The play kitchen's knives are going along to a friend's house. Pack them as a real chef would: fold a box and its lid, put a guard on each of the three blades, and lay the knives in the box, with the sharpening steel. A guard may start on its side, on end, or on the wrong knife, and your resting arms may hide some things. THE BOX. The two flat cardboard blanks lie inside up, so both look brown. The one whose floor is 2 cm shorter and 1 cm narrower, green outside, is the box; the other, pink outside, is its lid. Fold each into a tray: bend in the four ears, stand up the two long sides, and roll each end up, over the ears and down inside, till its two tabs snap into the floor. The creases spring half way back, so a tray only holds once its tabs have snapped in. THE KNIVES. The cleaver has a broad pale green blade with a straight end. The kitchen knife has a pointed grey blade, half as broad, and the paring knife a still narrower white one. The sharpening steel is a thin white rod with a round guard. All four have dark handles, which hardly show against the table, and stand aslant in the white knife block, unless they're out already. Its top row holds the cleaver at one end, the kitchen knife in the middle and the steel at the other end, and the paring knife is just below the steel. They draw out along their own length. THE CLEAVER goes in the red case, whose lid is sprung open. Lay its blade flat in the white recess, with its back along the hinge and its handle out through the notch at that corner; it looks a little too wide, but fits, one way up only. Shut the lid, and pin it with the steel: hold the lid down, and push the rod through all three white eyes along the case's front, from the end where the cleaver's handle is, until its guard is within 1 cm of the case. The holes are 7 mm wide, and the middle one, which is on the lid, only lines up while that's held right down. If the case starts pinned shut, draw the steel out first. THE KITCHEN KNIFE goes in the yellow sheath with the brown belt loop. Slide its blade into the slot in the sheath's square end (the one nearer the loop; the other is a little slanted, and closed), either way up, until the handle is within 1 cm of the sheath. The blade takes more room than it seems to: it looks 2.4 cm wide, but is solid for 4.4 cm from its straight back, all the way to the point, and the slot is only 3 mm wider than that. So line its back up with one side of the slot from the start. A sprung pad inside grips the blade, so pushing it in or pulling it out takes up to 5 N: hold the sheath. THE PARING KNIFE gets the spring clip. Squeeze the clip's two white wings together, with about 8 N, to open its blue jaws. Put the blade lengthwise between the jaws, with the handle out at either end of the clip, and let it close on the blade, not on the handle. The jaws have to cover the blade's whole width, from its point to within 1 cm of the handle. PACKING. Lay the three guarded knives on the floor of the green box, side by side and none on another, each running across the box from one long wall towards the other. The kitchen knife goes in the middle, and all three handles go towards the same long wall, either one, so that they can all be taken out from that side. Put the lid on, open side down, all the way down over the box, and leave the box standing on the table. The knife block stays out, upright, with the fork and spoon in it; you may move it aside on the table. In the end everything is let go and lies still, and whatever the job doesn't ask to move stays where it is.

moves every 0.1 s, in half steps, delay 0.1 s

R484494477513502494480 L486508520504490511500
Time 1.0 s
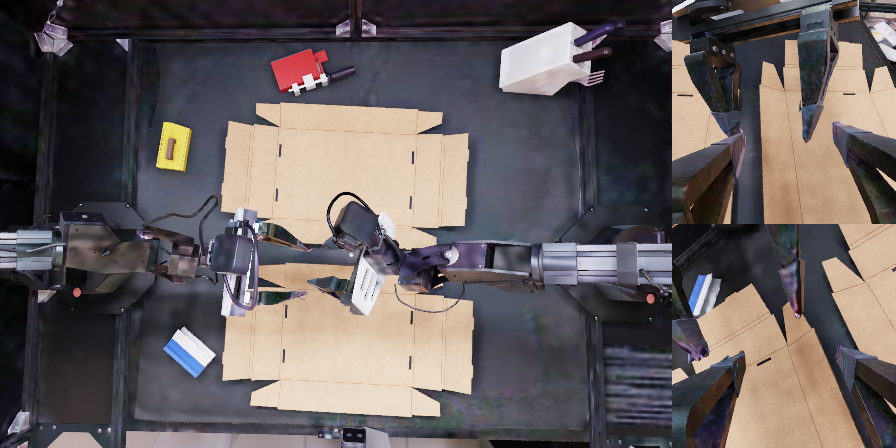C585 R484680247417556501532545583059 L483673246592537485490486402060

R471490452528506491480 L470516541506478523500
R471484448522504494489 L475508536505482517500
R481484429520498490500 L479506523504486519500
R487484430523500486500 L482506517506486523500
R490486435521500488500 L488500512504488521500
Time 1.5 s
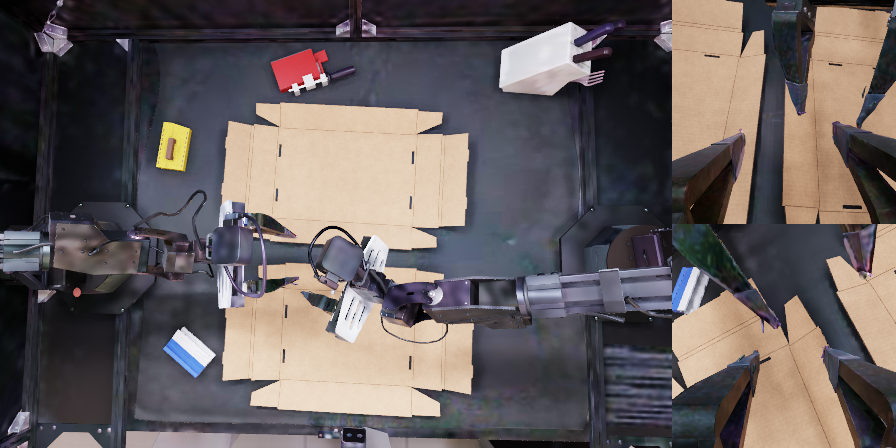C585 R481680240423562513538529588040 L477678252585552497503488401060

R501490421517496485500 L494498499504492521500
R509490420518494481500 L501496486504496523500
R512492425516494483500 L504496480504500523500
R520492416514492482500 L506498469503502525500
R526492417514490480500 L510498457503504527500
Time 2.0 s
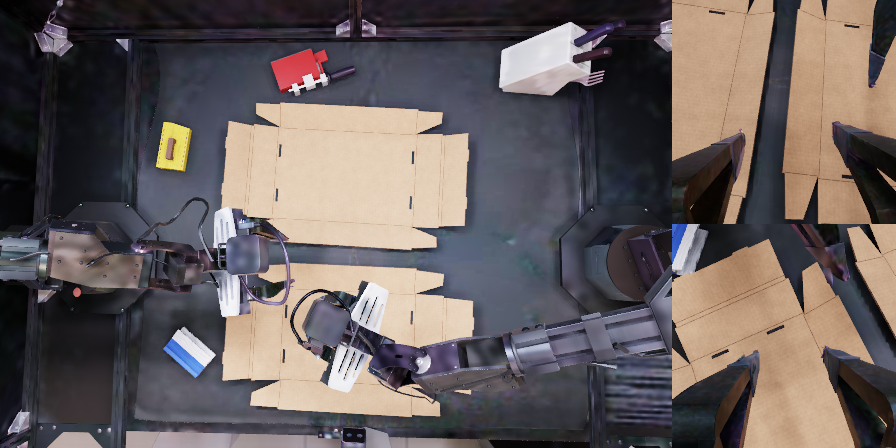C585 R483681226433571521540510591040 L475681250573568502509493401060

R528492420514490480500 L511496451503508525500
R534494421512488480500 L513496441503510525500
R538494420512488480500 L514498436503512525500
R539492424510488480500 L515496432501512525500
R543492425508486479500 L514496427502514523500
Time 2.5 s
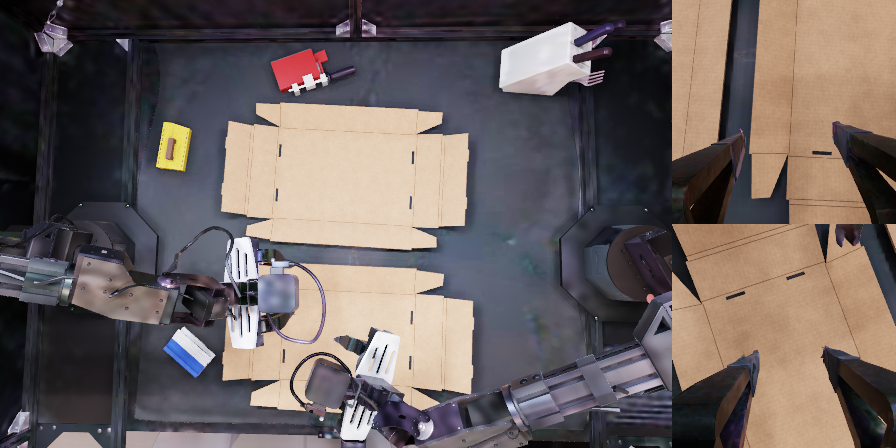C585 R491683211445580525534494594040 L476683238556583500504497400060

R547492427508486479500 L511498421504516521500
R547490427508486481500 L510498416504518521500
R550490428508484479500 L509494445504512513500
R552490431508482481500 L509490475501506504500
R551490436507484483500 L511486496
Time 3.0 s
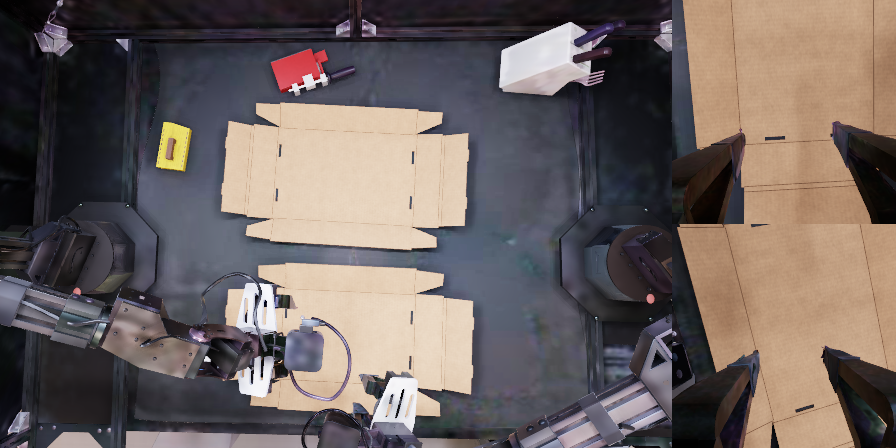C585 R502684197458587526523482596040 L476685223542591497494499400060

R533488453504488489500 L510484500
R526486460502490492500 L510484502
R523486468502492492500 L510486502
R524486468502490492500 L510486502
R523486468501490494500 L510486502
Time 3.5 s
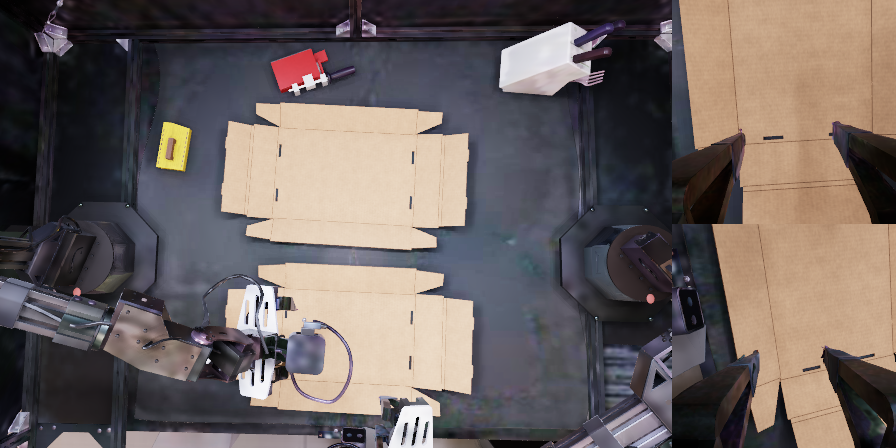C585 R510685190466590527515477596040 L476686223541591497494499400060

R516486470501492496500 L510486502
R513486474500492498500 L510486502
R511486476500492498500 L507488503
R513486476500492498500 L506490503
R513486476500494498500 L504492503
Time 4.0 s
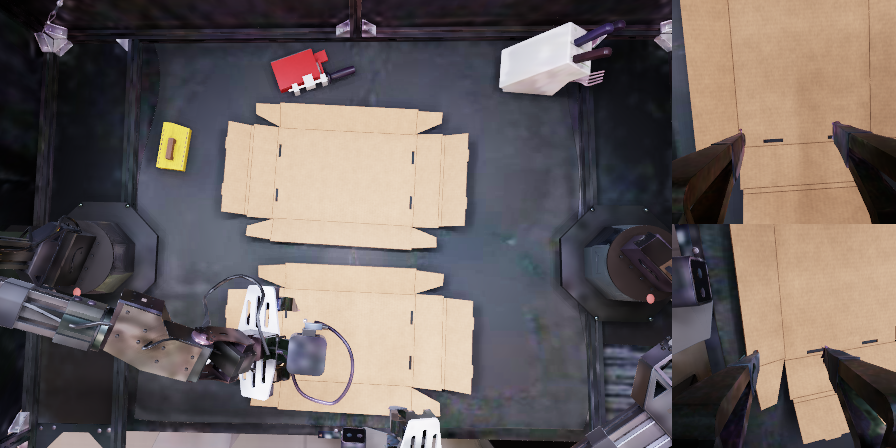C585 R513685186470592527510475596040 L477685223542591496493499400060

R508486479 L502494502
R505488483 L502494502
R501488486 L502494502
R500486488 L502494502
R498486489 L502494502
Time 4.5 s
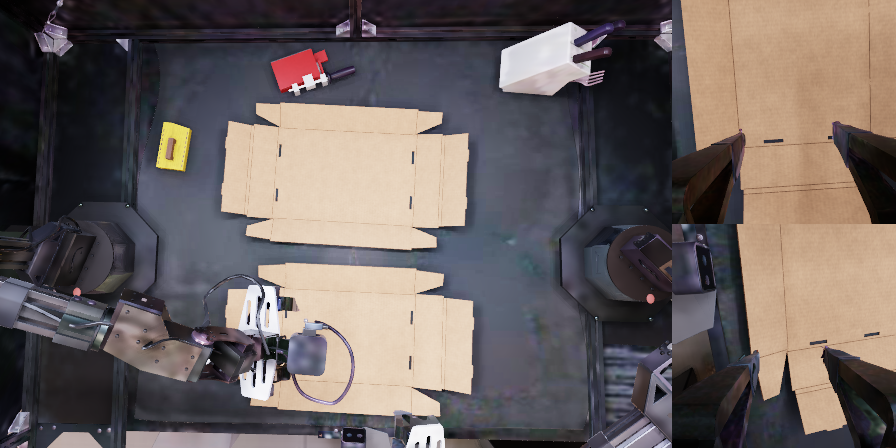C585 R515685185472592527509474596040 L478684223542591497493499400060

R498486489 L502494502
R498486489 L502494500
R498486489 L502494500
R498486489 L502494498
R498486489 L502494498
R498486489 L500496500
R500488490 L500494500
R499492494 L500496500
R499492496 L500496500
R498494498 L500496500
R498494500 L500496500
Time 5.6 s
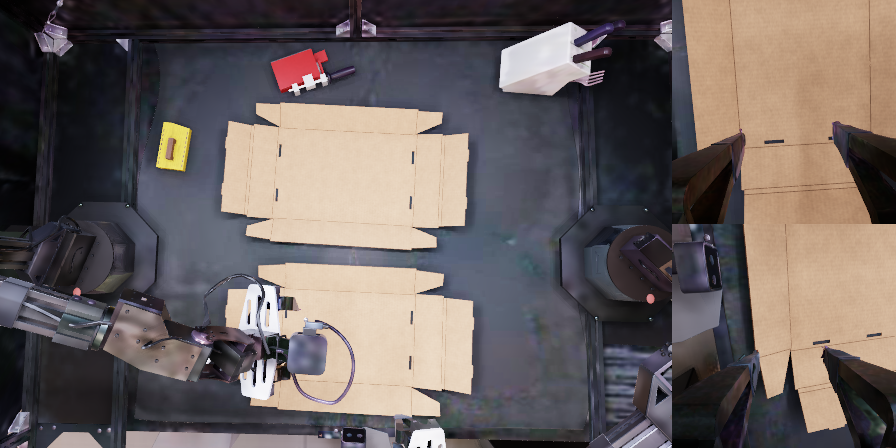C585 R515684183471592527508474596040 L478684223542591497493499400060

R498494500 L500496500
R498494500
R500496500
R500496500
R500496500
R500496500
R500496500
R500496500
R500496500
R500496500
R500496500 L502530502
L503560505
L499562504
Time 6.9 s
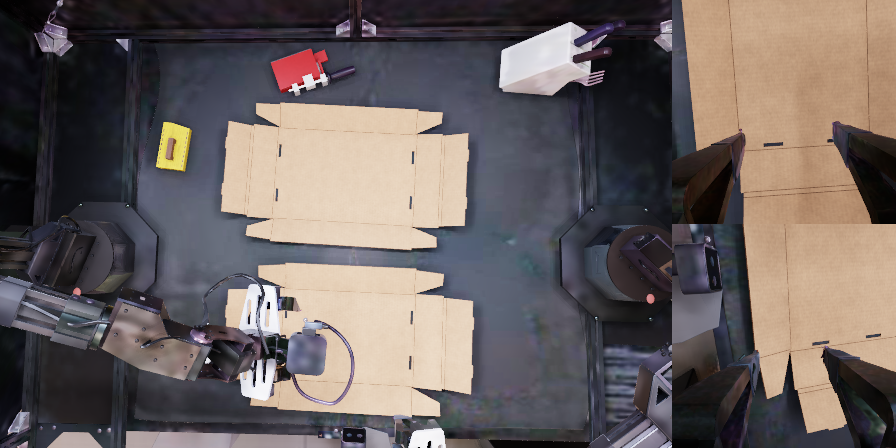C585 R515684183470592527508474596040 L478685223544590496493499400060

L497570506502498502500
L497572506
L495574507
L495552507
L493546507
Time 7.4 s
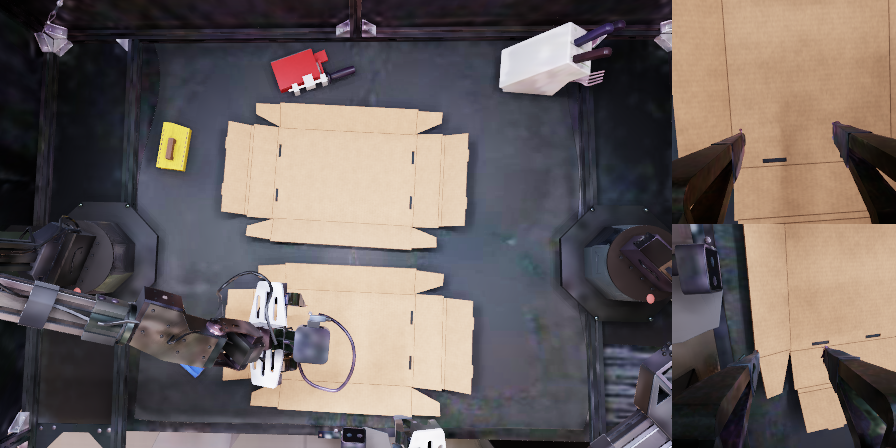C585 R515683183470592527508475596040 L479697223545589496493499400060

L493544507
L493544507
L493540505
L493536505
L491534504
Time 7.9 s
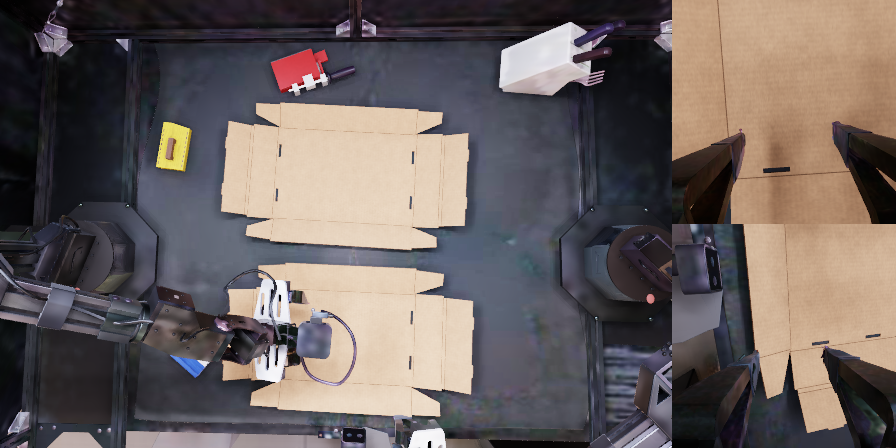C585 R515683183470592527508475596040 L480703224545589496493499400060

L491532504
L491532506
L491530506
L491524504
L491518504
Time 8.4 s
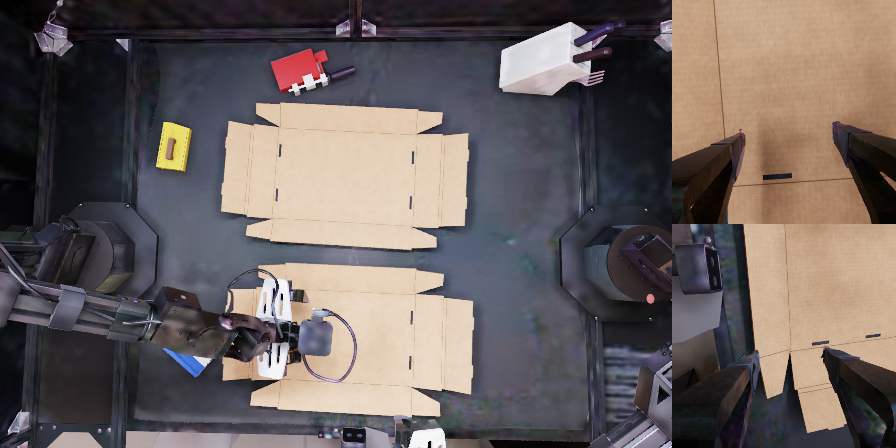C585 R515683183470592527508475596040 L480706224545589496493499400060

L491516504
L489514504
L489514504
L489514504
L489514504
L489514504
L493512503
L498508502
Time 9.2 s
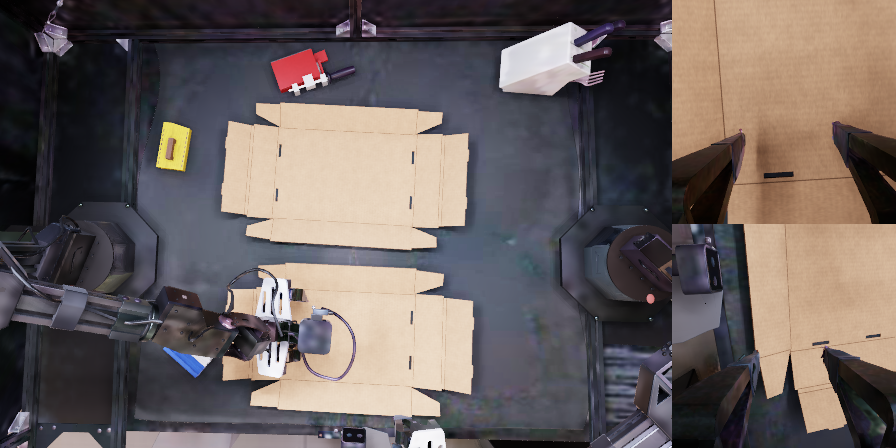C585 R515683183470592526508475596040 L479707224544590496494499400060

L498506502
hold
hold
R500528498
R499556496500498500500
R499572496
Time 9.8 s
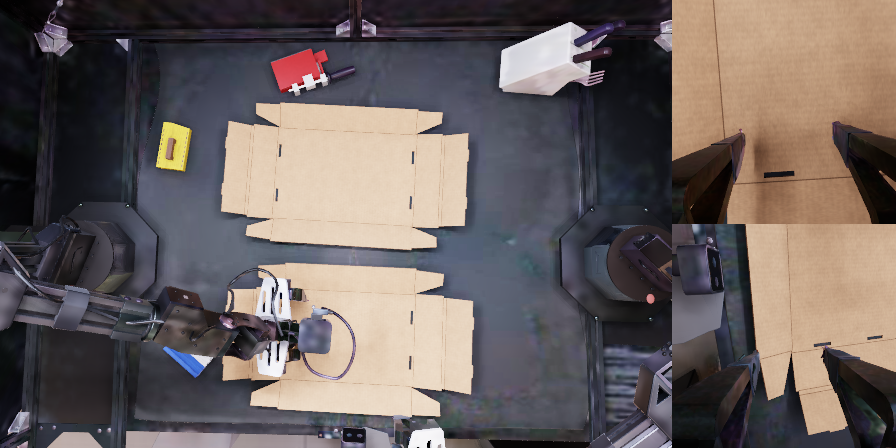C585 R515685183469592526507475597040 L479708224543590496494499400060

R501576496
R502568498
R504548501
R504542501
R504540501
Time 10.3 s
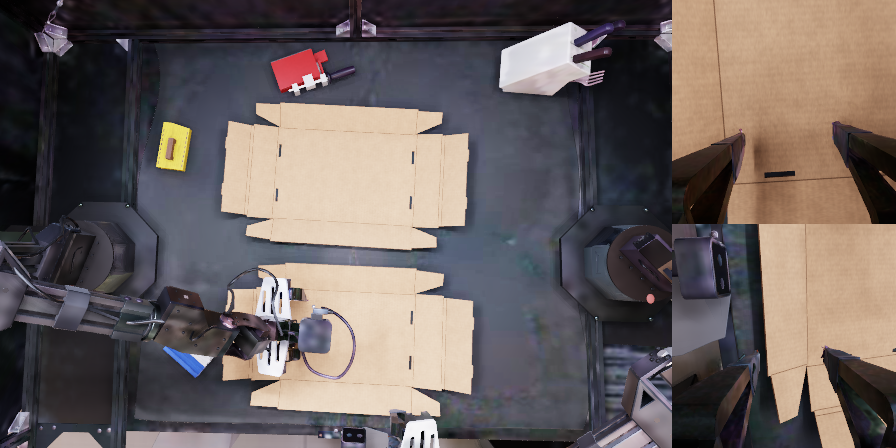C585 R514695182469592525506476597040 L478708224543590497494499400060

R504542501
R504540501
R504538503503500496500
R504536503
R504534503
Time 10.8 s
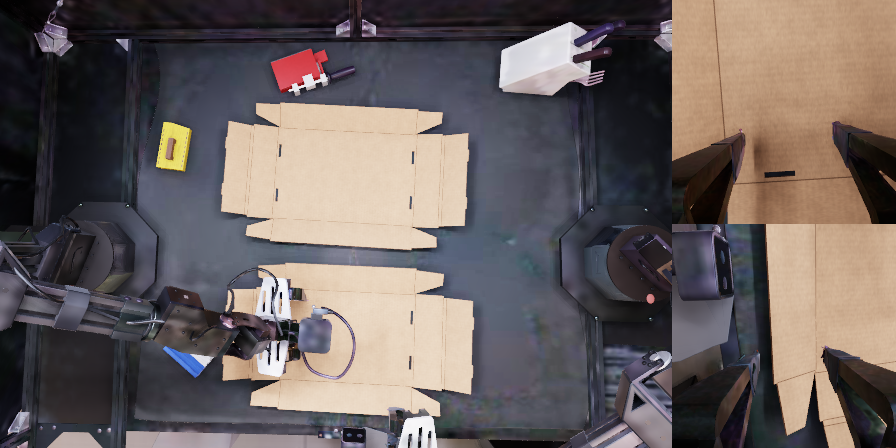C585 R514699181468592525506476597040 L478708224543590497494499400060

R503534505
R503528505
R503522505
R503518505
R503518505
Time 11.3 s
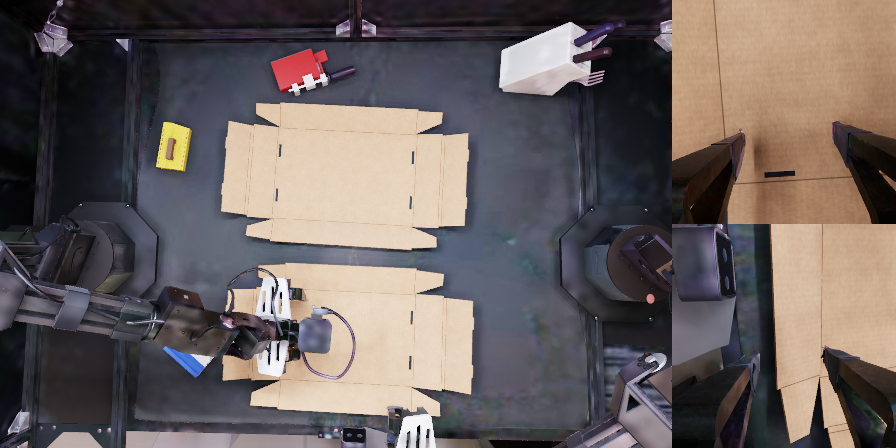C585 R514702181469592525505476597040 L478708224543590497494499400060

R503514505
R503512505
R503510505
R504508503
R502504502
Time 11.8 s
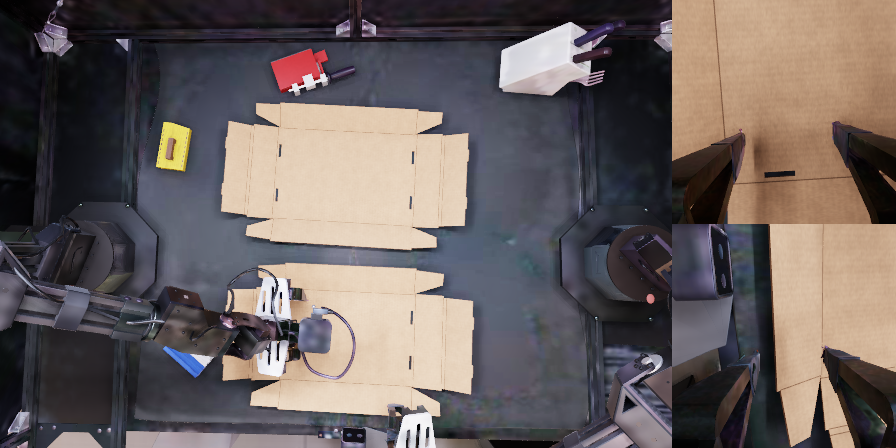C585 R514703182469592525506475597040 L478708224543590497494499400060

hold
hold
L500504498
L500510500
L498516500
L498518500500498500500
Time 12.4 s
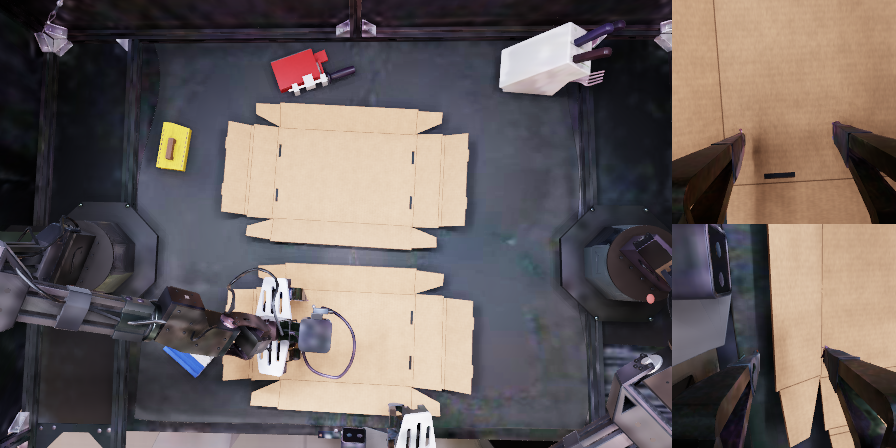C585 R515704182470592526506475597040 L479709224543590497494499400060

L498518500
L500518498
L501518496
L499518496
L498520498
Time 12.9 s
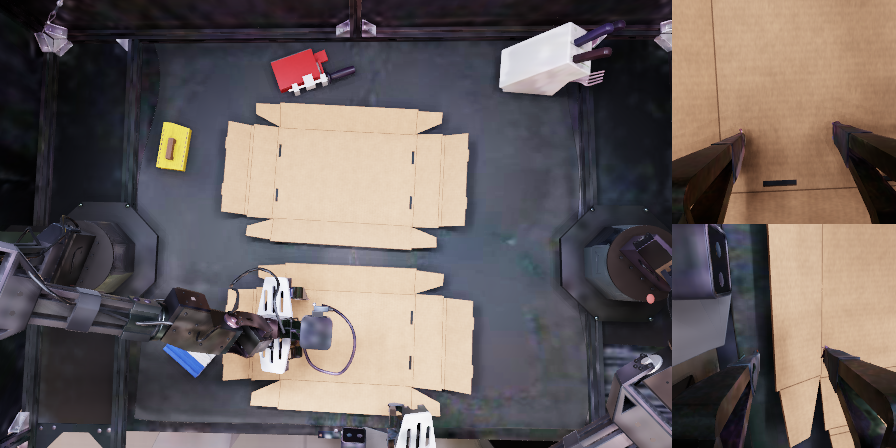C585 R515704182470592526506475597040 L479712225544590497496499400060

L498518498
L500500500500500500500
L500500500
hold
hold
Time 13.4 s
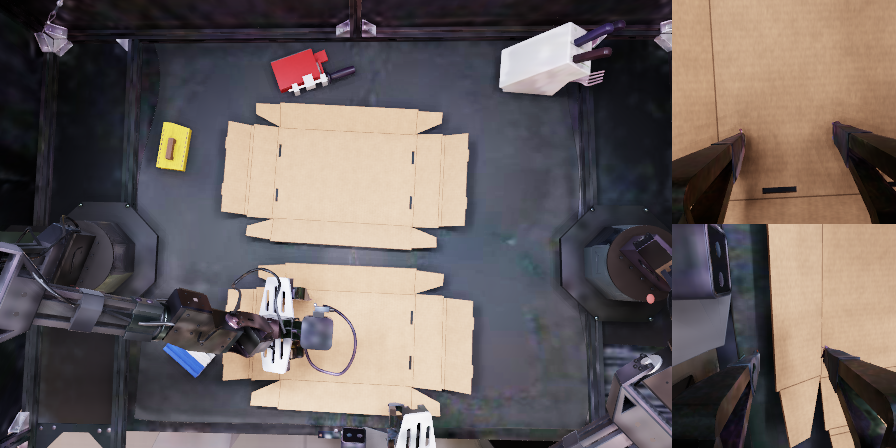C585 R515704182470592526506475597040 L480713224545589497495499400060

R498504500
R498510500
R498514500
R500514500
R500516502
R500518502
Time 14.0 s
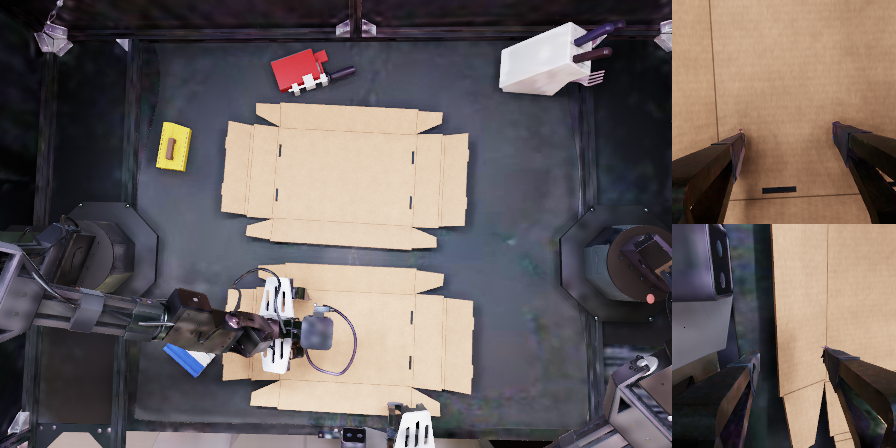C585 R515706182470592526506475597040 L480713224545589497495499400060

R500516502
R500518502
R500516502
R499518504
R499516504
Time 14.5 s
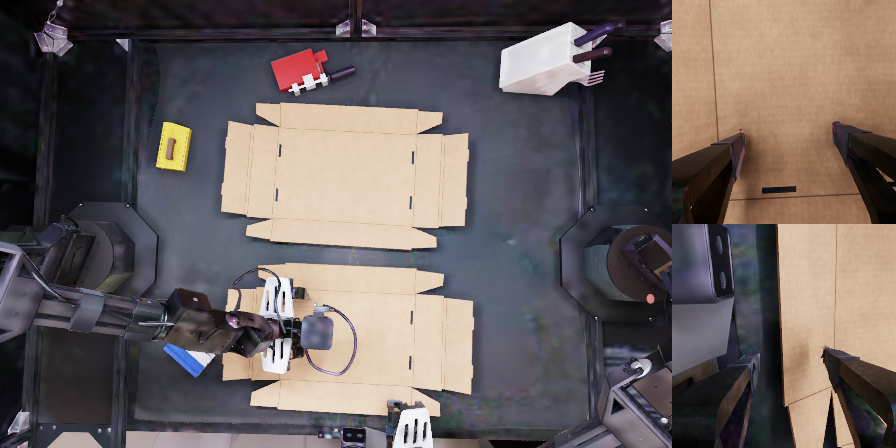C585 R514709182470592526506475597040 L480713224545589497496499400060

R500516502
R500516502500502502500
R500516502
R502518502
R499518504
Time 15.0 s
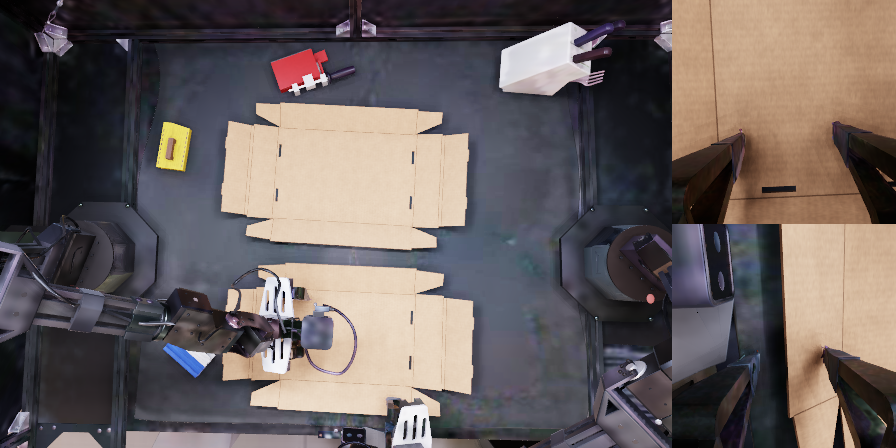C585 R514713182469592525507475597040 L480713224545589497496498400060

R500500500
R500500500
R502500500
hold
R501496504 L500508500
R504492509 L500516500
R504494519 L498516500
R505494525 L498514500
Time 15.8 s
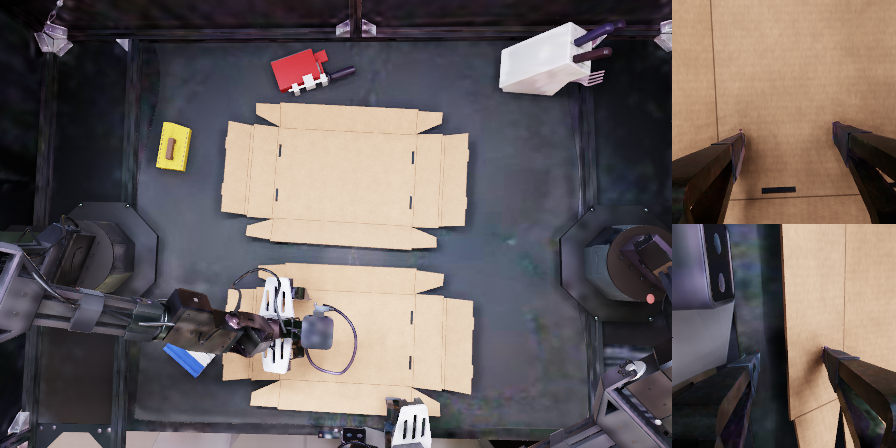C585 R514713182469591526507475597040 L480713224545589497496498400060

R503494527 L496514499
R499492526 L496514499
R498488522 L496514499
R496482520 L496514499
R494474519 L496514499
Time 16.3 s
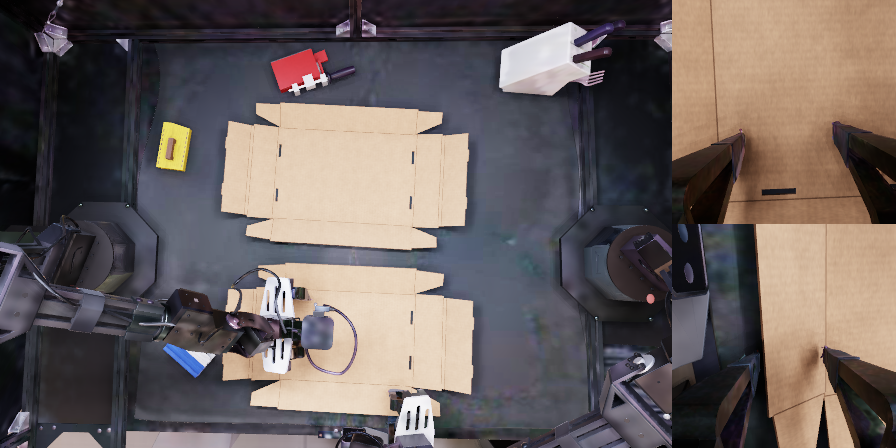C585 R516713185469592526506475597040 L480713224545589497496498400060

R496466520 L496514499
R498466522 L496512499
R496468530 L496512499
R497476536 L496514499
R494482542 L496514499
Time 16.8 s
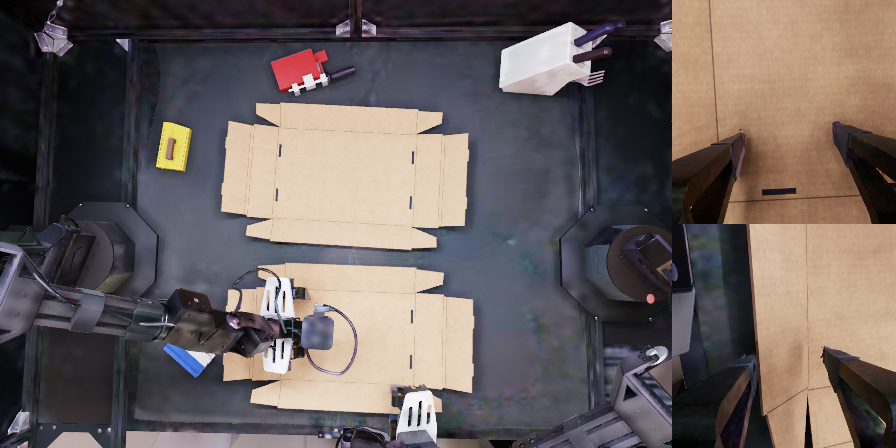C585 R516709188469592525505475597040 L480713224545589497496499400060

R479492535492502500500 L496514499
R463498525486502499500 L494514499
R456504518482504501500 L494514499
R459502510482504501500 L494514499
R464502507484502501500 L494514499
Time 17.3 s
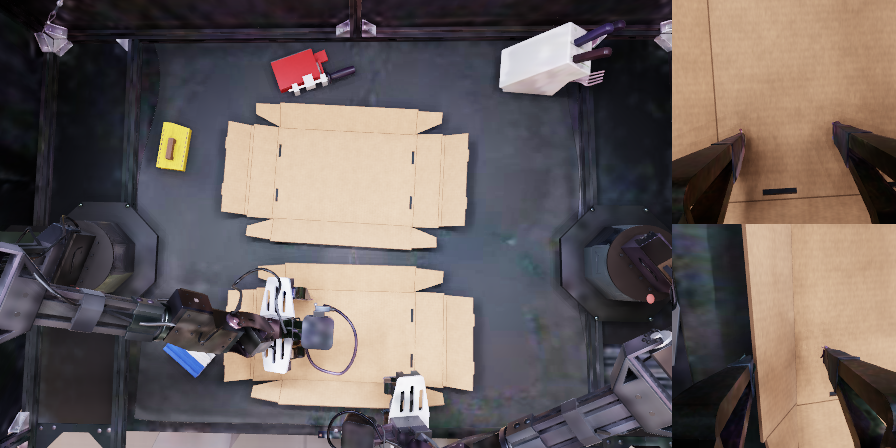C585 R513709191470594518505483598040 L480713225546589497496499400060

R472500507489502502500 L494514499
R475500505491502502500 L494514499
R475502505491502502500 L494514499
R472502507491502502500 L494514499
R470502506489502502500 L494514499
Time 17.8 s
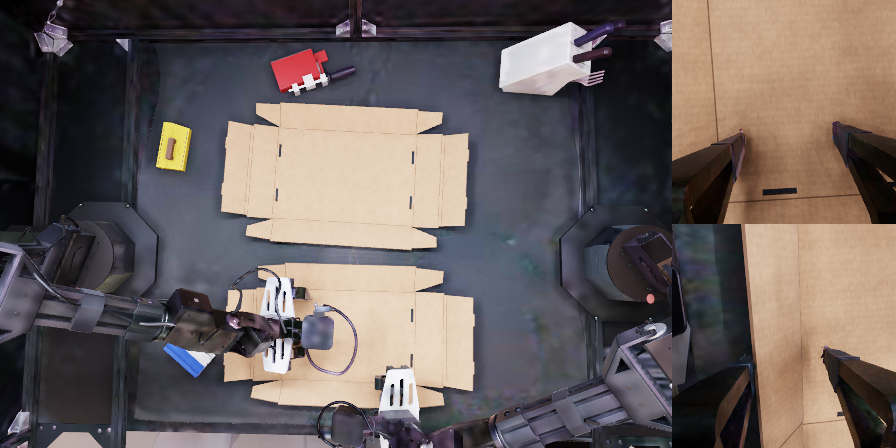C585 R509710191469595511505491599040 L480713225546589497496499400060

R470502508490502500500 L494514499
R476500510494502501500 L494514499
R482498511 L494514499
R483496513 L494514499
R485498513 L494514499
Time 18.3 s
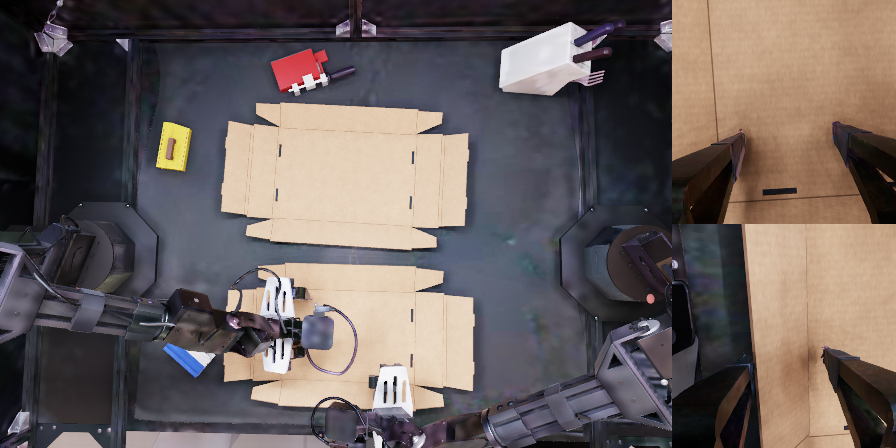C585 R507711190469595506505495600040 L480713225546589497496499400060

R485498513 L494514499
R485498513 L494514499
R485498513 L494514499
R485498513 L494514499
R485498513 L494514499
R485498513 L494514499
R487496514 L494514499
R489496512 L494514499
R492498511 L494514499
R492498511 L494514499
R494500509 L494514499
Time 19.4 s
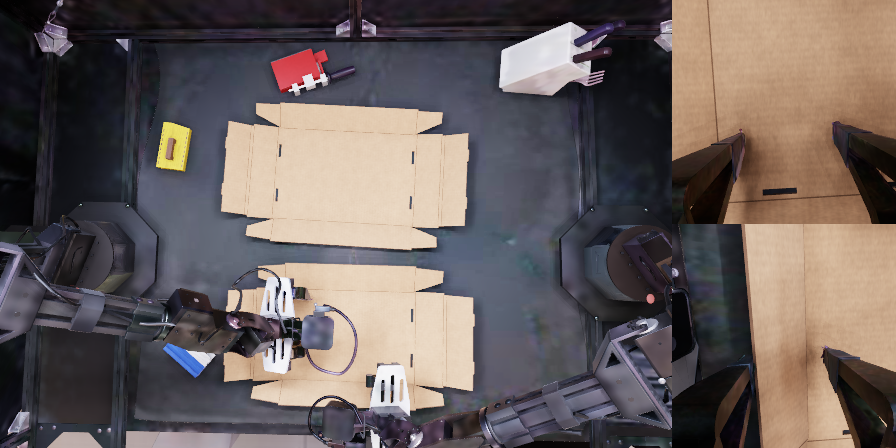C585 R506710190469595506505496600040 L480713225546589497496499400060

R494500509 L494514499
R494500509 L494514499
R494500509 L494514499
R494500509 L494514499
R494500509 L494514499
R494500509 L494514499
R497500507 L494514499
R497500507500502500460 L494514499
R497500507500502500460 L494514499
R499504516502502498473 L494514499
R500508520502504498487 L494514501
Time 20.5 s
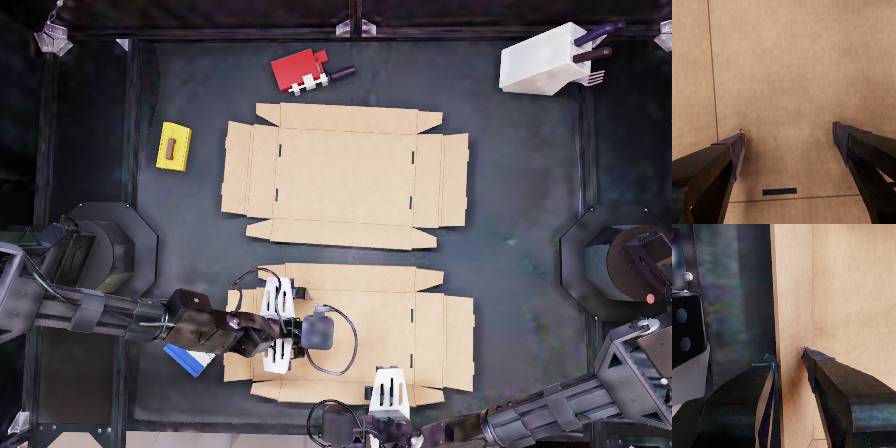C585 R505709189468594505505497600013 L480713224546589497496499400060

R499512514502502498489 L494514501
R501512515502502498490 L494514501
R499512514502502498490 L494514501
R499512514 L494514501
R499512514 L494514501
R499512514 L494514501
R499512514 L494514501
R499512514 L494514501
R499512514 L494514501
R503518515 L494514501
R506524513 L494514501
R508530514 L494514501
R510534512 L494514501
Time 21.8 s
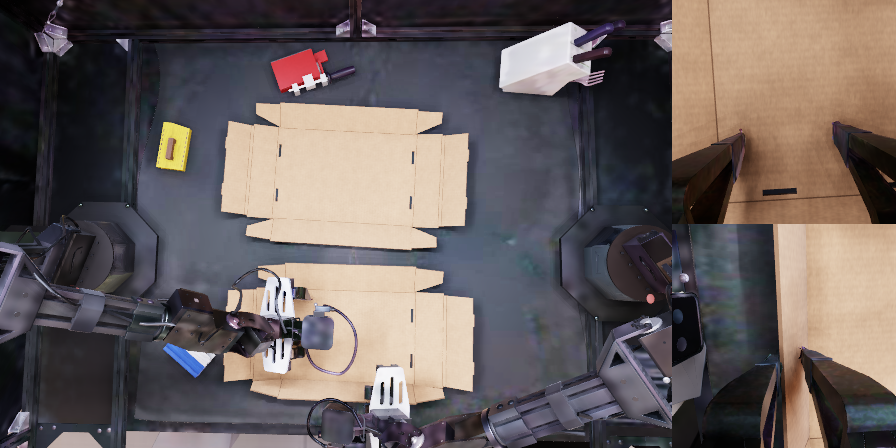C585 R505708190467594505505497600010 L480713224546589497496499400060

R512538511 L494514501
R510538510 L494514501
R510538512503502494491 L494514501
R512538511503502494491 L494514501
R510538512503502494491 L494514501
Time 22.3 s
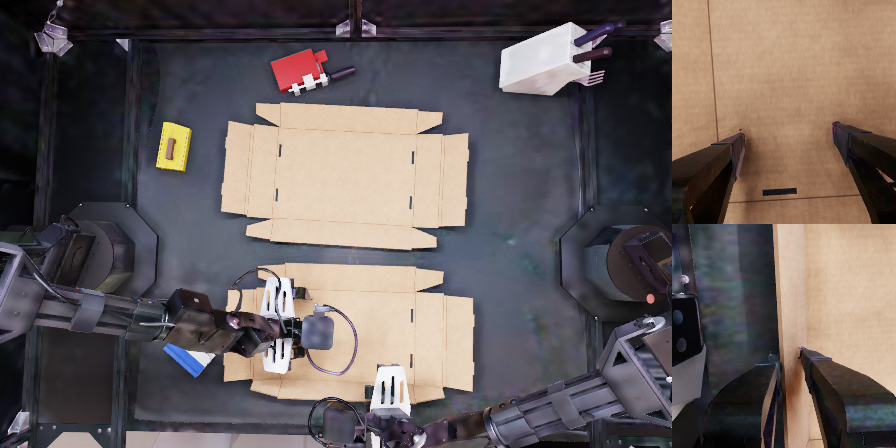C585 R505708190466594505506497600010 L480713224546589497496499400060

R512538511503502494491 L494514501
R512538511503502494491 L494514501
R510536510503502494491 L494514501
R510536510501502494491 L494514501
R512538511503500494491 L494514501
R510536510503502494491 L494514501
R510536510503502494491 L494488501
R510536510503502494491 L494464501
R512518511501502494491 L496440499
R512500511502502492491 L507420495
R513502505503502493491 L496432469501500494500
R514508492503502494493 L480452443507502493500
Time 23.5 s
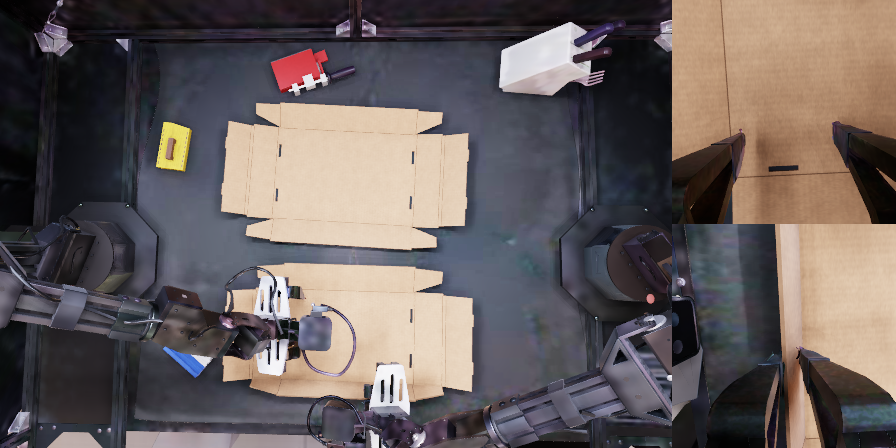C585 R504707191466594506506496600005 L478706225542591499497500400060

R516514479 L479468441507506493500
R515514472 L475470438509508494500
R519514465 L475470438509502494500
R519514465 L482472446507504493500
R521512467 L477472439509506494500
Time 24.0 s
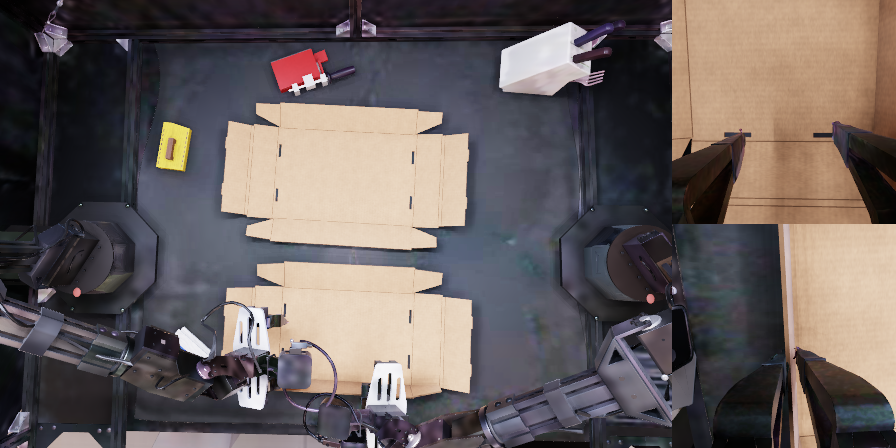C585 R503707192467594508508495600003 L470703214541591505498506400060

R522514470499496496498 L473472438509502496500
R522514470499496496498 L478474443507504495500
R522530472499496496498 L473480438509504496500
R523546474499496496498 L471482437511502496500
R523548474499496496498 L476484444509504498500
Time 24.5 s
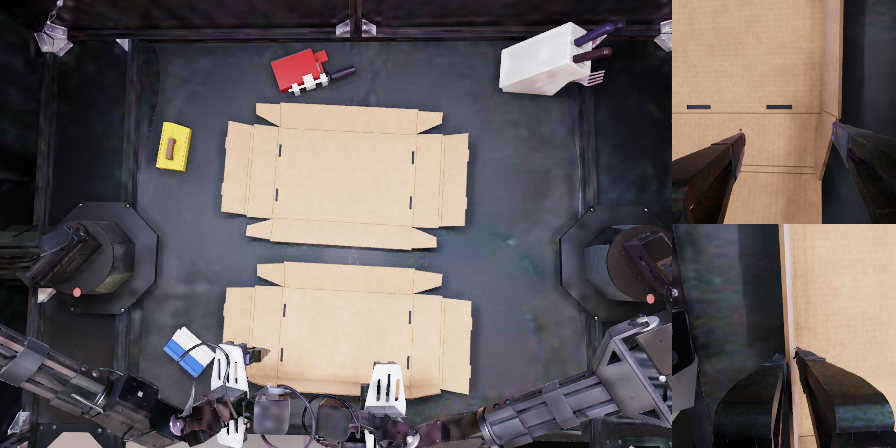C585 R503707192467594508508495600003 L463699203542590511498513401060

R525546474499496496498 L490502466505504497500
R500500500500500500498 L500500500500500500500
R500500500 L500500500
R509512485
R516508469498494500498 L500496498
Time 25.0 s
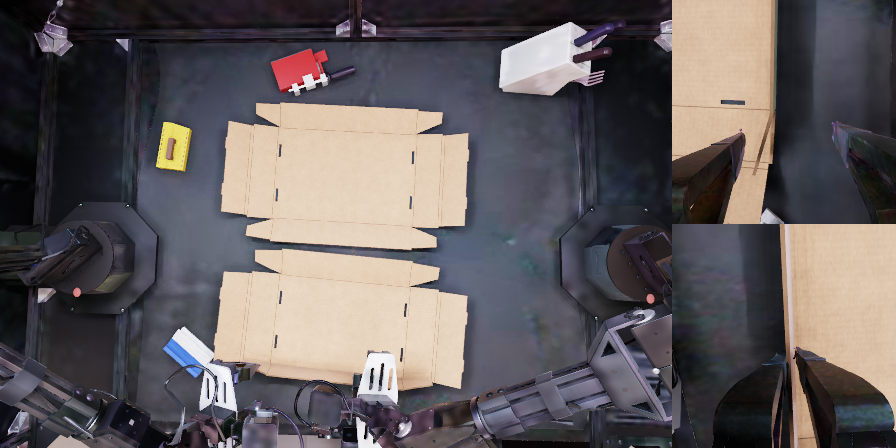C585 R499707196465593509512495599003 L460699198541590513497516401060

R520506469498494498498 L502496498
R520506469500492498498 L502496498
R522506470498494498498 L502484498
R522504470498494498498 L502472498
R528502459498492498498 L510466492501502496500
R534502450498490498498 L518464481499504494500
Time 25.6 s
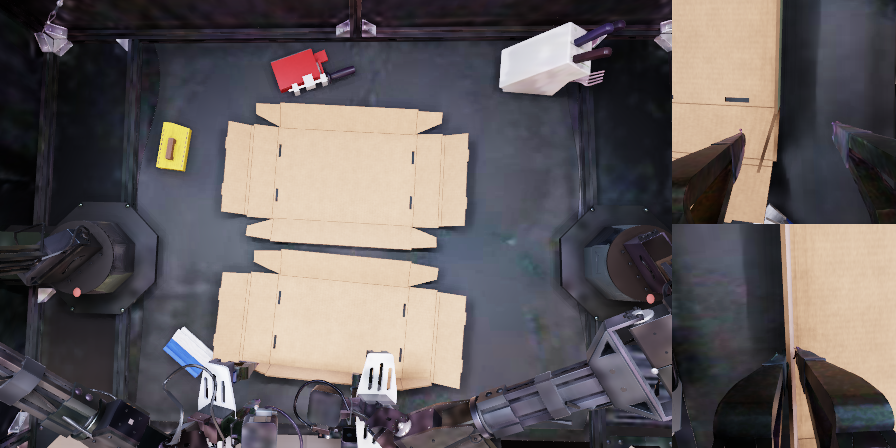C585 R499707196465593509512495599003 L459699199540591514497517402060

R540502440496488499498 L521468477498506491500
R545502435496486499498 L521470476498506491500
R547502436494488497498 L516476479500506492500
R552502433494488497498 L511482486499504494500
R552502431494486497498 L508490489
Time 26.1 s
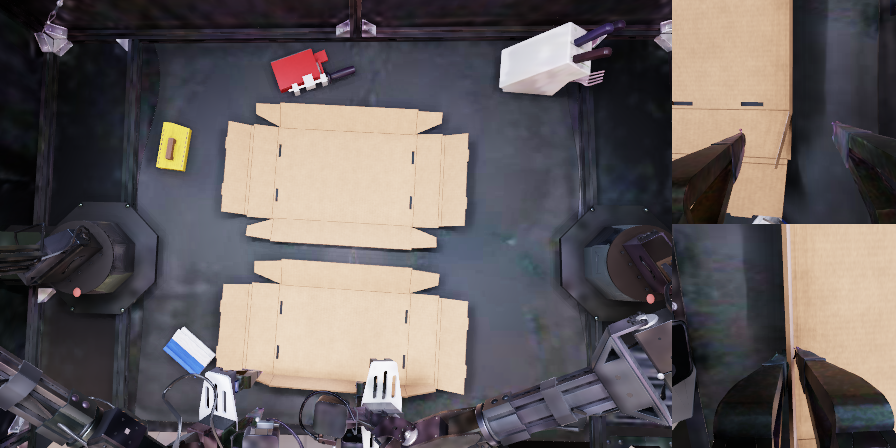C585 R501707192464593507508496600003 L461695196542590514496517402060

R552504433494488497498 L508490491
R546504440494490497498 L508490491
R540504453496492497498 L508490491
R533506464496492497498 L508490491
R535512466496494497498 L508490491
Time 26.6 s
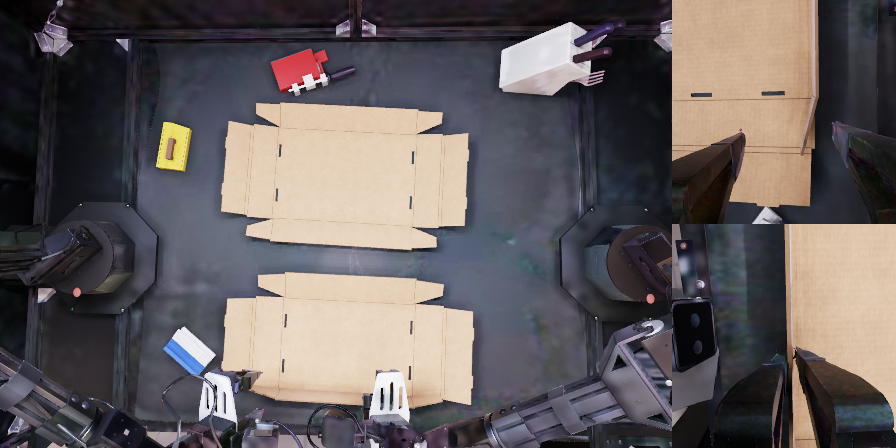C585 R504707188464593504505497600003 L461694196543589514496517402060

R535516466496494497498 L505494495
R535516466499494496498 L503496496
R537522466499494496498 L503498496
R539526467499494496498
R539526465499494496498
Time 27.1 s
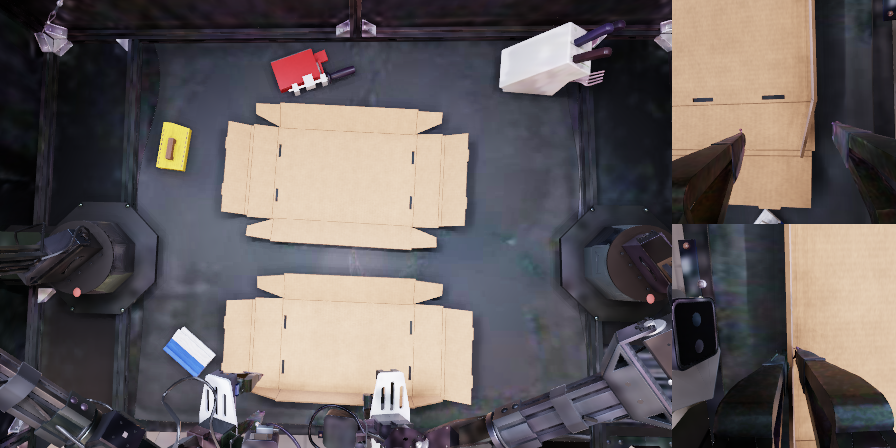C585 R504707187463593503505498600003 L462694195544589513495517402060

R539526465499494494498
R537526466499494494498
R537526464499494494498
R539526467499494494498
R539526467499494494498
R537526466499494494498
R539526465499494494498
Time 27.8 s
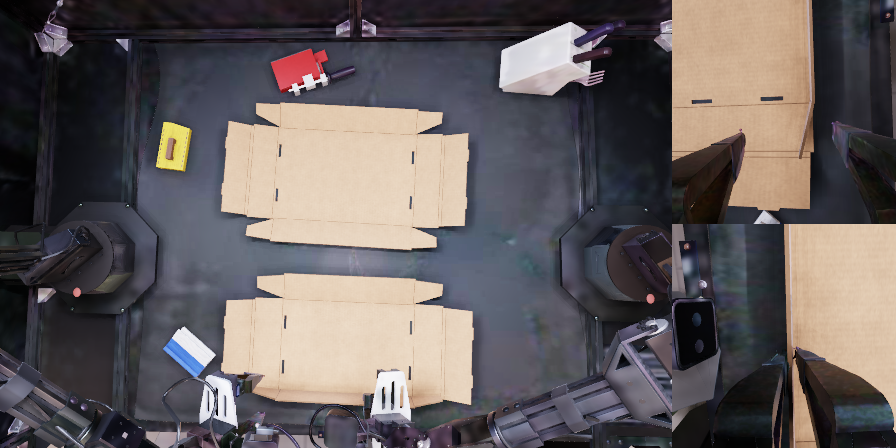C585 R504707187462592503505499600003 L462694195544589513495517402060

R539526465499494494498
R539526467500494492498 L493512505
R539526467500494492498 L486524508500502500500
R537526464499494494498 L488538510
R539526467500494492498 L492546511
R539524465499494494498 L496548509
R537524464499494494498 L498548512
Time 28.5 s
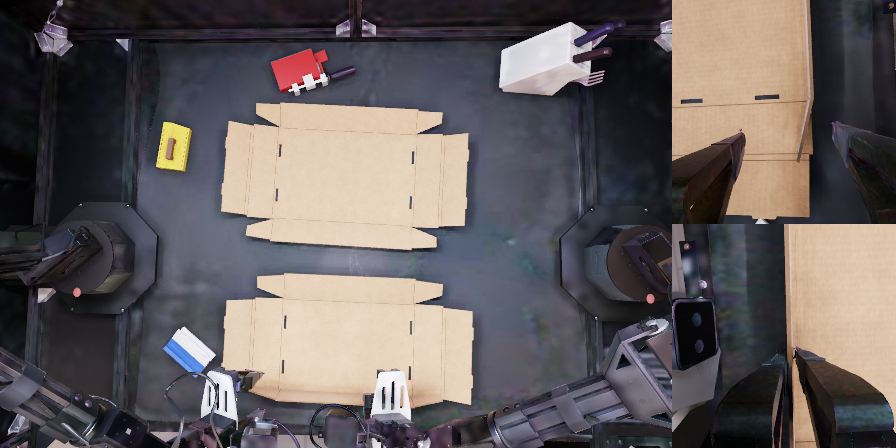C585 R504707187462592503505499600003 L461699195545588511494516401060

R539526467500494492498 L501534527
R539526467500494492498 L502518541
R537524464499494494498 L504508552
R537524464499494494498 L506502554
R539524465499494494498 L506496552
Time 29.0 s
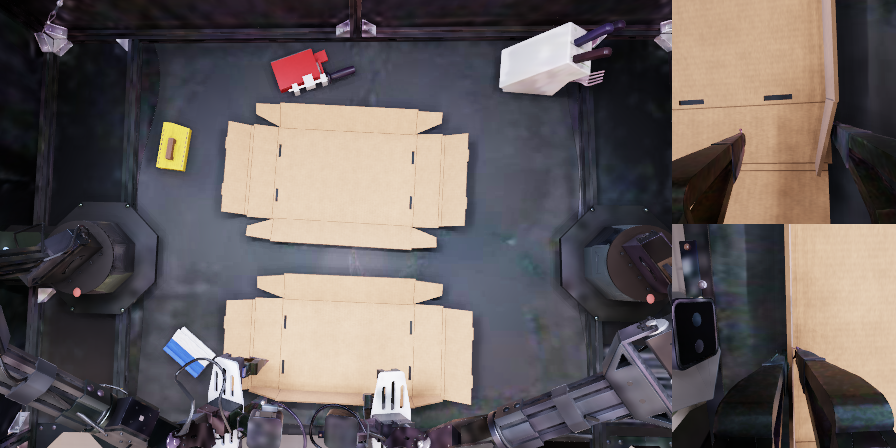C585 R504707187462592503505499600003 L462704200544589512493517402060

R539524465499494494498 L506496554
R539526467500494492498 L492460551
R539526467500494492498 L478424549
R539526467500494492498 L493440560489498506500
R539526467500494492498 L512474574480498510500
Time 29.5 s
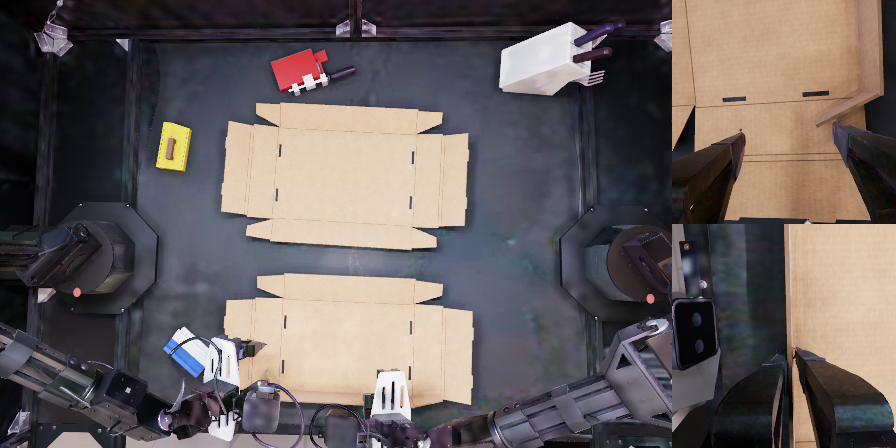C585 R504707187462592503505499600003 L462697208545589511492516402060

R537524466499494494498 L521498571478494510500
R537524466499494494498 L523504570476494510500
R539526467500494492498 L524506566471498511500
R539526467500494492498 L521506561476494510500
R539526467500494492498 L522504563474492509500
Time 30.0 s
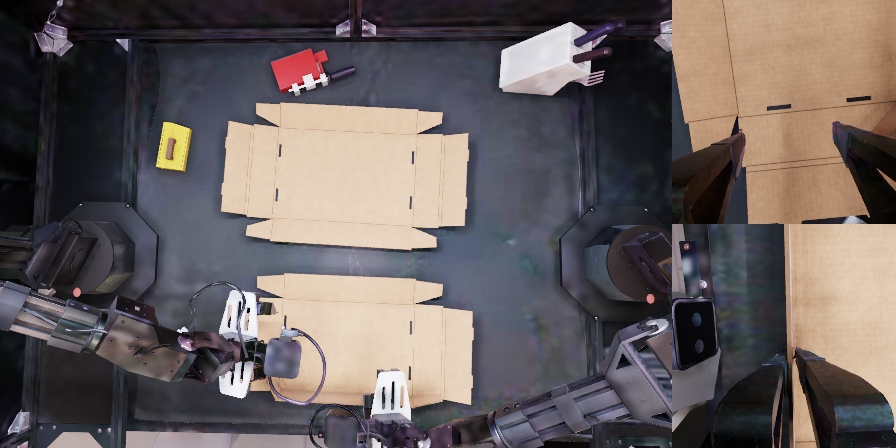C585 R504707187462592503505499600003 L467696222537593496490500400060

R537524466499494494498 L520504555475496512500
R537524466499494494498 L524504556476494510500
R539526467500494492498 L518502536482492507500
R539526467500494492498 L515502527485494505500
R539526467500494492498 L514502523487498506500
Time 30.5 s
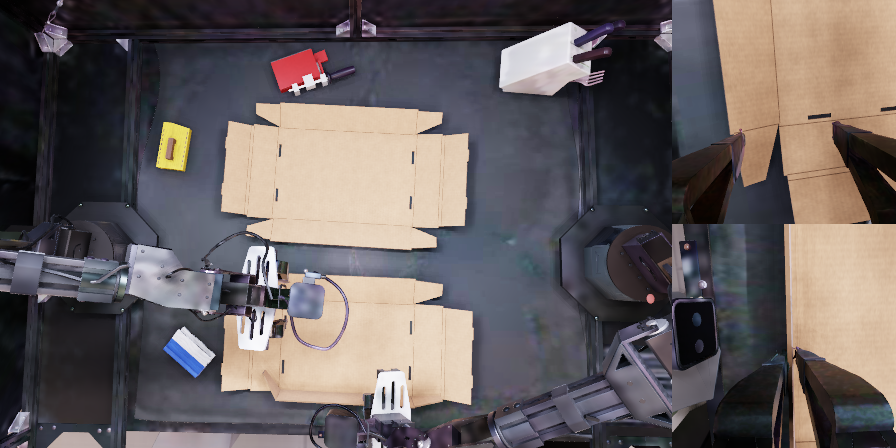C585 R504707187462592503505499600003 L471697233531594484492485401060

R537524466499494494498 L515502529487496506500
R537524466499494494498 L513500527489496504500
R539526467500494492498 L510502520489496504500
R539526467500494492498 L509500516491498502500
R539526467500494492498 L509500518491498502500
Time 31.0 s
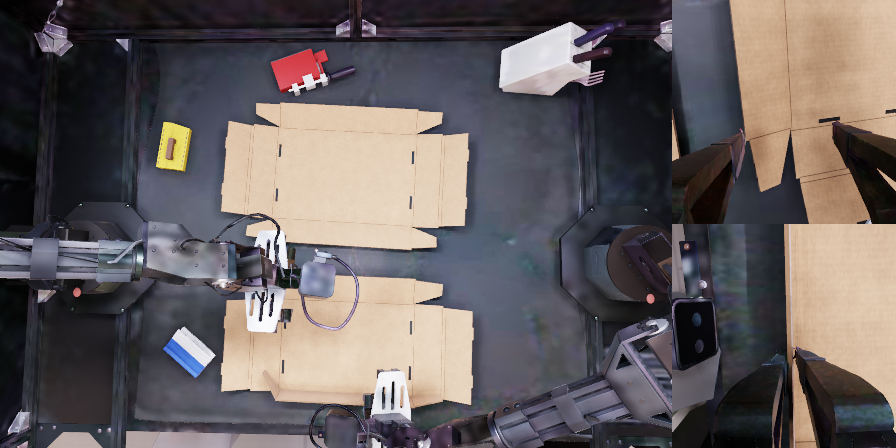C585 R504707187462592503505499600003 L474697237528593477493478403060

R537524466499494494498 L509500518491498502500
R537524466499494494498 L509500518493498503500
R539526467500494492498 L506500511
R539526467500494492498 L505500507
R539526467500494492498 L504498503
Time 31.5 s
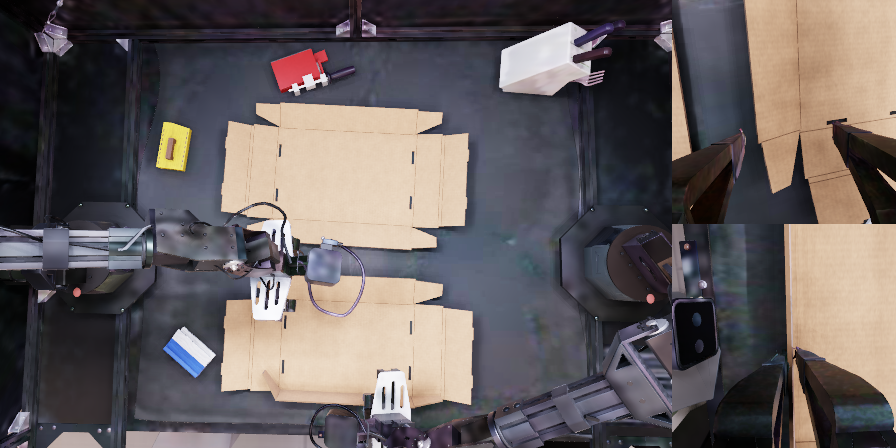C585 R504707187462592503505499600003 L475698240526593474494474404060

R537524466499494494498
R537524466499494494498 L502498502
R539526467500494492498 L504498503
R539526467500494492498 L504498503
R539526467500494492498 L504498503
R537524466499494494498
R537524466499494494498
R539526467500494492498
R539526467500494492498
R539526467500494492498
R537524466499494494498
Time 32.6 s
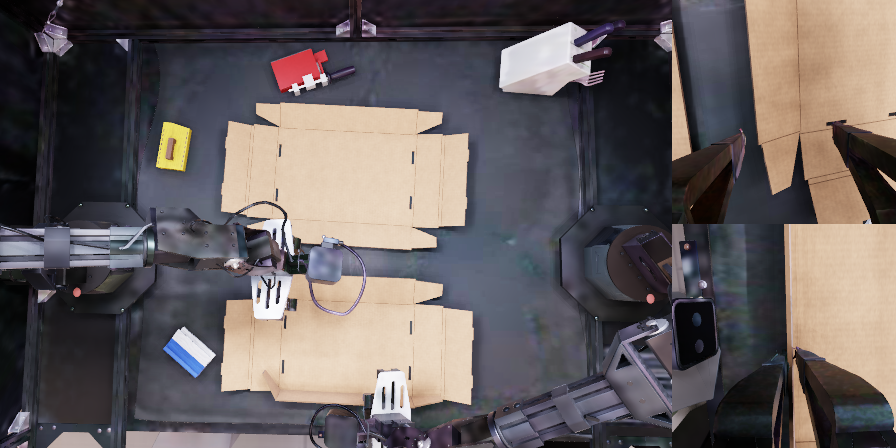C585 R504707187462592503505499600003 L475698240526593473494474404060

R537524466499494494498
R539526467500494492498
R539526467500494492498 L500528500
R539526467500494492498 L500556500
R537524466499494494498 L494578501
R537524466499494494498 L490586500
R539526467500494492498 L490560500
R539526467500494492498 L490532500
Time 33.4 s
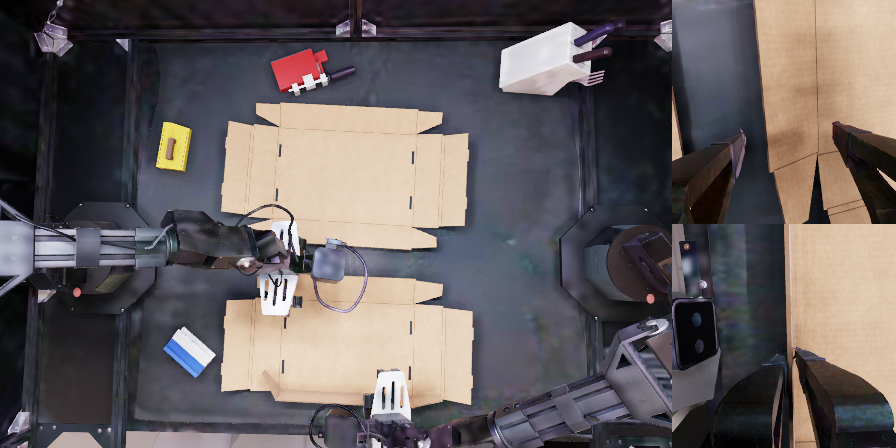C585 R504707187462592503505499600003 L477709241528592473493474404060

R539526467500494492498 L489512494
R537524466499494494498 L486508487
R537524466499494494498 L486506479
R539526467500494492498 L486506477
R539526467500494492498 L487496473
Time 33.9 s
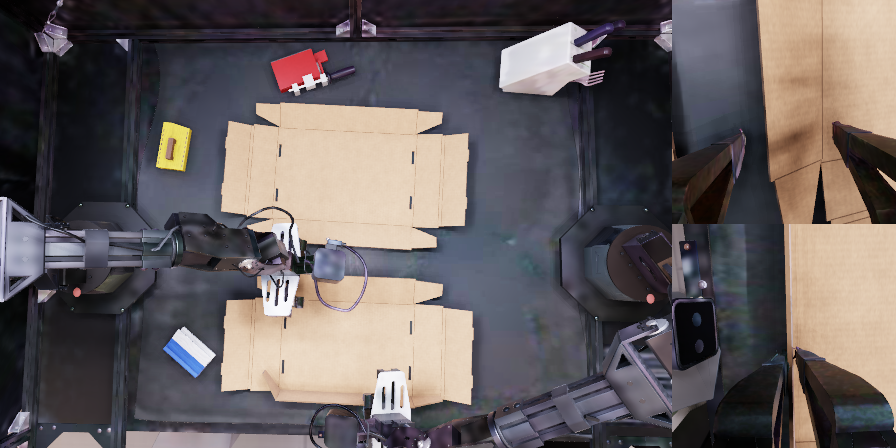C585 R504707187462592503505499600003 L477711240528592473495474404060

R539526467500494492498 L488484475
R537524466499494494498 L485472471
R537524466499494494498 L488462465
R539526467500494492498 L485464460
R539526469500494492498 L482468454
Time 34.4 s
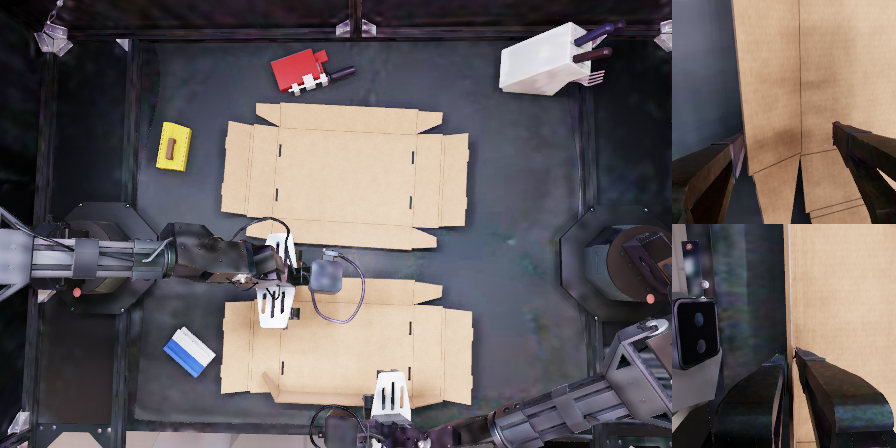C585 R504707187462592502504499600003 L475708235526593474496474404060

R539526469500496492498 L470478464
R538526471502496492498 L461490478
R538526471502496492498 L455500489
R538526473502496492498 L462500495
R538526471500496492498 L469500494
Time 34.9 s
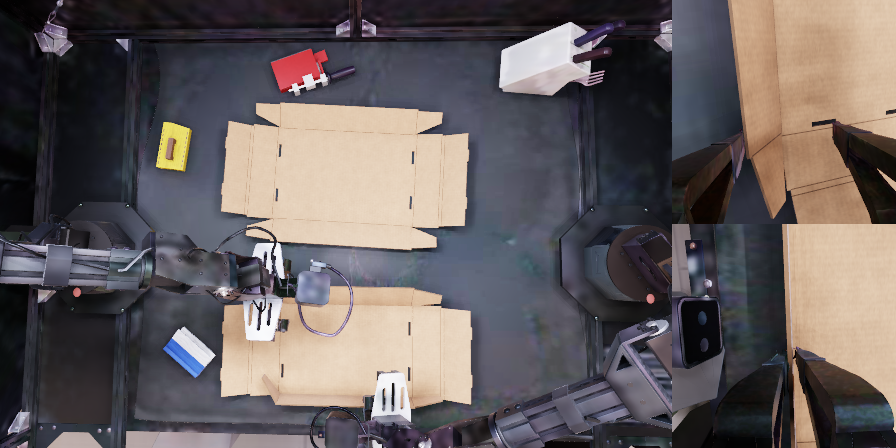C585 R504707187461592502504499600003 L470704232527593473495474404060

R538526471500496492498 L473498493
R540526473500496492498 L471500490
R538524471500496492498 L474498489
R538526473502496492498 L472498488
R538526471500496492498 L474500489
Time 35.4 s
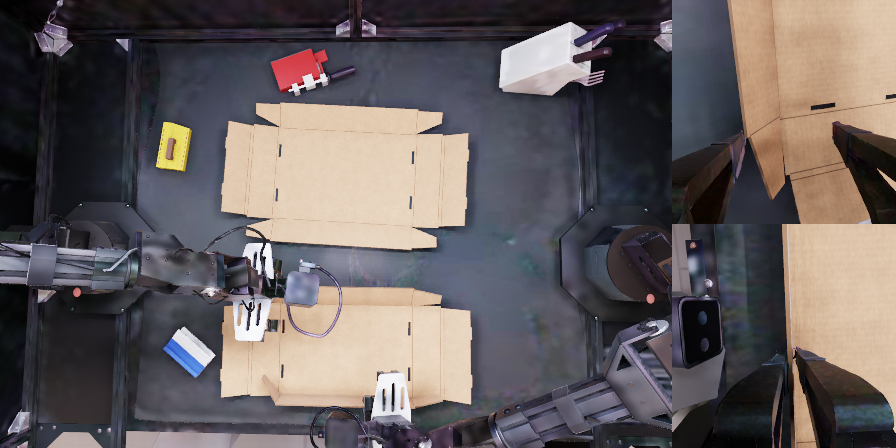C585 R504707186461592502504499600003 L467704232527592473495474404060

R538526471500496492498 L481500490
R538526473502496492498 L485502493
R538526473502496492498 L487502493
R538526473500496492498 L487502493
R538524473500496492498 L489502494
R538526473500496492498 L489502494
R538526473502496492498 L489502494
R538526473500496492498 L489502494
R538526473500496492498 L489502494
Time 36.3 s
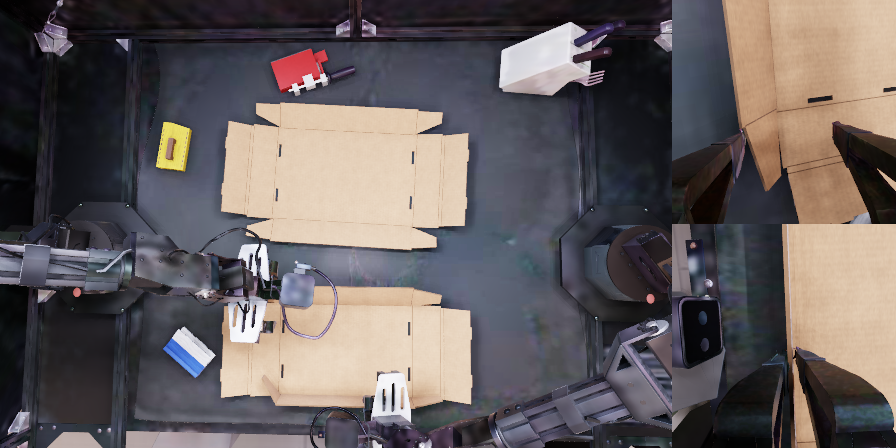C585 R504707186461592502504499600003 L465704231527592473495474404060

R538526473500496492498 L489502494
R538526473500496492498 L493500495
R538526473500496492498 L497500495
R538526473500496492498 L496500497
R538526473500496492498 L496500497
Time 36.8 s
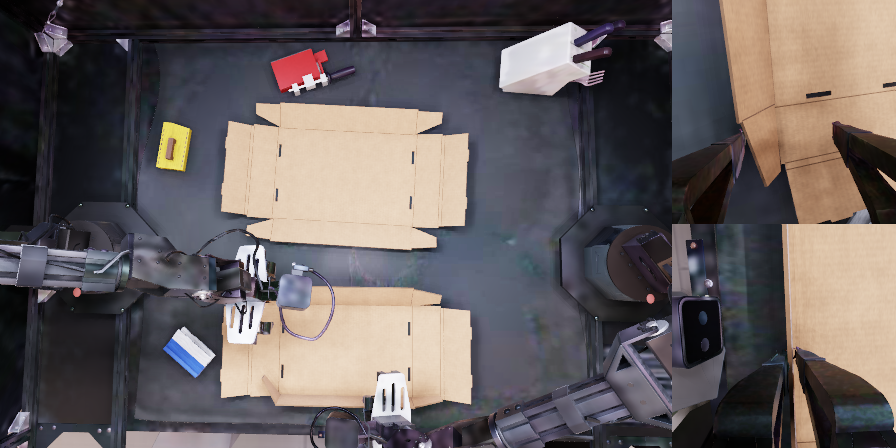C585 R504707186461592502503499600003 L464704231527593473494474404060

R538526473500496492498 L496500497
R538526473500496492498
R538526473500496492498
R538526473502496492498
R538526473502496492498
R538526473500496492498
R538526473500496492498
R538526473500496492498
R538526473500496492498 L497500483500498500500
R538526473500496492498 L496496469498496500500
R538526473500496492498 L492494458500496500500
R538526473500496492498 L492492456
R538526473500496492498 L508490461
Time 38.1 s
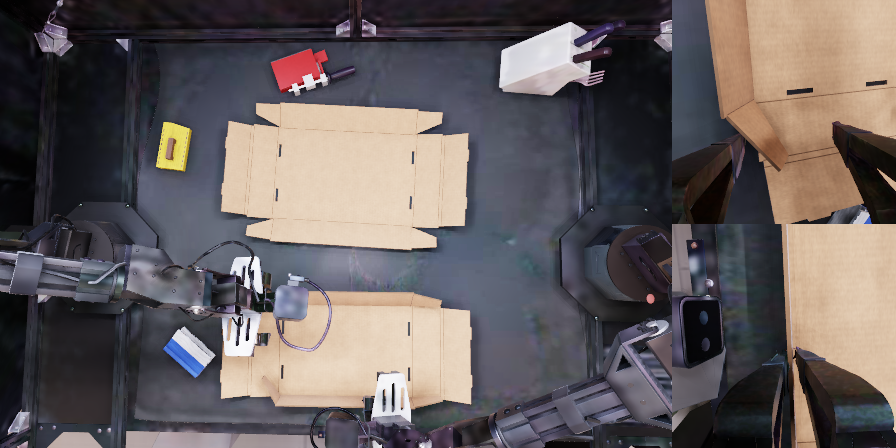C585 R504707186461592502503499600003 L462703225526593473498473404060

R538526473500496492498 L523488468
R538526473500496492498 L526490483
R538526473500496492498 L519496496
R538526473500496492498 L494492511
R538526473500496492498 L472486519
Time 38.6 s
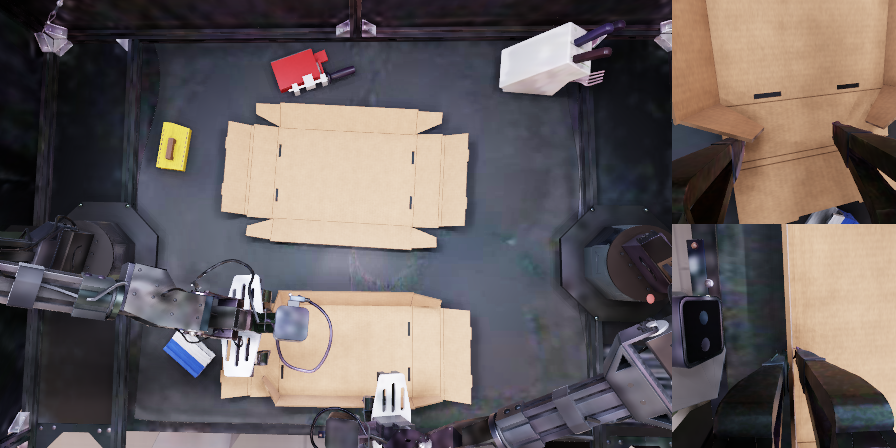C585 R504707186461592502503499600003 L463702219526593473497473404060

R538526473500496492498 L456480526
R538526473500496492498 L450480529
R538526473500496492498 L455488534486496499500
R538526473500496492498 L460496539469496500500
R538526473500496492498 L465498542461492501500
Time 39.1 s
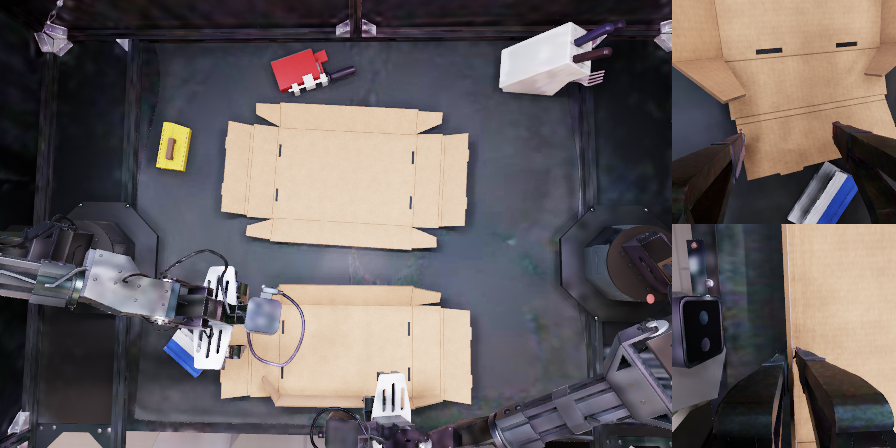C585 R504707186461592502503499600003 L453698223526591468494469405060

R538526473500496492498 L466498538457490502500
R538526473500496492498 L479520523471492503500
R538526473500496492498 L494544511484492501500
R538526473500496492498 L500562500493496503500
R540526473502496490498 L500568500
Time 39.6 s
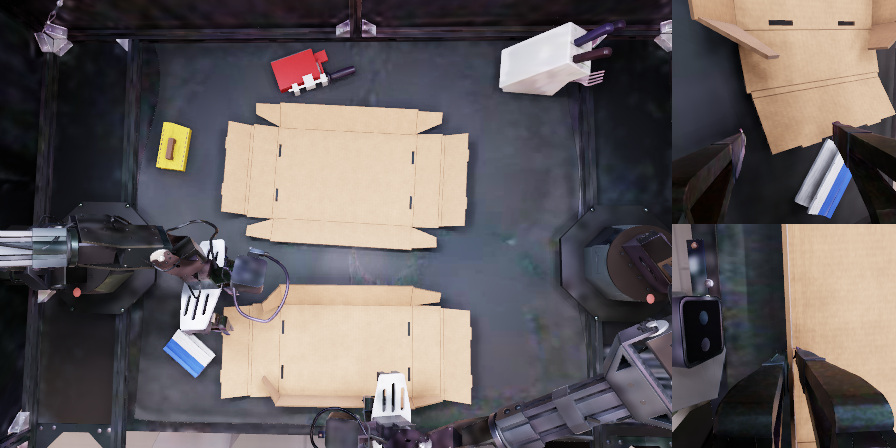C585 R504707186461592502503499600003 L448702228528583451496450414060

R538526473500496492498 L499548504
R538526473500496492498 L499526506
R538526473500496492498 L499512494
R538526473500496492498 L498508481
R538526473500496492498 L497508473
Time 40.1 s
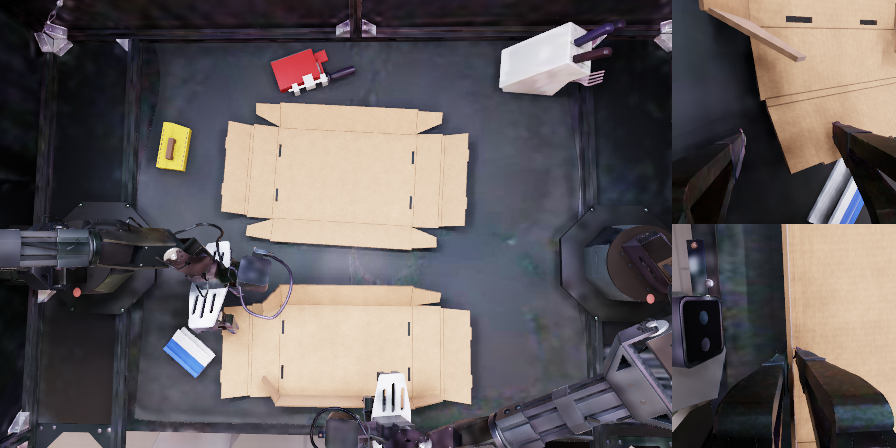C585 R504707186461592502503499600003 L448708227528582451497449414060

R538526473500496492498 L497506471
R538526473500496492498 L500500480
R538526473500496492498 L502494488
R538526473500496492498 L509478498
R538526473500496492498 L518464503
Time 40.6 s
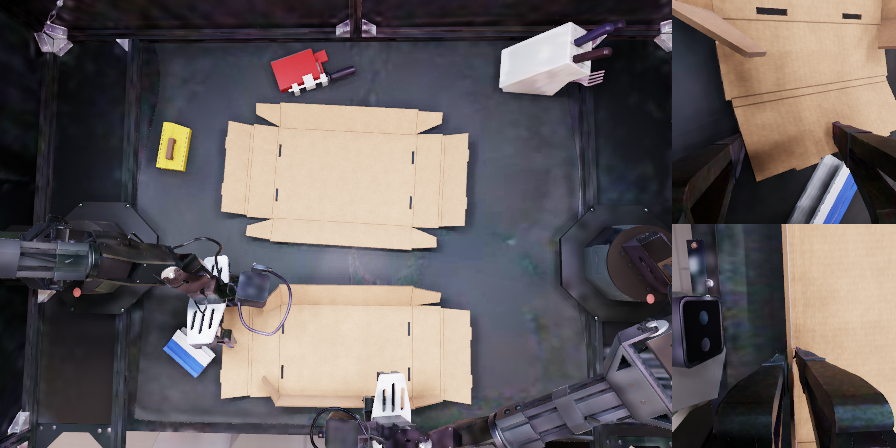C585 R504707186461592502503499600003 L447708221527583451498449414060

R538526473500496492498 L526458503
R540526473502496490498 L528460503
R537526475502496492498 L532460504
R538526473500496492498 L532460504
R538526473500496492498 L526472505
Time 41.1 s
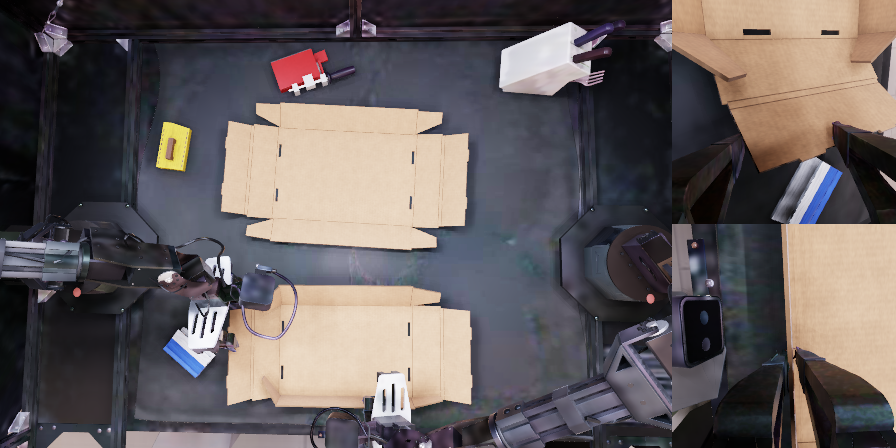C585 R504707186461592502503499600003 L450700221526583450499449414060

R540526473502496490498 L519484506
R540526473502496490498 L502488533
R537526475500496492498 L490488553
R537526475500496492498 L484490564
R538524473500496492498 L485498546
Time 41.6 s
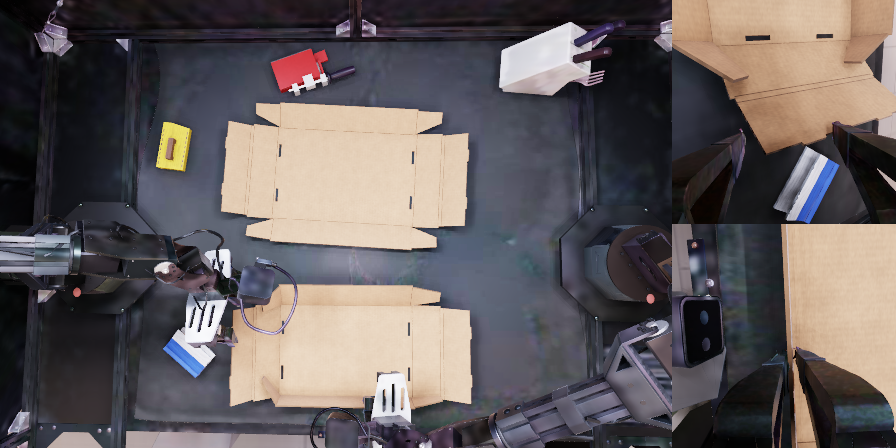C585 R504707186461592502503499600003 L450697225527582450497449414060

R538526473500496492498 L488502532509506494500
R538526473500496492498 L488504528517516487500
R538526473500496492498 L488504530522520482500
R538526473500496492498 L490504531524522480500
R538526473500496492498 L490504529522520482500
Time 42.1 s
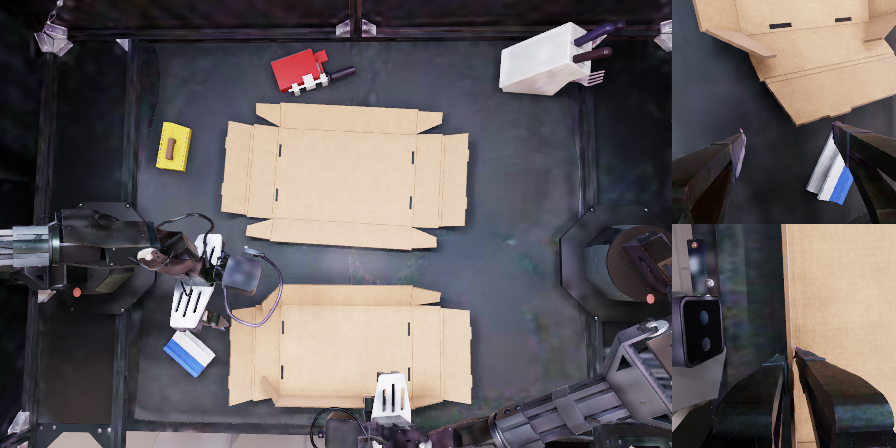C585 R504707186461592502503499600003 L447696231530584455485458411060

R538526473500496492498 L491506527519518485500
R538526473500496492498 L494506523517514487500
R538526473500496492498 L494506521516512489500
R538526473500496492498 L494504521516514489500
R538526473500496492498 L494504521516514489500
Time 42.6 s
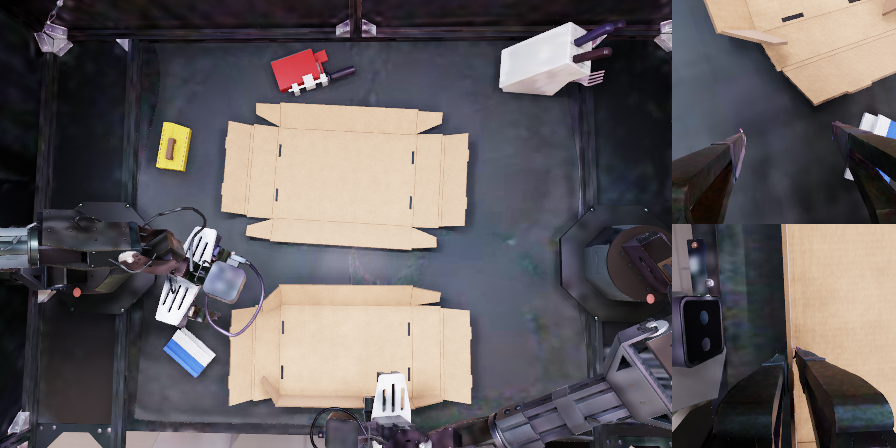C585 R504707186461592502503499600003 L446696235534586462469473409060

R538526473500496492498 L497504516510510492500
R538526473500496492498 L498506510505504497500
R538526473500496492498 L500506508
R538526473500496492498 L501504506
R538526473500496492498 L503504507
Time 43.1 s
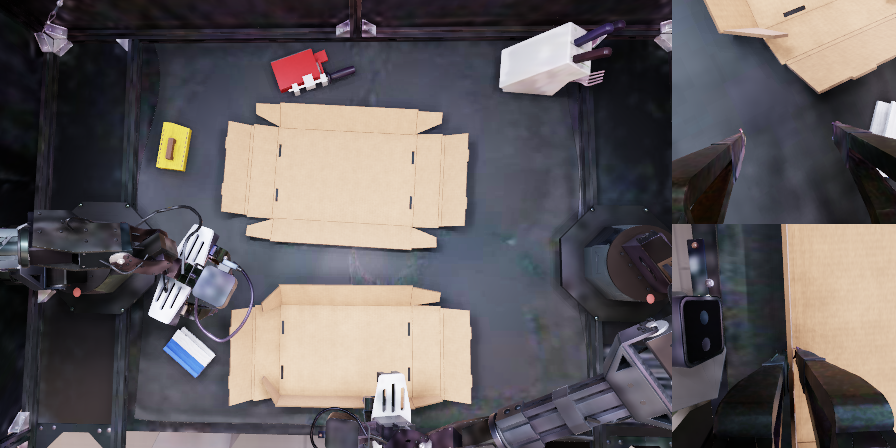C585 R504707186461592502503499600003 L445696237536586465462480410060

R538526473500496492498 L503504507
R538526473500496492498 L503504507
R538526473500496492498 L503504507
R538526473500496492498 L503504507
R538526473500496492498 L503504507
R538526473500496492498 L503504507
R538526473500496492498 L503504507
R538526473500496492498 L501504504
R538526473500496492498 L502502502
R538526473500496492498
R538526473500496492498
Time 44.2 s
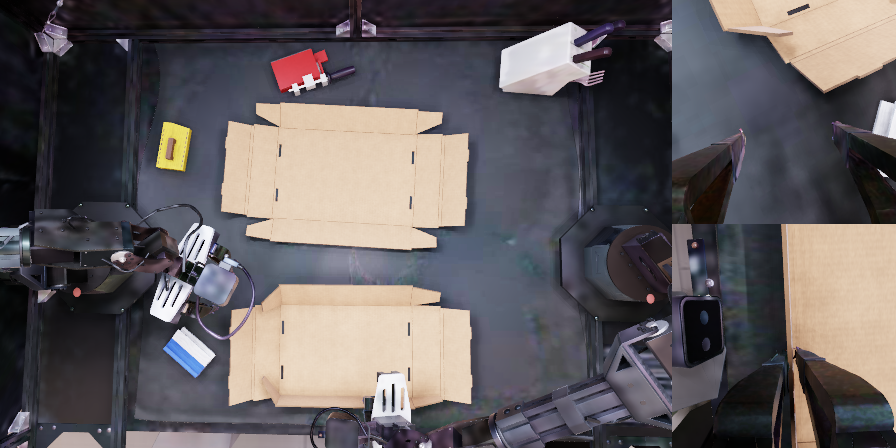C585 R504707186461592502503499600003 L445696237536587465462480410060

R538526473500496492498 L501524496
R538526473500496492498 L502546492
R538526473500496492498 L502560490
R538526473500496492498 L501564486
R538526473500496492498 L514544489
R538526473500496492498 L528524491
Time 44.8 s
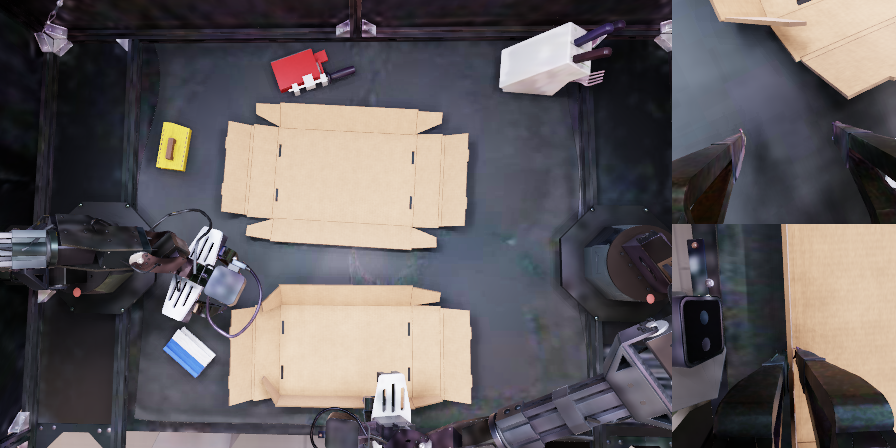C585 R504707186461592502503499600003 L446706237537587466463480409060

R538526473500496492498 L540506495
R538526473500496492498 L549496497
R538526473500496492498 L553490498
R538526473500496492498 L553490498
R538526473500496492498 L549490497
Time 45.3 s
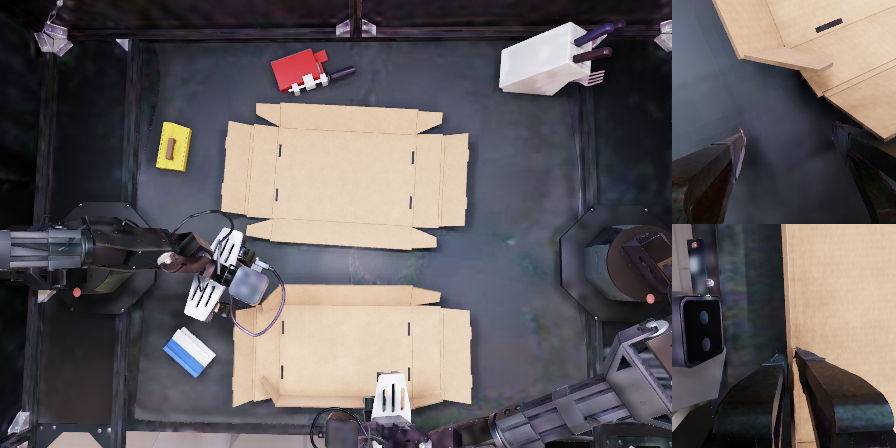C585 R504707186461592502503499600003 L454708237536587466463480409060

R538526473500496492498 L545490497
R538526473500496492498 L542488496
R538526473500496492498 L540488495
R538526473500496492498 L531488496
R538524473500496492498 L529490495
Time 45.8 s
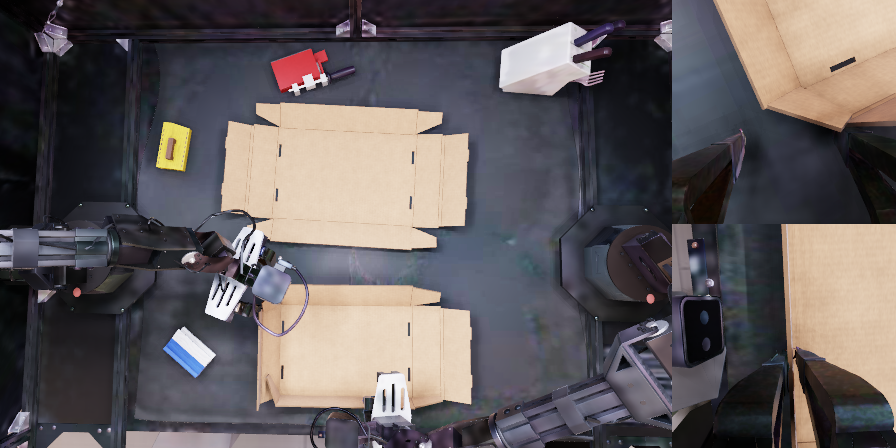C585 R504707186461592502503499600003 L462708237535587466463479409060

R538524473500496492498 L529488495
R538524473500496492498 L527488495
R538524473500496492498 L523490496
R538526473502496492498 L521494496492502498500
R538524473500496492498 L519500496484506499500
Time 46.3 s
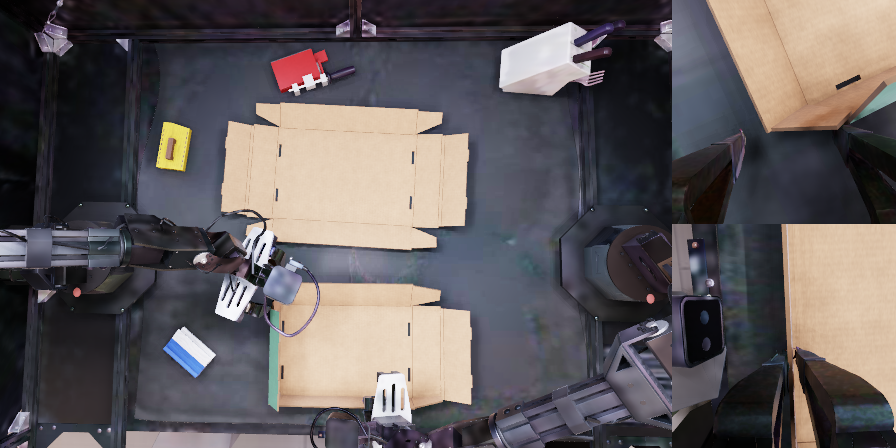C585 R504707186461592502503499600003 L466707236535587465463479410060

R537526475502496492498 L519502498476506497500
R537526475502496492498 L516498499482502497500
R537526475502496492498 L514494501490498498500
R537526475500496492498 L512490500
R537526475500496492498 L510490500
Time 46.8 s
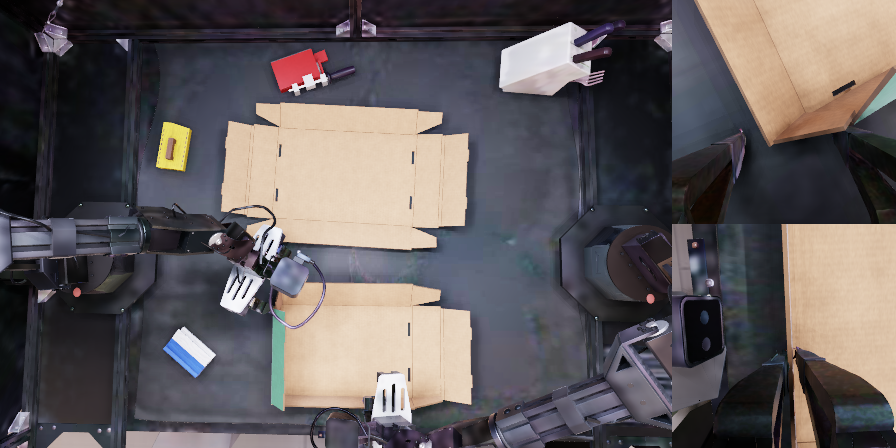C585 R504707186461592502503499600003 L467709236533583455460469414060

R537526475502496492498 L510490502
R537526475502496492498 L510490502
R537526475500496492498 L510490500
R537526475500496492498 L510490500
R537526475502496492498 L510490500
R537526475502496492498 L510490500
R537526475500496492498 L510490500
R537526475500496492498 L506490499
R537526475500496492498 L506492501
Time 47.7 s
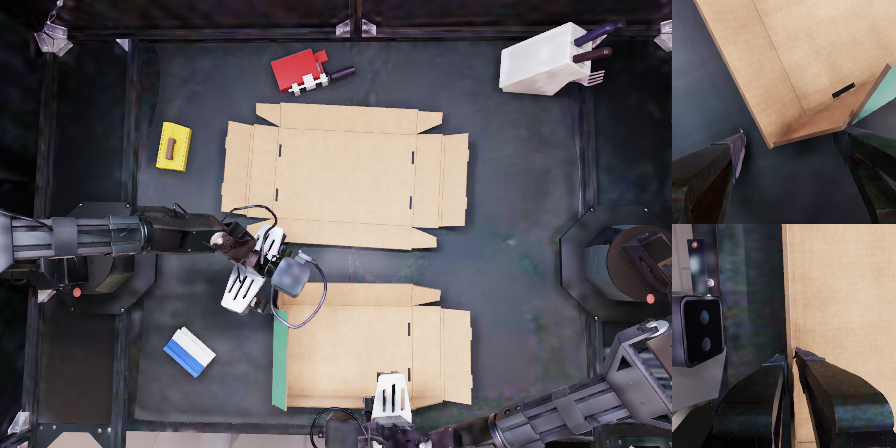C585 R504707186461592502503499600003 L468709236533583455460469414060

R537526475502496492498 L506492501
R537526475502496492498 L504494501
R537526475502496492498 L504494501
R537526475502496492498 L504494501
R537526475502496492498 L504494501
R537526475500496492498 L504494501
R537526475500496492498 L504494501
R537526475502496492498 L504494501
R537526475502496492498 L504494501
R537526475502496492498 L504494501
R537526475500496492498 L502496500
R537526475500496492498
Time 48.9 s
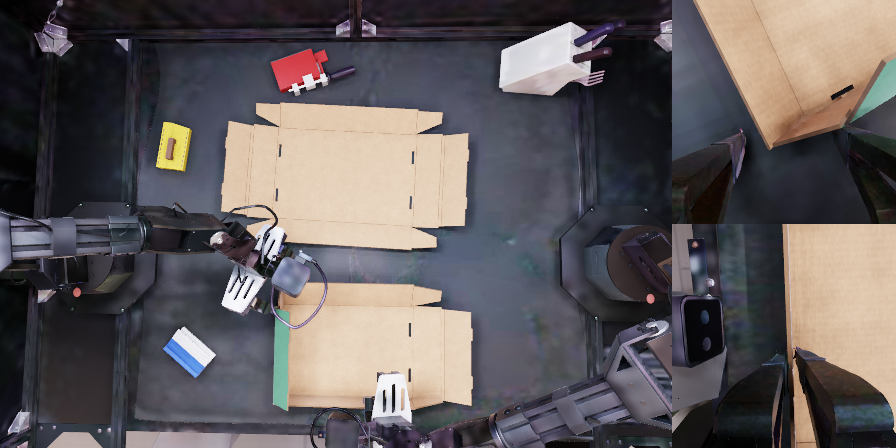C585 R504707186461592502503499600003 L468708236533583455459469414060

R537526475500496492498
R537526475502496492498
R537526475502496492498
R537526475502496492498
R537526477502496492498 L504500501
R537526477502496492498 L508500500500504500500
R537526477502496492498 L507496487
R537526477502496492498 L503494474
R535526476502496492498 L500494467504510499500
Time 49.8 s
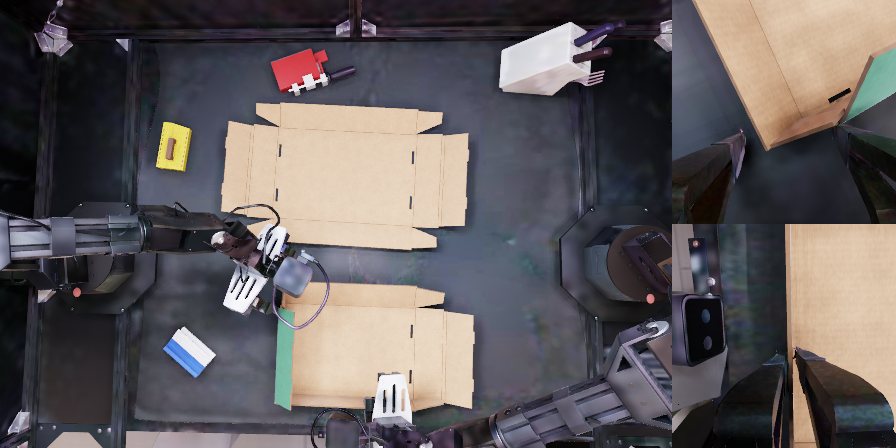C585 R504707186461592502504499600002 L469707236534582455459470414060

R535526476502496492498 L501492464507520493500
R535524476502496492498 L500492469510524492500
R535524478502496492498 L501490465512528492500
R535526478502496492498 L499492461512528492500
R534526480502496492498 L499492461509526494500
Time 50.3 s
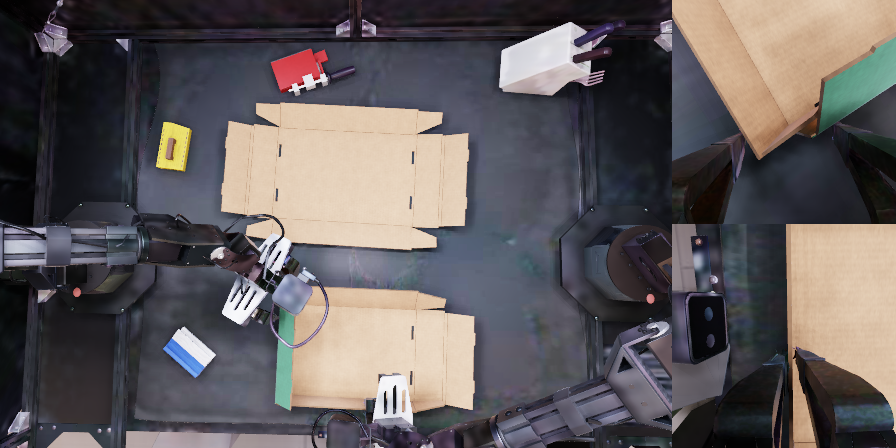C585 R505707185462592502504500600002 L470705232533584456449477417060

R532524482502496492498 L497496463507524495500
R532524482502496492498 L495498471505516497500
R532524482502496492498 L495500473504516499500
R532526482502496492498 L497500475507516497500
R532526482502496492498 L497498471507518497500
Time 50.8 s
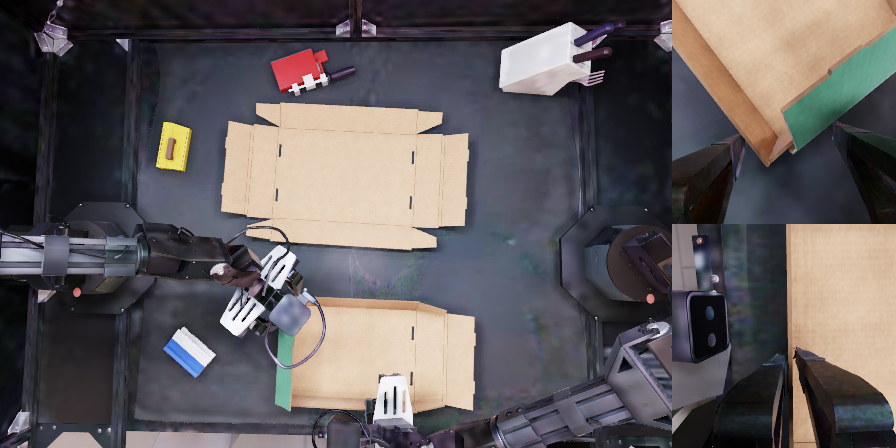C585 R505707185462592502504500600002 L471704228532584457440483422060

R532526482502496492498 L497498473505516497500
R532526482502496492498 L496500479502512498500
R532526482502496492498 L497500485502508500500
R532526482502496492498 L495502485502506500500
R532526482502496492498 L495502485500506500500
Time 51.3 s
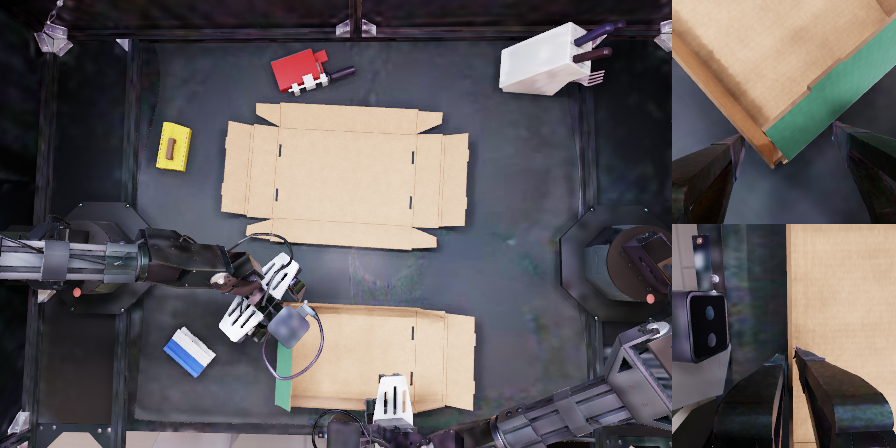C585 R505707185462592502504500600002 L471703226531585457435486425060

R532526482502496492498 L496502487
R532526482502496492498 L494502487
R532526482502496492498 L494502487
R532526482502496492498 L494502487
R532526482502496492498 L494502487
R532526482502496492498 L494502487
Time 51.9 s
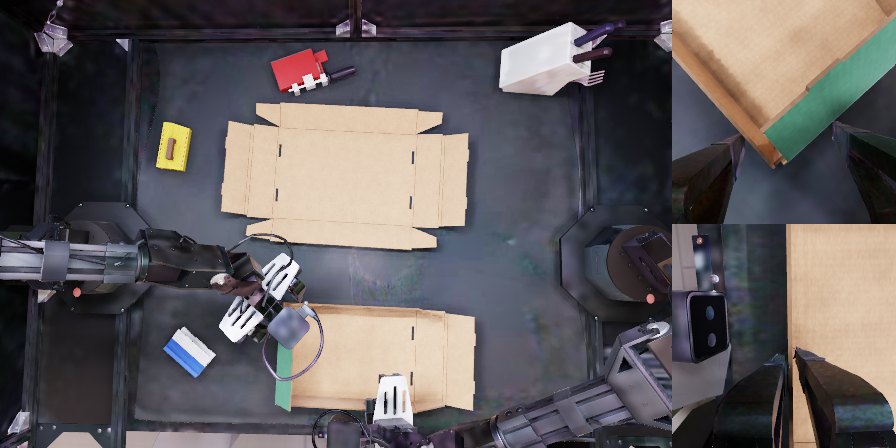C585 R505707185462592502504500600002 L472703226531585457435486425060

R532526482502496492498 L494502487
R532526482502496492498 L496502491
R532526482502496492498 L497504495
R532526482502496492498 L496504497
R532526482502498492498 L498504498
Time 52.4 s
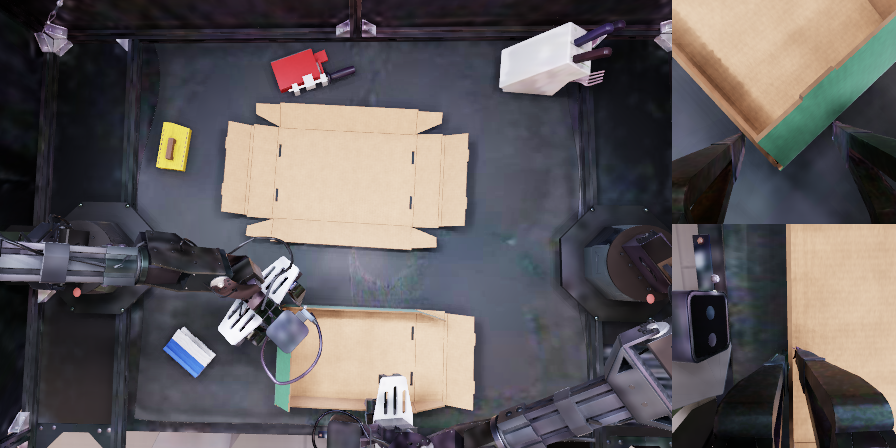C585 R505707185462592502503500600002 L471703224530585457434486426060

R532526482502498492498 L498504498
R532524482502496492498 L498504500
R534526482502496492498 L498504500
R532524482502496492498 L498504500
R532526482502496492498 L498504500
R532526482502496492498 L498504500
R532526482502498492498 L498504500
R532526482502498492498 L498504500
R532524482502496492498
R534526482502496492498
R532524482502496492498
R532526482502496492498
R532526482502496492498
R532526482502498492498 L500498500488498508500
R532526482502496492498 L502494500475494514500
R532524482502496492498 L505490505466490518500
R532524482502496492498 L508490510464488519500
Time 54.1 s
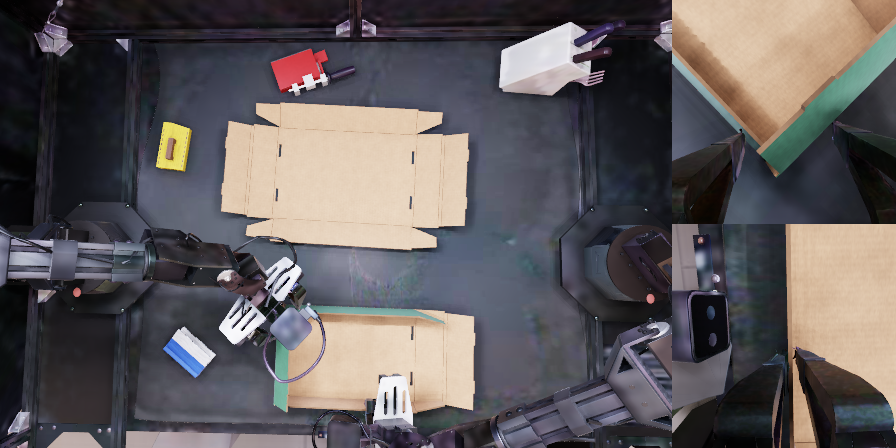C585 R505707185462592502503500600002 L471703223526582449435476428060

R532526482502498492498 L510488510464488519500
R532524482502498492498 L510488512464488519500
R532524482502496492498 L510488510464486519500
R534526482502496492498 L510486512462486519500
R534526482502496492498 L520490510475492512500
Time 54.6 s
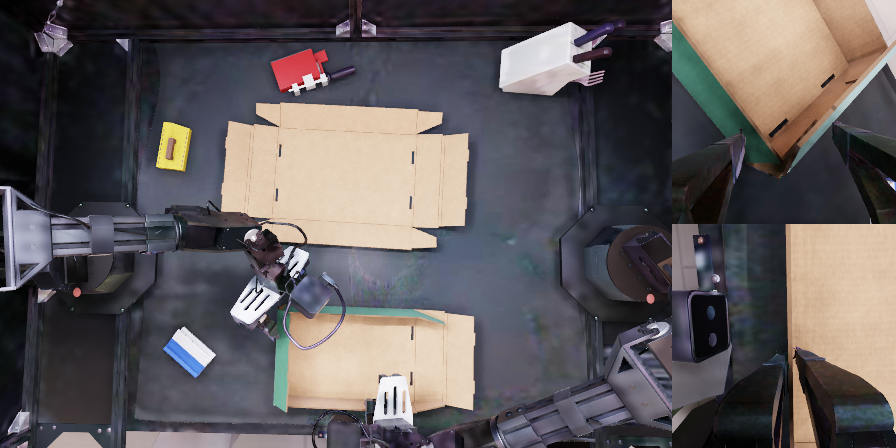C585 R505707185462592502503500600002 L472701223518569430446448434060

R532526482502496492498 L533494508489494504500
R532526482502496492498 L540496506
R532526482502496492498 L543496508
R532526482502498492498 L530510512
R532526482502498492498 L518522514
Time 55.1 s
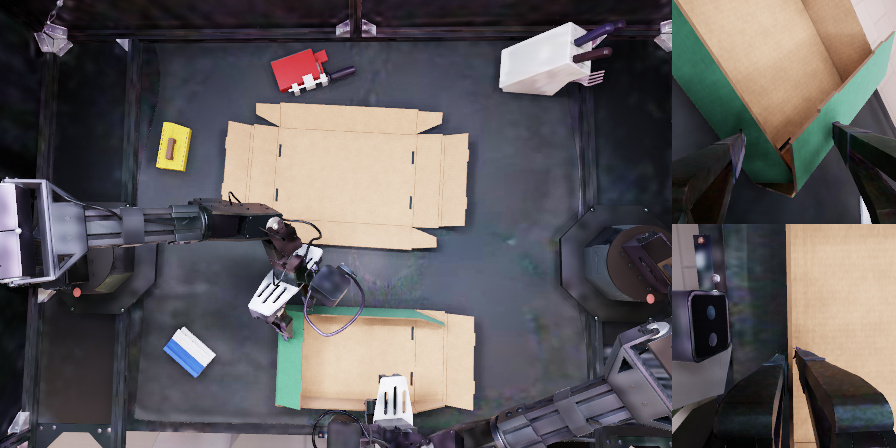C585 R505707185462592502503500600002 L478702223517564425450440437060

R532524482502496492498 L507522516
R532526482502496492498 L502512519514490503500
R532524482502496492498 L498502520527482507500
R532524482502496492498 L494496519535480509500
R532524482502498492498 L493492517539480508500
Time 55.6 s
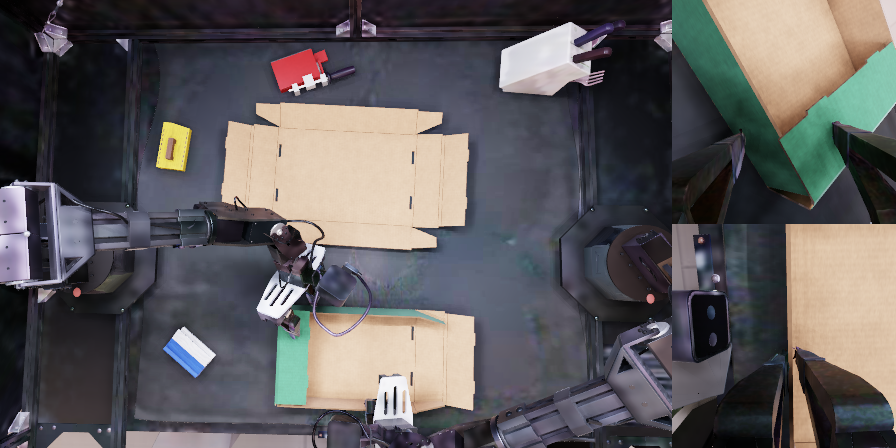C585 R505707185462592502503500600002 L479705224519571432457444429060

R532526482502498492498 L490492519539480510500
R532526482502496492498 L490490519539480508500
R532526482502496492498 L490488520539480508500
R534526484502496492498 L492488521541480508500
R532524482502496492498 L494488521541482508500
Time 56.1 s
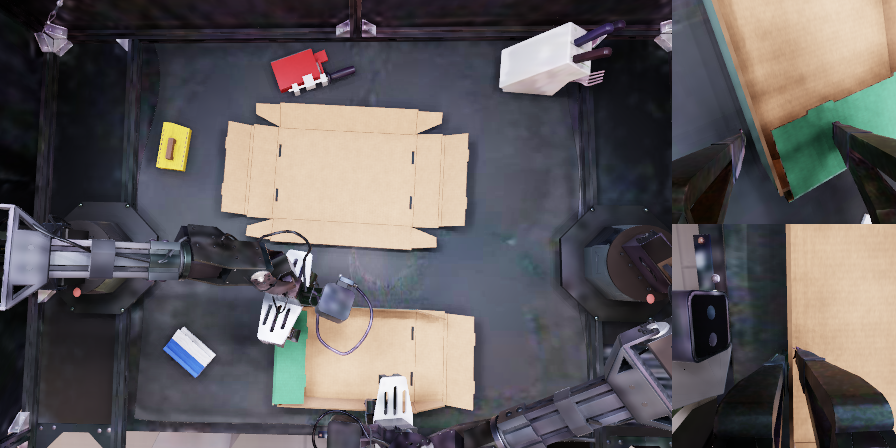C585 R505707185462592502503500600002 L477704225519589458475463411060

R532526482502496492498 L500484522542484506500
R532526482502498492498 L501482525542482506500
R532526482502498492498 L499482524542482506500
R532524482502496492498 L504486523528490501500
R532526482502496492498 L506488522515496499500
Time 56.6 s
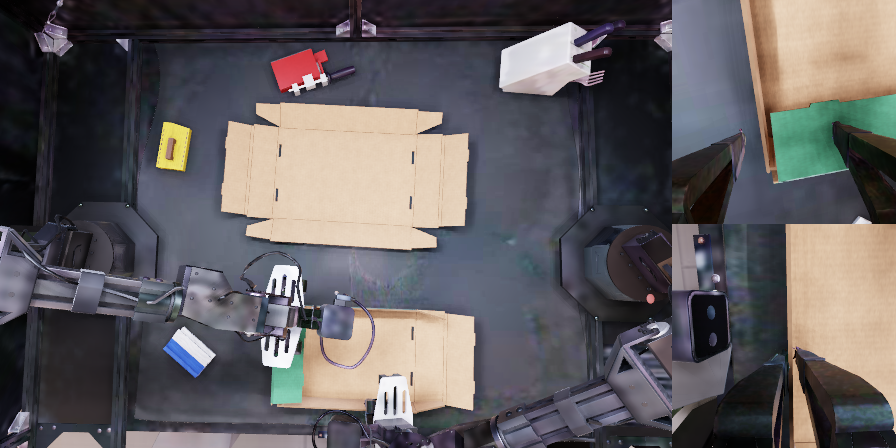C585 R505707185462592502503500600002 L475703226515598486490488401060

R532524482502496492498 L508492520505498497500
R532524482502496492498 L506494520
R532524482502498492498 L509494518
R532526482502498492498 L509494518
R532526482502496492498 L509494518
R532526482502496492498 L509494518
R534526484502496492498 L509494518
R532524482502496492498 L507494518
R532526482502496492498 L506494513
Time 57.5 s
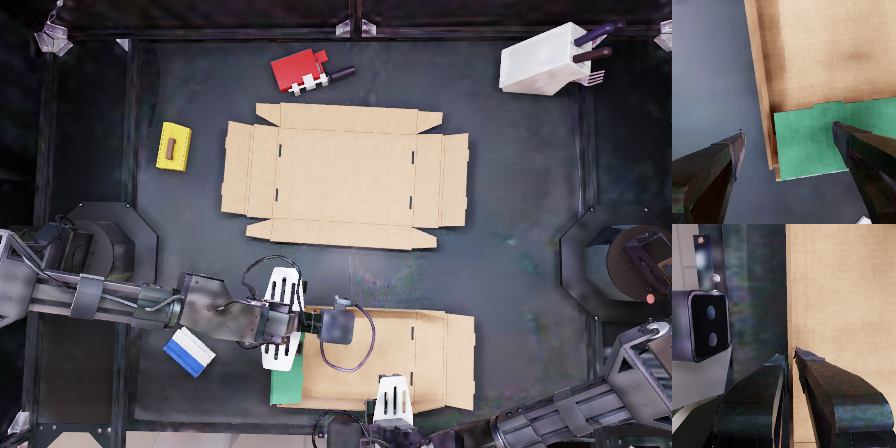C585 R505707185462592502503500600002 L475702227515598490490491401060

R532526482502498492498 L503496507
R532526482502498492498 L501496504
R532524482502496492498 L501496504
R532526482502496492498 L501496504
R532524482502496492498 L501496504
R532524482502496492498 L501496504
R532524482502498492498 L501496504
R532526482502498492498 L500496502
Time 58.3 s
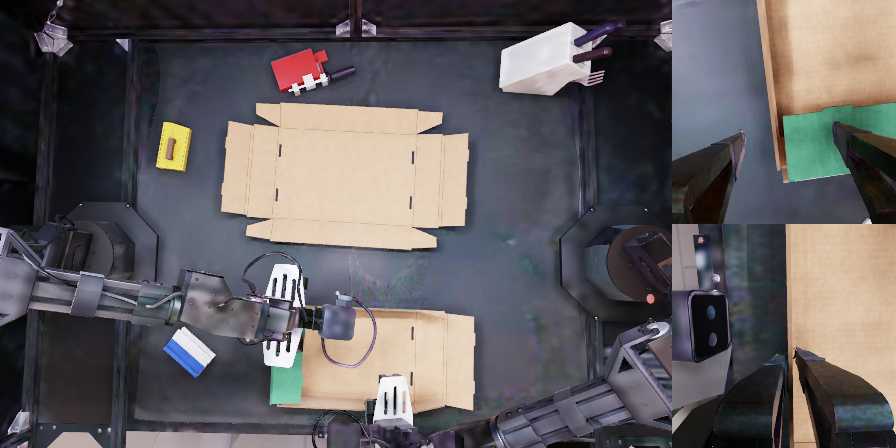C585 R505707185462592502503500600002 L476702228516598490491492401060

R532526482502496492498
R532526482502496492498
R534526484502496492498
R532524482502496492498
R532526482502496492498
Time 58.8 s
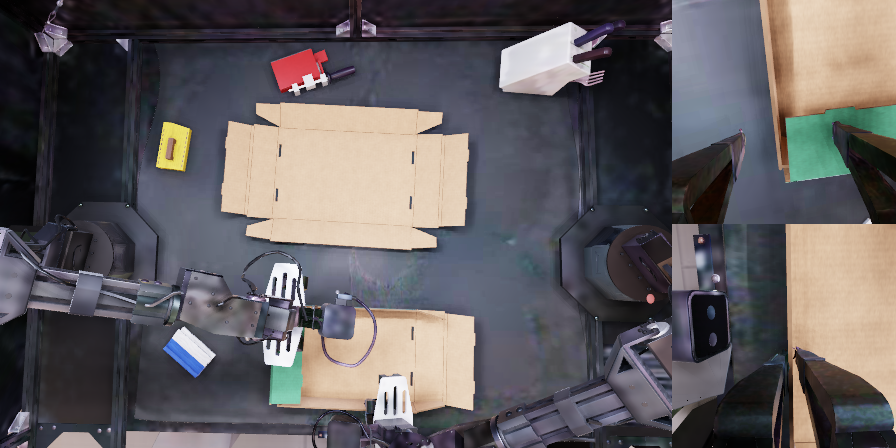C585 R505707185462592502503500600002 L476702228516598490491492401060

R532526482502498492498
R532524482502498492498 L494500499503484505500
R532524482502496492498 L490500498505468507500
R532526482502496492498 L489498496507462507500
R532526482502496492498 L489498492508462510500
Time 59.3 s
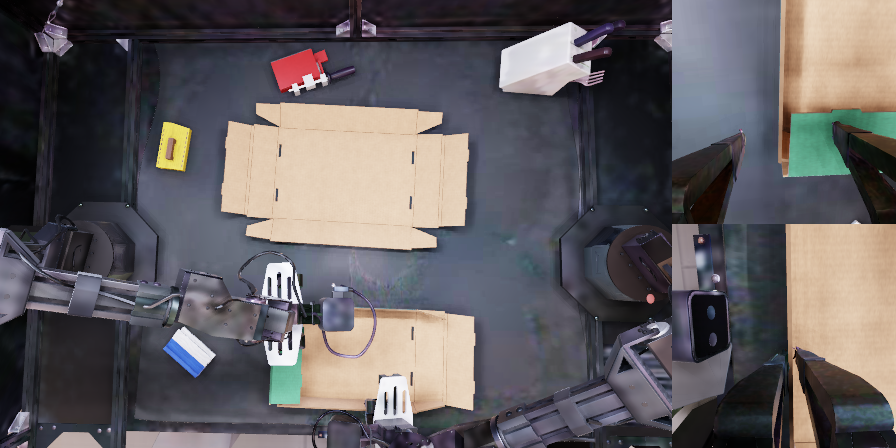C585 R505707185462592502503500600002 L475701229515599494506493400060

R532524482502496492498 L490500490508462510500
R532524482502496492498 L490502490508462510500
R532524482502498492498 L489506492508462510500
R532526482502498492498 L489506492508460512500
R532526482502496492498 L489506492508460512500
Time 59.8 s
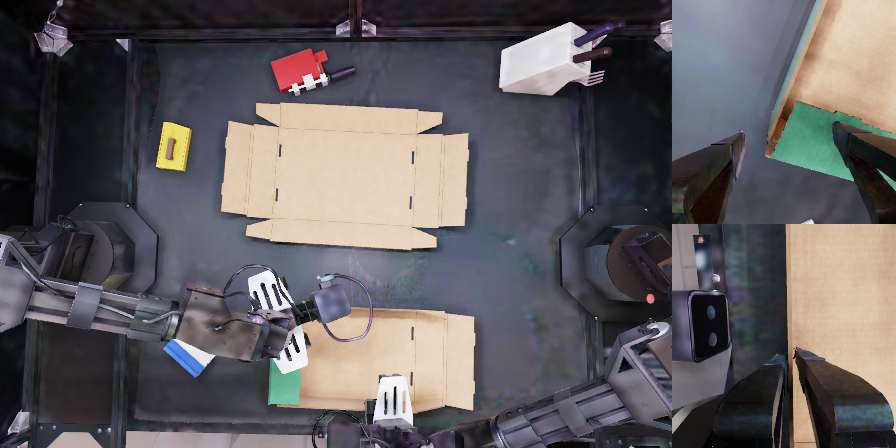C585 R505707185462592502503500600002 L472700228509600503538499408060

R532526482502496492498 L489508494508460512500
R534526484502496492498 L487508493510460512500
R532524482502496492498 L487508493510460512500
R532526482502496492498 L490510490503462505500
R532524482502498492498 L492512488496462497500
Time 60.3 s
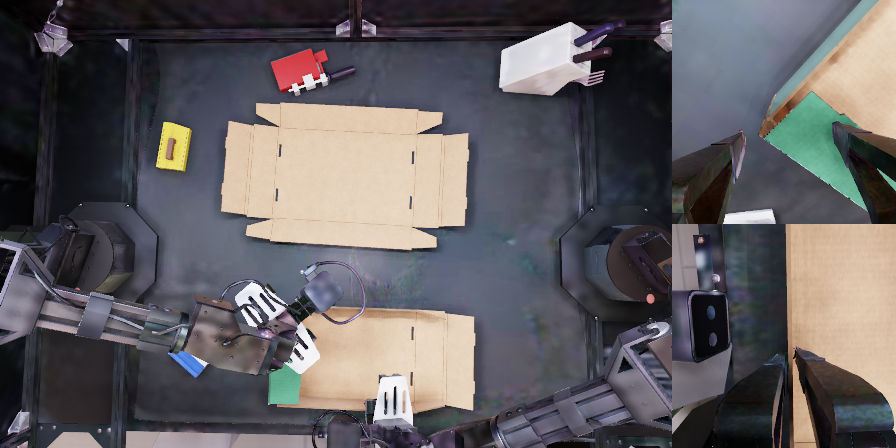C585 R505707185462592502503500600002 L469700227501600509567506426060

R532526482502498492498 L492512486494462491500
R532524482502496492498 L493510484492462488500
R532526482502496492498 L491508484492462486500
R532524482502496492498 L491508482492462486500
R532524482502496492498 L491508484492462486500
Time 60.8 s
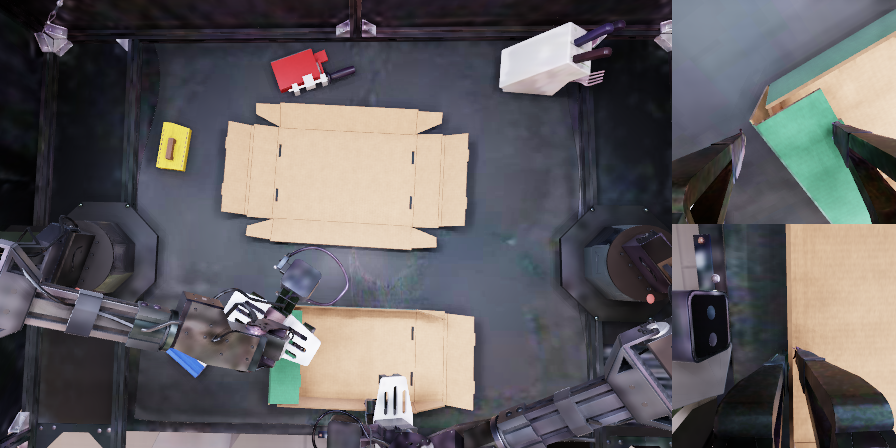C585 R505707185462592502503500600002 L468701225507600505587496451060

R532524482502498492498 L491510484492462488500
R532524482502498492498 L491510484492462488500
R532526482502496492498 L491510484492464486500
R532526482502496492498 L489510484492464486500
R532526482502496492498 L489510484492464486500
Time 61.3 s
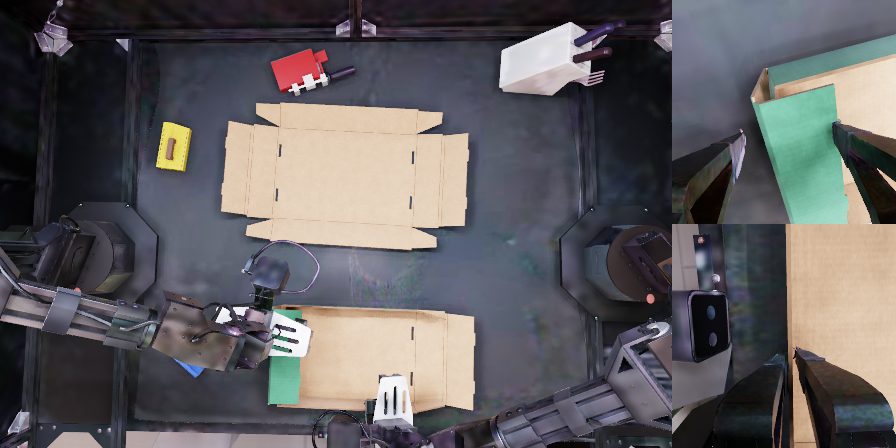C585 R505707185462592502503500600002 L468702221517599501597483482060

R534526484502496492498 L490508490495478493500
R532524482502496492498 L491508494500494498500
R532526482502498492498 L492510498
R532526482502498492498 L492510498
R532524482502496492498 L492508498
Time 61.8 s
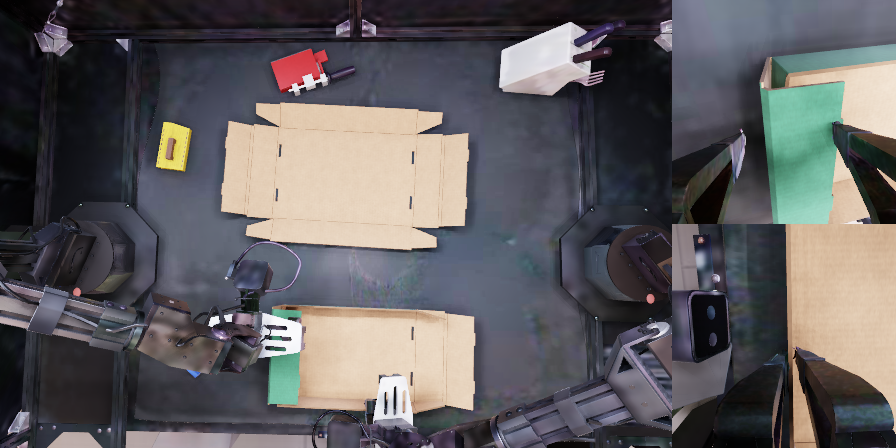C585 R505707185462592502503500600002 L467702220523597501597478496060

R532526482502496492498 L493508497
R532524482502496492498 L493508497
R532524482502496492498 L492508498
R532524482502498492498 L492508498
R532524482502498492498 L492508498
R532526482502496492498 L492508498
R532526482502496492498 L492508498
R532526482502496492498 L494508499
R534526484502496492498 L494508499
R532524482502496492498 L496506499
R532526482502498492498 L496506499
R532524482502498492498 L496506499
R532524482502496492498 L496506499
R532526482502496492498 L496506499
R532526482502496492498 L496506499
R532524482502496492498 L498506500
R532524482502496492498 L498506500
R532524482502498492498 L498504498
R532524482502498492498 L498504498
R532526482502496492498 L498504500
R532526482502496492498 L498504500
R532526482502496492498 L498504500
R534526484502496492498 L505508495500500502476
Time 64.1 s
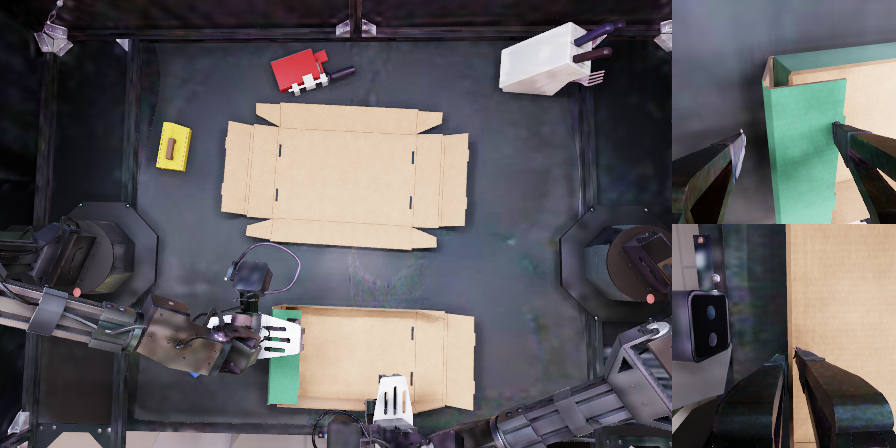C585 R505707185462592502503500600002 L467702220522597501597478495060

R532524482502496492498 L512510490500500502476
R532526482502498492498 L519510485500500502485
R532524482502498492498 L521508484
R532524482502496492498 L518506483
R532526482502496492498 L513508486498500508500
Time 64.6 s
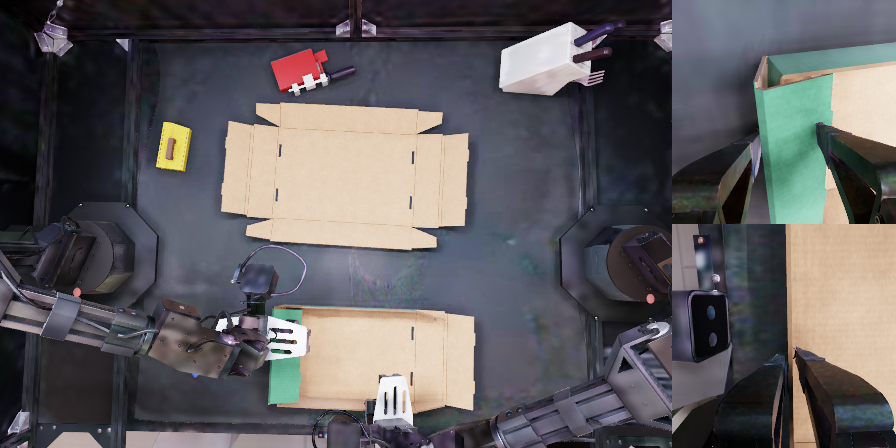C585 R505707185462592502503500600002 L469704219521598502598479495037

R532526482502496492498 L513510486499500518500
R532524482502496492498 L510510490499500518500
R532524482502496492498 L509510494500500520500
R532524482502498492498 L511510496500500522500
R532524482502498492498 L511508496498500520500
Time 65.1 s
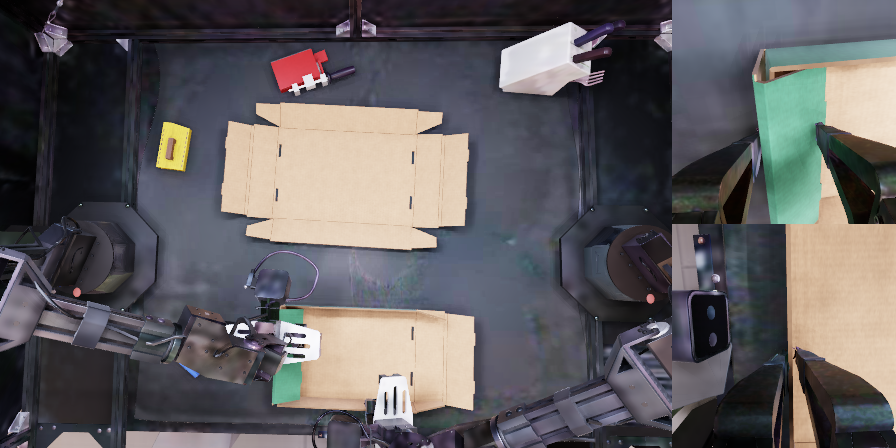C585 R505707185462592502503500600002 L470707217508600503599492494036

R532526482502496492498 L509502498498498512500
R532526482502496492498 L508498500
R532526482502496492498 L508498502
R534526484502496492498 L508498502
R532524482502496492498 L508496502
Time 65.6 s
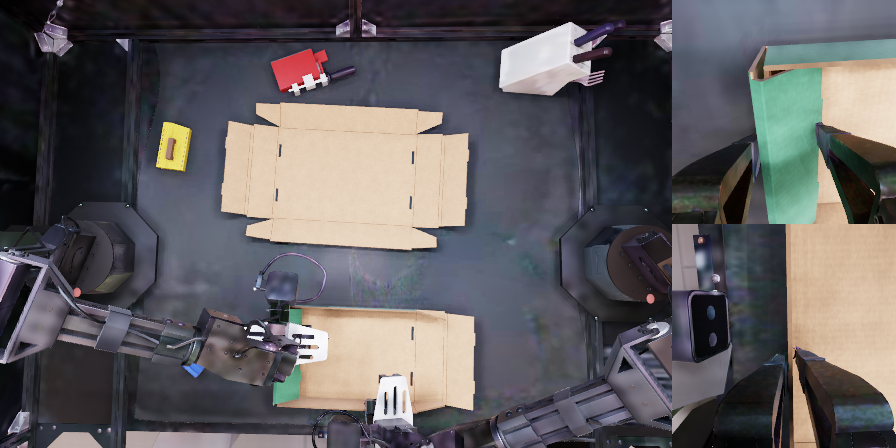C585 R505707185462592502503500600002 L470708216501600502600499494036

R532526482502498492498 L508496502
R532524482502498492498 L508496502
R532524482502496492498 L508496502
R532526482502496492498 L508496502
R532526482502496492498 L508498502
R532524482502496492498 L508498502
R532524482502496492498 L506498503
R532524482502498492498 L504498501
R532524482502498492498 L504498501
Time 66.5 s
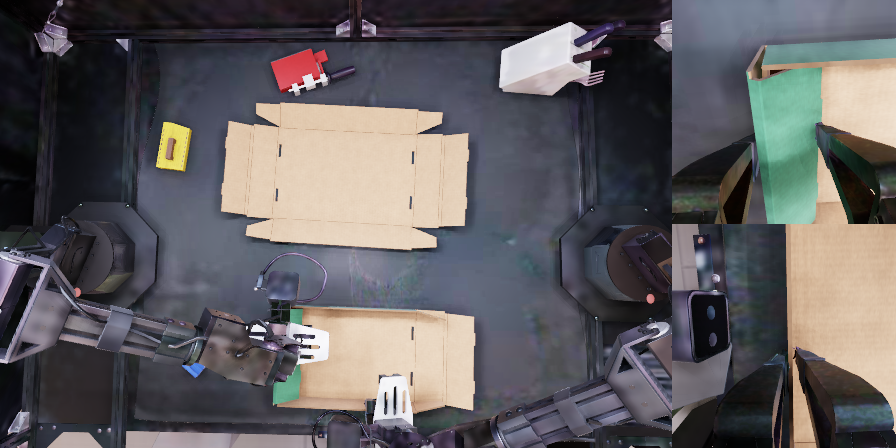C585 R505707185462592502503500600002 L470708216500600502600500495036

R532526482502496492498 L504498501
R532526482502496492498 L504498501
R532526482502496492498 L504498501
R534526484502496492498 L504498501
R532524482502496492498 L504498501
R532526482502498492498 L504498501
R532524482502498492498 L504498501
R532524482502496492498 L504498503
R532526482502496492498 L504498503
R532526482502496492498
R532524482502496492498
R532524482502496492498 L496502501500500498481
R532524482502498492498 L487506502500500500481
R532526482502498492498 L483508503500500500488
R532526484502496492498 L487508502500500498495
R531526486502496492498 L489512502
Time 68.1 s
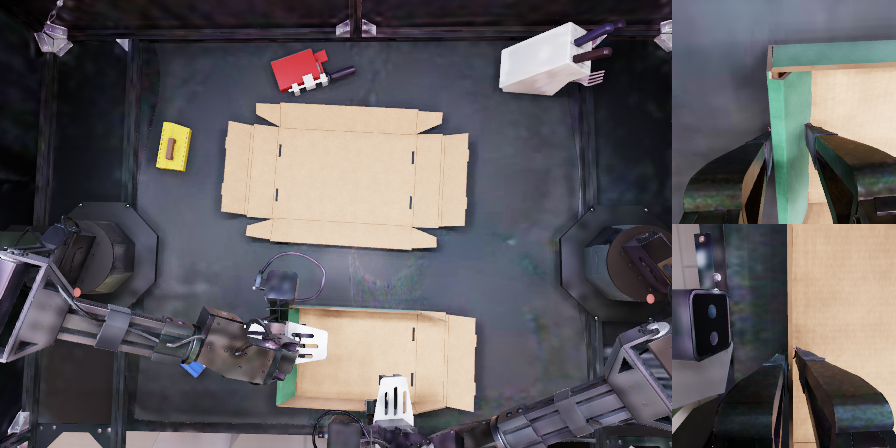C585 R505707185462592501503500600002 L469708216501600501600499495021

R532524484502496492498 L490516500
R532526484502496492498 L490522500
R532526484502496492498 L492520500
R532526484502496492498 L492518500
R532526484503496493498 L490514500
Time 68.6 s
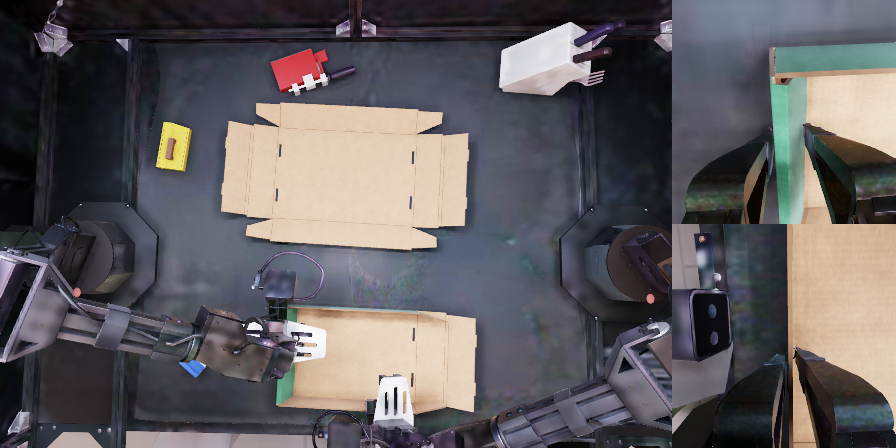C585 R505707185462592501504500600002 L469709216502600501600498495019

R532526484503496493498 L490514500
R530524483502496492498 L490514500
R530524483502496492498 L490514500
R532524484502496492498 L490512500
R532524484502496492498 L490512500
R532524484502496492498 L490512500
R532526484503496493498 L487512502502502502480
R532526484503496493498 L484512501502502502480
R530526483502496492498 L487510502502500500488
R530524483501496494498 L490512500502500500489
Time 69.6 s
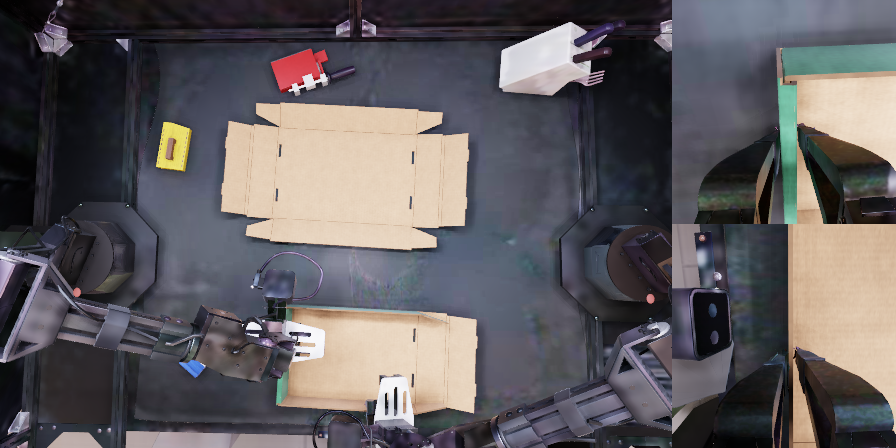C585 R505707185462592501504500600002 L468710216502600501600499494011

R532524484503496493498 L490510500502500502489
R532526484503496493498 L490512500502500502490
R530526483502496492498 L490510500
R530524483502496492498 L490510500
R529524485503496493498 L490512500
R532524484503496493498 L490510500
R530524483502496492498 L490510500502500502514
R530524483502496492498 L490512500502500502510
R530524483502496492498 L490510500502500502507
R530524483502496492498 L487508502
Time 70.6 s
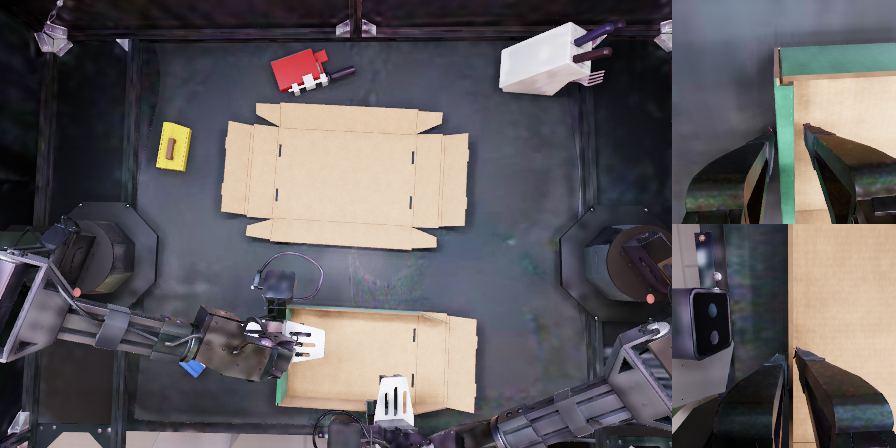C585 R505707185462592501504500600002 L469710216502600501600498494019

R530524483502496492498 L487508502
R530524483503496494498 L487508502
R530524483503496494498 L483508503
R532524484503496493498 L477508502
R529524485502496492498 L479508502
R529526485502496492498 L480504500
R530524483502496492498 L484502499
R532524484503496493498 L484502499
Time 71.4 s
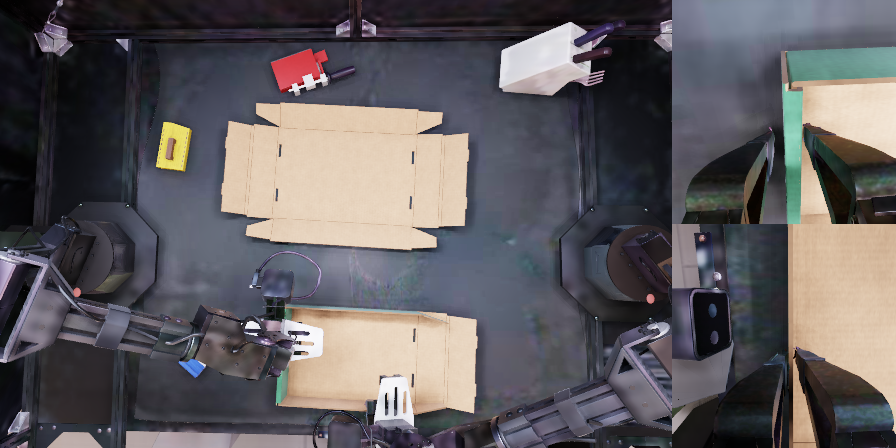C585 R505707185462592501504500600002 L468711217501600501600499495019

R532524484503496493498 L486500497
R530524483502496492498 L486500497
R530524483502496492498 L486500497
R530524483502496492498 L486500497
R530524483502496492498 L486500497
R530524483502496492498 L490500500
R530524483502496492498 L490500498
R530524483502496492498 L492500498
R530524483502496492498 L492500498
R530524483502496492498 L492500498
R530524483502496492498 L492500498
R530524483502496492498 L492500498
R530524483502496492498 L492500498
R530524483502496492498 L492500498
R532526484503496493498 L494500499
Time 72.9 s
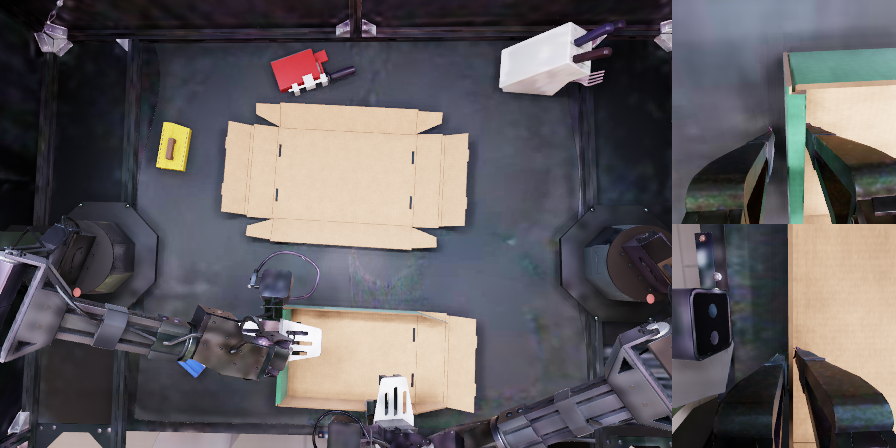C585 R505707185462592501503500600002 L467711217502600502600498495020

R532526484502496492498 L494500499
R532524484502496492498 L494500499
R532524484502498492498 L496500499
R532526484502498492498 L496502501
R532524484502496492498 L496502501
R532524484502496492498 L496502501
R532526484502498492498 L498502500500500500480
R530524483502498492498 L500502500500500500480
R534526482502496492498 L500500500500500500490
R534524480502496492498 L500500500500500500492
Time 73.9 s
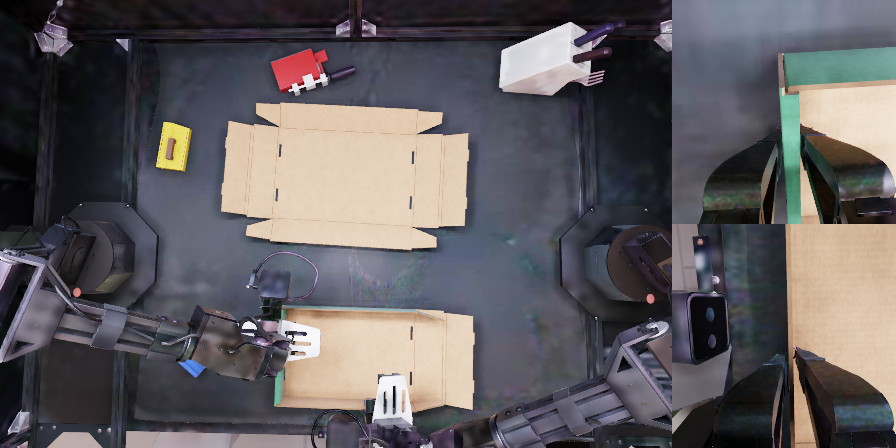C585 R505707185462592501503500600002 L467711217502600502600498495008

R534526482502496492498 L500500500500500500492
R534526482502496492498 L500500500500500500492
R534526482503496493498
R534526482503496493498
R534526482502496492498
R534526480502496492498
R534526482502496492498
R527516475501496494533
R520508469500494498533
R518502469500492500524
R517494467498492502506
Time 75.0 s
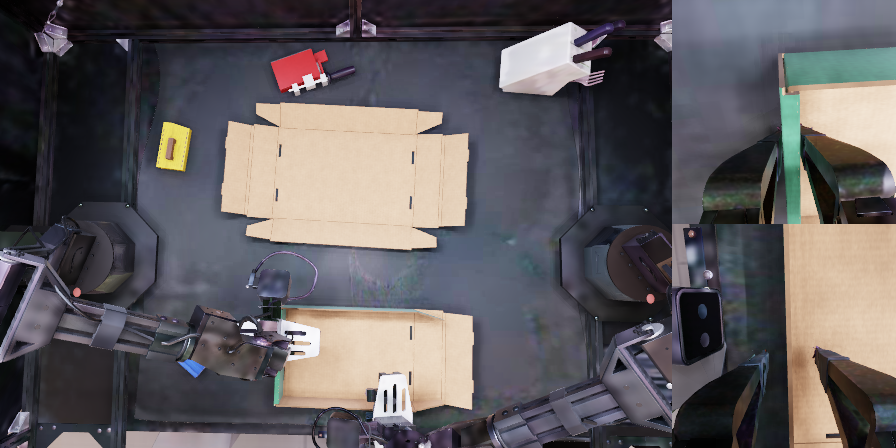C585 R505709186463593502503499600031 L466711217501600502600499495008

R529470467498494502500
R539444469498494500500
R549424469498494500500 L502494498
R551414469496494501500 L502488498
R552442465500478498500 L502490498
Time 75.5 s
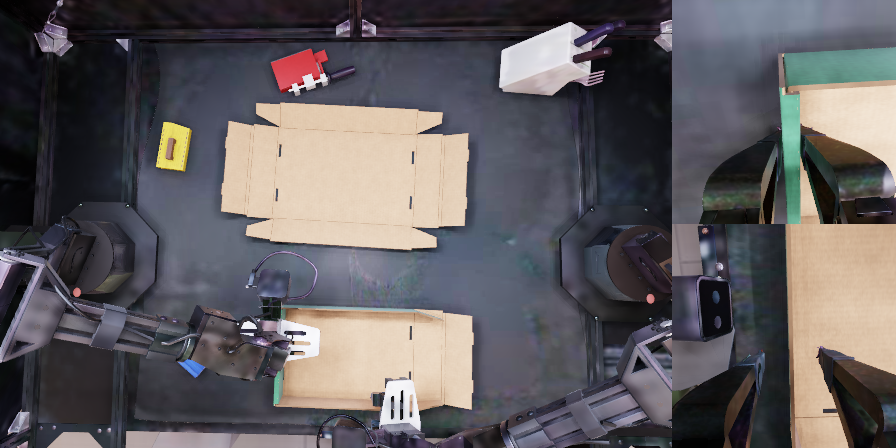C585 R508701185463593502504499600034 L466711217501600502600499495008

R554470462503462493500 L507490493
R555488460506452489500 L513492476
R553490459506450489500 L516492458
R553490459506452491500 L517498465499502514492
R553490459506452491500 L514504478500502531492
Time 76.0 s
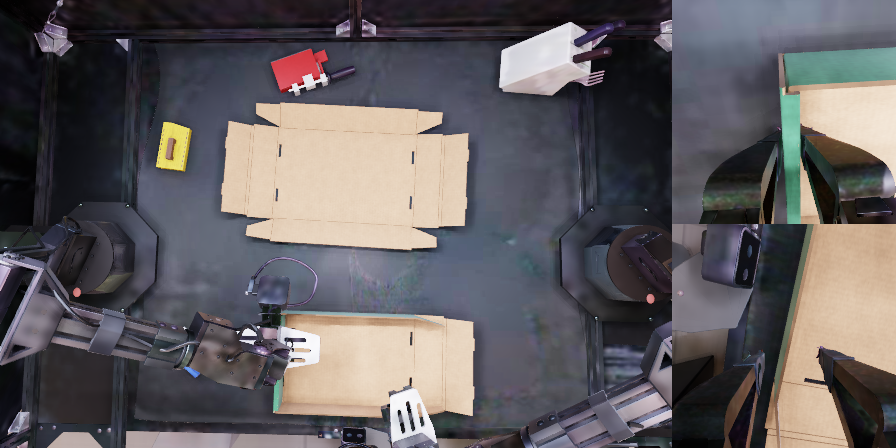C585 R514697182468595498477494597034 L467710213500600502600500495008

R553488459504452491500 L512508492501500527492
R553490459504450489500 L508514502499498514492
R553488459504452489500 L506516503
R551486457504452491500 L507518503
R549486455504452491500 L507514503
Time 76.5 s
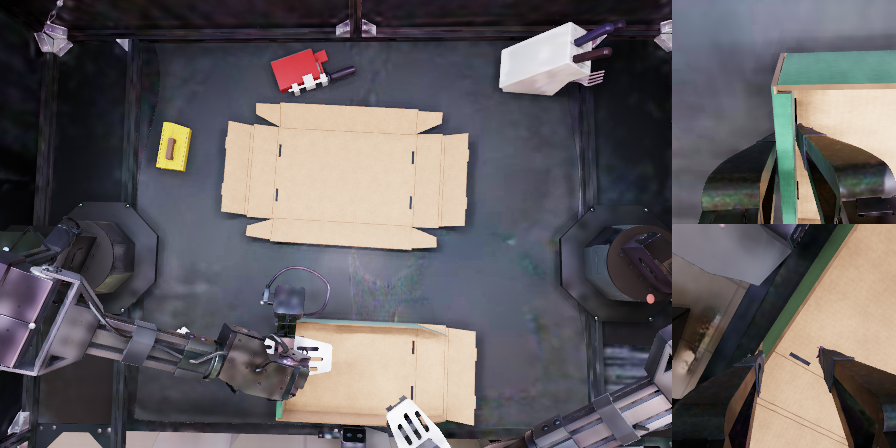C585 R521697180478597495445492583034 L467711211488599503599512493009

R549486455504450491500 L505510505
R549486455504450491500 L505508505
R549490456504452491500 L505508505
R549494456506452489500 L505508505
R551496457506452489500 L505508505
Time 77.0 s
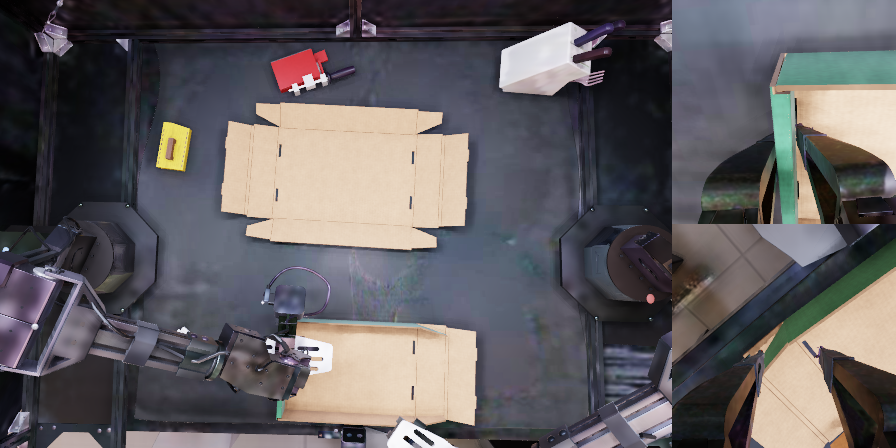C585 R528696176486599494420493559034 L468711211488599502599512493009

R553496457506450489500 L505508505
R553496457506450489500 L505508507
R551496459506454489500 L503508505
R548496462504460489500 L505508505
R544496464504466491500 L505508505
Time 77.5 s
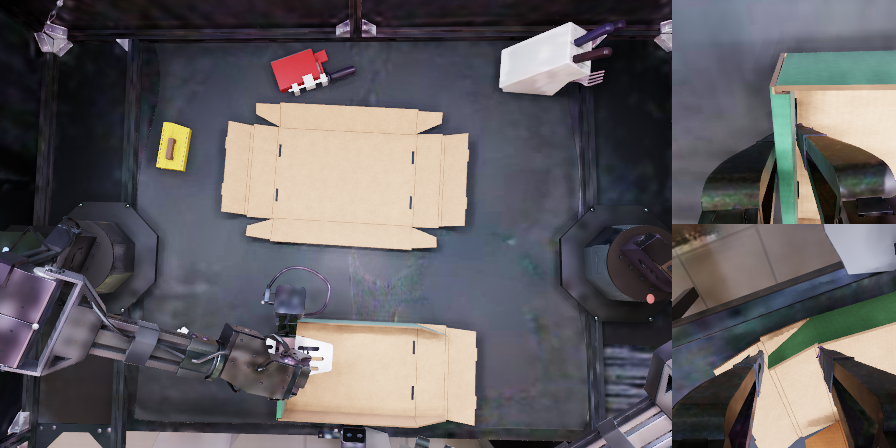C585 R534695174495600498404496529034 L468711211488599502599512494009

R541496465502468492500 L505508505
R541496467502470492500 L505508505
R543496466502470492500 L505508505
R539496467502474492500 L505508505
R534496470501480496500 L505508505
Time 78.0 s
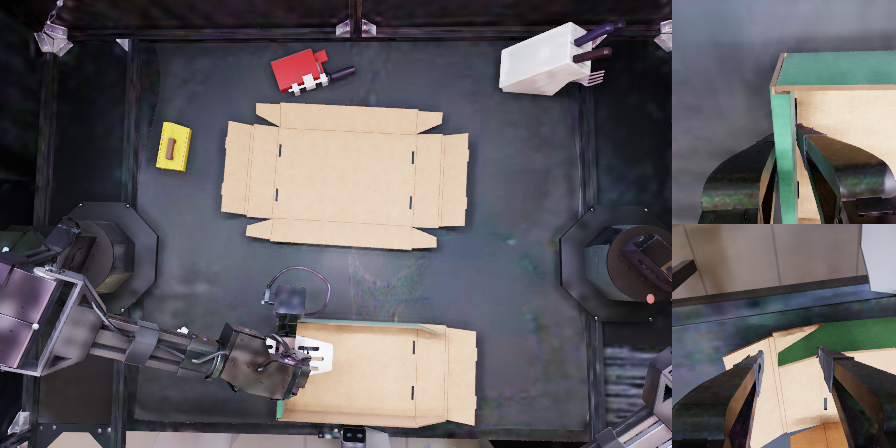C585 R537695172500600501400500510034 L468711211488599502599512494009

R530498473498488498500 L505508505
R527498475498492498500 L505508505
R525498474498494498500 L505508505
R525498474498494498500 L503508505
R525496474498494498500 L505508505
R525496474498494498500 L505508505
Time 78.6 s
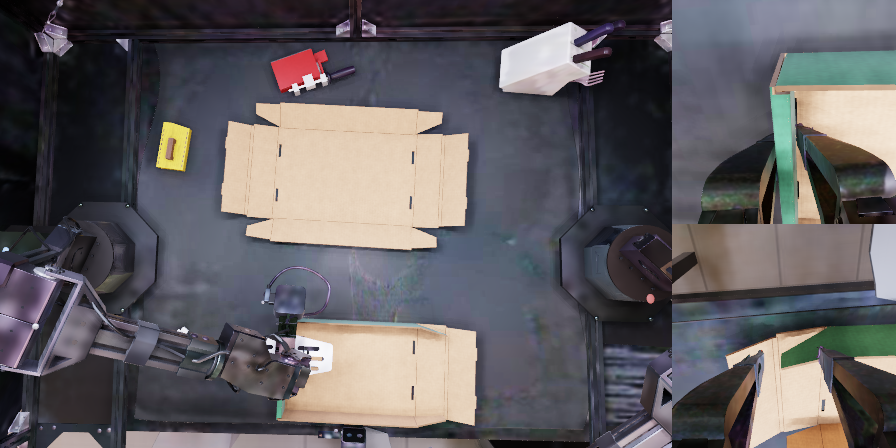C585 R538695171501600502400501506034 L468711211488599502599512494009

R527496477498494498500 L505508505
R527498477496494497500 L505508505
R527498477496494497500 L505508505
R527498477498494500500 L503508505
R527498479498494498500 L503508507
R527496477498494498500 L505508505
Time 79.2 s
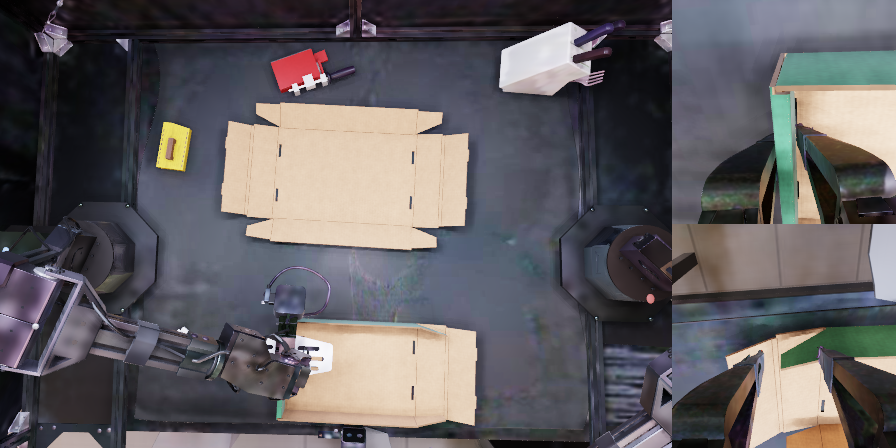C585 R538695171501600501400501506034 L468711211488599502599512494009

R529498477498494498500 L505508505
R527498477498494498500 L505508505
R527498477498494498500 L503508507
R527498477498494498500 L505508505
R527498477498494498500 L505508505
R527498477498494498500 L505508505
R527498477498494498500 L503508507
R527498477498494498500 L505508505
R522498480498494498500 L505508505
R514498489 L505508505
R505498495 L503508507
L503508507
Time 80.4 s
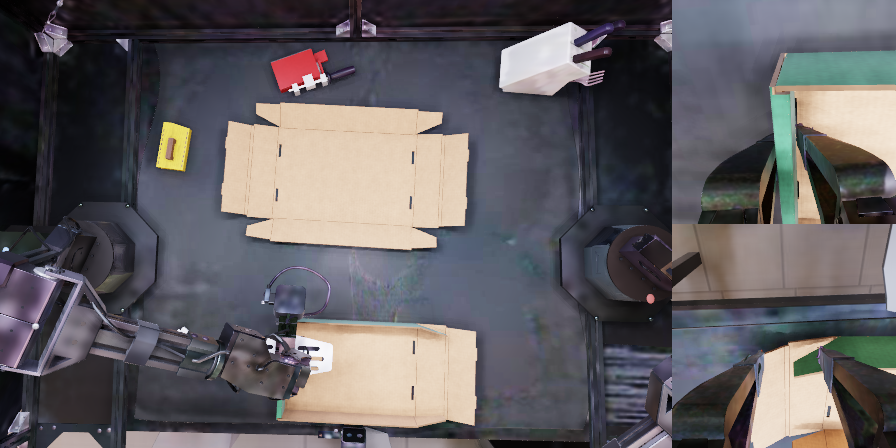C585 R541695169502600501400502503034 L468711211488599502599512494009

L505508505
R499510494 L505508505
R496522487498502500500 L503508507
R498538491 L503508507
R499548496 L505508505
R502556502 L505508505
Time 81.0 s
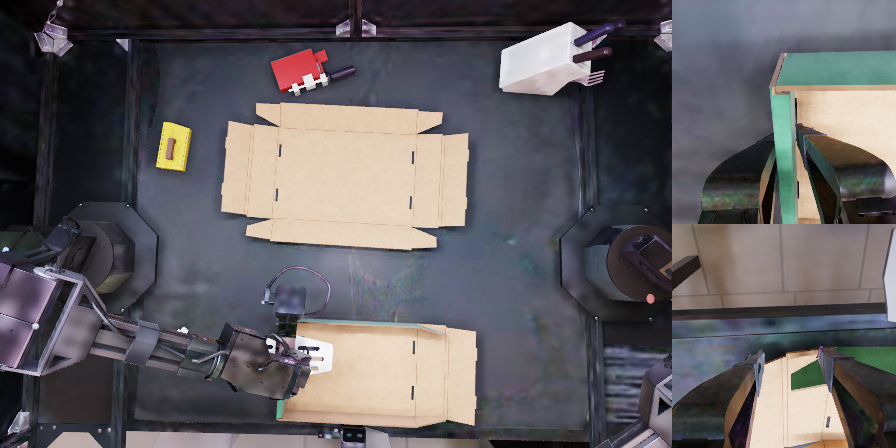C585 R540699167502600500400502503034 L468711211488599502599512494009

R507562507 L503508507
R505542536 L503508507
R504524564 L505508505
R501506582 L505508505
R496494587 L503508507
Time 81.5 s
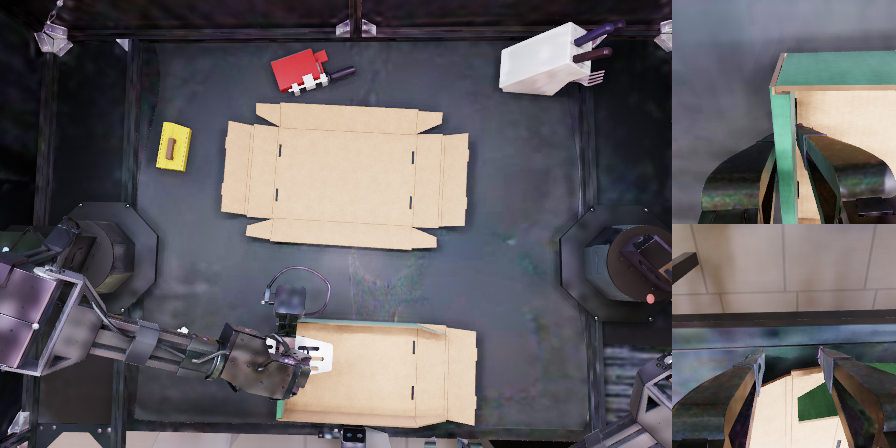C585 R541708173503600501400503503034 L468711211488599502599512494009

R508458575 L503508507
R521424559 L505508505
R517436569 L505508505
R509468581 L503508507
R502494576 L503508507
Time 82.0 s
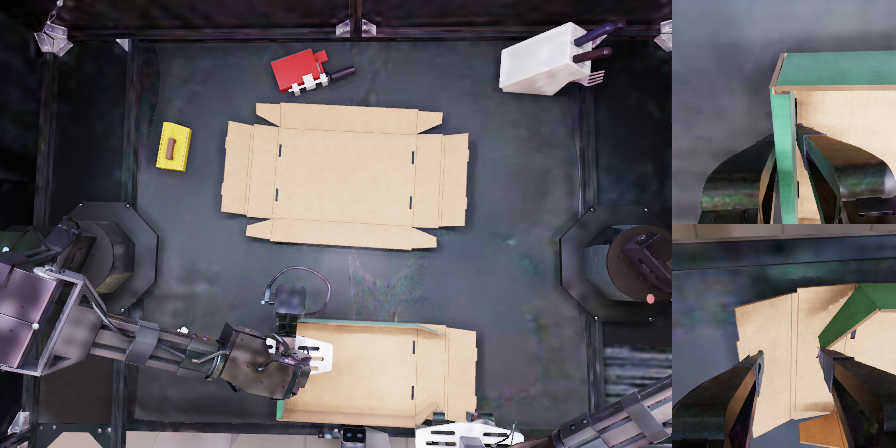C585 R543699187502600500400502503034 L468711211488599502599512494009

R499500577 L505508505
R501500582 L505508505
R502500574 L503508507
R501500578 L503508507
R503502582 L505508505
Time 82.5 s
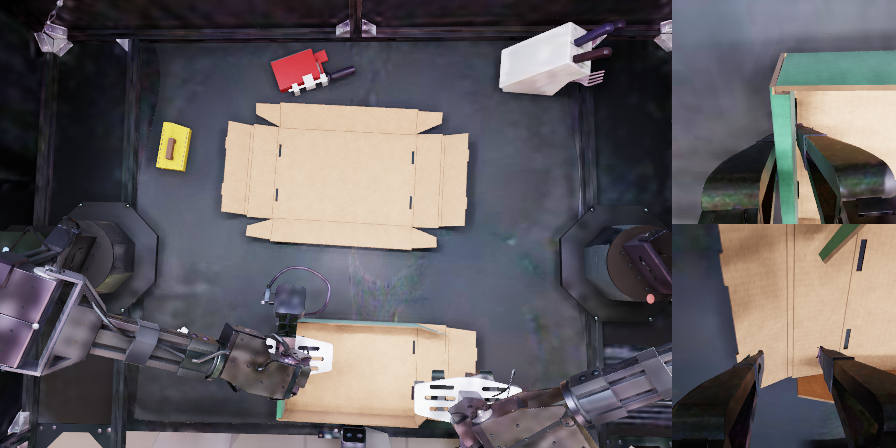C585 R543698202502600500400502503034 L468711211488599502599512494009

R502502574 L505508505
R501504578 L503508507
R505504580 L503508507
R504504574 L505508505
R503522547 L505508505
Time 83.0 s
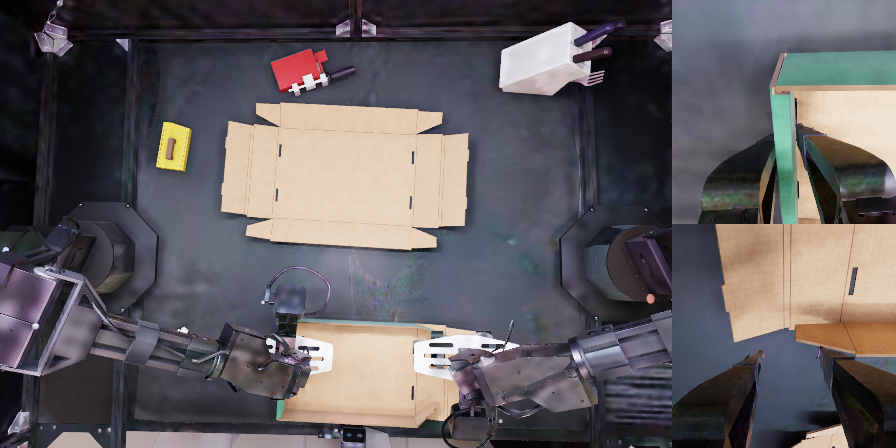C585 R543697218502600500400502503034 L468711211488599502599512494009

R506544522 L503508507
R507558507 L503508505
R509564506 L505508505
R507546483 L503508505
R506528467 L503508505
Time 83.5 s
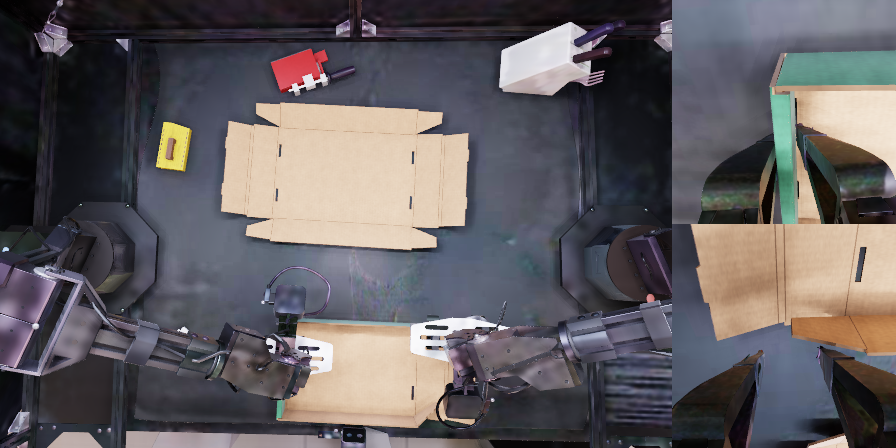C585 R542705221501600499400501504034 L468711211488599502599512494009

R506514456 L503508505
R502508466 L503508505
R501506474 L503508505
R499506475 L503508505
R501506476 L503508505
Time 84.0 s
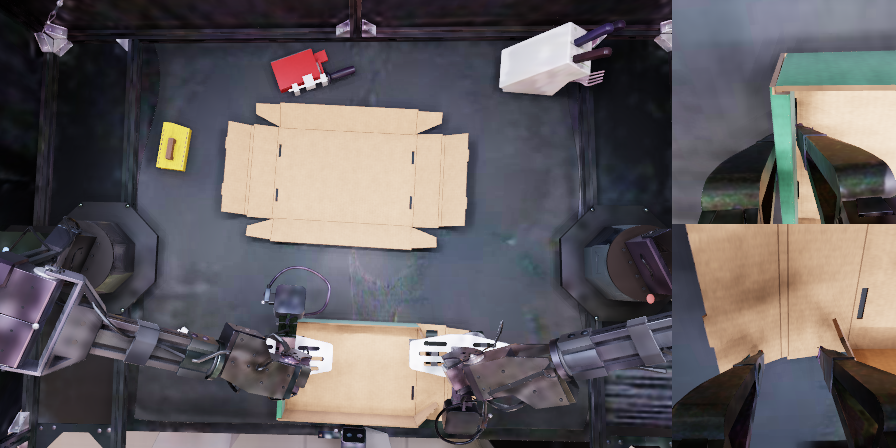C585 R542707214502600500400502503034 L468711211488599502599512494009

R502506478 L503508505
R502504480 L503508505
R501504482 L503508505
R501504482 L503508505
R501506484 L503508505
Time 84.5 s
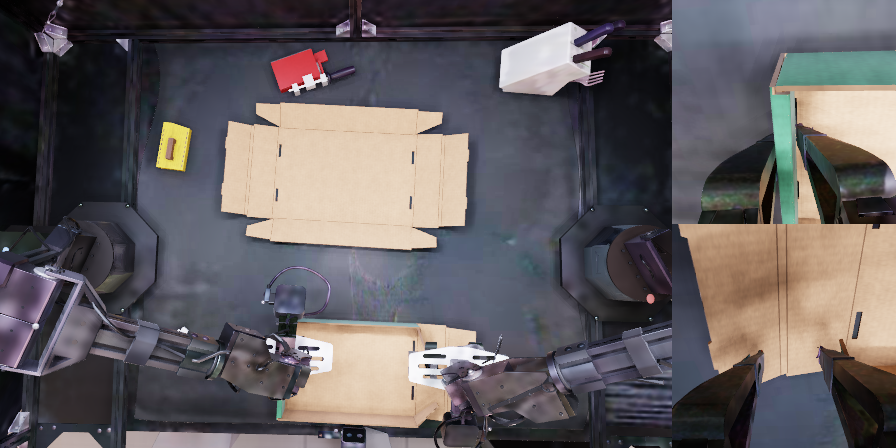C585 R542707210502600500400502503034 L468711211488599502599512494009

R500506490 L503508505
R501506494 L503508505
R502506498 L503508505
R502504498 L503508505
R502504498 L503508505
R502504498 L503508505
R502506498 L503508505
R502506498 L503508505
R504506499 L503508505
R502504500 L503508505
R502504500 L503508505
R502504500 L503508505
R502504500 L503508505
R502504500 L503508505
R502504500 L503508505
R502504500 L503508505
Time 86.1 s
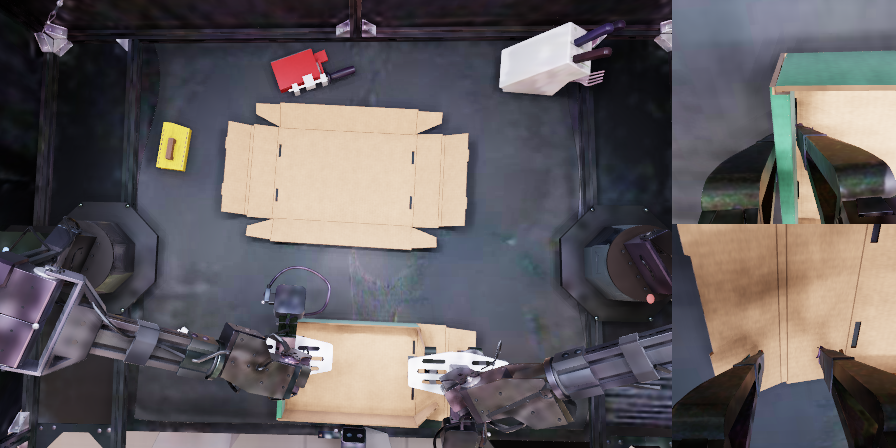C585 R542707208502600500400502503034 L468711211488599502599512494009

L503508505
L503508505
R514482492500502512500 L503508505
R527462485501504527500 L503508505
R538446481499500535500 L503508505
R541444479501498537500 L503508505
R534466480501498537500 L503508505
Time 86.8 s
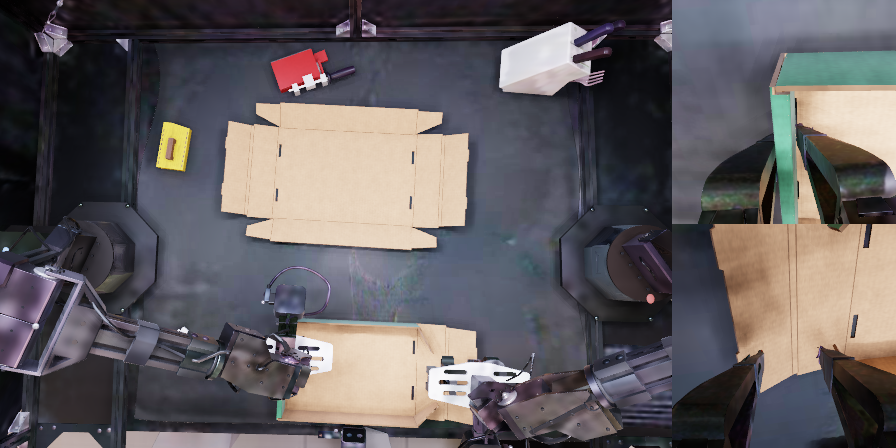C585 R546701205487599500401487507034 L468711211488599502599512494009

R526488481501498535500 L503508505
R519502483503496529500 L503508505
R512504492502496519500 L503508505
R509504496503496515500 L503508505
R509502496501498515500 L503508505
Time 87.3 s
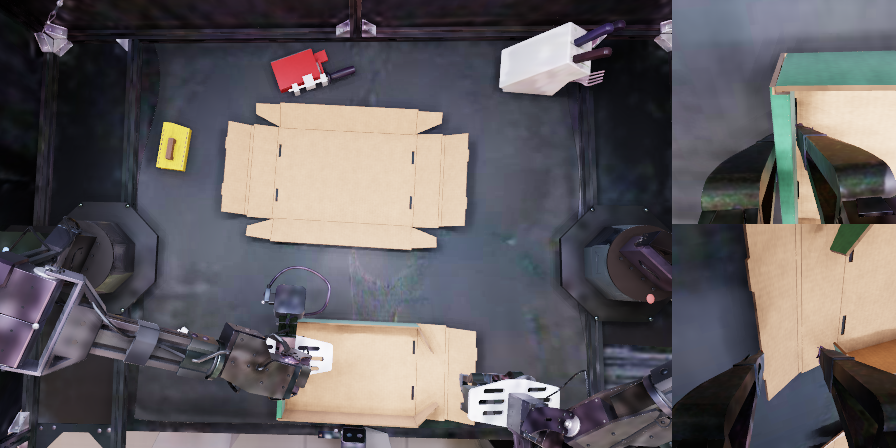C585 R550698200466594501406466507034 L468711211488599502599512494009

R512504492501498516500 L503508505
R512504490501496516500 L503508505
R512504490503496517500 L503508505
R509504496504498513500 L503508505
R506504499502498509500 L503508505
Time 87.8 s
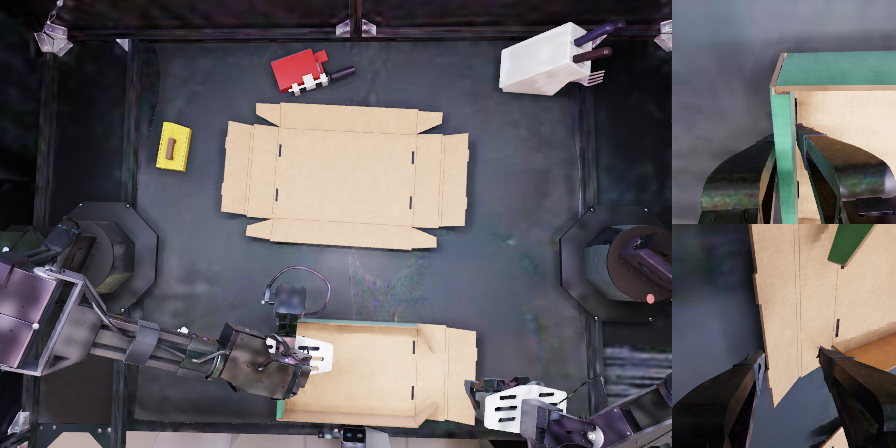C585 R552698198456590501411456507034 L468711211488599502599512494009

R503504505 L503508505
R501504504 L503508505
R503504505 L503508505
R503504505 L503508505
R503504505 L503508505
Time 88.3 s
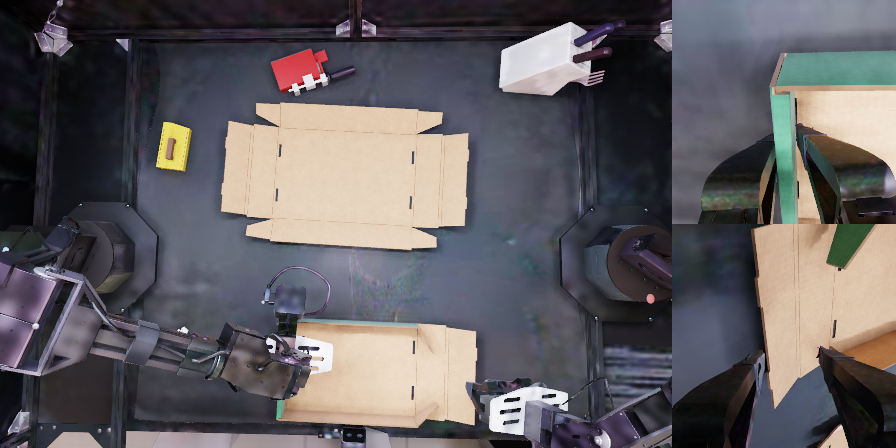C585 R552698198453588502412453507034 L468711211488599502599512494009

R504504503 L503508505
R504504503 L503508505
R501502504 L503508505
R502502502 L503508505
R502502502 L503508505
R502502502 L503508505
R502502502 L503508505
R502502502 L503508505
R502502502 L503508505
L503508505
L503508505
L503508505
R500520500 L503508505
R498538502499500504500 L503508505
R498552502 L503508505
R498556502503500505500 L503508505
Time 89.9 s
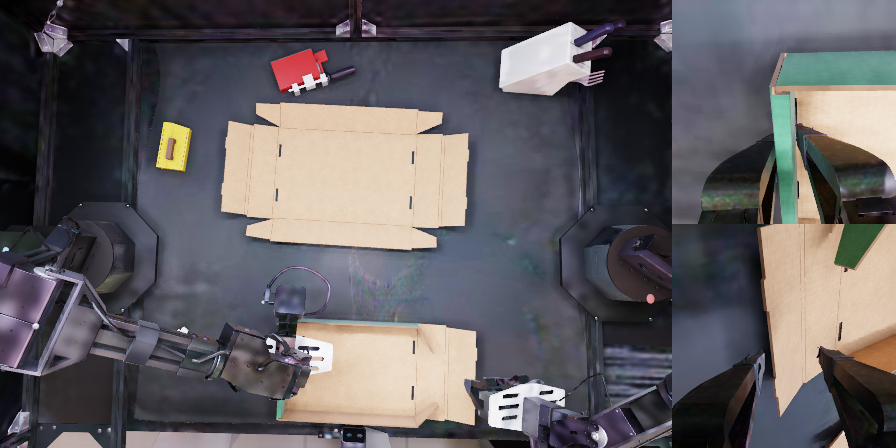C585 R552702198452588501413452507034 L468711211488599502599512494009

R498540502 L503508505
R500520500 L503508505
R493506503 L503508505
R485502503 L503508505
R477498502 L503508505
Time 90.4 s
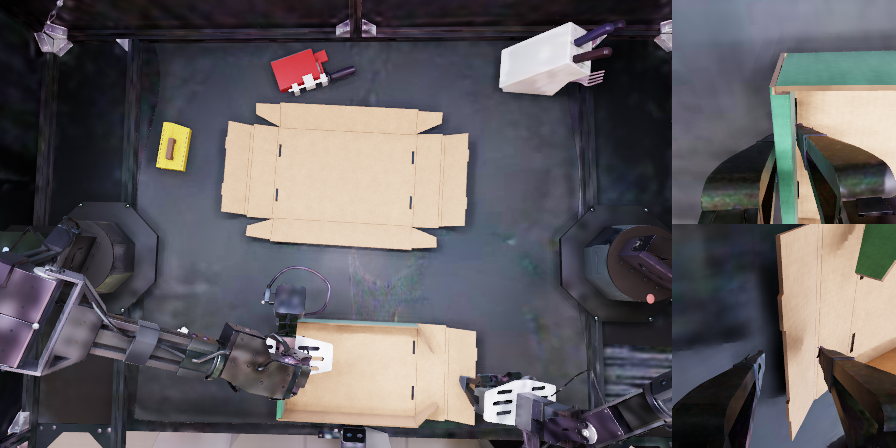C585 R551708198450587502414450506034 L468711211488599502599512494009

R473496503 L503508505
R469494502 L503508505
R469492500 L503508505
R467482500 L503508505
R469474500 L503508505
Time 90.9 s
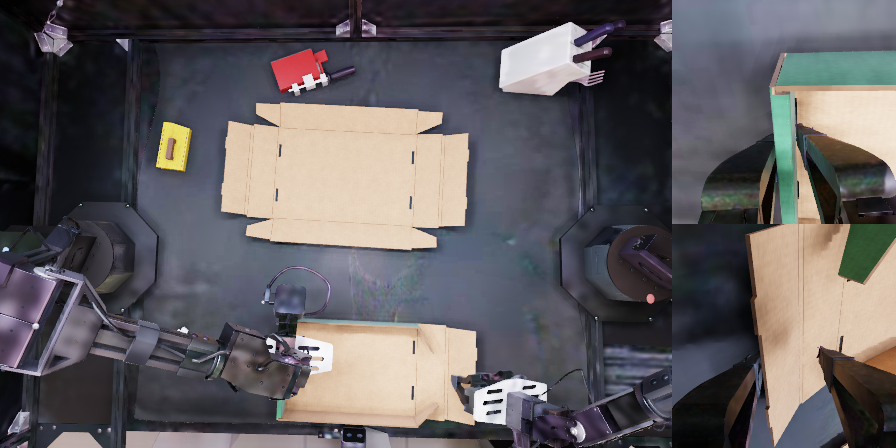C585 R547707198450587502413450505034 L468711211488599502599512494009

R467468502 L503508505
R467462502 L503508505
R465464501 L503508505
R465468501 L503508505
R465470501 L503508505
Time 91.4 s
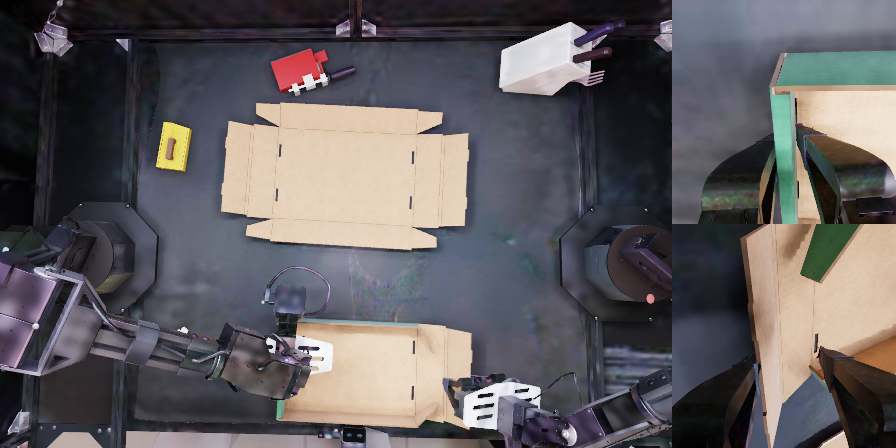C585 R543702198451587503413451505034 L468711211488599502599512494009

R465470501 L503508505
R490456500 L503508505
R516444501 L503508505
R535436499 L503508505
R544436492 L503508505
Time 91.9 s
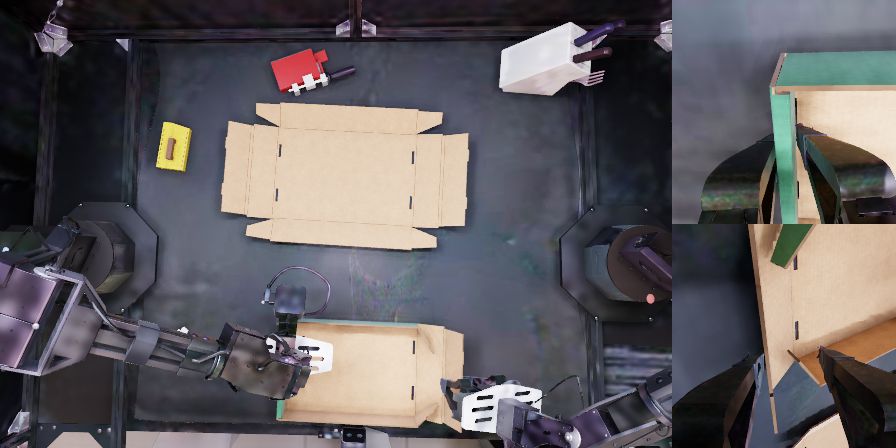C585 R542695199451587503413451507035 L468711211488599502599513494009

R552478492499498506500 L503508505
R556520494500498512500 L503508505
R556544496501498515500 L503508505
R531552498502496513500 L503508505
R508554502502496511500 L503508505
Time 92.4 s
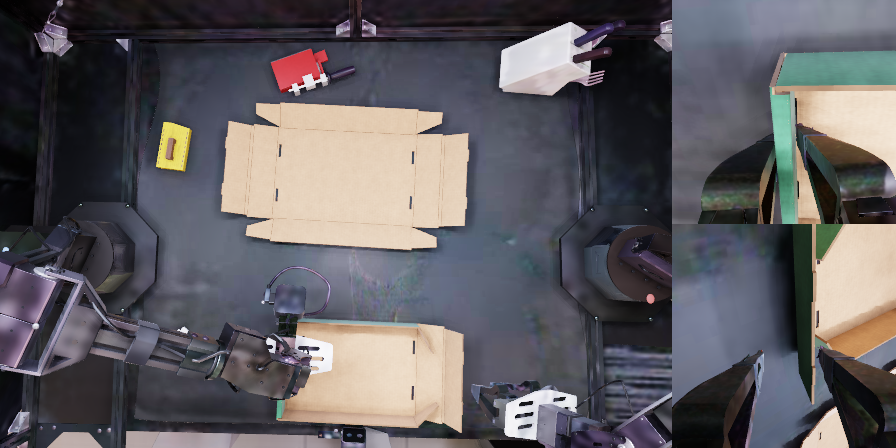C585 R553694197445583502417445508035 L468711211488599502599513494009

R493552505505498507500 L503508505
R495536505 L503508505
R495530503504498503500 L503508505
R498528502 L503508505
R498528502501500504500 L503508505
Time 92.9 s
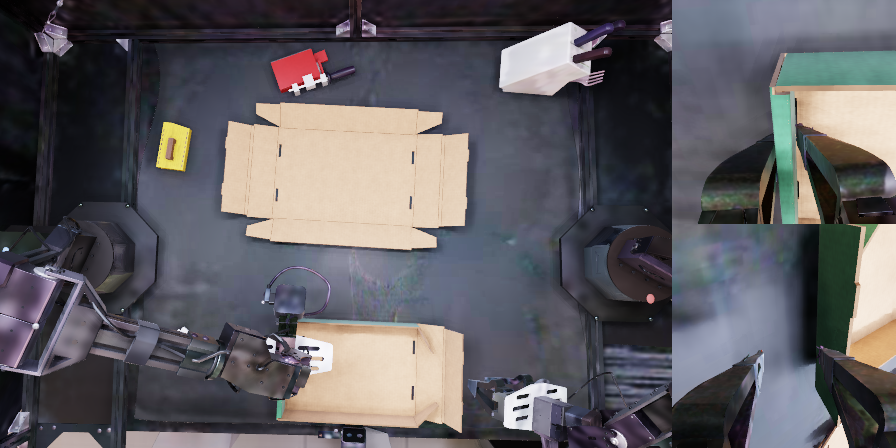C585 R553702197441581502420441507035 L468711211488599502599513494009

R497526504 L503508505
R498522502 L503508505
R499522504504498503500 L503508505
R499522504 L503508505
R499522504 L503508505
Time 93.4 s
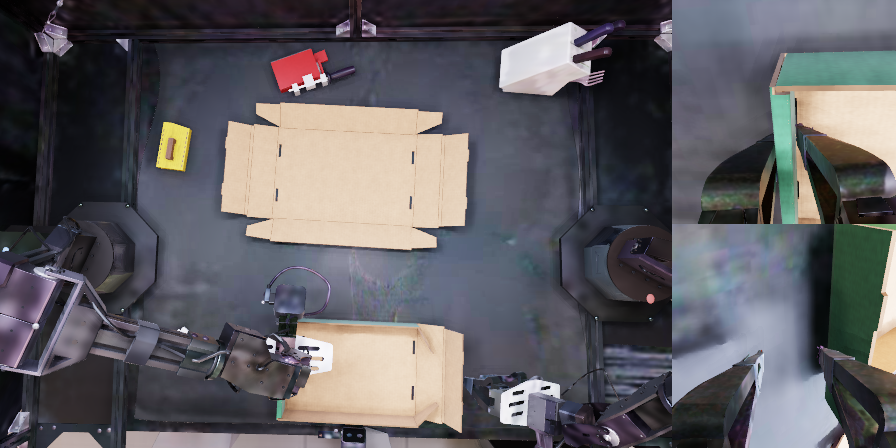C585 R552707197439579502421439507035 L468711211488599502599513494009

R500514502 L503508505
R500508502 L503508505
R501506504 L503508505
R501504504 L503508505
R501504504 L503508505
R499504504 L503508505
R499504504 L503508505
R501504504 L503508505
R501504504 L503508505
R501504504 L503508505
R501504504 L503508505
R501504504 L503508505
R500504502 L503508505
L503508505
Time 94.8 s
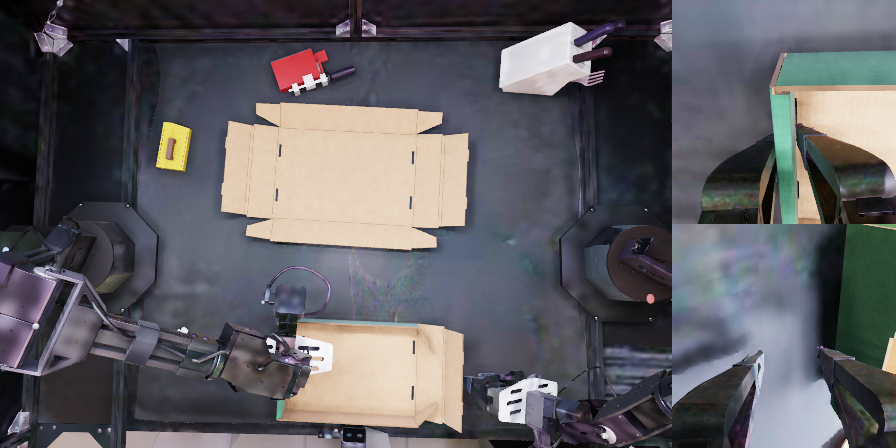C585 R552709197439579502421439506035 L468711211488599502599513494009

L503508505
L503508505
L503508505
R480500500502500502500 L503508505
R461502501501500504500 L503508505
R445500502499502506500 L503508505
R438500502498504508500 L503508505
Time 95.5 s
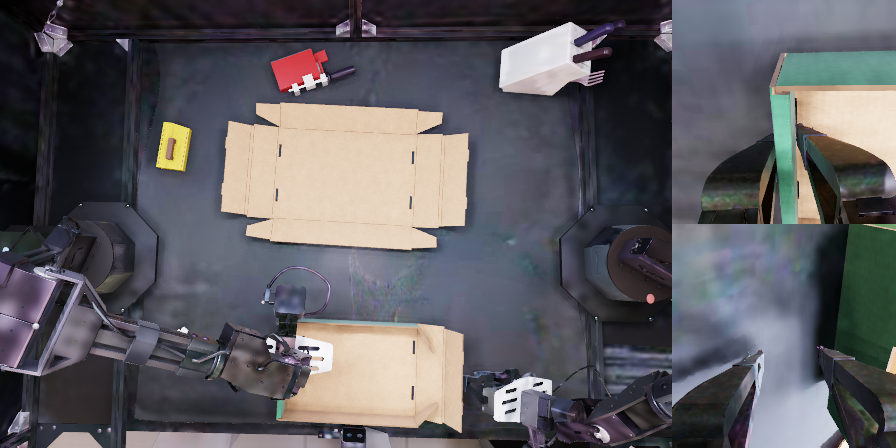C585 R549710198438578503422438504035 L468711211488599502599513494009

R441496501497502506500 L503508505
R445492500 L503508505
R443486501 L503508505
R442486503 L503508505
R455474503 L503508505
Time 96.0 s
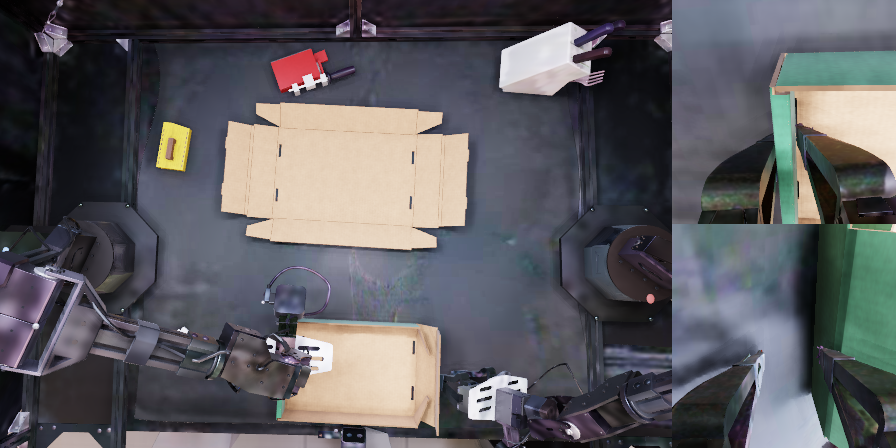C585 R539710198436577502423436505035 L468711211488599502599513493009

R469466502 L503508505
R479458502 L503508505
R480450500497504504500 L503508505
R465460499495504503500 L503508505
R451472501495504503500 L503508505
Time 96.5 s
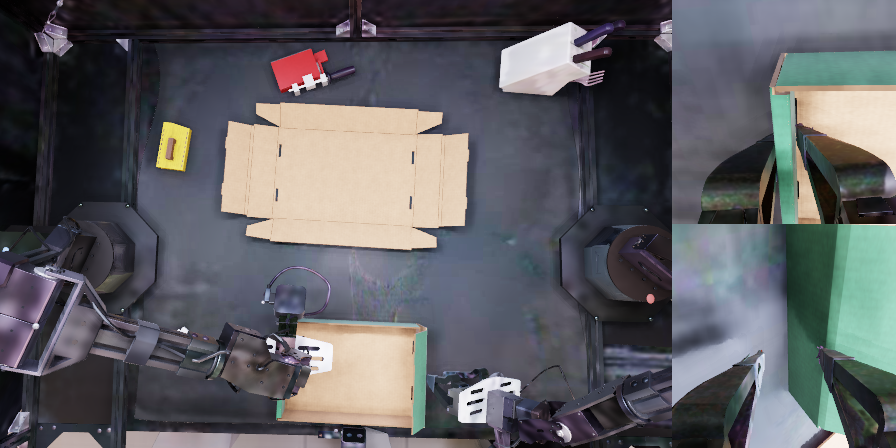C585 R536706198437578503422437503035 L468711211488599502599513493009

R440484503495504503500 L503508505
R440490503 L503508505
R454492505 L503508505
R470496506498502489500 L503508505
R481500504499502475500 L503508505
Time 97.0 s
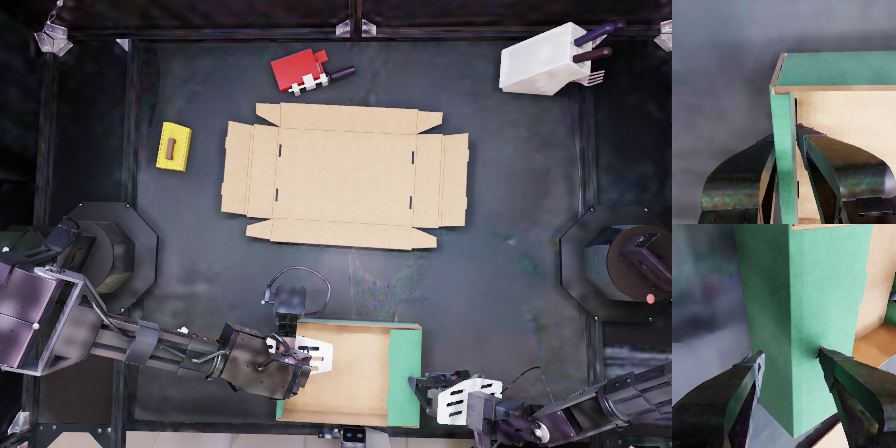C585 R528704198437578503422437504035 L467711211487599502599513493009

R483500503496504467500 L503508505
R485502503493508464500 L503508505
R487504504493508464500 L503508505
R487504502493508462500 L503508505
R487506502493508462500 L503508505
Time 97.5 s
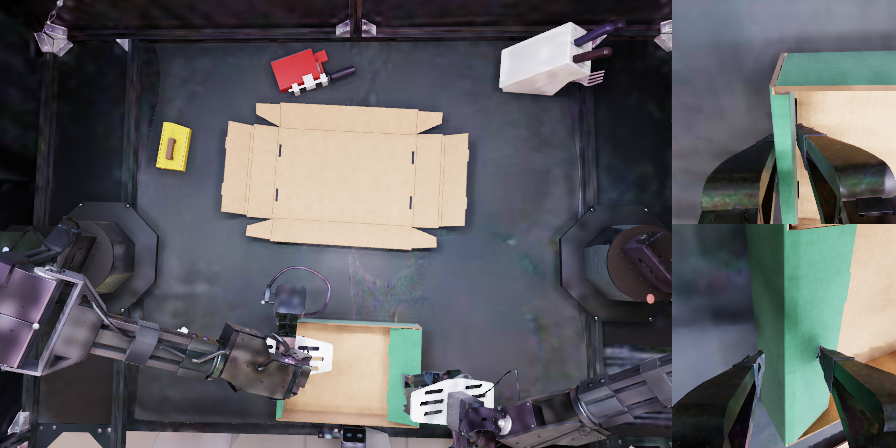C585 R527706199459591503409459502035 L467711211487599502599513493009

R490508500493508462500 L503508505
R490510500495506464500 L503508505
R488508500494504466500 L503508505
R490502500494504477500 L503508505
R490502500494504477500 L503508505
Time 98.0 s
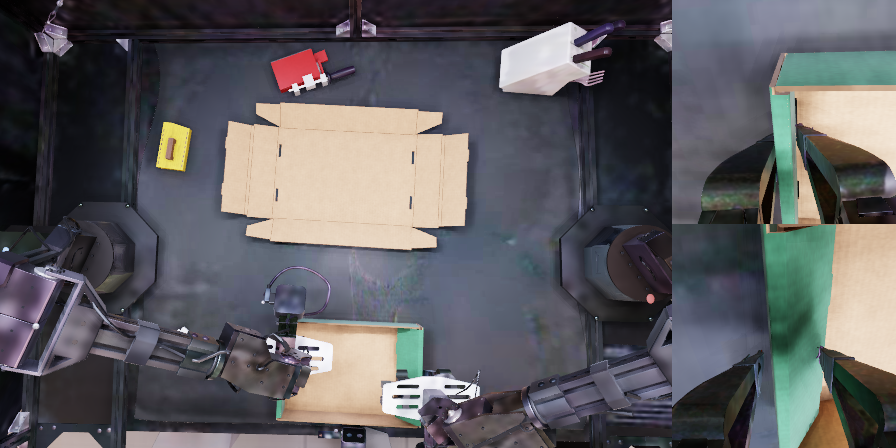C585 R527709199486599502401486505035 L467711211487599502599513493009

R490502498495502473500 L503508505
R488500498496502479500 L503508505
R488496498496502491500 L503508505
R488490498 L503508505
R490490498 L503508505
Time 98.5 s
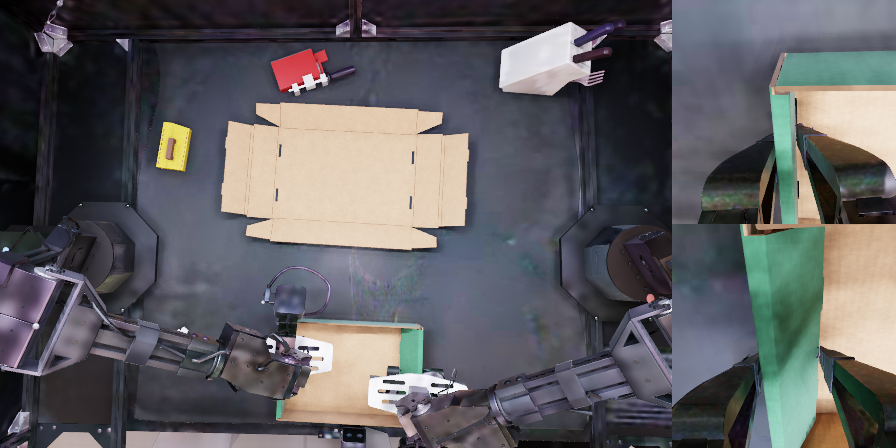C585 R527711199502600502400502507035 L467711211487599502599513493009

R488488498 L503508505
R491488496 L503508505
R491488496 L503508505
R491488496 L503508505
R491488496 L503508505
R491488496 L503508505
R488488498 L503508505
R492490498 L503508505
R494492499 L503508505
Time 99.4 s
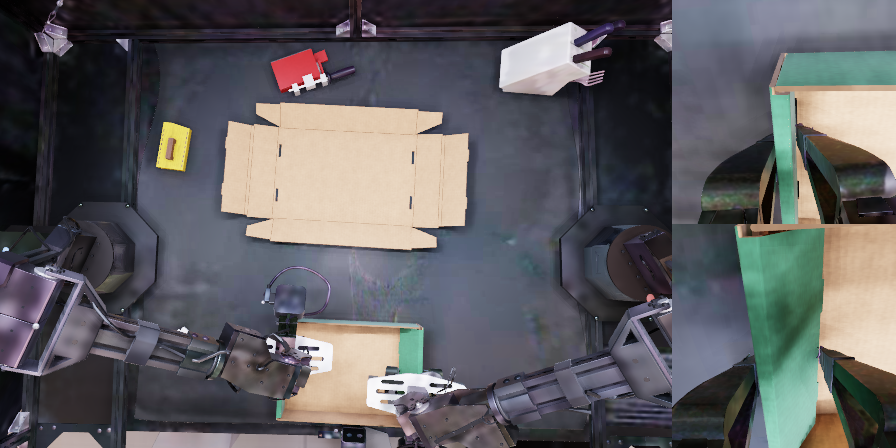C585 R526711199502600500400502507035 L467711211487599502599513493009

R494494501 L503508505
R494494501 L503508505
R494494501 L503508505
R496494499 L503508505
R496494499 L503508505
R496494499 L503508505
R496494499 L503508505
R496494499 L503508505
R496494499 L503508505
R496494499 L503508505
R496494501 L503508505
R496496501 L503508505
R498498502 L503508505
L503508505
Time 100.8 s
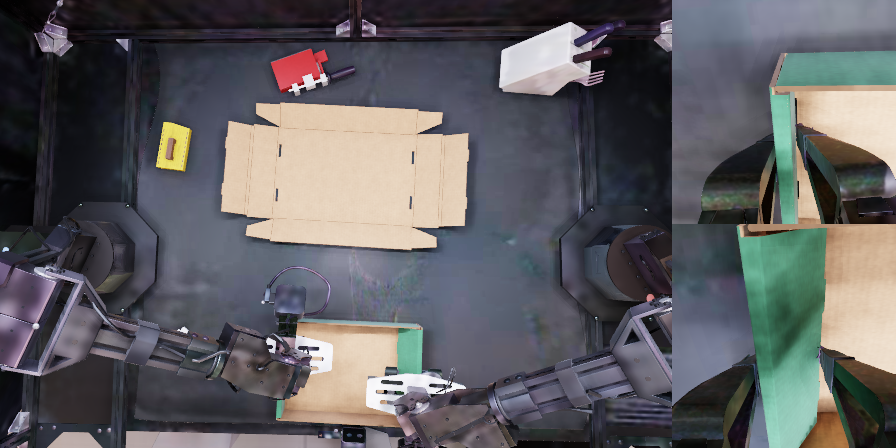C585 R526710199501600500400501507035 L467711211487599502599513493009

L503508505
R506502501500500500483 L503508505
R514504501500500500483 L503508505
R520506502500500500489 L505508505
R518506503 L505508505
R520508504 L505508505
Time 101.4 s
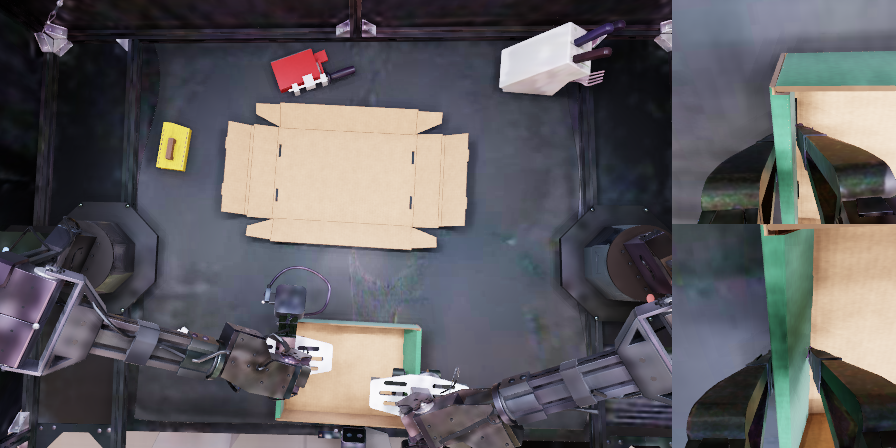C585 R527710198500600499400501507020 L467711211487599502599513493009

R518514503 L505508505
R516520503 L505508505
R514524503 L505508505
R514526503 L505508505
R516524503505500495500 L505508505
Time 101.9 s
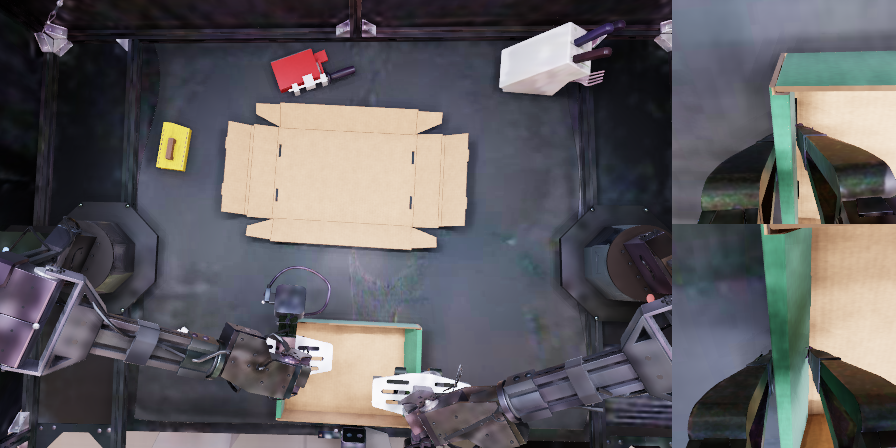C585 R527710199499600498400499507020 L467711211487599502599513493009

R516524503505500495500 L505508505
R516524503505500495500 L505508505
R516524503503500494500 L505508505
R516524503503500494500 L505508505
R514522503503500494500 L505508505
R516522503503500494500 L505508505
R516522503503500494500 L505508505
R516522503503500494500 L505508505
R516522503503500494500 L505508505
R516522503503500494480 L505508505
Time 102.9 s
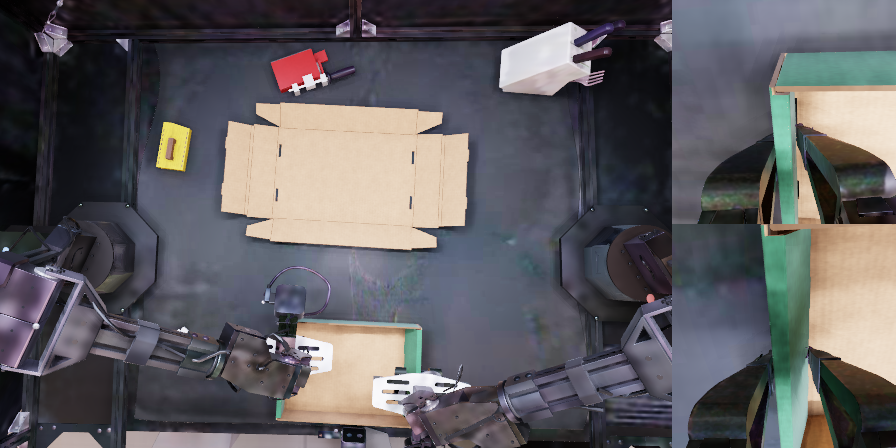C585 R527710198498600498400498507020 L467711211487599502599513493009

R520522502503500494480 L505508505
R516522503505500495488 L505508505
R511520504505500497493 L505508505
R511520506505500497493 L505508505
R509520504503500496493 L505508505
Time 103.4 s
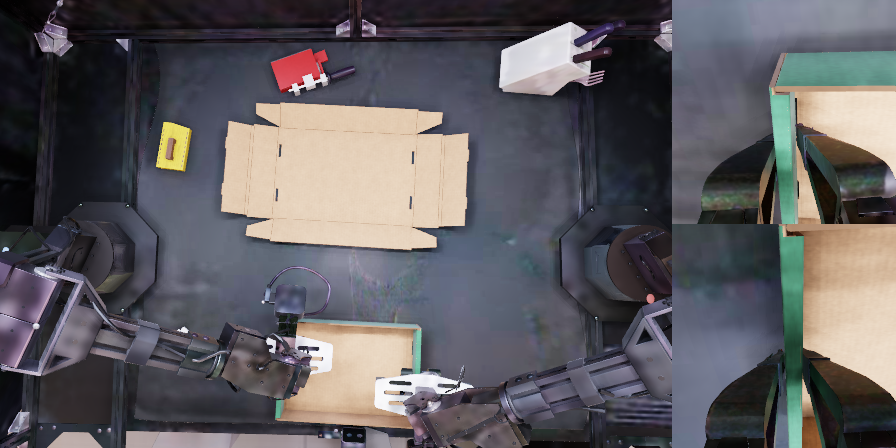C585 R529711198499600498400499506008 L467711211487599502599513493009

R509520504 L505508505
R509520504 L505508505
R509520504 L505508505
R509520504 L505508505
R509520504503500496533 L505508505502496500540
R509520504503500496533 L505508505502496500540
R511520504505500497524 L505504505502498498540
R513516505505500495506 L507502503500498498523
R509510504 L506502503500498498509
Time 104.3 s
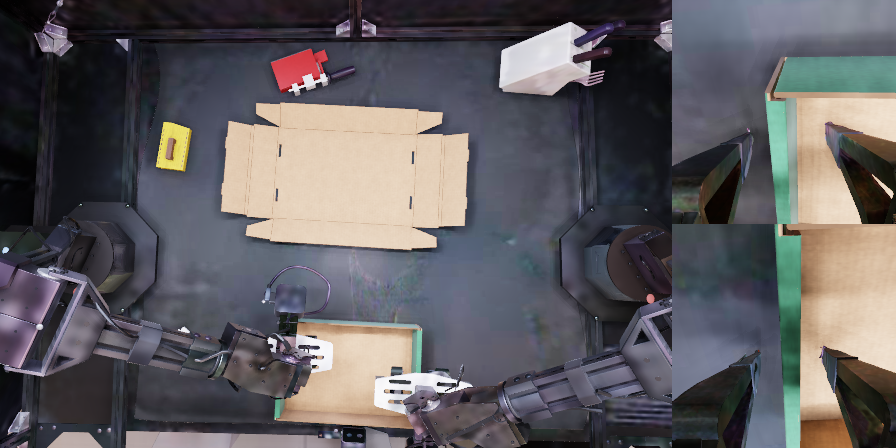C585 R528712198499600499400499506039 L467712211487599503599513494053

R510508502 L504502503
R510508502 L504502503
R508506502 L504502503
R508506502 L504502503
R508506502 L504502503
R508506502 L504502503
R508476502 L504500503
R507444503 L504500503
R504418501 L504500503
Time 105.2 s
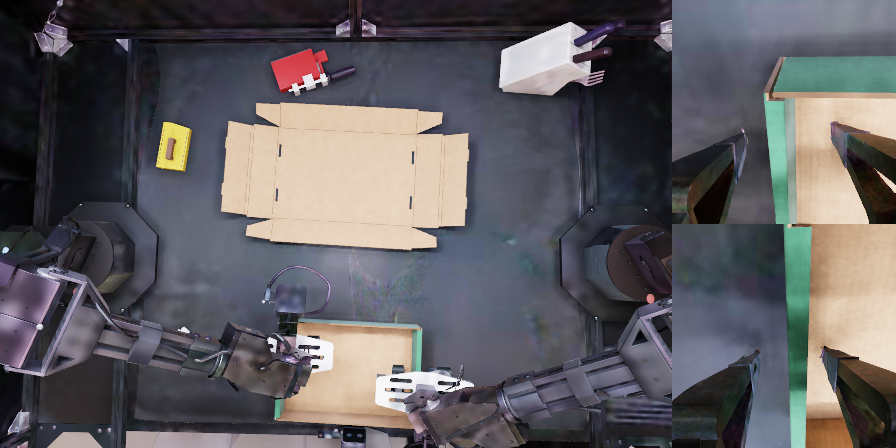C585 R530711199501600501400501506039 L468712211487599503599513494057

R497430495 L504500503
R492432511495510505500 L502498500500500500500
R491428525495520507500 L500494498500502500500
R490420533495526507500 L502490498500504500500
R489428549493530507500 L503490496
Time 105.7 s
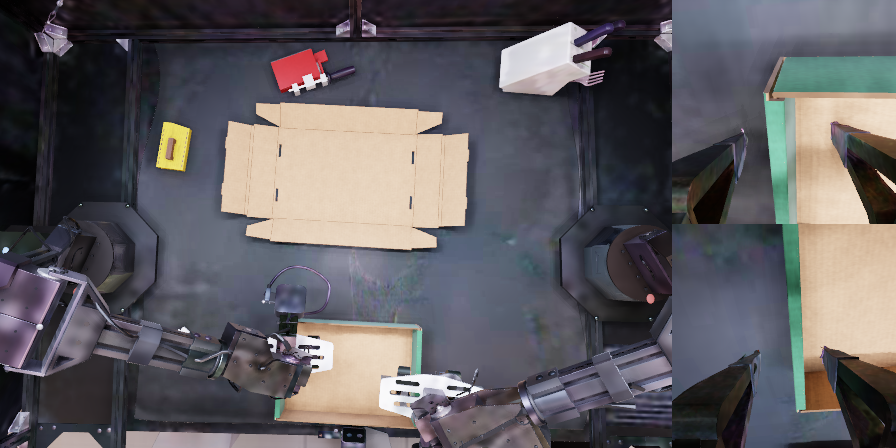C585 R530697202500600499401500513039 L467712211487599503599513494058

R487436557493532507500 L503492496
R488444561493530507500 L505492495
R491460566493528505500 L507462497
R493474570493528503500 L506432499
R492480574493530503500 L508408502
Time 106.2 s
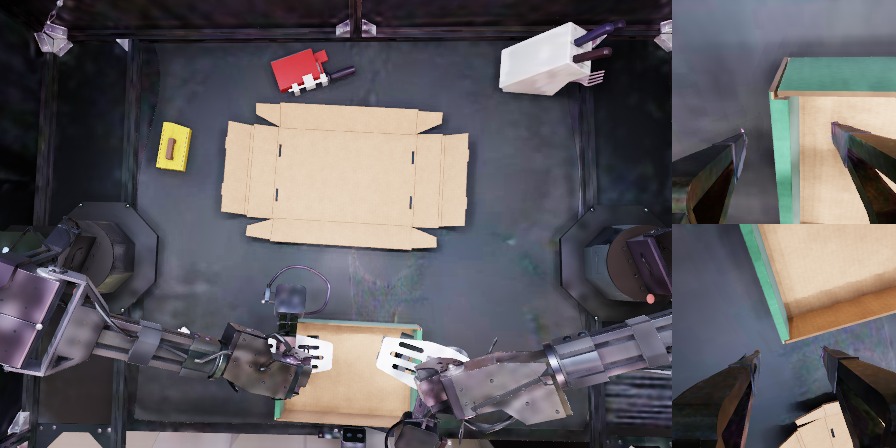C585 R527686214495600495406496534039 L467710212485599503599515494058

R496486552495522503500 L508426502
R496492554495522503500 L508442514497512493500
R494496562493526503500 L509452526496522489500
R490498573491530502500 L512452533494524487500
R488498581491532502500 L509464540496526487500
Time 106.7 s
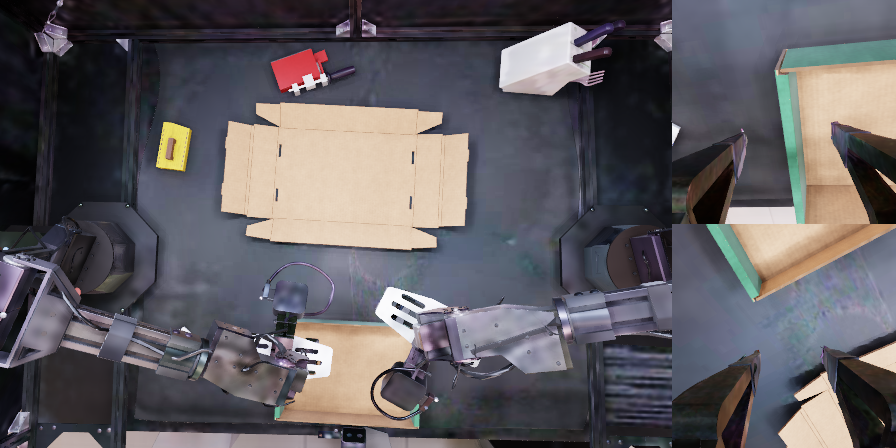C585 R525684228491599493414496551039 L468698214489599503598512485058

R490498582491530504500 L506472544496528487500
R492500576491528504500 L504476544496528487500
R489498577491528504500 L505480546496526487500
R489498577491528502500 L505482548498528487500
R491500578491528502500 L507484546498526487500
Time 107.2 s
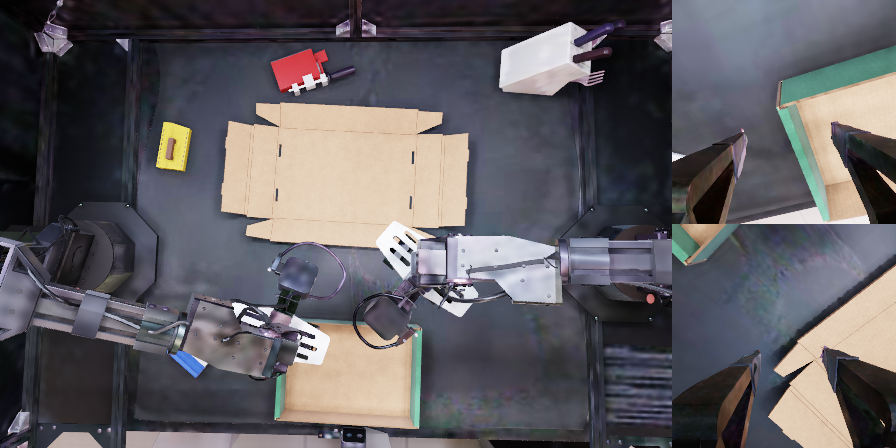C585 R522684245486598489428498569039 L469694224497600502593503464058

R489500577489528502500 L505486546498528487500
R485500579489528502500 L507486548500528488500
R483500576489528502500 L505486548500528488500
R483500578489528502500 L505486548500528488500
R483500578487528502500 L505488548501528486500
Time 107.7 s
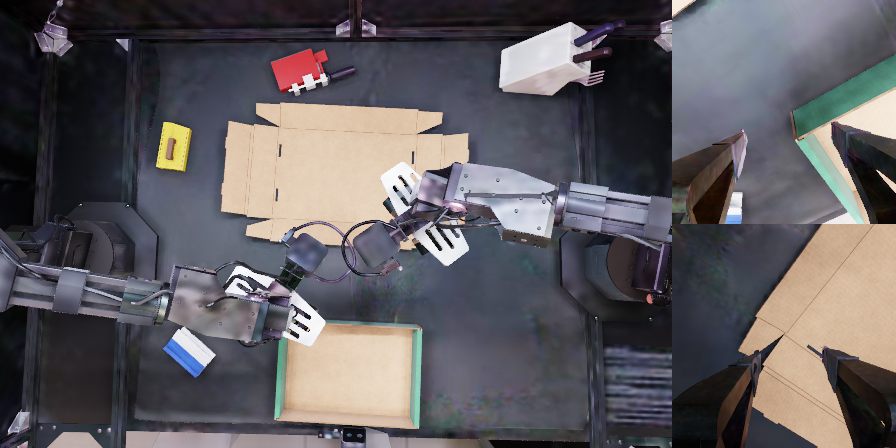C585 R520684262482597486445502583039 L470692234505600501583496444058

R483498578489528502500 L505488546501526486500
R485498581489528502500 L507486546503526486500
R483498580487528504500 L507486548503528486500
R483498576487528502500 L507486546502528488500
R483498580487528502500 L507486548502526488500
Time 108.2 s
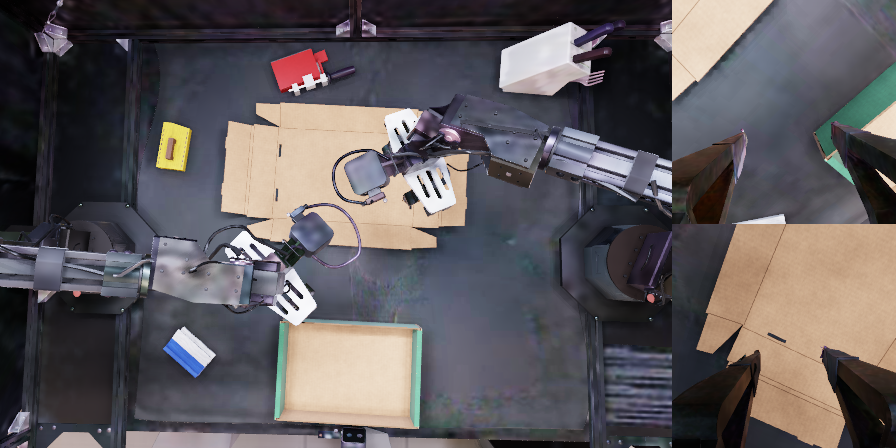C585 R518684280478596482464509593039 L472690244514599500568490428058

R483498580487528502500 L505488546503528486500
R483496578487528502500 L508488544503526486500
R485496581487528502500 L508488544505526487500
R484496582485530501500 L508488544505526487500
R485496579485528501500 L508486544505526487500
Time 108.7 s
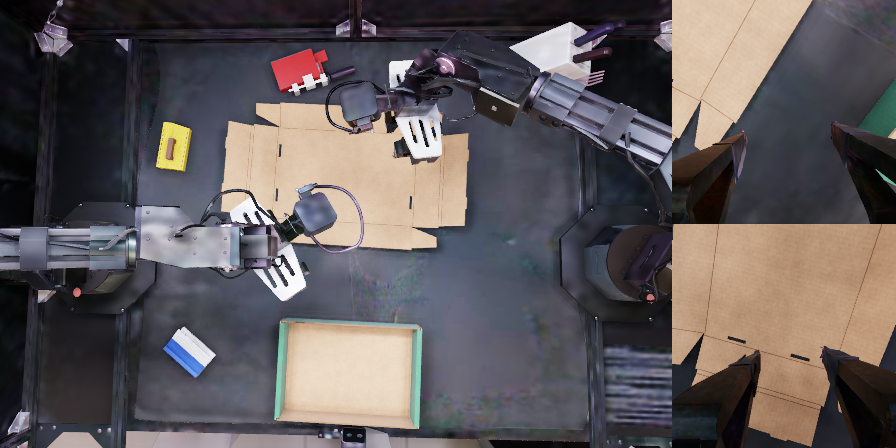C585 R515684297474594479483517597039 L473688254522598499550488414058

R483496580485528501500 L507486546505526487500
R482494582487528502500 L507488546505528487500
R485494581487528502500 L510488545505526487500
R488492553491518502500 L511486551507528485500
R494492523495508503500 L509484559510534481500
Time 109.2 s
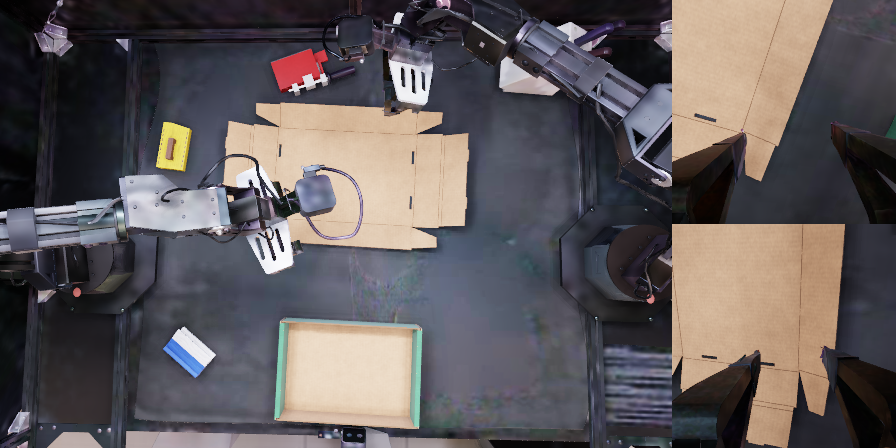C585 R512684314469592476504526596039 L474687265529596497529489405058

R493492503 L508482563512534482500
R494492499 L508484554509528483500
R494492499 L510486543507522485500
R494492499 L508490524504514491500
R493492497 L506492522503510493500
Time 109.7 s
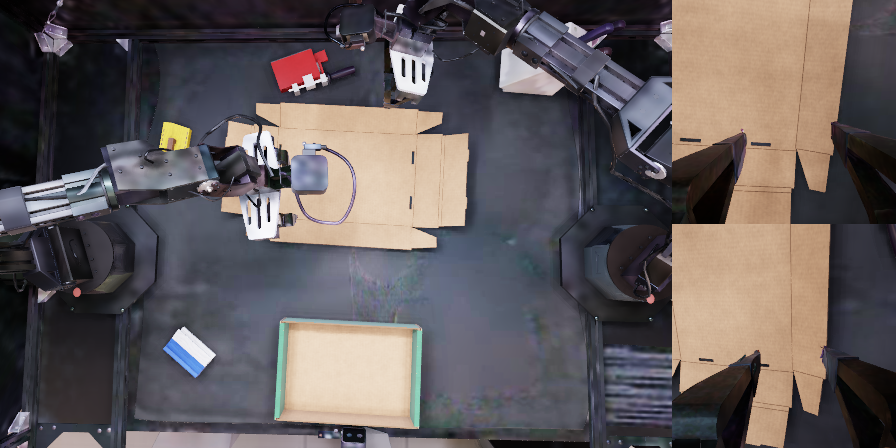C585 R512684316469592476506528596039 L475685276538593496505494400058

R494492499 L506490520503510493500
R494492499 L508490522504510491500
R494492499 L508490520504510491500
R494492499 L509490518503510493500
R493492497 L507492516503508493500
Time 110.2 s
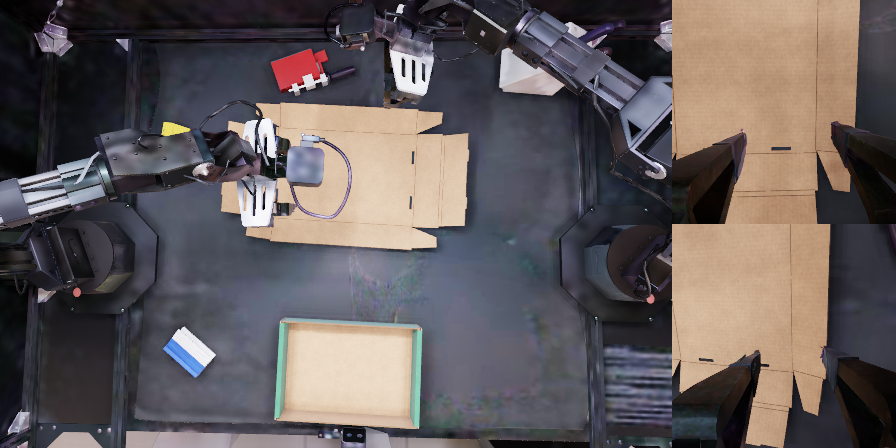C585 R512684316469592476506528596039 L476684281541591496496497400058

R494494499 L509492518503508493500
R496494499 L508492514503506494500
R498496500 L506494509
L507494503
L508494502
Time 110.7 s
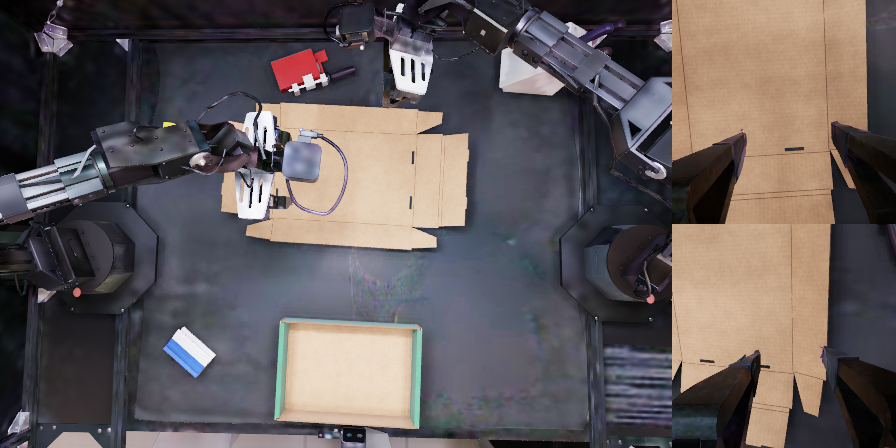C585 R512684316468592476506528596039 L476683283543590496492499400058

L508494502
L508494502
L508494502
L508494502
L508496502
L506496503
L504500503
hold
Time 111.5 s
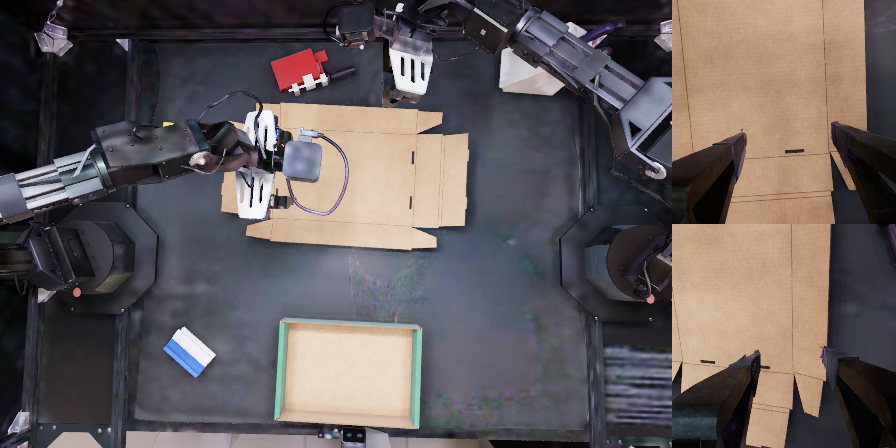C585 R511683316468591476506528596039 L476683283543590496491499400058

hold
R495526503 L504530503
R489552506 L504560503
R489554504 L498562502
R492562500500500498500 L494566499
R493562497 L494568499
R493564497 L492568498
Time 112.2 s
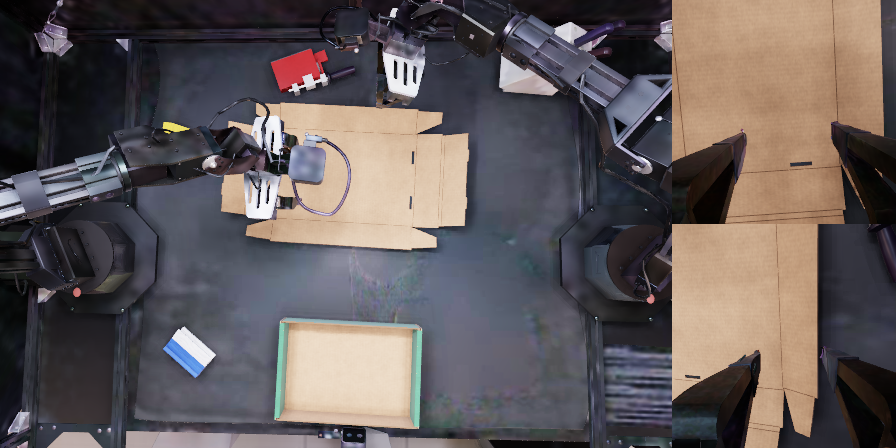C585 R509691318466591477508527596039 L478692284544589496491500400058

R497546495 L492546498
R497540495 L492538498497498504500
R497536495498500498500 L492538498
R499538496 L492538498
R499534494 L492532498
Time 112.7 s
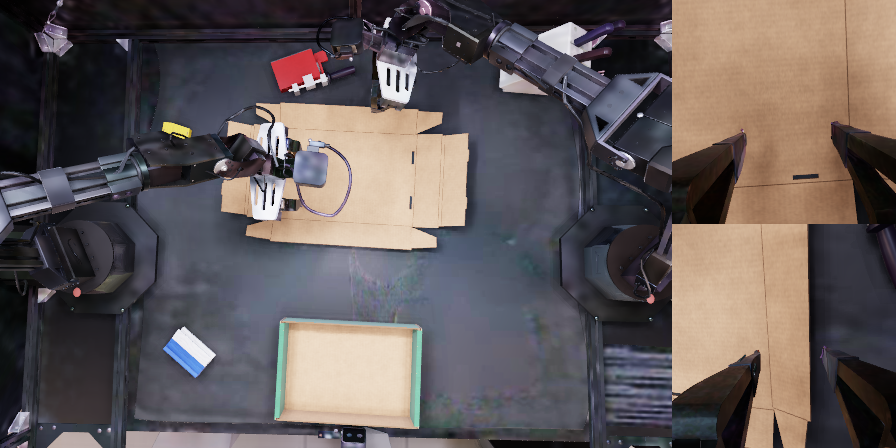C585 R507698319467592478508526596039 L478701284544590496491500400058

R499532494 L493528497
R500528492 L493526497
R500528492 L491526496
R501528494 L491526496
R501526494 L491524496
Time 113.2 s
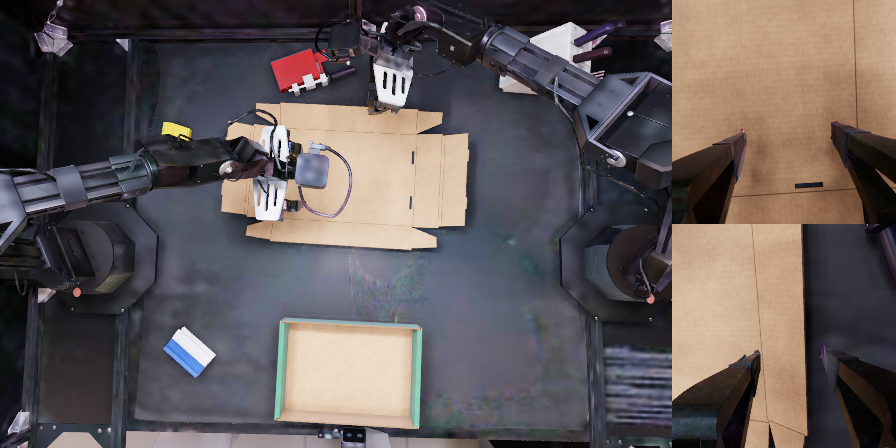C585 R507702319467592478509527596039 L478705284544590496491500400058

R503518494 L491516496
R503514493 L491512496
R503512493 L493508497
R503512493 L491508496
R503512493 L491508496
R503512493 L491508496
R503512493 L490508498
R503510493 L491508496
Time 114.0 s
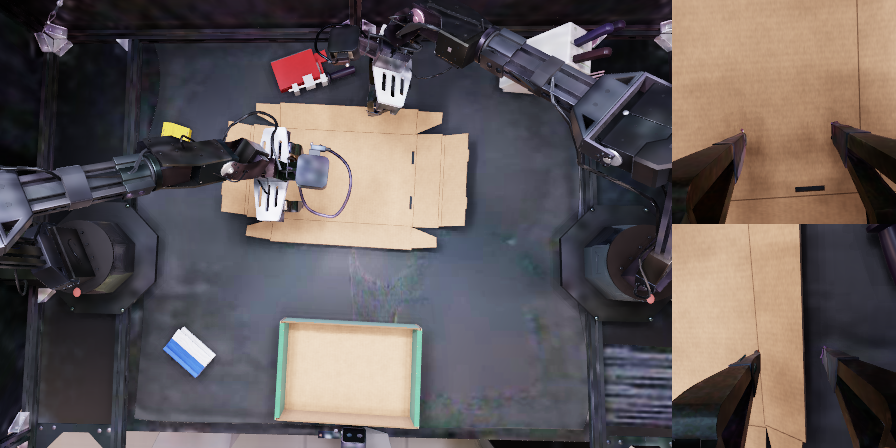C585 R506704319467592478509527596039 L478707284544590496492500400058

R503506496 L490508498
R502504498 L491508496
L491508496
L491508496
L491508496
L491508496
L493506497
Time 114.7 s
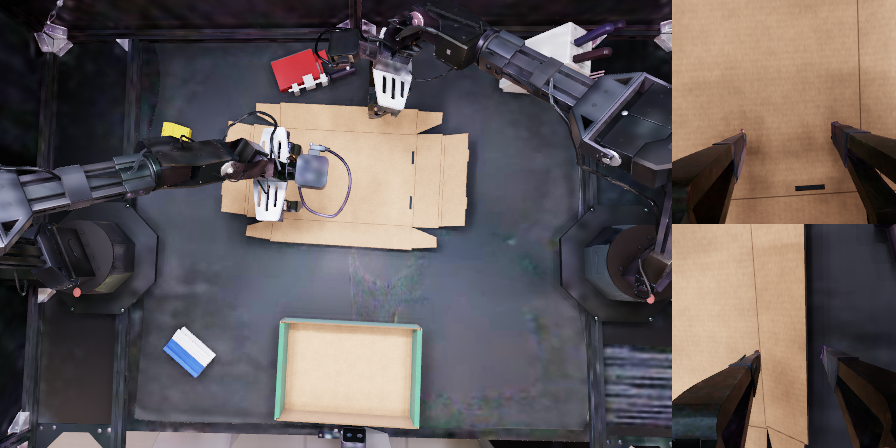C585 R507705318468592477508527596039 L477707284544590496492499400058

L494506497
L494506497
L494506497
L494506497
L494504497
L496502499
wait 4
L498506500
L498512500
L500516498
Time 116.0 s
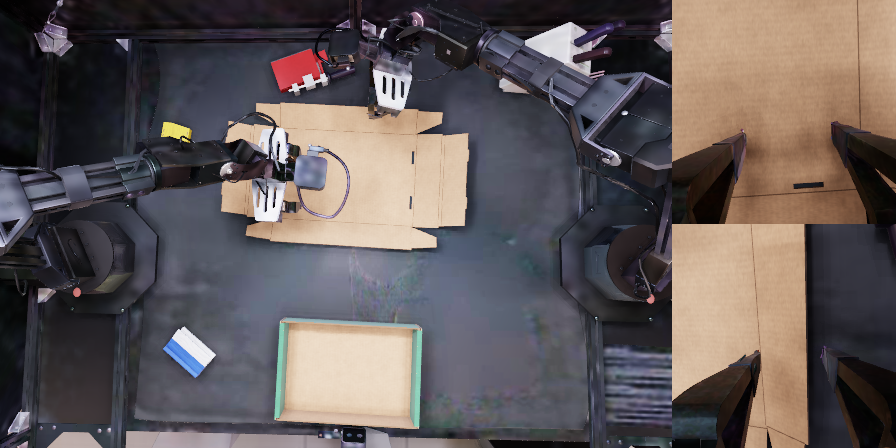C585 R507705318468592477508527596039 L477708284543590496492499400058

L500518500
L500518498
L498518498
L500516498
L498518498
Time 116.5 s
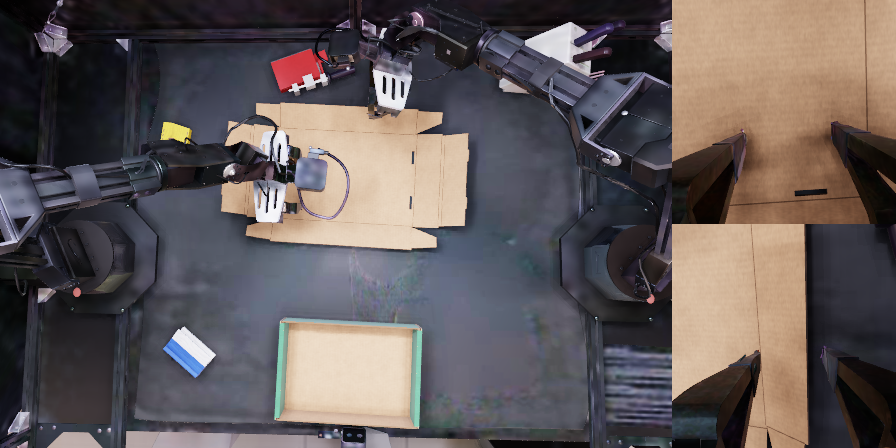C585 R507705318468592477508527596039 L476712284543590496492499400058

L498518498
L498518498
L496524497
L493528495
L500500500500500500500
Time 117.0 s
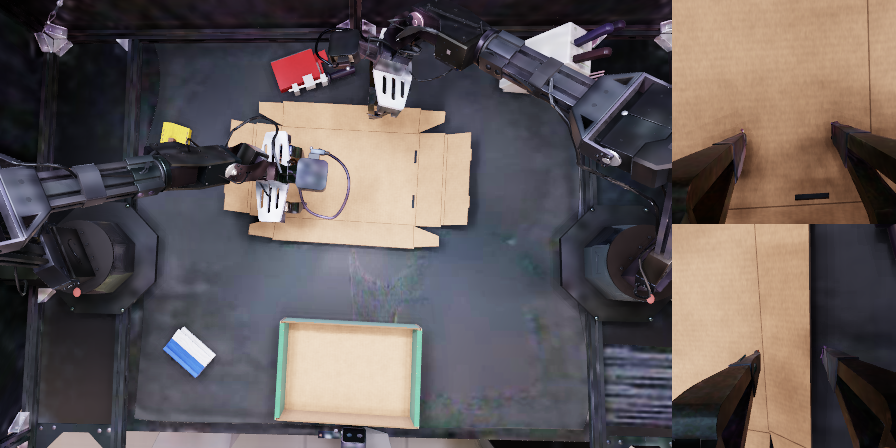C585 R507705318468592477508527596039 L478713285546589497492501400058

L500500500
L496502497
L498504498
R498504500 L496504497
R500510502 L498504498
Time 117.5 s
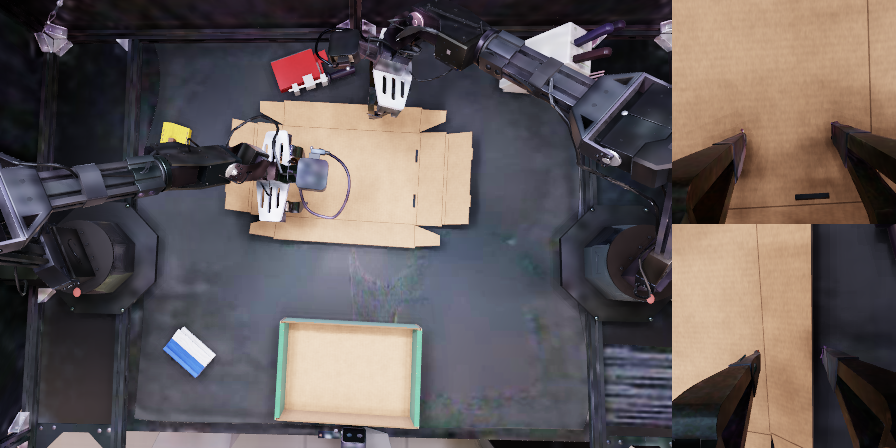C585 R507705318468592477508527596039 L478713285546589497491501400058

R500516500 L498504498
R500518498 L498504498
R500518498500502500500 L498504498
R500518498 L498504498
R498518498 L498502498
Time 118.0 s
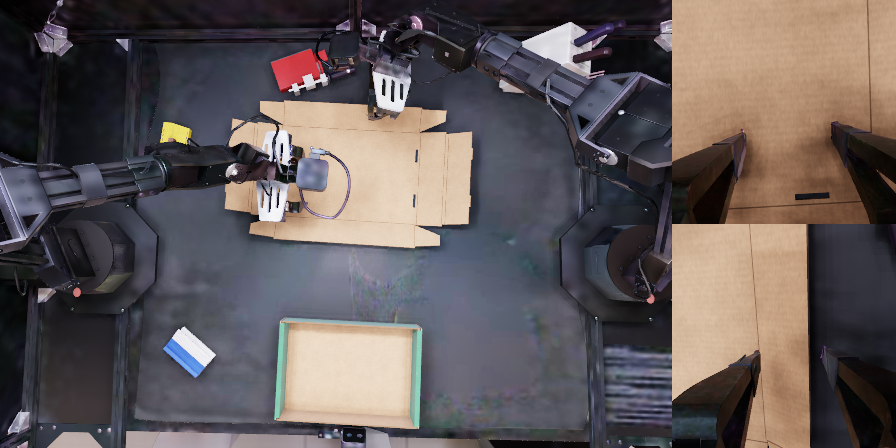C585 R507708318467592477509527596039 L478713285546589497491501400058

R498516498
R501518496 L498502498
R499518496
R498518498
R498518498
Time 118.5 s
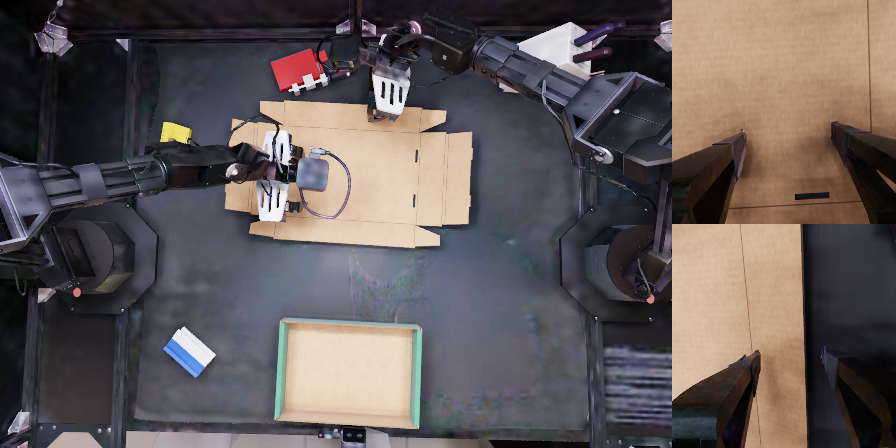C585 R507711319467592478509527596039 L478713285545589497491501400058

R499518496
R499518496
R500500500
R500500500500500500500
hold
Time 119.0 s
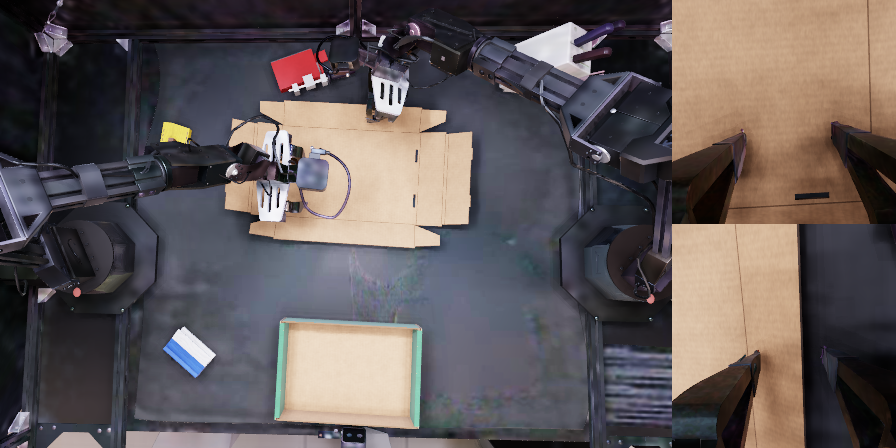C585 R506712319466592478509527596039 L478713285545589497491501400058

hold
R502498492 L498510498
R505496487498498500500 L498516498
R502498478 L496518497
R499496471 L496514497
R499496471 L494514497
R497494471 L493516497
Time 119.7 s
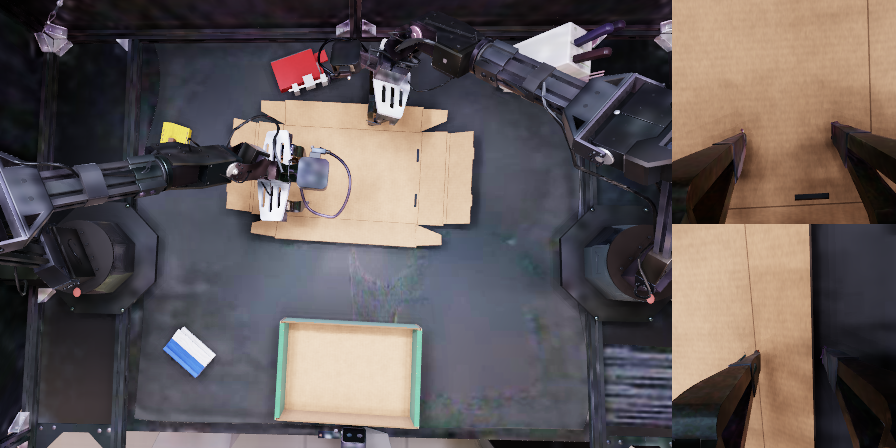C585 R507712317466591477509527596039 L479713285546589497492501400058

R497488475 L493514497
R496486477 L493514497
R496478479 L493514495
R495472475 L493514497
R492468468 L493514497
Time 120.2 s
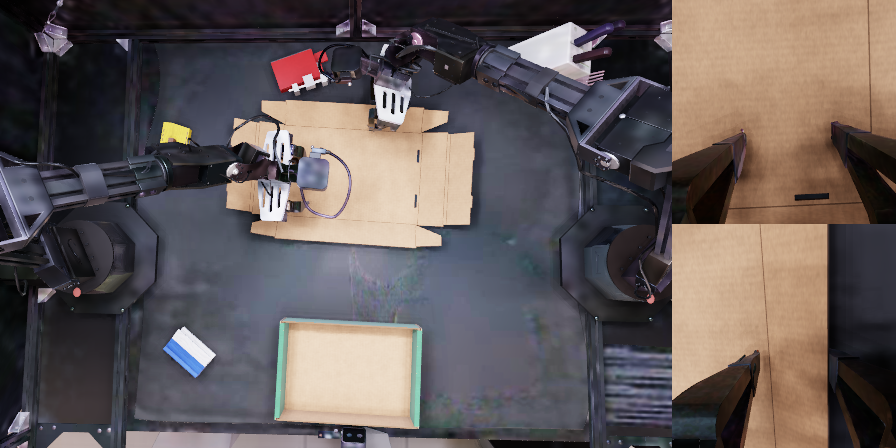C585 R507711314467592477510527596040 L479713285547588497492501400058

R491468462 L493514497
R491474460 L493514497
R490480457 L493514497
R491488464 L493514497
R488494475513498498500 L493514497
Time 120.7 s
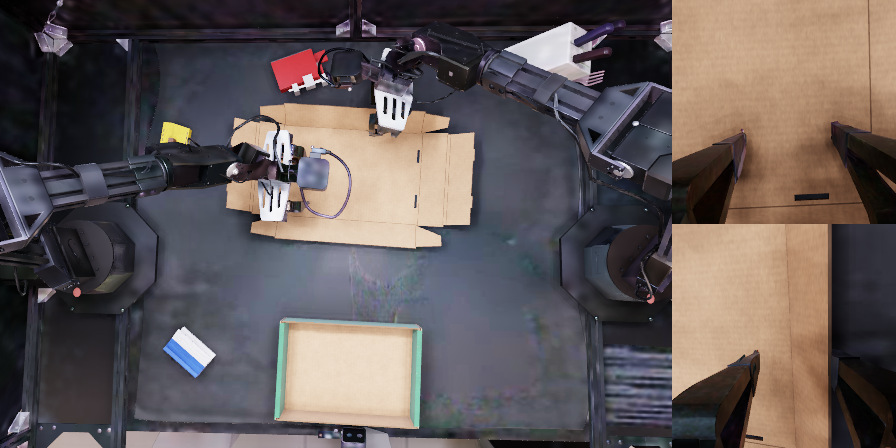C585 R507708311467592478510527596040 L479713285547588497492501400058

R489502484523498498500 L493514497
R488500489527496499500 L493514497
R491502494529496499500 L493514497
R491504496531498500500 L493514497
R490502498529498499500 L493514497
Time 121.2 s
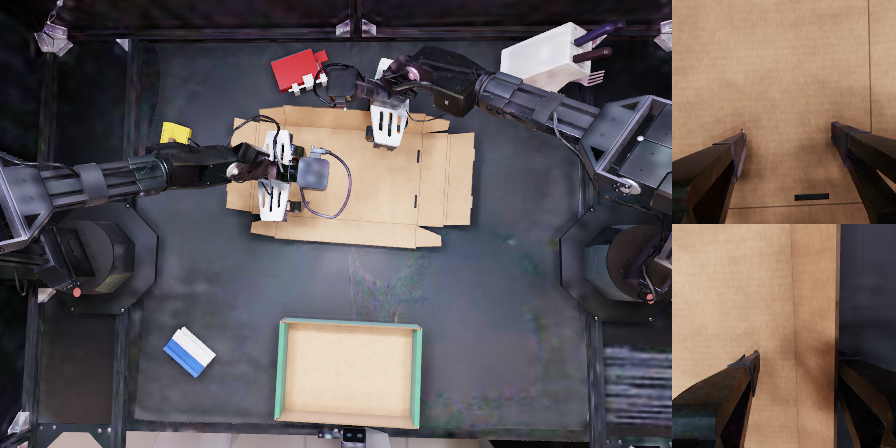C585 R506711310469595492510511599040 L479713285547588497492501400058

R493496497518498501500 L493514497
R495492495508498502500 L493514497
R493490493 L493514497
R496490491 L493514497
R496490491 L493514497
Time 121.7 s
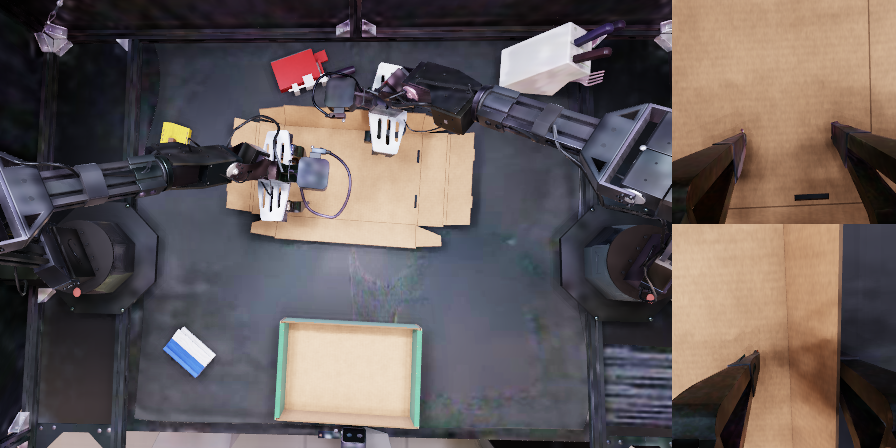C585 R506712310470595501510502600040 L479713285547588497492501400058

R493488493 L493514497
R493490493 L493514497
R496490491 L493514497
R496490491 L493514497
R493490493 L493514497
R493490493 L493514497
R496490491 L493514497
R496490491 L493514497
R493490493 L493514497
R493490493 L493514497
R496490491 L493514497
R496490491 L493514497
R493490493 L493514497
R493490493 L493514497
R496490491 L493514497
R496490491 L493514497
R493490493 L493514497
R493490493 L493514497
R496490491 L493514497
R496490491 L493514497
R494490489502498500460 L493514497
R493490482502498500460 L493514497
R493490482502498500474 L493514497
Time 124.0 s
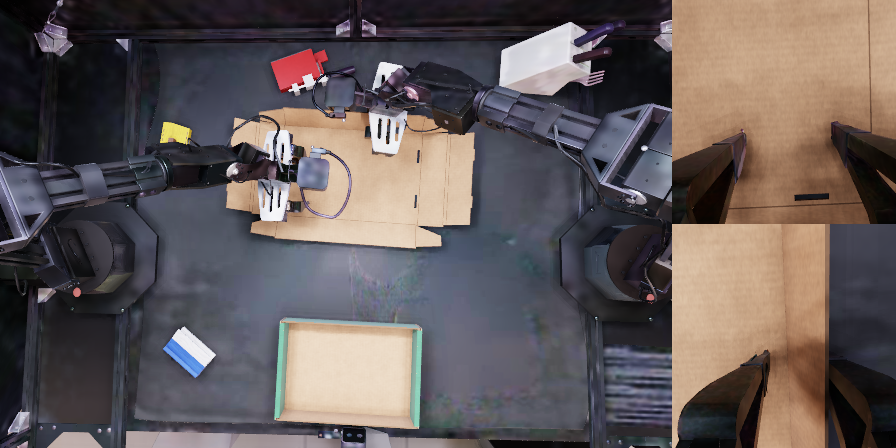C585 R506712311469595502510501599017 L479713285547588497492501400058

R493492482500498502493 L493514497
R492494480 L493514497
R492492480 L493514497
R492494480 L493514497
R492494480 L493514497
R494494480 L493514497
R492492480 L493514497
R494498480 L493514497
R498506481 L493514497
R498510481 L493514497
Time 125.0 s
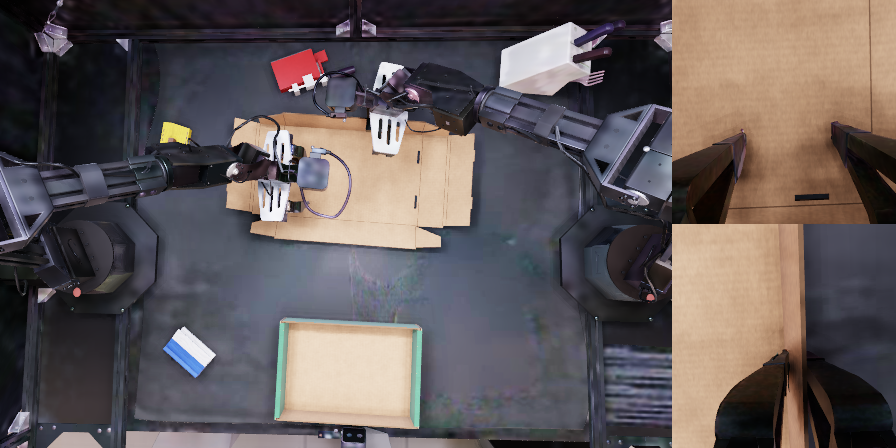C585 R506711311469595503510501599002 L479713285547588497492501400058

R501514482 L493514497
R501514482 L493514497
R499514482 L493514497
R501514482 L493514497
R501514482 L493514497
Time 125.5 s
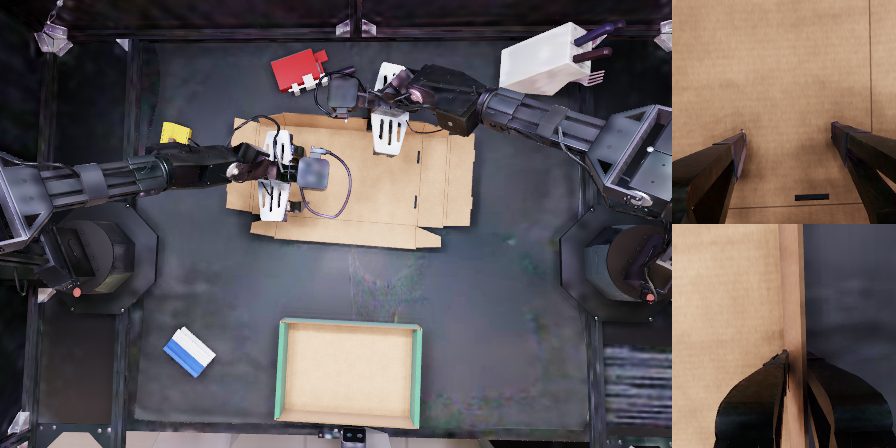C585 R506711311467594503511500599002 L479713285547588497492501400058

R501514482 L493514497
R501514482 L493514497
R501514482 L493514497
R501514482 L493514497
R501514482 L493514497
R501518484 L493490497
R501522486 L493464497
R501520484 L493442497
R501520486 L504420503
R503520486 L494432531499502494500
R503520486 L479450555495502495500
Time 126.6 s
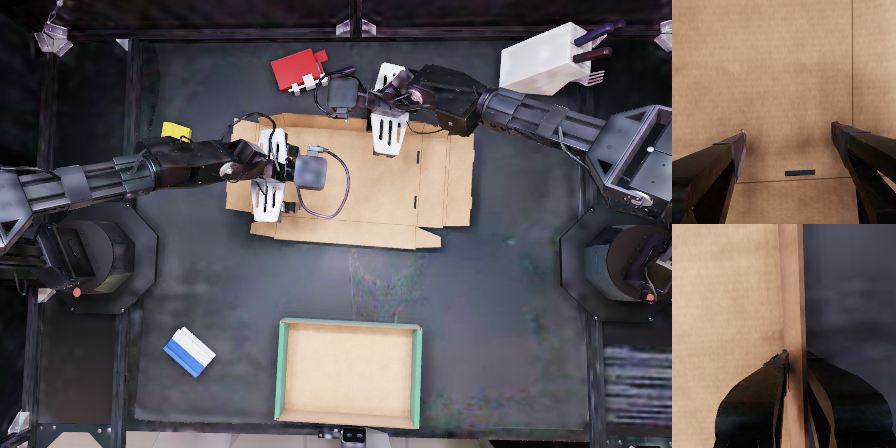C585 R506711310467594503510501599002 L476707284542590494491498400058

R503520486 L470464570491498496500
R503520486 L468468573489496496500
R503520486 L468470569489498496500
R503520486 L469474567488498498500
R503520486 L469478567488500500500
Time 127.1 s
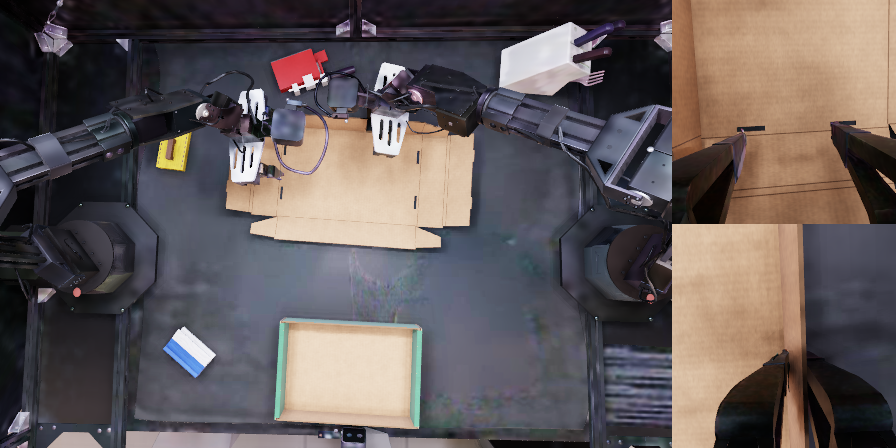C585 R506711310467594503510501599002 L467702298542590487493489401058

R503520486 L466478569488500500500
R503520486 L467480567488500498500
R503520486 L483498544494500497500
R503520486 L501518518
R503520486 L512528502
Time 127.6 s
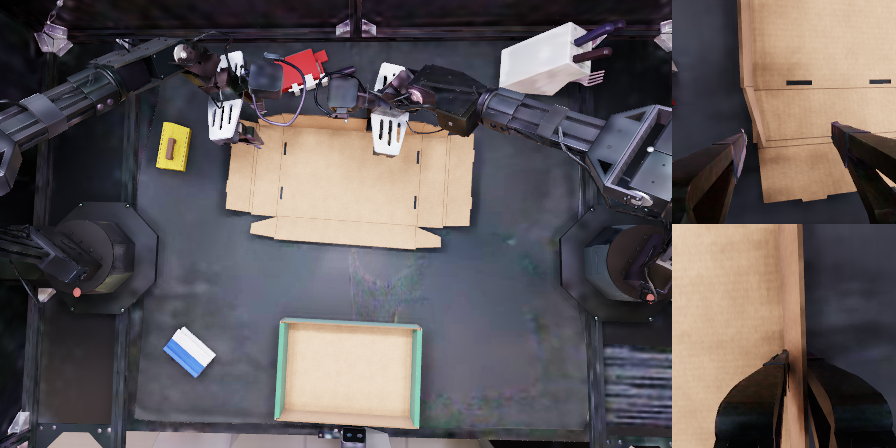C585 R506711310467594503510501599002 L459701310541589480494480402058

R503520486 L513532498
R503520486 L512522480
R503520486 L511510463
R503520486 L511500453
R503520486 L511490451
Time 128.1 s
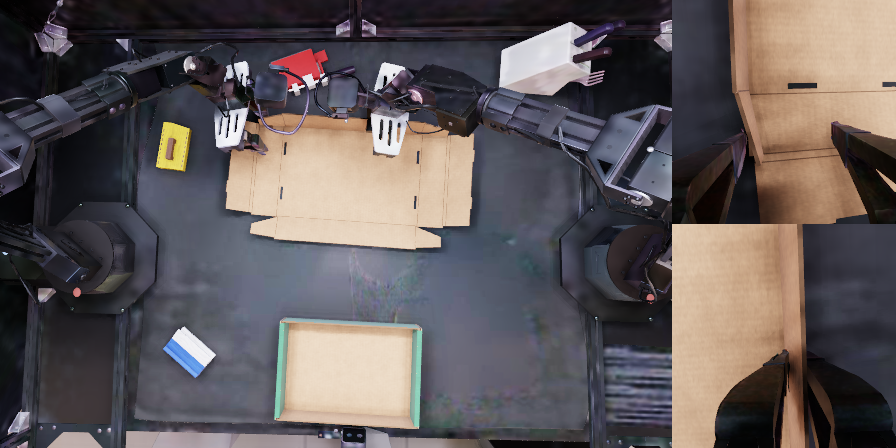C585 R506711310467594503510501599002 L460708308540589479494480402058

R503520486 L513484456
R503520486 L513486454
R503520486 L501458462
R503520486 L490432468
R503520486 L486424477
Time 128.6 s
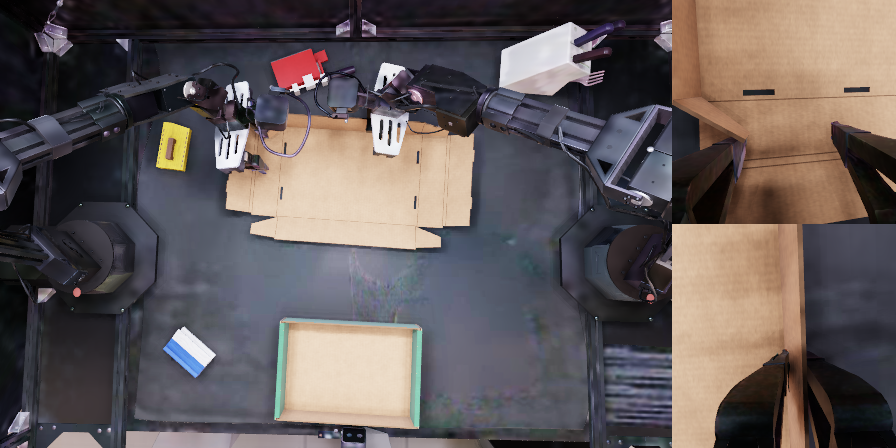C585 R506711310467594503510501599002 L460705299541589480494480402058

R503520486 L500452457512502500500
R503520486 L518476436524502505500
R503520486 L527488434526506505500
R503520486 L530492430528508503500
R503520486 L527494434530504504500
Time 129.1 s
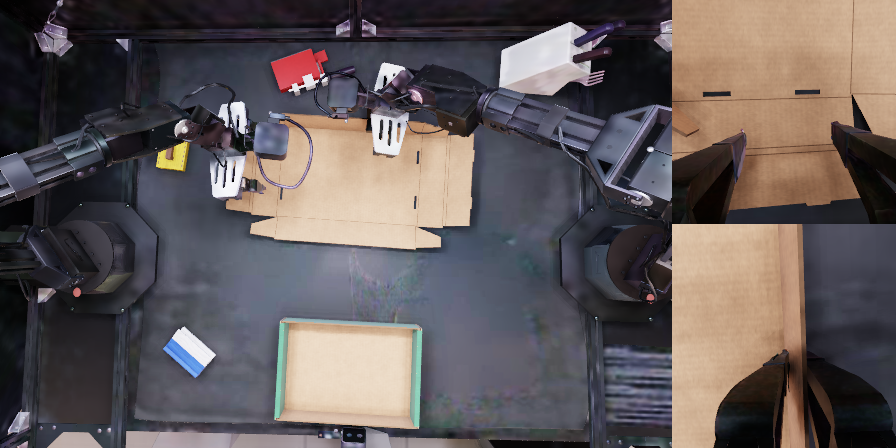C585 R506711310467594503510501599002 L461699289537592489495490401058

R503520486 L528494440526504503500
R503520486 L529492434528508503500
R503520486 L524494439527506505500
R503520486 L526492438526508503500
R503520486 L518492461518508499500
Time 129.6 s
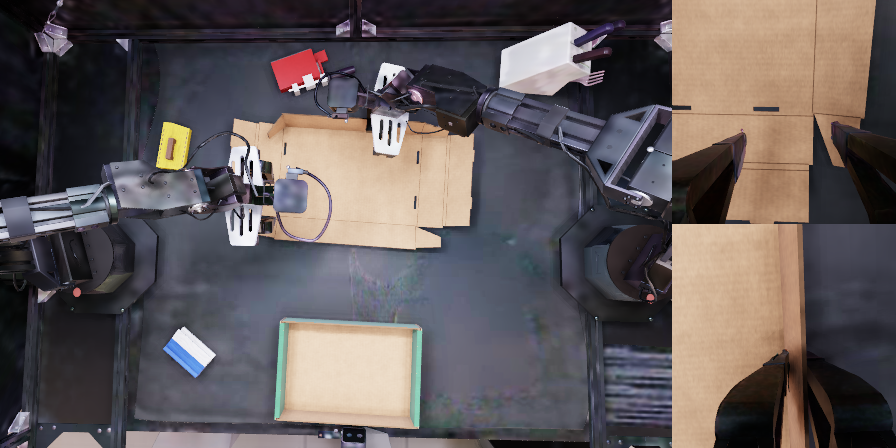C585 R506711310467594503510501599002 L465699275531595506497507400058

R503520486 L516492469515506499500
R503520486 L515494474514504501500
R503520486 L517494467514506503500
R503520486 L520494471512506500500
R503520486 L519492477508504500500
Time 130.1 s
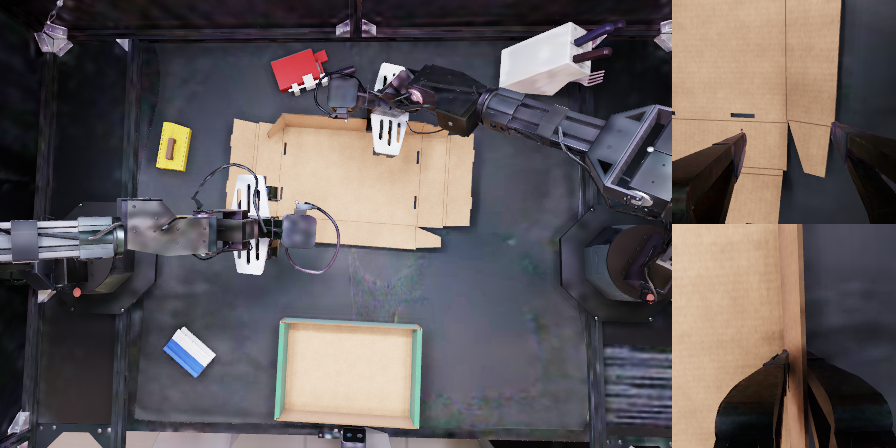C585 R506711310467594503510501599002 L467699268528595515495517402058

R503520486 L518492481508504500500
R503520486 L518492481507504497500
R503520486 L518494479507504497500
R503520486 L518492479506504499500
R503520486 L515492485504504499500
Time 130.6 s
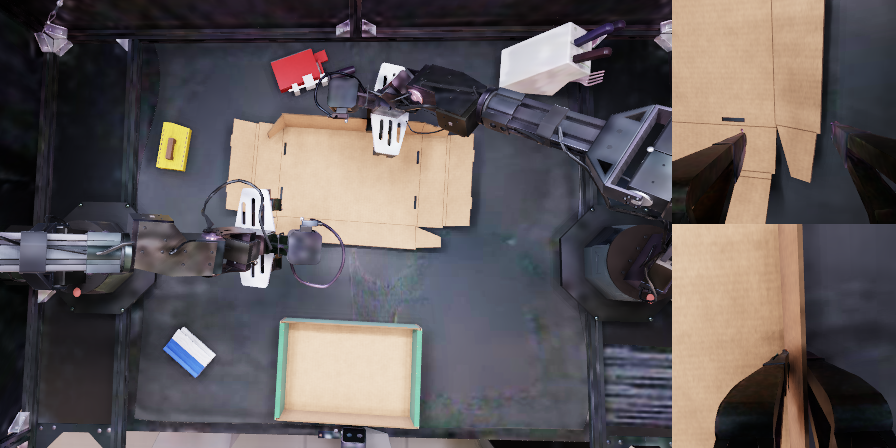C585 R506711310467594503510501599002 L468699265527594520494522403058

R503520486 L514490489
R503520486 L511492494
R503520486 L513492494
R503520486 L511492494
R503520486 L511492494
R503520486 L511492494
R503520486 L511492494
R503520486 L511492494
R503520486 L511494496
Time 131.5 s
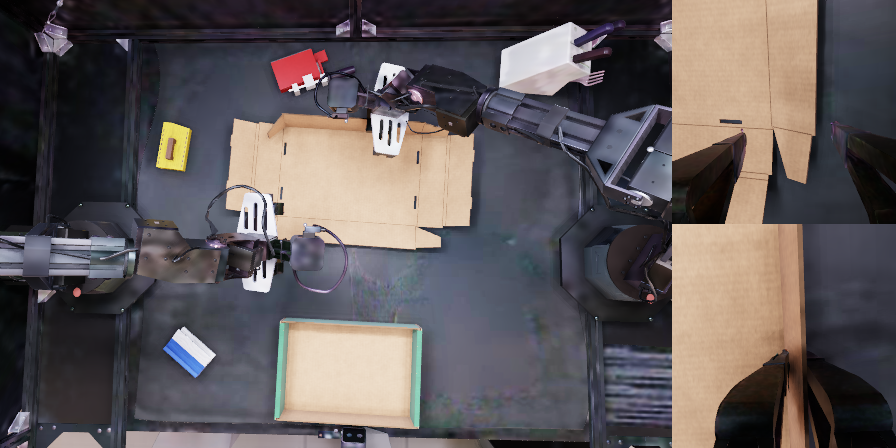C585 R506711310467594503510501599002 L469699264526594521493523403058

R503520486 L507496497
R503520486 L504498499
R503520486499498496499
R503520486499498496499
R503520486499496496499
R505520487499496496499
R505520487509498494499 L502526500
R505520487518498493499 L502554502
R505522487524498492499 L497576506
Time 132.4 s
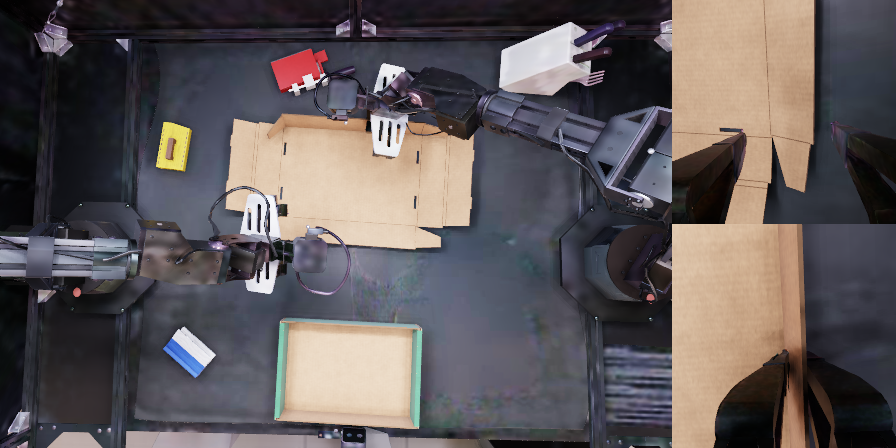C585 R506712310467594506511497599002 L471700263529594521493524403058

R505522487528496493499 L491584506
R504520489517496495499 L489558506
R506522489507496495499 L489530506
R508522489 L489510514
R508522489 L488508520
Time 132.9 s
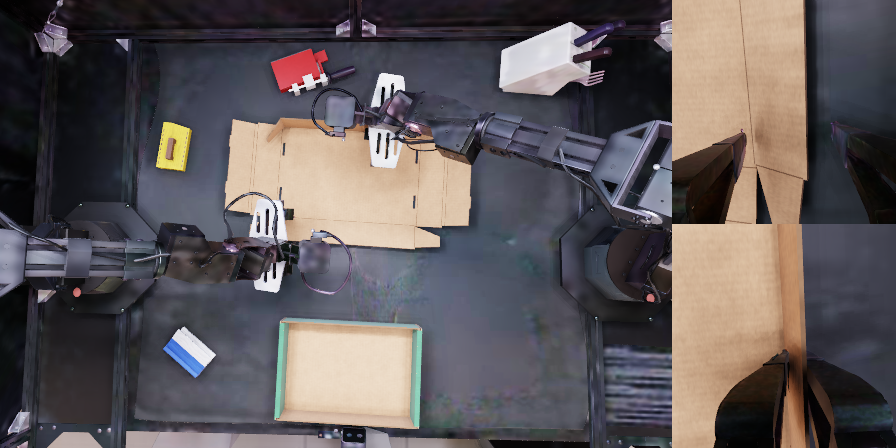C585 R505712310468593519510484598002 L472711263529593520492524403058

R508522489499498494499 L487506524
R508522489499498494499 L489506526
R508522489499498494499 L489496526
R508522489 L491484527
R508522489 L492472531
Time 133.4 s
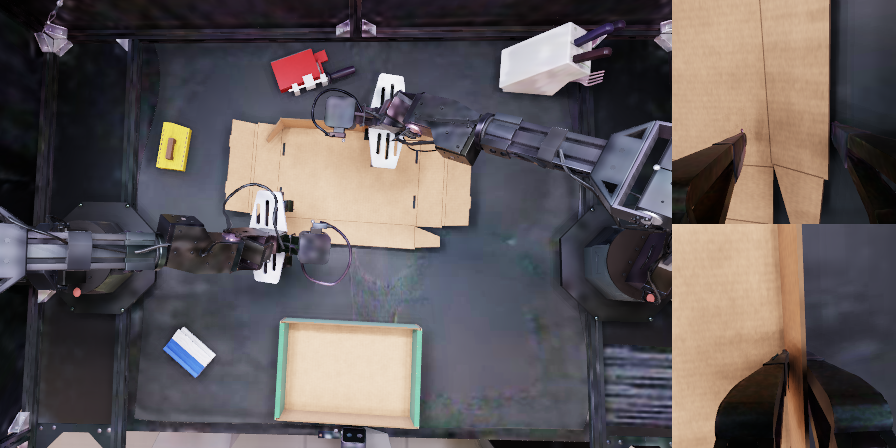C585 R505712310468593519510483598002 L471711267528594521491524403058

R508522489 L493462535
R508522489 L492466539
R508522489497498495499 L487474544501494496500
R509522487497498495499 L473482534500494498500
R509522487497498493499 L463490521
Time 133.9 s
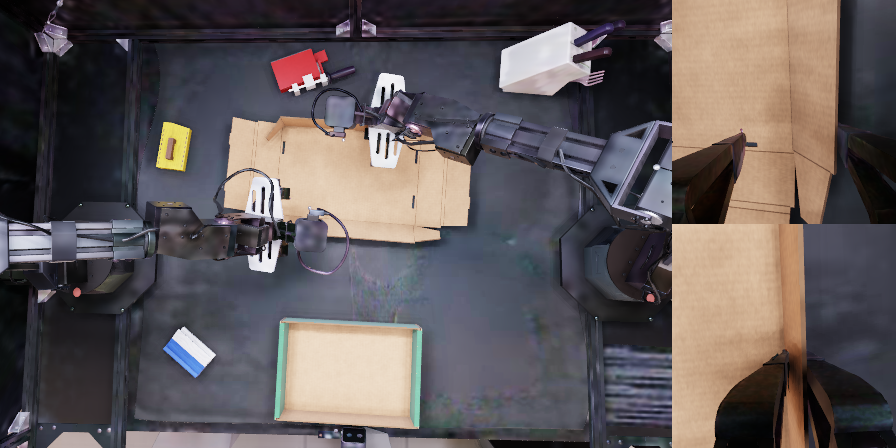C585 R505712310468593520511483598002 L470707272528594520491523403059

R507522487499498494499 L457498510
R509522487499498494499 L464500505
R509522487499498494499 L470498506
R509522487497496493499 L474498509
R507522485497496493499 L471498513
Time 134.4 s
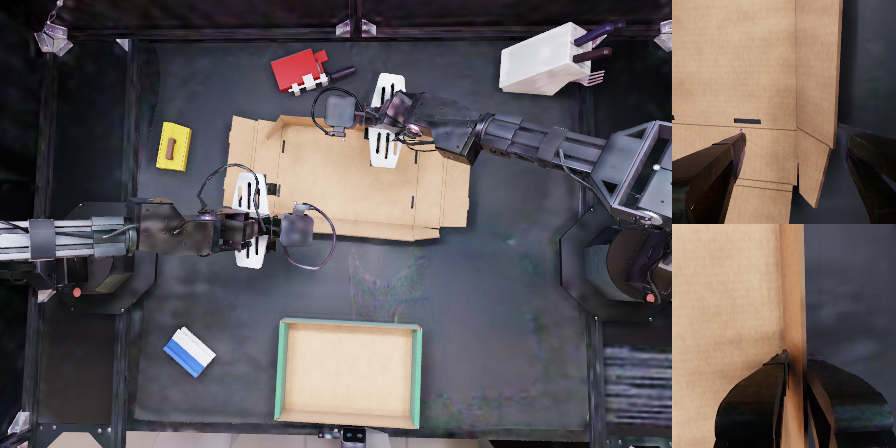C585 R505712310468592520511483598002 L465706273528594520492523403059

R507520487497498495499 L471498515
R509522487497498493499 L471498513
R509522487497498493499 L475498512
R509520487497498493499 L482500509
R509522487497498493499 L484500509
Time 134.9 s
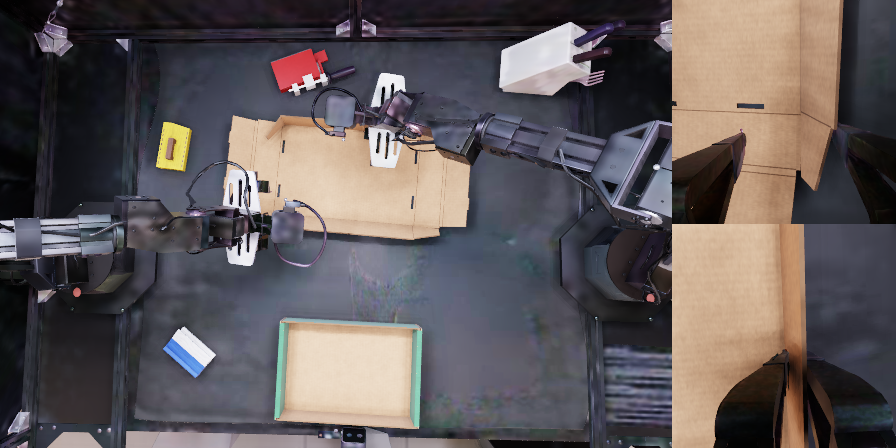C585 R505712310467592520511483598002 L462705274529594520492523403059

R509522487497498493499 L486502508
R509520487497498493499 L486502508
R509522487497498493499 L488502508
R509520487499498494499 L488500508
R509520487499498494499 L488500508
R507522487497496493499 L488500508
R509522487497496495499 L488500508
R509520487497498493499 L488500508
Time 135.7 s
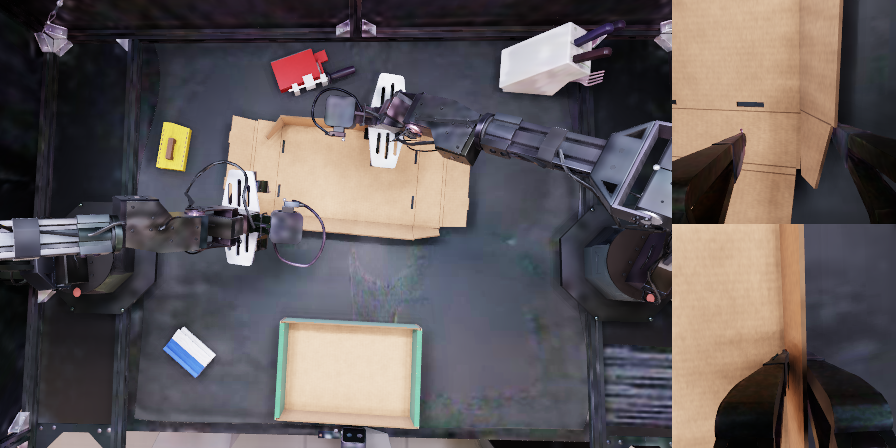C585 R505712310467592520511483598002 L461705274528594520492523403059

R509522487499498494499 L491502506
R509522487499498494499 L495502505
R509522487497498493499
R509522487497496493499
R507522487497496493499
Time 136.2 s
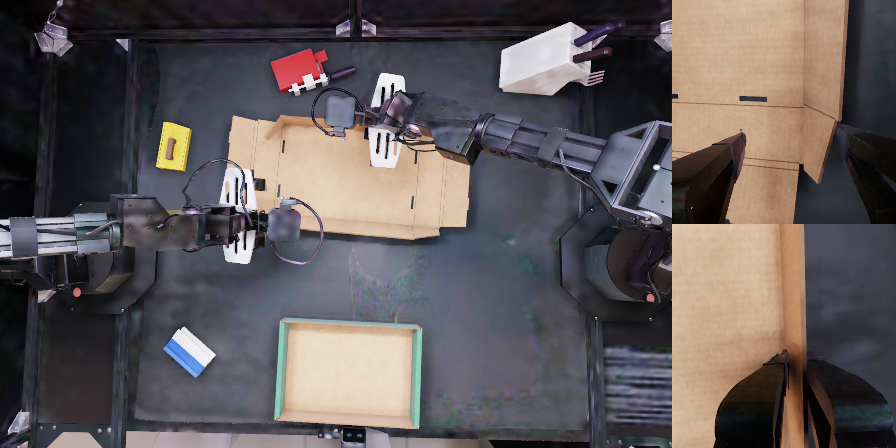C585 R505712310467592520511483598002 L460705275528594521493523403059

R507522487497498493499
R509520487497498493499
R509522487497498493499
R511524486497498493499
R509522487497498493499
R509522487497498493499
R509520487497498493499
R509522487497498493499
R509522487491498494499 L496498511502502500500
R509522487483498495499 L494496523500504500500
R509522487485498495499 L494492533500504498500
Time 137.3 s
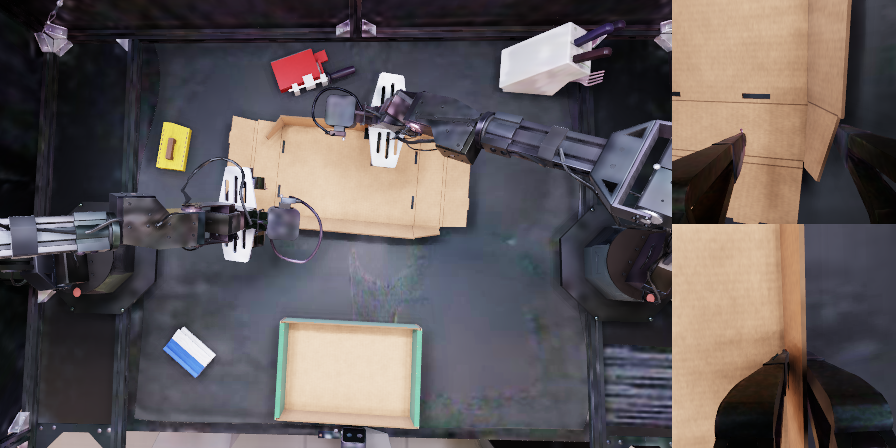C585 R505712310467593518511485598002 L460706276527594521492524403059

R509520487491498494499 L493490535500504498500
R509522487495498495499 L508488532
R507520487497498495499 L523486527
R509522487497498493499 L526488515
R508520489497498493499 L519494506
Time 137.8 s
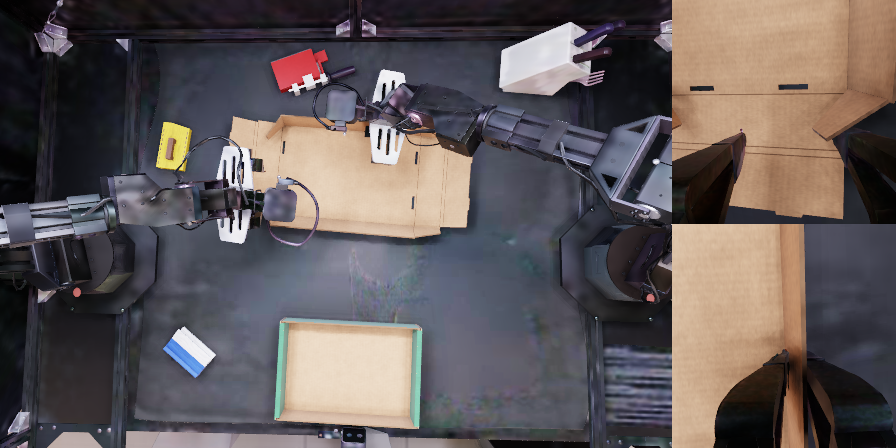C585 R505712310467593514511489599002 L459704283528594521489524404059

R506520489497498493499 L493488495
R508522489497498493499 L470480486
R508522489497498493499 L452474483
R508522489497498493499 L447474480
R508522489497498493499 L454482477513500496500
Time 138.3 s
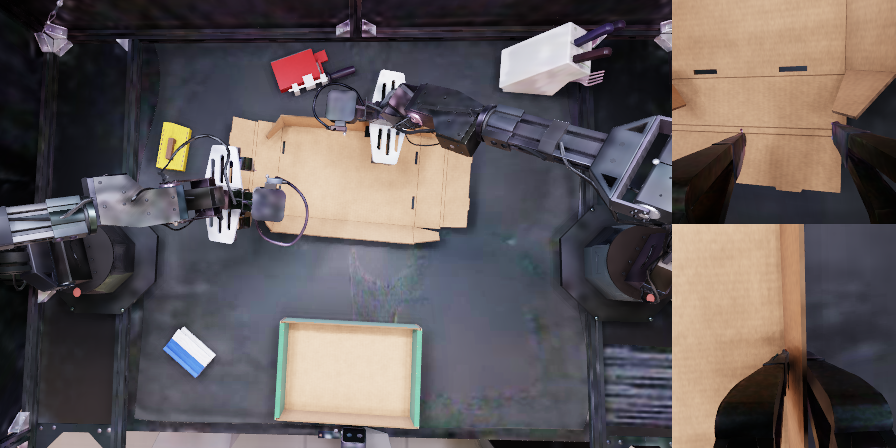C585 R505712310467593514511489599002 L454700282528594521489525404059

R508522489497498493499 L461490472529500495500
R508522489497498493499 L468496465539506497500
R508522489497498493499 L470496466543510498500
R508522489497498493499 L481520482531510500500
R508522489497498493499 L493544495516508501500
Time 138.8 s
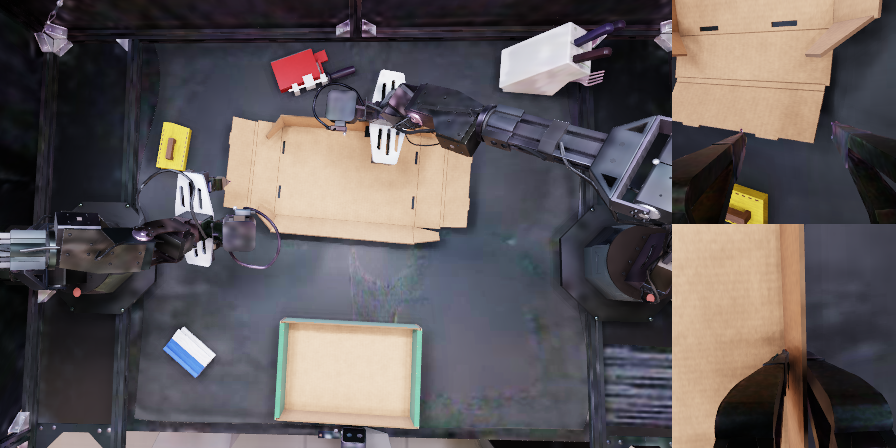C585 R505712310467593514511489599002 L445699277530586540493544411059

R508522489497498493499 L498562502506506503500
R508522489497498493499 L500566500
R508522489497498493499 L500546500
R508522489497498493499 L498524500
R508522489497498493499 L498510510
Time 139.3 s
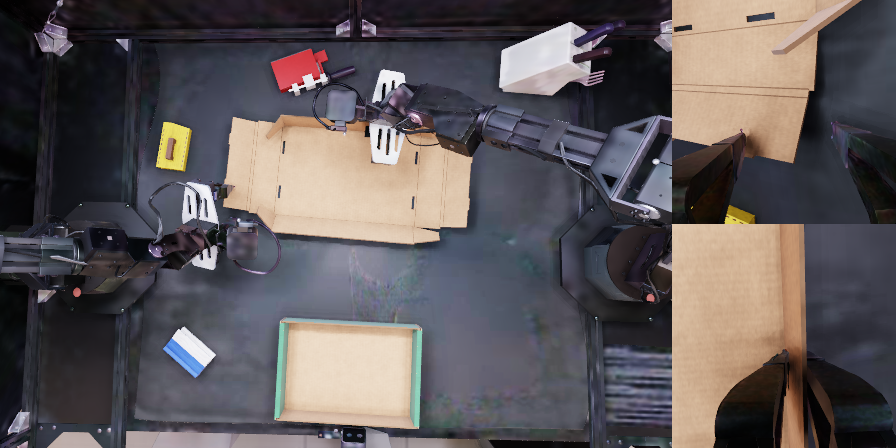C585 R505712310467593514511489599002 L445708277532584543491548413059

R508522489497498493499 L498506520
R508522489497498493499 L499506528
R508522489497498493499 L500506531
R508522489497498493499 L502500523
R500500500500500500499 L500500500500500500500
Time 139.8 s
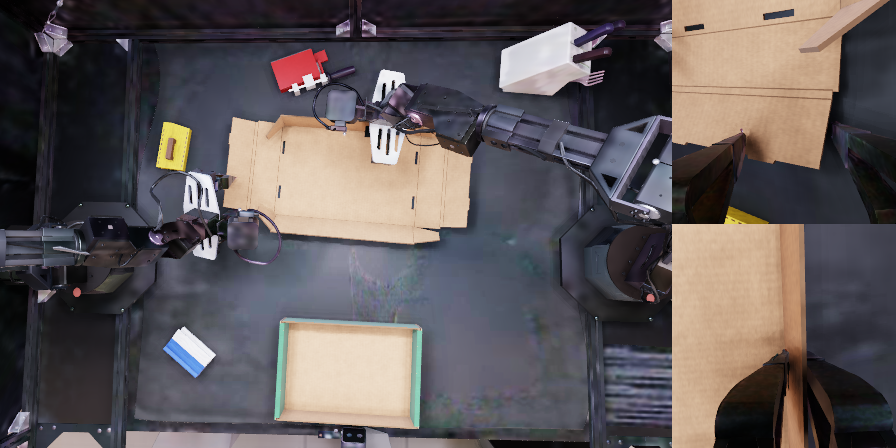C585 R505712310467593514511489599002 L445709281532584543490548413059

L500500500
L501500494
L499502494
L501502494
L501502494
R503510496 L507498497500502502500
R503520494 L511492498
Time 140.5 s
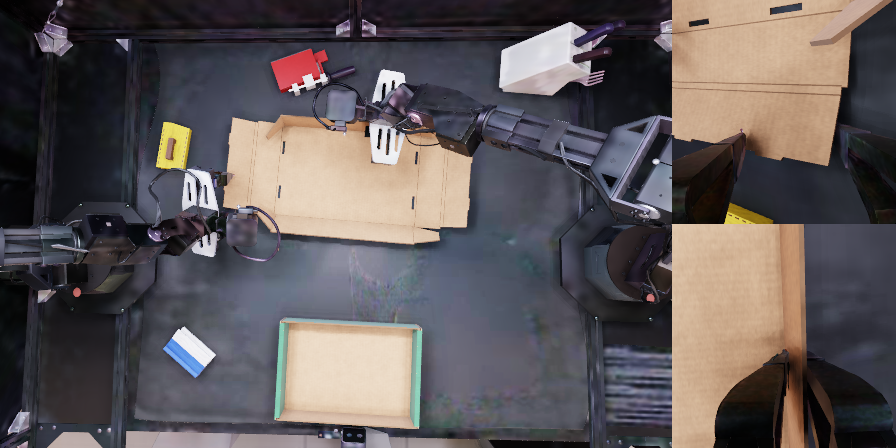C585 R505712310467593514511489599002 L444708283532584543490548413059

R503520494 L519476498
R503516494 L525462497
R505518495 L527458495
R505518493 L532460494
R505516493 L534464494
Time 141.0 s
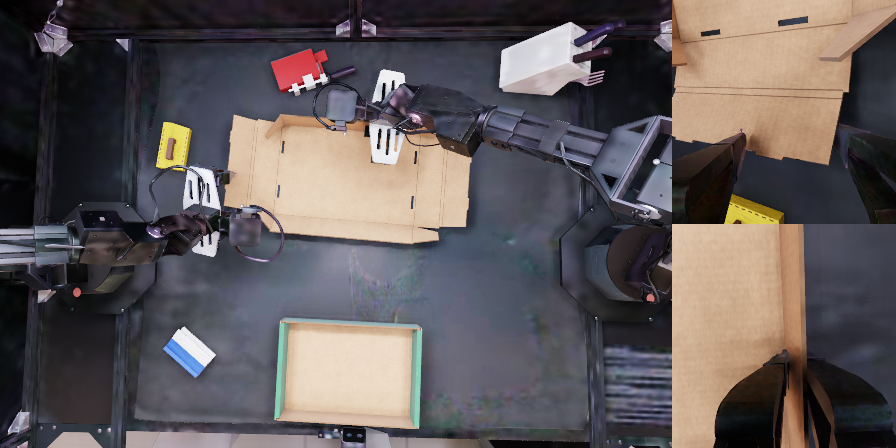C585 R505712310466593515511488599002 L446704282530585543488548413059

R505516493 L536464495
R505516493 L529472495
R505518493 L523480496
R505518493 L501482472
R505518493 L487480453
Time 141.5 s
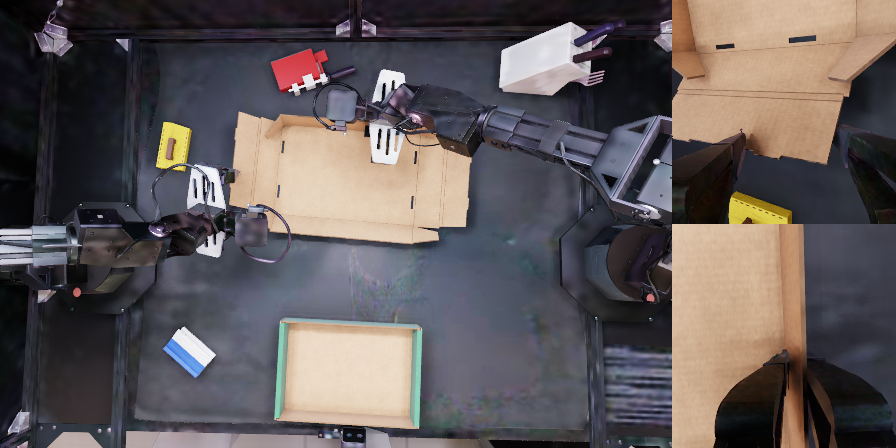C585 R505712310466593515511488599002 L449700282530585543489548413059

R505518493 L479482441
R505518493 L482492458
R505518493 L485500471491492496500
R505518493 L486504475481482490500
R505518493 L487506473476478485500
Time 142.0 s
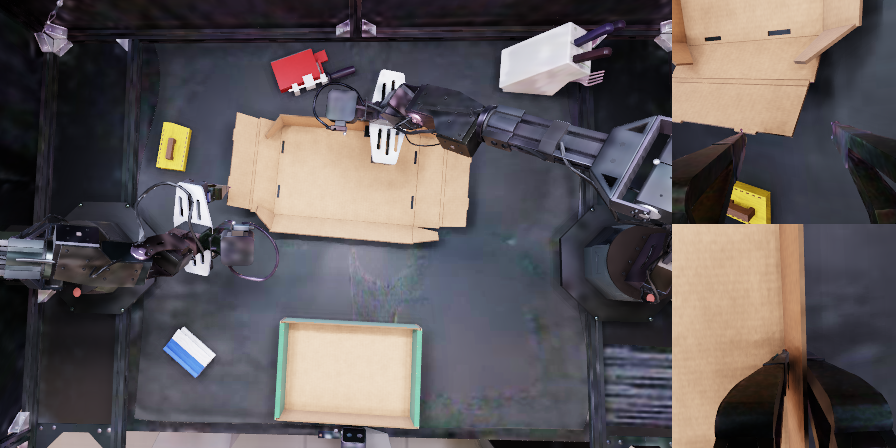C585 R505712310466593515511488599002 L445697274532585542493546411059

R505518493 L487506471475478483500
R505518493 L486506475477478483500
R505518493 L488506477480482486500
R505518493 L489506482482484488500
R505518493 L493504482484486489500
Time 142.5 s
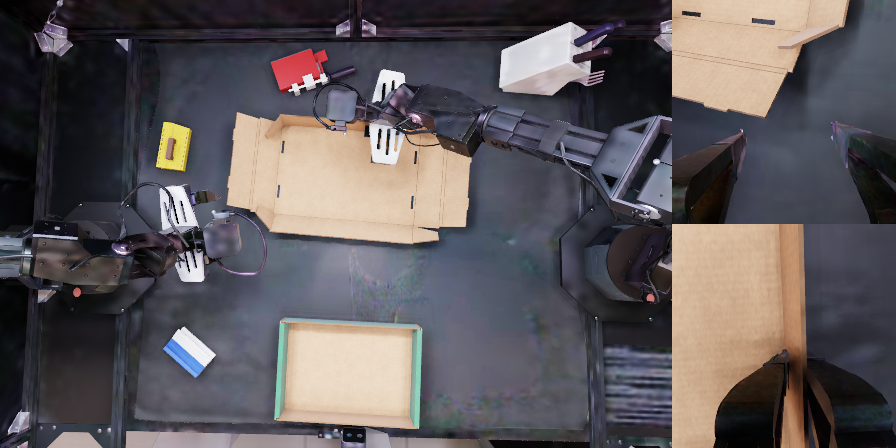C585 R505712310466593515511488599002 L442697270536587533512531406059

R505518493 L493504482483486491500
R505518493 L491506482483486491500
R505518493 L494506487487490493500
R505518493 L498504491493494497500
R505518493 L501504494
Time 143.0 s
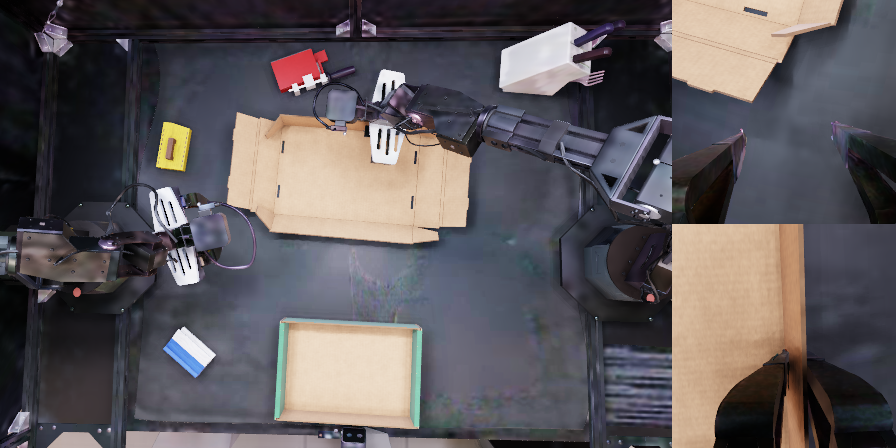C585 R505712310466593515511488599002 L441698267540588527523519405059

R505518493 L501504496
R505518493 L501504496
R505518493 L501504496
R505518493 L501504496
R505518493 L501504496
R505518493 L501504496
R505518493 L501504496
R505518493 L501502496
R505518493 L501502496
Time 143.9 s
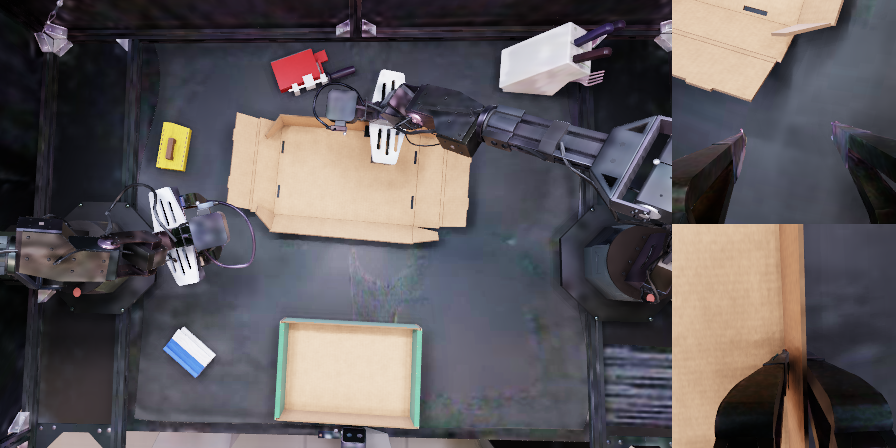C585 R505712310466593515511488599002 L441698267540588527525518405059

R505518493
R505518493
R505518493 L502524502
R505518493 L503546507
R505518493 L500560508
R505518493 L502564513
R505518493 L515544507
R505518493 L530524502
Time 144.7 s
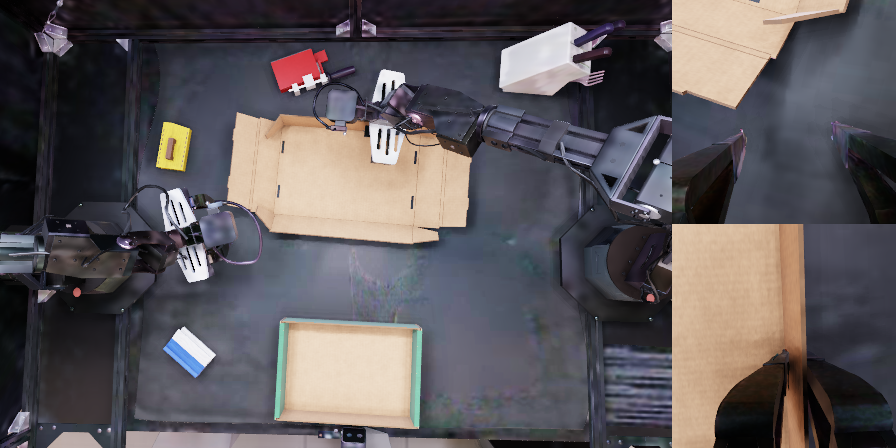C585 R505712310466593515511488599002 L441708268539588527525517405059

R505518493 L539506497
R505518493 L550494495
R505518493 L550490493
R505518493 L551488491
R505518493 L549488491
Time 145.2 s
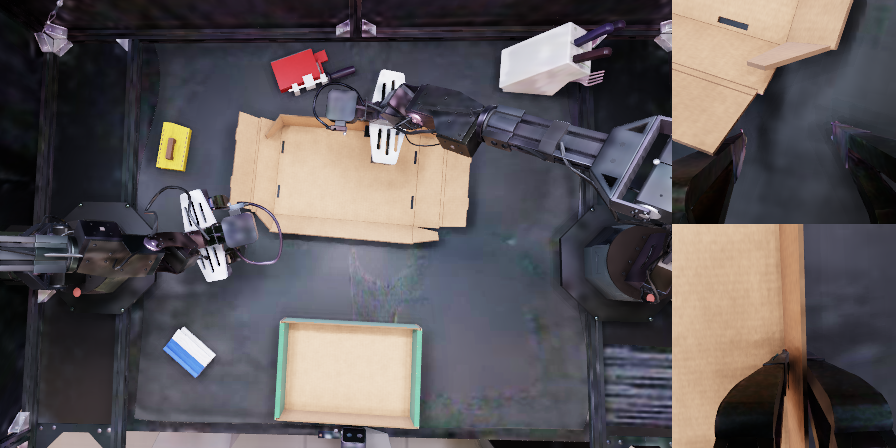C585 R505712310466593515511488599002 L448710268538588527525518405059

R505518493 L546490495
R505518493 L544490494
R505518493 L544488494
R505518493 L534490494
R505518493 L529490495
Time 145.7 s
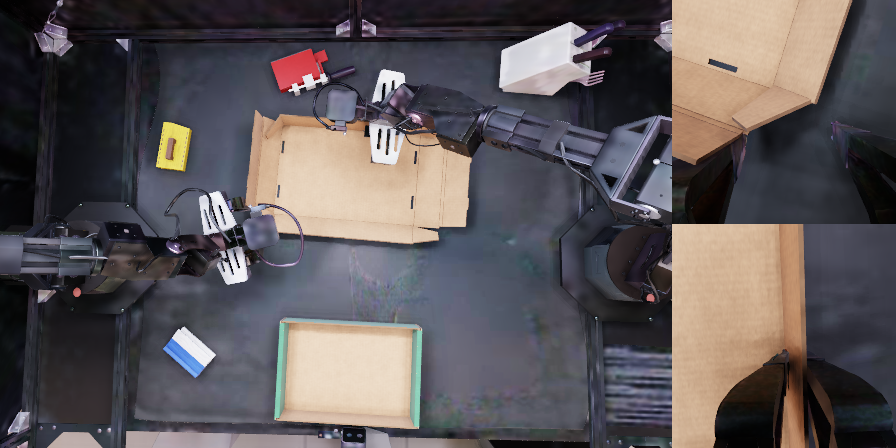C585 R505712310466593515511488599002 L456709267538589527526518405059

R505518493 L530490494
R505518493 L530488494
R505518493 L527488495
R505518493 L525494495509502496500
R505518493 L523500494519500496500
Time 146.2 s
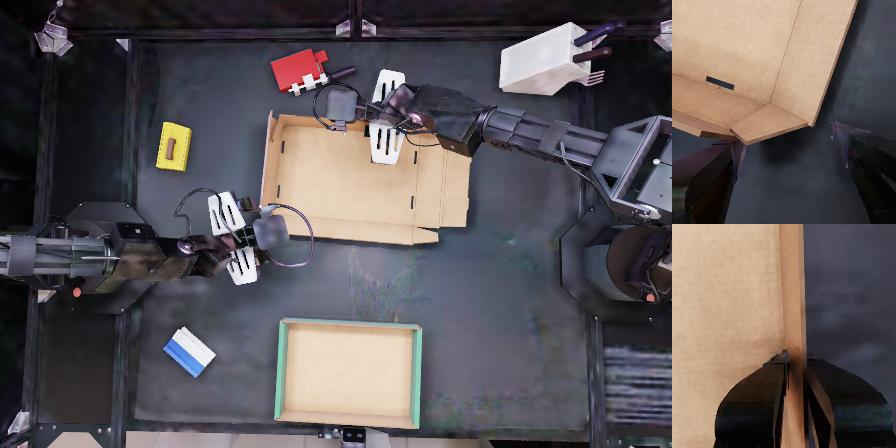C585 R505712310466593515511488599002 L460709267537588528526519405059

R505518493 L522502492525498497500
R505518493 L520498494519502498500
R505518493 L517492495511504498500
R505518493 L515490499505504497500
R505518493 L513490496
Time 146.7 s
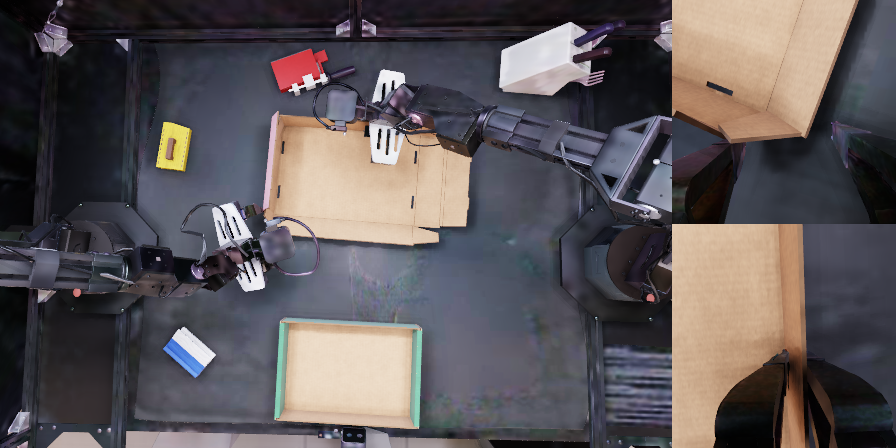C585 R505712310465593515511488599002 L461711266537585538528529408059

R505518493 L511490498
R505518493 L511492498
R505518493 L511492498
R505518493 L511490498
R505518493 L511490498
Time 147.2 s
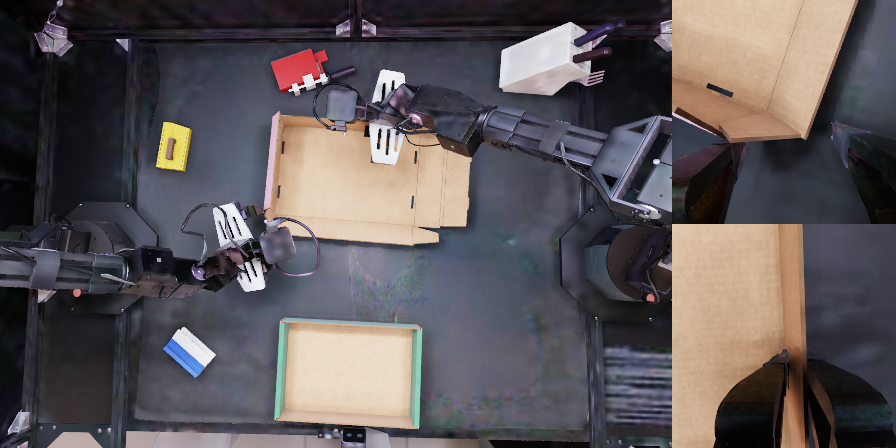C585 R505712310465593515511488599002 L461711266537585538528529409059

R505518493 L511490498
R505518493 L511490498
R505518493 L511490498
R505518493 L511490498
R505518493 L509492498
R505518493 L506494499
R505518493 L504496499
R505518493 L504496499
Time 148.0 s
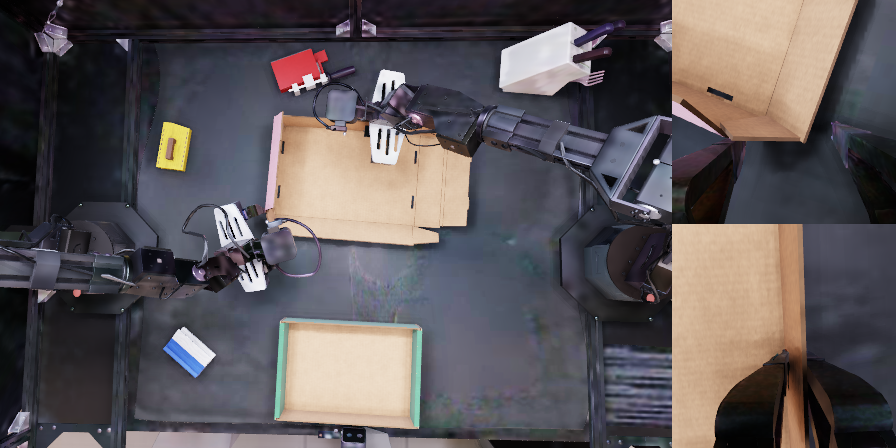C585 R505712310465593515511488599002 L462710266537584538528529409059

R505518493 L504496499
R505518493 L504496499
R505518493 L504496499
R505518493 L504496499
R505518493 L504496499
R505518493 L502496498
R505518493 L502496498
R505518493 L502496498
R505518493 L502496498
R505518493 L508496500
R505518493 L512494500498498498500
R505518493 L510492514
R505518493 L507492528
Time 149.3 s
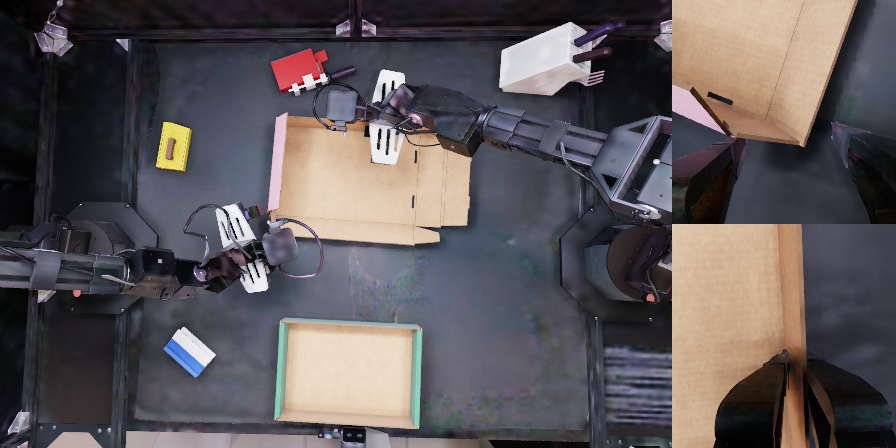C585 R505712310465593515511488599002 L463709266538584538528529408059

R505518493 L506490534496490497500
R505518493 L504488533491480494500
R505518493 L505488527487476491500
R505518493 L505488527487474491500
R506518491 L506488532489474492500
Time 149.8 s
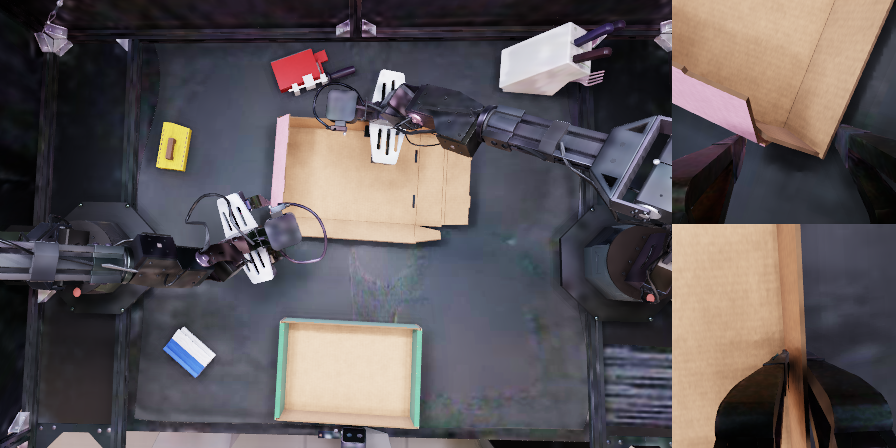C585 R505712311466593515511488599002 L465708270537585537536524410059

R506518491 L505488536491476492500
R505516493 L505488536491480492500
R505516493 L501492527494486497500
R504516491 L503492525494486497500
R504516491 L503494525495486495500
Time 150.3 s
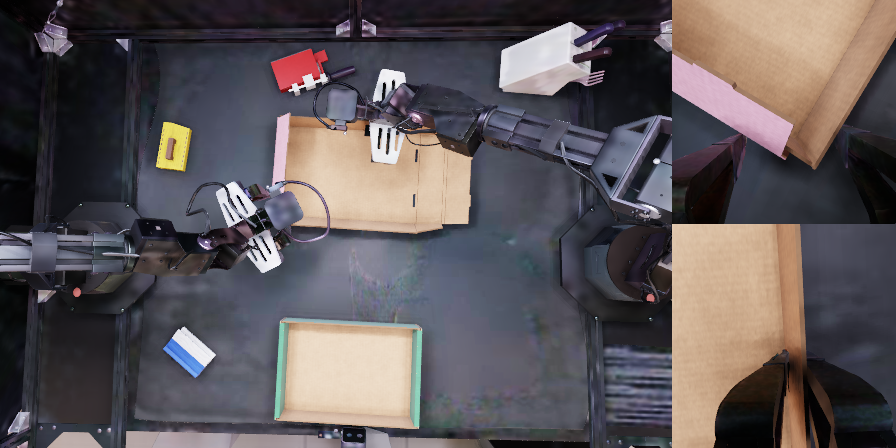C585 R505712311466593515511488599002 L466706273536586536547517413059

R504516491 L503492529493484495500
R504516491 L503494527495484495500
R504516491 L502494523496488497500
R504516491 L501496518498492498500
R504516491 L499496516500494498500
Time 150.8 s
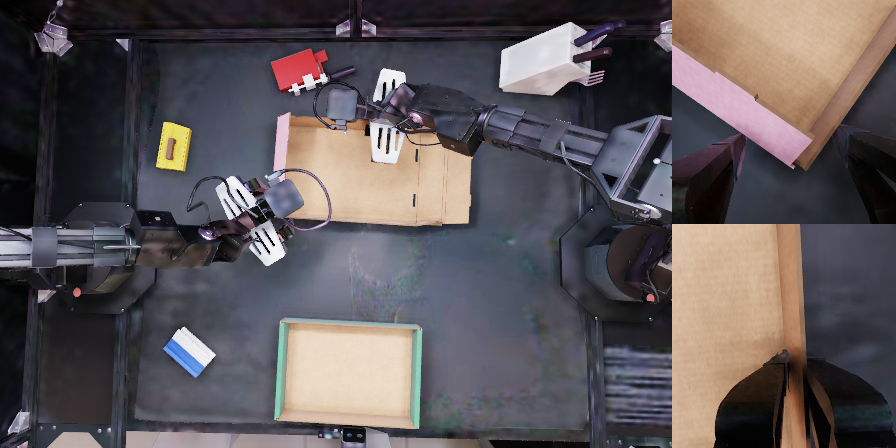C585 R505712311466593515511488599002 L467706275536587535553513416059

R504516489 L499498516
R504516489 L501496516
R504516489 L499496516
R504516489 L499498516
R504516489 L499498516
R504516489 L499498516
R504516489 L499498516
R504516489 L501496516513498505500
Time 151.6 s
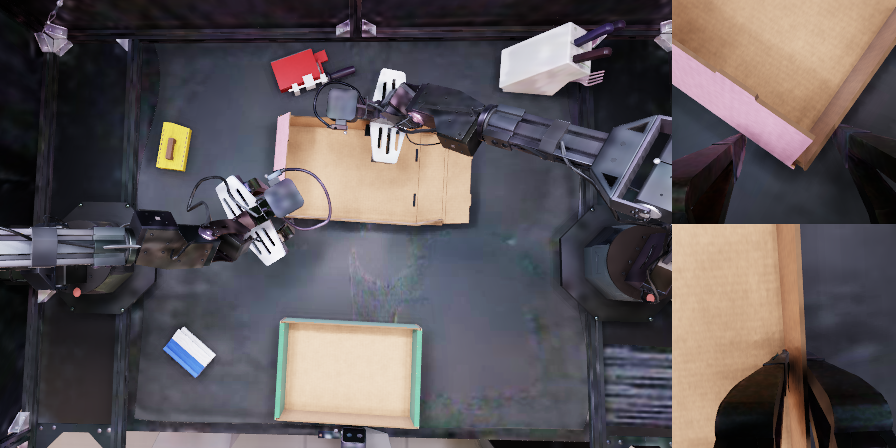C585 R505712311466593515511488599002 L467705276536586535553513416059

R504516489 L501492516527502509500
R504516489 L504492513536506513500
R504516489 L504494511539508518500
R504516489 L504494511539508518500
R504516489 L506492511540508516500
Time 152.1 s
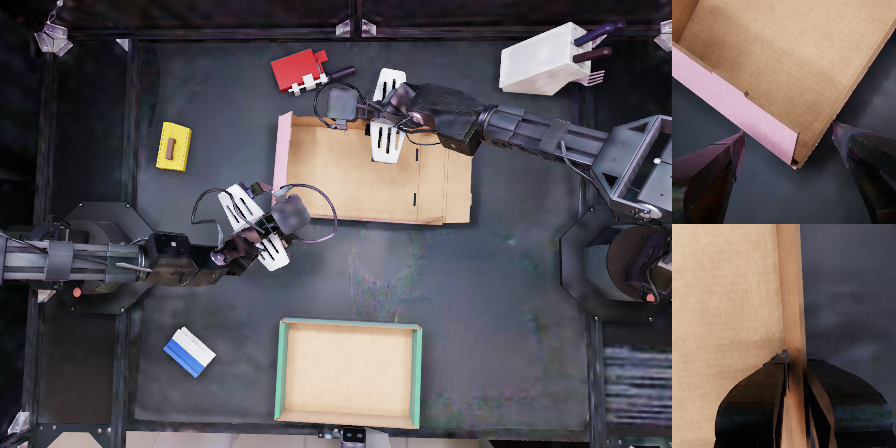C585 R505712311466593515511488599002 L467704277531580551549533419060

R502516488 L504492511540508516500
R502516488 L504490511542508516500
R502516488 L514496511529502510500
R502516488 L522500510513498505500
R502516488 L527504509
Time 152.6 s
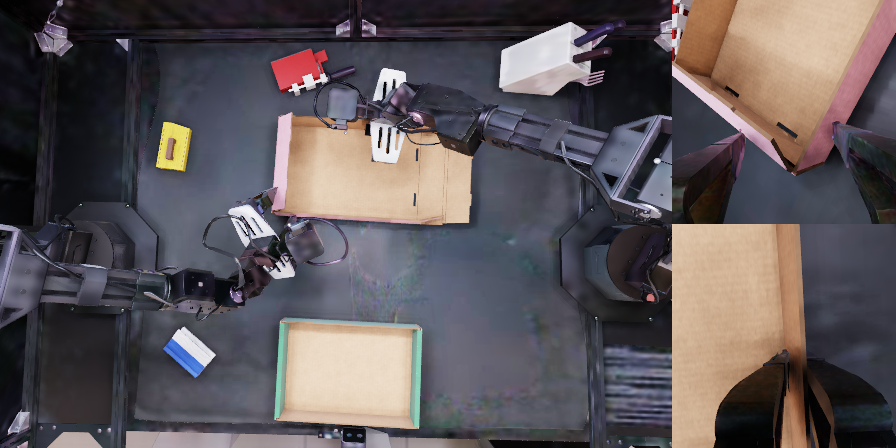C585 R505712311466593515511488599002 L470702276528568568539557427060

R502516488 L529504510
R503516486 L515518507
R503516486 L504528503
R503516486 L497528504
R503516486 L490518500488506508500
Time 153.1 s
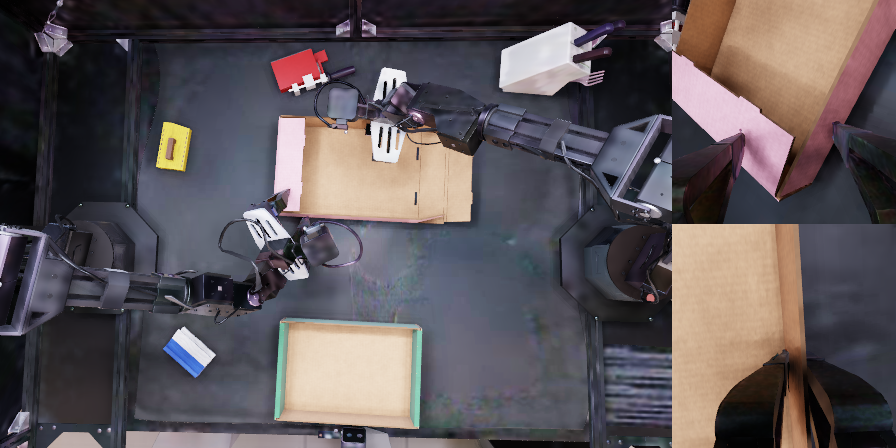C585 R505712311466593515511488599002 L475704276528567569539558428060

R503516486 L486510499477512514500
R503516486 L482504501466516516500
R503516486 L480500500462516515500
R503516486 L478500500462514515500
R503516486 L478502500462512515500
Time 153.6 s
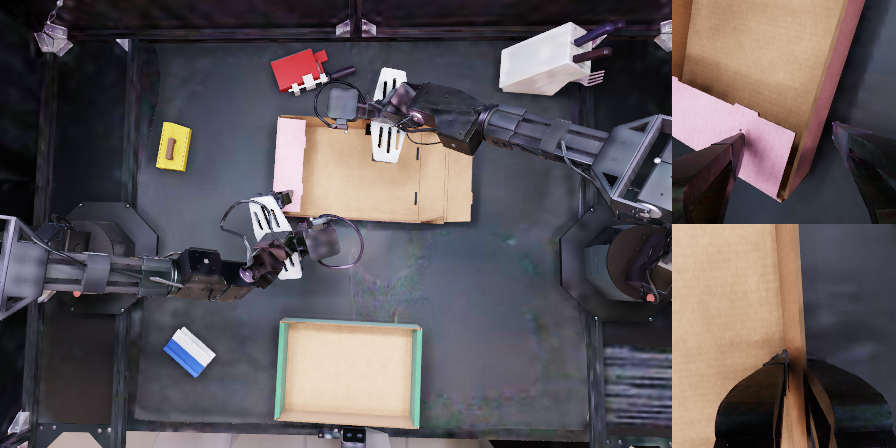C585 R505712311466593515511488599002 L475704274529581551522546414060

R503516486 L480502498462512515500
R503516486 L484500497460510515500
R503516486 L485498495460510515500
R503516486 L487496495460510515500
R503516486 L487496493460512515500
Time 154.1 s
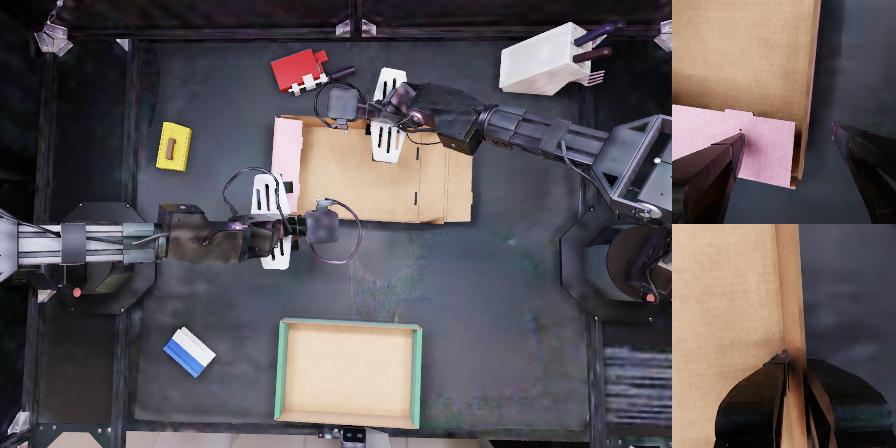C585 R505712311466593515511488599002 L472704273522594524501525403060

R503516486 L487496493460512515500
R503516486 L491498496472504509500
R503516486 L493504497485496505500
R503516486 L494506497493494503500
R503516486 L496508499
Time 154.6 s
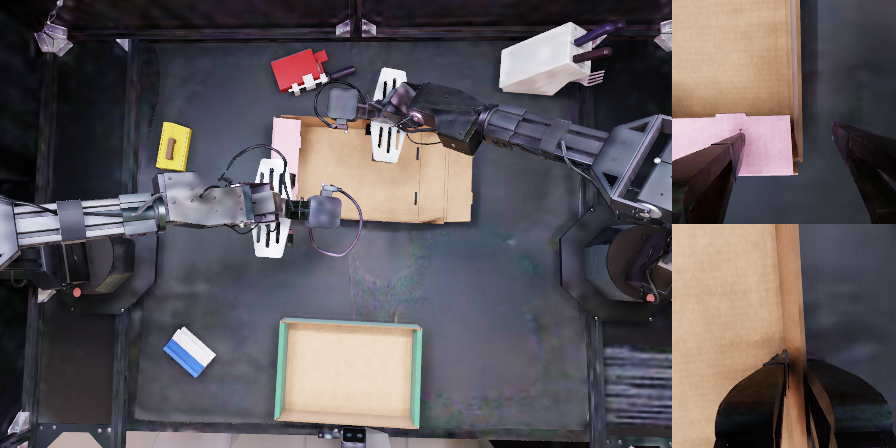C585 R505712311466593515511488599002 L471702273517598505493506400060

R503516486 L496508499
R503516486 L496508499
R503516486 L494510499
R503516486 L494510499
R503516486 L496508501
R503516486 L496508501
R503516486 L494508501
R503516486 L496506501
R503516486 L496506501
R503516486 L496506501
R503516486 L496506501
R503516486 L496506501
R503516486 L496506501
R503516486 L496506501
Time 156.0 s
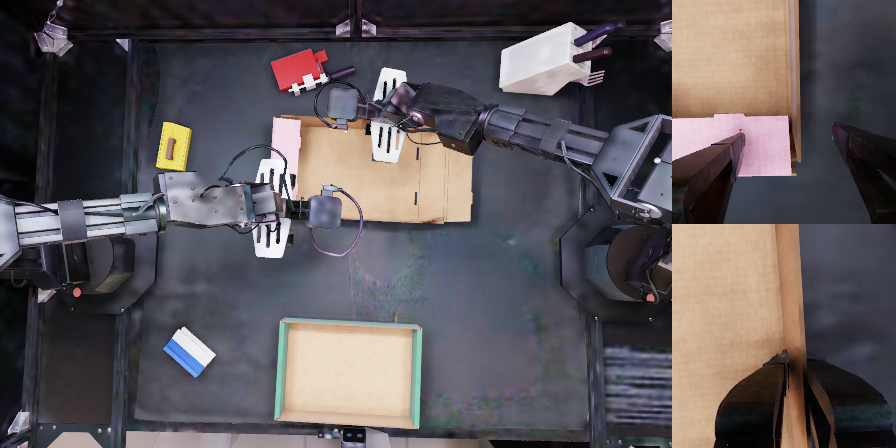C585 R505712311466593515511488599002 L471702272517599505493506400060

R503516486 L496506501
R503516486 L496506501
R503516486 L496504501
R503516486 L496504501
R503516486 L496504501
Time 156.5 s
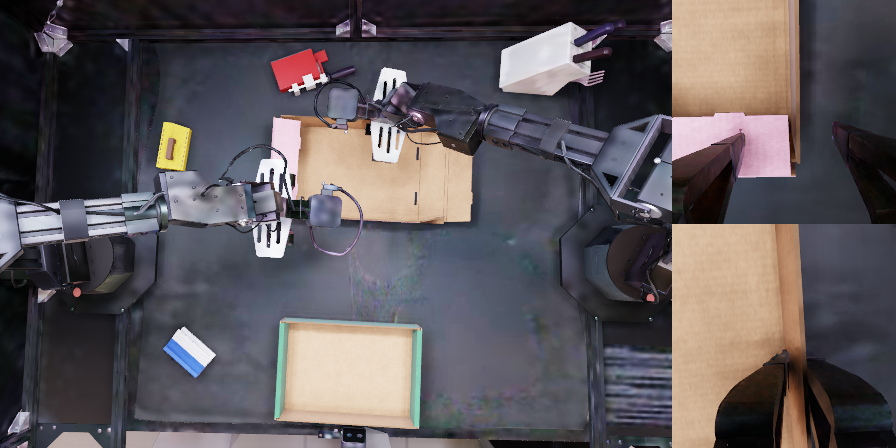C585 R505712311466593515511488599002 L471703272516599504494505400060

R503516486 L496504501
R503516486 L496504501
R503516486 L491502502497516504500
R503516486 L489502506497532507500
R503516486 L487500506494538509500
R503516486 L489498506494540511500
R503516486 L490498508494540511500
R503516486 L488496508494540509500
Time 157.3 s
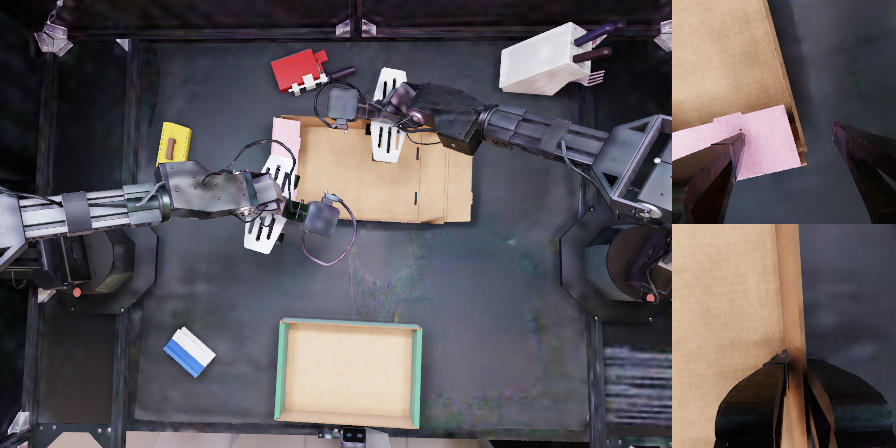C585 R505712311466593515511488599002 L469703273510599497468501405060

R503516486 L488498508494540509500
R503516486 L488496508494540509500
R503516486 L488496508494540511500
R503516486 L491496506494540511500
R503516486 L489498506494542511500
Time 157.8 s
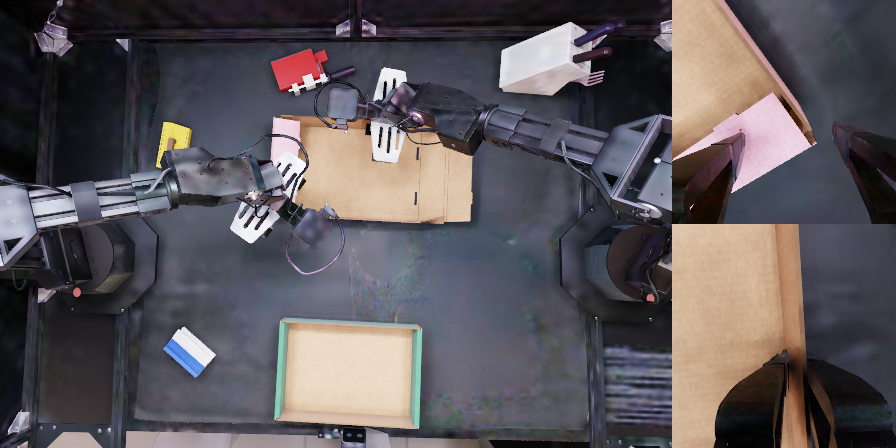C585 R505712311466593515511488599002 L467703274501600491439494421060

R503516486 L489498506494542509500
R503516486 L490500508498542502500
R503516486 L494500511503540493500
R503516486 L496502511507540487500
R501516486 L493500513509540485500
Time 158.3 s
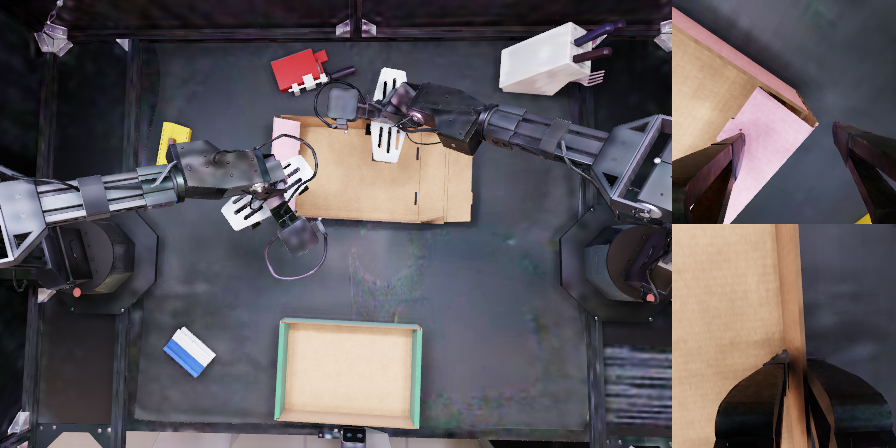C585 R505712311466593515511488599002 L465703275496599490417492445060

R503516486 L493498515509540483500
R503516486 L493500515509540483500
R503516486 L493500515509540483500
R503516486 L493498513507540483500
R503516486 L493498513507540485500
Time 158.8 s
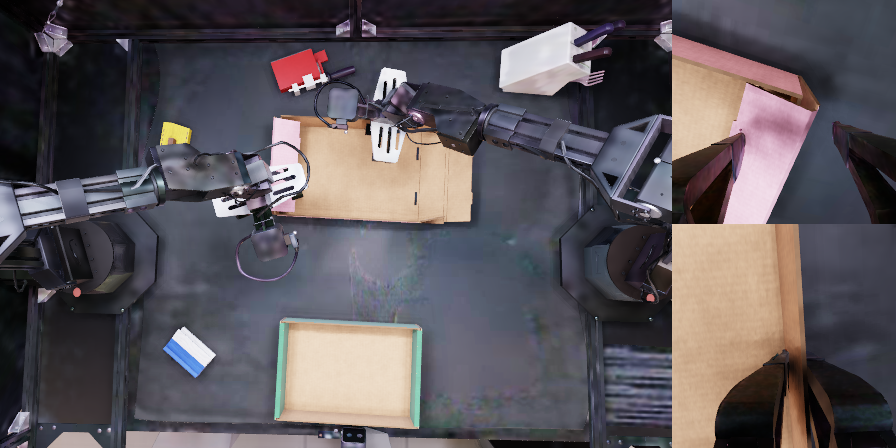C585 R505712311466593515511488599002 L465704278506600496403505474060

R503516486 L493498513507540485500
R503516486 L493498513507538483500
R503516486 L491500513507538483500
R503516486 L495498507504524489500
R503516486 L493498503503508494500
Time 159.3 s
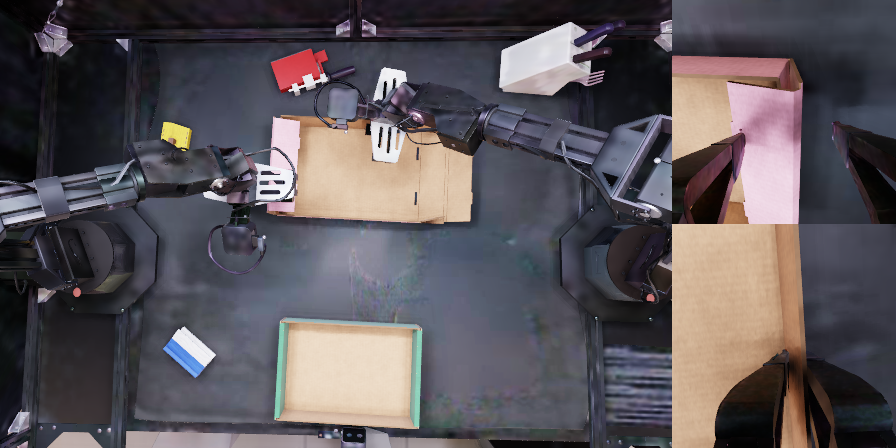C585 R505712311466593515511488599002 L464705281517599497402517506060

R503516486 L494496499
R503516486 L494498499
R503516486 L496498499
R503516486 L494498499
R501516486 L494498499
R503516486 L494498499
R503516486 L494498499
R503516486 L494498499
R503516486 L496498499
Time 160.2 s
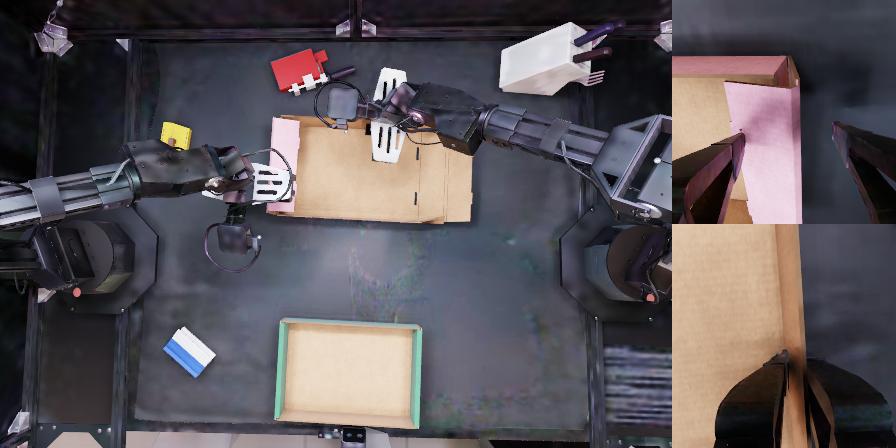C585 R505712311466593515511488599002 L464704281519598498402519508060

R503516486
R501516486
R501516486
R503516486 L509502504500500502476
R503516486 L519504508500500502476
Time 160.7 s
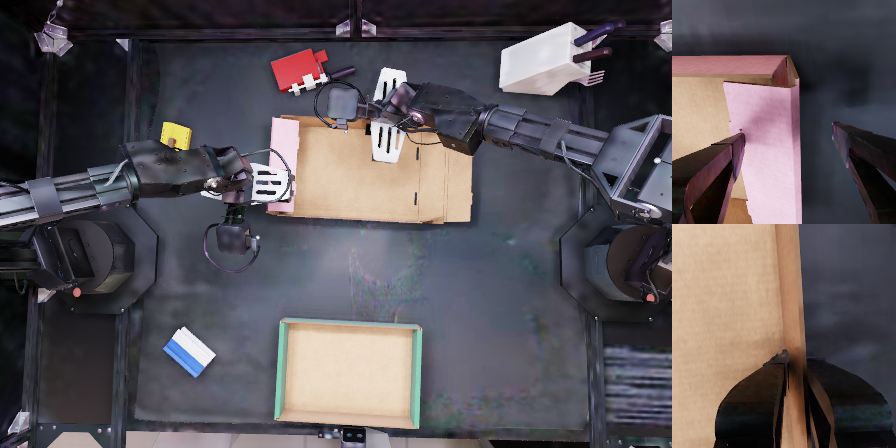C585 R505712311466593515511488599002 L464704281519598498402519508055

R502516488 L525508509500500502485
R502516488 L527512509
R504516489 L521508508
R505518487 L519510506500500510500
R504516489 L516512503501500518500
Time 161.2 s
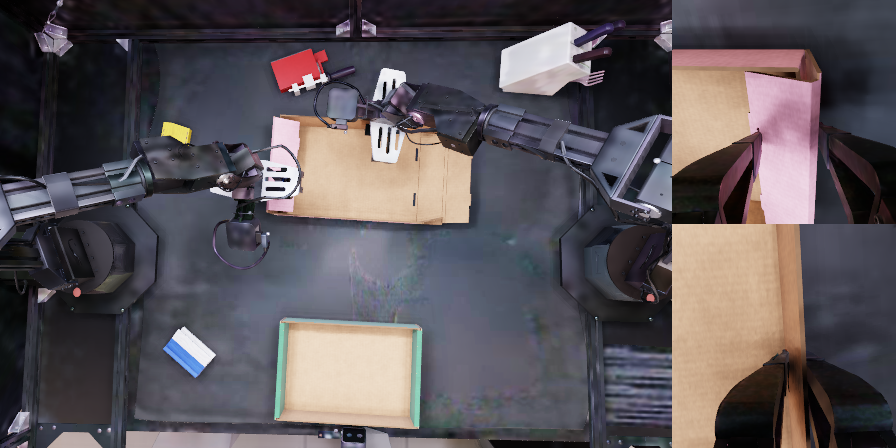C585 R505712311465593515511488599002 L467705283517599498402517507036

R504516489 L516512501501502518500
R504516489 L516512499502502521500
R504516489 L516514499502502523500
R504516489 L516512499502504521500
R504516489 L515508497502504511500
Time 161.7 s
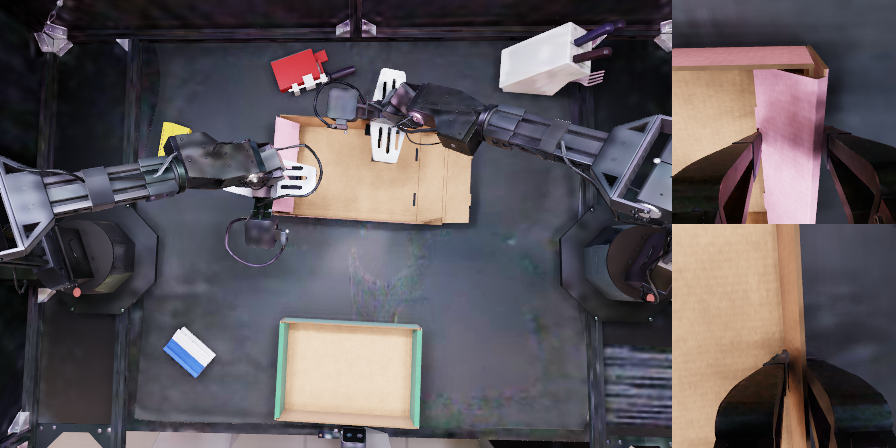C585 R505712311465593515511488599002 L468708284501600498400501506036

R504516489 L513504496
R504516489 L513502496
R504516489 L511500496
R504516489 L511500496
R504516489 L511500496
R504516489 L511500496
R504516489 L511500496
R504516489 L511500496
R504516489 L511500496
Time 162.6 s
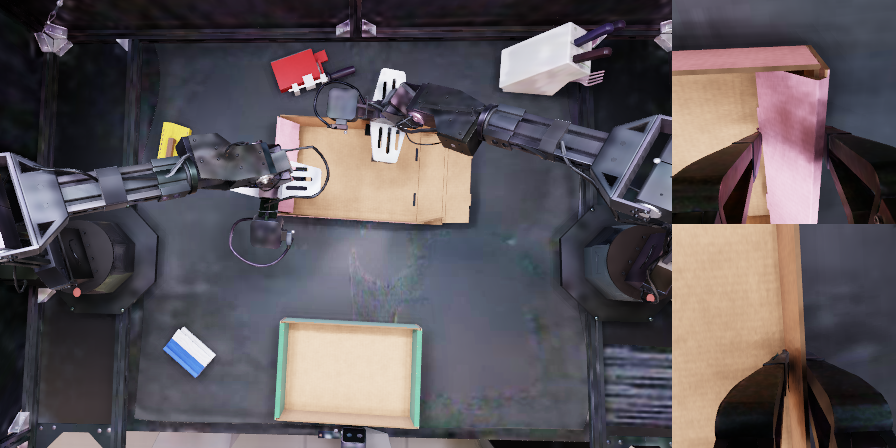C585 R505712311465593515511488599002 L469709284497600499400497507036

R504516489 L511500496
R504516489 L502502498500502498481
R504516489 L494504499500504498481
R502516488 L496504499500502498487
R503516486 L494504501498502498495
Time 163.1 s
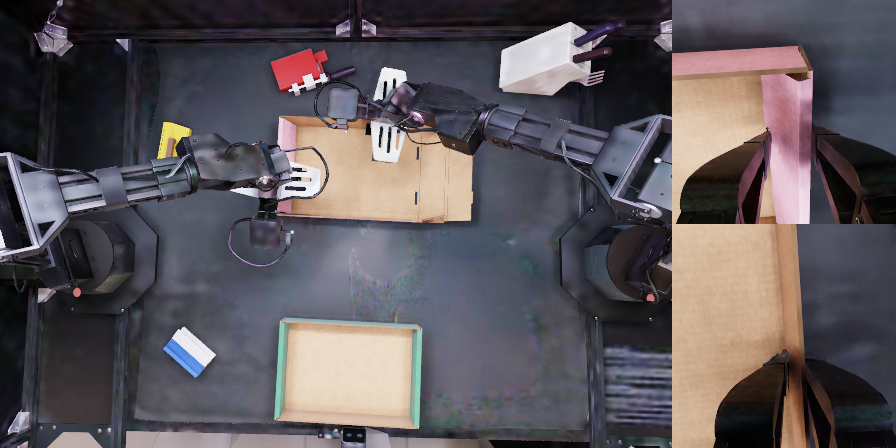C585 R505712311466593515511488599002 L468709284497600499400497507022

R503516486 L490504500
R503516486 L486506499
R503516486 L488510500
R503516486 L490514500
R503516486 L492510500
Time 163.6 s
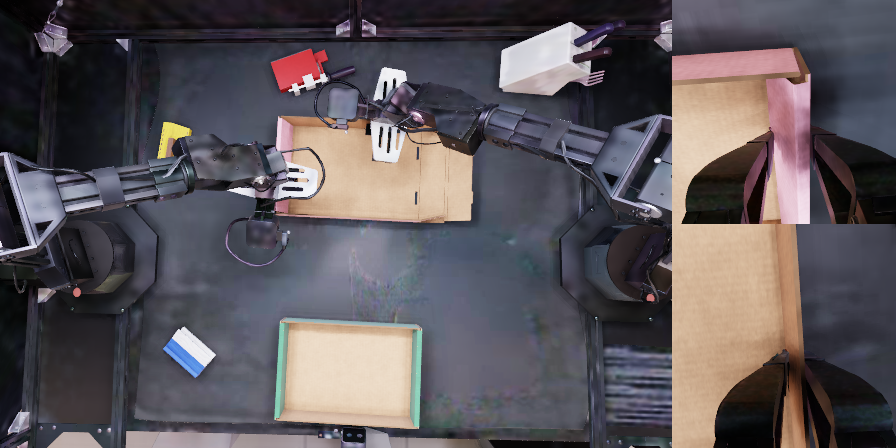C585 R505712311466593515511488599002 L467711284498600499400498508019

R503516486 L492508500
R503516486 L492508500
R503516486 L490508500
R503516486 L492506498
R503516486 L492504500
R503516486 L494504501
R503516486 L494504501
R503516486 L492504498
R503516486 L492504498
R503516486 L492504498
R503516486 L492504498
R503516486 L494504501
R503516486 L494504501
R503516486 L496504501
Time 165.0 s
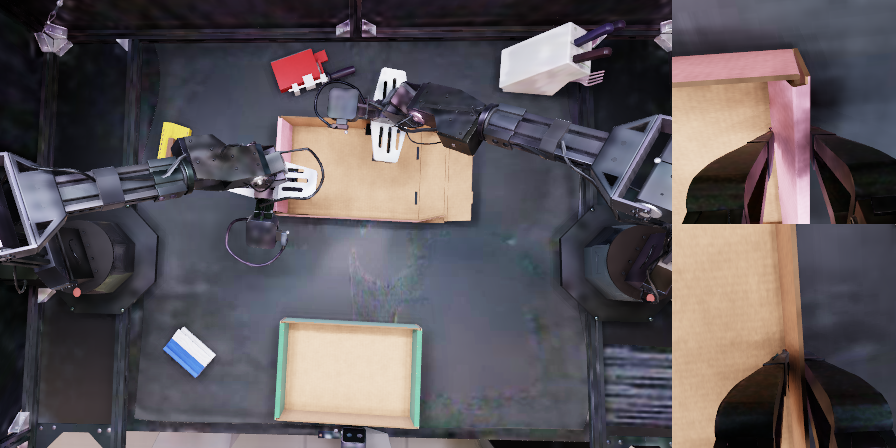C585 R505712311466593515511488599002 L467711284499600499400499508019

R503516486 L496504501
R503516486 L494504501
R503516486 L494504501
R503516486 L494504501
R503516486 L496502501
R503516486 L496502501
R503516486 L496502501
R503516486 L496502501
R503516486 L496502501
R503516486 L496502501
R503516486 L498502500500502500481
R503516486 L500502500500502500481
R502516488 L504500499502502500489
R502516488 L507500497502502498492
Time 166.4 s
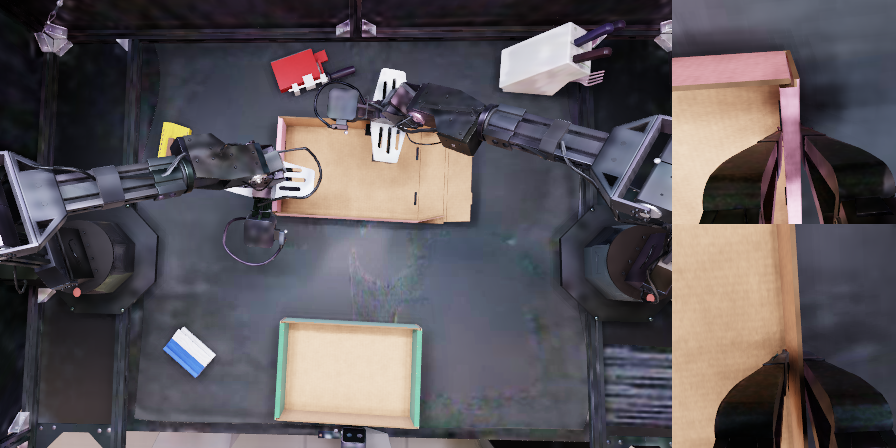C585 R505712311465593515511488599002 L466712284497600498400497508008

R502516488 L506500499500502498492
R505516487 L506500499500502498492
R505516487 L507500497
R502516488 L507500497
R505518487 L506500499
R502516488 L506500499
R502504492498500498534 L506500499
R500492498500500498534 L506500499
R500490498500500500524 L506500499
R497490504502502502506 L506500499
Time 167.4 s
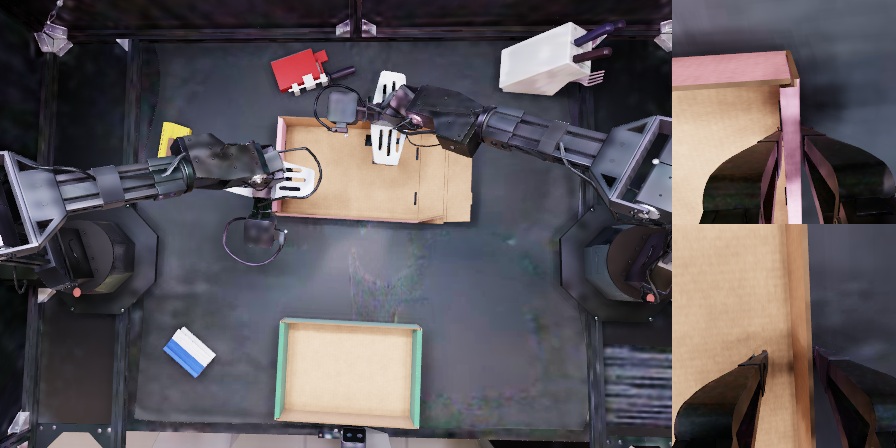C585 R506712310467593514510488599031 L466712284497600498400497508008

R506464501 L506500499
R515438497 L506500499
R522420494 L506490499
R523414494 L506482499
R528440501498518502500 L508482500
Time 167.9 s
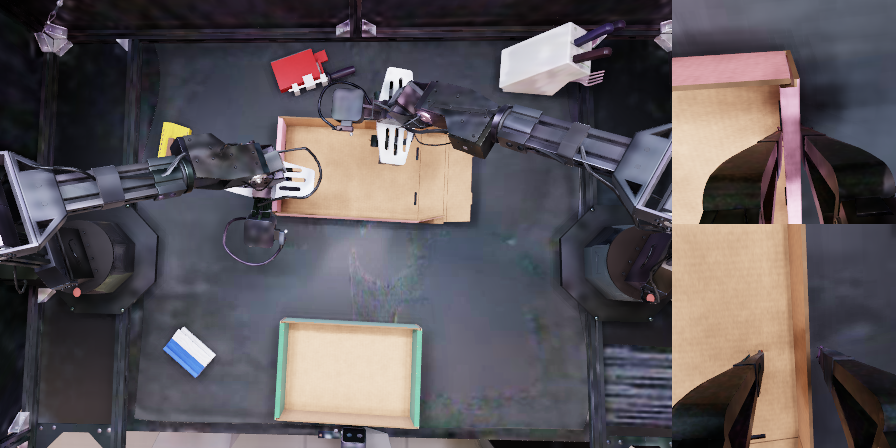C585 R508704308467593514510488599034 L465712284497600498400497508008

R533466508492534498500 L510484500
R536484513491544496500 L514484501
R537488517491546496500 L514484501
R537486519493546497500 L516488501504502511492
R537486519491546496500 L518490501505502527492
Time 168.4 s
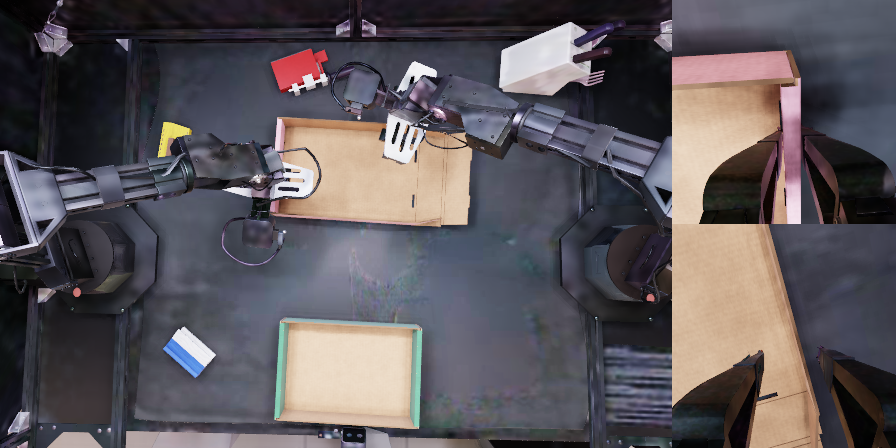C585 R514699308473595515535495594034 L465712284495600498400495508008

R537486519491546496500 L519500498504502521492
R535488519492546498500 L515508495502502511492
R535488521492548498500 L513506496
R535486521493546497500 L511502496
R537488519491546496500 L511502496
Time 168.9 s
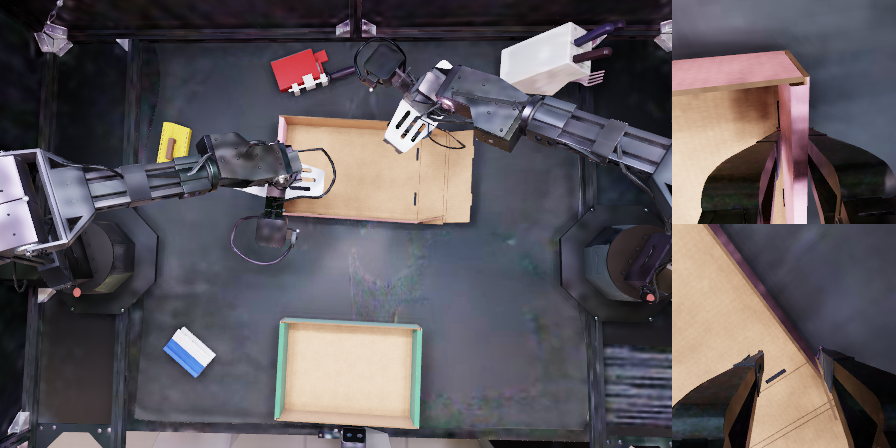C585 R521698310482597515565500576034 L465712284483599499402483508009

R535484521493546497500 L511502496
R532484523492548498500 L511502496
R530482522492548498500 L511502496
R530480524492548498500 L511502496
R530480524492548498500 L509502496
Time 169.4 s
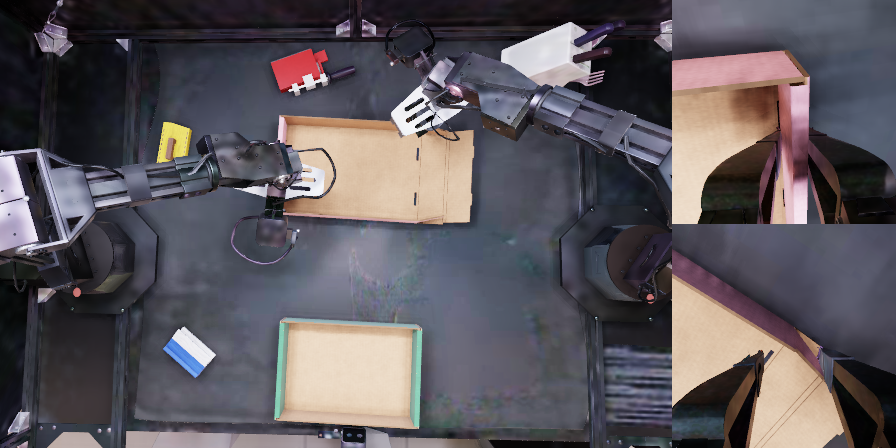C585 R529699312492599510587502549034 L466712284483599499402483508009

R530480522494546499500 L509502496
R530482522494546499500 L509502496
R528482522494544499500 L509502496
R524484521494538499500 L509502496
R519484518496532499500 L509502496
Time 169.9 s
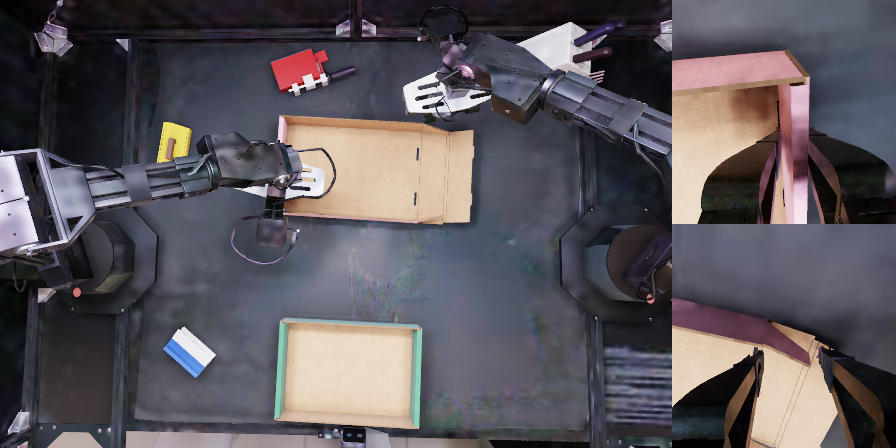C585 R536698314498600504598501518034 L466712284483599499402483508009

R511486516500520502500 L509502496
R511486516500520502500 L509502496
R513486517498522500500 L509502496
R517486518498526500500 L509502496
R517488518498524500500 L509502496
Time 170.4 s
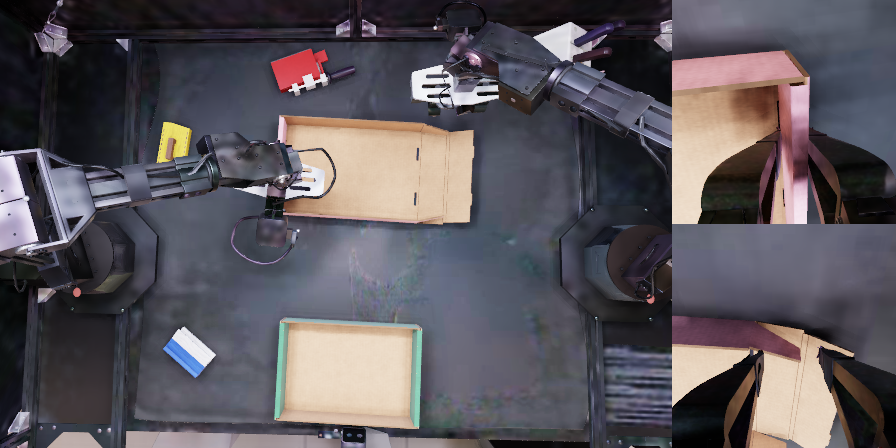C585 R539697315500600500600500501034 L466712284483599499402483508009

R509488516500516502500 L509502496
R503488515502510502500 L509502496
R501488515504506501500 L509502496
R500490512 L509502496
R499490514 L509502496
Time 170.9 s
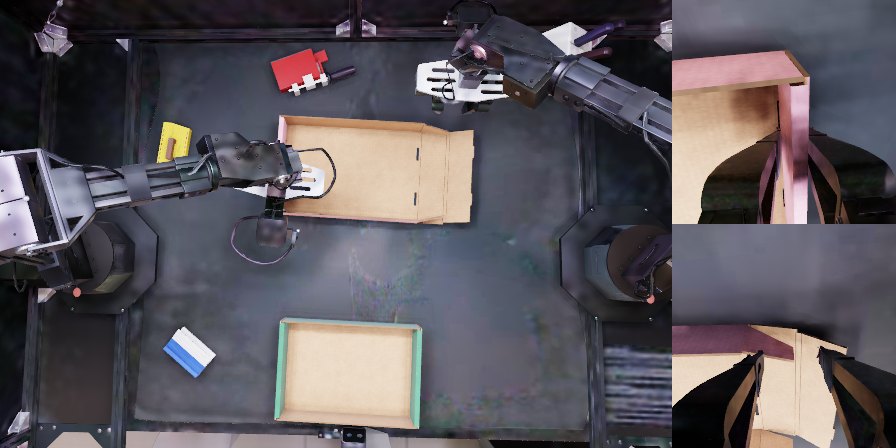C585 R541697316501600498600499493034 L466712284483599499402483508009

R500490512 L509502496
R500490512 L509502496
R500490512 L509502496
R500490512 L509502496
R500492512 L509502496
R500492512 L509502496
R500492512 L509502496
R500492512 L509502496
R500492512 L509502496
R500492510 L509502496
R500494508 L509502496
R499494506 L509502496
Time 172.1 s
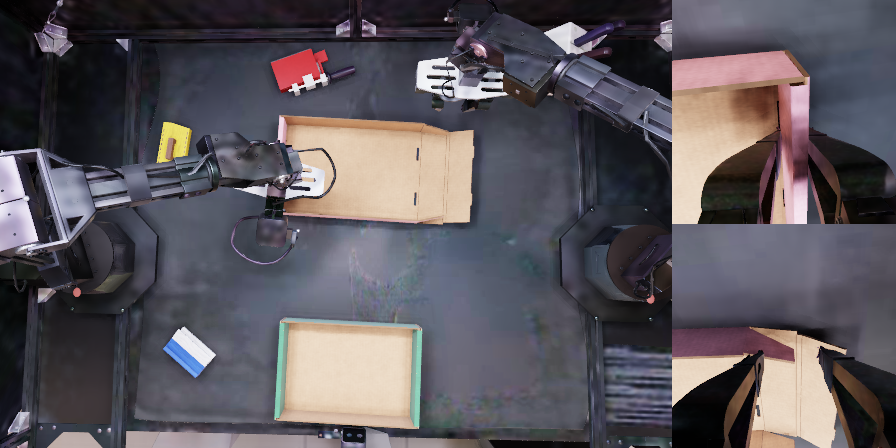C585 R541696317501600499600499492034 L466712284483599499402483508009

R501496504 L509502496
R501496504 L509502496
R501496504 L509502496
R501496504 L509502496
R501496504 L509502496
R501496504 L509502496
R501496504 L509502496
R502496502 L509502496
R504508501 L509502496
R505522497 L509502496
R507540493 L509502496
R508554491 L509502496
R508562489 L509502496
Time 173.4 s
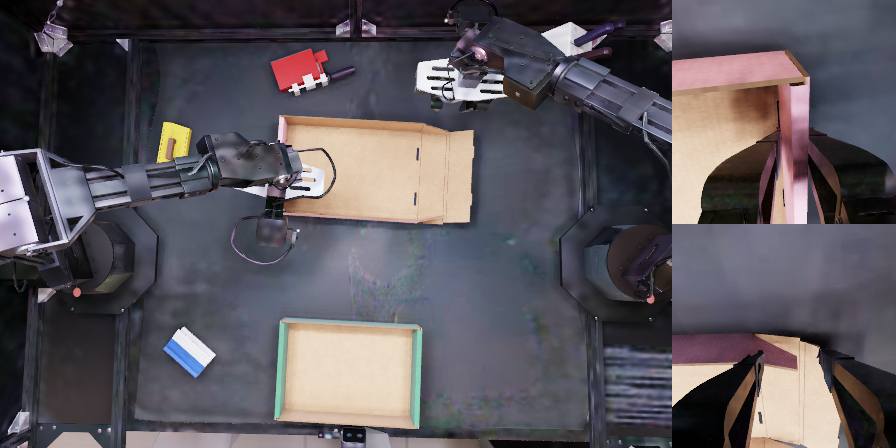C585 R540698317499600501600501492034 L466712284483599499402483508009

R506568489 L509502496
R503550462 L509502496
R500530435 L509502496
R494514413 L509502496
R491506409 L509502496
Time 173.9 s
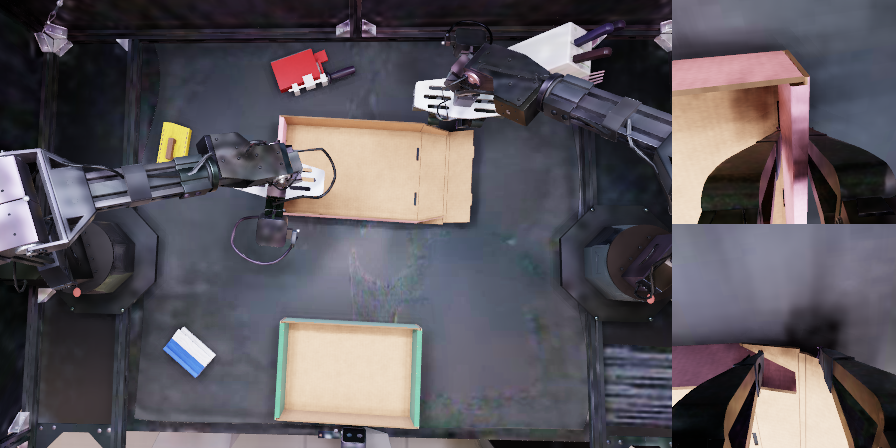C585 R540707312500600500599500490034 L466712284483599499402483508009

R505468420 L509502496
R519434434 L509502496
R518444430 L509502496
R508476418 L509502496
R499502418 L509502496
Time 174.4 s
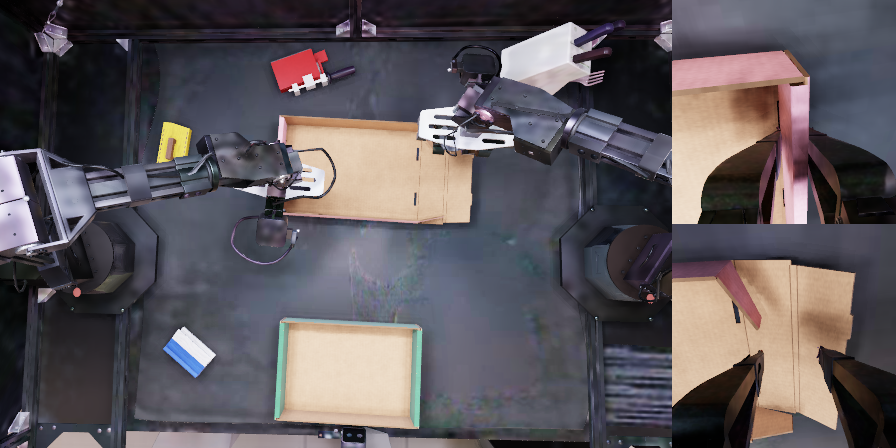C585 R541698297499600501599501490034 L466712284483599499402483508009

R498508416 L509502496
R498508414 L509502496
R499506420 L509502496
R497506420 L509502496
R497508418 L509502496
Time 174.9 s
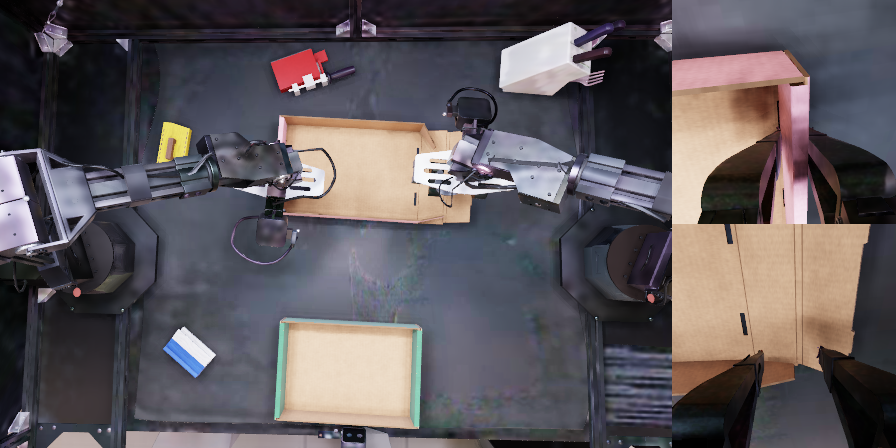C585 R539698280499600501600501490034 L466712284483599499402483508009

R501510423 L509502496
R501510421 L509502496
R502510417 L509502496
R501508423 L509502496
R503528452 L509502496
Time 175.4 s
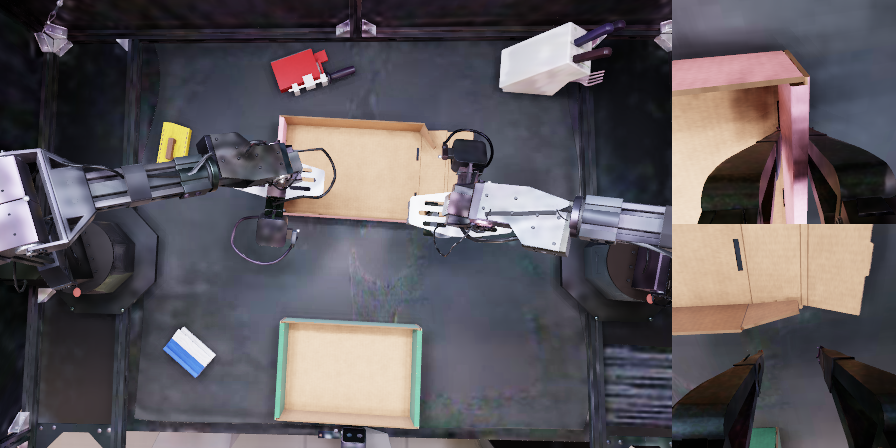C585 R536697264499600500599501490034 L466712284483599499402483508009

R508548479 L509502496
R511562494 L509502496
R513568496 L509502496
R514550525 L509502496
R515532552 L509502496
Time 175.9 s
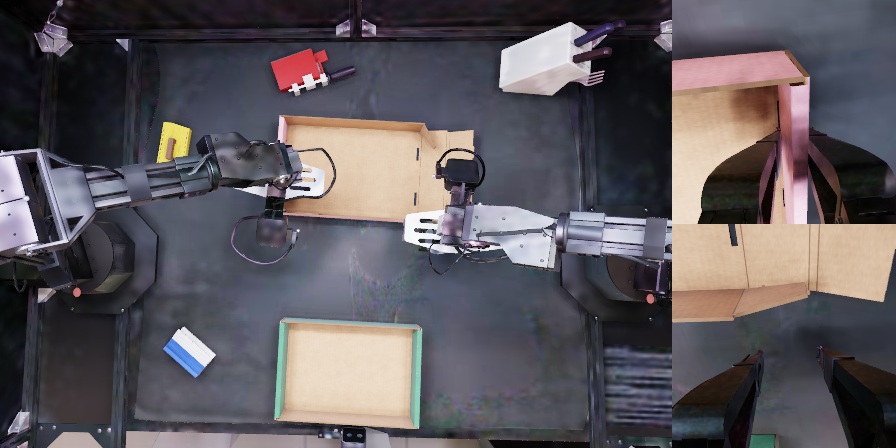C585 R535705260498600501600502491034 L466712284483599499402483508009

R516520576 L509502496
R515516582 L509502496
R528494568500502508500 L509502496
R544472555500502520500 L509502496
R557458542501500529500 L509502496
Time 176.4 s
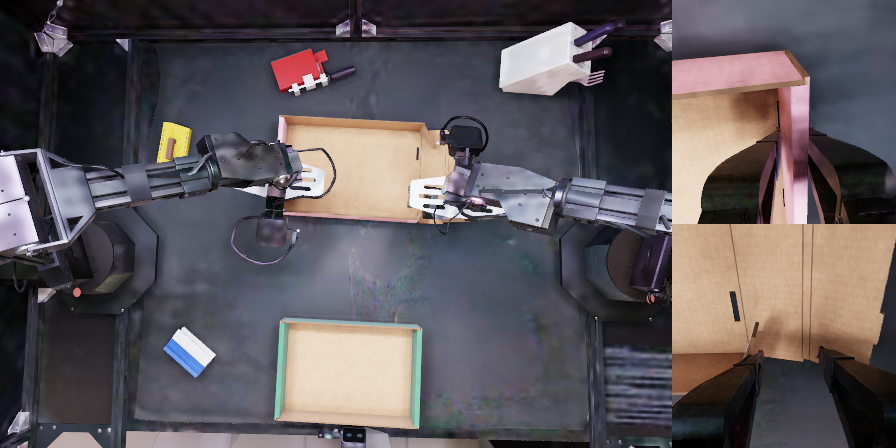C585 R538705275495600501600505492034 L466712284483599499402483508009

R560456538502500531500 L509502496
R549480532500502531500 L509502496
R534500525500502531500 L509502496
R523514519499502526500 L509502496
R515516509497502514500 L509502496
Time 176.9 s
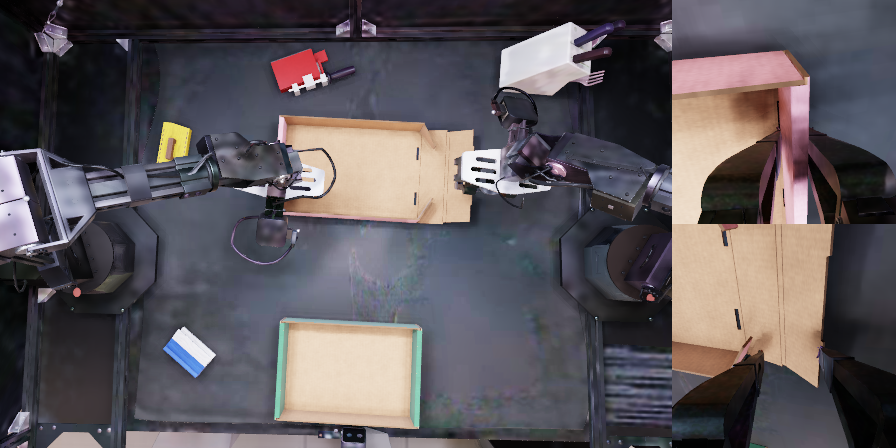C585 R547697283470595503595531493034 L466712284483599499402483508009

R513516505498502512500 L509502496
R511516504498500512500 L509502496
R515516509497502514500 L509502496
R517516509497502514500 L509502496
R515516509497502516500 L509502496
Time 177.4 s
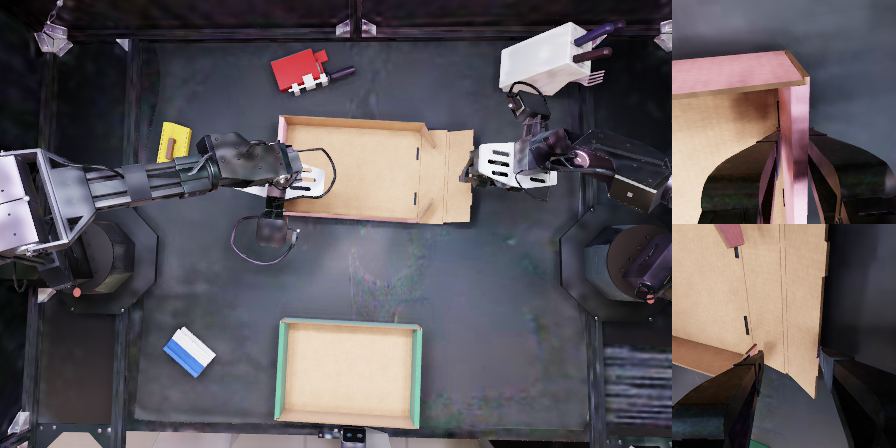C585 R548697286457590504590543493034 L466712284483599499402483508009

R511516504496502509500 L509502496
R508514500 L509502496
R507514493 L509502496
R507516493 L509502496
R507514493 L509502496
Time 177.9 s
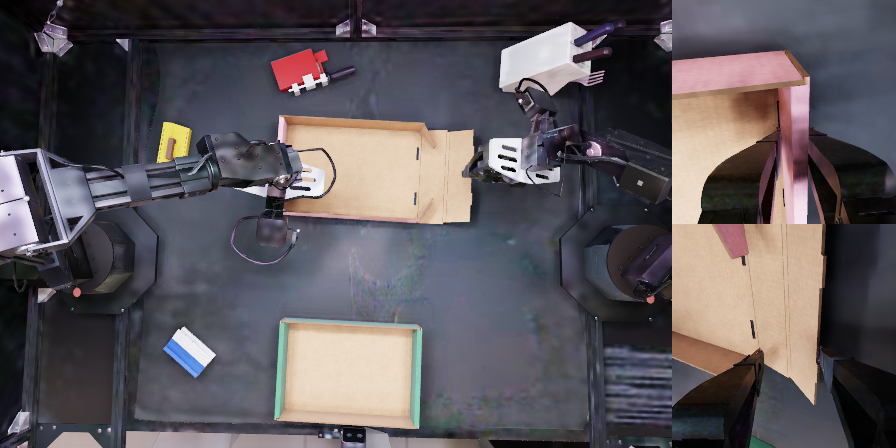C585 R549697287451587504587549492034 L466712284483599499402483508009

R507516493 L509502496
R507516493 L509502496
R507516493 L509502496
R507516493 L509502496
R507516493 L509502496
R507516493 L509502496
R505512497 L509502496
R505508497 L509502496
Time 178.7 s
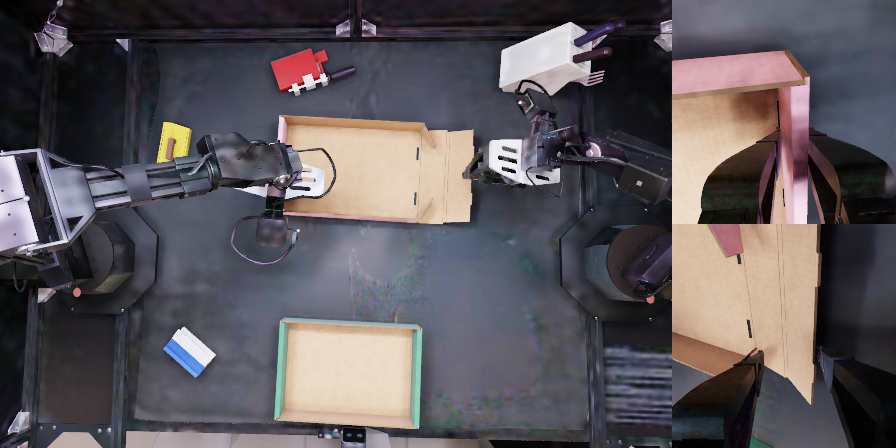C585 R550698287452588504587548492034 L466712284483599499402483508009

R502504498 L509502496
R502504498 L509502496
L509502496
R502504500 L509502496
L509502496
R502504500 L509502496
L509502496
L509502496
L509502496
L509502496
L509502496
R498518500 L509502496
R498536502502500502500 L509502496
R495548503501500506500 L509502496
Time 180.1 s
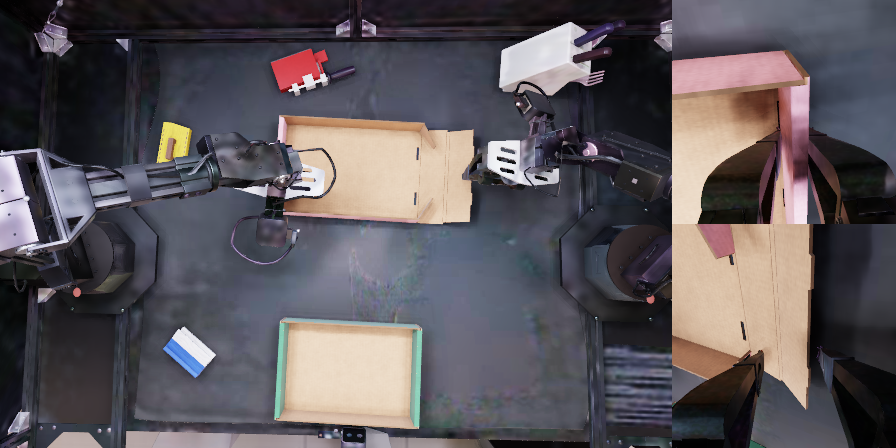C585 R550700287452588503588548492034 L466712284483599499402483508009

R495550503501502506500 L509502496
R497534504499506504500 L509502496
R500514502 L509502496
R487500502 L509502496
R478496500 L509502496
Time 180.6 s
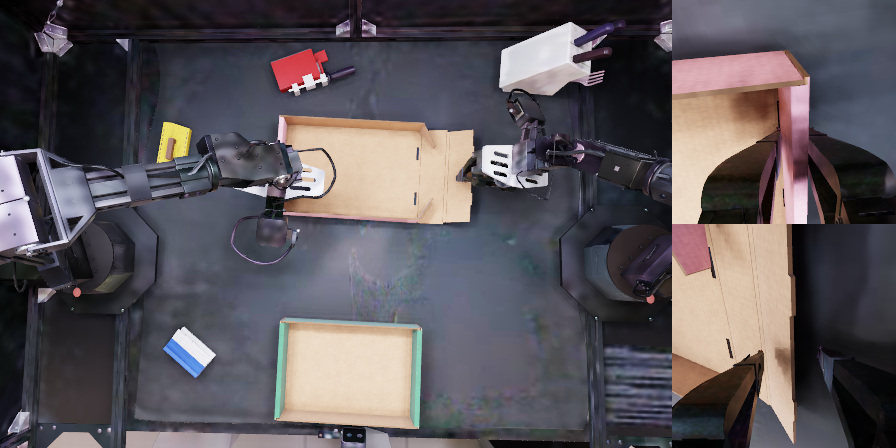C585 R549708288450586504586550492034 L466712284483599499402483508009

R469492500 L509502496
R461488501 L509502496
R461478501 L509502496
R465470501 L509502496
R467462504 L509502496
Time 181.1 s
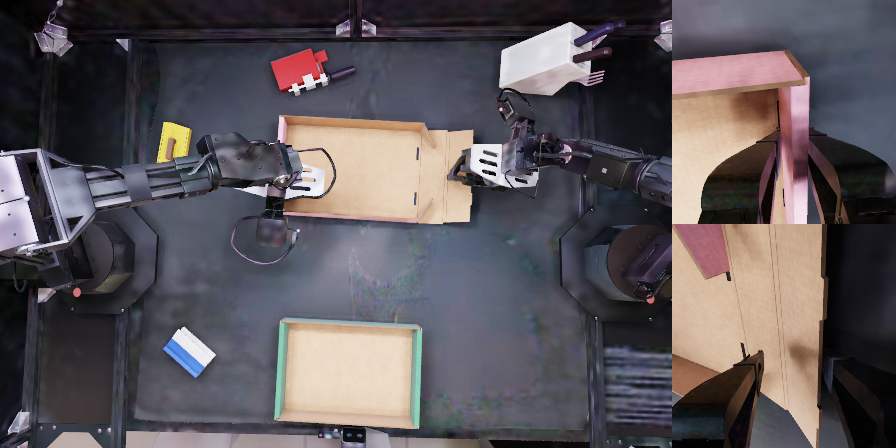C585 R544707288451587504586550490034 L466712284483599499402483508009

R467458502 L509502496
R465458501504496503500 L509502496
R463462501503496505500 L509502496
R465464501503496505500 L509502496
R465466501 L509502496
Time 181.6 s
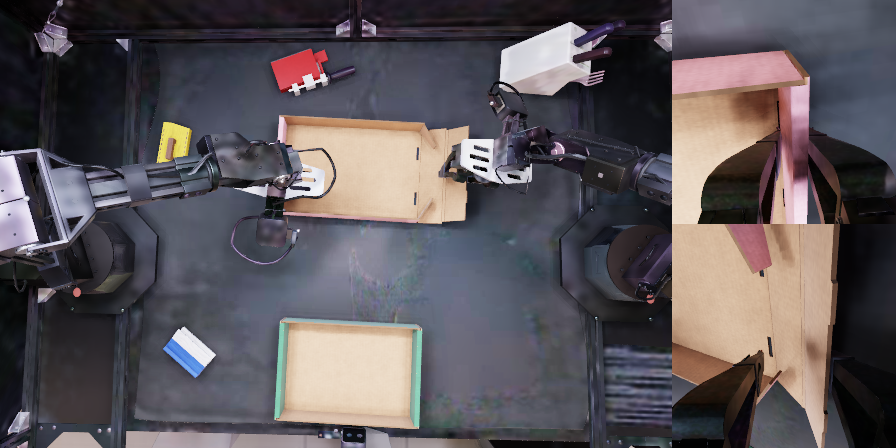C585 R540702288451587503587549490035 L466712284483599499402483508009

R490454500 L509502496
R517442497 L509502496
R533430498 L509502496
R545432500 L509502496
R553478498501500506500 L509502496
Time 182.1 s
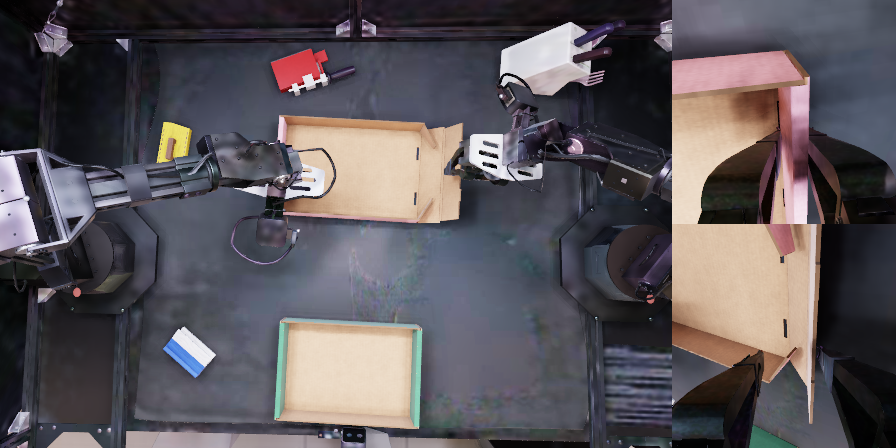C585 R542692288450586503586550492035 L466712284483599499402483508009

R558522495500500510500 L509502496
R556544494499502514500 L509502496
R529550497499504514500 L509502496
R508550500500506512500 L509502496
R494548497498504508500 L509502496
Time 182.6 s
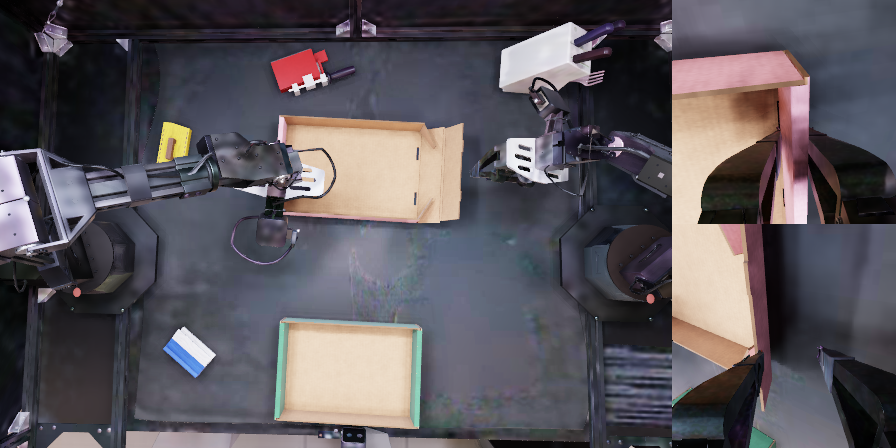C585 R552697287443582504582557494035 L466712284483599499402483508009

R494530499497504504500 L509502496
R496526499497504504500 L509502496
R496524499 L509502496
R496524497497502504500 L509502496
R498520498 L509502496
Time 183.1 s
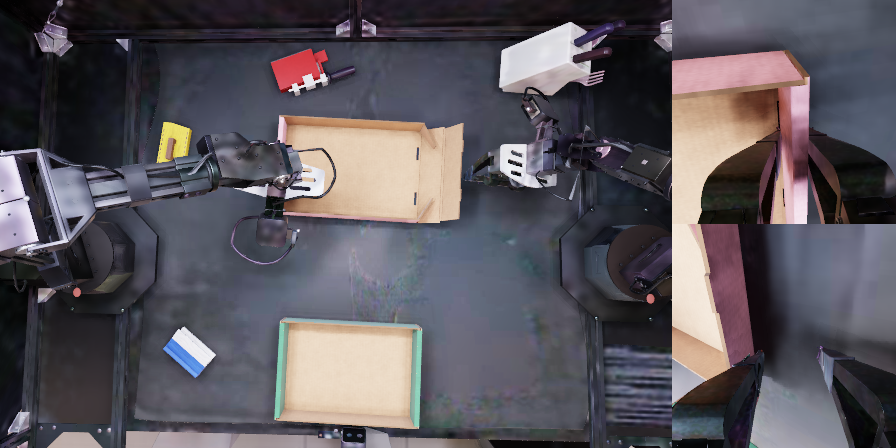C585 R551704287440580504580560494035 L466712284483599499402483508009

R498518500499502504500 L509502496
R498516500 L509502496
R498518498 L509502496
R498516498497502504500 L509502496
R499510496 L509502496
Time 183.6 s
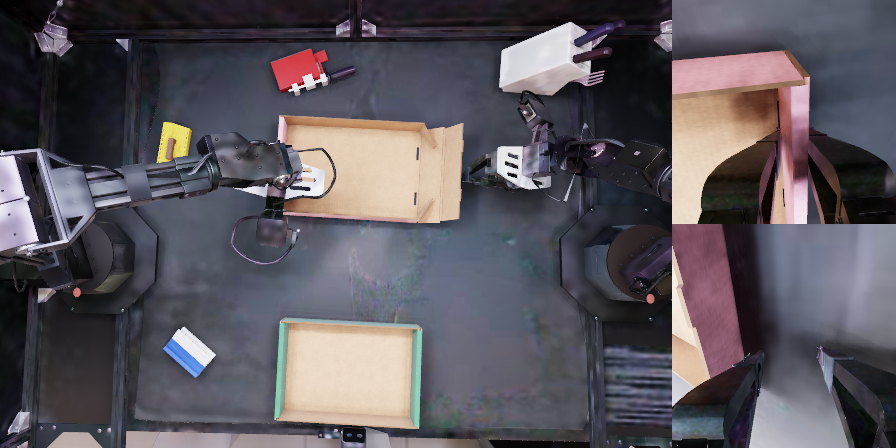C585 R550708288438579505578562494035 L466712284483599499402483508009

R499504496 L509502496
L509502496
L509502496
L509502496
L509502496
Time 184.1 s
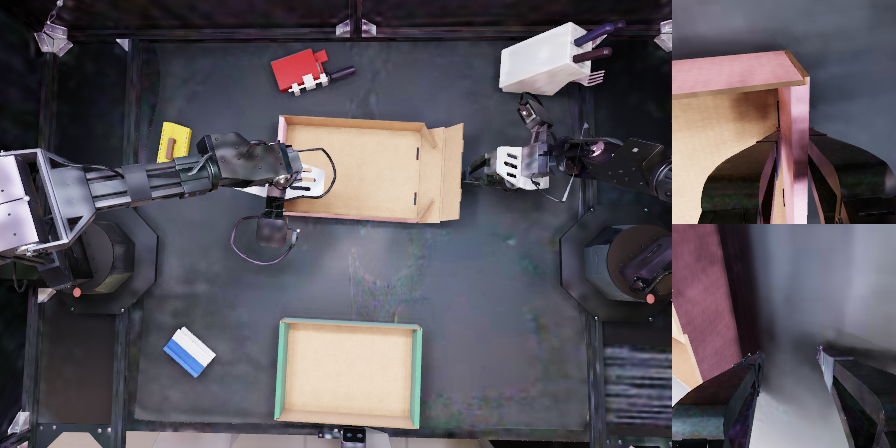C585 R550709288438578505578562492035 L466712284483599499402483508009

L509502496
L509502496
L509502496
L509502496
R485502501 L509502496
R469504502501500504500 L509502496
R455502503501498506500 L509502496
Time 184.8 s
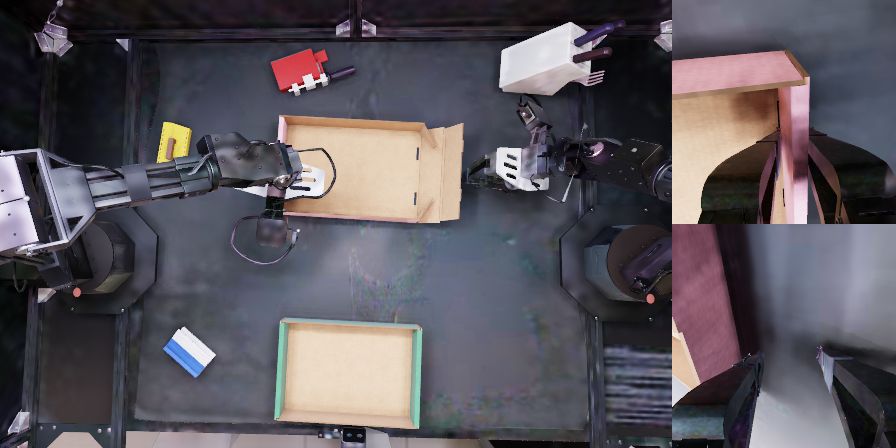C585 R550709287438578504578563492035 L466712284483599499402483508009

R448498506503500507500 L509502496
R448494508 L509502496
R448492508 L509502496
R448490508 L509502496
R448488506 L509502496
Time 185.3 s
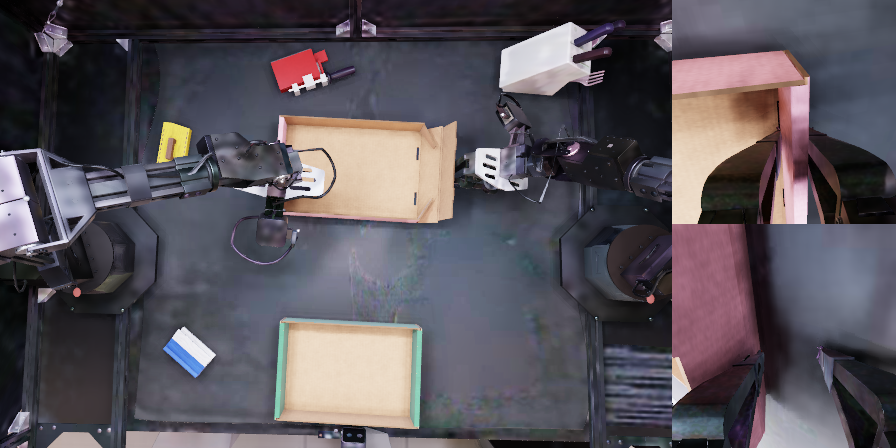C585 R541710288436577505576564492035 L466712284483599499402483508009

R458474506 L509502496
R471464505 L509502496
R479456504 L509502496
R478450506503496505500 L509502496
R464460505503496505500 L509502496
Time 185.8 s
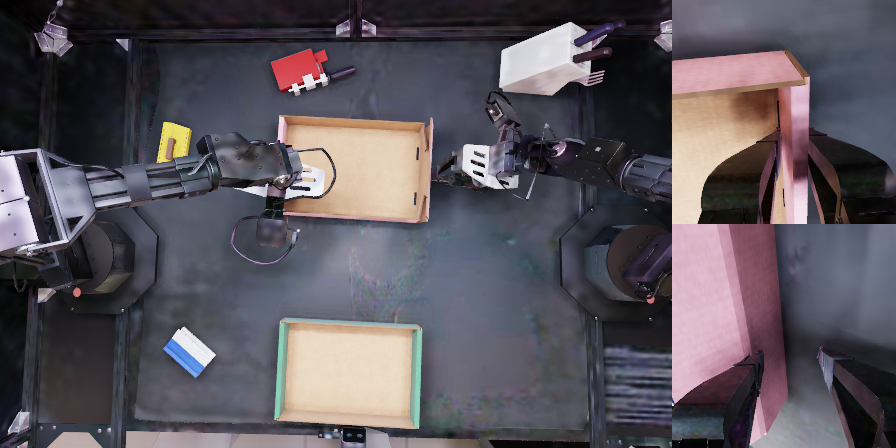C585 R537706288437577504577563490035 L466712284483599499402483508009

R450472507505496505500 L509502496
R442484507505498505500 L509502496
R442490507 L509502496
R453490503 L511502494
R469496500500498488500 L511502494
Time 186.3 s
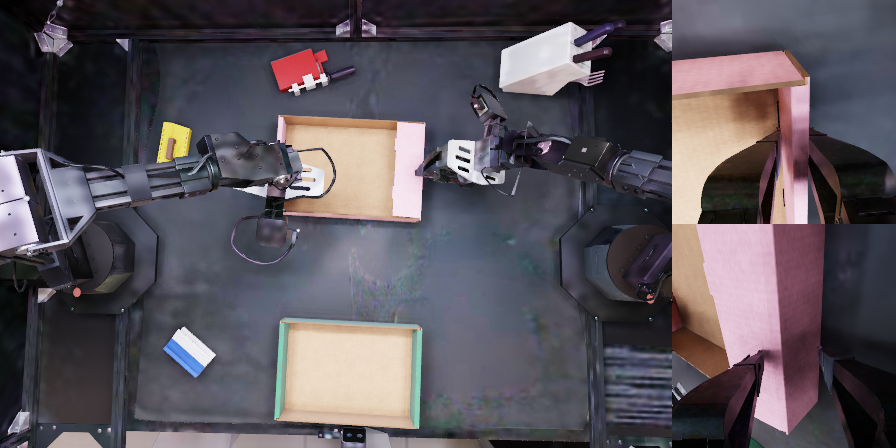C585 R529704289436577505576564492034 L465712285483598499402483508009

R479498502499500475500 L511502494
R483500503502496466500 L511502494
R487502504507490463500 L511502494
R489502504507488463500 L511502494
R489502504505490462500 L511502494
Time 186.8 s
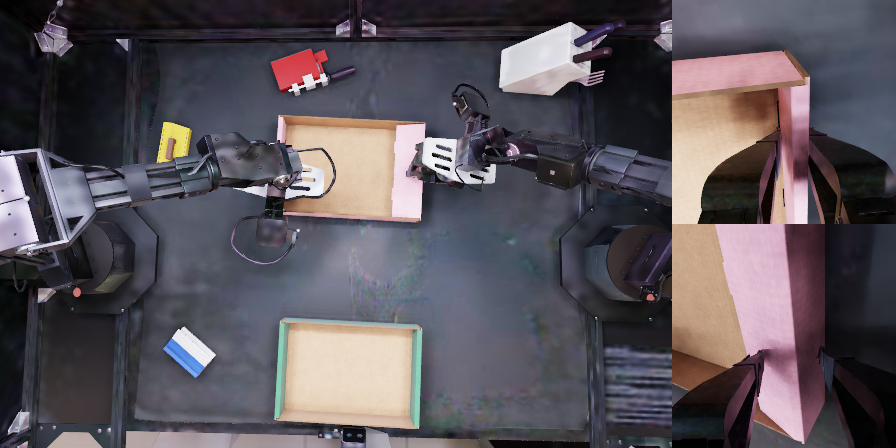C585 R527705289454589502588546487035 L465712285483598499402483508009

R489504504503492464500 L511502494
R489506504503494464500 L511502494
R489508506502496466500 L511502494
R487508506502498466500 L511502494
R487502504502498478500 L511502494
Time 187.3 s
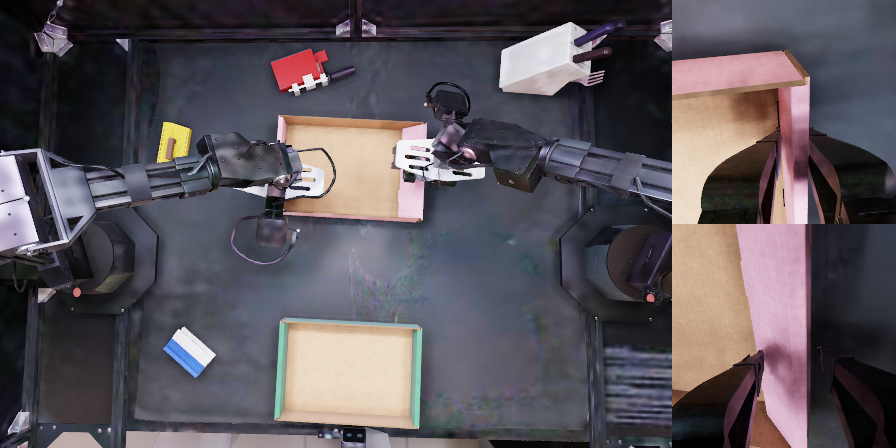C585 R527709289481598500598518490035 L465712285483598499402483508009

R487500504502498478500 L511502494
R489502504503500474500 L511502494
R487500504502500480500 L511502494
R487494504503498493500 L511502494
R489490506 L511502494
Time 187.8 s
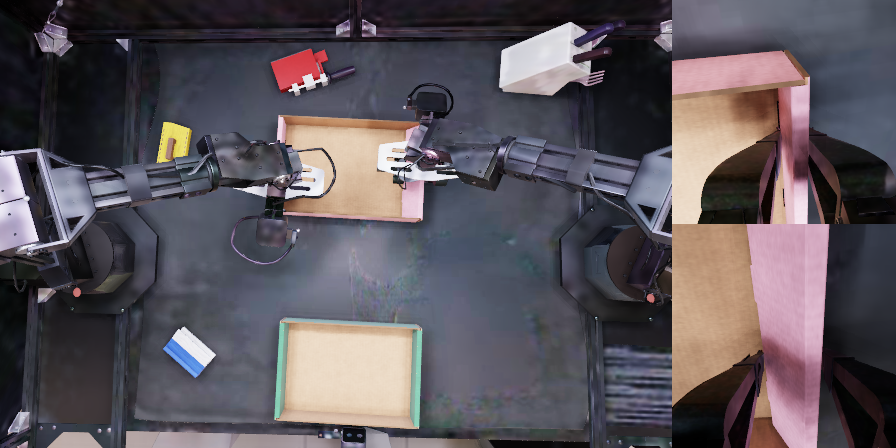C585 R526712289501600499600499491035 L465712285483598499402483508009

R489488506 L511502494
R489488504 L511502494
R489488504 L511502494
R489488506 L511502494
R489490506 L511502494
R489488506 L511502494
R489488506 L511502494
R489488506 L511502494
R489488506 L511502494
R489488506 L511502494
R489490504 L511502494
R491492502 L511502494
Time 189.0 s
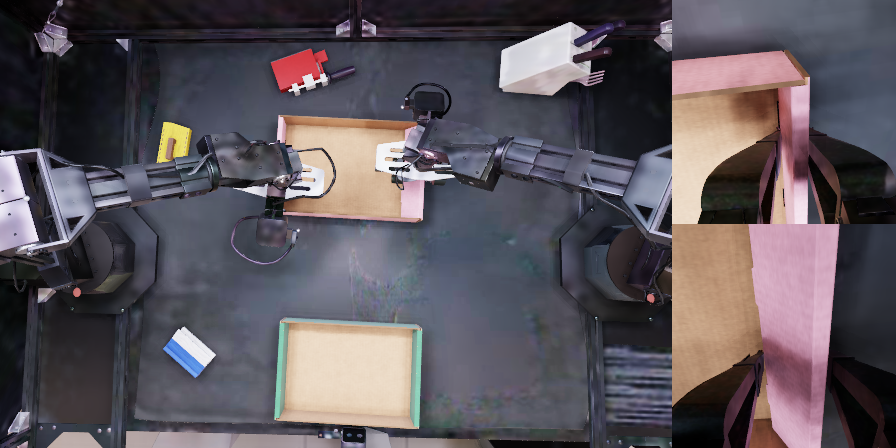C585 R526712289501600500600499491035 L465712285483598499402483508009

R496494501 L511502494
R496494499 L511502494
R496494499 L511502494
R496494499 L511502494
R498494502 L511502494
R498494502 L511502494
R498494502 L511502494
R496494499 L511502494
R496494499 L511502494
R498496502 L511502494
R498496500 L511502494
R504498501500500502483 L511502494
R512500500500500502483 L511502494
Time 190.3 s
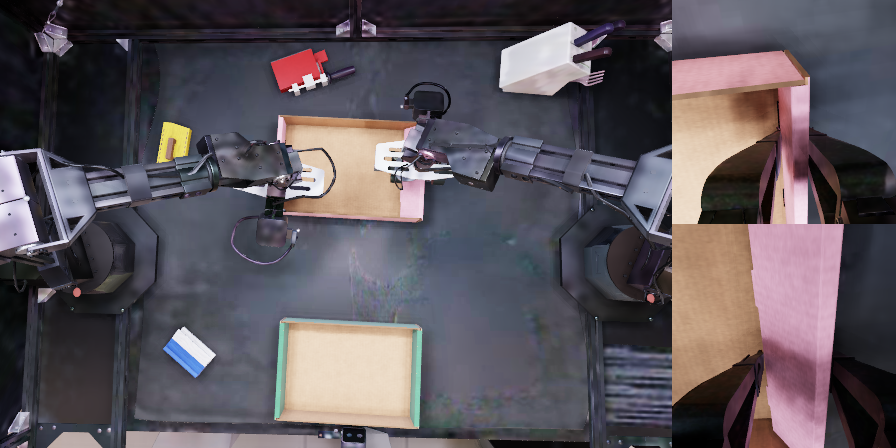C585 R526712289501600500600499491033 L465712285483598499402483507009

R510498500500500502488 L511502494
R506500499 L511502494
R510502500 L511502494
R515502499 L511502494
R515510499 L511502494
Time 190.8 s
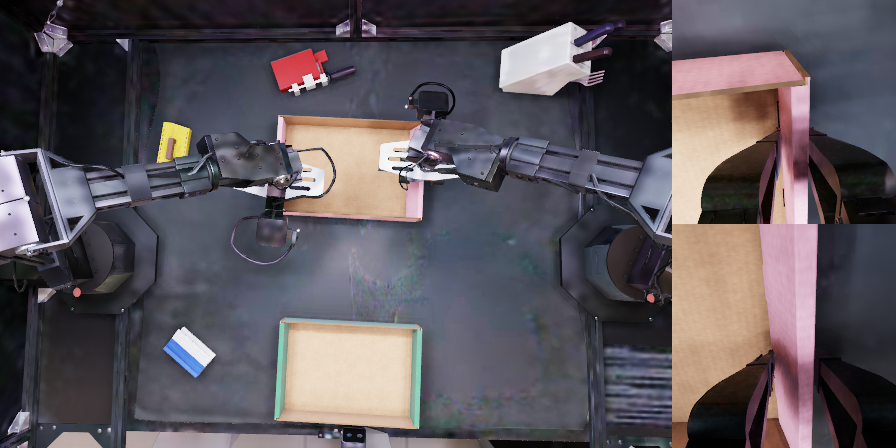C585 R527711289500600501600500491020 L465712285482598499402483507009

R513516498 L511502494
R511516498 L511502494
R513514498 L511502494
R513512498 L511502494
R513512498 L511502494
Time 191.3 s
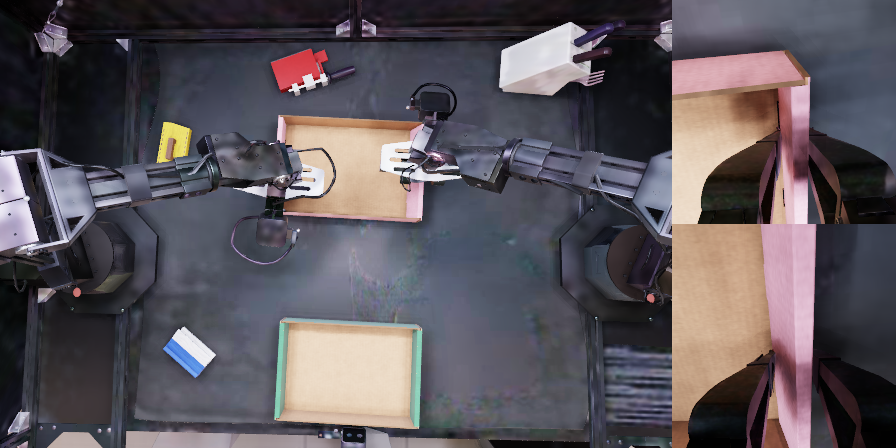C585 R527712289499600501600501491019 L465712285482598499402483507009

R513512498 L511502494
R513512498 L511502494
R513512498 L511502494
R513512498 L511502494
R513512498 L511502494
R512510500 L511502494
R508508500 L511502494
R506506499 L511502494
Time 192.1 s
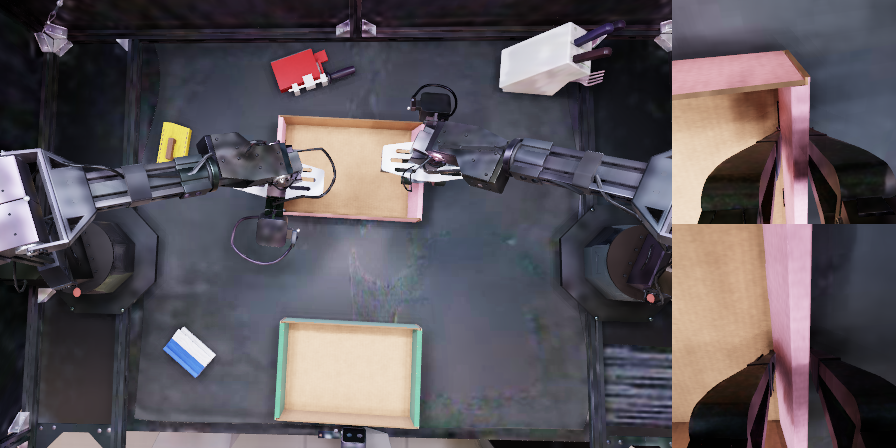C585 R528712289498600501600502491019 L465712285482598499402483507009

R506506501 L511502494
R506506501 L511502494
R506506501 L511502494
R506506501 L511502494
R506506501 L511502494
R506506499 L511502494
R504504501 L511502494
R504504501 L511502494
R504504501 L511502494
R504504501 L511502494
R504504501 L511502494
R504504501 L511502494
R504504501 L511502494
R502502500500502498481 L511502494
R502504500500502498481 L511502494
R498502502500500500490 L511502496
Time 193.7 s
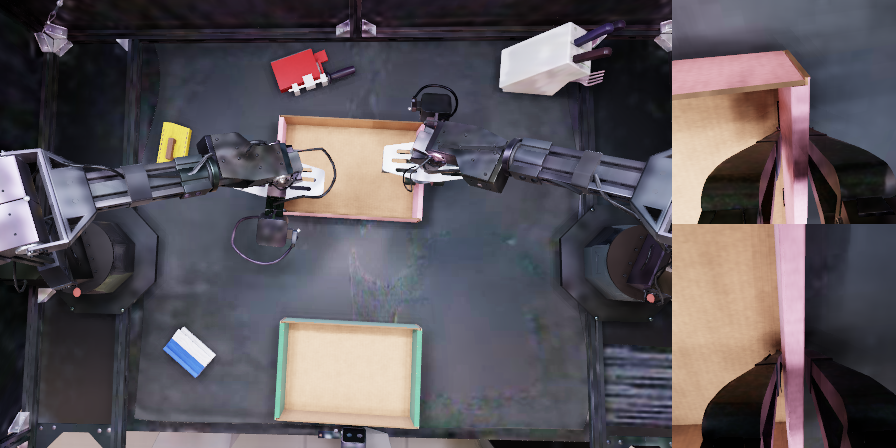C585 R529713289500600500600500491009 L466712285483599499402483507009

R496502501500500502493 L509502496
R496502501500502502493 L511502494
R496502501500502500493 L511502494
R496502501 L511502496
R496502501 L511502496
R496502501 L511502494
R496502501 L511502494
R496502501 L505502495502502500521
R496502501 L499500494502502502521
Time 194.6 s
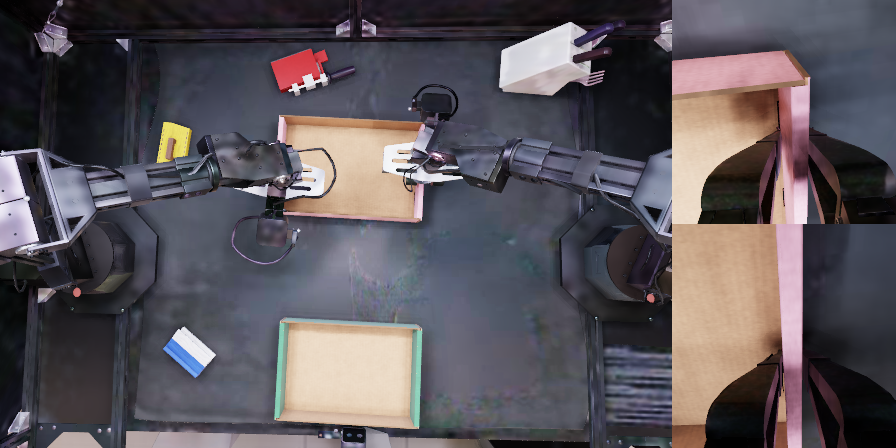C585 R529713289500600500600500492008 L465712285483598499402483508011

R496502501 L501498494500502500517
R496502501 L505496495
R496502501 L505466495
R496502501 L507436493
R496502501 L511408494
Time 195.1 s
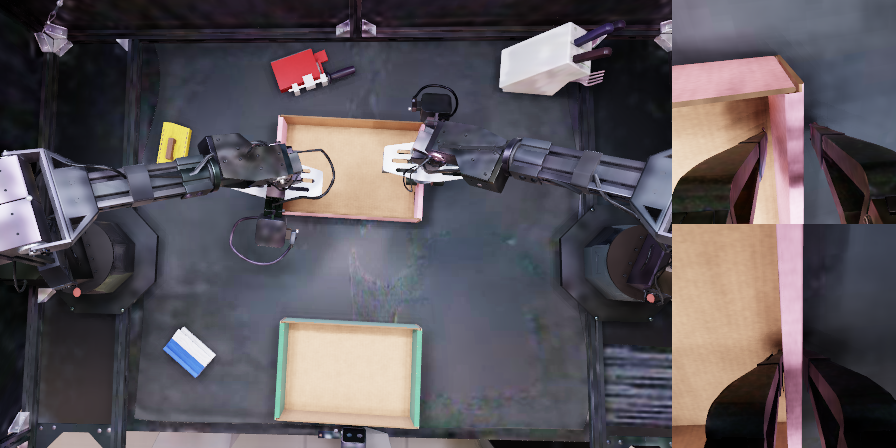C585 R529713289500600500600500492008 L464711284480598498402480508029

R496502501 L517394497503502493500
R496502501 L517394497503502493500
R496502501 L518394499503502493500
R498496489 L517424497502502492500
R500490480 L517454497502504492500
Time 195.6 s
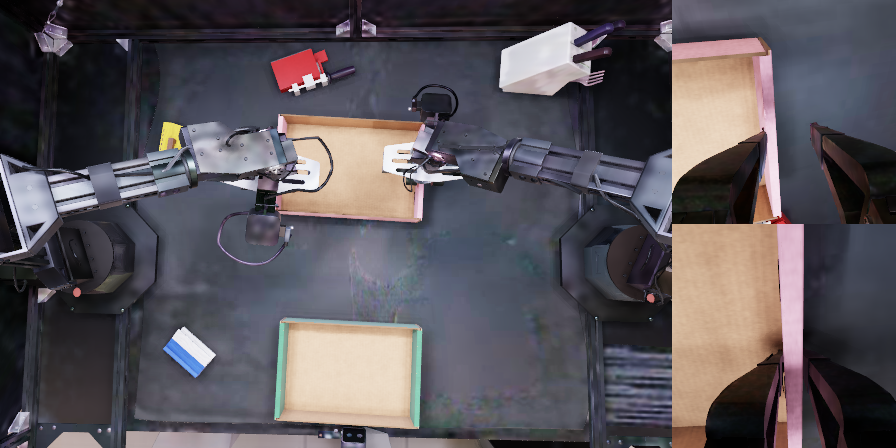C585 R529713289500600500600500492008 L464694284479598498403479507029

R499490453500500502493 L517472497502504492500
R497490432 L517478497503502493500
R494492415502494502493 L517478497503502493500
R490492413501494504493 L515480497503502493500
R492490415501494504493 L516480499503502493500
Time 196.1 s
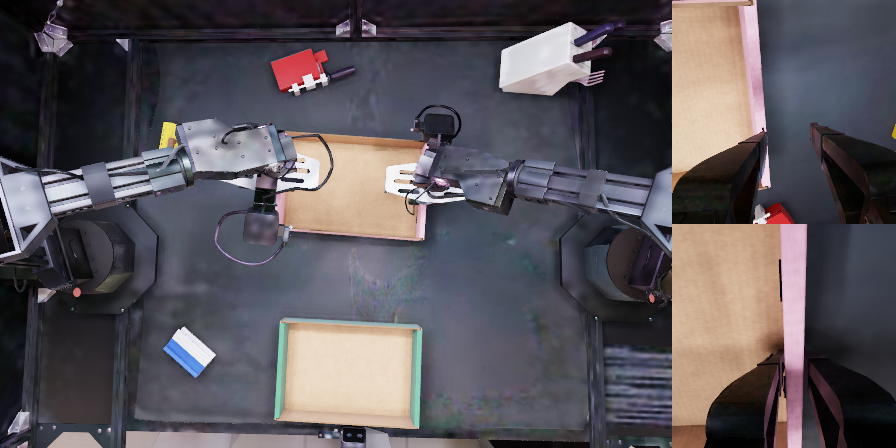C585 R530713278502600500600498492008 L464692284478598498403479507029

R494492417501494504493 L516480499503502493500
R493492419501494504493 L516480499503502493500
R492492425 L516480499503502493500
R492492446 L516480499503502493500
R493492454 L516480499503502493500
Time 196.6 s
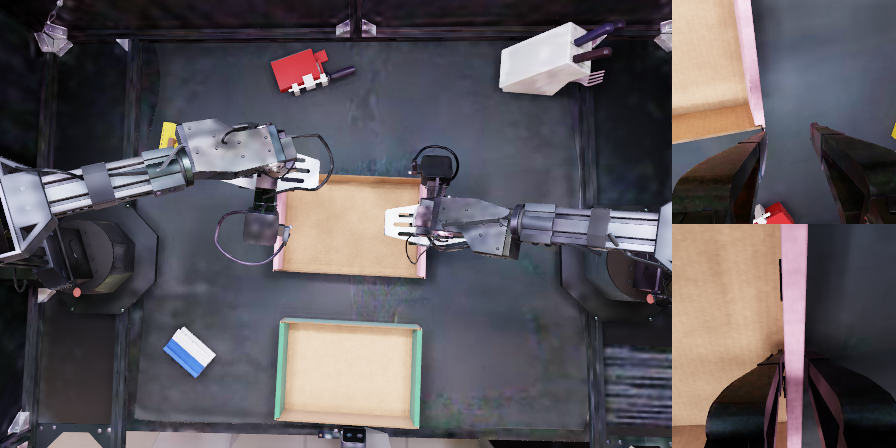C585 R530713262501600500600499495008 L464692284478598498403479507029

R494492458502498502493 L515480497503502493500
R493490460 L515480497503502493500
R493492462 L513484496501502494500
R494492470 L513486498501502494500
R494492480 L511486498503502494500
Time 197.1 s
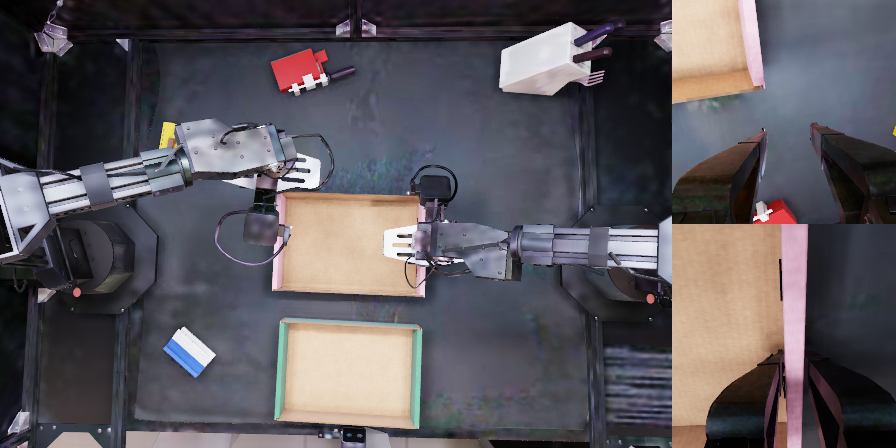C585 R529713255501600501600499496008 L464691284479598498402480508029

R495496483 L511488498503502494500
R495498483 L511488498501502494500
R496502481 L511488496501502494500
R496506479 L511486498501500494500
R496506479 L509486498
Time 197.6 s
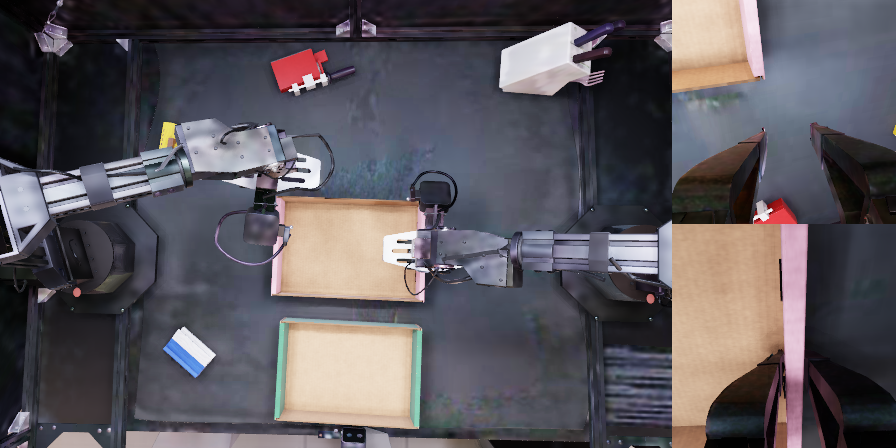C585 R529713253501600501600499495008 L464691284479598498402480508029

R497504483 L511486498501502494500
R499504485 L511488498503502494500
R499504485 L511488498503502494500
R499504485 L511486498501502494500
R499504485 L509486496
R499504485 L511486498501500494500
R499504485 L511488498
R499504485 L511488498503502494500
R499504485 L511488498503502494500
R499504485 L509488498
R499504485 L509488496
R499504485 L509488496
R499504485 L509488496
R499504485 L509488496
R499504485 L507492497
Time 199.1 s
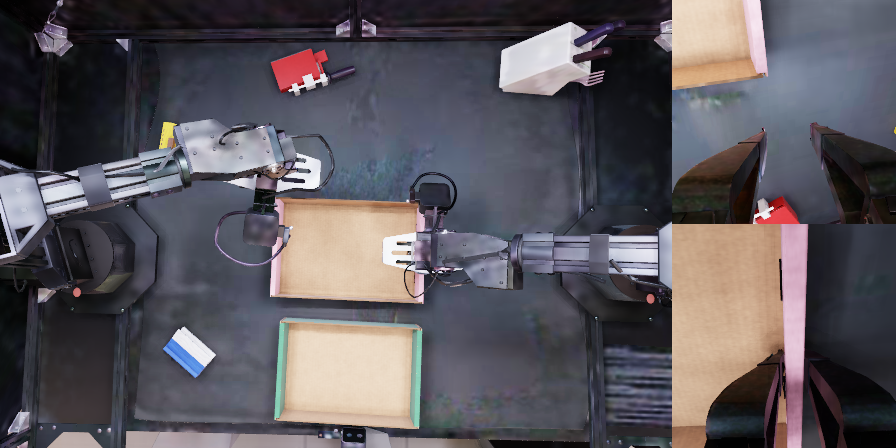C585 R528713252500600501600500495008 L465691284480598499402480508029

R499504485 L506494501
R499504485 L504496501
R499504485 L504496501
R499504485 L502496500
R499504485 L502496500
R499504485 L504498501
R499504485
R499504485
R499504485
R499504485
R500504492500498500523 L505500507502486490470
R500502498500500500523 L505502515503472482470
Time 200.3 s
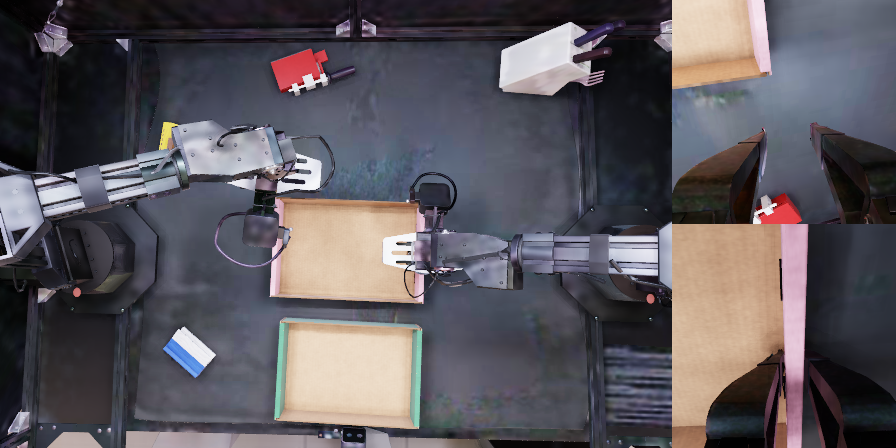C585 R529713252500600501600500495010 L466690284482598500402482507023

R500502498500500500517 L504502519502464478483
L499508524502460478500
R498470498 L498508522500464480500
R498440500 L497508518499470482500
R494414499 L497508516499472484500
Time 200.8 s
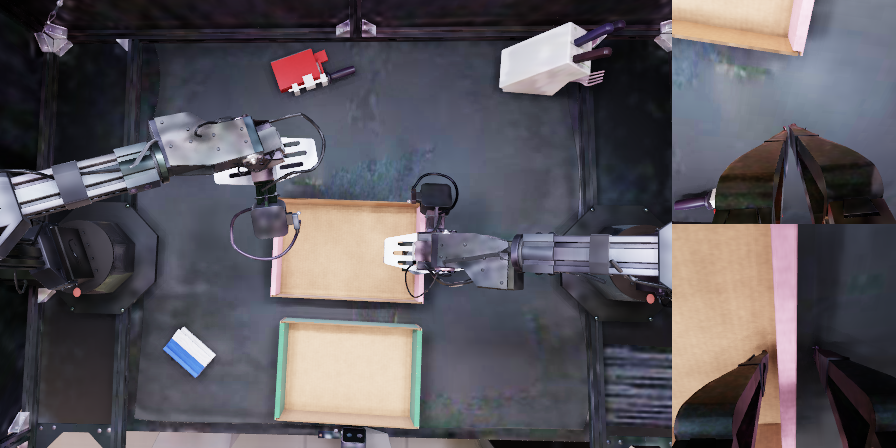C585 R530712252502600501600498495029 L468690288499600500401499483000

R488432498 L496506511498482489500
R484432509503508507500 L496508511496480491500
R478424518507518507500 L495506513496476489500
R475416522508524510500 L495508515497472485500
R469418533508526510500 L495508515495472485500
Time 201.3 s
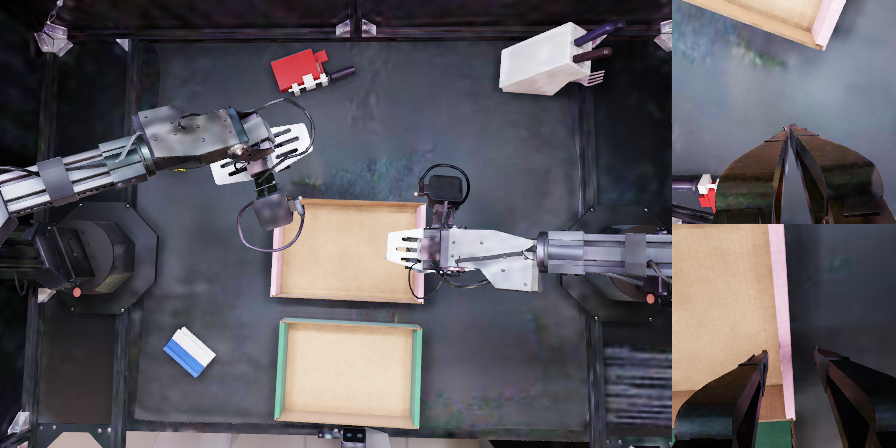C585 R529698254502600503599499489029 L469690290509600500406508467000

R465422544510528510500 L499508516495472483500
R464430548510528510500 L499508516495472485500
R460444558510528510500 L497508516493472484500
R455456567510528512500 L497508516493472484500
R456468569510528510500 L497508516493472484500
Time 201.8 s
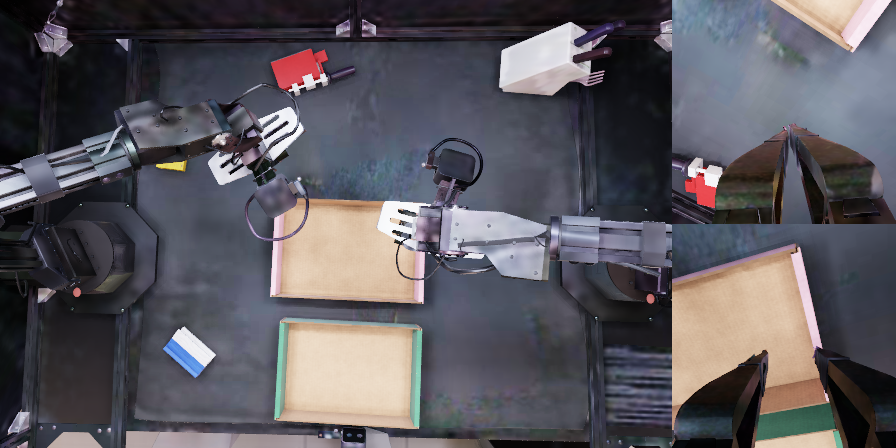C585 R524685264499600509595504470029 L470690293521598500416518450000

R456478571510528510500 L497508516493472484500
R453486573510528510500 L499508516491470484500
R454490571508526512500 L499508516491472484500
R453490574510528512500 L497508518489472484500
R450488578510528512500 L497508518489472484500
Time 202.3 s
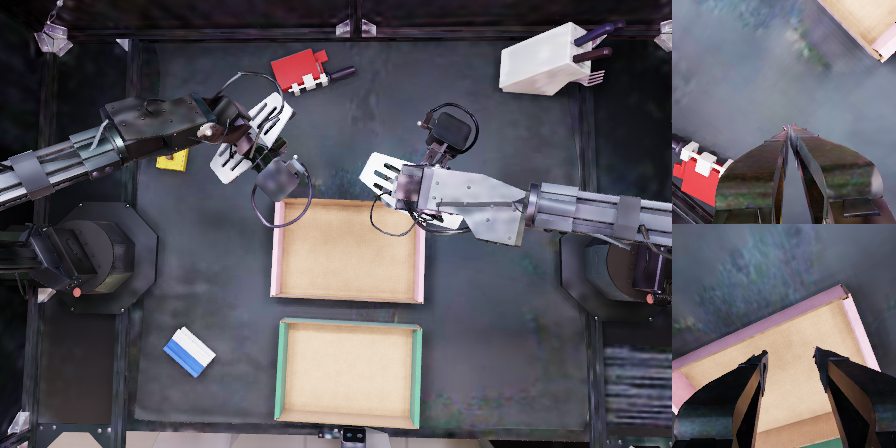C585 R517683279496599516587511451029 L471691297533594500429525434000

R453488573510526512500 L497510516489472486500
R451488574510526514500 L497510516487472483500
R451488576510528514500 L499510516487472483500
R453488574510526514500 L497508518487474483500
R453486574510526514500 L497506516487474483500
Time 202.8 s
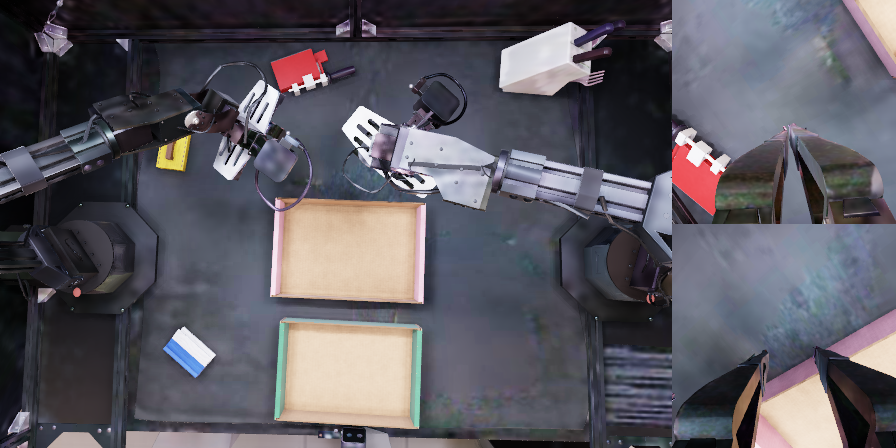C585 R509683295494597523574519435029 L472691300545589500447527420000

R451486576511528516500 L497508518485474483500
R453486574509526516500 L497510516485476485500
R453488576509526516500 L497510518485474485500
R453488576509528516500 L497512516483474484500
R455490573509526516500 L497514516483476484500
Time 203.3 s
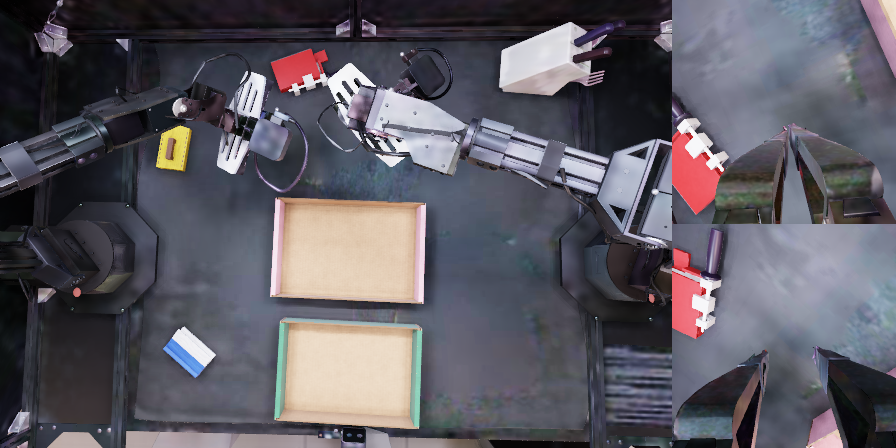C585 R501684310492595529557528423029 L473691303557582500464525410000

R456502571511526518500 L495516517480476486500
R456510571511526518500 L495518517478474486500
R459514565511524518500 L495520515480476486500
R469518555508520514500 L495520513482478488500
R477516544508514514500 L496520511483482491500
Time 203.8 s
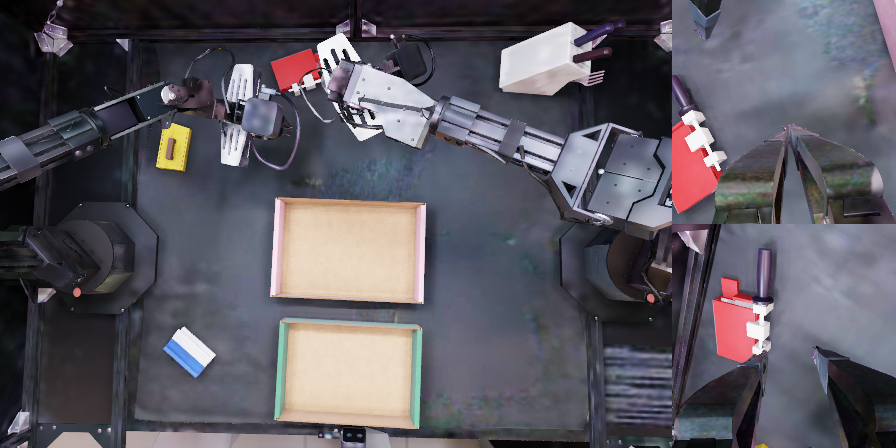C585 R494690324490593536539537415029 L473690307567574501481518403000

R481512533506510511500 L492520509485486493500
R485508528506508509500 L492520509487488495500
R488504522505506507500 L493518507489490496500
R488498520505504507500 L493520503488492498500
R488492520504504509500 L492520500490492498500
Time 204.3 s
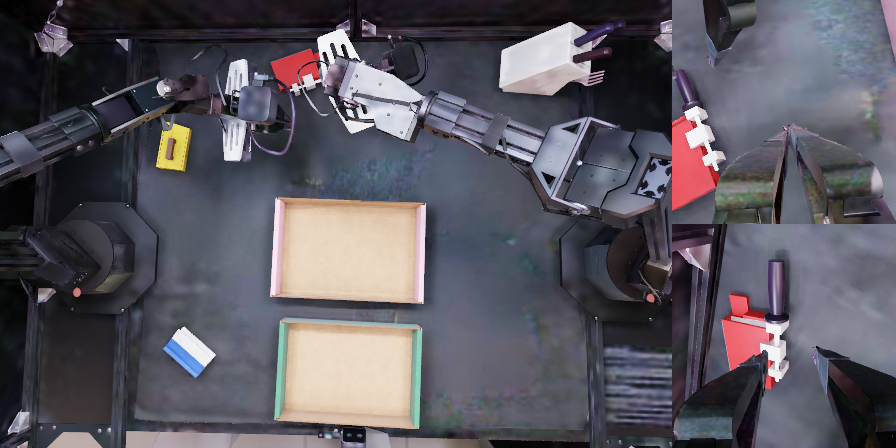C585 R492697330490592538532539414029 L474691309571570502490512401000

R488492518504504509500 L491520502492492500500
R487486514505504507500 L493520507485488495500
R488482508505502507500 L493520513478482488500
R491478506505502505500 L493518517478480488500
R491478506503500505500 L492518511483486493500
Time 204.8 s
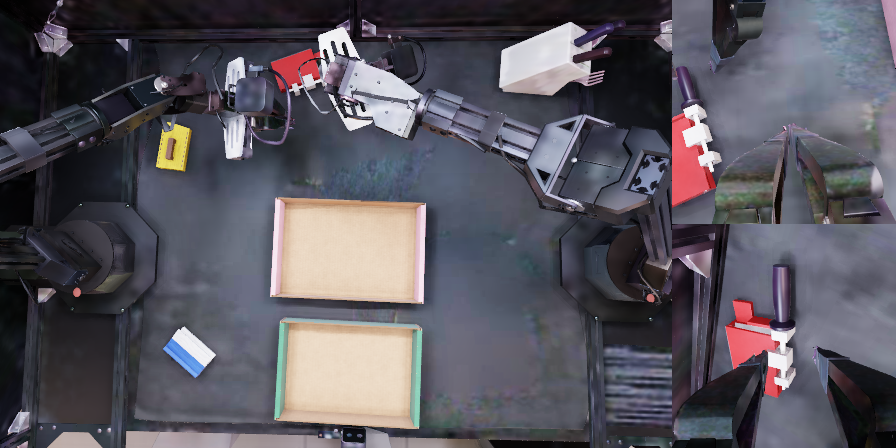C585 R492699332489591539529541413029 L474691310576565502498505400000

R491478504 L493518503490494498500
R491478504503500505500 L492518498494498501500
R489478506503500507500 L492518498495498503500
R489478506503500507500 L490518498495498503500
R489478504503500505500 L490518498
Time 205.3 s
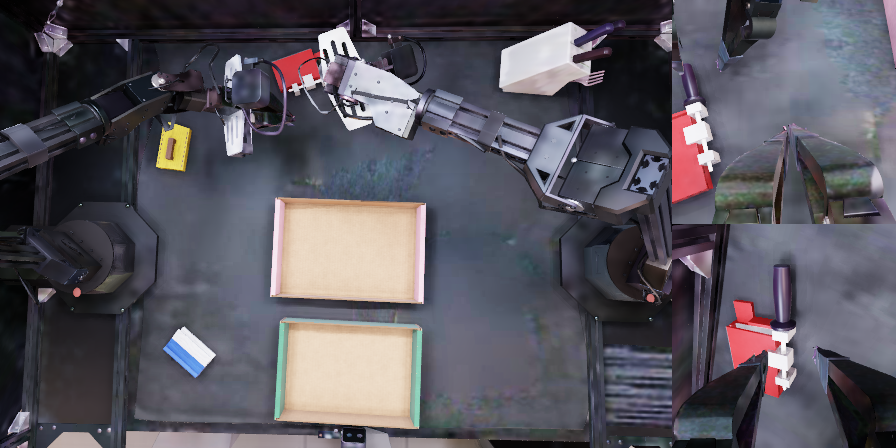C585 R492699332489591539529541413029 L474691311577563502501502400000

R491478504503500505500 L492518498
R491478504503500505500 L492518500495498503500
R489476504505500505500 L490518498
R489476504505500505500 L492516498
R491476504503500507500 L492516500
R491478504503500507500 L492516498
R491478502 L492516500
R491480502 L492516498
R493480503 L492516498
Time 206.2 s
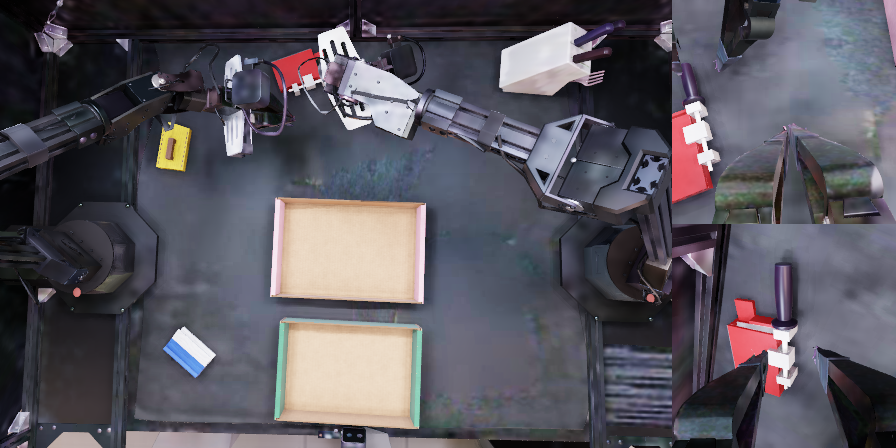C585 R492699332489591539529541413029 L474691311577563502501502400000

R493480503 L492516498
R493480503 L492516498
R493480503 L492516498
R493480503 L492514500
R493480503 L496508501
R493480503 L498504500
R493480503 L498504500
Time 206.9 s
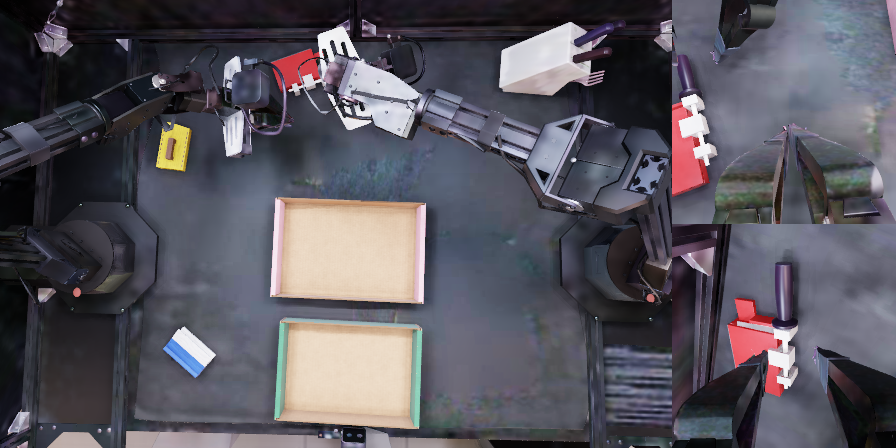C585 R492698332488591539529541413029 L473693311577564501502500400000

R493480503 L498504500
R493480503 L498504500
R498484502
R496484501
R498486502
R498488502
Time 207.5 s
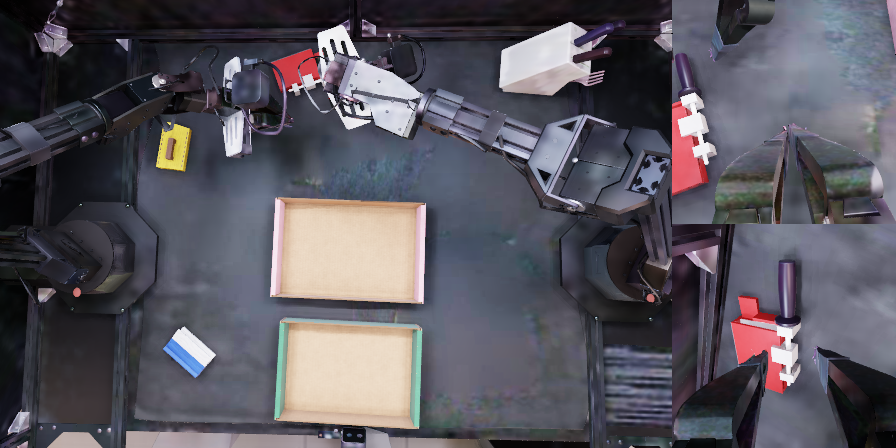C585 R491698332488591540528542414029 L473693311577564501502500400000

R498488502
R498488502
R503510515
R508532524
R514542525
R512550521
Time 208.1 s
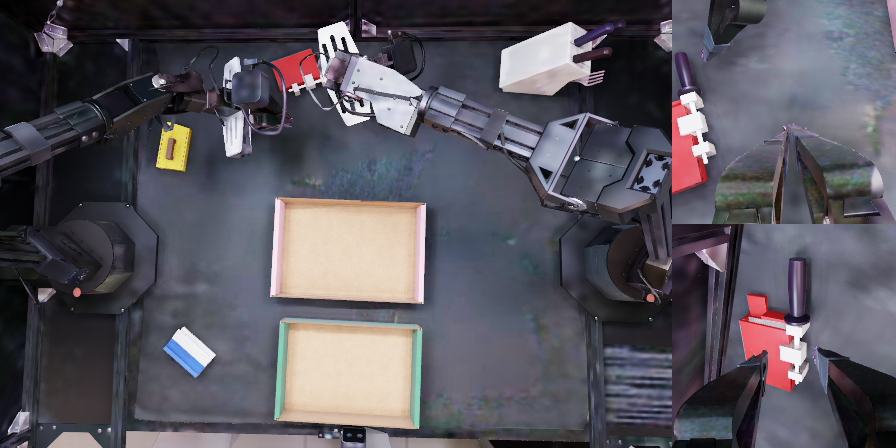C585 R491697335485590541527544414029 L473694311577564501502500400000

R508554514
R504556509
R501548506
R500542508
R501530506
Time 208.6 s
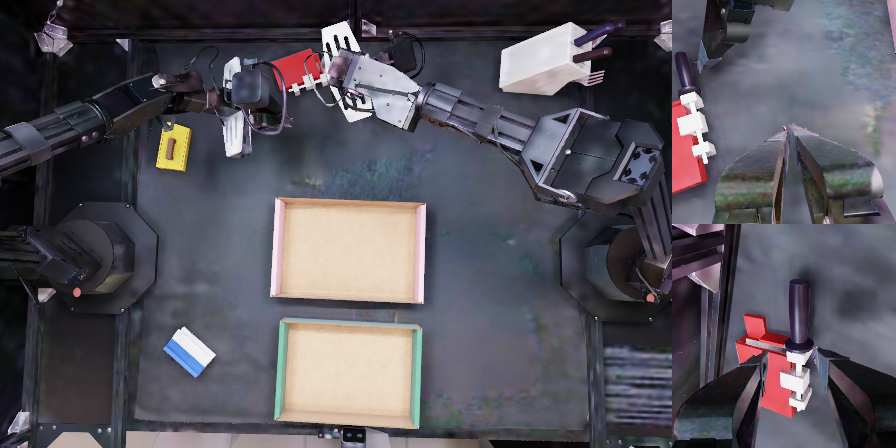C585 R492704337486590541527543414029 L473694311577564501502500400000

R501528506
R501528506
R498530508
R500532508
R501526506
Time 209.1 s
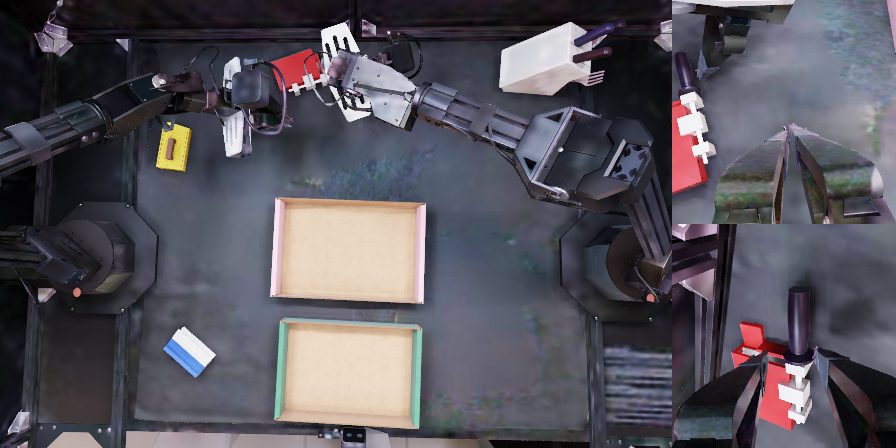C585 R491707339486590541527543414029 L473694311577564501502500400000

R501520504
R502518502
R502516502
R502516500
R504516501
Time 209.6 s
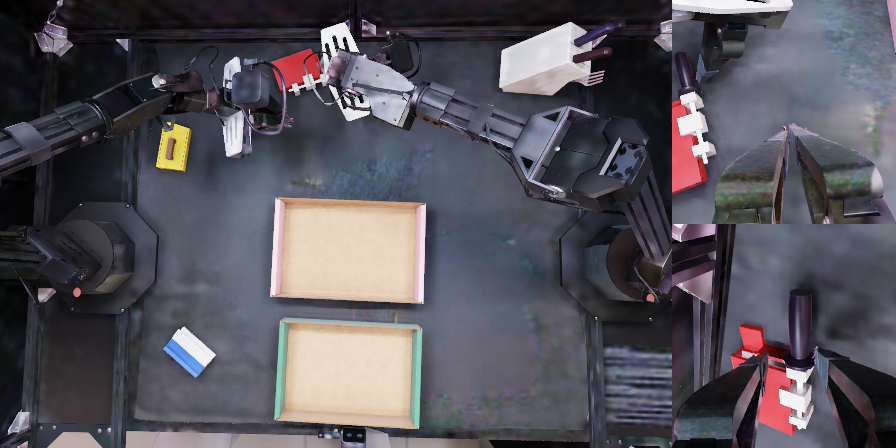C585 R491708339486590541527543414029 L473694311577564501502500400000

R504512501
R502510502
R502510500
R502510500
R502510500
R502508500
R502508500
R502510500
R502510500
R502508500
R502508500
R502510500
R502510500
R502508500
R502508500
R502508500
R502508500
R502510500
R502508500
R500506498
R500504498
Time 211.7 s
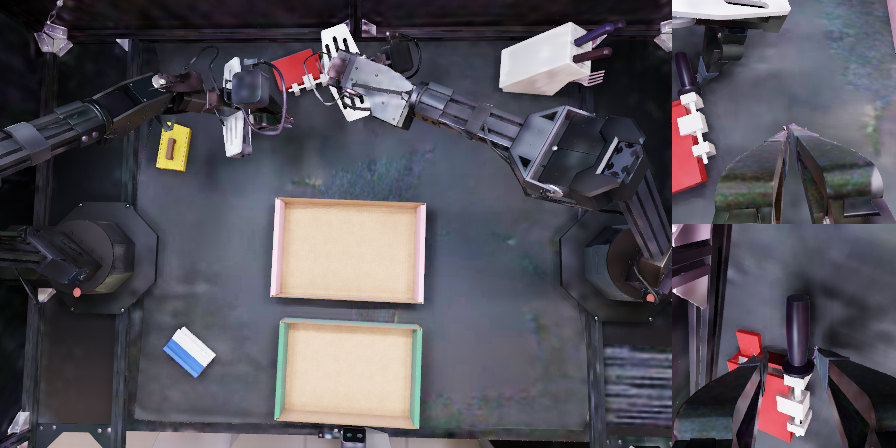C585 R491709340486590541527543414029 L473694311577564501502500400000

R500504498
R501508496
R501512494
R501512494
R503512494
R503512494
R503514493
R503514493
R503512493
R503512493
R503512493
R505512493
R505512493
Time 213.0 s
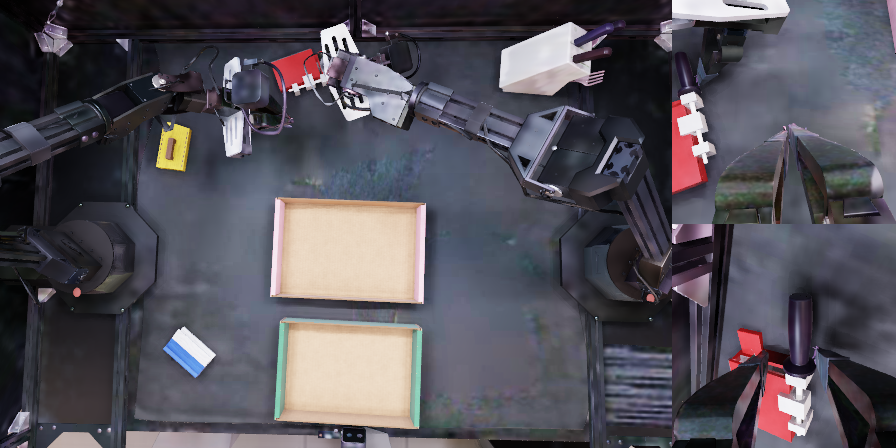C585 R491710340486590541527543414029 L473694311577564501502500400000

R503508494
R501506494
R501506494
R501506496
R501506496
R501506496
R501506496
R501506496
R501506496
R501506496
R499502496
R499502496
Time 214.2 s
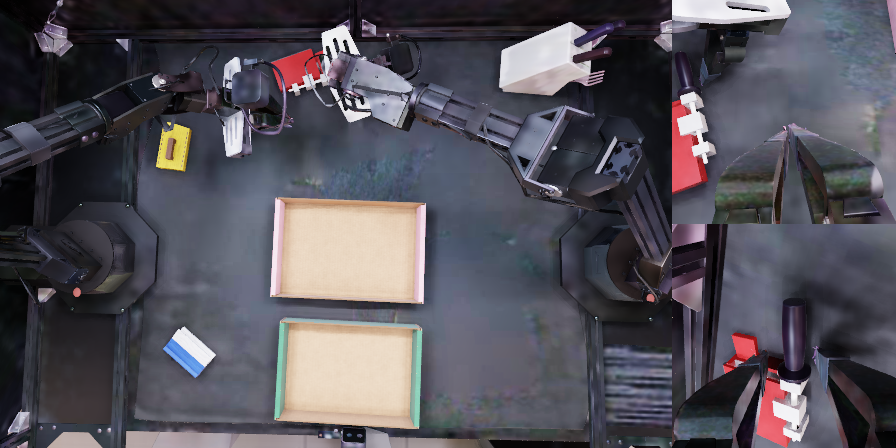C585 R492711339487590541528543414029 L473694311577564501502500400000

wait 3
R500500500502500500471
R500500500502500500471
R500498498500498500484
R498498498500498500487
R498498498500500500487
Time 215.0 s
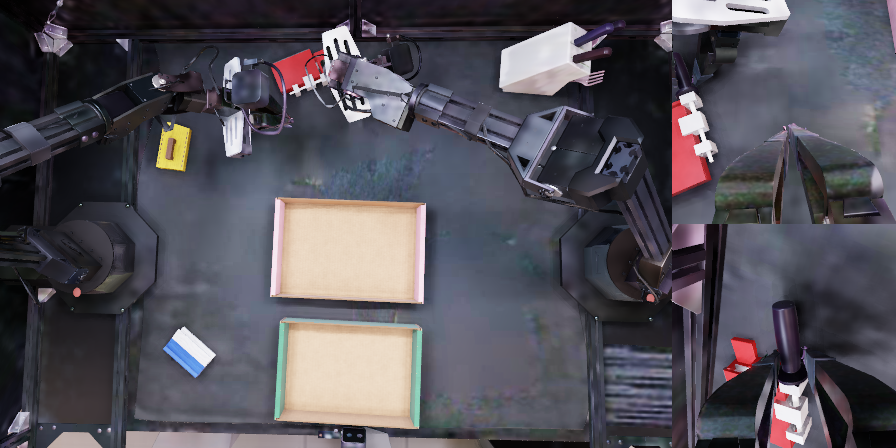C585 R492711340487590541527543414014 L473694311577564501502500400000

R498498498500500500487
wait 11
R502496492498500500490
R503492486494502499490
R506492469489508496490
R511494453485512495490
R512496437479514494490
R512496427474516495490
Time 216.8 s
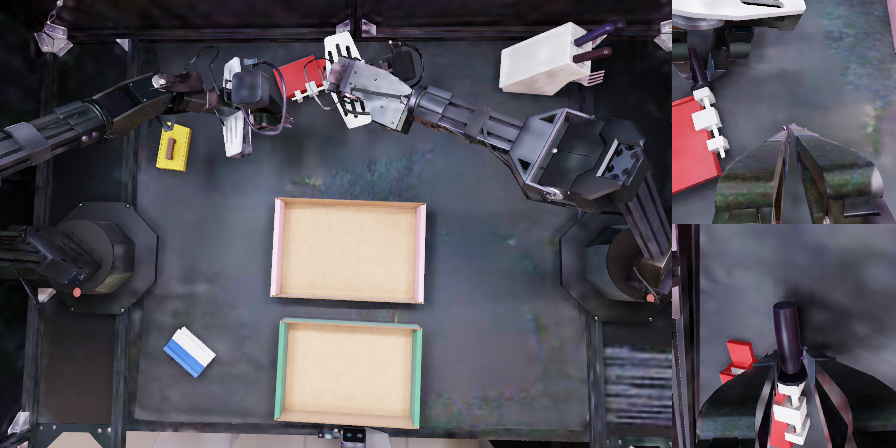C585 R494711334492593535524536410014 L473694311577564501502500400000

R515496423473518495490
R517496424473520495490
R510496449480512496490
R509496453482512499490
R511496455482512499490
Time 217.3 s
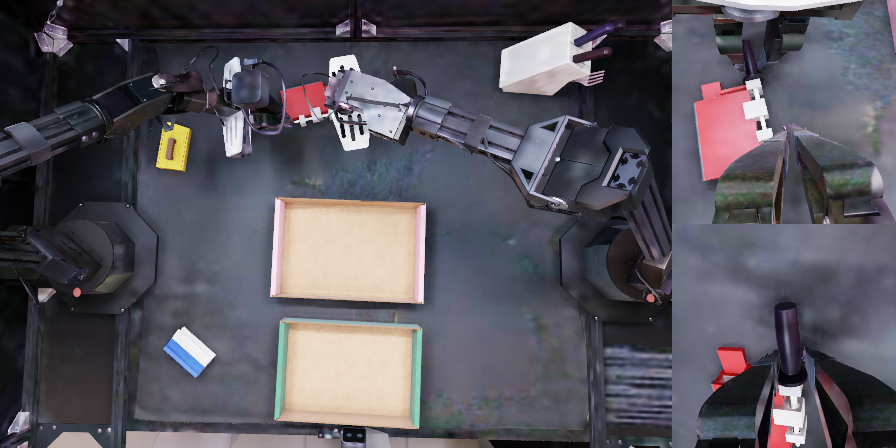C585 R496712321499598519514519403014 L473694311577564501502500400000

R511496453482512499490
R506496469488508500490
R503496472490508500490
R505496474492508500490
R505496474492506500490
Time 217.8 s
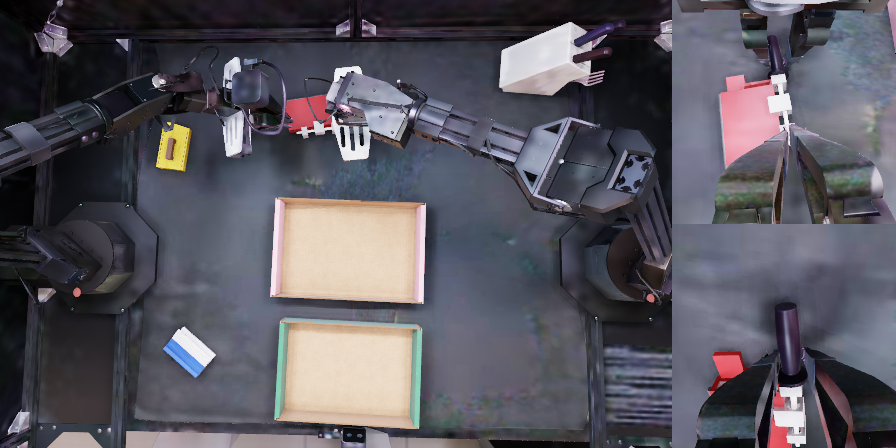C585 R498712314501600509507509401014 L473694311577564501502500400000

R505496476492506500490
R505496476492506500490
R503496482494504501490
R501496482494504501490
R503500482494506501490
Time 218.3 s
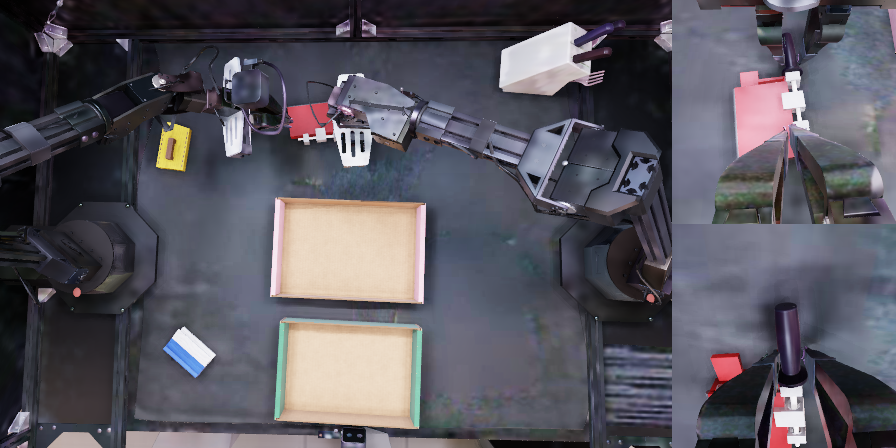C585 R499712310501600504503504400014 L473694311577564501502500400000

R503500484494504501490
R502500488
R502500492
R501498494
R501498494
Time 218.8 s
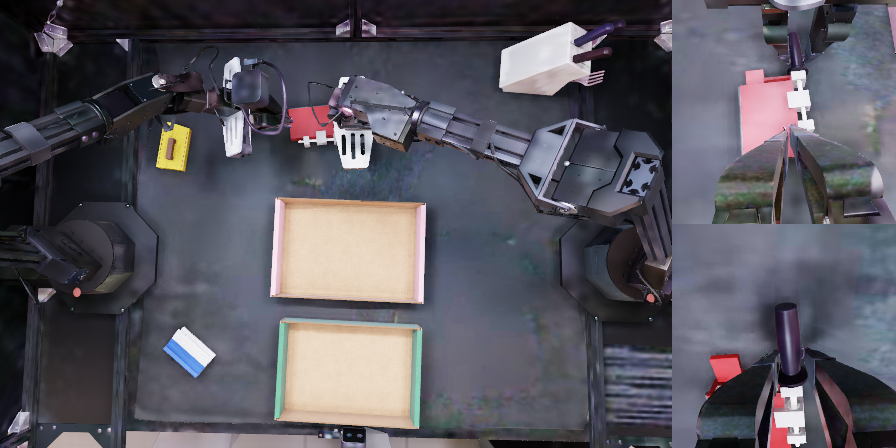C585 R499712308501600502502502400014 L473694311577564501502500400000

R501498494
R501498494
R501498496
R501498496
R501498496
R501498496
R501498496
R501498496
R501498496
R501498496
R501498496
R501498496
R501498496
R501498496
R501498496
R501498496
R501498496
R501498496
R501498496
R501498496
R501498496
R501498496 L518518501500496498500
R501498496 L534538504500492498500
R501498496 L545550500498492500500
R501498496 L547546497498494500500
R501498496 L539534499500494500500
R501498496 L524526501
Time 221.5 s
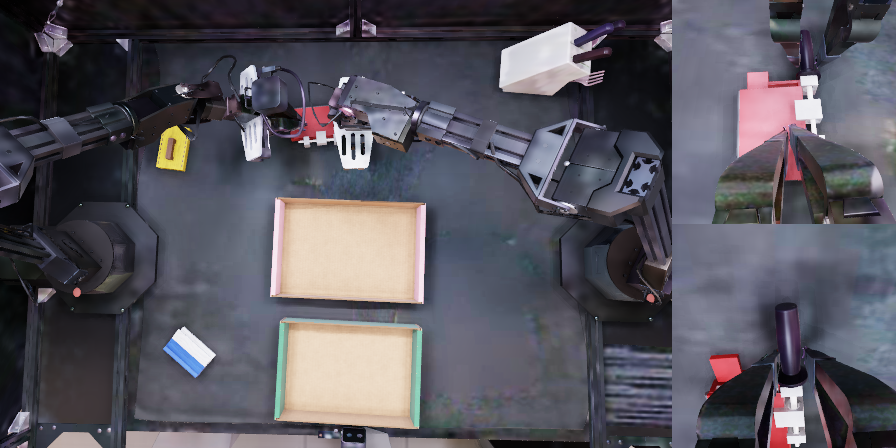C585 R499712308501600502502502400014 L479702312576564505507499400000

R501498496 L513522498
R501498496 L508522500
R501498496 L507520497
R501498496 L505512495
R501498496 L505512493
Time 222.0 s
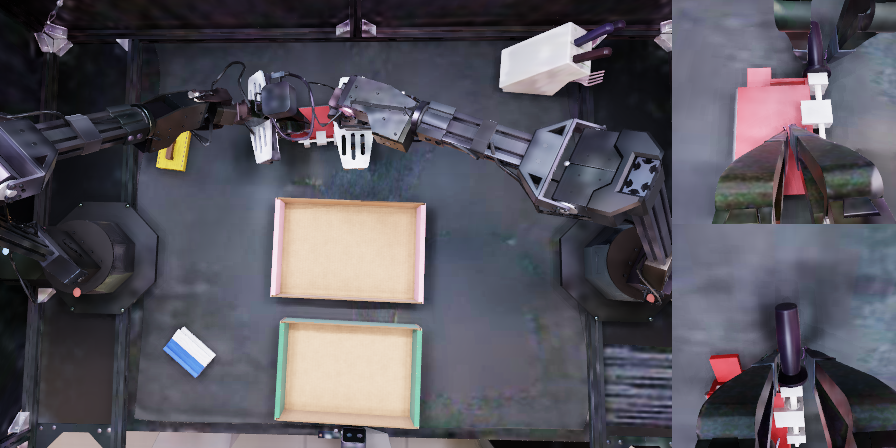C585 R499712308501600502502502400014 L481707313576564507509500400000

R501498496 L505514493
R501498496 L503512493
L502518492
L502522492
L500524490
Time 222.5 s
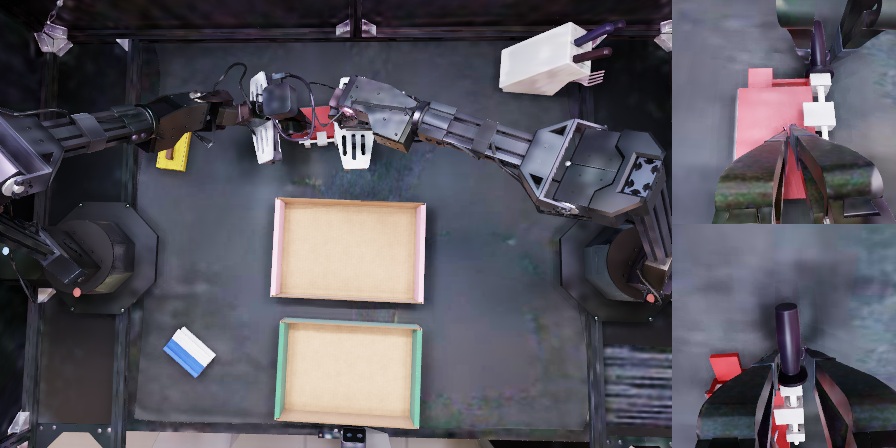C585 R499712308501600501502501400014 L482708313577563507509500400000

L498522489
L496520489
L494520489
L494520489
L494520489
L494520489
L494520489
L494520489
L494520489
L494520489
L494520489
L494520489
R500498498 L494520489
R500496498 L494520489
L494520489
L494520489
L494520489
L494520489
L494520489
L494520489
L494520489
L494520489
R500496502 L494520491
R500496502 L494520491
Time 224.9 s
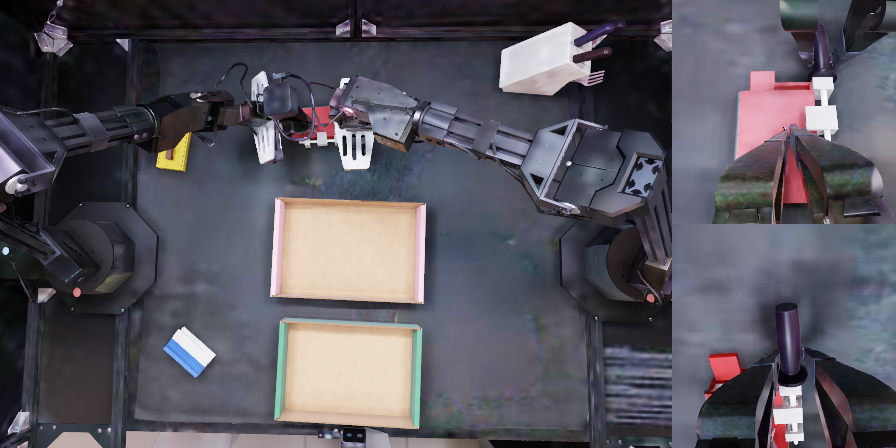C585 R500712307501600501501501400014 L482708313578562507509500400000

L494522489
R504500503 L494522489
R509500504 L494520489
R515500505 L494520489
R519500508 L492520490
R535500511 L490522490497502506500
R552498514 L490522490497502506500
R562498516 L489522492497502506500
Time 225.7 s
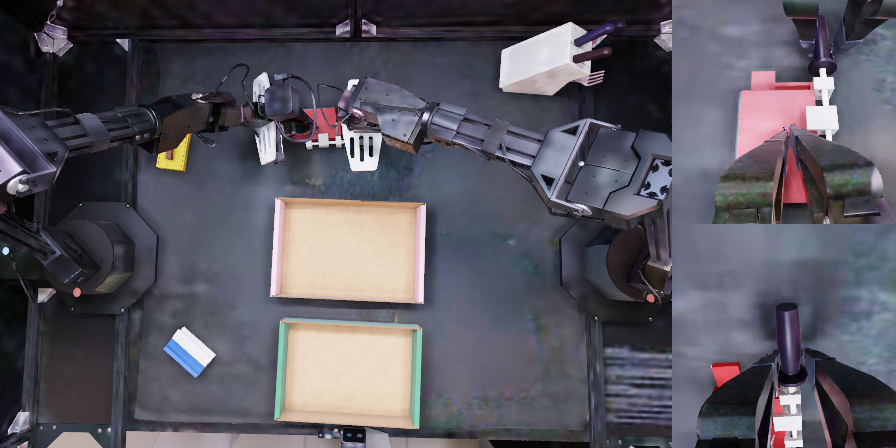C585 R504711307501600501501501400014 L483708313579562507508500400000

R566502517 L489522492499500506500
R563502520 L489522494499500506500
R555502519 L489522494499500506500
R549504520 L489520494499500506500
R533504519 L489520494499500506500
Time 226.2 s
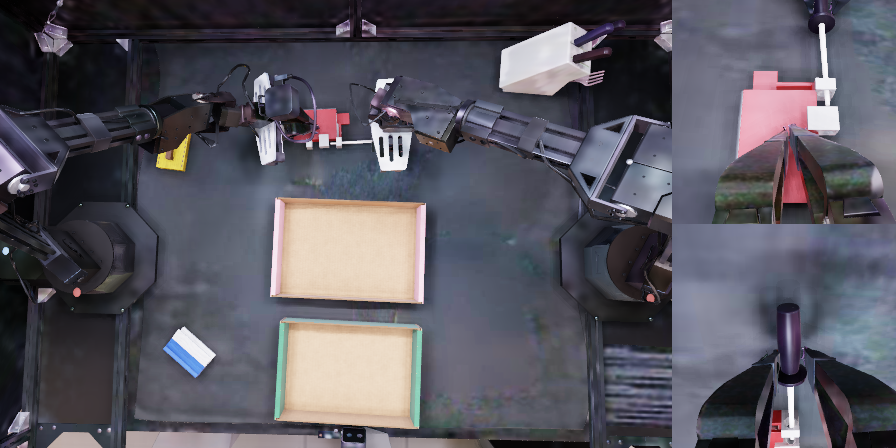C585 R515711306501600500502500400014 L483708312579561507508500400000

R527504519 L487522493497502507500
R527504519 L487522491497502507500
R527504519 L487522493499500506500
R527504519 L487522493499500506500
R527504519 L487520493499500506500
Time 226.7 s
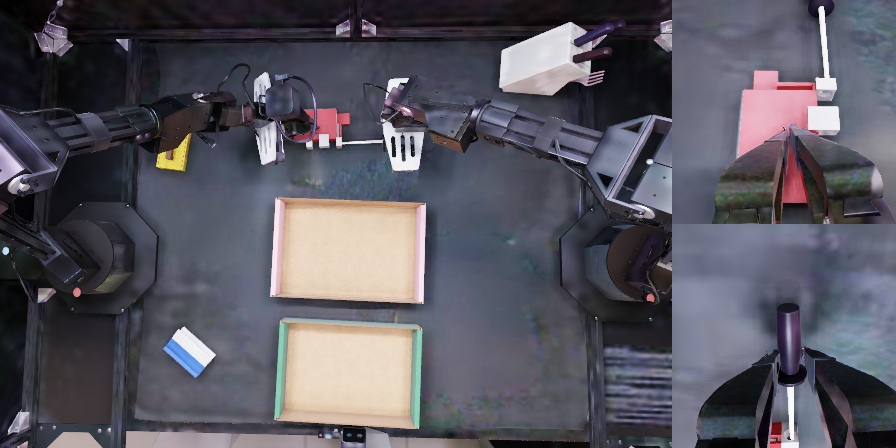C585 R519711306500600500503500400014 L483708313579561506508500400000

R528506522 L487522491497500507500
R528508522 L487522491497500507500
R520508522 L487520491497500506500
R514508521 L487520493497500506500
R514508521 L487520493499500506500
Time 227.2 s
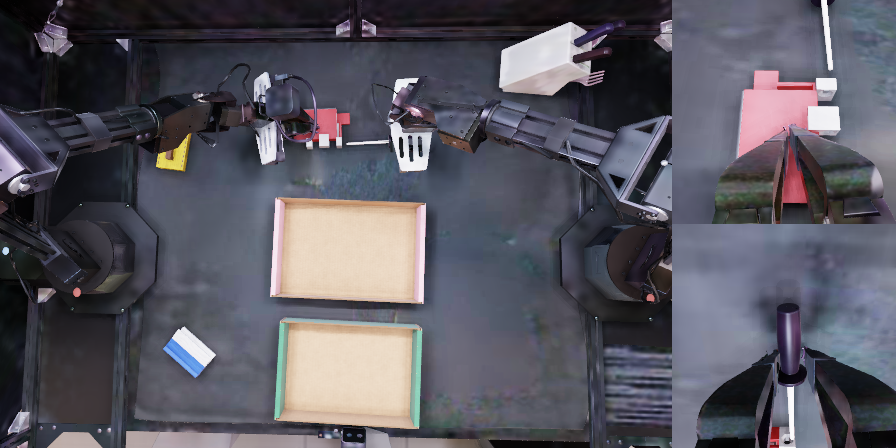C585 R522710306500600500503500400014 L483708313579561506508500400000

R514508521 L487520493499500506500
R512508521 L487520491497500506500
R512508523 L487520491497500506500
R512508523 L487520491497500506500
R512508523 L487520491497500506500
R512508523 L487520491497500506500
R512508523 L487520491497500506500
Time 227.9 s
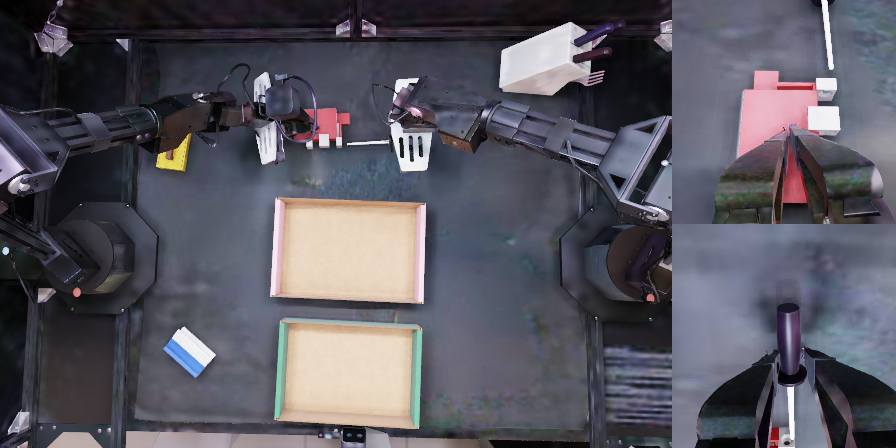C585 R522710306500600500503500400014 L483708313579561507508500400000

R511508518 L487520491497500506500
R506508509 L487520491497500506500
R504508503 L487520491497500506500
R502506500 L487520491497500506500
R502506500 L487520491497500506500
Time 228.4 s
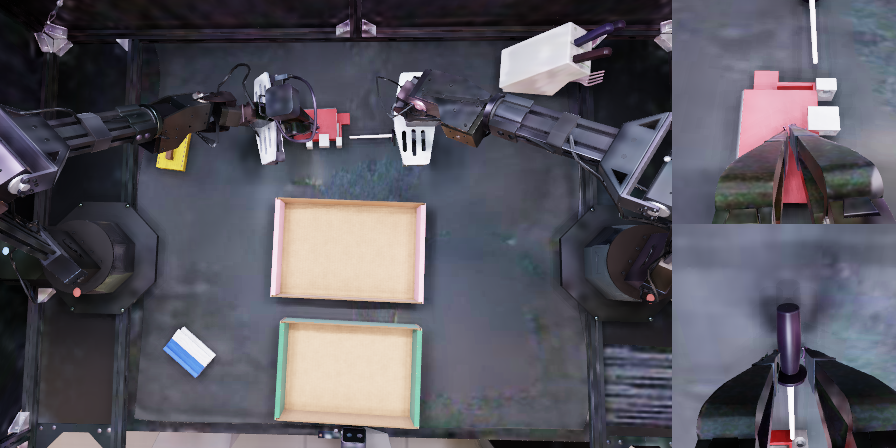C585 R523710309500600501502501400014 L483708313579561507508500400000

R502506500 L487520491497500506500
R502506500 L487520491497500506500
R502506500 L487520491497500506500
R502506500 L487520491497500506500
R500504500 L487520491497500506500
L487520491497500506500
L487520491497500506500
L487520491497500506500
L487520491497500506500
R507496483500498500490 L491516492
R513494464500494500490 L493512493499502504500
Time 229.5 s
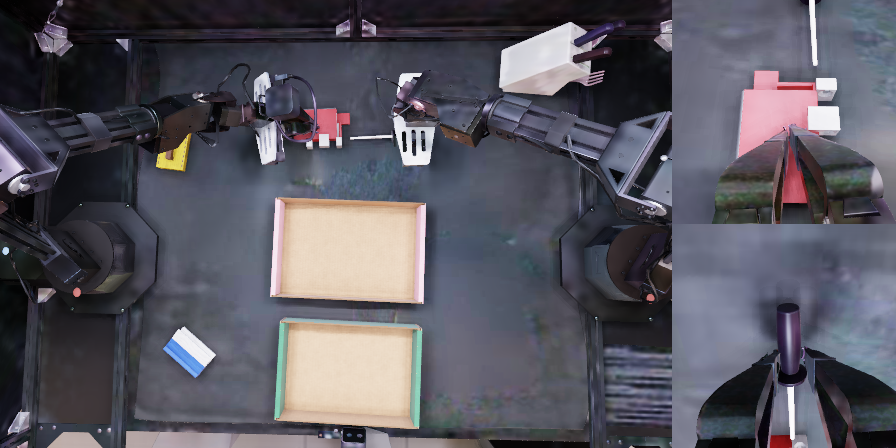C585 R524711309501600501502501400014 L483708313579561507508500400000

R518488450502490500490 L497506495
R518486440502488500490 L499502496500502500500
R516490438502488500490 L496500489499508504500
R518496440502488500490 L493498484498514508500
R517500442502490502490 L491484492498512508500
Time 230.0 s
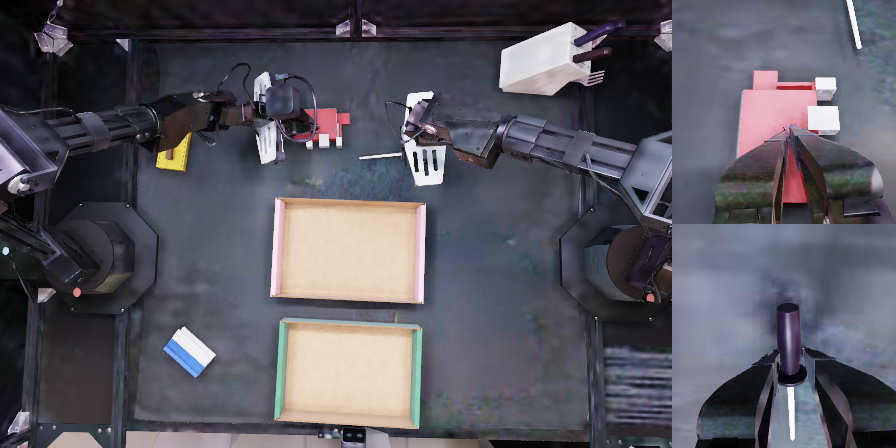C585 R528711300502600501508501400014 L483708312578562505506500400000

R517502442502490502490 L495470503501508504500
R510500461500494502490 L498462520
R505496476 L500456531
R500496490 L500458541
R500498492 L500464543
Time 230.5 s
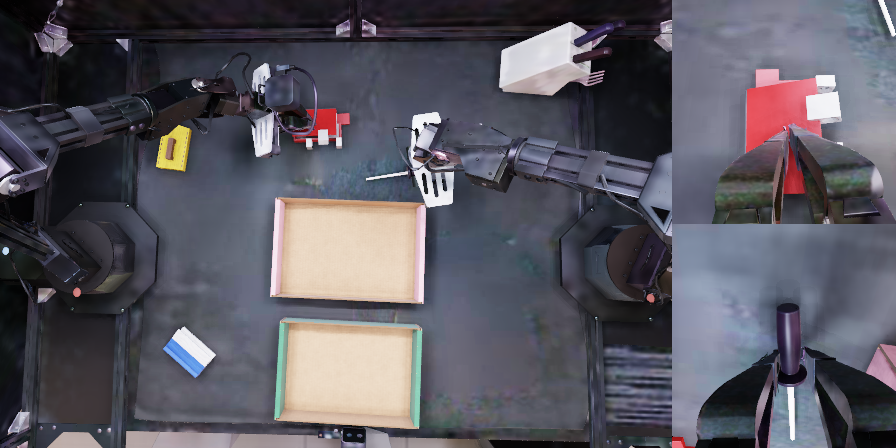C585 R530711292501600502513502401014 L482705314576565501503498400000

R499496494 L502470545
R499496494 L502480545
R499496494 L500494543
R499496494 L501504539
R499496494 L501512537
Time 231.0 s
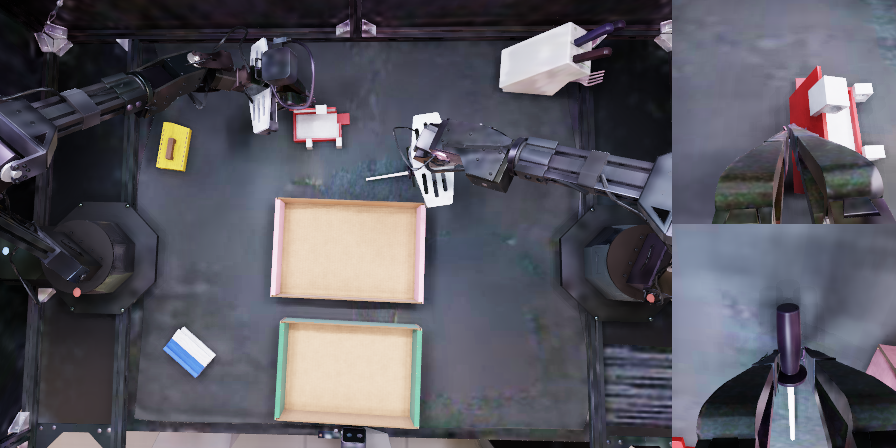C585 R531711292501600502513502401014 L482702323577564502502500400000

R499496494 L501518539
R499496494 L499490526
R499500494 L500460512
R499500496 L504460503
L506446503
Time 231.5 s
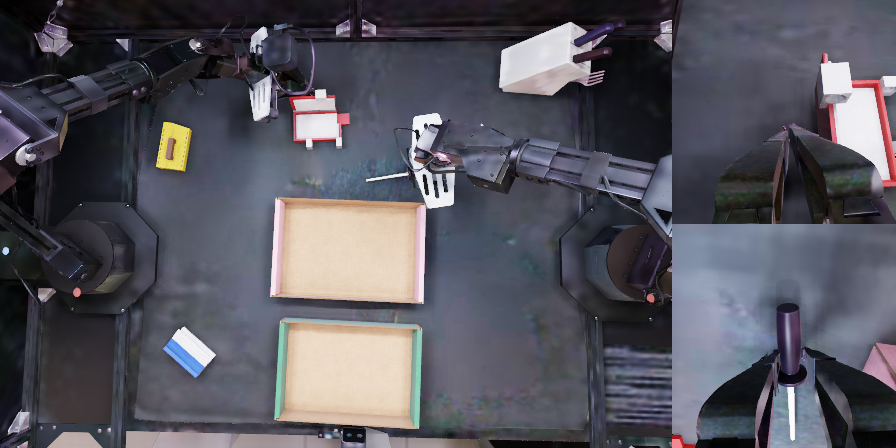C585 R531711292501600502513502401014 L481703328576565501503498400000

L506444501
L506440501
L506454501
L506458501505502497500
L506460501
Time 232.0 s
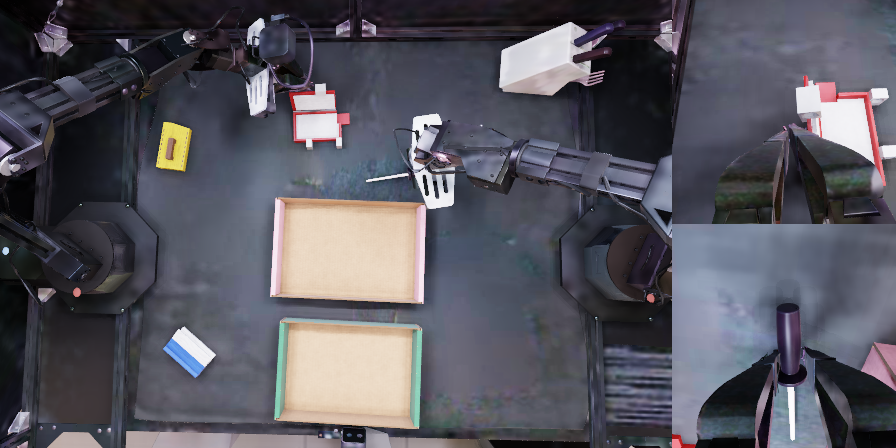C585 R530711292501600502513501401014 L481697328576565501503498400000

L506456501
L506458501505502497500
L506458501505502497500
L506458501
L506460503505502497500
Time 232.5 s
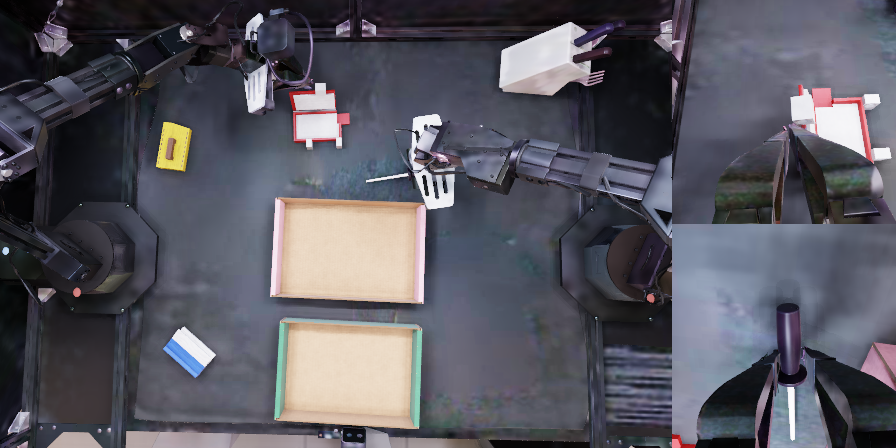C585 R530711291501600502513501401014 L482694328576565500502497400000

L506468503505500497500
L504472503505500497500
L504474503507500497500
L504476503505500497500
L504478501
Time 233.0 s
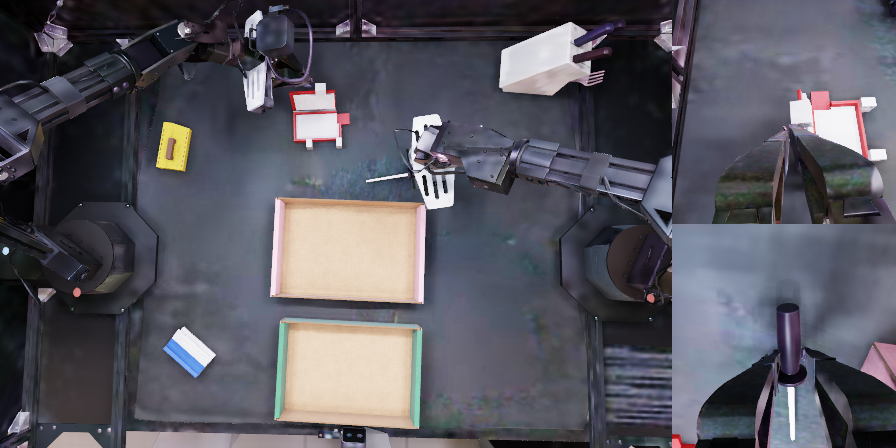C585 R530711291501600502513502401014 L482692328576565500502497400000

L504478501
L504478503
L504478503
L506478503
L506478503
L506478503505500497500
L506478503505500497500
L504478501505502497500
L506478501505500497500
L506478503
L504478503
L504478501
L506478501
L504478501
L504478501
L504478501
L504478501
L504478501
L504484501
L502492500
L502494502
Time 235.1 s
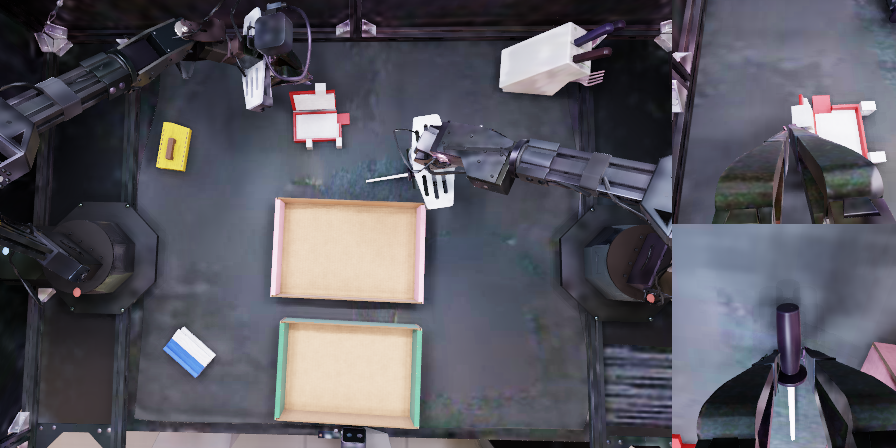C585 R530711291501600502513502401014 L482690329577564501502499400000

R500504500 L502496500
R500508500 L502496500
R500512498 L502496500
R502516498 L502496500
R502518498 L502496500
R504520499 L502496500
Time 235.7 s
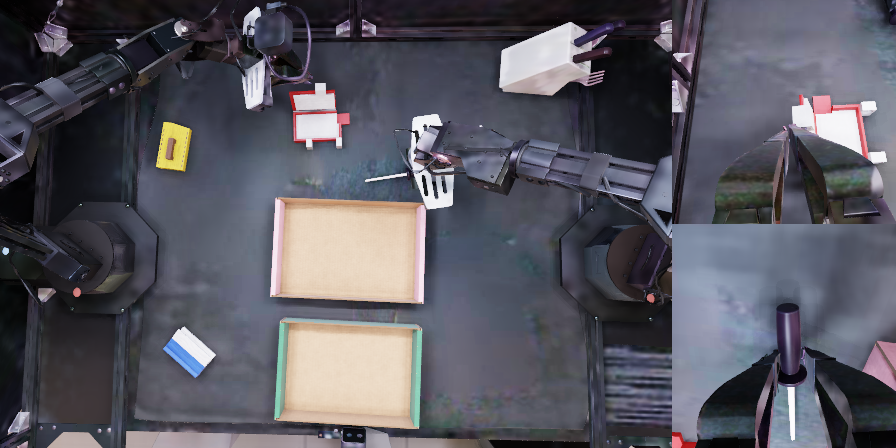C585 R530711292499600502513502401014 L482689329577564501502499400000

R500500500500500500490
R500500500
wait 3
R502506500
R502508500
R500512500
R500500500
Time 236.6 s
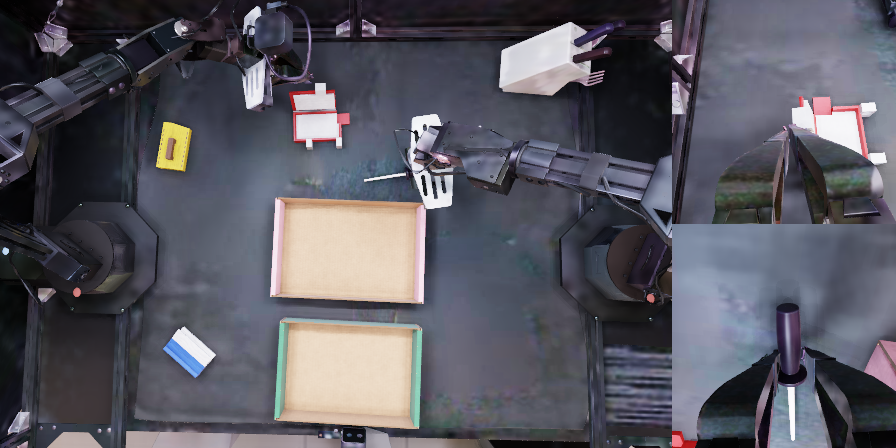C585 R529711292499600503513503401014 L482689329577564501502499400000

R500500500500500500490
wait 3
R500502500500500500515
R500502500500500500515
R500502500500500500512
hold
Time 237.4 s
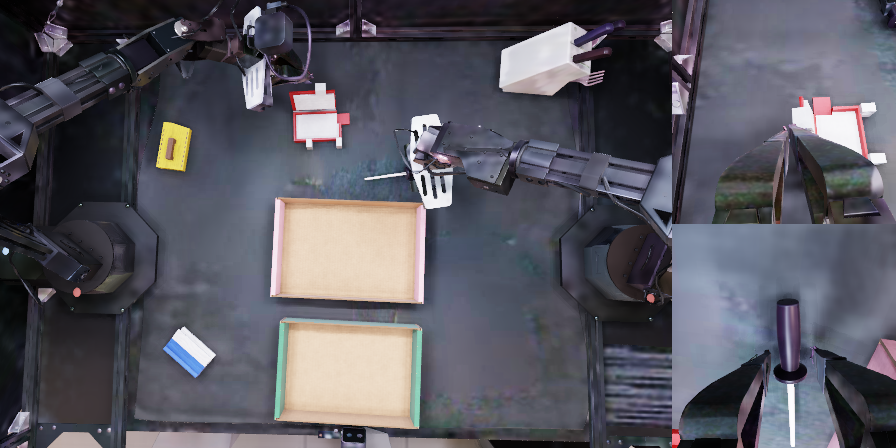C585 R529711292498600503513503401026 L482689329577564501502499400000

hold
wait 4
R502454500
R504408503500502500500
R516406523497518506500
R530430544494532511500
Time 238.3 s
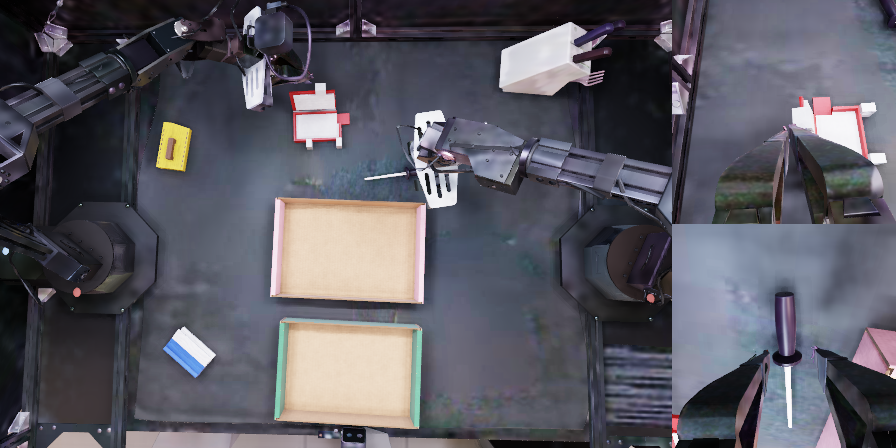C585 R530704291499600502512502401027 L482689329577564501502499400000

R544452559493542515500
R554462559493546515500
R555466551493546515500
R554466547493546517500
R556468545493544515500
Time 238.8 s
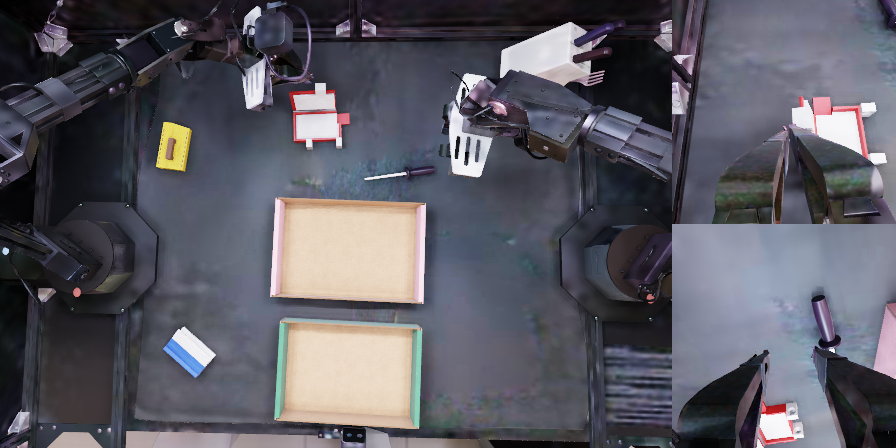C585 R540694302488599499482497402027 L482689329577564501502499400000

R556468545493544517500
R557470542493544517500
R558468538493546517500
R559472534495546515500
R557472533495544517500
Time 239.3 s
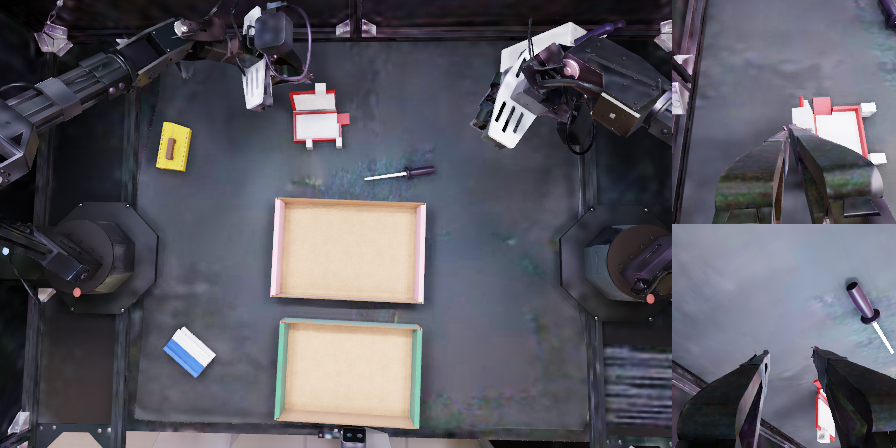C585 R553686310476597500452489413027 L482689329577564501502499400000

R557472531495544517500
R559472530495546517500
R558474525497546518500
R559474523497544518500
R559476523497544518500
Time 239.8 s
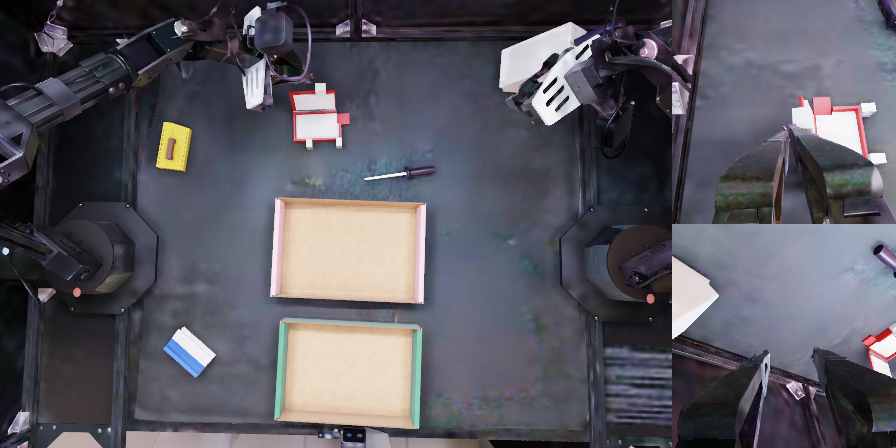C585 R566680315465593508429479433027 L482689329577564501502499400000

R559476522496544520500
R560478518496544520500
R558478517498546520500
R556480515498546520500
R556480515500544520500
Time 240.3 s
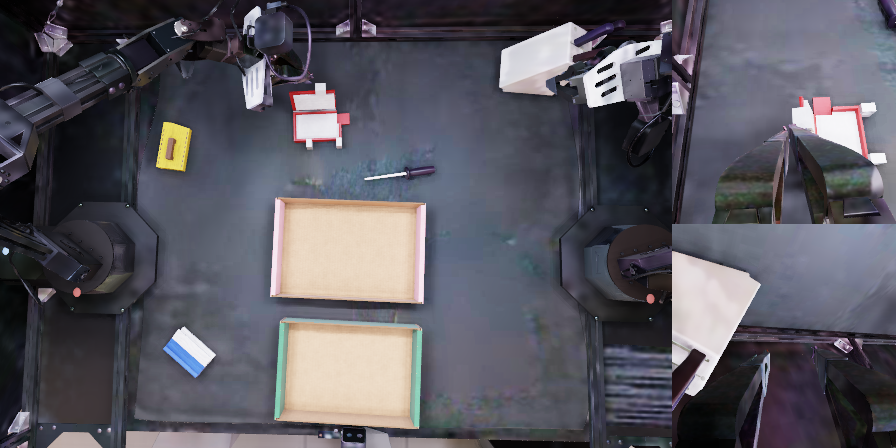C585 R579674319457588521415468459027 L482689329577564501502499400000

R557480511500544520500
R557480511500544520500
R555482509500544520500
R553482508500542520500
R537490507499530514500
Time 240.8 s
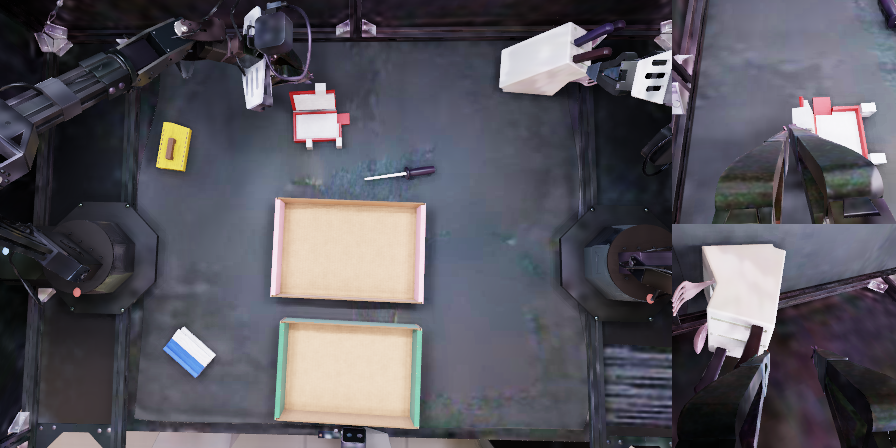C585 R591668320454580537411456485027 L482689329577564501502499400000

R532494504500526512500
R528496503500524512500
R529494506500526512500
R525496507500522512500
R517504509500518510500
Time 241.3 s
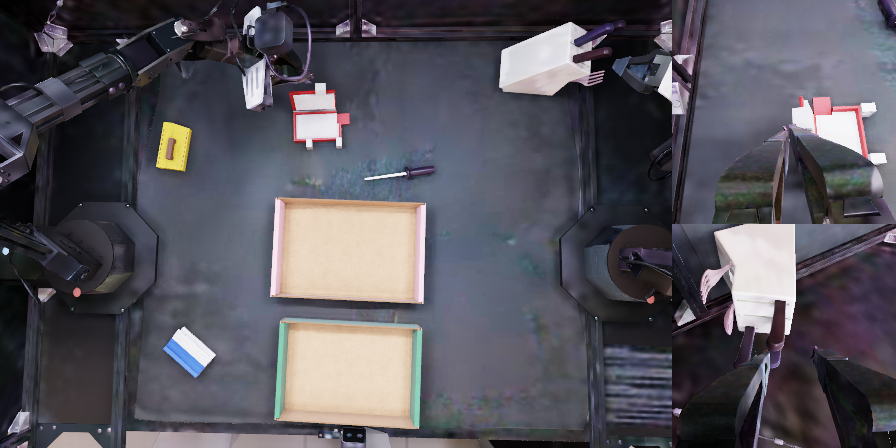C585 R598666319455576548414449500027 L482689329577564501502499400000

R510510514500514508500
R505516517498514508500
R505518517498514510500
R505518517497512507500
R504514513497508506500
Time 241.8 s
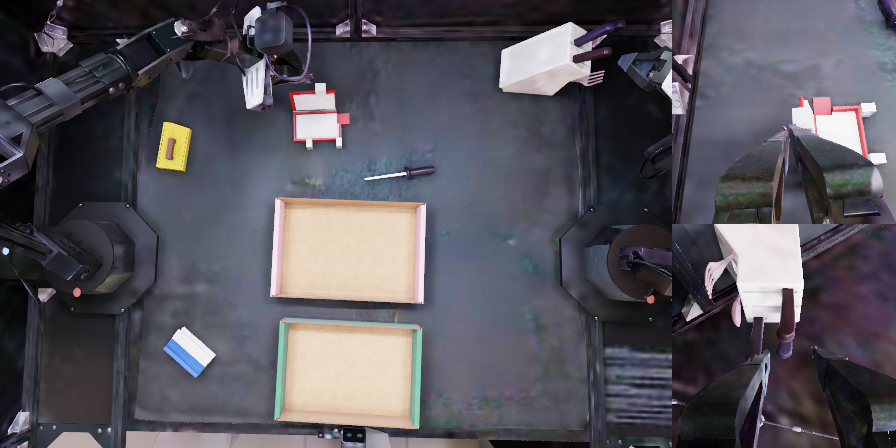C585 R599667321457573554416445507027 L482689329577564501502499400000

R500510508497504506500
R499510506495502503500
R499510506495502503500
R501510506
R501508506
R499508504
R499508504
R499508504
R499508504
R499508504
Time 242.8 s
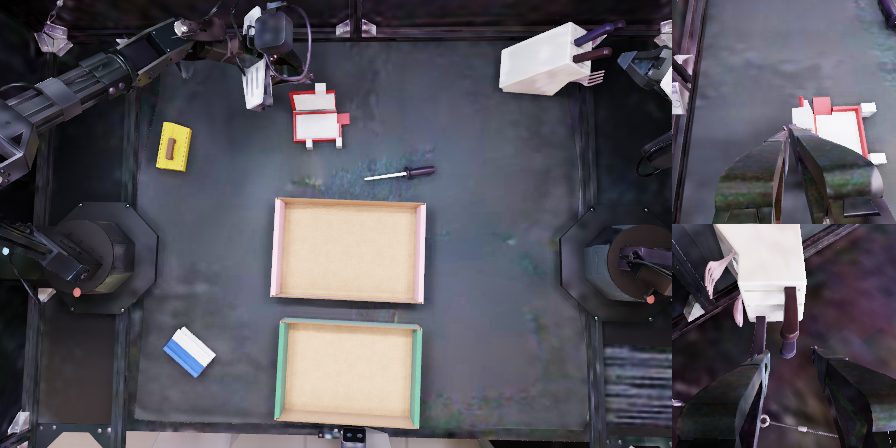C585 R600667322457572555417444508027 L482689329577564501502499400000

R499506504
R499502504
hold
hold
hold
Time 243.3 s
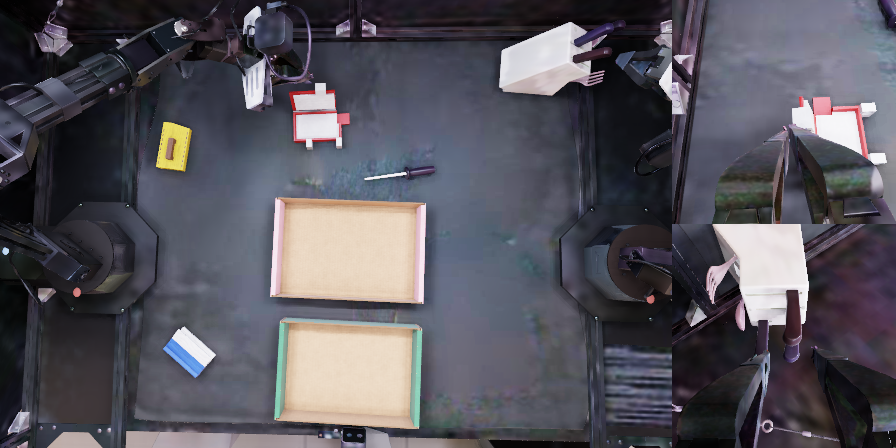C585 R600669322457573554418444510027 L482689329577564501502499400000

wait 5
R491508515
R485516528500498498500
R481516523
R484514519
R487512516
R487514516
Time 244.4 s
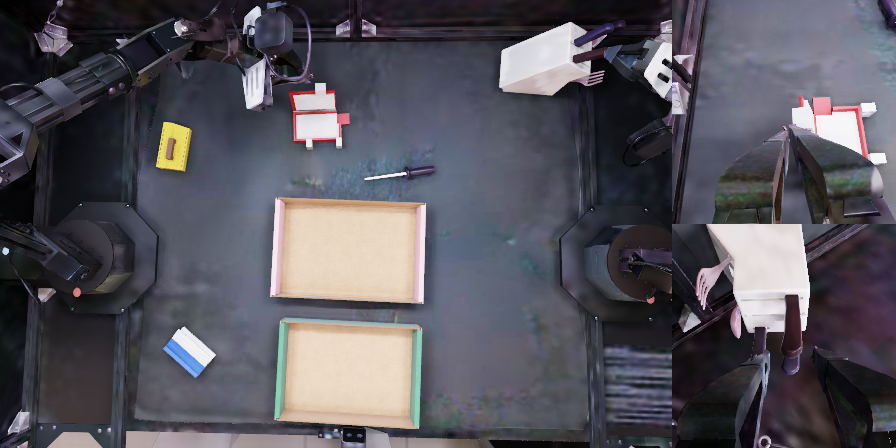C585 R597672326457573553418444510027 L482689329577564501502499400000

R489514512
R490514510
R491512506
R491514506
R489514504
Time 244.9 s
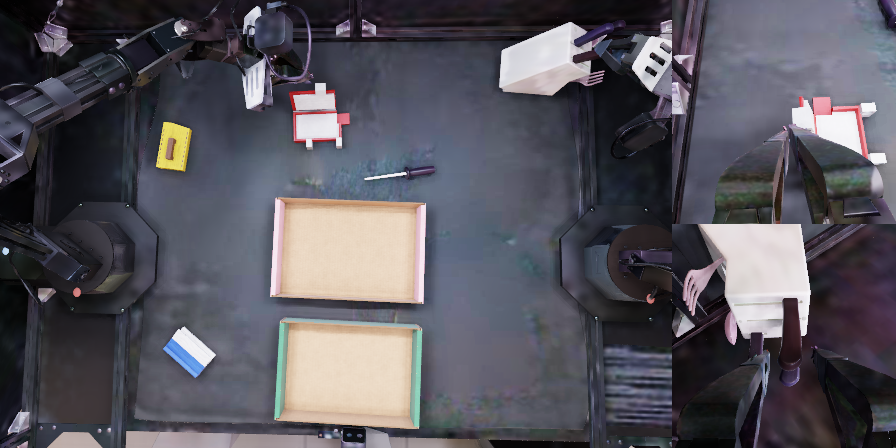C585 R595675330457573554418444511027 L482689329577564501502499400000

R491512502
R494508499
R497506495
R499504496
R499504496
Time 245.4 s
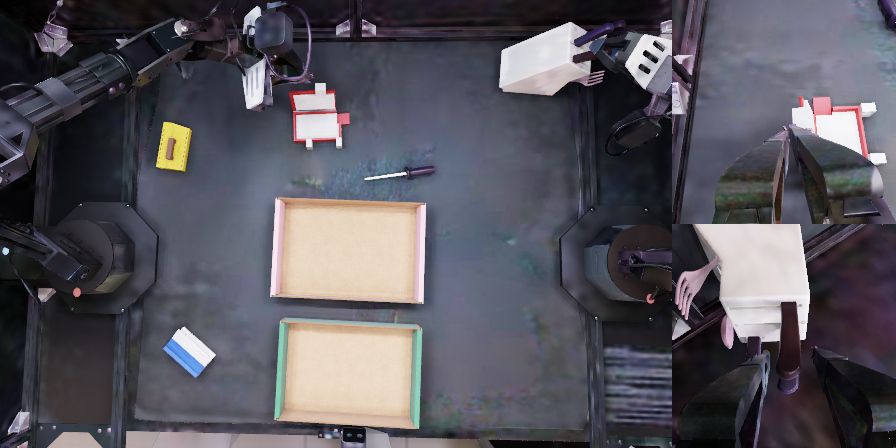C585 R594676331457573554418444511027 L482689329577564501502499400000

R499504496
R499502496
R499502496
R499504494
R499504494
R499502496
R499502496
R499504494
R499504494
R499502496
R499502496
R499504494
R499504494
R499502496
R499502496
R499504494
R499504494
R499502496
R499502496
R499504494
R499504494
R498504491502496498500
R496506489
R498508489
R498506491
R497504493
R497504493
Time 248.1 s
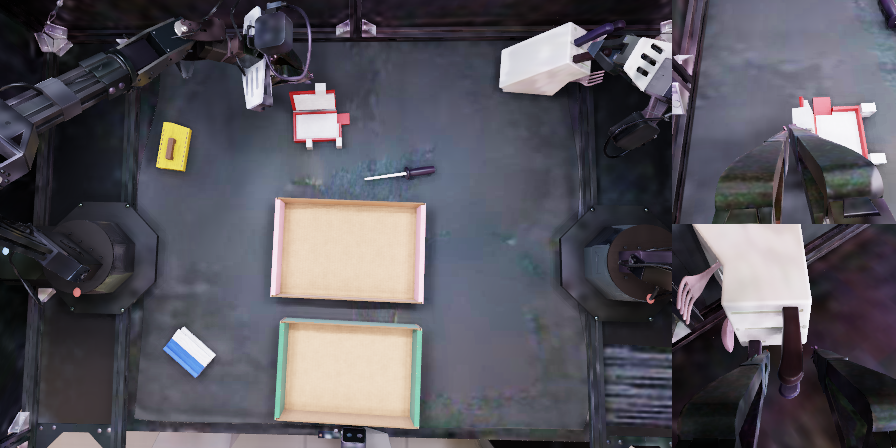C585 R594677330457572554418443510027 L482689329577564501502499400000

R498504491
R500504492
R499502494
R499502494
R499502494
R499502494
R499502494
R499502494
R499502496
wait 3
R500502498500498500495
R498502498500498500495
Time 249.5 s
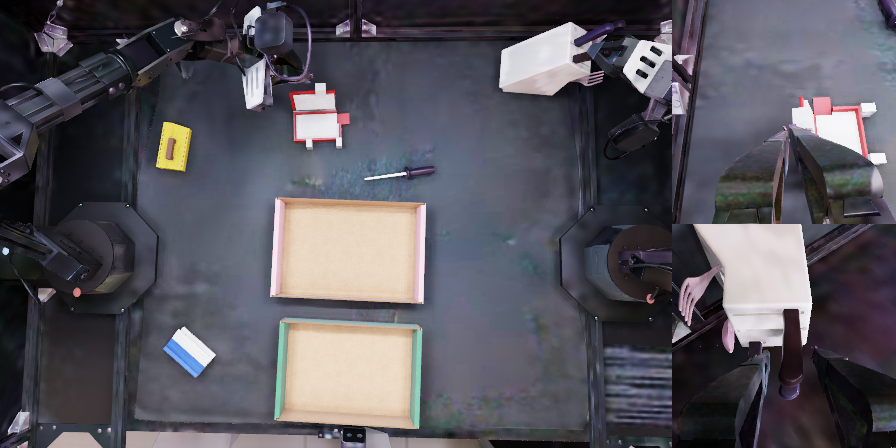C585 R594677330456572554418444509026 L482689329577564501502499400000

R500502498500500500494
R502500500500500500494
R500500500500500500494
R500500500500500500494
R502500502500500500494
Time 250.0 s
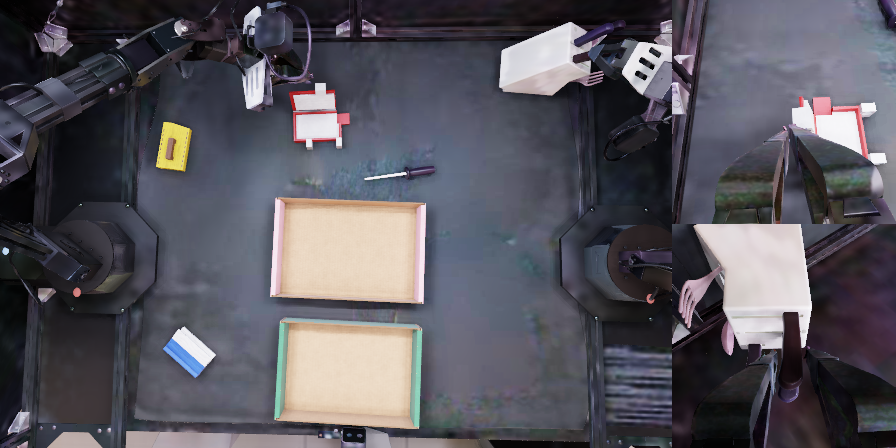C585 R594677330456572553418444508016 L482689329577564501502499400000

R500500500500500500494
R502500502500500500495
R502500502500500500495
R502500502500500500495
R502498502500502502507
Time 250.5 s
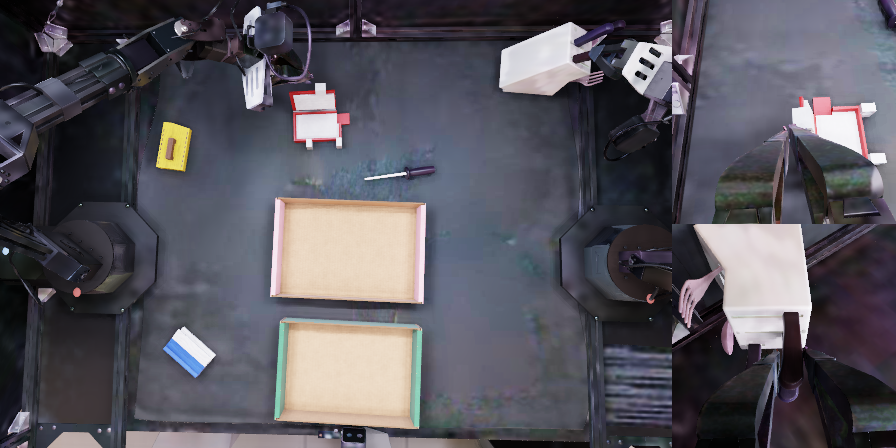C585 R594677330456572553417444508014 L482689329577564501502499400000

hold
hold
hold
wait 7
R508488500
R518474499
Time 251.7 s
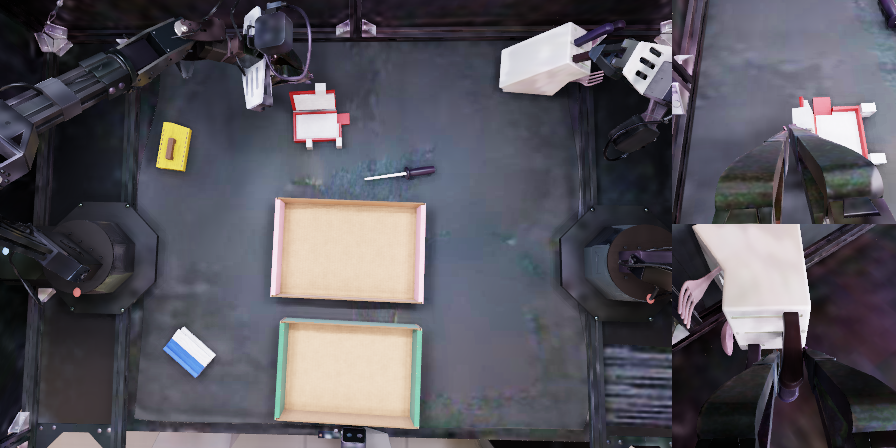C585 R594677329456572553418443508014 L482689329577564501502499400000

R524464501
R526458501500502498500
R528456503
R526458501
R526458501
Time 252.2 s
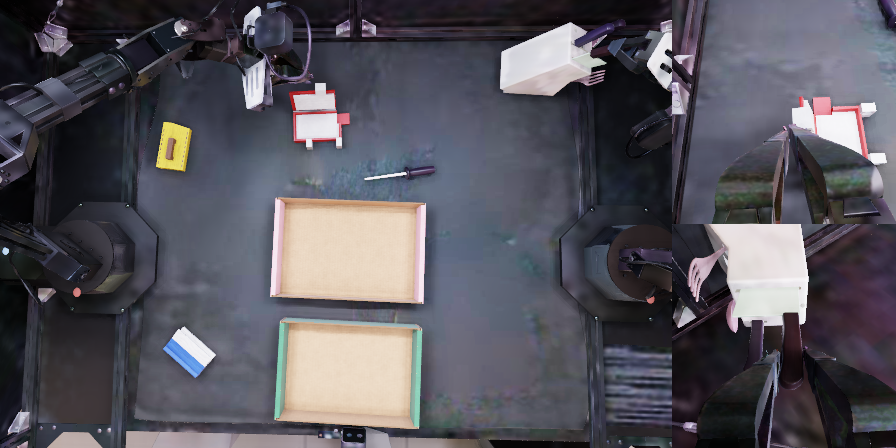C585 R598671329456573552418444509014 L482689329577564501502499400000

R528458501
R528456501
R528456501
R526454501
R527456499
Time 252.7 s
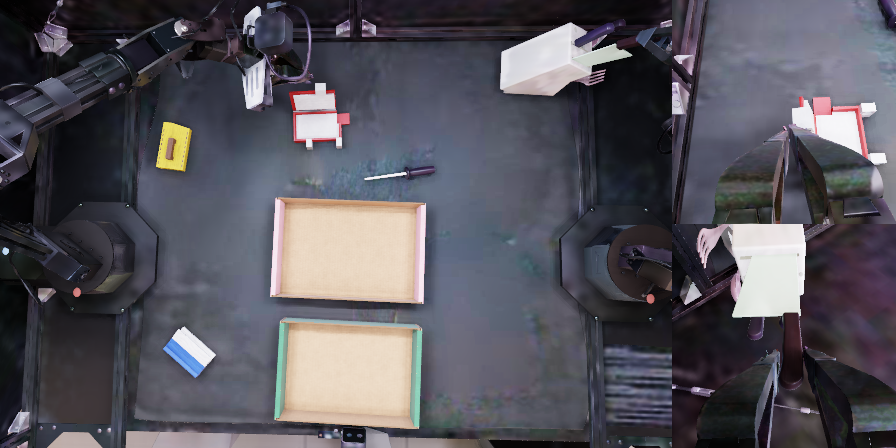C585 R604663329456573552418444510014 L482689329577564501502499400000

R518468501
R510482500
R502490502
R502490502
R502492502
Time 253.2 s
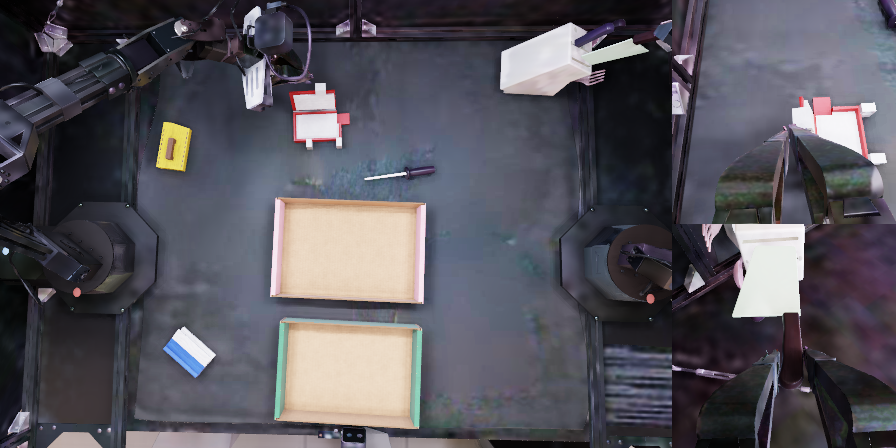C585 R606659328456573552418444510014 L482689329577564501502499400000

R502492502
R502492502
R502492502
R502492502
R502492502
R502492502
R502492502
R502494502
R502496502
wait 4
R487474481502492500490
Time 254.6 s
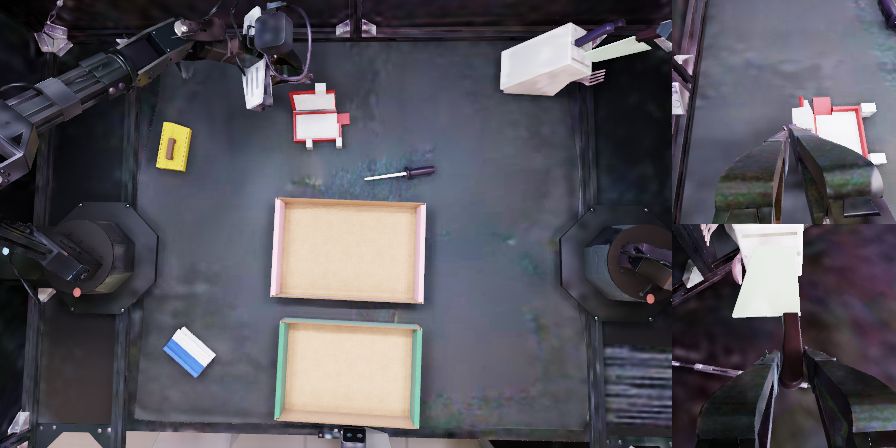C585 R607658329457573553418444509014 L482689329577564501502499400000

R475448463506484501490
R455456449508478502490
R441478446510476502490
R433494446510474502490
R423508446508470502490
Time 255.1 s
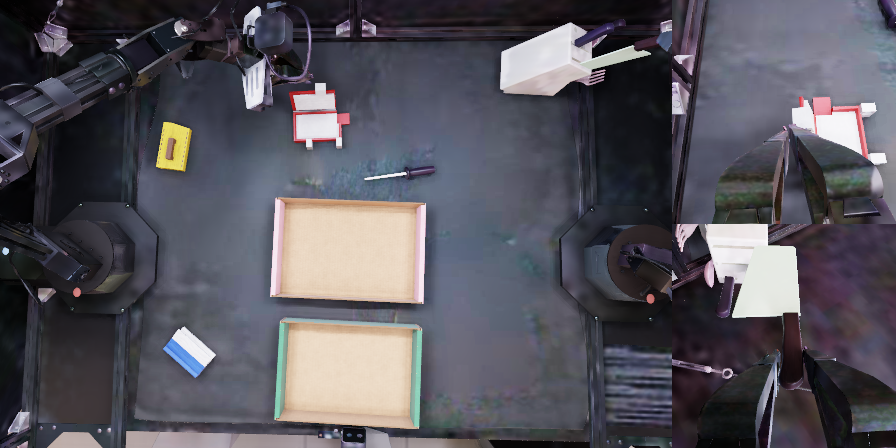C585 R600650321451569552417444495013 L482689329577564501502499400000

R422512448506470501490
R422514448506470503490
R418516460507470503490
R416520472508472502490
R413524477506472501490
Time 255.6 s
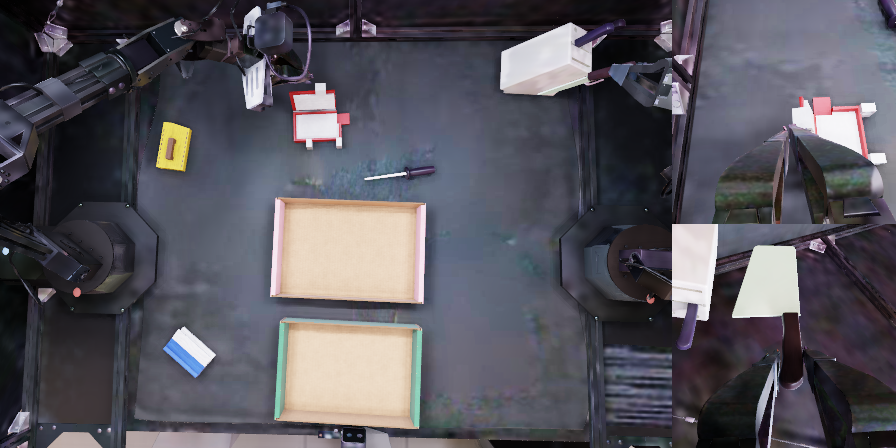C585 R584650312440565546421446473013 L482689329577564501502499400000

R413526485506472501490
R415532496506472501490
R416534500506472501490
R416534502504474501490
R414534502504474501490
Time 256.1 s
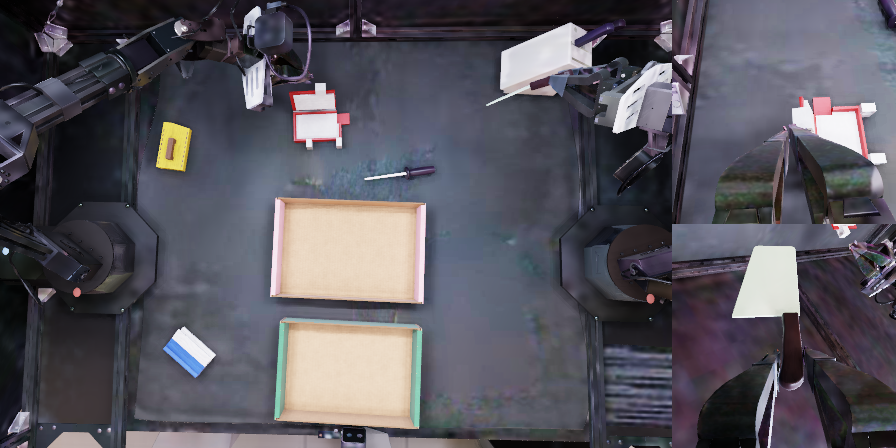C585 R565653311430562537429449452013 L482689329577564501502499400000

R414532502506472501490
R443518501539454487490
R471508501570436473490
R490500500588428466490
R494500499592426465490
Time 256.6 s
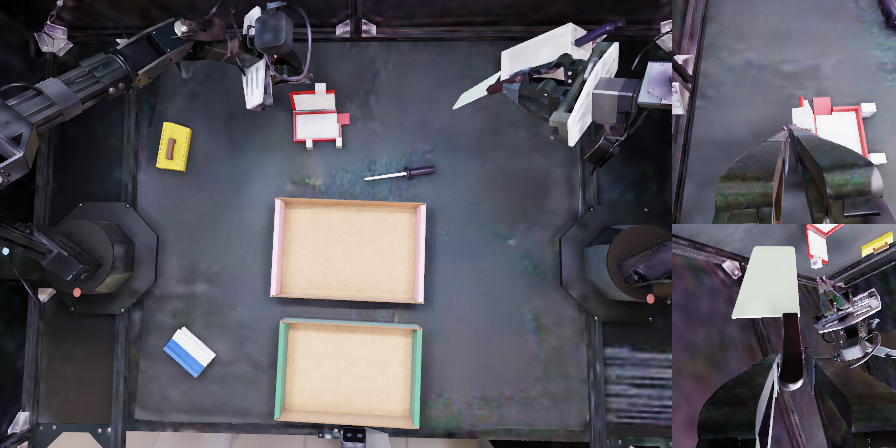C585 R553658312426560529449477417013 L482689329577564501502499400000

R496500499592426465490
R500502500593426463490
R500502502593426463490
R500500502595426463490
R500500502595426463490
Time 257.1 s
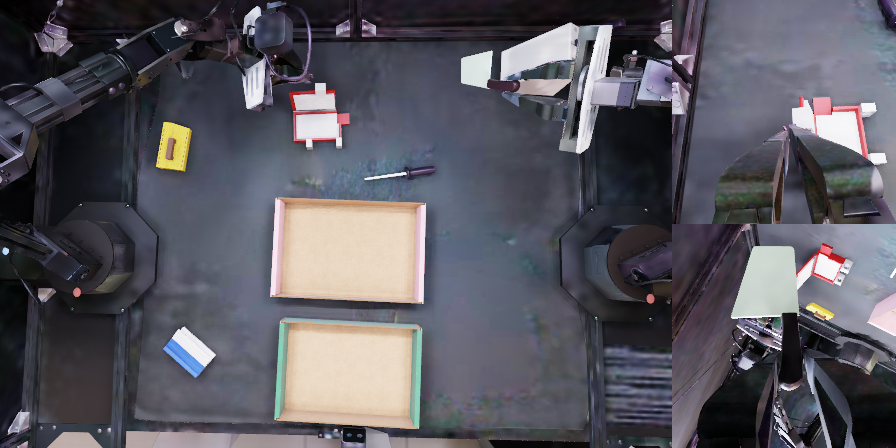C585 R552657312426560530509553416013 L482689329577564501502499400000

R500498502595426463490
R500498502595424463490
R502500502595424463490
R502500502595426463490
R500498502595426463490
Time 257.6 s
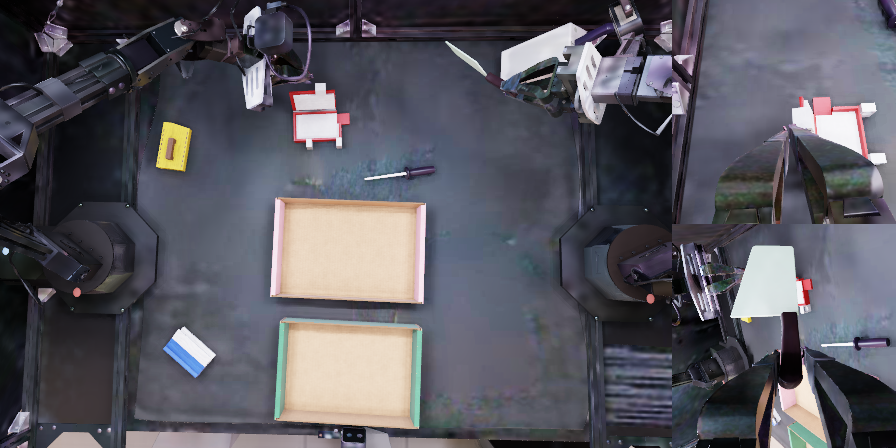C585 R551656311425559529561579495013 L482689329577564501502499400000

R500498502595424463490
R498498502597424464490
R469506502565442478490
R440512505532462492490
R418518503515470499490
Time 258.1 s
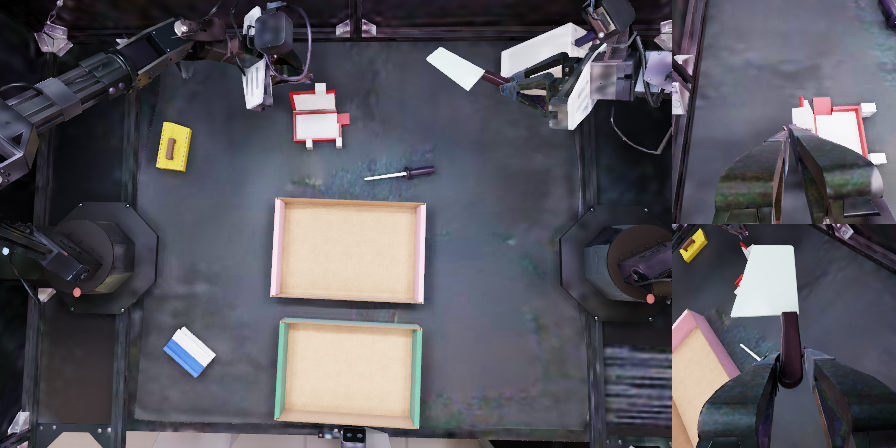C585 R549657311424559528558541570013 L482689329577564501502499400000

R414520502512472502490
R413522498510472502490
R415524496510474502490
R418528492510472502490
R421534489512472502490
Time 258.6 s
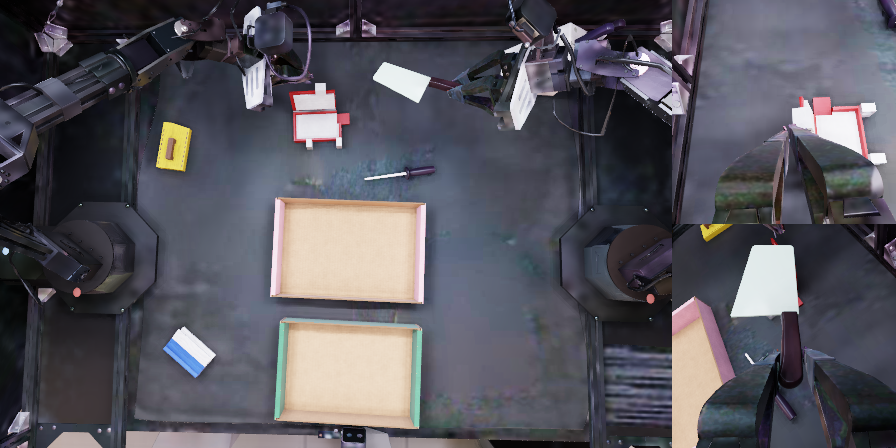C585 R532663311420557516542534584013 L482689329577564501502499400000

R421534485510472502490
R422538481510472502490
R425538479509472504490
R427538480509474504490
R427538478509474504490
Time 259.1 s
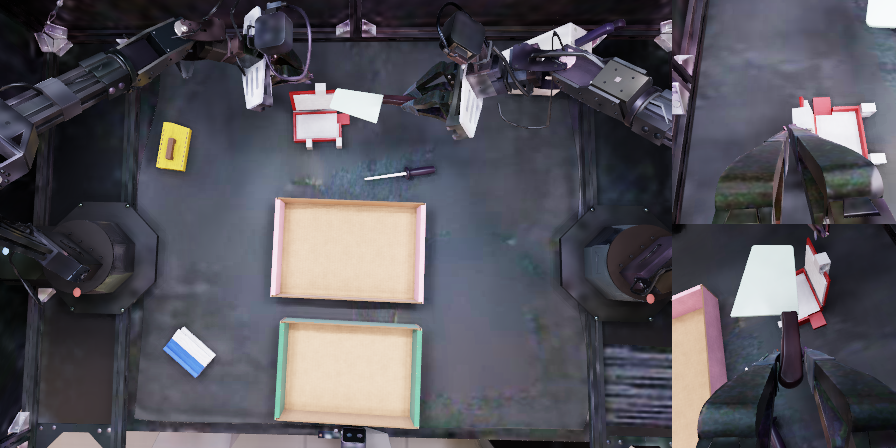C585 R516673309417556503522527594013 L482689329577564501502499400000

R427540476510472502490
R433534479510474502490
R452520483507480503490
R466520485506486503490
R476520487504490503490
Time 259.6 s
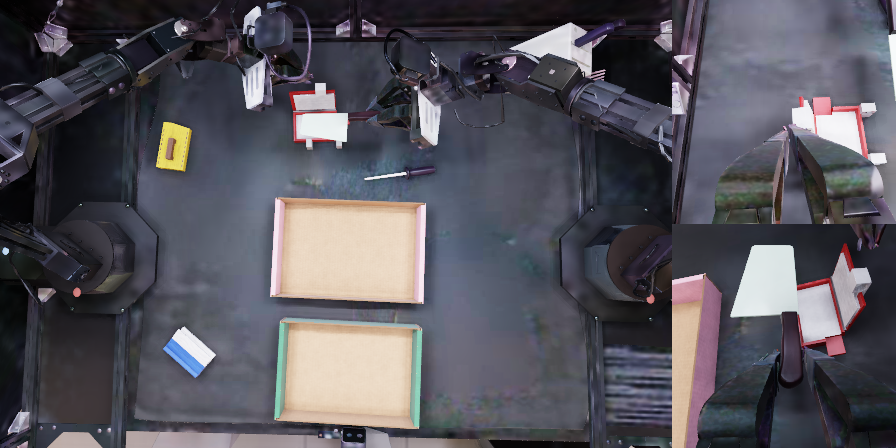C585 R504683307418556493506521598013 L482689329577564501502499400000

R480522488502492502490
R482516488502492502490
R484512489504494503490
R486506489504494503490
R486504487502494502490
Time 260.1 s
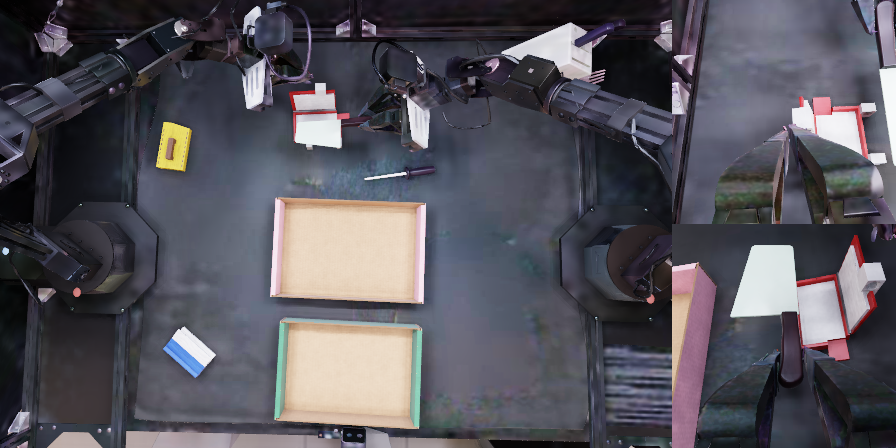C585 R501689306418556490502520598013 L482689329577564501502499400000

R488502489502496502490
R488504489502496502490
R488502488503494505490
R490496490501496504490
R494490491
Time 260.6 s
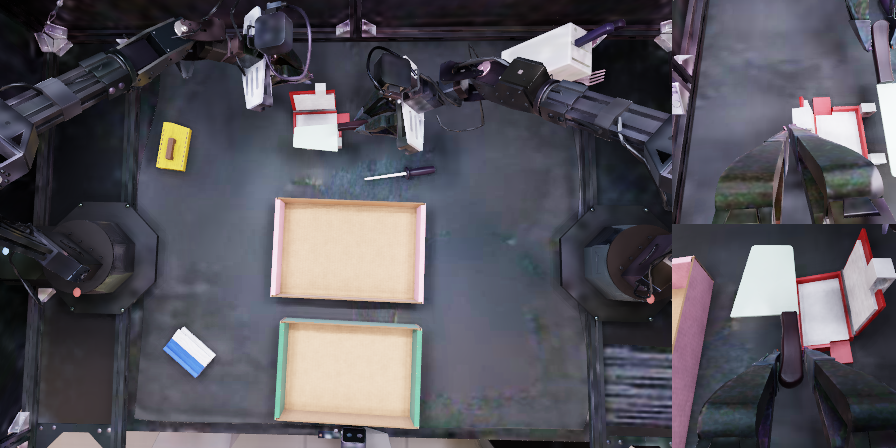C585 R500692306418556489500519598013 L482689329577564501502499400000

R494488491
R496488491
R496488491
R496488491
R496488491
R496488491
R496488491
R497490493
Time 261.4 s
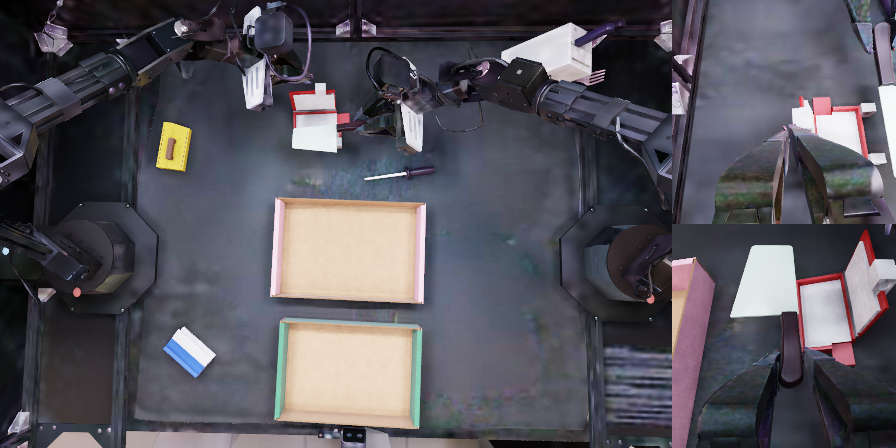C585 R499692305418556488499520598013 L482689329577564501502499400000

R499492496
R500492500
R500496498
hold
hold
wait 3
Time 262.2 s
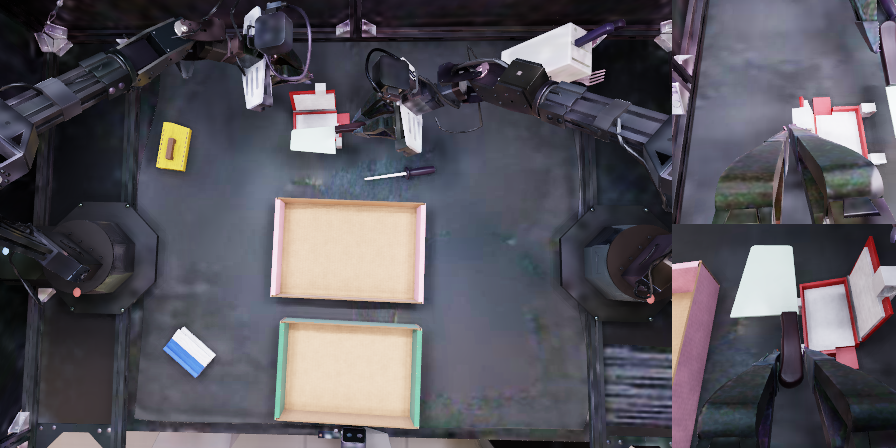C585 R499691305417555488498519598013 L482689329577564501502499400000

hold
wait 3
R502522519498500498490
R502540533496502497490
R502538533
R503538539496504497490
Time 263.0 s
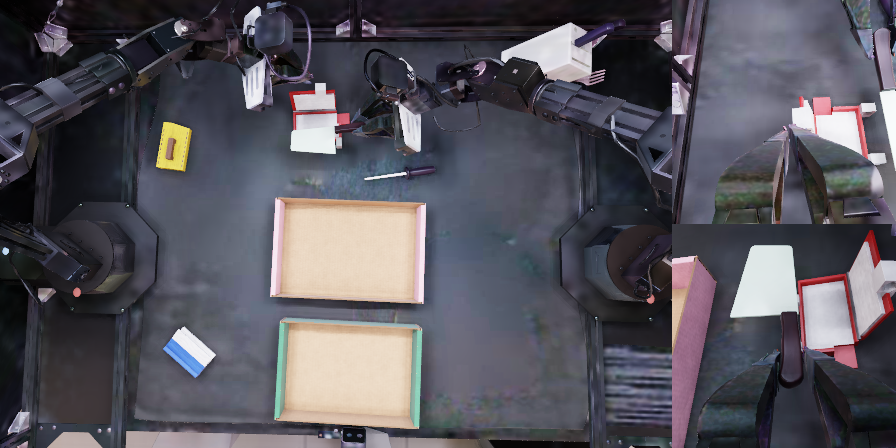C585 R499694306418555487498520598013 L482689329577564501502499400000

R500536541
R502538541496504499490
R504530533
R501526527
R500524520
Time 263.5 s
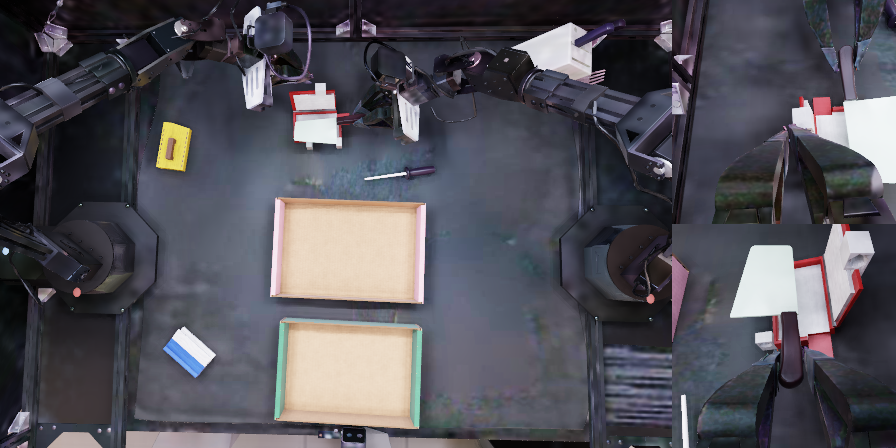C585 R499701311418556487499522598013 L482689329577564501502499400000

R501522516
R501516515
R501516516
R501518516
R501520518
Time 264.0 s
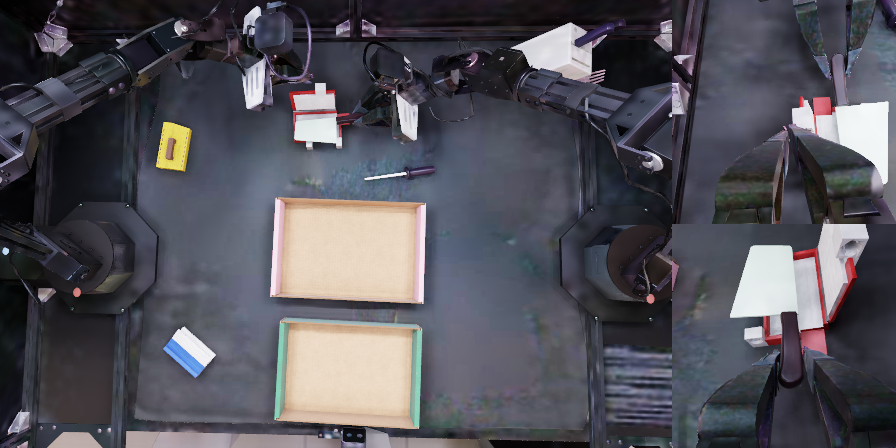C585 R499704313418556487499522598013 L482689329577564501502499400000

R501520518
R501514515
R502510513
R502506513
R504506513
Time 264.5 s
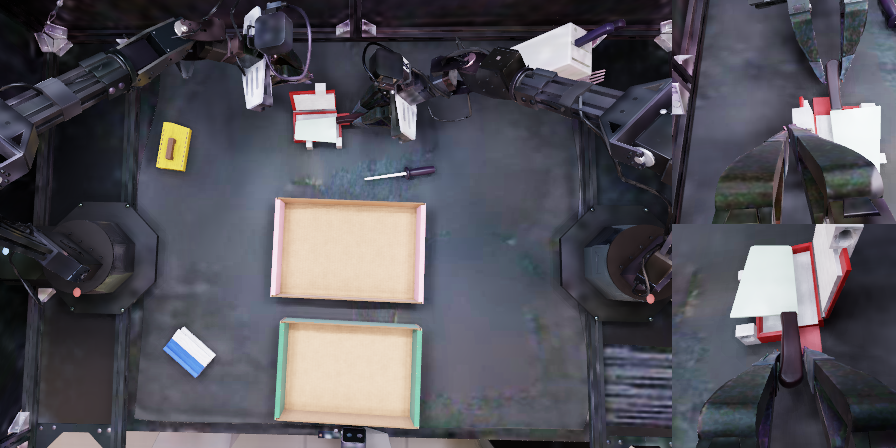C585 R499706313418556487499522598013 L482689329577564501502499400000

R502504513
R502504511
R502504513
R502504513
R502504513
R502506511
R502506511
R502504509
R503504507
R500502508
R500504508
R503502507
R503502507
R503502507
R503502507
R501502506
R501502506
R499502504
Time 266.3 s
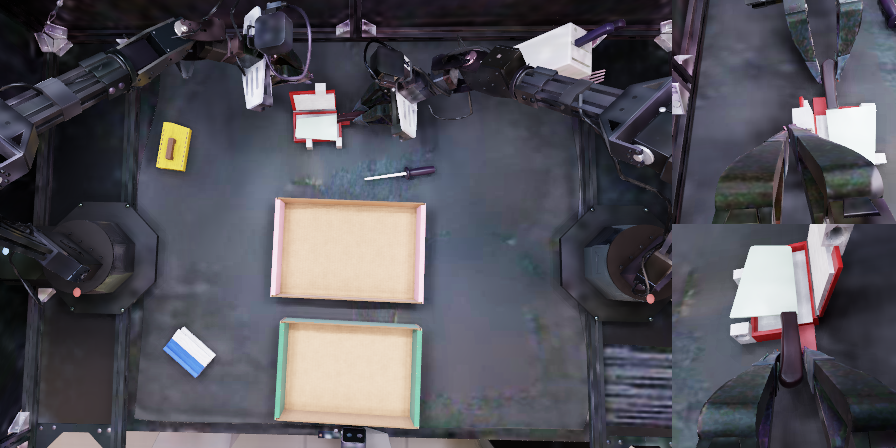C585 R499706314418556488500522598013 L482689329577564501502499400000

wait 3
R502504502
R506506503498502498490
R507502505
R507504505
R506508503
R504512501
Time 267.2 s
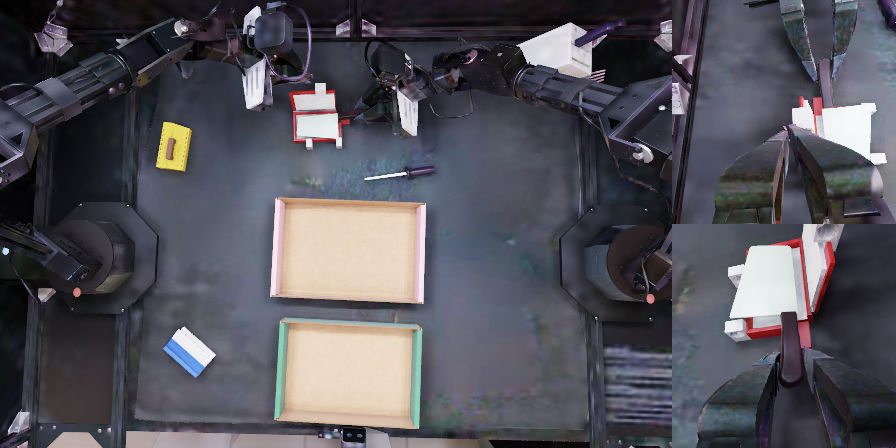C585 R500707315418556488501522598013 L482689329577564501502499400000

R502516500
R504518501
R504516501
R504518501
R500500500500500500490
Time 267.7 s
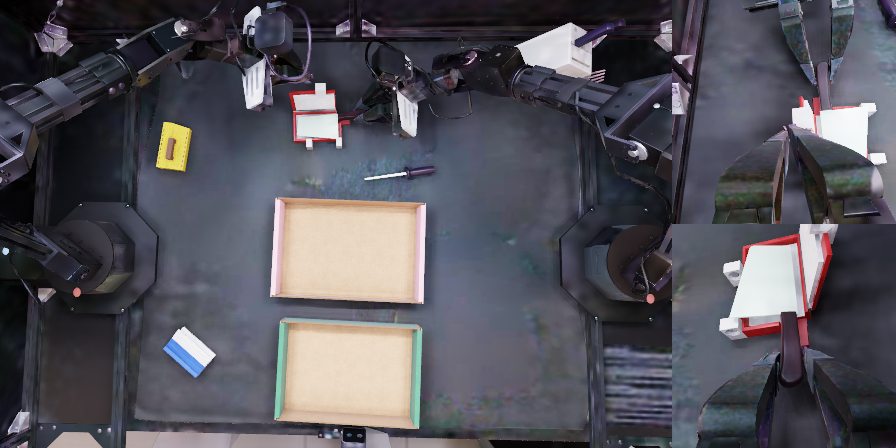C585 R500708316418556488501522598013 L482689329577564501502499400000

R500500500
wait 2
R498502498502502500490
R496502497504504501490
R495504495504502503490
R498508491501500506490
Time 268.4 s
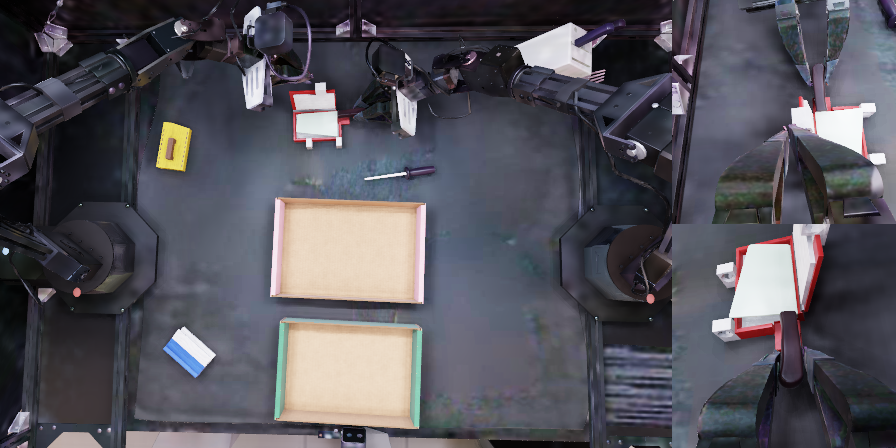C585 R499709317417555490502520598013 L482689329577564501502499400000

R499510494499500506490
R502512498
R504510499508500502490
R504508501518500501490
R504510499524500503490
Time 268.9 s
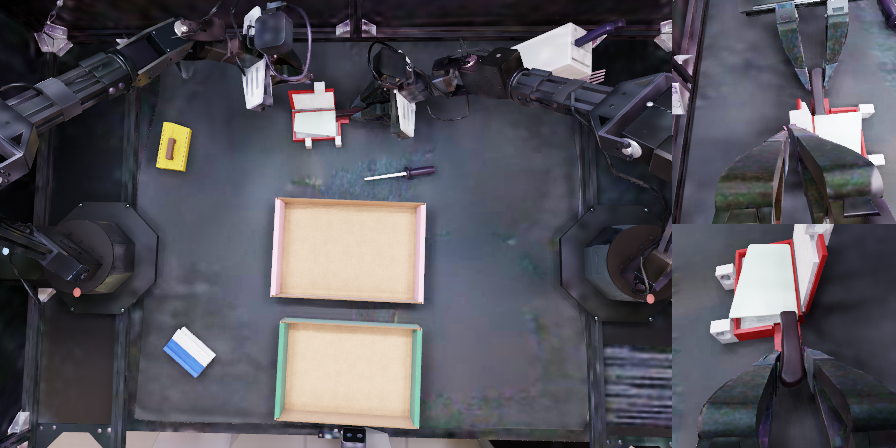C585 R499709318415552493501516599013 L482689329577564501502499400000

R503510496524500503490
R502506490514500501490
R502502490
R502502490
R502502490
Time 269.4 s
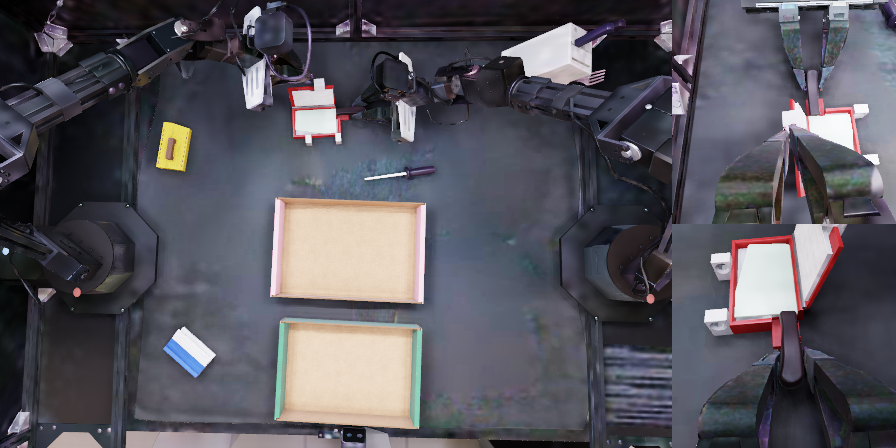C585 R499711318414551499501503600013 L482689329577564501502499400000

R502502490
R503502493
R503502493
R502502490
R502502490
R503502493
R503502493
R502502490
R503502493
R503502493
R503502493
R502502490
R503502493
R502500492
R502500492
R502500492
R502500490
R502500490
R500500492
R499498494
R501500494
R502502492500500500515
R501500494500500500515
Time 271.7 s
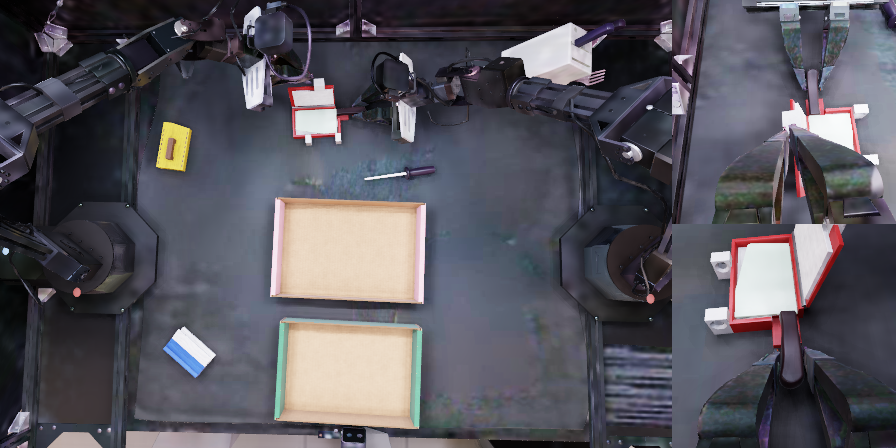C585 R499711318414551500502503600014 L482689329577564501502499400000

R499500494500500498512
R497498495
R497496493
R497494493
R497494495
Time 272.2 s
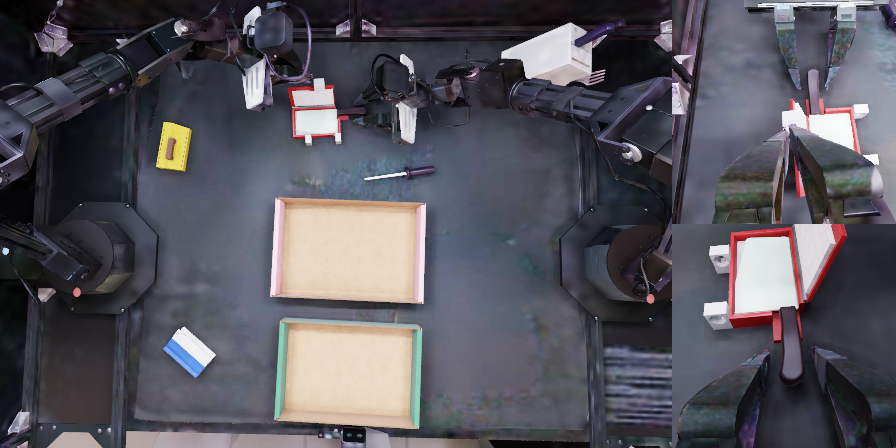C585 R499712318415552500502503600027 L482689329577564501502499400000

R497494495
R497494495
R520460492
R541426490
R557428476502496502500
R569452469502492500500
R564476465500492500500
R561488457500492500500
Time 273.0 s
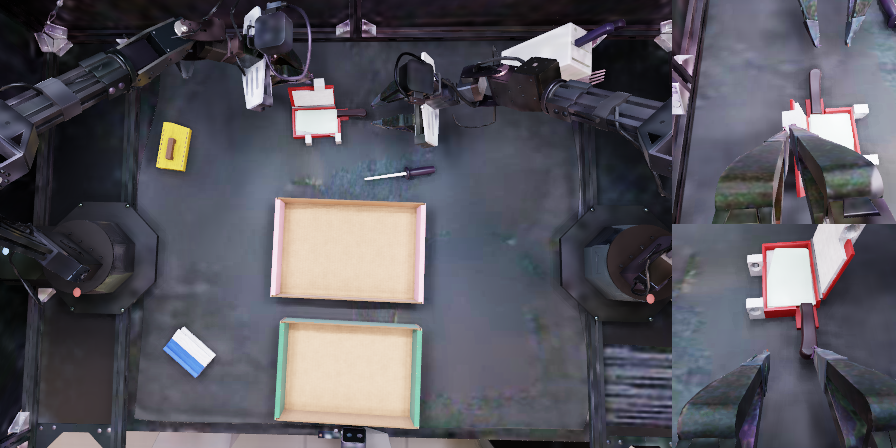C585 R509701313415552497499503600027 L482689329577564501502499400000

R564498451500492500500
R560502451500492500500
R560502451500492500500
R560504451498492500500
R558504452498492500500
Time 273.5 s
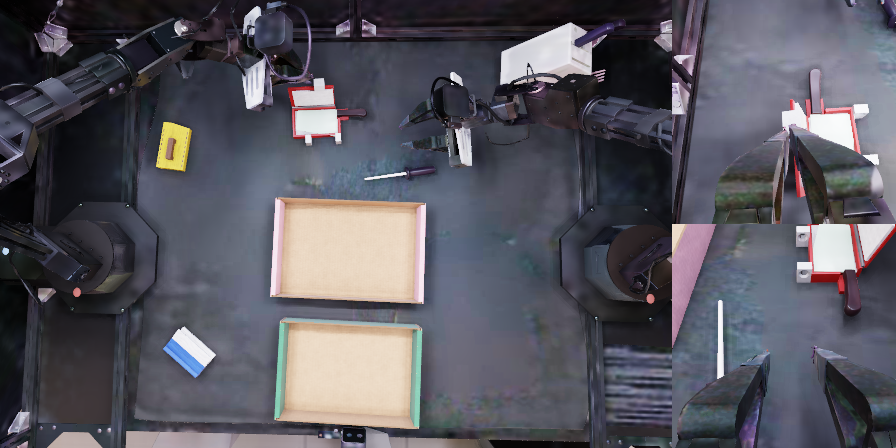C585 R521700302415552492492501600027 L482689329577564501502499400000

R541506469
R534506472
R532506473498496500500
R531506475
R527506479498496500500
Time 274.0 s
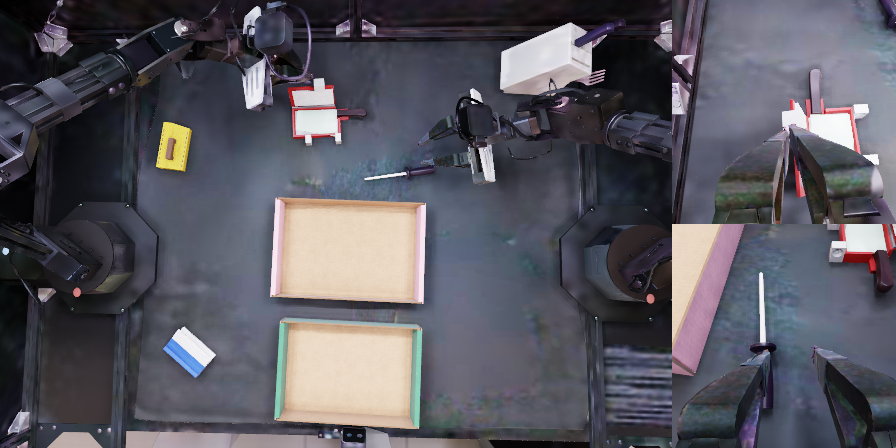C585 R529700295415552489488501599027 L482689329577564501502499400000

R524508482
R519508485
R519508487
R517508487498498498500
R519506487
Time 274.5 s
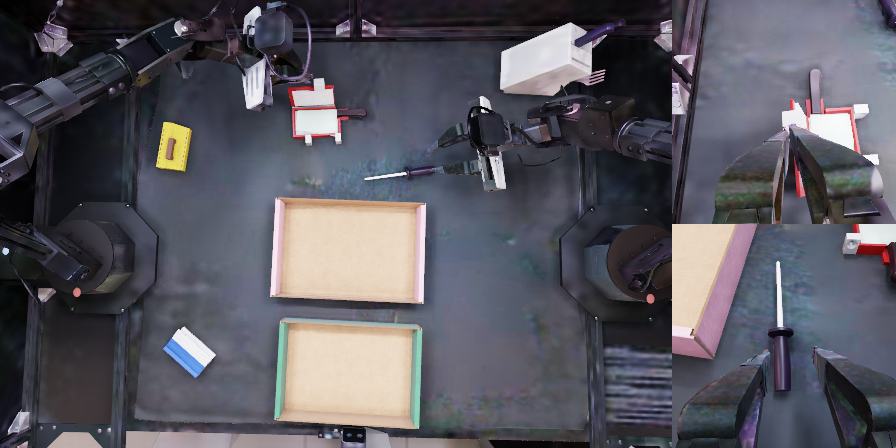C585 R533700292416552487486501599027 L482689329577564501502499400000

R516506489
R512508492
R507508495
R505508497
R505508497
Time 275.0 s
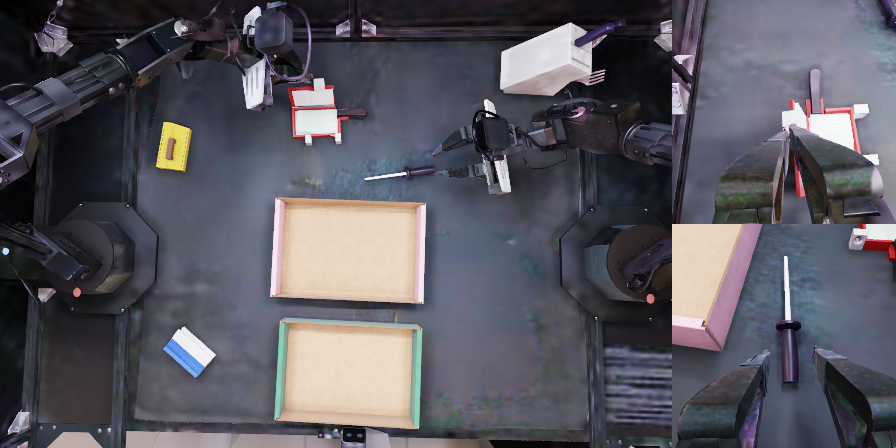C585 R535700290416553487485501599027 L482689329577564501502499400000

R505508497
R504506499
R502506498
R502506500
R502506498
R502504500
R502504500
R500504500
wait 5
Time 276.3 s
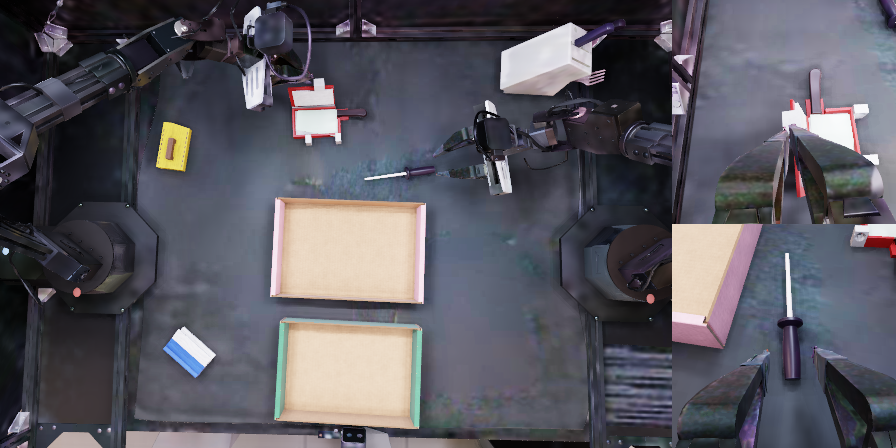C585 R535700290416553487485501599027 L482689329577564501502499400000

hold
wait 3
R492514498500498502500 L500512502
R484528499 L499522504
R478534498 L499534506
R474534499 L497544506
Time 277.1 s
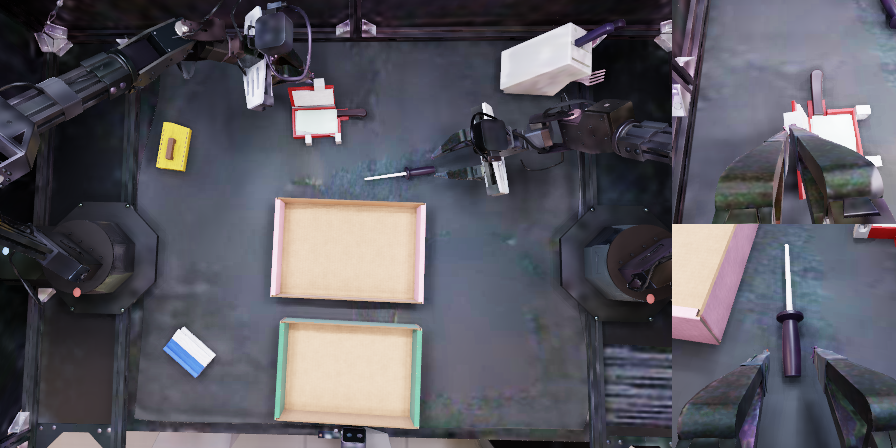C585 R535704290416553486485502599027 L482690329577564502502500400000

R474526497 L497546506
R476520497 L495546507498496502500
R480516498 L493548507496496501500
R480516498 L493548505
R482512497 L493546507496496501500
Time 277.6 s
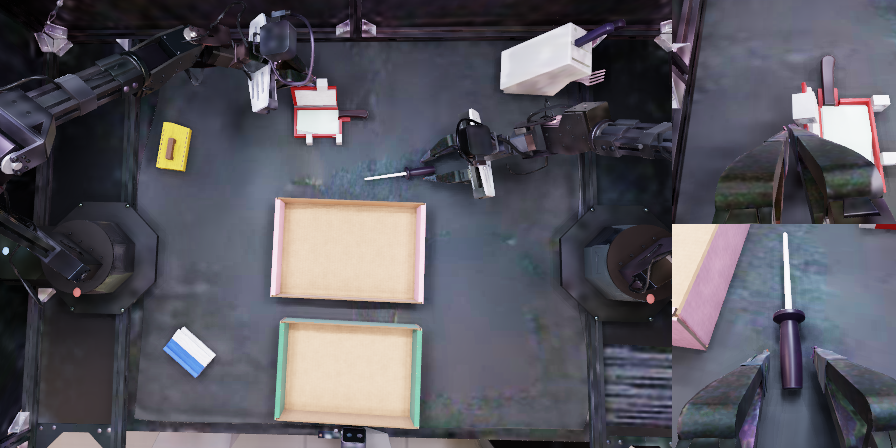C585 R531710290416552486486503599027 L483696331578563503503501400000

R484510497 L494556501
R486508497 L494538480
R486508497 L497512463
R490504498 L501494453
R493504497 L506484450
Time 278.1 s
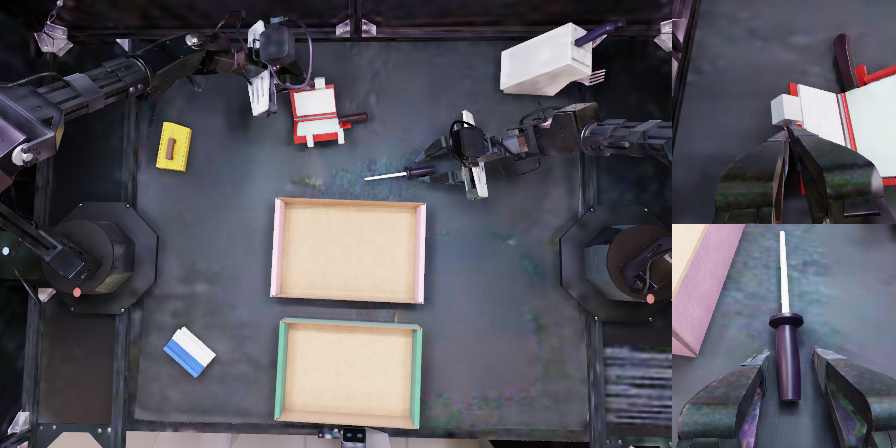C585 R529712290415551487486502599027 L481702330577564503505499400000

R495504495 L505488452
R495504493 L504498450
R497504495 L504506450
R497504495 L504512450
R497504495 L502520456
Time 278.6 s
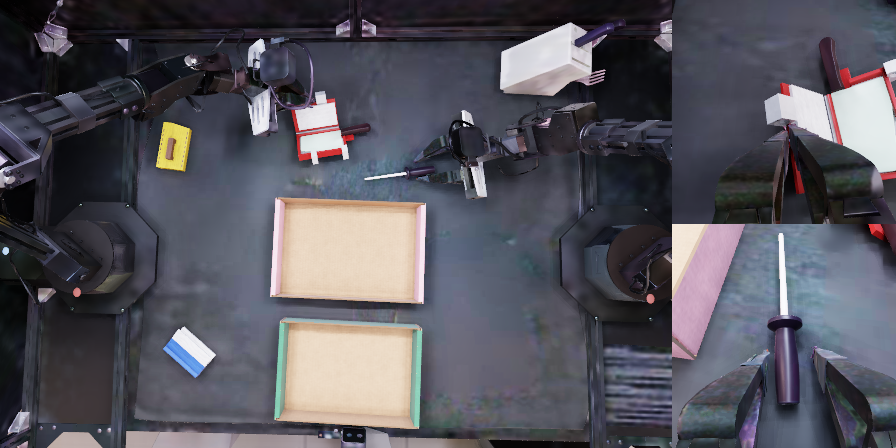C585 R528712290415551487486502599027 L482701321577564503505499400000

R497504495 L504524460
R497504495 L502528466
R497504495 L501530472
R497504495 L500526478
R497504495 L498530481
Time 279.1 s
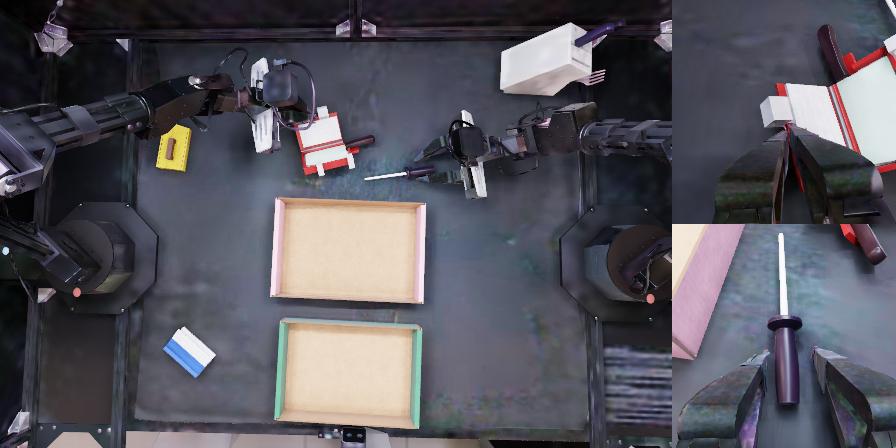C585 R528712290415551487486502599027 L483704316577563504505500400000

R497504495 L498532481
R497504495 L497530483
R497504495 L499530484
R497504495 L498530487
R497504495 L498532487
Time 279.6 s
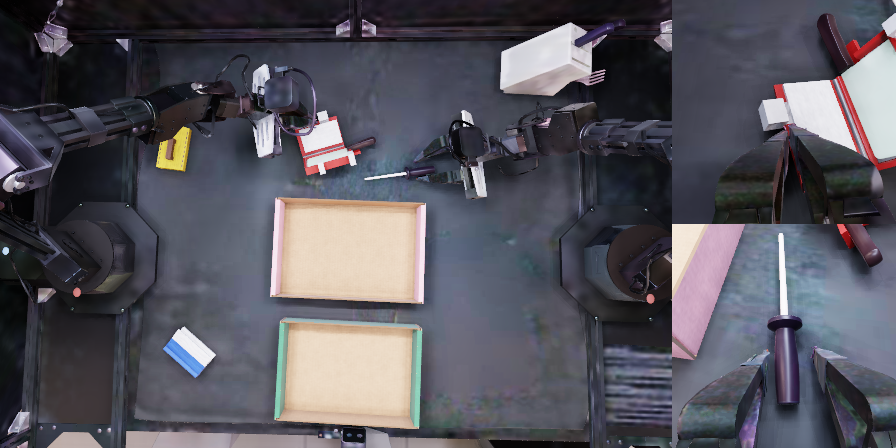C585 R528712290415551487486502599027 L483707315577563504505500400000

R497504495 L496530487
R497504495 L496524487
R497504495 L498518489
R497504495 L498514489
R497504495 L498514489
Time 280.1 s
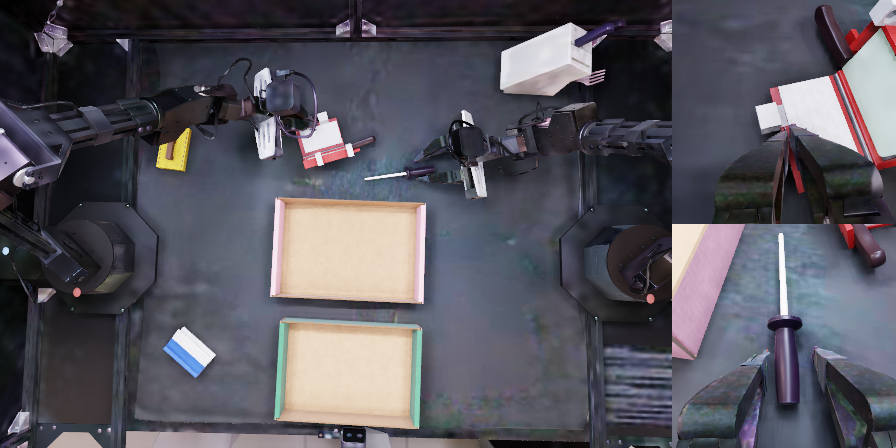C585 R528712290415551487486502599027 L482710314577563504505500400000

R497504495 L498512489
R497504495 L498512489
R497504495 L498512489
R497504495 L498512489
R497504495 L498512489
R497504495 L498510491
R497504495 L497508493
R497504495 L497506495
R497504495 L497508495
R497504495 L499506496
R497504495 L499506496
R497504495 L499506496
R497504495 L497508495
R497504495 L497508495
R497504495 L497506495
R497504495 L499506496
R497504495 L497506495
R497504495 L499506496
R497504495 L498506498
R497504495 L499506496
R497504495 L499506496
R497502495500496498473 L498476498502502502536
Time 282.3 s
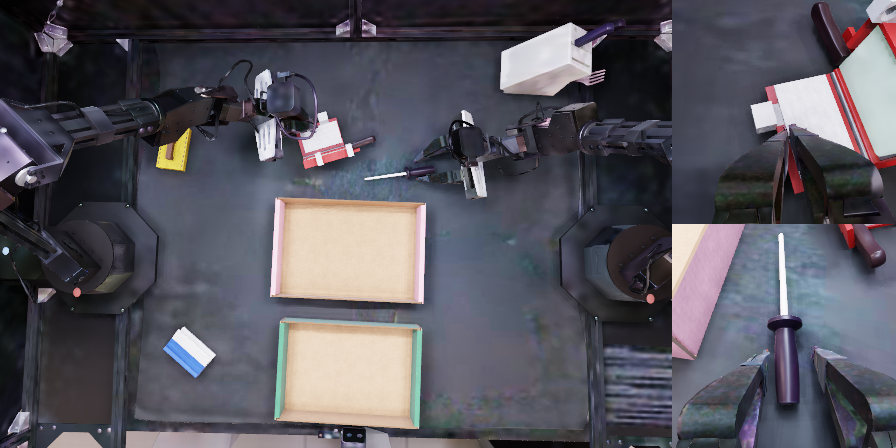C585 R528712290415551487486502599027 L483710314577564503505499400000

R497502495500496498473 L498452498503504505536
R497502493500496498485 L500434500505506505527
R499502494500498500487 L505444505508506500508
R499502494500498500487 L508458512515516507500
R499502494500498498487 L508470512518526514500
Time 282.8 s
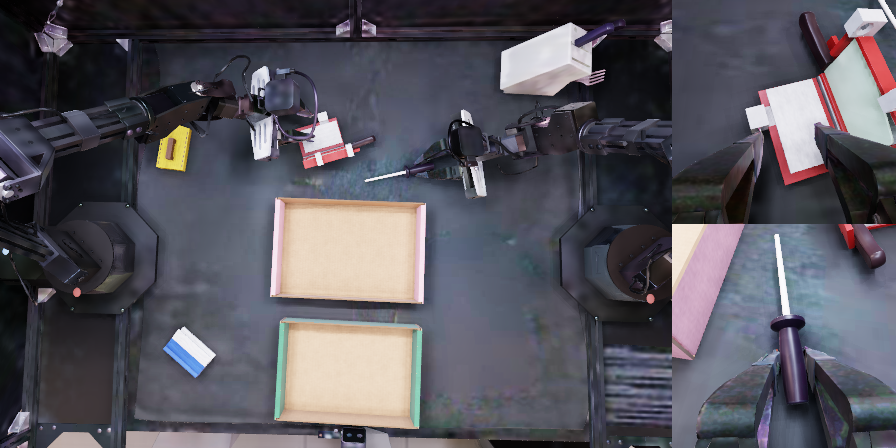C585 R528712290415551487485502599014 L481705312574567500501499400035

R499502494 L510468514521534518500
R499502494 L510468512523540519500
R499502494 L510470514521540518500
R499502494 L509474516521540518500
R499502494 L510484514517542518500
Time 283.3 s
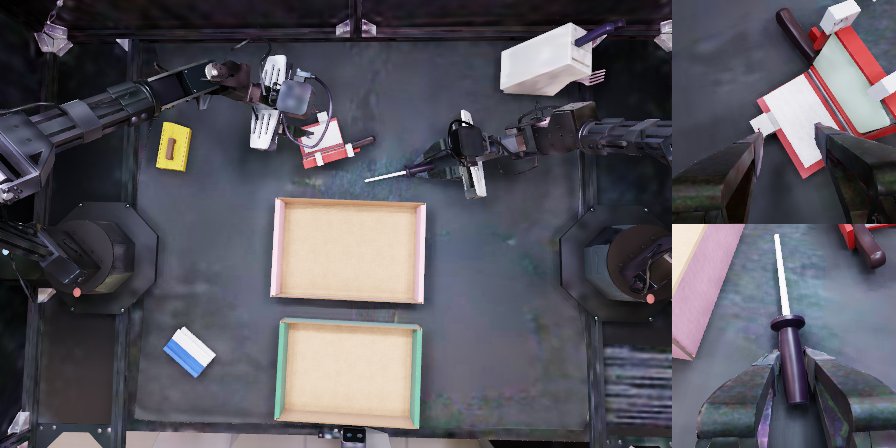C585 R528712290415551486485502599014 L483701313562578491474509404035

R499502494 L509486516515542517500
R499502494 L509488516511540516500
R499502494 L511486516511540516500
R499502494 L511488518510542514500
R499502494 L511488518508544512500
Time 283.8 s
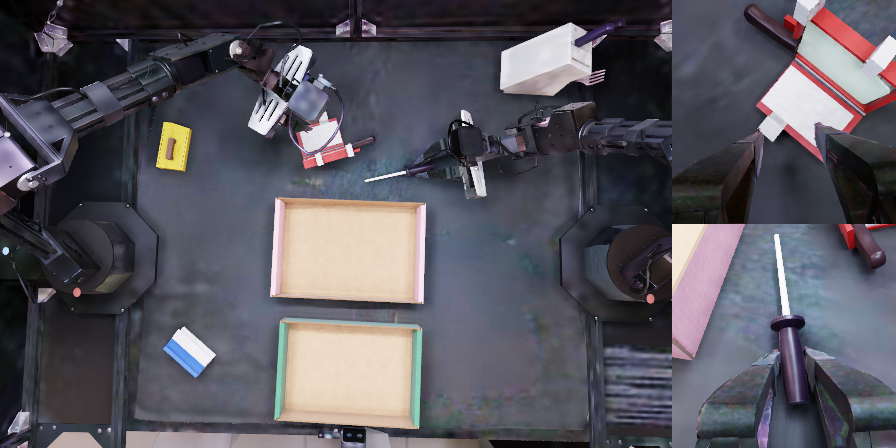C585 R528712290415551487485502599014 L484700314546586479444510418035

R499502494 L511490518506544511500
R499502494 L511488518506544511500
R499502494 L511488516504544509500
R499502494 L513488517502544509500
R499502494 L511488516501544506500
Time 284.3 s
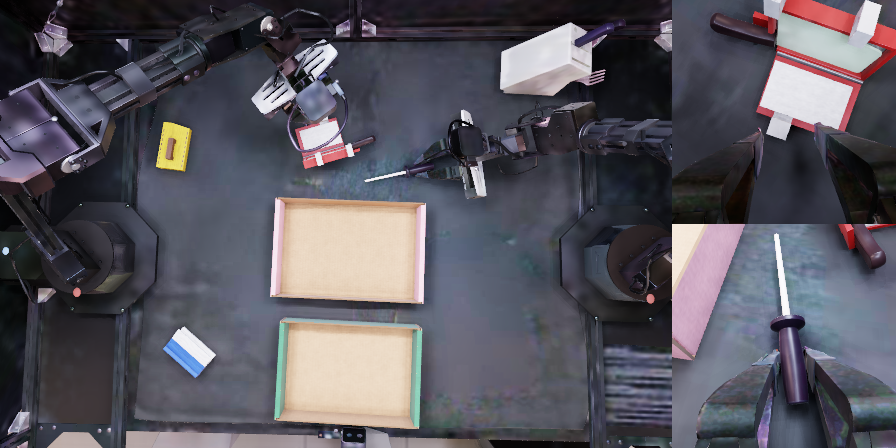C585 R528712290415551487485502599014 L485701315528590468418505442035

R499502494 L511488516499544506500
R499502494 L511486514497544506500
R499502494 L511486514495544503500
R499502494 L508486512498528502500
R499502494 L506486511500512498500
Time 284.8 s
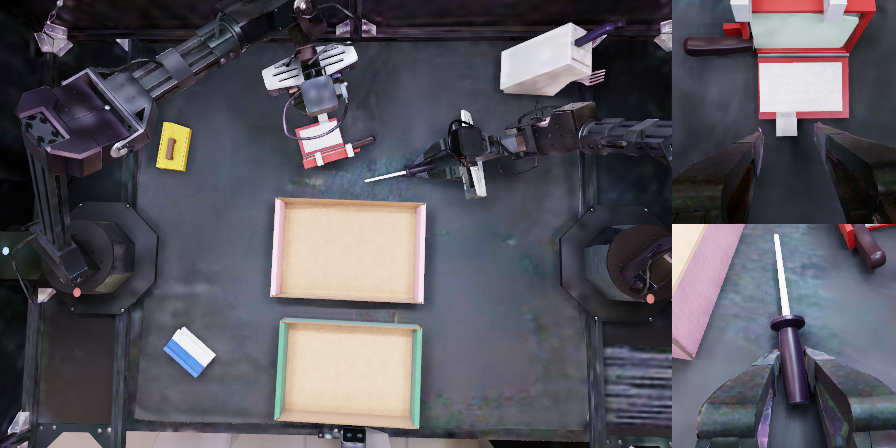C585 R528712290415551487485502599014 L486701316510590457404498472035

R499502494 L506484509
R499502494 L506486509
R499502494 L506484509
R499502494 L504486509
R499502494 L506486509
R499502494 L506486509
R499502494 L506486509
R499502494 L504486509
R499502494 L504486509
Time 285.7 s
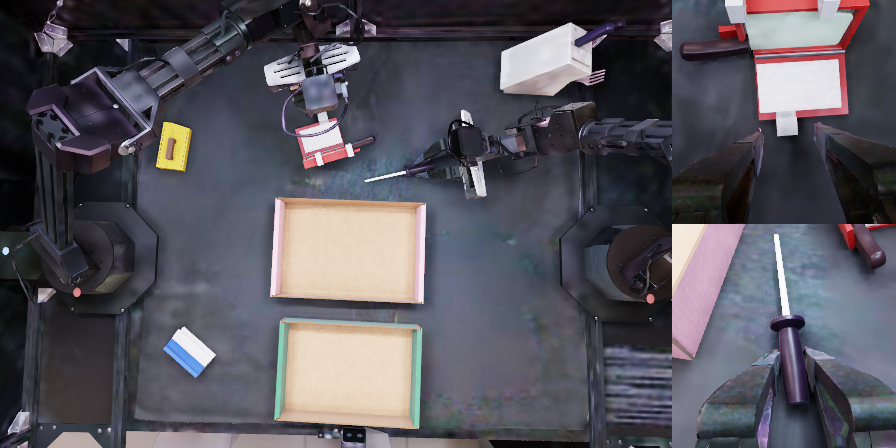C585 R528712290415551487485502599014 L486701317508590456403497476035

R499502494 L505488507
R499502494 L505488507
R499502494 L503488507
R499502494 L503488507
R499502494 L503488507
R499502494 L503488507
R499502494 L503488507
R499502494 L503490507
R499502494 L503490505
R499502494 L501492504
R499502494 L502492502
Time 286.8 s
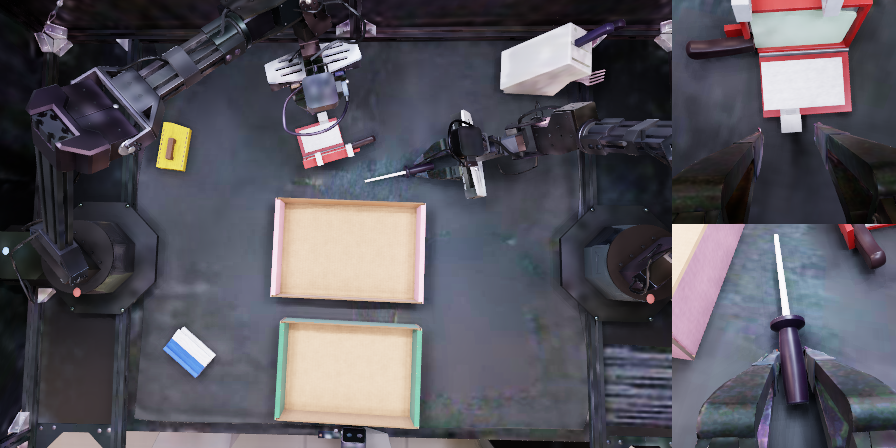C585 R528712290415551487485502599014 L487700317509590457403498476035

R499502494 L500494500
R499502494 L500494500
R499502494 L500494500
R499502494 L496516499
R499502494 L494532497502498500500
R499502494 L491542496
R499502494 L491532494
R499502494 L494530499
R499502494 L494530501
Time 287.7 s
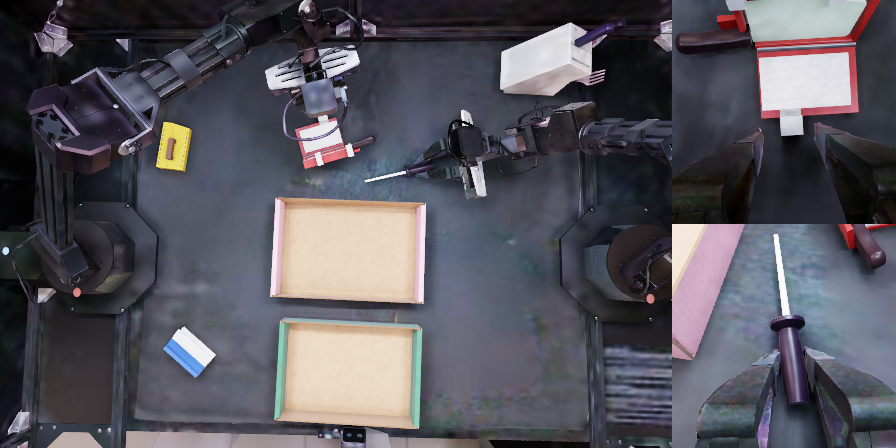C585 R528712290415551487485502599014 L487705317510590459403500475035

R499502494 L492534500
R499502494 L490532500
R499502494 L490530498
R499502494 L491530494
R499502494 L491532492
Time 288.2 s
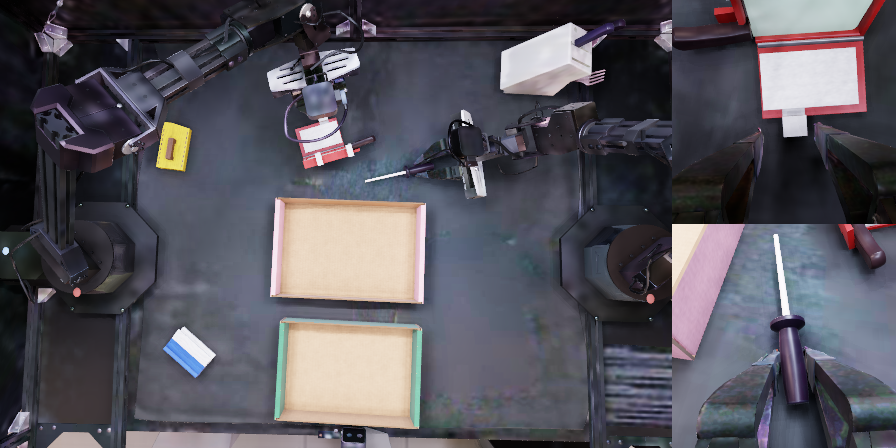C585 R528712290415551487485502599014 L487708318511591459403501476035

R499502494 L494532491
R499502494 L494526491
R499502494 L496520491
R499502494 L495516493
R499502494 L493516495
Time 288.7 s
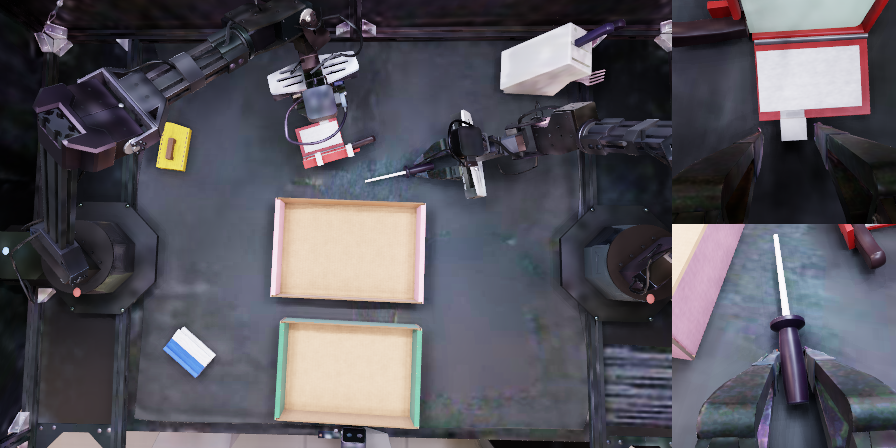C585 R528712290415551487485502599014 L487710318511591459403500475035

R499502494 L493516495
R499502494 L495516493
R499502494 L493514493
R499502494 L493514493
R499502494 L493514493
R499502494 L493514493
R499502494 L493514493
R499502494 L497512493
R499502494 L499508496
R499502494 L500504498
R499502494
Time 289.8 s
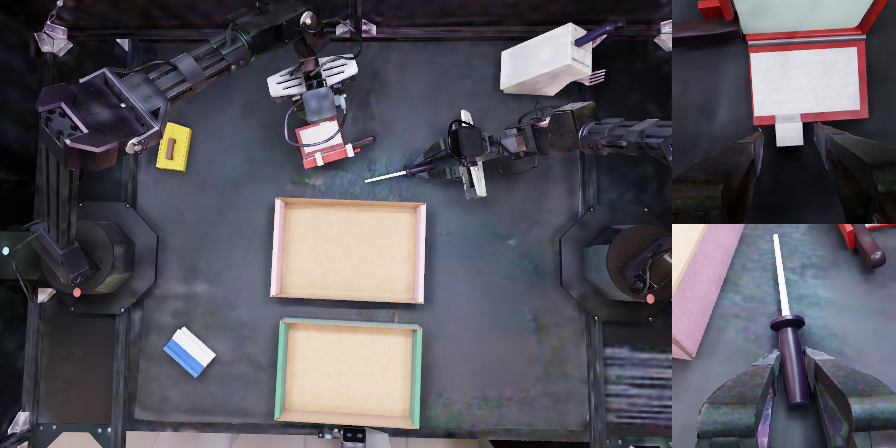C585 R528712290415551487485502599014 L486712317510590458403499475035

R499502494
R499502494
R499502494
R499502494
R499502494
R499502494
R499502494 L500502500500498500465
R499502494 L500502500500498498465
R499502494 L498502500500498498478
R499502494 L498502500500500500483
R499502494 L500502500500500500483
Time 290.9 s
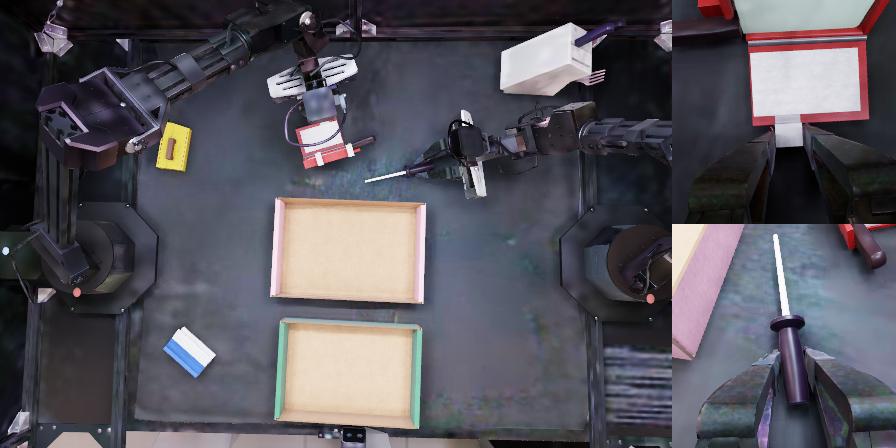C585 R528712290415551487485502599014 L486712317511590458403499474018

R499502494 L498502500500500500483
R499502494
R499502494
R499502494
R499502494
R499502494 L500490500513500505490
R499502494 L500480498525500507490
R499502494 L500472498535502509490
R499502494 L502466500537504509490
R499502494 L503466507539508510490
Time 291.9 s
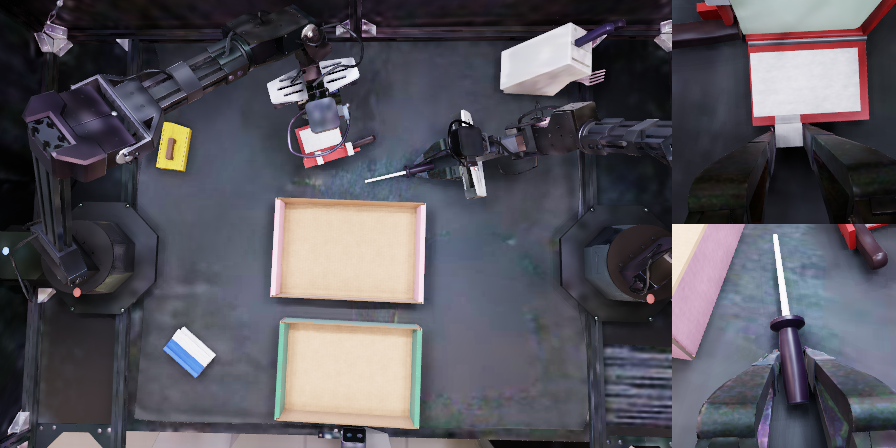C585 R528712290415551487485502599014 L486710316507595470404499473018

R499502494 L501464515539508510490
R499502494 L500464522539510508490
R499502494 L499462528540510506490
R499502494 L499462535540510506490
R499502494 L499460535540512506490
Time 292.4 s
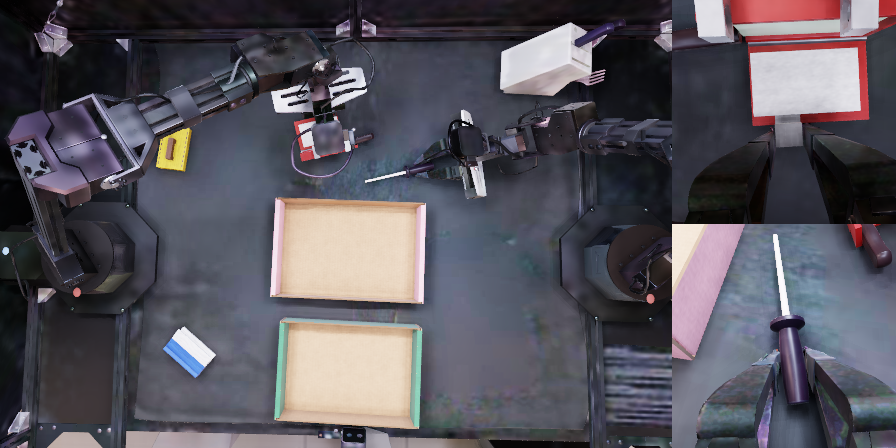C585 R528712290415551487485502599014 L486706319498600496402498480018

R499502494 L501462535540512506490
R499502494 L501460535540512504490
R499502494 L502462533540514502490
R499502494 L499464535540514502490
R499502494 L500466531540512502490
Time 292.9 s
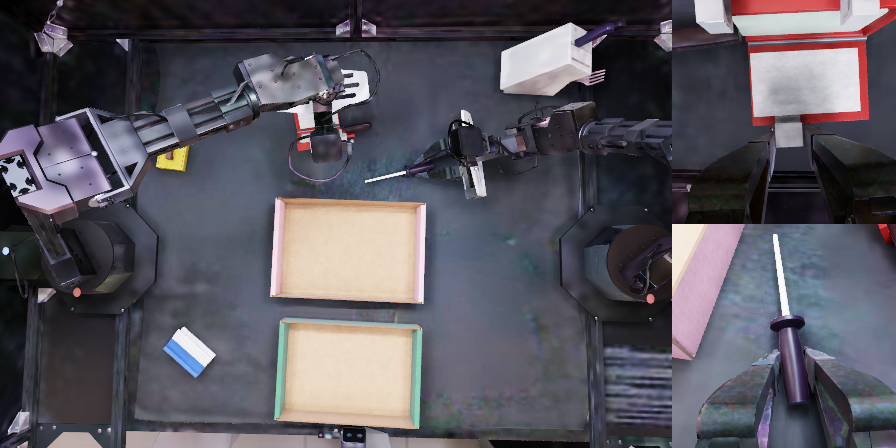C585 R528712290415551487485502599014 L486702324495597523401498488018

R499502494 L499468526540512502490
R499502494 L499470518540510502490
R499502494 L500470512540510502490
R499502494 L501474504538508501490
R499502494 L502476498538508501490
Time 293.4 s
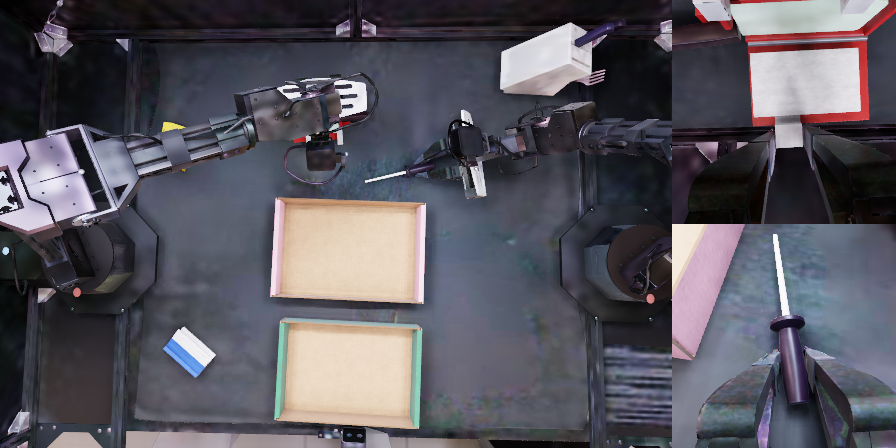C585 R528712290415551487485502599014 L486699327495587548400498494018

R499502494 L502480498529506499490
R499502494 L503482496524504501490
R499502494 L501484494522502500490
R499502494 L502486490527502499490
R499502494 L499490494518502499490
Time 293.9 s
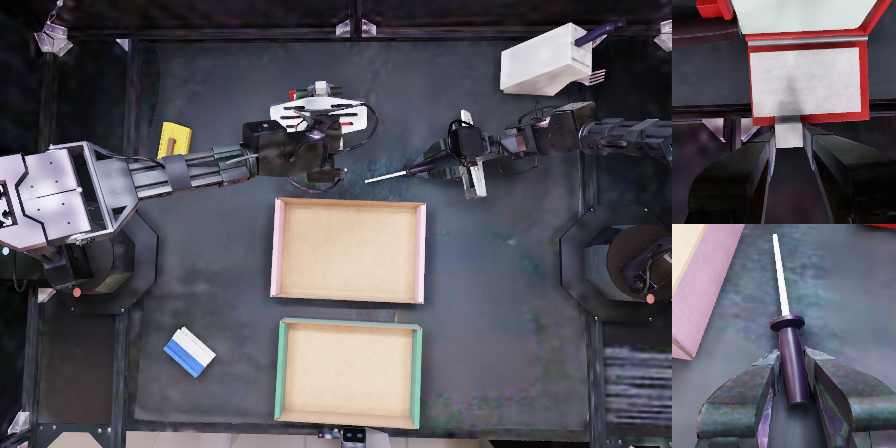C585 R528712290415551487485502599014 L486697325496576565400498496018

R499502494 L500492500510502500490
R499502494 L499492504
R499502494 L499494504
R499502494 L499494504
R499502494 L499494504
R499502494 L499494504
R499502494 L499494504
R499502494 L499494504
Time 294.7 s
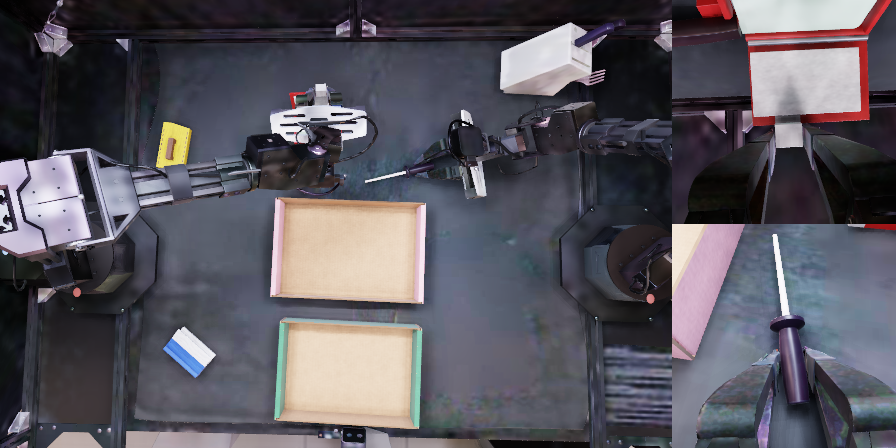C585 R528712290415551487485502599014 L486696324496572569400498497018

R499502494 L500492502
R499502494 L500494502
R499502494 L502494502
R499502494 L502494502
R499502494 L502494502
R499502494 L502494502
R499502494 L502494502
R499502494 L502494502
R499502494 L502494502
R499502494 L502494502
R499502494 L502494502
R499502494 L500494502
R499502494 L500496502
R499502494 L500496500
R499502494
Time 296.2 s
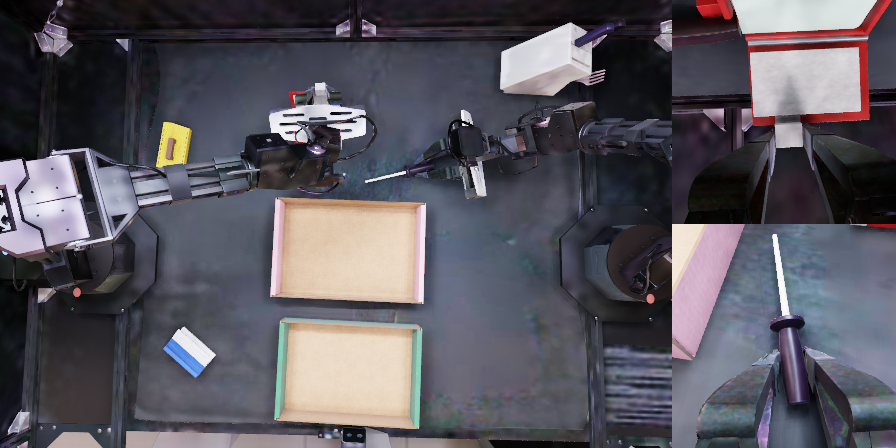C585 R528712290415551487485502599014 L486696325497572569400498497018

R499502494
R499502494
R499502494
R499502494
R499502494 L500504500
R499502494 L500508500
R499502494 L502510500
R499502494 L500514500
R499502494 L498520500
R499502494 L496524499
R499502494 L498522500
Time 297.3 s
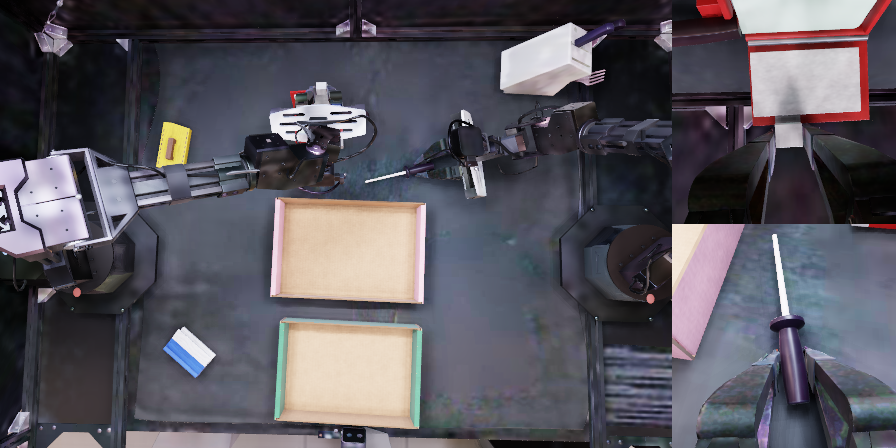C585 R528712290415551487485502599014 L486696325498572570400500497018

R499502494 L498522500
R499502494 L496520499
R499502494 L496520499
R499502494 L496520499
R499502494 L496520499
R499502494 L496520499
R499502494 L496520499
R499502494 L496520499
R499502494 L500500500500500500490
R499502494 L500500500
R499502494
R499502494
R497474507501500496490 L500502500500500500515
R496448520502504492490 L500502500500500500515
R494424533504506491490 L498502500500500500512
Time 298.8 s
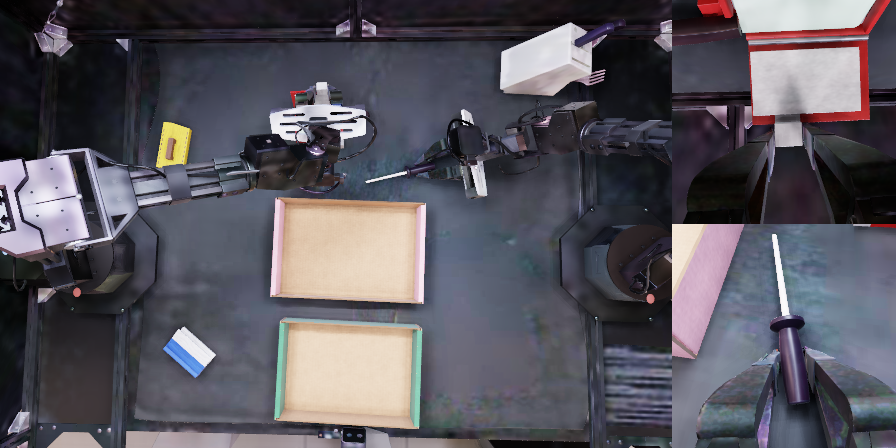C585 R529711291417553486486504599014 L487696325498571570400500497024

R492426553506510489490
R491436569509514487490
R491444580509516487490
R491456566508512491490
R494470542509508498490 L498474489497496493500
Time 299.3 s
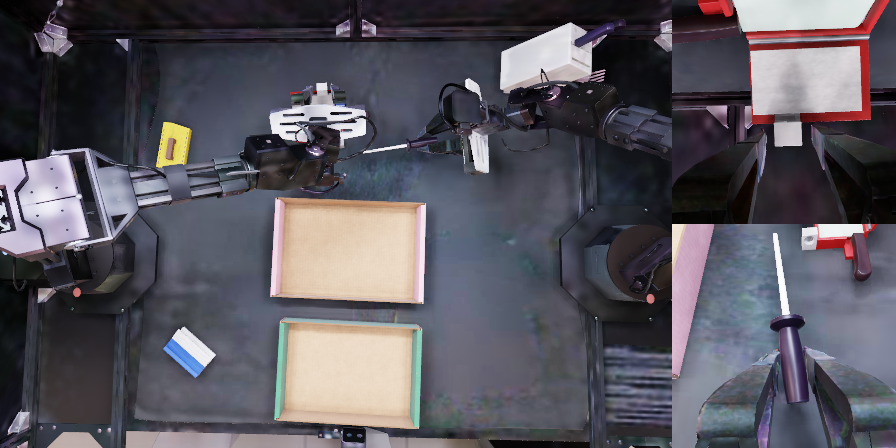C585 R528700301422562494496505600014 L487696325498571570400500497031

R496480520506502499490 L498448481494494489500
R496484511 L501450484496496489500
R494484509 L502470488491494482500
R494484511 L503484493487490471500
R494482511503502505490 L501488496484486464500
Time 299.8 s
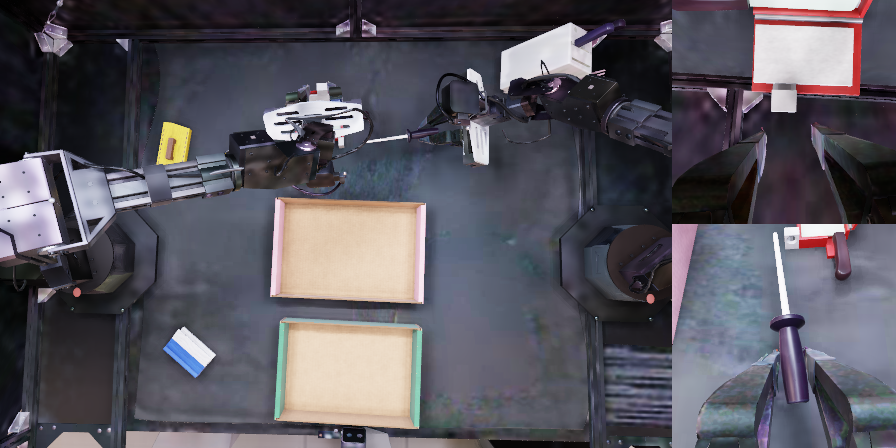C585 R528699304424564495497504600014 L486689323502574567401509492031

R494482511503502505490 L495492503481482462500
R492484511 L495494505481482462500
R494482509 L497496504479482461500
R494484509 L497498504479482461500
R494484509 L497498504477480463500
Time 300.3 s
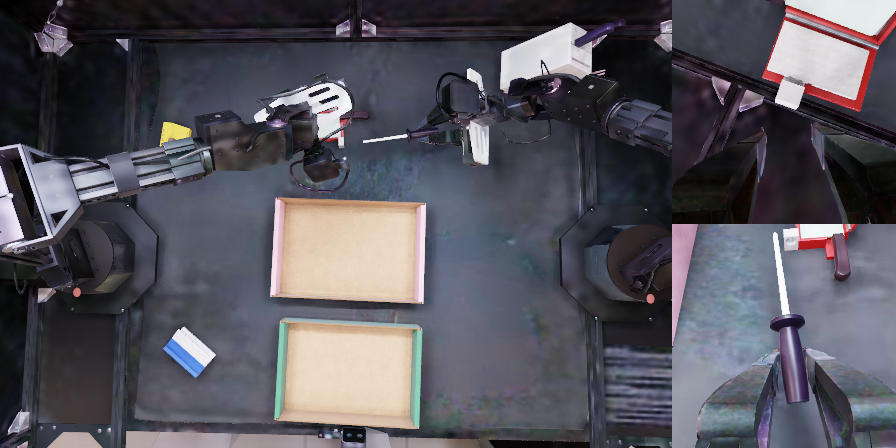C585 R528699304423564496498504600014 L485688324515581557409534476031

R494482509 L497500504477480463500
R494482509 L497500506477480463500
R494484509 L499500504476480465500
R494484509 L499500504474478464500
R494484509 L499500504472478464500
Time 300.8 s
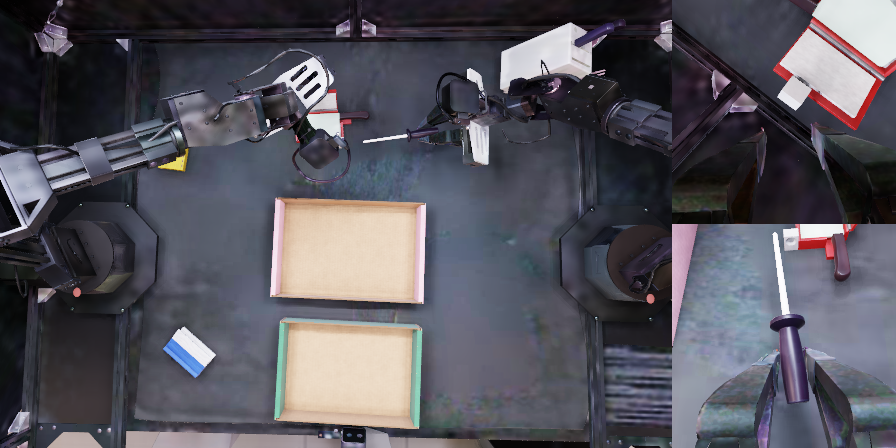C585 R528699304423564496498504600014 L484688325529584546425550456031

R494482509 L499500504472480466500
R494482509 L501500506472480466500
R494486509 L501500506472478466500
R494490509 L499502506470478468500
R497490507 L499502506470478468500
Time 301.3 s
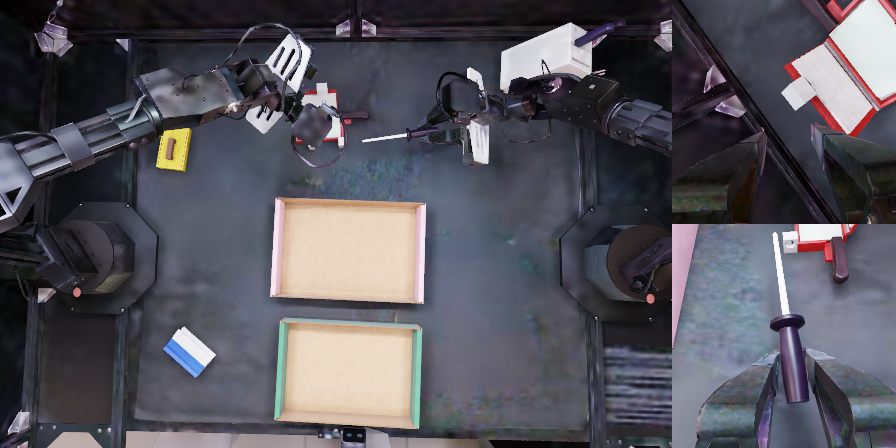C585 R528698304423564496498503600014 L482688327543584534447554435031

R497490506 L499500506467478469500
R497492506 L501498506467478469500
R497490507 L501500504465478469500
R497490507 L499502504465478471500
R497492506 L499502504463478472500
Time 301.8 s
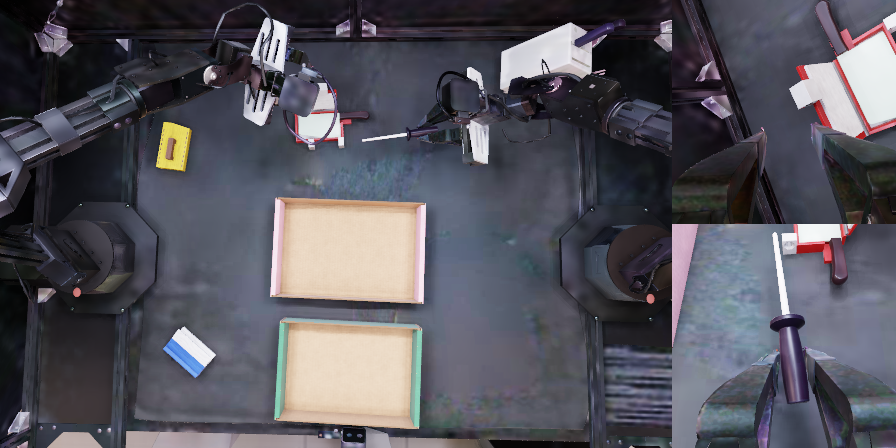C585 R527698304423563496498503600014 L481688328556580523469546417031

R497492506 L499504506463478472500
R497492506 L499508506460480474500
R497490507 L499514504460480476500
R497490507 L499516504457482478500
R497492506 L499514504457482478500
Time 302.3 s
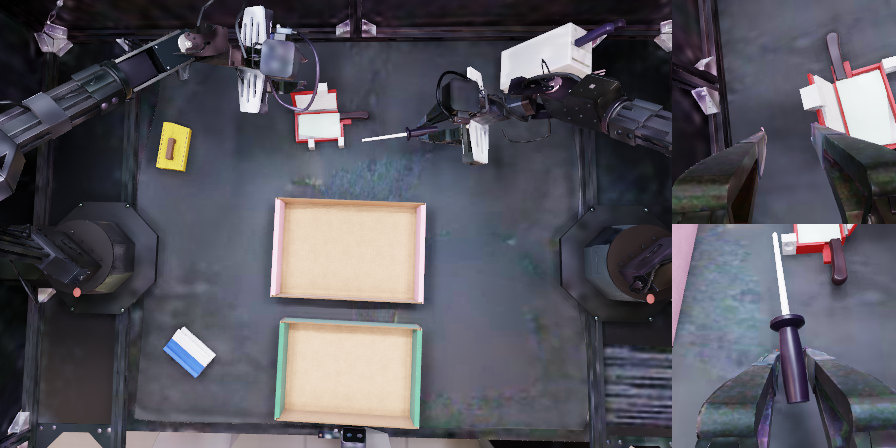C585 R527698304423563496498503600014 L479687330568572512490526404031

R497492506 L499512506457484478500
R497492506 L500510508459484478500
R497492506 L505508507472490485500
R499494504 L507506505487496493500
R499494504 L510506502494500497500
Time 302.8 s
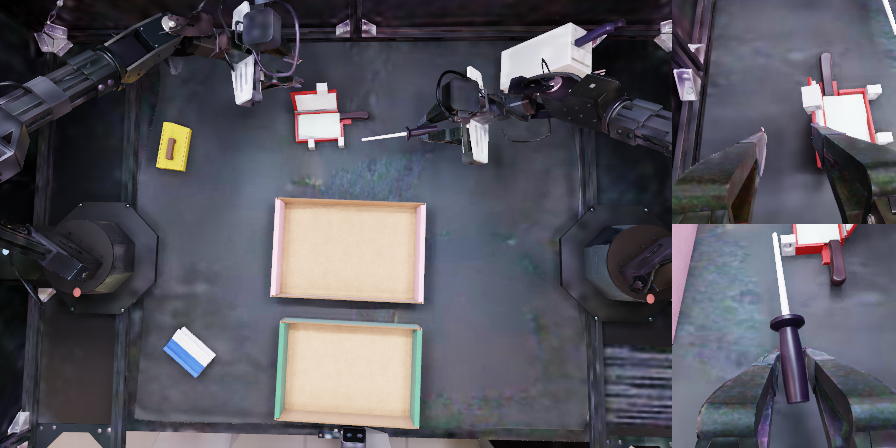C585 R527698304423563496498503600014 L478688331576565502502501400031

R499494504 L509504504
R499494504 L510504502
R499494504 L510504502
R499496504 L507504503
L507502503
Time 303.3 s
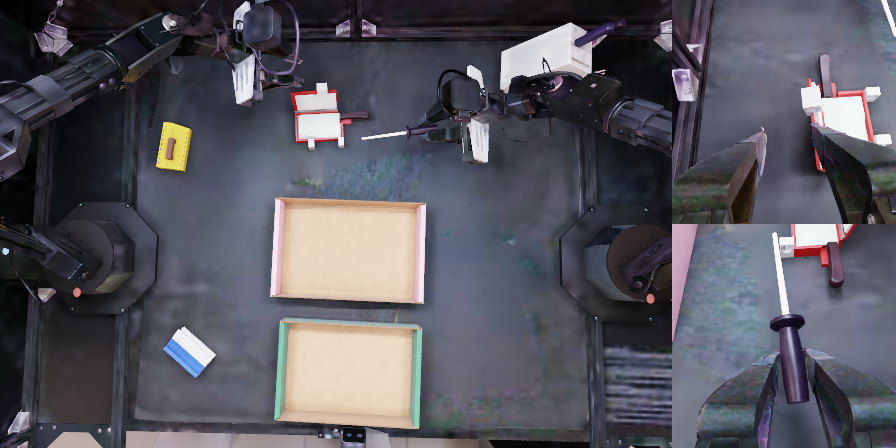C585 R527697304422563497498503600014 L478689331577564502502500400031

L506502501
L504502501
hold
hold
hold
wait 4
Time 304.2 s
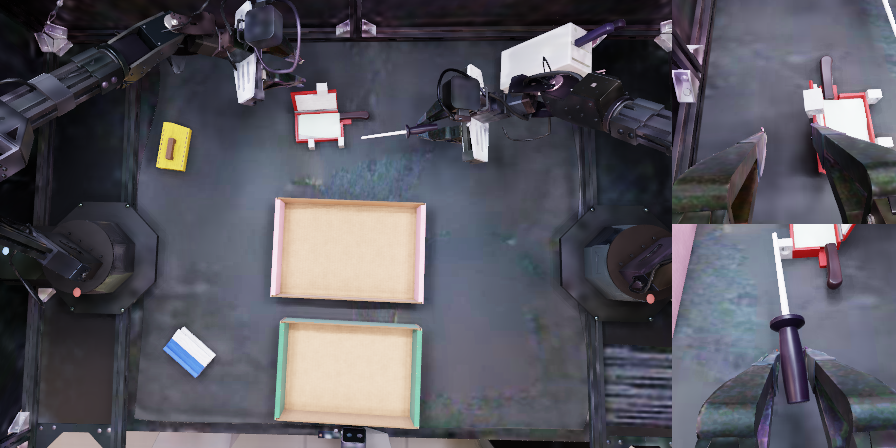C585 R527697305422563497498502600014 L479689331577564502503499400031

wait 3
L506500503500500500469
L511500506500498500469
L515504507500498500481
L517504505
L517504505
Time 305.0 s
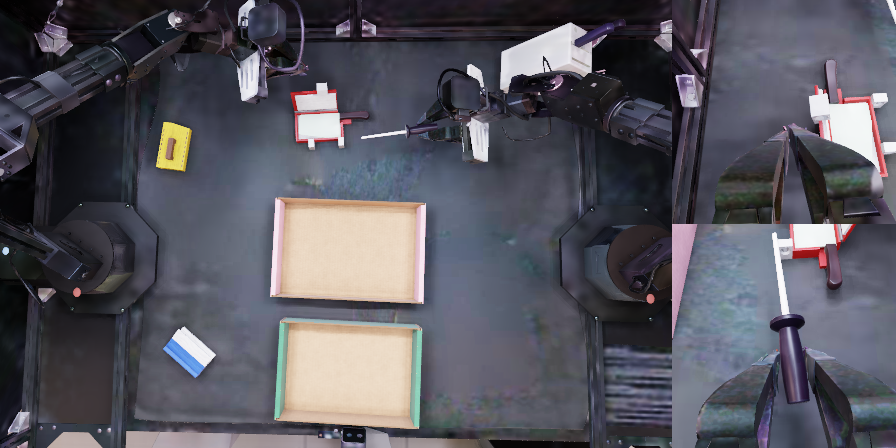C585 R527697305422563497498502600014 L480689332577563502503500400000

L517504505500498502500
L511500504
L506500499
L502514498
L500530498
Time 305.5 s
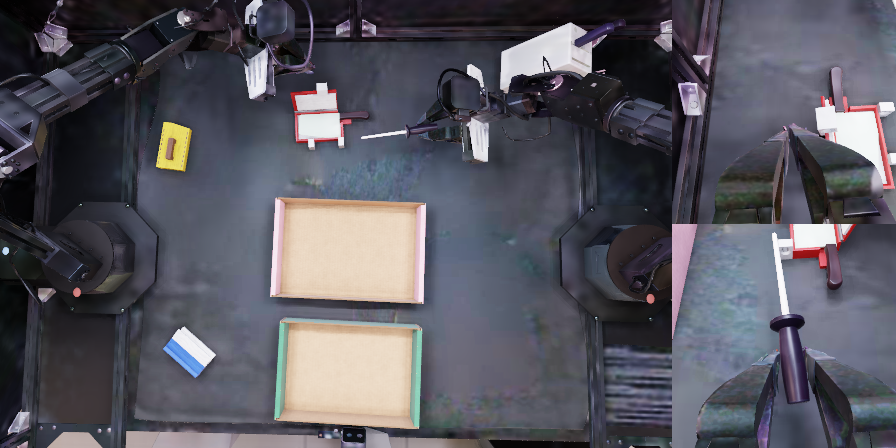C585 R527697305422563497498502600014 L483690333577564503504500400000

L500540498
L499546496
L498548491
L498548491
L498548491
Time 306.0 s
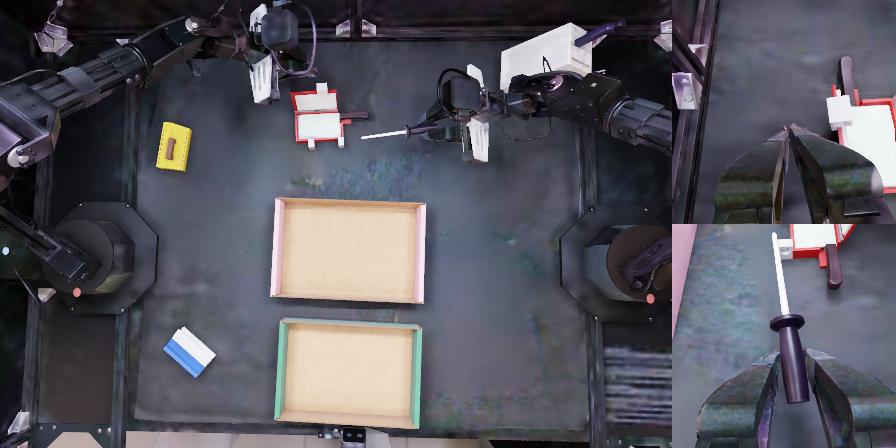C585 R527697305422563497498502600014 L483697334577563504504501400000

L496548489
L497532471
L499518451
L502500445
L503480454
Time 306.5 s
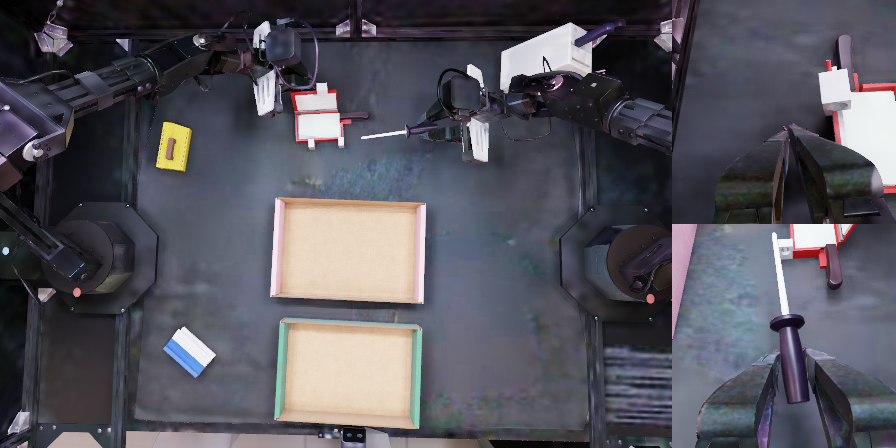C585 R527697305422563497498502600014 L483704330576564503504500400000

L500472459
L498476457
L499484451
L500492449
L501498451
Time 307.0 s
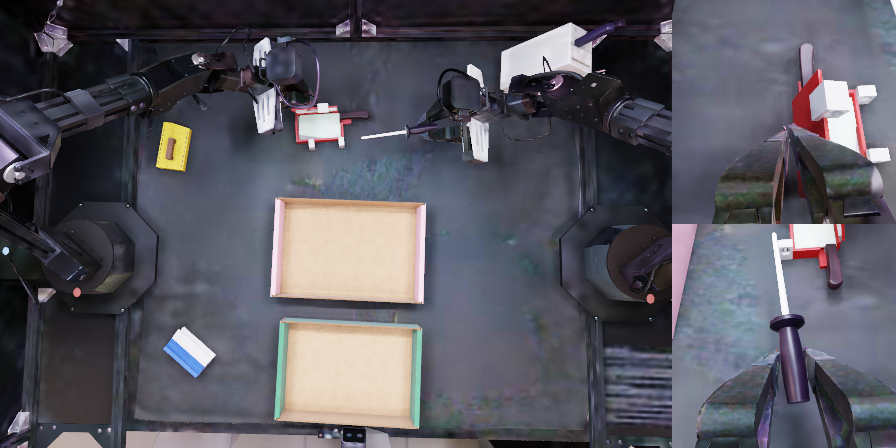C585 R527697305422563497498502600014 L484702322576564503504500400000

L499506451
L498512457
L498516459
L498520467
L497520473
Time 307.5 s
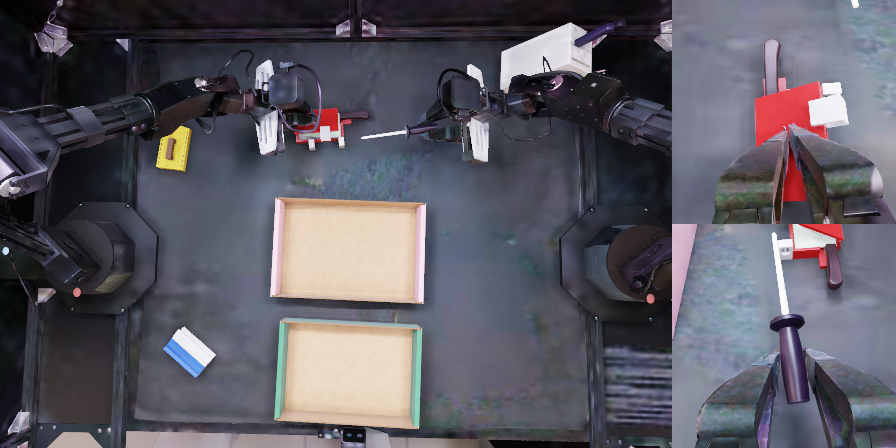C585 R527697305422563497498502600014 L484704314577564503504501400000

L496520479
L495522483
L493526482
L493528482
L493528482
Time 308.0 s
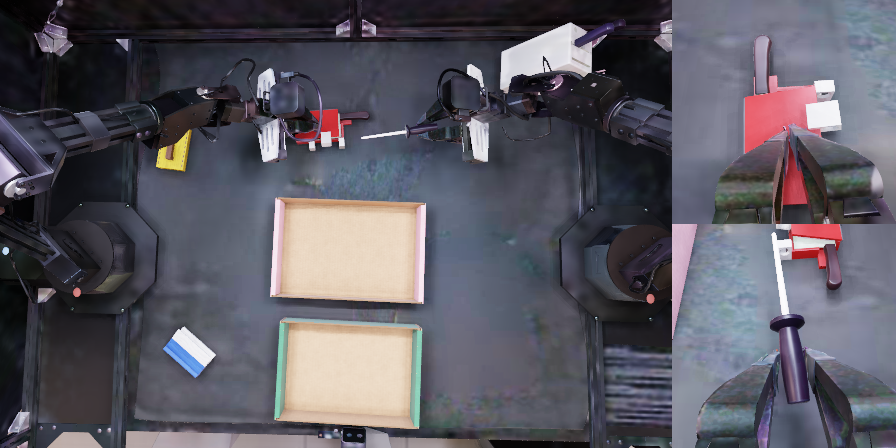C585 R527697305422563497498502600014 L485707313577563504504501400000

L493528484
L492528486
L492524486
L490524486
L489524486495500505500
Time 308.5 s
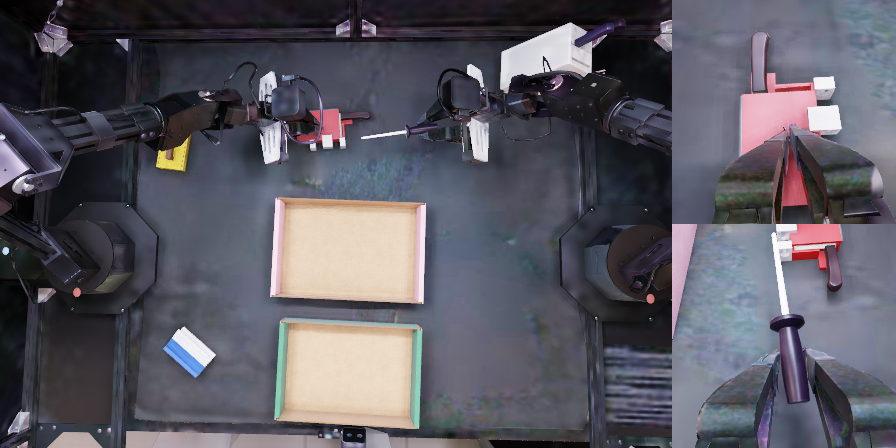C585 R527697305422563497498502600014 L485708312578562505505502400000

L489522486495502505500
L489524486495502505500
L487524485497502506500
L489522486497502506500
L487524485497500506500
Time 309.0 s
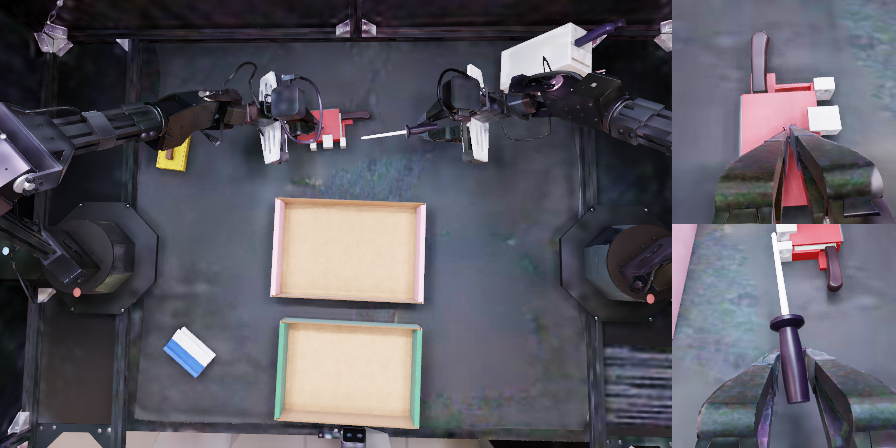C585 R527697305422563497498502600014 L485708312578562504505501400000

L489522486497500506500
L489520486495502505500
L487522485495502507500
L487522485495502505500
L487522485497502506500
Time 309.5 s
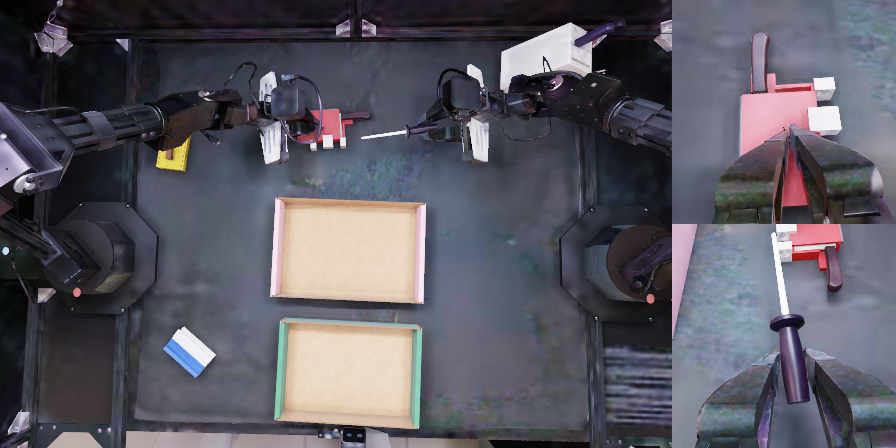C585 R527697305422563497498502600014 L485708312579562504505501400000

L487522485497502506500
L488522488497500507500
L488522488497500507500
L487522485497502506500
R499522504502504498490 L487522485497502506500
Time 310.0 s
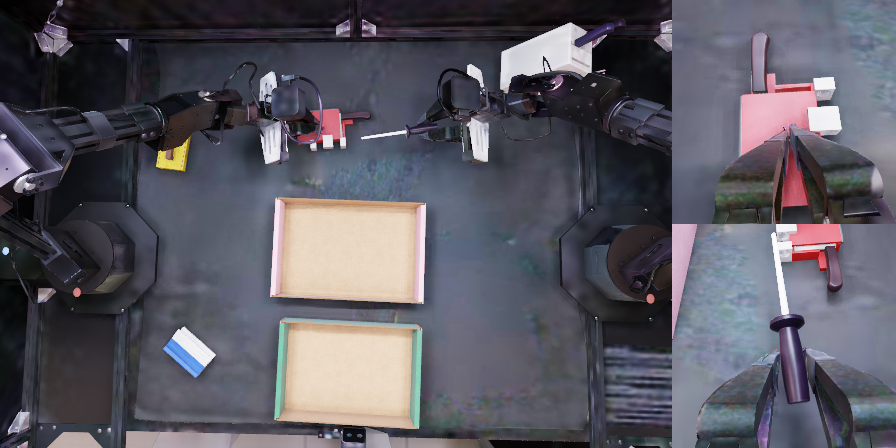C585 R527697305422563497498502600014 L486708312579562505505501400000

R495536503 L487522485495500505500
R498540500498506498490 L488522488495500505500
R499542494496504499490 L486522487495500505500
R498542491496504497490 L487522485497502507500
R498540489 L486522487497502507500
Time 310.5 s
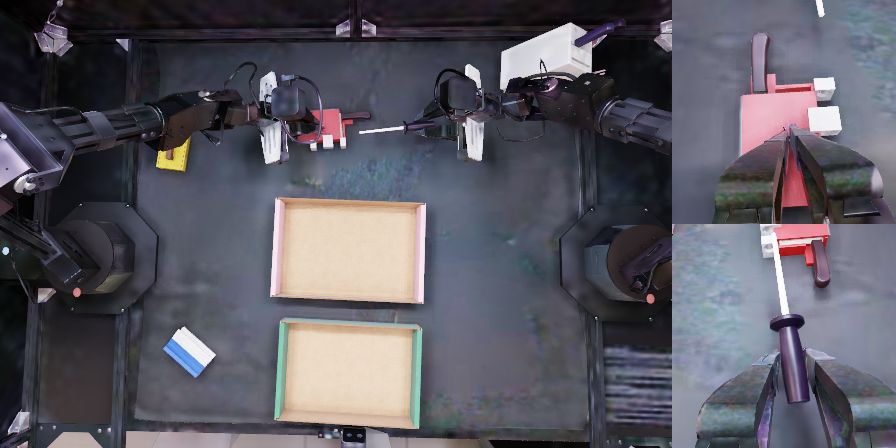C585 R526701308421562502502500600014 L486708312579562505505501400000

R500536488 L488522488497502506500
R500532488496502497490 L486522487497502506500
R498528487 L487524485495500507500
R497526485 L486522487495500507500
R493524484 L486522487497500506500
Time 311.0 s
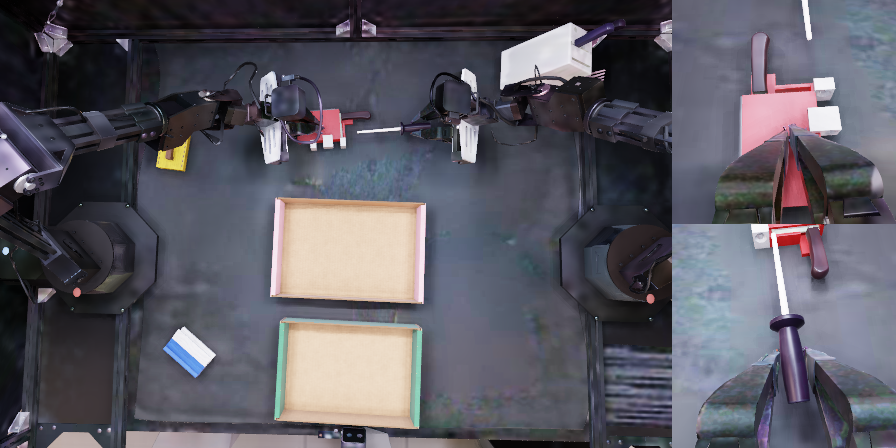C585 R525705308422562504504500600014 L486708312579562504505501400000

R493522484 L487522485497502506500
R494518487 L487522485497502506500
R496512489 L487522485497502507500
R498510489 L487522485497502507500
R498510489 L487522485497502507500
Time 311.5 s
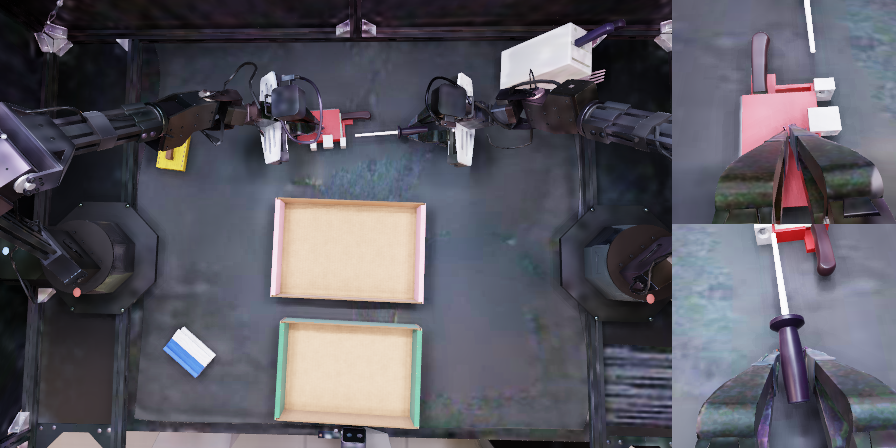C585 R524707307422562503505501600014 L486708312579562505505501400000

R500510490 L487522485497502506500
R500508492 L487522485497502506500
R498508491 L487522485495500505500
R498508491 L487522485495500505500
R500508490 L487522485497502507500
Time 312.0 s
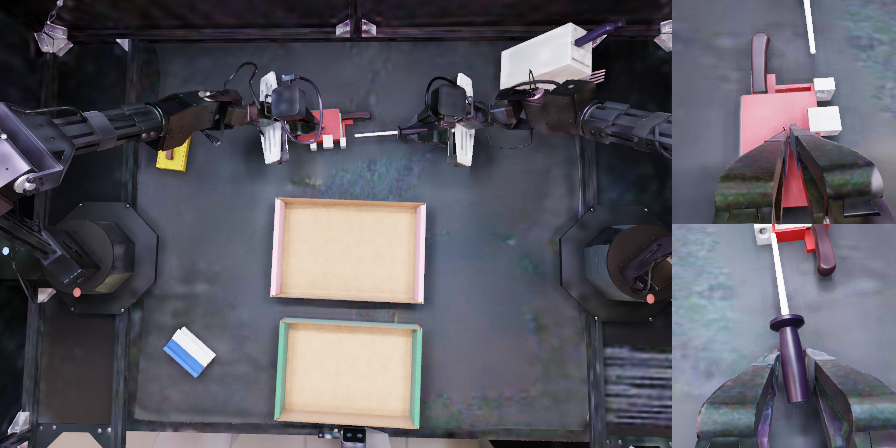C585 R524708307422562503505501600014 L486708312579562505505501400000

R500508490 L487522485497502507500
R498508491 L487522485497502507500
R498508491 L487522485497502506500
R500508490 L487522485497502506500
R500508490 L487522485497502506500
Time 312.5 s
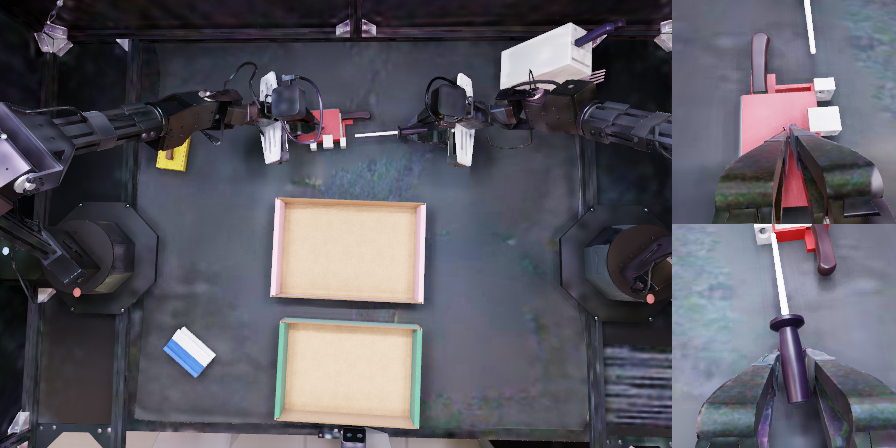C585 R524708307422562503505501600014 L486708312579562504505501400000

R498508491 L487522485495500505500
R498508491 L487522485495500507500
R500508490 L487522485495500507500
R500508490 L487522485497502507500
R498508491 L487522485497502506500
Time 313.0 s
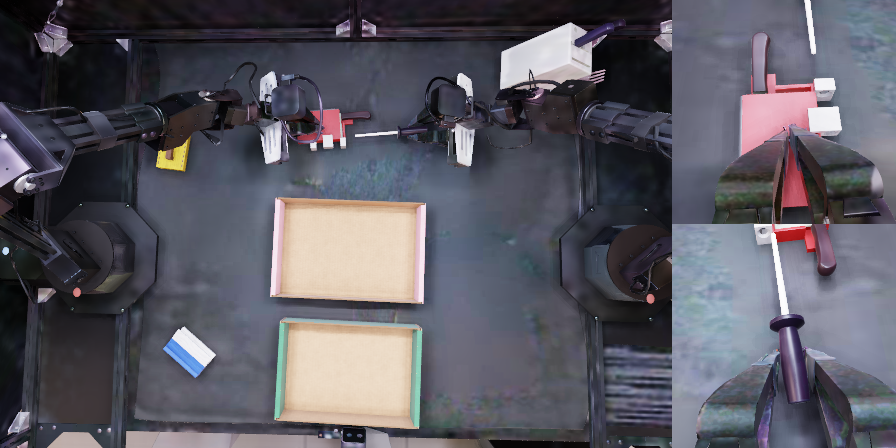C585 R524708307422562503505501600014 L486708312579562505505501400000

R498508491 L487522485497502506500
R500508490 L487522485497502506500
R500508490 L487522485497502506500
R498508491 L487522485497502507500
R498508491 L487522485495500507500
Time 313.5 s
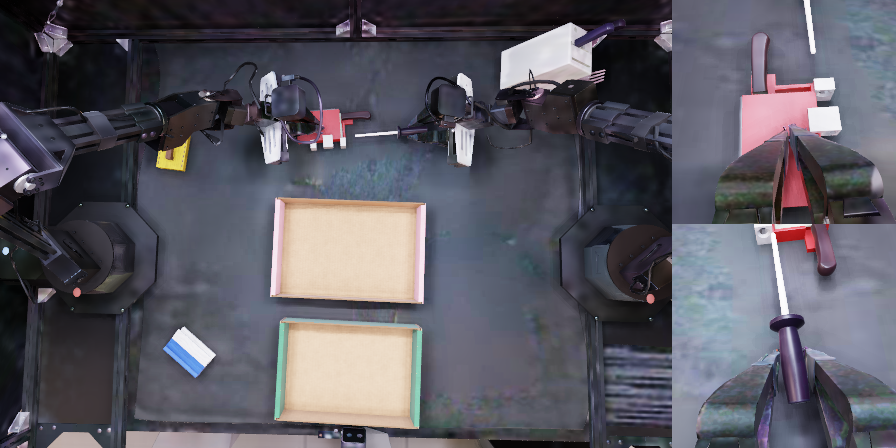C585 R524708307422562503505501600014 L486708312579562505505501400000

R500508490 L487522485497500506500
R500508490 L487522485497502506500
R498508491 L487522485497502507500
R494512489 L487522485497502507500
R492518486 L487522485497502507500
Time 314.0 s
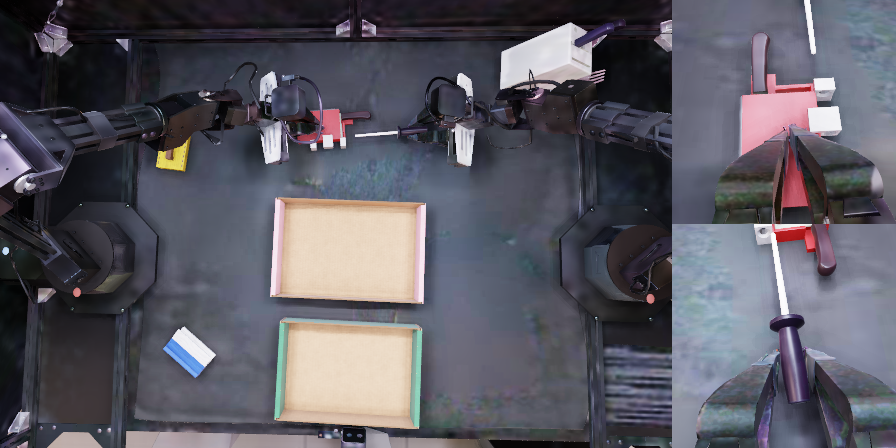C585 R524708307422562503505501600014 L486708312579562505505501400000

R489520484 L487522485497502506500
R489520484 L487522485497502506500
R490516486 L487522485495502505500
R490516486 L487522485495502505500
R490518488 L486522487497500507500
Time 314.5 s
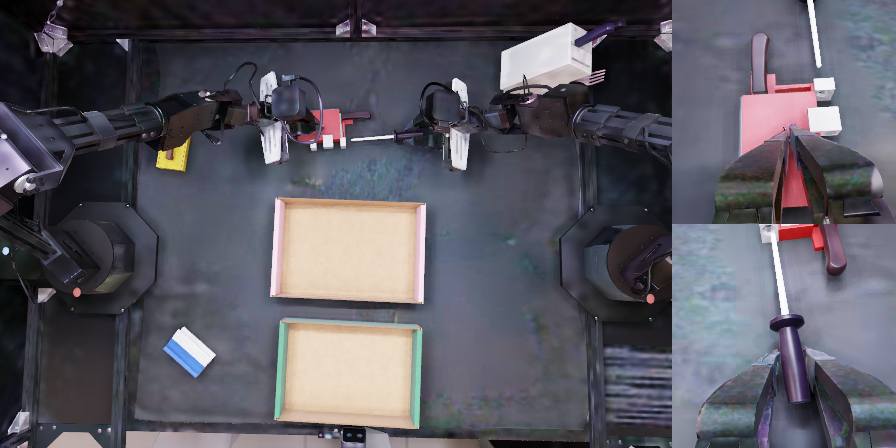C585 R523710306422563503505501600014 L486708312579562505505501400000

R492514488 L487522485497500507500
R494510491 L487522485497502507500
R497506493 L487522485495502505500
R498506491 L486522487495502505500
R498506491 L487522485497502506500
R498506491 L486522487497500507500
R498506491 L486522487497500506500
R498506491 L487522485497500506500
R498506491 L487522485497502507500
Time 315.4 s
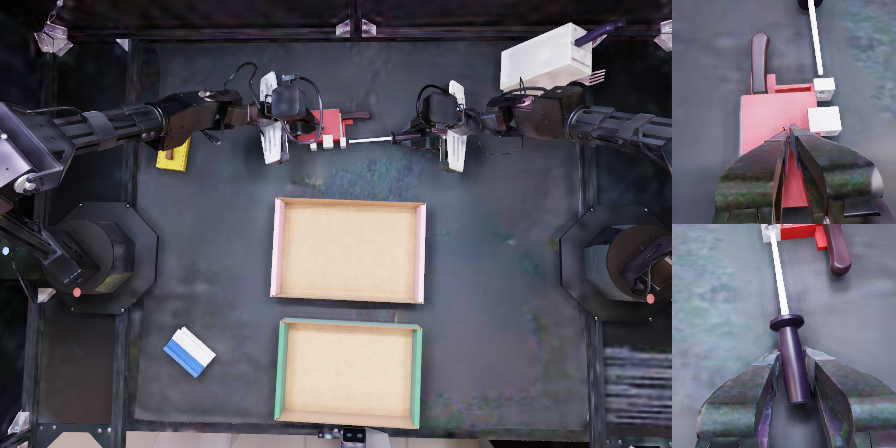C585 R522711306422563503505501600014 L486708312579561505505501400000

R497506493 L487522485495502507500
R501506496 L487522485497502507500
R500502498 L487522485497502506500
L487522485497502506500
L487520485497502506500
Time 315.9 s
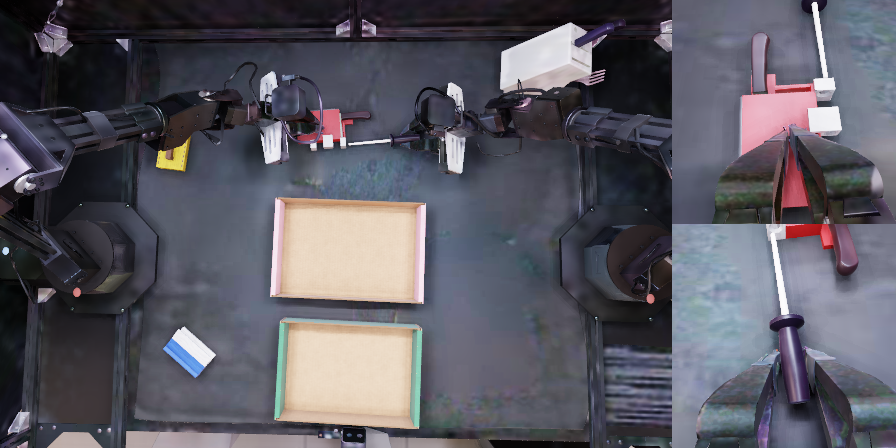C585 R521712305422563502504501600014 L486708312579562505505501400000

R500500502 L487522485497500506500
R497498507 L487522485495500507500
R497496507 L487520485495502505500
R499498504 L486522487497502507500
L487522485497502506500
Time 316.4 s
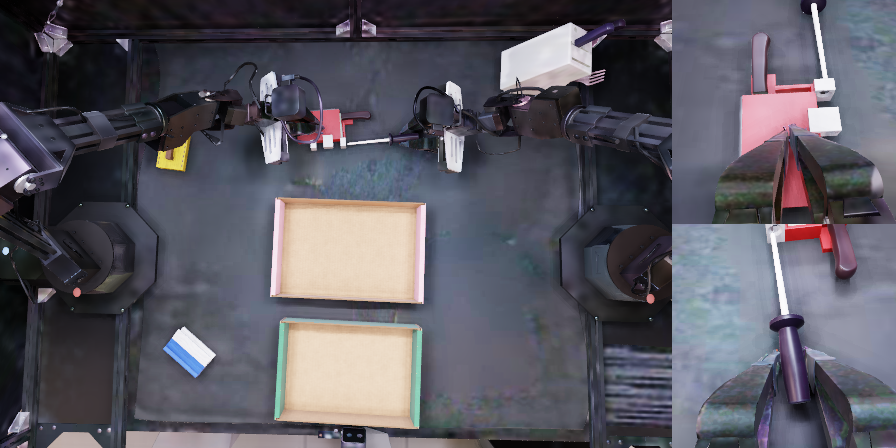C585 R521711305422563502503501600014 L486708312579562505505501400000

L487522485497502506500
L487522485497502506500
L487522485497502507500
L487522485495500507500
L487522485497500506500
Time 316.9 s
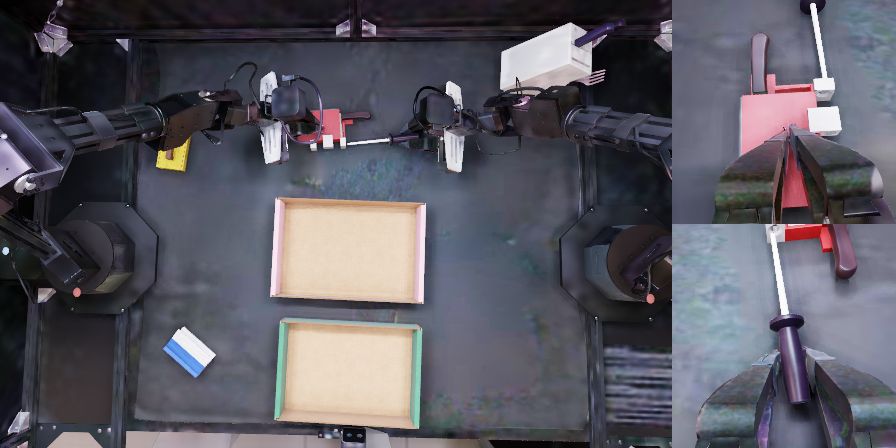C585 R521711305422563502503501600014 L486708312579562504505501400000

L487522485497502506500
L487522485497502507500
R499500504 L487522485495502507500
R499500506 L486522487497500507500
R493498505 L487522485497502506500
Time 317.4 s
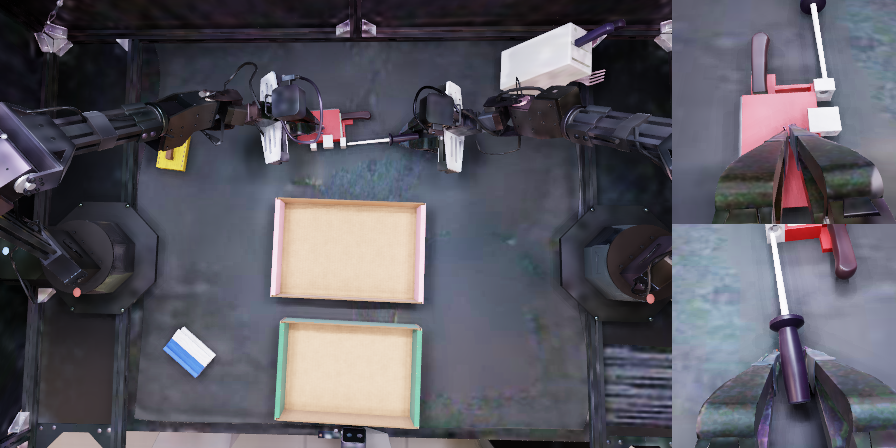C585 R521711305422563502503501600014 L486708312579562504505501400000

R489500504 L486522487497502506500
R487502502 L486520487497502506500
R484502497 L487522485497502507500
R481502492 L487522485495500505500
R481500494 L486522487495500505500
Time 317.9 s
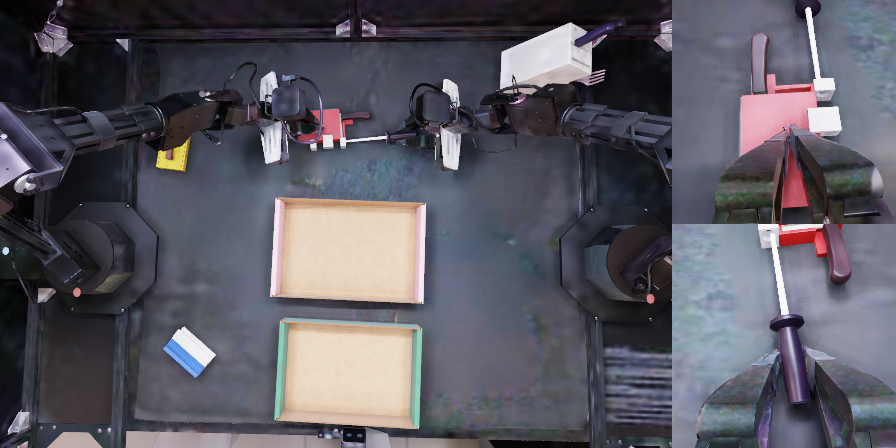C585 R519711306423563502504501600014 L486708312579562505505501400000

R500500500 L487522485497502506500
R500500500 L487522485497502506500
L487522485497502507500
L487522485495502507500
L487520485495502505500
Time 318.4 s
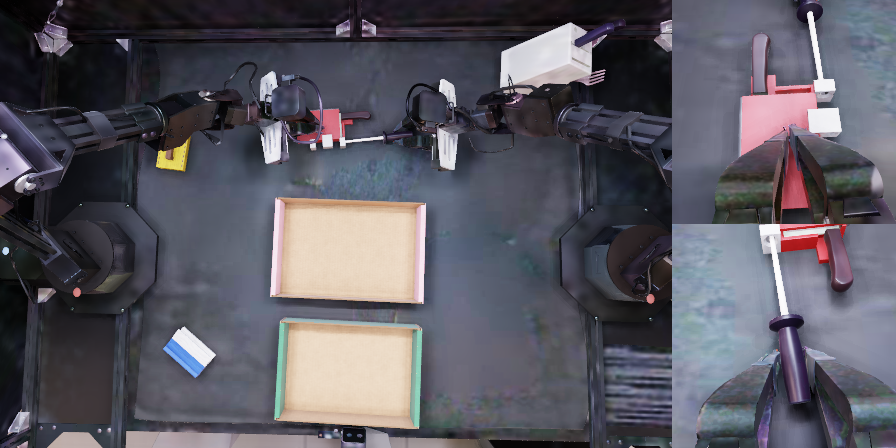C585 R518711306422563502504501600014 L486708312579562505505501400000

L487522485497502506500
L487522485497502506500
R501502496500504500490 L486522487497500506500
R500504492500506500490 L487522485497500506500
R495504493 L487522485495500507500
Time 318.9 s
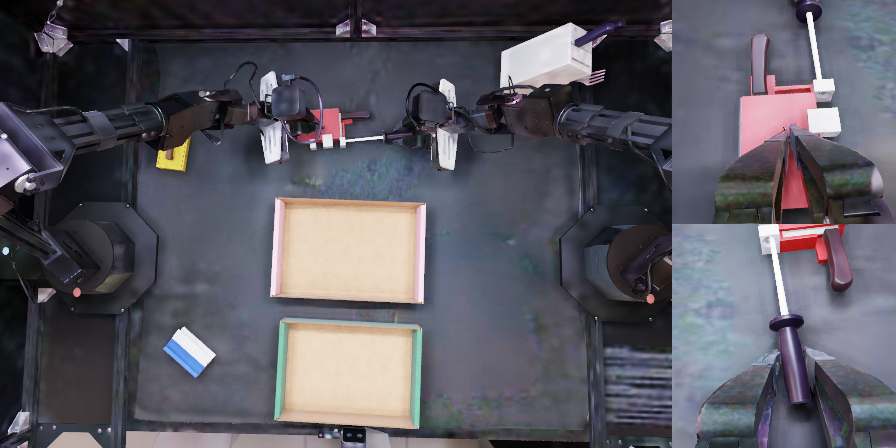C585 R518711306422563503505501600014 L486708313579561505505502400000

R491502494 L487522485495502507500
R491502496 L487522485497502507500
R487502495 L485522485497502506500
R482502497 L487522485497502506500
R485500495 L487522485497502506500
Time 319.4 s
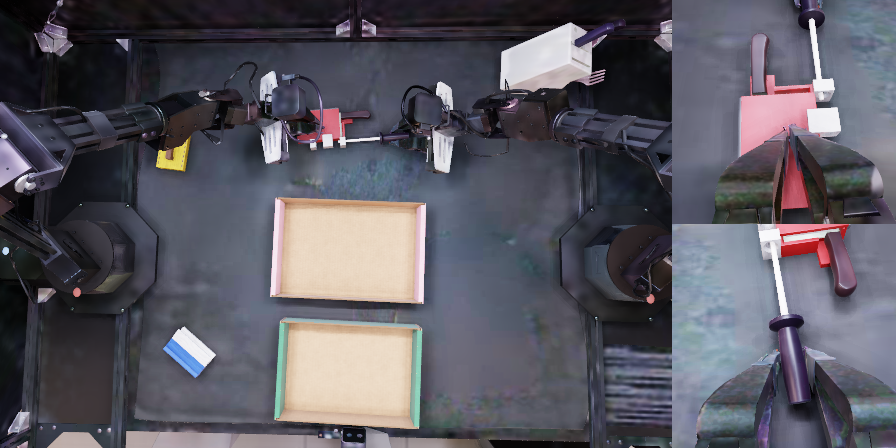C585 R516712306422563505507501600014 L486708313579562505505501400000

R484500497 L487522485497502507500
R482502497 L487522485497502507500
R482502497 L487522485497500506500
R482500497 L487522485497502506500
R482502497 L487522485495502505500
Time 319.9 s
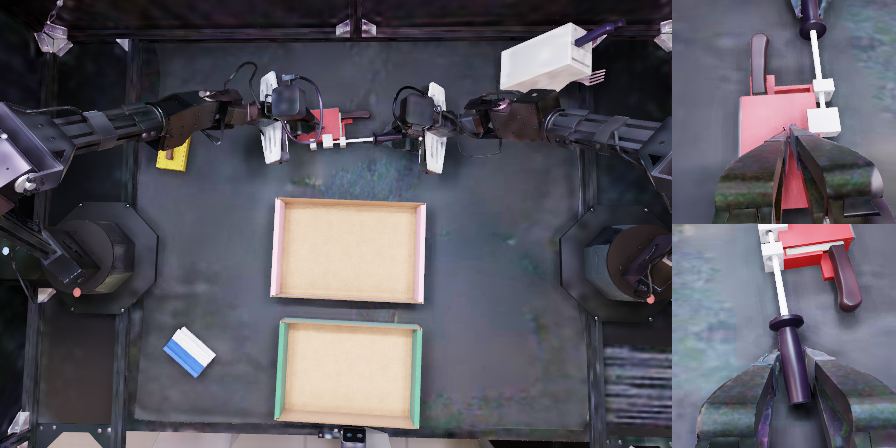C585 R513712305422563504507501600014 L486708313579562505505502400000

R485502495 L487522485495502507500
R482502497 L485524485495502507500
R482502497 L485524483497502507500
R484500497 L487522485497500507500
R484500499 L487522485497500506500
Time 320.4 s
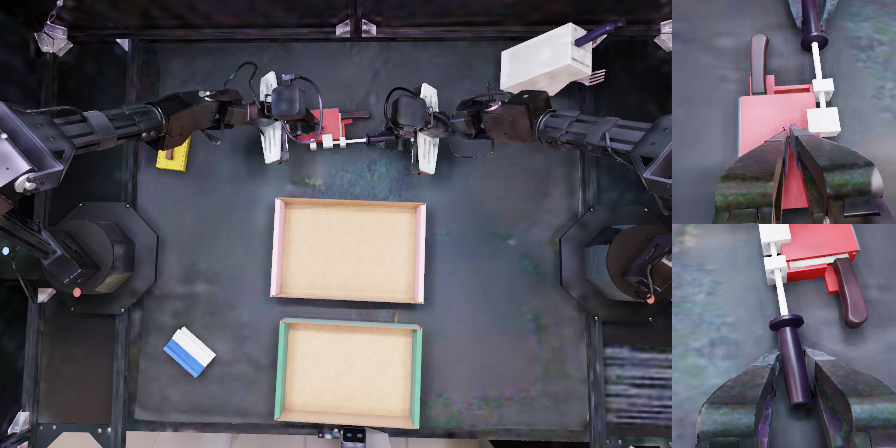C585 R510712305422563504506501600014 L486708312579562504505501400000

R482500499 L486522487497500506500
R484500497 L487520485497502506500
R484502497 L487522485497502507500
R482502499 L487522485497502507500
R484502497 L487522485497502506500
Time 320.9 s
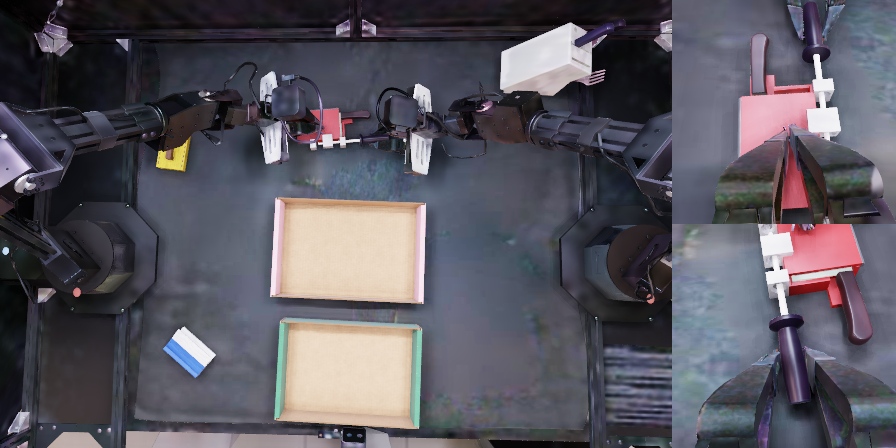C585 R507712305422563504506501600014 L486708312579562505505501400000

R484500499 L487522485497502506500
R484500499 L487522485495502505500
R484500499 L487522485495502507500
R484502497 L487522485497500507500
R484500501 L487522485497502506500
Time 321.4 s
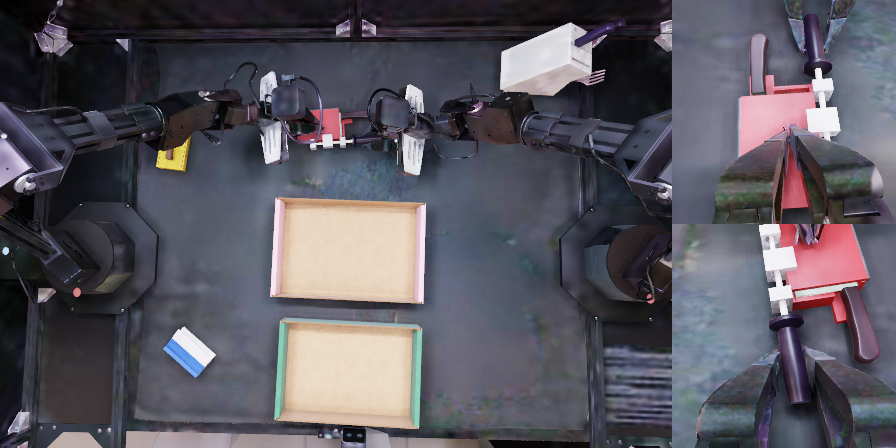C585 R503712305422563504506501600014 L486708312579562504505501400000

R486502499 L487522485497502506500
R486502499 L487522485497502506500
R484500501 L486522487495500507500
R486502499 L487522485495500505500
R490500500 L487522485497500506500
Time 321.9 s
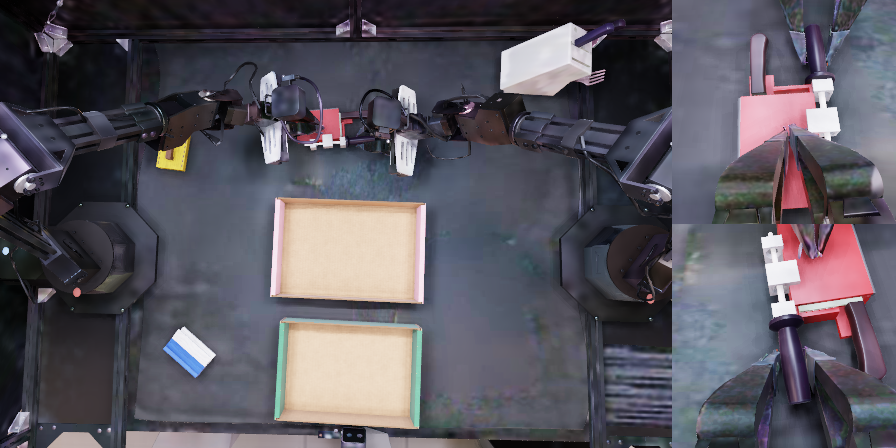C585 R501712304422563504506502600014 L486708312579562505505501400000

R500500500 L487522485497502507500
R500500500 L487522483497502507500
L487522483497502507500
L489520484497502506500
R500502500500500500515 L493512493497502504540
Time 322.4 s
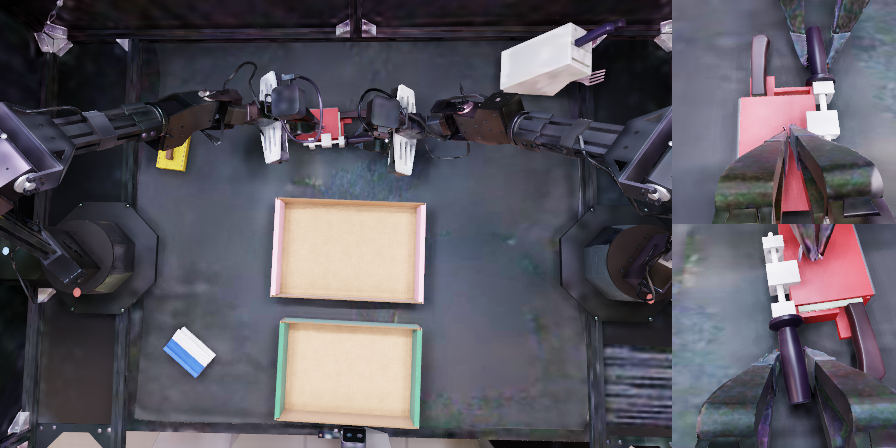C585 R500712305422563504507502600014 L486708313579562505505501400000

R500502500500500500515 L500502500500500500540
R500500500500500500512 L496508497500500502540
L497506493498502502532
R518458499498502500500 L490472490501506504518
R537418499 L481438490503510507508
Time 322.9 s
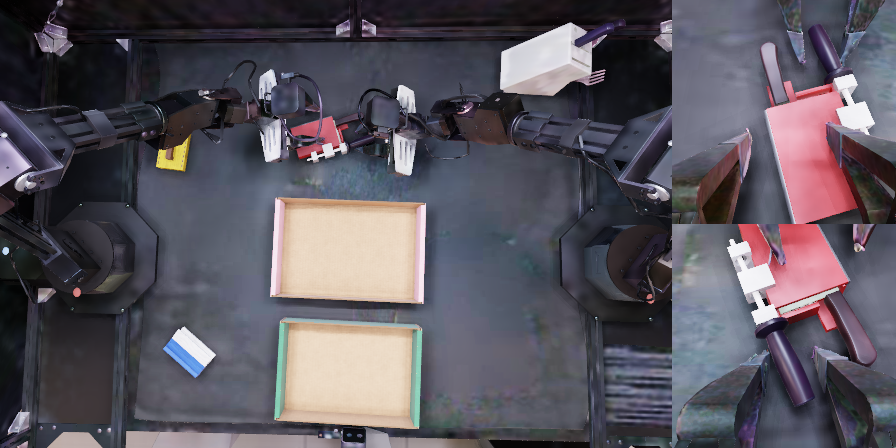C585 R500712304423563504507502600027 L485708313578562505505501400054

R538412503488514500500 L467432492512520512500
R532432504478522500500 L454446497521528518500
R524452503472528499500 L443468499522532523500
R522456502472528499500 L439476498522534523500
R522456504472528499500 L437480498520536522500
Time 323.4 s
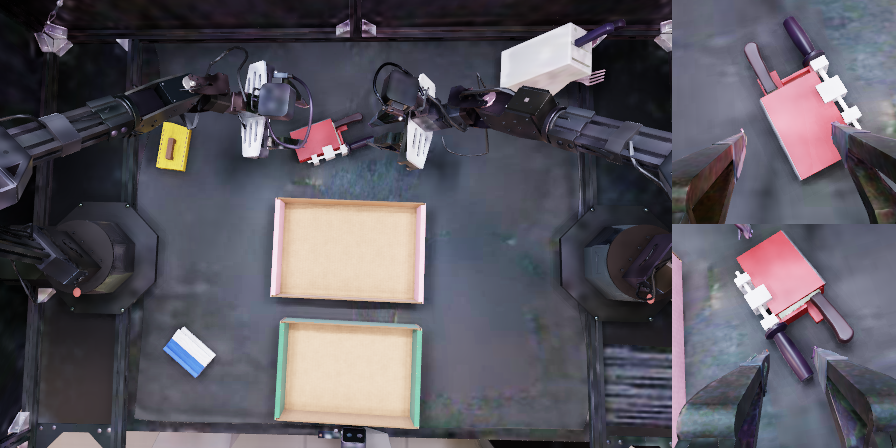C585 R505698304424564504522519596027 L478699311570571498487510401058

R521454506471530501500 L435482498518536522500
R521454506471530501500 L437484498517536519500
R519454506471530501500 L437484498515536519500
R519454508474530499500 L437484498513536519500
R519452510474530499500 L437484498513538517500
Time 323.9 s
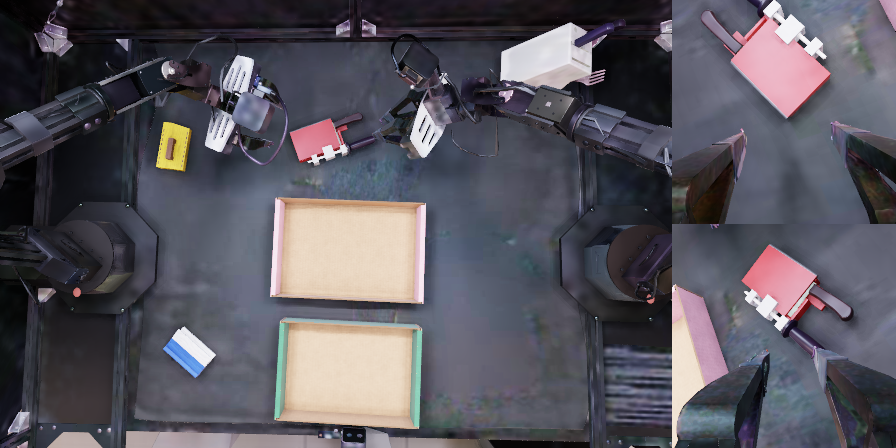C585 R509689305425566506544542579027 L466697309557581488458516411058

R516450511475530501500 L437486498511538516500
R514446513475530503500 L437486498511538516500
R514446513475530503500 L437486498509538516500
R514446513475532501500 L437486498507540516500
R512446512475532501500 L436486496505540515500
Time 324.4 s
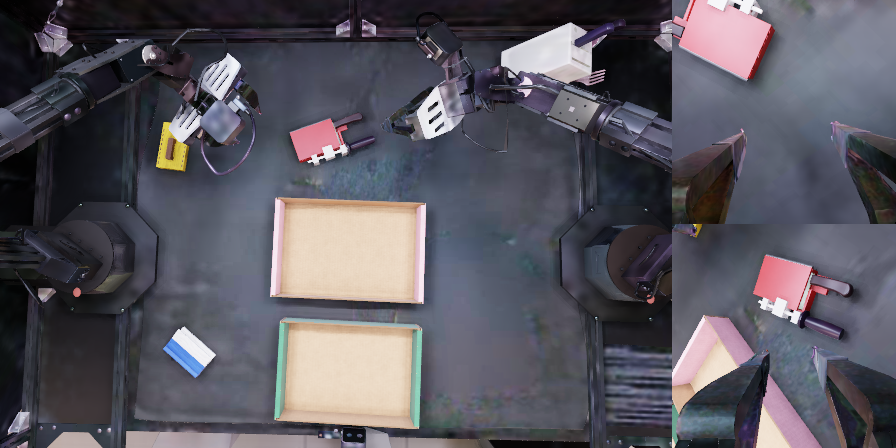C585 R512680306428569507561559553027 L453694308542588479431516430058

R514448513475532503500 L436488496503540515500
R516450513475530503500 L436488496502540513500
R518450514475532503500 L436488496500540512500
R522452514477532504500 L436488496500540512500
R526454515477532504500 L436486496498540512500
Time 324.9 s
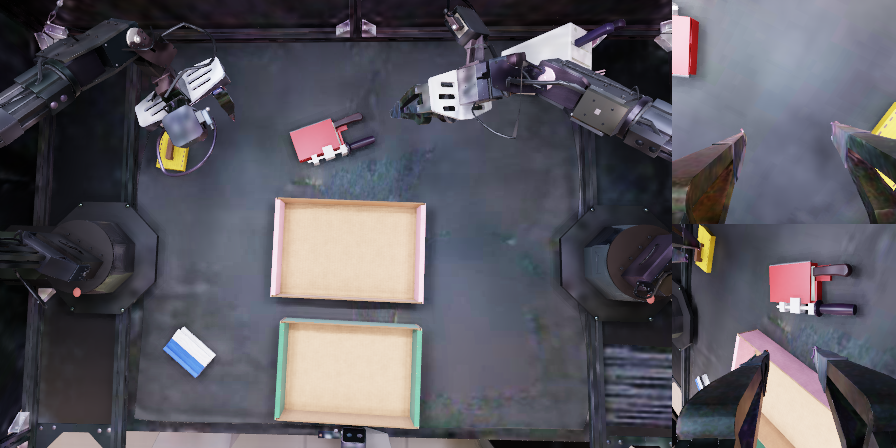C585 R516671307429570509570568520027 L441692306525592469410509456058

R531458518475532503500 L436486496496540509500
R533462521475534503500 L434488495496540509500
R537468519475534503500 L434490495494540509500
R539472520477534504500 L436490494492540509500
R541480520477534504500 L434492493488540508500
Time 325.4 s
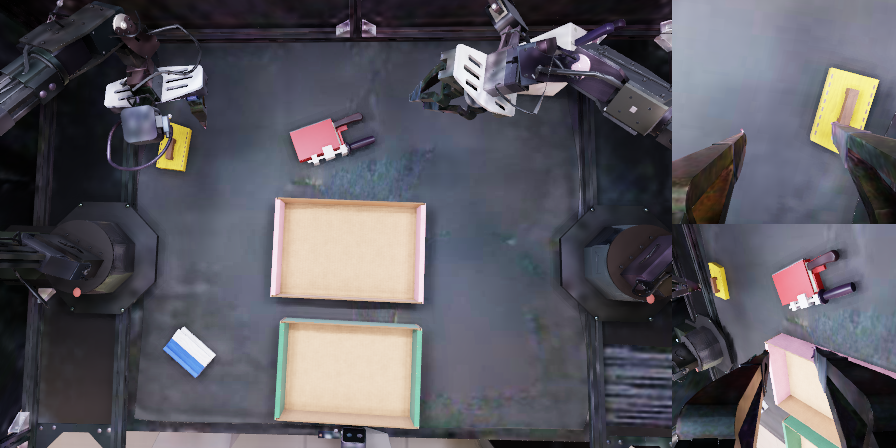C585 R523664310431571512570570485027 L428690305508592462401503488058

R545488519475534503500 L434498493488540508500
R540498514477528502500 L444518493488528508500
R535502511482522501500 L459530492491518506500
R527504509486518499500 L467536492493510507500
R521504508490514500500 L472536488493508505500
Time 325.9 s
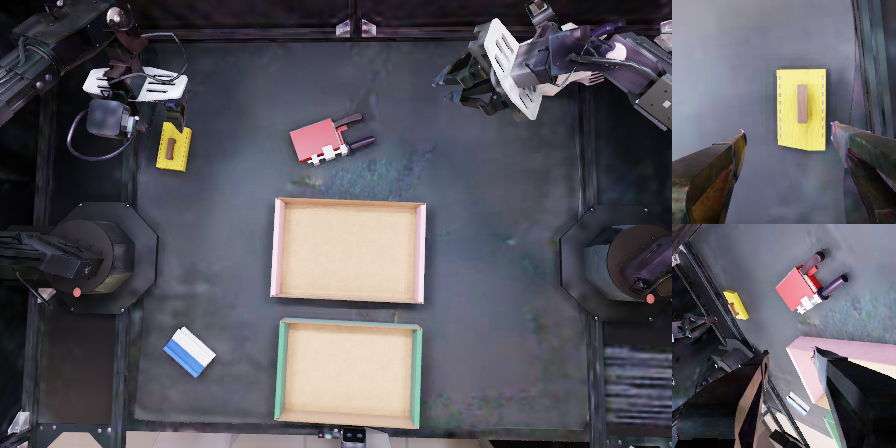C585 R530662313432572514562566458027 L418691305496590456401501512058

R517504507492510500500 L478530490495506505500
R517504507492512500500 L481520490495502505500
R519504506490514500500 L485512491495500505500
R521504506490514500500 L487510491
R521506508490514500500 L487508491
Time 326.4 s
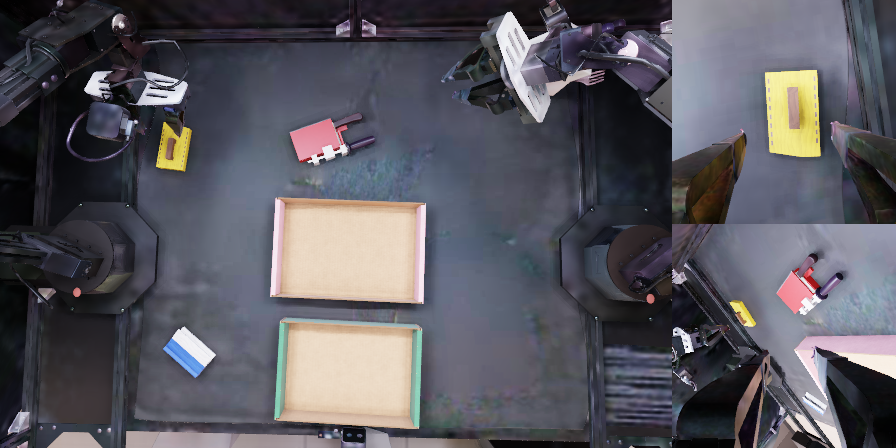C585 R533662314433573514557563447027 L417694304493589456401500515058

R521504508490514500500 L487508491
R517504507494510501500 L489508492
R511506504 L489508492
R506506503 L487508491
R504504503 L487508491
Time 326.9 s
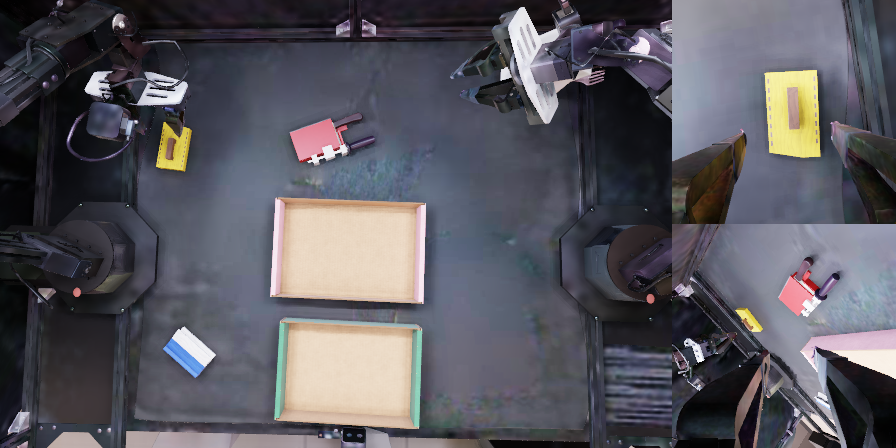C585 R536662315433573515553560440027 L416694304493589456401500515058

R504504503 L489508492
R504504503 L489508492
R504506503 L487508491
R504506503 L489508492
R504504503 L489508492
R504504503 L487508491
R503504505 L487508491
R503504505 L489508492
R503504505 L489508492
R503504505 L487508491
R503504505 L487508491
R504504503 L489508492
R502504502 L489508492
L487508491
L487508491
L489508492
L489508492
L487508491
L487508491
L489508492
L489508492
L487508491
R515502505490512500500 L487508491
R531502508479524502500 L489508492
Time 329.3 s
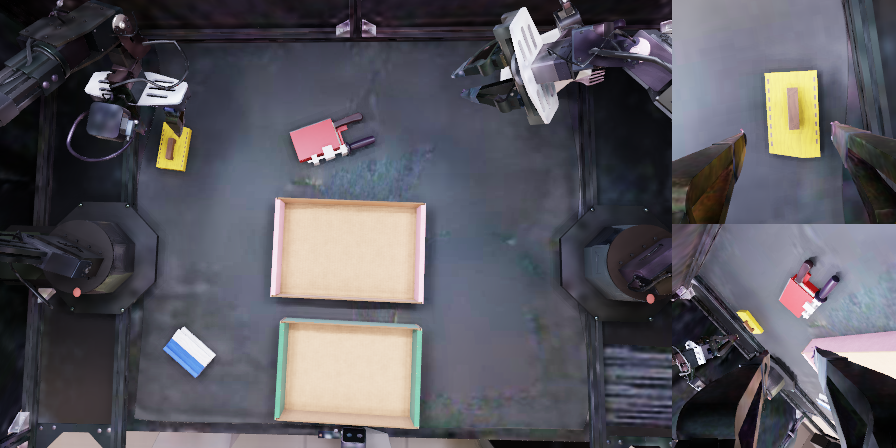C585 R537662315434573516552560439027 L416694304493589456401500515058

R542500512473534505500 L489508492
R544494513473536505500 L487508491
R544496513471538505500 L487508491
R545494511473536505500 L489508492
R547496511473536505500 L489508492
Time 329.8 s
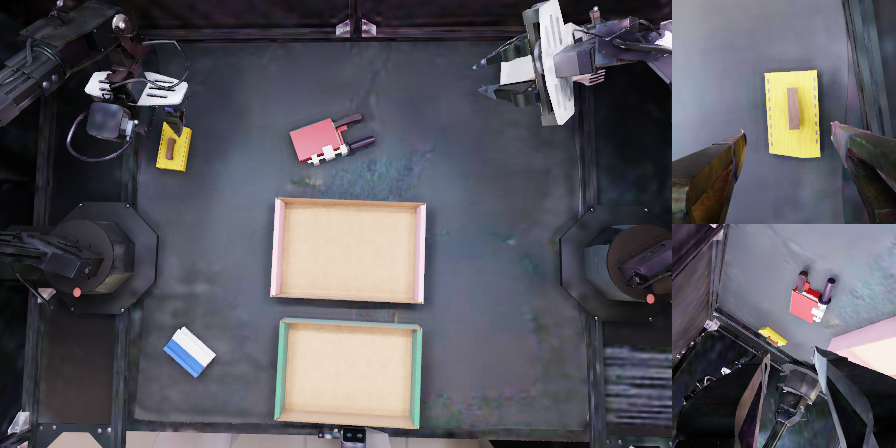C585 R545663318436575517532546417027 L416694304493589456401500515058

R545496511473536505500 L487508491
R545498511473536505500 L487508491
R543498510473536505500 L489508492
R545498511472538507500 L489508492
R545498511472538507500 L487508491
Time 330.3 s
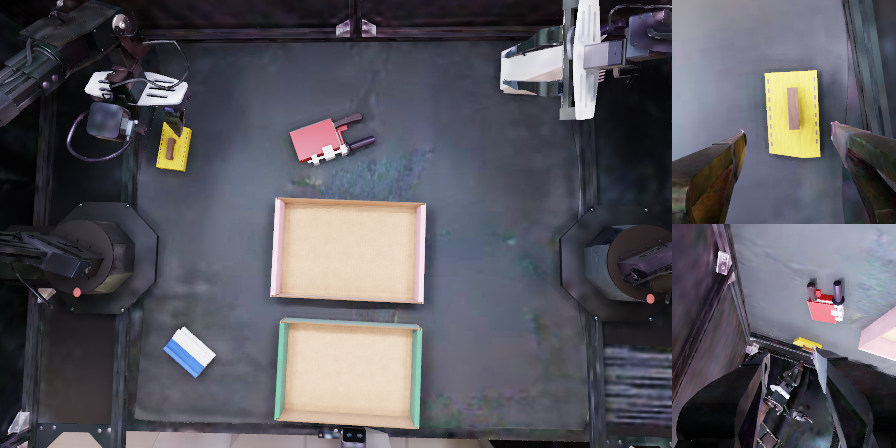C585 R555663320438576519505528404027 L416694304493589456401500515058

R545500511470538506500 L487508491
R543498510472536507500 L489508492
R543498508472536507500 L489508492
R543498510472538507500 L487508491
R545500509472538507500 L487508491
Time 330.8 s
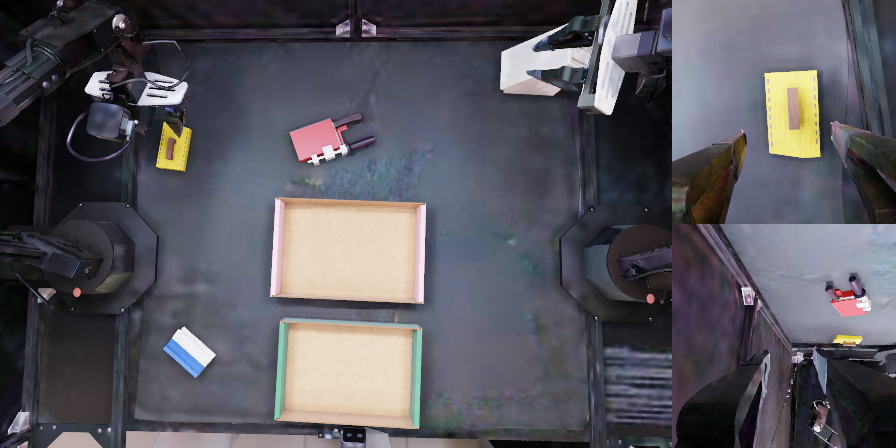C585 R565663323440577520476507403027 L416694304493589456401500515058

R545500509472538507500 L489508492
R545500509472538507500 L489508492
R543500510472538507500 L489508492
R543500510474538507500 L487508491
R543498510474538507500 L487508491
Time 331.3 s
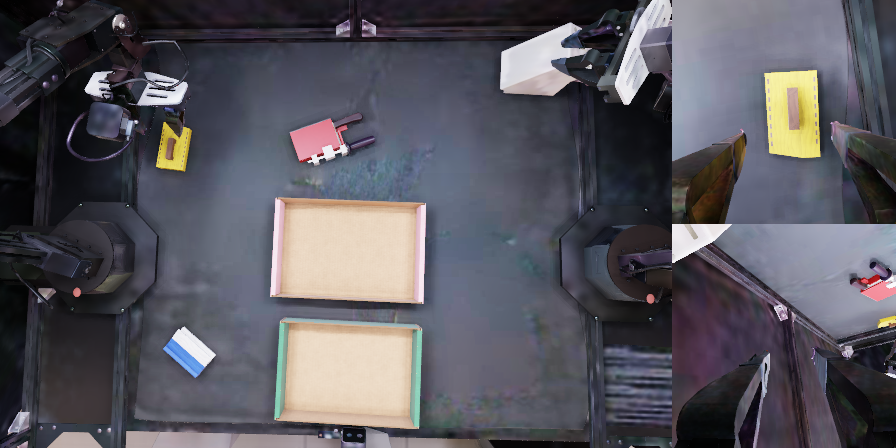C585 R575664325442578522450487415027 L416694304493589455401500515058

R544496513474538509500 L491506492
R542496512474538509500 L491506492
R544494515474540509500 L493504495
R542494514474540509500 L493504495
R544494517476540510500 L493504495
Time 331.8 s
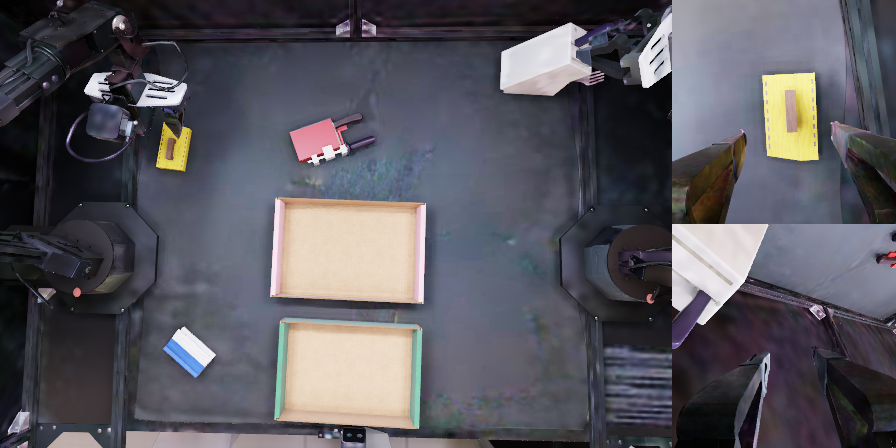C585 R585664327444579523429468437027 L416694304493589455401500515058

R542496514476538510500 L493504495
R544496517476538510500 L493504495
R544494515476540510500 L493504495
R544494515476540510500 L496504497
R544494515476540510500 L498502498
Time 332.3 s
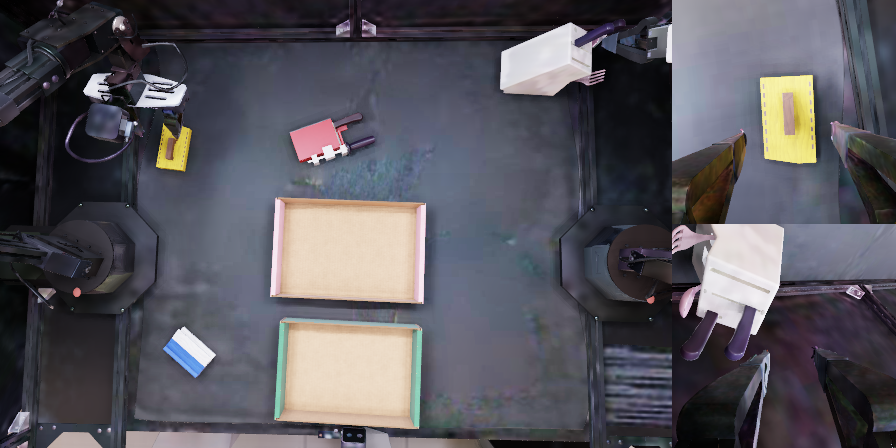C585 R594665329446580525417454467027 L415695303492589454401499515058

R542494516476538510500
R536494513480534508500
R528496512484526507500
R518502512489520506500
R510506510491514504500
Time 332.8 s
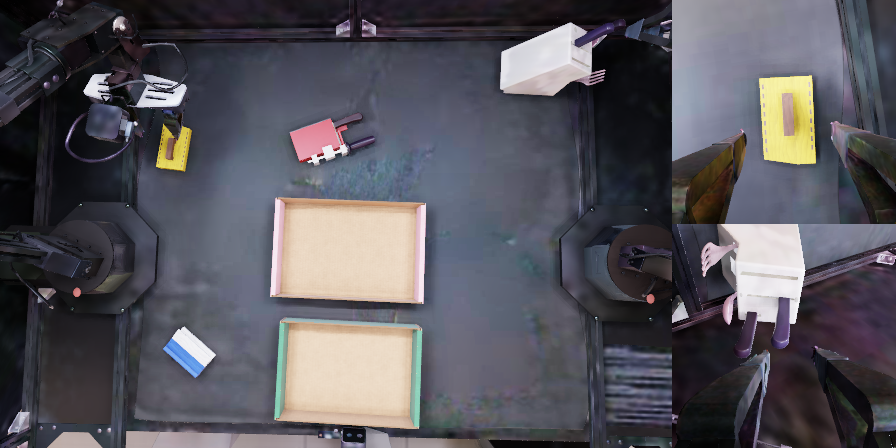C585 R602665331447581526416447495027 L415695303492589454401499515058

R506508511493512505500
R504510511493512505500
R504510511493512505500
R504510511493512505500
R503506507493508503500
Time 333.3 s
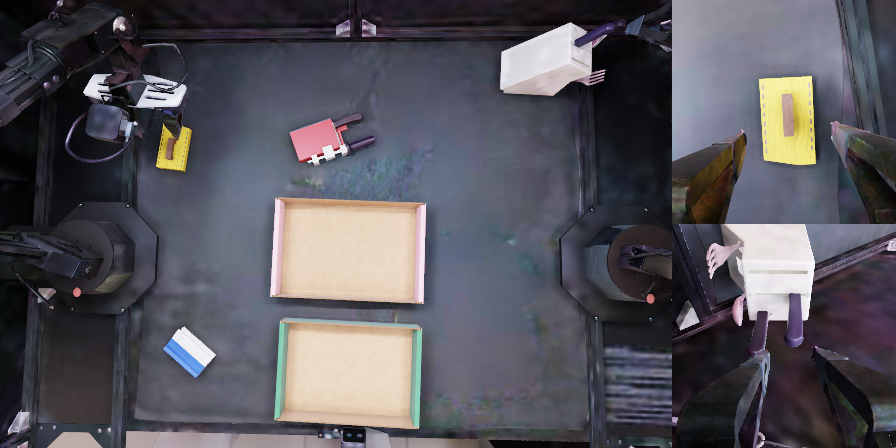C585 R603667333448581527416445503027 L415695303492588454401499515058

R502502502495506503500
R500500500497504504500
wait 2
R489510504 L496528491
R476520508495504503500 L495556483
R477518504495504503500 L495552485
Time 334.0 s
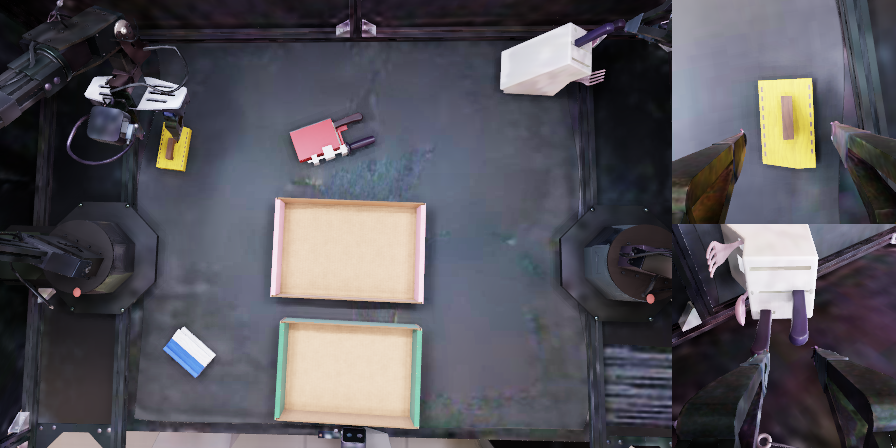C585 R603669334448581527417445506027 L415698302492588454401499515058

R469520502 L498552491
R471522503 L501550494
R471522503 L501548496
R475522503 L501538496
R479522504 L503528496
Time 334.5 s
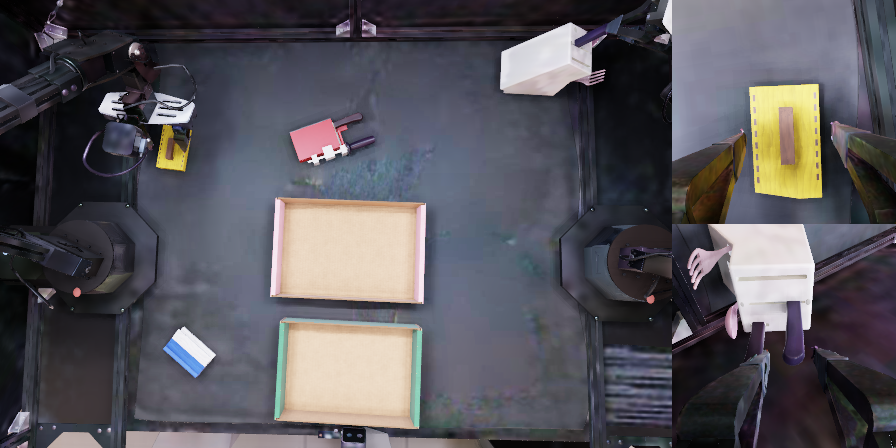C585 R598673336448581527417444507027 L414708301492588454401498515058

R483516503 L503516496
R484516501 L503514496
R484516501 L503514496
R484514501 L501516496
R484514501 L502510498
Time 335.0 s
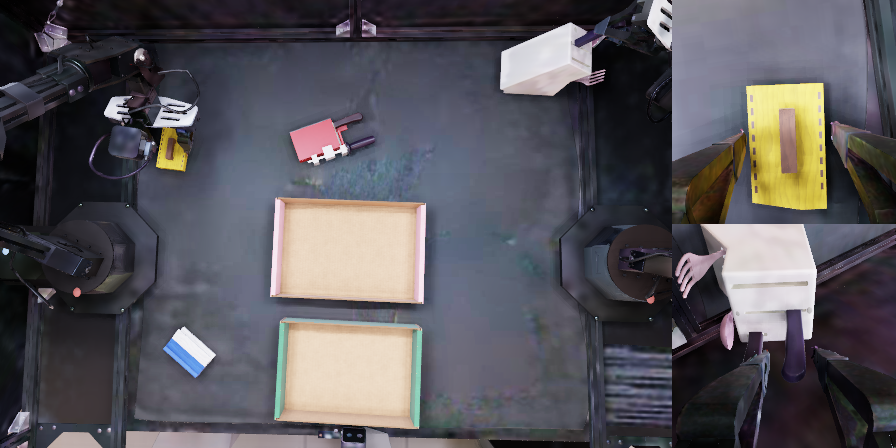C585 R596676337448581528418444508027 L414712301492589454401498514058

R484514501 L502504498
R484516499 L503502496
R486512499 L503502496
R488508498 L503502496
R491504496
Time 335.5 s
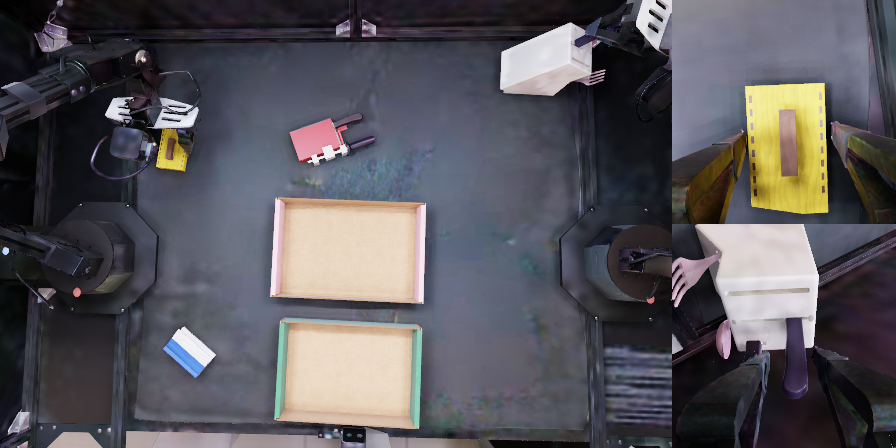C585 R594679338448581528418444509027 L414713301492589454401498514058

R493504497
R493502497
R493502497
R493500497
R493500497
R493500497
R493500497
R493500497
R493500497
R496500497
R496500497
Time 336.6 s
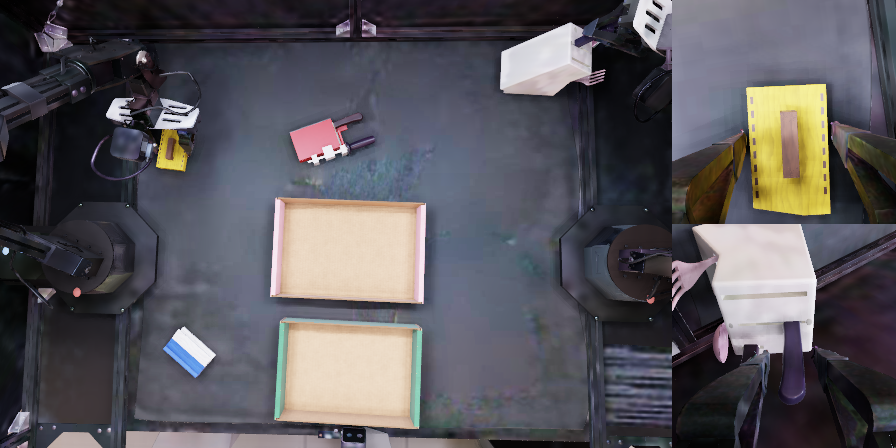C585 R593679338447581527418444508027 L414713300492589454401499515058

hold
R498500498498500502495
R498500498498500502495
R498500498498500500494
R500500500498502500494
R500500500500502500494
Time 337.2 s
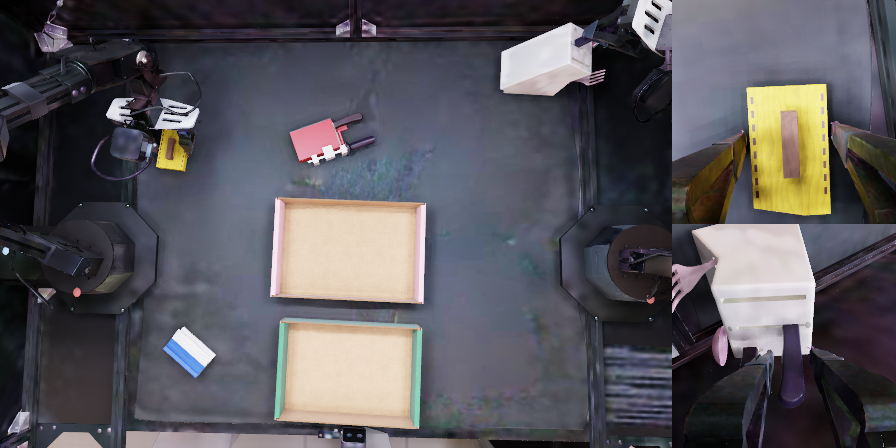C585 R593679338447581526418443508021 L414713300492589454401499515058

R500498500500502500494
R500498500500500500494
R500498500500500500494
R500498500500500500495
R500500500500500500495
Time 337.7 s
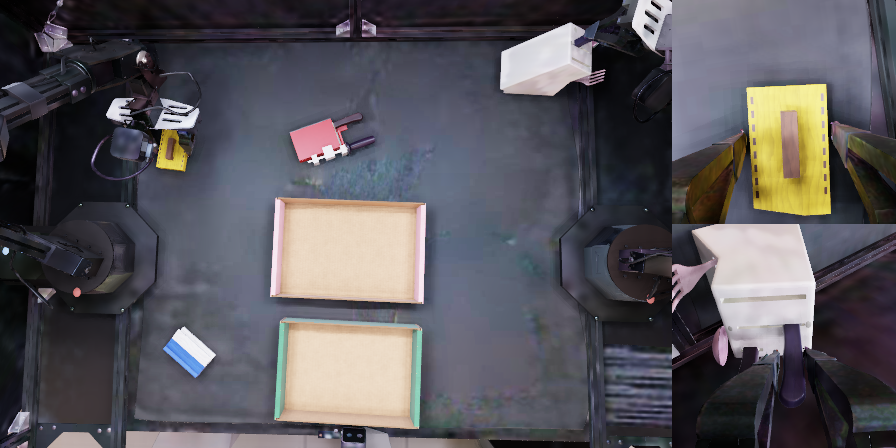C585 R593679338447581526418443509014 L414713300492589454401499515058

R500500498500500500495
R500500498498500500507
hold
hold
hold
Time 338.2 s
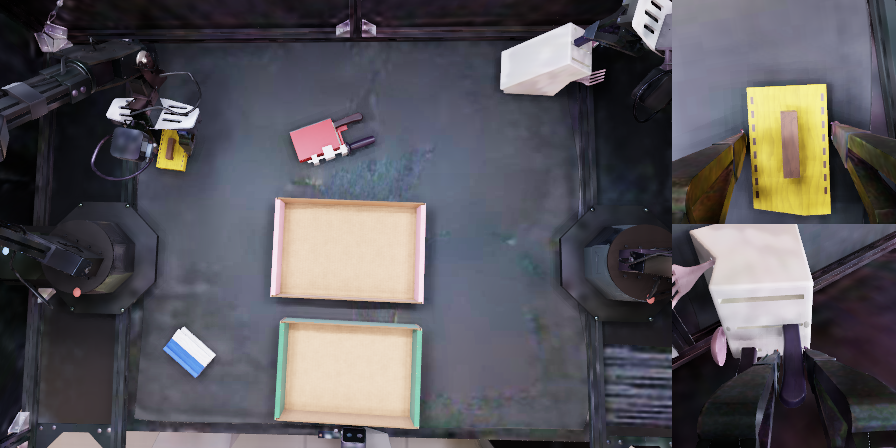C585 R593679338447580526418443509013 L414713300492589454401499515058

R511488498
R518476499500498498500
R527466499
R532458504505500497500
R534454504505502497500
R532454504
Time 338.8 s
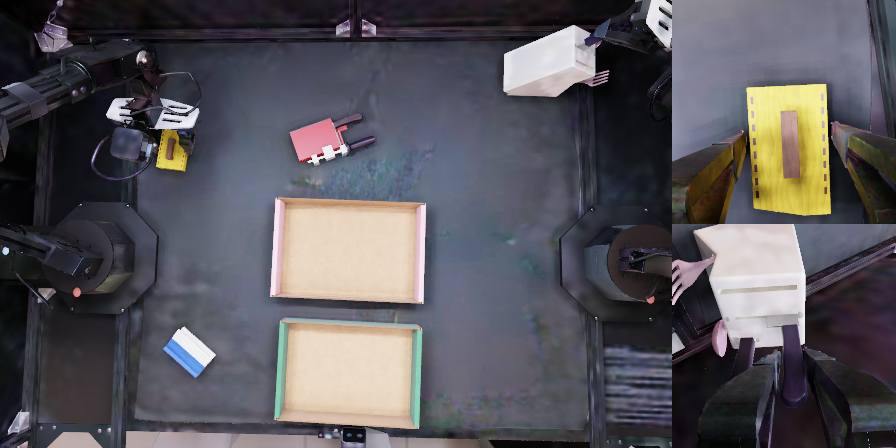C585 R596675336447581524417444507013 L414713300492589454401499515058

R531454506
R531452506
R531452506
R531450506
R532452504
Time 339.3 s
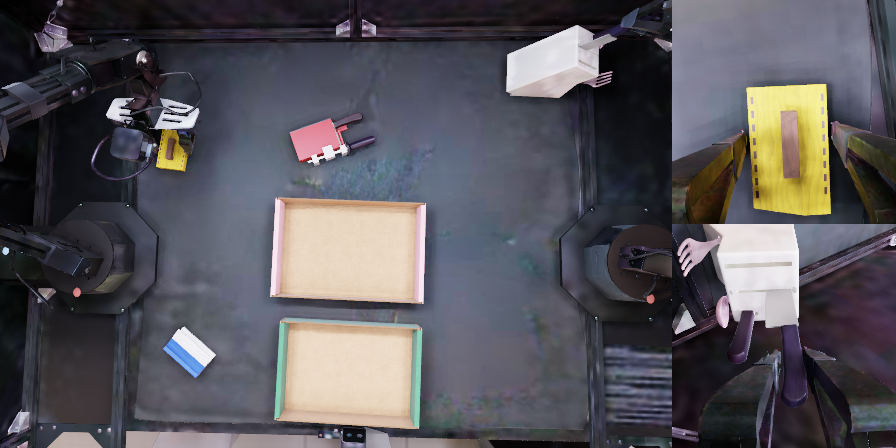C585 R601667336448582524417445507013 L414713300492589454401499515058

R532450504
R524464505
R515476505
R507486505
R507488505
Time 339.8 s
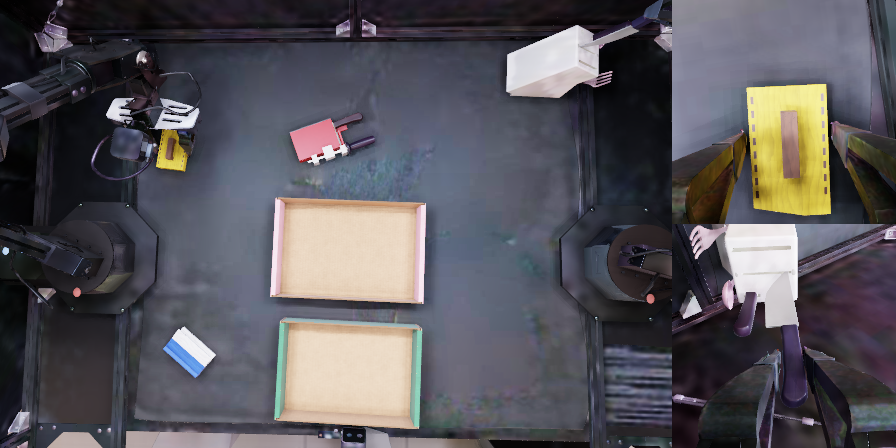C585 R605662336448582524417445507013 L414713300492589454401499515058

R507488505
R507488505
R507490505
R507490505
R506492503
R506492503
R506492503
R504492503
R503494505
R503494505
R503494505
R503494505
R503494505
R504494503
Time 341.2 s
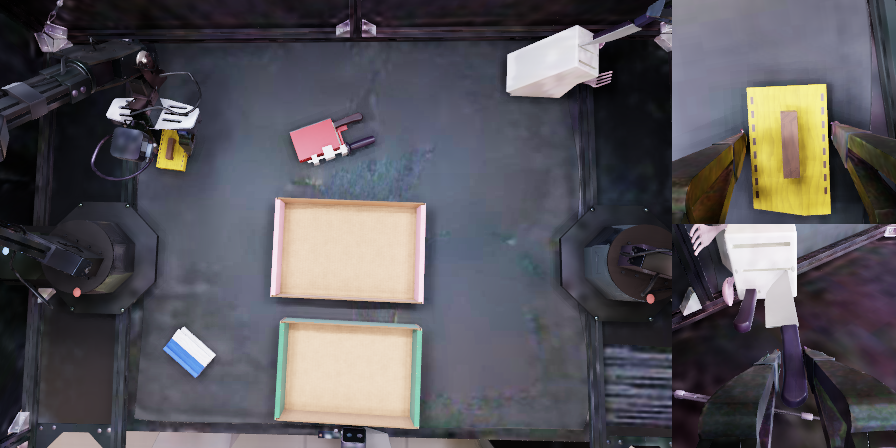C585 R606661336448582525417445507013 L414713300492589454401499515058

hold
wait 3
L498500500500500498460
L500500500500500498460
L500500502500500498460
L500500500500500498460
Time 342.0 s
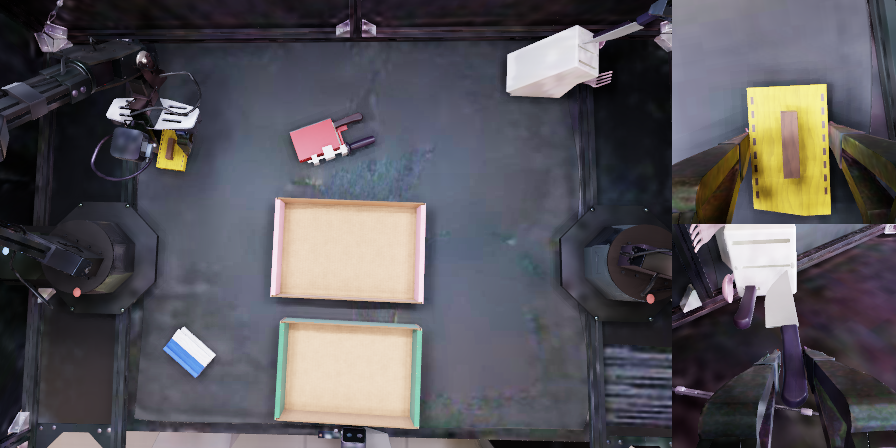C585 R606660336448582526417445507013 L414713300492589454401499515052

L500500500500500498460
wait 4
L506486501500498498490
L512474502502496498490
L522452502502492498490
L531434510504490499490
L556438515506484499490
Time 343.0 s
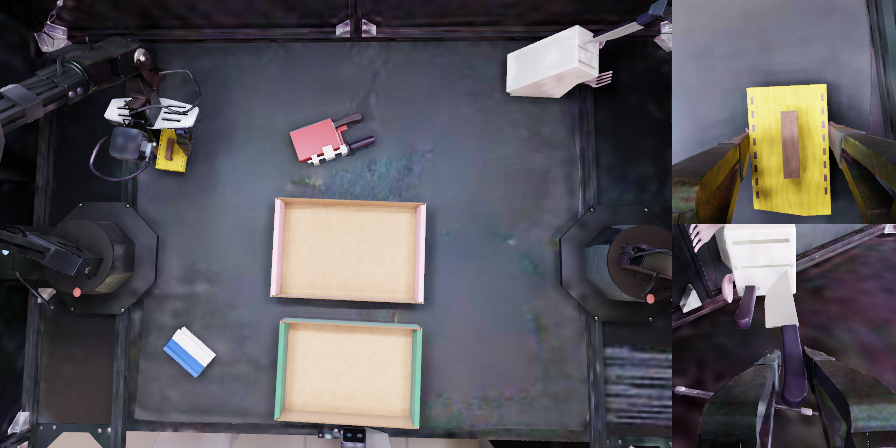C585 R606660336448581526417445507013 L416709299493588453401499512052

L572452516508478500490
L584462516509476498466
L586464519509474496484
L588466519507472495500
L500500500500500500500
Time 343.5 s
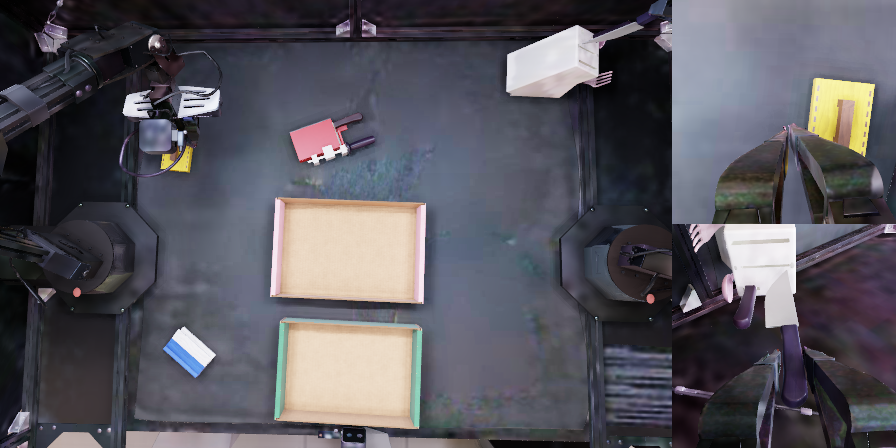C585 R606660336448581526417445507013 L430701302500590456400497494000

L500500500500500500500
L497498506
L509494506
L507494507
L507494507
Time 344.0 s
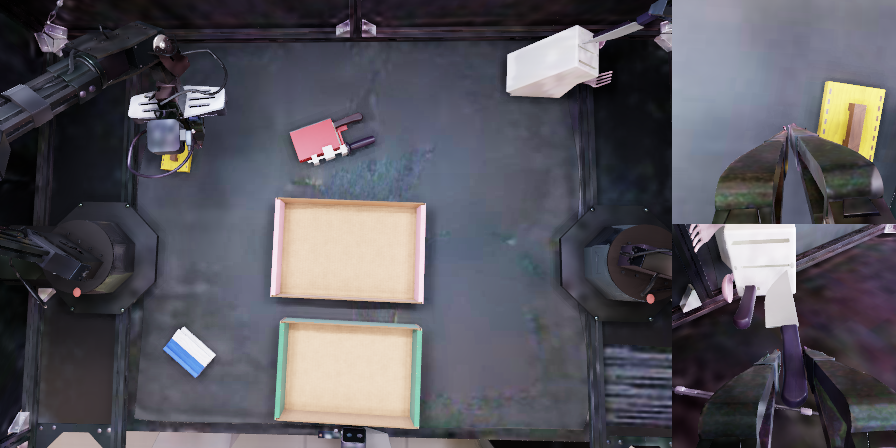C585 R606660336448581526417445508013 L431701301500589455400496492000

L507494507
L474460509501512496540
L441428509499528494540
L439438511499524494540
L455468510501514496530
L472490507502508498517
L478494506502506498507
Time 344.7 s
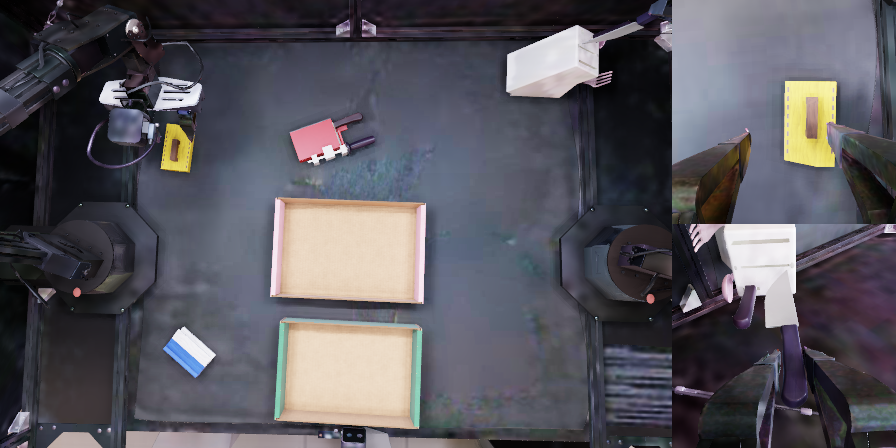C585 R606660336448581526417445508013 L423694302496588454400499506054

L479498502502506498500
L477498502500504498500
L477498502500504498500
L483498503
L490496500
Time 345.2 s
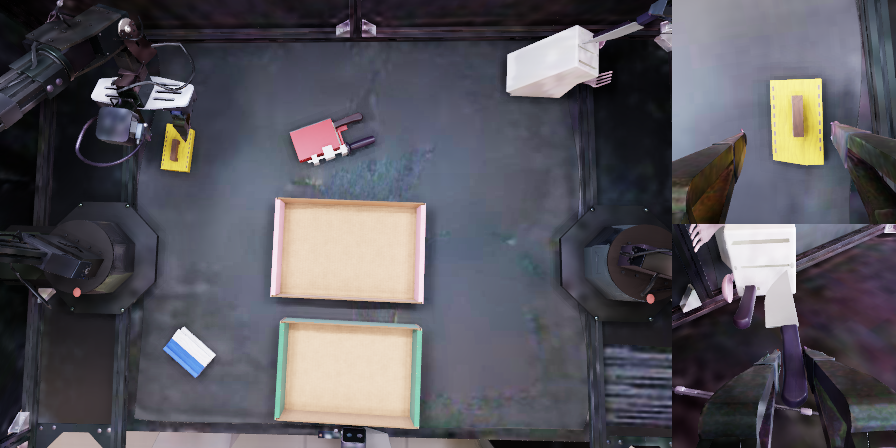C585 R606660336448581526417445508013 L419694302495588454401500511058

L494496499
L494496501
L494496501
L495496503
L496496501
L496496501
L496496501
L496496501
L495496503
L496496501
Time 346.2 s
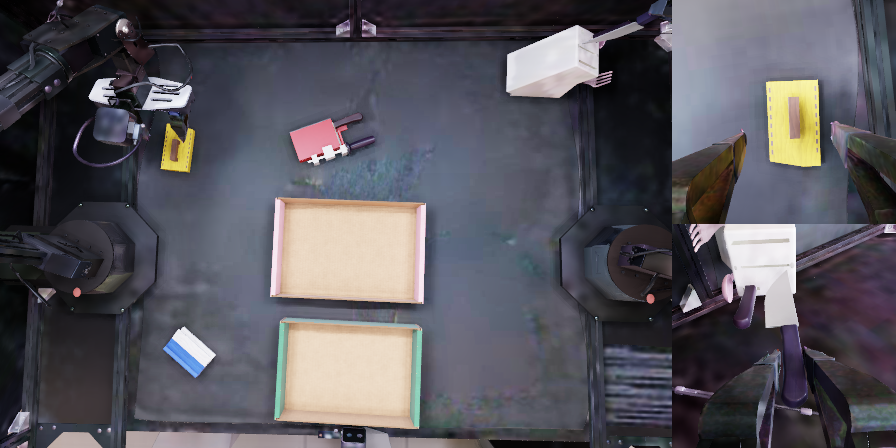C585 R606660336448581526417445508013 L418694302495589454401500511058

L497498504
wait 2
L496518499
L496534497500502500500
L495542495
L497530495
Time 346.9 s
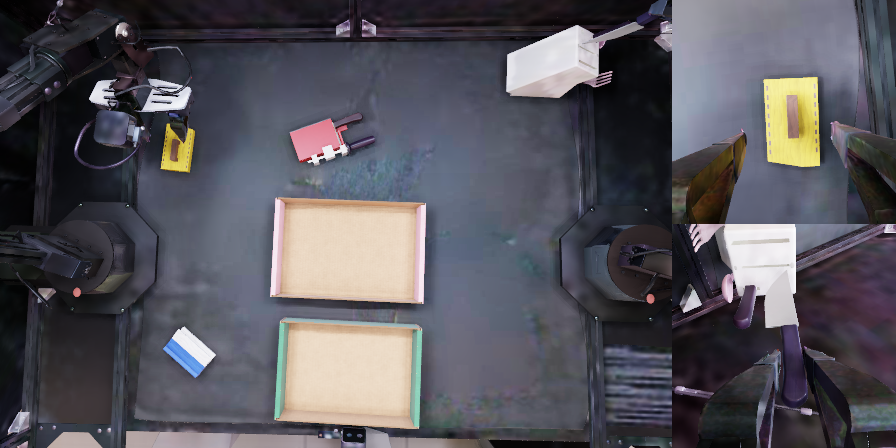C585 R606660336448581526417445508013 L418697302495589455401500511058

L497528495
L497528495
L497528495
L495524495
L495524495
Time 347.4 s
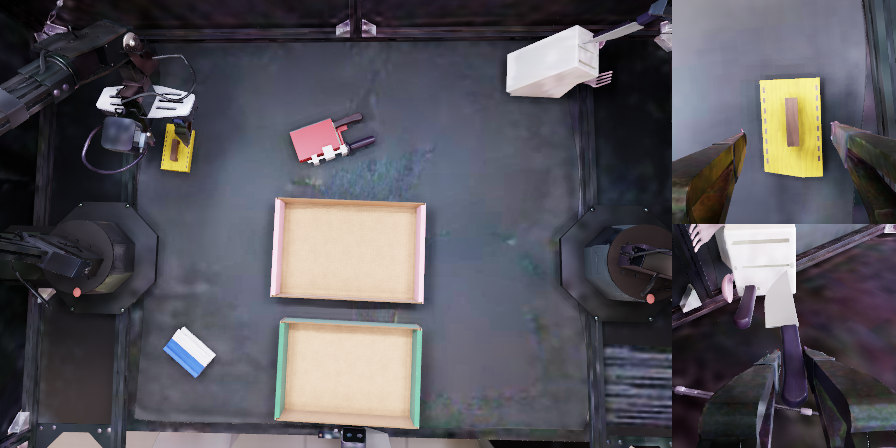C585 R606660336448581526417445508013 L417702301495589455401500512058

L495524495498502502500
L497522495
L497518495
L497512495
L499508496
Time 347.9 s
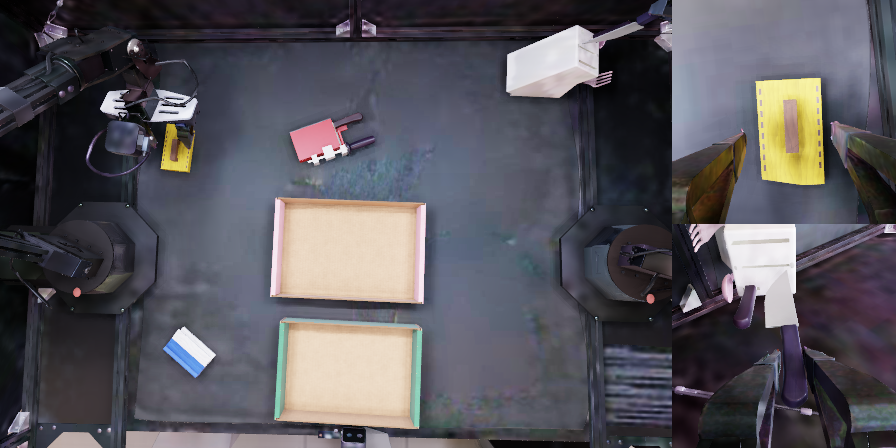C585 R606660336448581526417445508013 L417705301495589455401500512058

L497506495
L498506498
L499506496
L499506496
L499506496
L499506496
L499506496
L499506496
L499506496
L498504498
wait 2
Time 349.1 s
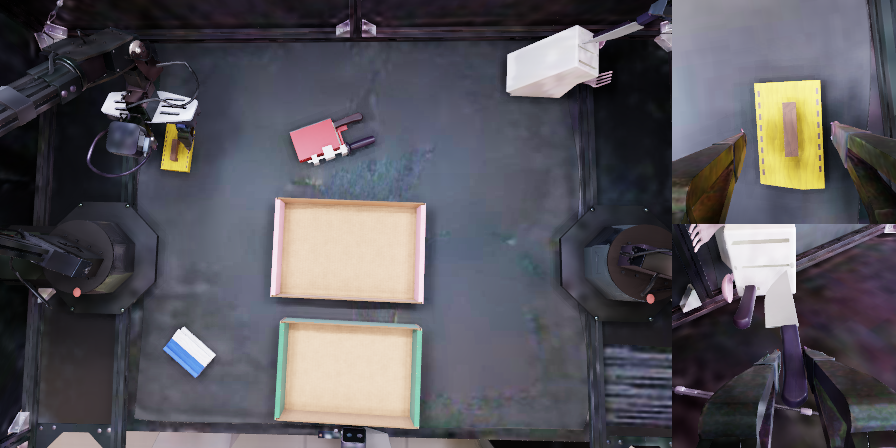C585 R606660336448581526417445508013 L417706301494589455401500512058

hold
L499512496498500502500
L497522495
L497526493
L496518497
L498514498
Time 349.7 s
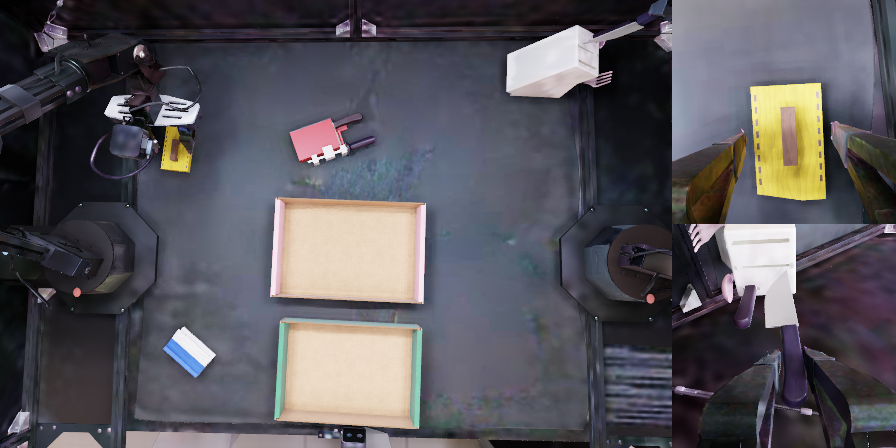C585 R606660336448581526417445508013 L416709300494588454401499512058

L500514500
L500514500
L500514500
L500516498
L500514498
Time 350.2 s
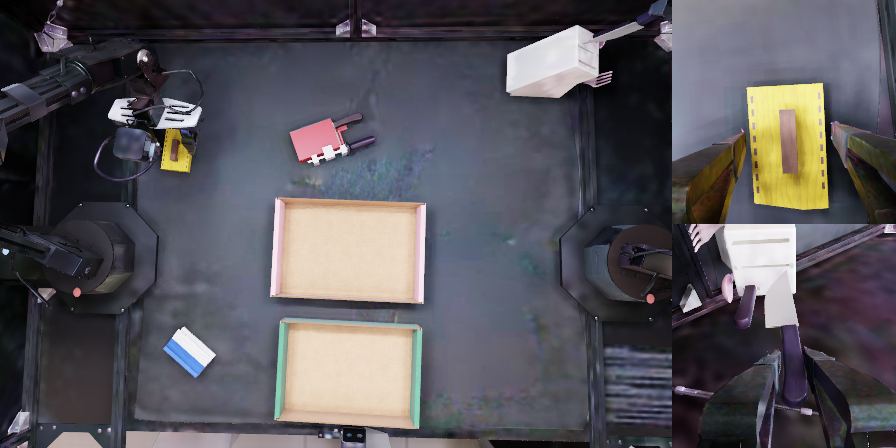C585 R606660336448581526417445508013 L416712300494588454401499512058

L500508498
hold
hold
hold
hold
L502500500500500500460
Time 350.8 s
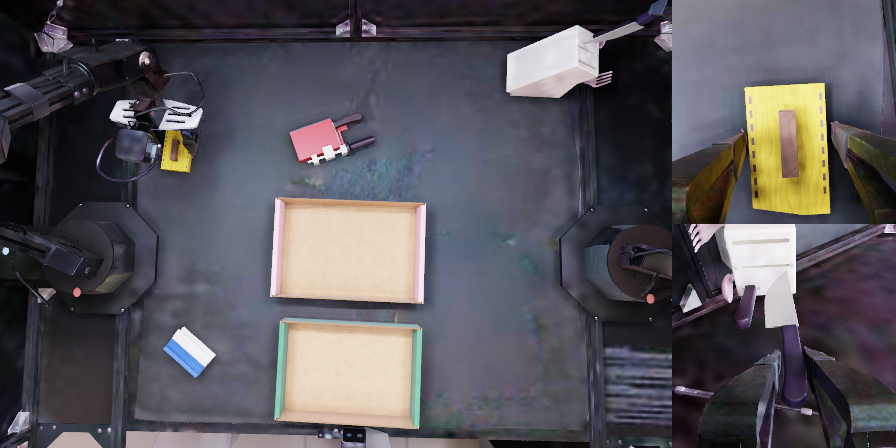C585 R606660336448581526417445508013 L416713300494589454401499512058

L502500500500500502460
L502500500500500502460
L500500500500500500460
L500500500500500500460
hold
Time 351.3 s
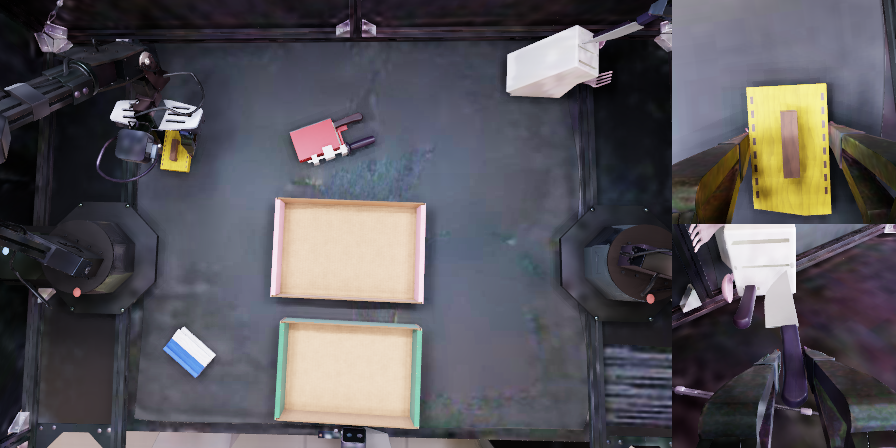C585 R606660336448581526417445508013 L416713300494589454401499512052

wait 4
R511480488499496496490 L506488499500498502490
R523460476498494489490 L512474500500496502490
R522478457494488477488 L524454505502494500490
R519510445492484466488 L532436512507492497490
R512528447492480466488 L553438518509484498490
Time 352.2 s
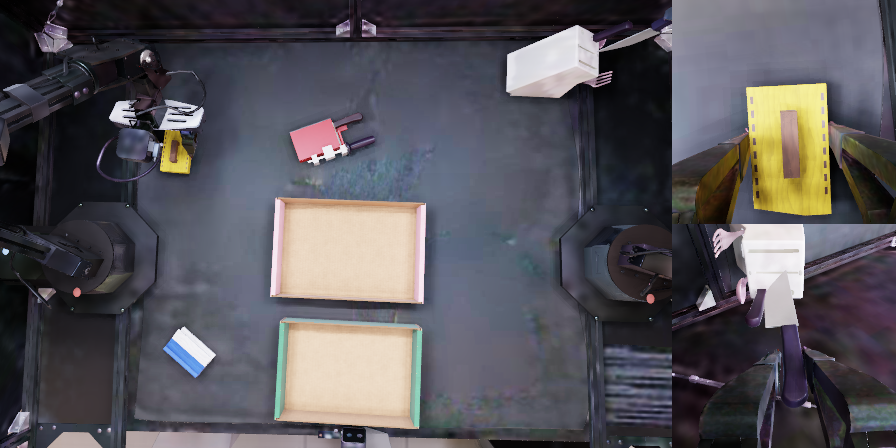C585 R610657332454586522412452505012 L418709299493587452400498509052

R505534454492480470490 L571448522509478498490
R506534460491482472490 L582458520511476498490
R507532463493480472490 L588462521509474496490
R509530465495480473490 L590466521509474496490
R508530467495480475490 L588468521509474496490
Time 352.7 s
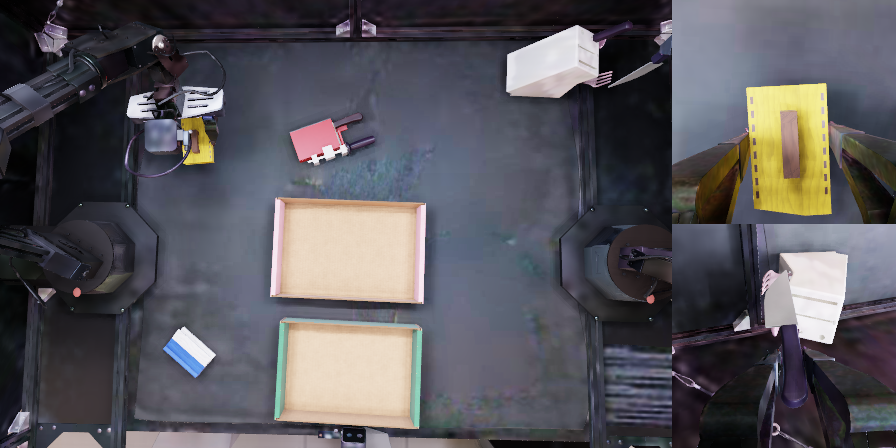C585 R612662323472595513404473496012 L432701301501589455400497491052

R510526469495480473490 L588470519507474497490
R512526472495478473490 L590470519505474497490
R511524474497478473490 L588470519505474495490
R511522476497478473490 L588470519505472495490
R513520476497478473490 L590468519505472495490
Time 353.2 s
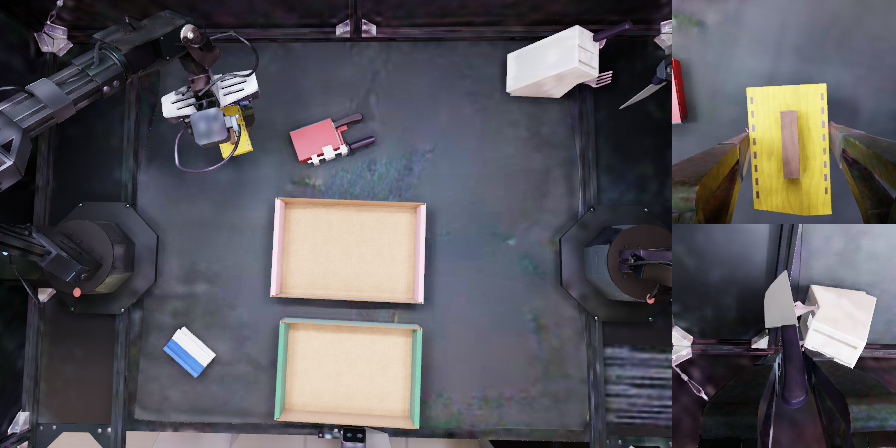C585 R614667317489599508402491483012 L449697304510590458404497471052

R512520478497478473490 L592468520505474495490
R514516482499476473490 L592466520503474494490
R513516484499476473490 L592466520503472493490
R513514486499476475490 L590466519503472493490
R512512488499476475490 L592464518503474493490
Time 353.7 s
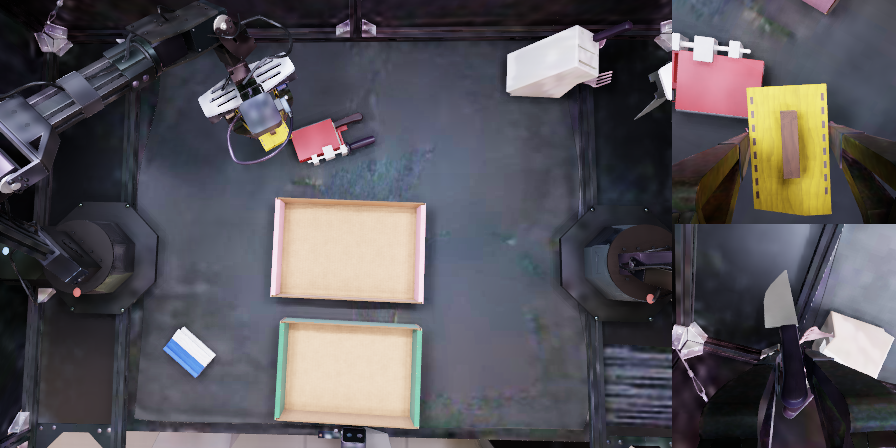C585 R616669314506599508405508470012 L466692307518590462413497451052

R512512490499476473490 L594464518502474492490
R510510490499474473490 L592462518502474492490
R509508494499474473490 L592460518502472490490
R511506496501474474490 L594458518502472490490
R511506498501474474490 L592458518500474490490
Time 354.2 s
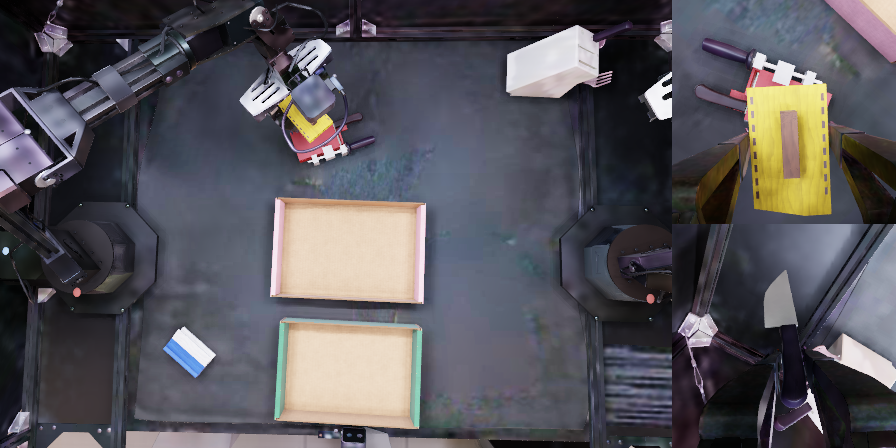C585 R618670312521597511414524456012 L484688310527590465425496434052

R510504500502470470490 L565464512502484490490
R510502502502466468490 L537470509504492491490
R507498505502462466490 L519474508503498493490
R506498509503462464490 L515476509503498493490
R502496513505460464490 L515476507503498493490
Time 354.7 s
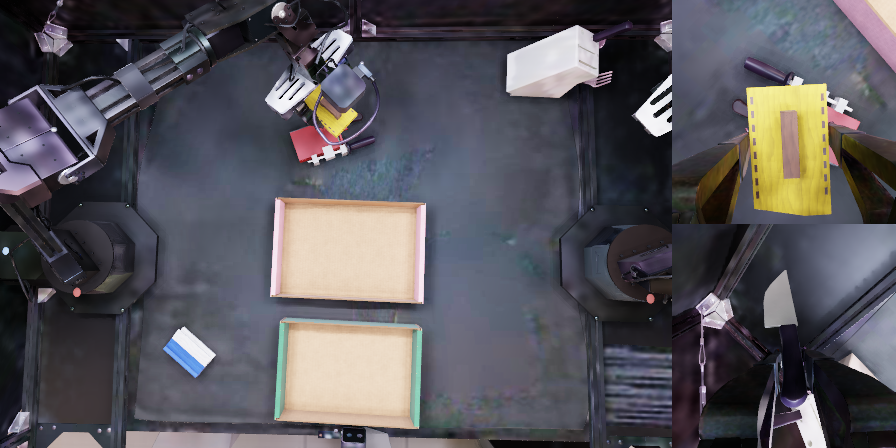C585 R619669313537591520431541441012 L492687311531589467431497428052

R499494514505460464490 L513476507503498493490
R497490518504460466490 L513478507503498494490
R494490519506460467490 L513476505503498494490
R492488521506460467490 L513476507503498493490
R486486522507458465490 L511476506505498493490
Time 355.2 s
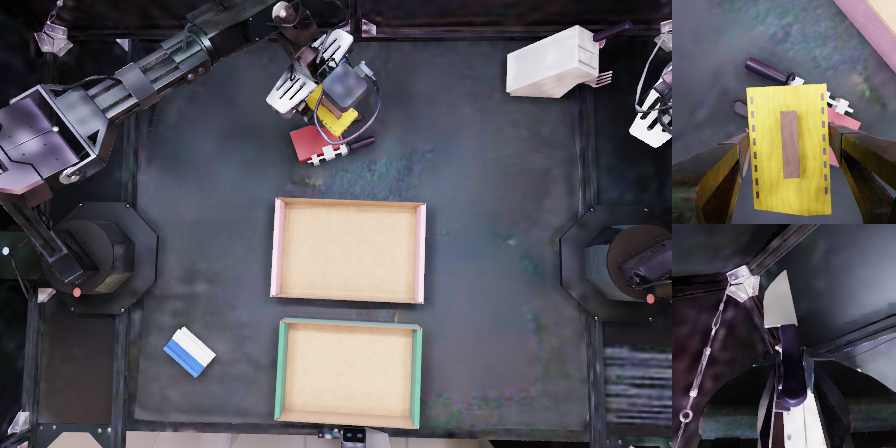C585 R618667316548580536459557429012 L492687311531589467431497427052

R483486523506460467490 L511476506503498493490
R484488521506464471490 L511476506503500493490
R486490518505470476490 L511476504503500494490
R489492514504474478490 L509478504503500494490
R487492514504476480490 L511476506505498493490
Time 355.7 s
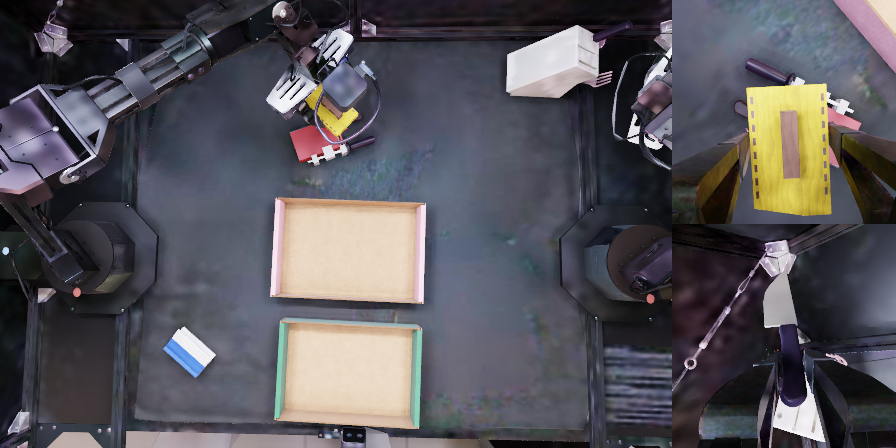C585 R614664320551569552486566426012 L492687311531589467431496427052

R487494514504478480490 L511476506505498493490
R485494513503478482490 L511476506505498493490
R488496512501480482490 L509476506503500494490
R492498509501486486490 L509476506503500494490
R497500506500492490490 L509476506503500494490
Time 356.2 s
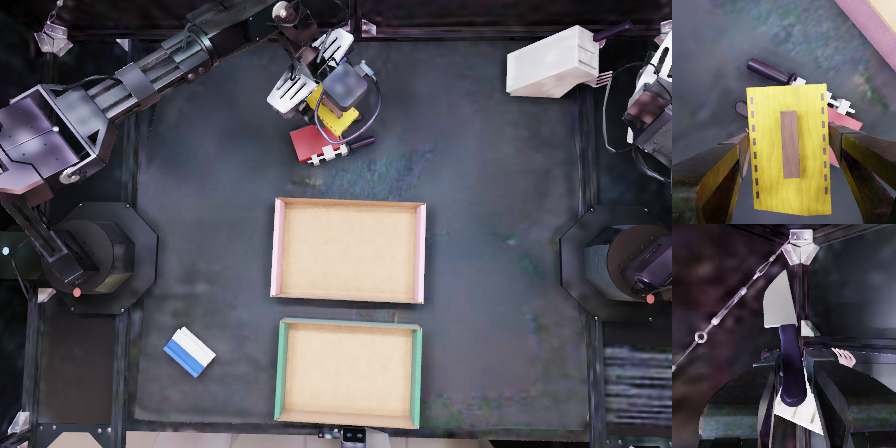C585 R612662322549563560500569427012 L492687311531589467431497427052

R499500504500494492490 L511478506505500493490
R499500504500494492490 L511476506505498493490
R499500504500494492490 L511478506505498493490
R499500504500494492490 L509478506503498494490
R500500502500494492490 L509478506503500494490
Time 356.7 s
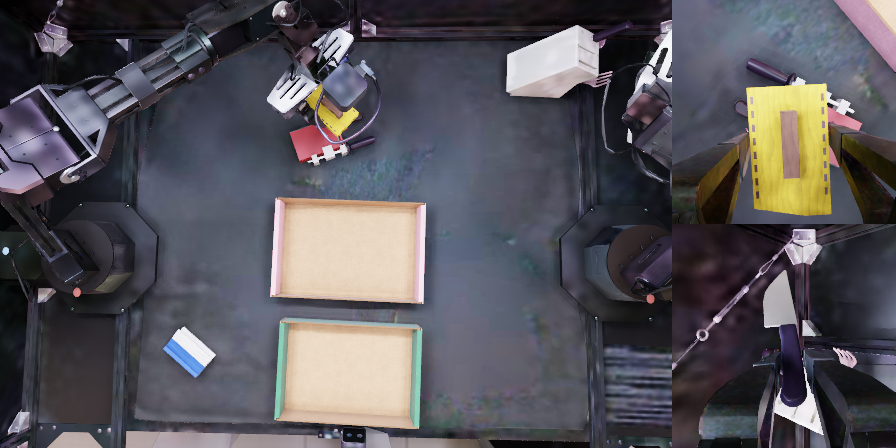C585 R612662322549563560501569427012 L493686311531589467432497427052

R500500502500494492490 L509476506503500494490
R497502504499494494490 L511476506505500493490
R497500504499494494490 L511476506505498493490
R499500504500494492490 L511476506505498493490
R500502502498496491490 L509476506505498493490
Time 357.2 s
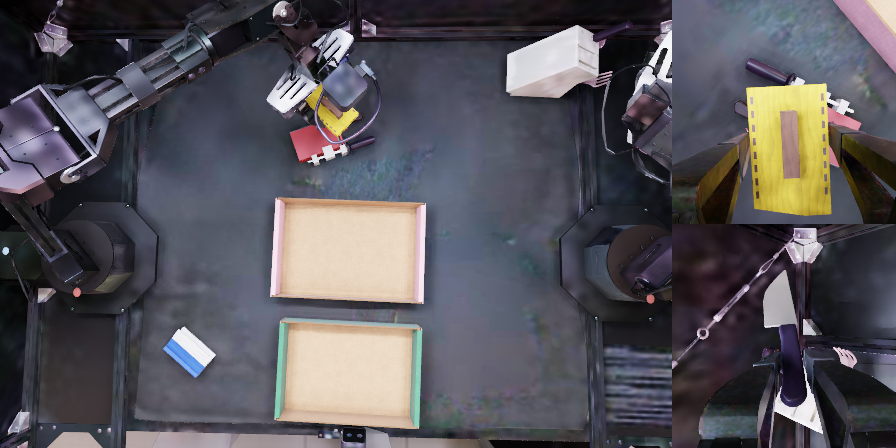C585 R611662322549563561502569428012 L492687311531589467431497427052

R500502502498496491490 L509476506503500494490
R500500502498496491490 L507476503503500494490
R497500504499494494490 L509476504503500494490
R497500504499494494490 L511476506505498493490
R497500504499494494490 L511476506505498493490
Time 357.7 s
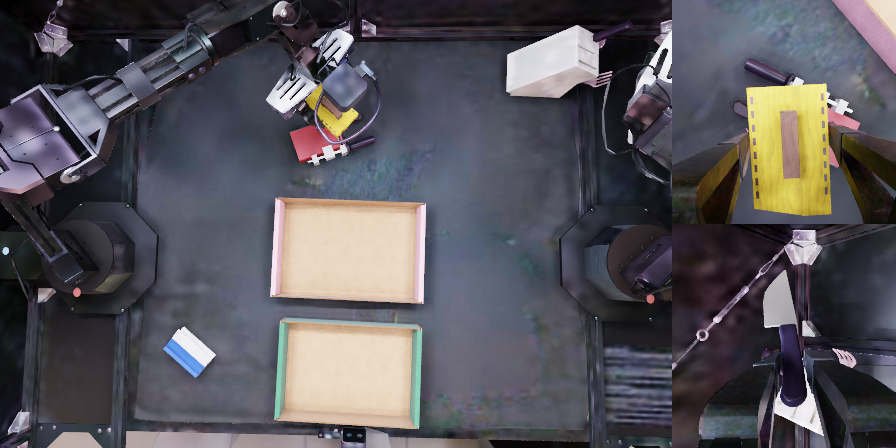C585 R612662322549563561502569428012 L492687311531589466431496427052

R499502504498496491490 L511476506505498493490
R499502504498496491490 L509476506505500493490
R499500504500494492490 L509476506503500494490
R499500504499494494490 L507476503503498494490
R499500504499494494490 L509476504503498494490
R500502502498496491490 L511476506505498493490
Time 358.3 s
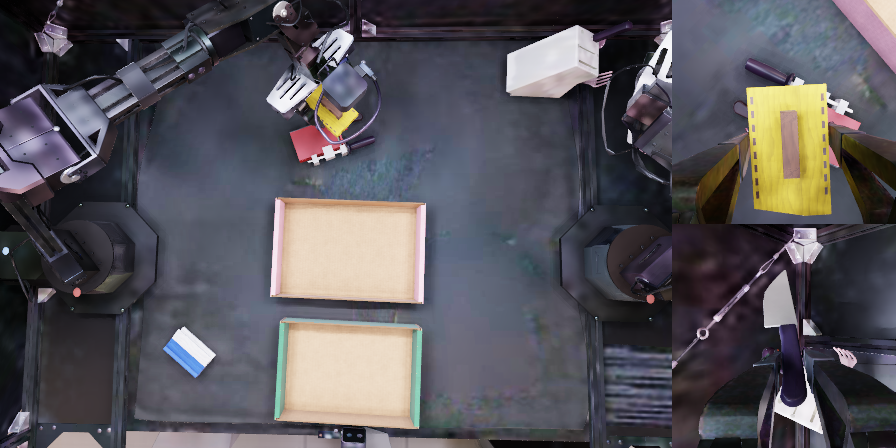C585 R611662322549563561502569428012 L492687311531589466431496427052

R502502502498496491490 L509476506505498493490
R500500502500496492490 L509476506505498493490
R486496510501482484490 L507476503503500494490
R472492517505470476490 L509476504503500494490
R461488521508460471490 L507476503503500494490
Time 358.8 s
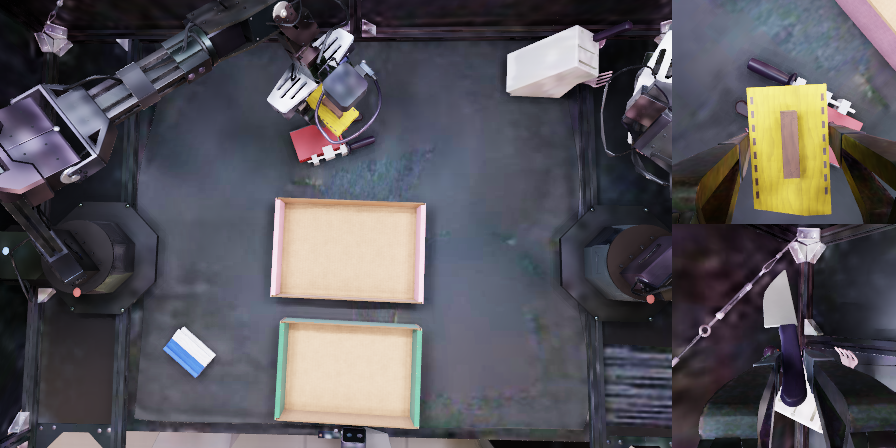C585 R610662323548561563506569428012 L493687311531589467432497427052

R455486522510456469490 L509476506505498493490
R452488519510456467490 L511476506505498493490
R450488517510456467490 L509476506505500493490
R444488514510456469490 L509476504503500494490
R442490513510456469490 L509476504503498494490
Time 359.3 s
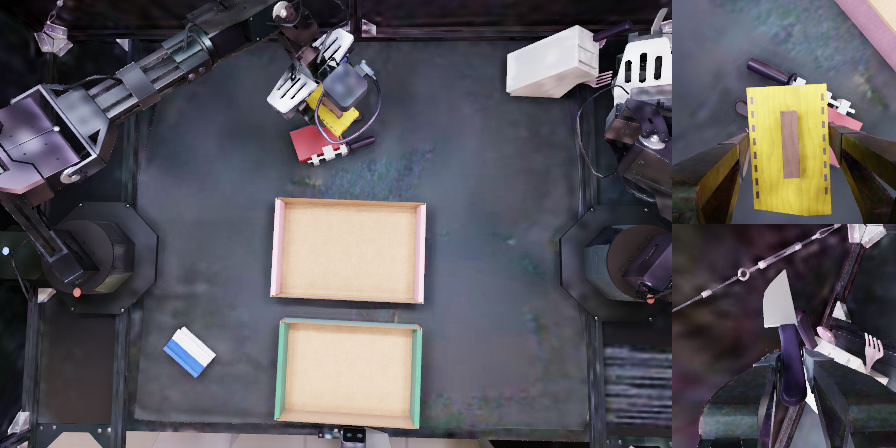C585 R601659326537548579538570440012 L493687311531589467432497427052

R439490511512454470490 L509476506503498494490
R437494508512454470490 L509476506505500493490
R434496504512454470490 L509476504505500493490
R431496499514456472490 L509476506505498493490
R428498494514456472490 L509476506503498494490
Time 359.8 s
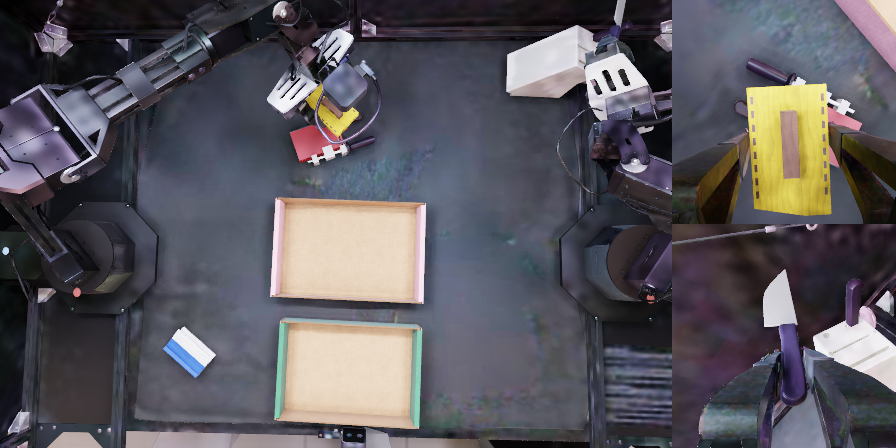C585 R588657328518537591564566461012 L493687311531589467432497427052

R426500492514454470490 L507476503503500494490
R425504490512454470490 L509476504503500494490
R423504485514454470490 L509476506505500493490
R425508479514454472490 L511476506505498493490
R423510477514454472490 L509476506505498493490
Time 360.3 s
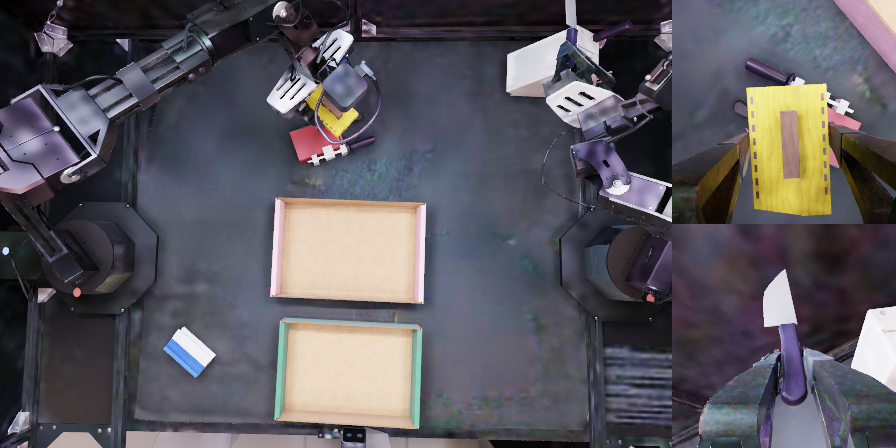C585 R573656326494527596581557489012 L492687311531589467432496427052

R422512471514454472490 L509476506503500494490
R423514467515456472490 L507476503503500494490
R422514461515454472490 L509476504503500494490
R424516459515454474490 L511476506505498493490
R424520453515454476490 L511476506505498493490
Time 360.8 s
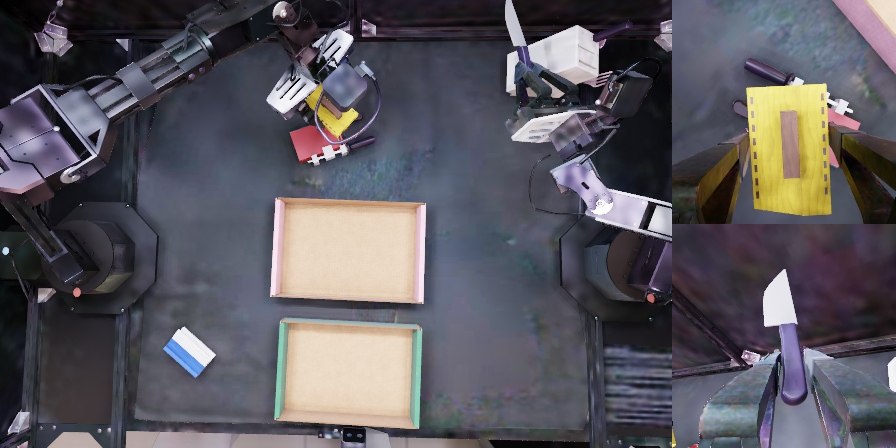C585 R557658319468522592588543520012 L492687311531589466431496427052

R426524451515456476490 L511476506505498493490
R427526445517456477490 L509476506503500494490
R430528442517454477490 L509476504503500494490
R432528438516454479490 L509476504503500494490
R433530434516456479490 L511476506505498493490
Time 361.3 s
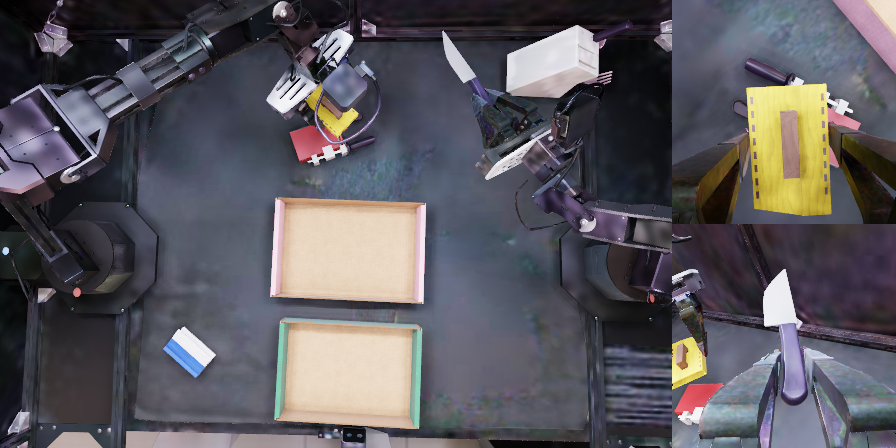C585 R542663309444520581582527550012 L492687311531589466431496427052

R456524453511470484490 L511476506505498493490
R458524451511470484490 L511476506505498493490
R462526454511470486490 L509476506505500493490
R460526452511470486490 L509476506503500494490
R466526457511474488490 L509476504503498494490
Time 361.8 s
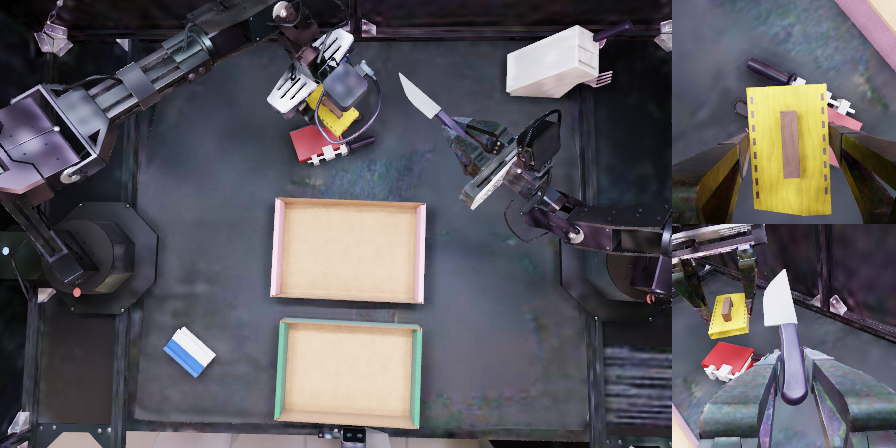C585 R532667299430521568571515569012 L493687311531589467432497427052

R473522462508480489490 L509476504503500494490
R477520469508482491490 L509476506505498493490
R481516474507484493490 L511476506505498493490
R484514479505488495490 L511476506505498493490
R486514479505490495490 L509476506503500494490
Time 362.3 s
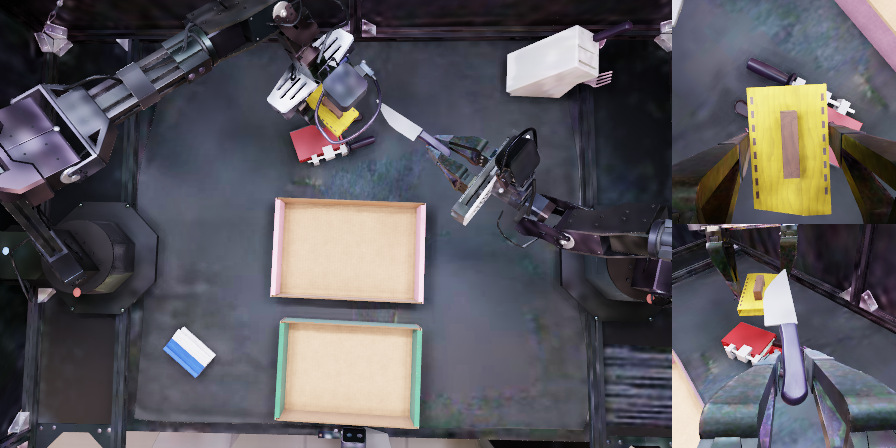C585 R527671293423522560563509577012 L493687311531589467432497427052

R486512479505490495490 L509476504503500494490
R484510479507488495490 L509474506505500493490
R485508481507488497490 L511474506505498493490
R489504486504492499490 L511476506505498493490
R494502491502494498490 L509476506505500493490
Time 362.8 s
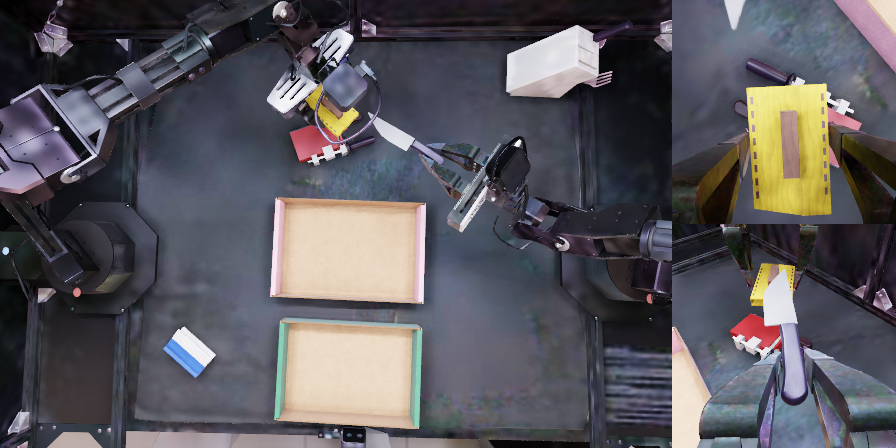C585 R525673291421523556559506581012 L492687311531589467432497427052

R496502491 L509476506503500494490
R495500493 L507476503503498494490
R495500493 L509474506505498493490
R495498495 L511476506505498493490
R495498495 L509476506505500493490
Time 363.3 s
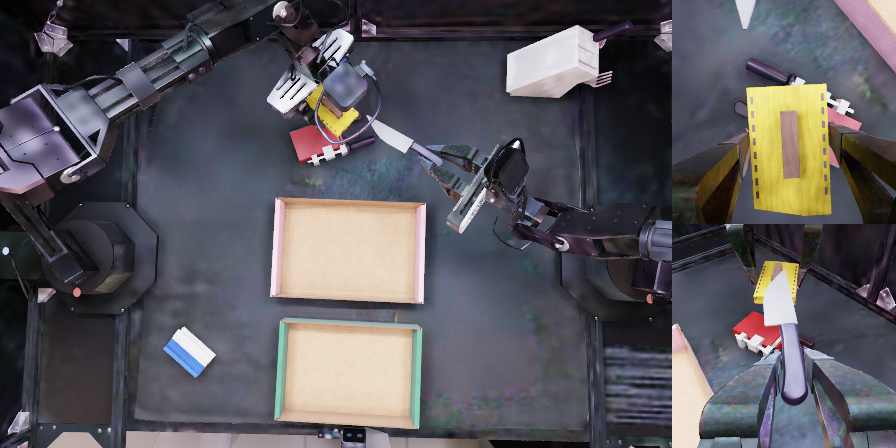C585 R525673290420524555558505581012 L493687311531589467432497427052

R495498495 L507476503503500494490
R495498495 L507476503503498494490
R495498495 L509476506503498494490
R495498495 L509476506505500493490
R495498495 L509476506505500493490
R497498495 L509476506503498494490
R497498495 L507476503503498494490
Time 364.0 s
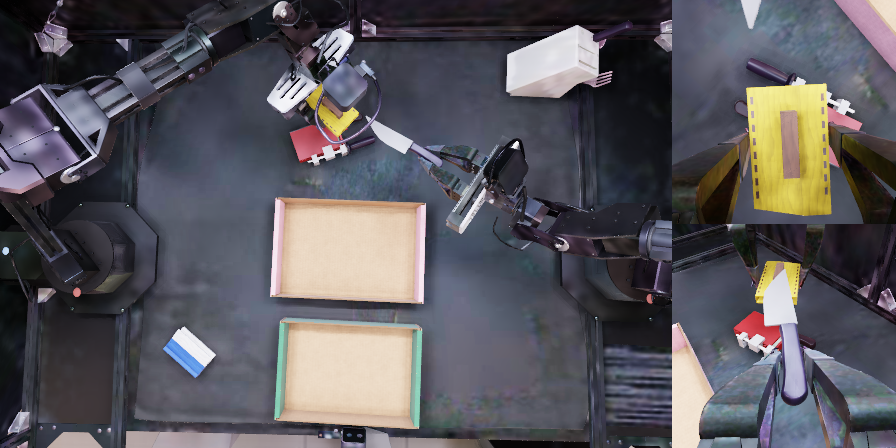C585 R525673290420523555557505582012 L493687311531589467432497427052

L509476506503500494490
L509476506505500493490
L509476506505498493490
L511476506505498493490
L509476506503498494490
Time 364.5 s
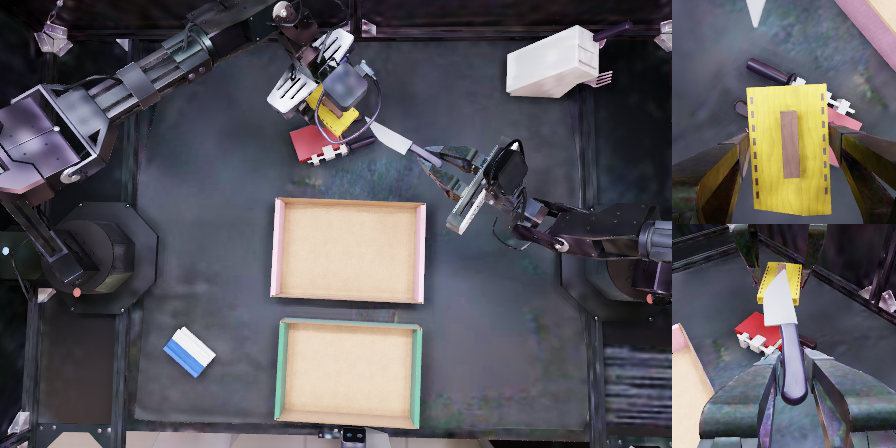C585 R524673290420523555557505582012 L493687311531589467432497427052

L507476503503500494490
L509476506503500494490
L509476506505498493490
L511476506505498493490
L509476506505498493490
L507476503503500494490
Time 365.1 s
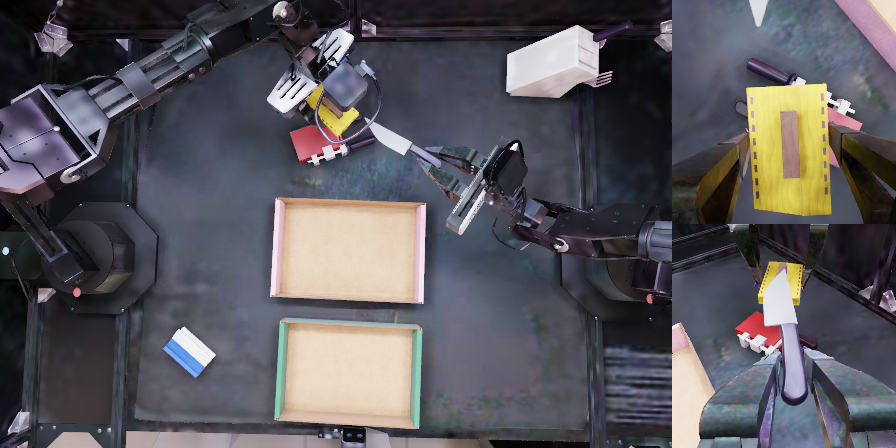C585 R524673289419523555557505582012 L493687311531589467432497427052

L507476503503500494490
R500514500502504500490 L507466503503500494490
R498528500502506502490 L509458506505498493490
R498534498 L511454508505498493490
R502524498 L513454509505498493490
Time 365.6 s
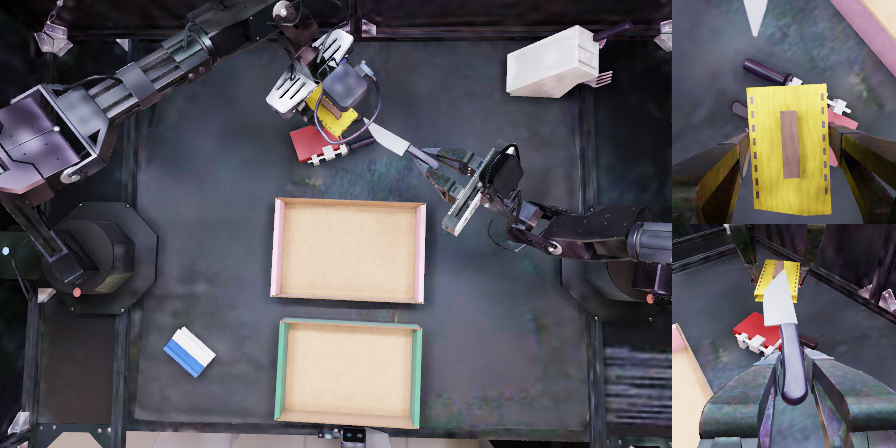C585 R523675289420521556558505581012 L492686311530589466431496427052

R504522499500502500490 L511458508506500491490
R506524499 L511464508506500491490
R505524497500504500490 L511466506506500491490
R505524497 L511466506506498491490
R505524497 L511466506506498491490
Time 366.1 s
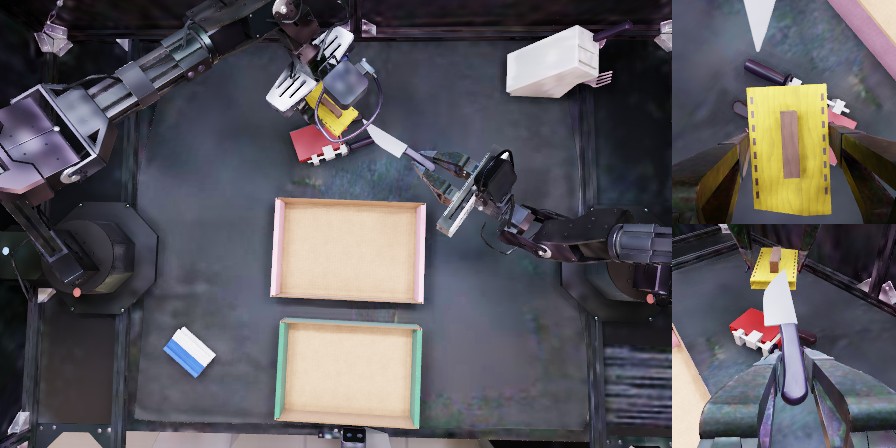C585 R523679289421520558560505580012 L492685311530589466432495427052

R506524499498504500490 L511466506506498491490
R508518500 L511464506506500491490
R507512497 L511464506506500491490
R509508498 L511466504505500493490
R508506500 L511466506506498491490
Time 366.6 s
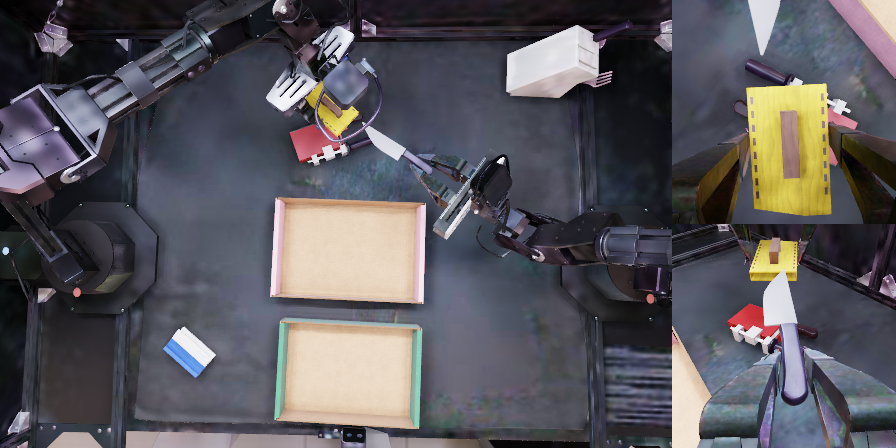C585 R523682289422520559561505579012 L492685311530589466432495427052

R508506500 L511466508506498491490
R506506499 L511466506506500491490
R506506499 L511466504505500493490
R506506499 L511466504505498493490
R506506499 L511468506506498491490
R506506499 L511466506506500491490
R506506499 L509468506506500491490
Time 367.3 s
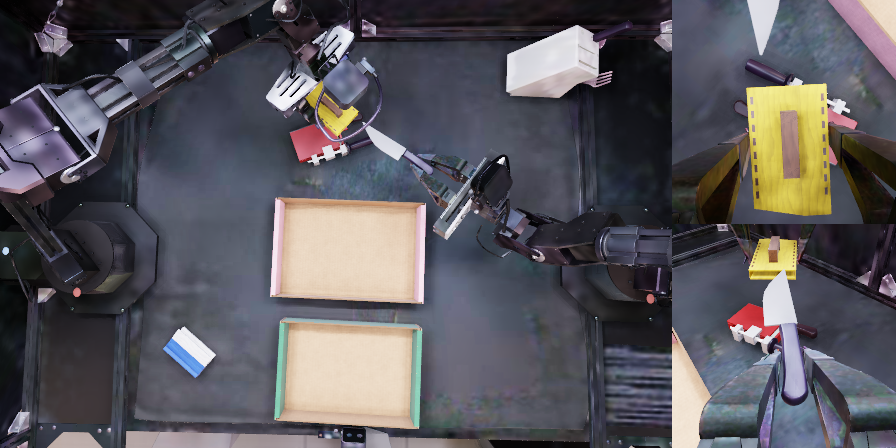C585 R523682289422520560562506579012 L492685311530589466432495427052

R504504501 L509468506505498493490
L509468504505500493490
L509466506505500493490
L509466506506500491490
L511466506506498491490
L511466506506498491490
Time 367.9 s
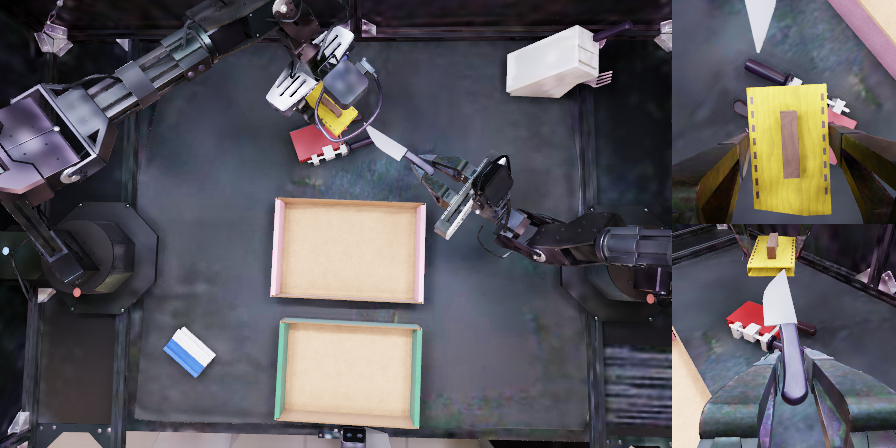C585 R523683289422521559562506579012 L492685311530589466432495427052

L511466506506498491490
L511466504506500491490
L509466506506500491490
L509466506505498493490
L509466504505500493490
L509466506506500491490
L511466506506500491490
L511466504506498491490
L509466506506498491490
R498506500 L509466506506500491490
R496510501 L509466506505500493490
R493512505 L509466504505500493490
R491512504500500502490 L509468504505498493490
R493506505 L511468506506498491490
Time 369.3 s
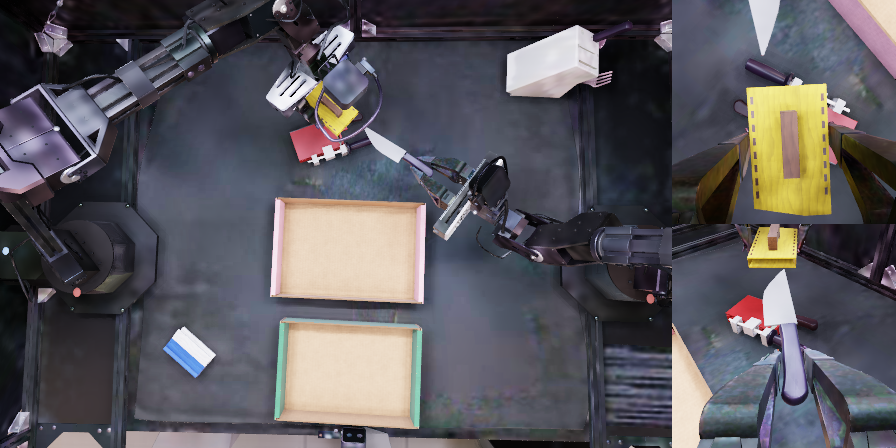C585 R523685289422522559561505579012 L492685311530589466432495427052

R489502506 L511466506506500491490
R486504508 L511466506506500491490
R489502506 L509466504505498493490
R493496505 L511466506506498491490
R493492503 L511466506506500491490
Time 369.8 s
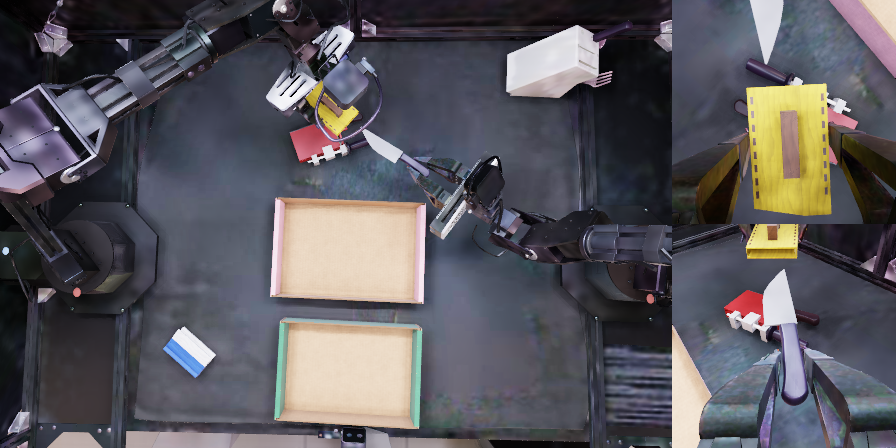C585 R522688289422522559561506579012 L492685311530589466432496427052

R493492503 L509466506506500491490
R493492503 L509466504505498493490
R493492503 L511466504505500493490
R493492503 L509466506506500491490
R493492503 L511468504506500491490
R493490503 L511468506506498491490
R495492503 L509468506506498491490
R497494504 L509468504505500493490
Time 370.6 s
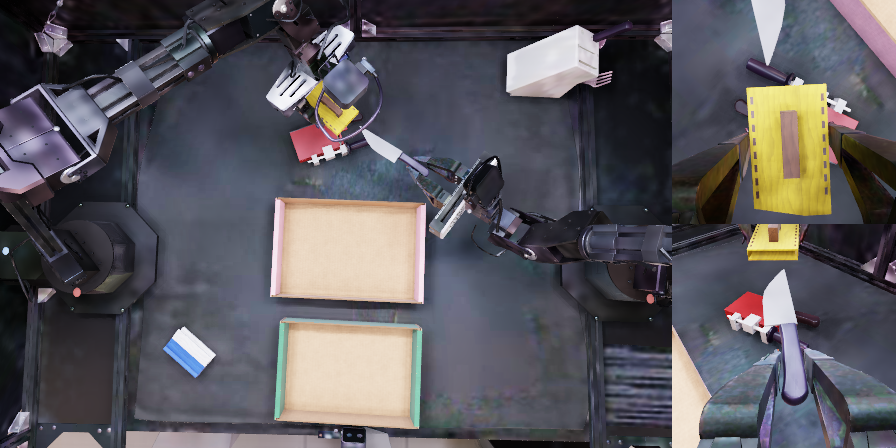C585 R522688289422521559561506579012 L492685311530589466432496427052

R497494504 L509466504505500493490
R497494504 L509468504503500493490
R496494501 L509468504506500491490
R496494501 L511468506506498491490
R498496502 L511466506506498491490
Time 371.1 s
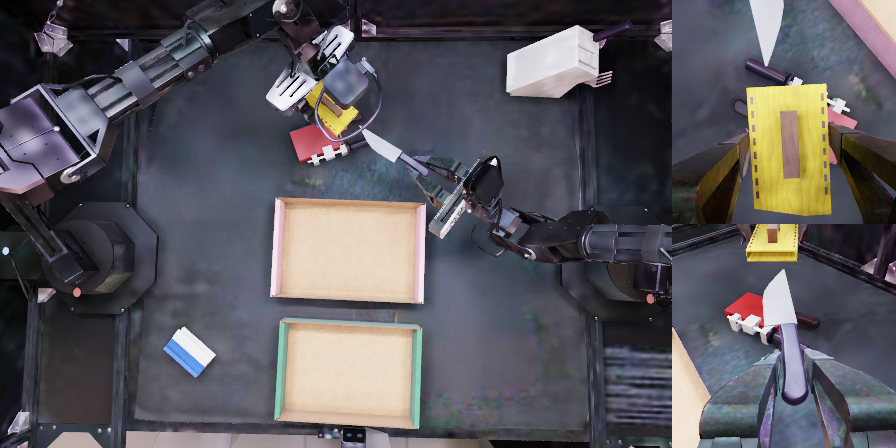C585 R522687290422521559561506579012 L492685311530589466432496427052

R498496502 L509468504505500493490
R498496502 L509468504505500493490
R498496502 L509468504506500491490
R498496502 L509468504506498491490
L509468504505500493490
L507466503505500493490
L509466504503500493490
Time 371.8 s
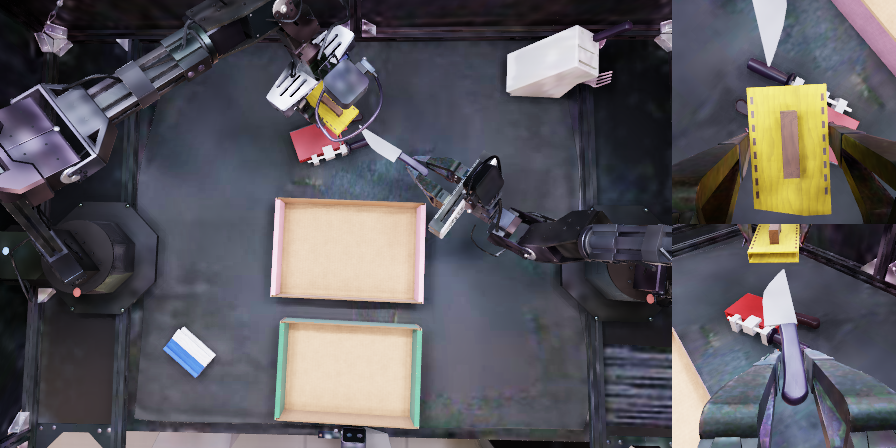C585 R522687290422521559561506579012 L492685311530589466432496427052

L511466504506500491490
L511466506506498491490
L511466506506498491490
L511466506506498491490
L509466506506500491490
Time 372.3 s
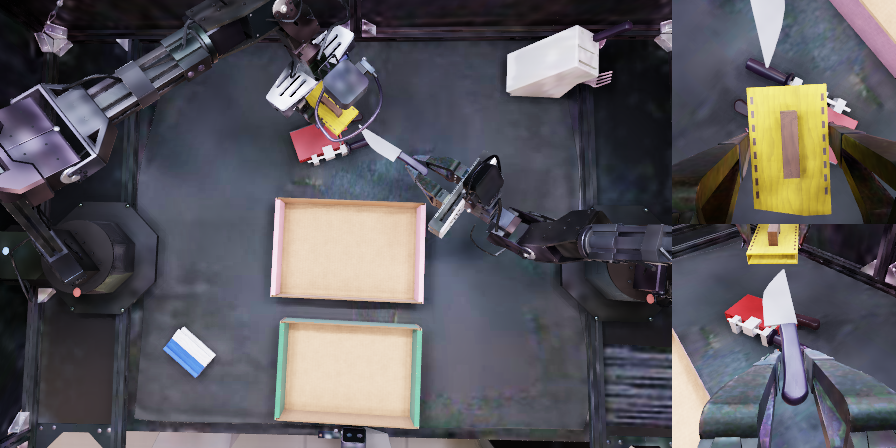C585 R521687290422521559561506579012 L492685311530589466432496427052

R497498504498500502490 L509472506506500491490
R495496507498502502490 L511478504506500491490
R492494511498504502490 L509484504503498493490
R495496507 L507482503503498493490
R497498504 L507482503503500493490
L508478502503500493490
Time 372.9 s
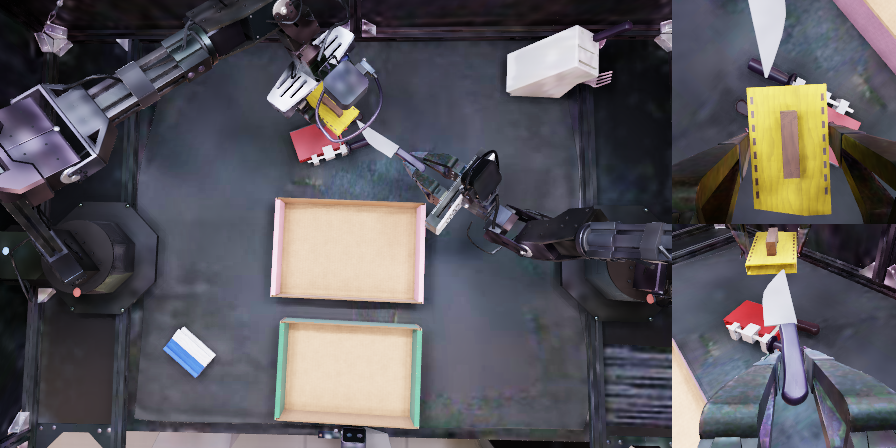C585 R520686291423520560562508578012 L493686311531589467432496427052

L508478502503500494490
L508476502503500494490
L507476503503500493490
L509476506505498493490
L509476504505498495490
L507476505505498495490
L507476503503500494490
L508476502503500493490
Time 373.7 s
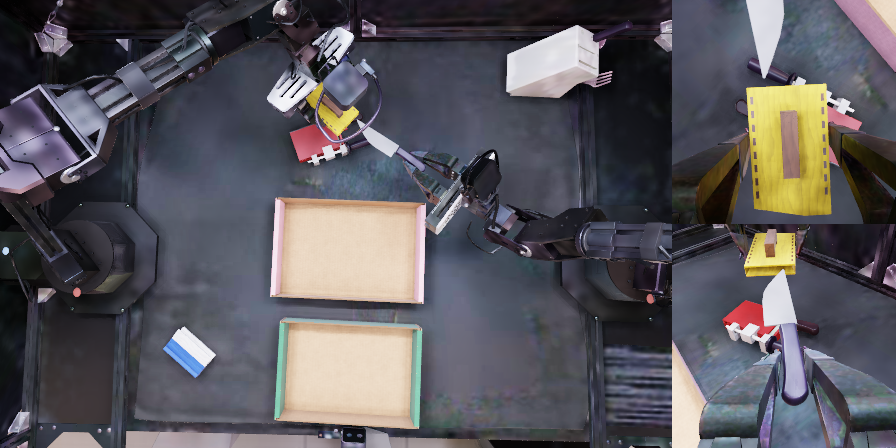C585 R520686291423521560563508577012 L493686311531589467432497427052

L509476504503500493490
L509476504503500493490
L509476504503500493490
L507476503503498494490
L507476503503498494490
L507476503503500493490
L509476506505500493490
L507476503505498495490
L507476505505498495490
L507476503503500494490
L509474504503500493490
L509474504503498493490
L509476506503498493490
L509476504503498493490
L509476504503500494490
L507476503503500494490
L509474506505498493490
L511476506505498493490
L509476506505498493490
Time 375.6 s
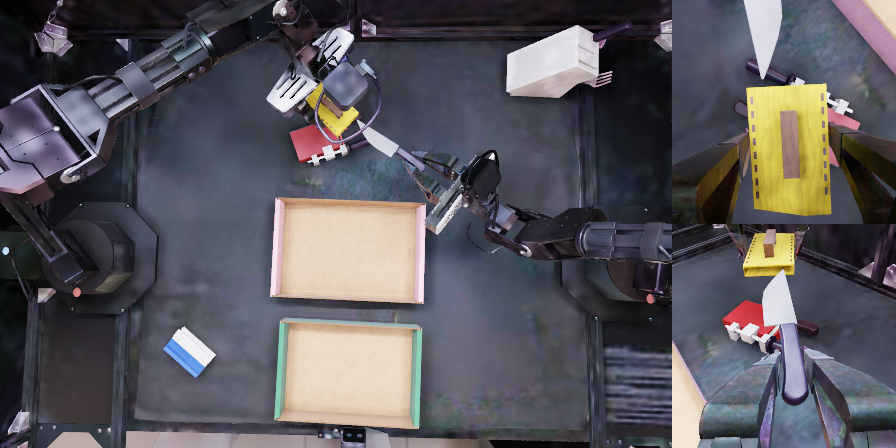C585 R520686291423521560563508578012 L493686311531589467431496427052

L507476503503500494490
L507476503503500494490
R500504500 L507476503503500494490
R502508502 L509476506505498493490
R502510502 L509476506505498493490
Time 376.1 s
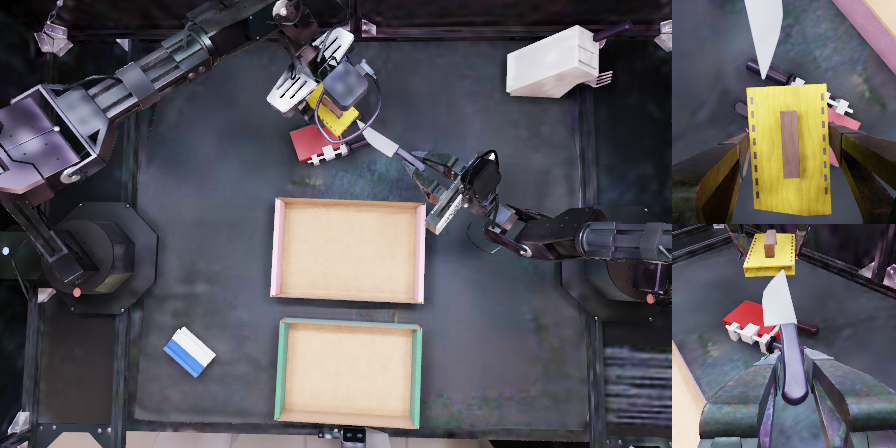C585 R520686291423520560562508578012 L493686311531589466431496427052

R502508502 L509476506503498493490
R504506503 L507474503503500494490
R504506503 L507474503503500494490
R504506503 L507476505505498495490
R504506503 L509476506505498493490
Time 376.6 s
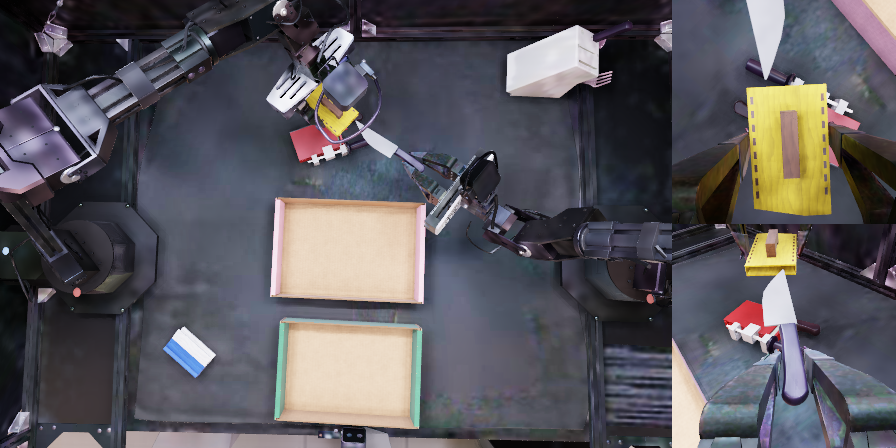C585 R520686291422520560562508578012 L492686311531589466431496427052

R504506503 L509474506505500493490
R504506503 L509474504503500493490
R504506503 L509474504503498493490
R504506503 L509474506503498493490
R504506503 L509474504503500493490
R504506503 L509474504505500495490
R504506503 L509474504505500495490
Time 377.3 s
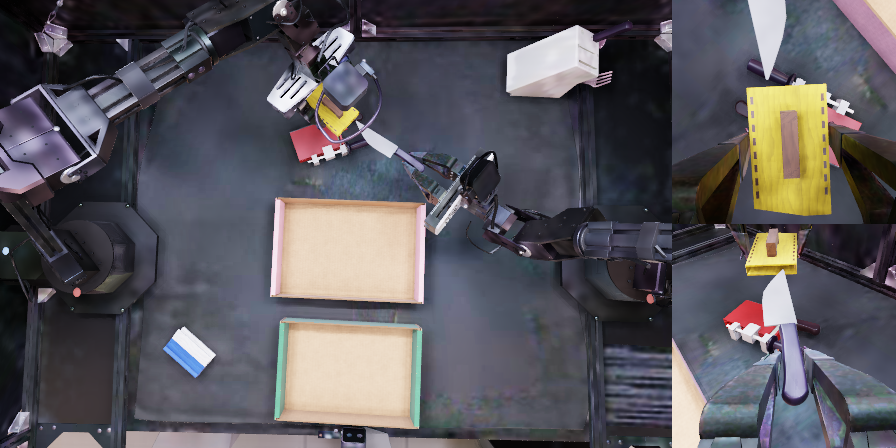C585 R520687291422520560562508578012 L493686311531589467432497427052

R504504503 L509476506503498493490
L509474504503498493490
L511474504503500493490
L509474506503498493490
L509476506503498493490
L509474504505500493490
L509474504505500493490
L509474506505498493490
L507474505505500495490
L507474503503500494490
L507476503503500494490
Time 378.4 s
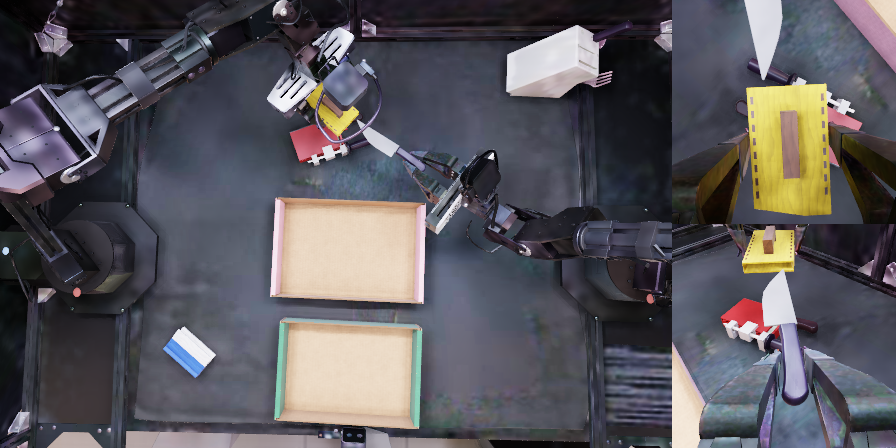C585 R521687292423521560563508578012 L493686311531589467432497427052

L509476506503498493490
L511476506505498493490
L511474504505498493490
L509474506505500493490
L509474504503500493490
R495500503 L509474504503500493490
R491500504 L509474504503500493490
R486498508 L509474506505498495490
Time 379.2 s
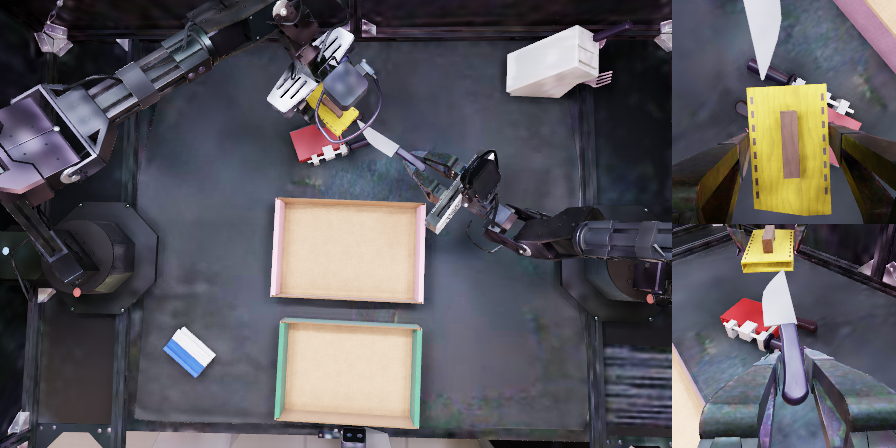C585 R521688292423521560563508578012 L493686311531589467432497427052

R482496509 L509474506505498495490
R482494511 L507476503503500493490
R483494513 L509474504503500493490
R487494514 L509474504503500493490
R492494511 L509474506503498493490
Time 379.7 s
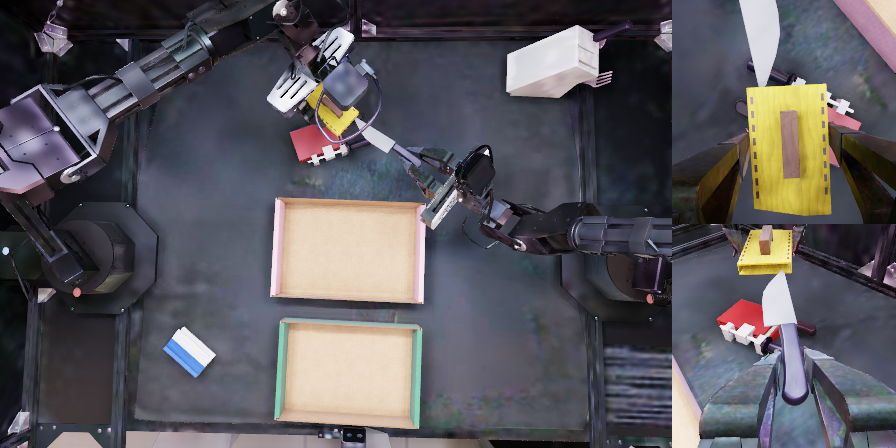C585 R519688294423521560563507578012 L493686311531589467432497427052

R494494511 L509474504505500493490
R495494513 L510474502503500493490
R489494512500504502490 L510474502503500493490
R486494511500508502490 L510474500503500493490
R482494511502510502490 L513474498503500493490
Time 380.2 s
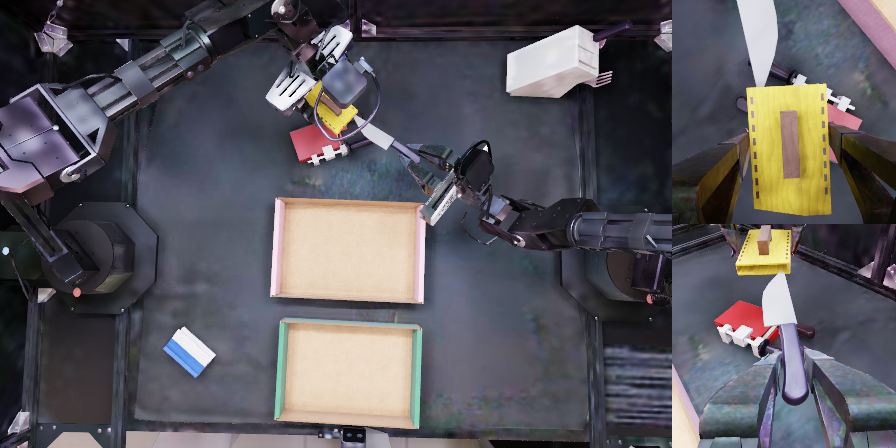C585 R519688295423522560563507577012 L492686312531589467432497427052

R478494508502508502490 L513474494503502493490
R477492506502510502490 L516474491503502493490
R475490503502510502490 L519474487503502493490
R479490502502506502490 L521472484502504492490
R479490502499506504490 L524472482502504492490
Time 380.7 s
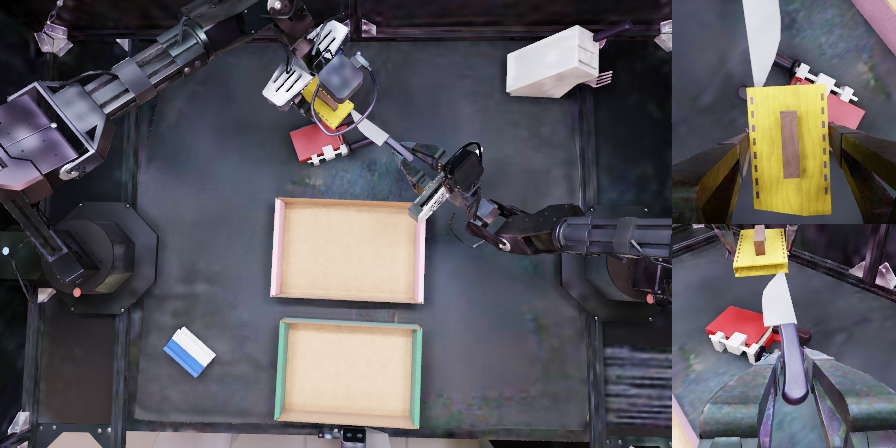C585 R516689296428522566568507573012 L490686314531590468433497426052

R475488503502506502490 L525472478502504492490
R477488502502506502490 L527472479502504490490
R477488502502506502490 L529472477502504490490
R473486501501506504490 L529470475502506490490
R475488501 L532470472502506490490
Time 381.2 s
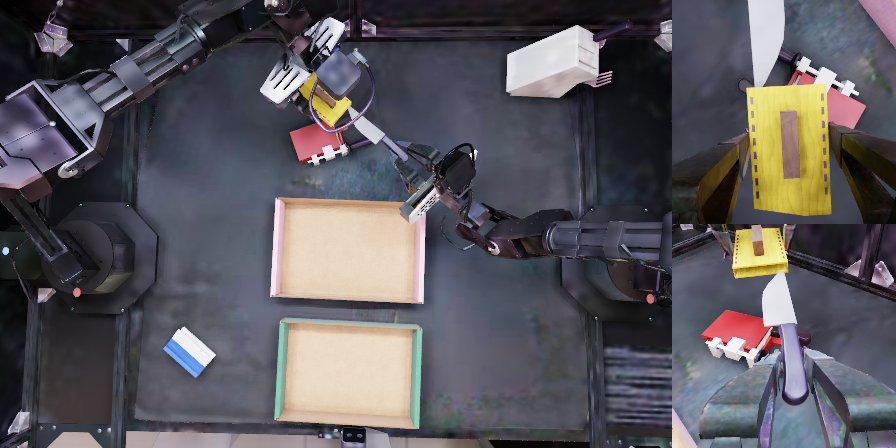C585 R514689297431522569572508569012 L489687316530590469434497425052

R500500500500500500490 L534470470502506490490
R500500500 L535468468500506490490
L537468468500506490490
R498494502 L534470472500504490490
R504494501502496502490 L529472477502504490490
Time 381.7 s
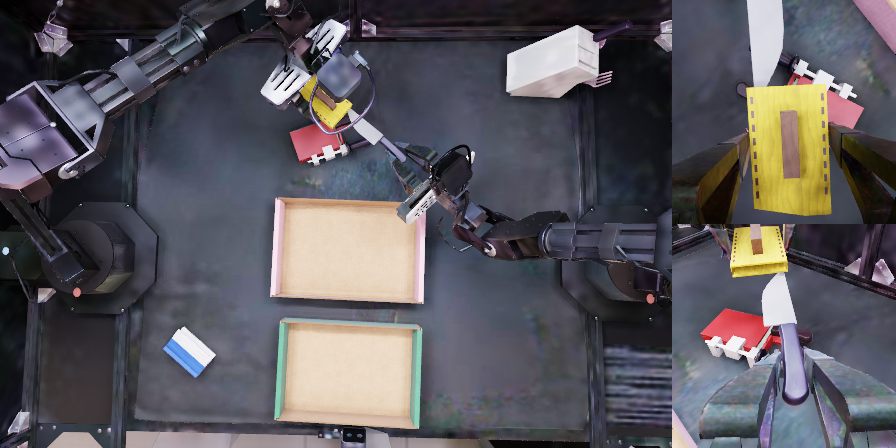C585 R514689297432523570573507568012 L491686313530590467432496427052

R511492496501490504490 L517474497503500493490
R517490497501486504490 L511472508503498493490
R517486497503486505490 L509474508503498493490
R513486498503488505490 L509474508505498493490
R511488496503488505490 L509474508505498493490
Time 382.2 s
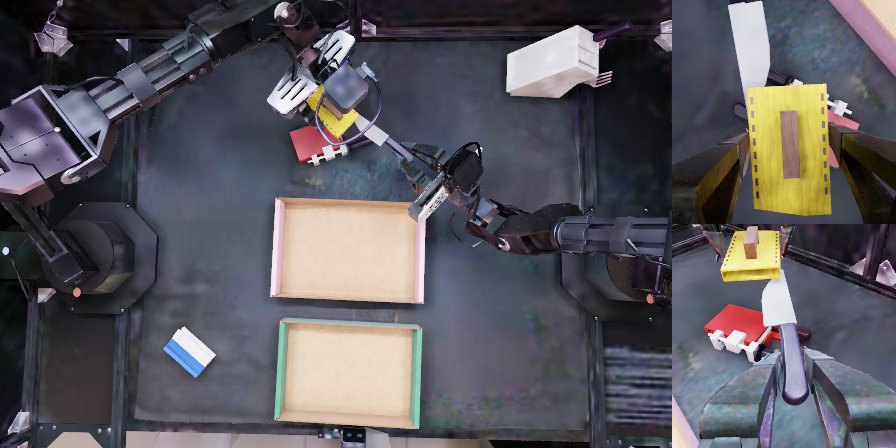C585 R517689296427522565567508574012 L493686310530589466431496428052

R511488494501488504490 L509474508503498493490
R511486494503488505490 L509474508503498493490
R507486497503492505490 L509474508505498493490
R500486498501496504490 L508474510505498493490
R498488500 L506474509505498493490
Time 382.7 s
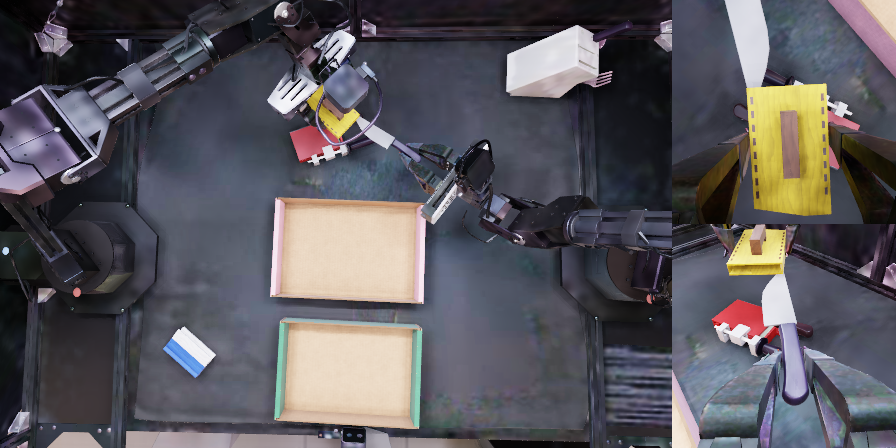C585 R519689296422520559562507578012 L493686310531589466431496428052

R496488497 L506474509505498493490
R498486500 L506474509505498495490
R498486500 L506474509505498495490
R498486500 L507474507505498495490
R496488499 L506474509505498493490
R496488499 L509474508505498493490
R496488499 L507474507505498493490
R496488499 L507474507503498493490
R496488499 L507474507505498493490
R496488499 L507474507503498494490
R496488499 L507474507505498495490
R496490499 L507474507505498495490
R496490499 L506474509505498493490
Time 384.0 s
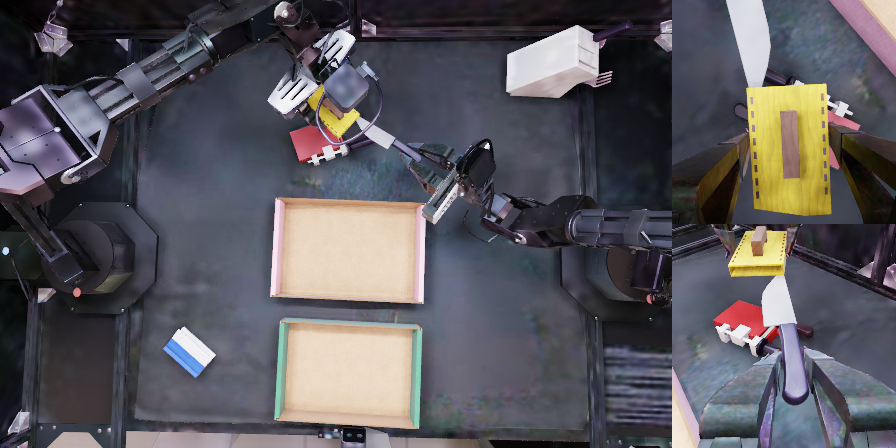C585 R519689296422520559561508578012 L493686310531589466431496428052

R498494500 L507474507505500493490
R498494500 L508474510505498493490
R498494500 L507474507505498493490
R498496500 L507474507505498493490
R498496498 L508474510505498493490
R498496498 L507474507505498493490
L507474507505498495490
L507474507505498493490
L507474507505500493490
R499496494 L507474507505500493490
R502494490502502498490 L507474507503498494490
R503492486 L507474507505498493490
R503494484503502496490 L506476509505500495490
R501494482 L506476509505500495490
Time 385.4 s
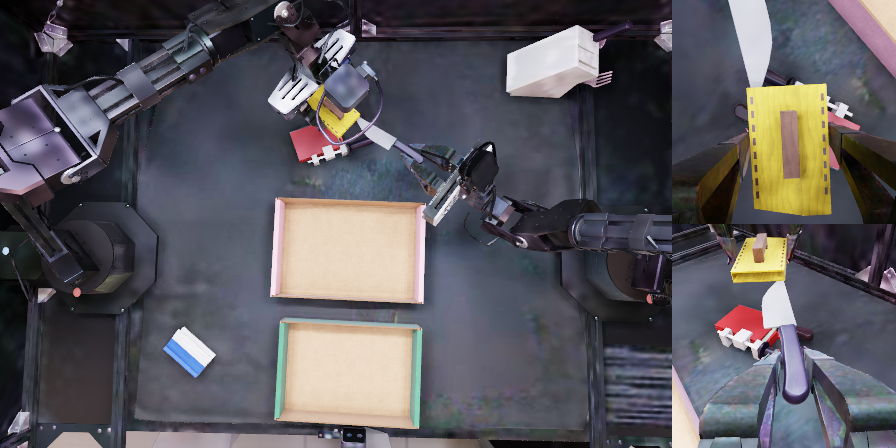C585 R520687295423519561563508577012 L493686310531589466431496427052

R502496480501502496490 L505476507505498495490
R502498480 L506478509505498495490
R503500482501502494490 L507476507505498495490
R503508486502502492490 L507476507505498493490
R503514493499500494490 L507476507505498493490
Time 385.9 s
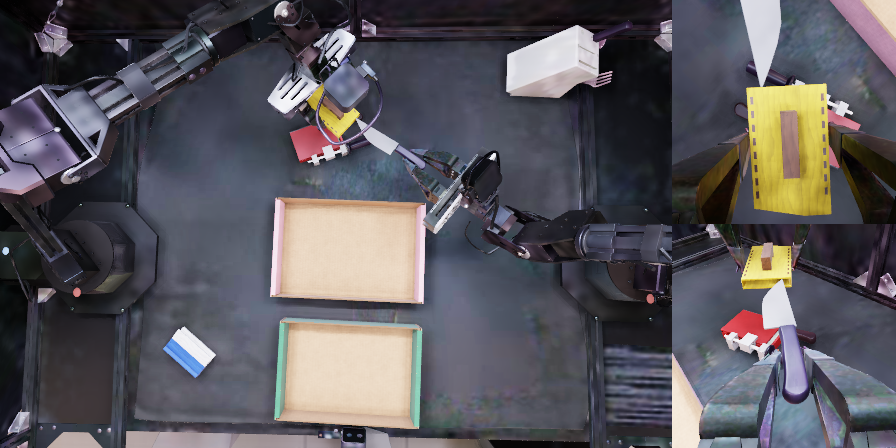C585 R520684292424518563565508576012 L493686311531589467431497427052

R501514494499498494490 L507476505503500493490
R500514498499498494490 L507474505503500494490
R501514496 L505474505503498494490
R500514498 L507476507505498493490
R500514498 L509474508505498493490
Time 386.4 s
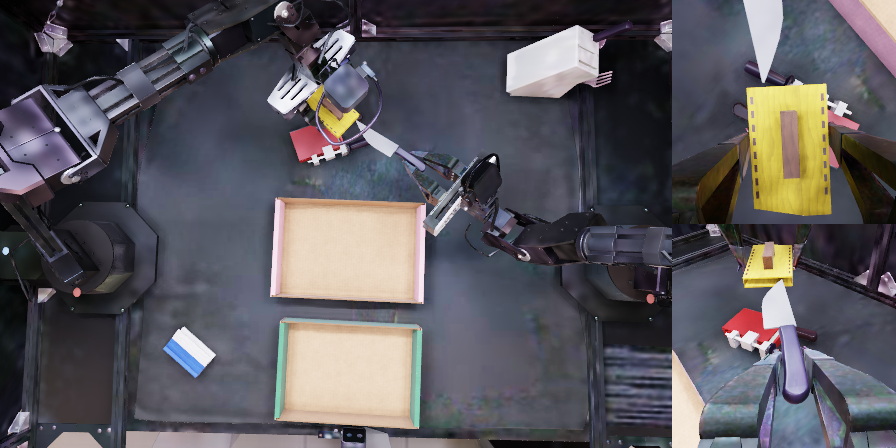C585 R520684291424519563565507576012 L493686310531589466431496428052

R502512498 L507474507505498493490
R501512496 L507474507503498494490
R501514496 L507474507503498493490
R502516498 L507474507503498493490
R502514498 L509474506505498493490
R502516498 L507474505505500495490
R502514498 L507474507503498494490
R502516498 L507474507503498493490
R501516496 L509474508505498493490
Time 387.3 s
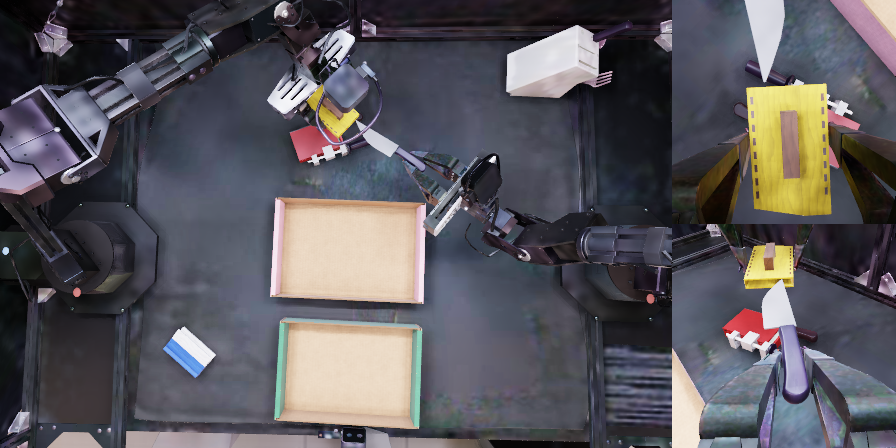C585 R520684291424518562564507576012 L493686310531589466431496428052

R501516496 L509474508505500493490
R502516498 L509474508503498493490
R502516498 L509474508503498493490
R502516498 L509474506505498493490
R502516498 L509474506505498493490
R502516498 L507474507503498493490
R502516498 L505474505503500494490
R501516496 L507474505503500494490
R502514498 L507474507505498493490
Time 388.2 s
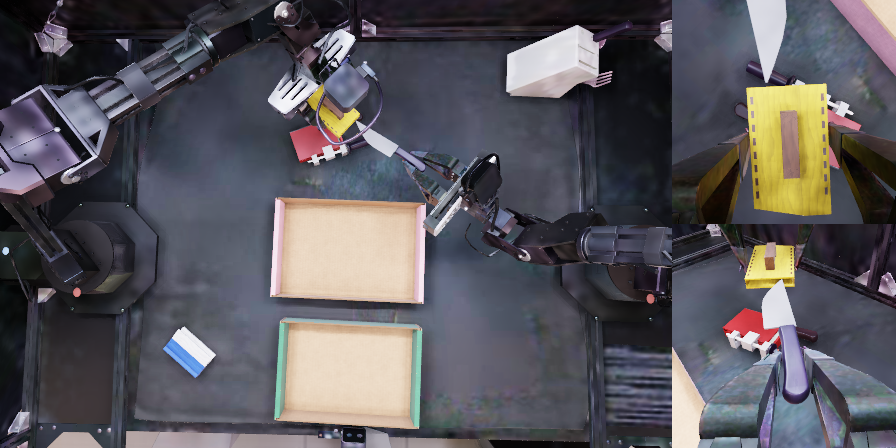C585 R520684291424519562564507576012 L493686310531589466431496427052

R502510498 L508474510505498493490
R502510500 L509474508505498493490
R502510500 L507474507503498493490
R502514500 L507474507503498493490
R500520502 L507474505505500495490
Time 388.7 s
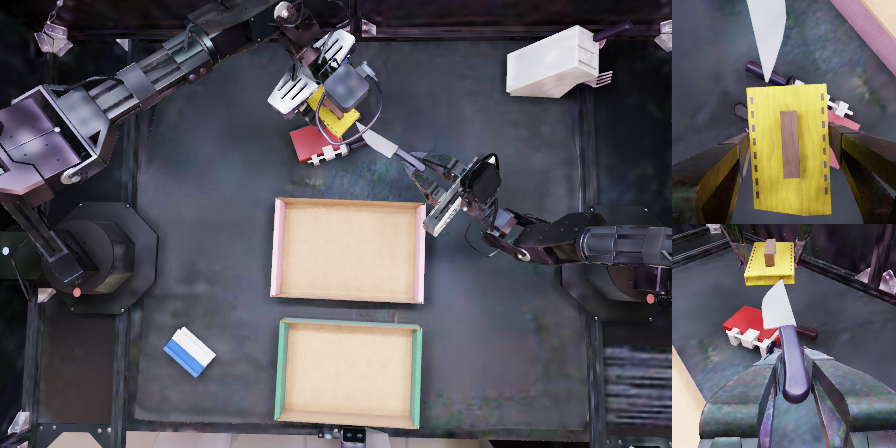C585 R520684291424519562564507576012 L493686310531589466431496427052

R500522502 L507474505505498495490
R501522504 L507474507505498493490
R501516506 L509474508503498493490
R503510507 L509472508503498493490
R503508505 L507474507503498493490
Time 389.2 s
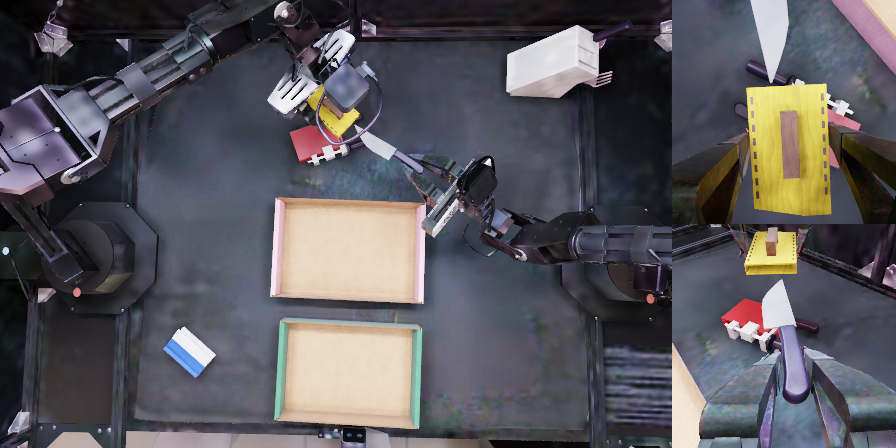C585 R520687291424520562564506577012 L493686311531589467431497427052

R502508502 L509474508503498493490
R502508502 L507474505503500493490
R502506502 L507474505503500493490
R502506502 L507474507505498493490
R502506502 L507474507505498495490
R502506502 L507474507503498494490
R502506502 L507474507503498493490
R502504502 L509474508503498493490
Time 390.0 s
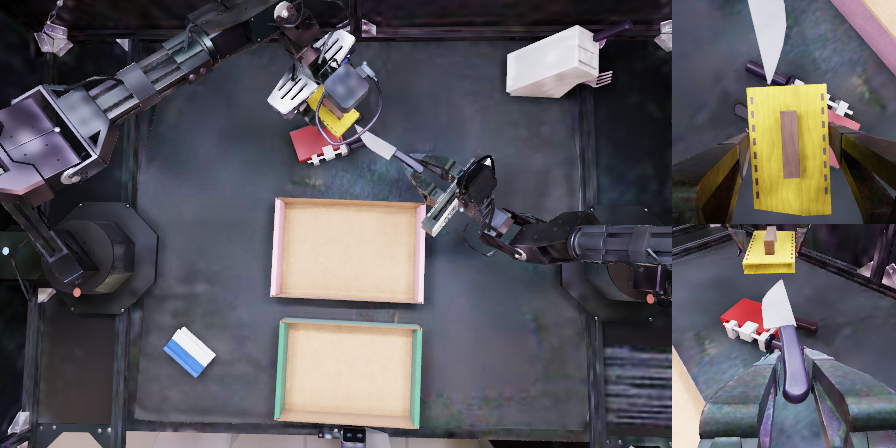C585 R520688291424520562564506577012 L493686310531589466431496428052

R502504502 L509474508505498493490
R502502502 L507474507505498493490
R502502502 L507474507503498493490
R502502502 L507474507503498493490
R502502502 L507474505503498494490
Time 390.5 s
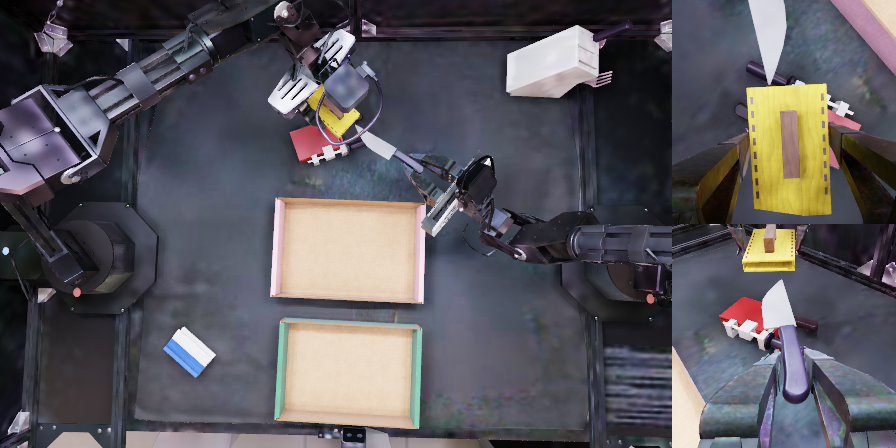C585 R520688291424520562564506577012 L493686311531589466431497428052

R502502502 L507474505503498494490
L507474507505498495490
L506474509505498493490
L509474508505498493490
L509474508505498493490
L509474508503498493490
L507474507503500493490
L507474507503498494490
L507474505503498493490
R500496502 L509474508505498493490
R499492504 L509474508505498493490
R499488506 L507474507503498493490
R497482506 L507474507503498493490
R495482503 L507474505505498495490
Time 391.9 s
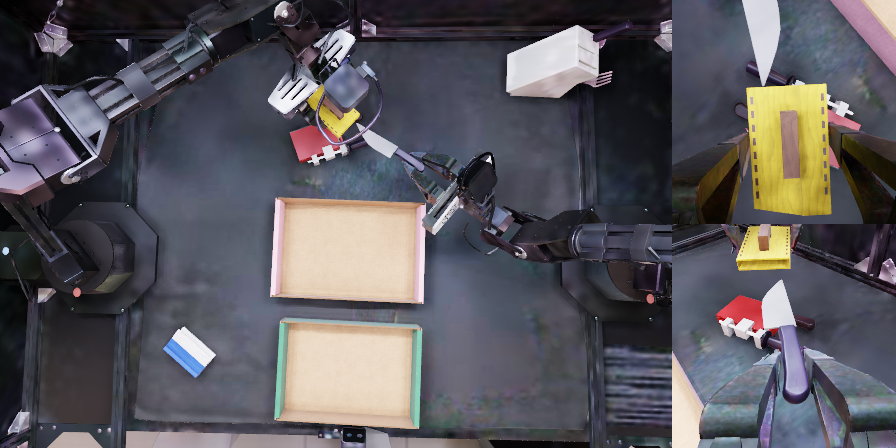C585 R520688292425522562565506576012 L493686311531589467431497427052

R496486501 L507474505505498495490
R494488501 L507474507503500493490
R494488499 L507474507503498493490
R494488501 L507474507503498493490
R494488499 L507474507503498493490
R494490501 L507474505503498493490
R494488499 L507474505505498495490
R494490501 L507474505505498495490
R494490501 L507474507505500493490
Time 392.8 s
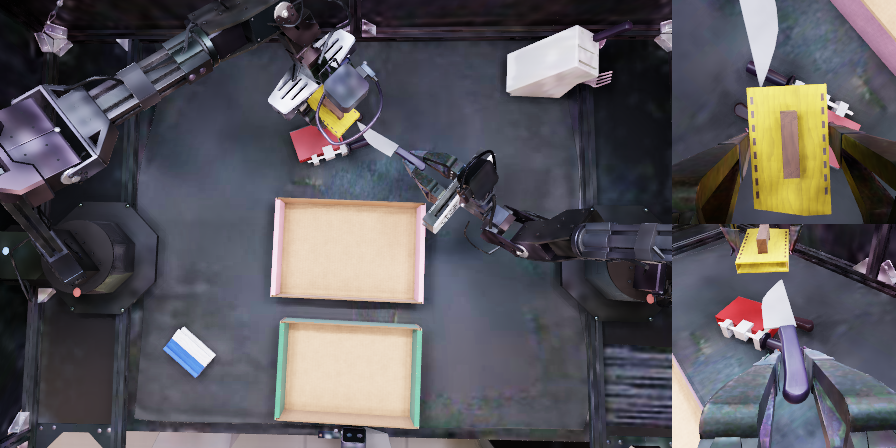C585 R520688292425522562565506576012 L493686311531589467431496427052

R494490501 L507472507503498493490
R494490501 L509472506503498493490
R494490501 L507474507503498493490
R496490501 L507474507503500493490
R496492499 L507474505503500493490
R498494500 L509474506503498493490
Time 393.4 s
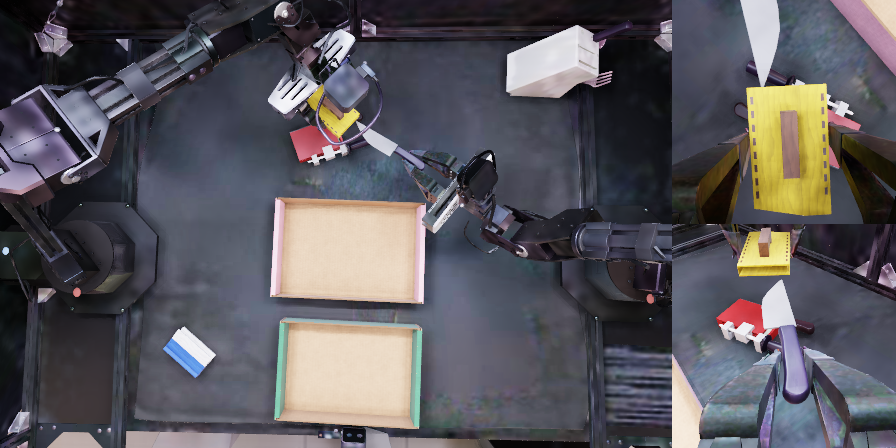C585 R520687292424521562564506576012 L493686311531589467431497427052

R498496500 L509474508505498493490
R498496500 L507474507505498493490
L507474507503498494490
L507474507503498494490
L507474507505498495490
L508474510505498493490
L509474508505498493490
L509474508503498493490
L509474508503498493490
R496496501 L507474507505498493490
R491494504 L507474507503498493490
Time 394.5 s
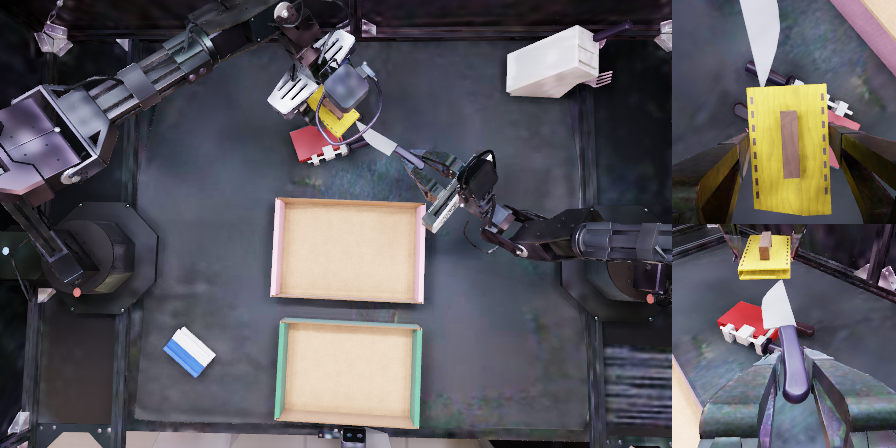C585 R520686292424521562564506576012 L493686310531589466431496428052

R490496508 L507474507503498493490
R491500513 L507474505503500494490
R497502514 L507474505503500494490
R500502512 L509474506505498493490
R502504509 L511474508505498493490
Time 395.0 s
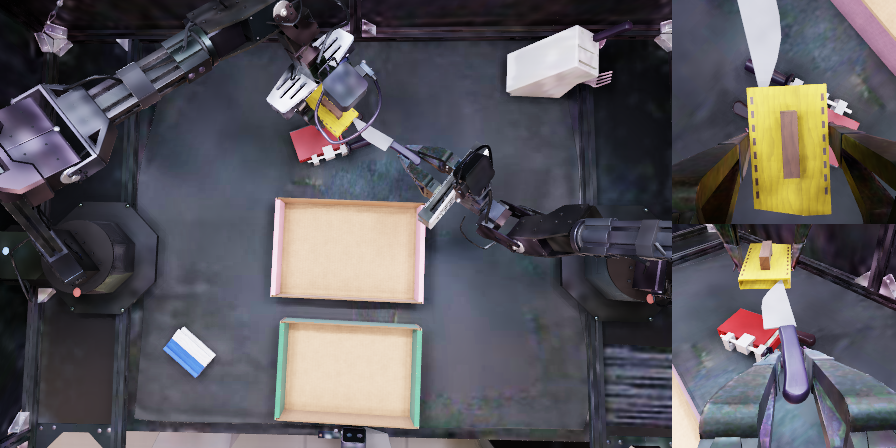C585 R518685294424520562564506577012 L492686311531589466431496427052

R502506509 L511474506505498493490
R498506508498504500490 L509474506505500493490
R491506506498508500490 L509474506505500493490
R487508504498510500490 L509474506505500493490
R487506504498510500490 L509474504503500493490
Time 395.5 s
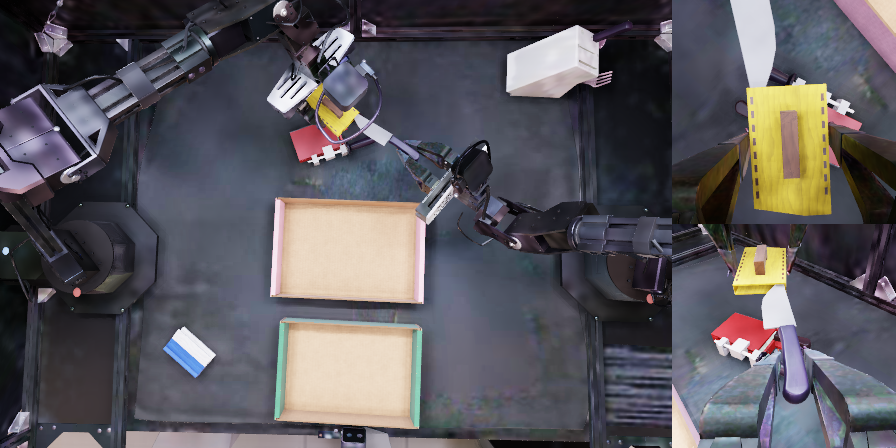C585 R517685296426520564566506575012 L493686311531589467432497427052

R487506504498510500490 L507474503503500494490
R485506503498510500490 L509474504503498494490
R489506502500506500490 L509474506503500493490
R492506500500508500490 L509474506505500493490
R488504500500508498490 L509474506505498493490
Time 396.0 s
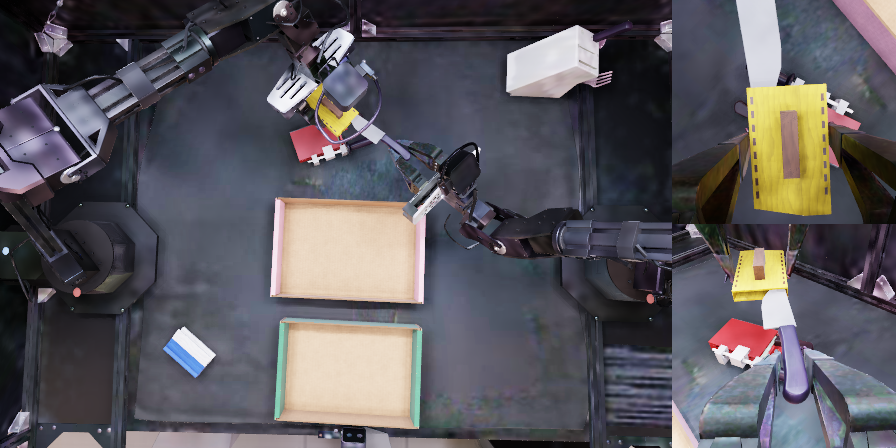C585 R514685296429520568570506571012 L492686311531589467432496427052

R490504500498506498490 L509474506505498493490
R490504500498506500490 L509474504503498493490
R488506500498508500490 L510472502503500493490
R488504500498506502490 L510472500503500493490
R487504502 L513472498503500493490
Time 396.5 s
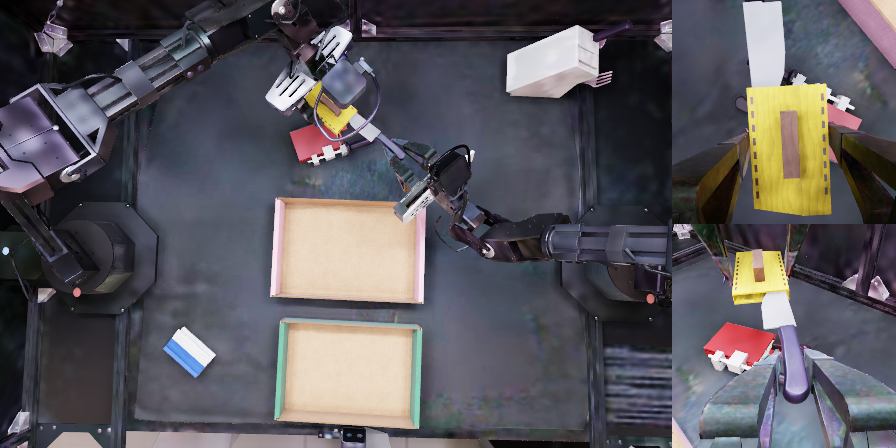C585 R512685297433521572574505567012 L492686312531589467432496427052

R487504506 L515472497503500493490
R487504506 L517472495503500493490
R484502507 L519472496504502491490
R482504509 L522472492504502491490
R482502509500500500490 L522472490504502491490
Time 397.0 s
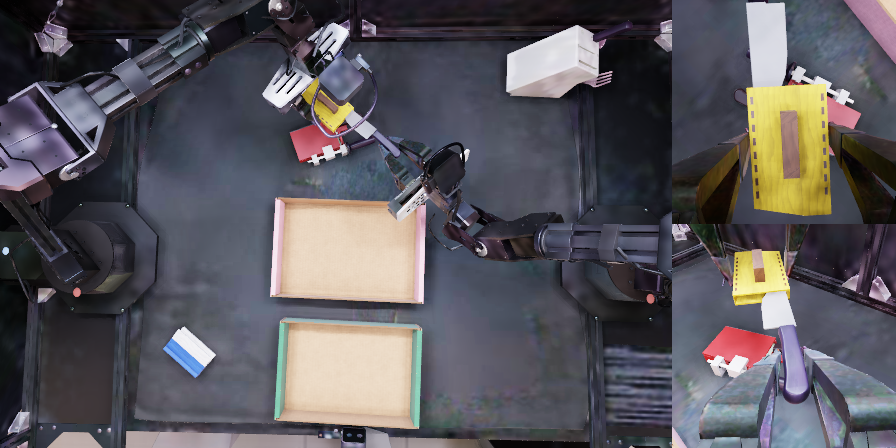C585 R510685298434521572575506566012 L490686313530590467433496426052

R482502509 L525472486504502491490
R482500509 L528472483504504491490
R482500507 L530470479504504491490
R500500500500500500490 L531470477502504490490
R500500500 L534470474502506488490
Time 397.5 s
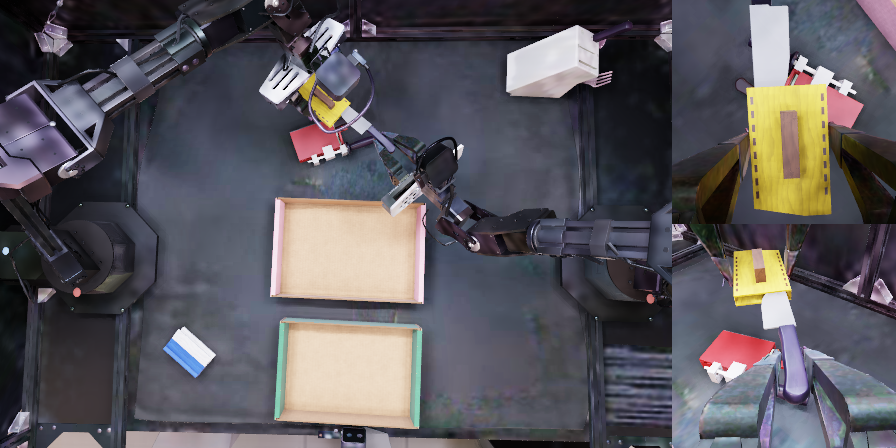C585 R508686300435521573575505566012 L489687315530590468434496425052

L536470474502506488490
L534470474502504488490
R488500508 L534470474502504488490
R478500518 L534468474502504488490
R469500525499498504490 L534468474502504490490
R466498530 L539466469502506488490
R464496526501496504490 L544466462500506488490
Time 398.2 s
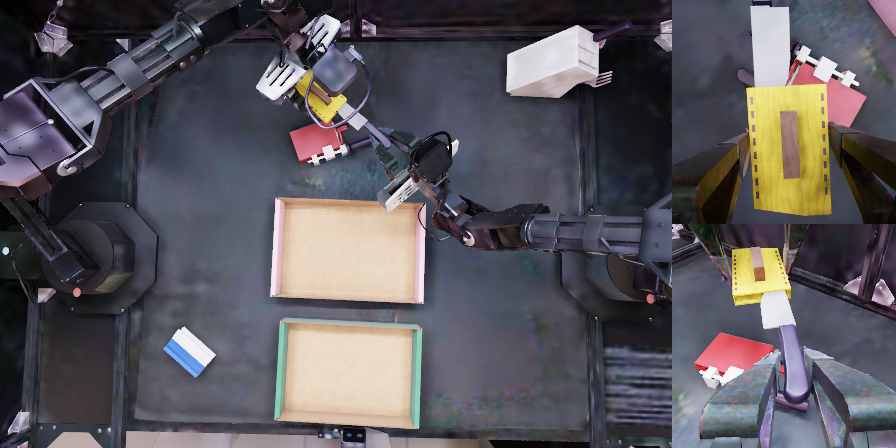C585 R506687303435522573575505565012 L487687317530591470435496425052

R465492524501496504490 L549464455500508488490
R468490520503496507490 L552464451500510488490
R475488514501498506490 L552464451501510486490
R477488512501498506490 L552466453500510488490
R481490513 L541468465502506488490
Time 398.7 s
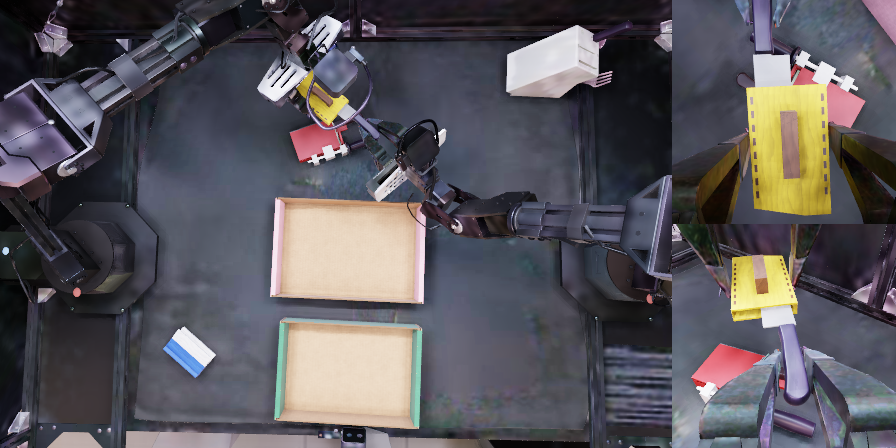C585 R502687306434521572574505567012 L488687316530590469434496425052

R479490514 L538468471502506488490
R481492515 L534468474504506491490
R481490515 L531470475504506491490
R486490510 L533468476504506491490
R491490506 L533468476504506491490
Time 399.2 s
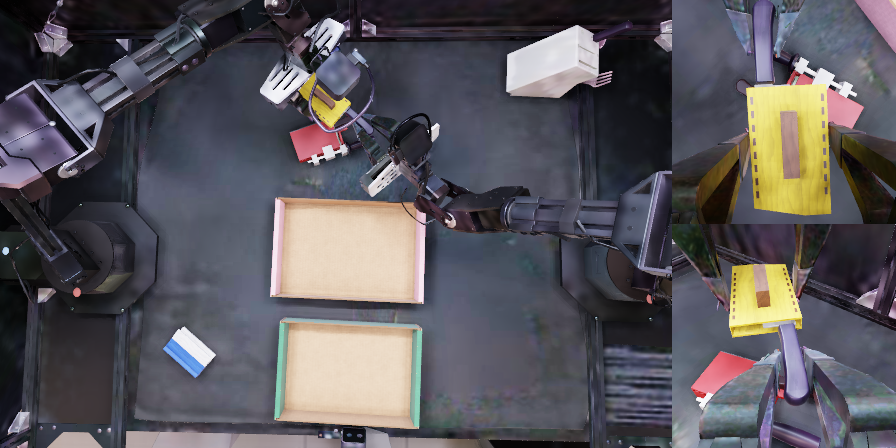C585 R499687308433521572574506567012 L489687315530590468434496425052

R493490507 L533468476504506491490
R493490505 L533470476504506491490
R493490505 L533470476504506491490
R493490505 L531470475504506491490
R493490505 L533470476504506491490
R493490505 L533468476504506491490
R493490505 L531470475504506491490
R493490505 L533470476504506491490
R493490505 L533468476504506491490
R493490505 L531470475504506491490
R493490505 L533470476504506491490
R493490505 L536470474504506491490
R493490505 L536470472504506491490
R493490505 L536470470504506491490
R493490505 L538470471504506491490
R493490505 L539470469504506491490
R493490505 L539470469504506491490
R493490505 L539470469502508490490
R493490505 L539470469504508491490
R493490505 L539470469504508489490
R495492505 L541470469502508488490
R495492505 L541470469502506488490
R495492505 L539470469502506490490
R493492503 L539470469502508488490
R496496501502500502518 L539470469502508488490
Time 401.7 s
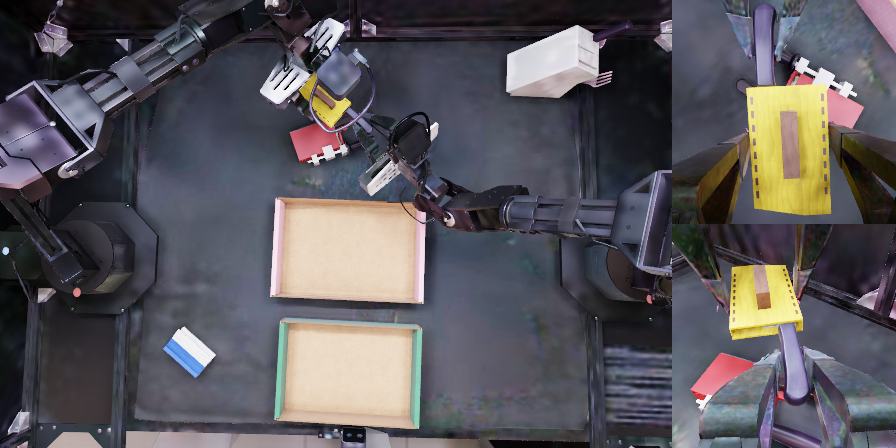C585 R499687309433521572574506567012 L489687315530590468434496425052

R500500500500500500518 L541470469502506488490
R500498500500500500514 L539472469502508490490
L524472490503504493490
R520490481496500501500 L522472492504502491490
R540478461493502505500 L522472492504502491490
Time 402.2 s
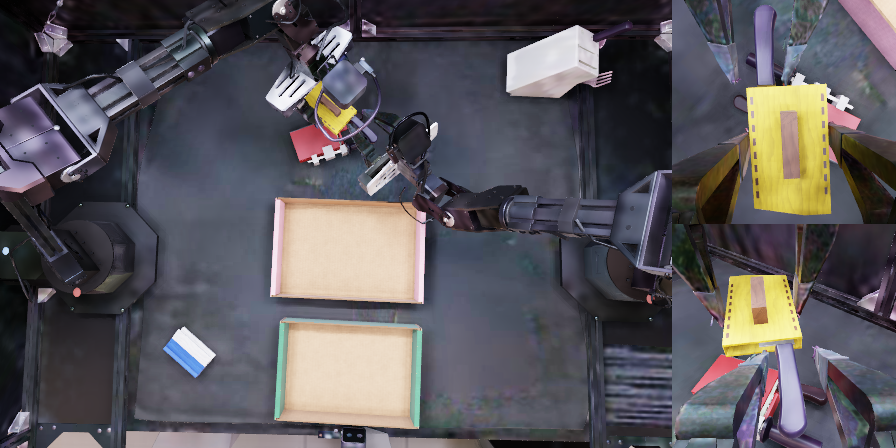C585 R499687309434521572574506567028 L492686312530589467432496426052

R548470452493502507500 L520472494504502491490
R540458459483504515500 L514472501505500493490
R534452474472506521500 L511472506505500493490
R529446487464510526500 L511472506505500493490
R526446491464510526500 L511474504505500493490
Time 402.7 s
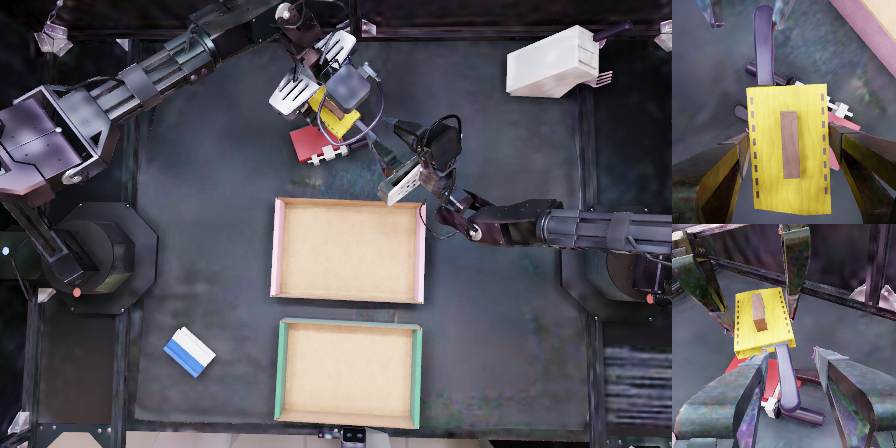C585 R507678303434522572575521562028 L493686310531589466432496427052

R523444496463510525500 L511474504505498493490
R520444500462512527500 L511472504505500493490
R522444504462514527500 L495484524504494499490
R517440505464514528500 L480496543504490503490
R515438505464514528500 L484496540504492501490
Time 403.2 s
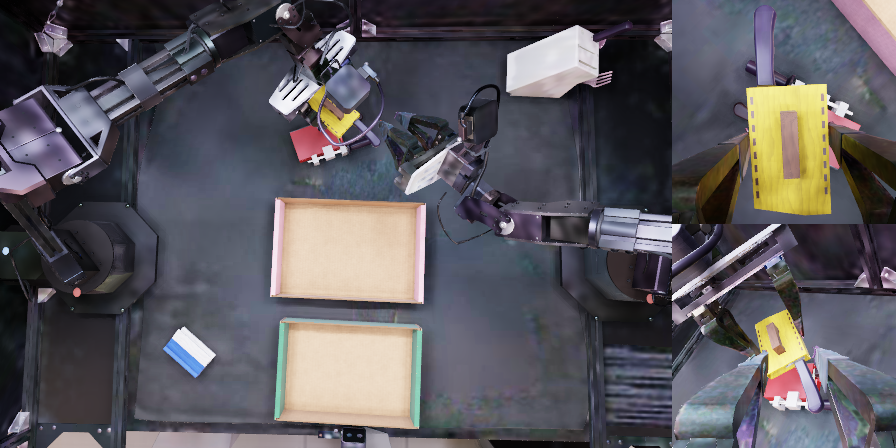C585 R512665303435529570572552546028 L492687311530590467432495427052

R513436505464514528500 L492488531504494499490
R513436505464514528500 L502480519505496495490
R511436504464514528500 L510476512505498495490
R511436504464514528500 L510476510505498495490
R511436504464514528500 L510476510505498495490
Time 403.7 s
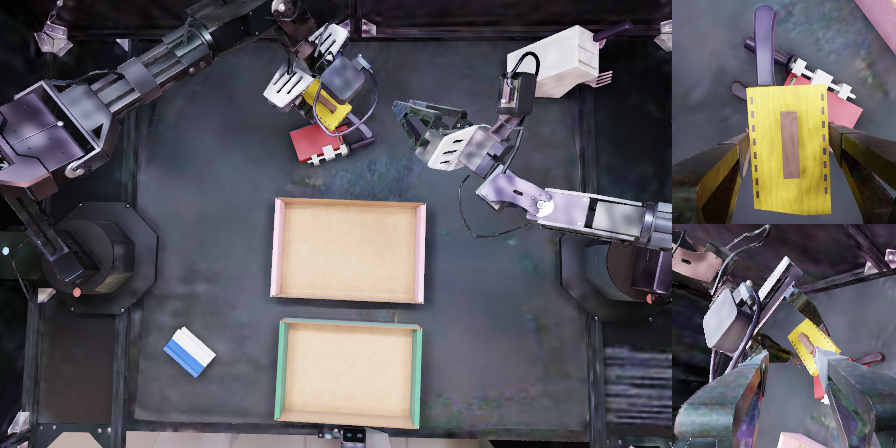C585 R516651304437534569563575521028 L490689314528590467434493425052

R517440505464516526500 L511478494505502493490
R519440506464516526500 L512476478505506493490
R527446509464516526500 L516476450505510495490
R534452513464516526500 L520466428507516493490
R524470511478510518500 L518462447508512491490
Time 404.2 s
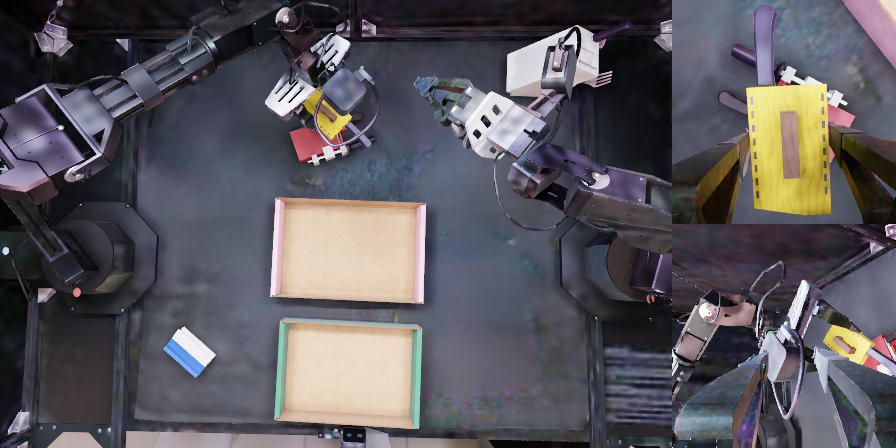C585 R522638306438540567548588492028 L490690309525591466432492427052

R520480510483510515500 L517464444508514491490
R521488508481508515500 L515464442508516491490
R529486510479510516500 L516464428508518491490
R520488510486506511500 L517466442506514491490
R520494510486506510500 L515466444506514491490
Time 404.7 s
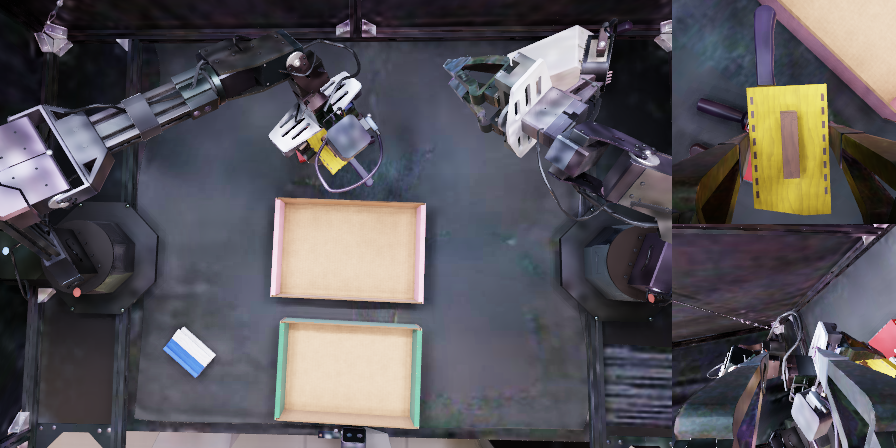C585 R529634308439543566535590474028 L492690294521591464423493436052

R525500509484508511500 L516468438506516491490
R530502512481512515500 L516466426506518491490
R521506508486508510500 L518466440506514491490
R521510508484506509500 L515468442503514493490
R527514509482508511500 L514468438503514493490
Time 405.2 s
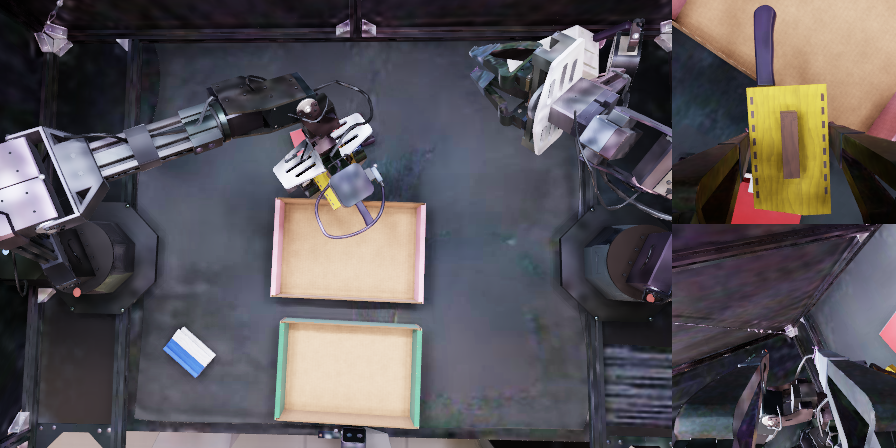C585 R535632310439545566524589461028 L494689280517591463417493445052

R532512514481510513500 L516468430504516491490
R522512510486508508500 L516468440504514491490
R517512507487506506500 L515470452504510491490
R513514507487504506500 L514470460503508493490
R515512509489506506500 L513470464502508492490
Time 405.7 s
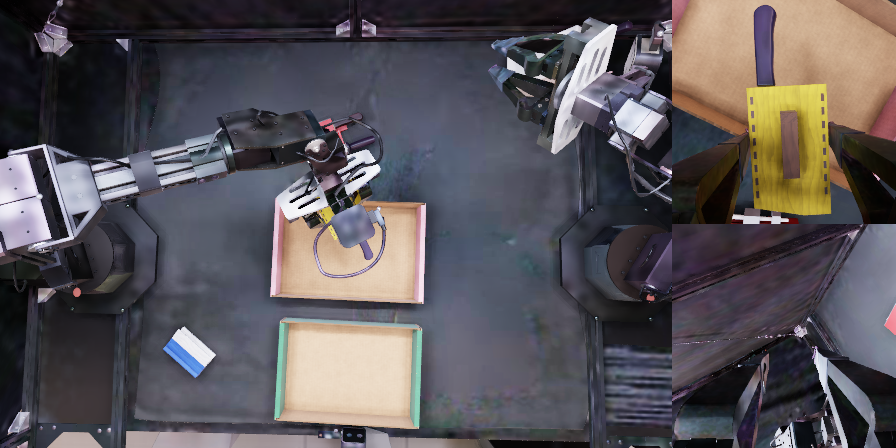C585 R542632312440547564514586450028 L495688267513591462411494454052

R513514509491506504500 L513470466502508490490
R507514505491502502500 L511470474502506490490
R505514505494502501500 L510470478502504490490
R505514507494502501500 L512468480502502490490
R503512505494502501500 L512470482502502490490
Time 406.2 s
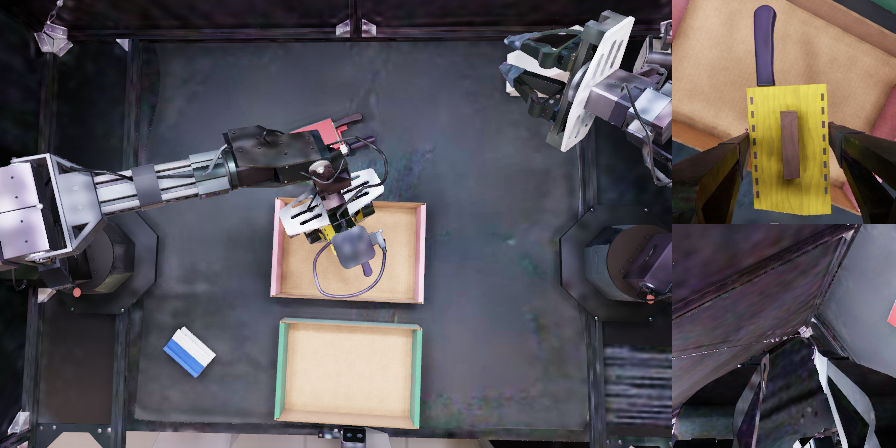C585 R545632313440548564508583445028 L495688261511591461409494459052

R505512505494502501500 L512470482502504492490
R503514505496502501500 L512470482502504492490
R501512506 L513468486502502490490
R497512504 L514470492502500490490
R495512503 L513470498502498490490
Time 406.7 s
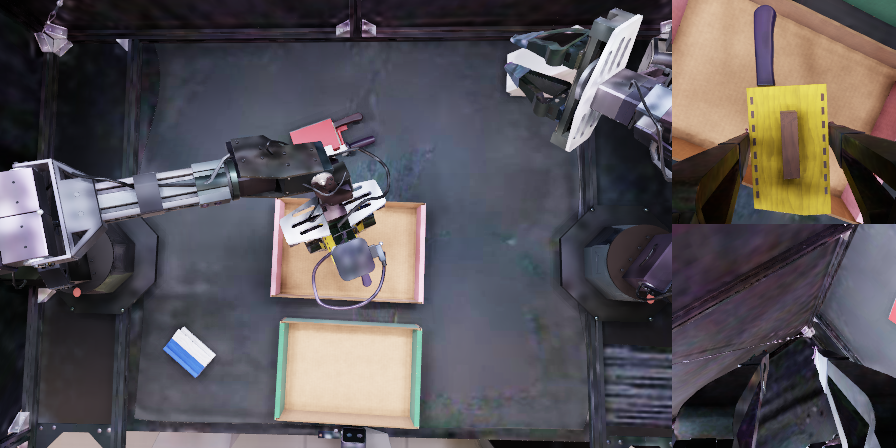C585 R546632313440549563506582442028 L495688258510591461408494462052

R495512503 L512470500502498490490
R495512503 L512470500502498490490
R495512503 L510470500502500490490
R495510505 L510470500502500492490
R495512505 L508476500502500492490
R495514505 L510480500501500494490
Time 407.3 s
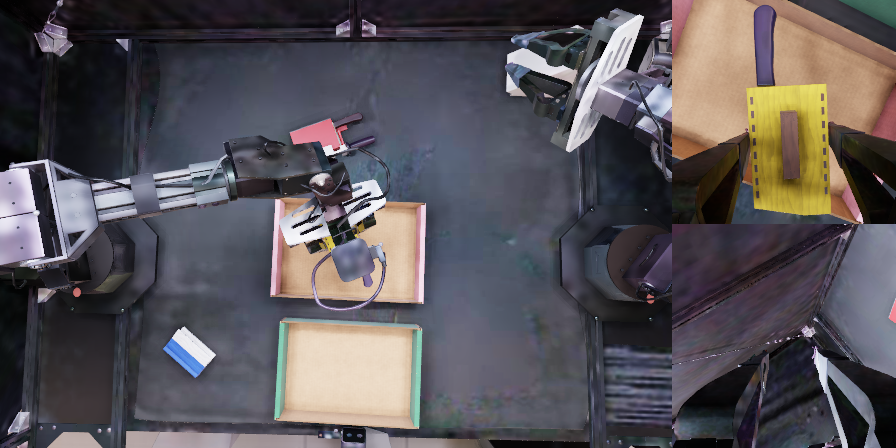C585 R547632313440549563505582442028 L496687258511591461408495461052

R493512505 L510478500501500494490
R493512505 L508480500501500494490
R495512503 L510480500502498492490
R495512503 L510480500502498492490
R493512505 L508480500501500494490
R493512505 L506480499
R495510503 L507480497
R495512503 L508480500501500494490
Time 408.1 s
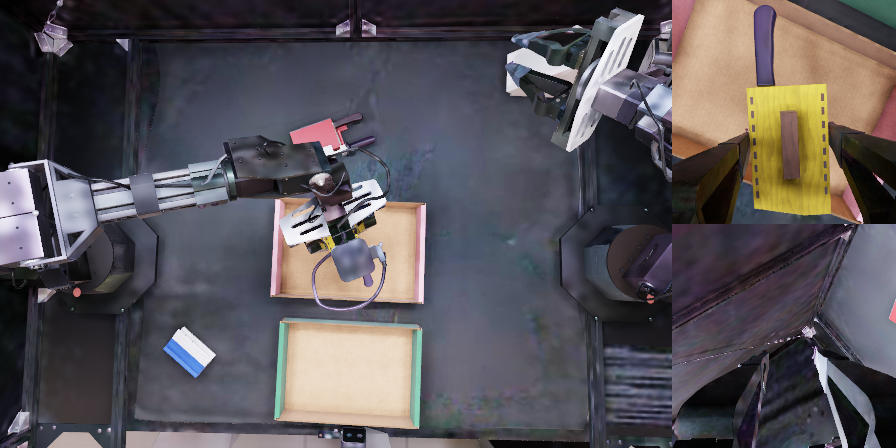C585 R547632313440549563505582442028 L496687258511591461408495461052

R493512505 L510480500501500494490
R493512505 L510480500501498494490
R493512505 L510480500502498492490
R495510503 L510480500502500492490
R495510503 L508480500501500494490
R495510503 L508480500501500494490
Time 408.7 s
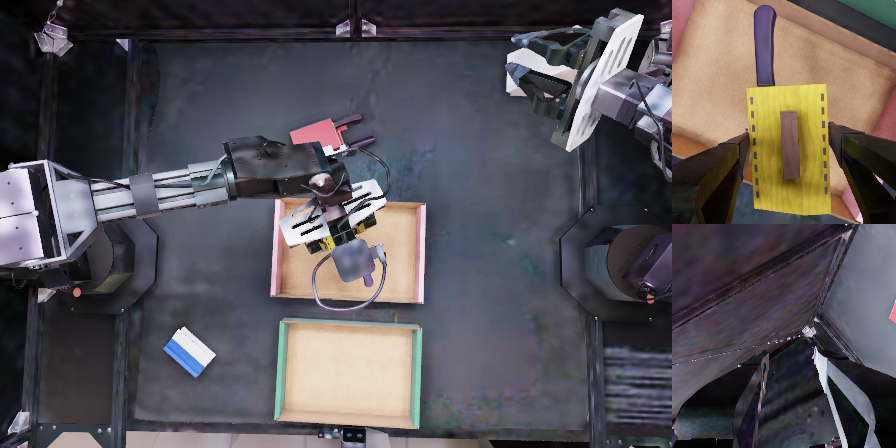C585 R546632313440548563505582443028 L496687258512591461408495461052

R495512503 L508480500501500494490
R495512503 L508480500501500494490
R495512503 L508480500501500494490
R511510506491504504500 L512480470499506494490
R524510511484510509500 L516480440500514492490
R536508515479514512500 L518478416500520492490
R527504509484510509500 L516478438499514494490
R527504509484510509500 L518478440499512494490
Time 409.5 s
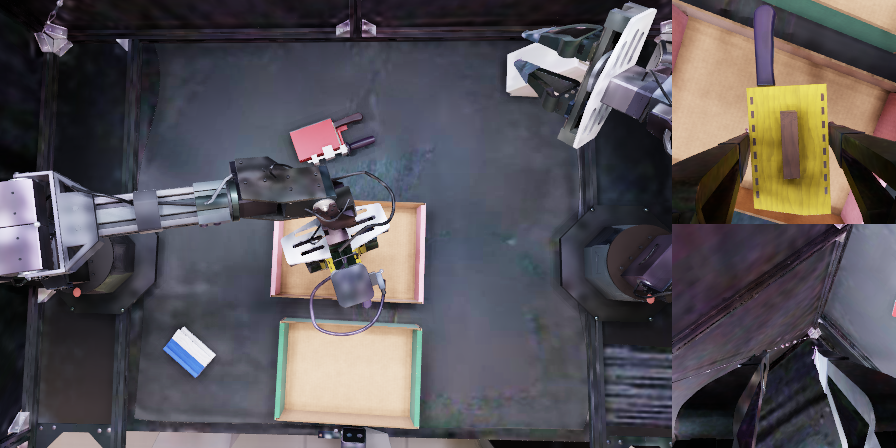C585 R550633315441551563498577436028 L496686248509591460405495469052

R531506510482512511500 L518482436499512494490
R538504513479514514500 L521484421497518493490
R527504509484510511500 L516488436497514495490
R525504507484510511500 L516490438497514495490
R527506507482512511500 L519490434499514496490
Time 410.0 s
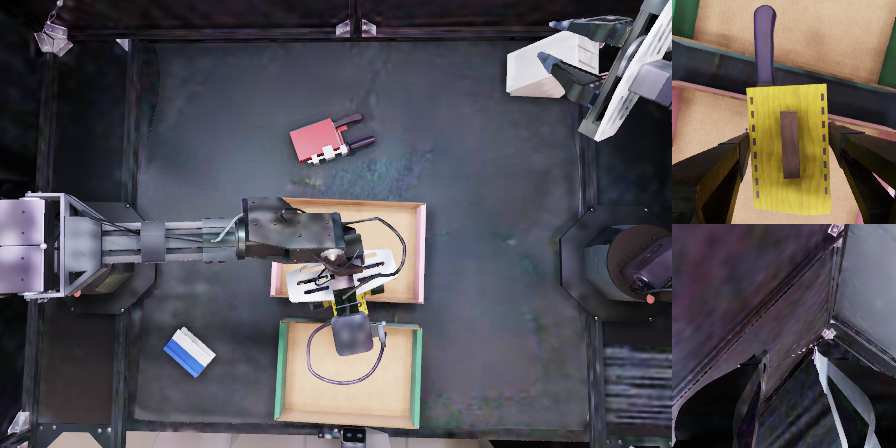C585 R557633317441553561486568428028 L498685234506591458402497479052

R537506511477514512500 L521488421497516495490
R527504509484510509500 L514490436497514495490
R526500511486510511500 L514488436497514495490
R526498511483512513500 L517490432497514495490
R536498513479516514500 L520488418495516495490
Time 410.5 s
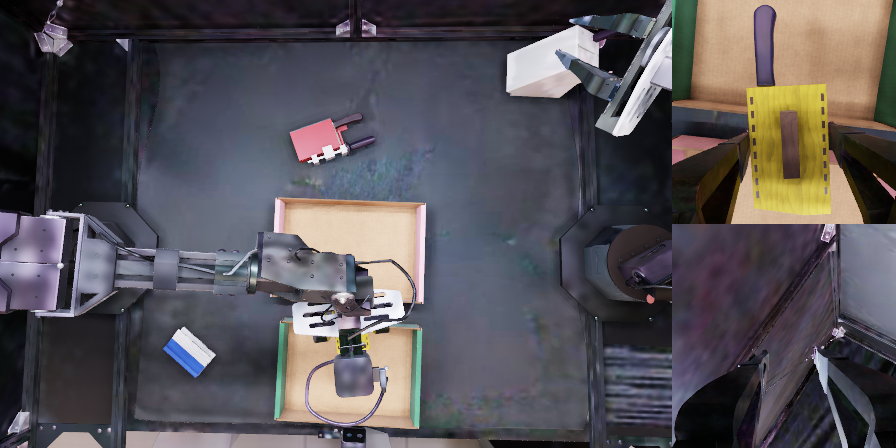C585 R564635319442556559475557422028 L500685221502590457401497490052

R524498511486510511500 L514488436497512495490
R522492510488510512500 L514488436497512495490
R526490511485512513500 L518488430495514495490
R534492513481516515500 L520488418495518495490
R524492513486512511500 L515486434495514495490
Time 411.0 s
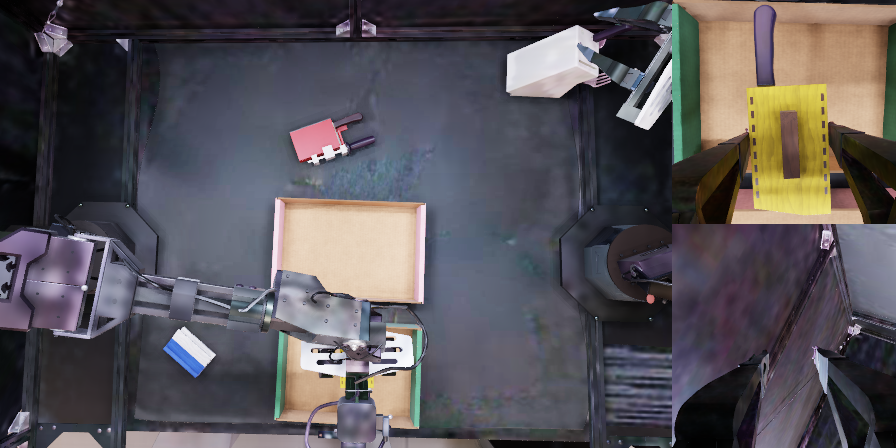C585 R572636320444559558462544418028 L502684206498590456400498501052

R532494514481514515500 L509488463496506497490
R541494518476520520500 L509488487
R557496523469526523500 L511488498
R559494523469528523500 L510488500
R557494523469528525500 L510488500
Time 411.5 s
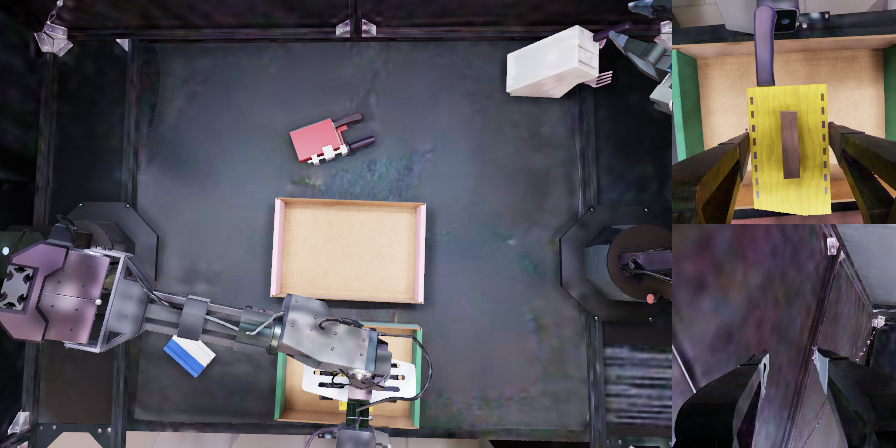C585 R582636323445562556447525419028 L501684199495589455400498507052

R557496523469528525500 L510488500
R557498523469528525500 L510488500
R557502523467528522500 L510488500
R555510523469528523500 L510488500
R551518520469528523500 L508492502
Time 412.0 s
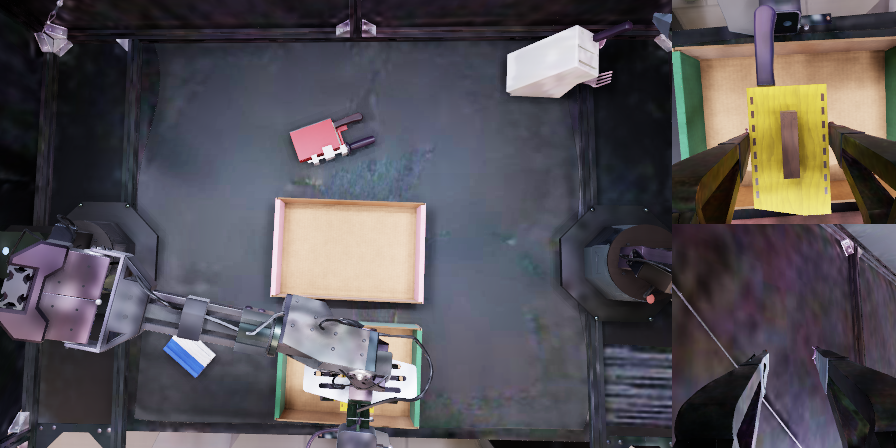C585 R595637327447567552428498430028 L502684199496589454400499507052

R545530519469530523500 L506496501
R541536518471530523500 L504498501
R532544514472530521500
R528556512469532523500
R523562508469532523500
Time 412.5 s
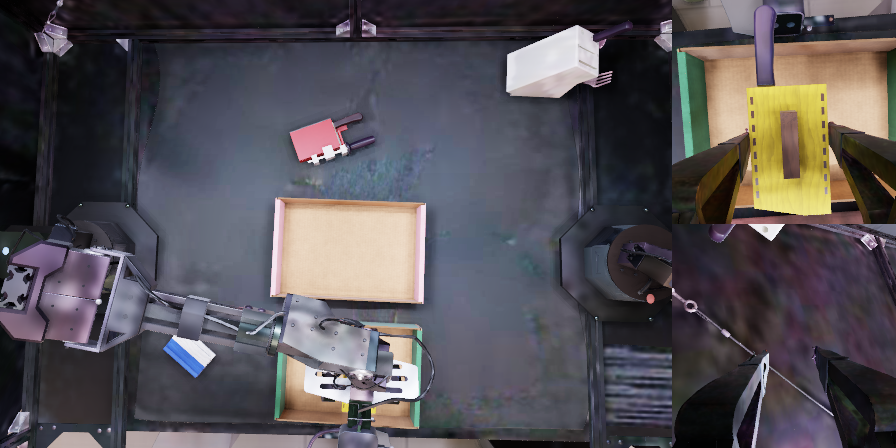C585 R605645330449571549417474451028 L503683199496589454400499506052

R521564508468532520500
R521562508470534521500
R519564506470534521500
R519562506470534519500
R515558505472530517500
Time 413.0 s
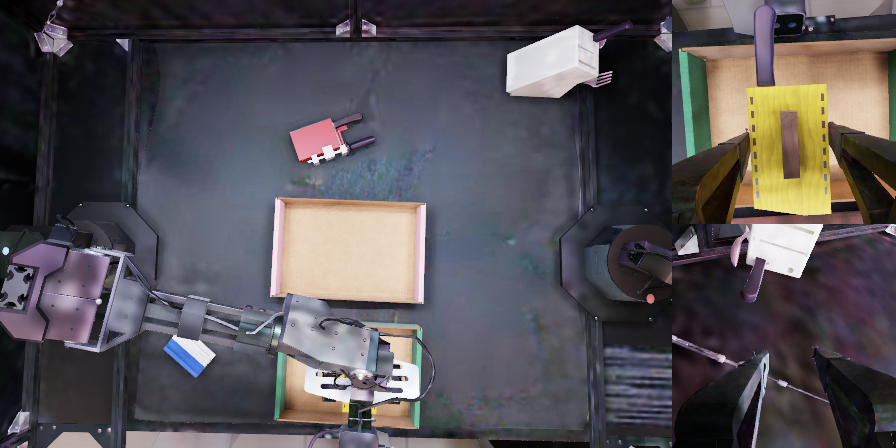C585 R611658332451574545413454480028 L503683199497589454400499506052

R511544506479522514500
R505536507486516511500
R498532508490514510500
R495528507490512508500
R493524507492510509500
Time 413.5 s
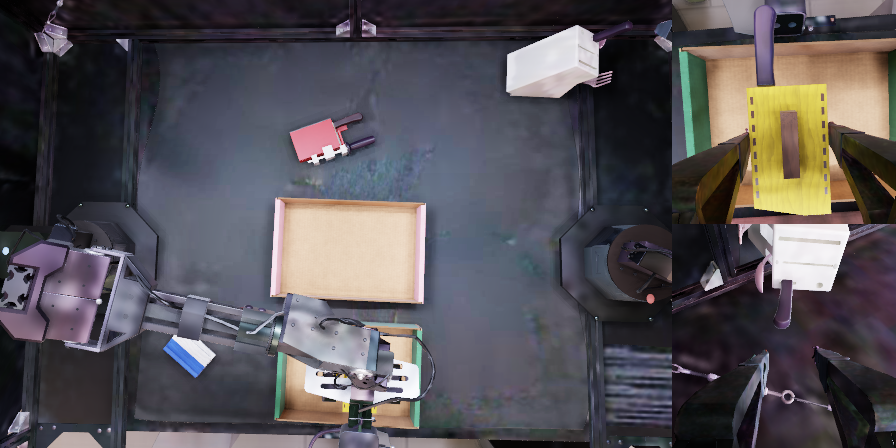C585 R613667333452576543415448498028 L503683199497589454400499506052

R489520504493508507500
R487518504493506507500
R487518504493506507500
R487520504493506507500
R487514502495504507500
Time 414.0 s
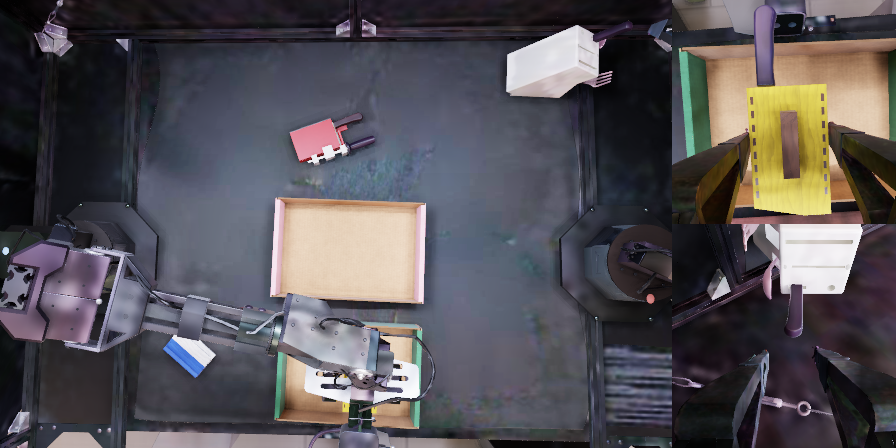C585 R613671334453577543416446504028 L503683199497589454400499506052

R488508500497502507500
R490504498497502506500
R490502498497502506500
R492502498
R492502498
R490502498
R490502498
R492502498
R492502498
R490502498
R490502498
R492502498
R490502498
R490502498
R490502498
R490502498
R490502498
R490502498
R490502498
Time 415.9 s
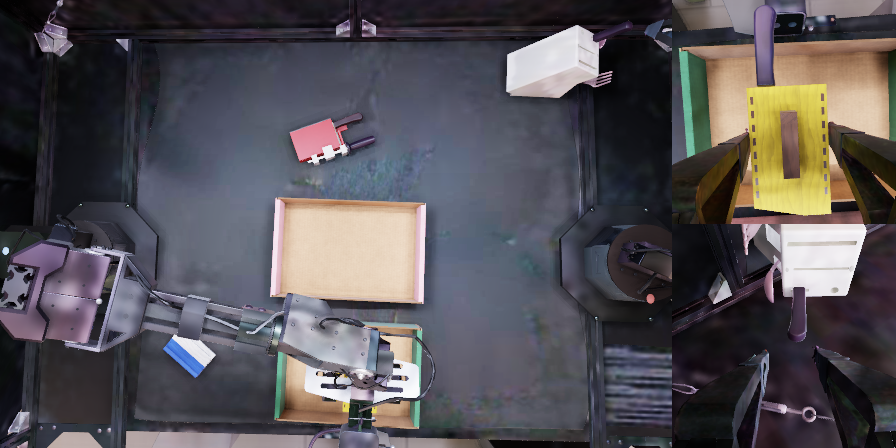C585 R613672335453577543416445506028 L503683199497589454400499506052

R492502498
R496500499
hold
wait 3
R487512504 L498516512
R476522510 L496534522
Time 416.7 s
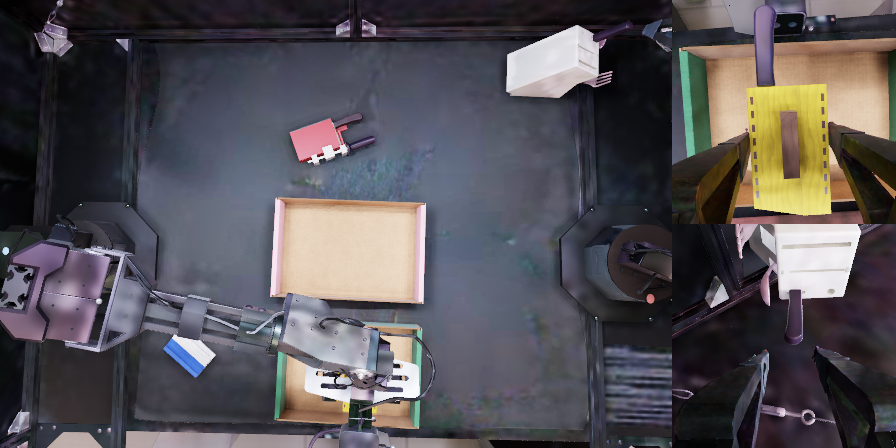C585 R612673335452577542417444507028 L503683199497589454400500506052

R467532514500498500500 L492550531500502502490
R466532518 L492554533
R477526516 L490558520
R486520511 L492556509
R490514508 L492550498
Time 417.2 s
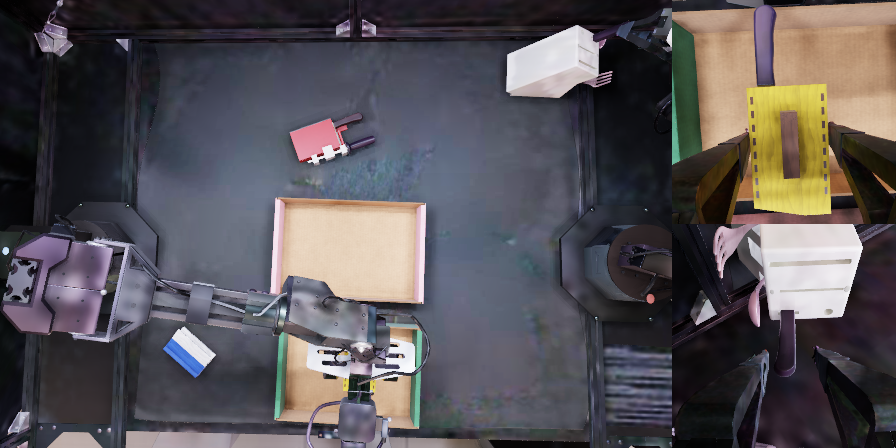C585 R606678338451577542418444507028 L503692205497589454400500506052

R495508505 L493540497
R493510507 L492528498
R493514507 L490516498
R490514508 L493510497
R490512508 L492508498
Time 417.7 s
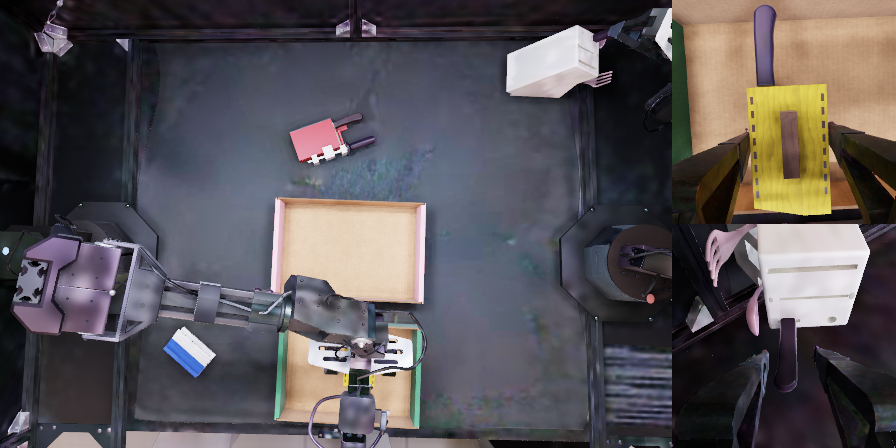C585 R604681339451576542418443507028 L503697205497589454400500506052

R492512509 L492508498
R493512507 L492508498
R495510505 L492508498
R495506503 L492508498
L494506497
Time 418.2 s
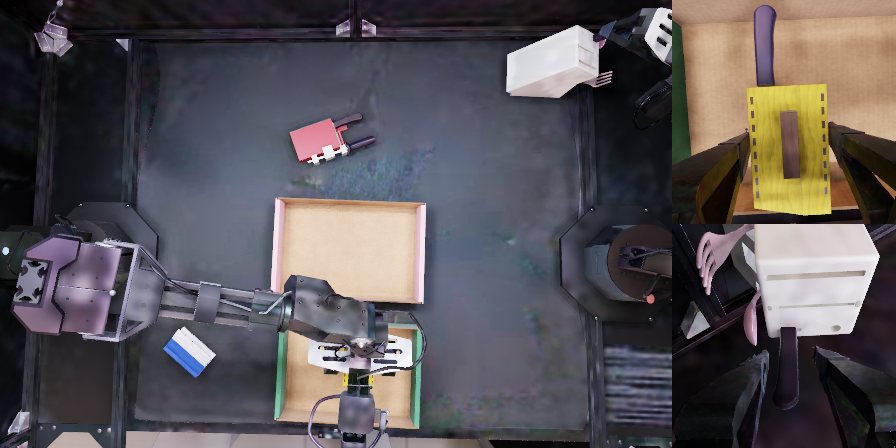C585 R602684341451576542418443508028 L502698205497589454400500506052

L496504497
L496502497
L496502497
L498502498
L498502498
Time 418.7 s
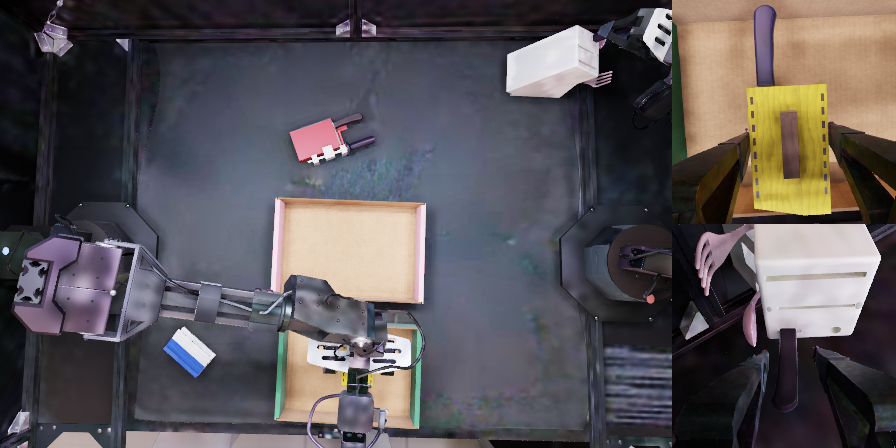C585 R602684341451576542418444507029 L502698205496589454400499506052

L498502498
L498502498
L498502498
L496502497
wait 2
R500500498500498500495
R500500500502498500495
R502500500500500500494
R502500500500502502494
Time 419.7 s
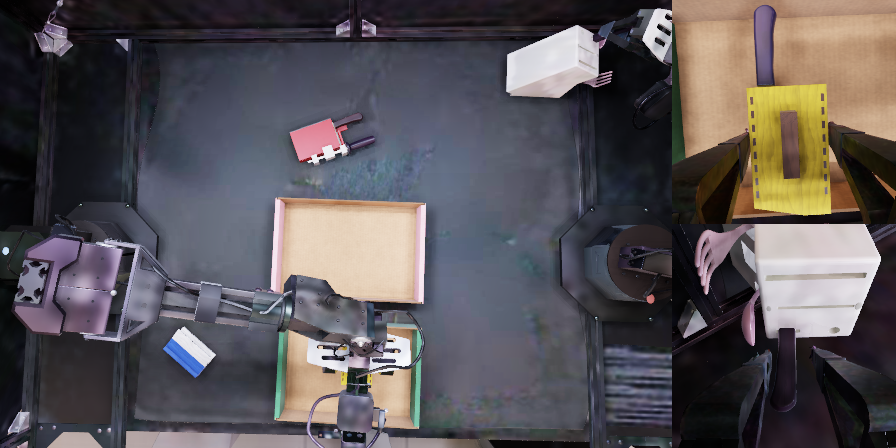C585 R602684341451576542417444505024 L502699205496589454400499506052

R502500500500502502494
R502502500500502500494
R502502498498500500494
R504502499500500500494
R504502499500500500494
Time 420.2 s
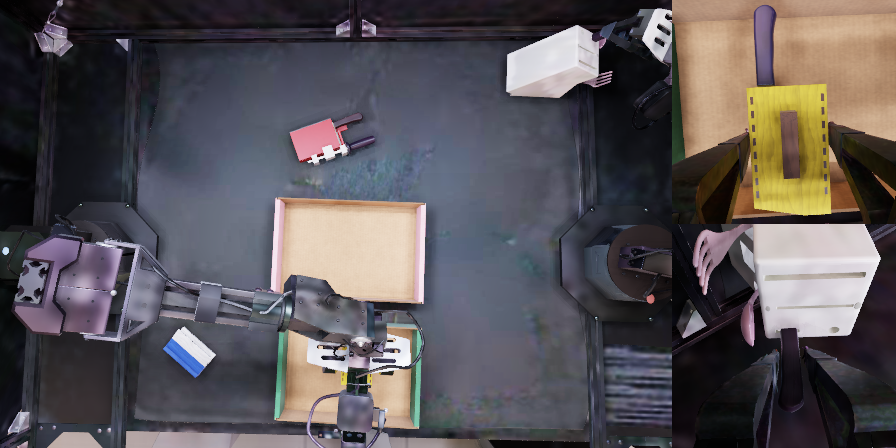C585 R602684341451576542418443505014 L502699205496589454400499506052

R502500500500502500495
R502500498498502500495
R502502498498502500495
R504502499498502500507
hold
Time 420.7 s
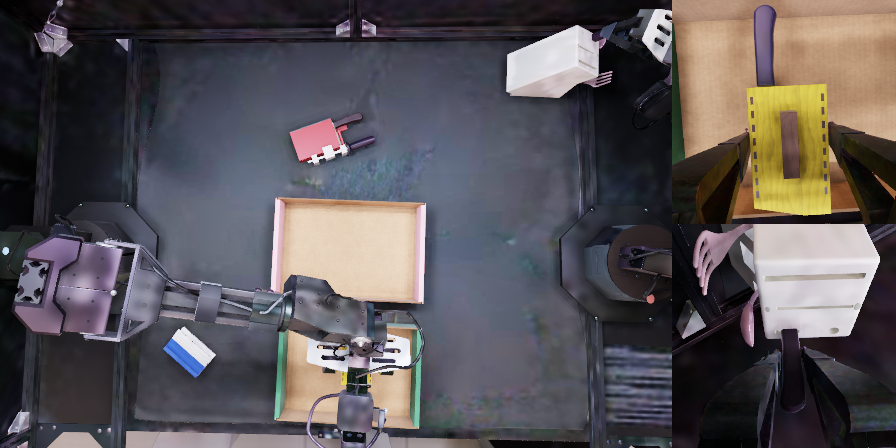C585 R602684341450576542418443505012 L502699205496589454400499506052

hold
R504502501
hold
R512486500
R520474500
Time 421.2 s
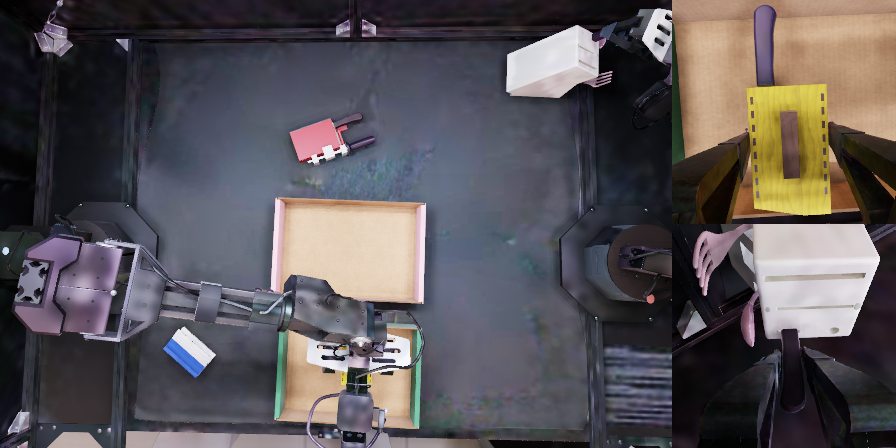C585 R602684341451576542418443506012 L502699205496589454400499506052

R529464499
R534456504
R534454504
R531454506
R533454506
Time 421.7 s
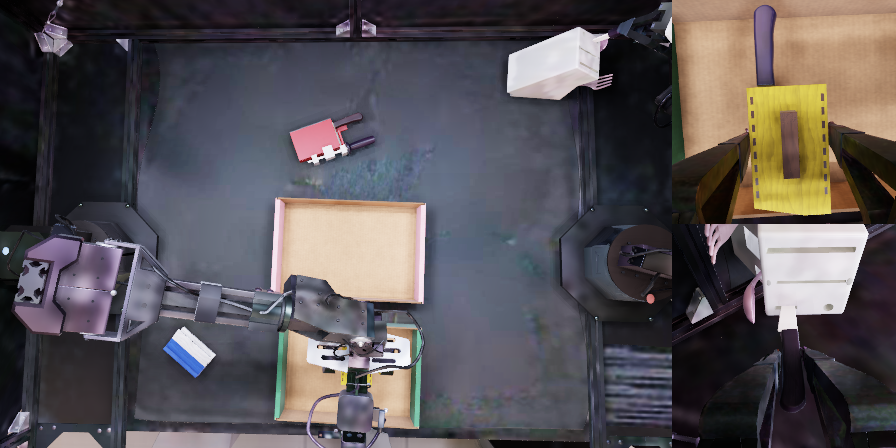C585 R606678340450577540418444506012 L502699205496589454400499506052

R533454506
R534452504
R534450504
R534450504
R534450504
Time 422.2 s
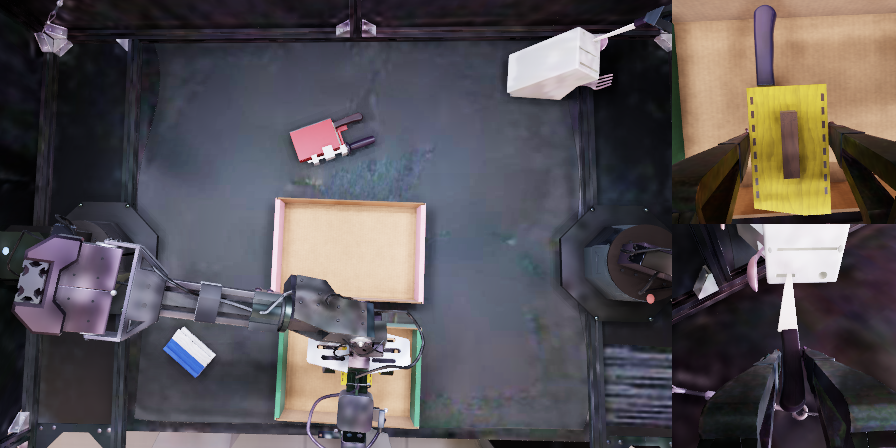C585 R612670340450577540418444506012 L502699205496589454400499506052

R526464505
R516476503
R509486504
R507488505
R507488505
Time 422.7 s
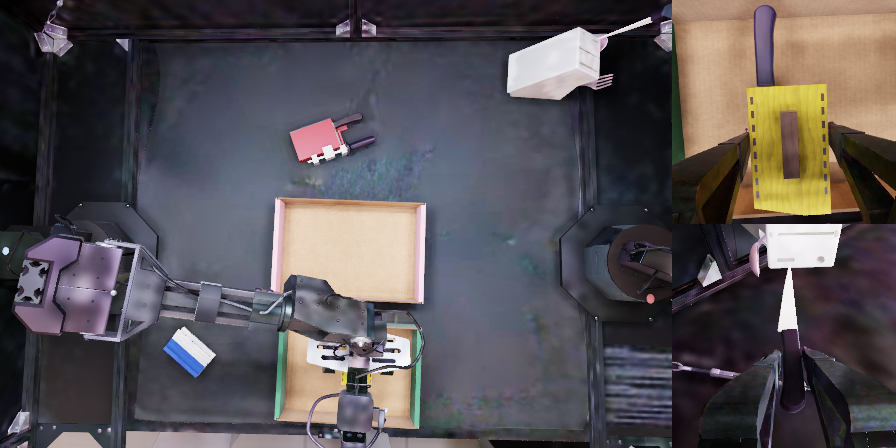C585 R615666340450577540418444506012 L502699205496589454400499506052

R507488505
R507488505
R507490503
R507490503
R506490503
R505492505
R505492505
R504492503
R504492503
R504492503
R504492503
R506494503
R504494503
R504496503
hold
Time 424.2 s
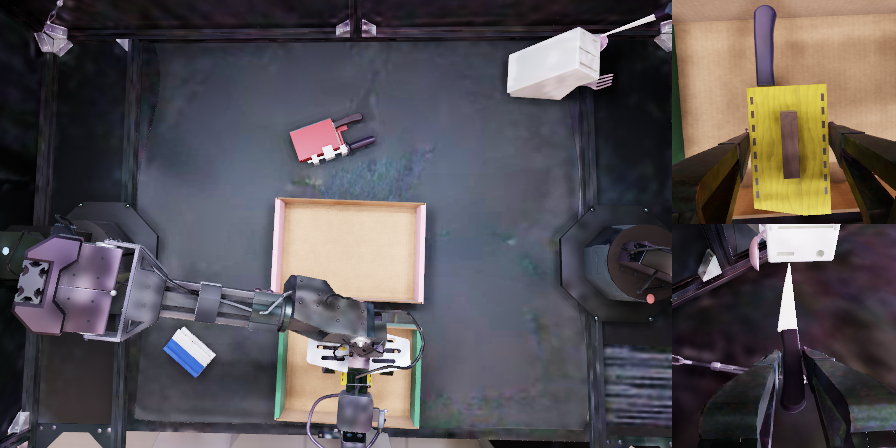C585 R615665340451577541418444506012 L502699205496589454400499506052

hold
L500504500
L500510500
L500512498
L500516500
L498522500500502500490
L498522500
L498524498
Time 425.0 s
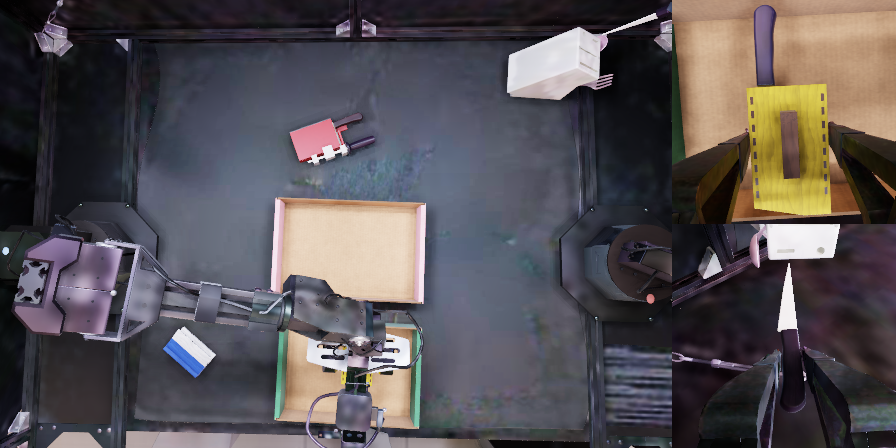C585 R615665340451577542417444506012 L502700205497589454400500507052

L498528498
L496528499
L496530499
L496532499
L496532499
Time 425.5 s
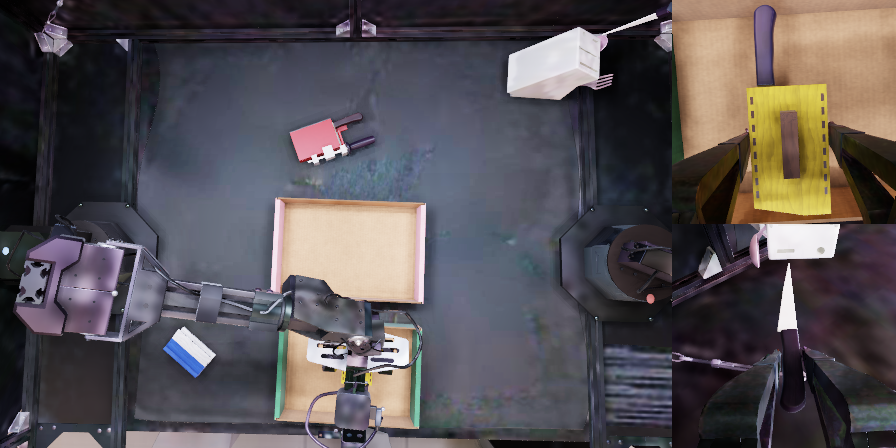C585 R615665340451577542417444506012 L502701205498589454400501507052

L496534499
L496534499
L494532499
L494532499
L494534497
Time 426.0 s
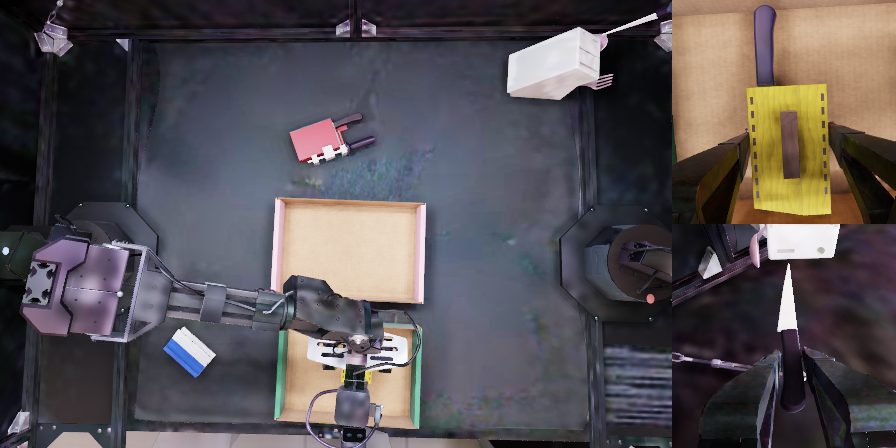C585 R615665340451577542417444506012 L502704205498589454400501507052

L496532499
L496530499
L496532499
L496534501
L496534499
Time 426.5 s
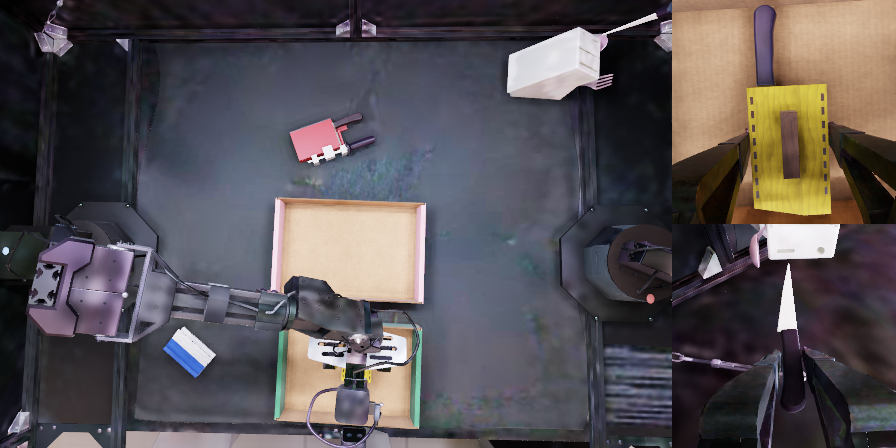C585 R615665340451577542417444506012 L502707204498589454400501507052

L496534501
L494534501
L494536501
L496534499
L496534501
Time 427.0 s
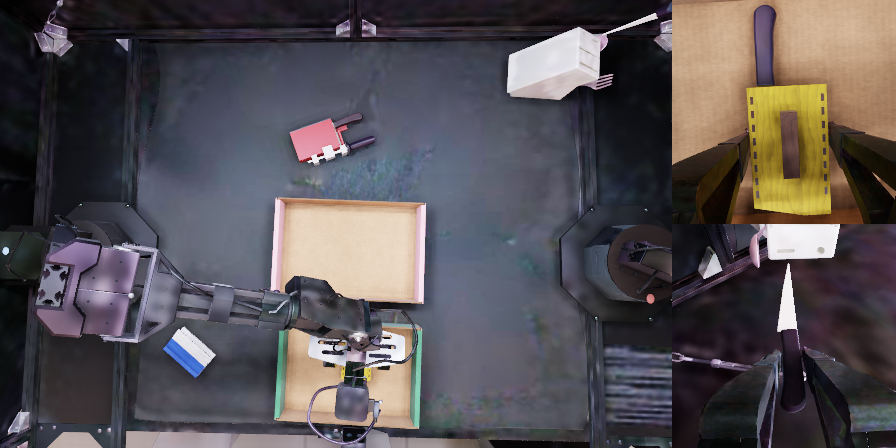C585 R615665340451577542417444506012 L502710204498589454400501507052

L496534501
L494530501
L493530503499500506490
L500500500500500500490
L500500500
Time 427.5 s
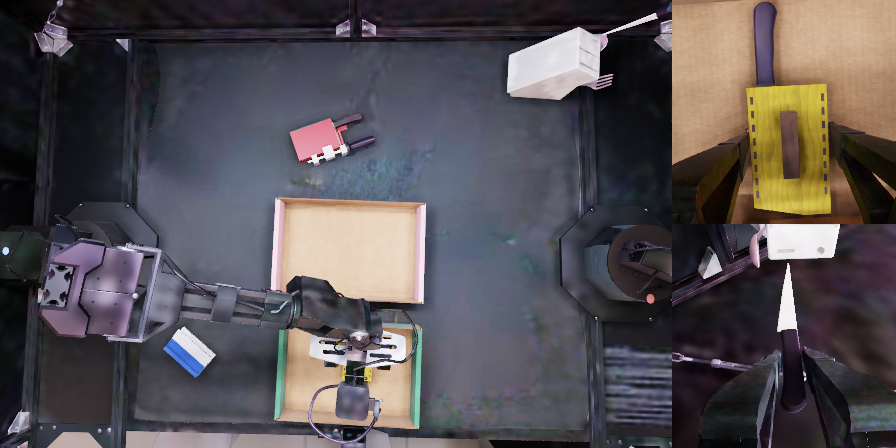C585 R615665340451577542417444506012 L502712204498588453400502507052

hold
hold
L498502502500500500514
L498502502500500500508
L500502502500500500507
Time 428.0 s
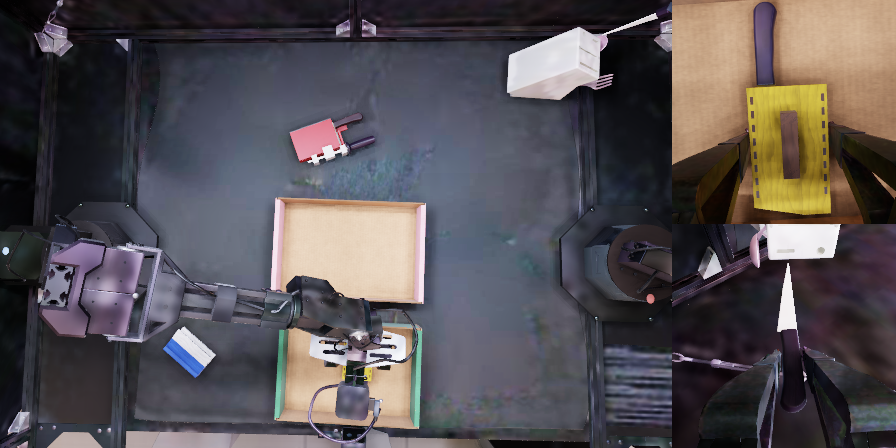C585 R615665340451577542417444506012 L502712204498588453400502507054

hold
hold
hold
L500462500
L500426500
L504394501
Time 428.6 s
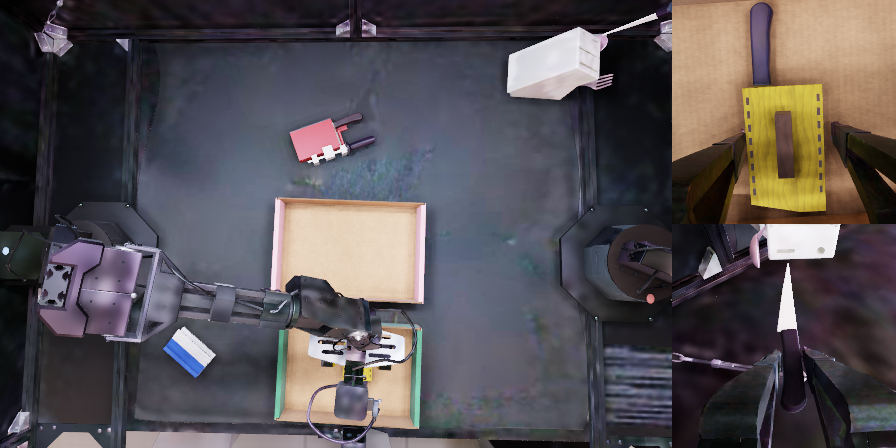C585 R615665340451577542417444506012 L501709204497588453400501508058

L508384500
L506422501
L508460502
L508486502
L508490502
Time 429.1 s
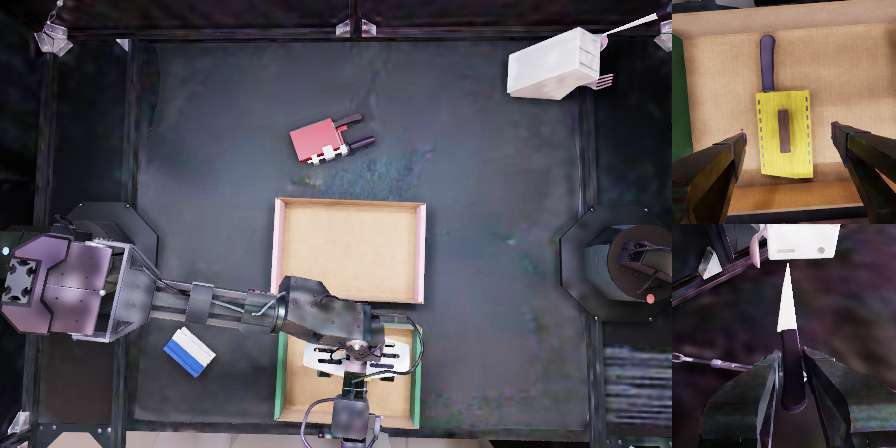C585 R615665340451577542417444506012 L501694204497588453400501508058

L508492502
L508492502
L508492502
L508494502
L506494501
L502496500
hold
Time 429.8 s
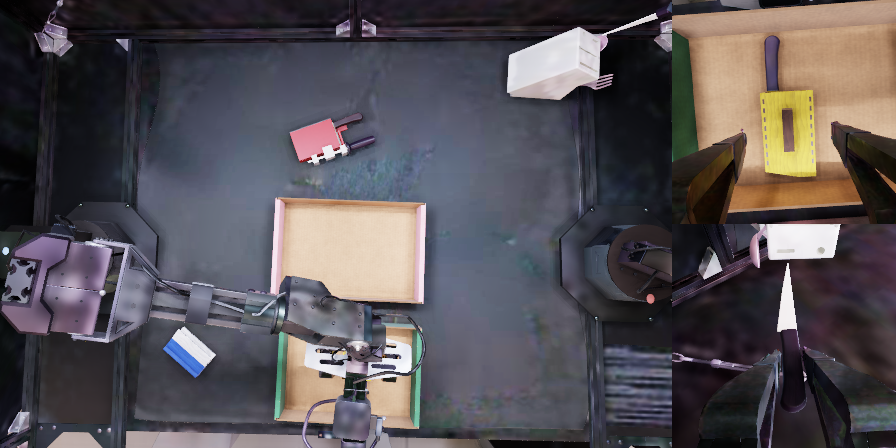C585 R615665340451577542417444506012 L502693204498588453400502508058

hold
L496498530505486507473
L491498557510472512473
L486498581511462516484
L484502593511458516500
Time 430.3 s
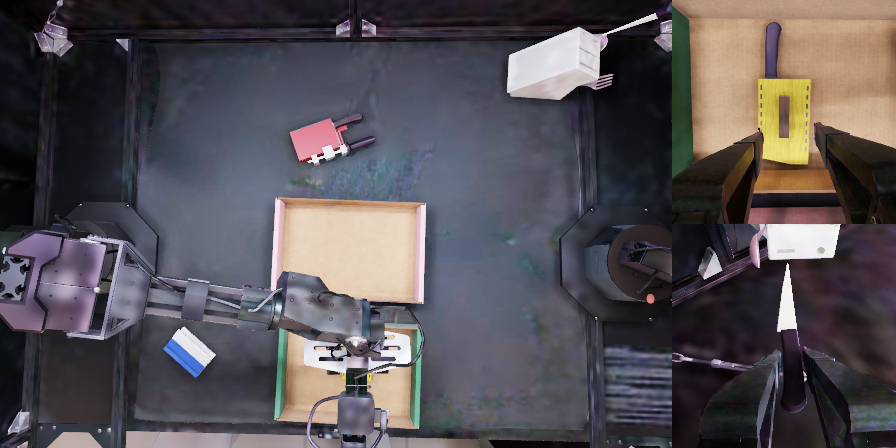C585 R615665340451577542417444506012 L502693208499589455400498498033

L484504593511458516500
L483504590511460516500
L481504588511460514500
L481506588511460514500
L481506588511460514500
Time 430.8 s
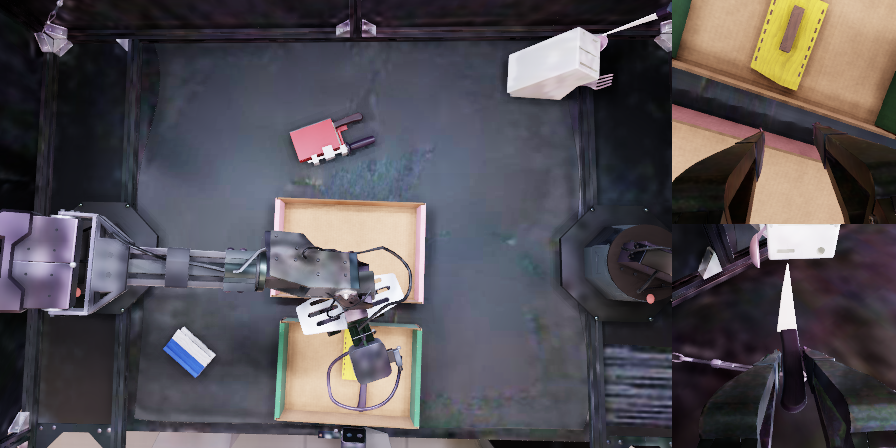C585 R615665340451577542417444506012 L499692228502593463407489466033

L483506590510458512500
L481506590510458512500
L481506588510458512500
L481506588510458512500
L481506588510458510500
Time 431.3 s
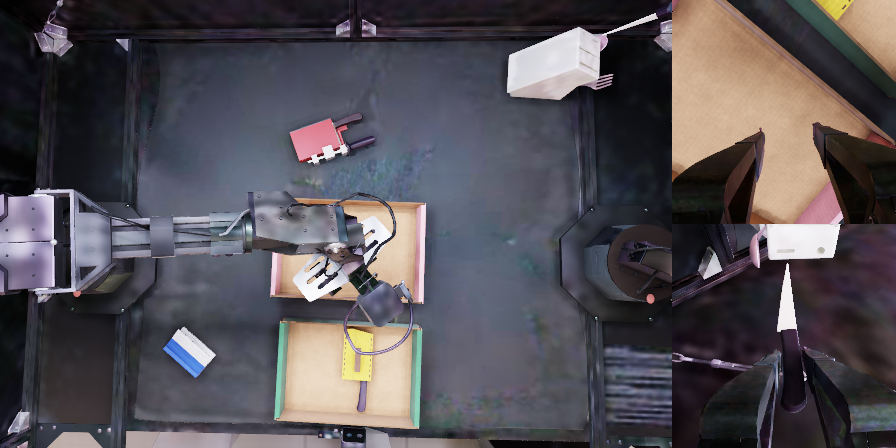C585 R615665340451577542417444506012 L497691246505596471424485437033

L481506588510458510500
L481506588509456508500
L481506588509456508500
L481506590509458508500
L479506590509458506500
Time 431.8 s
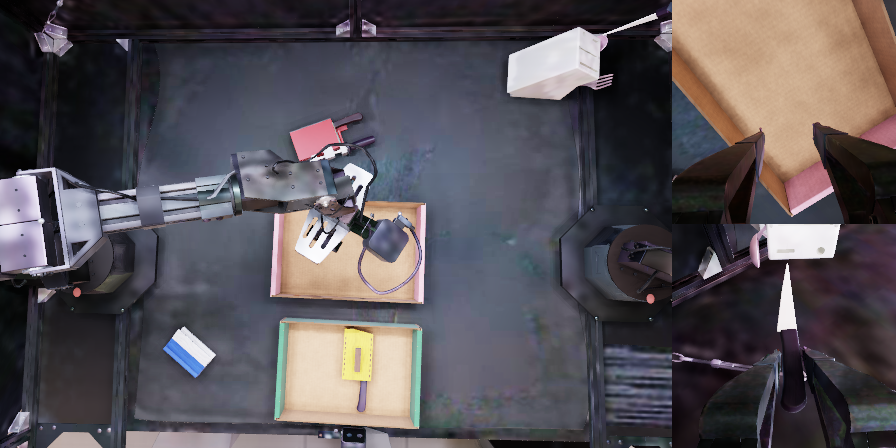C585 R615665340451577542417444506012 L494691265508598480450486414033

L481506590509458506500
L483504588509456504500
L483506588507456503500
L485504589508456502500
L485504591508456502500
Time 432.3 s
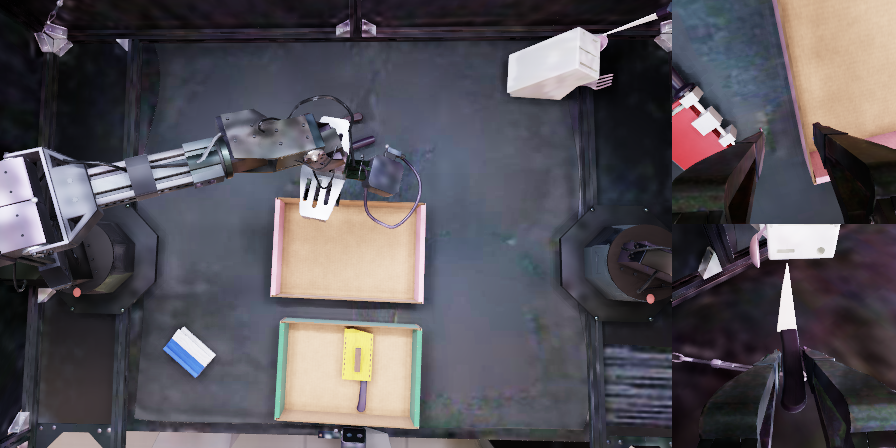C585 R615665340451577542417444506012 L490691283510599489482491402033

L487504591508456500500
L487506591508456500500
L487510587508460500500
L491514580506464499500
L494518564504472501500
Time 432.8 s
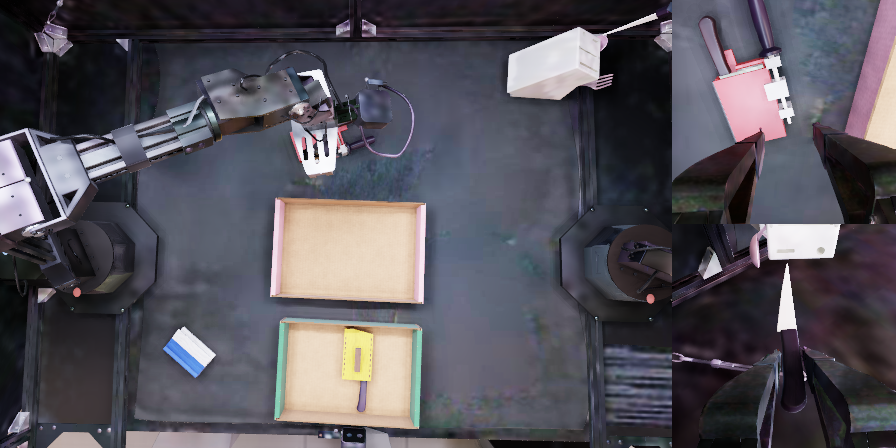C585 R615665340451577542417444506012 L487689301515599498515496401033

L499528549504480503500
L505534536502488502500
L509538526502492502500
L508536524500494502500
L506532523500494502500
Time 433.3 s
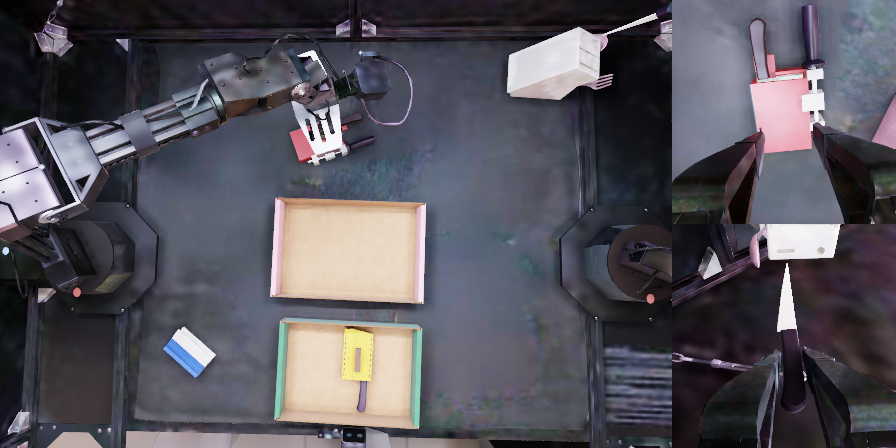C585 R615665340451577542417444506012 L488691308515599502527498404033

L504530523502494502500
L502530521502494502500
L504528519
L502528519499496504500
L501522516
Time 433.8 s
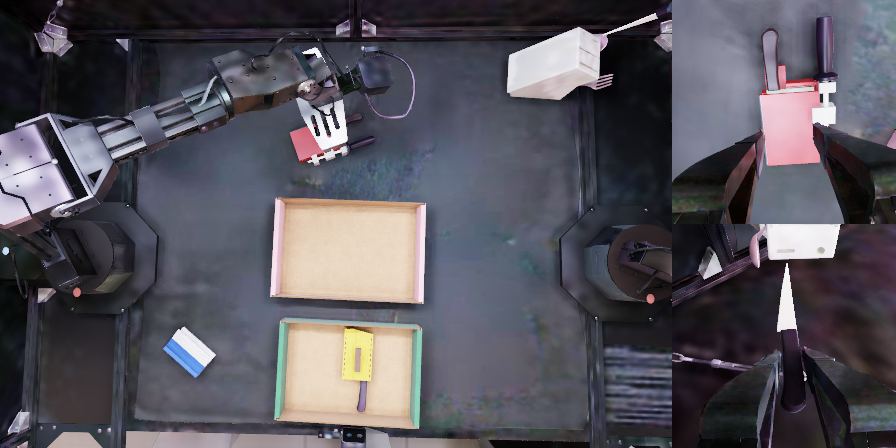C585 R615665340451577542417444506012 L489694311516599503530498405033

L498520512
L497518507
L497518507
L497518507
L497518507
L497518507
L497518507
L497512507
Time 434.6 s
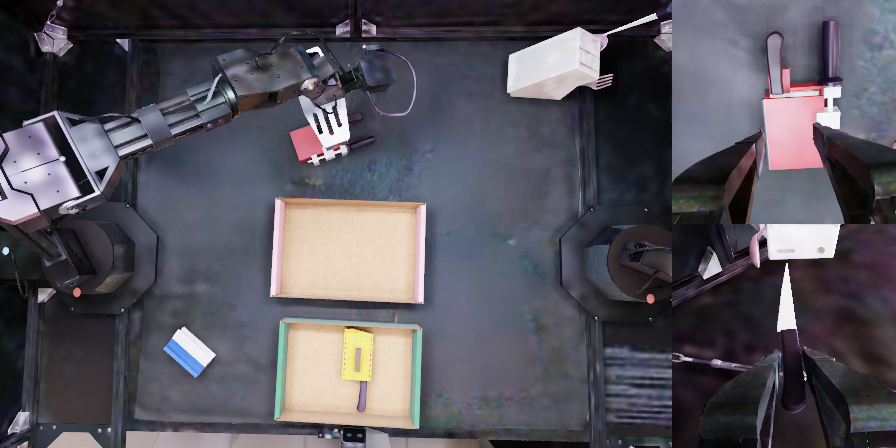C585 R615665340451577542418444506012 L490696312515599503530498405033

L497506506
L500504502
L500504500
hold
L509520506
L519534510500498498500
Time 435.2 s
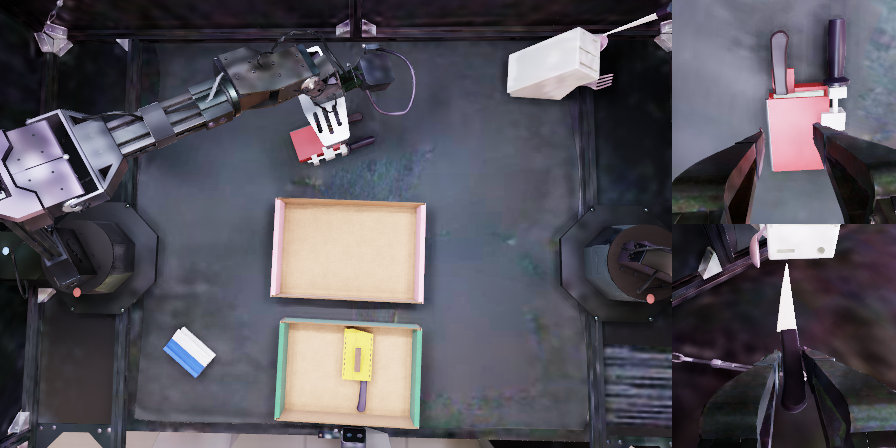C585 R615665340451577542418444506012 L489697313514599503531498405033

L520538510
L515526507
L513520507
L513520505
L513520505
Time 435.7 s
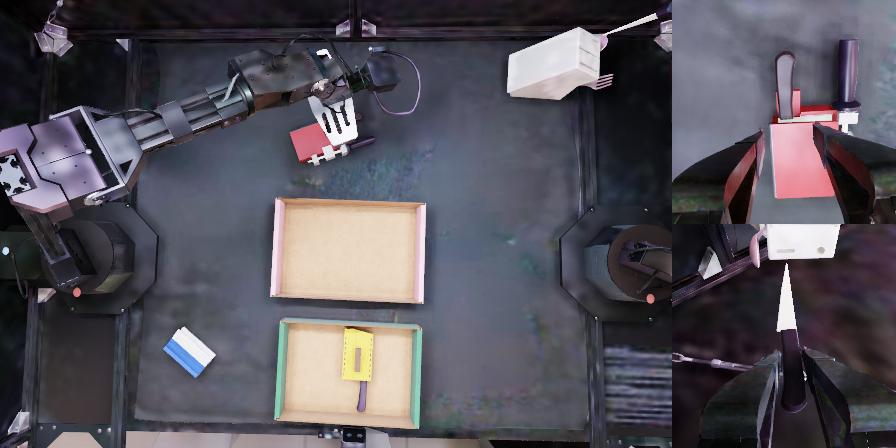C585 R615665340451577542418444506012 L492703315515599503532498405033

L511518504
L512516502502498500500
L510516502
L512516500
L510512500
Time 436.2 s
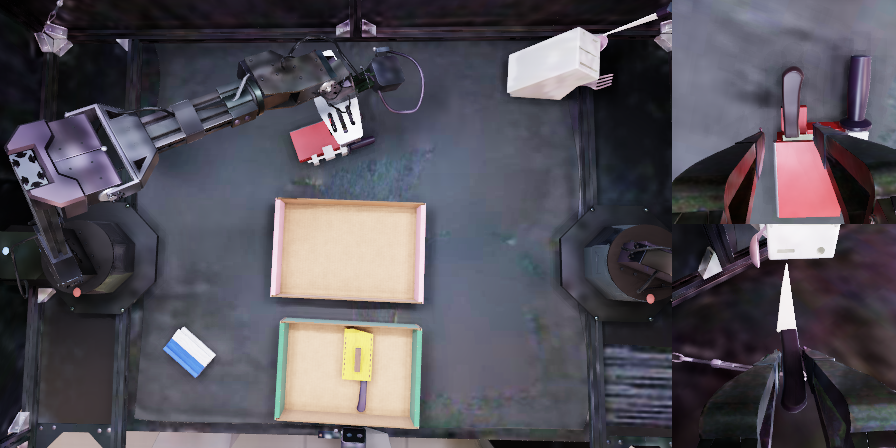C585 R615665340451577542418444506012 L494707316514599504533499406033

L506506499
L505502497
L505500497
L505500497
L503502496
L503502496
L503500496
L503500496
L503500496
L503500496
L501500496
L501500496
L501500496
L501500496
L501500496
L501500496
L501500494
L501500496
hold
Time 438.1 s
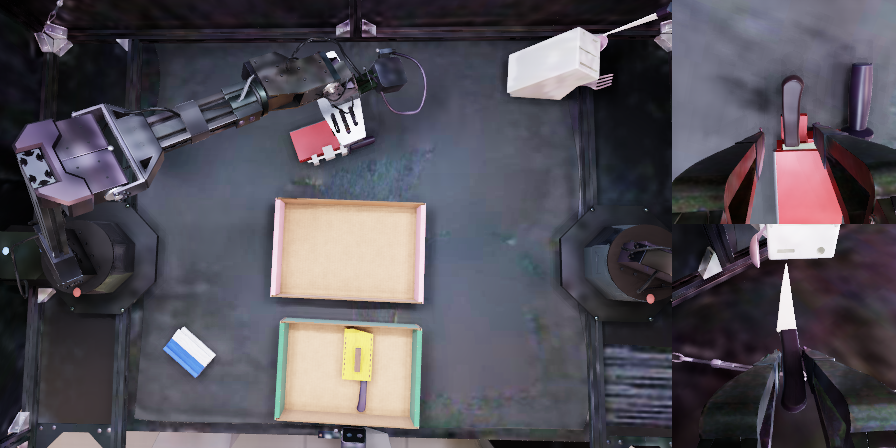C585 R615665340451577542418444506012 L495708316514599504533499406033

hold
L506508503
L509516506498500498500
L511518506
L511514504
L511514506
L509512506
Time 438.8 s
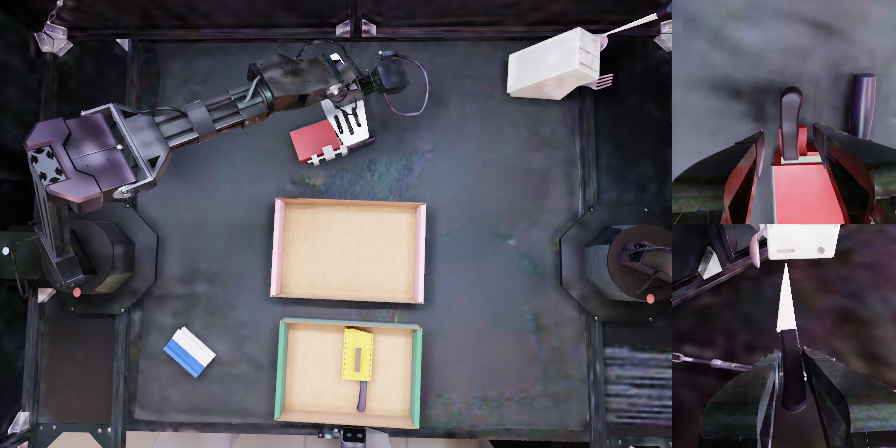C585 R615665340451577542418444506012 L497711317515599504533498406033

L509512506
L509512506
L507510505
L505506505
L504502503
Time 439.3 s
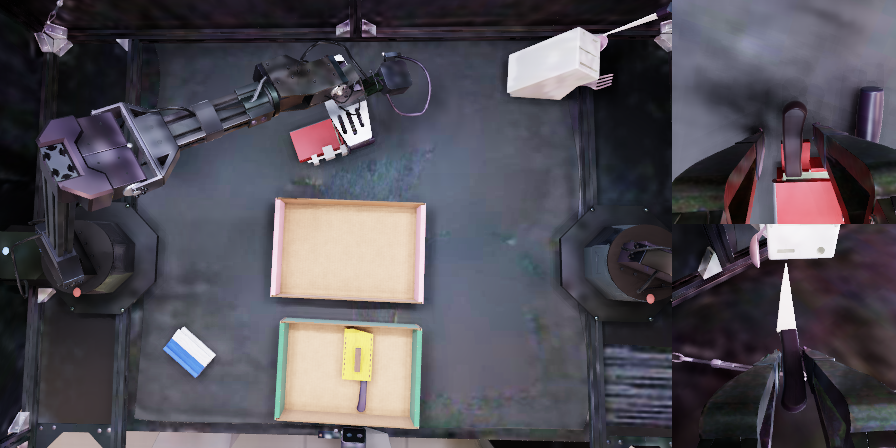C585 R615665340451577542418444506012 L498713317515599504533498406033

L504500503
hold
L504498503
hold
L502500502500500500467
L500500500500500500467
L500500500500500500480
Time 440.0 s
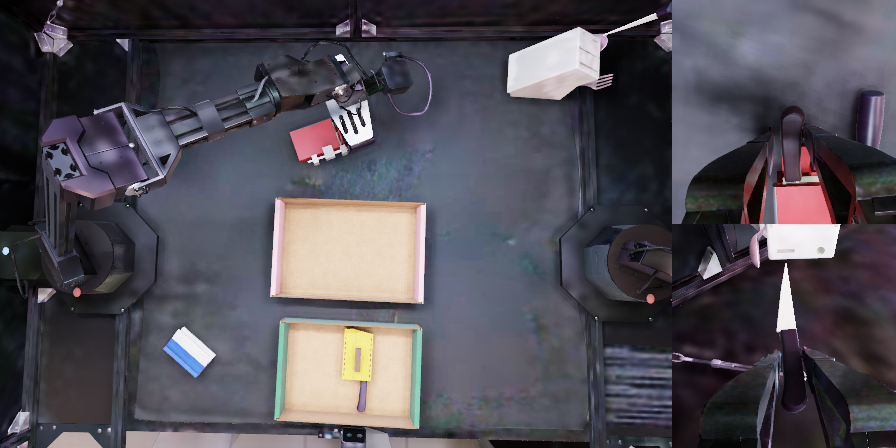C585 R615665340451577542418444506012 L499713317515599504533498406017

L500500500500500500486
L500500500500500500486
L500500500500500500486
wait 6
R500490498502498498490 L498484498
R503480496502494498490 L499470494
R505462497507490495490 L500444490500504500490
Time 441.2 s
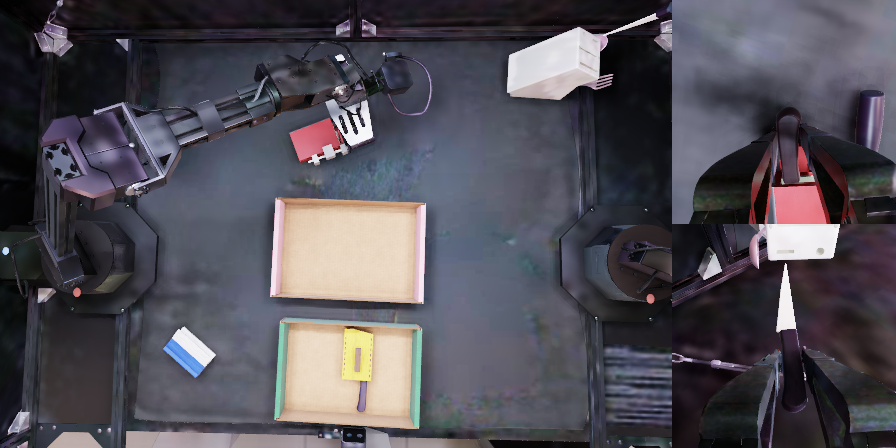C585 R615665340451577541418444506012 L498713317514599503533498406014

R511450498509488494490 L503418486500506498490
R505452495512480490490 L503414462503518496490
R497458493514472489490 L503424440505530497490
R495470495514474489490 L500446439502528498490
R491472492514474489490 L495462430502530500490
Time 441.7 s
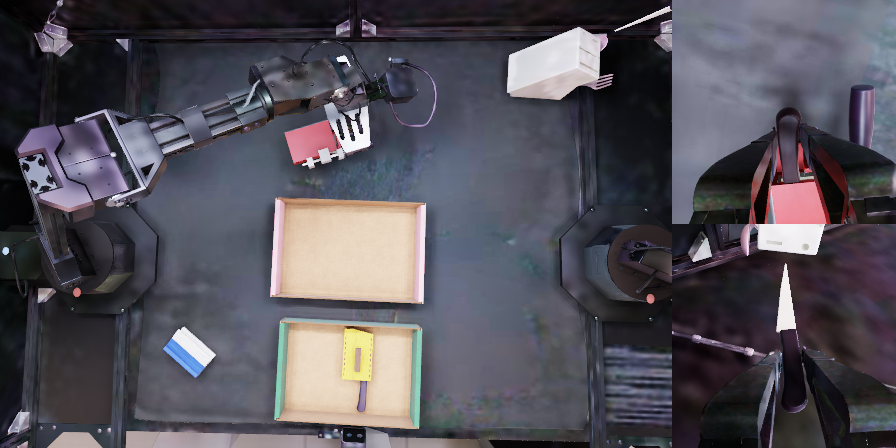C585 R615657339449576539415448491012 L498703310513599502522499402014

R489472492516472489490 L489470429502532502490
R489476492514474490490 L490472437502528500490
R487476493516474491490 L491474431502530500490
R481476490518470489490 L490474425502532500490
R481478492516474491490 L492476435502528500490
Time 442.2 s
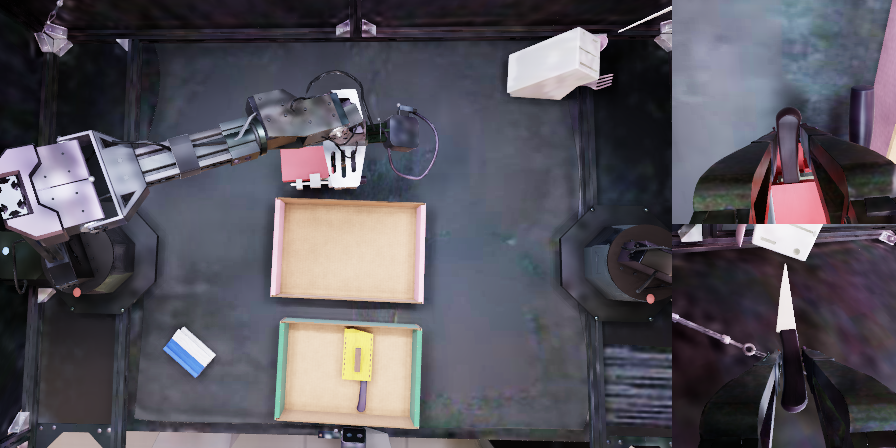C585 R614653337447576537416456470012 L497700296511599499499499400014

R477480492516472491490 L493476431502530500490
R474480489518470489490 L490476427502532500490
R476482489516474491490 L490478437500528500490
R476482489516472491490 L489478431500530500490
R474484489518468491490 L487478428500532500490
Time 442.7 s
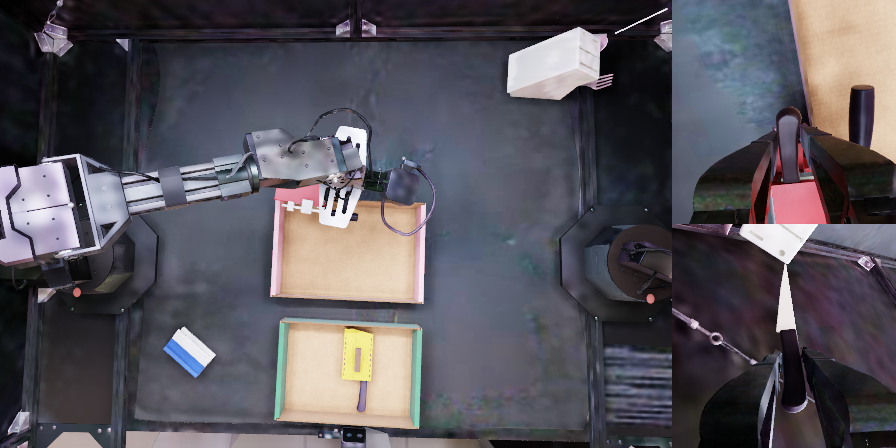C585 R610651336445576534421465450012 L496697280509600497476499403014

R478486490516474493490 L488480437500528500490
R474486489516472493490 L489480429500530500490
R474488489518470491490 L488480426500532500490
R476490489518474493490 L488480435498528500490
R474492489518472493490 L487480428498530500490
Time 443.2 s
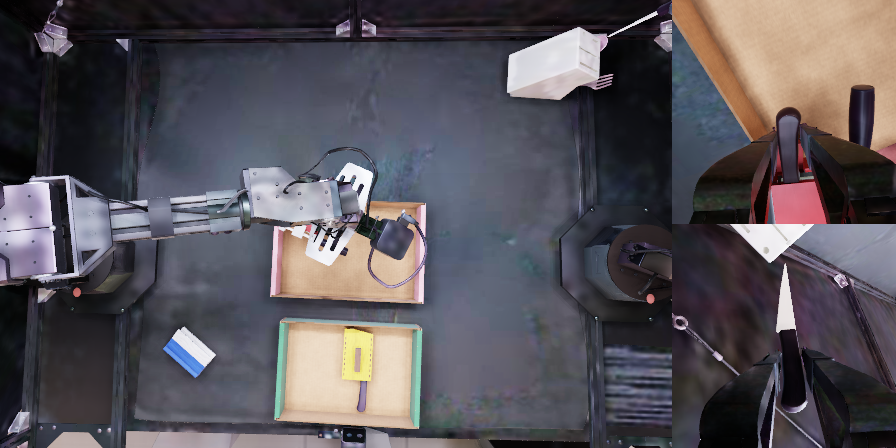C585 R605649334442576531432476431012 L495695266507600495455499411014

R474494487518470493490 L488480424498532500490
R474496485515474495490 L488482437500528500490
R474498485515474495490 L487482430498530502490
R471500482518470493490 L486482426498532502490
R474500485515472495490 L488484437498528500490
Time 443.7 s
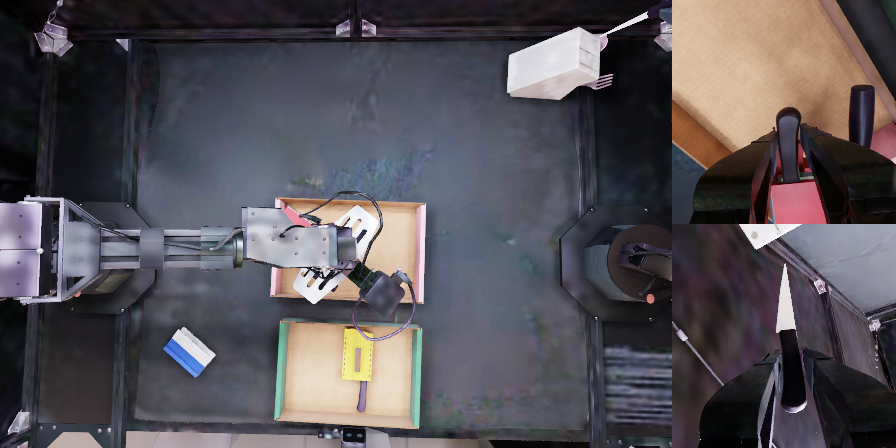C585 R600647332440575529445489417012 L494693251505600493436498424014

R472500485515472495490 L491480431498530498490
R472502485517470495490 L490480427498532498490
R474502485515474495490 L490480435498528500490
R475500483517474495490 L491478429496530497490
R473500483519470496490 L494476427496532497490
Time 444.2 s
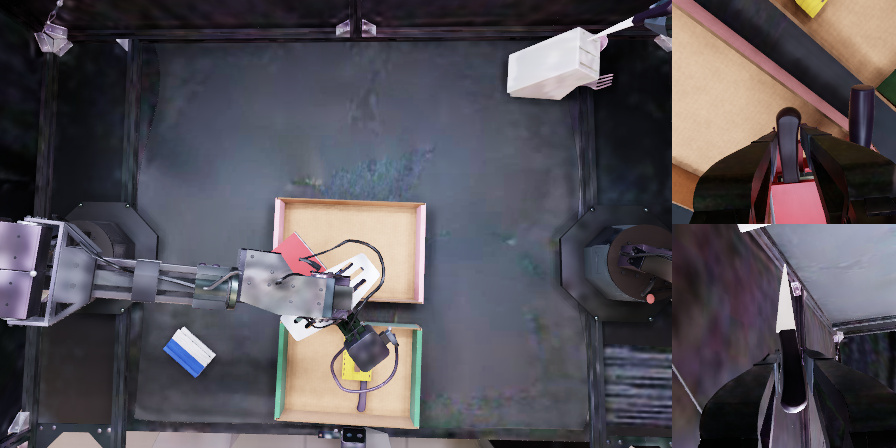C585 R595647330438574526463501407012 L492692236502600491420496441014

R476500485517474495490 L496476436496526497490
R474502485517474497490 L495476430496530497490
R473502483519470496490 L494480426496532497490
R474502485517474497490 L494484436496528497490
R472500485517472497490 L493486429496530497490
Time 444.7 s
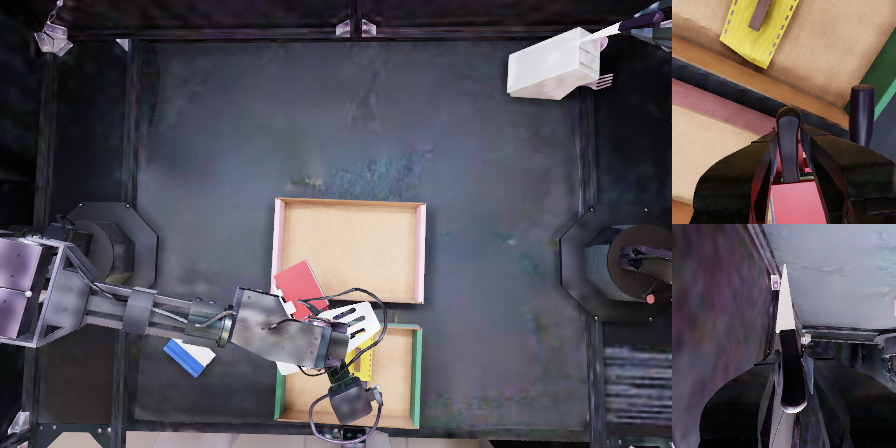C585 R590647327435573523482514403012 L490688221501599489408497460014

R473502483519470496490 L492488425498532500490
R477502483517474497490 L494492434498528500490
R475502483519474498490 L493492429498530502490
R473500483521472498490 L494492426496532499490
R474502485517474497490 L494494436496528499490
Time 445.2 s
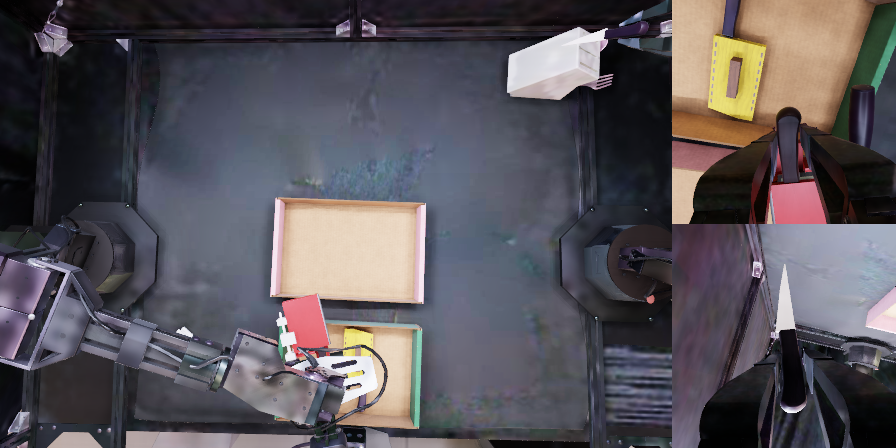C585 R585647324433571520501527404012 L489686206500599487402498482014

R476500487517476497490 L492494435496528499490
R478500488517476497490 L493492440496526499490
R480500488516478499490 L494494446498524500490
R482502488515482499490 L493496452498520502490
R480502488516478499490 L495498471498512502490
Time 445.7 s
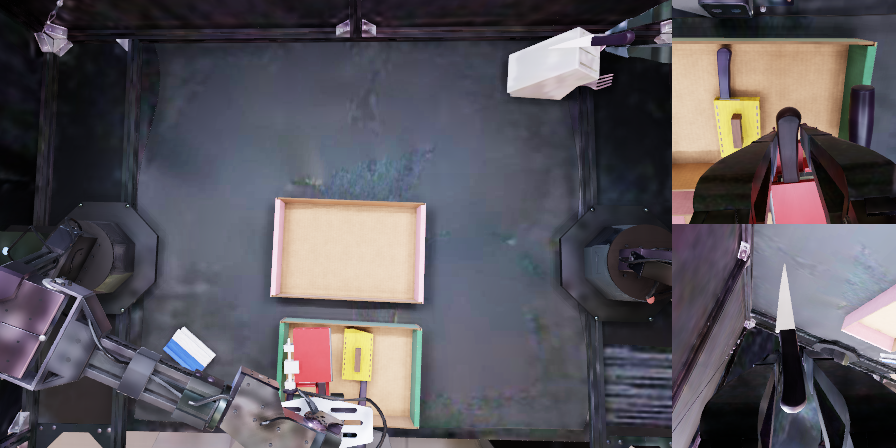C585 R581647322431570517517538409012 L488684193498599485400499503014

R476502485518476499490 L498498487
R476500487518476499490
R481500490514484501490
R483500491512484500490
R484502489515484499490
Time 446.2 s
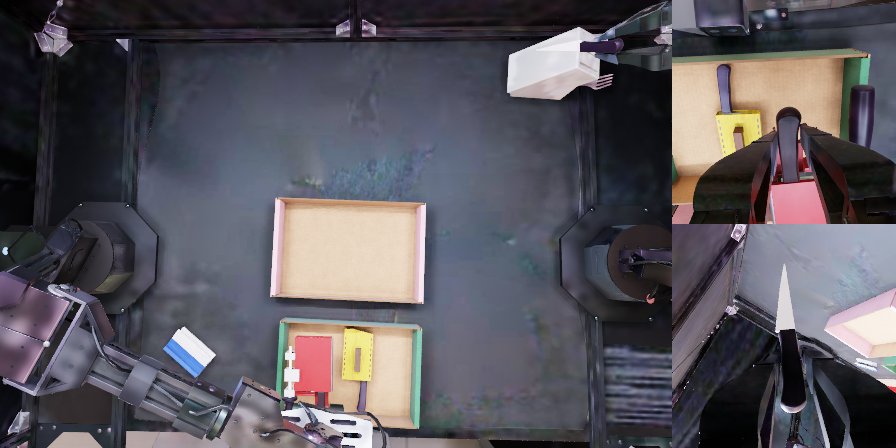C585 R577646320429569515529547417012 L487684190497599485400498506014

R482500488516480499490
R482500488516480499490
R485500491510486500490
R491500494506492501490
R495502495504494501490
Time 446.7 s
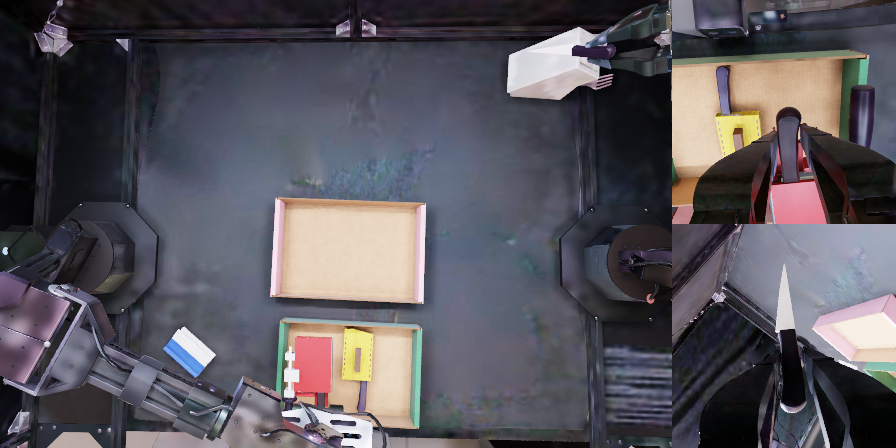C585 R575646319428568513537554424012 L487684190497599484400498506014

R497502495
R496502497
R496502497
R496502497
R496502497
R496502497
R496502497
hold
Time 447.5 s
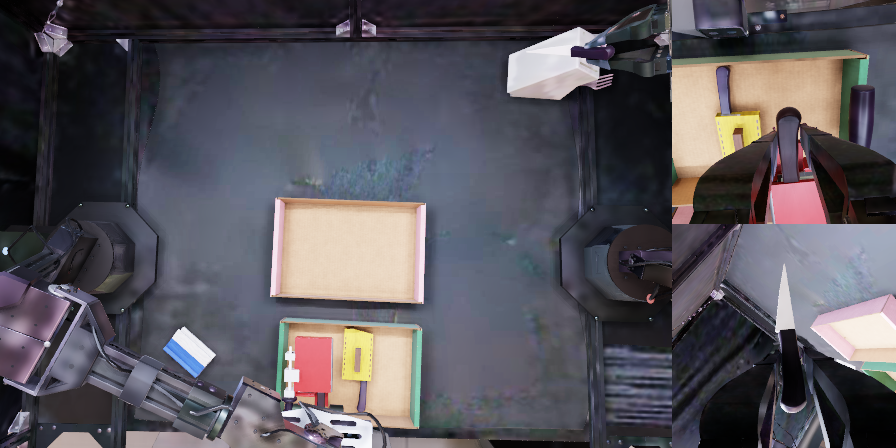C585 R574646319427568512538555425012 L487684190497599484400498506014

R487502493512488500490
R478500488522476500490
R469498482526468501490
R467498481528466501490
R467498481530468502490
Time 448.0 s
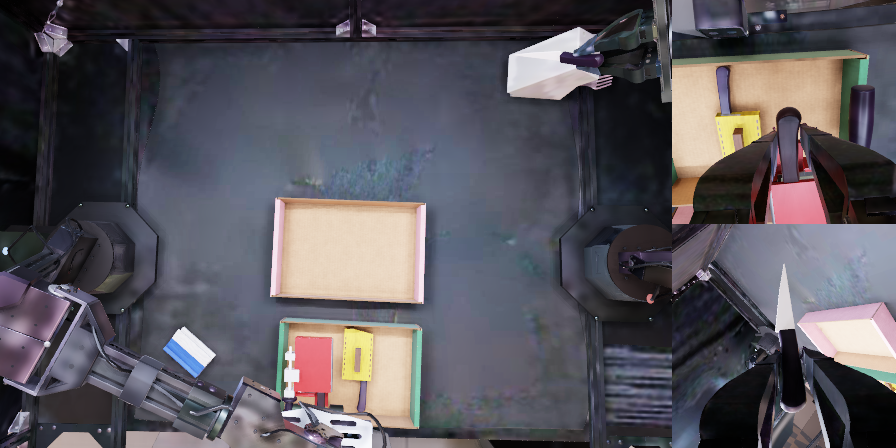C585 R570646316426566510549563440012 L487684190497599484400498506014

R469498484530468502490
R469498482530468504490
R469500484530468504490
R469504482530468504490
R469506484530470504490
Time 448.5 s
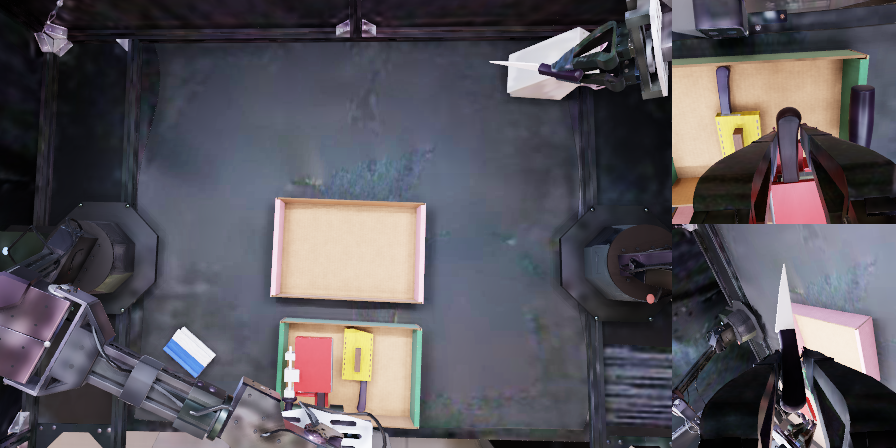C585 R563646312423563505559575471012 L487684190497599484400498506014

R470510484529470506490
R470514484529470506490
R474518487529470506490
R474520487529470506490
R478524490529470506490
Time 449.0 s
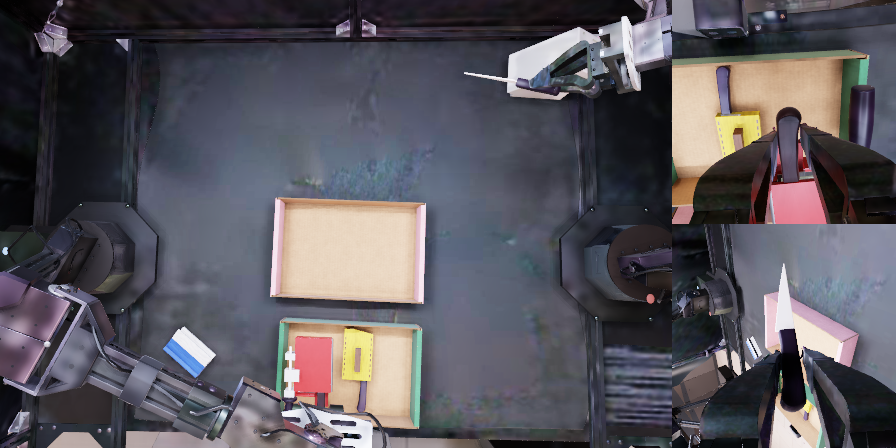C585 R556649308420560501559580506012 L487684190497599484400498506014

R480526490531470508490
R483530493531472508490
R485530493531472508490
R485532493531472508490
R489532494531474508490
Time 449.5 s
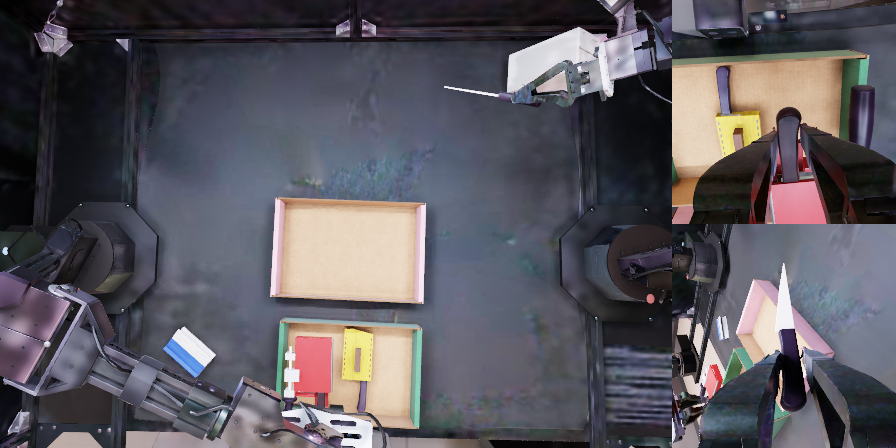C585 R553655306417556496550577540012 L487684190497599484400498506014

R491534496529474510490
R491534496529474510490
R491534496531474510490
R491534494531474510490
R491534492531474510490
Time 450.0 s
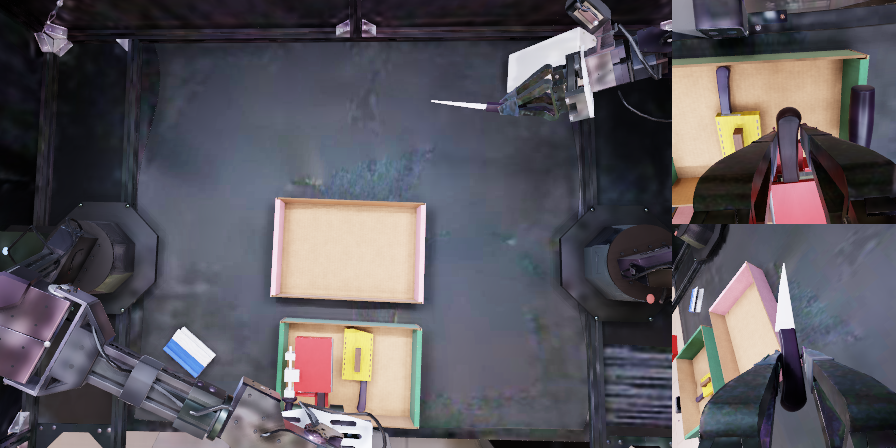C585 R551663304415552492533565568012 L487684190497599484400498506014

R491534494531476510490
R491532494530476512490
R491532494532476512490
R491532494532476512490
R491532494530476512490
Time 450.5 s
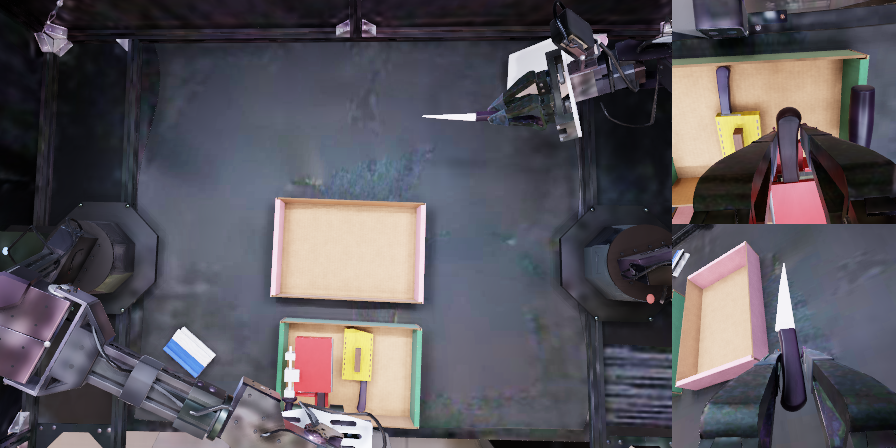C585 R549670303413547488512545588012 L487684190497599484400498506014

R489532492530476514490
R491532492530476514490
R491530492528478514490
R493526493524482511490
R493520493519486510490
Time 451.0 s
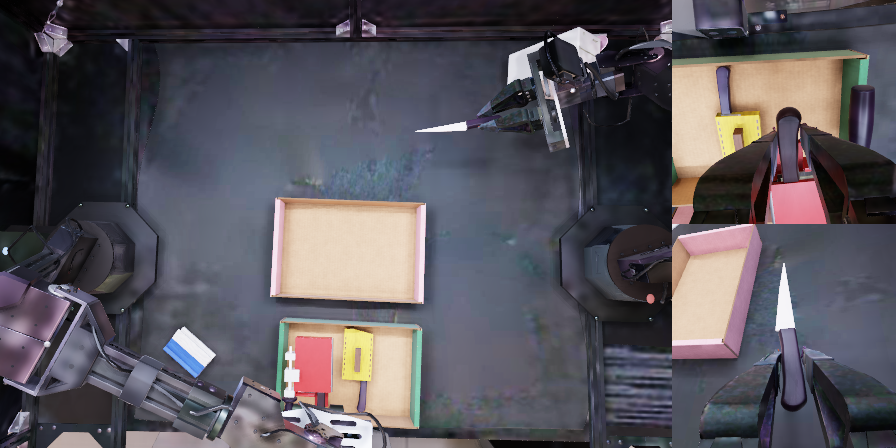C585 R548678302411543484492520598012 L487684190497599484400498506014

R495512493509492506490
R497510493507494505490
R497510493511492506490
R495514493513490509490
R495514493513490509490
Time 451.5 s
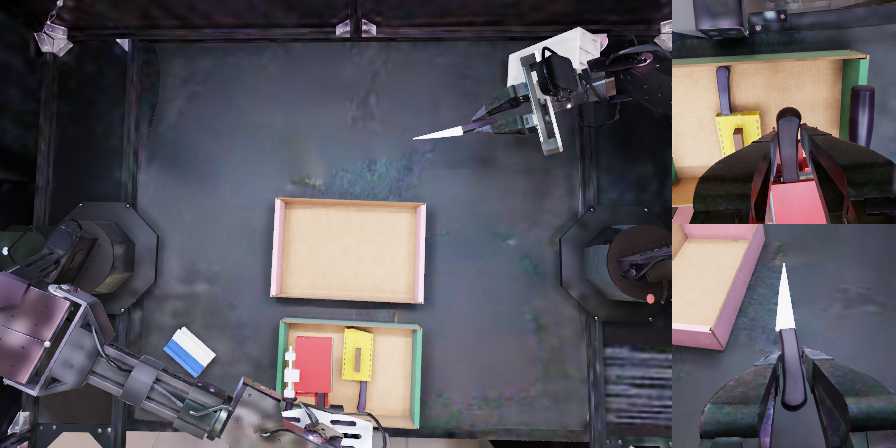C585 R547681302411541482484507598012 L487684190497599484400498506014

R497510493507492505490
R499502494
R499500494
R499498494
R499498494
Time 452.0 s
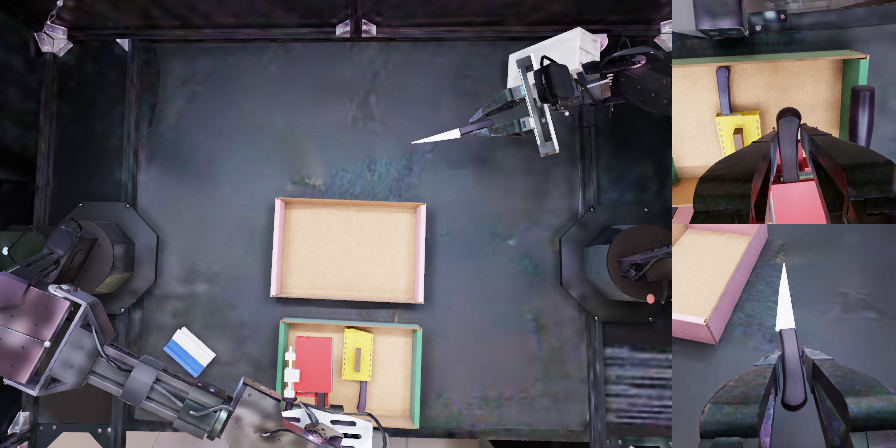C585 R547683302410540481480501598012 L487684190497599484400498506014

R499498494
R499498494
R499498494
R499498494
R501498496
R501498496
R501498496
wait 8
L500524498
L503544496
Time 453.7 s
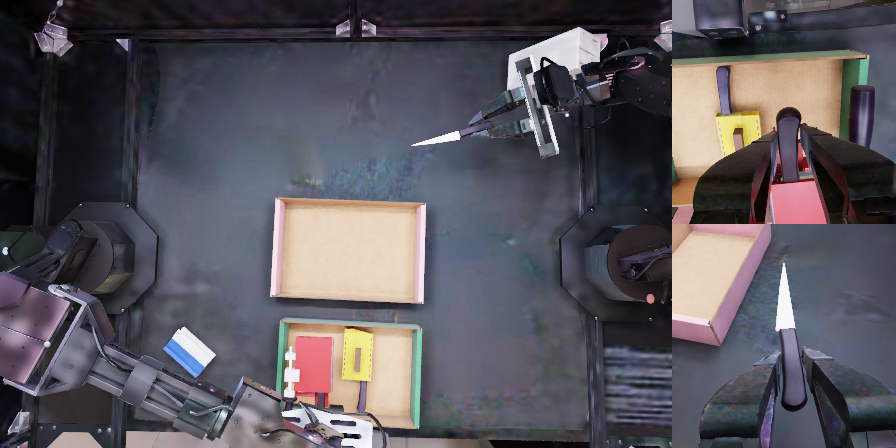C585 R547683301410539480479502598012 L488684190497599484400498506014

L498558498502498500490
L496552499
L494546501
L492540500
L490536500
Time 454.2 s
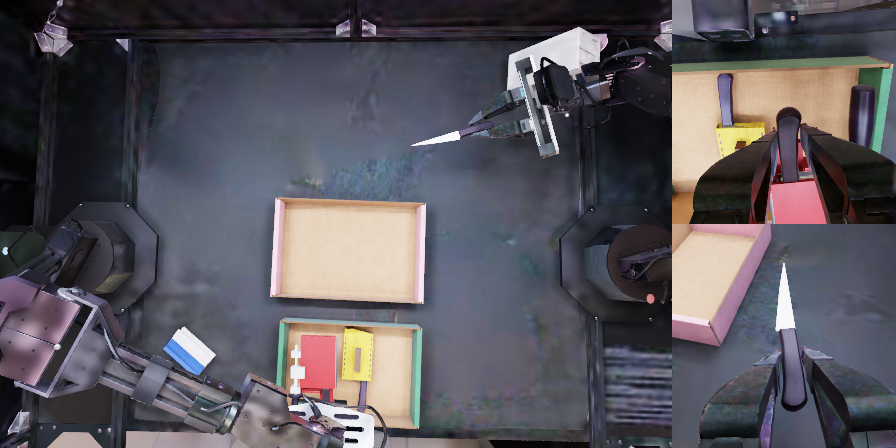C585 R546683301410539480479502598012 L489692189499599484400500505014

L490532500
L492528500
L492530500
L492528500
L489524502
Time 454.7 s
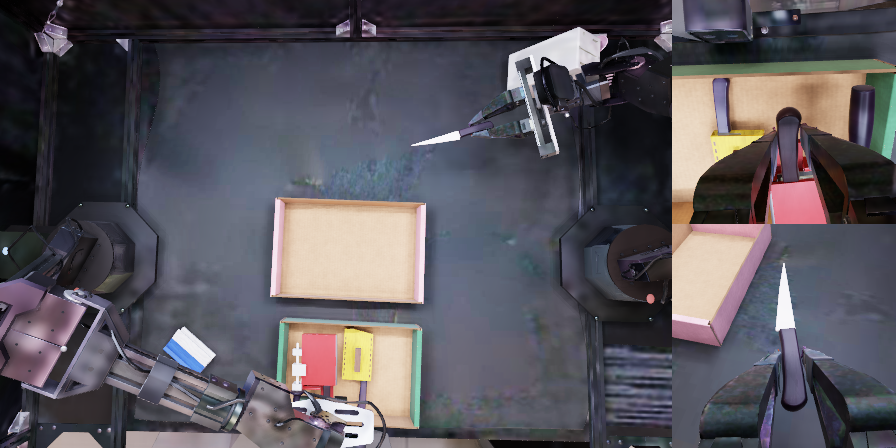C585 R546683301410539480479502598012 L489696189499599484400500505014

L489520502
L489516502
L489512502
L490510500
L492510500
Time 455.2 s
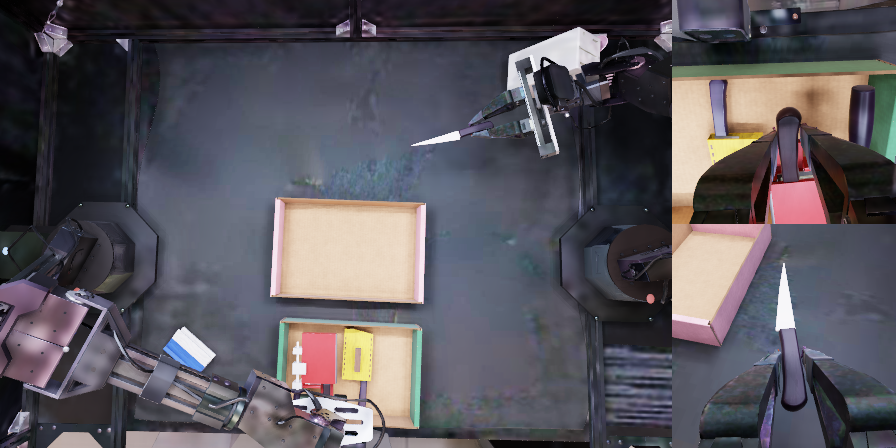C585 R546683301410539480479502598012 L489698189499599484400500505014

L492510500
L492510500
L492508500
L492508500
L492508500
L494506501
L496504501
L498504502
L496504501
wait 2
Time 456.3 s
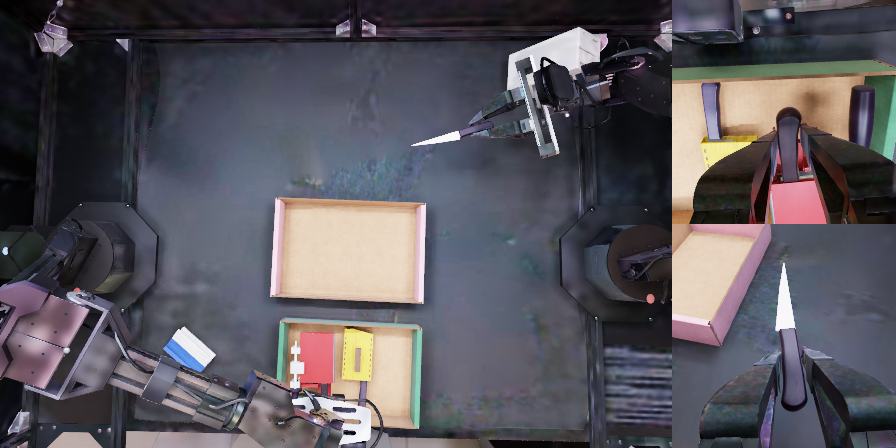C585 R546683301410539480479502598012 L488699189498599485400499505014

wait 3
L502504500
L502510500
L500514500
L500518500
L500518500
L500516500
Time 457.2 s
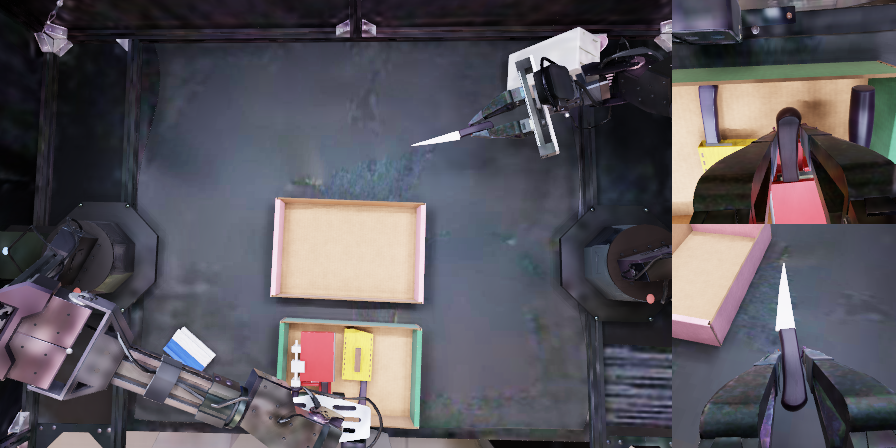C585 R546683301410539480479502598012 L488701190498599485400499505014

L500516500
L500518500
L500518500
L500518500
L500518500
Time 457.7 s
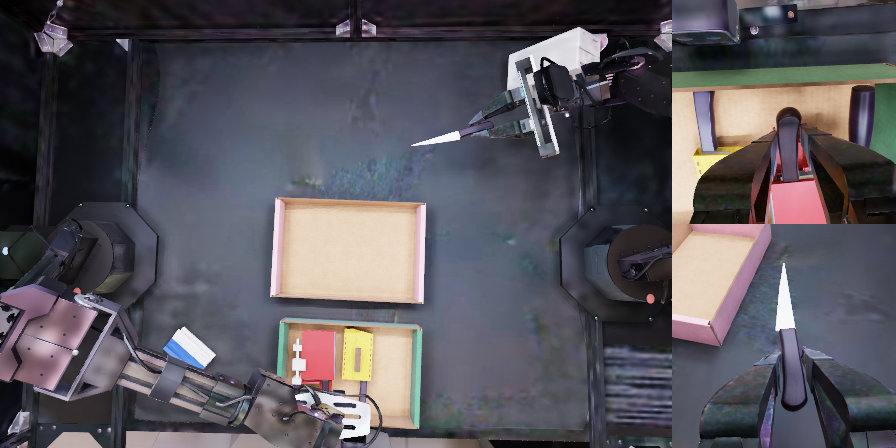C585 R546683301410539480479502598012 L488704190498599485400499505014

L500516500500502502490
L500516500
L500518500
L500518502
L500516502
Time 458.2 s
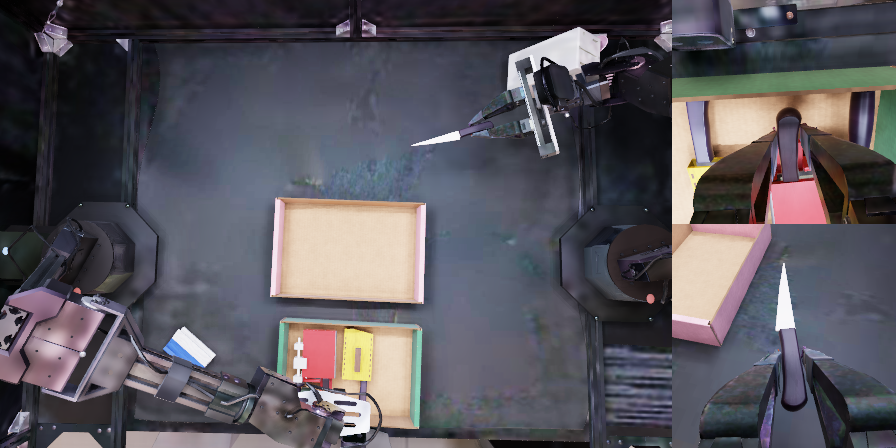C585 R546683301410539480479502598012 L488708189497599485400498507014

L500516502
L502516502
L502516500
L500516502
L500516502
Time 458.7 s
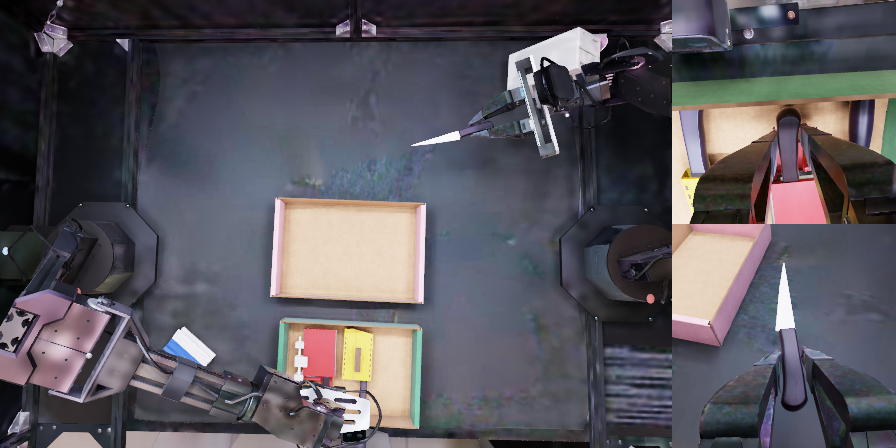C585 R546683301410539480479502598012 L488711189497599485400498507014

L500518502
L500518502
L500520502
L500500500
L500500500
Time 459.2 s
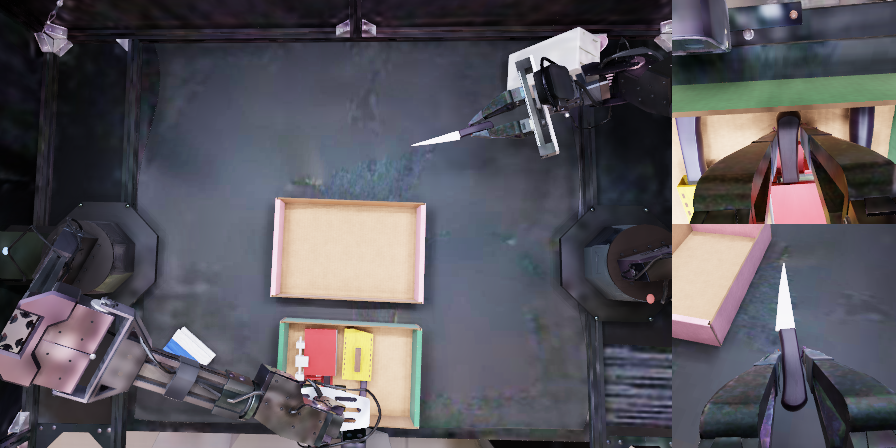C585 R546683301410539480479502598012 L488713189498599485400499507014

hold
hold
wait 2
L502500500500500500514
L502502500500500500512
L502500500500500498509
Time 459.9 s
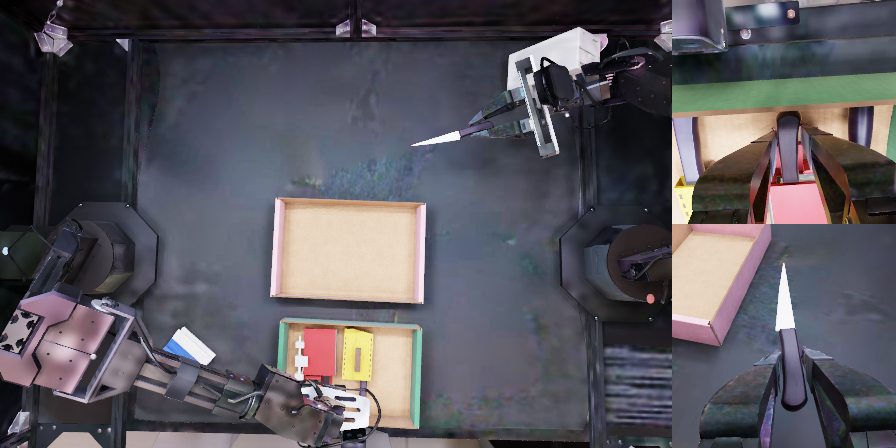C585 R546683301410539480479502598012 L488713189497599485400498507020

hold
hold
hold
L500462500
L498424500
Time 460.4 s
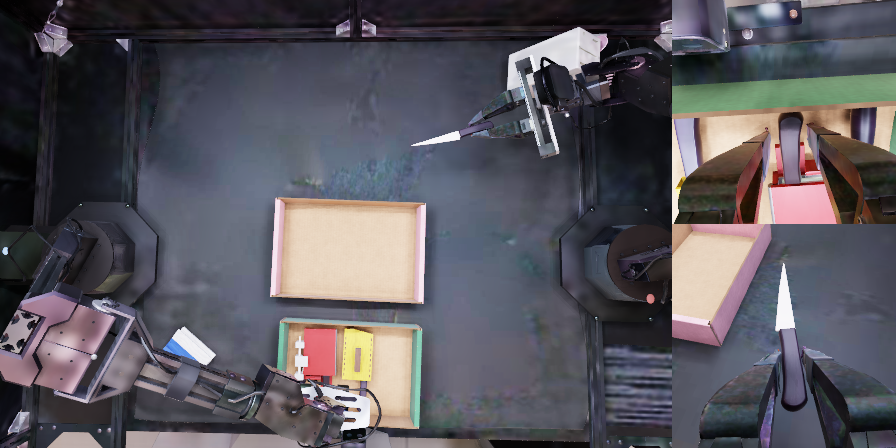C585 R546683301410539480479502598012 L488713189497599485400498507024

L503388496
L509372496
L507408495
L506446499
L506472499
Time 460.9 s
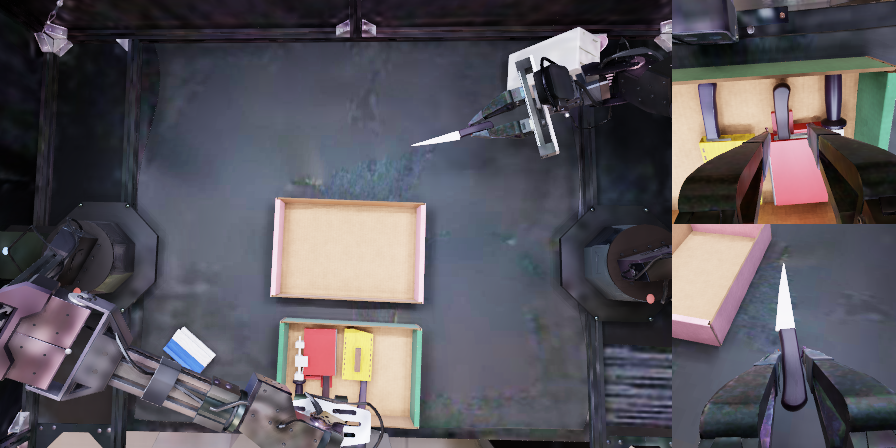C585 R546683301410539480479502598012 L487698190496599486400497507024

L507476497
L507476497
L507476497
L507478497
L507478497
L504482499
L504486499
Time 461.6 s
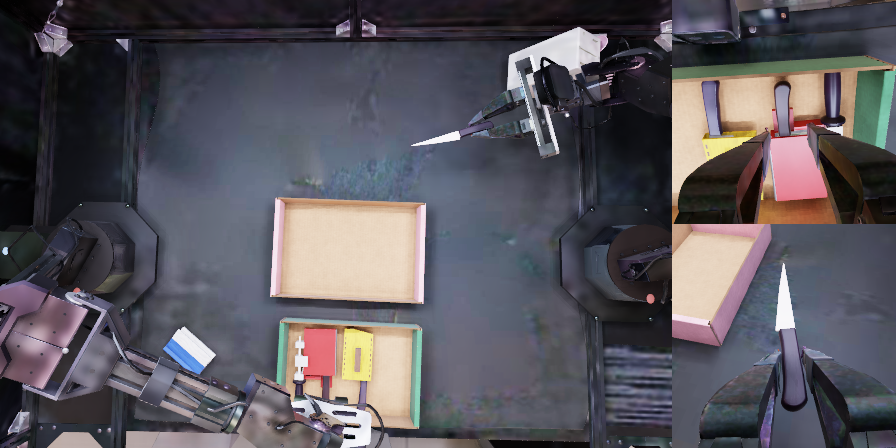C585 R546683301410539480479502598012 L487696189496599486400497507024

L504486499
L504486499
L504486499
L504486499
L504488499
L504488499
L504488499
L504488499
L504488499
L502488498
L502492500
L500496500
hold
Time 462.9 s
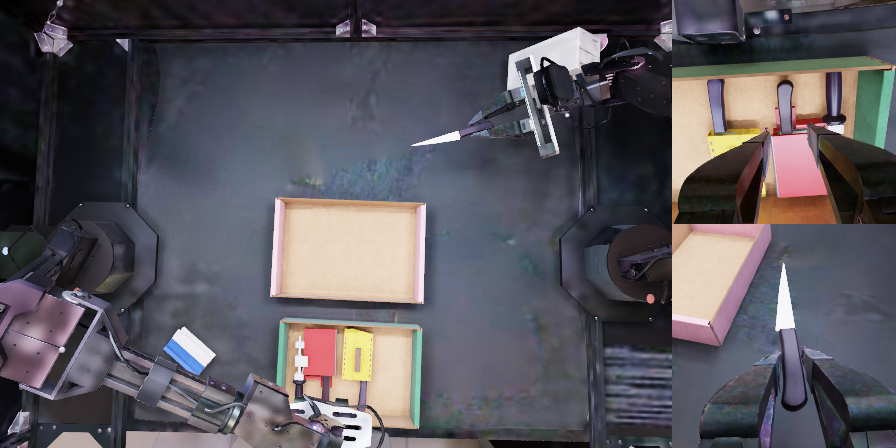C585 R546683301410539480479502598012 L488695189498599485400499507024

hold
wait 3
L472498509500488500535
L444496516500474500535
L433496520500472500522
L425500520500472500505
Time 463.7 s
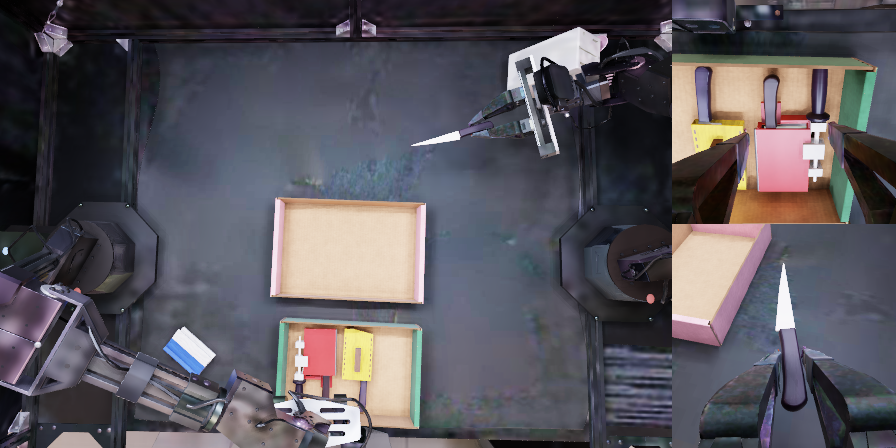C585 R546683301410539480479502598012 L483693191500599484400500497056

L420504523502470502500
L426506523502472502500
L424506522502472502500
L420508525502470502500
L424508522502472500500
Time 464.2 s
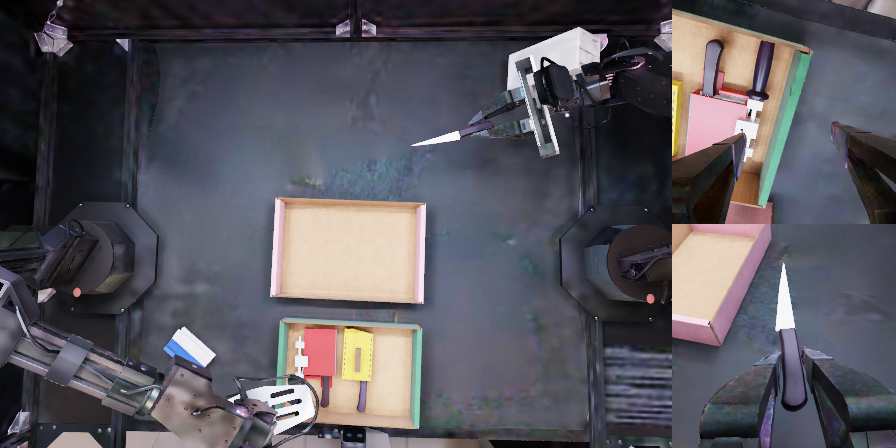C585 R546683301410539480479502598012 L467691195504599484404500473058

L424508522502472500500
L420510525502472502500
L426510524502474502500
L424512526502472502500
L422512526502470502500
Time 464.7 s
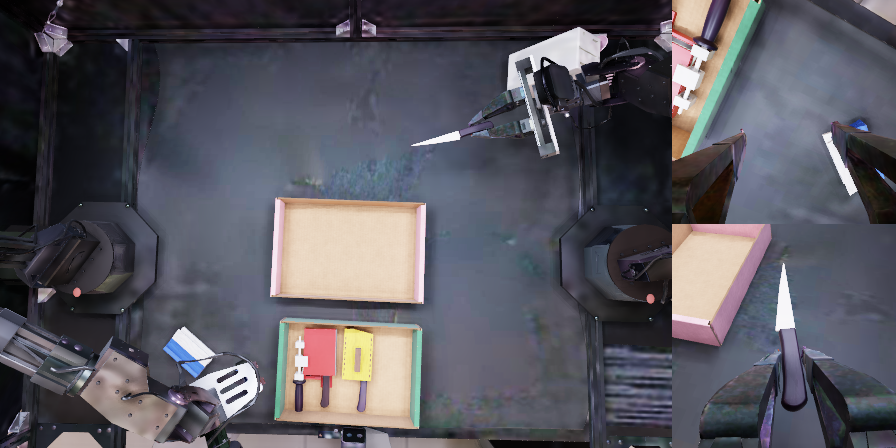C585 R546683301410539480479502598012 L451689200509598484413500451058

L426512524501474504500
L426514524504474503500
L428516527504472503500
L432516524504476503500
L452518519503484505500
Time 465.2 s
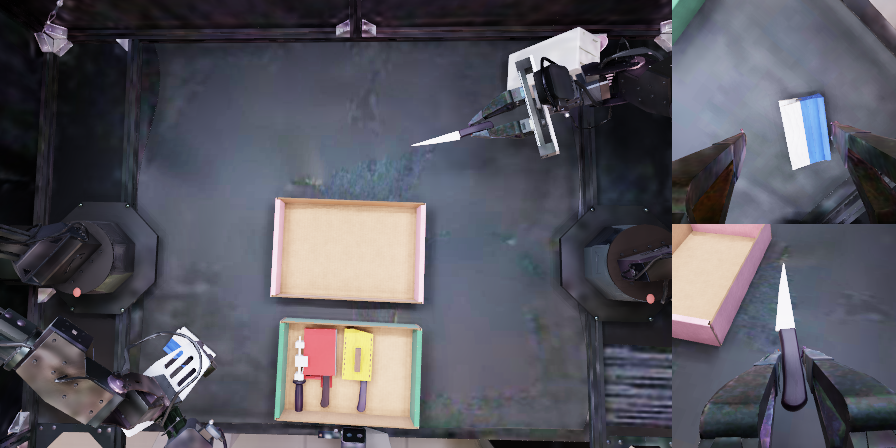C585 R546683301410539480479502598012 L436688204513598484427499432058

L464530516505490505500
L473540515505492505500
L475542512506494503500
L480538510506496503500
L484534511507496503500
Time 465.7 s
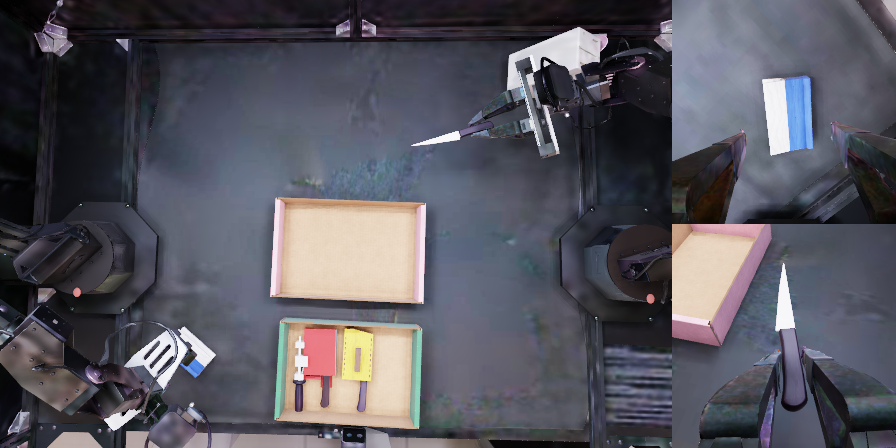C585 R546683301410539480479502598012 L429691206515598484433498426058

L486532511507496505500
L486532510505498505500
L486532511506498503500
L486532510506496503500
L488528508507498503500
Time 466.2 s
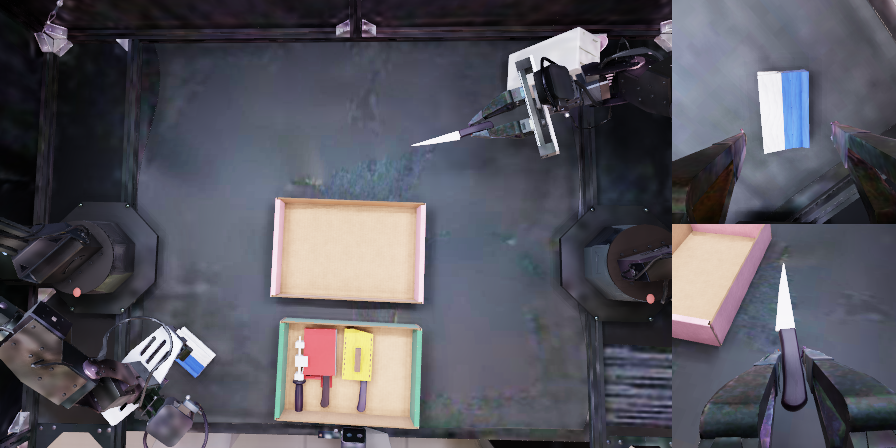C585 R546683301410539480479502598012 L426694207515598484435498424058

L492522509507500505500
L494520509507502505500
L494520509507502505500
L494520509507502505500
L494520509507502505500
L496520509507500505500
L496520509507500503500
L496520509507500503500
L496518509507502505500
L494520509507502505500
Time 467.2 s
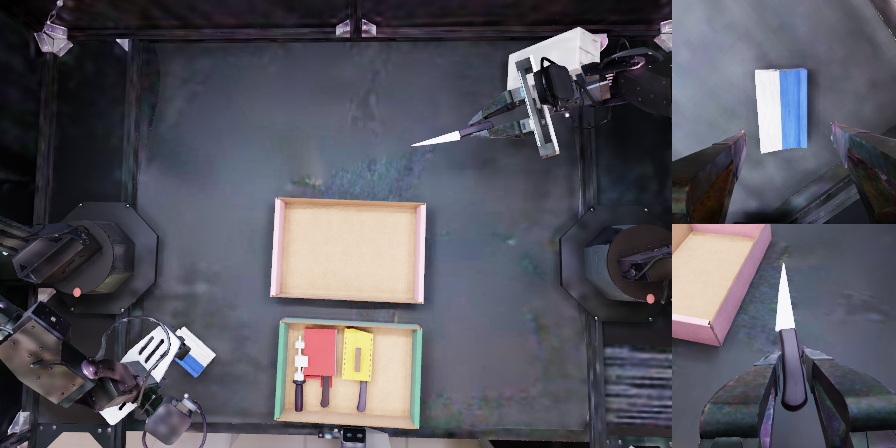C585 R546683301410539480479502598012 L426694207516597484436498423058

L496518509507500505500
L496518509507500505500
L496518509507500505500
L497518507507500503500
L497518507506500503500
L497518507507500505500
L494520509507502505500
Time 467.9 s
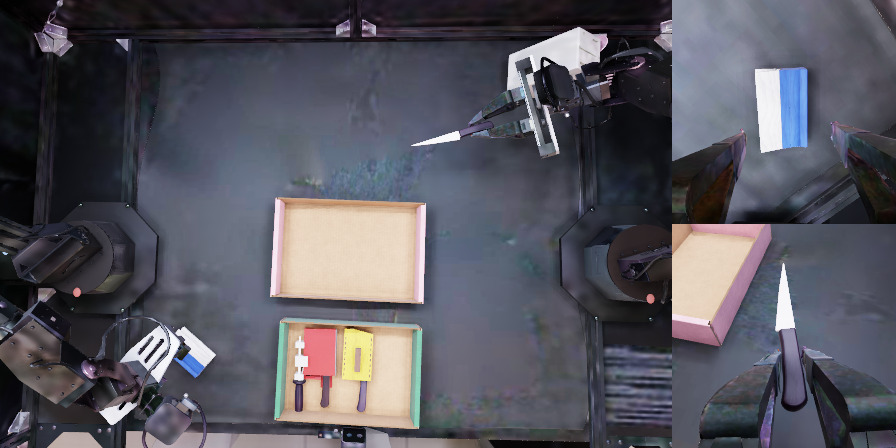C585 R546683301410539480479502598012 L426694207516598484436498423058

L496520509507500505500
L497518507507500503500
L497520507507502505500
L497520507507502505500
L497520507507500505500
L497520507507500505500
L497520507507502505500
L498536510507502505500
L498550510509502506500
L498558512511500508500
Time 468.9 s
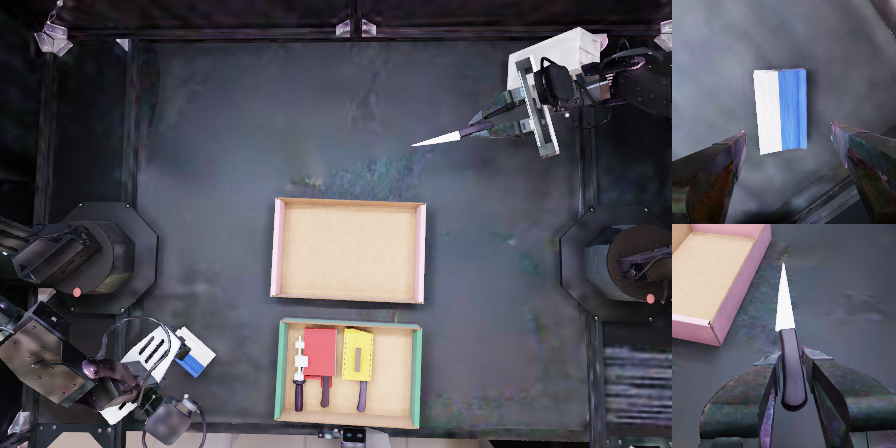C585 R546683301410539480479502598012 L426696206516597484435498424058

L498546512511500508500
L499542514509500506500
L497542514509500506500
L497542514509500506500
L497540516511500506500
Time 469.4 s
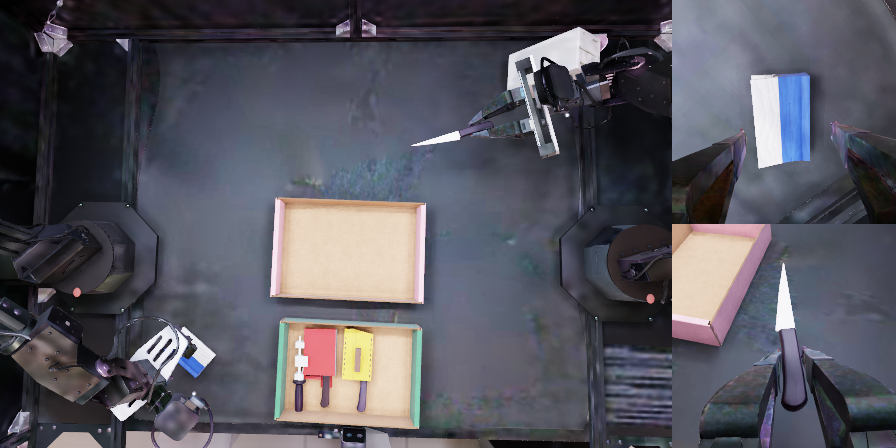C585 R546683301410539480479502598012 L426701206515598485435498424058

L497540516511500508500
L497540516511500508500
L497538516509500506500
L495532515509500506500
L493526515507500505500
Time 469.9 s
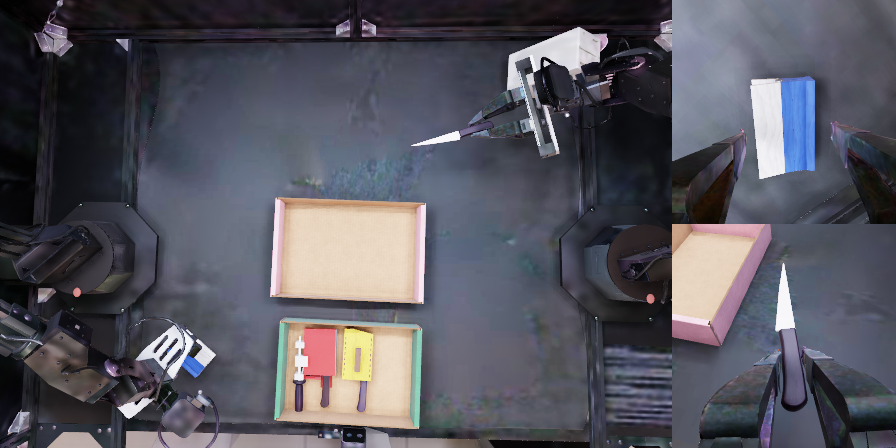C585 R546683301410539480479502598012 L427704206514598486435499424058

L493524515507500505500
L493522515507500505500
L495520513507500505500
L495522515509500506500
L495520515509500506500
L495520515507500505500
L495520513507500505500
L495520513507500505500
L495520513507500505500
L495520513507500505500
L495520513507500505500
L495520513507500505500
L495520513507500505500
L495520513507500505500
L495520513507500505500
L495520513507500505500
L495520513507500505500
L495520513507500505500
L495520513507500505500
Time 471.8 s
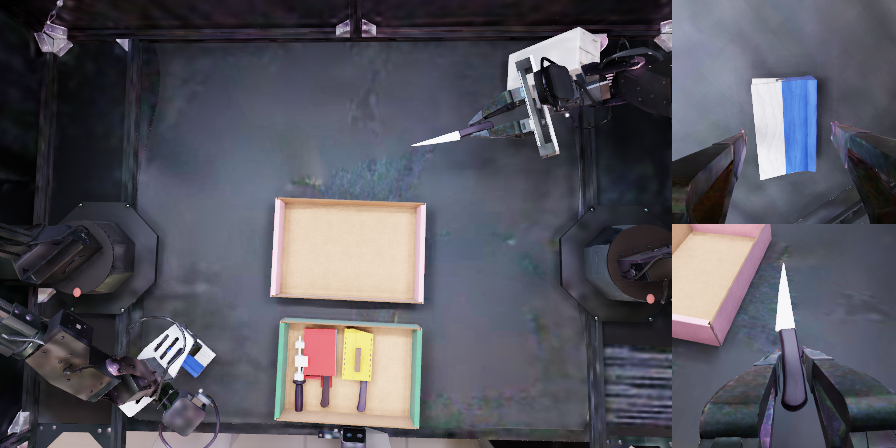C585 R546683301410539480479502598012 L426705207514598487435499424058

L494516511507500505500
L497512507
L497506504
L499504504
L500512502498502498500
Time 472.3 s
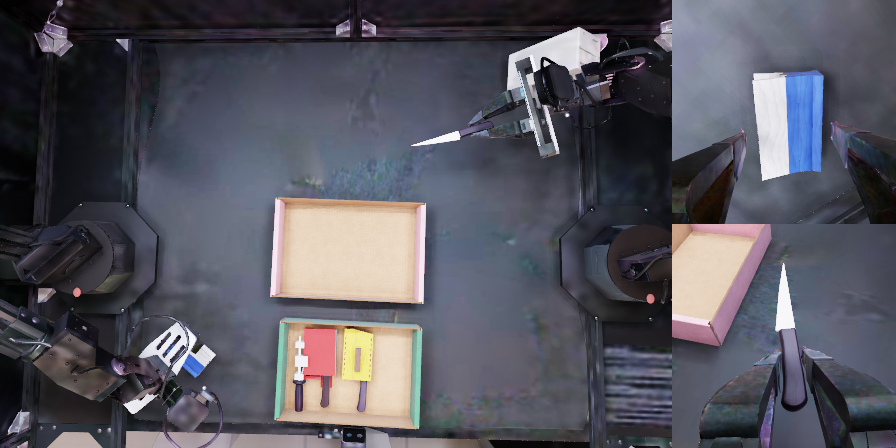C585 R546683301410539480479502598012 L426707208511599489435499424058

L500518500497502495500
L500518500
L500518500
L498518502
L498516502
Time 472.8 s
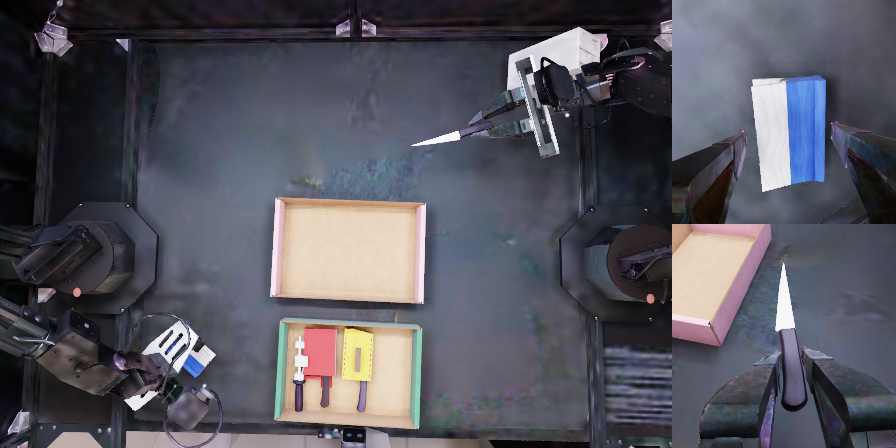C585 R546683301410539480479502598012 L426710207514598487434499424058

L496518501
L498520502
L498518502
L498512502
L495508503
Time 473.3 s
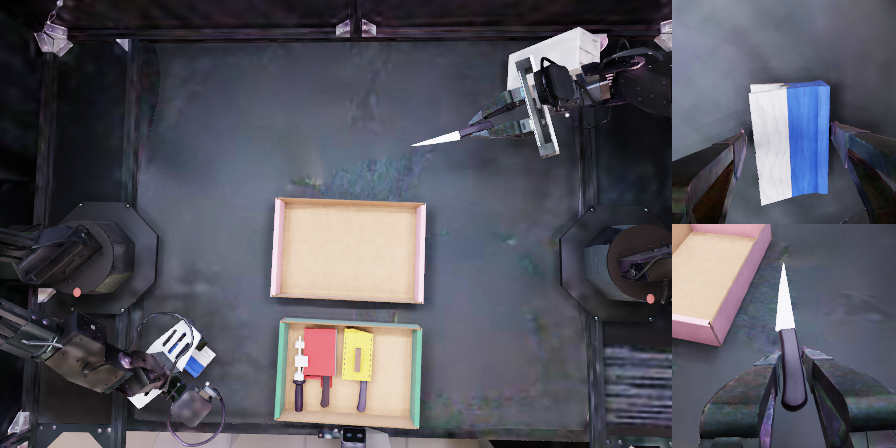C585 R546683301410539480479502598012 L426713207514598487434499425058

L495504503
L497504504
L498504502
L498504502
L498504502
L498502502
L498502502
L498502502
L498502502
L498502502
L498502500500500500460
L498502500500500500460
L498502502500500500460
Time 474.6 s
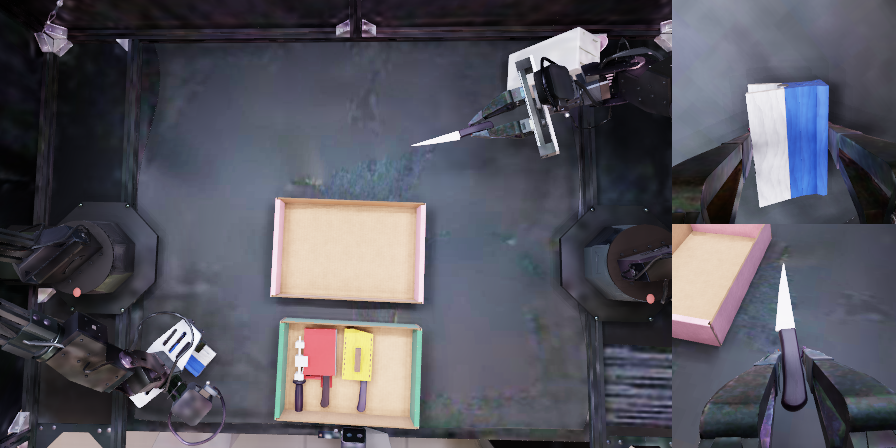C585 R546683301410539480479502598012 L426713208513598488435499424048

L498502502500500500460
L498502502500500500460
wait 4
L503486505500498500490
L507470507
L512442511498494500490
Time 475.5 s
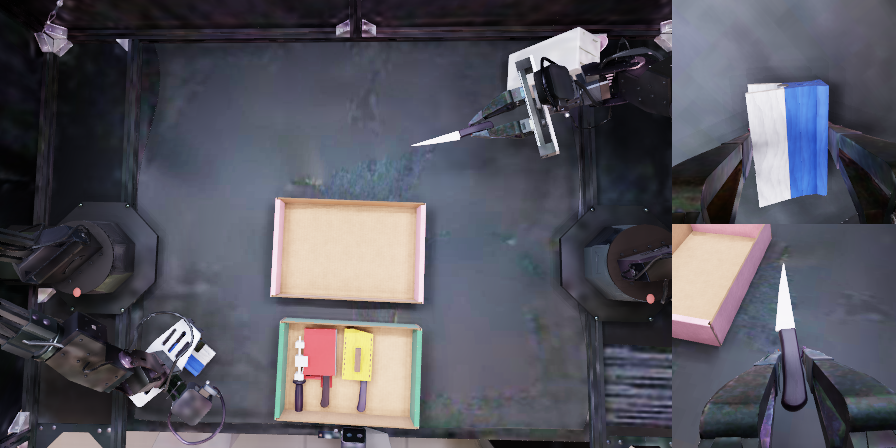C585 R546683301410539480479502598012 L426713208513599489435500424048

L522420510496492499490
L543406531496484499490
L563402553498476498490
L571422563498474498490
L568446560498478498490
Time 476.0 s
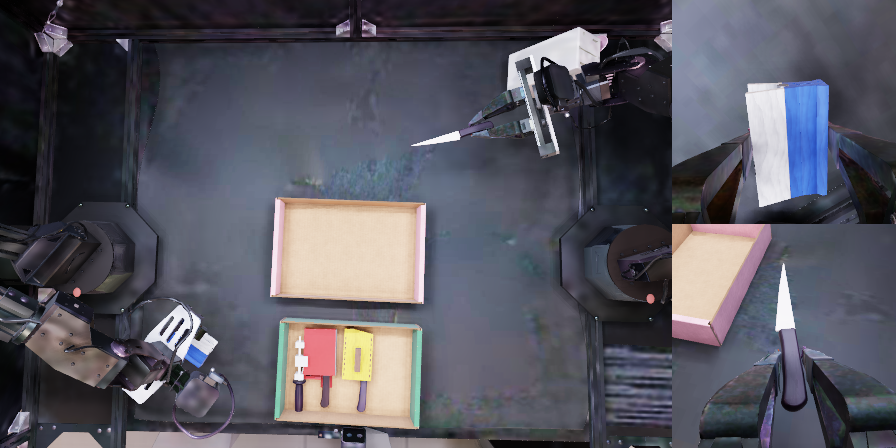C585 R546683301410539480479502598012 L433698216513599491443500418048

L563460555498482498490
L548470538496488497490
L549482540498488498490
L556488545498486498460
L564490557498482498460
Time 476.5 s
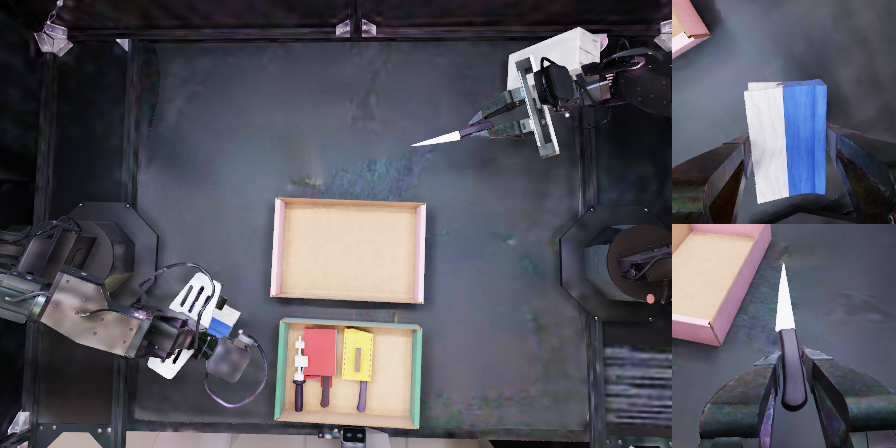C585 R546683301410539480479502598012 L443692228514599492453500412046

L552492545498486498460
L553492543498486498490
L558492548498486498490
L566490558498484498490
L554490547499486496490
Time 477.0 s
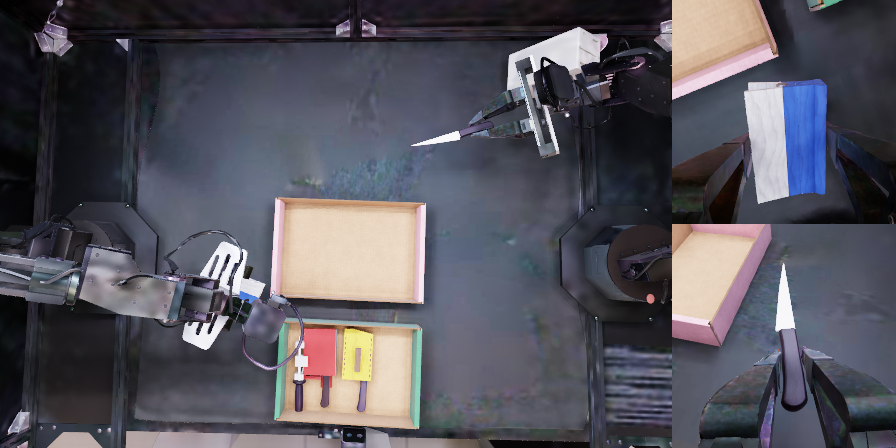C585 R546683301410539480479502598012 L454692239513599494463499407046

L554490545499486496490
L560490550499486496490
L568490560499484496490
L554490549499486496490
L554490547501488496490
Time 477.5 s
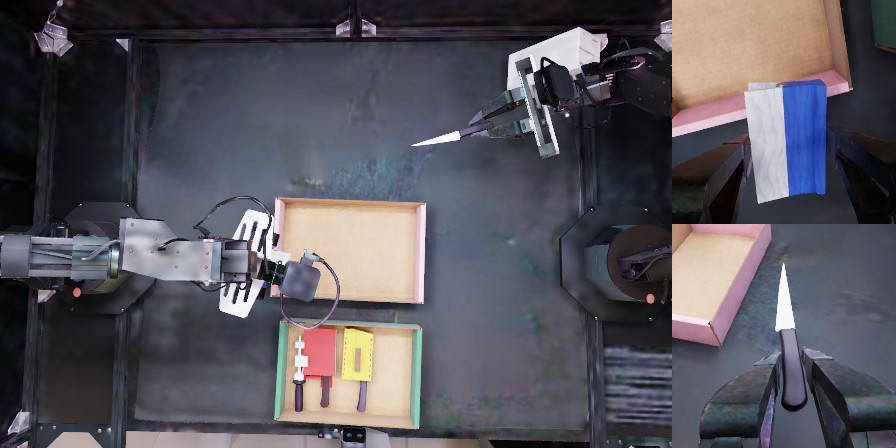C585 R546683301410539480479502598012 L465692250514599495474499403046

L560488550501486496490
L566488561501484496490
L551488551499488496490
L553488551501488496490
L559488554501486496490
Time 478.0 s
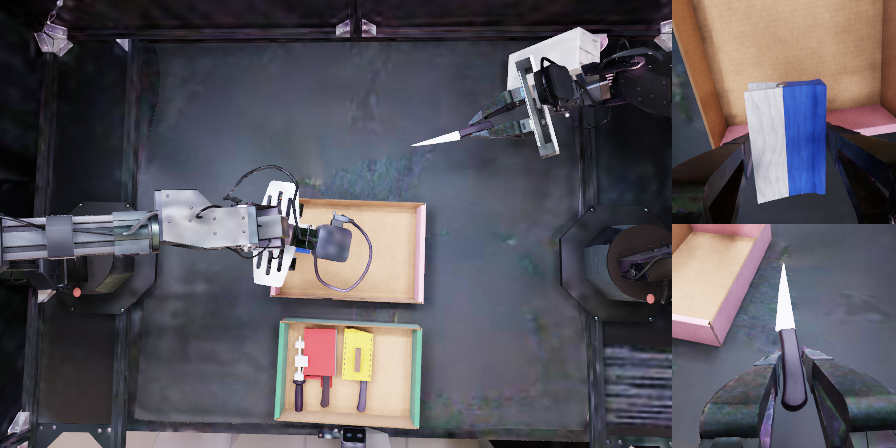C585 R546683301410539480479502598012 L475693261514599497484499401046

L566486561501484494490
L551486551501486494490
L551486551501486494490
L558484556501484494490
L565484565501482494490
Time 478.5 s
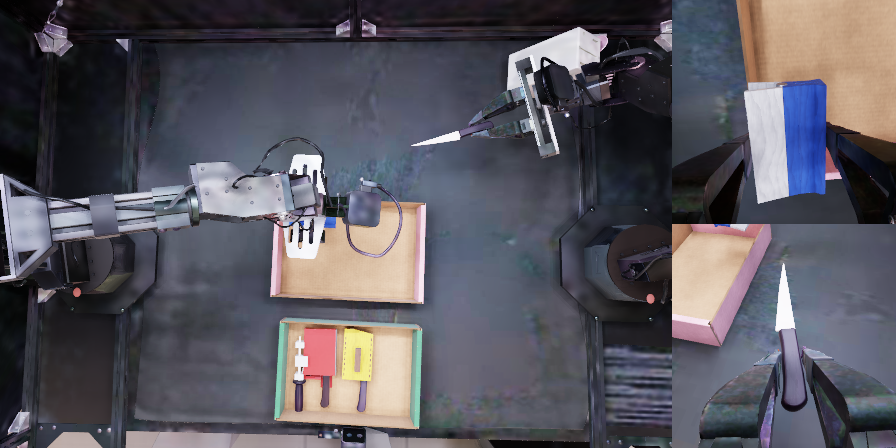C585 R546683301410539480479502598012 L485693271514599499494500400046

L551484555501486494490
L553486553501486494490
L558488556501486494490
L565490565501482494490
L549486552501486494490
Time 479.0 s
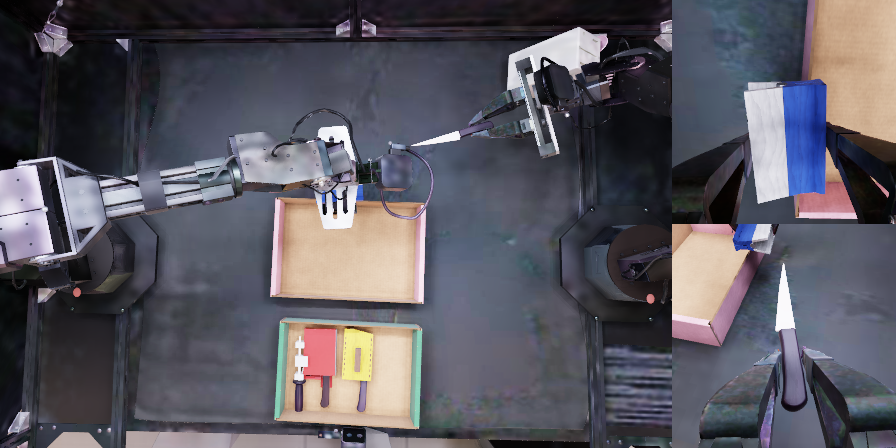C585 R546683301410539480479502598012 L496695282515599500505499400046

L549494552502486492490
L553506553502486492490
L556512558502484492490
L545504549502486492490
L536506535503490493490
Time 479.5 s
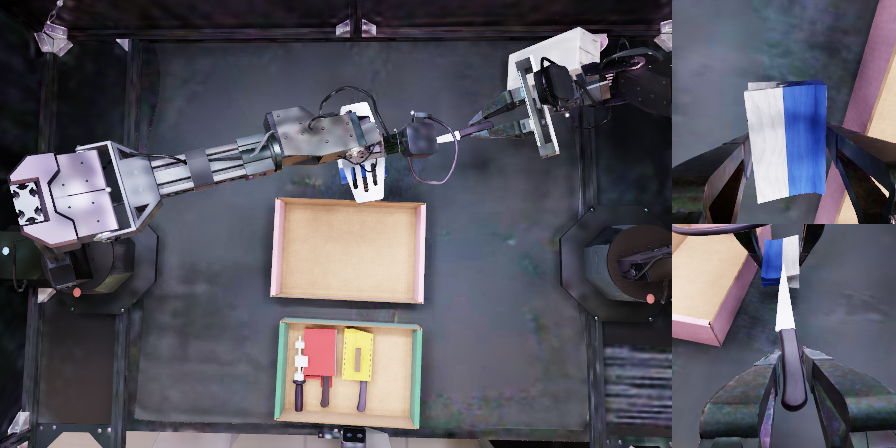C585 R546683301410539480479502598012 L506700293515599502516499401046

L528508526503492494490
L525510519503494493490
L521504518502496492490
L519496520502496492490
L517492518502496492490
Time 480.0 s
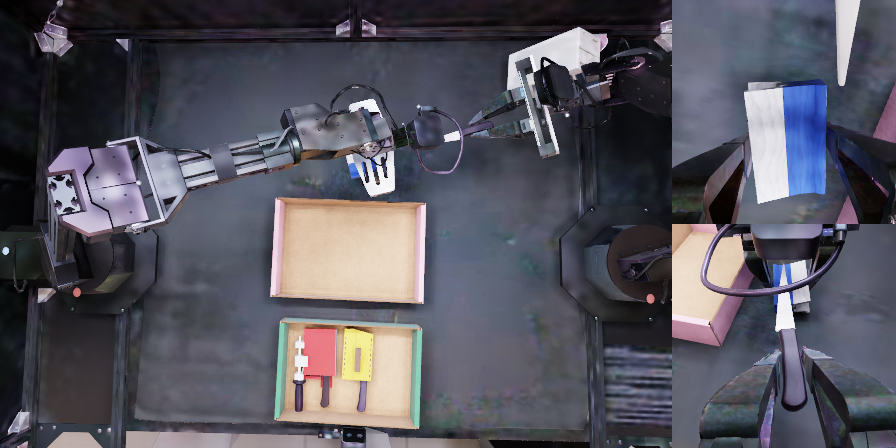C585 R546683301410539480479502598012 L509708296515599502520499402046

L517488516502496492490
L520488514502496492490
L520486514503496493490
L517488516503496493490
L516482513503498493490
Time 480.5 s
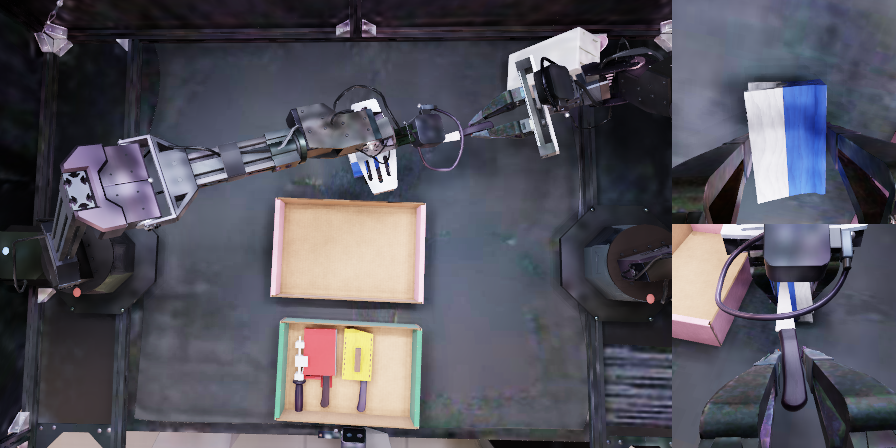C585 R546683301410539480479502598012 L510712297514599503522499402046

L514476511502498492490
L514474511502498492490
L512472512502498492490
L512474512502498492490
L512474511503500493490
L512472511503500493490
L510474510503500493490
L511474508502500492490
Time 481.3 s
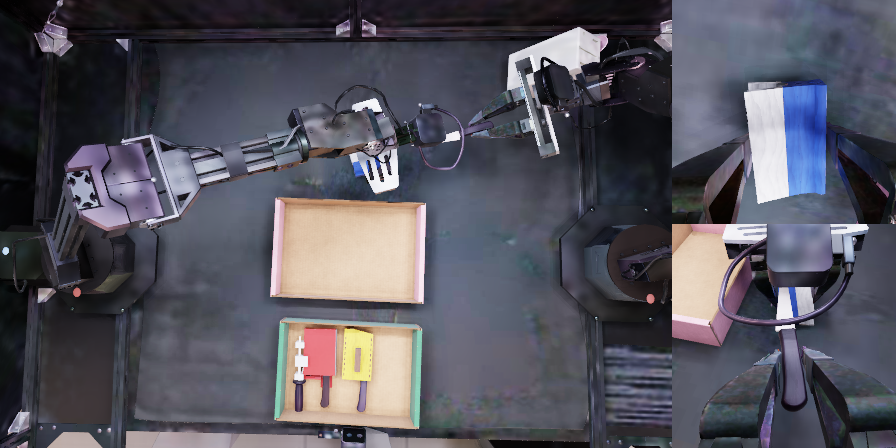C585 R546683301410539480479502598012 L510712298515599503522499403046

L511474508501500494490
L508474510501498494490
L508474510501498494490
L510474510502500492490
L510474510502500492490
L511474508503500493490
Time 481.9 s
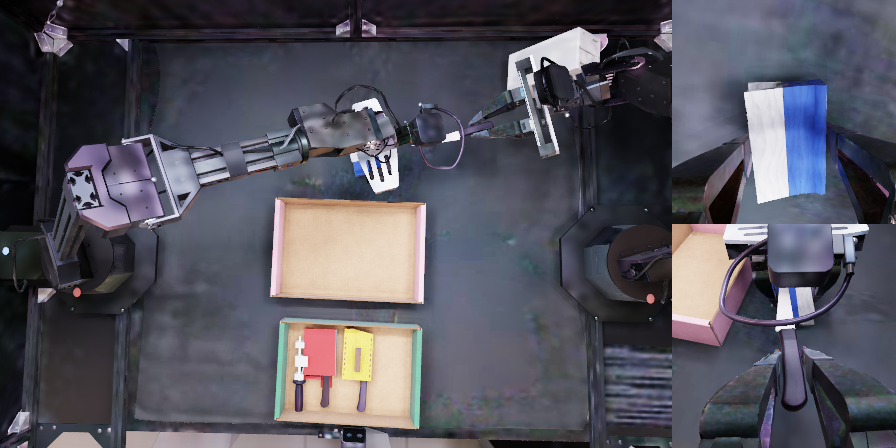C585 R546683301410539480479502598012 L511712298515599503523499403046

L509474508503500494490
L507474507
L509474508
L509474508
L509474508501500494490
L509474508501500494490
L509474506501500494490
L511474506503500494490
L511474506503500494490
L511474508502500492490
L511474506502500492490
L511480506502500492490
L510486510502498492490
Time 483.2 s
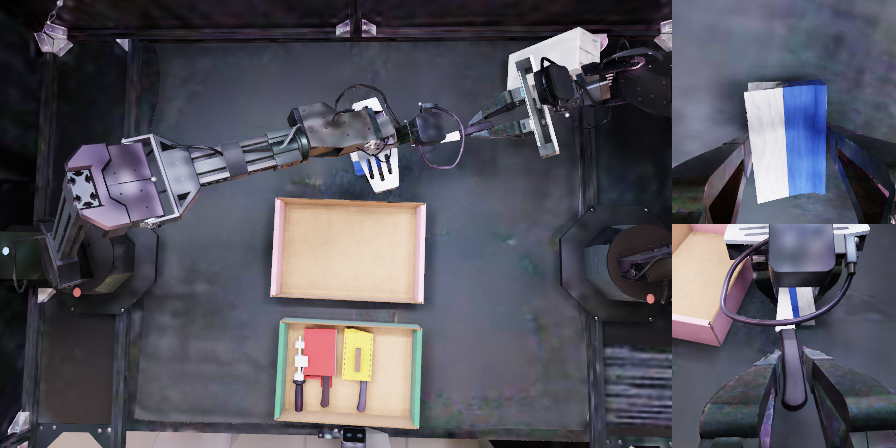C585 R546683301410539480479502598012 L511712298516599503523499403046

L509490508502498492490
L509492508502500492490
L500500500500500500490
L500500500
L500496500
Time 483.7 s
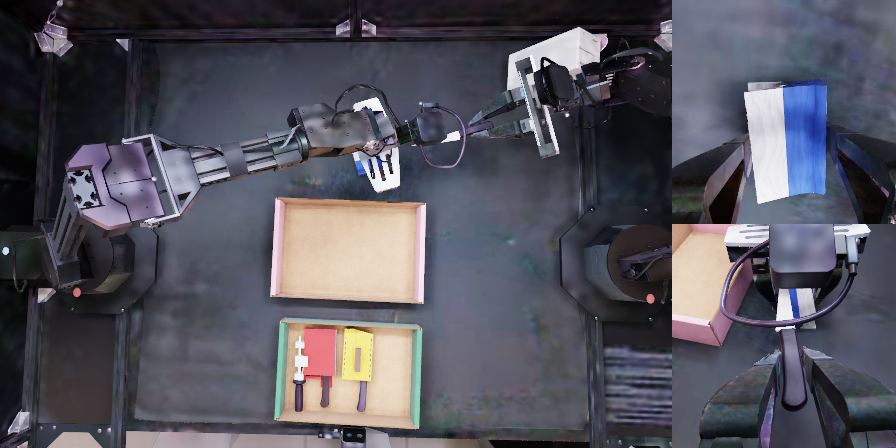C585 R546683301410539480479502598012 L512713299518598504523500403046

L502494500
L502490500
L502490500
L502486500
L502486500
L504484501
L504482501
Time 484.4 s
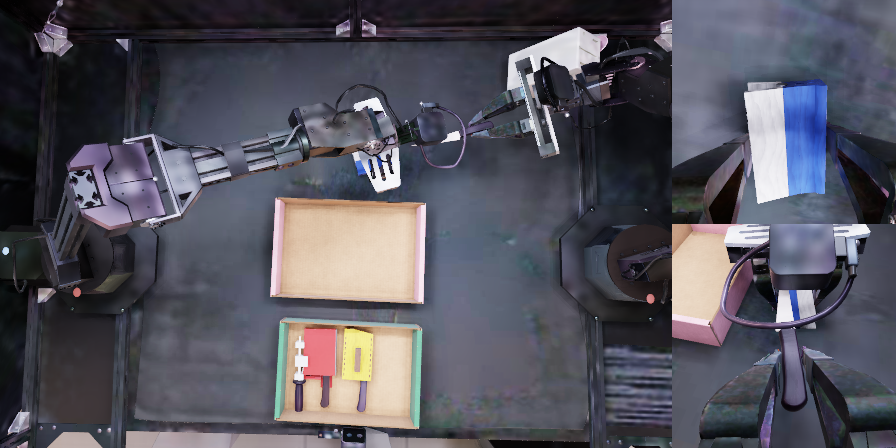C585 R546683301410539480479502598012 L512713299517599503523499403046

L504482501
L506482501
L506484501
L506484501
L506482501501500496514
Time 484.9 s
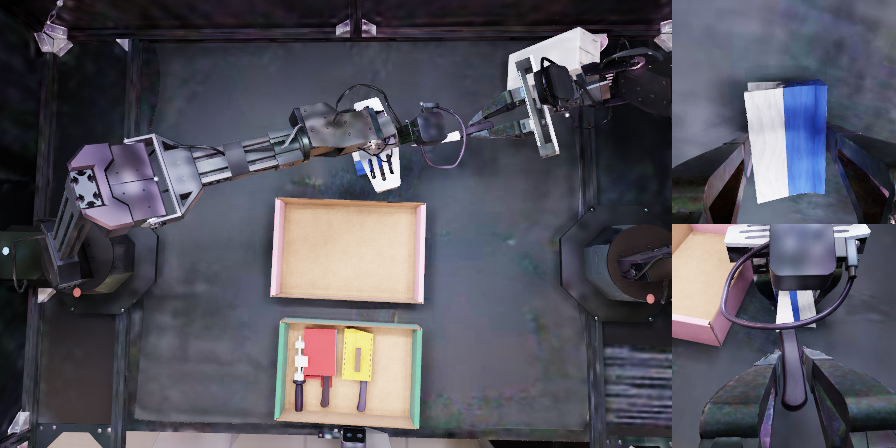C585 R546683301410539480479502598012 L511713299516599503523499403046

L506484501501500496514
L506484501501500496512
L506480501
L506480501
L508480502
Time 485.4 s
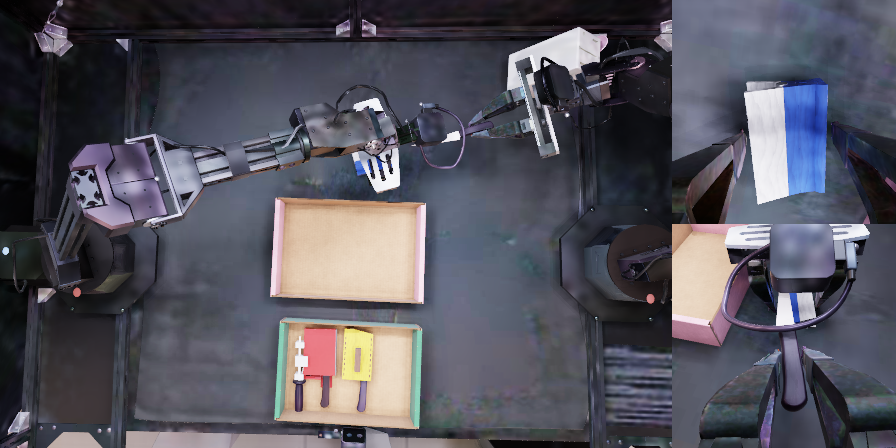C585 R546683301410539480479502598012 L511713298515599503523499403058

L508478502
L508478502
L508478502
L508434502502500490500
L507388503505500487500
L509346504506500477500
L511328506508500471500
L509326508508500467500
L502334511508500467500
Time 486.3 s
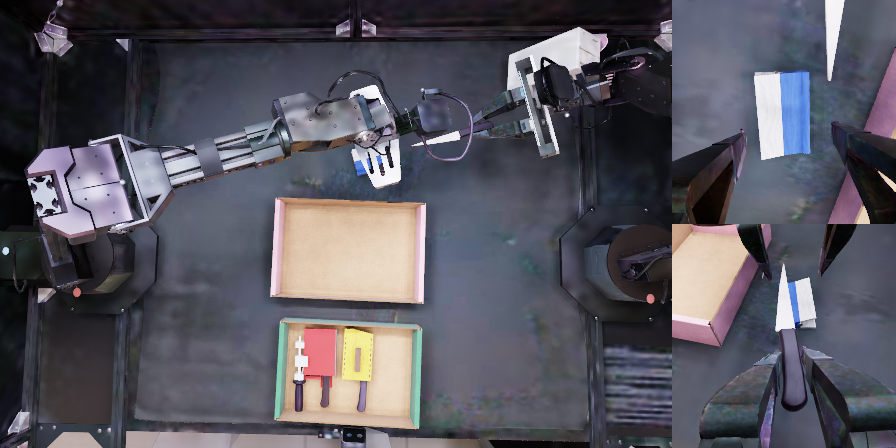C585 R546683301410539480479502598012 L512694298524597505523499403058

L494406519508498467500
L489474524508498467500
L492504523506500477500
L497508516506500481500
L501508506505500485500
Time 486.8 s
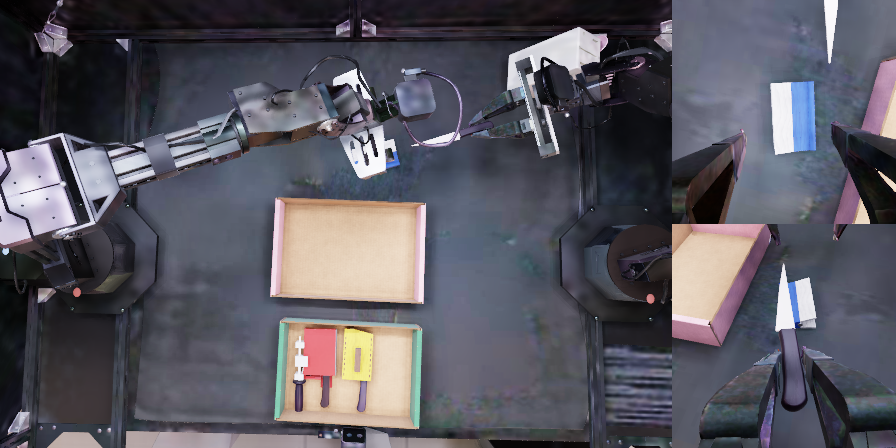C585 R546683301410539480479502598012 L511686301540591509523499403058

L503506505505500485500
L503500507505500485500
L503494507503500486500
L503490507502500488500
L503488507504498491500
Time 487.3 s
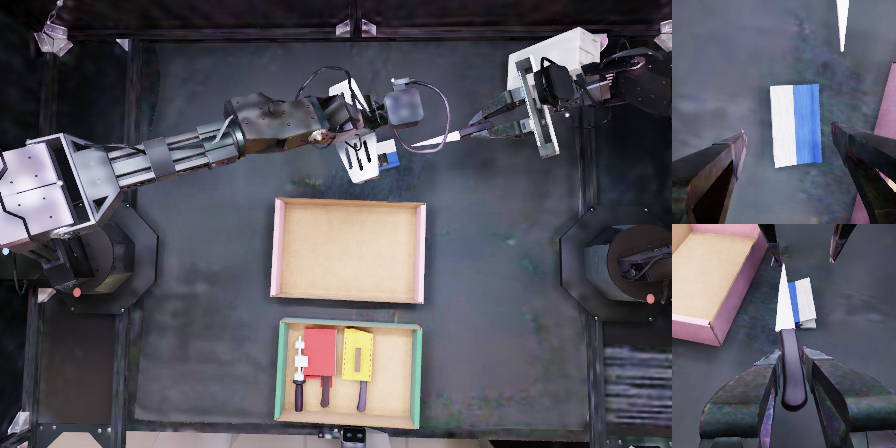C585 R546683301410539480479502598012 L511693301546588510523499403058

L502488509504498491500
L503488507504500491500
L503492505504500491500
L503486505502500492500
L503482505502500492500
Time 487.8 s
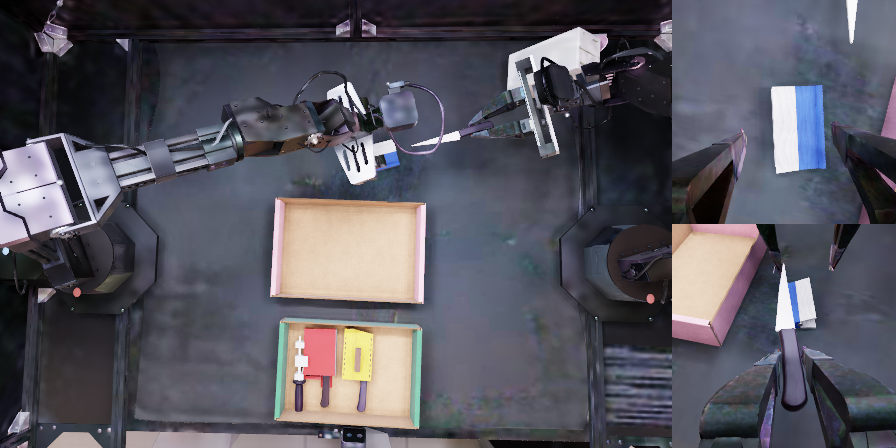C585 R546683301410539480479502598012 L511696301548587511523499403058

L503480507501500494500
L502478509503498494500
L503478507
L503478507
L501478504
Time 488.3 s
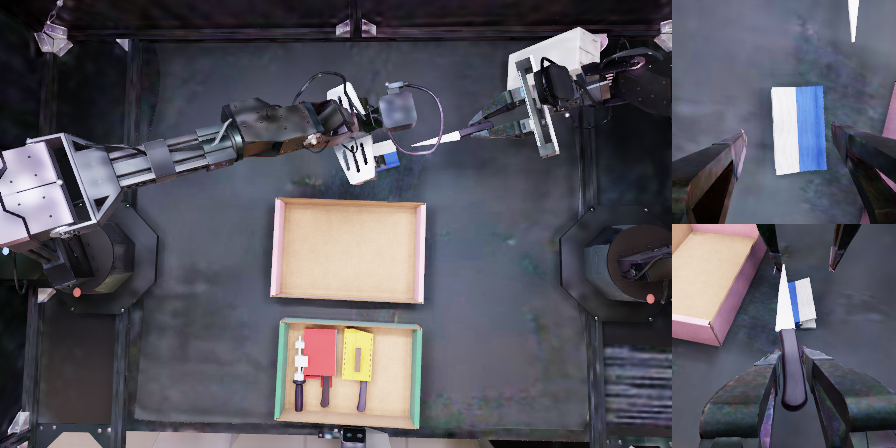C585 R546683301410539480479502598012 L511696302549586511523499403058

L501478504
L503476505
L503476505
L503476505
L503476505
L503476505
L503476505
L503478505
L501482504
L501492504
L499494504
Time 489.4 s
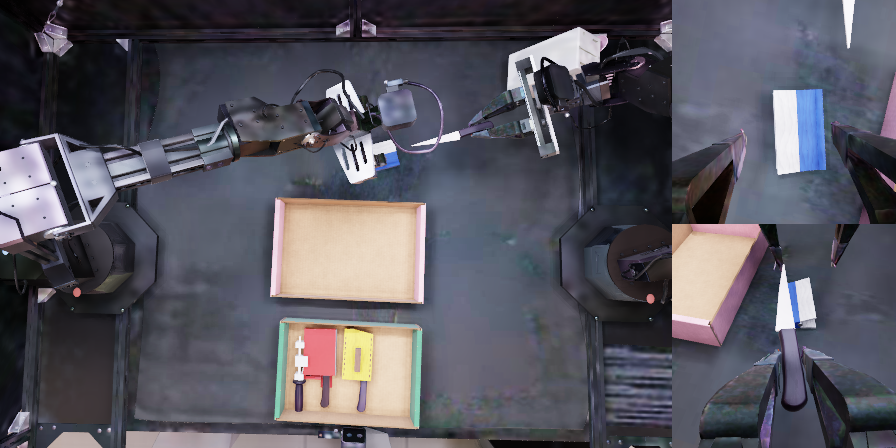C585 R546683301410539480479502598012 L511694302550586511523499403058

L502496502
L502496502
L502496502
L502496502
L502496502
L502496502
L502496502
hold
L502502500500502500460
L500510500500502500460
L500516502500500500460
L500522502500502500473
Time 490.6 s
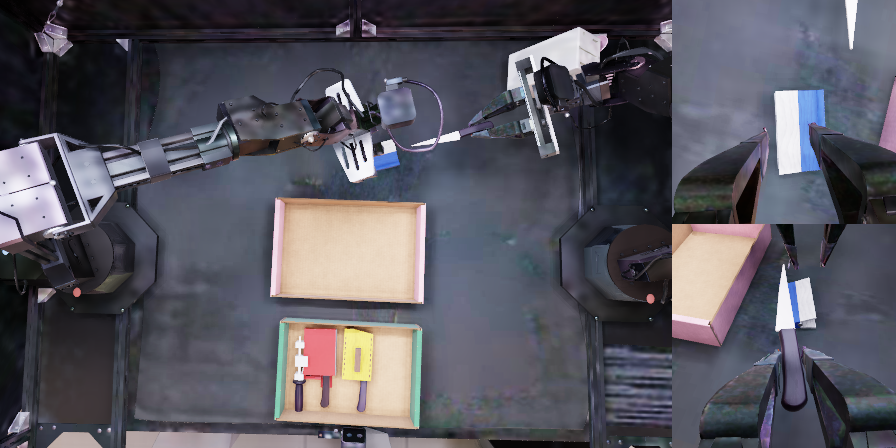C585 R546683301410539480479502598012 L511694302551585512523499403020

L496530499500502502486
L494536499
L493542497497502506500
L491546496497502507500
L491548496497500507500
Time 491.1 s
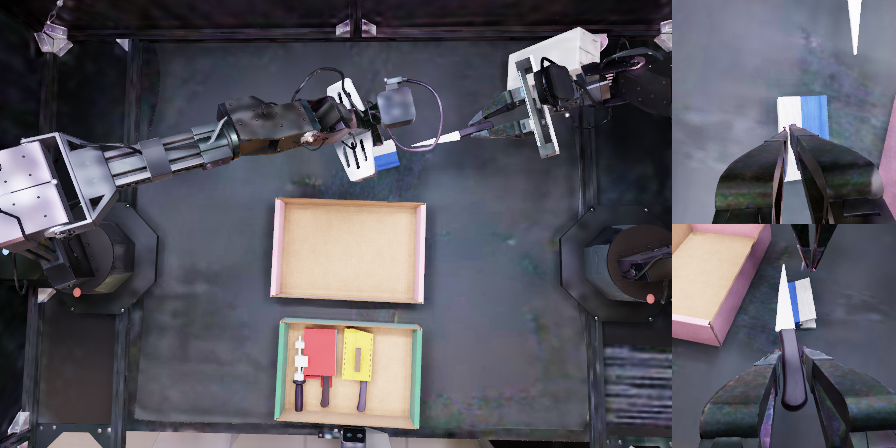C585 R546683301410539480479502598012 L512695303553584512523500403000

L493548497497500506500
L493540495497500506500
L491542494497500506500
L491542494497502506500
L491546494497502506500
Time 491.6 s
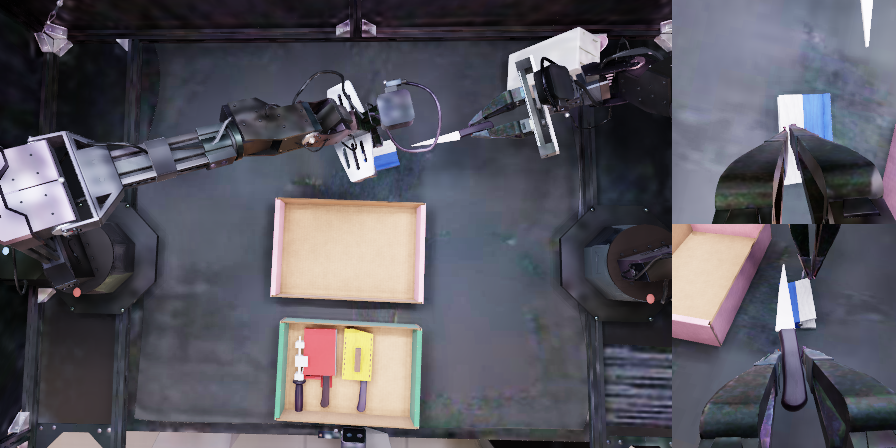C585 R546683301410539480479502598012 L512698303552584512523499403000

L491548496499500506500
L491542496499500506500
L491536494497500506500
L491532492497502507500
L491532492497502507500
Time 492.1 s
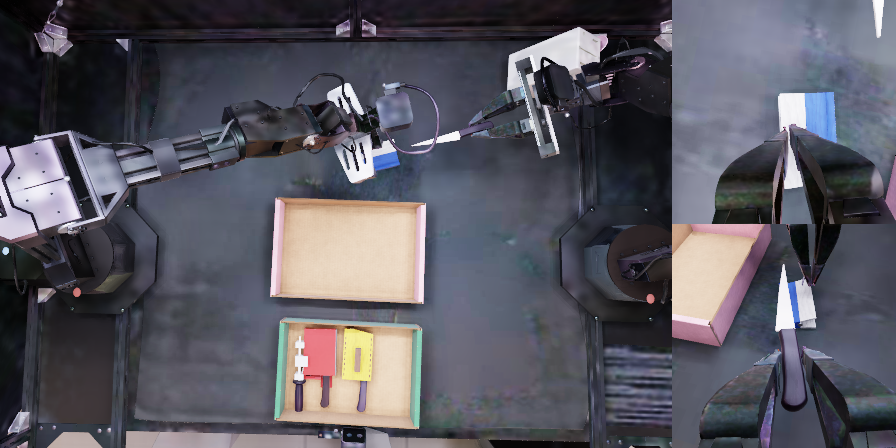C585 R546683301410539480479502598012 L511700303552584512523500403000

L491530494497502506500
L493528495
L493526497
L493528497499500506500
L493528495499500506500
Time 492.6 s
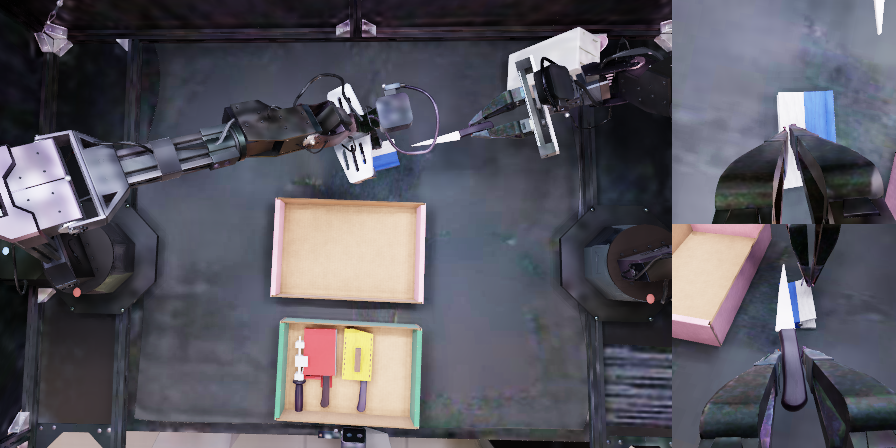C585 R546683301410539480479502598012 L511701303552584512523499403000

L493528495
L495526493
L495526493
L493528493497502506500
L493528493497500506500
L493528493497500506500
L493528493497502506500
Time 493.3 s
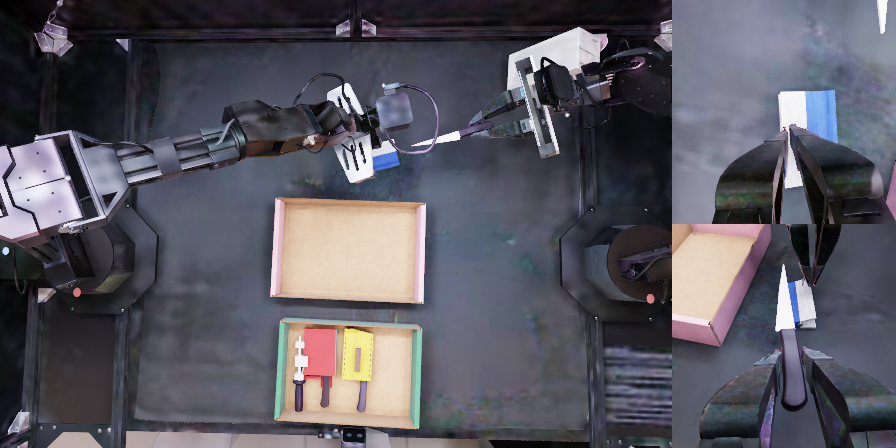C585 R546683301410539480479502598012 L511701303552585512523500403000

L495526493
L493528493497502506500
L493528495
L493528495499500506500
L493528495499500506500
L495526495
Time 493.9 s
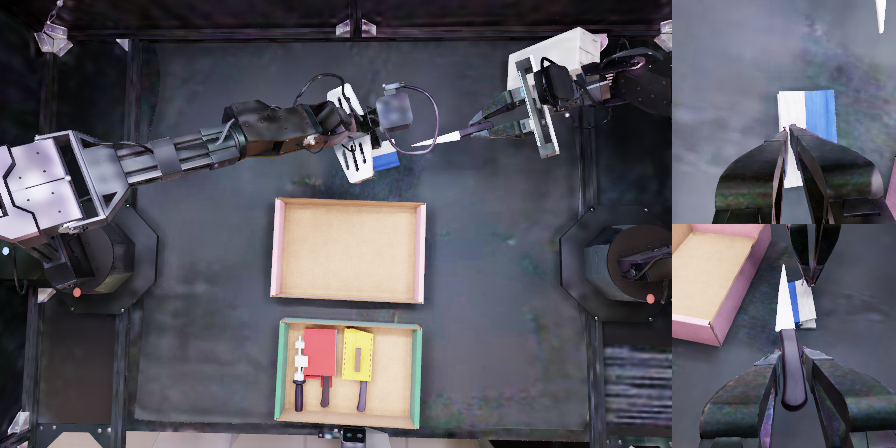C585 R546683301410539480479502598012 L511701303552585512523500403000

L495526493
L493528493
L494528491
R491508496502502500490 L495526493
R481516492 L496526491
R469532484500504500490 L494528491497502506500
R458544476498506500490 L494528491497502506500
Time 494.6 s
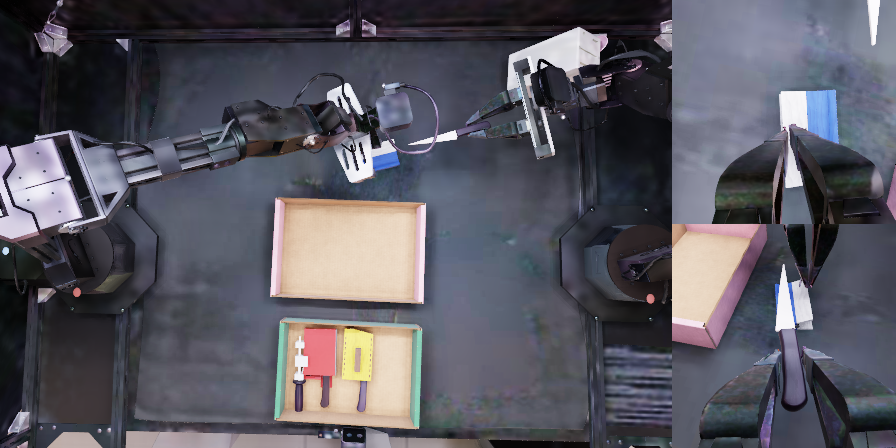C585 R545684301410539482481500598012 L511701304552585512523500403000

R448552474496506499490 L495526493
R444552475496506497490 L495526493
R449546480 L493528493
R468532486 L493528493
R476528489 L495526493
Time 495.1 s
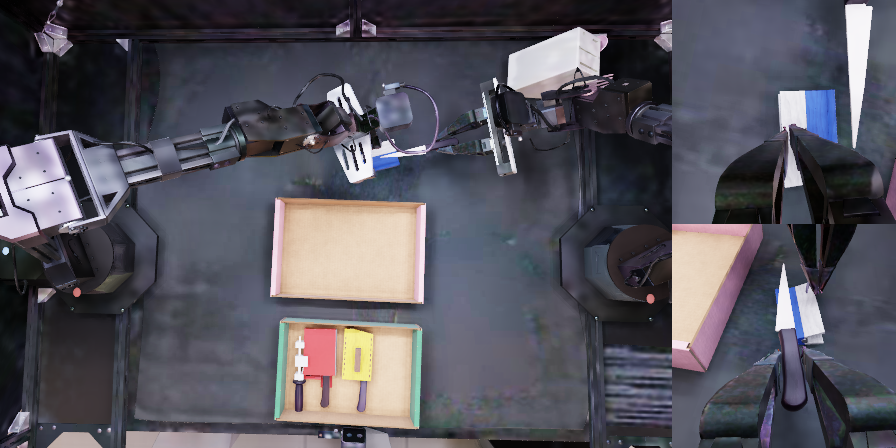C585 R534693297409539485484501599012 L511701303552585512523500403000

R475524491 L495526493
R474524489 L493528493
R476520489 L493528493
R479514494 L493528493
R480512498 L495526493
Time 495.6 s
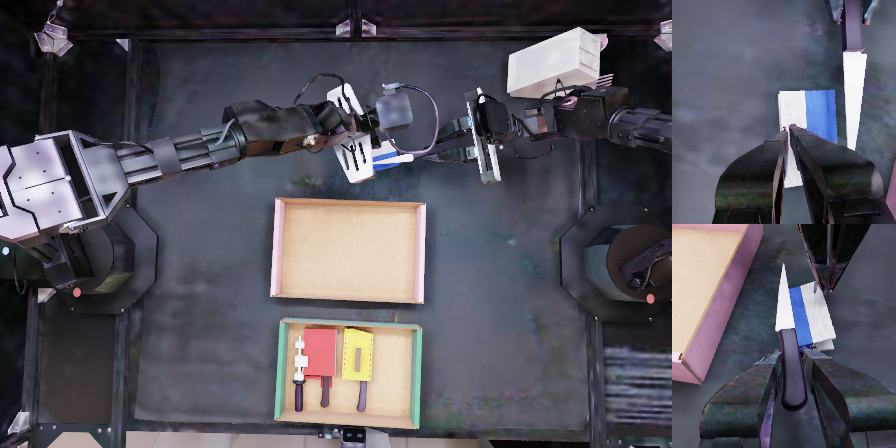C585 R529697295409539485485502599012 L511701303552585512523500403000

R482512497 L495526493
R482512497 L495520493
R482512497 L495518493
R487508495 L495518493
R492504498 L495518495
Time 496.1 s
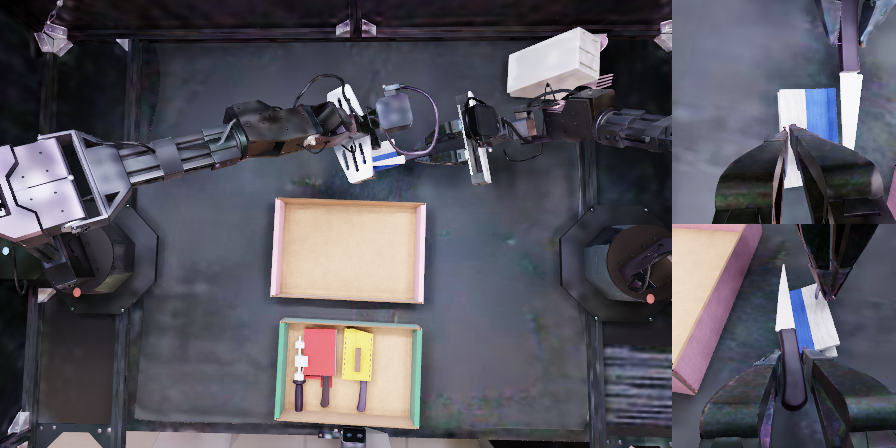C585 R526699294409539486485502599012 L511702303551585512523499403000

R496504499 L495518495
R496502499 L497514495
R496502499 L497512495
R496502499 L497514495
L497512495
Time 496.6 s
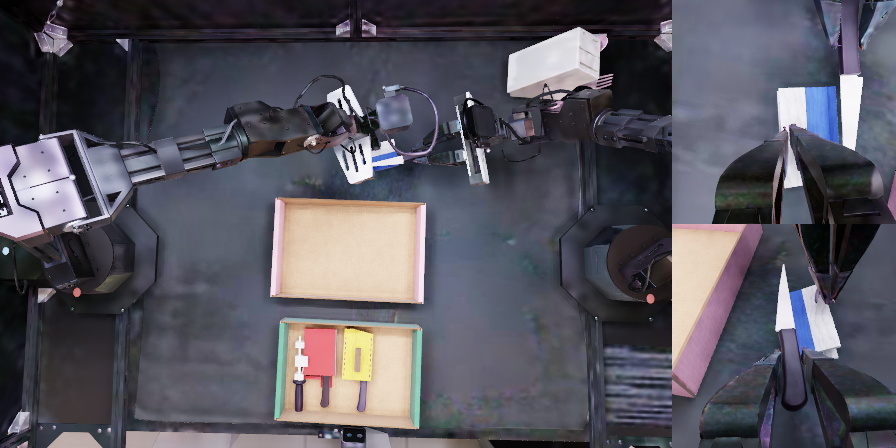C585 R525699294409539486485502599012 L511703303551585511523499403000

L497512495
L497510495
L497512495
L497510495
L497510495
L497510495
L497510495
L497510495
L499510496
L501506496
L500504498
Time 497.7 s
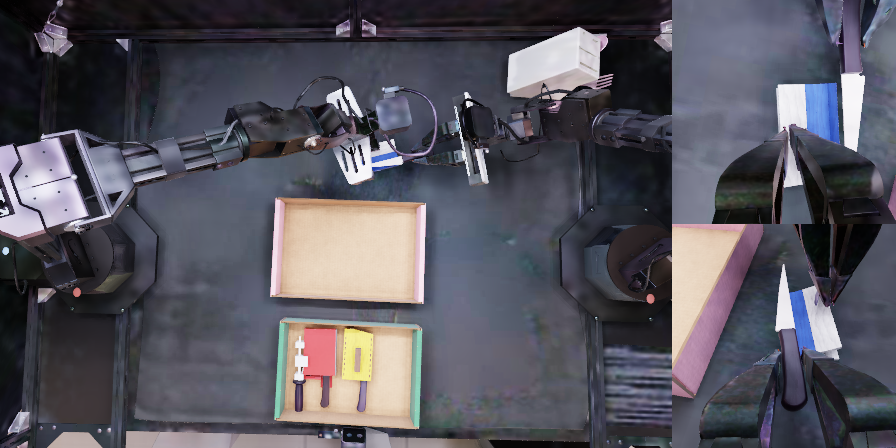C585 R525699294409539485485502599012 L510704303550586511523499403000

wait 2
R502518492
R501530484
R501528482
R502526480
R503524482
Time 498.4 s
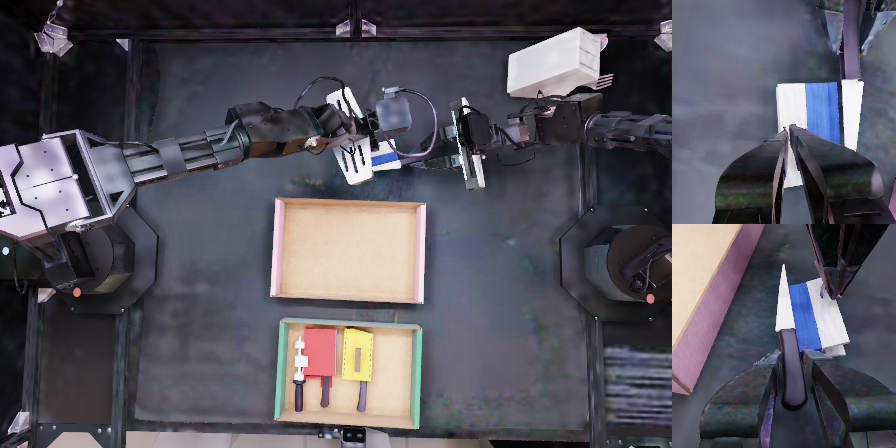C585 R525703293409539485484500599012 L510704303550586511523499403000

R503524482
R505520485
R505518485498500502490
R504516489
R503514493
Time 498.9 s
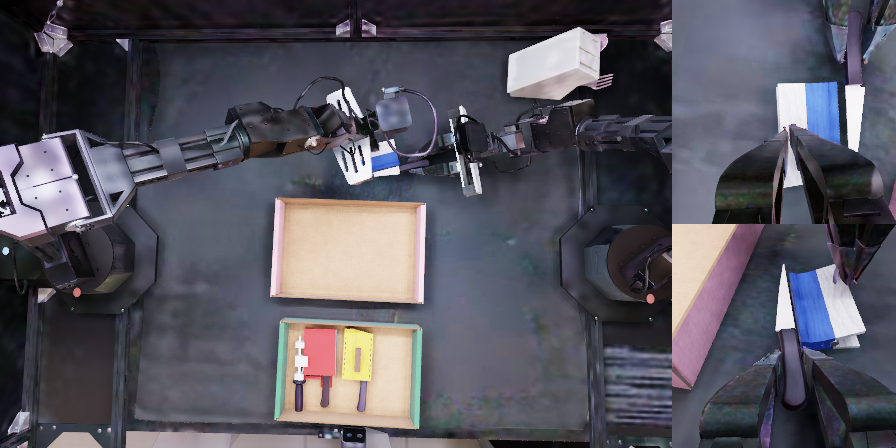C585 R525707291409539486484500599012 L510704303550586511523499403000

R503514493
R503514494
R503510494
R503506494
R503502494
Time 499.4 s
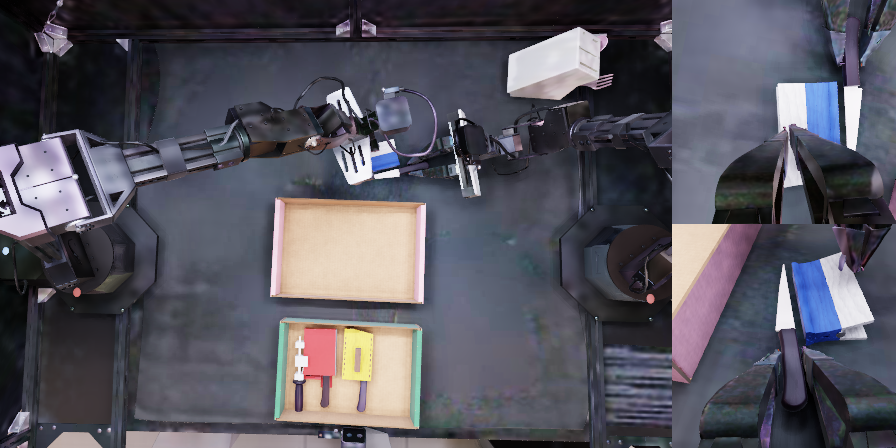C585 R525710291409539485484501599012 L510704303550586511523499403000

R503500494
R503500496
R503500496
R503500496
R503500496
R503500496
R503500496
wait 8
R502496502500500498490
R505492505
R507490507501502496490
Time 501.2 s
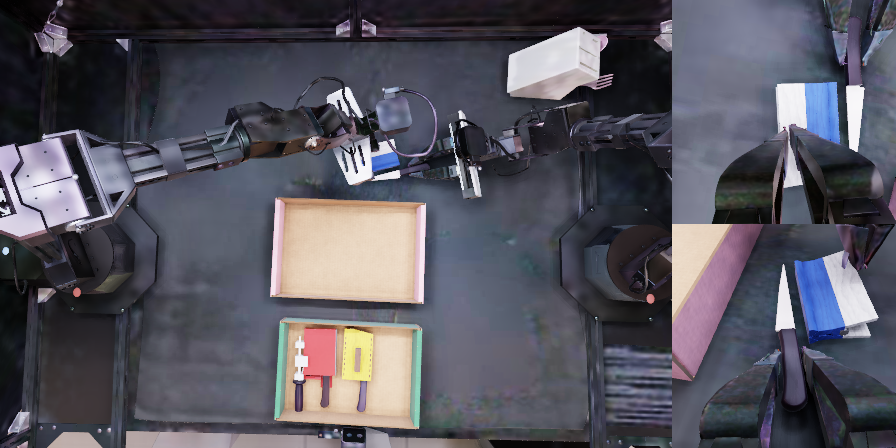C585 R525710290409539485484501599012 L510704303550586511522499403000

R508488510501502494490
R508492512
R504496509
R502498509
R502498509
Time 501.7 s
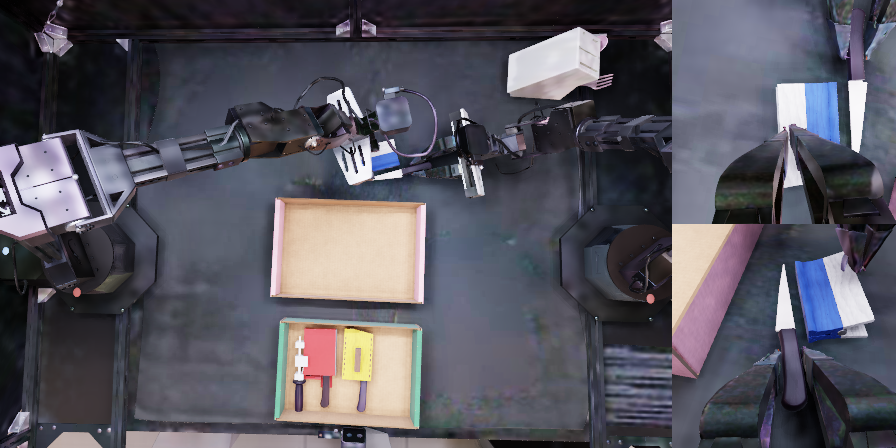C585 R526709290410541485483501599012 L510704303550586511522499403000

R503498507
R502496509
R502498509
R502498509
R500498508
R500498508
R503498507
R503498507
R503498507
R500498508
R500498508
R501498506
R501498506
R501498506
R501498506
R501498506
R501498506
R501498504
hold
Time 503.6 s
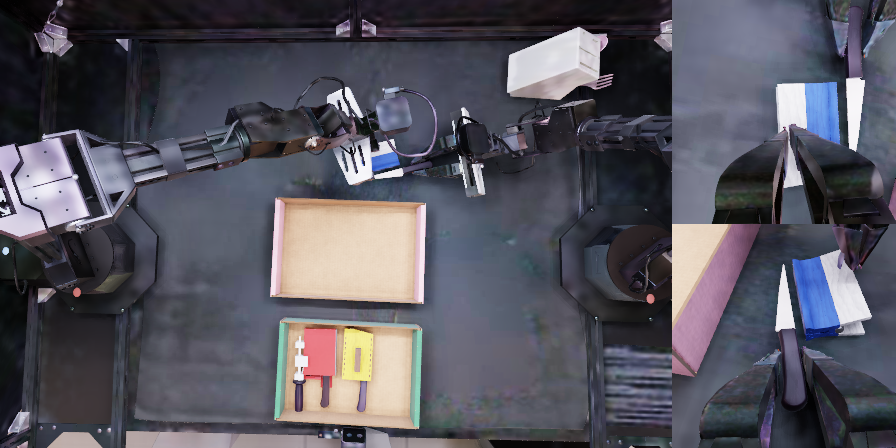C585 R526709291410541485484501599012 L510704303550586511522499403000

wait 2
L498514502
L500524500
L498524500
L493528497
L489530494
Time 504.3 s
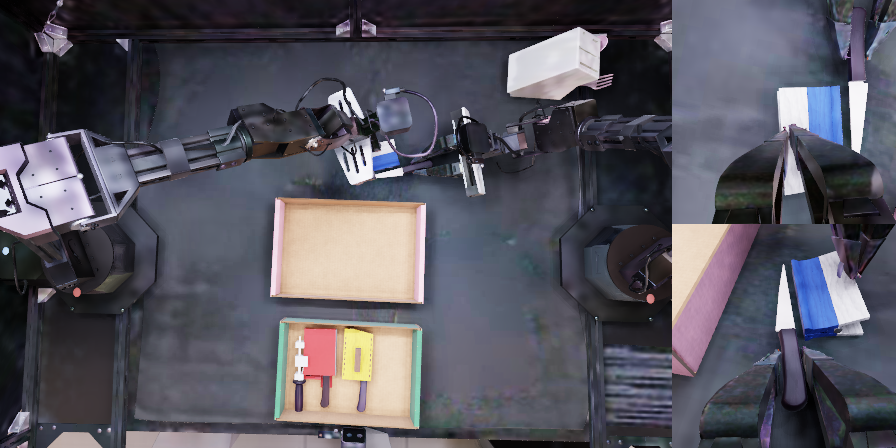C585 R526709291410541485484501599012 L511706303551585511522500403000

L487532493
L491524494
L489526494
L485532495
L483536495
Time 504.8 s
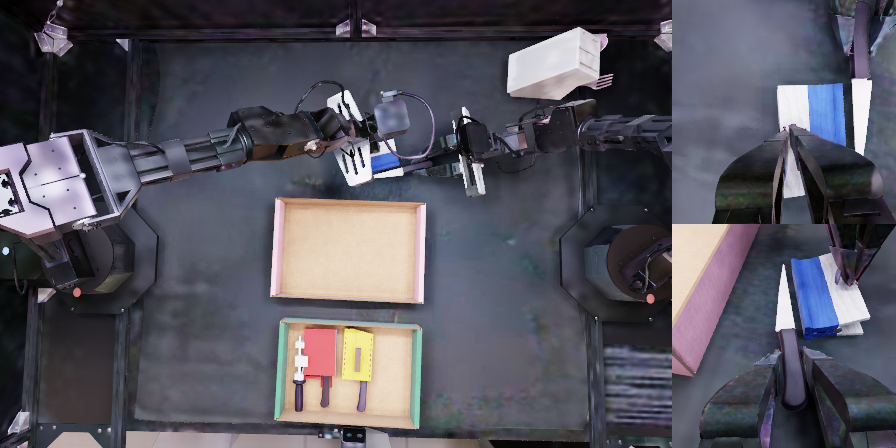C585 R526709291410542485484501599012 L511707303552585512523500403000

L483540493497500506500
L483536493497500506500
L483532491497500507500
L484530489497500507500
L484530489497500507500
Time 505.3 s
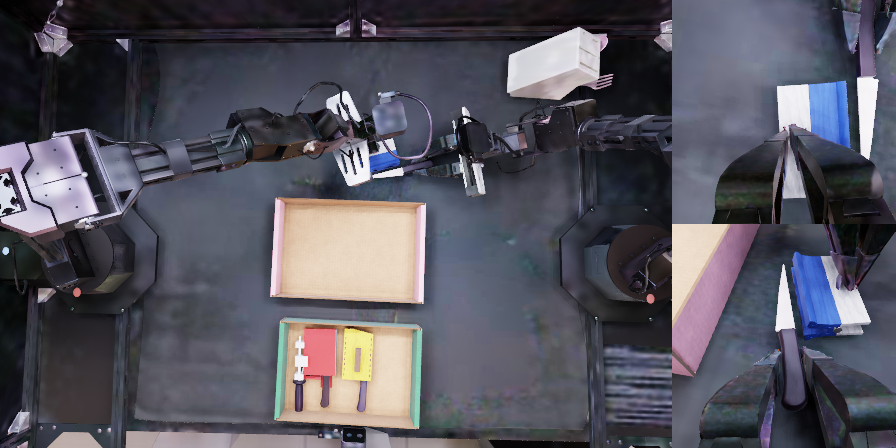C585 R526709291410542485484501599012 L511709304553584513523500403000

L484530489495500507500
L486528489495500507500
L484530489495500507500
L486528489497500507500
L486528489497500507500
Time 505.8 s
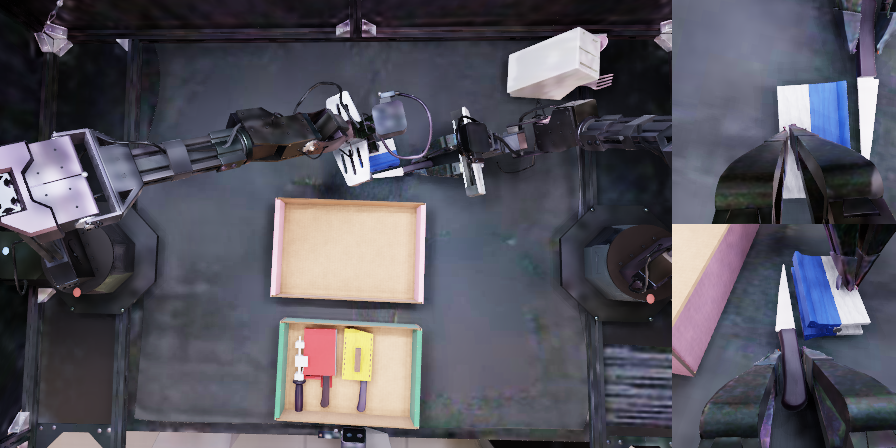C585 R527709291410542485484501599012 L511709304553584513523500403000

L484528489497500507500
L486528489497500507500
L482534486497500507500
L480540486497500507500
L480540486495500507500
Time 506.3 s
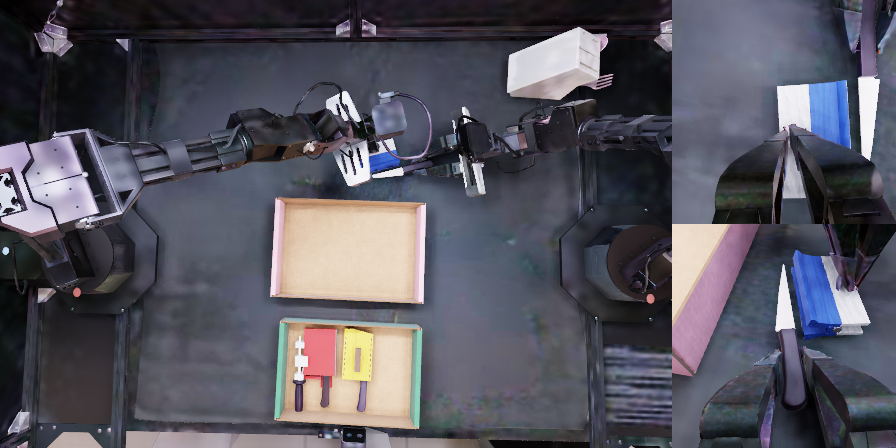C585 R527709291410542485484501599012 L511709304553583513523501403000

L480538486494500509500
L480536486494500509500
L482536486496502509500
L480536486496502509500
L480536486496502509500
L480536486496502509500
L480536486496502509500
L480536488496500509500
L480536488496500509500
L480538488496502509500
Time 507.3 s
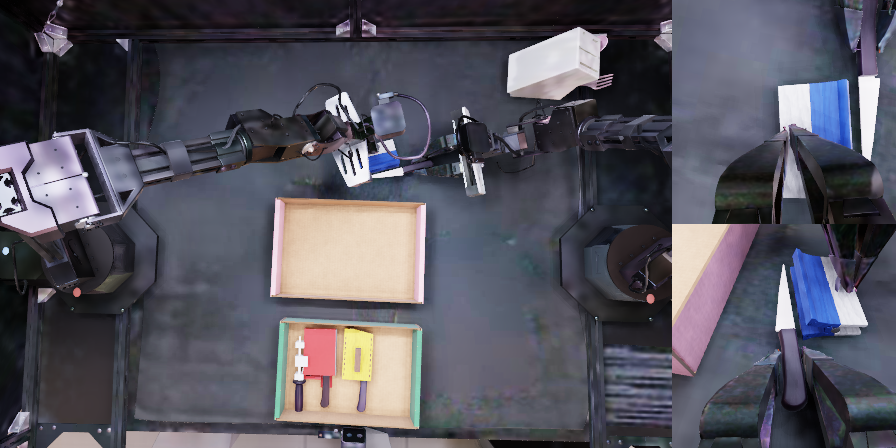C585 R527709291410542485484501599012 L511710304554583513523500403000

L482534488496502509500
L482536488496502509500
L480538488496502509500
L482536488494500509500
L482536488496500509500
L480536488496500509500
L482536488496500509500
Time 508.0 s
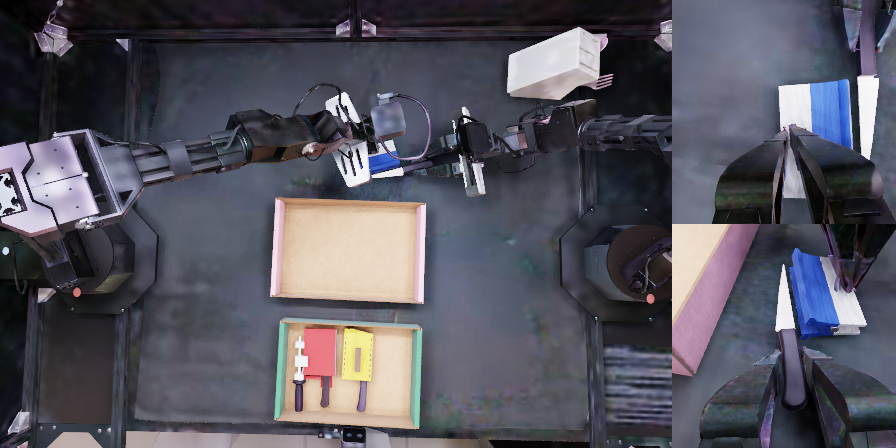C585 R527709291410542485484501599012 L511710304554583513523500403000

L482536488494500509500
L480536488496502509500
L482536488496502509500
L481536490496502509500
R499500506 L480536488496502509500
R498500510 L481536490496500509500
R495500515 L481534490496500509500
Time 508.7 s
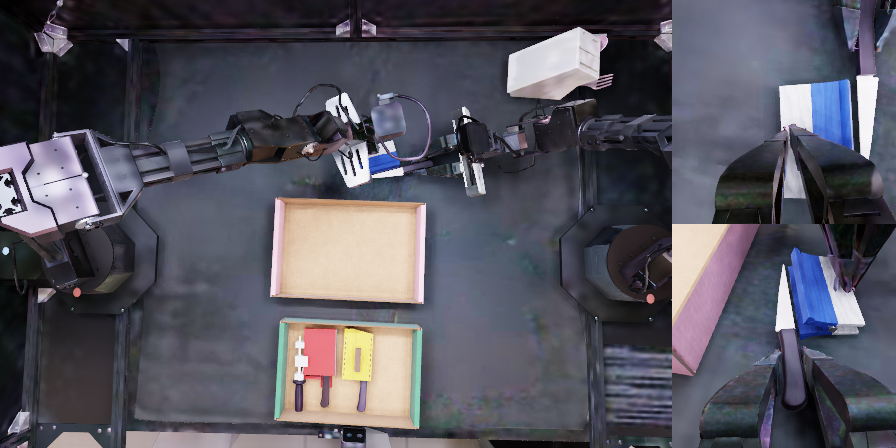C585 R527709291410542485484501599012 L511710303554583513523500403000

R492500519 L480536488496500509500
R494504519 L480536490496502509500
R495508517 L481536490494502509500
R494506519 L481536490494500509500
R492506519 L480536490496500509500
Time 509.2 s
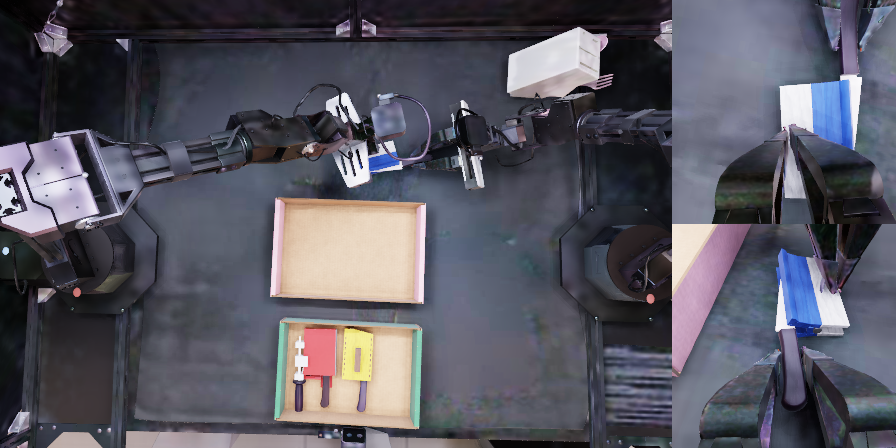C585 R526709294410542485484501599012 L511710303554583513523500403000

R494504519 L481536490496500509500
R493504517 L481534490496500509500
R495502515 L480536490496500509500
R496502511 L481536490496500509500
R496500509 L481534490496500509500
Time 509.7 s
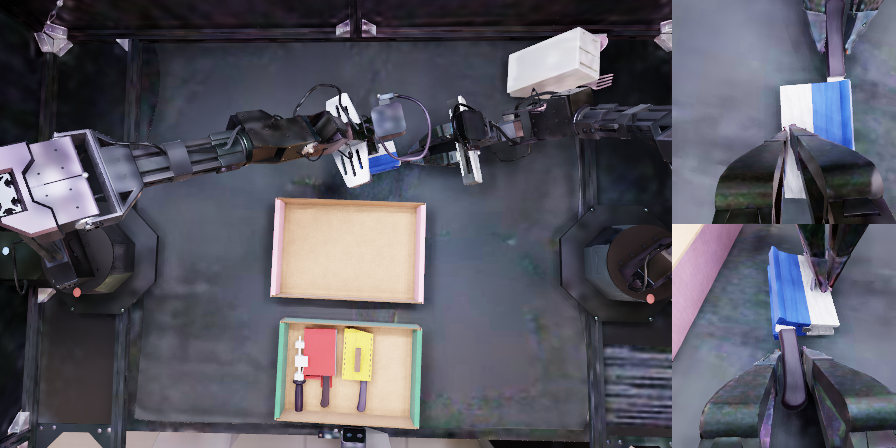C585 R525709296410542485484501599012 L511710303554583513523500403000

R497500507 L480536488496502509500
R498500510 L481536490496500509500
R498500510 L481534490497500507500
R497500507 L480536490494500509500
R497500507 L480536490494500509500
R497500507 L480536490496502509500
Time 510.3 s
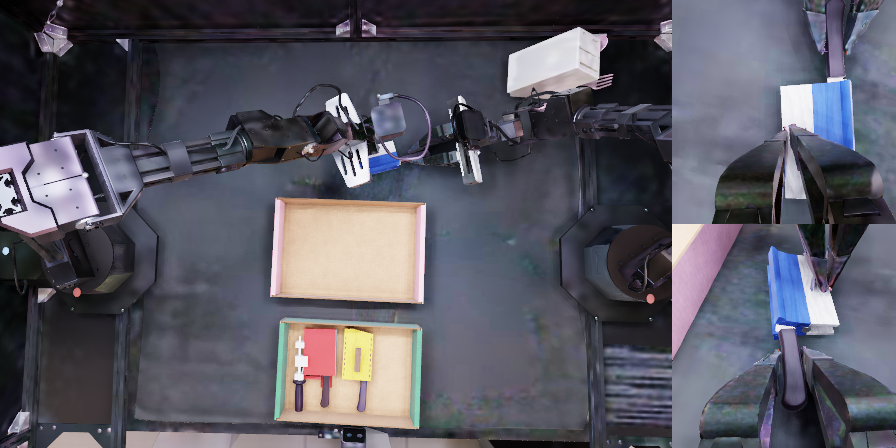C585 R525709296410542485484501599012 L511710303554583513523500403000

R497500507 L481536490496502509500
R497500507 L480536490496500509500
R497500507 L480534490496500509500
R497500507 L480536490496500509500
R498500508 L480536488496502509500
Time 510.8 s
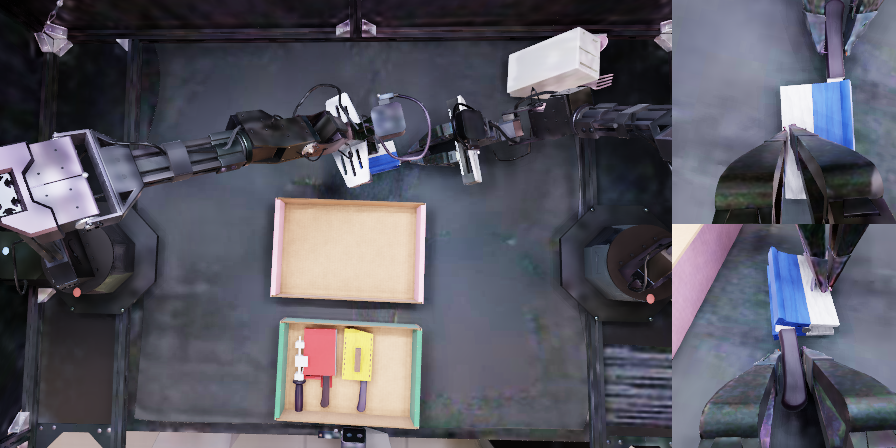C585 R525710296410542484483501599012 L511710303554583513523500403000

R499500506 L482536488496502509500
R499500506 L484528489494500509500
R499500506 L485518491494500509500
R499498506 L487510491496500509500
R501500504 L489502492497500507500
L493494493497500506500
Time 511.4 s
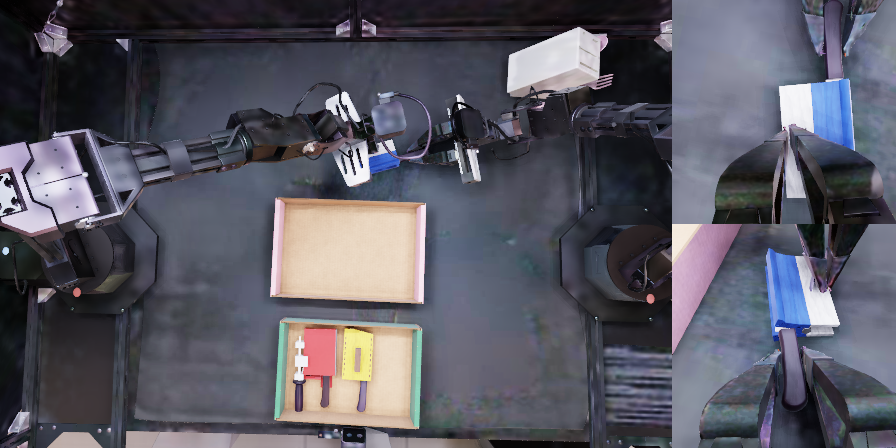C585 R525710296410541484483501599012 L510709304553584513523500403000

L497488493
L499480494
L503474496
L503462496
L503448496
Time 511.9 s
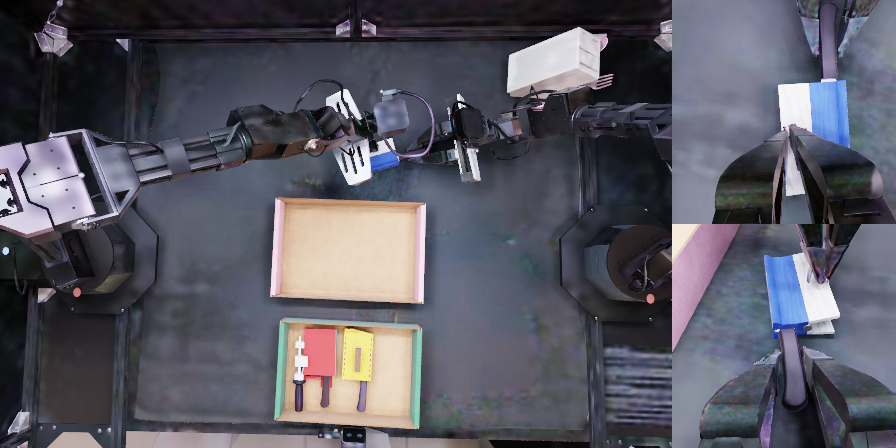C585 R525709297410541485484501599012 L510707303550586512523500403000

L505432497
R501502496 L507426497
R501502496 L505446497
L504464499
L504476499
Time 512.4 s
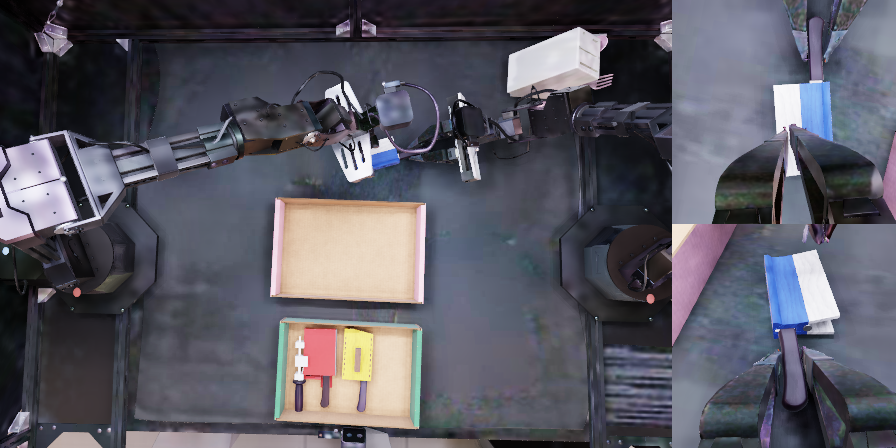C585 R525709298410541486485501599012 L510699303549586511523499403000

L506478499
L506480499
L504480499
L504480499
L504480499
L504480499
L504480499
L504486499
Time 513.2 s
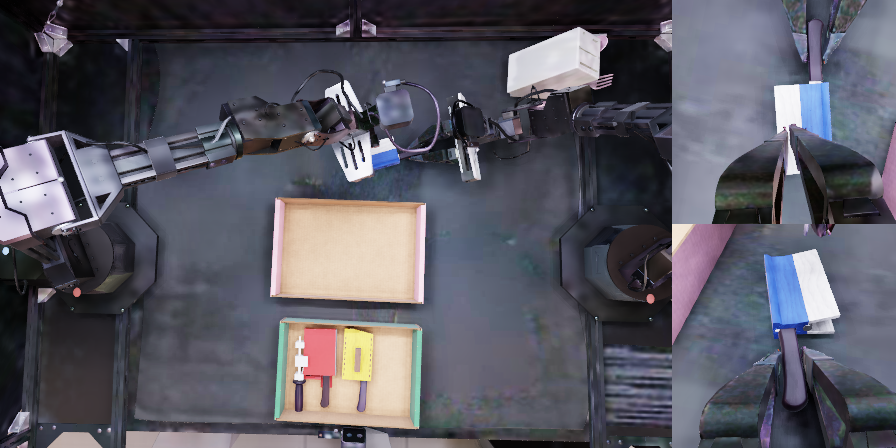C585 R525710298410541486485501599012 L510698303550586511523499403000

L504492499
L502494500
L500496502
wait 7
L479492480500504500540
L459486460500508500540
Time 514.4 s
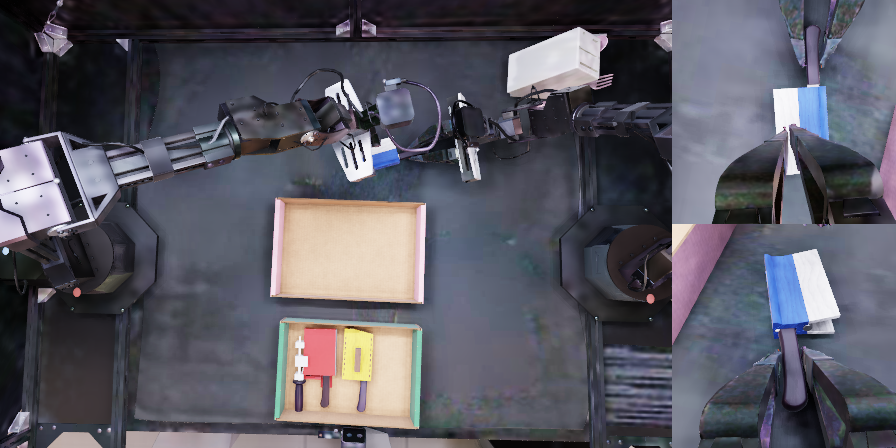C585 R525710297410541486485501599012 L510696303551585512523499403004

L444484442500510500540
L454496452500508502530
L452498452499508504517
L444500451497510504507
L436494441499512504500
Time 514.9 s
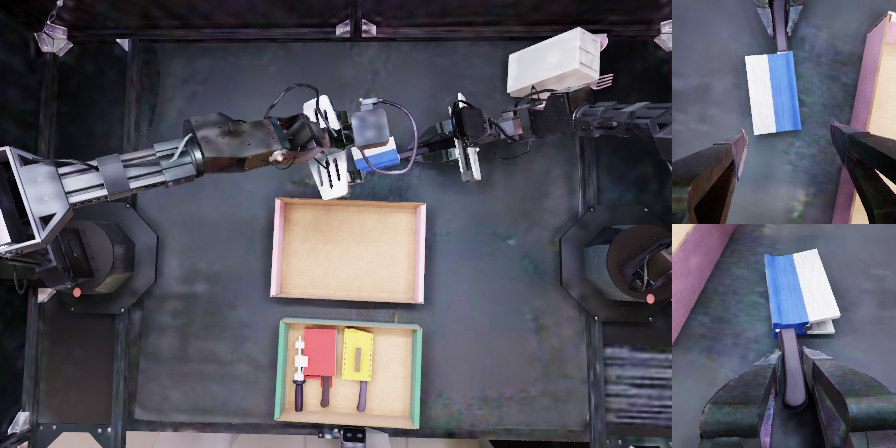C585 R525710297410541486485501599012 L501691294552585509518500402057

L451500456499508504500
L452502452499508504500
L444502451499510506500
L436500441499512506500
L450504454499510506500
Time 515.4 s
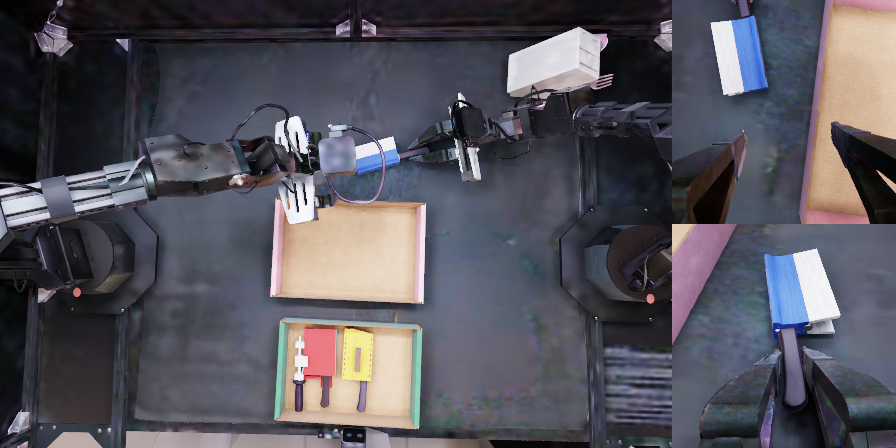C585 R525710297410541486485501599012 L491686283553584506511500401058

L448508453499508506500
L442508450497510506500
L434504440499512506500
L449508456499508506500
L450510454499508506500
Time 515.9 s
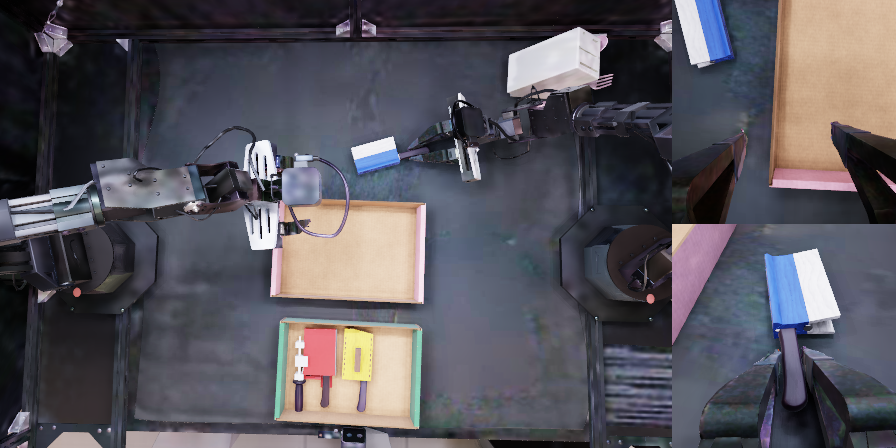C585 R525710297410542486485501599012 L480682273555584502504500400058

L444510453498508508500
L441508448498510508500
L448512455498508508500
L456524465498506508500
L463532472498506510500
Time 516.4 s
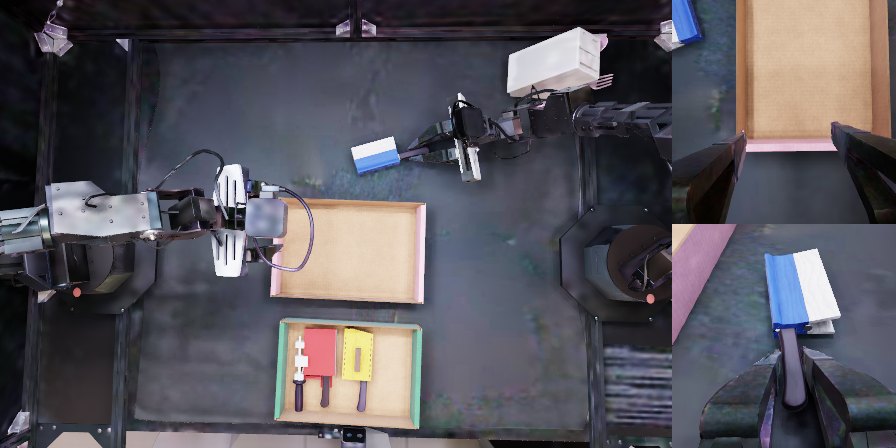C585 R525710297410542486485501599012 L471678263555583499498500400058

L468536476498504510500
L474536479498504510500
L477534483498502508500
L478532486500502508500
L480530486500502508500
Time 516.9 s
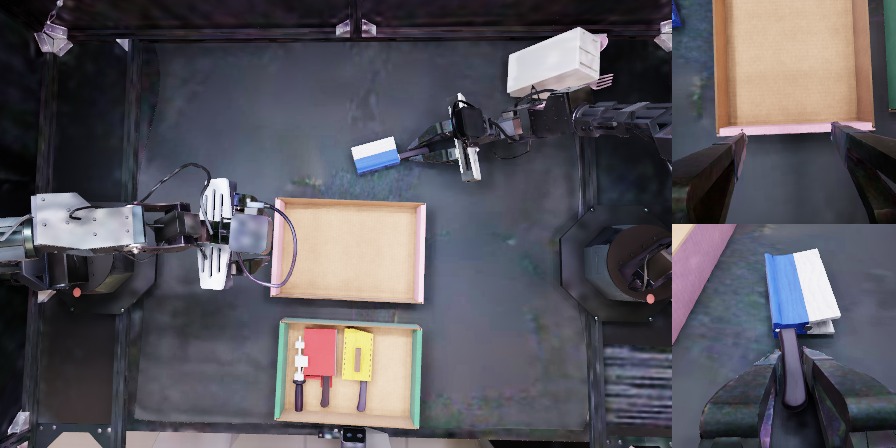C585 R525710297410542486485501599012 L466680259555583497496500400058

L480530486500504508500
L480532488498502508500
L485530493498502508500
L489528496498500508500
L492528498498500508500
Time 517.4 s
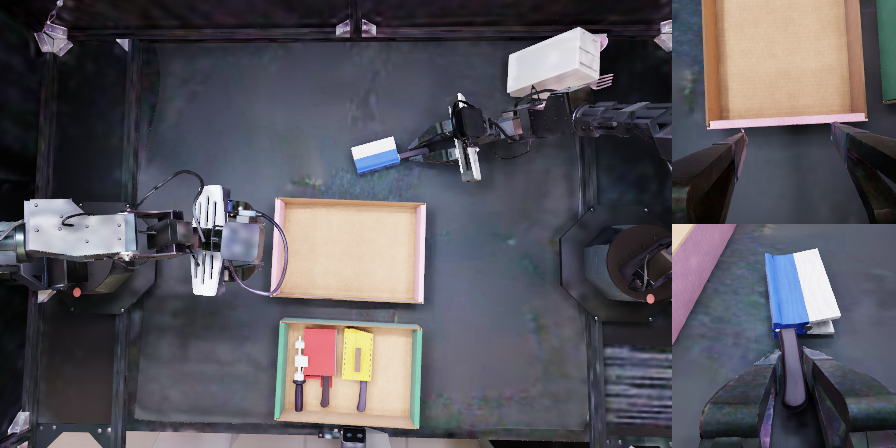C585 R525710297410542486485501599012 L464681257555583497494500400058

L492526498500500508500
L492526498500500510500
L493528497500500510500
L492526498498502510500
L494526499498502508500
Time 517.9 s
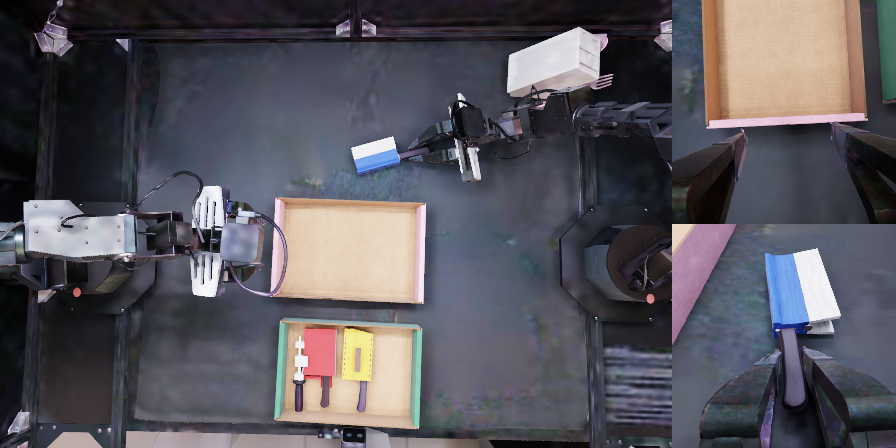C585 R525710297410542486485501599012 L463681257555583497494500400058

L494526501498500510500
L494526501500498510500
L493526503500498510500
L494526501500500508500
L494526499498500508500
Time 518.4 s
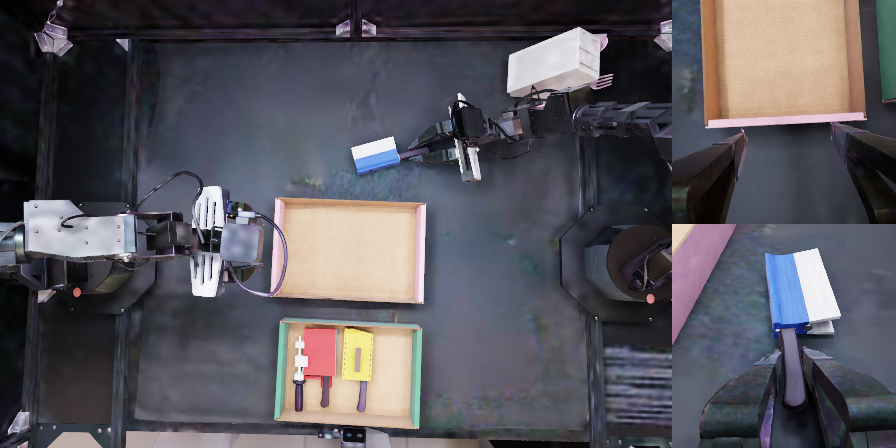C585 R525710297410542486485501599012 L463681257555583497494500400058

L494526499498502508500
L494526501498500508500
L492526500500500510500
L491526502500500510500
L492526500500500510500
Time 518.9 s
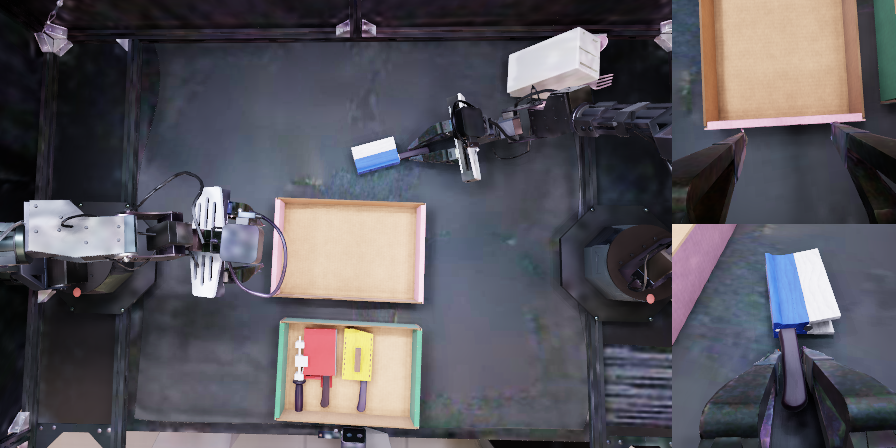C585 R525710297410542486485501599012 L464681256556583496494500400058

L494526501500500508500
L494526501500500508500
L494526501498500508500
L494526501498500510500
L492526500498500510500
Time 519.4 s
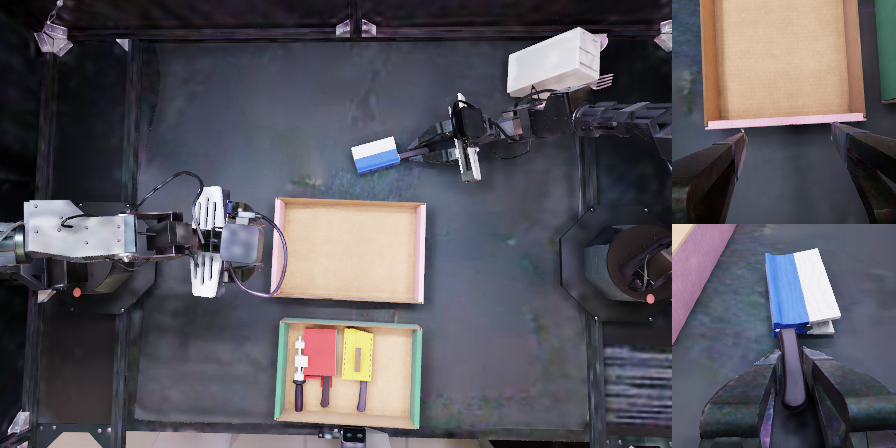C585 R525710297410542486485501599012 L464681256556583496494500400058

L494526501500500510500
L494526501500500508500
L494526501500500508500
L494526501498500508500
L494526501498500510500
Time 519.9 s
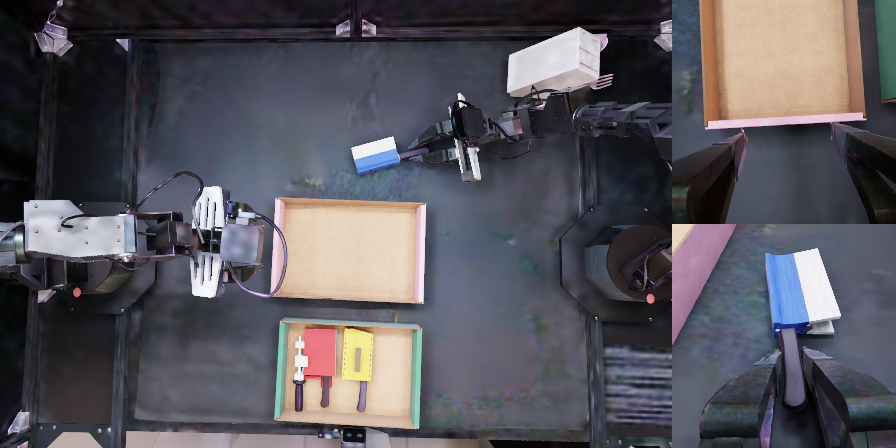C585 R525710297410542486485501599012 L464681256556583496494500400058

R500500500500500502521 L494526501498500510500
R500498500500500502521 L494526501500500510500
R500498500500500502516 L493526503500500508500
L493526503500500508500
L493526503500498508500
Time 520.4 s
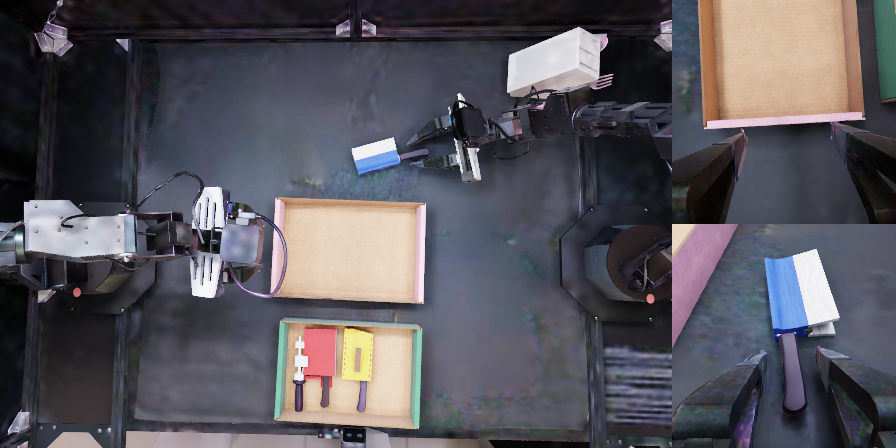C585 R525710297410541485484501599031 L463681256555583496494500400058

L494526501500500508500
L494526501498500510500
L492526500498500510500
L494526501498500510500
R511470504501502494500 L494526501500500508500
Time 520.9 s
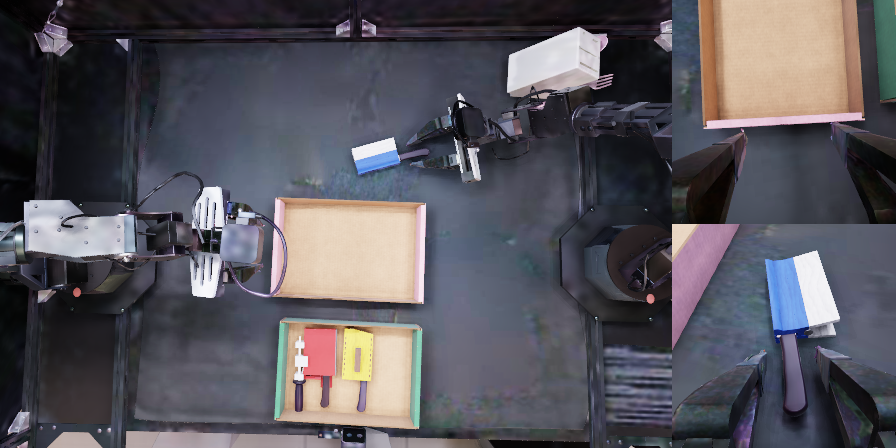C585 R525709297410541485484501599031 L463681256555583496494499400058

R526442505502500488500 L494526501500500508500
R521440508508500477500 L494526501500500508500
R513458509513498466500 L494526501500500510500
R505472505514498460500 L494526501498500510500
R495472503516494460500 L494526501498500510500
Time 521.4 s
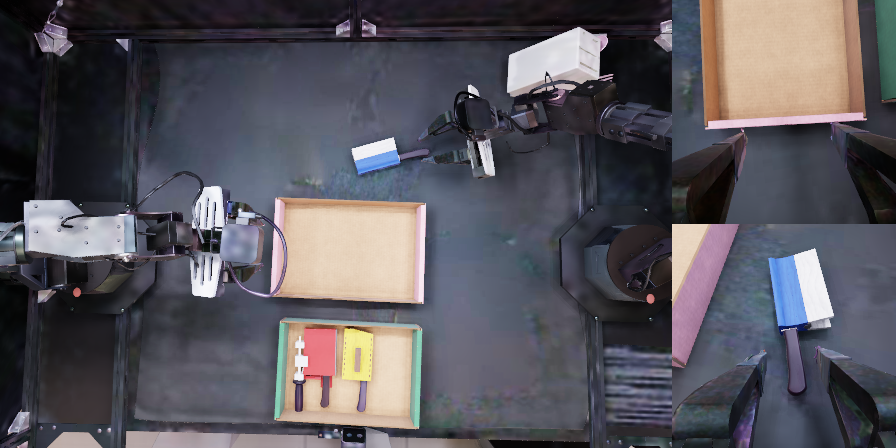C585 R529702297418555486485504599031 L463681256555583497494500400058

R491470506516494460500 L494526501498500508500
R488468510518494461500 L494526501500500508500
R486466510520492461500 L493526503500500508500
R486466510520492461500 L494526501500500510500
R484466511520492461500 L493526503500498510500
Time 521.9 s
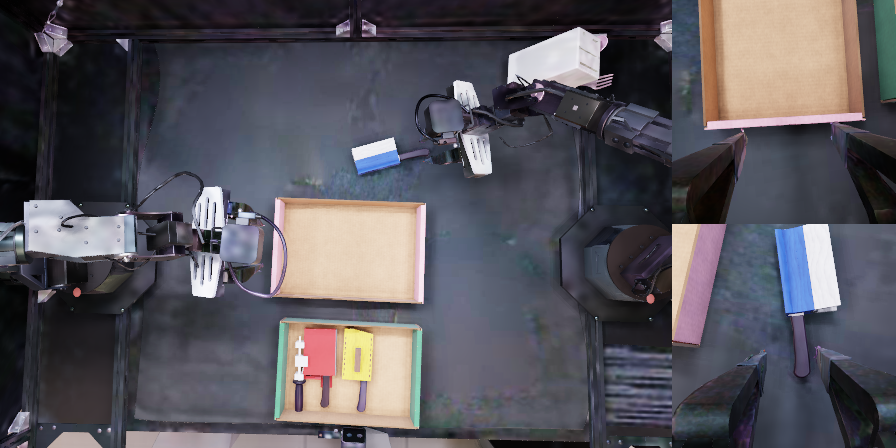C585 R530699296441580487484504599031 L464681256556583496494500400058

R482464511517490463500 L493526503500500508500
R480464510517490463500 L494526501500500508500
R480466510516492460500 L494526499498500508500
R478468510513494462500 L494526499498500510500
R478470508513492462500 L492526498498500510500
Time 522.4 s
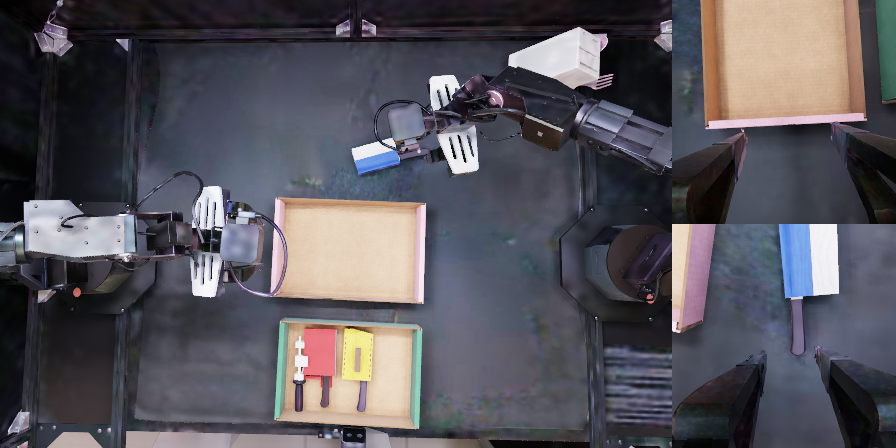C585 R529694296471595492480503598031 L464681257556583497494500400058

R478482508511494474500 L494526501500500510500
R478494506509496485500 L494526501500500508500
R480502508507498495500 L494526501500500508500
R478504506507500497500 L494526501498500508500
R478504506507500497500 L494526501498500508500
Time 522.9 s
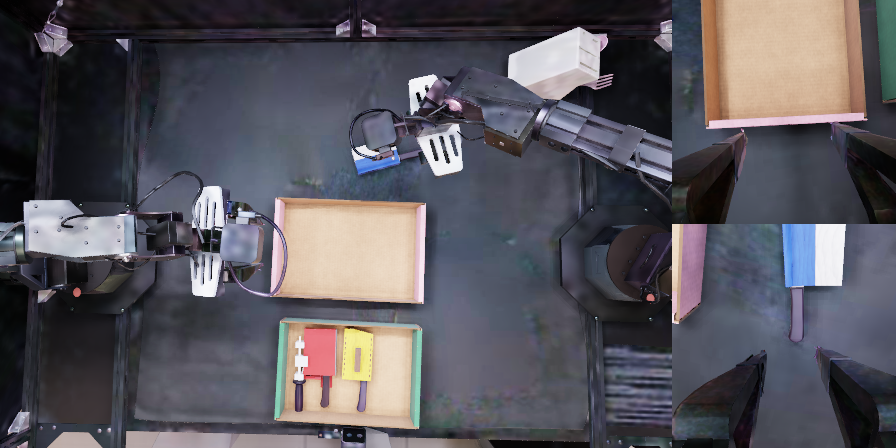C585 R528695296490599495477503597031 L464681257556583497494500400058

R477502504506498499500 L492526500498500510500
R479498504 L492526500500500510500
R480492506 L492526500500500510500
R480488506503502505500 L494526501500500508500
R480486506503502505500 L494526501500500508500
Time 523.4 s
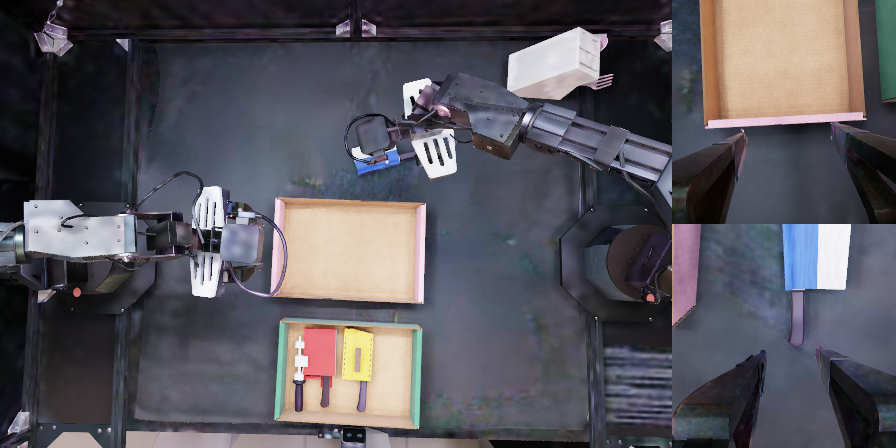C585 R528697296494600495477503597031 L463681256555583497494500400058

R482486507505500505500 L494526501498500508500
R482488507505500507500 L494526501498500510500
R483488505505500507500 L492526500498500510500
R483488505505500507500 L494526501500500510500
R483488505503500507500 L494526501500500508500
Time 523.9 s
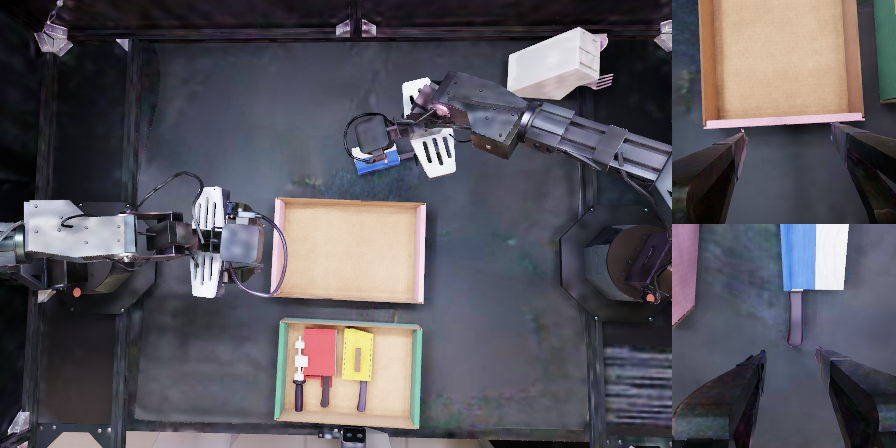C585 R527697296494600495477503597031 L463681256555583496494499400058

R483488505503500505500 L494526501500500508500
R485488505503500505500 L494526501500500508500
R483486505505500505500 L494526501498500510500
R483486505505500507500 L494526501498500510500
R483486505505500507500 L494526501498500510500
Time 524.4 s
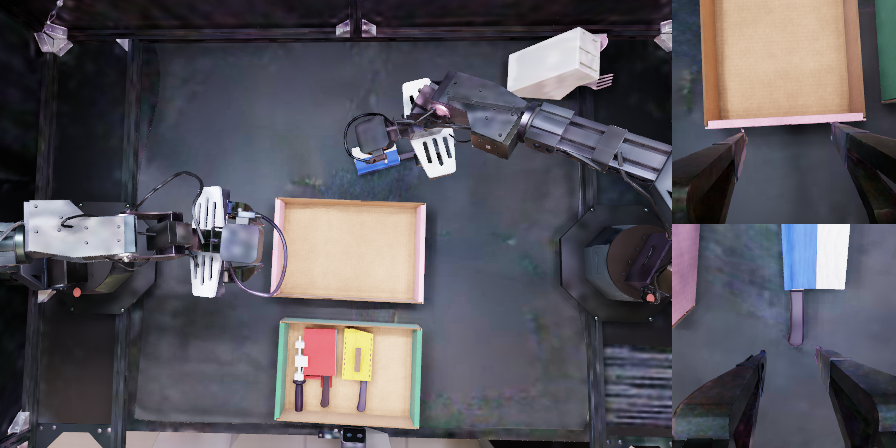C585 R528697296495600495477503597031 L463681256555583496494500400058

R481486504505500507500 L494526501500500508500
R483486505503500507500 L494526501500500508500
R483486503503500507500 L494526501500500508500
R483486505505500507500 L494526501498500510500
R483486505505500507500 L494526501500500510500
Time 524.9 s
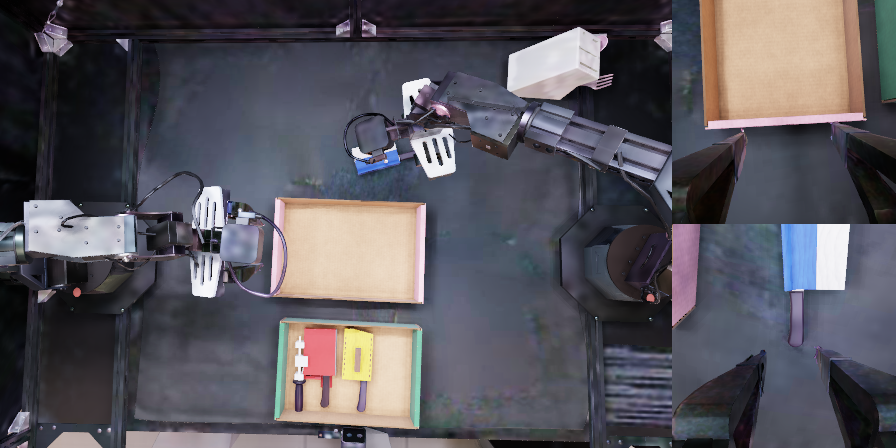C585 R527697296494600495477503597031 L463681256555583496494500400058

R483486505505500507500 L494526501498500510500
R485486505503500505500 L494526501500500508500
R485486505503500505500 L494526501498500508500
R483486505505500507500 L494526501500500508500
R483488505505500507500 L494526501498500510500
R483486505505500507500 L494526501500500510500
R483486505505500505500 L493526503500498510500
R483486505505500505500 L494526501500500508500
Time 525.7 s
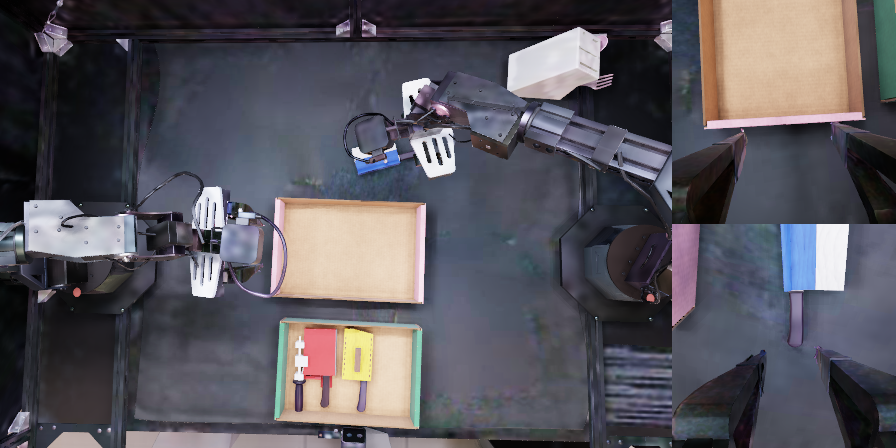C585 R527697296494600495477503597031 L463681256555583496494500400058

R485488505503500507500 L494526501498500508500
R481504504505500507500 L494526501498500508500
R477516506504500509500 L494526501498500510500
R479524504505500507500 L494526501500500510500
R484516501505500507500 L494526501500500510500
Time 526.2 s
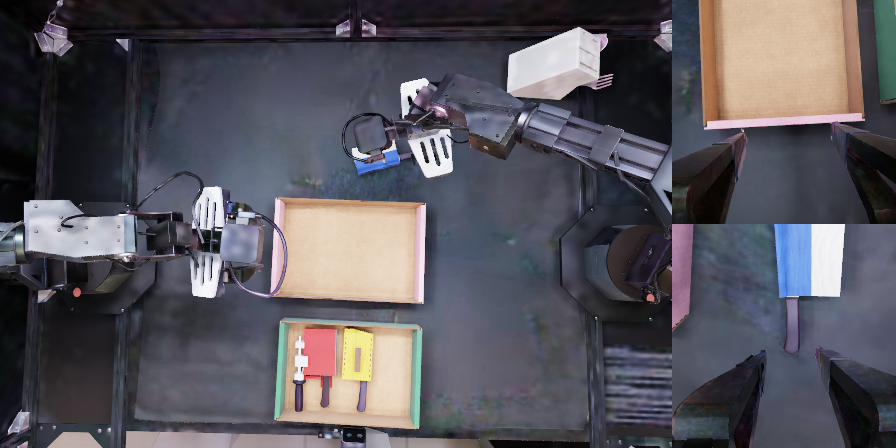C585 R526699297493600496477502597031 L463681256555583496494500400058

R484512501505498505500 L494526501500500508500
R484512501503498505500 L494526501500500508500
R485512501503498505500 L494526501498500508500
R485512501503500505500 L494526501498500510500
R485512501503500505500 L494526501498500510500
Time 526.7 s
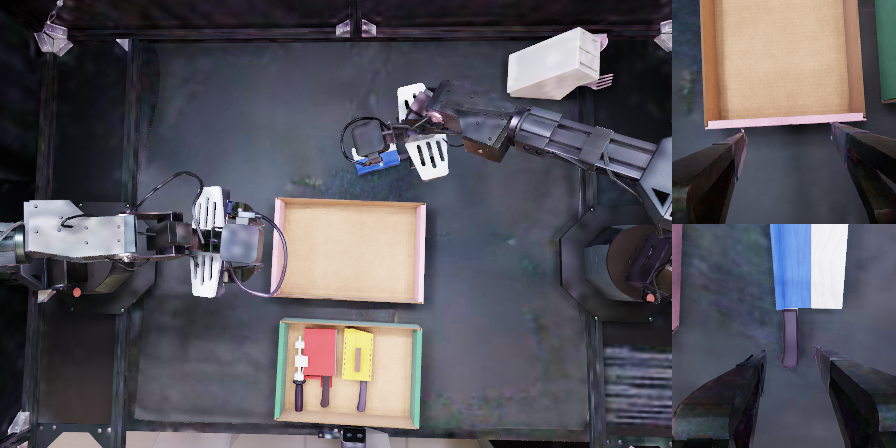C585 R525703297492600497477501597031 L464681256556583496494500400058

R484512501505498507500 L494526501500500510500
R484508501505498507500 L494526501500500508500
R484500501503498505500 L494526501500500508500
R488496500 L494526501498500508500
R488494500 L494526501498500510500
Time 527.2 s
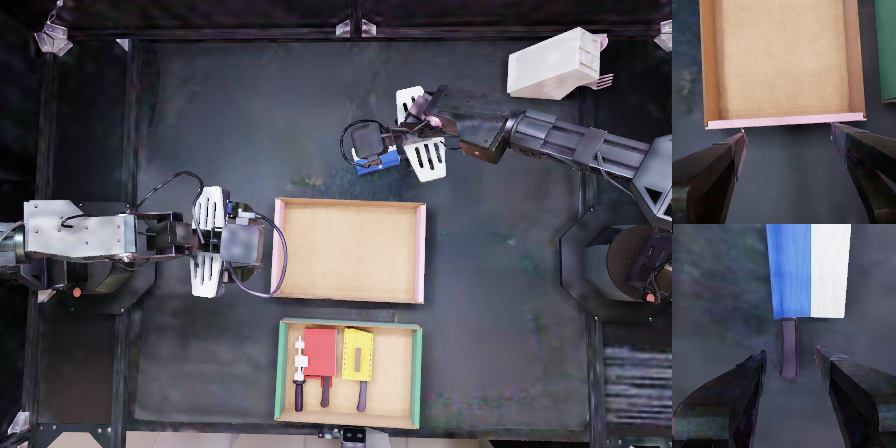C585 R525706297491600498477500597031 L464681256556583497494500400058

R485492501503498505500 L494526501498500510500
R485492501503498505500 L494526501500500510500
R485492501503498505500 L493526503500500508500
R485492501503498505500 L493526503500500508500
R485492501503498505500 L493526503500500508500
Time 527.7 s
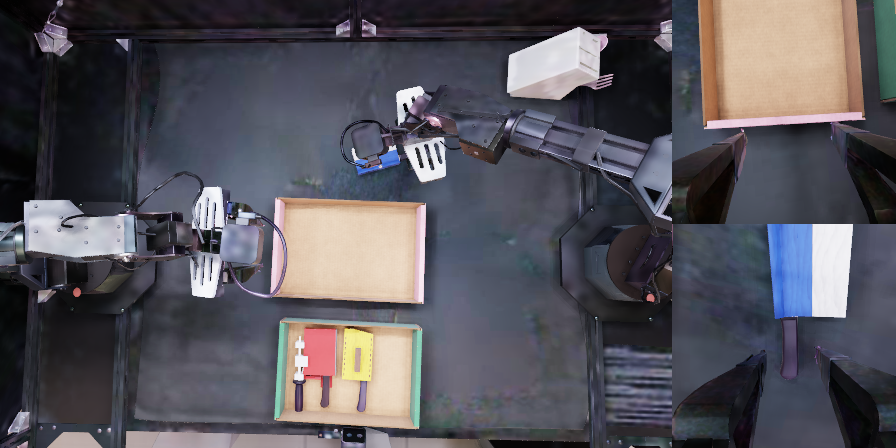C585 R525706297491600498477500597031 L463681256555583496494500400058

R487492502 L494526501500500508500
R489492502 L494526501500500510500
R493494503 L494526501498498510500
R493494505 L494526501498498510500
R493492505 L494526501498500508500
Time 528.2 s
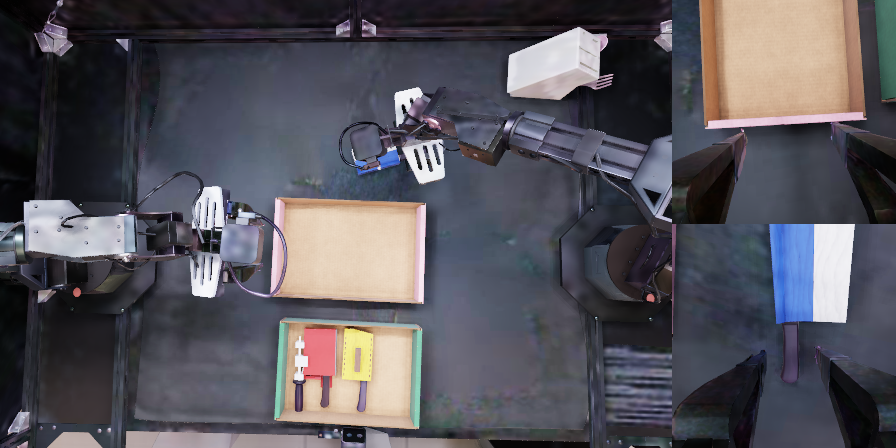C585 R524706297490600498477500597031 L463681256555583497494500400058

R493494503 L494526501498500508500
R493494503 L494526501498500508500
R493494503 L492526500500500510500
R495494505 L491526502500500510500
R495494505 L494526501500500510500
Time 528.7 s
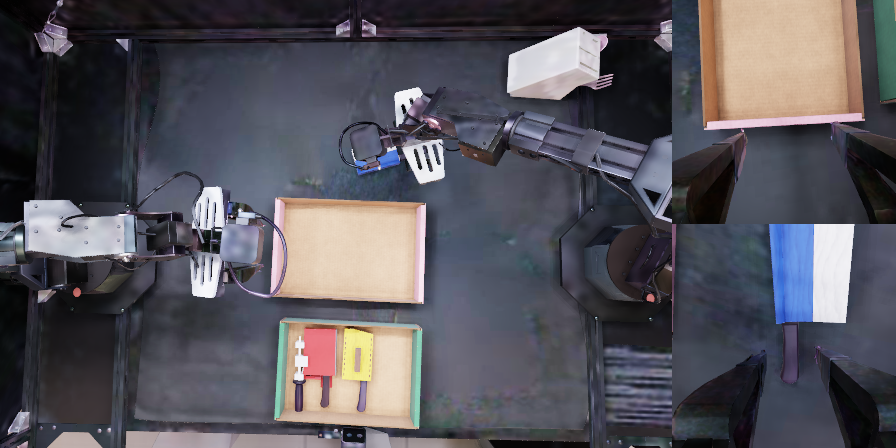C585 R524706297490600498477500597031 L464681256556583496494500400058

R495494503 L494526501500500508500
R495494503 L494526501500500508500
R495494503 L494526501498500508500
R495494503 L494526501498500510500
R495494503 L492526500498500510500
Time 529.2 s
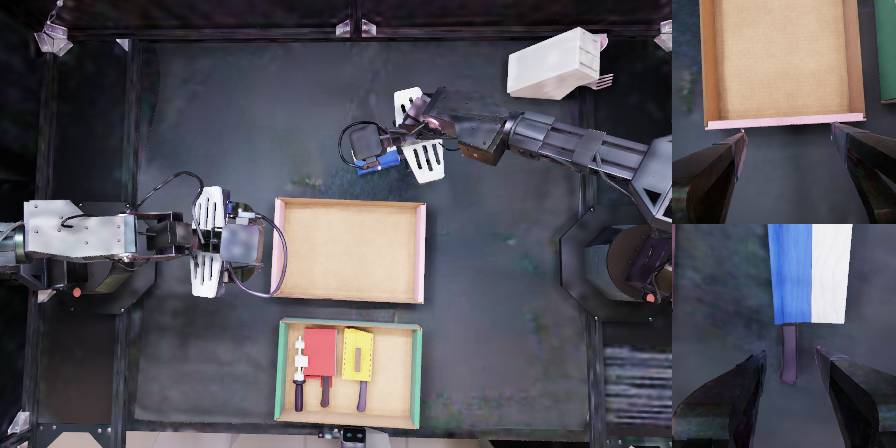C585 R524706297490599498477499597031 L464681256556583496494500400058

R495494503 L494526501500500510500
R497496504 L494526501500500508500
R497496504 L494526501500500508500
R499496504500500500500 L493526503498498508500
R503498505498502498500 L493526503498498510500
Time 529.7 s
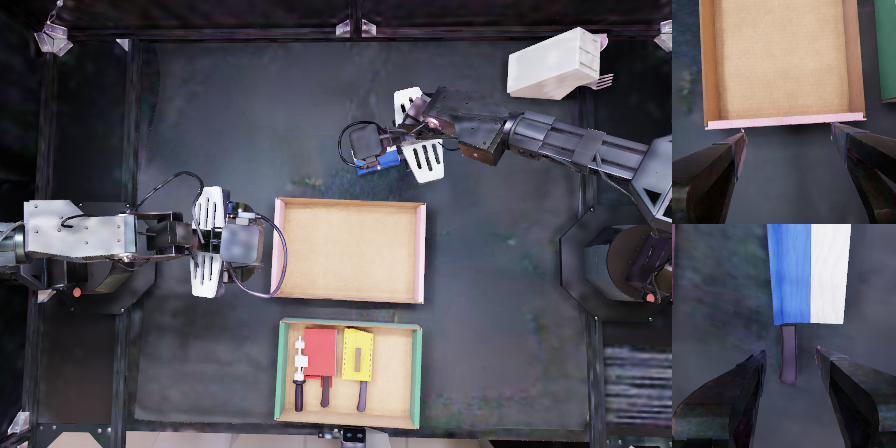C585 R524706297490599498476499597031 L464681256556583496494500400058

L494526501498500510500
L494526501500500510500
L494526501500500508500
L494526501500500508500
L494526501498500508500
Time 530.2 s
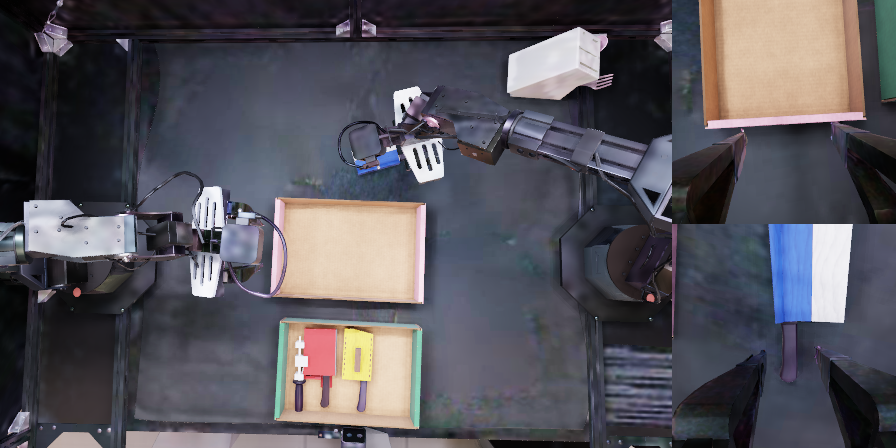C585 R524706297491600498476500597031 L463681256555583497494500400058

L494526501498498510500
L492526500498498510500
L494526501500500510500
L494526501500500508500
L494526501500500508500
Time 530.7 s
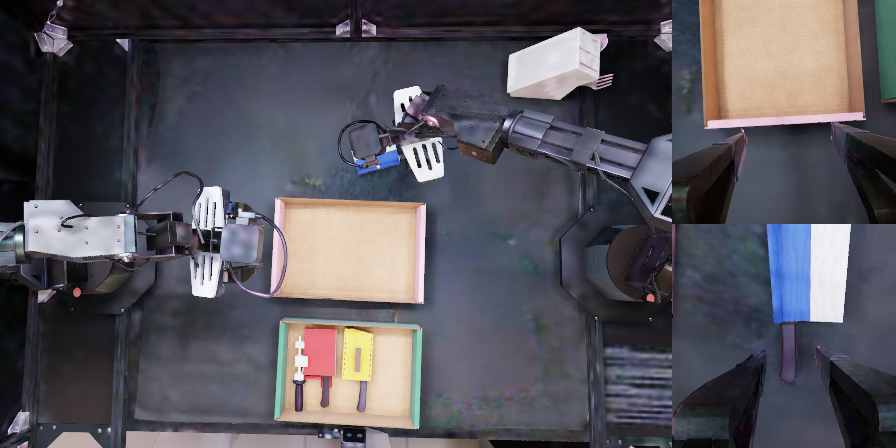C585 R524706297491600498477500597031 L463681256555583497494500400058

L494526501498500508500
L492526500498500510500
L492526500498500510500
L494526501500500510500
L494526501500500508500
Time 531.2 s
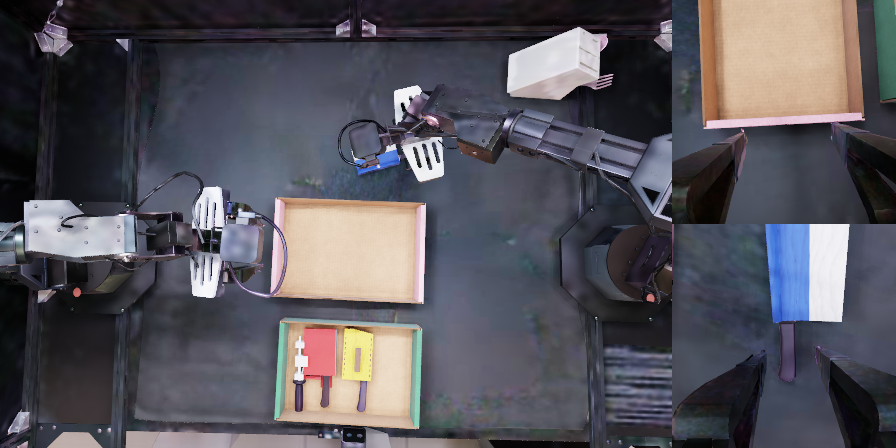C585 R524706297491600498477500597031 L463681256555583496494499400058

L494526501500500508500
L494526501500500508500
L494526501498500510500
L492526500498500510500
L494526501498500510500
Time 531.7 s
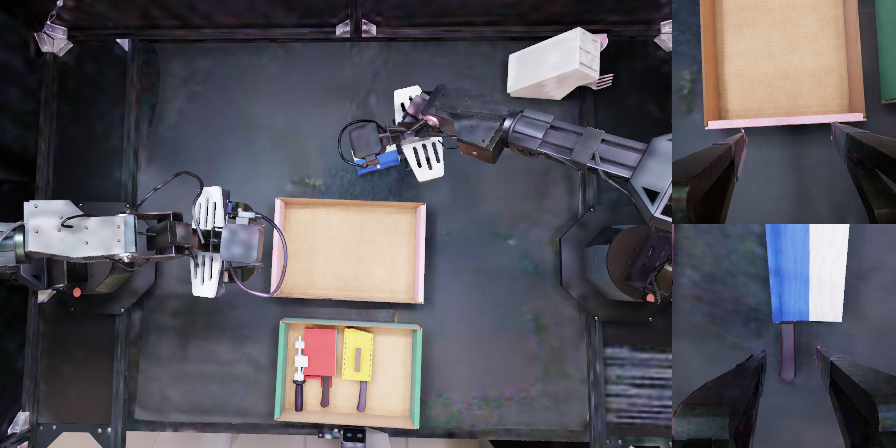C585 R524706297491600498477500597031 L463681256555583496494500400058

L494526501500500508500
L494526501500500508500
L494526501500500508500
L494526501498500510500
L494526501500500510500
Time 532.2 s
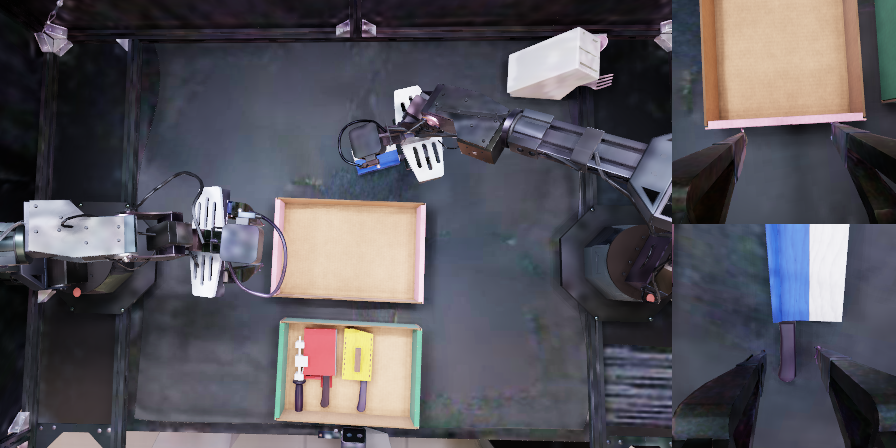C585 R524706297491600498477500597031 L463681256555583496494500400058

R500512498 L494526501498500510500
R501522496498498500500 L494526501500500508500
R505528497 L494526501498500508500
R507522493 L494526501500500508500
R507520495 L494526501498500510500
R507522495 L494526501500500510500
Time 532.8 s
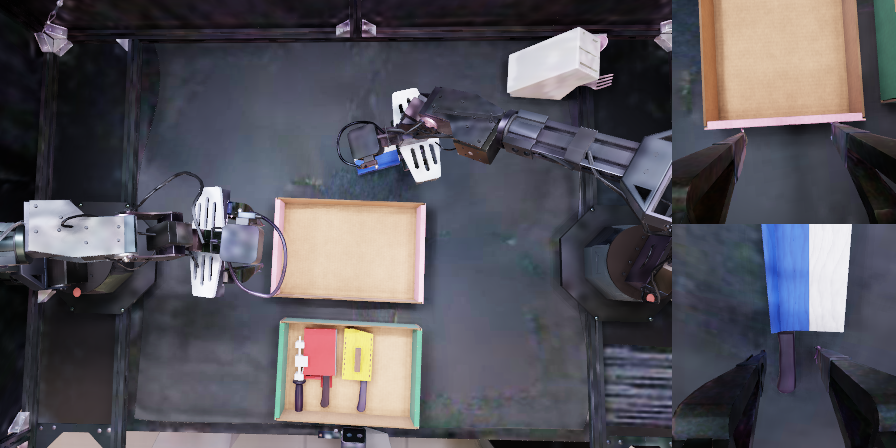C585 R523708297490599498477500597031 L464681256556583496494500400058

R509520496 L493526503500498510500
R509520496 L494526501500500508500
R509522494 L494526501498500508500
R509522496 L494526501498500508500
R507516495 L494526501498500510500
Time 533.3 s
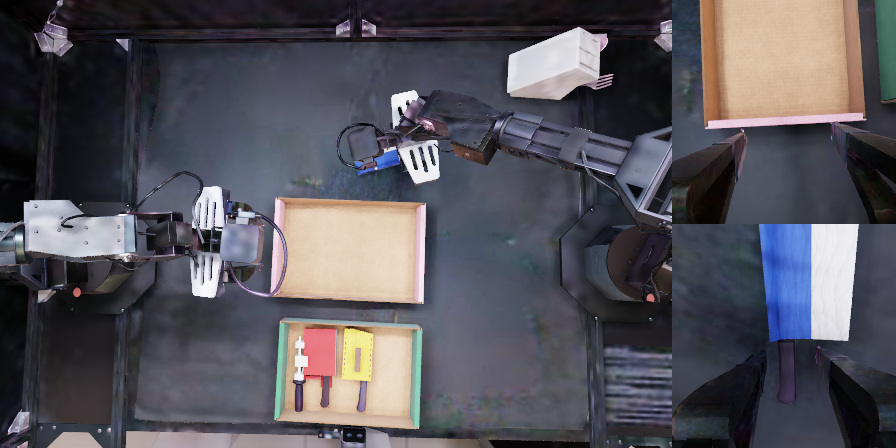C585 R523711297490599497477500597031 L464681256556583496494500400058

R509512496 L494526501500500510500
R509508494 L494526501500500510500
R509506496 L494526501500500508500
R507506495 L494526501500500508500
R507506495 L494526501498500508500
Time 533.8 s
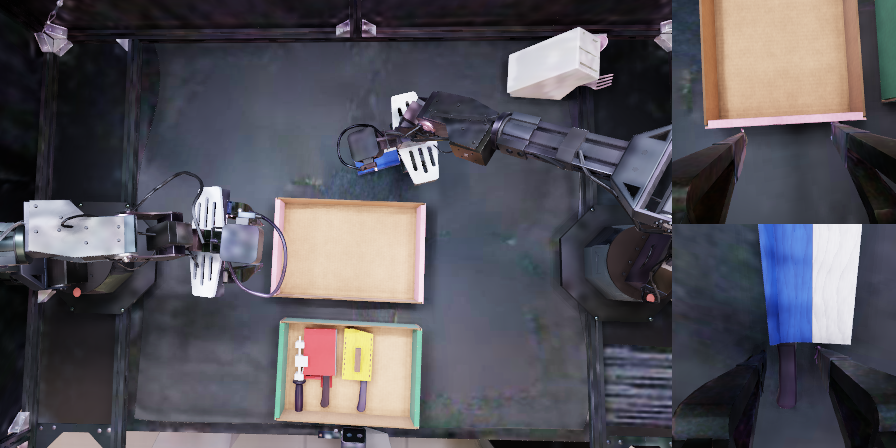C585 R523712297490599497477500597031 L463681256555583497494500400058

R507506495 L494526501498500510500
R507506495 L494526501498500510500
R507506495 L494526501500500510500
R507504495 L494526501500500508500
R505502497 L494526501500500508500
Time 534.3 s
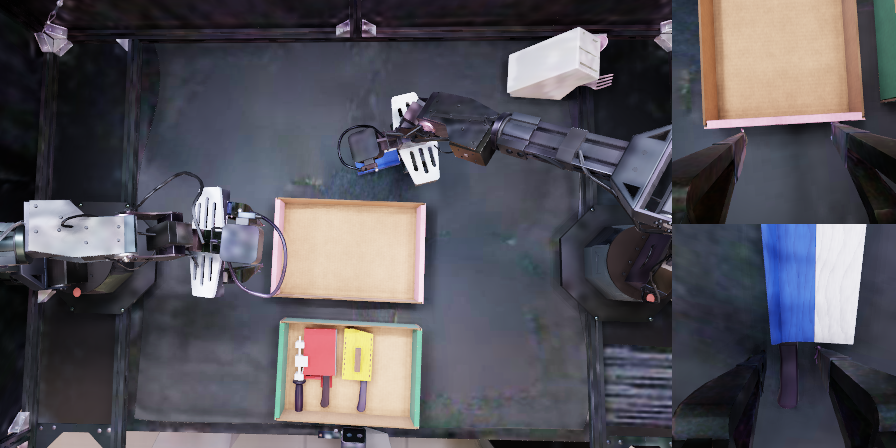C585 R524713297491600497477501597031 L463681256555583496494500400058

R505502497 L494526501498500508500
R502502498 L494526501498500510500
L494526501498500510500
L494526501500500510500
L493526503500500508500
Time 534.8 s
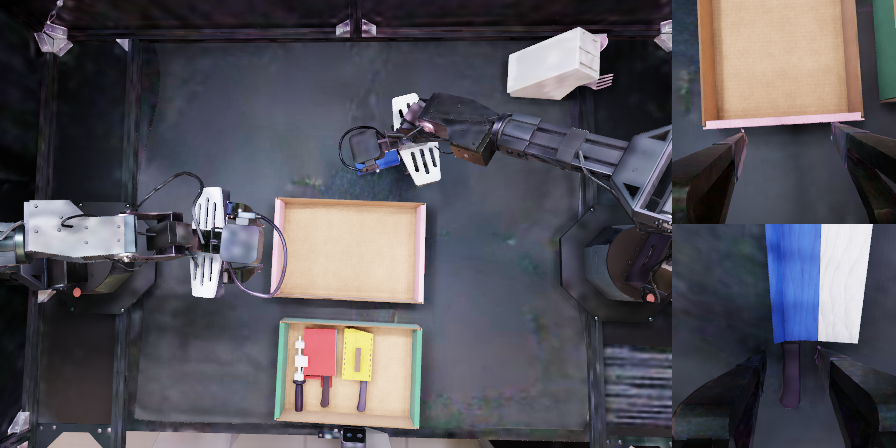C585 R524713297491600497476501597031 L463681256555583496494499400058

L494526501500500508500
L493526503500500508500
L493526503500500510500
L494526501500500510500
L494526501498500508500
L494526501498500508500
L494526501498498508500
L493526503500498510500
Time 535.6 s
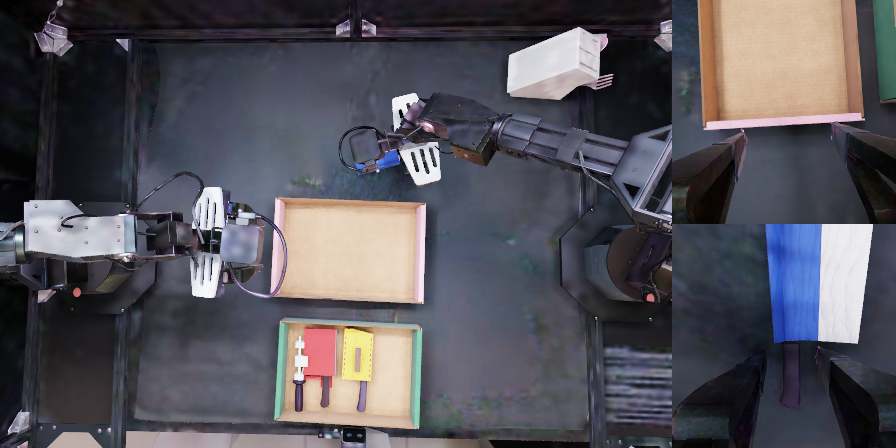C585 R524713297491600497476501597031 L464681256556583496494500400058

L492526500500500510500
L492526500500500510500
R500498500500500500468 L494526501498500508500
R500500500500500498468 L494526501498500508500
R500500498500500498482 L494526501498500508500
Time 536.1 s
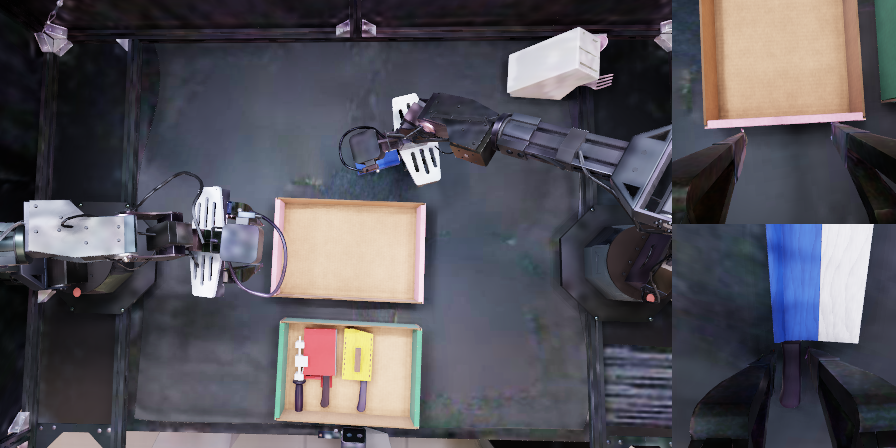C585 R524713297491600497476501597015 L463681256555583496494500400058

R500498500500500500489 L494526501500500510500
R500498500500500500489 L492526500500500510500
R500500500500500500489 L494526501500500510500
L493526503500500508500
L494526501500500508500
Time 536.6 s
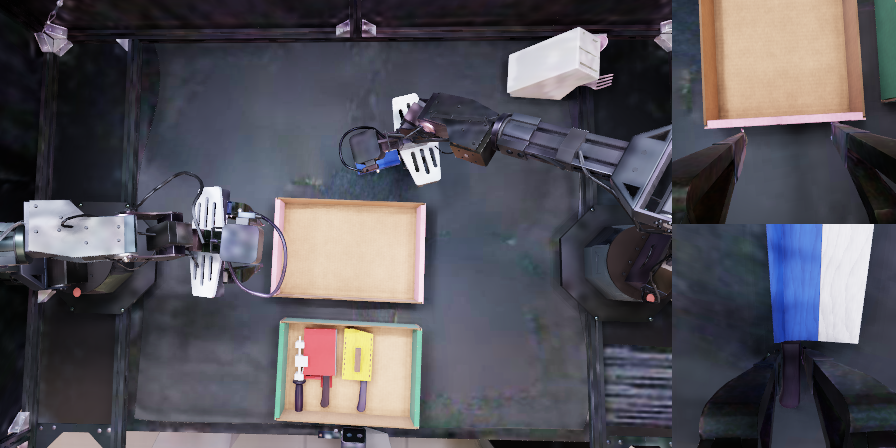C585 R524713297491600497476501597012 L463681256555583496494500400058

L494526501500500508500
L494526501498500510500
L494526501498500510500
L494526501498500510500
L494526501500500508500
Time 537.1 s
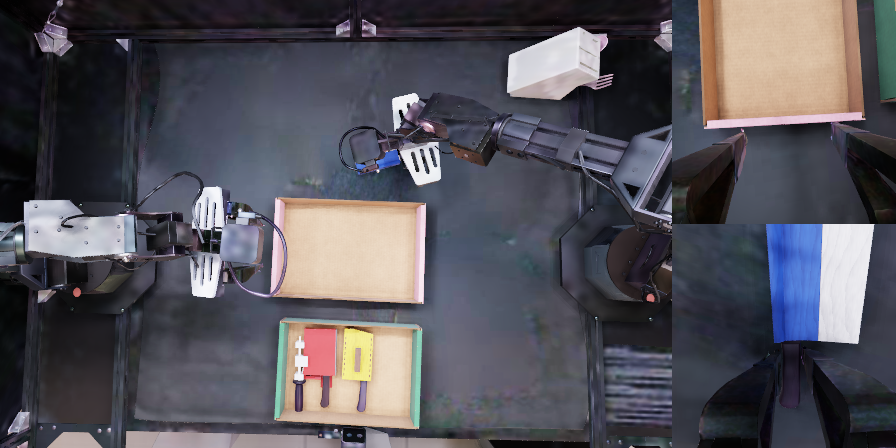C585 R524713297491600497476501597012 L463681256555583496494500400058

L494526501500500508500
L494526501500500508500
L494526501498500510500
L494526501498500510500
L494526501498500510500
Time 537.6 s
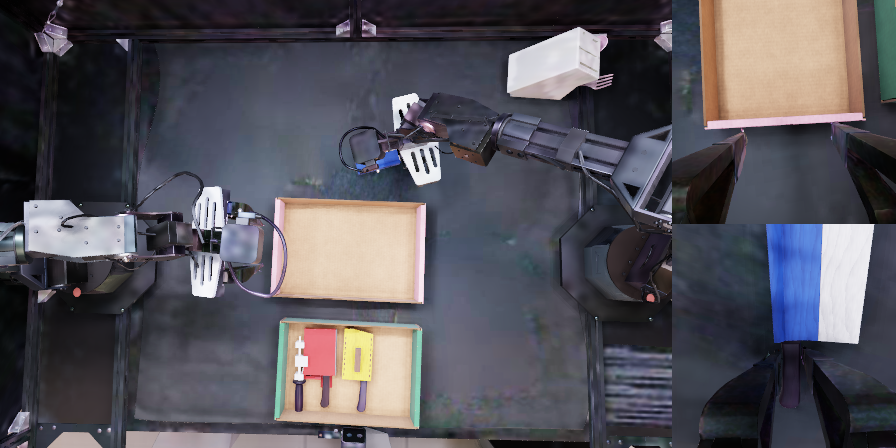C585 R524713297491600497476501597012 L463681256555583496494500400058

L494526501500500508500
L493526503500500508500
L494526501500500508500
L493526503500498510500
L493526503500500510500
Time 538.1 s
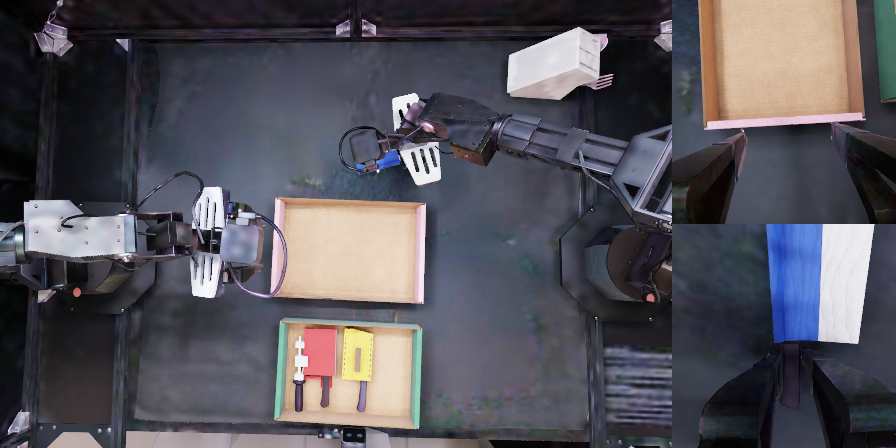C585 R524713297491600497476501597012 L463681256556583496494500400058

L494526501498500510500
L494526499498500508500
L494526501498500508500
L494526501500500508500
L494526501500500510500
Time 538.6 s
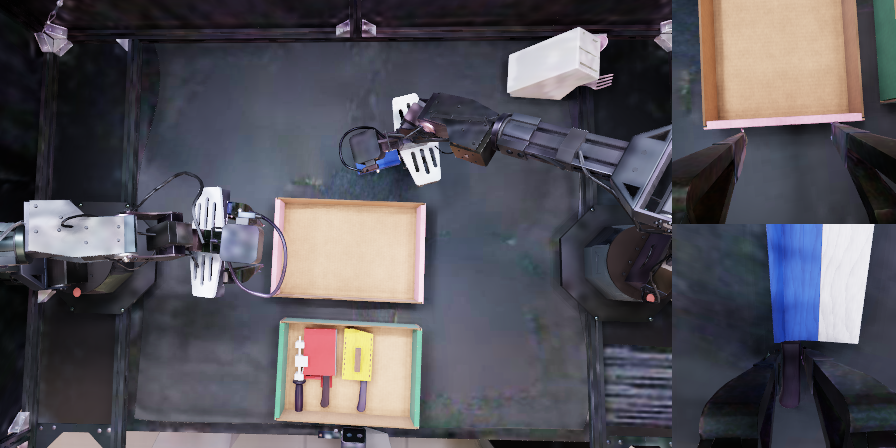C585 R524713297491600497476501597012 L464681256556583496494500400058

L494526501500500510500
L494526501498500510500
L494526501500500508500
L494526501498500508500
L494526501500500508500
L494526501500500510500
L494526501500500510500
L494526501498500510500
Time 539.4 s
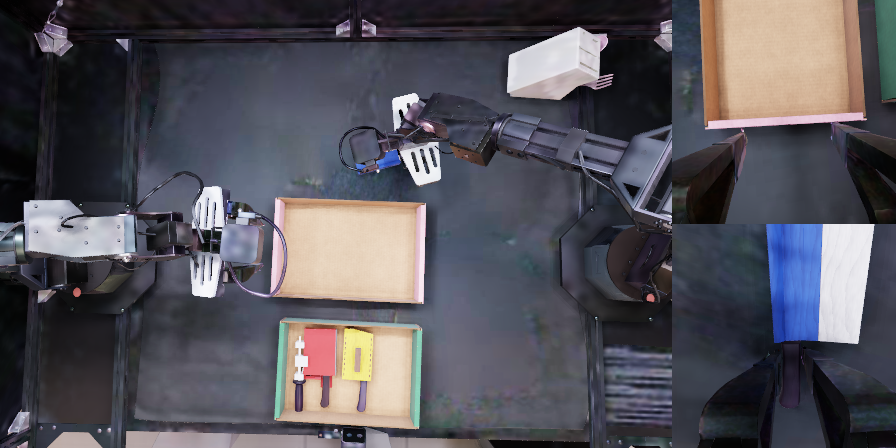C585 R524713297491600497476501597012 L463681256555583497494500400058

L494526501498500508500
L494526501498500508500
L494526501500500508500
L494526501500500510500
L494526501500500510500
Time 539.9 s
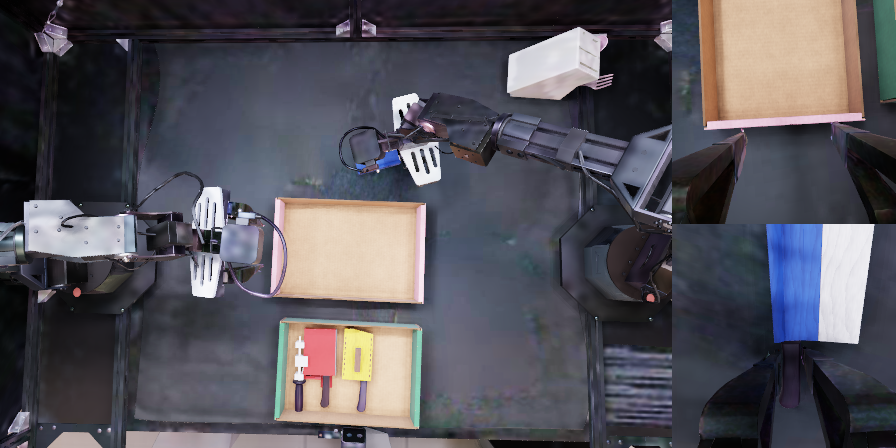C585 R524713297491600497476501597012 L464681256556583496494500400058

L493526503498498510500
L494526501498498508500
L494526501498500508500
R500484500 L494526501500500508500
R498468498500502500490 L493526503500500510500
R496438497500506500490 L492526500500500510500
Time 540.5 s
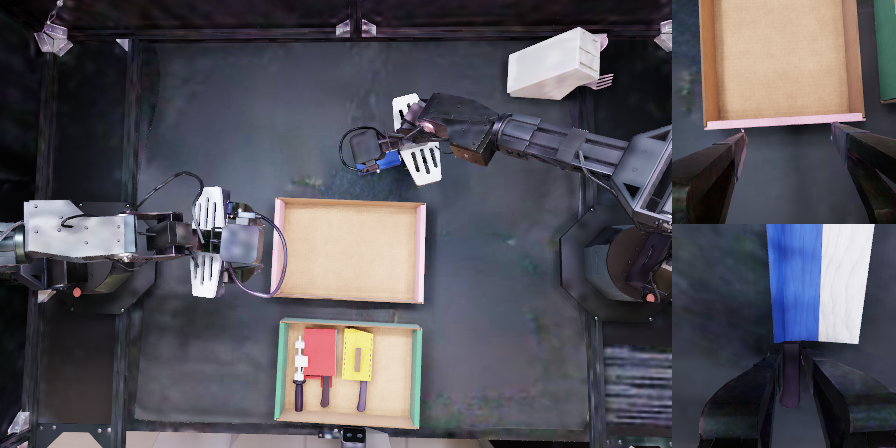C585 R525713296492600496476502597012 L464681256556583496494500400058

R490414498502506502490 L494526501498500510500
R485400491504520503490 L494526501498500508500
R486398479504534503490 L494526501498500508500
R482402464504542503490 L494526501500500508500
R482406456504542503490 L493526503500500510500
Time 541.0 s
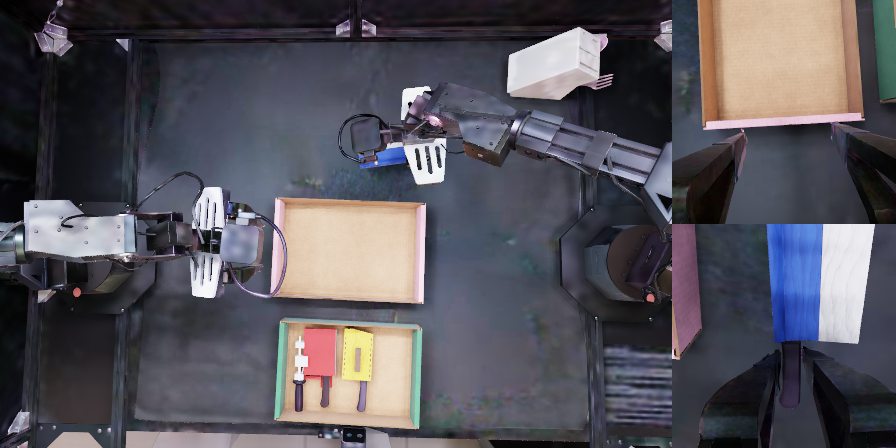C585 R526698293495600496493504600012 L464681256556583496494500400058

R480418443504542503490 L494526501500500510500
R482426433504542503490 L493526503500498508500
R482444425504540503490 L494526501498500508500
R483456421504540503490 L494526501498500508500
R484470446503524505490 L494526501498500510500
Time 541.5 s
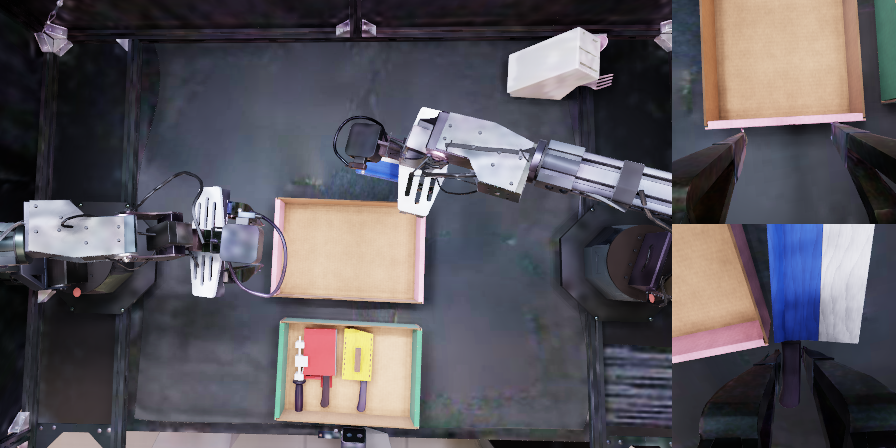C585 R523686280496600499528502596012 L464681256556583496494500400058

R486480444503526505490 L492526500500500510500
R488486435504534503490 L493526503500500510500
R490490445502524502490 L494526501500500508500
R490490437502524502490 L493526503500500508500
R492490435502534502490 L494526501500500508500
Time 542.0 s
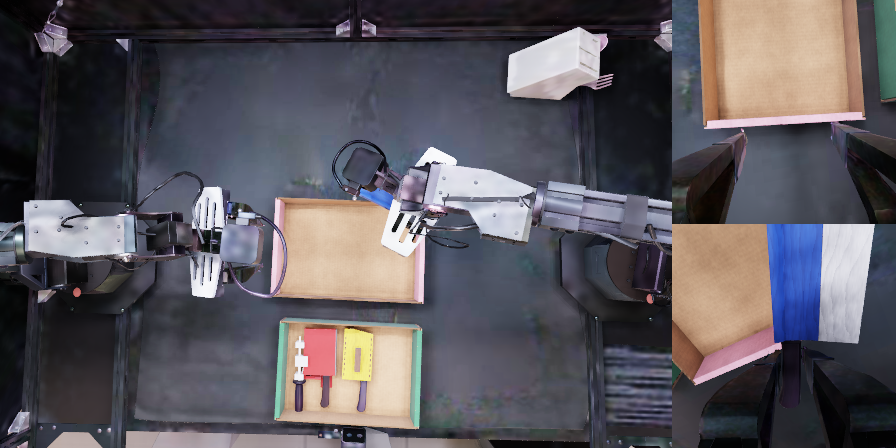C585 R521684267496600500550502587012 L463681256555583496494500400058

R494490448504524503490 L493526503498498510500
R492492437504524501490 L494526501498500510500
R490492433504532501490 L494526501498500510500
R492492446502524502490 L494526501500500508500
R489490441502524502490 L494526501500500508500
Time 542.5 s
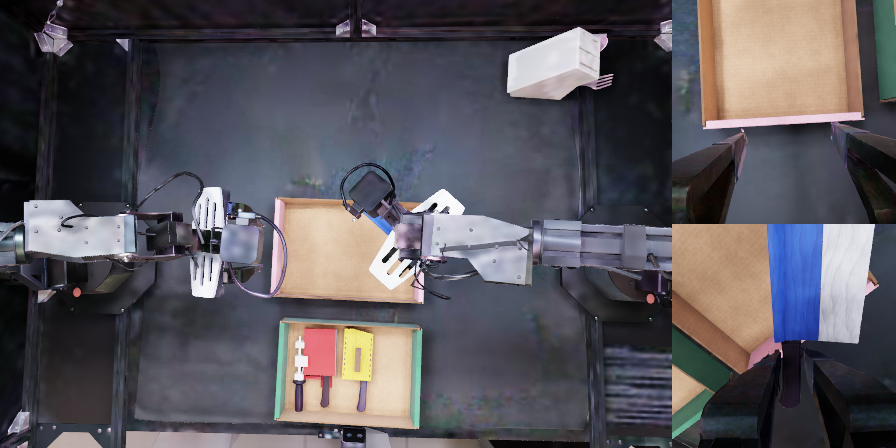C585 R520684254497600502570500572012 L463681256555583496494500400058

R486492436502534502490 L494526501500500508500
R485492448504526503490 L493526503498498510500
R485494438504524503490 L494526501498498510500
R485494432504532503490 L494526501498500510500
R486492446504524503490 L494526501498500508500
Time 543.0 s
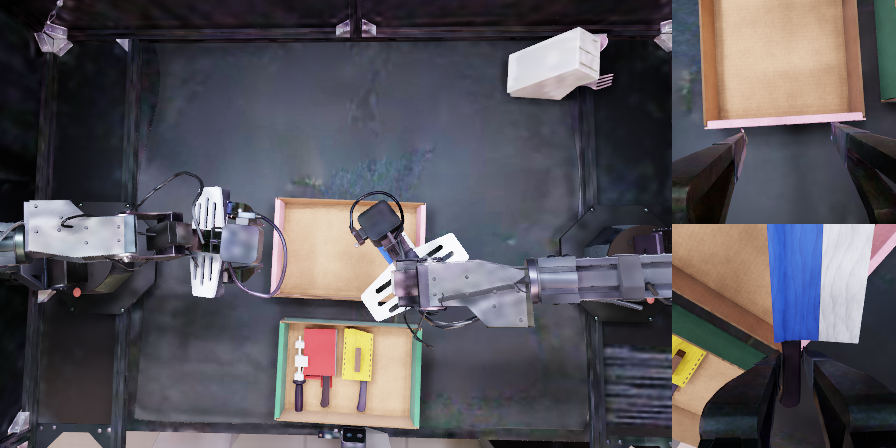C585 R518683242498600504585500553012 L463681256555583496494500400058

R487494439504524503490 L494526501500500508500
R484494434504532503490 L493526503500500508500
R486494446502524502490 L494526501500500510500
R487494439502524502490 L494526501498500510500
R485492432503534505490 L494526501500500510500
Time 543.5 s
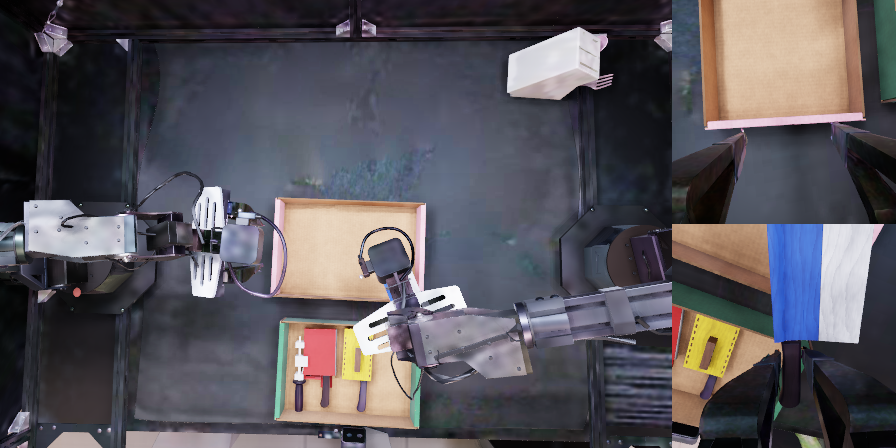C585 R517683229500600505594499533012 L463681256555583496494500400058

R488494445504526503490 L494526501500500508500
R489494441504522503490 L493526503500500508500
R486494446504524503490 L494526501498498508500
R486492446504526503490 L494526501498498510500
R489492461501514504490 L494526501498500510500
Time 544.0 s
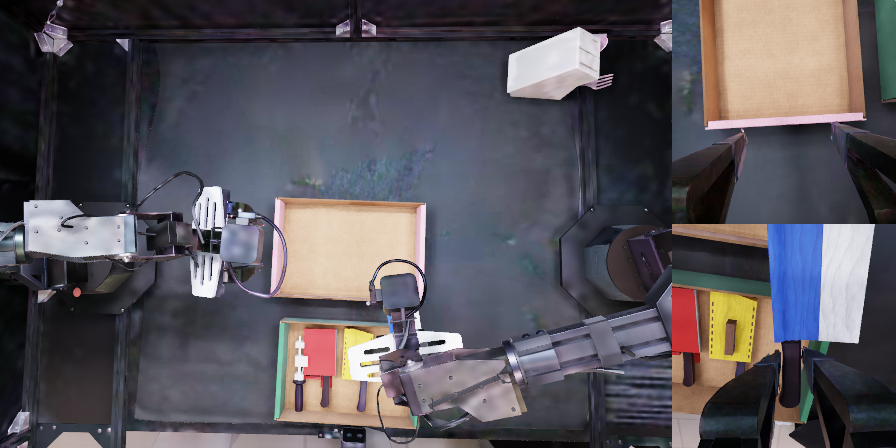C585 R515683217501600507599498510012 L464681256556583497494500400058

R492492468501512504490 L494526501500500510500
R491492472501512504490 L494526501500500508500
R490494469502512502490 L494526501500500508500
R492492470502510502490 L494526501498500508500
R493492474501510504490 L494526501498500510500
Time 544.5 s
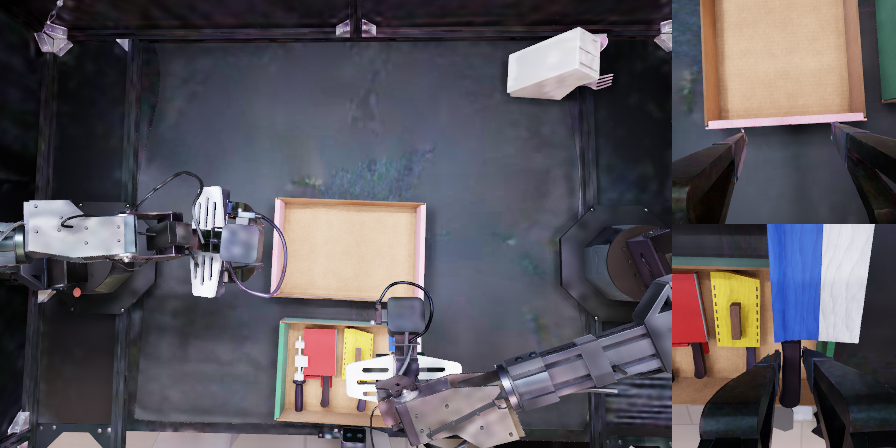C585 R515683211501600507600499499012 L464681256556583497494500400058

R492492478501508504490 L492526500498500510500
R492492478502508502490 L494526501500500510500
R492492478502508502490 L494526501500500508500
R493492482501506504490 L494526501500500508500
R494492489 L494526501498500508500
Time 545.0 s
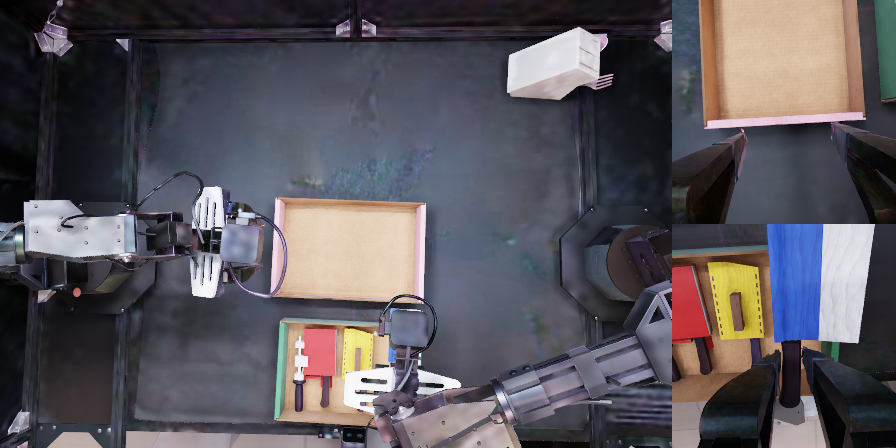C585 R514683207502600507600499492012 L463681256555583496494500400058

R493492493 L494526501500500510500
R493492497 L494526501498500510500
R494492497 L494526501500500510500
R494492497 L494526501498500508500
R494492497 L494526501500500508500
R494492497 L494526501498500508500
R494492497 L494526501500500510500
R495492495 L493526503500498510500
R494492497 L493526503500500510500
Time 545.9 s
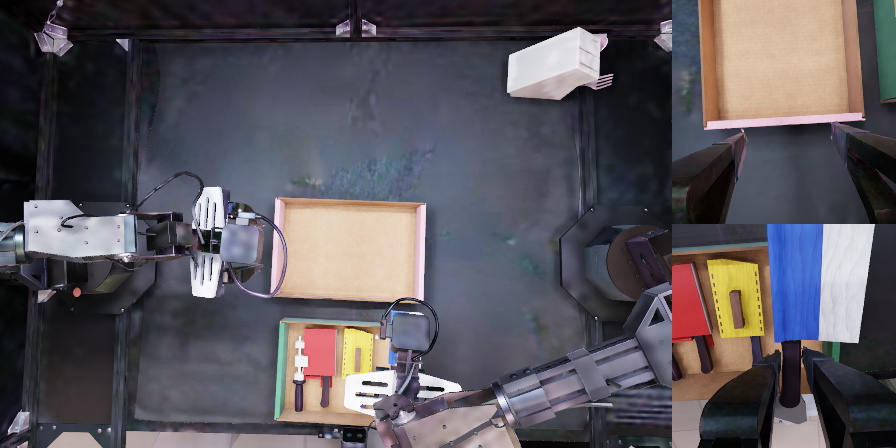C585 R514683207501600508600499491012 L463681256555583496494500400058

R494492497 L494526501498500508500
R494492497 L494526501498500508500
R494492497 L494526499498500508500
R494494497 L494526501500500510500
R497496495 L494526501500500510500
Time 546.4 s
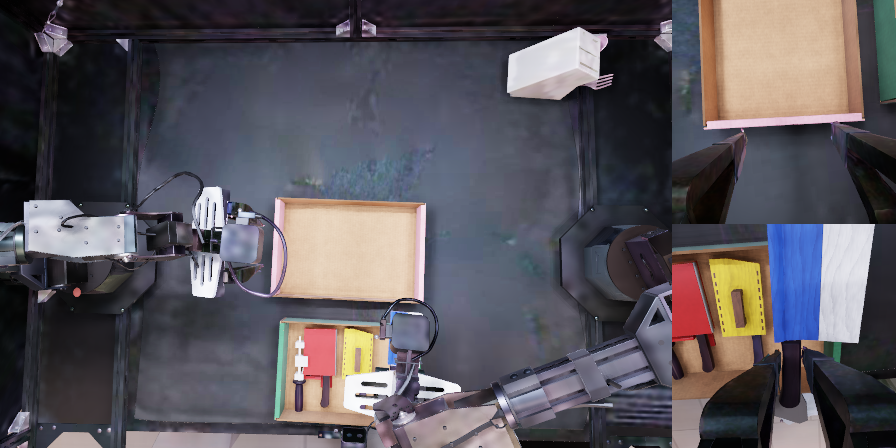C585 R514683207501600508600500491012 L464681256556583496494500400058

R498496498 L494526501500500508500
L494526501500500508500
L494526501498500508500
L492526500498500510500
L492526500498500510500
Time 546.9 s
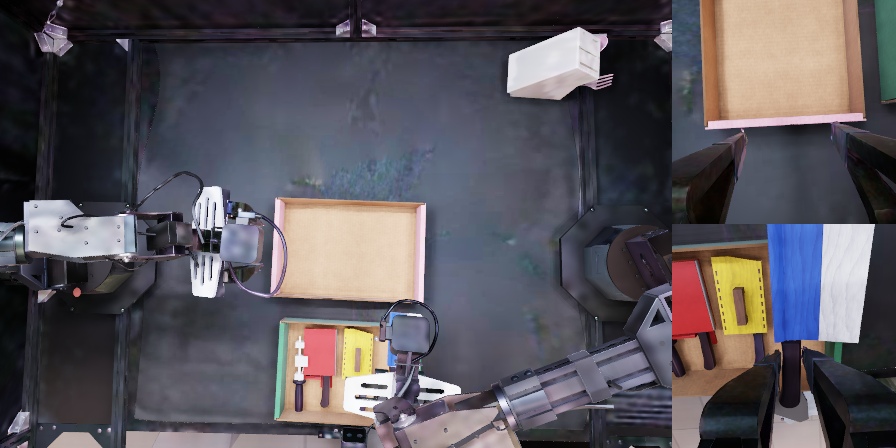C585 R514683206500600508600500491012 L464681256556583496494500400058

L494526501500500510500
L494526501500500508500
L493526503500500508500
L494526501500500508500
L494526501498500510500
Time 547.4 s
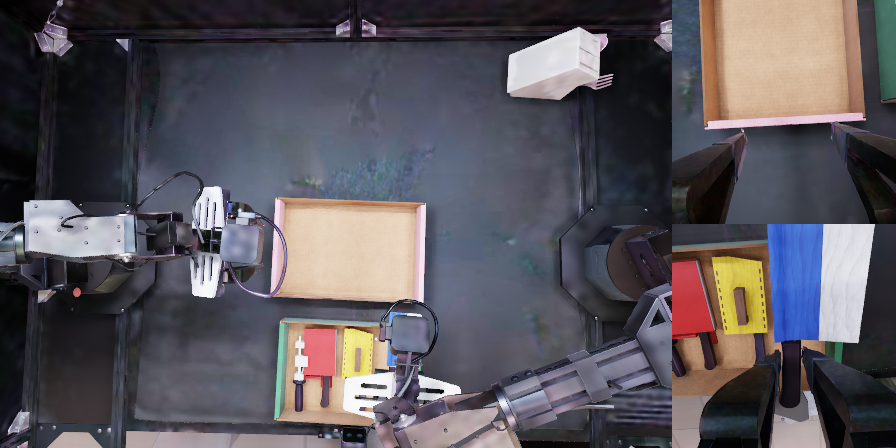C585 R514683206500600508600501491012 L464681256556583497494500400058

L494526501498500510500
R499518475 L494526501498500510500
R497538453 L494526501500500508500
R498536455500498498490 L493526503500500508500
R501538453 L493526503500500508500
R498536459 L493526503500500510500
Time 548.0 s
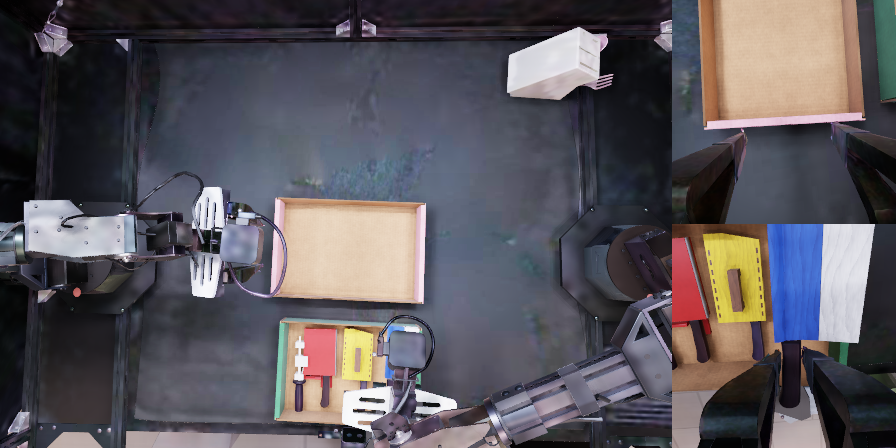C585 R513687200500600508600501491012 L463681256556583496494500400058

R498536459 L494526501500500510500
R500528467 L494526501498500508500
R500524480 L494526501498500508500
R502526492 L494526501498500508500
R500526498 L493526503500498510500
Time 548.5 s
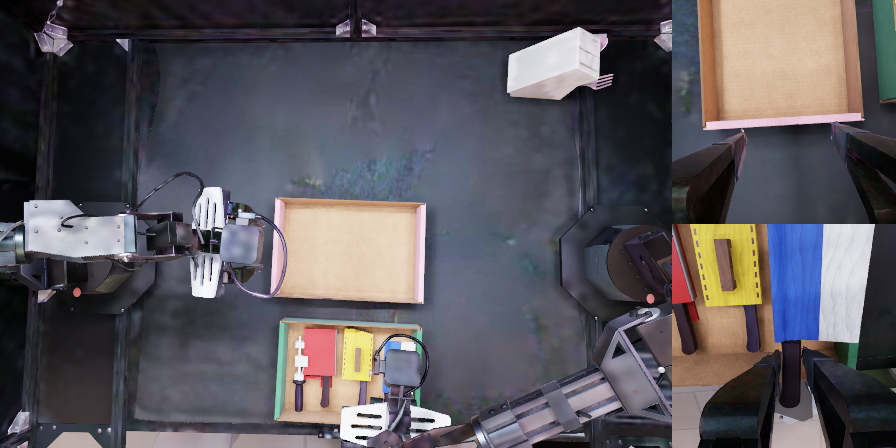C585 R512693193500600508600501492012 L464681256556583496494499400058

R504526501 L491528502500498510500
R507526503 L494526501500500510500
R507526503 L494526501500500508500
R507528503 L494526501500500508500
R507524503 L494526501498500510500
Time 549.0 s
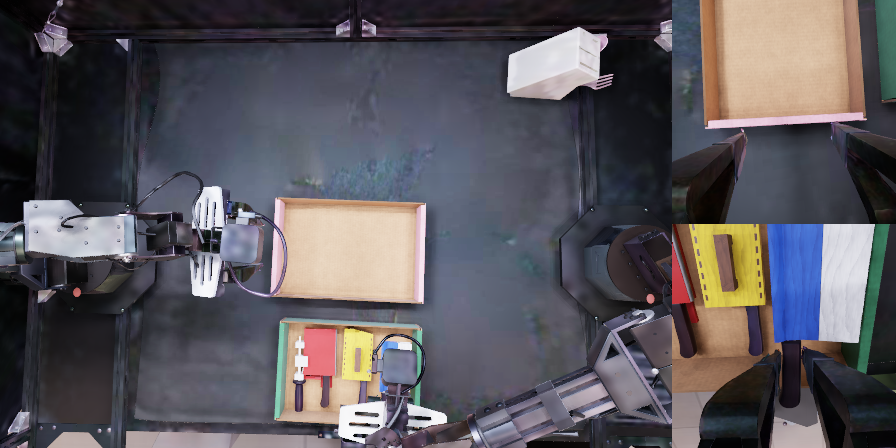C585 R511697193499600507600501492012 L463681257556583497494500400058

R509518506 L492526500498500510500
R507512505 L494526501498500510500
R507510503 L494526501500500508500
R509510506 L494526501500500508500
R507508503 L494526501500500508500
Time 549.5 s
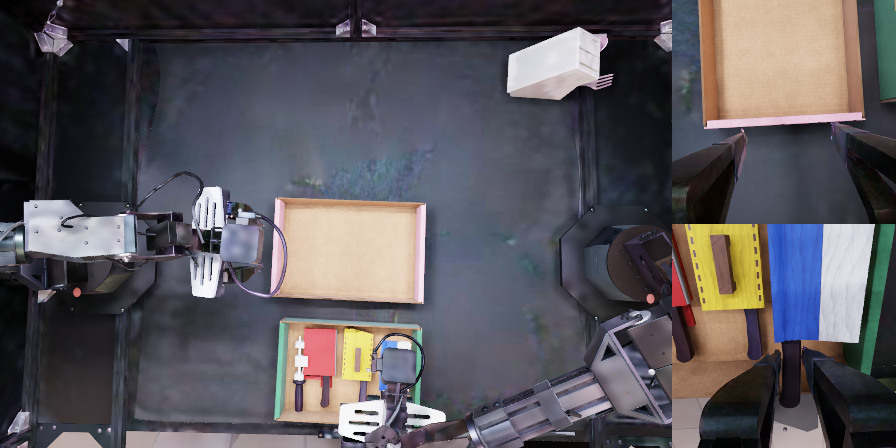C585 R511698193499600507600501492012 L463681256555583496494500400058

R507508505 L494526501498500510500
R507508503 L492526500498500510500
R507508503 L494526501498500510500
R507508503 L494526501500500508500
R507508503 L494526501500500508500
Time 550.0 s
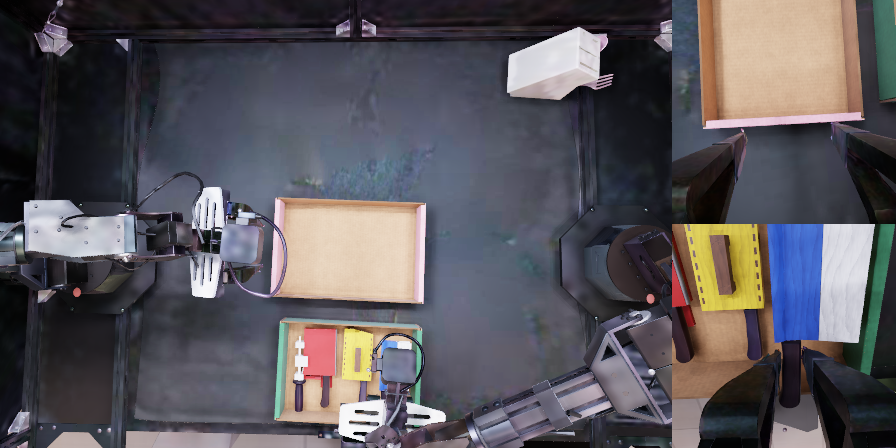C585 R511698193499600507600501492012 L463681256555583496494499400058

R507508503 L493526503500500508500
R507508503 L493526503498500510500
R507508503 L493526503498500510500
R507508503 L494526501500500508500
R507506503 L493526503500498508500
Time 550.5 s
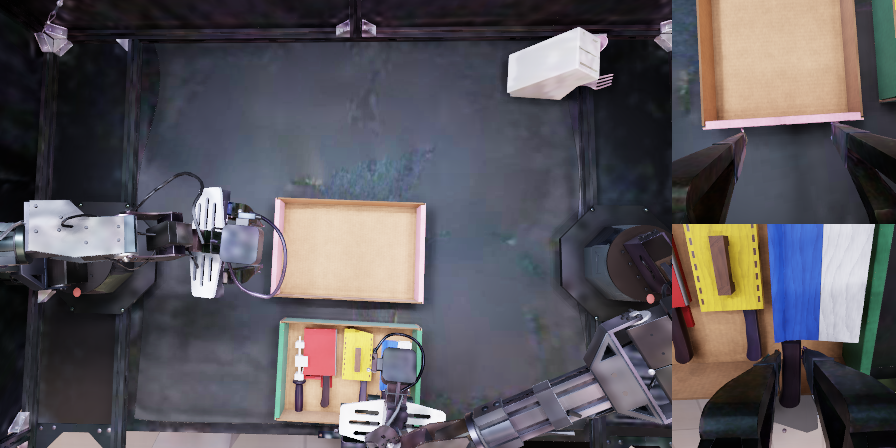C585 R512698193500600507600501492012 L463681256555583496493499400058

R506506503 L493526503500498508500
L493526503500500510500
L492526500498500510500
L494526501498500510500
L494526501500500508500
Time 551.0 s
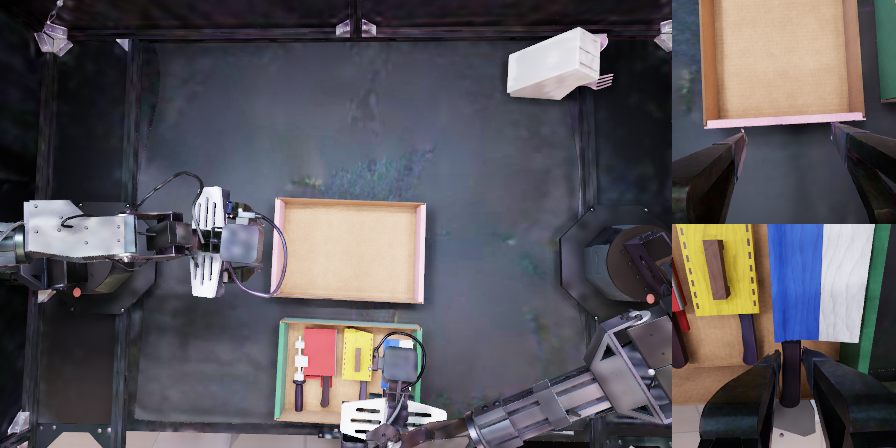C585 R512699193501600508600500492012 L463681256555583496494500400058

L494526501500500508500
L494526501500500508500
L494526501498500510500
L494526501498500510500
L494526501498500510500
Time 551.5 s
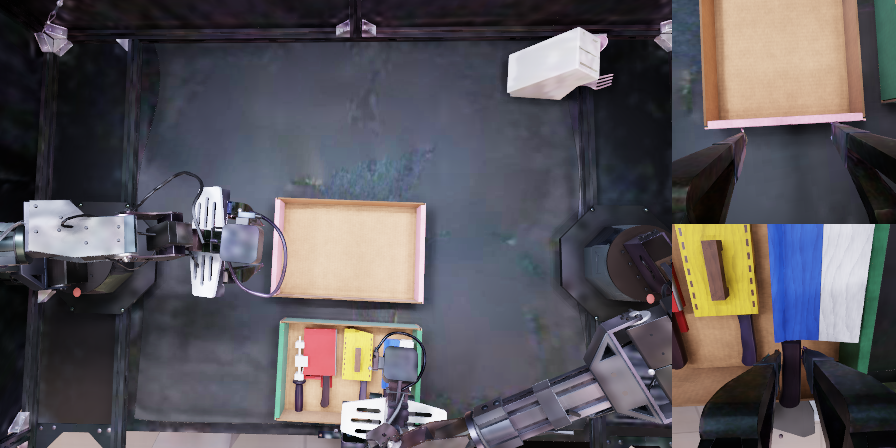C585 R512699193501600508600500492012 L463681256555583496494500400058

L494526501500500508500
L493526503500500508500
R498504500 L494526501500500508500
R498510500 L493526503500500510500
R498514500 L494526501500500510500
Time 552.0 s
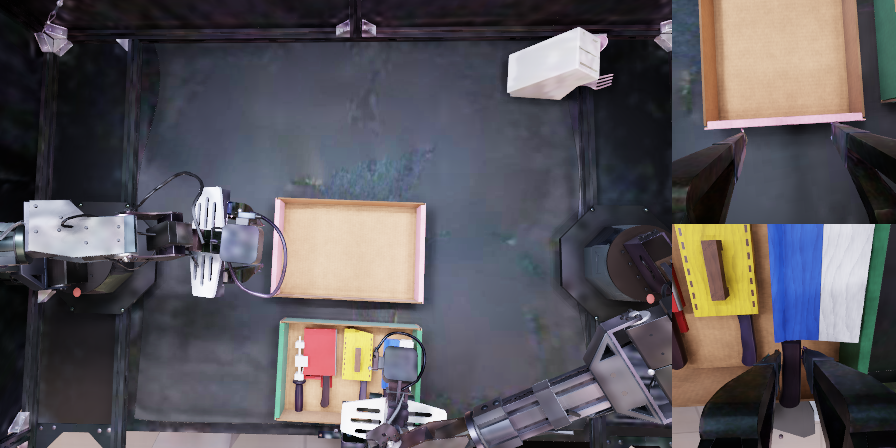C585 R512700193501600508600500492012 L463681256556583496494500400058

R500516502 L494526501498500508500
R500516502 L494526501498500508500
R500516502 L494526501498498508500
R498516502 L493526503500500510500
R498516502 L492526500500500510500
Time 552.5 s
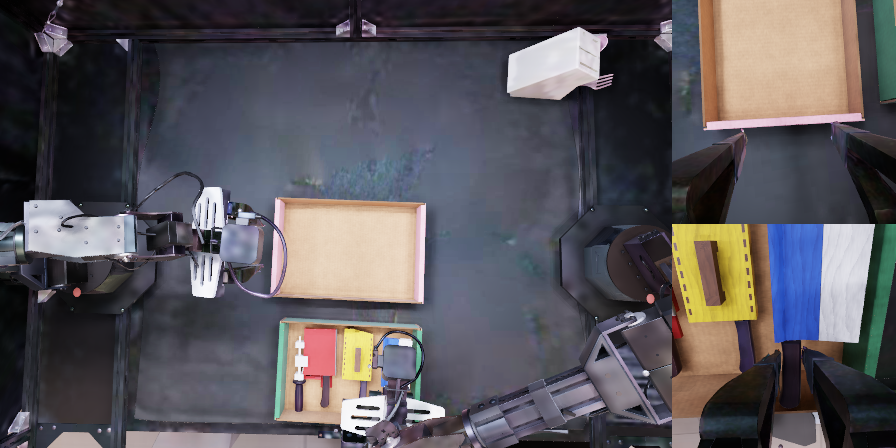C585 R512703193501600508600500492012 L464681256556583496494500400058

R500514500 L494526501500500510500
R500516502 L493526503500500508500
R500518502 L493526503498500508500
R499516504 L494526501498500508500
R498514502 L494526501500500508500
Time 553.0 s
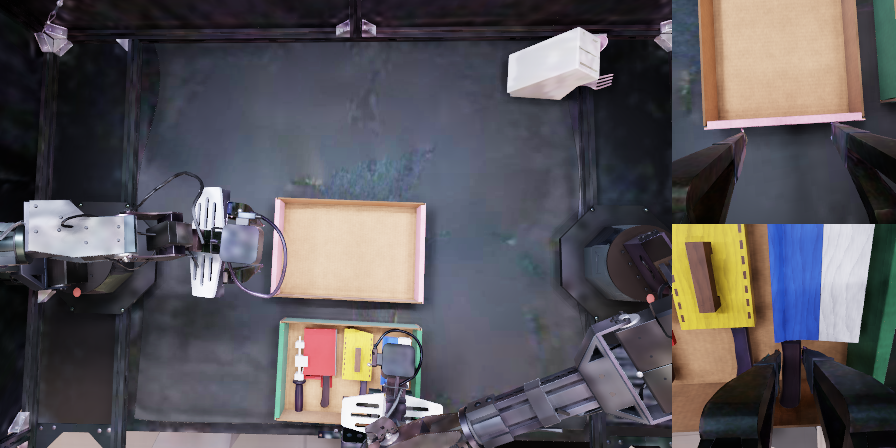C585 R512706193501600508600500492012 L464681256556583496494500400058

R498514502 L493526503500498510500
R497514504 L494526501500498510500
R498514502 L494526501498500510500
R500516502 L494526501498500508500
R500516502 L494526501500500508500
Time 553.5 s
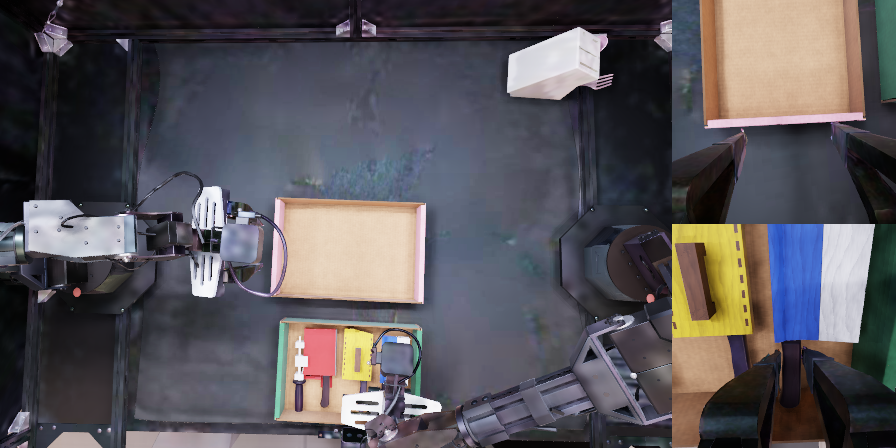C585 R512709193501600508600500492012 L463681256555583496494500400058

R497516504 L494526501500500508500
R497516504 L494526501500500508500
R500516502 L492526500498500510500
R500514502 L492526500498500510500
R500518502 L492526500498500510500
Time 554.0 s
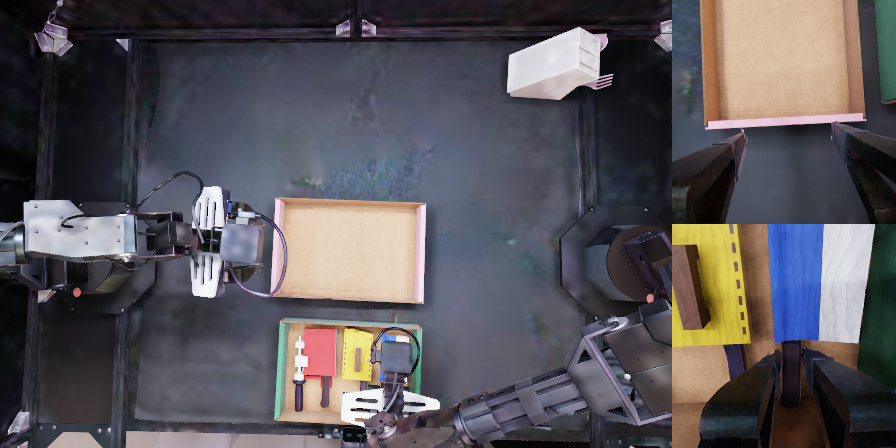C585 R512712193501600508600500492012 L464681256556583496494500400058

R500500500 L494526501500500508500
R500500500 L494526501500500508500
R500498500 L493526503500500508500
L494526501500500510500
L494526501500500510500
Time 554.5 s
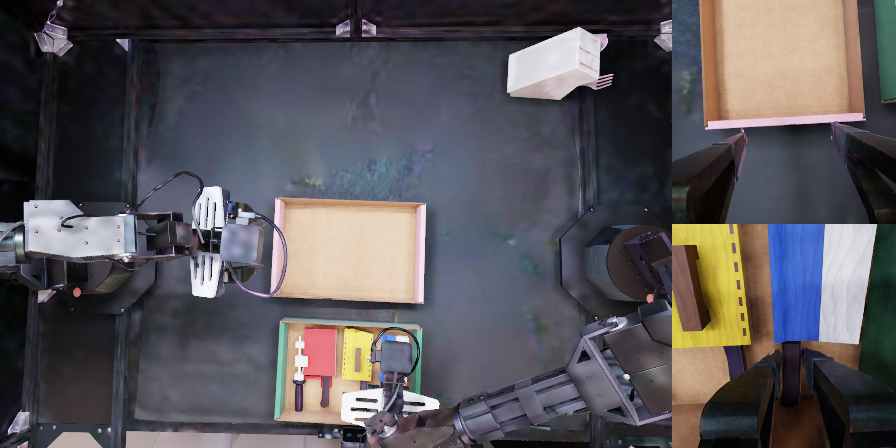C585 R512713193500600508600500492012 L464681256556583497494500400058

R500496500500500500514 L494526501498500510500
R500496500500500500512 L494526501498500508500
R498498500500500500509 L494526501498500508500
L494526501500500508500
R498496498 L494526501500500510500
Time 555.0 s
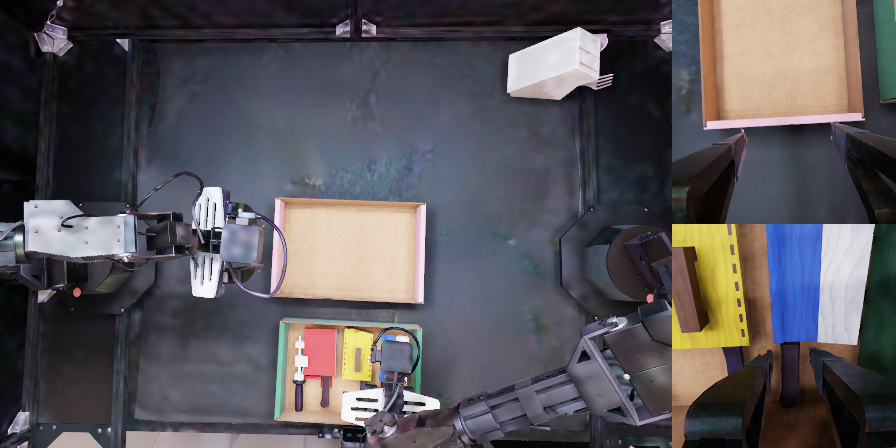C585 R512713193501600508600500492022 L464681256556583496494500400058

R498496498 L493526503500500510500
R498460498 L494526501498500510500
R498424498 L494526501498500508500
R495390495 L494526501498500508500
R491374494497500506500 L494526501500500508500
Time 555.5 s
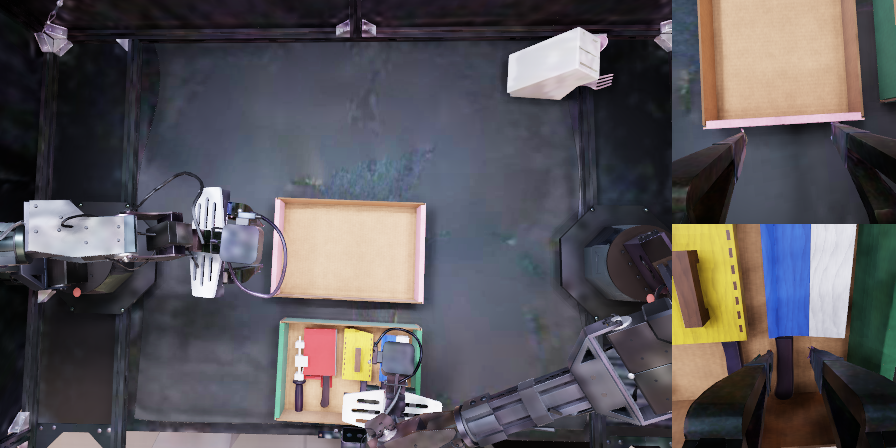C585 R513707194503600509600498491022 L463681256555583496494499400058

R493410495497498506500 L493526503500498510500
R495448495497498506500 L494526501500500510500
R495474493 L493526503500500510500
R493480493 L494526501500500508500
R493480493 L494526501498500508500
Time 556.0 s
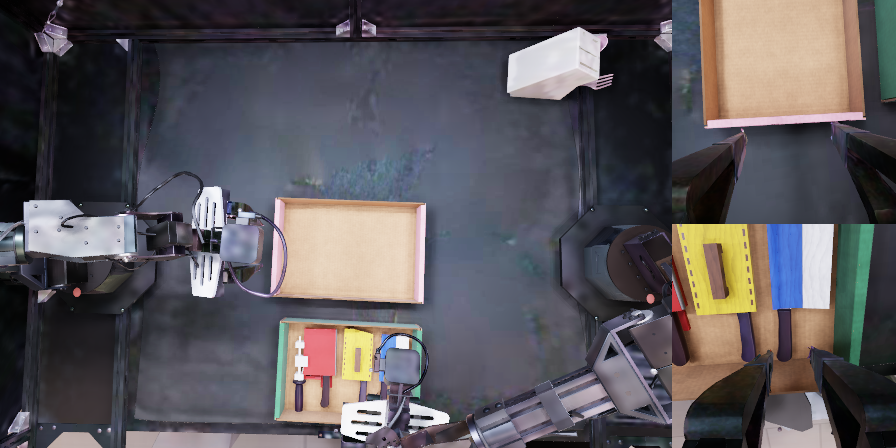C585 R513696194502600509600499491022 L463681256555583497494500400058

R495480493 L494526501498500508500
R495480493 L494526501498500510500
R495480493 L494526501500500510500
R493480493 L494526501500500510500
R493480493 L494526501500500508500
R497484495 L493526503498500508500
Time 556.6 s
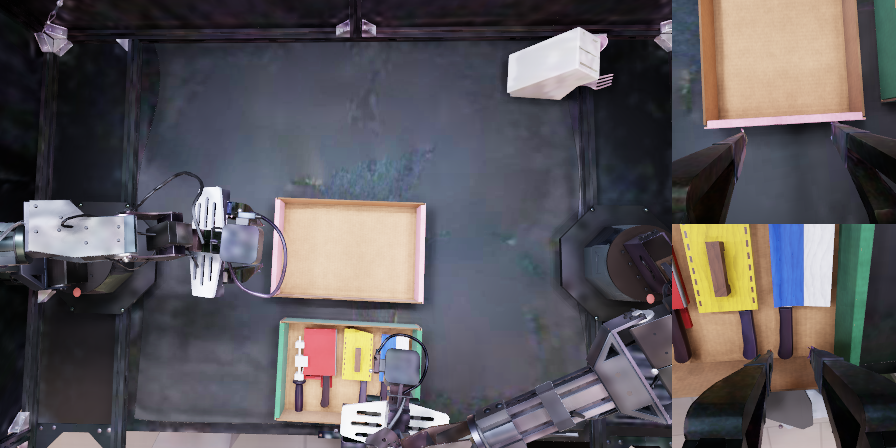C585 R513696194502600509600499491022 L463681256555583496494500400058

R496486497 L493526503498500508500
R496488497 L494526501498498510500
R496490497 L493526503500498510500
R496490497 L493526503500500508500
R496490497 L493526503500500508500
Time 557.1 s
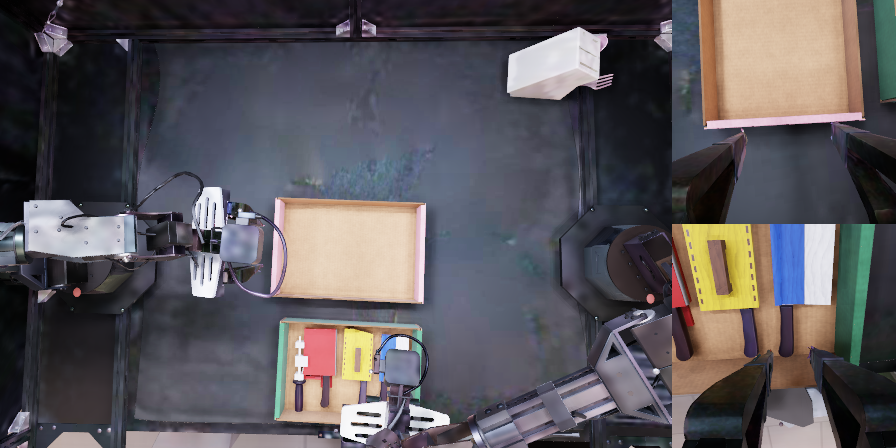C585 R513695193501600508600499491022 L463681256555583496494500400058

R496490497 L494526501500500508500
R498492498 L494526501500500510500
R500496498 L492526500498500510500
L494526501498500510500
L494526501498500508500
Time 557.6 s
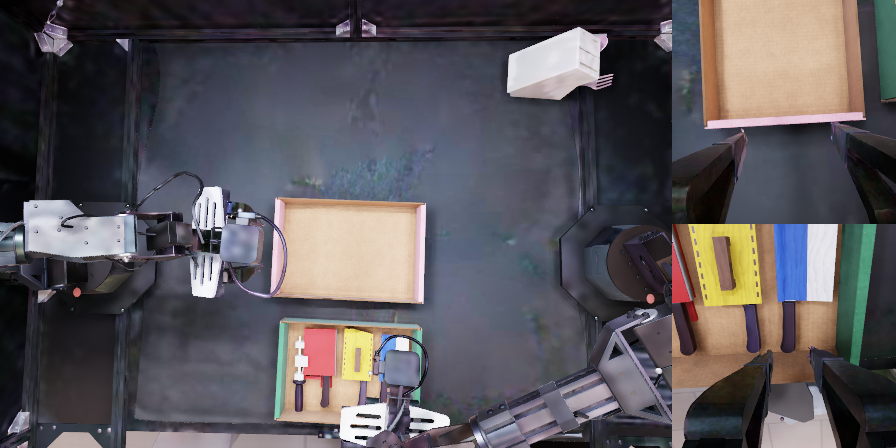C585 R512694193500600508600500491022 L463681256555583496494500400058

L494526501500500508500
L494526501500500508500
L493526503500500510500
L493526503498498510500
L494526501498498510500
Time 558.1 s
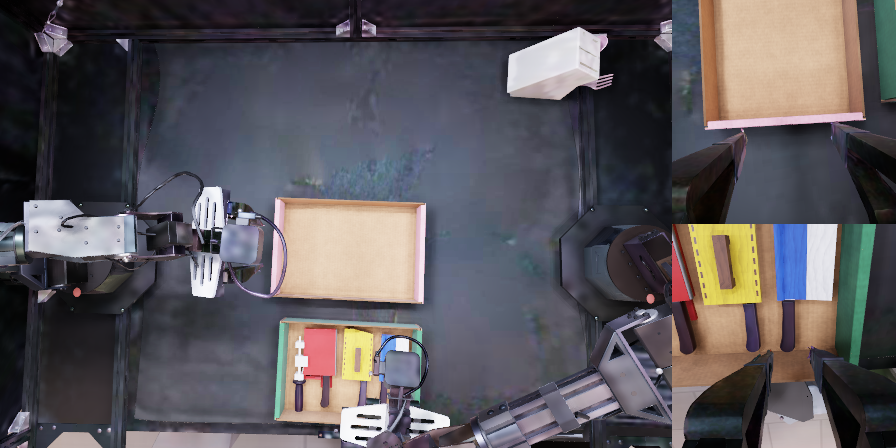C585 R512694193500600508600500492022 L463681256555583496494500400058

L494526501498500508500
L494526501500500508500
L494526501500500508500
R506496522499484504537 L494526501500500510500
R514492543498468508537 L492526500498500510500
R519492561500462510524 L494526501498498510500
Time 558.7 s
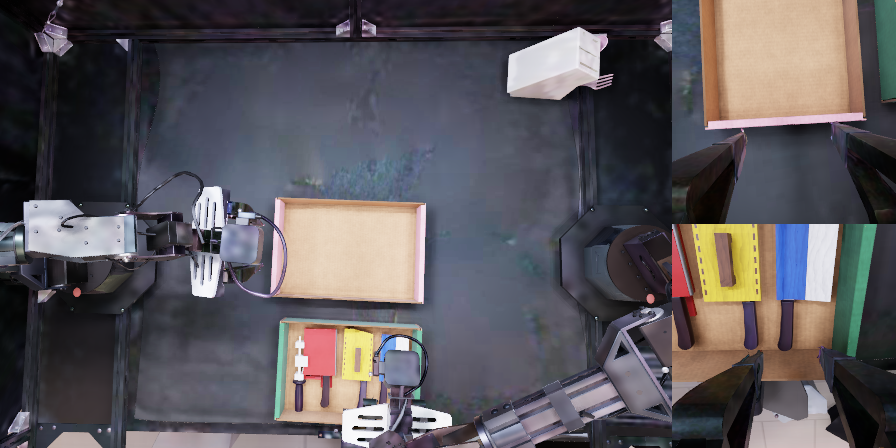C585 R513693194498600507600502499045 L463681256555583496494500400058

R519496571502462511505 L494526501498498508500
R519498573504462511500 L494526501500500508500
R521498573506462511500 L494526501500500508500
R521500571506462509500 L494526501500500510500
R521502571506462509500 L492526500498500510500
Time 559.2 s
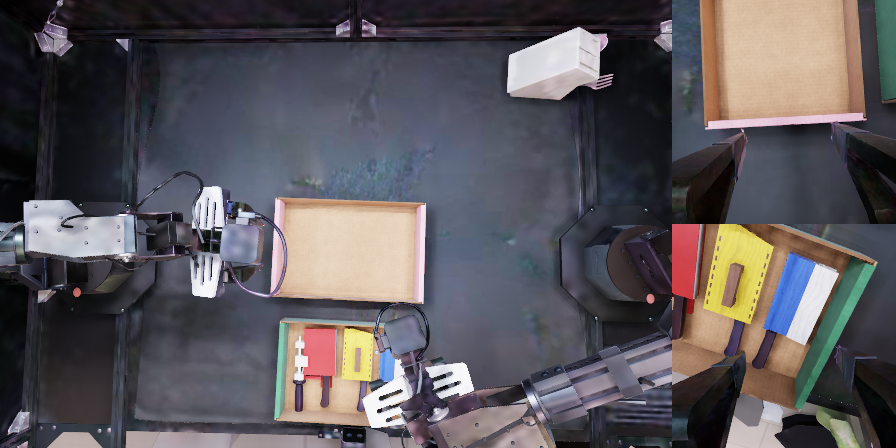C585 R517689205486599505594511532059 L464681256556583497494500400058

R523502572508460510500 L494526501498500510500
R521502569508460510500 L494526501498500508500
R521504569510462510500 L494526501500500508500
R521504569510462510500 L494526501500500508500
R521504569512462511500 L493526503500500510500
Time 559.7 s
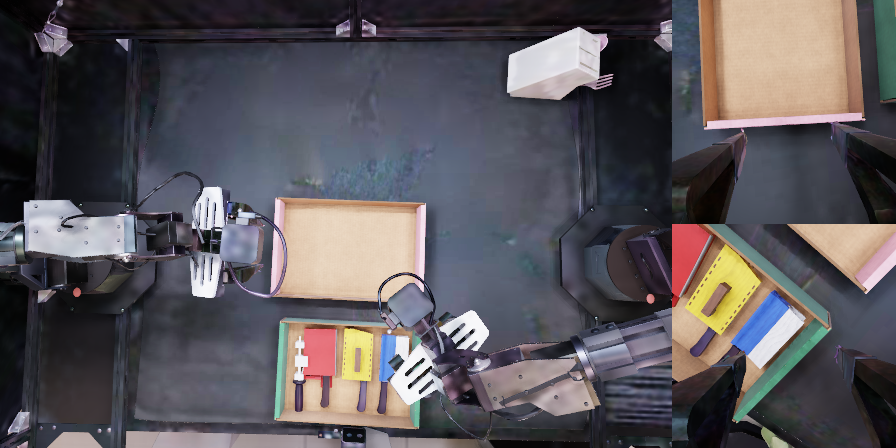C585 R522685218475597504577517562059 L464681256556583496494500400058

R523504570512462511500 L494526501498500510500
R524506568513464509500 L494526501498500510500
R523506570515464509500 L494526501500500508500
R524506568515464509500 L494526501500500508500
R522506567515464509500 L493526503500500508500
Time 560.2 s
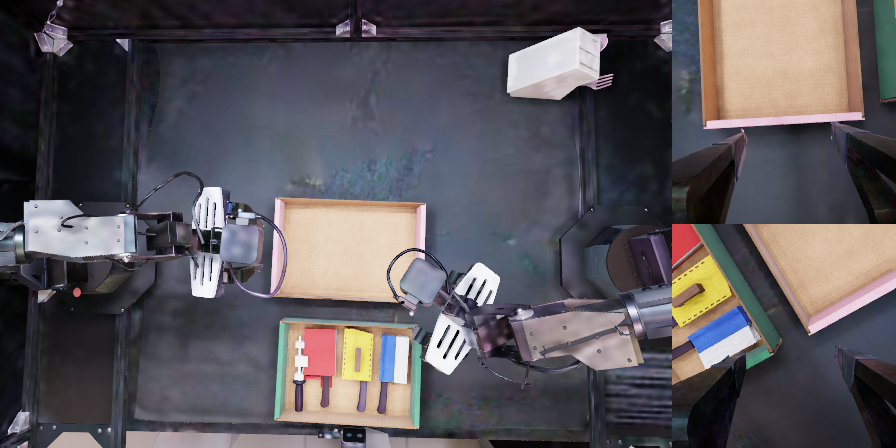C585 R527682231464593503551517584059 L463681256555583496494500400058

R522508567515464509500 L493526503498500510500
R524510566517466509500 L493526503498500510500
R521510561515470509500 L494526501500500508500
R518512552513474507500 L493526503500498508500
R516514546509480504500 L493526503500498508500
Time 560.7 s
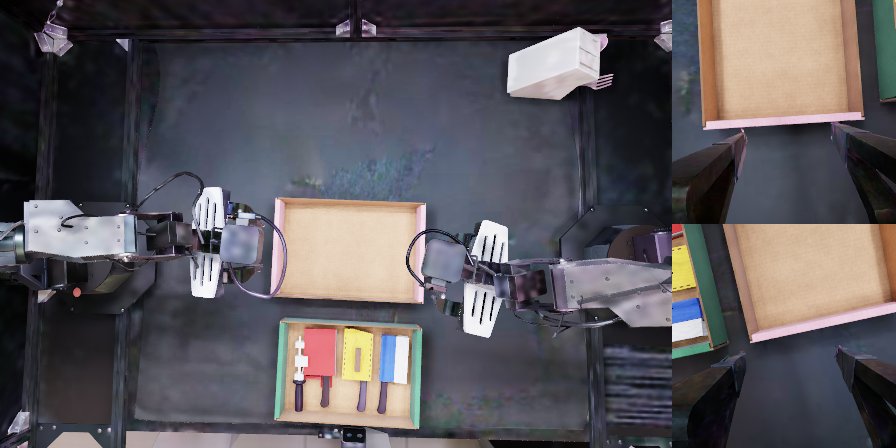C585 R531680244453588502521509597059 L463681256555583496493500400058

R514524535508486502500 L493526503498498510500
R511530527504492499500 L492526500498500510500
R508534520503496496500 L494526501498500510500
R506532520502496498500 L494526501500500508500
R507532518502496498500 L494526501500500508500
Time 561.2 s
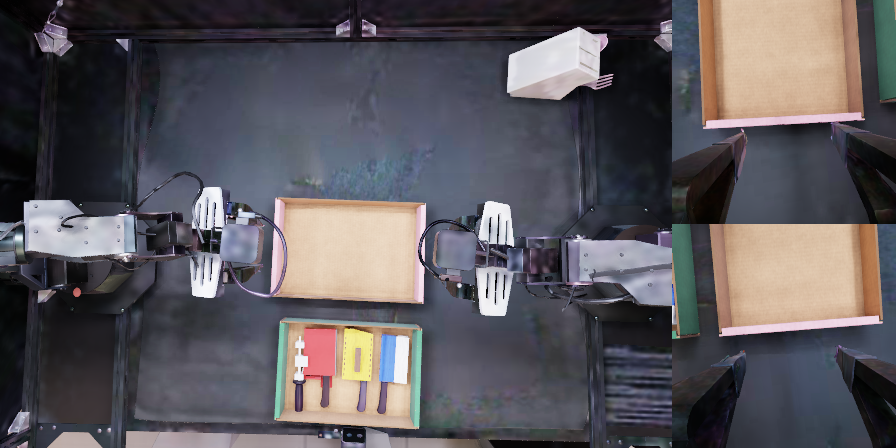C585 R533681249449586502509503600059 L463681256555583496494499400058

R507532518 L494526501500500508500
R507532518501498496500 L494526501500500510500
R507528516 L492526500498500510500
R506524511 L494526501498500510500
R505524507 L494526501498500508500
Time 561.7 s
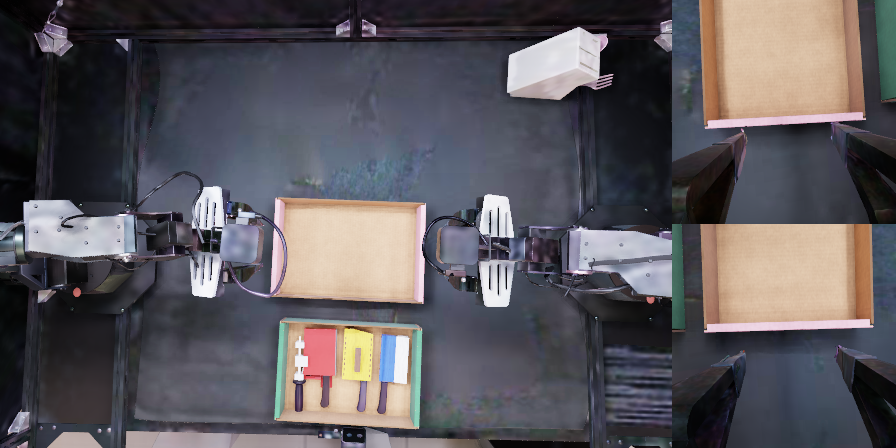C585 R534683252448585502505501600059 L463681256555583496494500400058

R503522505 L494526501500500508500
R503522505 L494526501500500508500
R503522505 L494526501500500510500
R503522505499502494500 L494526501498500510500
R503522505 L494526501498500510500
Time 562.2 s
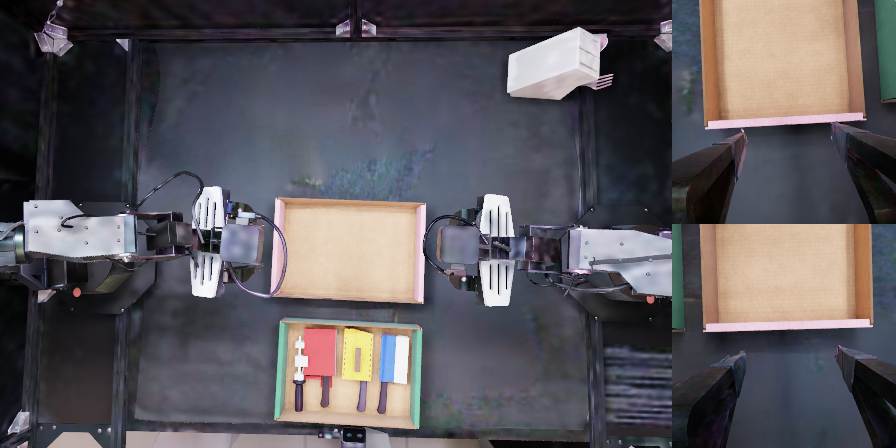C585 R534683252448585502505501600059 L463681256555583496494500400058

R503522505499504496500 L494526501498500508500
R503522505499504496500 L494526501500500508500
R503522505499502494500 L493526503500500508500
R503522505497504493500 L493526503500500510500
R504522503497504493500 L493526503500498510500
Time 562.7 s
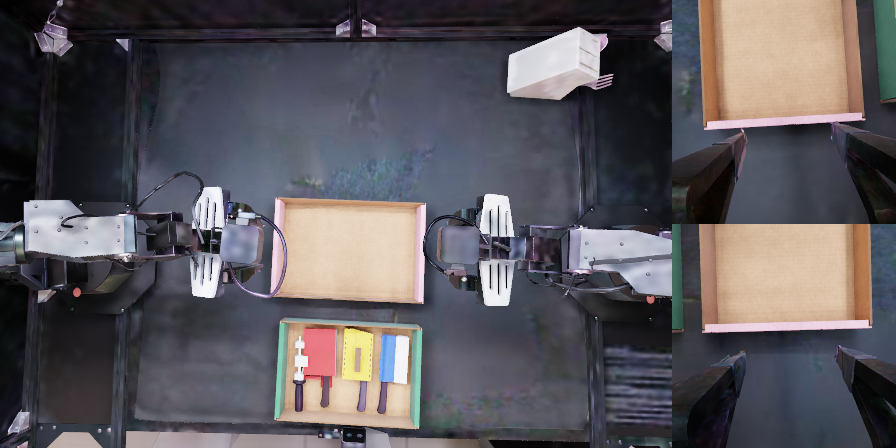C585 R534683252448585502505501600059 L464681256556583496494500400058

R504522503499502494500 L494526501500500508500
R503522505499502494500 L494526501498500508500
R503522505499504494500 L494526501498500508500
R504522503497504493500 L494526501498500510500
R504522503497504493500 L492526500500500510500
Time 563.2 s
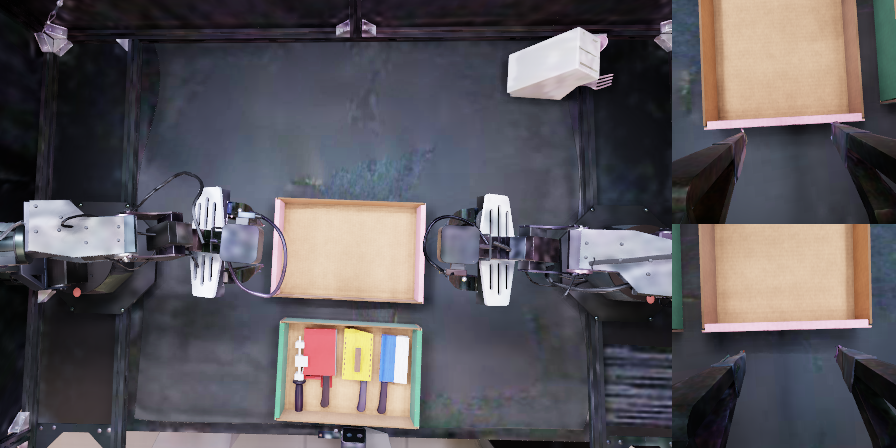C585 R534683252448585502505501600059 L464681256556583496494499400058

R504522503497502493500 L494526501500500510500
R503522505499502496500 L494526501500500508500
R504522503499504496500 L493526503500500508500
R503520505499504494500 L494526501498500508500
R503522505497504493500 L494526501498500510500
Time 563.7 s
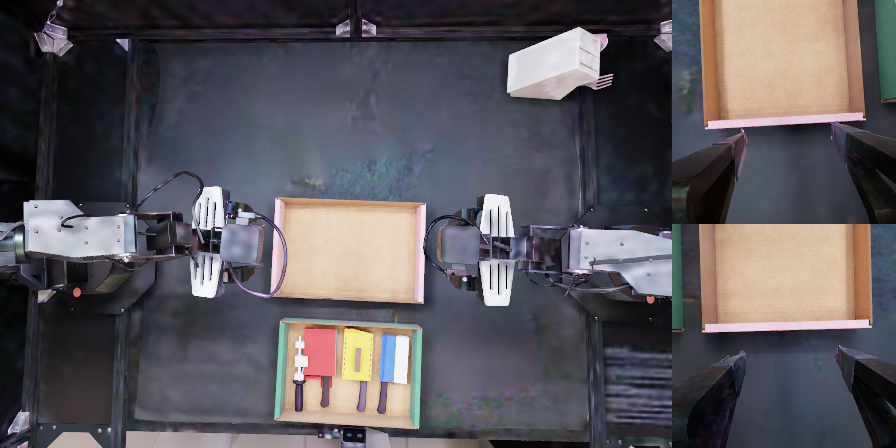C585 R534683252447585502505501600059 L463681256556583496494500400058

R504520503497502493500 L494526501500500510500
R502520502497502493500 L494526501500500508500
R501520504499502494500 L493526503500500508500
R501520504499504496500 L494526501498500508500
R501520504499504496500 L493526503498500510500
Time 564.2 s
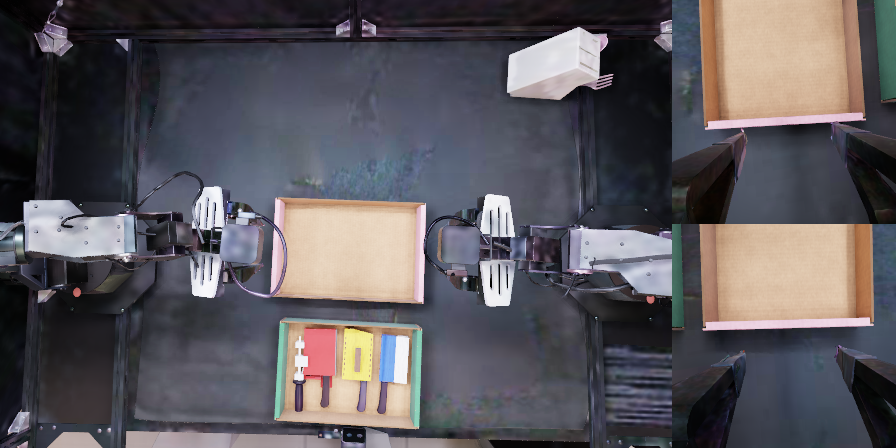C585 R535683252448585502505501600059 L464681256556583496494500400058

R501520504499504496500 L494526501498500510500
R503520505497504493500 L493526503500498510500
R502520502497504493500 L493526503500498508500
R502520502497502493500 L494526501500500508500
R501520504 L494526501500500508500
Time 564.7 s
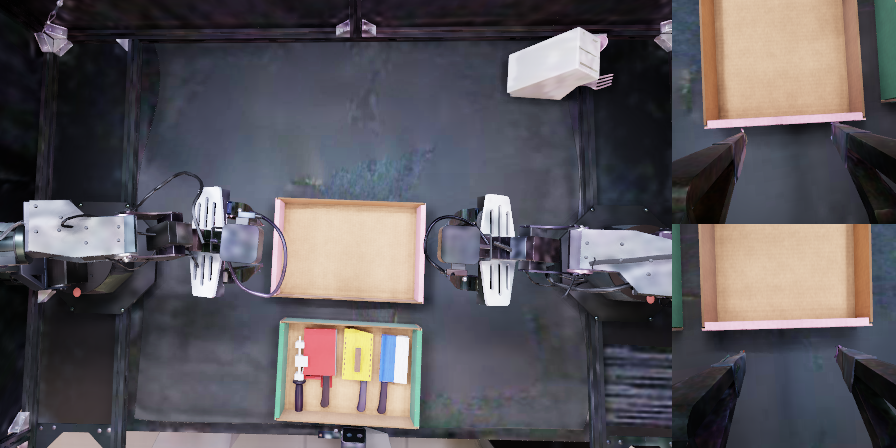C585 R535683252448585502505501600059 L463681256555583497494500400058

R501520504 L494526501500500510500
R501520504499504496500 L492526500498500510500
R501520506499504496500 L494526501498500510500
R501520504499504496500 L494526501498500508500
R503520505497504493500 L494526501500500508500
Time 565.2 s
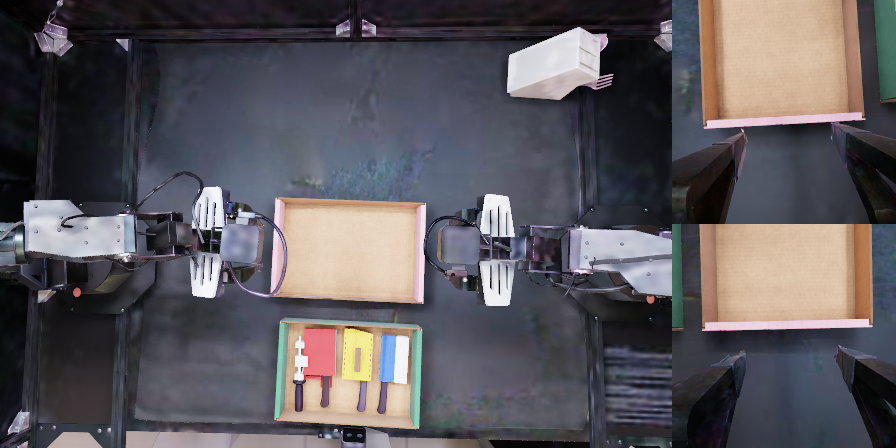C585 R534683252448585502504501600059 L463681256555583496494499400058

R503520505497504493500 L494526501500500508500
R503520505497504493500 L493526503500500510500
R501520504499504496500 L494526501500500510500
R501520504499504496500 L494526501500500510500
R501520504499504496500 L494526501498500508500
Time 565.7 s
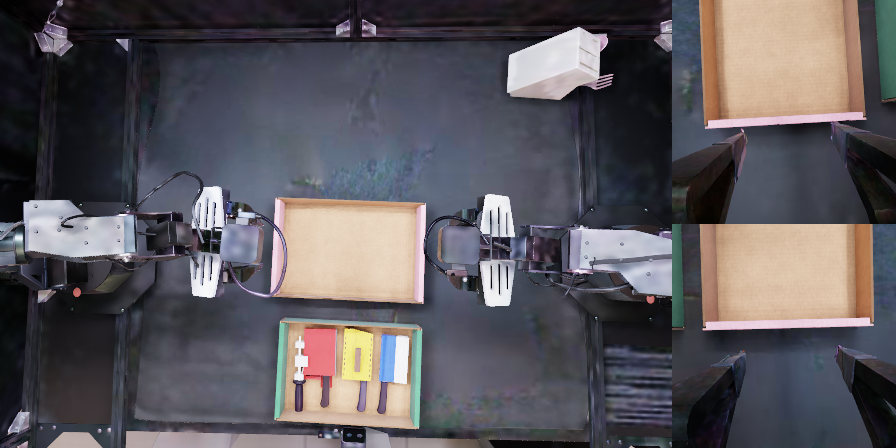C585 R535683252448585502505501600059 L463681256555583497494500400058

R501520504497504495500 L494526501498500508500
R503520505497504493500 L494526501498500508500
R503520505497504493500 L494526501500500510500
R501520504499504494500 L494526501500500510500
R501520504 L494526501500500510500
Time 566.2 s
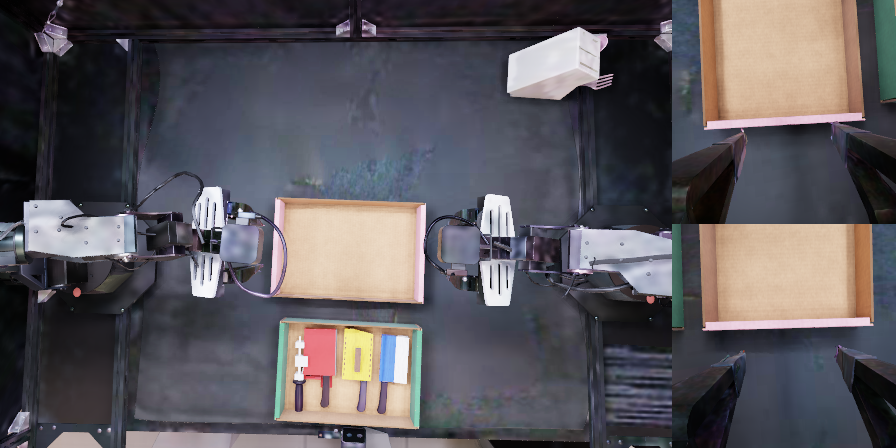C585 R535683252448585502505501600059 L463681256555583496494500400058

R501520504 L494526501498500508500
R502520502 L494526501498500508500
R500520502497502495500 L494526501498500508500
R500520502 L494526501500500510500
R500520502497504495500 L493526503500500510500
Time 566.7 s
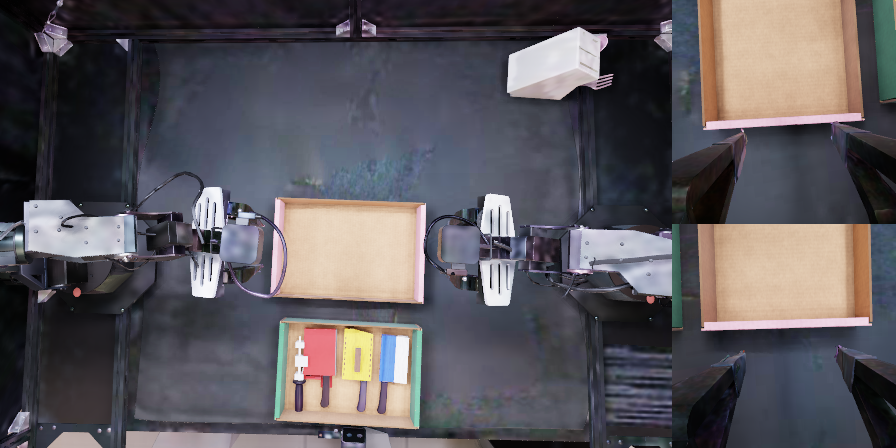C585 R535683252448585502505501600059 L464681256556583496494500400058

R501520504499504496500 L494526501500500510500
R501520504499504496500 L493526503500498508500
R501520504499504494500 L494526501498500508500
R503520505497504493500 L494526501498500508500
R502520502497504493500 L494526501498500510500
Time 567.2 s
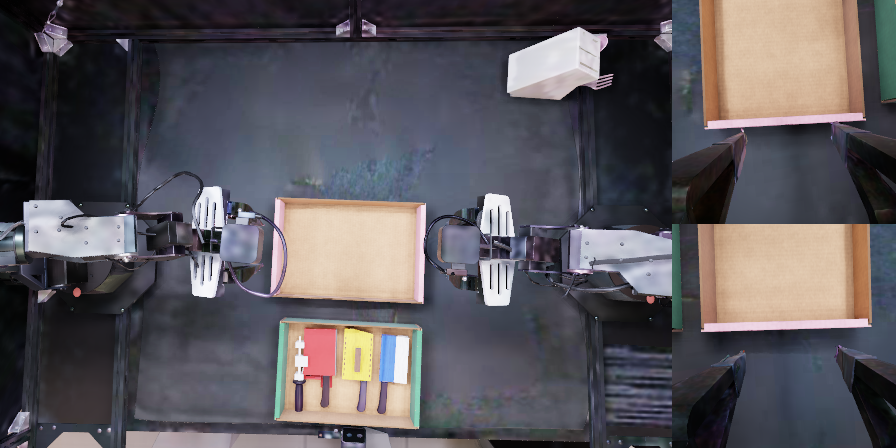C585 R535683252448585502505501600059 L464681256556583496494500400058

R502520502497502495500 L494526501500500510500
R501520504 L493526503500500510500
R501520504499504496500 L494526501500500508500
R501520504499504494500 L493526503500500508500
R503520505499504494500 L494526501500500508500
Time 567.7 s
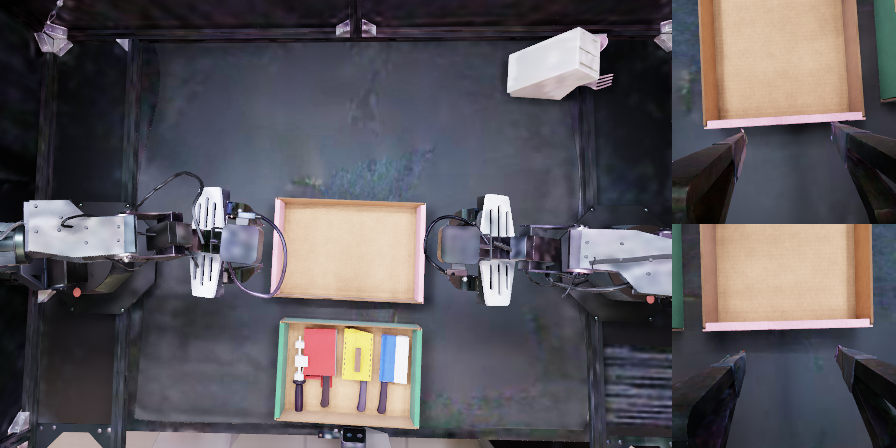C585 R534683252448585502505501600059 L463681256555583496494500400058

R502520502497504493500 L493526503498498510500
R502520502497504495500 L494526501498498510500
R502520502497504495500 L494526501498500510500
R502542502497504493500 L492550500500500510500
R502566500499502494500 L491572502500498512500
R504584501497504493500 L489592502499498514500
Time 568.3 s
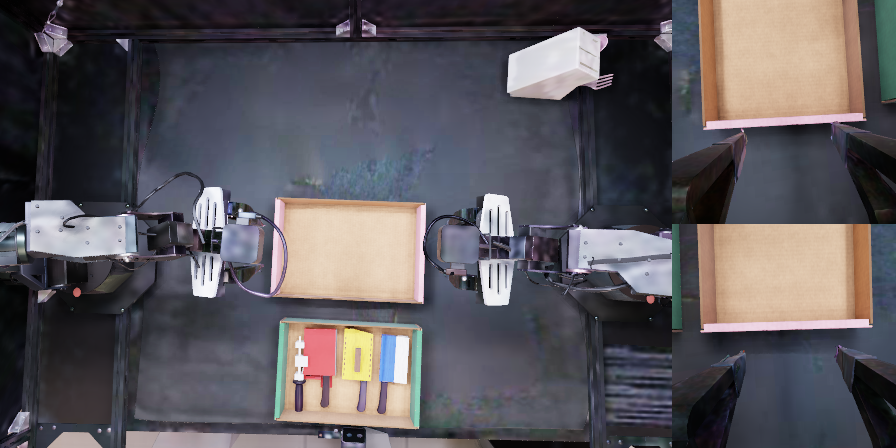C585 R534685252448585502505501600059 L464683256555583497494500400058

R504586501497504493500 L487596504499500514500
R506564499497504493500 L485574501497500514500
R506560499498504491500 L485570501498500512500
R508562500498504491500 L485570503499498514500
R509564498498502491500 L485572505499498514500
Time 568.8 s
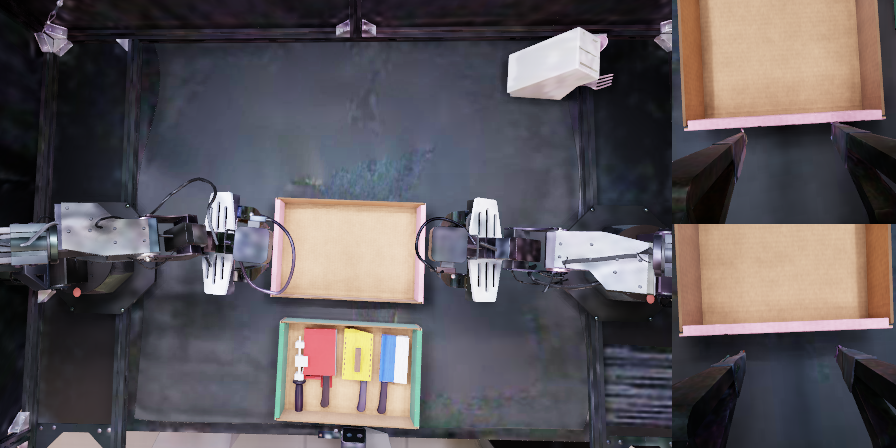C585 R534695252448586502506501600059 L464694256554584496494499400058

R509550498497502493500 L485556503500498512500
R509544498499502494500 L483552503500498512500
R511544498499502494500 L481550502500498512500
R511544498499502494500 L482550501498500512500
R510542500497502493500 L482550501498500512500
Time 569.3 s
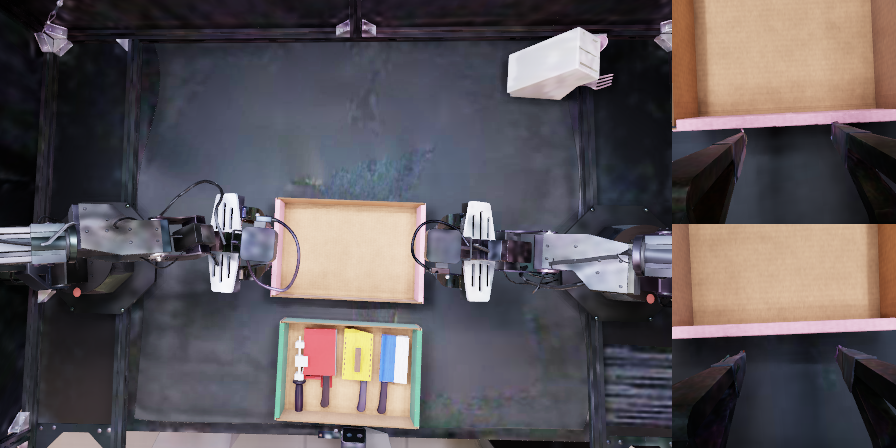C585 R533701252448586502506501600059 L464700257552585497495500400058

R511540498497502493500 L483548503498498512500
R512540500498502491500 L481548504500498512500
R512540500500502492500 L481548504500498512500
R512534500499502494500 L481542502500498512500
R512530500499502494500 L477542502500500512500
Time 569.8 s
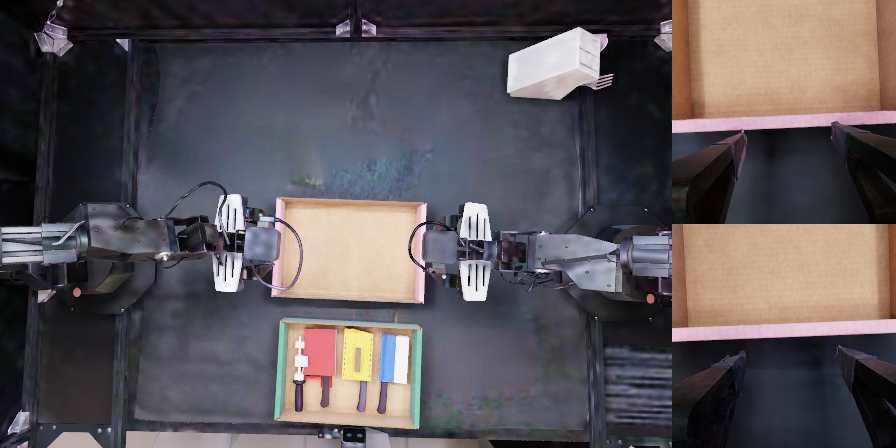C585 R533705252449586502506501600059 L464702257553585497495499400058

R512526500497502493500 L475540501499500514500
R512526500497502493500 L473540501499500514500
R514524501499504494500 L471540501499500514500
R514524501499504494500 L473538501499500514500
R512524500499502494500 L473540501499500516500
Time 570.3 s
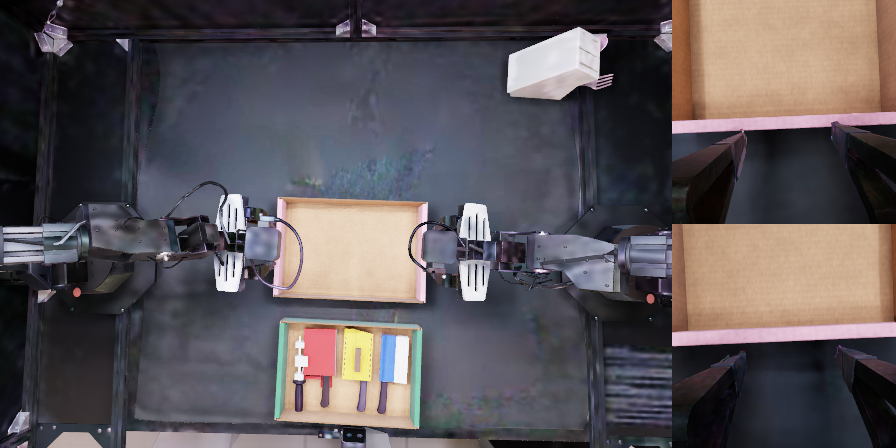C585 R533705252449586502506501600059 L465702257554584497496499400058

R512522500497502493500 L471540501499500516500
R512522500497502493500 L471542501499500516500
R512522500499502494500 L471540501499500514500
R512522502500502492500 L471540501499500514500
R512522502499502494500 L471540501499500516500
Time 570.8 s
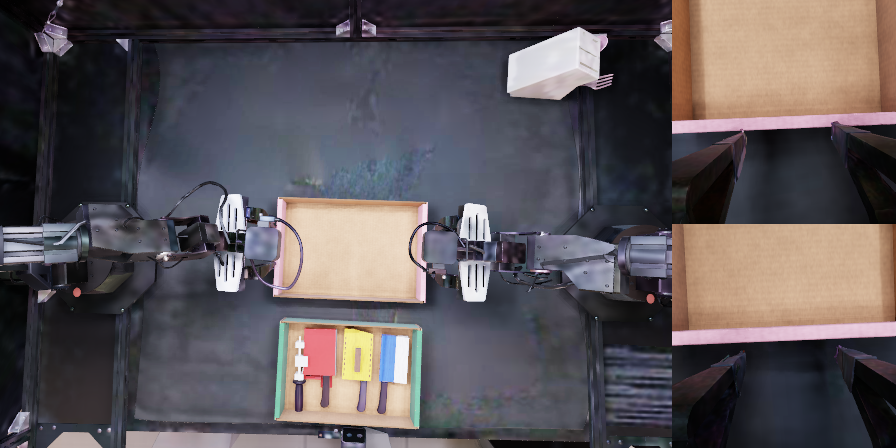C585 R533705252449586502506501600059 L465702257554584497496499400058

R512522500497502493500 L473540501499500516500
R510522500499502494500 L471540501499500516500
R512522502499504494500 L471540501499500516500
R512522502499504494500 L471540501499500516500
R512522500497502493500 L471542501499502514500
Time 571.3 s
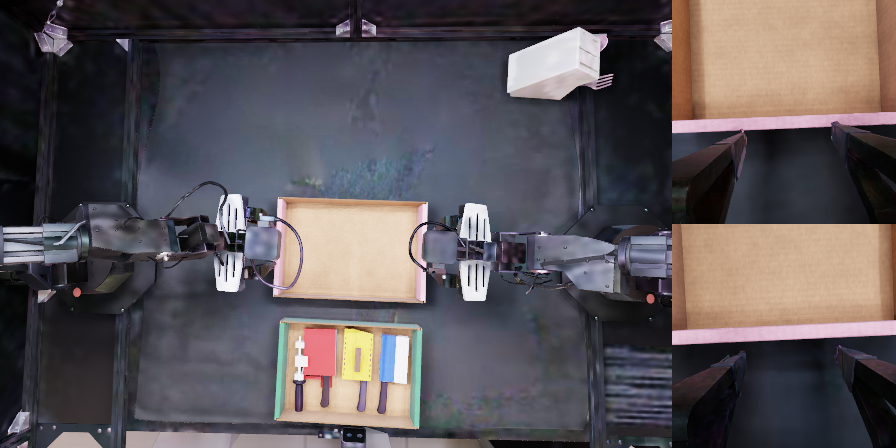C585 R533705252449586502506501600059 L465702257554584497496499400058

R510522500497502493500 L471540501499502514500
R510522500499502494500 L471540501499500516500
R510522502499502494500 L471540501499500516500
R512522502499502494500 L471540501499500516500
R512522500497502493500 L473540501499500516500
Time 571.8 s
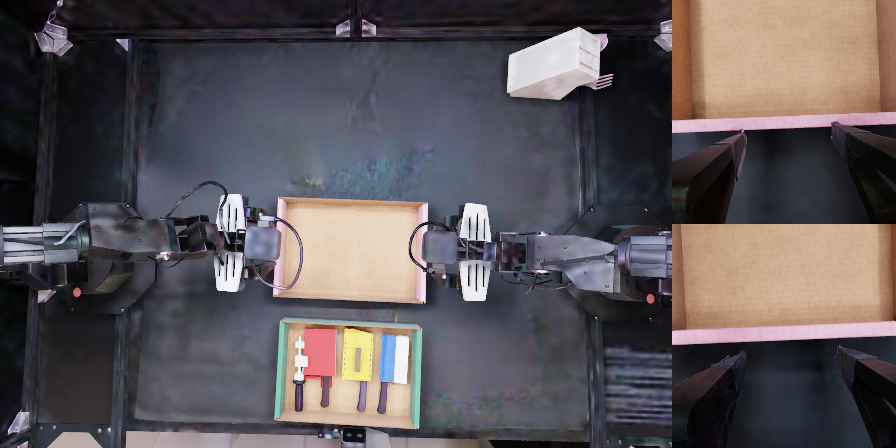C585 R533705252449586502506501600059 L465702257554584497496499400058

R512522502499502494500 L473540501499500514500
R512522502499502494500 L473540501499500514500
R512522502499504494500 L473540501499500516500
R512522500497504493500 L471540501499502516500
R512522500497502493500 L471540501499502516500
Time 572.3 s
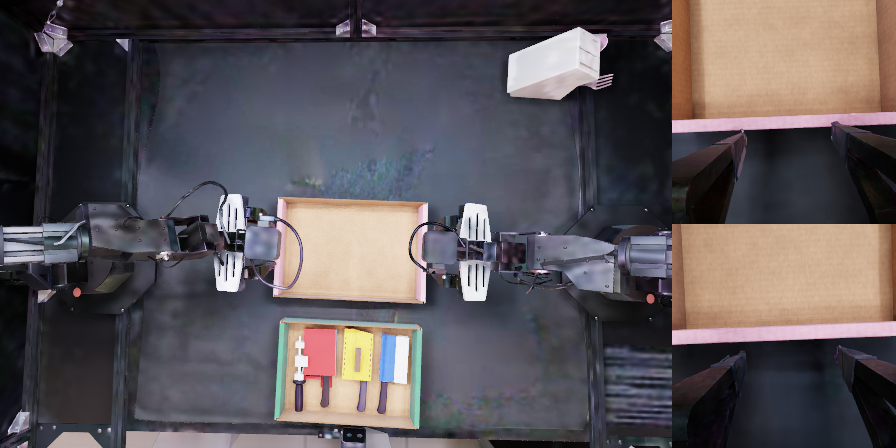C585 R533705252449586502506501600059 L465702257554584497496499400058

R504524501497502493500 L475546501501500516500
R500528502497502493500 L478552500501500518500
R495526503499502494500 L478558498501502518500
R489524502499502494500 L476562497500504520500
R487520504 L474566499500504522500
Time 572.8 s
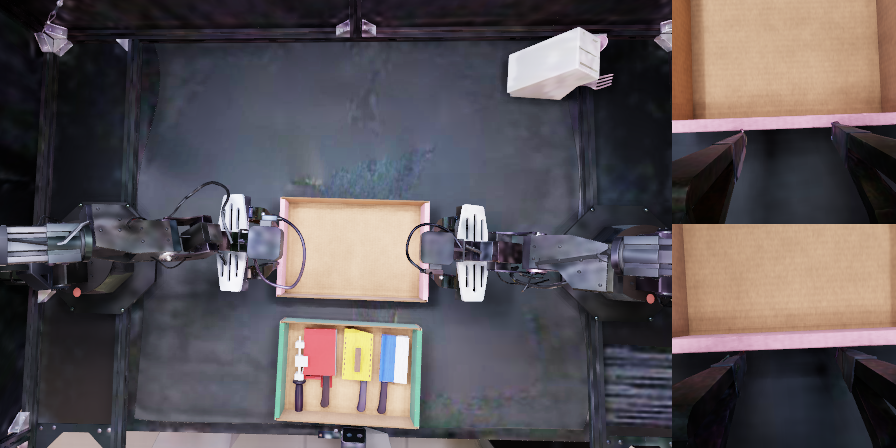C585 R533707251451587501505502600059 L466702257555584497497499400058

R481518504 L474572497499504524500
R500500500500500500500 L500500500500500500500
hold
R500502500 L496506499
R502508500 L492514498
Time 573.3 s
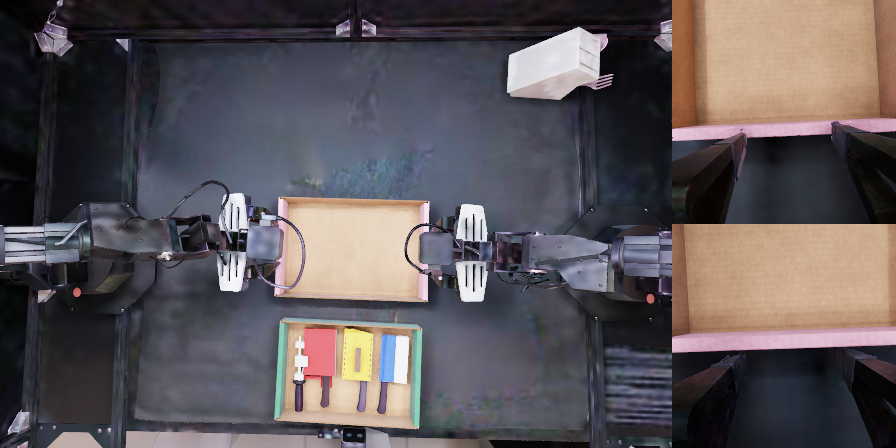C585 R533706251451587501505501600059 L467701257556583497496499400058

R504512499 L492516498499500506500
R504512499 L492518498499500506500
R504514499 L492518498499500506500
R504514501 L492518498501502506500
R504514501 L492518498501502506500
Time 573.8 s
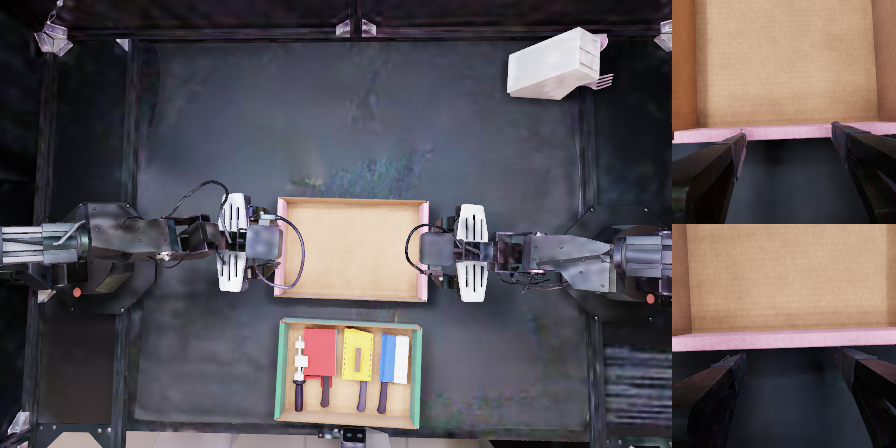C585 R533706251450587501504501600059 L467700257557582497497499400058

R504514501 L480518500500502510500
R504514501 L467518500499502514500
R504514501 L457518500501502518500
R504514501 L451522501501502518500
R504514501 L461534503501502516500
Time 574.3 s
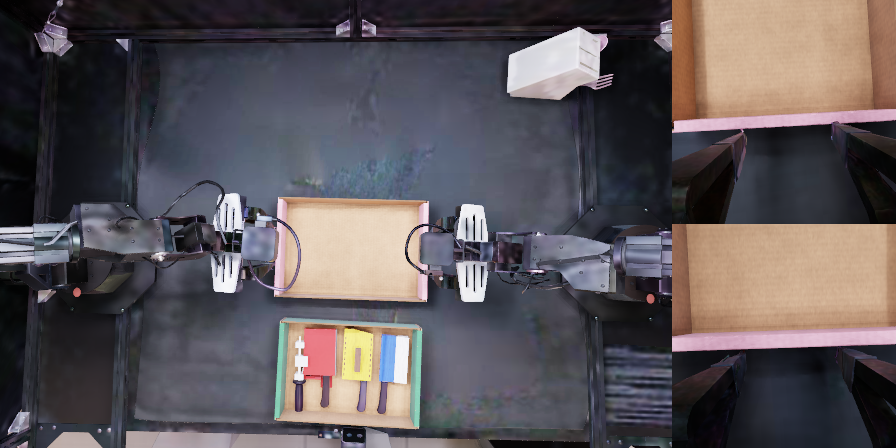C585 R533706251450587501504501600059 L464699257554584497495499400058

R502510500 L475544503500500512500
R502506500 L481550504500500510500
R504506501 L483544505498498510500
R502504500 L483542503498498512500
R502504500 L483544503498498512500
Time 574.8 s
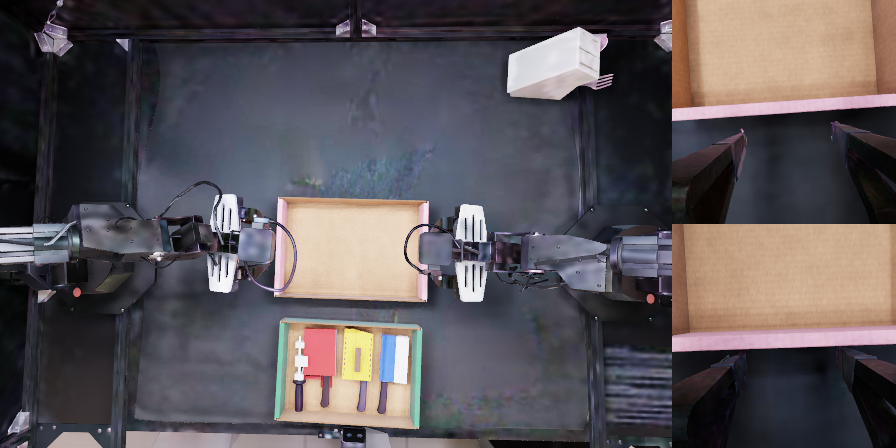C585 R533707251451587501504501600059 L462702257553585497494500400058

R504504501 L483546503500500510500
R504504501 L483548505500498510500
R504506501 L481546504500498512500
R504506501 L481538502500500512500
R504504501 L481534502498500510500
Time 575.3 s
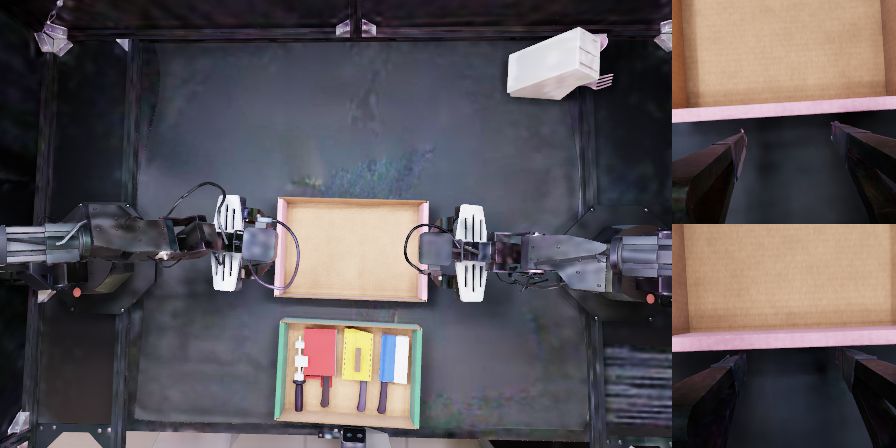C585 R533707251451587501504501600059 L463705257552585497494500400058

R504504501 L481530502498500510500
R504506501 L479532502498498510500
R504506501 L479530502500498510500
R504504501 L479530502500498512500
R504504501 L480530500500500512500
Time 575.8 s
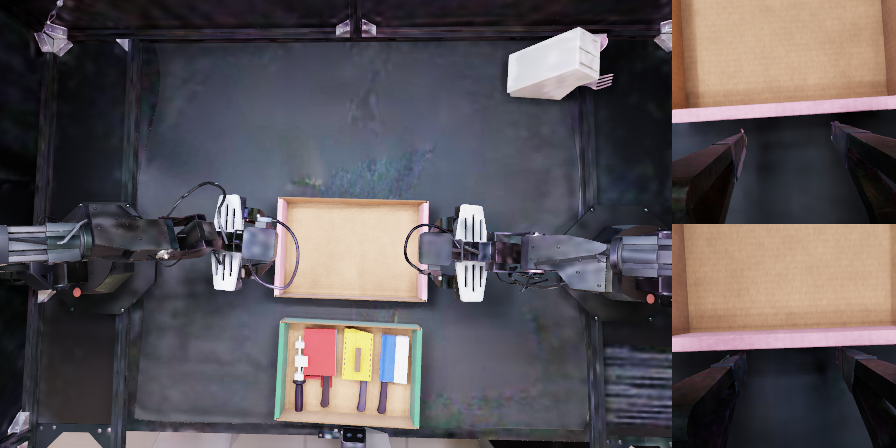C585 R533707251451587501504501600059 L463705257553585497494500400058

R504506501 L482528499498500512500
R504506501 L482528499498500510500
R504504501 L484528501498500510500
R504504501 L484528501500500510500
R504506501 L482528501500500510500
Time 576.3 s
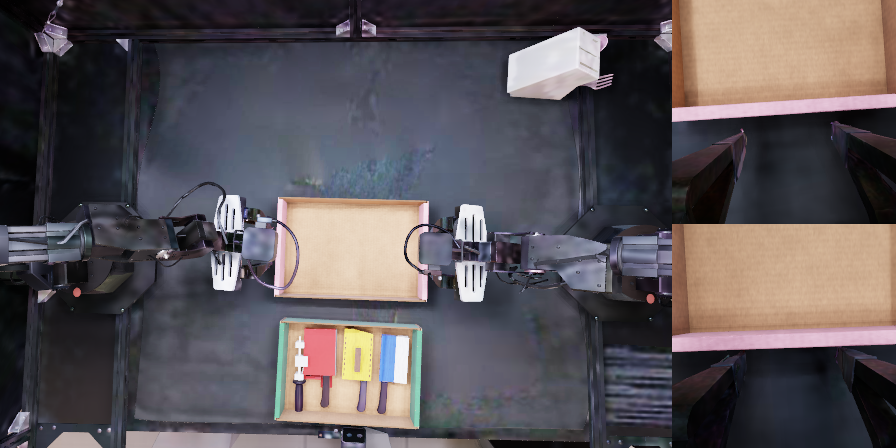C585 R533707251451587501504501600059 L463706257552585496494499400058

R504506501 L482528501500500510500
R504504501 L482528501498500510500
R504504501 L482528501498500510500
R504504501 L482528501498498510500
R504506501 L481528502500498510500
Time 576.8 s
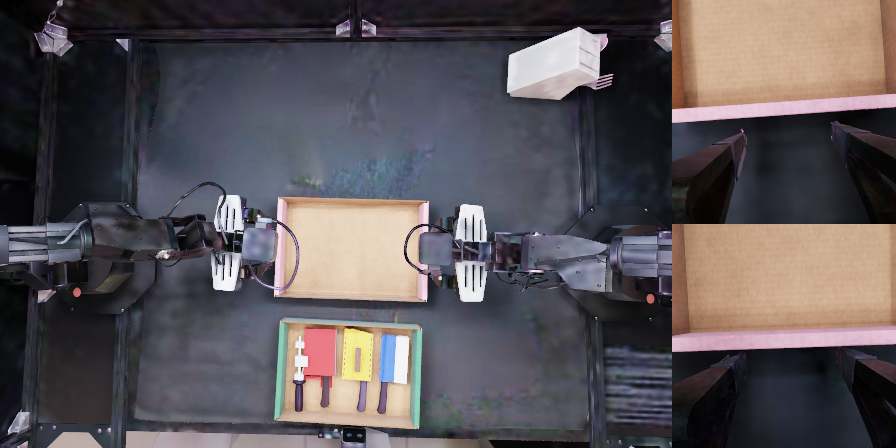C585 R533707251451587501504501600059 L463706257553585496494500400058

R504506501 L481528502500498510500
R504504501 L482528501500500510500
R504504501 L482528501500500512500
R502504500 L482528501498500512500
R502504500 L482528499498500510500
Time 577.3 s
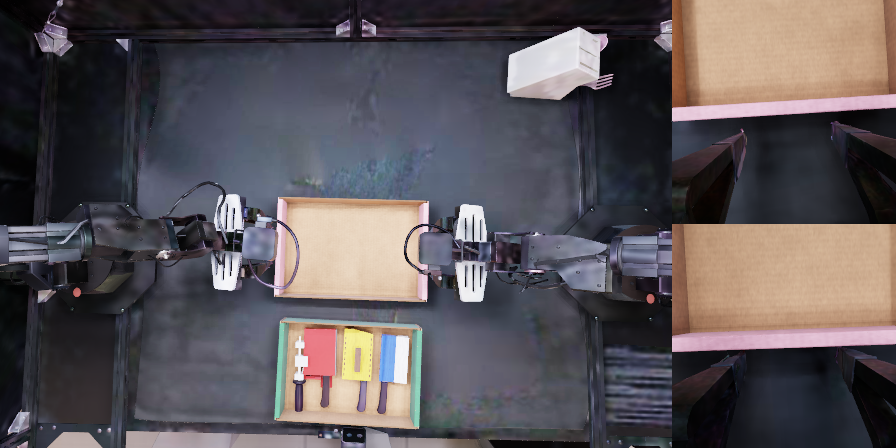C585 R533707251451587501504501600059 L463706257552585497494500400058

R504504501 L484528499498500510500
R504504501 L483528503500498510500
R502504500 L481528502500500510500
R502504500 L482528501500500510500
R504504501 L482528501498500510500
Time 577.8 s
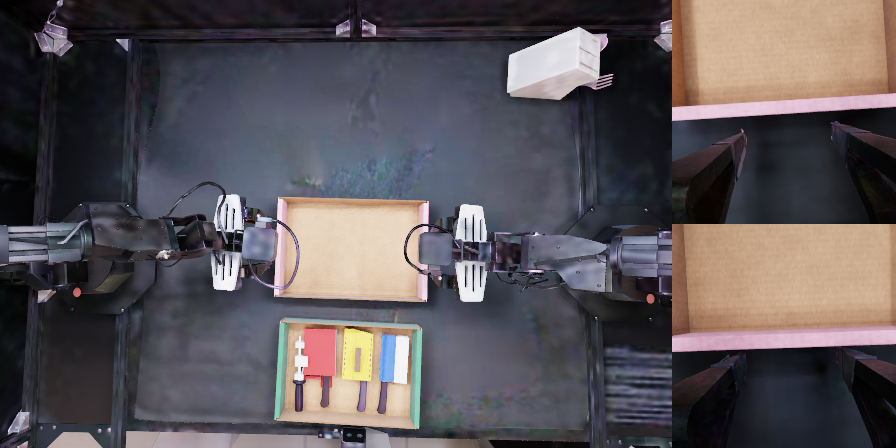C585 R533707251451587501504501600059 L463706257552585497494500400058

R504504501 L482528501498500510500
R502504500 L482528501498498510500
R504504501 L481528502500498510500
R504504501 L481528502500498510500
R504504501 L482528501500500510500
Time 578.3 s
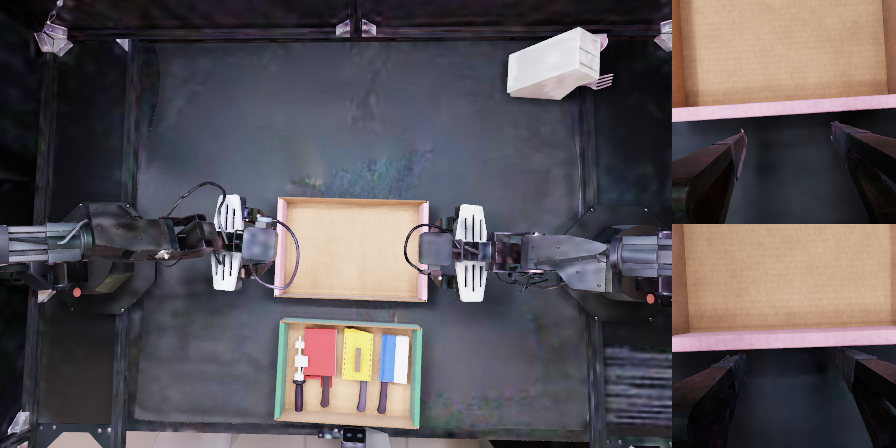C585 R533707251451587501504501600059 L463706257553585497494500400058

R502504500 L482528501500500510500
R502504500 L482528501498500510500
R500504502 L488530500498500512500
R497504504 L496532499498498512500
R495504505 L502532502500498512500
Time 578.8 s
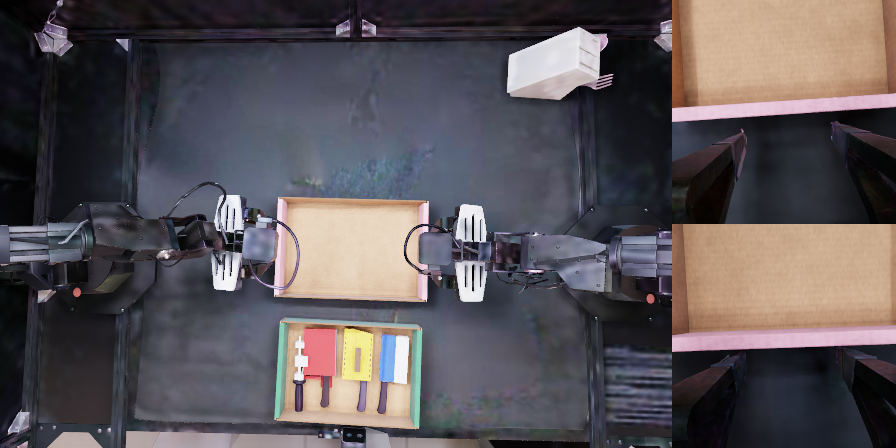C585 R533707251451587501505501600059 L463706257552585497494499400058

R493502505500502502500 L506530501500500510500
R491500506 L502526500500500510500
R491500506 L504526499498500510500
R490500508 L508524500498500508500
R490500508 L508522500498500508500
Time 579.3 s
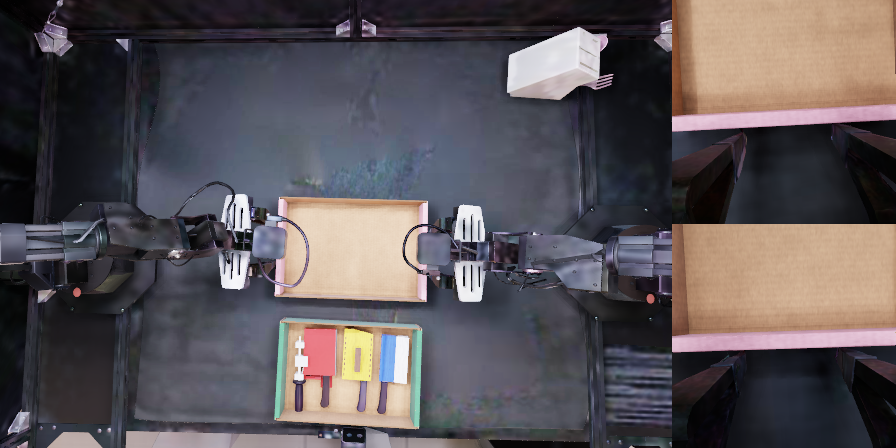C585 R533708251451587501504501600059 L465708258549587497495499400058

R490498508 L508518500
R488498508 L506514501
R490498508 L508512502
R490498508 L508512502
R490498508 L508510502
R490498508 L508512502
R490498508 L508512502
R490498508 L508512502
R490482508 L508496502
R490468508 L508480502
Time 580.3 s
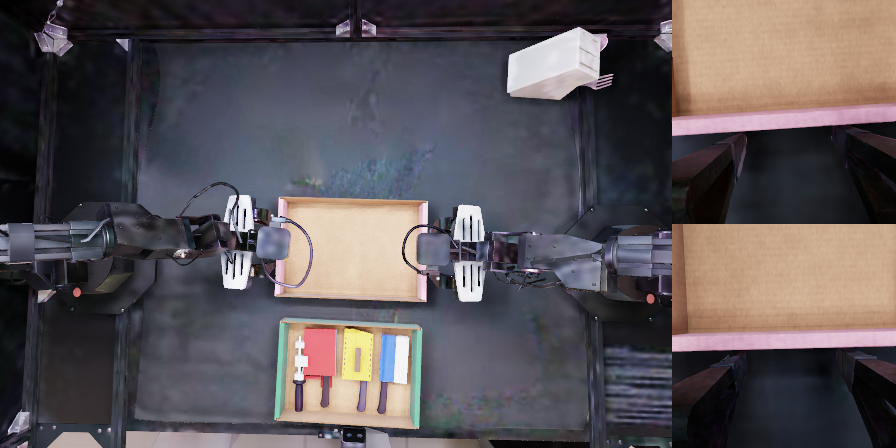C585 R533708251452588501504501600059 L465709257547588496494499400058

R490454508 L508468502
R486446508499504506500 L504464501
R485412491499504504500 L503434484
R485382475500504502500 L504402468501500506500
R485368448 L504388446503502507500
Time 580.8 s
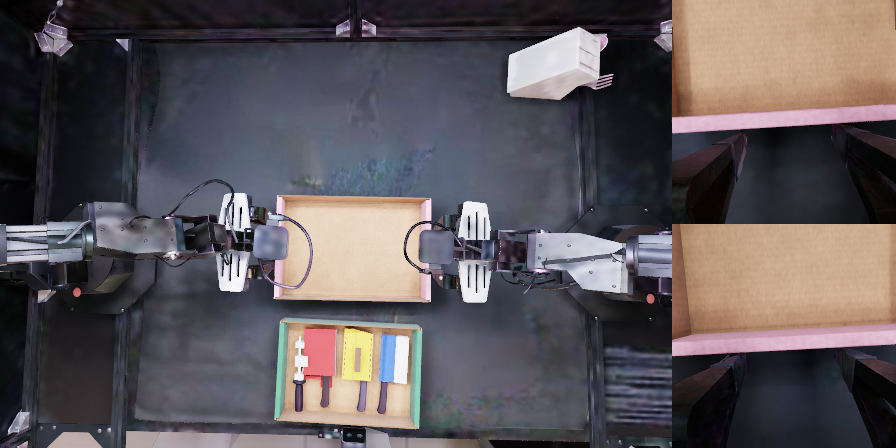C585 R533698251454589501505501600059 L465698256547588496496498400058

R485368432500500502500 L503390433503502507500
R485382418 L503402419
R485392408 L505414409
R487420410 L505442411
R486442416501500504500 L507464420
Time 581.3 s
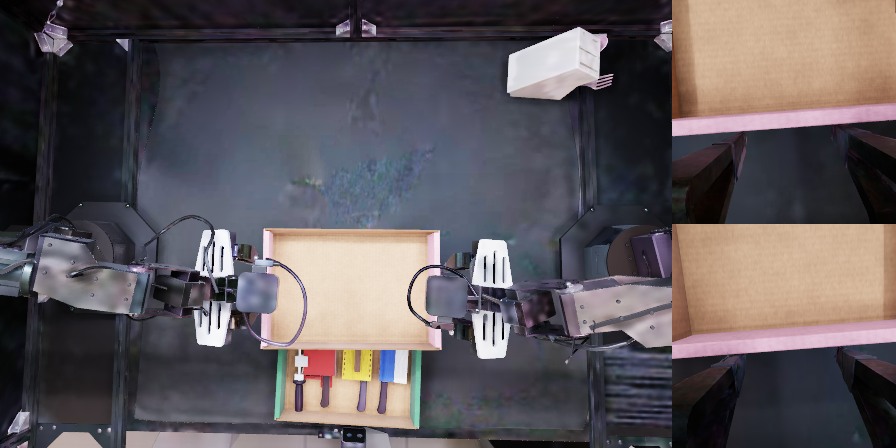C585 R532675234455589501506502600059 L464675239545589495495497400058

R486460422 L506480428504502503500
R488472445 L506494448503502505500
R488472447502502513500 L506496446505502497500
R489470439502504521500 L507494440504502489500
R488468437502502523500 L508494436505502485500
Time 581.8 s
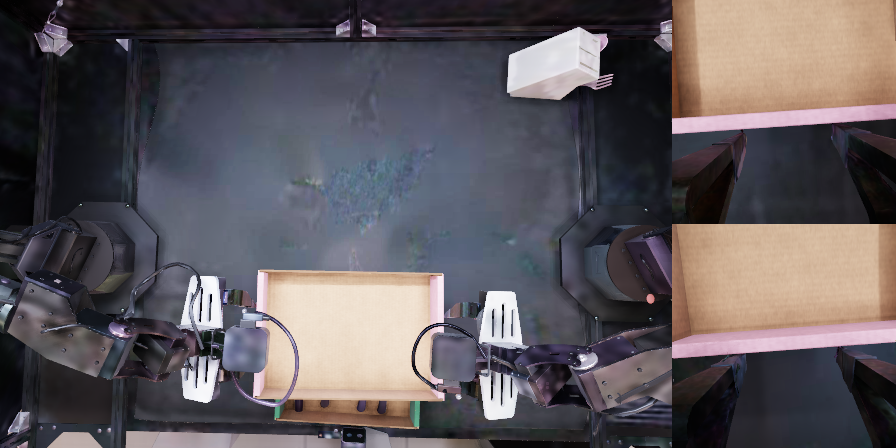C585 R532668219453588502507502600059 L464668224547588494495496400058

R487468439503498527500 L507494440504502478500
R488470447503498529500 L508496449505502476500
R487472453503498529500 L507498454506502479500
R490482468504500523500 L508504471507502483500
R489490484505502529500 L507512483507500475500
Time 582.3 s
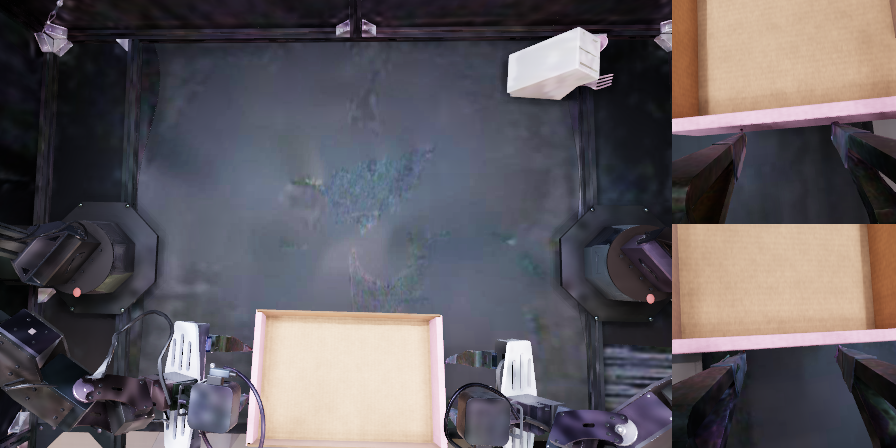C585 R531663205437578502506503600059 L463663210561579492494495400058

R492496490505502540500 L506518491506500467500
R491496494505500548500 L507518493508500459500
R491492496507498550500 L507520497508502457500
R492492498509498551500 L507520497511502455500
R492494498509498549500 L507520497513502456500
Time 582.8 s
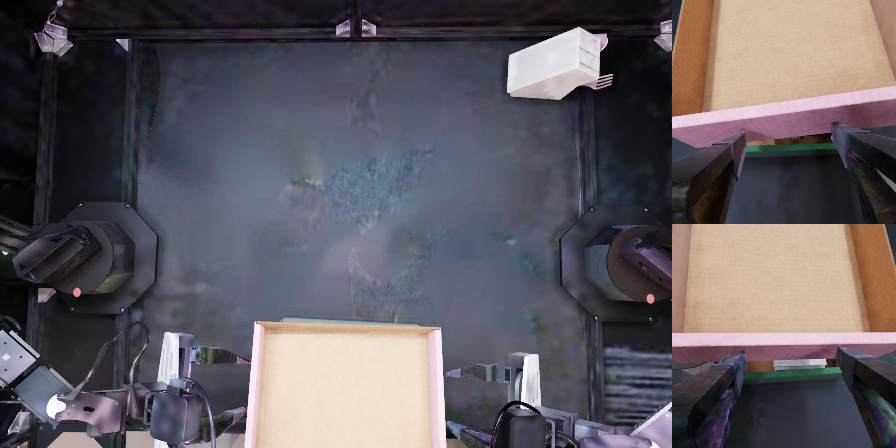C585 R531662201418557503508505600059 L463663207581558492495493400058

R494496499511498549500 L507520497513502454500
R494498497511498549500 L507522497515502454500
R494496497511500551500 L505522497515502454500
R495496495509500551500 L505522495515500454500
R497496495509500551500 L505522495515500454500
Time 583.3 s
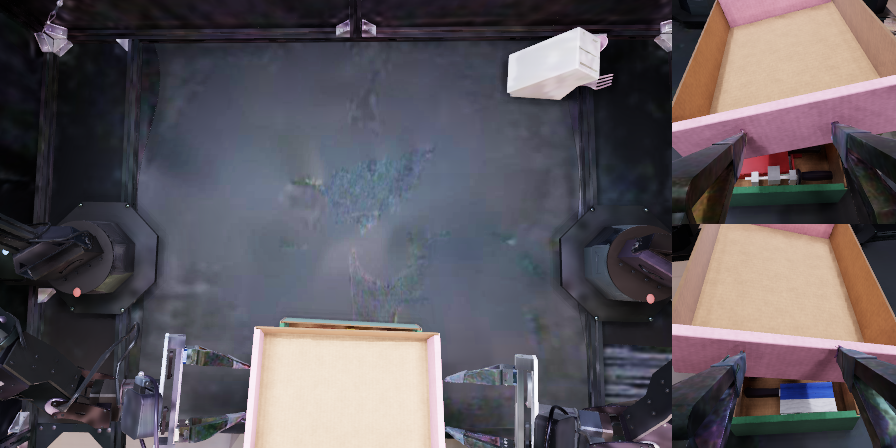C585 R530662199403525504506505600059 L463663205596527492493493400058

R497496495509500551500 L503520494515500454500
R496496499508500534500 L502518500514500470500
R497496504507500518500 L502518502513500486500
R497496507503502507500 L501520504511500496500
R498498510 L501520504510498500500
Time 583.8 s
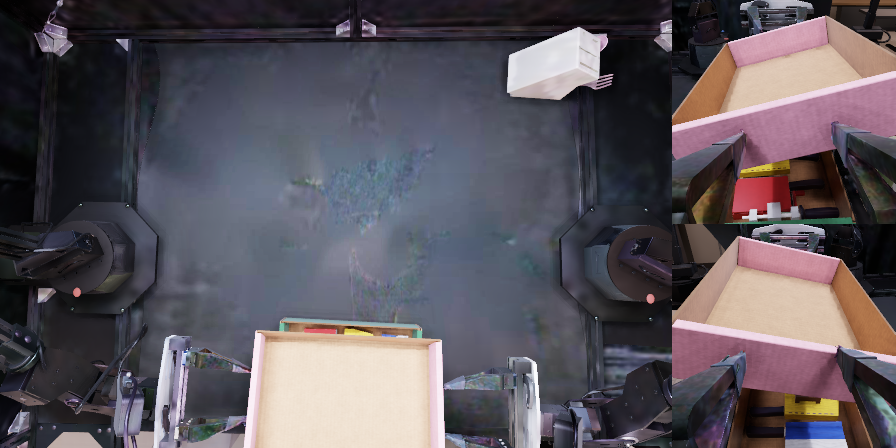C585 R530662197400501504504503600059 L464663203600504492492496400058

R498498510 L501522504510498500500
R498498510 L501522504510498500500
R498498510 L501520504510500500500
R498498510 L501518504510500500500
R498498510 L503520507510498502500
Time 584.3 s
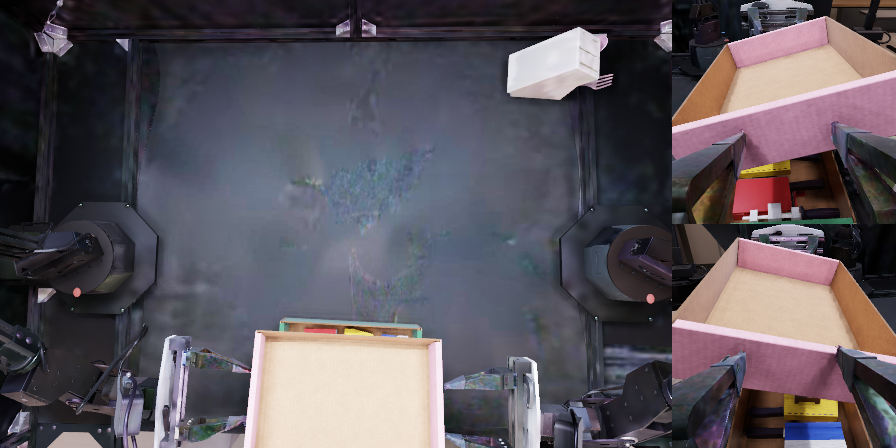C585 R530662197400500504504503600059 L464663203600504492493497400058

R498498510 L503520507510498502500
R498498510 L501520504510498502500
R498498508 L503518505510498500500
R497500506 L503518505510500500500
R499502504 L501516504508500500500
R499502506 L501518504510500500500
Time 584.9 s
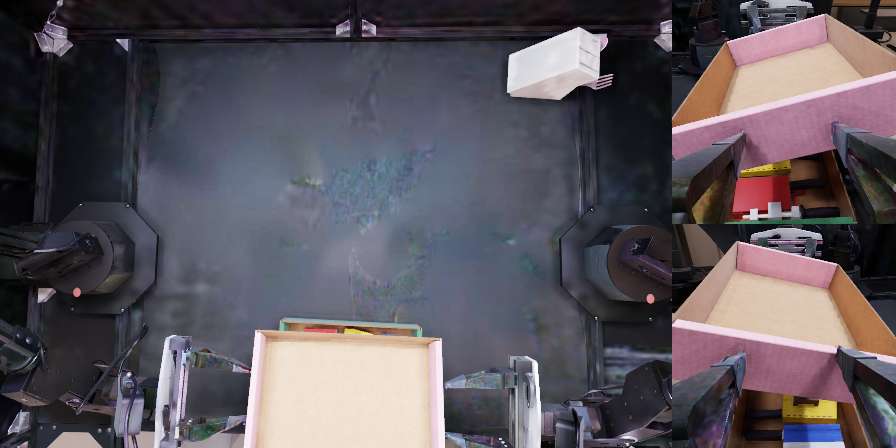C585 R530661197400499504504503600059 L464664203600504493493497400058

R497500504 L503518507510498500500
R497500504 L503518507510498500500
R499502506 L503518507510498500500
R499502506 L501518504510498502500
R499502506 L501518504510500502500
R497500504 L501518504508500500500
R497502504 L501516504508500500500
R497502504 L503518505510500500500
R497500504 L501518504510500500500
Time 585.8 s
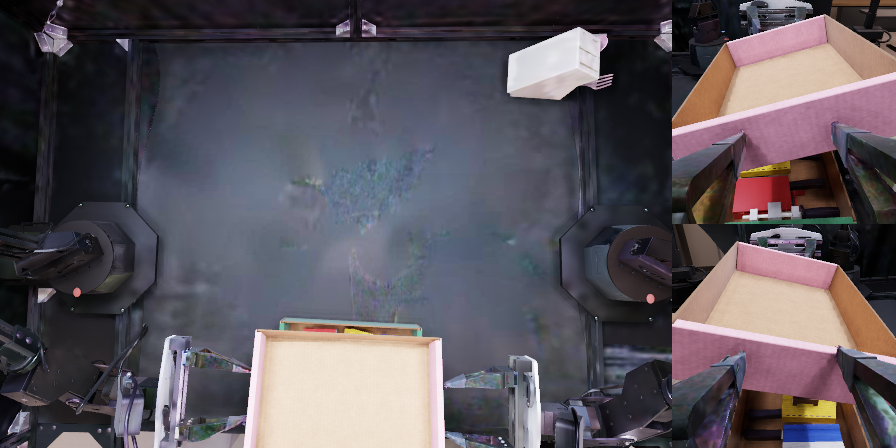C585 R530662197400499504504503600059 L464664203600504492493497400058

R497498504 L503518507510498500500
R493498505 L507518505510498500500
R487500506 L511518504510498500500
R489498504537502499500 L511518504545498498500
R490498508572502498500 L511518506580498497500
R490498510592504497500 L511514506601498495500
R490496508594504498500 L509510504603498495500
R488496510594506498500 L509508504603498493500
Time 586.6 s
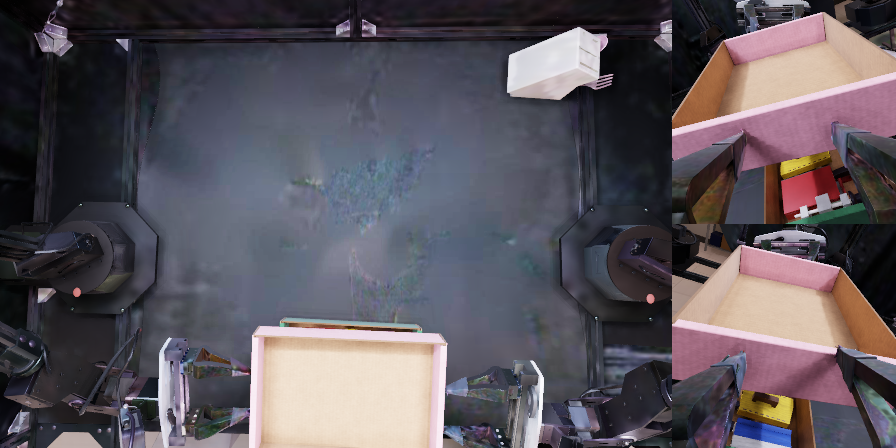C585 R530663197400500502502459591059 L464664204600505493492541409058

R488494510594506498500 L508510502603498493500
R488490510594506498500 L508512500603498495500
R488490510592506499500 L508512500603498495500
R488488510592504499500 L508514502603498495500
R486486510592504499500 L508516502603498495500
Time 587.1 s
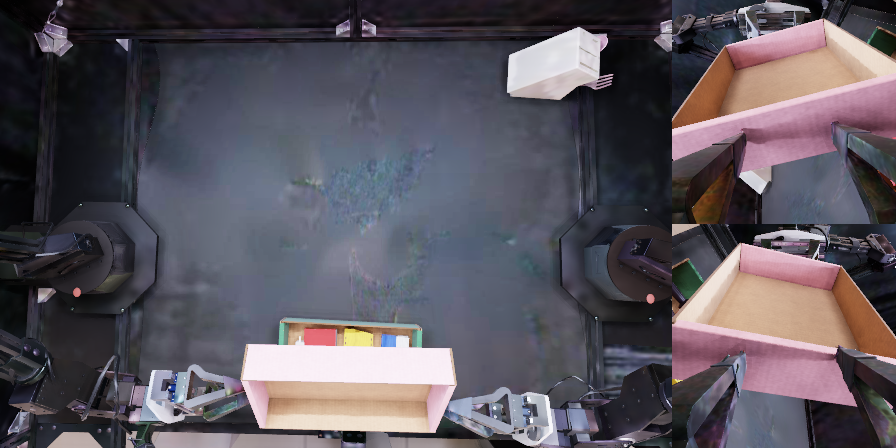C585 R531665197400501502499406534059 L464663203600503496495594465058

R486486510591504501500 L507516503603498495500
R486484510591504501500 L507518503602496497500
R486484508593504502500 L507520507602496497500
R488484508593504502500 L508520512603494495500
R488486508593504502500 L510520514603494495500
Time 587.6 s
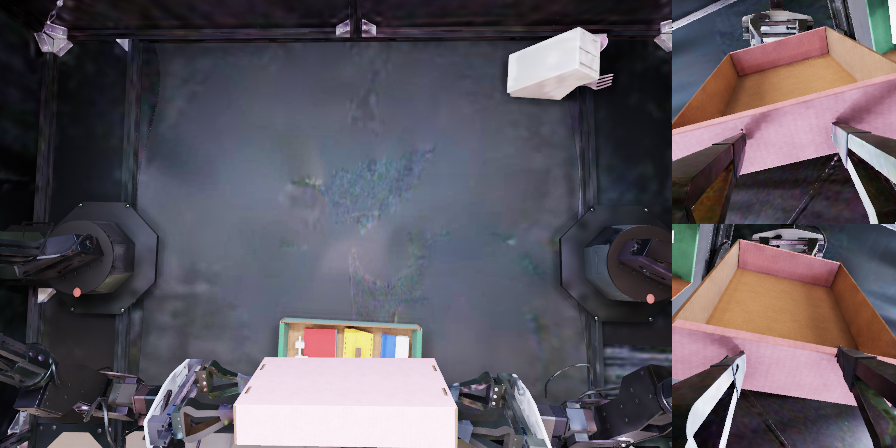C585 R531665199400502503497409458059 L464663201600501496501591541058

R488486508593504502500 L509520518605494496500
R487486506594502500500 L509518518605494496500
R487490506594502500500 L510518522605494494500
R489492506594502500500 L512516521605494494500
R488494508596502498500 L512518523605494494500
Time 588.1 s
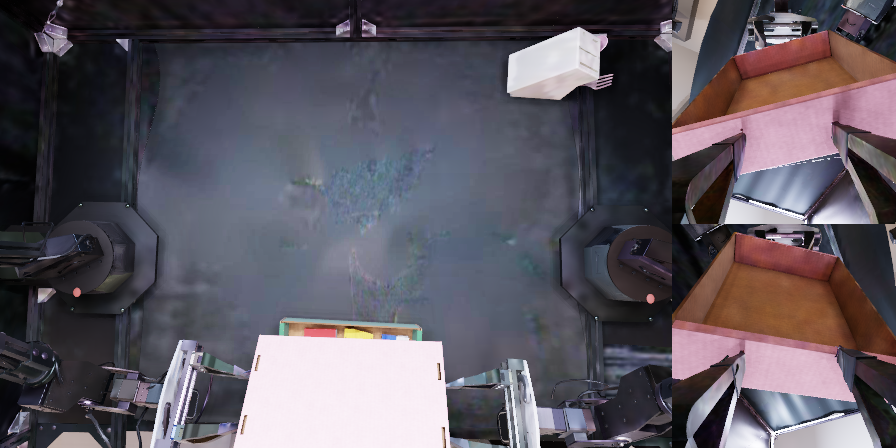C585 R530663199400500504496464407059 L463664200600499494506537593058

R489510512560502483500 L514530523571496512500
R489524512524502470500 L514542525536496527500
R488530512501504462500 L512546525513494539500
R488528510498504459500 L512548523509494540500
R489526506495504460500 L513548519506494542500
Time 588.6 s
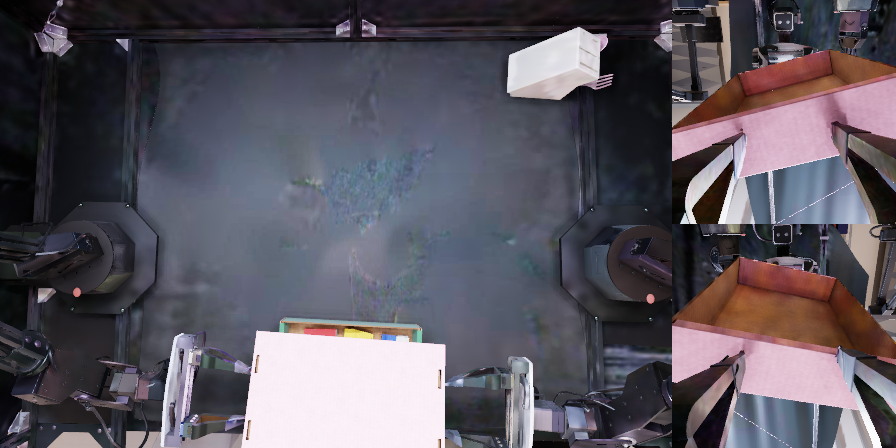C585 R530668200402518504495499400059 L463669201598516493507501600058

R489524504493502460500 L511548514506494542500
R487524504493504460500 L512546512506494542500
R487522504493504460500 L512544512506494542500
R485518503495504462500 L513540515507494538500
R485512501494504468500 L513536515506494534500
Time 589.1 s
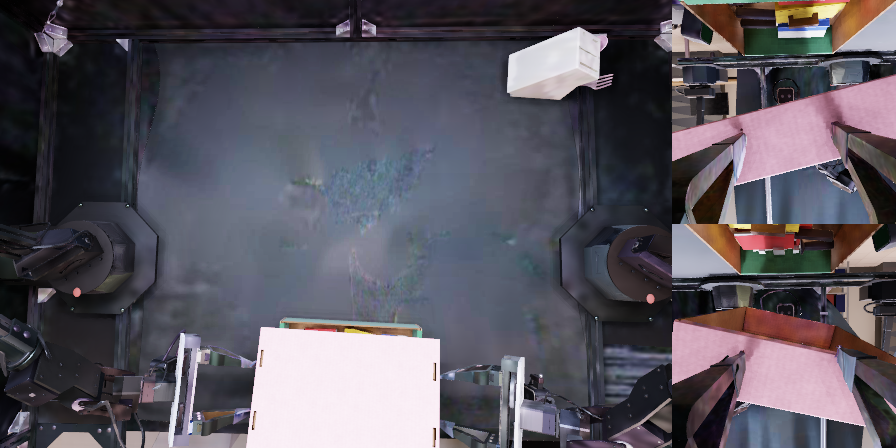C585 R531677200413549505495500400059 L463678201588547494507501600058

R483508503494504477500 L516530513505494527500
R483498503494504487500 L516522513505494517500
R481494504494504489500 L515520515506496513500
R480496506496504487500 L515522515507496516500
R480498506497504485500 L515524515506496520500
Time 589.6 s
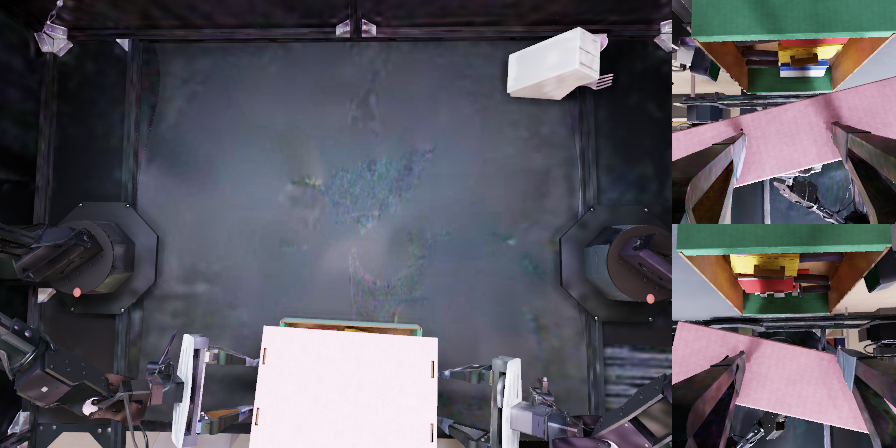C585 R532682200423564504495500400059 L463682200579561494507501600058

R481500504495504485500 L515524515506494520500
R479496504496504491500 L516520513506494513500
R478490506496504497500 L516516513507494507500
R478486508 L515516515507494503500
R478484508 L515516517508494502500
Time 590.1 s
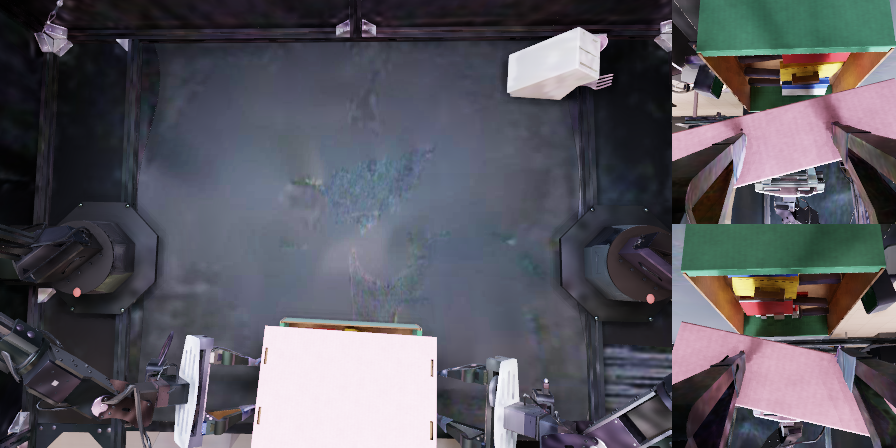C585 R532684200430572504495500400059 L463684200573569494507502600058

R478484508497504504500 L515514517508496502500
R478484508497504504500 L515514517508496502500
R478484506497504506500 L515514517506496501500
R477484506497504506500 L515514517508494502500
R477482506497504506500 L517514518508494502500
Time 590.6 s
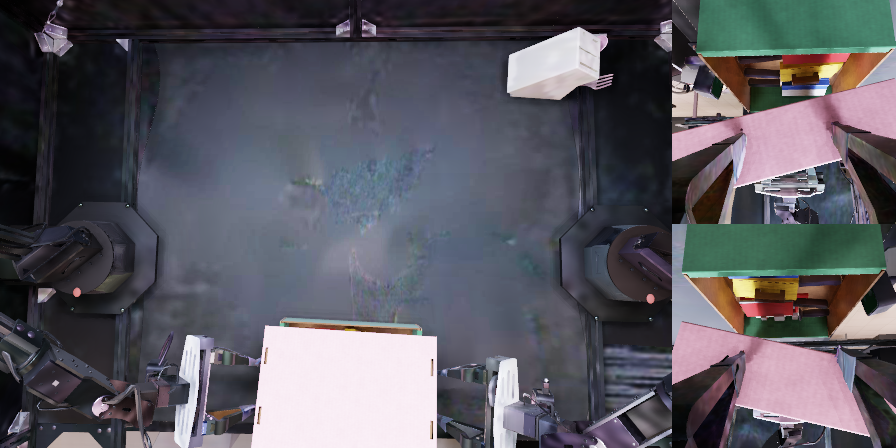C585 R532684200431572504495500400059 L463684200572569494507502600058

R478484508497504504500 L517514518508496502500
R478482508497504506500 L517514518508496502500
R475490514501504504500 L514522523510494500500
R472498519506502503500 L510530531515494499500
R471502525507502503500 L508538534519494498500
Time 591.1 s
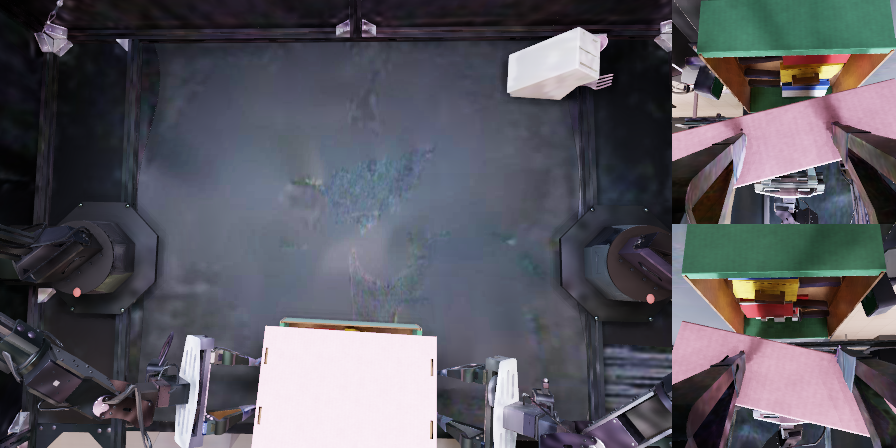C585 R532685200431572504495501400059 L463684200572569494507502600058

R468500527507502503500 L507540536518494499500
R470500529507502503500 L507536536518494499500
R471496523506504503500 L510530534516494501500
R471496525505504505500 L510528532516494499500
R471496523505502505500 L510530534516494499500
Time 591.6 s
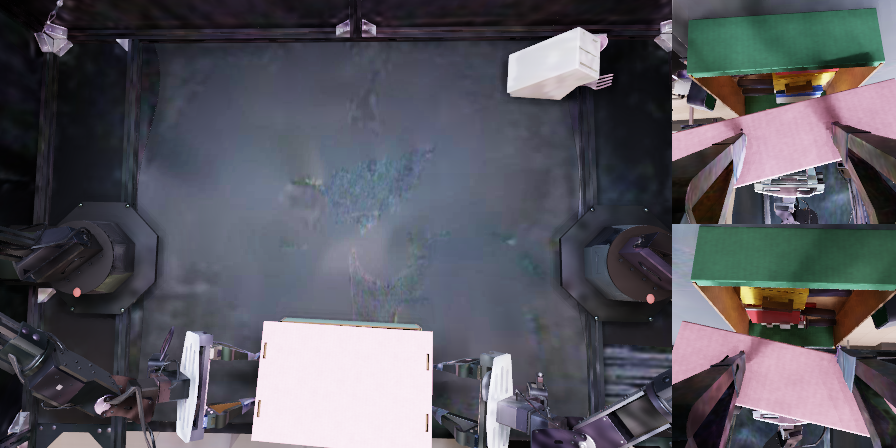C585 R531688202432573507495505400059 L462688202573568497506497600058

R470498527506502503500 L507532536518494499500
R471496525506502503500 L510530534516494499500
R473494523503504505500 L512524533515494499500
R476490520501504504500 L513520529512496500500
R476488518501504504500 L513518529512496500500
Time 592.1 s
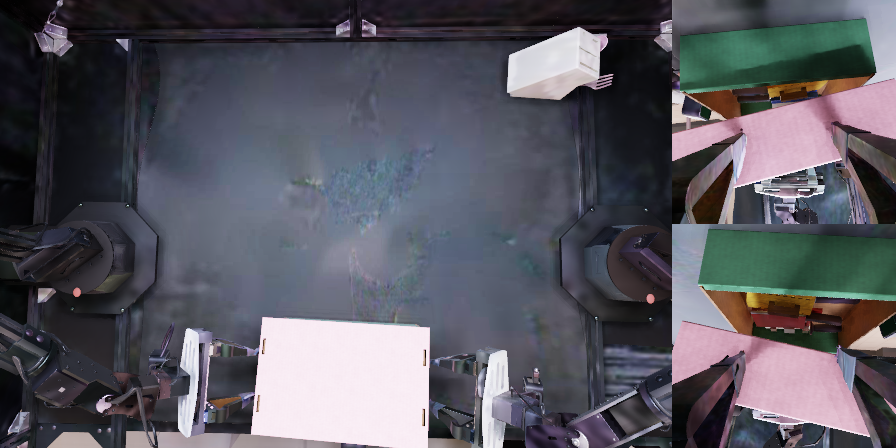C585 R530689203433573509496509400059 L461690203574568500506494600058

R477486516501504506500 L515516529512494500500
R477486516501504506500 L515516527512494500500
R477486516501504506500 L513518527512494500500
R477488516 L513516527512494500500
R477486516 L513516527510496500500
R477486516 L515516527510494500500
R478490518 L513518529512494500500
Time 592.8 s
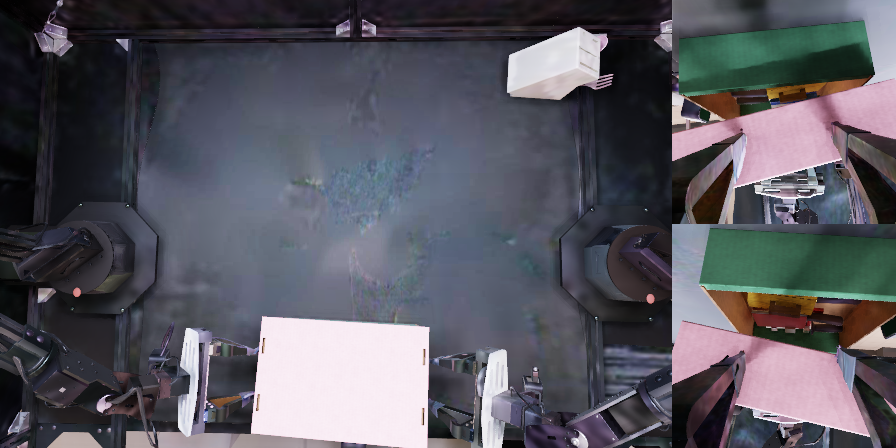C585 R530690203432573510496509401059 L461691203574568500506494600058

R480494521503502505500 L512522533515494499500
R481498525504504503500 L512524535515494499500
R479502524506504503500 L512528535516494501500
R479506523 L512534533514494501500
R480510519 L512538531512494500500
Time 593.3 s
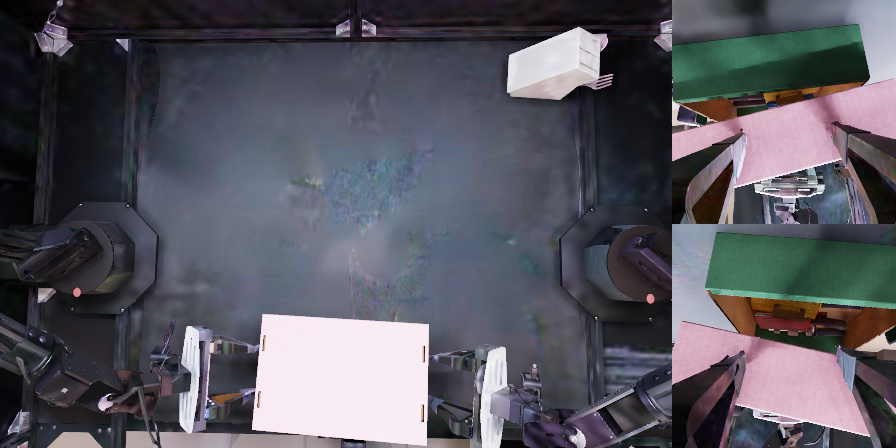C585 R530691205432573511496511401059 L461692204574567502506491599058

R481512517 L511538529512496500500
R479512514 L511538527510496500500
R481504513 L514532525510494500500
R484496511 L516524521510494500500
R487490506 L519518518510496500500
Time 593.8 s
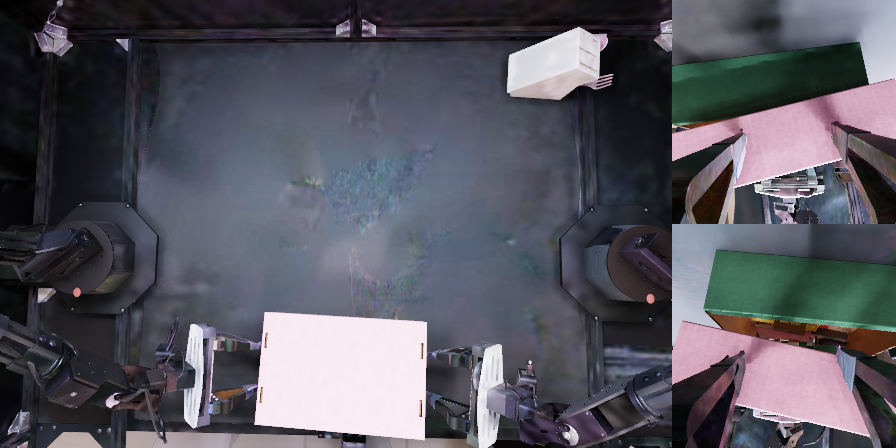C585 R530695205432573512496512401059 L461697205574567502506490599058

R490490500 L522512512510496500500
R493490495 L525510507508494500500
R494488491 L526510505508494500500
R491488494497504504500 L523510508508494500500
R489486494497504506500 L523510506508496500500
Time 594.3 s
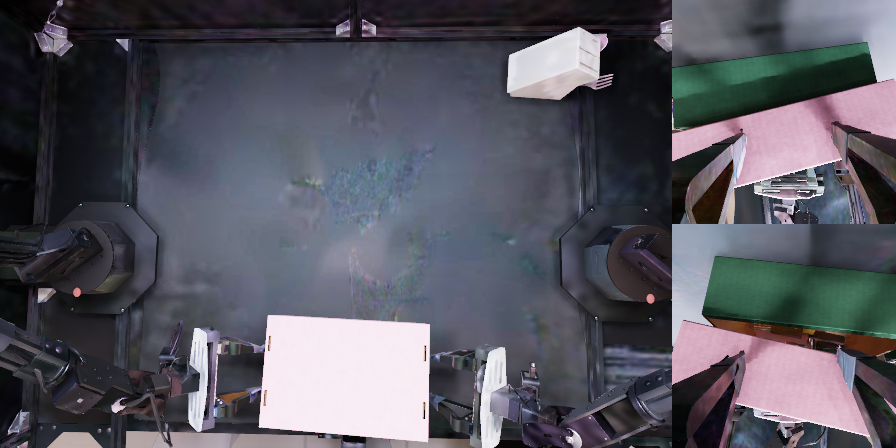C585 R532696204432573513496513401059 L462697203574568503505490599058

R490484490495502505500 L523510506508496500500
R489484492497502506500 L521510508508496500500
R487484495497504506500 L518510512508496500500
R485484495497504506500 L518510514508496500500
R484484497497504504500 L515512515508496500500
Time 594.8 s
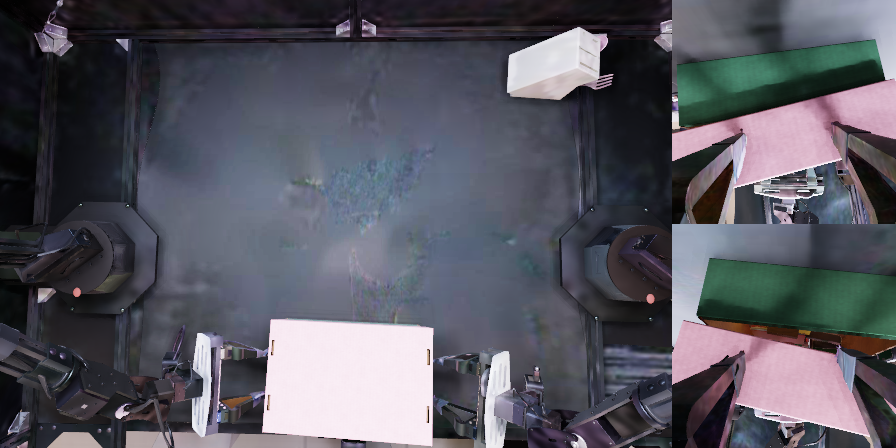C585 R533696203432572512496513401059 L463697201574568503505490599058

R482484499497502504500 L515510515508496500500
R482484499 L515510515508496500500
R482484499497502506500 L515510515508496500500
R482484499497502506500 L515512515508496500500
R482484499497502506500 L515510515508496500500
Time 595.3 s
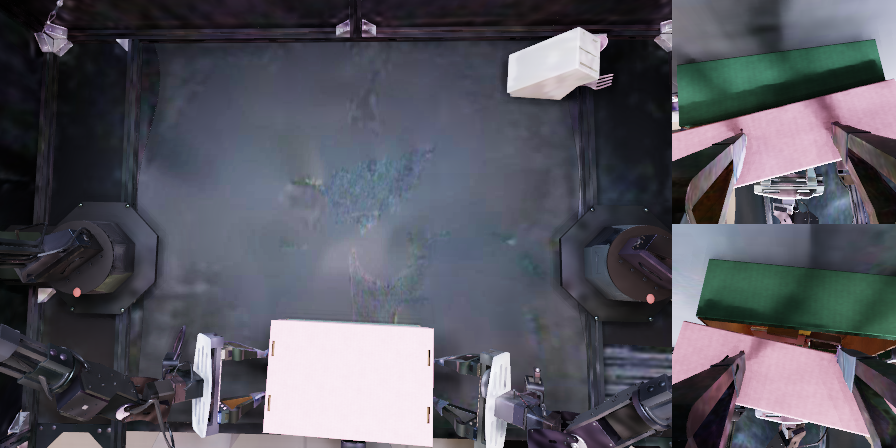C585 R533696202432573513496513401059 L464697201573568504505490599058

R482484499 L515510517508496500500
R482484501497502506500 L515510517508496500500
R482484501497502506500 L515510515508496500500
R482490499497504507500 L515510515508498502500
R485496495498504510500 L518510514509498504500
R485500495500504510500 L520508514509498506500
R487502495500504510500 L520508512509498506500
R486506499504504511500 L520510514511496504500
R487508504508502510500 L520512514513494505500
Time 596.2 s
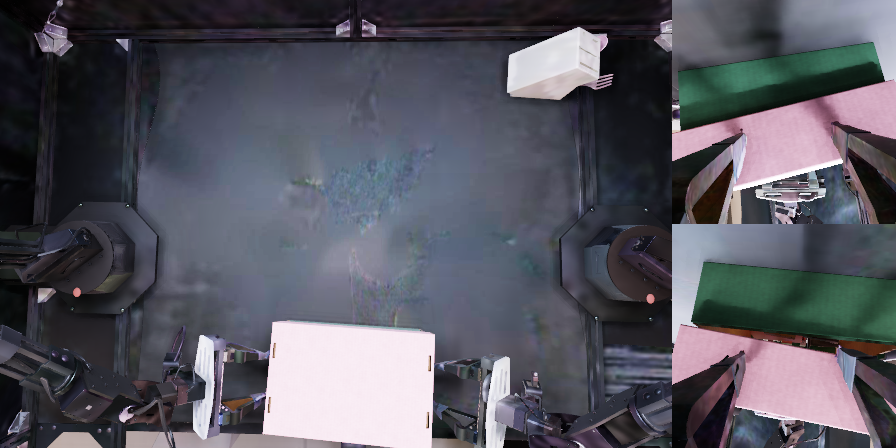C585 R533698200429570513494513401059 L464698201571570504507488599058

R486510508510502510500 L520516514515494505500
R486510510510502510500 L519516516515494505500
R484504509509502508500 L517514516514494503500
R484502509507502507500 L517514516514494503500
R482502507507502507500 L517514516516494503500
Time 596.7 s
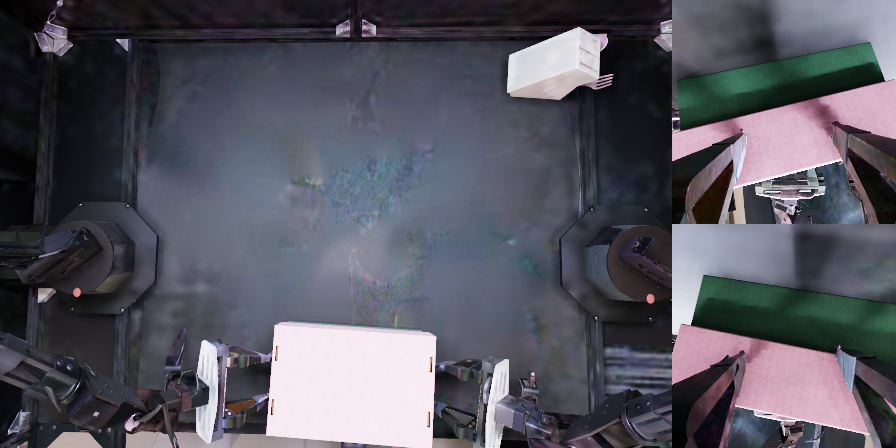C585 R534702200427566517494519402059 L464699200569572508508482598058

R482498507505502507500 L517514518514494503500
R482496507503502507500 L515518517510496502500
R482498507501502506500 L515524519508496500500
R482496509501504506500 L515522519508496500500
R480490506499502506500 L515518519508496500500
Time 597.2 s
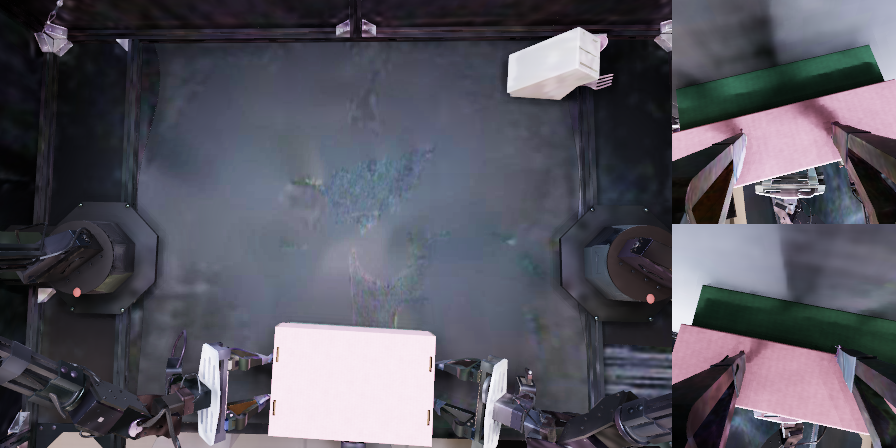C585 R534705199426565519494521402059 L465700199568573510507480598058

R480486508499502506500 L514514521508496500500
R482486509499502506500 L514514521508496500500
R482486509499504506500 L514514521508496500500
R482486507 L516514523508496500500
R480486508 L516512521508496500500
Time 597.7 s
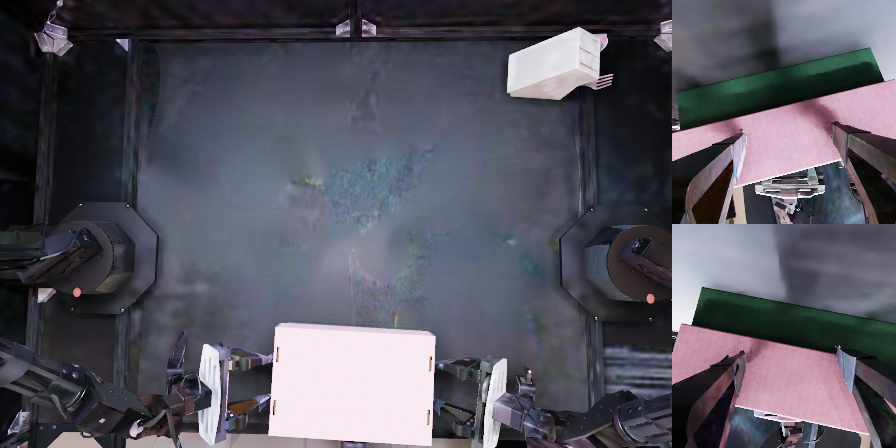C585 R534705199426565519494522403059 L465700199568573510507480598058

R482486509 L514512521508496500500
R480486508 L514512523508496500500
R480488508499506494500 L514514523508496500500
R480490508497508483500 L514518523508496500500
R480492506496510477500 L514522521508496502500
R479490504494512477500 L512526523510498502500
R479490502494510480500 L512530523510498502500
R478492500493510484500 L512532523508498502500
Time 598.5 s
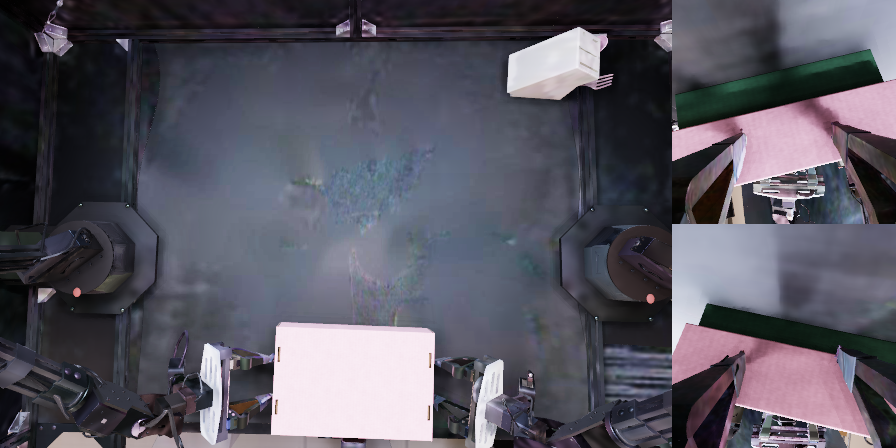C585 R535708200438576523495524403059 L465701199568573510507480598058

R477496502493508493500 L512534523510498502500
R475498503494506501500 L510536524510498502500
R475498505495506503500 L509534526510498502500
R473494505495504505500 L509532528512498502500
R472490507497504506500 L509526526510498502500
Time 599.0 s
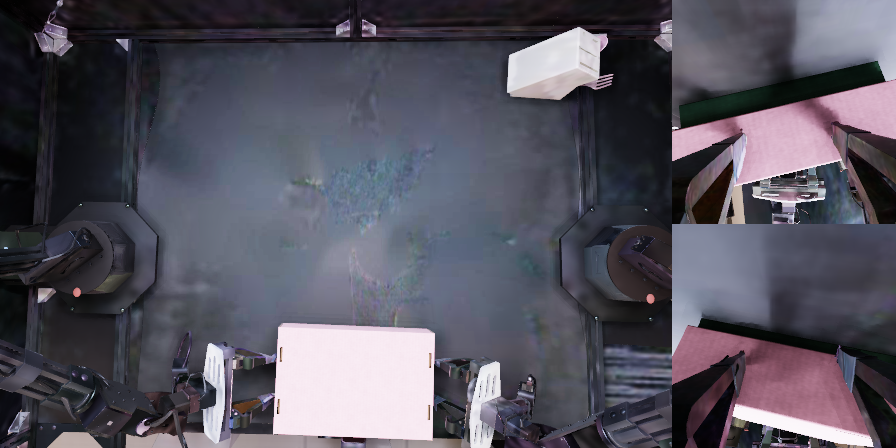C585 R535710200445580522495523403059 L465704199568573510507481598058

R472488507497504506500 L509522528510498500500
R474486509497504506500 L509522528510498500500
R474486509497504506500 L509520528512498502500
R472484507497504506500 L509520526512498502500
R472484509497504506500 L509518526512496502500
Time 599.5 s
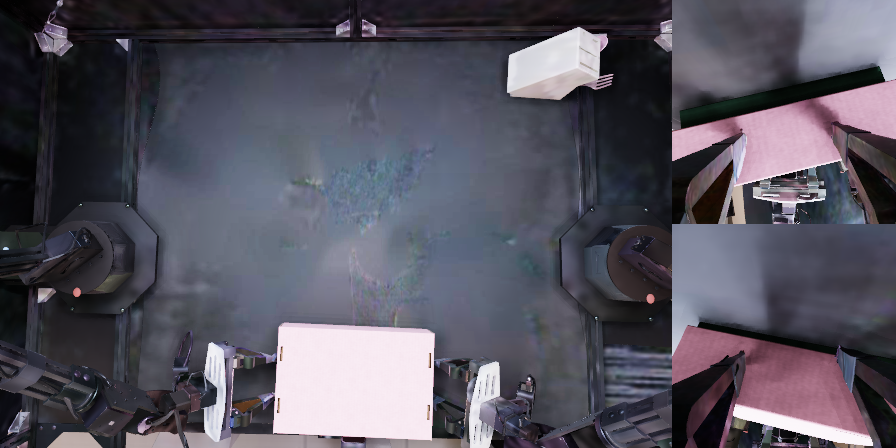C585 R535710200445580522494523403059 L465705199568573509507481598058

R474484509497504506500 L509518526510496502500
R472484507497504506500 L509518526510496502500
R472484507497504506500 L510516524510496500500
R474484507497504506500 L510516524510496500500
R485492505497502504500 L502516519507498497500
R497498504 L494516511505500493500
R506504501498502502500 L486518508504502491500
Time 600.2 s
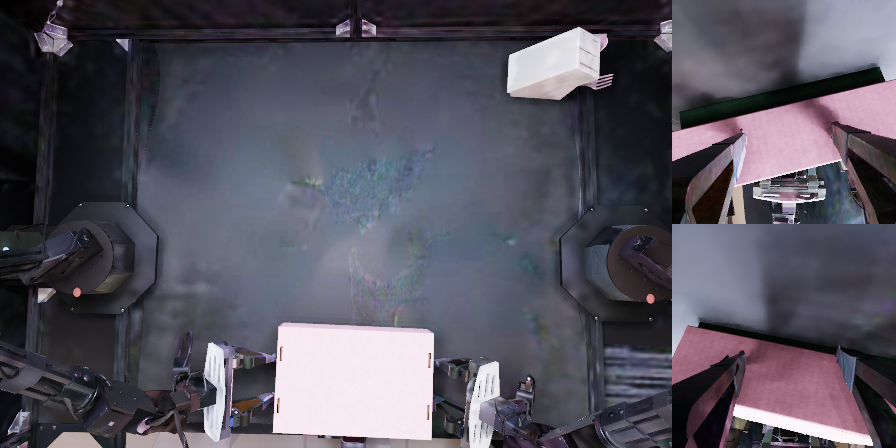C585 R535711200444580522494523403059 L465705198569572509506481598058

R516510499 L479518504504502491500
R527502495 L470518508507504495500
R532496494 L467516514510504500500
R531488490500494498500 L468512516510502502500
R527486489 L474508517507498503500
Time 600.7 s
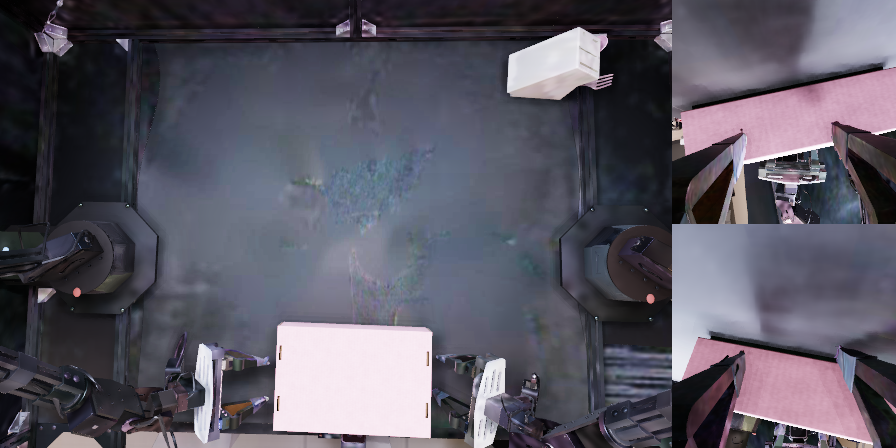C585 R538712201445580524491523403059 L462704197573568507506483598058

R525486488 L476510518509498504500
R523488488 L476510518510500502500
R523486488498494502500 L476510518510500502500
R523488488 L476512518510500502500
R518490489 L484514519510500502500
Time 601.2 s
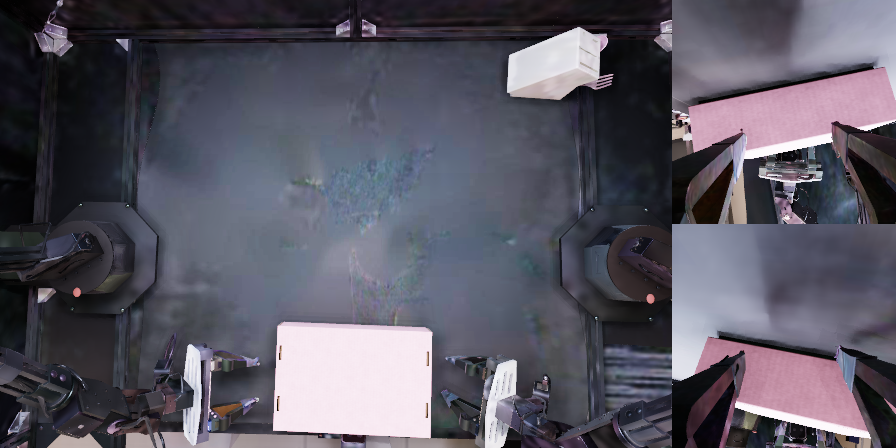C585 R542710201445580524492523403059 L458702197573568507506484598058

R512492490 L488516518510502502500
R508494491 L492518519509500504500
R508494489 L493518517509500504500
R506496489 L495518517510500502500
R506496489 L495516515508500502500
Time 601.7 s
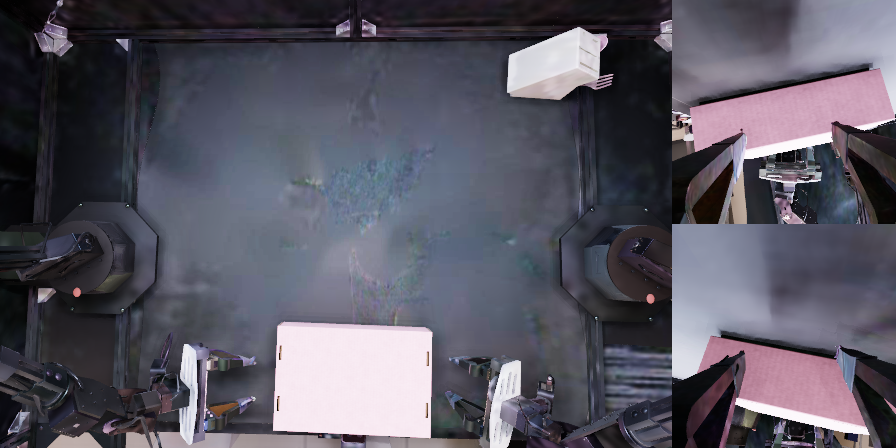C585 R543709201445580523492523403059 L457702198573568507506483598058

R506496489 L495516515508500502500
R506496489 L495516515508500502500
R506496489 L495516515508500502500
R506496491 L495518517510500502500
R505496495 L495518517510500502500
R503498496 L495518517508500502500
L495518515507500503500
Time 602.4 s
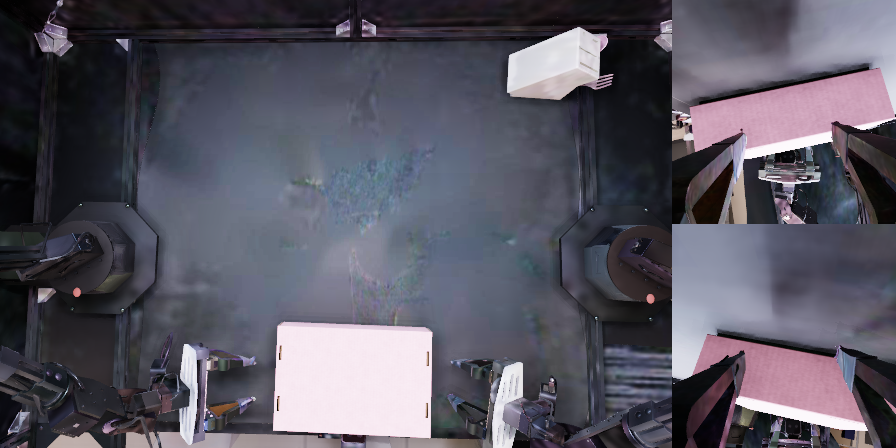C585 R544709200444580522493522403059 L457702198573568507506483598058

L495518517510500502500
L495516515510500502500
L495516517510500502500
L495518515508500502500
L495518515510500502500
L495518515510500502500
L495518515510500502500
L495518515510500502500
L495518515509500504500
L495518515507500503500
L495518515508500502500
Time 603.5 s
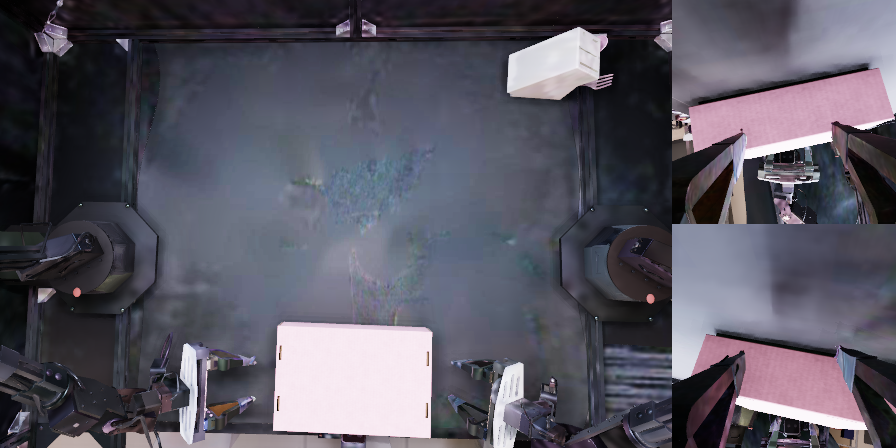C585 R544709199444580522494522403059 L457702198573568507506483598058

L495516515508500502500
L495516515510500502500
L495516515510500502500
R508474500 L485492515508500502500
R518450499 L475466515508500502500
R526434501 L469450514508500502500
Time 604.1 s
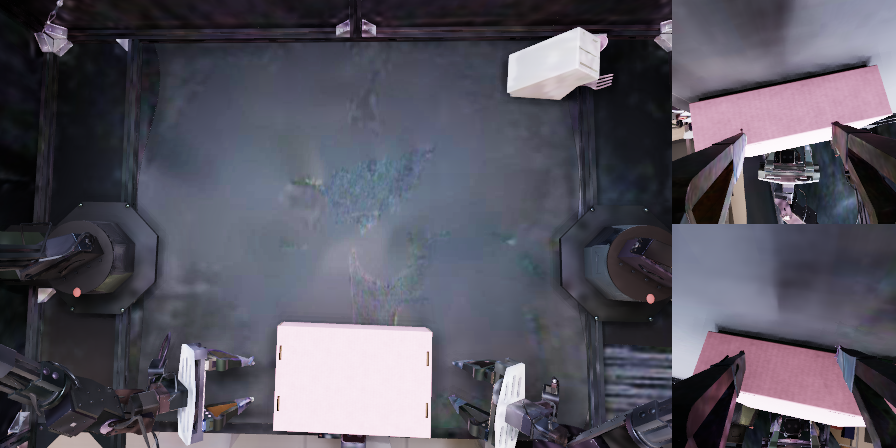C585 R545706200444580522494522403059 L456699198573568507506483598058

R531430500 L467448514508500502500
R518454499 L477472514508498502500
R507478495 L488494510507498503500
R499494494 L496510509509500504500
R497496493 L498514508508500502500
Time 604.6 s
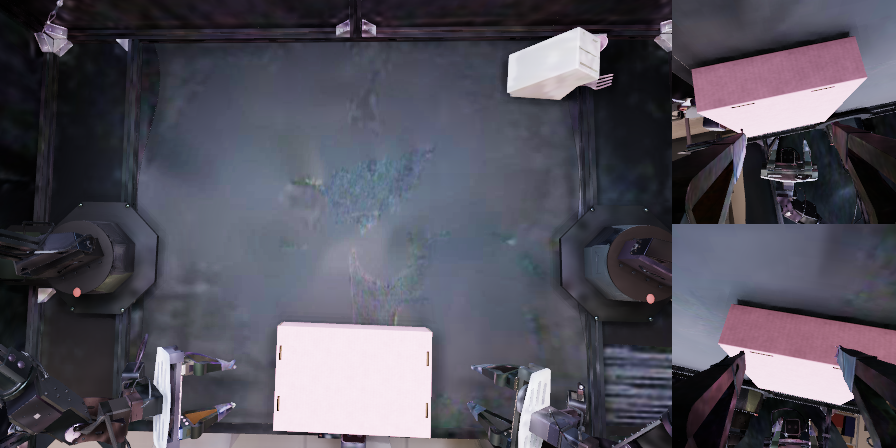C585 R549697200444580522493522403059 L451690199573568507506483598058

R495494493 L500514508508500502500
R495494493 L500514508508500502500
R495496493 L500514508508500502500
R497496493 L500514508508500500500
R495496493 L500514508508500502500
R497496493 L500514508508500502500
R497496493 L500516508508500502500
R497496493 L500516508508500502500
R497496493 L500516508508500502500
R495496495 L500516508508500502500
R497498495 L500514510508500500500
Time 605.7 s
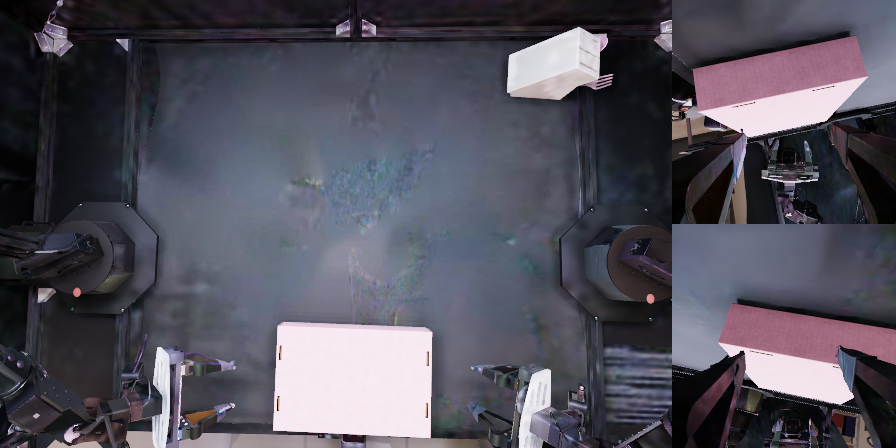C585 R549696200444580522493522403059 L451690198573568507506483598058

R499500496 L500514510508500500500
L500516510510500502500
L500516510510500502500
L500516510508498502500
L500516510508500502500
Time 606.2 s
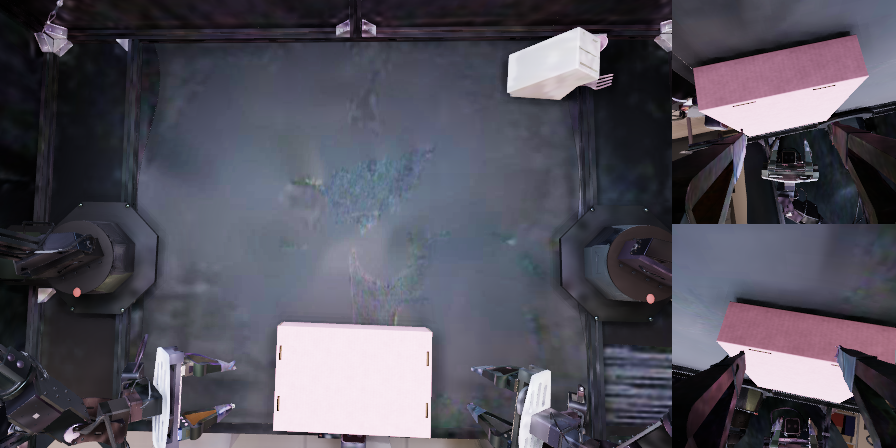C585 R549696200444580522493522403059 L451689198573568507507483598058

L500516510508498502500
L500516510508500502500
L500516510508500502500
L500516510508500502500
L498516510510500502500
L500516510510500502500
L500516510510500502500
L500516510508498502500
L500516510508500502500
L500516510508500502500
L500516510508500500500
L500516510508498500500
L500516512510498502500
L500518512510500502500
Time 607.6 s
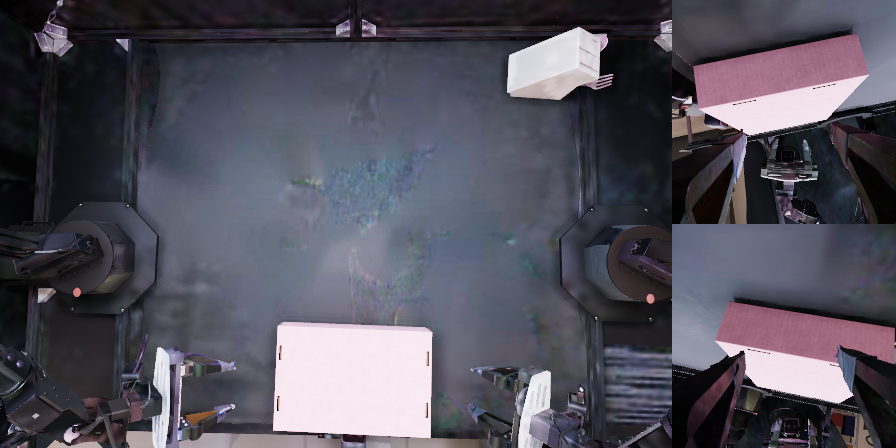C585 R549696199444580522494522403059 L451689198573568506506484598058

L500518510510500502500
L498516508510500502500
L498516508510500502500
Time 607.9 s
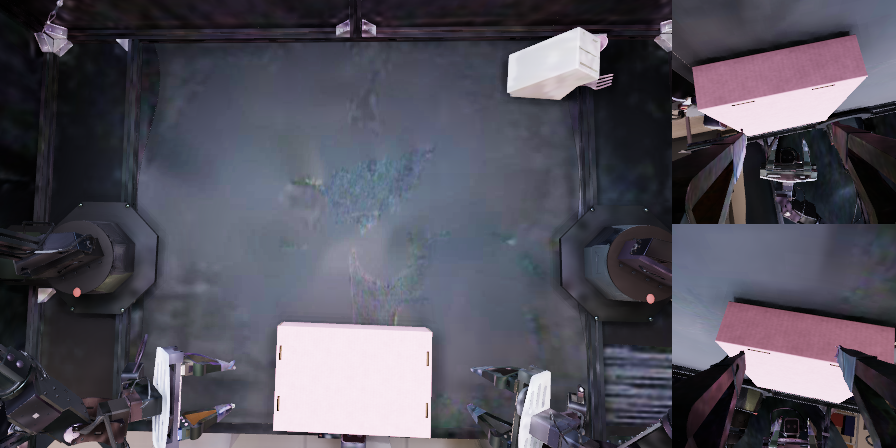C585 R549696199444580522494522403059 L451689198573568507506484598058

done
